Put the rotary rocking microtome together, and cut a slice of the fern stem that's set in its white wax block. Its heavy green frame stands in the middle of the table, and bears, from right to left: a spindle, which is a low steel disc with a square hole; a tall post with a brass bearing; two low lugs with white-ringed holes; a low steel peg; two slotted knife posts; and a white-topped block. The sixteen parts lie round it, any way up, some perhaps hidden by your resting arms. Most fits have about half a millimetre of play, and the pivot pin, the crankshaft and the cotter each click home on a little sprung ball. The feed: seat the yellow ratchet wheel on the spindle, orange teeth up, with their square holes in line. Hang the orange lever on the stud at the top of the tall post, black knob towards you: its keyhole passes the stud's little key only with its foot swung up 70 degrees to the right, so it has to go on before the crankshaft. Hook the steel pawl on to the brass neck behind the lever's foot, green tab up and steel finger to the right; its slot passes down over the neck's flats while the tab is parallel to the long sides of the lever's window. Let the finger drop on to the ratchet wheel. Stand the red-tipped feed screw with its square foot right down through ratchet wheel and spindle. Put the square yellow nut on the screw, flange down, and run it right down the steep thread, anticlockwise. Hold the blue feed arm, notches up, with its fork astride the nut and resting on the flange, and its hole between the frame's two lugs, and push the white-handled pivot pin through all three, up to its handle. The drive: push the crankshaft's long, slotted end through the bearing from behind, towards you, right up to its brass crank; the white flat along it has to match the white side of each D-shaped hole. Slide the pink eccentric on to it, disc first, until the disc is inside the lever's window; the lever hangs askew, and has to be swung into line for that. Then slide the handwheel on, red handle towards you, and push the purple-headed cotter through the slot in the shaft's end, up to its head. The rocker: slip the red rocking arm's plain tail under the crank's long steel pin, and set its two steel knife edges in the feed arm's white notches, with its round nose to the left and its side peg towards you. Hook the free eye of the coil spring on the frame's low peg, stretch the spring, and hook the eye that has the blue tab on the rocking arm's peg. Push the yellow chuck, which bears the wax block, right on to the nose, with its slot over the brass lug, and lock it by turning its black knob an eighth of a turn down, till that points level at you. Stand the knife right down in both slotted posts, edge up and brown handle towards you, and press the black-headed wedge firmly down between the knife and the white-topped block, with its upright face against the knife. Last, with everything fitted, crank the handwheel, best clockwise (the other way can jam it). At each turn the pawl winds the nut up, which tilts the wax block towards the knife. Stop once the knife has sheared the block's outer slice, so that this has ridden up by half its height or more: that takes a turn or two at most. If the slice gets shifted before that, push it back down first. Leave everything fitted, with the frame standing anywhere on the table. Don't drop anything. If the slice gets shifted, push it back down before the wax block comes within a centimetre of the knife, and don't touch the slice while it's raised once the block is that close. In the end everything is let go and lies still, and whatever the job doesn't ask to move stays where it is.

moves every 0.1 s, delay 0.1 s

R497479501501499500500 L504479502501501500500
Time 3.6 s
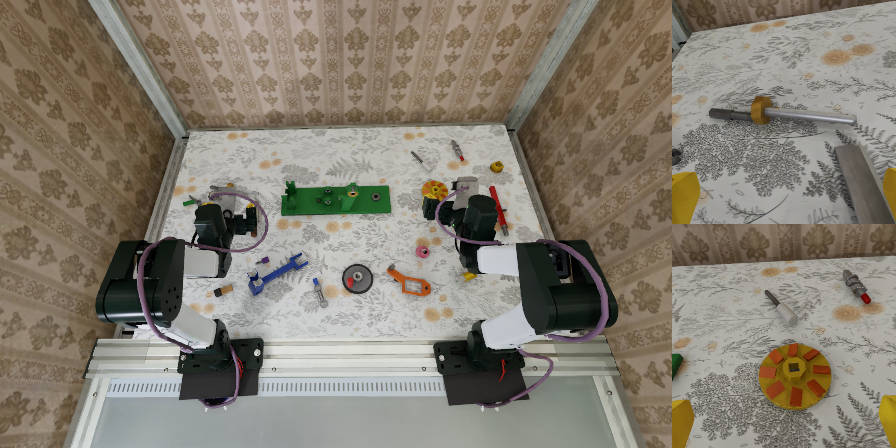C561 R576689376490541591600506508095 L424696379489537592598517505094

R493458502501498499500 L508458504501502499500
R480447502499495498500 L521445507499506498500
R468443504497492497500 L534439512498509496500
R462462496491489496500 L542456504492511496500
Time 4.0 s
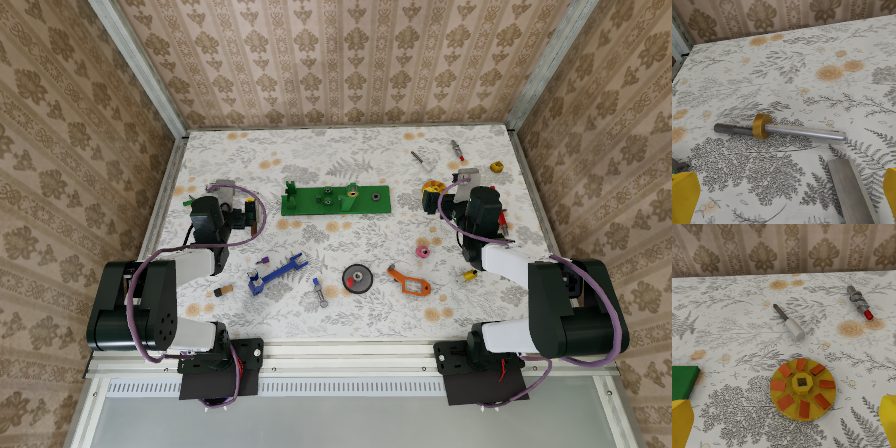C561 R572678377487540591599506511095 L427686380491537593599517503094

R465482487485490494500 L542475494486511496500
R470491482485491493500 L537484489485510496500
R472486478487491493500 L534478485486510496500
R474478476489491492500 L534471481488510496500
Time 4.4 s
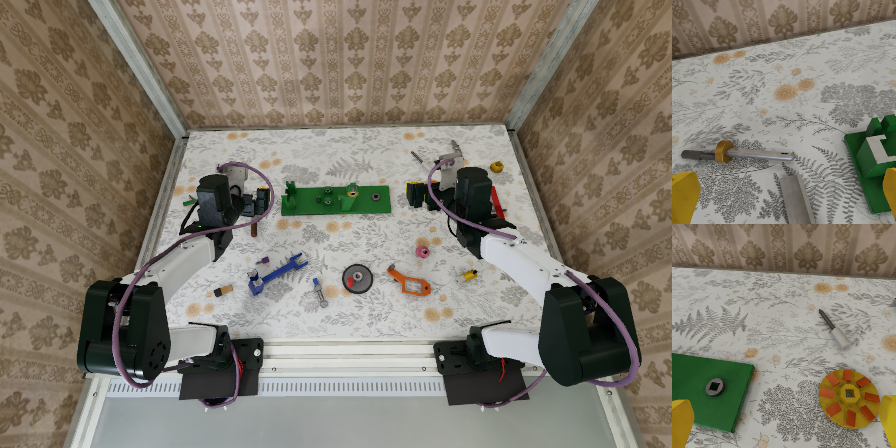C561 R559671375477550583597505524095 L439677380502546589599514491094

R477474476491492493500 L534467480490510496500
R479471472492492493500 L533466475491510496500
R483475469492492492500 L529469473491509497500
R486477469493493492500 L525471472491508497500
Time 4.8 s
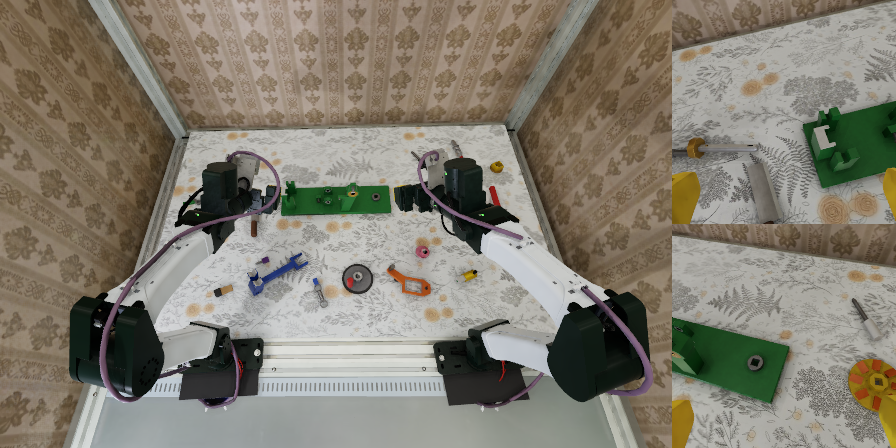C561 R550664369471559575594504534095 L449670375511555583597511480094

R492481476495495493500 L519474477493506497500
R496484478495496494500 L514478478494505498500
R499486480496497495500 L511481479495505498500
R498485481497496496500 L510480481496505498500
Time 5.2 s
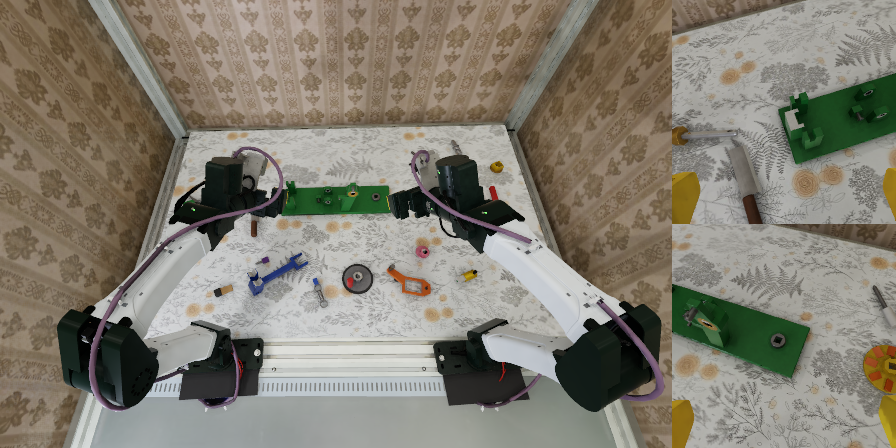C561 R545661362469567568592502540095 L454666369515562577596509474094

R499483483499497496500 L510478484498504497500
R499482486500497497500 L510478486500504497500
R498482488501497497500 L510479487500504497500
R499482489501498498500 L509478489500504497500
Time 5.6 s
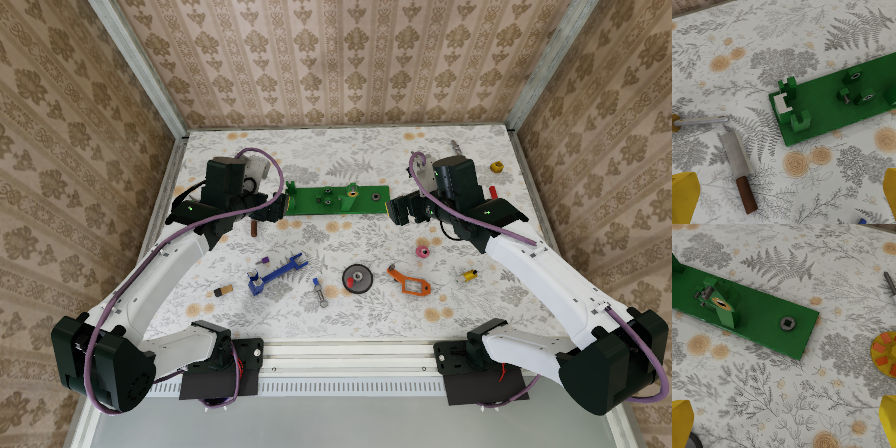C561 R544660358468571563590502543095 L455665365516567573595508471094

R499482489501498498500 L509477490501503497500
R499482490502498498500 L509477490501503497500
R500482492503498498500 L508479491502503497500
R502483495503499499500 L505479494503502497500
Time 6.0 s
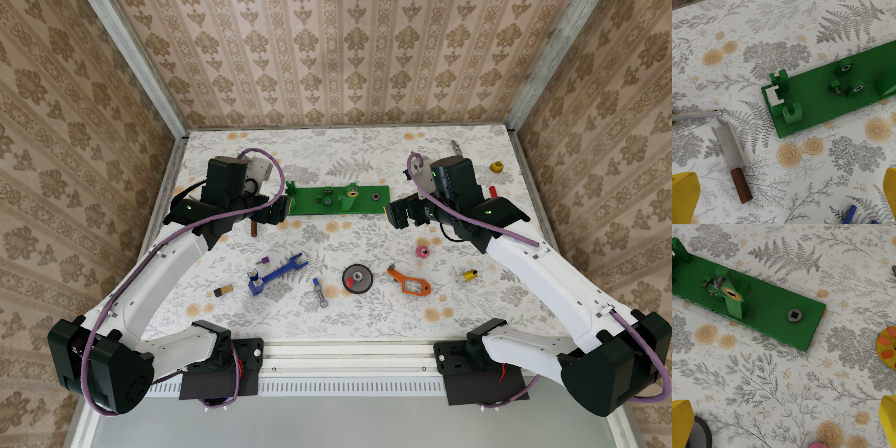C561 R543659355468573560589502545095 L456664362517569570595508469094

R503483497504500499500 L504480496503502497500
R502483499504500499500 L505480498504502497500
R502483499505500500500 L505480498504502497500
R502483499505500500500 L505479499504502496500
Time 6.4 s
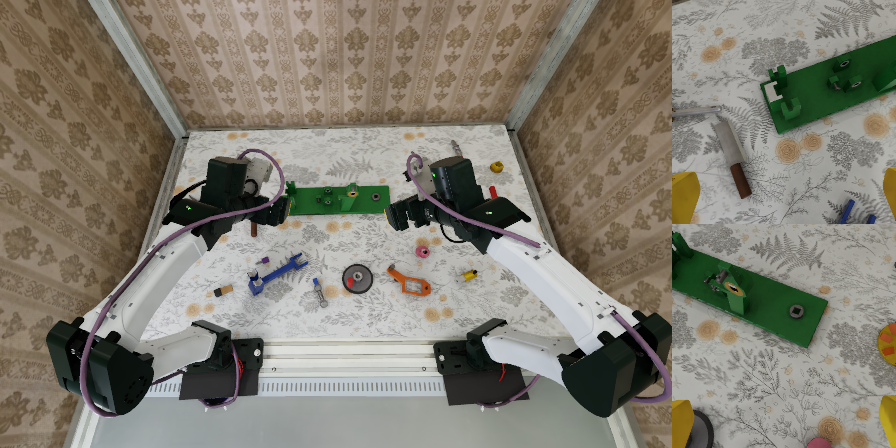C561 R543659354468574559589502546095 L456664361517570570595508469094

R502485499504500500500 L505481499504501497500
R501490500 L504489499502501498500
R500497500 L502497498
R500503500 L500502499
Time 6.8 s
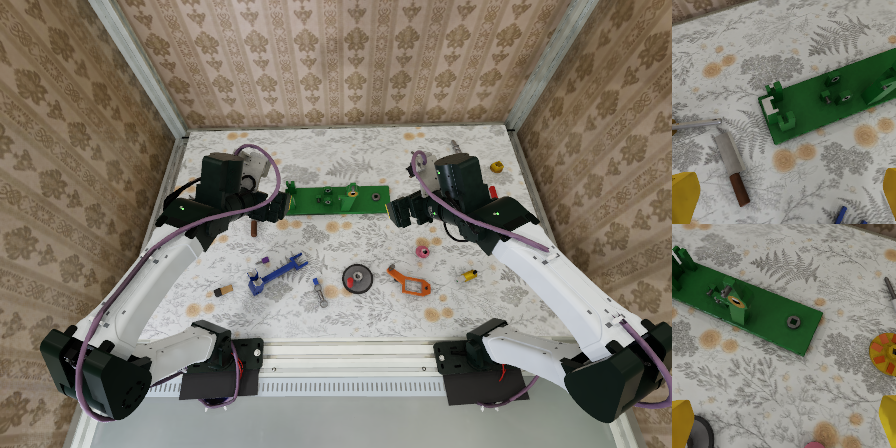C561 R543654354467571563589500546095 L458658361520566572594507468094

R500503500 L500502500
R500503500
R500503500
R500503500
R500502500
R500503500
R500502500
R500502500
R500502500
R500502500
R500502500
R500502500
R500502500
R500502500
R500502500
R507516496497495495500 L506501499504505504493
R514529493494490490500 L513502498508510508493
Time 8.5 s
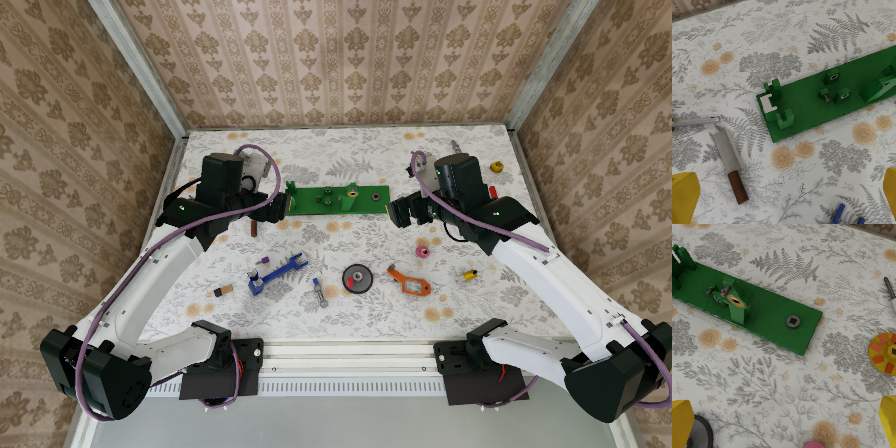C561 R544654354468571562589500546095 L458659361521567572594506467093

R514531491493489490500 L513502498509510508500
R515535487491486490500 L511504498511511511493
R513538483490483490500 L508505497513511513493
R512538483490484491500 L507503497514510513500
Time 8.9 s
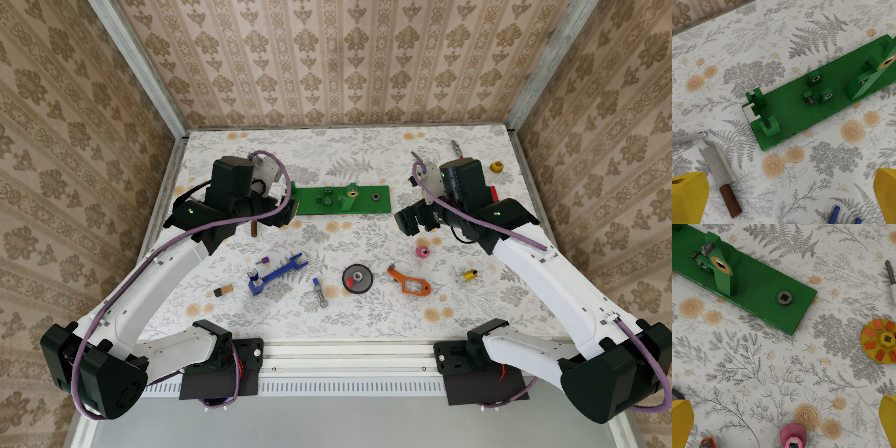C561 R549662353471577556584493553095 L464659360526564572589513457083

R512540479488482492494 L509498496516511512493
R512539476488480494494 L510494497517511512493
R510536477489481495500 L508494497516510510500
R509536472488479497500 L509494496517510511493
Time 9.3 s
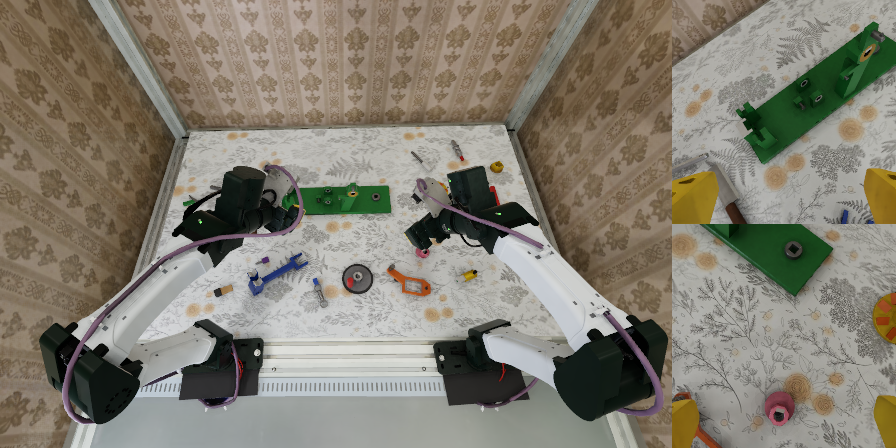C561 R555672349472585545576491565090 L470660358530559575581526447075

R508535468488477499500 L510494494518511511493
R507529471490480500500 L509494495516509510500
R505528466490478502500 L509493494517510510493
R504528462490475505500 L511492493519511511493
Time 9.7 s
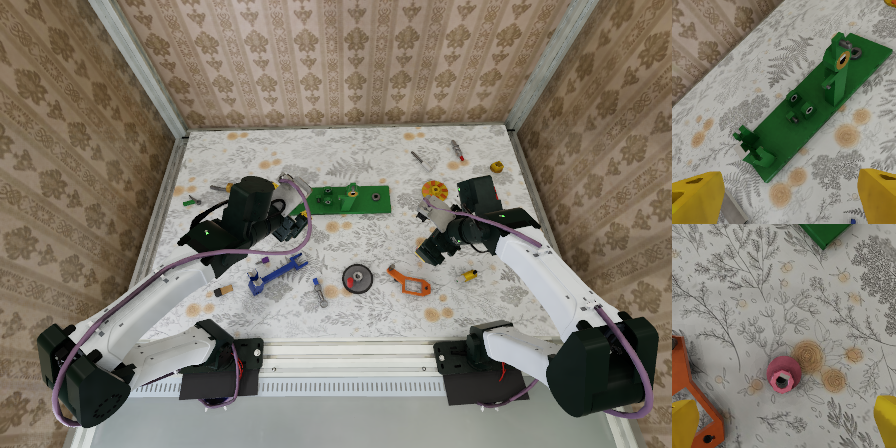C561 R559681343469589533563493577090 L475658355535553577571539441067

R502522467491480505500 L507494494516508509500
R500521462492478508495 L508492493518509510493
R497518461494476511495 L508491493519508510494
R497515465494481511500 L506494493517507508500
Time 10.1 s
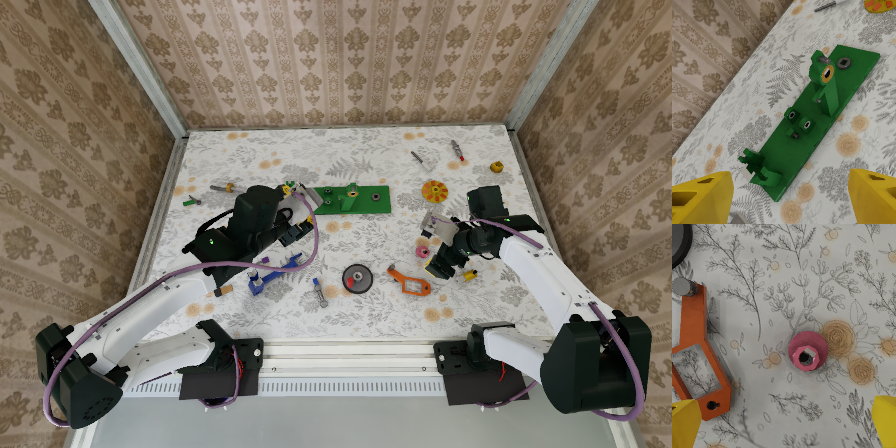C561 R562688336463590522548498588086 L480657352541546579560552439058

R494510464497479513500 L507493491518508508493
R491504466500479514500 L506492491519507508493
R491503468500481514500 L506492491517507507500
R489500471500484514500 L504490493516505505493
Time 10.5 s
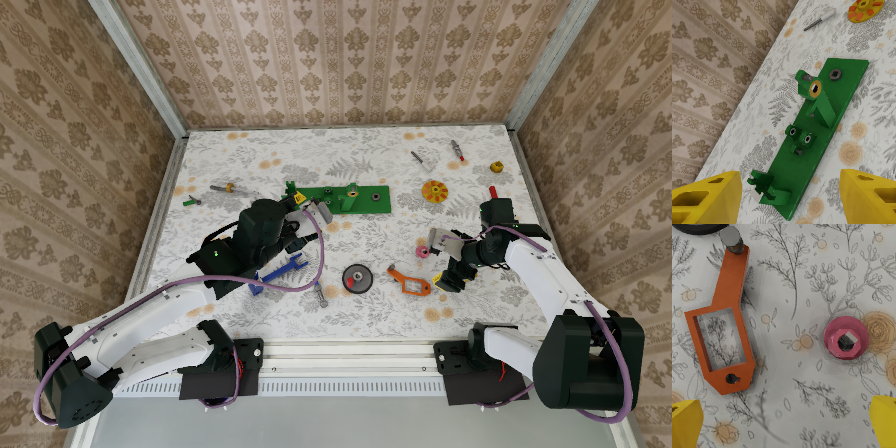C561 R564692330455588515532501595085 L485656348548539579548563440050

R488497475501487513500 L501489496514503504493
R489497477500490513500 L500490495512502503500
R489496478499492512500 L499492495511502502500
R489495480499493512500 L498494496510501502500
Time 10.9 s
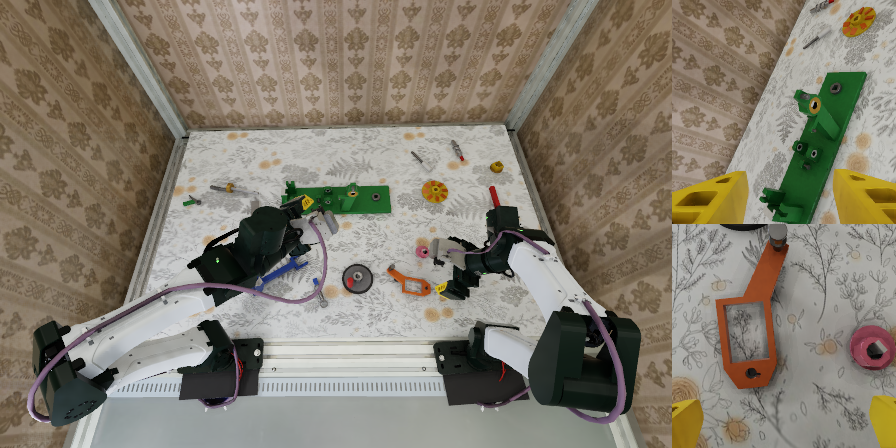C561 R564693326448584512521499598085 L488653346552533579542571443043

R489495480499494511500 L498495496509501502500
R489495480499495511500 L499494496509502502500
R490495481498496511500 L498495497508501501500
R490495483497497510500 L496496499507500501500
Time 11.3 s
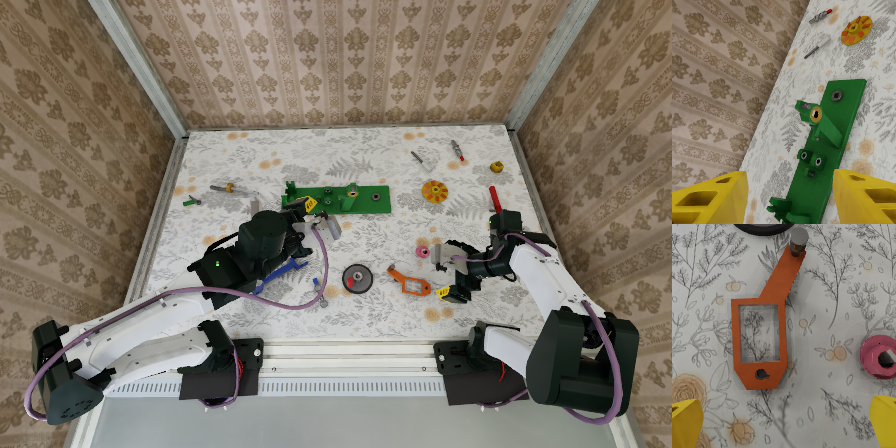C561 R564694324444582512515496599085 L490651344554530578539574445043

R491494485496498509500 L495499500505499500500
R490495486495499508500 L493500501505498500500
R491495486495500508500 L493500501504498500500
R491495487494500508500 L493501501504498500500
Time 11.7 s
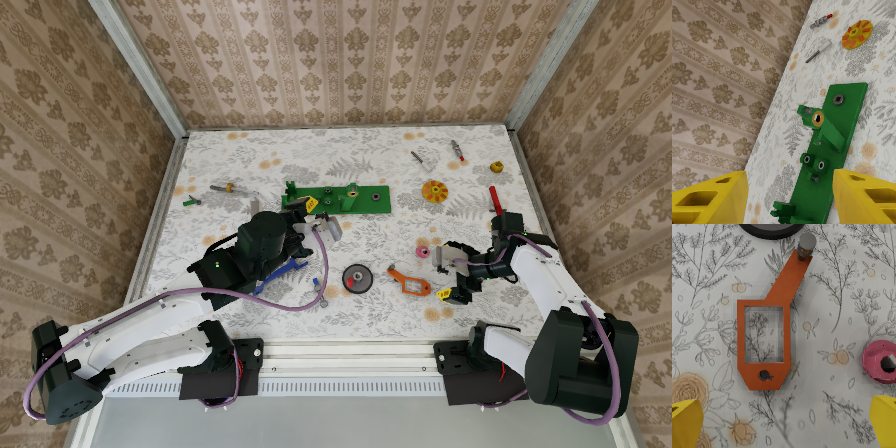C561 R563693324442581512513495599085 L490650344555529578538575446043

R492496488495501507500 L495500501504498500500
R494497491496501505500 L497499501503499500500
R497498494498500503500 L498499501
R499498498
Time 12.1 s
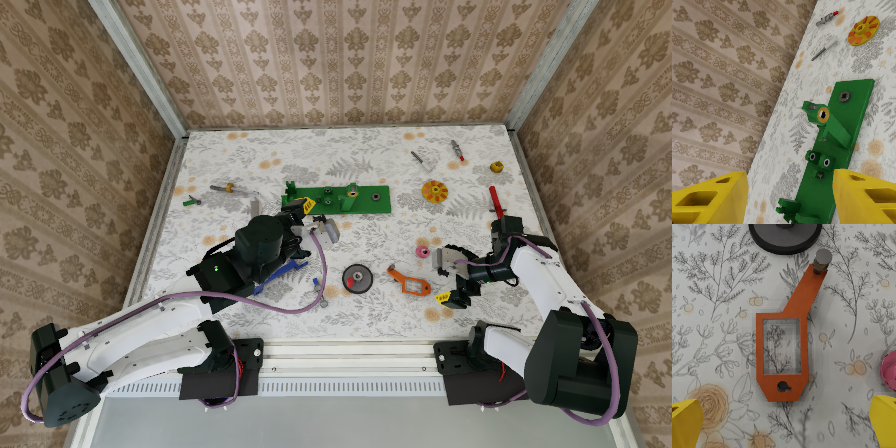C561 R561693321437578508513500599085 L489650344554526580538577449043

hold
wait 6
R498508503
R496515505501499498500
R494522506501499497500
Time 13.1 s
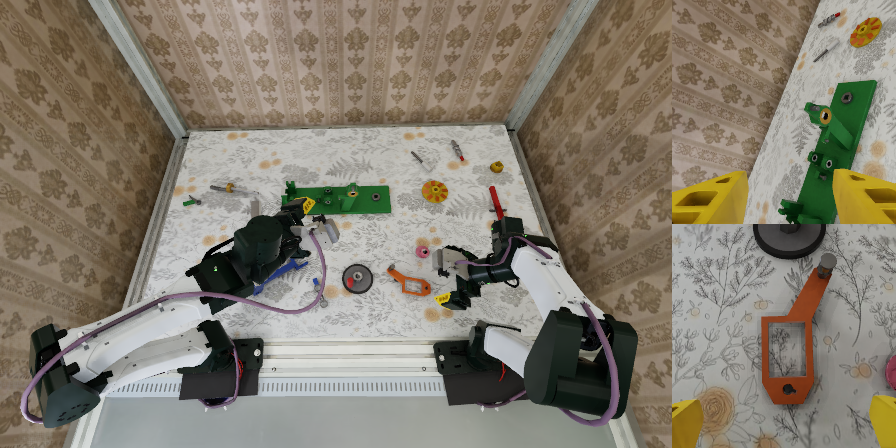C561 R561693320436577508513500599085 L489650344554525580539577450043

R494525507500500497500
R494526509500502497500
R495525510500502497500
R495523510501502497500
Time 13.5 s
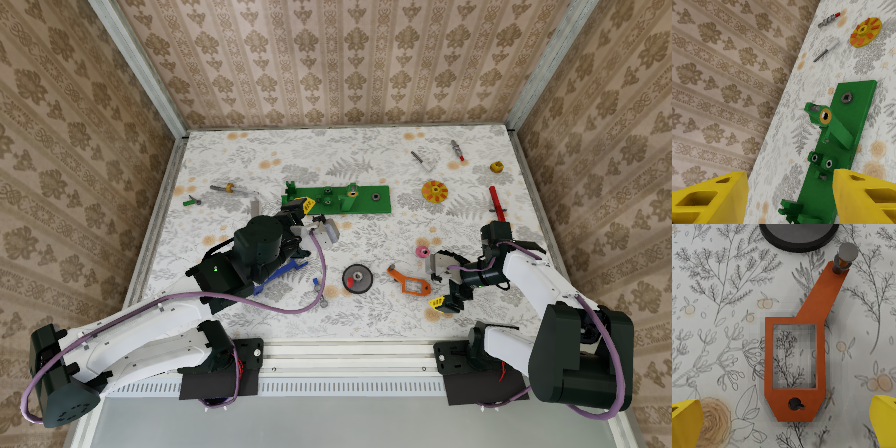C561 R558699320436577506510501599085 L489650344554525580539577450043

R495521510501503497500
R495519510502503497500
R495517510501503497500
R497513510501503497500
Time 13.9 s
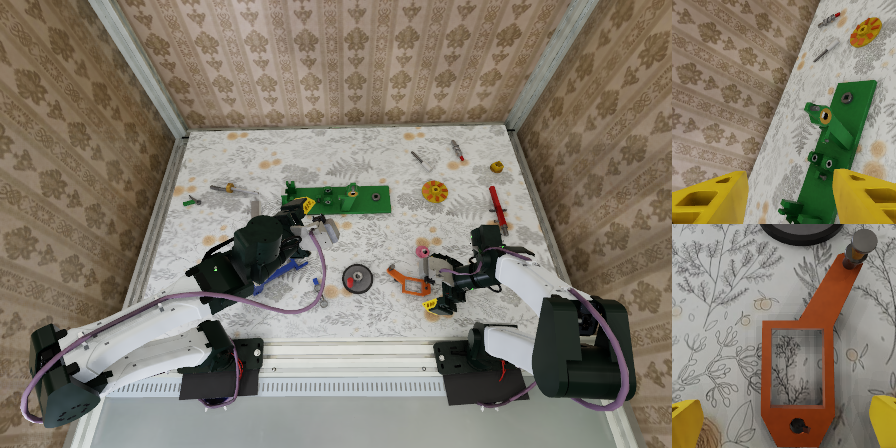C561 R556703320436577506510501600085 L489650344554525580539577450043

R497512509501503497500
R497512508501502497500
R497513507501502497500
R496513506500502498500
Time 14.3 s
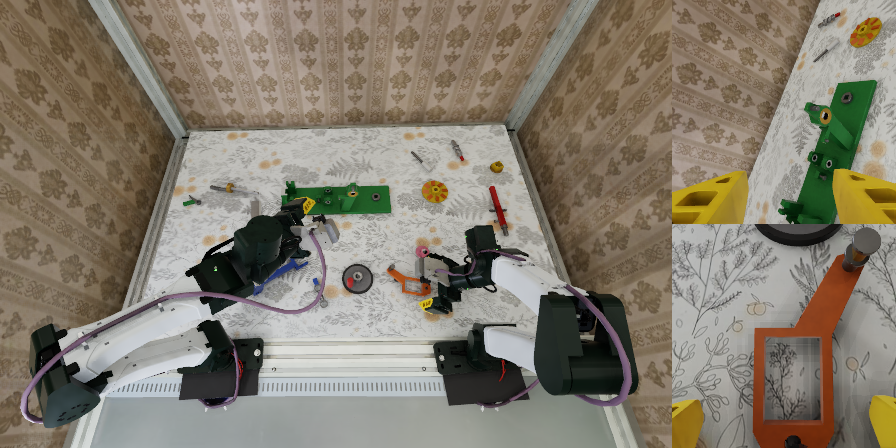C561 R554705321436577506510501599085 L489650344554525580539577450043

R496513505500503498500
R496511505
R498509505
R500507506
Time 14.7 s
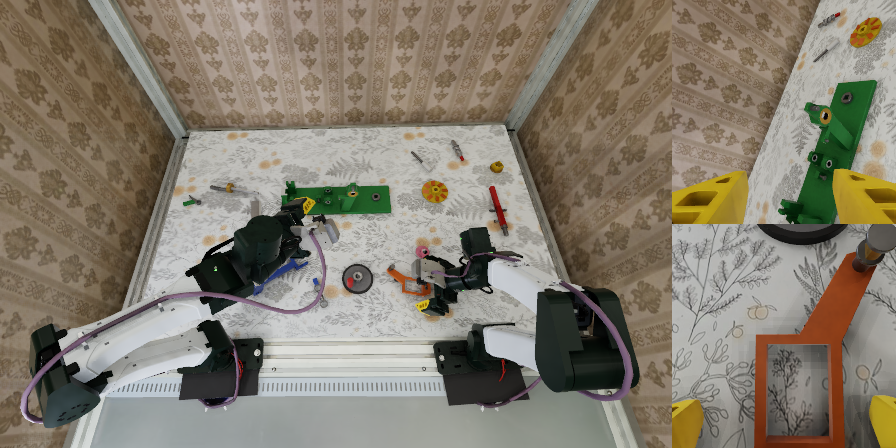C561 R552707320436577506510501599085 L489650344554525580539577450043

R501507506
R501507505
R501507505
R501506504
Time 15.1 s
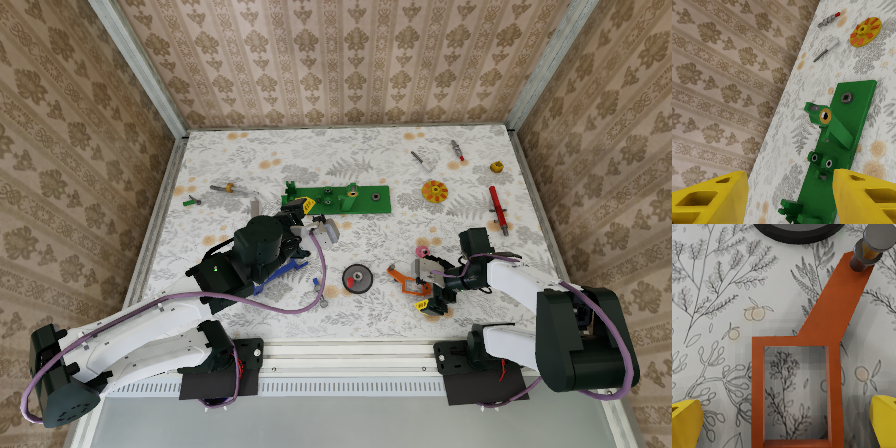C561 R552708321437577506512502599085 L489650344554525580538577450043

R501503504
R501502502
hold
hold
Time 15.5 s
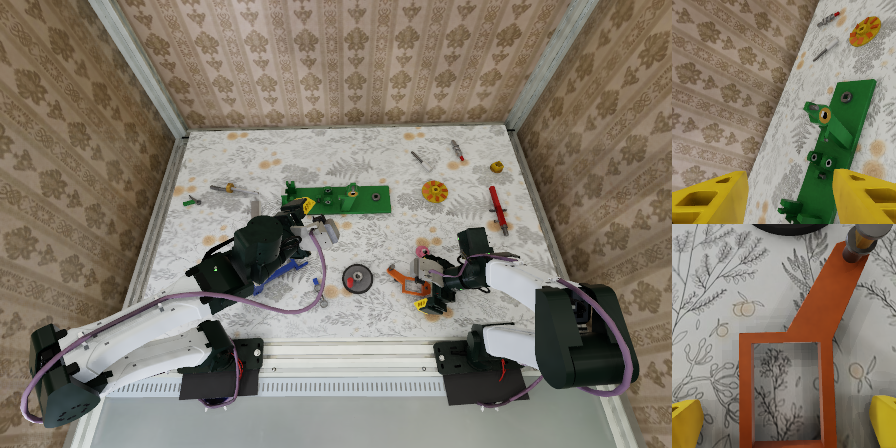C561 R552709322438578508513501599085 L489650344554526580538577449043

hold
hold
hold
R500499499499499501460
R500499499499499501460
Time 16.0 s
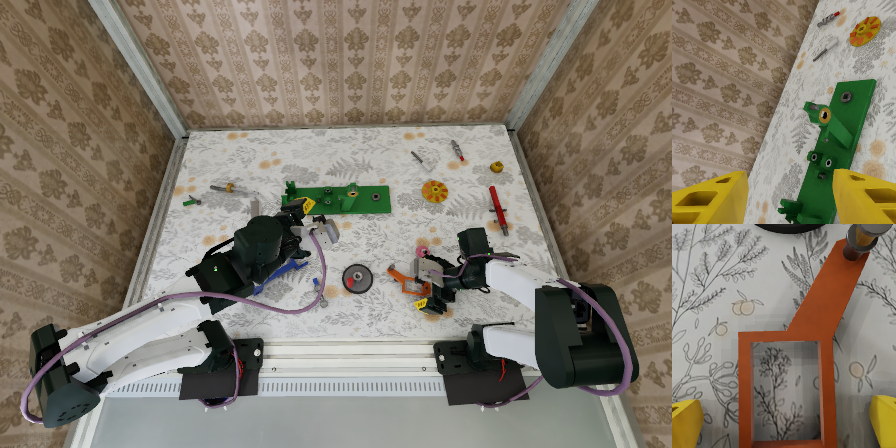C561 R552709322438578507513501599076 L489650344554526580538577449043

R499499500500499501460 L503502507
R499497501501499501460 L507504513500499500500
R500483503502500501460 L507504513
R500468506503500501460 L507501510
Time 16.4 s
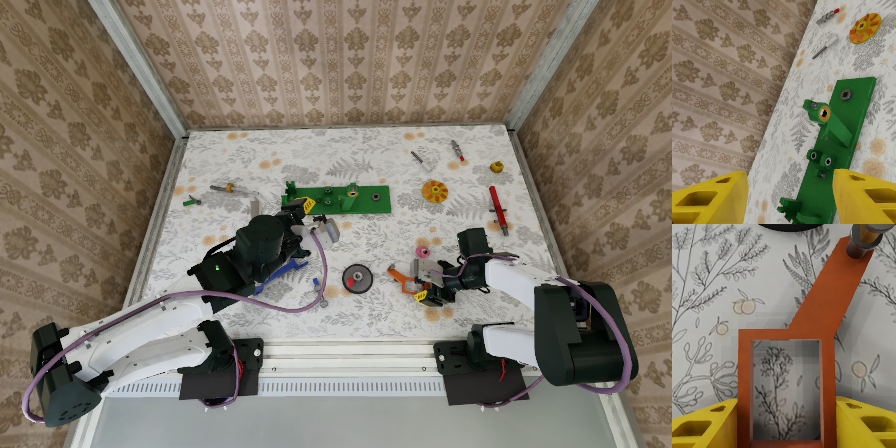C561 R552709322438578507513502599044 L489652345553527580537577449043

R499454508505500501460 L505493506502500497500
R499457508505500501490 L505490505502500496500
R496459502498502503490 L505491505502500497500
R492460497491504505490 L505491505502500497500
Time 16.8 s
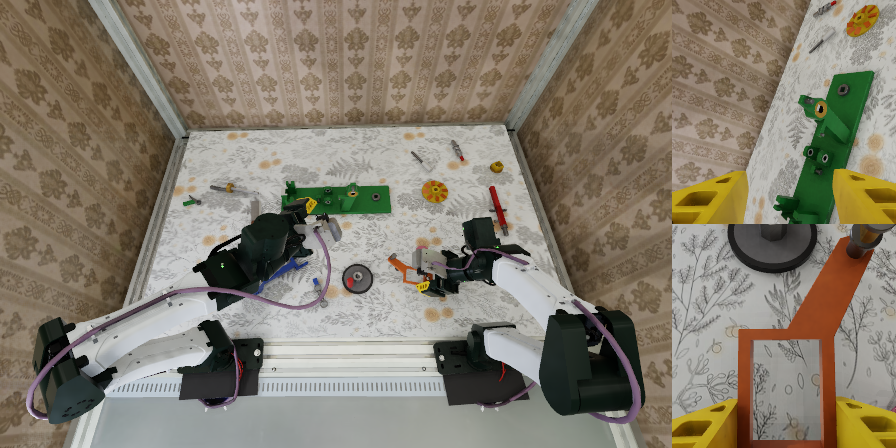C561 R552698325438577512513495599044 L489653346552529580537577448043

R492467497492504505490 L504492505502501497500
R489469502488508507490 L503492504502501497500
R486473504483512508490 L503492502
R482470512481515510490 L503494500
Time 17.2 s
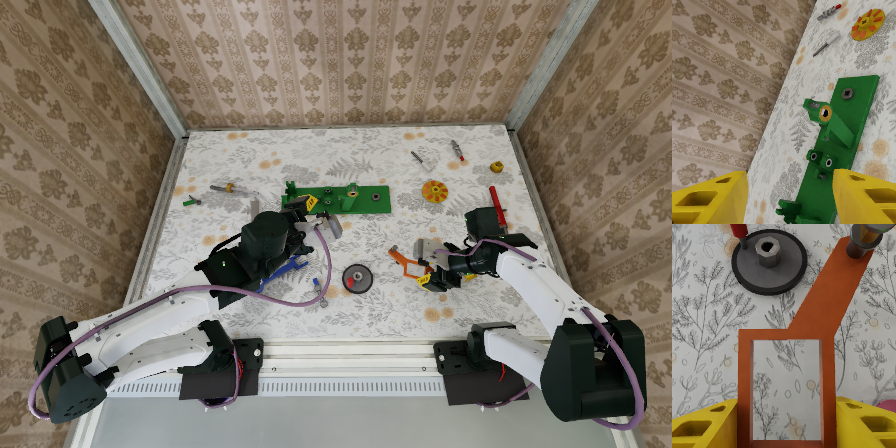C561 R551691326437577510518502598044 L490652347553527581539577449043

R480468518481517511490 L502497500
R479467519480518512490 L501497499
R478466520480518513490 L501497500
R477466519479518513490 L501498500
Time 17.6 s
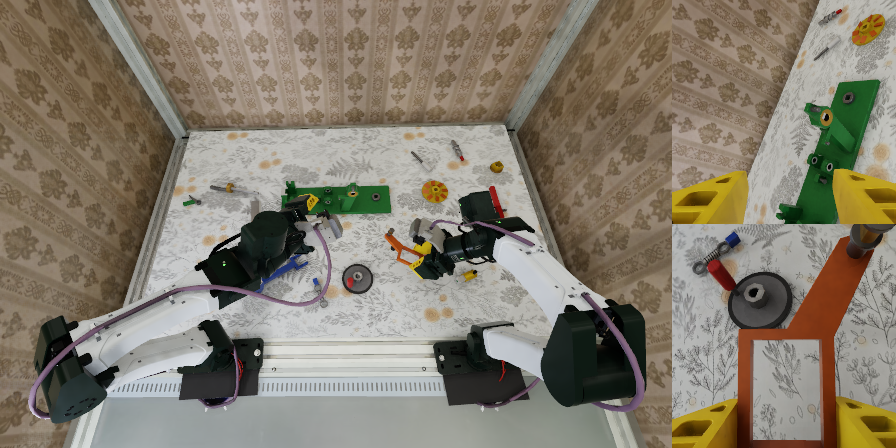C561 R546684331433573507532520593044 L491652347554526580539577449043

R477466518478518513490
R476466517478517513490
R476465516478517513490
R476466515477516512490
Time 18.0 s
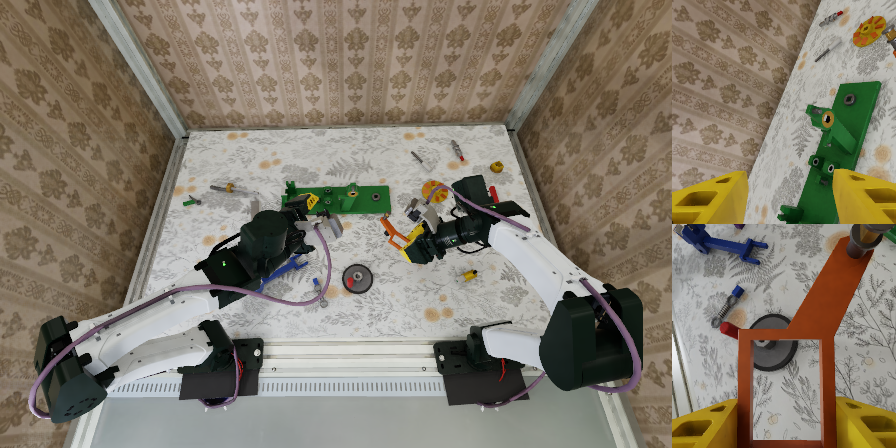C561 R541677336427568505544541580044 L491651347554525580539577450043

R476465516477515512490
R475465516476515512490
R475466514476514512490
R475466512476513512490
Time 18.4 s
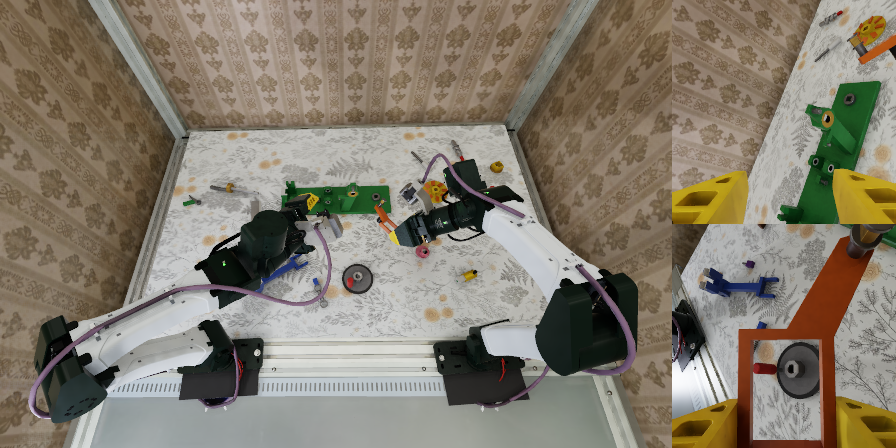C561 R535670340422563501550561561044 L491651347554525580539577450043

R475466512476513511490
R475465512476512511490
R474465512476511511490
R474466512475511510490
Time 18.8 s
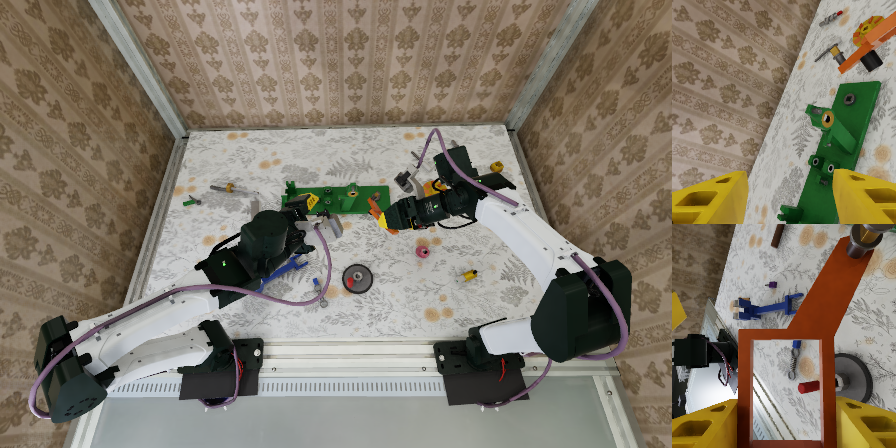C561 R528663343418557497552577537044 L491651347554525580539577450043

R474466510475510510490
R474466509475509509490
R474466508475509509490
R474466508474508509490
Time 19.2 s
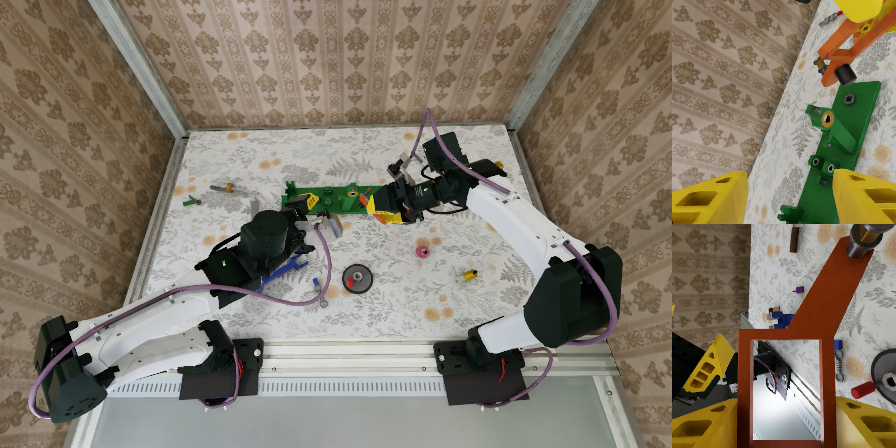C561 R521656346414550493549586511044 L491651347554525580539577450043

R475467506474508508490
R475468506474507508490
R476470505475506507490
R481476504481504506490
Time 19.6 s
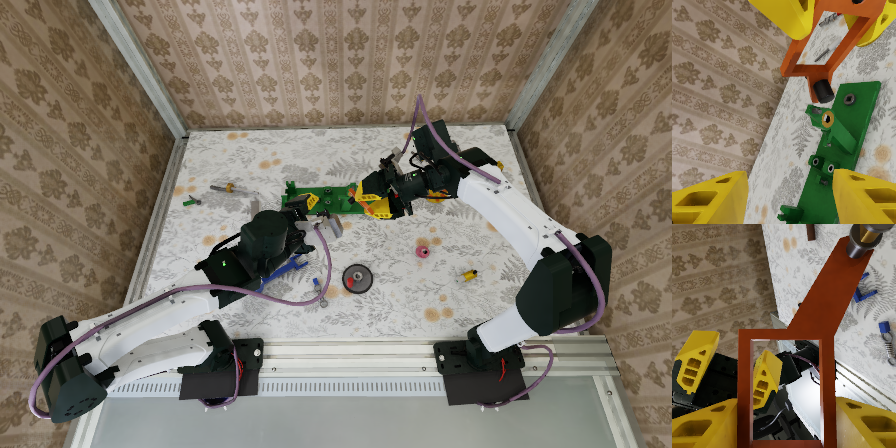C561 R514650347411544488545588483044 L491651347554525580539577450043

R483478504483504505490
R484480503484503504490
R484480503485503504490
R487482502489502504490
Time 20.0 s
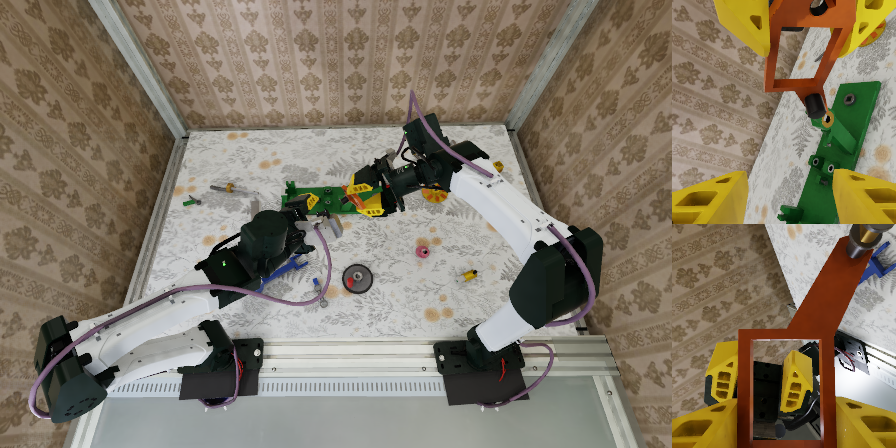C561 R510646348410540485543583464044 L491651347554525580539577450043

R489484501490501504490
R488483502490501504490
R486483503490501504490
R486483502489501504490
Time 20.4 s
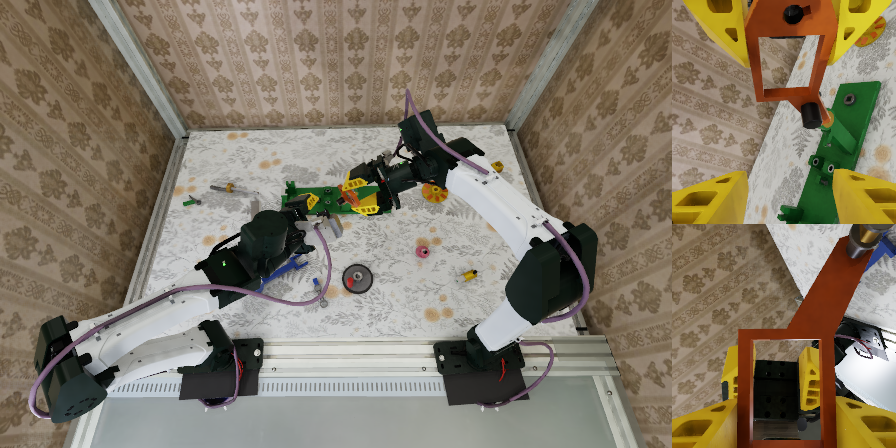C561 R508645348409537482541578453044 L491651347554525580539577450043

R488484501491501504490
R490485502495500504490
R492486502499500504490
R493486503501499504490
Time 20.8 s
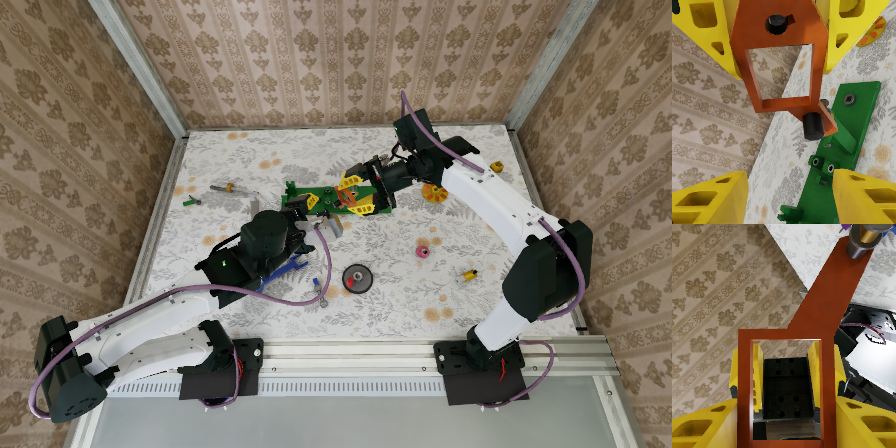C561 R506644347409536480540572444044 L491651347554525580539577450043

R494486504502499504490
R494486503503498504490
R494488503503498504490
R495490502502499503490
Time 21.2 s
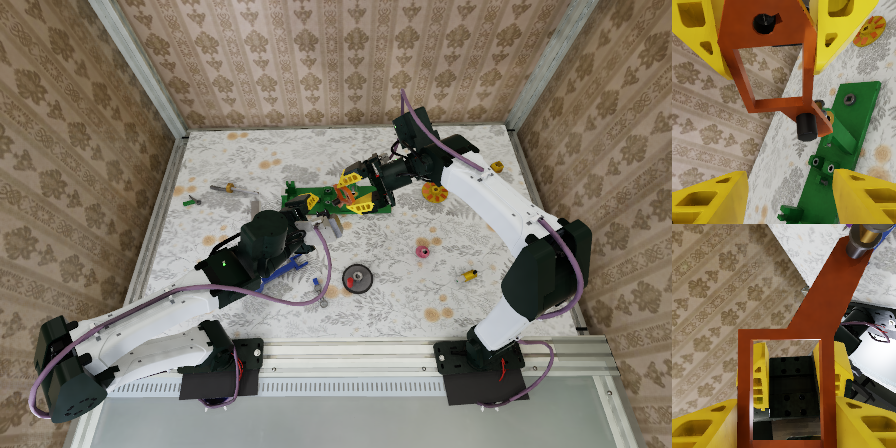C561 R505642348408535480540573444044 L491651347554525580539577450043

R497494501
R498496501
R499498502
hold
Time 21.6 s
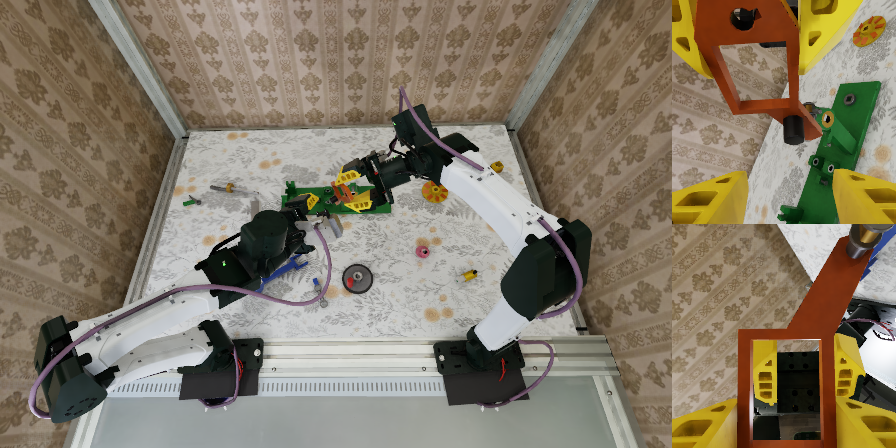C561 R504641348408533480539574445043 L491651347554525580539577450043

hold
hold
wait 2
L504503507499499499500
L509505512498498497500
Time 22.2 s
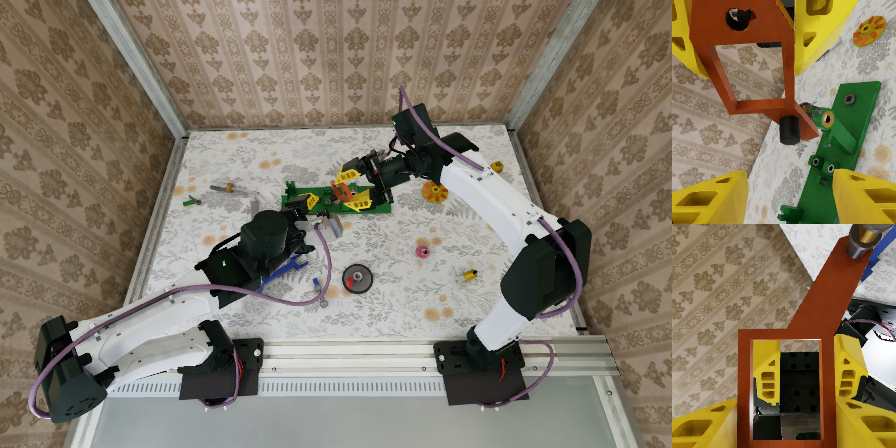C561 R504640348408533480538574445043 L491651348554526580539577449043

L511505515499498496500
L509501515500498495500
L506496513501498494500
L506493512501498494500
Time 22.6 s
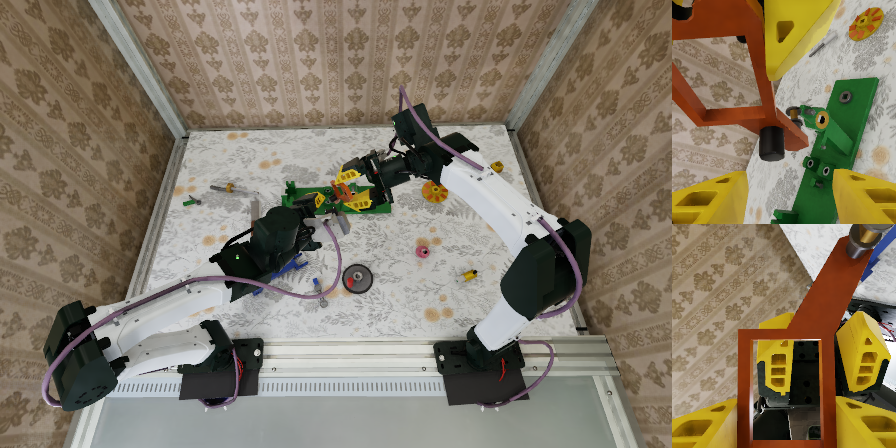C561 R504641348408533480538574445043 L494656351553528580538577448043

L504493508501499495500
L504495508500499495500
L504497508500499496500
L505498509500500497500
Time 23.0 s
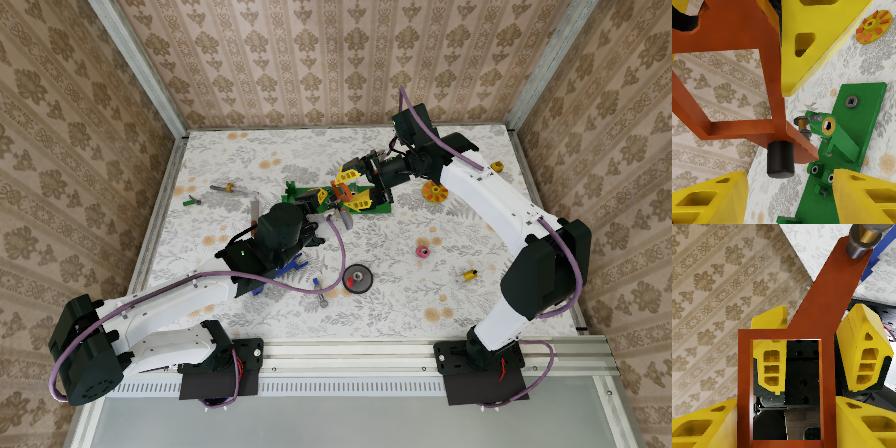C561 R504641348408533480538574445043 L495655353552527581539577449043

L505499509
L503497507
L503496504501500497500
L502495502501501497500
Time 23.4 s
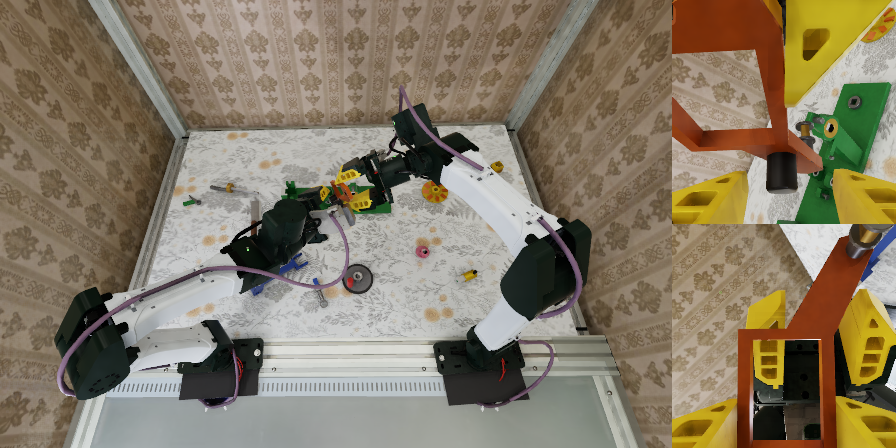C561 R504641348408533480538574445043 L496656356551527581539577449043

L502496502
L502497501
L502497501
L501498501
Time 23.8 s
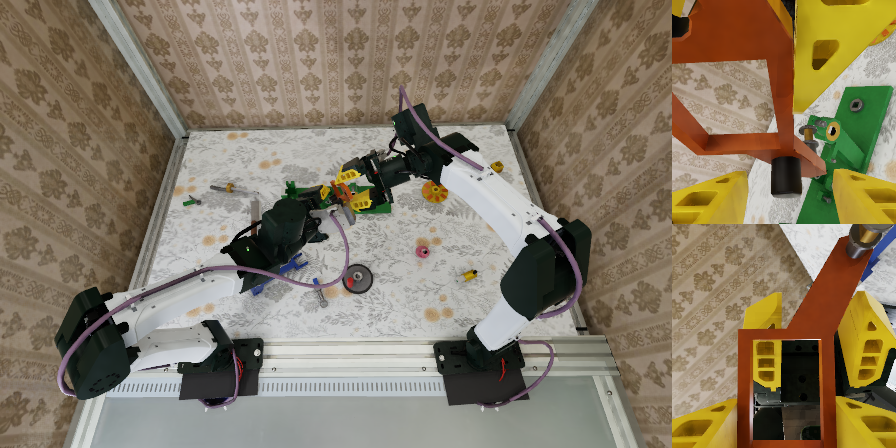C561 R504641348408533480538574445043 L497655356552526581540577450043

hold
hold
hold
hold
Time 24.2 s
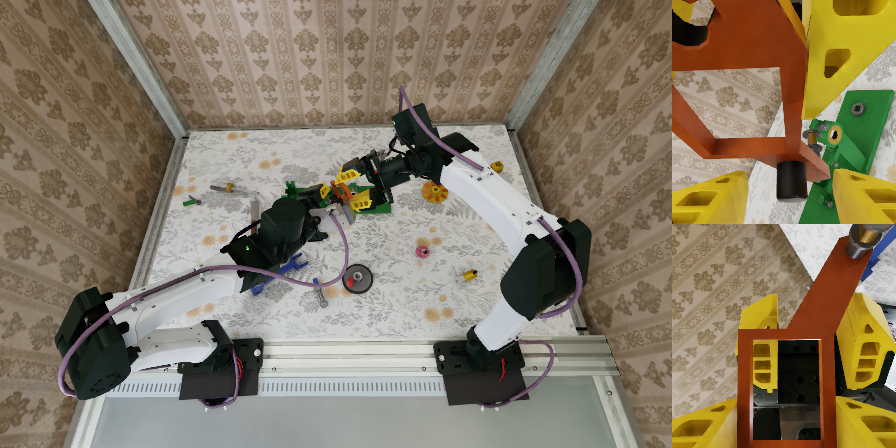C561 R504641348408533480538574445043 L497654356553525581541576450043

hold
hold
L499501500499499500460
L499501500499499500460
L499501500499499500479
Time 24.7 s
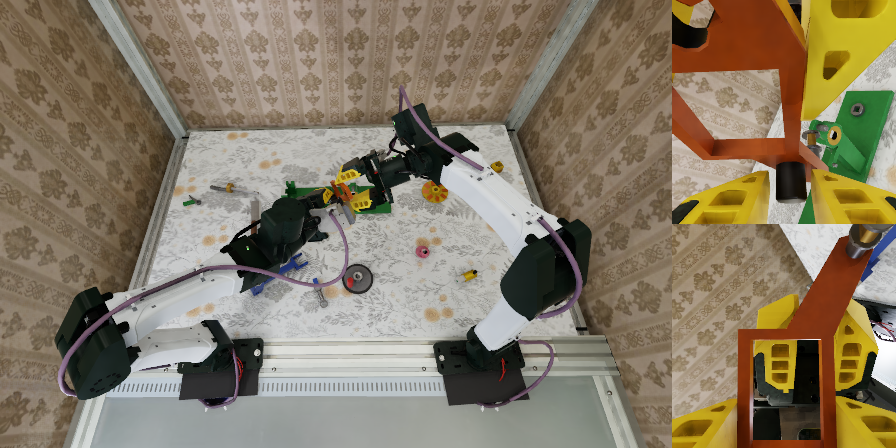C561 R504641348408533480538574445043 L497654356553525581541576450017

L499501500499499500487
L499501500499499500487
L499501500500499500487
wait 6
R500501499500500500517
R500501499500500500517
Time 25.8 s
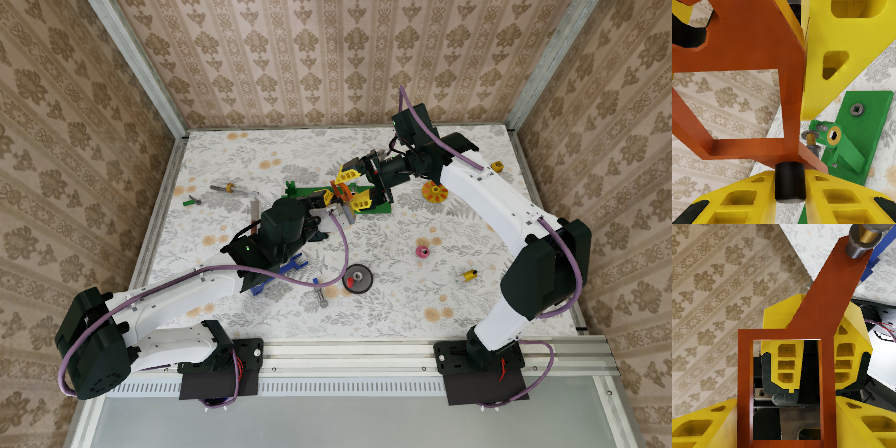C561 R504640348408533480538574445044 L497655356553525581541576450014

R515497503499500500516
R529493506499501499500
R531492505
R537491502
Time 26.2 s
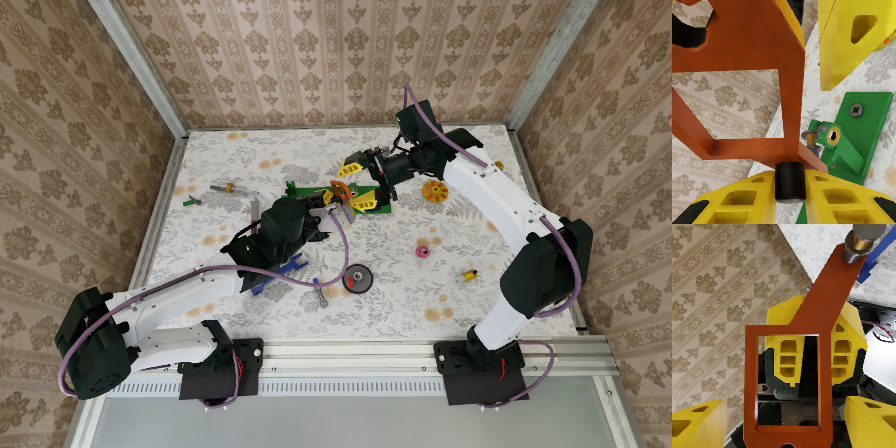C561 R508639350408534482538575445059 L497655356553525581542575449014

R537491496497498500500
R541500493501502495500
R543510489505506491500
R543517485506510487500
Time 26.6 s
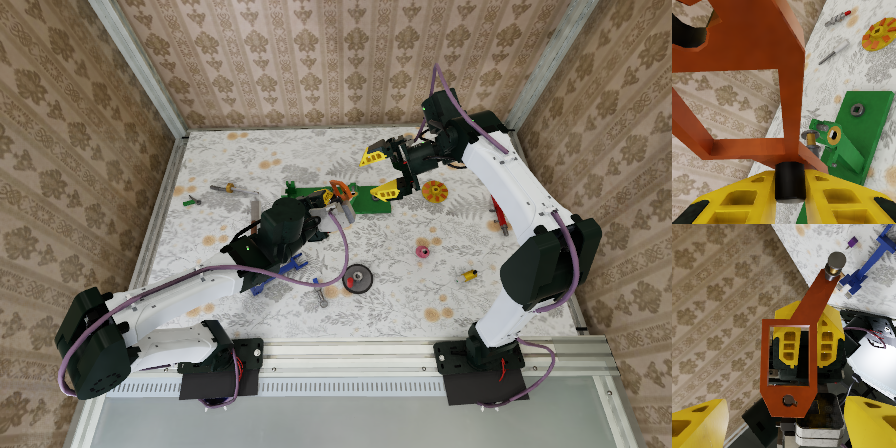C561 R519637354408537487538575446059 L497655356553525581542575450014

R543517483508513485500
R544515486510515484500
R544518490511516484500
R543521495512517483500 L502504498498499497490
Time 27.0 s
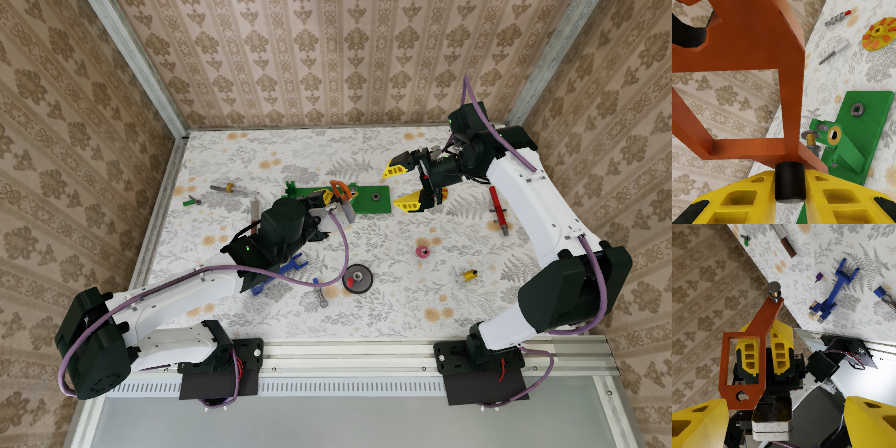C561 R531642350413549501541573445059 L497655356553525581542576450014

R543522498512517483500 L504507497496498494490
R544522500512518483500 L504511498493496491490
R545521500512519484500 L505514497491496489490
R545522499511520484500 L505513497491495488490
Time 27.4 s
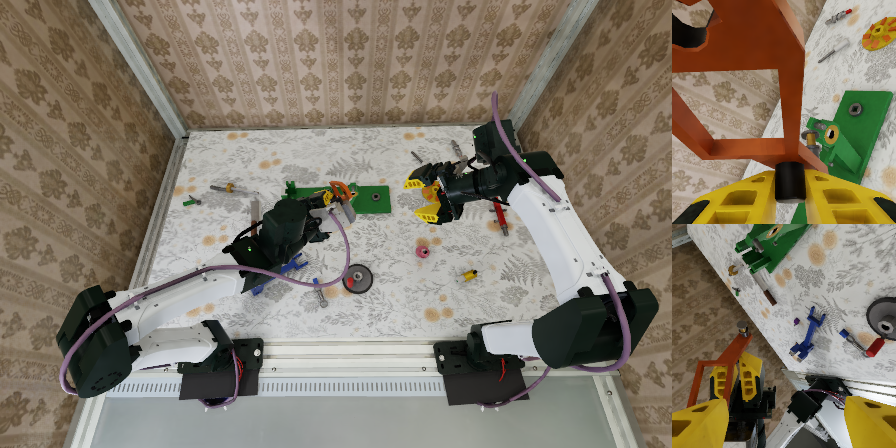C561 R543649347423561519543572445059 L497656356551526582545573449013

R545521499511521484500 L505510497492495487490
R542516502512520485500 L506506498492495486490
R540513504512519486500 L506504499492495485490
R528507506510513490500 L506503499493494484490
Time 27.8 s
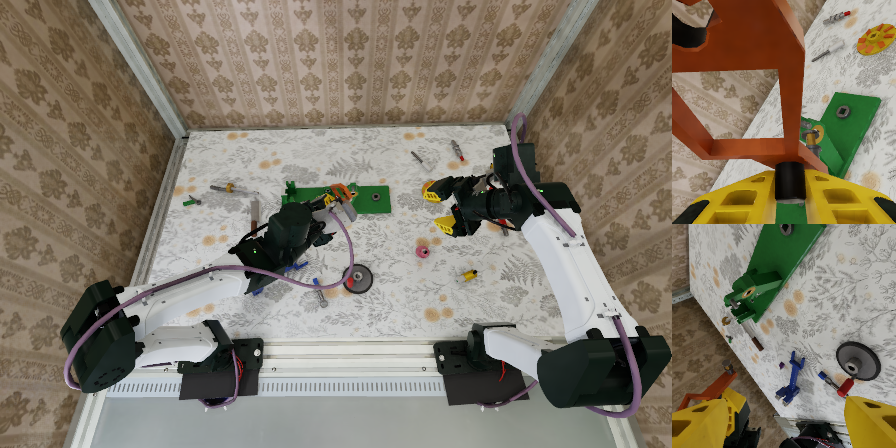C561 R554655345437568537543570443059 L498659356550527582554565446013

R518503505507509494500 L506503498493495484490
R511501505505505496500 L506504498493495485490
R509502502503504497500 L505503499492495485490
R508502501503503498500 L506503499492495485490
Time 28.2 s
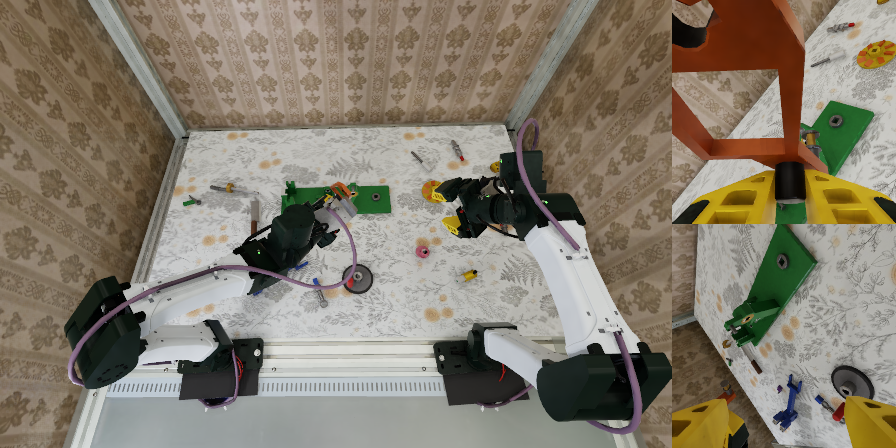C561 R557656346444569545543571444059 L499660356549526583563555445014

R507502500503503498500 L506503498492495484490
R505500500502502499500 L507503498493495484490
R503498500 L506503498493495484490
R502499501 L506504498493495485490
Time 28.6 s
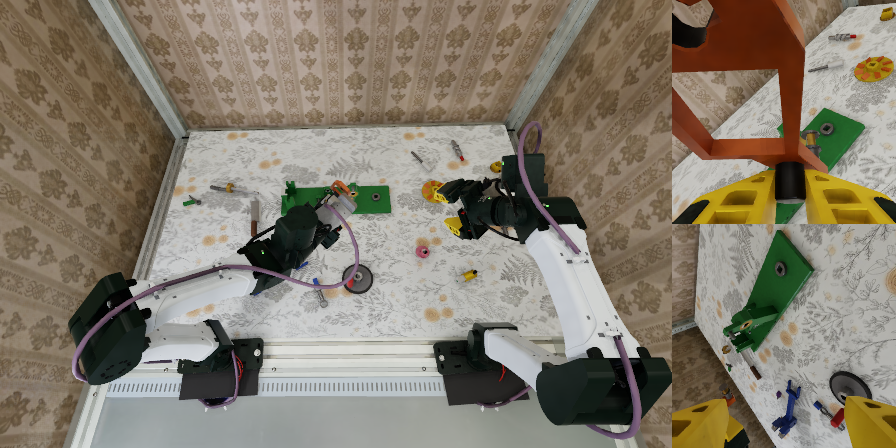C561 R559656346446569547542571444059 L501661356548525584572543446014

L505504498492495485490
L505504498492495485490
L505504498492495485490
L506504498493495485490
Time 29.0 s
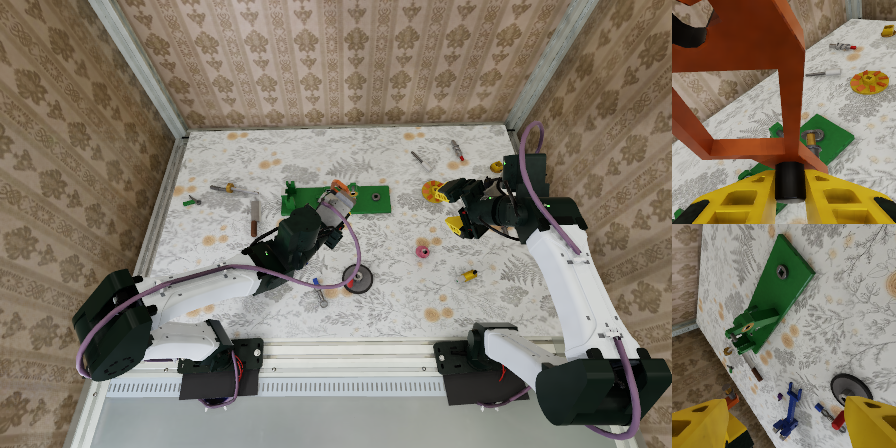C561 R559656346446569548542571444059 L502662356547525585579531447014

L506505498493495485490
L505505498493495485490
L504505498493495485490
L504504497493495485490
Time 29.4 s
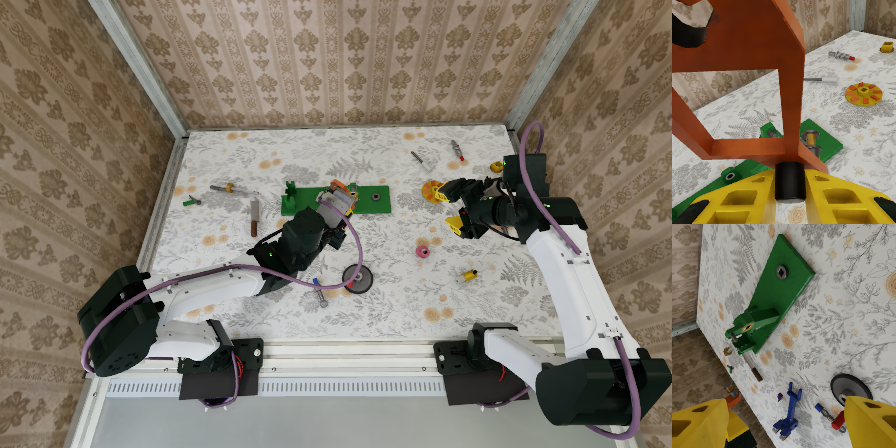C561 R559656347446569548542571444059 L504663356546525585584519449014

L505504497493495485490
L505505497492496485490
L505506497492496485490
L504506497492496485490
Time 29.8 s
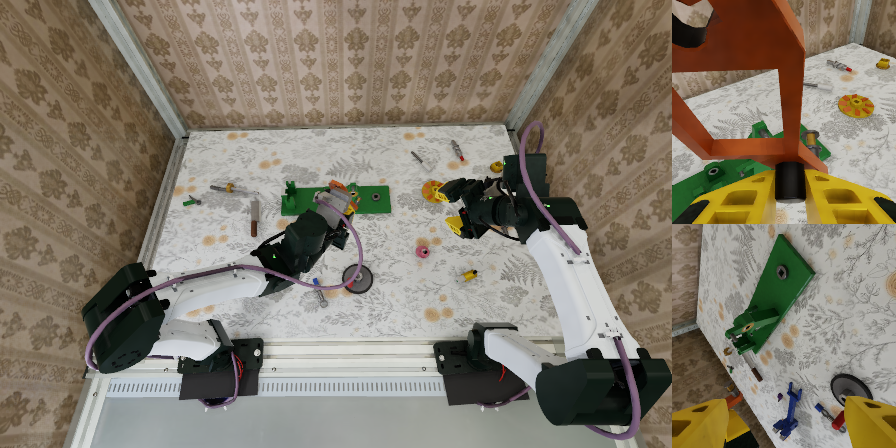C561 R559656347446569548542571444059 L505664356545524586588505452013

L504506497493496486490
L505506497493496486490
L505506497493496486490
L505506497493496486490
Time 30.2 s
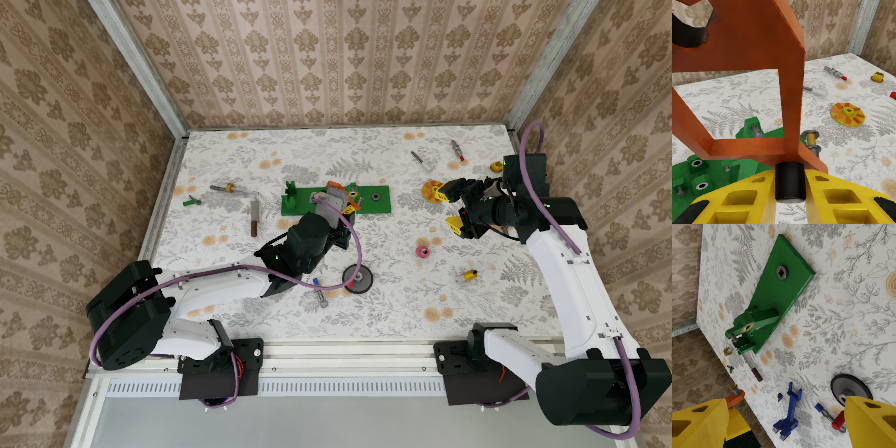C561 R559656347446569548542571444059 L506665356545524586589492456014

L504506497493496486490
L504506497494496487490
L504506497494497487490
L504506497494497487490
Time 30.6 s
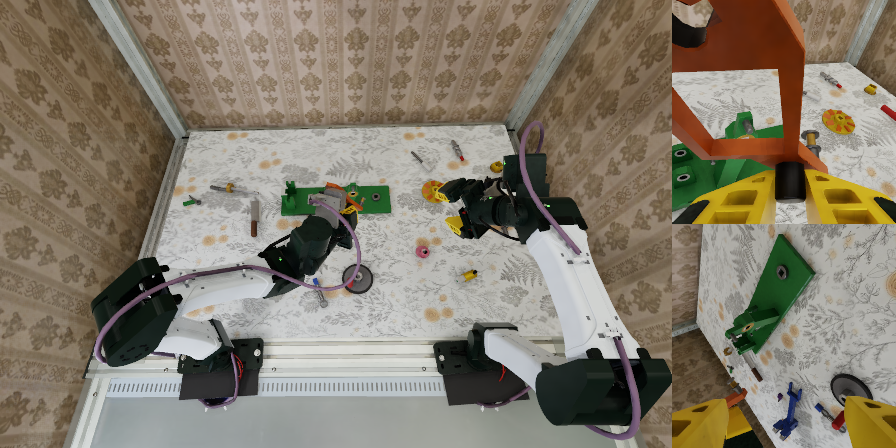C561 R559656347446569548542571444059 L508666356544523587589480460014

L504506497494497487490
L505505497494497488490
L505505497494497488490
L506503498494497488490
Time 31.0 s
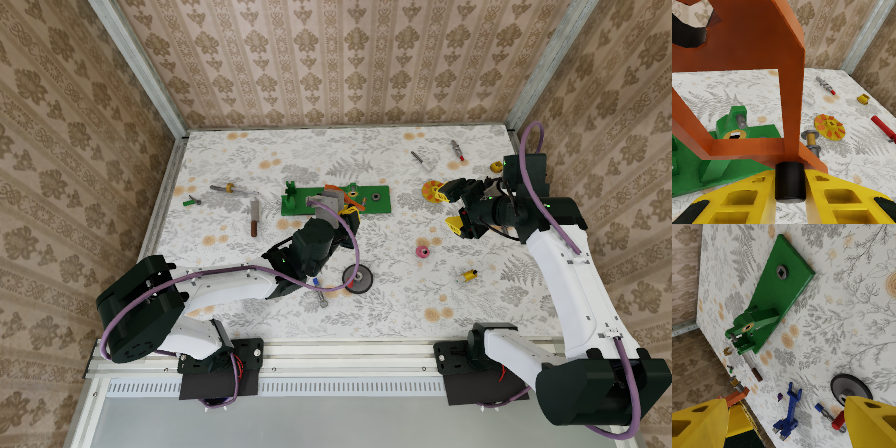C561 R559656347446569548542571444059 L509667355544523587588469464014

L506502499494497487490
L507499500495497487490
L509496500495497486490
L510493501496497486490
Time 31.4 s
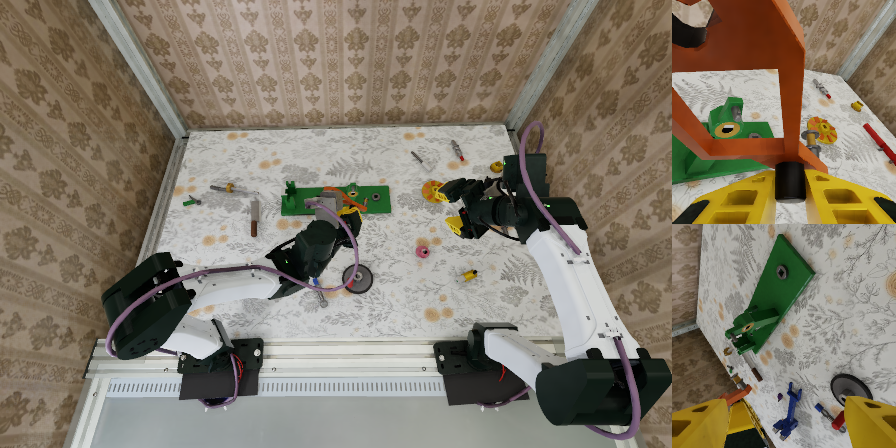C561 R559656346446569548542571444059 L510668356543523587586460468014

L511490501497497486490
L511489502497497486490
L511488502497497486490
L512489503496497484490
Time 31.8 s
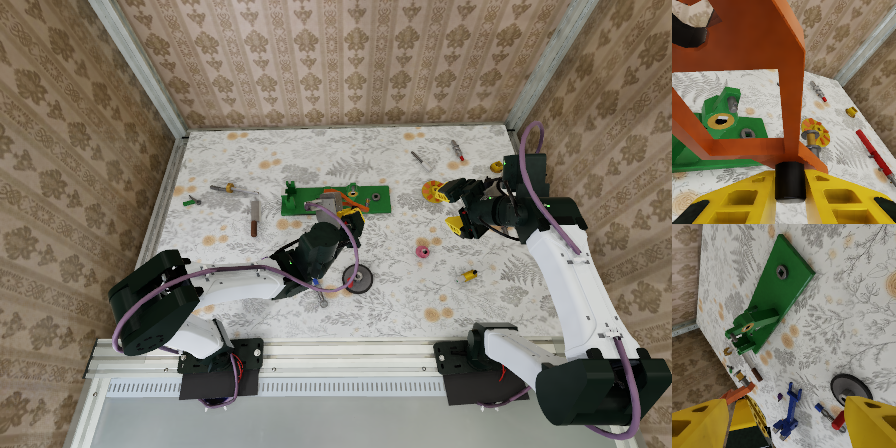C561 R559656346446569548542571444059 L511669356543523587583451473014

L513492503495497483490
L517496504493496479490
L520498505491495475490
L523499506491494473490
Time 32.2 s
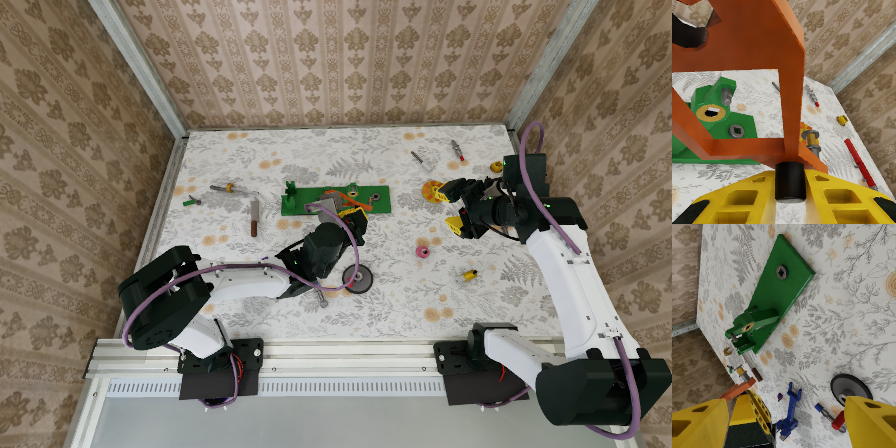C561 R559656346446569548542571444059 L514671357542523588577440479013

L524497508491494473490
L524497510492494475490
L524496511493495476490
L523499511494495479490
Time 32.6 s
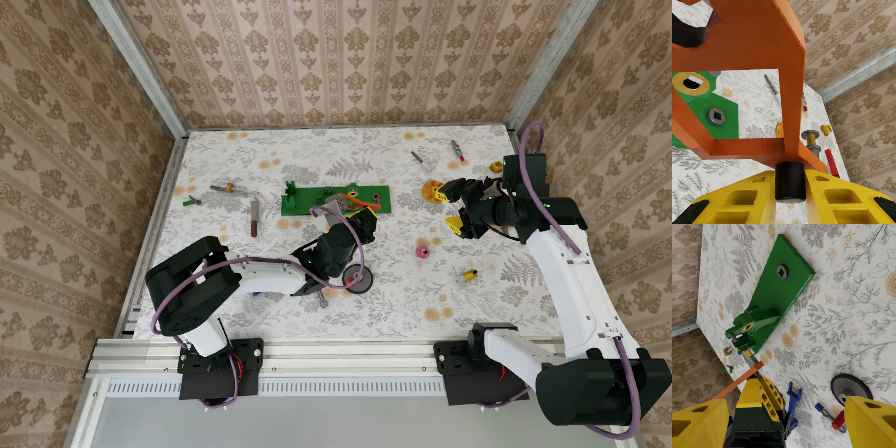C561 R559656346446569548542572444059 L520674359542523588564424490014

L524503510494496480490
L523505510495497482490
L521504509496498483490
L517501507497498486490
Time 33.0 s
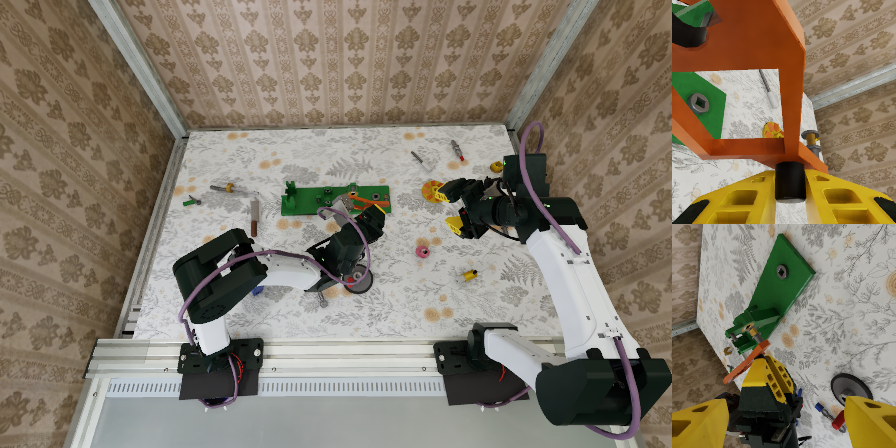C561 R559656346446569548542572444059 L526678363541523588553415497014

L514499506498498488490
L512497506498498490490
L511499507498499491490
L509500507498499492490
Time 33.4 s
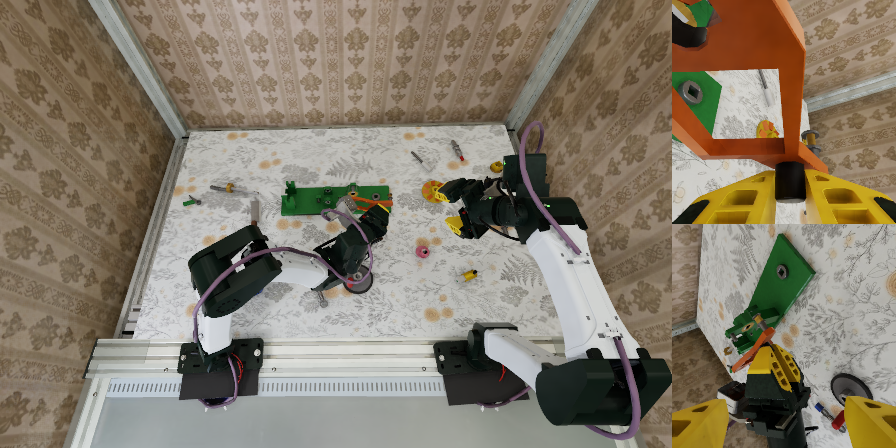C561 R559656346446569548542572444059 L529680364541522588546411501014

L508501507498499493490
L508502507498499493490
L508501506499500494490
L507499505499500495490
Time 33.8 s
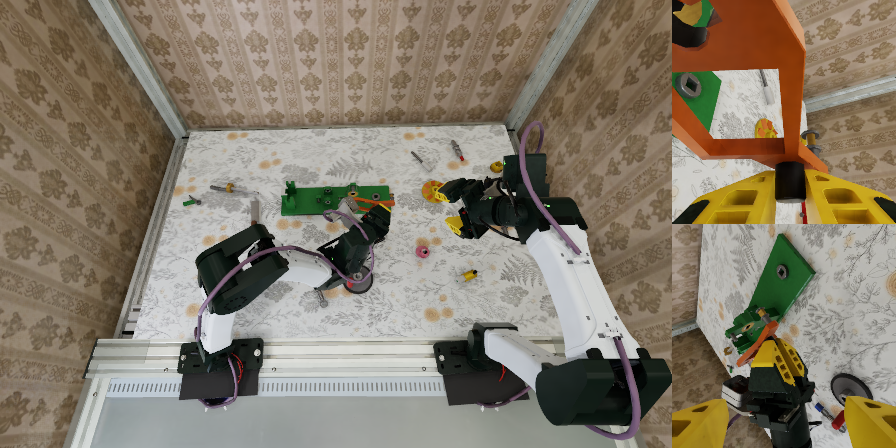C561 R559656346446569548542572444059 L530682365541522588543410503014

L506497504499500496490
L506495504500500496490
L506495504500500496490
L505497503500500497490
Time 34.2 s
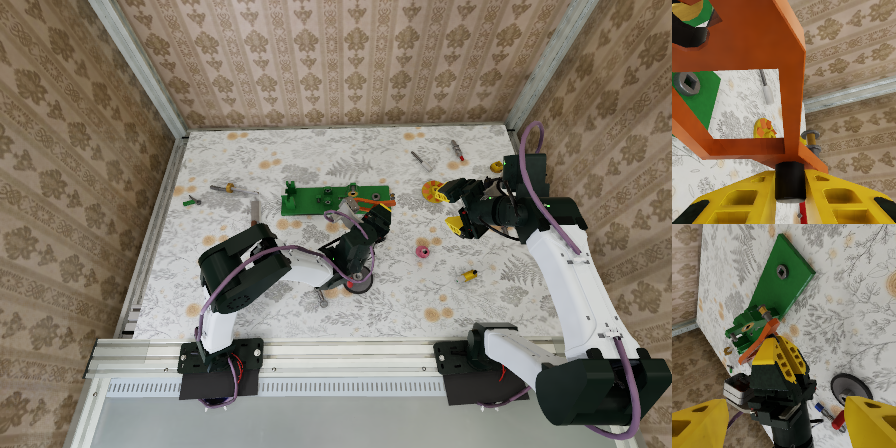C561 R559656346446569548542572444059 L531682365542522588541409503014

L504497503
L502499502
hold
hold
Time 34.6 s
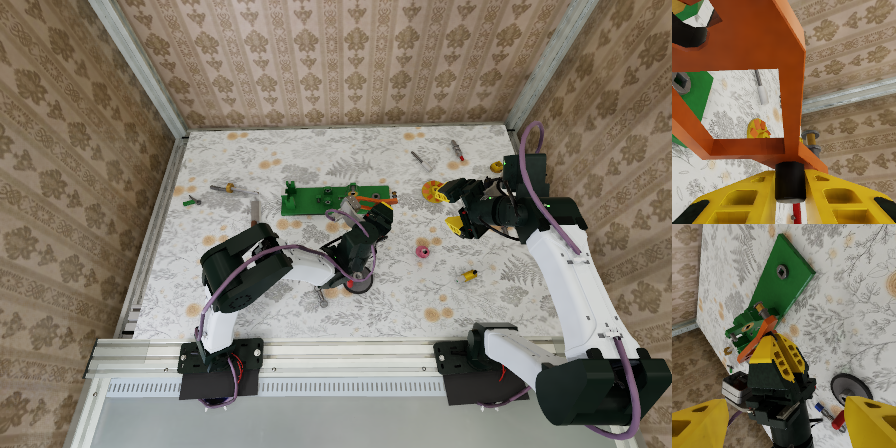C561 R559656346446569548542572444059 L532681366542521588539408503014

hold
hold
hold
L500502504500502502490
L501504508500502503490
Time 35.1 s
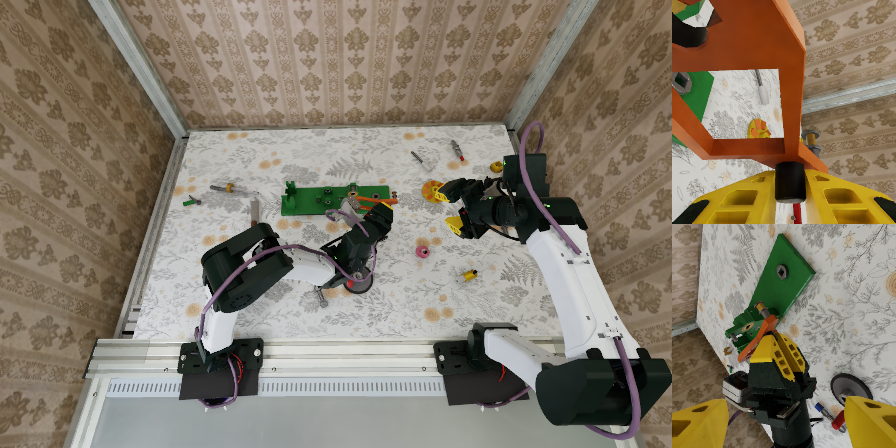C561 R559656346446569548542572444059 L532682366542521588539408503014

L501504507500502504490
L501504506500502503490
L500502504500502503490
L500502505500501502490
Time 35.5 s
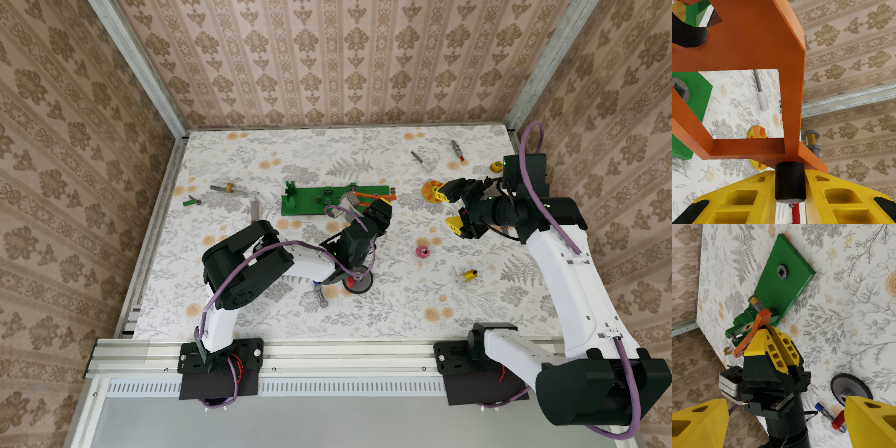C561 R559656346446569548542572444059 L531682369541520589538408504014

L499501507
L499502506500501501490
L500502503
L501503500
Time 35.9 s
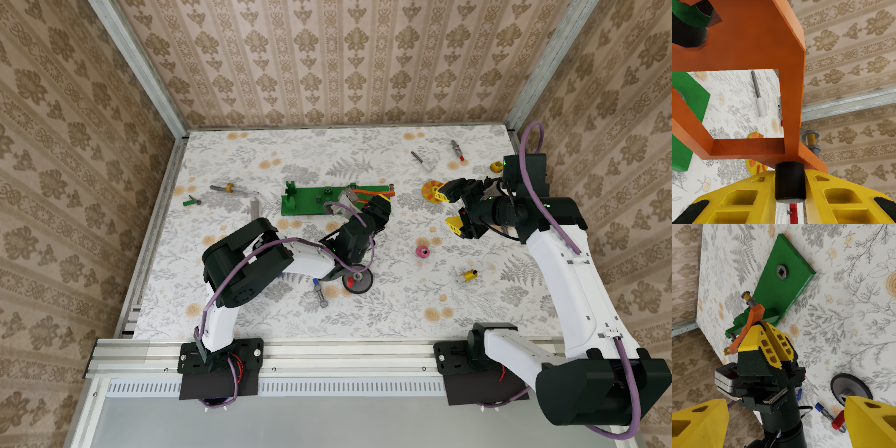C561 R559656346446569548542572444059 L530681372541520589537407504014

L503502499
L503501498
L502501498
L502501498
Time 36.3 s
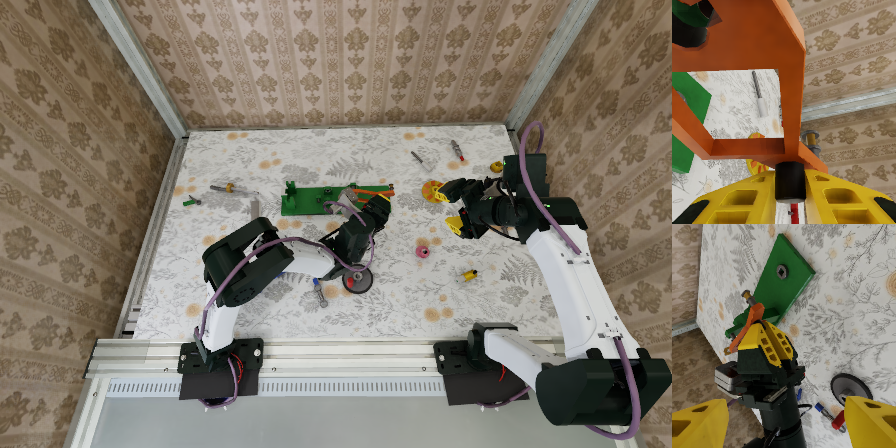C561 R559656346446569548542572444059 L530681372541520589538407504014

L501501499
hold
hold
hold
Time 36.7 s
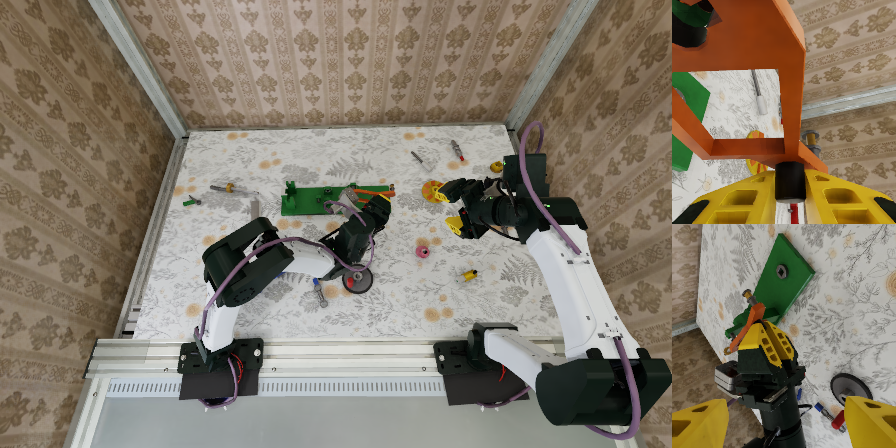C561 R559656346446569548542571444059 L531681372542520588538407503014

hold
L500501502
L500501504
L500501504
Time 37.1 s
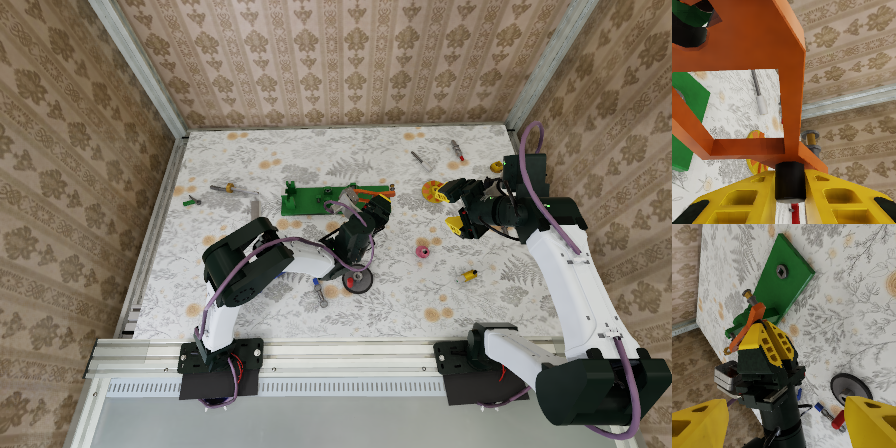C561 R559656346446569548542571444059 L531681372542520588538408503014

L499502504
L499504502
L499504502
L499504502
L499503501
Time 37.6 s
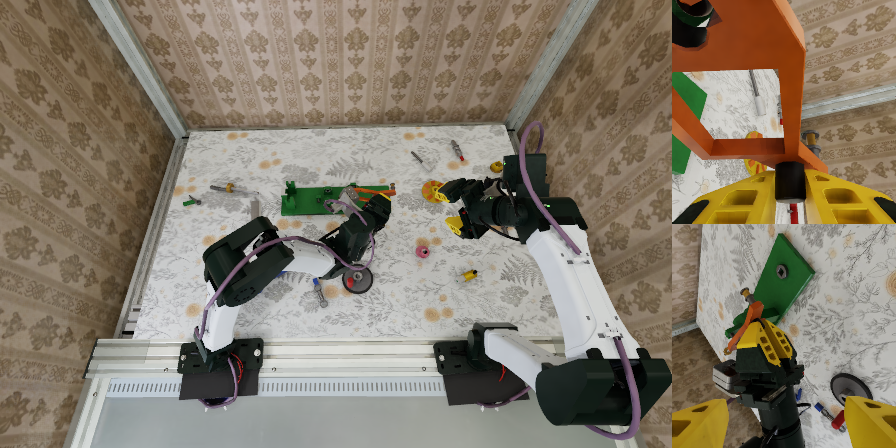C561 R559656346446569548542571444059 L531681372542520588538408503014

L499503501
L499502501
L499501501
L500501504
L501501506
L501501505
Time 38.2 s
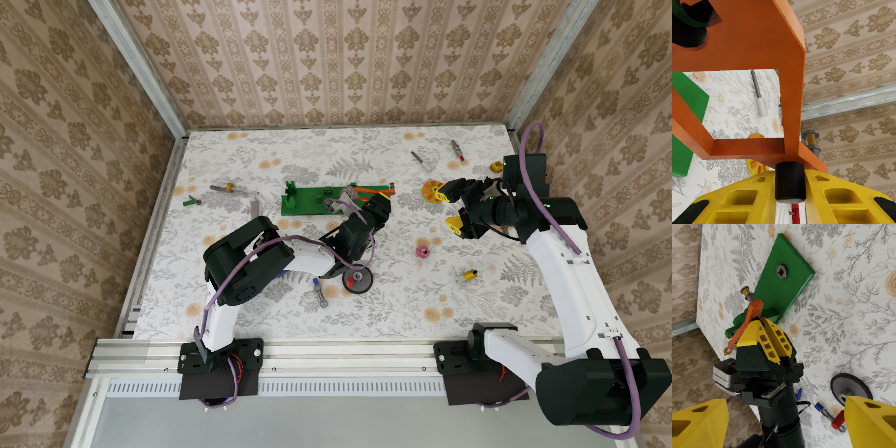C561 R559656346446569548542571444059 L531681373542520589538408503014

L500502502
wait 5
L499501503
L498502505
L498502506
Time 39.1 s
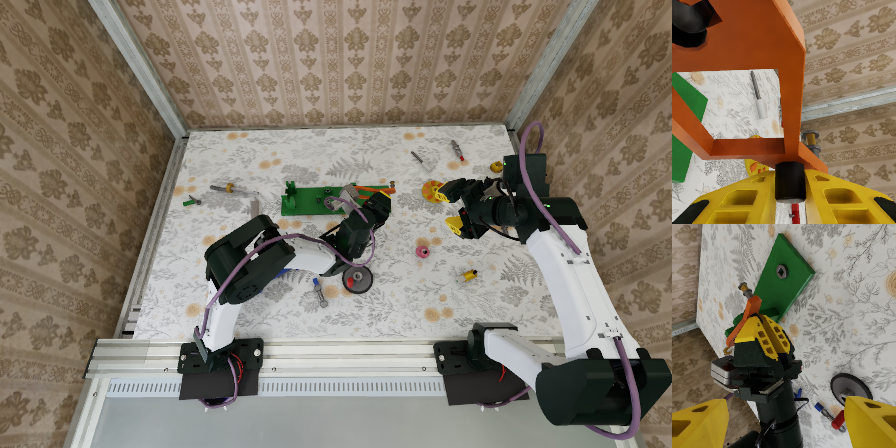C561 R559656346446569548542571444059 L531681375542520588538408503014

L498502507
L498501508500499501490
L498501506
L499501504
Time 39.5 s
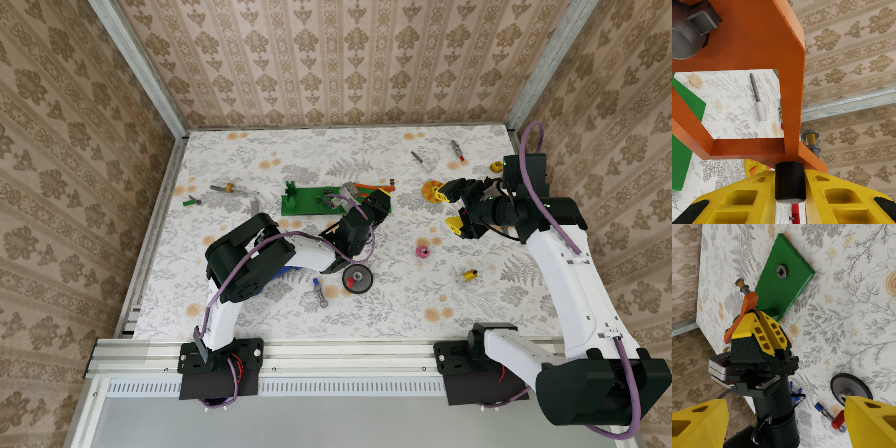C561 R559656346446569548542571444059 L531681376542520588538408503014

L499501502
L499501502
L498501501
L498501501
L498501501
L499501501
L499501501
hold
L501503497500500508490
L503506493501500515490
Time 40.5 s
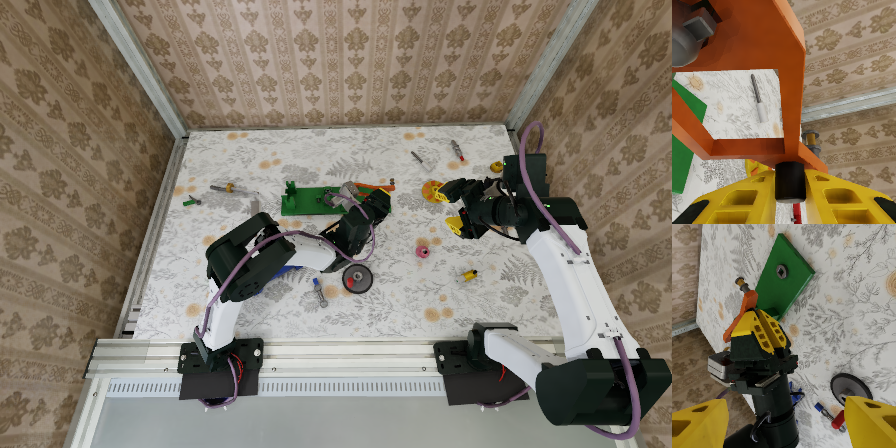C561 R559656346446569548542571444059 L531682377542521588539408503014

L501508494501499521490
L499509494501499524490
L495510496501499527490
L494511496501499528490
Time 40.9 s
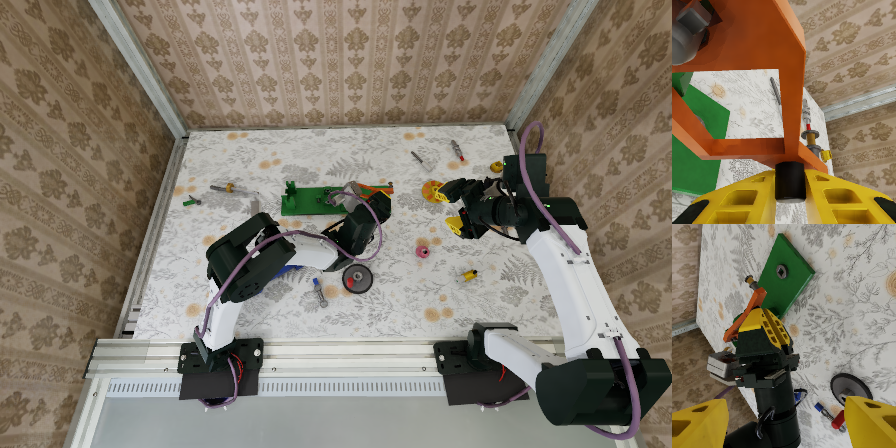C561 R559656346446569548542571444059 L530686377537528589556417503014

L493514495500500529490
L491517495500500530490
L490517495500500530490
L489517495500500530490
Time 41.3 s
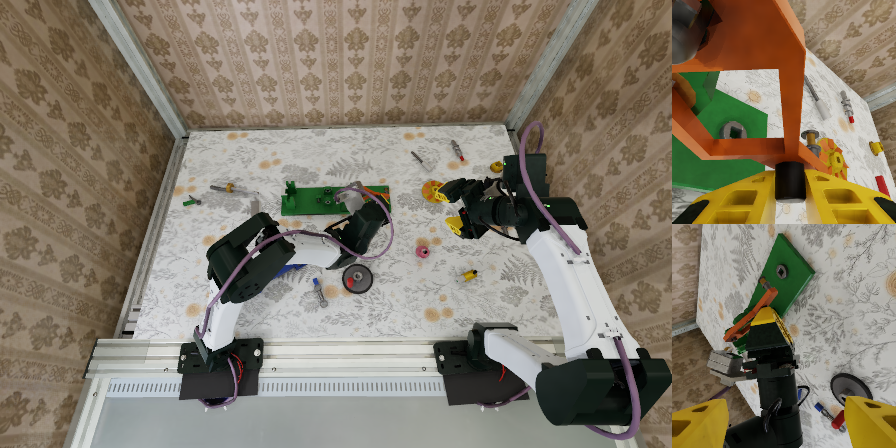C561 R559656346446569548542571444059 L528691377528537589576435503014

L488516495500500530490
L486515496500499531490
L485514496500499531490
L484513496500500531490
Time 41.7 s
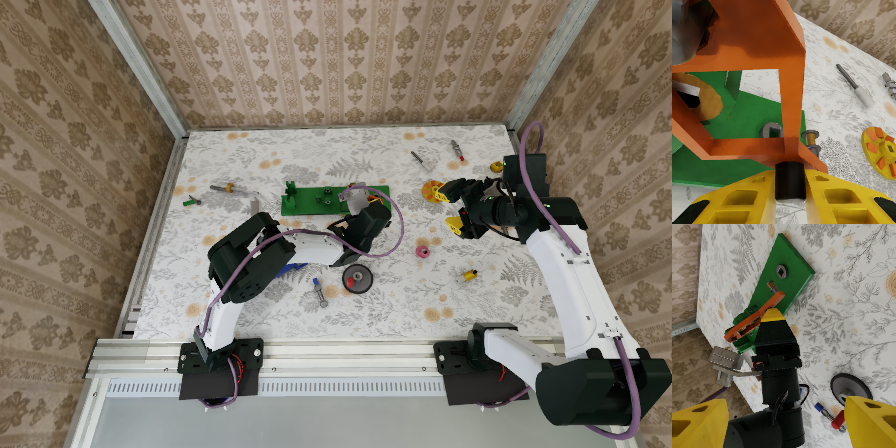C561 R559656346446569548542571444059 L524695377517543589590457503013

L484512495500500531490
L483510495500500531490
L482509496501500531490
L483507495501500529490
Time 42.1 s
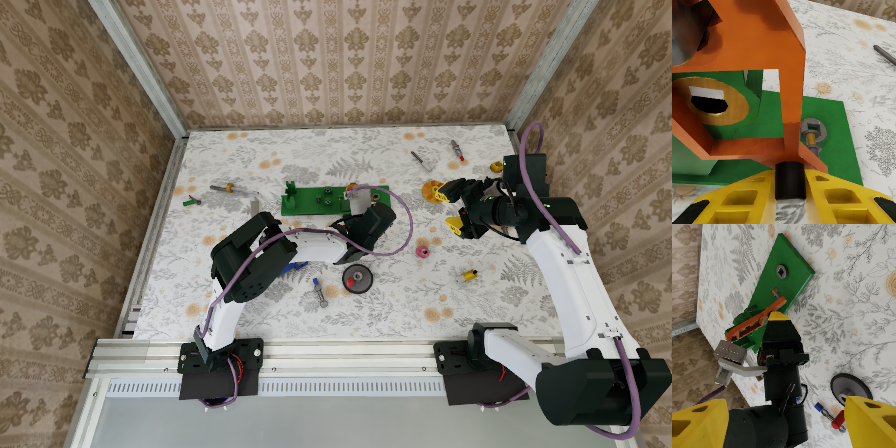C561 R559656346446569548542571444059 L519698377505547588598482503013

L487505495501500524490
L488504496500500519490
L489503497500500517490
L489503498500500516490
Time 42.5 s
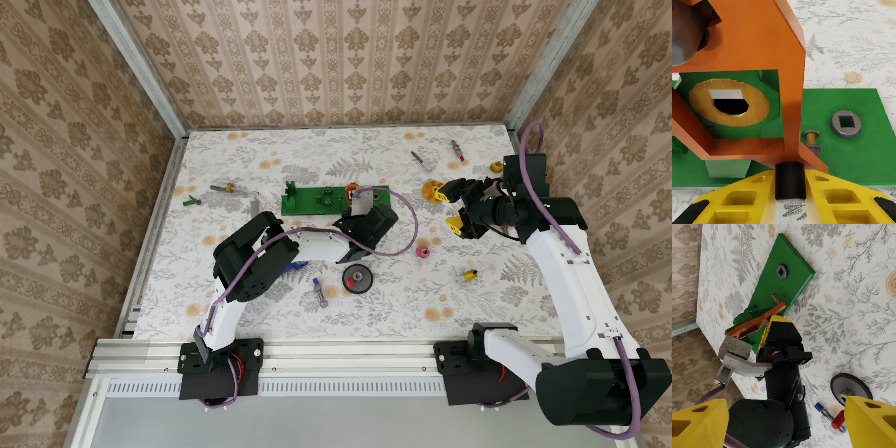C561 R559656346446569548542571444059 L515700377496547588600502503013

L490503498499500515490
L491503498499500514490
L493502498500500511490
L495502498500500508490
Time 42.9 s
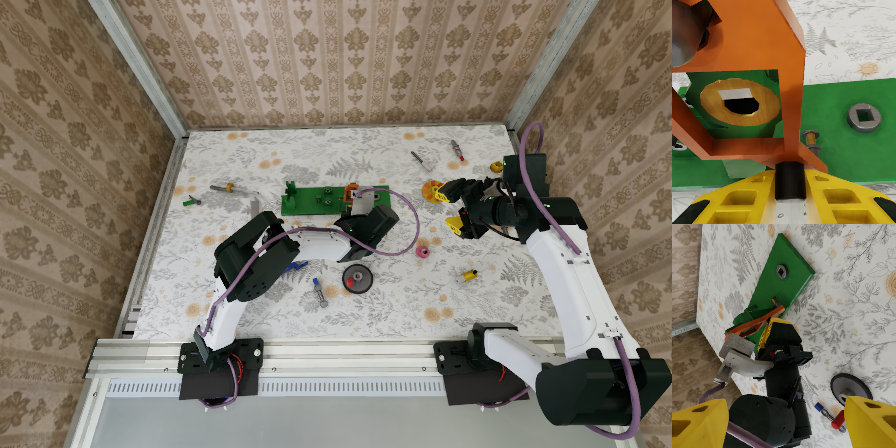C561 R559656346446569548542571444059 L512700377492547588599513503013

L497502498500500506490
L497502498500500506490
L498502498500500505490
L498502498500500505490
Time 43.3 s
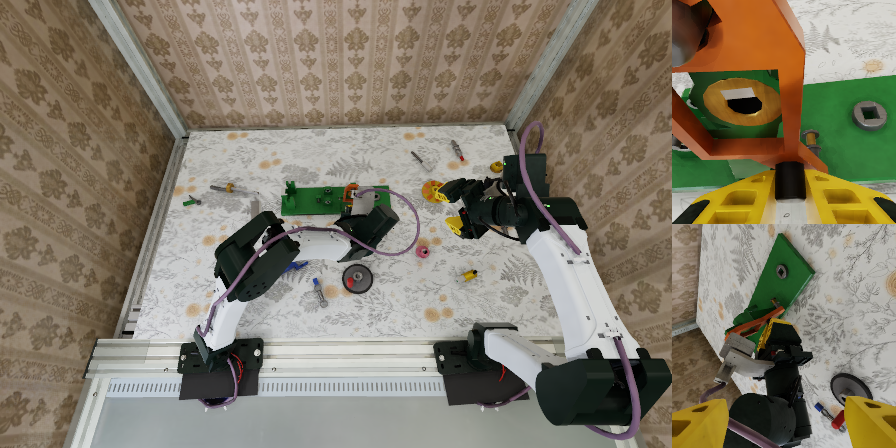C561 R559656346446569548542571444059 L512700377491546588599515503013

L498502498500500504490
L499501498500500503490
L497500500500499502490
L496499502500498500490
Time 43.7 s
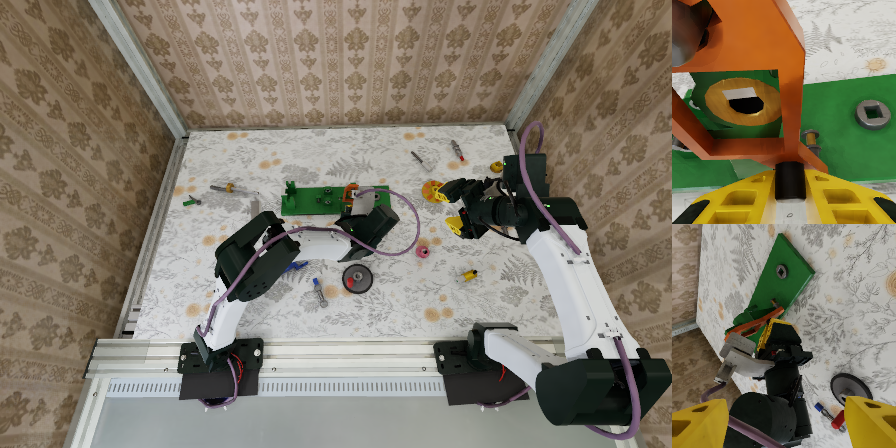C561 R559656346446569548542571444059 L512700377490546588599517503013

L494497504501498497526
L493494505501498494526
L494493494500498496521
L497493482500499497500
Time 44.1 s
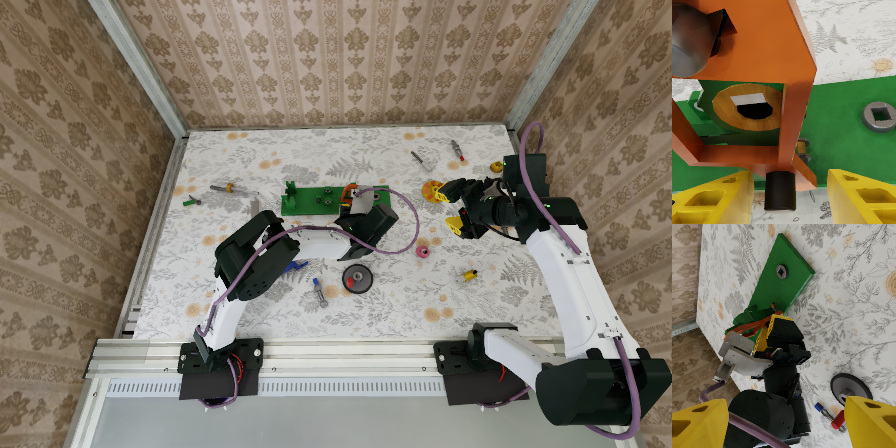C561 R559656346446569548542571444059 L510700378488546588598518504038

L499492477500500498500
L498489474
L497483474501499497500
L496478477502498495500
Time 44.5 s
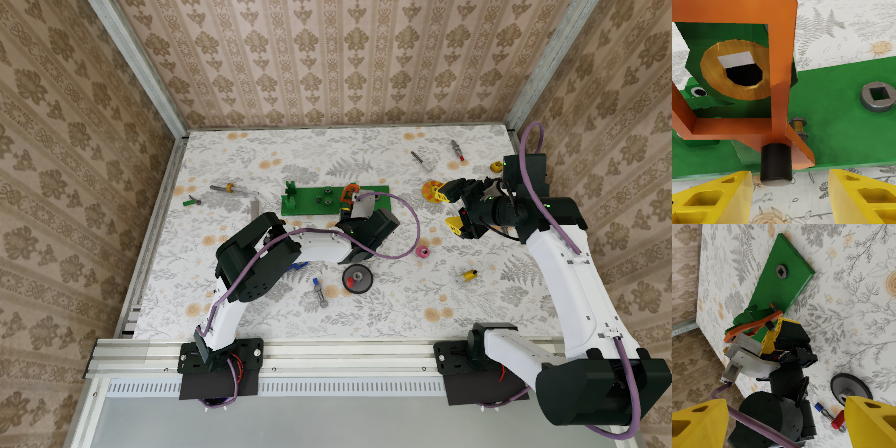C561 R559656346446569548542571444059 L511702374489548587598521501039

L494477483502497495500
L495478486503496495500
L495480486503496495500
L498479486503497495500
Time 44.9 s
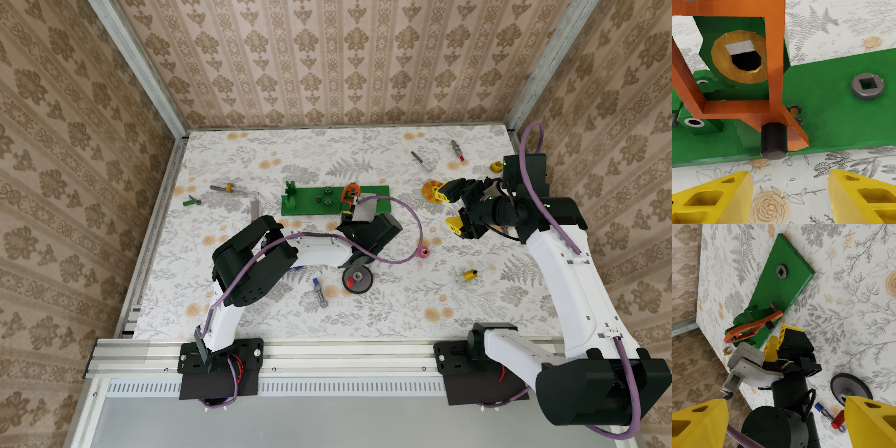C561 R559656346446569548542571444059 L511700371489548587598521501039

L500477486503498495500
L500475487503498495500
L500475489503497494500
L499475492504497493500
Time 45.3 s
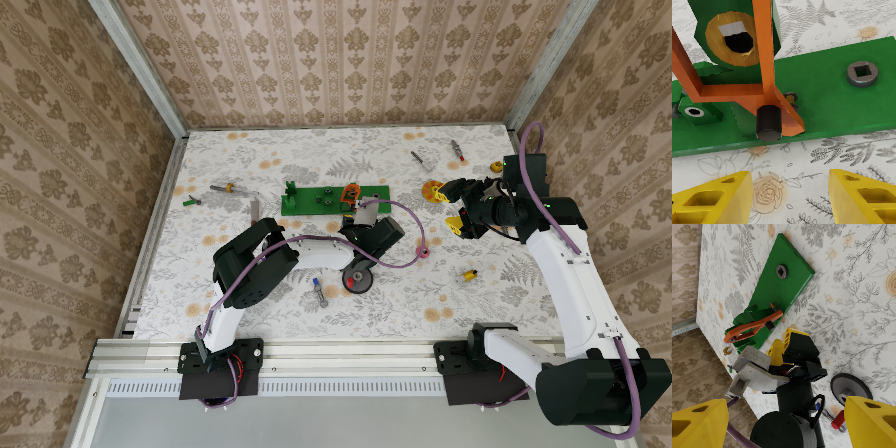C561 R559656346446569548542571444059 L512701368489549586597523500039

L499475494504497493500
L499474496505497492500
L499474495505497492500
L499474496505497492500
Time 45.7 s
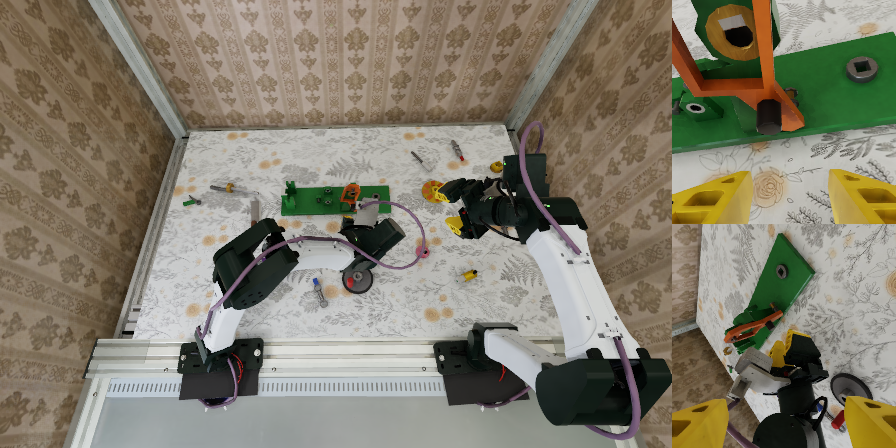C561 R559656346446569548542571444059 L512700367489549586597523500039

L499478496504497494500
L497488496502498496500
L496499497
L496505498
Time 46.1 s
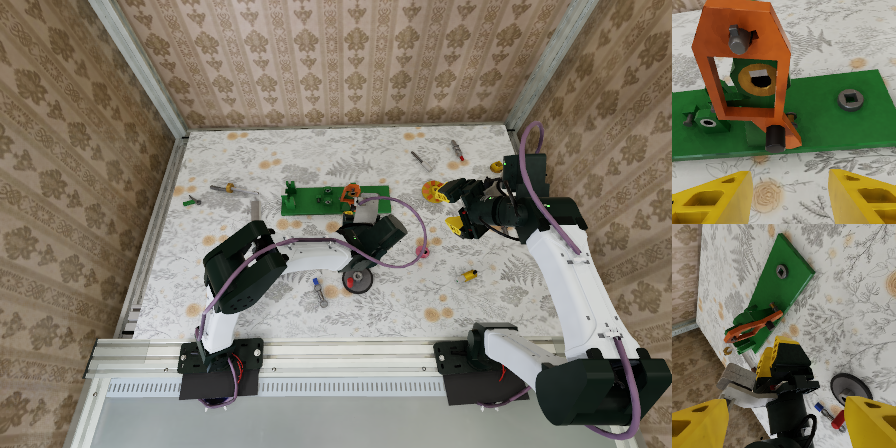C561 R559656346446569548542571444059 L513693367490546588599516503039

L497505498
L499503499
L499502500
hold
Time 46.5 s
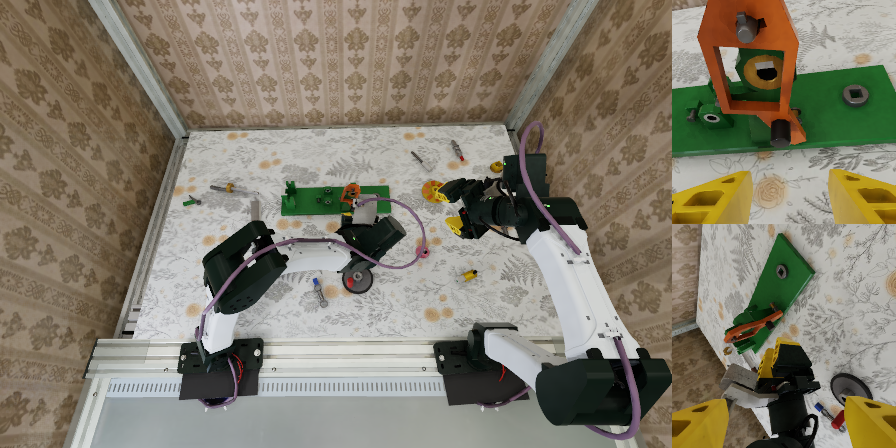C561 R559656346446569548542571444059 L512694366489546588599516504039

hold
hold
hold
L491484489
L480467478
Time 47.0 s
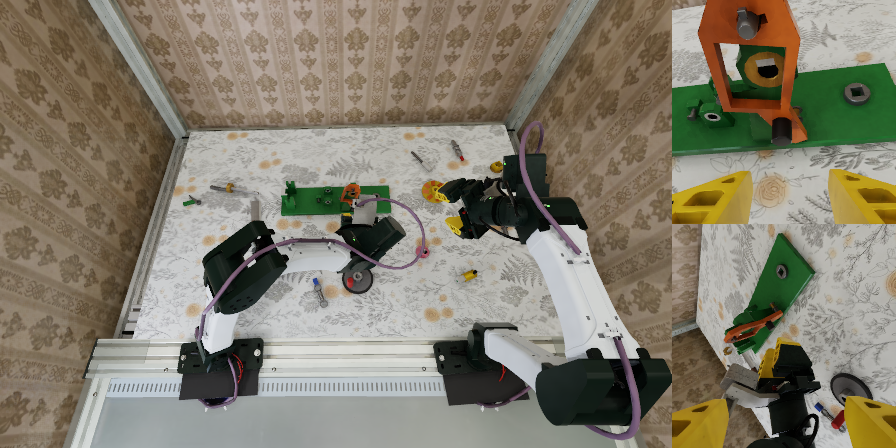C561 R559656346446569548542571444059 L511694366489546588599517503039

L469462481498497499500
L464464491497493496500
L464481500496491498500
L464493511494489498500
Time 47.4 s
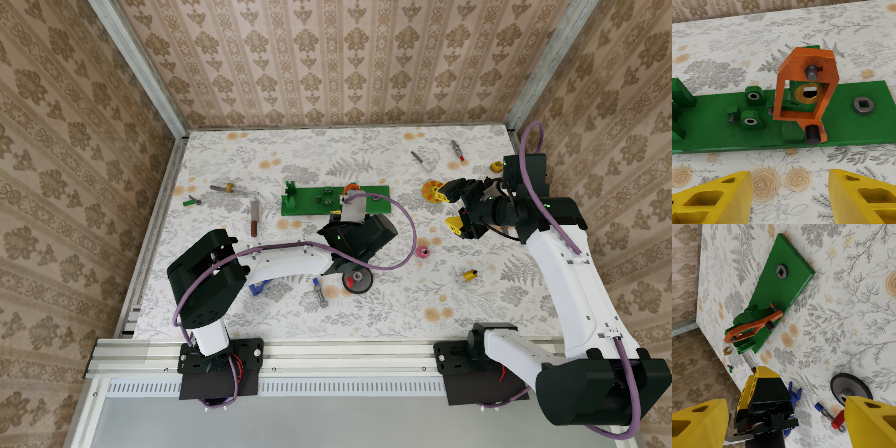C561 R559656346446569548542571444059 L504681361490547588599513505039

L464496521493487497500
L466501527491485496500
L470503530491485494500
L478505528491487494500
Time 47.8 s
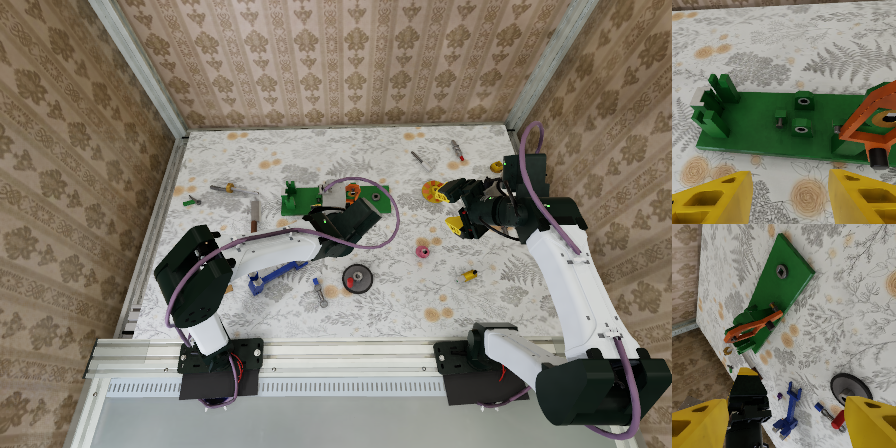C561 R559656346446569548542571444059 L491680367477551583597513519039

L475513525490487494500
L473519525489487495500
L473520523489487495500
L471518523490486494500
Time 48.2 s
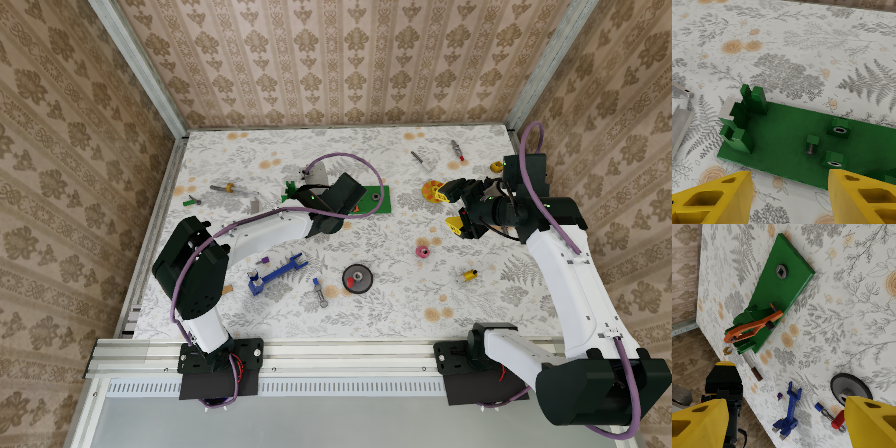C561 R559656346446569548542571444059 L481679375468557576594509533039

L470516522490486493500
L472515519491487493500
L470516519490486493505
L468517518490485493505
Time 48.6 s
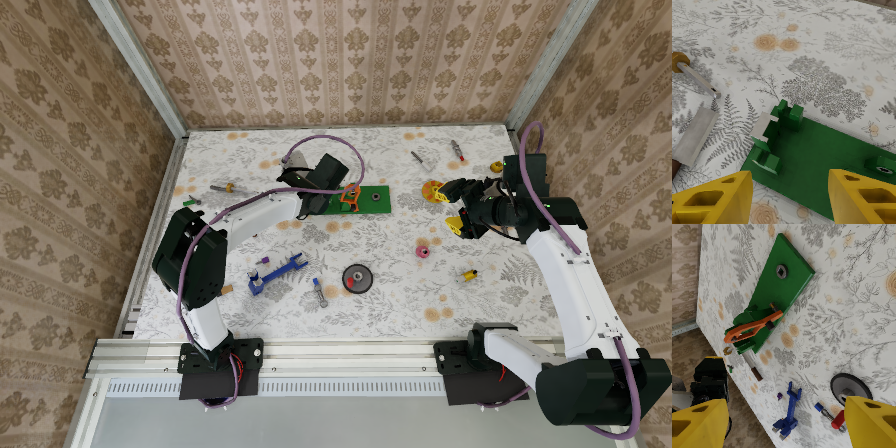C561 R559656346446569548542571444059 L470680381460563567588506547040

L471516516491486493500
L468517513491485493500
L466516512490485492500
L470516511491486493500
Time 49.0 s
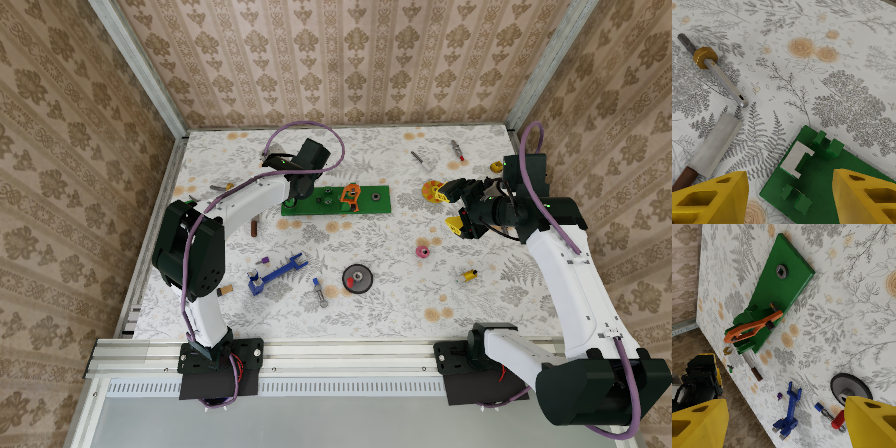C561 R559656346446569548542571444059 L459681386454568557580503560043

L467516510491485492500
L465517507491484492500
L470516506492486492500
L467516505492485492500
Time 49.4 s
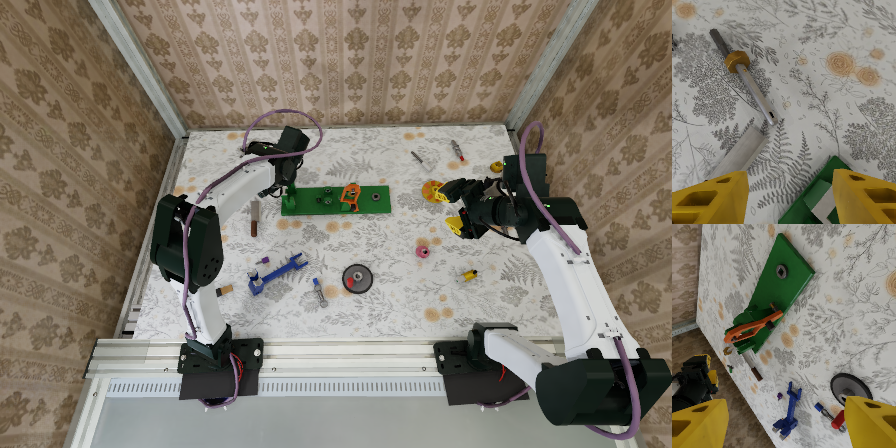C561 R559656346446569548542571444059 L447682389450574546569501573043

L465516504491484491500
L471515503492486492500
L467516501492484492500
L466516498492483491500
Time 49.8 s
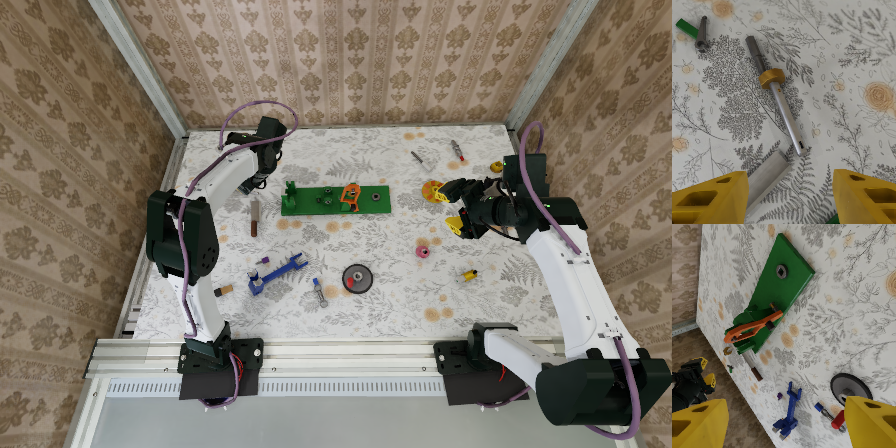C561 R559656346446569548542571444059 L435683390448578535556500583043

L472516498492486492500
L470516498492485491500
L470516498492484491500
L467517505493483490505
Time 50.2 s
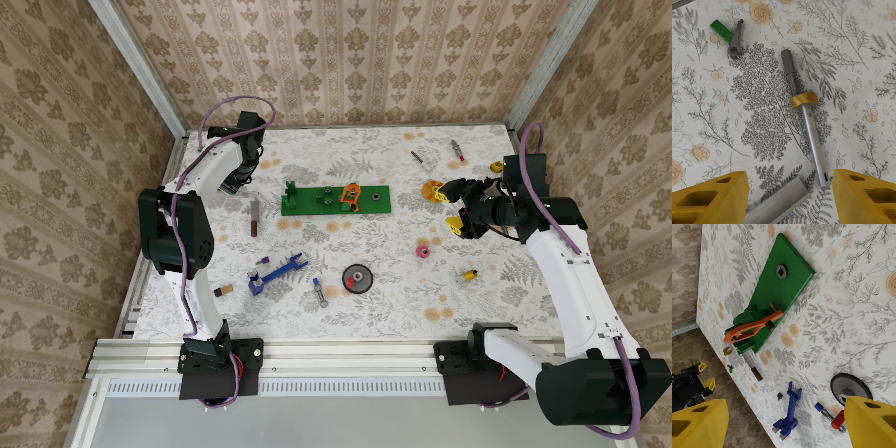C561 R559656346446569548542571444059 L425683390448582525543500590043

L467519508493484491505
L475519508493488492500
L488521510493493494500
L497520512493497495500
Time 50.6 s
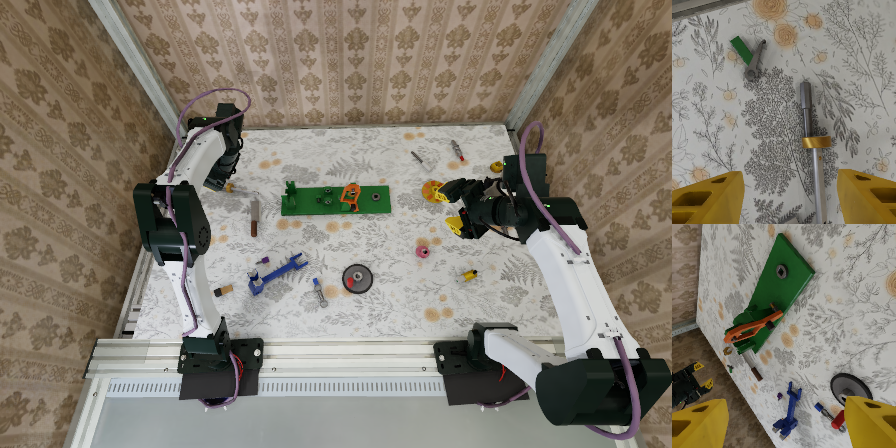C561 R559656346446569548542571444059 L414684393450585516528499596048

L500520513494498496500
L499520511494499497500
L498520508494499497500
L498519507494499497500
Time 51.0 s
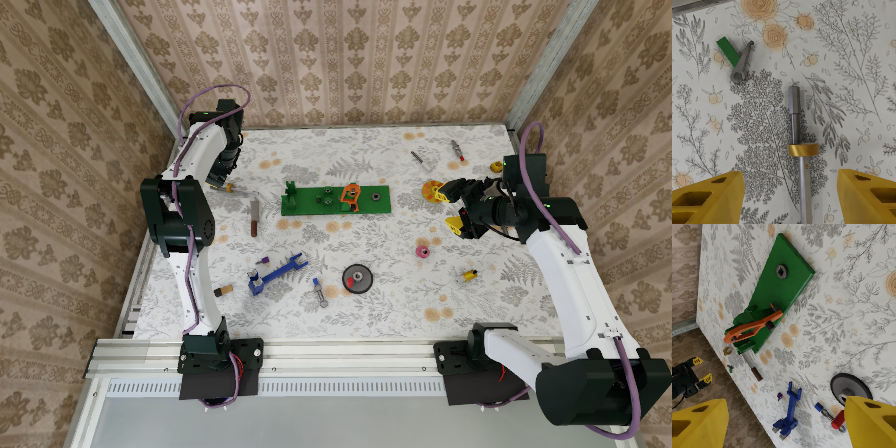C561 R559656346446569548542571444059 L414686397450586514528500596048

L497518507494499497500
L497518507494499498500
L496519507494499498500
L496518503494499498500
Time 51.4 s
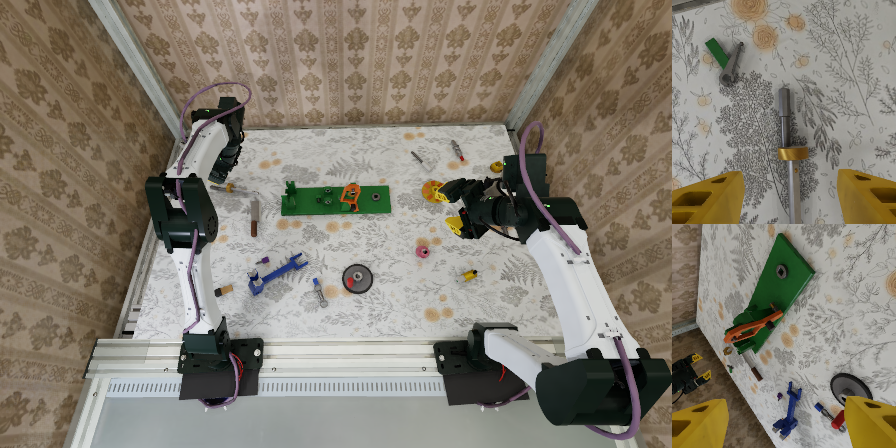C561 R559656346446569548542571444059 L414687400450586514527500596048

L496517501494499498500
L496516499494499498500
L496516499495499498500
L496516499495499498500
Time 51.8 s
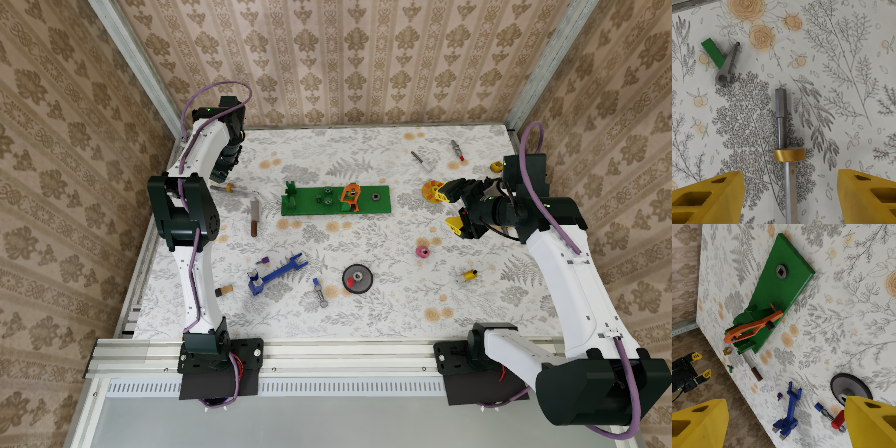C561 R559656346446569548542571444059 L414687401450586514527501596048

L496517499495499498500
L497515499495499498500
L499509499497499498500
L501503500
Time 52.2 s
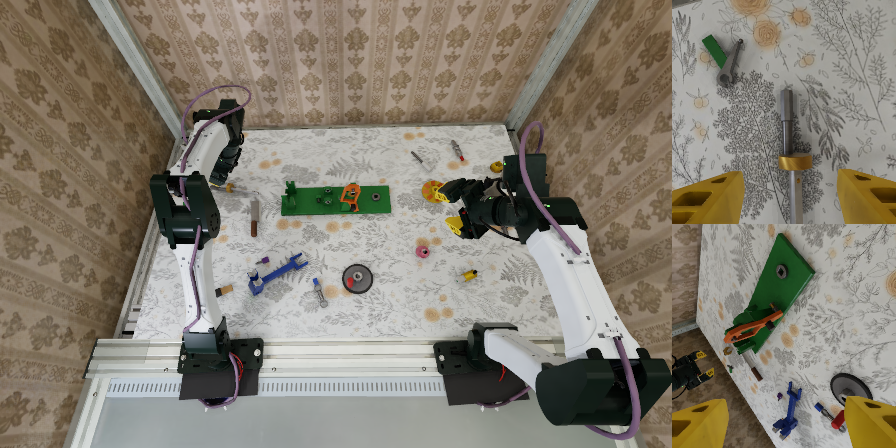C561 R559656346446569548542571444059 L413691401451586509526504596048

L502498500
L501498500
hold
hold
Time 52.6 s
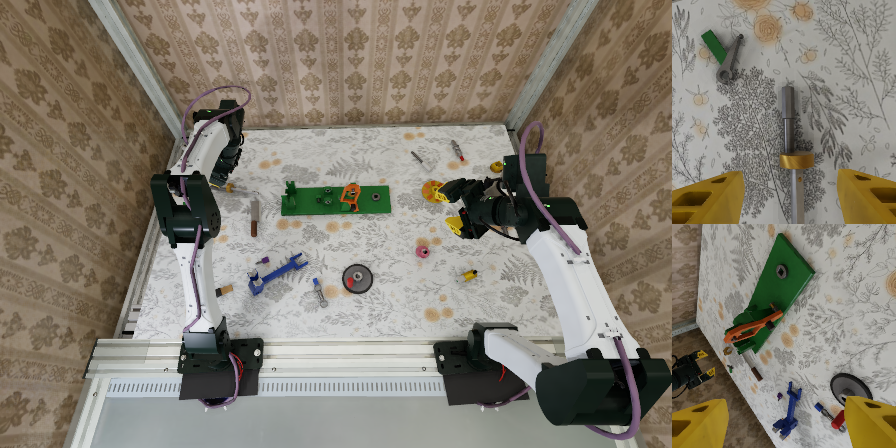C561 R559656346446569548542571444059 L413692400452587509526505596048

L495513501
L490527502499500501500
L489529502
L486533504
L484535506
L488530506
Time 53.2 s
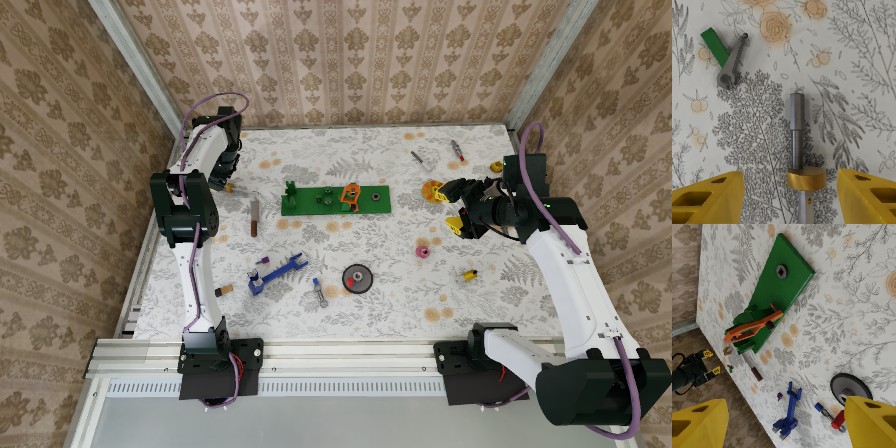C561 R559656346446569548542571444059 L410698400451587507524506597048

L489530506
L490528506501503502500
L491527505501503502500
L491526505
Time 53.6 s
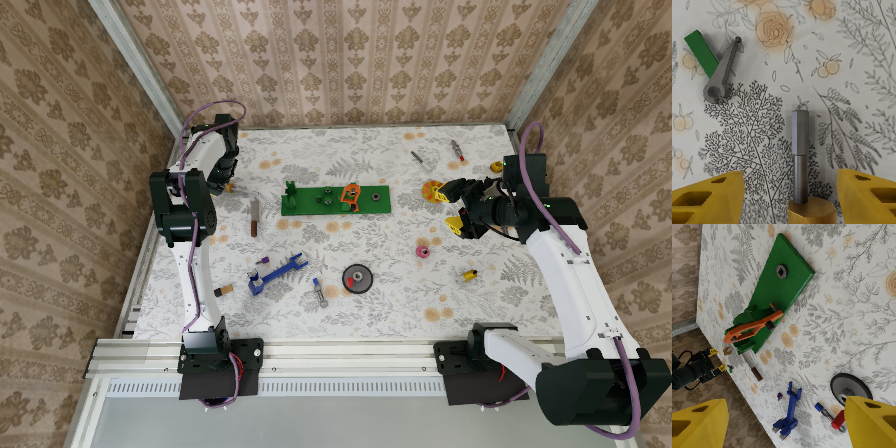C561 R559656346446569548542571444059 L407704400451587507524506597048

L491524505
L492521504
L493520502
L495517501
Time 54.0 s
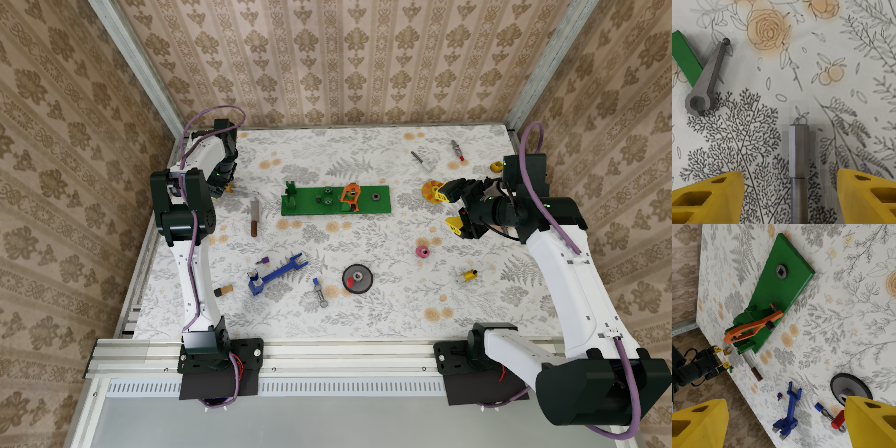C561 R559656346446569548542571444059 L405708402451587508525505597048

L494515503
L493514504
L492514505500502500500
L493511506
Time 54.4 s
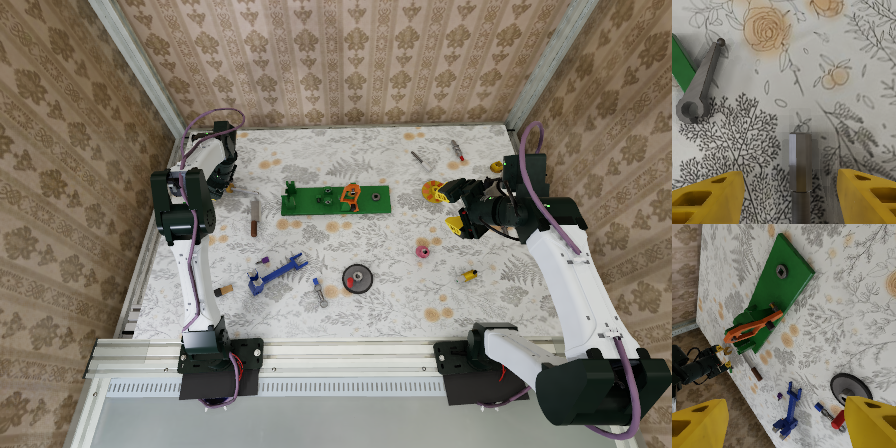C561 R559656346446569548542571444059 L403711402451587507525506597048

L495506507
L498505507
L499505507
L499505507
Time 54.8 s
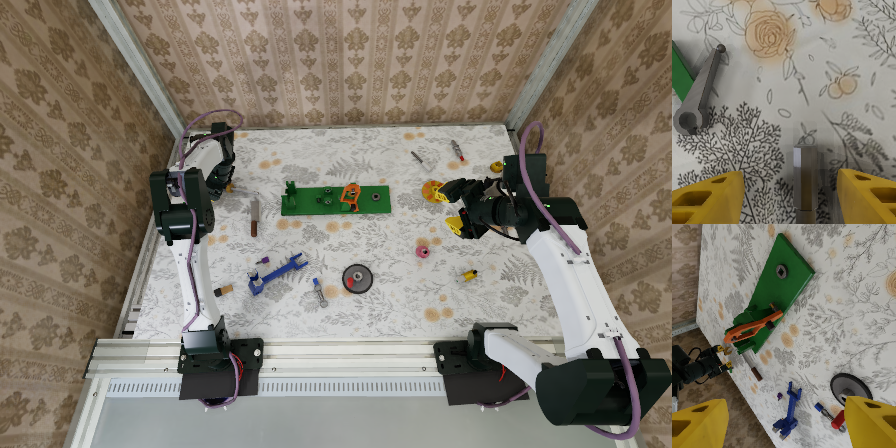C561 R559656346446569548542571444059 L402712402451587506525507597048

L499505506
L499504505
L500503503
L500502501
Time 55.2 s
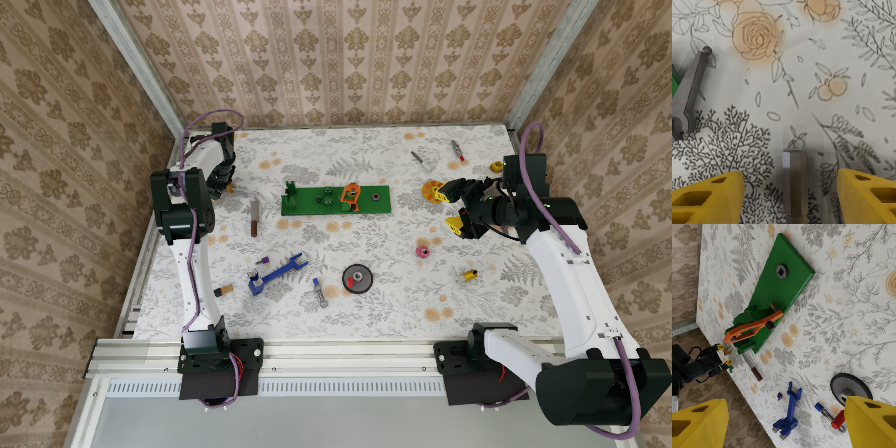C561 R559656346446569548542571444059 L402712403451587509526505596048

L500502499
L500503498
L500502498
L500502498
L500501498
L500501498
L500501498
L500501498
L500501498
L500501498
L500501498
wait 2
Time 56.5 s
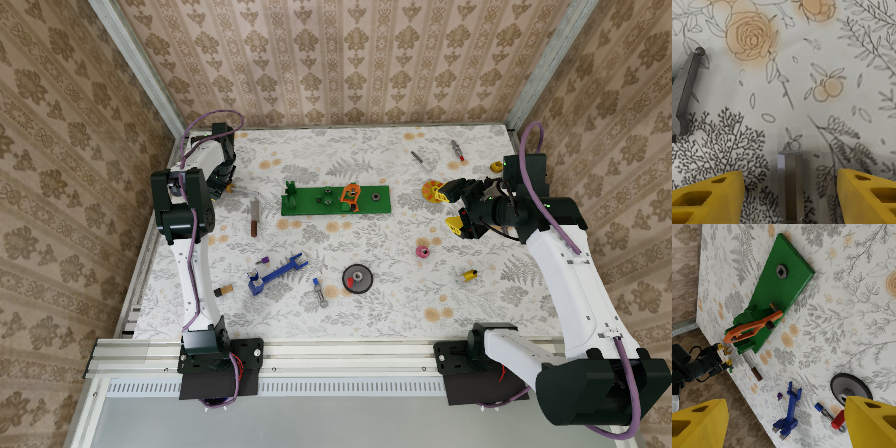C561 R559656346446569548542571444059 L402713404451587509527505596048

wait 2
L500500500500500500460
L500499500500500500460
R492500512505493500500 L500500500500500500472
R485500524509486500500 L500500500500500500488
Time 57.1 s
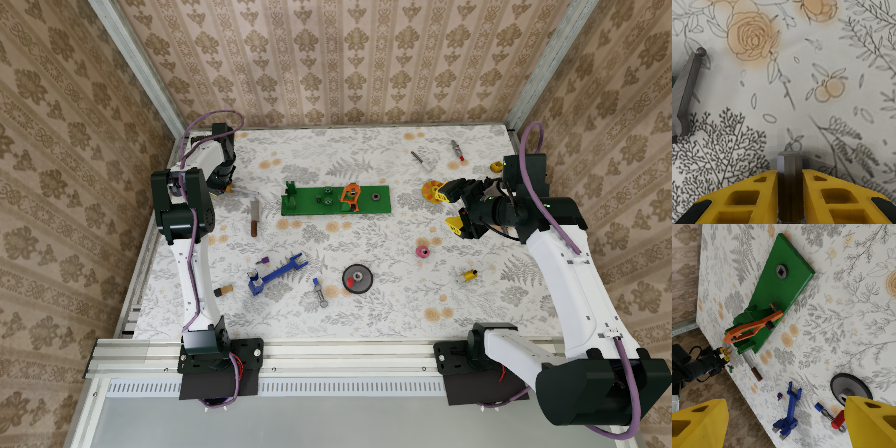C561 R559656346446569548542571444059 L402713403451587509527505596012

R481500531512483500500 L500484501501500500488
R480496533515482500500 L501470501501500500488
R479488531518481501500 L501455502
R482484525517485501500 L501453503
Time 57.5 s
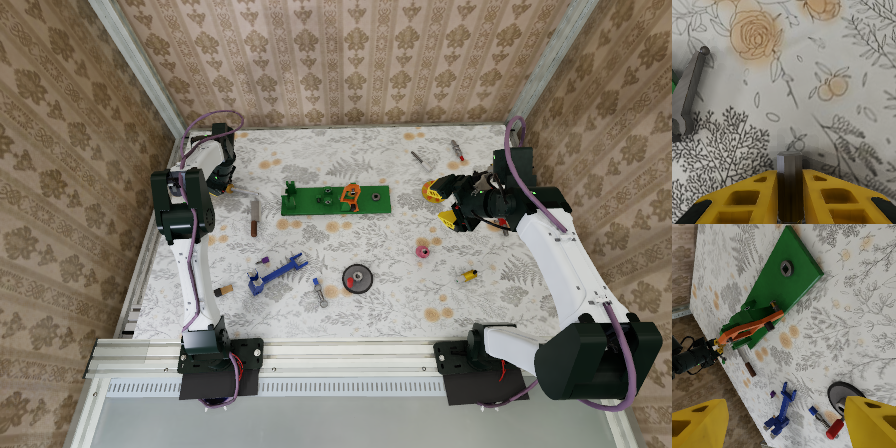C561 R556661353440568543548573452059 L402712403451587508527507596012

R482485525517485501500 L509447508506503499490
R481487525518484501500 L518446507507505498490
R479489528518483501500 L526438509509507497490
R482489523516486501500 L523436512510507498490
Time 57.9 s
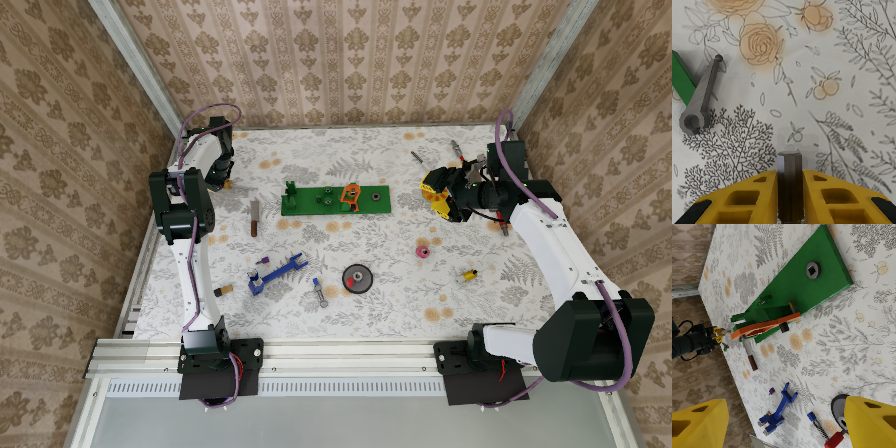C561 R553661359435563542553577466059 L403708403453588506527508596012

R481489523517485501500 L534439517513511496490
R480489525519484502500 L544447517514514493490
R479491526519483502500 L545455516514514492490
R478494525519483502500 L549457516515516491490
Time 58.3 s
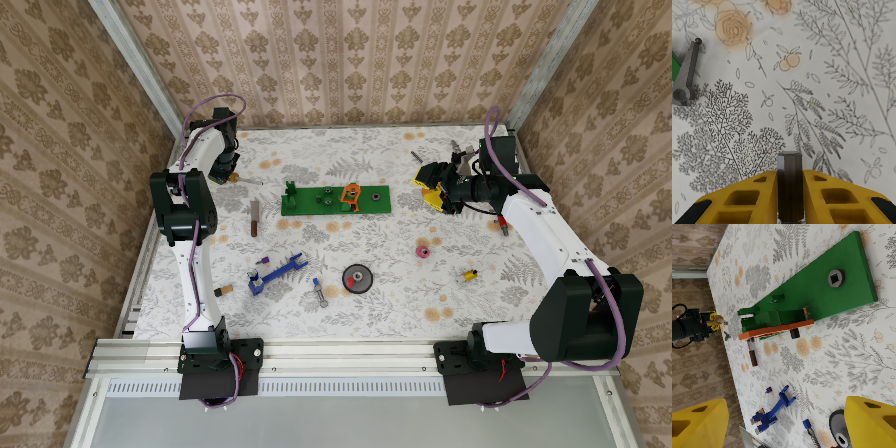C561 R550663364430559540556581480059 L411701405458590514535502594012

R478493524520482502500 L551457517516517490490
R478492523520483502500 L549455518516516490490
R479493523521483502500 L551451519518517490490
R478495522521483502500 L553449518519517490490
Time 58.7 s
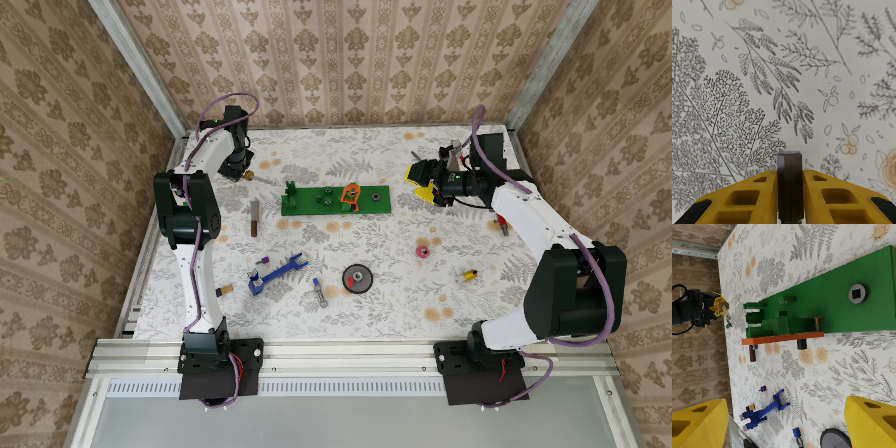C561 R546666370424554536556582496059 L424699407468592522547495588012

R479495521521484502500 L551449516518517490490
R478497520521483502500 L553448517519518489490
R478497519522483503500 L554448517519518489490
R479497518521484503500 L551450515518517490490
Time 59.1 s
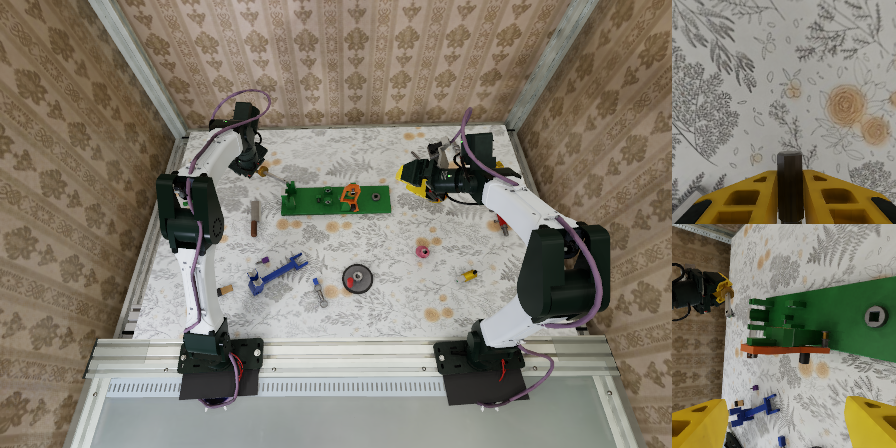C561 R542669375419549533555582514059 L437695408480593532558484580012

R479498516521484503500 L552451520519517490490
R479498515521484503500 L554452525520517489490
R479499514521484504500 L555452528520518489490
R483497511517488503500 L543454524518514491490
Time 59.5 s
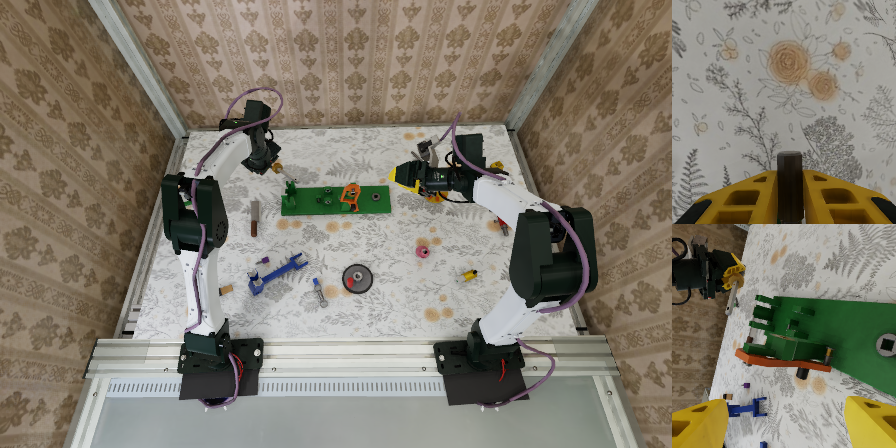C561 R538673379415544528551580531059 L449693411492591540567475570012

R483498510517488503500 L545456527518514490490
R482499509518487503500 L549459531519515490490
R481503510519486504500 L556461536520517489490
R484502508515488503500 L549467531517514490490
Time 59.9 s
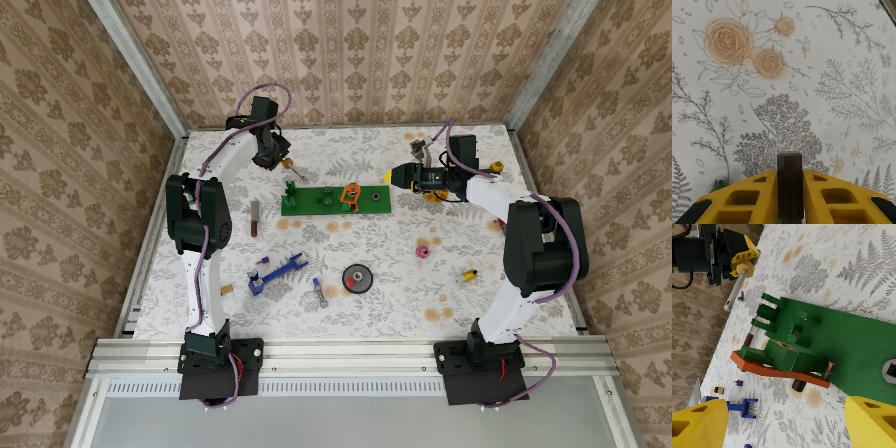C561 R536675381412539525547577544059 L458689415503588547572466561012

R484501507516488504500 L550474528516515490490
R483501507518488504500 L552475527515515490490
R482504507519486504500 L557473531517517490490
R484504505516488503500 L552470528517515490490
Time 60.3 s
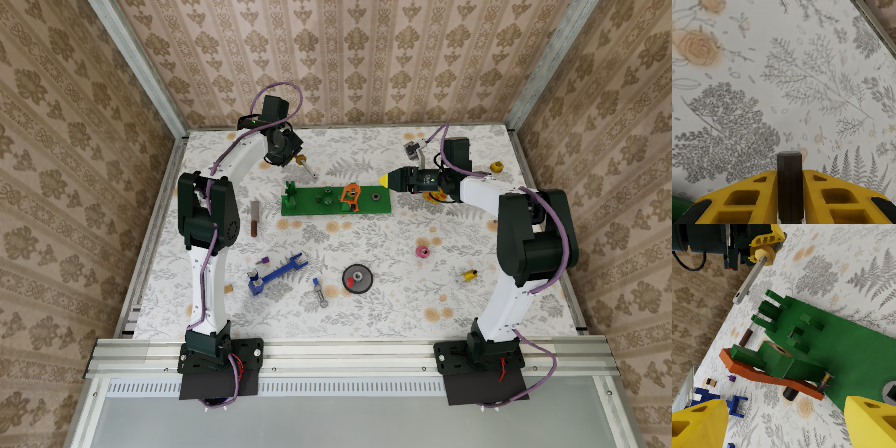C561 R533679383409535522541572555059 L469691419513586550575459551012

R484504504516488504500 L554470524517516490490
R484504503518488504500 L556469523518516489490
R482507503519487505500 L562468526519518488490
R485506502515489504500 L553468522517515490490
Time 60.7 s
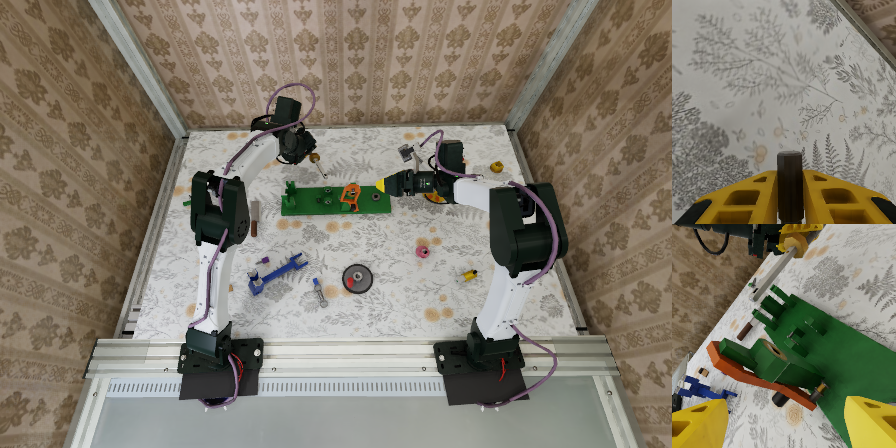C561 R530683384407531517535566566059 L480693423524582552578452540012

R487507501515490504500 L555467519518516489490
R489506499515490504500 L556466517518517489490
R490509498515490504500 L557465518519517488490
R490510497512491503500 L553465517518515489490
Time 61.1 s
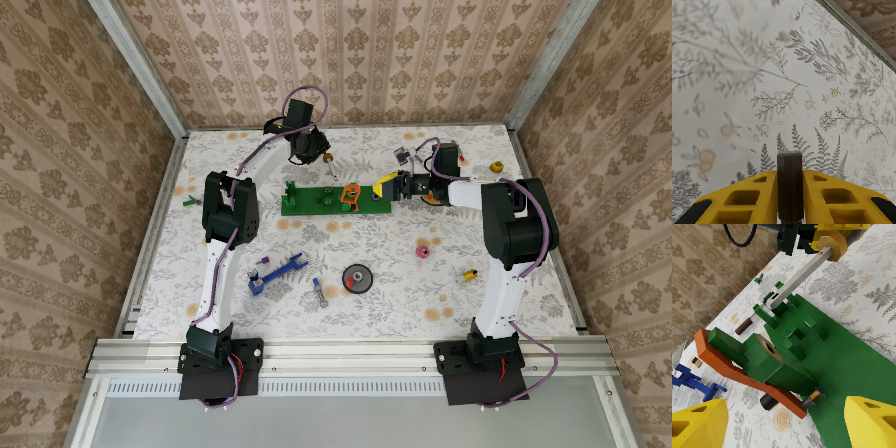C561 R529686385405527514529560575059 L491695426534578553579446528012

R491507496509493502500 L548468513516514490490
R492504496507495502500 L542469511515513490490
R493502497505495502500 L538469511515512490490
R493503496503496502500 L535469510514511491490
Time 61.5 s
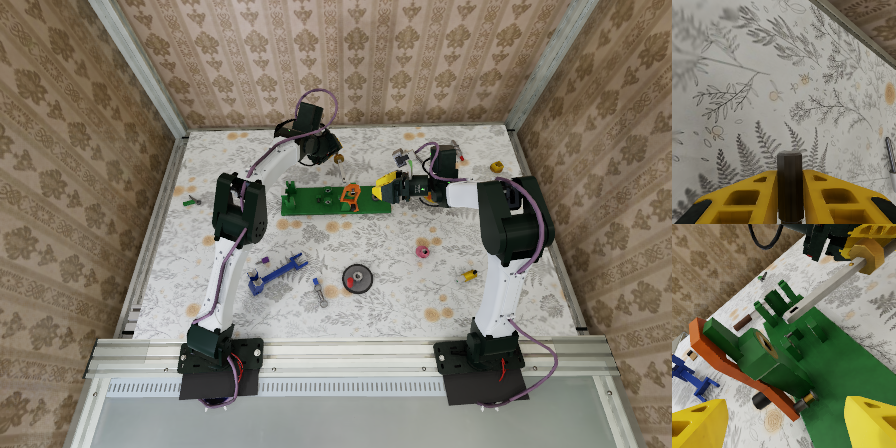C561 R528687385404526513526554580059 L500697427542574552579442519012

R494505496502496501500 L534468510514510491490
R494505496502496501500 L533467510514509491490
R494505496501497501500 L532466509514509491490
R496503498 L532466509514509491490
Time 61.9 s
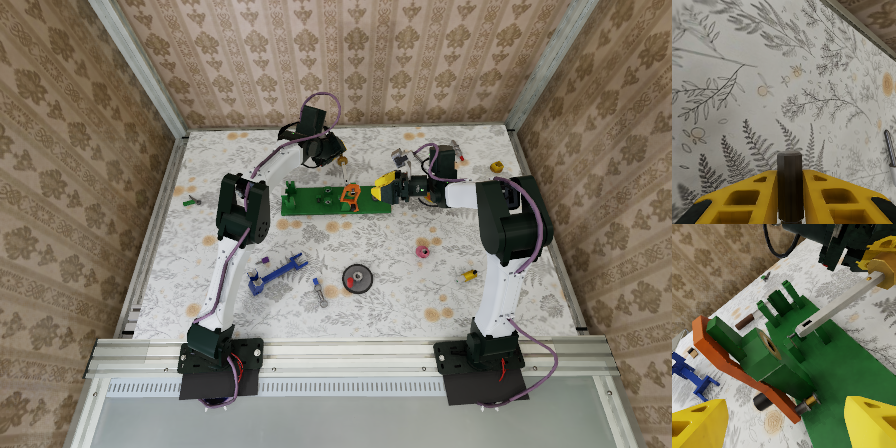C561 R527688385404525512523553582059 L503699427546573551579440515012

L531467509513509492490
L529466509513508492490
L527465509513507492490
L524463508512507493490
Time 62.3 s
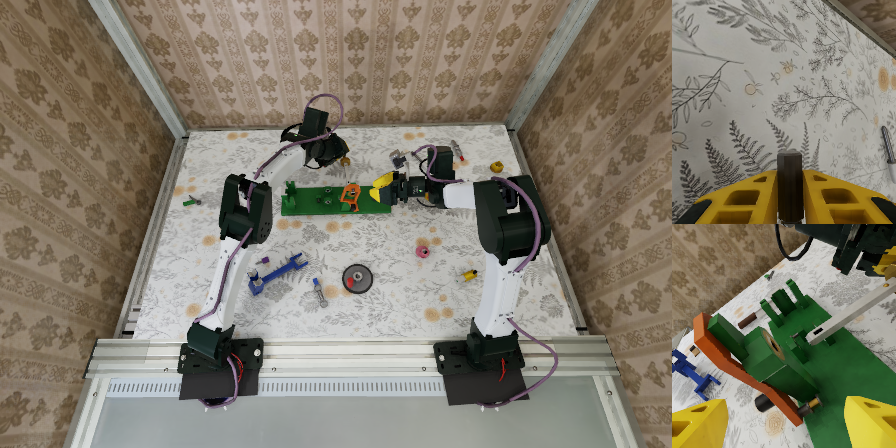C561 R526688385403524510522552583059 L506700427548571551578439512012

L523463508512506493490
L522464508512506493490
L522465507511506493490
L520467507511505494490
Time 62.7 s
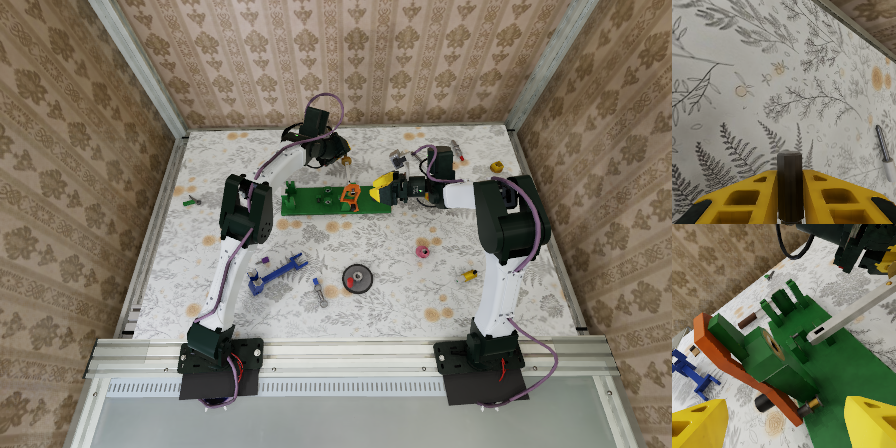C561 R526688385403524510522552583059 L507699427550570552578438509012

L515474506509504495490
L507486504505502497490
L500494502
L497496502
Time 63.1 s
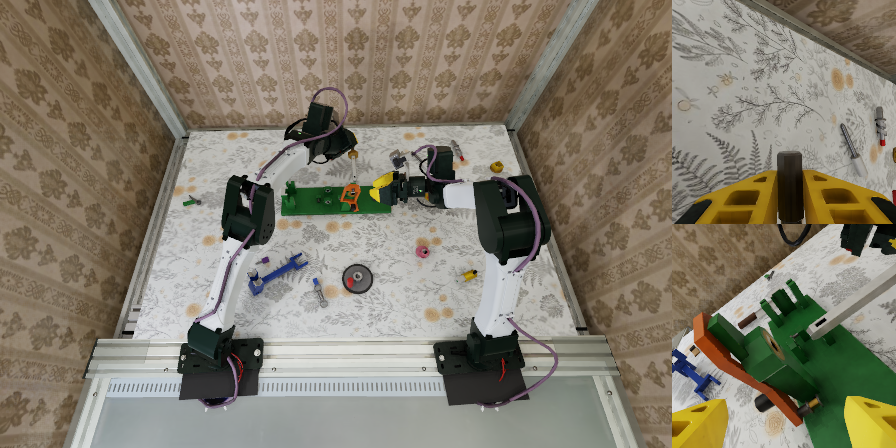C561 R526688385403524510522552583059 L513692429556563554575433501012

L497497502
L496497502
L497497502
L498498501
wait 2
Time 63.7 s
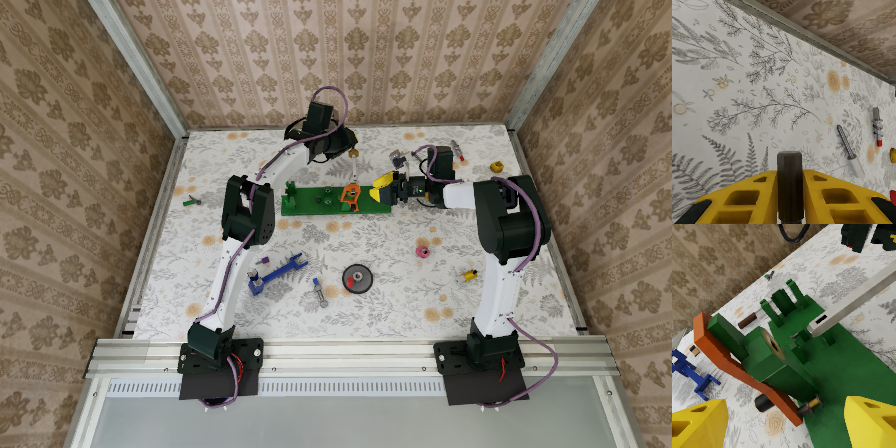C561 R526688385403524510522552583059 L513691429556562555574433500012

hold
L496500496
L494500493498499500490
L493500490
L492496488498499499490
L493485491
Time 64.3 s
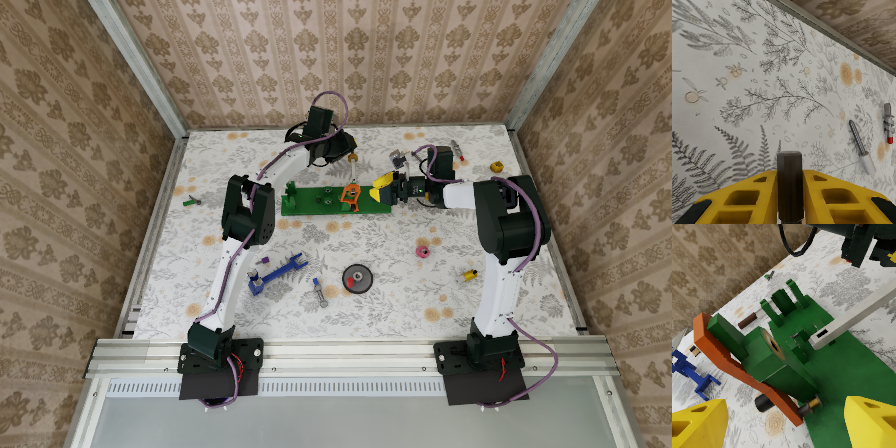C561 R526688385403524510522552582059 L512697427555565552575434503012

L496474493503499497490
L498469494505500496490
L498471494504500496490
L498476495503500497490
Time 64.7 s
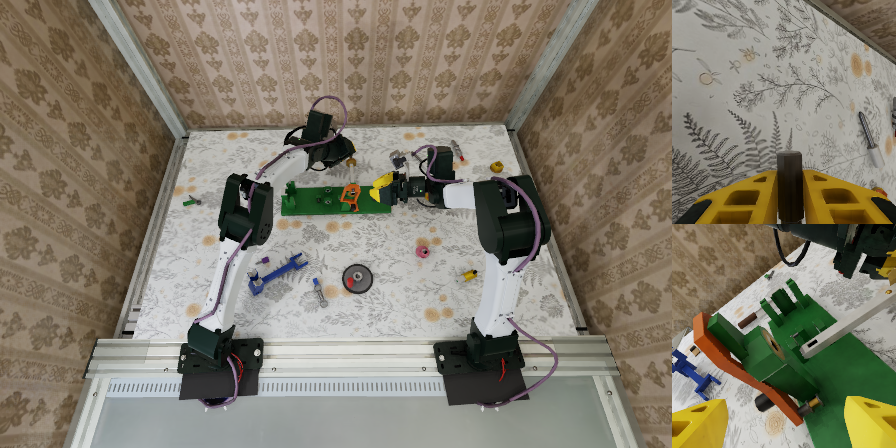C561 R526688385403524510522552582059 L511697425555566552576435503012

L498480496503500497490
L498482496
L498482496
L498479496
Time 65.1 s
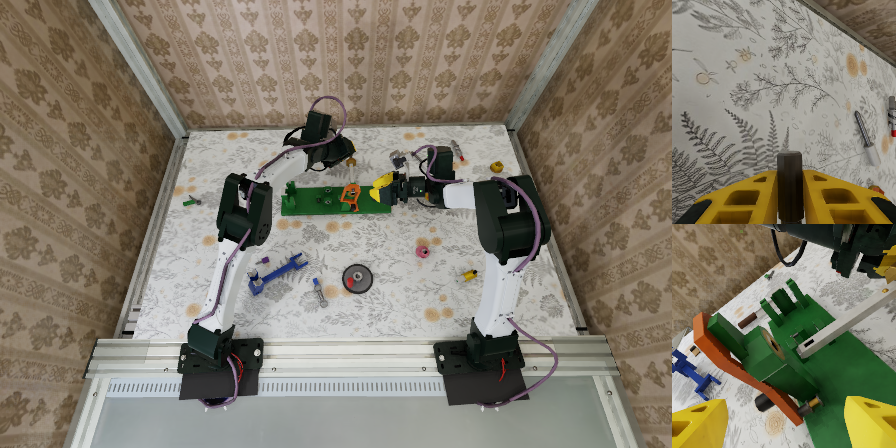C561 R526688385403524510522552582059 L511697424555565552575434502012

L498480498
L499485499
L499494501
L498504500
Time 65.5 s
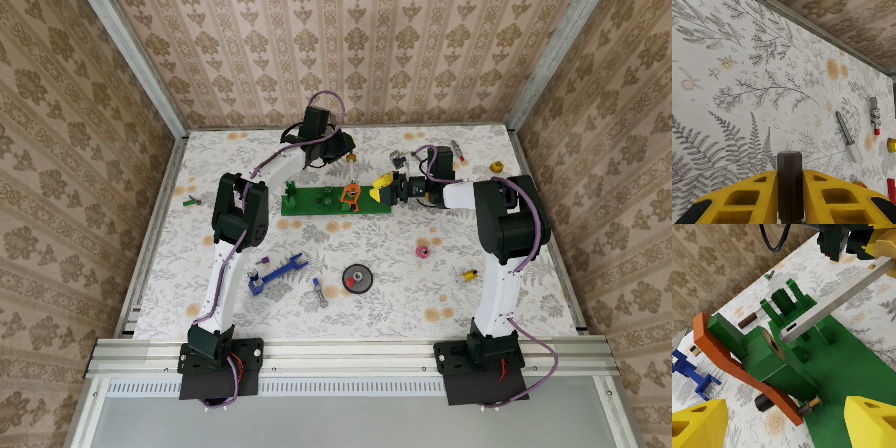C561 R526688385403524510522552582059 L511690424557561554574432499012

L498510499497499501490
L498510499497499501490
L498509499497499501490
L498509499497499501490
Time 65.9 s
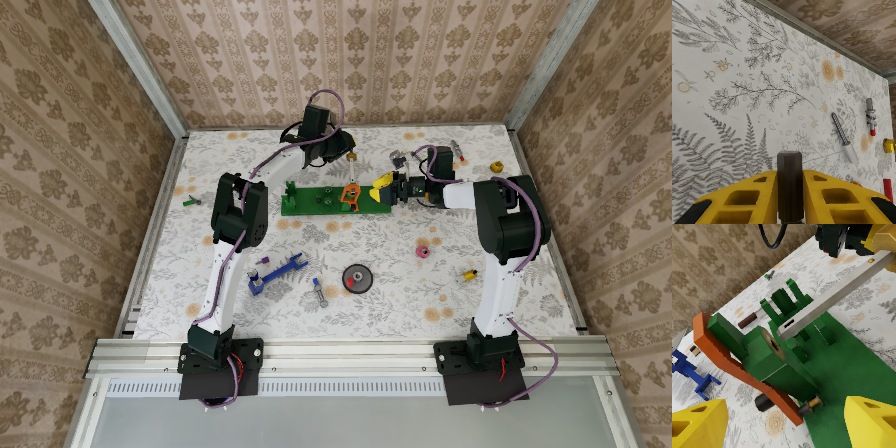C561 R526688385403524510522552582059 L511689424558561555573432499012

L498509499
L498508499
L498508499
L498508499
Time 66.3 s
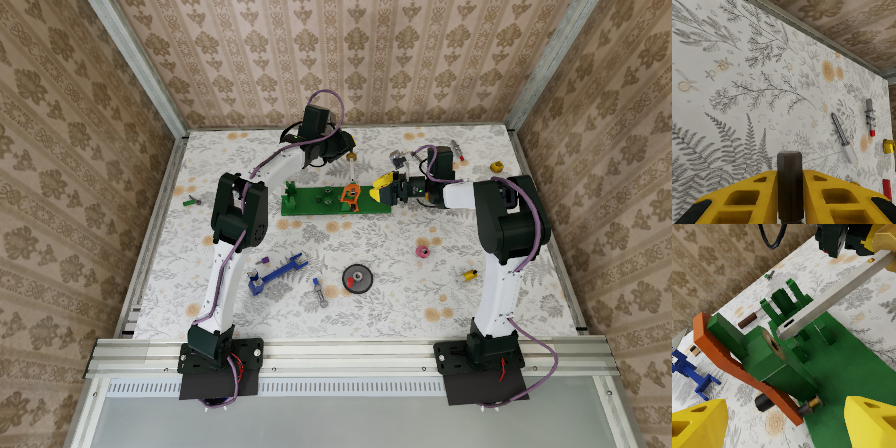C561 R526688385403524510522552582059 L511690424557561555573432500012

L499507500
L499506500
L500506501
L500505501
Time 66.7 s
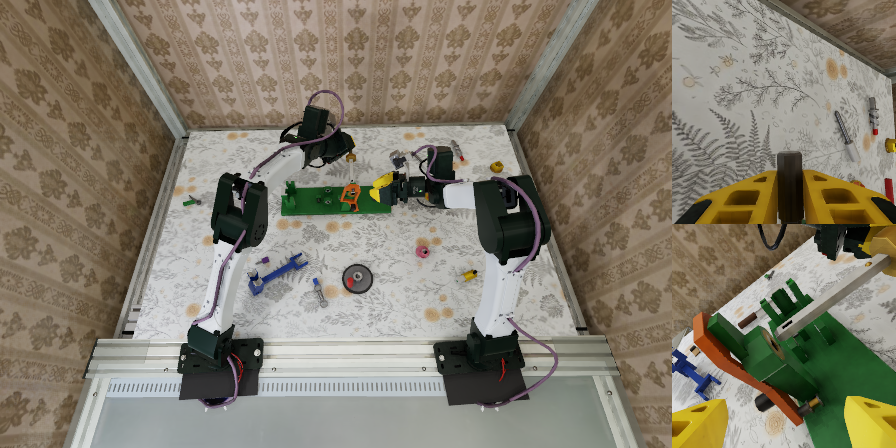C561 R526688385403524510522552582059 L511690423557562554573432501012

L500504501
L500504501
L500504501
L500504501
L502504499
L504504496
L504503496
L504503496
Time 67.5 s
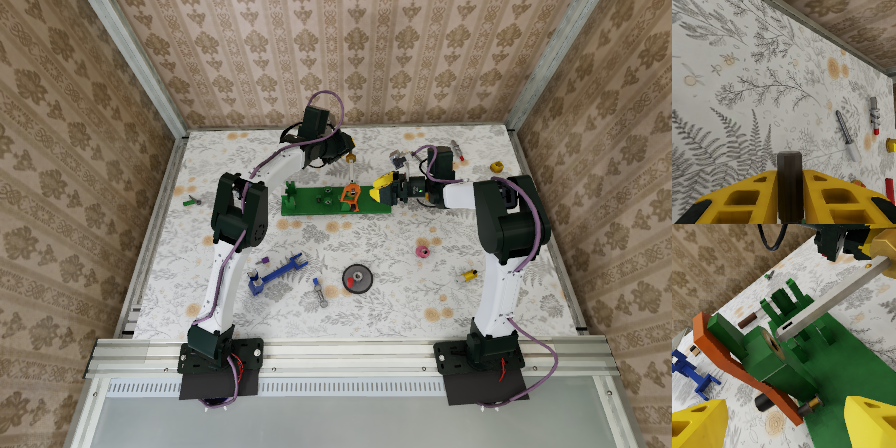C561 R526688385403524510522552582059 L511691423557563553573432501012

L504502496
L504501497
L502499499
L502494501
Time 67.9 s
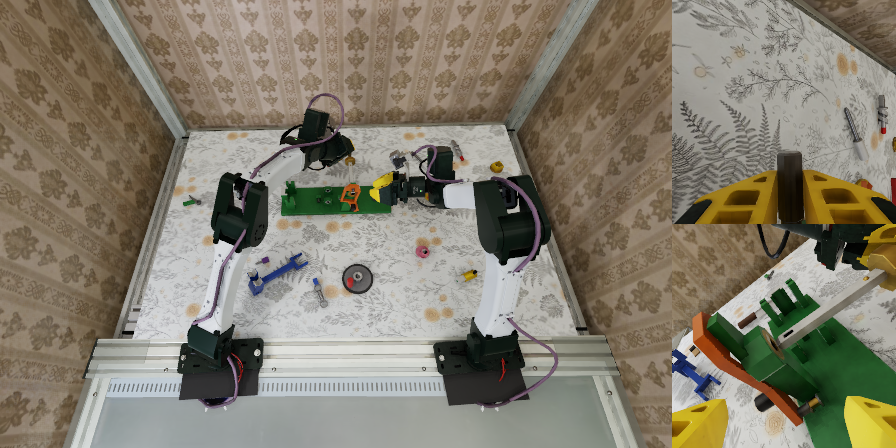C561 R526688385403524510522552582059 L510693422556564553574433503012

L503493501503501499490
L503493500
L503493500
L503494499
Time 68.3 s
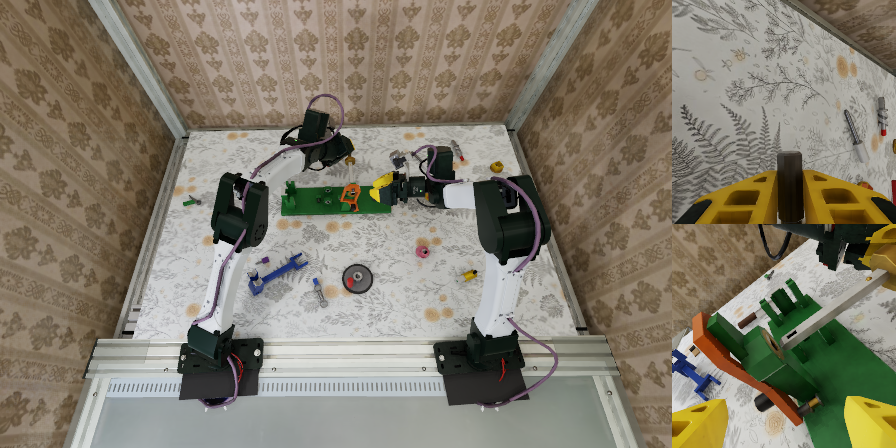C561 R526688385403524510522552582059 L510693423556563554574433503012

L502494499
L502494499
L502495499
L501495499
L501495499
L500495499
L500495500
L500495500
L500495500
L500495500
L500495500
L500495500
L500495500
L500495500
L500496500
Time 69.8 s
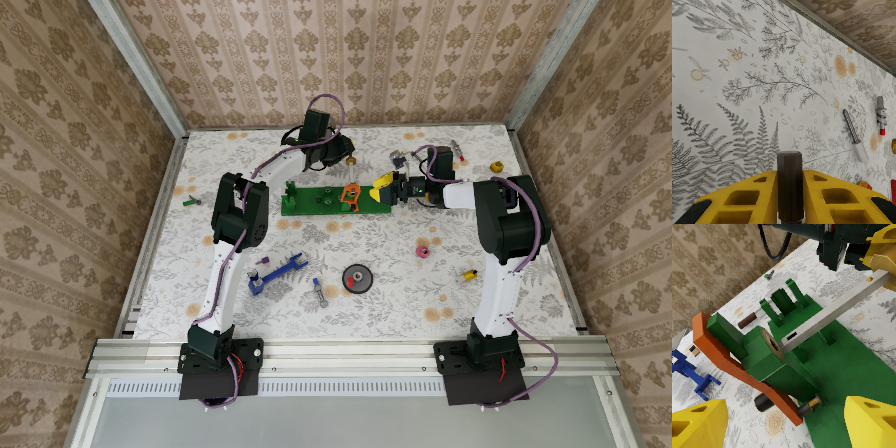C561 R526688385403524510522552582059 L511693423556563554574433502012

L500496500
L500498500
hold
hold
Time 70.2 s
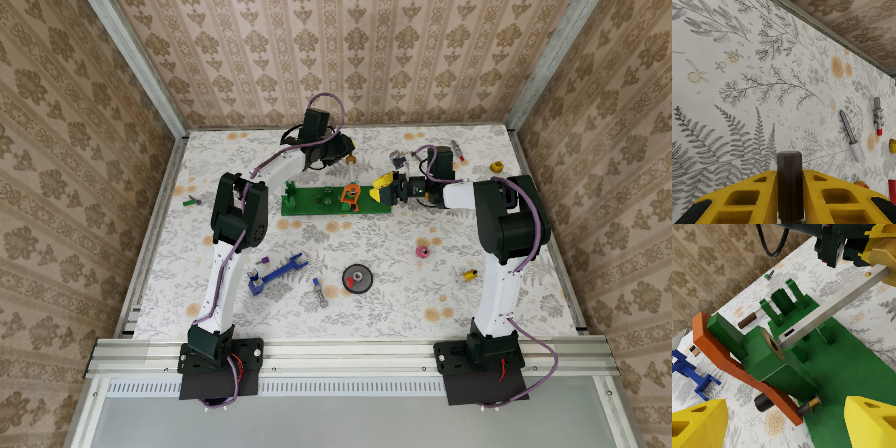C561 R526688385403524510522552582059 L511692423556562554574432501012

hold
L500501498
L499502496
L499501494
L500499493
L501499495
L501502495
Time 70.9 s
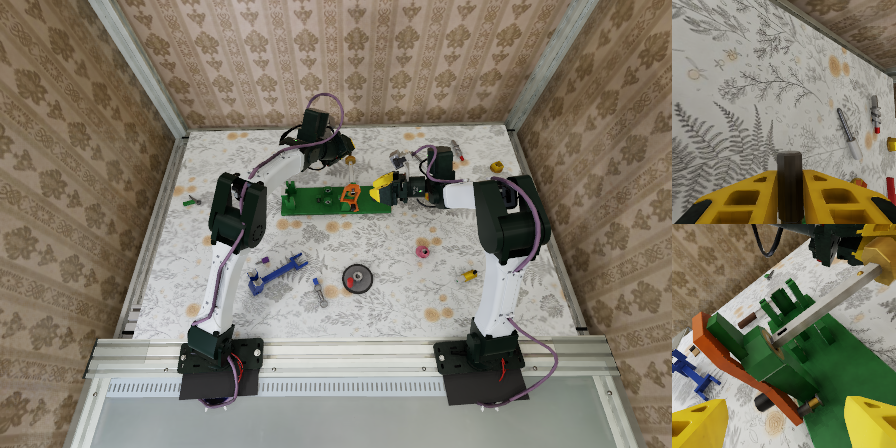C561 R526688385403524510522552582059 L510691422557562554573432501012

L501503495
L501504495
L501504496
L501504495
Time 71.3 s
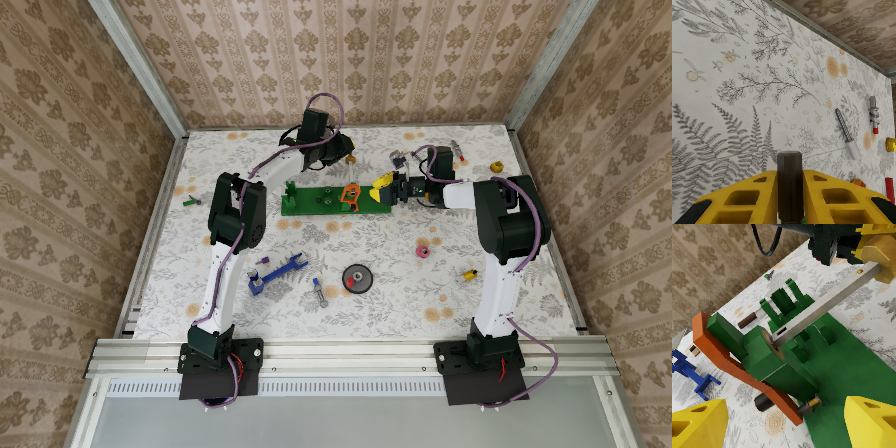C561 R526688385403524510522552582059 L510691422557561555573432500012

L501504495
L501505496
L501505496
L501505496
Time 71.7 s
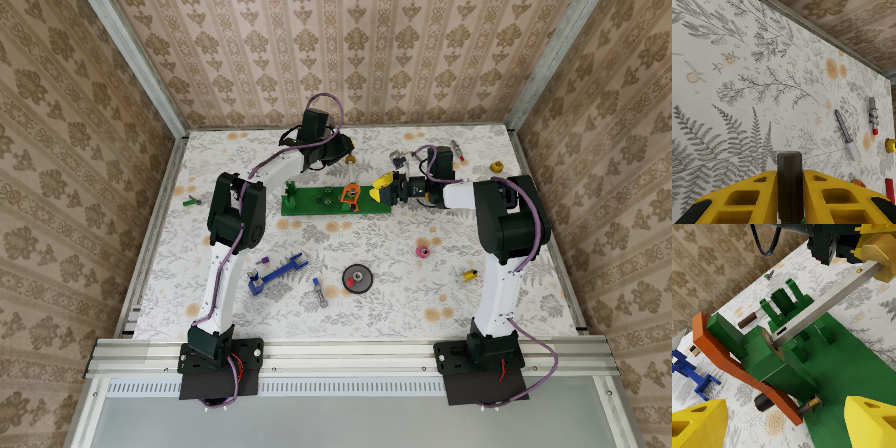C561 R526688385403524510522552582059 L510690422557561555573432500012

L497504502
L495504507499500501490
L492503512
L489501517502499501490
L490502518
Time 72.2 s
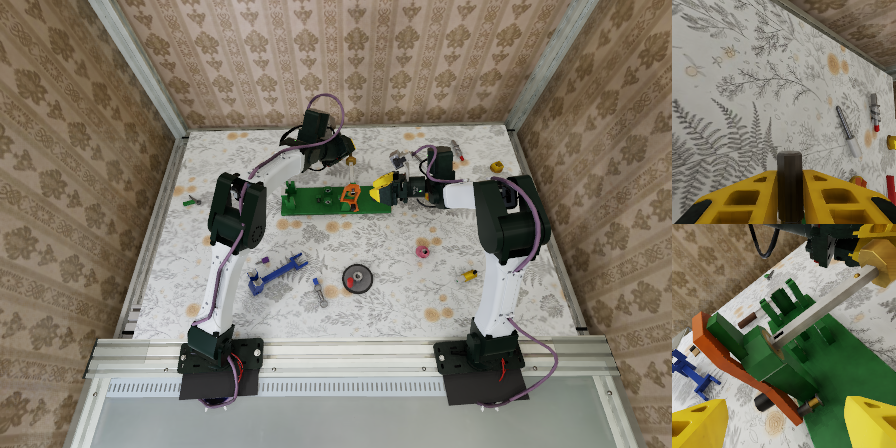C561 R526688385403524510522552582059 L511690421557562554574433500012

L491503519
L494505520
L496507521498497498490
L498508522497497496490
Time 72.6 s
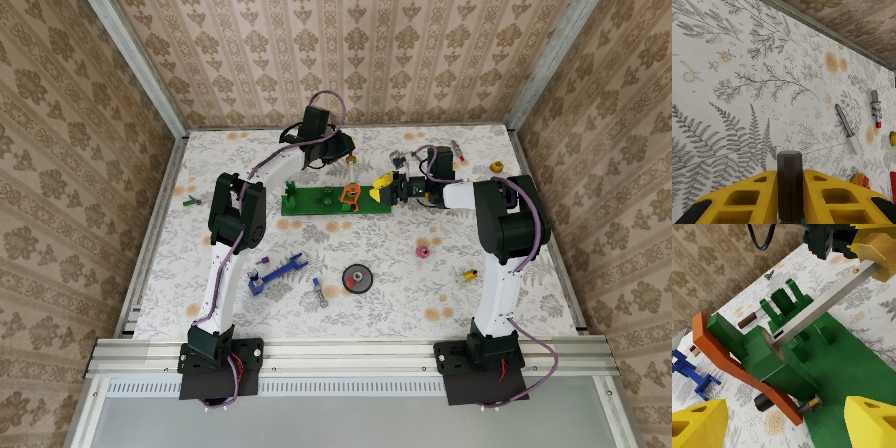C561 R526688385403524510522552582059 L511689422556563554576435497012

L498509521497496496490
L496513518497496497490
L493524515496496499490
L492531513495496500490
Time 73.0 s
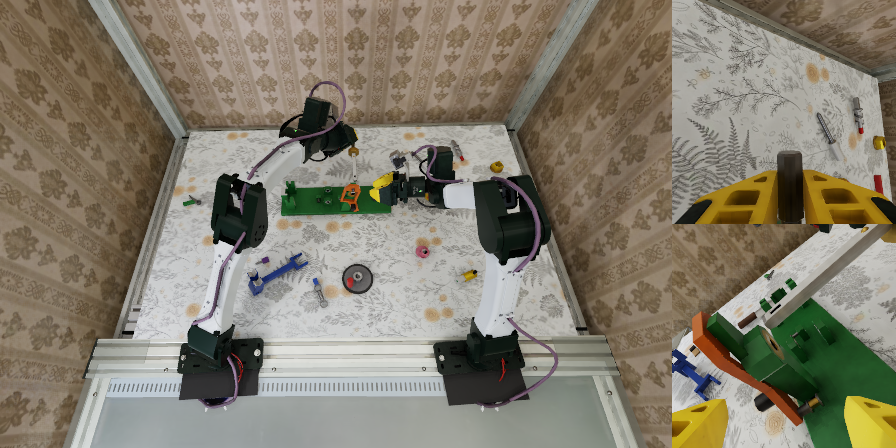C561 R526688385403524510522552582059 L513683424558560555573432496012

L492532513495496500490
L492531514496496499490
L492529513496497500490
L493522511497497500490
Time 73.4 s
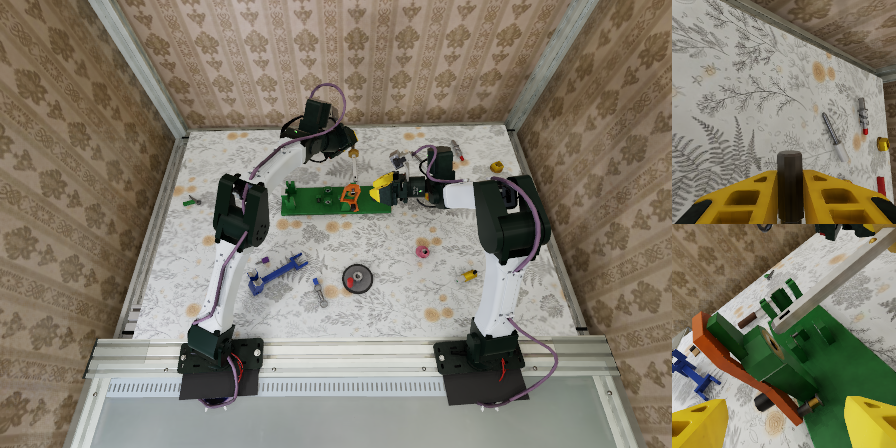C561 R526688385403524510522552582059 L512687425558562554573432499012

L496510508
L500500503
L503494501
L503495500
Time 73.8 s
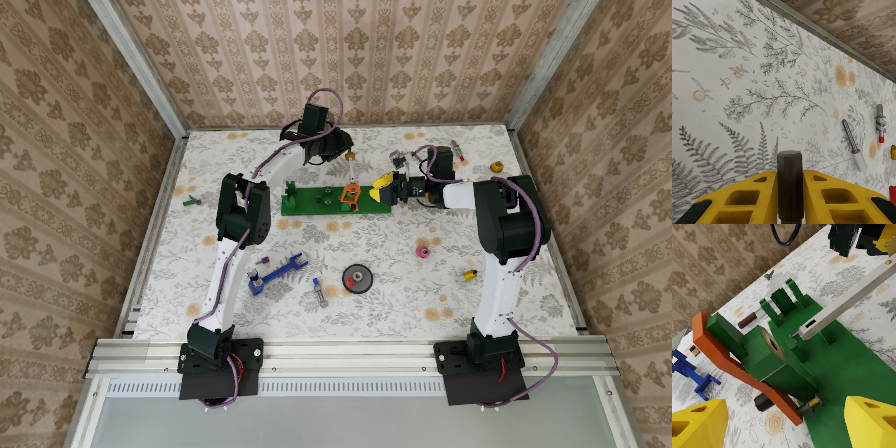C561 R526688385403524510522552582059 L510692427556563553574432503012

L502497500
L502498499
L502498499
L502498500
L501498500
L500498500
L500498500
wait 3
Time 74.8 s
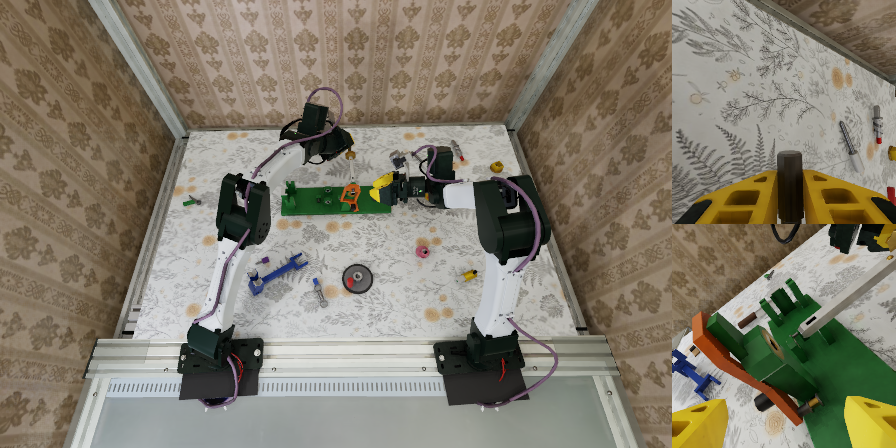C561 R526688385403524510522552582059 L510692427556563554573432502012

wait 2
L502500495499501500490
L504500491
L505500488498502500490
L507499486498503501490
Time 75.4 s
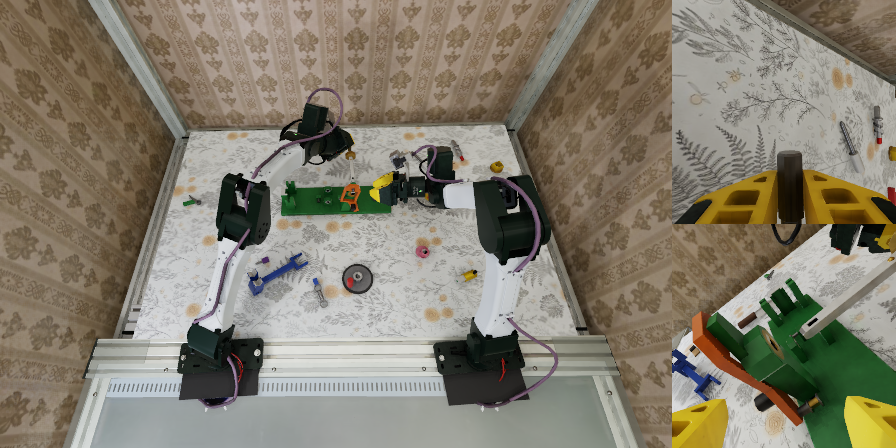C561 R526688385403524510522552582059 L510693427556563553573432503012

L509491486499503500490
L511487486499504500490
L506487488499503499490
L501486491499503499490
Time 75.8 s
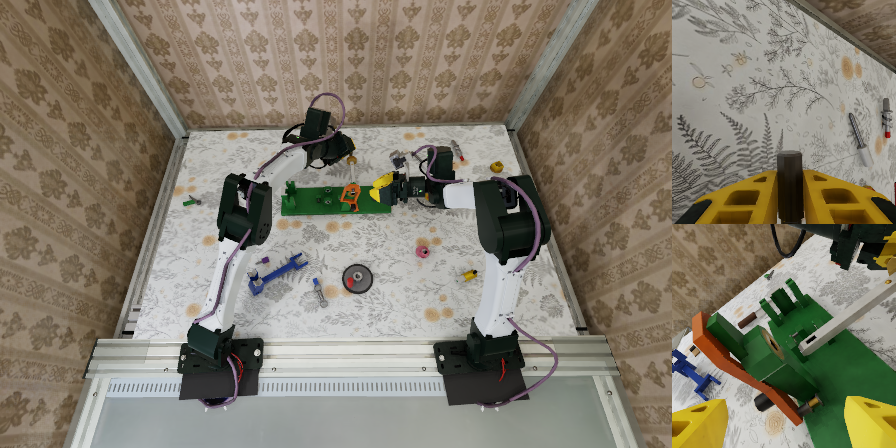C561 R526688385403524510522552582059 L511695425556565551574433503012

L499486492
L499485493
L500485492
L501485492
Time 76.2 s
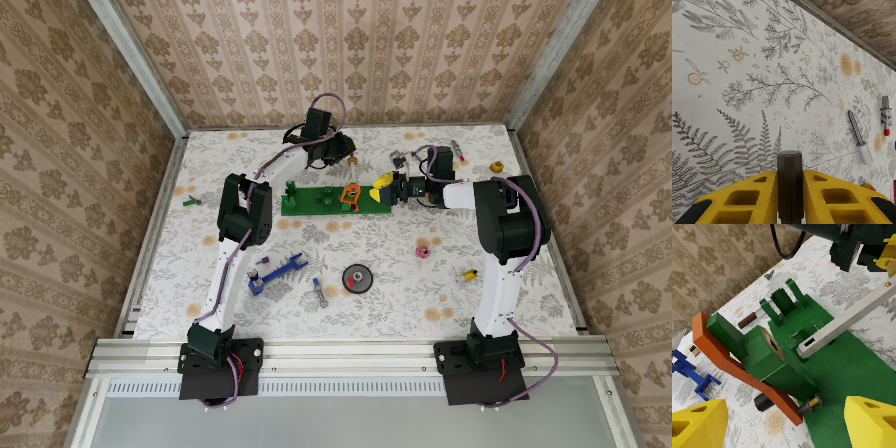C561 R526688385403524510522552582059 L512695425557565551574433503012

L501485492
L500485492
L500486493
L500489495
L500497496
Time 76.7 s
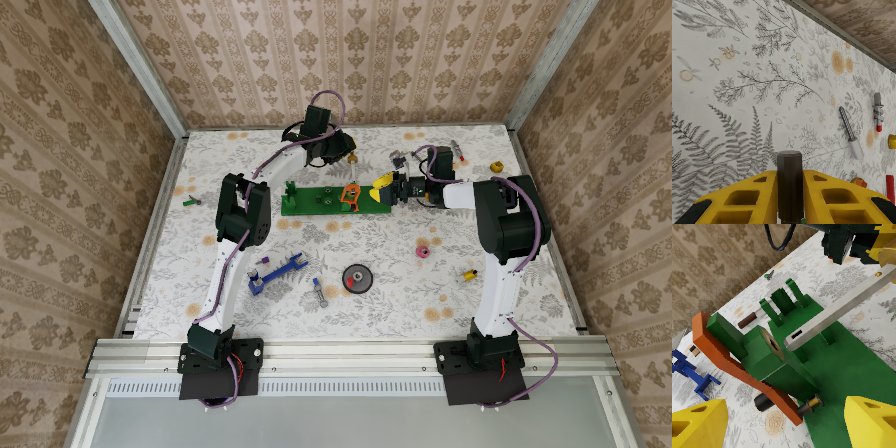C561 R526688385403524510522552582059 L512692424558564550573432502012

L499505498
L499509498
L499508499
L500506500
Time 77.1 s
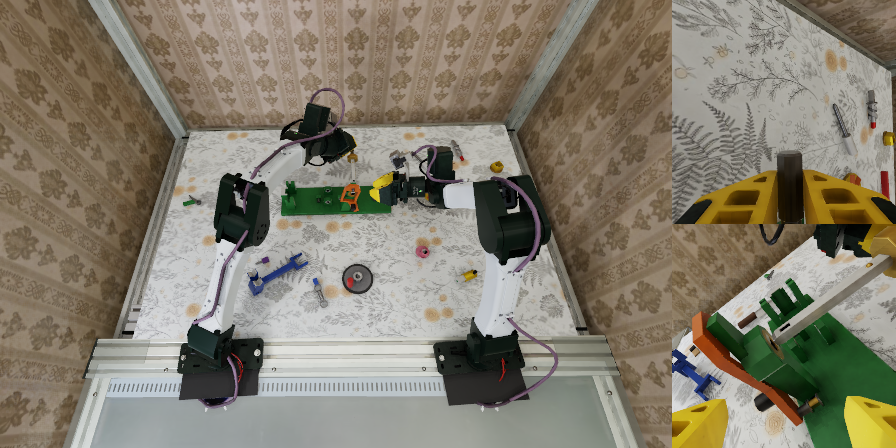C561 R526688385403524510522552582059 L512690423559564550573432502012

L500504501
L500504501
L500503501
L500503501
L500503501
L500503501
L500503501
L500503501
L500503501
L500503501
L500503501
L500503501
L496501504501499500490
L493499506502498499490
L491498508502498499490
L489497509503498499490
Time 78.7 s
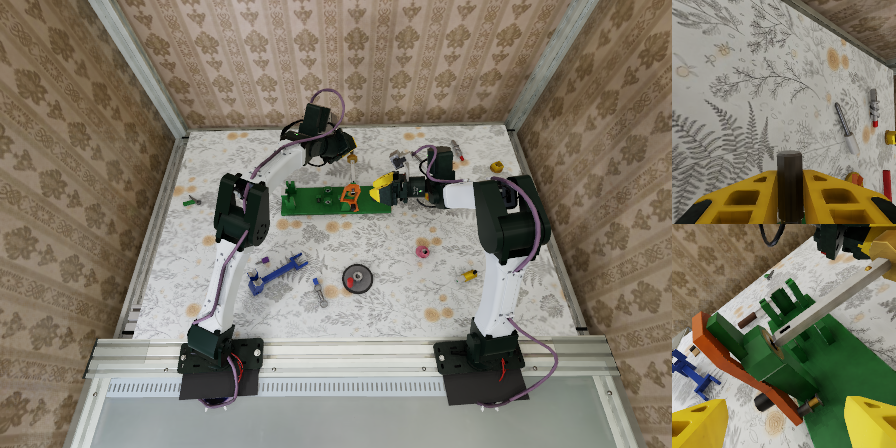C561 R526688385403524510522553582059 L512691423559564549573432501012

L489496509503498499490
L492497506
L497500502501499499490
L500501498500500500490
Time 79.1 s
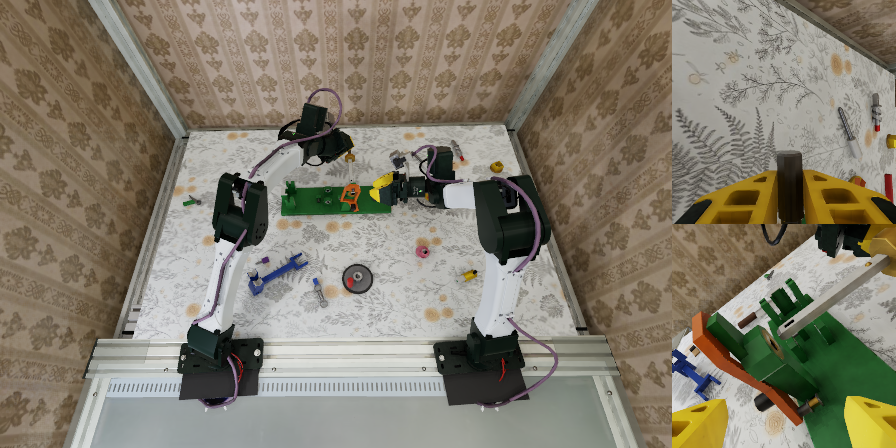C561 R526688385403524510522553582059 L510691424558564550573432502012

L501499498
L501498498
L500498499
L500495500
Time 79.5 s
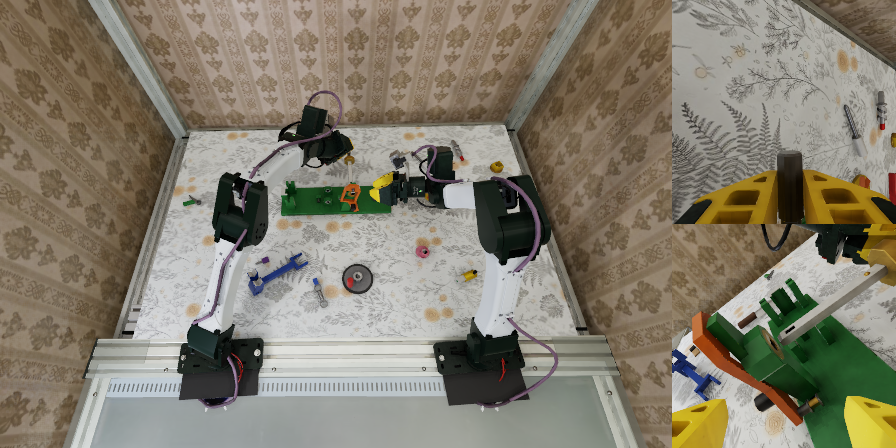C561 R526688385403524510522553582059 L510693423558565549574433503012

L500494501
L500494501
L500494501
L500493501
L500492501
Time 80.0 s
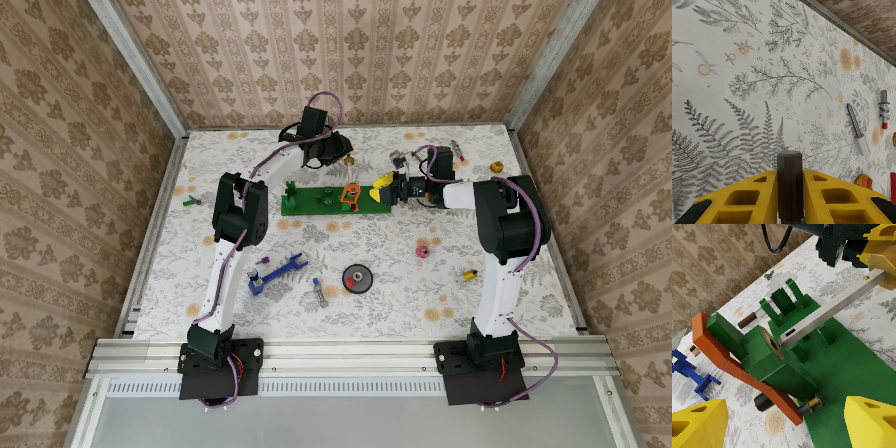C561 R526688385403524510522553582059 L509694423557566549574433504012

L500490502
L501489502
L501489502
L500490501
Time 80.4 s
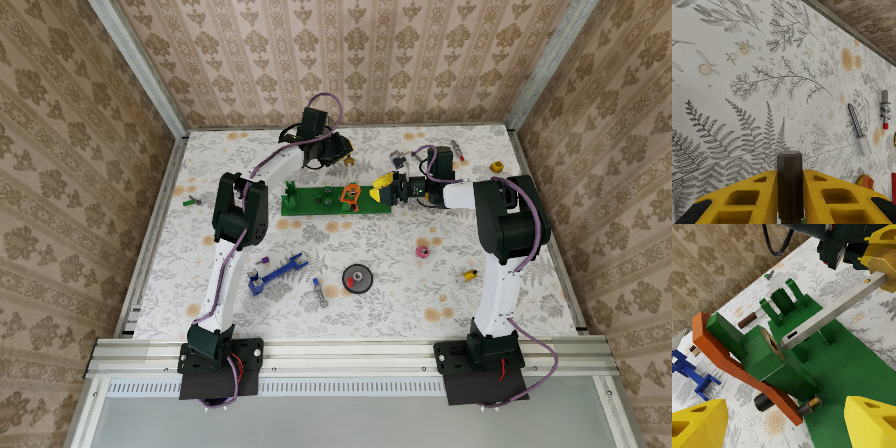C561 R526688385403524510522553582059 L509694423558565549574433503012

L500490501
L500491501
L500494501
hold
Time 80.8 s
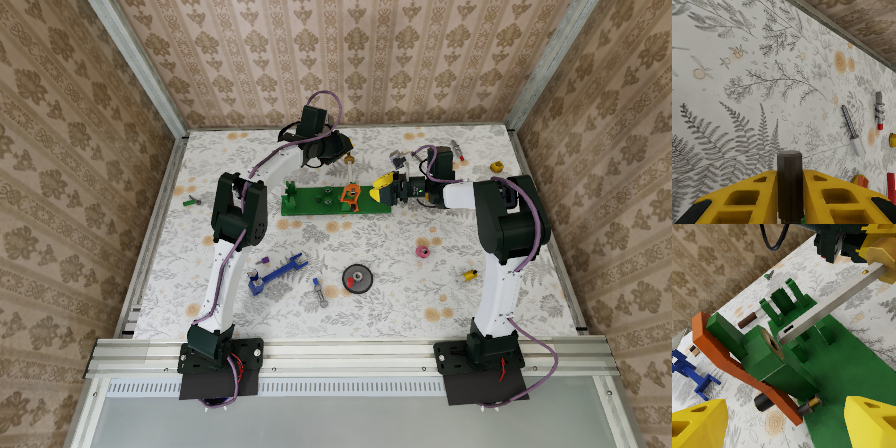C561 R526688385403524510522553582059 L510692423558564550573432502012

hold
L500502500
hold
L500502500
L500502500
L500502500
hold
L499502501
L499502501
L503501499
L507501497
L508500496
L510500496499501500490
L511500495
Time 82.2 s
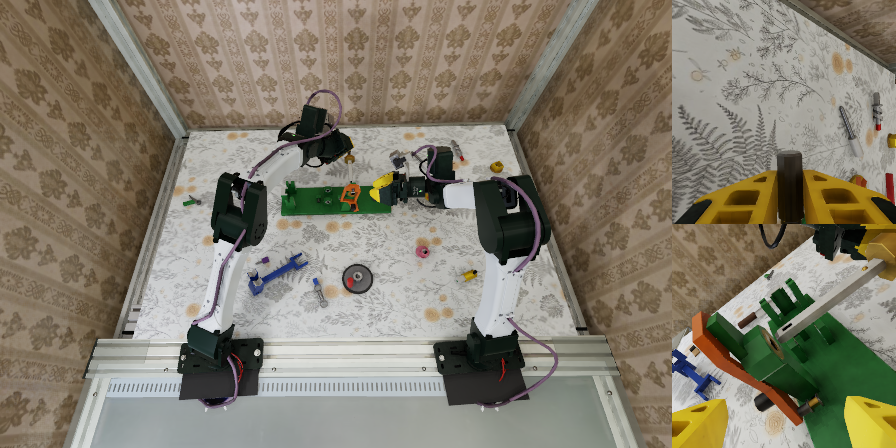C561 R526688385403524510522553582059 L510691423558564550573432502012

L506500497
L501501500
hold
hold
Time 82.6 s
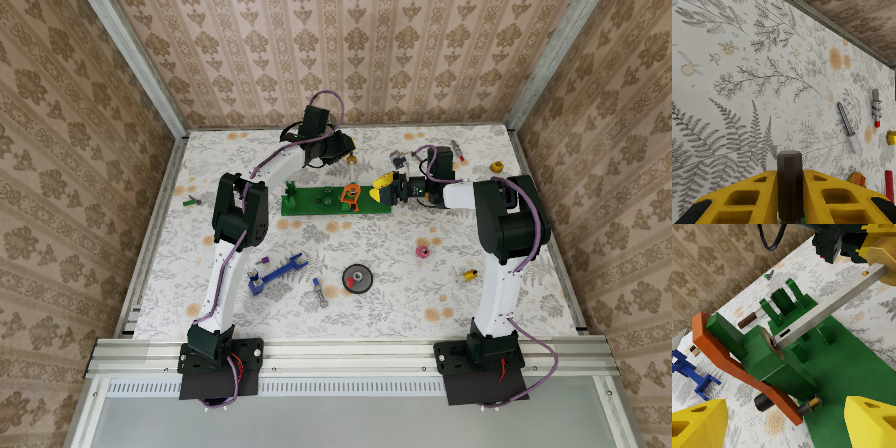C561 R526688385403524510522553582059 L511691422558564550573432501012

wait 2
L498501499
L496502497499499500490
L494503495
L495503495
L496501495
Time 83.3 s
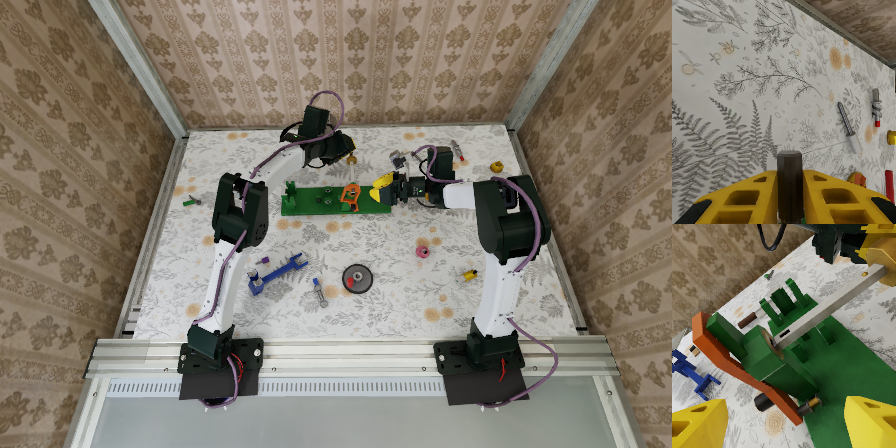C561 R526688385403524510522553582059 L511692422558564550573432502012

L497499496
L498499496
L498499496
L497499497
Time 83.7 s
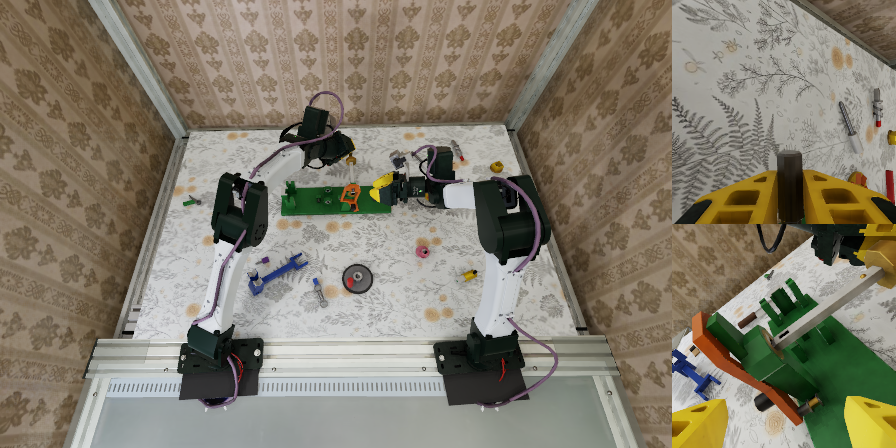C561 R526688385403524510522553582059 L511692422558564550573432502012

L498500497
hold
hold
hold
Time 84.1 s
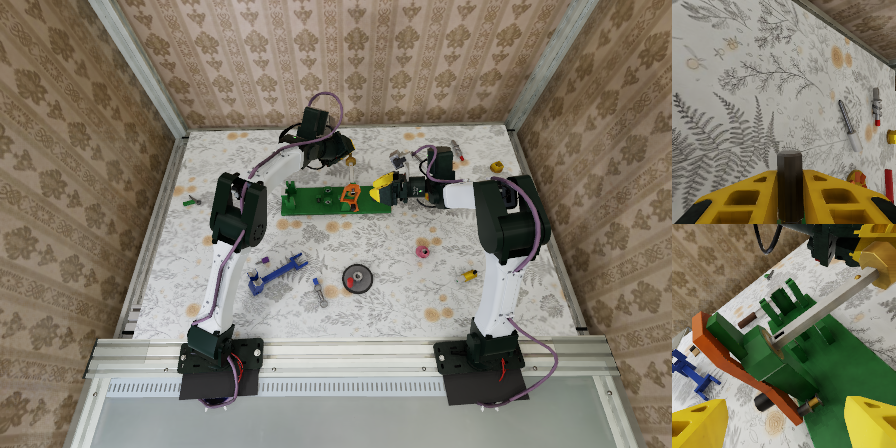C561 R526688385403524510522553582059 L510692421558564550573432502012

hold
L501500497
L503500495
L504500493
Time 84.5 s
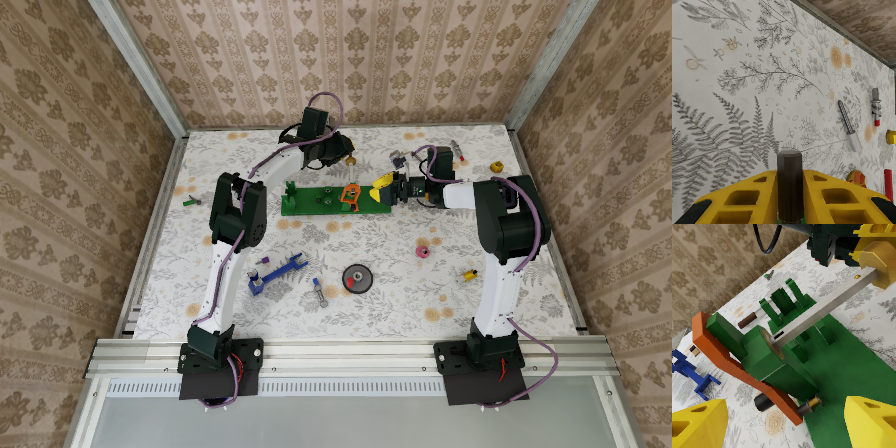C561 R526688385403524510522553582059 L510691421558564550573432502012

L504501493
L503501494
L503502495
L503502495
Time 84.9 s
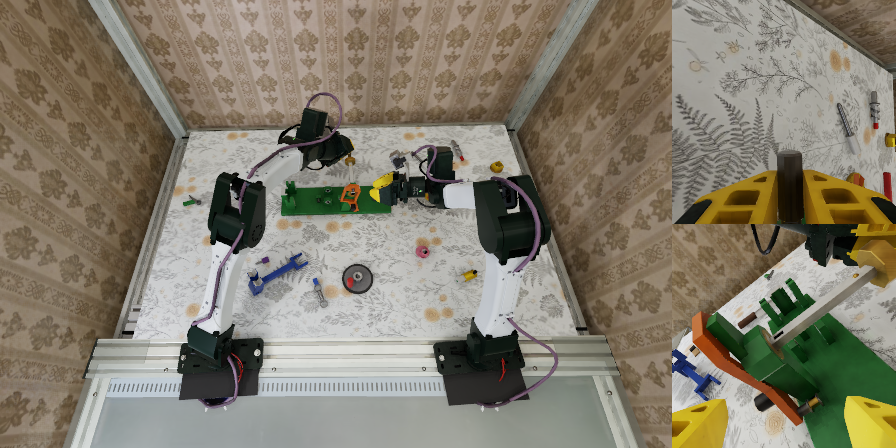C561 R526688385403524510522553582059 L510691421558563552573431503012

L503502495
L503502495
L503502495
L503502495
L503502495
L502500497
hold
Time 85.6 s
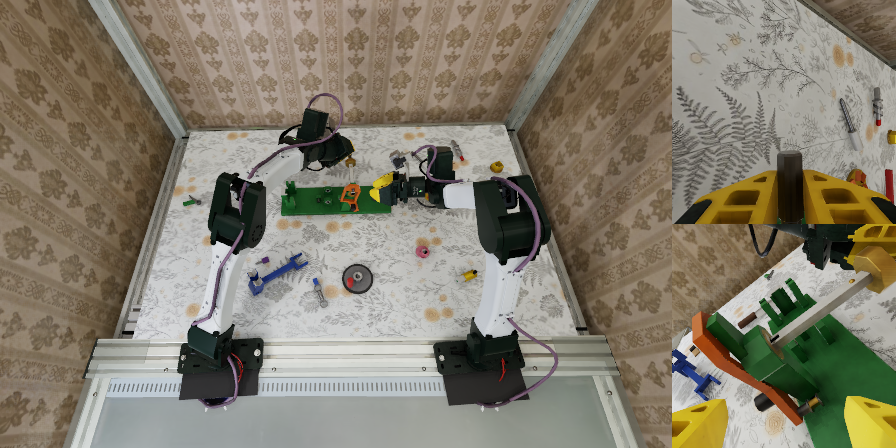C561 R526688385403524510522553582059 L510692420557565550573432503012

hold
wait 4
L501499498
L501500495
L501500493
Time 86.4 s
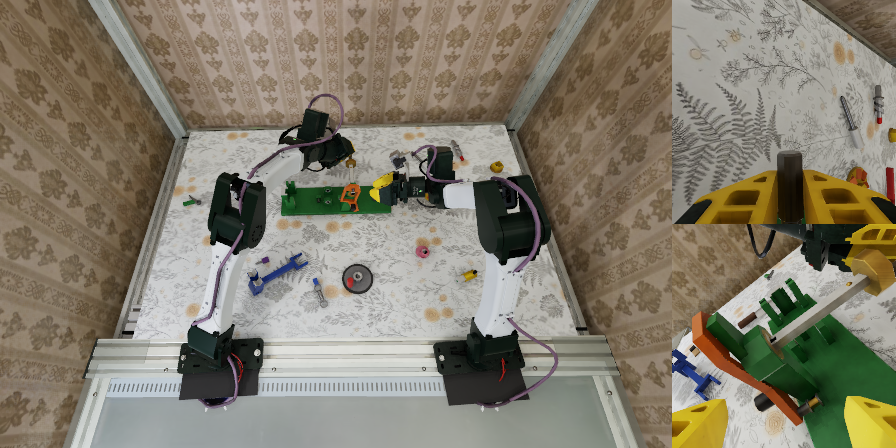C561 R526688385403524510522553582059 L510692419557565550574433503012

L500499495
L500499495
L499500494
L499500494
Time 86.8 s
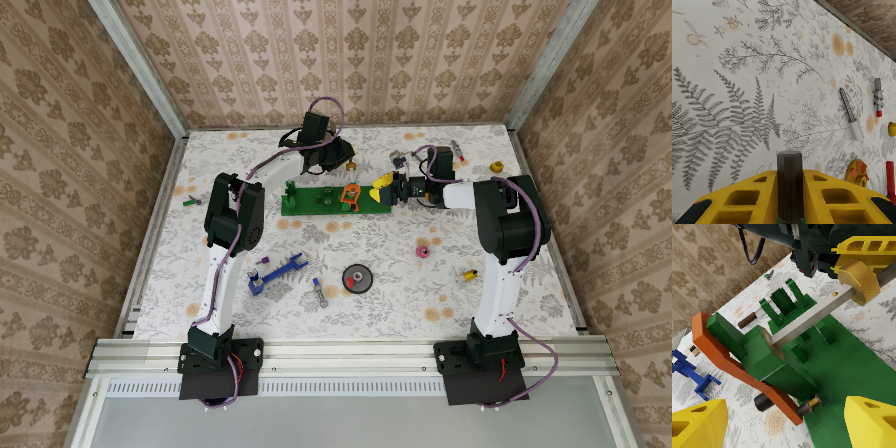C561 R526688385403524510522553582059 L511692416558565550574433502012

L499500495
L499501495
L498500496
L498500495
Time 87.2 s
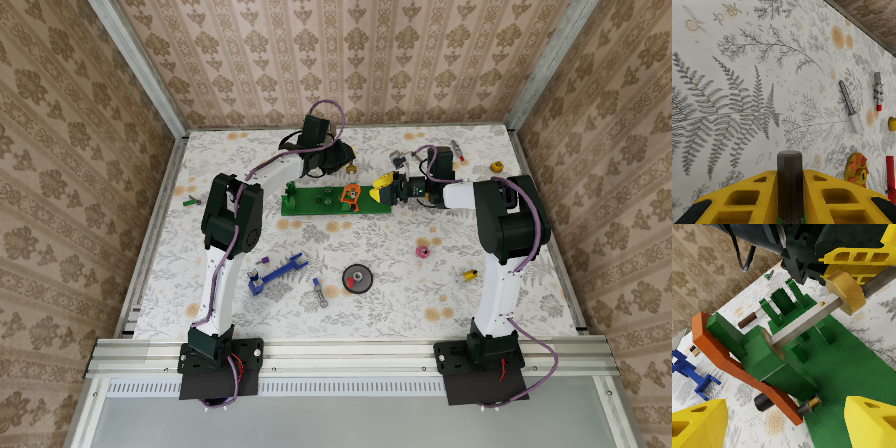C561 R526688385403524510522553582059 L511692413558565549574433502012

L498500496
L498500495
L498500495
L498500494
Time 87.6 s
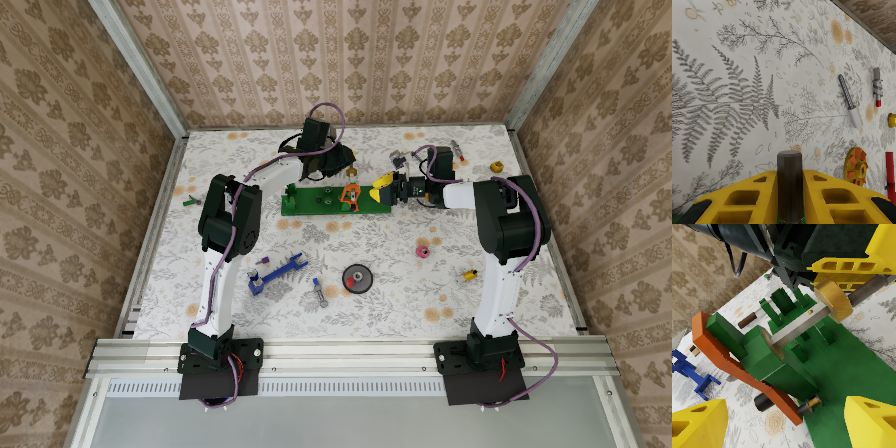C561 R526688385403524510522553582059 L511691411558565549574433502012

L498500497
L498500497
L498500496
L498500494
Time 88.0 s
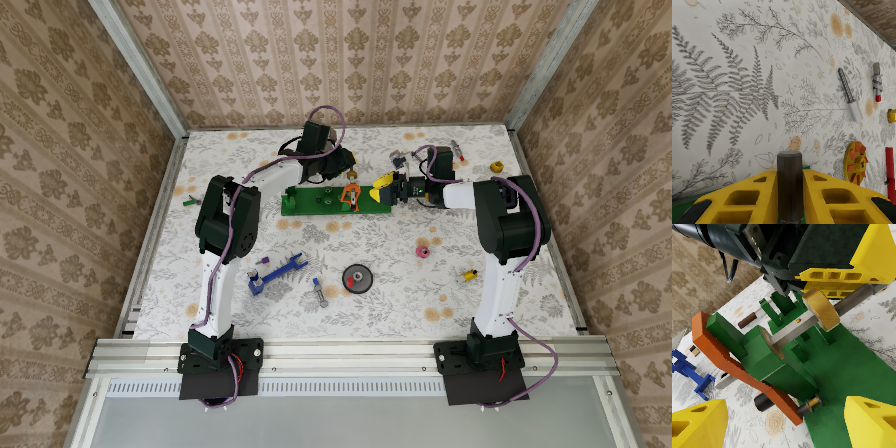C561 R526688385403524510522553582059 L511691408558565549574433502012

L497500496
L498500497
L498499497
L498499495
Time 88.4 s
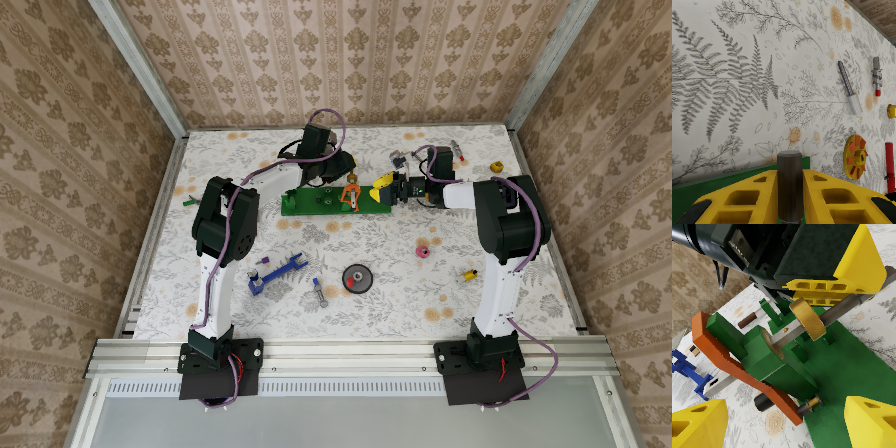C561 R526688385403524510522553582059 L511691405558565549574433502012

L498499497
L498499500
L498499503
L498498504
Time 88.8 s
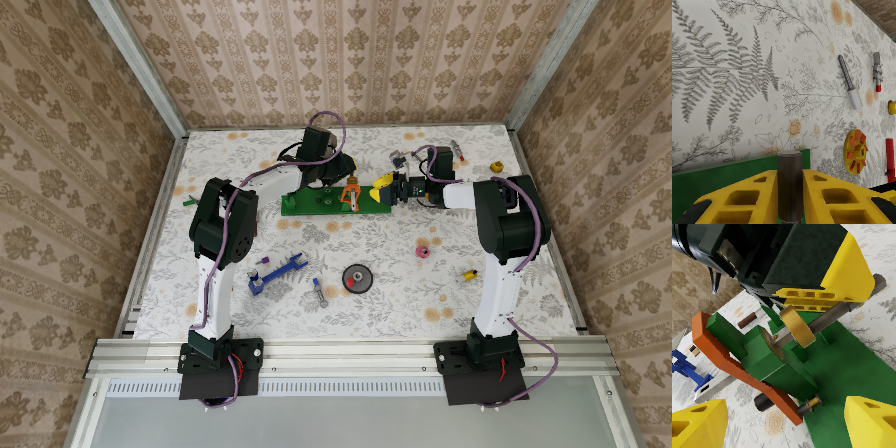C561 R526688385403524510522553582059 L511691403558565549574433502012

L498498504
L498499504
L498499503
L498499503
L498499503
L498499503
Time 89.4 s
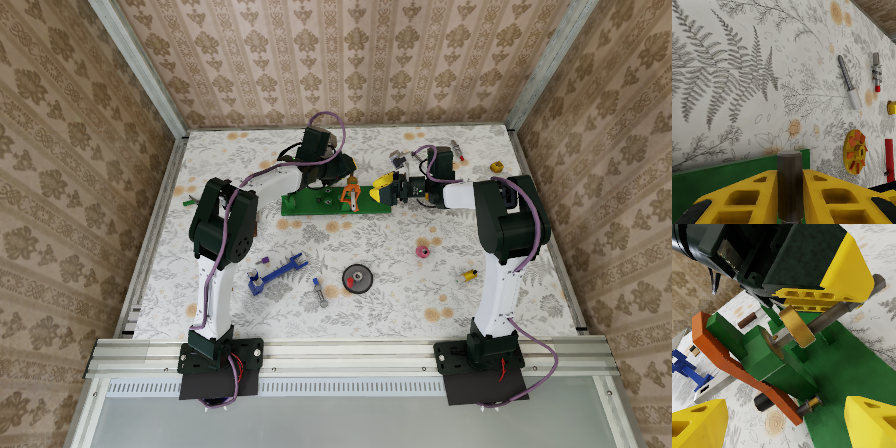C561 R526688385403524510522553582059 L511691403558565549574433502012

L499499503
L499499503
L499499502
L500499502
L500499502
L500499502
L500499502
L501499502
L500499502
L500499502
L500498502
L501499501
L501499501
hold
L500498501
hold
L503502495499502499508
L505505489497503499500
L505506489497503499500
L503509486496504500500
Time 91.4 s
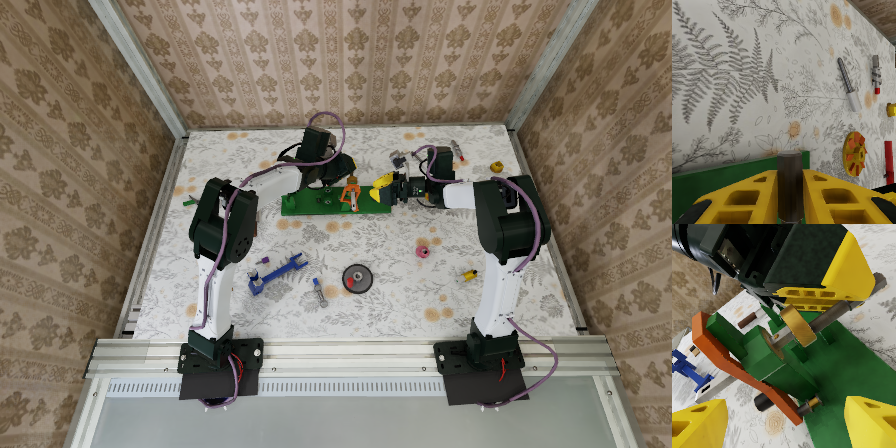C561 R526688385403524510522553582059 L511691404558564550574432502012

L503511483495504501500
L503512483494504501500
L503513480494504501500
L504513478494505501500
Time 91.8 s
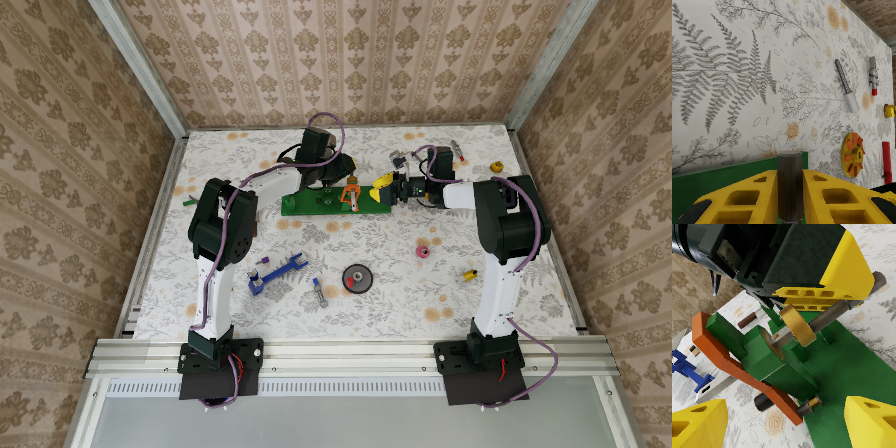C561 R526688385403524510522553582059 L511691404558563551573431502012

L503514475493505502500
L503515472492505503500
L503515470492505504500
L503515469492505504500
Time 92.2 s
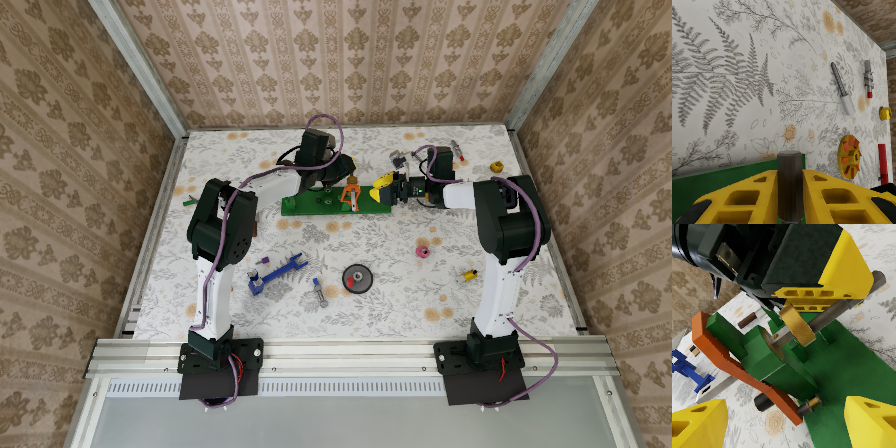C561 R526688385403524510522553582059 L511691404559561553571430501012

L503515469491506504500
L503515469490507504500
L503515470489507505500
L503515470489507505500
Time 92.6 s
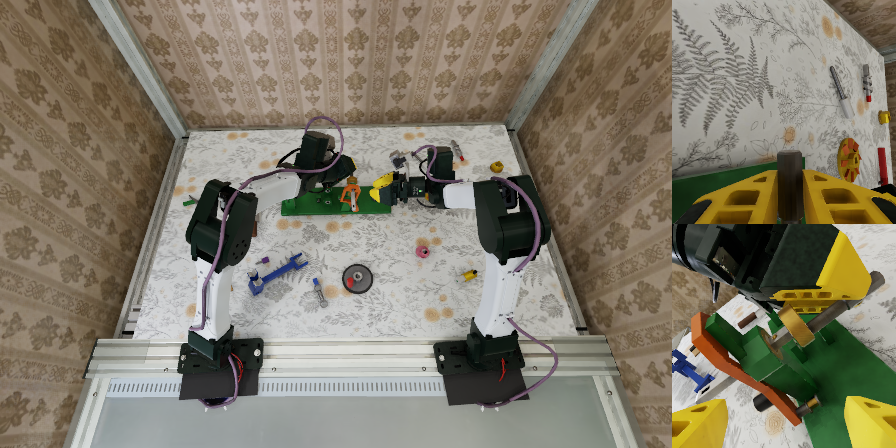C561 R526688385403524510522553582060 L511691403558560555571430501012

L503515470489507505500
L503515470489508505500
L503515470489508505500
L503515470489508504500
L509515478492508503500
L514514486495508503500
L514514486495508503500
L516515486496509502500
L519517486496509502500
L517518480495509502500
L515518475494509503500
L514518474494509503500
L514519472494508502500
L514519469493508502500
L513519468493509503500
L512520468491509504500
L512522465490510504500
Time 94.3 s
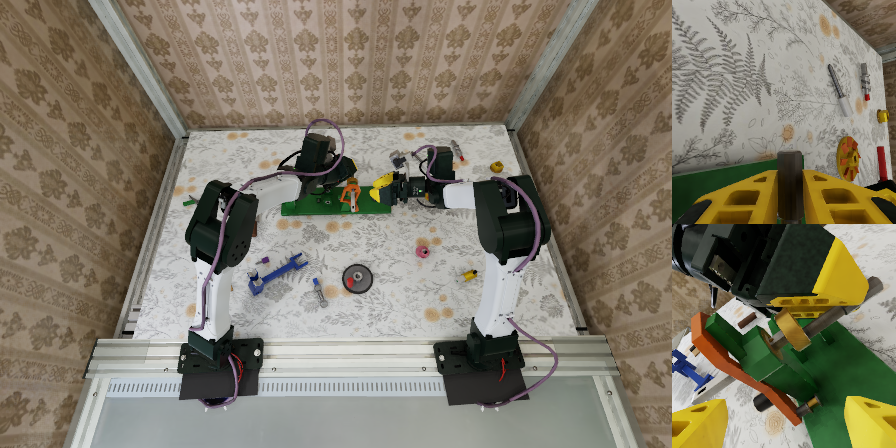C561 R526688385403524510522553582060 L512691402558559556571430500012

L513523462489511505500
L513524460489511505500
L512523463489511505500
L512523464489511505500
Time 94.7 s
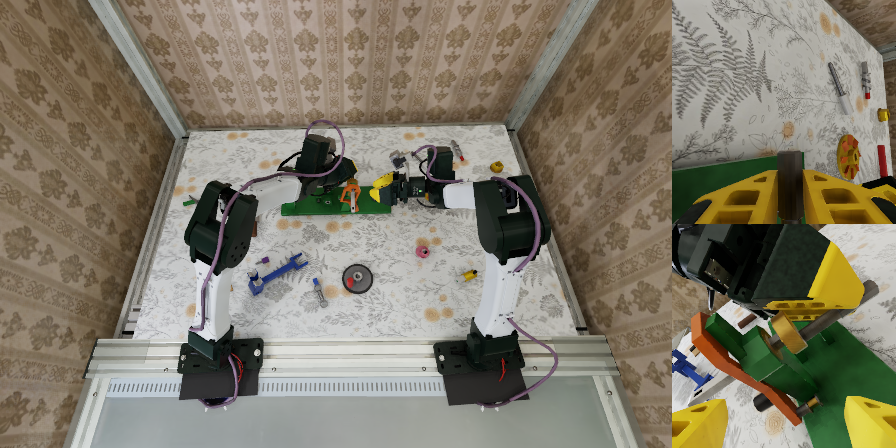C561 R526688385403524510522553582060 L512691401558559556571430500012

L512523465489511505500
L512523465489511504500
L512523465490511504500
L512523465490511504500
L512523467489511504500
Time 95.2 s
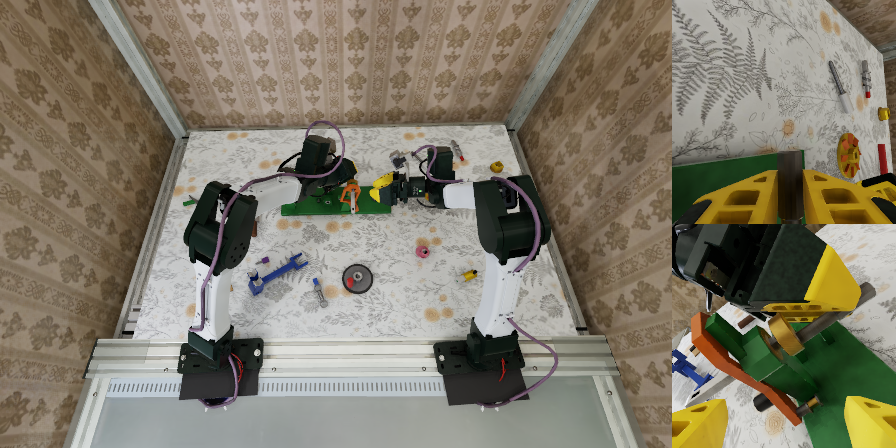C561 R526688385403524510522553582060 L512691401558559556571430500012

L512523468489511504500
L512523469489511504500
L512522469491509505500
L512521468493507505500
L512521469493507505500
L512521471493507504500
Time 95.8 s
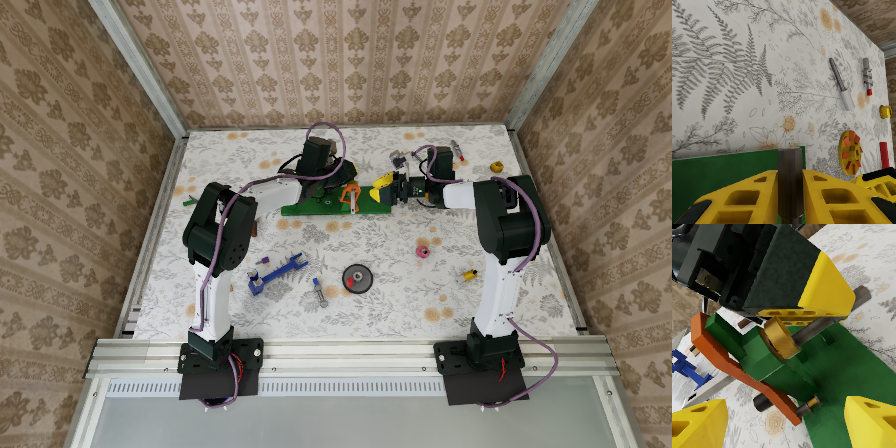C561 R526688385403524510522553582060 L512691399557560556572431500012

L512521474492508503500
L512521474492508503500
L512521474492508503500
L512521474492508503500
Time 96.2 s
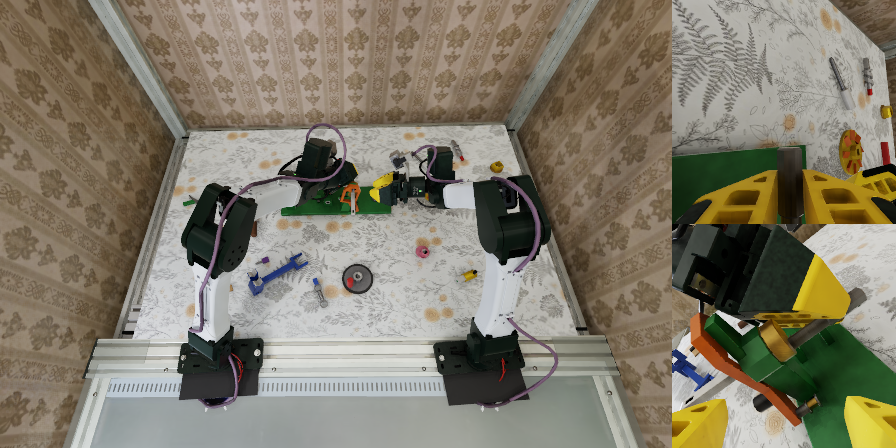C561 R526688385403524510522553582060 L512691399557559557572431499012

L512521474492508504500
L512522474491508504500
R506501495497503497500 L508511485495505502490
R512501490494506495500 L504501496498502501490
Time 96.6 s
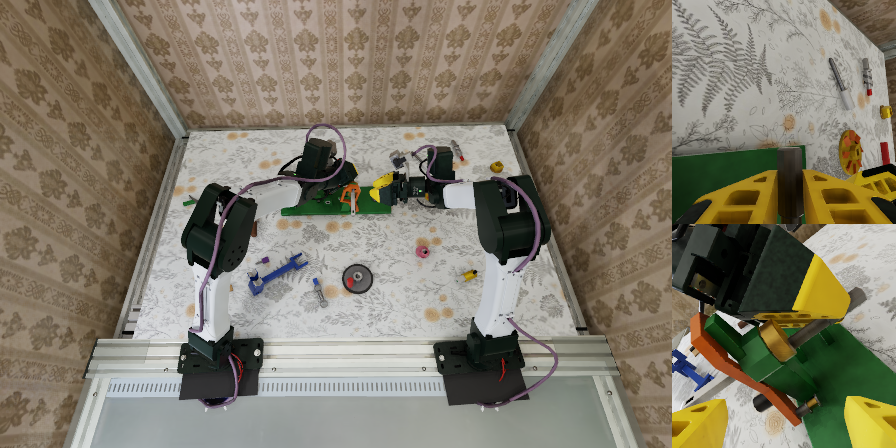C561 R526688384404524510522553582060 L512691399557559557572431499012

R516501485491508492500 L500491506502499499490
R514495489495507494500 L500491505
R515489488496507492500 L498494505
R515492483495507490500 L496497506502498500490
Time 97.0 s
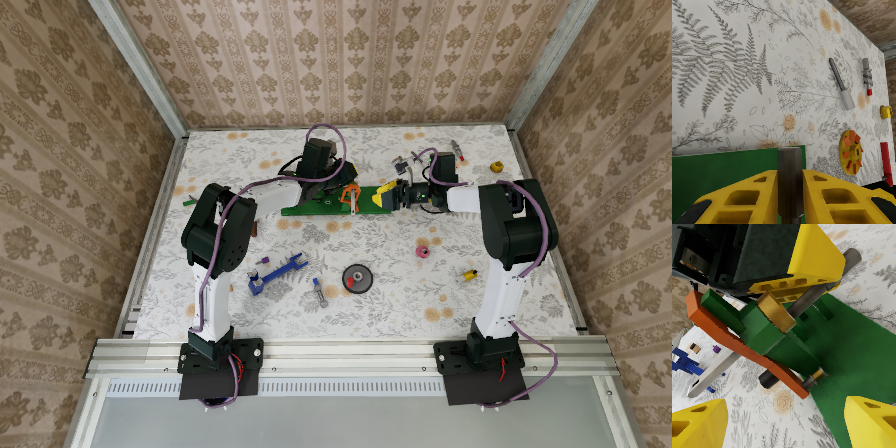C561 R529690380405530513529559575060 L512691399557559557572431499012

R517497475491507487500 L494485514505496499514
R519501473490507484500 L492473522508494497513
R515502478491506483500 L486478509505496499510
R510502481491505482500 L479487494501498501500
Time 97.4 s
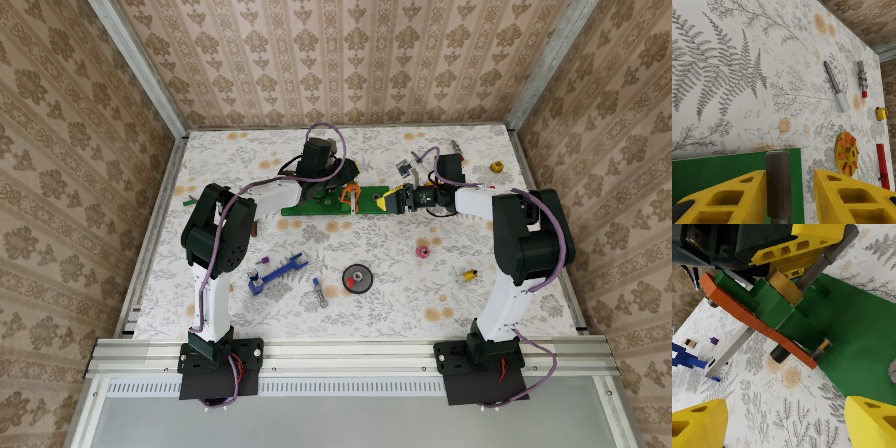C561 R532688374410541515540561568060 L512689399557557558572430498024

R506501486494503485500 L478492490499499502500
R506500490495502487500 L471488487498499503500
R504497493497502488500 L466491487496498504500
R504494495498502489500 L453503486492494508500
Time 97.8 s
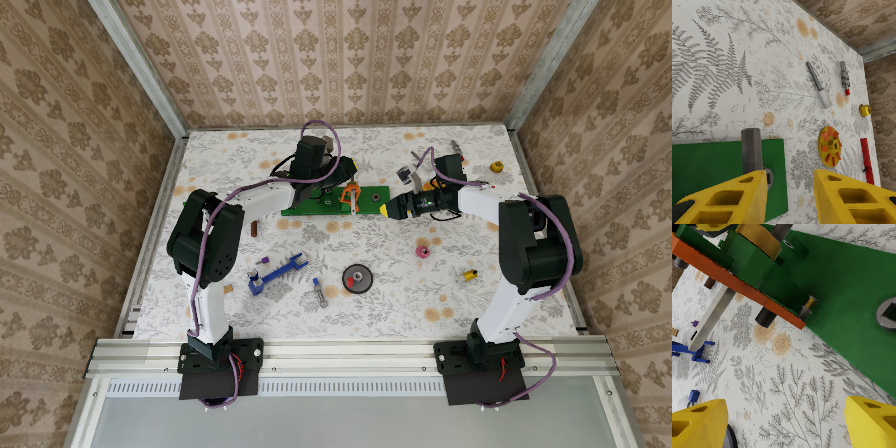C561 R535691370418555514552562559060 L510681395560554559570428495024

R503493495499501491500 L442511489489491512500
R503491497499501492500 L437515492487488514500
R502490499501501494500 L447519494488490513500
R502490499500501493500 L447521490487490514500
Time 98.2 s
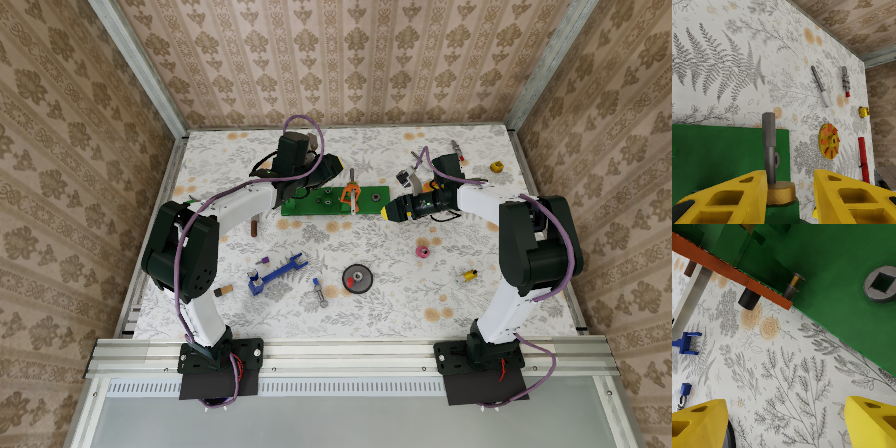C561 R536693368423563512558561554060 L499675391556557560571430501024

R502492498499501493500 L444523485486490514500
R502492498498501492500 L437521481485488515500
R501491498499501494500 L447520487488489514500
R501495498498501494500 L449519484488490514500
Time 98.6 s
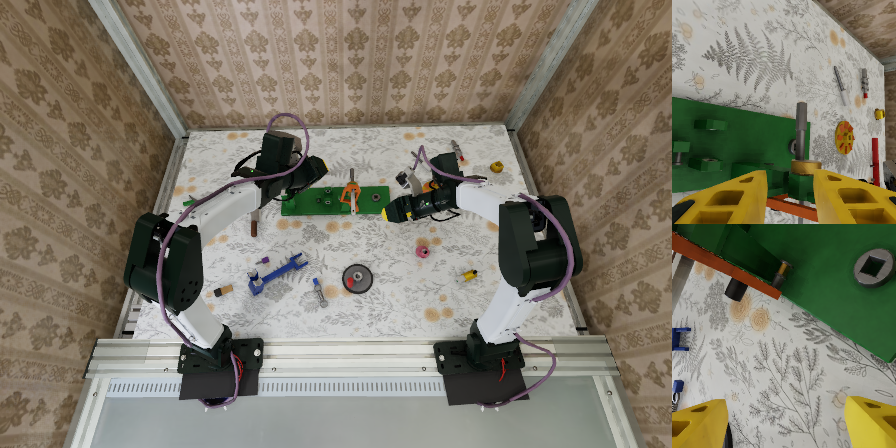C561 R537694367427568511563559551060 L489673387549564559574434510024

R502498497497501493500 L448522480486490514500
R502500497495502491500 L440522474484489515500
R501499498496501493500 L448520480487490513500
R502501498495502493500 L449520477487490513500
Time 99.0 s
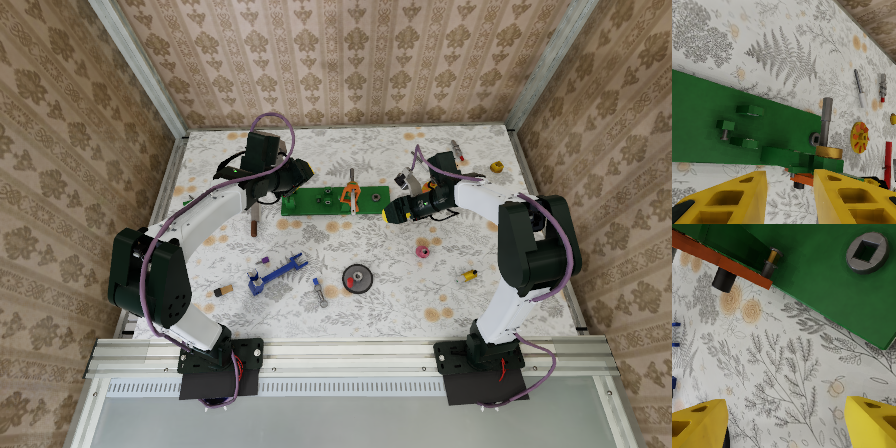C561 R538695366431572509567557548060 L479672382542570558577438519024

R503503497494502492500 L449522472485490514500
R503505497494503491500 L444523467483489514500
R502505497494502492500 L452521474486491513500
R504506495494502492500 L453521471485491513500
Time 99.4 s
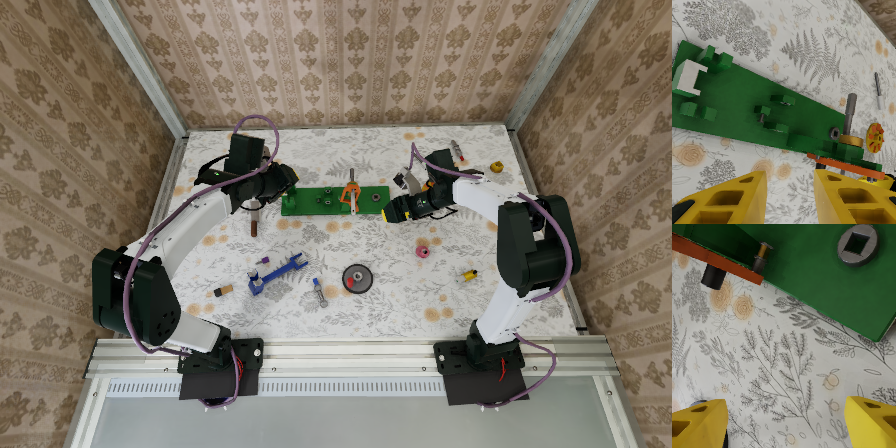C561 R538695366436576508571554546060 L470670376535575556578443527024

R506506494493501490500 L453523466484491513500
R506506493492501489500 L448523460482490514500
R504504494494501491500 L455522468484491512500
R505505492493501491500 L457521466484492512500
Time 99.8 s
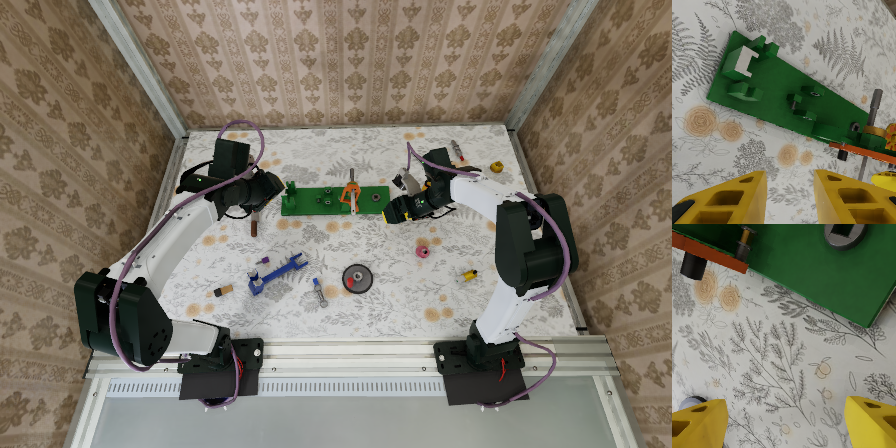C561 R539696365442581506575551543060 L461669368529580553578448535024

R507506490493501490500 L457523461482492512500
R508505490492501489500 L452523453481491513500
R506504492494500491500 L459521462483492512500
R507503492493500491500 L461520459483492512500
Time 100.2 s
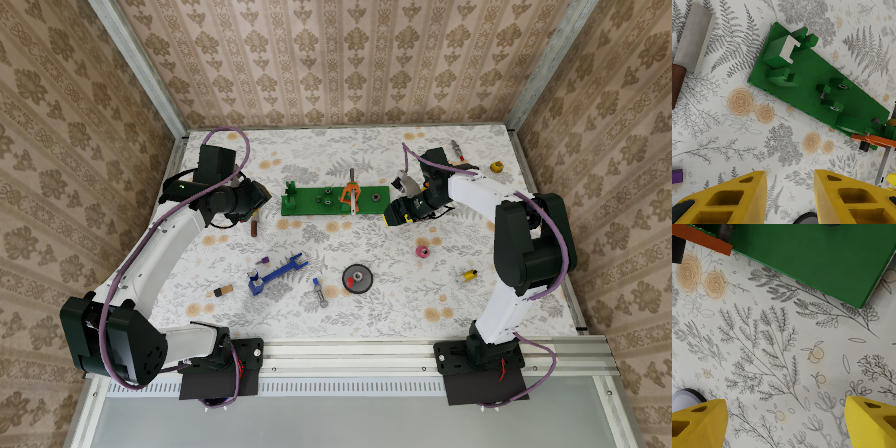C561 R541696364448585502579547540060 L454669360523584549578454542024

R508503490493500490500 L462522456481492512500
R509503489492500488500 L457522449480491512500
R507503490494500490500 L463520458482493511500
R508503489493500490500 L467521454481493510500
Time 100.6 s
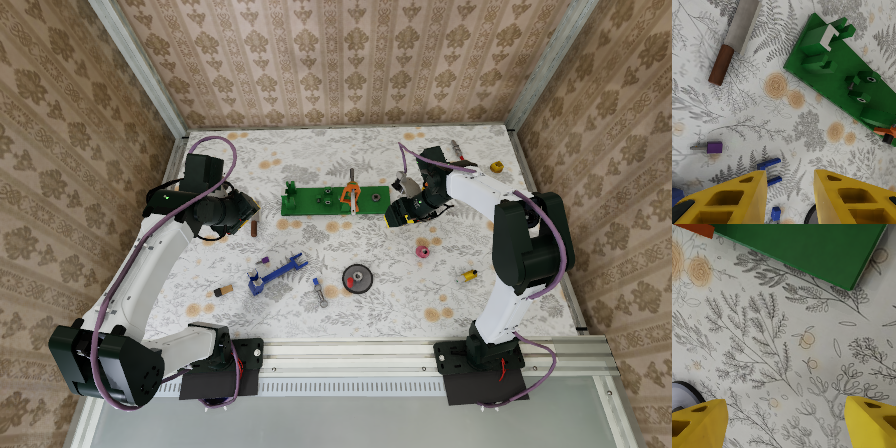C561 R542696362454589499582542539060 L447668351517588545577459549024

R510503488493500489500 L470522449479494509500
R511502488492500488500 L469522442477493509500
R513501486491500485500 L473519453480494508500
R515500483490499483500 L479519466483496508500
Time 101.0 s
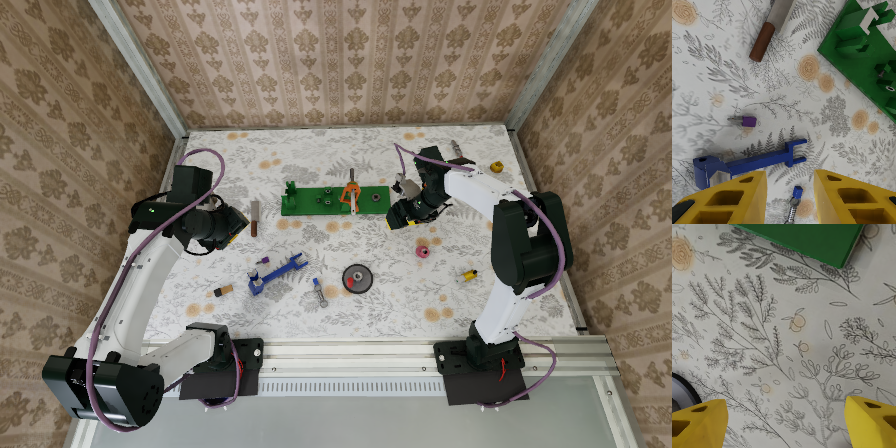C561 R544696361462592496585537537060 L443669341514591539576465555024

R518499480490499482500 L482520476484497508500
R520498478489499481500 L483519481486497507500
R522497477489498480500 L483518483487497507500
R522495478489498480500 L483517484487497507500
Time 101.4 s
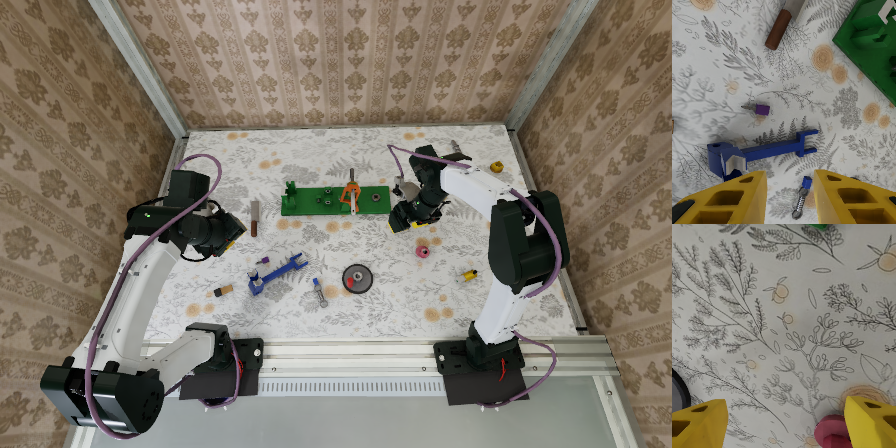C561 R547695357475596490589527537060 L442670338513592536575467557024

R523493477489497480500 L486515485488498506500
R524492477489497480500 L491512488490499504500
R520494481490498483500 L495508491493500503500
R519493482491498485500 L498504494496500501500
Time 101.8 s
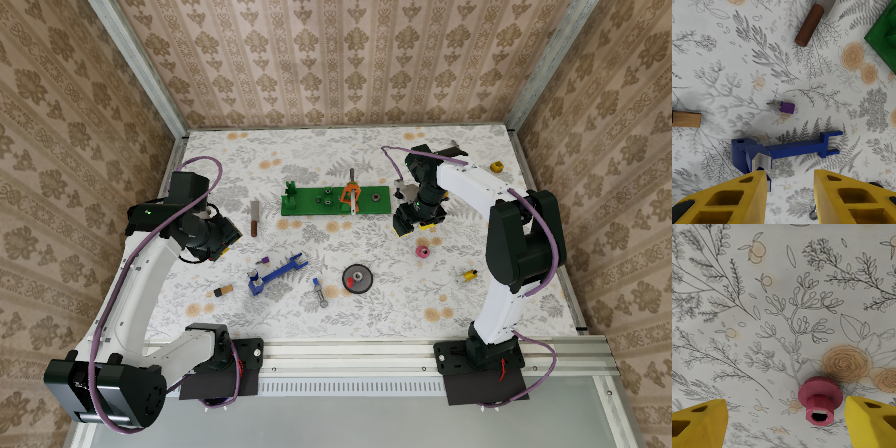C561 R551693354489598484591517538060 L438673335507596529576476561024

R517493483491498486500 L499502497
R516492483492498486500
R515493484492498487500
R515492485493497487500
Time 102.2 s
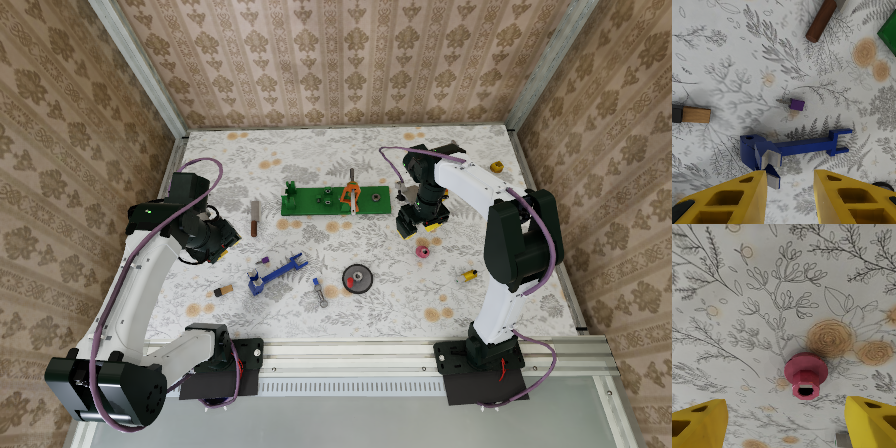C561 R553691352498598480592510539060 L437673333506596526576478561024

R515491486493496488500 L502500501
R514490486493496488500
R512492487493496490500
R511495488494497491500
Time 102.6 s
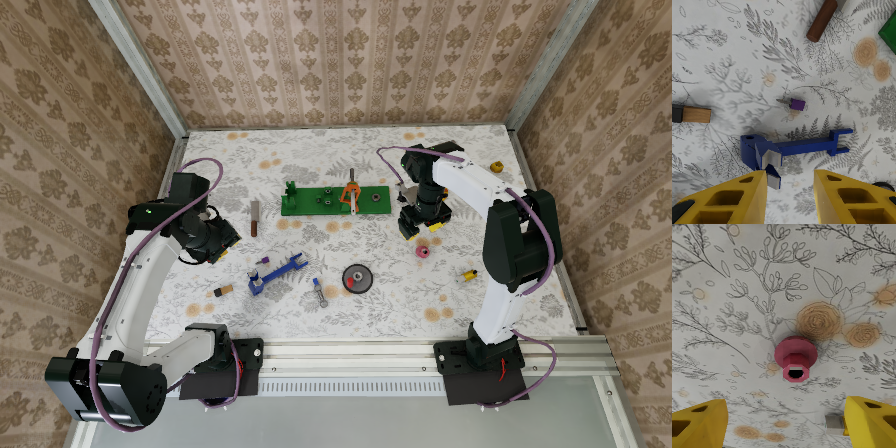C561 R555689351504597478591505541060 L437674333506596526576479561024

R509496489494498493500
R508496490495498494500
R507496491495498494500
R507497491495498494500
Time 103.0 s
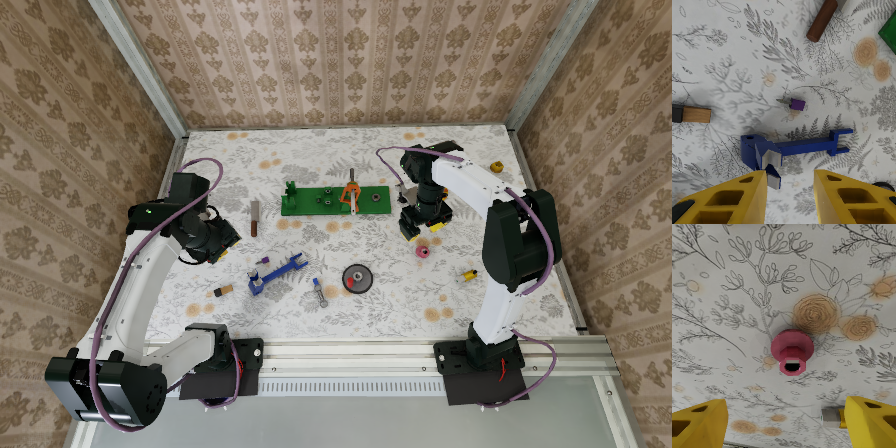C561 R556689350507597477591503541060 L437674333506596526576479561024

R506497492495498495500
R505498493496499497500
R504498496498499498500
R502499498
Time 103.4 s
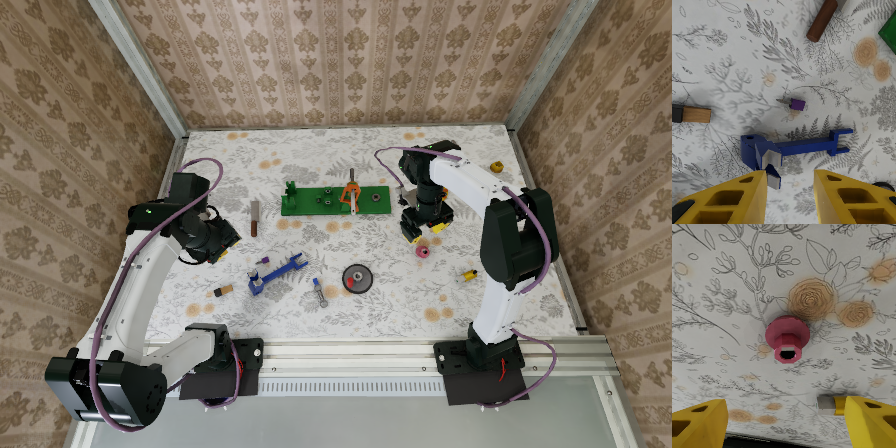C561 R557688349511596474591501543060 L437674333506596526576479561024

hold
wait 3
R503513498500500500500
R506524495
R508531494499501500500
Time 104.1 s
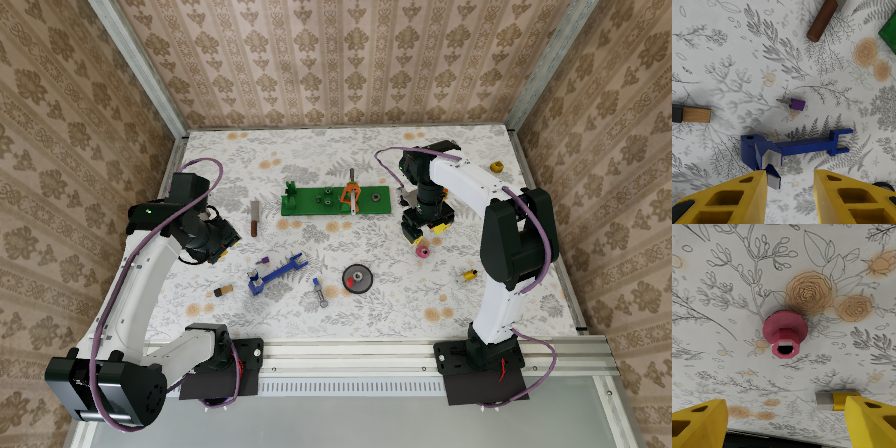C561 R558689347513595472590501543060 L437674333506596526576479562024

R508529498
R504525503503501501500
R504525504504501502500
R504523503503501501500
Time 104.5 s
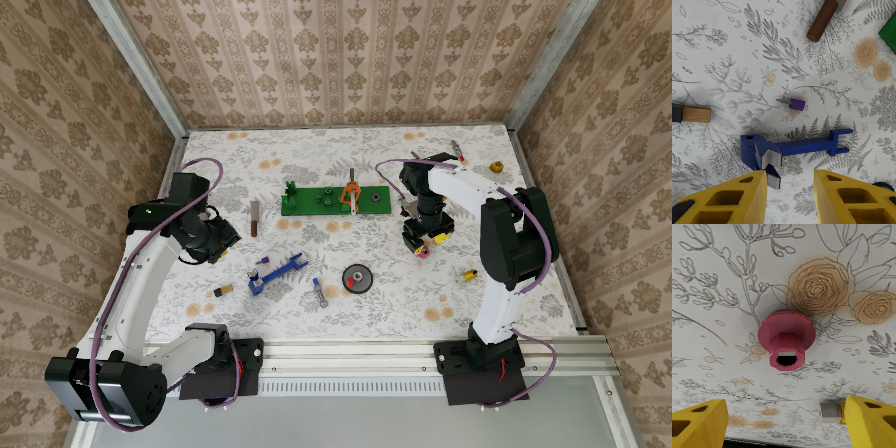C561 R559696344514594470590501543060 L437674333506596526576479562024

R504521503503501501500
R503518504503501501500
R502517504503501501500
R501517504
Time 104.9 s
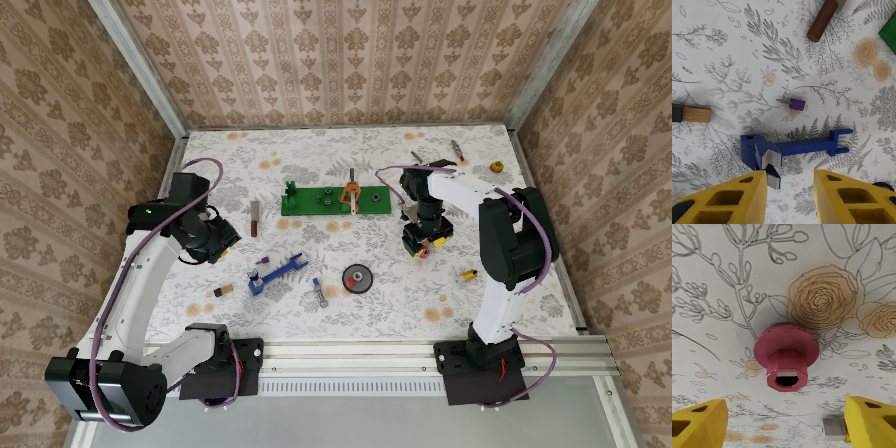C561 R559699344513595471590501543060 L437674333506596526576479562024

R500517504503501501500
R500517503
R500514502
R500511502
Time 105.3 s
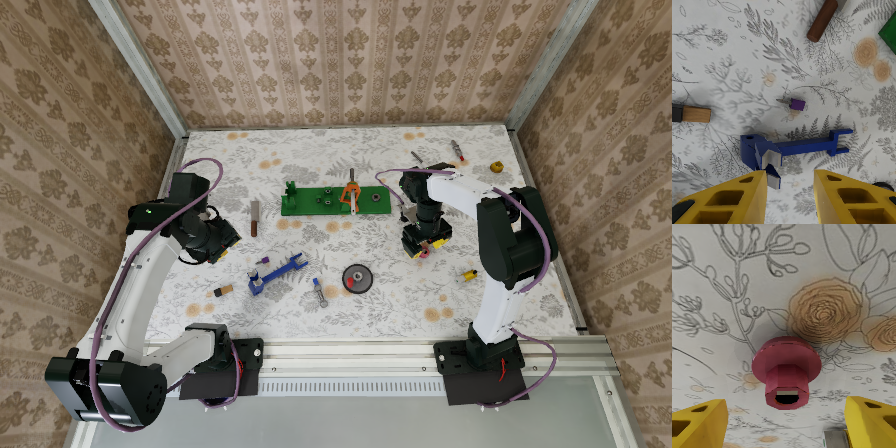C561 R559702344513595472590501543060 L437674333506596526576479562024

R501510502
R501509501
R501509501
R502509501
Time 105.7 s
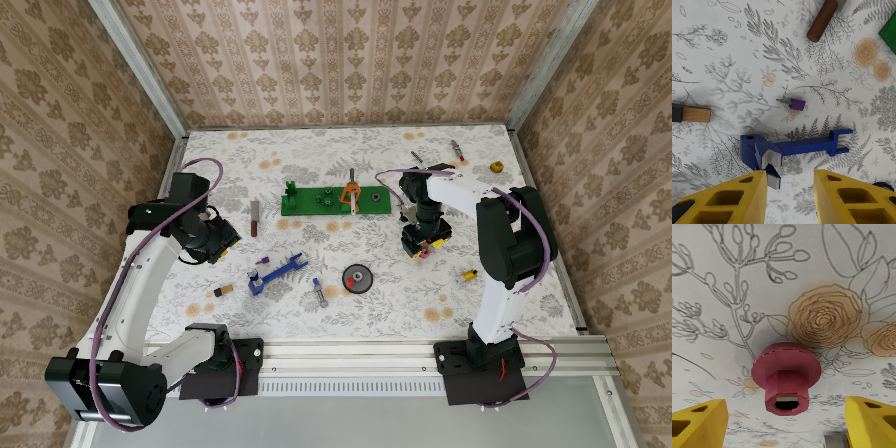C561 R559702344513595472590501543060 L437674333506596526576479562024

R501507501
R500505502
R500502501
hold
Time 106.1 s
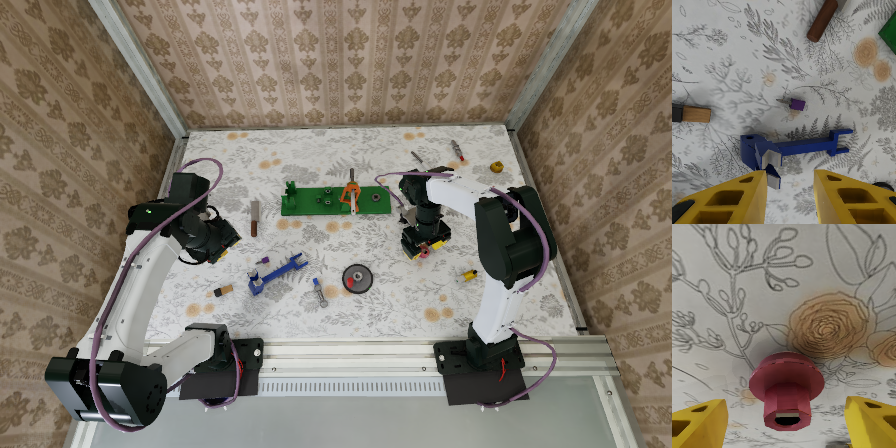C561 R559704345512596473590500543060 L437674333506596526576479562024

hold
hold
hold
R501499500500500500460
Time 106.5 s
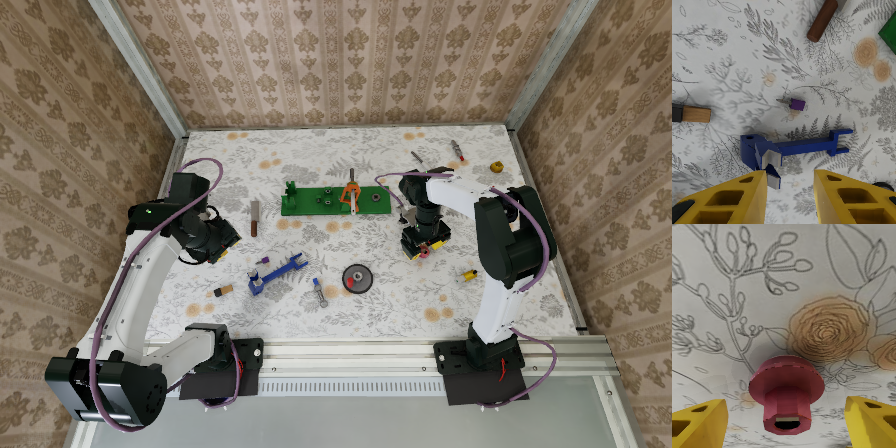C561 R559705345512596473590500543060 L437674333506596526576479562024

R500499500500500500460
R500499500500500500460
R500499500500500500478
R501499500500500500479
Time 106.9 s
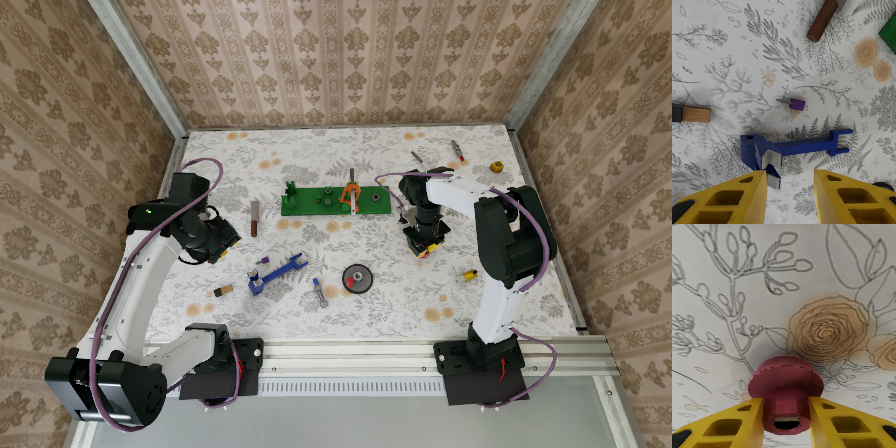C561 R559705345512596473590500543022 L437674333506596526576479562024

R500499500500500500479
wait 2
R499477502501500501490
R498454505503500502490
R494443505506499500490
R492439503508499499490
R493454496509498496490
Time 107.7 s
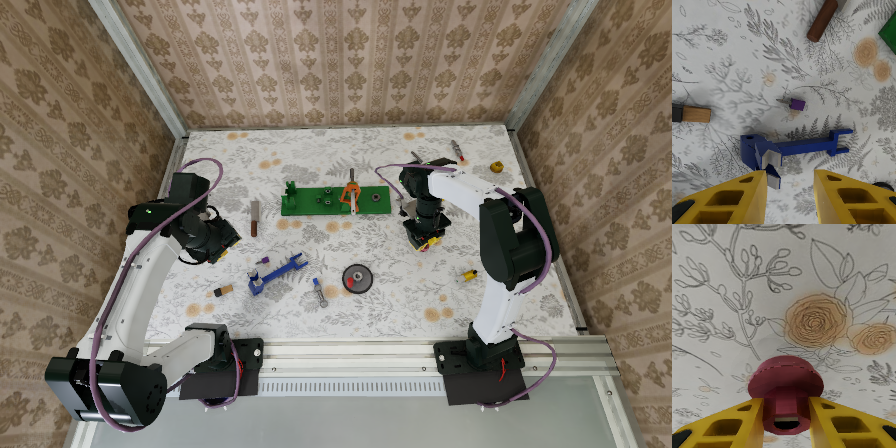C561 R558697347511597477590500543022 L437674333506596526576479562024

R494471493509497494490
R493482497512496493490
R493485502516496493490
R490485508520497494490
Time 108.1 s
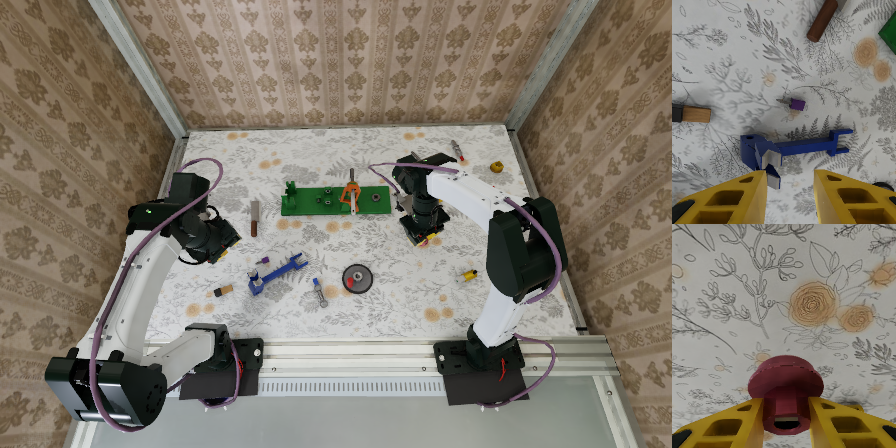C561 R556690346517597485589491546022 L437674333506596526576479562024

R487483514525497495490
R484481518527498497490
R483480519528499498490
R482478520529499499490
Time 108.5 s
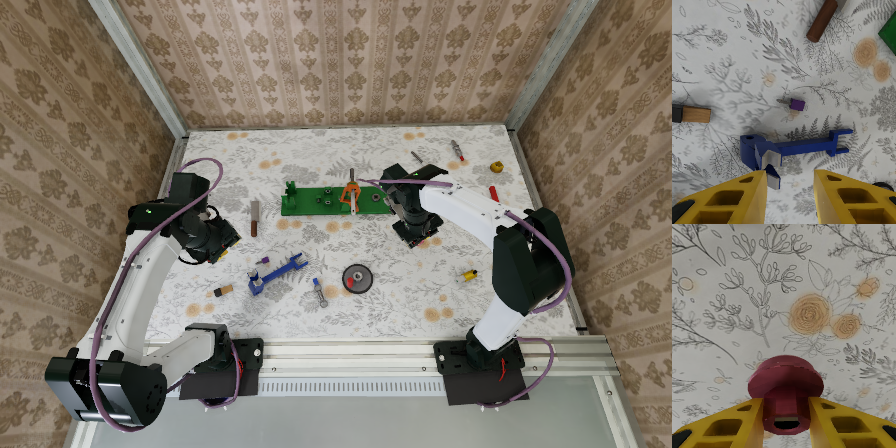C561 R552689346524597502585478547022 L437674333506596526576479562024

R481477519529500500490
R480474518530500502490
R479472518530501504490
R478470517530501506490
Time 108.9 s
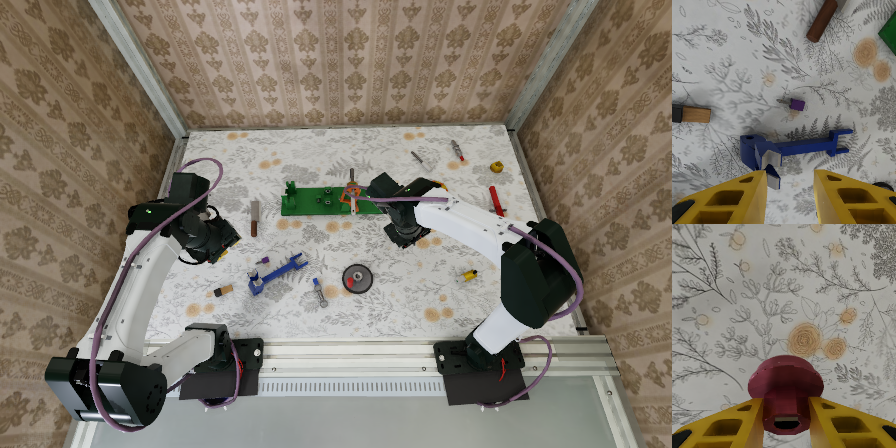C561 R547686348527594523583466544022 L437674333506596526576479562024

R478468516531502507490
R477466515531502508490
R476465513530502509490
R477463512530503512490
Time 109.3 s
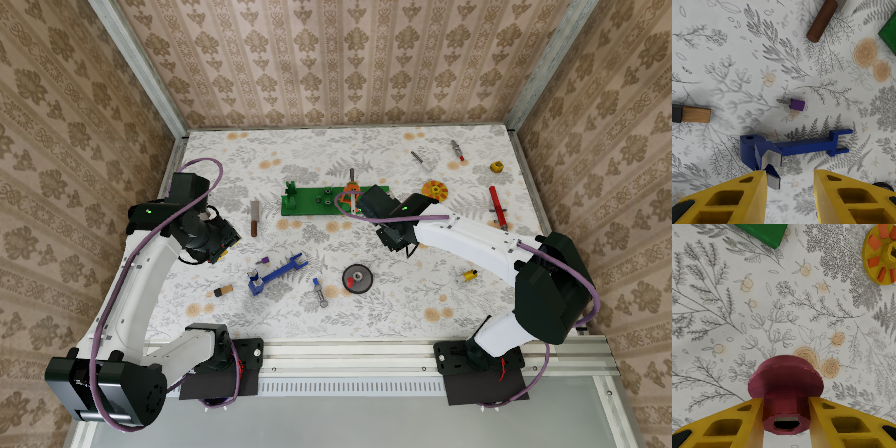C561 R541682348524587543583459537022 L437674333506596526576479562024

R478461509529503513490
R479461507528504515490
R479460505528504517490
R479463505527505517490
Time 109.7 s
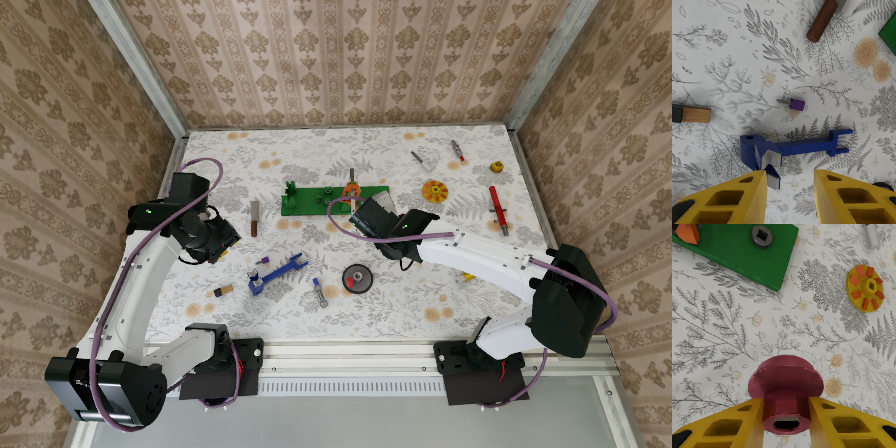C561 R536678347518578559586458529022 L437674333506596526576479562024

R479464504525505518490
R478466505524505518490
R479467505524504518490
R476473506524504518490
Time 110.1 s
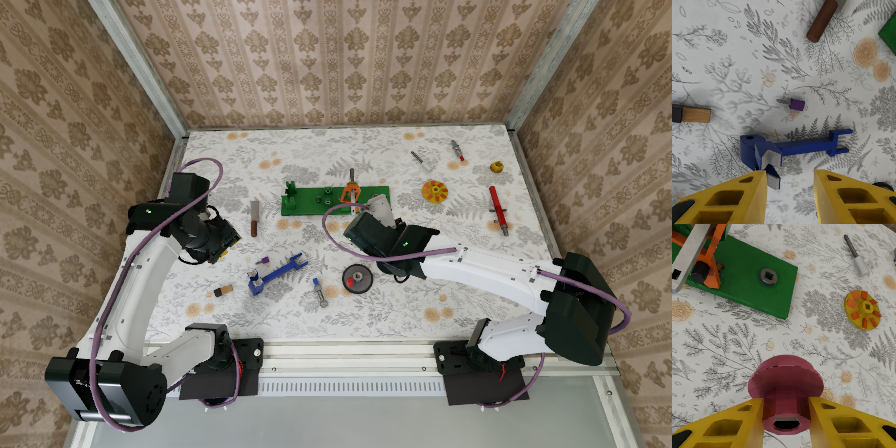C561 R531675345512569571590463521022 L437674333506596526576479562024

R472478506524504519490
R465483509526505522490
R458489512527506524490
R459499513525506523490
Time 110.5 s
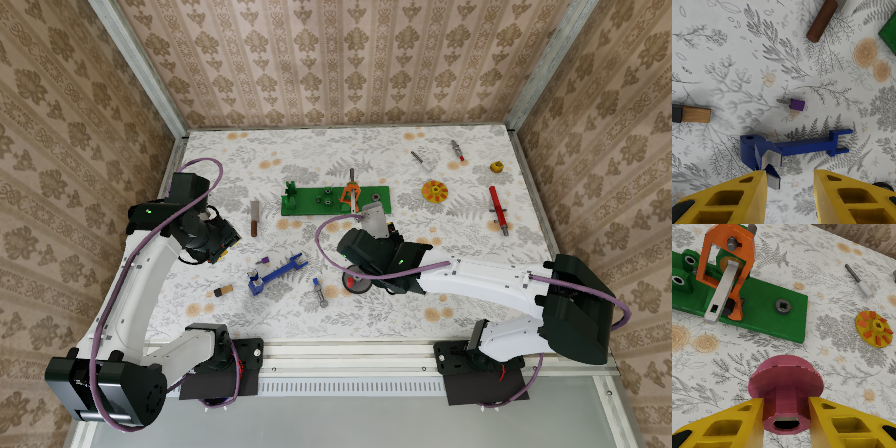C561 R525675345506557582594470514022 L437674333506596526576479562024

R464502513522505523490
R471498512519505522490
R476489510517505521490
R480487508515504519490
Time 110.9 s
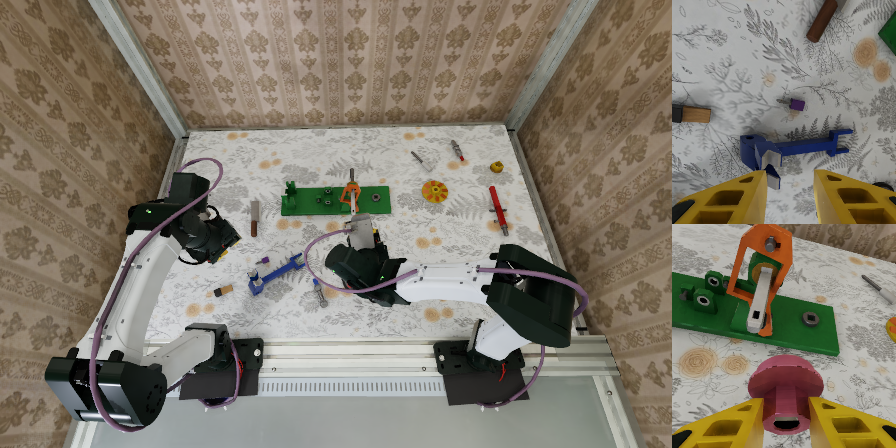C561 R517684347502546589597478509022 L437674333506596526576479562024

R485489505513504517490
R489493504512504514490
R490494503510503513490
R490493503510503512490
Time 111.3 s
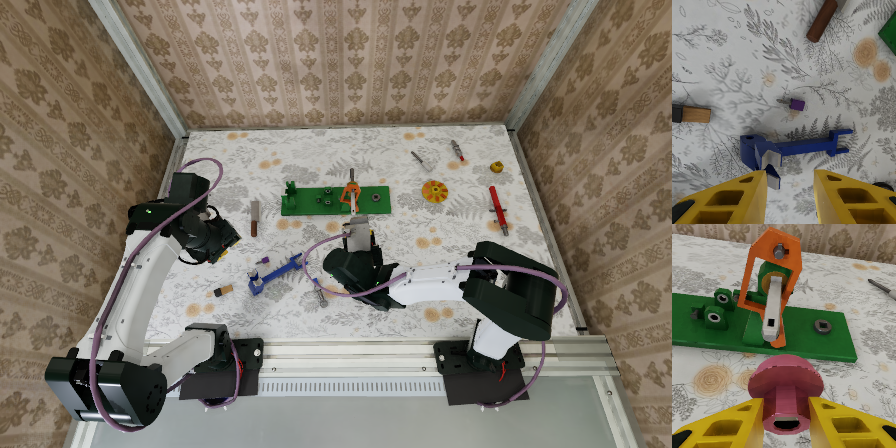C561 R514687348501539592599486505022 L437674333506596526576479562024

R491491503509502512490
R491492502509502511490
R492493501508502510490
R492491501508502509490
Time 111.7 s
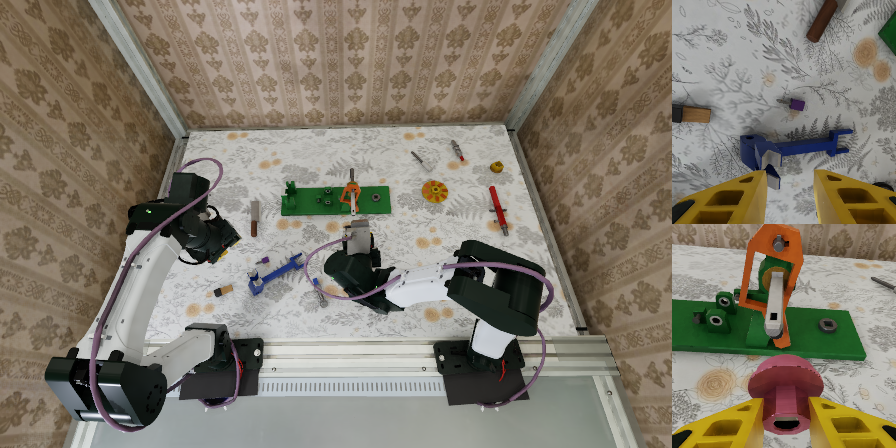C561 R513690349500536593600491503022 L437674333506596526576479562024

R493488500507502508490
R493486500506501507490
R494486500505501506490
R494487500505501505490
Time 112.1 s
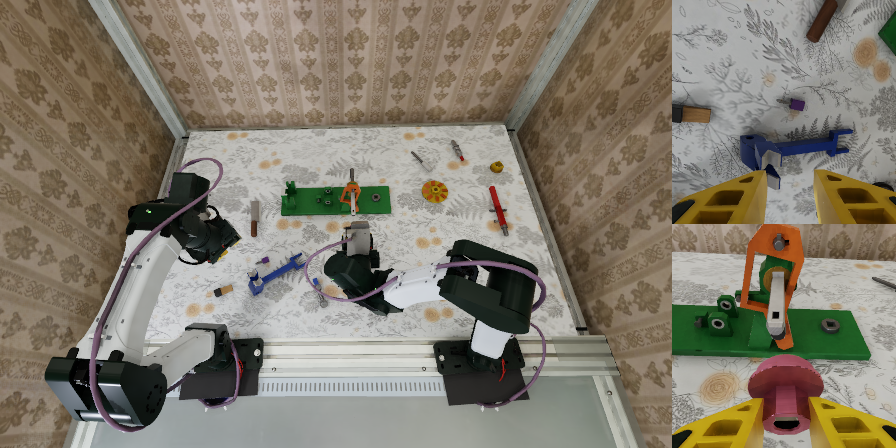C561 R513690349500534594600494502022 L437674333506596526576479562024

R495488500505501505490
R495489500504501505490
R496492500503500503490
R498495501
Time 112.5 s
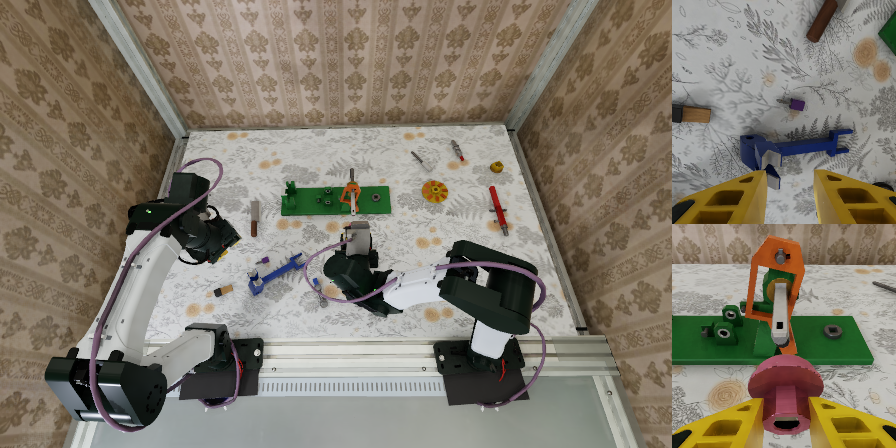C561 R512688349499531595600498501022 L437674333506596526576479562024

R498497501
hold
hold
hold
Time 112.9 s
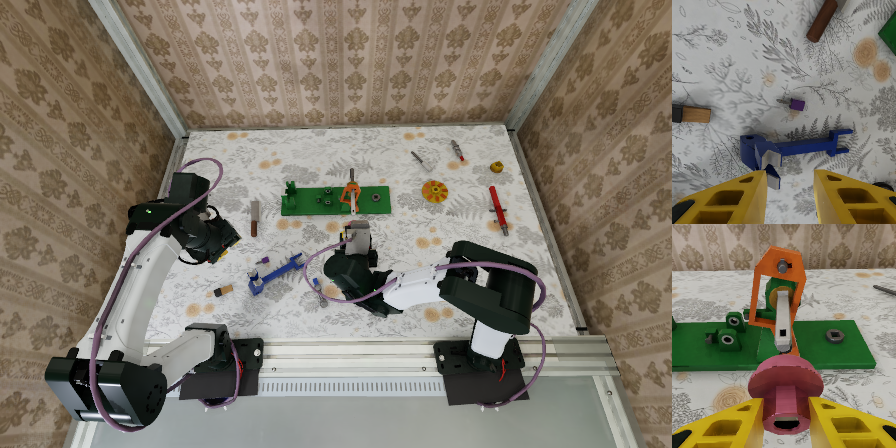C561 R511687349499529596600499501022 L437674333506596526576479562024

hold
R498497505
R497495510
R496494513500500501490
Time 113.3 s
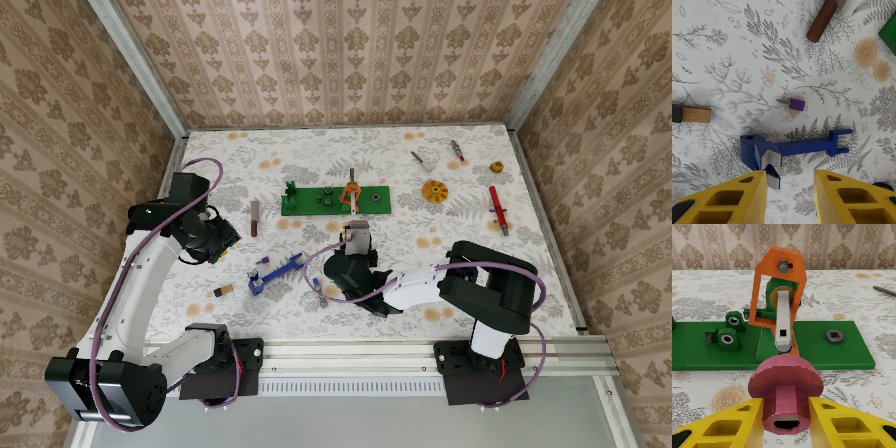C561 R511687349499529596600498502022 L437674333506596526576479562024

R494493514
R493494514
R495498511
R497502509498499500490
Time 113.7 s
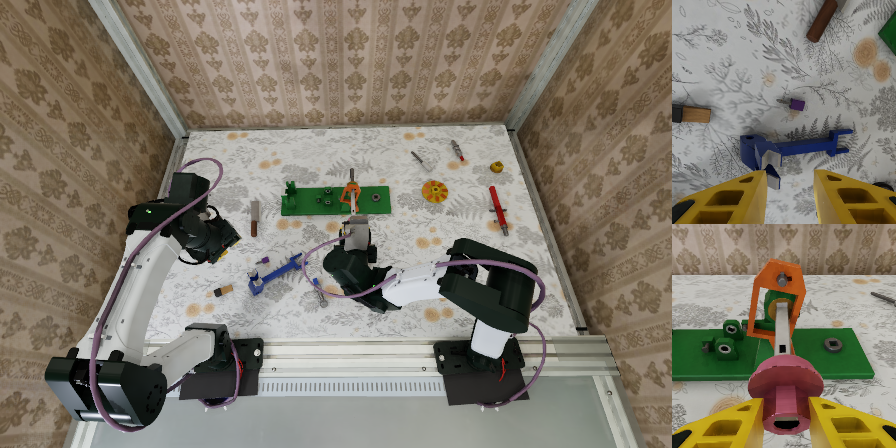C561 R511686352501528596600497500022 L437674333506596526576479562024

R499505508
R498506507498499499490
R497505506
R496503505
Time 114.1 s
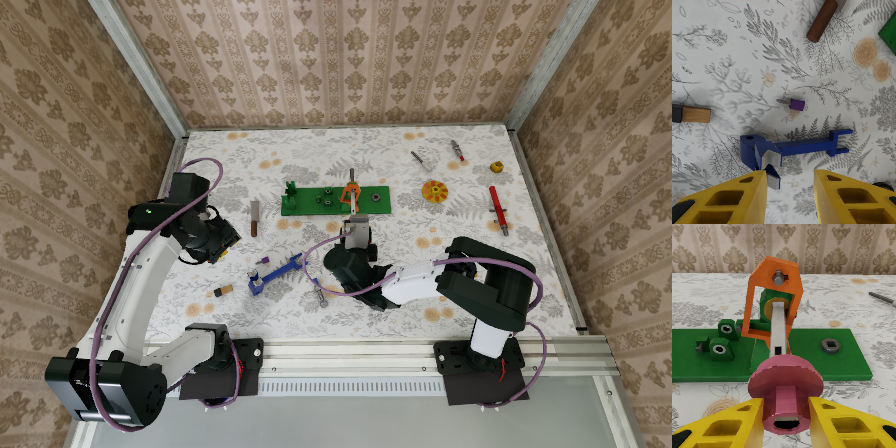C561 R512687353502529596600496500022 L437674333506596526576479562024

R496501505
R496500505
R496500505
R496500505
R496499504
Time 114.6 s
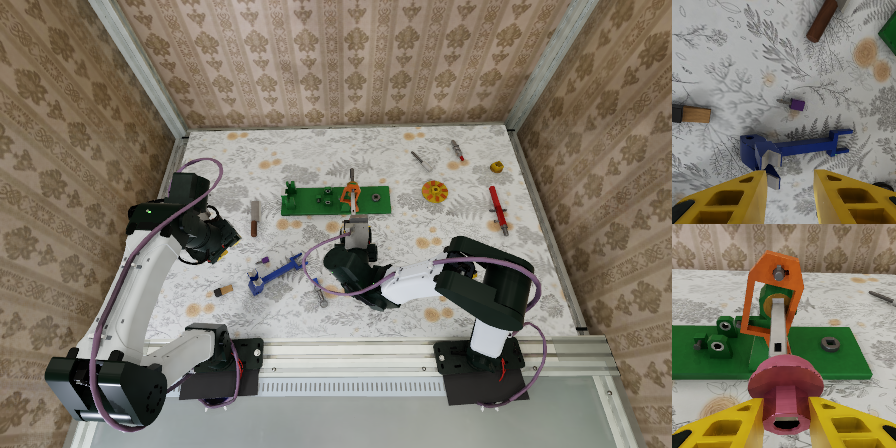C561 R512687353502529596600495500022 L437674333506596526576479562024

R496499503
R498500501
hold
hold
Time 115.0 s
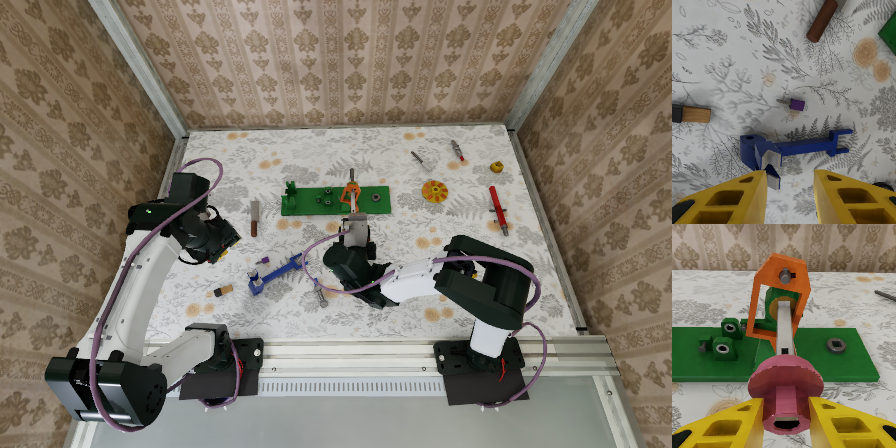C561 R511687354500530595600496501022 L437674333506596526576479562024

hold
R500500501
R500500502
R500500504
R500499504
R500498503
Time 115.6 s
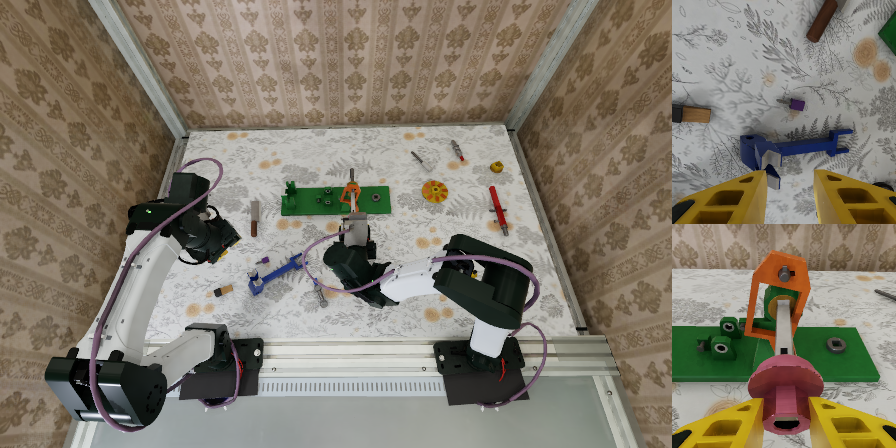C561 R511688355501530595600496501022 L437674333506596526576479562024

R499498502
R499498501
R499498501
R499498501
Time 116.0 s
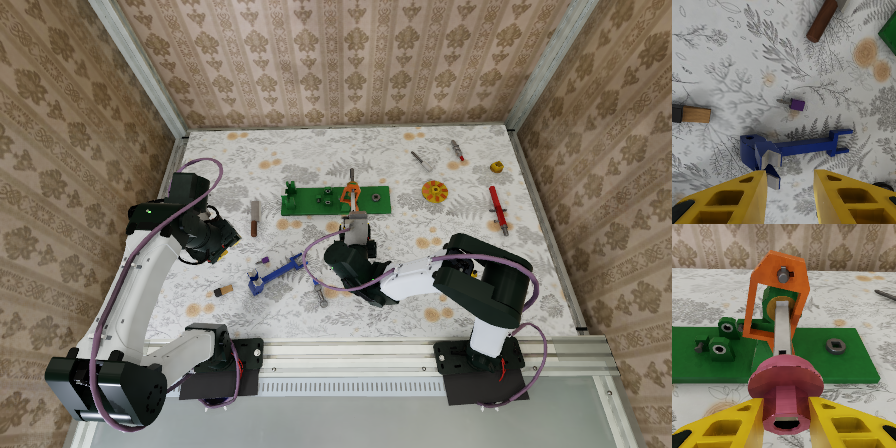C561 R511688355501531595600496501022 L437674333506596526576479562024

R499498500
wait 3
R499500503
R498499505
R498500505
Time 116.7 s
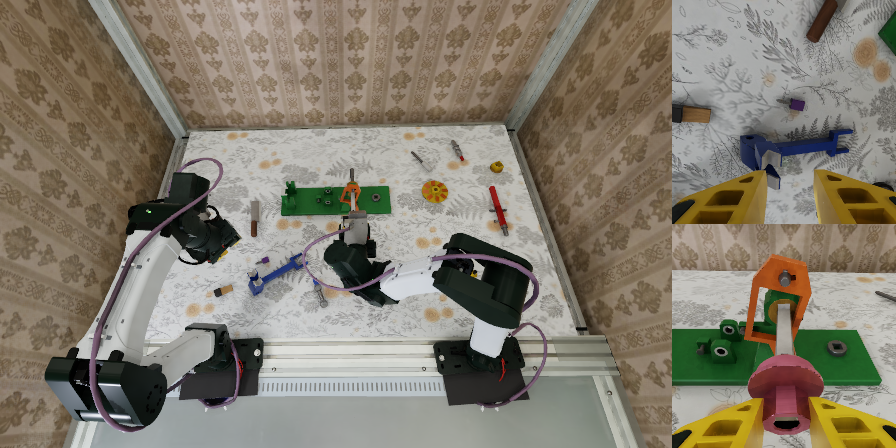C561 R511687356500530595600496501022 L437674333506596526576479562024

R499501503
hold
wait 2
R501501503
R501501506
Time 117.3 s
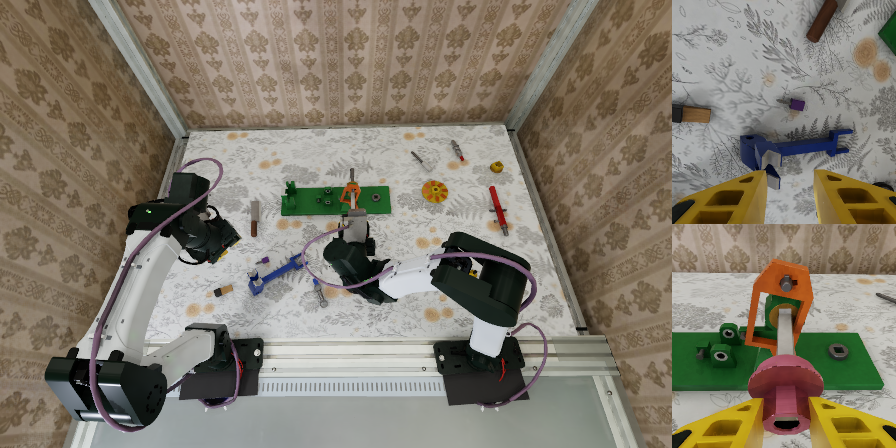C561 R511687357501530595600496500022 L437674333506596526576479562024

R501501505
R500501502
hold
hold
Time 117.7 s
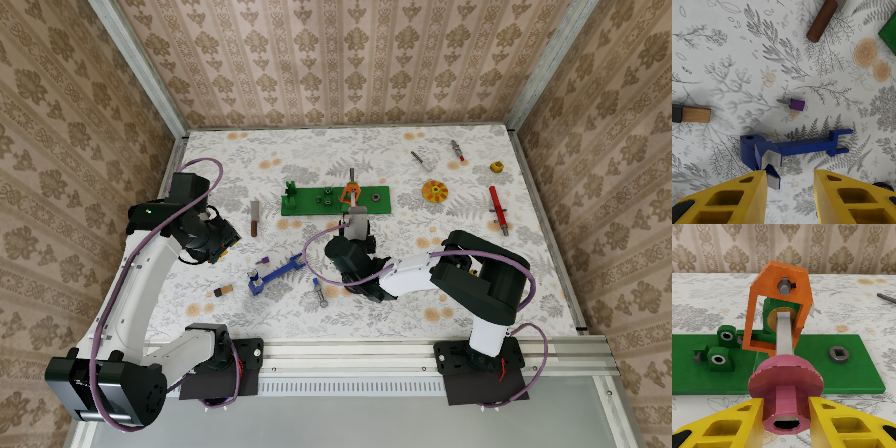C561 R511687358500530595600496501022 L437674333506596526576479562024

hold
R500500506500500500508
R501500512
R501500517
R501500518
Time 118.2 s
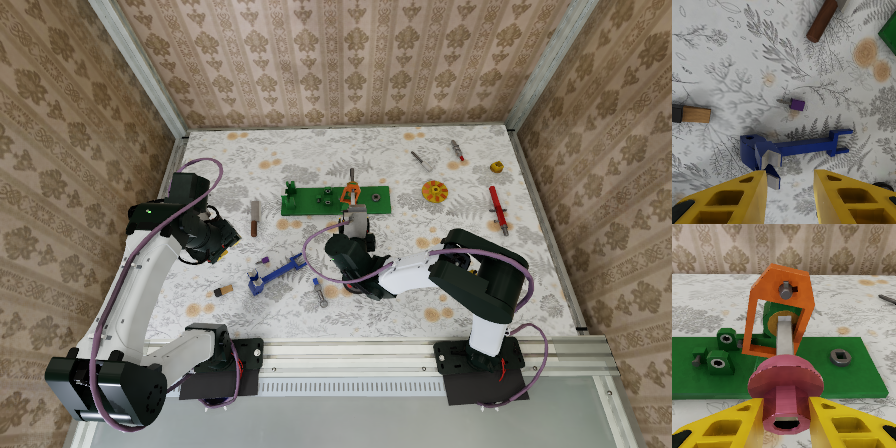C561 R511687360501530595600497500022 L437674333506596526576479562024

R499500517
R499501517
R500501516
R500501515500499498500
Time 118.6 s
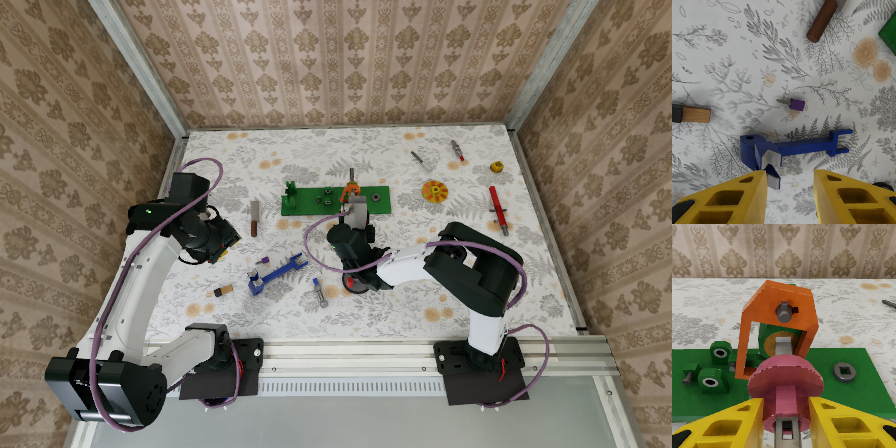C561 R511687366501530595600497500022 L437674333506596526576478562024

R500500510
R499501504500499490500
R498502498499499482500
R498503496499500476500
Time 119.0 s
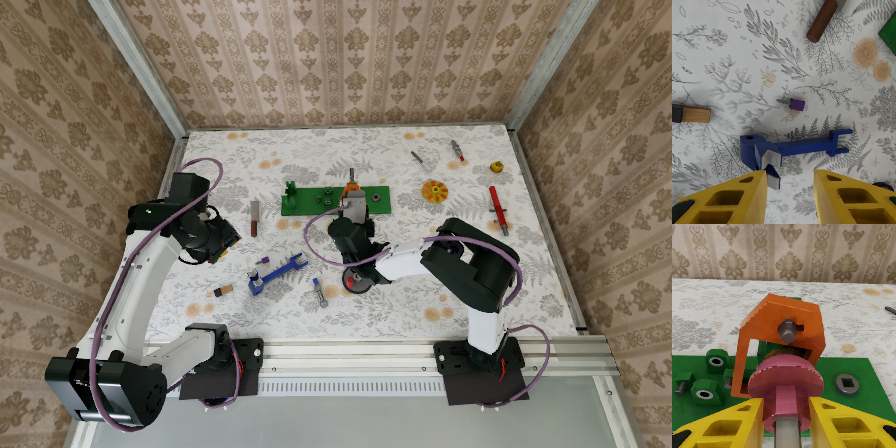C561 R511687370501530595600493501022 L437674333506596526576478562024

R500503495499501471500
R501503494499501469500
R501503493499501468500
R500501493499501469500
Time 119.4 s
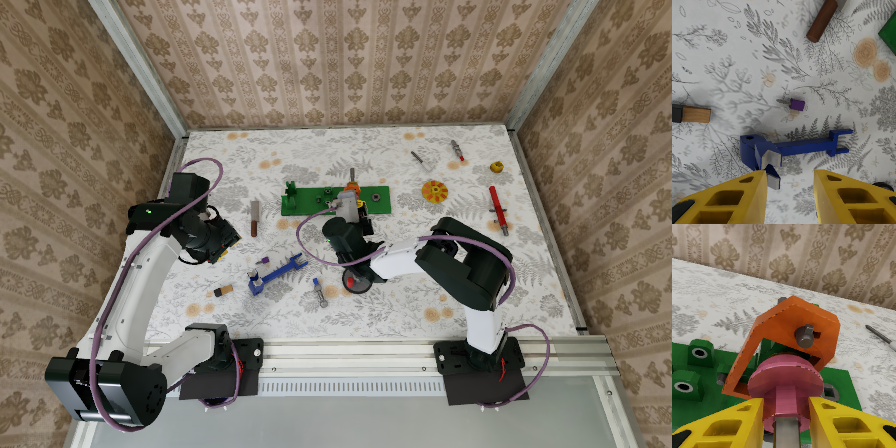C561 R511687370508528596595470500022 L437674333506596526576479562024

R499499494500501470500
R499500494500501469500
R499499494500501469500
R500499494500501470500
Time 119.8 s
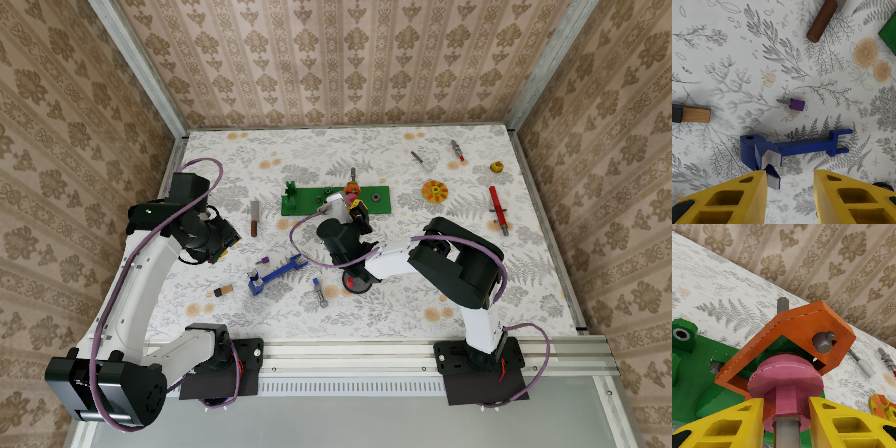C561 R511686370516525596584445500022 L437674333506596526576479562024

R500500494500501470500
R500500496499501470500
R501501498499501470500
R501501497499501478500
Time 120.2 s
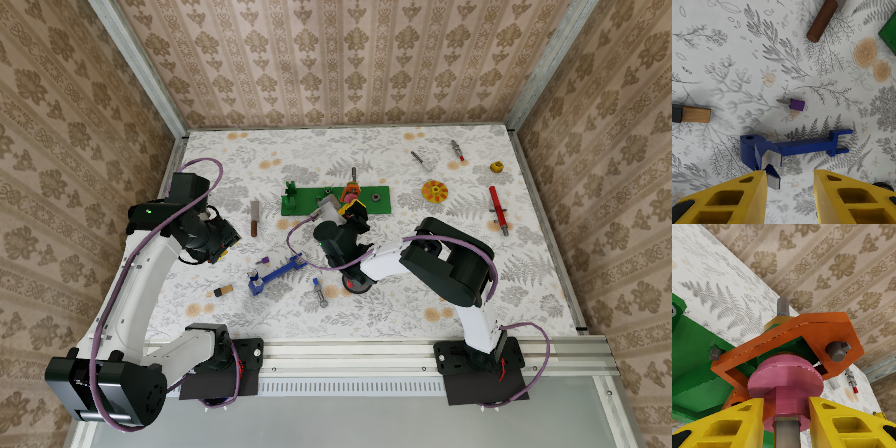C561 R511686370522520596565424500022 L437674333506596526576478562024

R501501497499500486500
R501500497500500493500
R501501497500501496500
R501501497
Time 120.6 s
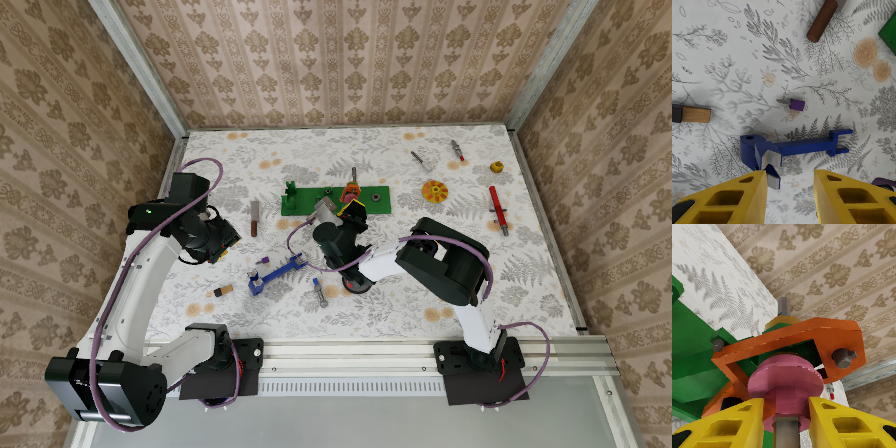C561 R511686370524517596554416501022 L437674333506596526576478562024

R501501497
R501501497
R501501497
R501501498
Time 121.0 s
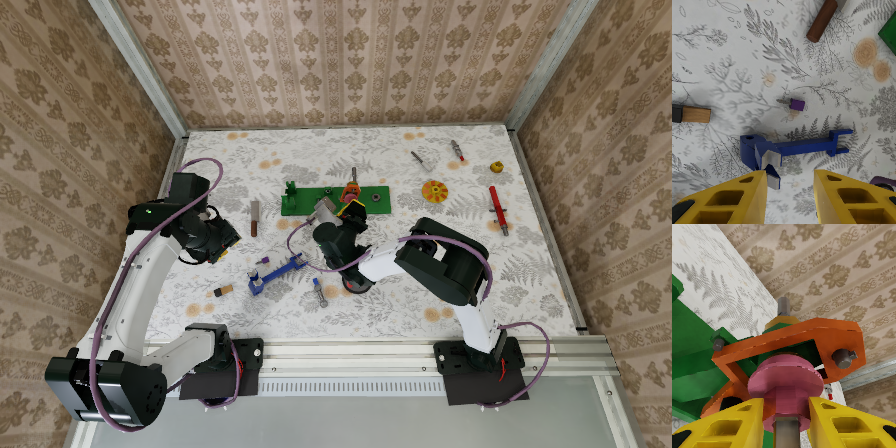C561 R511686370524517596554416501022 L437674333506596526576478562024

R501501498
R501501498
R501501498
R501501498
R501501498
R501501498
R501501498
R502501501
R503501504
R503501507
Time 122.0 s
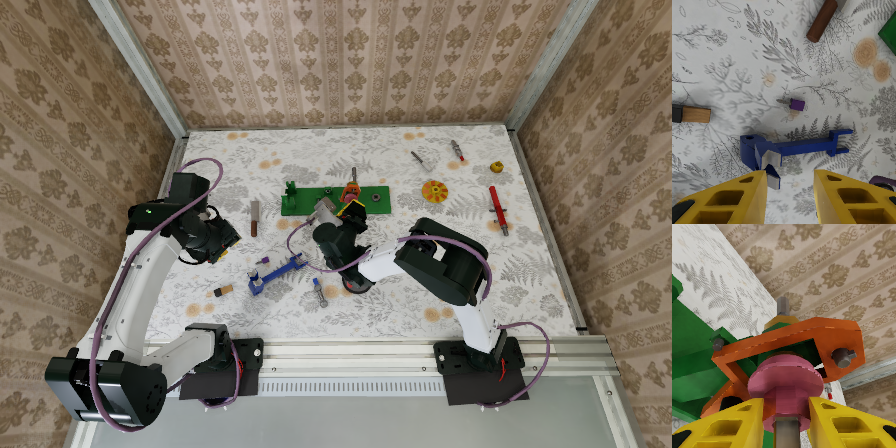C561 R511686370525516596554416501022 L437674333506596526576478562024

R504501510
R504501512499500500500
R503501511
R501500511499500500500
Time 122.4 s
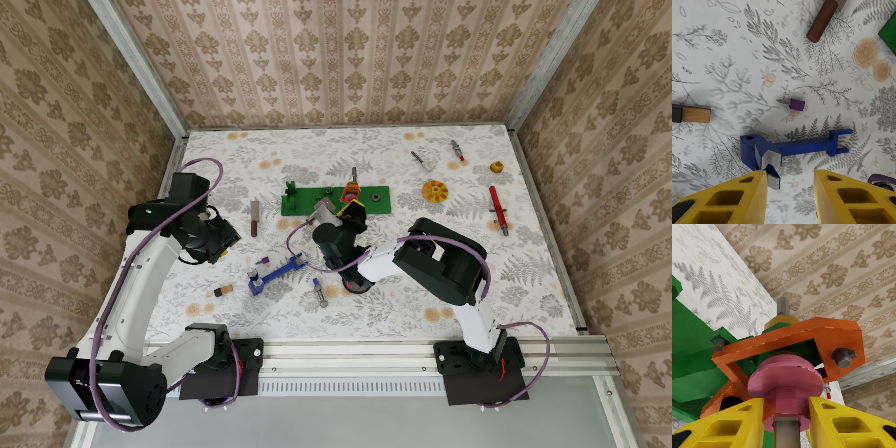C561 R511686370525516595553415500022 L437674333506596526576478562024

R501500511
R501500511
R501500511
R501500511
R501500511
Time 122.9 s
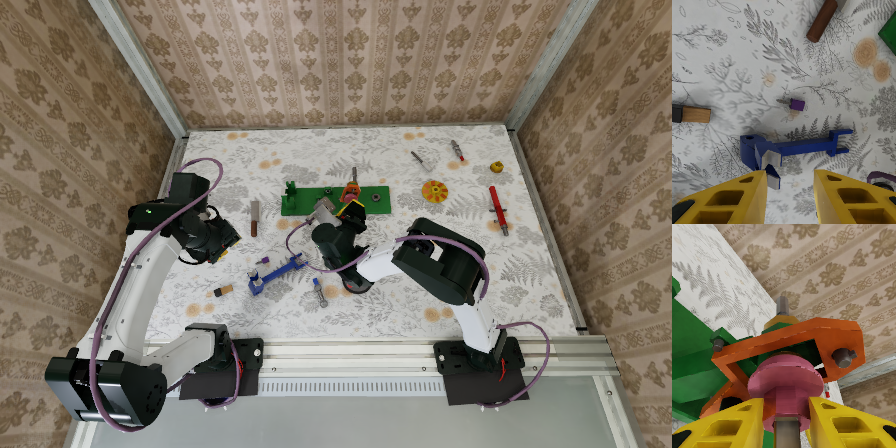C561 R510686370526515595553415499022 L437674333506596526576478562024

R501500511
R501500511
R501500511
R504501500498498499500
R505503492498499499500
R506503489497499498500
R507502487497499496500
R508501485498499494500
R508506485497499485500
R508509487497499479500
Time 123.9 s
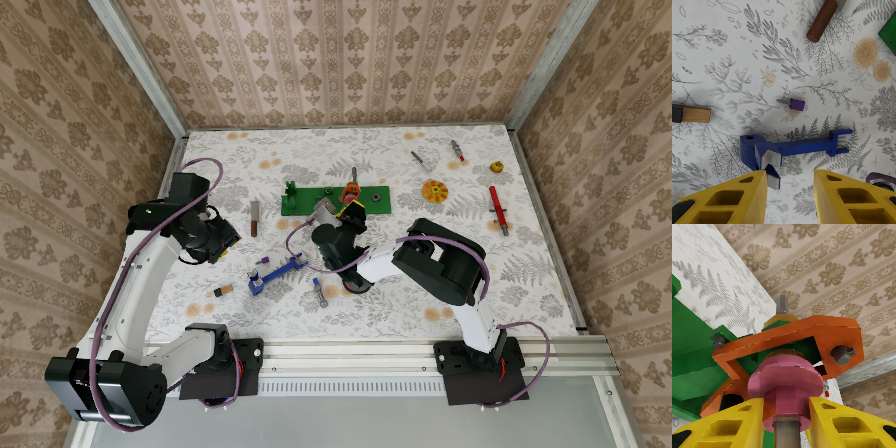C561 R511686369526515595552415499022 L437674333506596526576478562024

R508510489497500480500
R505505496498500480500
R501500501499500479500
R501500501499500483500
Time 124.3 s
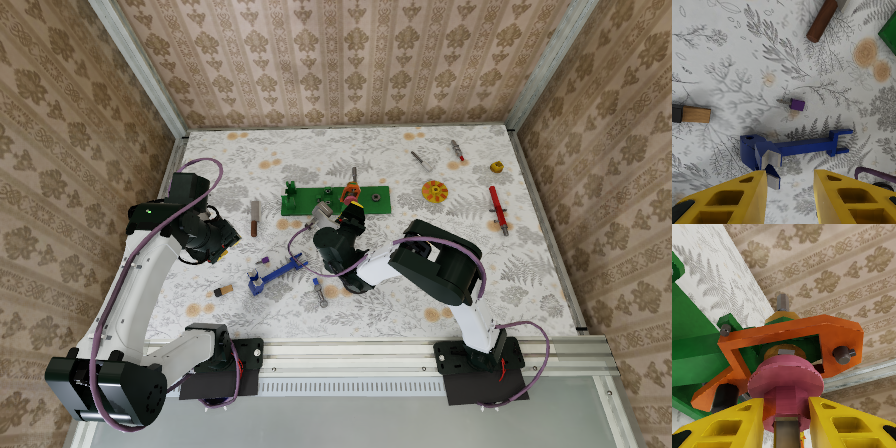C561 R510686369527512596538408501022 L437674333506596526576478562024

R501500501499500488500
R501500501499500494500
R501501501500500497500
hold
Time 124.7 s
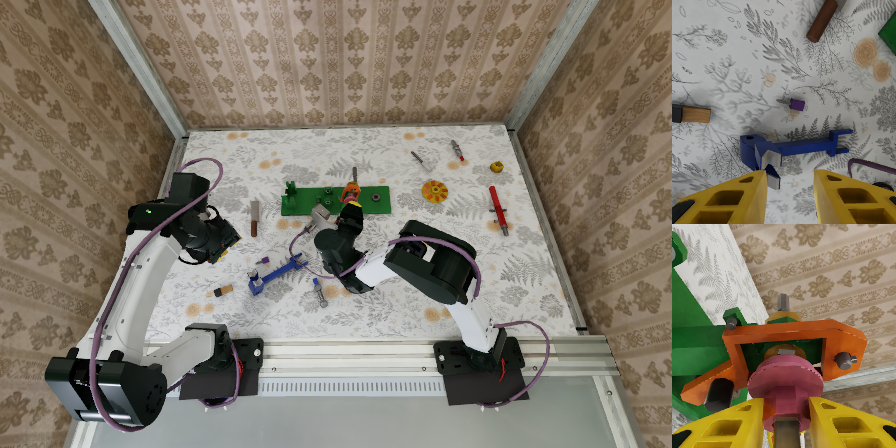C561 R510686369528509595527404501022 L437674333506596526576478562024

hold
hold
hold
hold
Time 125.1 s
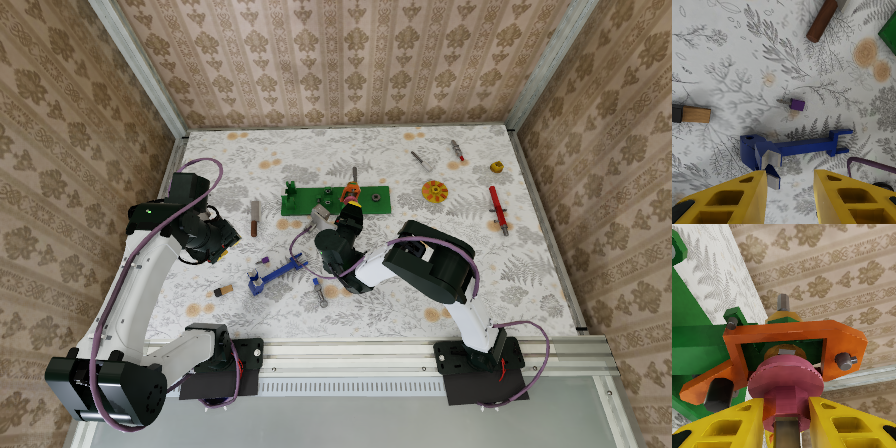C561 R510686369529509595526403501022 L437674333506596526576478562024

R499496507501500502500
R496492514501499503500
R496492516501499503500
R496492518501499503500
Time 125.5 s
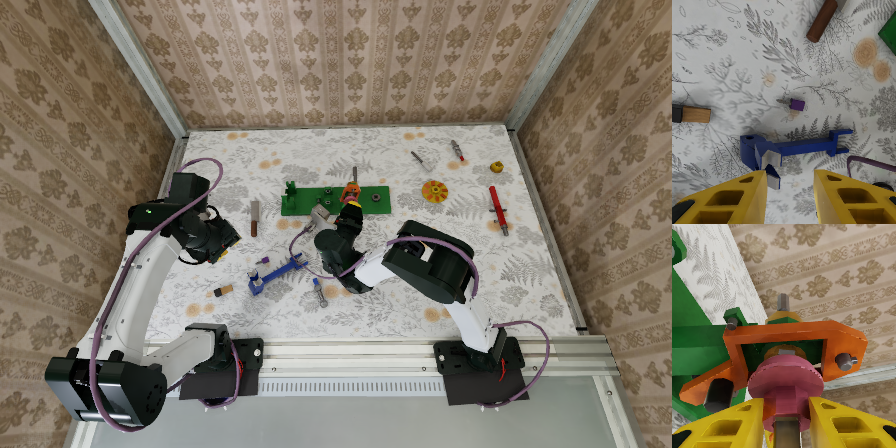C561 R510686369530508595526403500022 L437674333506596526576478562024

R499494517
R500496515500498501500
R501499510
R501501506499498500500
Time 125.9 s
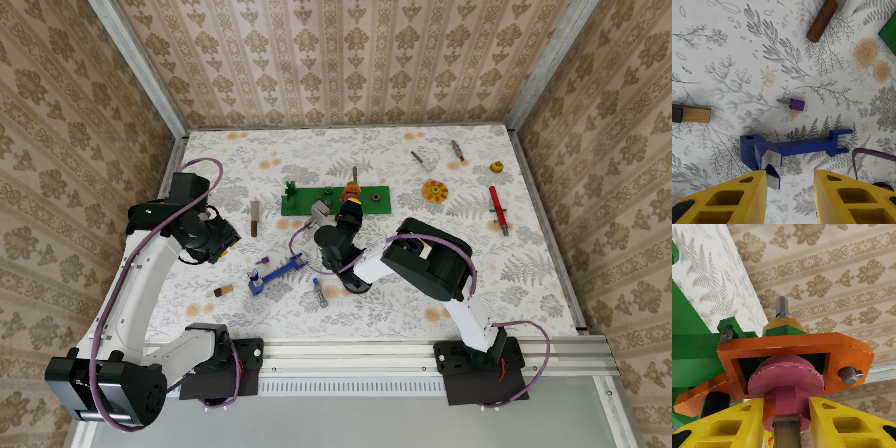C561 R510686371530508595526403500022 L437674333506596526576478562024

R501501506
R501500505
R501501505
R501501505
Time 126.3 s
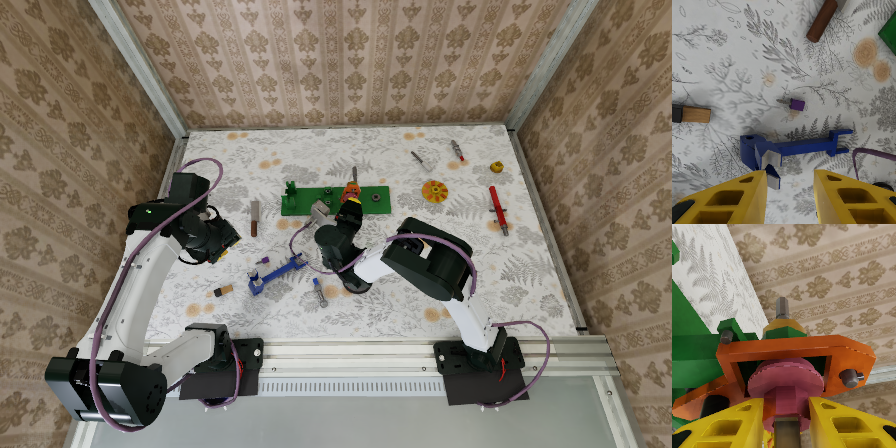C561 R510686371530508595525403500022 L437674333506596526576478562024

R501501505
R501500504
R501500504
R501500503
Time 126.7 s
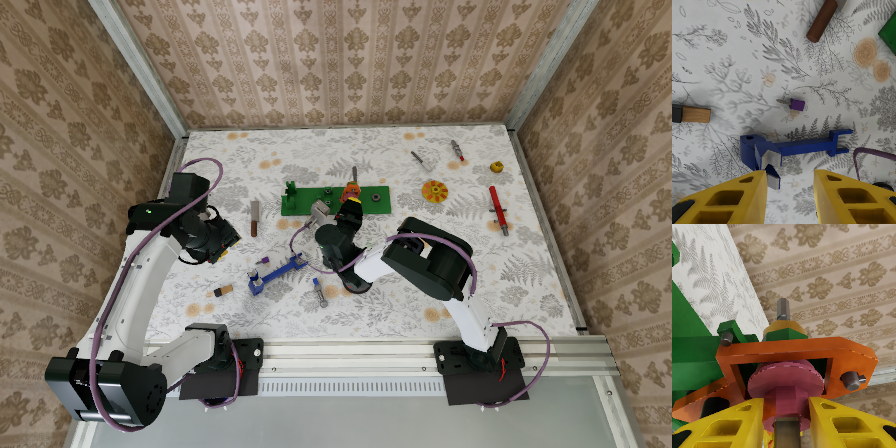C561 R510686372529508595526403501022 L437674333506596526576478562024

R501500503
R502500502
R502500502
R502498501500500509500
R502495500500500517500
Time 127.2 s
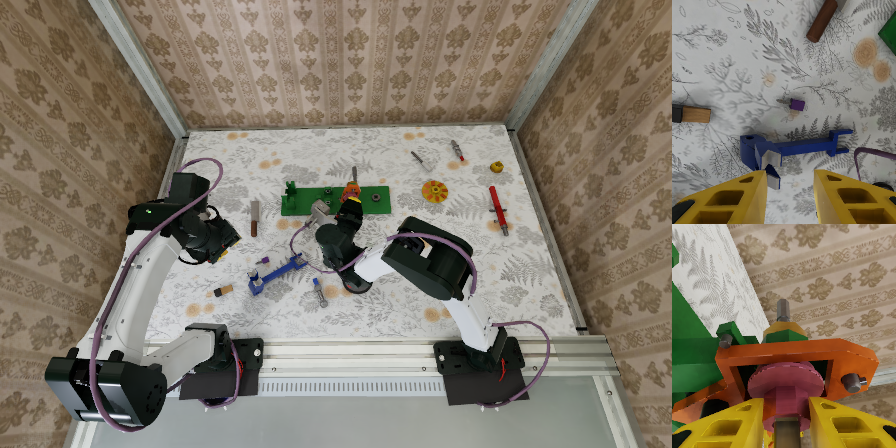C561 R510686372529509595527404501022 L437674333506596526576478562024

R502495499500500523500
R503495497499500525500
R504499496498500525500
R506502494498500523500
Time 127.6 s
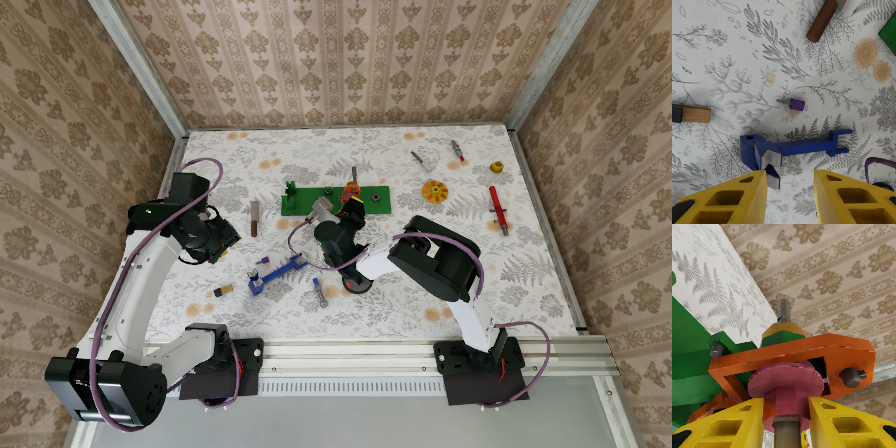C561 R511686372526514595545411501022 L437674333506596526576478562024

R507504493498500519500
R507504493498500520500
R507504493498500522500
R507504493497501524500
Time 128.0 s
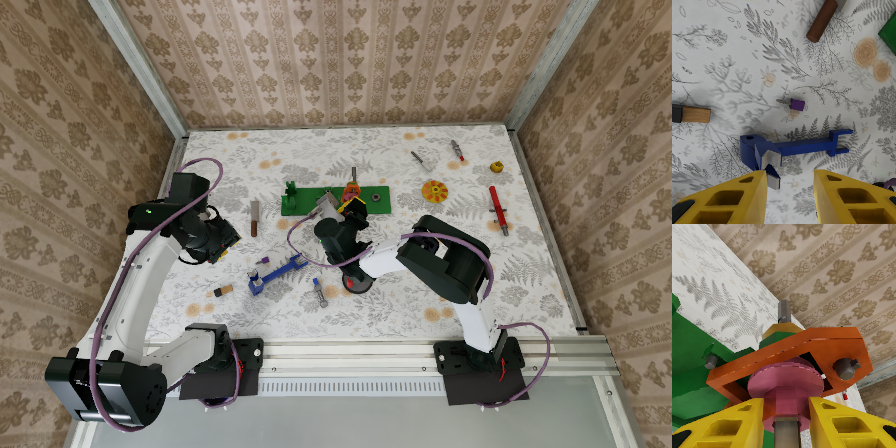C561 R511686372522519596564423501022 L437674333506596526576478562024

R507504493497501525500
R507504493497501525500
R507505493498501525500
R507504493498501526500
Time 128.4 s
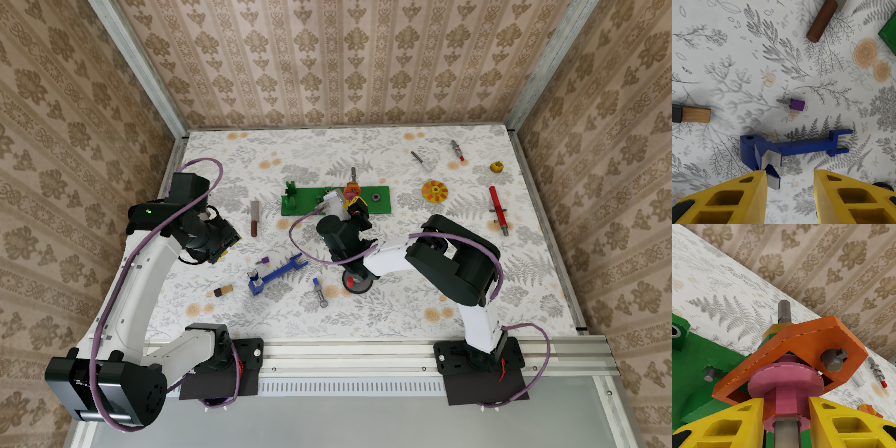C561 R511686372516525595582443501022 L437674333506596526576478562024

R507503493498501527500
R506503494498501527500
R506502494498501527500
R506502494499501527500
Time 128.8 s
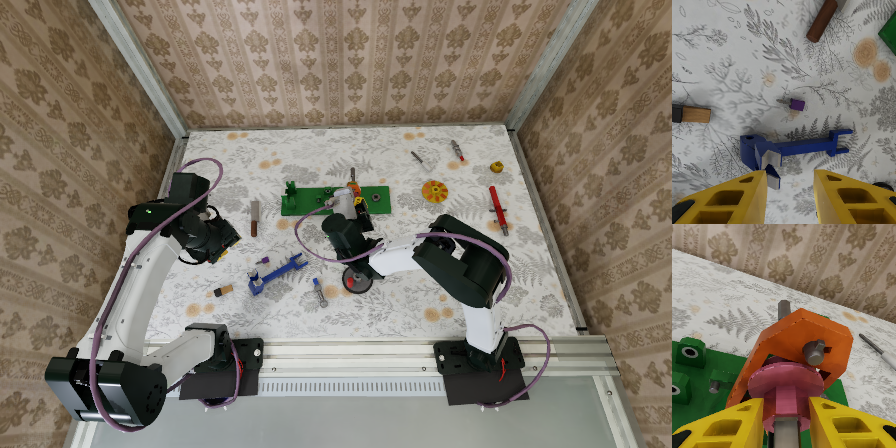C561 R511687372509529595594467501022 L437674333506596526576478562024

R505502494499500528500
R503501496499500526500
R501501498499500523500
R499501499499500520500
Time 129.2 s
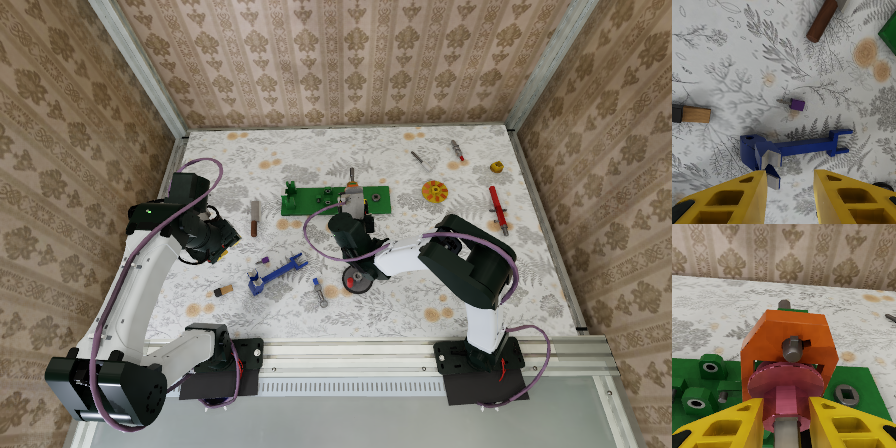C561 R511687372501530595600493501022 L437674333506596526576478562024

R500501499499500514500
R500500499499499509500
R500501499499499506500
R500501499499498504500
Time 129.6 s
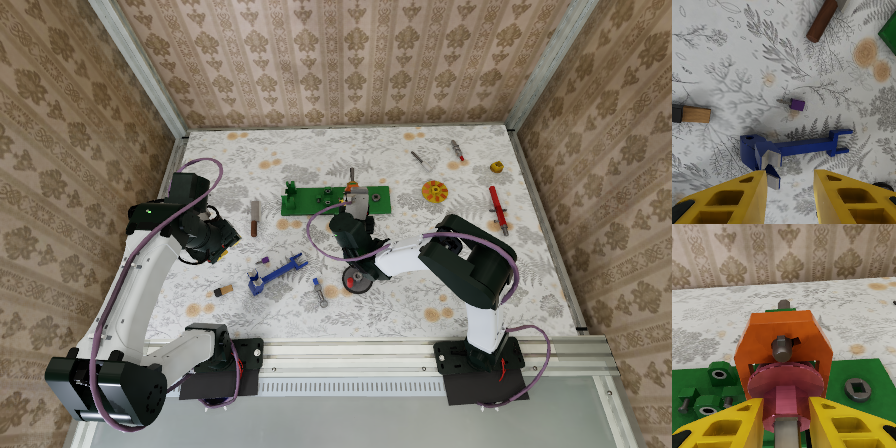C561 R511687372500530595600504499022 L437674333506596526576478562024

R501501499499498504500
R498497498500499502490
R496493496500500500490
R492490496501499499532
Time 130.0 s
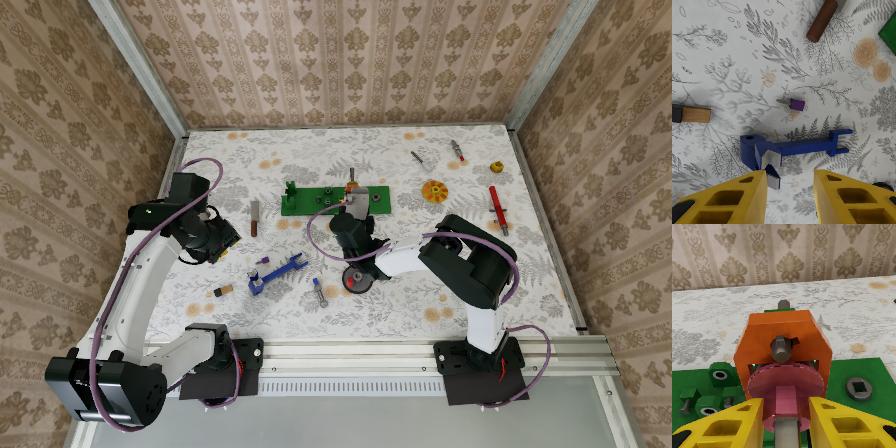C561 R511687372499530595600504499022 L437674333506596526576478562024

R488487496501499498533
R492490487500499498521
R496494479
R500497475500500498500
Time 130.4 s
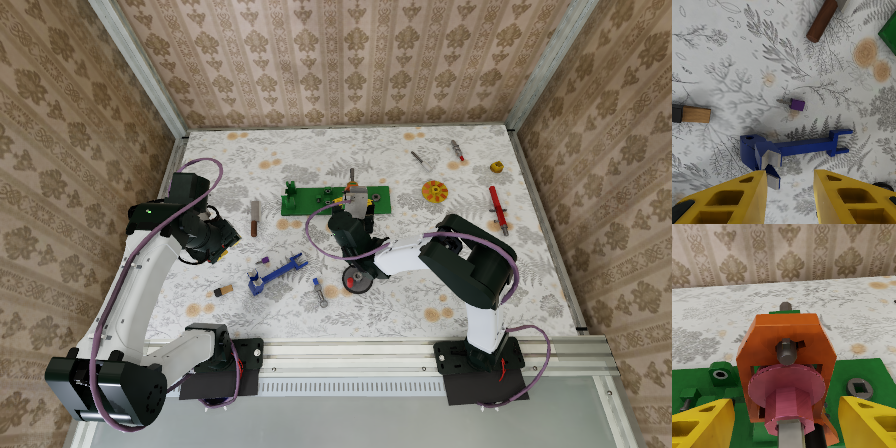C561 R510687372500531595600503500053 L437674333506596526576478562024

R502493472
R502486474
R502480477503502502500
R502481480503502503500
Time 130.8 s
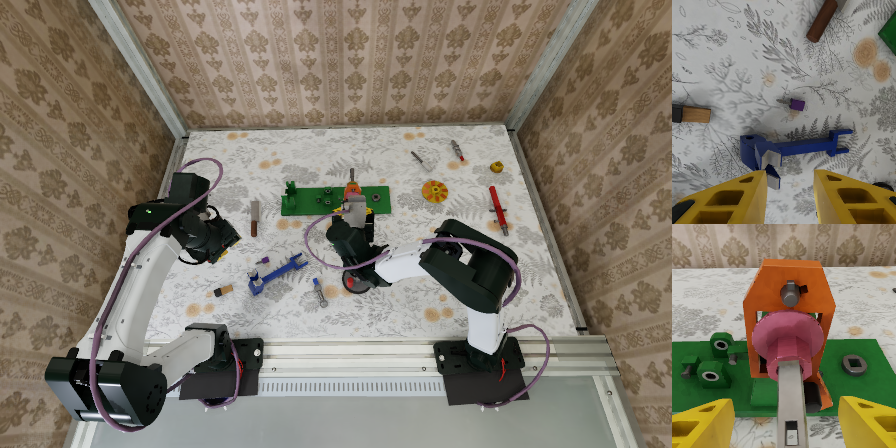C561 R510690367499533594600499501053 L437674333506596526576478562024

R503483482503502503500
R503484483503502503500
R503483482503502503500
R502482482503502504500
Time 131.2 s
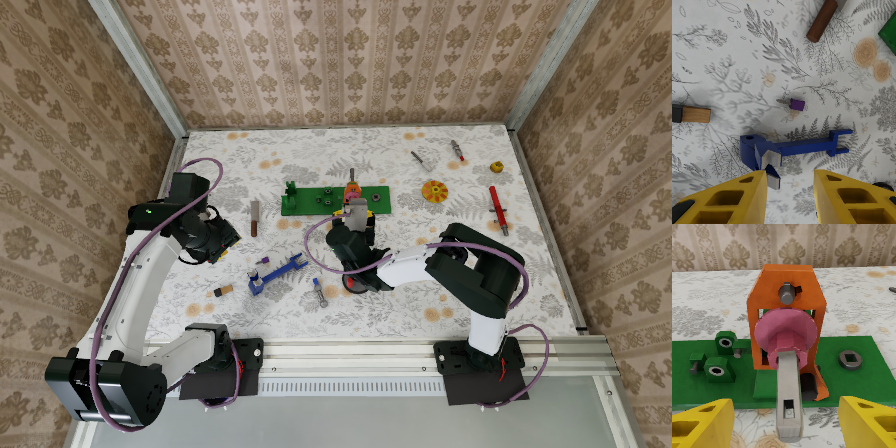C561 R511689364499533594600501501053 L437674333506596526576478562024

R502482483503502504500
R502484486503502503500
R503487488503502502500
R503488489503501501500
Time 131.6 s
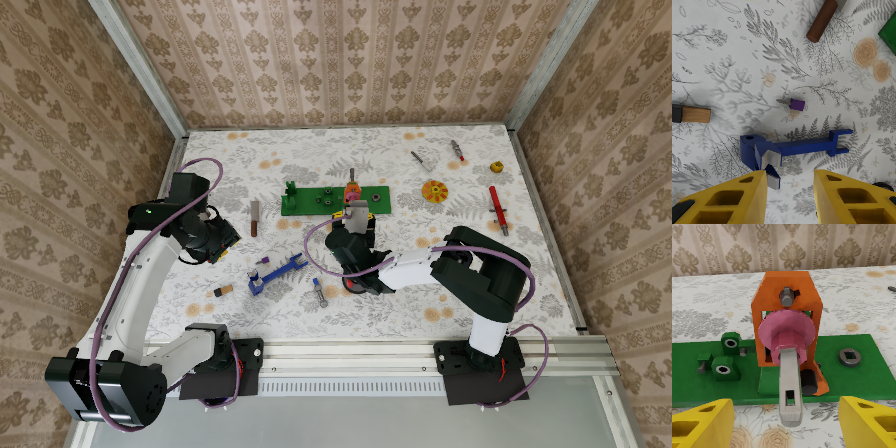C561 R510687362498533594600503501053 L437674333506596526576478562024

R502488489503501501500
R501486490503501502500
R500485491503501502500
R501487492503501502500
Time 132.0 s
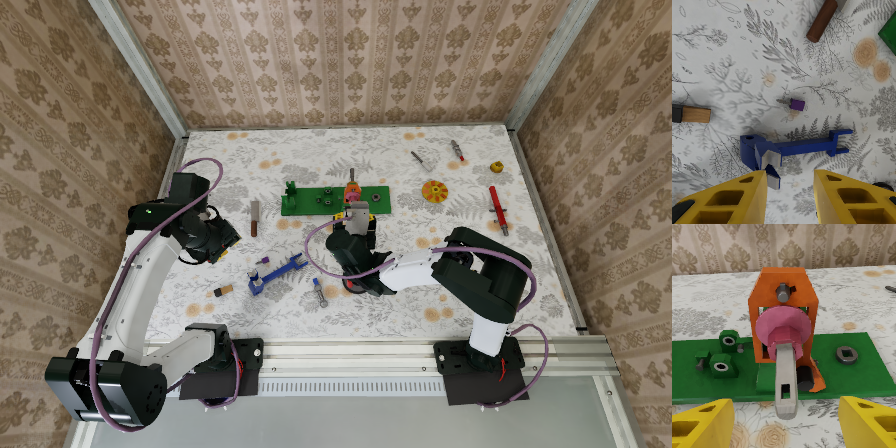C561 R511686361498532595600503501053 L437674333506596526576478562024

R502493496
R503499498
hold
hold
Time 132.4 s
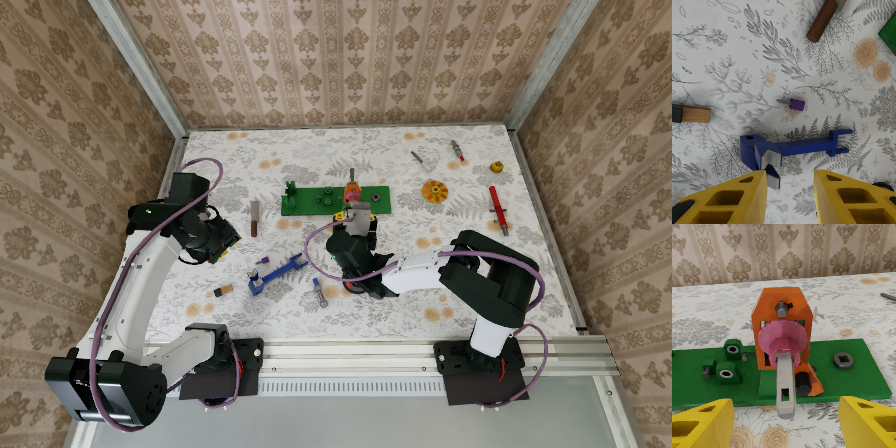C561 R511684359499530595600504500053 L437674333506596526576478562024

hold
hold
R495489497497497503500
R492478495494494506500
R495472490491493507500
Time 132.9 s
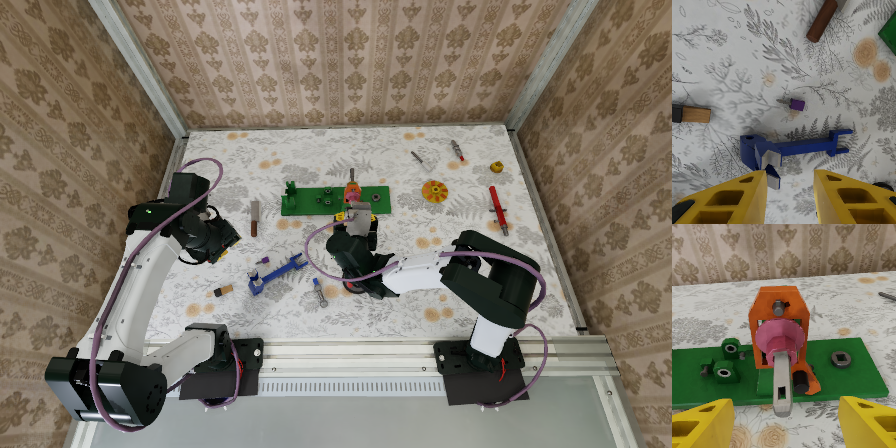C561 R512683359499531595600504499053 L437674333506596526576478562024

R496473487488492507500
R502484486484494505500
R508496486480496504500
R507507485475497504500
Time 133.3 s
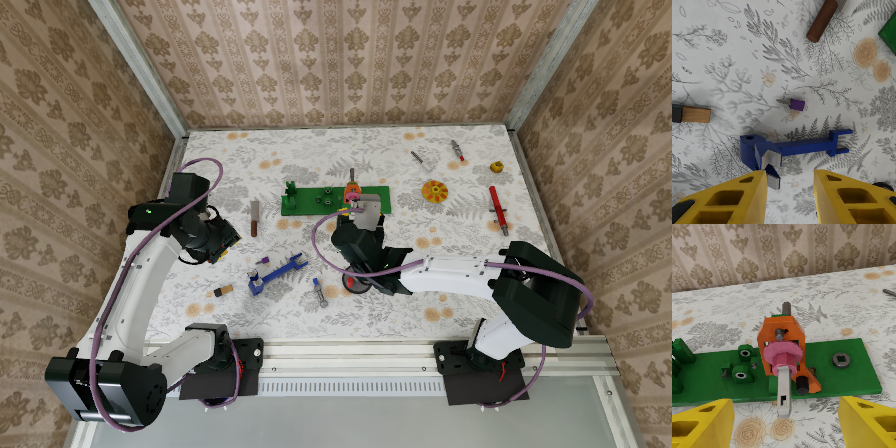C561 R513673355493539592599513503053 L437674333506596526576478562024

R505513484472497504500
R502515488475498504500
R502516491480499503500
R500517493483500502500
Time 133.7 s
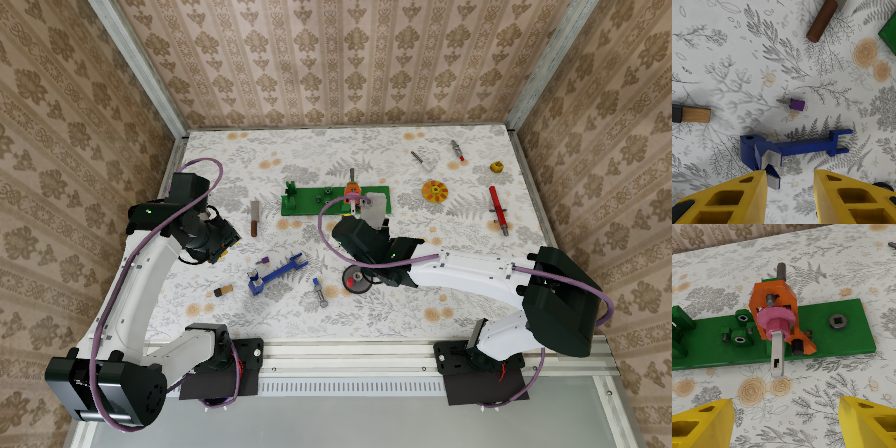C561 R515675351490557582599516501053 L437674333506596526576478562024

R498515496485500501500
R496510498486500502500
R496511499487500502500
R496513499486500502500
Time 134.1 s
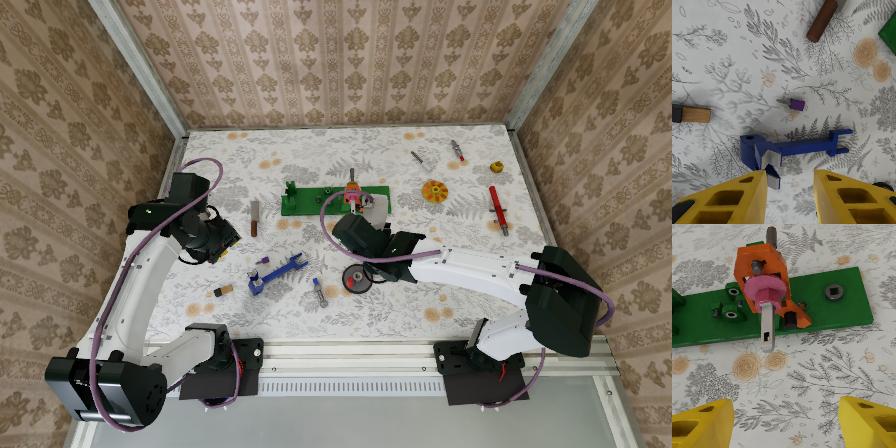C561 R516677348489566574598518498053 L437674333506596526576478562024

R496515499486500502500
R495515499485500502500
R494515498485500502500
R494515498485501503500
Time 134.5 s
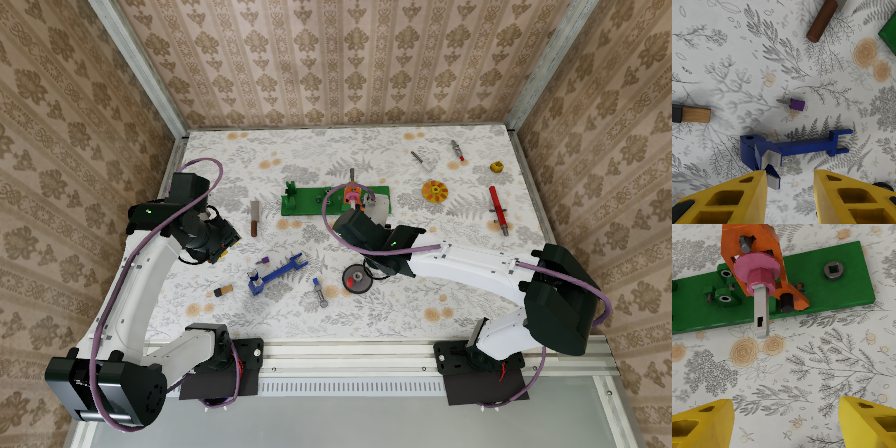C561 R516679348488573567598520496053 L437674333506596526576478562024

R494515498485501503500
R495516498484501503500
R494516498484501503500
R494516498484500503500
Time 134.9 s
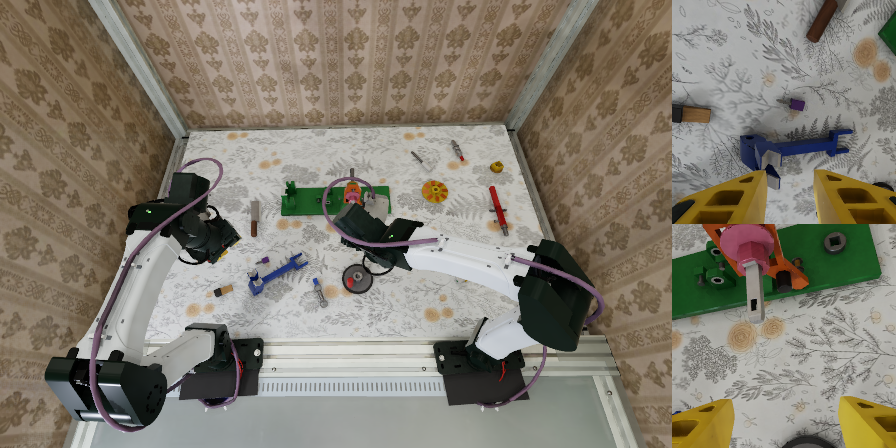C561 R515681347487580559597522492053 L437674333506596526576478562024

R494516497483500503500
R495516497483501503500
R495515496483502503500
R495514494483503503500
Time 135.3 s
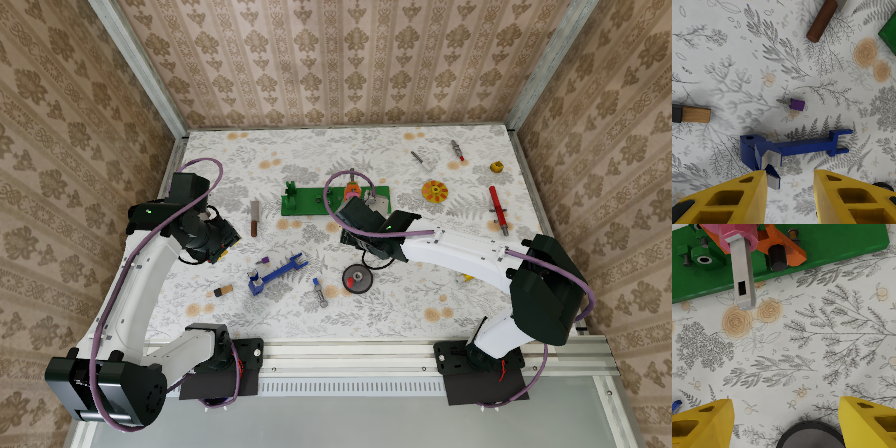C561 R515684346485586549596524487053 L437674333506596526576478562024

R496513493482503502500
R497512492482504502505
R498512492482505502505
R499512490482505502500
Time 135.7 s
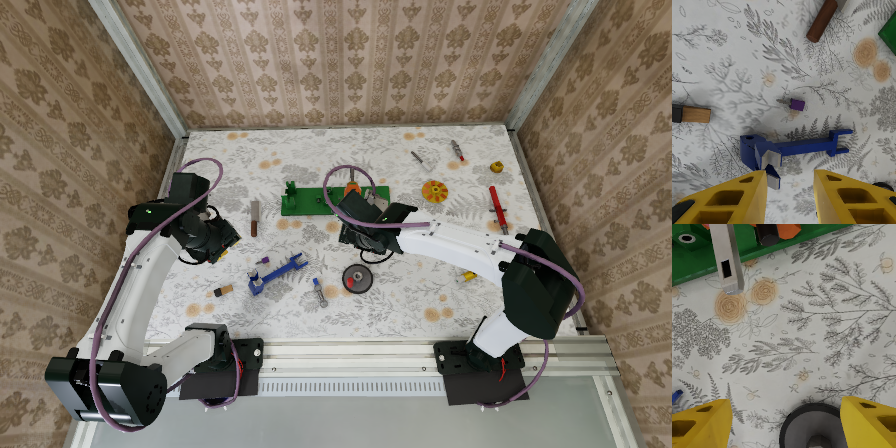C561 R514686345484591538595524481056 L437674333506596526576478562024

R500512490482505502500
R500511490482505502500
R500510490482506502500
R499510490482506502500
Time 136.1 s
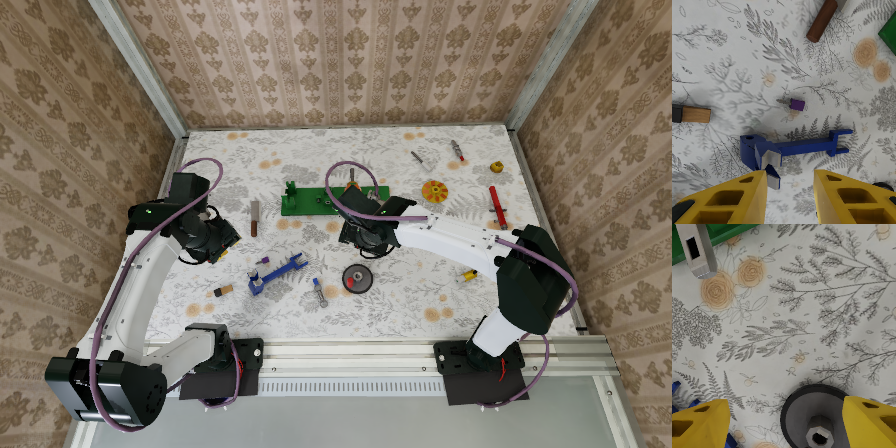C561 R514687343484595528593524473058 L437674333506596526576478562024

R499509489481506502500
R499509488481506502500
R500508488481507502500
R500507487481507501500
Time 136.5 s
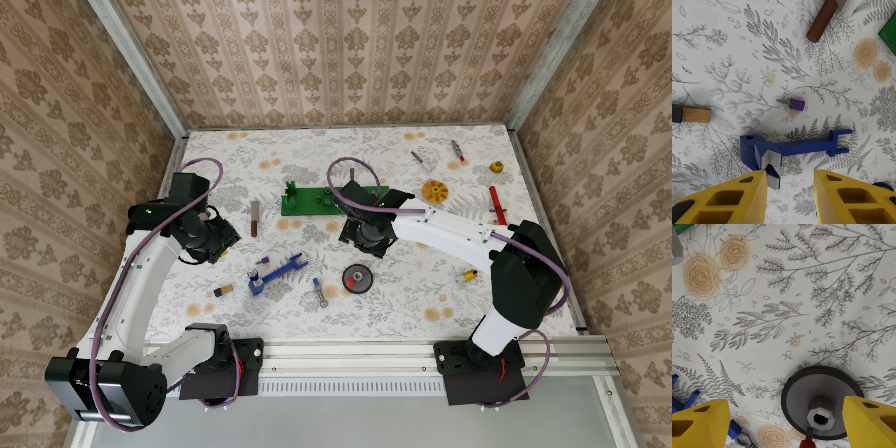C561 R514687341483597518591523465058 L437674333506596526576478562024

R500506488481507501500
R500506488481507501500
R501506487481507501500
R501505486481507501500
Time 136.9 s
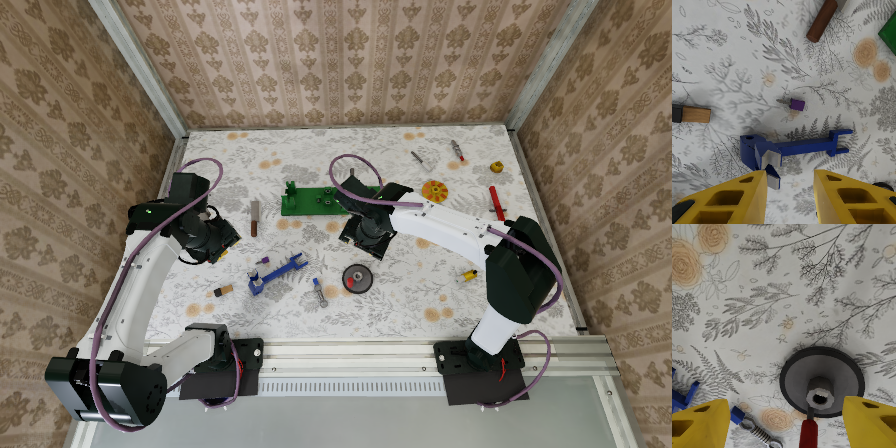C561 R514687339482598508588520457058 L437674333506596526576478562024

R501504486481508501500
R500503486480508501500
R500502486480508501500
R500502486480508501500
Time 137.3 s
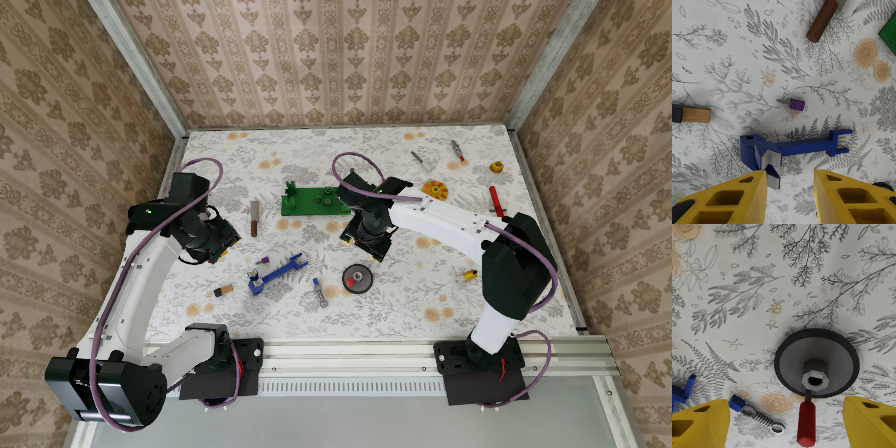C561 R514686337480598498584516449058 L437674333506596526576478562024

R501502485480508501500
R502502484482507500500
R503502484483506499500
R503502484485505498500
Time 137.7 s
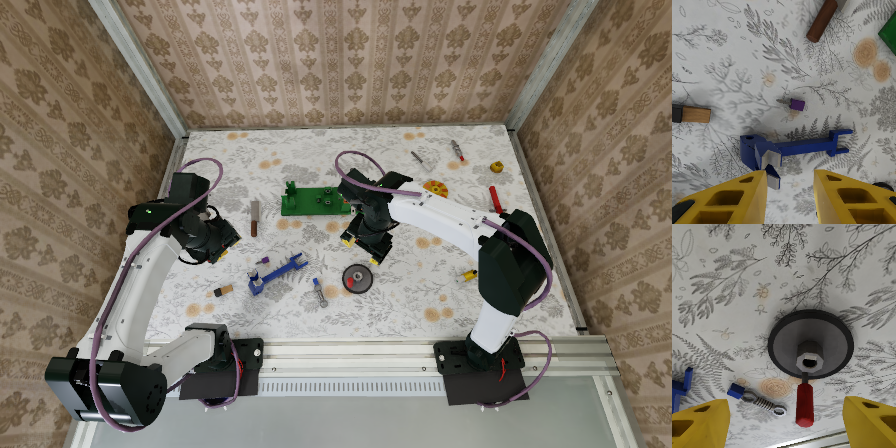C561 R515686335479597489581511442058 L437674333506596526576478562024

R504502485486505498500
R503503487487504498500
R502503489488503499500
R502503491490502499500
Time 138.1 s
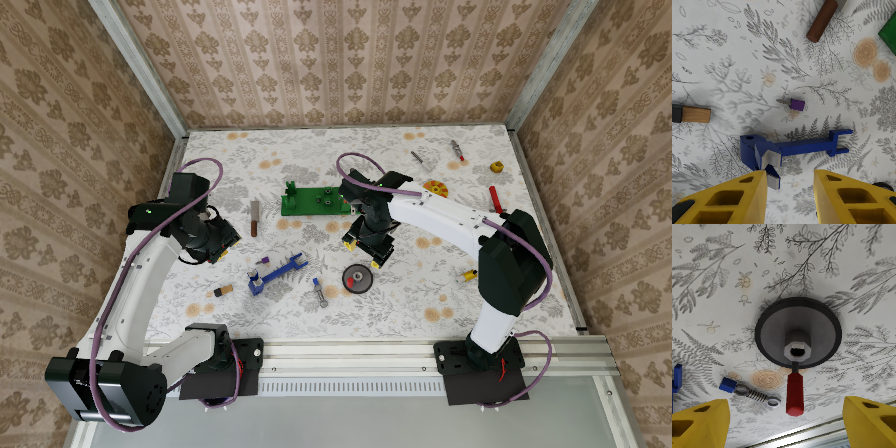C561 R515685332479597485579507439058 L437674333506596526576478562024

R501503493490502499500
R501504493491502499500
R501504494491502499500
R501503495493501499500
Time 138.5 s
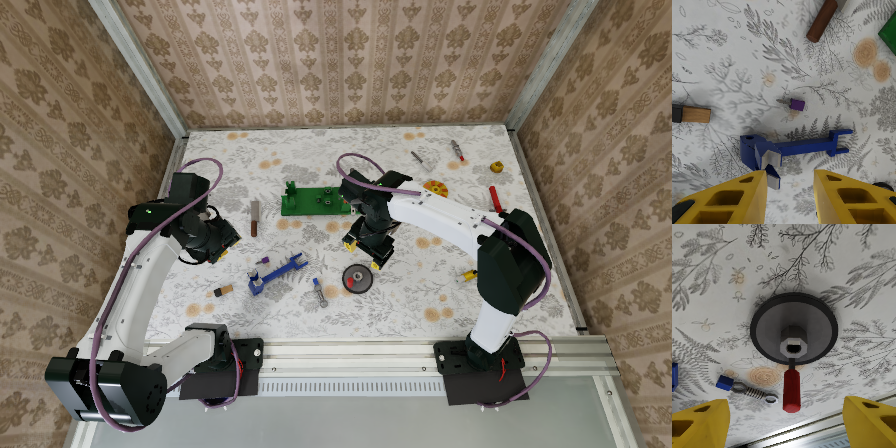C561 R515686331480596482579505438058 L437674333506596526576478562024

R501501496495501500500
R500499497
hold
hold
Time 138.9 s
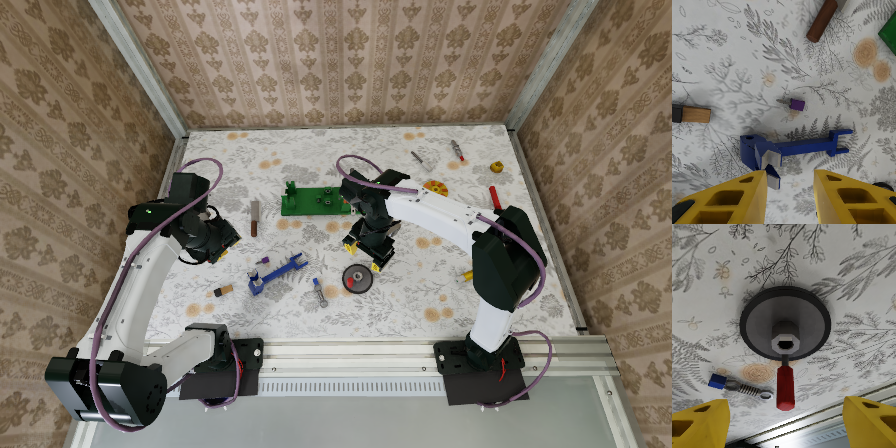C561 R516686330480595477578501437058 L437674333506596526576478562024

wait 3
R499514497501499498500
R498526492501499497500
R497534491502499497500
R495538491502500497500
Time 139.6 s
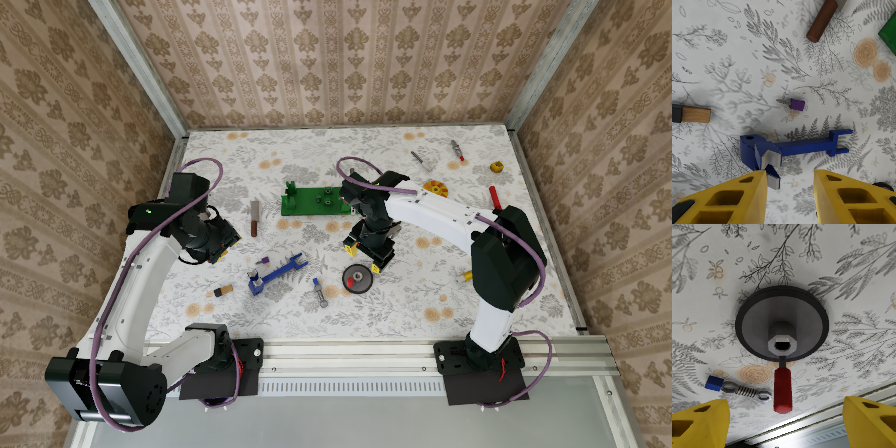C561 R516688329480595475577500437058 L437674333506596526576478562024

R492534495504500499500
R492531498505501500500
R494524501505500500500
R495522501505500500500
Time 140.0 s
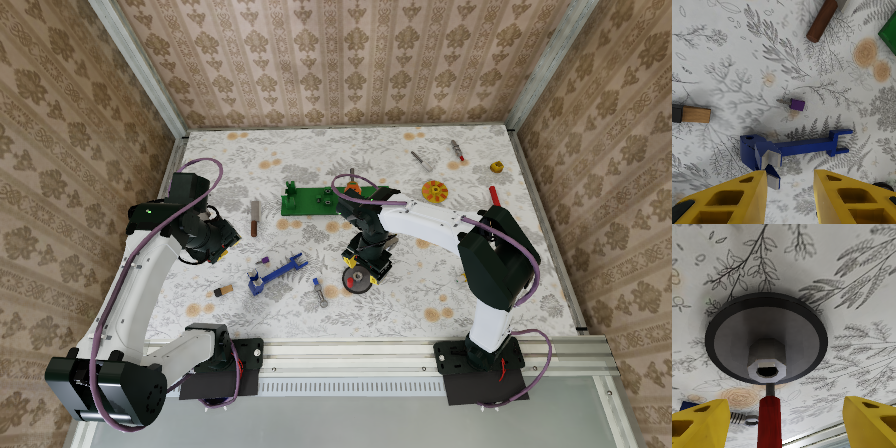C561 R515697326482595474577497436058 L437674333506596526576478562024

R495520501505500500500
R497519499504499500500
R498518499504499499500
R498517500504499499500
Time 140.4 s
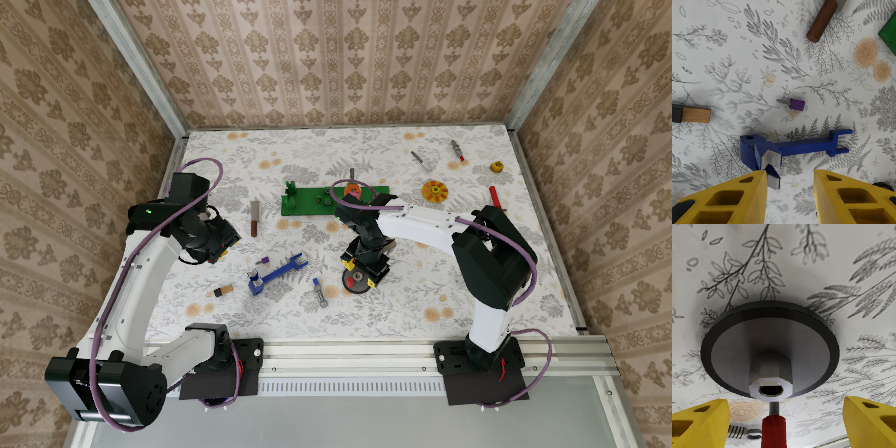C561 R514700326481595475576498435058 L437674333506596526576478562024

R498518499504499499500
R498516499504498499500
R497514501503499500500
R495513503503499501500
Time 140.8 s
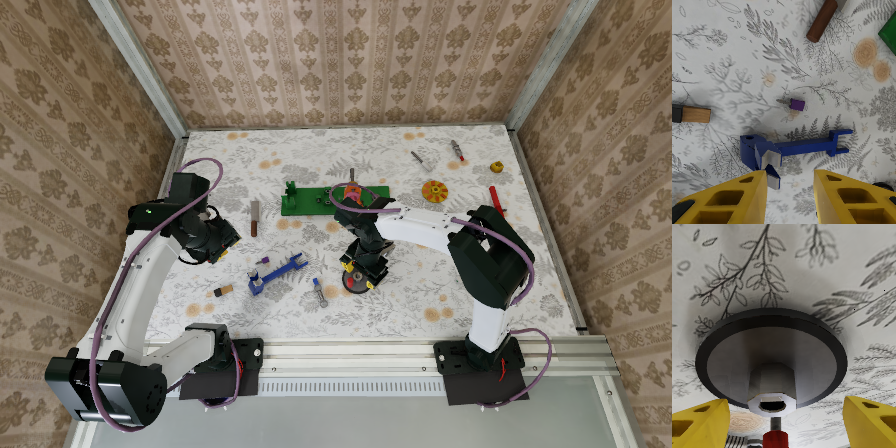C561 R513703325481595476576499435058 L437674333506596526576478562024

R495511503503500501500
R496510502
R497508502
R498507501
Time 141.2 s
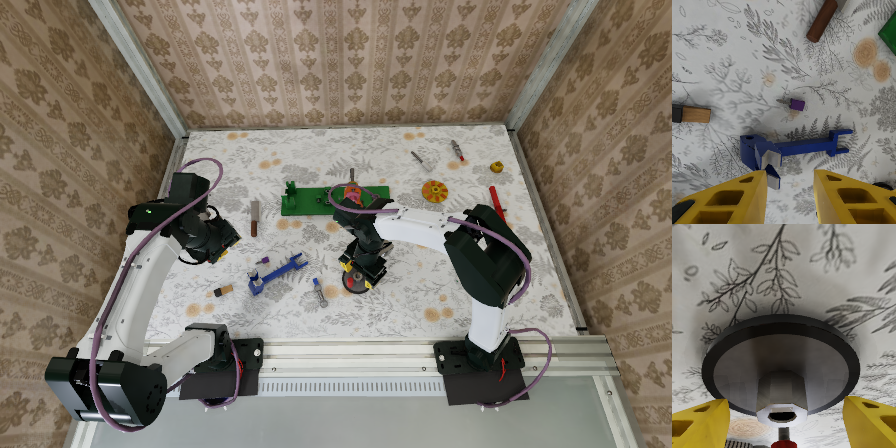C561 R513704326480595476576500435058 L437674333506596526576478562024

R499507500
R499507500
R499507500
R500507499
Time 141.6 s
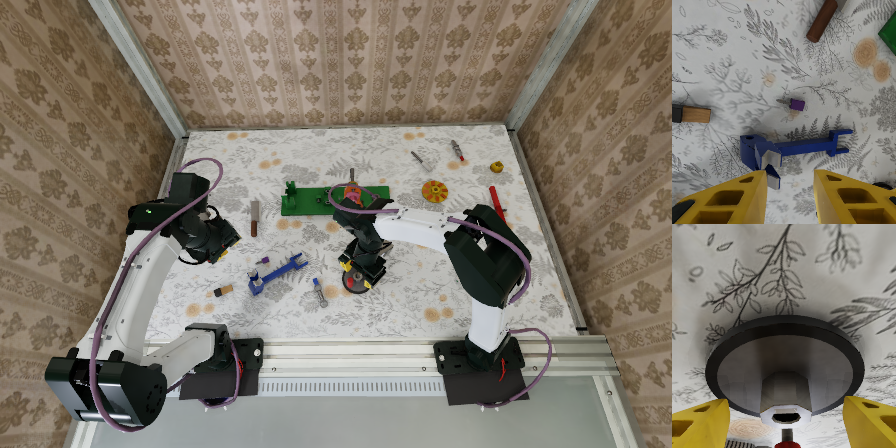C561 R512704326479595477575501434058 L437674333506596526576478562024

R500505499
R500503500
hold
hold
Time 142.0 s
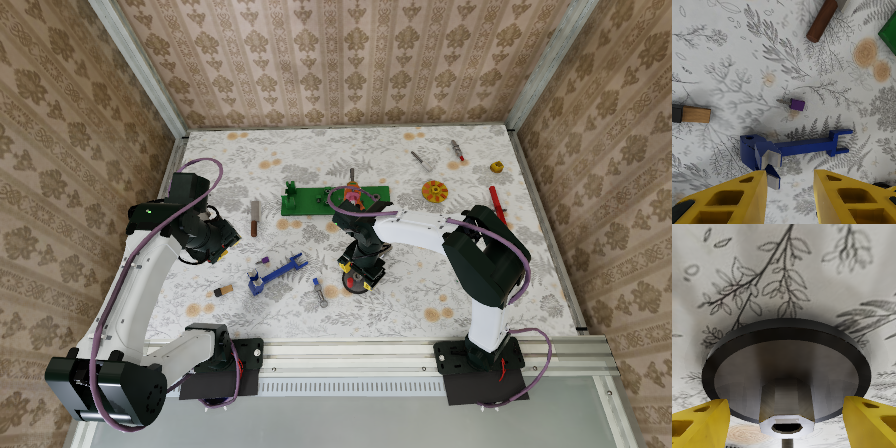C561 R512706326479595478576502435058 L437674333506596526576478562024

hold
hold
hold
hold
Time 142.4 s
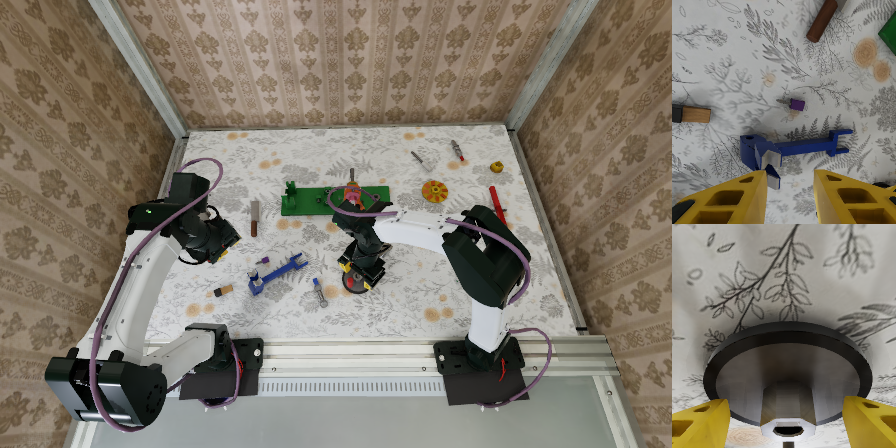C561 R512706326479595478576502435058 L437674333506596526576478562024

R501500500500500499460
R501500499500500499460 L500500501
R501500499499500499461 L494497514500496501500
R500499499499500500477 L489494528499492503500
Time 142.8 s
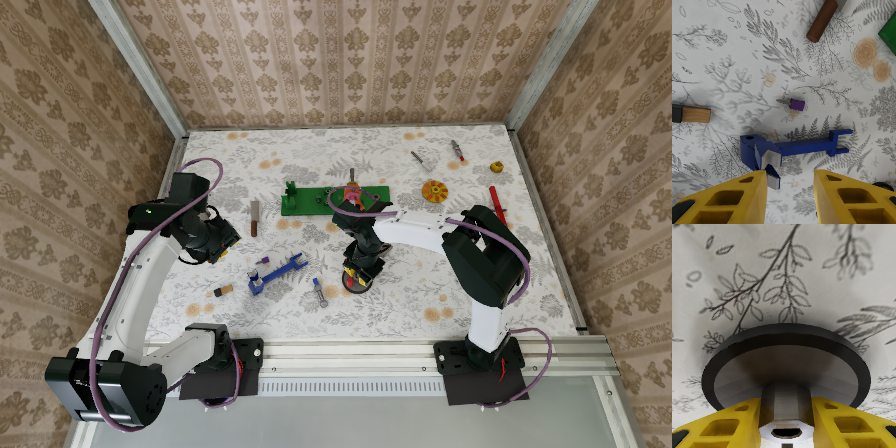C561 R512706326480596479576502435024 L437674334506596526576479562024

R500499499499499500477 L485491541499489503500
R500499499500499500477 L484490537501489504500
R499484500 L481492536502488504508
R498470501501499501490 L479493538502487505508
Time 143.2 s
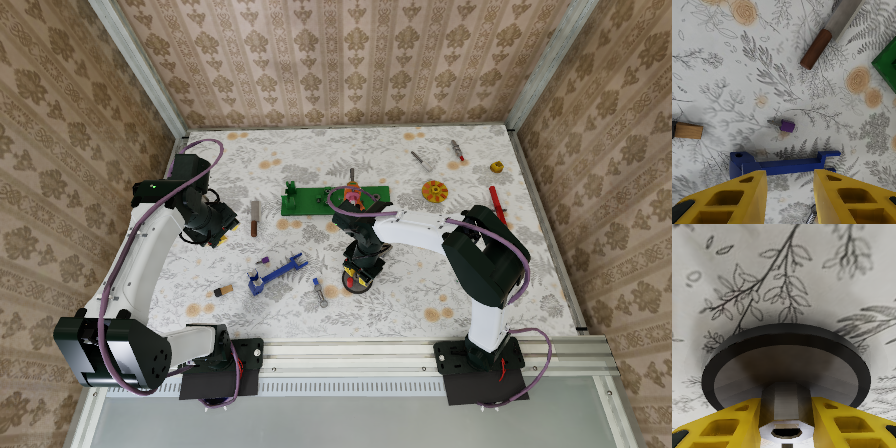C561 R512706326480596478576501435024 L435673343503597523571482568025

R497455502502499502490 L475494545501486505505
R497456503502499503490 L479497537501488505500
R499454503505497504490 L477499535501488505505
R501454503508495503490 L475501536501487506500
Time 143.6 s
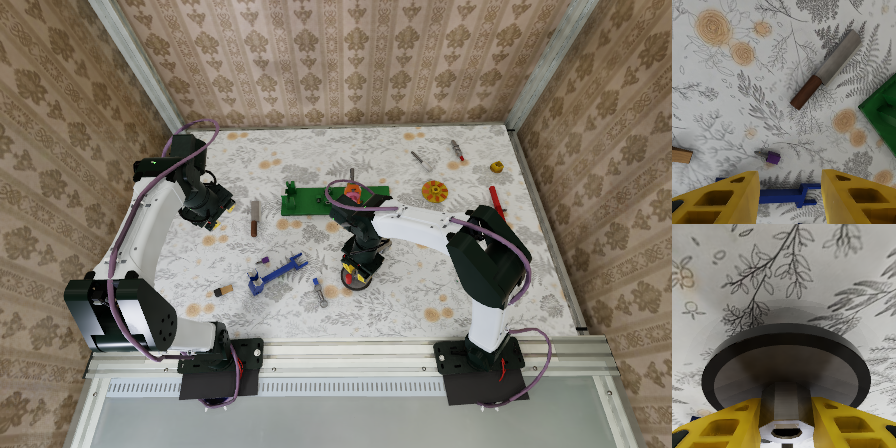C561 R511700327481596478576500435024 L430672354498598522564485575032

R502452503510493503490 L470502542500486506500
R500459504509494504490 L476503532500489505500
R502468504510493503490 L475506530500489506500
R504477504511492502490 L473508530499488506500
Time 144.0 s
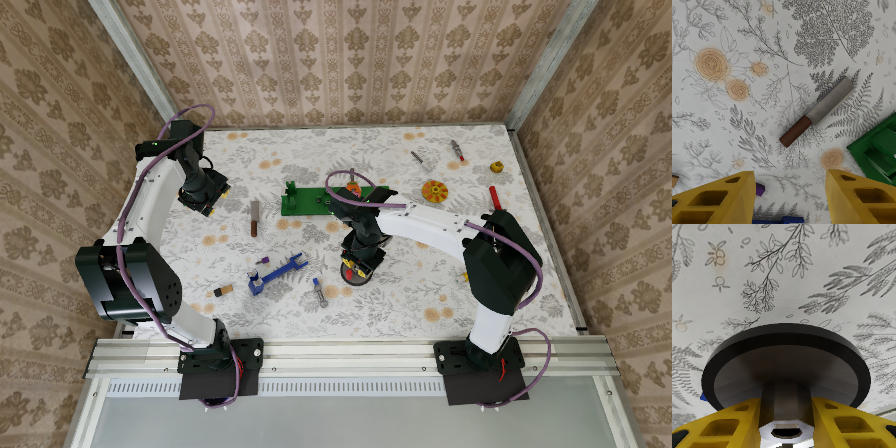C561 R511692327481597482578504438024 L424674364492598520556488582036

R505480504513491502490 L468510537499487506500
R505478505515489502490 L464515537498486507508
R505478508517489502490 L464518534498486507508
R503478511518488503490 L464517533499486507505
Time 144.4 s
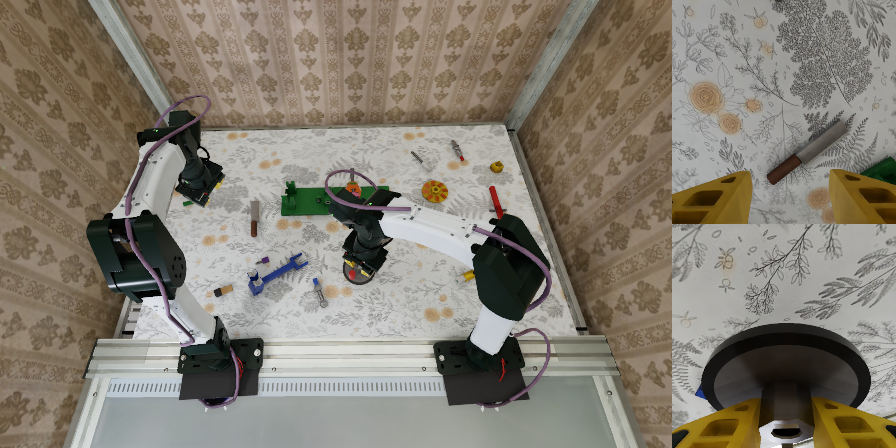C561 R513690327484598489582507444024 L417678374487598516547492588041

R501478513519488503490 L463520531499486507505
R500477514521488503490 L462522530499486507505
R499476515521488504490 L462523528498486507500
R499473516522488504490 L461527522496487507505
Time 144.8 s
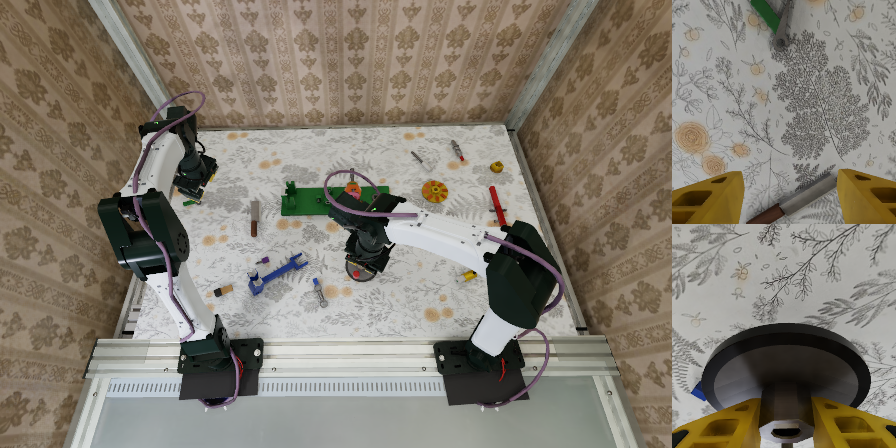C561 R515688328487599499588511454024 L408684384481597512536496593048

R499471518524488503490 L460530516494487508500
R498472518522490503490 L464528509494489507500
R498470518524490502490 L474519504495492506500
R499469520526490502490 L484509501497495505500
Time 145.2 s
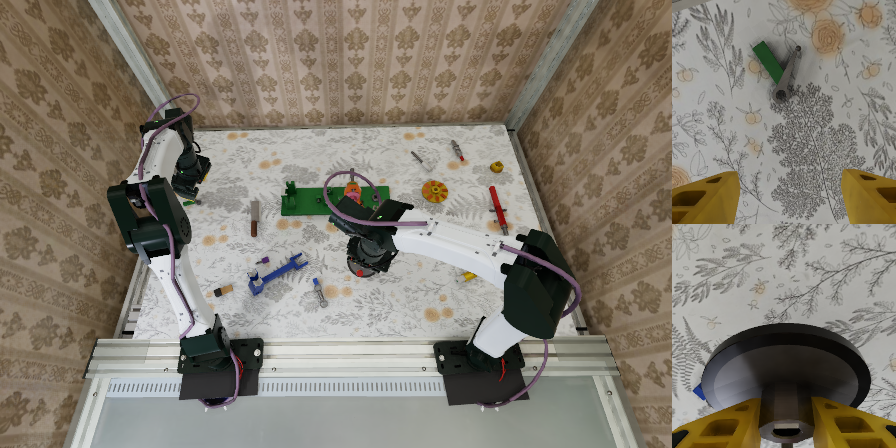C561 R516685329489599513592515465024 L399693389476597505526501596052

R498468521528489501490 L489502501499497504500
R497466523530489501490 L491502501499498504500
R495468526530490501490 L491502501499498503500
R494469527530490501490 L492503500499498503500
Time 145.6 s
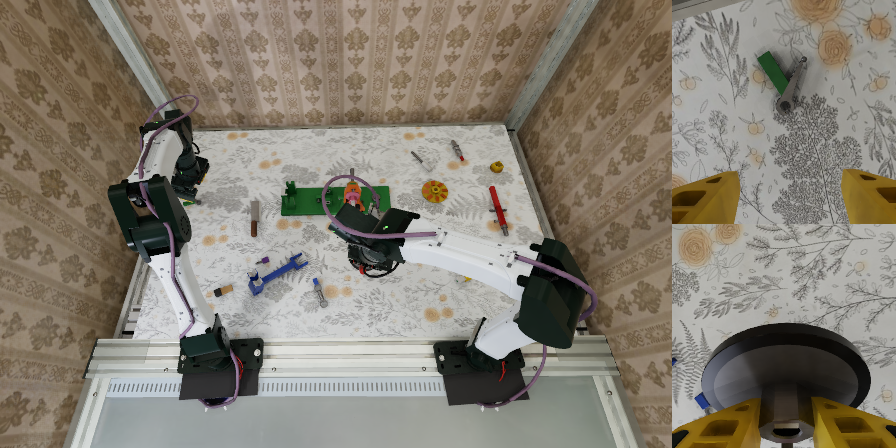C561 R517682331490595530596517478024 L397694389475597504525502597052

R491471530532491500490 L493503500499498502500
R488470531533491500490 L494505499
R485476534534491499490 L496504500
R482481537535491499490 L498502500
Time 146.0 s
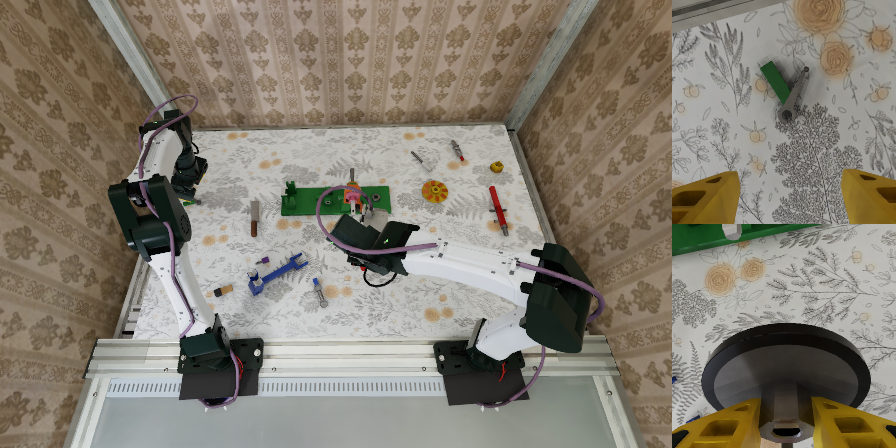C561 R516682335492587548599513492024 L396694389472596503523503597052

R479484539535492499490
R475485540535493499490
R478482533528495501490
R481483530528497501490
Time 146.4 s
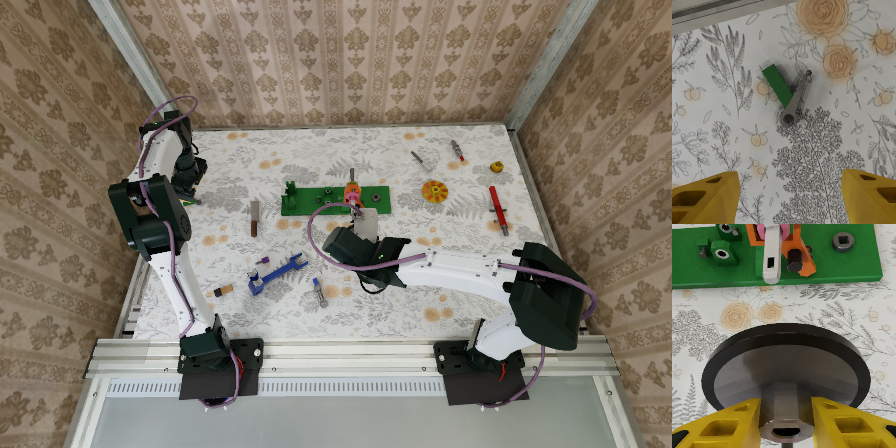C561 R513686342492574567600506505024 L395695389472596503523504597052

R483482527529499502490
R485483523526500502490
R490485520526502501490
R493481518527504502490
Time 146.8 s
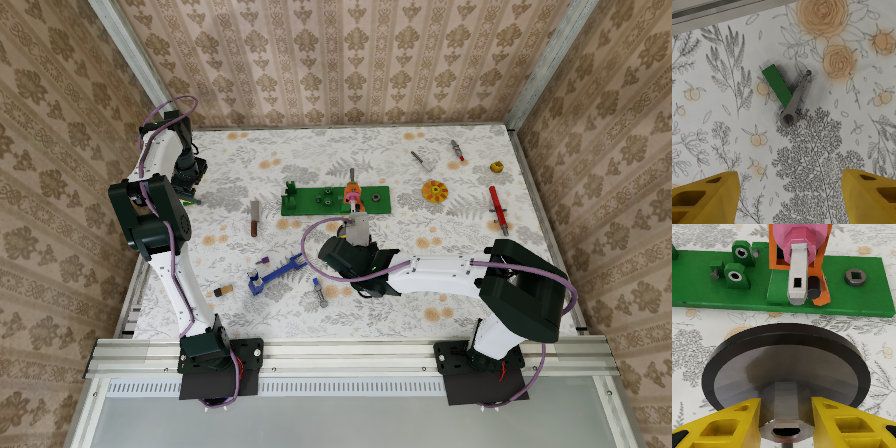C561 R510689346493561579599499510024 L395695390472596503523504597052

R495480516525504503490
R497479513522505503490
R500476511520506505490
R501477509519507505490
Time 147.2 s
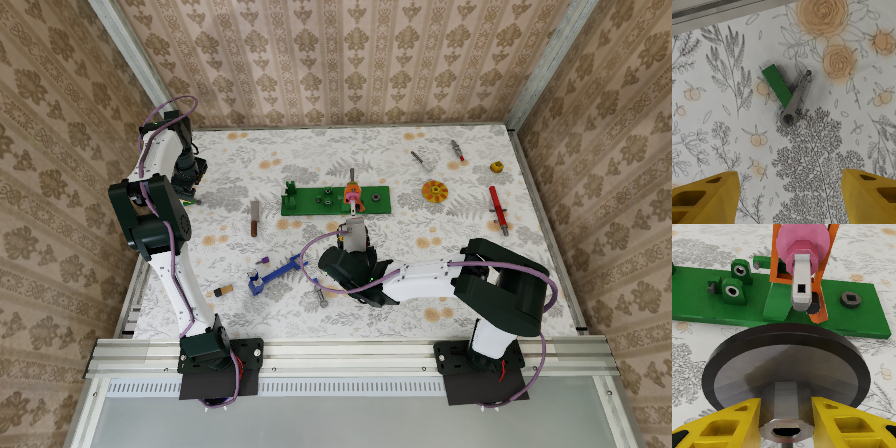C561 R510692348496548587599493509024 L395695390472596503523504597052

R504481507518507504490
R504483506517506504490
R503481506514505505490
R500478506511504506490
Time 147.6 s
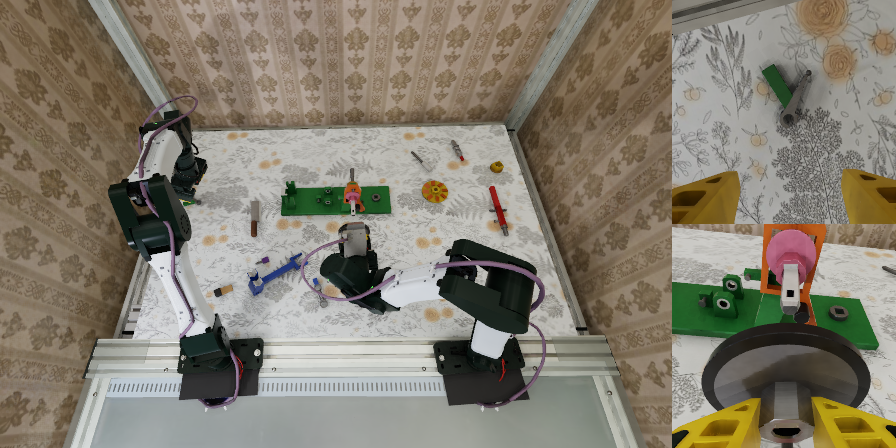C561 R512693348499539592599489505024 L395695390472596503523504597052

R498476507509504507490
R498479506508503506490
R498481505507503506490
R498481505507503506490
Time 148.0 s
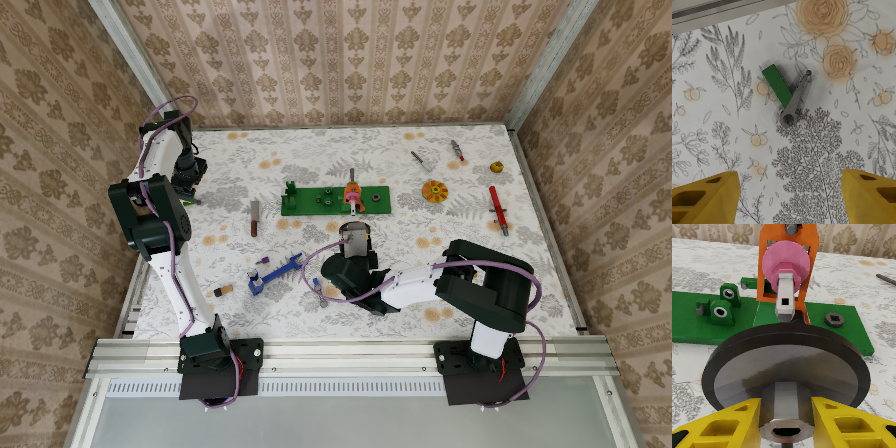C561 R512692349500535594599490504024 L395695390472596503523504597052

R498484504506502506490
R498487503504502505490
R498491502503501504490
R499494501
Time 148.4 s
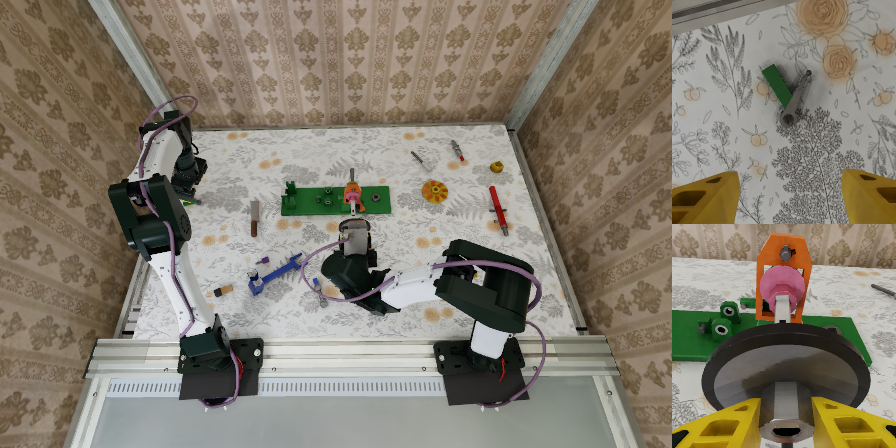C561 R512689350501531595600493501024 L395695390472596503523504597052

R499495501
R499497500
hold
hold
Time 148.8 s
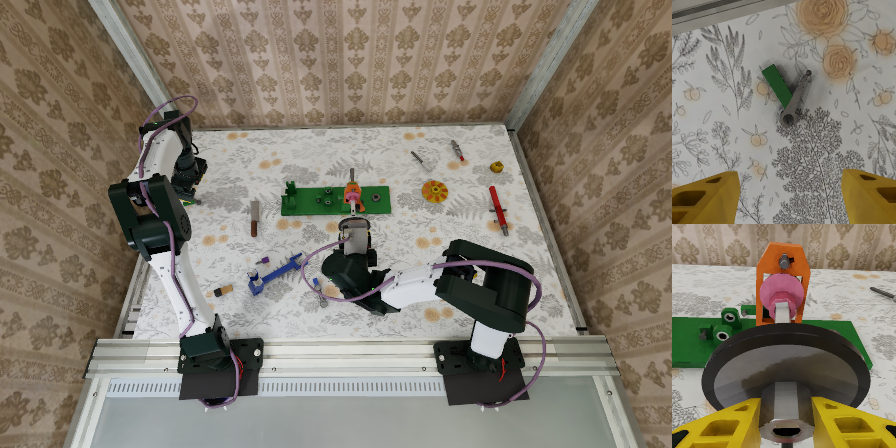C561 R511688350501530595600494501024 L395695390472596503523504597052

hold
R499497505499500499490
R498496508
R497495511499500498490
R496495512498500497490
R497497514498500496490
R498500511497499496490
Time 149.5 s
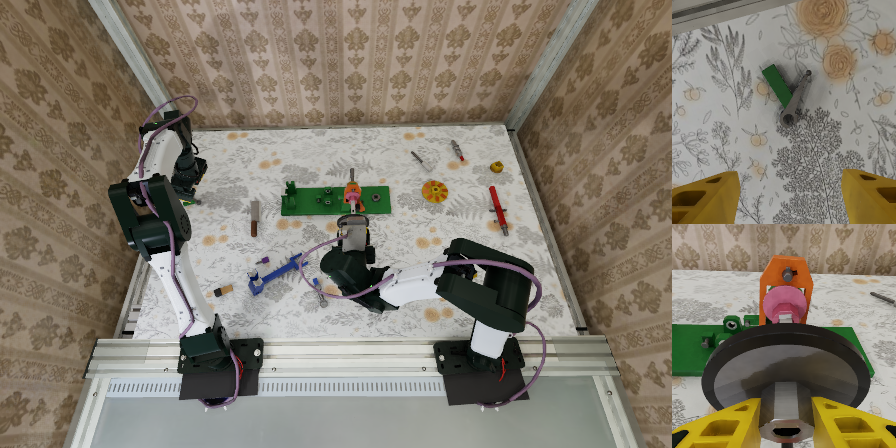C561 R510686352502529596600494500024 L395695390472596503523504597052

R500505509497499493490
R502508508496498490490
R501508507496498491490
R500509506496498493490
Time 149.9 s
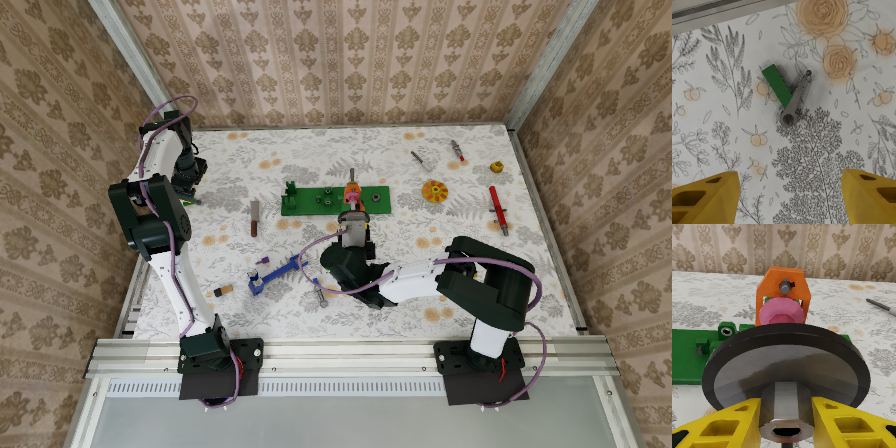C561 R511685354503528596600491499024 L395695390472596503523504597052

R498508505496498495490
R498508504497498496490
R498508504497499496490
R498508504497499497490
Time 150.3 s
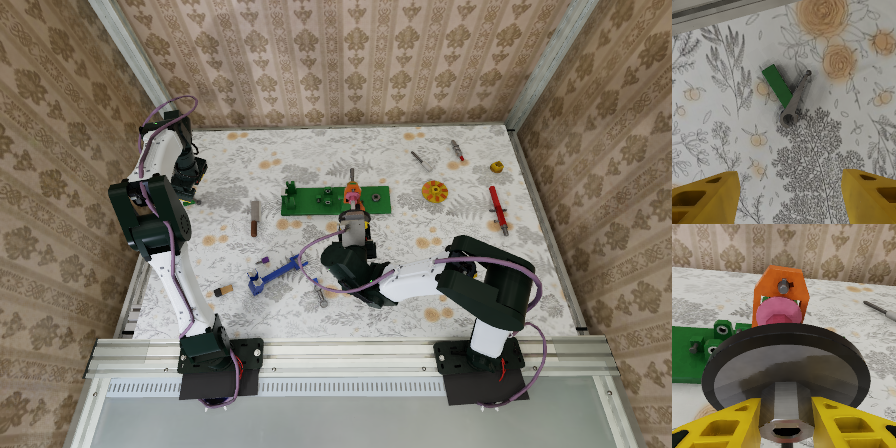C561 R512685354504529596599488500024 L395695390472596503523504597052

R498508504497499497490
R499509502497499497490
R500508500498499498490
R500505499
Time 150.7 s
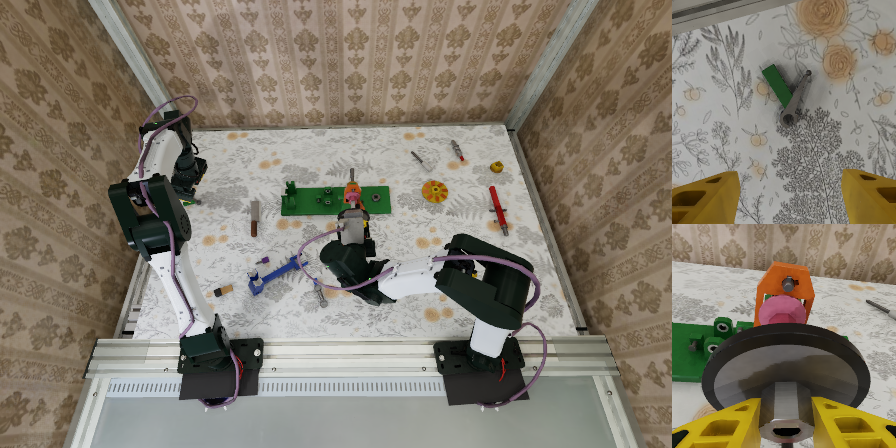C561 R511686355504531595599486501024 L395695390472596503523504597052

hold
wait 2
R499499502501501503490
R498497503501501507490
R499499504501501505490
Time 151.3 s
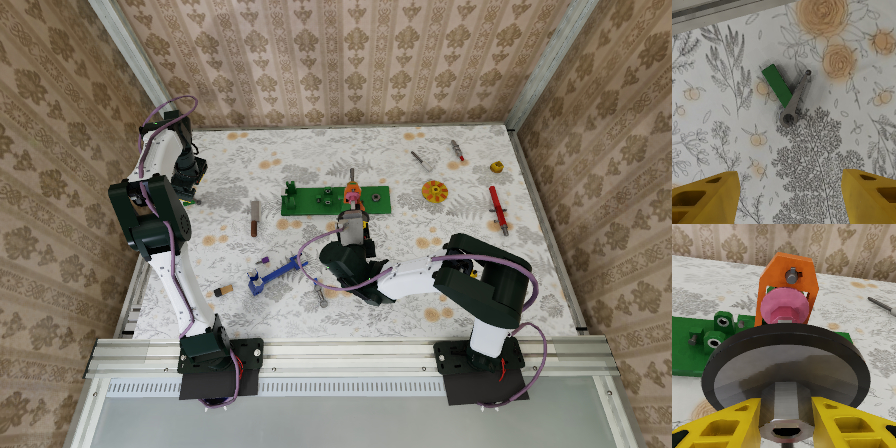C561 R511687355504532595599485501024 L395695390472596503523504597052

R500499504501501504490
R499498504501501504490
R499497503501500504490
R498496502501500505490
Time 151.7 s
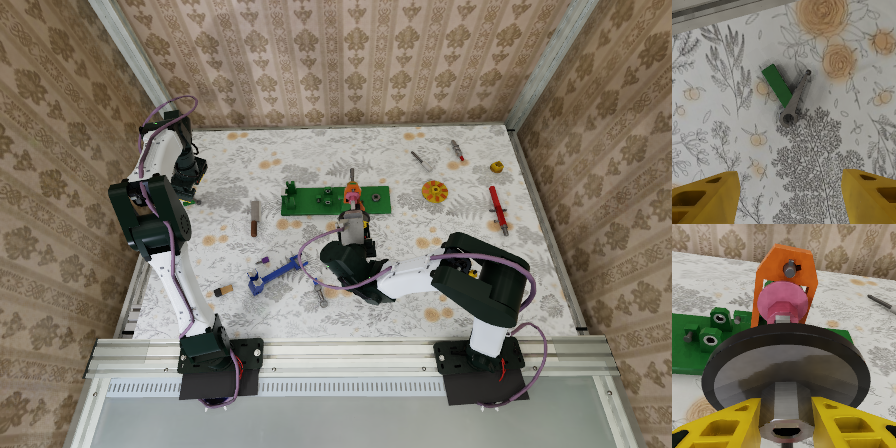C561 R512688356504532595599485501024 L395695390472596503523504597052

R498495502501500505490
R498495501502500505490
R498495501502501504490
R499495501502501504490
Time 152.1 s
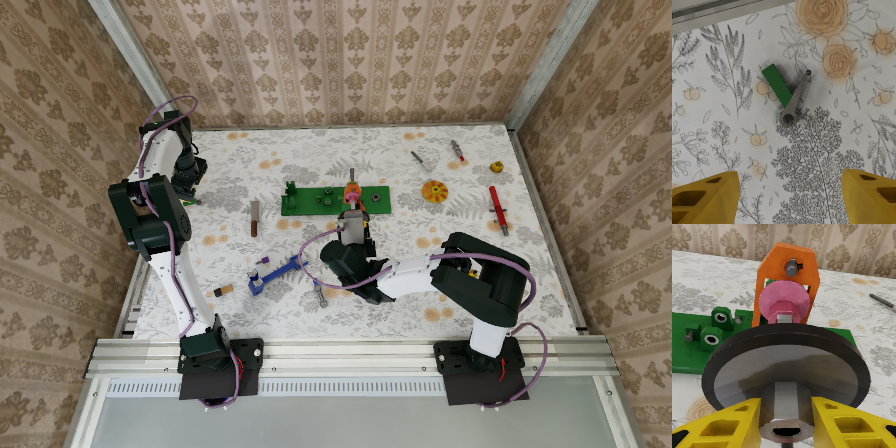C561 R511688356503533594599485502024 L395695390472596503523504597052

R499496501501501504490
R499496501501501503490
R500497501
R500497501
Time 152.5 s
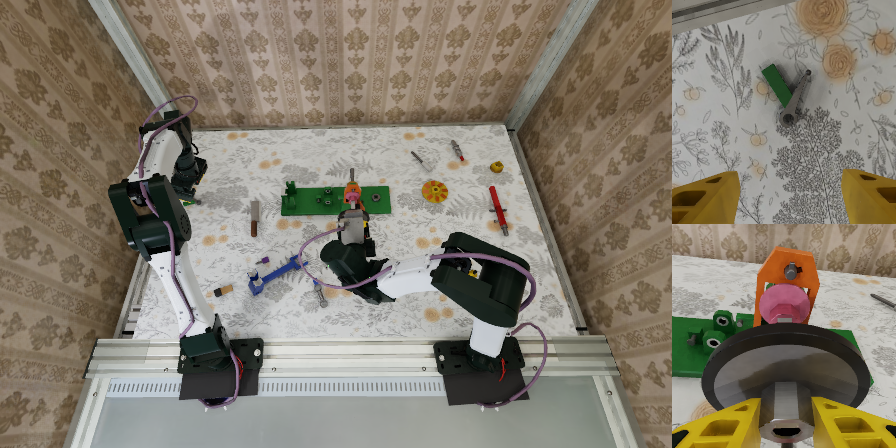C561 R511688356503532595599487501024 L395695390472596503523504597052

R500497501
R500497501
R500497501
R500498500
R500498500
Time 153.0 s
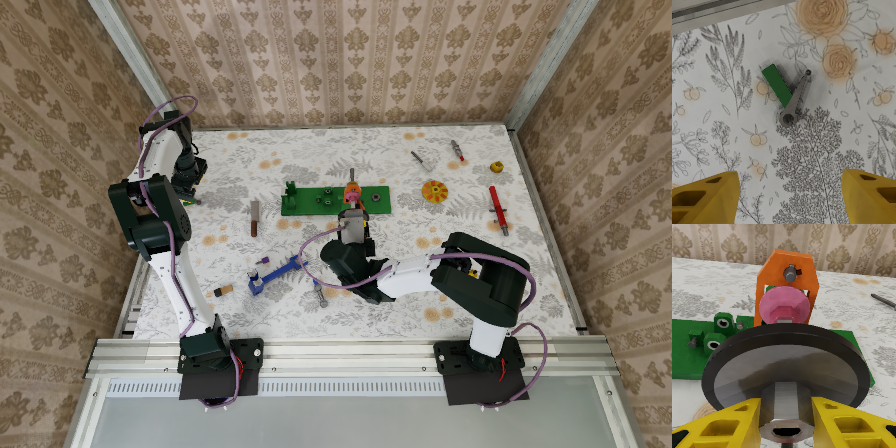C561 R511688356503532595599488501024 L395695390472596503523504597052

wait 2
R500498503
R499498505501500498490
R499499505
R499501503
R499502501
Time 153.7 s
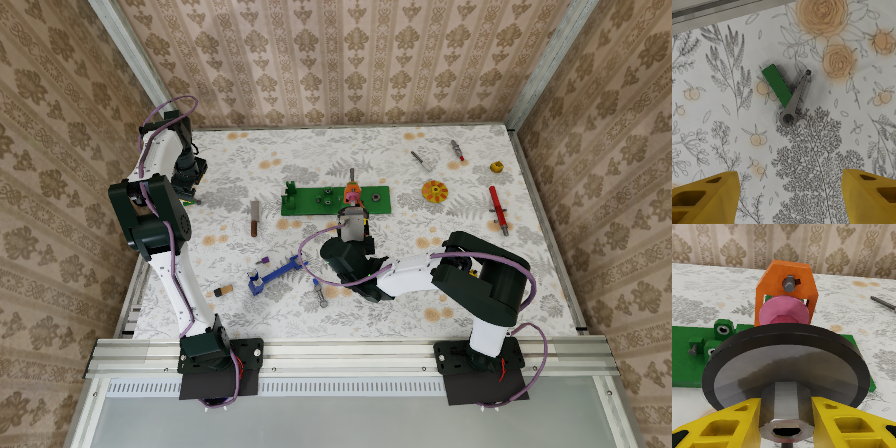C561 R511687357503531595599490500024 L395695390472596503523503597052

R499502501
R499502501
R499502501
R499502501
R500502501
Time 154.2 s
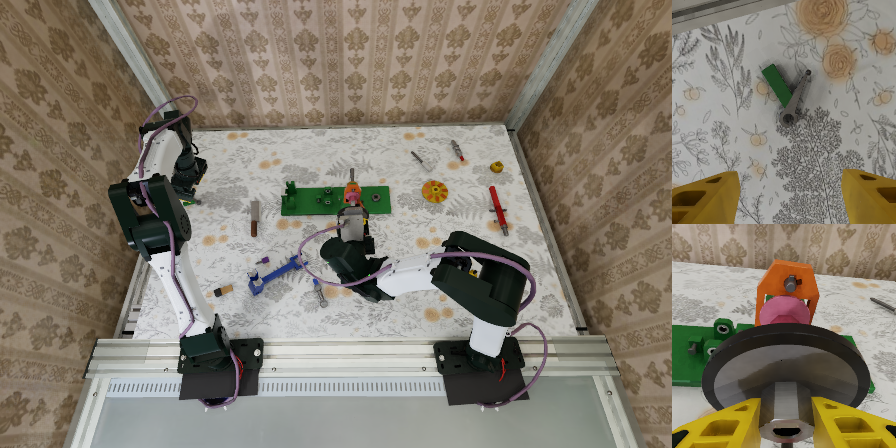C561 R511687357503531595599488500024 L395695390472596503523503597052

hold
hold
hold
hold
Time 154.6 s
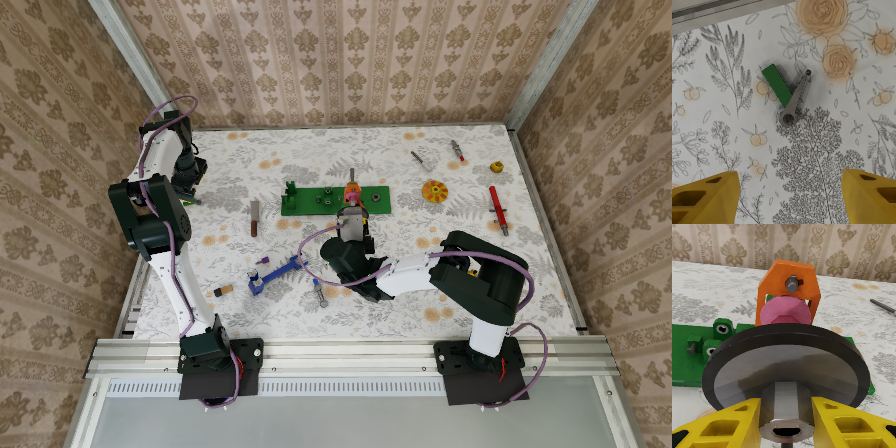C561 R511687358503531595599487501024 L395695390472596503523503597052

R500501503
R501502506500500501490
R501502505
R500501503
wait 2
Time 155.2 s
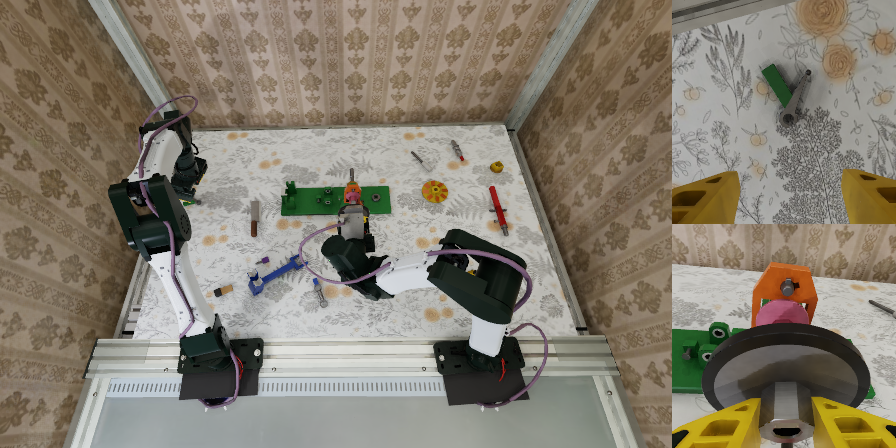C561 R511687359504530595599488499024 L395695390472596503523503597052

hold
R499502500
hold
R499502499
R499501499
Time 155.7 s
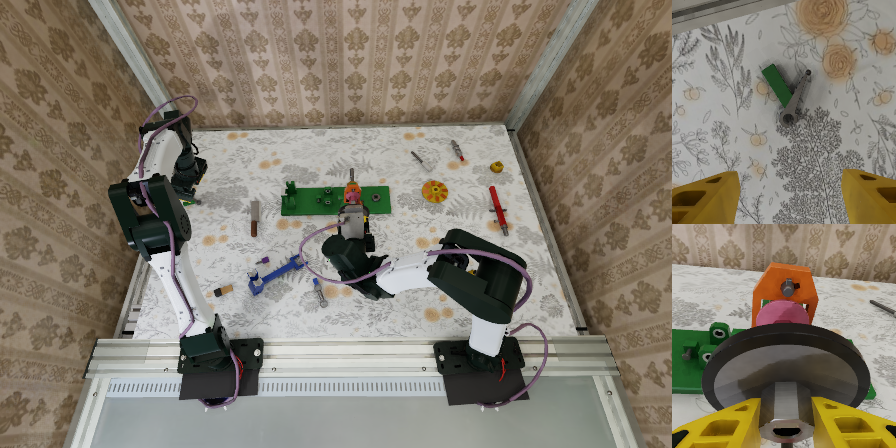C561 R511687359504530595599488500024 L395695390472596503523503597052

hold
hold
hold
hold
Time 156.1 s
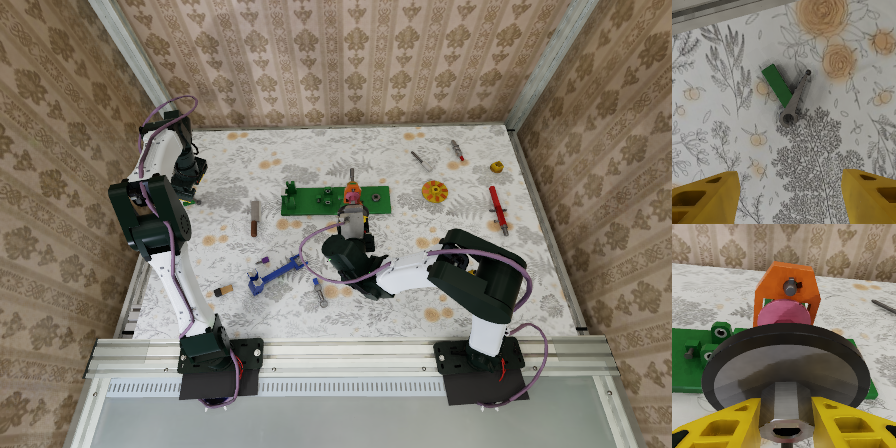C561 R511687359503531595599488500024 L395695390472596503523503597052

R500499505
R500498511500500500490
R500498515
R499498516500499500490
R498498512
R498498510
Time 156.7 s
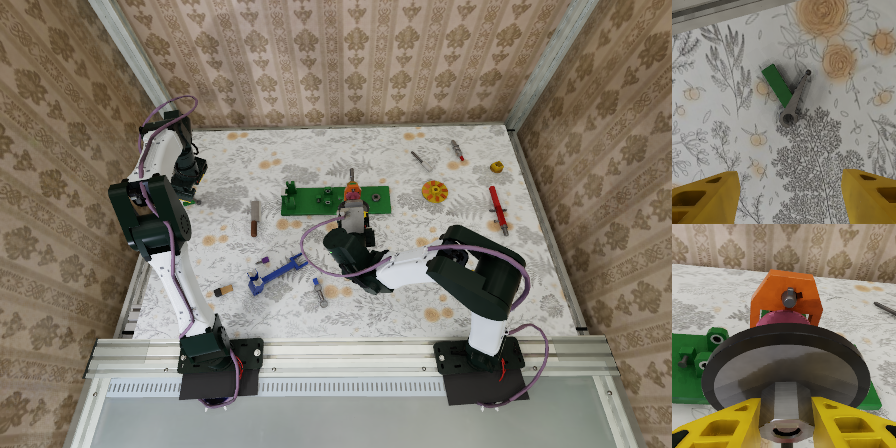C561 R511687363503531595599488501024 L395695390472596503523503597052

R499497510
R499497511502500501490
R499497509
R500498508
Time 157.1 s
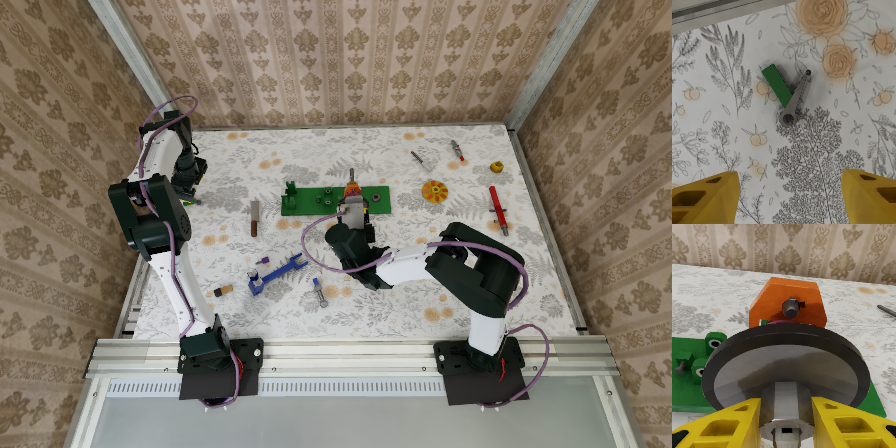C561 R511687365502532595599488502024 L395695390472596503523503597052

R500500508
R500500507
R500499506
R500499504
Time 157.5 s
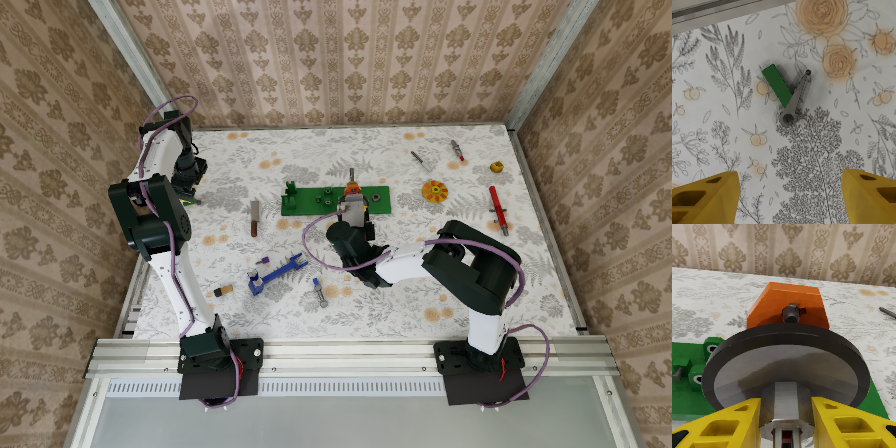C561 R511687367502531595599488502024 L395695390472596503523503597052

R500499503
R500499503
R500499503
R500499502
R500499502
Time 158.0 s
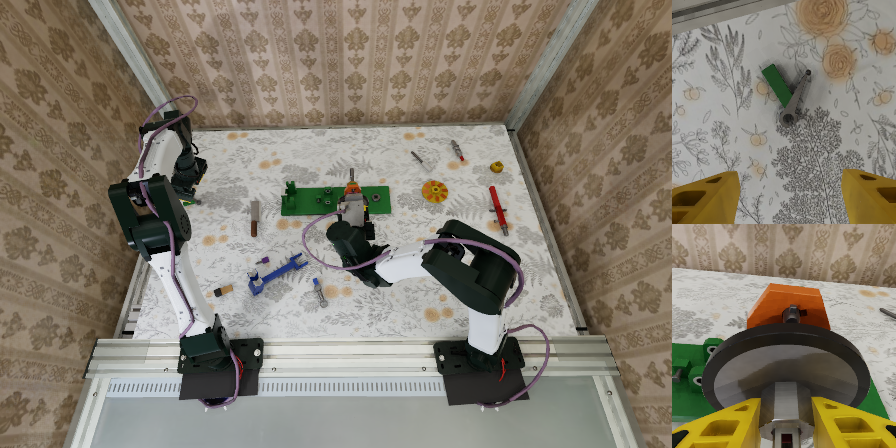C561 R511687367502531595599488502024 L395695390472596503523503597052

R500499502
R498499499500500500490
R495499496500499500490
R496501492500498499530
R498502488499498498530
R502500477499499498524
R505497466499500498500
R508495457
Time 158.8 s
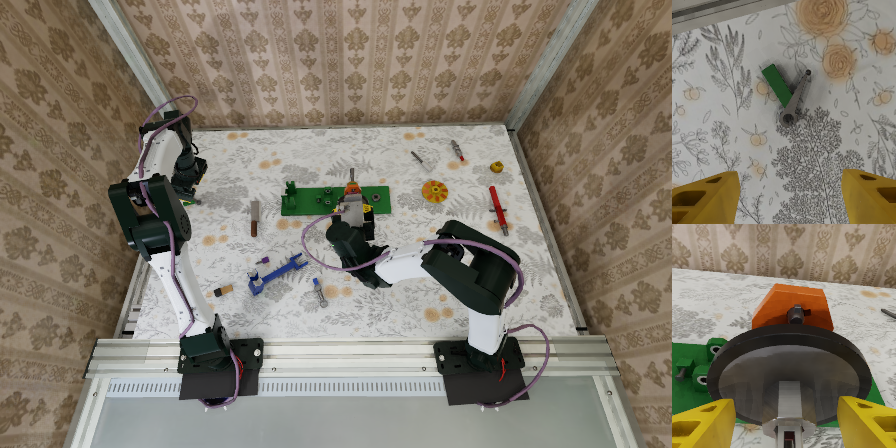C561 R510688366501530595599488503052 L395695390472596503523503597052

R512489456
R529489466497504499506
R545493475494506497506
R550498481493506496500
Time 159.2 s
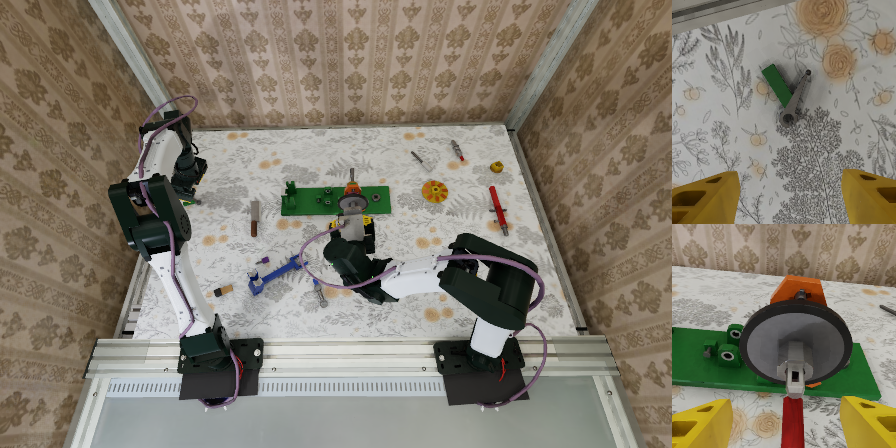C561 R511684355498531595599490505056 L395695390472596503523503597052

R553504489491506495506
R555512494488505494506
R557518496486504494500
R542517493487502495500
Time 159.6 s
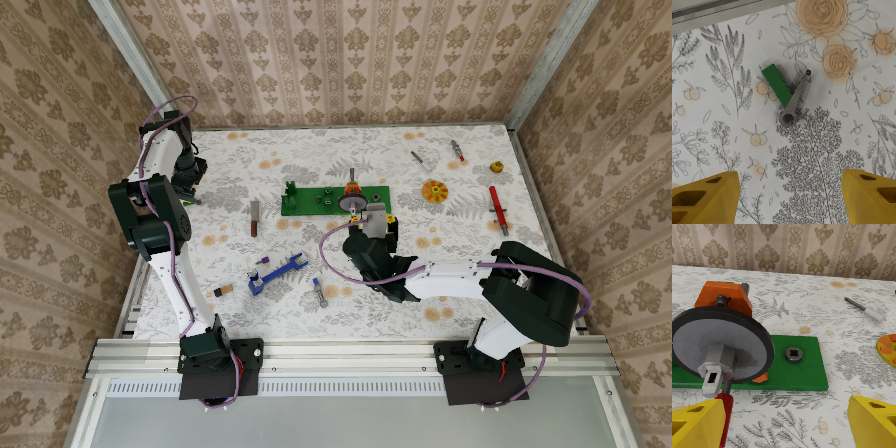C561 R525681355505535593599489499063 L395694390472596503523503597052

R537520496486500495507
R536522501484499495507
R538523503485500495500
R538518505485500497507
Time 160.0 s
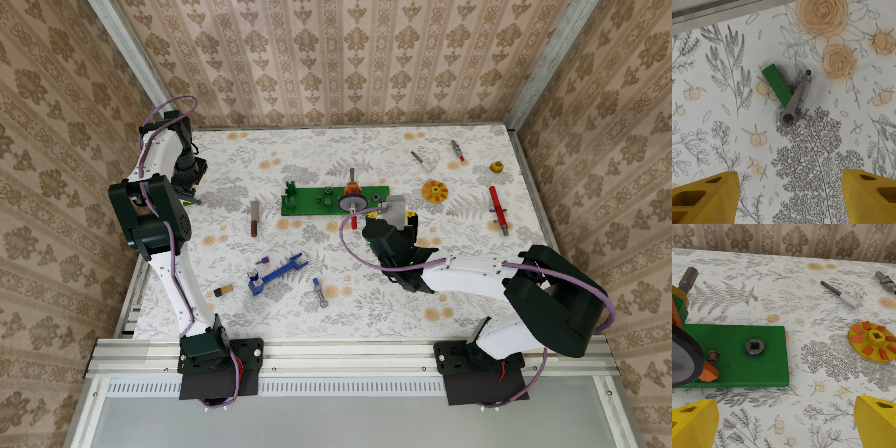C561 R537682359510544589599488495069 L395694390472596503523503597052

R535515506485498499507
R536511509485498500500
R536510506486498502506
R533509503486497504506
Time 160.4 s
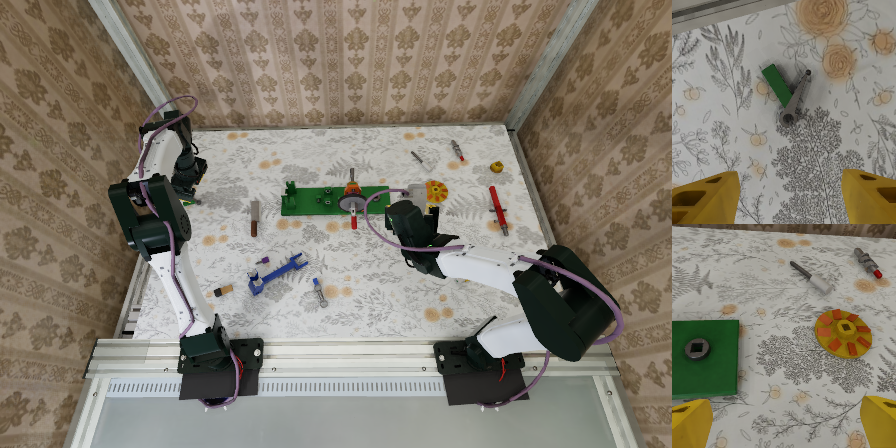C561 R550686366514554583599488491077 L395694390472596503523503597052

R529508500487497505500
R527511503487497505507
R524514507487496505507
R523518510486496505500
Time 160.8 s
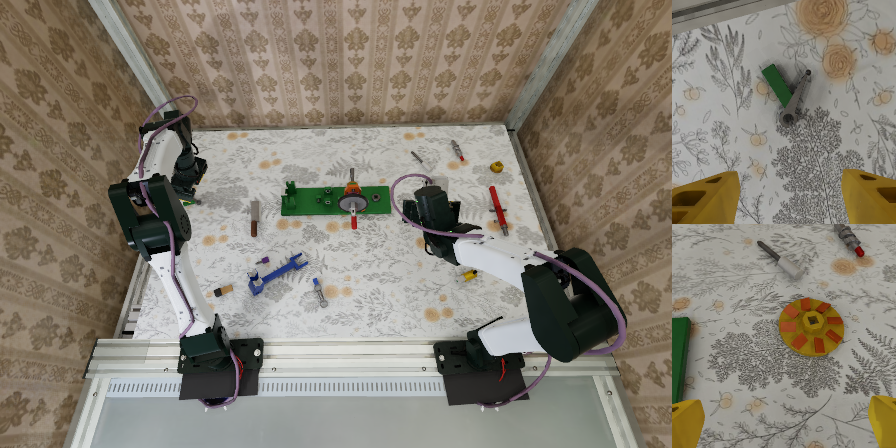C561 R563688370514563577599492488086 L395694390472596503523503597052

R514519505487496504500
R507521505489495504507
R502517505491495504507
R503514508493496503500
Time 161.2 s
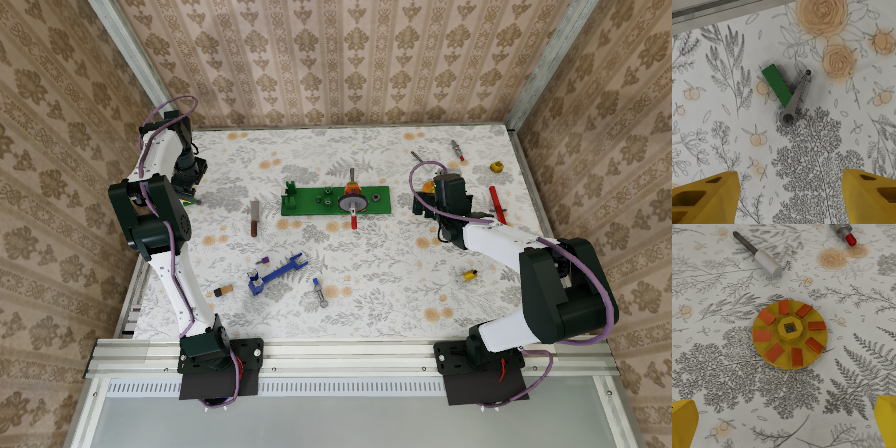C561 R570691376511569572599496488092 L395694390472596503523503597052

R502511508495497503500
R500509506496497503500
R499507505496498503500
R499505504497498502500
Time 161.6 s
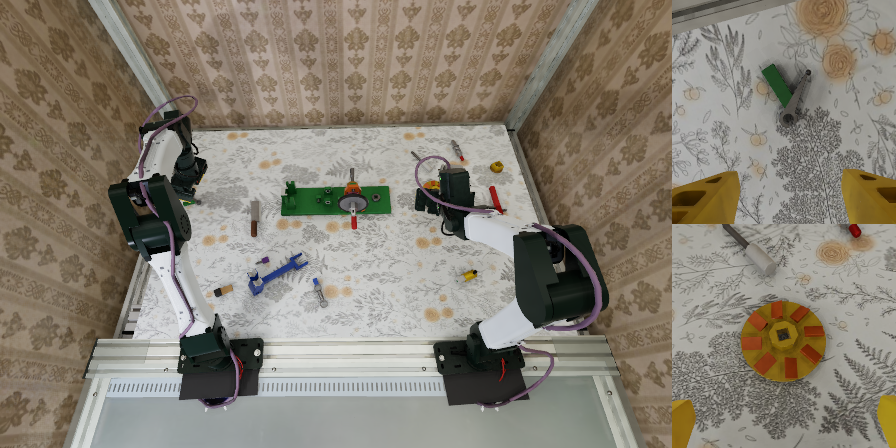C561 R573694380510572569599497489093 L395694390472596503523503597052

R499504504498498502500
R499505503497498502500
R499505503497498502500
R498503502498498502500
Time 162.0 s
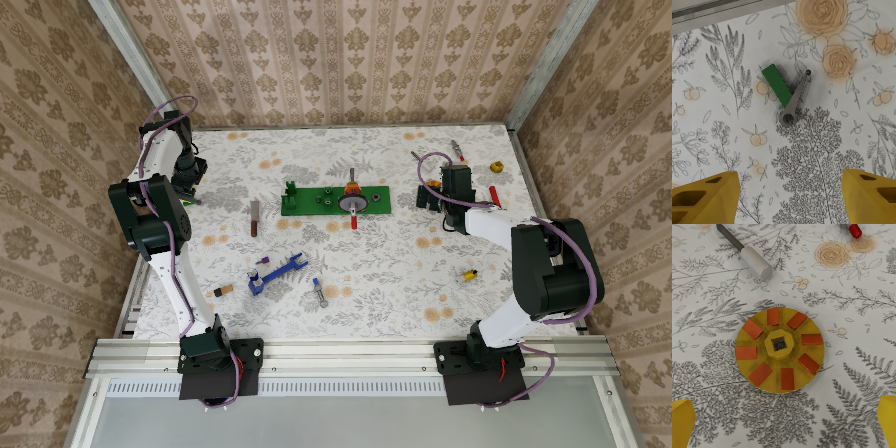C561 R574695382509572569599499488093 L395694390472596503523503597052

R496503499498498502500
R496504497498498502500
R495503497
R496502497
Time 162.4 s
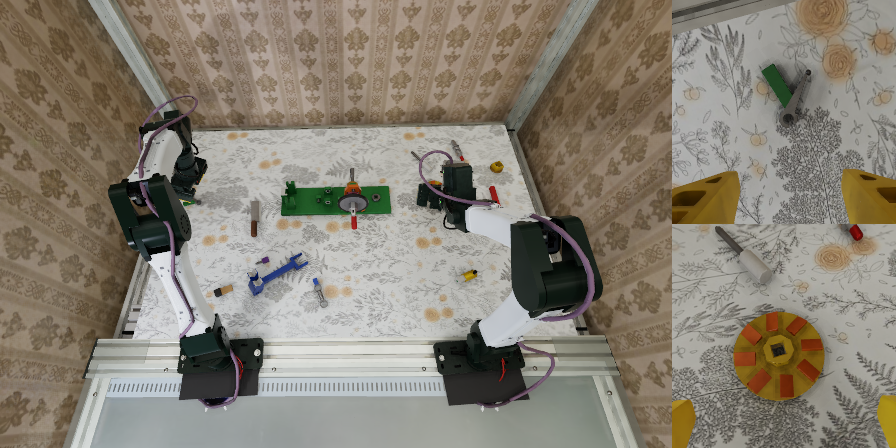C561 R575695383508572568599499489093 L395694390472596503523503597052

R496502497
R496502497
R496502497
R497502497
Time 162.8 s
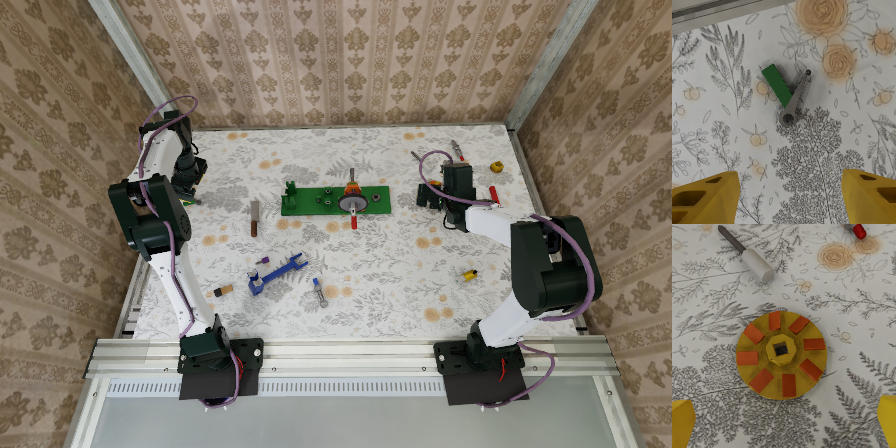C561 R574695383507573568599500489093 L395694390472596503523503597052

R498502497
R499502497
R499502497
R499502497
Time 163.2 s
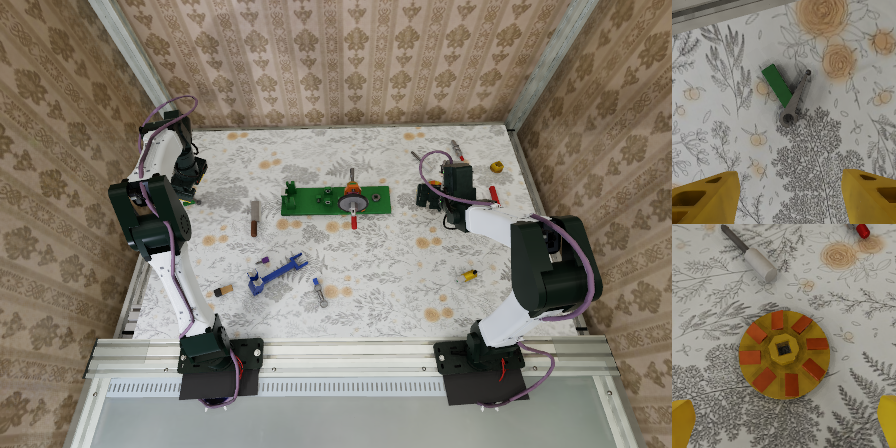C561 R574695383506573568599501490093 L395694390472596503523503597052

R499502497
R500501497
R501501498
hold
hold
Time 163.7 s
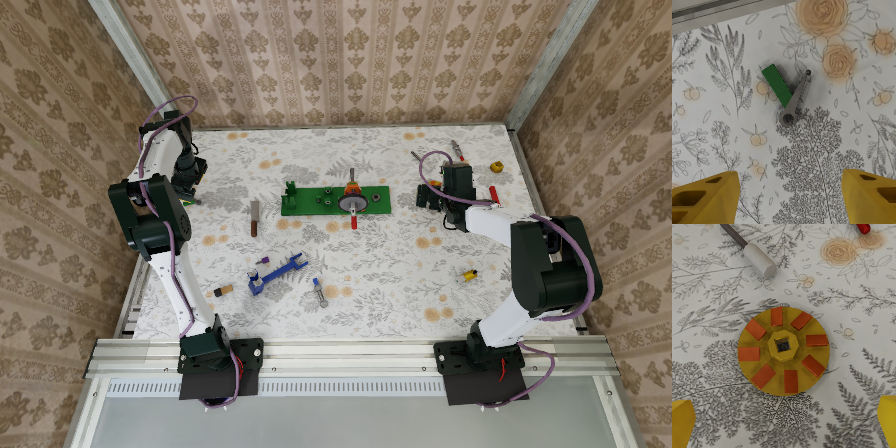C561 R574696383506574567599501490093 L395694390472596503523503597052

hold
R501506507
R502513515
R501520521
R501520526
R502508523504500500500
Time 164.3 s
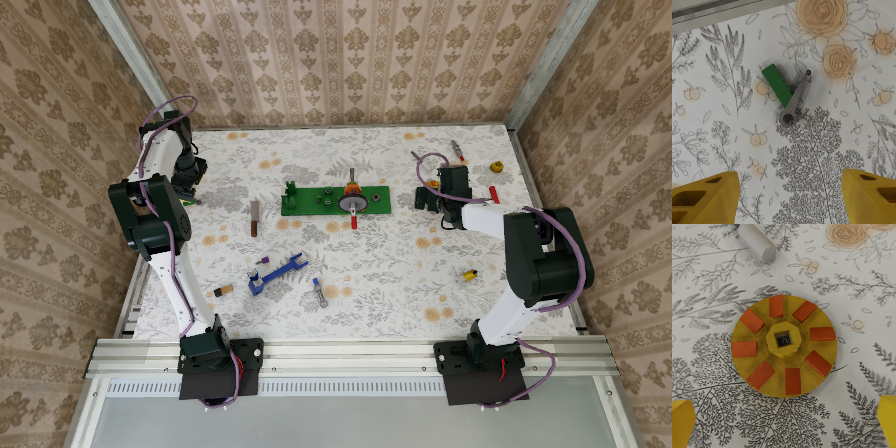C561 R574702384507577564599500490093 L395694390472596503523503597052

R502502525506500500500
R502500526507500500500
R502501523506500500500
R503503520505500500500
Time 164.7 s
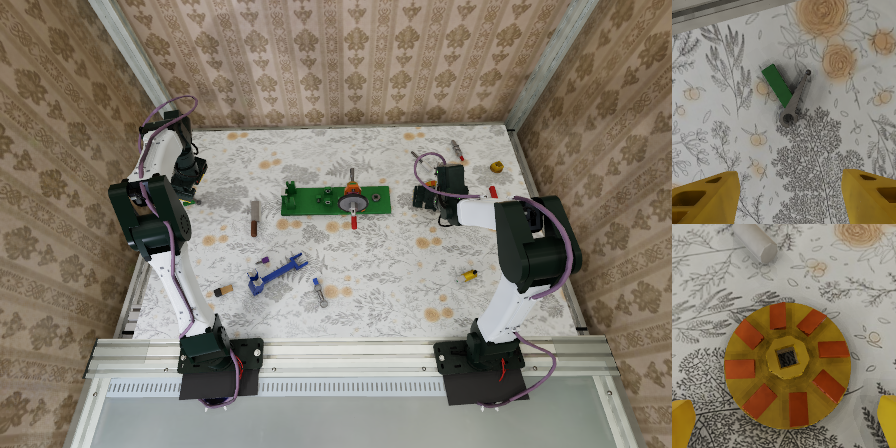C561 R574705388507577564599500490093 L395694390472596503523503597052

R503502518505500500500
R503502520505499500500
R502501517505499500500
R502501516505499500500
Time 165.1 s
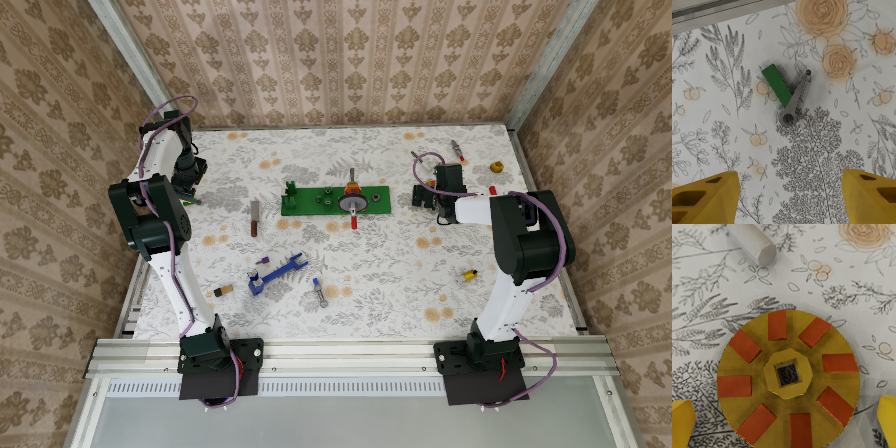C561 R574708391507576564599500490093 L395694390472596503523503597052

R502500516505500500500
R502502518505500500500
R503502518504500500500
R503500515504500500500
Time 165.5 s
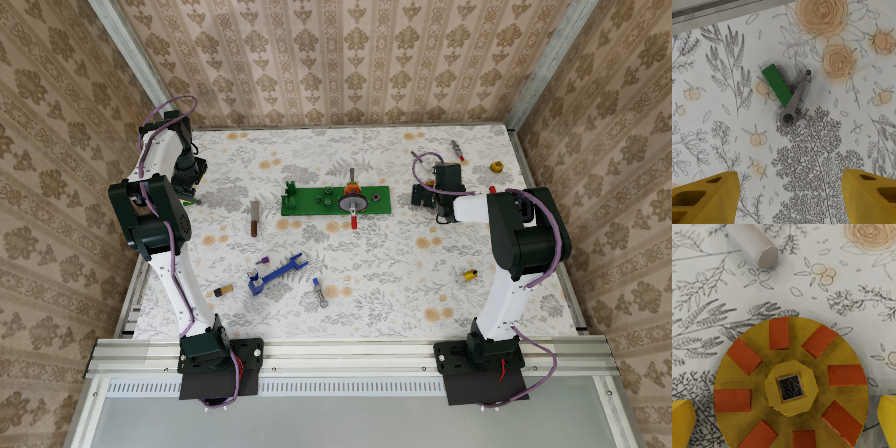C561 R574709392507576565599500490093 L395694390472596503523503597052

R503499512504500500500
R502499509504500500500
R502499509504500500500
R502499509504500499500
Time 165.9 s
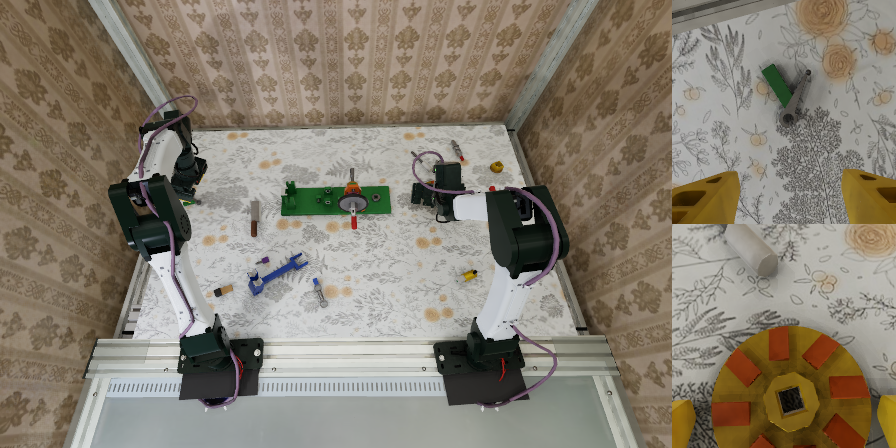C561 R574709394507576565599500490093 L395694390472596503523503597052

R502500509503500499500
R502499507
R502499505
R502499503
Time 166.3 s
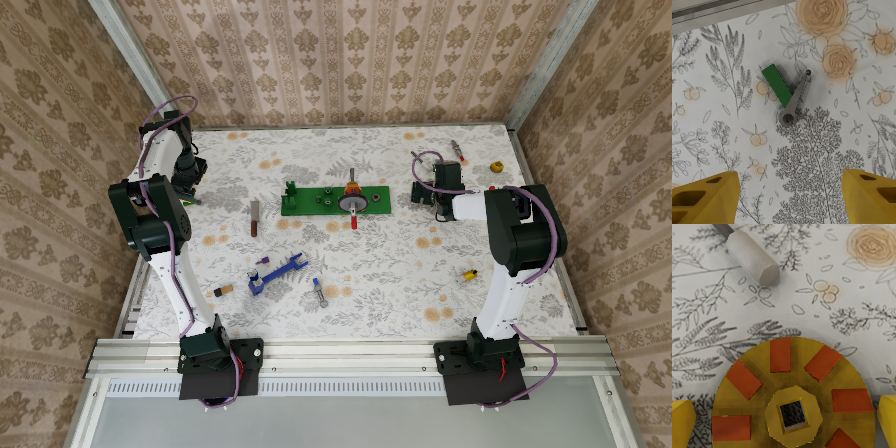C561 R574709395507574567599500490093 L395694390472596503523503597052

R501499502
hold
hold
hold
R501500500500500500460
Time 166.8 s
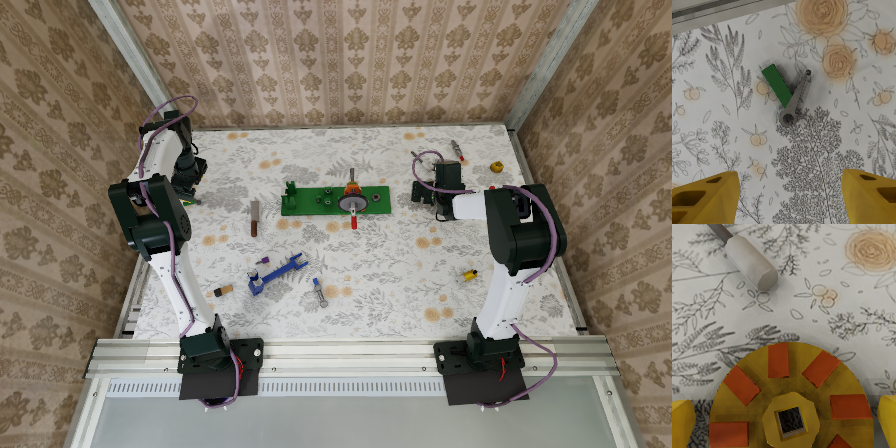C561 R575709396507574567600500490093 L395694390472596503523503597052

R501500500500500500460
R500500500500500500460
R500500500500500500460
R500500500500500500460
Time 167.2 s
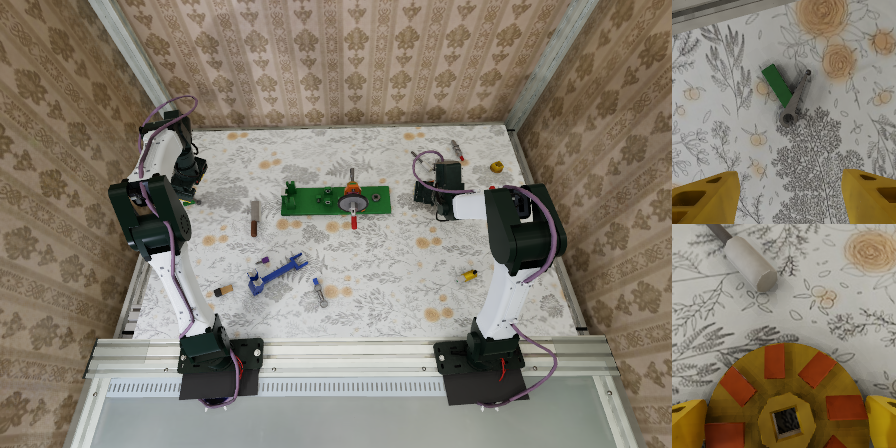C561 R575709396507574567599500490079 L395694390472596503523503597052

hold
R500500499
R500482498
R500462496
R493452496499497500490
R485443496499493500490
R481454496498489499490
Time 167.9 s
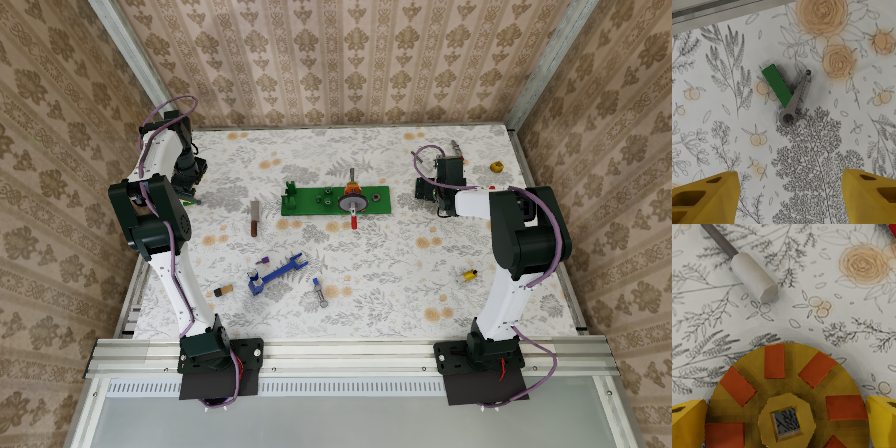C561 R575703396507574567600499490079 L395694390472596503523503597052

R479472492495487499490
R474496488490483498490
R470507487488480498490
R467506490489477498490
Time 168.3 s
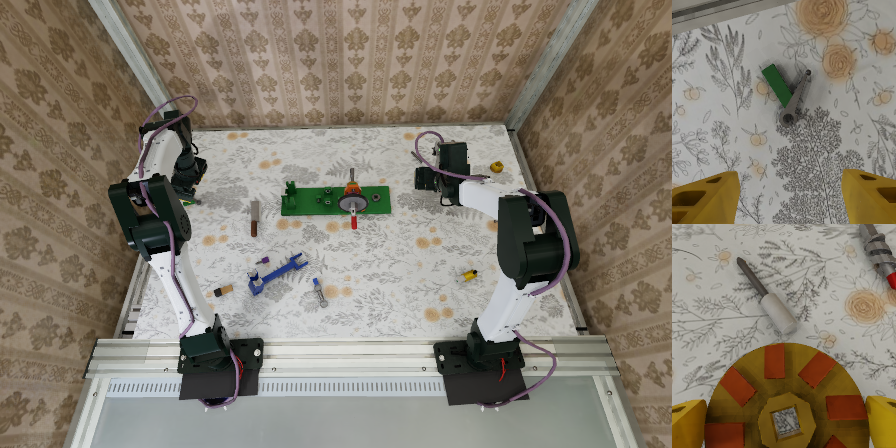C561 R572694398502575566600497500079 L395694390472596503523503597052

R467507490490476498490
R466510488490475498490
R466510487490475499490
R465508487490474499490
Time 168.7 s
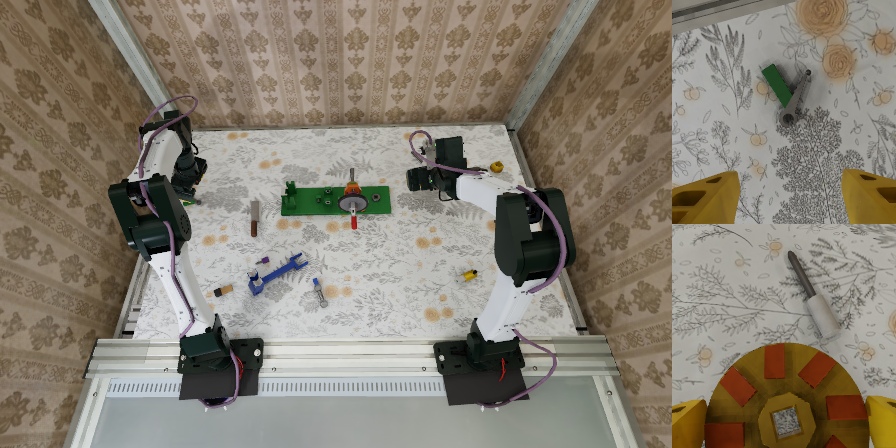C561 R565694399491578562598495520079 L395694390472596503523503597052

R465506487491474500490
R464505485492474500490
R464506483492474501490
R464505482492474501490
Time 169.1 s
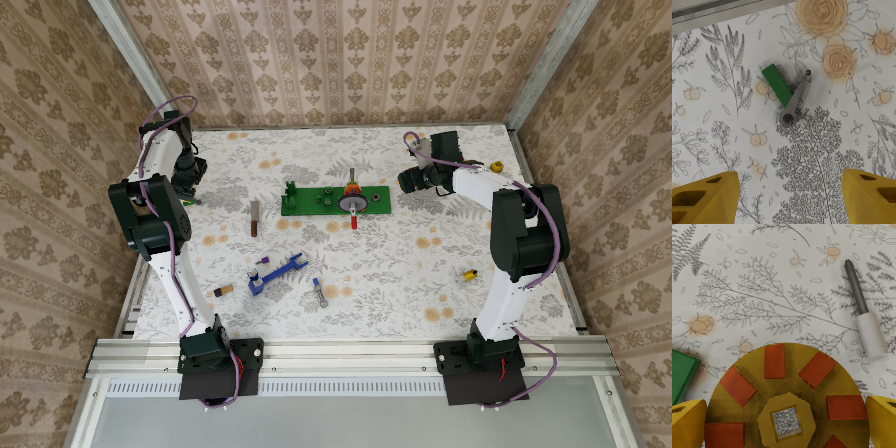C561 R558694399480581556591494541079 L395694390472596503523503597052

R465504481493474502490
R466502480493474503490
R466502479494475503490
R467502479494476504490
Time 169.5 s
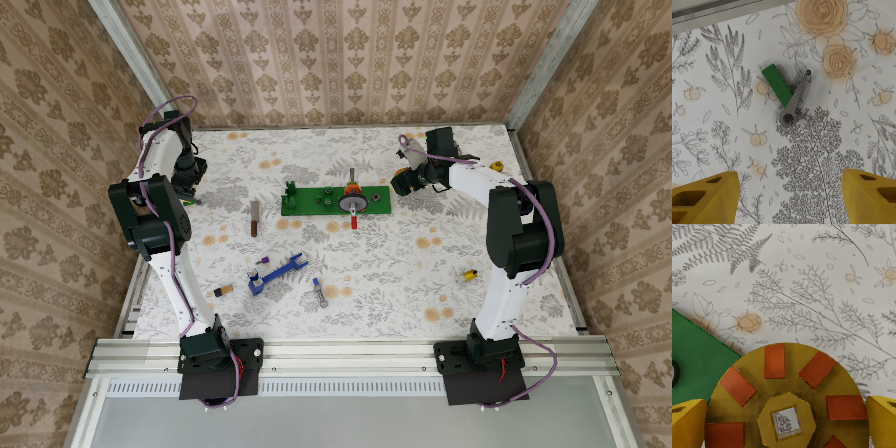C561 R551694399469582549580495560079 L395694390472596503523503597052

R468502478494476504490
R469502478494477504490
R470502478495478504490
R467503476495475505490
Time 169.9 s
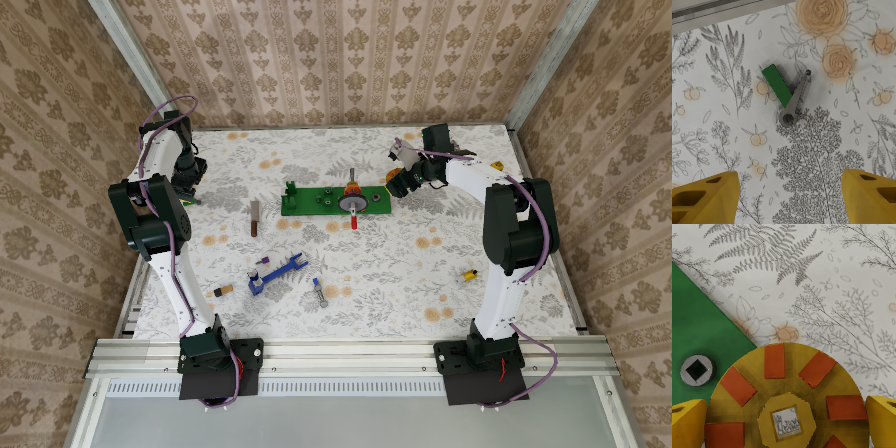C561 R545693398459581542567496574079 L395694390472596503523503597052

R465504475495474506490
R470504477494478505490
R473505476494480505490
R474506477494481505490
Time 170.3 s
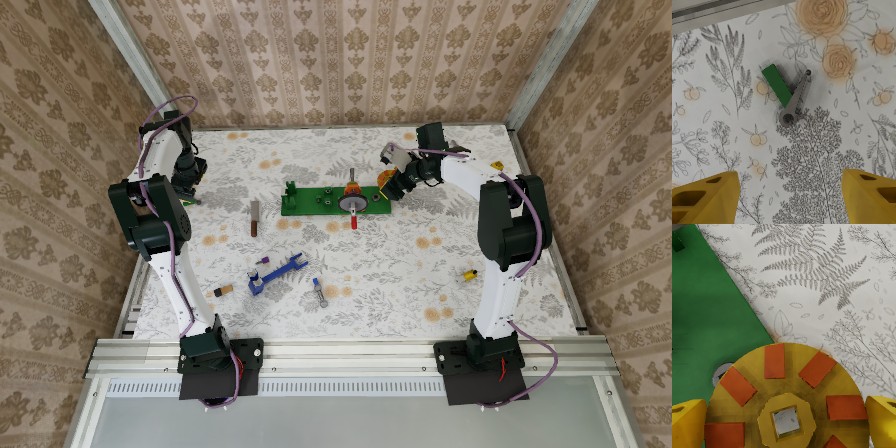C561 R539693397450580534552496585079 L395694390472596503523503597052

R475507477494482506490
R477507477494484505490
R480506477494486505490
R481504480495487506490
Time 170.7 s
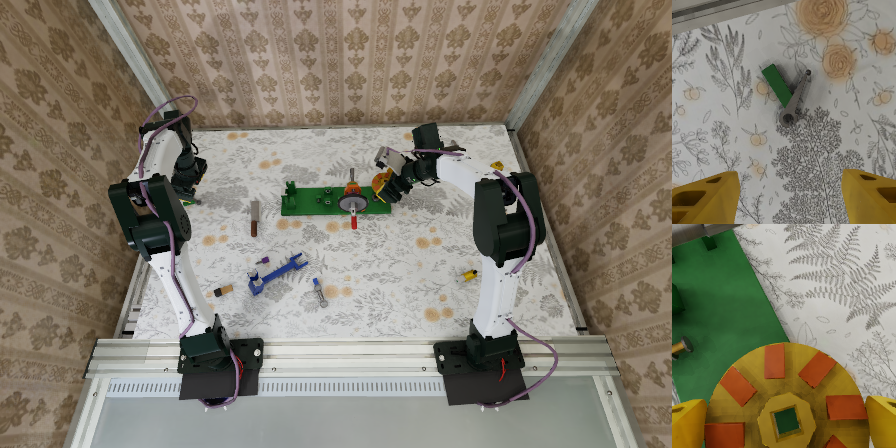C561 R535695396445579528540496591079 L395694390472596503523503597052

R481505483496486507490
R481506485497486507490
R483506485497487507490
R485503485497490506490
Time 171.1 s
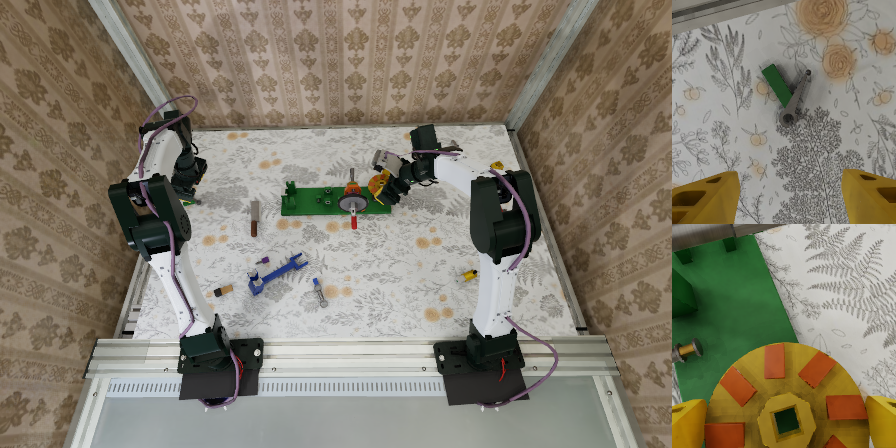C561 R533697395440577524532496595079 L395694390472596503523503597052

R487499486496492505490
R489497487496494505490
R489497487496495505490
R490499486495496504490
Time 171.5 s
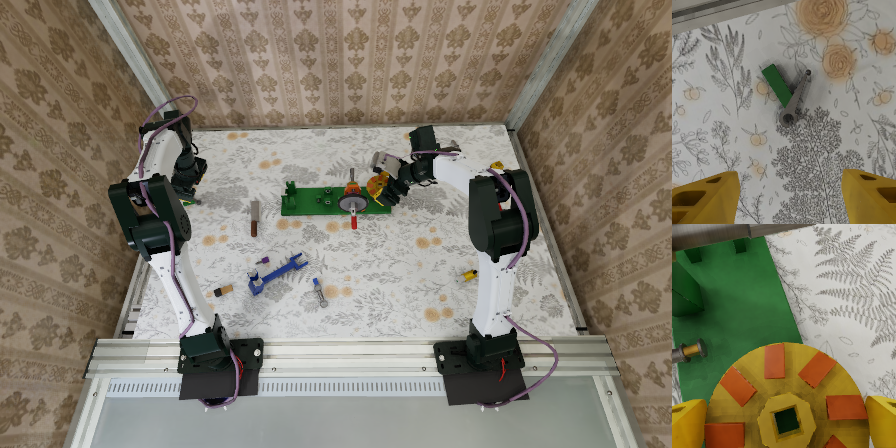C561 R532697395438575522527495596079 L395694390472596503523503597052

R492500487495497503490
R494501488495498502490
R496502491496499501490
R499502494497500500490
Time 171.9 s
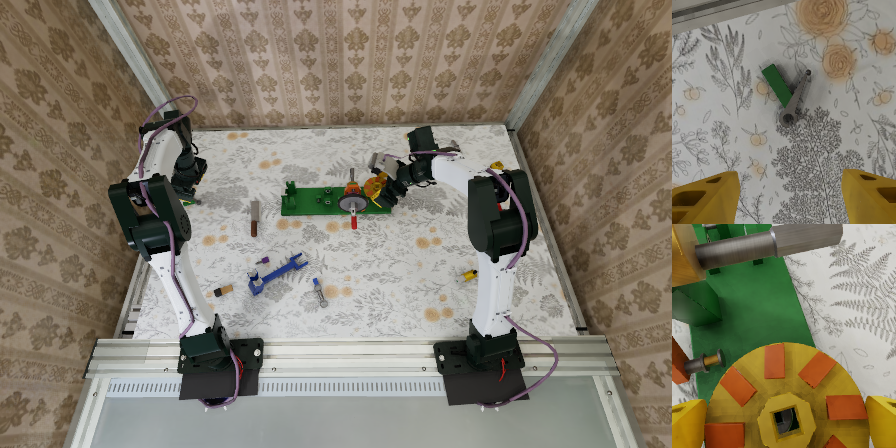C561 R529697393435574518525498597079 L395694390472596503523503597052

R501502496
R501502498
R501502499
hold
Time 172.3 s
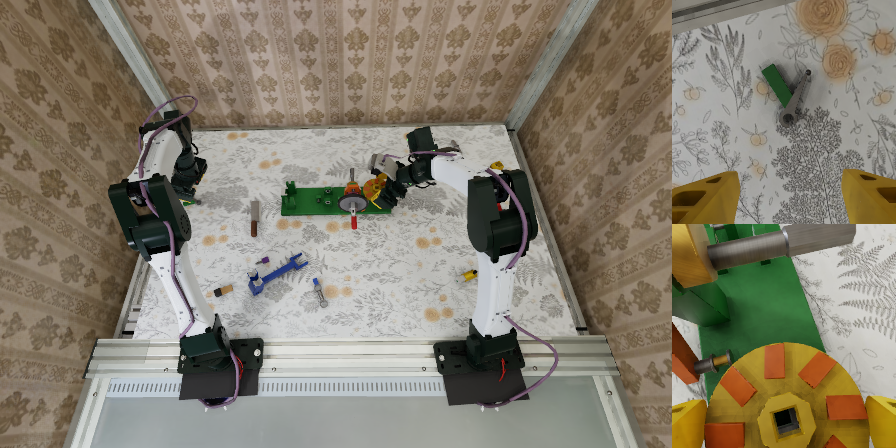C561 R529697392435574517524499597079 L395694390472596503523503597052

hold
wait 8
R501505499
R502509498499500500490
R501511498
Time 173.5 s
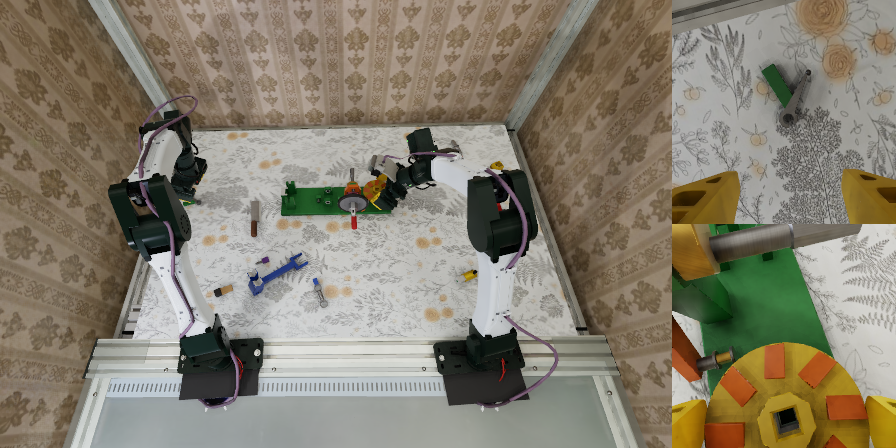C561 R529698391435574516525501597079 L395694390472596503523503597052

R501509501
R500510501
R500508503502501501490
R499506508504500501490
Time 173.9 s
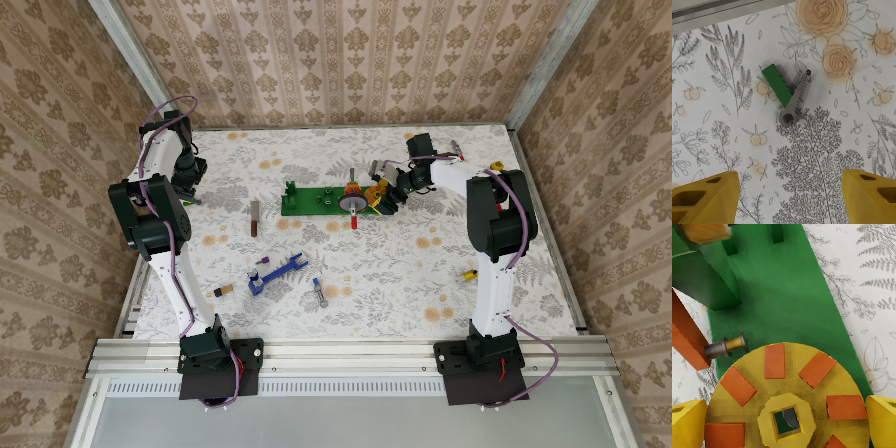C561 R530701389436575514525504597079 L395694390472596503523503597052

R498504512505500501490
R497504512505500501490
R498503511504500501490
R498502510504500501490
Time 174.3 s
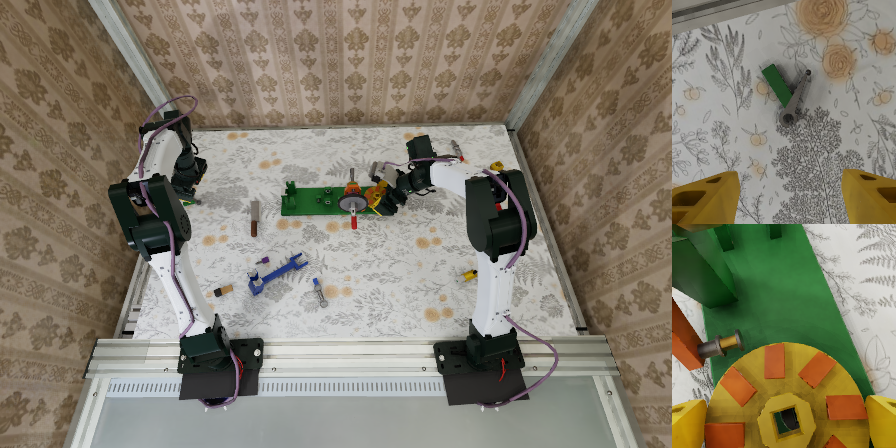C561 R530703390435575515525503597079 L395694390472596503523503597052

R498501509504500501490
R499501509504500501490
R499501508503500501490
R499501506
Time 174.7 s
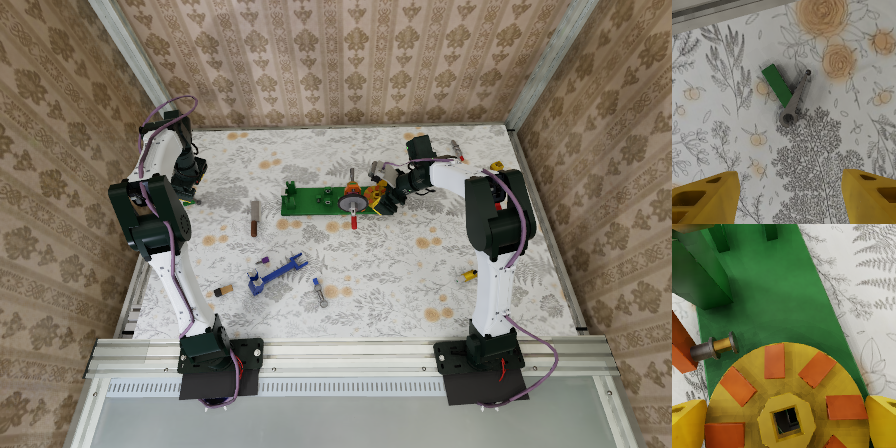C561 R530703390435574516525501597079 L395694390472596503523503597052

R499500505
R499497504
R500496503
R500497503
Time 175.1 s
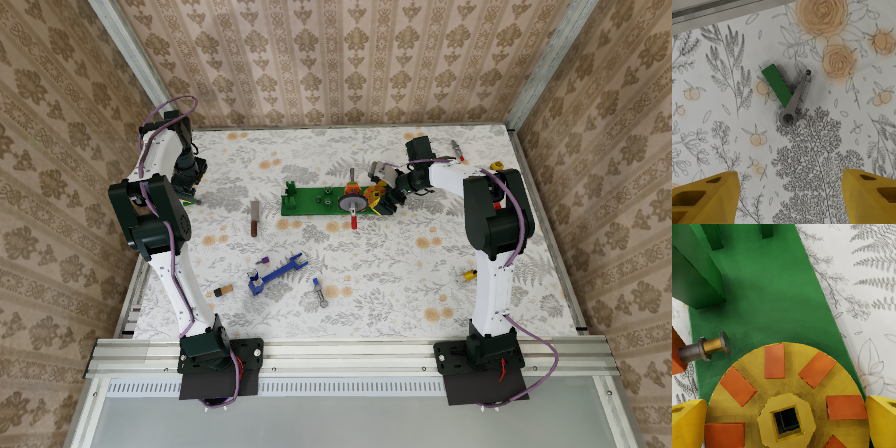C561 R530704391435574516525501597079 L395694390472596503523503597052

R500497502
R500497502
R500497502
R500497502
R500498501
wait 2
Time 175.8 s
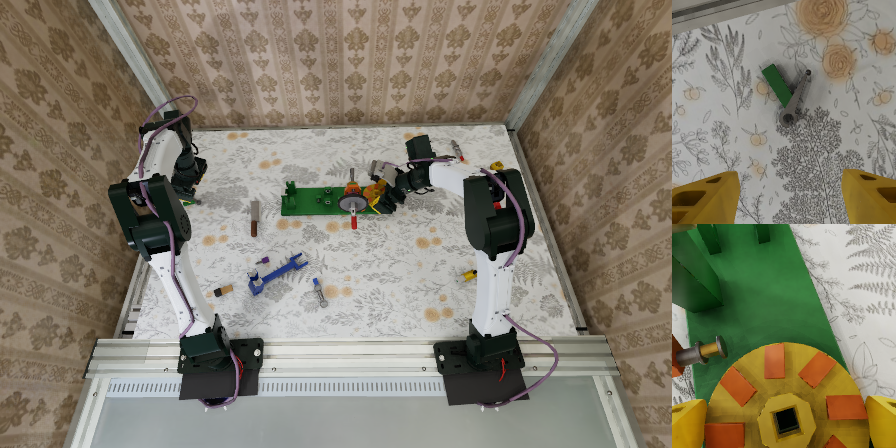C561 R529703392435574517525500597079 L395694390472596503523503597052

hold
R500502500
R500505500
R500507500
R499509500
R499507499
R500505499
R500504499
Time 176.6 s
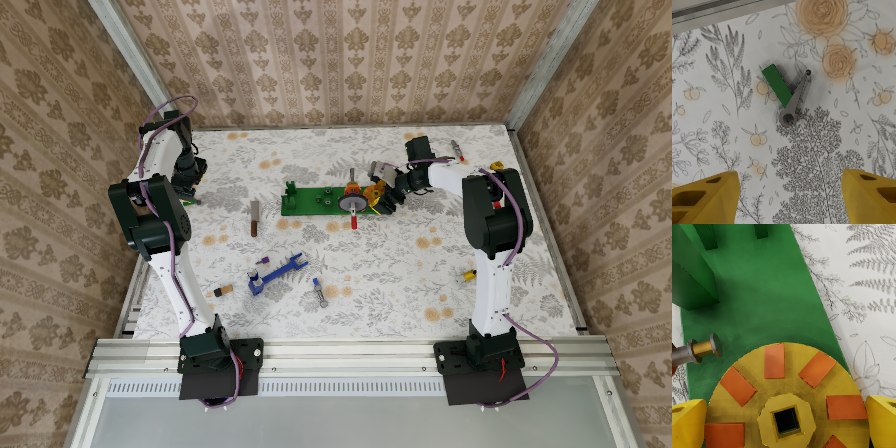C561 R529704392435574517525500597079 L395694390472596503523503597052

R500504498
R500504498
R500504499
R500504498
R500505497
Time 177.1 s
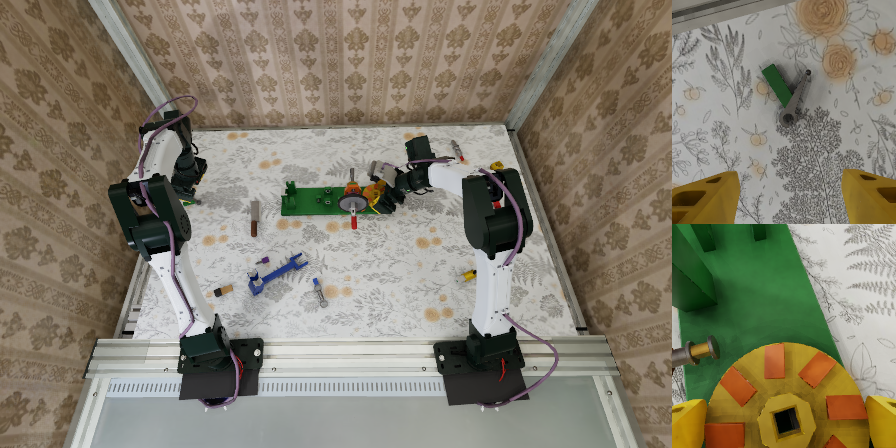C561 R529704393435573518525499597079 L395694390472596503523503597052

R501504497
R501504496
R501504496
R501504496
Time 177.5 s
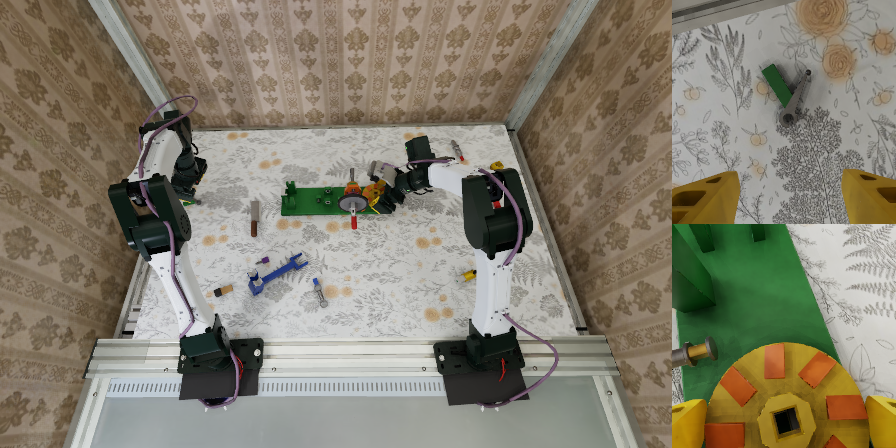C561 R529704393434573518525498597079 L395694390472596503523503597052

R501504496
R502504496
R502504496
R502504497
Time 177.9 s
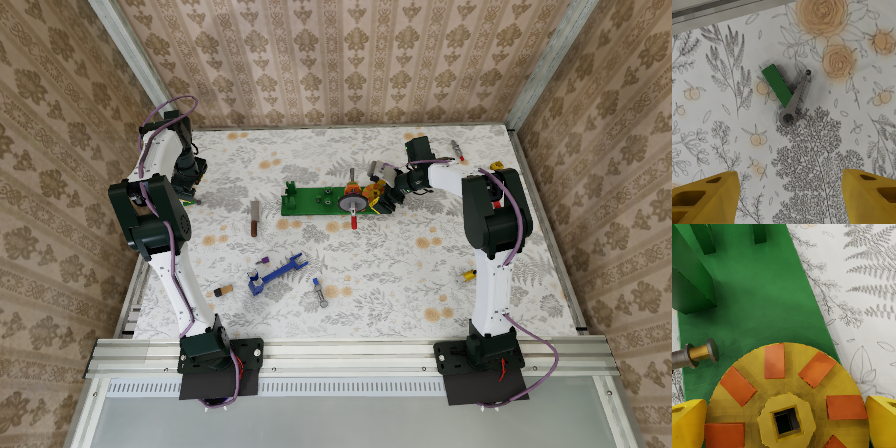C561 R529704393434573518525498597079 L395694390472596503523503597052

R502504497
R502504497
R502504497
R502504497
R502504497
R501503498
R501503498
R500487502501500500490
R498471507504500501490
R498473505503500501490
R499476503502500500490
R499478502502500500490
R500480501501500499490
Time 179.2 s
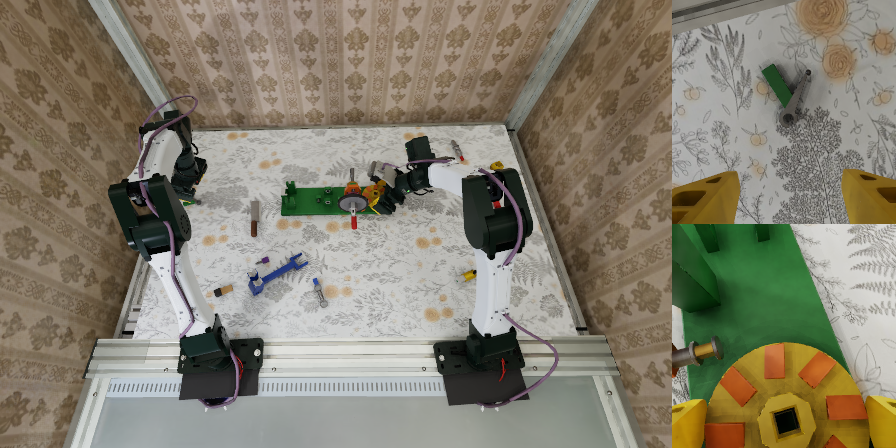C561 R529704392434573517525500597079 L395694390472596503523503597052

R500481500
R500481500
R499480501
R499480501
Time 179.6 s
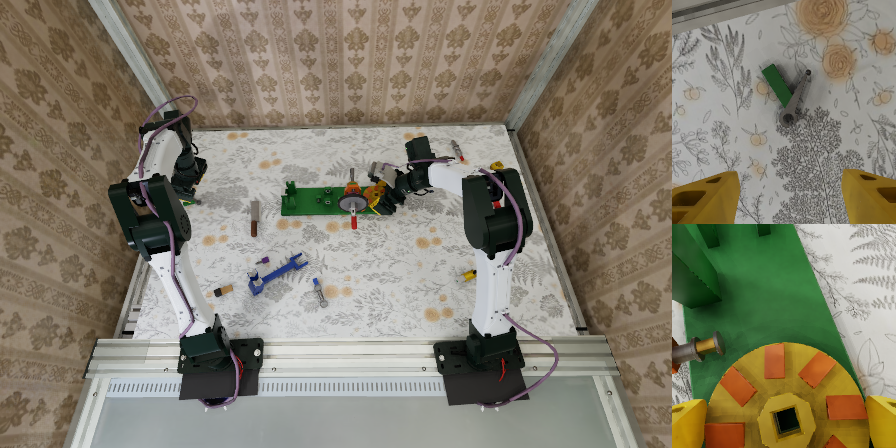C561 R529705392435574516525501597079 L395694390472596503523503597052

R499480501
R499480501
R499480501
R499480501
R498481502
R497483507505499502490
R496484512507499502490
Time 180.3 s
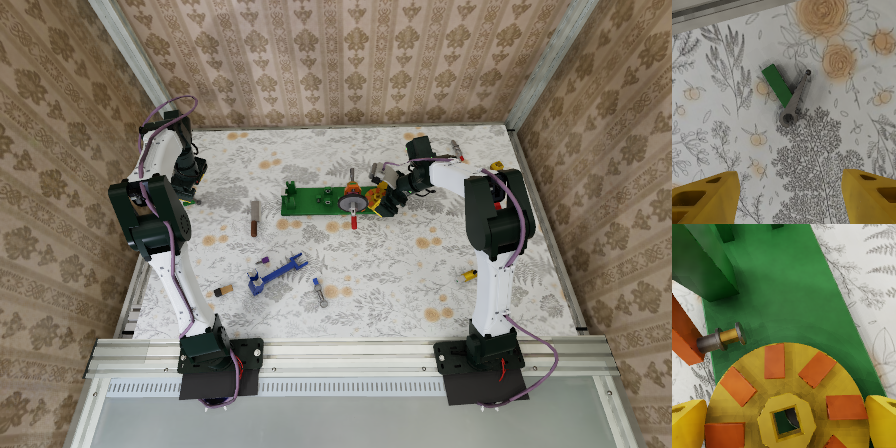C561 R530704389436576512525505597079 L395694390472596503523503597052

R495486513507499502490
R496488511506499502490
R497492508505499502490
R497496505504499501490
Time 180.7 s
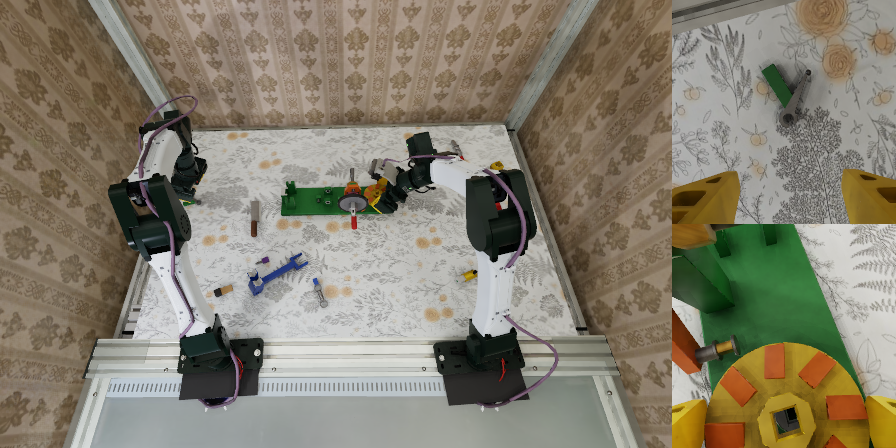C561 R530701391436575515525503597079 L395694390472596503523503597052

R497498504503499501490
R498498504503499501490
R498499503
R498499502
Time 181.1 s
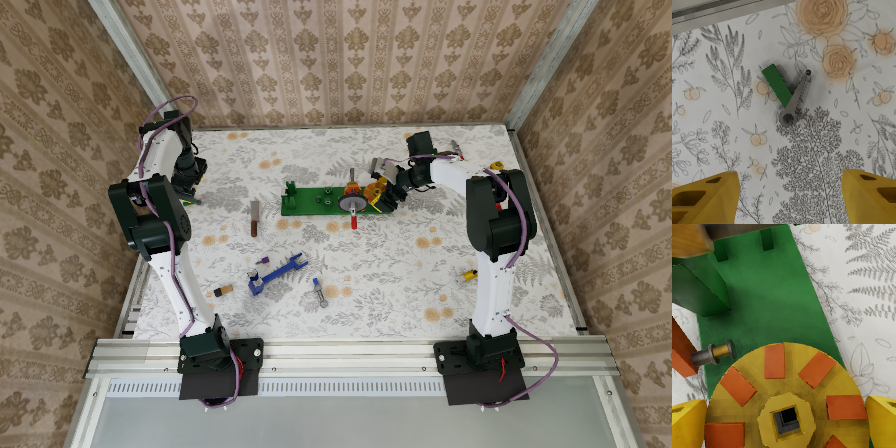C561 R530700391435575516525501597079 L395694390472596503523503597052

hold
hold
hold
hold
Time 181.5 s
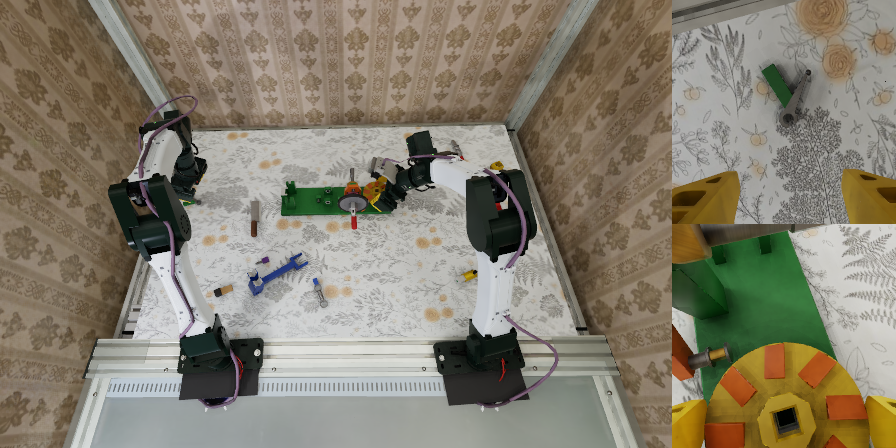C561 R529700392435574517525499597079 L395694390472596503523503597052

hold
R500503500
R501506500
R502509500
R502512500
R503513499
R503514498
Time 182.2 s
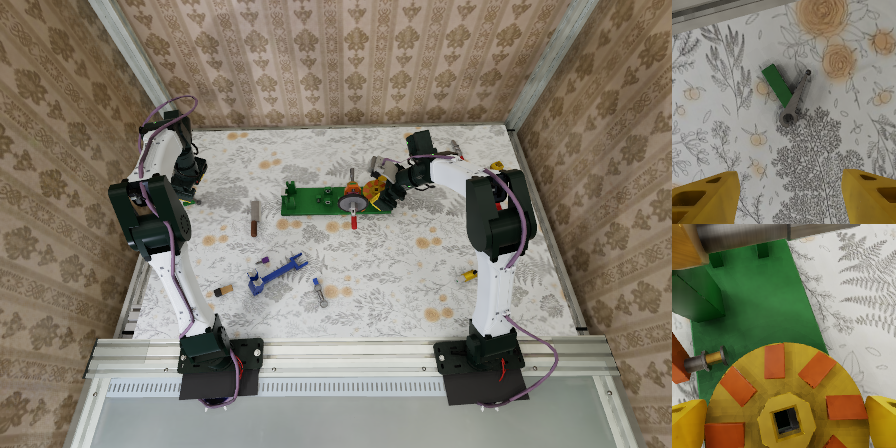C561 R529699393435573518524497597079 L395694390472596503523503597052

R503514497497501500490
R504515497496501500490
R504515496496501500490
R504516495495501500490
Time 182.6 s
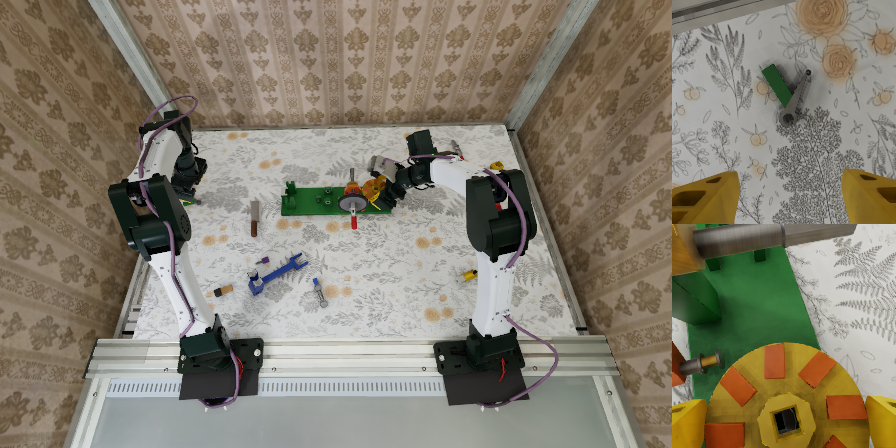C561 R529699393434573519524496597079 L395694390472596503523503597052

R503516495495501499490
R503516494495501499490
R503516494495501499490
R502514495496501499490
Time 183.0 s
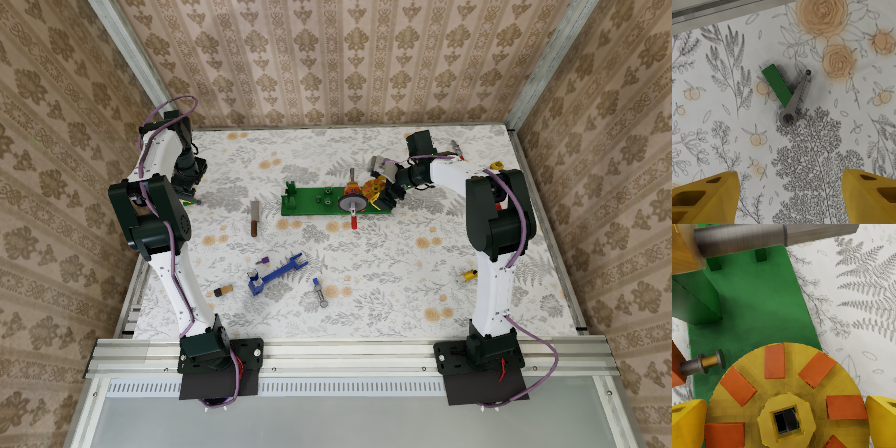C561 R529700393434573518524497597079 L395694390472596503523503597052

R501508497
R501502500
R501498502
R501498501
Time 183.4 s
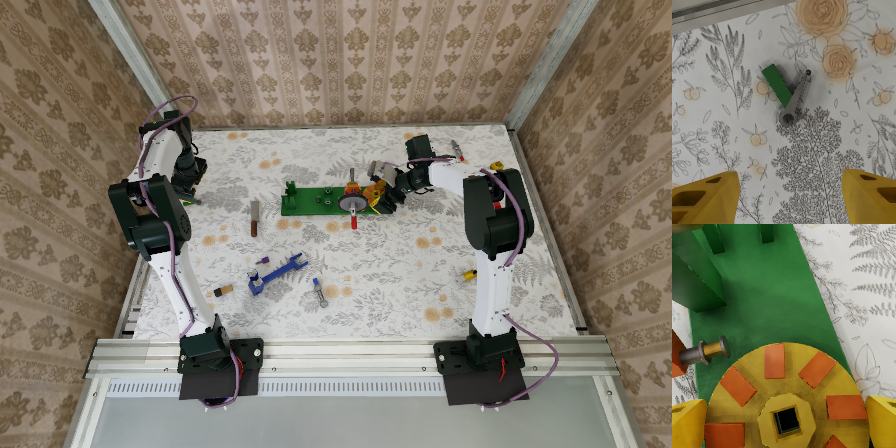C561 R529703392435574516524500597079 L395694390472596503523503597052

R501498501
R501498501
R501498501
R501499501
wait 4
R500502501
R501505500
R501505500499501500490
R501507500
R501508500500500500490
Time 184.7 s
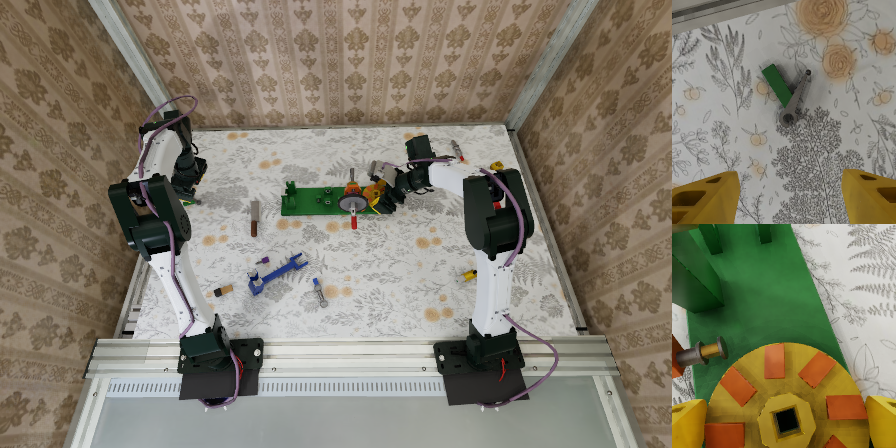C561 R529703392434574517524500597079 L395694390472596503523503597052

R501508500
R501508499
R501508499
R501507499
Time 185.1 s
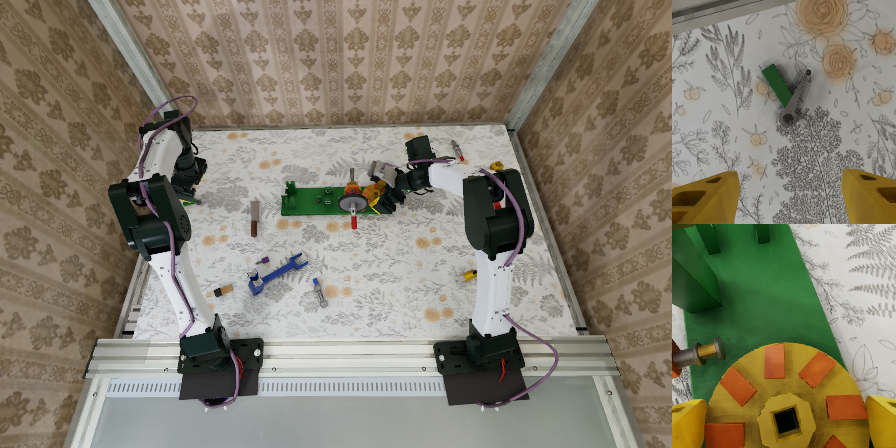C561 R529704392434573518525499597079 L395694390472596503523503597052

R501507499
R501507499
R501507499
R501505499
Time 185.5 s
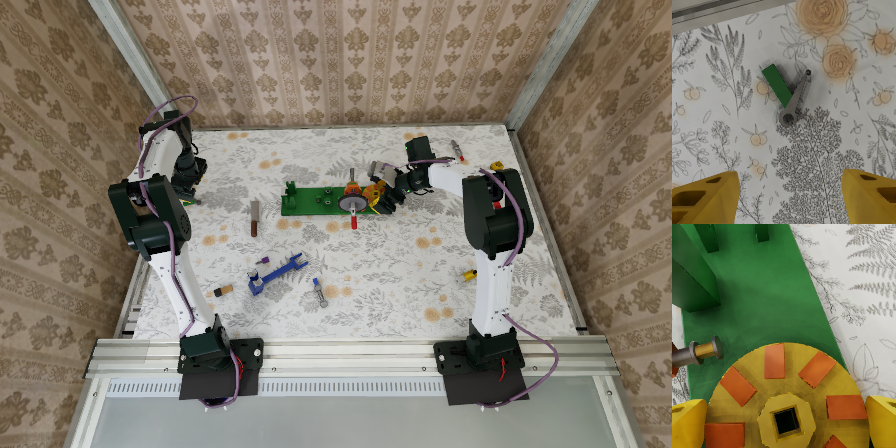C561 R529704392434573517525499597079 L395694390472596503523503597052

R501504499
R501504499
R501504499
R501504499
R501503499
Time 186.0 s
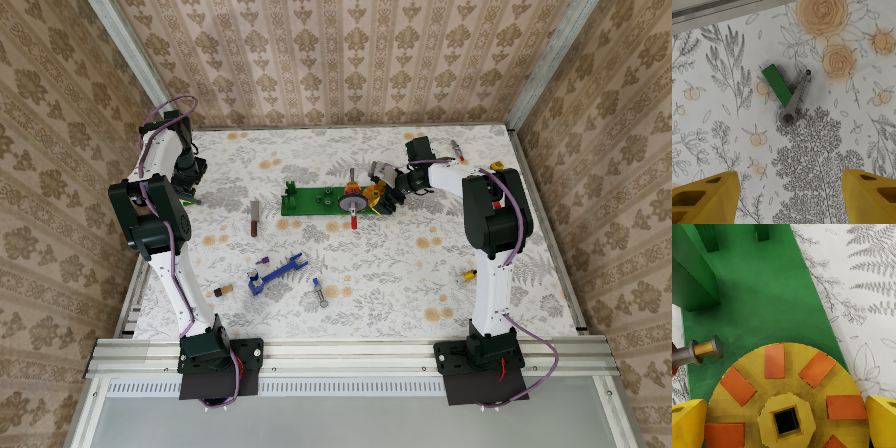C561 R529704392434573517524499597079 L395694390472596503523503597052

R501504499
R501504499
R501503499
R501503499
R501503499
R501503499
R498486502501499501490
R495469504504498503490
R496472503503499502490
R497476501501499501490
R497478500500500500490
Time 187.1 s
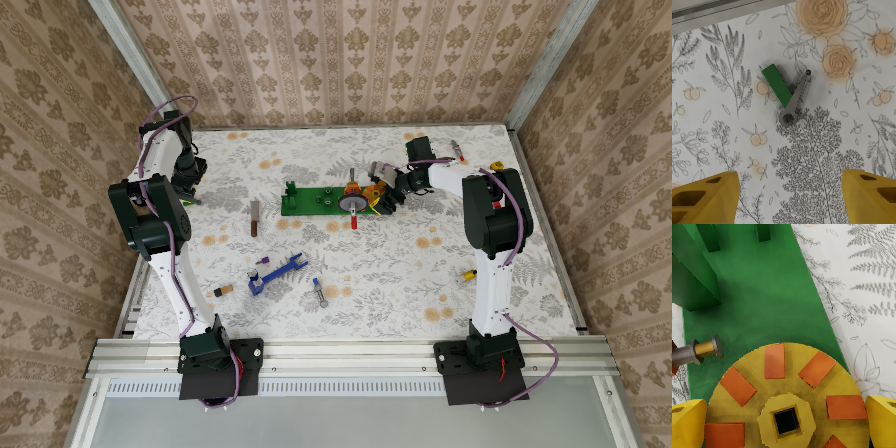C561 R529704392434573517524499597079 L395694390472596503523503597052

R497480499500500499490
R497480500
R496479500
R497479500
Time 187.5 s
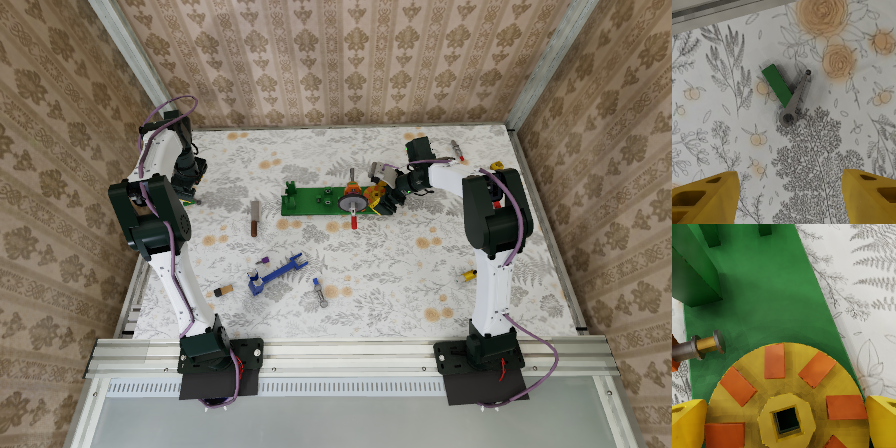C561 R529705392434574516524500597079 L395694390472596503523503597052

R497479500
R497479500
R497479500
R498480501
R498481501
R498482501
R497482504503500502490
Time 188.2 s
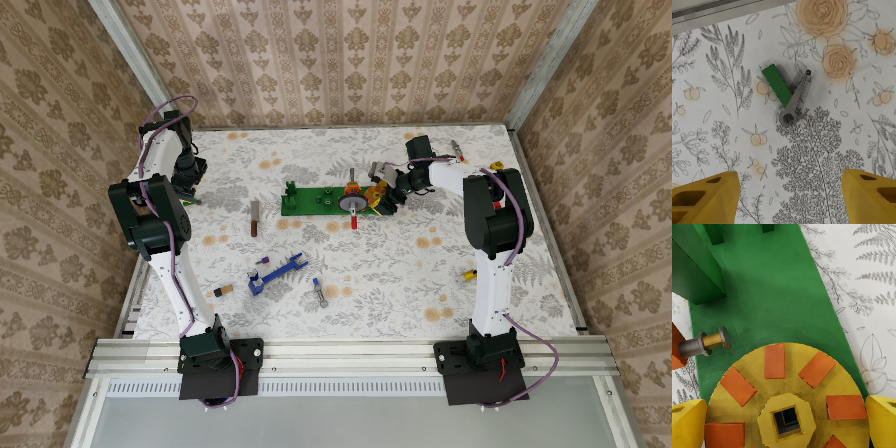C561 R530704391436575515525502597079 L395694390472596503523503597052

R496486505504500502490
R496491505503500502490
R497497503
R497499502
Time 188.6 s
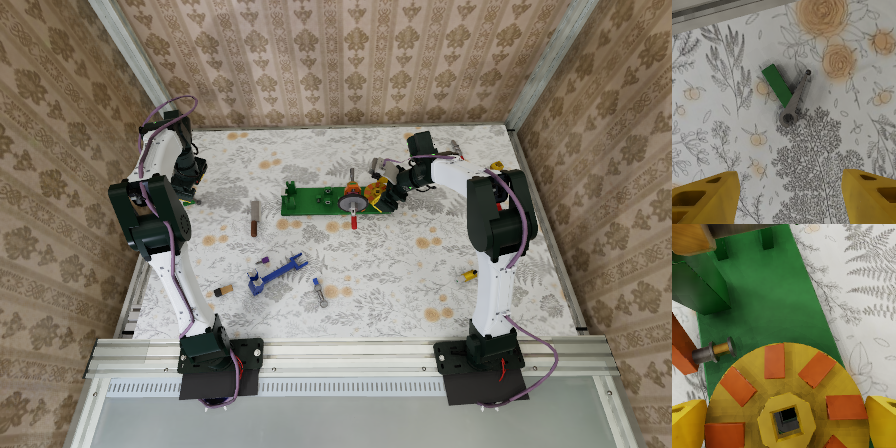C561 R530700391436575516525500597079 L395694390472596503523503597052

R497499502
R497500502
R498500502
R498500502
hold
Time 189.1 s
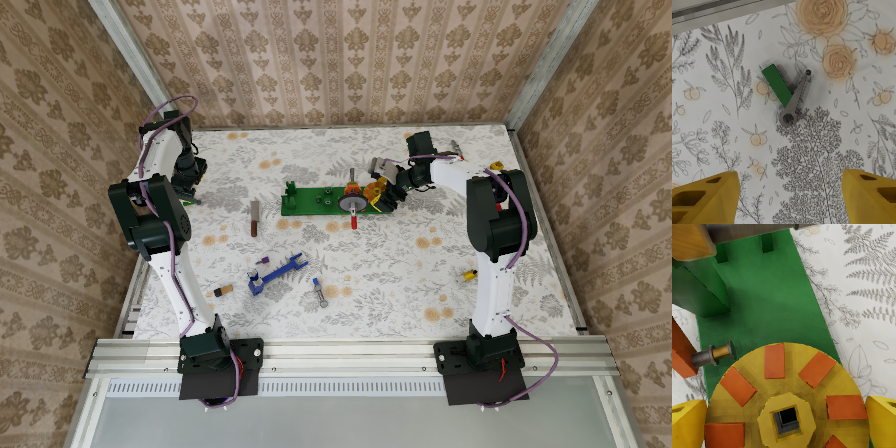C561 R530700391435574517525500597079 L395694390472596503523503597052

hold
hold
R499501499
R500502499
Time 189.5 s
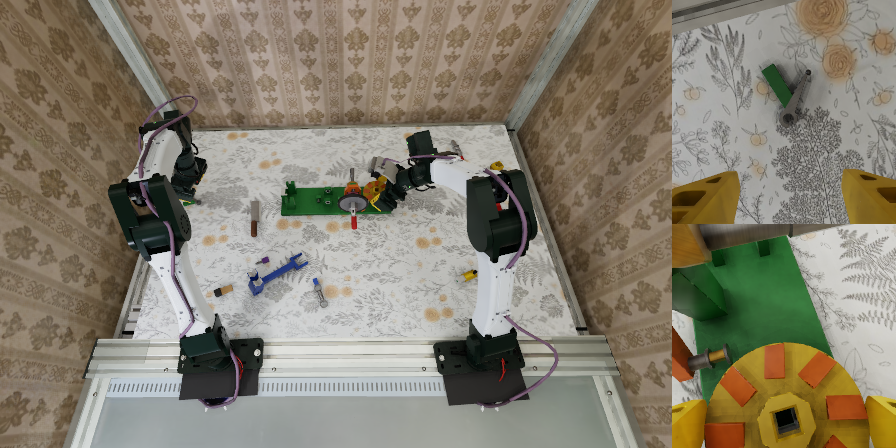C561 R529699392435574518525499597079 L395694390472596503523503597052

R500502499
R500502499
R500502499
R501510497498500499490
R501516496
R502521494497500499490
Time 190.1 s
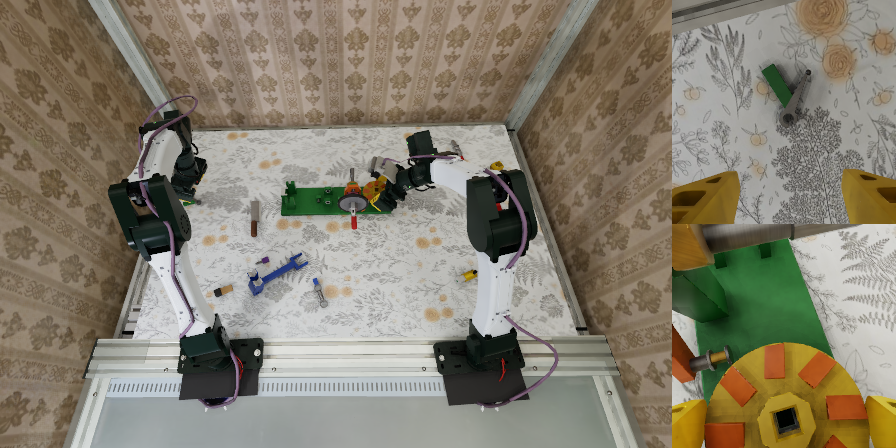C561 R529699392434573518525499597079 L395694390472596503523503597052

R502525493496500499490
R502528491495500499490
R502526492495500499490
R503519496496500499490
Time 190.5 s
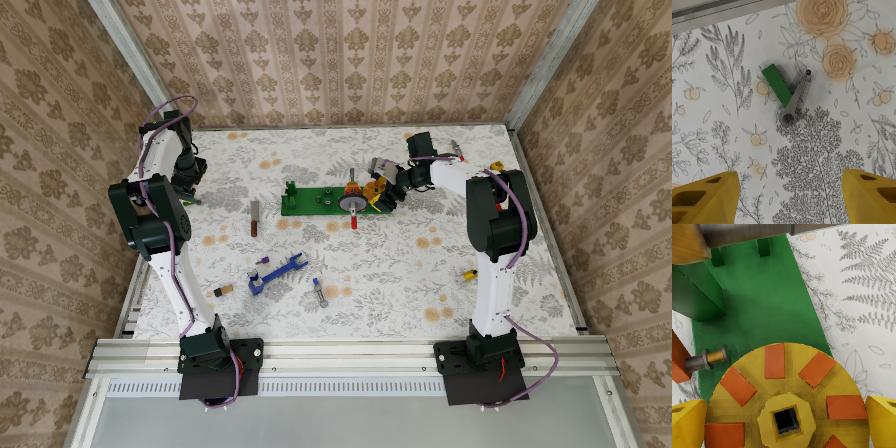C561 R529700392434573518525498597079 L395694390472596503523503597052

R503513500497501499490
R503513500
R503513500
R503513500
R503513500
R503513500
R503512500
R503509500
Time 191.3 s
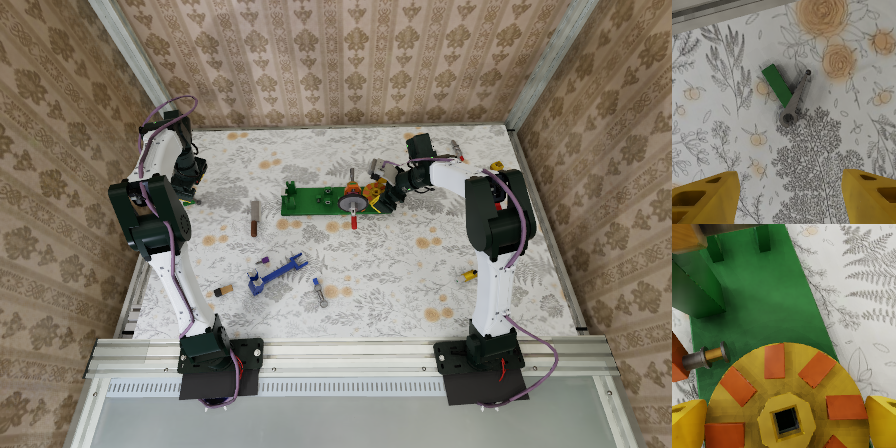C561 R529702392434573517525499597079 L395694390472596503523503597052

R502504501
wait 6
R501503499
R501505499
R501506499
R501508500
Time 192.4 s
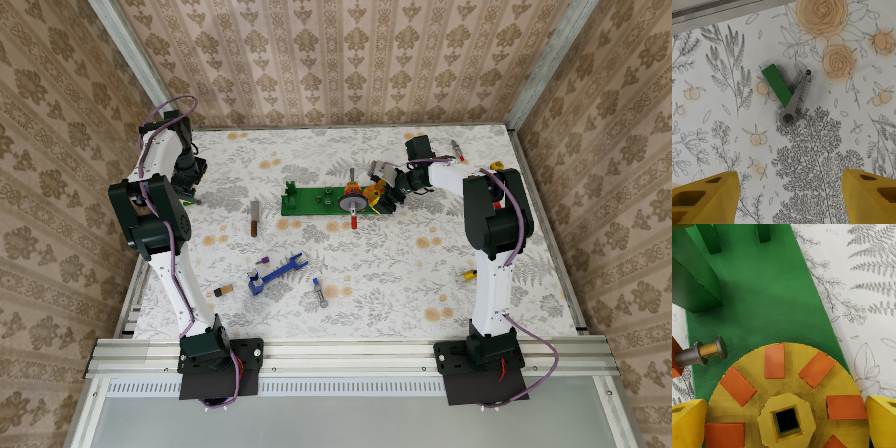C561 R529704392435574517525500597079 L395694390472596503523503597052

R501507500
R501505499
R501504499
R501504499
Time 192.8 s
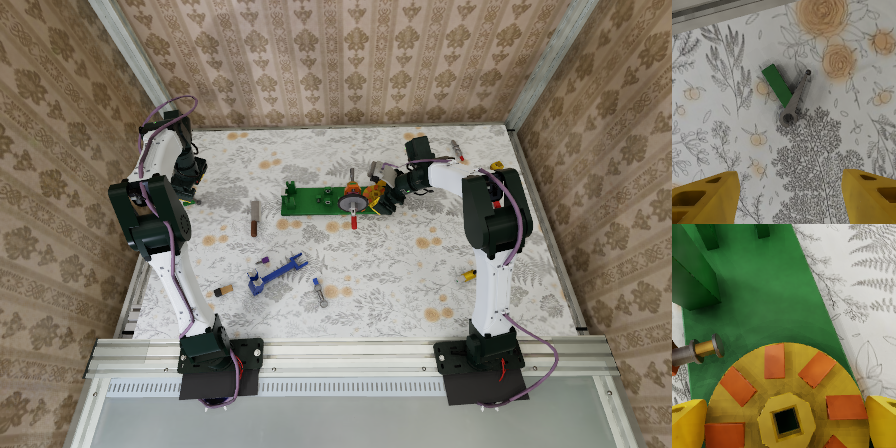C561 R529705392434574516525500597079 L395694390472596503523503597052

R501504499
R501504499
R501504499
R501503499
R501503499
R501503499
R501503499
R501503499
R501503499
R501503499
R501503499
R501503499
R501503499
R501503499
R501503499
R501504499
R501503498
R501503498
R501503498
R501503498
R501503499
R501503498
R501503499
R501503498
R501503499
R501503498
R501503498
R501503498
R501503498
R501503498
R501503498
R501503498
R501503498
R501503498
R501503498
R501503498
R501503498
R501503498
R501503498
R501503498
R501503498
R501503498
R501503498
R501503498
R501503498
R501503498
R502506496498500499490
R503508494496500498490
R503510492494501498490
R504513491493501498490
R505515489492502497490
R506516490493502497490
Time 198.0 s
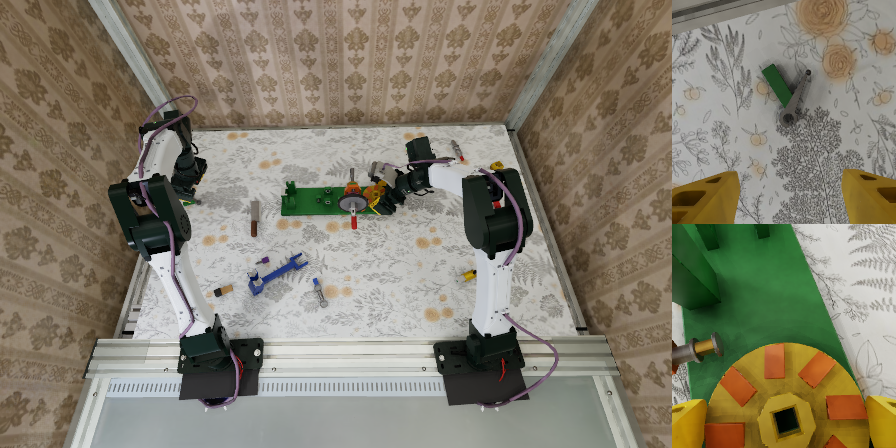C561 R529705392434573517525501597079 L395694390472596503523503597052

R507517491494501496490
R507516492495501496490
R507516491495501496490
R506516491495501496490
R507516491494501496490
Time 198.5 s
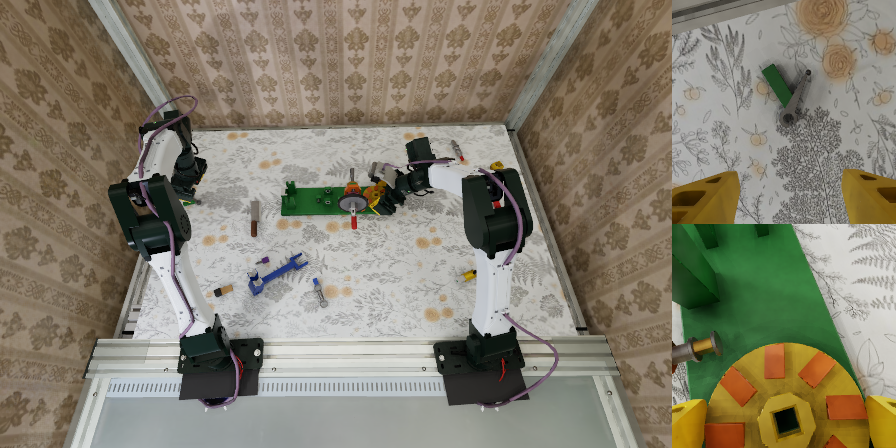C561 R529705392434573517525501597079 L395694390472596503523503597052

R507516491494501496490
R507516491494501496490
R507516491494501496490
R506516491494501496490
R500503496498500498490 L499510498498501500500
R493490501502498501490 L497521496497501500500
R487477505506497503490 L496531494495502500500
R488476507507497503490 L496529495496502501500
R494485503504499502490 L493531500497502501500
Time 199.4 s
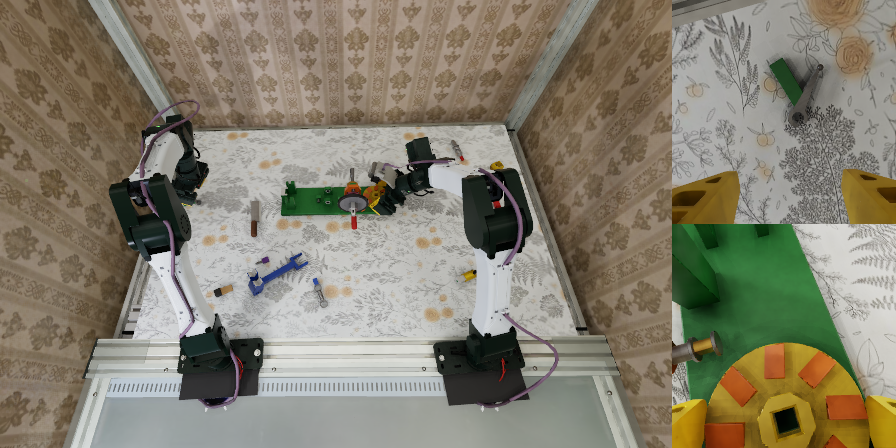C561 R529705392434573517525501597079 L396698387473596500523506597052

R499494500501500501490 L490536502498501502500
R493481505505498503516 L489539502497501502500
R487469510509497505516 L488540501497501501500
R486467511509497505514 L490532501497501502500
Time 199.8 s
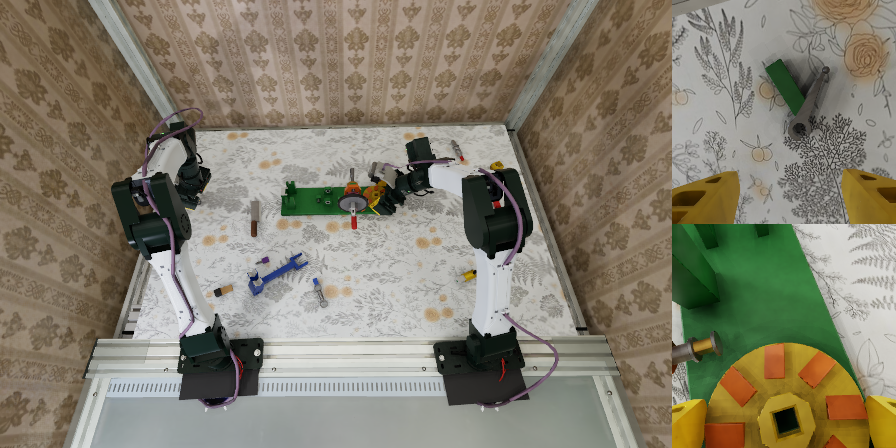C561 R529705392434573517525500597086 L395704388473596500523506597052

R497469504506498504500 L490524504499501502500
R506471498503498502500 L490519506501500502500
R513474493501499501500 L490519507
R516474490500499501500 L490519505500500502500
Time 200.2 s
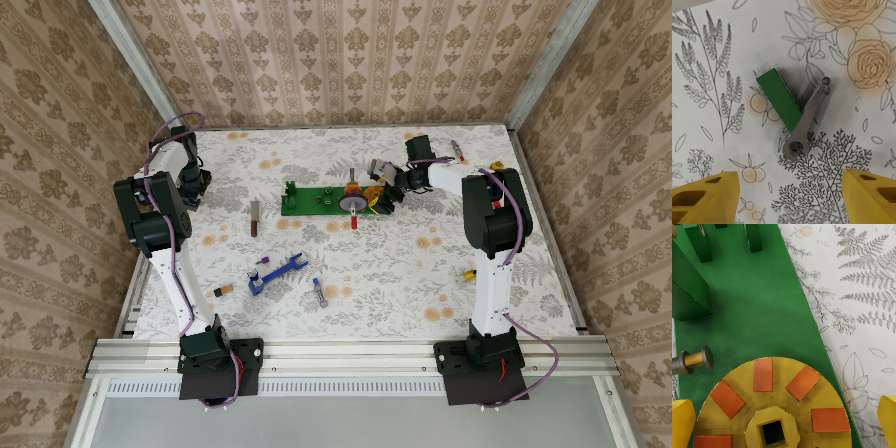C561 R529703394433571519525497597093 L394707389473596502523505597052

R513474490 L491519503
R512477488499498500500 L492516502
R510480488 L493514500
R511481487498498499500 L494514500
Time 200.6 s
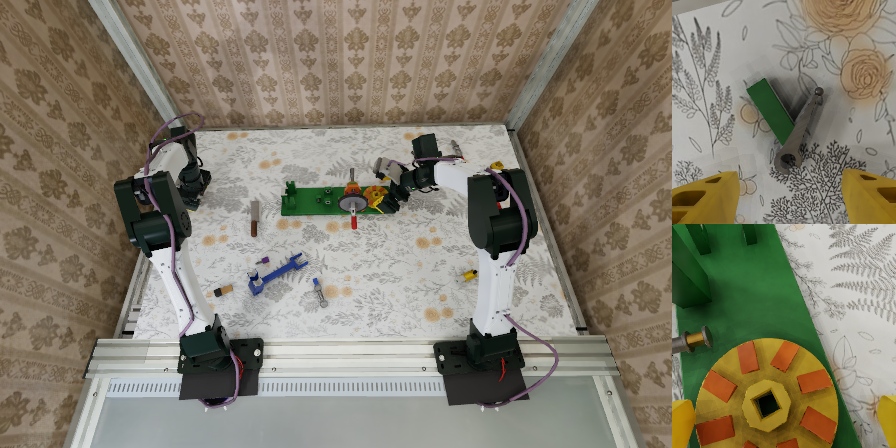C561 R532702394433572519526498597093 L393709391472596503522504597052

R511481487 L494514499
R511480487498499499500 L494514499
R510480487498499499500 L494512499
R509480487 L496508499
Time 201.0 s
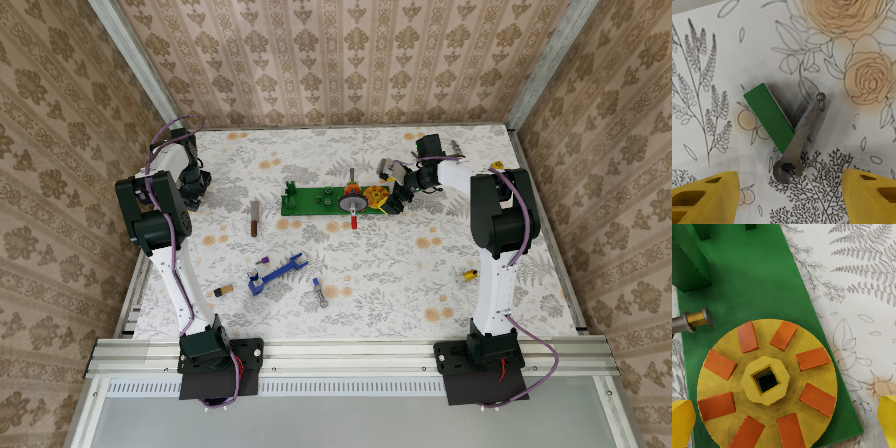C561 R535703393434573518526500596093 L392711391472596502522505597052

R507481487 L498503500
R505481488
R503481489
R503481489
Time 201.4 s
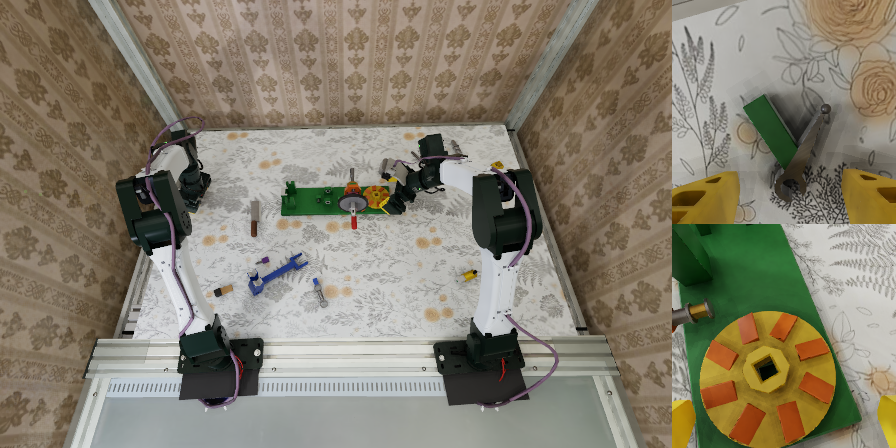C561 R536703393434573518527500596093 L391712391471596501523505597052

R503480490
R503481490
R502482491
R501489493
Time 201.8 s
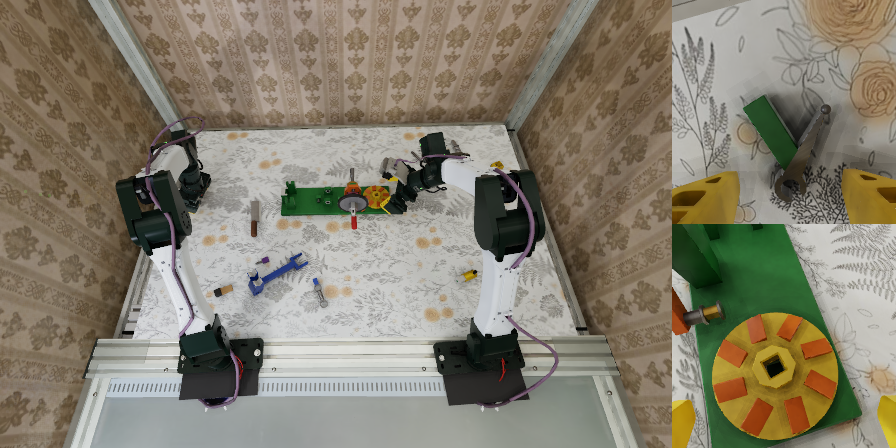C561 R537699391434573518526500597093 L391712391471596501523505597052

R501497494
R500504495497500500500
R500504497
R499502500
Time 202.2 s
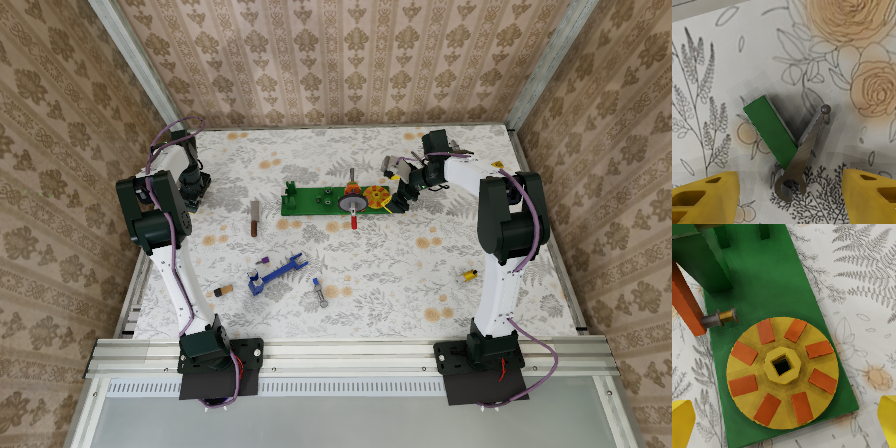C561 R537697390434573517525500597093 L391712391471596501523505597052

hold
hold
R499501501
R499501501
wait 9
L500500500500499500460
L500500499500499500460
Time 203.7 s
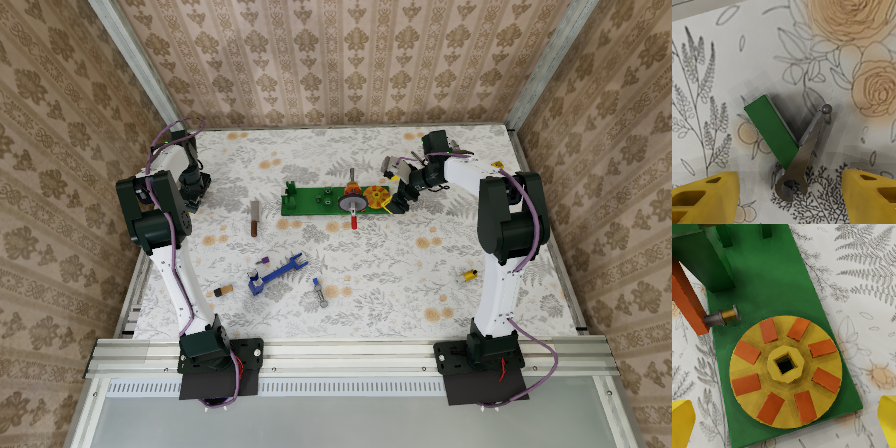C561 R537697390434573517525501597093 L391712391471596501523506597043

L500500500500499500466
L500500500500500500484
L500500500500500500485
L500500500500500500485
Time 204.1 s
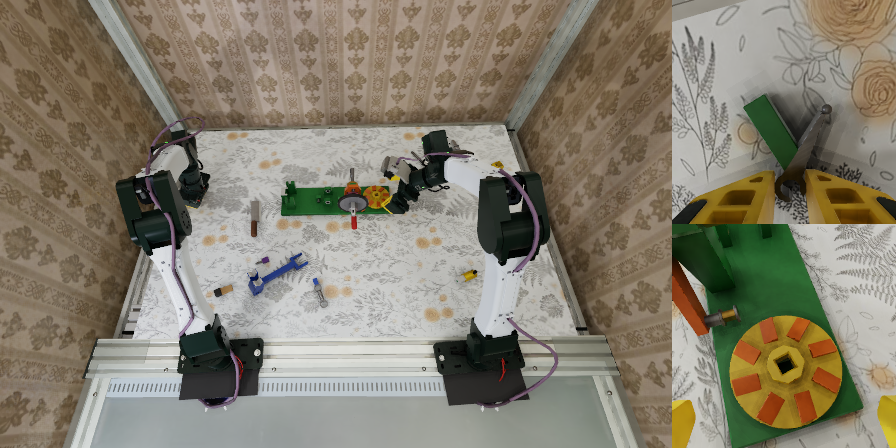C561 R537697390434573517526501597093 L391712391471596501523506597015

hold
L500499500
hold
L500484501501500500490
L500469502502500500490
L500454503
L500452504503500501490
L507447506504503502490
L515445503504506503490
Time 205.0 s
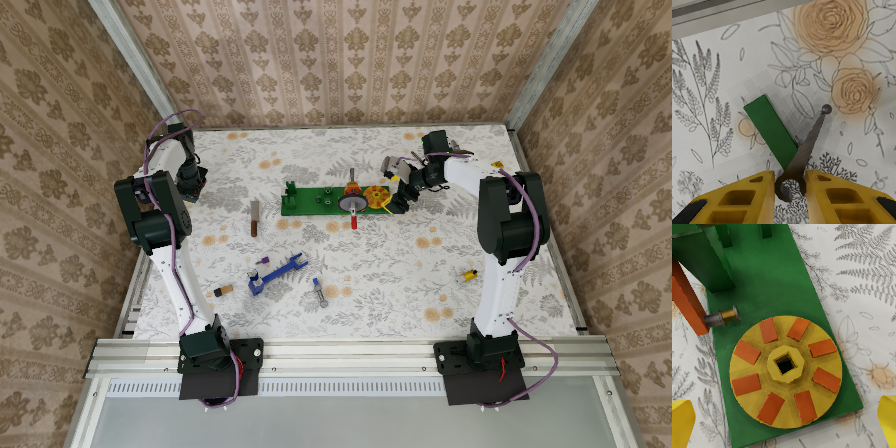C561 R537697390434573517526501597093 L391707392471596502523505597015

L516443503504506503490
L525447508507512506490
L530453510508516509490
L536457510508520511490
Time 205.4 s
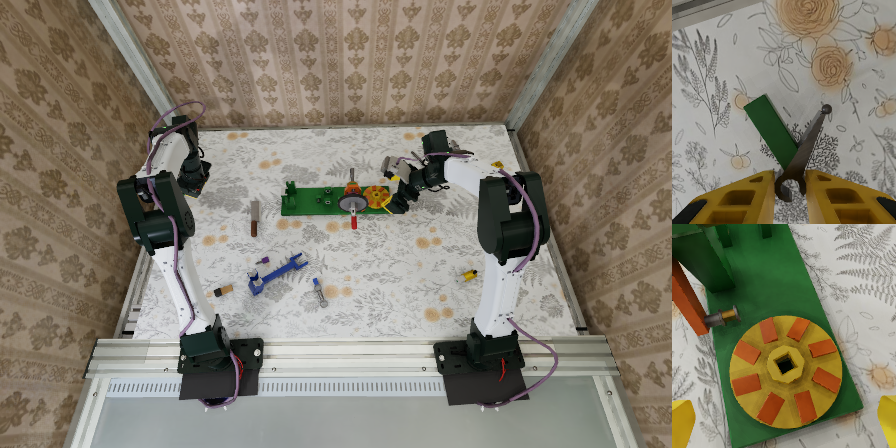C561 R537697390434573517526501597093 L396701393469595503529506596015

L539461512509522512490
L538462514510523512490
L537460515512523513490
L536457515513523513490
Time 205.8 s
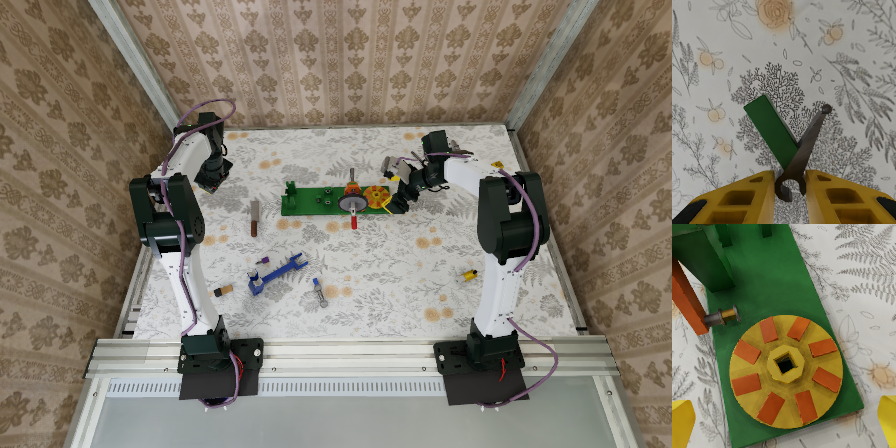C561 R537697390434574517526501597093 L410697394463592512548508587015

L537455514514522513490
L524459512513516510490
L525459510513516509490
L528459509514517510490
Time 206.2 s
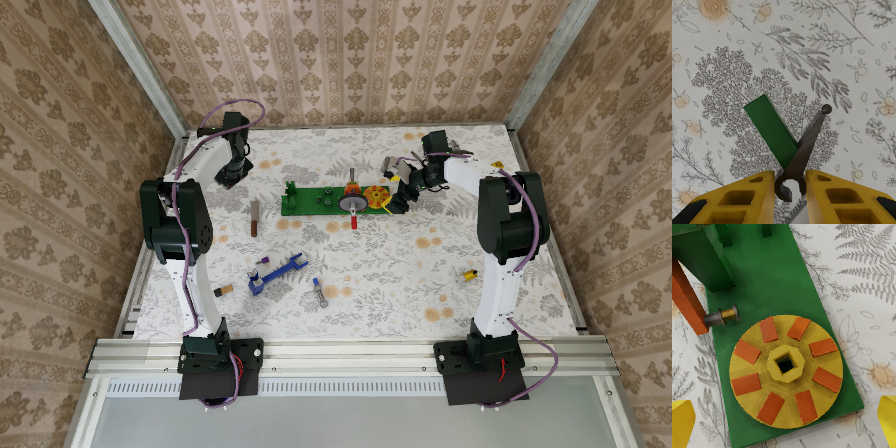C561 R537697390434574517526501597093 L422693396459588525565509576015

L522462508512513508490
L529459508514515508490
L532457507515517509490
L524460505513514508490
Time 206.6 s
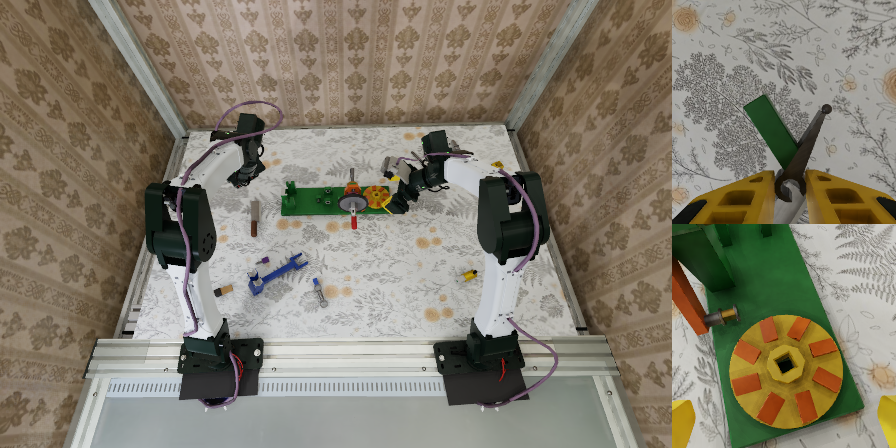C561 R537697390434574517526501597093 L430690396457584534575511566015

L530457504514515508490
L532455504516515508490
L525460502514513507490
L530457500515514507490
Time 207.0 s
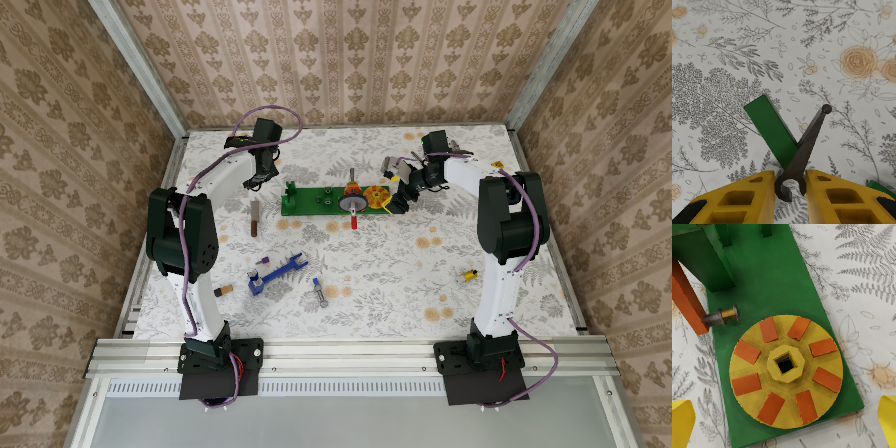C561 R537697390434574517526501597093 L440687394458579545583514554015

L531455499516515507490
L526458499515513506490
L531456497516514506490
L532455496517514507490
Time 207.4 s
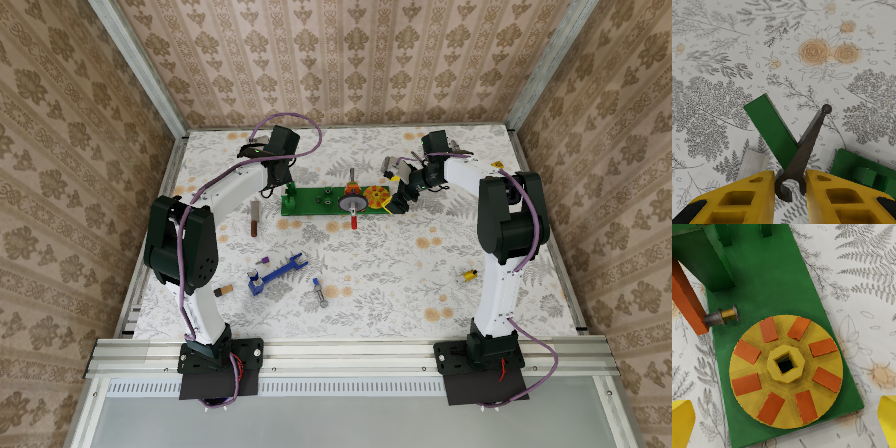C561 R537697390434574517526501597093 L450683392460573556589517542015

L527458495515512506490
L530456493516513505490
L530454491517514505490
L526457491516512505490
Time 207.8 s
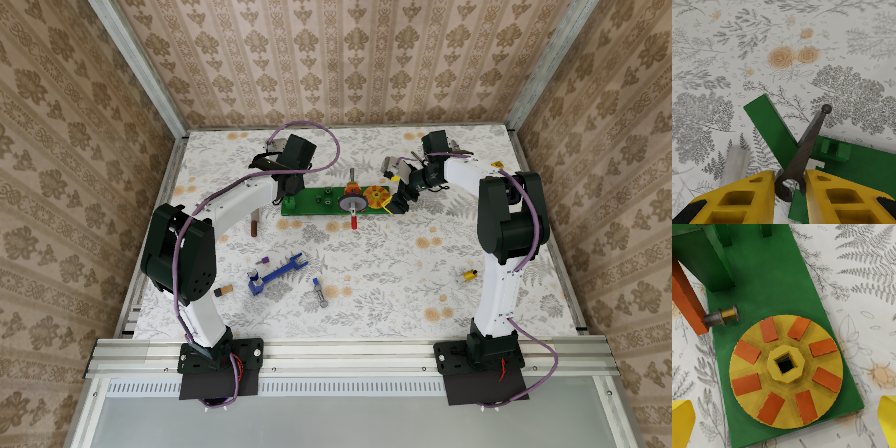C561 R537697390434574517526501597093 L459680388464567565593521529015

L529455489517513504490
L530454487518513504490
L525457486517512503490
R500486495499499501492 L525456486517511502490
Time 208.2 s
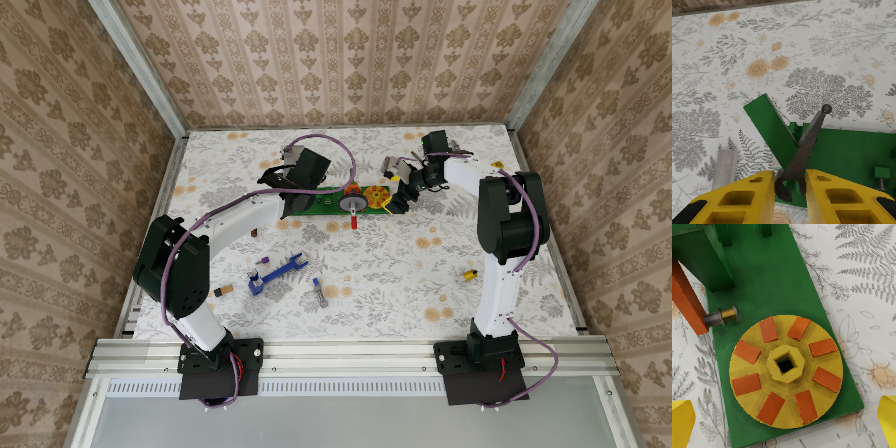C561 R537697390434574517526501597093 L469676383470559575595527517015

R499472489499499503492 L523456486517510502490
R498459483499498504500 L523457483517510502490
R498457485500498503500 L518460488515508500490
R499447480500498504492 L516459485516508500490
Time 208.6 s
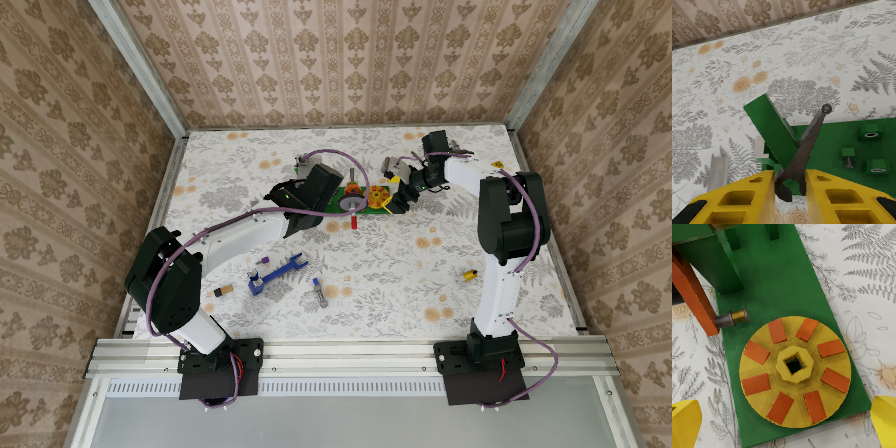C561 R537696388433573515525504597087 L476672376477552583595531506015

R499443476500498504492 L517458481517509499490
R499442471498498504495 L521458474517511500490
R499441467498498505491 L522457473518511499490
R499442465497498505491 L520457474518510498490
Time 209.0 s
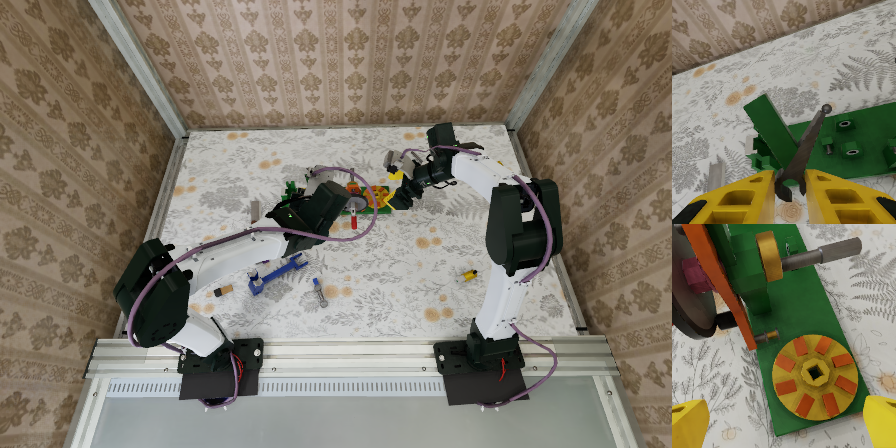C561 R536684383431571513524505597077 L483669369485544588593536498015

R500445463496498505495 L516460474517509498490
R500447460496498505491 L518461473517509498490
R500448458495498505492 L520461473517510497490
R500450458496498505500 L520462474517509497490
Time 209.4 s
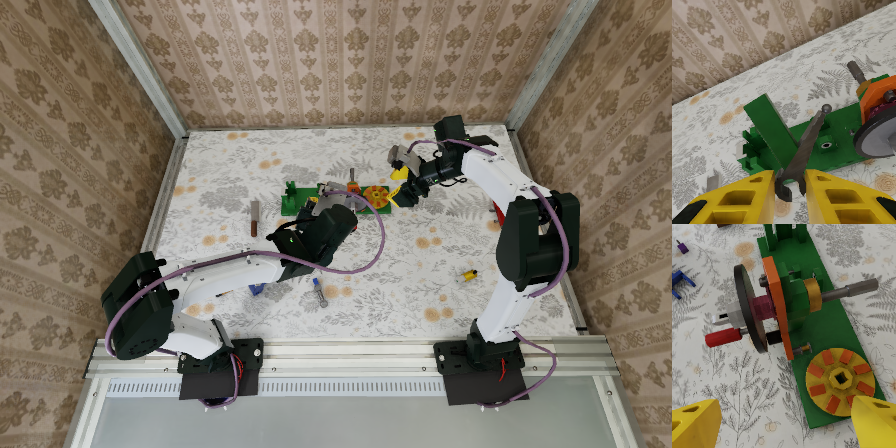C561 R536672375428568510522508597065 L489666359495535594590541489015

R497454458495497505491 L524466476517509497490
R494457458494497505491 L529470477517510497490
R492459458493497505495 L533473476516511498490
R493466465495498504500 L525475484513507497490
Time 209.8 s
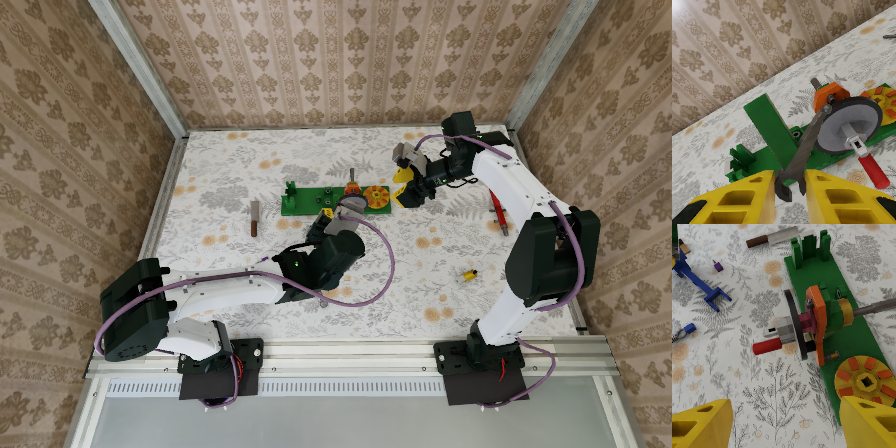C561 R536663367425566507520513597054 L498664351507524597586547482015

R488463463494497505492 L524479484513506497490
R486461461493497507492 L522482483512506496490
R485460459493497508495 L523484480512506496490
R487462462494497507500 L521482483511505495490
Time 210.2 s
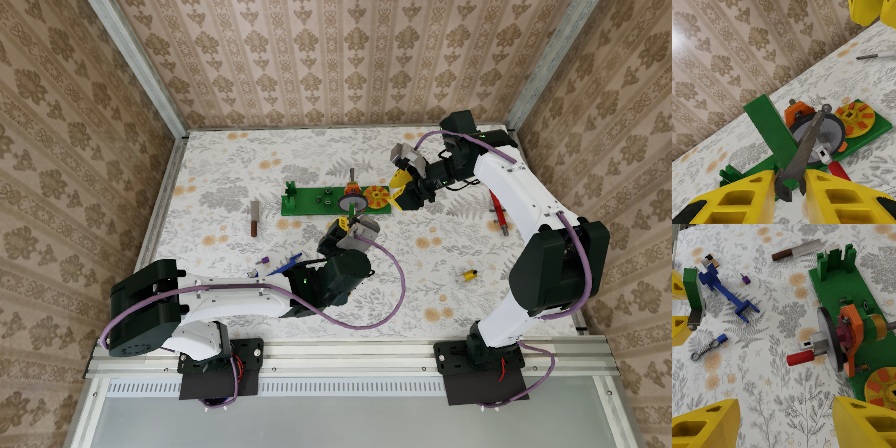C561 R532656360422563501517519597047 L506663344516516598583552478015

R487467466493497507491 L512480491508503494490
R487473470492498506492 L505480497506501493490
R488477473493498506500 L501481499504500493490
R490477475494498505500 L501483499503500494490
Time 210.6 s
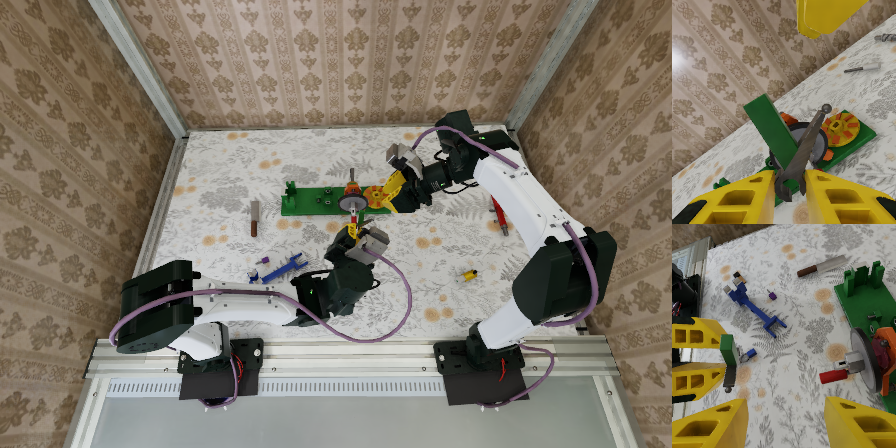C561 R528651354419558495513526596039 L510662341520510598582553478015

R493478477495498505500 L501485499503500494490
R494479478496498505500 L501485499503500494490
R494480479496498504500 L501486499502500495490
R494480479497498504500 L500490499501500496490
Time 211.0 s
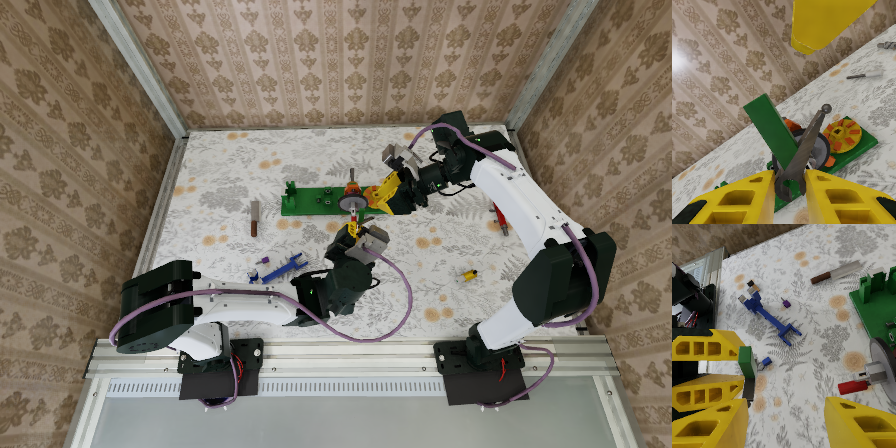C561 R525650351417555492511531595039 L510661342519508598583551479015

R494480479497498504500 L500492499
R497480481498499504500 L500493499
R499482483499499503500 L500493499
R500484485 L499493500
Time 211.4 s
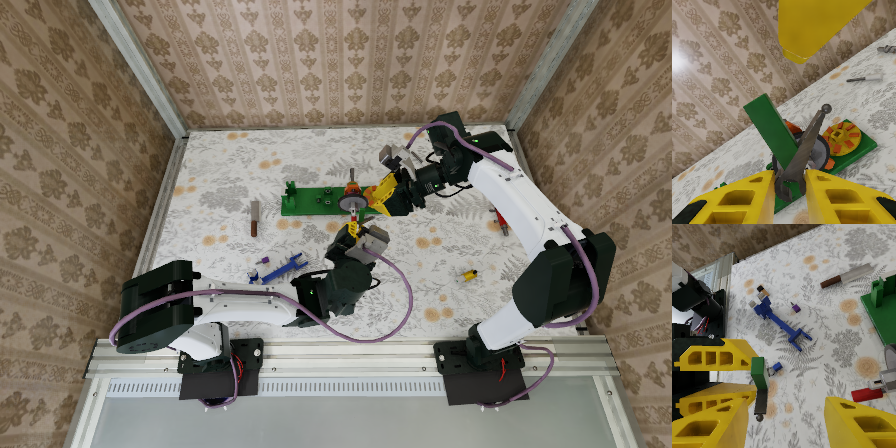C561 R523648350416553489509534594039 L510660341519507598584551480015

R500485485 L499494500
R500485485 L500496500
R500486486
R501488487
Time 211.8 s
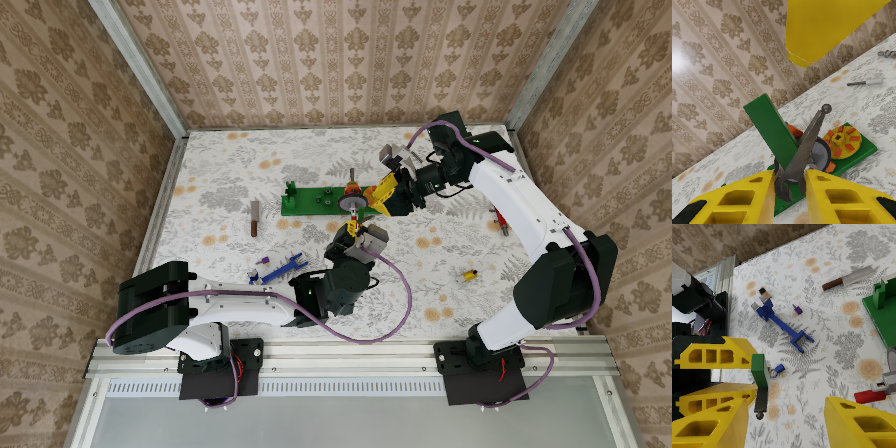C561 R523647349415552489509534594039 L510659341520507598585549480015

R501493491
R501499496
R500502499
hold
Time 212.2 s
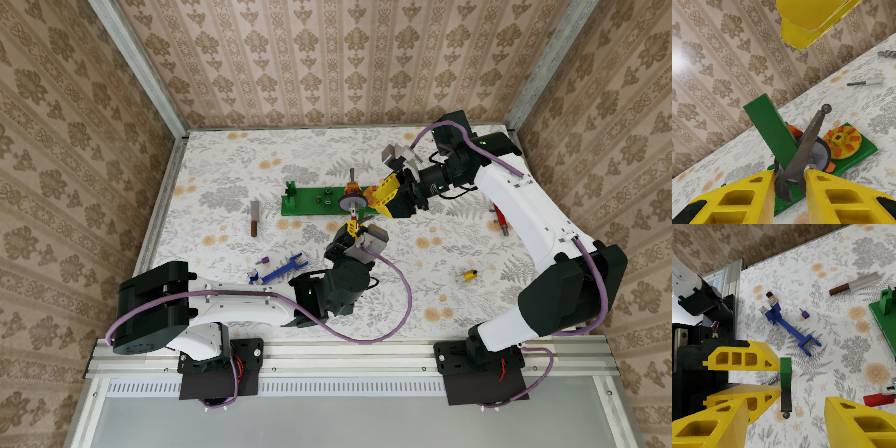C561 R523644346415551489508534594039 L510659341520507598585549480015

hold
hold
hold
hold
hold
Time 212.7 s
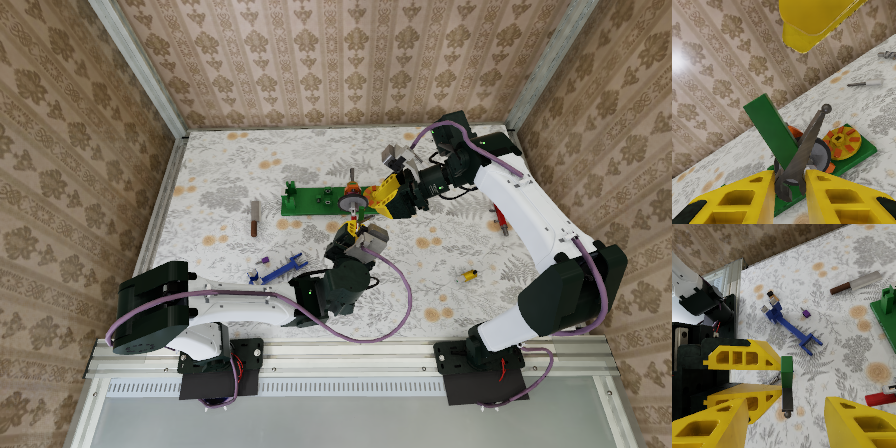C561 R523644346415551489508534594039 L510658341520507598585549480015

hold
hold
hold
hold
hold
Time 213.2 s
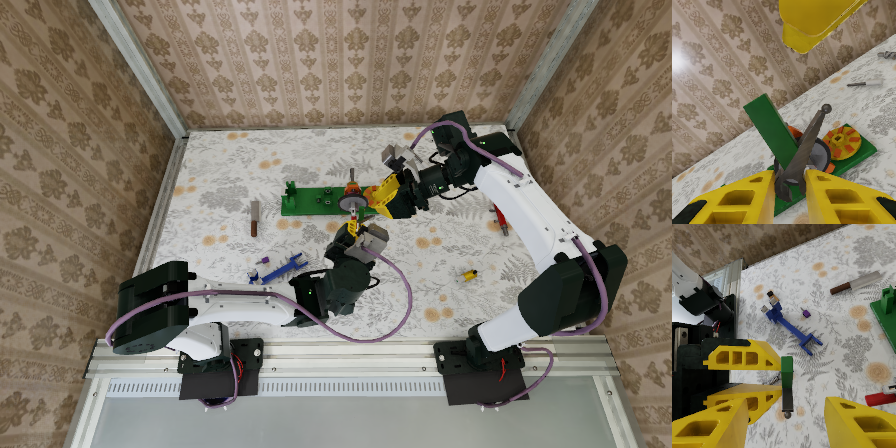C561 R523644346415551489508534594039 L510658341520507598585549480015

R495509499500501499500
R490516498499502498500
R491517498499502497500
R491512501502503498500
R491506505505503499500
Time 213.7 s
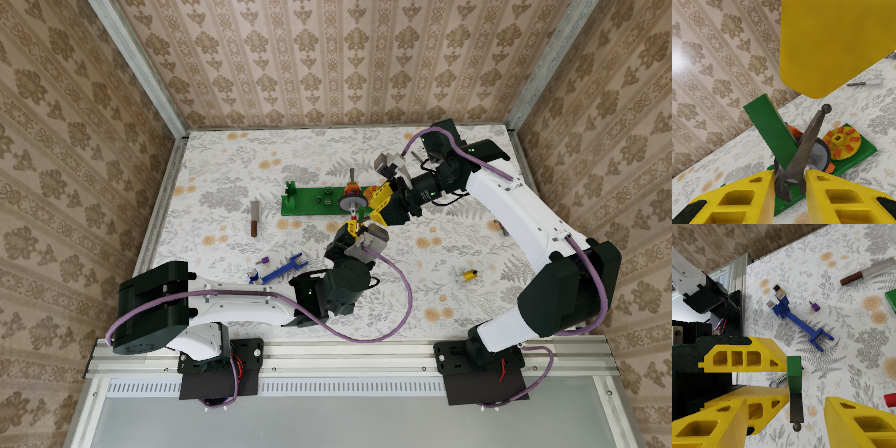C561 R520649343416551485508540591039 L510658341520507598585549480015

R494505505506503499500
R494504505506503499500
R495503505507503499500
R495503504506502499500
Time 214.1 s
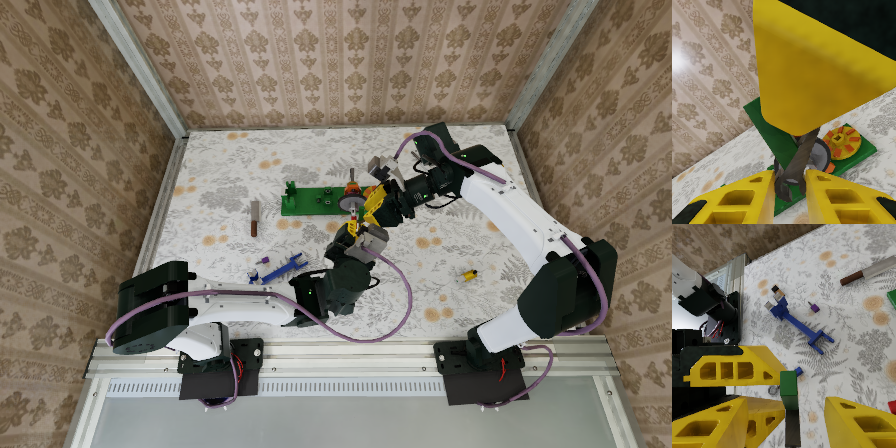C561 R517651344416552485508540591039 L510658341520507598585549480015

R495499504507502500500
R495497505507502501500
R494496505508502502500
R494495504508502502500
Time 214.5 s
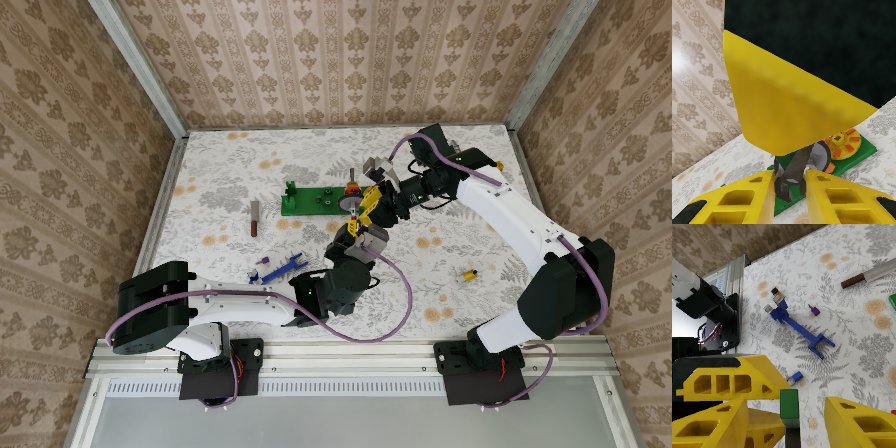C561 R515651344415551485508540591039 L510658341520507598585549480015

R497495504507502501500
R499495504507502501500
R501496505507502500500
R501496504507502500500
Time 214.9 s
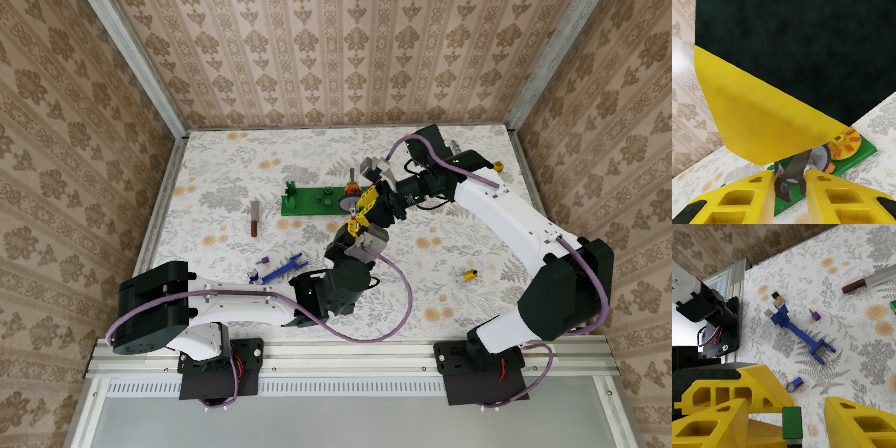C561 R513651344415550485507539592039 L510658341520507598585549480015

R502497504507502500500
R502497504506502500500
R502497503506501500500
R501499502504501500500
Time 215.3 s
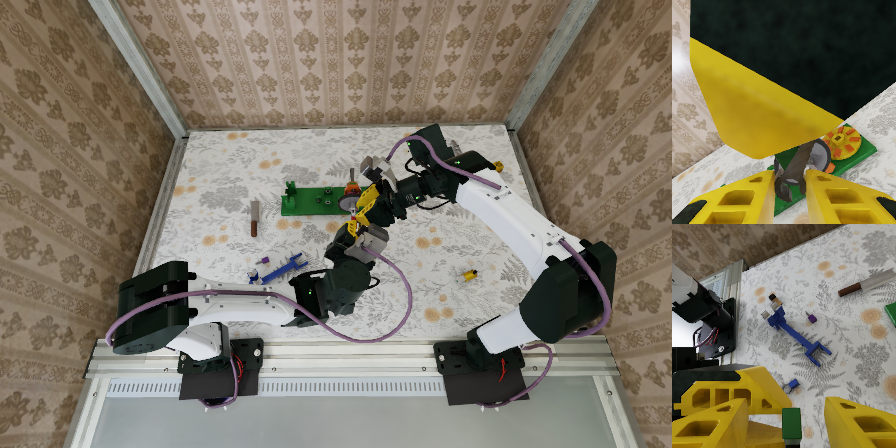C561 R513650344415550488508536593039 L510658341520507598585549480015

R501501502
R501502501
hold
hold
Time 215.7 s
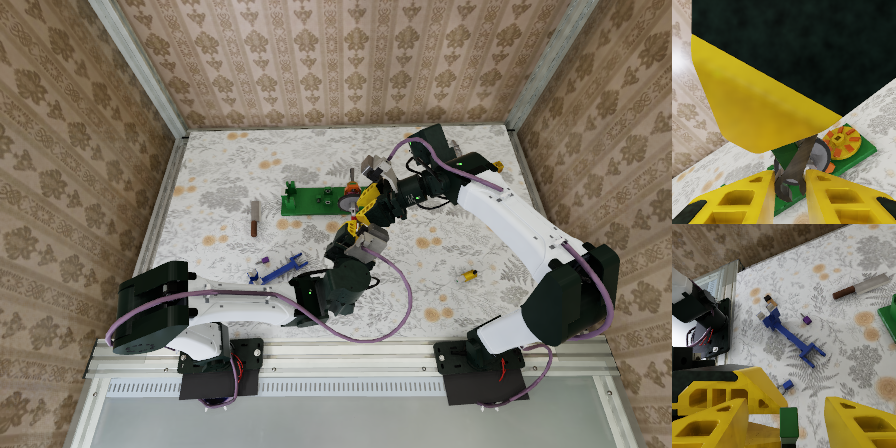C561 R514650345415551490509533594039 L510658341520507598585549480015

hold
R500500500499500500461
R500500500499500500461
R500500500499500500485
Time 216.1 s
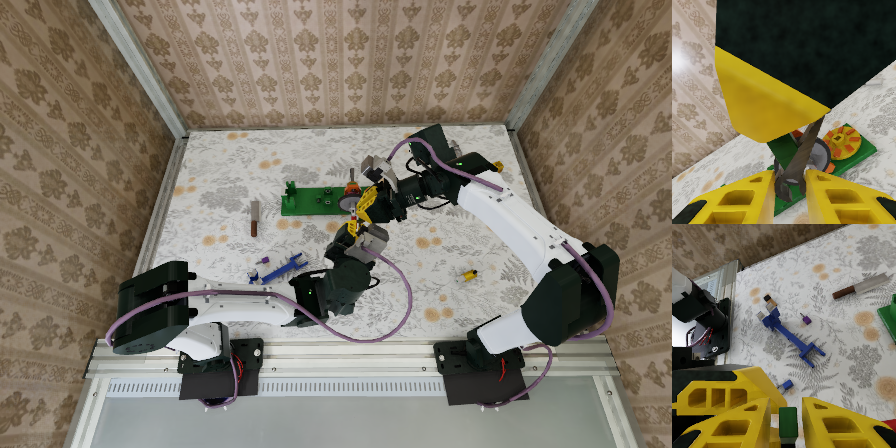C561 R514650345415551490509533594011 L510658341520507598585549480015

R500500500499500500493
R500500500499500500493
R500500500499500500493
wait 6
L500500500500500500517
L500499500500500500517
L496496486500500499514
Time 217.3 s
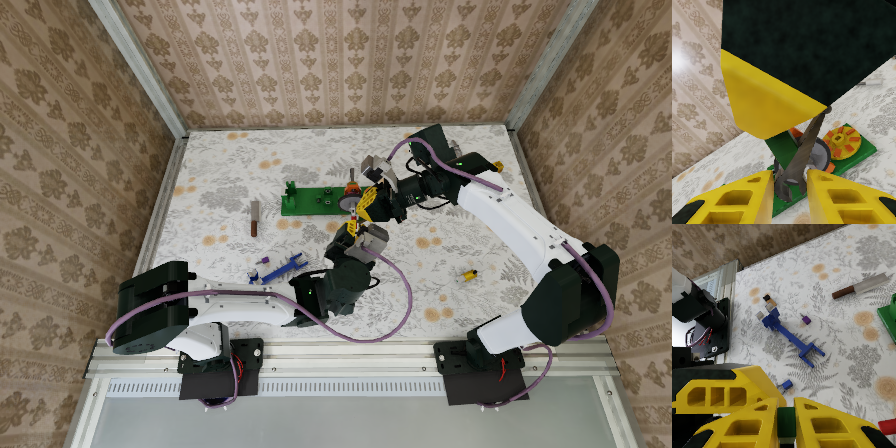C561 R514650345415551490509533594007 L510658341520507598585549480024

L491493473
L490492473
L486494473
L484502473500496501500
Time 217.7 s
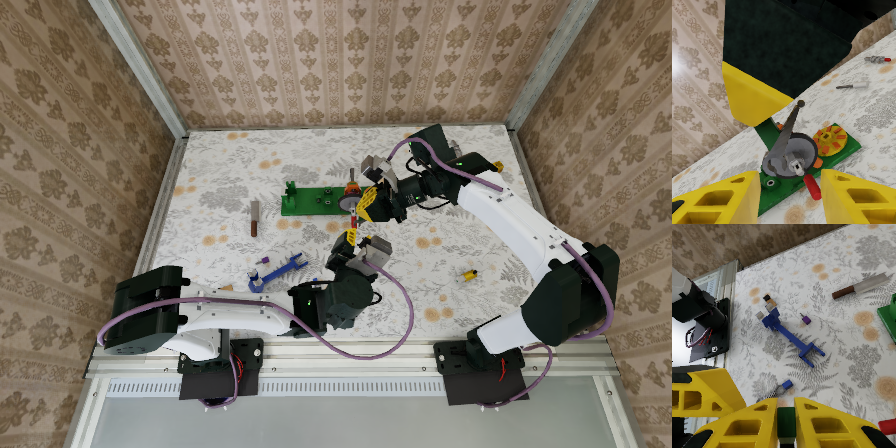C561 R514650345415551490509533594008 L511656334522506597585548477031

R498489496491502499493 L487506479499497502500
R496478493483503499493 L487505489500497503500
R498470497479505498493 L487496500500496499500
R500472499476506498493 L489487502500497496500
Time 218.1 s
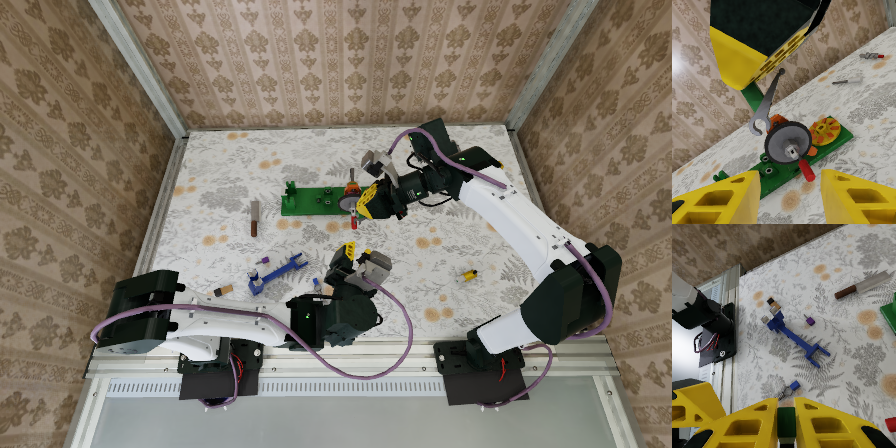C561 R513645345415551489512539591007 L511657327522507597584549477031

R503485505480505497493 L498495512498494494500
R505496510486503497493 L508504522495490492500
R506502516492501497493 L516515528494488492500
R507507526498500497493 L518530532492487494500
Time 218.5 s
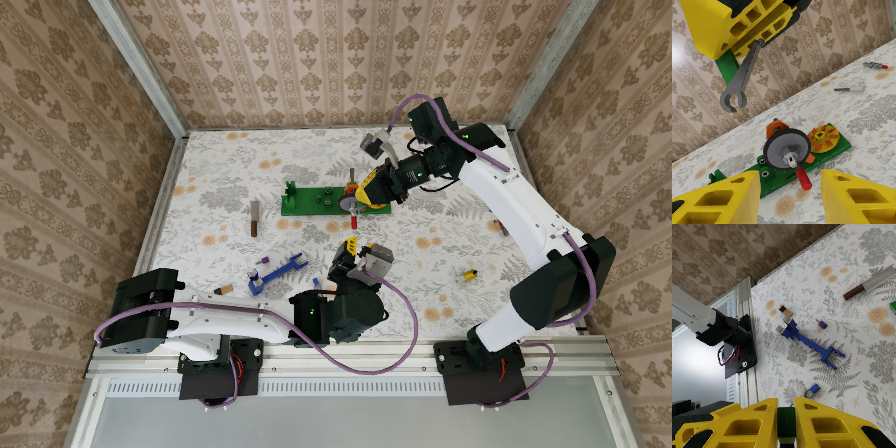C561 R513638347415551486517552584008 L513655330518507598589541481031

R507509533505498497493 L515535532492488494500
R508511536508497497493 L514532530492489492500
R511516538511496497493 L512532530493489490500
R514519539513496497493 L510534530493489490500
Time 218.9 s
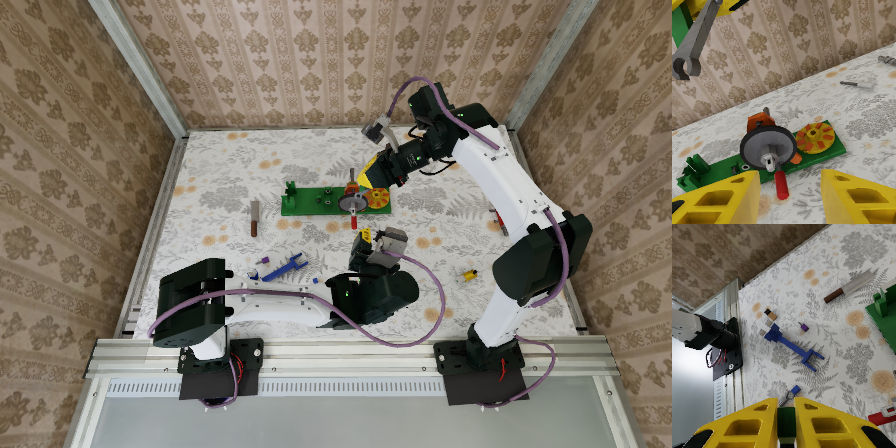C561 R515639358416552487518549585008 L521663339506513599594532490031

R516522540514495496493 L509537531493489491500
R513519530512496496493 L504531524494492494500
R513521529512495496493 L502532523494492494500
R515523530512495496493 L501534525494491494500
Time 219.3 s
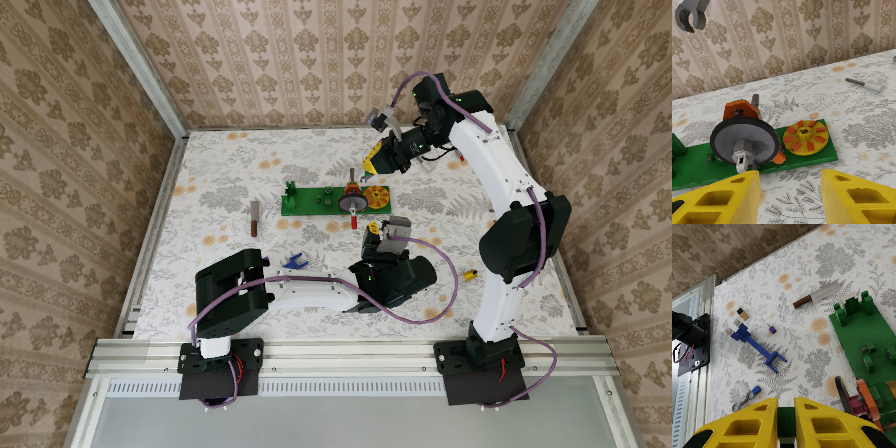C561 R518643370417555491516539590008 L525671347497517598598522499031

R518525537514494496493 L503539530494489493500
R517525530510496496493 L499536524494491496500
R518528526510495496493 L495539523494490496500
R518530524510494496493 L493540524494490495500
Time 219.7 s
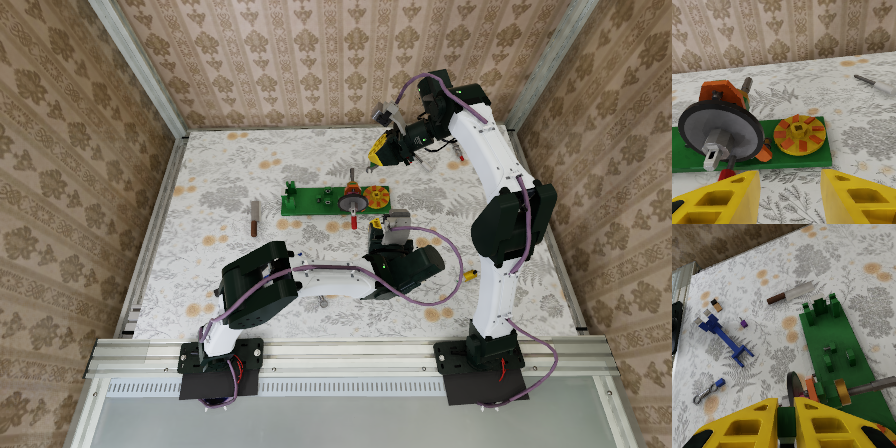C561 R522648380418557495514529595008 L528679354489521597599512509031

R520532529512494496493 L494544529494488494500
R516528521509495496493 L490538523495491497500
R512534517508495498493 L488541520495490498500
R507538515508494500493 L486542518496490498500
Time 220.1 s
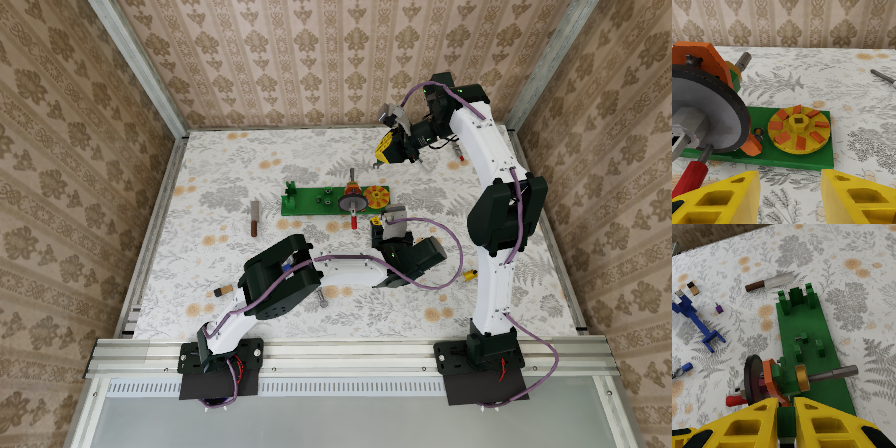C561 R527655388419558497511520597008 L528688362481525595598504519031

R506544518509494502493 L487546520497489497500
R496551515509494504493 L484539515496491500500
R486551509511493507493 L485526509497494502500
R480540505511493508493 L488513504497497503500
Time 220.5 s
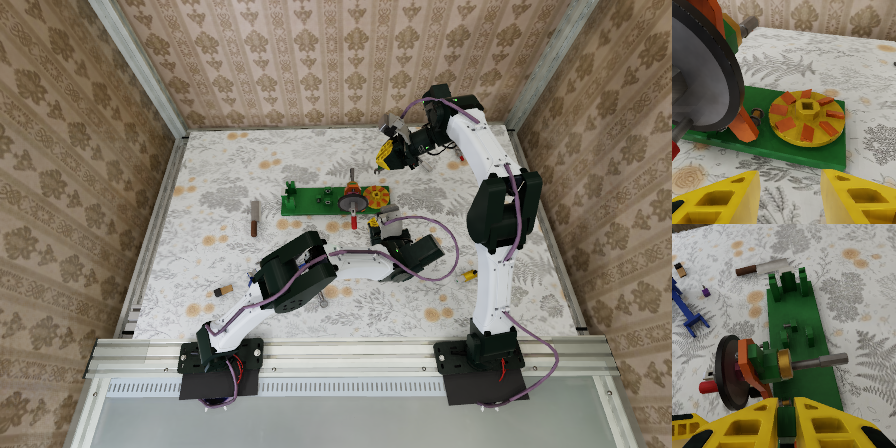C561 R528666390419558497507516599008 L527697366474527593596498527031

R481528501513494508493 L491509503498498503500
R481516497513494508493 L491509503497498504500
R486513493511496507493 L492508503497499504500
R489502494511497507493 L492509503498499504500
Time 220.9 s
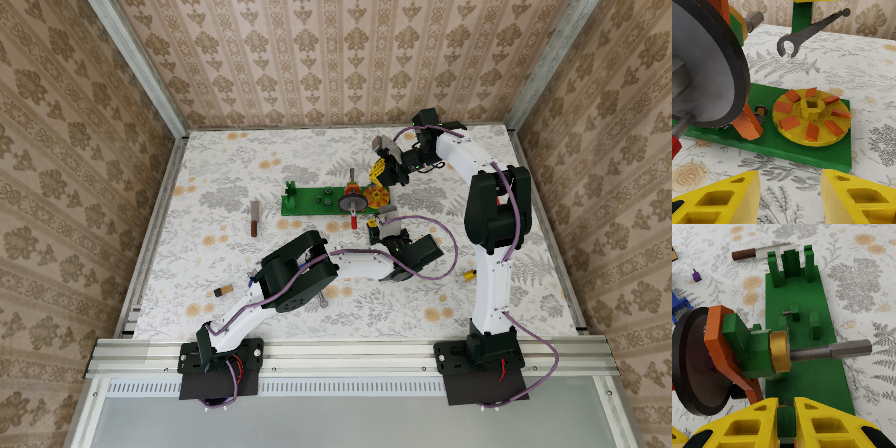C561 R524681389417555495503513599008 L527698367474527592596497528031

R490493496511497507493 L493510502498499504500
R491488497511497507493 L494509500498500504500
R491489496509497506493 L496507499498500503500
R492492493507498505493 L498504498
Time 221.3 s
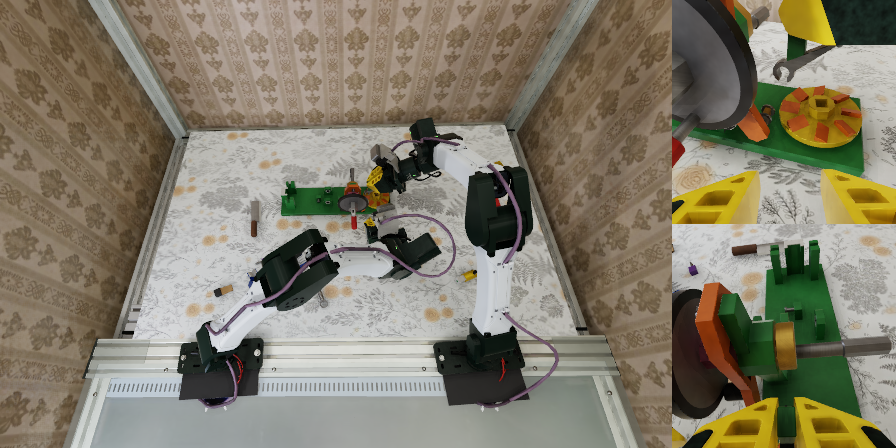C561 R523685388415553496501508600008 L525699368472528592596500529031

R492494493506498504493 L499502499
R492494492506498504493
R493491494505498504493
R494489495505498504493
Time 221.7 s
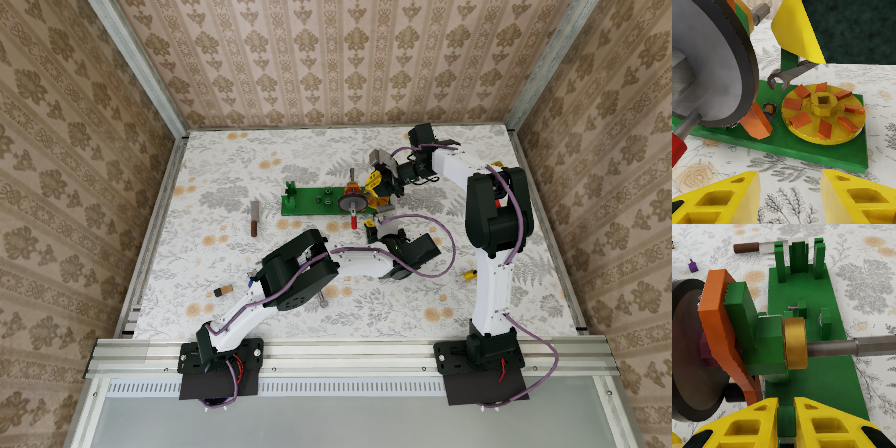C561 R522687386415552497500507600008 L525700367472529592596501529031

R495487497505498504493
R495487496504498504493
R496487496504498503493
R496488496504498503493
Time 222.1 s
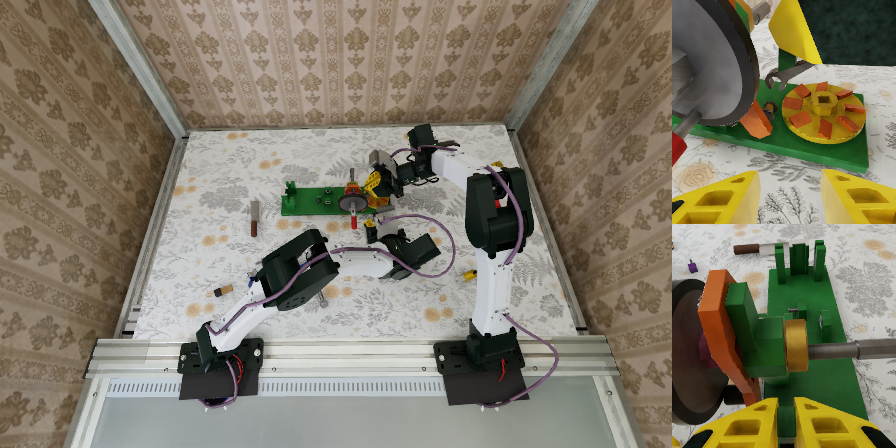C561 R521687386414551497500506600008 L525700367472529592596501529031

R496489496503499503493
R497493497503499502493
R498497499
hold
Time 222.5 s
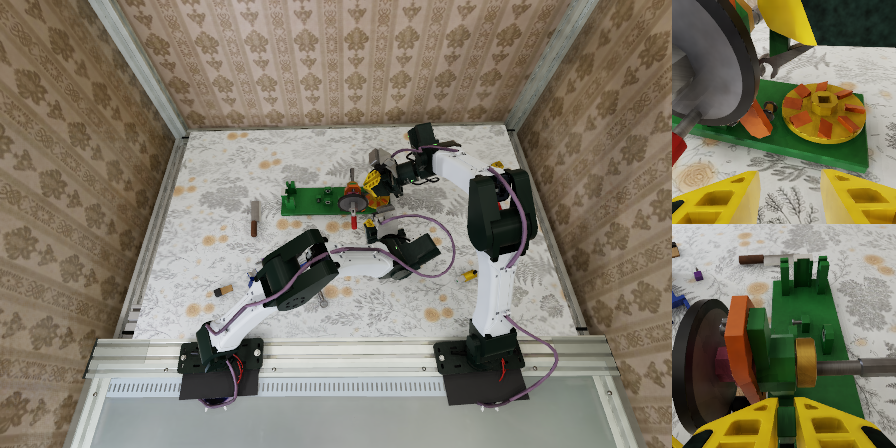C561 R520684385413549498498502600008 L525700367472529592596501529031

R501502500
R501502500
R501502500
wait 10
R501507500
R501511500500501498493
R501514500
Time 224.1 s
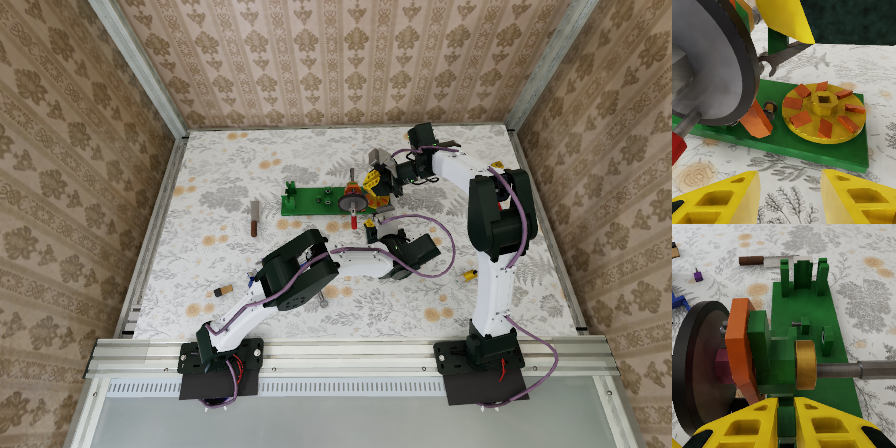C561 R520684385413549498498502600008 L525700367472529592596501529031

R500514502
R500513504502501497493
R500511505502501497493
R499513503501501498493
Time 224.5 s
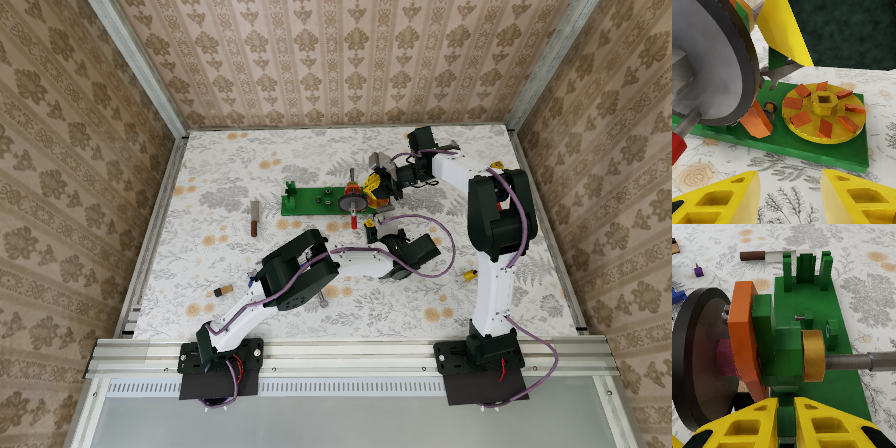C561 R521686384413549498498502600008 L525700367472529592596501529031

R499515501
R499516501501501499493
R498513502
R498509503
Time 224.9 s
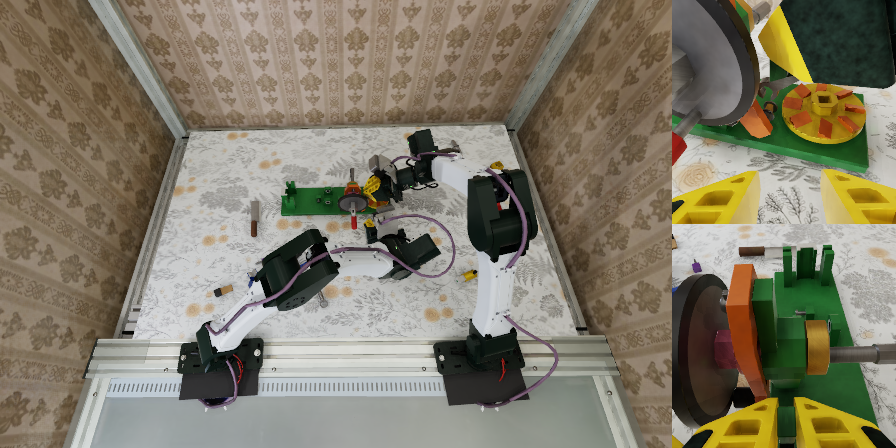C561 R521688384413549498499502600008 L525700367472529592596501529031

R498506504
R498506503
R498507502
R499507502
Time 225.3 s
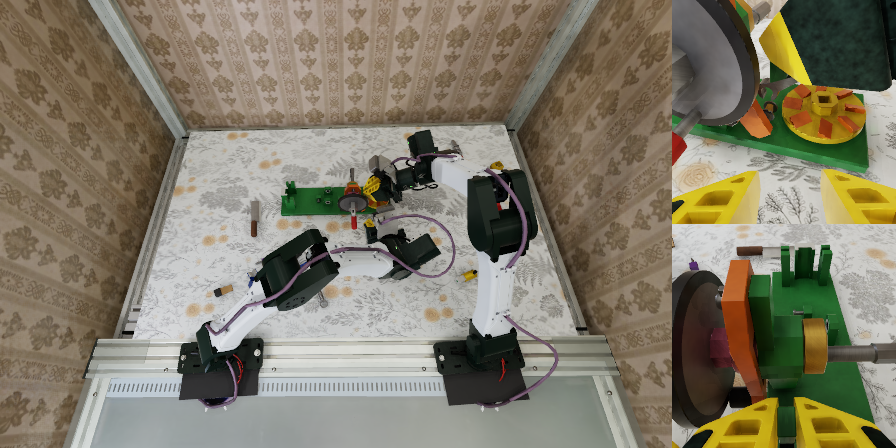C561 R521689384413549499499500600008 L525700367472529592596501529031

R499507501
R500507500
R500506500
R500506500
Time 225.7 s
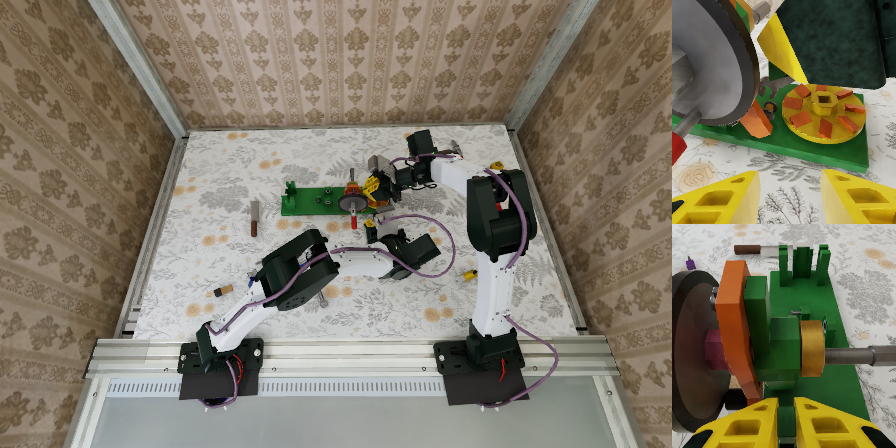C561 R520689385413549500499499600008 L525700367472529592596501529031

R500505500
R500505500
R500503500
hold
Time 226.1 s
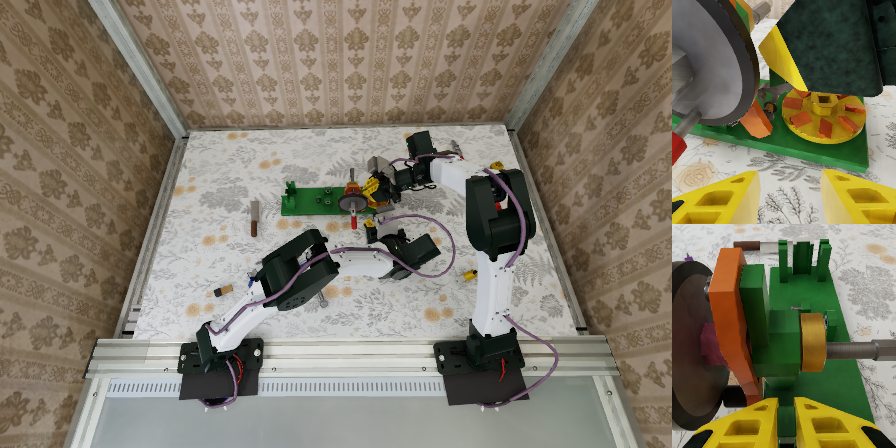C561 R520690385413550499499500600008 L525700367472529592596501529031

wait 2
R500502500
R499504500
R500506500
R500507500
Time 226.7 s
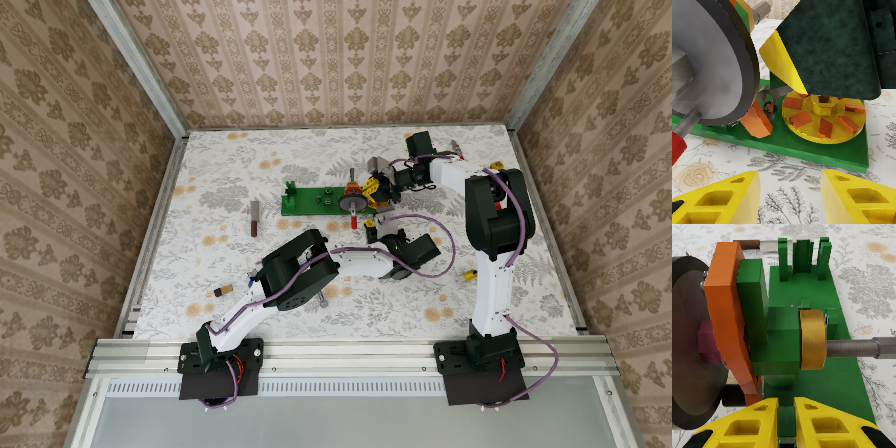C561 R520691385413550499499500600008 L525700367472529592596501529031

R500506500
R500504500
hold
hold
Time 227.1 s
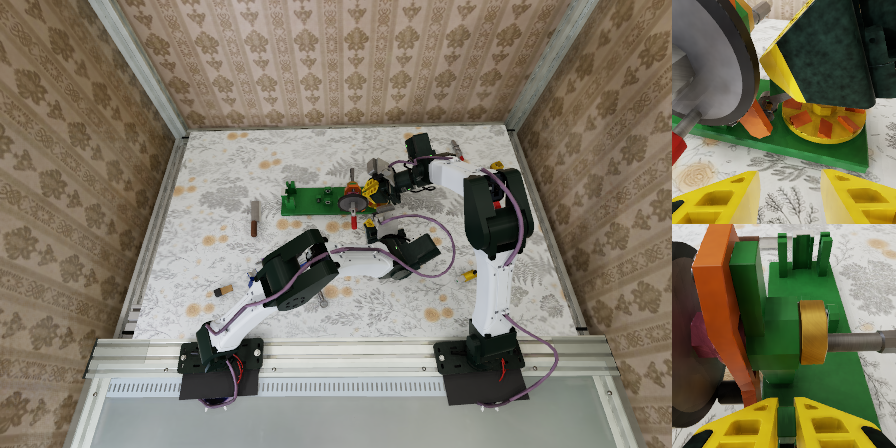C561 R520692385413550499499500600008 L525700367472529592596501529031

hold
R500503500
R500504500
R499507500
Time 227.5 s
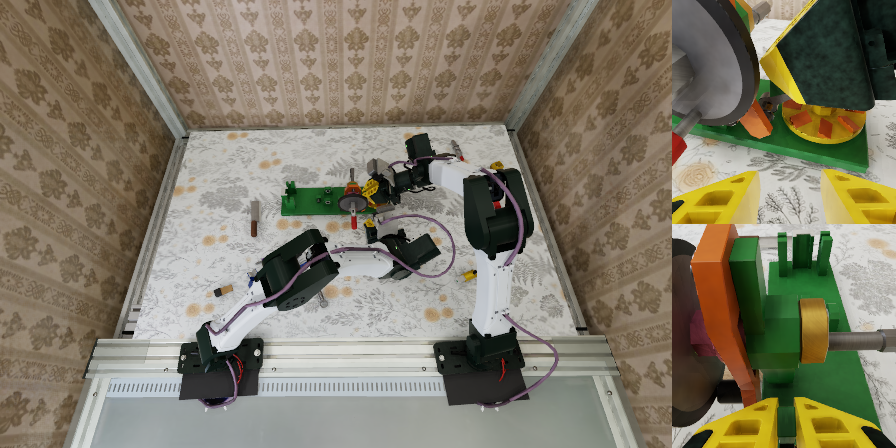C561 R520693385413550499499500600008 L525700367472529592596501529031

R499508499
R499507499
R499504500
hold
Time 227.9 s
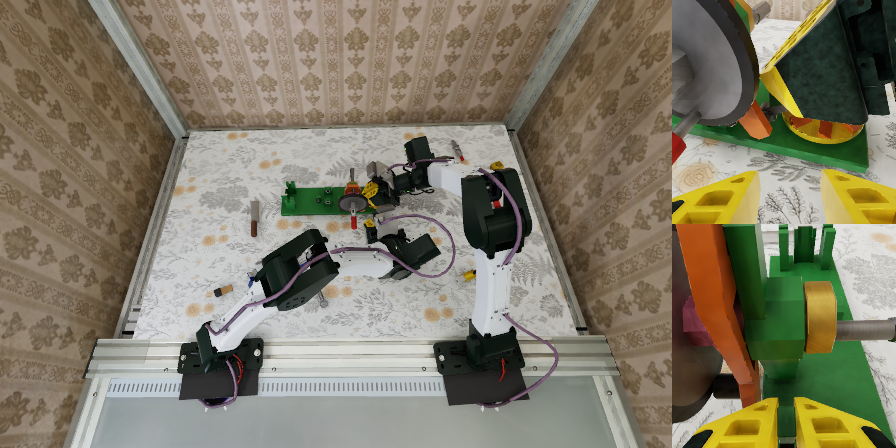C561 R520695385413550499499501600008 L525700367472529592596501529031

hold
hold
hold
R505501502500501505493
R511501504500502510493
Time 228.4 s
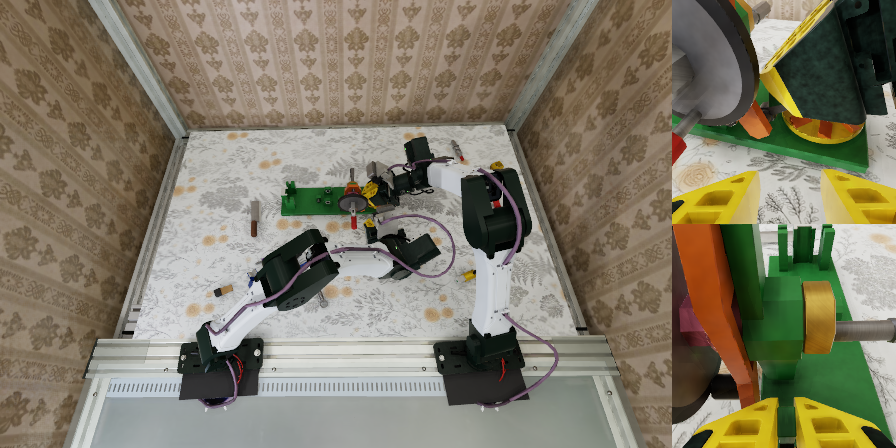C561 R520695385413549500499500600008 L525700367472529592596501529031

R509501502500501515493
R506501499499499517493
R506501502499500512514
R508500504499501507512
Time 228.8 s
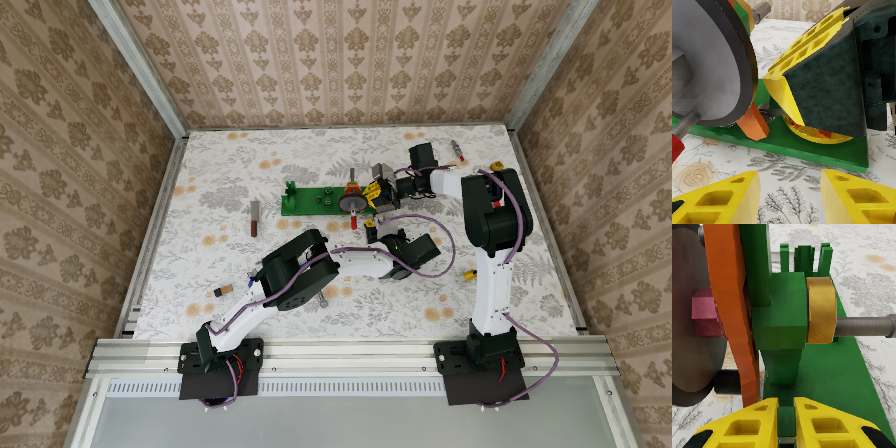C561 R521696384407538500499500600008 L525700367472529592596501529031

R514488507502502499510
R521472510506501495500
R527466509506501491500
R529463507506501489500
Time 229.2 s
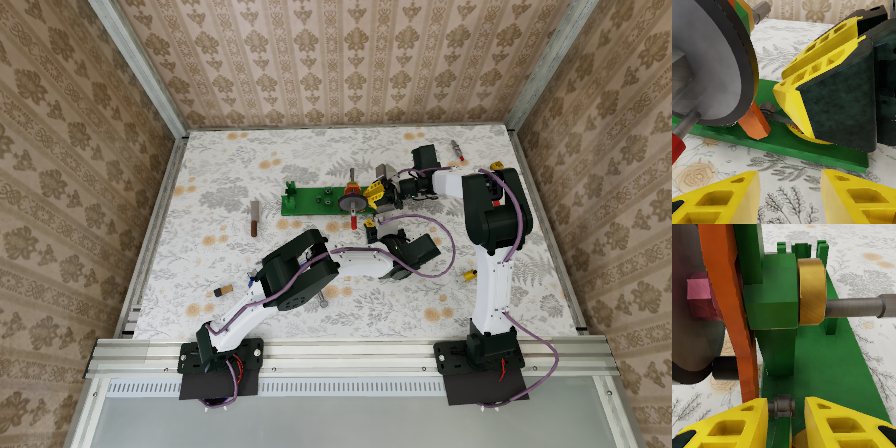C561 R523696386408538500500500600019 L525700367472529592596501529031

R524471498503500490500
R519477493501499492500
R515481492501498494500
R513481493501499495500
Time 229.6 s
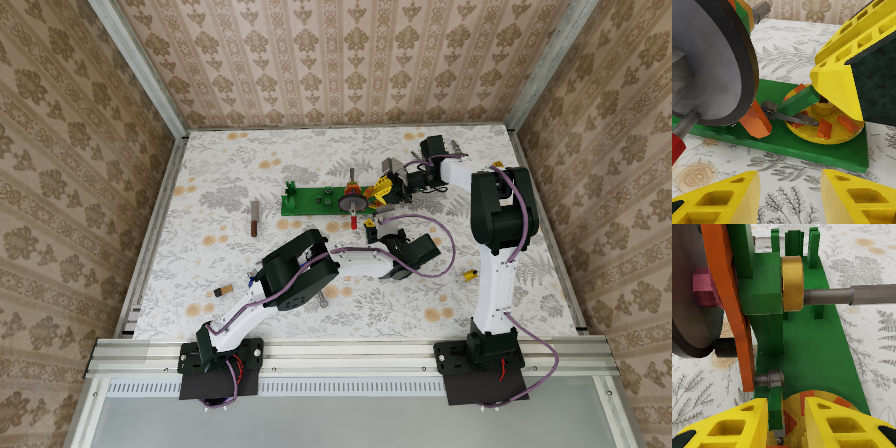C561 R529694386411546500500501600019 L525700367472529592596501529031

R512480496501499496500
R510479499502500497500
R509478501504500498500
R508479502504500499500
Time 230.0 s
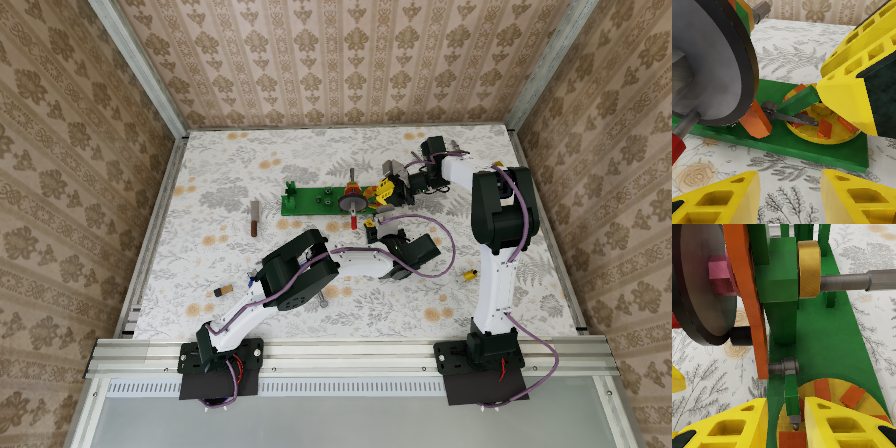C561 R530694384413549497499504600019 L525700367472529592596501529031

R508478502504500499500
R507478503504500500500
R507478504505501500500
R506480503504501500500
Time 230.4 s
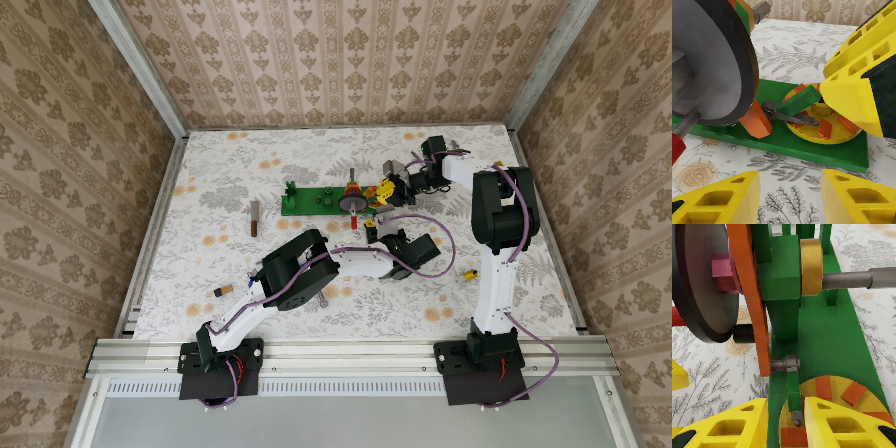C561 R531694384413550497499504600019 L525700367472529592596501529031

R503483501504500500500
R501490500
R500497499
hold
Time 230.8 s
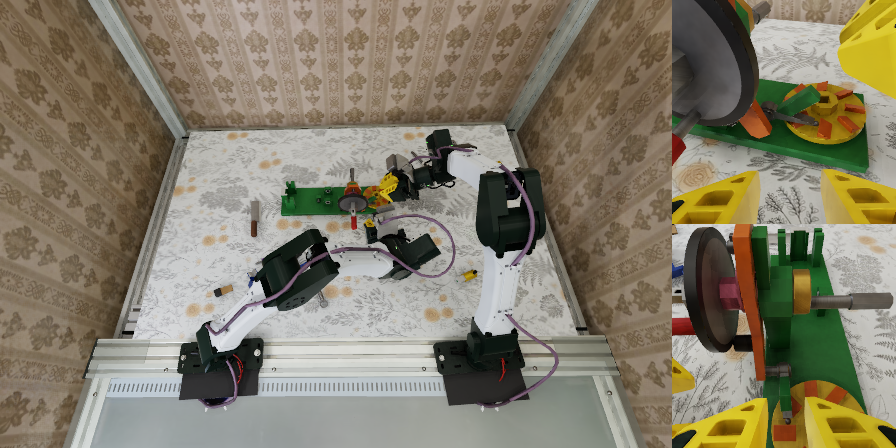C561 R532689385413550500499500600019 L525700367472529592596501529031

R500502499
hold
hold
hold
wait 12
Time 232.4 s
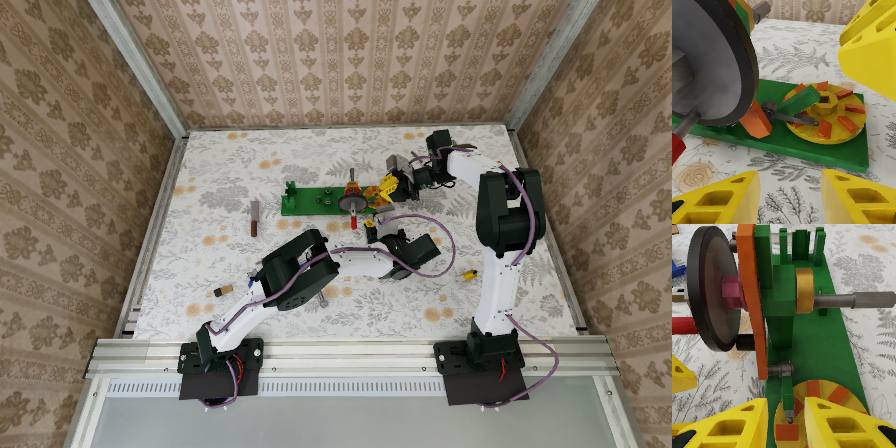C561 R532689385413550499499500600019 L525700367472529592596501529031

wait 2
R509506511497506498500
R519512522495511497500
R524515527494514496500
R530516532493517495500
R532517534492518495500
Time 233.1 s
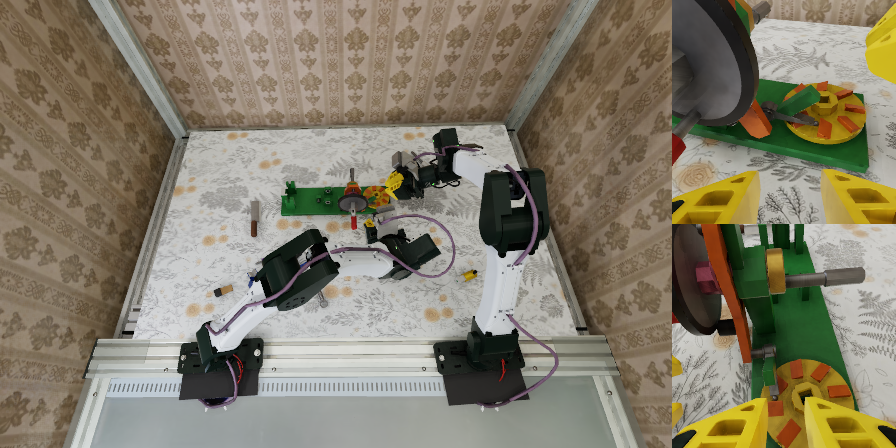C561 R537690388415552506508503600019 L525700367472529592596501529031

R525517530492515496500
R528516532493516496505
R531517534492518496505
R527515530494516497500
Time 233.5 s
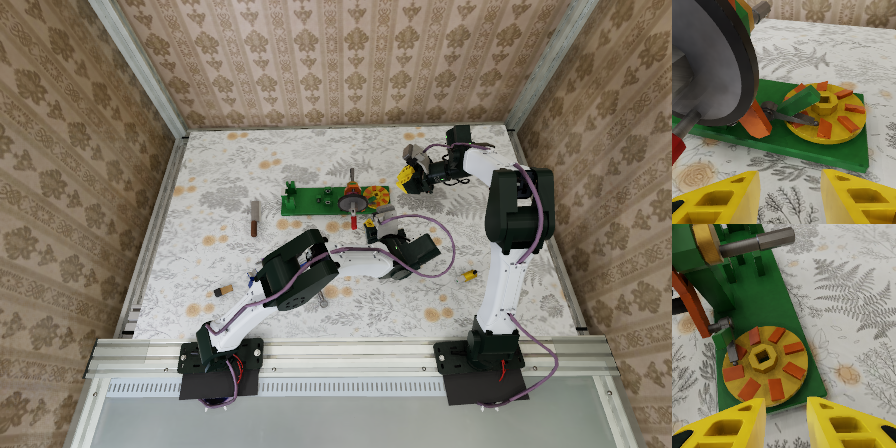C561 R546692395419557515524509597022 L525700367472529592596501529031

R531515532494517498500
R533515533494518498500
R529514530494516498500
R533514531495517498500
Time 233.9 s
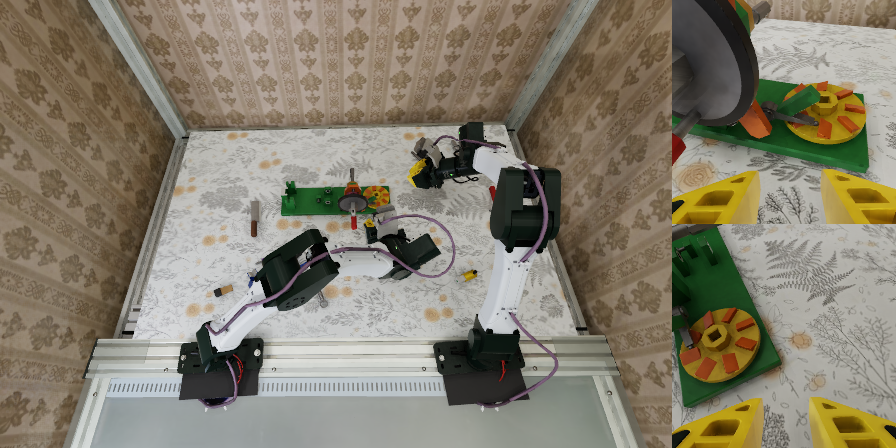C561 R556693401424560525540513591023 L525700367472529592596501529031

R536513531495519498500
R531513528496516499500
R535513529496518499505
R537512530496519499505
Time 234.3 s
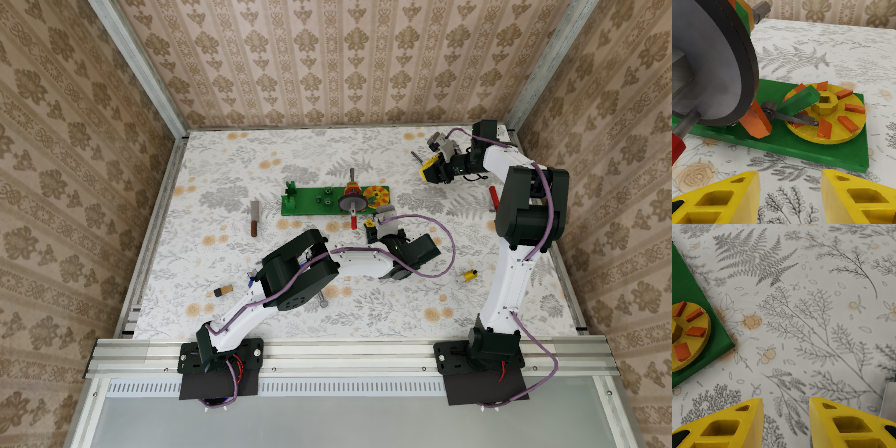C561 R566695406430563534555517582024 L525700367472529592596501529031

R533512528496517499500
R537511529497518500500
R540511529497519500500
R535511525497517500500
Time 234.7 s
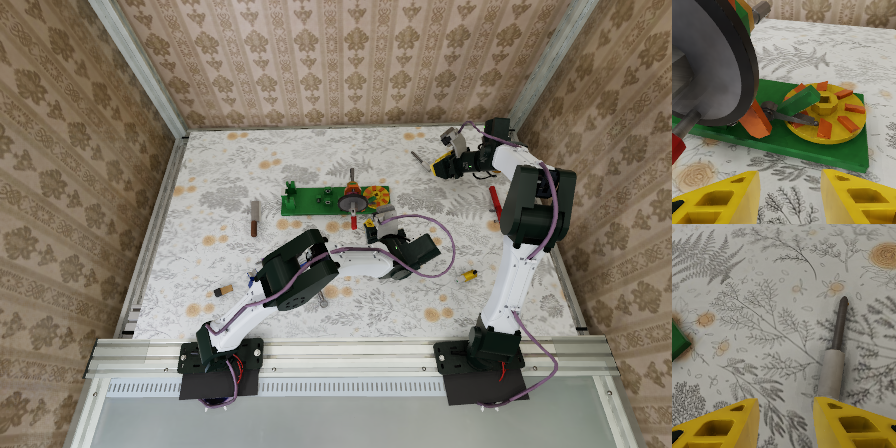C561 R576695411437565542568520571027 L525700367472529592596501529031

R539510526498519500500
R541509526498520501500
R536509525499517501500
R540509525499518501505
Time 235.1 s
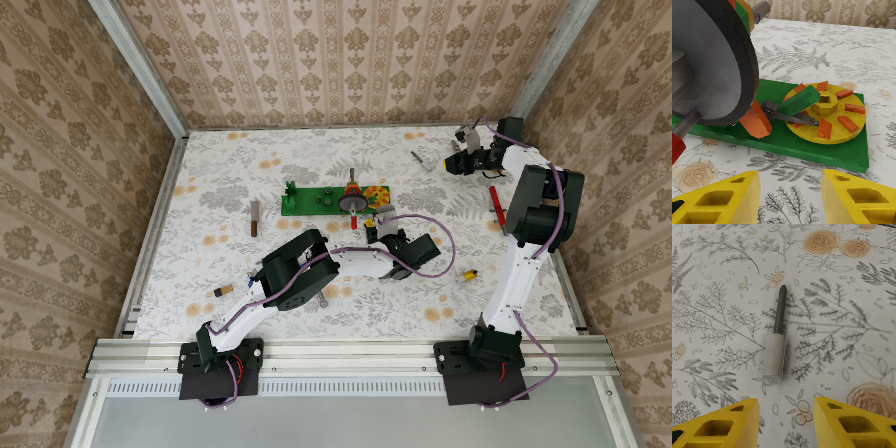C561 R586696414444566550579523557027 L525700367472529592596501529031

R539508523499518501505
R538507523500517501500
R529507520501513500500
R525505518501511500500
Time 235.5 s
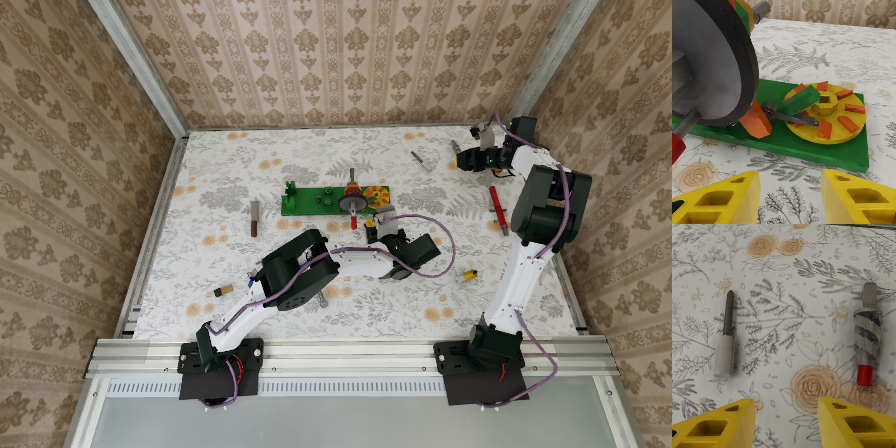C561 R596696417452567556586526543032 L525700367472529592596501529031

R522504517502510499500
R522503516502509499500
R522503516502509499500
R521502515502508499500
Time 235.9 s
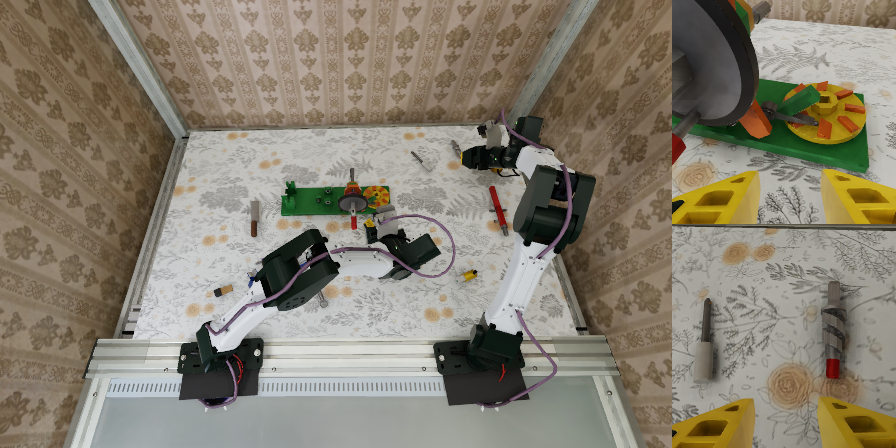C561 R600696418456568559589527536032 L525700367472529592596501529031

R519501516503507499500
R518501515503506499500
R518501515503506499500
R517501515503506499500
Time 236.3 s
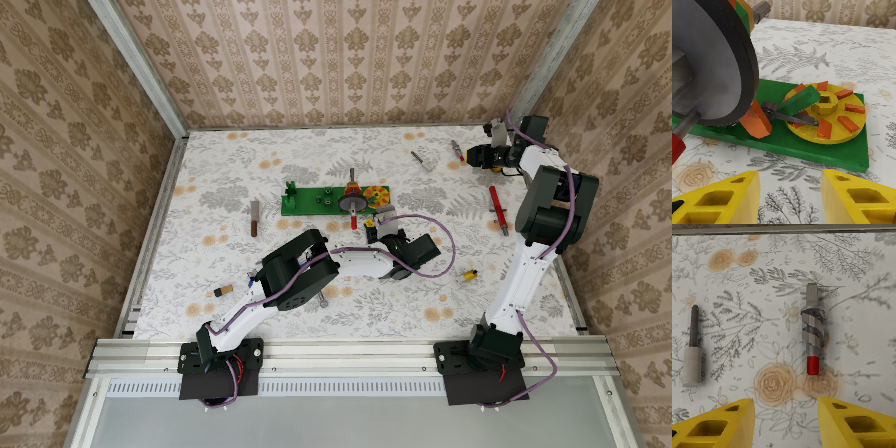C561 R604695418458568561591527532032 L525700367472529592596501529031

R514503514503505499500
R512504514503504498500
R510504514503503498500
R509504513503503498500
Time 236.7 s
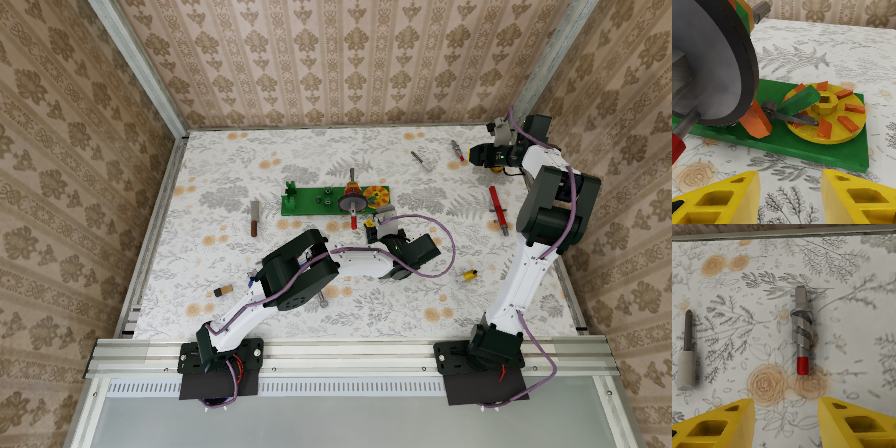C561 R605695418460568562592528529032 L525700367472529592596501529031

R509504513503503498500
R509504513503502498500
R507504511503502499500
R505504507
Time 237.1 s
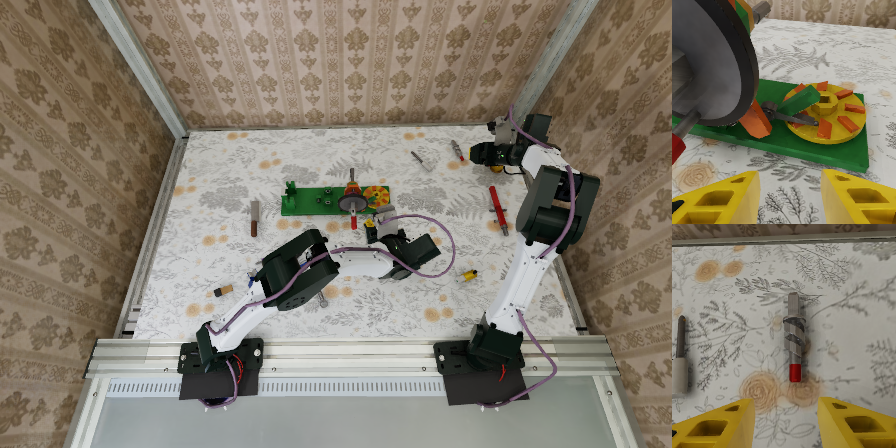C561 R606695420461567563592526529032 L525700367472529592596501529031

R503503503
R502501501
hold
hold
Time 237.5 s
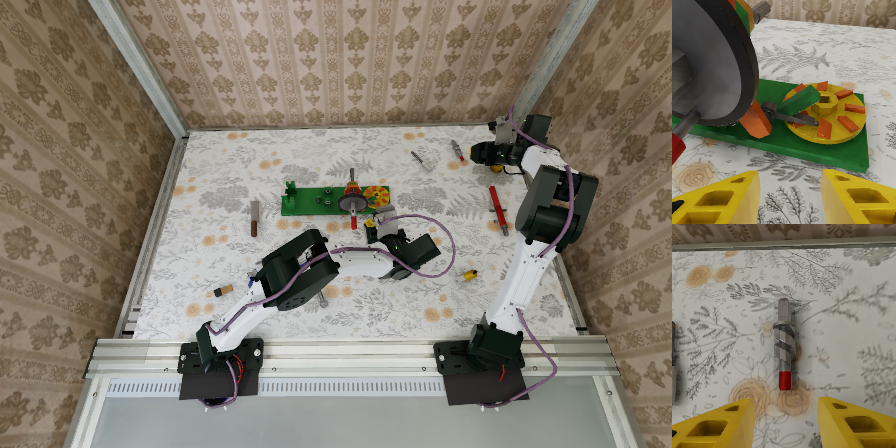C561 R608695422462566565593525528032 L525700367472529592596501529031

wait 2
R493509501495500493507
R487517503491500486507
R481522501487498480509
R472526497484495477506
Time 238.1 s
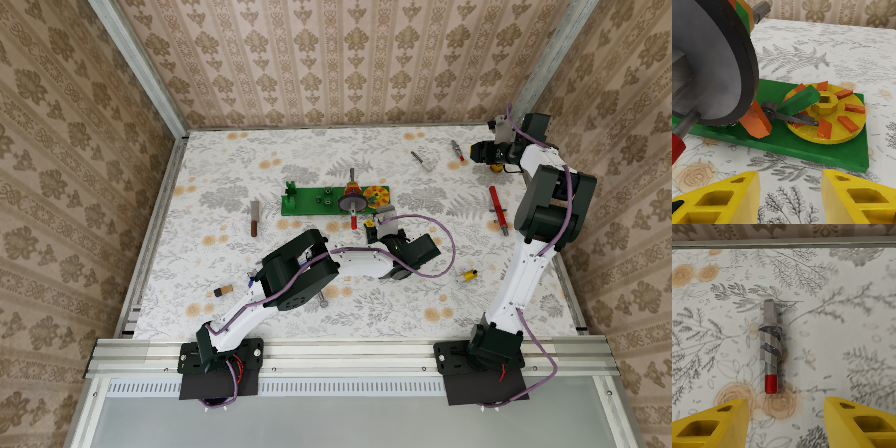C561 R608697423469570564595520525039 L525700367472529592596501529031

R477522492486495482500
R486524491487497484500
R494525492488498486500
R498521493490499488500
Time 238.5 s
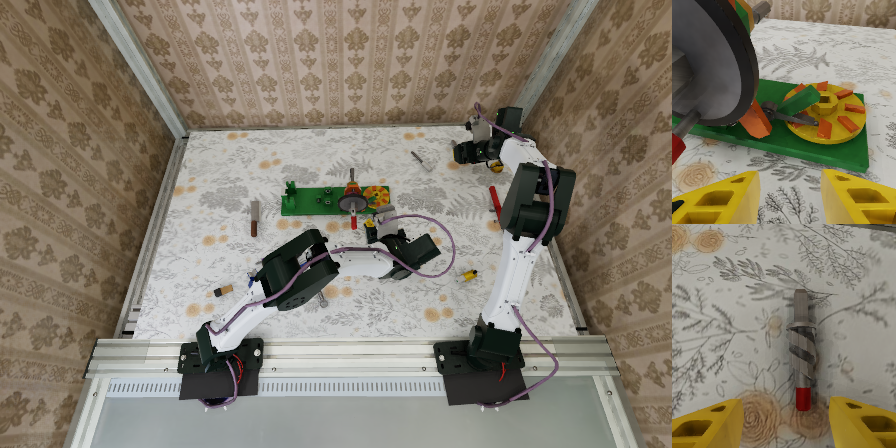C561 R601701425479580557596506527043 L525700367472529592596501529031

R499518495492499492500
R495514497494499495500
R495511500496498497500
R495511500496498498500
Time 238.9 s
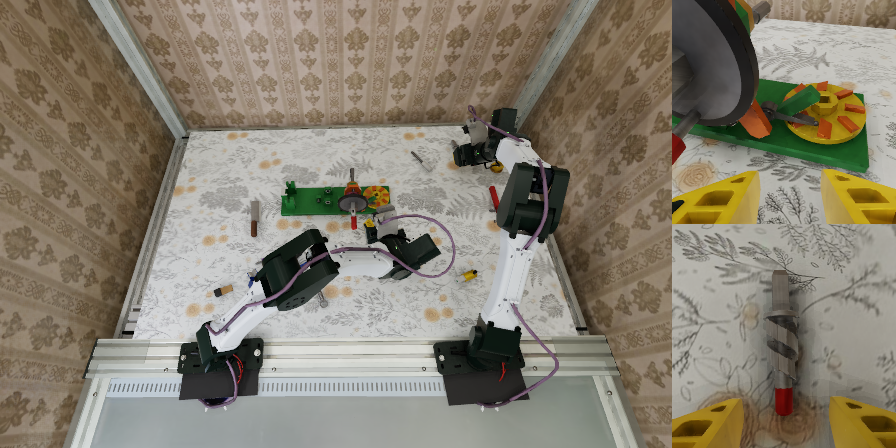C561 R603705426486583554597501525044 L525700367472529592596501529031

R494511500497498498500
R495510500497499498500
R494509500497499498500
R494506500
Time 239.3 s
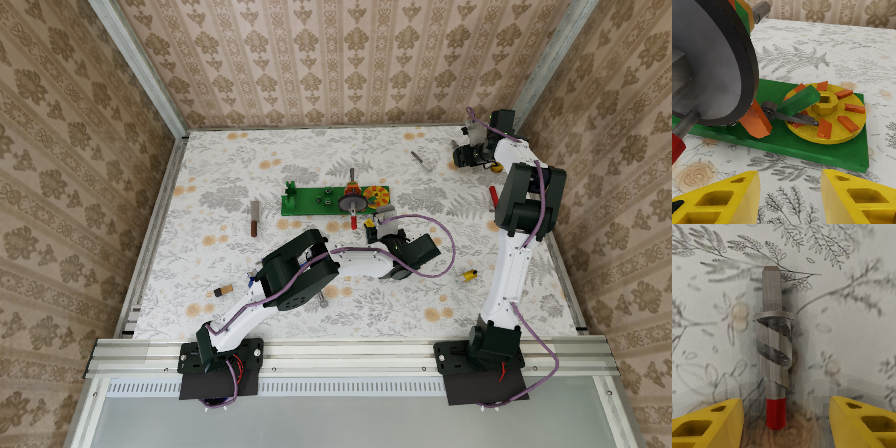C561 R603708427487584553597500524044 L525700367472529592596501529031

R493504499
R492502498
R492501498
R492502498
R492502498
R492502497
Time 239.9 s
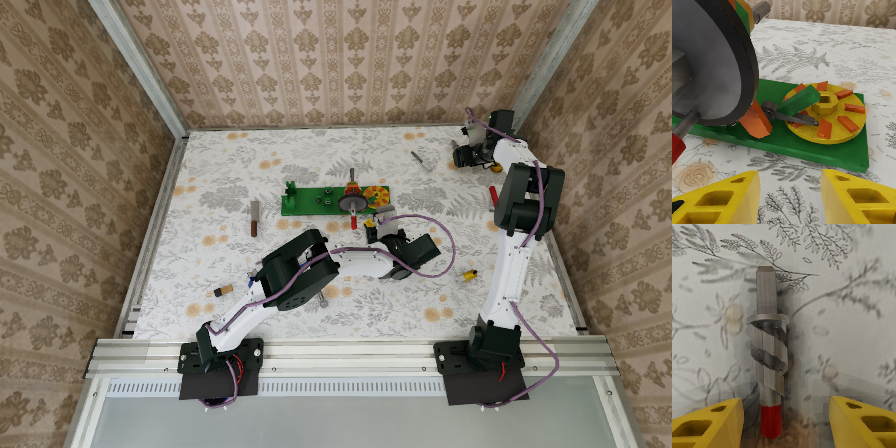C561 R603708428488584553597499524044 L525700367472529592596501529031

R495503497
R498503496
R501502497
R501502498
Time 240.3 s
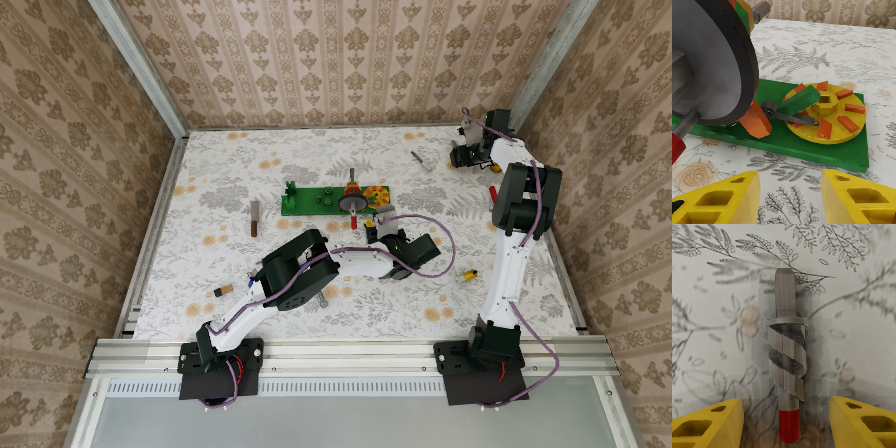C561 R601709428487584552597499525044 L525700367472529592596501529031

hold
hold
hold
hold
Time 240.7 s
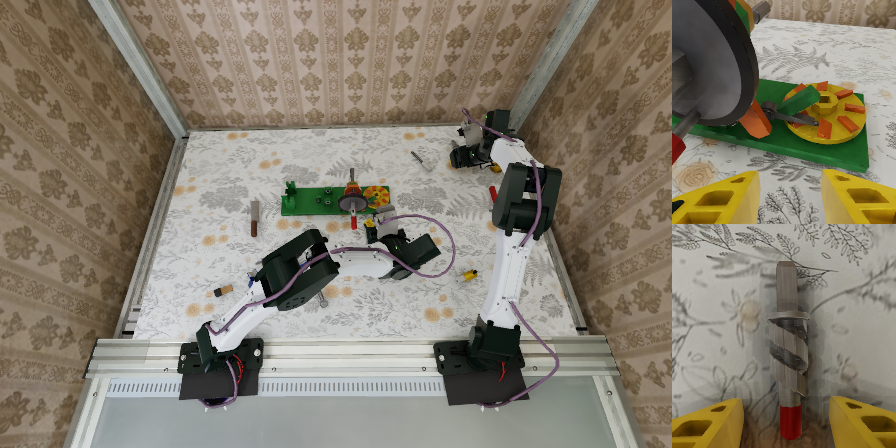C561 R601709427487585551597499525044 L525700367472529592596501529031

hold
R501499500500500501460
R501499500500500501460
R500500500500500501478
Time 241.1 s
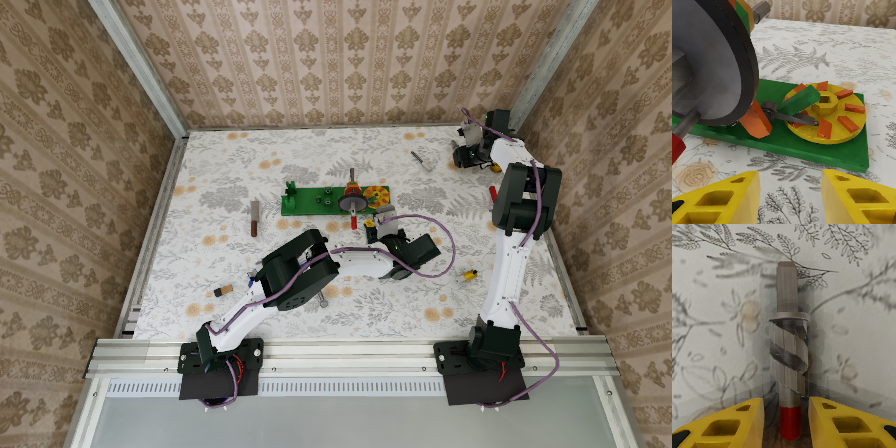C561 R601709427487585551597499525016 L525700367472529592596501529031

R499500500500500500491
R499500500500500500491
R499500500500500501491
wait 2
R498477498
R497453496
R490442495500500504491
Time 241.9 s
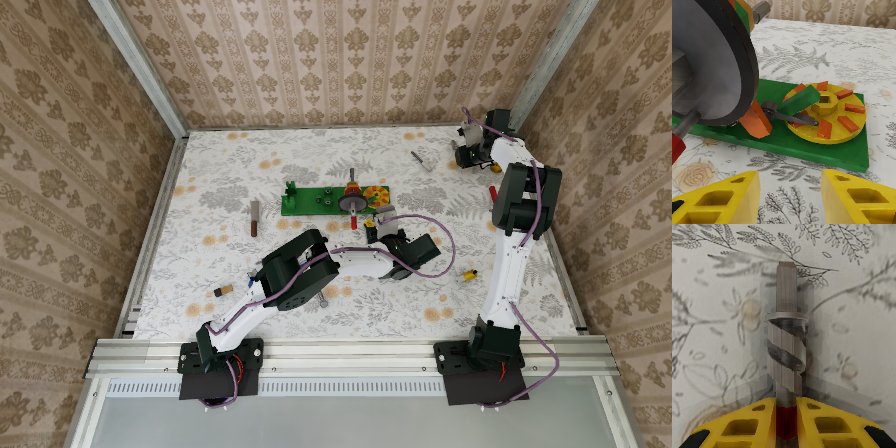C561 R601708427487586550597500525010 L525700367472529592596501529031

R483436494501501507491
R476448485497504512491
R469458479494507516491
R464461478494509520491
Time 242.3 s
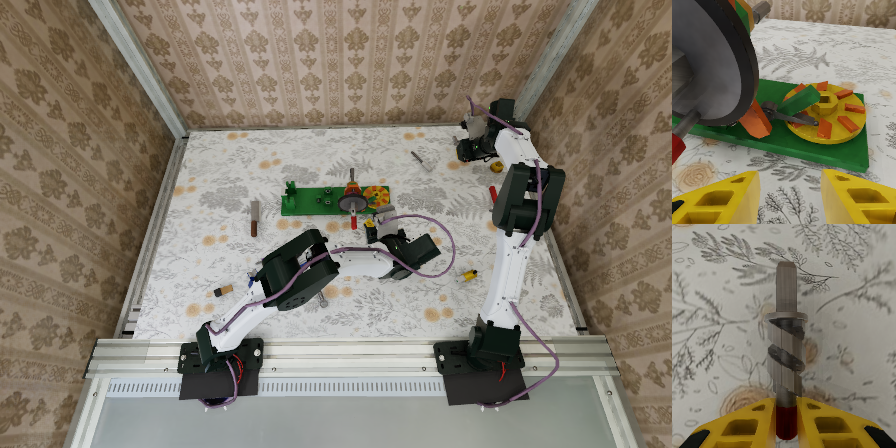C561 R599701425484588545597506523010 L525700367472529592596501529031

R462461479494511521491
R462462478493512522491
R462463477492513523491
R463465475491514523491
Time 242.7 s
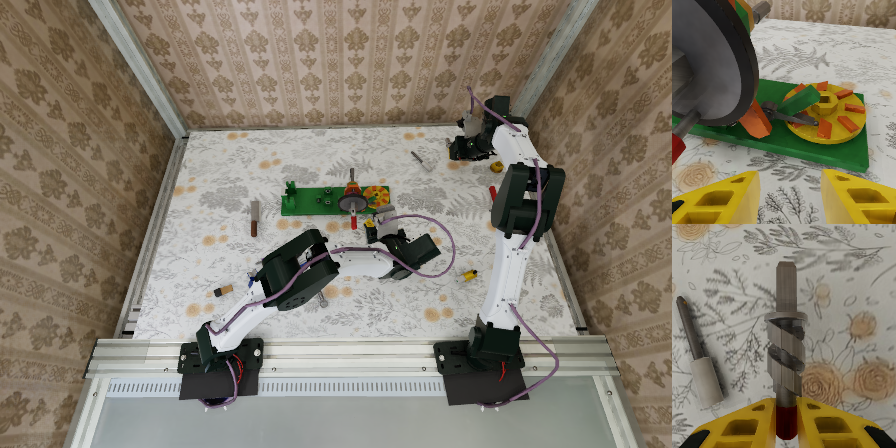C561 R590697420473588540596524512010 L525700367472529592596501529031

R463466474490514522491
R464465474489514522491
R464463474489514521491
R465463472488514521491
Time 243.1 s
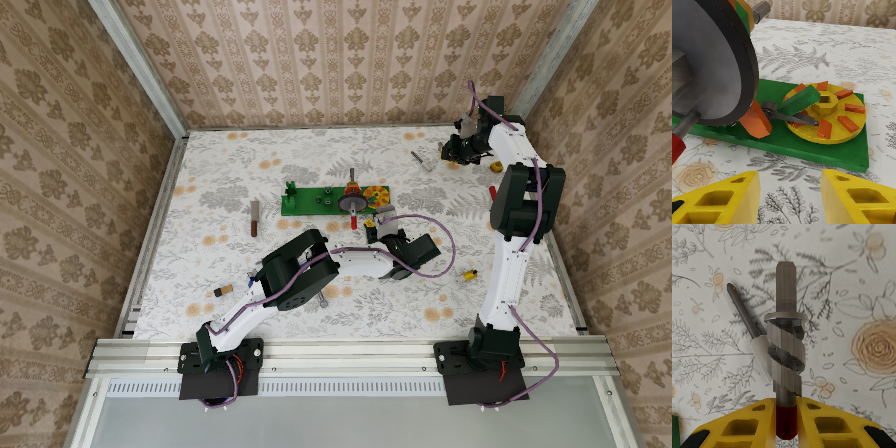C561 R581694414462586534591542496010 L525700367472529592596501529031

R465464471487513521491
R466464471487513521491
R466465470486513520491
R467465468485513520491
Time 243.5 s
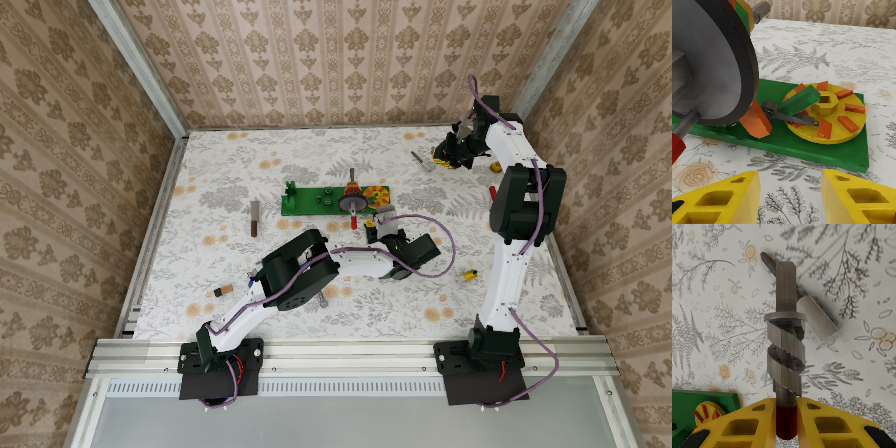C561 R573690408452583528581554478010 L525700367472529591596501529031

R467464469484513519491
R468464468483513519491
R469464467483513519491
R470465466482513518491
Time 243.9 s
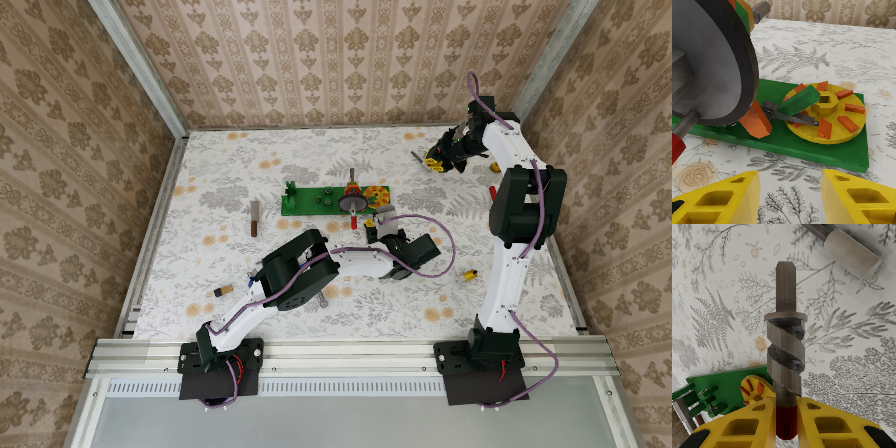C561 R565686403443579522568561460010 L525700367472529591596501529031

R470465465481513518491
R471465466481512517491
R471465464480512517491
R472466464479512517491
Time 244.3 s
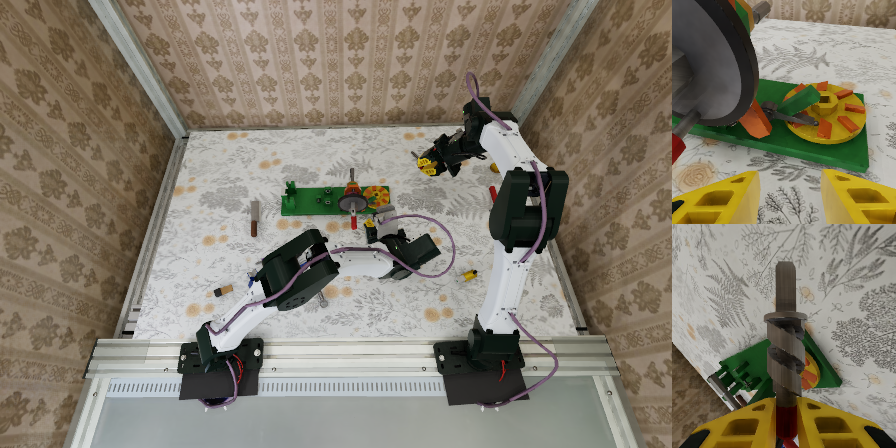C561 R558681396435574516554561442010 L525700367472529591596501529031

R473466464479512516491
R474467466479511515491
R475468468478511514491
R475473471478510514491
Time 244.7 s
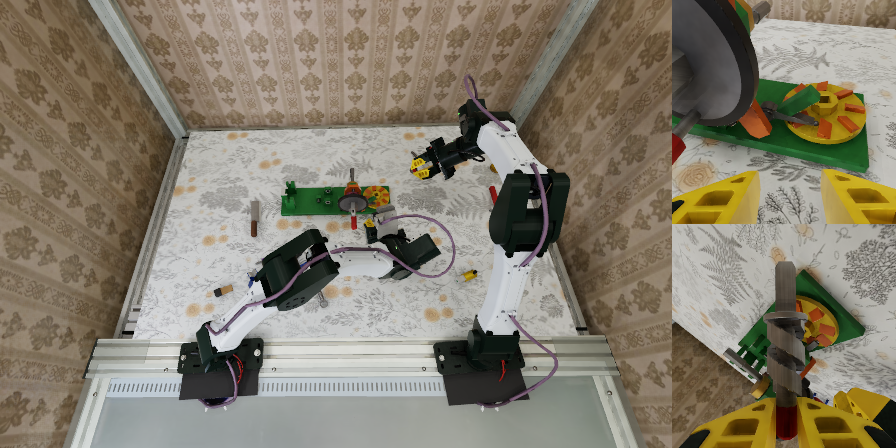C561 R552677390428569511540554426010 L525700367472529591596501529031

R475477472477510513491
R473478478477510514491
R471480483476511515491
R469485491476511515491
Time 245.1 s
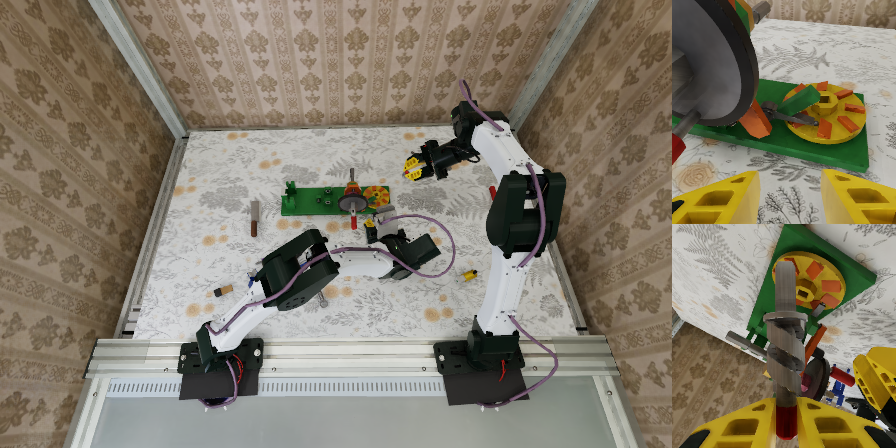C561 R546674387423563505528542414010 L525700367472529591596501529031

R467490498476511515491
R468498503476510513491
R472503505478508512491
R476504505481507510491
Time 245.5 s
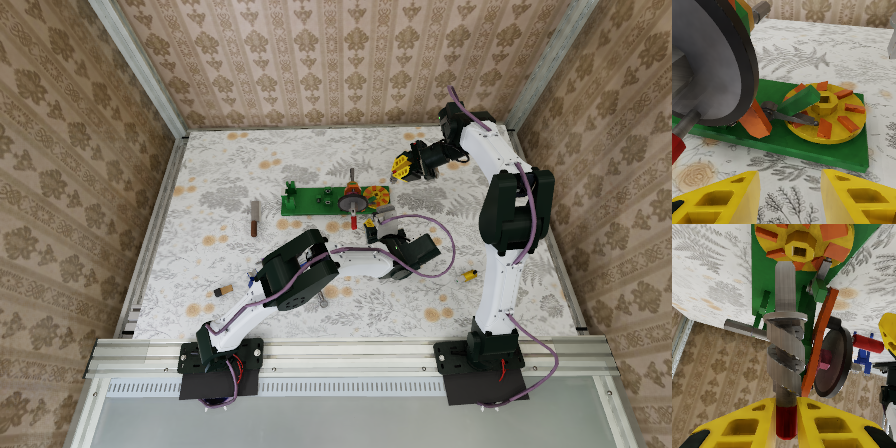C561 R537674387417556500516525404010 L525700367472529591596501529031

R484498503487505508491
R486495501489504507491
R487494501491504507491
R486497500491503507491
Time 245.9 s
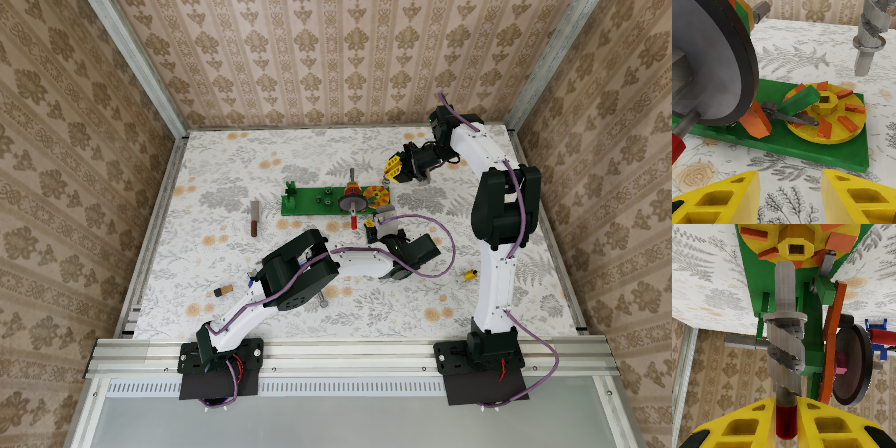C561 R534677389415553498510513401010 L525700367472529591596501529031

R486500500491503506491
R487501500491502506491
R487500500491502505491
R488497500492502506491
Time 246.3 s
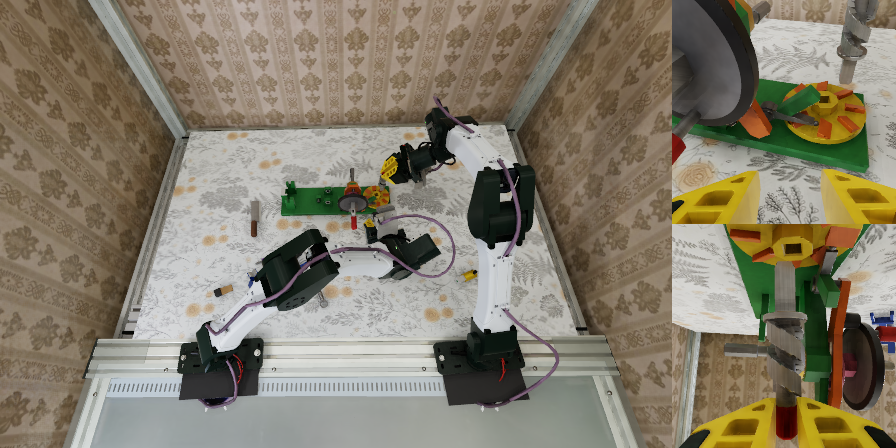C561 R531679390414551497508507401010 L525700367472529591596501529031

R490495499494502505491
R492493498495501505491
R493492498496501505491
R493493497497500505491
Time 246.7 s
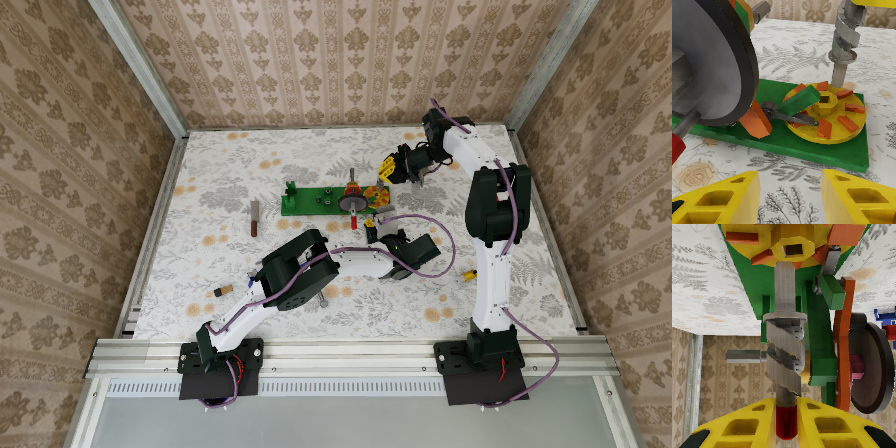C561 R530680390414550496506503400010 L525700367472529591596501529031

R494493496497500504491
R494494496497500504491
R495494497497500504491
R496496497498500503491
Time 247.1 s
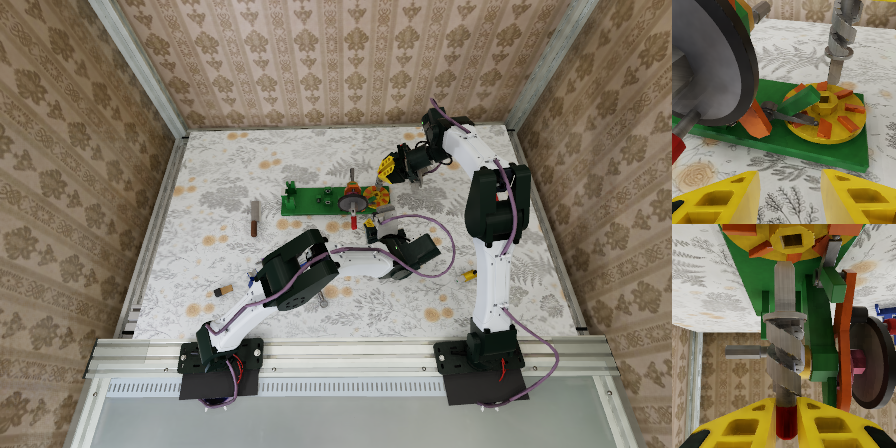C561 R529679390413548496506502400010 L525700367472529591596501529031

R498497498
hold
hold
hold
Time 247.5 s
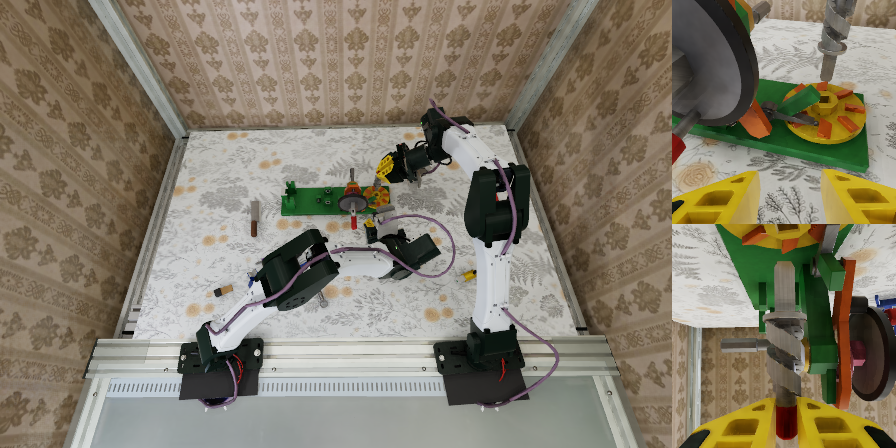C561 R529678390411546495506501400009 L525700367472529591596501529031

hold
R501504498500499499491
R501506497500498498491
R502509496500498497491
R502511495499497496491
R501513497500497497491
R500515498500497498491
R501513499500497498491
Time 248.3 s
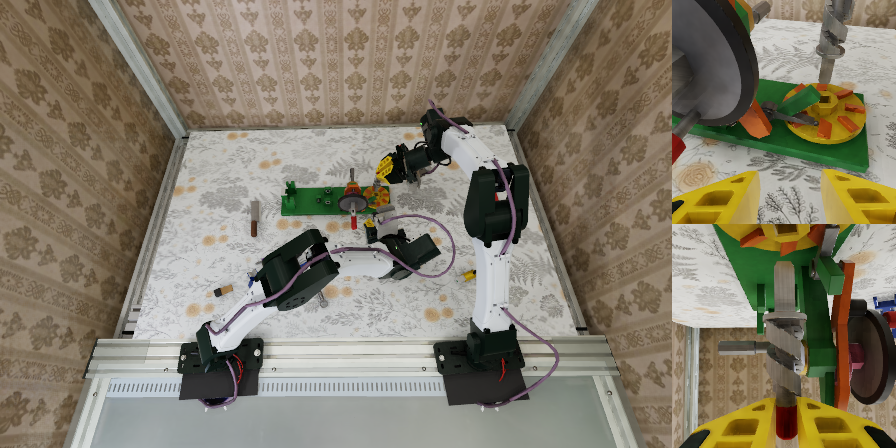C561 R528679390411546494507501400009 L525700367472529591596501529031

R501509499501498498491
R501506499
R501504499
R501504499
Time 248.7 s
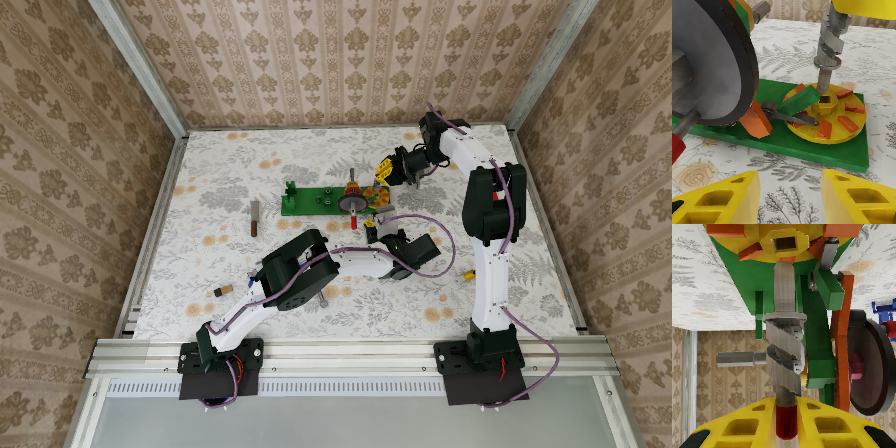C561 R528681390412546493508501400009 L525700367472529591596501529031

R502504499
R502504499
R502504499
R502504499
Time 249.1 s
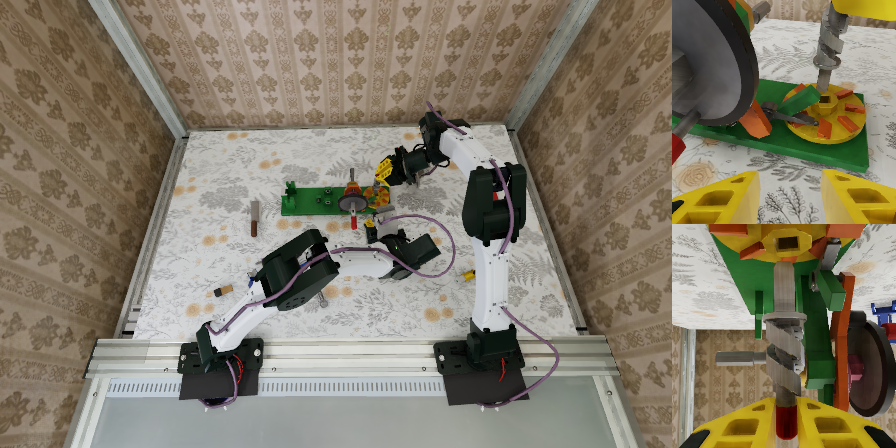C561 R528681390412546493509502400009 L525700367472529591596501529031

R501503499
R501503499
R501502499
hold
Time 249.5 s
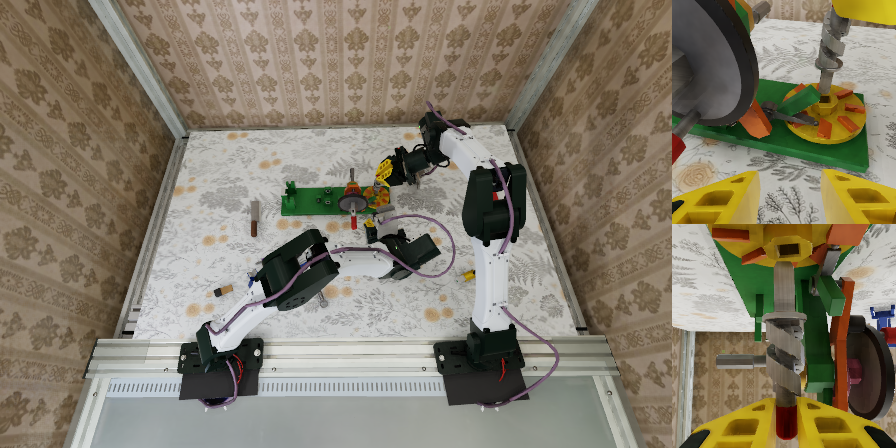C561 R528682390412548493509503400009 L525700367472529591596501529031

hold
hold
hold
hold
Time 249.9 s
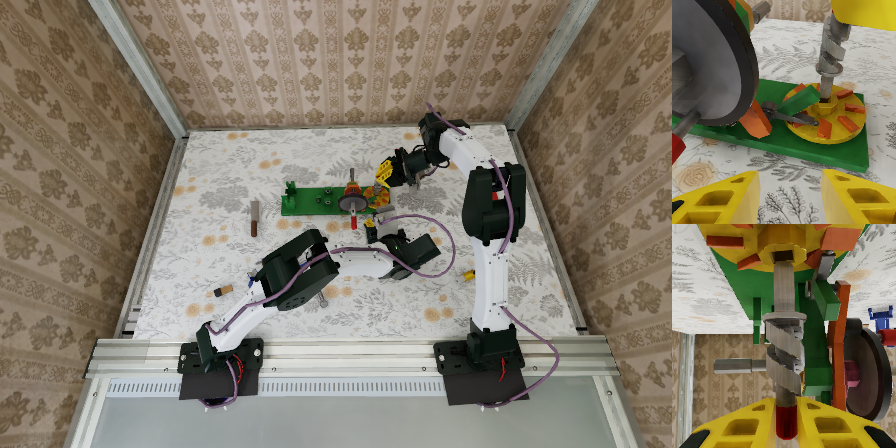C561 R529682389413548493509502400009 L525700367472529591596501529031

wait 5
R500503500
R500506499
R500509499
R500512498499500500491
R500512498
R500509500
R500506502
R500505502
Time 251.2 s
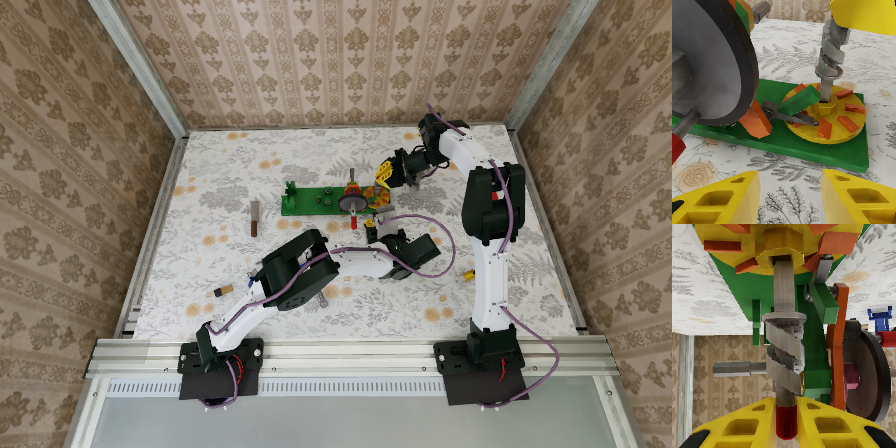C561 R529683389413548492509501400010 L525700367472529591596501529031

R500504502
R500503501
R500503501
R500503501
R500503501
R500503501
R500503501
R500503501
R500502501
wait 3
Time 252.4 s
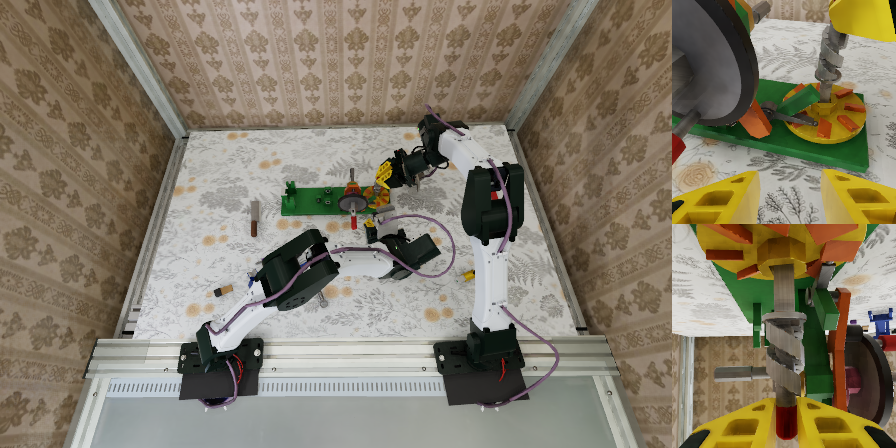C561 R529684389413548492509501400010 L525700367472529591596501529031

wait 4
R500504500501500500491
R500507500
R500507500
R499507499
R499507499501499497491
R499507499501499497491
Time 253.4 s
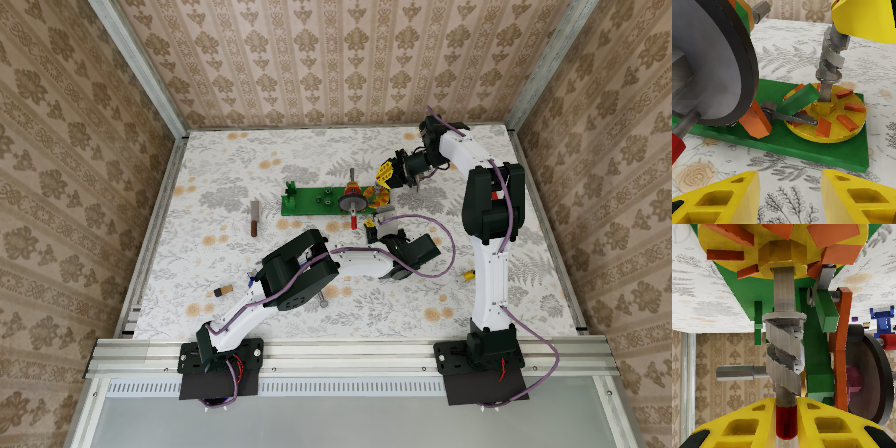C561 R529684390411546493509501400010 L525700367472529591596501529031

R498507499501499497491
R498507499501499497491
R498507499501499497491
R499507499501499497491
R499507499501499497491
R499501501502498497491
R499496502502497497491
R499496502502496497491
R499496502502496498491
R499496501502495499491
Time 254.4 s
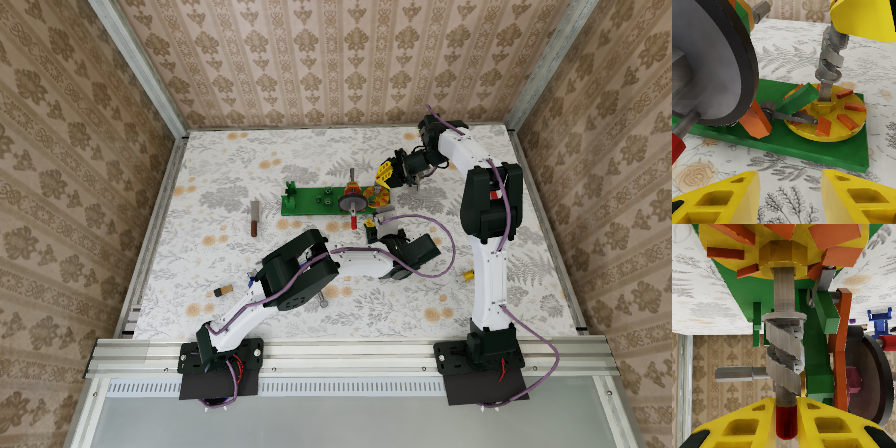C561 R529684390412547491510500401009 L525700367472529591596501529031

R499497501503495499491
R499500501502496499491
R500503499502496499491
R500506499500496499491
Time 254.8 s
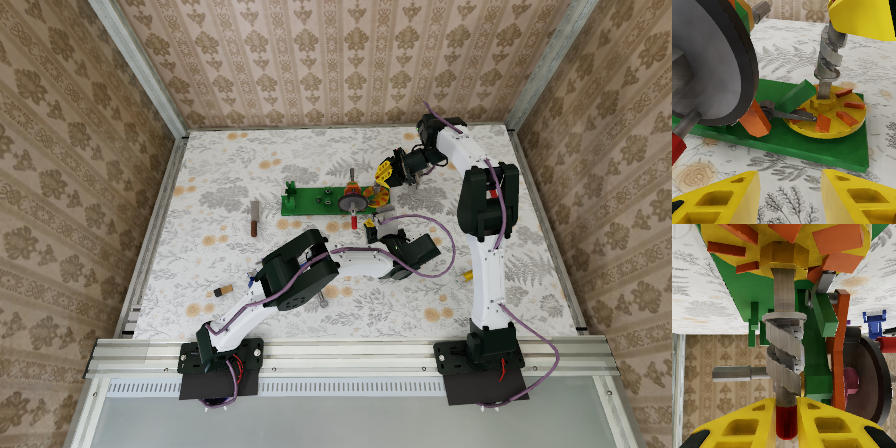C561 R529684390413547488514502401009 L525700367472529591596501529031

R500507499500497498491
R500507499
R500507499
R500507499
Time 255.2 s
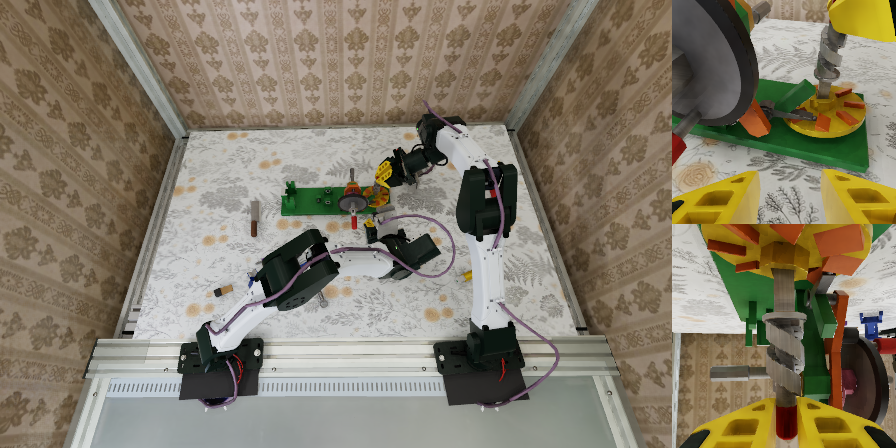C561 R529684390413547487516503401009 L525700367472529591596501529031

R500507499
R500507499
R500506499
R500506499
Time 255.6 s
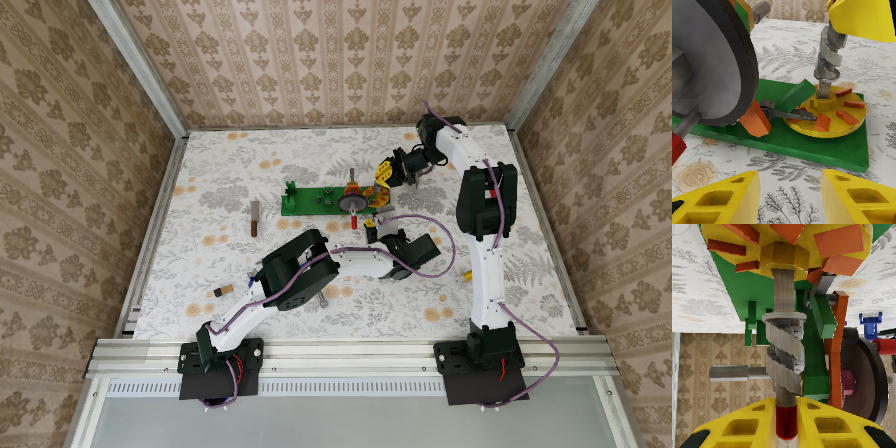C561 R529684390413547487516503401009 L525700367472529591596501529031

R500506499
R504506499499500498491
R507505499500501498491
R510505500
R511504500500502499491
R508505498499501498491
R505507496499500497491
R504508496498500495491
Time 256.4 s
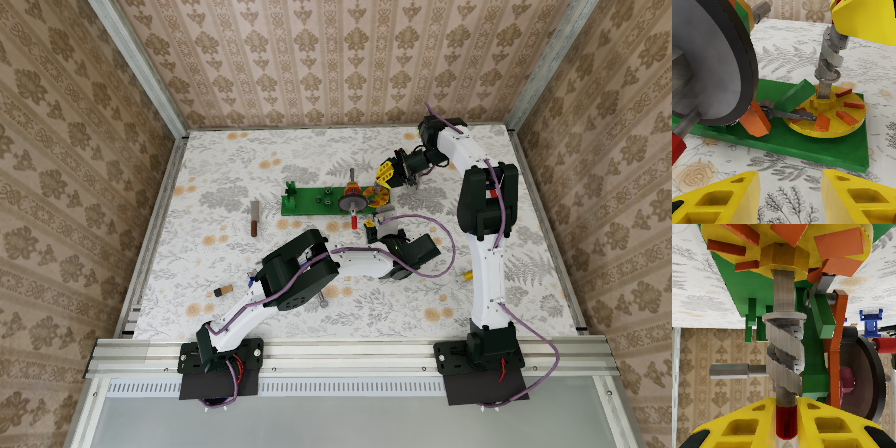C561 R529684390411545487516504401010 L525700367472529591596501529031

R504508496498500495491
R504508496498500495491
R504508496498500495491
R504508496498500495491
R504508496498500495491
R504508496498500495491
R504508496498500495491
R504508496498500495491
R505507496499500495491
R507506496499501495491
R508506493499501495491
R508506490498501494491
R508506491497501494491
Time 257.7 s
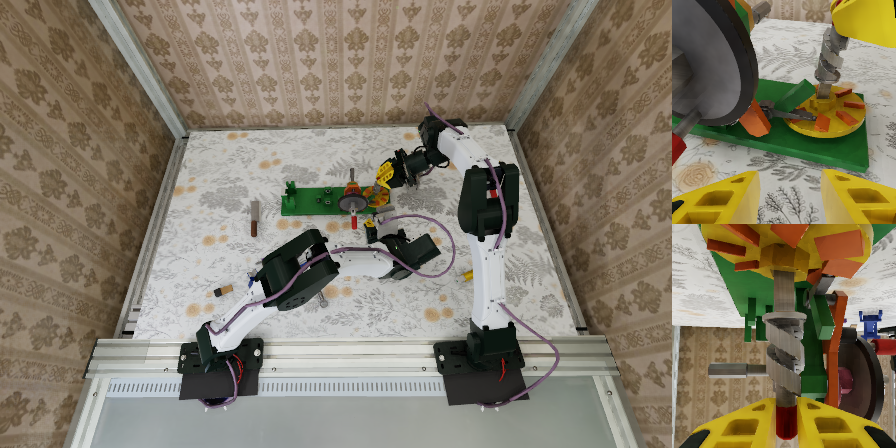C561 R529685389411544488516506402010 L525700367472529591596501529031

R508506492496501494491
R508505492495501494491
R508505492495501494491
R508505492495501494491
R508505492495501494491
R508505492495501494491
R508505492495501494491
R508506492495501494491
R503506494495500494491
R499506495495500494491
R496506496495499494491
R495505497495499494491
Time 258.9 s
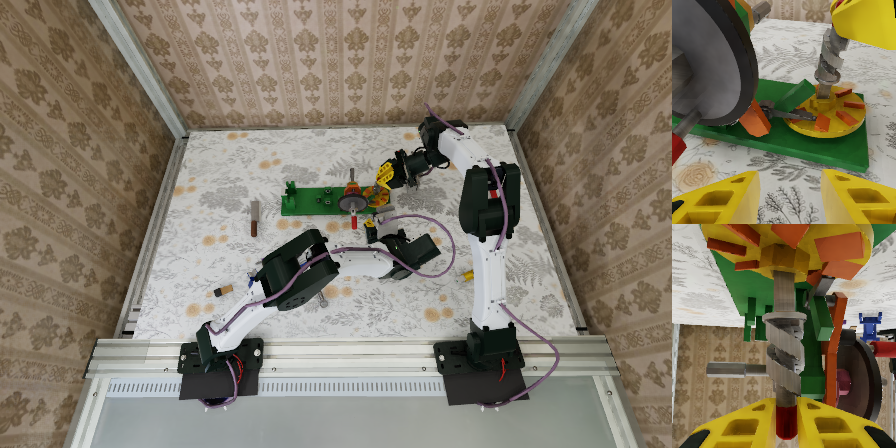C561 R529685389411545488517507402010 L525700367472529591596501529031

R495504498495499495491
R494504500495500497491
R498501499496500497491
R501498499496501497491
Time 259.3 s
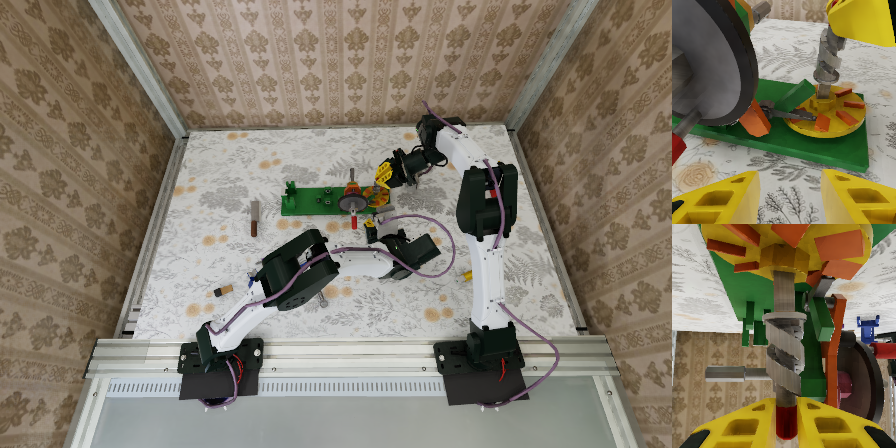C561 R528685389413547487518505402009 L525700367472529591596501529031

R501499499497501497491
R501499499497501498491
R501498499497501498491
R501499499497501498491
R501498499497501498491
R501499499496501498491
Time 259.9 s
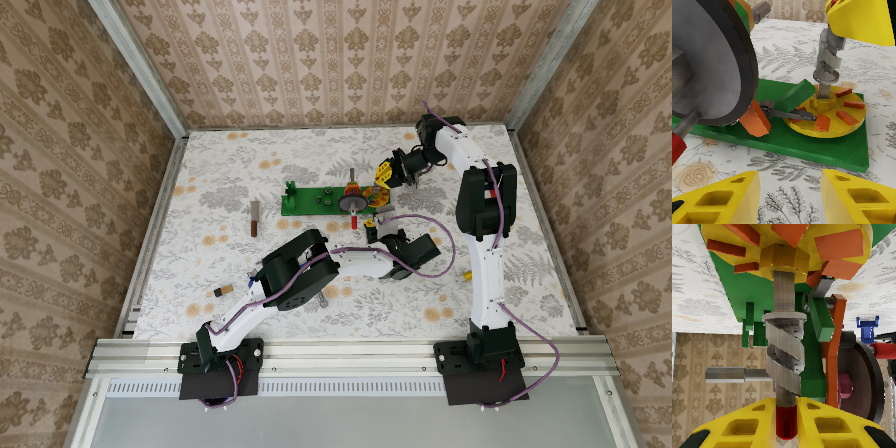C561 R528685389413548486518505402010 L525700367472529591596501529031

R501499499497501498491
R501498498497501499491
R502498498
R502499498
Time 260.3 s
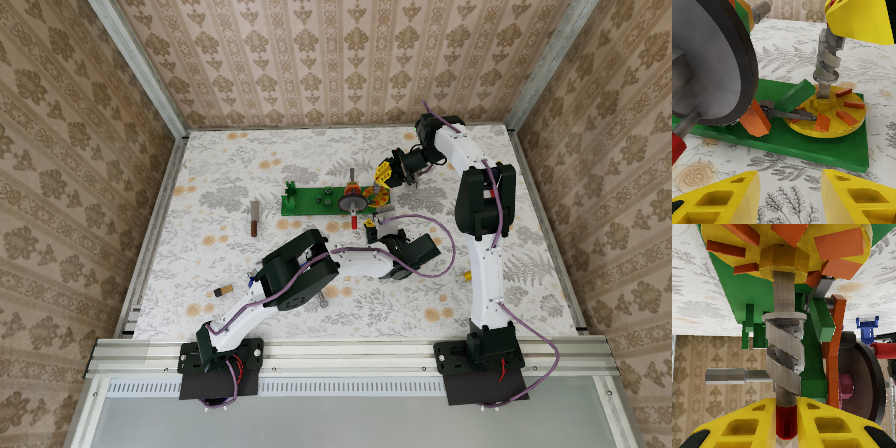C561 R528685390414549486518504402010 L525700367472529591596501529031

R501498498
R500496499
R500494500
R500494500
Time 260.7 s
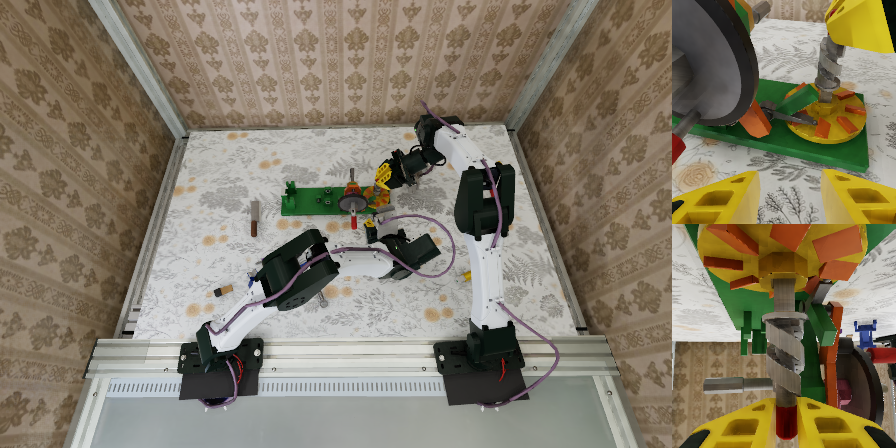C561 R528686389415550485518502402010 L525700367472529591596501529031

R500494500
R500494500
R500494500
R500495499
R499495499
R499496499
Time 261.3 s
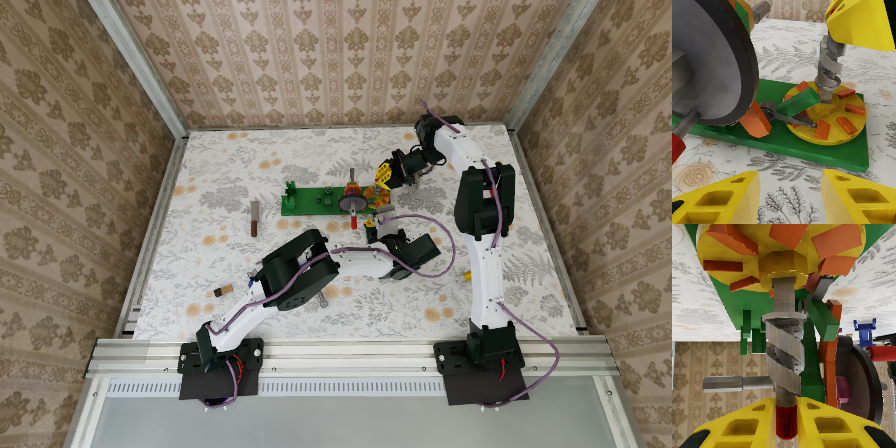C561 R528685389415550485518501402010 L525700367472529591596501529031

R499496499
R499496500
R499496500
R499497500
R499497501
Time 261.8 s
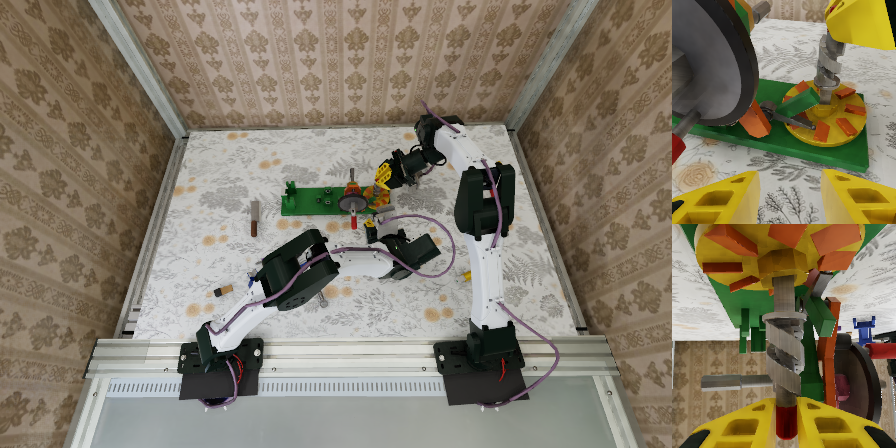C561 R528685389415550485518501402010 L525700367472529591596501529031

R499497501
R500498501
R500498501
R500498501
R502497501501501501491
R505497502502503502491
R503499502501503502491
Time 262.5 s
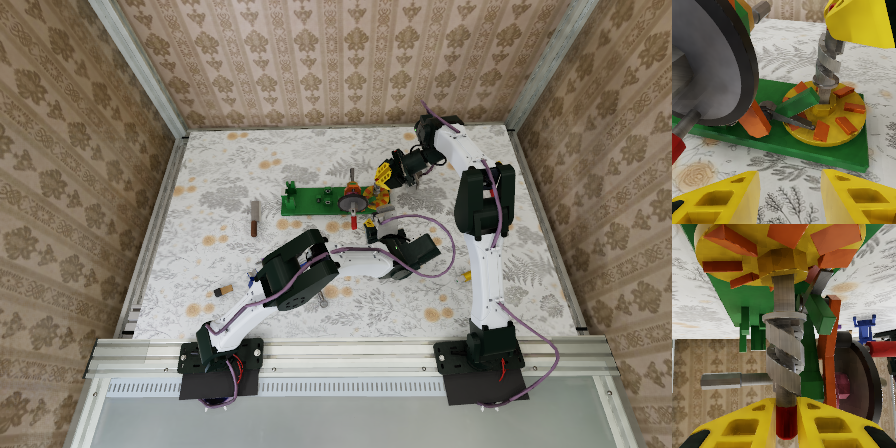C561 R528685389414549485518501402010 L525700367472529591596501529031

R501502503
R500502503
R500501502
R501501502
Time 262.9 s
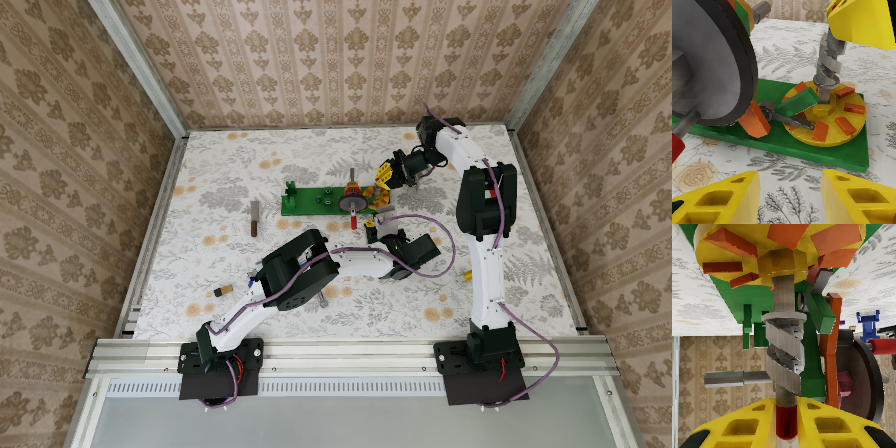C561 R529685389413547486516500401010 L525700367472529591596501529031

R501501502503500498491
R501501502503500498491
R501501502503500498491
R501501502503500498491
R501501502503500498491
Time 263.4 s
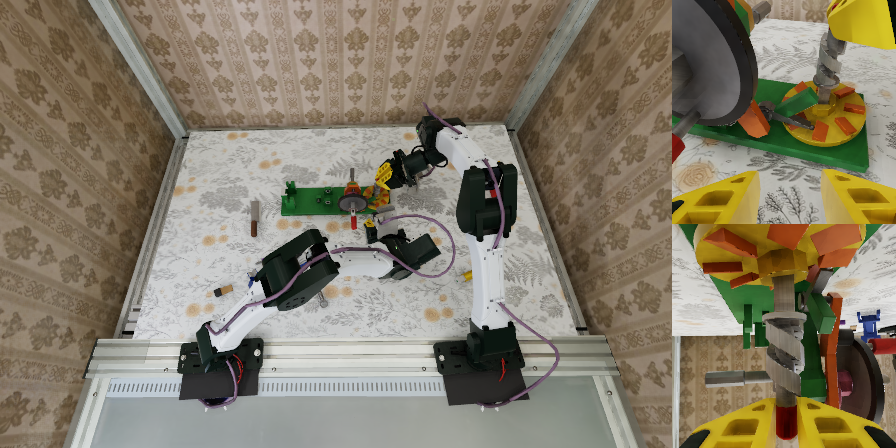C561 R529685389413547486515500401010 L525700367472529591596501529031

R501501502
R502501503
R501501502
hold
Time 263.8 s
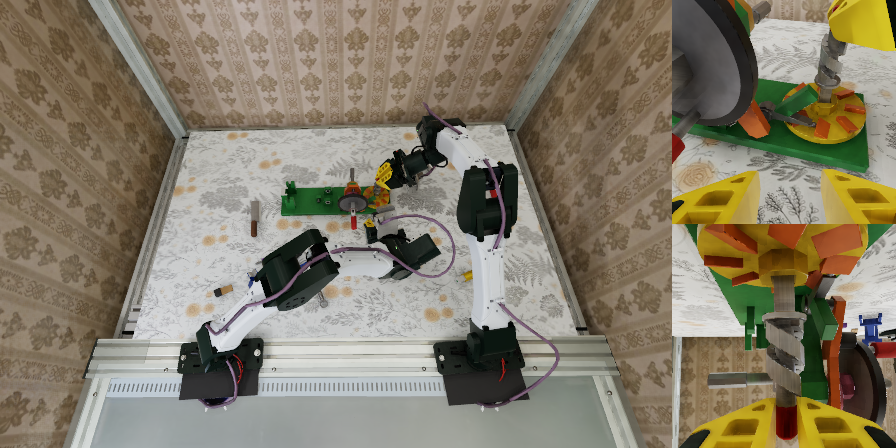C561 R529685389413548487515501401010 L525700367472529591596501529031

hold
hold
R497502499
R494504497
R493505497500499499491
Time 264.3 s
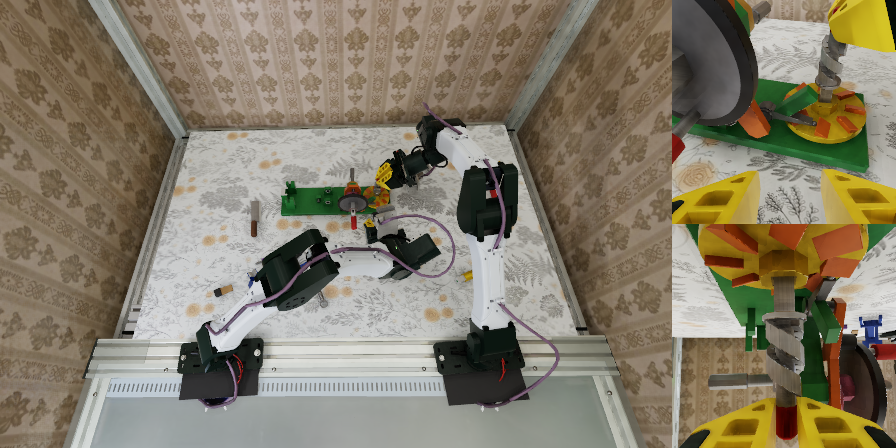C561 R529686389413548488515502401009 L525700367472529591596501529031

R493504497499500500491
R493503498499501500491
R494503498499503501491
R494501498499503501491
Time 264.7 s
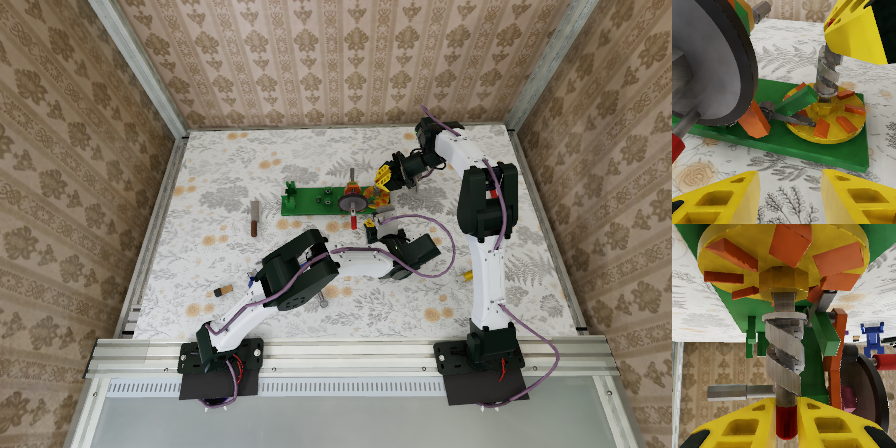C561 R528688389414550489514502401009 L525700367472529591596501529031

R495502499499504500491
R495502499499504500491
R495503499499504500491
R495503500499504500491
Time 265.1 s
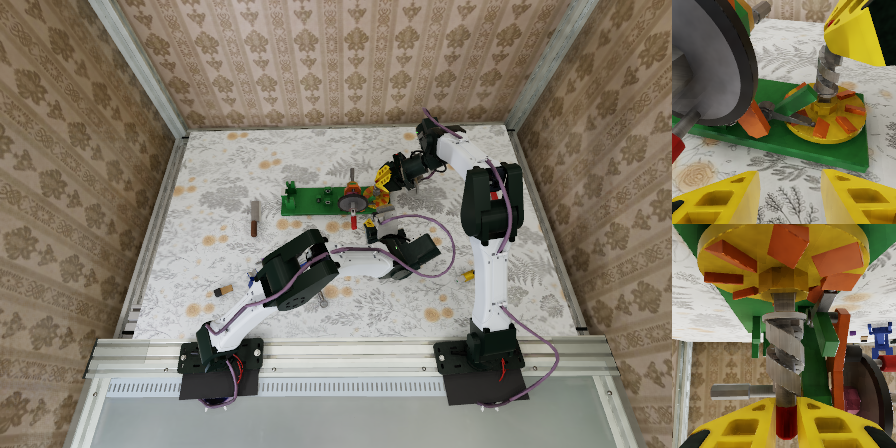C561 R528688389414550493510503401009 L525700367472529591596501529031

R495503500498505500491
R495503500499505500491
R498502501499505501491
R500500502498506502491
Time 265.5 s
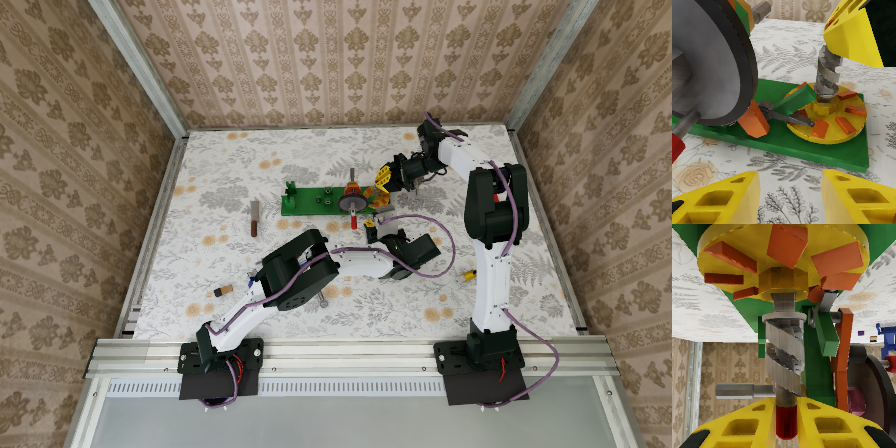C561 R528688389413550498505503400009 L525700367472529591596501529031

R500500502498505502491
R499500502498503502491
R499500502498502502491
R499500501498501502491
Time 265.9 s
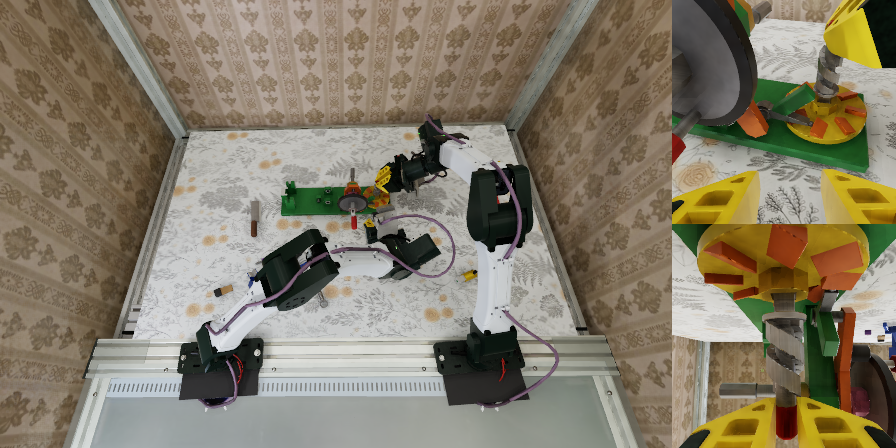C561 R528688389413550501501503400010 L525700367472529591596501529031

hold
R502501503
R506502505498498502491
R505503505498498502491
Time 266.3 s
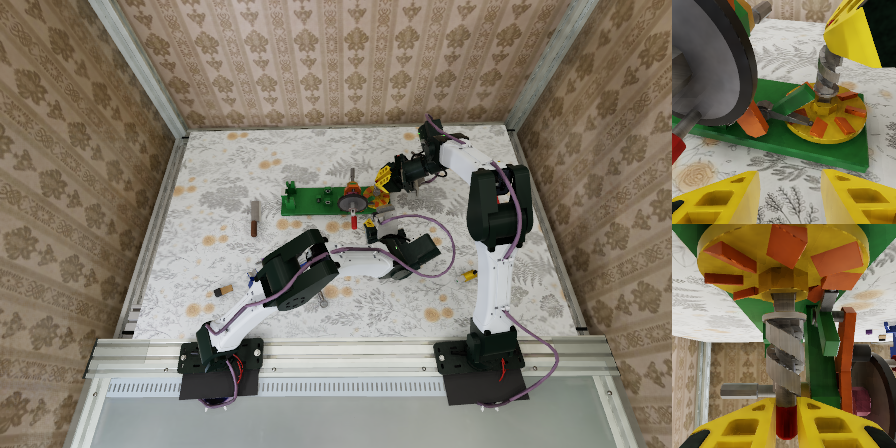C561 R528688389413550501501503400010 L525700367472529591596501529031

R505504506499497502491
R506507504500498503491
R506510503500498503491
R506513503499499503491
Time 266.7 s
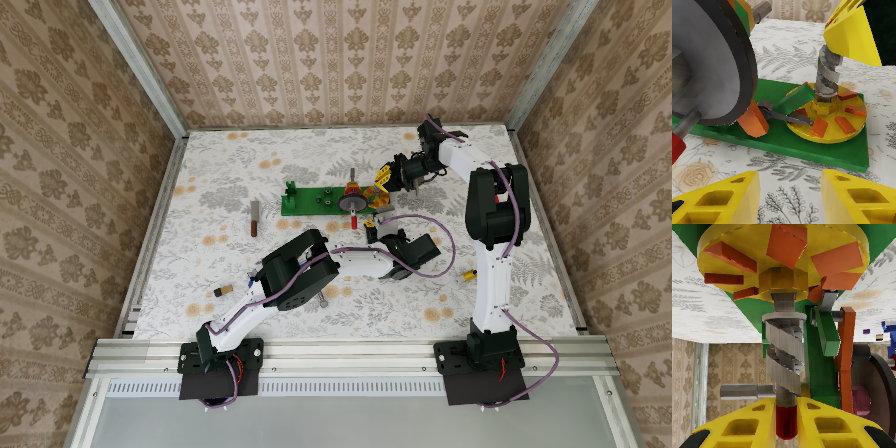C561 R528687389413550499502502400010 L525700367472529591596501529031

R506516502499499503491
R503514502
R500512501499499502491
R500512501
R501512501
R501512501
R501512501
R501512501
R501512501
R500512501
R500511501
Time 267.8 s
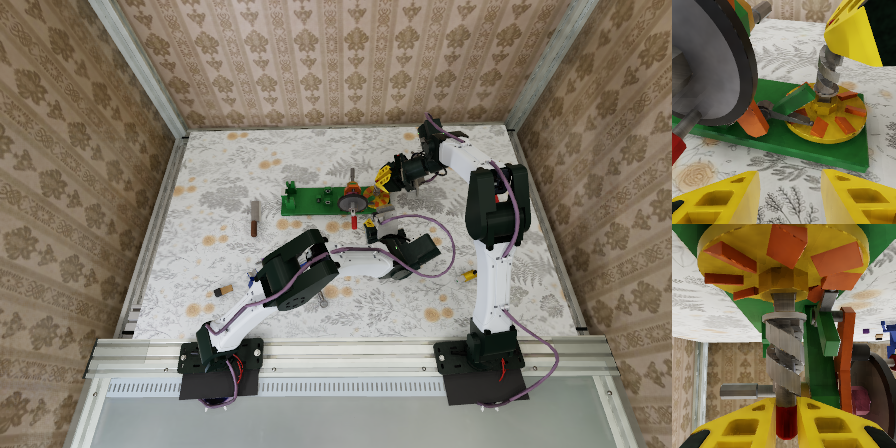C561 R528688389413549499502502400009 L525700367472529591596501529031

R500511500
R499511500
R499510500
R500510501
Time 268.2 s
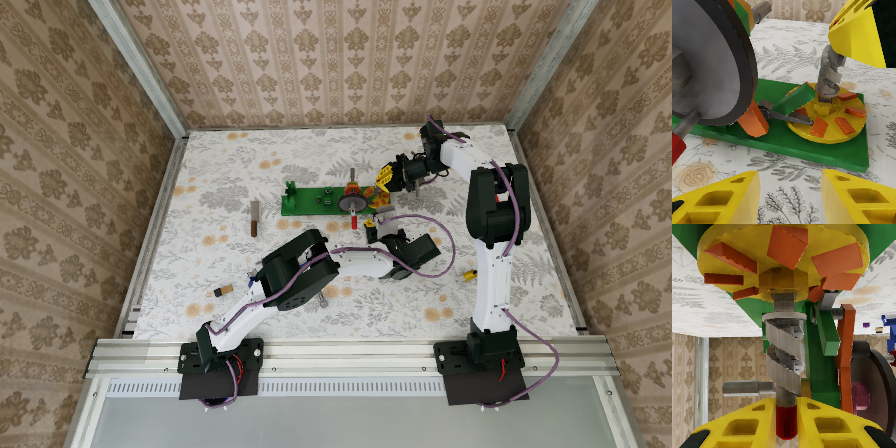C561 R529688389411546499502501400009 L525700367472529591596501529031

R500511501
R499507501500498497491
R498504501500497496491
R498505500500497495491
R497507499500496495491
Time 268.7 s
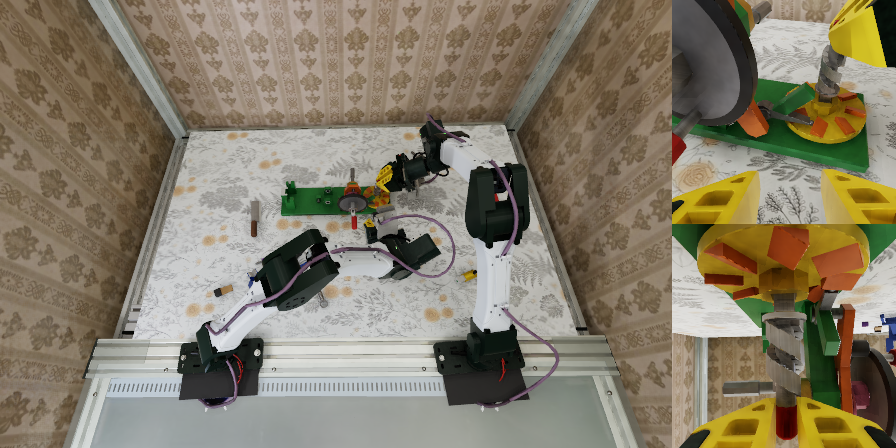C561 R529688390411546497503500400009 L525700367472529591596501529031

R498510498500496495491
R499513498500497495491
R499515497500497495491
R500518496499497495491
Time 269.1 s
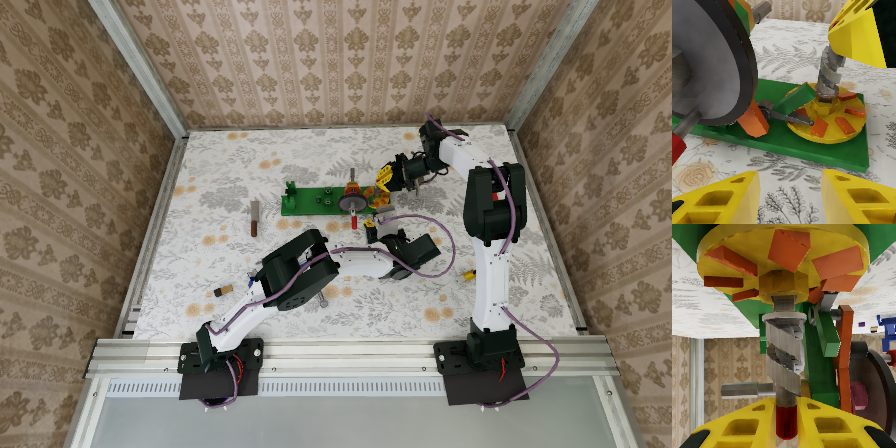C561 R529688390411546496505500400009 L525700367472529591596501529031

R500518496499497494491
R500514497499498494491
R500511497499499494491
R500511497499499494491
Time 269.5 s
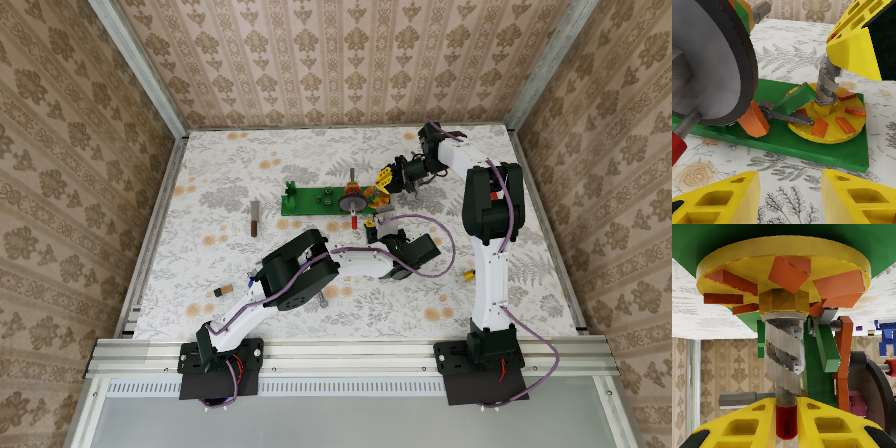C561 R529690390411546495506500400009 L525700367472529591596501529031

R500511497499499494491
R500511497499499494491
R500511497499499494491
R500511497499499494491
R500510497499499495491
R500507497499500496491 L498486497
R500505496499501496491 L497471494
R500502495499502497491 L495457491
R500502495499502497491 L496454494
R499501495498503498491 L497443492503500495506
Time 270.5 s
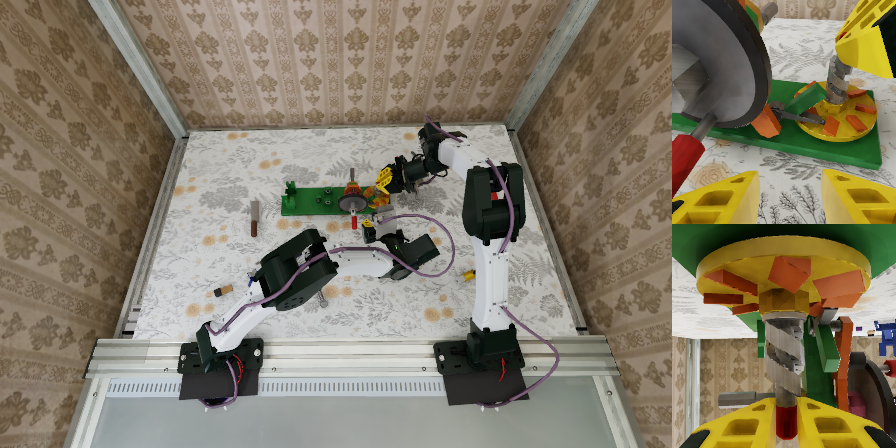C561 R529690389411546495506501400009 L523698366470529591595506530031

R498500496498503498491 L497439490503501495506
R498499495498503498491 L495436487503501496500
R498499495498503498491 L496444488503501496500
R498499495498503498491 L492446488502500497500
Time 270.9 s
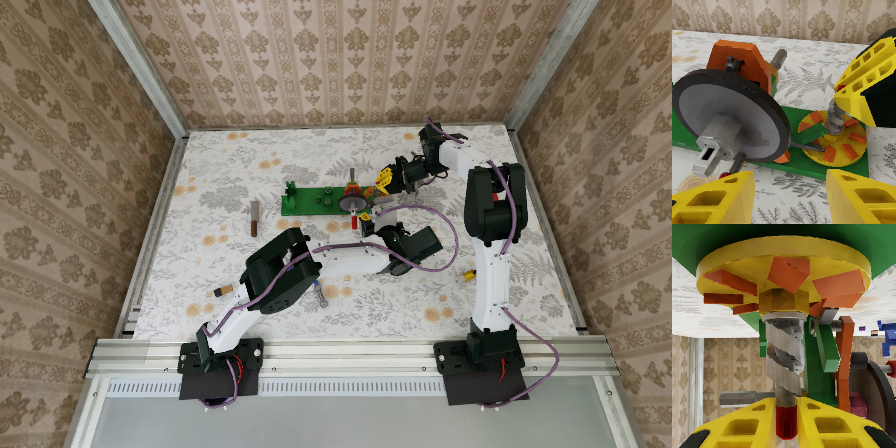C561 R529690389411546497504501400009 L521685364471529591596504529036

R498498495498503499491 L489446487502500497500
R498497495498503499491 L485442486
R497497495498503499491 L487446487502501497500
R497499497498502498491 L478454493499499500506
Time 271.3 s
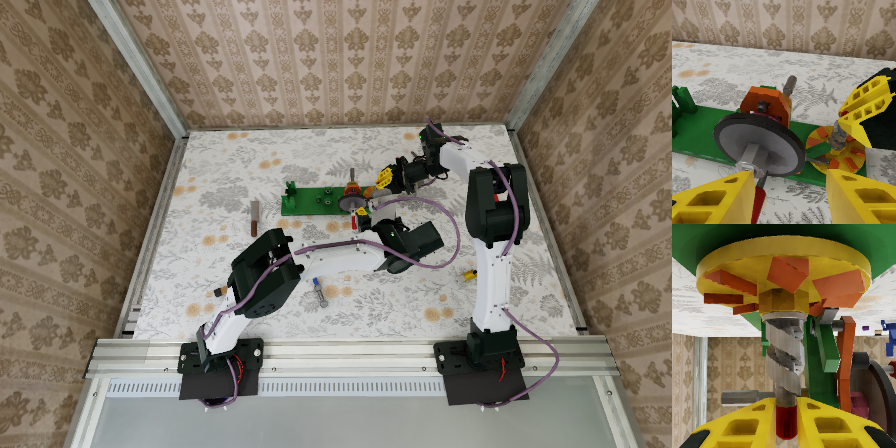C561 R529690389411545499502502400009 L518675362471530591596504529036

R497501499499502497491 L468464499496498505506
R497502499499502496491 L464472503495497507500
R497502499499502496514 L458476507492497508500
R497502499499502496507 L452480511489497510500
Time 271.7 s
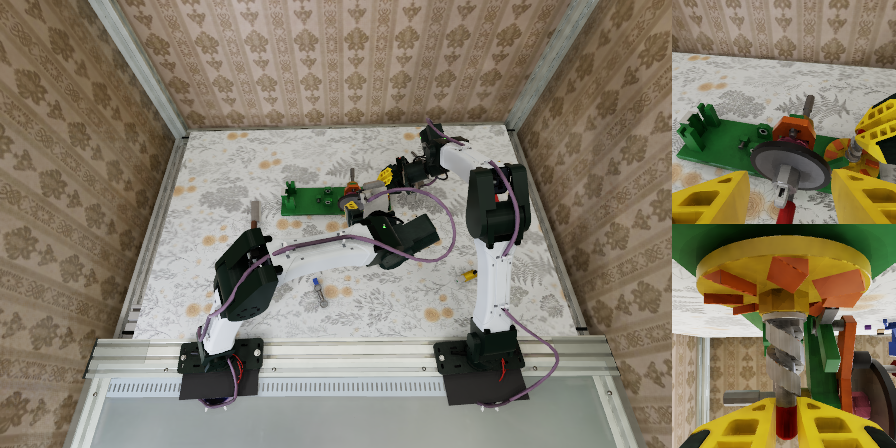C561 R529690389411545499501501400010 L512666361469530590595508530042

R497501498499501497505 L462486507490498509500
R498496496498502500514 L462494508488499510500
R499491495498502502516 L462502509486499512500
R499489495498502503509 L463503509486499512500
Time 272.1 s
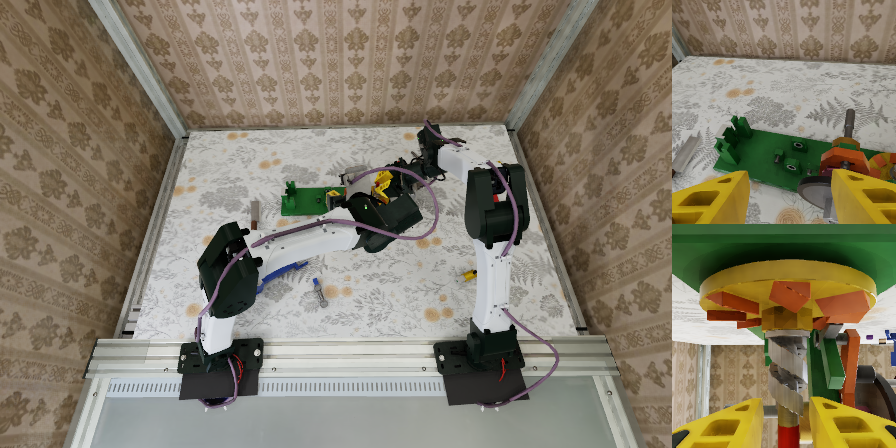C561 R529693389413549500501501400027 L501663365462535586593518533042

R507482501 L457503510485498511500
R515477505501500503500 L456504508484499511500
R520475508501499503500 L455504506483500510500
R523474507501499503500 L454504505482500510506
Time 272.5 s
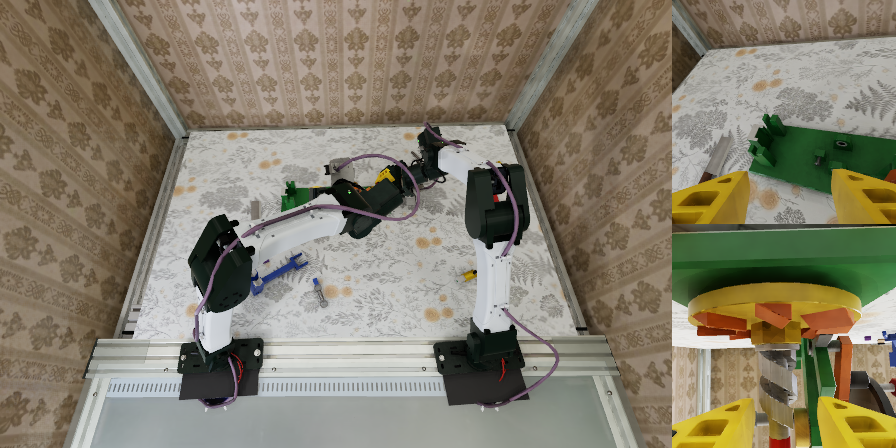C561 R530693389413549500501501400032 L489666370454541579588533534042

R522479500498498504500 L454505503481500509506
R518483493496497504500 L456506501482501508500
R516484492496496503500 L455507498481501508500
R516483492497496502500 L454507496480501507500
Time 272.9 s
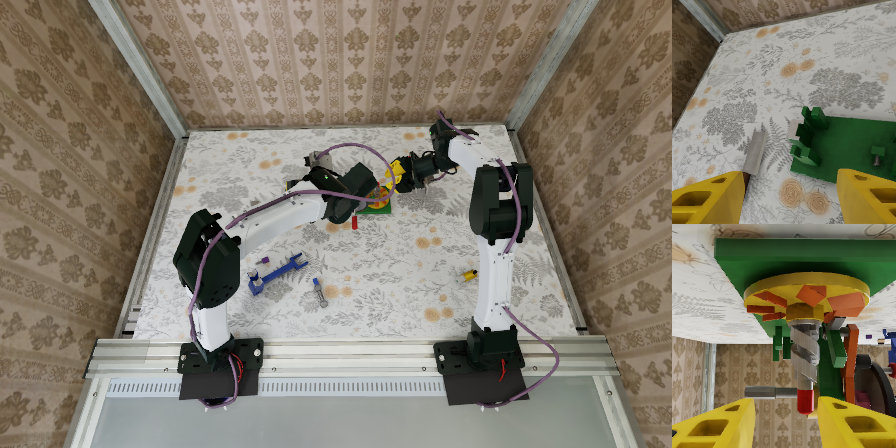C561 R536689392413550500502503400032 L474669373447548570583546531047

R517483493497497502500 L456506495481501506500
R517485493499497499500 L456507492480502505500
R516486493501498495500 L456507489479502504500
R515487493502498493500 L458507488480502503500
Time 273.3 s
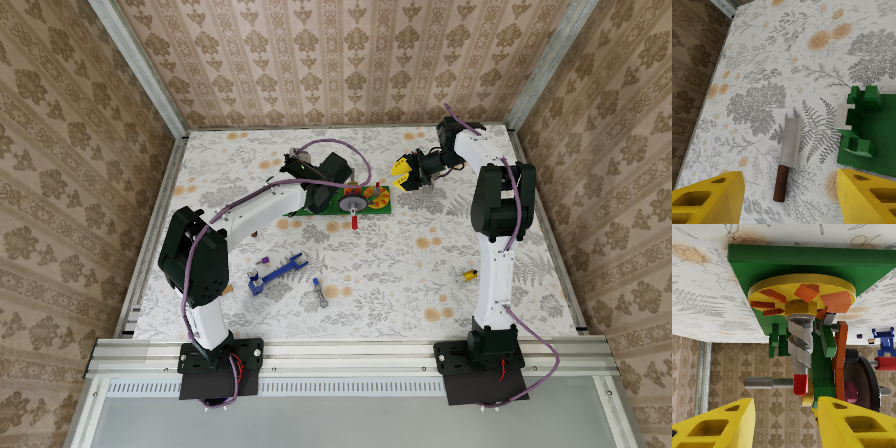C561 R541687392414551498505505400032 L460672374442556559579557524047

R515494493502498491500 L457507486480502502500
R517497494503499489500 L457508483479503501500
R518498495504499489500 L459508482479503500500
R520497495504499488505 L460508480479503499505
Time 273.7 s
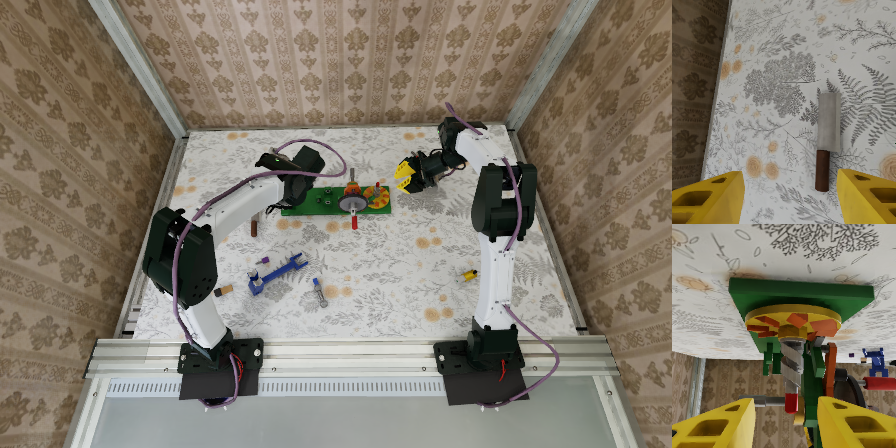C561 R543691391419559497508506400032 L446676372439564547576563515047

R521495496505499488505 L462509477479504498505
R520491498507499488500 L464509475479504497500
R521490498507499488500 L465508473479504495500
R522487499508499487500 L466508471479505494500
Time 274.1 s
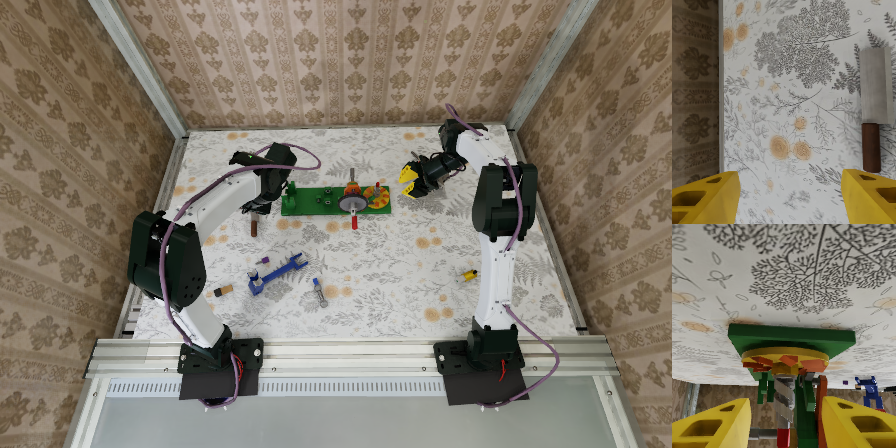C561 R547696390427568496511505401036 L433679367438571534576565503052

R522482502510499487500 L468509470480505493500
R523480503510499487500 L470509466480505492500
R524479503511499487500 L472509464480506490500
R523480503510499487500 L475509465481506490500
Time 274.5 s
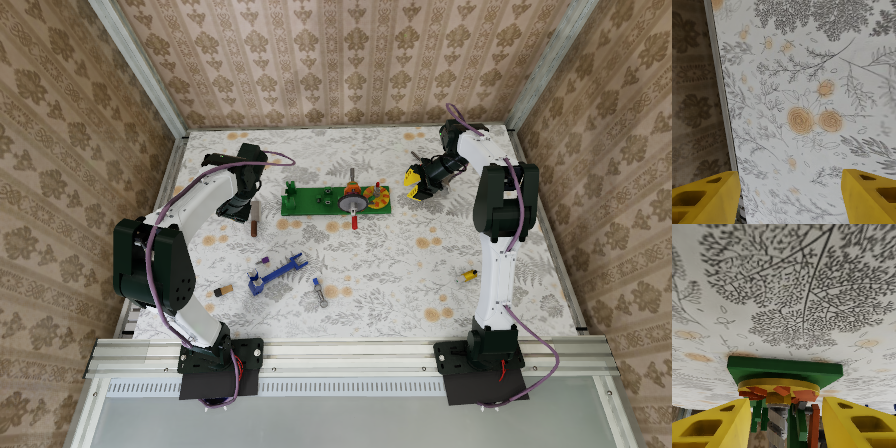C561 R552699390436577497513507401036 L420682360442579520579561492052

R524480503510499487506 L477509462482506488505
R525480504510499486506 L480510460482506486505
R524479503510499487500 L483509460483506485500
R527478503510499486500 L486508458484507483500
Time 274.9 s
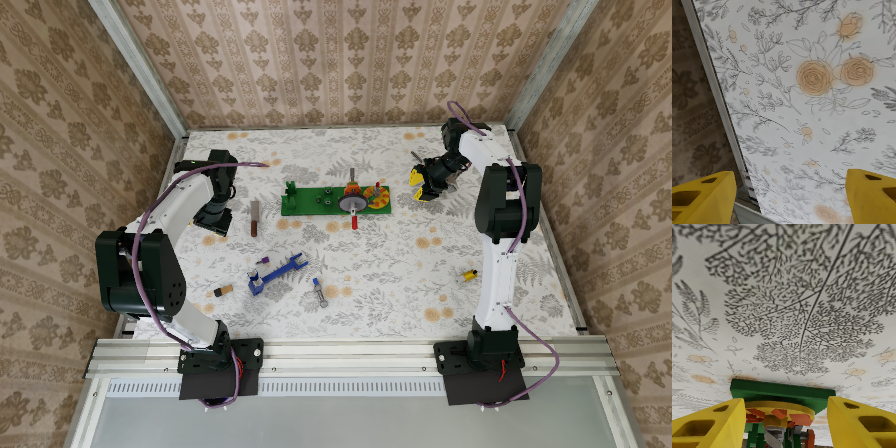C561 R556700391447585499516509402042 L410685351449586506584552482056

R528478504510499485500 L489509456485508481500
R526477504510500486500 L493508458487507482500
R528477504510500486500 L497508457489508479500
R530476504510499485500 L500509455490508477500
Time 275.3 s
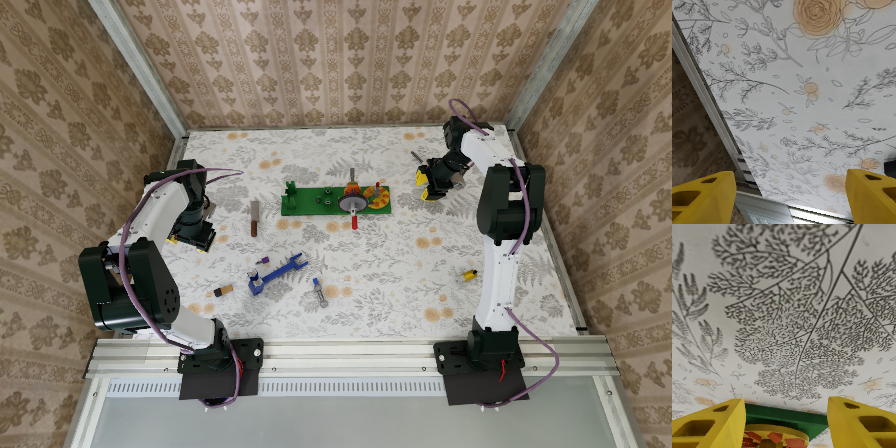C561 R562701391458591502519511402042 L403688339460592495589537475056

R528475505510499486500 L502508459491507479500
R530474505510499485506 L507507458494508476500
R532474504510499483506 L511508457496509473500
R528474504509500486500 L513505463497508476500
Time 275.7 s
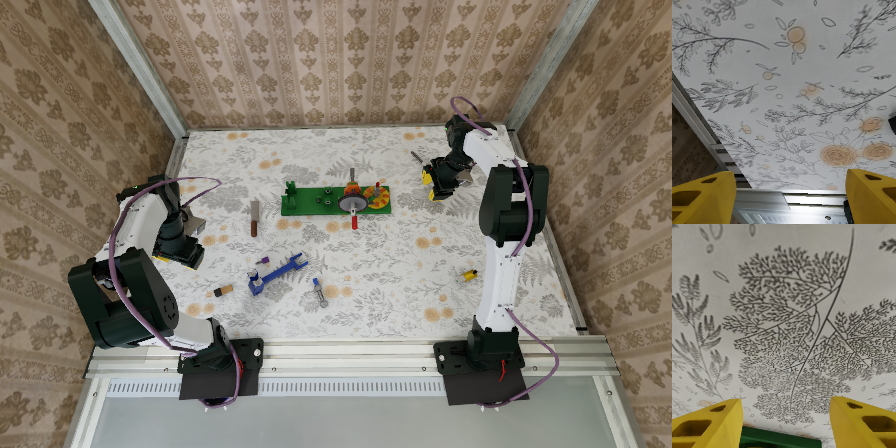C561 R567701391469595505522512403046 L399691328476596488594520471056

R530472504509500484500 L518504464500509475506
R534471504509500482500 L523505463503509472506
R538469503510500480500 L527506459507508469500
R541467503510500479500 L531504461511508469500
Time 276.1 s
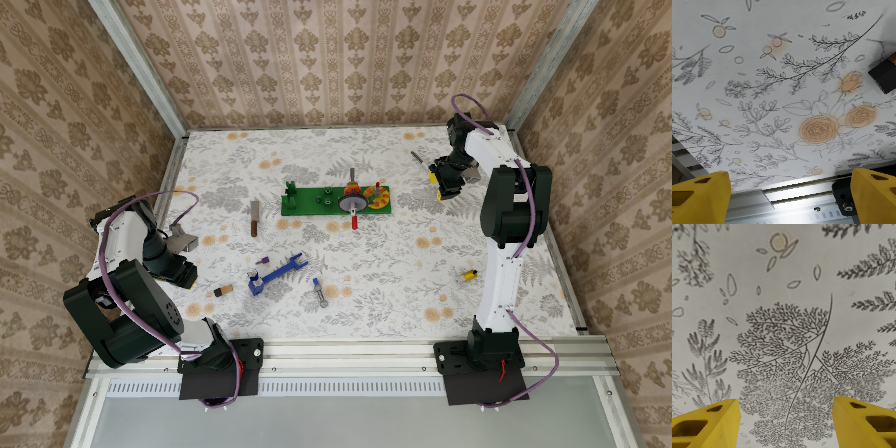C561 R573701392483598507525512404047 L399693316495599487595501469062

R542465503510500478505 L536502471517509470500
R542463504510501477505 L539500477520509471500
R541461506510501478505 L540498485524509474500
R532464505509501483500 L534497494520508481500
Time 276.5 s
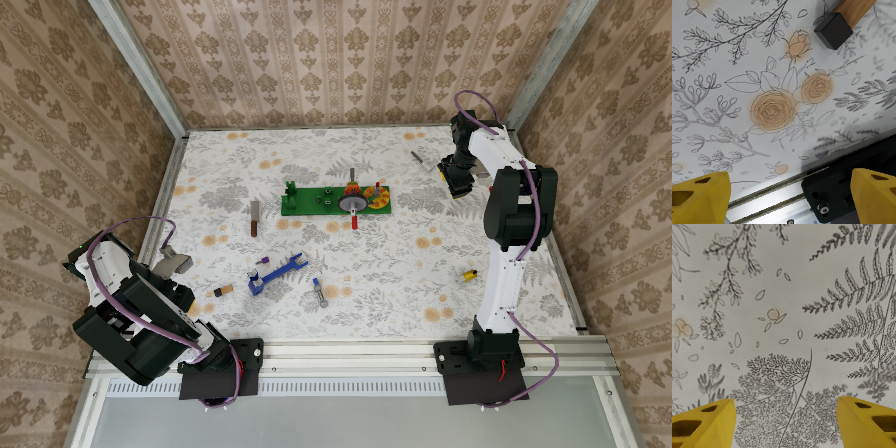C561 R582698392501599511528510405052 L403695305518598499593483467062

R523468504507501489500 L528495501515507486500
R516470503507501493500 L522495505510506490500
R513470503507501495500 L519495504507504491500
R512470504507501496500 L518496502505502492500
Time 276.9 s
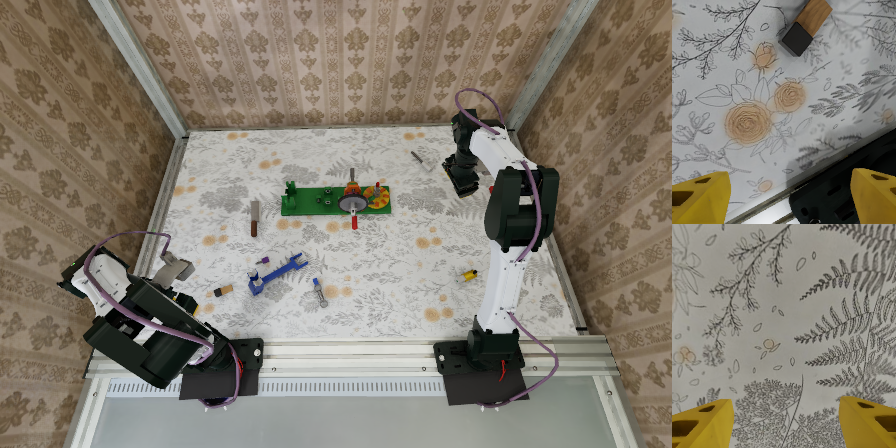C561 R585697392510599512529509405054 L407695304525596508589480460062

R511470503507501496500 L518496502505501492500
R509473503507501497500 L516496501504500493500
R506479503505500498500 L511497501503500495500
R502490502 L506498501502499497500
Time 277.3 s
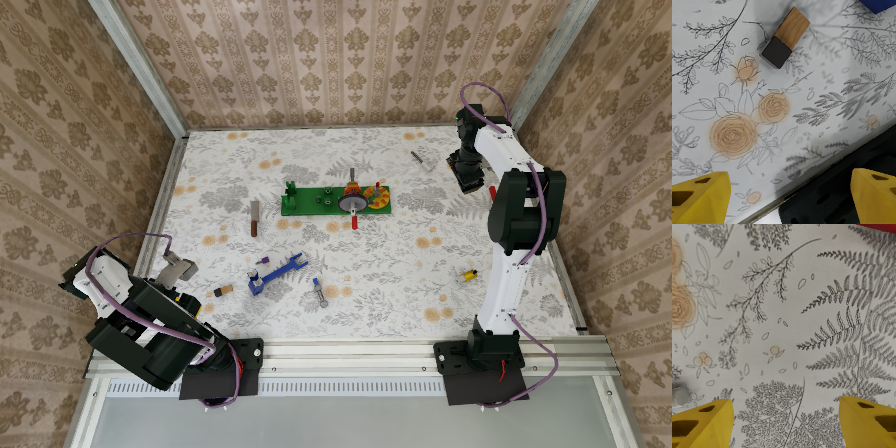C561 R588691393513598517529513405054 L410695304530595511587477457062

L502499501
R500503501 L500500500
R499502501
R499503501
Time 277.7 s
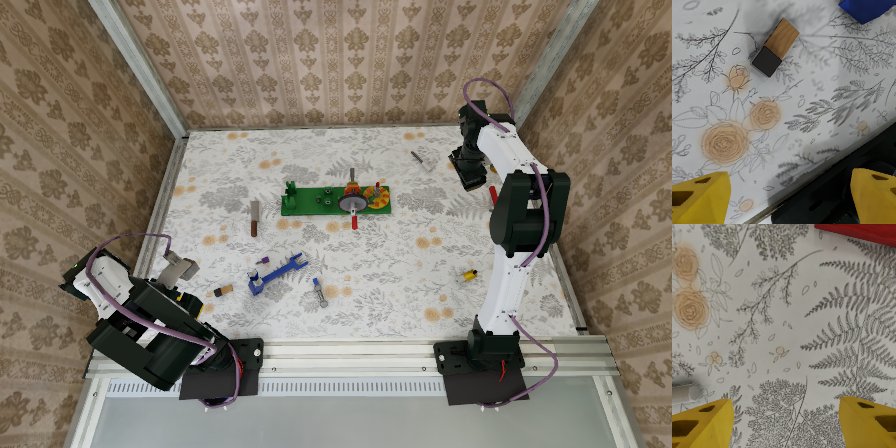C561 R588689393513597519529514405054 L412694304533594512587475458062

R499504500
R499504499
R499504500
R499504499
R499505499
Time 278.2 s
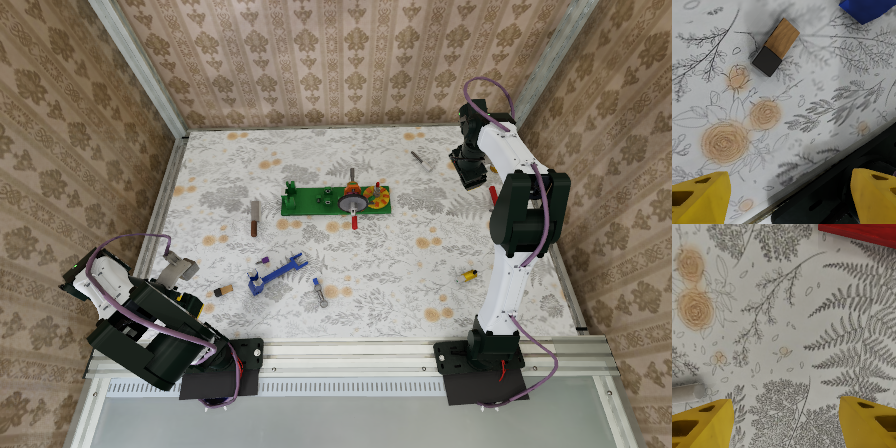C561 R588688394513597520529515406054 L412694304533594513587475458062

R499506498
R500506498
R499506498
R499505498
R500505498
R499503498
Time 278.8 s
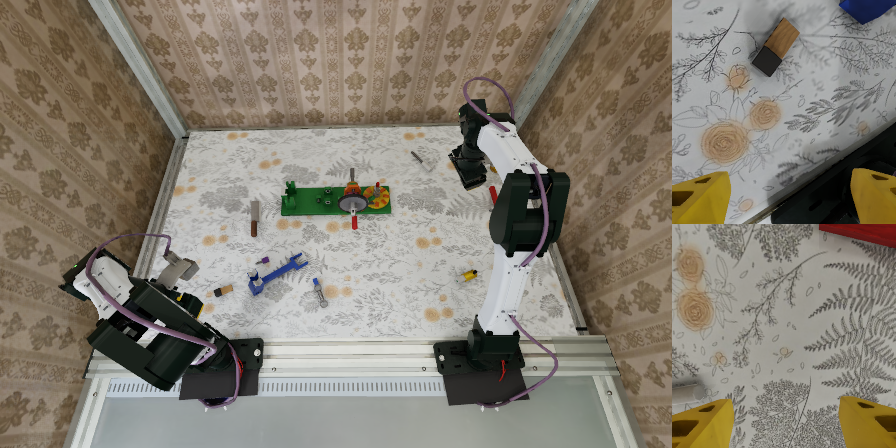C561 R588689394513597519529515406054 L412694304533594513587475458062

R499502499
hold
hold
hold
hold
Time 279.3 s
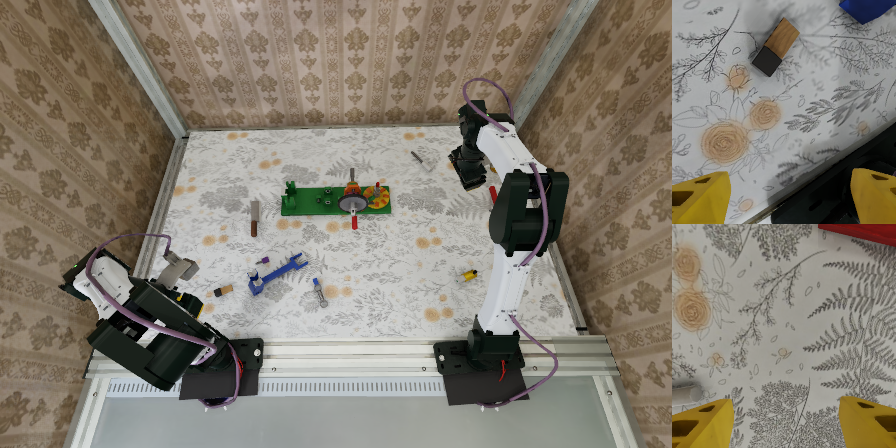C561 R588690394513597519529514405054 L412694304533594513587475458062

hold
R511502509502501494500 L507501506504504500500
R523503519504502489500 L514502511509507499500
R531503527506502484500 L518503515513509498500
R527499523506502487505 L513501516512507498505
R519494518506501490505 L507500514509505499505
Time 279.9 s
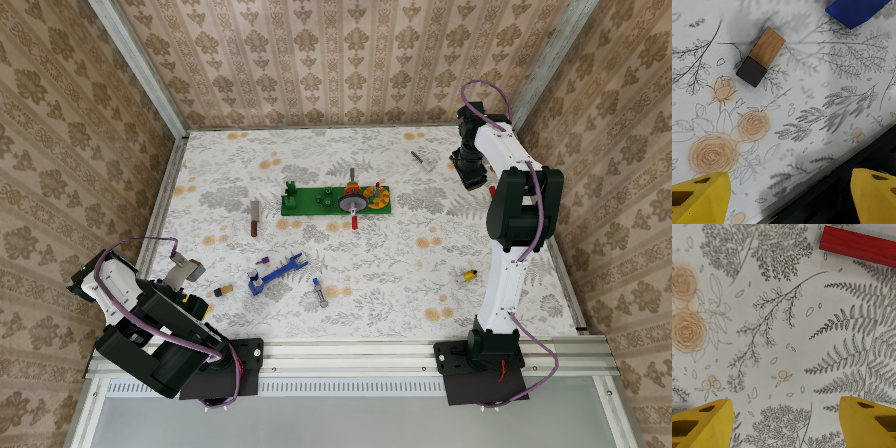C561 R592693396520596517529511405055 L415695305534593515585477453063

R512490514506501494500 L504499511506503499500
R508490513506500495500 L503499509505503499500
R507492511506500496500 L502499508505502499500
R506494510505500496500 L502499508505502499500
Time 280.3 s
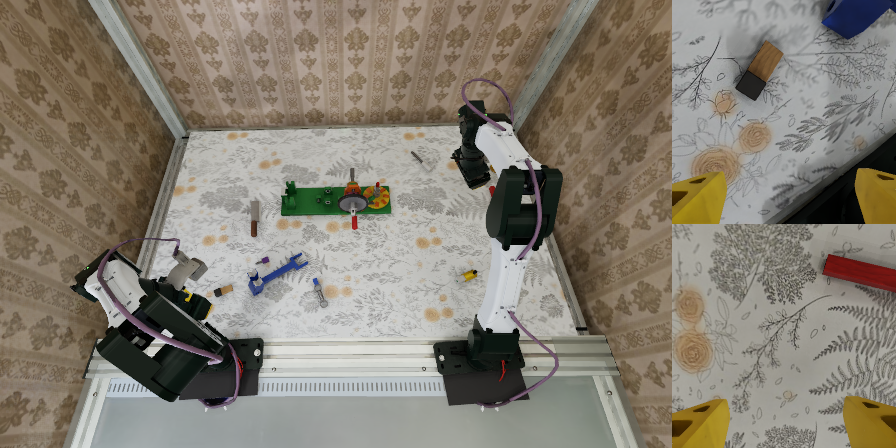C561 R594693398524595518529511405058 L416695306534592517584478451066

R505495508504500497500 L502499507504502499500
R504496506503500498500 L501499505503502499500
R502497504 L500500502
R501498502
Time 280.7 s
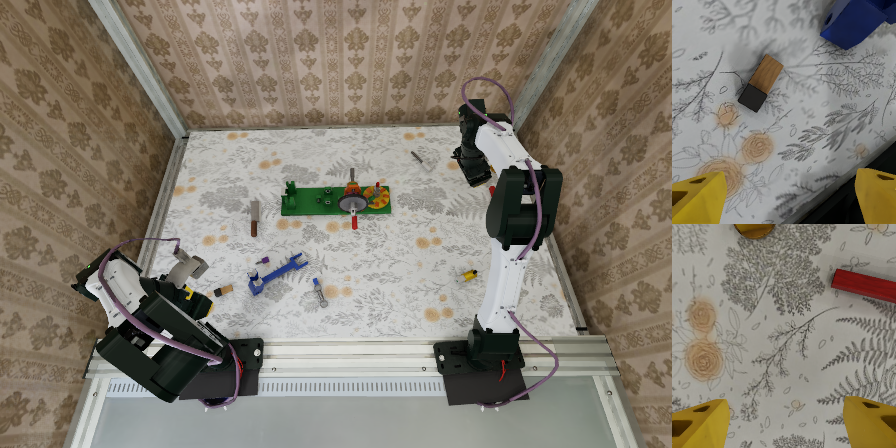C561 R595692400527594521530513405058 L416695308535591520583479449066

R501498501
hold
hold
hold
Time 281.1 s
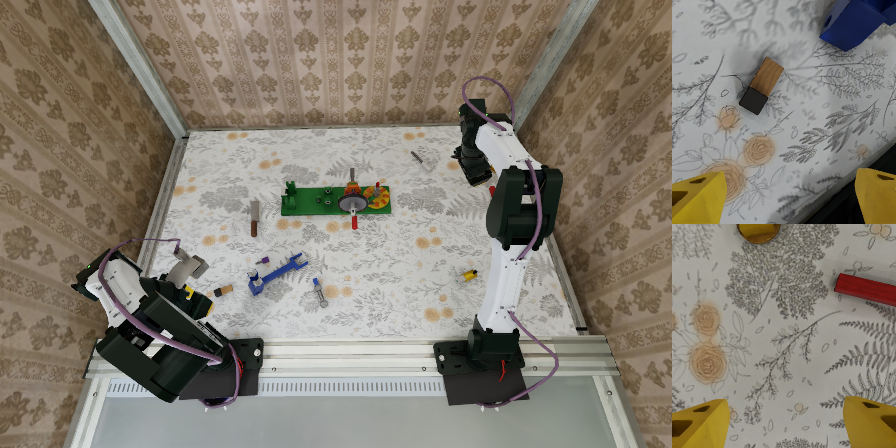C561 R596692400527594522530513406058 L416695308535591521583480448066

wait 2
R509500509502501494500 L505497514504502499500
R520501518503502488500 L511493528510505498500
R524502522504502486500 L512491533512505498500
R531508521501503481500 L516488537516505496500
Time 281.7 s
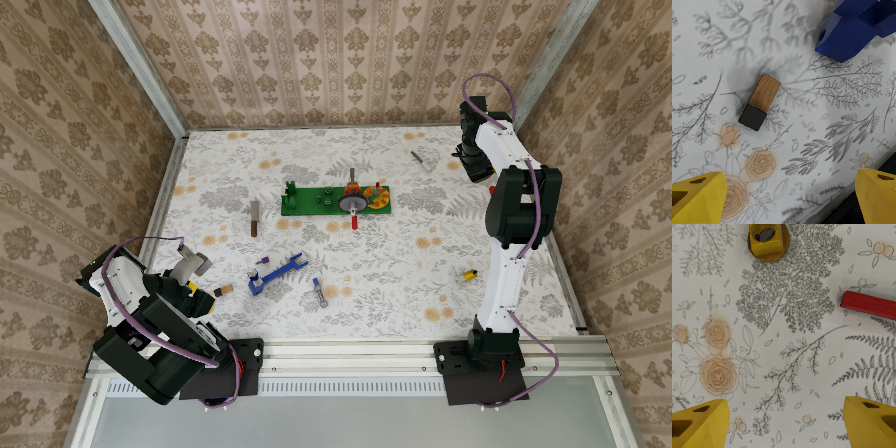C561 R598691403533591525530515406058 L419695312538590522579481442066

R535511518498503478500 L520486539518504495500
R528508514498503481500 L515487532515502496500
R527508511497502479505 L518490522516503495500
R528506510495503477505 L522492513516505494500
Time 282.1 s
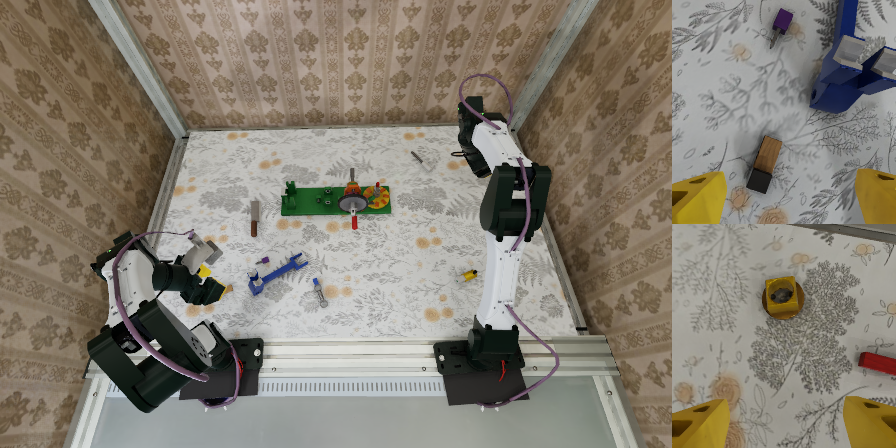C561 R606694409549584523530509405059 L425693320544584531573486434066

R522504508497502481500 L530492505518508492507
R514504504497501488500 L531491501518509492507
R506503497497501493500 L523491501515507493500
R503503498498501496500 L520491501515507494500
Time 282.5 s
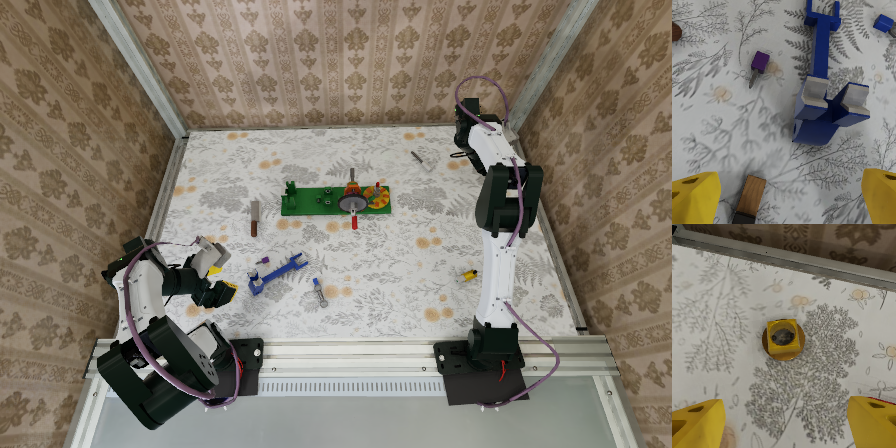C561 R612694412561576521530503405062 L433692321552576538568489428073

R502504498498501497500 L518491500514506495500
R501505499 L518492499513506495500
R500505499 L516491500512506496500
R499505499 L512493500509505496500
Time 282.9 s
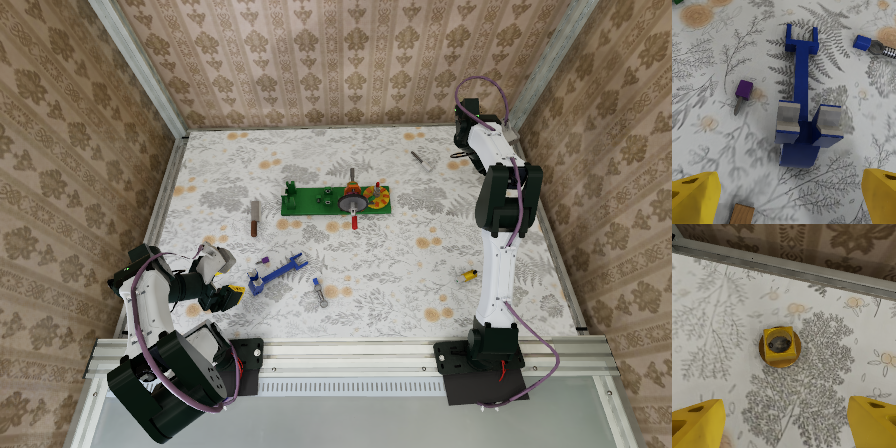C561 R613694412564574521529502404062 L438691320558569544564495423073

R498503499 L511492501510504497507
R498501499 L510491501511503497507
L511490502512503497500
L511490503513503496500
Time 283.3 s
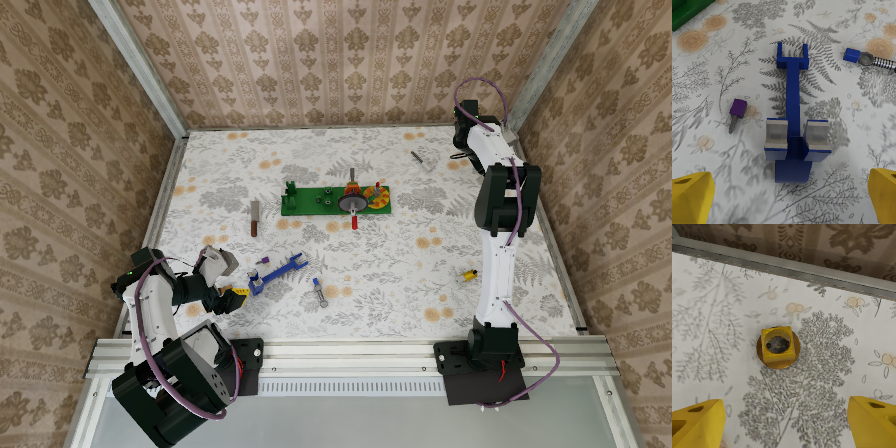C561 R613695412564574520529501404062 L440690320561564547561499421079

L508491503510502496500
L505493503507502498500
L503494503505501499500
L502495503504500499500
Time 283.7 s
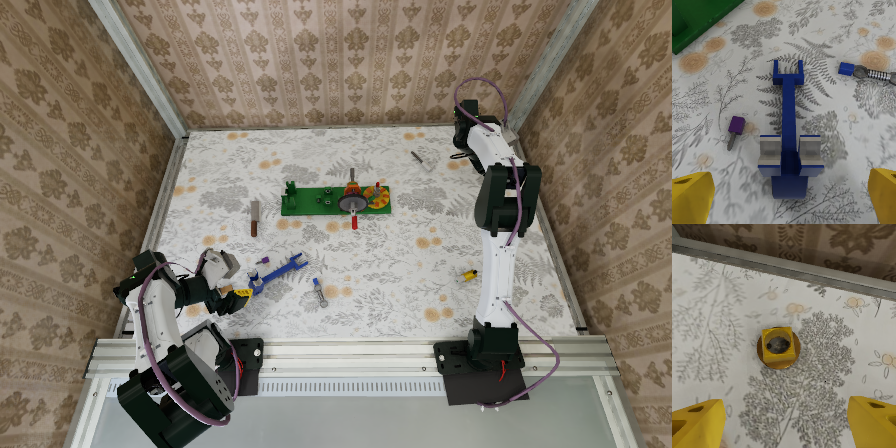C561 R613695412564574520529501404062 L442689321564559549560502420079

L501496503504500499500
L501496502504500500500
L501497502503500500500
L500498501
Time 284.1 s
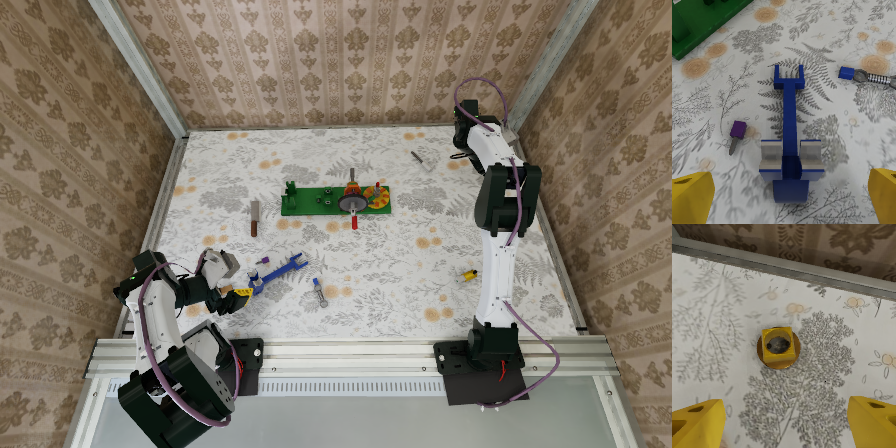C561 R613695412564574520529501404062 L443688321565557551559504420079

hold
hold
hold
R509512501499496501500
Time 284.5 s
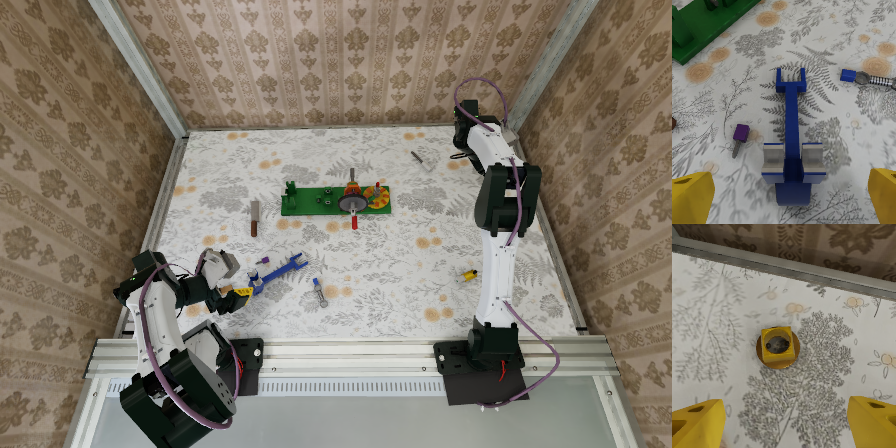C561 R613695412564574520529500404062 L443687321565556551559505420079

R516523503498494502500
R518529504497492502500
R521526508500492503500
R518522512502493502500
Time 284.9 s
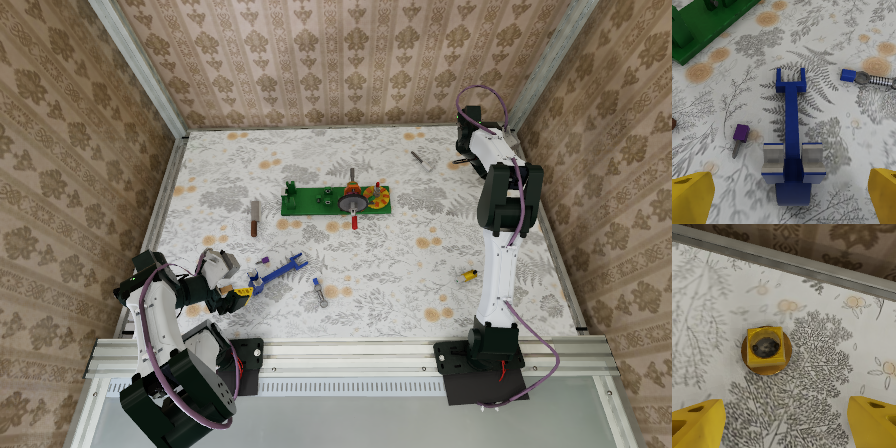C561 R617700411564575518532496405062 L443687321565556551559506420079

R513522513502493502500
R508519512502493502500
R506516511502494502500
R507512511502496501500
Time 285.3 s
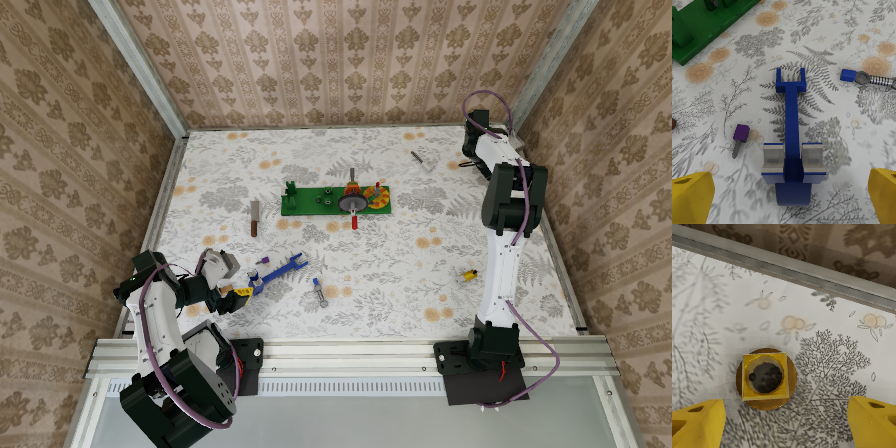C561 R621705413563575521535497406062 L443687321565556551559506420079

R508509511503497501500
R508507512504497501500
R509501515505497500500
R509497516506498500500
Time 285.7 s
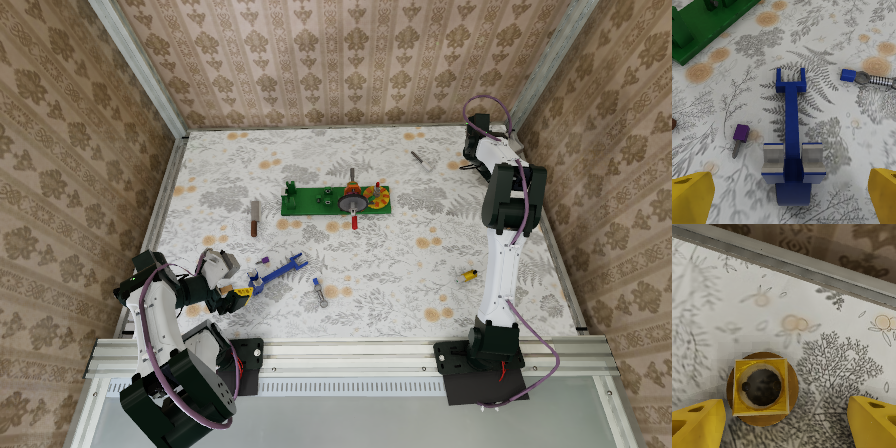C561 R623708413563575521536495407062 L443687321565556551559506420079

R507497515506498500500
R504497512505498501500
R503498510504498501500
R503498510504498501500
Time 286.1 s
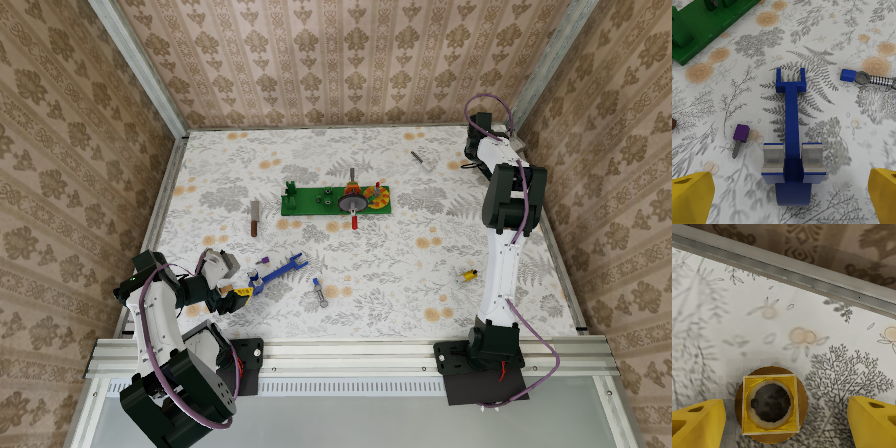C561 R624708415563574522536497407062 L443687321565556551559506420079

R503498509504498501500
R503499508504498501500
R502499507503498501500
R501500505502498501500
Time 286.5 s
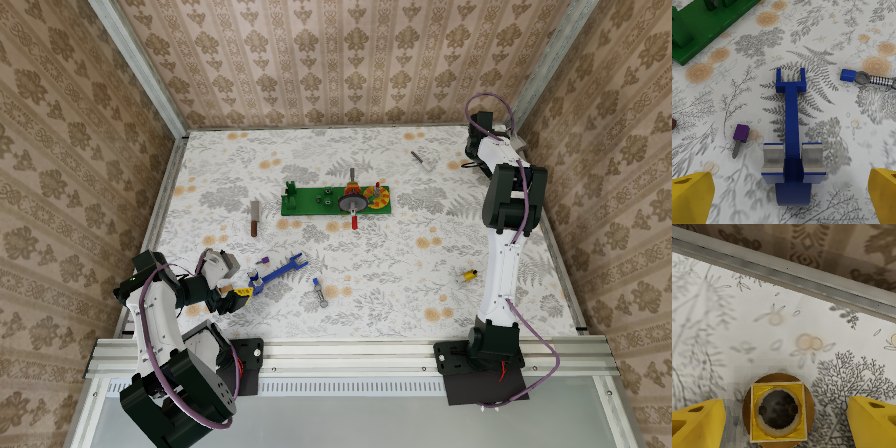C561 R625707416563574524537499407062 L443687321565556551559506420079

R499501503
R499501501
hold
R499501498
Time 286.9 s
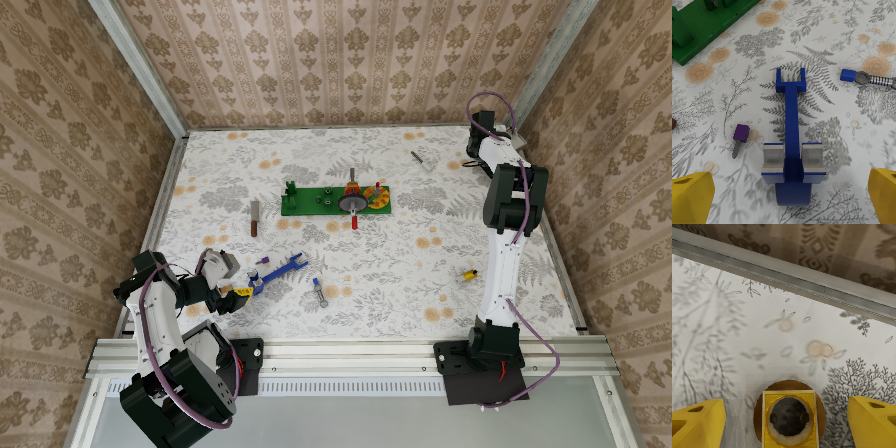C561 R625707417562574526538501408062 L443687321565556551559506420079

R500501498
R500502497
R500501497
R500501497
hold
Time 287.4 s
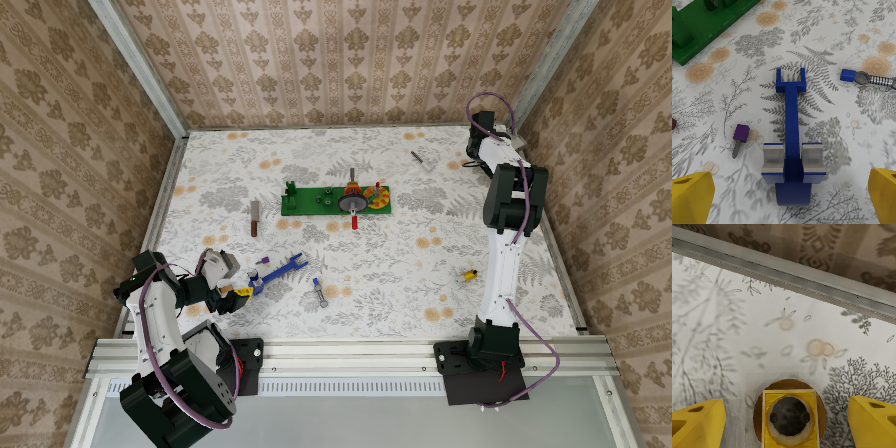C561 R625708417562574526538500408062 L443687321565556551559506420079

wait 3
R500498500
R500498500
R500498500501500500460
R500498500501500500460
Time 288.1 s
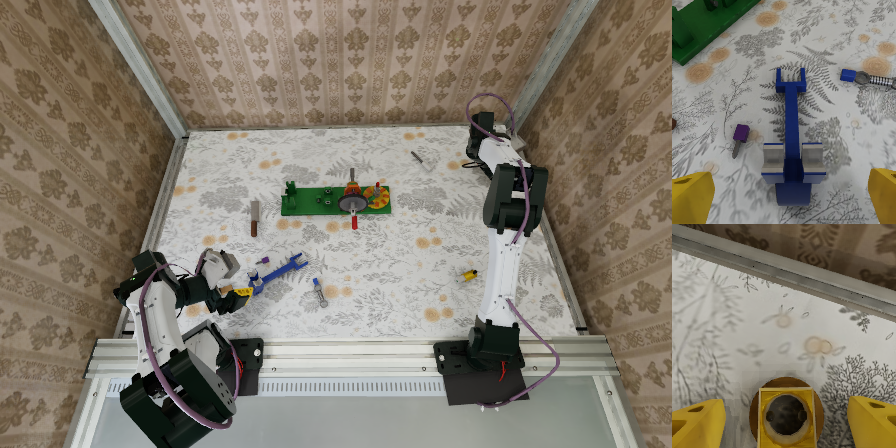C561 R625708417562574526538500408053 L443687321565556551559506420079

R500497500501500500460
R499498500500500500468
R499498500500500500468
R499498500500500500468
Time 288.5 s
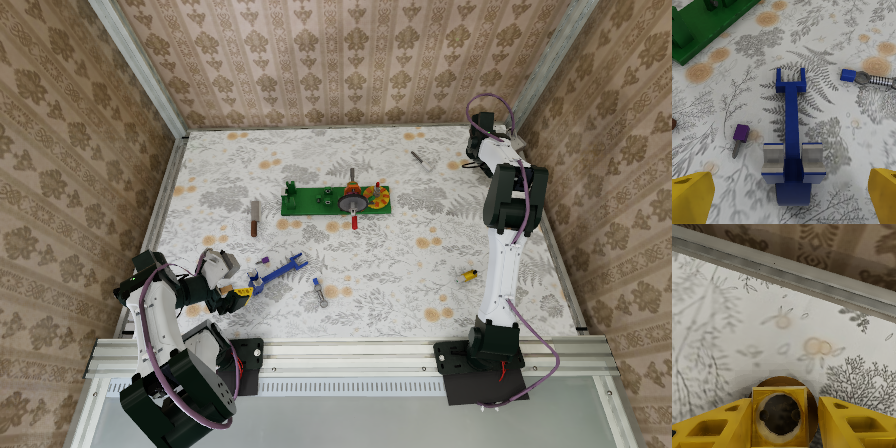C561 R625708417562574526538500408032 L443687321565556551559506420079

hold
R499499499
R499477498
R498455496
R490443498499497501490
R483433503500494501490
R479438505500490502490
R475451502498486503490
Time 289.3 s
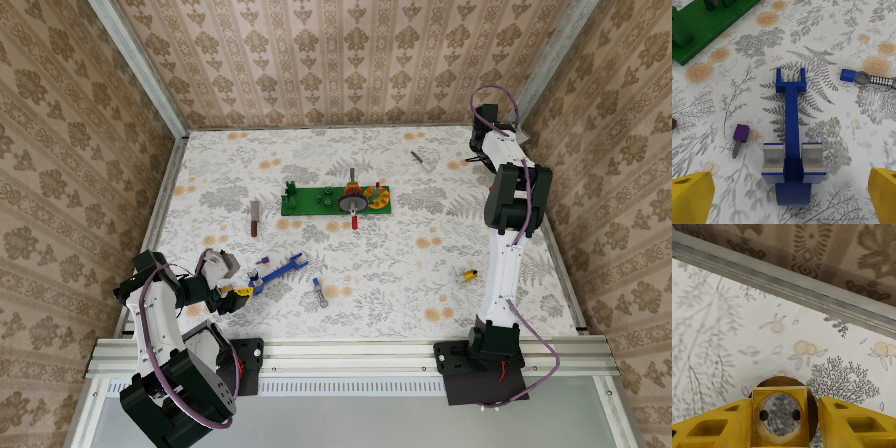C561 R624700416560576524540498408032 L443687321565556551559506420079

R469472497493482504490
R466486494489480505490
R464492493488478505490
R464491494489477505490
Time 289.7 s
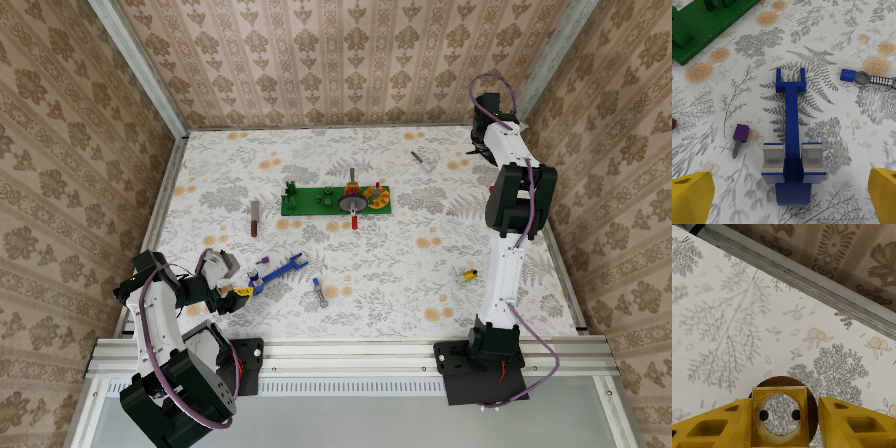C561 R618693415553580528553494416032 L443687321565556551559506420079

R464485494492477505490
R464479496494477505490
R464476497495476505490
R463476497496476505490
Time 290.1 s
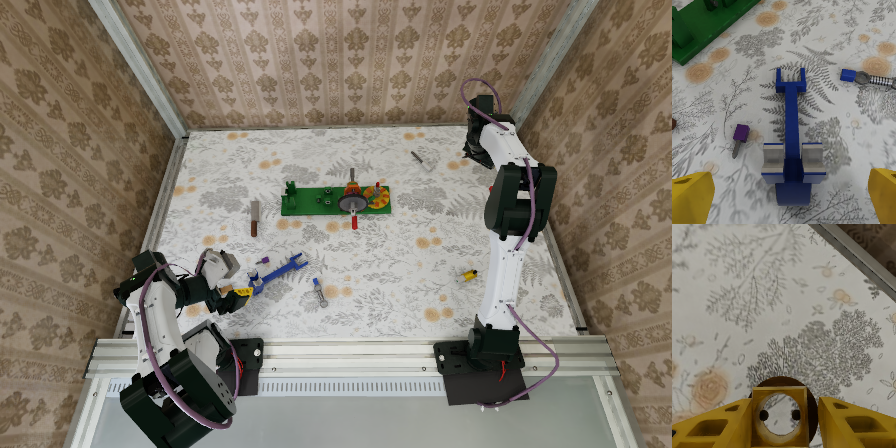C561 R609693413542586529570489429032 L443687321565556551559506420079

R462480494495475505490
R462481493495475505490
R462481493496475505490
R462480492497475505490
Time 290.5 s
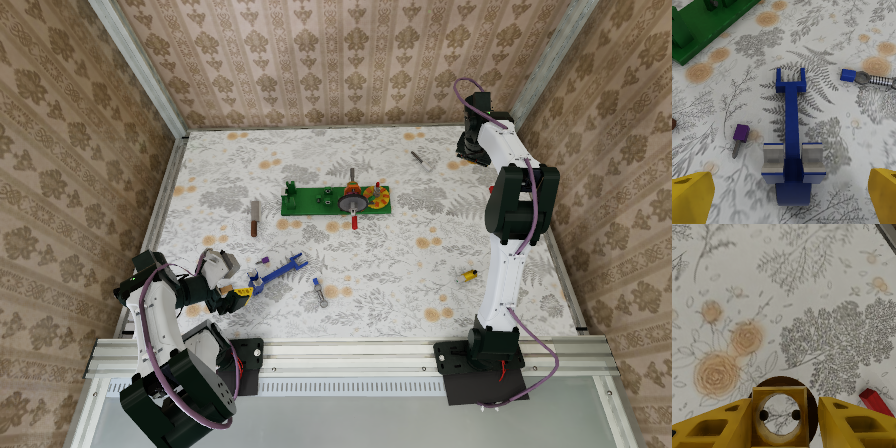C561 R601691411531590532584489447032 L443687321565556551559506420079

R462479490497475505490
R461479490498475506490
R461478490498475506490
R461479489499474506490
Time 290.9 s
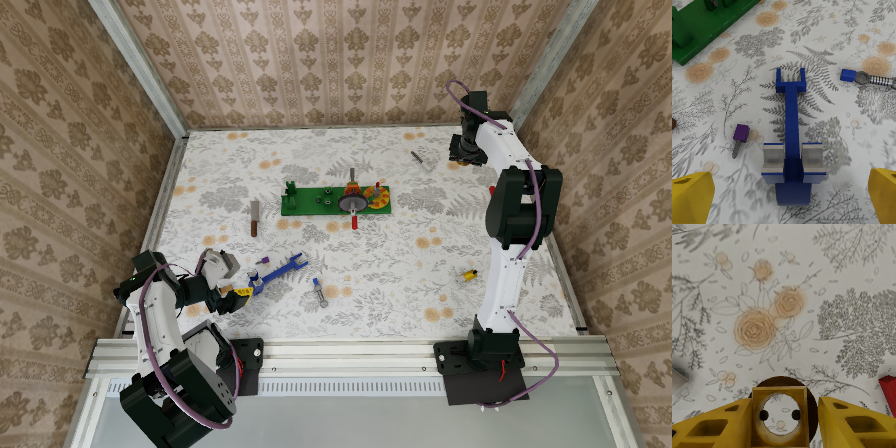C561 R593688408519592533594492467032 L443687321565556551559506420079

R461479488499474505490
R461480486500474505490
R461479486500474506490
R461478485501474506490
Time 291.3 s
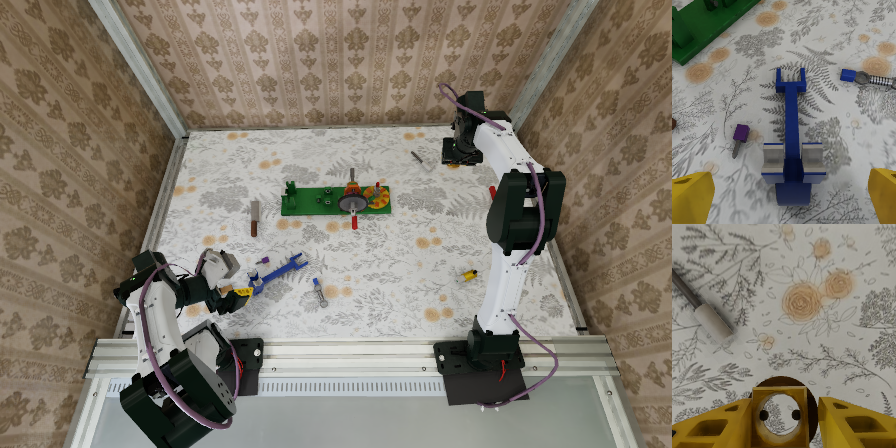C561 R584686405508594533599495489032 L443687321565556551559506420079

R461478485502474506490
R461478483502474506490
R461478483502473507490
R461477482503473507490
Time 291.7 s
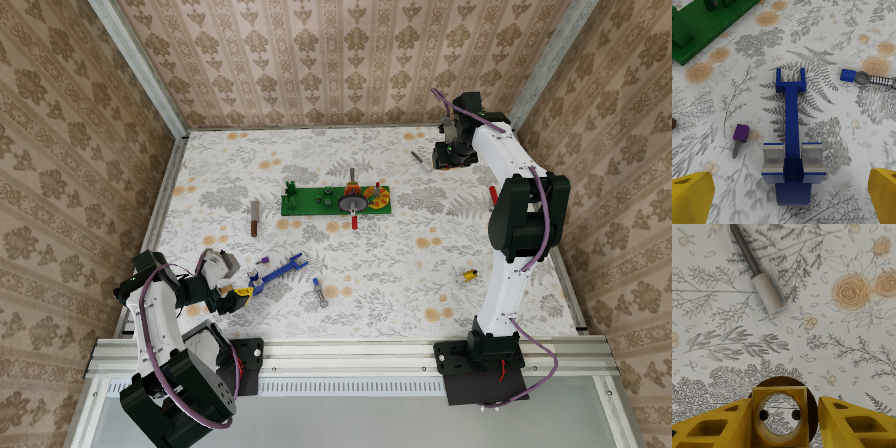C561 R576683401497594533599499512032 L443687321565556551559506420079

R462478480503473507490
R461478479503474507490
R461477479504474508490
R462477479505474508490
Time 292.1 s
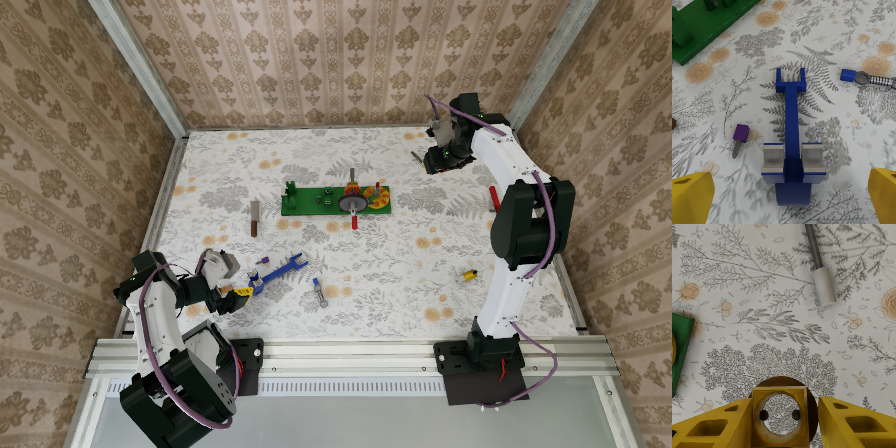C561 R568680396485594532594504534032 L443687321565556551559506420079

R463477480507474508490
R463476483509474508490
R462477485509475509490
R462478488509475509490
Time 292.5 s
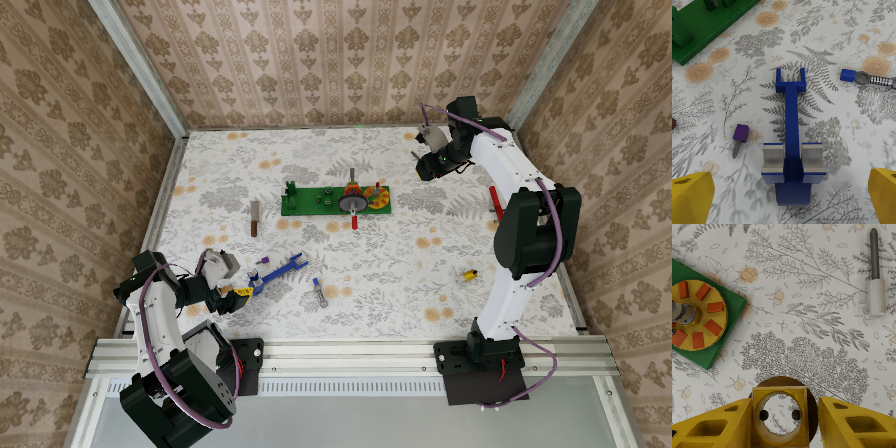C561 R561677390474592529584507554032 L443687321565556551559506420079

R461480490510475510490
R461482491510475510490
R458490494509473510490
R456495497509472511490
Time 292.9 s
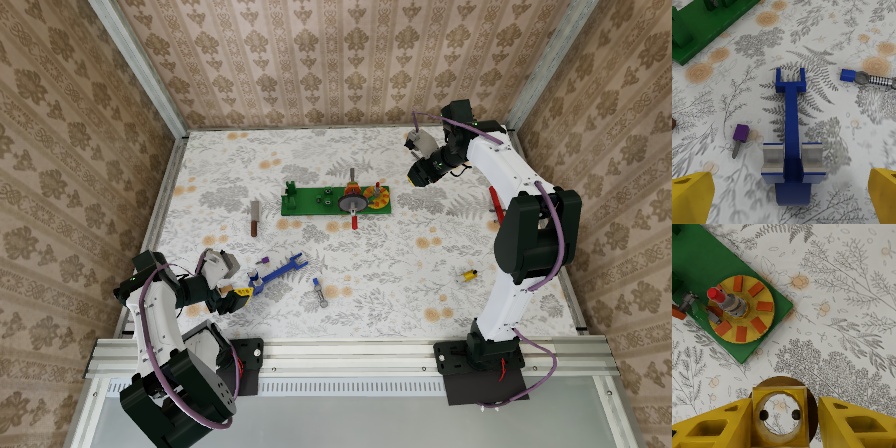C561 R553676387463589525571509570032 L443687321565556551559506420079

R454493505512472512490
R454493511513474512490
R463496513510480510490
R465498513509482509490
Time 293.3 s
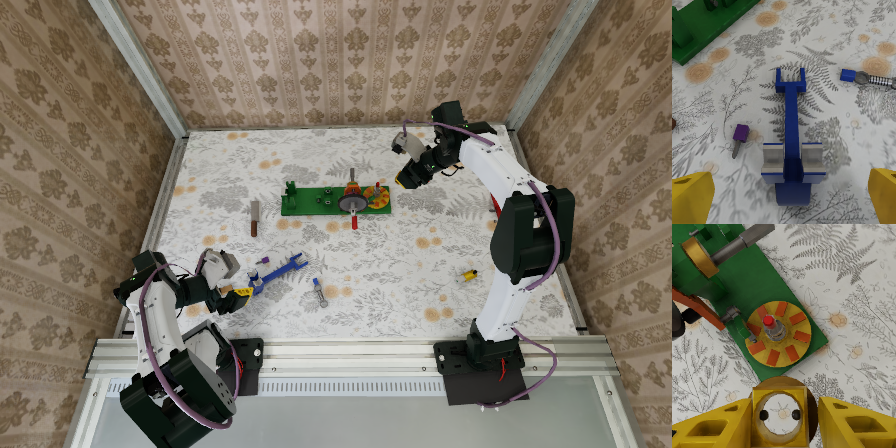C561 R544676387452585522552507585032 L443687321565556551559506420079

R468497512509483509490
R468496511509484510490
R471496510508486509490
R473496510507487509490
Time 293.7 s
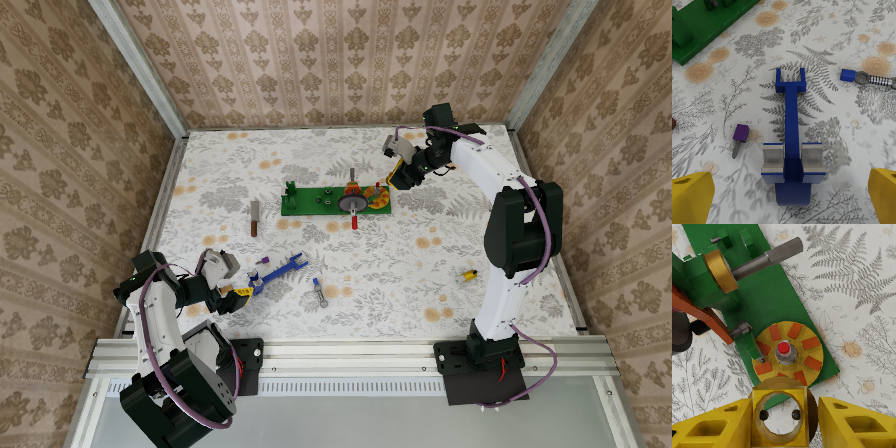C561 R539678388446582520541505591032 L443687321565556551559506420079

R475496511507488509490
R476497511507489509490
R477497510507489508490
R477497509507489508490
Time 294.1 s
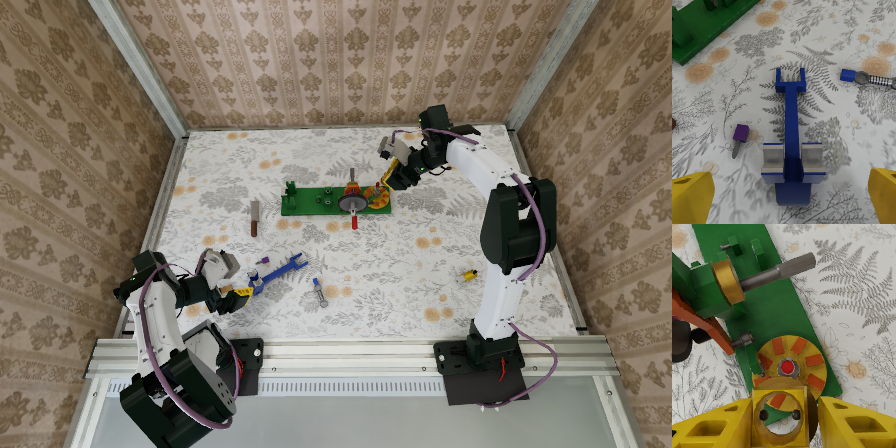C561 R536680389443580518534503594032 L443687321565556551559506420079

R478497508506490508490
R480495508505492508490
R482494507504493507490
R483493507503494506490
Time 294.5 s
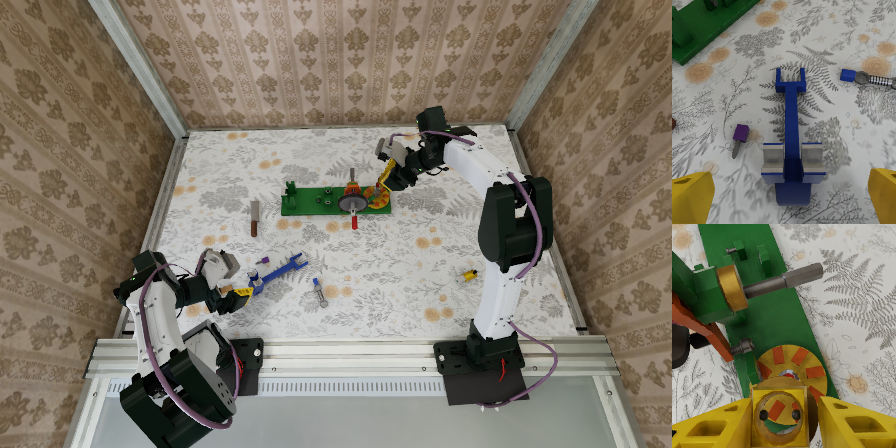C561 R534681390440578517529501596032 L443687321565556551559506420079

R484493506503495506490
R485494506502495506490
R485495504502495506490
R487495504502496505490
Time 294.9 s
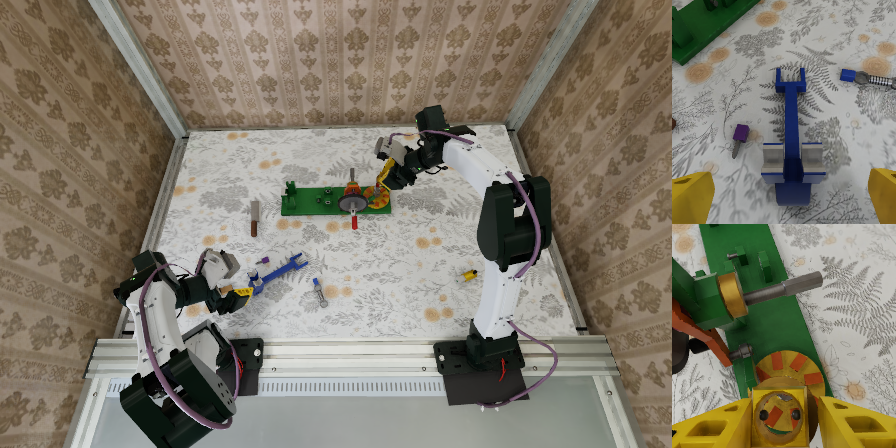C561 R533680391439577517528500596032 L443687321565556551559506420079

R492496502501498504490
R496496502
R499498502
hold
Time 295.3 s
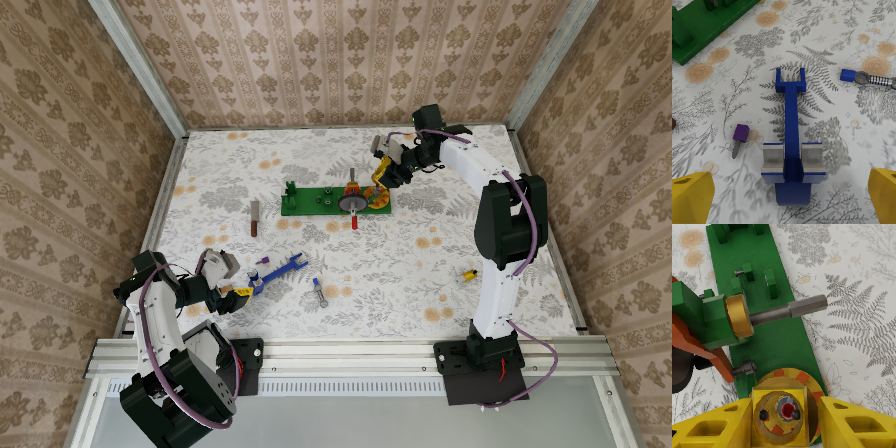C561 R530679391435574516525500597032 L443687321565556551559506420079

hold
R502501501
R501501500
R501501500
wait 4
R505508499498501499490
R508514498497502500490
R509518497496502500490
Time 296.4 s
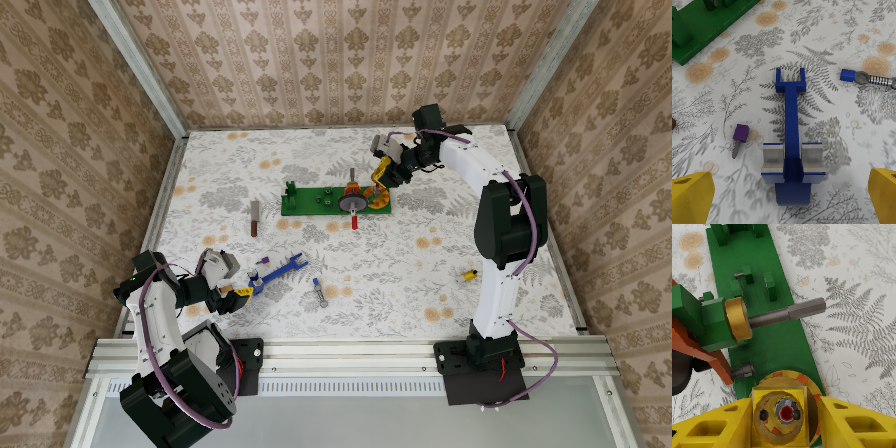C561 R530679392435574516524500597032 L443687321565556551559506420079

R509520496495502500490
R508521496495502500490
R507520497495501500490
R505519496496501501490
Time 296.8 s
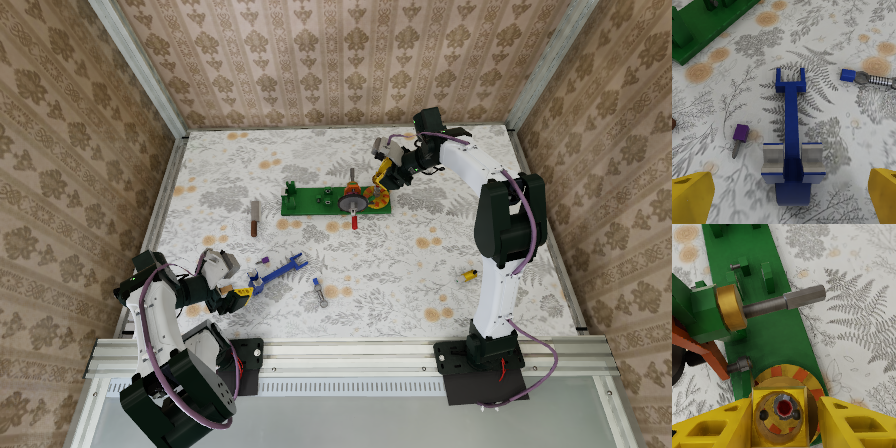C561 R531682392435574516525501597032 L443687321565556551559506420079

R505516496496501501490
R502512498497500501490
R500509501499500501490
R498507502500499501490
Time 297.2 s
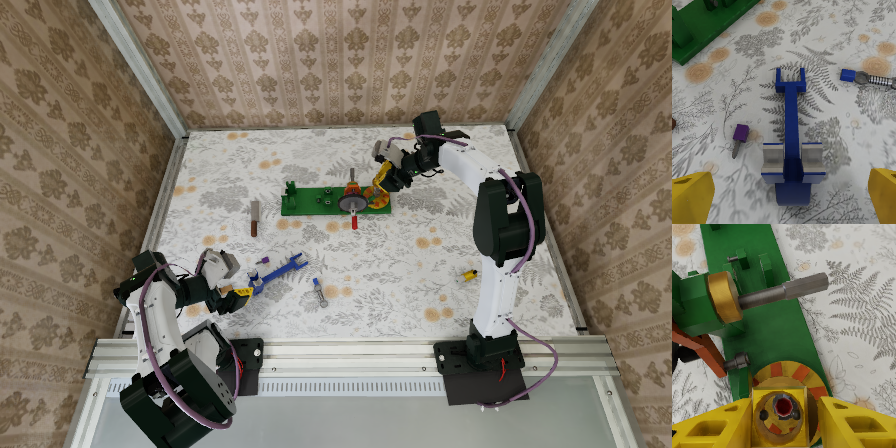C561 R531685392435575515526503597032 L443687321565556551559506420079

R498505502
R499503500
hold
hold
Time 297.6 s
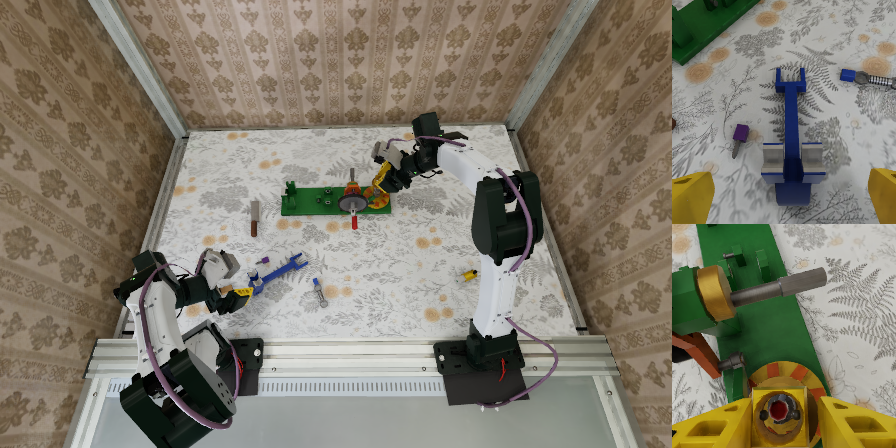C561 R531687393435574515525502597032 L443687321565556551559506420079

hold
R499503499
R499505499
R500508499
R500511498
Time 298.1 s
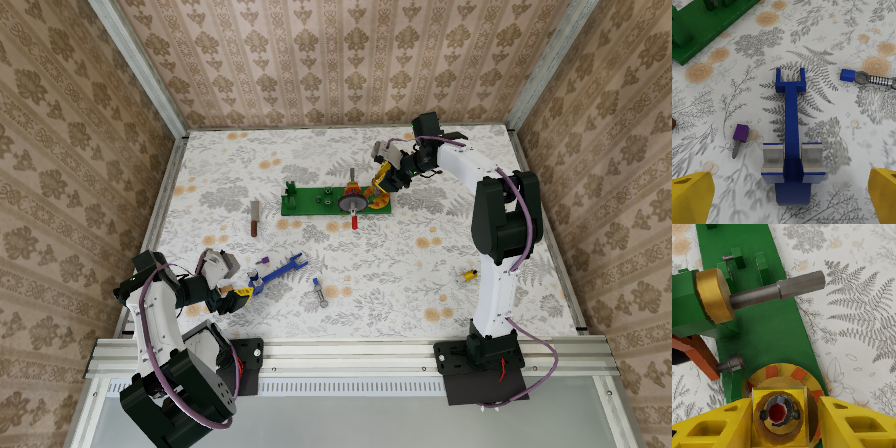C561 R530687393434574516525502597032 L443687321565556551559506420079

R500513497
R500515496
R500517495
R499518494
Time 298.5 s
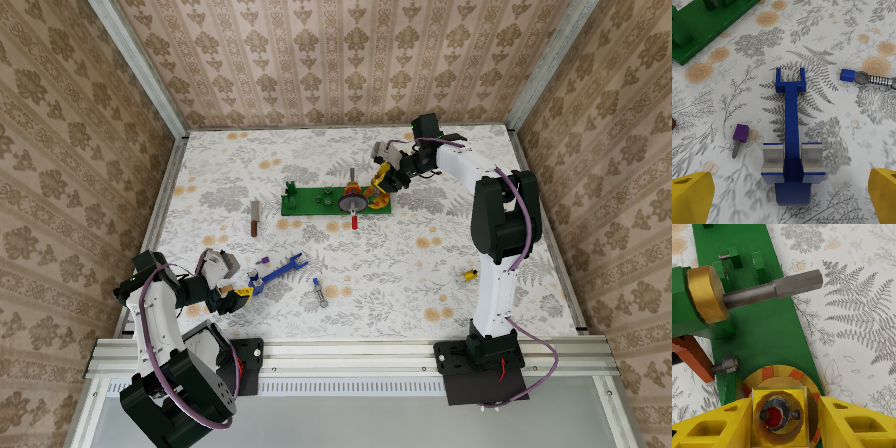C561 R530688394434573516525501597032 L443687321565556551559506420079

R500518494
R501517494497500499490
R501514496
R501511496
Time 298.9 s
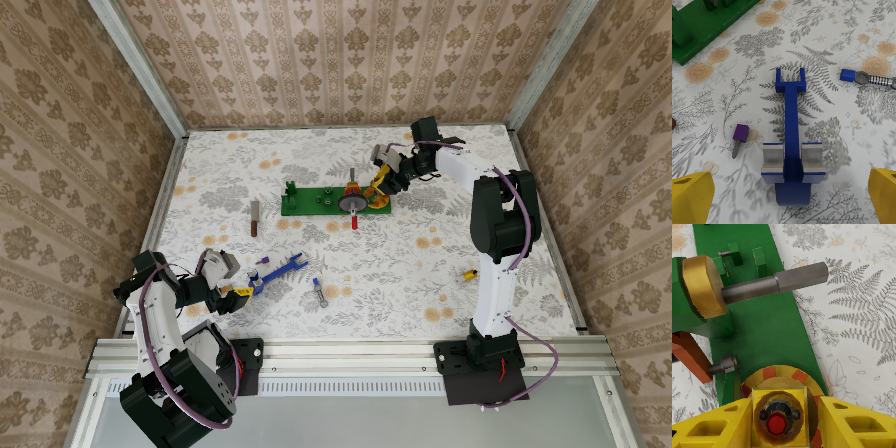C561 R530690393433573516525501597032 L443687321565556551559506420079

R501508496
R502508496
R502508496
R502507496
R501506496
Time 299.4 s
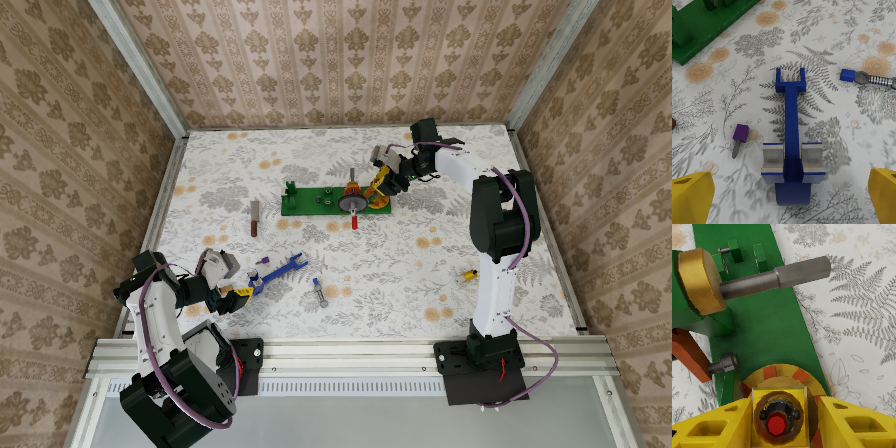C561 R530691393433573516524502597032 L443687321565556551559506420079

R502506497
R502506497
R500500500500500500490
hold
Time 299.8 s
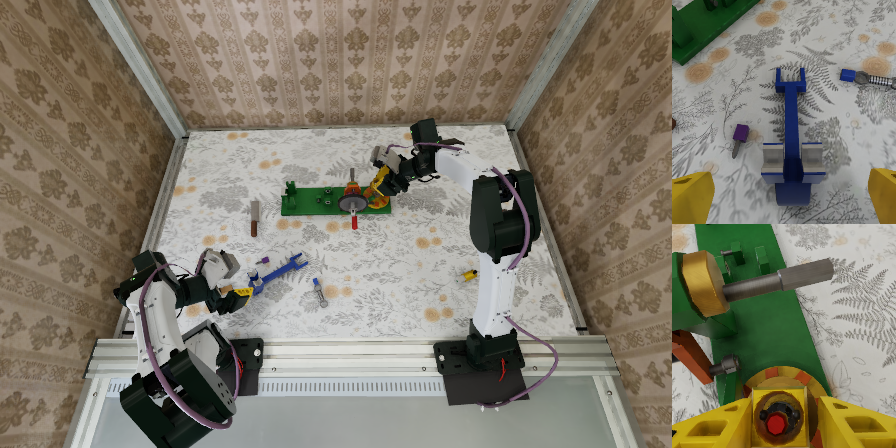C561 R530691393432572515524502597032 L443687321565556551559506420079

hold
hold
R502500498499500499490
R503499497499501497476
R504499497499501497475
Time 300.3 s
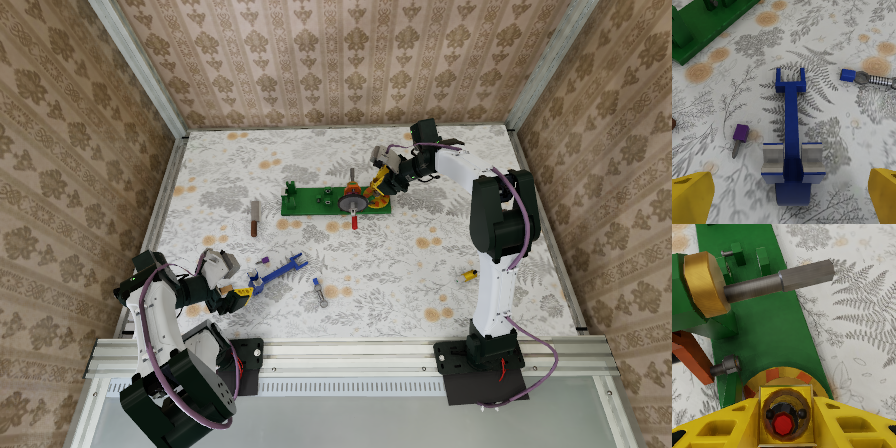C561 R529691393432572515524502597026 L443687321565556551559506420079

R504499497499501497475
R504499497499501497490
R503499497499501497490
R503499497499501497490
R503500497498501497490
R503499498
R503499498
R502498498
R502498499
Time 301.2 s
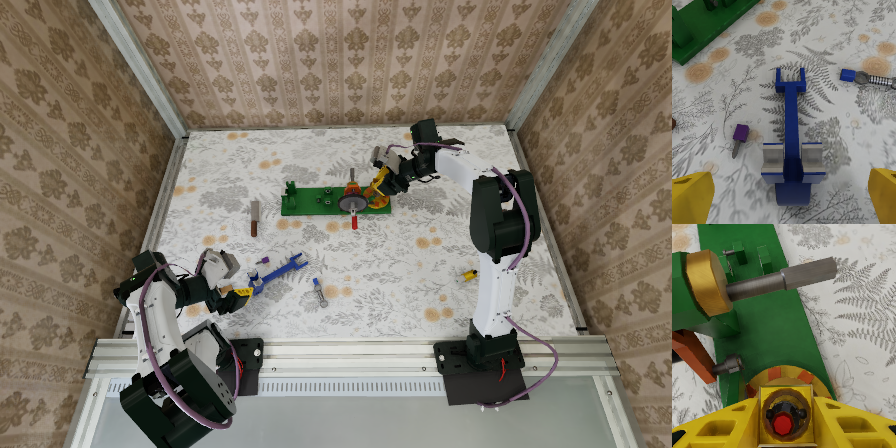C561 R529691393432572515524503597026 L443687321565556551559506420079

R502498499
R502498500
R502498500
R502498500
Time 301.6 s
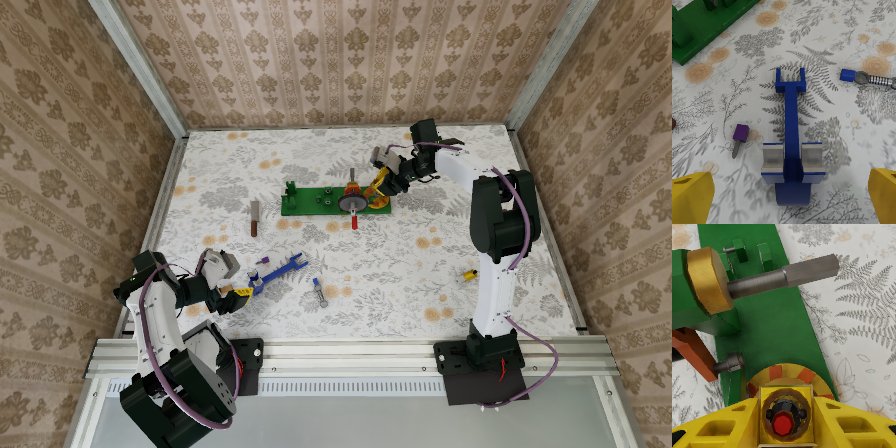C561 R530691392433573514524503597026 L443687321565556551559506420079

R501498501
R501498501
R501498501
R500498501
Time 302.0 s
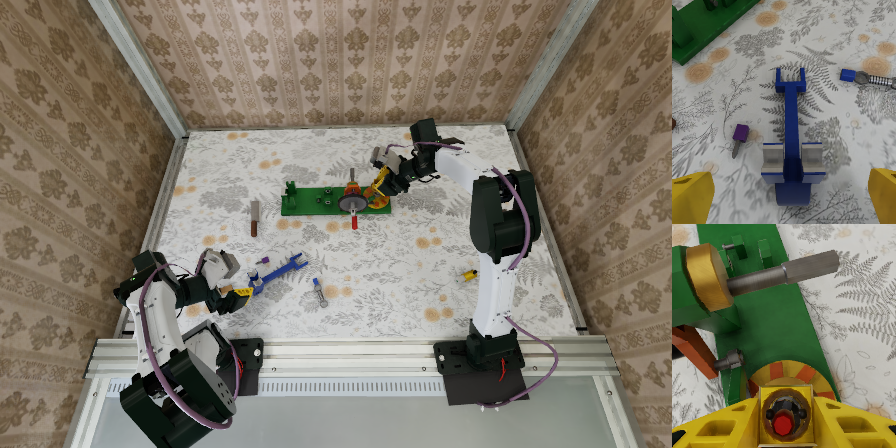C561 R530691392434574514525504597026 L443687321565556551559506420079

R500498501
R499498501
R499498501
R499498501
R499498501
R499498501
hold
R501496500504500505490
R503494499507501508490
R501495498506500508490
R500495500505500508490
R498491504504500507490
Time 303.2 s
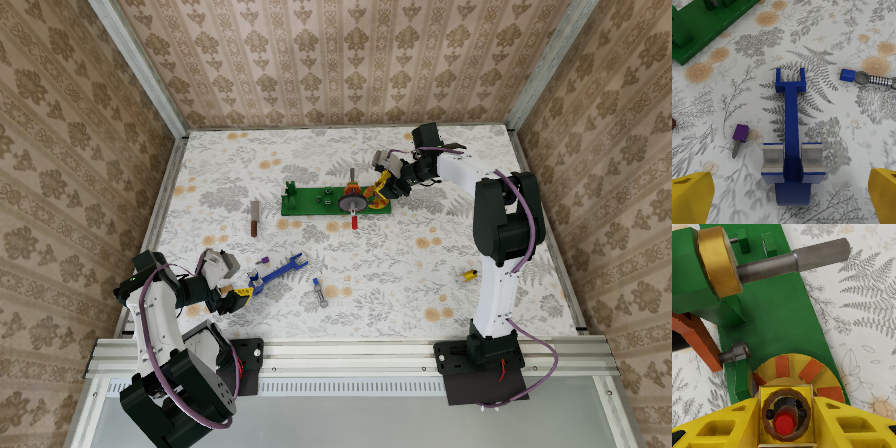C561 R531692390434573516525502597026 L443687321565556551559506420079

R497491503504500507490
R498490503503500507490
R498490503503500507490
R498490503503499506490
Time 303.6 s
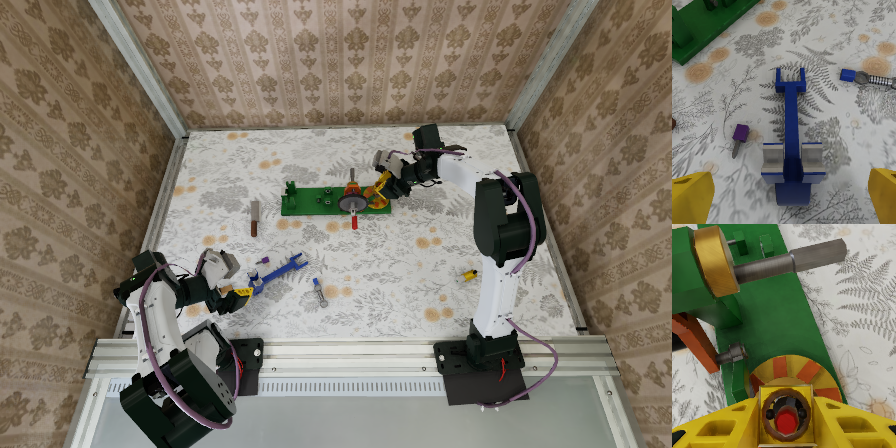C561 R531692391433572517526501597026 L443687321565556551559506420079

R497490503503499505490
R497491503503499503490
R497492502502499502490
R497495500
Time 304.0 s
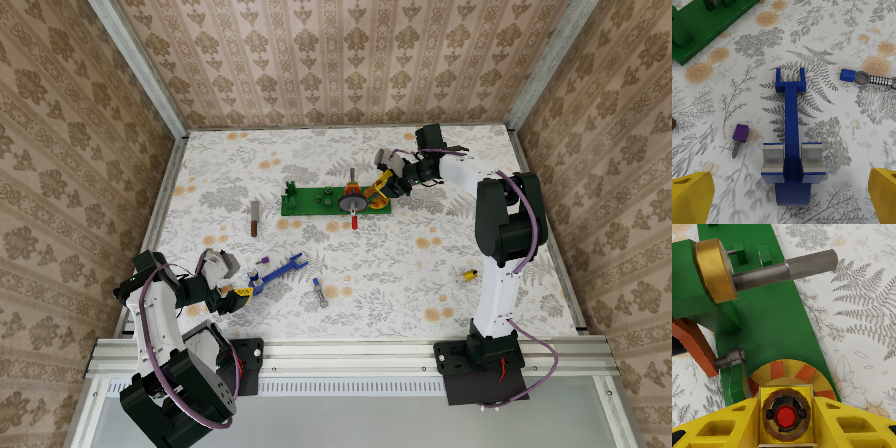C561 R531691391430569518526501597026 L443687321565556551559506420079

R498498500
hold
hold
hold
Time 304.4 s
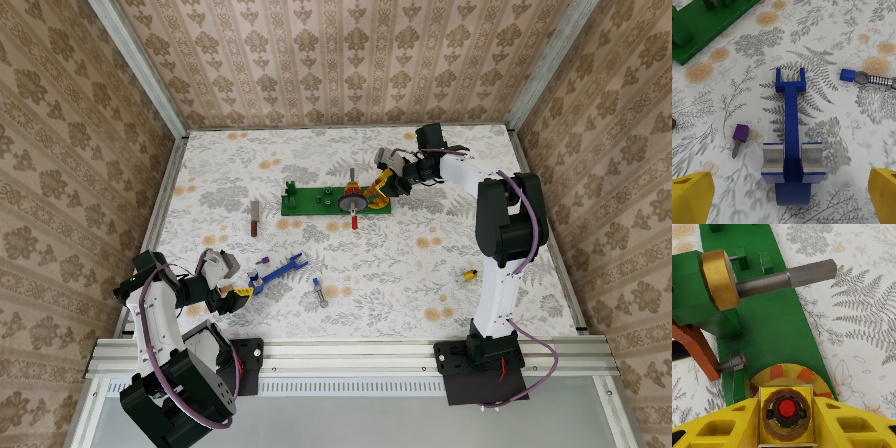C561 R531690391429568518525500597026 L443687321565556551559506420079

R496505499500499500490
R494509497499498500490
R492512496
R493513496
R494516496498498500490
R494518495497498499490
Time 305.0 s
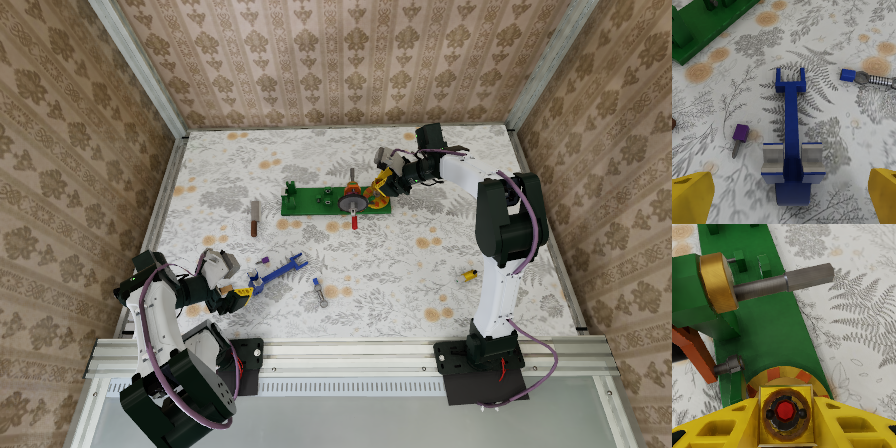C561 R530690392429568519525499597026 L443687321565556551559506420079

R497514498498499500490
R499510500499500500490
R499510499
R499511498
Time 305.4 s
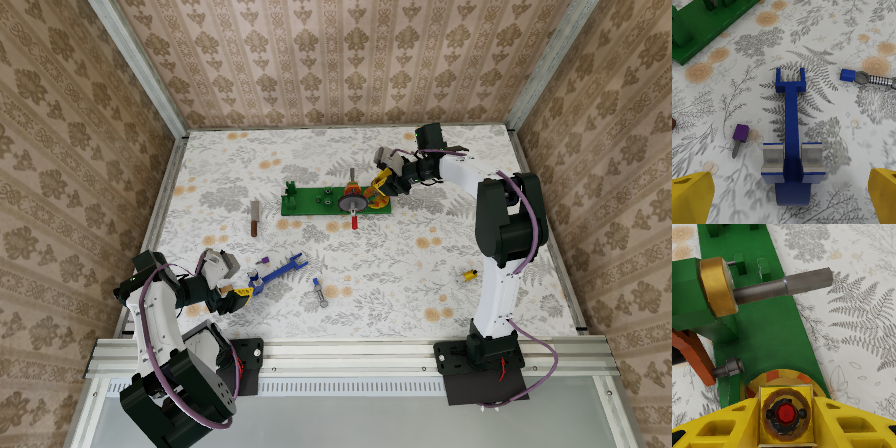C561 R530690392428567520525498597026 L443687321565556551559506420079

R499512498
R499511498
R499511498
R499511497
R499511498
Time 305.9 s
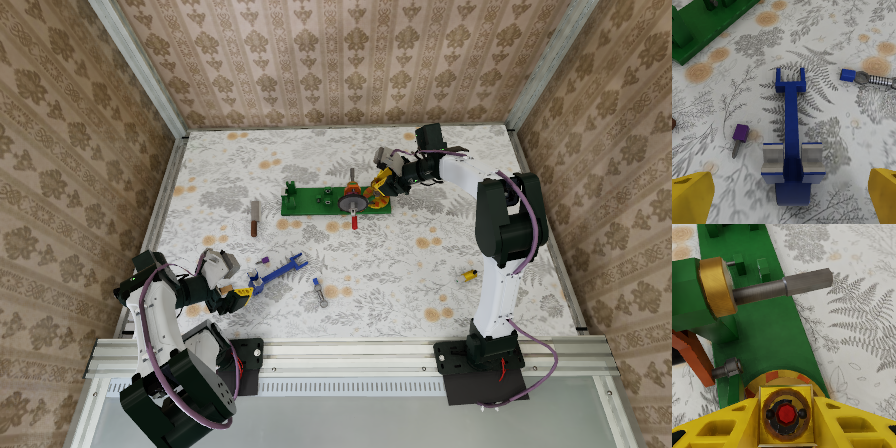C561 R530690392428567520525498597026 L443687321565557551559506420079

R500510498
R500508499
R500508499
R500508499
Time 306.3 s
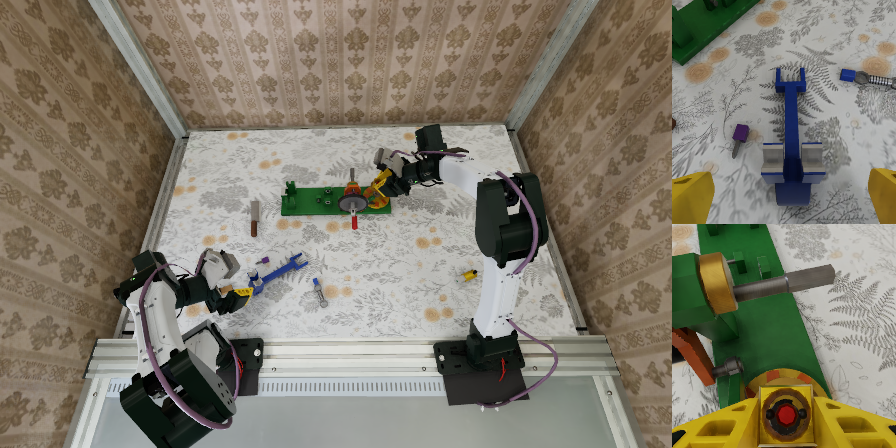C561 R530690392428567520525498597026 L443687321565557551559506420079

R500508499
R500506499
R500504499
hold
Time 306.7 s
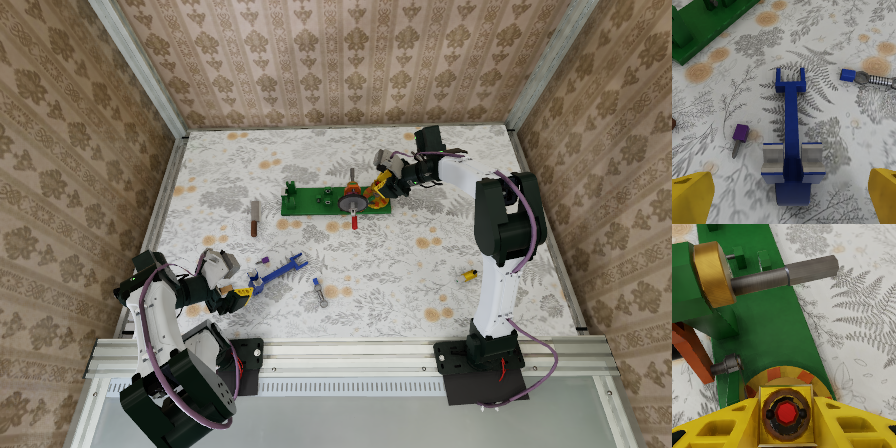C561 R530692392428567519525499597026 L443687321565557551559506420079

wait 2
R500500500500500500524
R500500500500500500524
R512484501502500500521
R524468501505501500500
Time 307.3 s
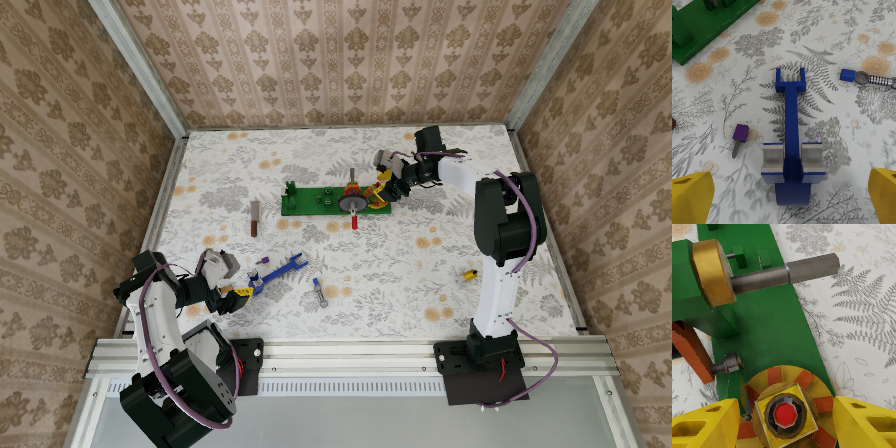C561 R530692392428567519525499597048 L443687321565557551559506420079

R523469498504500500500
R522470497503500500500
R514472494503498501500
R509474492502497501500
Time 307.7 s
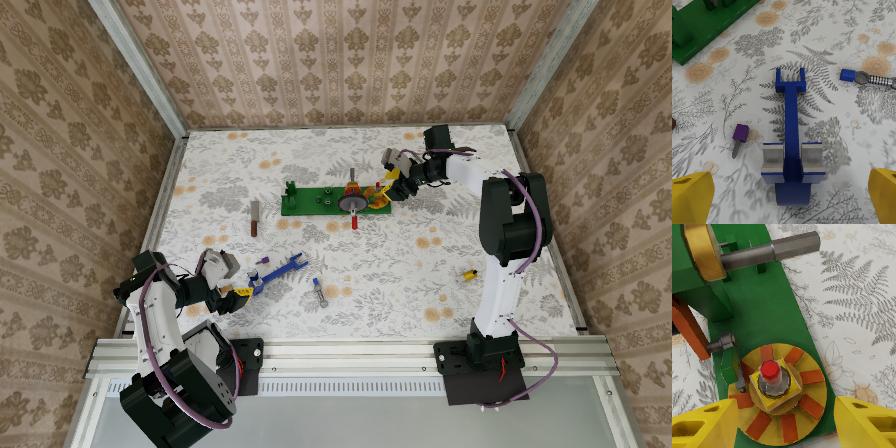C561 R536692392429568519527501596049 L443687321565557551559506420079

R509475492502497501500
R509474494503498501500
R508473497504499501500
R505473498505499501500
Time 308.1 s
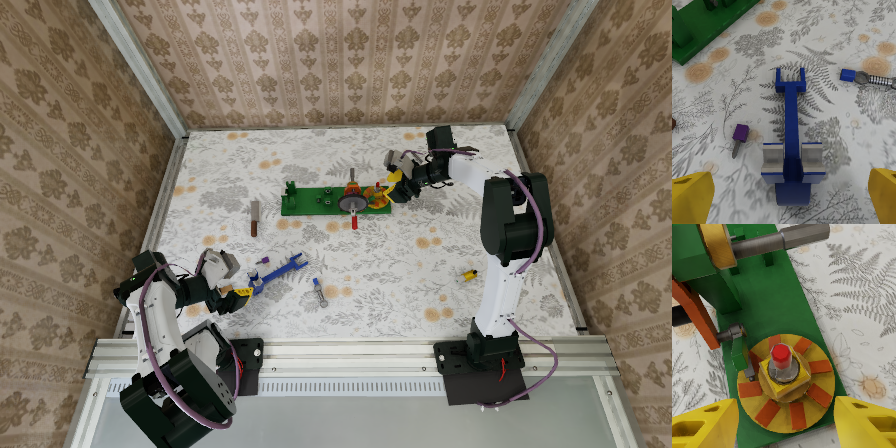C561 R537692390429569517526503597049 L443687321565557551559506420079

R504473498505499501500
R504474498505499501500
R504475498504499501500
R504478498504499501500
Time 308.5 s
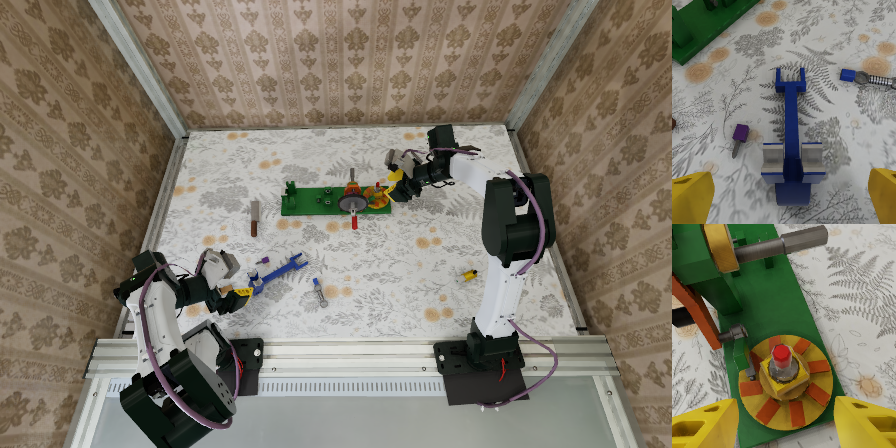C561 R538690390429568518526502597049 L443687321565557551559506420079

R503486500
R501494501
R500499502
R500500502
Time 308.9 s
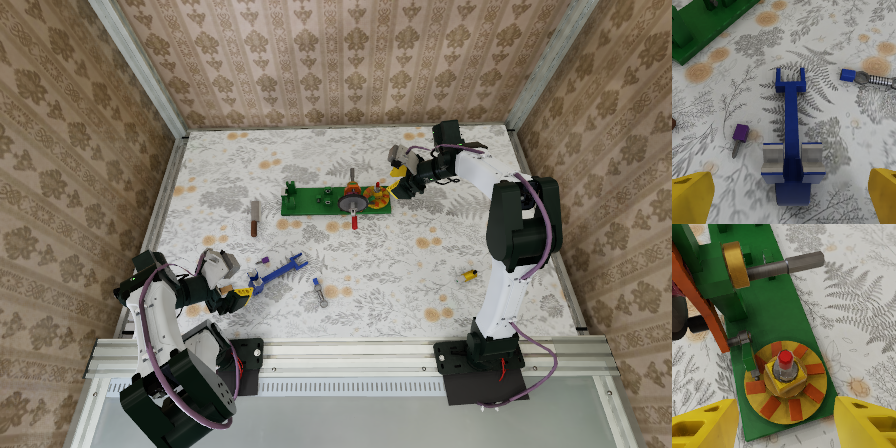C561 R538685389428567519525499597049 L443687321565557551559506420079

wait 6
R500502500
hold
hold
R500502500
R500502500
hold
R500502500
R500502500
R500502500
R500502500 L496493504501499501500
R500502500 L491486507501498502500
R500502500 L492495505500498501500
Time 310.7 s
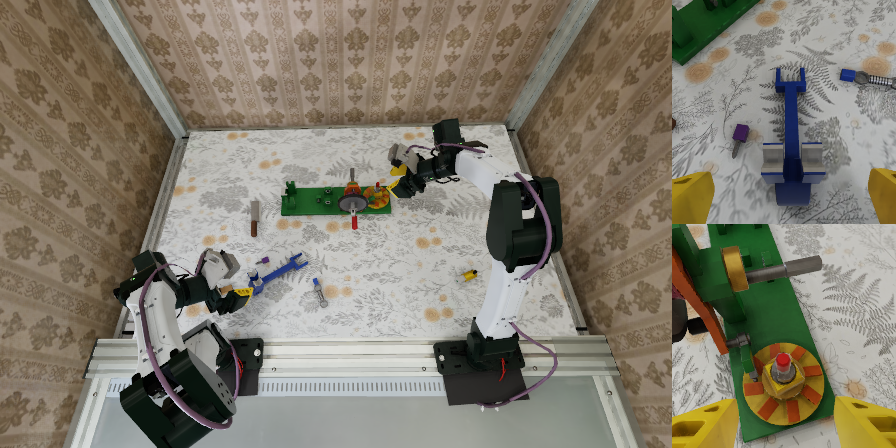C561 R538685390428567519525499597049 L443687321564557551559506420079

L494507503
R500502500 L497519499
R500502500 L498525498498501500500
L496525500
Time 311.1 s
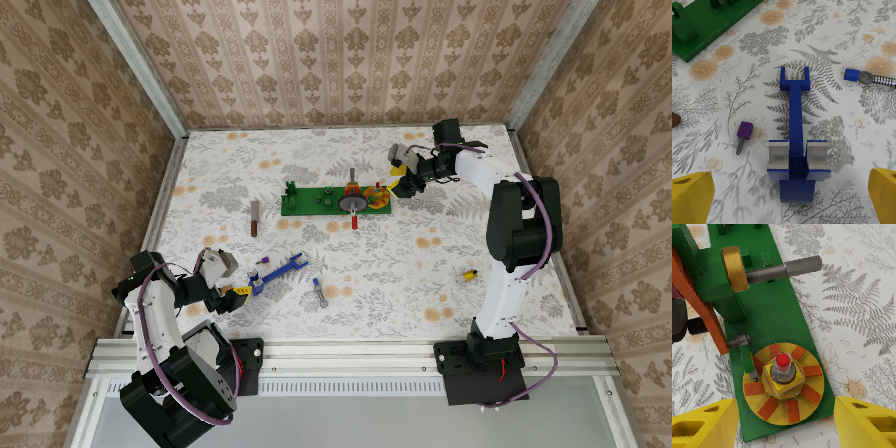C561 R538685390428567519525499597049 L442688321564557552560504420079

R500502500 L495525502501501503500
L498524503502501503500
L502523503502501502500
L503518506504501502500
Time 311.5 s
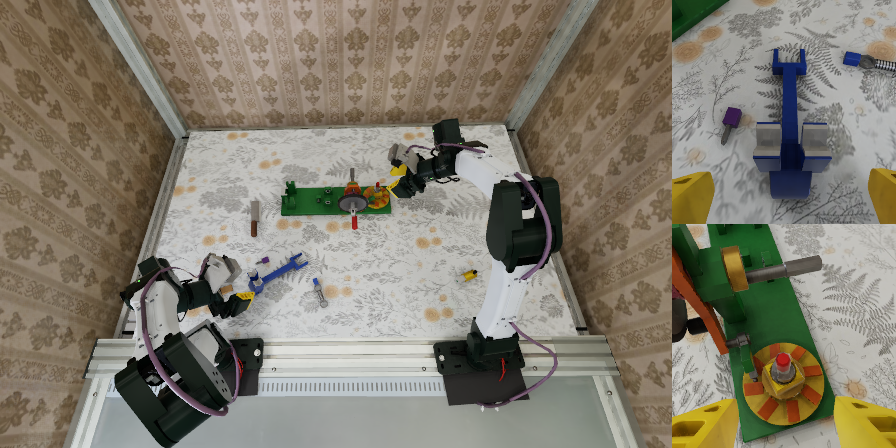C561 R538685390428567519525499597049 L442695320565558550560503420079

L503514508504501502500
L502510510504500502500
L503509511503499502500
L504510511502498502500
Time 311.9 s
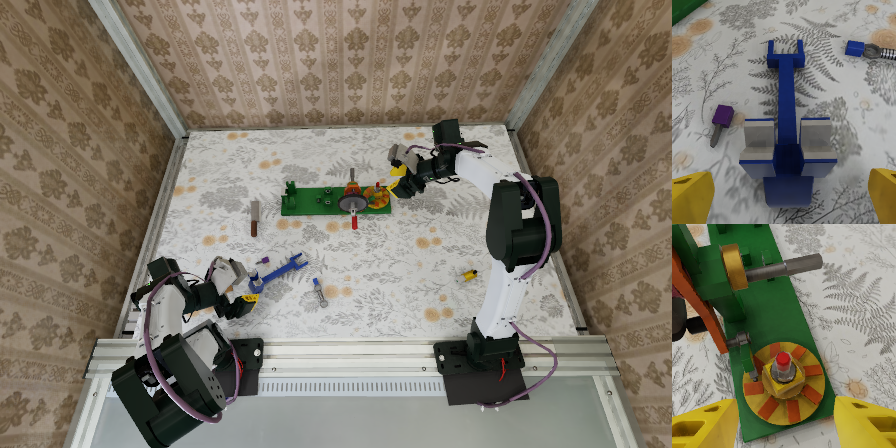C561 R538685390428567519525499597049 L444700321565558549558504419079

L503509511502498502500
L500507511502497502500
L501506509502498501500
L503505507
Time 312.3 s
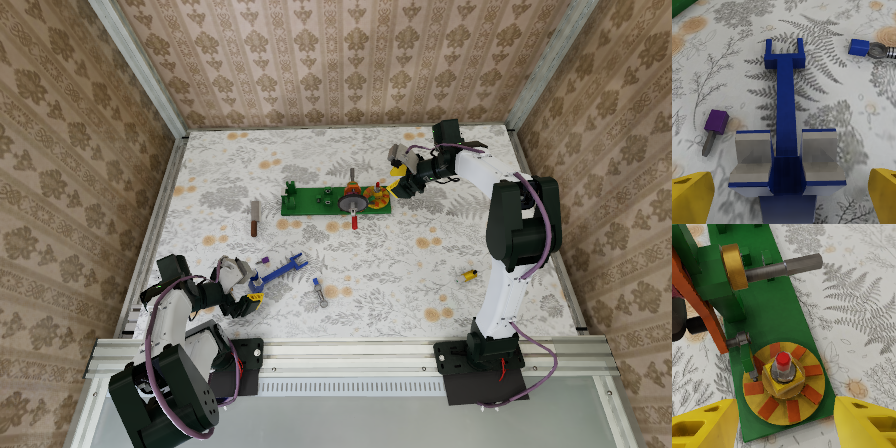C561 R538685390428567519525499597049 L446702322565558549558504419079

L505504506502500500500
L504503506
L502502506
L500502505
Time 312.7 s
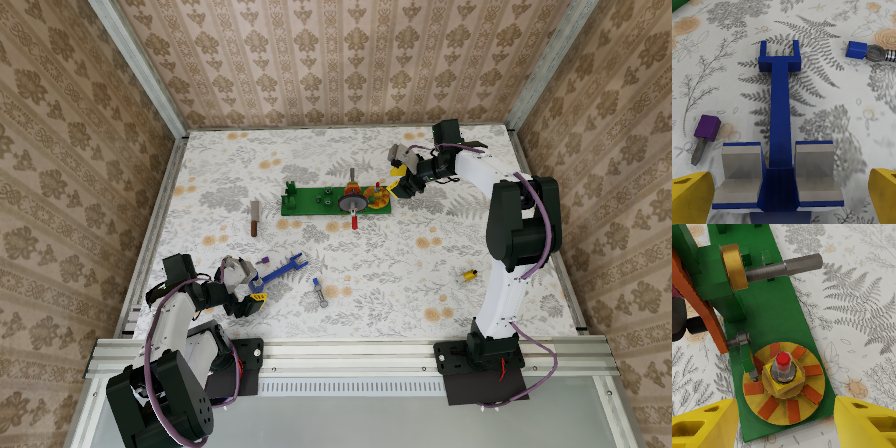C561 R538685390428567519525499597049 L448703322566558548558502418079

L499501505
L499501505
L499501504
L499501504
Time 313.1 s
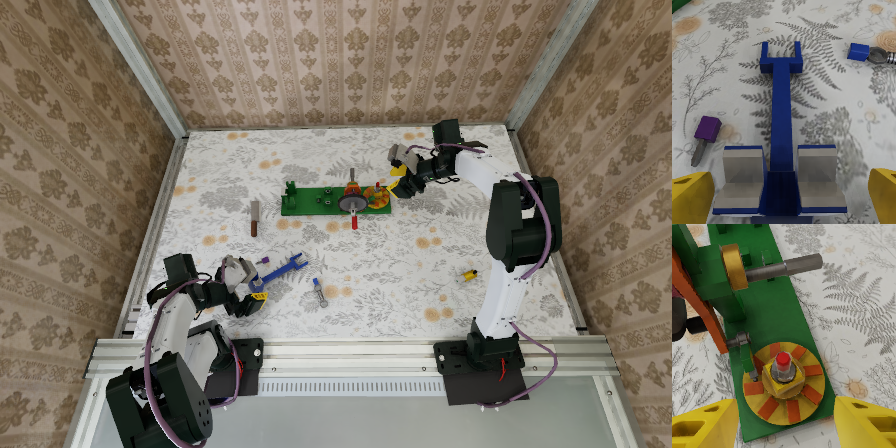C561 R538685390428567519525499597049 L448703323566557549558502419079

L499501503
L499501503
hold
hold
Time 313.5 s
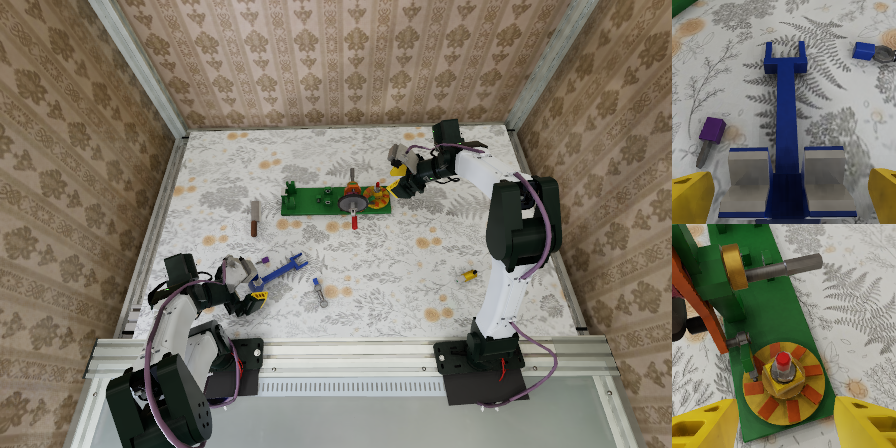C561 R538685390428567519525499597049 L448703324565557550558505419079

hold
hold
hold
L500500499500500499460
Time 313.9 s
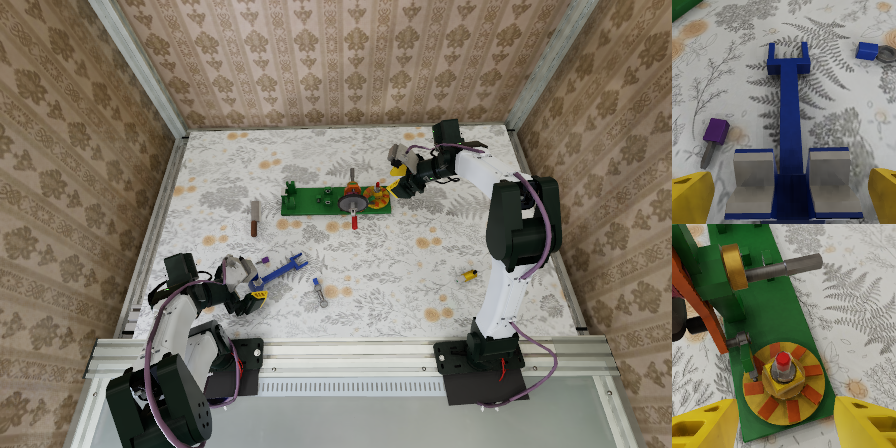C561 R538685390428567519525499597049 L448703324565557551558505419079

L500500499500500499460
L500500499500500499460
L500499499500500499460
L501499499500501500460
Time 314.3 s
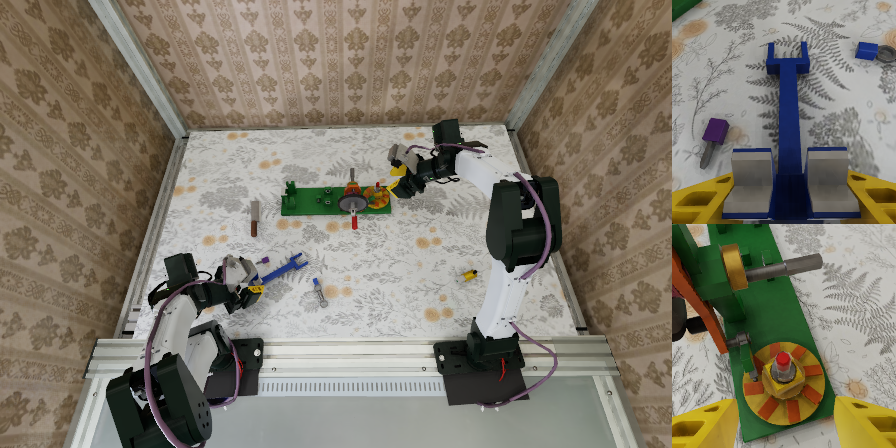C561 R538685390428567519525499597049 L448703324565557551558505419044

L501499499500501500460
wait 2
L499476503502500500490
L497453505503500501490
L498439509501502501490
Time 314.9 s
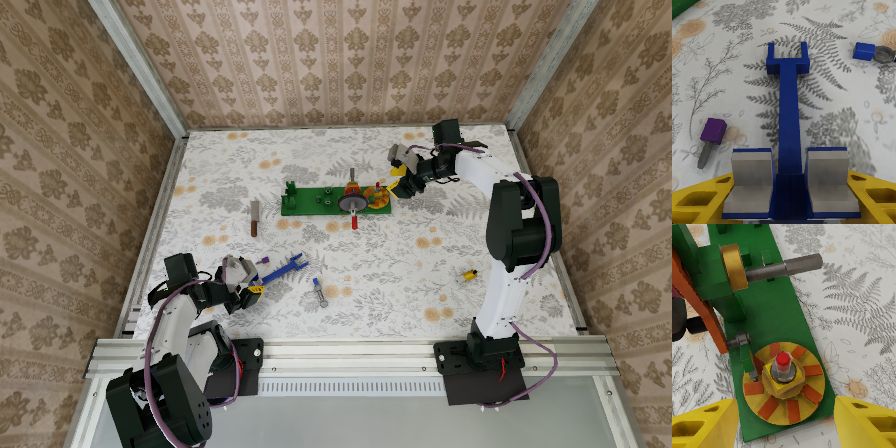C561 R538685390428567519525499597049 L448701324565557550558505419044

L499437511499505501490
L501447518495508501490
L501455526492511501490
L501463534494511502490
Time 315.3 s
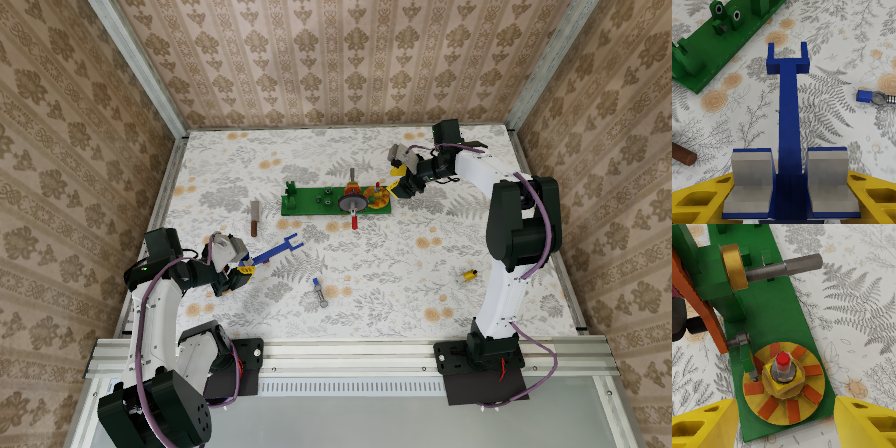C561 R538685390428567519525499597049 L447682331566557549554509416044

L499469536497510503490
L500475534498510504490
L503478536499510504490
L504482539499510504490
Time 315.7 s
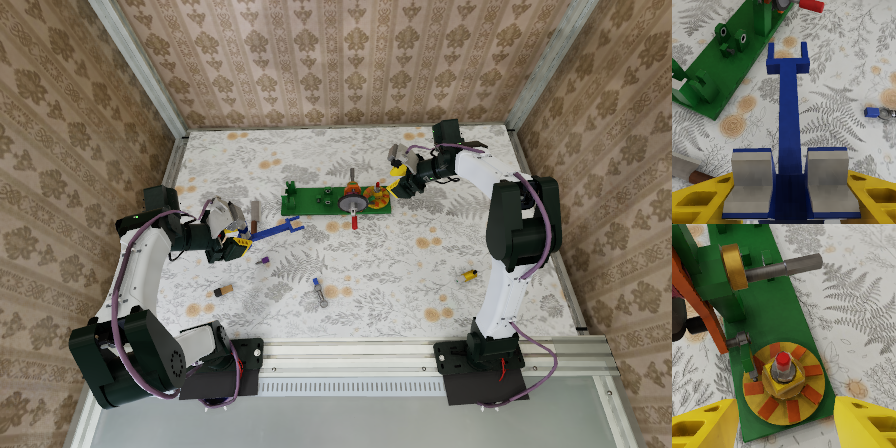C561 R538685390428567519525499597049 L446673343570560538544506410044

L505485538498510504490
L507489540498509504490
L509492540499510504490
L511495539499510504490
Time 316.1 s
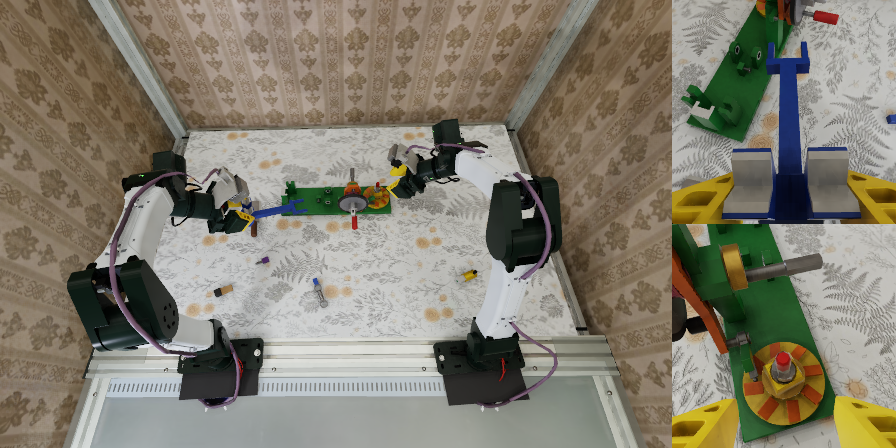C561 R538685390428567519525499597049 L448669357572563530534506406044

L513500539498510504490
L515503539498509504490
L516506538498509504490
L518510536498509504490
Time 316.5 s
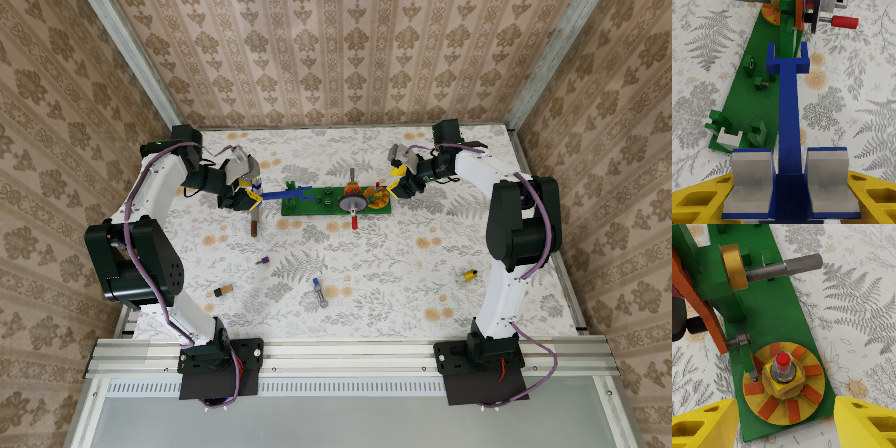C561 R538685390428567519525499597049 L452670371572565523524506403044

L519513535498509504490
L520516533498509504490
L522519530498510504490
L523522527498509504490
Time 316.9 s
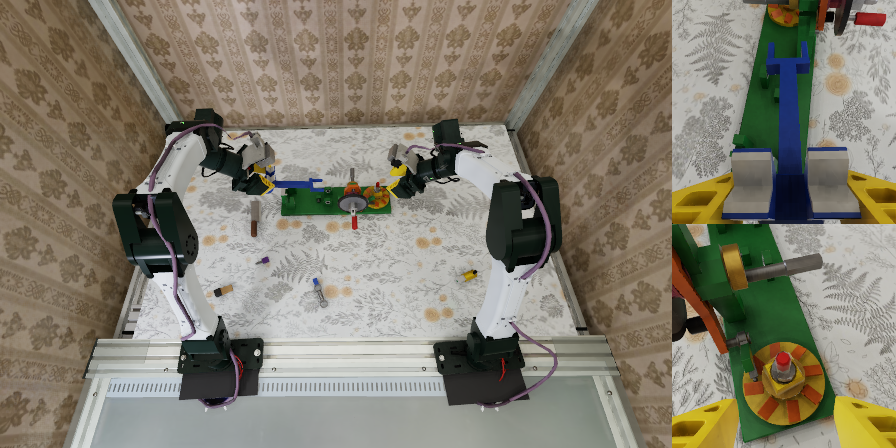C561 R538685390428567519525499597049 L458674383572568515515507401044

L523522523498509504490
L517517516498506503490
L515514512498505502490
L513512508497503502490
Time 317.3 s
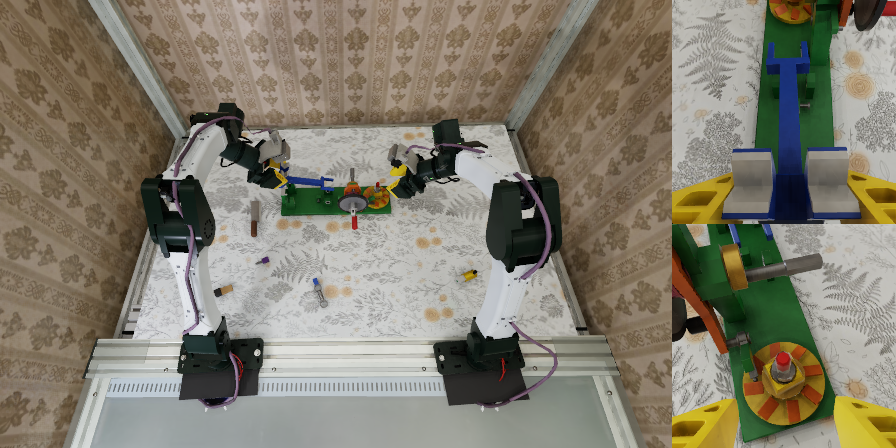C561 R538685390428567519525499597049 L465680391571569509506507400044

L514512509497503502490
L515512507497503502490
L513512505497502502490
L509509503497501502490
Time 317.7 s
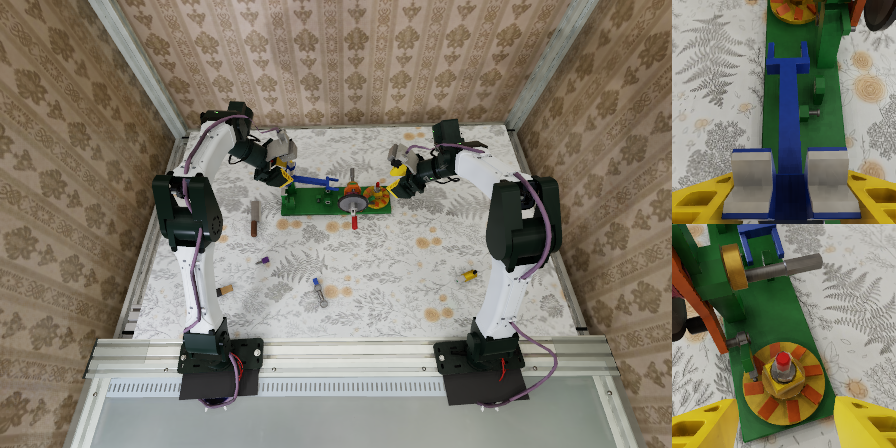C561 R538685390428567519525499597049 L469683393571570507503507400044

L509506502497501502490
L510504502
L511504500498500501490
L512505499
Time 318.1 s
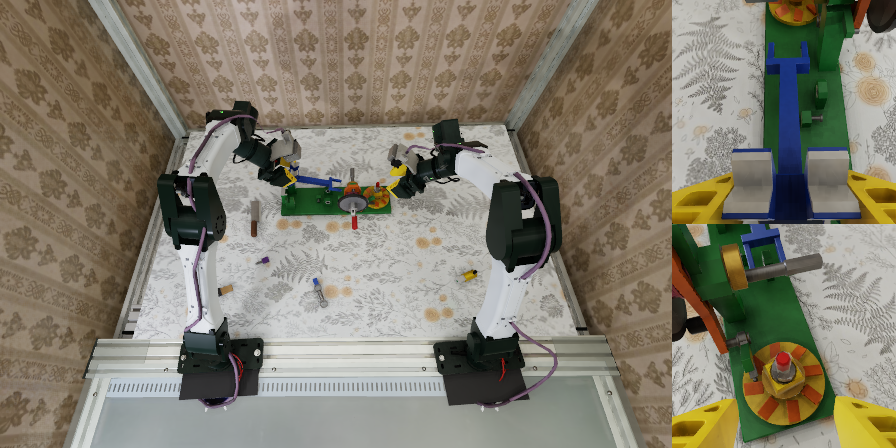C561 R538685390428567519525499597049 L471684394571570506501507400044

L509505500
L506505501
L504505502
L503505502
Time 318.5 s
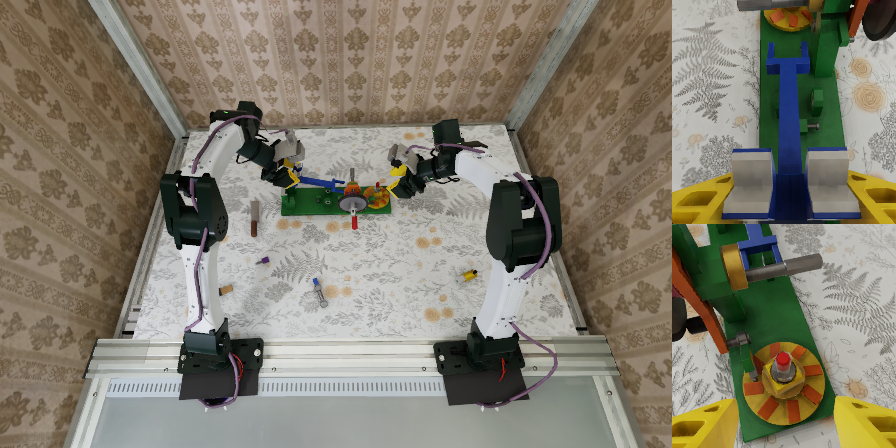C561 R538685390428567519525499597049 L473684393571571505500507400044

L503505502
L502505502
L501505501
L500504501
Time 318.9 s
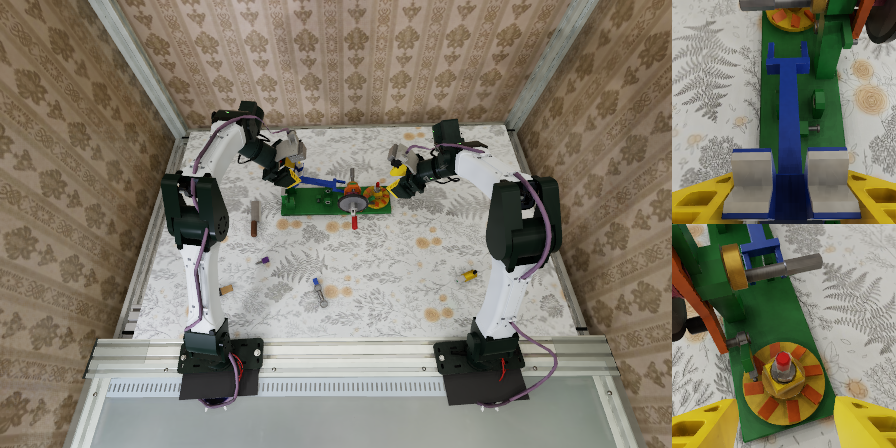C561 R538685390428567519525499597049 L473684393570571505501506400044

L500503501
hold
hold
hold
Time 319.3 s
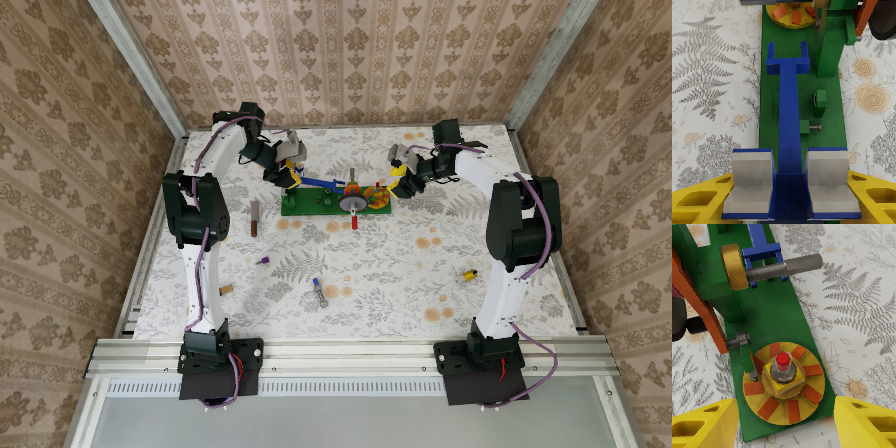C561 R538685390428567519525499597049 L473685393570571505502505400044

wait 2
L510500496500500495490
L519501492499500490490
L526502491498501487490
L530493494501501485490
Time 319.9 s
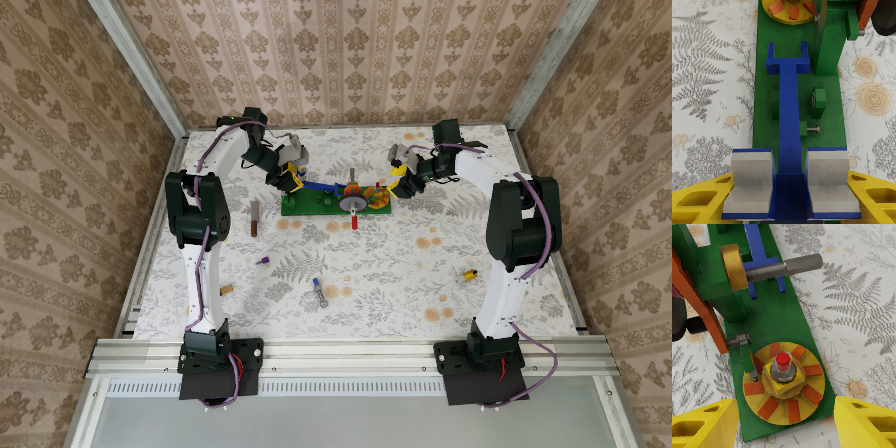C561 R538685390428567519525499597049 L475690392571570502502501400044

L523484500504500487490
L520483499504499486490
L518481499504499486490
L517479499504500486490
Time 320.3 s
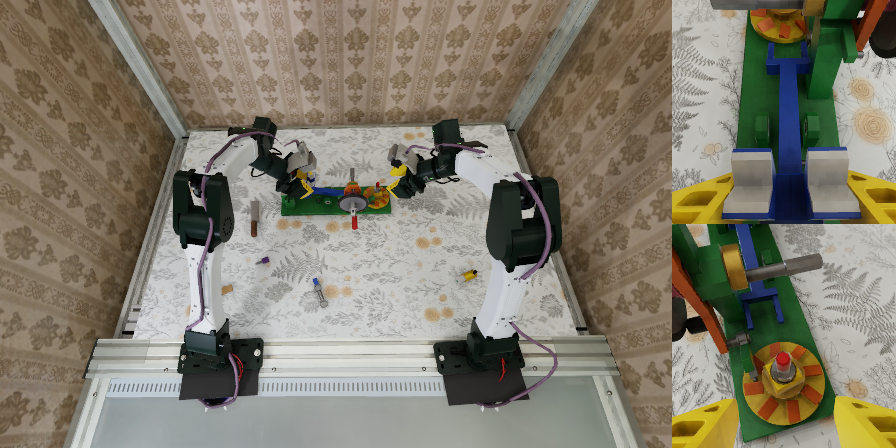C561 R538685390428567519525499597049 L482694390577564501502499400044

L516473500506500487490
L515472500506501487490
L513474500506501487490
L513473502507500487490
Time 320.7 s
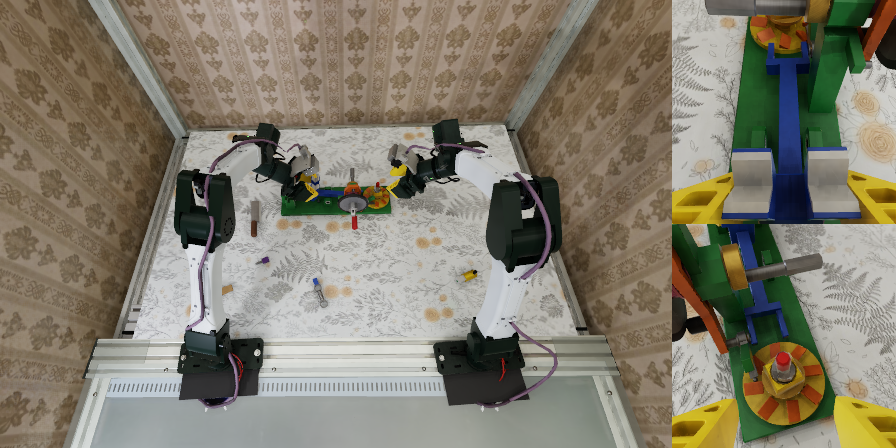C561 R538685390428567519525499597049 L485696390581559502503499400044

L513474502507500487490
L513475502507501487490
L513475501507502488490
L514475501508503489490
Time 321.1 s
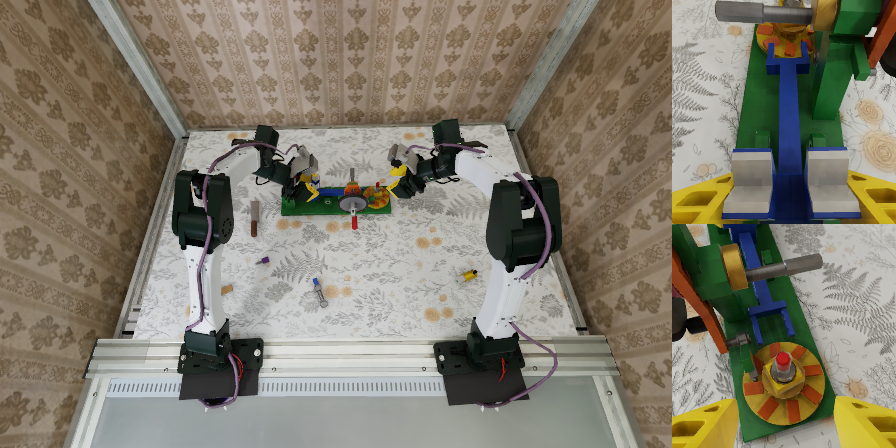C561 R538685390428567519525499597049 L485696391583555504506498400044

L514475501509504491490
L514475501509504491490
L514475501509504491490
L514475501509504491490
L514475501509504491490
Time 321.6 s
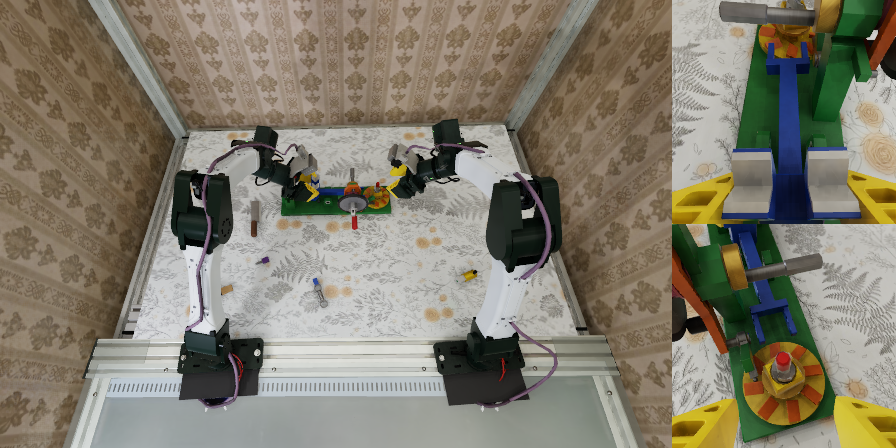C561 R538685390428567519525499597049 L485696391584555505508497400044

L514475500509505491490
R494509499499495499500 L502483506506502495490
R489518498497490498500 L491491511503499499490
R488521498498487497500 L488493511502499501490
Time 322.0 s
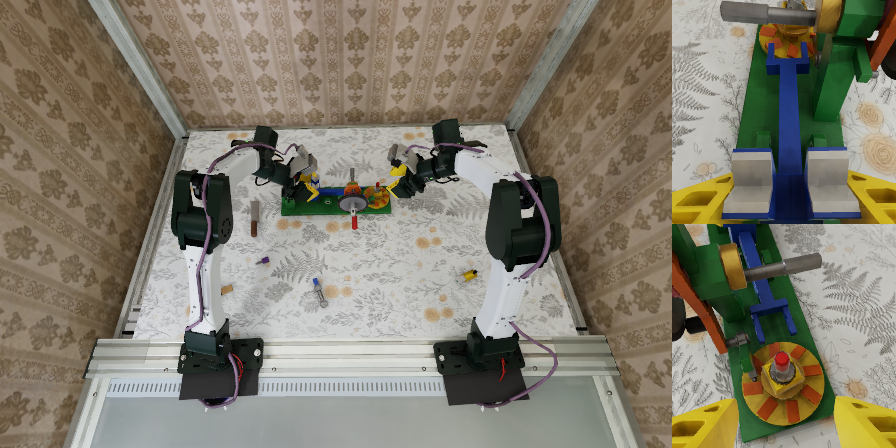C561 R538686390428567518524499597049 L485696391584555505508497400044

R489519495498485496500 L485496509500498503490
R490515493499484496495 L492491503501501504490
R492512494500484496495 L498485499504503504490
R494515493500484496495 L500479501506504503490
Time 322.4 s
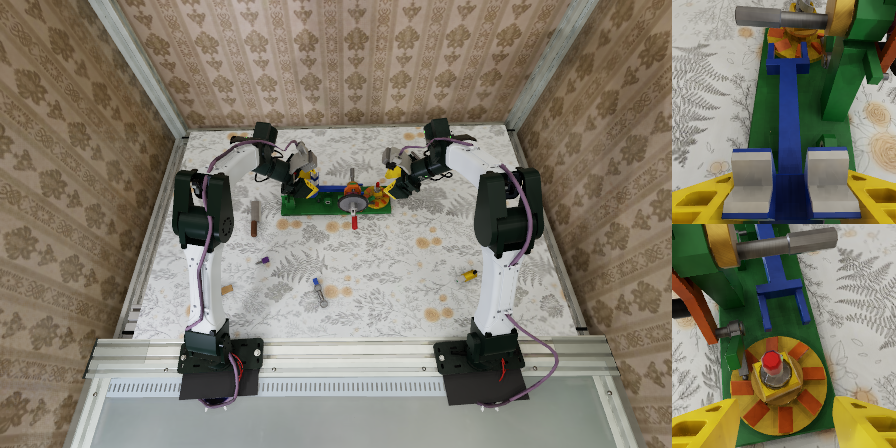C561 R536692393430570509513501599046 L485695393583556506508498400044

R495518492498485495500 L500477501508504503490
R494519491498485495500 L502478499507505502490
R493518490498484495500 L504480496507505501490
R492515491499487496500 L504482495506504500490
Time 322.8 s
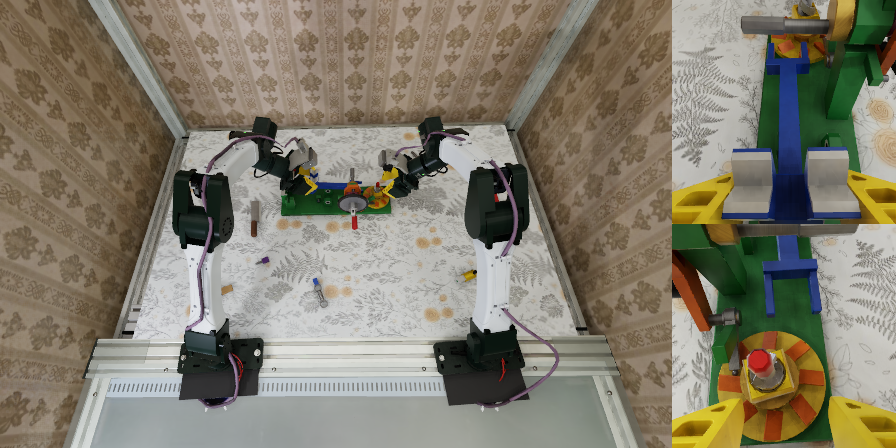C561 R535696395431573501501500600043 L484693394581558506506502400044

R491513494501490497500 L502483497505503500490
R492516489498494497500 L500483498504502499490
R492517487497496498500 L499483498504502499490
R493518486495498498500 L499482498504502499490
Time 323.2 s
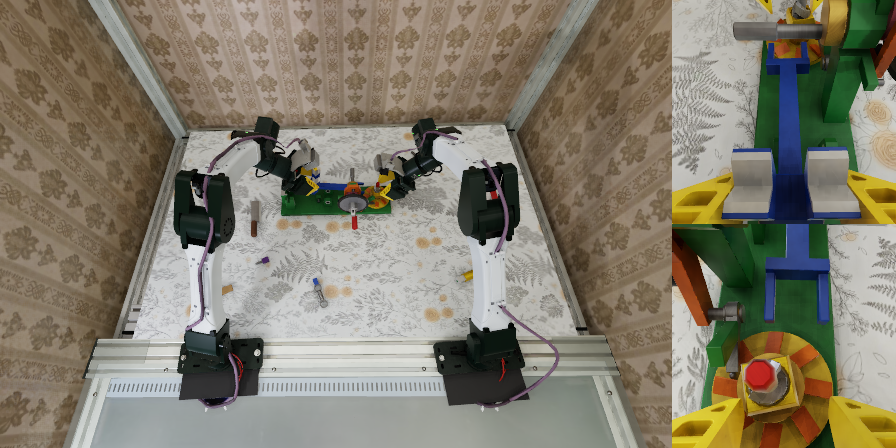C561 R533698394433574496494499600043 L485693393581558505504503400044

R495517487495498498500 L499482498504502499490
R496512491497499499500 L500482499504502499490
R496507494 L500482500504501499490
R496504495499499500500 L500483501504501499490
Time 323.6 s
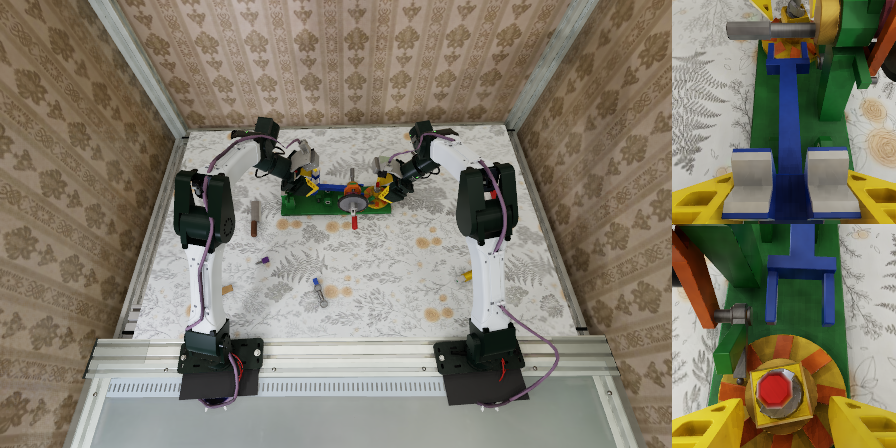C561 R532700393433574494493501600043 L485692393581559504503503400044

R496501496500499500500 L500487501503500499490
R495499497501499501500 L500492501
R495498498
R495498498
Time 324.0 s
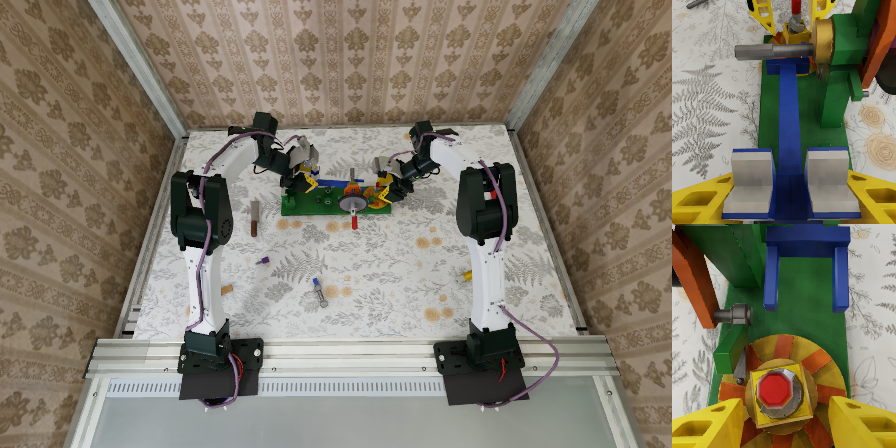C561 R532700393433574494493501600043 L485688393581558506502507400044

R495498498 L500502501
R495498498 L500502501
R495498498 L500502501
R496498498 L500502500
R497498498 L500502500
R498498498 L500502500
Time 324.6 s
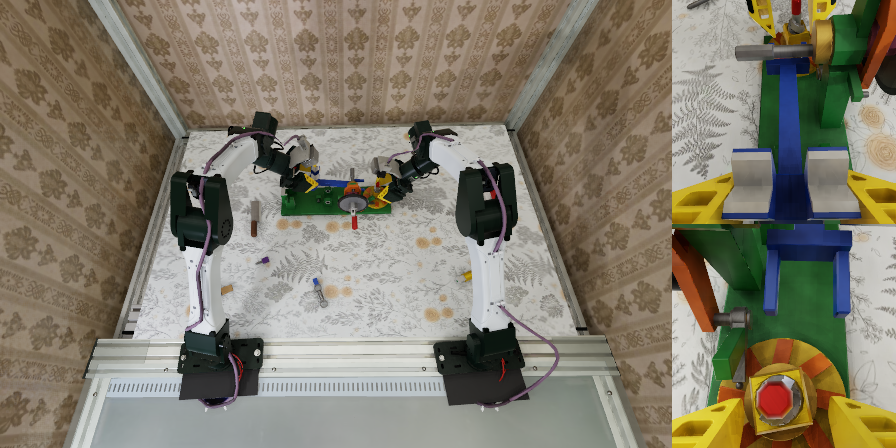C561 R531700393433574494492500600043 L485688393581558506502507400044

R499498498 L500502500
R499497499 L501502500
R499496499 L501502500
R499495500 L500502500
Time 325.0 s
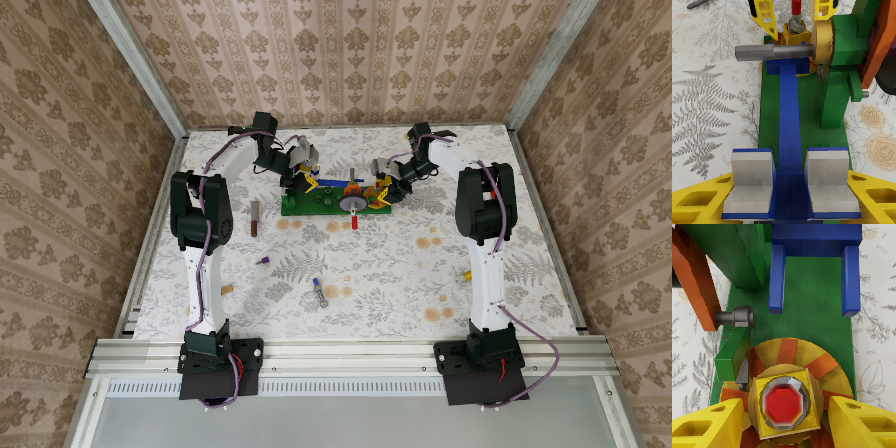C561 R531701392433574494492501600043 L485688393581558506502507400044

R499495500 L500502500
R499495500 L500502500
R499495501 L501502499
R500495500 L500502499
R500495501 L500502499
R500496501 L500502499
R500498500 L500502499
L500502499
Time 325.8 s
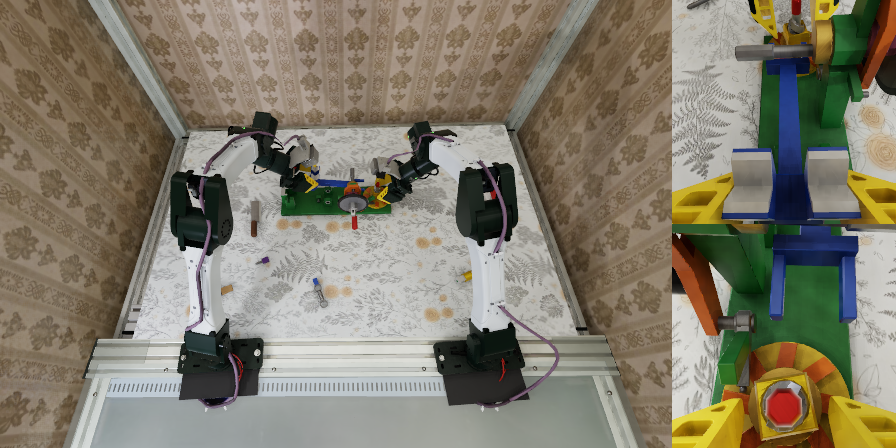C561 R531700393433574494492500600043 L485688393581558506502507400044

L500502499
L500502499
L500502499
L500502499
L500502499
L500502499
R500500500500500500495 L500502500
R500500500500500500495 L500502500
R500500500500500500494 L500502500
R500500500500500500494 L500502500
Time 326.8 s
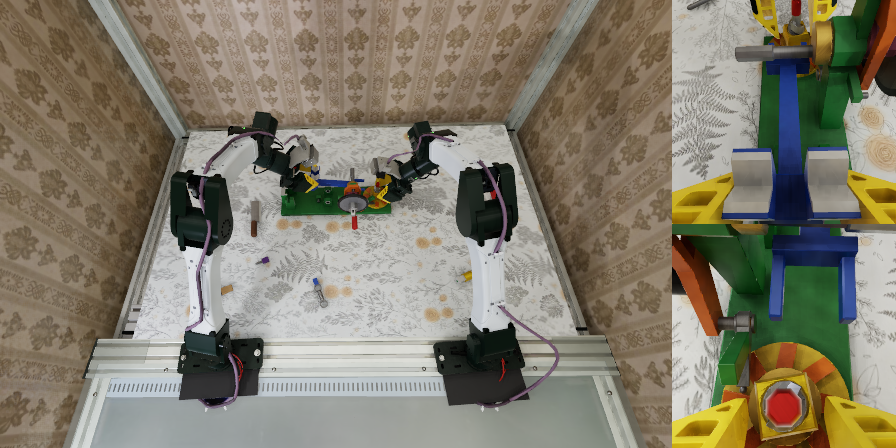C561 R531700393433574494492500600038 L485688393581558506502507400044

R500500500500500500494 L500502500
R500500500500500500494 L500502500
R500500500500500500494 L500502500
R500500500500500500494 L500502500
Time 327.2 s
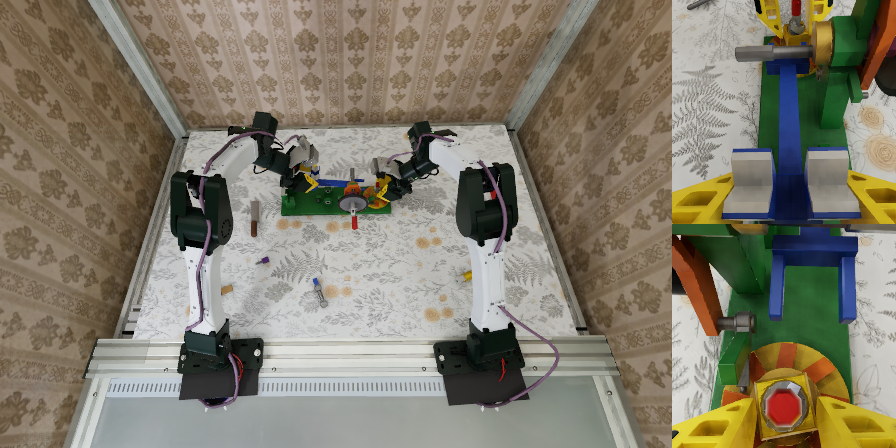C561 R531700393433574494492500600029 L485688393581558506502507400044

R500500500500500500494 L500502500
R500500500500500500495
R500500500500500500495 L500502500
R500500500500500500507
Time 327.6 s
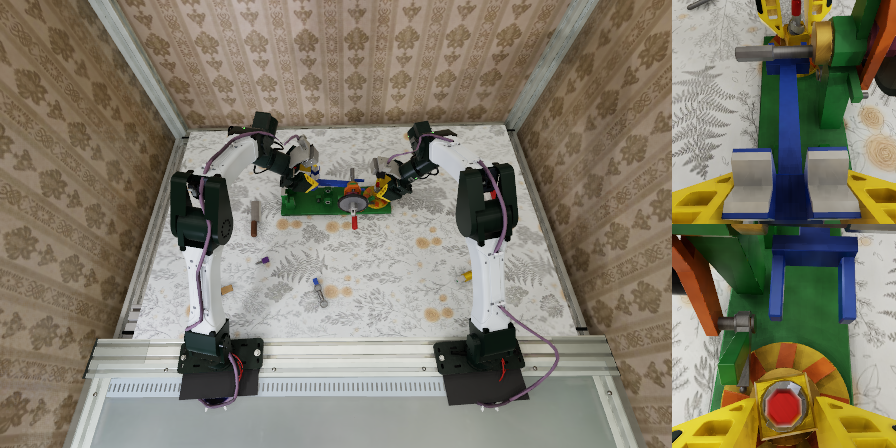C561 R531700393433574494492500600028 L485688393581558506502507400044

hold
L500502500
hold
hold
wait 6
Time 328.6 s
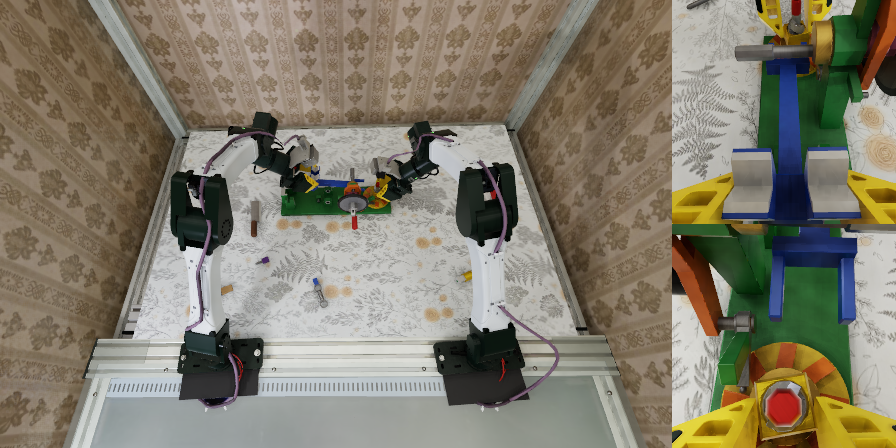C561 R531700393433574494492500600028 L485688393581558506502506400044

hold
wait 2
R499495501501501500490
R498490501503502500490
R498490501503504500490
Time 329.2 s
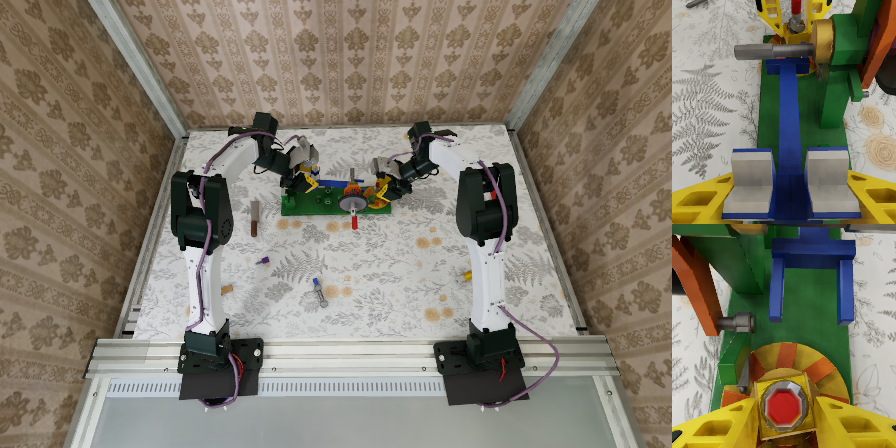C561 R531699392433574495492500600028 L485688393581558506502506400044

R499491501502504500490
R498494502501505500490
R498498502501505500490
R499500502501505500490
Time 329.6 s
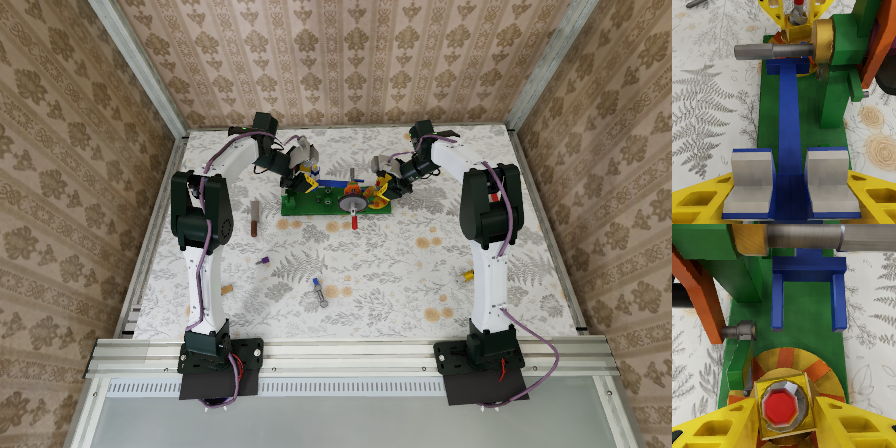C561 R531697392432573499497499600028 L485688393581558506502506400044

R499500503501505500490
R499500503501505499490
R499500503501505499490
R499500503501505499490
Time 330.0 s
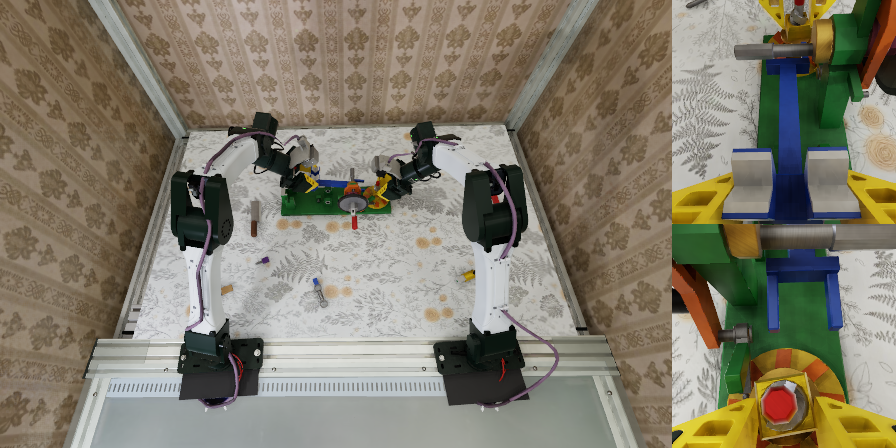C561 R531697392431573502501499600028 L485688393581558506502506400044

R499500503501505499490
R499500503501506499490
R499500503501506499490
R499500503501505498490
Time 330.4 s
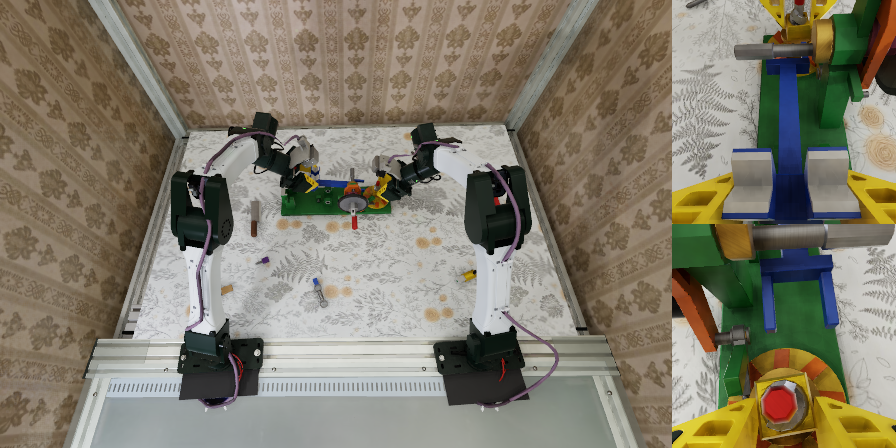C561 R531697392431572505506499600028 L485688393581558506502506400044

R499500503501505498490
R499503503500505498490
R500506502499504499490
R500509502498504499490
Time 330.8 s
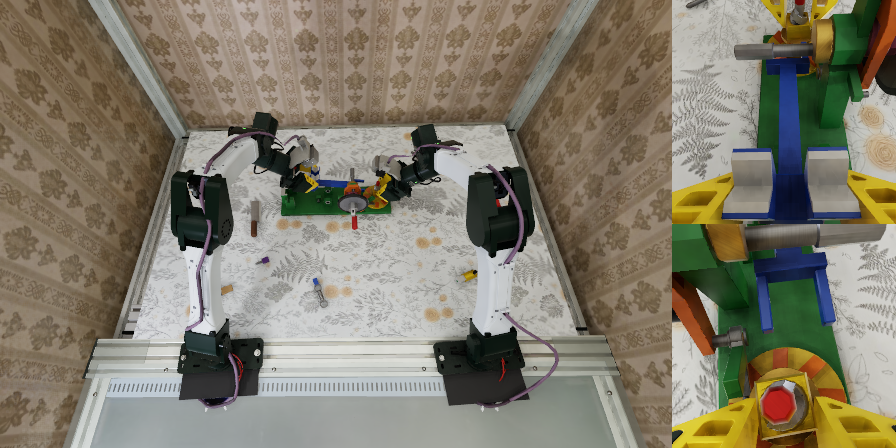C561 R531697391432573508511499599028 L485688393581558506502506400044

R500510501498503498490
R501510501499503498490
R500508501
R500508500
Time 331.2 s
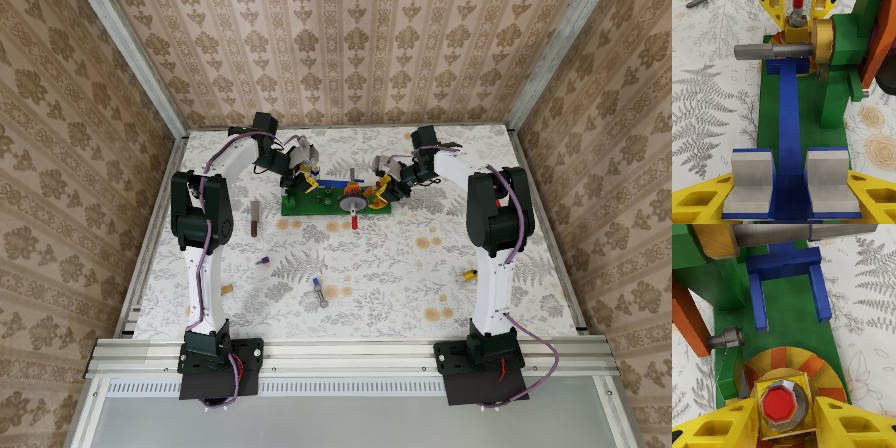C561 R531698392432573509514501599028 L485688393581558506502506400044

R500505501
R500505501
R500504500
R500504500
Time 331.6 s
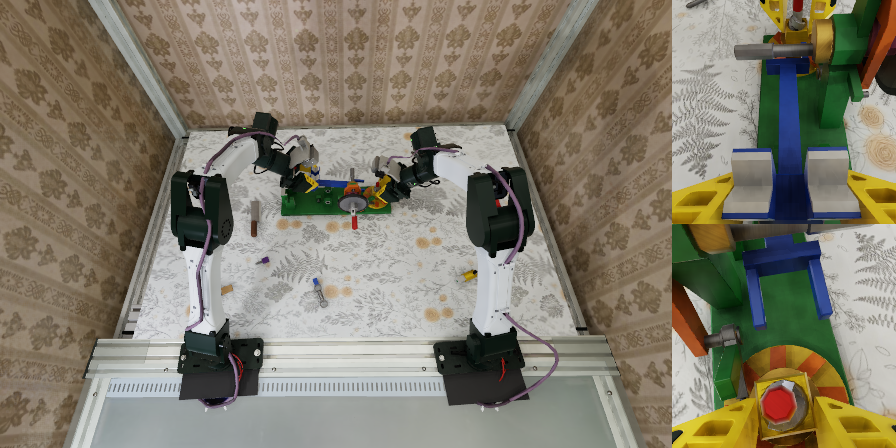C561 R531699392432573510515501599028 L485688393581558506502506400044

R501503500
R501502500
hold
hold
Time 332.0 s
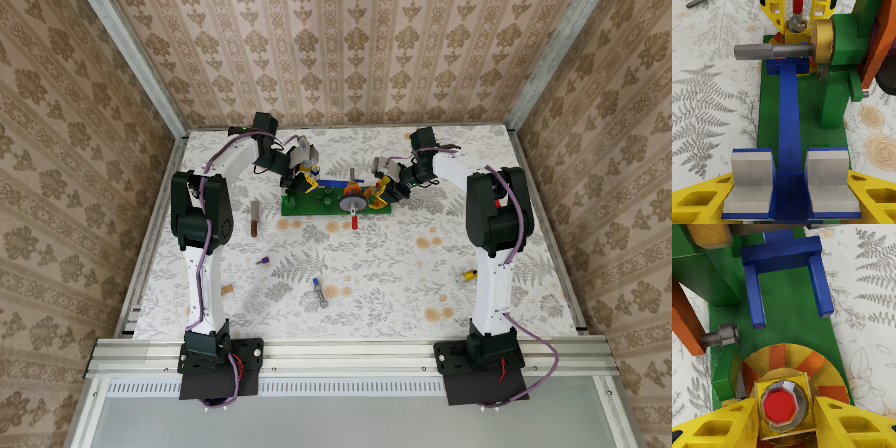C561 R531699392433574510515500599028 L485688393581558506502506400044

R500501500499500500514
R500501500499500500512
R507492503501500501509 L503502497499500497490
R513483506502500502500 L505505495498500495490
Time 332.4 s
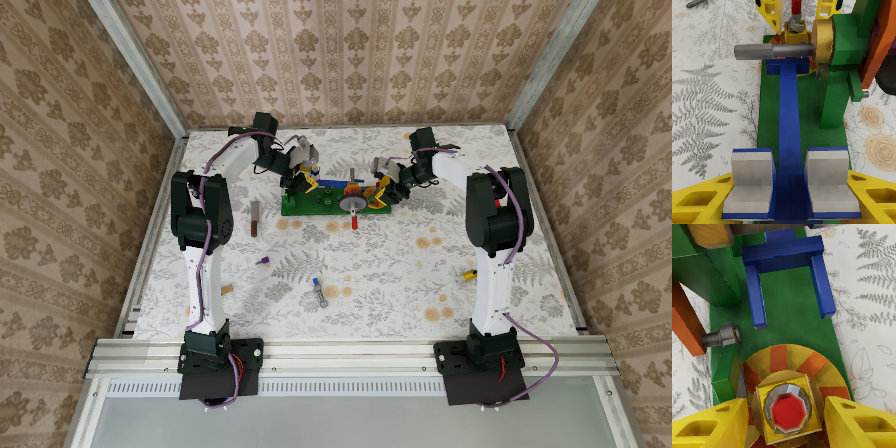C561 R531699391433574510515500599039 L485688393581558506502506400044

R513482507 L505504495498500495490
R515479507503499502500 L506498498500500495490
R516475507503499502500 L507494501502500495490
R516474505503499502500 L508494500503500494490
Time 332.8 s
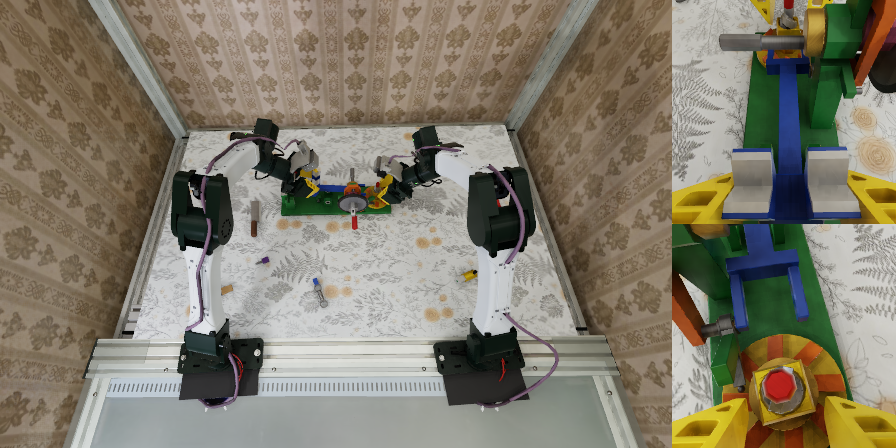C561 R533699392434574510515501599039 L486691391583556504503502400044

R516473504503499503500 L508494500503500494490
R512475503504498503500 L508492500503500495490
R511476503504498503500 L508488501504501495490
R510478503504498503500 L508486501505501495490
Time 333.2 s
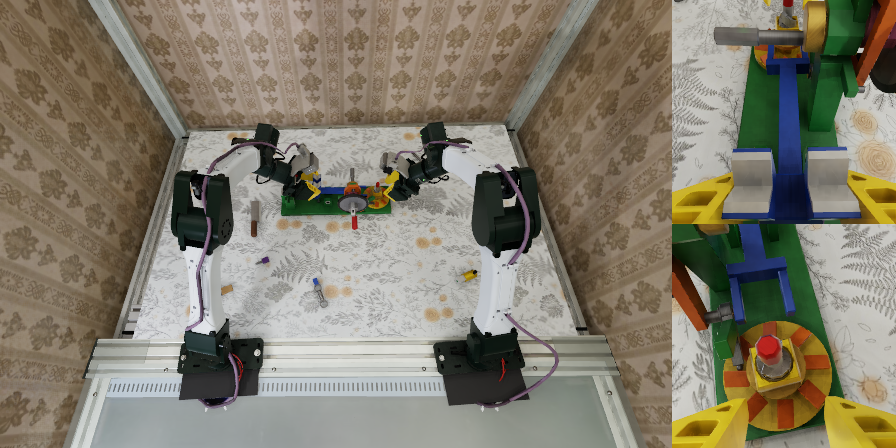C561 R537696392434574510516501599039 L487694390585553504504500400044

R510478503503498503500 L509487500504501495490
R509478504503499503500 L508488499504501496490
R509481503503499502500 L508485501505501497490
R509485501502499501500 L508484503506501497490
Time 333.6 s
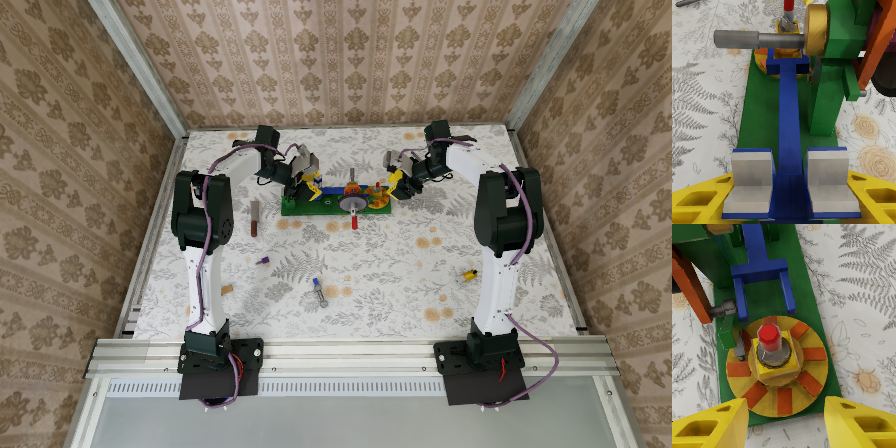C561 R539694392434574510516501599039 L488694390586551504505500400044

R510487500 L507482504507502498490
R509488501 L507483503507502498490
R508487502 L506483502506502498490
R506487502 L506483502506501498490
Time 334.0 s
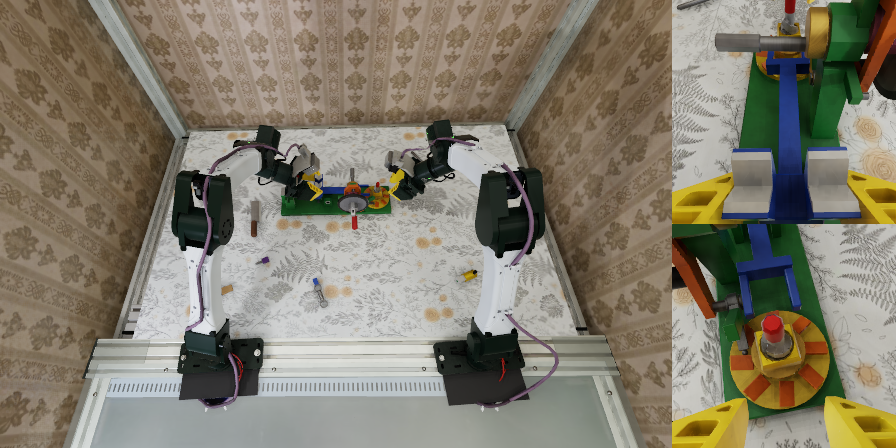C561 R540694391434575509515501599039 L488694390586550504505500400044

R506488501 L506483503506501498490
R506488502 L506483502506501498490
R506488502 L505484501505501498490
R505489502 L503485501505501498490
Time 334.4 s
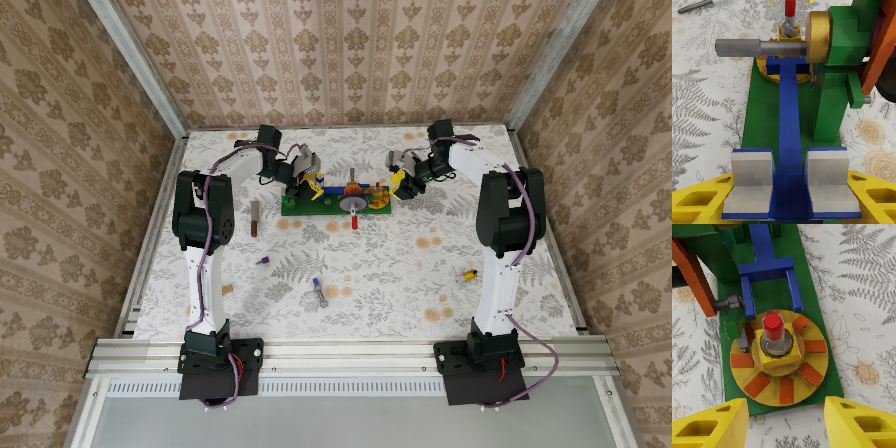C561 R541693391434575509515501599039 L489694391587550504504502400044

R502491502 L501485502504500499490
R499493502 L500488501503500499490
R498496501 L499493501
L499498500
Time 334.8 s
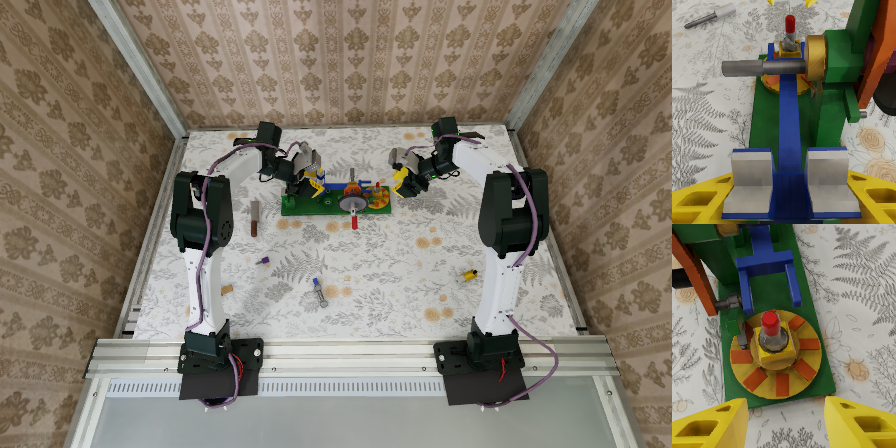C561 R542691392433574510515499599039 L490690391587548506503506400044

hold
L499502500
L499502500
L499502500
L499502500
L499502500
L499502500
L499502500
L499502500
L499502500
L499502500
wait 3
L502502500
L505502500
L507502500
L509503500
L511503500
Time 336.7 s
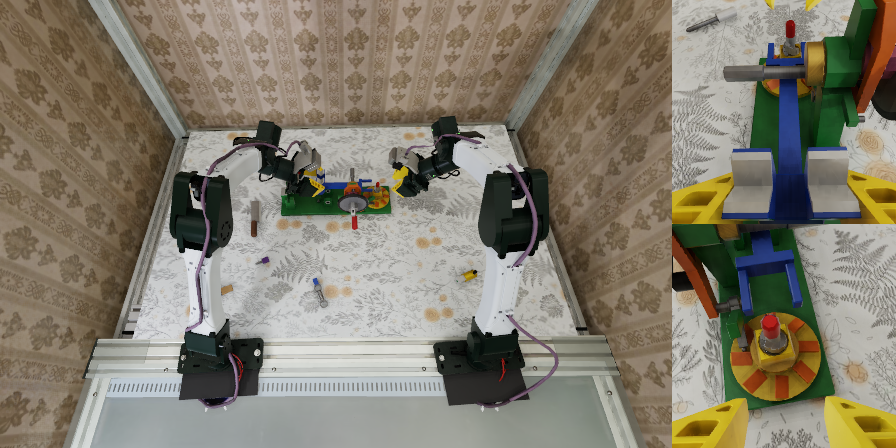C561 R542690392433574510515499599039 L490689391587548506504505400044

L511504500501499501490
L511505501
L510506501
L510504501502499500490
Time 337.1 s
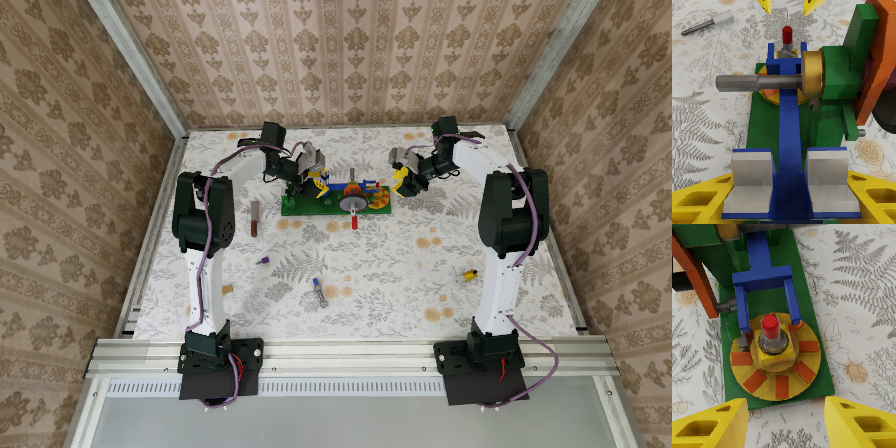C561 R542690392433574510515499599039 L493690390588548505503505400044

L509505501501500500490
L507504501
L505502502
L505502502
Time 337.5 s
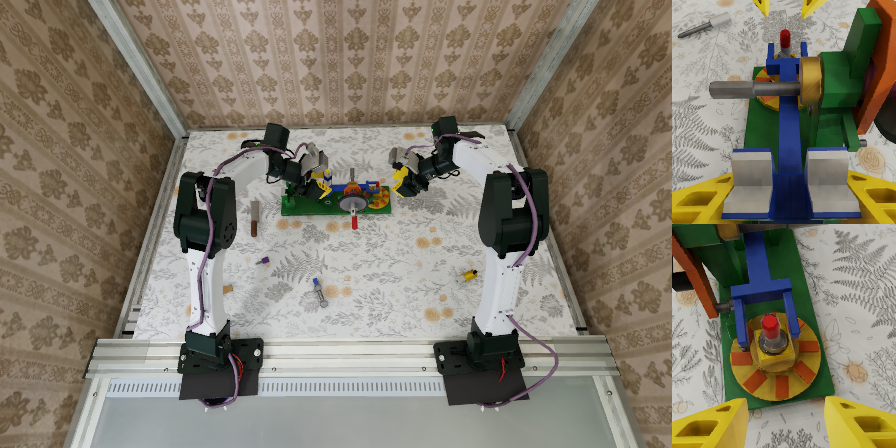C561 R542690392433574510515499599039 L495690390588547505503504400044

L504502502
L504503502
L503503502
L501503502
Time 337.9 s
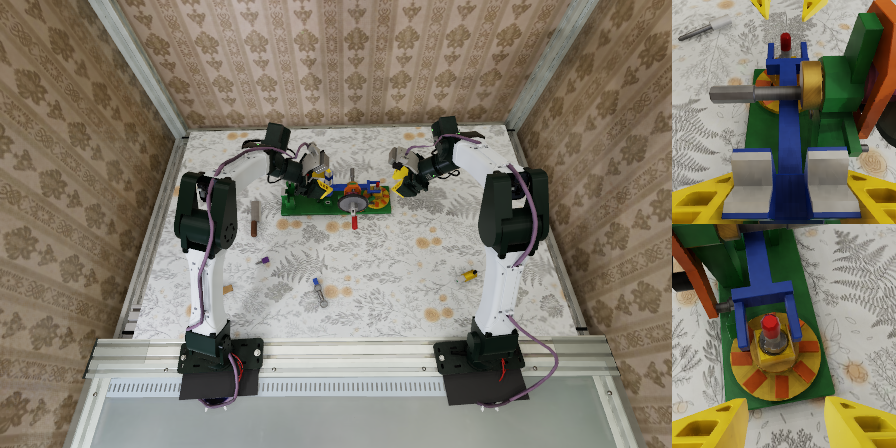C561 R542690392433574510515499599039 L496690390588547505503505400044

L500504501
L499504501
L499504501
L499504500
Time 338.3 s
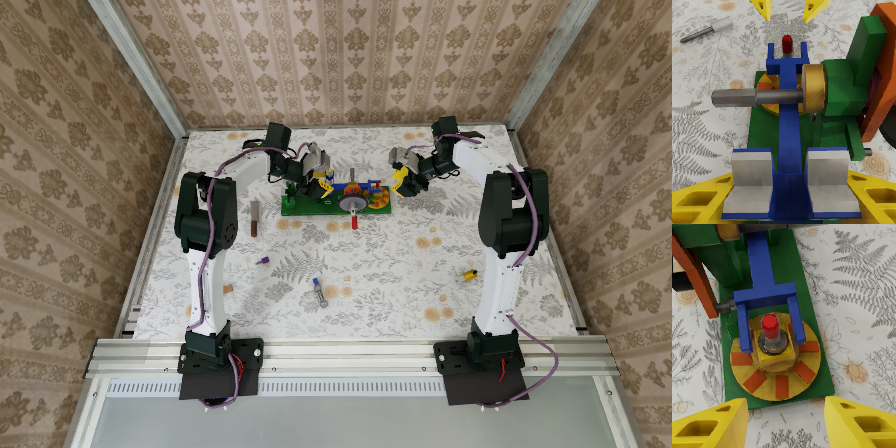C561 R542690392433574510515499599039 L496690390588547506503506400044

L499504500
L499503500
L500503500
L500503499
L500503499
L500503499
L500503499
L500502499
L500502499
L500502499
L500502499
L500502500
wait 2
L500504499
L501507499499500499490
L501510498498501499490
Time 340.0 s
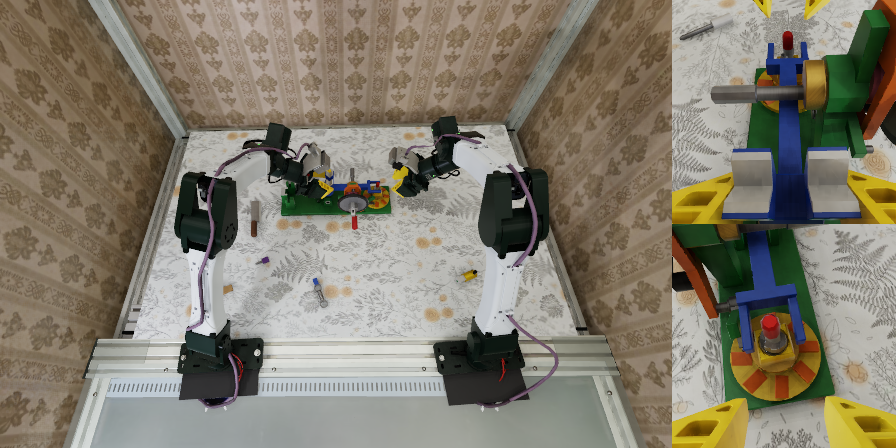C561 R542690392433574510515499599039 L496691390588547506503506400044

L501508499
L502506498498501498490
L501503499500501498490
L501500499501500499490
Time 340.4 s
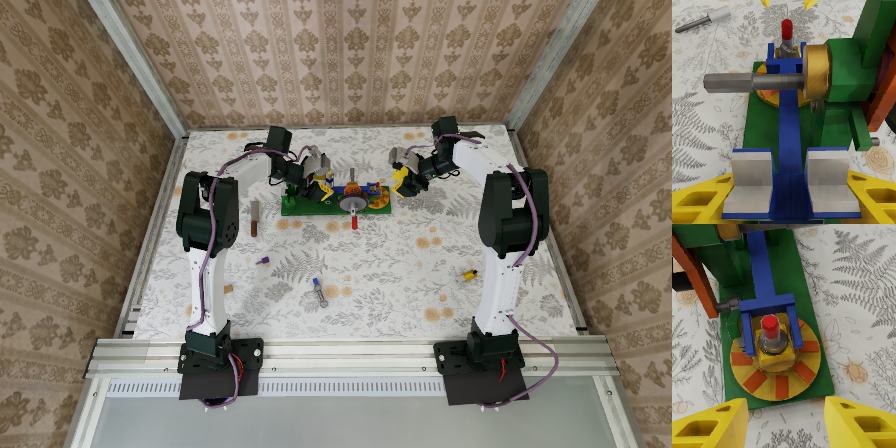C561 R542690392433574510515499599039 L496693390588548505503505400044

hold
L501498499
L501496499
L501496499
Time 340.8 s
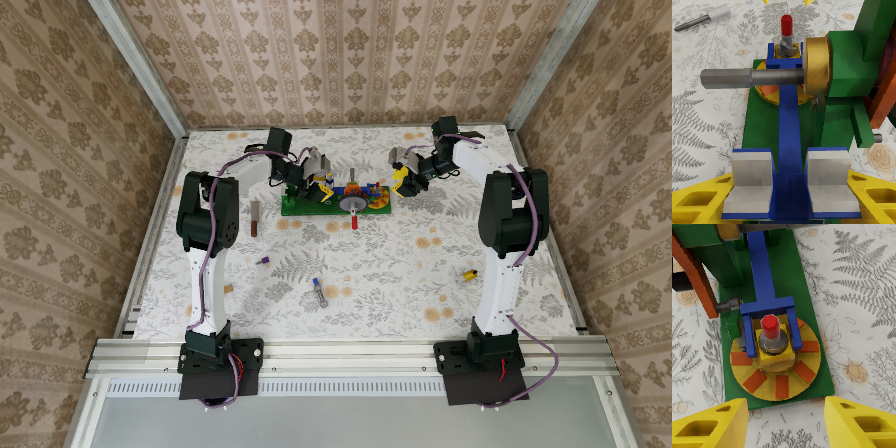C561 R542690392433574510515499599039 L496694390588547506504505400044

L501496499
L501496499
L500496500
L500496499
L500496500
L500496500
L500496499
L501496499
L500496500
L500496499
L500496500
L500497500
L500497500
L500497499
L501497499
L500497500
L500497500
L501497499
L501497500
L500497500
L500497500
L500500500
L500503500501500501490
L500504500
L500504500
L501504500500500500490
L501504500
L501504500
L501504500
L501504500
L501504500
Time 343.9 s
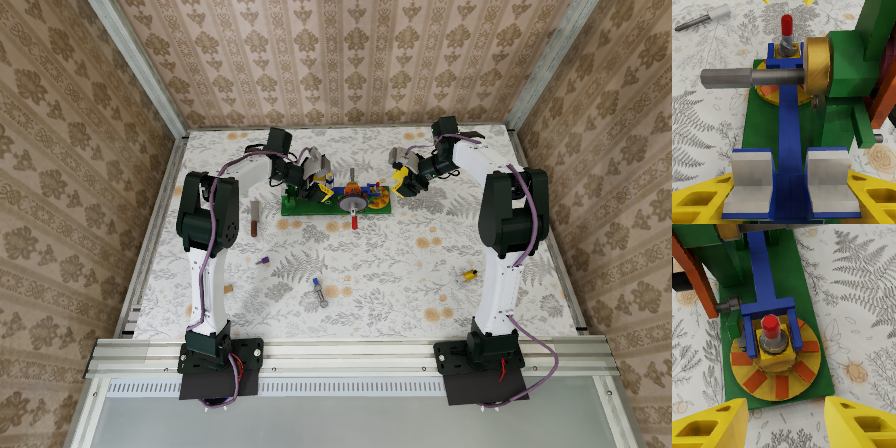C561 R542690392433574510515499599039 L496694390588547506504505400044

L501503500
L500503500
L500503500
L500503500
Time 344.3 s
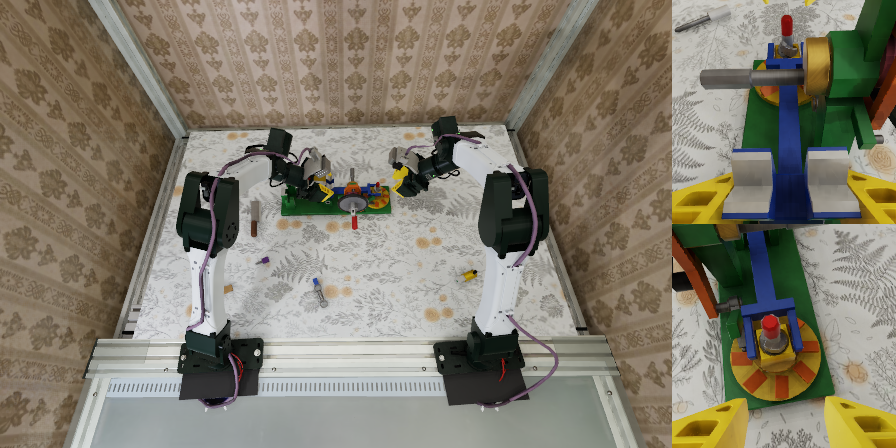C561 R542690392433574510515499599039 L496695390588547506504506400044

L500503500
L500503500
L500502500
L500502500
L500502500
L500502500
L500502500
L500502500
L500502500
L500502500
L500502500
L500502500
L500502500
L499502500
L499502500
L499502500
R511502506497508501500 L499503500
R523504512496516503500 L500504500501500500490
R533504517495523504500 L495505503
R540503519495526506500 L491506505500498500490
R540497519497526507500 L494507504
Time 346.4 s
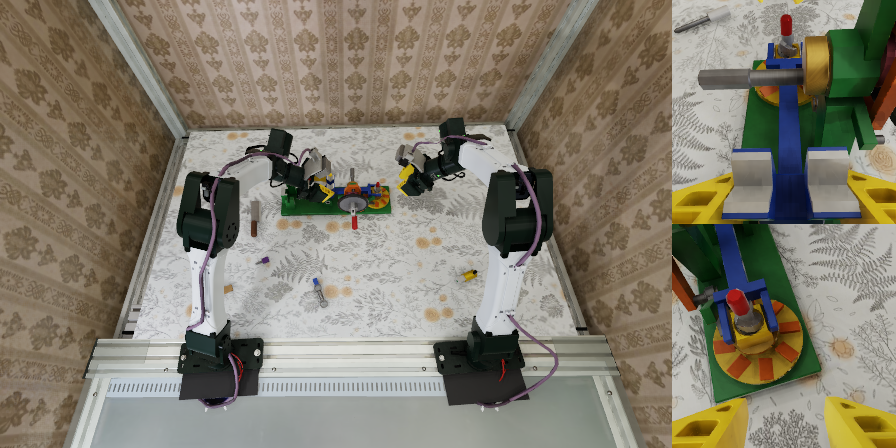C561 R548693394433573516529506596039 L497695390588547506504506400044

R538490520500526507500 L497509502499500500490
R537489519502525508500 L498508502
R537491519502525508500 L496508502
R540497519502526508495 L496508503
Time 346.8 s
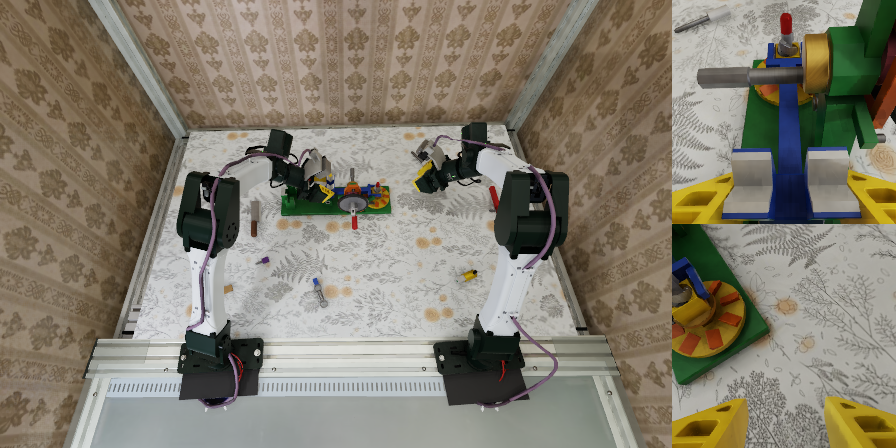C561 R561694398436570530553513584039 L497695390588547506504506400044

R541501519502526508495 L496508502
R529499515503519505500 L496507502
R527499513504517505500 L496507503
R524500512504515504500 L496507502
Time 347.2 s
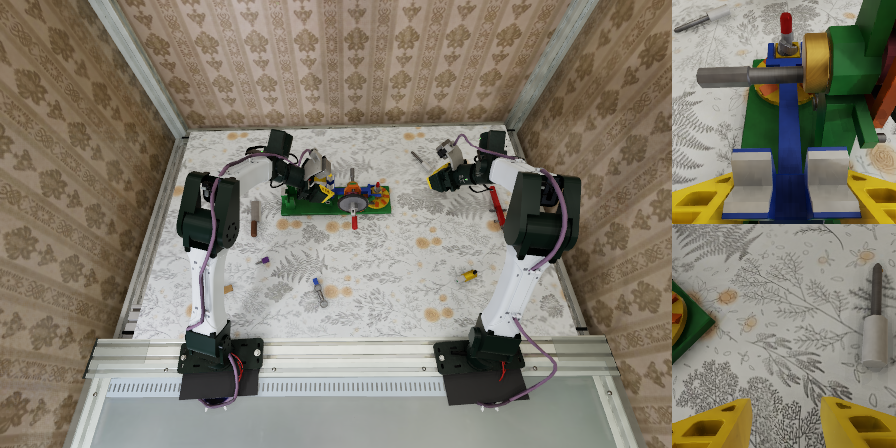C561 R572697401439567542570520568035 L497696390588547506503506400044

R526504508503515504500 L498504502
R523502508504513503500
R520498507505511503500
R517495507505509503500
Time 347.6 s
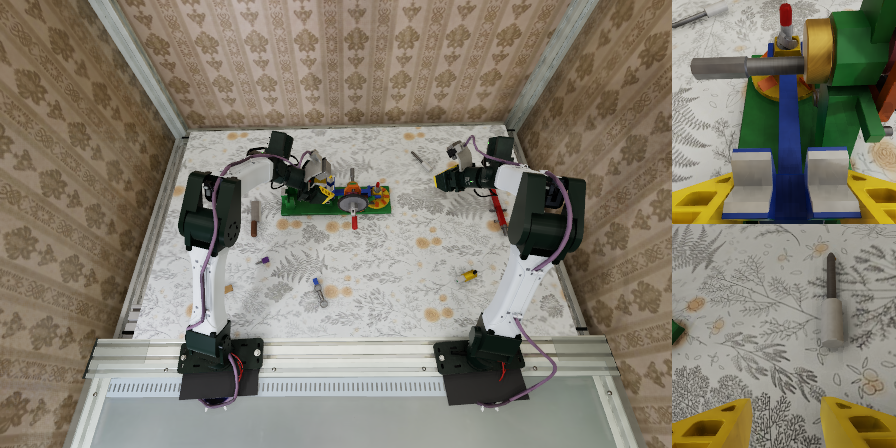C561 R578700402442565550578524558035 L497697390588546505503506400044

R516493507505507502500
R516492506506507502500
R514493505505506502500
R512493503505505502500
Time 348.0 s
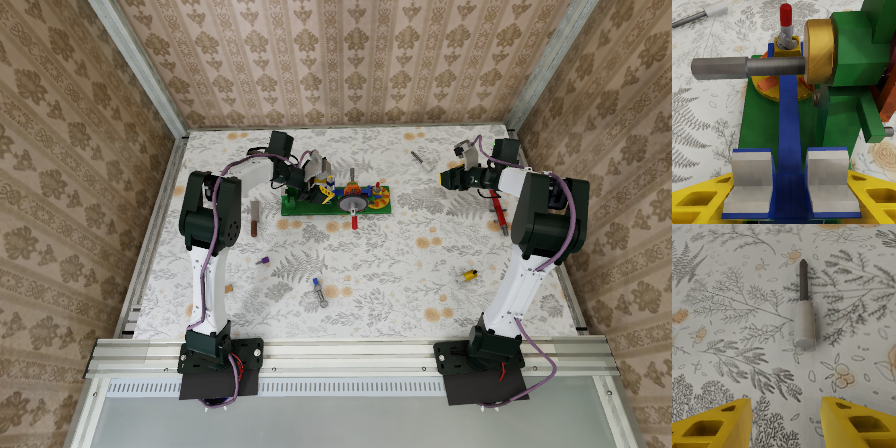C561 R582699404445562555581526553035 L497697390588547505503506400044

R512492504505505502500
R510492503505504502500
R507493502505503501500
R505494501505501500500
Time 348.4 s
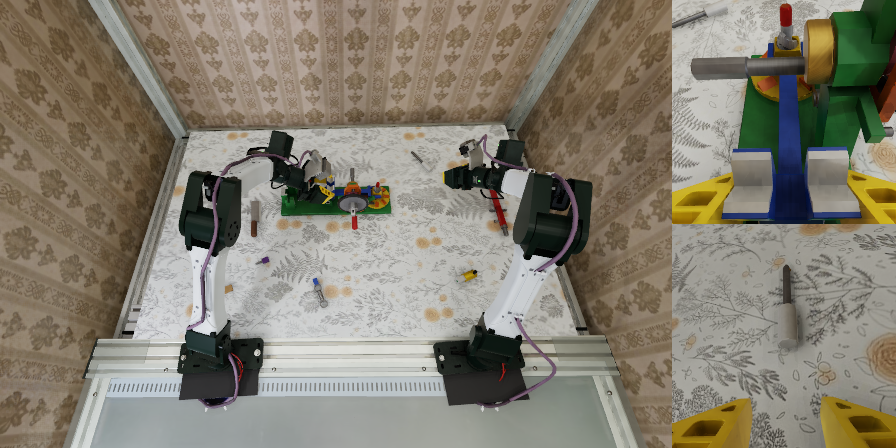C561 R585699404446561558583527549035 L497697390588547505503505400044

R503494500505501500500
R503494500504500500500
R503494499504500500500
R503493500504500500500
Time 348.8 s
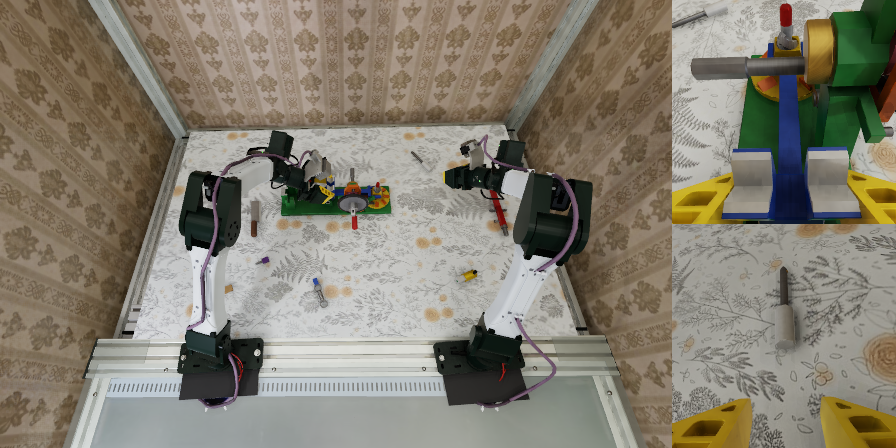C561 R585699405446560559583527548035 L497697390588547505503505400044

R502494499504500500500
R500493500504500500500
R499492501503499500500
R499494502
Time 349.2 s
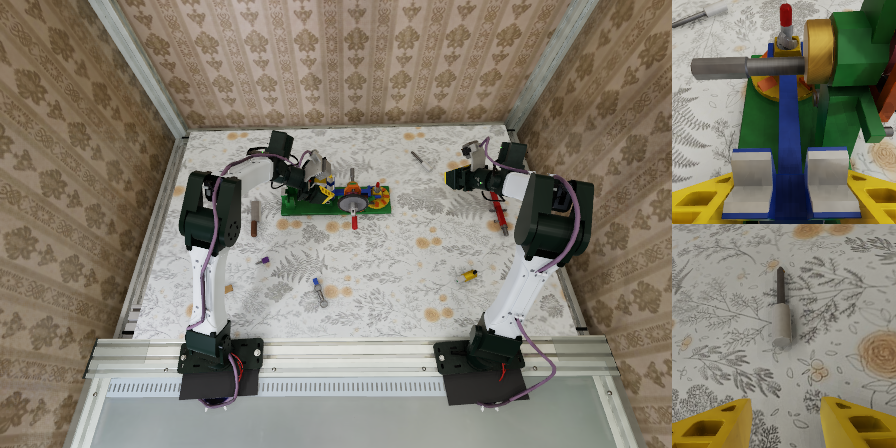C561 R586699404447559561584526548035 L497697390588547505503505400044

R499497501
hold
hold
hold
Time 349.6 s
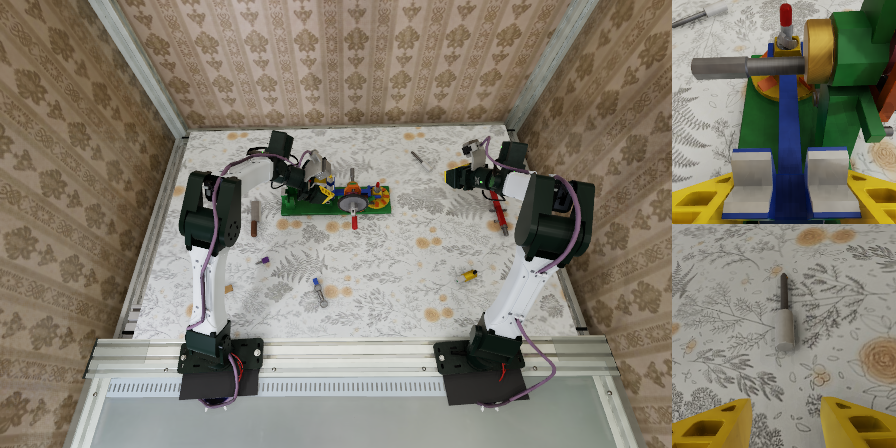C561 R585698404446558561583526549035 L497697390588547505503505400044

R490508507504498494506
R479517512507496488506
R480519512507497487500
R477528514507498485510
R482536514507500483510
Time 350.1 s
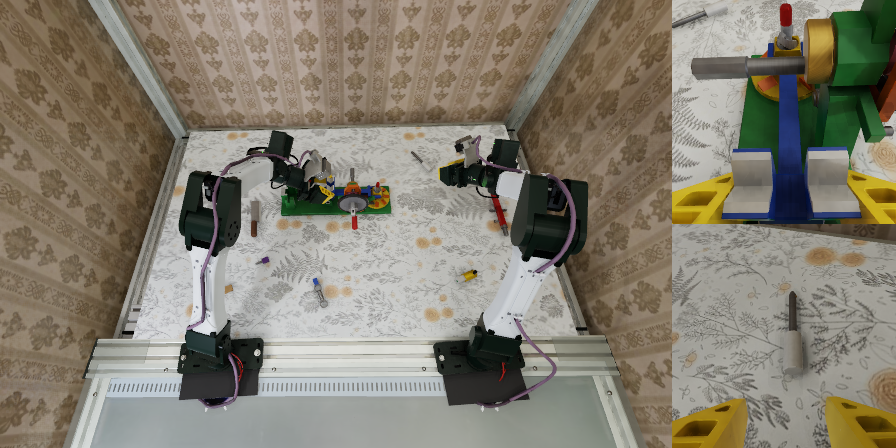C561 R580696408448556564583516554042 L497697390588547505503505400044

R491536511505502486506
R494535513503503488500
R497531515502503490500
R497527517502503491500
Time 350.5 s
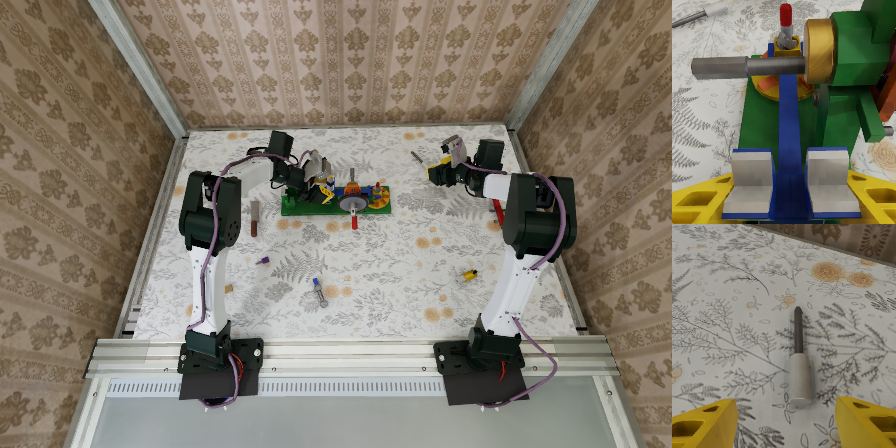C561 R576698412453556568583503555050 L497697390588547505503505400044

R495524518502502493500
R497523516501502494500
R499524513500503495500
R500527509498503496500
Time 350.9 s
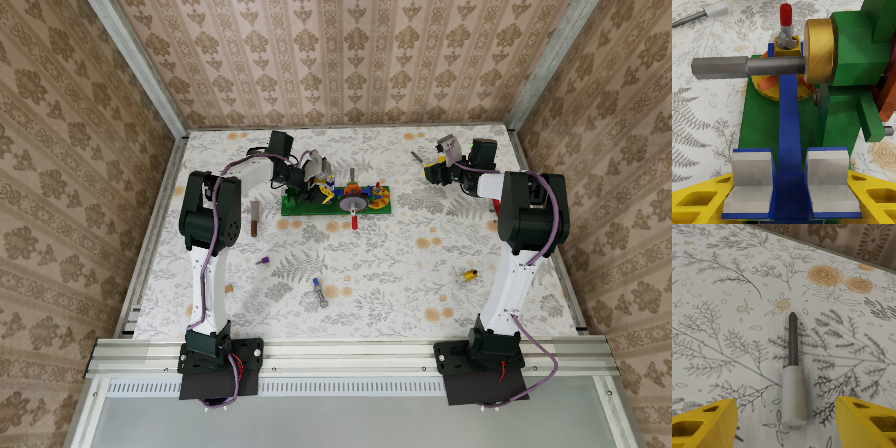C561 R575700415455555570584499554050 L497697390588547505503505400044

R500530507497503497500
R499530508496503497500
R499529508496503498500
R498526506497503498500
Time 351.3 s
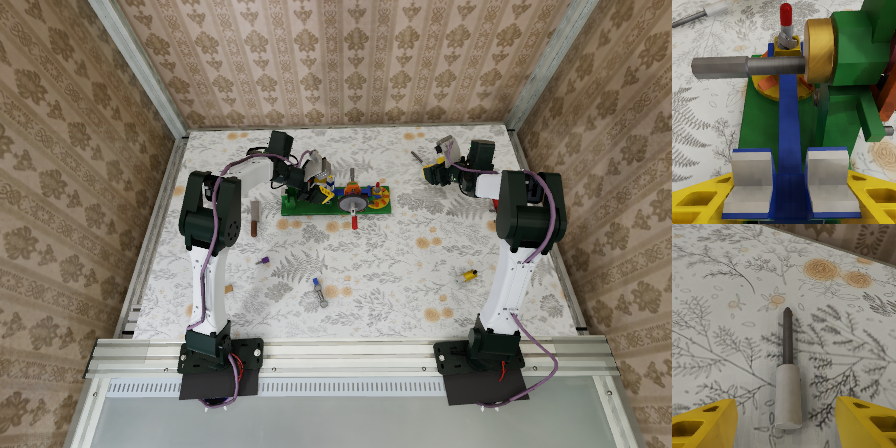C561 R575703416456556570584499554050 L497697390588547505503505400044

R499524504497503498500
R499523504497503498500
R499523503497503498500
R499523503496503498500
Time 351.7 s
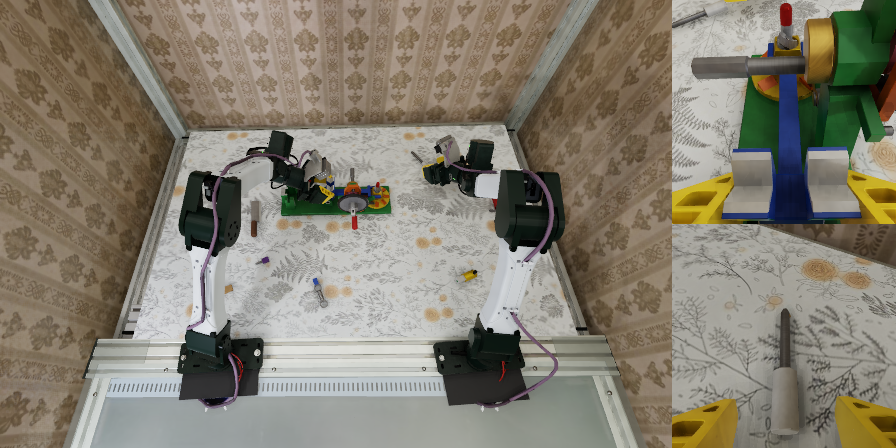C561 R575703417456556571584498554050 L497697390588547505503505400044

R498524502496503498500
R498521502496502499500
R500512501
R502502503
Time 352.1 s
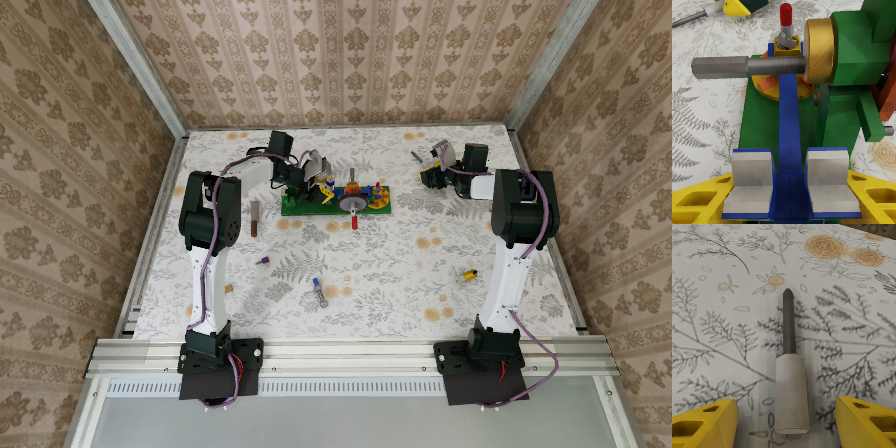C561 R574709417458559569585499552050 L497697390588547505503505400044

R502497502
R501498501
hold
hold
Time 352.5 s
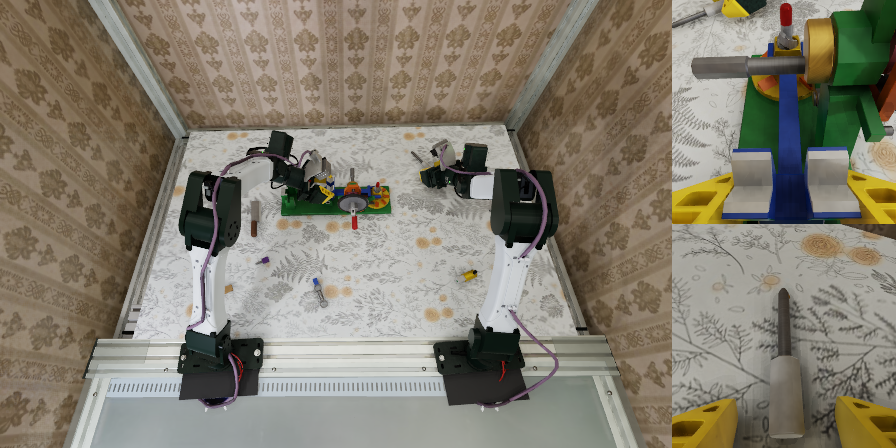C561 R574709417459559570586499552050 L497697390588547505503505400044

R500500499500500500460
R500500499500500500460
R500500499500500500468
R500500499500500500485
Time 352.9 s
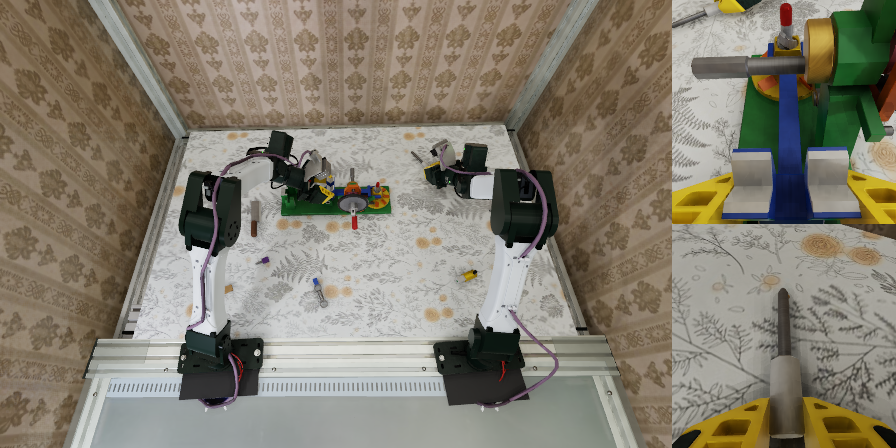C561 R574709417459559570586499552015 L497697390588547505503505400044

R501500499500500500485
R500500499500500500485
hold
R500501499
R500476498
R500452498
R492445486498502498490
R485439476498503496490
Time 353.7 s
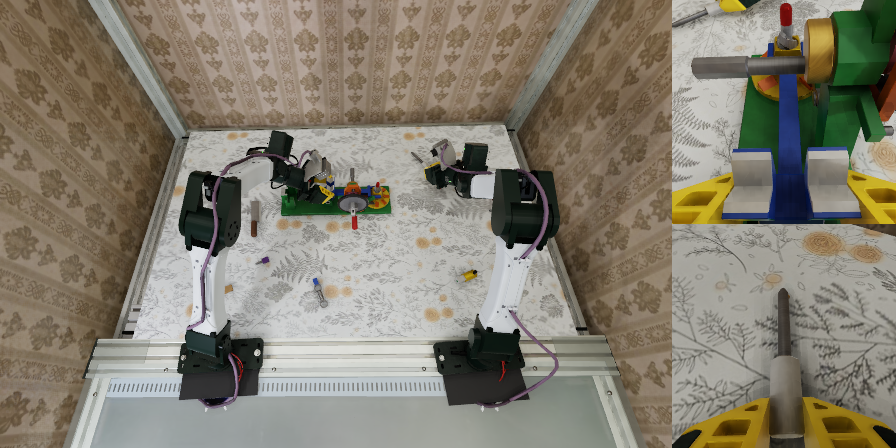C561 R574707416459560568586500551015 L497697390588547505503505400044

R479446468501505494490
R474466459501506493490
R477482456500508493490
R488490471500508494490
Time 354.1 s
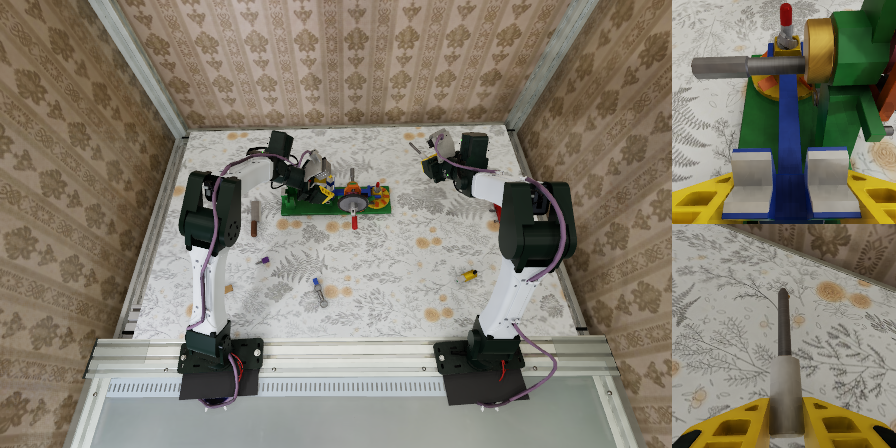C561 R567691408464560571587493549015 L497697390588547505503505400044

R494483474503509494490
R497477472506511494490
R494476462507511494490
R493475472508508495490
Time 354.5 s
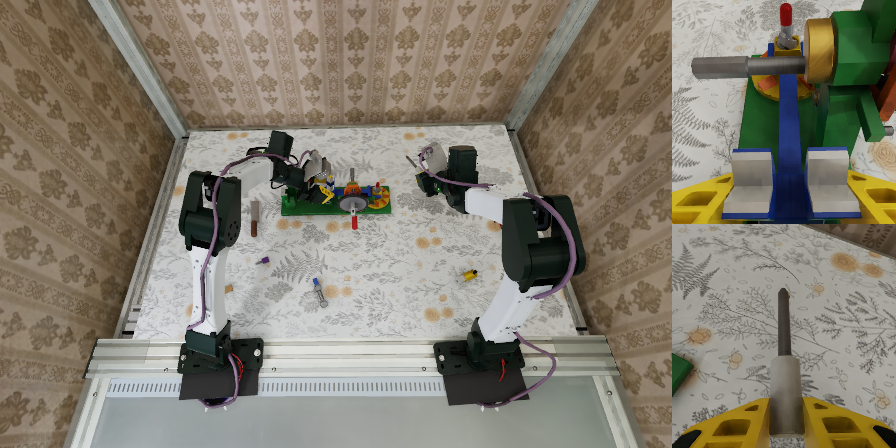C561 R562691396473564572589489543015 L497697390588547505503505400044

R498476474510509496490
R503480470510510496490
R503484460509511496490
R501482472509508497490
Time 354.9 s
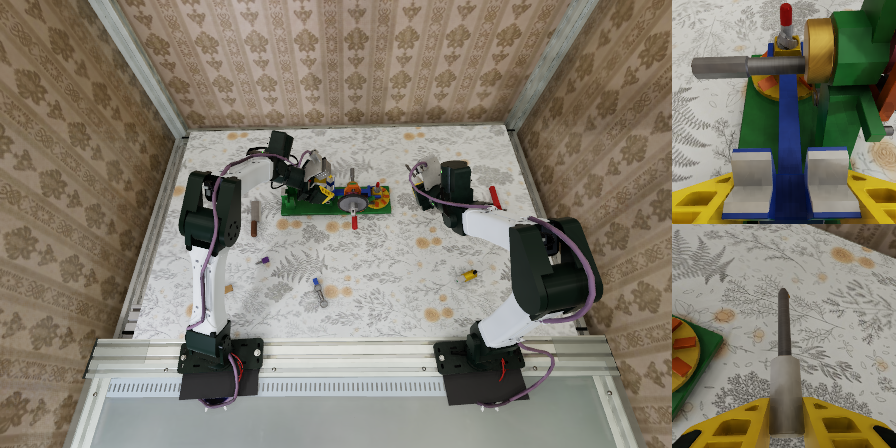C561 R560689385481563576591483537015 L497697390588547505503505400044

R500482475509508497490
R500486471508508497490
R497491460506507497490
R500490470505506498490
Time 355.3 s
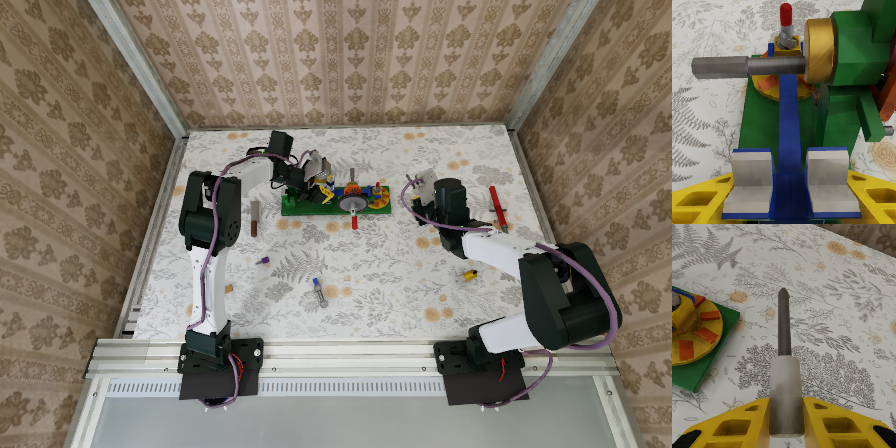C561 R557688374486560579592478533015 L497697390588547505503505400044

R498489472505506499490
R495493468503506498490
R490498459501504498490
R491500457500503498490
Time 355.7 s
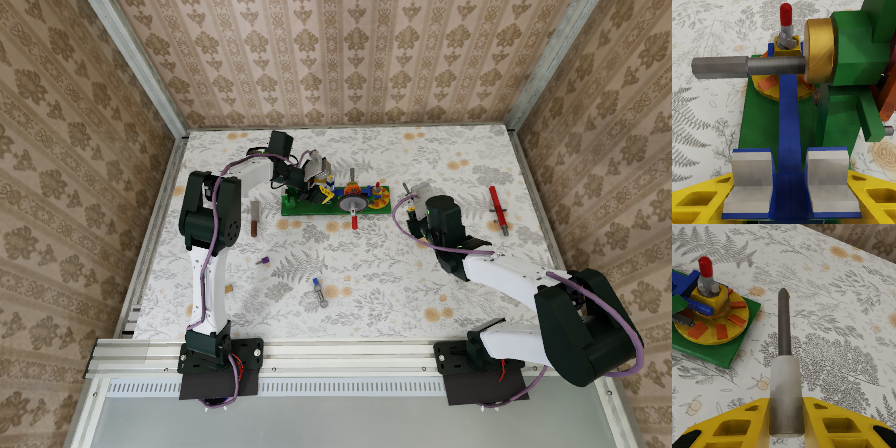C561 R552685364487556582592476531015 L497697390588547505503505400044

R494502457499503498490
R494505456498503497490
R501506469498504497490
R504508468498503496490
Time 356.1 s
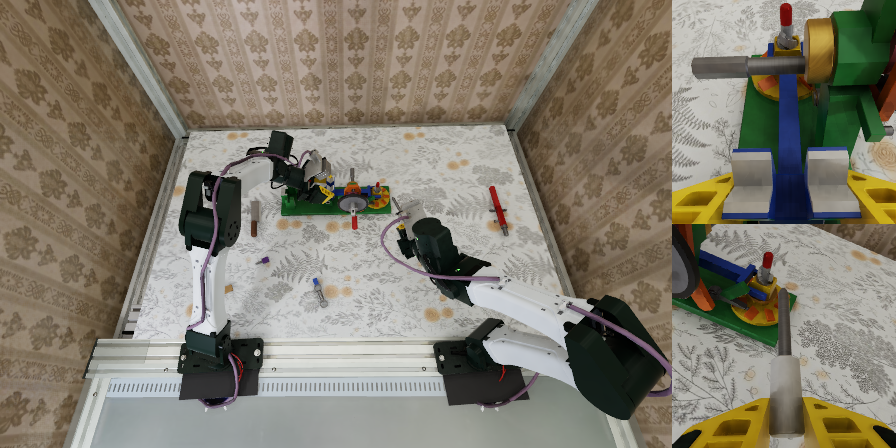C561 R545683351483555582591476535015 L497697390588547505503505400044

R505510464499502496490
R502509460500500496490
R493504466501500497490
R487501474501501497490
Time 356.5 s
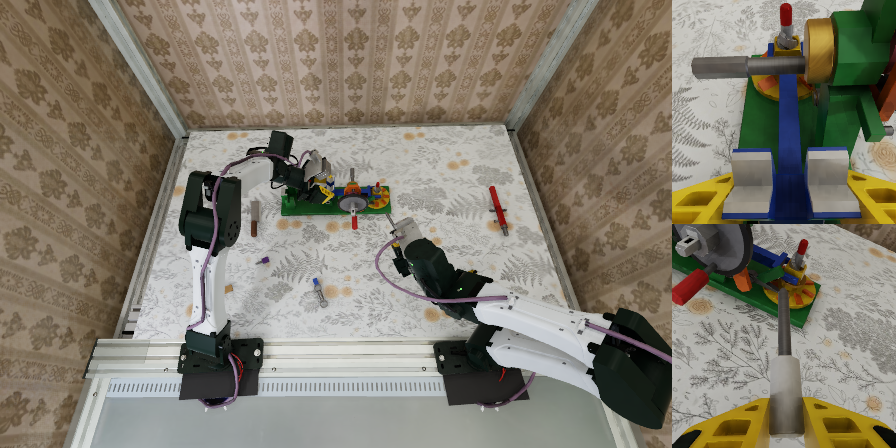C561 R541684341479555581589476539015 L497697390588547505503505400044

R488500481501501497490
R483497489502502498490
R476491496503502500490
R469488499504501501490
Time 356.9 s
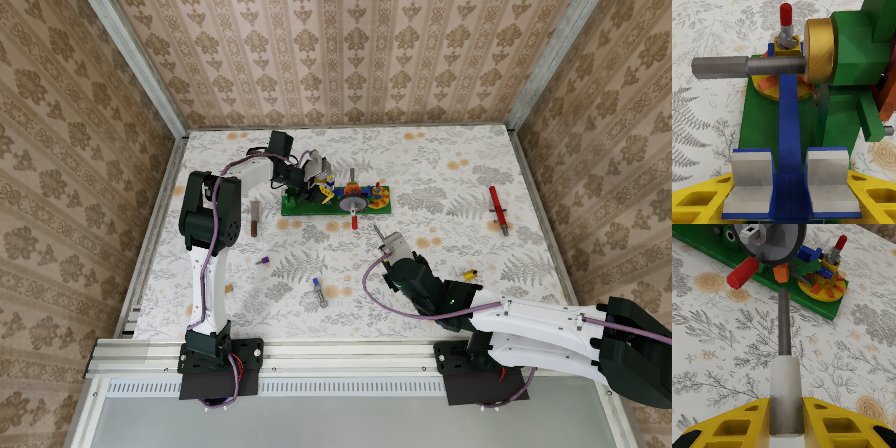C561 R533686334476556579586474544015 L497697390588547505503505400044

R465489502504501502490
R463490505505502504490
R459492507505501504490
R471490506505502504490
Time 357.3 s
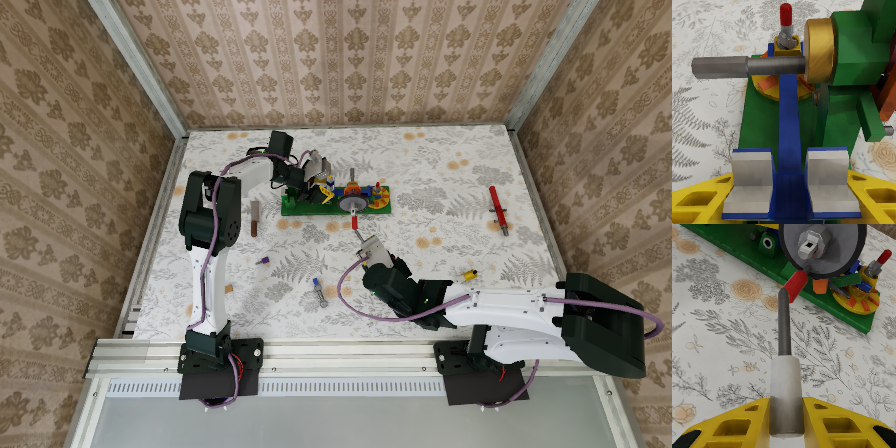C561 R521688333474557578584472547015 L497697390588547505503505400044

R470493507505503505490
R468497507504504505490
R465502507503505503490
R467506508502508502490
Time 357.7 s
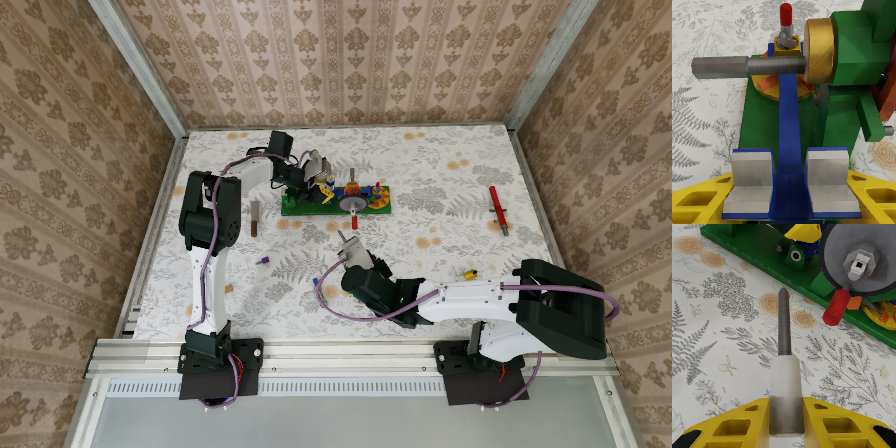C561 R511690334473556578583473548015 L497697390588547505503505400044

R470507511502511501490
R477508519502518500490
R487510525501522498490
R497510527501527497490
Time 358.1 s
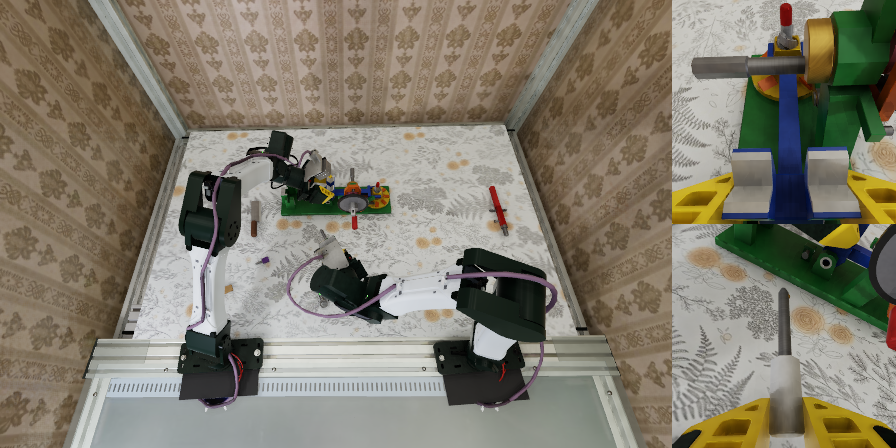C561 R497695337478556580588476541015 L497697390588547505503505400044

R505512526501529495490
R513513526503529494490
R519513524504527492490
R523510518505522491490
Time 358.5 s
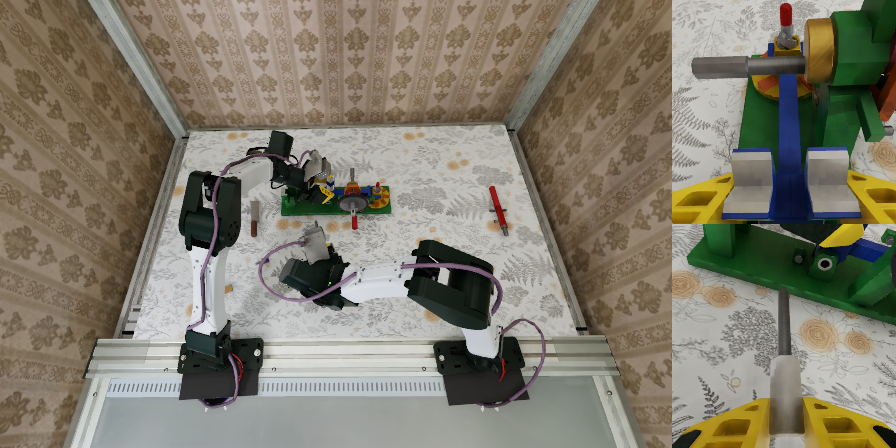C561 R490699344495557582596480520015 L497697390588547505503505400044

R522505516505516491490
R521502514504512491490
R519500514504509492490
R516500513504508492490
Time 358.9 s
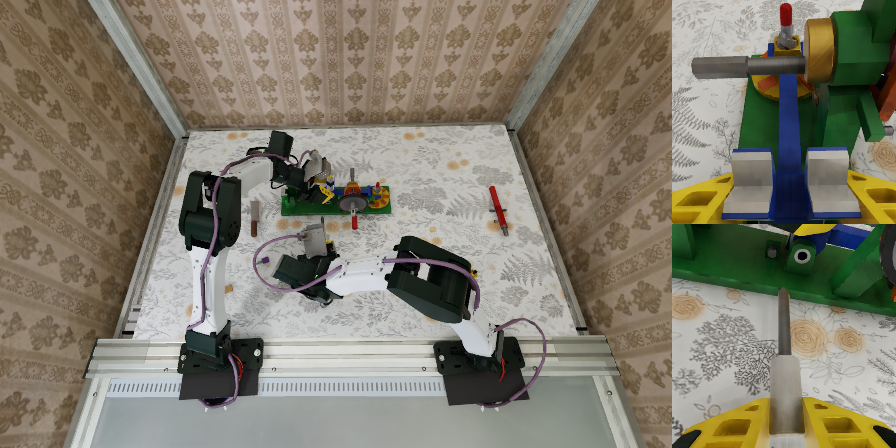C561 R491702348506556583598479507015 L497697390588547505503505400044

R514501510504505492490
R512501510503504492490
R511501510503503493490
R509501511503502493490
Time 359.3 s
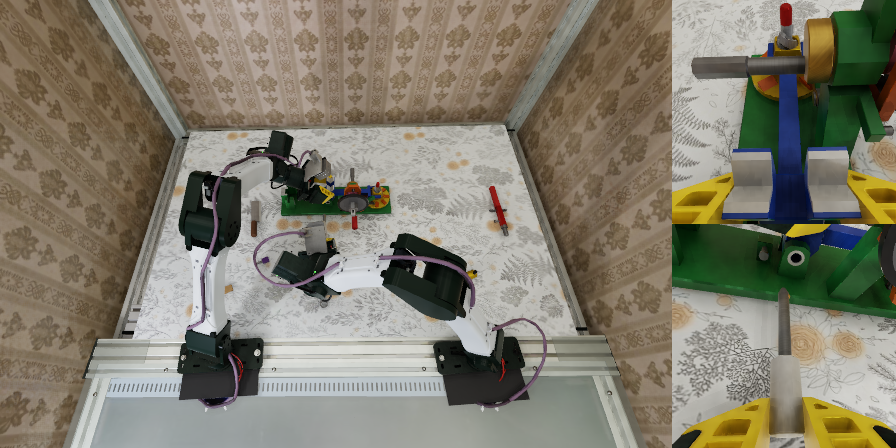C561 R491703351509556583598479504015 L497697390588547505503505400044

R508500510504502494490
R507499507503501494490
R507498505503501493490
R509498505503502493490
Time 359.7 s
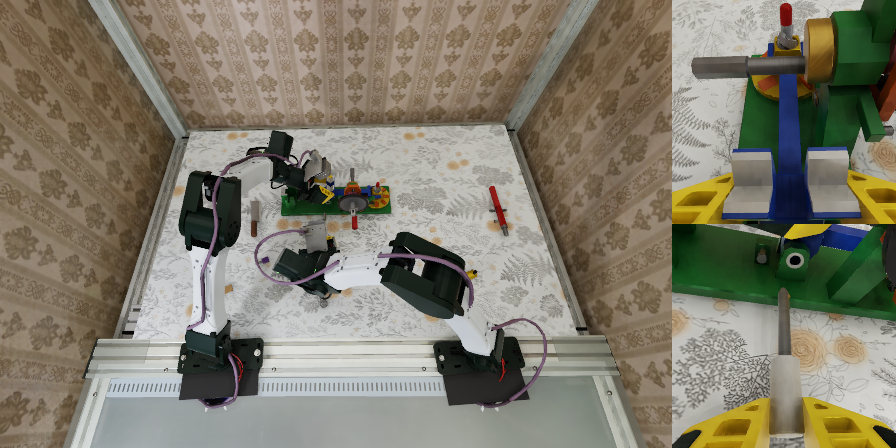C561 R491703352509555583598480503015 L497697390588547505503505400044

R509499505503502492490
R509499504503502492490
R509498504502501493490
R507497503501501495490
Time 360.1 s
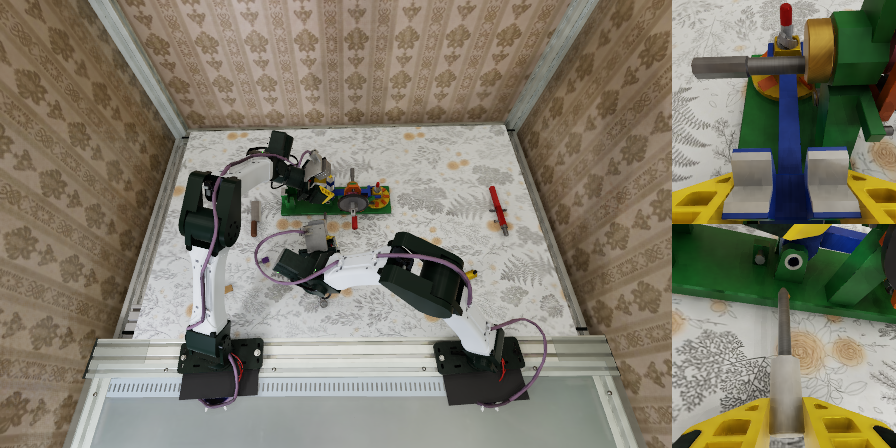C561 R492704353510554584597478502015 L497697390588547505503505400044

R506497501501501496490
R504498500
R502499499
hold
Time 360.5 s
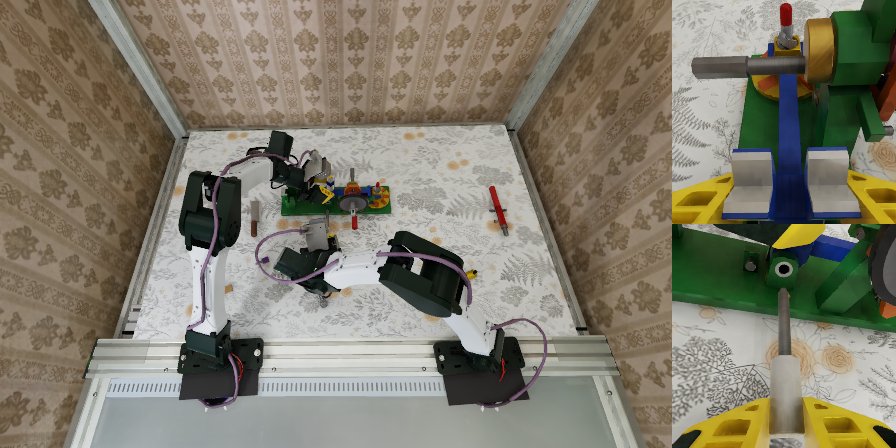C561 R493703354513552585597475501015 L497697390588547505503505400044

hold
hold
hold
hold
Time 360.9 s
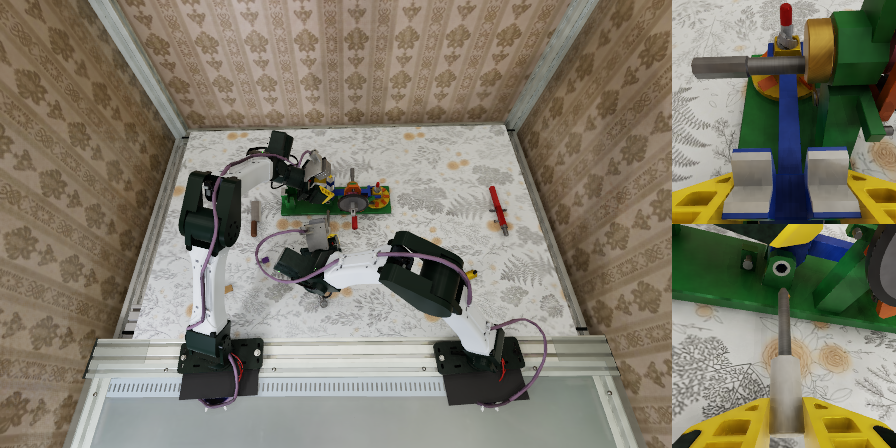C561 R493703354514552584596474501015 L497697390588547505503505400044

R499500503
R500500506
R500500509
R500500509
R498500510499500502490
R496501510
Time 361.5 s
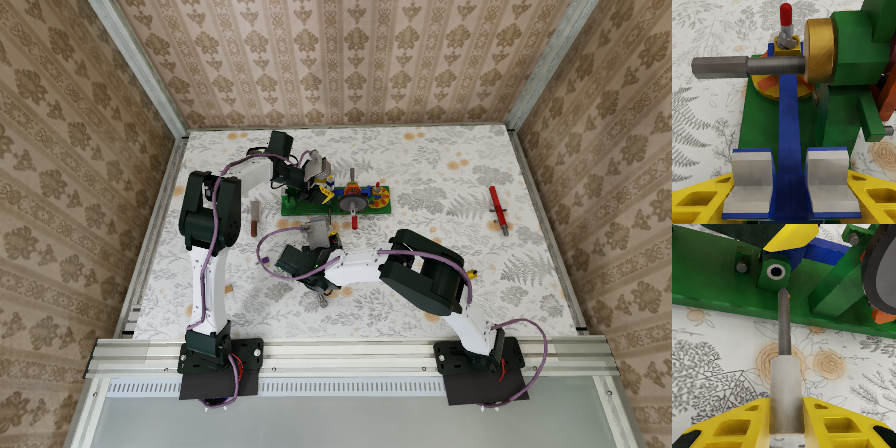C561 R494703355515552584596472500015 L497697390588547505503505400044

R495501511498499503490
R496504508498499502490
R495505504498498503490
R495506501498498503490
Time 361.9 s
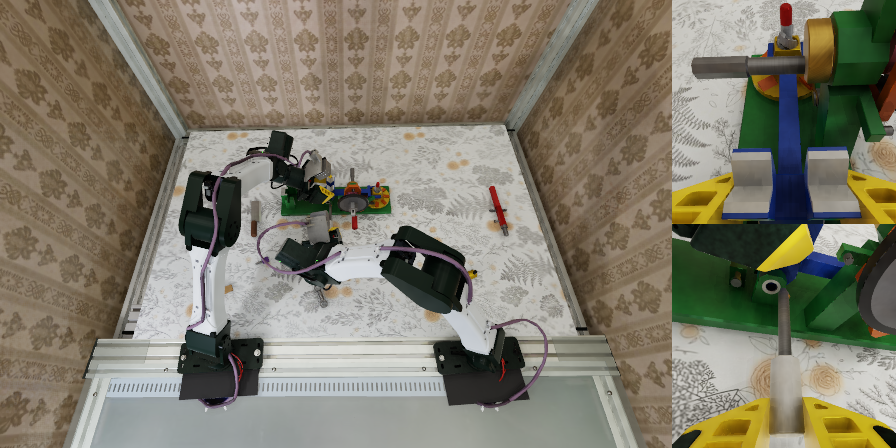C561 R495701358516551584596471499015 L497697390588547505503505400044

R494507501498498503490
R494507501498498503490
R494507501498498504490
R495505501498499503490
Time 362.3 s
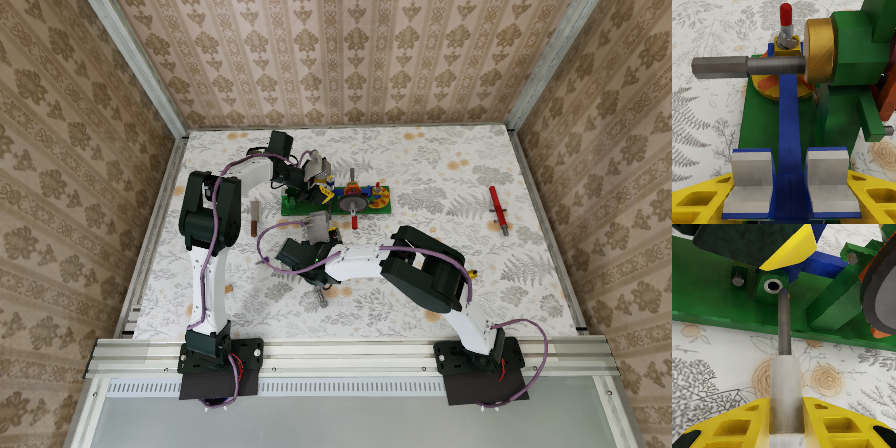C561 R494702358515552584596471501015 L497697390588547505503505400044

R497504501
R500503501
R500501500
hold
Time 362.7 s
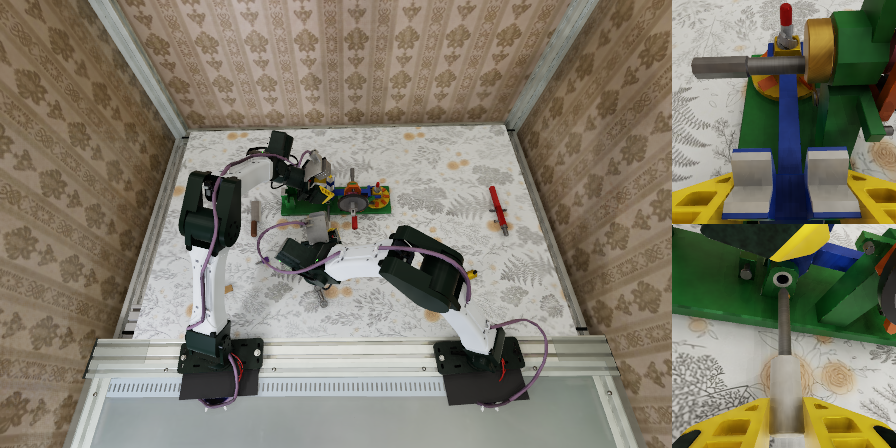C561 R493703358514554583596473502016 L497697390588547505503505400044

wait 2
R500499501
R500500503
R500499504
R499498505501501501490
R499498504
R498498502
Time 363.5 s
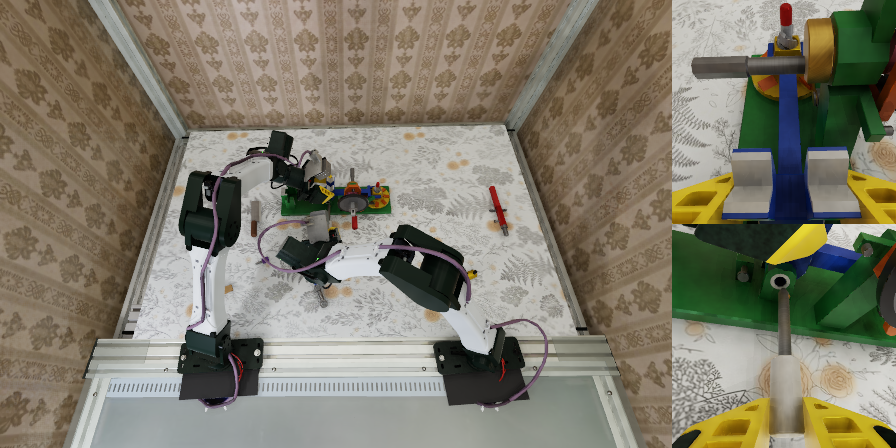C561 R494703359514554583596473501016 L497697390588547505503505400044

R498499501
R498499501
R499499501
hold
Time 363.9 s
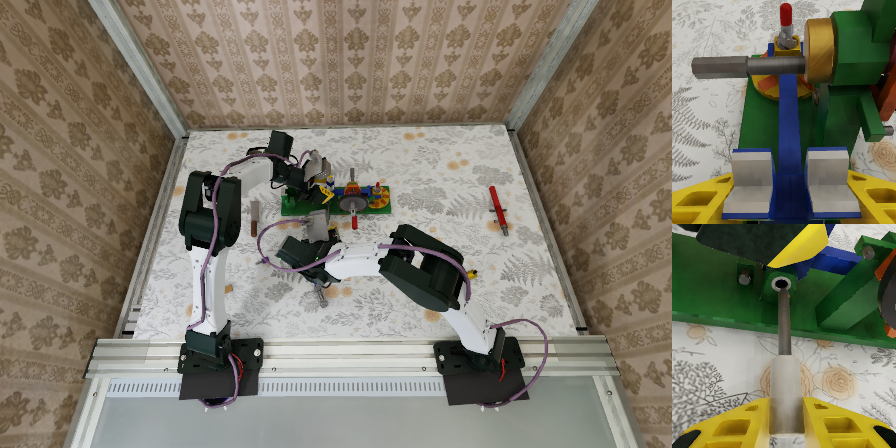C561 R493703359514553583597474501016 L497697390588547505503505400044

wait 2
R499500503
R499499506
R499499506
R500499504
hold
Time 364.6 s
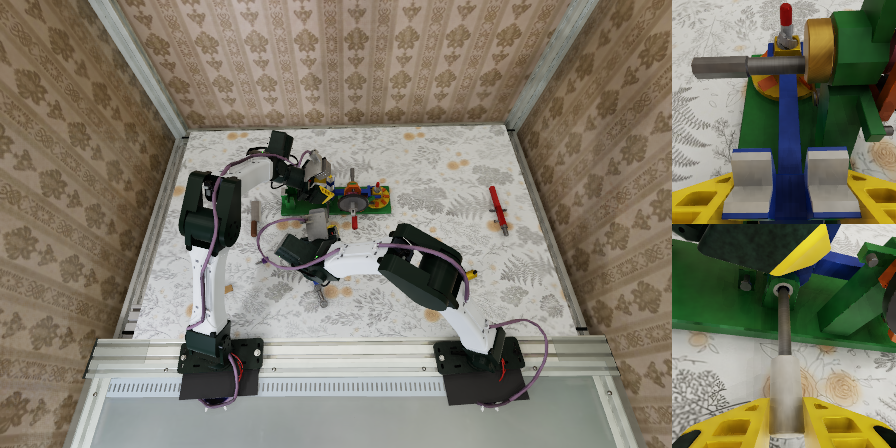C561 R493703361514553584597475500016 L497697390588547505503505400044

hold
hold
R500500504
R500500507
R500500507
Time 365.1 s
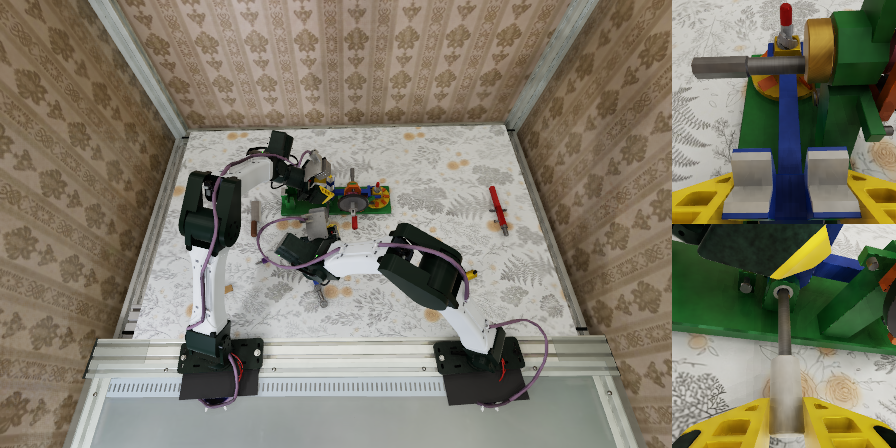C561 R493703361514553584597474500016 L497697390588547505503505400044

R500500507
R500499508
R501500508
R501500509
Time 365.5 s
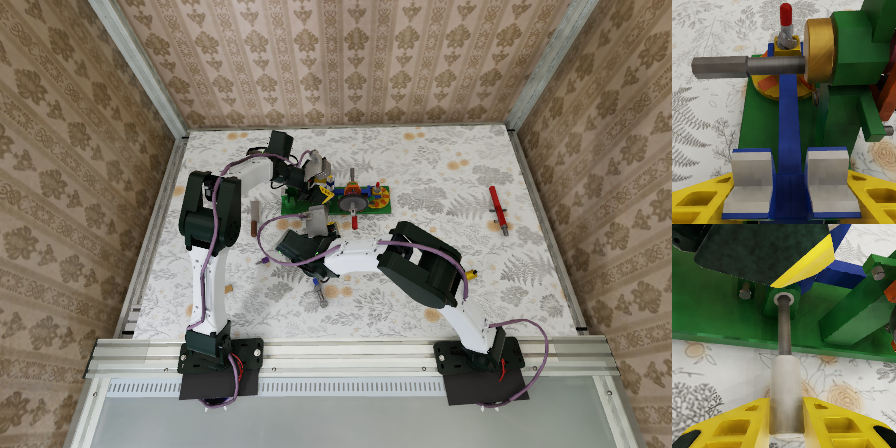C561 R493703363514553584596474501016 L497697390588547505503505400044

R501500509
R501500508
R501500506
R501501504
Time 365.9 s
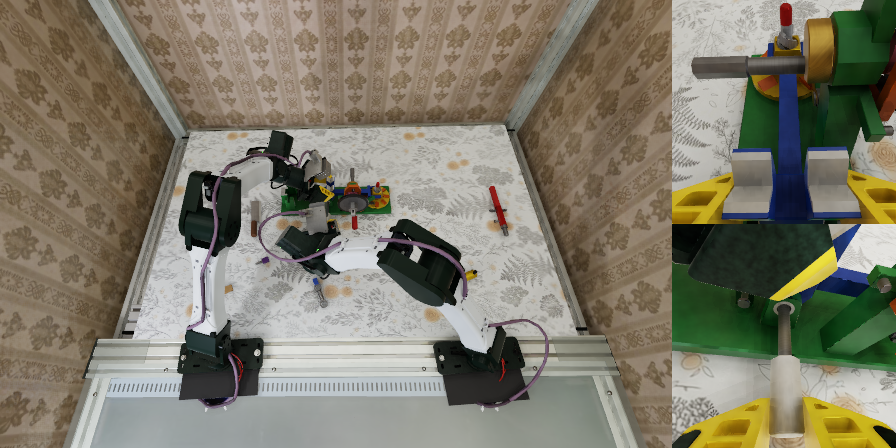C561 R493703365514553584597474501016 L497697390588547505503505400044

R501500503
R501500502
R501500502
R501500502
R501500502
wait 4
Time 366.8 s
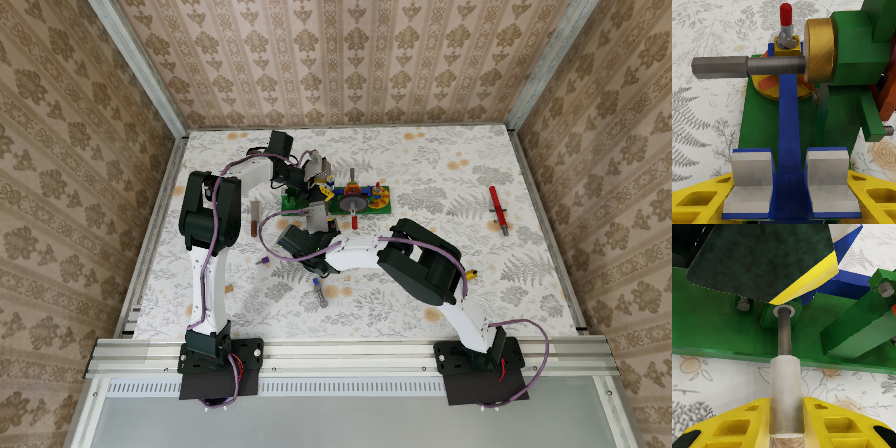C561 R493703366513553584597474501016 L497697390588547505503505400044

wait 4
L500500500500500500524
L500500500500500500524
L491484501502500499521
L483468502503501497500
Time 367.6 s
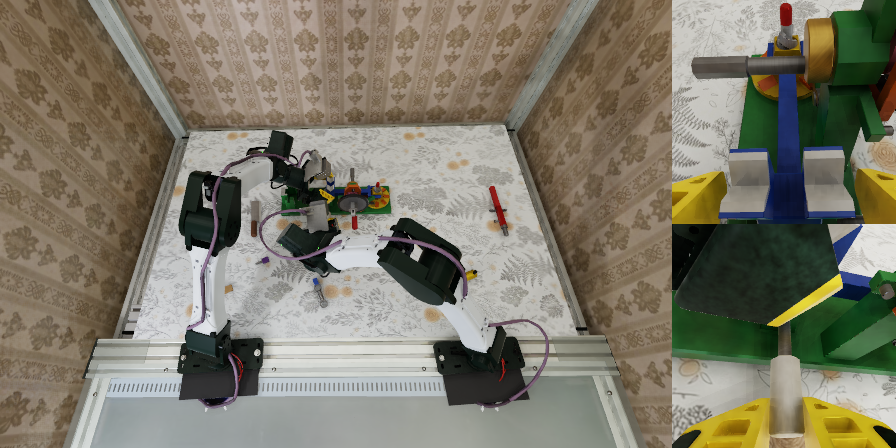C561 R493703366513553584597475501016 L497697390588547505503505400066

L474463502503501497500
L471460500504501497500
L472463494503502497500
L475468490502503497500
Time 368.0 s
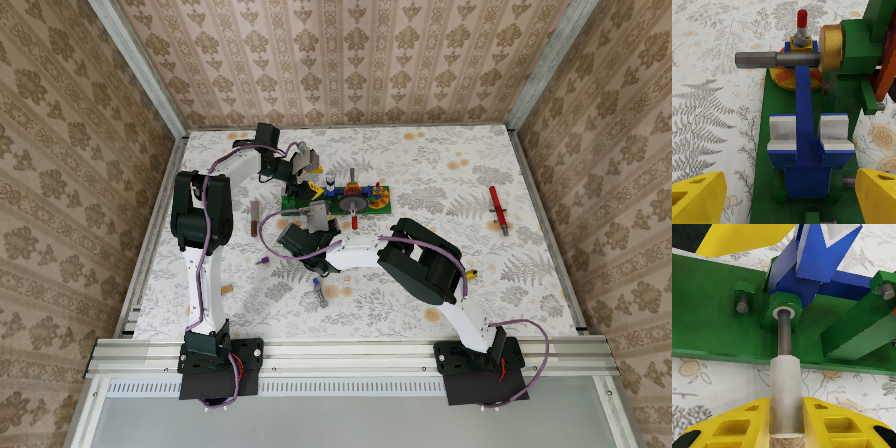C561 R493703366513553584597475501016 L488691393588547508506506400066

L474469485498499502500
L472468481494495507500
L468464474492490512500
L465465469491487516500
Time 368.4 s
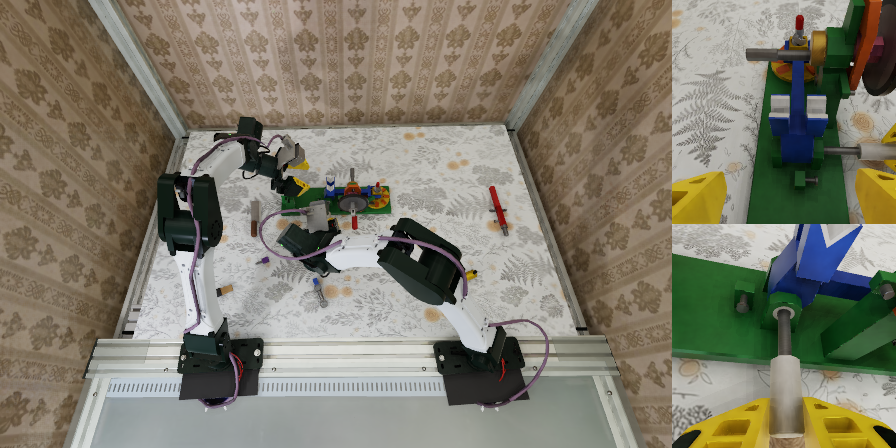C561 R493703366513553584597475501016 L479683391586550510509504401066

L463474466489484518500
L461488463485482519500
L471503471486486515500
L472508473486486514500
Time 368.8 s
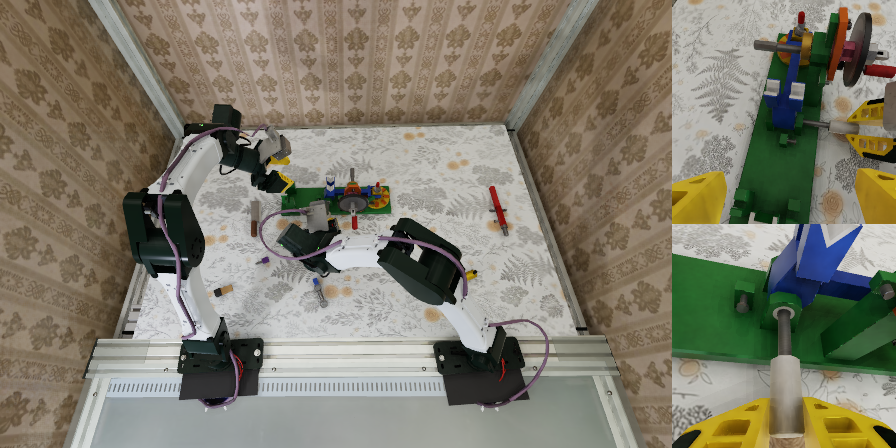C561 R493703366513553584597475501016 L468671384576562520523504403066

L472509473487485514500
L467505468488482515500
L463500466490481516500
L461500465491480517500
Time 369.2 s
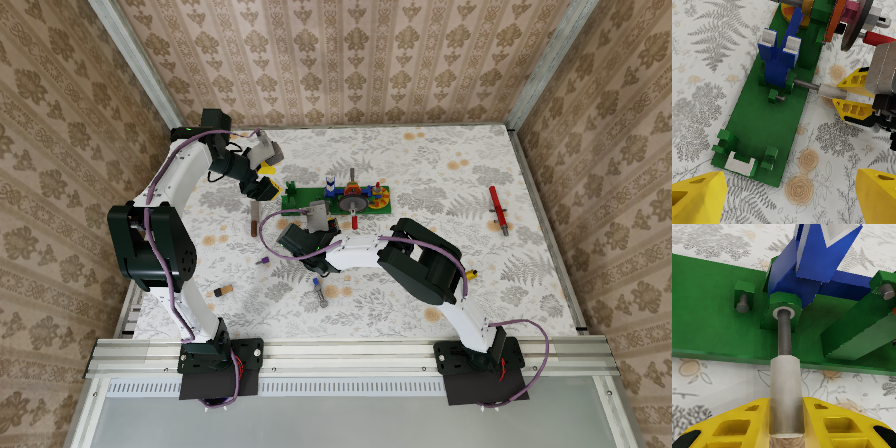C561 R493703366513553584597475501016 L460671377564573523536498407066

L461504464490479517500
L460509462489478517500
L460511461489478517500
L470510471492484513500
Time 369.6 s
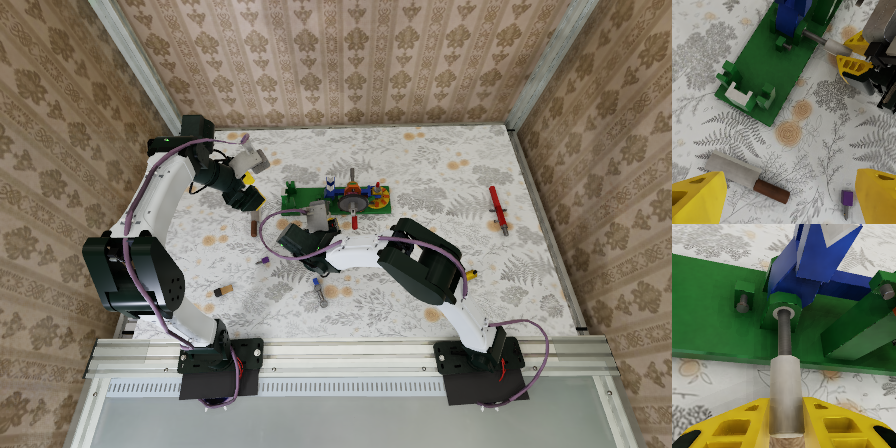C561 R493703366513553584597475501016 L449669368548583530553500415066

L471510471493484512500
L469511468493482513500
L474511472493485511500
L472508470494484512500
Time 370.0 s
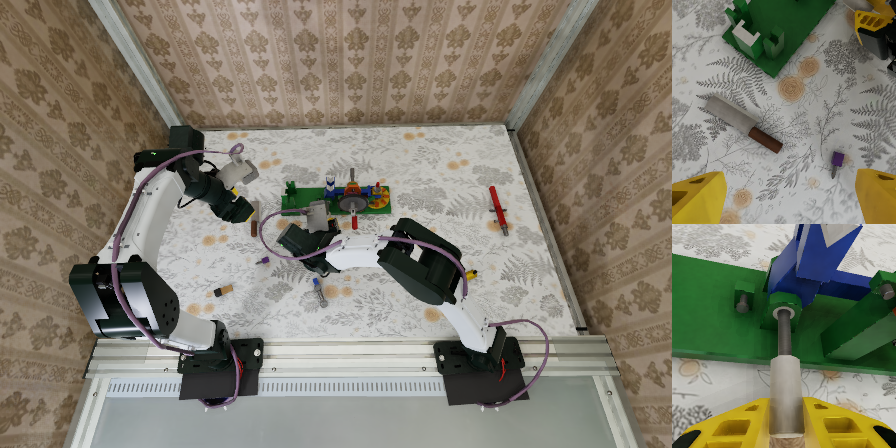C561 R493703366513553584597475501016 L441669360533588532565503424066

L469510468494482513500
L473512472495485511500
L471510469495483512500
L470511467495482513500
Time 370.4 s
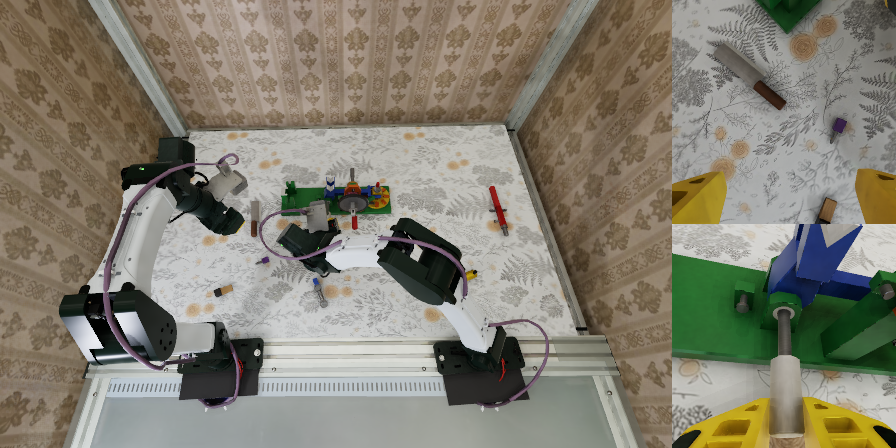C561 R493703366513553584597475501016 L434669352520592534575508434066

L475511472495485511500
L475510472496485511500
L476511474496485511500
L475512473496485510500
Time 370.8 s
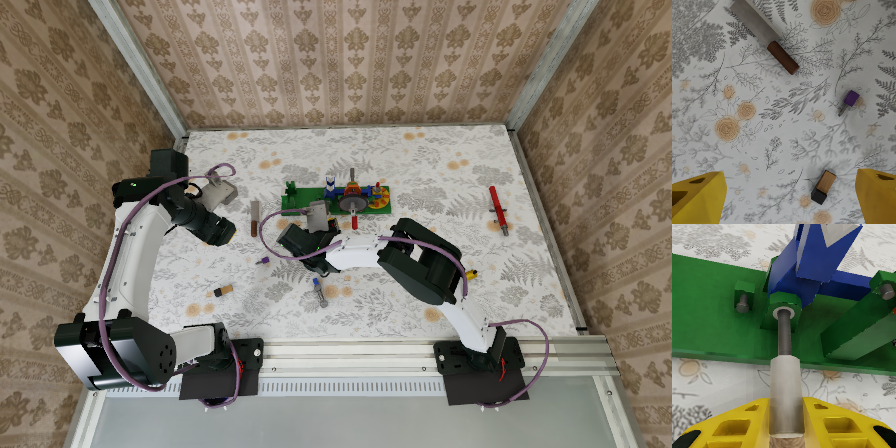C561 R493703366513553584597475501016 L427670344508593535582514444066

L479510478496488509500
L481510481497489509500
L483512483497491508500
L484512484497491508500
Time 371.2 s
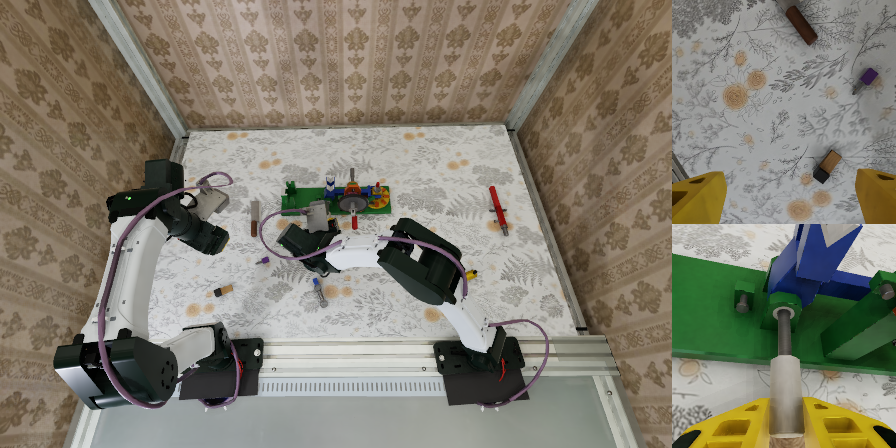C561 R493703366513553584597475501016 L423671339499594534586519453066

L484510487497492507500
L485509488498492507500
L486510488498493507500
L486510487498493507500
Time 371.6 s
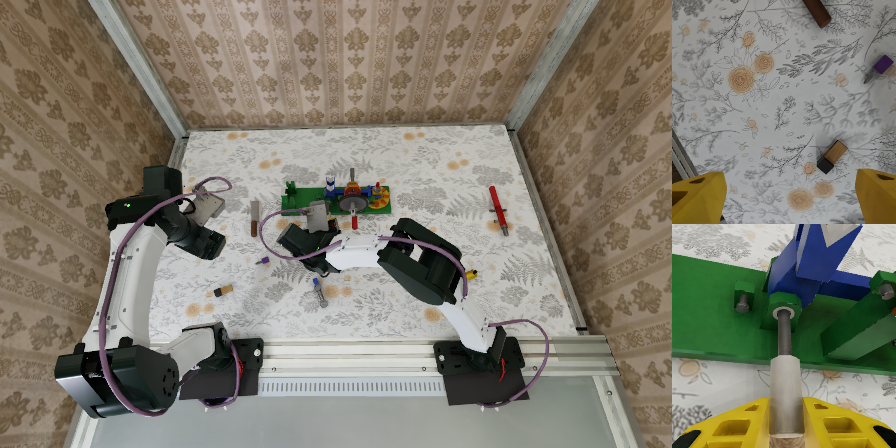C561 R493703366513553584597475501016 L420672336493594534588522457066

L487508489498494507500
L489508492498494505500
L491508494498496504500
L493508494498496504500
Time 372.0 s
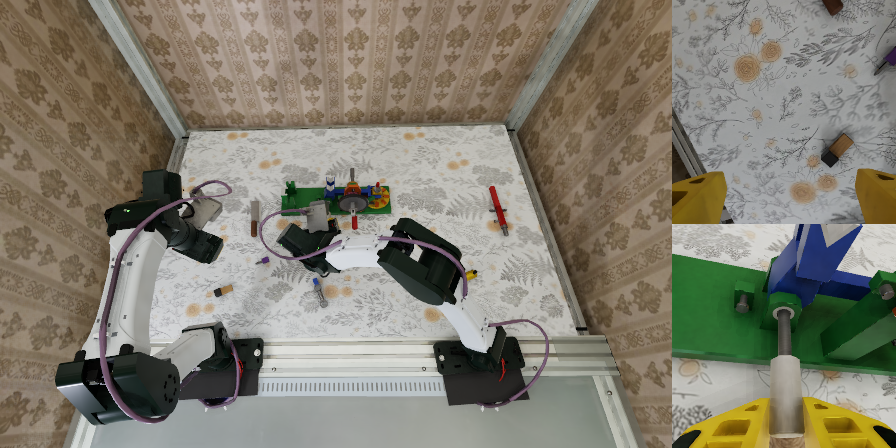C561 R493703366513553584597475501016 L418672335490594533589524460066

L494508494498497504500
L494507495498497504500
L495505497499498503500
L497502499
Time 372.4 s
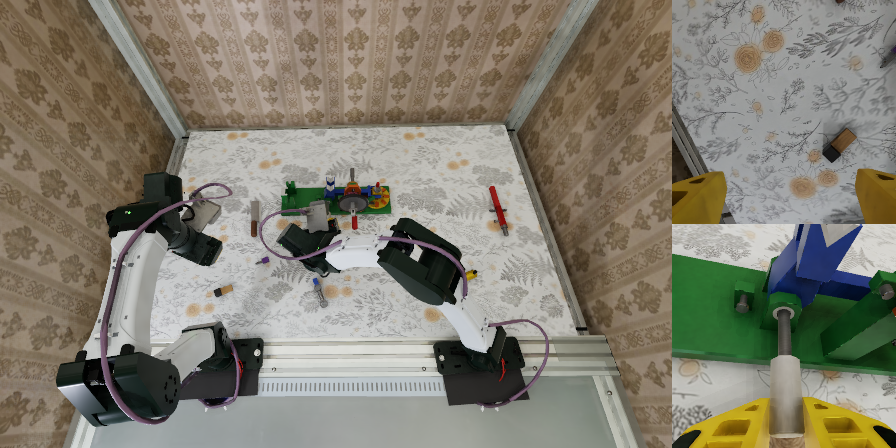C561 R493703366513553584597475501016 L417673333487594531589525462066

hold
hold
L500499502
L500500502
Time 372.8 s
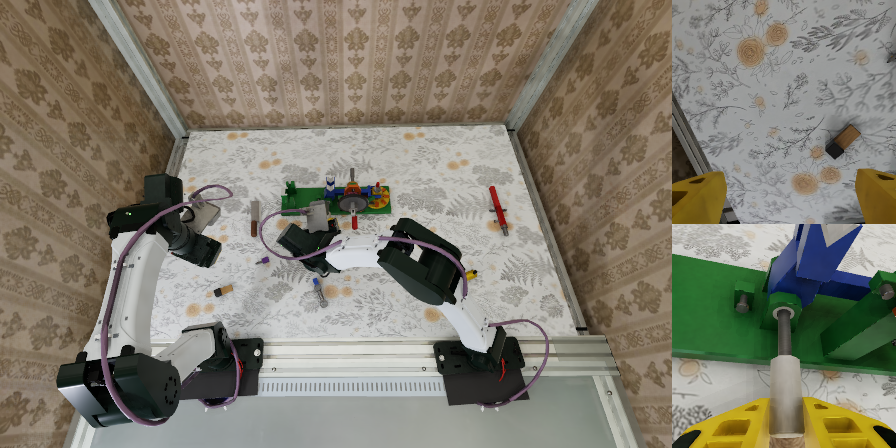C561 R493703366513553584597475501016 L416674333485594531589526463066

L501500503
L501500502
hold
hold
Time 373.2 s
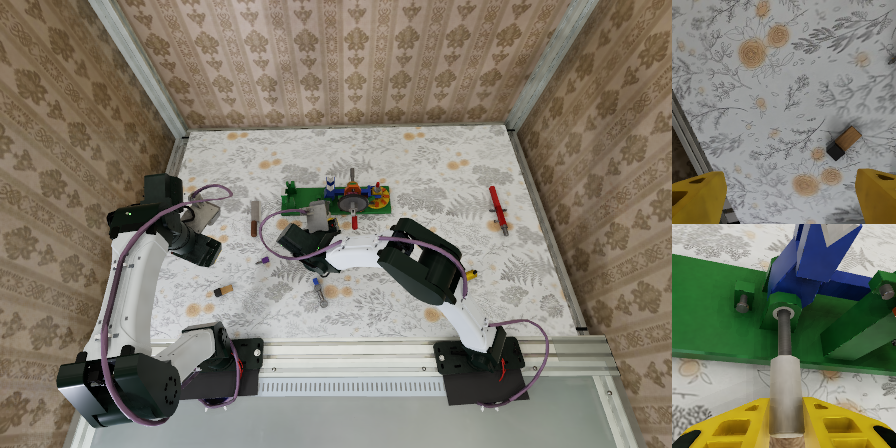C561 R493703366513553584597475501016 L416674333485594531589527463066

hold
R500500503500500500506
R499500507
R499500510
R499500513
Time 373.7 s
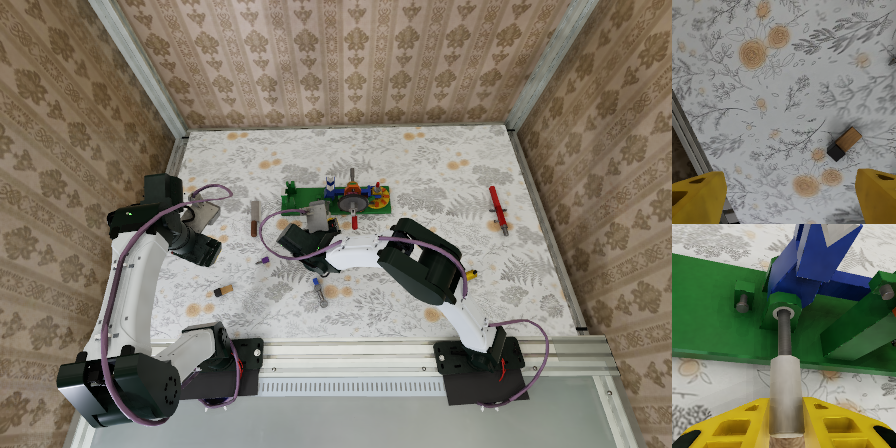C561 R493703366513553584597474501016 L416674333485594531589527463066

R499500517
R499500520
R499499521
R500498522501501503500
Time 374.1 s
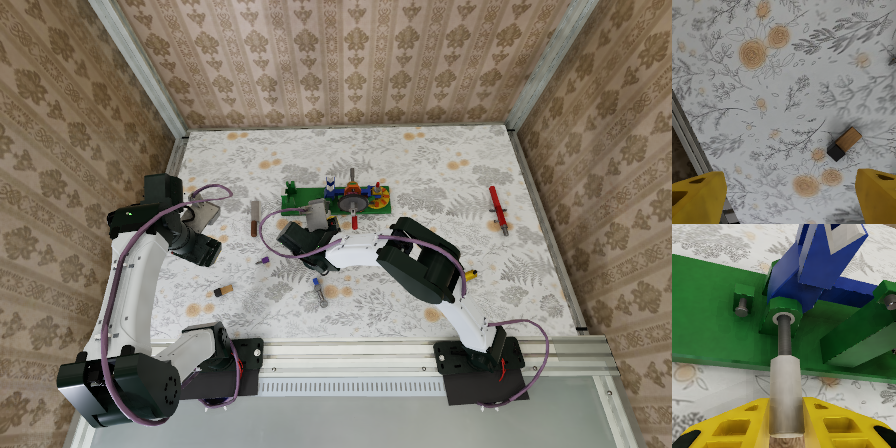C561 R493703368514553584596471502016 L416674333485594531589527463066

R500498522501501504500
R500498523501502505500
R500497522501502505500
R501497523501502505500
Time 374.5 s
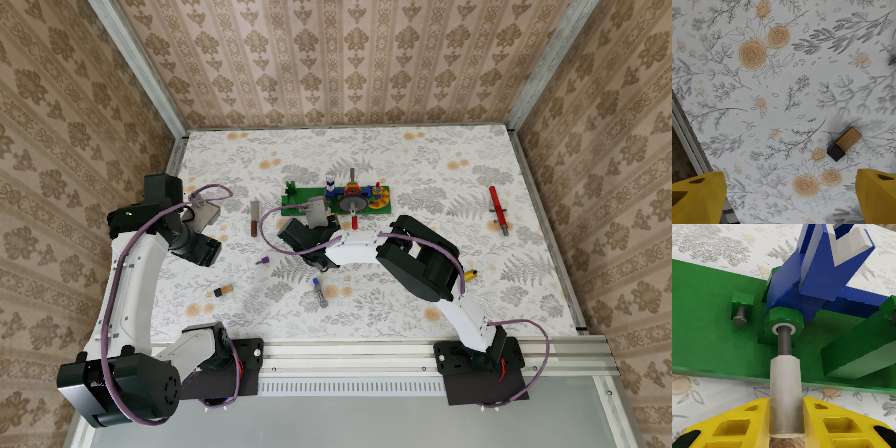C561 R493703370515553584596470502016 L416674333485594531589527463066

R502497522501502505500
R502497522502502505500
R502497521502502506500
R502497521502502506500
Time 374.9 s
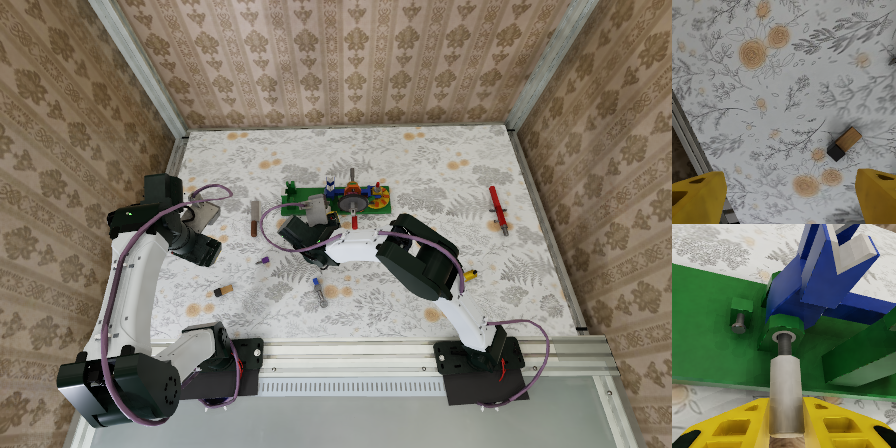C561 R493703371515553584595470502016 L416674333485594531589527463066

R502497521502502506500
R502497521502503506500
R502497521502503506500
R501497521502503506500
R502497521502503506500
R502497521502503506500
R500493518503503506500
R498489515505503506500
R497486516505503507500
R496482517506503508500
R495479517507504509500
R494475518508504509500
R495477520508504509500
R495479523508504510500
R496481525507504510500
R496481525507504510500
R496481525507504510500
R495480525507504510500
R495481524507504510500
R496481524507504510500
R496481524507504510500
R496480524507504510500
R496481524507504510500
R496481524508505511500
R497481524508506512500
R498480526509506513500
R498479527509507513500
R499475529510507513500
R499472531512508514500
R499472531511508514500
R499472531511508514500
R499472531511507514500
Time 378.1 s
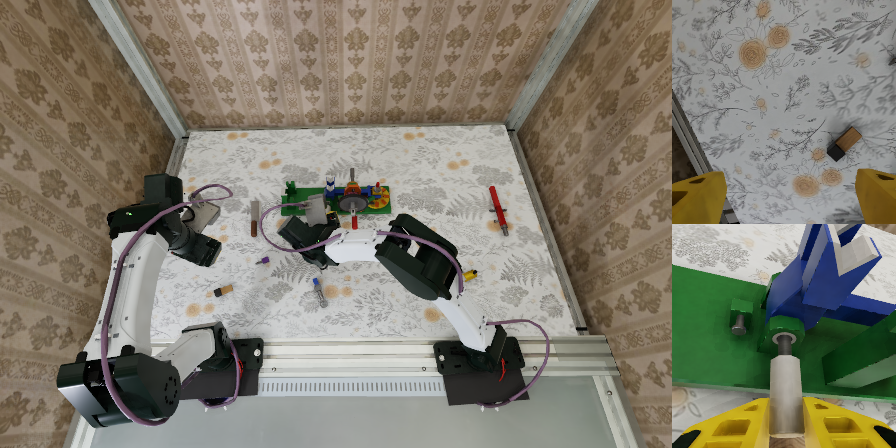C561 R493703371515552584595470502016 L416674333485594531589527463066

R499472531511507514500
R499472530511507514500
R499472530511507514500
R499472530511507514500
R499472530511507514500
R500481526508506511500
R501491522505504509500
R504496519503503507500
R506502516502503505500
R505504515501502504500
R505507514500502503500
R503504518501501504500
R501501521501501505500
R500494527504503508500
R498487532506505512500
R498487532506505512500
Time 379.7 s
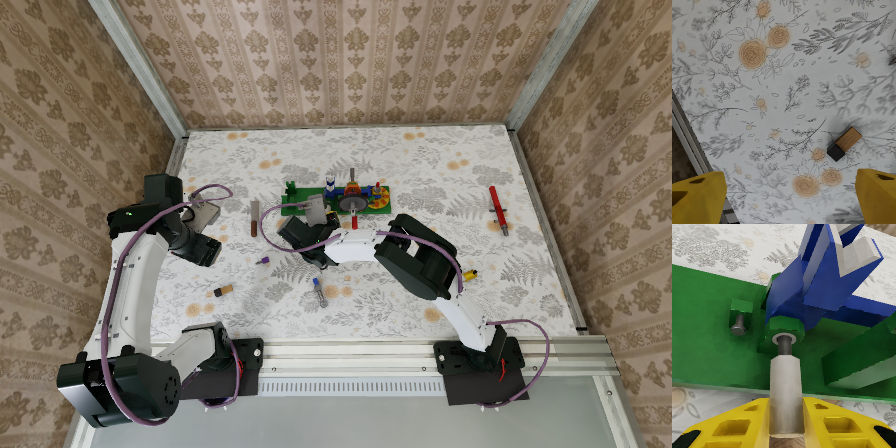C561 R493703372516552584595469501016 L416674333485594531589527463066

R498487527506504510500
R499487520505503509500
R499487519505503508500
R499487518505503508500
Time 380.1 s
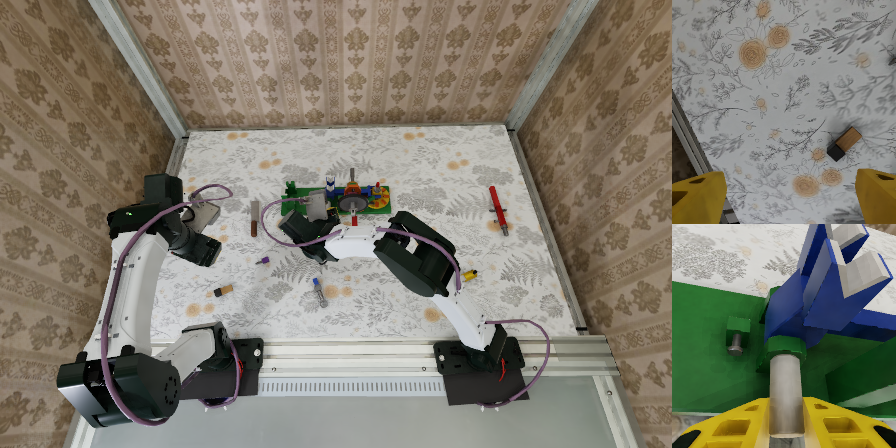C561 R493703375515552584596472500016 L416674333485594531589527463066

R499487518505503508500
R499487517505503508500
R499487518505503508500
R496492508503501505490
R493497499501499503490
R492499496500499502490
R491501493499499501490
R492501494
R492501496499499500490
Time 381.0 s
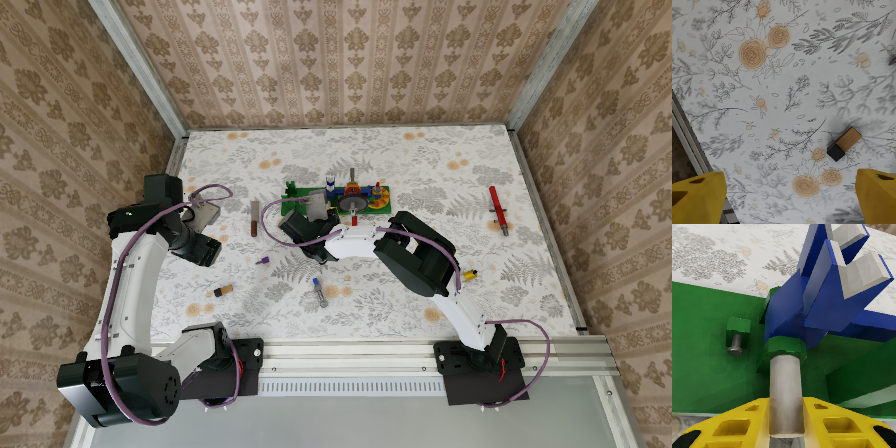C561 R493703375515552584596471500016 L416674333485594531589527463066

R493501497499499500514
R493501497
R493502497
R490504496498497503490
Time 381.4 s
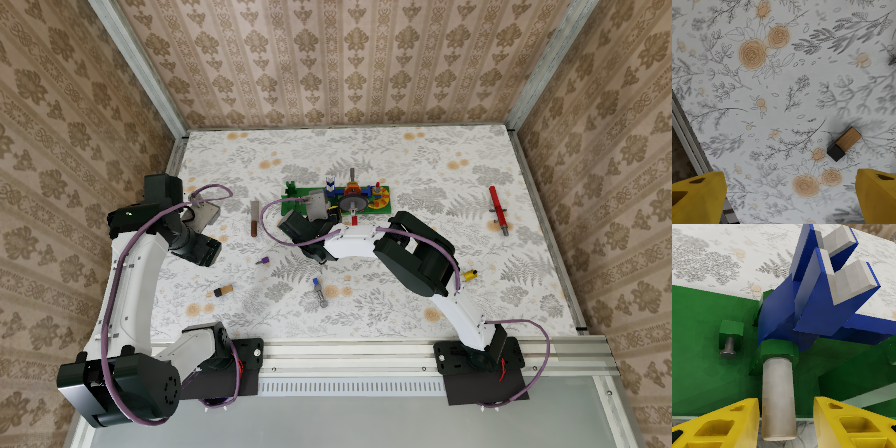C561 R494702375518550585595469498028 L416674333485594531589527463066

R488505496497497503489
R490505496497497503493
R493505497498498502500
R494505496498498502500
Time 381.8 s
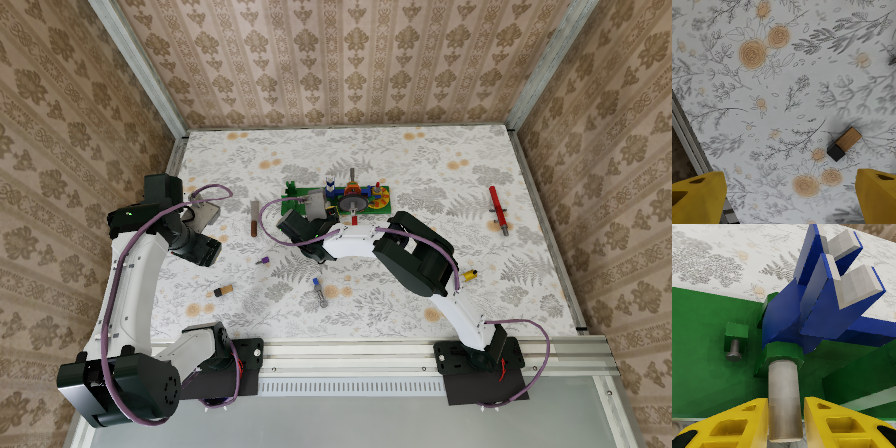C561 R493702375517551585595470498018 L416674333485594531589527463066

R494505496498497502500
R494506494497497501518
R495507491497497500518
R501498482498499499510
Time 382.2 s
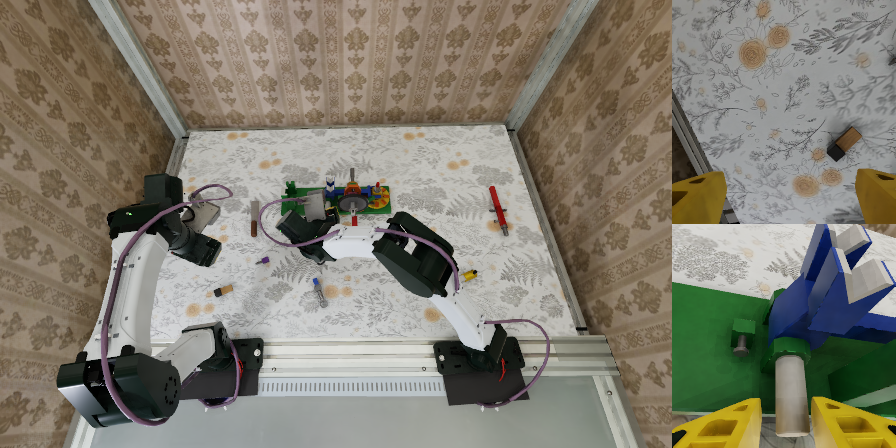C561 R492703375516552584596471500030 L416674333485594531589527463066

R509489474500501497500
R512480469501501498500
R510469467
R502451472503499505500
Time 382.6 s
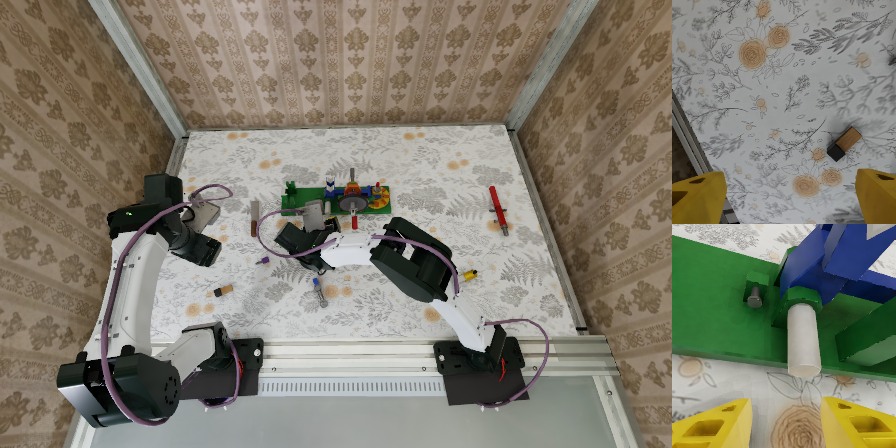C561 R491705367515555582595468504035 L416674333485594531589527463066

R497441477503497509500
R498443480501496509500
R499447478500494508500
R499453475498492507500
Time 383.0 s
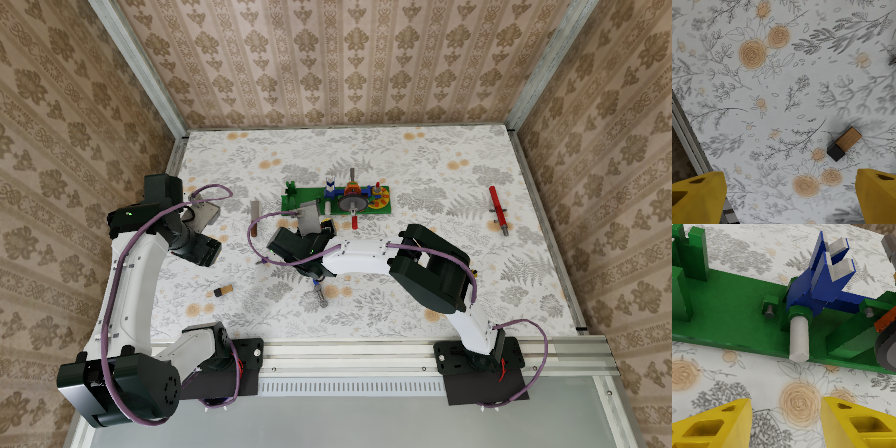C561 R488692359508554584597475508035 L416674333485594531589527463066

R500456474498491507500
R500455473498491507500
R501454472498490508500
R502455472498490508500
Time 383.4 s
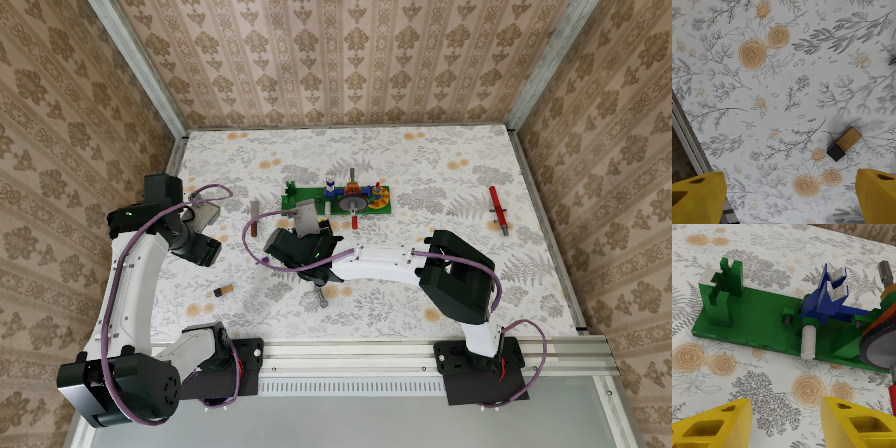C561 R485680352496556583597483516035 L416674333485594531589527463066

R505456471498490508500 L506502507496504501500
R507456471498490508500 L513503514493508501500
R508458471497489507500 L517504519490511502500
R511459469497488507500 L518503520490512503500
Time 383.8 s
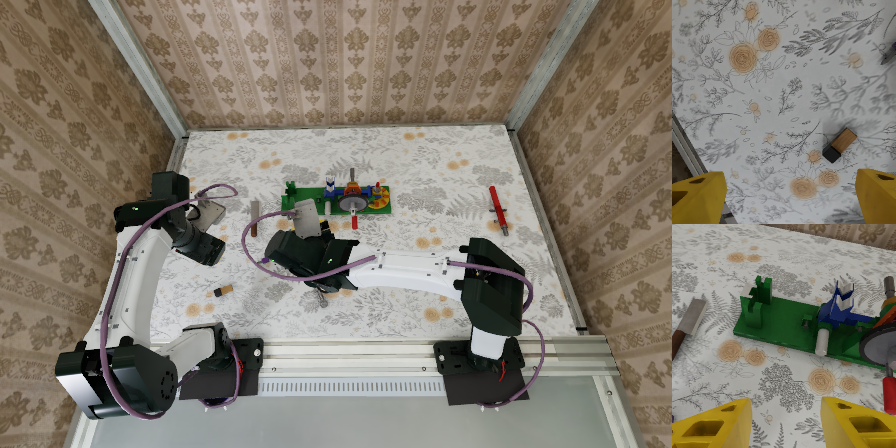C561 R484668343483557581596493526035 L419676335487595527587524457066

R514460468496486508500 L518504517489512505500
R514469473497488506500 L514502512491510505500
R516474485496487506500 L516506510488511506494
R518479495496485505500 L519509509486512507494
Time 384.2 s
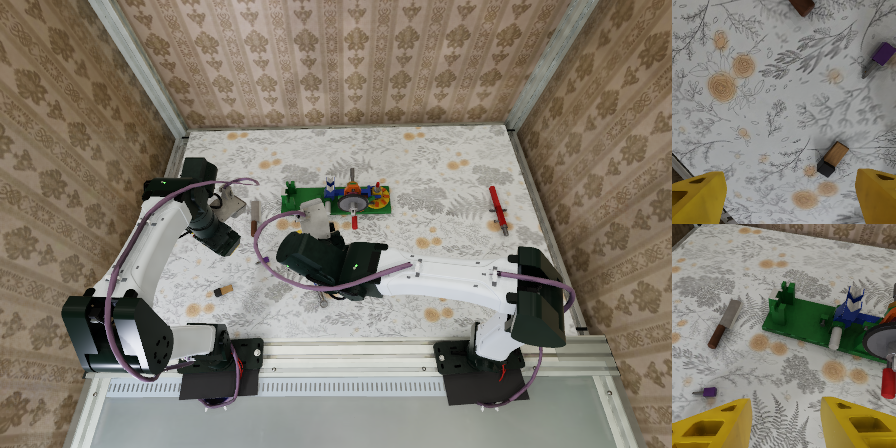C561 R487657335469557576593503536035 L425679341487597518580521444065

R520492503494483503500 L524513510484514508495
R520496511494481502500 L526516508483515509500
R515507517493480500500 L523514505484514510500
R509515519493479500500 L520512503486513510500
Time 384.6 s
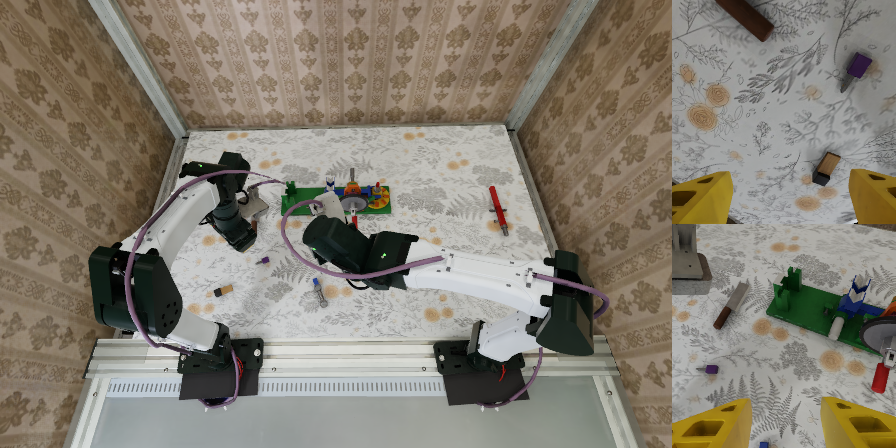C561 R494658337461565566588506547035 L434685345483598506569516429060

R504516517494479500500 L515509500488511509500
R508510518497476504500 L516511498487511510495
R513506520499473507500 L519514498486513511495
R511501516501477508500 L515511497488511510500
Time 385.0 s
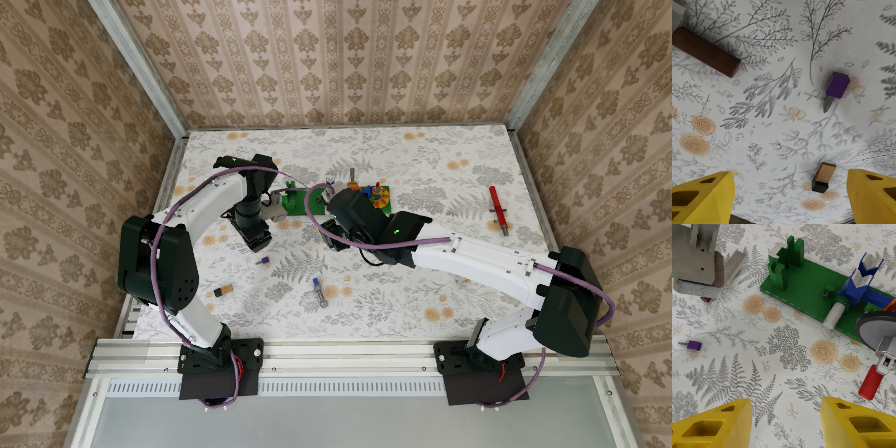C561 R500666345455573551581509558035 L442691347476597498558512419056

R513494513504475511500 L516512495488511511500
R513489511507472515500 L516512494487512512500
R510487507508476514500 L513509495489511511500
R517482508512476516500 L511513489487511513495
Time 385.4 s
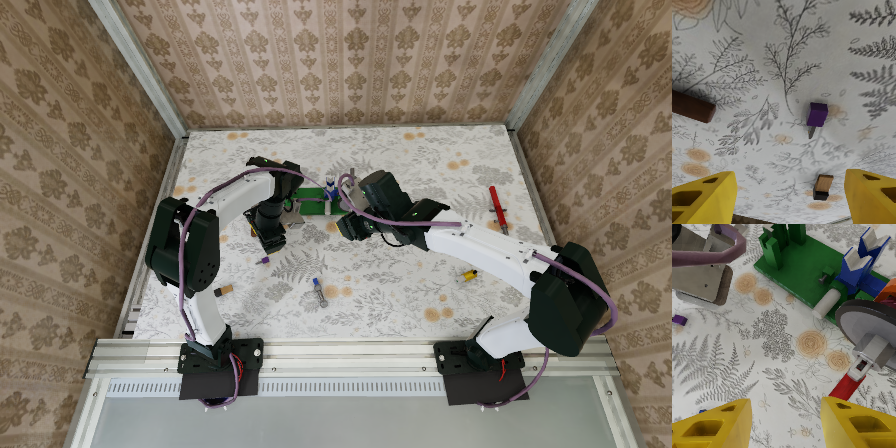C561 R509674353446575539571516568035 L449697347469595493546509412055

R517477506515473519500 L508514484485512515495
R526475504518472521500 L505509487487510513500
R531472503521473522500 L500503489490506509500
R524473496524473522500 L493494492494502507500
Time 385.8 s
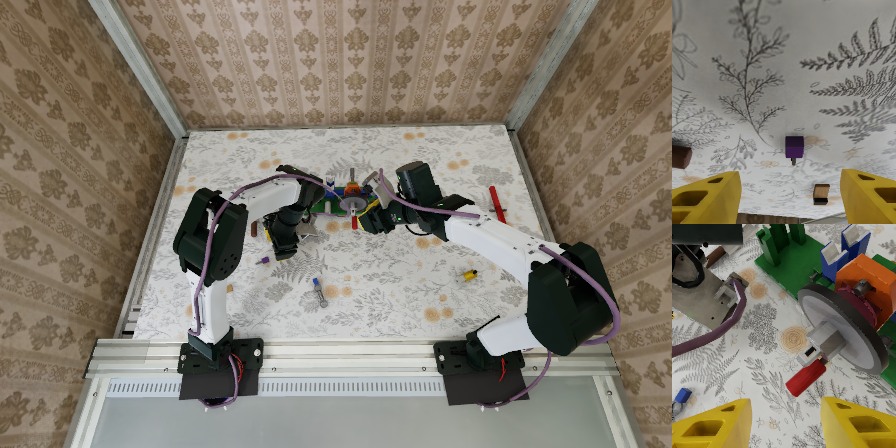C561 R520677357432567531558523578035 L454703345460591488536504407051

R519475494525474522500 L492491494495502506500
R514477496526475522500 L493491495495501505500
R512479500527476522500 L493492495495501505500
R503492506526476522500 L493494494495501505500
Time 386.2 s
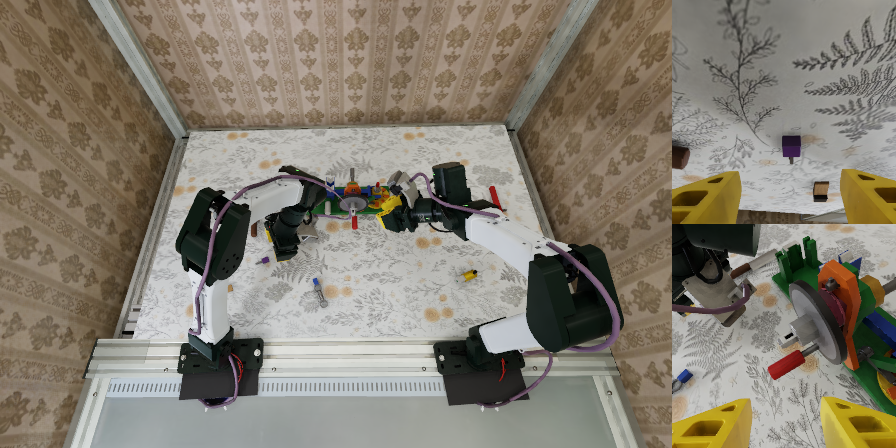C561 R529676359417550526541521589035 L454702345458590488535504406051

R497504508524477521500 L494497493495501504500
R494505506522480518500 L495499494496501503500
R493500502521483515500 L498500497
R494493500522485513500
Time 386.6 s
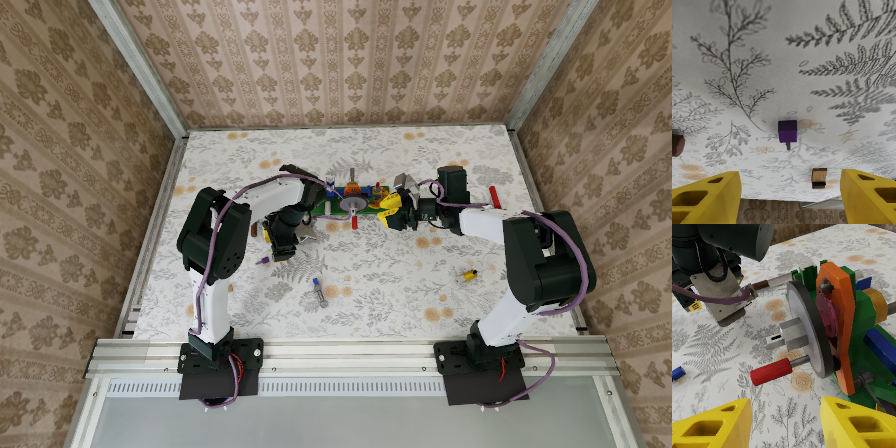C561 R529683364407534517524518596035 L453701343455588485534502406051

R495494498520487511500
R497496497517489509500
R498495496515490508500
R498494496514491507500
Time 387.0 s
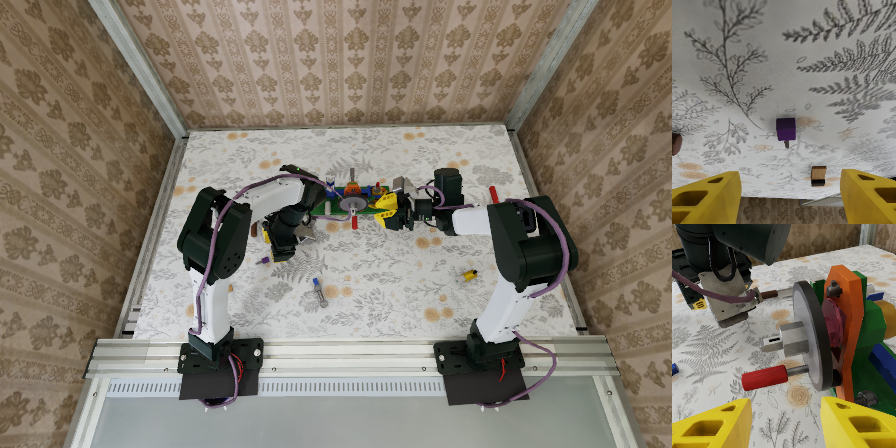C561 R527686366404525512515511598035 L452701343454588484534501406051

R498494496513491507500
R498495497512492506500
R498495498512492506500
R499491498512493506500
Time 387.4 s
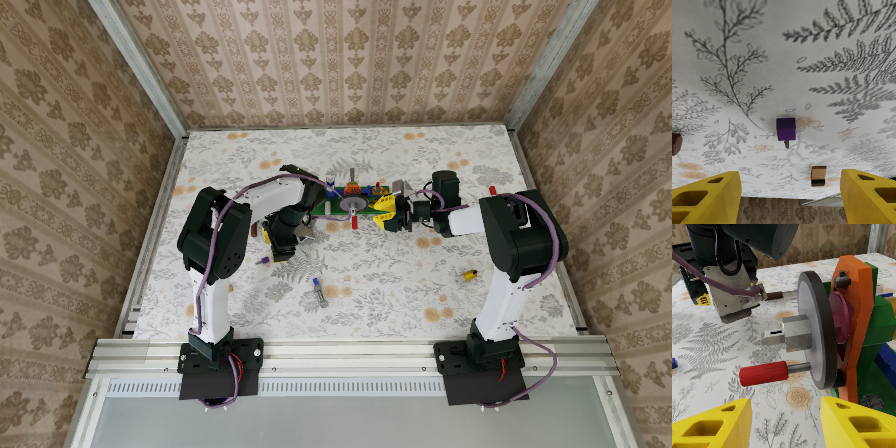C561 R526689366403522509511508599035 L452701343454588485534501406051

R500488498511494505500
R501486498510495504500
R501486497509496504500
R501487497509496504500
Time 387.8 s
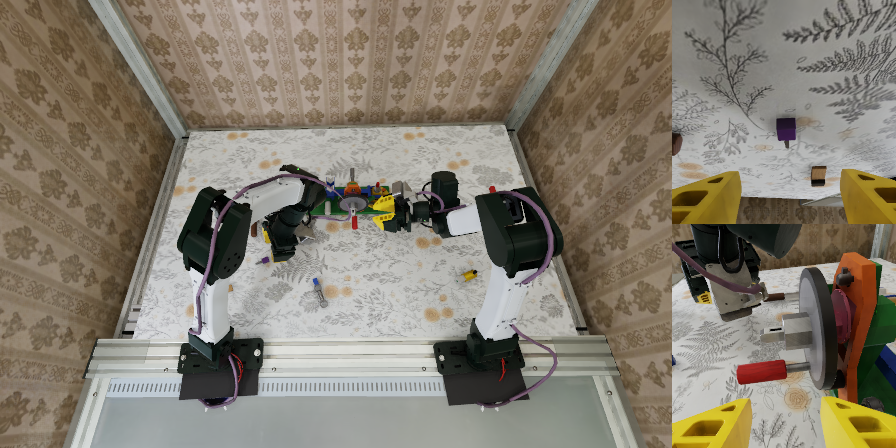C561 R526690367402520508509505599035 L452701343454588485534501406051

R501487497508496504500
R501490496506496503500
R501494496504498502500
R501496498
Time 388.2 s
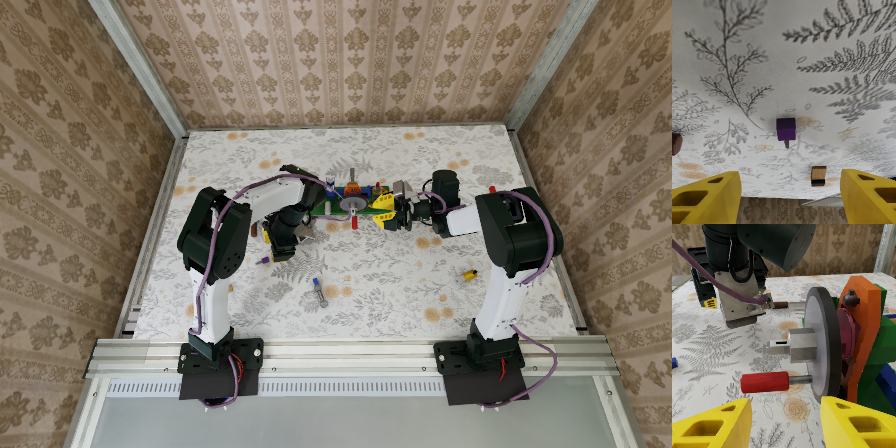C561 R525687366402517505505500600035 L452701343454588485534501406051

R501498499
hold
R501501498
R501502498
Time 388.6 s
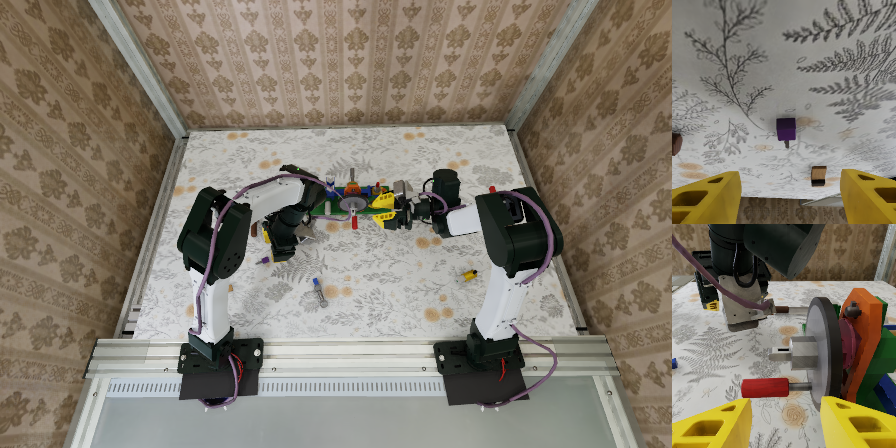C561 R525686366401516505504497600035 L452701343454588485534501406051

R501501499
hold
hold
R501499501
R501499501
R501499502
R501499502
R500499501
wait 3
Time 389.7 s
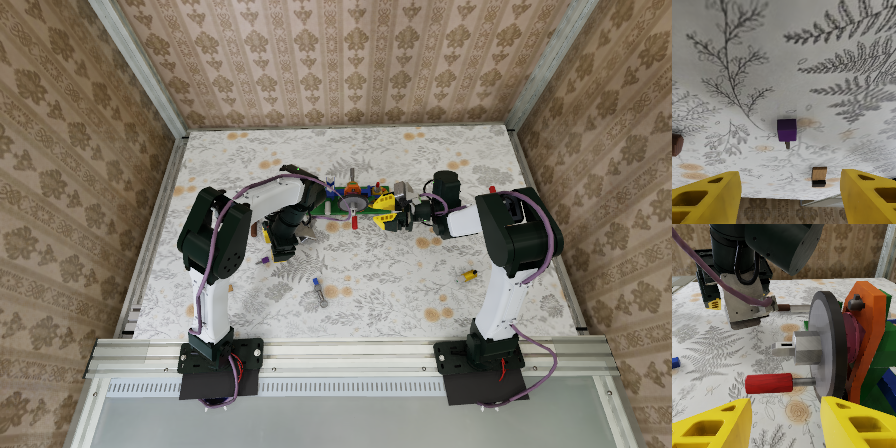C561 R526687366401516505505498600035 L452701343455588485534501406051

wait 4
L494508498
L490514497
L487519495499499500500
L484518494
L487512496
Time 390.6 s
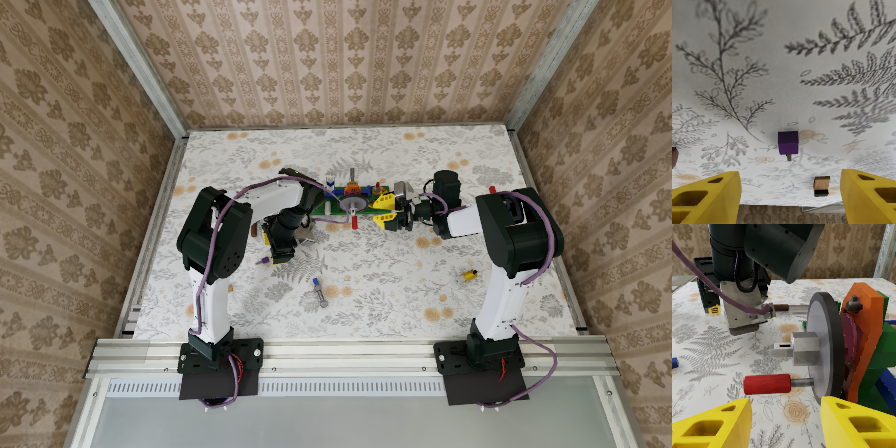C561 R526687366401516505505498600035 L451704343455588485534501406051

L490511495
L490510494
L489511493
L489509494
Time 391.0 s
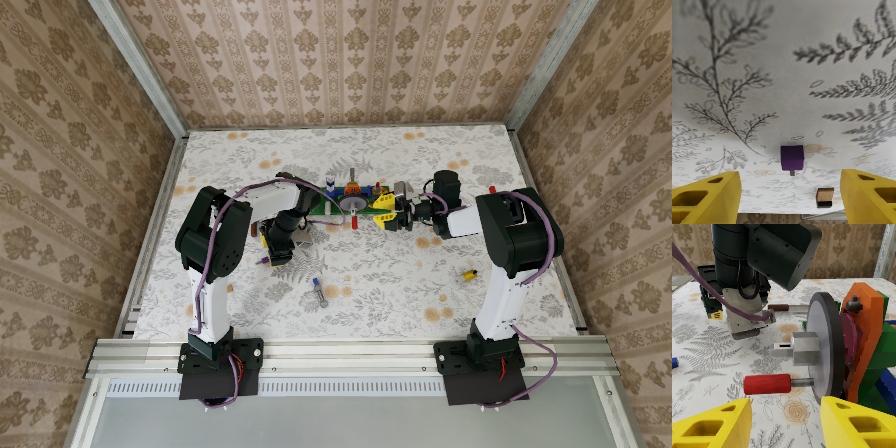C561 R526687366401516505505498600035 L450707343456589485534501406051

L490509495
L491510496
L492510495500499502500
L492508495
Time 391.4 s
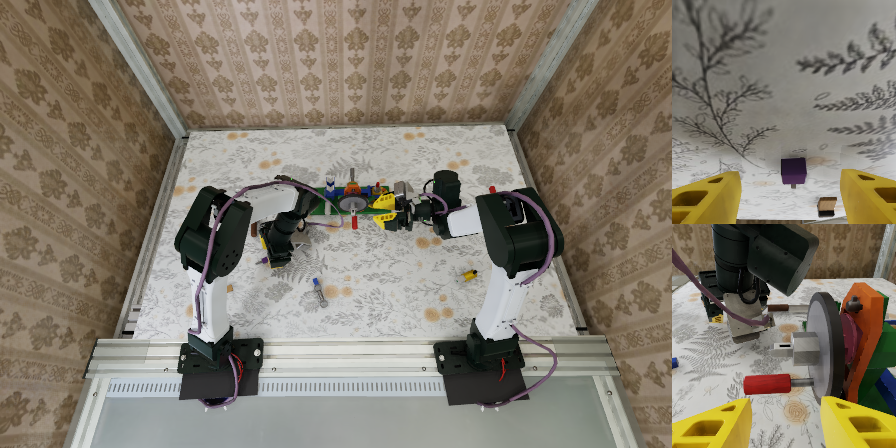C561 R526687366401516505505498600035 L449710343457589485534501406051

L492506494
L491504494499499503500
L491504494498499503500
L492502495499499503500
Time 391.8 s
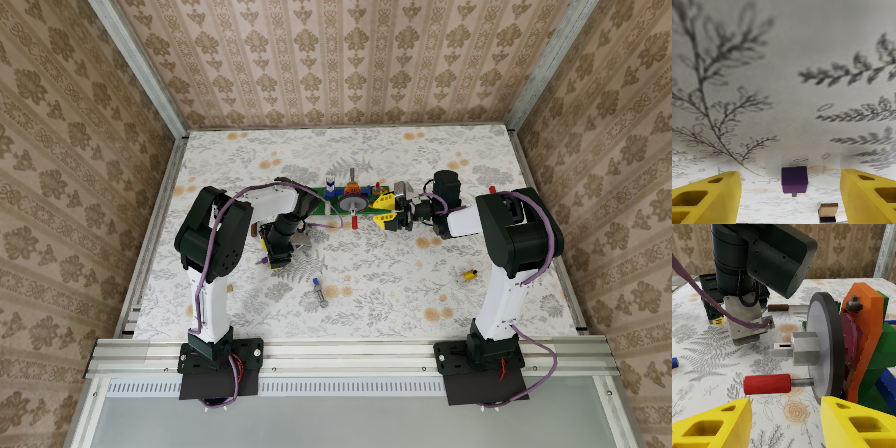C561 R526687366401516505505498600035 L448711342457589486534502406051

L495501498
L497501498
hold
hold
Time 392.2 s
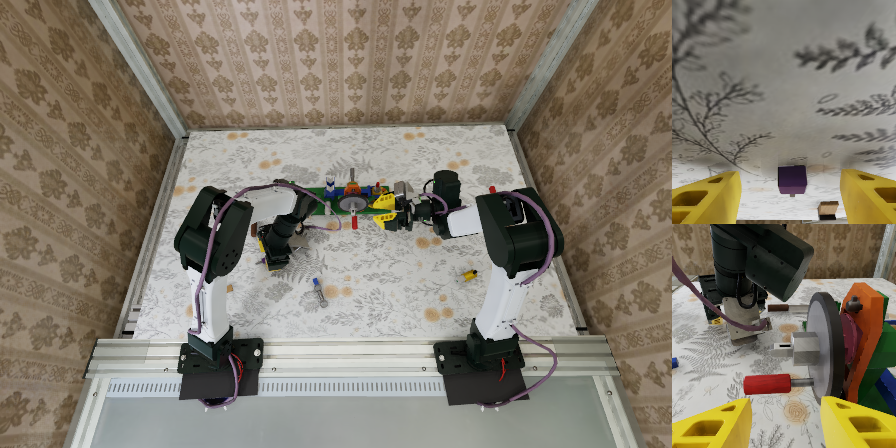C561 R526687366401516505505498600035 L447711342455588485534501406051

hold
hold
L500500500500500500460
L500500500500500500460
L500500500500500500469
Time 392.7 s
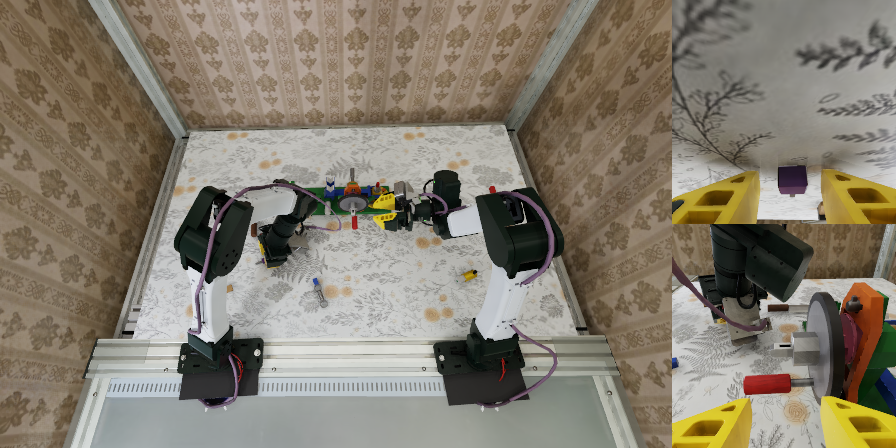C561 R526687366401516505505498600035 L447711341455588485535502406022

L500500500500500500486
L500500500500500500487
L500500500500500500487
L500500500500500500487
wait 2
L502479503501500499490
L503459505503500498490
L507448505505500498490
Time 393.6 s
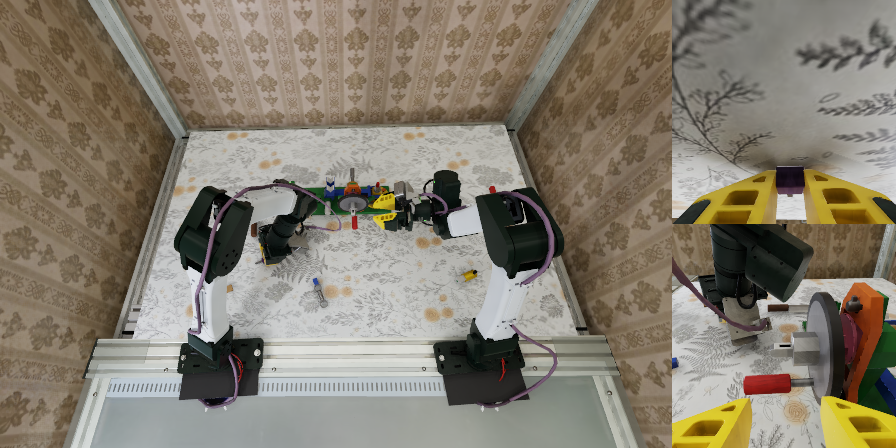C561 R526687366401516505505498600035 L447711342455588485535501406013

L510440504508500498490
L512449504511499498490
L512461505513498498490
L512475502514498499490
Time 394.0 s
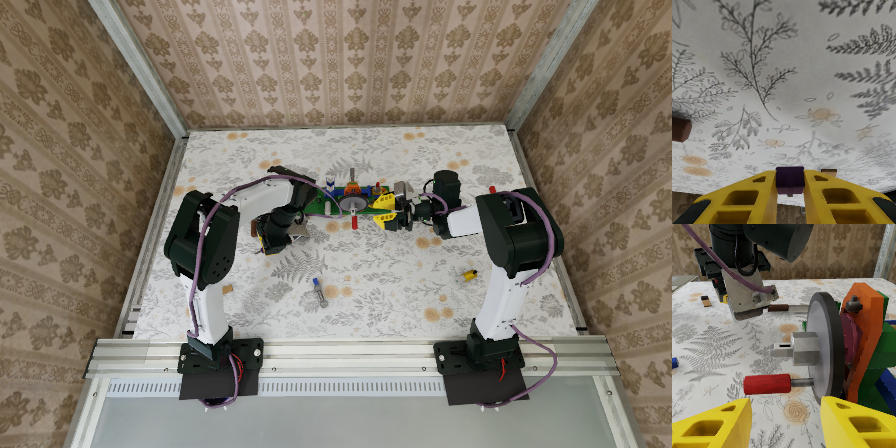C561 R526687366401516505505498600035 L449700344457590491537508407013

L510482501515497500490
L512484504518496499490
L514486507521495498490
L518486512523494495490
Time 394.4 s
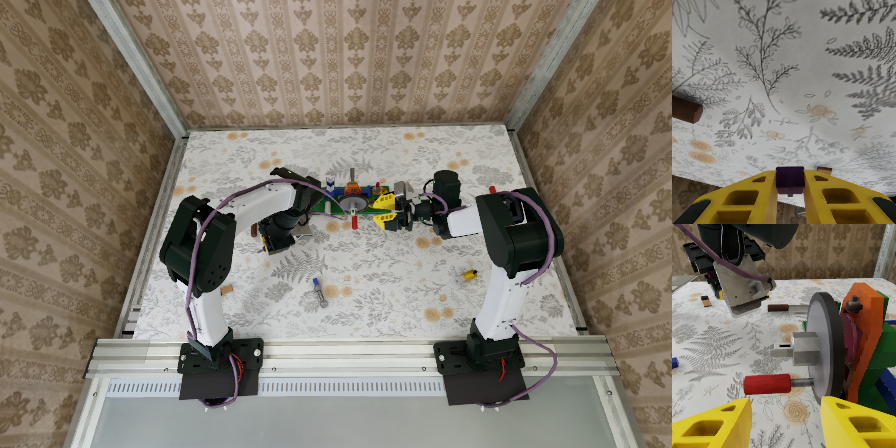C561 R526687366401516505505498600035 L451697344455589499540519410013

L520486514524494494490
L522484515525494493490
L522484515525494492490
L523483515525494491490
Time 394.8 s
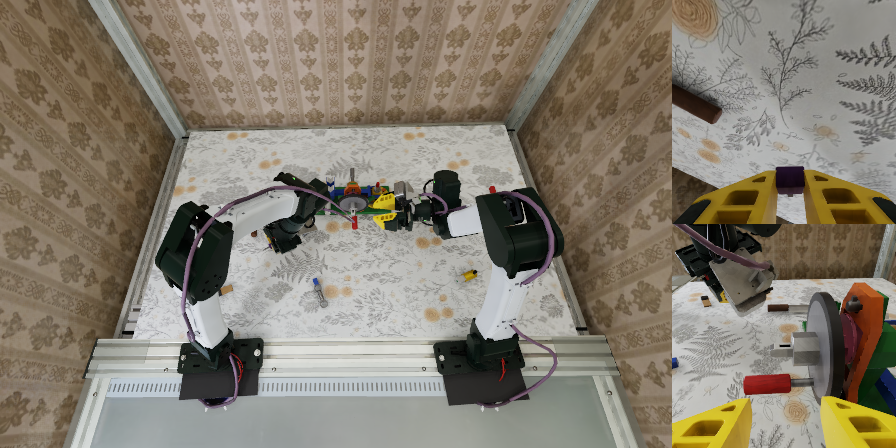C561 R526687366401516505505498600035 L455697346456589512545533417013

L523482515526493490490
L523480515526493489490
L524479515525493488490
L524478515525493487490
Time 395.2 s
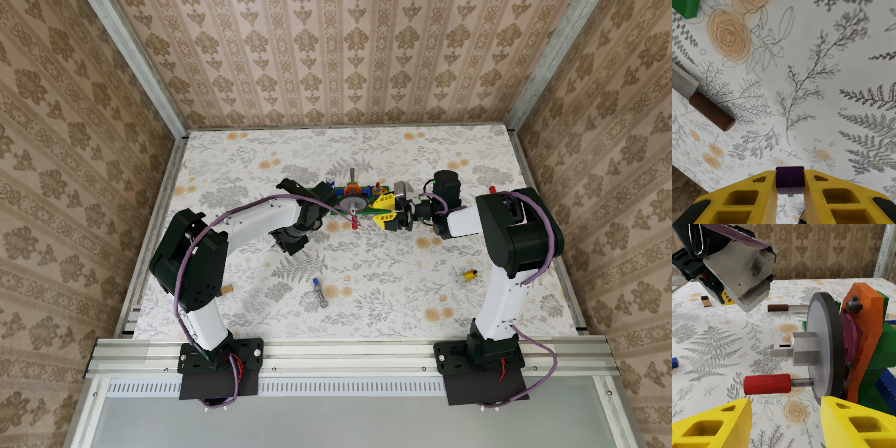C561 R526687366401516505505498600035 L460695348459588525552545427013

L525477514525493486490
L525477513525493486490
L526475513525493485490
L526474513524492484490
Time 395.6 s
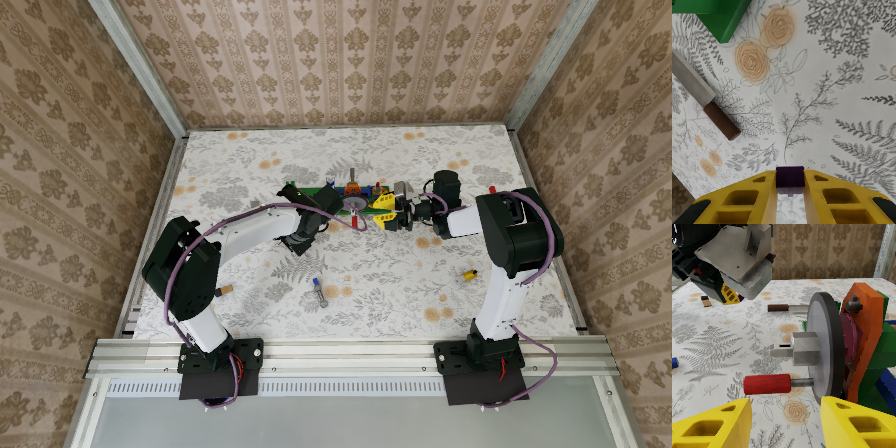C561 R526687366401516505505498600035 L465693350464585538560552439013

L526473512524492483490
L526472512524492482490
L526471511524493481490
L526469510523493480490
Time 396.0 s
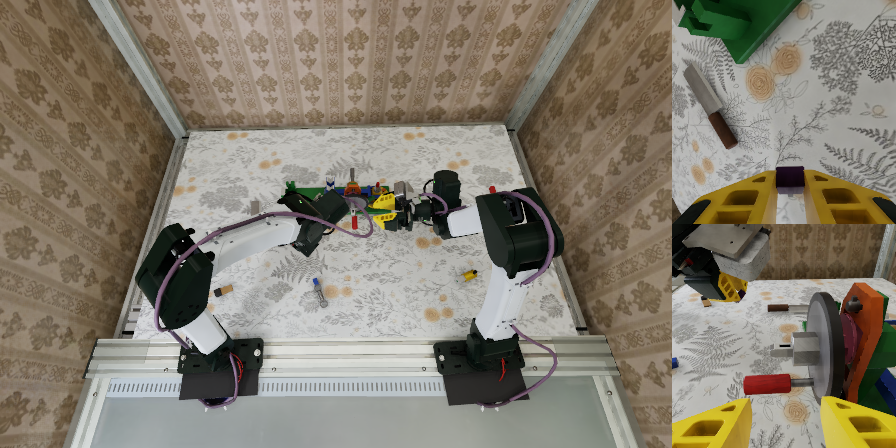C561 R526687366401516505505498600035 L470691351469582549569554452013

L526468509522493479490
L526467509521493479490
L526468508520493479490
L526469508519493479490
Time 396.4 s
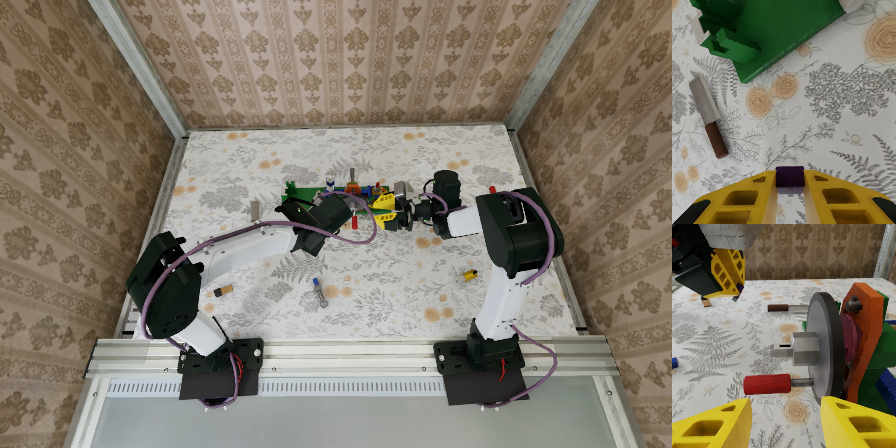C561 R526687366401516505505498600035 L475687351476578558579551465013

L526469508519493478490
L526468508518493478490
L525467509518494479490
L527467510519494478490
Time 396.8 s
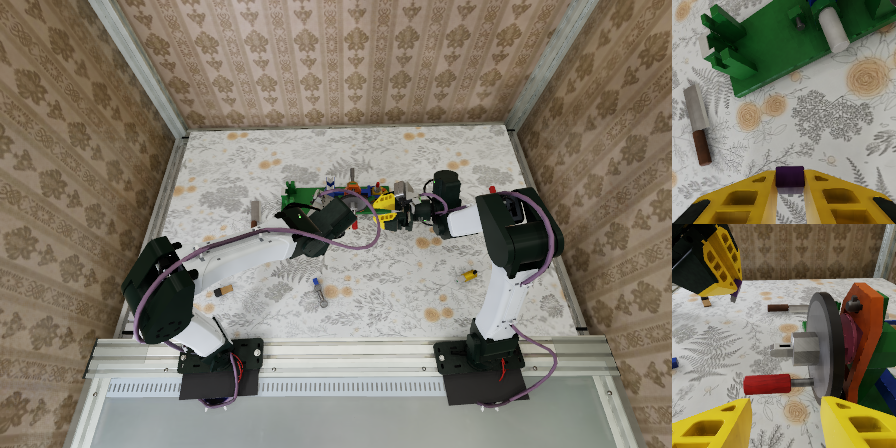C561 R526687366401516505505498600035 L479685352482574565587543475013

L528467510519494478490
L535465512520492474490
L540462515522491471490
L546461520522491470490
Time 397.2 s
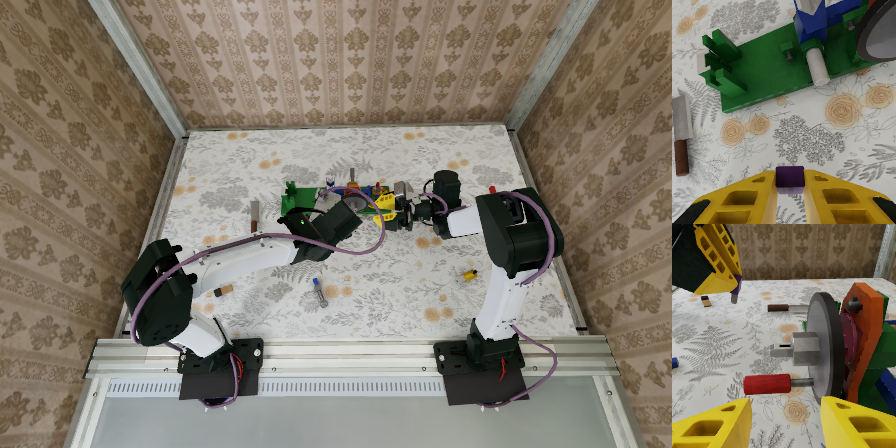C561 R526687366401516505505498600035 L486682353487569572593533485013

L547463523520492472490
L544467523517494476490
L542467522516495477490
L539466520515496478490
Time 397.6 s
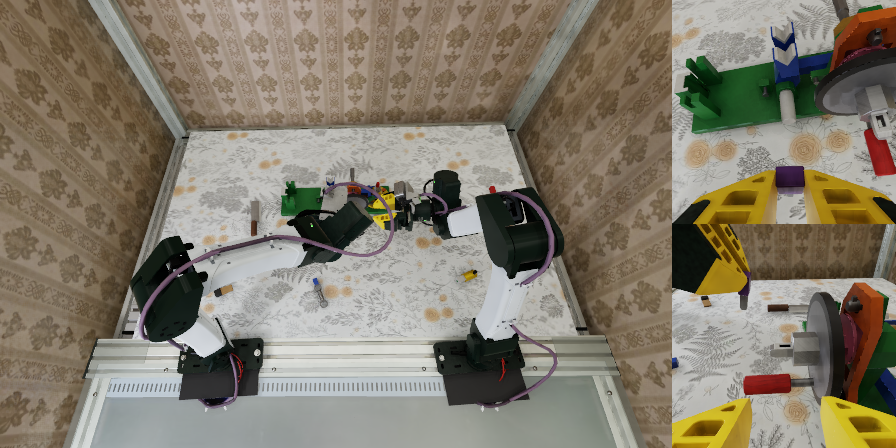C561 R526687366401516505505498600035 L494680358493561579598518495013

L537466518514496479490
L535467516513497481490
L531471514512497483490
L528473513511498484490
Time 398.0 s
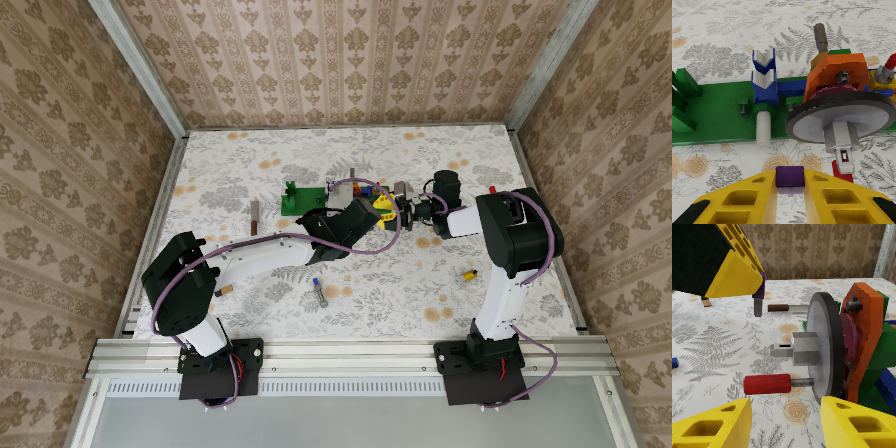C561 R526687366401516505505498600035 L500679361496557582600508499013

L525475513511498485490
L525475513511498485490
L524476513511497485490
L522477511510498487490
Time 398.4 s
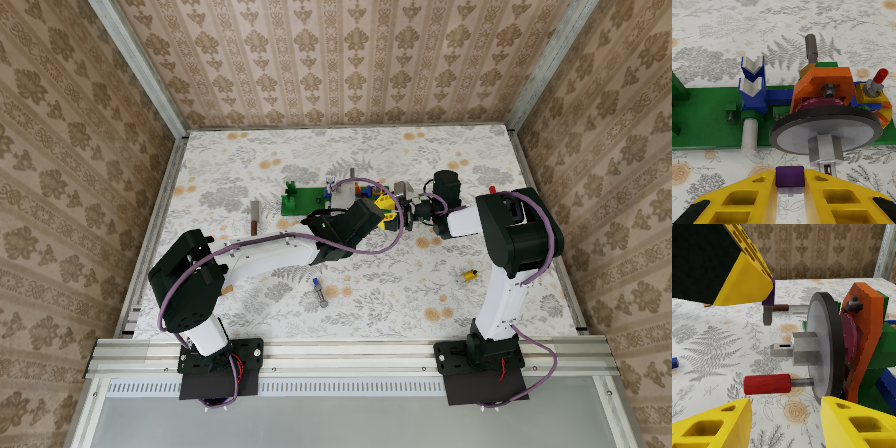C561 R526687366401516505505498600035 L503679363497555584600503502013

L520476509509499488490
L518474508508499489490
L517474507508500490490
L517474507508500491490
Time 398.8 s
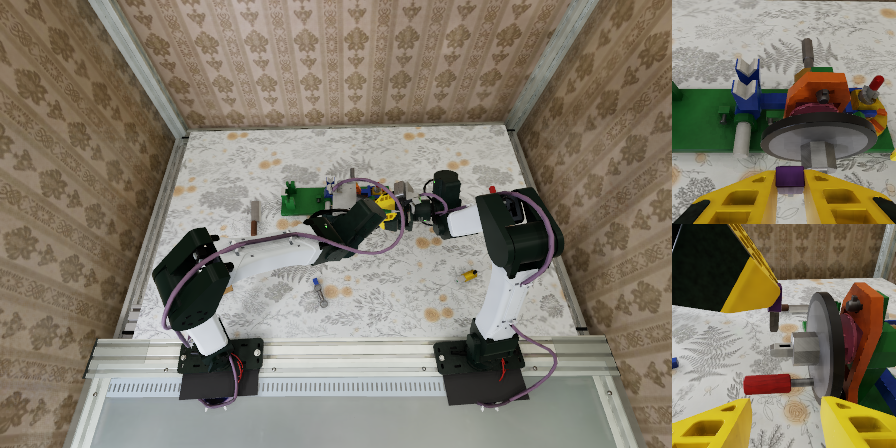C561 R526687366401516505505498600035 L504680364497554584600500503013

L517474507508500491490
L515477505507500492490
L511483503505500494490
L506491502503500497490
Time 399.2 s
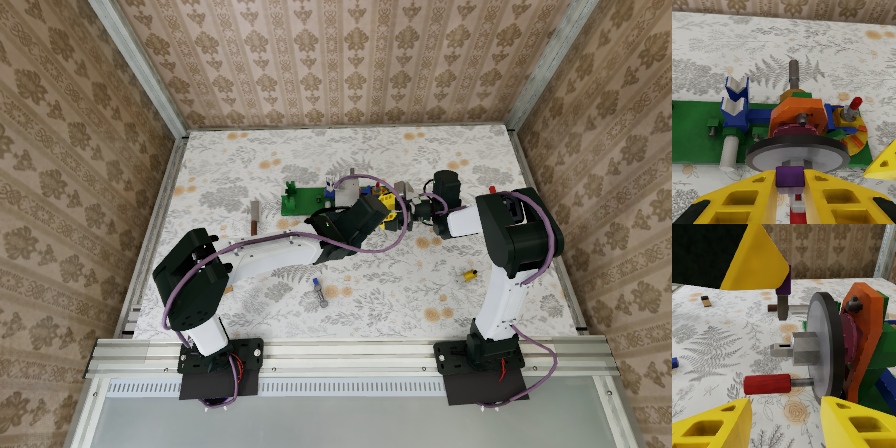C561 R526687366401516505505498600035 L507675365500549587600494503013

L502496501
hold
hold
hold
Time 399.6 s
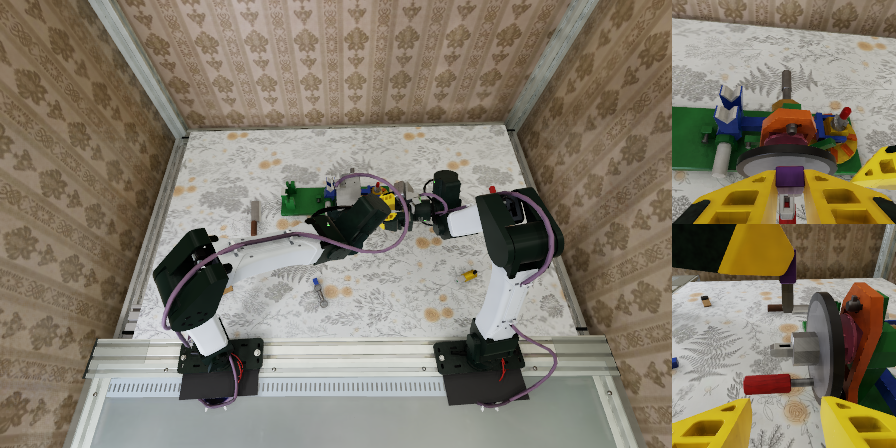C561 R526687366401516505505498600035 L508673366501547588600492503013

hold
L498506498498500501490
L497511497498500502490
L496515497497501503490
L495518496497501504490
L495520496497501504490
L494523495496501505490
L496522497497500504490
L498519498497500503490
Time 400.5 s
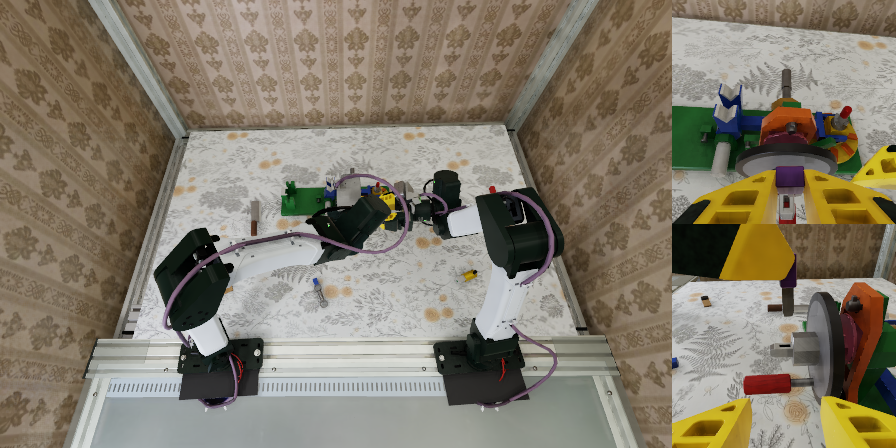C561 R526687366401516505505498600035 L508674366501548588600492503013

L499516498497500503490
L498513498498501502490
L498510498
L498509498
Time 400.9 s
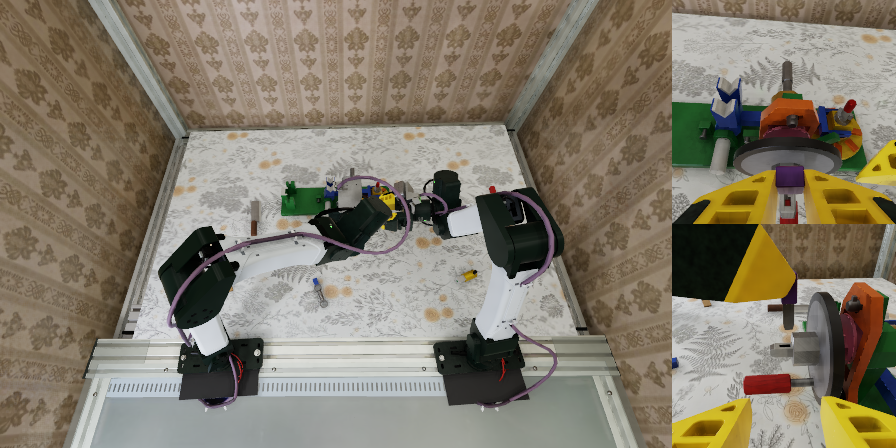C561 R526687366401516505505498600035 L509676366500548588600493504013

L497510497
L497510497498500502490
L496510497498500502490
L497509497498500502490
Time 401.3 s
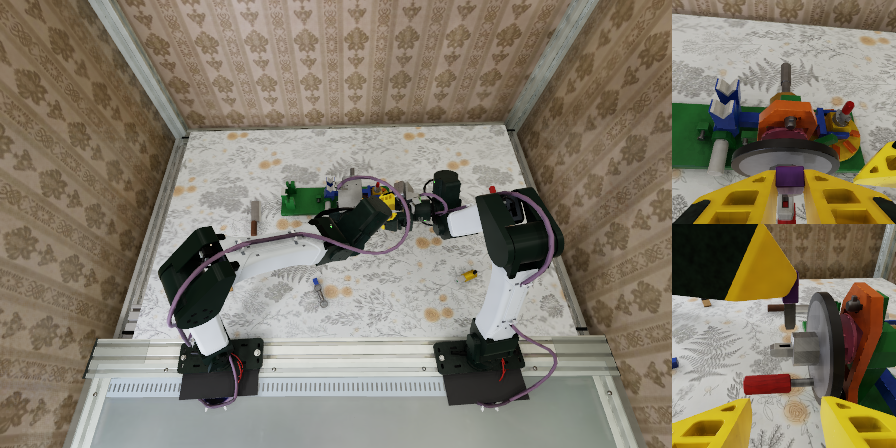C561 R526687366401516505505498600035 L509676366500548588600493504013

L497508498498500502490
L499505499
L499504499
L499503499
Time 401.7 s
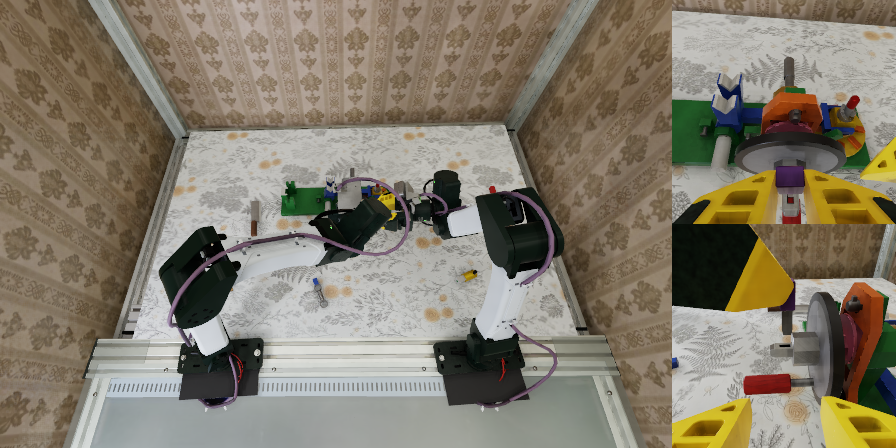C561 R526687366401516505505498600035 L508678366500549587600494504013

L499503499
L499502499
L499502499
L499502499
L499502499
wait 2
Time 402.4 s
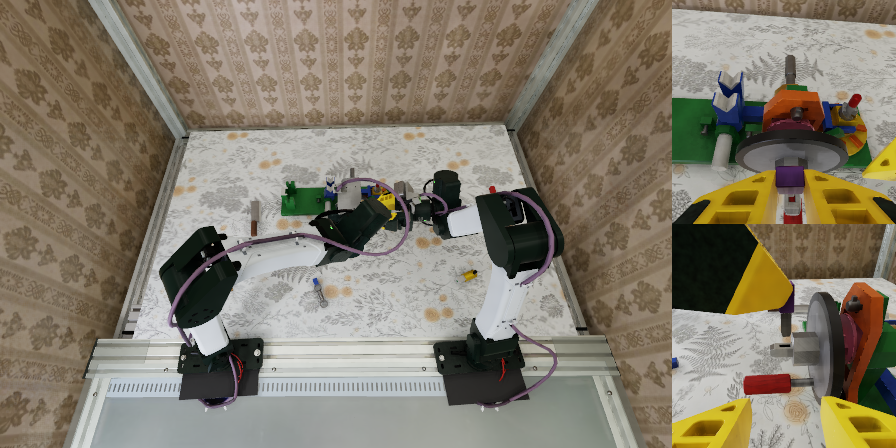C561 R526687366401516505505498600035 L508678366499549587600494504013

hold
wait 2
L502502500500501500490
L502504500
L502506500
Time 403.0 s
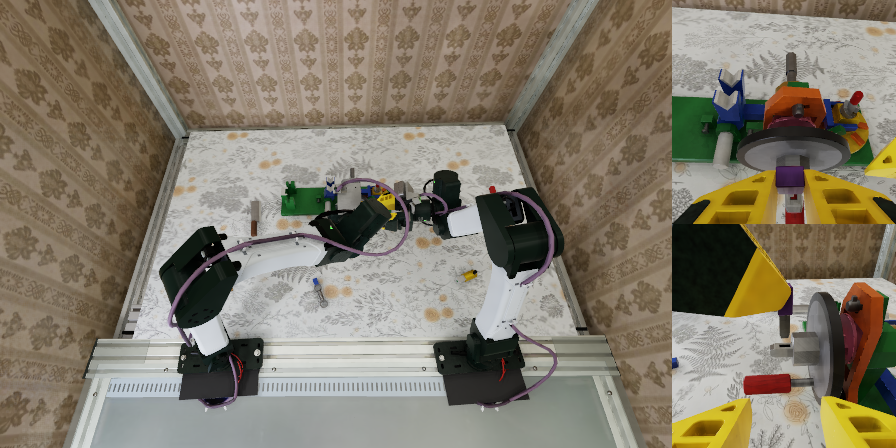C561 R526687366401516505505498600035 L508679366499550587600495504013

L502506501
L503502501
L502502501
L502502501
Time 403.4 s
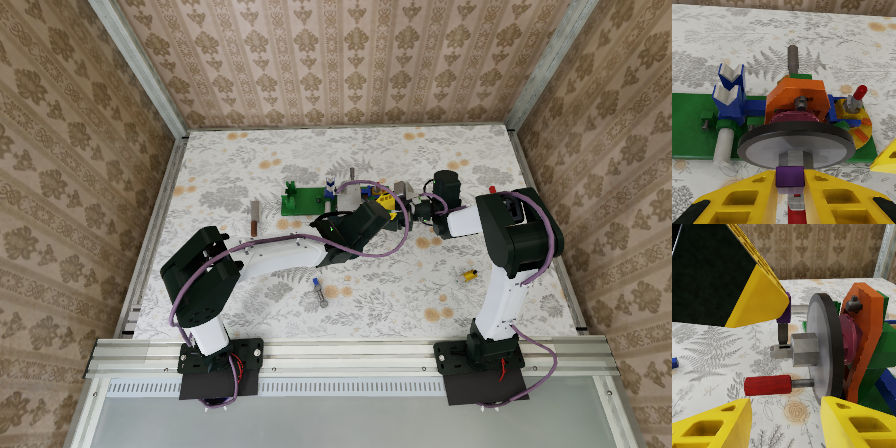C561 R526687366401516505505498600035 L508680365499550587600496504013

L502502501
L502501501
L502501501
L502501501
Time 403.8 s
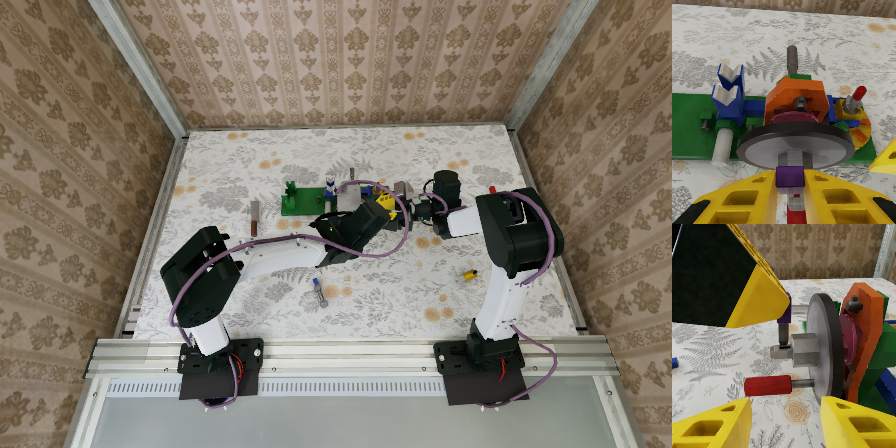C561 R526687366401516505505498600035 L508680365499550587600495504013

L502501501
L501501500
hold
hold
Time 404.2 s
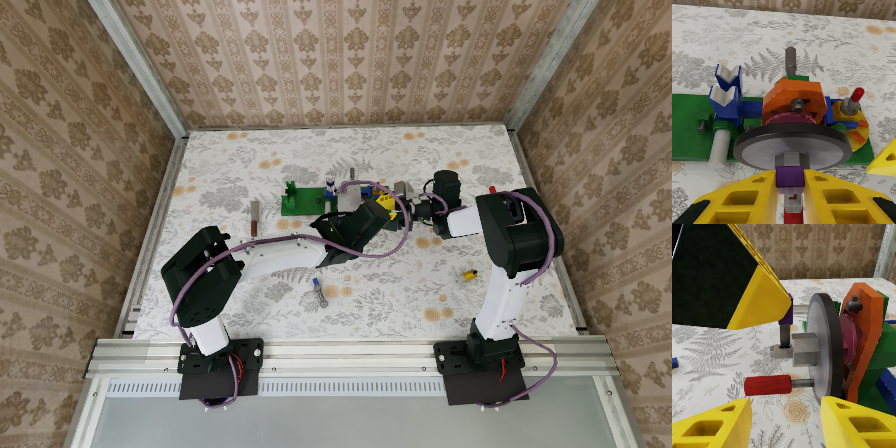C561 R526687366401516505505498600035 L508681366500549587600494503013

hold
L499498500
L499498500
L499498500
L499498500
L499498500
L499498500
L499498500
L499498500
L499498500
L499498500
L499498500
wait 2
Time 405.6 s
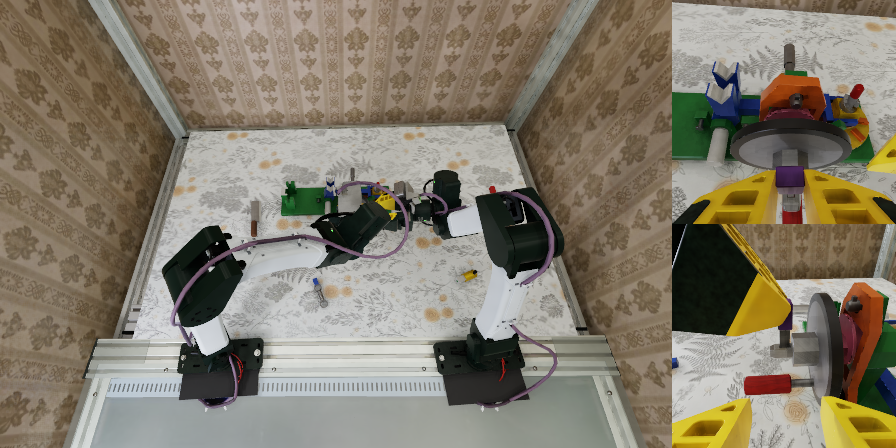C561 R526687366401516505505498600035 L509681366500550587600495503013

L500501499501501500490
L500504499
L500505499
L500504499
L500504499
L500503499
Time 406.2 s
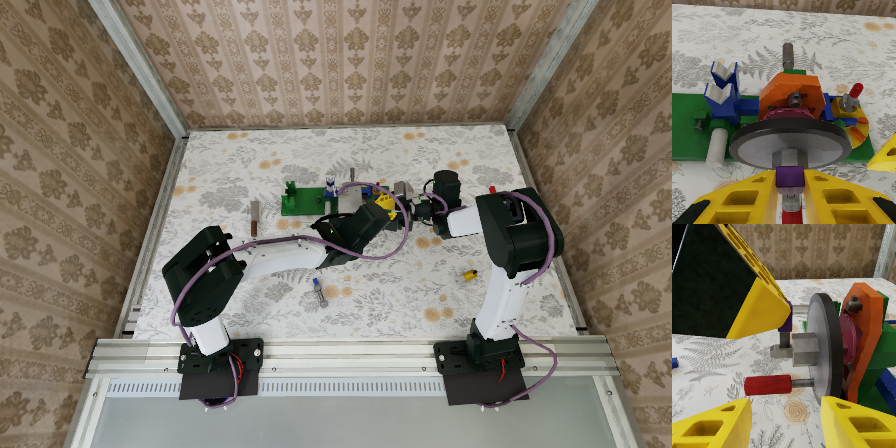C561 R526687366401516505505498600035 L509682366501549587600495502013

L500503499
L500503499
L500503499
L500502499
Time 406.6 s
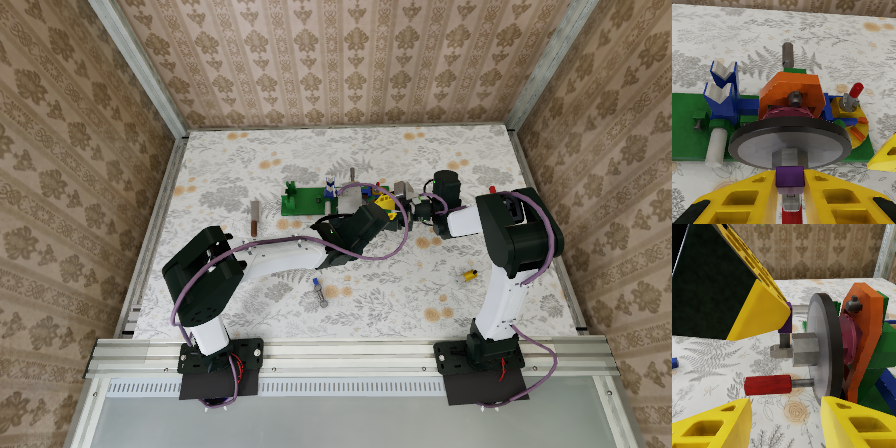C561 R526687366401516505505498600035 L509682366501549587600494502013

L500502499
hold
hold
hold
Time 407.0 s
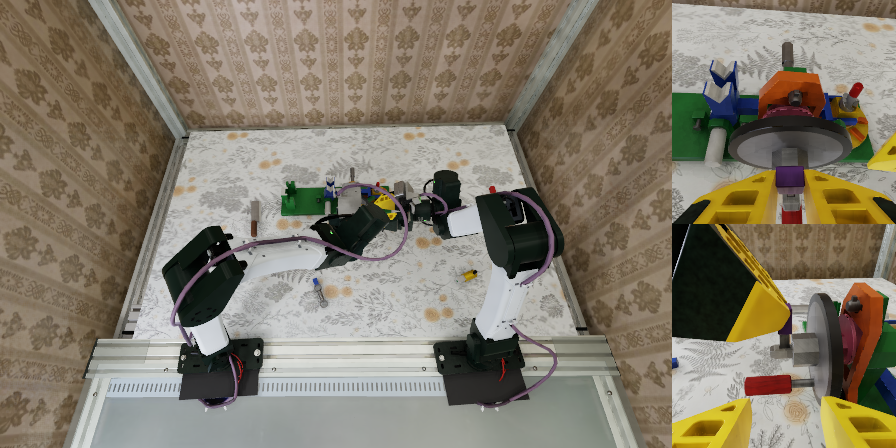C561 R526687366401516505505498600035 L509682366501549587600494502013

hold
L500505498499501502490
L500509496498502503490
L499514495497502504490
L499518494496502506490
L499517494495502506490
L499519494495502506490
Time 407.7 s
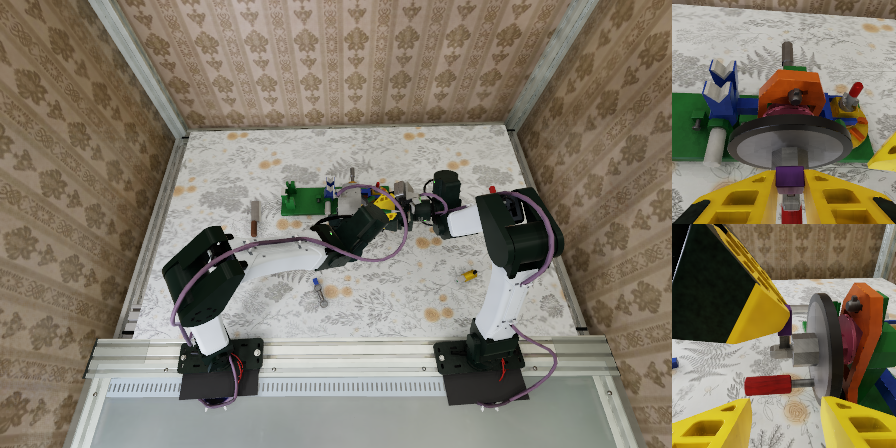C561 R526687366401516505505498600035 L509682366501548588600494502013

L501521494495503505490
L501523494495503505490
L501525494495503505490
L500526493495503506490
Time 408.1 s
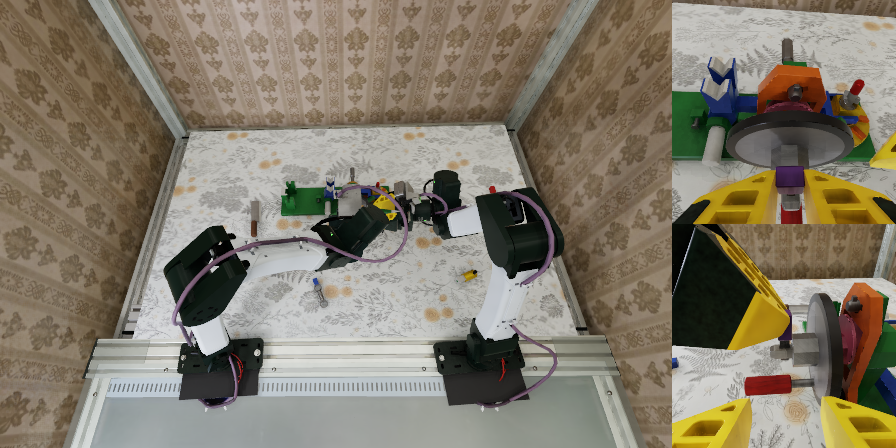C561 R526687366401516505505498600035 L509683366501548588600494502013

L500526493495503506490
L500523493495503506490
L499521493495503506490
L499521493495503506490
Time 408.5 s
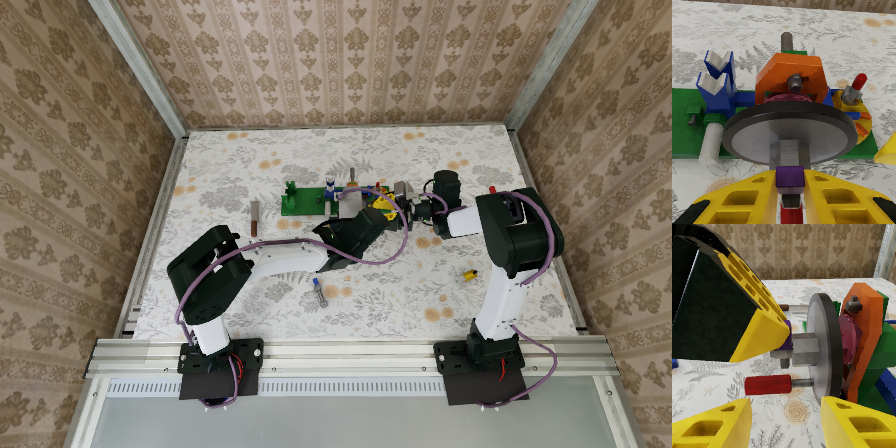C561 R526687366401516505505498600035 L509685366501548588600494501013

L499521493495502506490
L500521493495503506490
L499521493494503506490
L499520494494503505490
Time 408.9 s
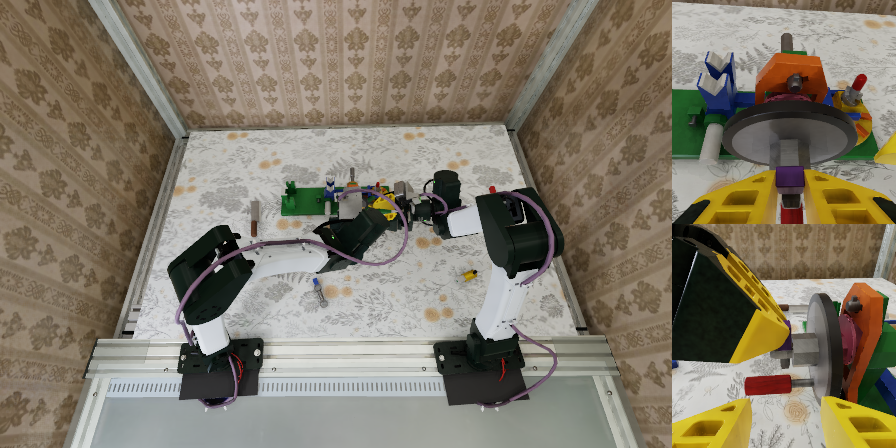C561 R526687366401516505505498600035 L509685366501547588600495502013

L499521494494503505490
L499521494494503505490
L499520494494503505490
R510497505497505497500 L499506500497501502490
R519495511495510495500 L499492506501499498490
R525493515495514494500 L500482510503498496490
R531497513492517492500 L501486507502499497490
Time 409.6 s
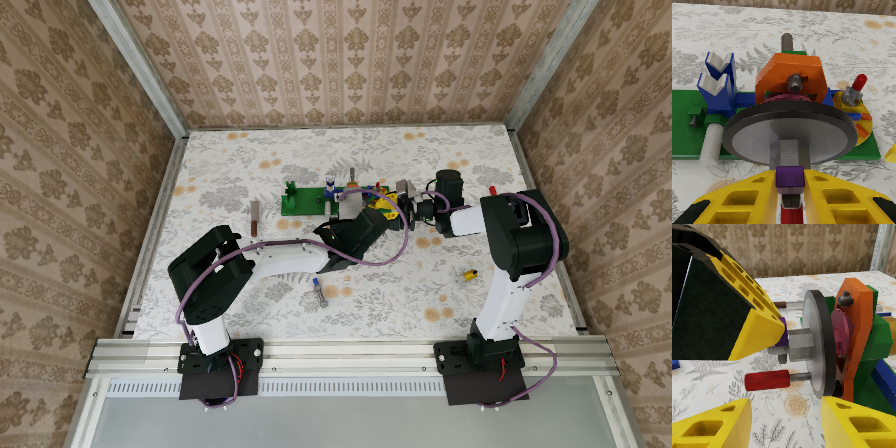C561 R529686367402518509509502600035 L509685366501547588600495502013

R534504509488519490500 L501490505
R537505510486520488500 L501476510504498495524
R539506512485520487500 L501463515507496492524
R536510512484519488500 L499468501505497493519
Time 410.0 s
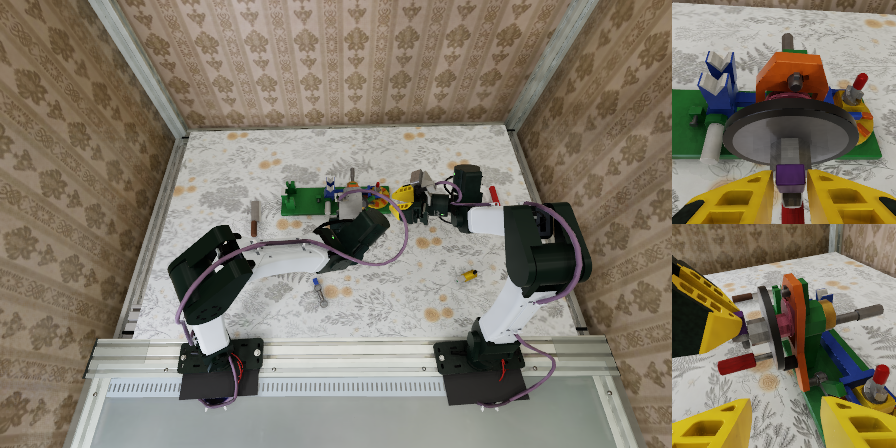C561 R539683370407527525528509596035 L509686365500547588600496502026

R532510514485517488500 L499471487504498494500
R525509512488514490500 L499472482503498494500
R525513514487514490505 L497465477504498493500
R528517517485515490505 L493459480505498492500
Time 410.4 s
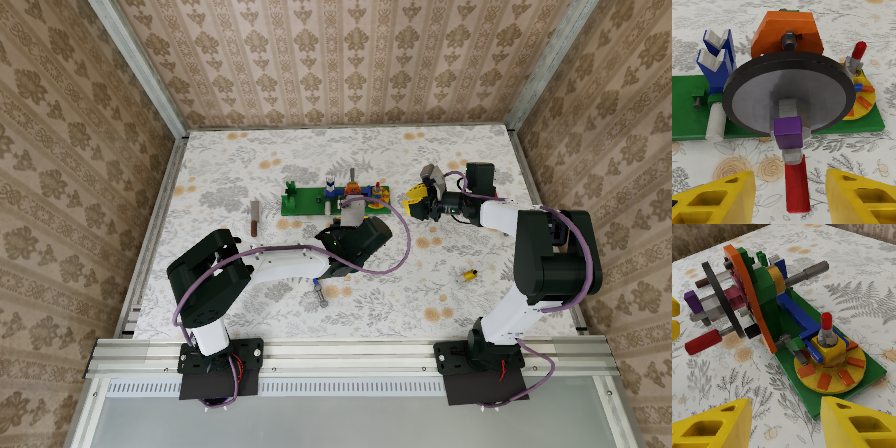C561 R548685373415541534544519588036 L509688359501551586600502498036

R532517522484516489500 L489451489505503494500
R534518525483517489500 L487448497504509497500
R535523522480518489500 L490444500505515498500
R536528518478519488500 L496444498506520499500
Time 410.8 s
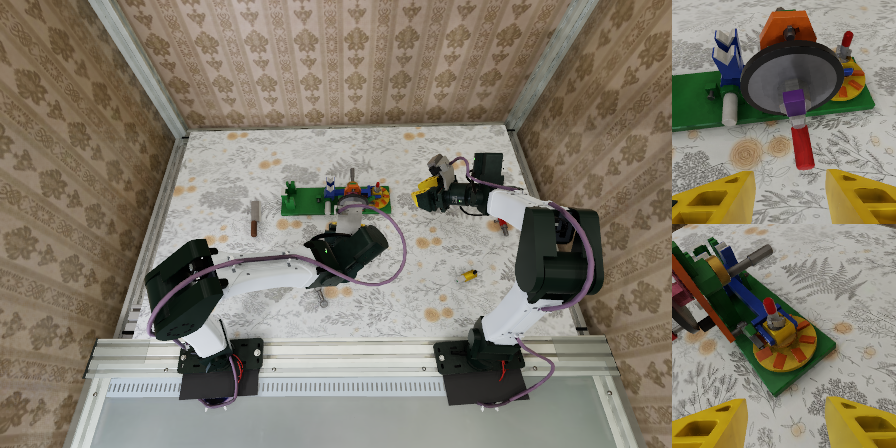C561 R556685380425552541558521578039 L506682352506552585599505490036

R539529513477519488500 L496446498507523500500
R541527511478519488500 L497448497508524501500
R543525508478518488500 L498449495510525501500
R543525505477518487500 L499448493512525501500
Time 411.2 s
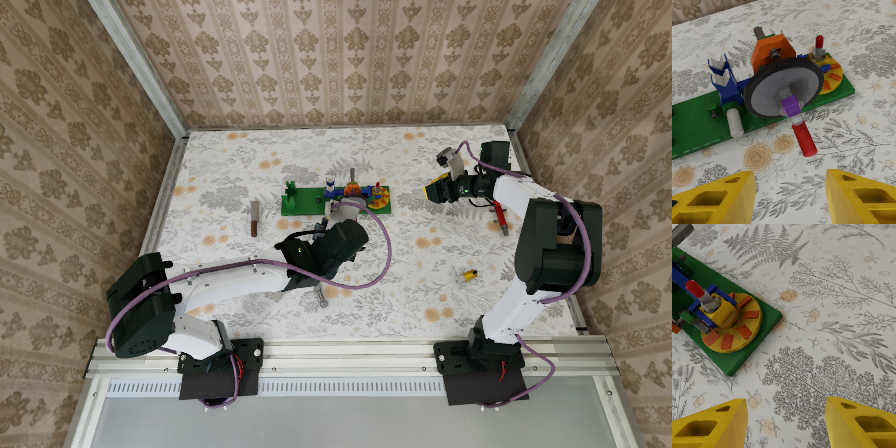C561 R566687385439567543573525563039 L503674349521553582594514467036

R543524501477518487505 L498448492514525500500
R544523497477518487505 L498446491516525499500
R545522493477517487500 L498446491517524498500
R546521491477517487500 L499445490519524497500
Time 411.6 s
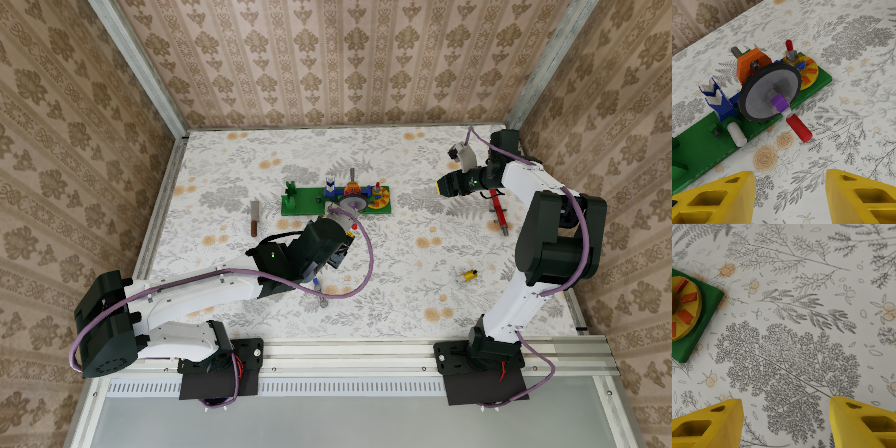C561 R578689388455580540585524547044 L501669344537551578580526446036

R546519487476517486500 L499445490520523496500
R546518483476516486500 L498444489521523496500
R546516479476516486500 L498443488523523495500
R546515476476516486500 L498442487524522494500
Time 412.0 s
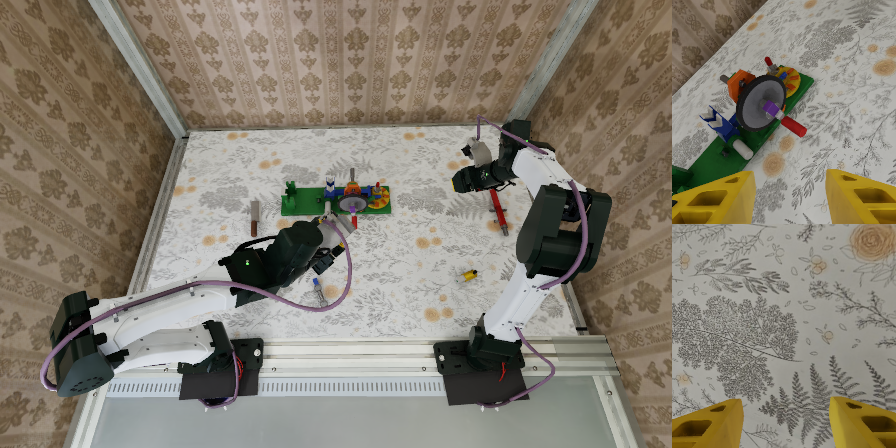C561 R590689387472591532594519530044 L498663338551546573562538432036

R546512473475515485500 L497444486525522494500
R546510471475515485500 L498443486526521493500
R546507468474514485505 L497444485528520493500
R545505464474514485505 L497444484528520492500
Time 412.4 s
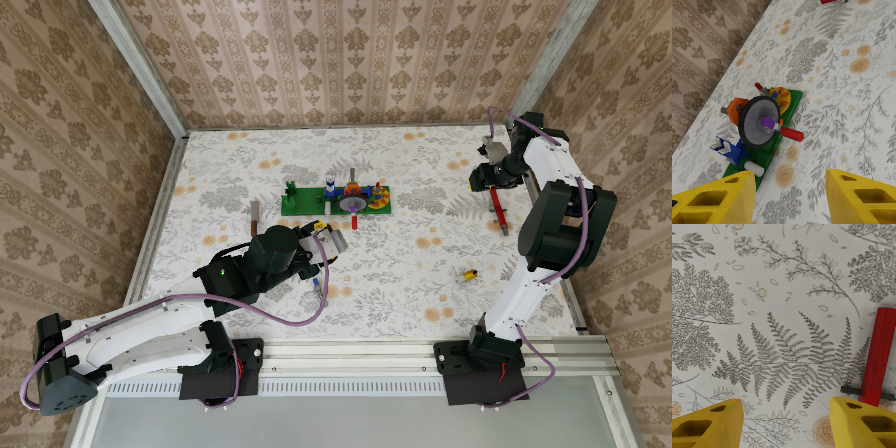C561 R602687383488597519599509514045 L496659333564540566543553427036

R533507470479511489500 L499447490523514490500
R528504469479508490500 L498446490523513489500
R524501471480507490500 L498448490524513489500
R522501476482506491500 L496449490522511489500
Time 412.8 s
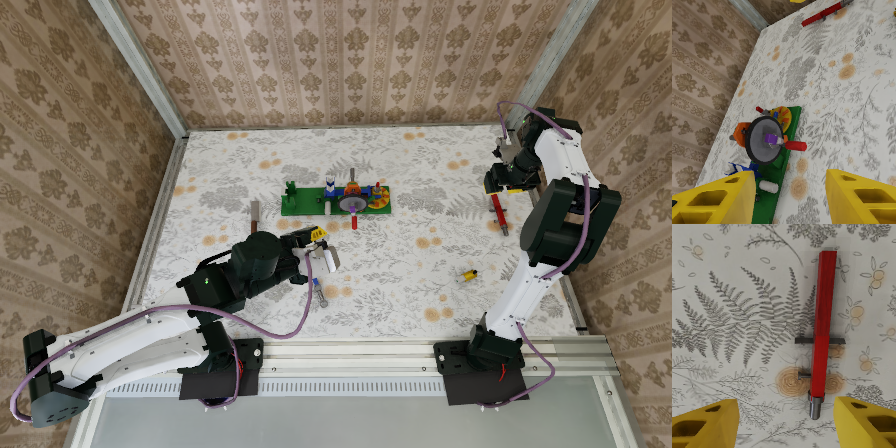C561 R611683377500600506600500505048 L495656328573534560528565429036

R517505479485505494500 L495447489523511488505
R511510483488503496500 L496447489523511488505
R508512486490503498500 L495450489523511488500
R507513489491502498500 L496452493519508487500
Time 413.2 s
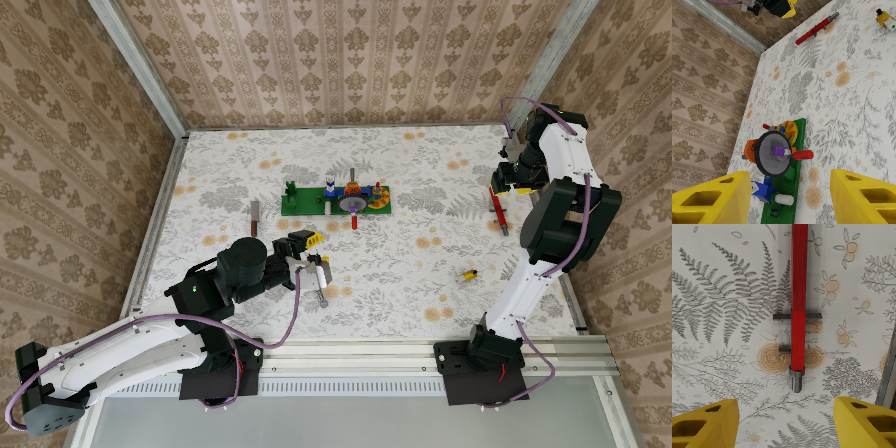C561 R614681375505600499600495502048 L493653324579528554518574436040

R507513490492502498500 L498454493517507487500
R506512491492502498500 L499456493516507488500
R505511493493502499500 L498458492516507488500
R504506495496502499500 L498458491516507488500
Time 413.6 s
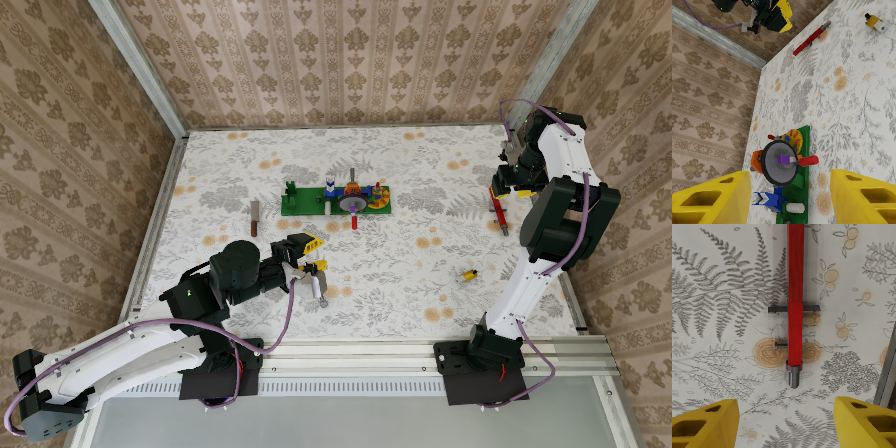C561 R615683373506600495600494502048 L493653322583525550511580441040

R502501498 L498459491516507489500
R501497500 L499459493514506488500
R500498500 L499459495512504488500
R500498501 L498460497510503487500
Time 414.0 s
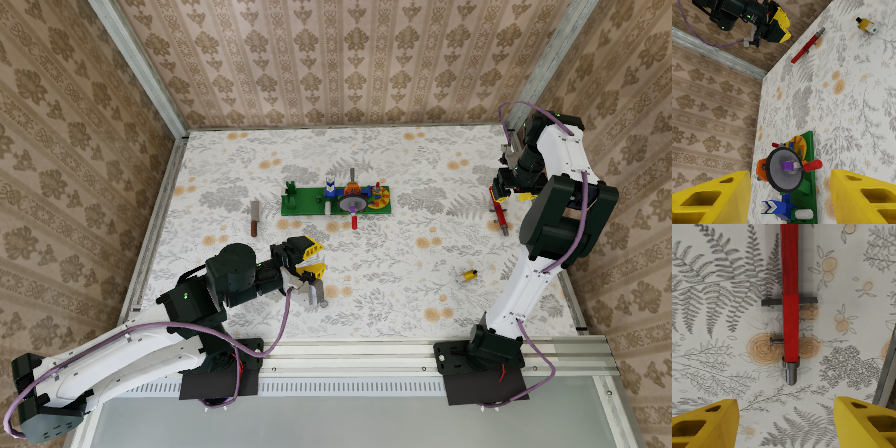C561 R616684372507599491600493500048 L493652320585524547506584446040

R499498501 L498460498509502486500
R500498501 L498460498508502486500
R500498501 L498460499508501486500
R499498501 L499462500508501487500
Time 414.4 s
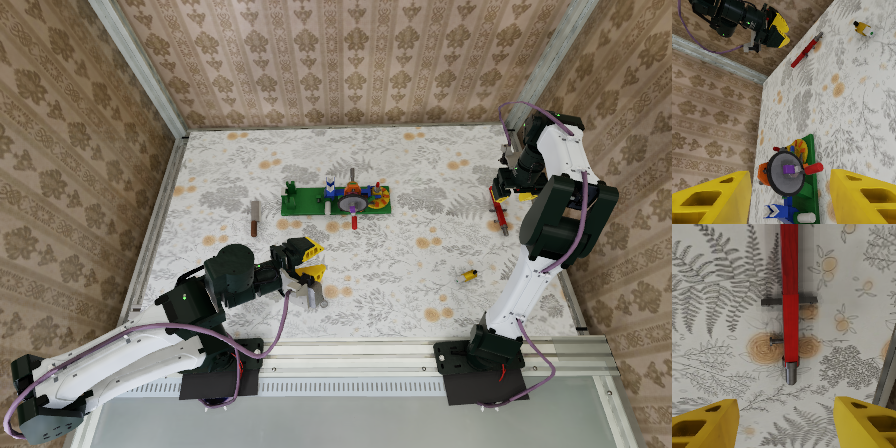C561 R616684372507599491600493500048 L493651319586522545506585447040

R500498501 L500469502506500489500
R500498501 L500476502505500492500
R499498501 L500482501503500495500
R499498501 L500487501502500496500
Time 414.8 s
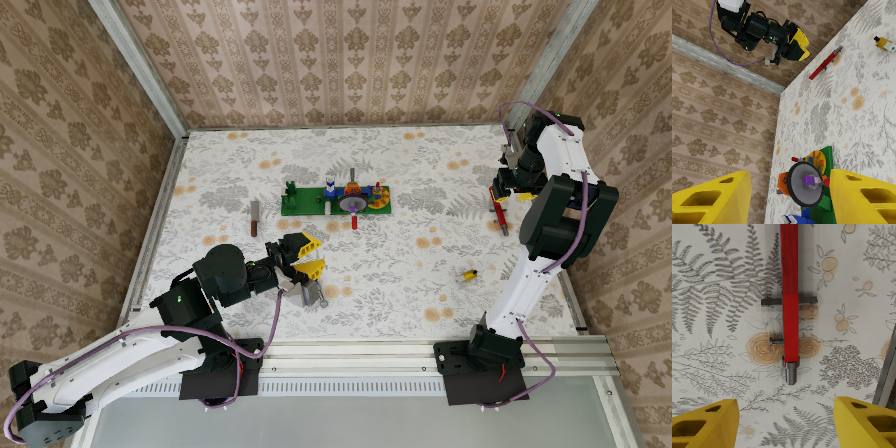C561 R616684372507599491600493500048 L493645319588513546513586451040

R499498501 L500490500
R500498501 L500493501
R500498501 L500496500
R500498501
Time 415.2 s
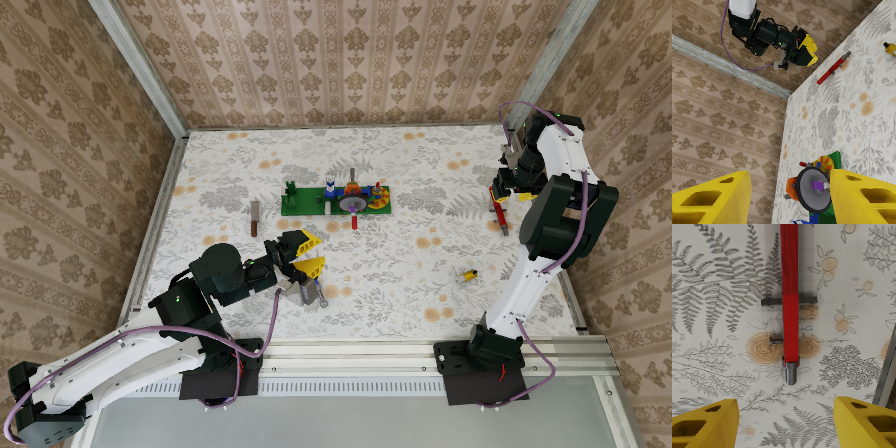C561 R616684372507599491600493500048 L493642319589510546515587453040

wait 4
R500514501500499501500
R501529502500498502500
R501537502500498503500
R503543502500498503500
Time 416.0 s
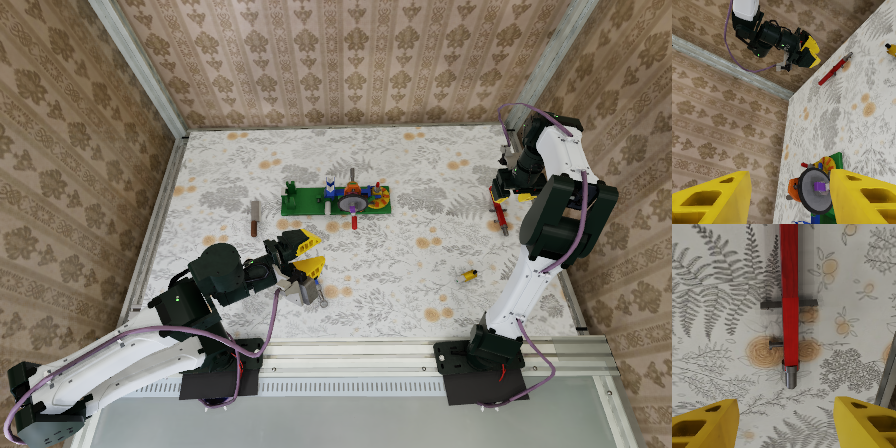C561 R616687372507599491600493500048 L493642319589509546515587453040

R504543504501497502500
R504543504501497502500
R502536504501497503500
R501535503500497503500
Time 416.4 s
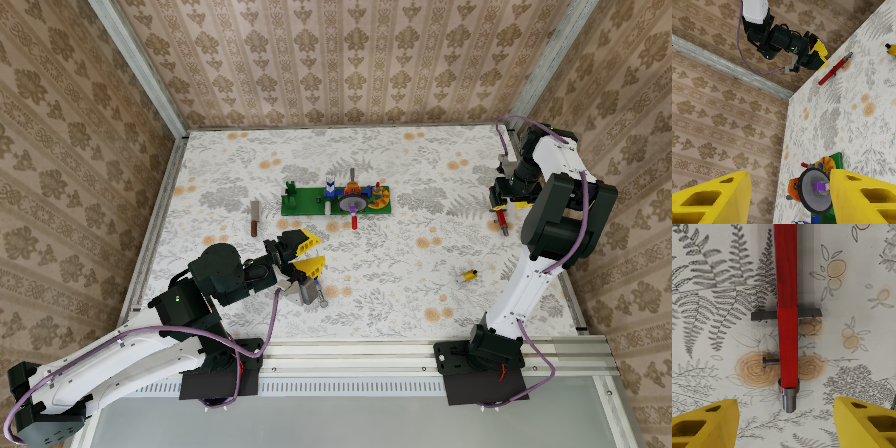C561 R617694372507599493600493500048 L493642319589509546515587453040

R500535502499497503500
R499537500498498503500
R498536499497498503500
R498533498498498503500
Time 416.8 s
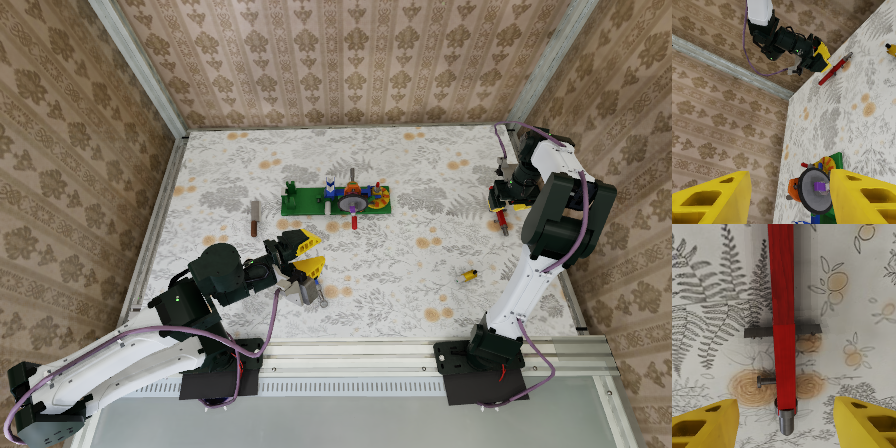C561 R618698373507600495600493500048 L493642319589509546515587453040

R500531498498498502500
R501530498498499502500
R503529500
R503529499497499501500
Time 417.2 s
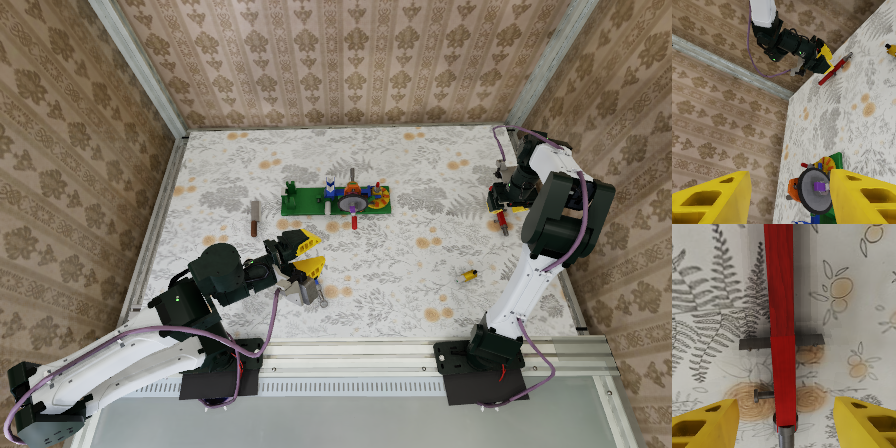C561 R619700373507600496600493500048 L493642319589509546515587453040

R501527497497499501500
R499524497497499502500
R498523496497499502500
R498522496497499502500
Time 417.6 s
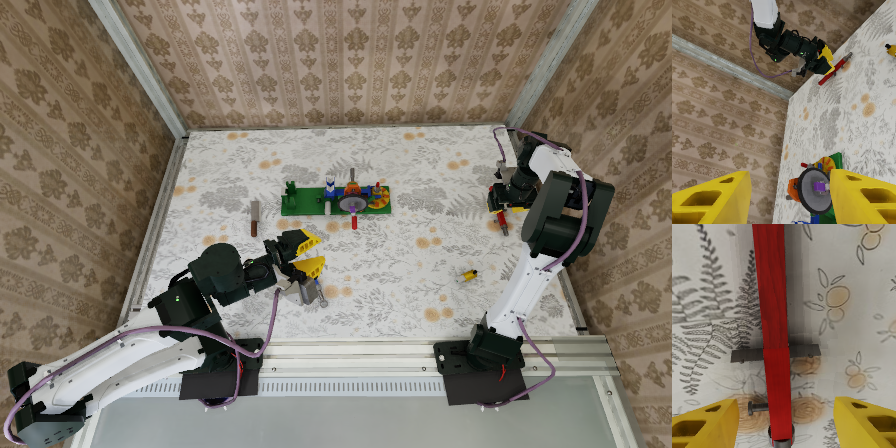C561 R619702374507600496600493500048 L493642319589509546515587452040

R498522496496499502500
R498519495496499502500
R499513497
R499505498
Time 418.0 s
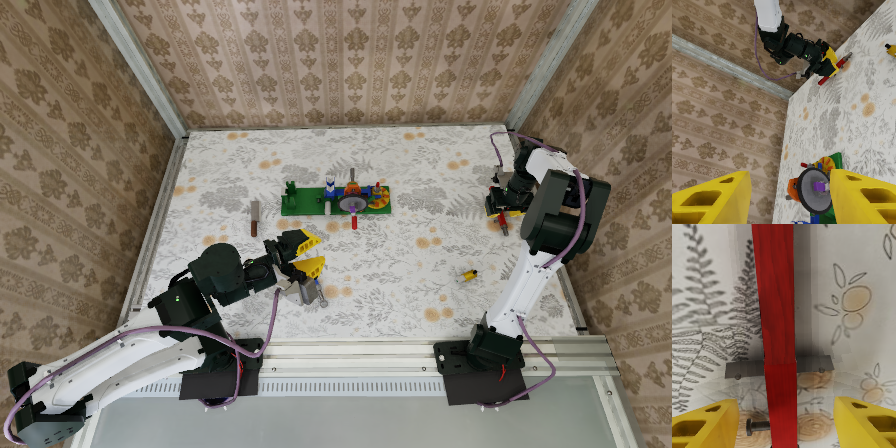C561 R619707373506600493600494500048 L493642319589509546515587452040

R500500501
hold
hold
hold
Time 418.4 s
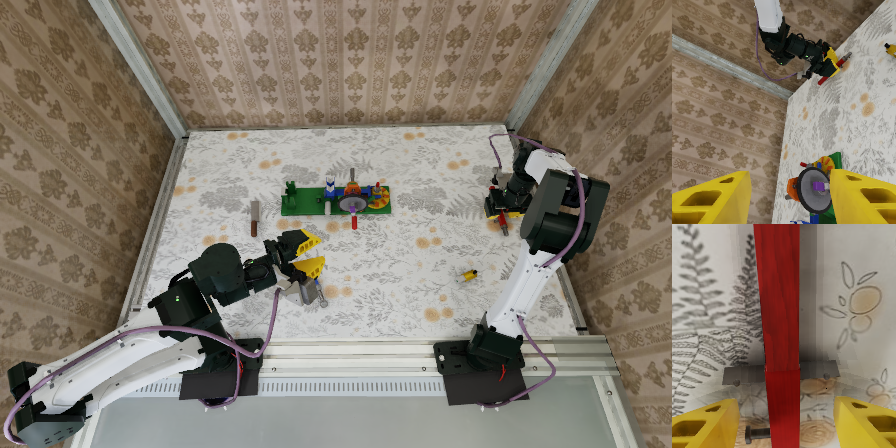C561 R619708373506600493600494501048 L493642319589510546515587452040

R500499500500500500460
R500499500500500500460
R500499500500500500471 L507501503
R500498500500500500487 L514502505
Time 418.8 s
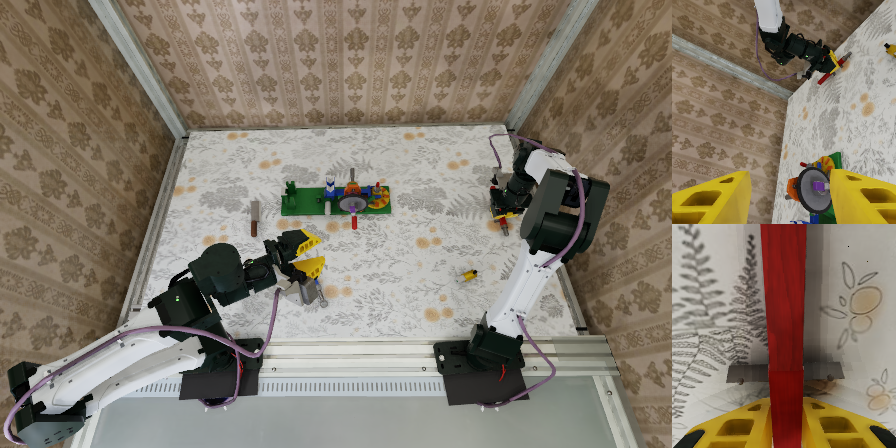C561 R619708373506600493600494501013 L493642319589510546515587452040

R500483501501500500488 L512499505
R500468501501500500488 L510497504
R500454501 L505492503502500497500
R500456502 L503489502503500496500
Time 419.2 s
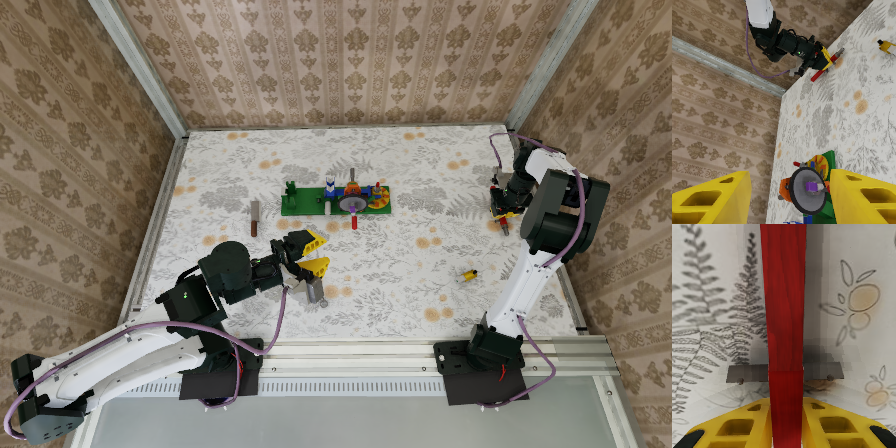C561 R619706373506600492600494501013 L495645320588513545513586451040

R491452503504501500490 L503490501503500496500
R481449501505503500490 L503490502503500497500
R474440504507504500490 L503492501502500497500
R478443507508504500490 L502495501
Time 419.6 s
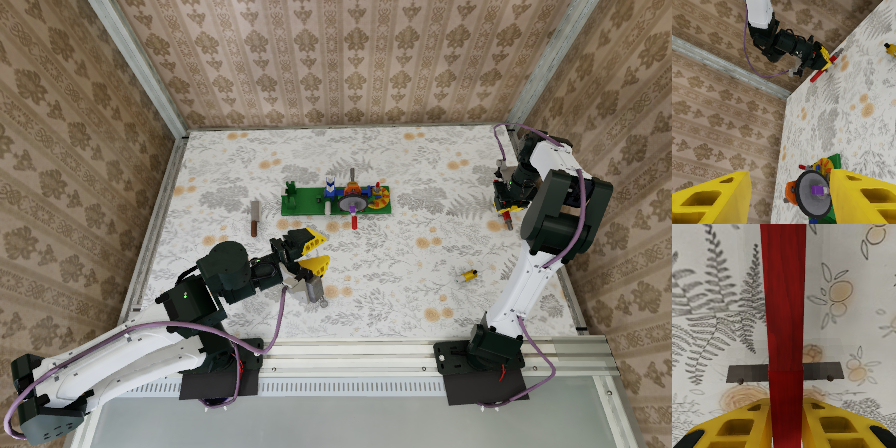C561 R618700374506600492600494500013 L496643320589510545515587452040

R468452509510506502490 L501498501
R461463506511509504490
R452469506511512505490
R448469506512512507490
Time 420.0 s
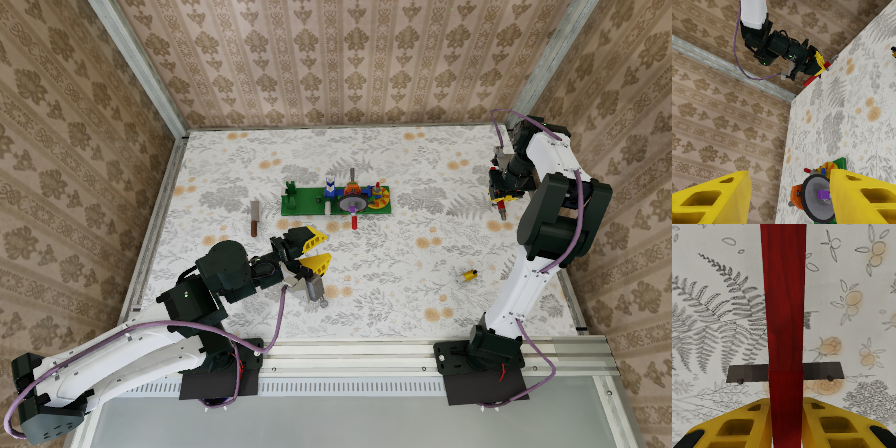C561 R610691376504600499600496496013 L496642320589508546516587453040

R449467510514513507490
R452465510515514508490
R465468509514512506490
R464468508513512507490
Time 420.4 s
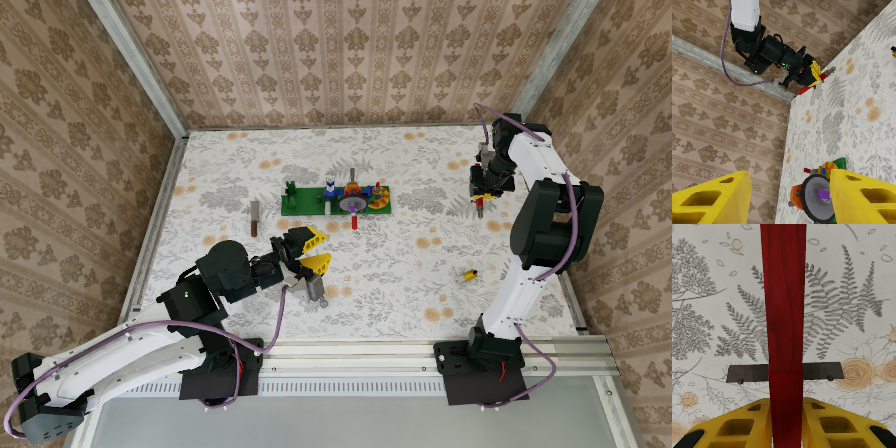C561 R596687376498600505599503488013 L496642320589508546516587453040

R461468507513512508490
R454466506513512510490
R462468505512510509490
R462466504513510510490
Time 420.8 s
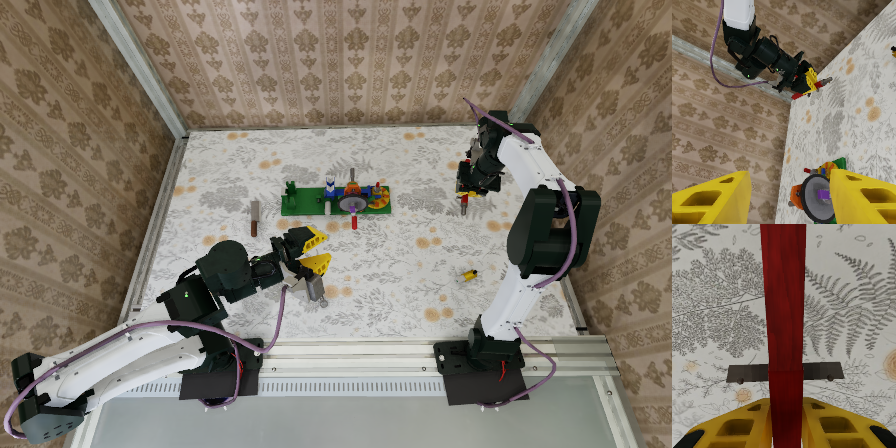C561 R585684377492599511597510480013 L496642320589508546516587453040

R461467502512511511490
R455465500512511512490
R461467502511509511490
R461466500511509512490
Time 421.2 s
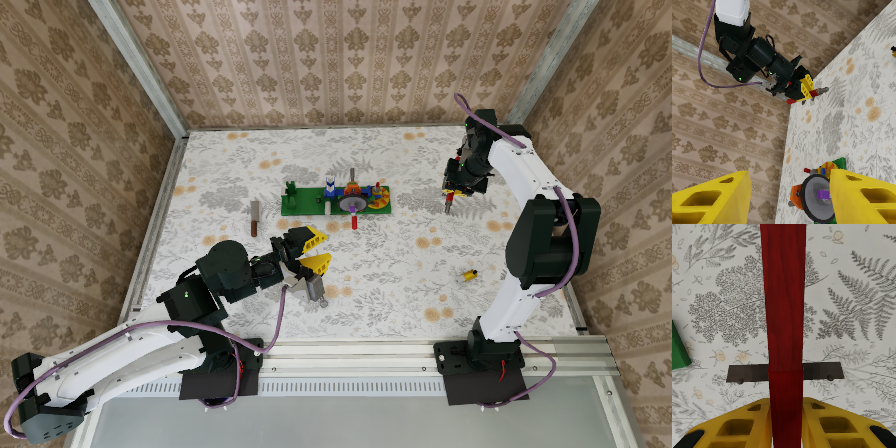C561 R574680375486598516594519473013 L496642320589508546516587453040

R461467498510510513490
R455465495510510515490
R461467497510508513490
R462466495510508514490
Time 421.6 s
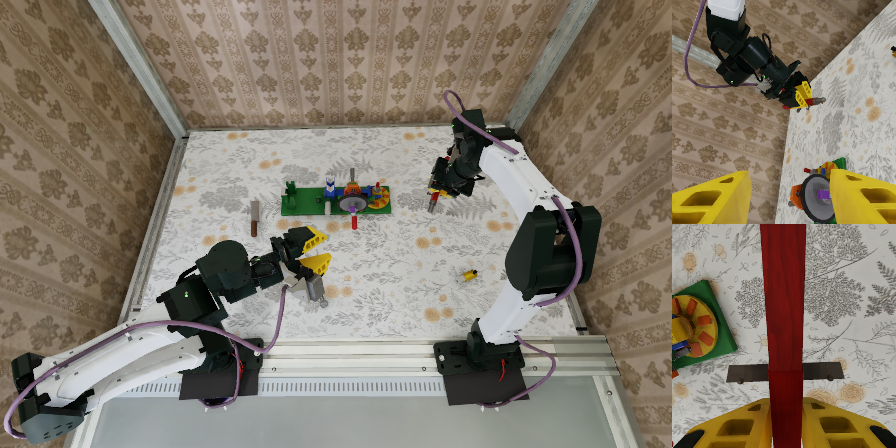C561 R564676373478595520590528467013 L496642320589508546516587453040

R462465493509509515490
R455464490508509517490
R462465493508507515490
R463465491507507516490
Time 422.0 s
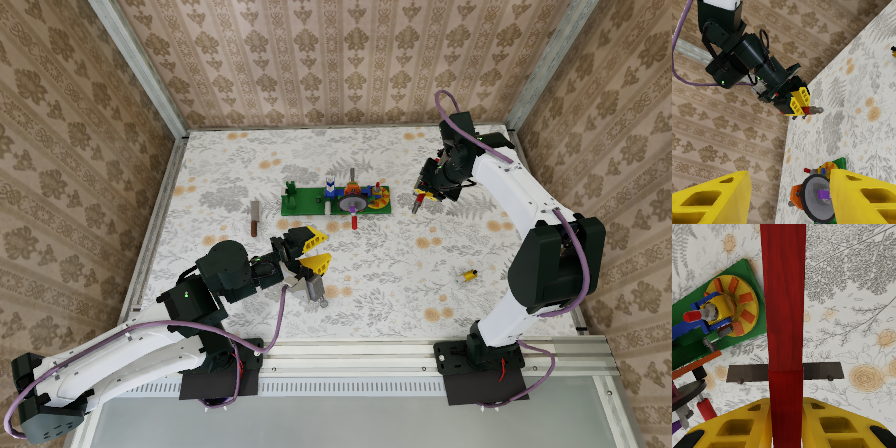C561 R553672369470592524585537462013 L496642320589508546516587453040

R463465489506507517490
R457464484506507518490
R463466487506505516490
R465464486505506517490
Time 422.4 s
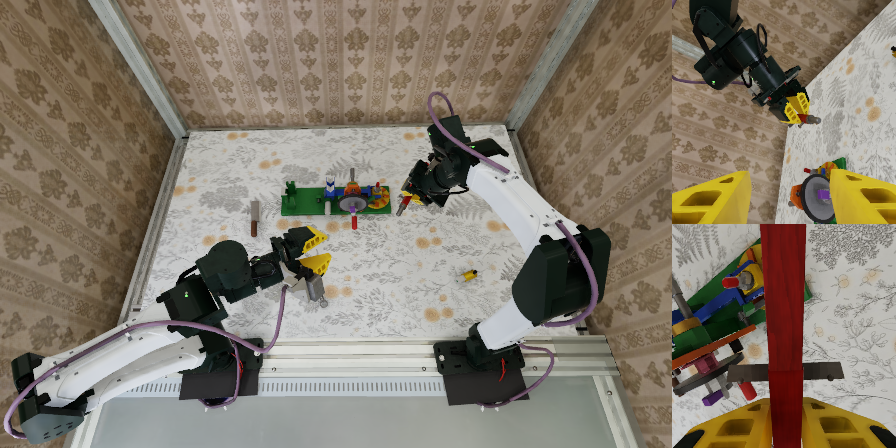C561 R544669364461589525578546458013 L496642320589508546516587453040

R465464484504506518490
R460463479503506520490
R466465483504504517490
R467464481503504518490
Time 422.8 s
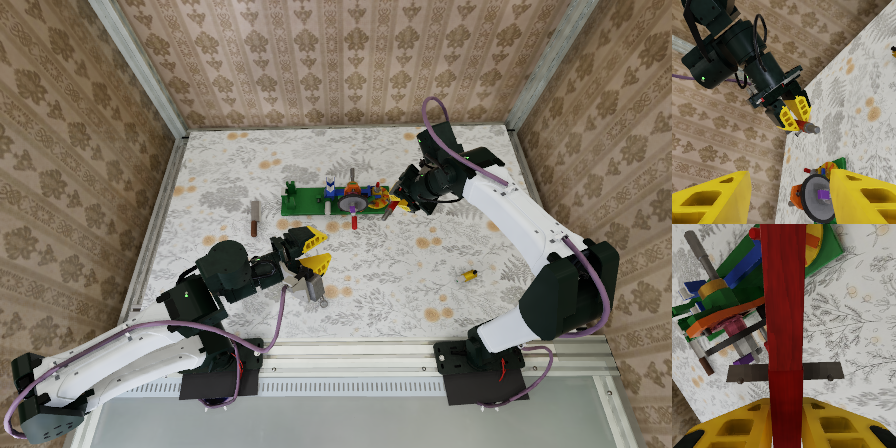C561 R535665358452584525571553453013 L496642320589508546516587453040

R468464479501505519490
R463463472500504521490
R469464478501503519490
R471463478500503519490
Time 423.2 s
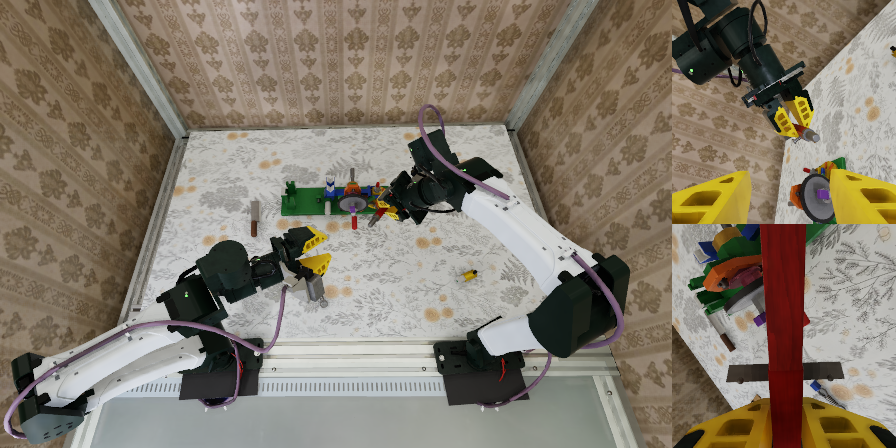C561 R527661350444579523562559449013 L496642320589508546516587453040

R472463476499503519490
R470465472498502519490
R473465474499501518490
R477467479499501517490
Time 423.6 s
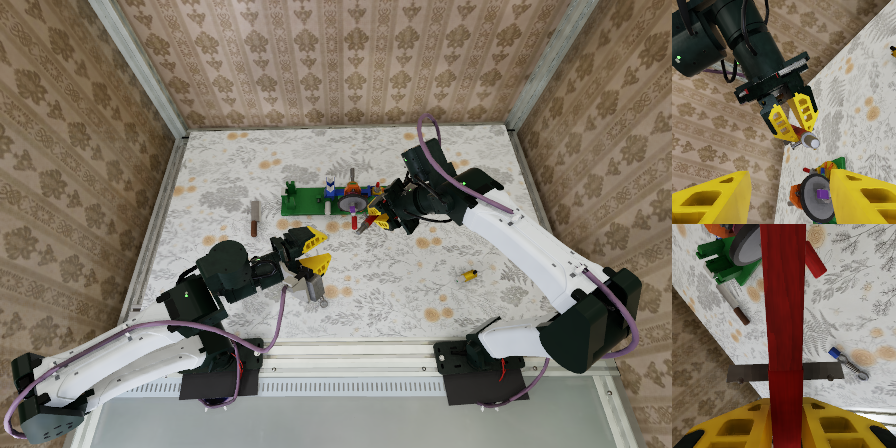C561 R520658343436574519555562443013 L496642320589508546516587453040

R481470482499501516490
R483472484499501515490
R484473485500500513490
R485472487502500513490
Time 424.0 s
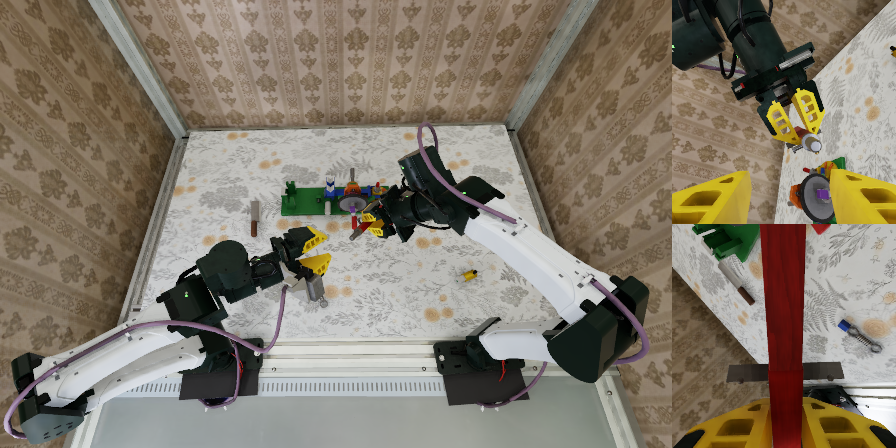C561 R517656338431570516549562438013 L496642320589508546516587453040

R486472488502500512490
R487473488502500512490
R487473489503499512490
R487473489503499512490
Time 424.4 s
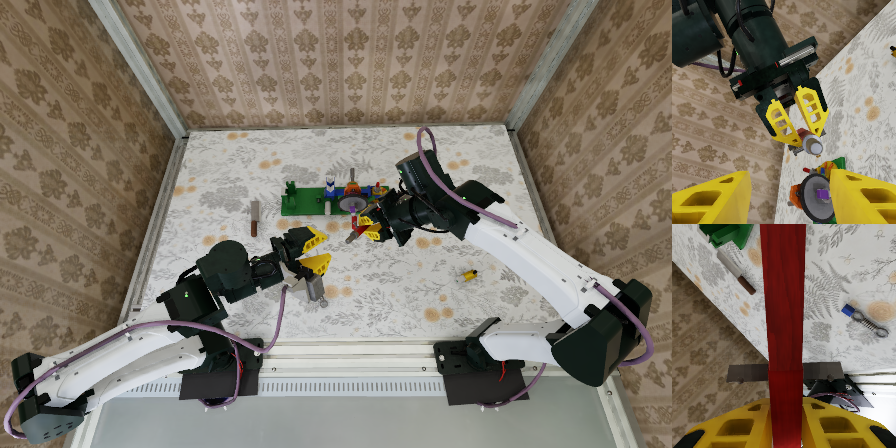C561 R515655335428568514546561436013 L496642320589508546516587453040

R489474491504499511490
R490474493505499510490
R492474495505499509490
R492475496505499509490
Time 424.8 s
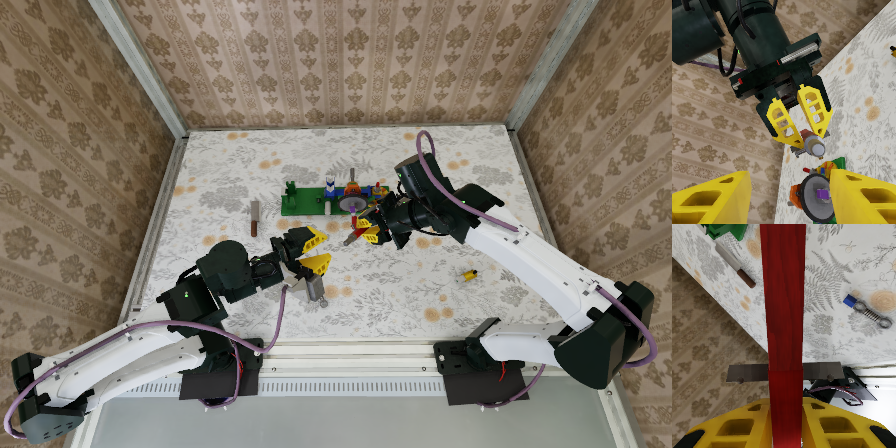C561 R514655334427567513544561434013 L496642320589508546516587453040

R493475496505499509490
R493475496506499509490
R494478497505499507490
R495485498504499505490
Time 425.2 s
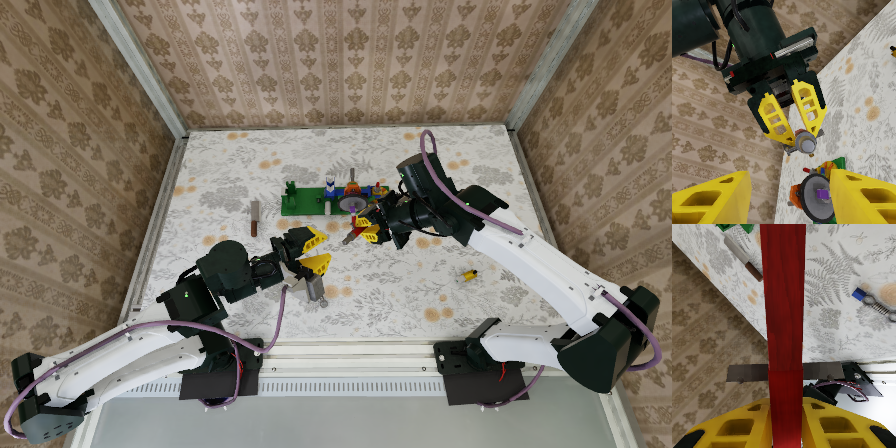C561 R513651333424563514542565436013 L496642320589508546516587453040

R497494501
R498498502
hold
hold
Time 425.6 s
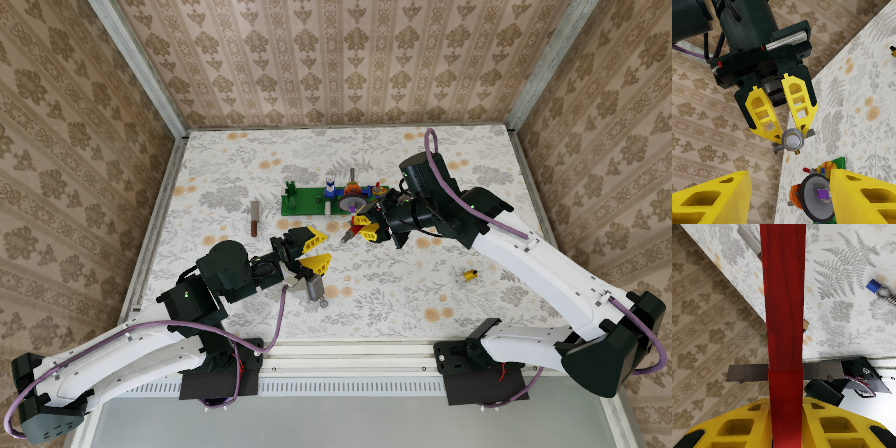C561 R512649333422560515540567438013 L496642320589508546516587453040

hold
hold
L506497505
L511494510501501500500
L518495509501502500500
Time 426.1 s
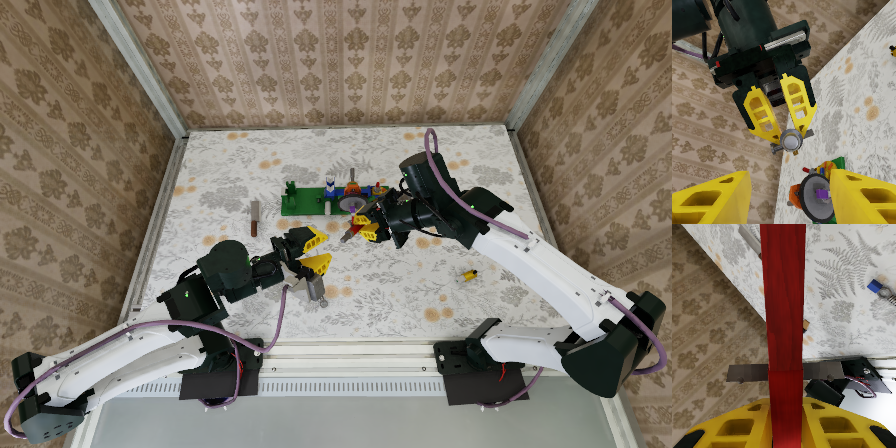C561 R512649333422560515540568438013 L497642321589510546515587452040

L520494506502504498500
L515490501504504497500
L513486502505502495500
L511485504505501495500
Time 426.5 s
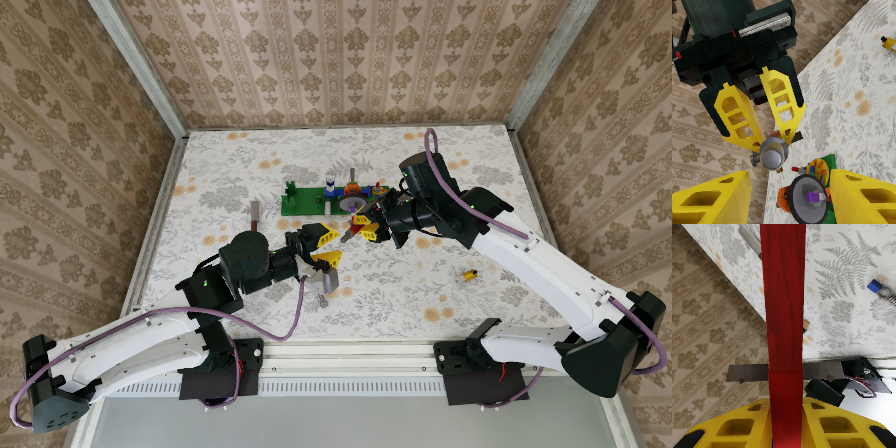C561 R512649333422560515540568438013 L501647324588516545511586449040

L510483504505501495500
L509487503504501496500
L508490502504501496500
L508493502504501497500
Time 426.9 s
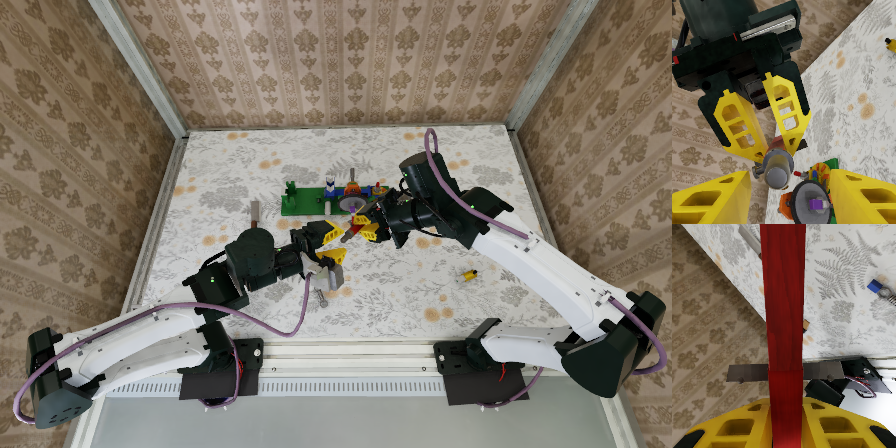C561 R512649333422560515540568438013 L504646326588515545511586450040

L508495502503501497500
L508496501503501498500
L507494500503501497500
L505493499503501497500
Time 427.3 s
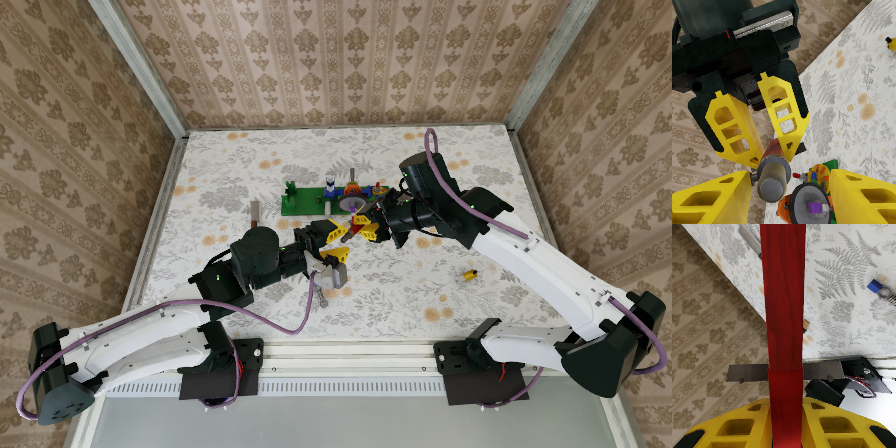C561 R512649333422560515540568438013 L505647326588516545511586449040

L504492499503501497500
L503492499503501497500
L503492499503501497500
L503492499503501497500
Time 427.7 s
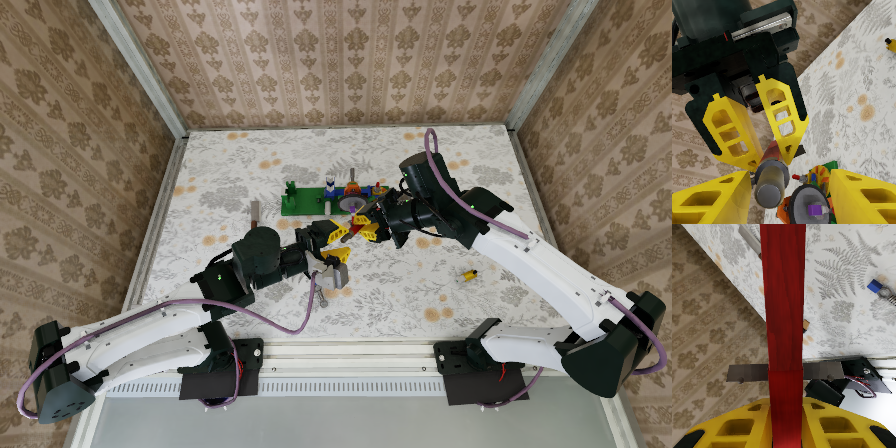C561 R512649333422560515540568438013 L506647326588515545511586450040

L503494499503501498500
L502496499
hold
hold
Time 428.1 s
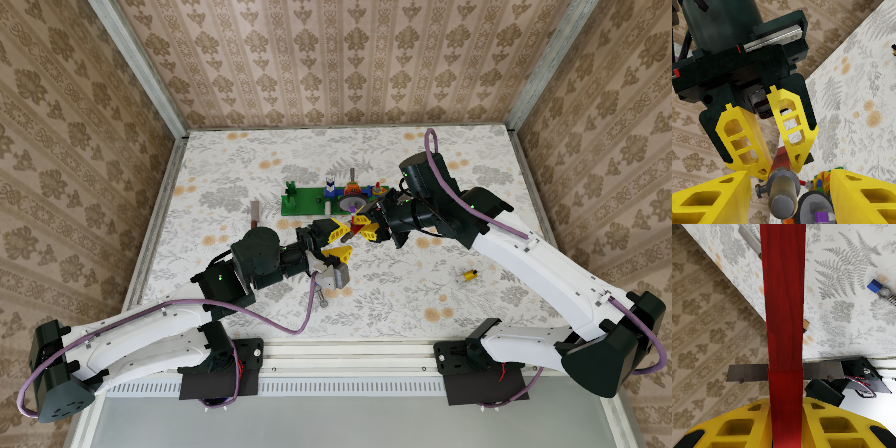C561 R512649333422560515540568438013 L507645326589512544513586451040

hold
hold
hold
L500501500500500500460
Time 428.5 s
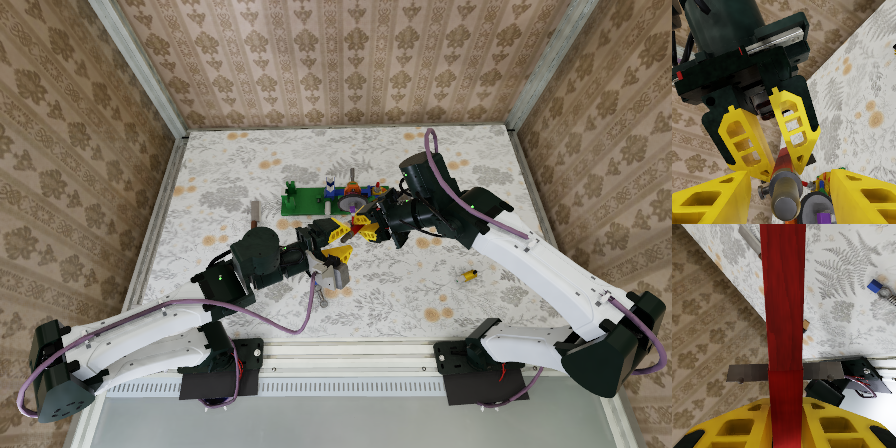C561 R512649333422560515540568438013 L507645326589512544513587452040

L500501500500500500460
L500501500500500500482
L500503500499500501489
L500503500499500501489
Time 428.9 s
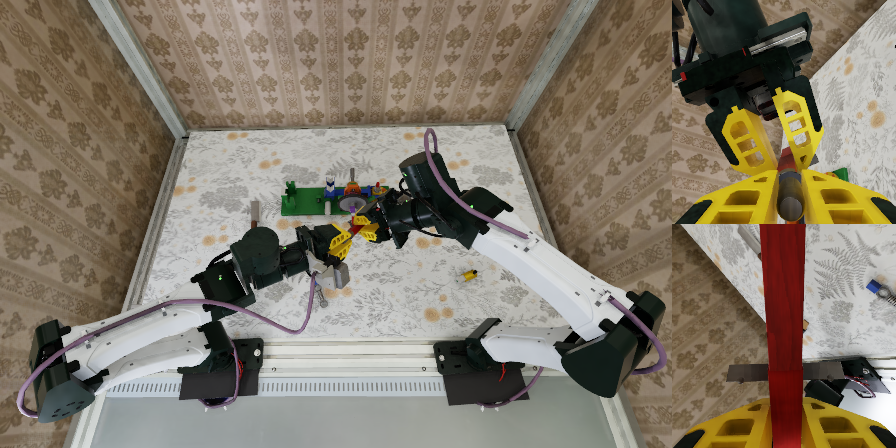C561 R512649333422561515540567438013 L507645326589511545513587452011

L500503500499500500489
L500503500
L500503500
L500502500
L500502500
L500502500
L500502500
L500502500
L500502500
L500502500
L500502500
L500502500
L500502500
L500502500
L500502500
L500502500
L500502500
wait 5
R500499500500500500517
R500499500500500500517
R500499500500500500514
L499496499
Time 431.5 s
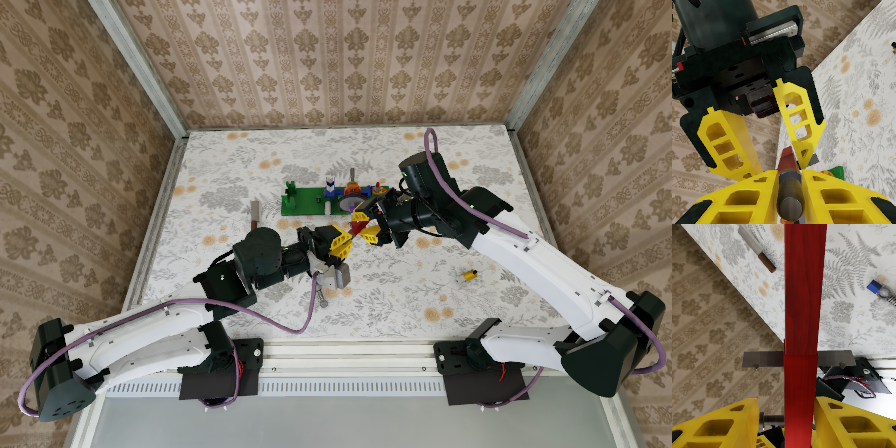C561 R512649333422561515540568438028 L507647327589513545512586451011

L498494499
L498494499
R510489499 L498494499
R521479498501500500500 L499494499
R524475496502500500500 L499494499
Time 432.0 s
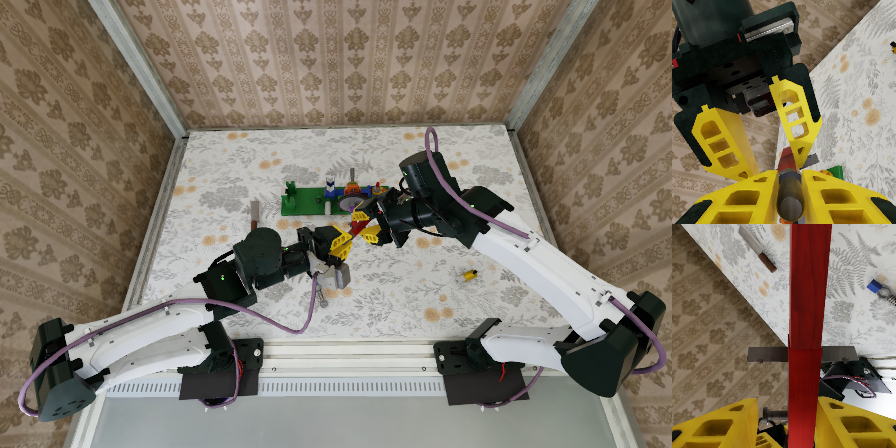C561 R513648333422561516540567438029 L507646327589512545513586451011

R529474492 L499497499
R532476482501497500500 L500497499
R535494487500500496500 L500495499
R536511495501503492500 L500494500
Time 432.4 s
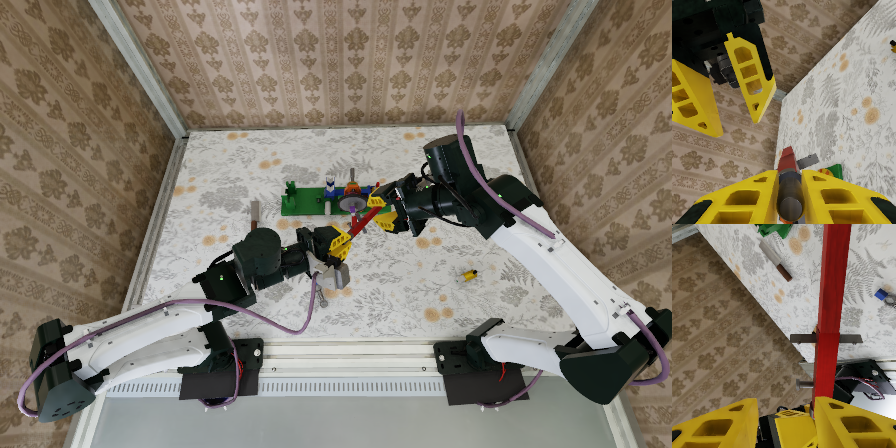C561 R520639336422559522536571439029 L506647327588513545512586451011

R530521498500503491500 L500494500
R531527506502506489500 L500486505495498499490
R535530511504509488500 L499476510489497499490
R532526510504508489500 L499473512487496499490
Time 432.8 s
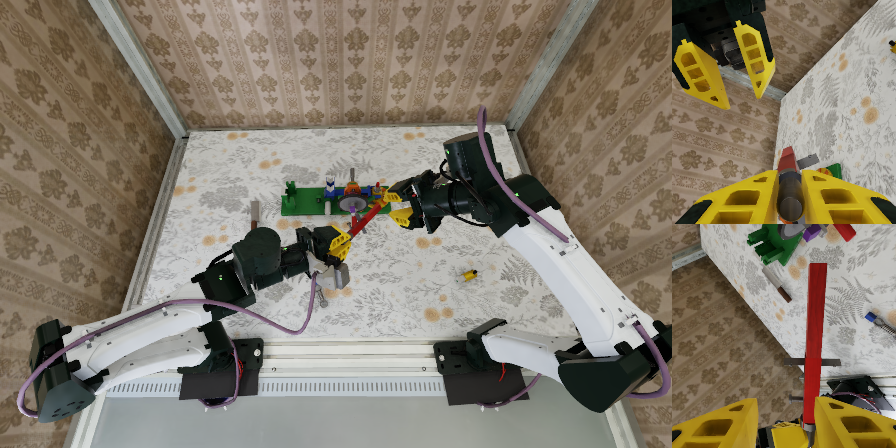C561 R528641339427562529536570439029 L506645326588514545512585450011

R534522512506509488500 L499473512485496499490
R536521514508509488500 L498485512481495502490
R533520512508508489500 L499493510482496503490
R536520512508509488500 L497491509481496503490
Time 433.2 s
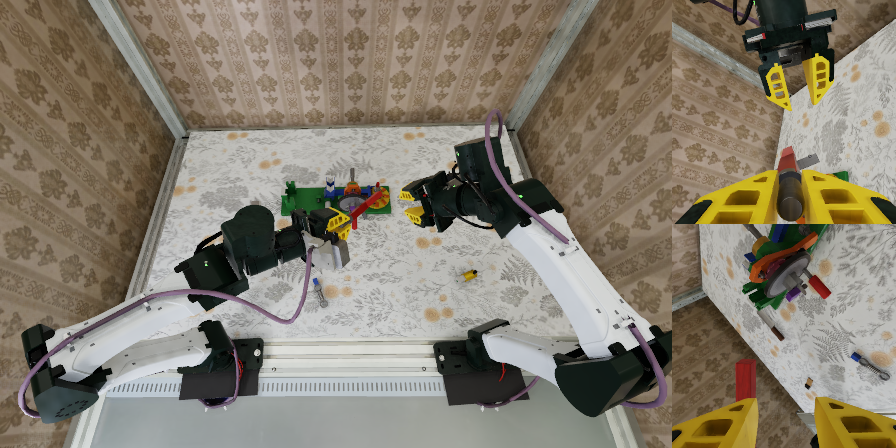C561 R538647344437568539536569437029 L506632329587515547518579442011

R538519513508510487500 L495488509481495502490
R535517511507509488500 L495490508483495502490
R537519509506509487500 L493486507481495501490
R539521508506510487500 L491486506479494502490
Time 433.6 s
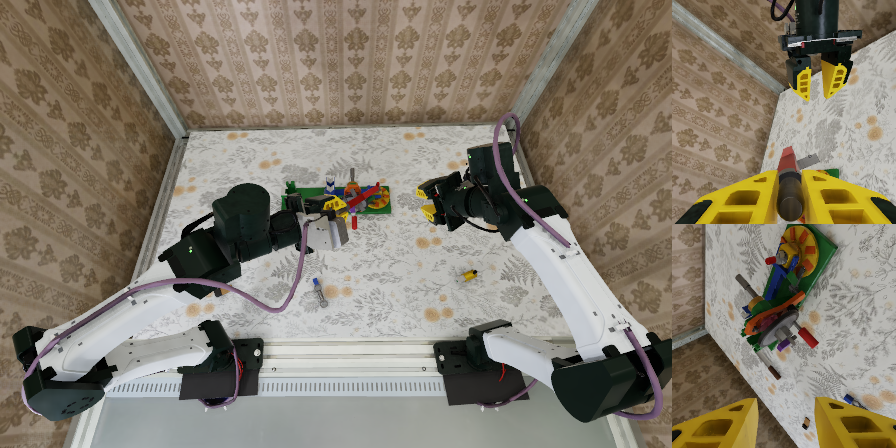C561 R547652349449571549535569437029 L504625330585520548522571433011

R531518504505507490500 L488484506476492501490
R519512500503504493500 L485486503475491501490
R508505498503500495500 L484494504473490500490
R505504497502499496500 L485501506472490500490
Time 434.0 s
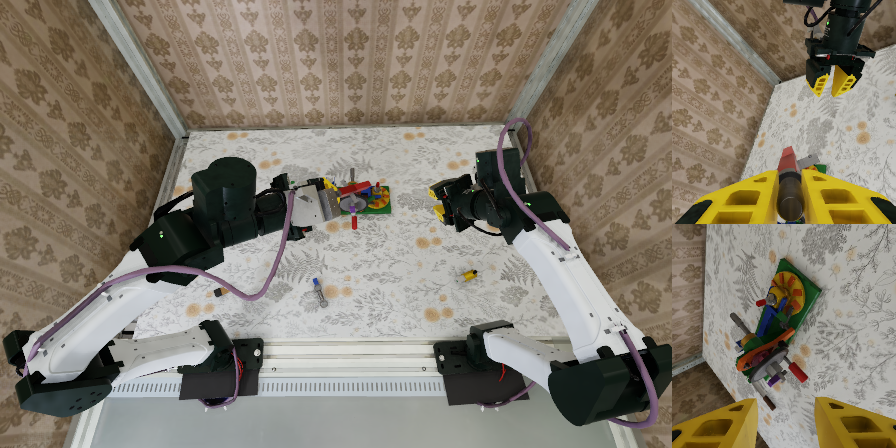C561 R554655351458573555535568436029 L500614331582526551529558424011

R505505496502499497500 L489507509472489500490
R504505495501499497500 L492510510472490499490
R504505495 L494511510475491498490
R503503497 L495511510477491498490
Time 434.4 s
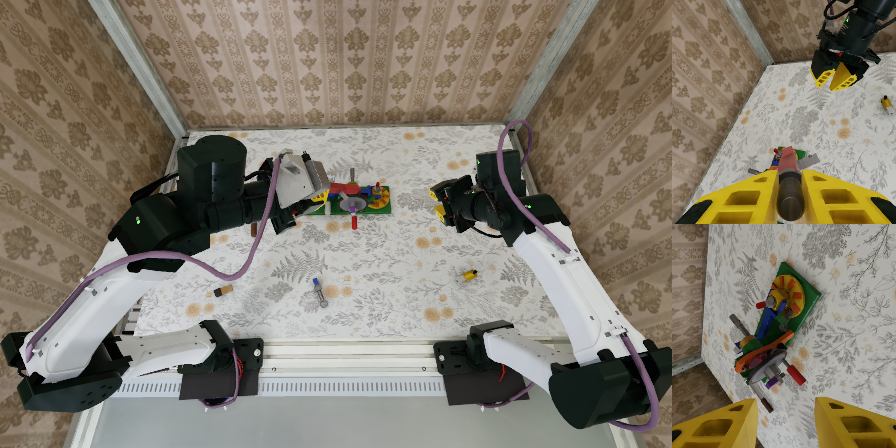C561 R555656351459572556537569438029 L496612333578535552539539416011

R502503498 L497510511478492497490
R501503499 L499509512479492496490
R501502499 L499510514480491496490
L500511514480491496490
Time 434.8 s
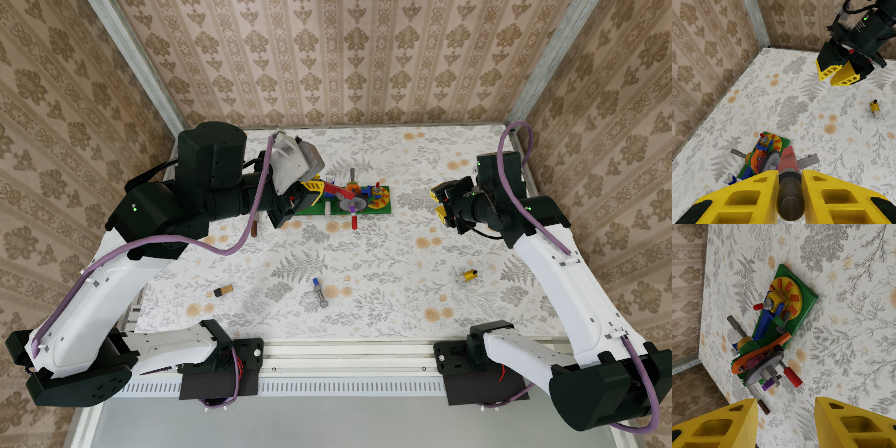C561 R556656350460573556538569438029 L494613335574542552548522415011

L500511515480491495490
L501512517479491495490
L500514517479490494490
L501514518479490494490
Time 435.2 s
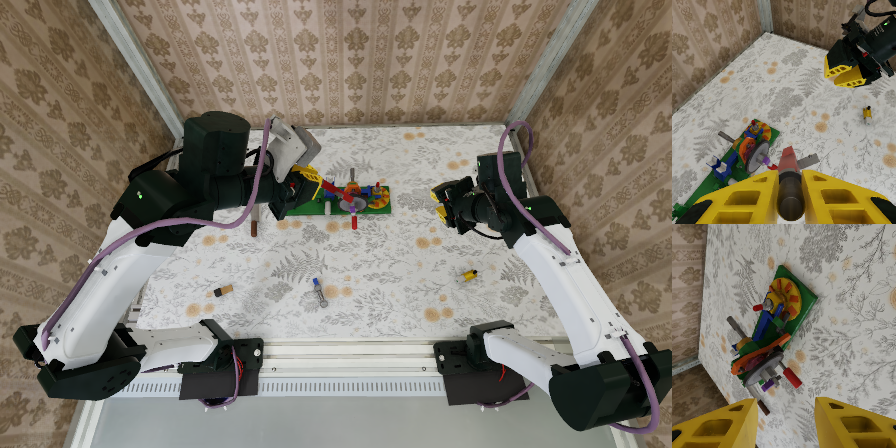C561 R556656350460573556538569438029 L493614339571547552557505418011

L500515518479490494490
L500514519479489493490
L499514518480489493490
L499514518480489493490
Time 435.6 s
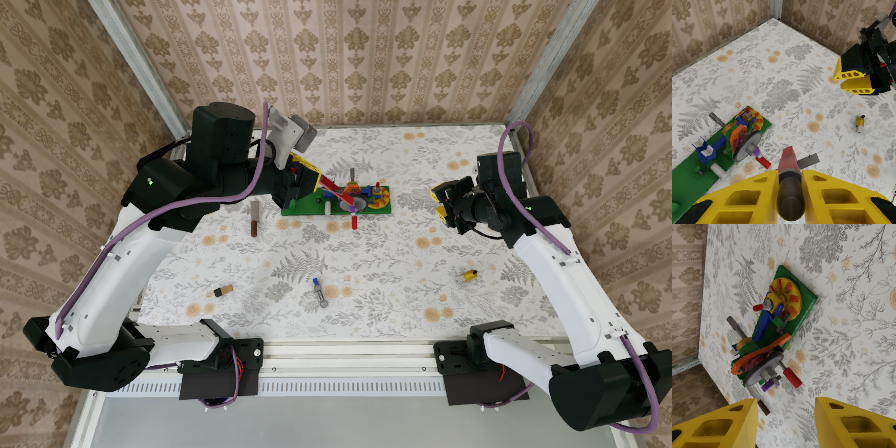C561 R556656350460573556538569438029 L492617343569551552565488425011

L499513518480489493490
L498514519480489493490
L498514519480489492490
L497515518479489492490
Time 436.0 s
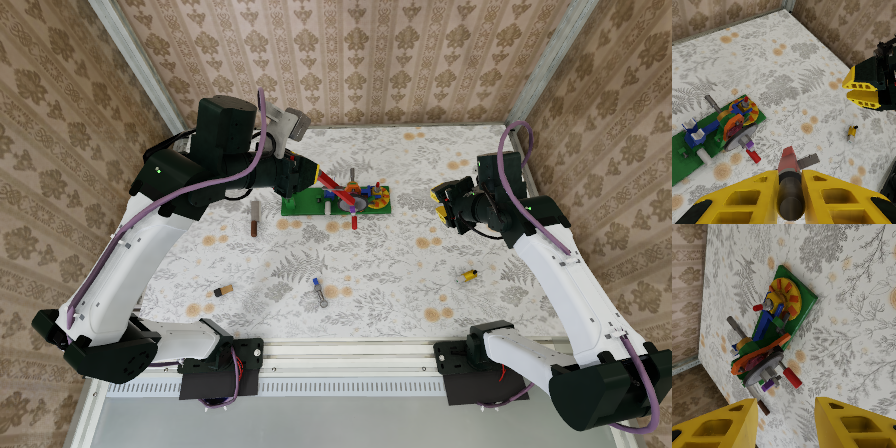C561 R556656350460573556538569438029 L491620348566555551572472437012

L497514518480489492490
L497514518480489492490
L496515518480488493490
L496515518480488492490
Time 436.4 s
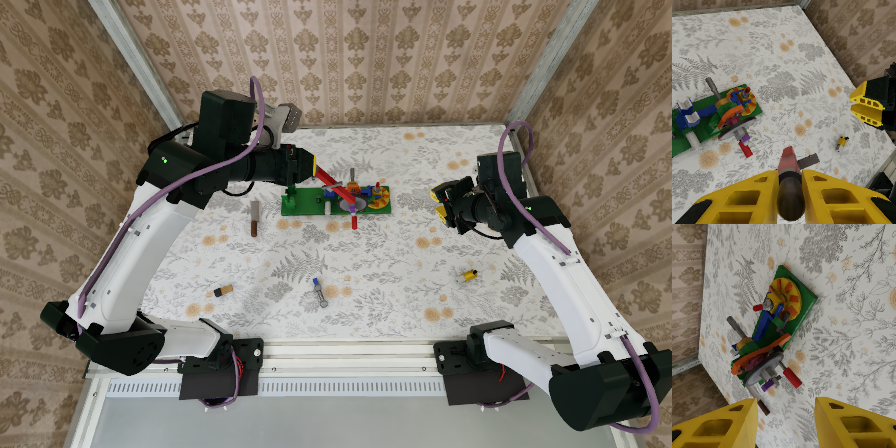C561 R556656350460573556538569438029 L489623352564558550576457451012

L495515518480488492490
L495515517480488492490
L494515517480488492490
L494515517480488492490
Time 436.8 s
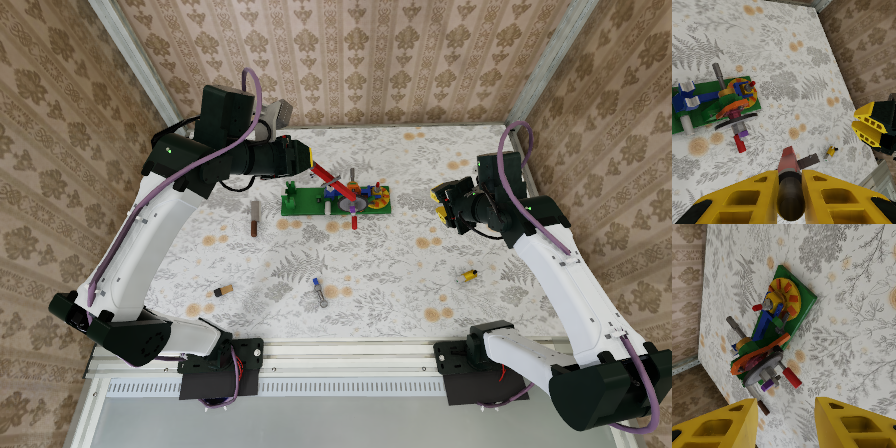C561 R556657350460573556538568438029 L487625357562561549578446469012

L493516517480488492490
L493516517480488492490
L493516517479488492490
L493516517479488491490
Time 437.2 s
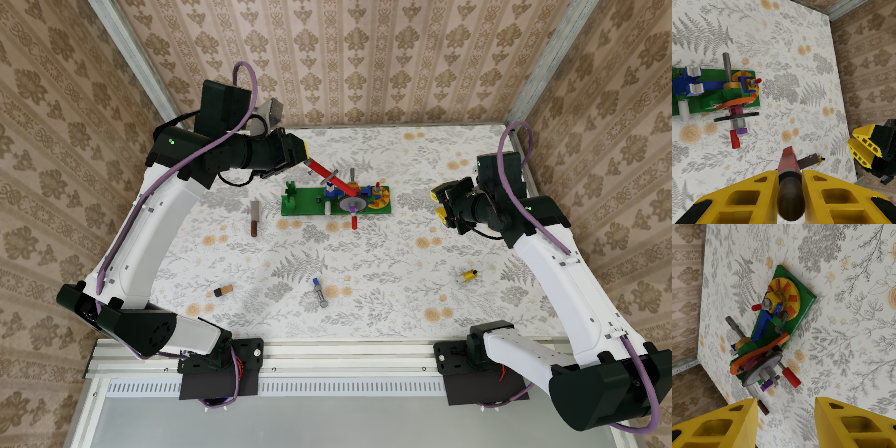C561 R556657350460573556538568438029 L485628361561564547576437488012

L492516516480488491490
L492517515480488491490
L491517515480488491490
L491518515479488491490
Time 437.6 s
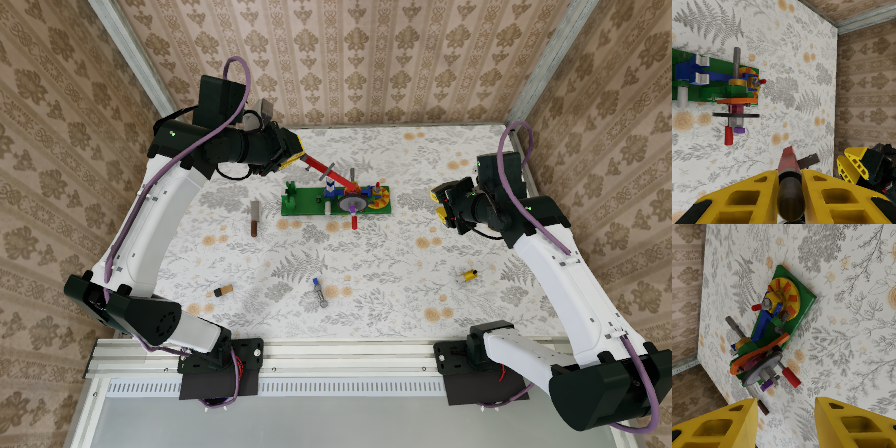C561 R556657350460573556538568438029 L482630365560566546571430507012

L491518515479488491490
L491517515480488491490
L490517514480488491490
L489517514480488491490
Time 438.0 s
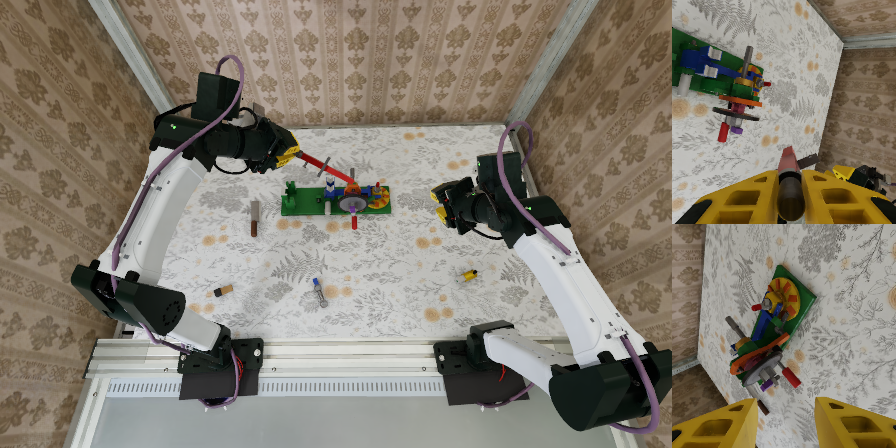C561 R556657350460573556538568438029 L480632369559568543563427527012

L489518513480488491490
L489518513480488491490
L490519512480489491490
L491520512480489491490
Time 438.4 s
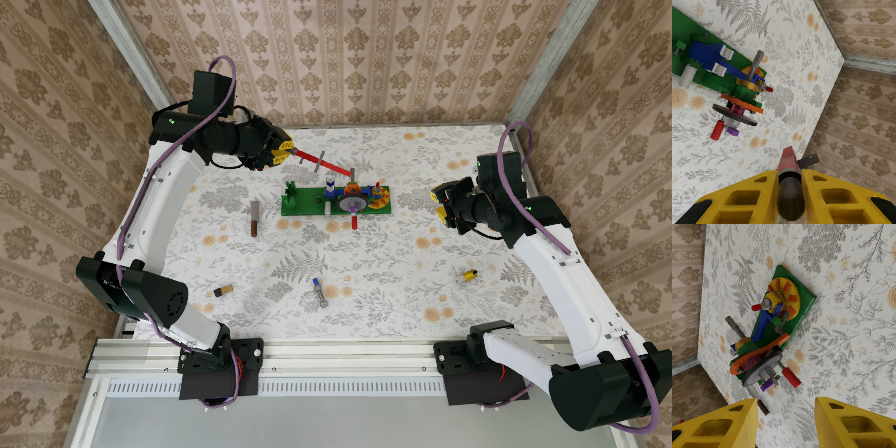C561 R556657350460573556538568438029 L476635373559569542553428544012

L491521512480490491490
L492521511481490492490
L492521511481491492490
L493521510482491493490
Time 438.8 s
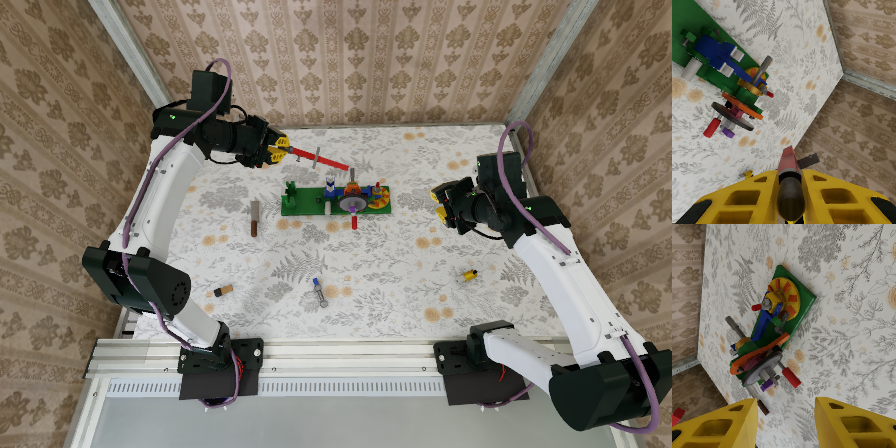C561 R556657350460573556538568438029 L474638377559571539543431559012

L492527514479489492490
L491534517475487492490
L492543520472487492490
L494549520471487493490
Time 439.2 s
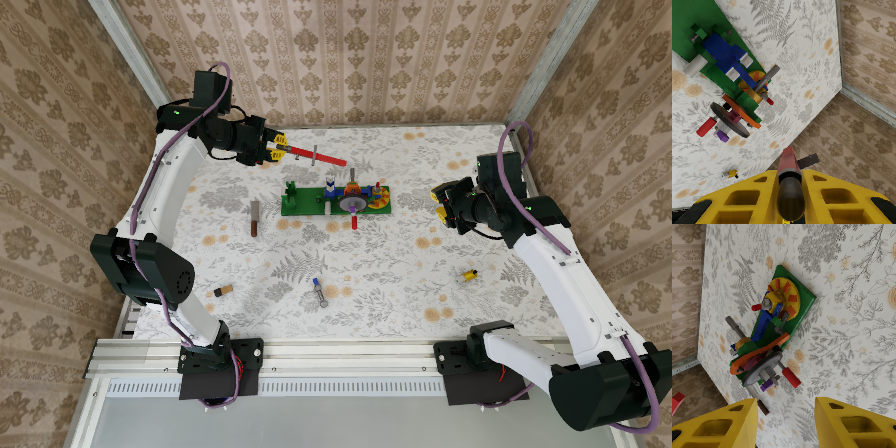C561 R556657350460573556538568438029 L472643382559573535532439572012

L500551515473490495490
L504547510476493497490
L506541506479495499490
L505530502484497499490
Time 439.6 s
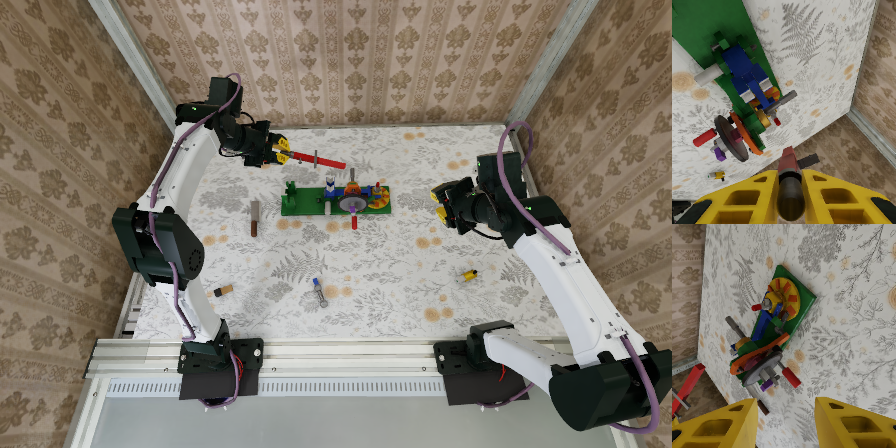C561 R556657350460573556538568438029 L471656388558577526522454586012

L503528500486497500490
L503528499487498500490
L503529500487499500490
L502530501487499501490
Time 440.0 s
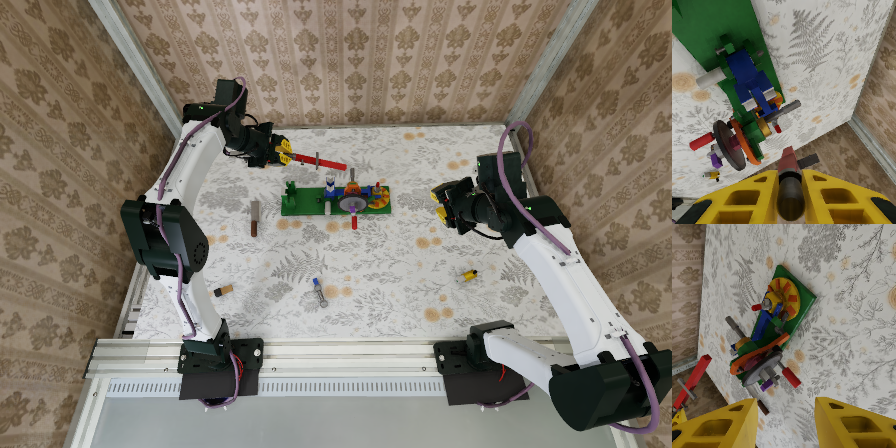C561 R556657350460573556538568438029 L472660389558578523520459589012

L502528500488499501490
L502526498489499501490
L502525497489499501490
L502527498489499501490
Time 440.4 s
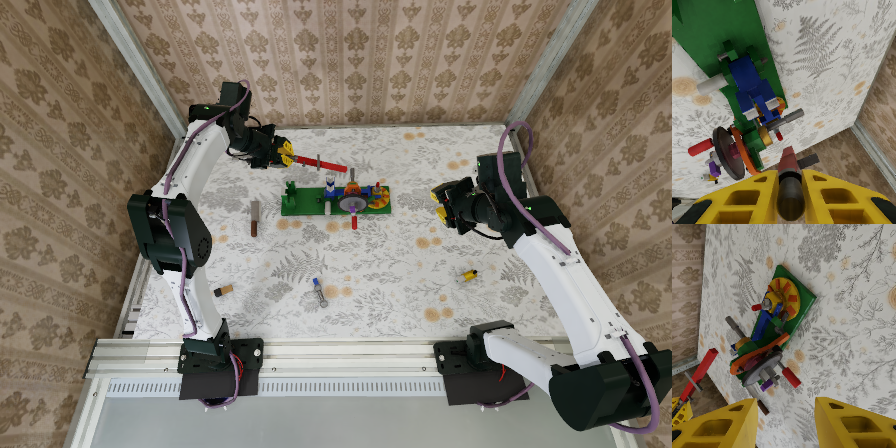C561 R556657350460573556538568438029 L472663391557579521519462591012

L501527499489499501490
L501524498490499501490
L500521498491500501490
L500518497492500501490
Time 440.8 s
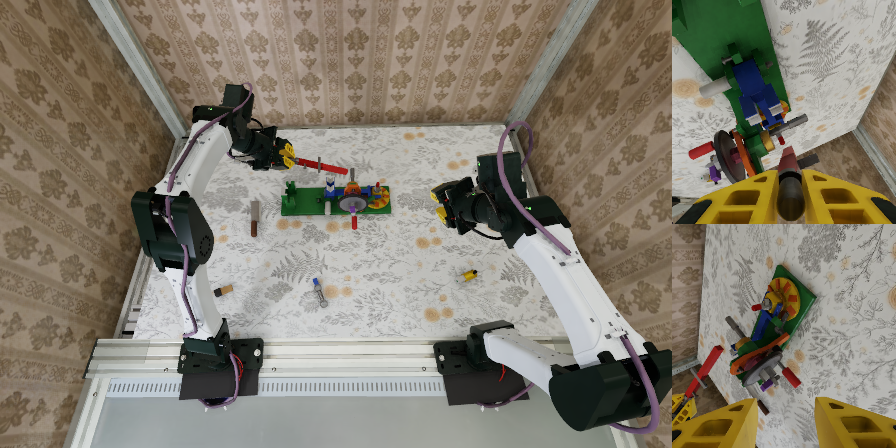C561 R556657350460573556538568438029 L473666391557580519518465592012

L500517497492500501490
L500518496492500501490
L500518496492500501490
L500517496492500501490
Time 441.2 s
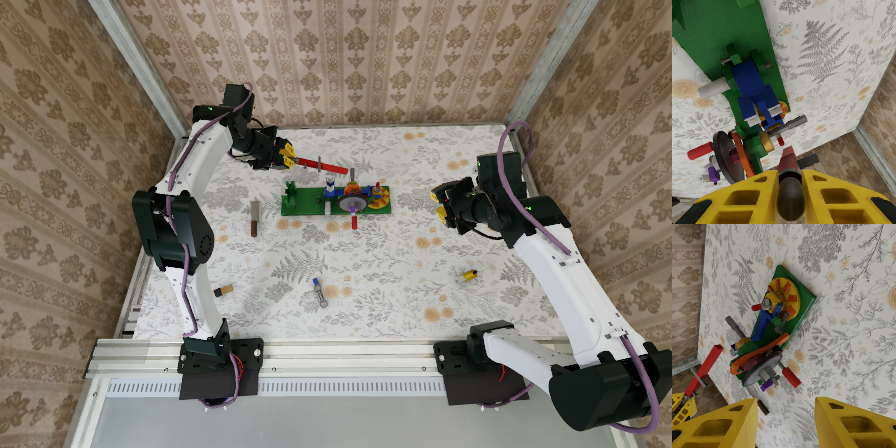C561 R556657350460573556538568438029 L473666391557580518518466592012

L500511496494500501490
L500504496497500500490
L500499497
L500498498
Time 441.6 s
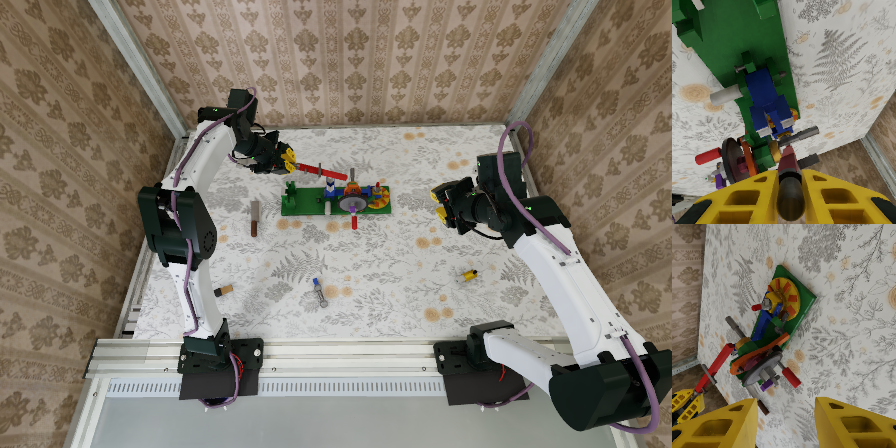C561 R556657350460573556538568438029 L473670391556581514518472594012

L501498499
L501498499
L500498499
L500498499
L500498499
L500498499
L500498499
L500498499
L500498499
L500499499
L500498499
L500498499
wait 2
L500503498502501500490
L500506498504502500490
L500506498505503500490
L500503504507502500490
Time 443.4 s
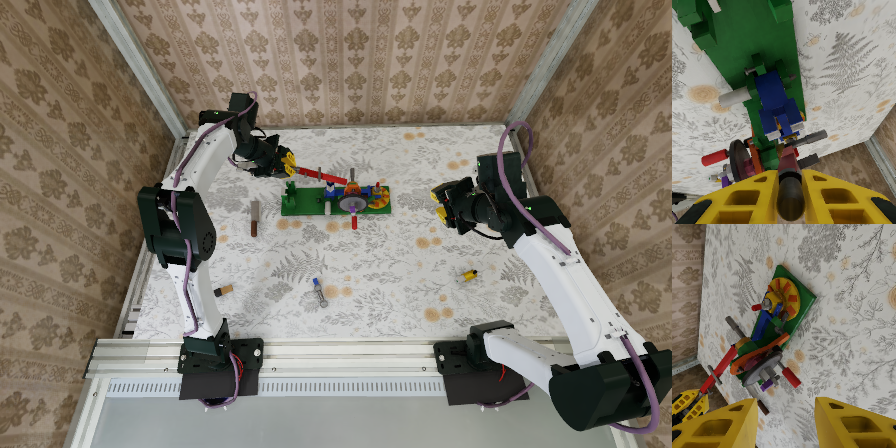C561 R556657350460573556538568438029 L472673389556582512518474595012

L499501508507502500490
L499504509506502500490
L498506509506501500490
L498505509505501500490
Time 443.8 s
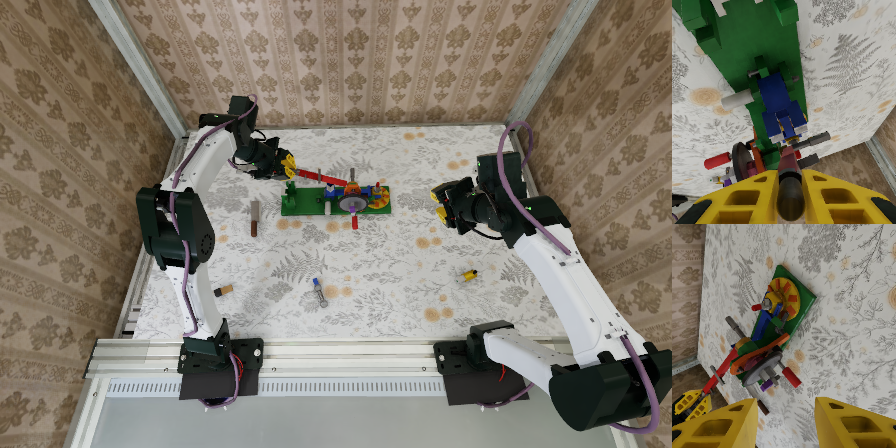C561 R556657350460573556538568438029 L472674388556582512518473594012

L499505509505501500490
L499503508505502500490
L499503508505501500490
L499503508505501500490
L499503508505501500490
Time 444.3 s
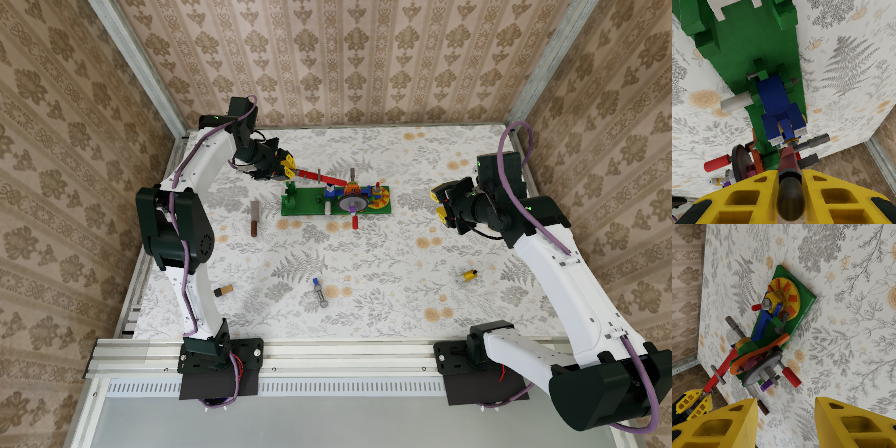C561 R556657350460573556538568438029 L472674389556582513518472594012

L500502507504501500490
L499501505503501501490
L499501503
L499502501
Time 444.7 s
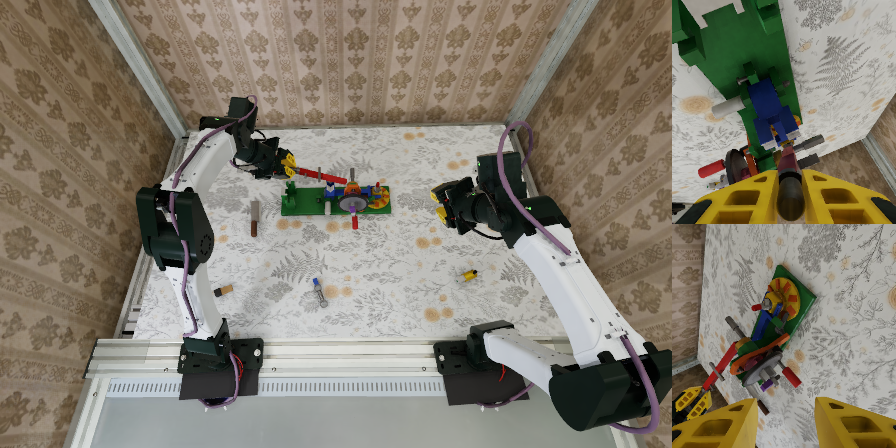C561 R556657350460573556538568438029 L472674390557581516519468593012

L499502500
L499502500
L499502500
L499502500
hold
L499502500
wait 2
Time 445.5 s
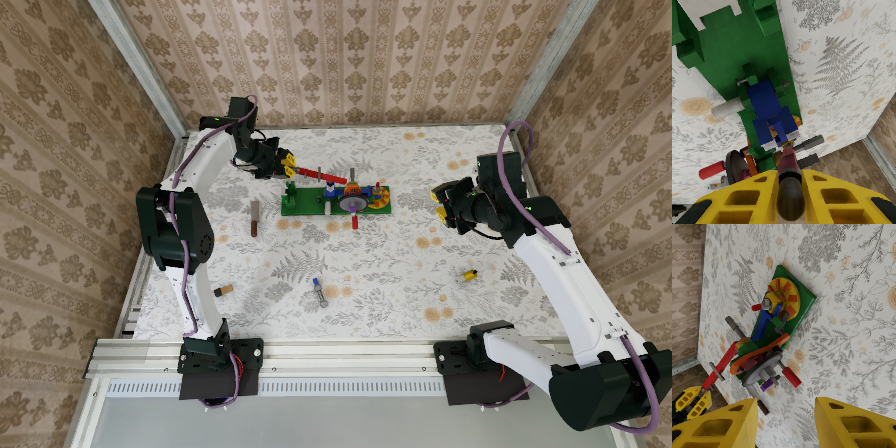C561 R556657350460573556538568438029 L472675390557581516520468593012

L502503499499501500490
L504505498
L506506498
L506507498
L504506498
L502506499
L501506499
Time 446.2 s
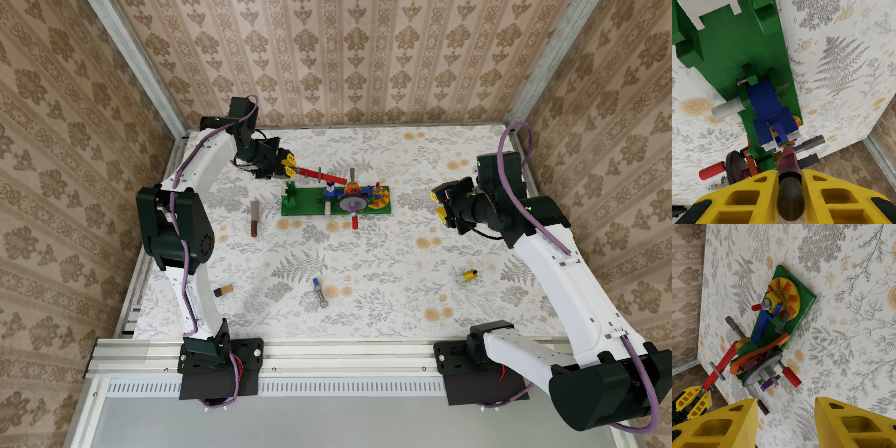C561 R556657350460573556538568438029 L472675390556581516520468593012

L501506499
L501506499
L501506499
L501506499
L501506499
L501506499
L501506500
L501504500
L501503501
L501503500
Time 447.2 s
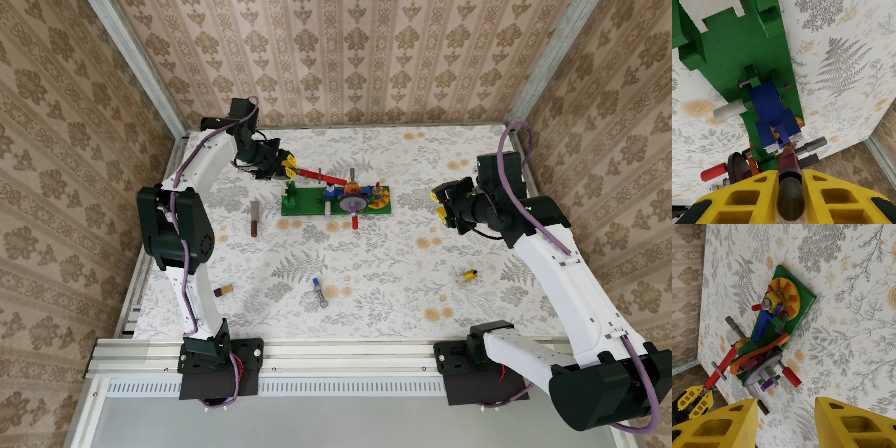C561 R556657350460573556538568438029 L472675390556581516520468593012

L501502500
hold
hold
hold
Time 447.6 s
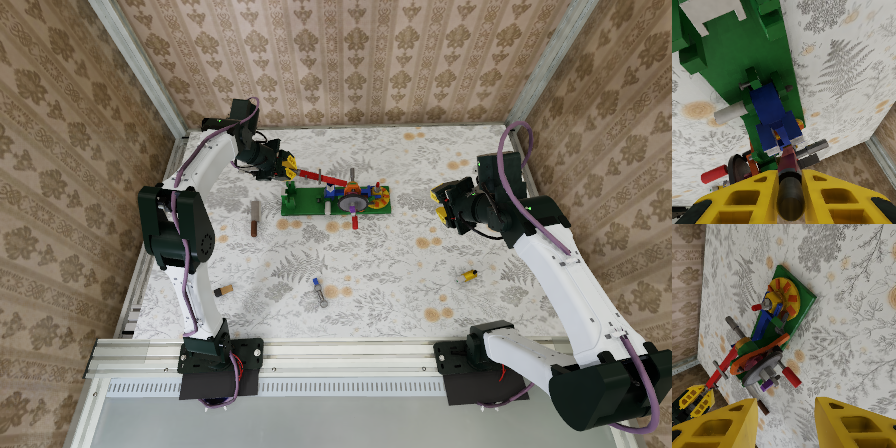C561 R556657350460573556538568438029 L472676390556581515520469593012

L501502500
L501505500
L501506500
L501504500
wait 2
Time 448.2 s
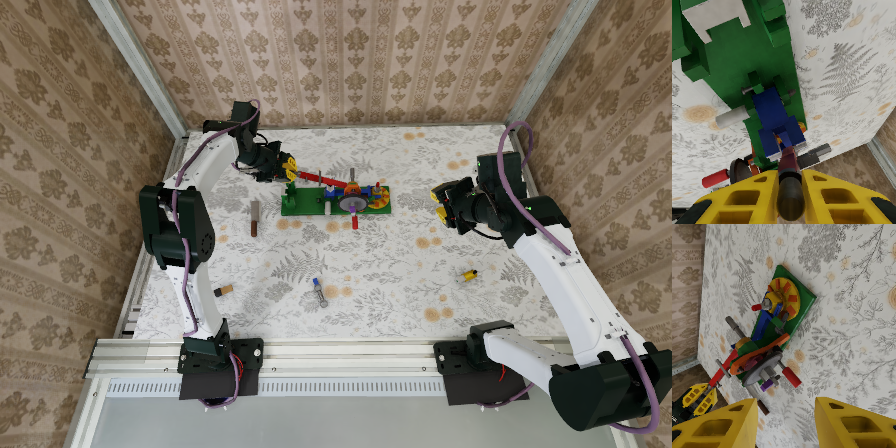C561 R556657350460573556538568438029 L472678390556581515520469593012

hold
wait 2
L501502499
L501504499
L501504499
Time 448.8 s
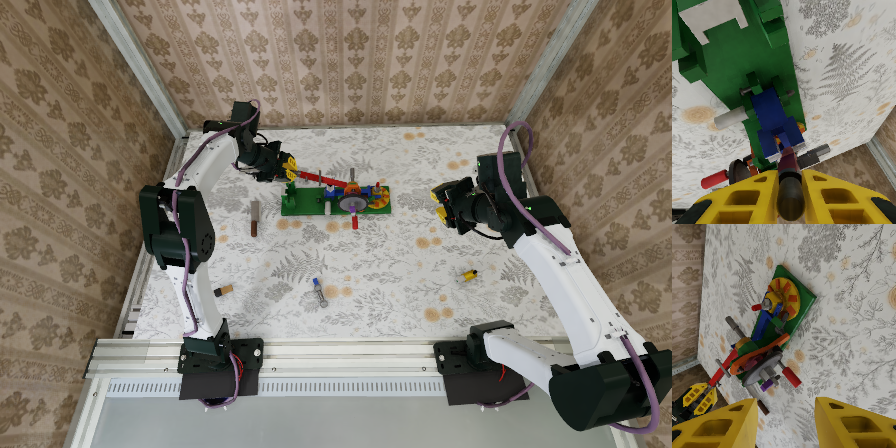C561 R556657350460573556538568438029 L472678390556581515520469593012

hold
hold
hold
hold
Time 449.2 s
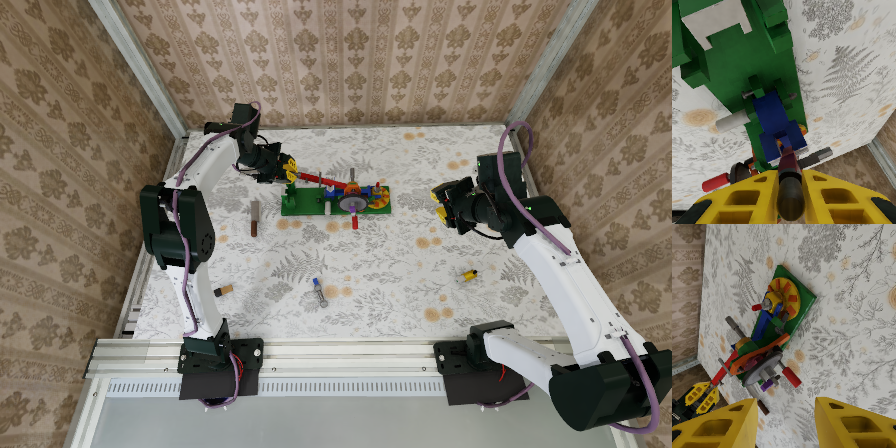C561 R556657350460573556538568438029 L472679390556581515520469593012

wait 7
L505503500499500500490
L509506500498499500490
L508507500
L509508501498498500490
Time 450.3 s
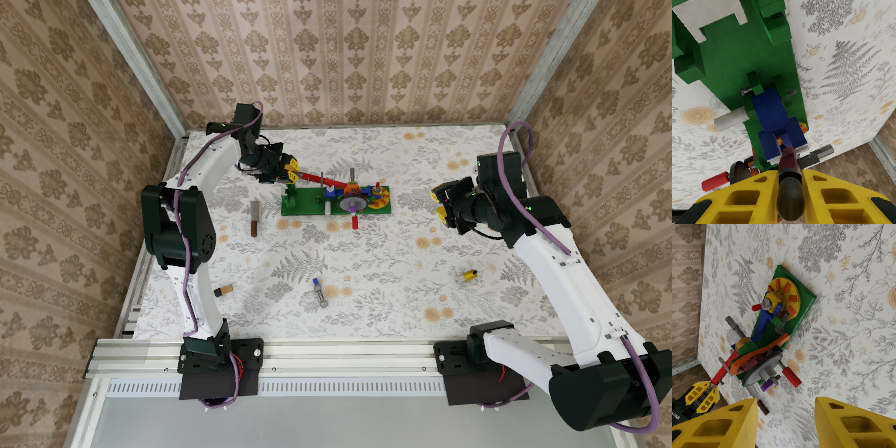C561 R556657350460573556538568438029 L474679390557581515521468592012

L507509501497497500490
L507508501497497500490
L507506501498498501490
L507504501
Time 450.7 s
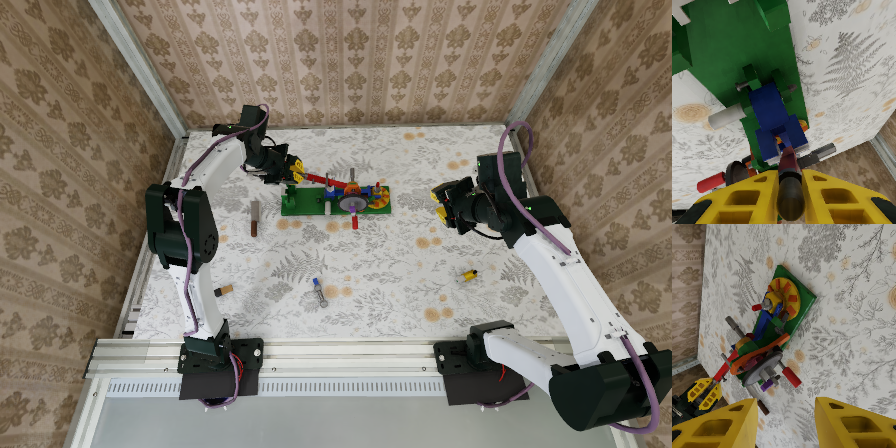C561 R556657350460573556538568438029 L477680390557581515521468592012

L507503501500498501490
L505503501
L502504501
L500502501499498502490
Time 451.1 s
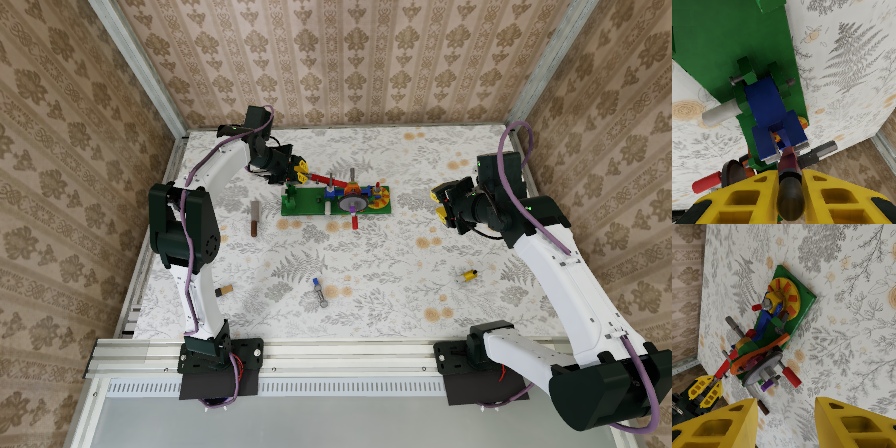C561 R556657350460573556538568438029 L480681390558580515522467592012

L499502501499498502490
L499502501499498502490
L499502501499498502490
L499502501499498502490
L499502501
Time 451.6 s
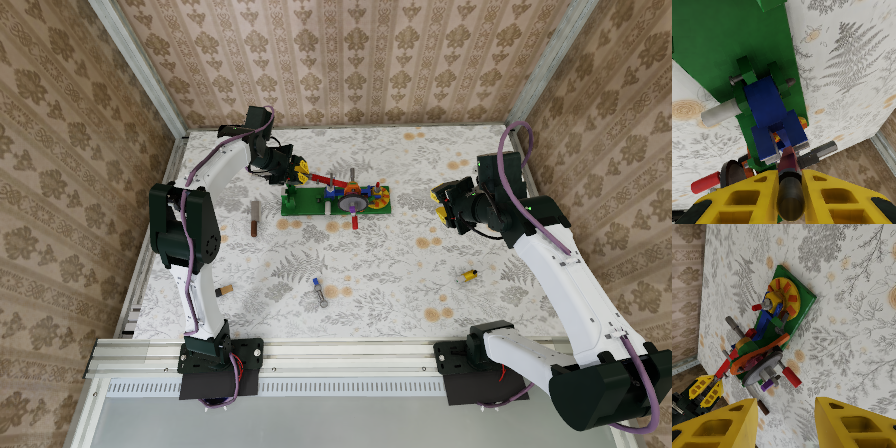C561 R556657350460573556538568438029 L480681390558580515521467592012

L499501501
hold
hold
hold
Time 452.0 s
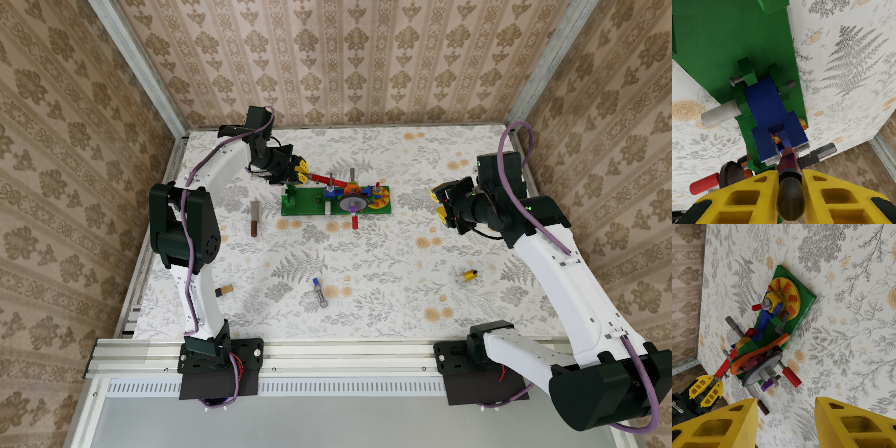C561 R556657350460573556538568438029 L480681390557581515521468592012

hold
L497498501
L497498501
L497498501
L495496502500499495490
L494494502501499491490
L495496501501500489490
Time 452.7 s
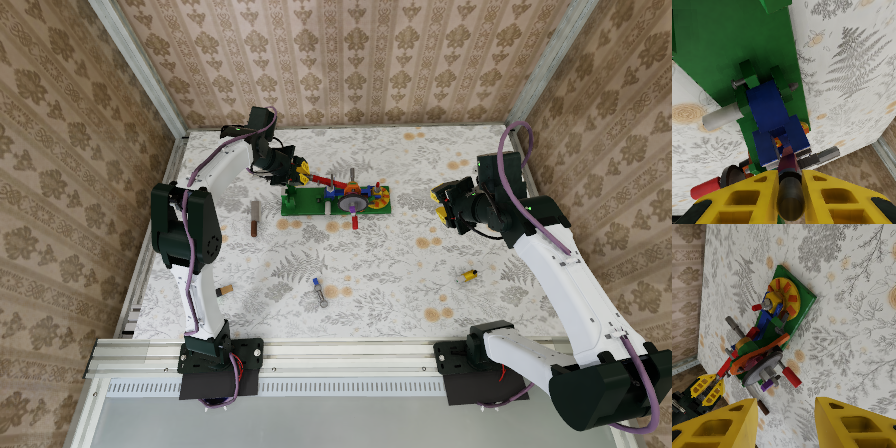C561 R556657350460573556538568438029 L480682390556581515521468592012

L496497501502500488490
L498500499502501488490
L500500500503501488490
L500502501503501487490
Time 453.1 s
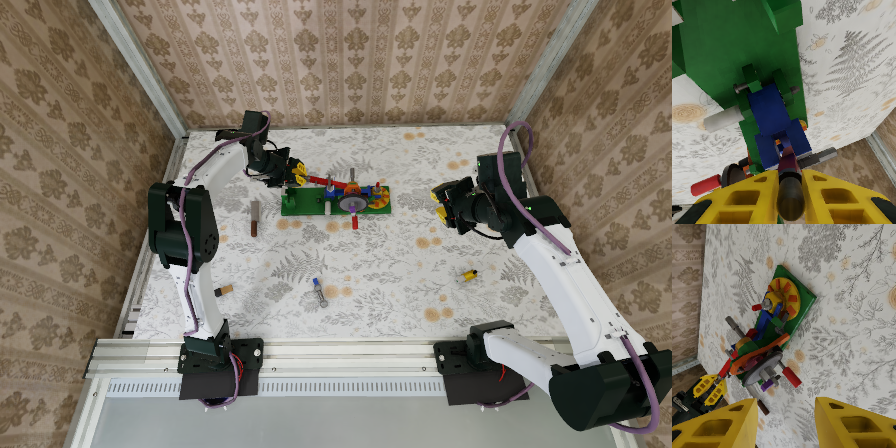C561 R556657350460573556538568438029 L478684390561578515518468593012

L500503501502500488490
L501501501502501489490
L500502501502501490490
L499503501502501490490
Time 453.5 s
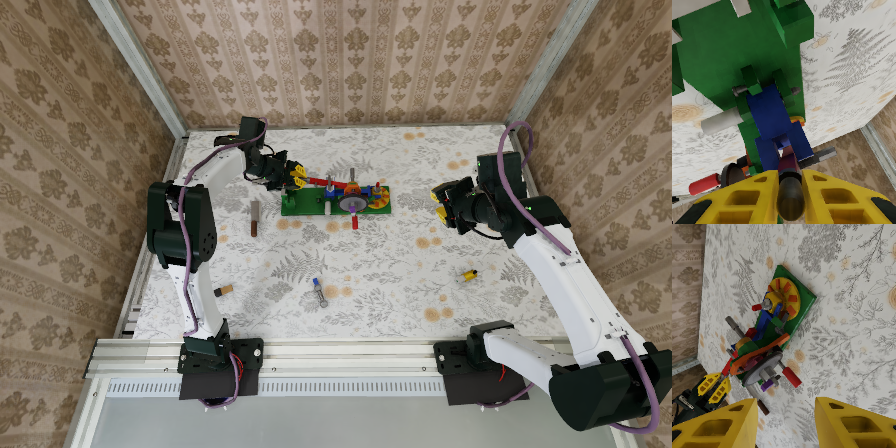C561 R556657350460573556538568438029 L478685390567573515516467593012

L499506500501500491490
L500507500501500491490
L502508500501501492490
L502508500501501493490
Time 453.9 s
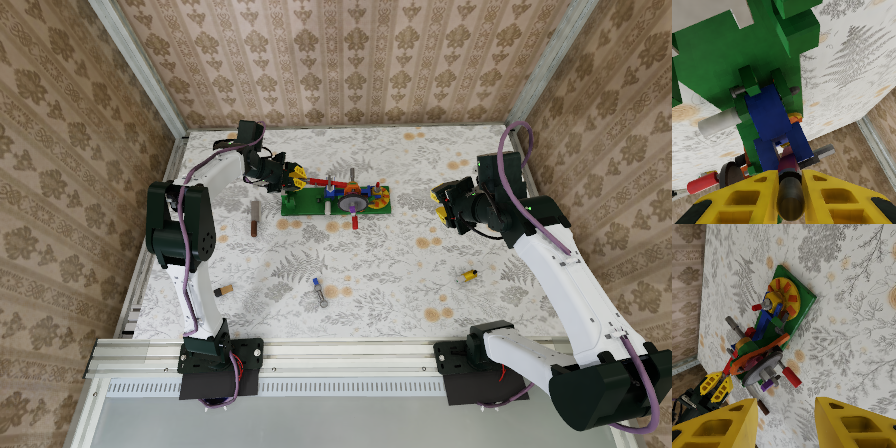C561 R556657350460573556538568438029 L478687390570569515514466593012

L501506500501501494490
L500504499501500495490
L499503499501500495490
L499502499501500495490
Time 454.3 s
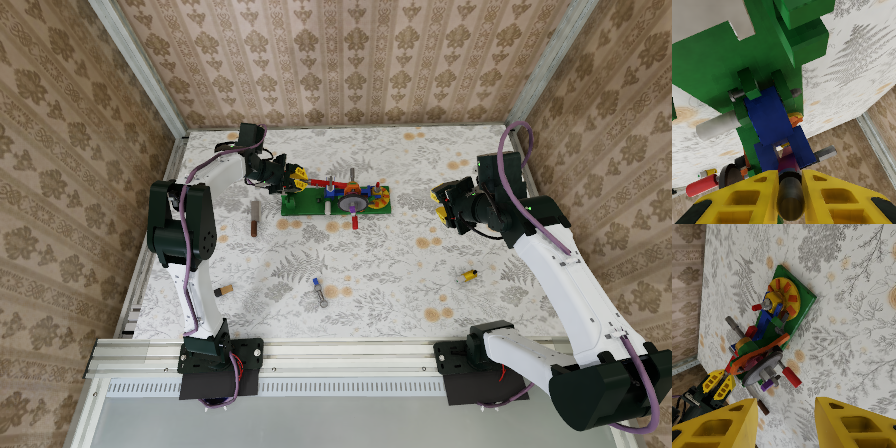C561 R556657350460573556538568438029 L479688390572568515514465593012

L499501499501500496490
L499501499501500496490
hold
hold
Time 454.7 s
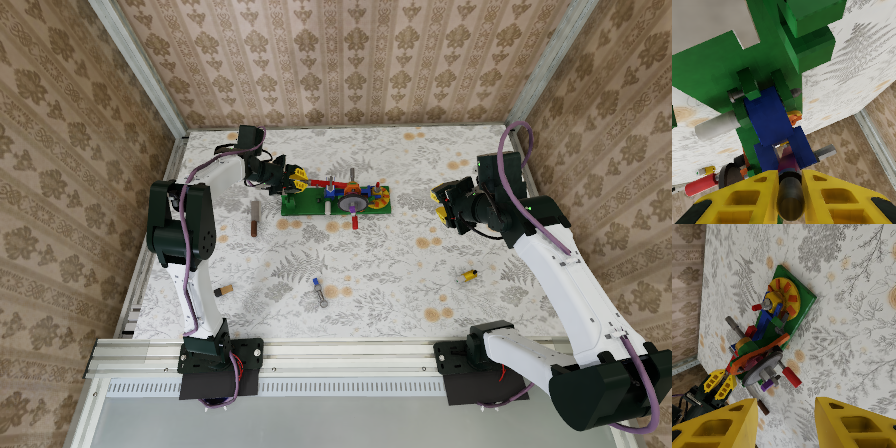C561 R556657350460573556538568438029 L479688390574565515512464593012

hold
hold
hold
hold
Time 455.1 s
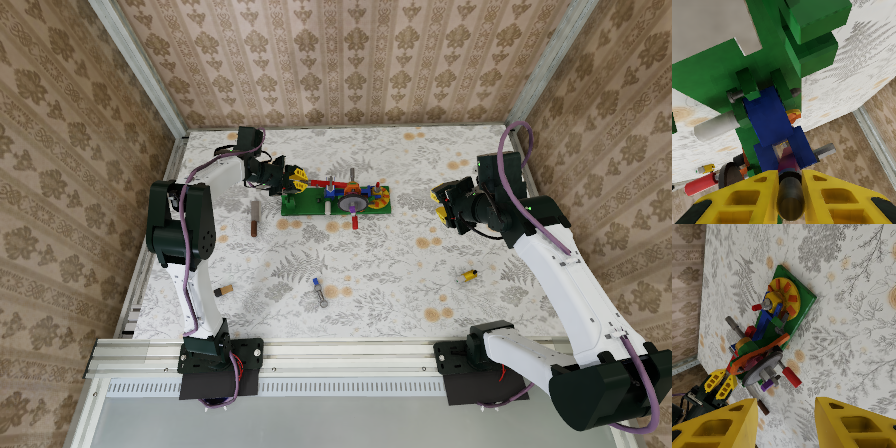C561 R556657350460573556538568438029 L479689390575564515512464592012

L499499499500500501514
hold
L499499499500500501496
L499499500499500501487
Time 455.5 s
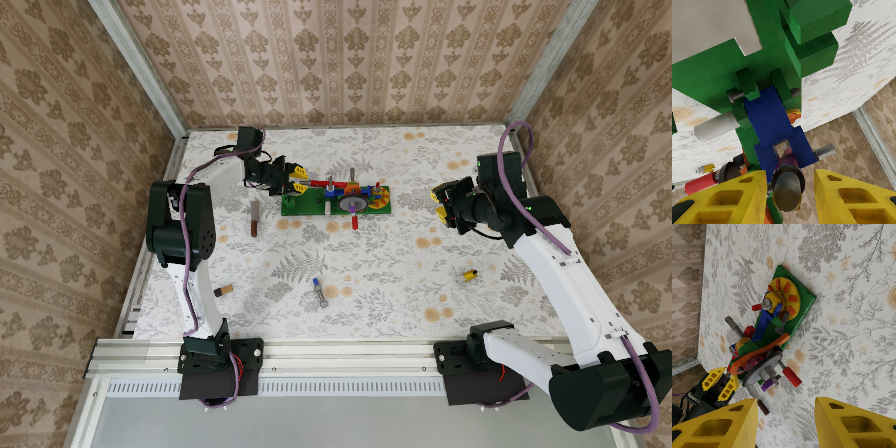C561 R556657350460573556538568438029 L479689390575564515512464592021

L499499500500500501494
hold
hold
hold
L499499500499500501511
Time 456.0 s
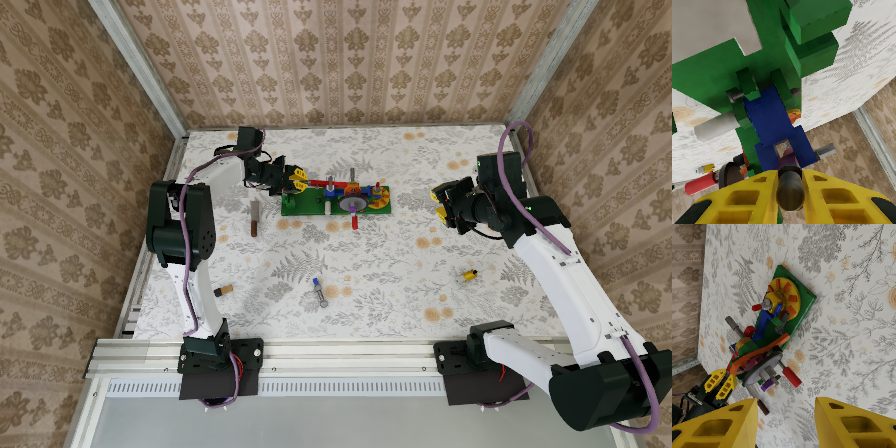C561 R556657350460573556538568438029 L479689390575564515512464592012

L499499500500500501511
L499498501501500500506
L500497503
L500497503
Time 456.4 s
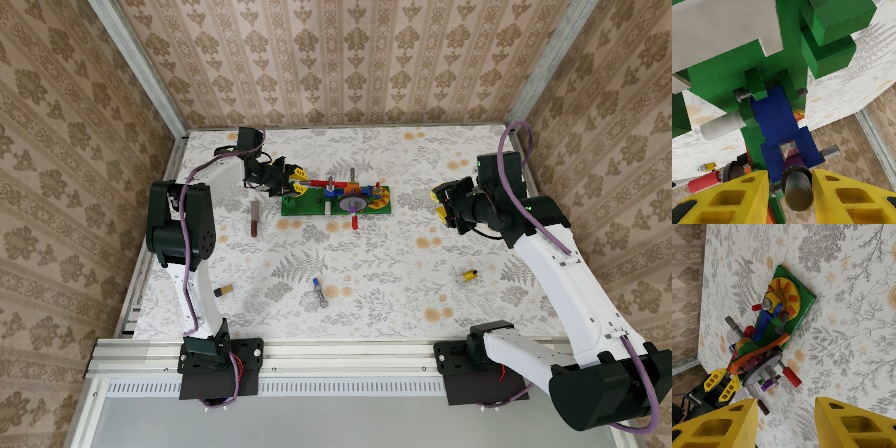C561 R556657350460573556538568438029 L479689389575565514512466593022

L500497503
L500497503502500500513
L500497503502500500513
L493482502504501500506
L485466502507501500500
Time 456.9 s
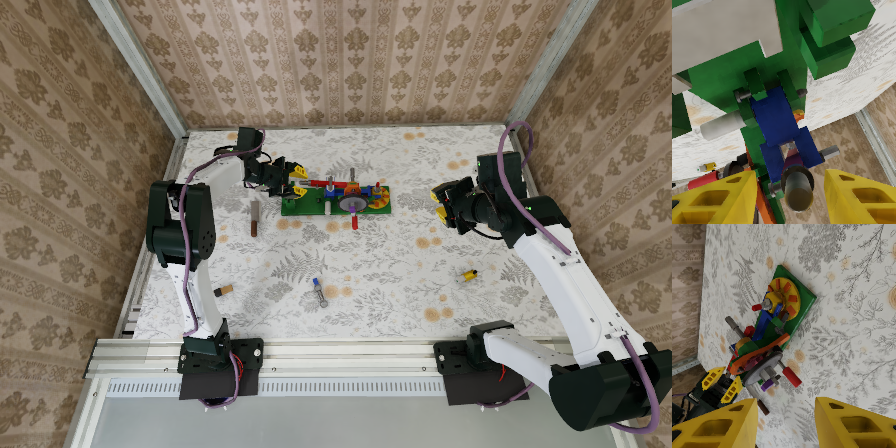C561 R556657350460573556538568438029 L479689390575565514512466593035

L478462498506501500500
L475463492504501499500
L483472480501504502500
L491482469498507504500
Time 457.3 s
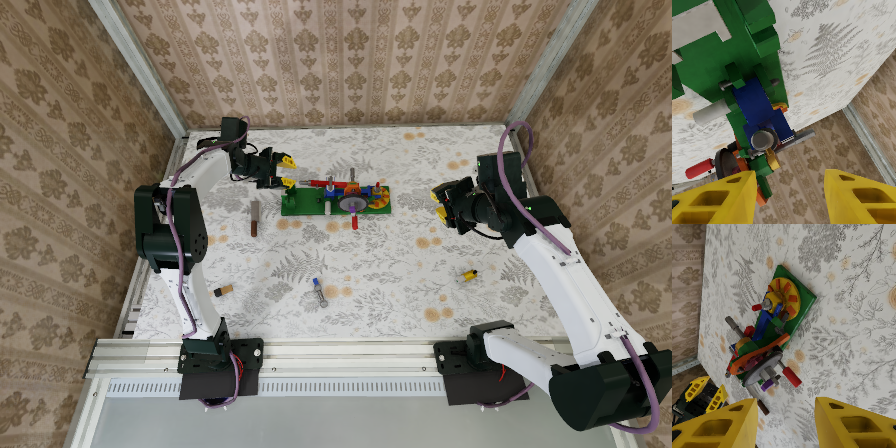C561 R556657350460573556538568438029 L471680392573565520511459591035

L504490457496511506500
L511495451495513508500
L515500446494515510500
L515505453493512508500
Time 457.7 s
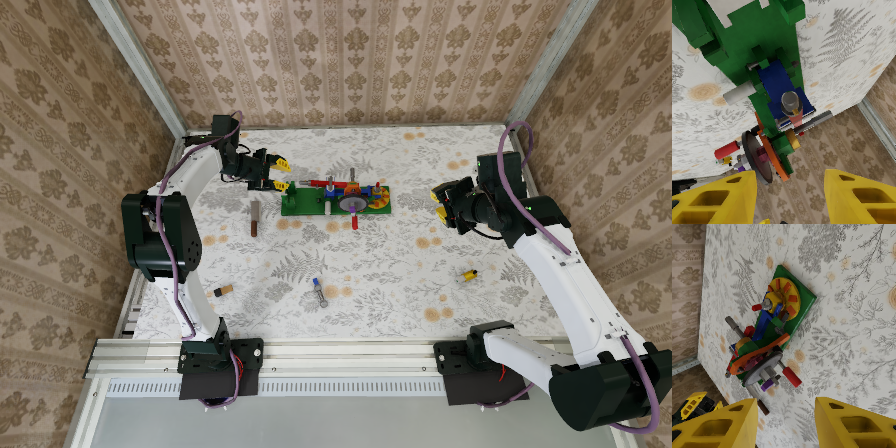C561 R556657350460573556538568438029 L469675384571569515520459589035

L513509449491513509500
L508510445491513510500
L506508443491514510500
L505505439492517511505
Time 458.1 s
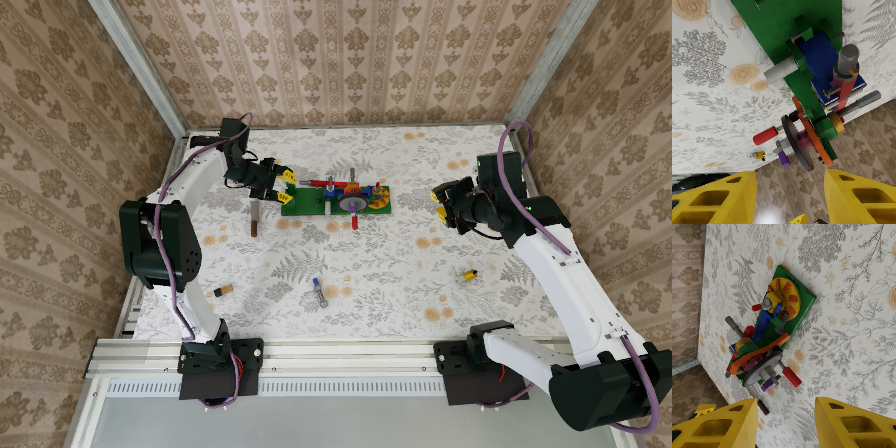C561 R556657350460573556538568438029 L473675372566575505534464587035

L503504438492518512505
L501506445492516510500
L502510444491518511500
L502514443490521513500
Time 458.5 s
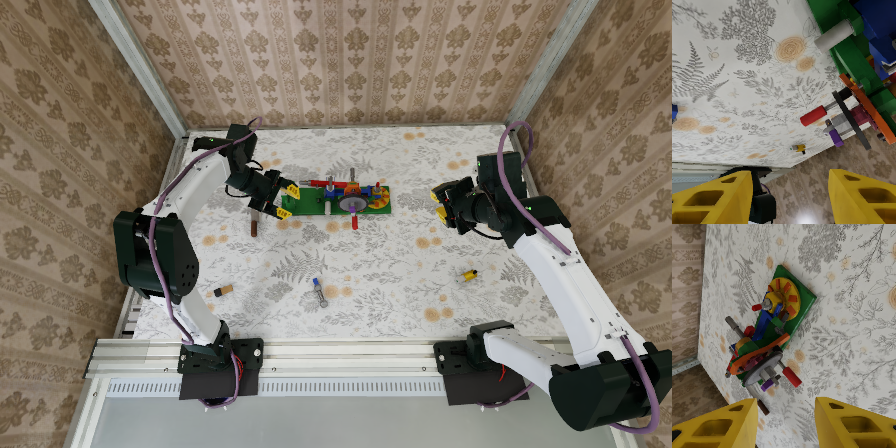C561 R556657350460573556538568438029 L474673360559580495550468581039

L504521445489523514500
L504525449488522514500
L505525459490522513505
L506525466491521513505
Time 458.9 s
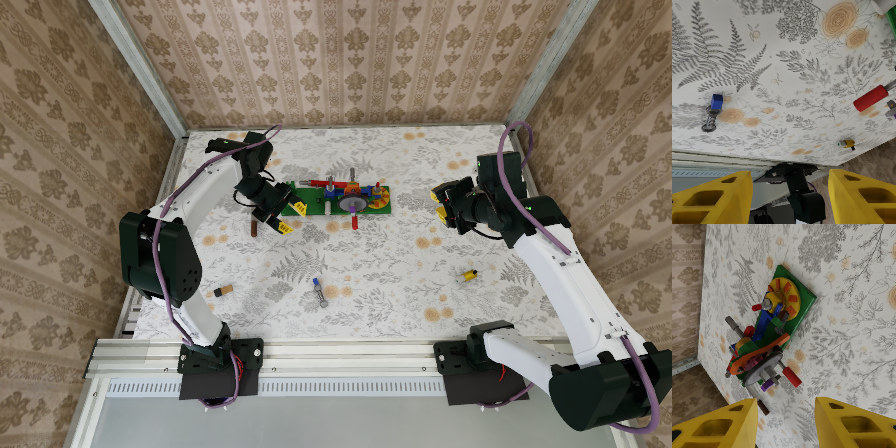C561 R556657350460573556538568438029 L476676349549586482568476569040

L507530468490522514500
L507533471490523515500
L506531473491522514500
L504528474491520513500
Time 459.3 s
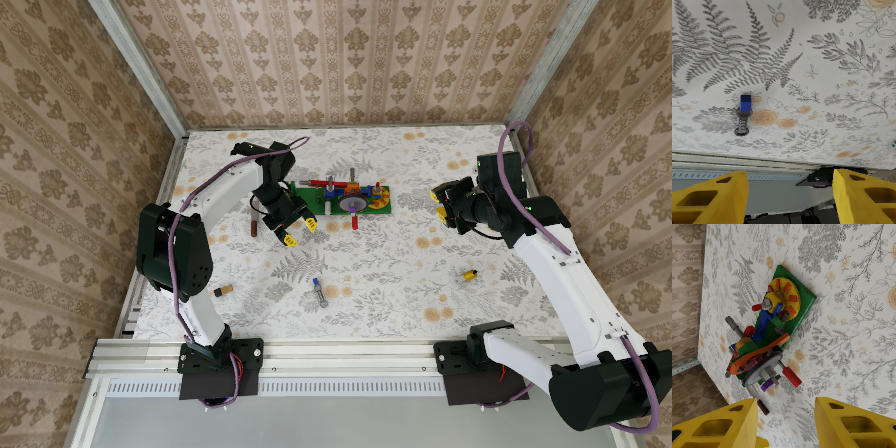C561 R556657350460573556538568438029 L480683342534589470583485553043

L500523477492517511500
L498519479491513510500
L496517480491510509500
L495516480491508509500
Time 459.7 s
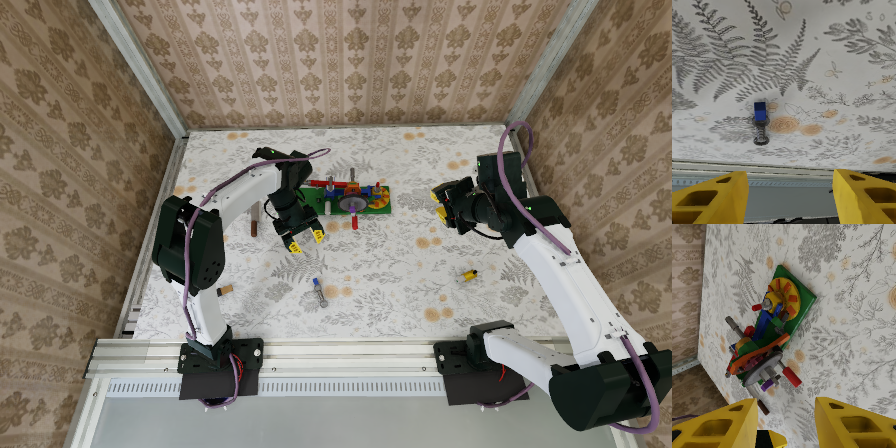C561 R556657350460573556538568438029 L482688338524590465591492540043

L495516480491508508500
L496516479490507508500
L495517479489507509500
L495517478489506509500
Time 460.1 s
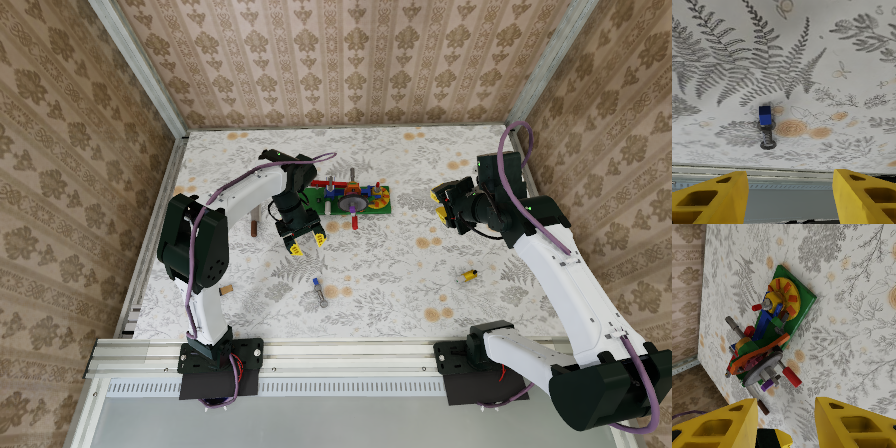C561 R556657350460573556538568438029 L482690337520591463593493535043

L494514479490505508500
L494511481491504508500
L493510482491503507500
L493510482491503507500
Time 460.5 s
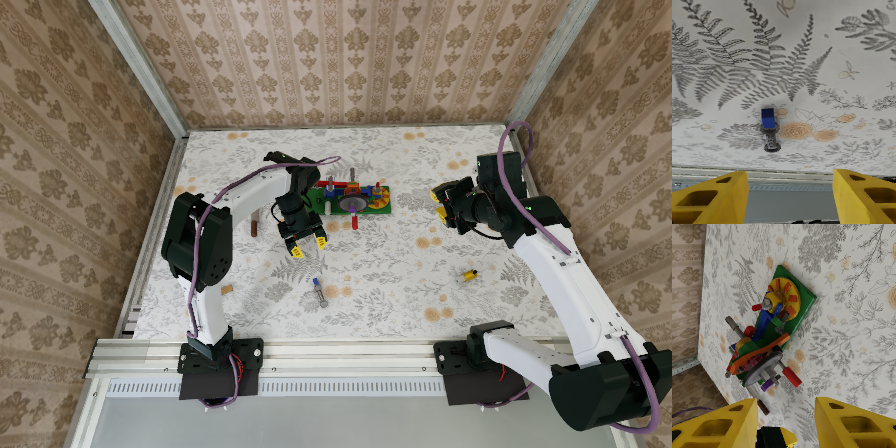C561 R556657350460573556538568438029 L483692337518591462594495533043

L493510482491503507500
L494510482491503507500
L494509483491502506500
L494506487493501505500
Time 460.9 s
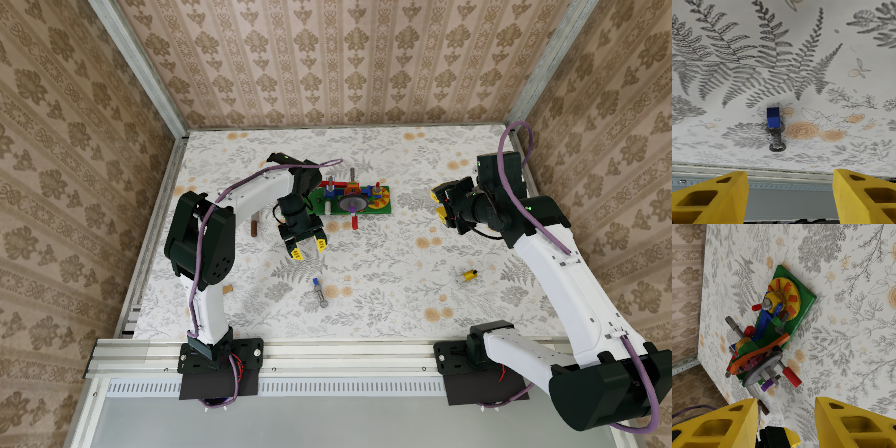C561 R556657350460573556538568438029 L482693335515590459595499531043

L495503491496500503500
L497501495498500502500
L499500498
hold
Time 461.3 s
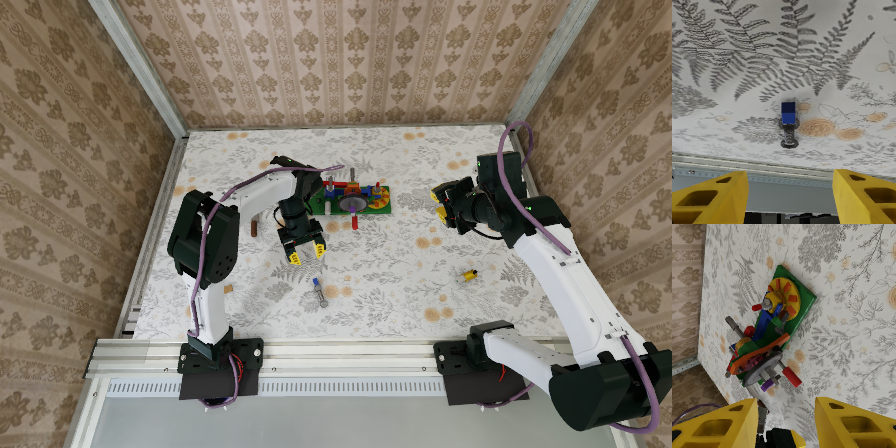C561 R556657350460573556538568438029 L481694332511588454595503530043

hold
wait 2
L503510494500499500500
L505520488499497499500
L507526486501497498500
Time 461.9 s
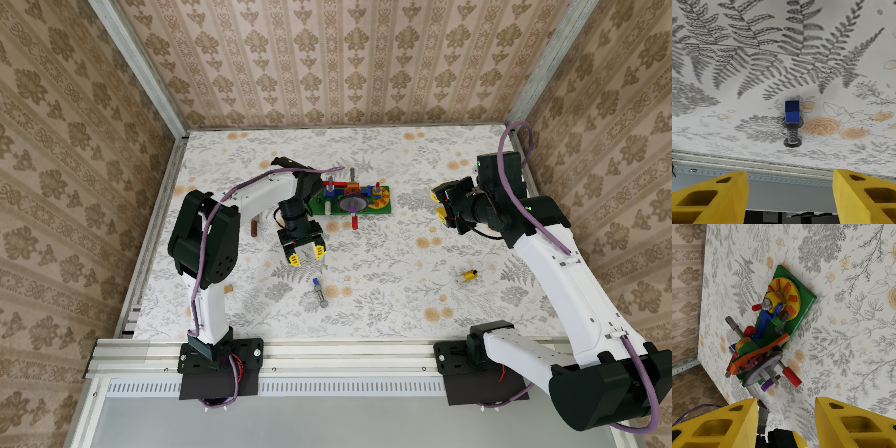C561 R556657350460573556538568438029 L480696330510587452595506529043

L511524493504496496500
L515519500507496494500
L516515503507496494500
L515509505506496493500
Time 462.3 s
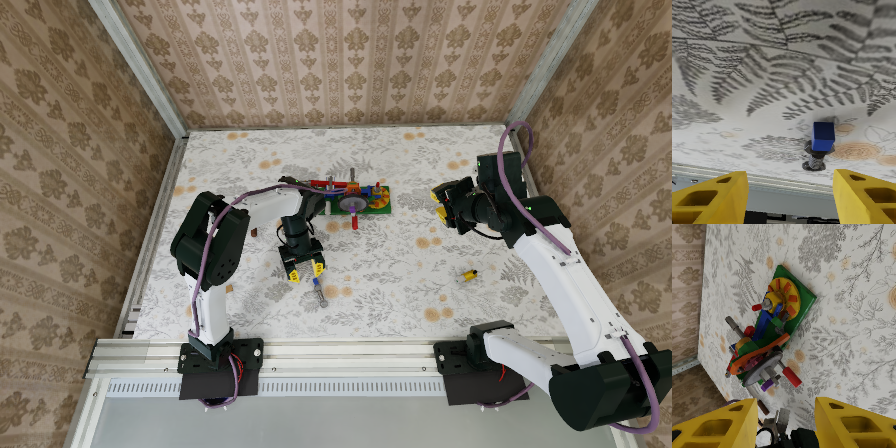C561 R556657350460573556538568438029 L479705323506586450595510528043

L514507506505496494500
L513506505504496494500
L512506504503496495500
L512507502502496495500
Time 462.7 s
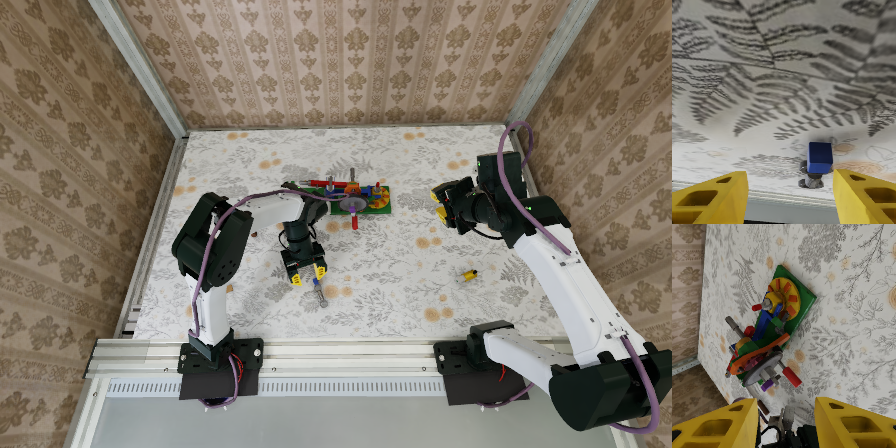C561 R556657350460573556538568438029 L480708323507587451595509529043

L511506502502496495500
L512507504503498495500
L513507506504499495500
L513506506504498495500
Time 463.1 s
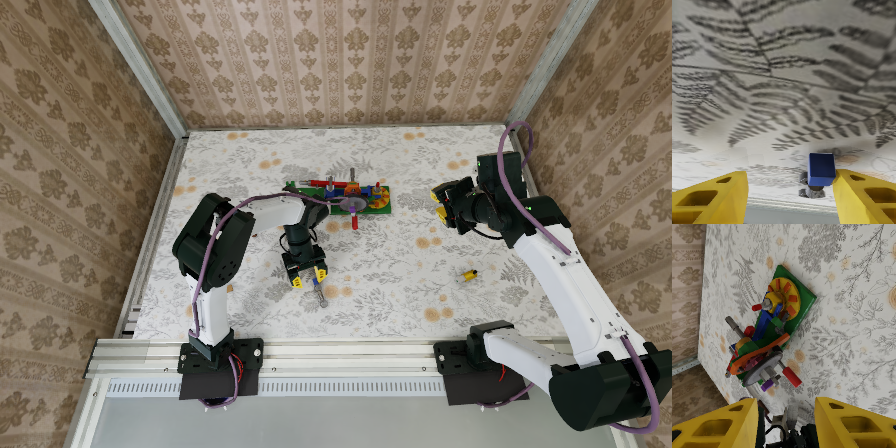C561 R556657350460573556538568438029 L481710322507588452595508529043

L511505506503498496500
L509504505502497497500
L508503506501497497500
L508502505501497497500
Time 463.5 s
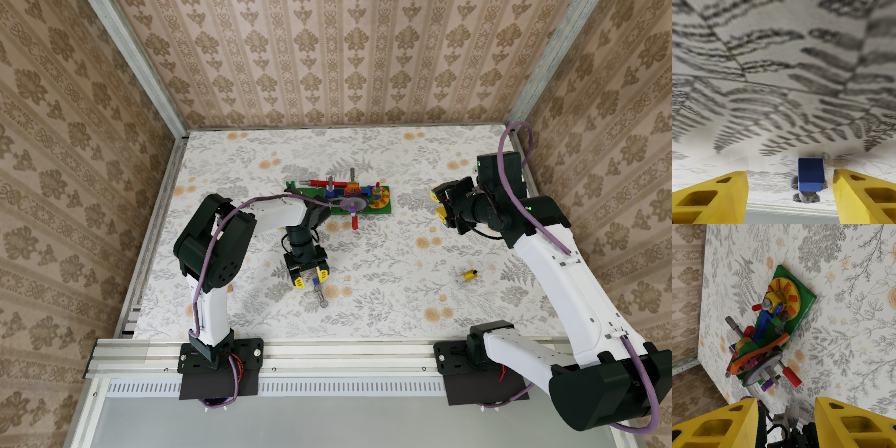C561 R556657350460573556538568438029 L482710322507588453596507528043

L508502506502497497500
L508501505502497496500
L506500504501498497500
L504499502
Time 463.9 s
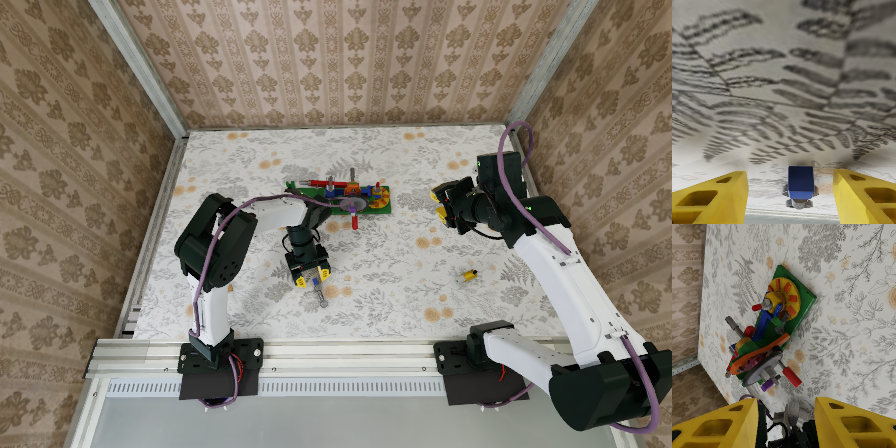C561 R556657350460573556538568438029 L483711323509589455595505530043

L502499500
hold
hold
hold
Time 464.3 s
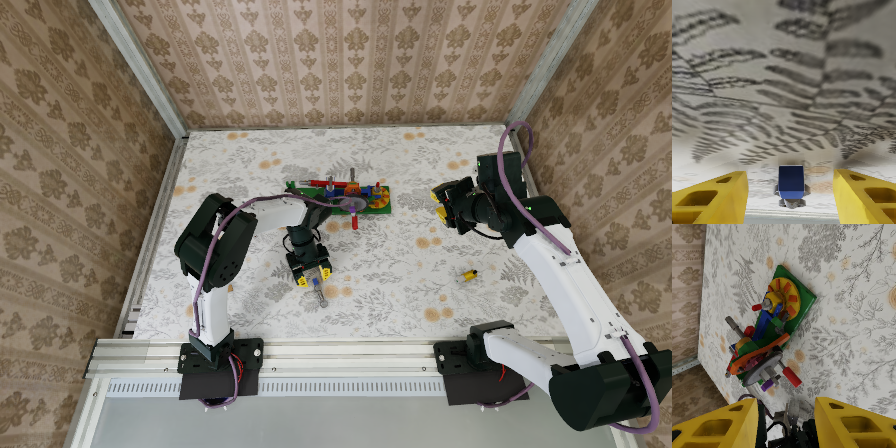C561 R556657350460573556538568438029 L484711323511589455595504531043

hold
L499500500500500500460
R499500500 L499500500500500500460
R492498505502493498500 L499500500500500500478
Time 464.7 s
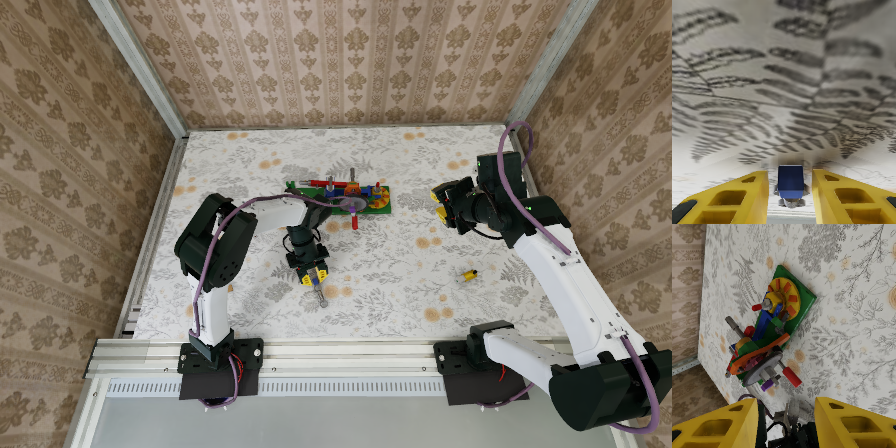C561 R556657350460573556538568438029 L484711323511589455595504531016

R485497510505485495500 L499500500500500500489
R482495514508480494500 L501485502501500499489
R478494514510477493500 L502470504502500498489
R479492512510478495500 L503462505503500498490
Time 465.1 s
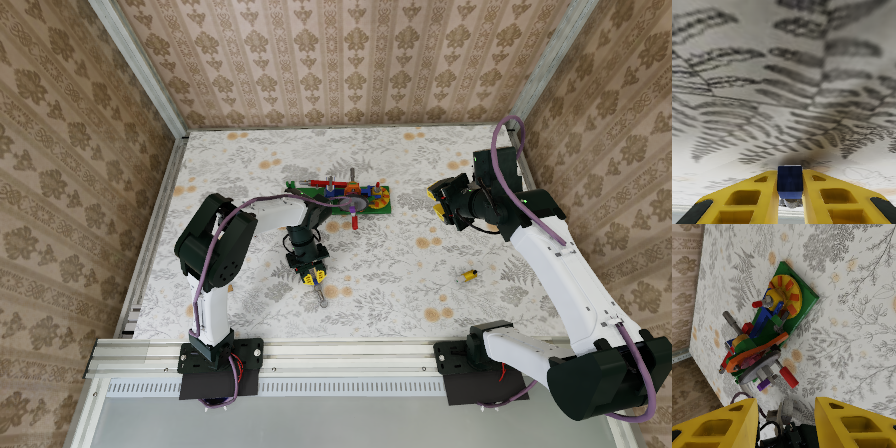C561 R554657353459574553546567442029 L484711323511588455595504531011

R477491514512476494500 L501454506505502499490
R476491515513475494500 L498451504506503500490
R475493516514473493500 L494456502507505501490
R475494515515472493500 L492463501508506502490
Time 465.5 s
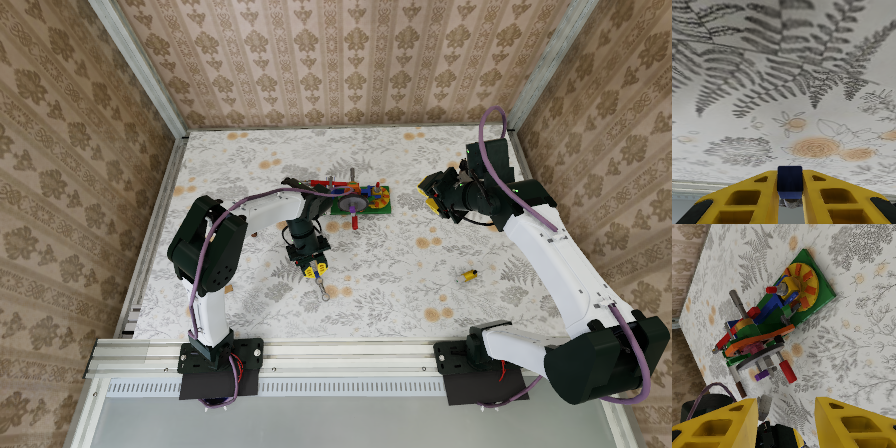C561 R550657356453573550560568457029 L485702325513590458595501531011

R476494515516472493500 L490475500510508502490
R475495514517472493500 L489485501512509502490
R475495514518472493500 L490488504515511502490
R474495514518472494500 L489491506516511503490
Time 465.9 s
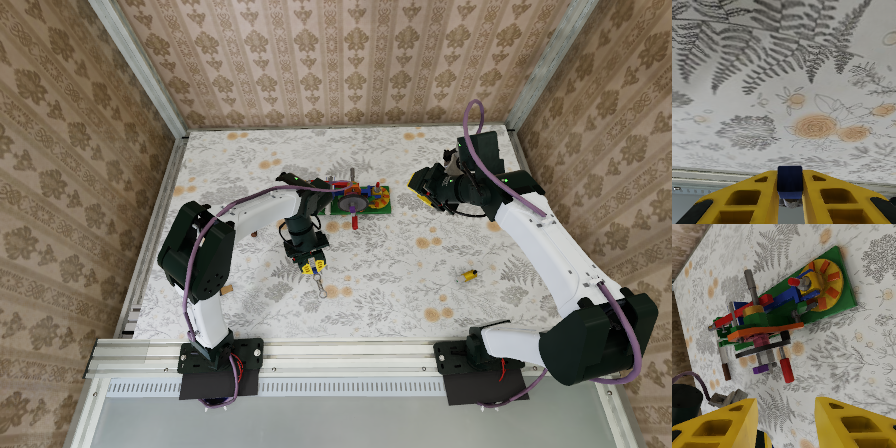C561 R545658360447572545572566479029 L484697326511592462596500527011

R475495514519472494500 L491493510519512502490
R474494514519472494500 L493493514520511501490
R474495513519472495500 L494492516522511501490
R474495513520472495500 L495491519523511501490
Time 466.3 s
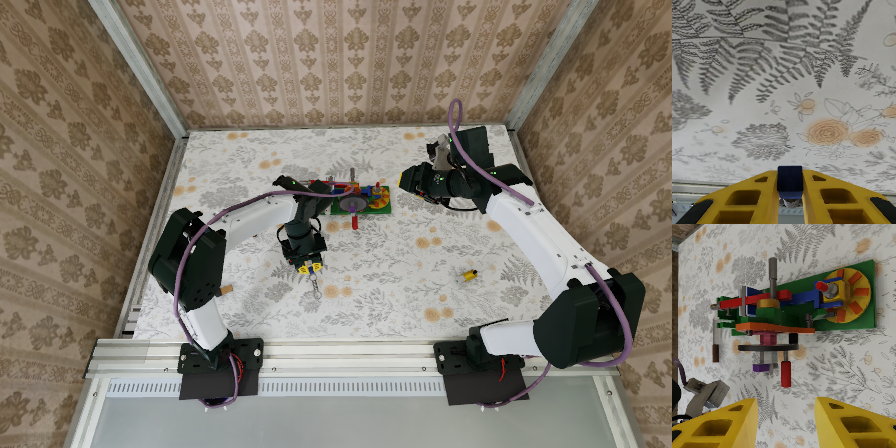C561 R541659364442570542578562505029 L482697326506596472598499520011

R475496512520472495500 L496490520523511501490
R475497511520472496500 L496490521523511501490
R474497511520473496500 L496488522524510501490
R474498511521473497500 L496487522524510501490
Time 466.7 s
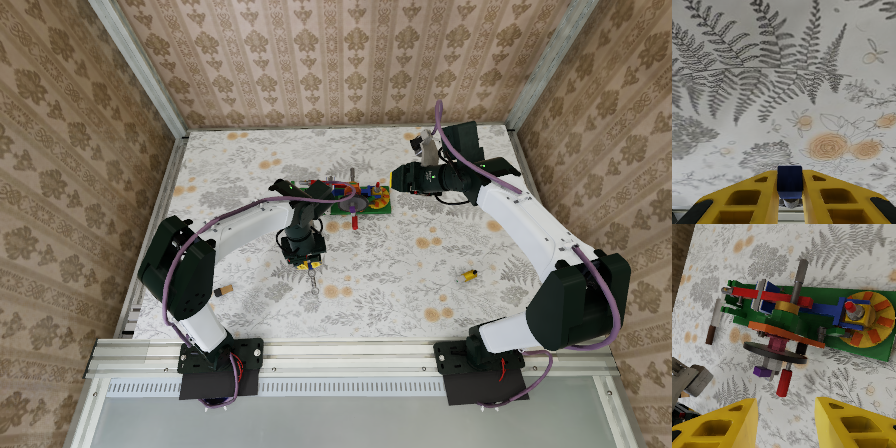C561 R536660368437568537577555531029 L481696329504599486599498512011

R474498510521473497500 L497485523524510501490
R474498510522473497500 L498484524525509501490
R474498509522473498500 L498483524525509501490
R474498509522473498500 L498482524525508501490
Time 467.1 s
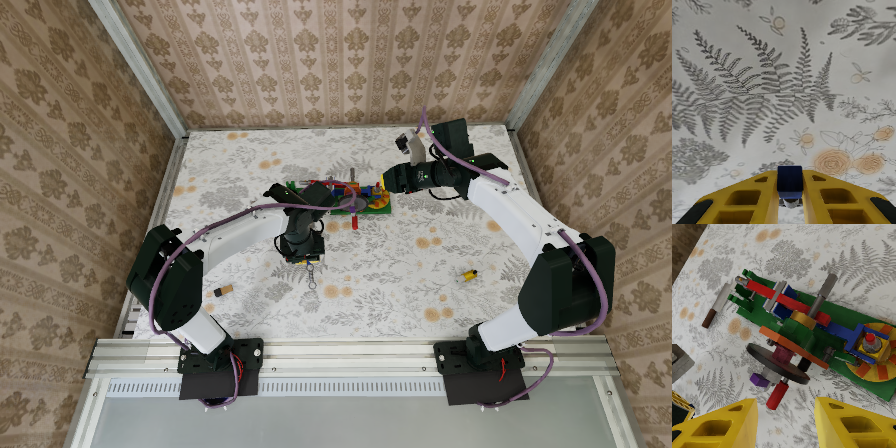C561 R531661371432565533570545555029 L480695332502600501600498504011

R474499508522474498500 L499479525526508501490
R474500508522474499500 L499478526526507501490
R474501506523474499500 L500476526526507501490
R475501507523474500500 L499475526527506501490
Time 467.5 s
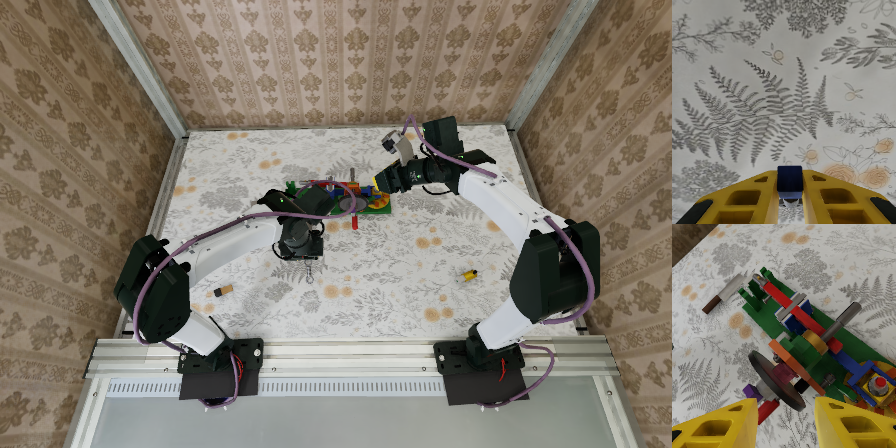C561 R526663375428563529558531575029 L480692336502599517600499498011

R475501506523474500500 L499473526527505501490
R475501506523474501500 L499471526527505500490
R480504503523476500500 L499468526528504500490
R484507501523478499500 L499467525528503500490
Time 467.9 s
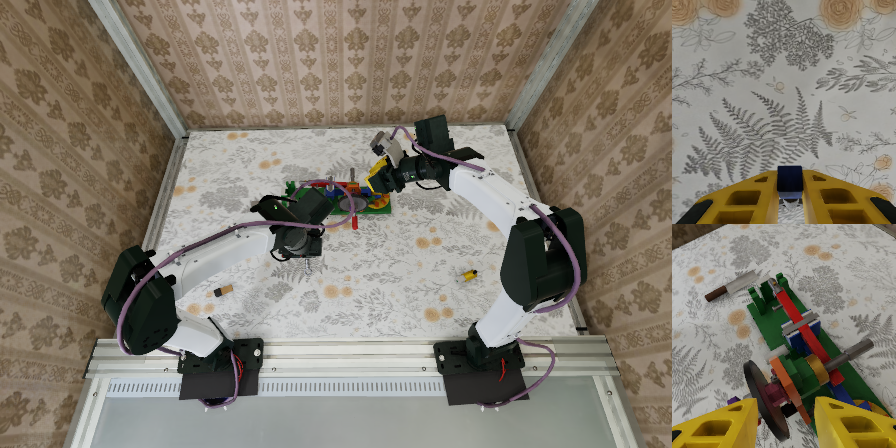C561 R521664378423559525541515590029 L479689339502595532600500493011

R488505499517484500500 L499465523528501500490
R490504498511488501500 L499464523527500500490
R491505496505491501500 L498464523527499500490
R492507495502493501500 L497465523527499499490
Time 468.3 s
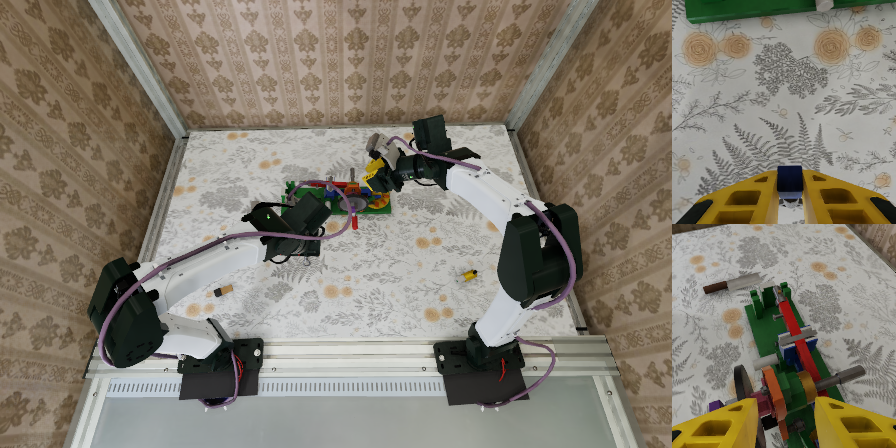C561 R520664379422557526531499595029 L479684342502588547600502491011

R492507495501494502500 L497466523526499499490
R492507495500495502500 L498465523526499499490
R494507496500496501500 L500465523525499498490
R496506496499497501500 L501466522525498498490
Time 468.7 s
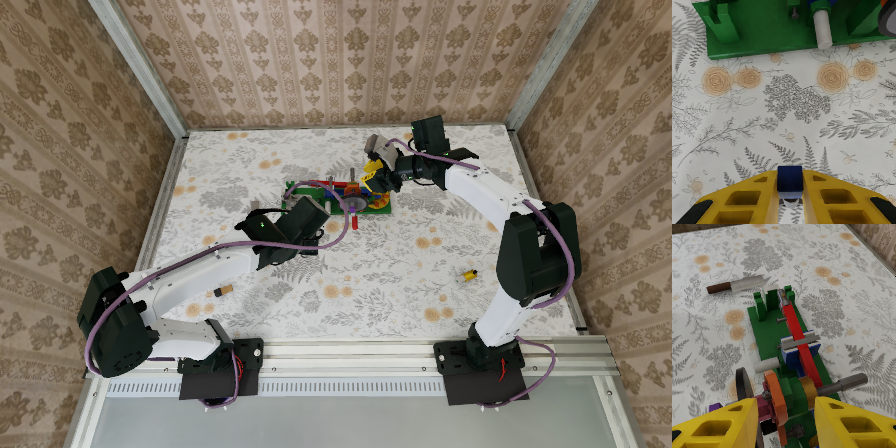C561 R519664379420555524527498596029 L478681345502580559599505491011

R499505497 L501467522525498498490
R500504498 L501467522525497498490
R501503499 L504471529529497499490
L507474535532496499490
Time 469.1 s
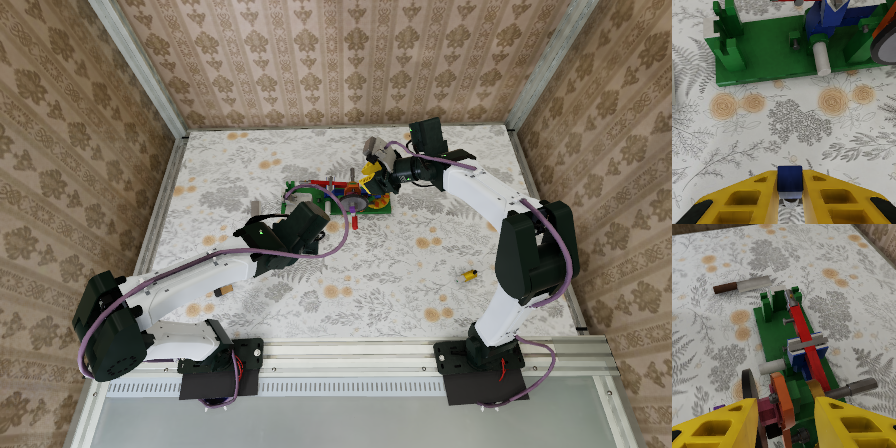C561 R518665378419555522525498597029 L478679348501572569599507491011

L507481541533494499490
L508486547533492497490
L508495545531491497490
L506498542530490496490
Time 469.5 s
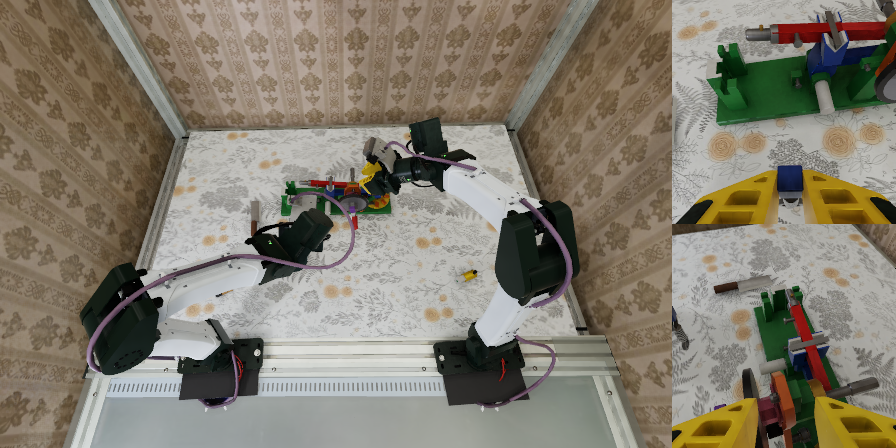C561 R518666378419555522525498597029 L480683356499557582599511493011

L502493538529490494490
L498488536527489493490
L501473536524491491490
L506463535522493489490
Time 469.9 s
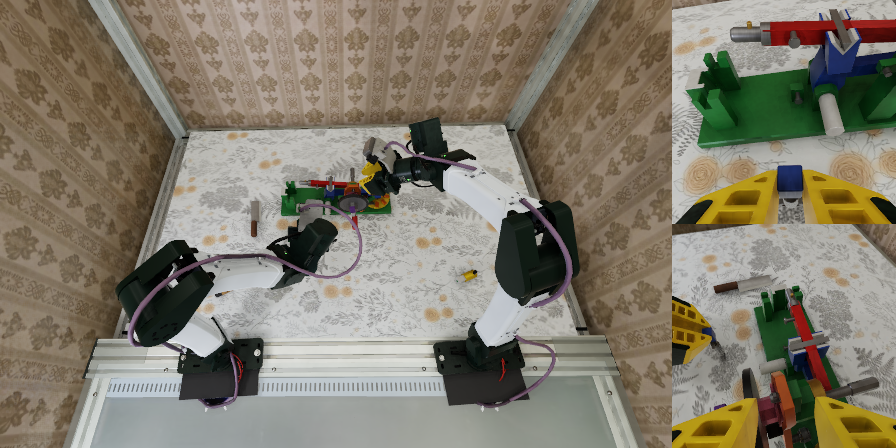C561 R518666378419555522525499597029 L482692363496545589599513498011

L505461528518494490490
L503465526515494492490
L502470526513495494490
L502473529512495495490
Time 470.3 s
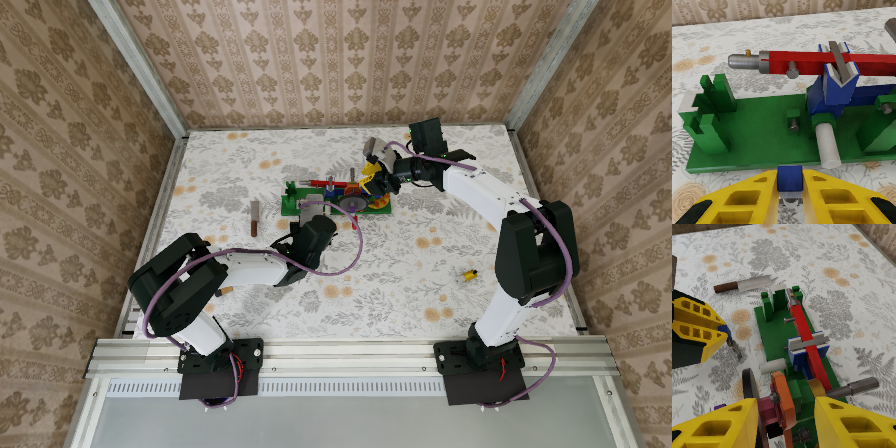C561 R518666378419555522525499597029 L483691368497539592600508500011

L502475528511495495490
L504473524511496494490
L504475519510497494490
L504477516510498495490
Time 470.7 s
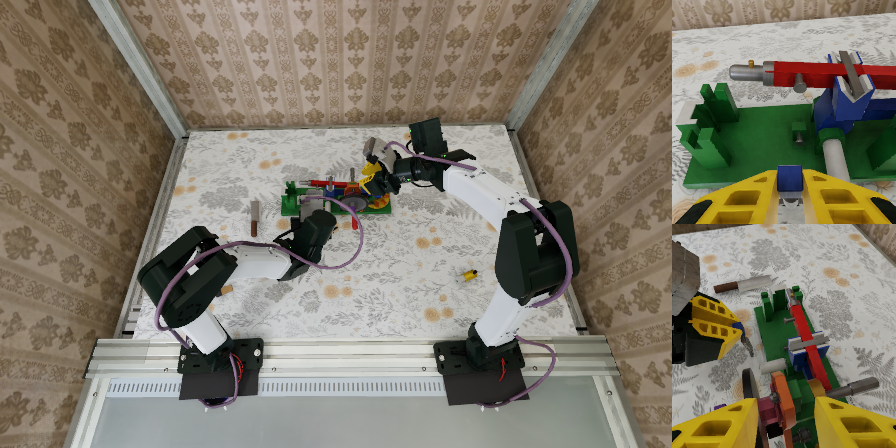C561 R518666378419555522525499597029 L482692372495538592600509502011

L504481516509498495490
L503483515508498495490
L503483515508498495490
L503480514508498495490
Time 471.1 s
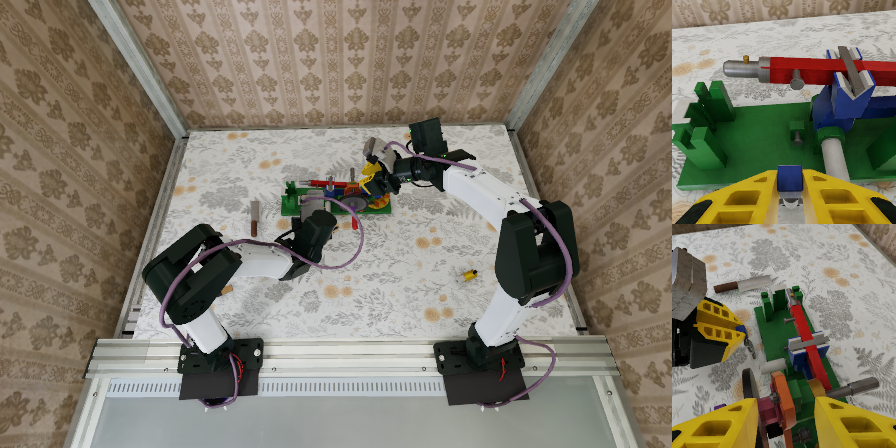C561 R518666378419555522525499597029 L483693373495538592600509502011

L503478514509498495490
L502477513509498495490
L502477513509497495490
L502477513509497495490
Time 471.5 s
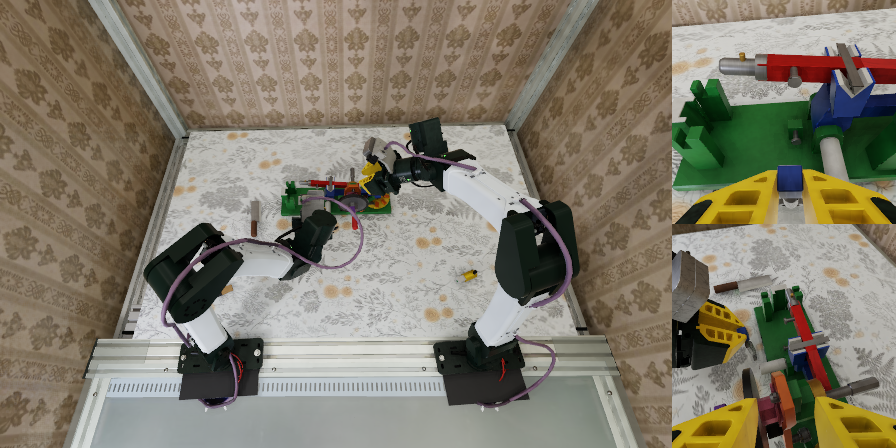C561 R518666378419555522525499597029 L483694373496538592600508501011

L501477513509497496490
L501479512508497496490
L501482510507497497490
L500487506505498498490
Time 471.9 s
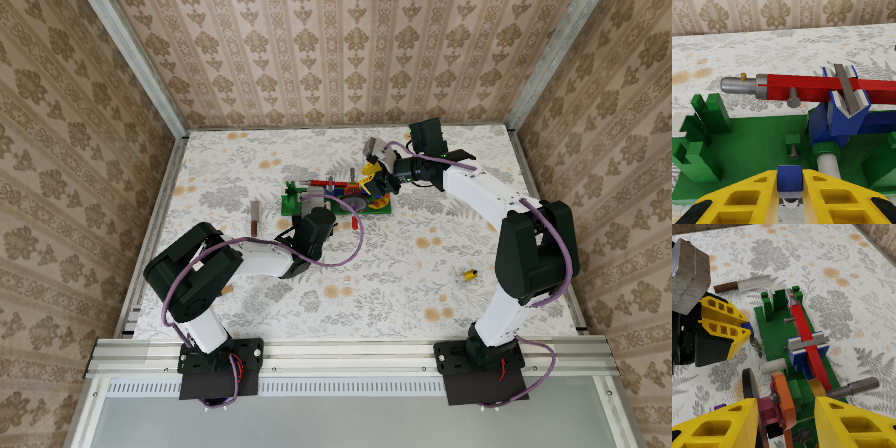C561 R518666378419555522525499597029 L484691375496535594600506502011

L499493503503498499490
L498498501
hold
hold
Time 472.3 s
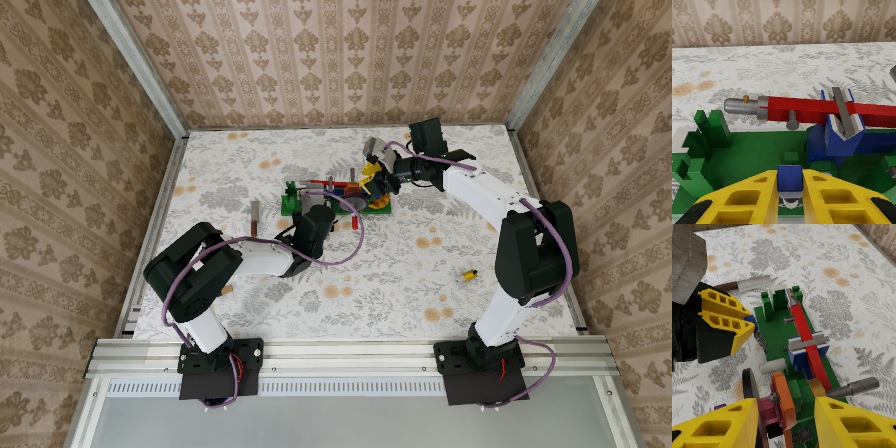C561 R518666378419555522525499597029 L484688376495531595600504504011

hold
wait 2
L497509500501499501490
L495515500503498503490
L493519500504498504490
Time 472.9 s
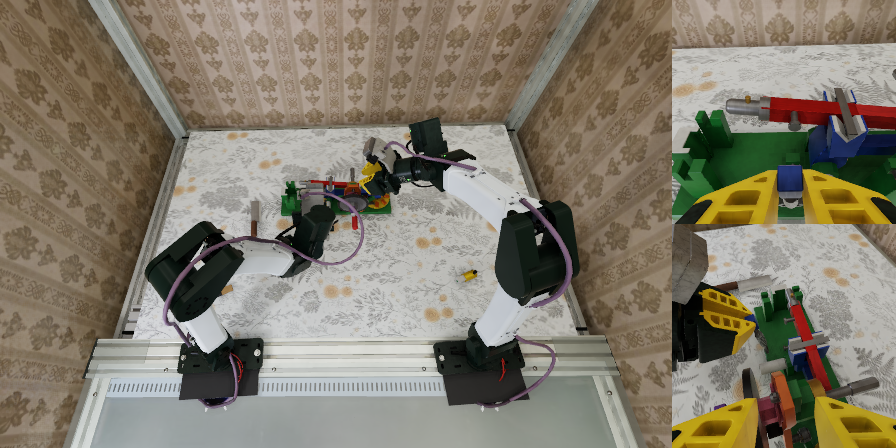C561 R518666378419555522525499597029 L484689377494530595600504505011

L493516498503499503490
L495508499
L498501501502500500490
L499502503501501500490
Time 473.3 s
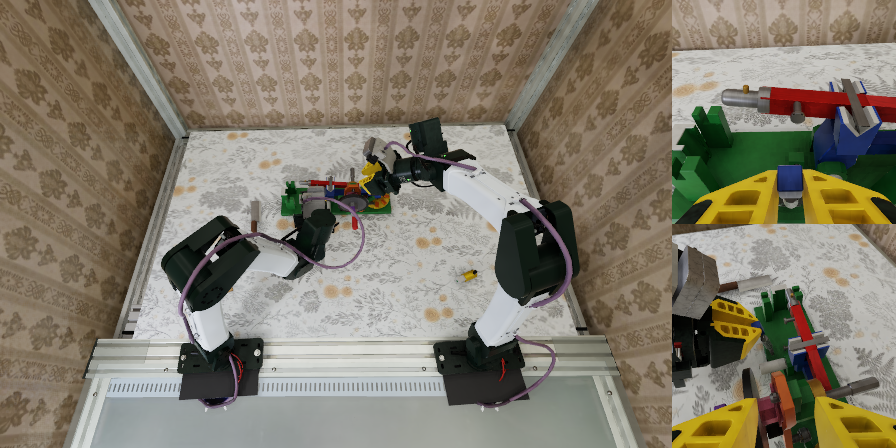C561 R518666378419555522525499597029 L483692378493527596600506506011

L501502504
L503500505501502499490
L506498506501503499490
L507497505501503498490
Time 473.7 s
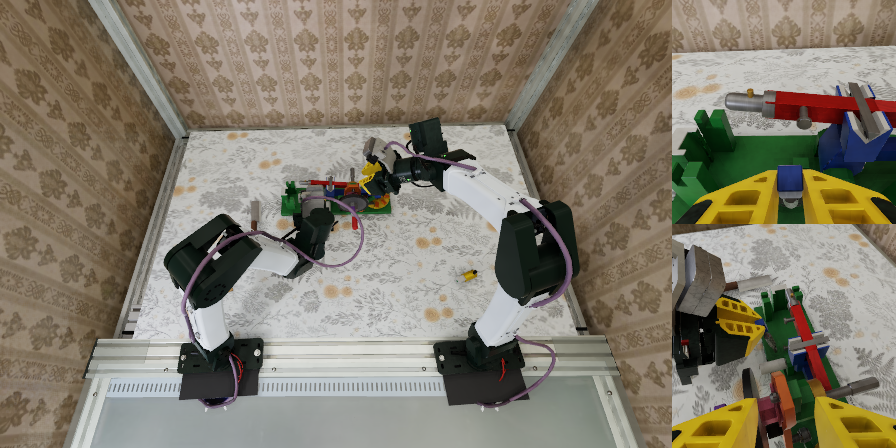C561 R518666378419555522525499597029 L483692380492526596600506507011

L507498503501503499490
L507499501500503499490
L506501500500504499490
L506501500500504499490
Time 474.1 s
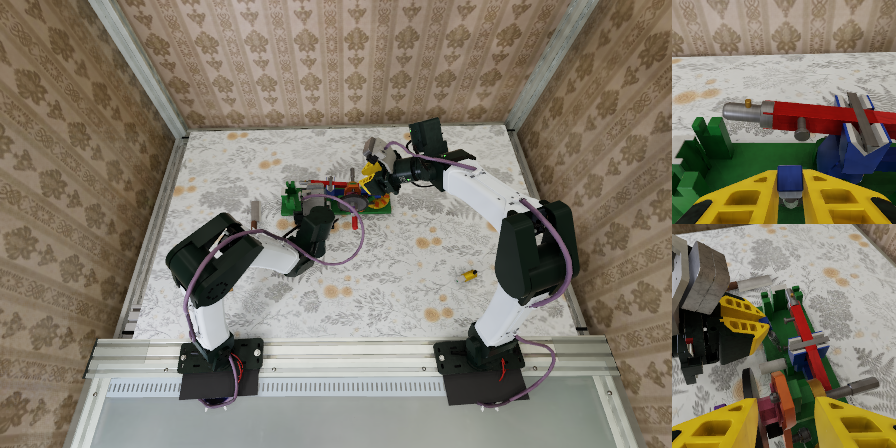C561 R518666378419555522525499597029 L483691381491524597600505508011

L506501499499504499490
L505502499499503500490
L505502499499503500490
L504502499
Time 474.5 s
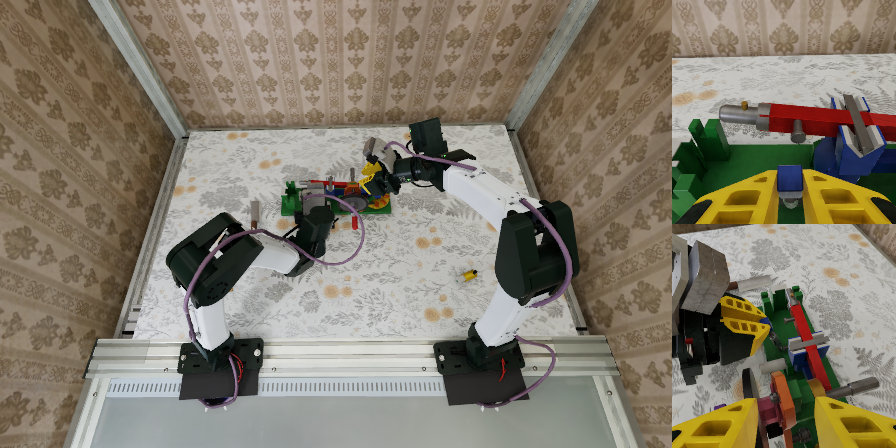C561 R518666378419555522525499597029 L484691381493524597600504507011

L503502499
L502502499
hold
hold
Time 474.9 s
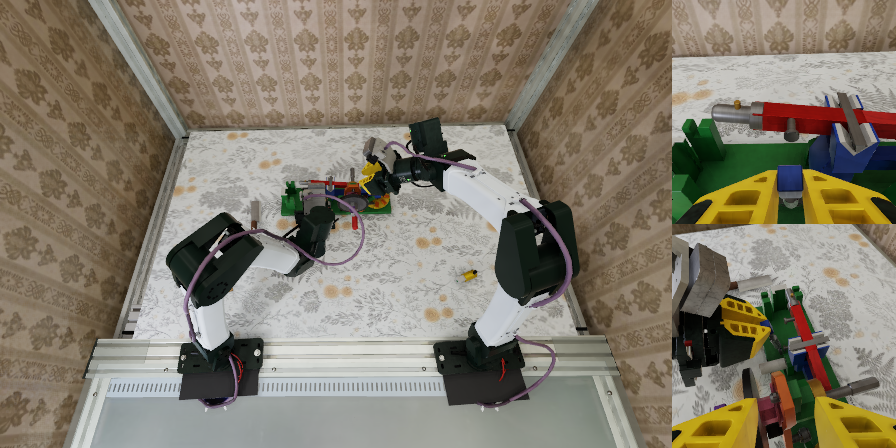C561 R518666378419555522525499597029 L484691381494525597600504505011

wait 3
L500500501
L500500503
L500500505
L501499507
L501497507
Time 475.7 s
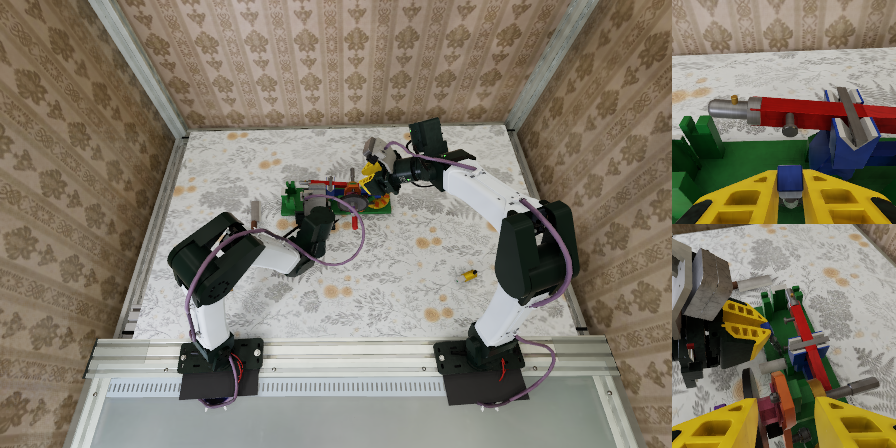C561 R518666378419555522525499597029 L485692381495525597600505504011

L500497506
L499498504
L498498504
L498498503
L498497503
L499498503
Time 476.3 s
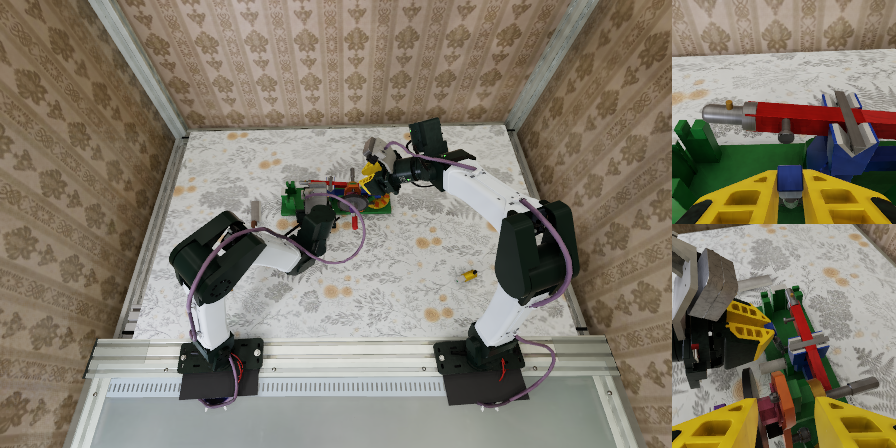C561 R518666378419555522525499597029 L485692382495525597600505504011

L499498502
hold
hold
hold
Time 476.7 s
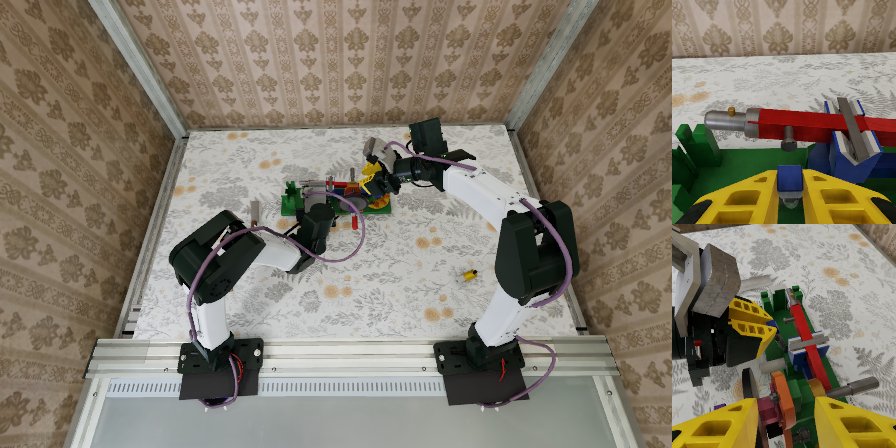C561 R518666378419555522525499597029 L485691383494525597600504505011

hold
L499500502
L499500505
L499500504
L500501503
L500503500
L500503500
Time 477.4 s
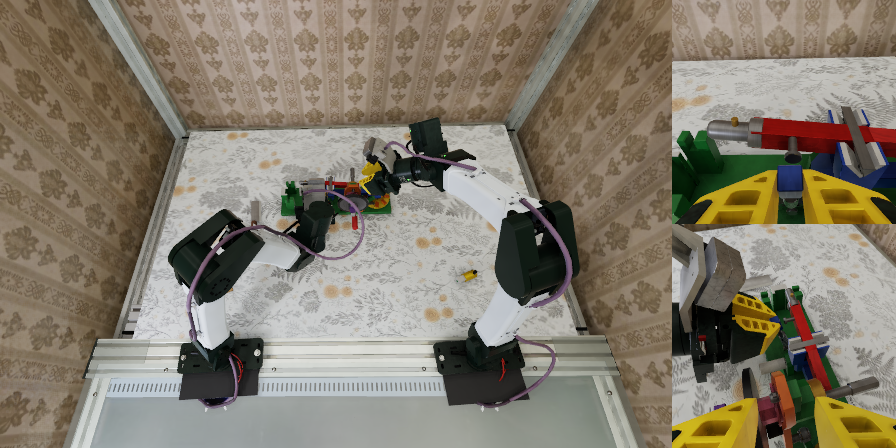C561 R518666378419555522525499597029 L484691384494524597600504505011

L500503500
L500503500
L500503500
L500502500
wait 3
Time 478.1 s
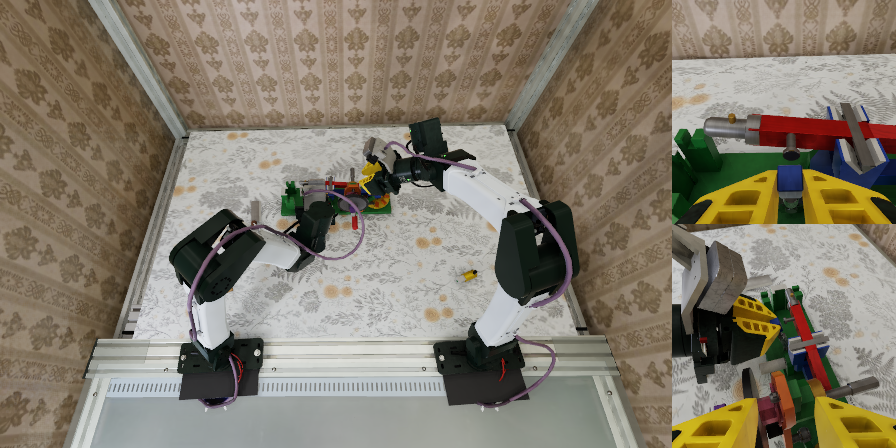C561 R518666378419555522525499597029 L484691384495525597600504505011

hold
L504493496499501499490
L508484493499502497490
L508479493499502497490
L506473494500501496490
L503474497500500496490
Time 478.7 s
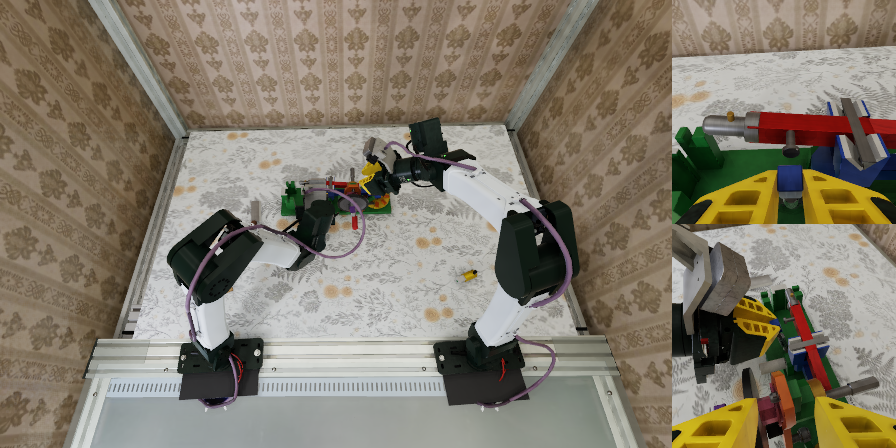C561 R518666378419555522525499597029 L484691384494527596600507504011

L501478499499500498490
L500481498
L501481497501500496490
L502482496502500495490
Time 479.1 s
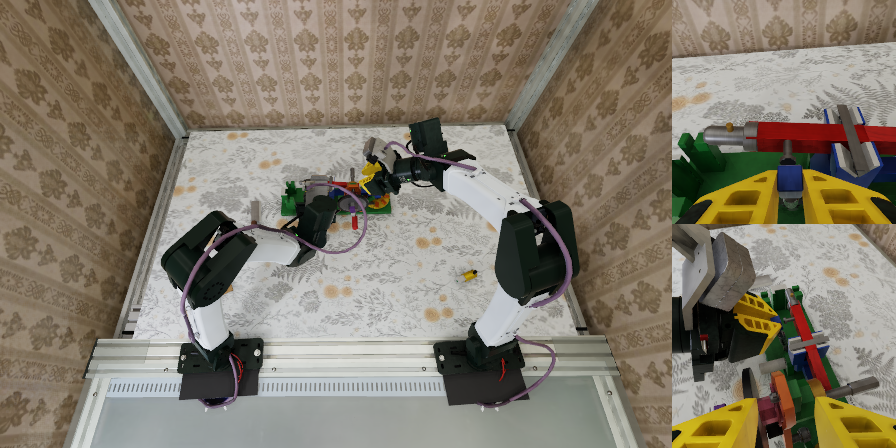C561 R518666378419555522525499597029 L485690384494530595600509504011

L502482496502500495490
L501482496502500495490
L501482496502500495490
L501485497502500496490
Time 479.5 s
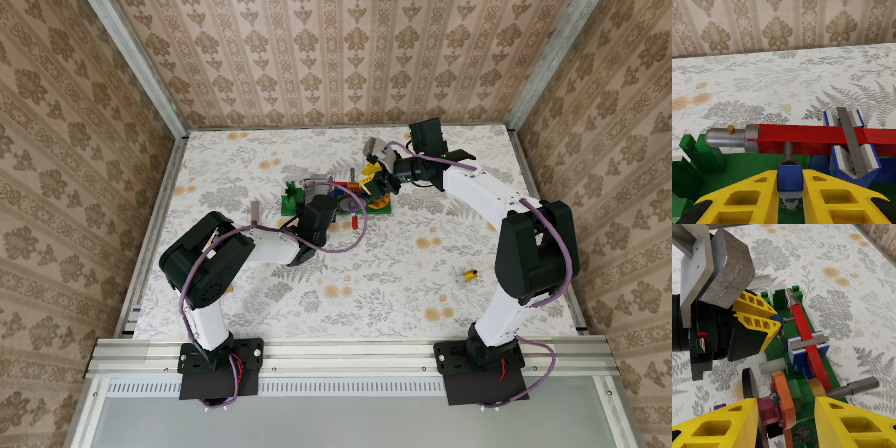C561 R518666378419555522525499597029 L485688384494530595600508504011

L501490498502500497490
L500494499502500498490
L500495500502500498490
L500495500
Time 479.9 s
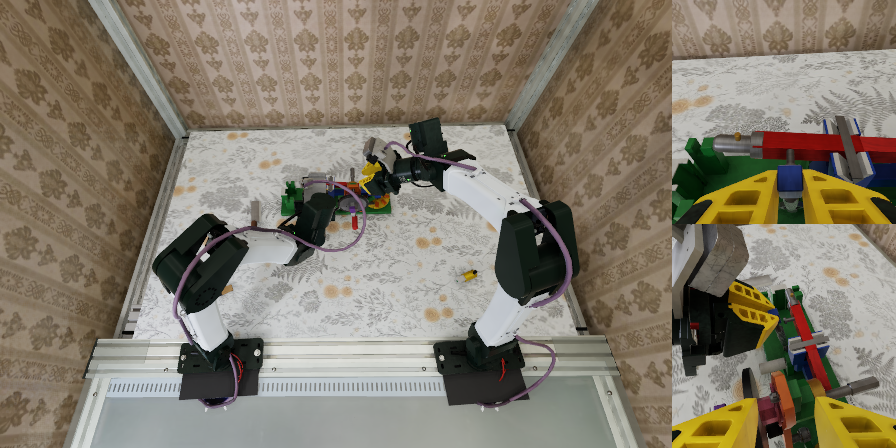C561 R518666378419555522525499597029 L485686384495530595600506504011

L500495500
L500496500
L500496500
L500497500
L500497500
L500497500
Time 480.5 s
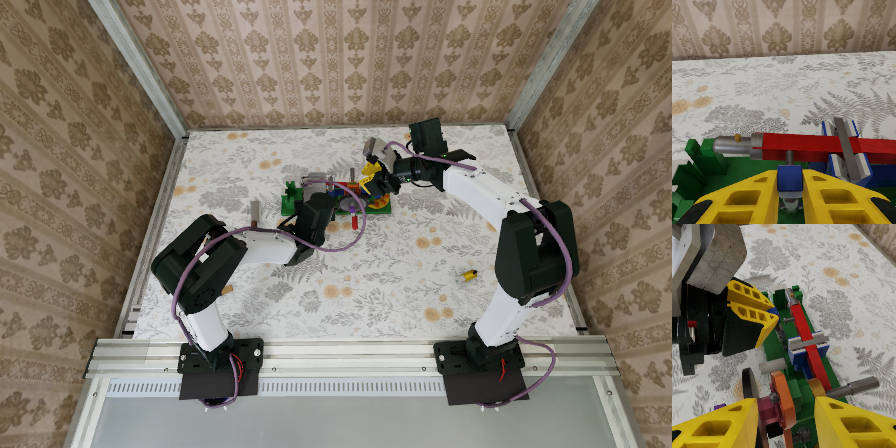C561 R518666378419555522525499597029 L485686383495530595600506503011

L500498500
L500498501
L500498501
L500498501
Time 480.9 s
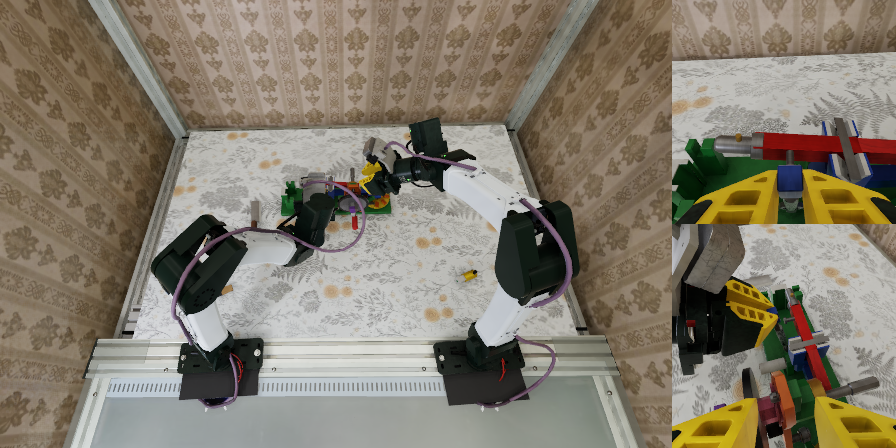C561 R518666378419555522525499597029 L485686383495530595600505503011

L500498501
L500498501
L500498501
L500498501
L498498503500499500490
L495498504498498500490
L493499506497498500490
L493499506497498500490
L497498505496499500490
L501497505495499500490
L501497505495500500490
L501498505495500500490
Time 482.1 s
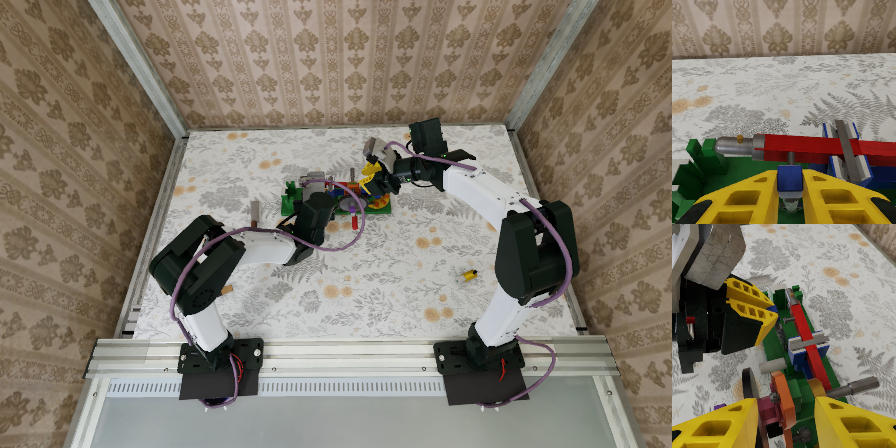C561 R518666378419555522525499597029 L484685383495531595600505504011

L500498504496500500490
L501499504496500500490
L501499504497500500490
L501499504497500500490
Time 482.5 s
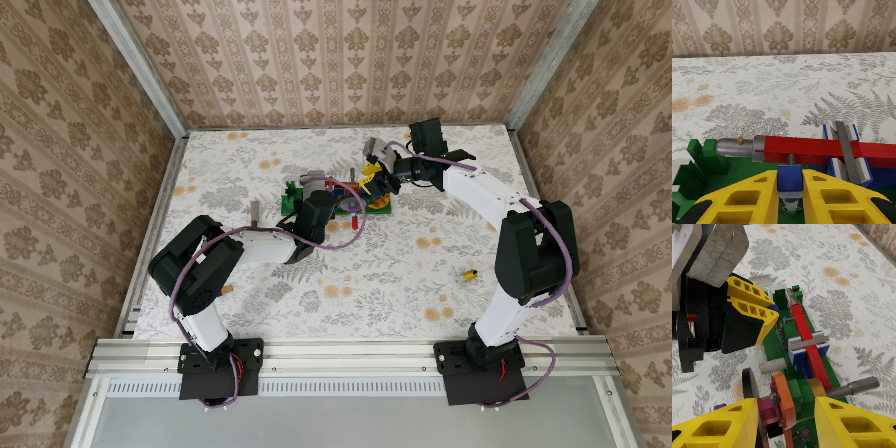C561 R518666378419555522525499597029 L484685384494532595600505504011

L501499503
L501499502
hold
hold
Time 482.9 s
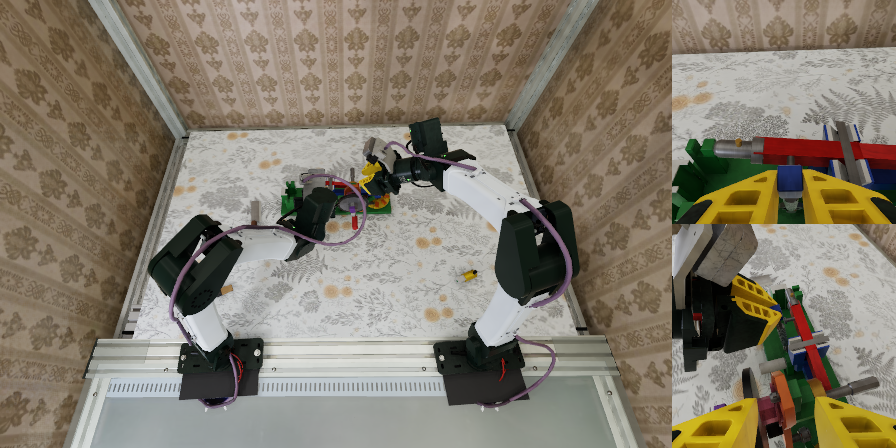C561 R518666378419555522525499597029 L485685384494534594600505504011

hold
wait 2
L500499501
L500499502499500500490
L500499502
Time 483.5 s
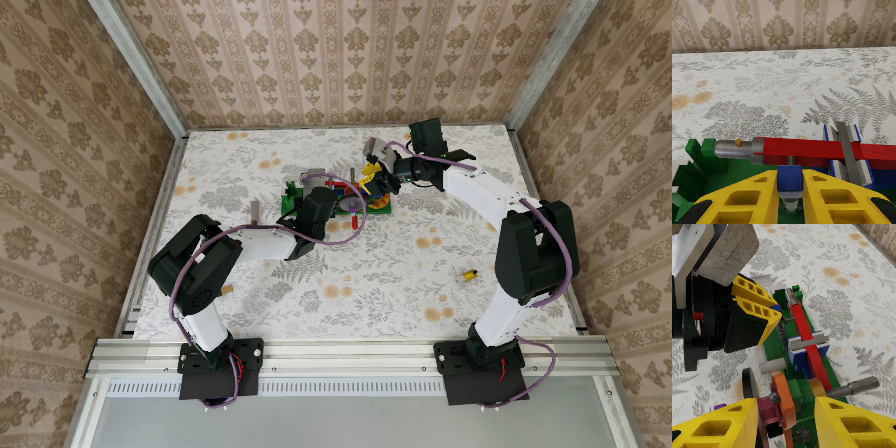C561 R518666378419555522525499597029 L485685384494535594600505504011

hold
hold
hold
hold
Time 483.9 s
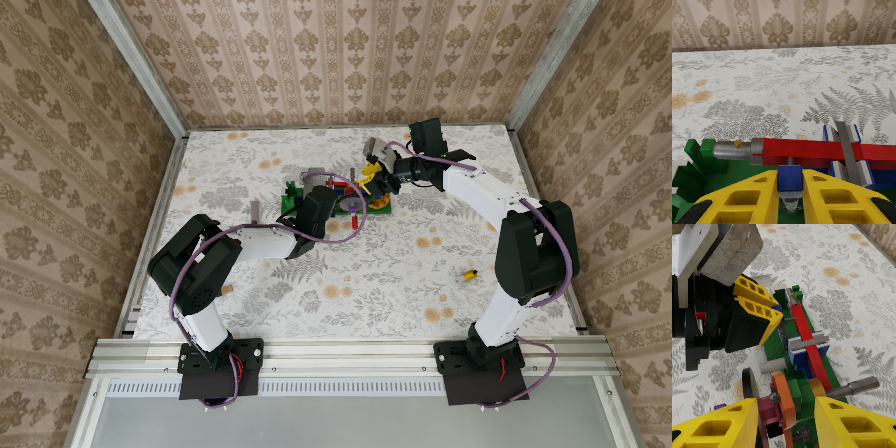C561 R518666378419555522525499597029 L485685385494536593600505504011

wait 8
L501498503499500499490
L501498506
L501499505
L502501503
L502502501
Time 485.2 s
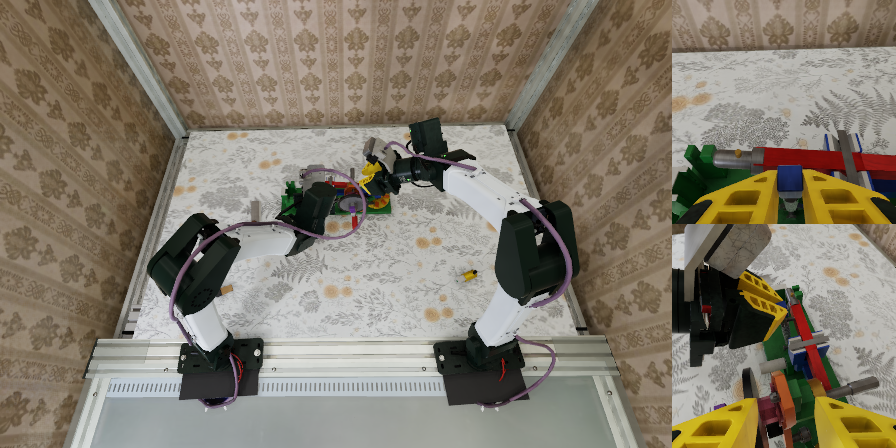C561 R518666378419555522525499597029 L484684386494536593600505504011

L502502501
L502502501
L502502501
L502502501
L502502501
L502502501
L501502501
L501502501
L501502501
L501501501
L501501501
L501501501
L501502501
L501501501
L501501500
L501501500
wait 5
L500499501498500500490
L500499502497500500490
L500499503496500500490
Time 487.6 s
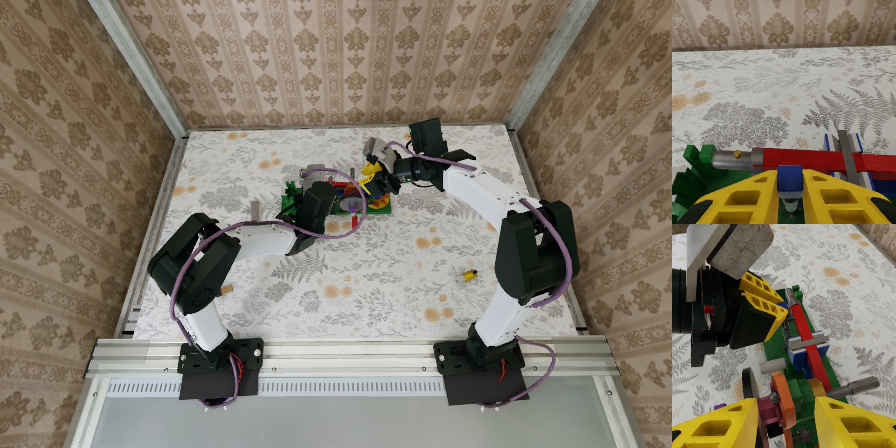C561 R518666378419555522525499597029 L485685386494537593600505504011

L499499503495501499490
L499501504494501499490
L500501504494501500490
L500501502495501500490
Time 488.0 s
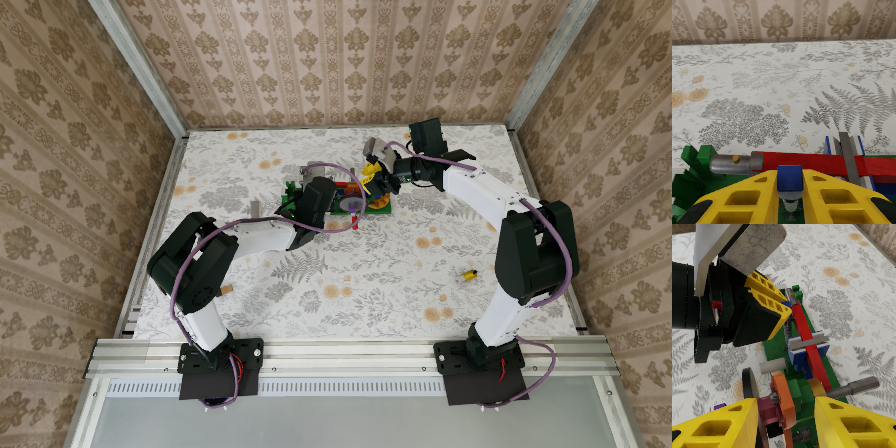C561 R518666378419555522525499597029 L484685387495541591600505504011

L500501501497500500490
hold
hold
hold
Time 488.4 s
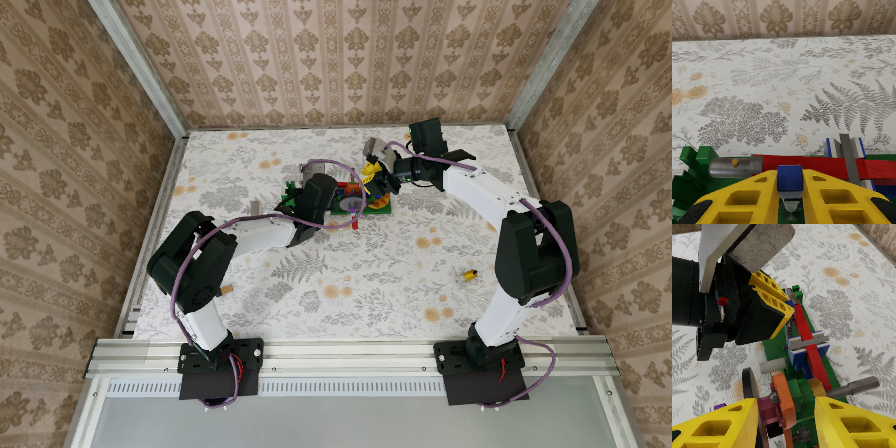C561 R518666378419555522525499597029 L484685388495543590600505503011

hold
hold
hold
hold
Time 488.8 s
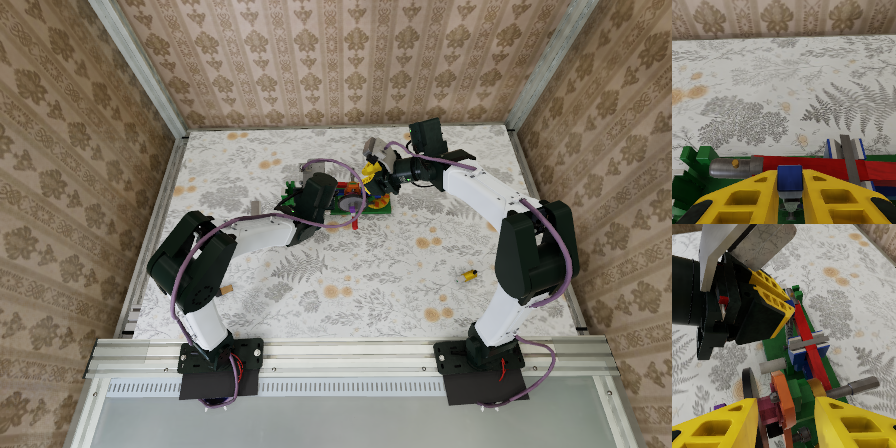C561 R518666378419555522525499597029 L484685388495544590600505504011

L501503499
L501505499498501500490
L501504499
L501504499
L501503498
L501503498
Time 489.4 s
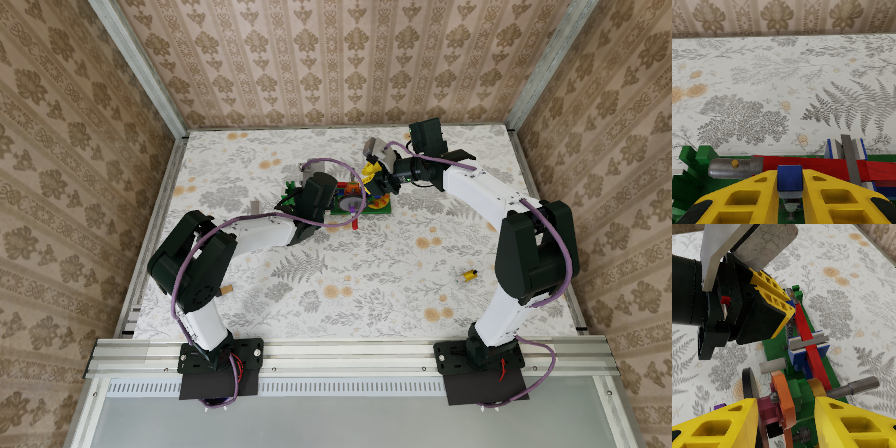C561 R518666378419555522525499597029 L484685388495544589600504504011

L501503498
L501503498
L501503498
L501503498
L501503498
L501503499
L500503499
L500502499
L499502499
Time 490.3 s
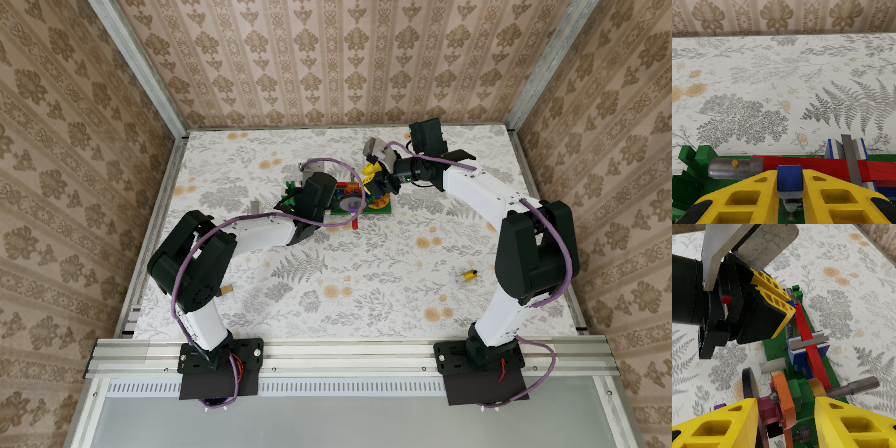C561 R518666378419555522525499597029 L484685388495545589600504504011

L499502499
L499502499
L499502499
L499502499
L499502499
L499502499
L499502499
L499502499
L499502499
L499502499
L499502499
L499502499
L494508499499499502490
L490514499498499502490
L490513498498499502514
L492512497498499502507
R510504501494506499500 L492512495498499502523
R521509503488511498500 L489518492497499504516
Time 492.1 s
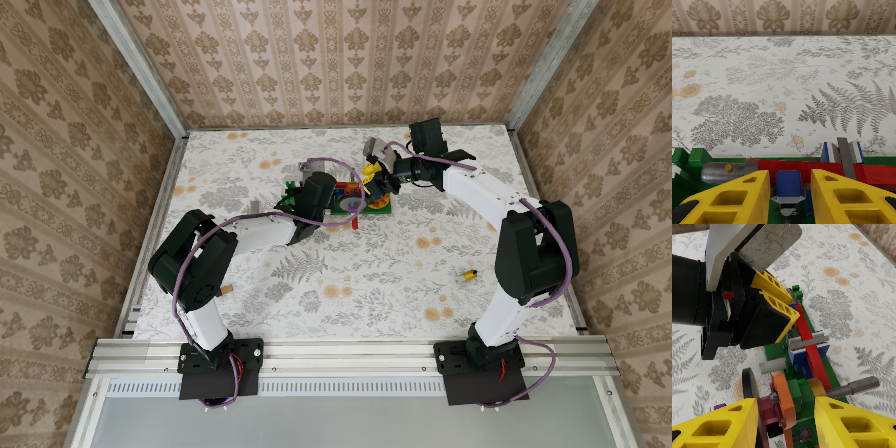C561 R518666378419555522525499597029 L485685389497544590600502503024

R530513502483516497500 L491509480497500505510
R536515502481519496500 L493500469497500505500
R528511499485516497500 L492499469497499506500
R527508497485516497500 L492490467498499505500
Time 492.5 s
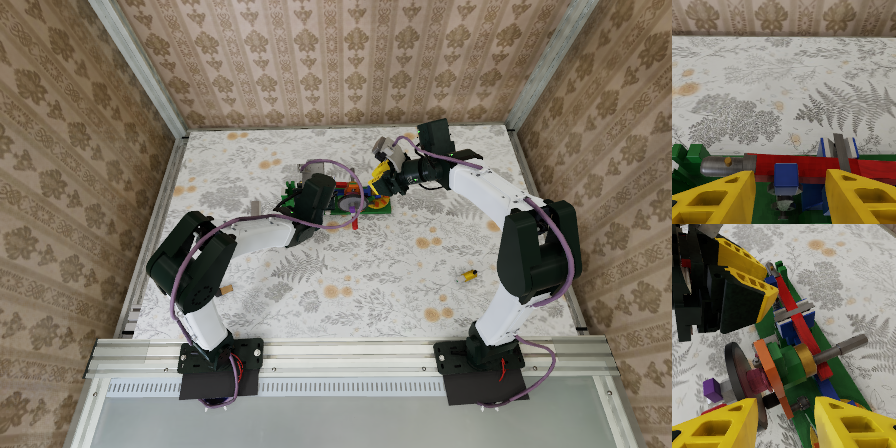C561 R525670379424560524538511592029 L486684387499543590600499502036

R529505496484517498500 L488492467497497506500
R535504495482520498500 L480499470494496502500
R538504494482522498500 L476503475492495497500
R537504490481522497500 L475508479490495492500
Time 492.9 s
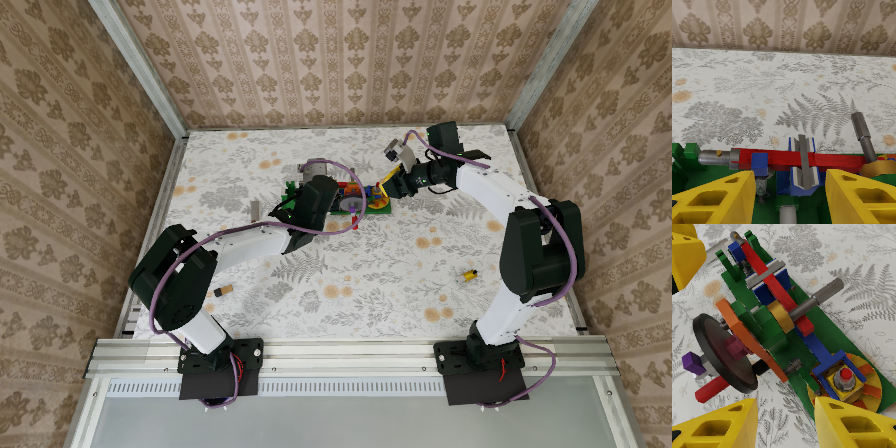C561 R534675379430567525552525582029 L489675381503541591600492500036

R536503488481522497500 L479511481488497487500
R536503486481523498505 L480513482487497484500
R537504484481523498505 L481513481487497483500
R537504483481524498500 L484513480486498482500
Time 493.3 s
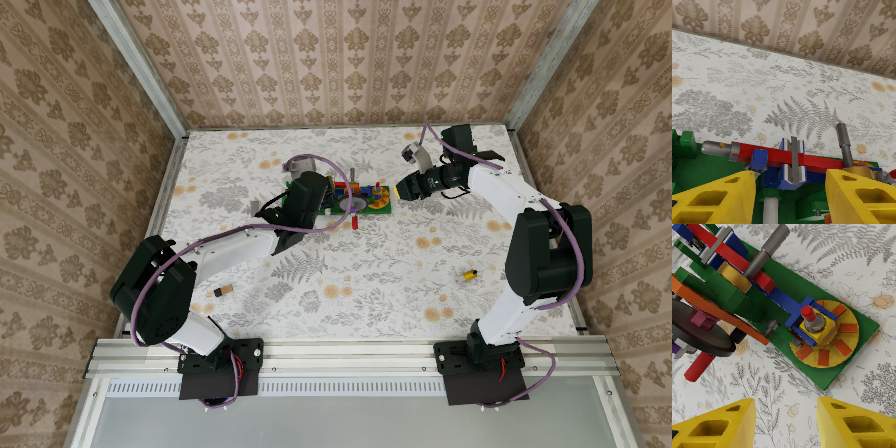C561 R544678377437574525568537563032 L487670379509543590596472503036

R535504483482523497500 L486513478486499482500
R534504481482523497500 L486512478485499481500
R534504479482524497500 L486513477485499481500
R535503477481524497500 L487513477484499481500
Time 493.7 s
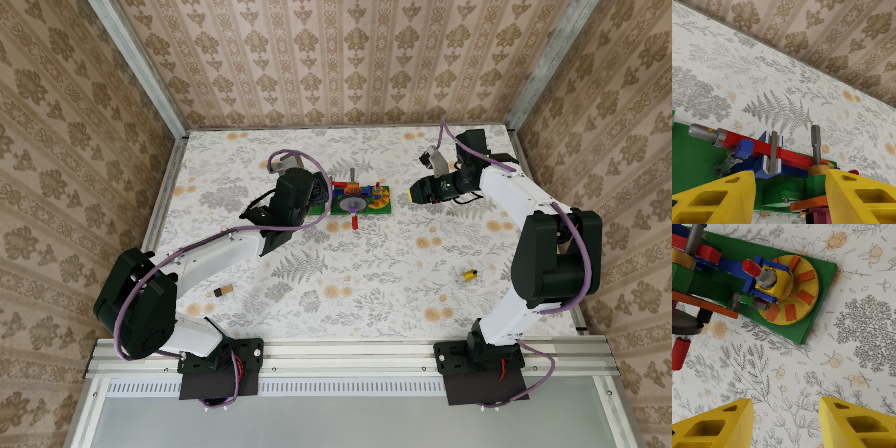C561 R554681372444580524581545539033 L486666377519545587586449507036

R534503475481525497500 L488513476484499482500
R533503474482524497500 L488513475483499482500
R532503472482524497500 L488514474483500481500
R530502472482524497505 L488514473482500481500
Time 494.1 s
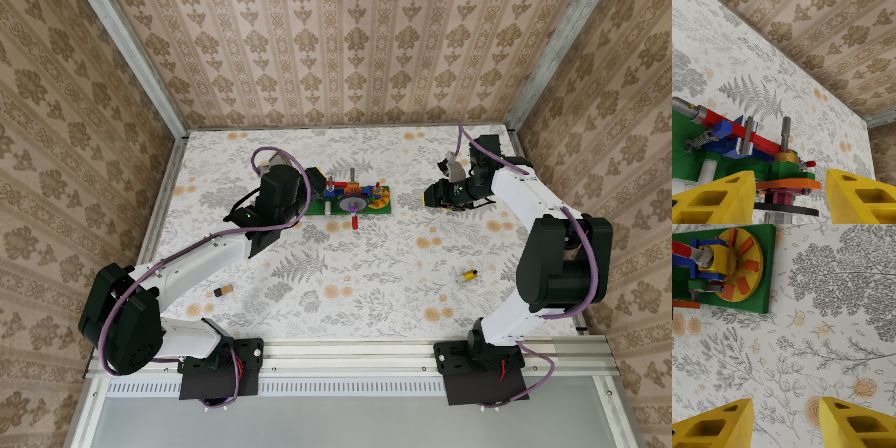C561 R563684367451585521587547511033 L486661373531545584570430512036

R529502472482524497505 L489514473482500481500
R528501471483524497500 L491514472481500482500
R528501469483524497500 L491514472481501482500
R527501468483524497500 L490514471480501482500
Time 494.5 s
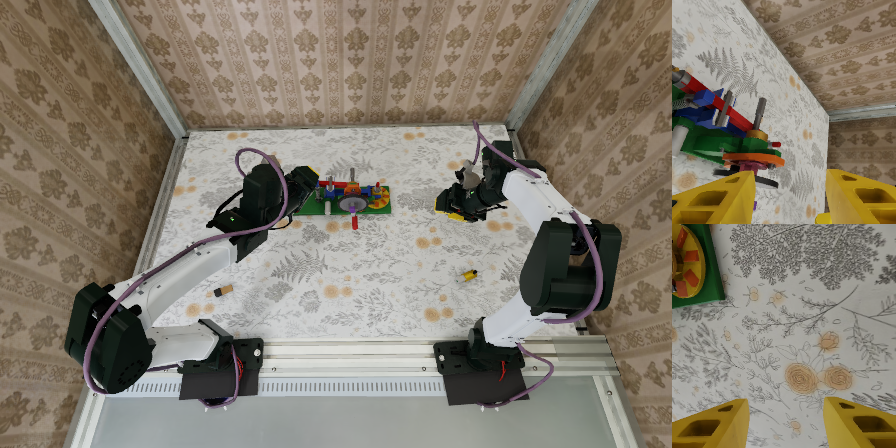C561 R571686361457589517588545484038 L486656369542544579551416520036

R526500467482524497500 L490515470479501482500
R525500466482524497500 L491514469479502482500
R524500464482524497500 L492514468479502482500
R522499462482524496500 L493515467478502482500
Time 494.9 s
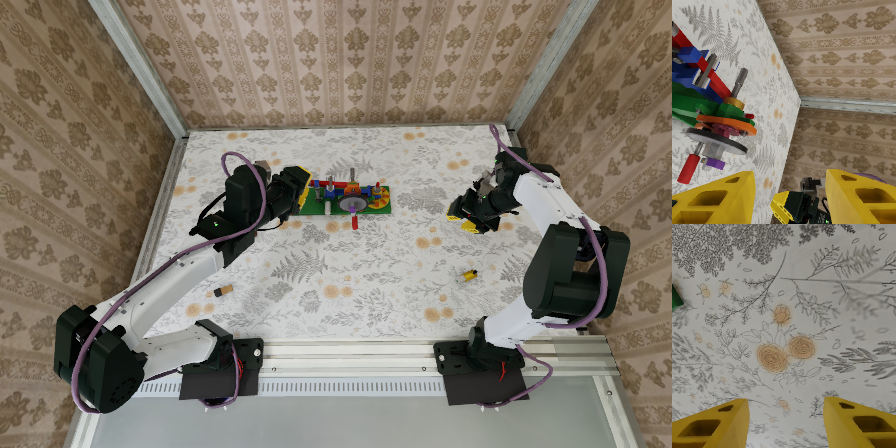C561 R579687354462592512582539458038 L485651364553542573530409530036

R521499461481524496500 L493515467477503482500
R520498461481524496505 L495513470477503483500
R520498459481524496505 L495512473477503483500
R518497458481523496500 L497517478481503489500
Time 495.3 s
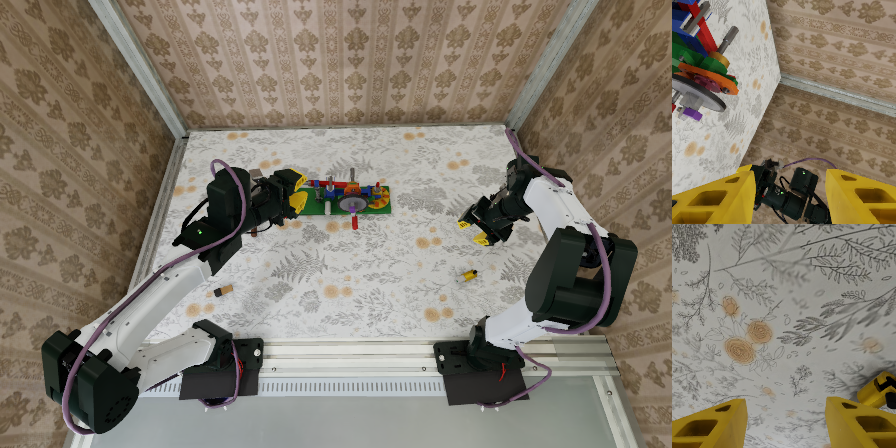C561 R584687347466594505570529435041 L484645357564538567510410542036

R515496459482522496500 L496521484485502495500
R511496465485517496500 L496525488489502500500
R509496467486515496500 L495527490491501503500
R507495469487513497500 L494526491492500504500
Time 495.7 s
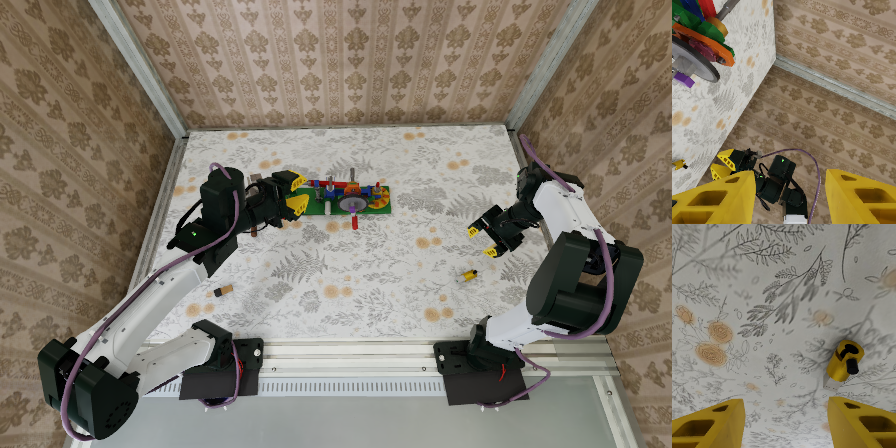C561 R588687340468595499557519420042 L485643355570536562502413549036

R507495470488512497500 L493527491493500505500
R506495472489511497500 L494523493494500504500
R505495473490510497500 L495515495496500503500
R503495477491507498500 L498506498
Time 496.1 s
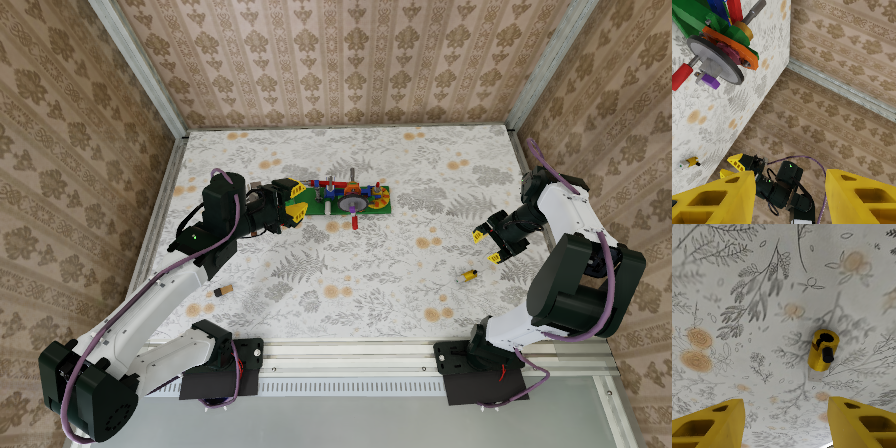C561 R590687336469595496549512413042 L484649353569542560504416554036

R504494479491508498500
R505493480491510497500
R507493480490512497500
R506493482492509497500
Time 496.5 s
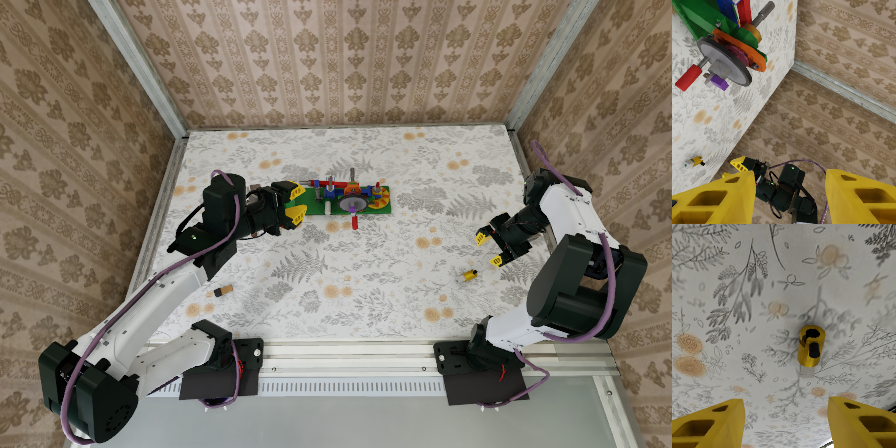C561 R591687334470595494543508410042 L483650352568543559504417556036

R504493484493506498500
R502493486495504498500
R502493487495503498500
R502493488495502498500
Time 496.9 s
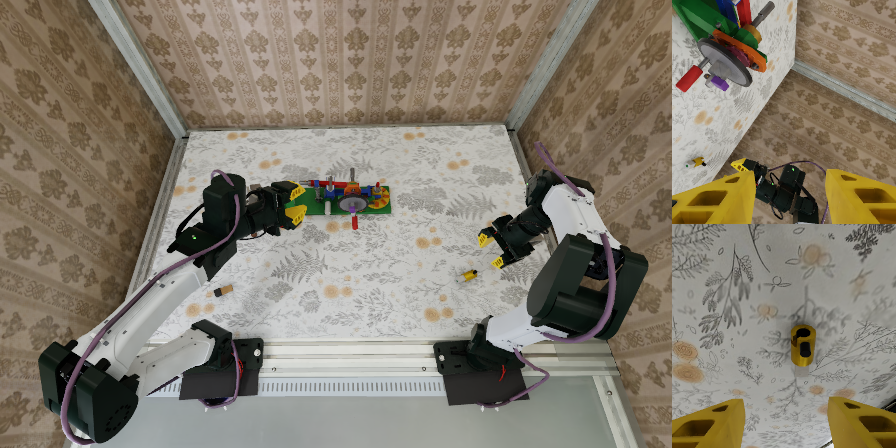C561 R592687333470595493538505408042 L483650352568543559505417555036

R502493488496502498500
R501493490497502498500
R501494493
R500496496
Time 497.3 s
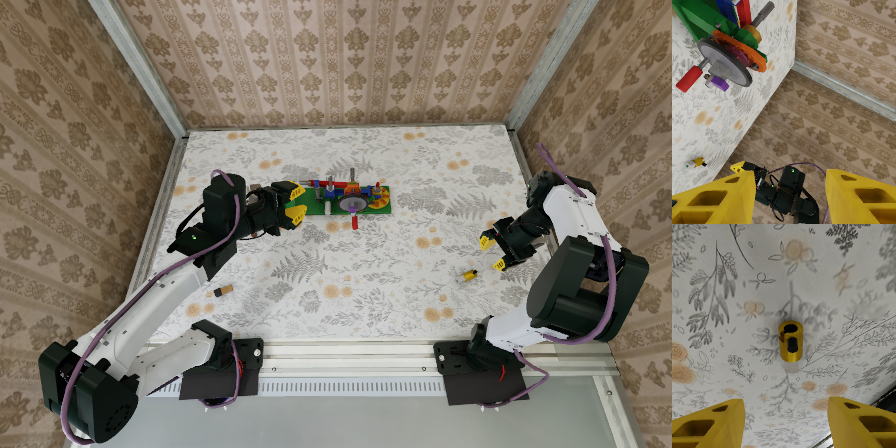C561 R592686330471595490537502407042 L483650352568543559505417555036

R500498499
hold
hold
R500500502
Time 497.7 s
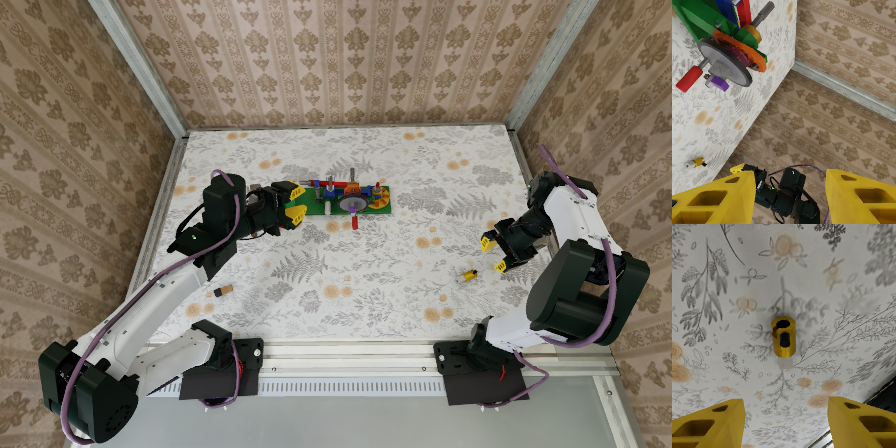C561 R592685329471595489536500407042 L483650352568543559505417555036

R501500502
R500500502
R500500502
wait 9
R500514505499498507508
R499528507498496513508
R499540506497496518510
R497544505498495520506
R494532501500496516500
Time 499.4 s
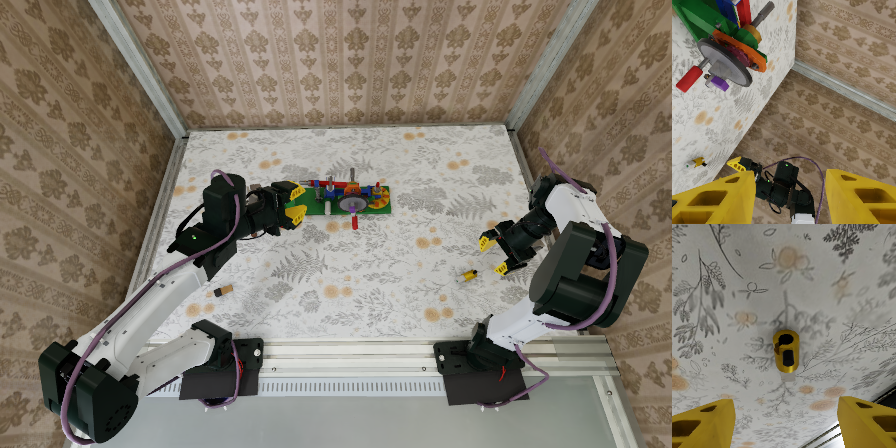C561 R594691331463592485536500407053 L483650352568543559505417555036

R490528498501496514500
R488526496501497513500
R488526494499498512500
R487524494498498510500
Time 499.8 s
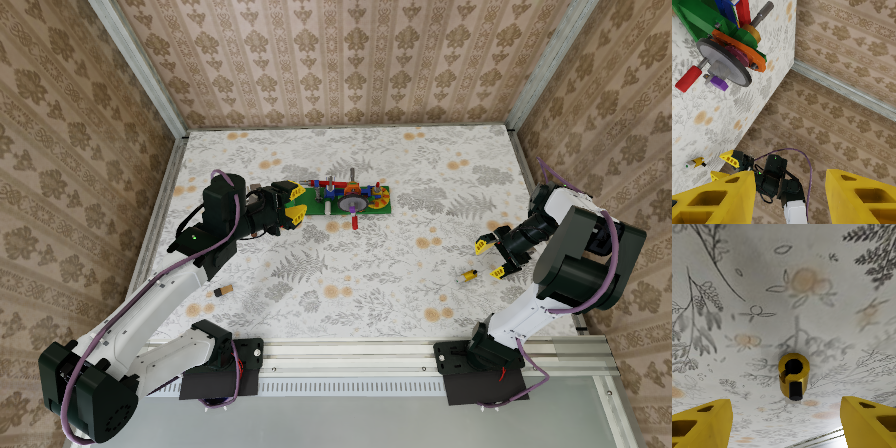C561 R594698331455588485538504408055 L483650352568543559505416555036

R486520495499498508500
R485518495499499507500
R485517493498499507500
R486514493498499506500
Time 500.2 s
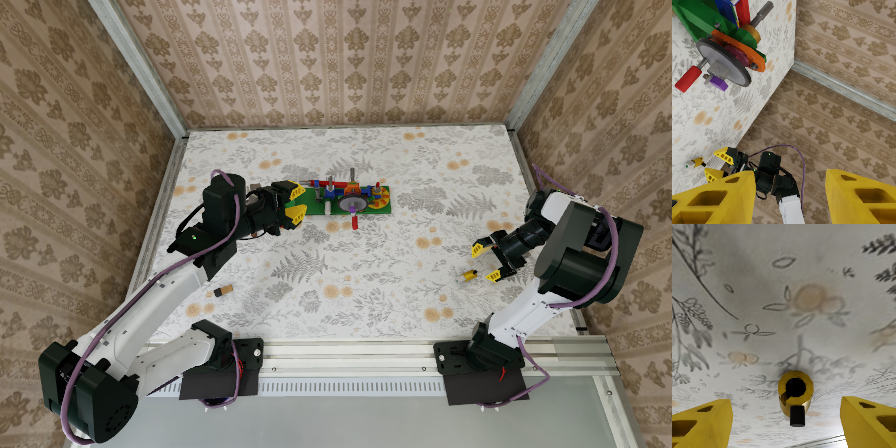C561 R593702331452586485538506408055 L483650352568543559505416555036

R486514492497499505500
R487514490497499505500
R487515488497499505500
R488513489497500504500
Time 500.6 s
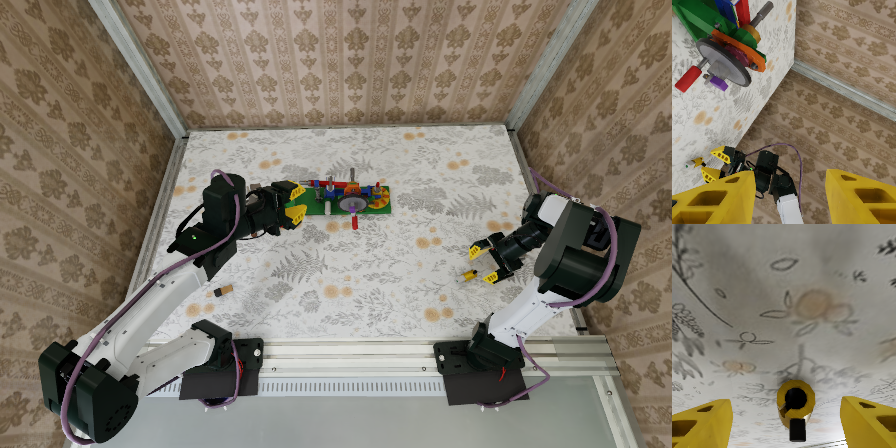C561 R592704330451586485539506408055 L483650352568543559505416555036

R489511491497500504500
R490508493497500504500
R490507493497500504500
R490507492497500504500
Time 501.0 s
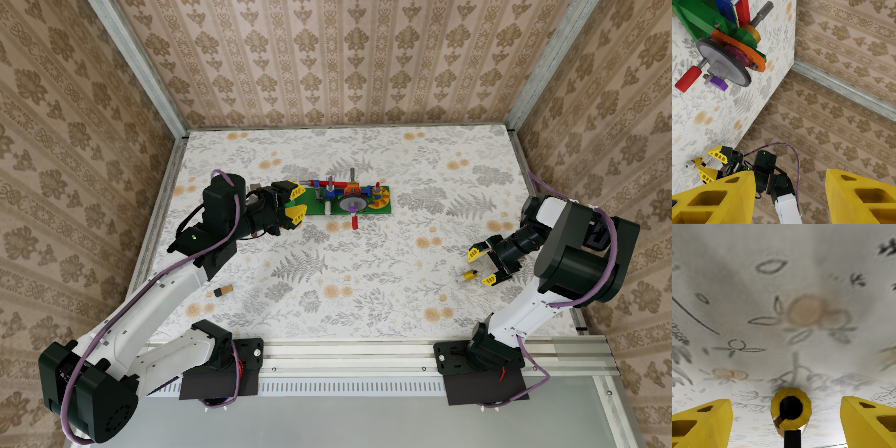C561 R592706330451586485539506408055 L483650352568543559505416555036

R490507492497500505500
R491506494497500504500
R494504497498500503500
R496502498
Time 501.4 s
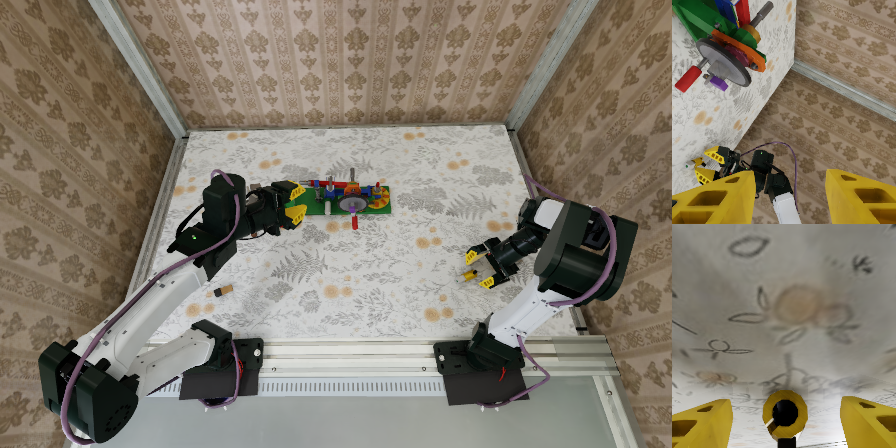C561 R590707328449585483539505408055 L483650352568543559505416555036

R498501499
hold
hold
hold
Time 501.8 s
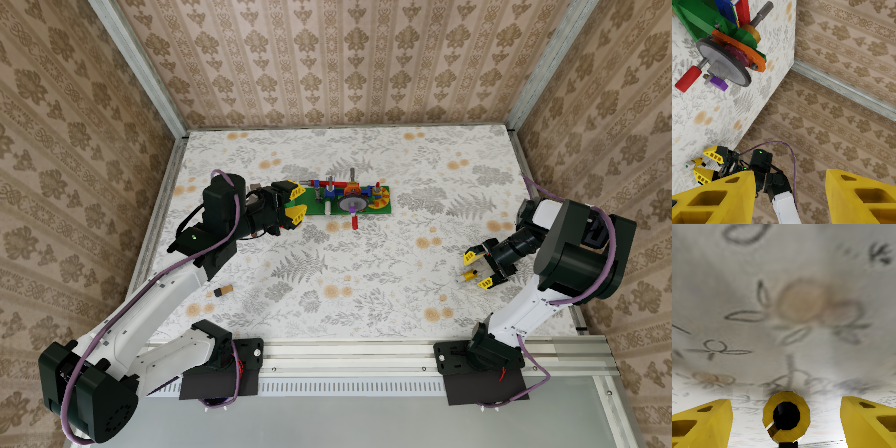C561 R589707328448584483539505408055 L483650352568543559505416555036

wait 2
R500500499500500500460
R500500499500500500460
R501500500500500500464 L501499501506504505500
R501499501500500500479 L502497502511508510500
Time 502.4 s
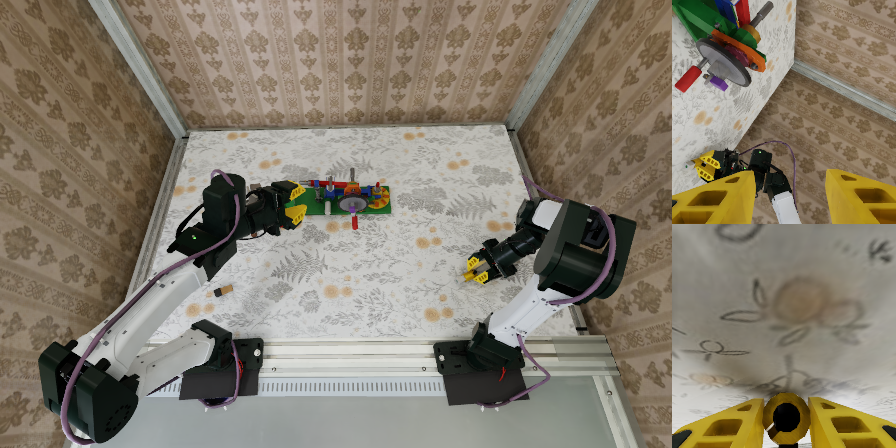C561 R589707328448584483539505408022 L483650352568543559505416554036

R503484502501500499479 L503496503514510512500
R504469504502500498479 L504495504515510512500
R506455505503501498490 L504493504514510511500
R506455505504501498490 L504490504512509509500
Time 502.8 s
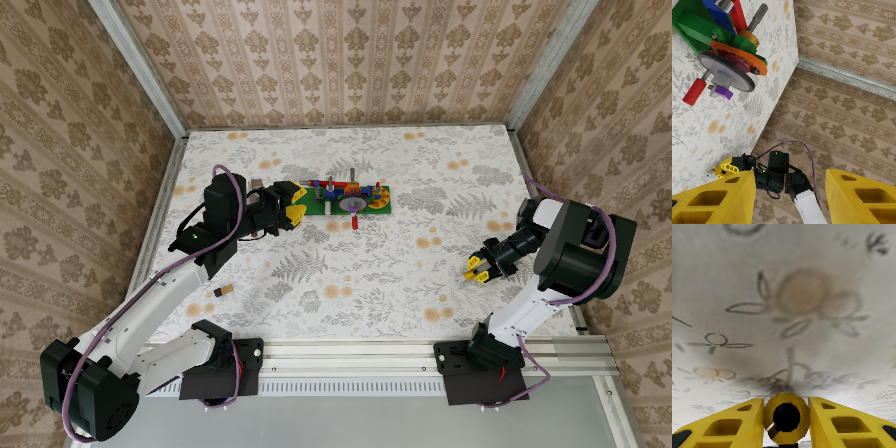C561 R589705329448584483539505408022 L484651352568543559517412545036

R501454503502498495490 L505486505515511510500
R496456501500496493490 L506485506518512512500
R493463515503495488490 L506486506520514514500
R492471527508494483490 L506487505520514515500
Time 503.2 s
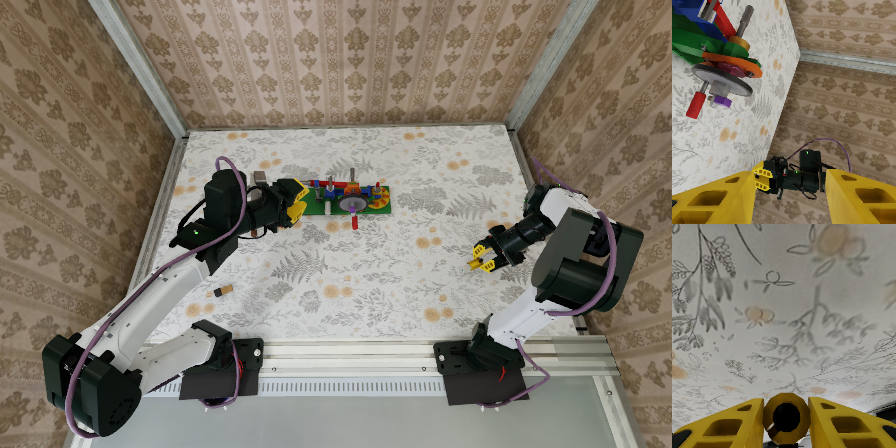C561 R589695332452587486541508409022 L484650353570542558530410531036

R496480524507496485490 L504488504516512511500
R495482527510498484490 L504490502516512511500
R495481535514499483490 L504492501515512511500
R495480538516499483490 L504493502514511511500
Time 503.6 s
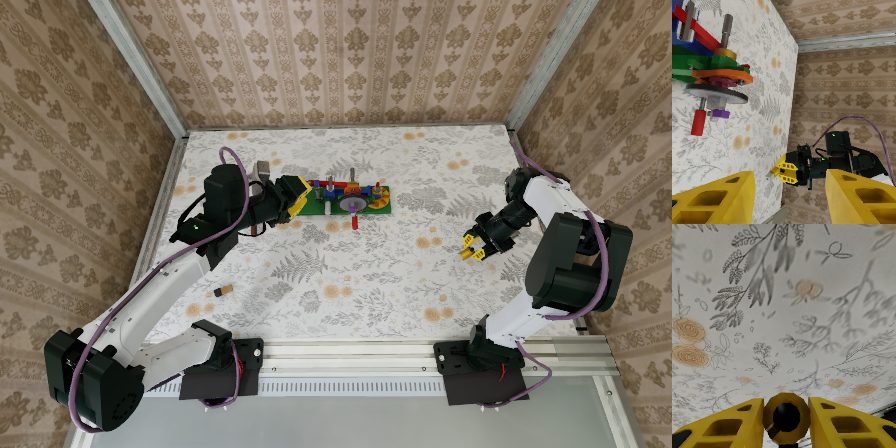C561 R583691338463592485548506413022 L485649354571541557542410512036

R491476542519499484490 L504492502514511510500
R489474543520501485490 L504492502514510510500
R486472544522501486490 L504493501513510510500
R482468545523501488490 L504492501514511510500
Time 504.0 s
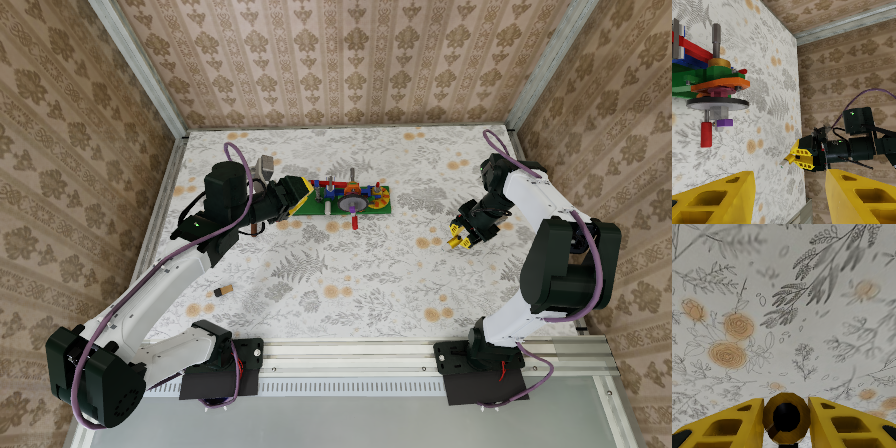C561 R576689346474596493553509416022 L486648354573540556550414496036

R480465544524502490490 L504492501514511510500
R478463544525503491490 L503493501514511510500
R487467536522503493490 L503495501510508508500
R486464535523504495490 L503495501510509508500
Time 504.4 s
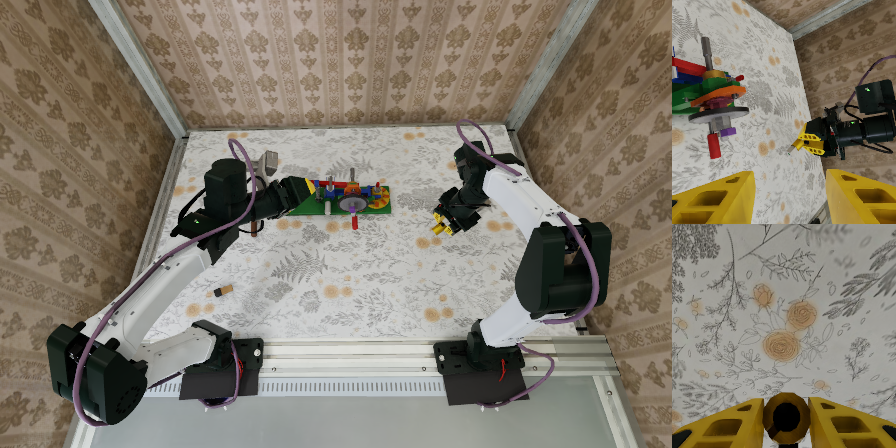C561 R566685353480598504557515419022 L486648355574538555556420480036

R482461535524504496490 L503494501511509508500
R474456537526503497490 L503493502512510509500
R480459534524502498490 L502494501509508507500
R480456533524504500490 L503494501510508507500
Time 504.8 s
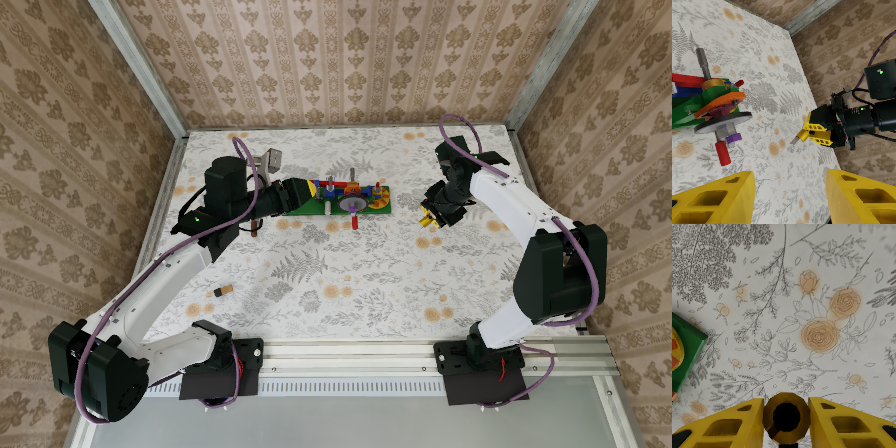C561 R558682357483597514558522421022 L487647355576537554560427467036

R478454531524504501490 L503495501511509508500
R470449532526503502490 L503495501512510509500
R477453529524503502490 L503494502509508507500
R478451528524504503490 L502494501510508507500
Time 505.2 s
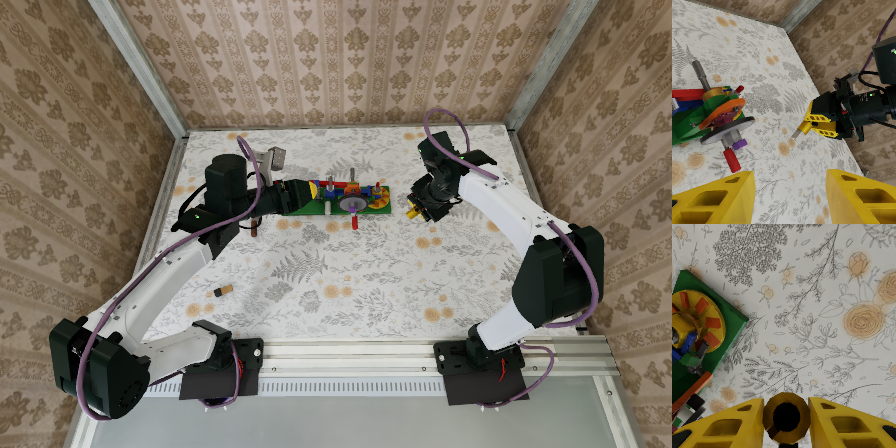C561 R549677360482595524558530424022 L487647355577537553562435456036

R476449526524505504490 L503494501511509507500
R468443526526504506490 L503494501512510508500
R474447524524503506490 L503495501509508506500
R476445523524504508490 L502495501510508507500
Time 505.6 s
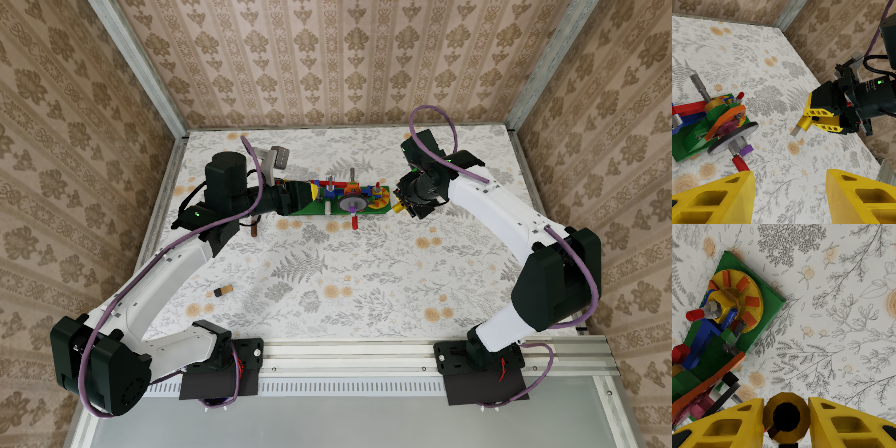C561 R540673362480593532558538428022 L487646356578536551562444445036

R474443521524505509490 L502495501511509507500
R466438520526504510490 L503494501513510508500
R473442519524504509490 L503495501509508506500
R475439518524505511490 L503495500510509506500
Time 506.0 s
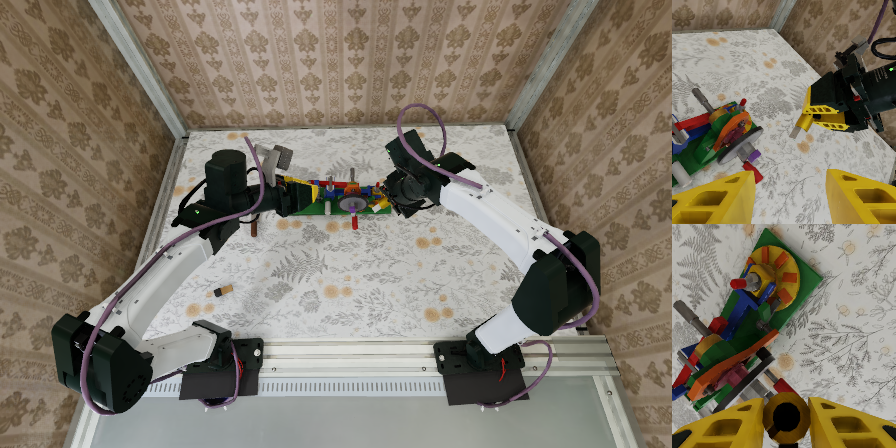C561 R531668362475589539557546432022 L488646356579534550561455435036

R475437516523506512490 L503495500511509507500
R468432514524505514490 L503494501512510507500
R474436514523504513490 L502494501509508506500
R476435512522505515490 L502495501509508506500
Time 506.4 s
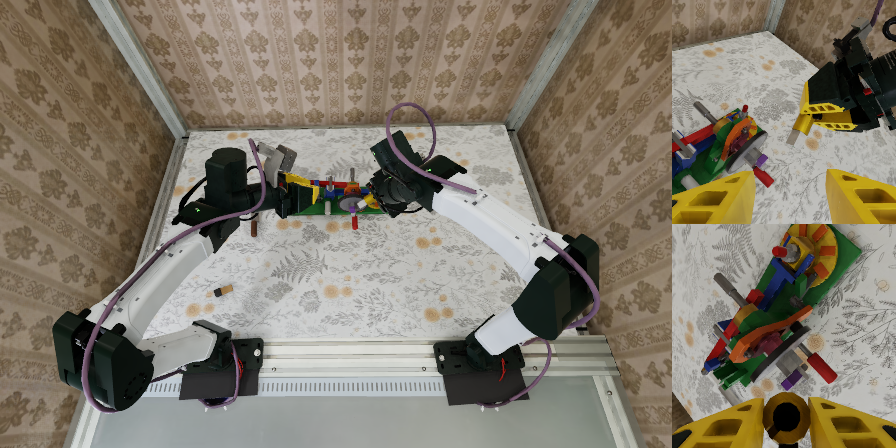C561 R522662361470584546554554436022 L488646356581533549558466426036

R475433510522505516490 L502496500510509506500
R470429507523504517490 L503496500512510507500
R476433509521504516490 L502496500509508505500
R479439508519505516490 L502495500509508505500
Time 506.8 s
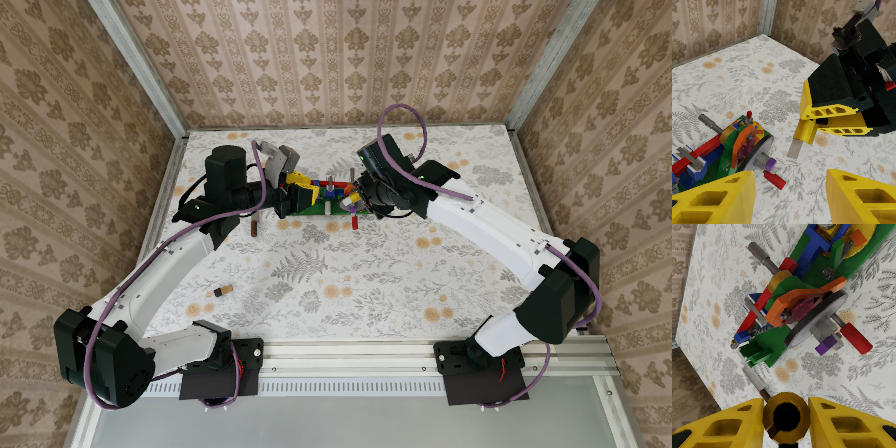C561 R514657359464578551550562440022 L488645356582532547555478419036

R481446507517505515490 L502495501508508505500
R479450505516504514490 L502495501508507505500
R481451505515503514490 L502495501507507504500
R485452508515504513490 L502497499505506503500
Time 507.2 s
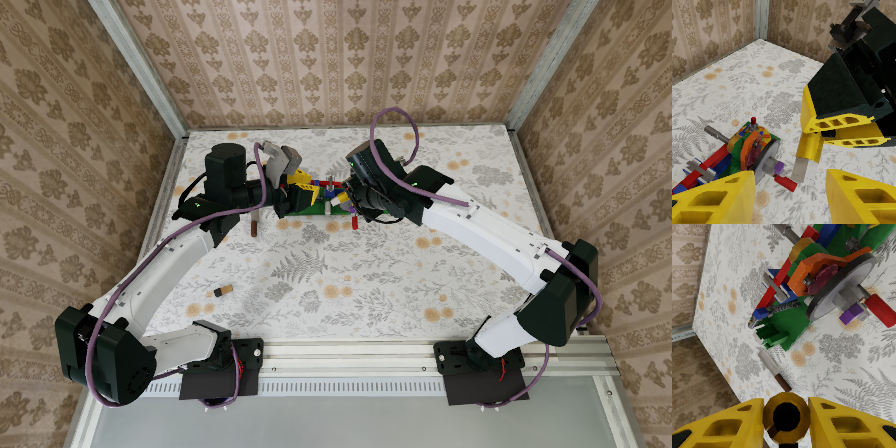C561 R507654356460575553547567442022 L488645357583531546551489415036

R487453510514504513490 L502496500504505503500
R489455510514504512490 L502496500502505502500
R492456512514504511490 L502496501508507505500
R495456513514504510490 L503495501513510507500
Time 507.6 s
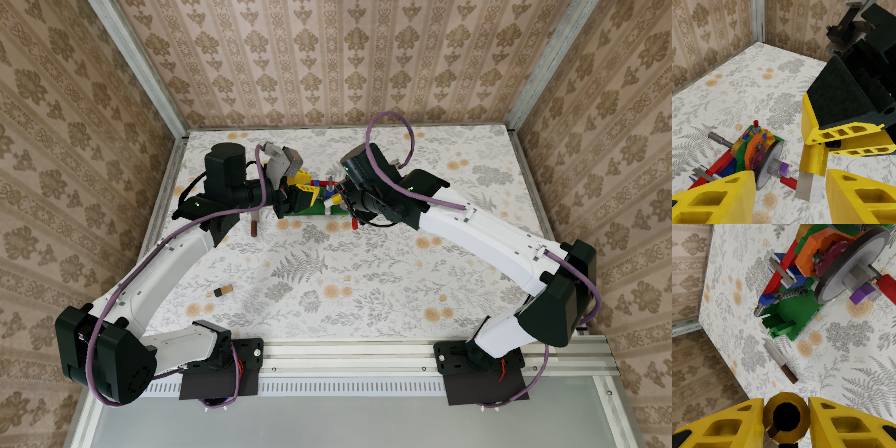C561 R504653354457573553544568442022 L489644357584531545548495413036

R496457514514504510490 L503495501518513508500
R497457514514504509490 L503494501520514509500
R497458514513504509490 L502497497520514509500
R497458513513504509490 L502499494519514509500
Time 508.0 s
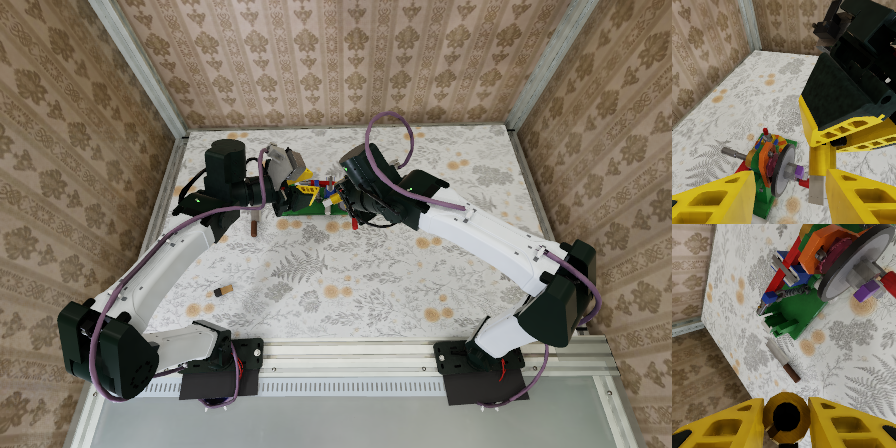C561 R504653355457572554544569443022 L489644358586529542539515409036

R497461511512504509490 L501500493513511507500
R498468508510503508490 L501501495507508504500
R499479505506501505490 L500500496502505502500
R498490503503500503490 L500500497499504501500
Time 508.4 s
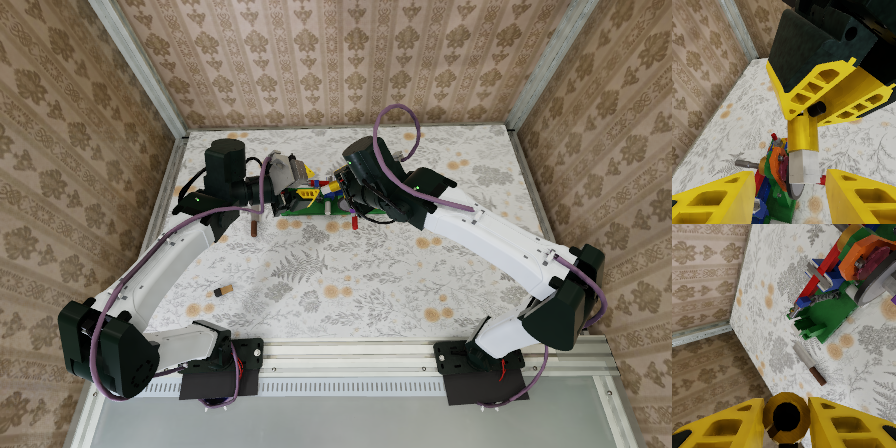C561 R503645357455564562537577448022 L489643357588528539530531410036

R498498501 L500500497498503501500
R499503500 L501500497497502501500
R500504500 L501500498497502500500
R500504500
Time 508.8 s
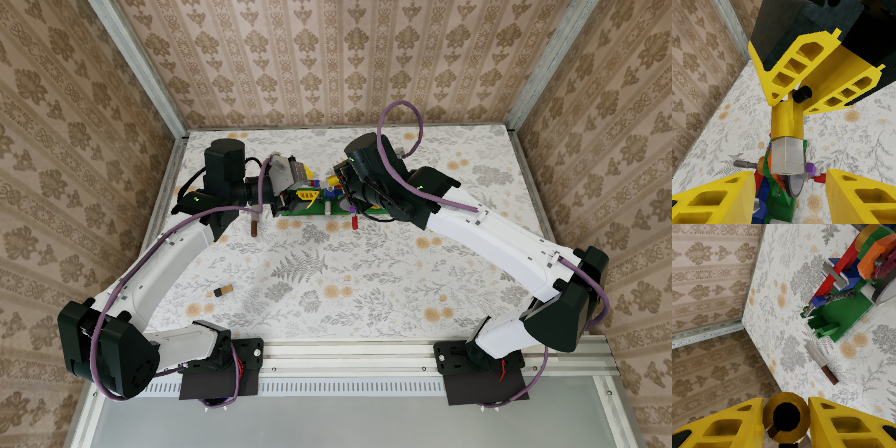C561 R503642358453561564535579450022 L489643356588528537528531409036

R500504500
R500504500
R500504500
R500504499
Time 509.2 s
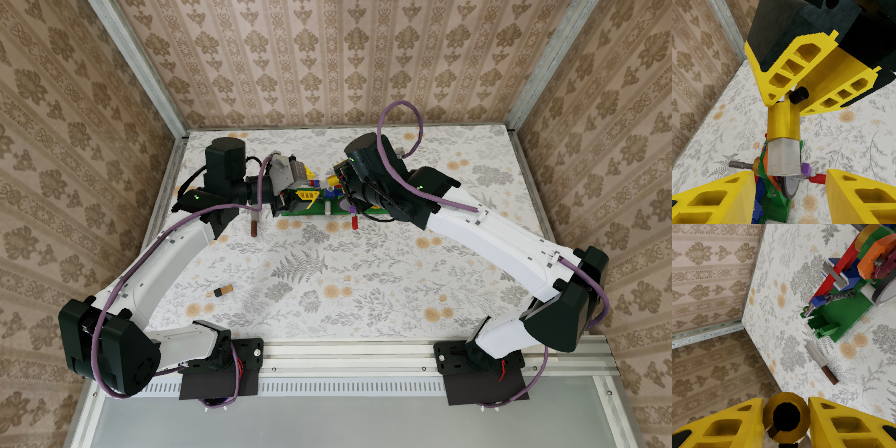C561 R503642358453561564535579450022 L489644356589529536527529408036

R500504500
R500504500
R500504499
R499504499
R499504499
R500504499
R500504499
R500503499
R500504499
R500503499
R500503499
R500503500
R501503500
R501503500
R500503500 L504501498504499500500
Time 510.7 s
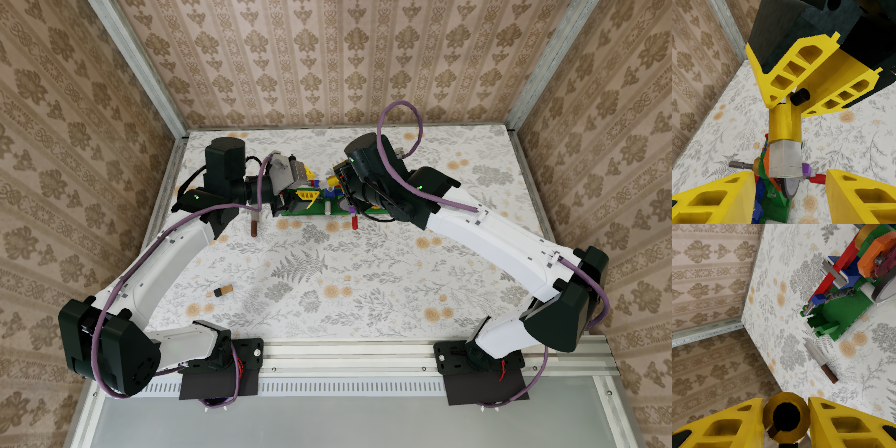C561 R503642358453561563535579450022 L489644356589529536527529408036

L508504496508498501500
L510505497511497501500
L511507497512495502500
L510507502511495502505
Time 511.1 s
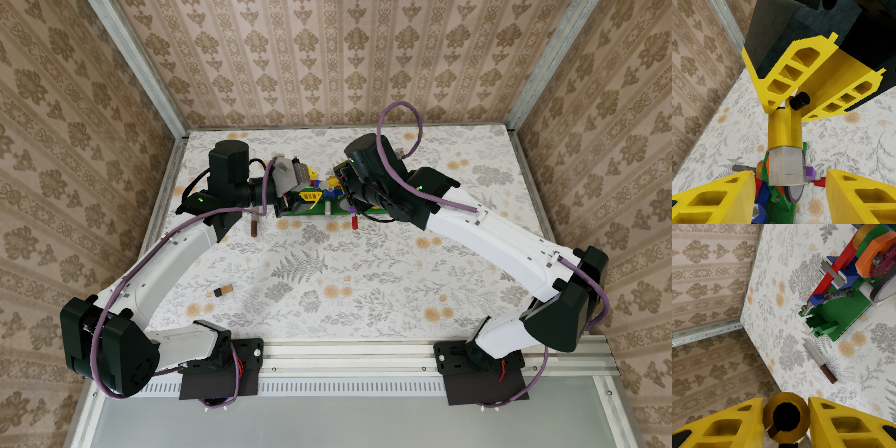C561 R503643358453562563535579450022 L491645356588528537527534410036

L510508506510495502505
L509507507508495501500
L510510506505495501500
L512505507504496500500
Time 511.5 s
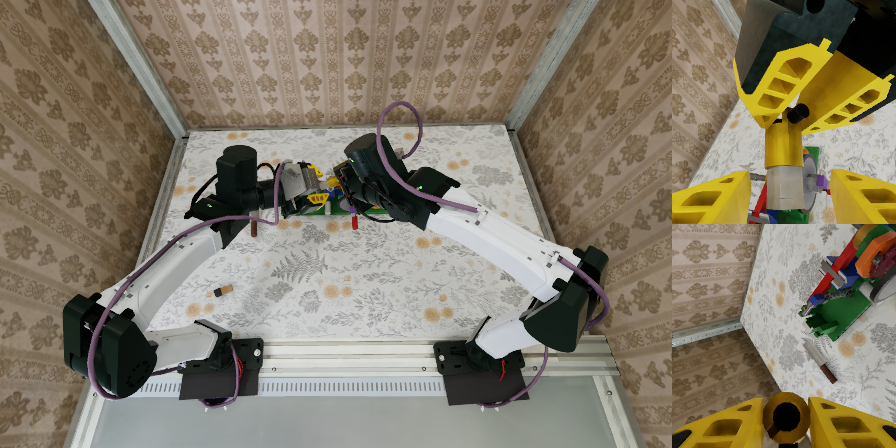C561 R503643358453562563535579450022 L494645357588525542529541414040

L513499509504496499500
L510502509502497500500
L508502508502497500500
L507501506502497500500
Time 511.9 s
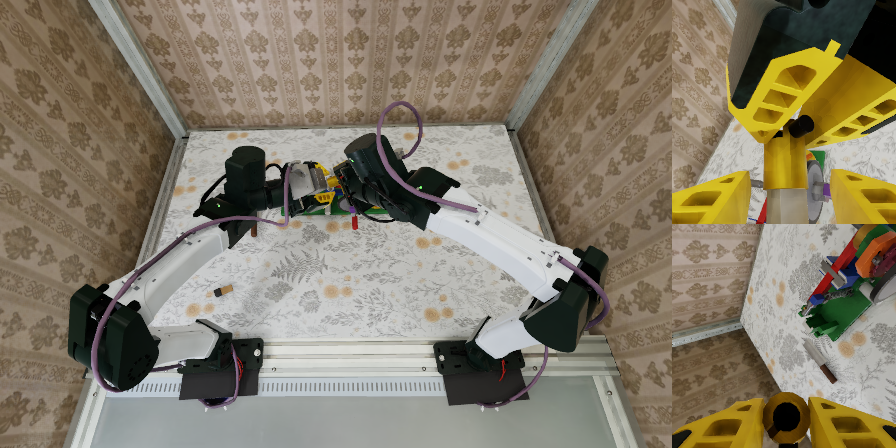C561 R503643358453562563535579450022 L497646359587525543530543415040

L506497504503498500500
L505496503503498500500
L504495503502498500500
L504495503502498500500
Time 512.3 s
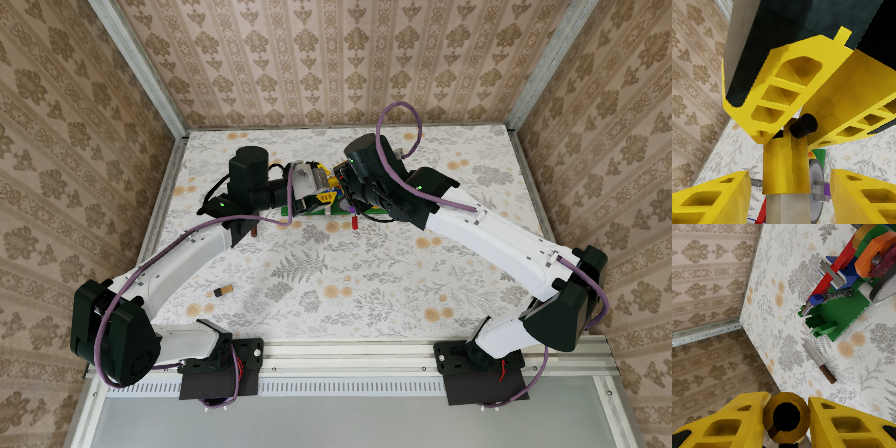C561 R503643358453562563536579449022 L498647360587525543530543415040

L504496502502498500500
L503498501
L502498501
L501498502
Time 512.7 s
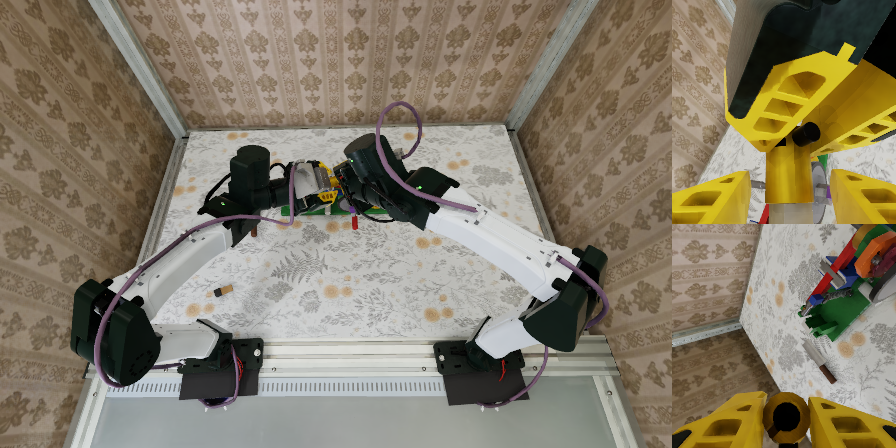C561 R503643358453562563536579449022 L499647360586525544530544415040

L500498501
hold
hold
hold
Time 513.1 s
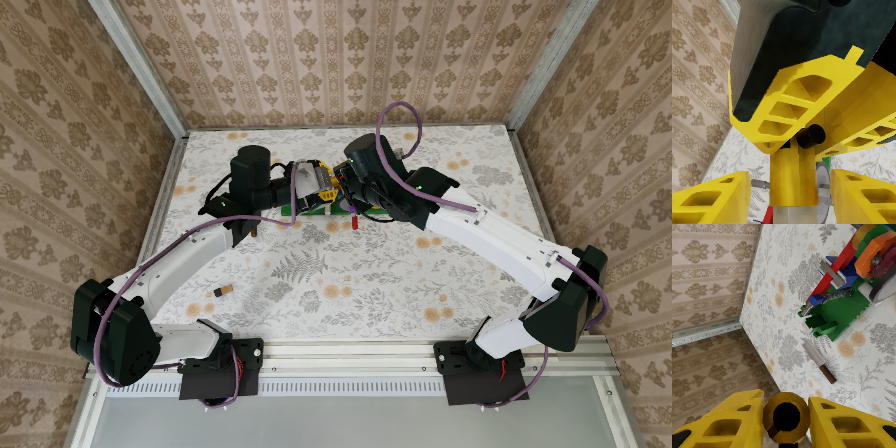C561 R503643358453562563536579449022 L499646361586525545531545416040

hold
hold
L500500499500500499460
L500500499500500499460
L500500500500500500479
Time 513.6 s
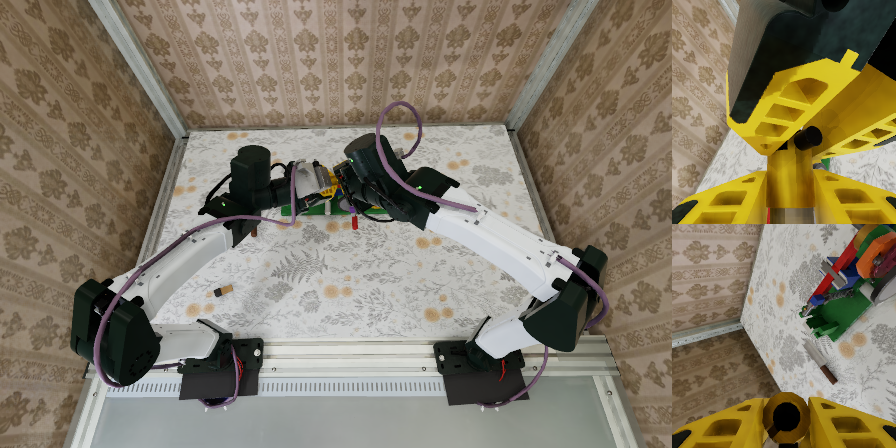C561 R503643358453562563535579450022 L499646361586524545531544416021

L500500500501500500479
L500500500501500500479
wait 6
R501500499500500499525
R501501499500500499525
R508494490499500499521
R515486481499500498500 L499504499
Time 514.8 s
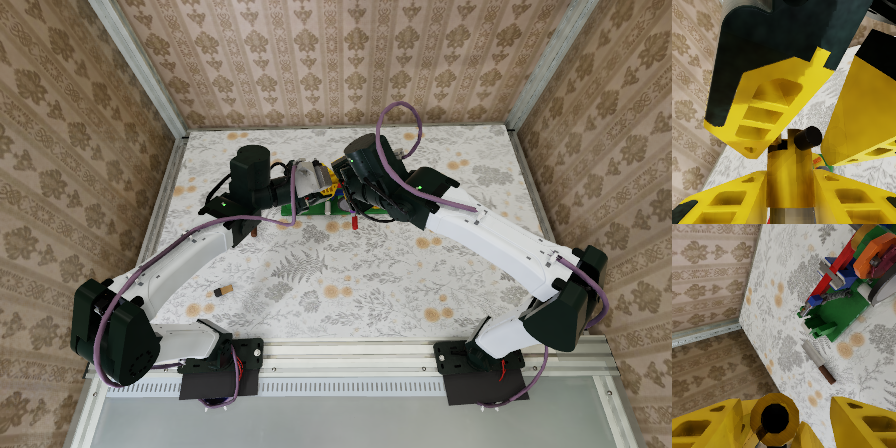C561 R503643358453562563536578449045 L499645361586523546532546417022

R519477474 L499506498
R522467468 L498506498
R524472472501497501500 L490512511497499506490
R525482481502495501500 L484520522497499511490
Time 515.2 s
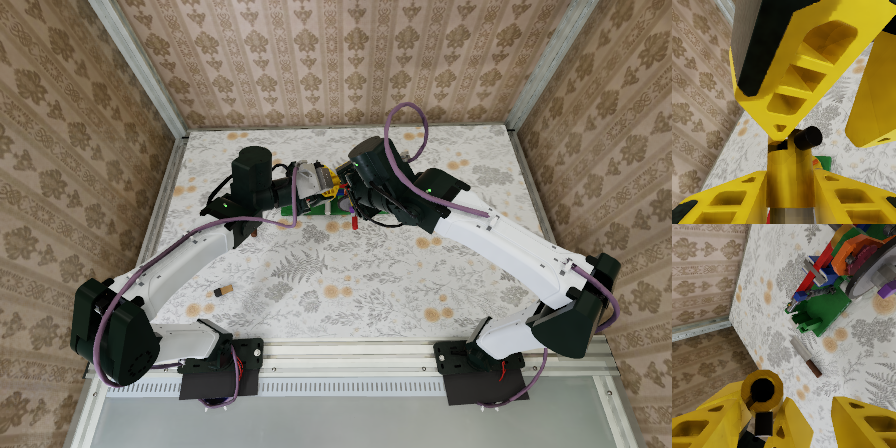C561 R507641352454565560539576448046 L500646360587523544531546416022

R524493488502492501500 L478527531496500515490
R518501492501493500500 L484521524497501512490
R515503492502490500493 L484519519497504512490
R513500491504486501493 L484519517497506512490
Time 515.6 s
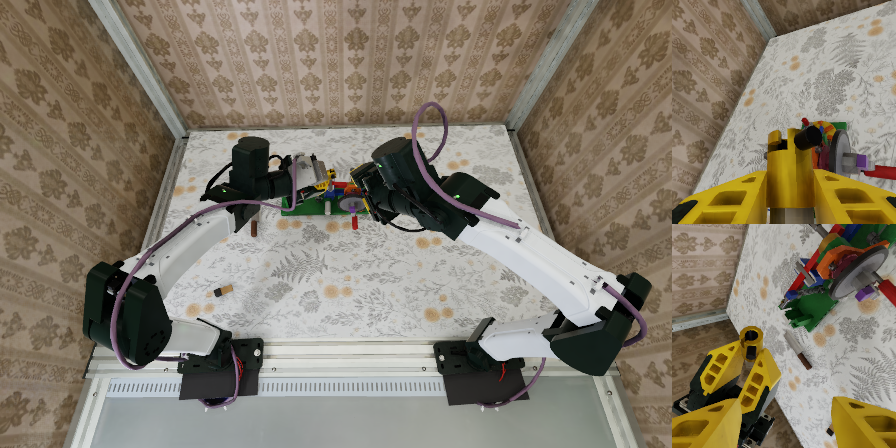C561 R513640348451566557543575450045 L494653369581534547529547417022

R516498490506484503500 L479521524496505513490
R514492489509482505495 L475526524494506513490
R509489488512481506495 L474529519493507513490
R506488489513481507500 L474528516493508512490
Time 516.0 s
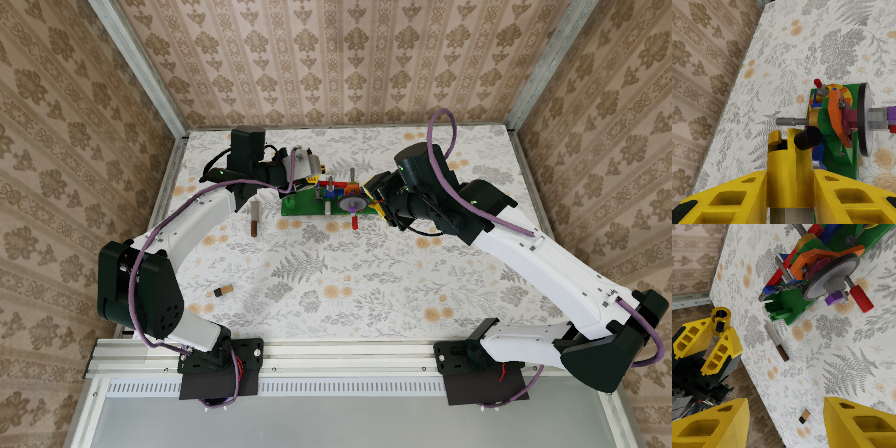C561 R520645346446567551550574455037 L486660379576545547523549416022

R504484489515481508500 L473528513492509510490
R504480490516482508500 L472528511491510509490
R503476490517483509500 L471527509490510507490
R499476493515487508500 L470528505489511506490
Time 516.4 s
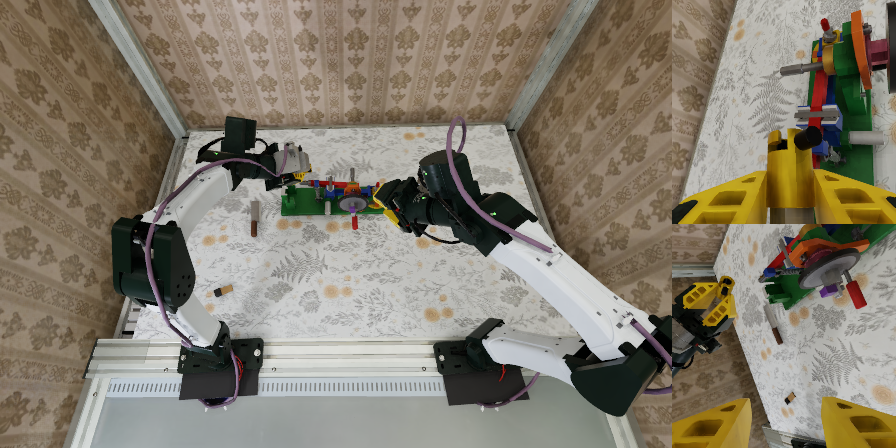C561 R525646342437563546554578468035 L476668387570557543514548413022

R496479496512491506500 L470527502489511505490
R494482499509494505500 L470527500489511503490
R496485500508497505500 L474526497489511501490
R497485501507498505500 L480524494489510499490
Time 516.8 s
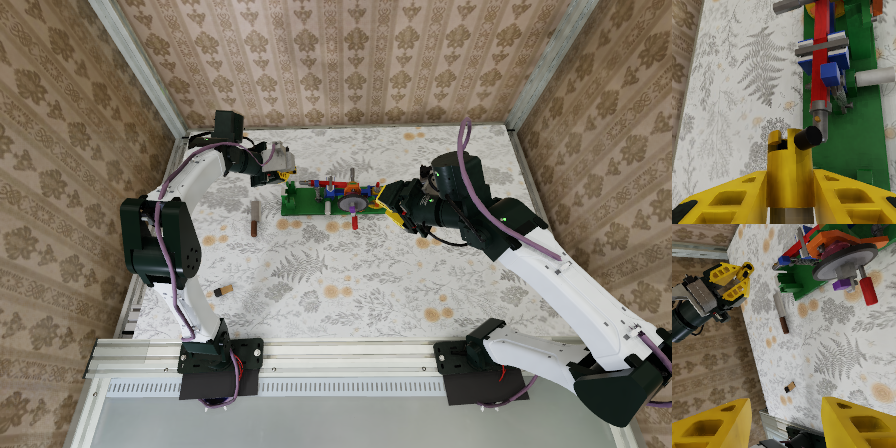C561 R525644341432559544554581477035 L465677392567565536506544410022

R497486501507498505500 L487519491489509498490
R498487501506499504500 L499516487491508497490
R499490501504500503500 L506513486492506496490
R500495501 L510512485492505495490
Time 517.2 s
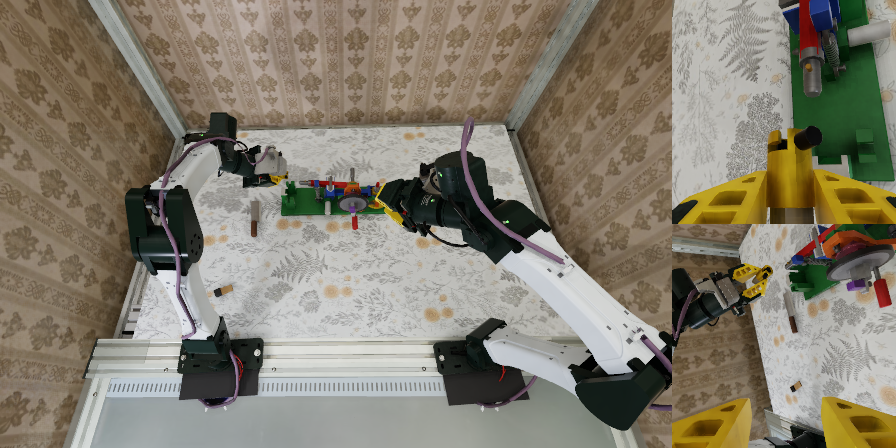C561 R524641341429554545552583482035 L460683393566569530499541409022

L510514485491505495490
L510517484490504495490
L510517484490504495490
L511517487492503495490
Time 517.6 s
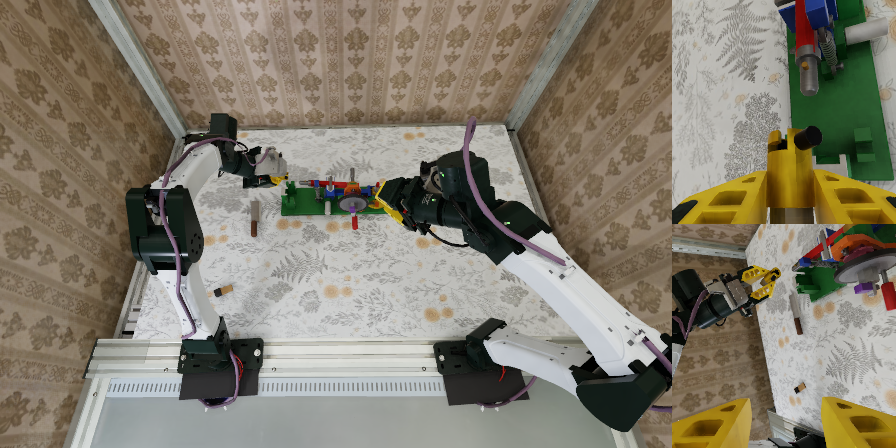C561 R524640341429553546551584483035 L460684393566569529499540408022

L512515492494503495490
L512514495495503496490
L510511495495502496490
L509511493493502496490
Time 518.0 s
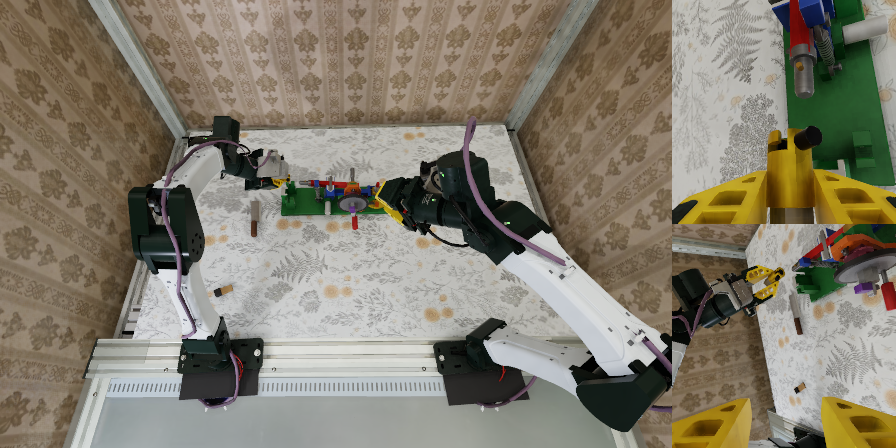C561 R524640341429553546551584483035 L461686393566569529498541409022

L507511491493502496490
L507511490492502496490
L507511490492502496490
L507511490492502496490
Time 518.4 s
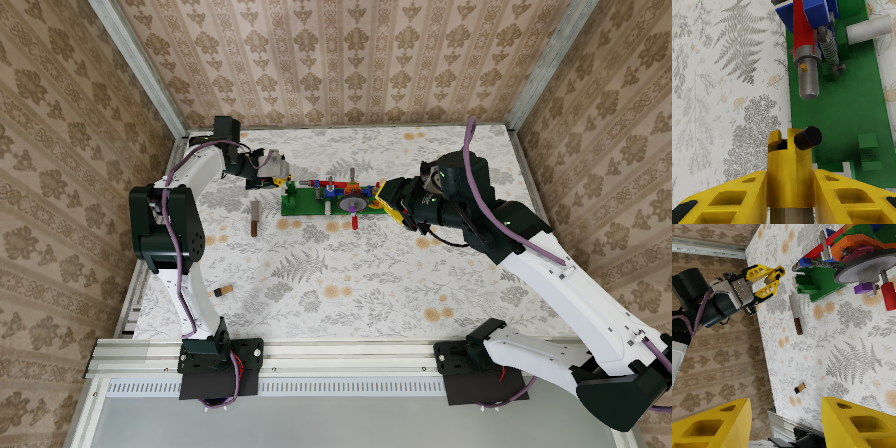C561 R524640341429553546551584483035 L461686394566569530498542409022

L507509490492502496490
L506505491494501496490
L504500493496501497490
L502499495497500498490
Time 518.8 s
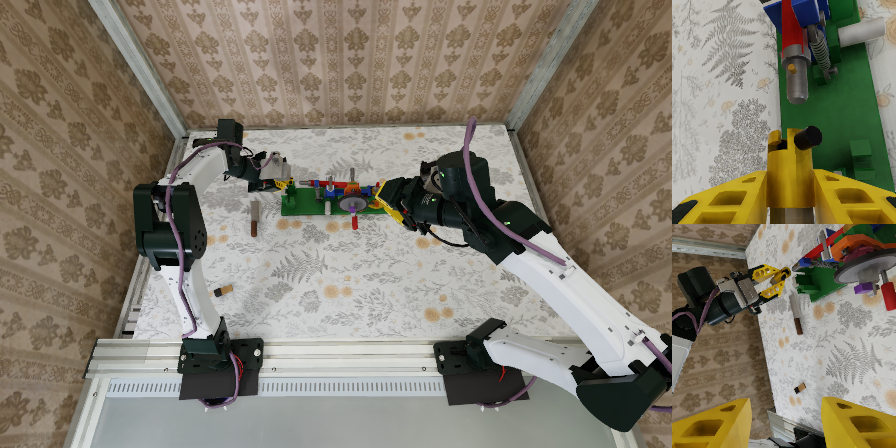C561 R524640341429553546551584483035 L462689393568568526497538408022

L501500496
L500500498
hold
hold
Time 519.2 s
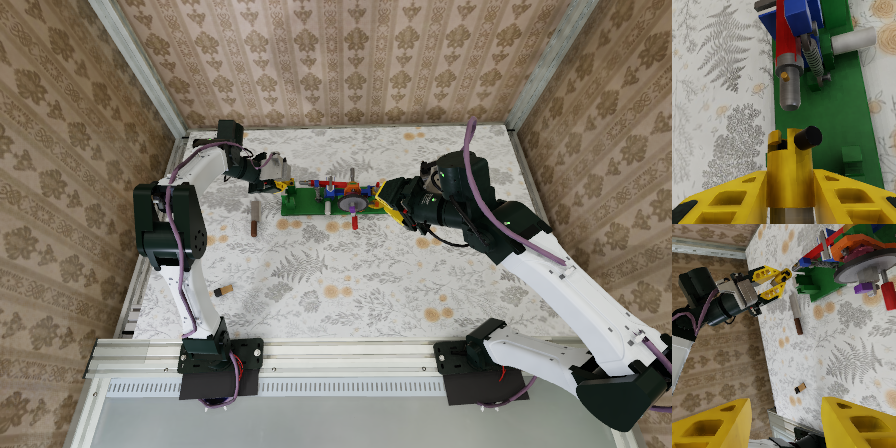C561 R524640341429553546551584483035 L463689392569568524498536407022

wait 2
L503500500500501500490
L506500500499501499490
L508500500498502498490
L509500500498502498490
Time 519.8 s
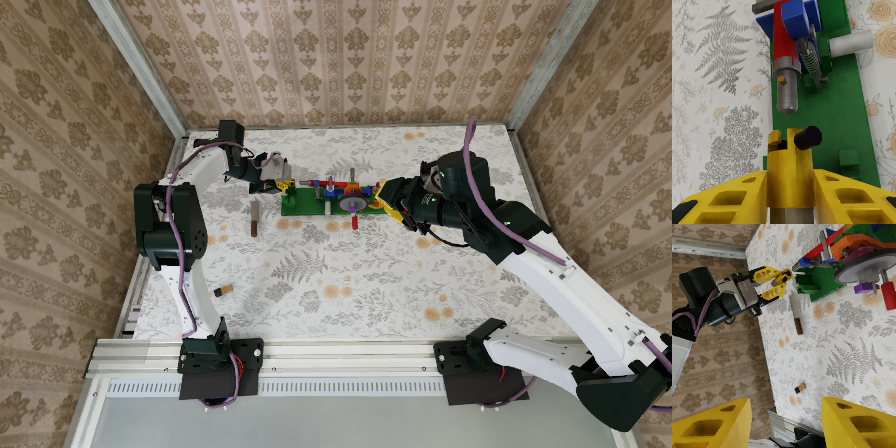C561 R524640341429553546551584483035 L464689391570568523497535406022

L506499502
L503496504
L502494506
L501493507
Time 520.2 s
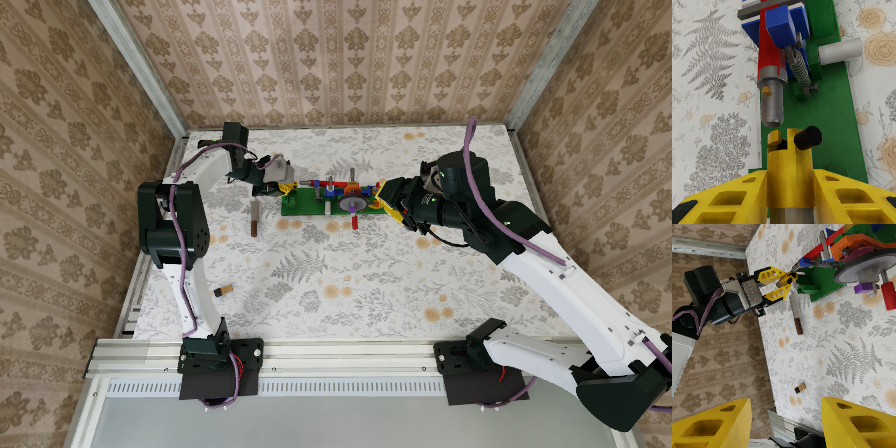C561 R524640341429553546551584483035 L465690389571568520497532405022

L501494507
L501494507
L501495506
L500497503
L500498502
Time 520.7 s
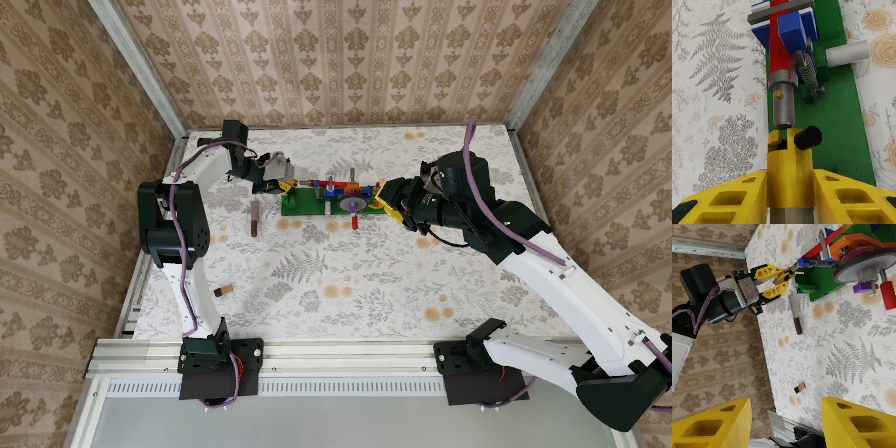C561 R524641341429553546551584482035 L466689391571567521497533406022

hold
hold
hold
hold
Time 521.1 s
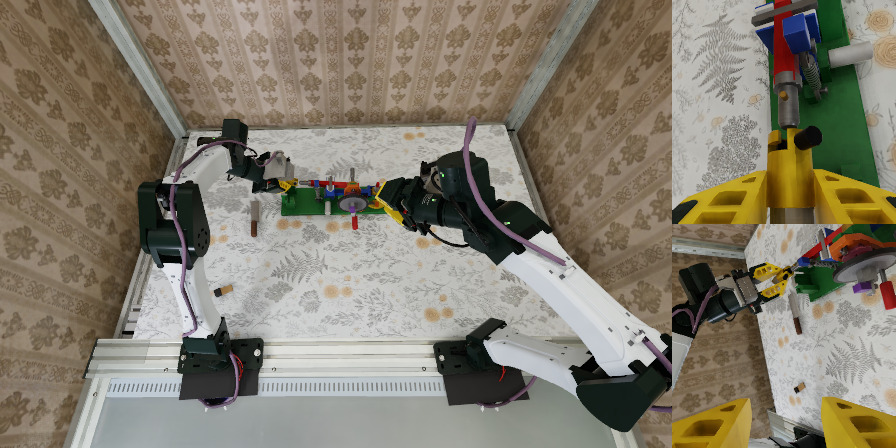C561 R524641341429553546551584482035 L466689391571567521497534406022

hold
L501502499501500501490
L502503499502499502490
L504502499
L506501499500499501490
L504501500
L503501500
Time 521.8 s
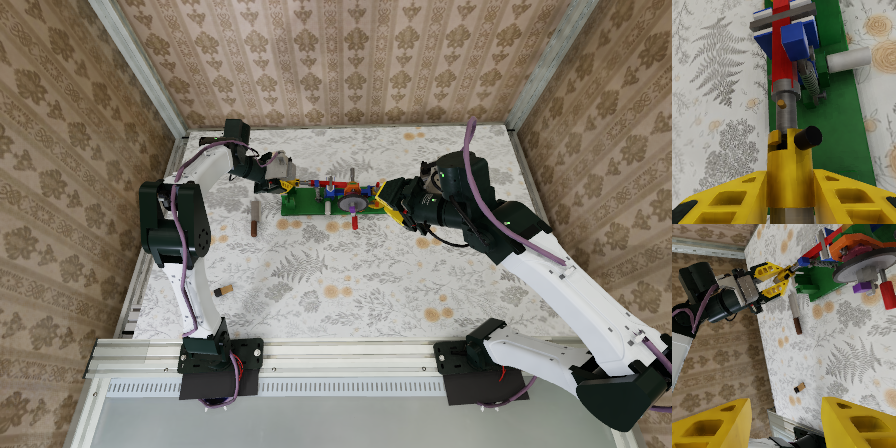C561 R524641341429553546551584482035 L467689391571567521497532405022

L503501500
L503501500
L503501500
L503501500
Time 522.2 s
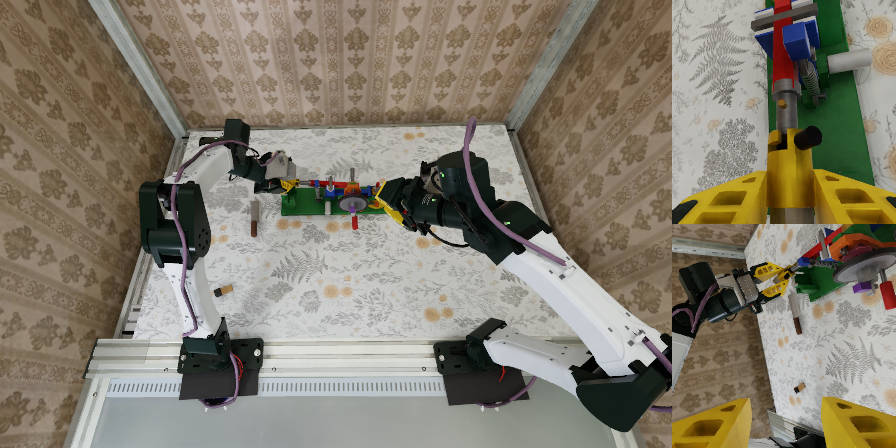C561 R524641341429553546551584482035 L467689391571567521498532405022

hold
hold
L498498499
L496498499
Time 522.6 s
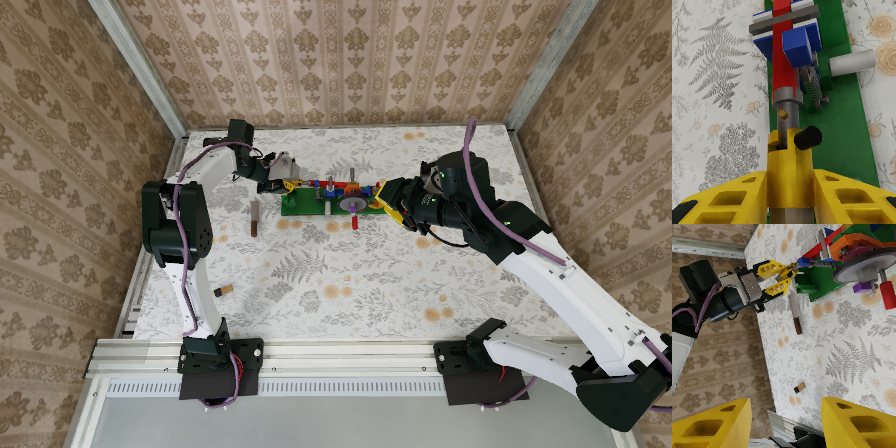C561 R524641341429553546551584482035 L469689391571568521496533406022

L496498499
L496498499
L496498498
L497498498
L498498498
L499498499
L499498499
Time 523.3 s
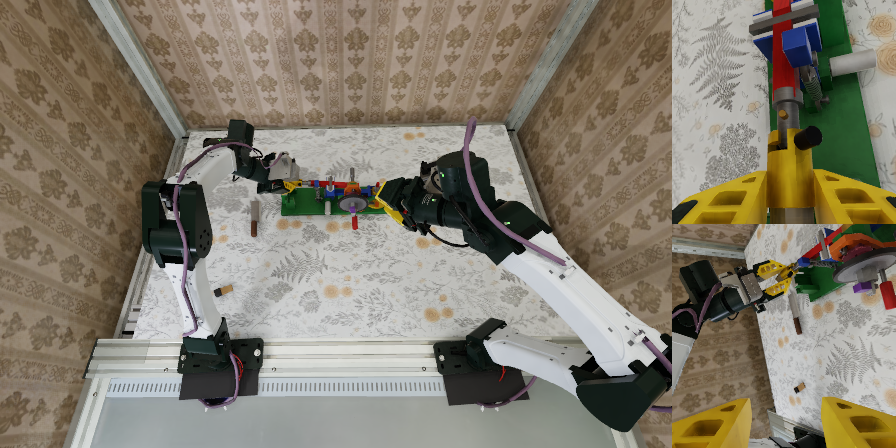C561 R524641341429553546551584482035 L469689391571567522496534406022

L499498499
L499498499
L499498499
L499498499
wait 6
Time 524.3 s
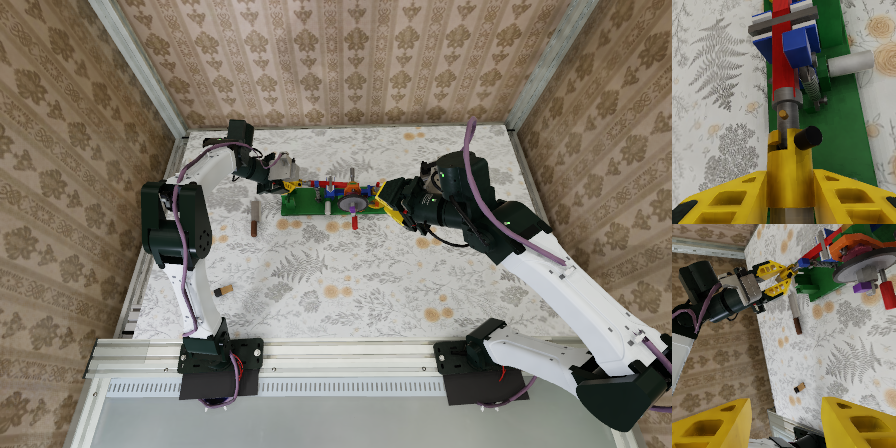C561 R524641341429553546551584482035 L469689391571568521496533406022

L502499500
L505499499502499500490
L507499499503499500490
L507499500503499500490
L505500503
L505500503
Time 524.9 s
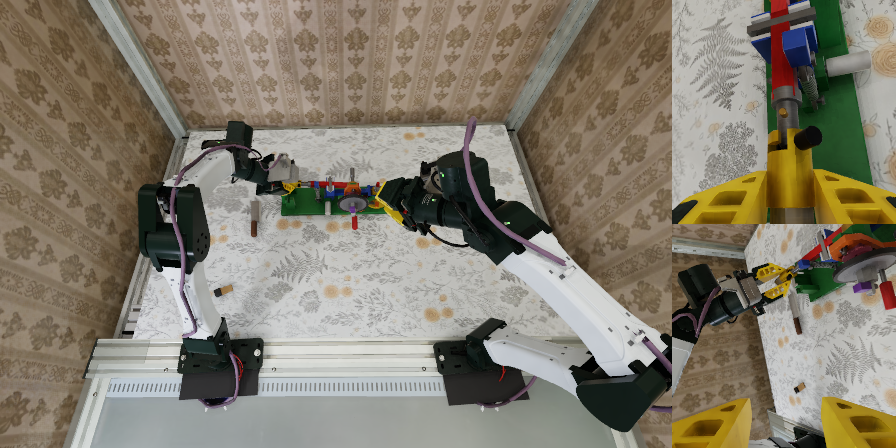C561 R524641341429553546551584482035 L468689390570567523498535406022

L505500503
L505500503
L505500503
L505500502
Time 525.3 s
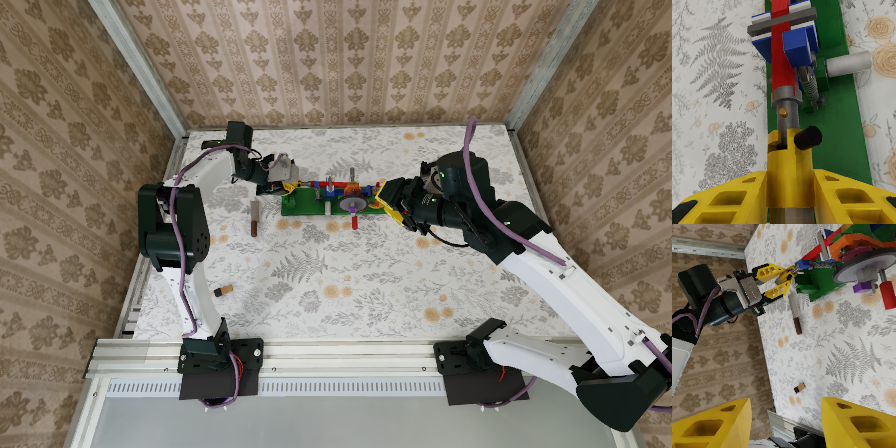C561 R524641341429553546551584482035 L468689390570567523498534406022

L505500502
L505500502
L504500501
L502500501
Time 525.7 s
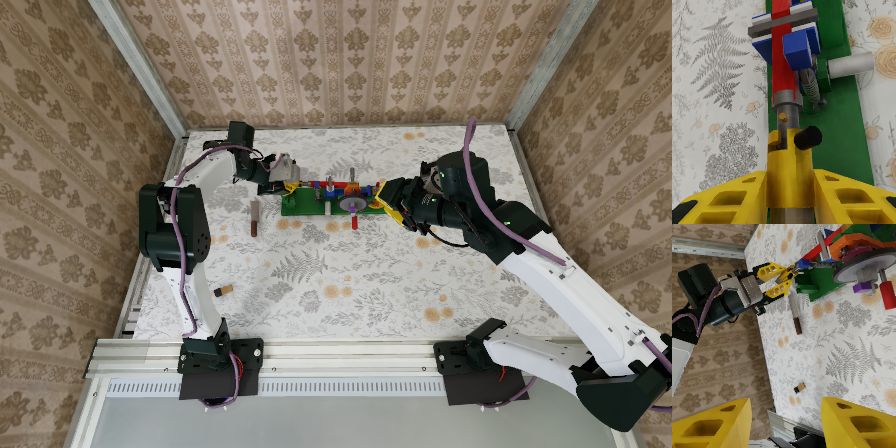C561 R524641341429553546551584482035 L469689390570568524498535406022

hold
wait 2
L503500500
L506500499501499500490
L507500499
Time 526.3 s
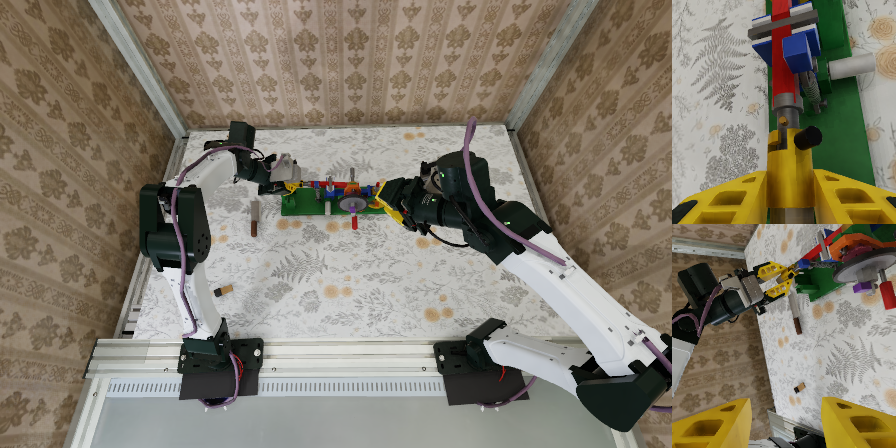C561 R524641341429553546551584482035 L470689390570567524498535406022

L508499499
L508499500501499501490
L507499500502499500490
L504499500
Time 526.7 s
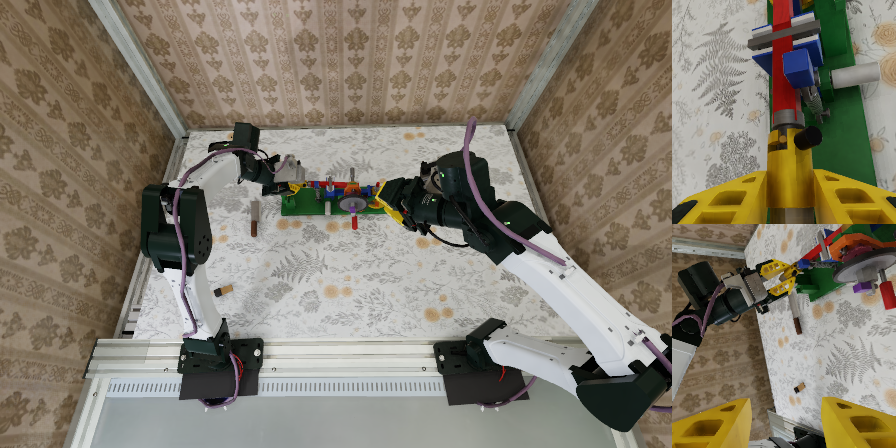C561 R524641341429553546551584482035 L472689390570567525499537407022

L501498500
hold
hold
hold
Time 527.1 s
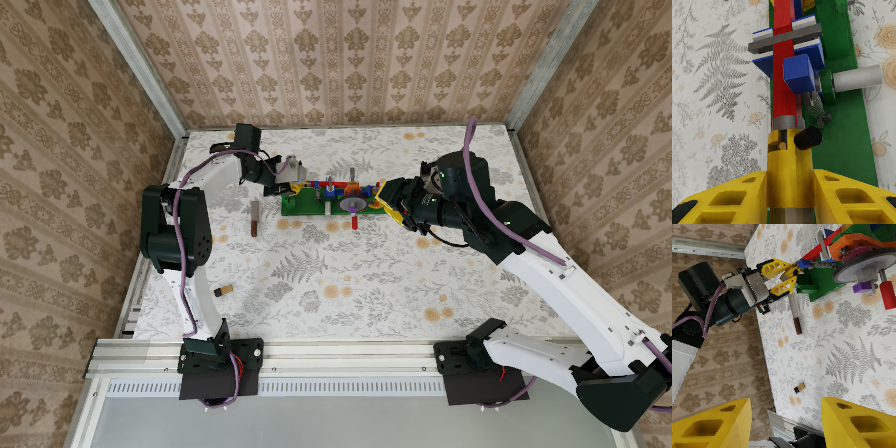C561 R524641341429553546551584482035 L473690390570567526499537407022

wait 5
L497499507501502498490
L493499514503505497490
L497497513509506498490
L502497511515507498490
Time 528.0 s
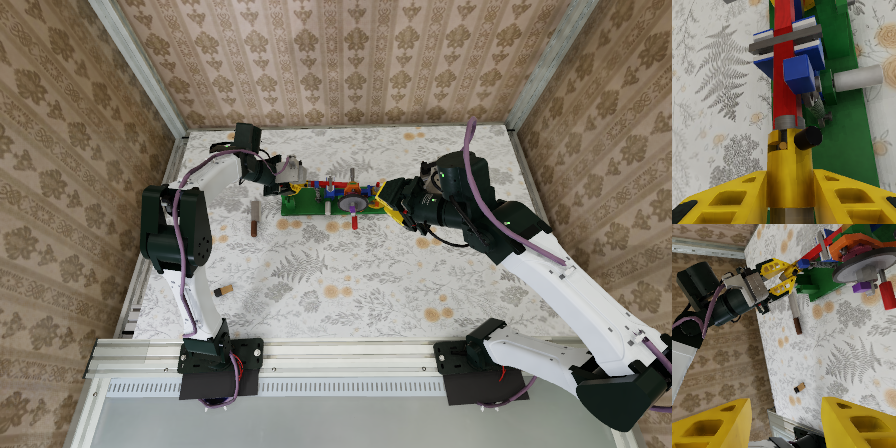C561 R524641341429553546551584482035 L473689390569567527498539408022

L503500509517506498490
L501497510520505498490
L500493509521505498490
L500493510521505499490
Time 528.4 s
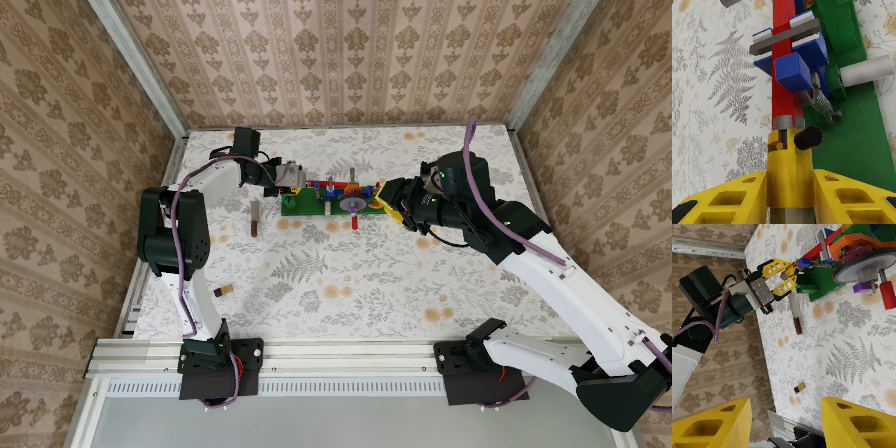C561 R524641341429553546551584482035 L473690391571563532495549413022

L500492510521504499490
L500492509521504499490
L500492509521504499490
L500492509522504500490
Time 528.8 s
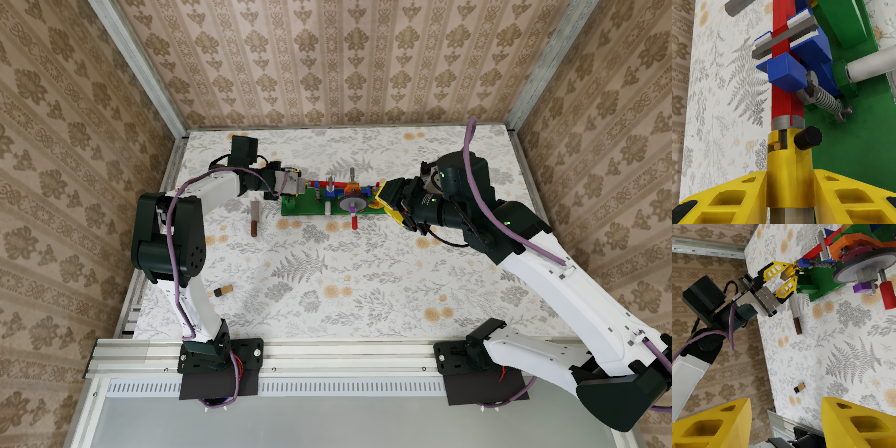C561 R524641341429553546551584482035 L473689391572557540494562422022

L500491510522504500490
L500491509522504500490
L500491509521504500490
L500492508521504500490
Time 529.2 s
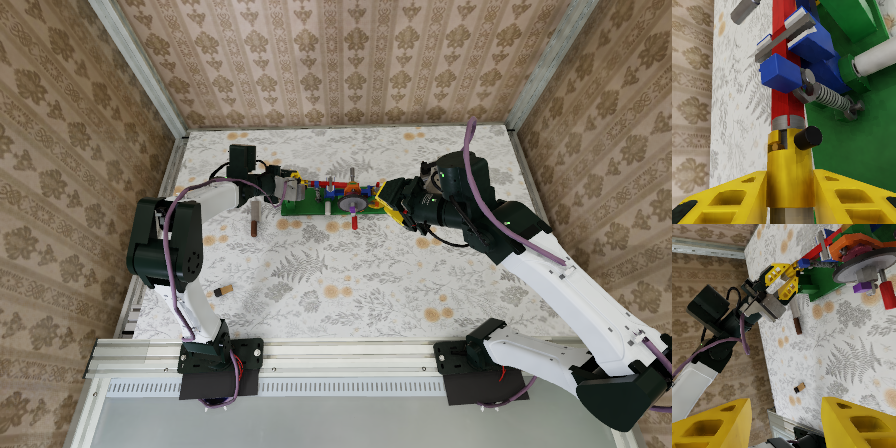C561 R524641341429553546551584482035 L473689392573550546492573432022

L501492507521504500490
L501493505520504500490
L498495506517503500490
L495497506514502500490
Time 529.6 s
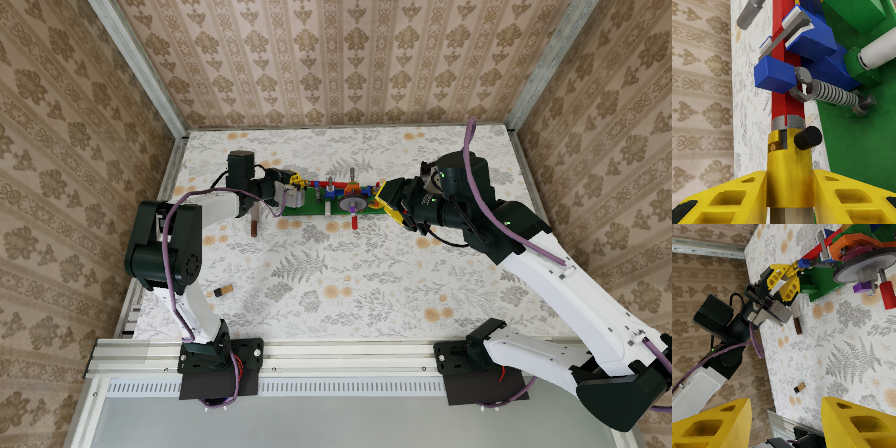C561 R524641341429553546551584482035 L473689392574543552491582444022

L493499506512501500490
L492500506510501500490
L495499505510501500490
L499498503511501500490
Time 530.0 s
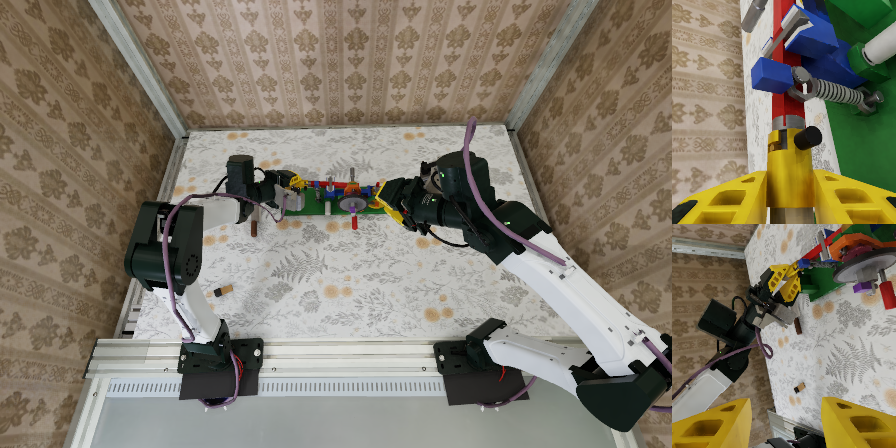C561 R524641341429553546551584482035 L473689392575539554491587451022

L499498503509501500490
L497498505507501500490
L497498505505501500490
L497499505505501500490
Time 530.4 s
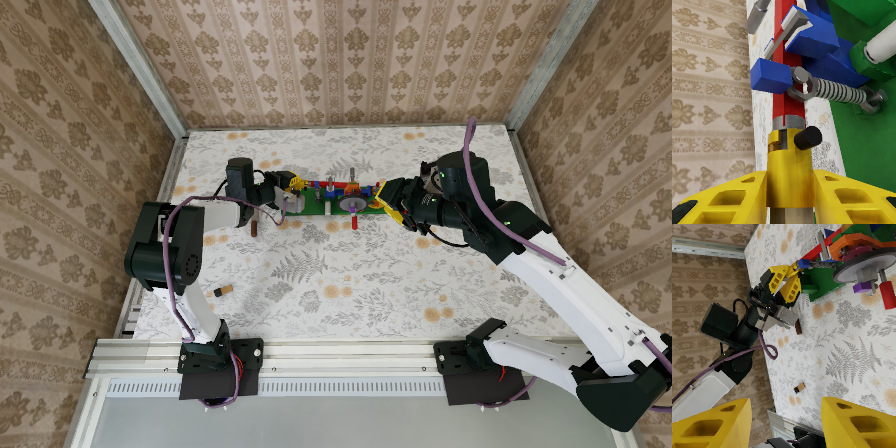C561 R524641341429553546551584482035 L473688392575536556491589455022

L497498505505501500490
L497499505505501500490
L497499505505501500490
L499499504504501500490
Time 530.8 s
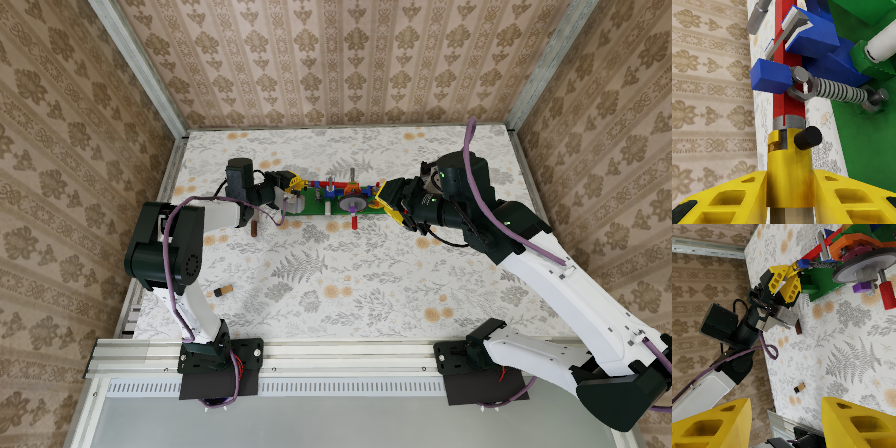C561 R524641341429553546551584482035 L473688392575535556491589456022

L500500503
L500501503
L499501503
L499501502
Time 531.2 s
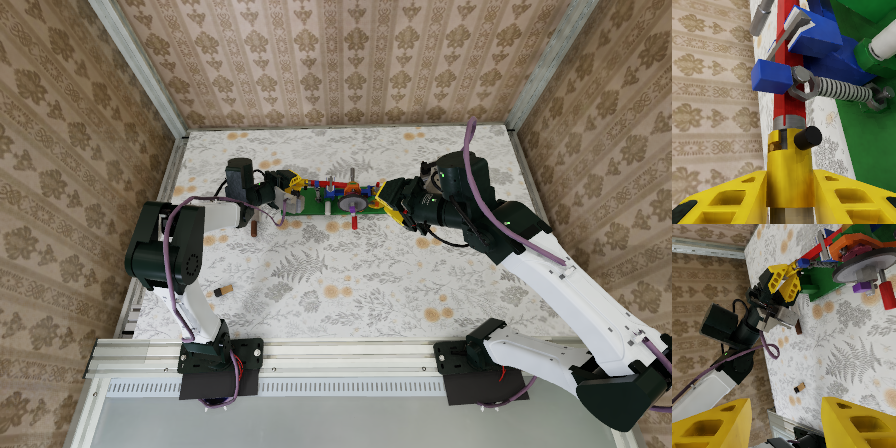C561 R524641341429553546551584482035 L473688392576534556490591459022

hold
hold
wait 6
L499500501499499500505
hold
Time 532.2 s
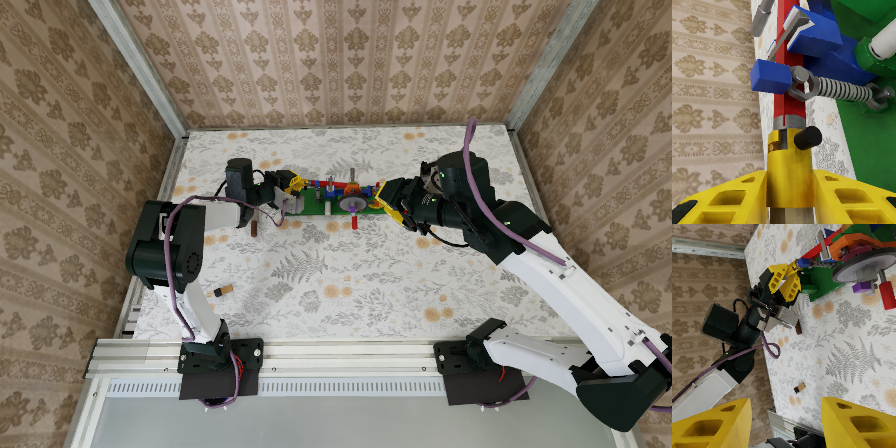C561 R524641341429553546551584482035 L473688392576533556490591460022

hold
hold
hold
L500500501499499500514
hold
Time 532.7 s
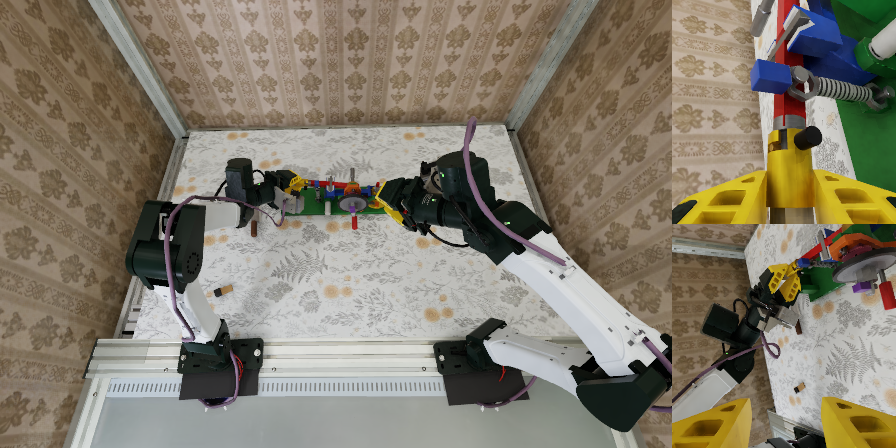C561 R524641341429553546551584482035 L473688392576533556490591460024

L499500501499499500496
L499501500499499500490
L499502499499499501495
L499502500
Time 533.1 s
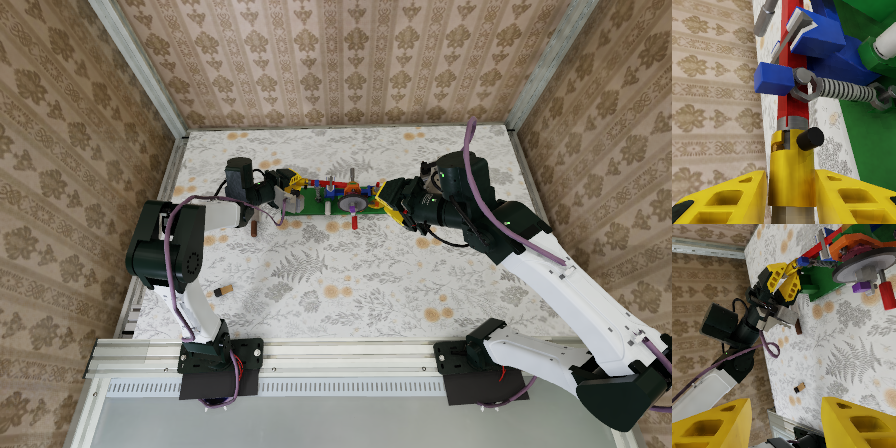C561 R524641341429553546551584482035 L473687393576533556491591460024

L499502500
hold
L500501500499499501509
L499501500500499500509
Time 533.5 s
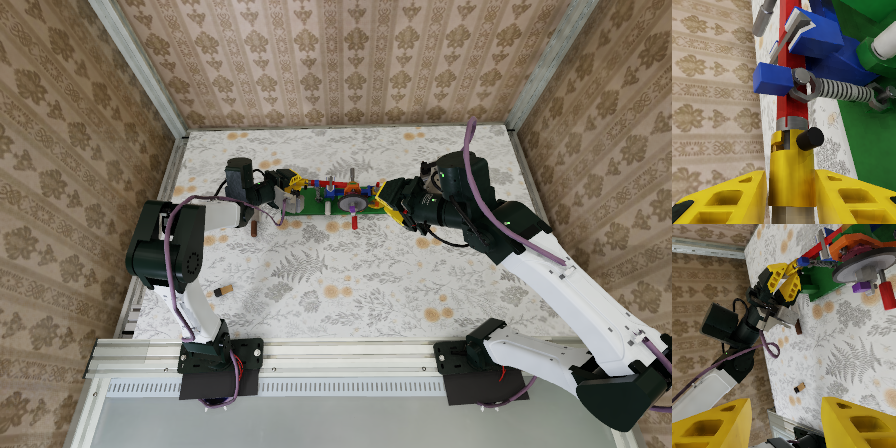C561 R524641341429553546551584482035 L473688393576533556491591459026

L498496495500500500508
L497491491
L496489487501501500505
L495489483
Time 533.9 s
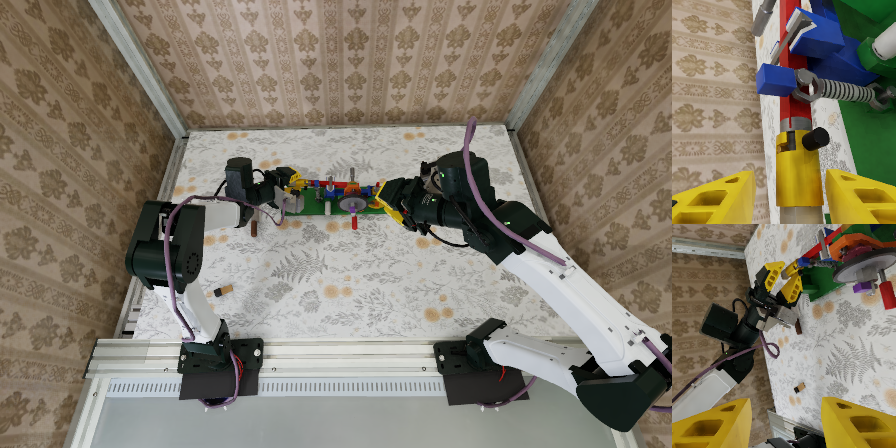C561 R524641341429553546551584482035 L473687393576533556491591460036

L493491478
L491490476
L490490473
L490494471498502500500
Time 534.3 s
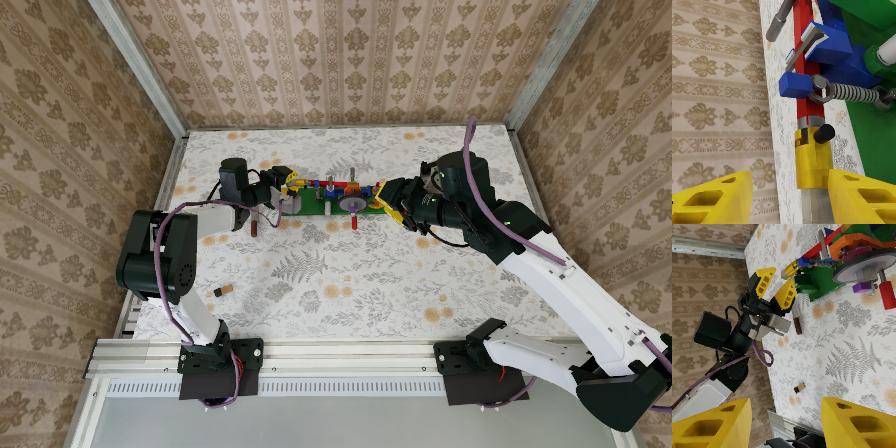C561 R524641341429553546551584482035 L471682389575531558491592462039

L490500472493501499505
L490504474490499499505
L489507476486496498500
L489509476483494497500
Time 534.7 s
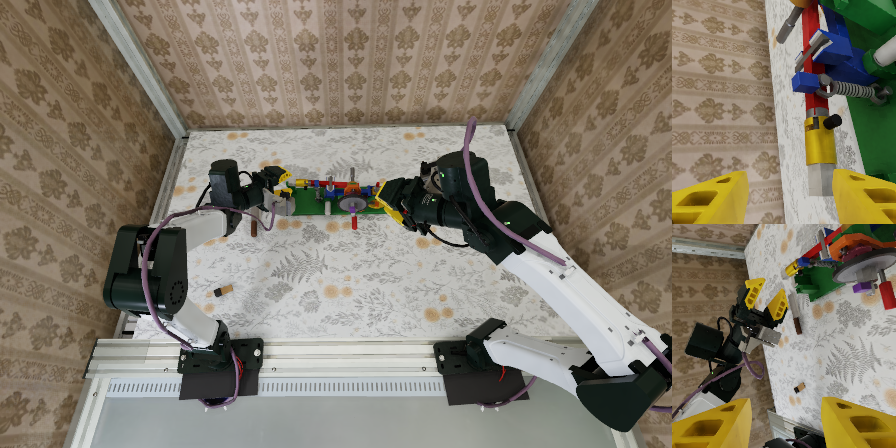C561 R524641341429553546551584482035 L468678385574531559493592461043

L488511477481493497500
L487512478480491497500
L486514478479490497500
L486514477479489497500
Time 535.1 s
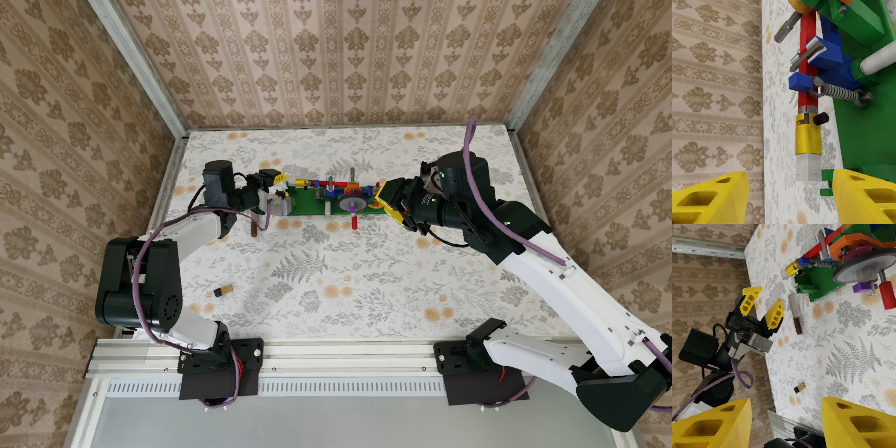C561 R524641341429553546551584482035 L465677381572535559499587450043

L486509480480488497500
L486505484480487496500
L485506486478485496500
L484506488477484496500
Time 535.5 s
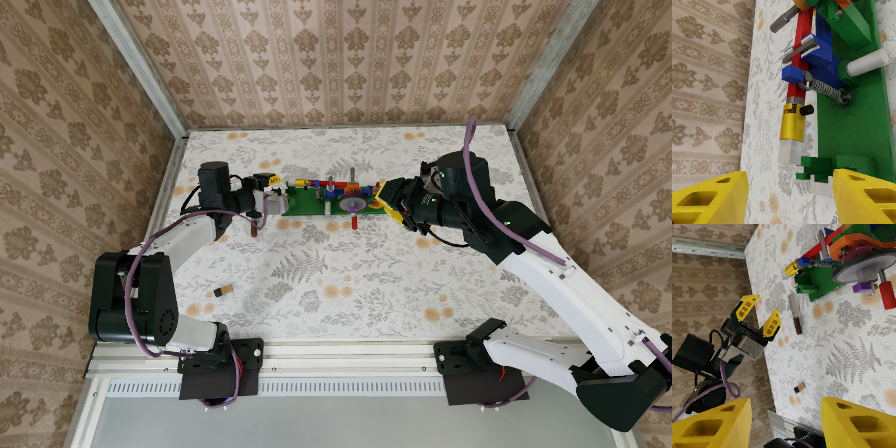C561 R524641341429553546551584482035 L462677378568542560508578438043

L488505489477484496500
L492505489477484496500
L494508490479486497500
L494511491481488497500
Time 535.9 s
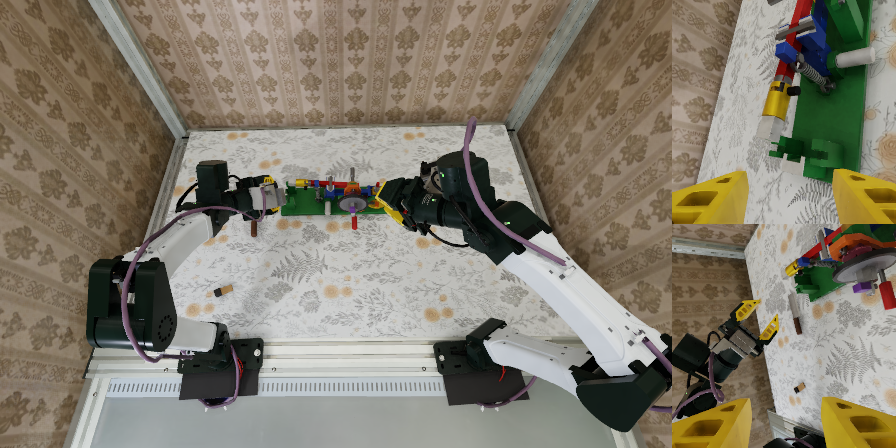C561 R524641341429553546551584482035 L459678376561551561521563425043

L494511492484490498500
L495512493485491499500
L495511495485491499500
L495511495485491499500
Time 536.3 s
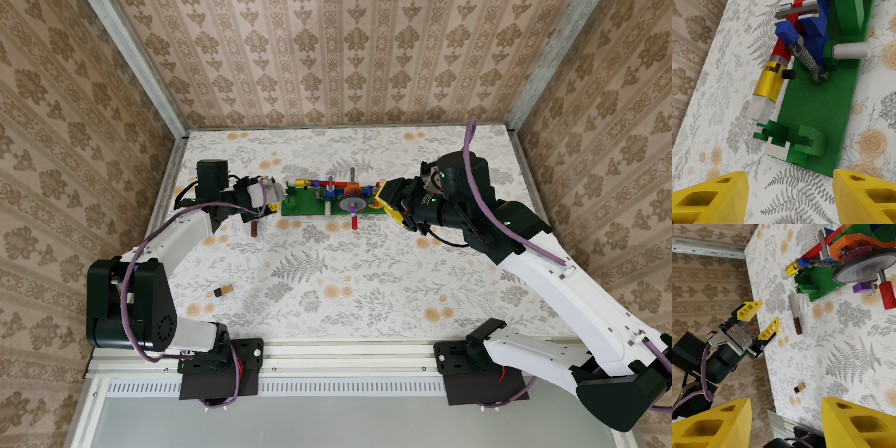C561 R524641341429553546551584482035 L457680375556557560530553421043

L496513495485491499500
L496515495484491499500
L496516495484491499500
L496515495484490499500
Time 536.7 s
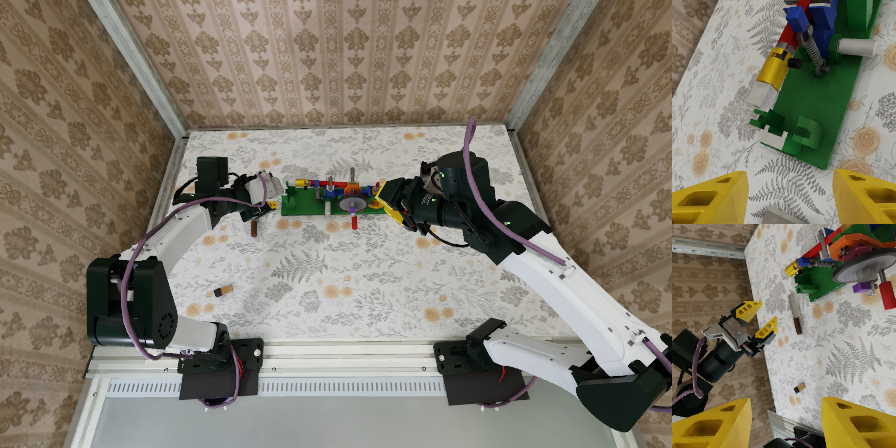C561 R524641341429553546551584482035 L456680375552562559538544419043

L496515495483490499500
L496515495483490499500
L496515495483490499500
L496515494483490499500
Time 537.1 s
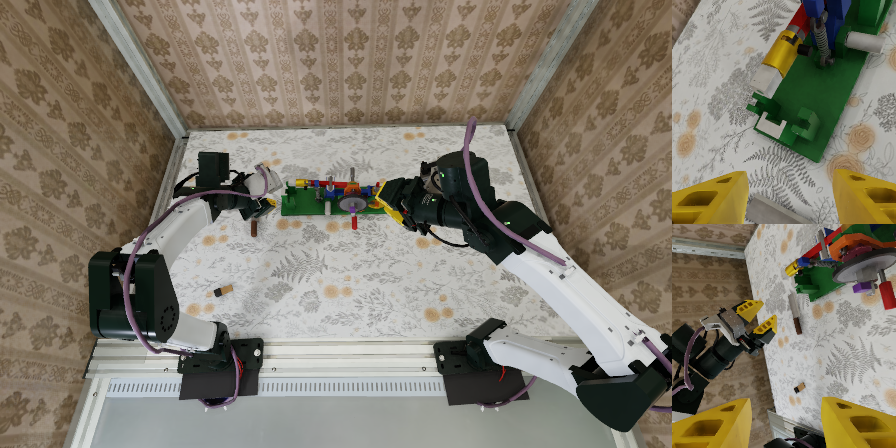C561 R524641341429553546551584482035 L454681376548567557547534419043

L492515495482489499500
L488515496482487499500
L488516496482487499505
L490517494482488499505
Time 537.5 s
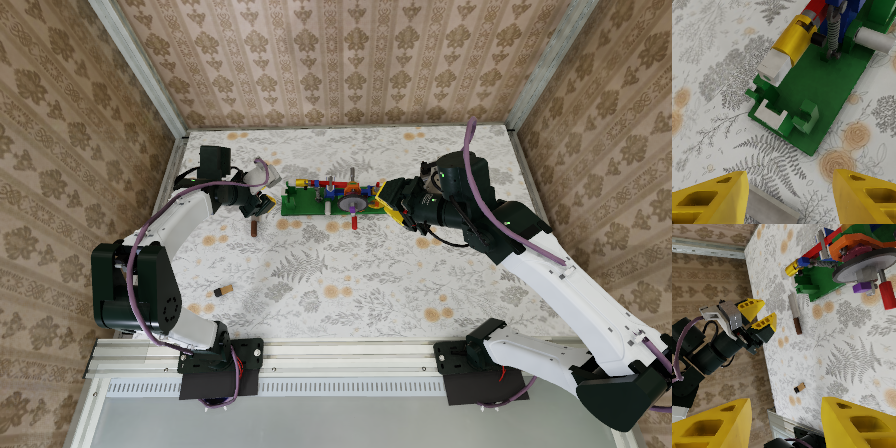C561 R524641341429553546551584482035 L453682377544572553556524421044

L494516493482488500500
L498516491482489500500
L497515491482488501500
L495515490482488501500
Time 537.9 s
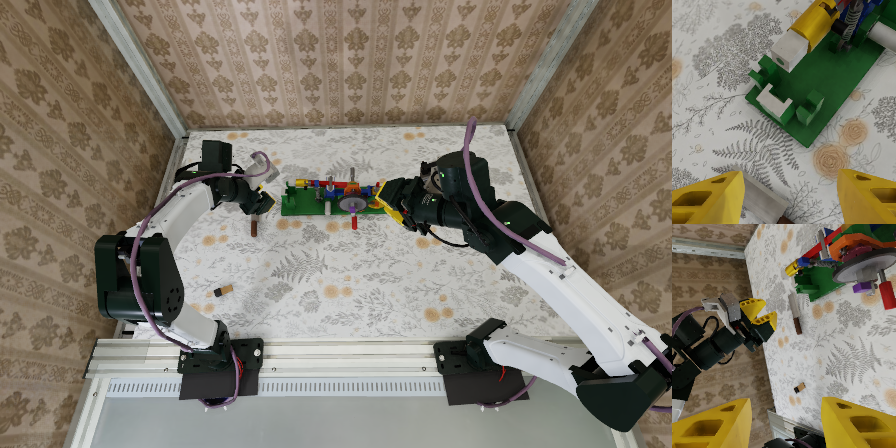C561 R524641341429553546551584482035 L451684377540578549566513426048

L495515490482488501500
L495516489482488502500
L495516489482487502500
L495515488482487502500
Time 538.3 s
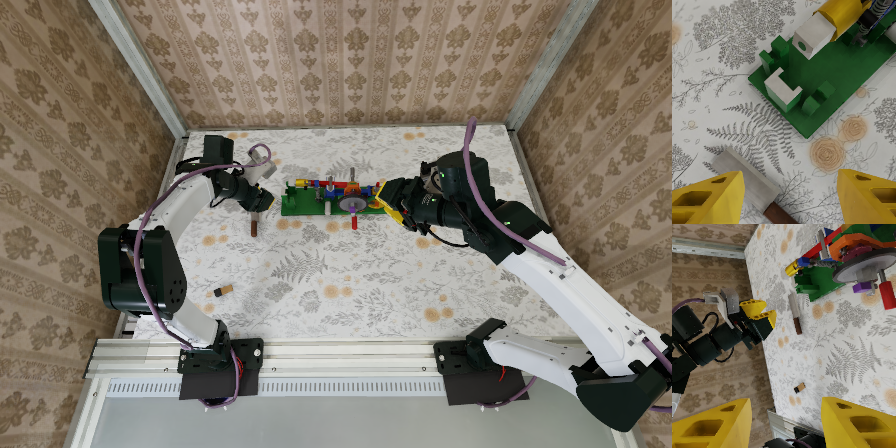C561 R524641341429553546551584482035 L449685378534583544575505434048

L495515487482487503500
L495514487482487503500
L495514486482487503500
L495514485482487503500
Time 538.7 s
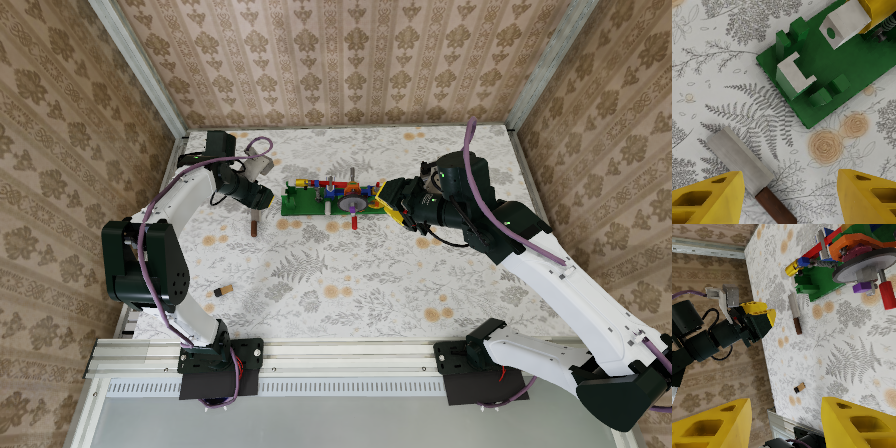C561 R524641341429553546551584482035 L448686377528588539583498444048

L494514485482487504500
L494514485483487504500
L494514484483487505500
L493513483483487505500
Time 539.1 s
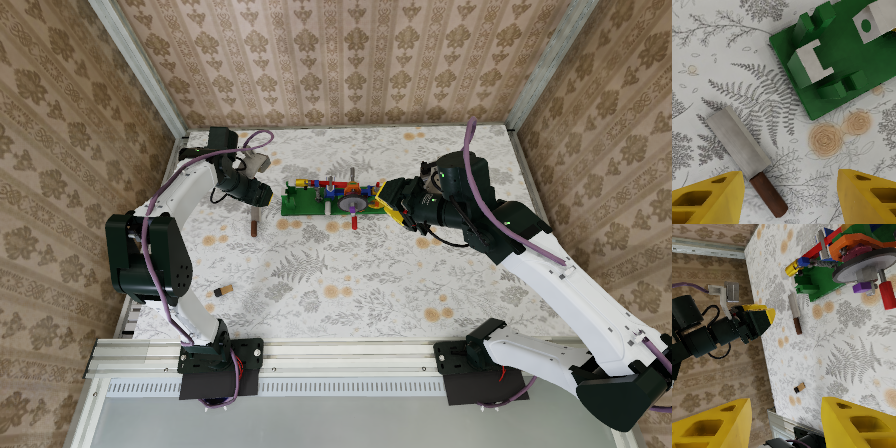C561 R524641341429553546551584482035 L446687377522592533590494457048

L493512483483487505500
L493512483483487506500
L493512483483487506500
L493512482482487506500
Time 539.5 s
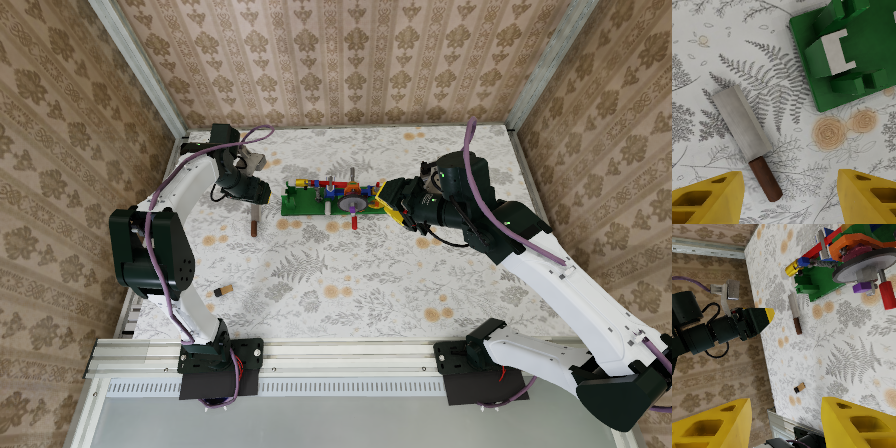C561 R524641341429553546551584482035 L444687376516595528595493470048

L492512481482486507500
L492511480483486507500
L492511479483487508500
L492510479483487508500
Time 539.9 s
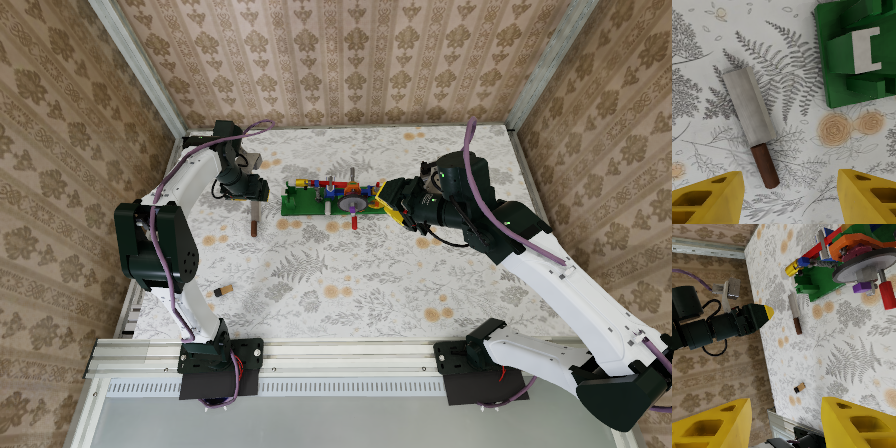C561 R524641341429553546551584482035 L442688375510597521599493485048

L491509480483487508500
L490509479483486509500
L490510478484488508500
L491512477484491508500
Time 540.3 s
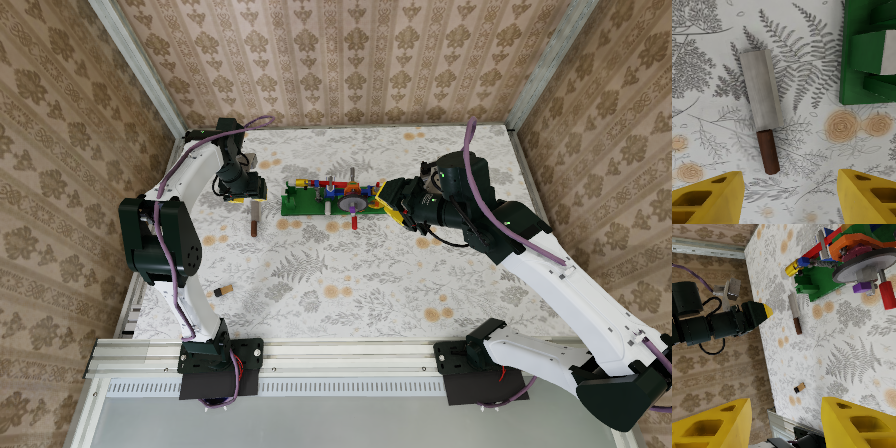C561 R524641341429553546551584482035 L440688375504599514600497499048

L491514477485493507500
L491514479486494506500
L493511481487496505500
L494509482489498505500
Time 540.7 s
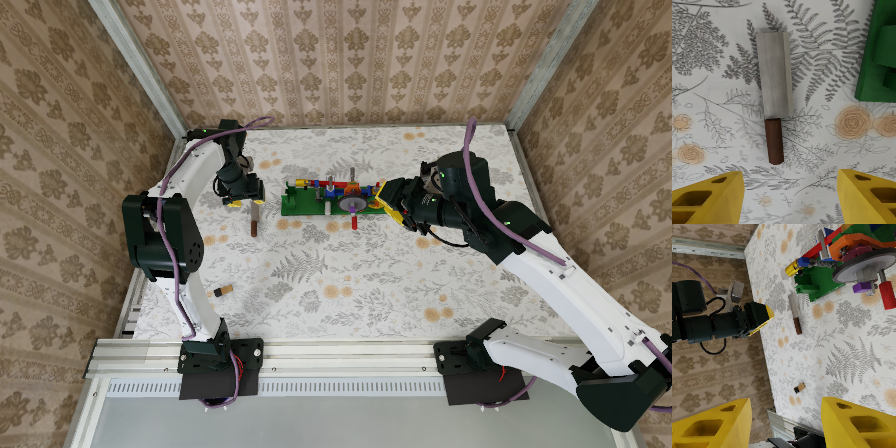C561 R524641341429553546551584482035 L439689373500600508600500508048

L495508484490500504500
L495507484491500504500
L495507484491501504500
L496507484491501504500
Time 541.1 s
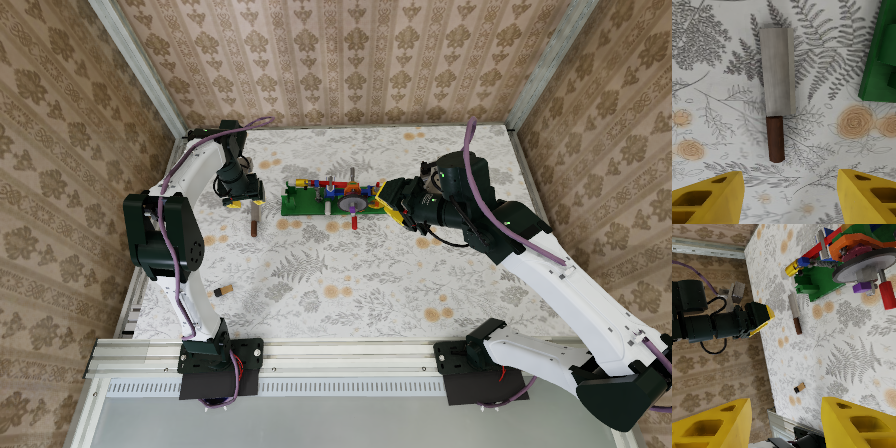C561 R524641341429553546551584482035 L439689372499600506600500509048

L496507486492501503500
L498505489494501502500
L499502493496501502500
L500501496
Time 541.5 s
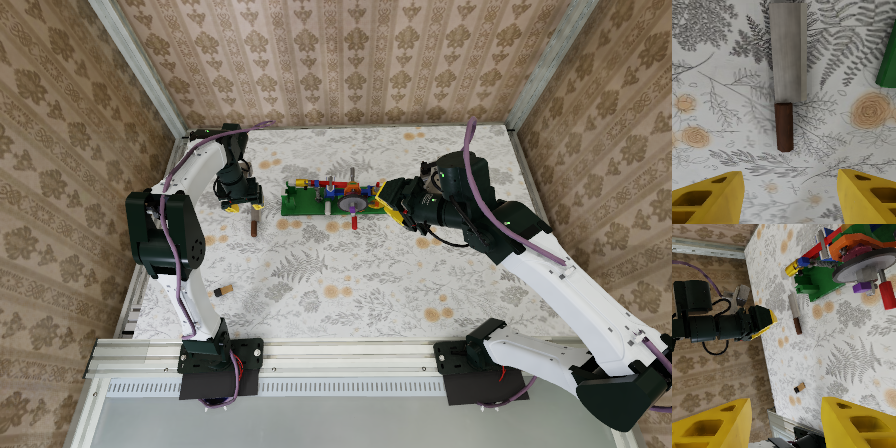C561 R524641341429553546551584482035 L437691369496600500600504509048

L501501498
hold
hold
hold
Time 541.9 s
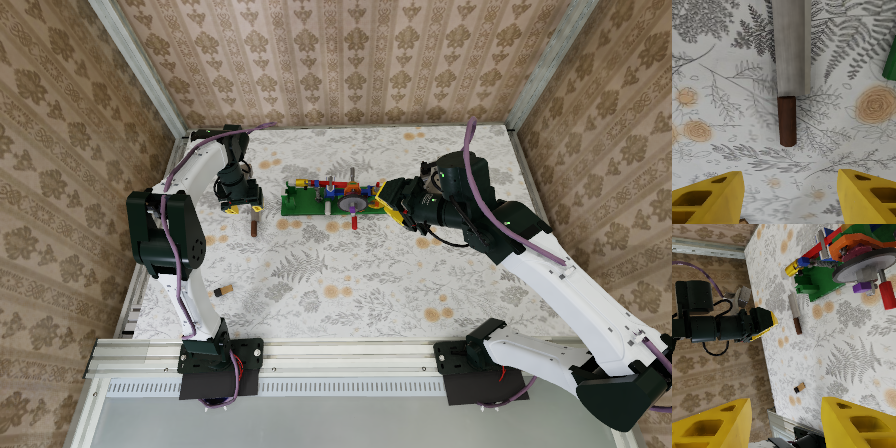C561 R524641341429553546551584482035 L437691368495600498600505509048

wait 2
L498514500499499498500
L496529499498498497500
L494539498497498496500
L496537498498498496500
L496532501500498496500
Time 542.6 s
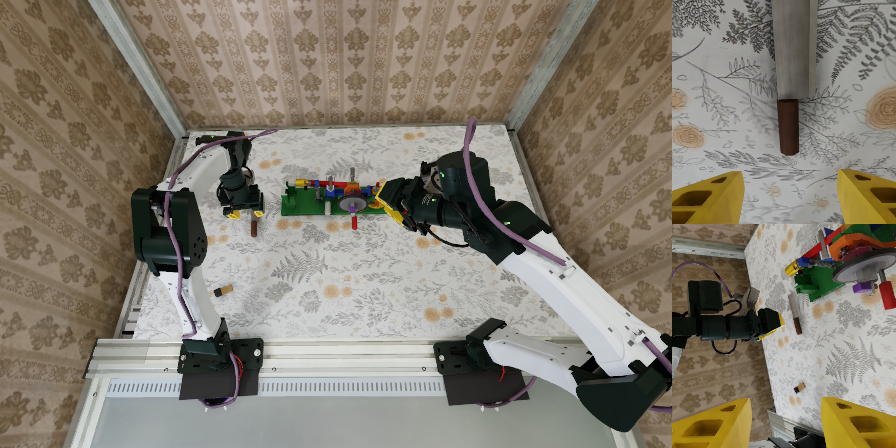C561 R524641341429553546551584482035 L437698366495600494599506509048

L497526503502499496500
L499525503502499496500
L499524501501499496500
L499521501501499496500
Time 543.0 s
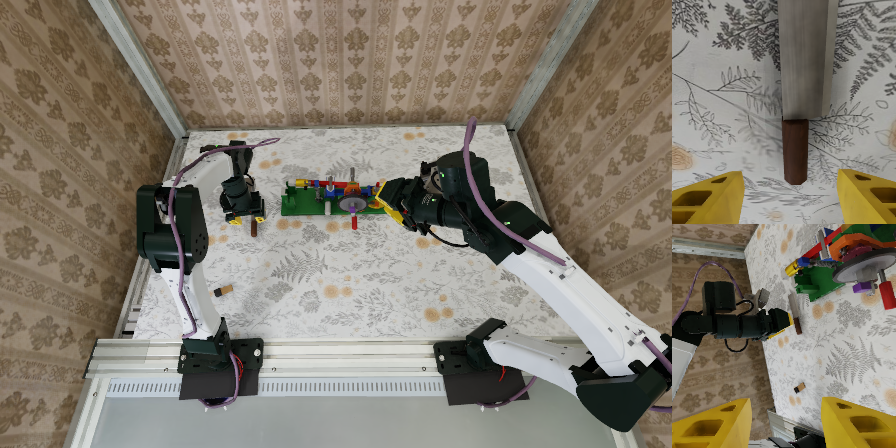C561 R524641341429553546551584482035 L436704366495600494599506509048

L500517502501500496500
L501516502502500496500
L502516502502500497500
L503516501501500497500
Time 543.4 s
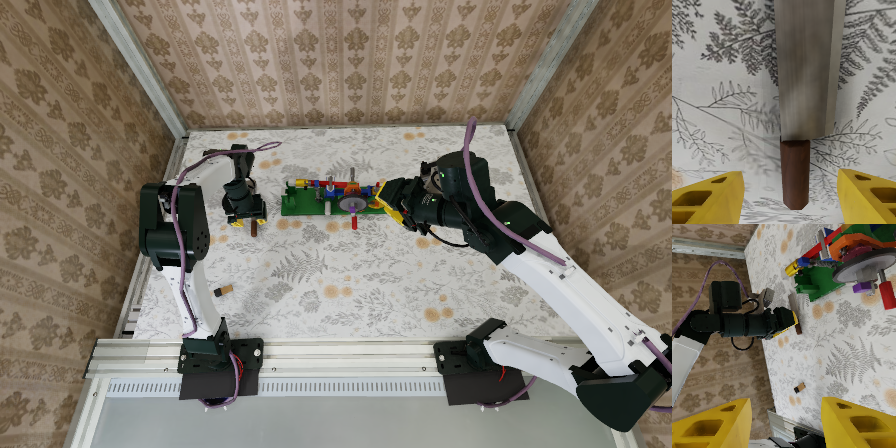C561 R524641341429553546551584482035 L436708367495600495599506509048

L504515502
L503513501
L502510499
L501508499
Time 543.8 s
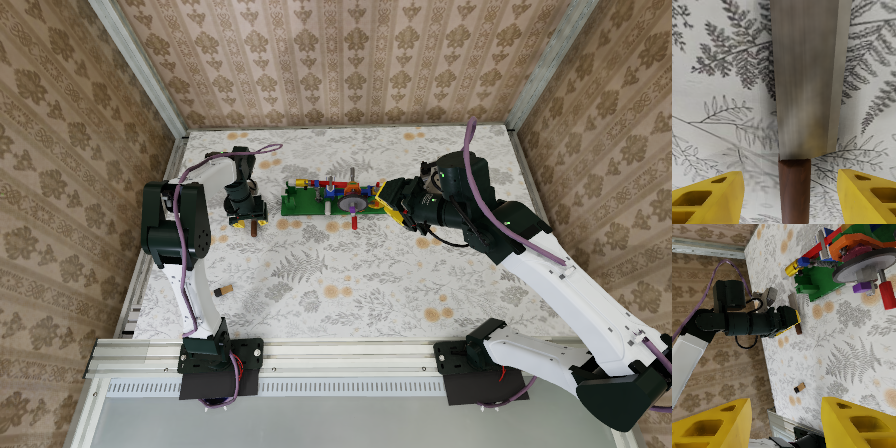C561 R524641341429553546551584482035 L436710368495600495599506509048

L501507498
L501507498
L501507497
L502506498
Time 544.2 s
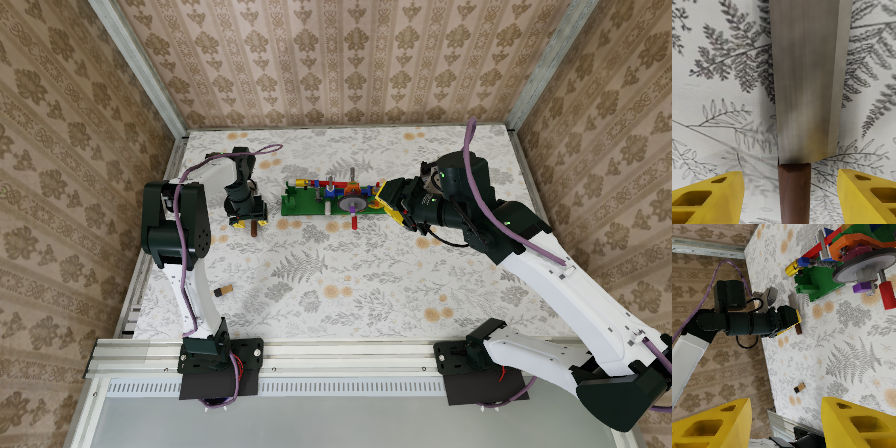C561 R524641341429553546551584482035 L436711368495600495599505509048

L503504499
L502501501
hold
hold
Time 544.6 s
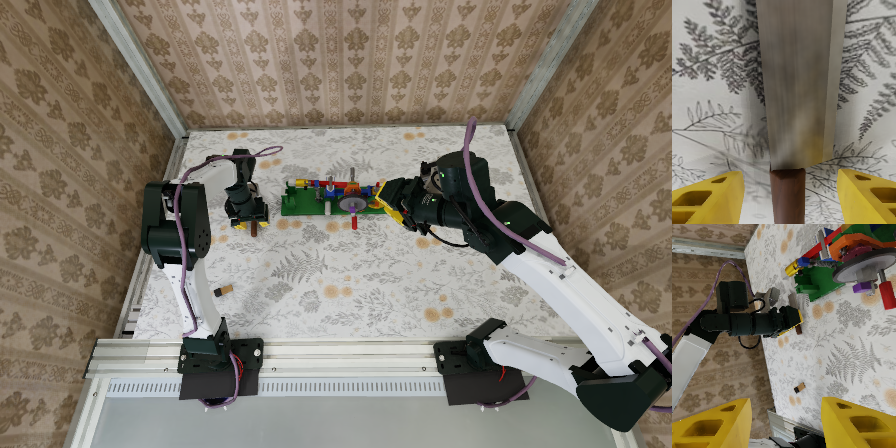C561 R524641341429553546551584482035 L437712368497600496599503510048

hold
hold
hold
R500499500 L499500499500500501460
R499499501 L499500499500500501460
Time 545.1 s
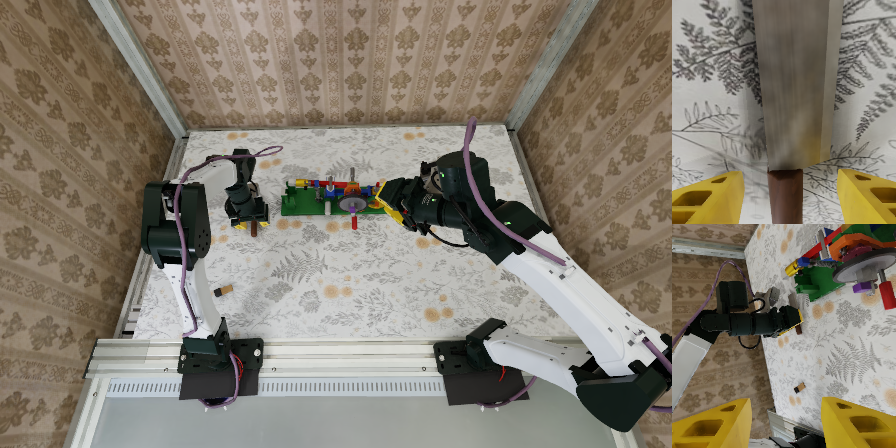C561 R524641341429553546551584482035 L438712368498600496599503510038

R494503504 L499500500500500501471
R488507507500499500500 L499499501501500501484
R489507507 L499484502501500501485
R490506506 L499469503502500500485
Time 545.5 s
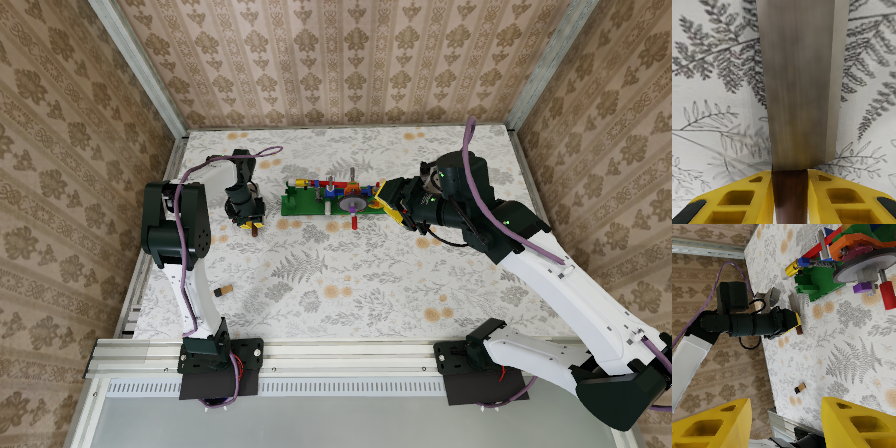C561 R524641342429553546551584482035 L438712367498600495599503510016

R493504504 L499454504503500500490
R494503503 L500456505504500500490
R495504503 L503448505506498499490
R495504503 L506442502507496498490
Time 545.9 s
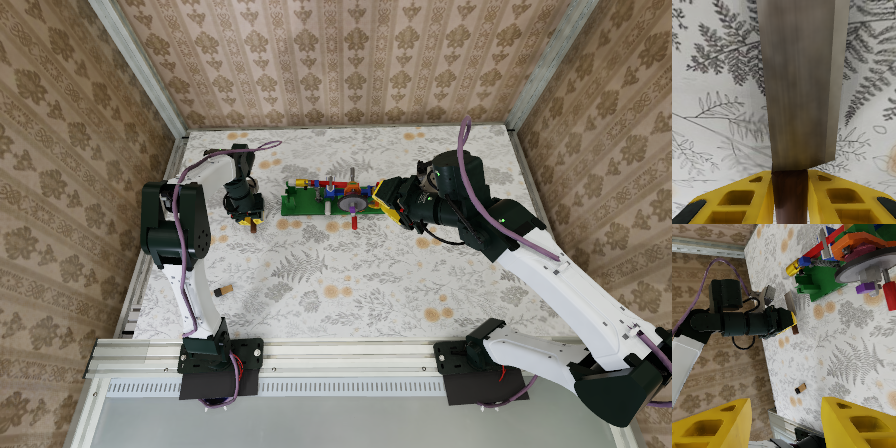C561 R523641342428553546551584482035 L438707368498600495599503510016

R496505503 L507446503507496498490
R498504502 L516454503509493494490
R499502501 L523464501510489491490
L533466501512487488490
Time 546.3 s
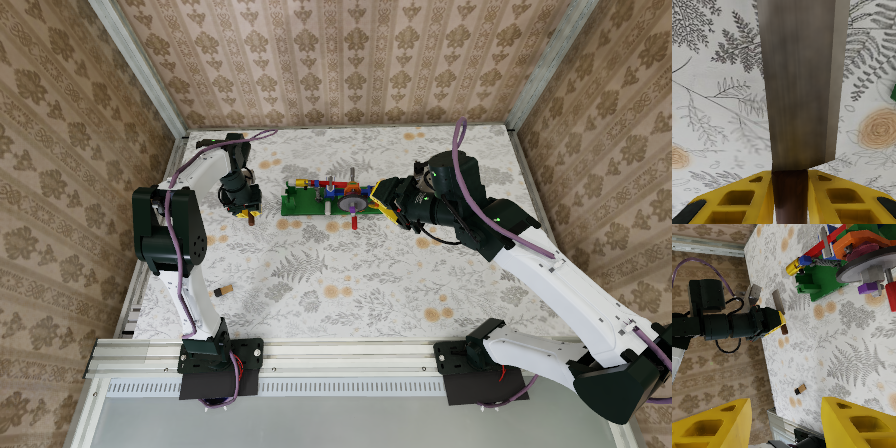C561 R522642343428553545551584482035 L439698369500600500599500513016

L540465502515485485490
L544463506516485483490
L544461509517484481490
L544459509517484479490
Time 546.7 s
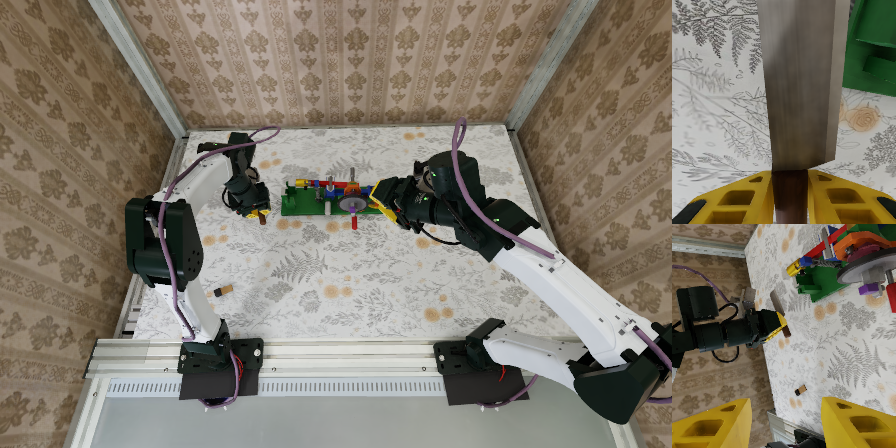C561 R522642343429553546551584483035 L448693367510599507596488524016

L545458508516485477490
L546455506515486476490
L546453505514487475490
L546451502513488474490
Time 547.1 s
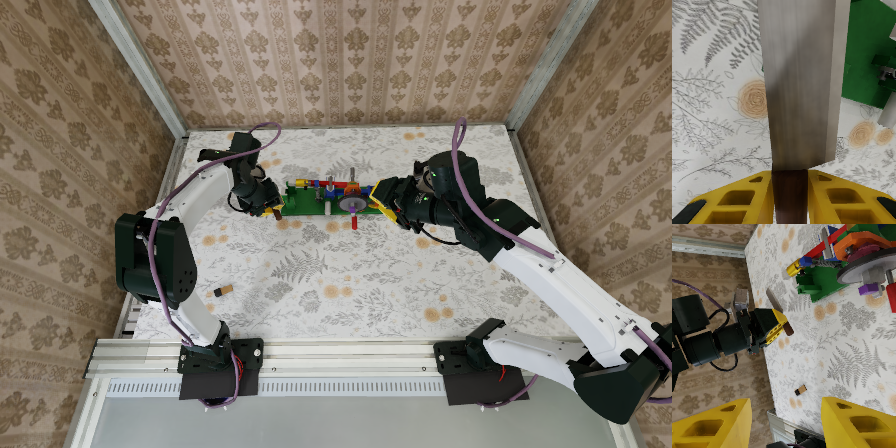C561 R522642343429553546551584483035 L460687367525595519589470534016

L546449499512489472490
L546447496511491471490
L545445494511492471490
L534453498510495477490
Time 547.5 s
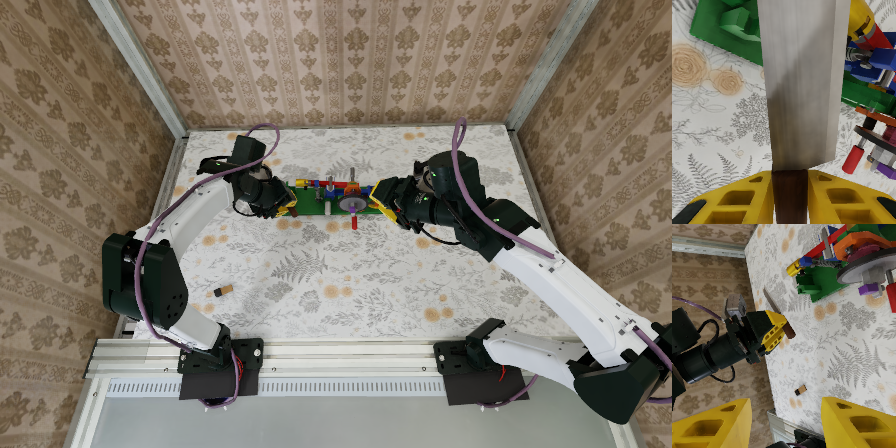C561 R522642343429553546551584483035 L471679364541587527577451541016

L533452495508497477490
L533450491507498475490
L528456491506499479490
L531452489506500478490
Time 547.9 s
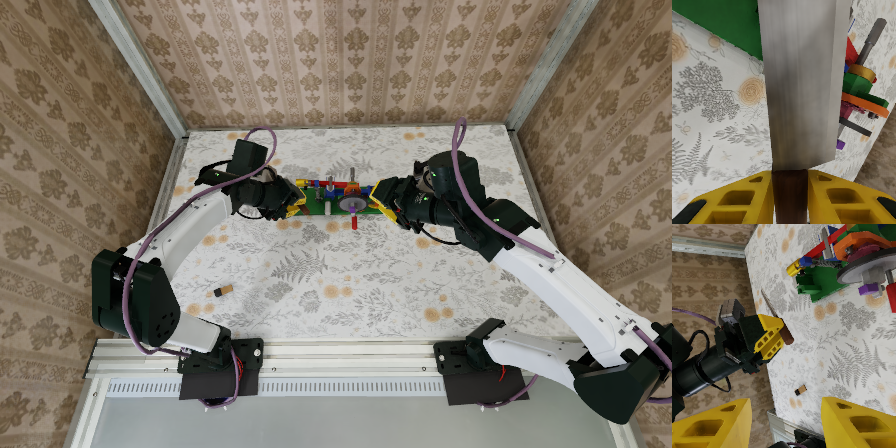C561 R522642343429553546551584483035 L479672361554579530565438544016

L533450489506501477490
L540449486505502474490
L544445485505502471490
L535450491506502476490
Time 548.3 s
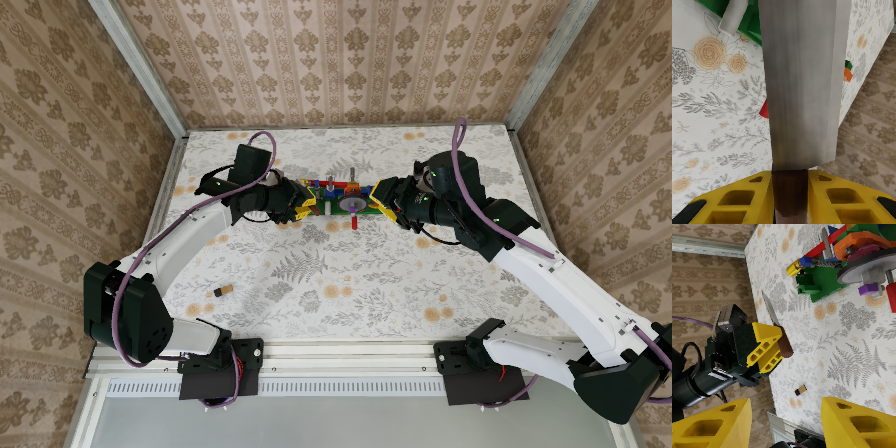C561 R522642343429553546551584483035 L487666357566569529554429546016

L538455497505502476490
L539459502504502477490
L542463502503503478490
L534468503502503482490
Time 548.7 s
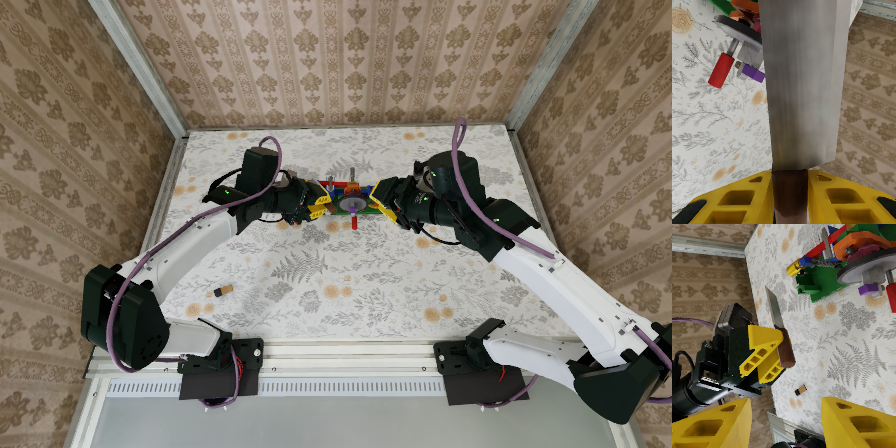C561 R522642343429553546551584483035 L497661355577558527542422547015

L529472504502504484490
L526473502503504485490
L526472500504504486490
L525471499505504487490
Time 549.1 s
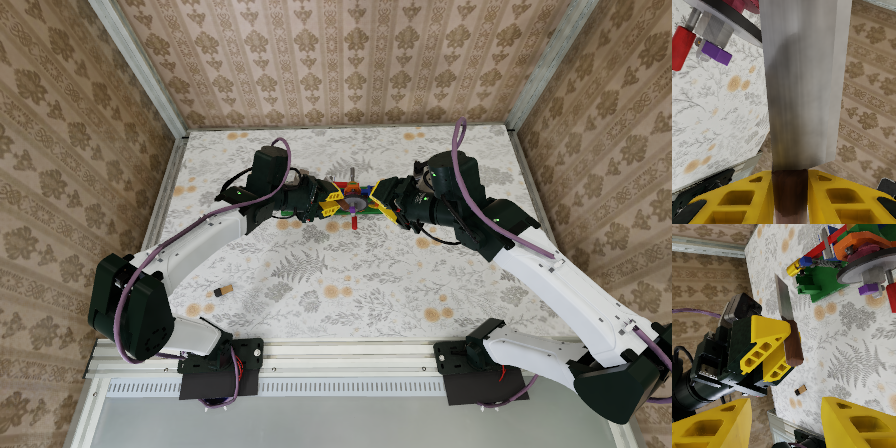C561 R522642343429553546551584483035 L504659356582551525535420549015

L521474499505504488490
L519475500504504489490
L518476499504504489490
L518476498504504490490
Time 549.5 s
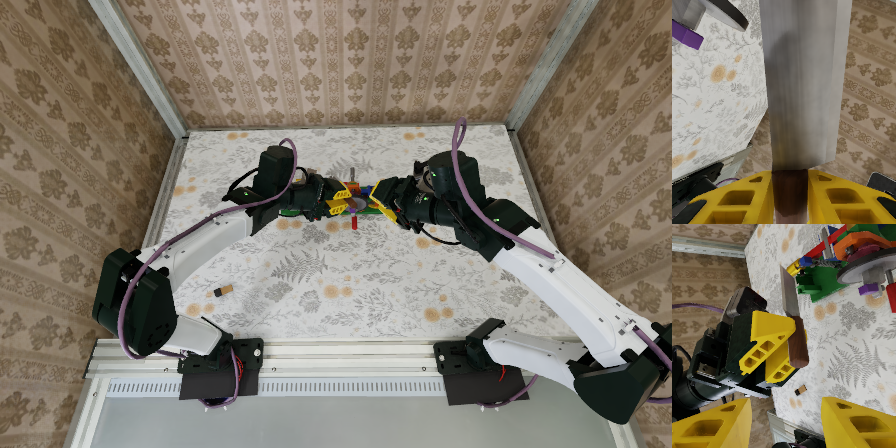C561 R522642343429553546551584483035 L508658355585547523531419550015

L518475498505504490490
L515475498505503491490
L512476499506503491490
L510476500506503492490
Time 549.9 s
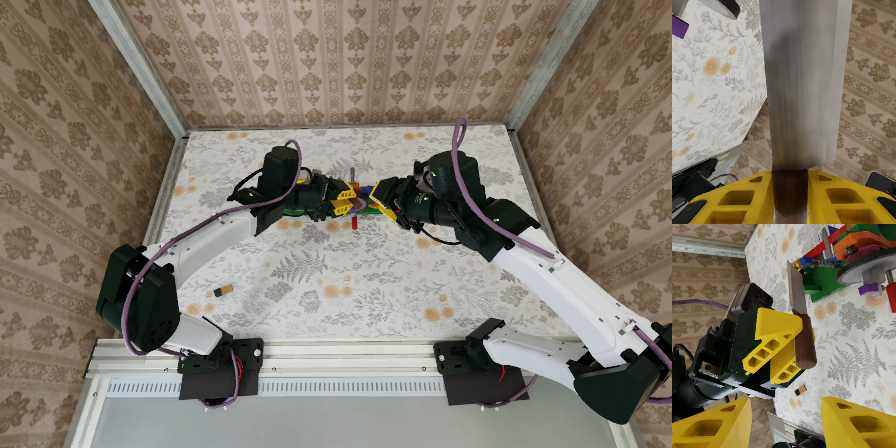C561 R522642343429553546551584483035 L511657355587545521530419550015

L509477499506503493490
L508478499505502493490
L508478499506502493490
L507480499505502494490
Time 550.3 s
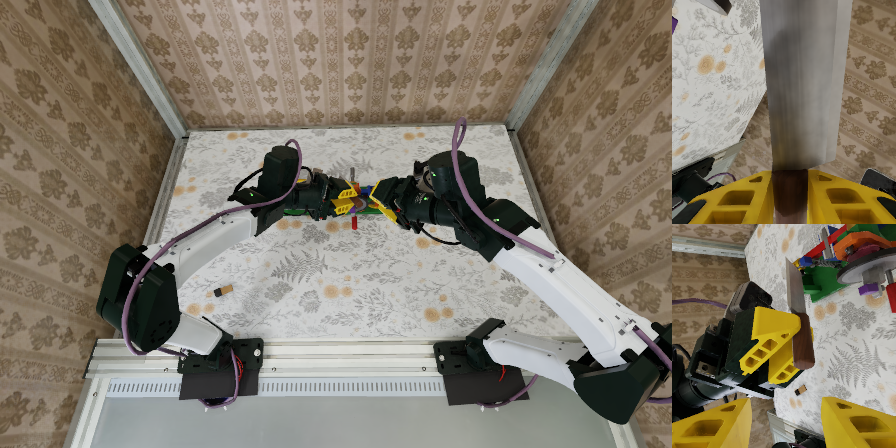C561 R522642343429553546551584483035 L512656355588543521528418550016

L505483499505502495490
L503487500504501497490
L501490500503500498490
L501492500
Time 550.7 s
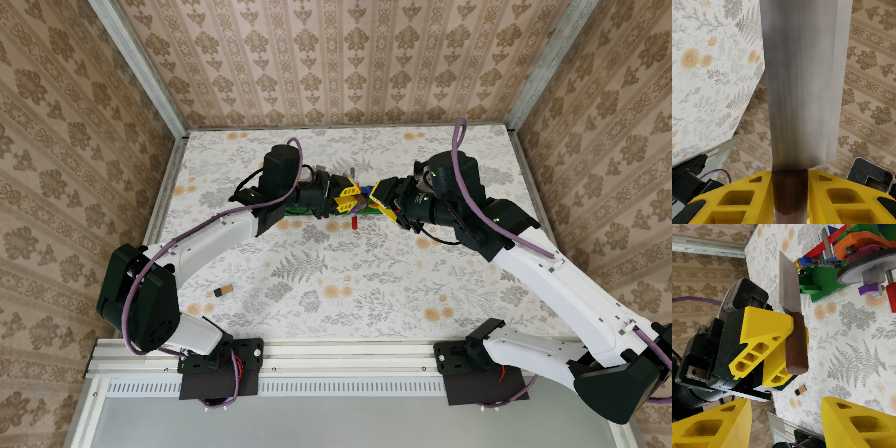C561 R522642343429553546551584483035 L513653355590539521526415547016

L500493500
L499494500
L499494501
L499494501
L499494501
L499495501
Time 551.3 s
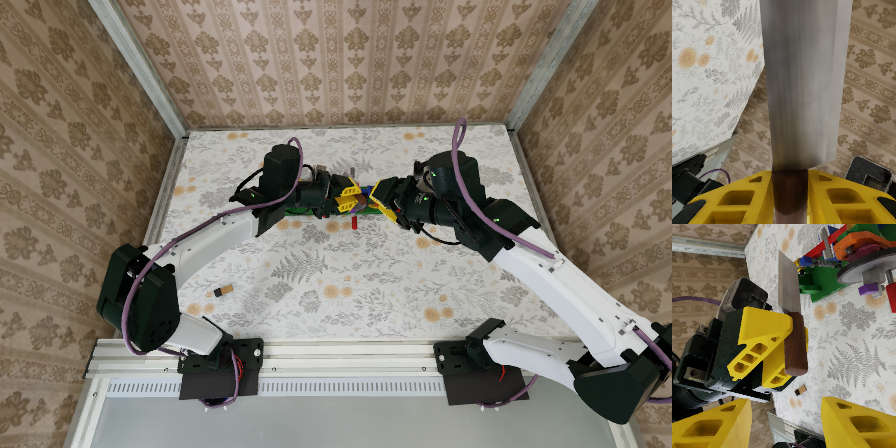C561 R522642343429553546551584483035 L514653355590538521525415546016

L499496500
L499497500
hold
hold
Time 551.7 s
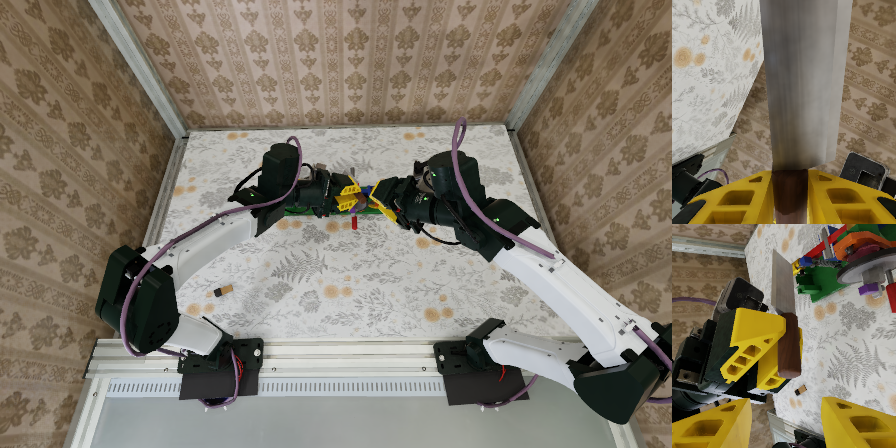C561 R522642343429553546551584483035 L513651355590537521525414545016

L499502501
L499502501
L499502501
L499502500
R497503503 L499502500
R493506505501500499500 L499502500
R491507507 L499502500
R490506510 L499502500
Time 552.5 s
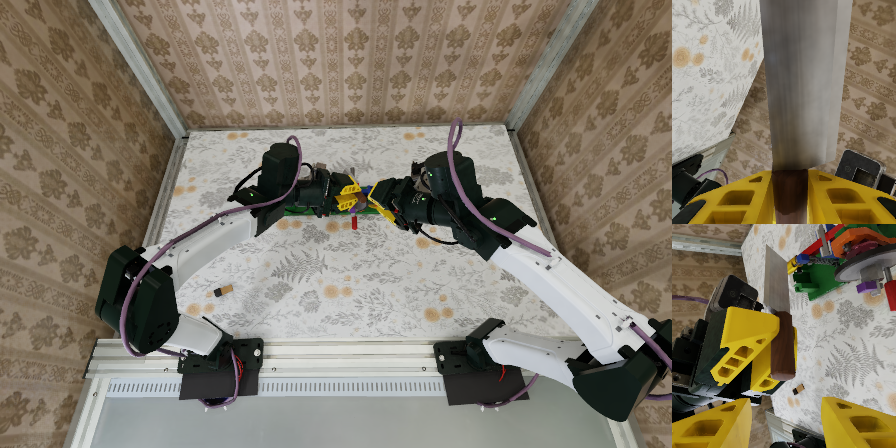C561 R521644343429555544552583482035 L513651355590537521525414545016

R492503512503501501500 L499502500
R492501512504502501500 L499502500
R492500511504502502500
R492500511504501502500
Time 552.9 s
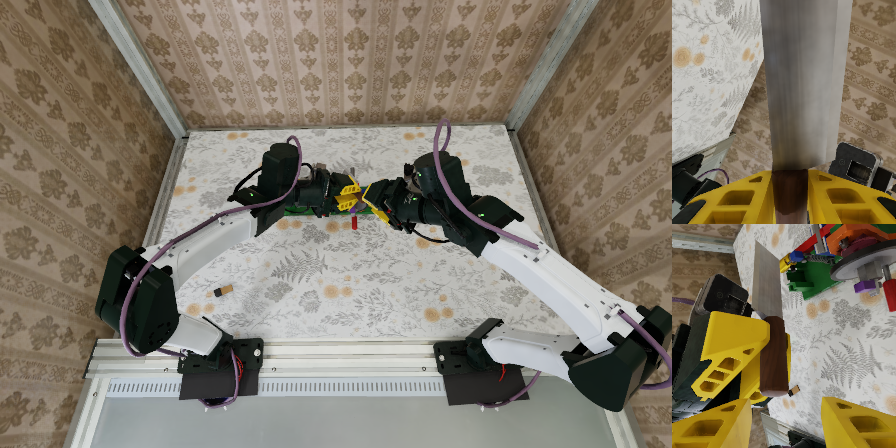C561 R518647344430556543554582481035 L513651355590537521525414545016

R493499511504501502500
R493501511504501502500
R493500510504501502500
R494500509504502502500
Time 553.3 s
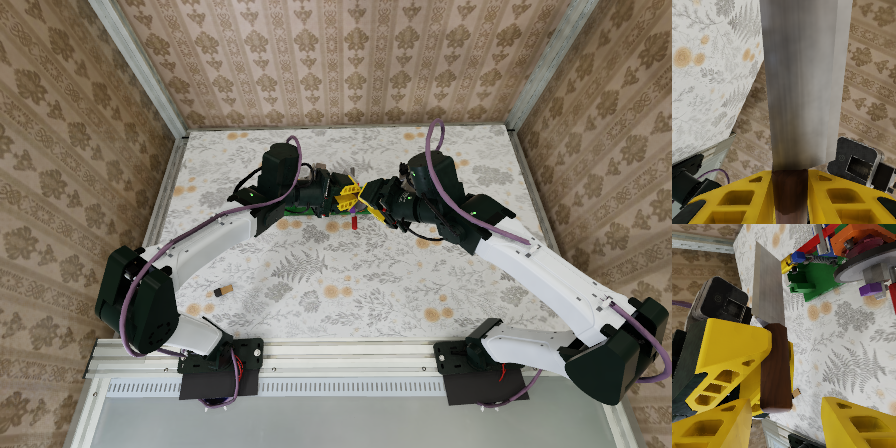C561 R516648346430556543554582481035 L513651355590538521525414545016

R496499508504502502500
R498499507504502502500
R499499506503501502500
R499500505503501501500
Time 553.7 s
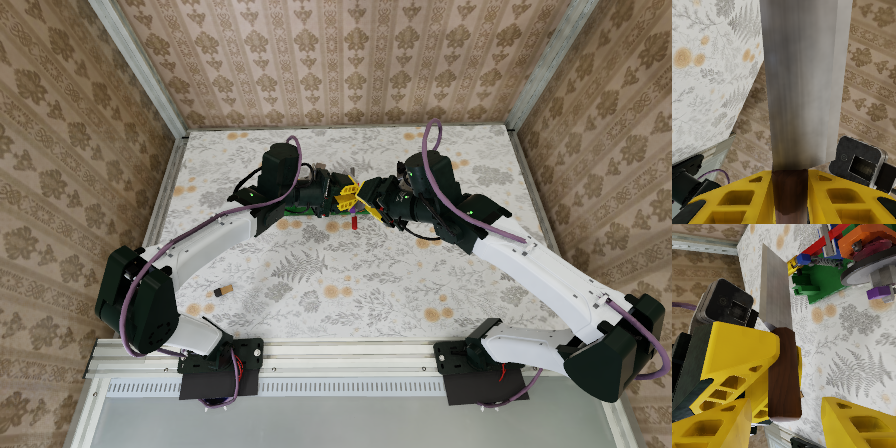C561 R515648347429555544553583482035 L513651355590538521525414545016

R499500505503501501500
R499500505503501501500
R500500504
R500500503
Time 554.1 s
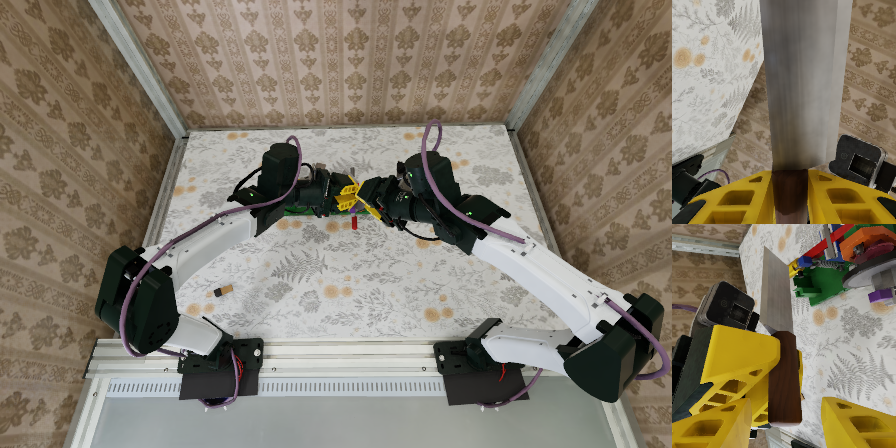C561 R515648347429554545553583483035 L513651355590538521525414545016

R500499502
hold
hold
hold
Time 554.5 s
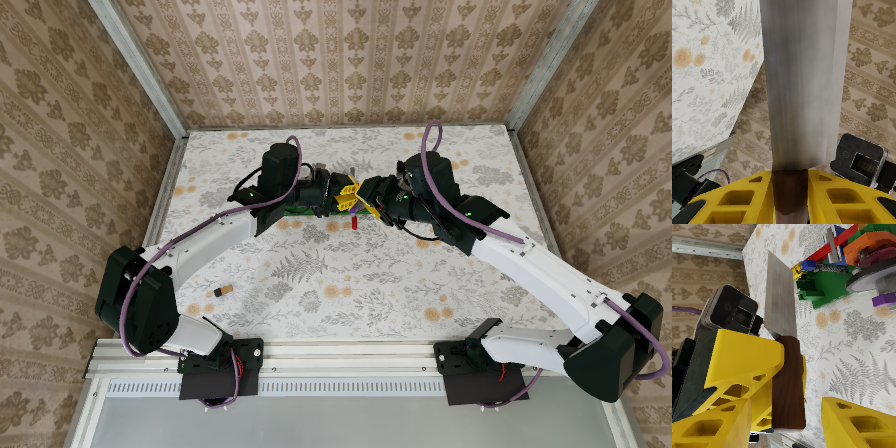C561 R515648348429553547552584484035 L513651355590538521525414545016

hold
R501501500499500500465
R501501500499500500465
R500500500500500500485
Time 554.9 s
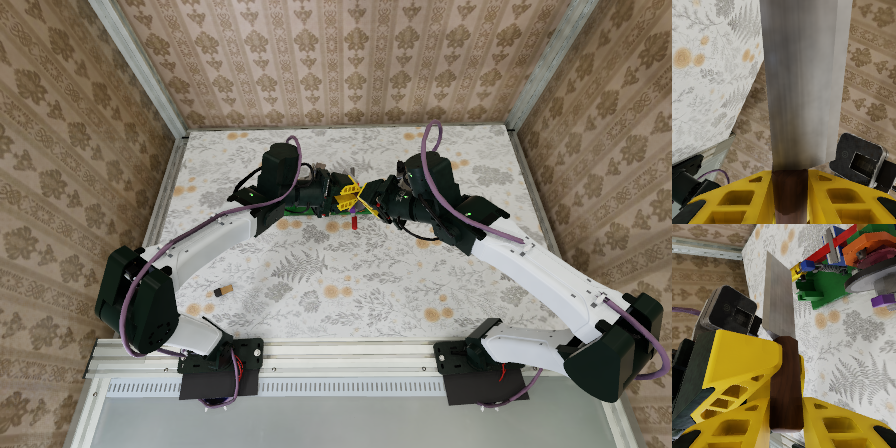C561 R515648348429553547552584484015 L513651355590538522525414545016

R499500499500500500485
R500500499500500500485
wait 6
L500501500500500500517
L500501500500500500517
L485501496499500501515
R500498500 L471500492499499502500
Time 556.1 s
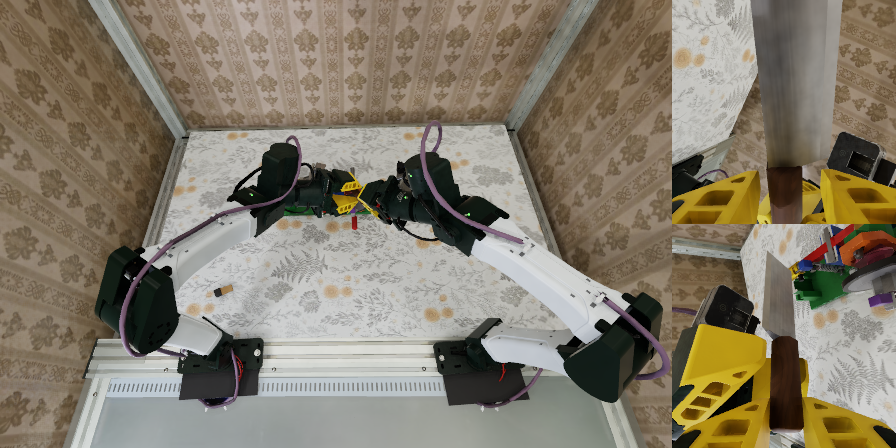C561 R515649348430554546552583483015 L513651355590538522525414545031

R499497500 L469500490
R499497500 L467497490
R499497500 L469497488496503501500
R499497500 L472504503496499506500
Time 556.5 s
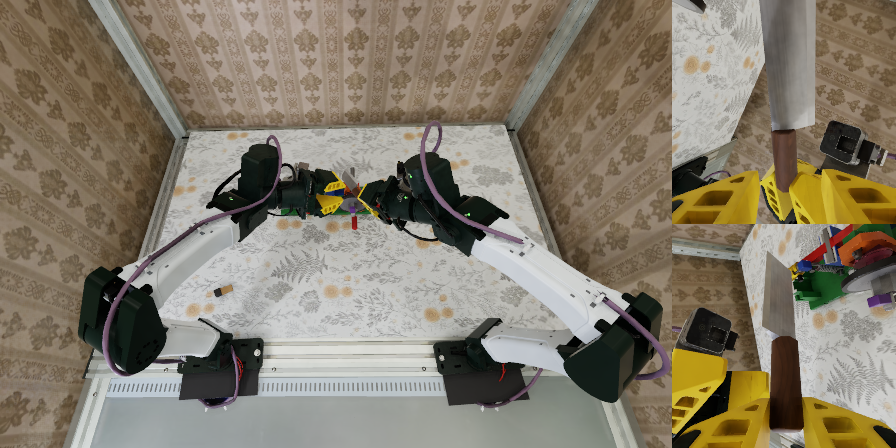C561 R515649348430554547552583483015 L503648354589538526524413544032

R499497500 L477508519497496510500
R499497500 L487509522497496510500
R499497500 L487511532499494514500
R499497500 L483521538498491518500
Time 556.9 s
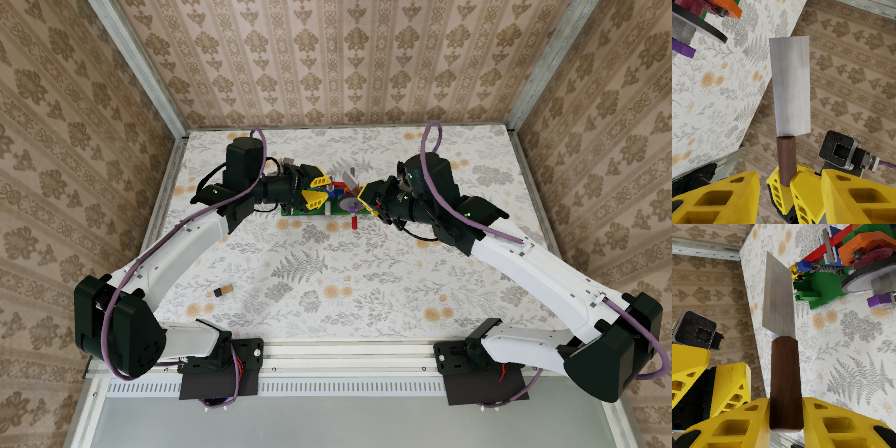C561 R515649348430554547552583483015 L496648357585543529528415544032

R499497500 L484523534497491517500
R500497500 L479527533496491519500
R500497501 L475529533496491521500
R500497501 L479523529496492518500
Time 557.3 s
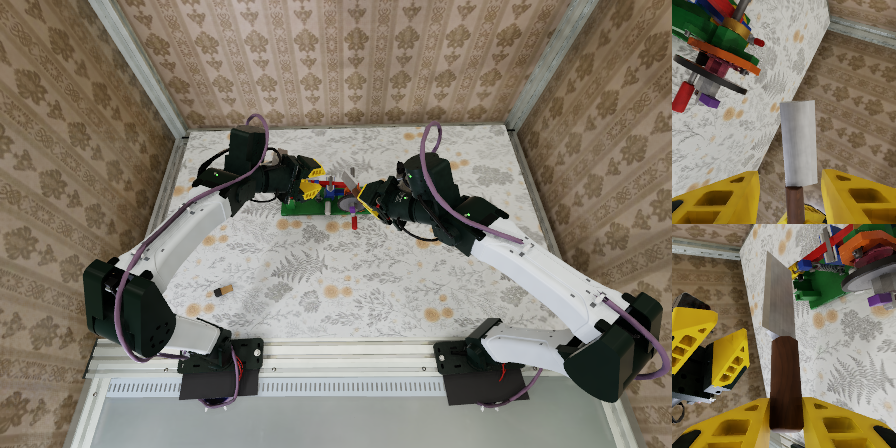C561 R515649348430554547552583483015 L492652366575556536538420546032

R500497501 L474526528496493520500
R500497501 L471529527495493523500
R500497501 L475525523495494519500
R487499508504502498490 L474526520494495518500
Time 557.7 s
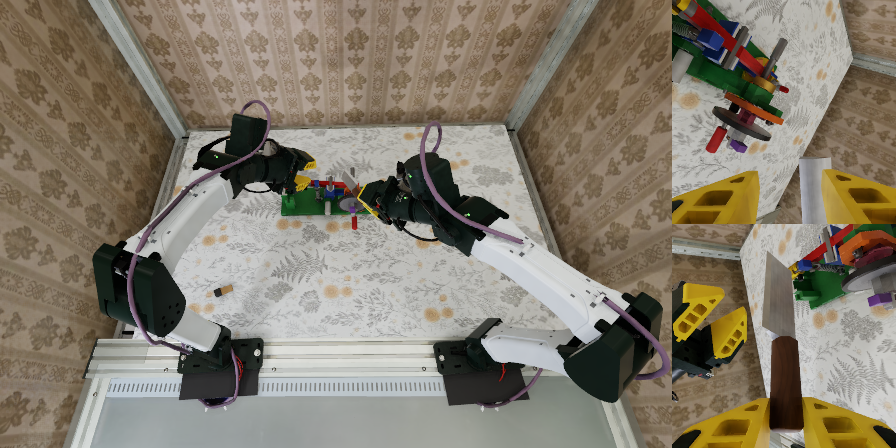C561 R515649348430554547552583483015 L485656374561568541548427549032

R474501515508504496490 L474526516493496518500
R464504521511505494490 L472524518494496519500
R463511523513508493490 L470525517493497520500
R466512523515510493490 L468526514492497521500
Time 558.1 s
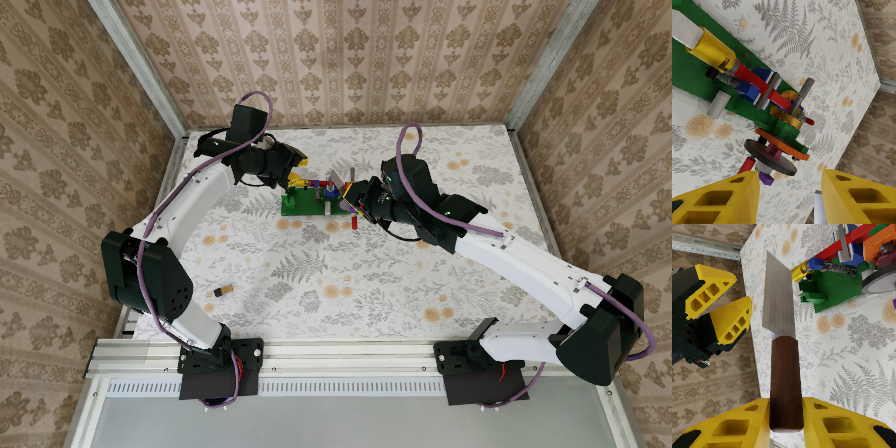C561 R506651350433555549557581487015 L479661379548577541558436551032

R467512521516511493490 L468526513491498521500
R467512518517511494490 L466527510491498521500
R466512514517512494490 L465526508490499521500
R467512511517512495490 L465526506489499521500
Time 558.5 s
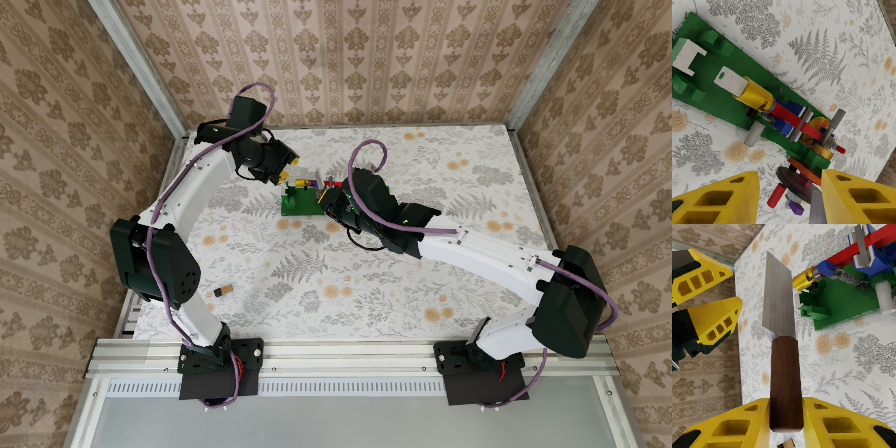C561 R494658352441555559563577492015 L471664383534586539567449554032

R468512506517512496490 L468524506489500520500
R470513502517513497490 L470524504489501520500
R474512500516512498490 L473523503489501518500
R473513502515512498490 L479520501490501514500
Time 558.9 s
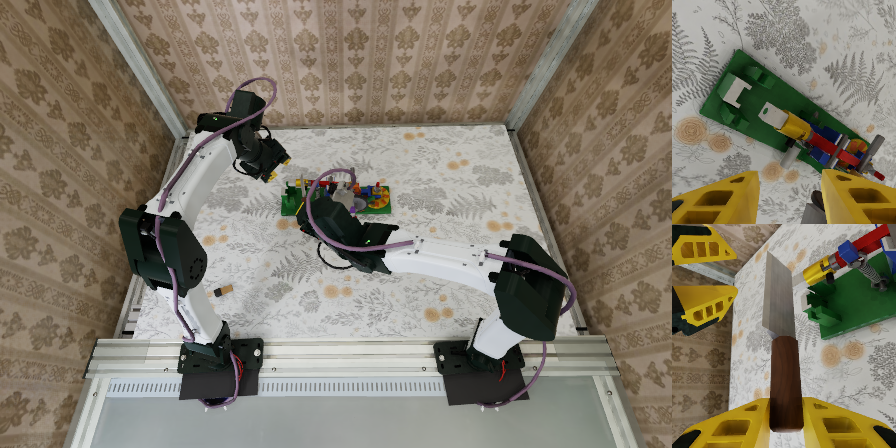C561 R481666350448550569568574498015 L463668385519592535575463554032

R473514505515512497490 L485517499492500509500
R478511506512510498490 L489515498493499506500
R478514508511509497490 L491513499494498504500
R476516511510508497490 L492513500494498504500
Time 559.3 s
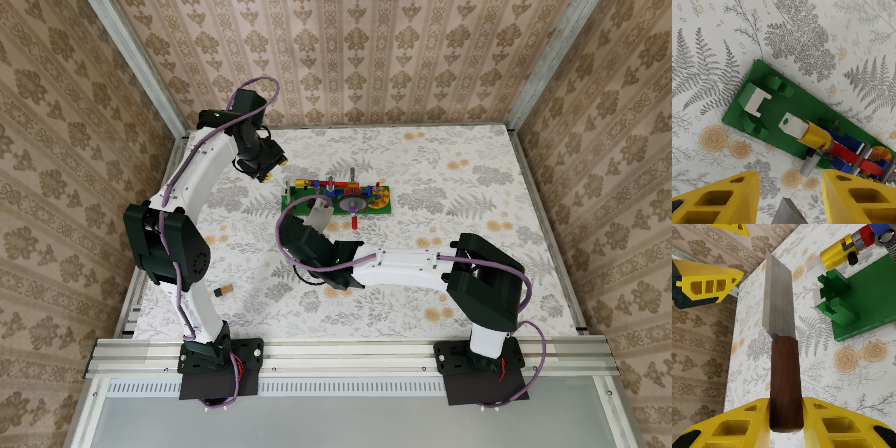C561 R471672349454543578569572501015 L461669385514594533579470554032

R482513511508506498490 L492513500494498503500
R481520511506505497490 L494511501495498503500
R481523513505505497490 L496508500496499502500
R480526522504504498490 L499503500
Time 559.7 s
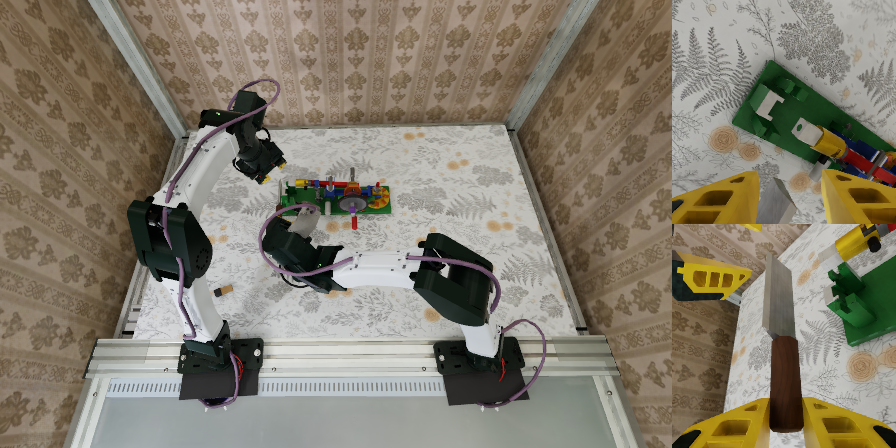C561 R463676352457538582569573502015 L459672385511595529579475556032

R486531526503504497490
R496527526502503496490
R501520526502502496490
R506514527502502497490
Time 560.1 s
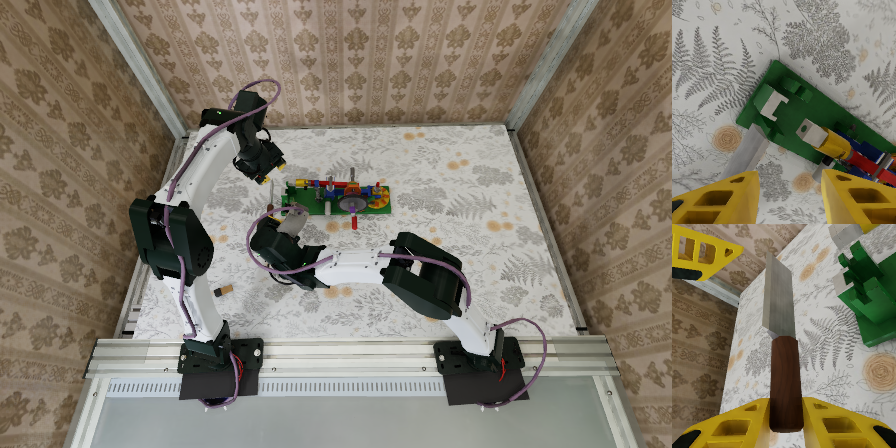C561 R457683357459537584569573502015 L458672385510596527579476556032

R506512526502500497490
R505514524501499497490
R505517521501499496490
R503516516500498496490
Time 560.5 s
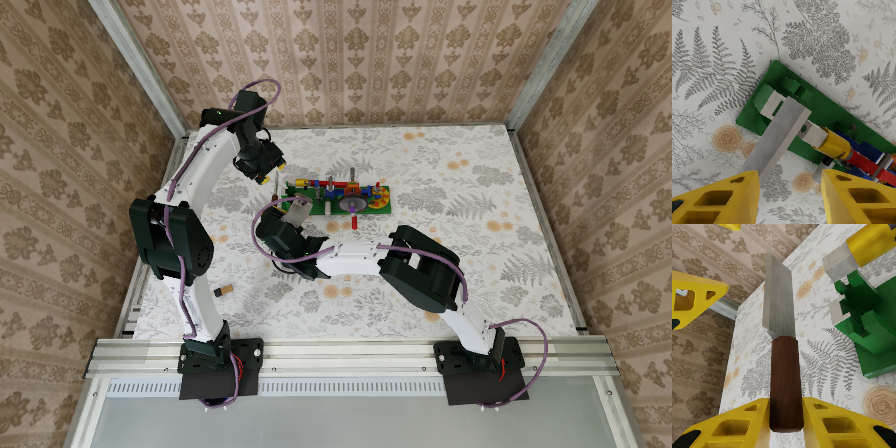C561 R459683364461535585568573501015 L459672385510596527579476556032

R503518511500498496490
R503519508499498496490
R504521507499499496490
R505524507499500495490
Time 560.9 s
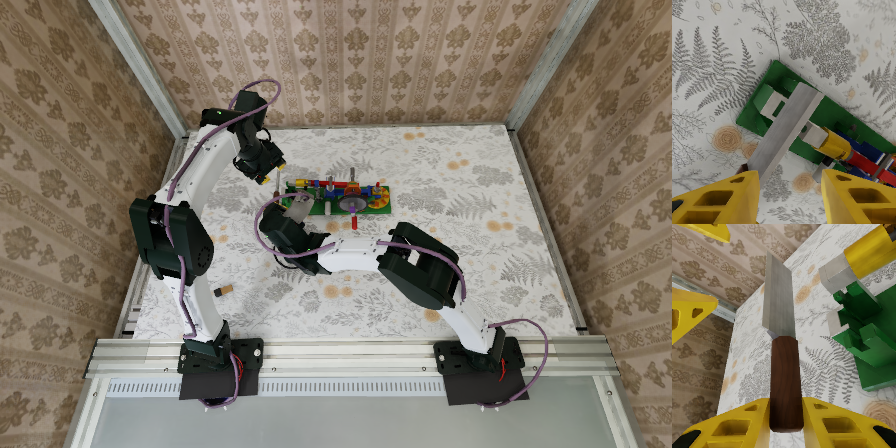C561 R459684367460535585568573502015 L459672385510596527579476556032

R507526507499500494490
R508526507498500494490
R507523506498500495490
R506521505499499495490
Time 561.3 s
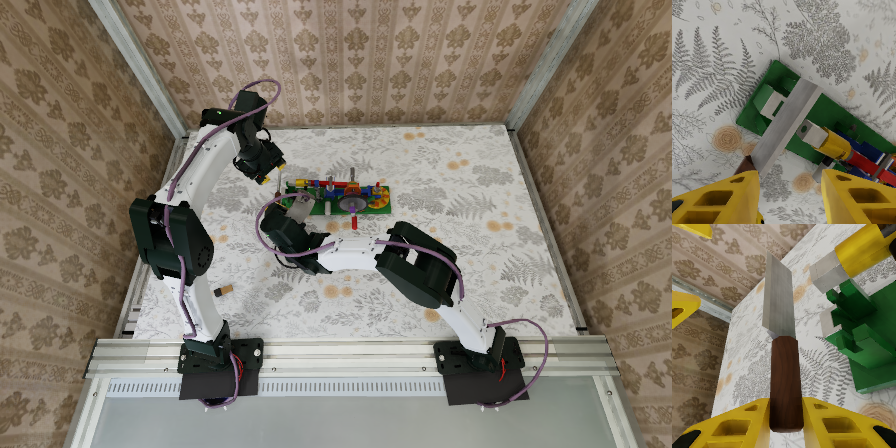C561 R460685368461535585568573501015 L459672385510596527579476556032

R505521504499499495490
R505521503499499495490
R506522503499499495490
R506522503499499494490
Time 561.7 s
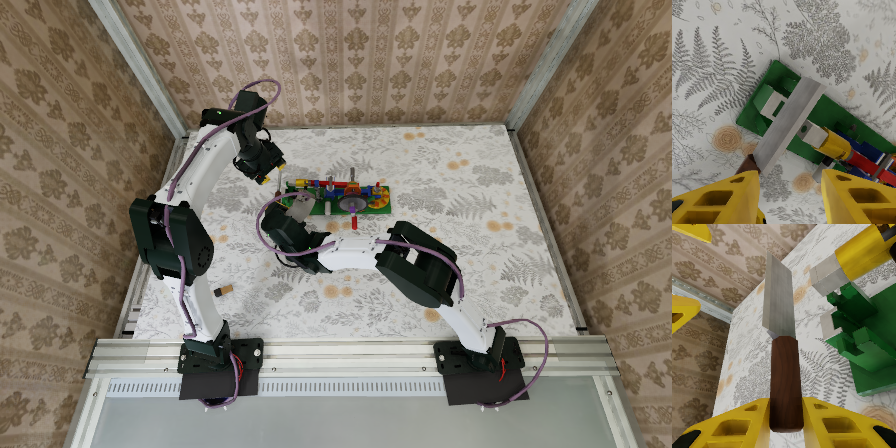C561 R460685368461535585568573501015 L459672385510596527579476556032

R506520502498500494490
R505516500498500495490
R503509499499500497490
R502506498
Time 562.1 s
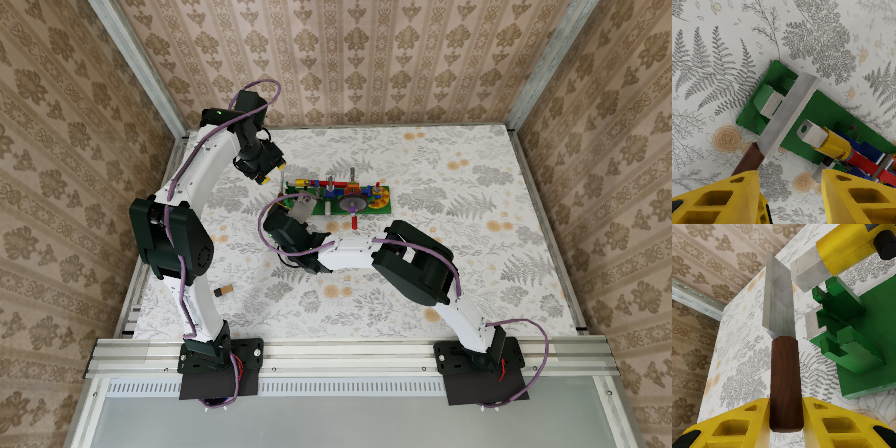C561 R461690369462537585571571501015 L459672385510596527579476556032

R502504499
R501502499
hold
hold
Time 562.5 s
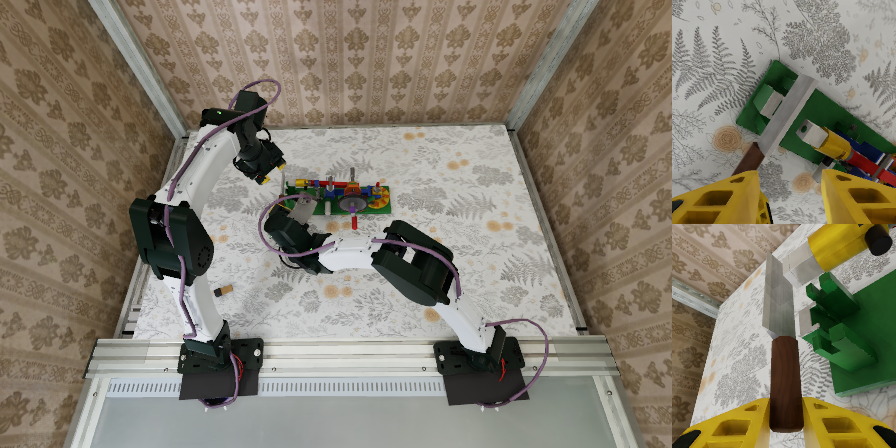C561 R461691369462538584571570501015 L459672385510596527579476556032

hold
R503509495499500498490
R505515491499500496490
R506518488500500496490
R507513495501502498490
R508508499501503499490
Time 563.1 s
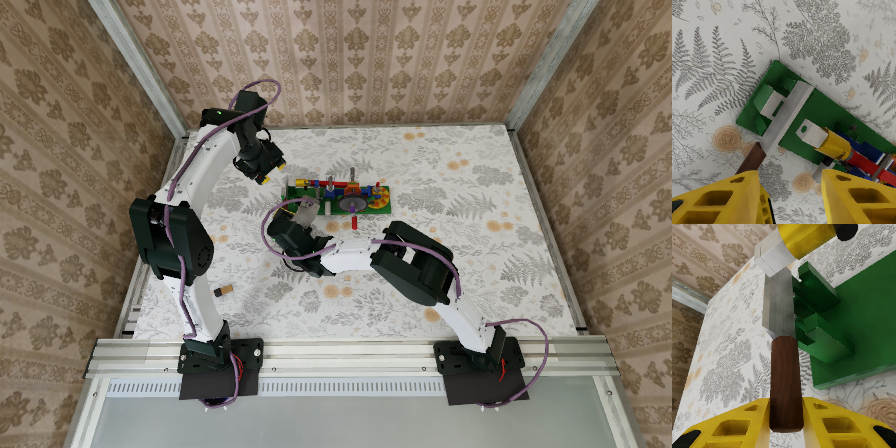C561 R464694368463540584573568500015 L459672385510596527579476556032

R510508501500503498490
R510508502500504498490
R506503502500502499490
R502498502500501501490
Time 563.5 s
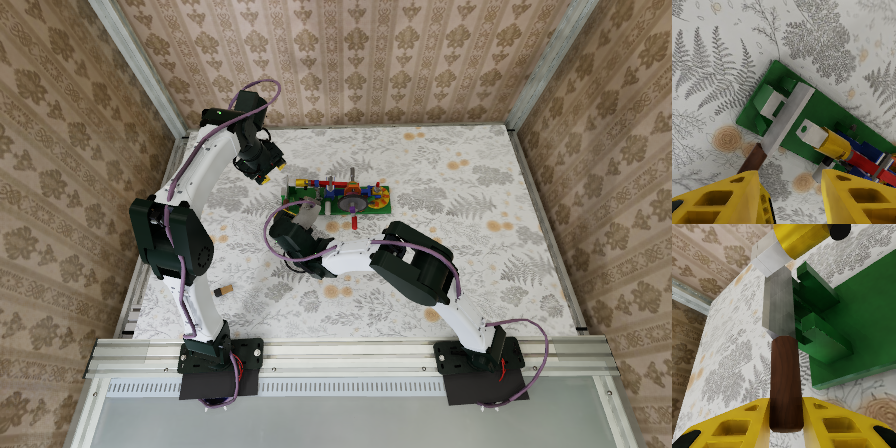C561 R464695368463539584573569501015 L459672385510596527579476556032

R502498502
R502498502
R502498502
R502498502
R502498502
R502498502
R501498501
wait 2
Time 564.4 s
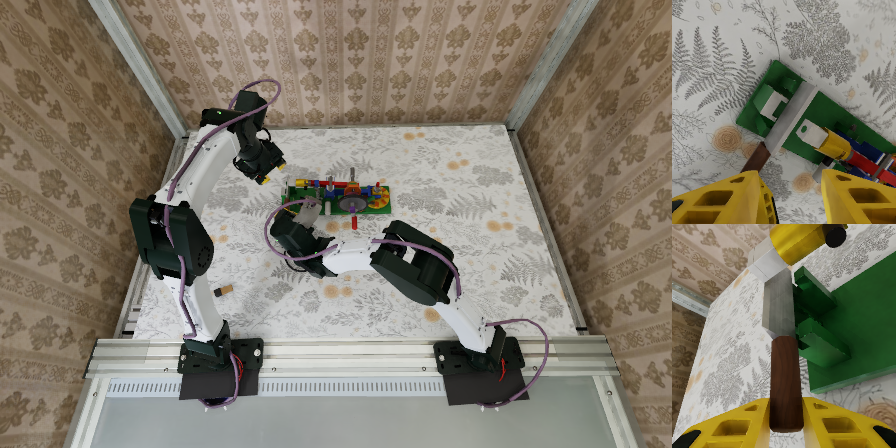C561 R465695369463539585572569500015 L459672385510596527579476556032

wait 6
R500499499
R500500499500500501490
R500500499500500502490
R500500499499500503490
R500505499499500502490
R500509499
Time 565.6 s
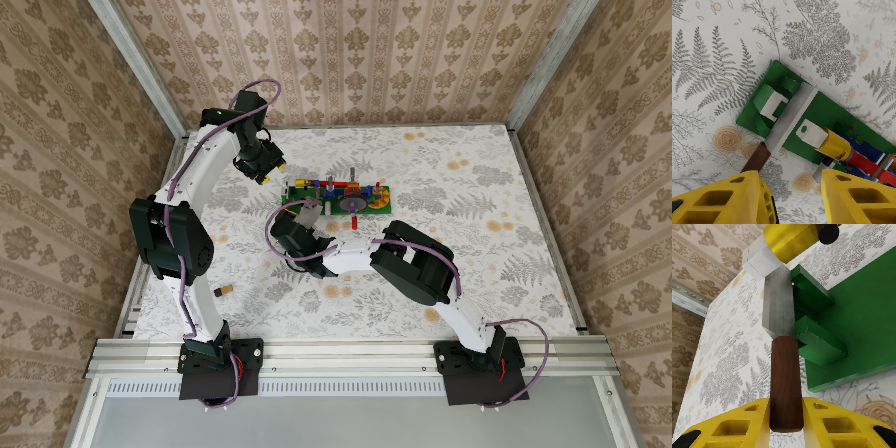C561 R465695368463539584572569499015 L459672385510596527579476556032

R500512499499500500490
R500514499
R500514500
R500508500500500499490
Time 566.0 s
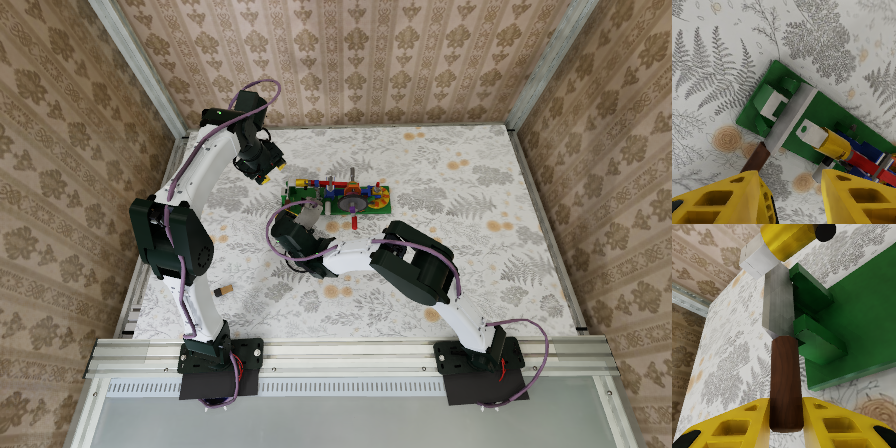C561 R465696368463539584571570499016 L459672385510596527579476556032

R501501501502500500490
hold
hold
hold
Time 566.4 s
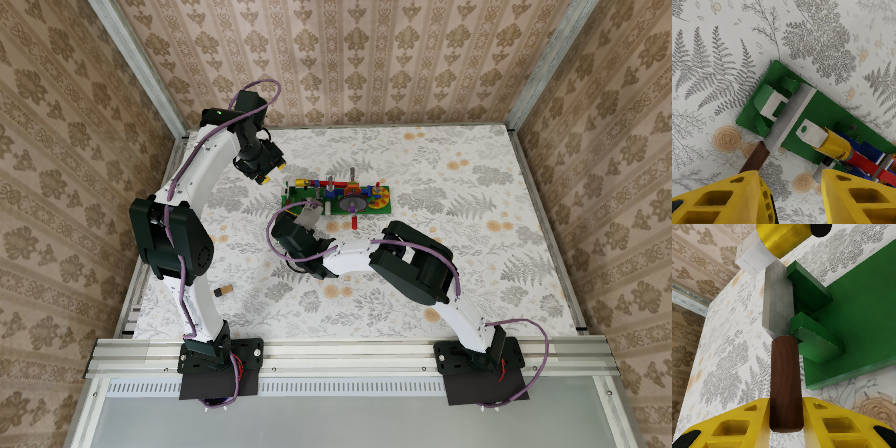C561 R465696368463539584571570499016 L459672385510596527579476556032

hold
hold
hold
hold
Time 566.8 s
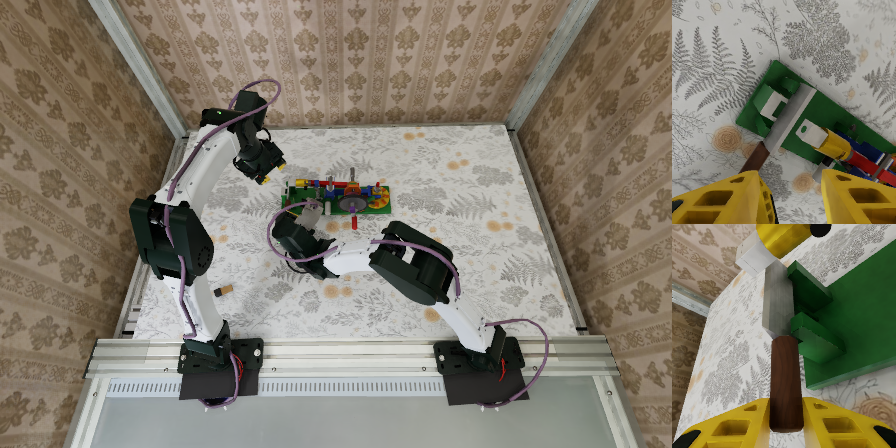C561 R465696368462538584571571500016 L459672385510596527579476556032

hold
hold
hold
R500502500
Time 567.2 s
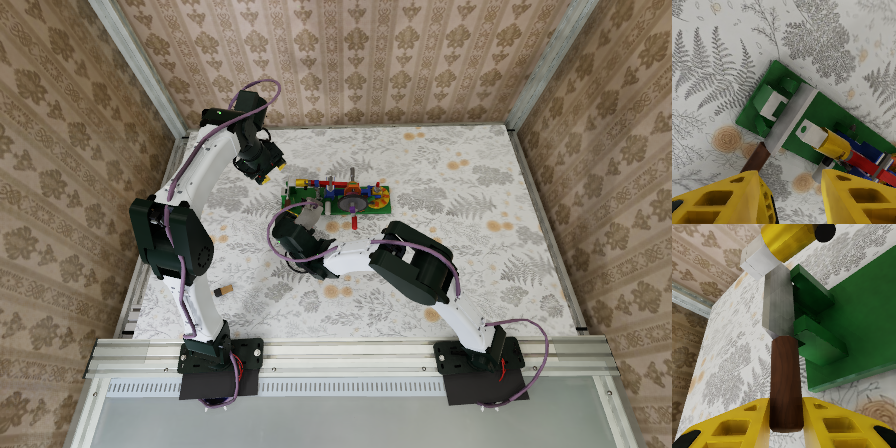C561 R465696368462537585571570500016 L459672385510596527579476556032

R500502501
R500504500
R501505500499500498490
R500507500
R500508500
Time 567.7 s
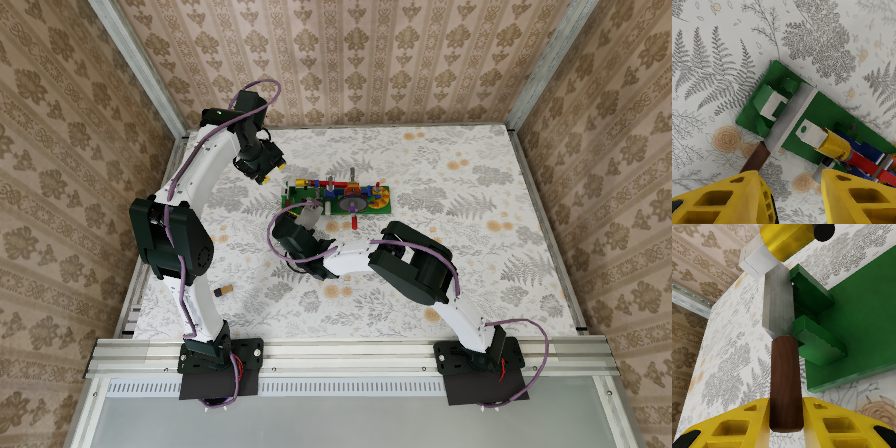C561 R465696368462537585571570501016 L459672385510596527579476556032

R500509500
R499510500499500499490
R499507500
R499505500
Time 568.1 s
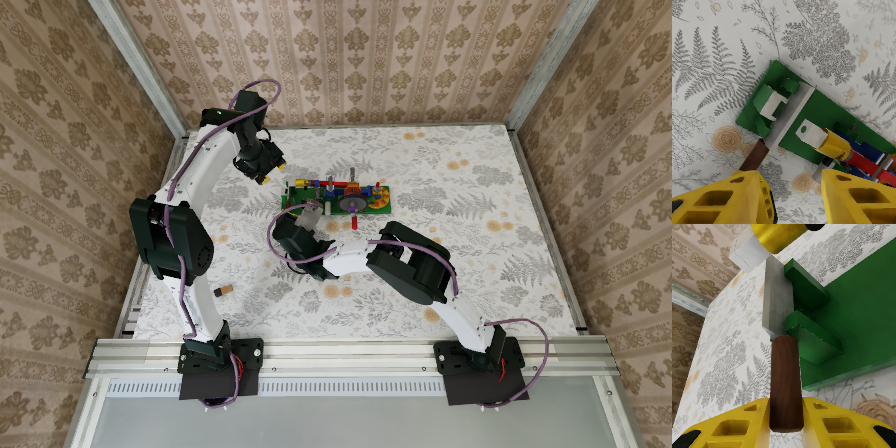C561 R465698368463537585572570501016 L459672385510596527579476556032

R500503500
R499503500
R499503499
R499502500
R500502500
R500502500
R499502500
R499502500
R500502500
R500502499
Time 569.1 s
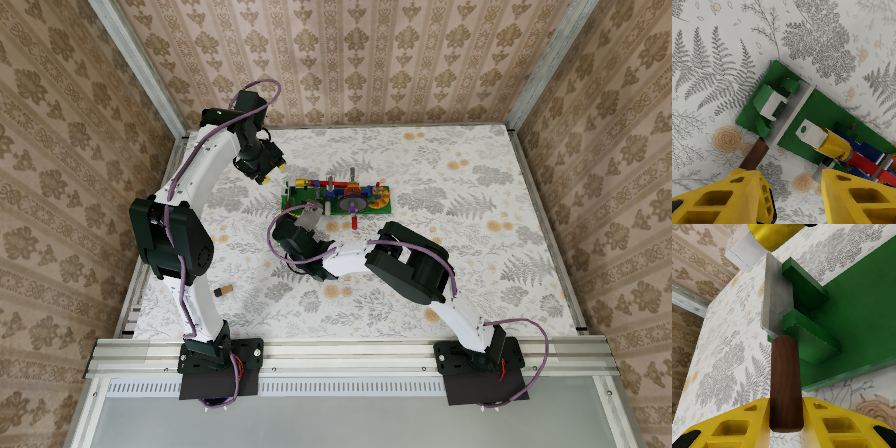C561 R465698369463537585571570501016 L459672385510596527579476556032

R500502499
R500502499
R500502499
R500502499
R500502499
R500502499
R500502499
R500502499
R500502499
R500502499
R500502499
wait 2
R498496499500500501490
R496489500501500502490
R496489500501500502514
R497490501501500502507
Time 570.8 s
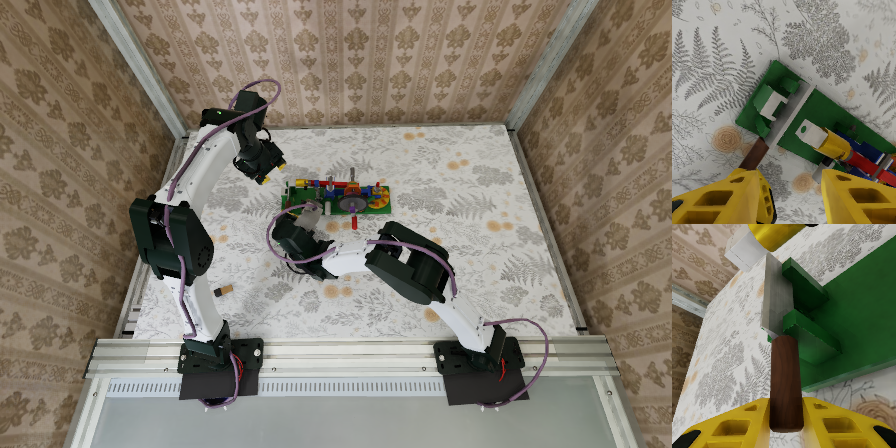C561 R465698369463538585572570500016 L459672385510596527579476556032

R495484501502500503527 L488503491498495498500
R492474502504500506519 L475506483495491496500
R489467502505500507512 L464509475492488495500
R489466502505500508500 L470500477494490495500
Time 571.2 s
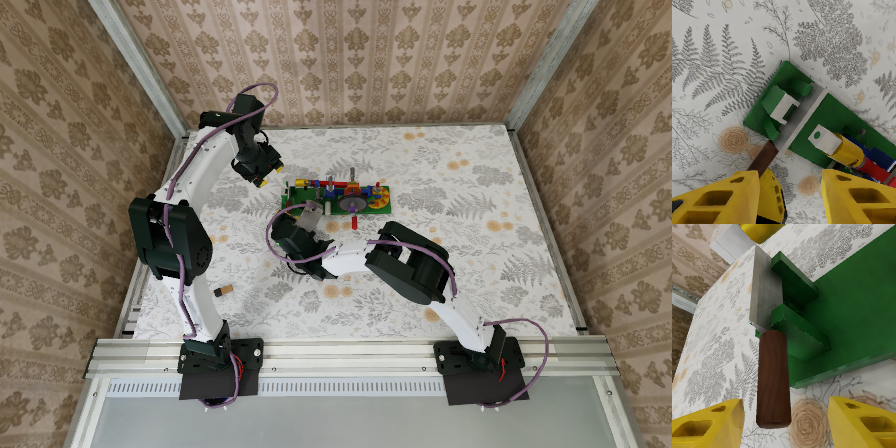C561 R465700368465540584574567499043 L455676384509597524576478561032

R495471493504500508500 L473493475496490494505
R501475484504500507500 L474494470495489493505
R506478477503500507500 L470499465493488493500
R509473476504500505500 L465501463492485493500
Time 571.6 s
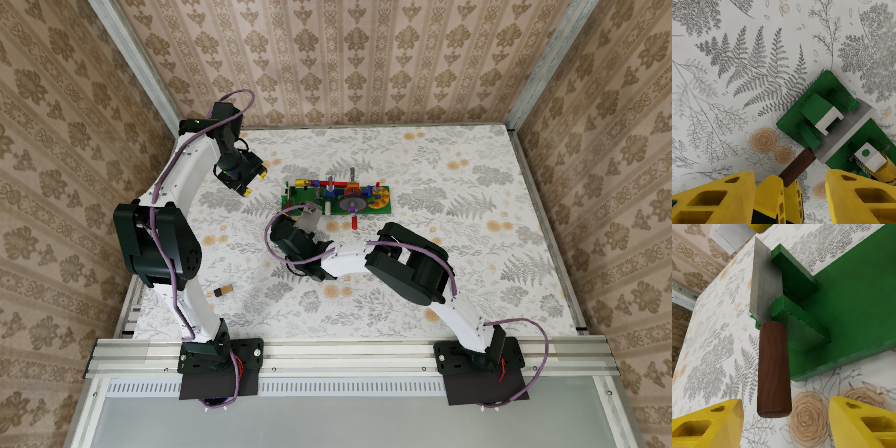C561 R466702366465543583575566498043 L444677379510597520568479570036

R508462481507500504500 L467502461492485493500
R507457485508501503500 L473502461492487492500
R501453493510500501500 L476501459492486492500
R497449499512499498500 L478503456492485491500
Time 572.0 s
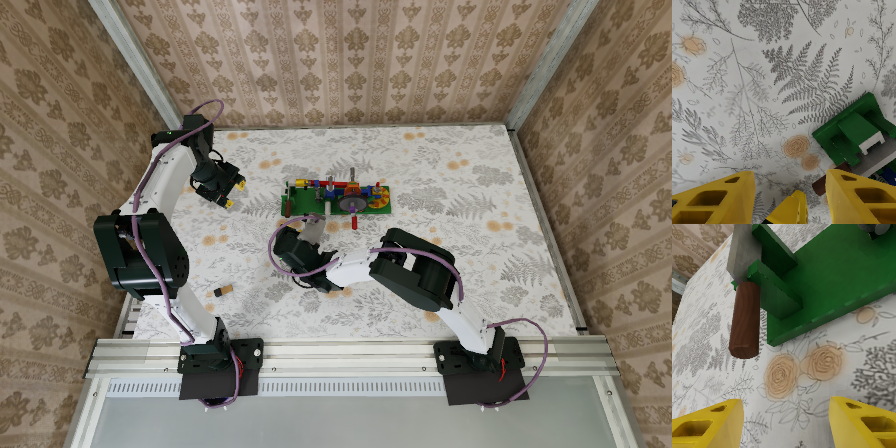C561 R468702359464545582577563499043 L432680372512598516555480581036

R495449503512499498500 L482503456492487491500
R495449505513498494500 L484503454492486491506
R493448506514497491500 L485503453492485490506
R494448506514497493500 L490503456492487490500
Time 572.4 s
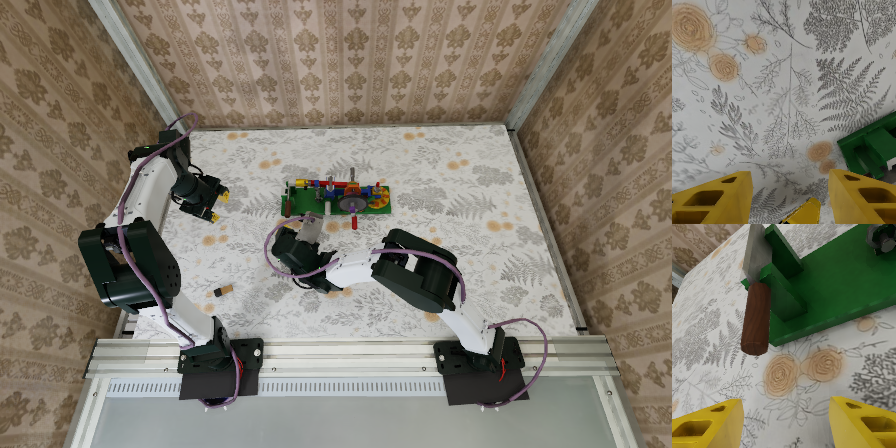C561 R468701359466545583583555504043 L424682363515598512540482590040

R495449505514497490500 L492503454492486489500
R495450505514496488500 L494504451491484488500
R495450505513497491500 L498503456492487490500
R494450505514497489500 L500503454492485489505
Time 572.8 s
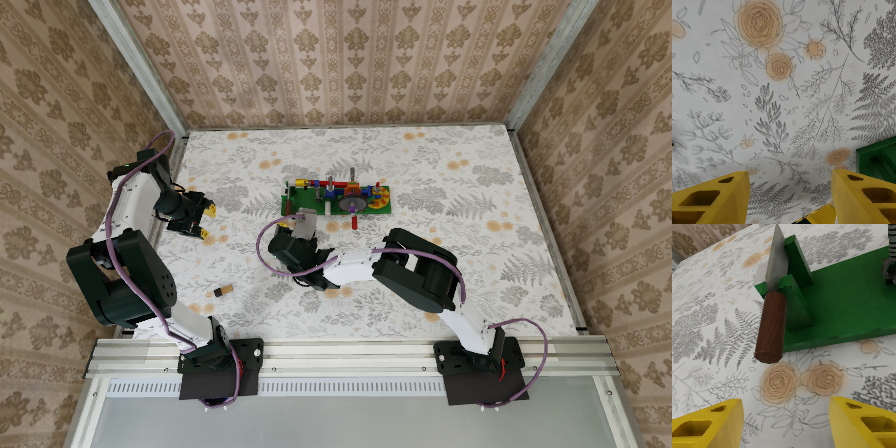C561 R468699360469546583591540511043 L417685353520597510524485596042

R496451505515496487500 L502505451492484488505
R495451504513497491500 L504504457493487489500
R496453504513497489500 L506504457493485488500
R496452505513496487500 L510505455493484486500
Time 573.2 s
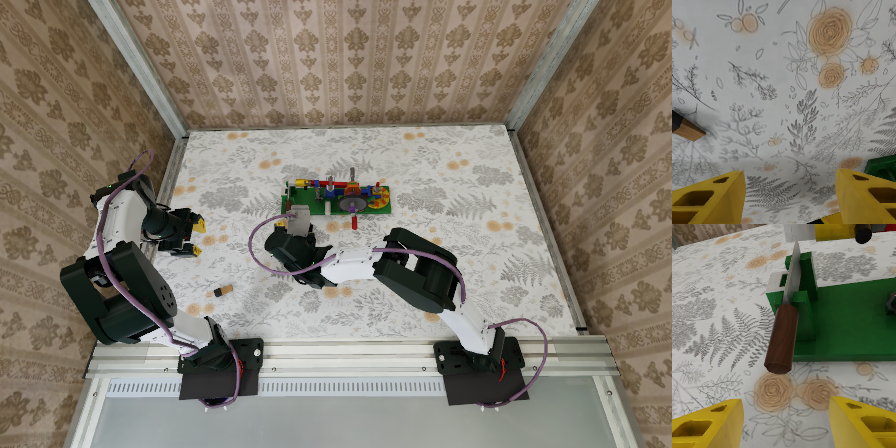C561 R468696361472546585595524518043 L414687344525596509509489599046

R498456506514495483500 L512508448492480484500
R501462507513495482500 L514507450493480484500
R502465506512497487500 L517503462494486487500
R500465506510499494500 L520502467495487487506
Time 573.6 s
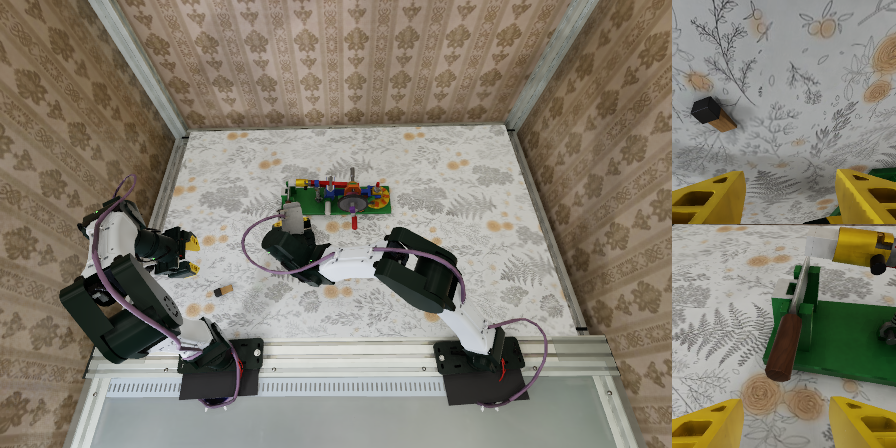C561 R469695362476546585597503525043 L412691333532594510489493599046

R499463506509500500500 L520502470496488487506
R498463506508501503500 L521503469495487487500
R498463506508501504500 L520501472496489488500
R497463506508502505500 L520500476496491489500
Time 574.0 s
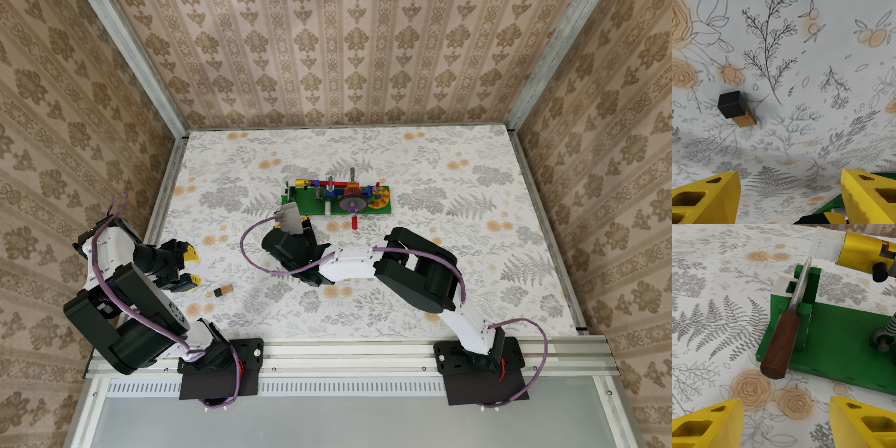C561 R469695362478547586596495528043 L413692327536592513477495597051

R497464505507502506500 L519500477496491489500
R496467504506501508500 L519500478496492489500
R496475503504501507500 L519500478496492490500
R497488502502500505500 L519500479496492490500
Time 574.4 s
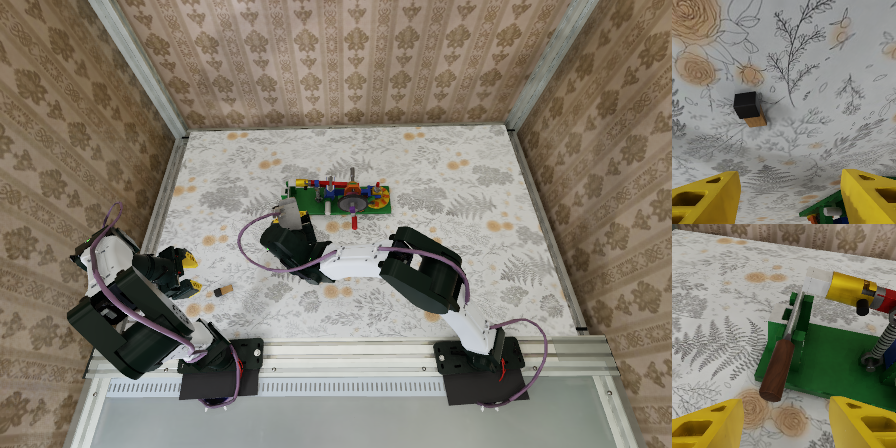C561 R469688363478542588596495526043 L413693324538591515469497595051

L519500480497493490500
R500505499 L519499483497494491500
R500506499 L519498485497496491500
R500507499 L520496488497498492500
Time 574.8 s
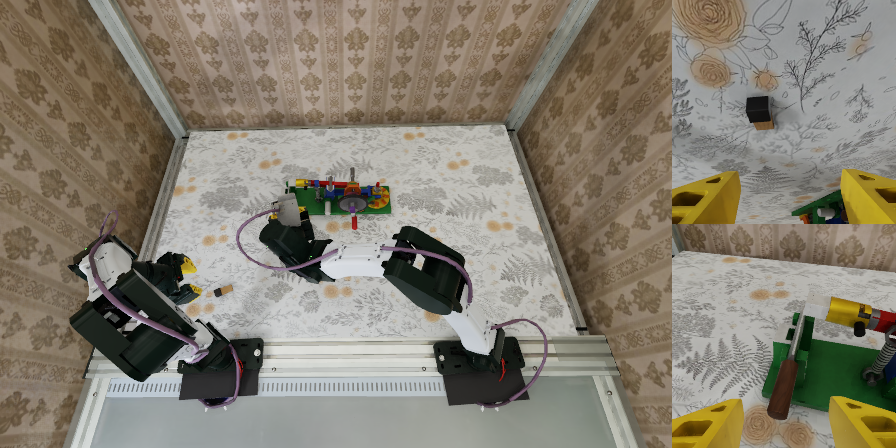C561 R468685363477539589597499526043 L413694321539591517464498593051

R500507499 L519496488497498492500
R500507499 L519496488497498492500
R500507499 L519496488497498492500
R500506499 L517497489497498492500
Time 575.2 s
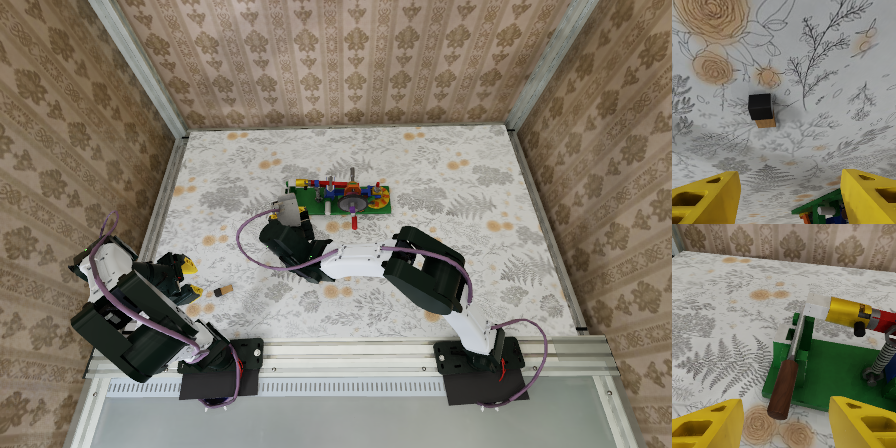C561 R468685363477539589597499526043 L414694321540590517464499593051

R500506499 L513498491497499494500
R500506499 L508499494498499496500
R500506499 L504499497
R500506499
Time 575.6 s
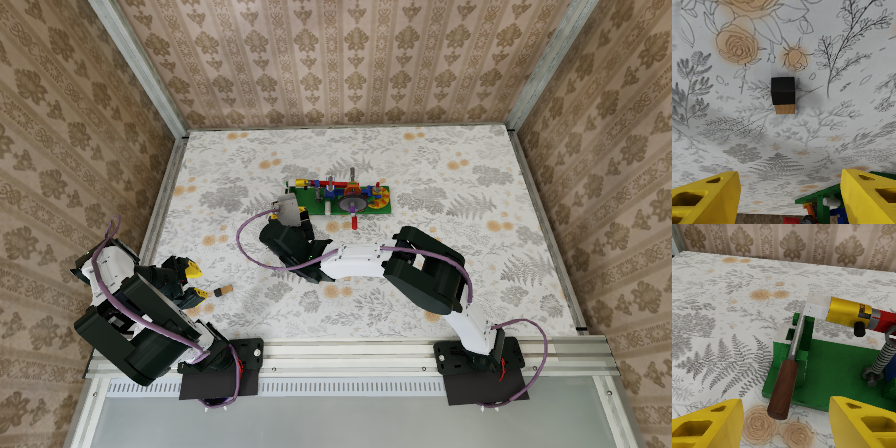C561 R468685363477539589597499526043 L418693318545588515463503593051

R500506499
R501506499
R501506499
R501505499
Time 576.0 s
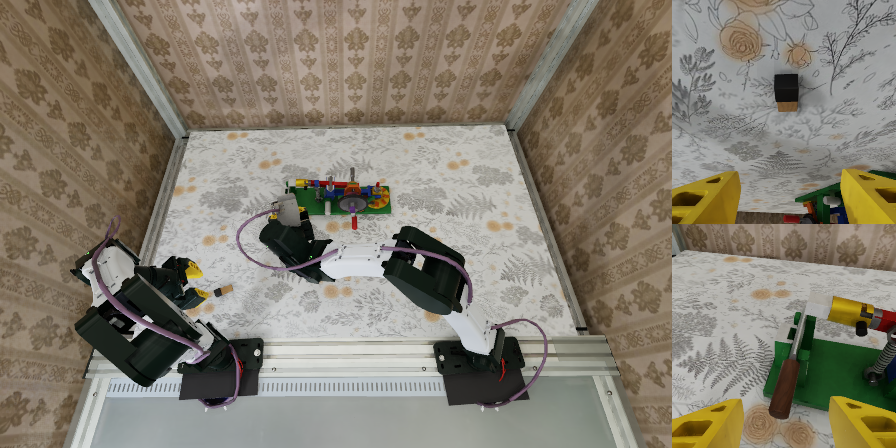C561 R468685363476539589596499527043 L418693318545588515463503593051

R501504499
R501503500
R501503500
R500502500
R500502500
R500502500
R500502500
R500502500
R500502500
R500502500
R500502500 L496510500499500501500
R500502500 L492520500499500502500
R500502500 L492526499
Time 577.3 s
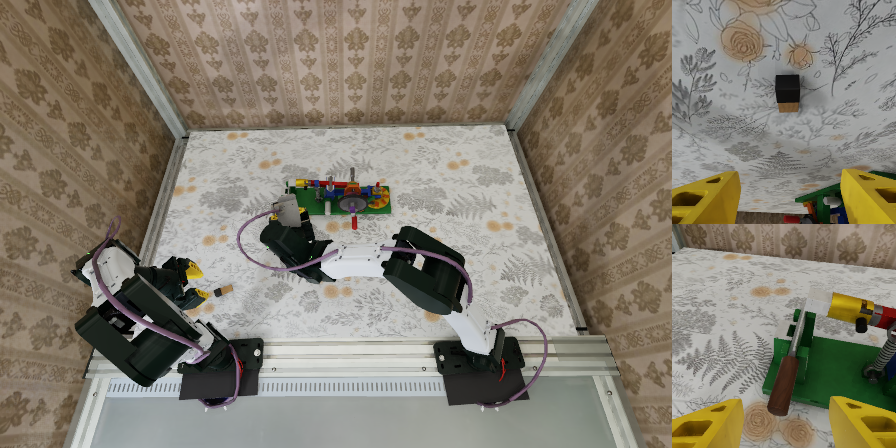C561 R468685363476540589596498527043 L418694318546588515462504593052

R500502500 L491527500499501503500
L493526501499503504500
L495525502499504505500
L497523503499504504500
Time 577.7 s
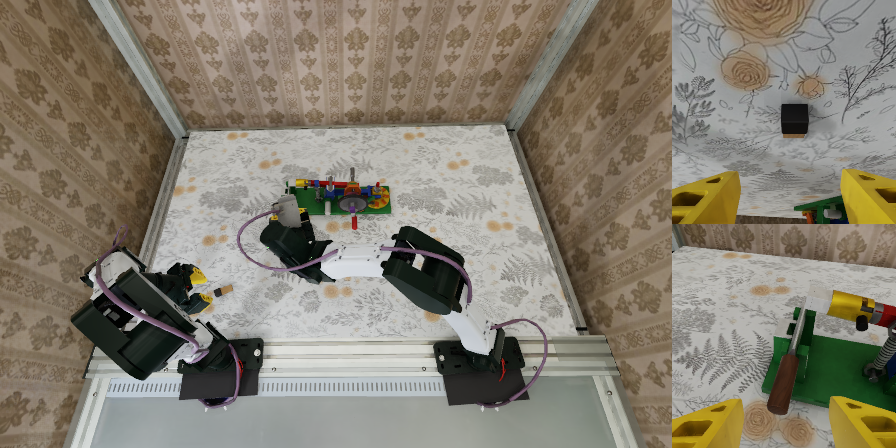C561 R468686363476540589596498527043 L418701317546587515461505592052

L497521503500503504500
L499519505500502503500
L500517506500502503500
L500513506
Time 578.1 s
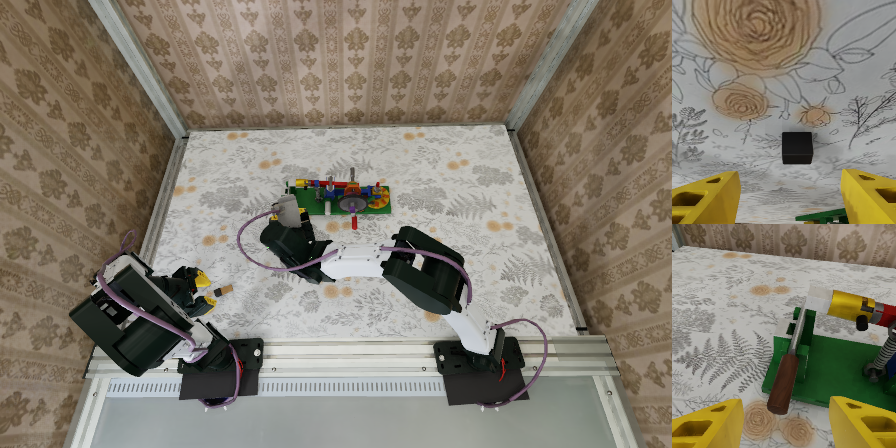C561 R468686363476540589596498527043 L419706317546588515462505592052

L499511506
L500511505
L502511505500501501500
L503511504
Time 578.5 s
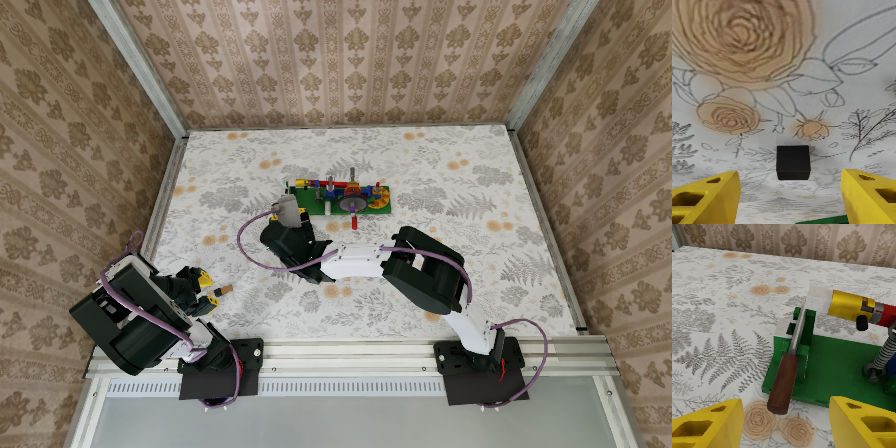C561 R468686363476540589596498527043 L420708318544588515462504592052

L503511504500500500500
L502508504
L501506504
L501504504
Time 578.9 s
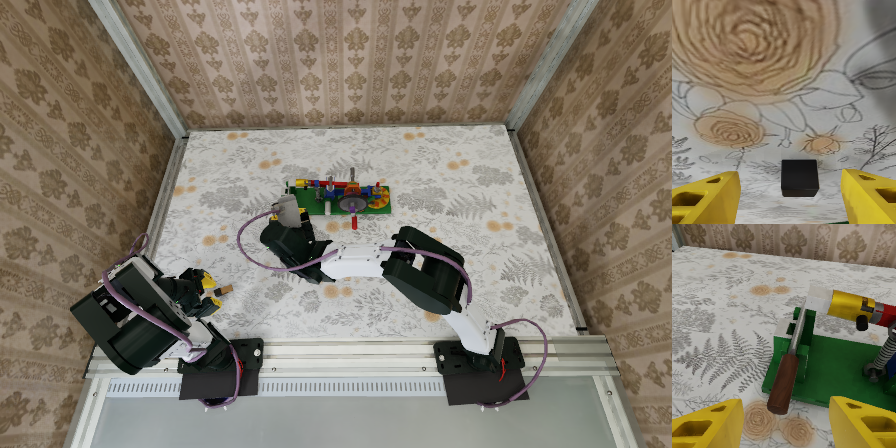C561 R468686363476540589596498527043 L421710318544589515461504592052

L501504504
L501503503
L501503504
L501502503
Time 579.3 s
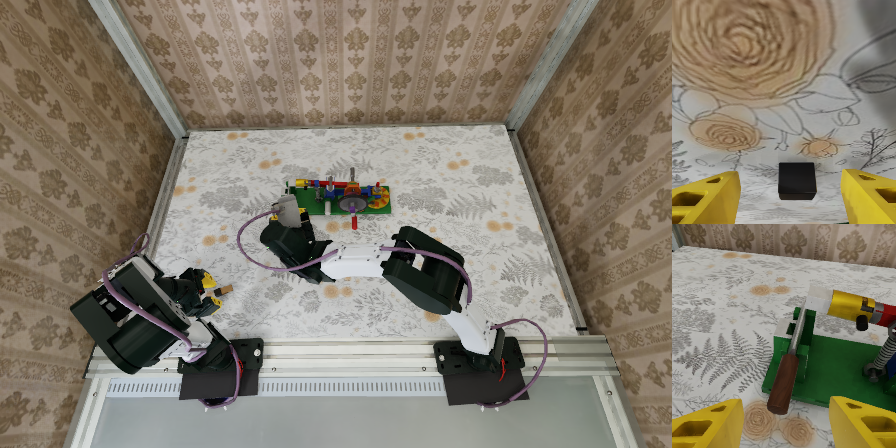C561 R468686363476540589596498527043 L421711318544589515461504592052

L500501503
hold
hold
hold
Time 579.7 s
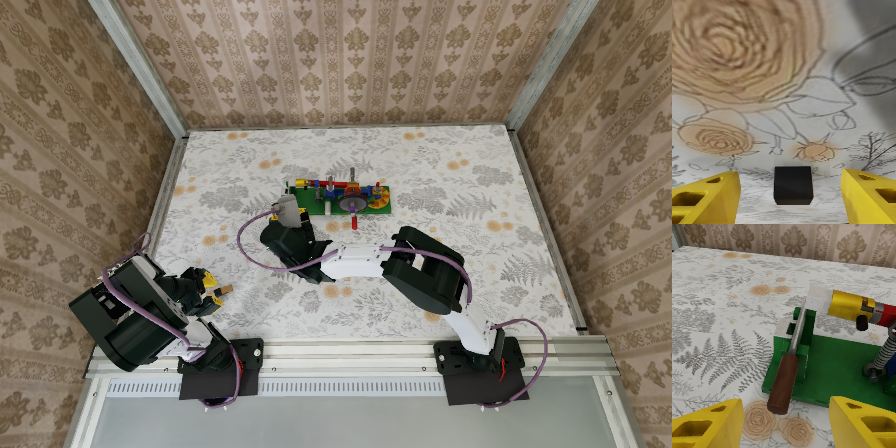C561 R468686363476540589596498527043 L421711319544588514462504592052

hold
L500500500500500500460
L500500500500500500460
L500500500500500501467
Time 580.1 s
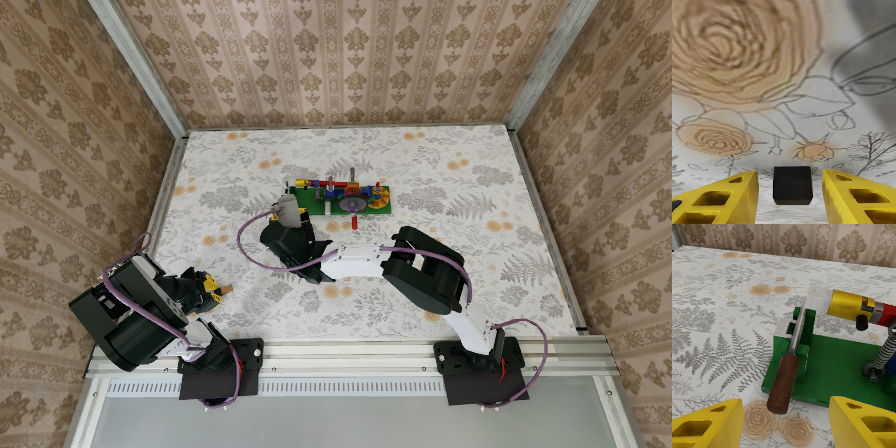C561 R468686363476540589596498527043 L421711319544588515462504592025

L500500500500500500483
L500500500500500500483
L500500500500500500483
L499500500
L499499500
L495475501502500502490
L492450503504500503490
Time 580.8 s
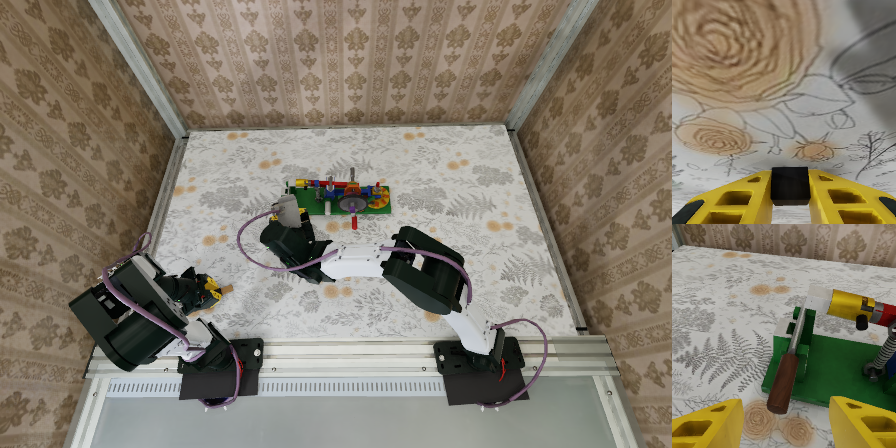C561 R468686363476540589596498527043 L421711319545588514462504592017

L494440507506505504490
L501444506507511503490
L510464501504516498490
L512477501503520496490
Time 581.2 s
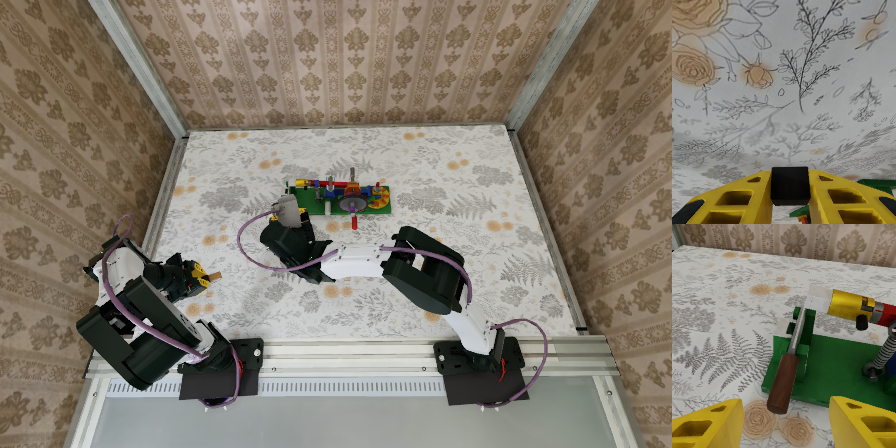C561 R468686363476540589596498527043 L417697323539590520465494594017

L509481506507523497490
L506483511510525499490
L505483514513526500490
L504483516514527501490
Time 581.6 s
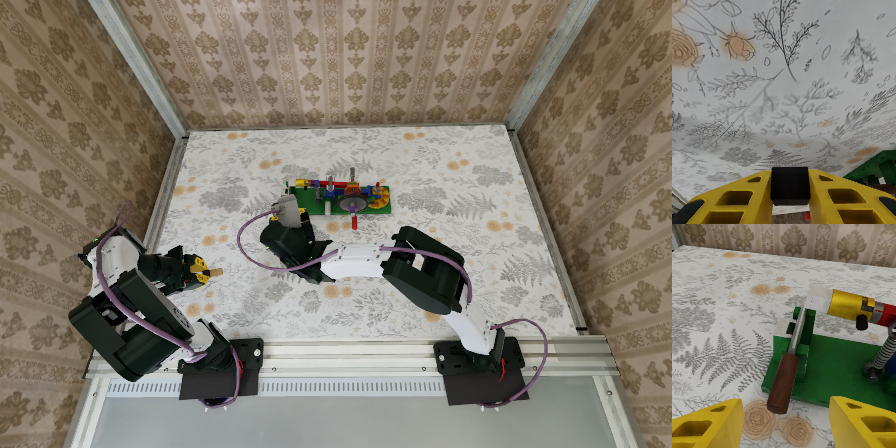C561 R468686363476540589596498527043 L419692325545588517484490598017

L504484517515527501490
L504485517516527501490
L505485517516527501490
L505485517516526501490
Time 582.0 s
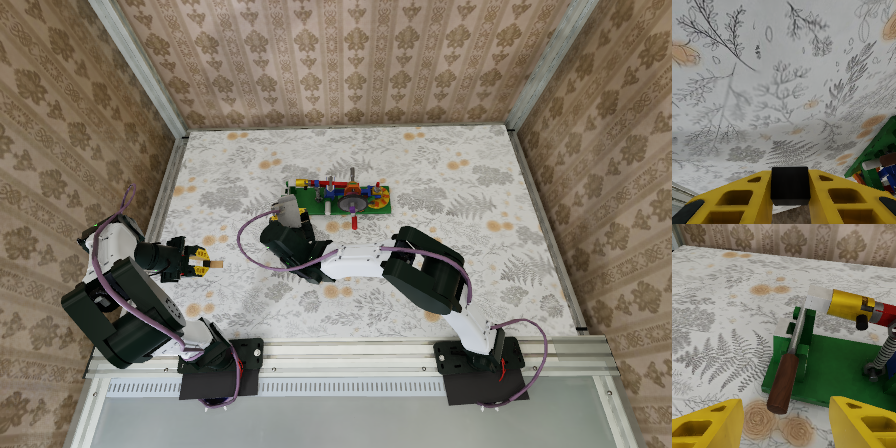C561 R468686363476540589596498527043 L419690331548586517508477597017

L505485518517526501490
L505485518517526501490
L505485518517526501490
L506485518518526500490
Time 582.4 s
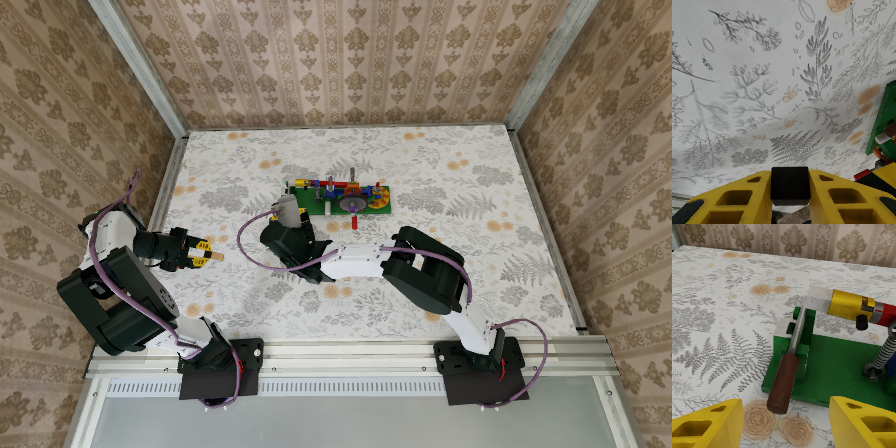C561 R468686363476540589596498527043 L420687336550585518531463588017

L507486518518526500490
L508486518518526500490
L508486519519526500490
L508486519519526500490
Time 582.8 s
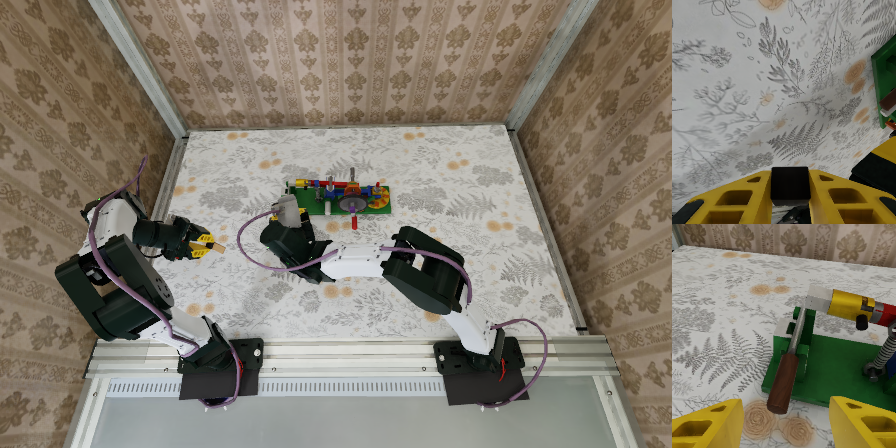C561 R468686363476540589596498527043 L421685342554582518550451571017

L508487518519525500490
L509487518519525500490
L510487518520525500490
L510487519520525499490
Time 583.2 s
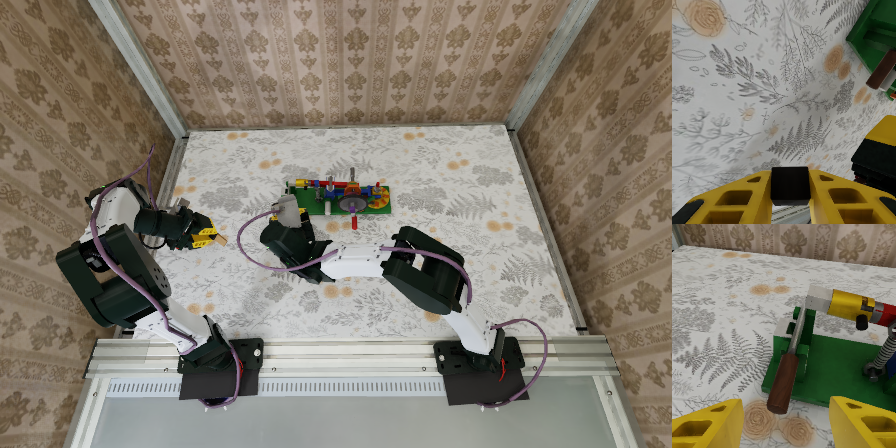C561 R468686363476540589596498527043 L423684347557580519565442549017

L510488519520525499490
L511488519520525499490
L512488518520524499490
L512488518521524498490
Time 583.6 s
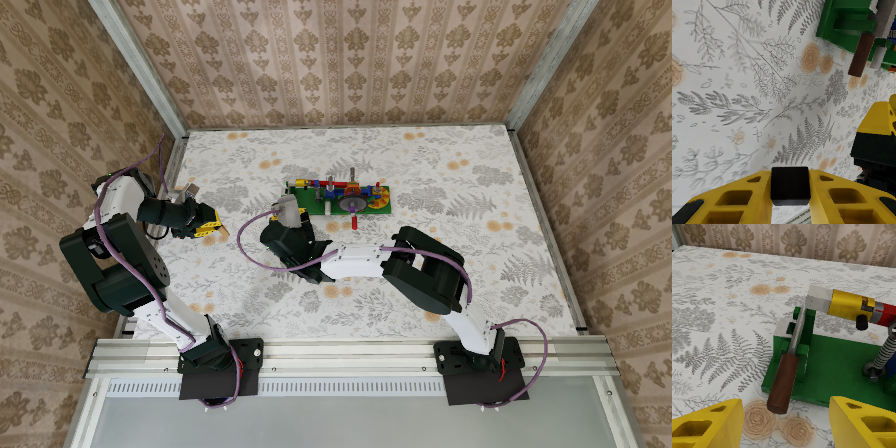C561 R468686363476540589596498527043 L425682353561577519574436523017

L512488518521524498490
L512489518521524498490
L513489518521523498490
L514489518521523497490
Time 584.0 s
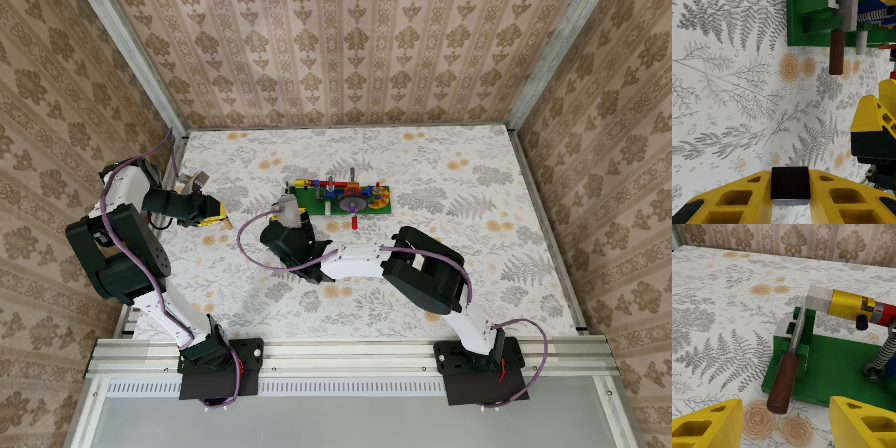C561 R468686363476540589596498527043 L427681359565574519576435494017

L515490517522523497490
L515490517522523497490
L516491517522523497490
L516490518522522497490
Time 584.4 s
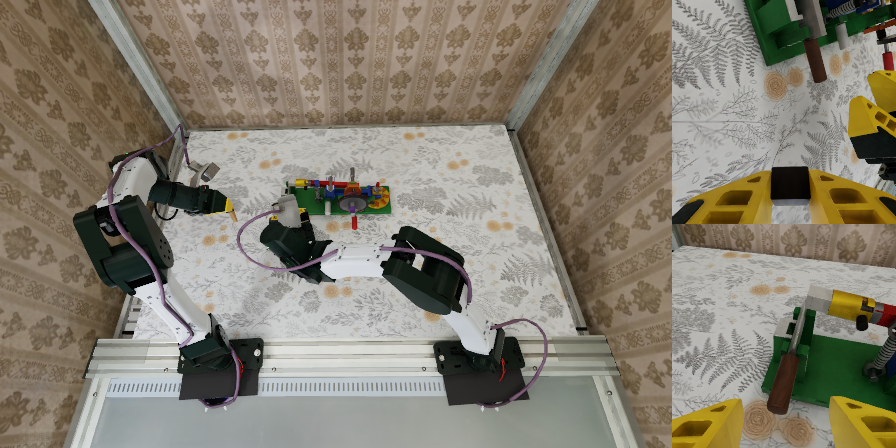C561 R468686363476540589596498527043 L431681365569570518571438466017

L516491517522522496490
L516491516522522496490
L517491516522522495490
L517492515523521495490
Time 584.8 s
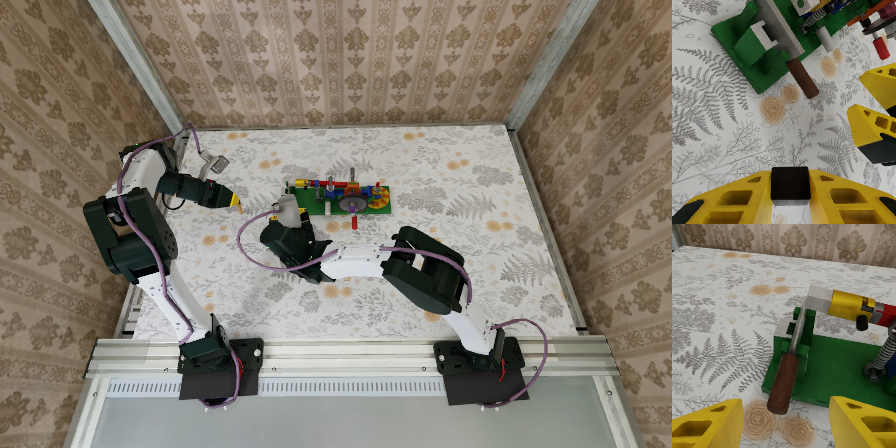C561 R468686363476540589596498527043 L435680370573566516561447441017

L518492514523521495490
L519492514523521495490
L519492515523521495490
L520493514523520495490
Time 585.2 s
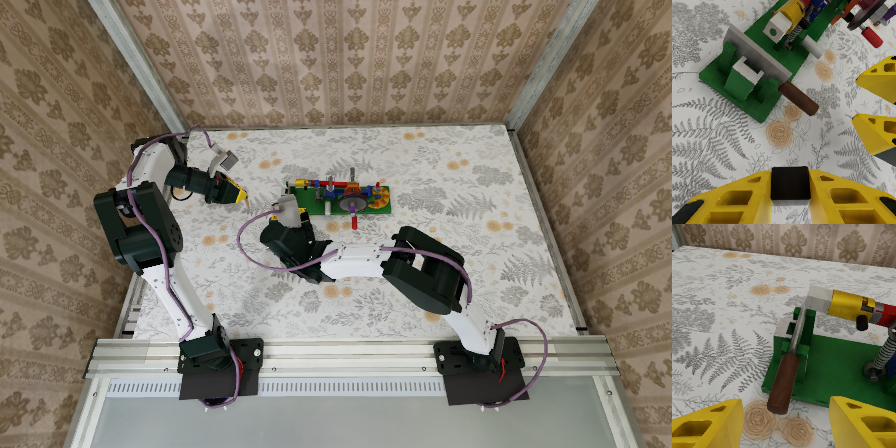C561 R468686363476540589596498527043 L439680375578561514546460421017

L520494513523520494490
L520494513523520494490
L520494514523520493490
L520494512523519493490
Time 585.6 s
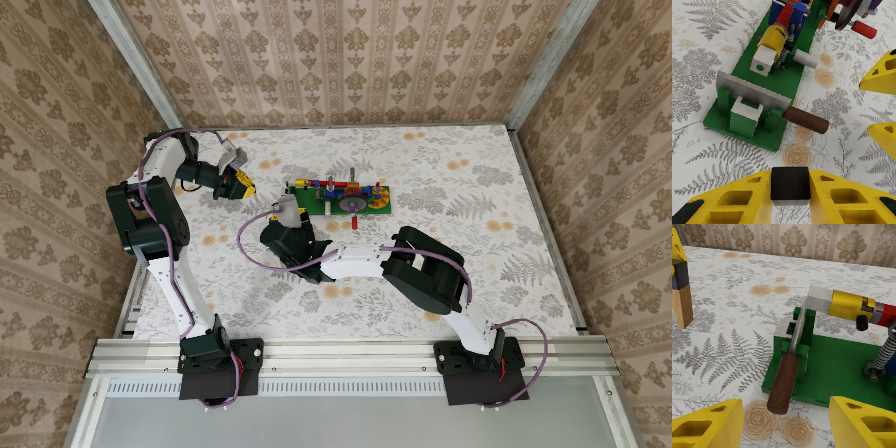C561 R468686363476540589596498527043 L445681380582557511528478407017

L521495512522518493490
L522495511522517493490
L521496514519514494490
L520497515516511495490
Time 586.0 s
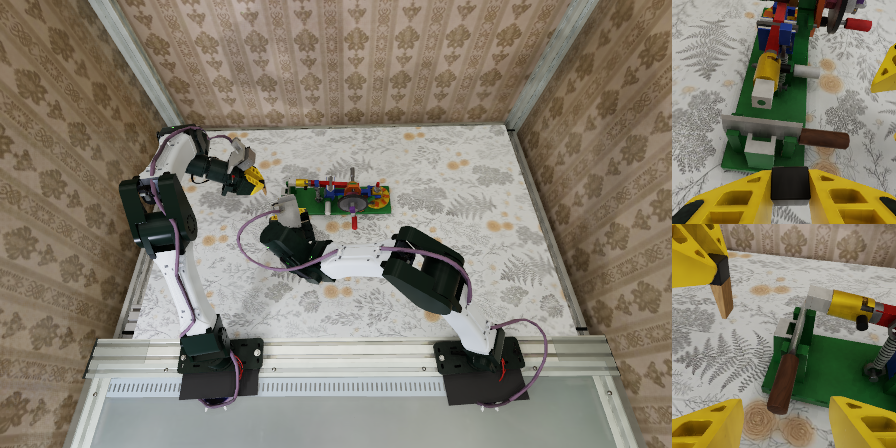C561 R468686363476540589596498527043 L450681384585552508511497401017

L514497513512507495490
L513498513508504496490
L512498513506502496490
L512498514505501497490
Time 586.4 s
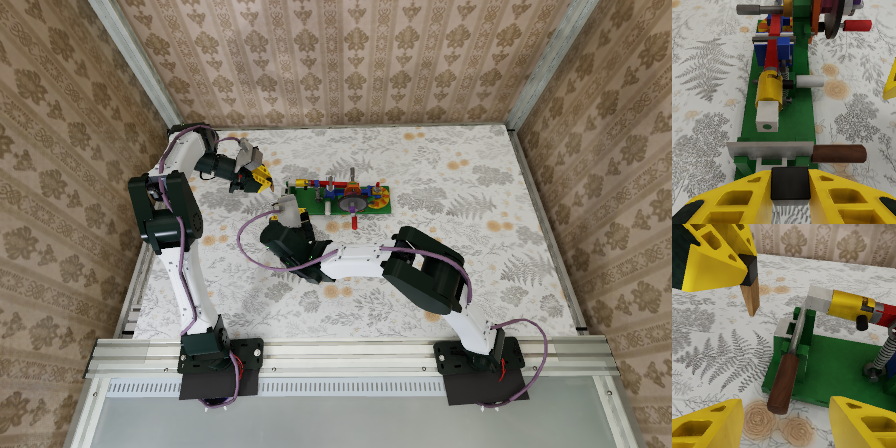C561 R468686363476540589596498527043 L455682387586550506504504400017

L512500512503501496490
L511501511501500496490
L510502509500500496490
L510502508499499497490
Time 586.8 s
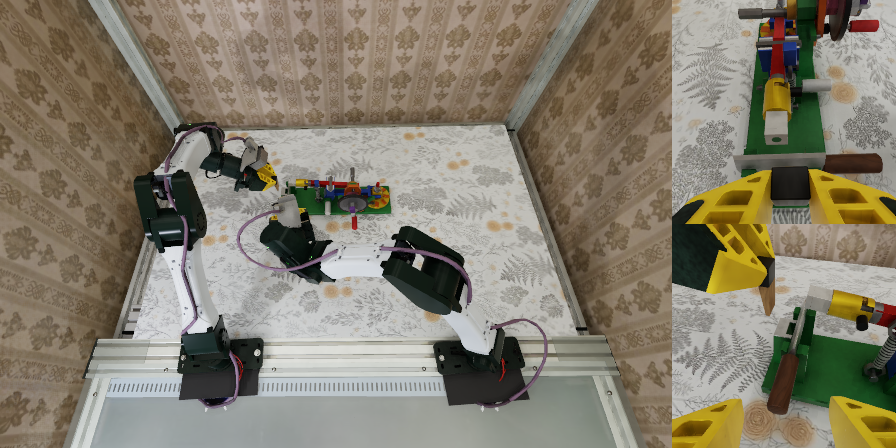C561 R468686363476540589596498527043 L457683388587549505503506400017

L510501508499499497490
L508500507500499497490
L506500506500500497490
L504500505500500497490
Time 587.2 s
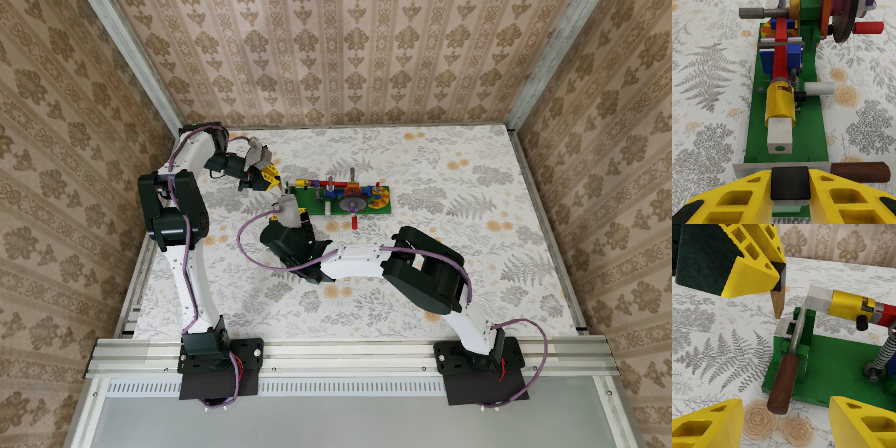C561 R468686363476540589596498527044 L459684389587550505503505400017

L503500505500500497490
L503498505501500497490
L503497505501500497490
L503497504501500497490
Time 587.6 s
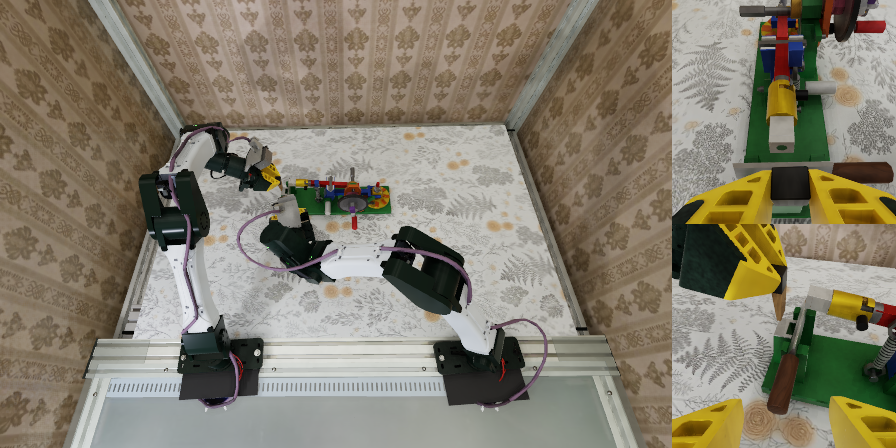C561 R468686363476540589596498527044 L460684389587549505503504400017

L503498503
L502499501
hold
hold
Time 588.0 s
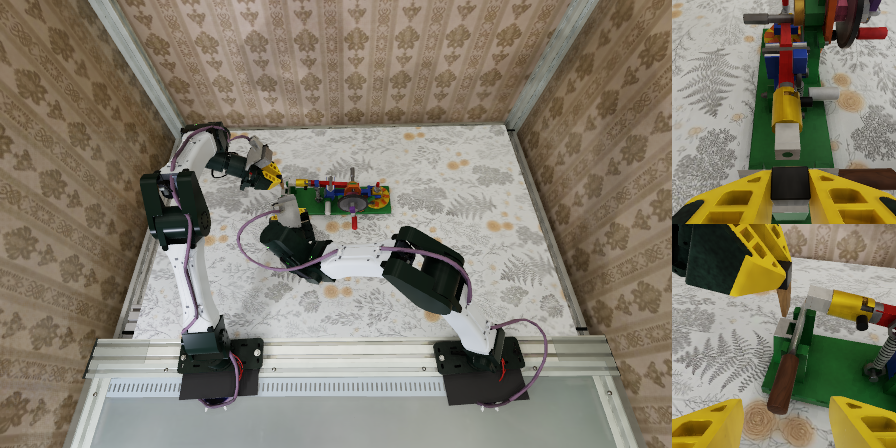C561 R468686363476540589596498527044 L460684390588547505503505400017

hold
hold
L501503497
L503506494499500500490
L504507492
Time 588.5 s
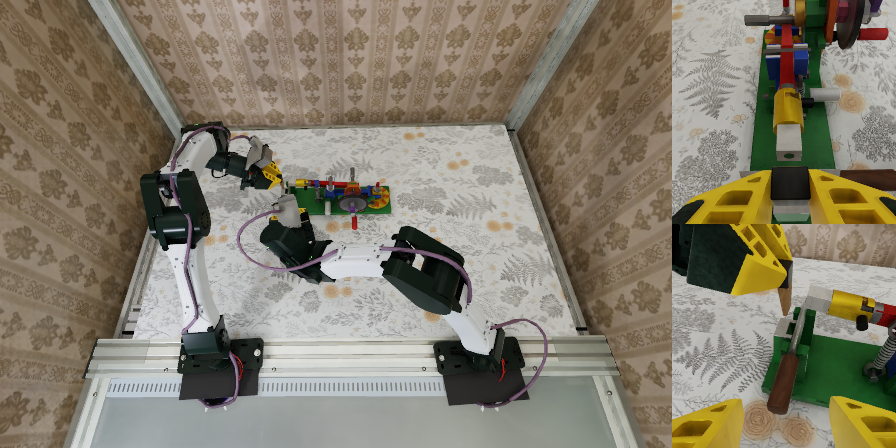C561 R468686363476540589596498527044 L461684391588547505503506400017

L505509491
L504507493
L502503495
L501501498
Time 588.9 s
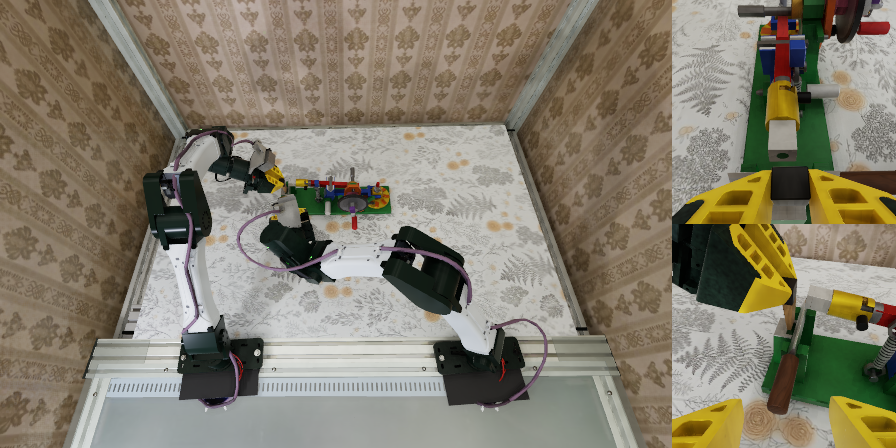C561 R468686363476540589596498527044 L462687390588547504503504400017

L500501500501500499490
L500503501
L500503501
L499503500
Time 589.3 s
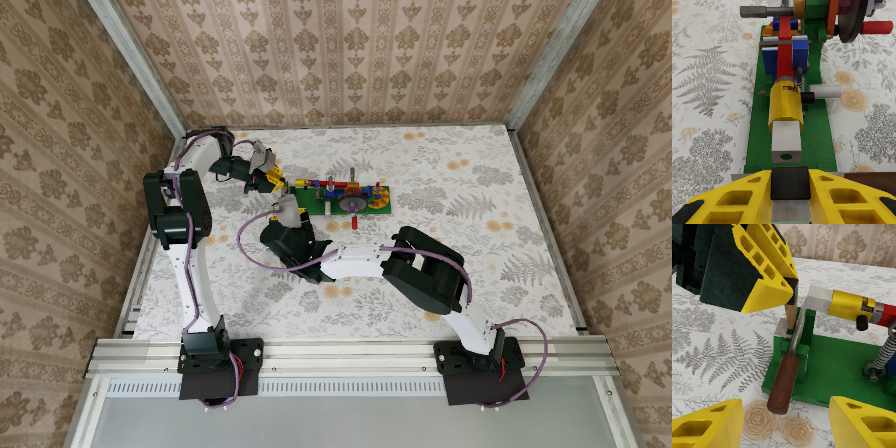C561 R468686363476540589596498527044 L462687390589546505503505400017

L499502500
hold
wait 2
L497503501501499500490
L495505501
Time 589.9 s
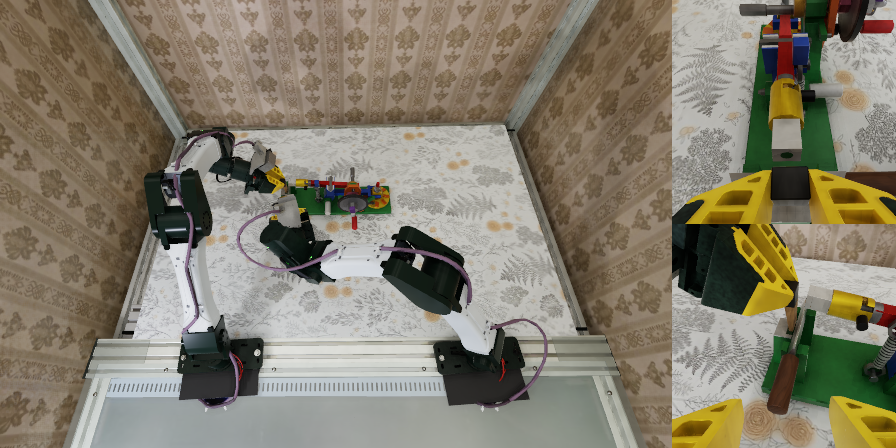C561 R468686363476540589596498527044 L462688390589546505503504400017

L493507502500498500490
L493509500
L497509498
L500508497498500500490
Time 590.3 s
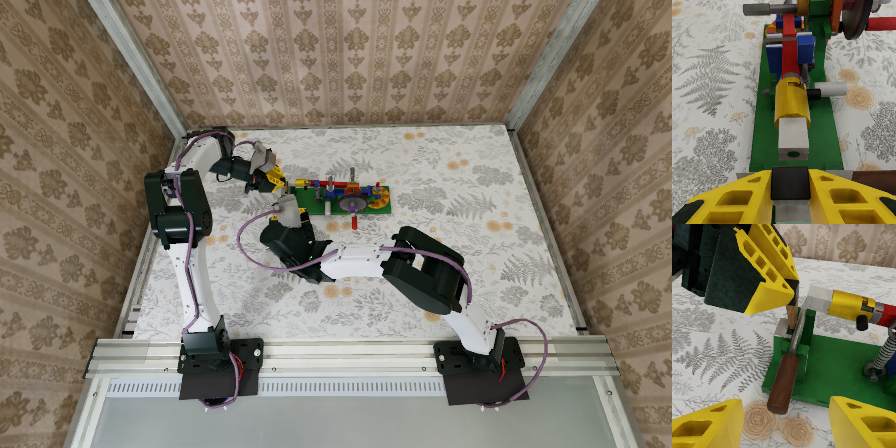C561 R468686363476540589596498527044 L462688391589546506503507400017

L499507496
L499507495
L498507496
L498506496
L498506496
L498506496
L499505496
L499505496
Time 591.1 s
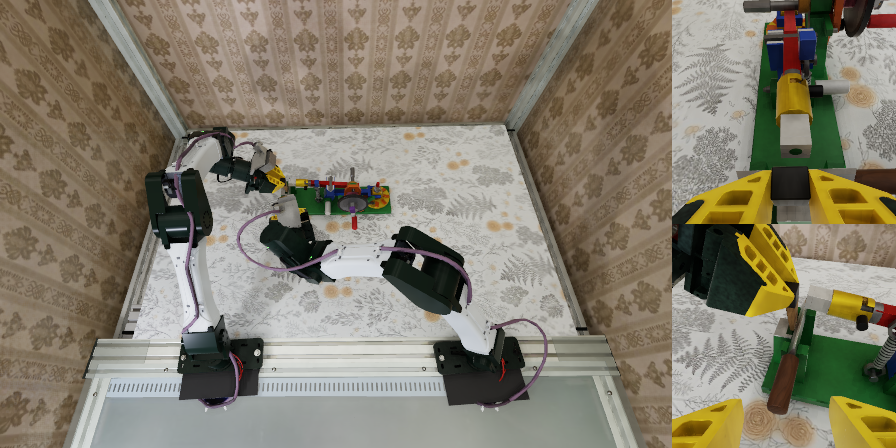C561 R468686363476540589596498527044 L462689391589546506503506400017

L499504497
L499504497
L499504497
L499504497
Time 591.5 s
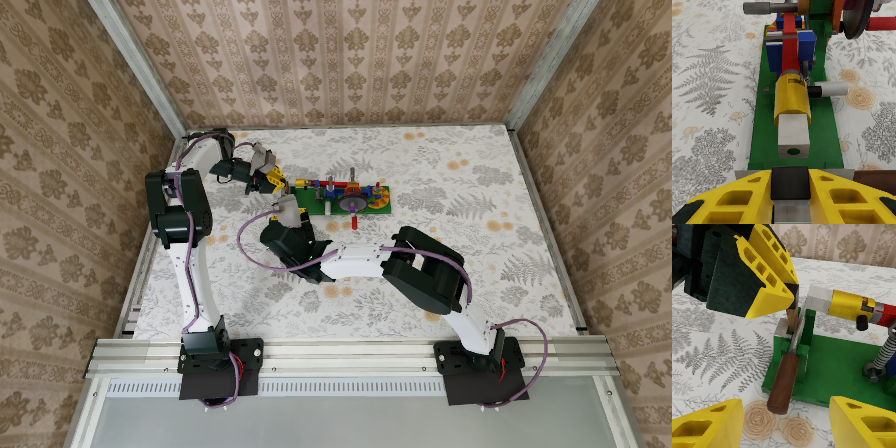C561 R468686363476540589596498527044 L462689391589544506504506400017

L499504497
L499504497
L499504497
L503494496501501503490
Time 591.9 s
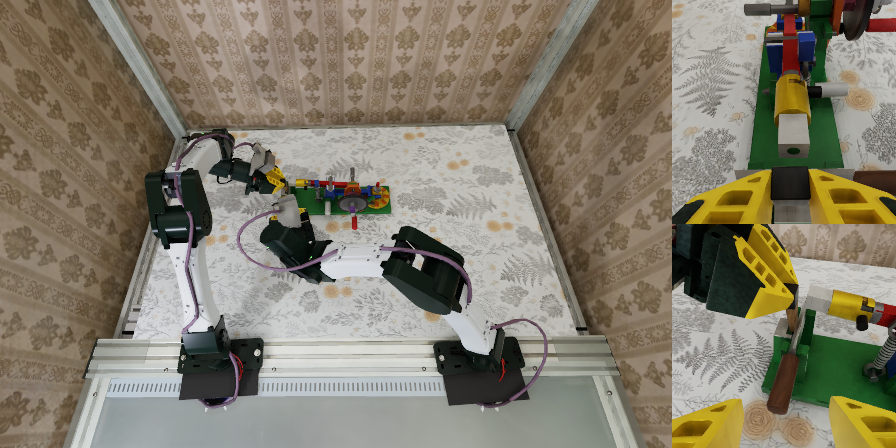C561 R468686363476540589596498527044 L462689391590544506504506400017

L507484495504503503490
L506484496505502503490
L506485496506502503490
L506486496507502503490
L506486496507503503490
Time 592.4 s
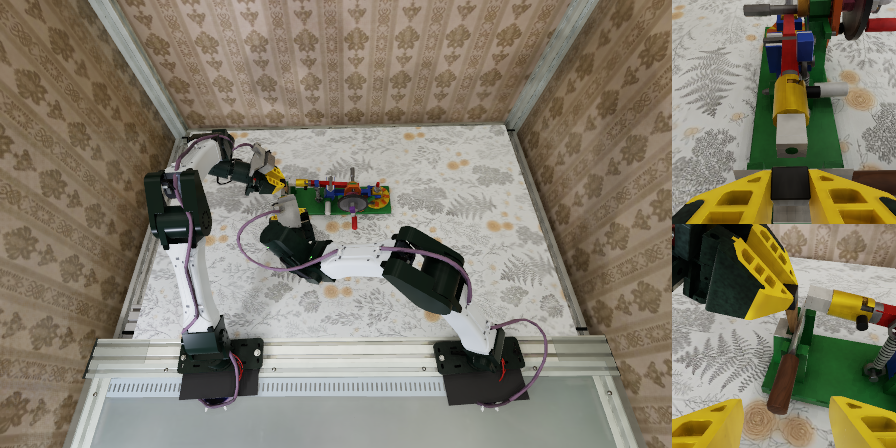C561 R468686363476540589596498527044 L462689391590544507504507400017

L504488497506502503490
L502490497505501503490
L500493498504501503490
L498495498503500503490
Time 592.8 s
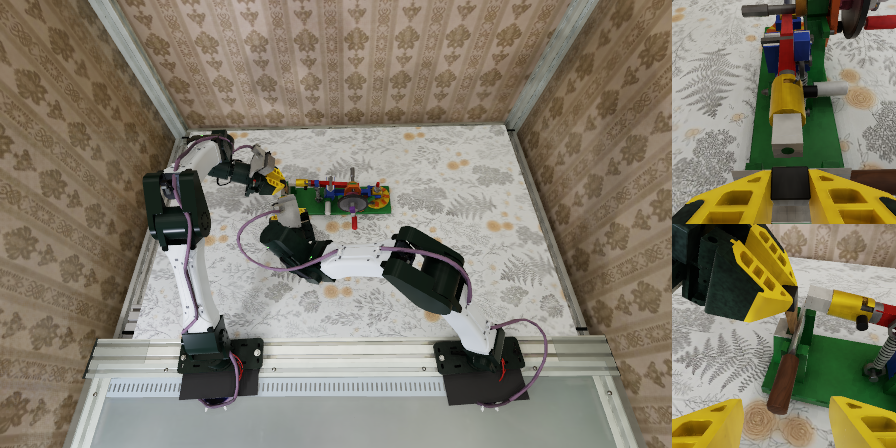C561 R468686363476540589596498527044 L462689390590544507504509400017

L497497499502499503490
L497497499502500503490
L497497499501500503490
L497497499501500504490
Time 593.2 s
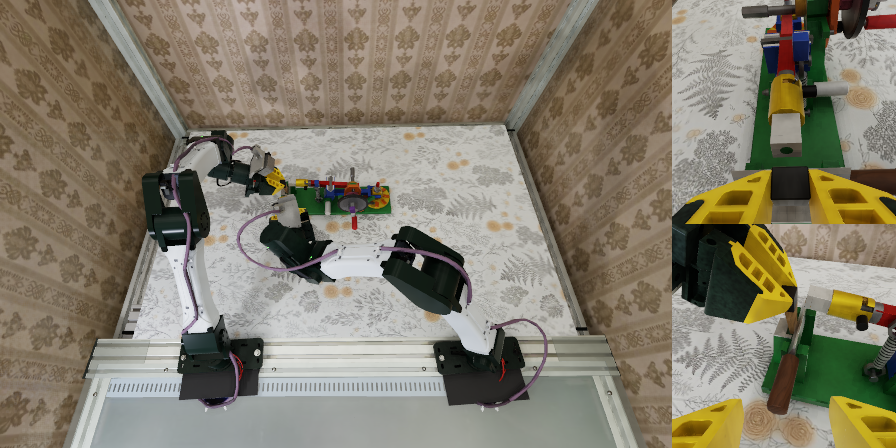C561 R468686363476540589596498527044 L462689390590543508504510401017

L497497499501500504490
L498497499501500504490
L498497499501500504490
L497497499501500504490
L497497499501500503490
L497497499501500503490
L499496500
L500493500
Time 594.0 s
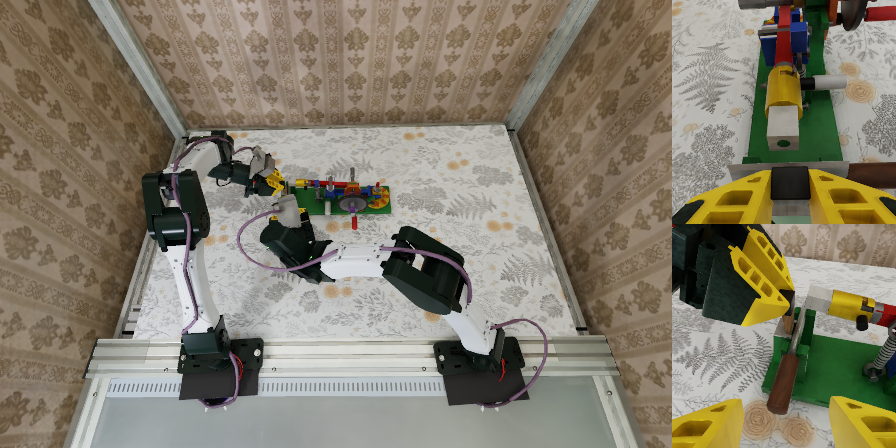C561 R468686363476540589596498527044 L461690390589546508503510401017

L500493500
L500494500
L501494499
L501494500
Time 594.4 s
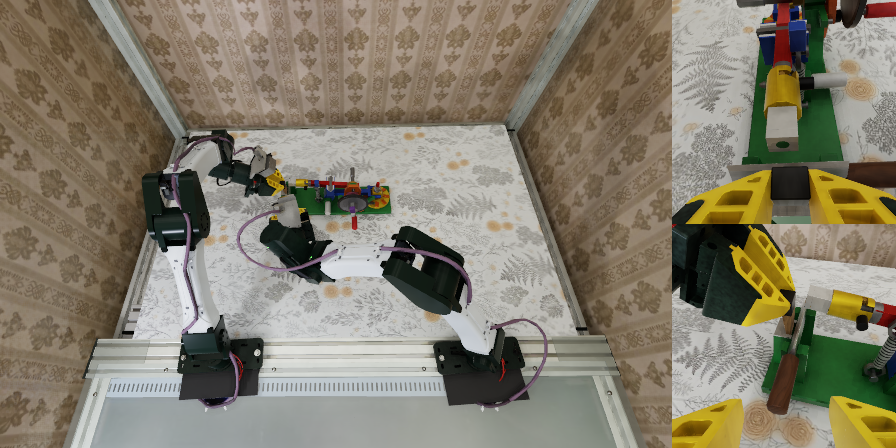C561 R468686363476540589596498527044 L462690390588547507503511401017

L501494500
L501494500
L501494500
L501494500
L501495500
L501496500
hold
L501500503
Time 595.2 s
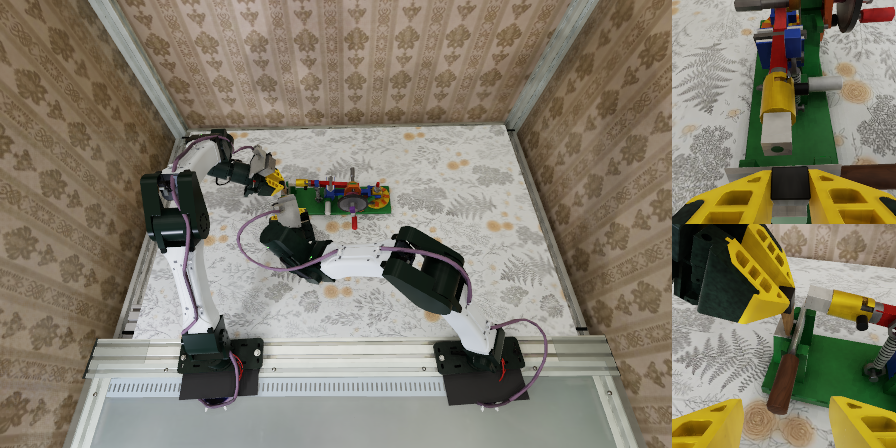C561 R468686363476540589596498527044 L462689389588547507503510400017

L501500504
L501500504
L501500504
L501500505498500499490
L500501505495500499490
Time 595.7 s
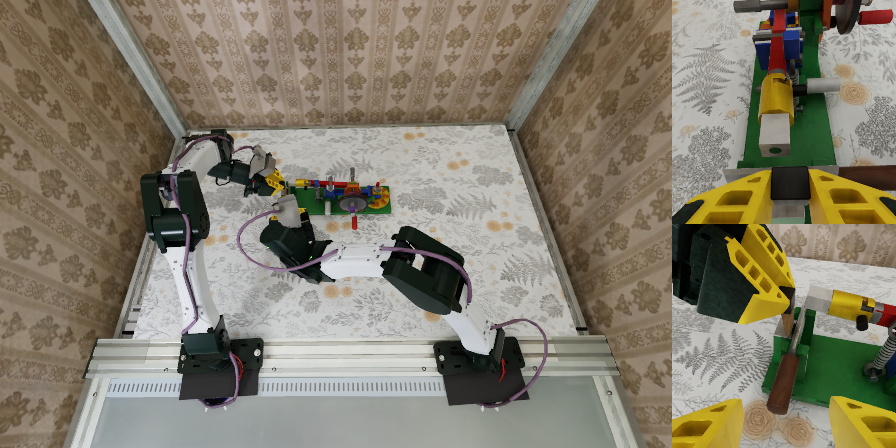C561 R468686363476540589596498527044 L462689389588547507503509400017

L500501505493500499490
L500508501490500499490
L504517497487501500490
L507520495486501500490
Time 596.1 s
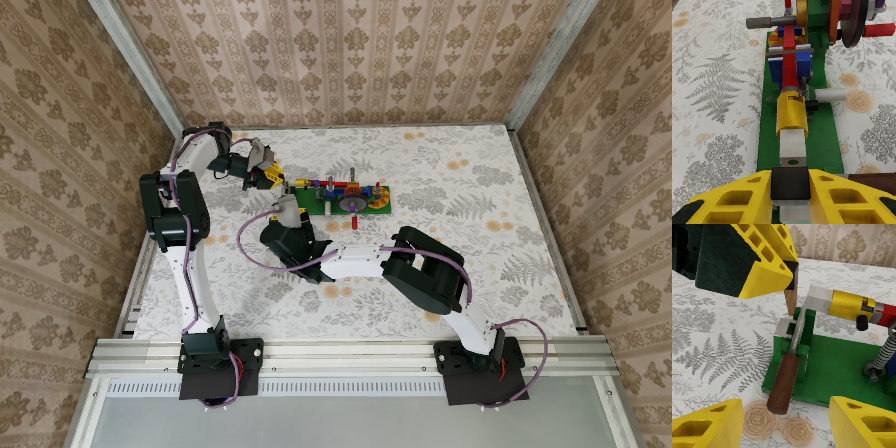C561 R468686363476540589596498527044 L462684391588546507503510401017

L508519496488502500490
L506517497488501501490
L505518498488501501490
L505518498489501501490
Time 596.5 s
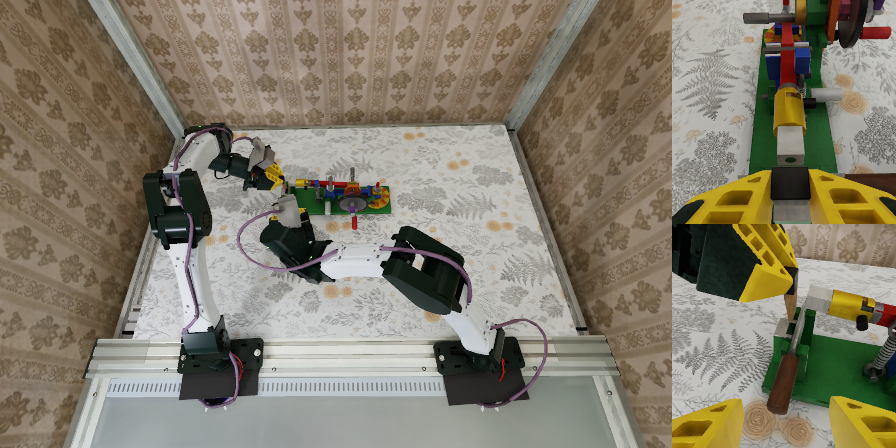C561 R468686363476540589596498527044 L462685391588546504503504400017

L505519498490501501490
L505519498491501501490
L505518499492501501490
L502517500494500500490
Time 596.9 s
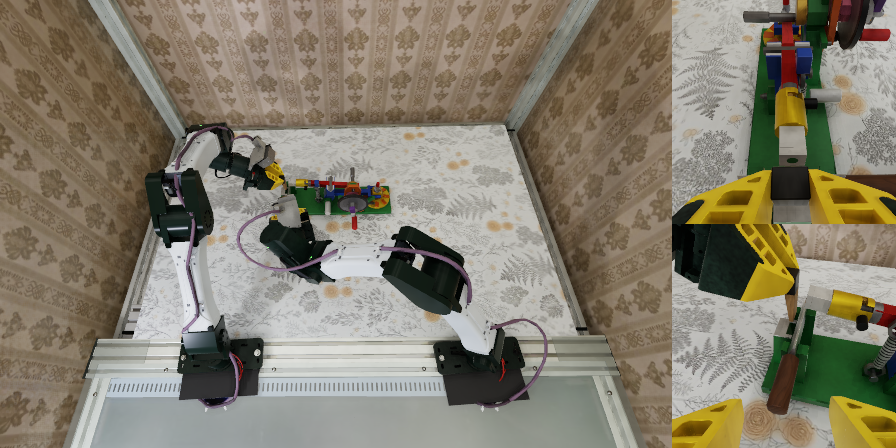C561 R468686363476540589596498527044 L462685391588546503503502400017

L500516501496499500490
L500516501495500500490
L501516500495500500490
L502516500495500500490
L502516500495500500490
L502516500495500500490
L502516500495500500490
L501515500496500500490
L500511500497500500490
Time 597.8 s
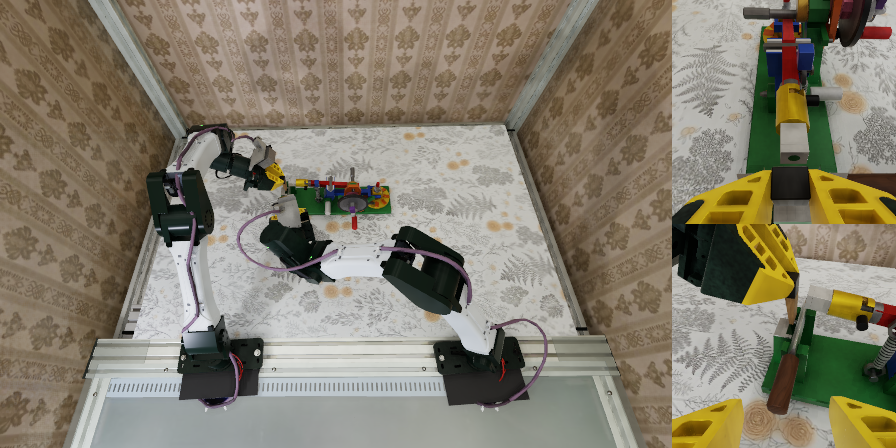C561 R468686363476540589596498527044 L462687391589546502503500400017

L500505501
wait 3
L500500499501500500490
L500500497503500500490
L500501496504500500490
L500503496504500501490
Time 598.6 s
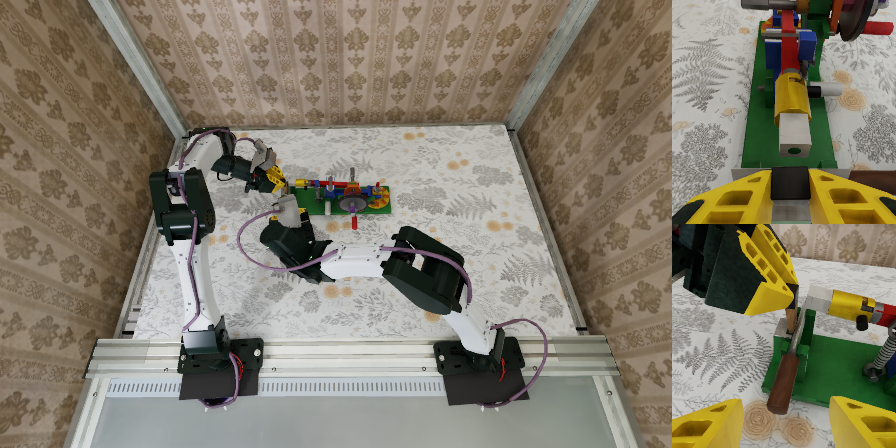C561 R468686363476540589596498527044 L462690391589546502503498400017

L500499497506500501490
L500495496507500501490
L500497497507500501490
L500498498506500501490
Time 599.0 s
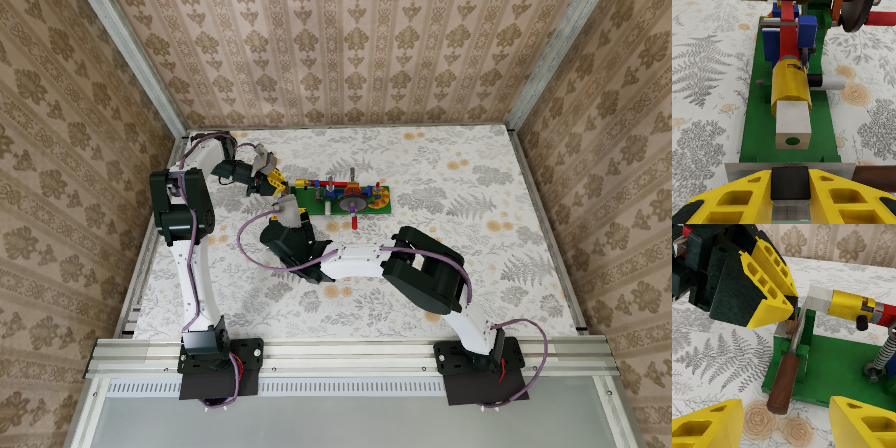C561 R468686363476540589596498527044 L462693391589545503503500400017

L500496499505500502490
L500495499504500502490
L500494499504500502490
L500494499505500502490
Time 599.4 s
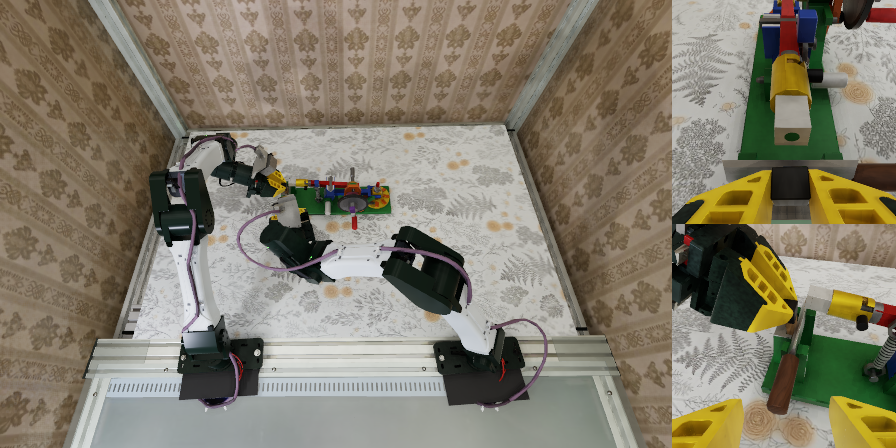C561 R468686363476540589596498527044 L462693391589545503503501400017

L500494499505500502490
L500494499505500502490
L500494499504500502490
L500491499503501502490
L500491499503501502490
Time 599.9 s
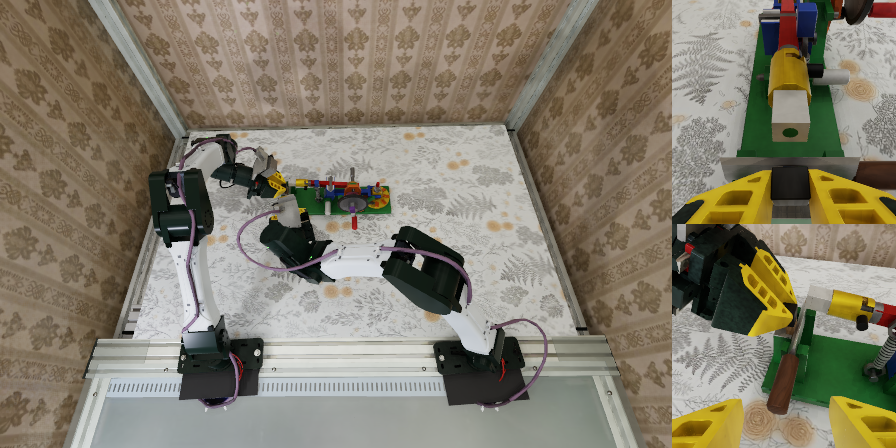C561 R468686363476540589596498527044 L462694390589545505504503400017

L501493499
L500495499
L500497500
hold
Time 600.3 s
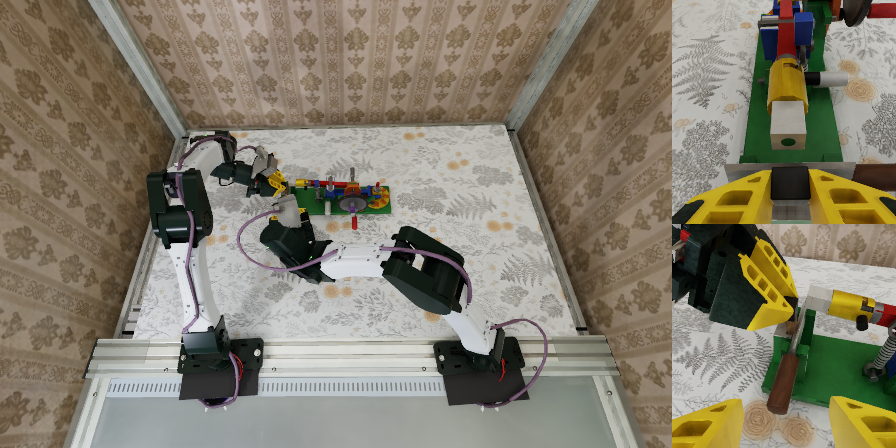C561 R468686363476540589596498527044 L462692390588547505503505400017

hold
L498512498497500501490
L496525496495500504490
L495531495494500505490
L494537494493500506490
L494542493492501507490
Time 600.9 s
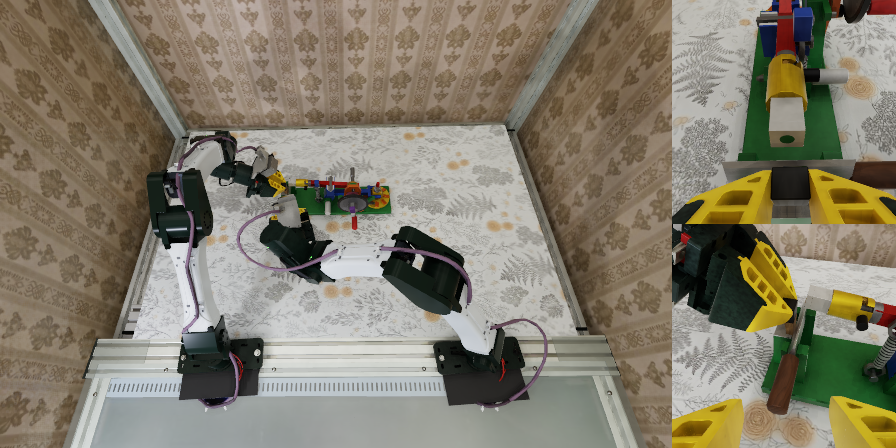C561 R468686363476540589596498527044 L462693390588548505503505400017

L493548491490501508490
L493546492490501508490
L492551491489500509490
L491554490488500509490
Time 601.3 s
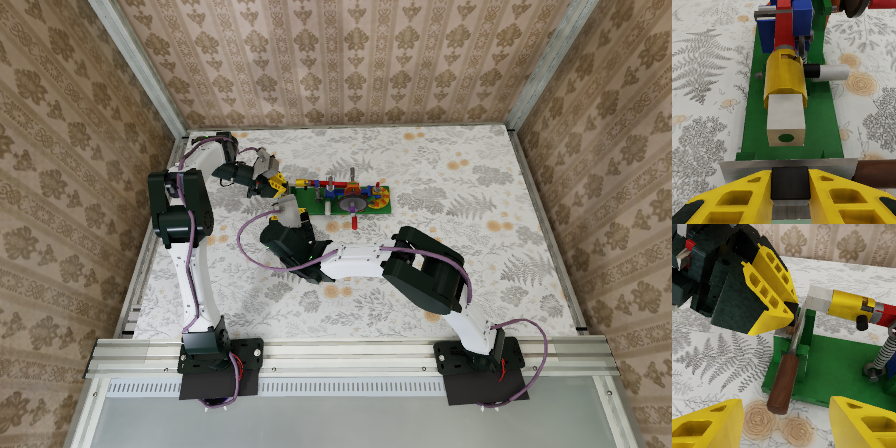C561 R468686363476540589596498527044 L462694390587549505502506400017

L490557489488500510490
L490557489488500510490
L490559488488500510490
L489562488487500510490
L489565487487501511490
L489566487486501512490
L489565487487501512490
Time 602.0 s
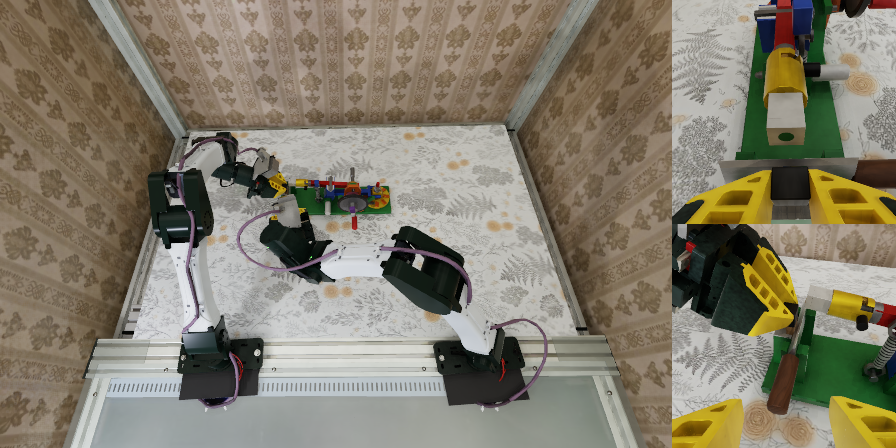C561 R468686363476540589596498527044 L462694390587548505503506400017

L488564488487500512490
L488564488487500512490
L488564488487500512490
L489564488487500512490
L488564488487500512490
L488564488487500512490
L488564488487501512490
L488563488487500512490
L488563488487500512490
L482568488486499514490
L482568489486499514490
L477573489486499515490
L479573488486499515490
L480572488486499515490
L480572488486499515490
L480572488486499515490
L479572488486499515490
L480572488486499515490
L480572488486499515490
L480572488486499515490
L480572488486499515490
L480572488486499515490
L480572488486499515490
L480572488486499515490
L480572488486499515490
L500500500500500500490
hold
L499503500
L497504500
L490513499498499504490
L483521499497498506490
L481531496494499509490
L478542493492499512490
L475550491490499514490
L473558489488499516490
L471559489488498516490
L470560489487498516490
L468561489487498516490
L467563489487498517490
L467563489487498517490
L473563487487499517490
L478563486487501517490
L479563486487501517490
L480563486487501517490
L481563485487501517490
L478563486487501517490
L475562487487500517490
L472562488487499517490
L471562488487499517490
L472564487486499517490
L474567485486499517490
L474566486486499517490
L474566486486499517490
L473566486486499517490
L473566486486499517490
L474566486486499517490
L474566486486499517490
L473566486486499517490
L474566486486499517490
L474566486486499517490
L473566486486499517490
L473566486486499517490
L474566486486499517490
L474566486486499517490
L473566486486499517490
L473566486486499517490
L474566486486499517490
L474566486486499517490
L474566486486499517490
L473566486486499517490
L473566486486499517490
L473566486486499517490
L500500500500500500490
hold
L499503500
L497503500
L496503500499499501514
L496504500499499501510
L497504500499500501508
L498503500
L499503500
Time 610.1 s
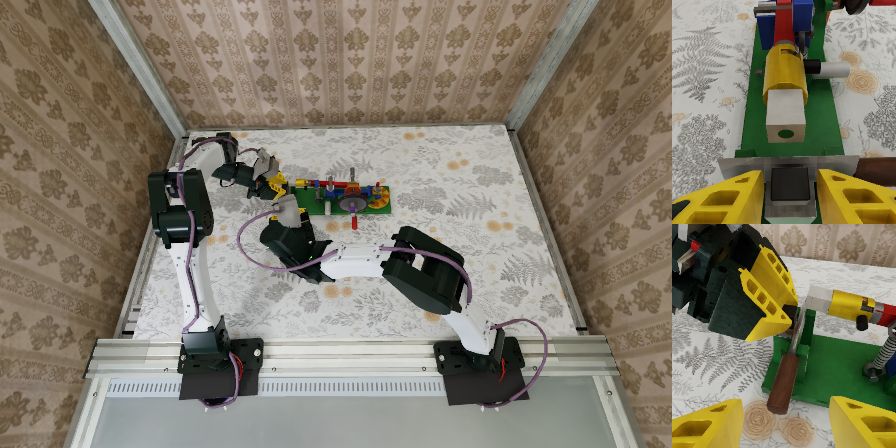C561 R468686363476540589596498527044 L462695390587549505503506400027

L499502500
L500501500500500500510
L500499501500500500510
L491490502502500500506
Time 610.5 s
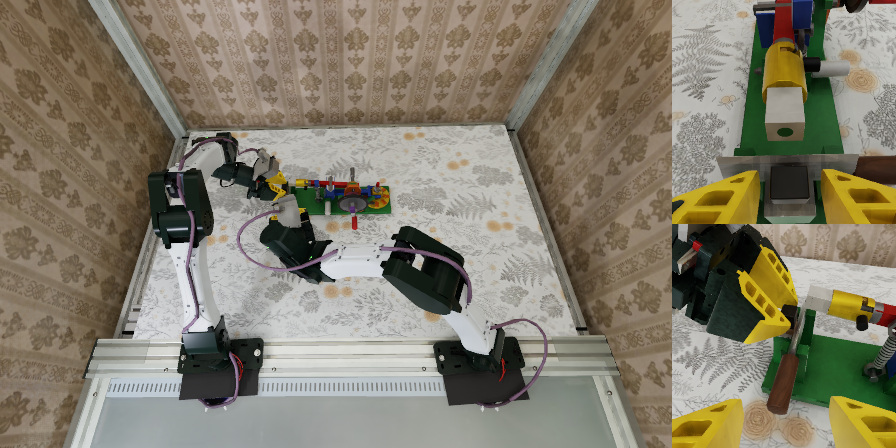C561 R468686363476540589596498527044 L462695390587549505502505400034

L483482504
R515500497499503500500 L479481504
R530499495497506500500 L478486501
R544498493496508500500 L482495496
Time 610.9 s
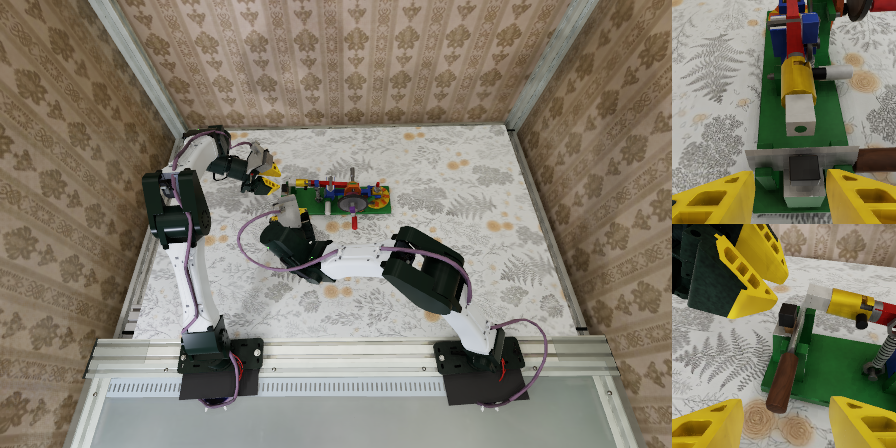C561 R470688363477541588596497526044 L458689392587549507503510401037

R537488495498508502500 L489501494497501500500
R538479495499508504500 L489506494496500500500
R542480494499510504500 L486511494495500500500
R550487492498510502500 L483511495494499499500
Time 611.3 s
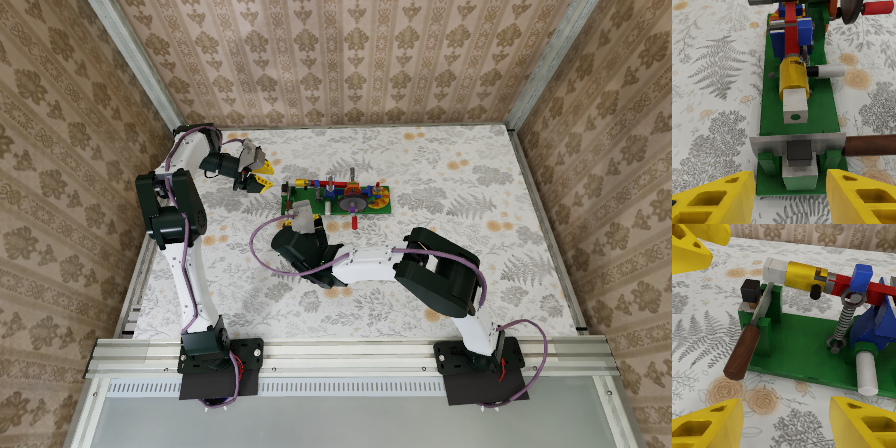C561 R479688359482544588598497522044 L454686391587550507502510401037

R553489491498511502500 L486511497495499499500
R553491490499511502500 L492514498495499499500
R544492492499510502500 L497516498494500499500
R542495491499510501500 L499516498494500499500
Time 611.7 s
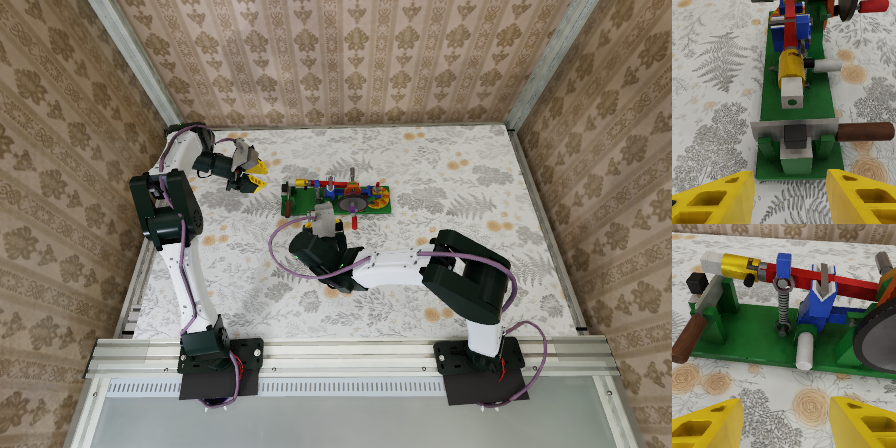C561 R492687355488546588599498514044 L451684391586550508504510401037

R541498492499509501500 L499516498495500499500
R542501491499509500500 L499516499495500499500
R537499493500508501500 L499514499496500499500
R530500495501507501500 L499509499497500500500
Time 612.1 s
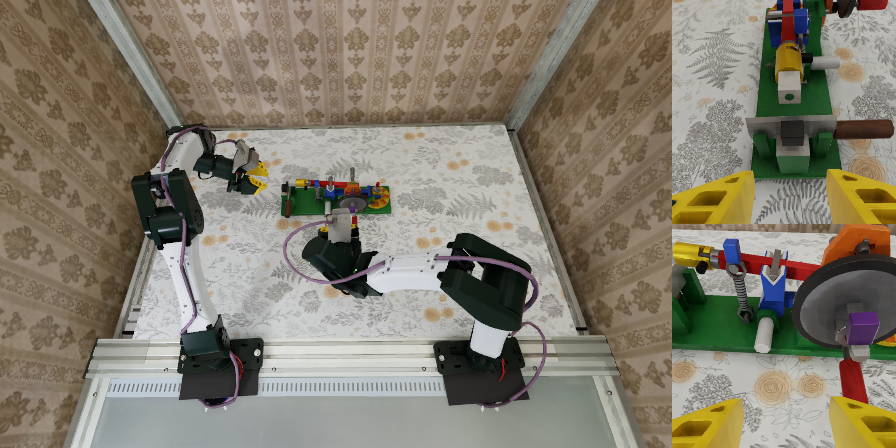C561 R502688352494547588600498508044 L451687391587549506503507400037

R525501495501506501500 L499503500
R521502496501505501500
R518499497502505502500
R516497498502504503500
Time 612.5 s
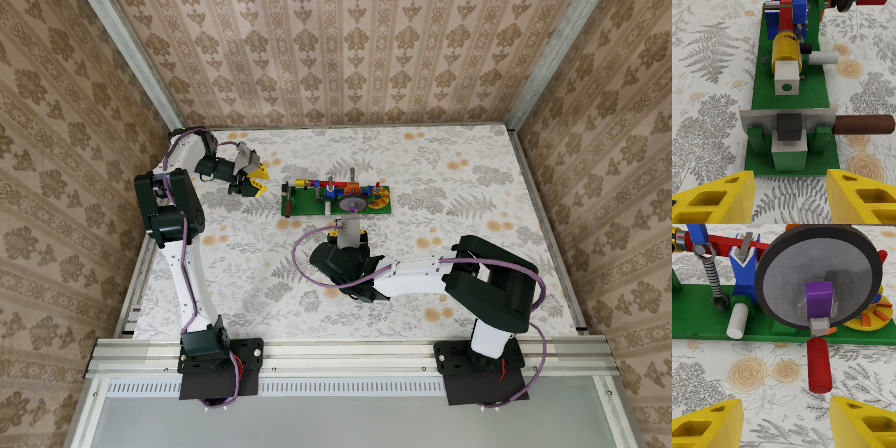C561 R507691350497548587600497505044 L451689390587549505503505400037

R514495498503504504500
R512494498503504504500
R511494498503504505500
R509492499503504505500
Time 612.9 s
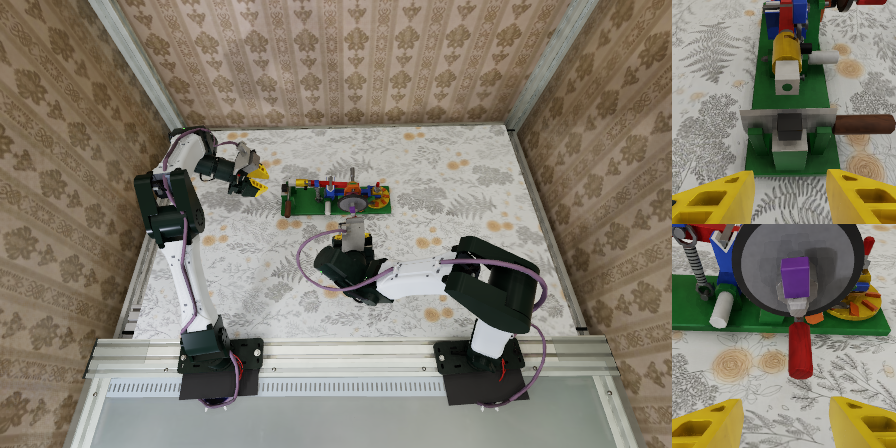C561 R510693349499549587600496503044 L451689390587550505503505400037

R508491500503503504500
R506489501503503504500
R506489501503502504500
R506490501503502504500
R506490501503502504500
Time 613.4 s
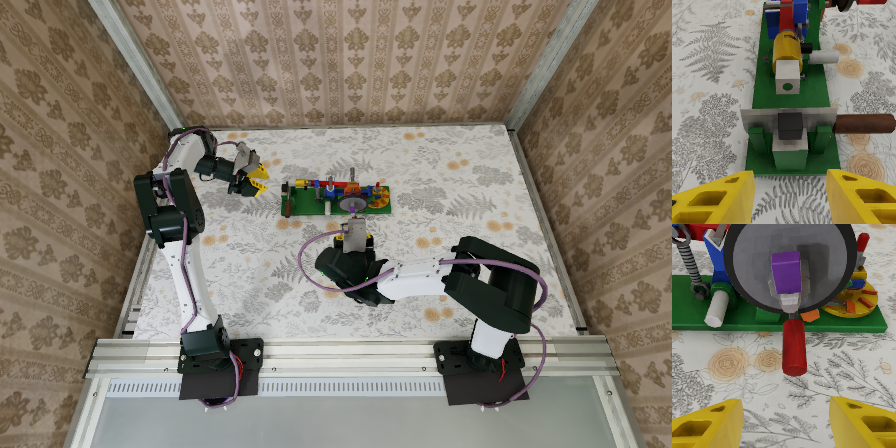C561 R511693349499548587600497503044 L450689390587550506503505400037

R504491501502502503500
R502494501502502502500
R502498500
hold
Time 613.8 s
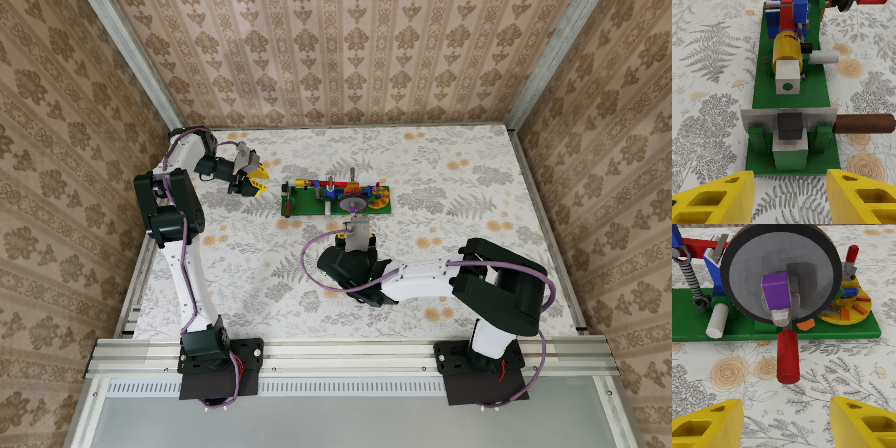C561 R511691349499546589600500501044 L450689390587550506503505400037

hold
hold
hold
R500510508498498498500
R499516514497497497500
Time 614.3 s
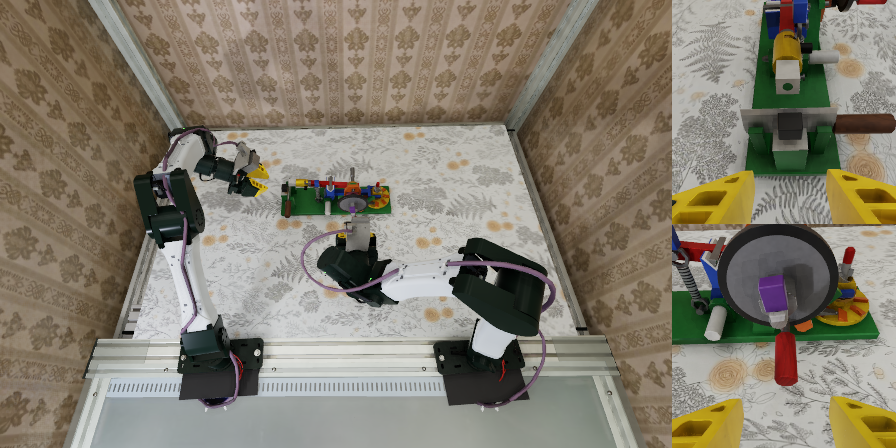C561 R512691349500546589600500500044 L450689390587550506503505400037

R498518515497497496500
R493518515496496496500
R489516513496495497500
R486511515497495499500
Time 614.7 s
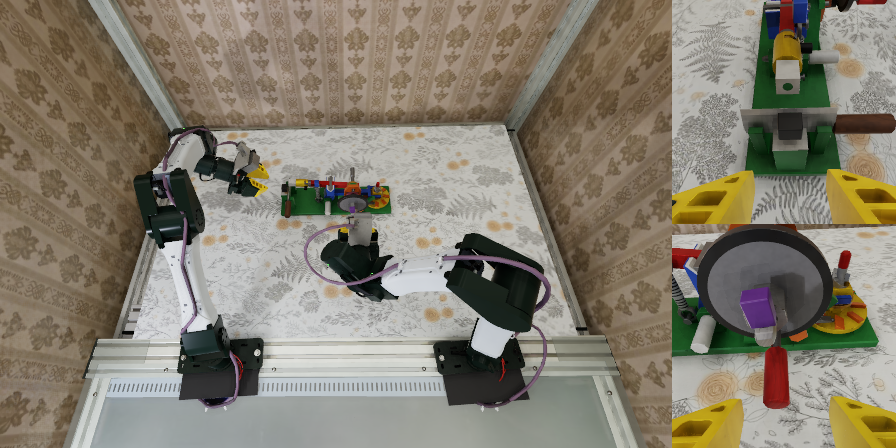C561 R513692353501546589600500498044 L450689390587550506503505400037

R485506515498495500500
R486506513499495500500
R490508511499496500500
R493510510498497499500
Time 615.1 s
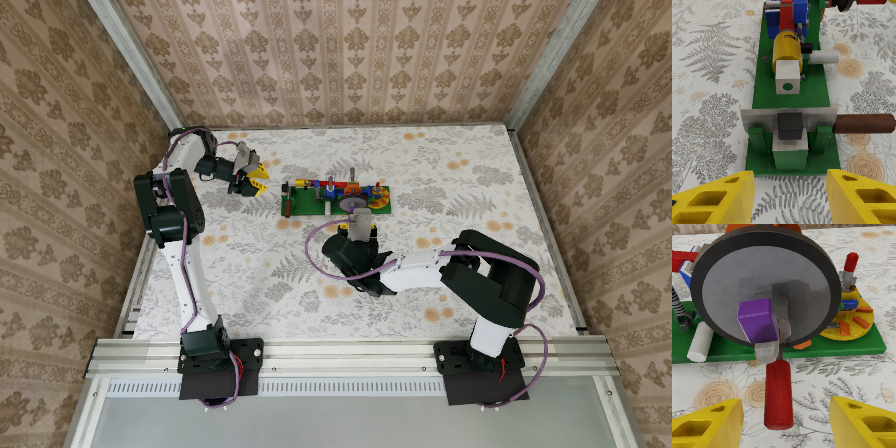C561 R513692356501545589600501499044 L450689390587550506503505400037

R496512509498497498500
R497513508497497498500
R495513506497496497500
R494514504497496497500
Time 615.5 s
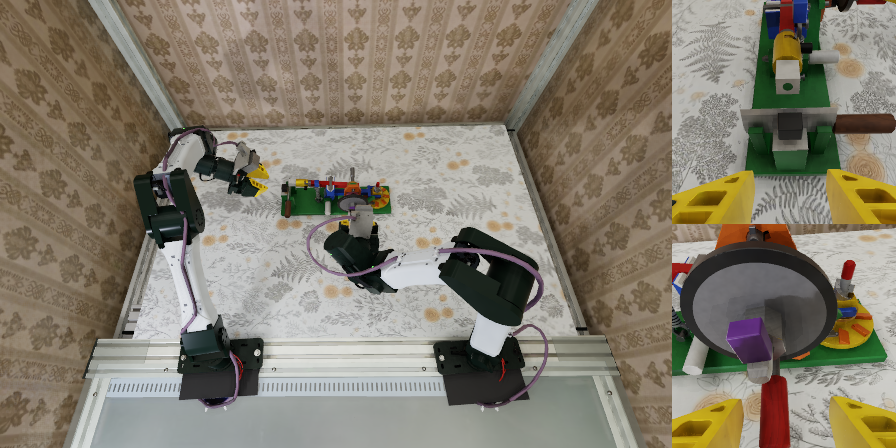C561 R514692358501544590600503497044 L450689390587550506503505400037

R493515502497496497500
R493515502496496497500
R494515502496496496500
R494514501496496496500
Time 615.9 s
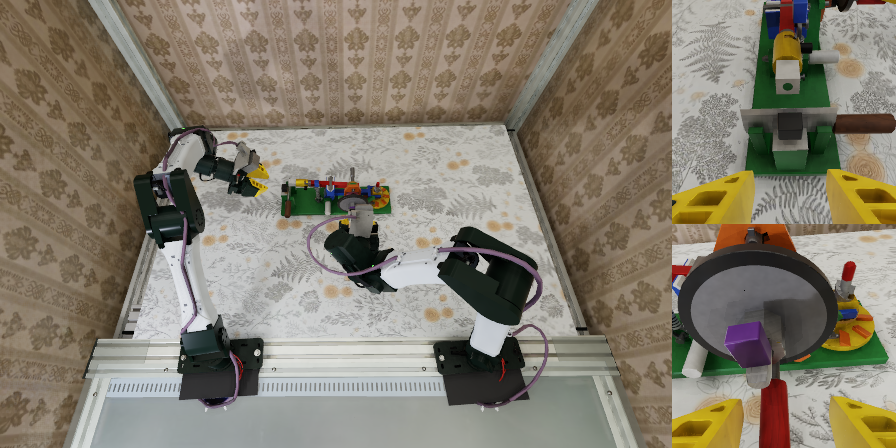C561 R513692359501544590600503498044 L450689390587550506503505400037

R495511502497496497500
R495504502499497499500
R496499502
R497498502
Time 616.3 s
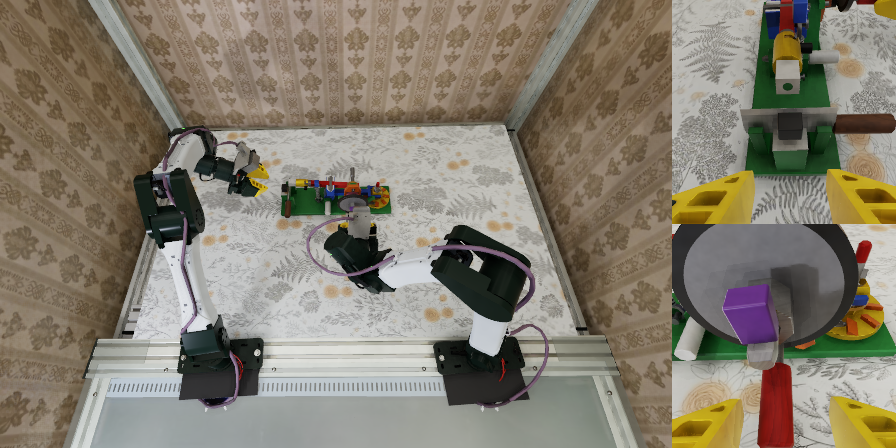C561 R513696359499547588600499501044 L450689390587550506503505400037

R498498501
R498499501
R499498501
hold
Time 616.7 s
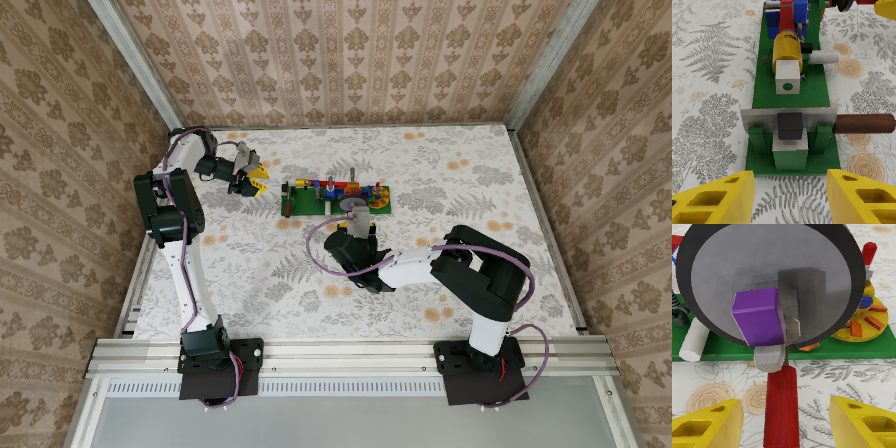C561 R512696359499547588600500502044 L450689390587550506503505400037

hold
hold
R500499500500501500460
R500499500500501500460
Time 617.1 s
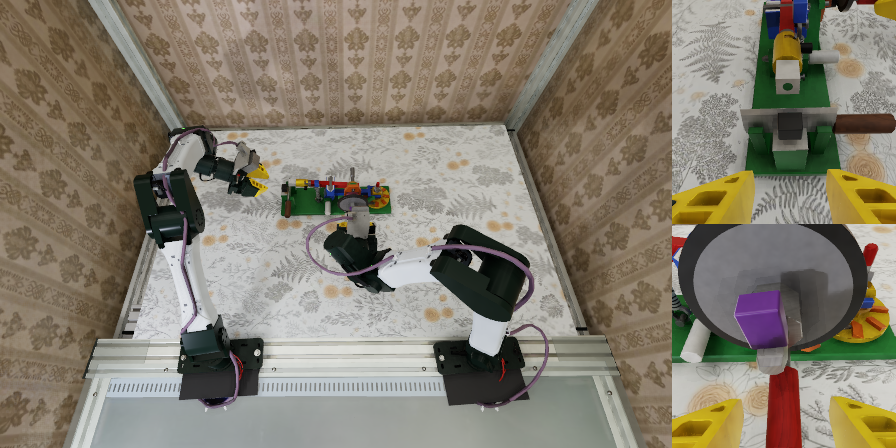C561 R512696359499547588600500502033 L450689390587550506503505400037

R501500500500501500478
R501500499500501500486
R501500499500501500486
R501501499500501500486
R502501499
R503502499499501499490
R488498497499498502490
R473494495499496505490
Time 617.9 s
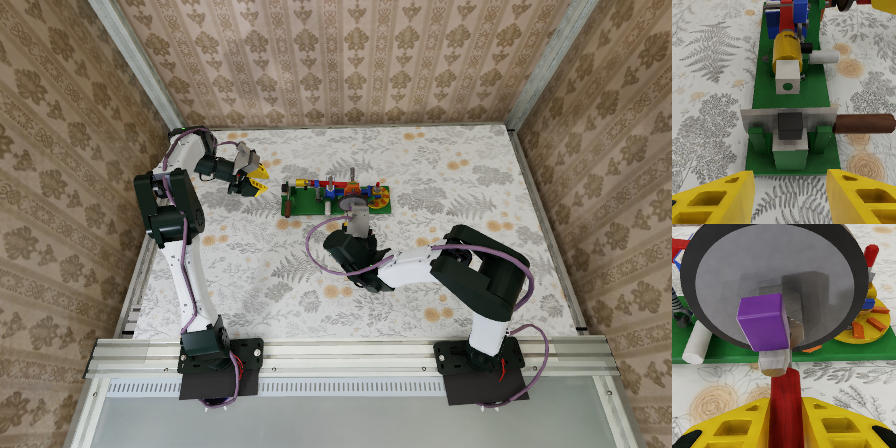C561 R512695359499547588600500501015 L450689390587550506503505400037

R472490497500497505490
R473485498502499506490
R472481498503498507490
R469476499504498509490
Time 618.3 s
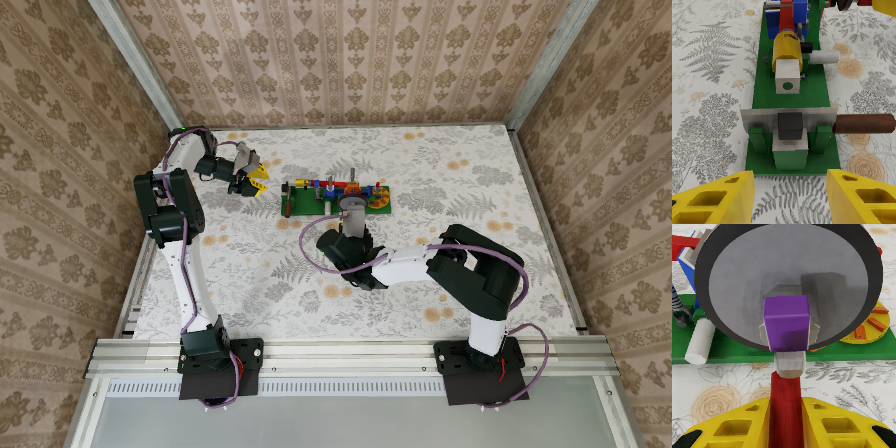C561 R510695359503548588600496499015 L450689390587550506503505400037

R468466499505497513490
R466456500506497515490
R467452500507497516490
R468448500508498517490
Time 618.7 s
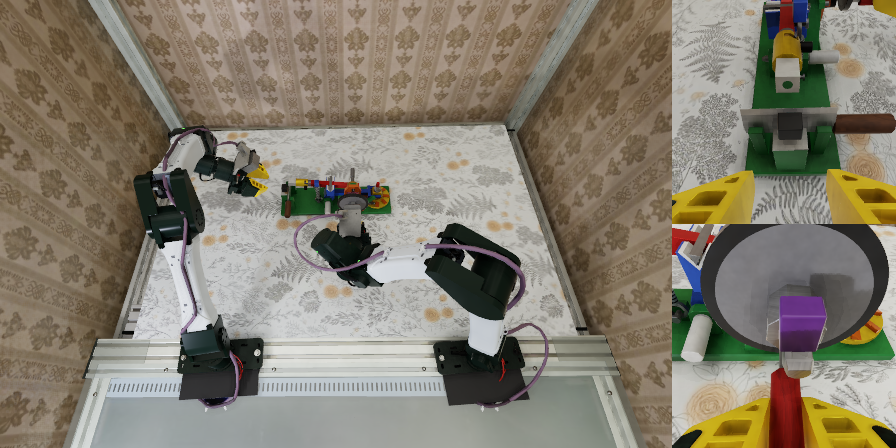C561 R510695359507549587599490498015 L450689390587550506503505400037

R474445504509499518490
R479441507510500517490
R485445505509500515490
R490449502508499512490
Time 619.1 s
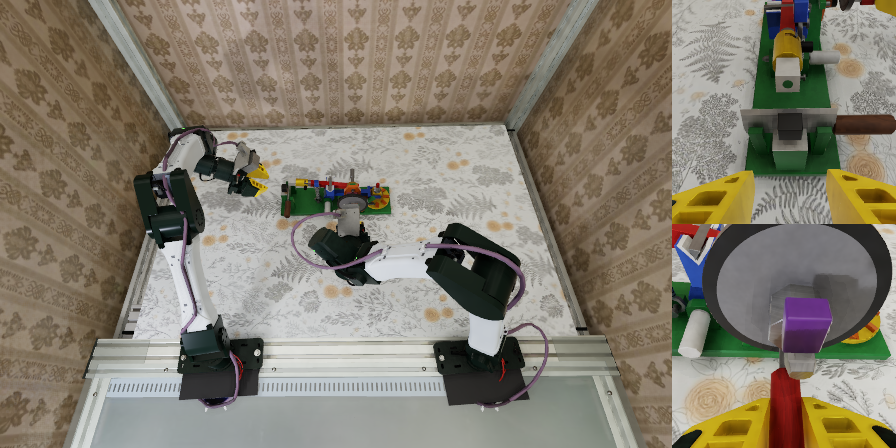C561 R510694359508552585599487498015 L450689390587550506503505400037

R490450502509499513490
R493451500508498512490
R496452499507498511490
R499452498506498510490
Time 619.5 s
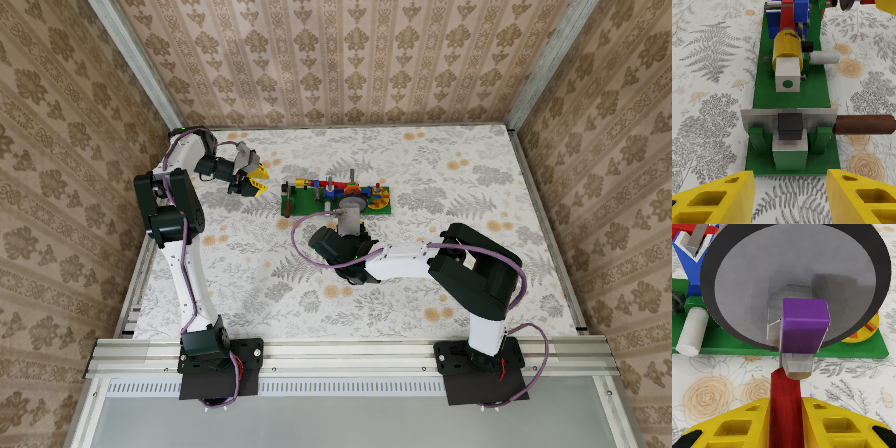C561 R510694359508553584599487499015 L450689390587550506503505400037

R500452498507498510490
R501452498508498510490
R501449500510499510490
R500446503511500510490
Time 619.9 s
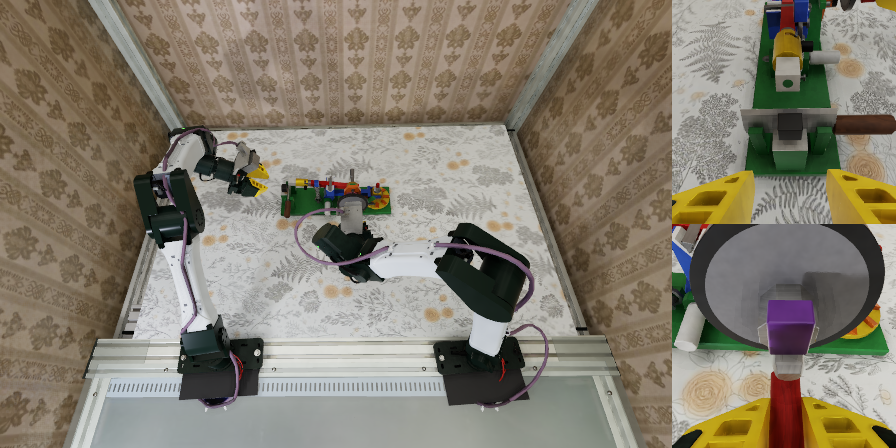C561 R511694358506557582599489501015 L450689390587550506503505400037

R499446503512500510490
R498447503512501510490
R498447503513501510490
R497447503513501510490
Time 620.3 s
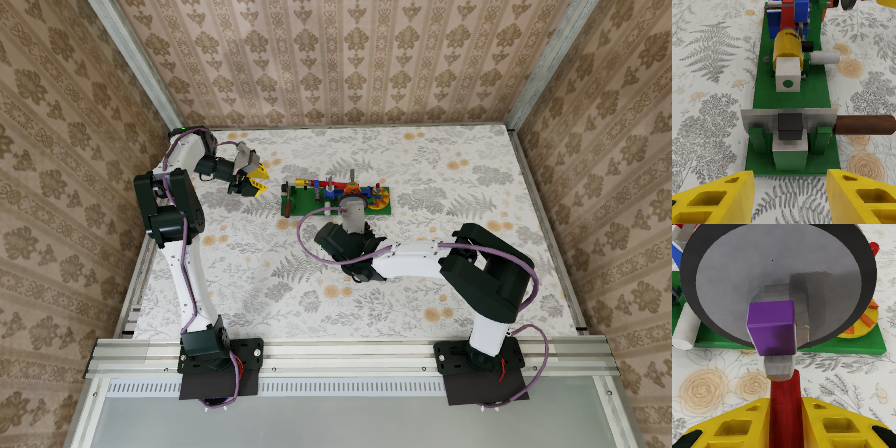C561 R512694358505558582599489501015 L450689390587550506503505400037

R496447503513501510490
R495447503513501510490
R494448503513500510490
R491449503513500511490
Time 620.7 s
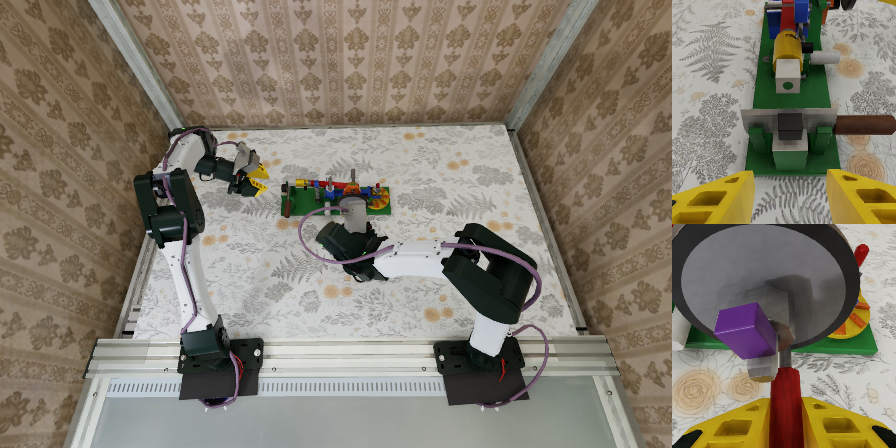C561 R514693358507557582599487500015 L450689390587550506503505400037

R488450503513499512490
R485452503512499513490
R482454503512498515490
R480457503511497515490
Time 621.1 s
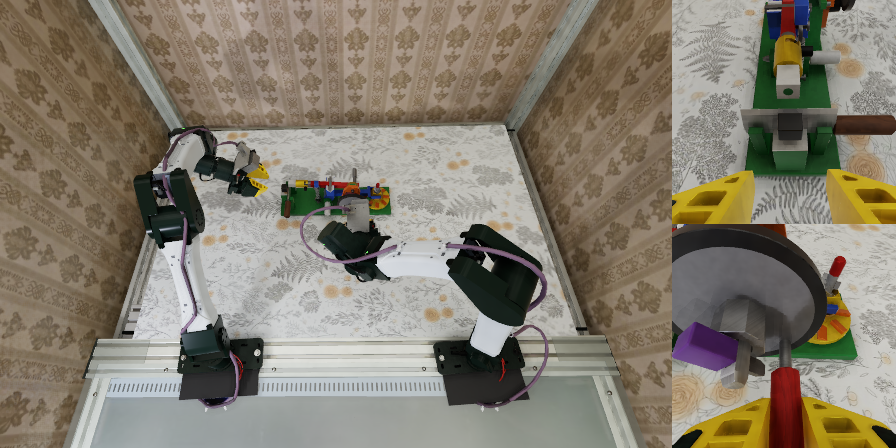C561 R517691358511555583599484498015 L450689390587550506503505400037

R478459503510496516490
R476462503510496516490
R475465503509495517490
R474469503508495517490
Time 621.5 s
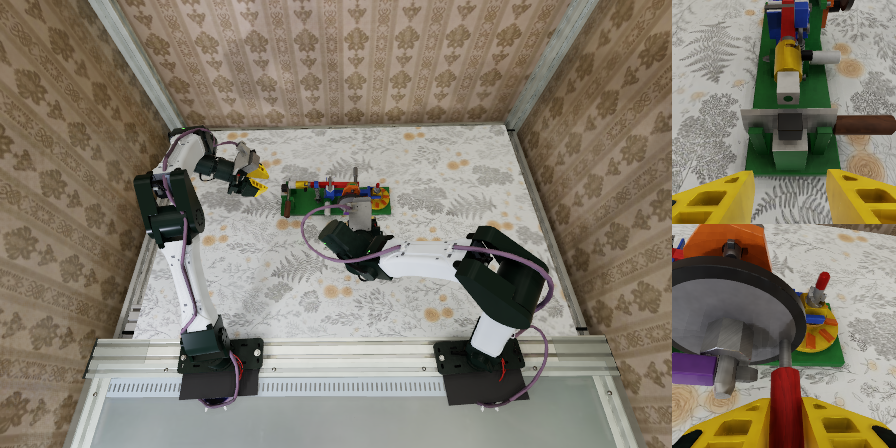C561 R518688358513553584598483496015 L450689390587550506503505400037

R474472503507495517490
R473475503506495516490
R474477503506495516490
R474477503506495516490
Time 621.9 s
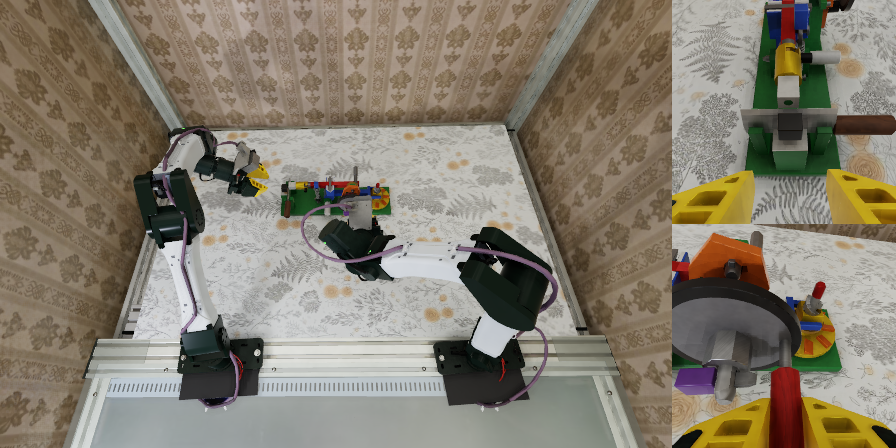C561 R518686358512551585599483496015 L450689390587550506503505400037

R474478503506494516490
R474478503506494516490
R474478503505494516490
R474479503505494516490
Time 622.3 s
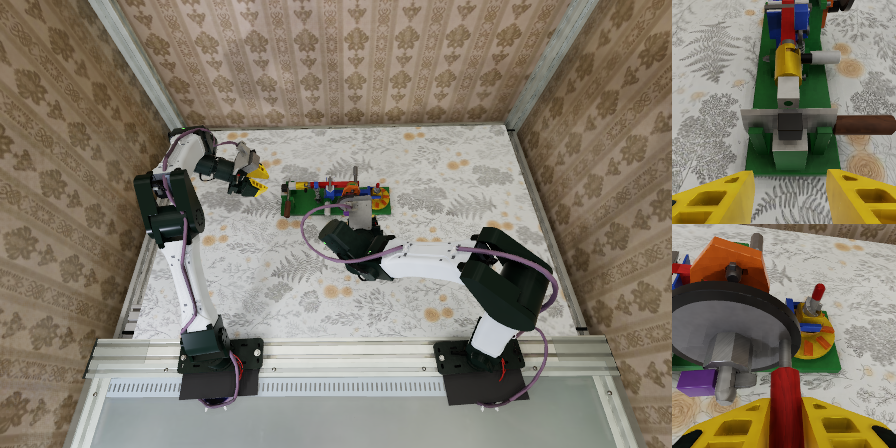C561 R518685358512551585598483496015 L450689390587550506503505400037

R474480503505494516490
R474481503505495516490
R474481503505495516490
R474481503505494516490
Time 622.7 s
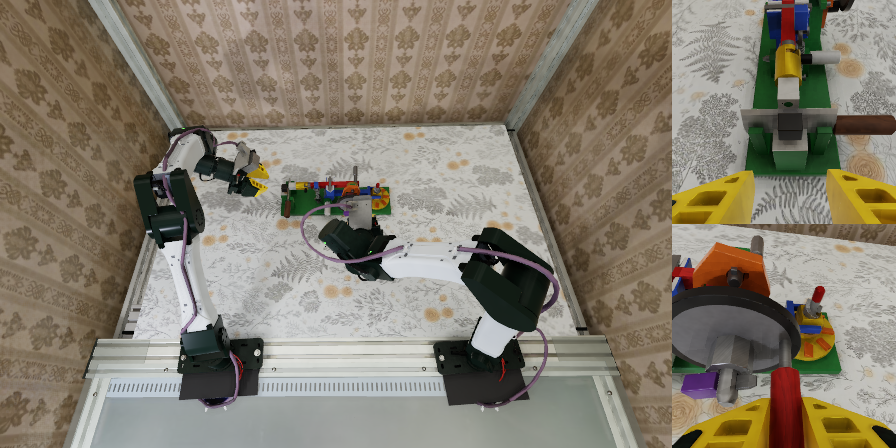C561 R518685358512550585599484496015 L450689390587550506503505400037

R474481503505494515490
R474482503504494516490
R474482503504494516490
R474482503504494516490
R485493503504495515490
R495503502503495514490
R505514502502496513490
R504513501500496510490
R507523499497496506490
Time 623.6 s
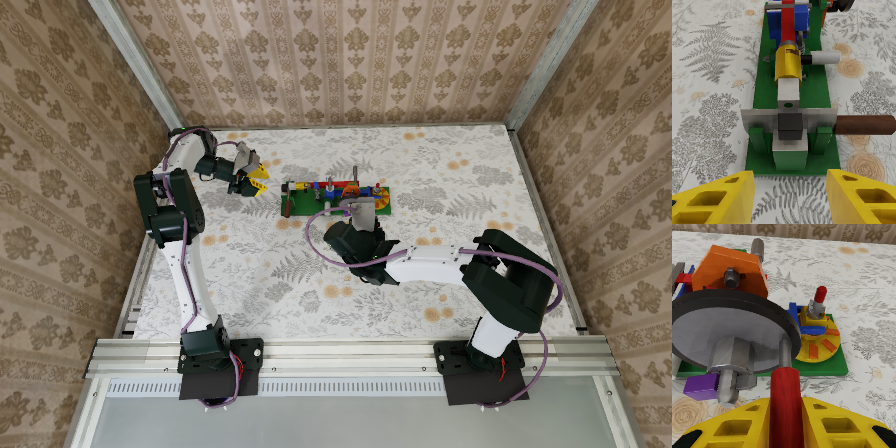C561 R518686358507548587600491496015 L450689390587550506503505400037

R510532498496496502490
R505533496496495501490
R499531493496495500490
R493527495496496500490
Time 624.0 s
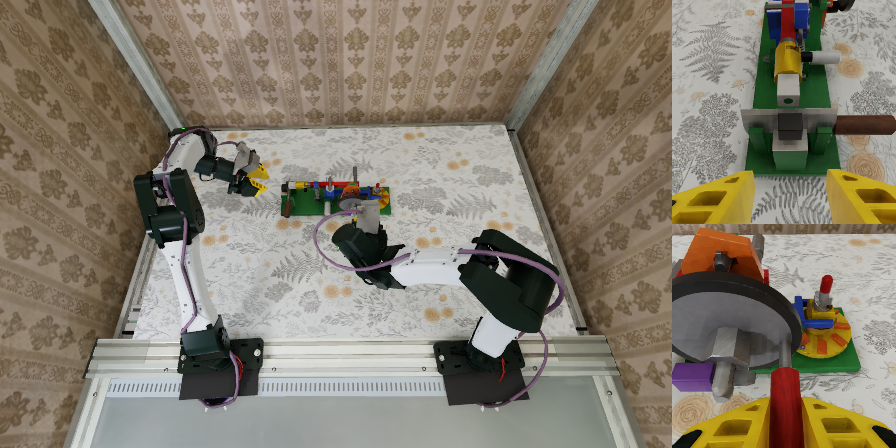C561 R518689359502547588600498499015 L450689390587550506503505400037

R488522498497496502490
R485520499497496503490
R482518499497495504490
R478517499497495505490
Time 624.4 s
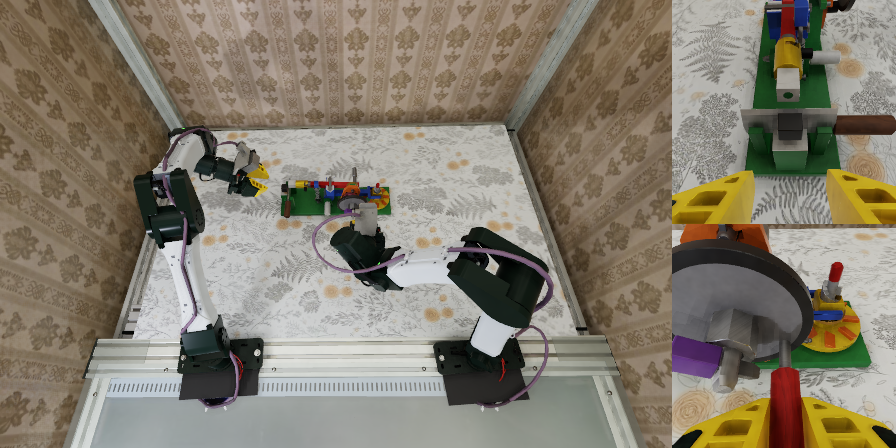C561 R517693359502547588600498499015 L450689390587550506503505400037

R475515499498495506490
R472512499498495506490
R471508499499494507490
R471504500499495507490
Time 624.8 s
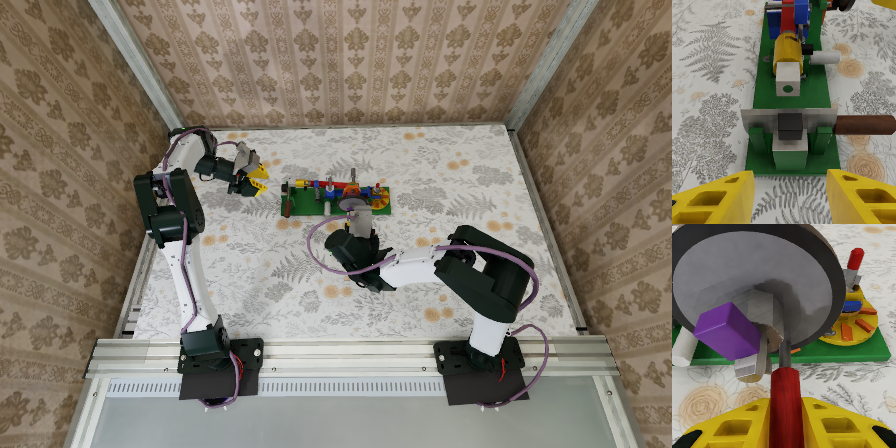C561 R513695359501547588600499499015 L450689390587550506503505400037

R471500500500496506490
R470497500501496507490
R470494501501496507490
R467487500502494510490
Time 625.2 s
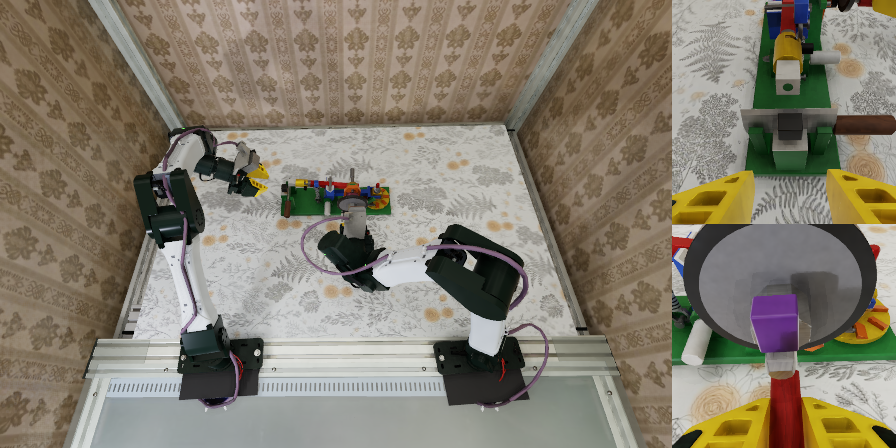C561 R511696359502547588600498499015 L450689390587550506503505400037

R464480500502493512490
R465481500502493513490
R466481500503493514490
R467481501503493514490
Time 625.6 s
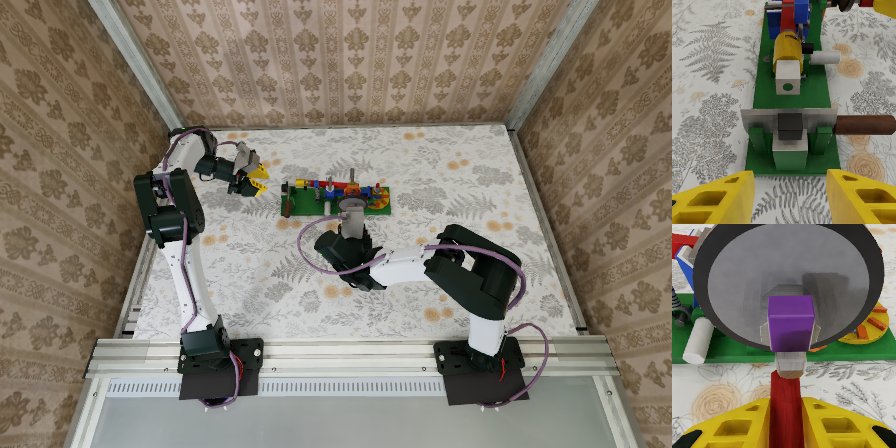C561 R510696359503547588600496498015 L450689390587550506503505400037

R467482501503493514490
R467482501503493514490
R467482501503493514490
R470482501503493513490
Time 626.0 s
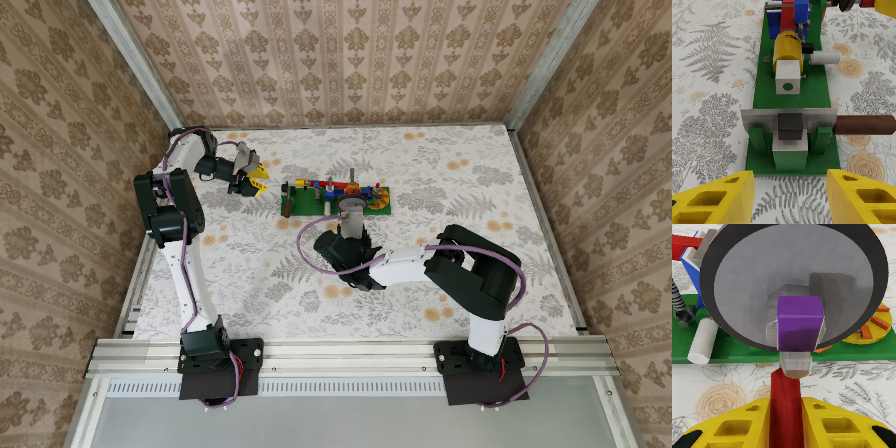C561 R509695359503547588600497498015 L450689390587550506503505400037

R470483501503493513490
R470483501503493513490
R468484500502492514490
R465485499502491514490
R465483499502492513490
R466480499503494512490
R465474500504494513490
R463469501505494515490
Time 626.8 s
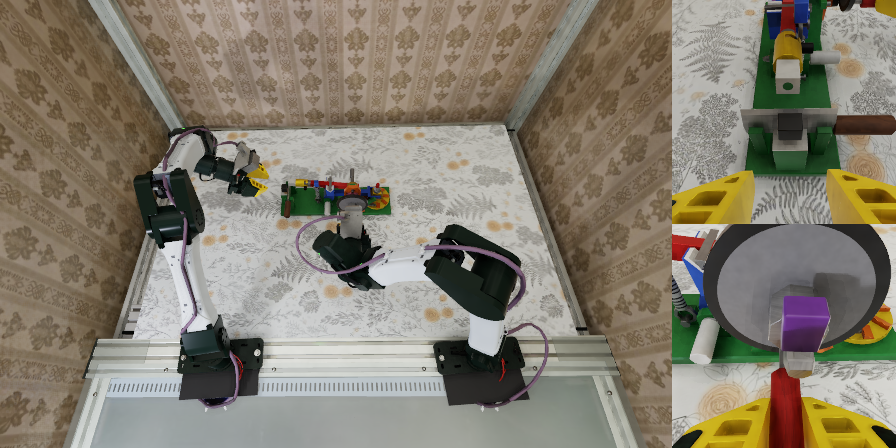C561 R509695359503548588600496498014 L450689390587550506503505400037

R463463501506495516490
R471461502507497515490
R485469502505499510490
R490474503503499508490
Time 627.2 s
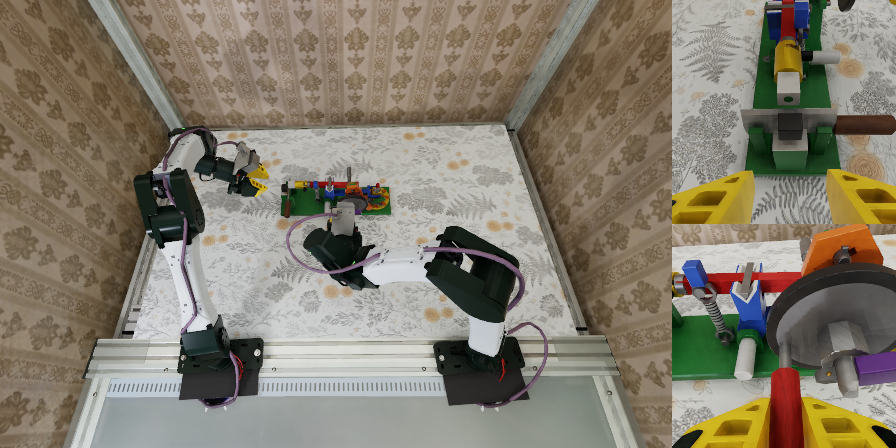C561 R503690359499544590600503500014 L450689390587550506503505400037

R493473505503500507490
R497473507503501507490
R499474508504502507490
R500474509504502507490
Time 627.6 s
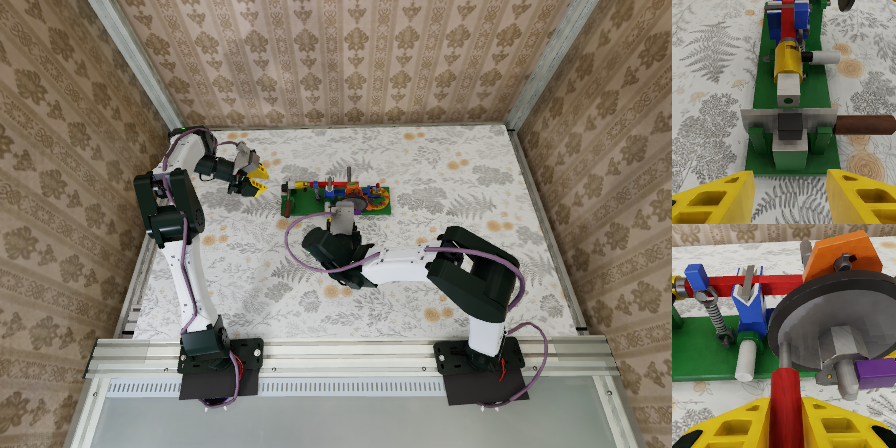C561 R502689359500545589600502499014 L450689390587550506503505400037

R497476508504501507490
R494477506503500507490
R491479505503499507490
R491479505503499507490
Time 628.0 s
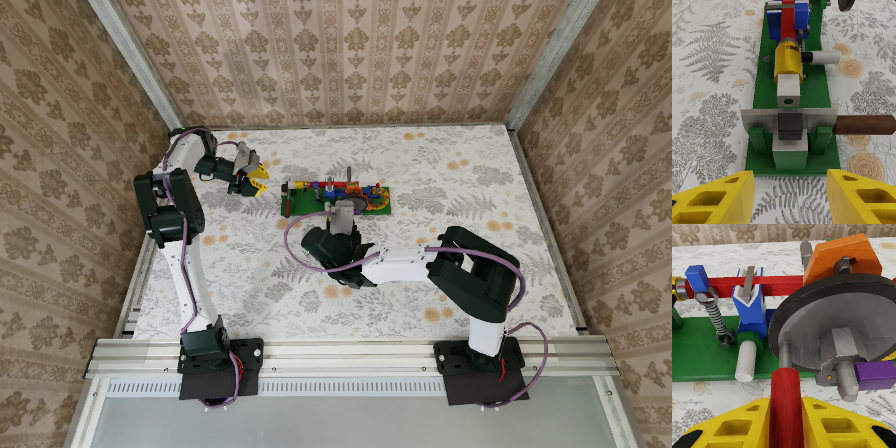C561 R502688359500545589600501499014 L450689390587550506503505400037

R492480506503499508490
R492480506503499508490
R492481505503499508490
R492481506503499508490
R492481506503499508490
R492481506503499508490
R492481505503499508490
R492481505503499508490
R498483503502500504490
R505486501500501500490
R507486501500501499490
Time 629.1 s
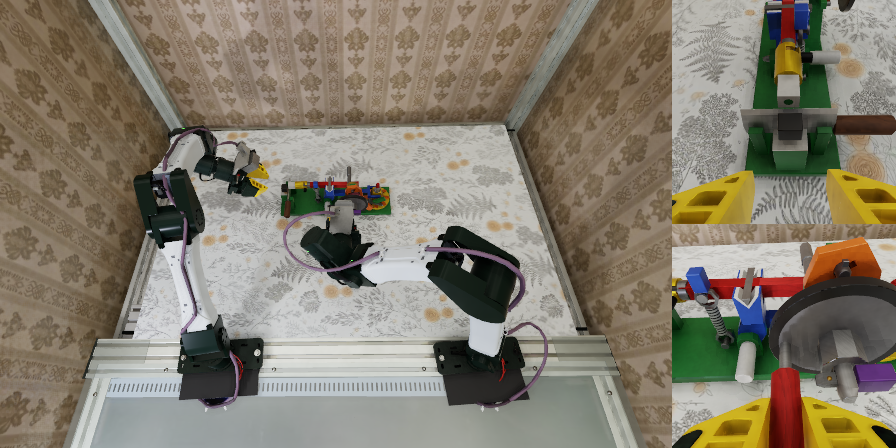C561 R502688359501545589600500499014 L450689390587550506503505400037

R509485500499501498490
R511488499499500497490
R514493497498500496490
R516499496496499494490
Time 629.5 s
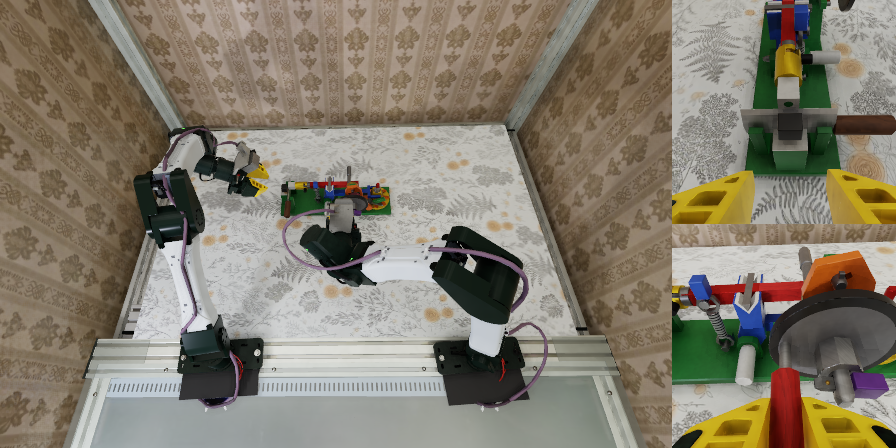C561 R502686359501545589600500499014 L450689390587550506503505400037

R518504494495498493490
R514495498497499497490
R509486501499500501490
R509488501
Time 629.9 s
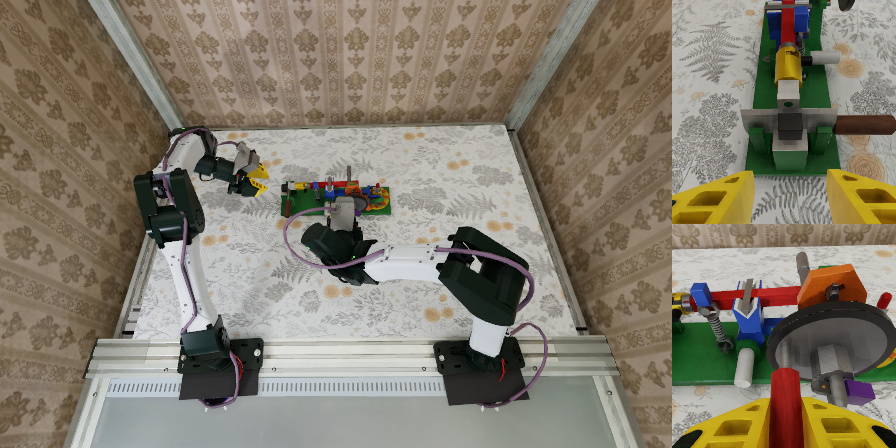C561 R503684359501546589600499499014 L450689390587550506503505400037

R507490501
R507491501
R506492501
R506492501
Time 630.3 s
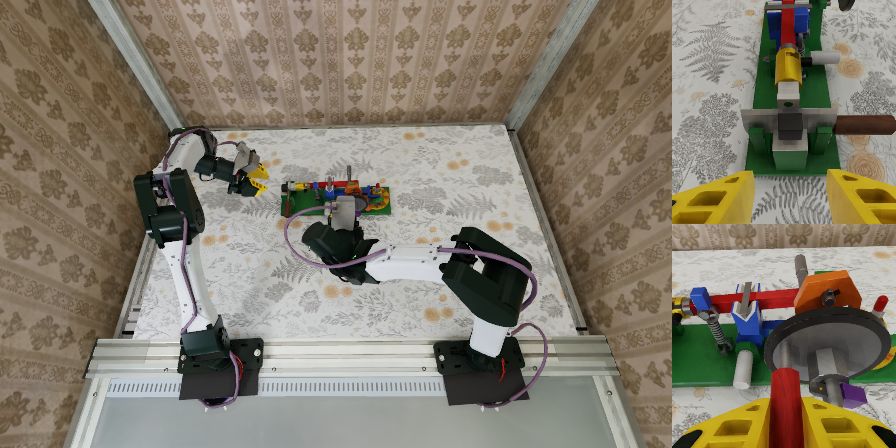C561 R504683359501546589600499499014 L450689390587550506503505400037

R506492501
R505493500
R503495500
R501498500
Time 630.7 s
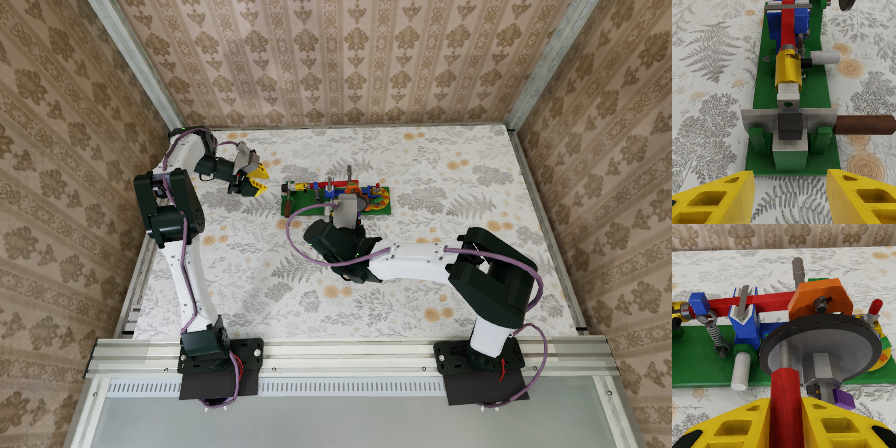C561 R505682359501547588600500500014 L450689390587550506503505400037

hold
hold
R503497501
R506496501501501500490
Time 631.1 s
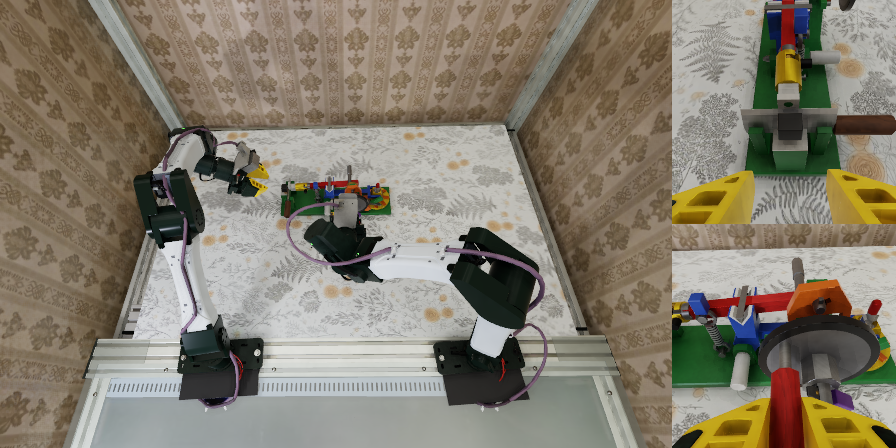C561 R505682359500547588600500500014 L450689390587550506503505400037

R508495501
R509497500
R509498500501501499490
R509499500
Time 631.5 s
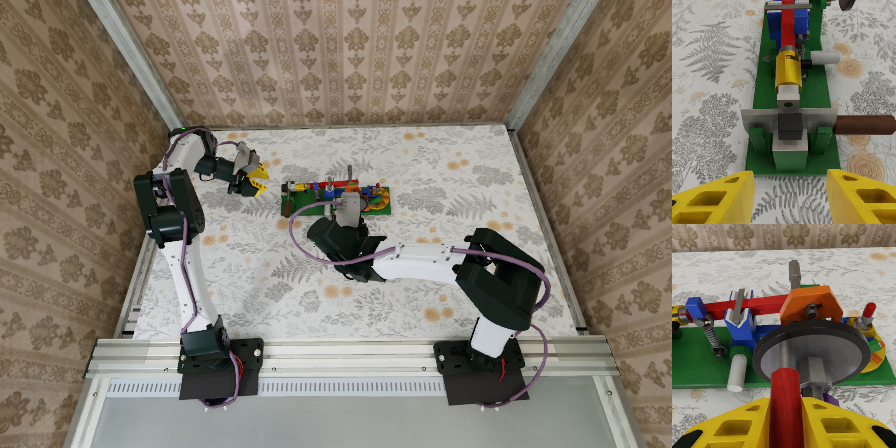C561 R506680359500547588600500500014 L450689390587550506503505400037

R508500499501500499490
R507501499
R505502499
R504502500
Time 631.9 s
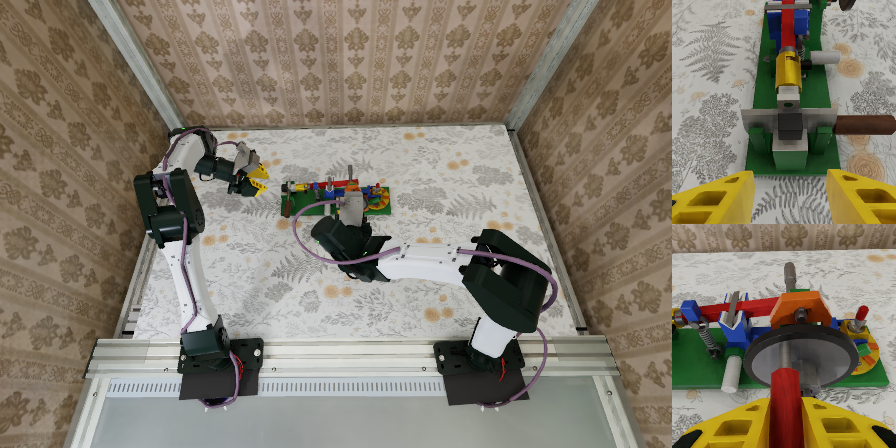C561 R508680359500547588600500500015 L450689390587550506503505400037

R504503500
R503503500
R503502500
R503502500
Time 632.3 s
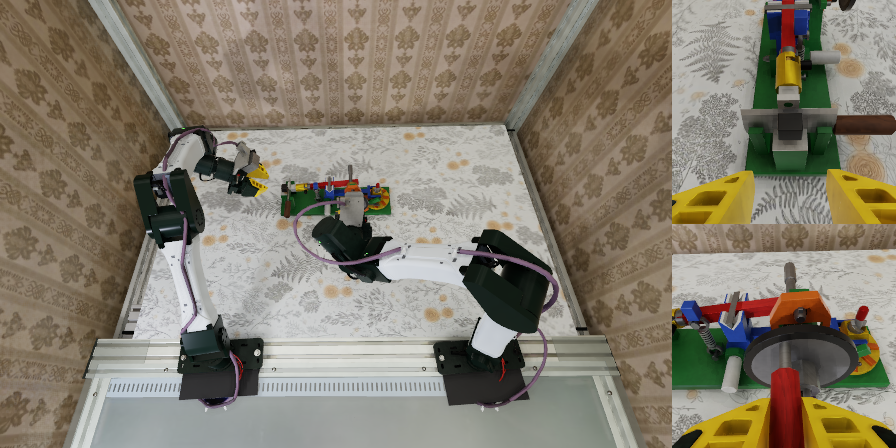C561 R508680359499547588600500501015 L450689390587550506503505400037

R503502500
R503502500
R503502500
R503502500
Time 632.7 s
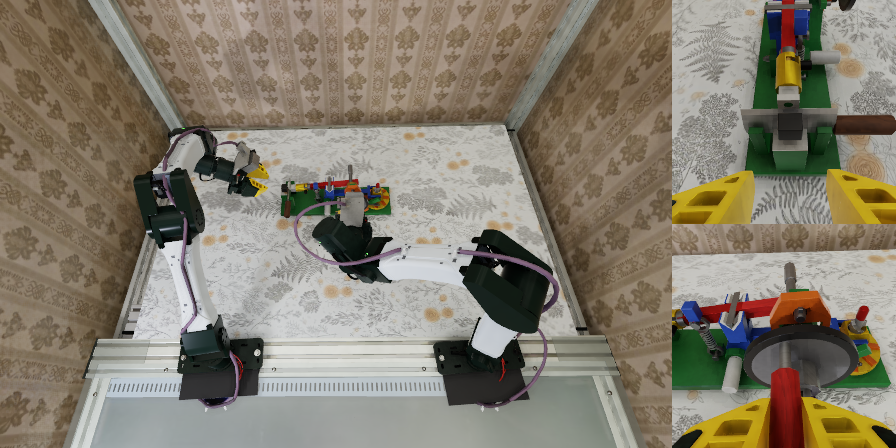C561 R508680359499546589600501501015 L450689390587550506503505400037

R502502500
R502502500
R502502500
R503502500
R503502500
R502502500
R502502500
R501502500
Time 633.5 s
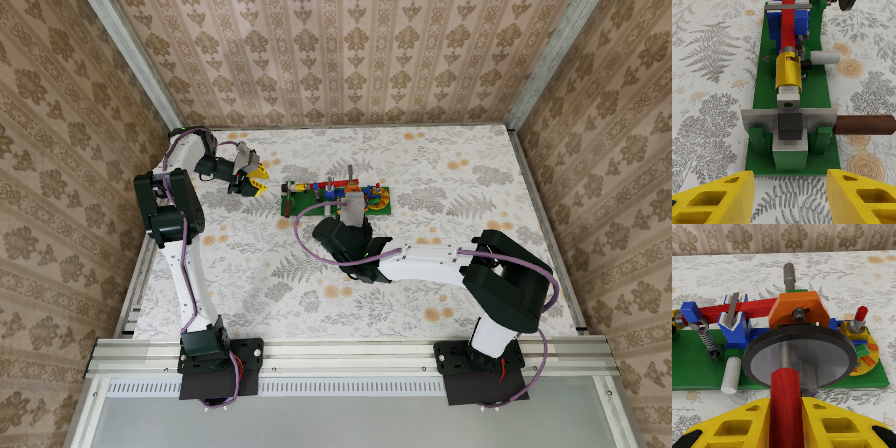C561 R508680359499546589600500500015 L450689390587550506503505400037

R501502500
R501502499
R501502500
R501502500
R501502500
hold
R497502497499499499514
R493502494499498500500
R493502495499498500518
R489504495498496502508
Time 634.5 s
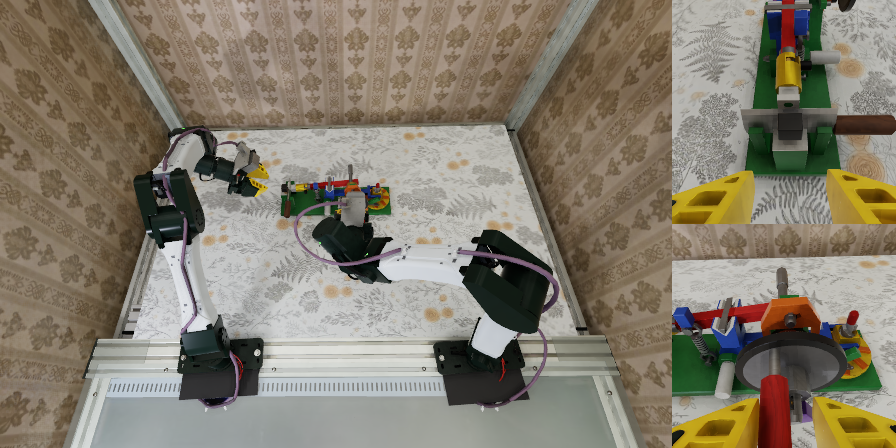C561 R509679359502544590600499498028 L450689390587550506503505400037

R488505495497495503522
R487505496497494503518
R491505487497496503509
R493505479497497502500
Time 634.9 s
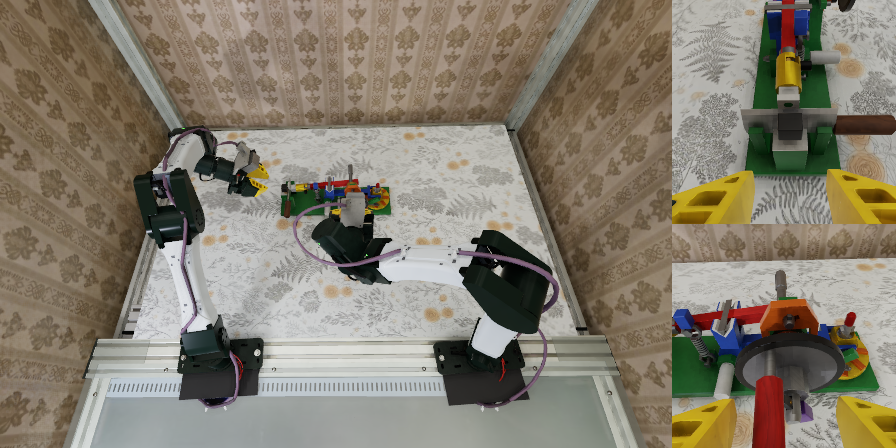C561 R509678359503543590600498498051 L450689390587550506503505400037

R494505479497497502500
R498505478496498502500
R500505480496498502500
R500506479496498502500
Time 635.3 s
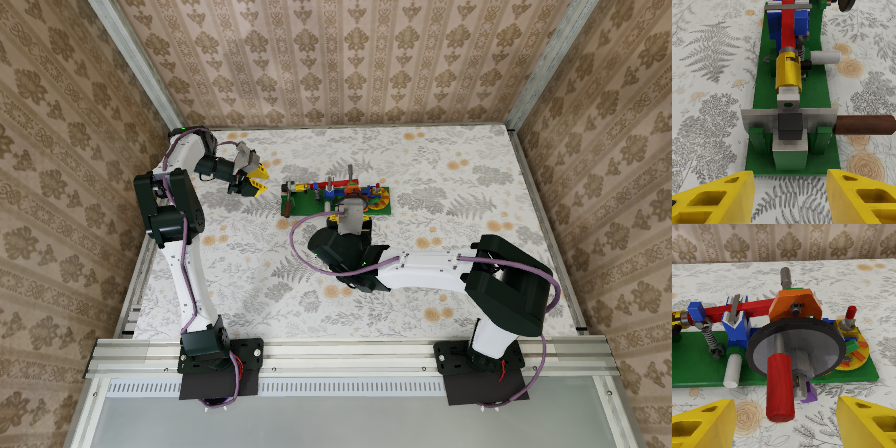C561 R508678354502542591600499498051 L450689390587550506503505400037

R499507482495497501500
R499508484495497501500
R500508485494497500500
R500509484494497500500
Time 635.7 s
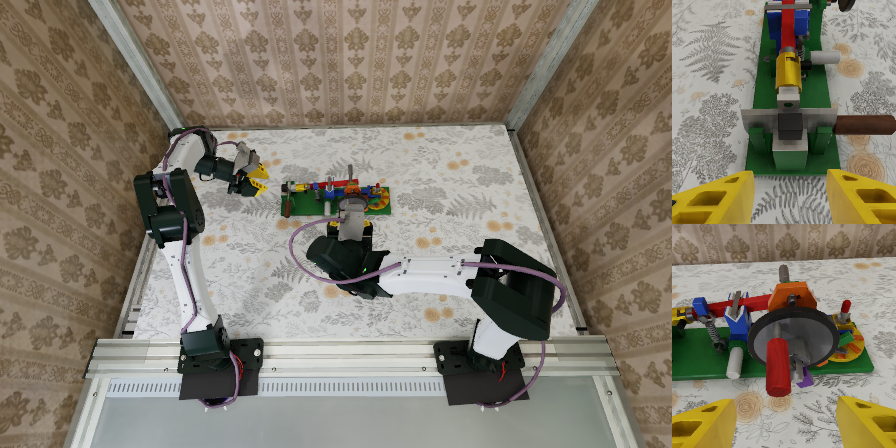C561 R508677350502541591600500497051 L450689390587550506503505400037

R500509484494497500500
R500509484494497500500
R500509487494497500500
R500509490494497500500
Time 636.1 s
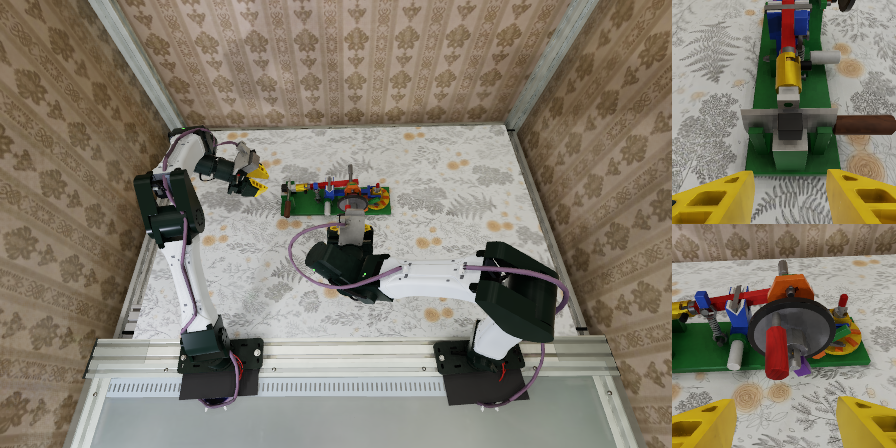C561 R508677347502541591600500497051 L450689390587550506503505400037

R500509492494497500500
R499509493494497500500
R499509493495497500500
R498508493495496500500
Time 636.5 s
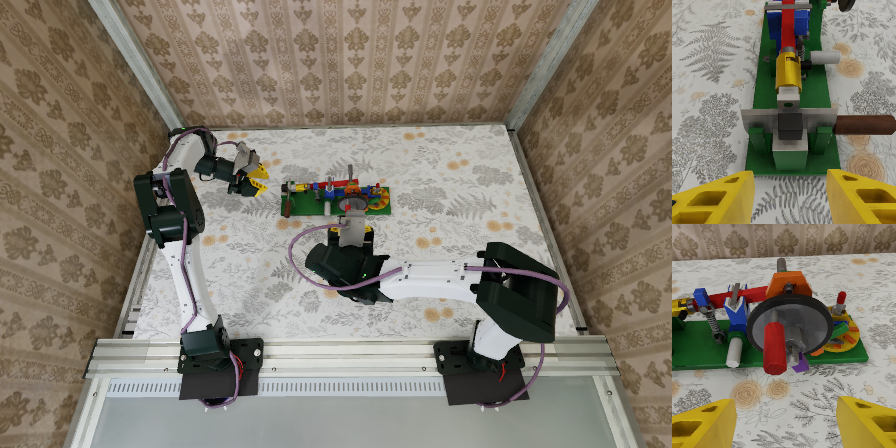C561 R509678347503542591600500497051 L450689390587550506503505400037

R498507493495496500500
R497506495495497500500
R496505497496497501500
R497504498498498501500
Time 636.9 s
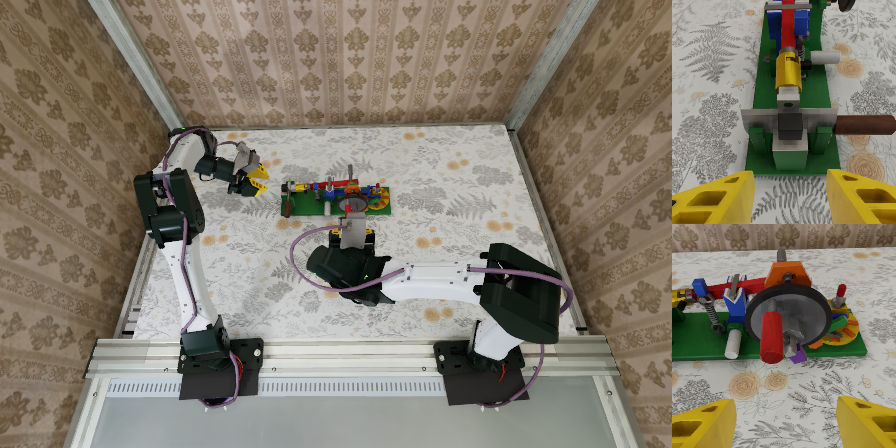C561 R509679345502545589600499499051 L450689390587550506503505400037

R497501500
hold
hold
hold
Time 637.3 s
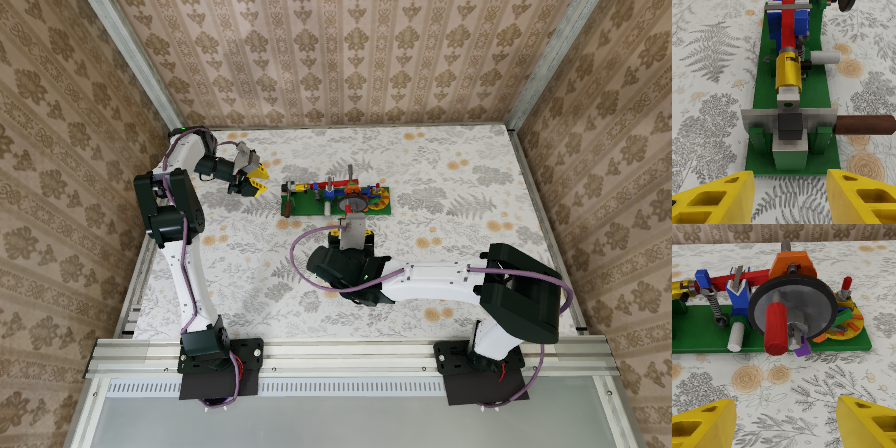C561 R509680345500546589600499500051 L450689390587550506503505400037

hold
hold
hold
hold
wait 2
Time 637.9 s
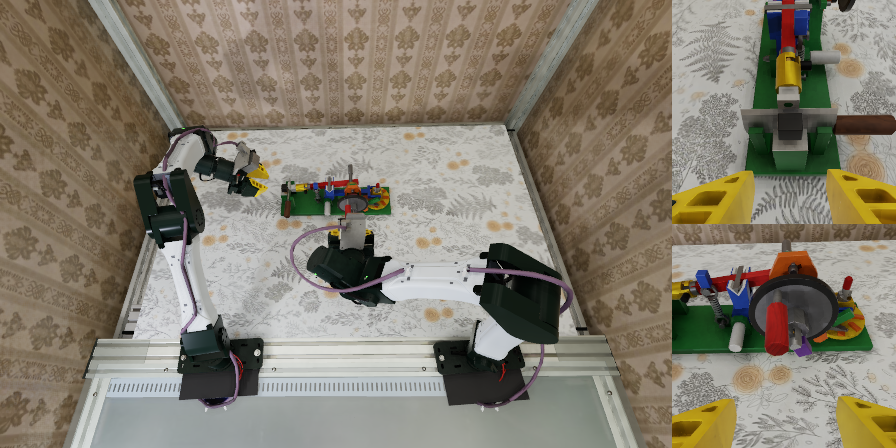C561 R508680345500546589600500500051 L450689390587550506503505400037

hold
hold
hold
hold
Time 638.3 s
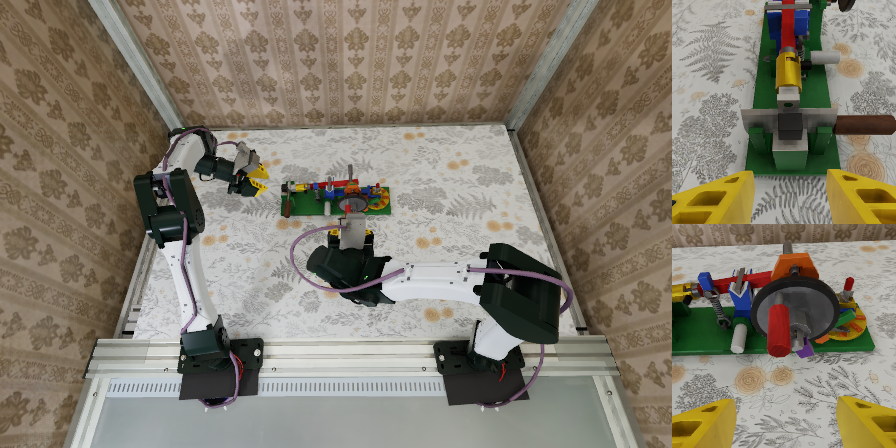C561 R508680345499546589600501500051 L450689390587550506503505400037

hold
hold
hold
hold
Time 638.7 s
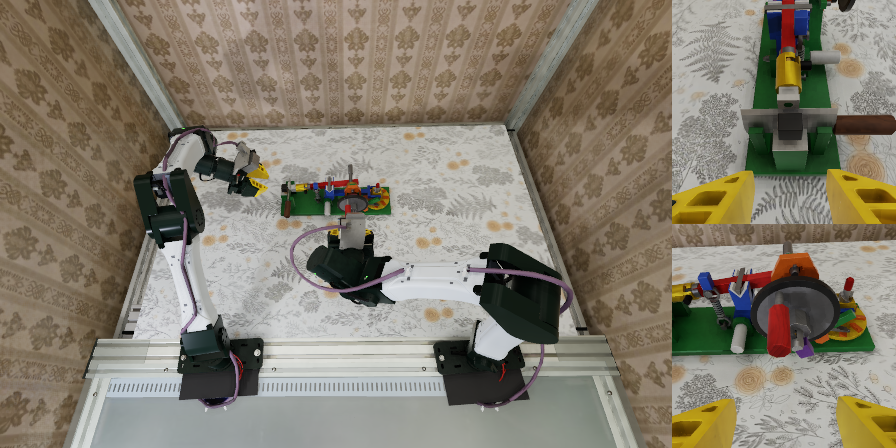C561 R508680345499546589600501500051 L450689390587550506503505400037

done
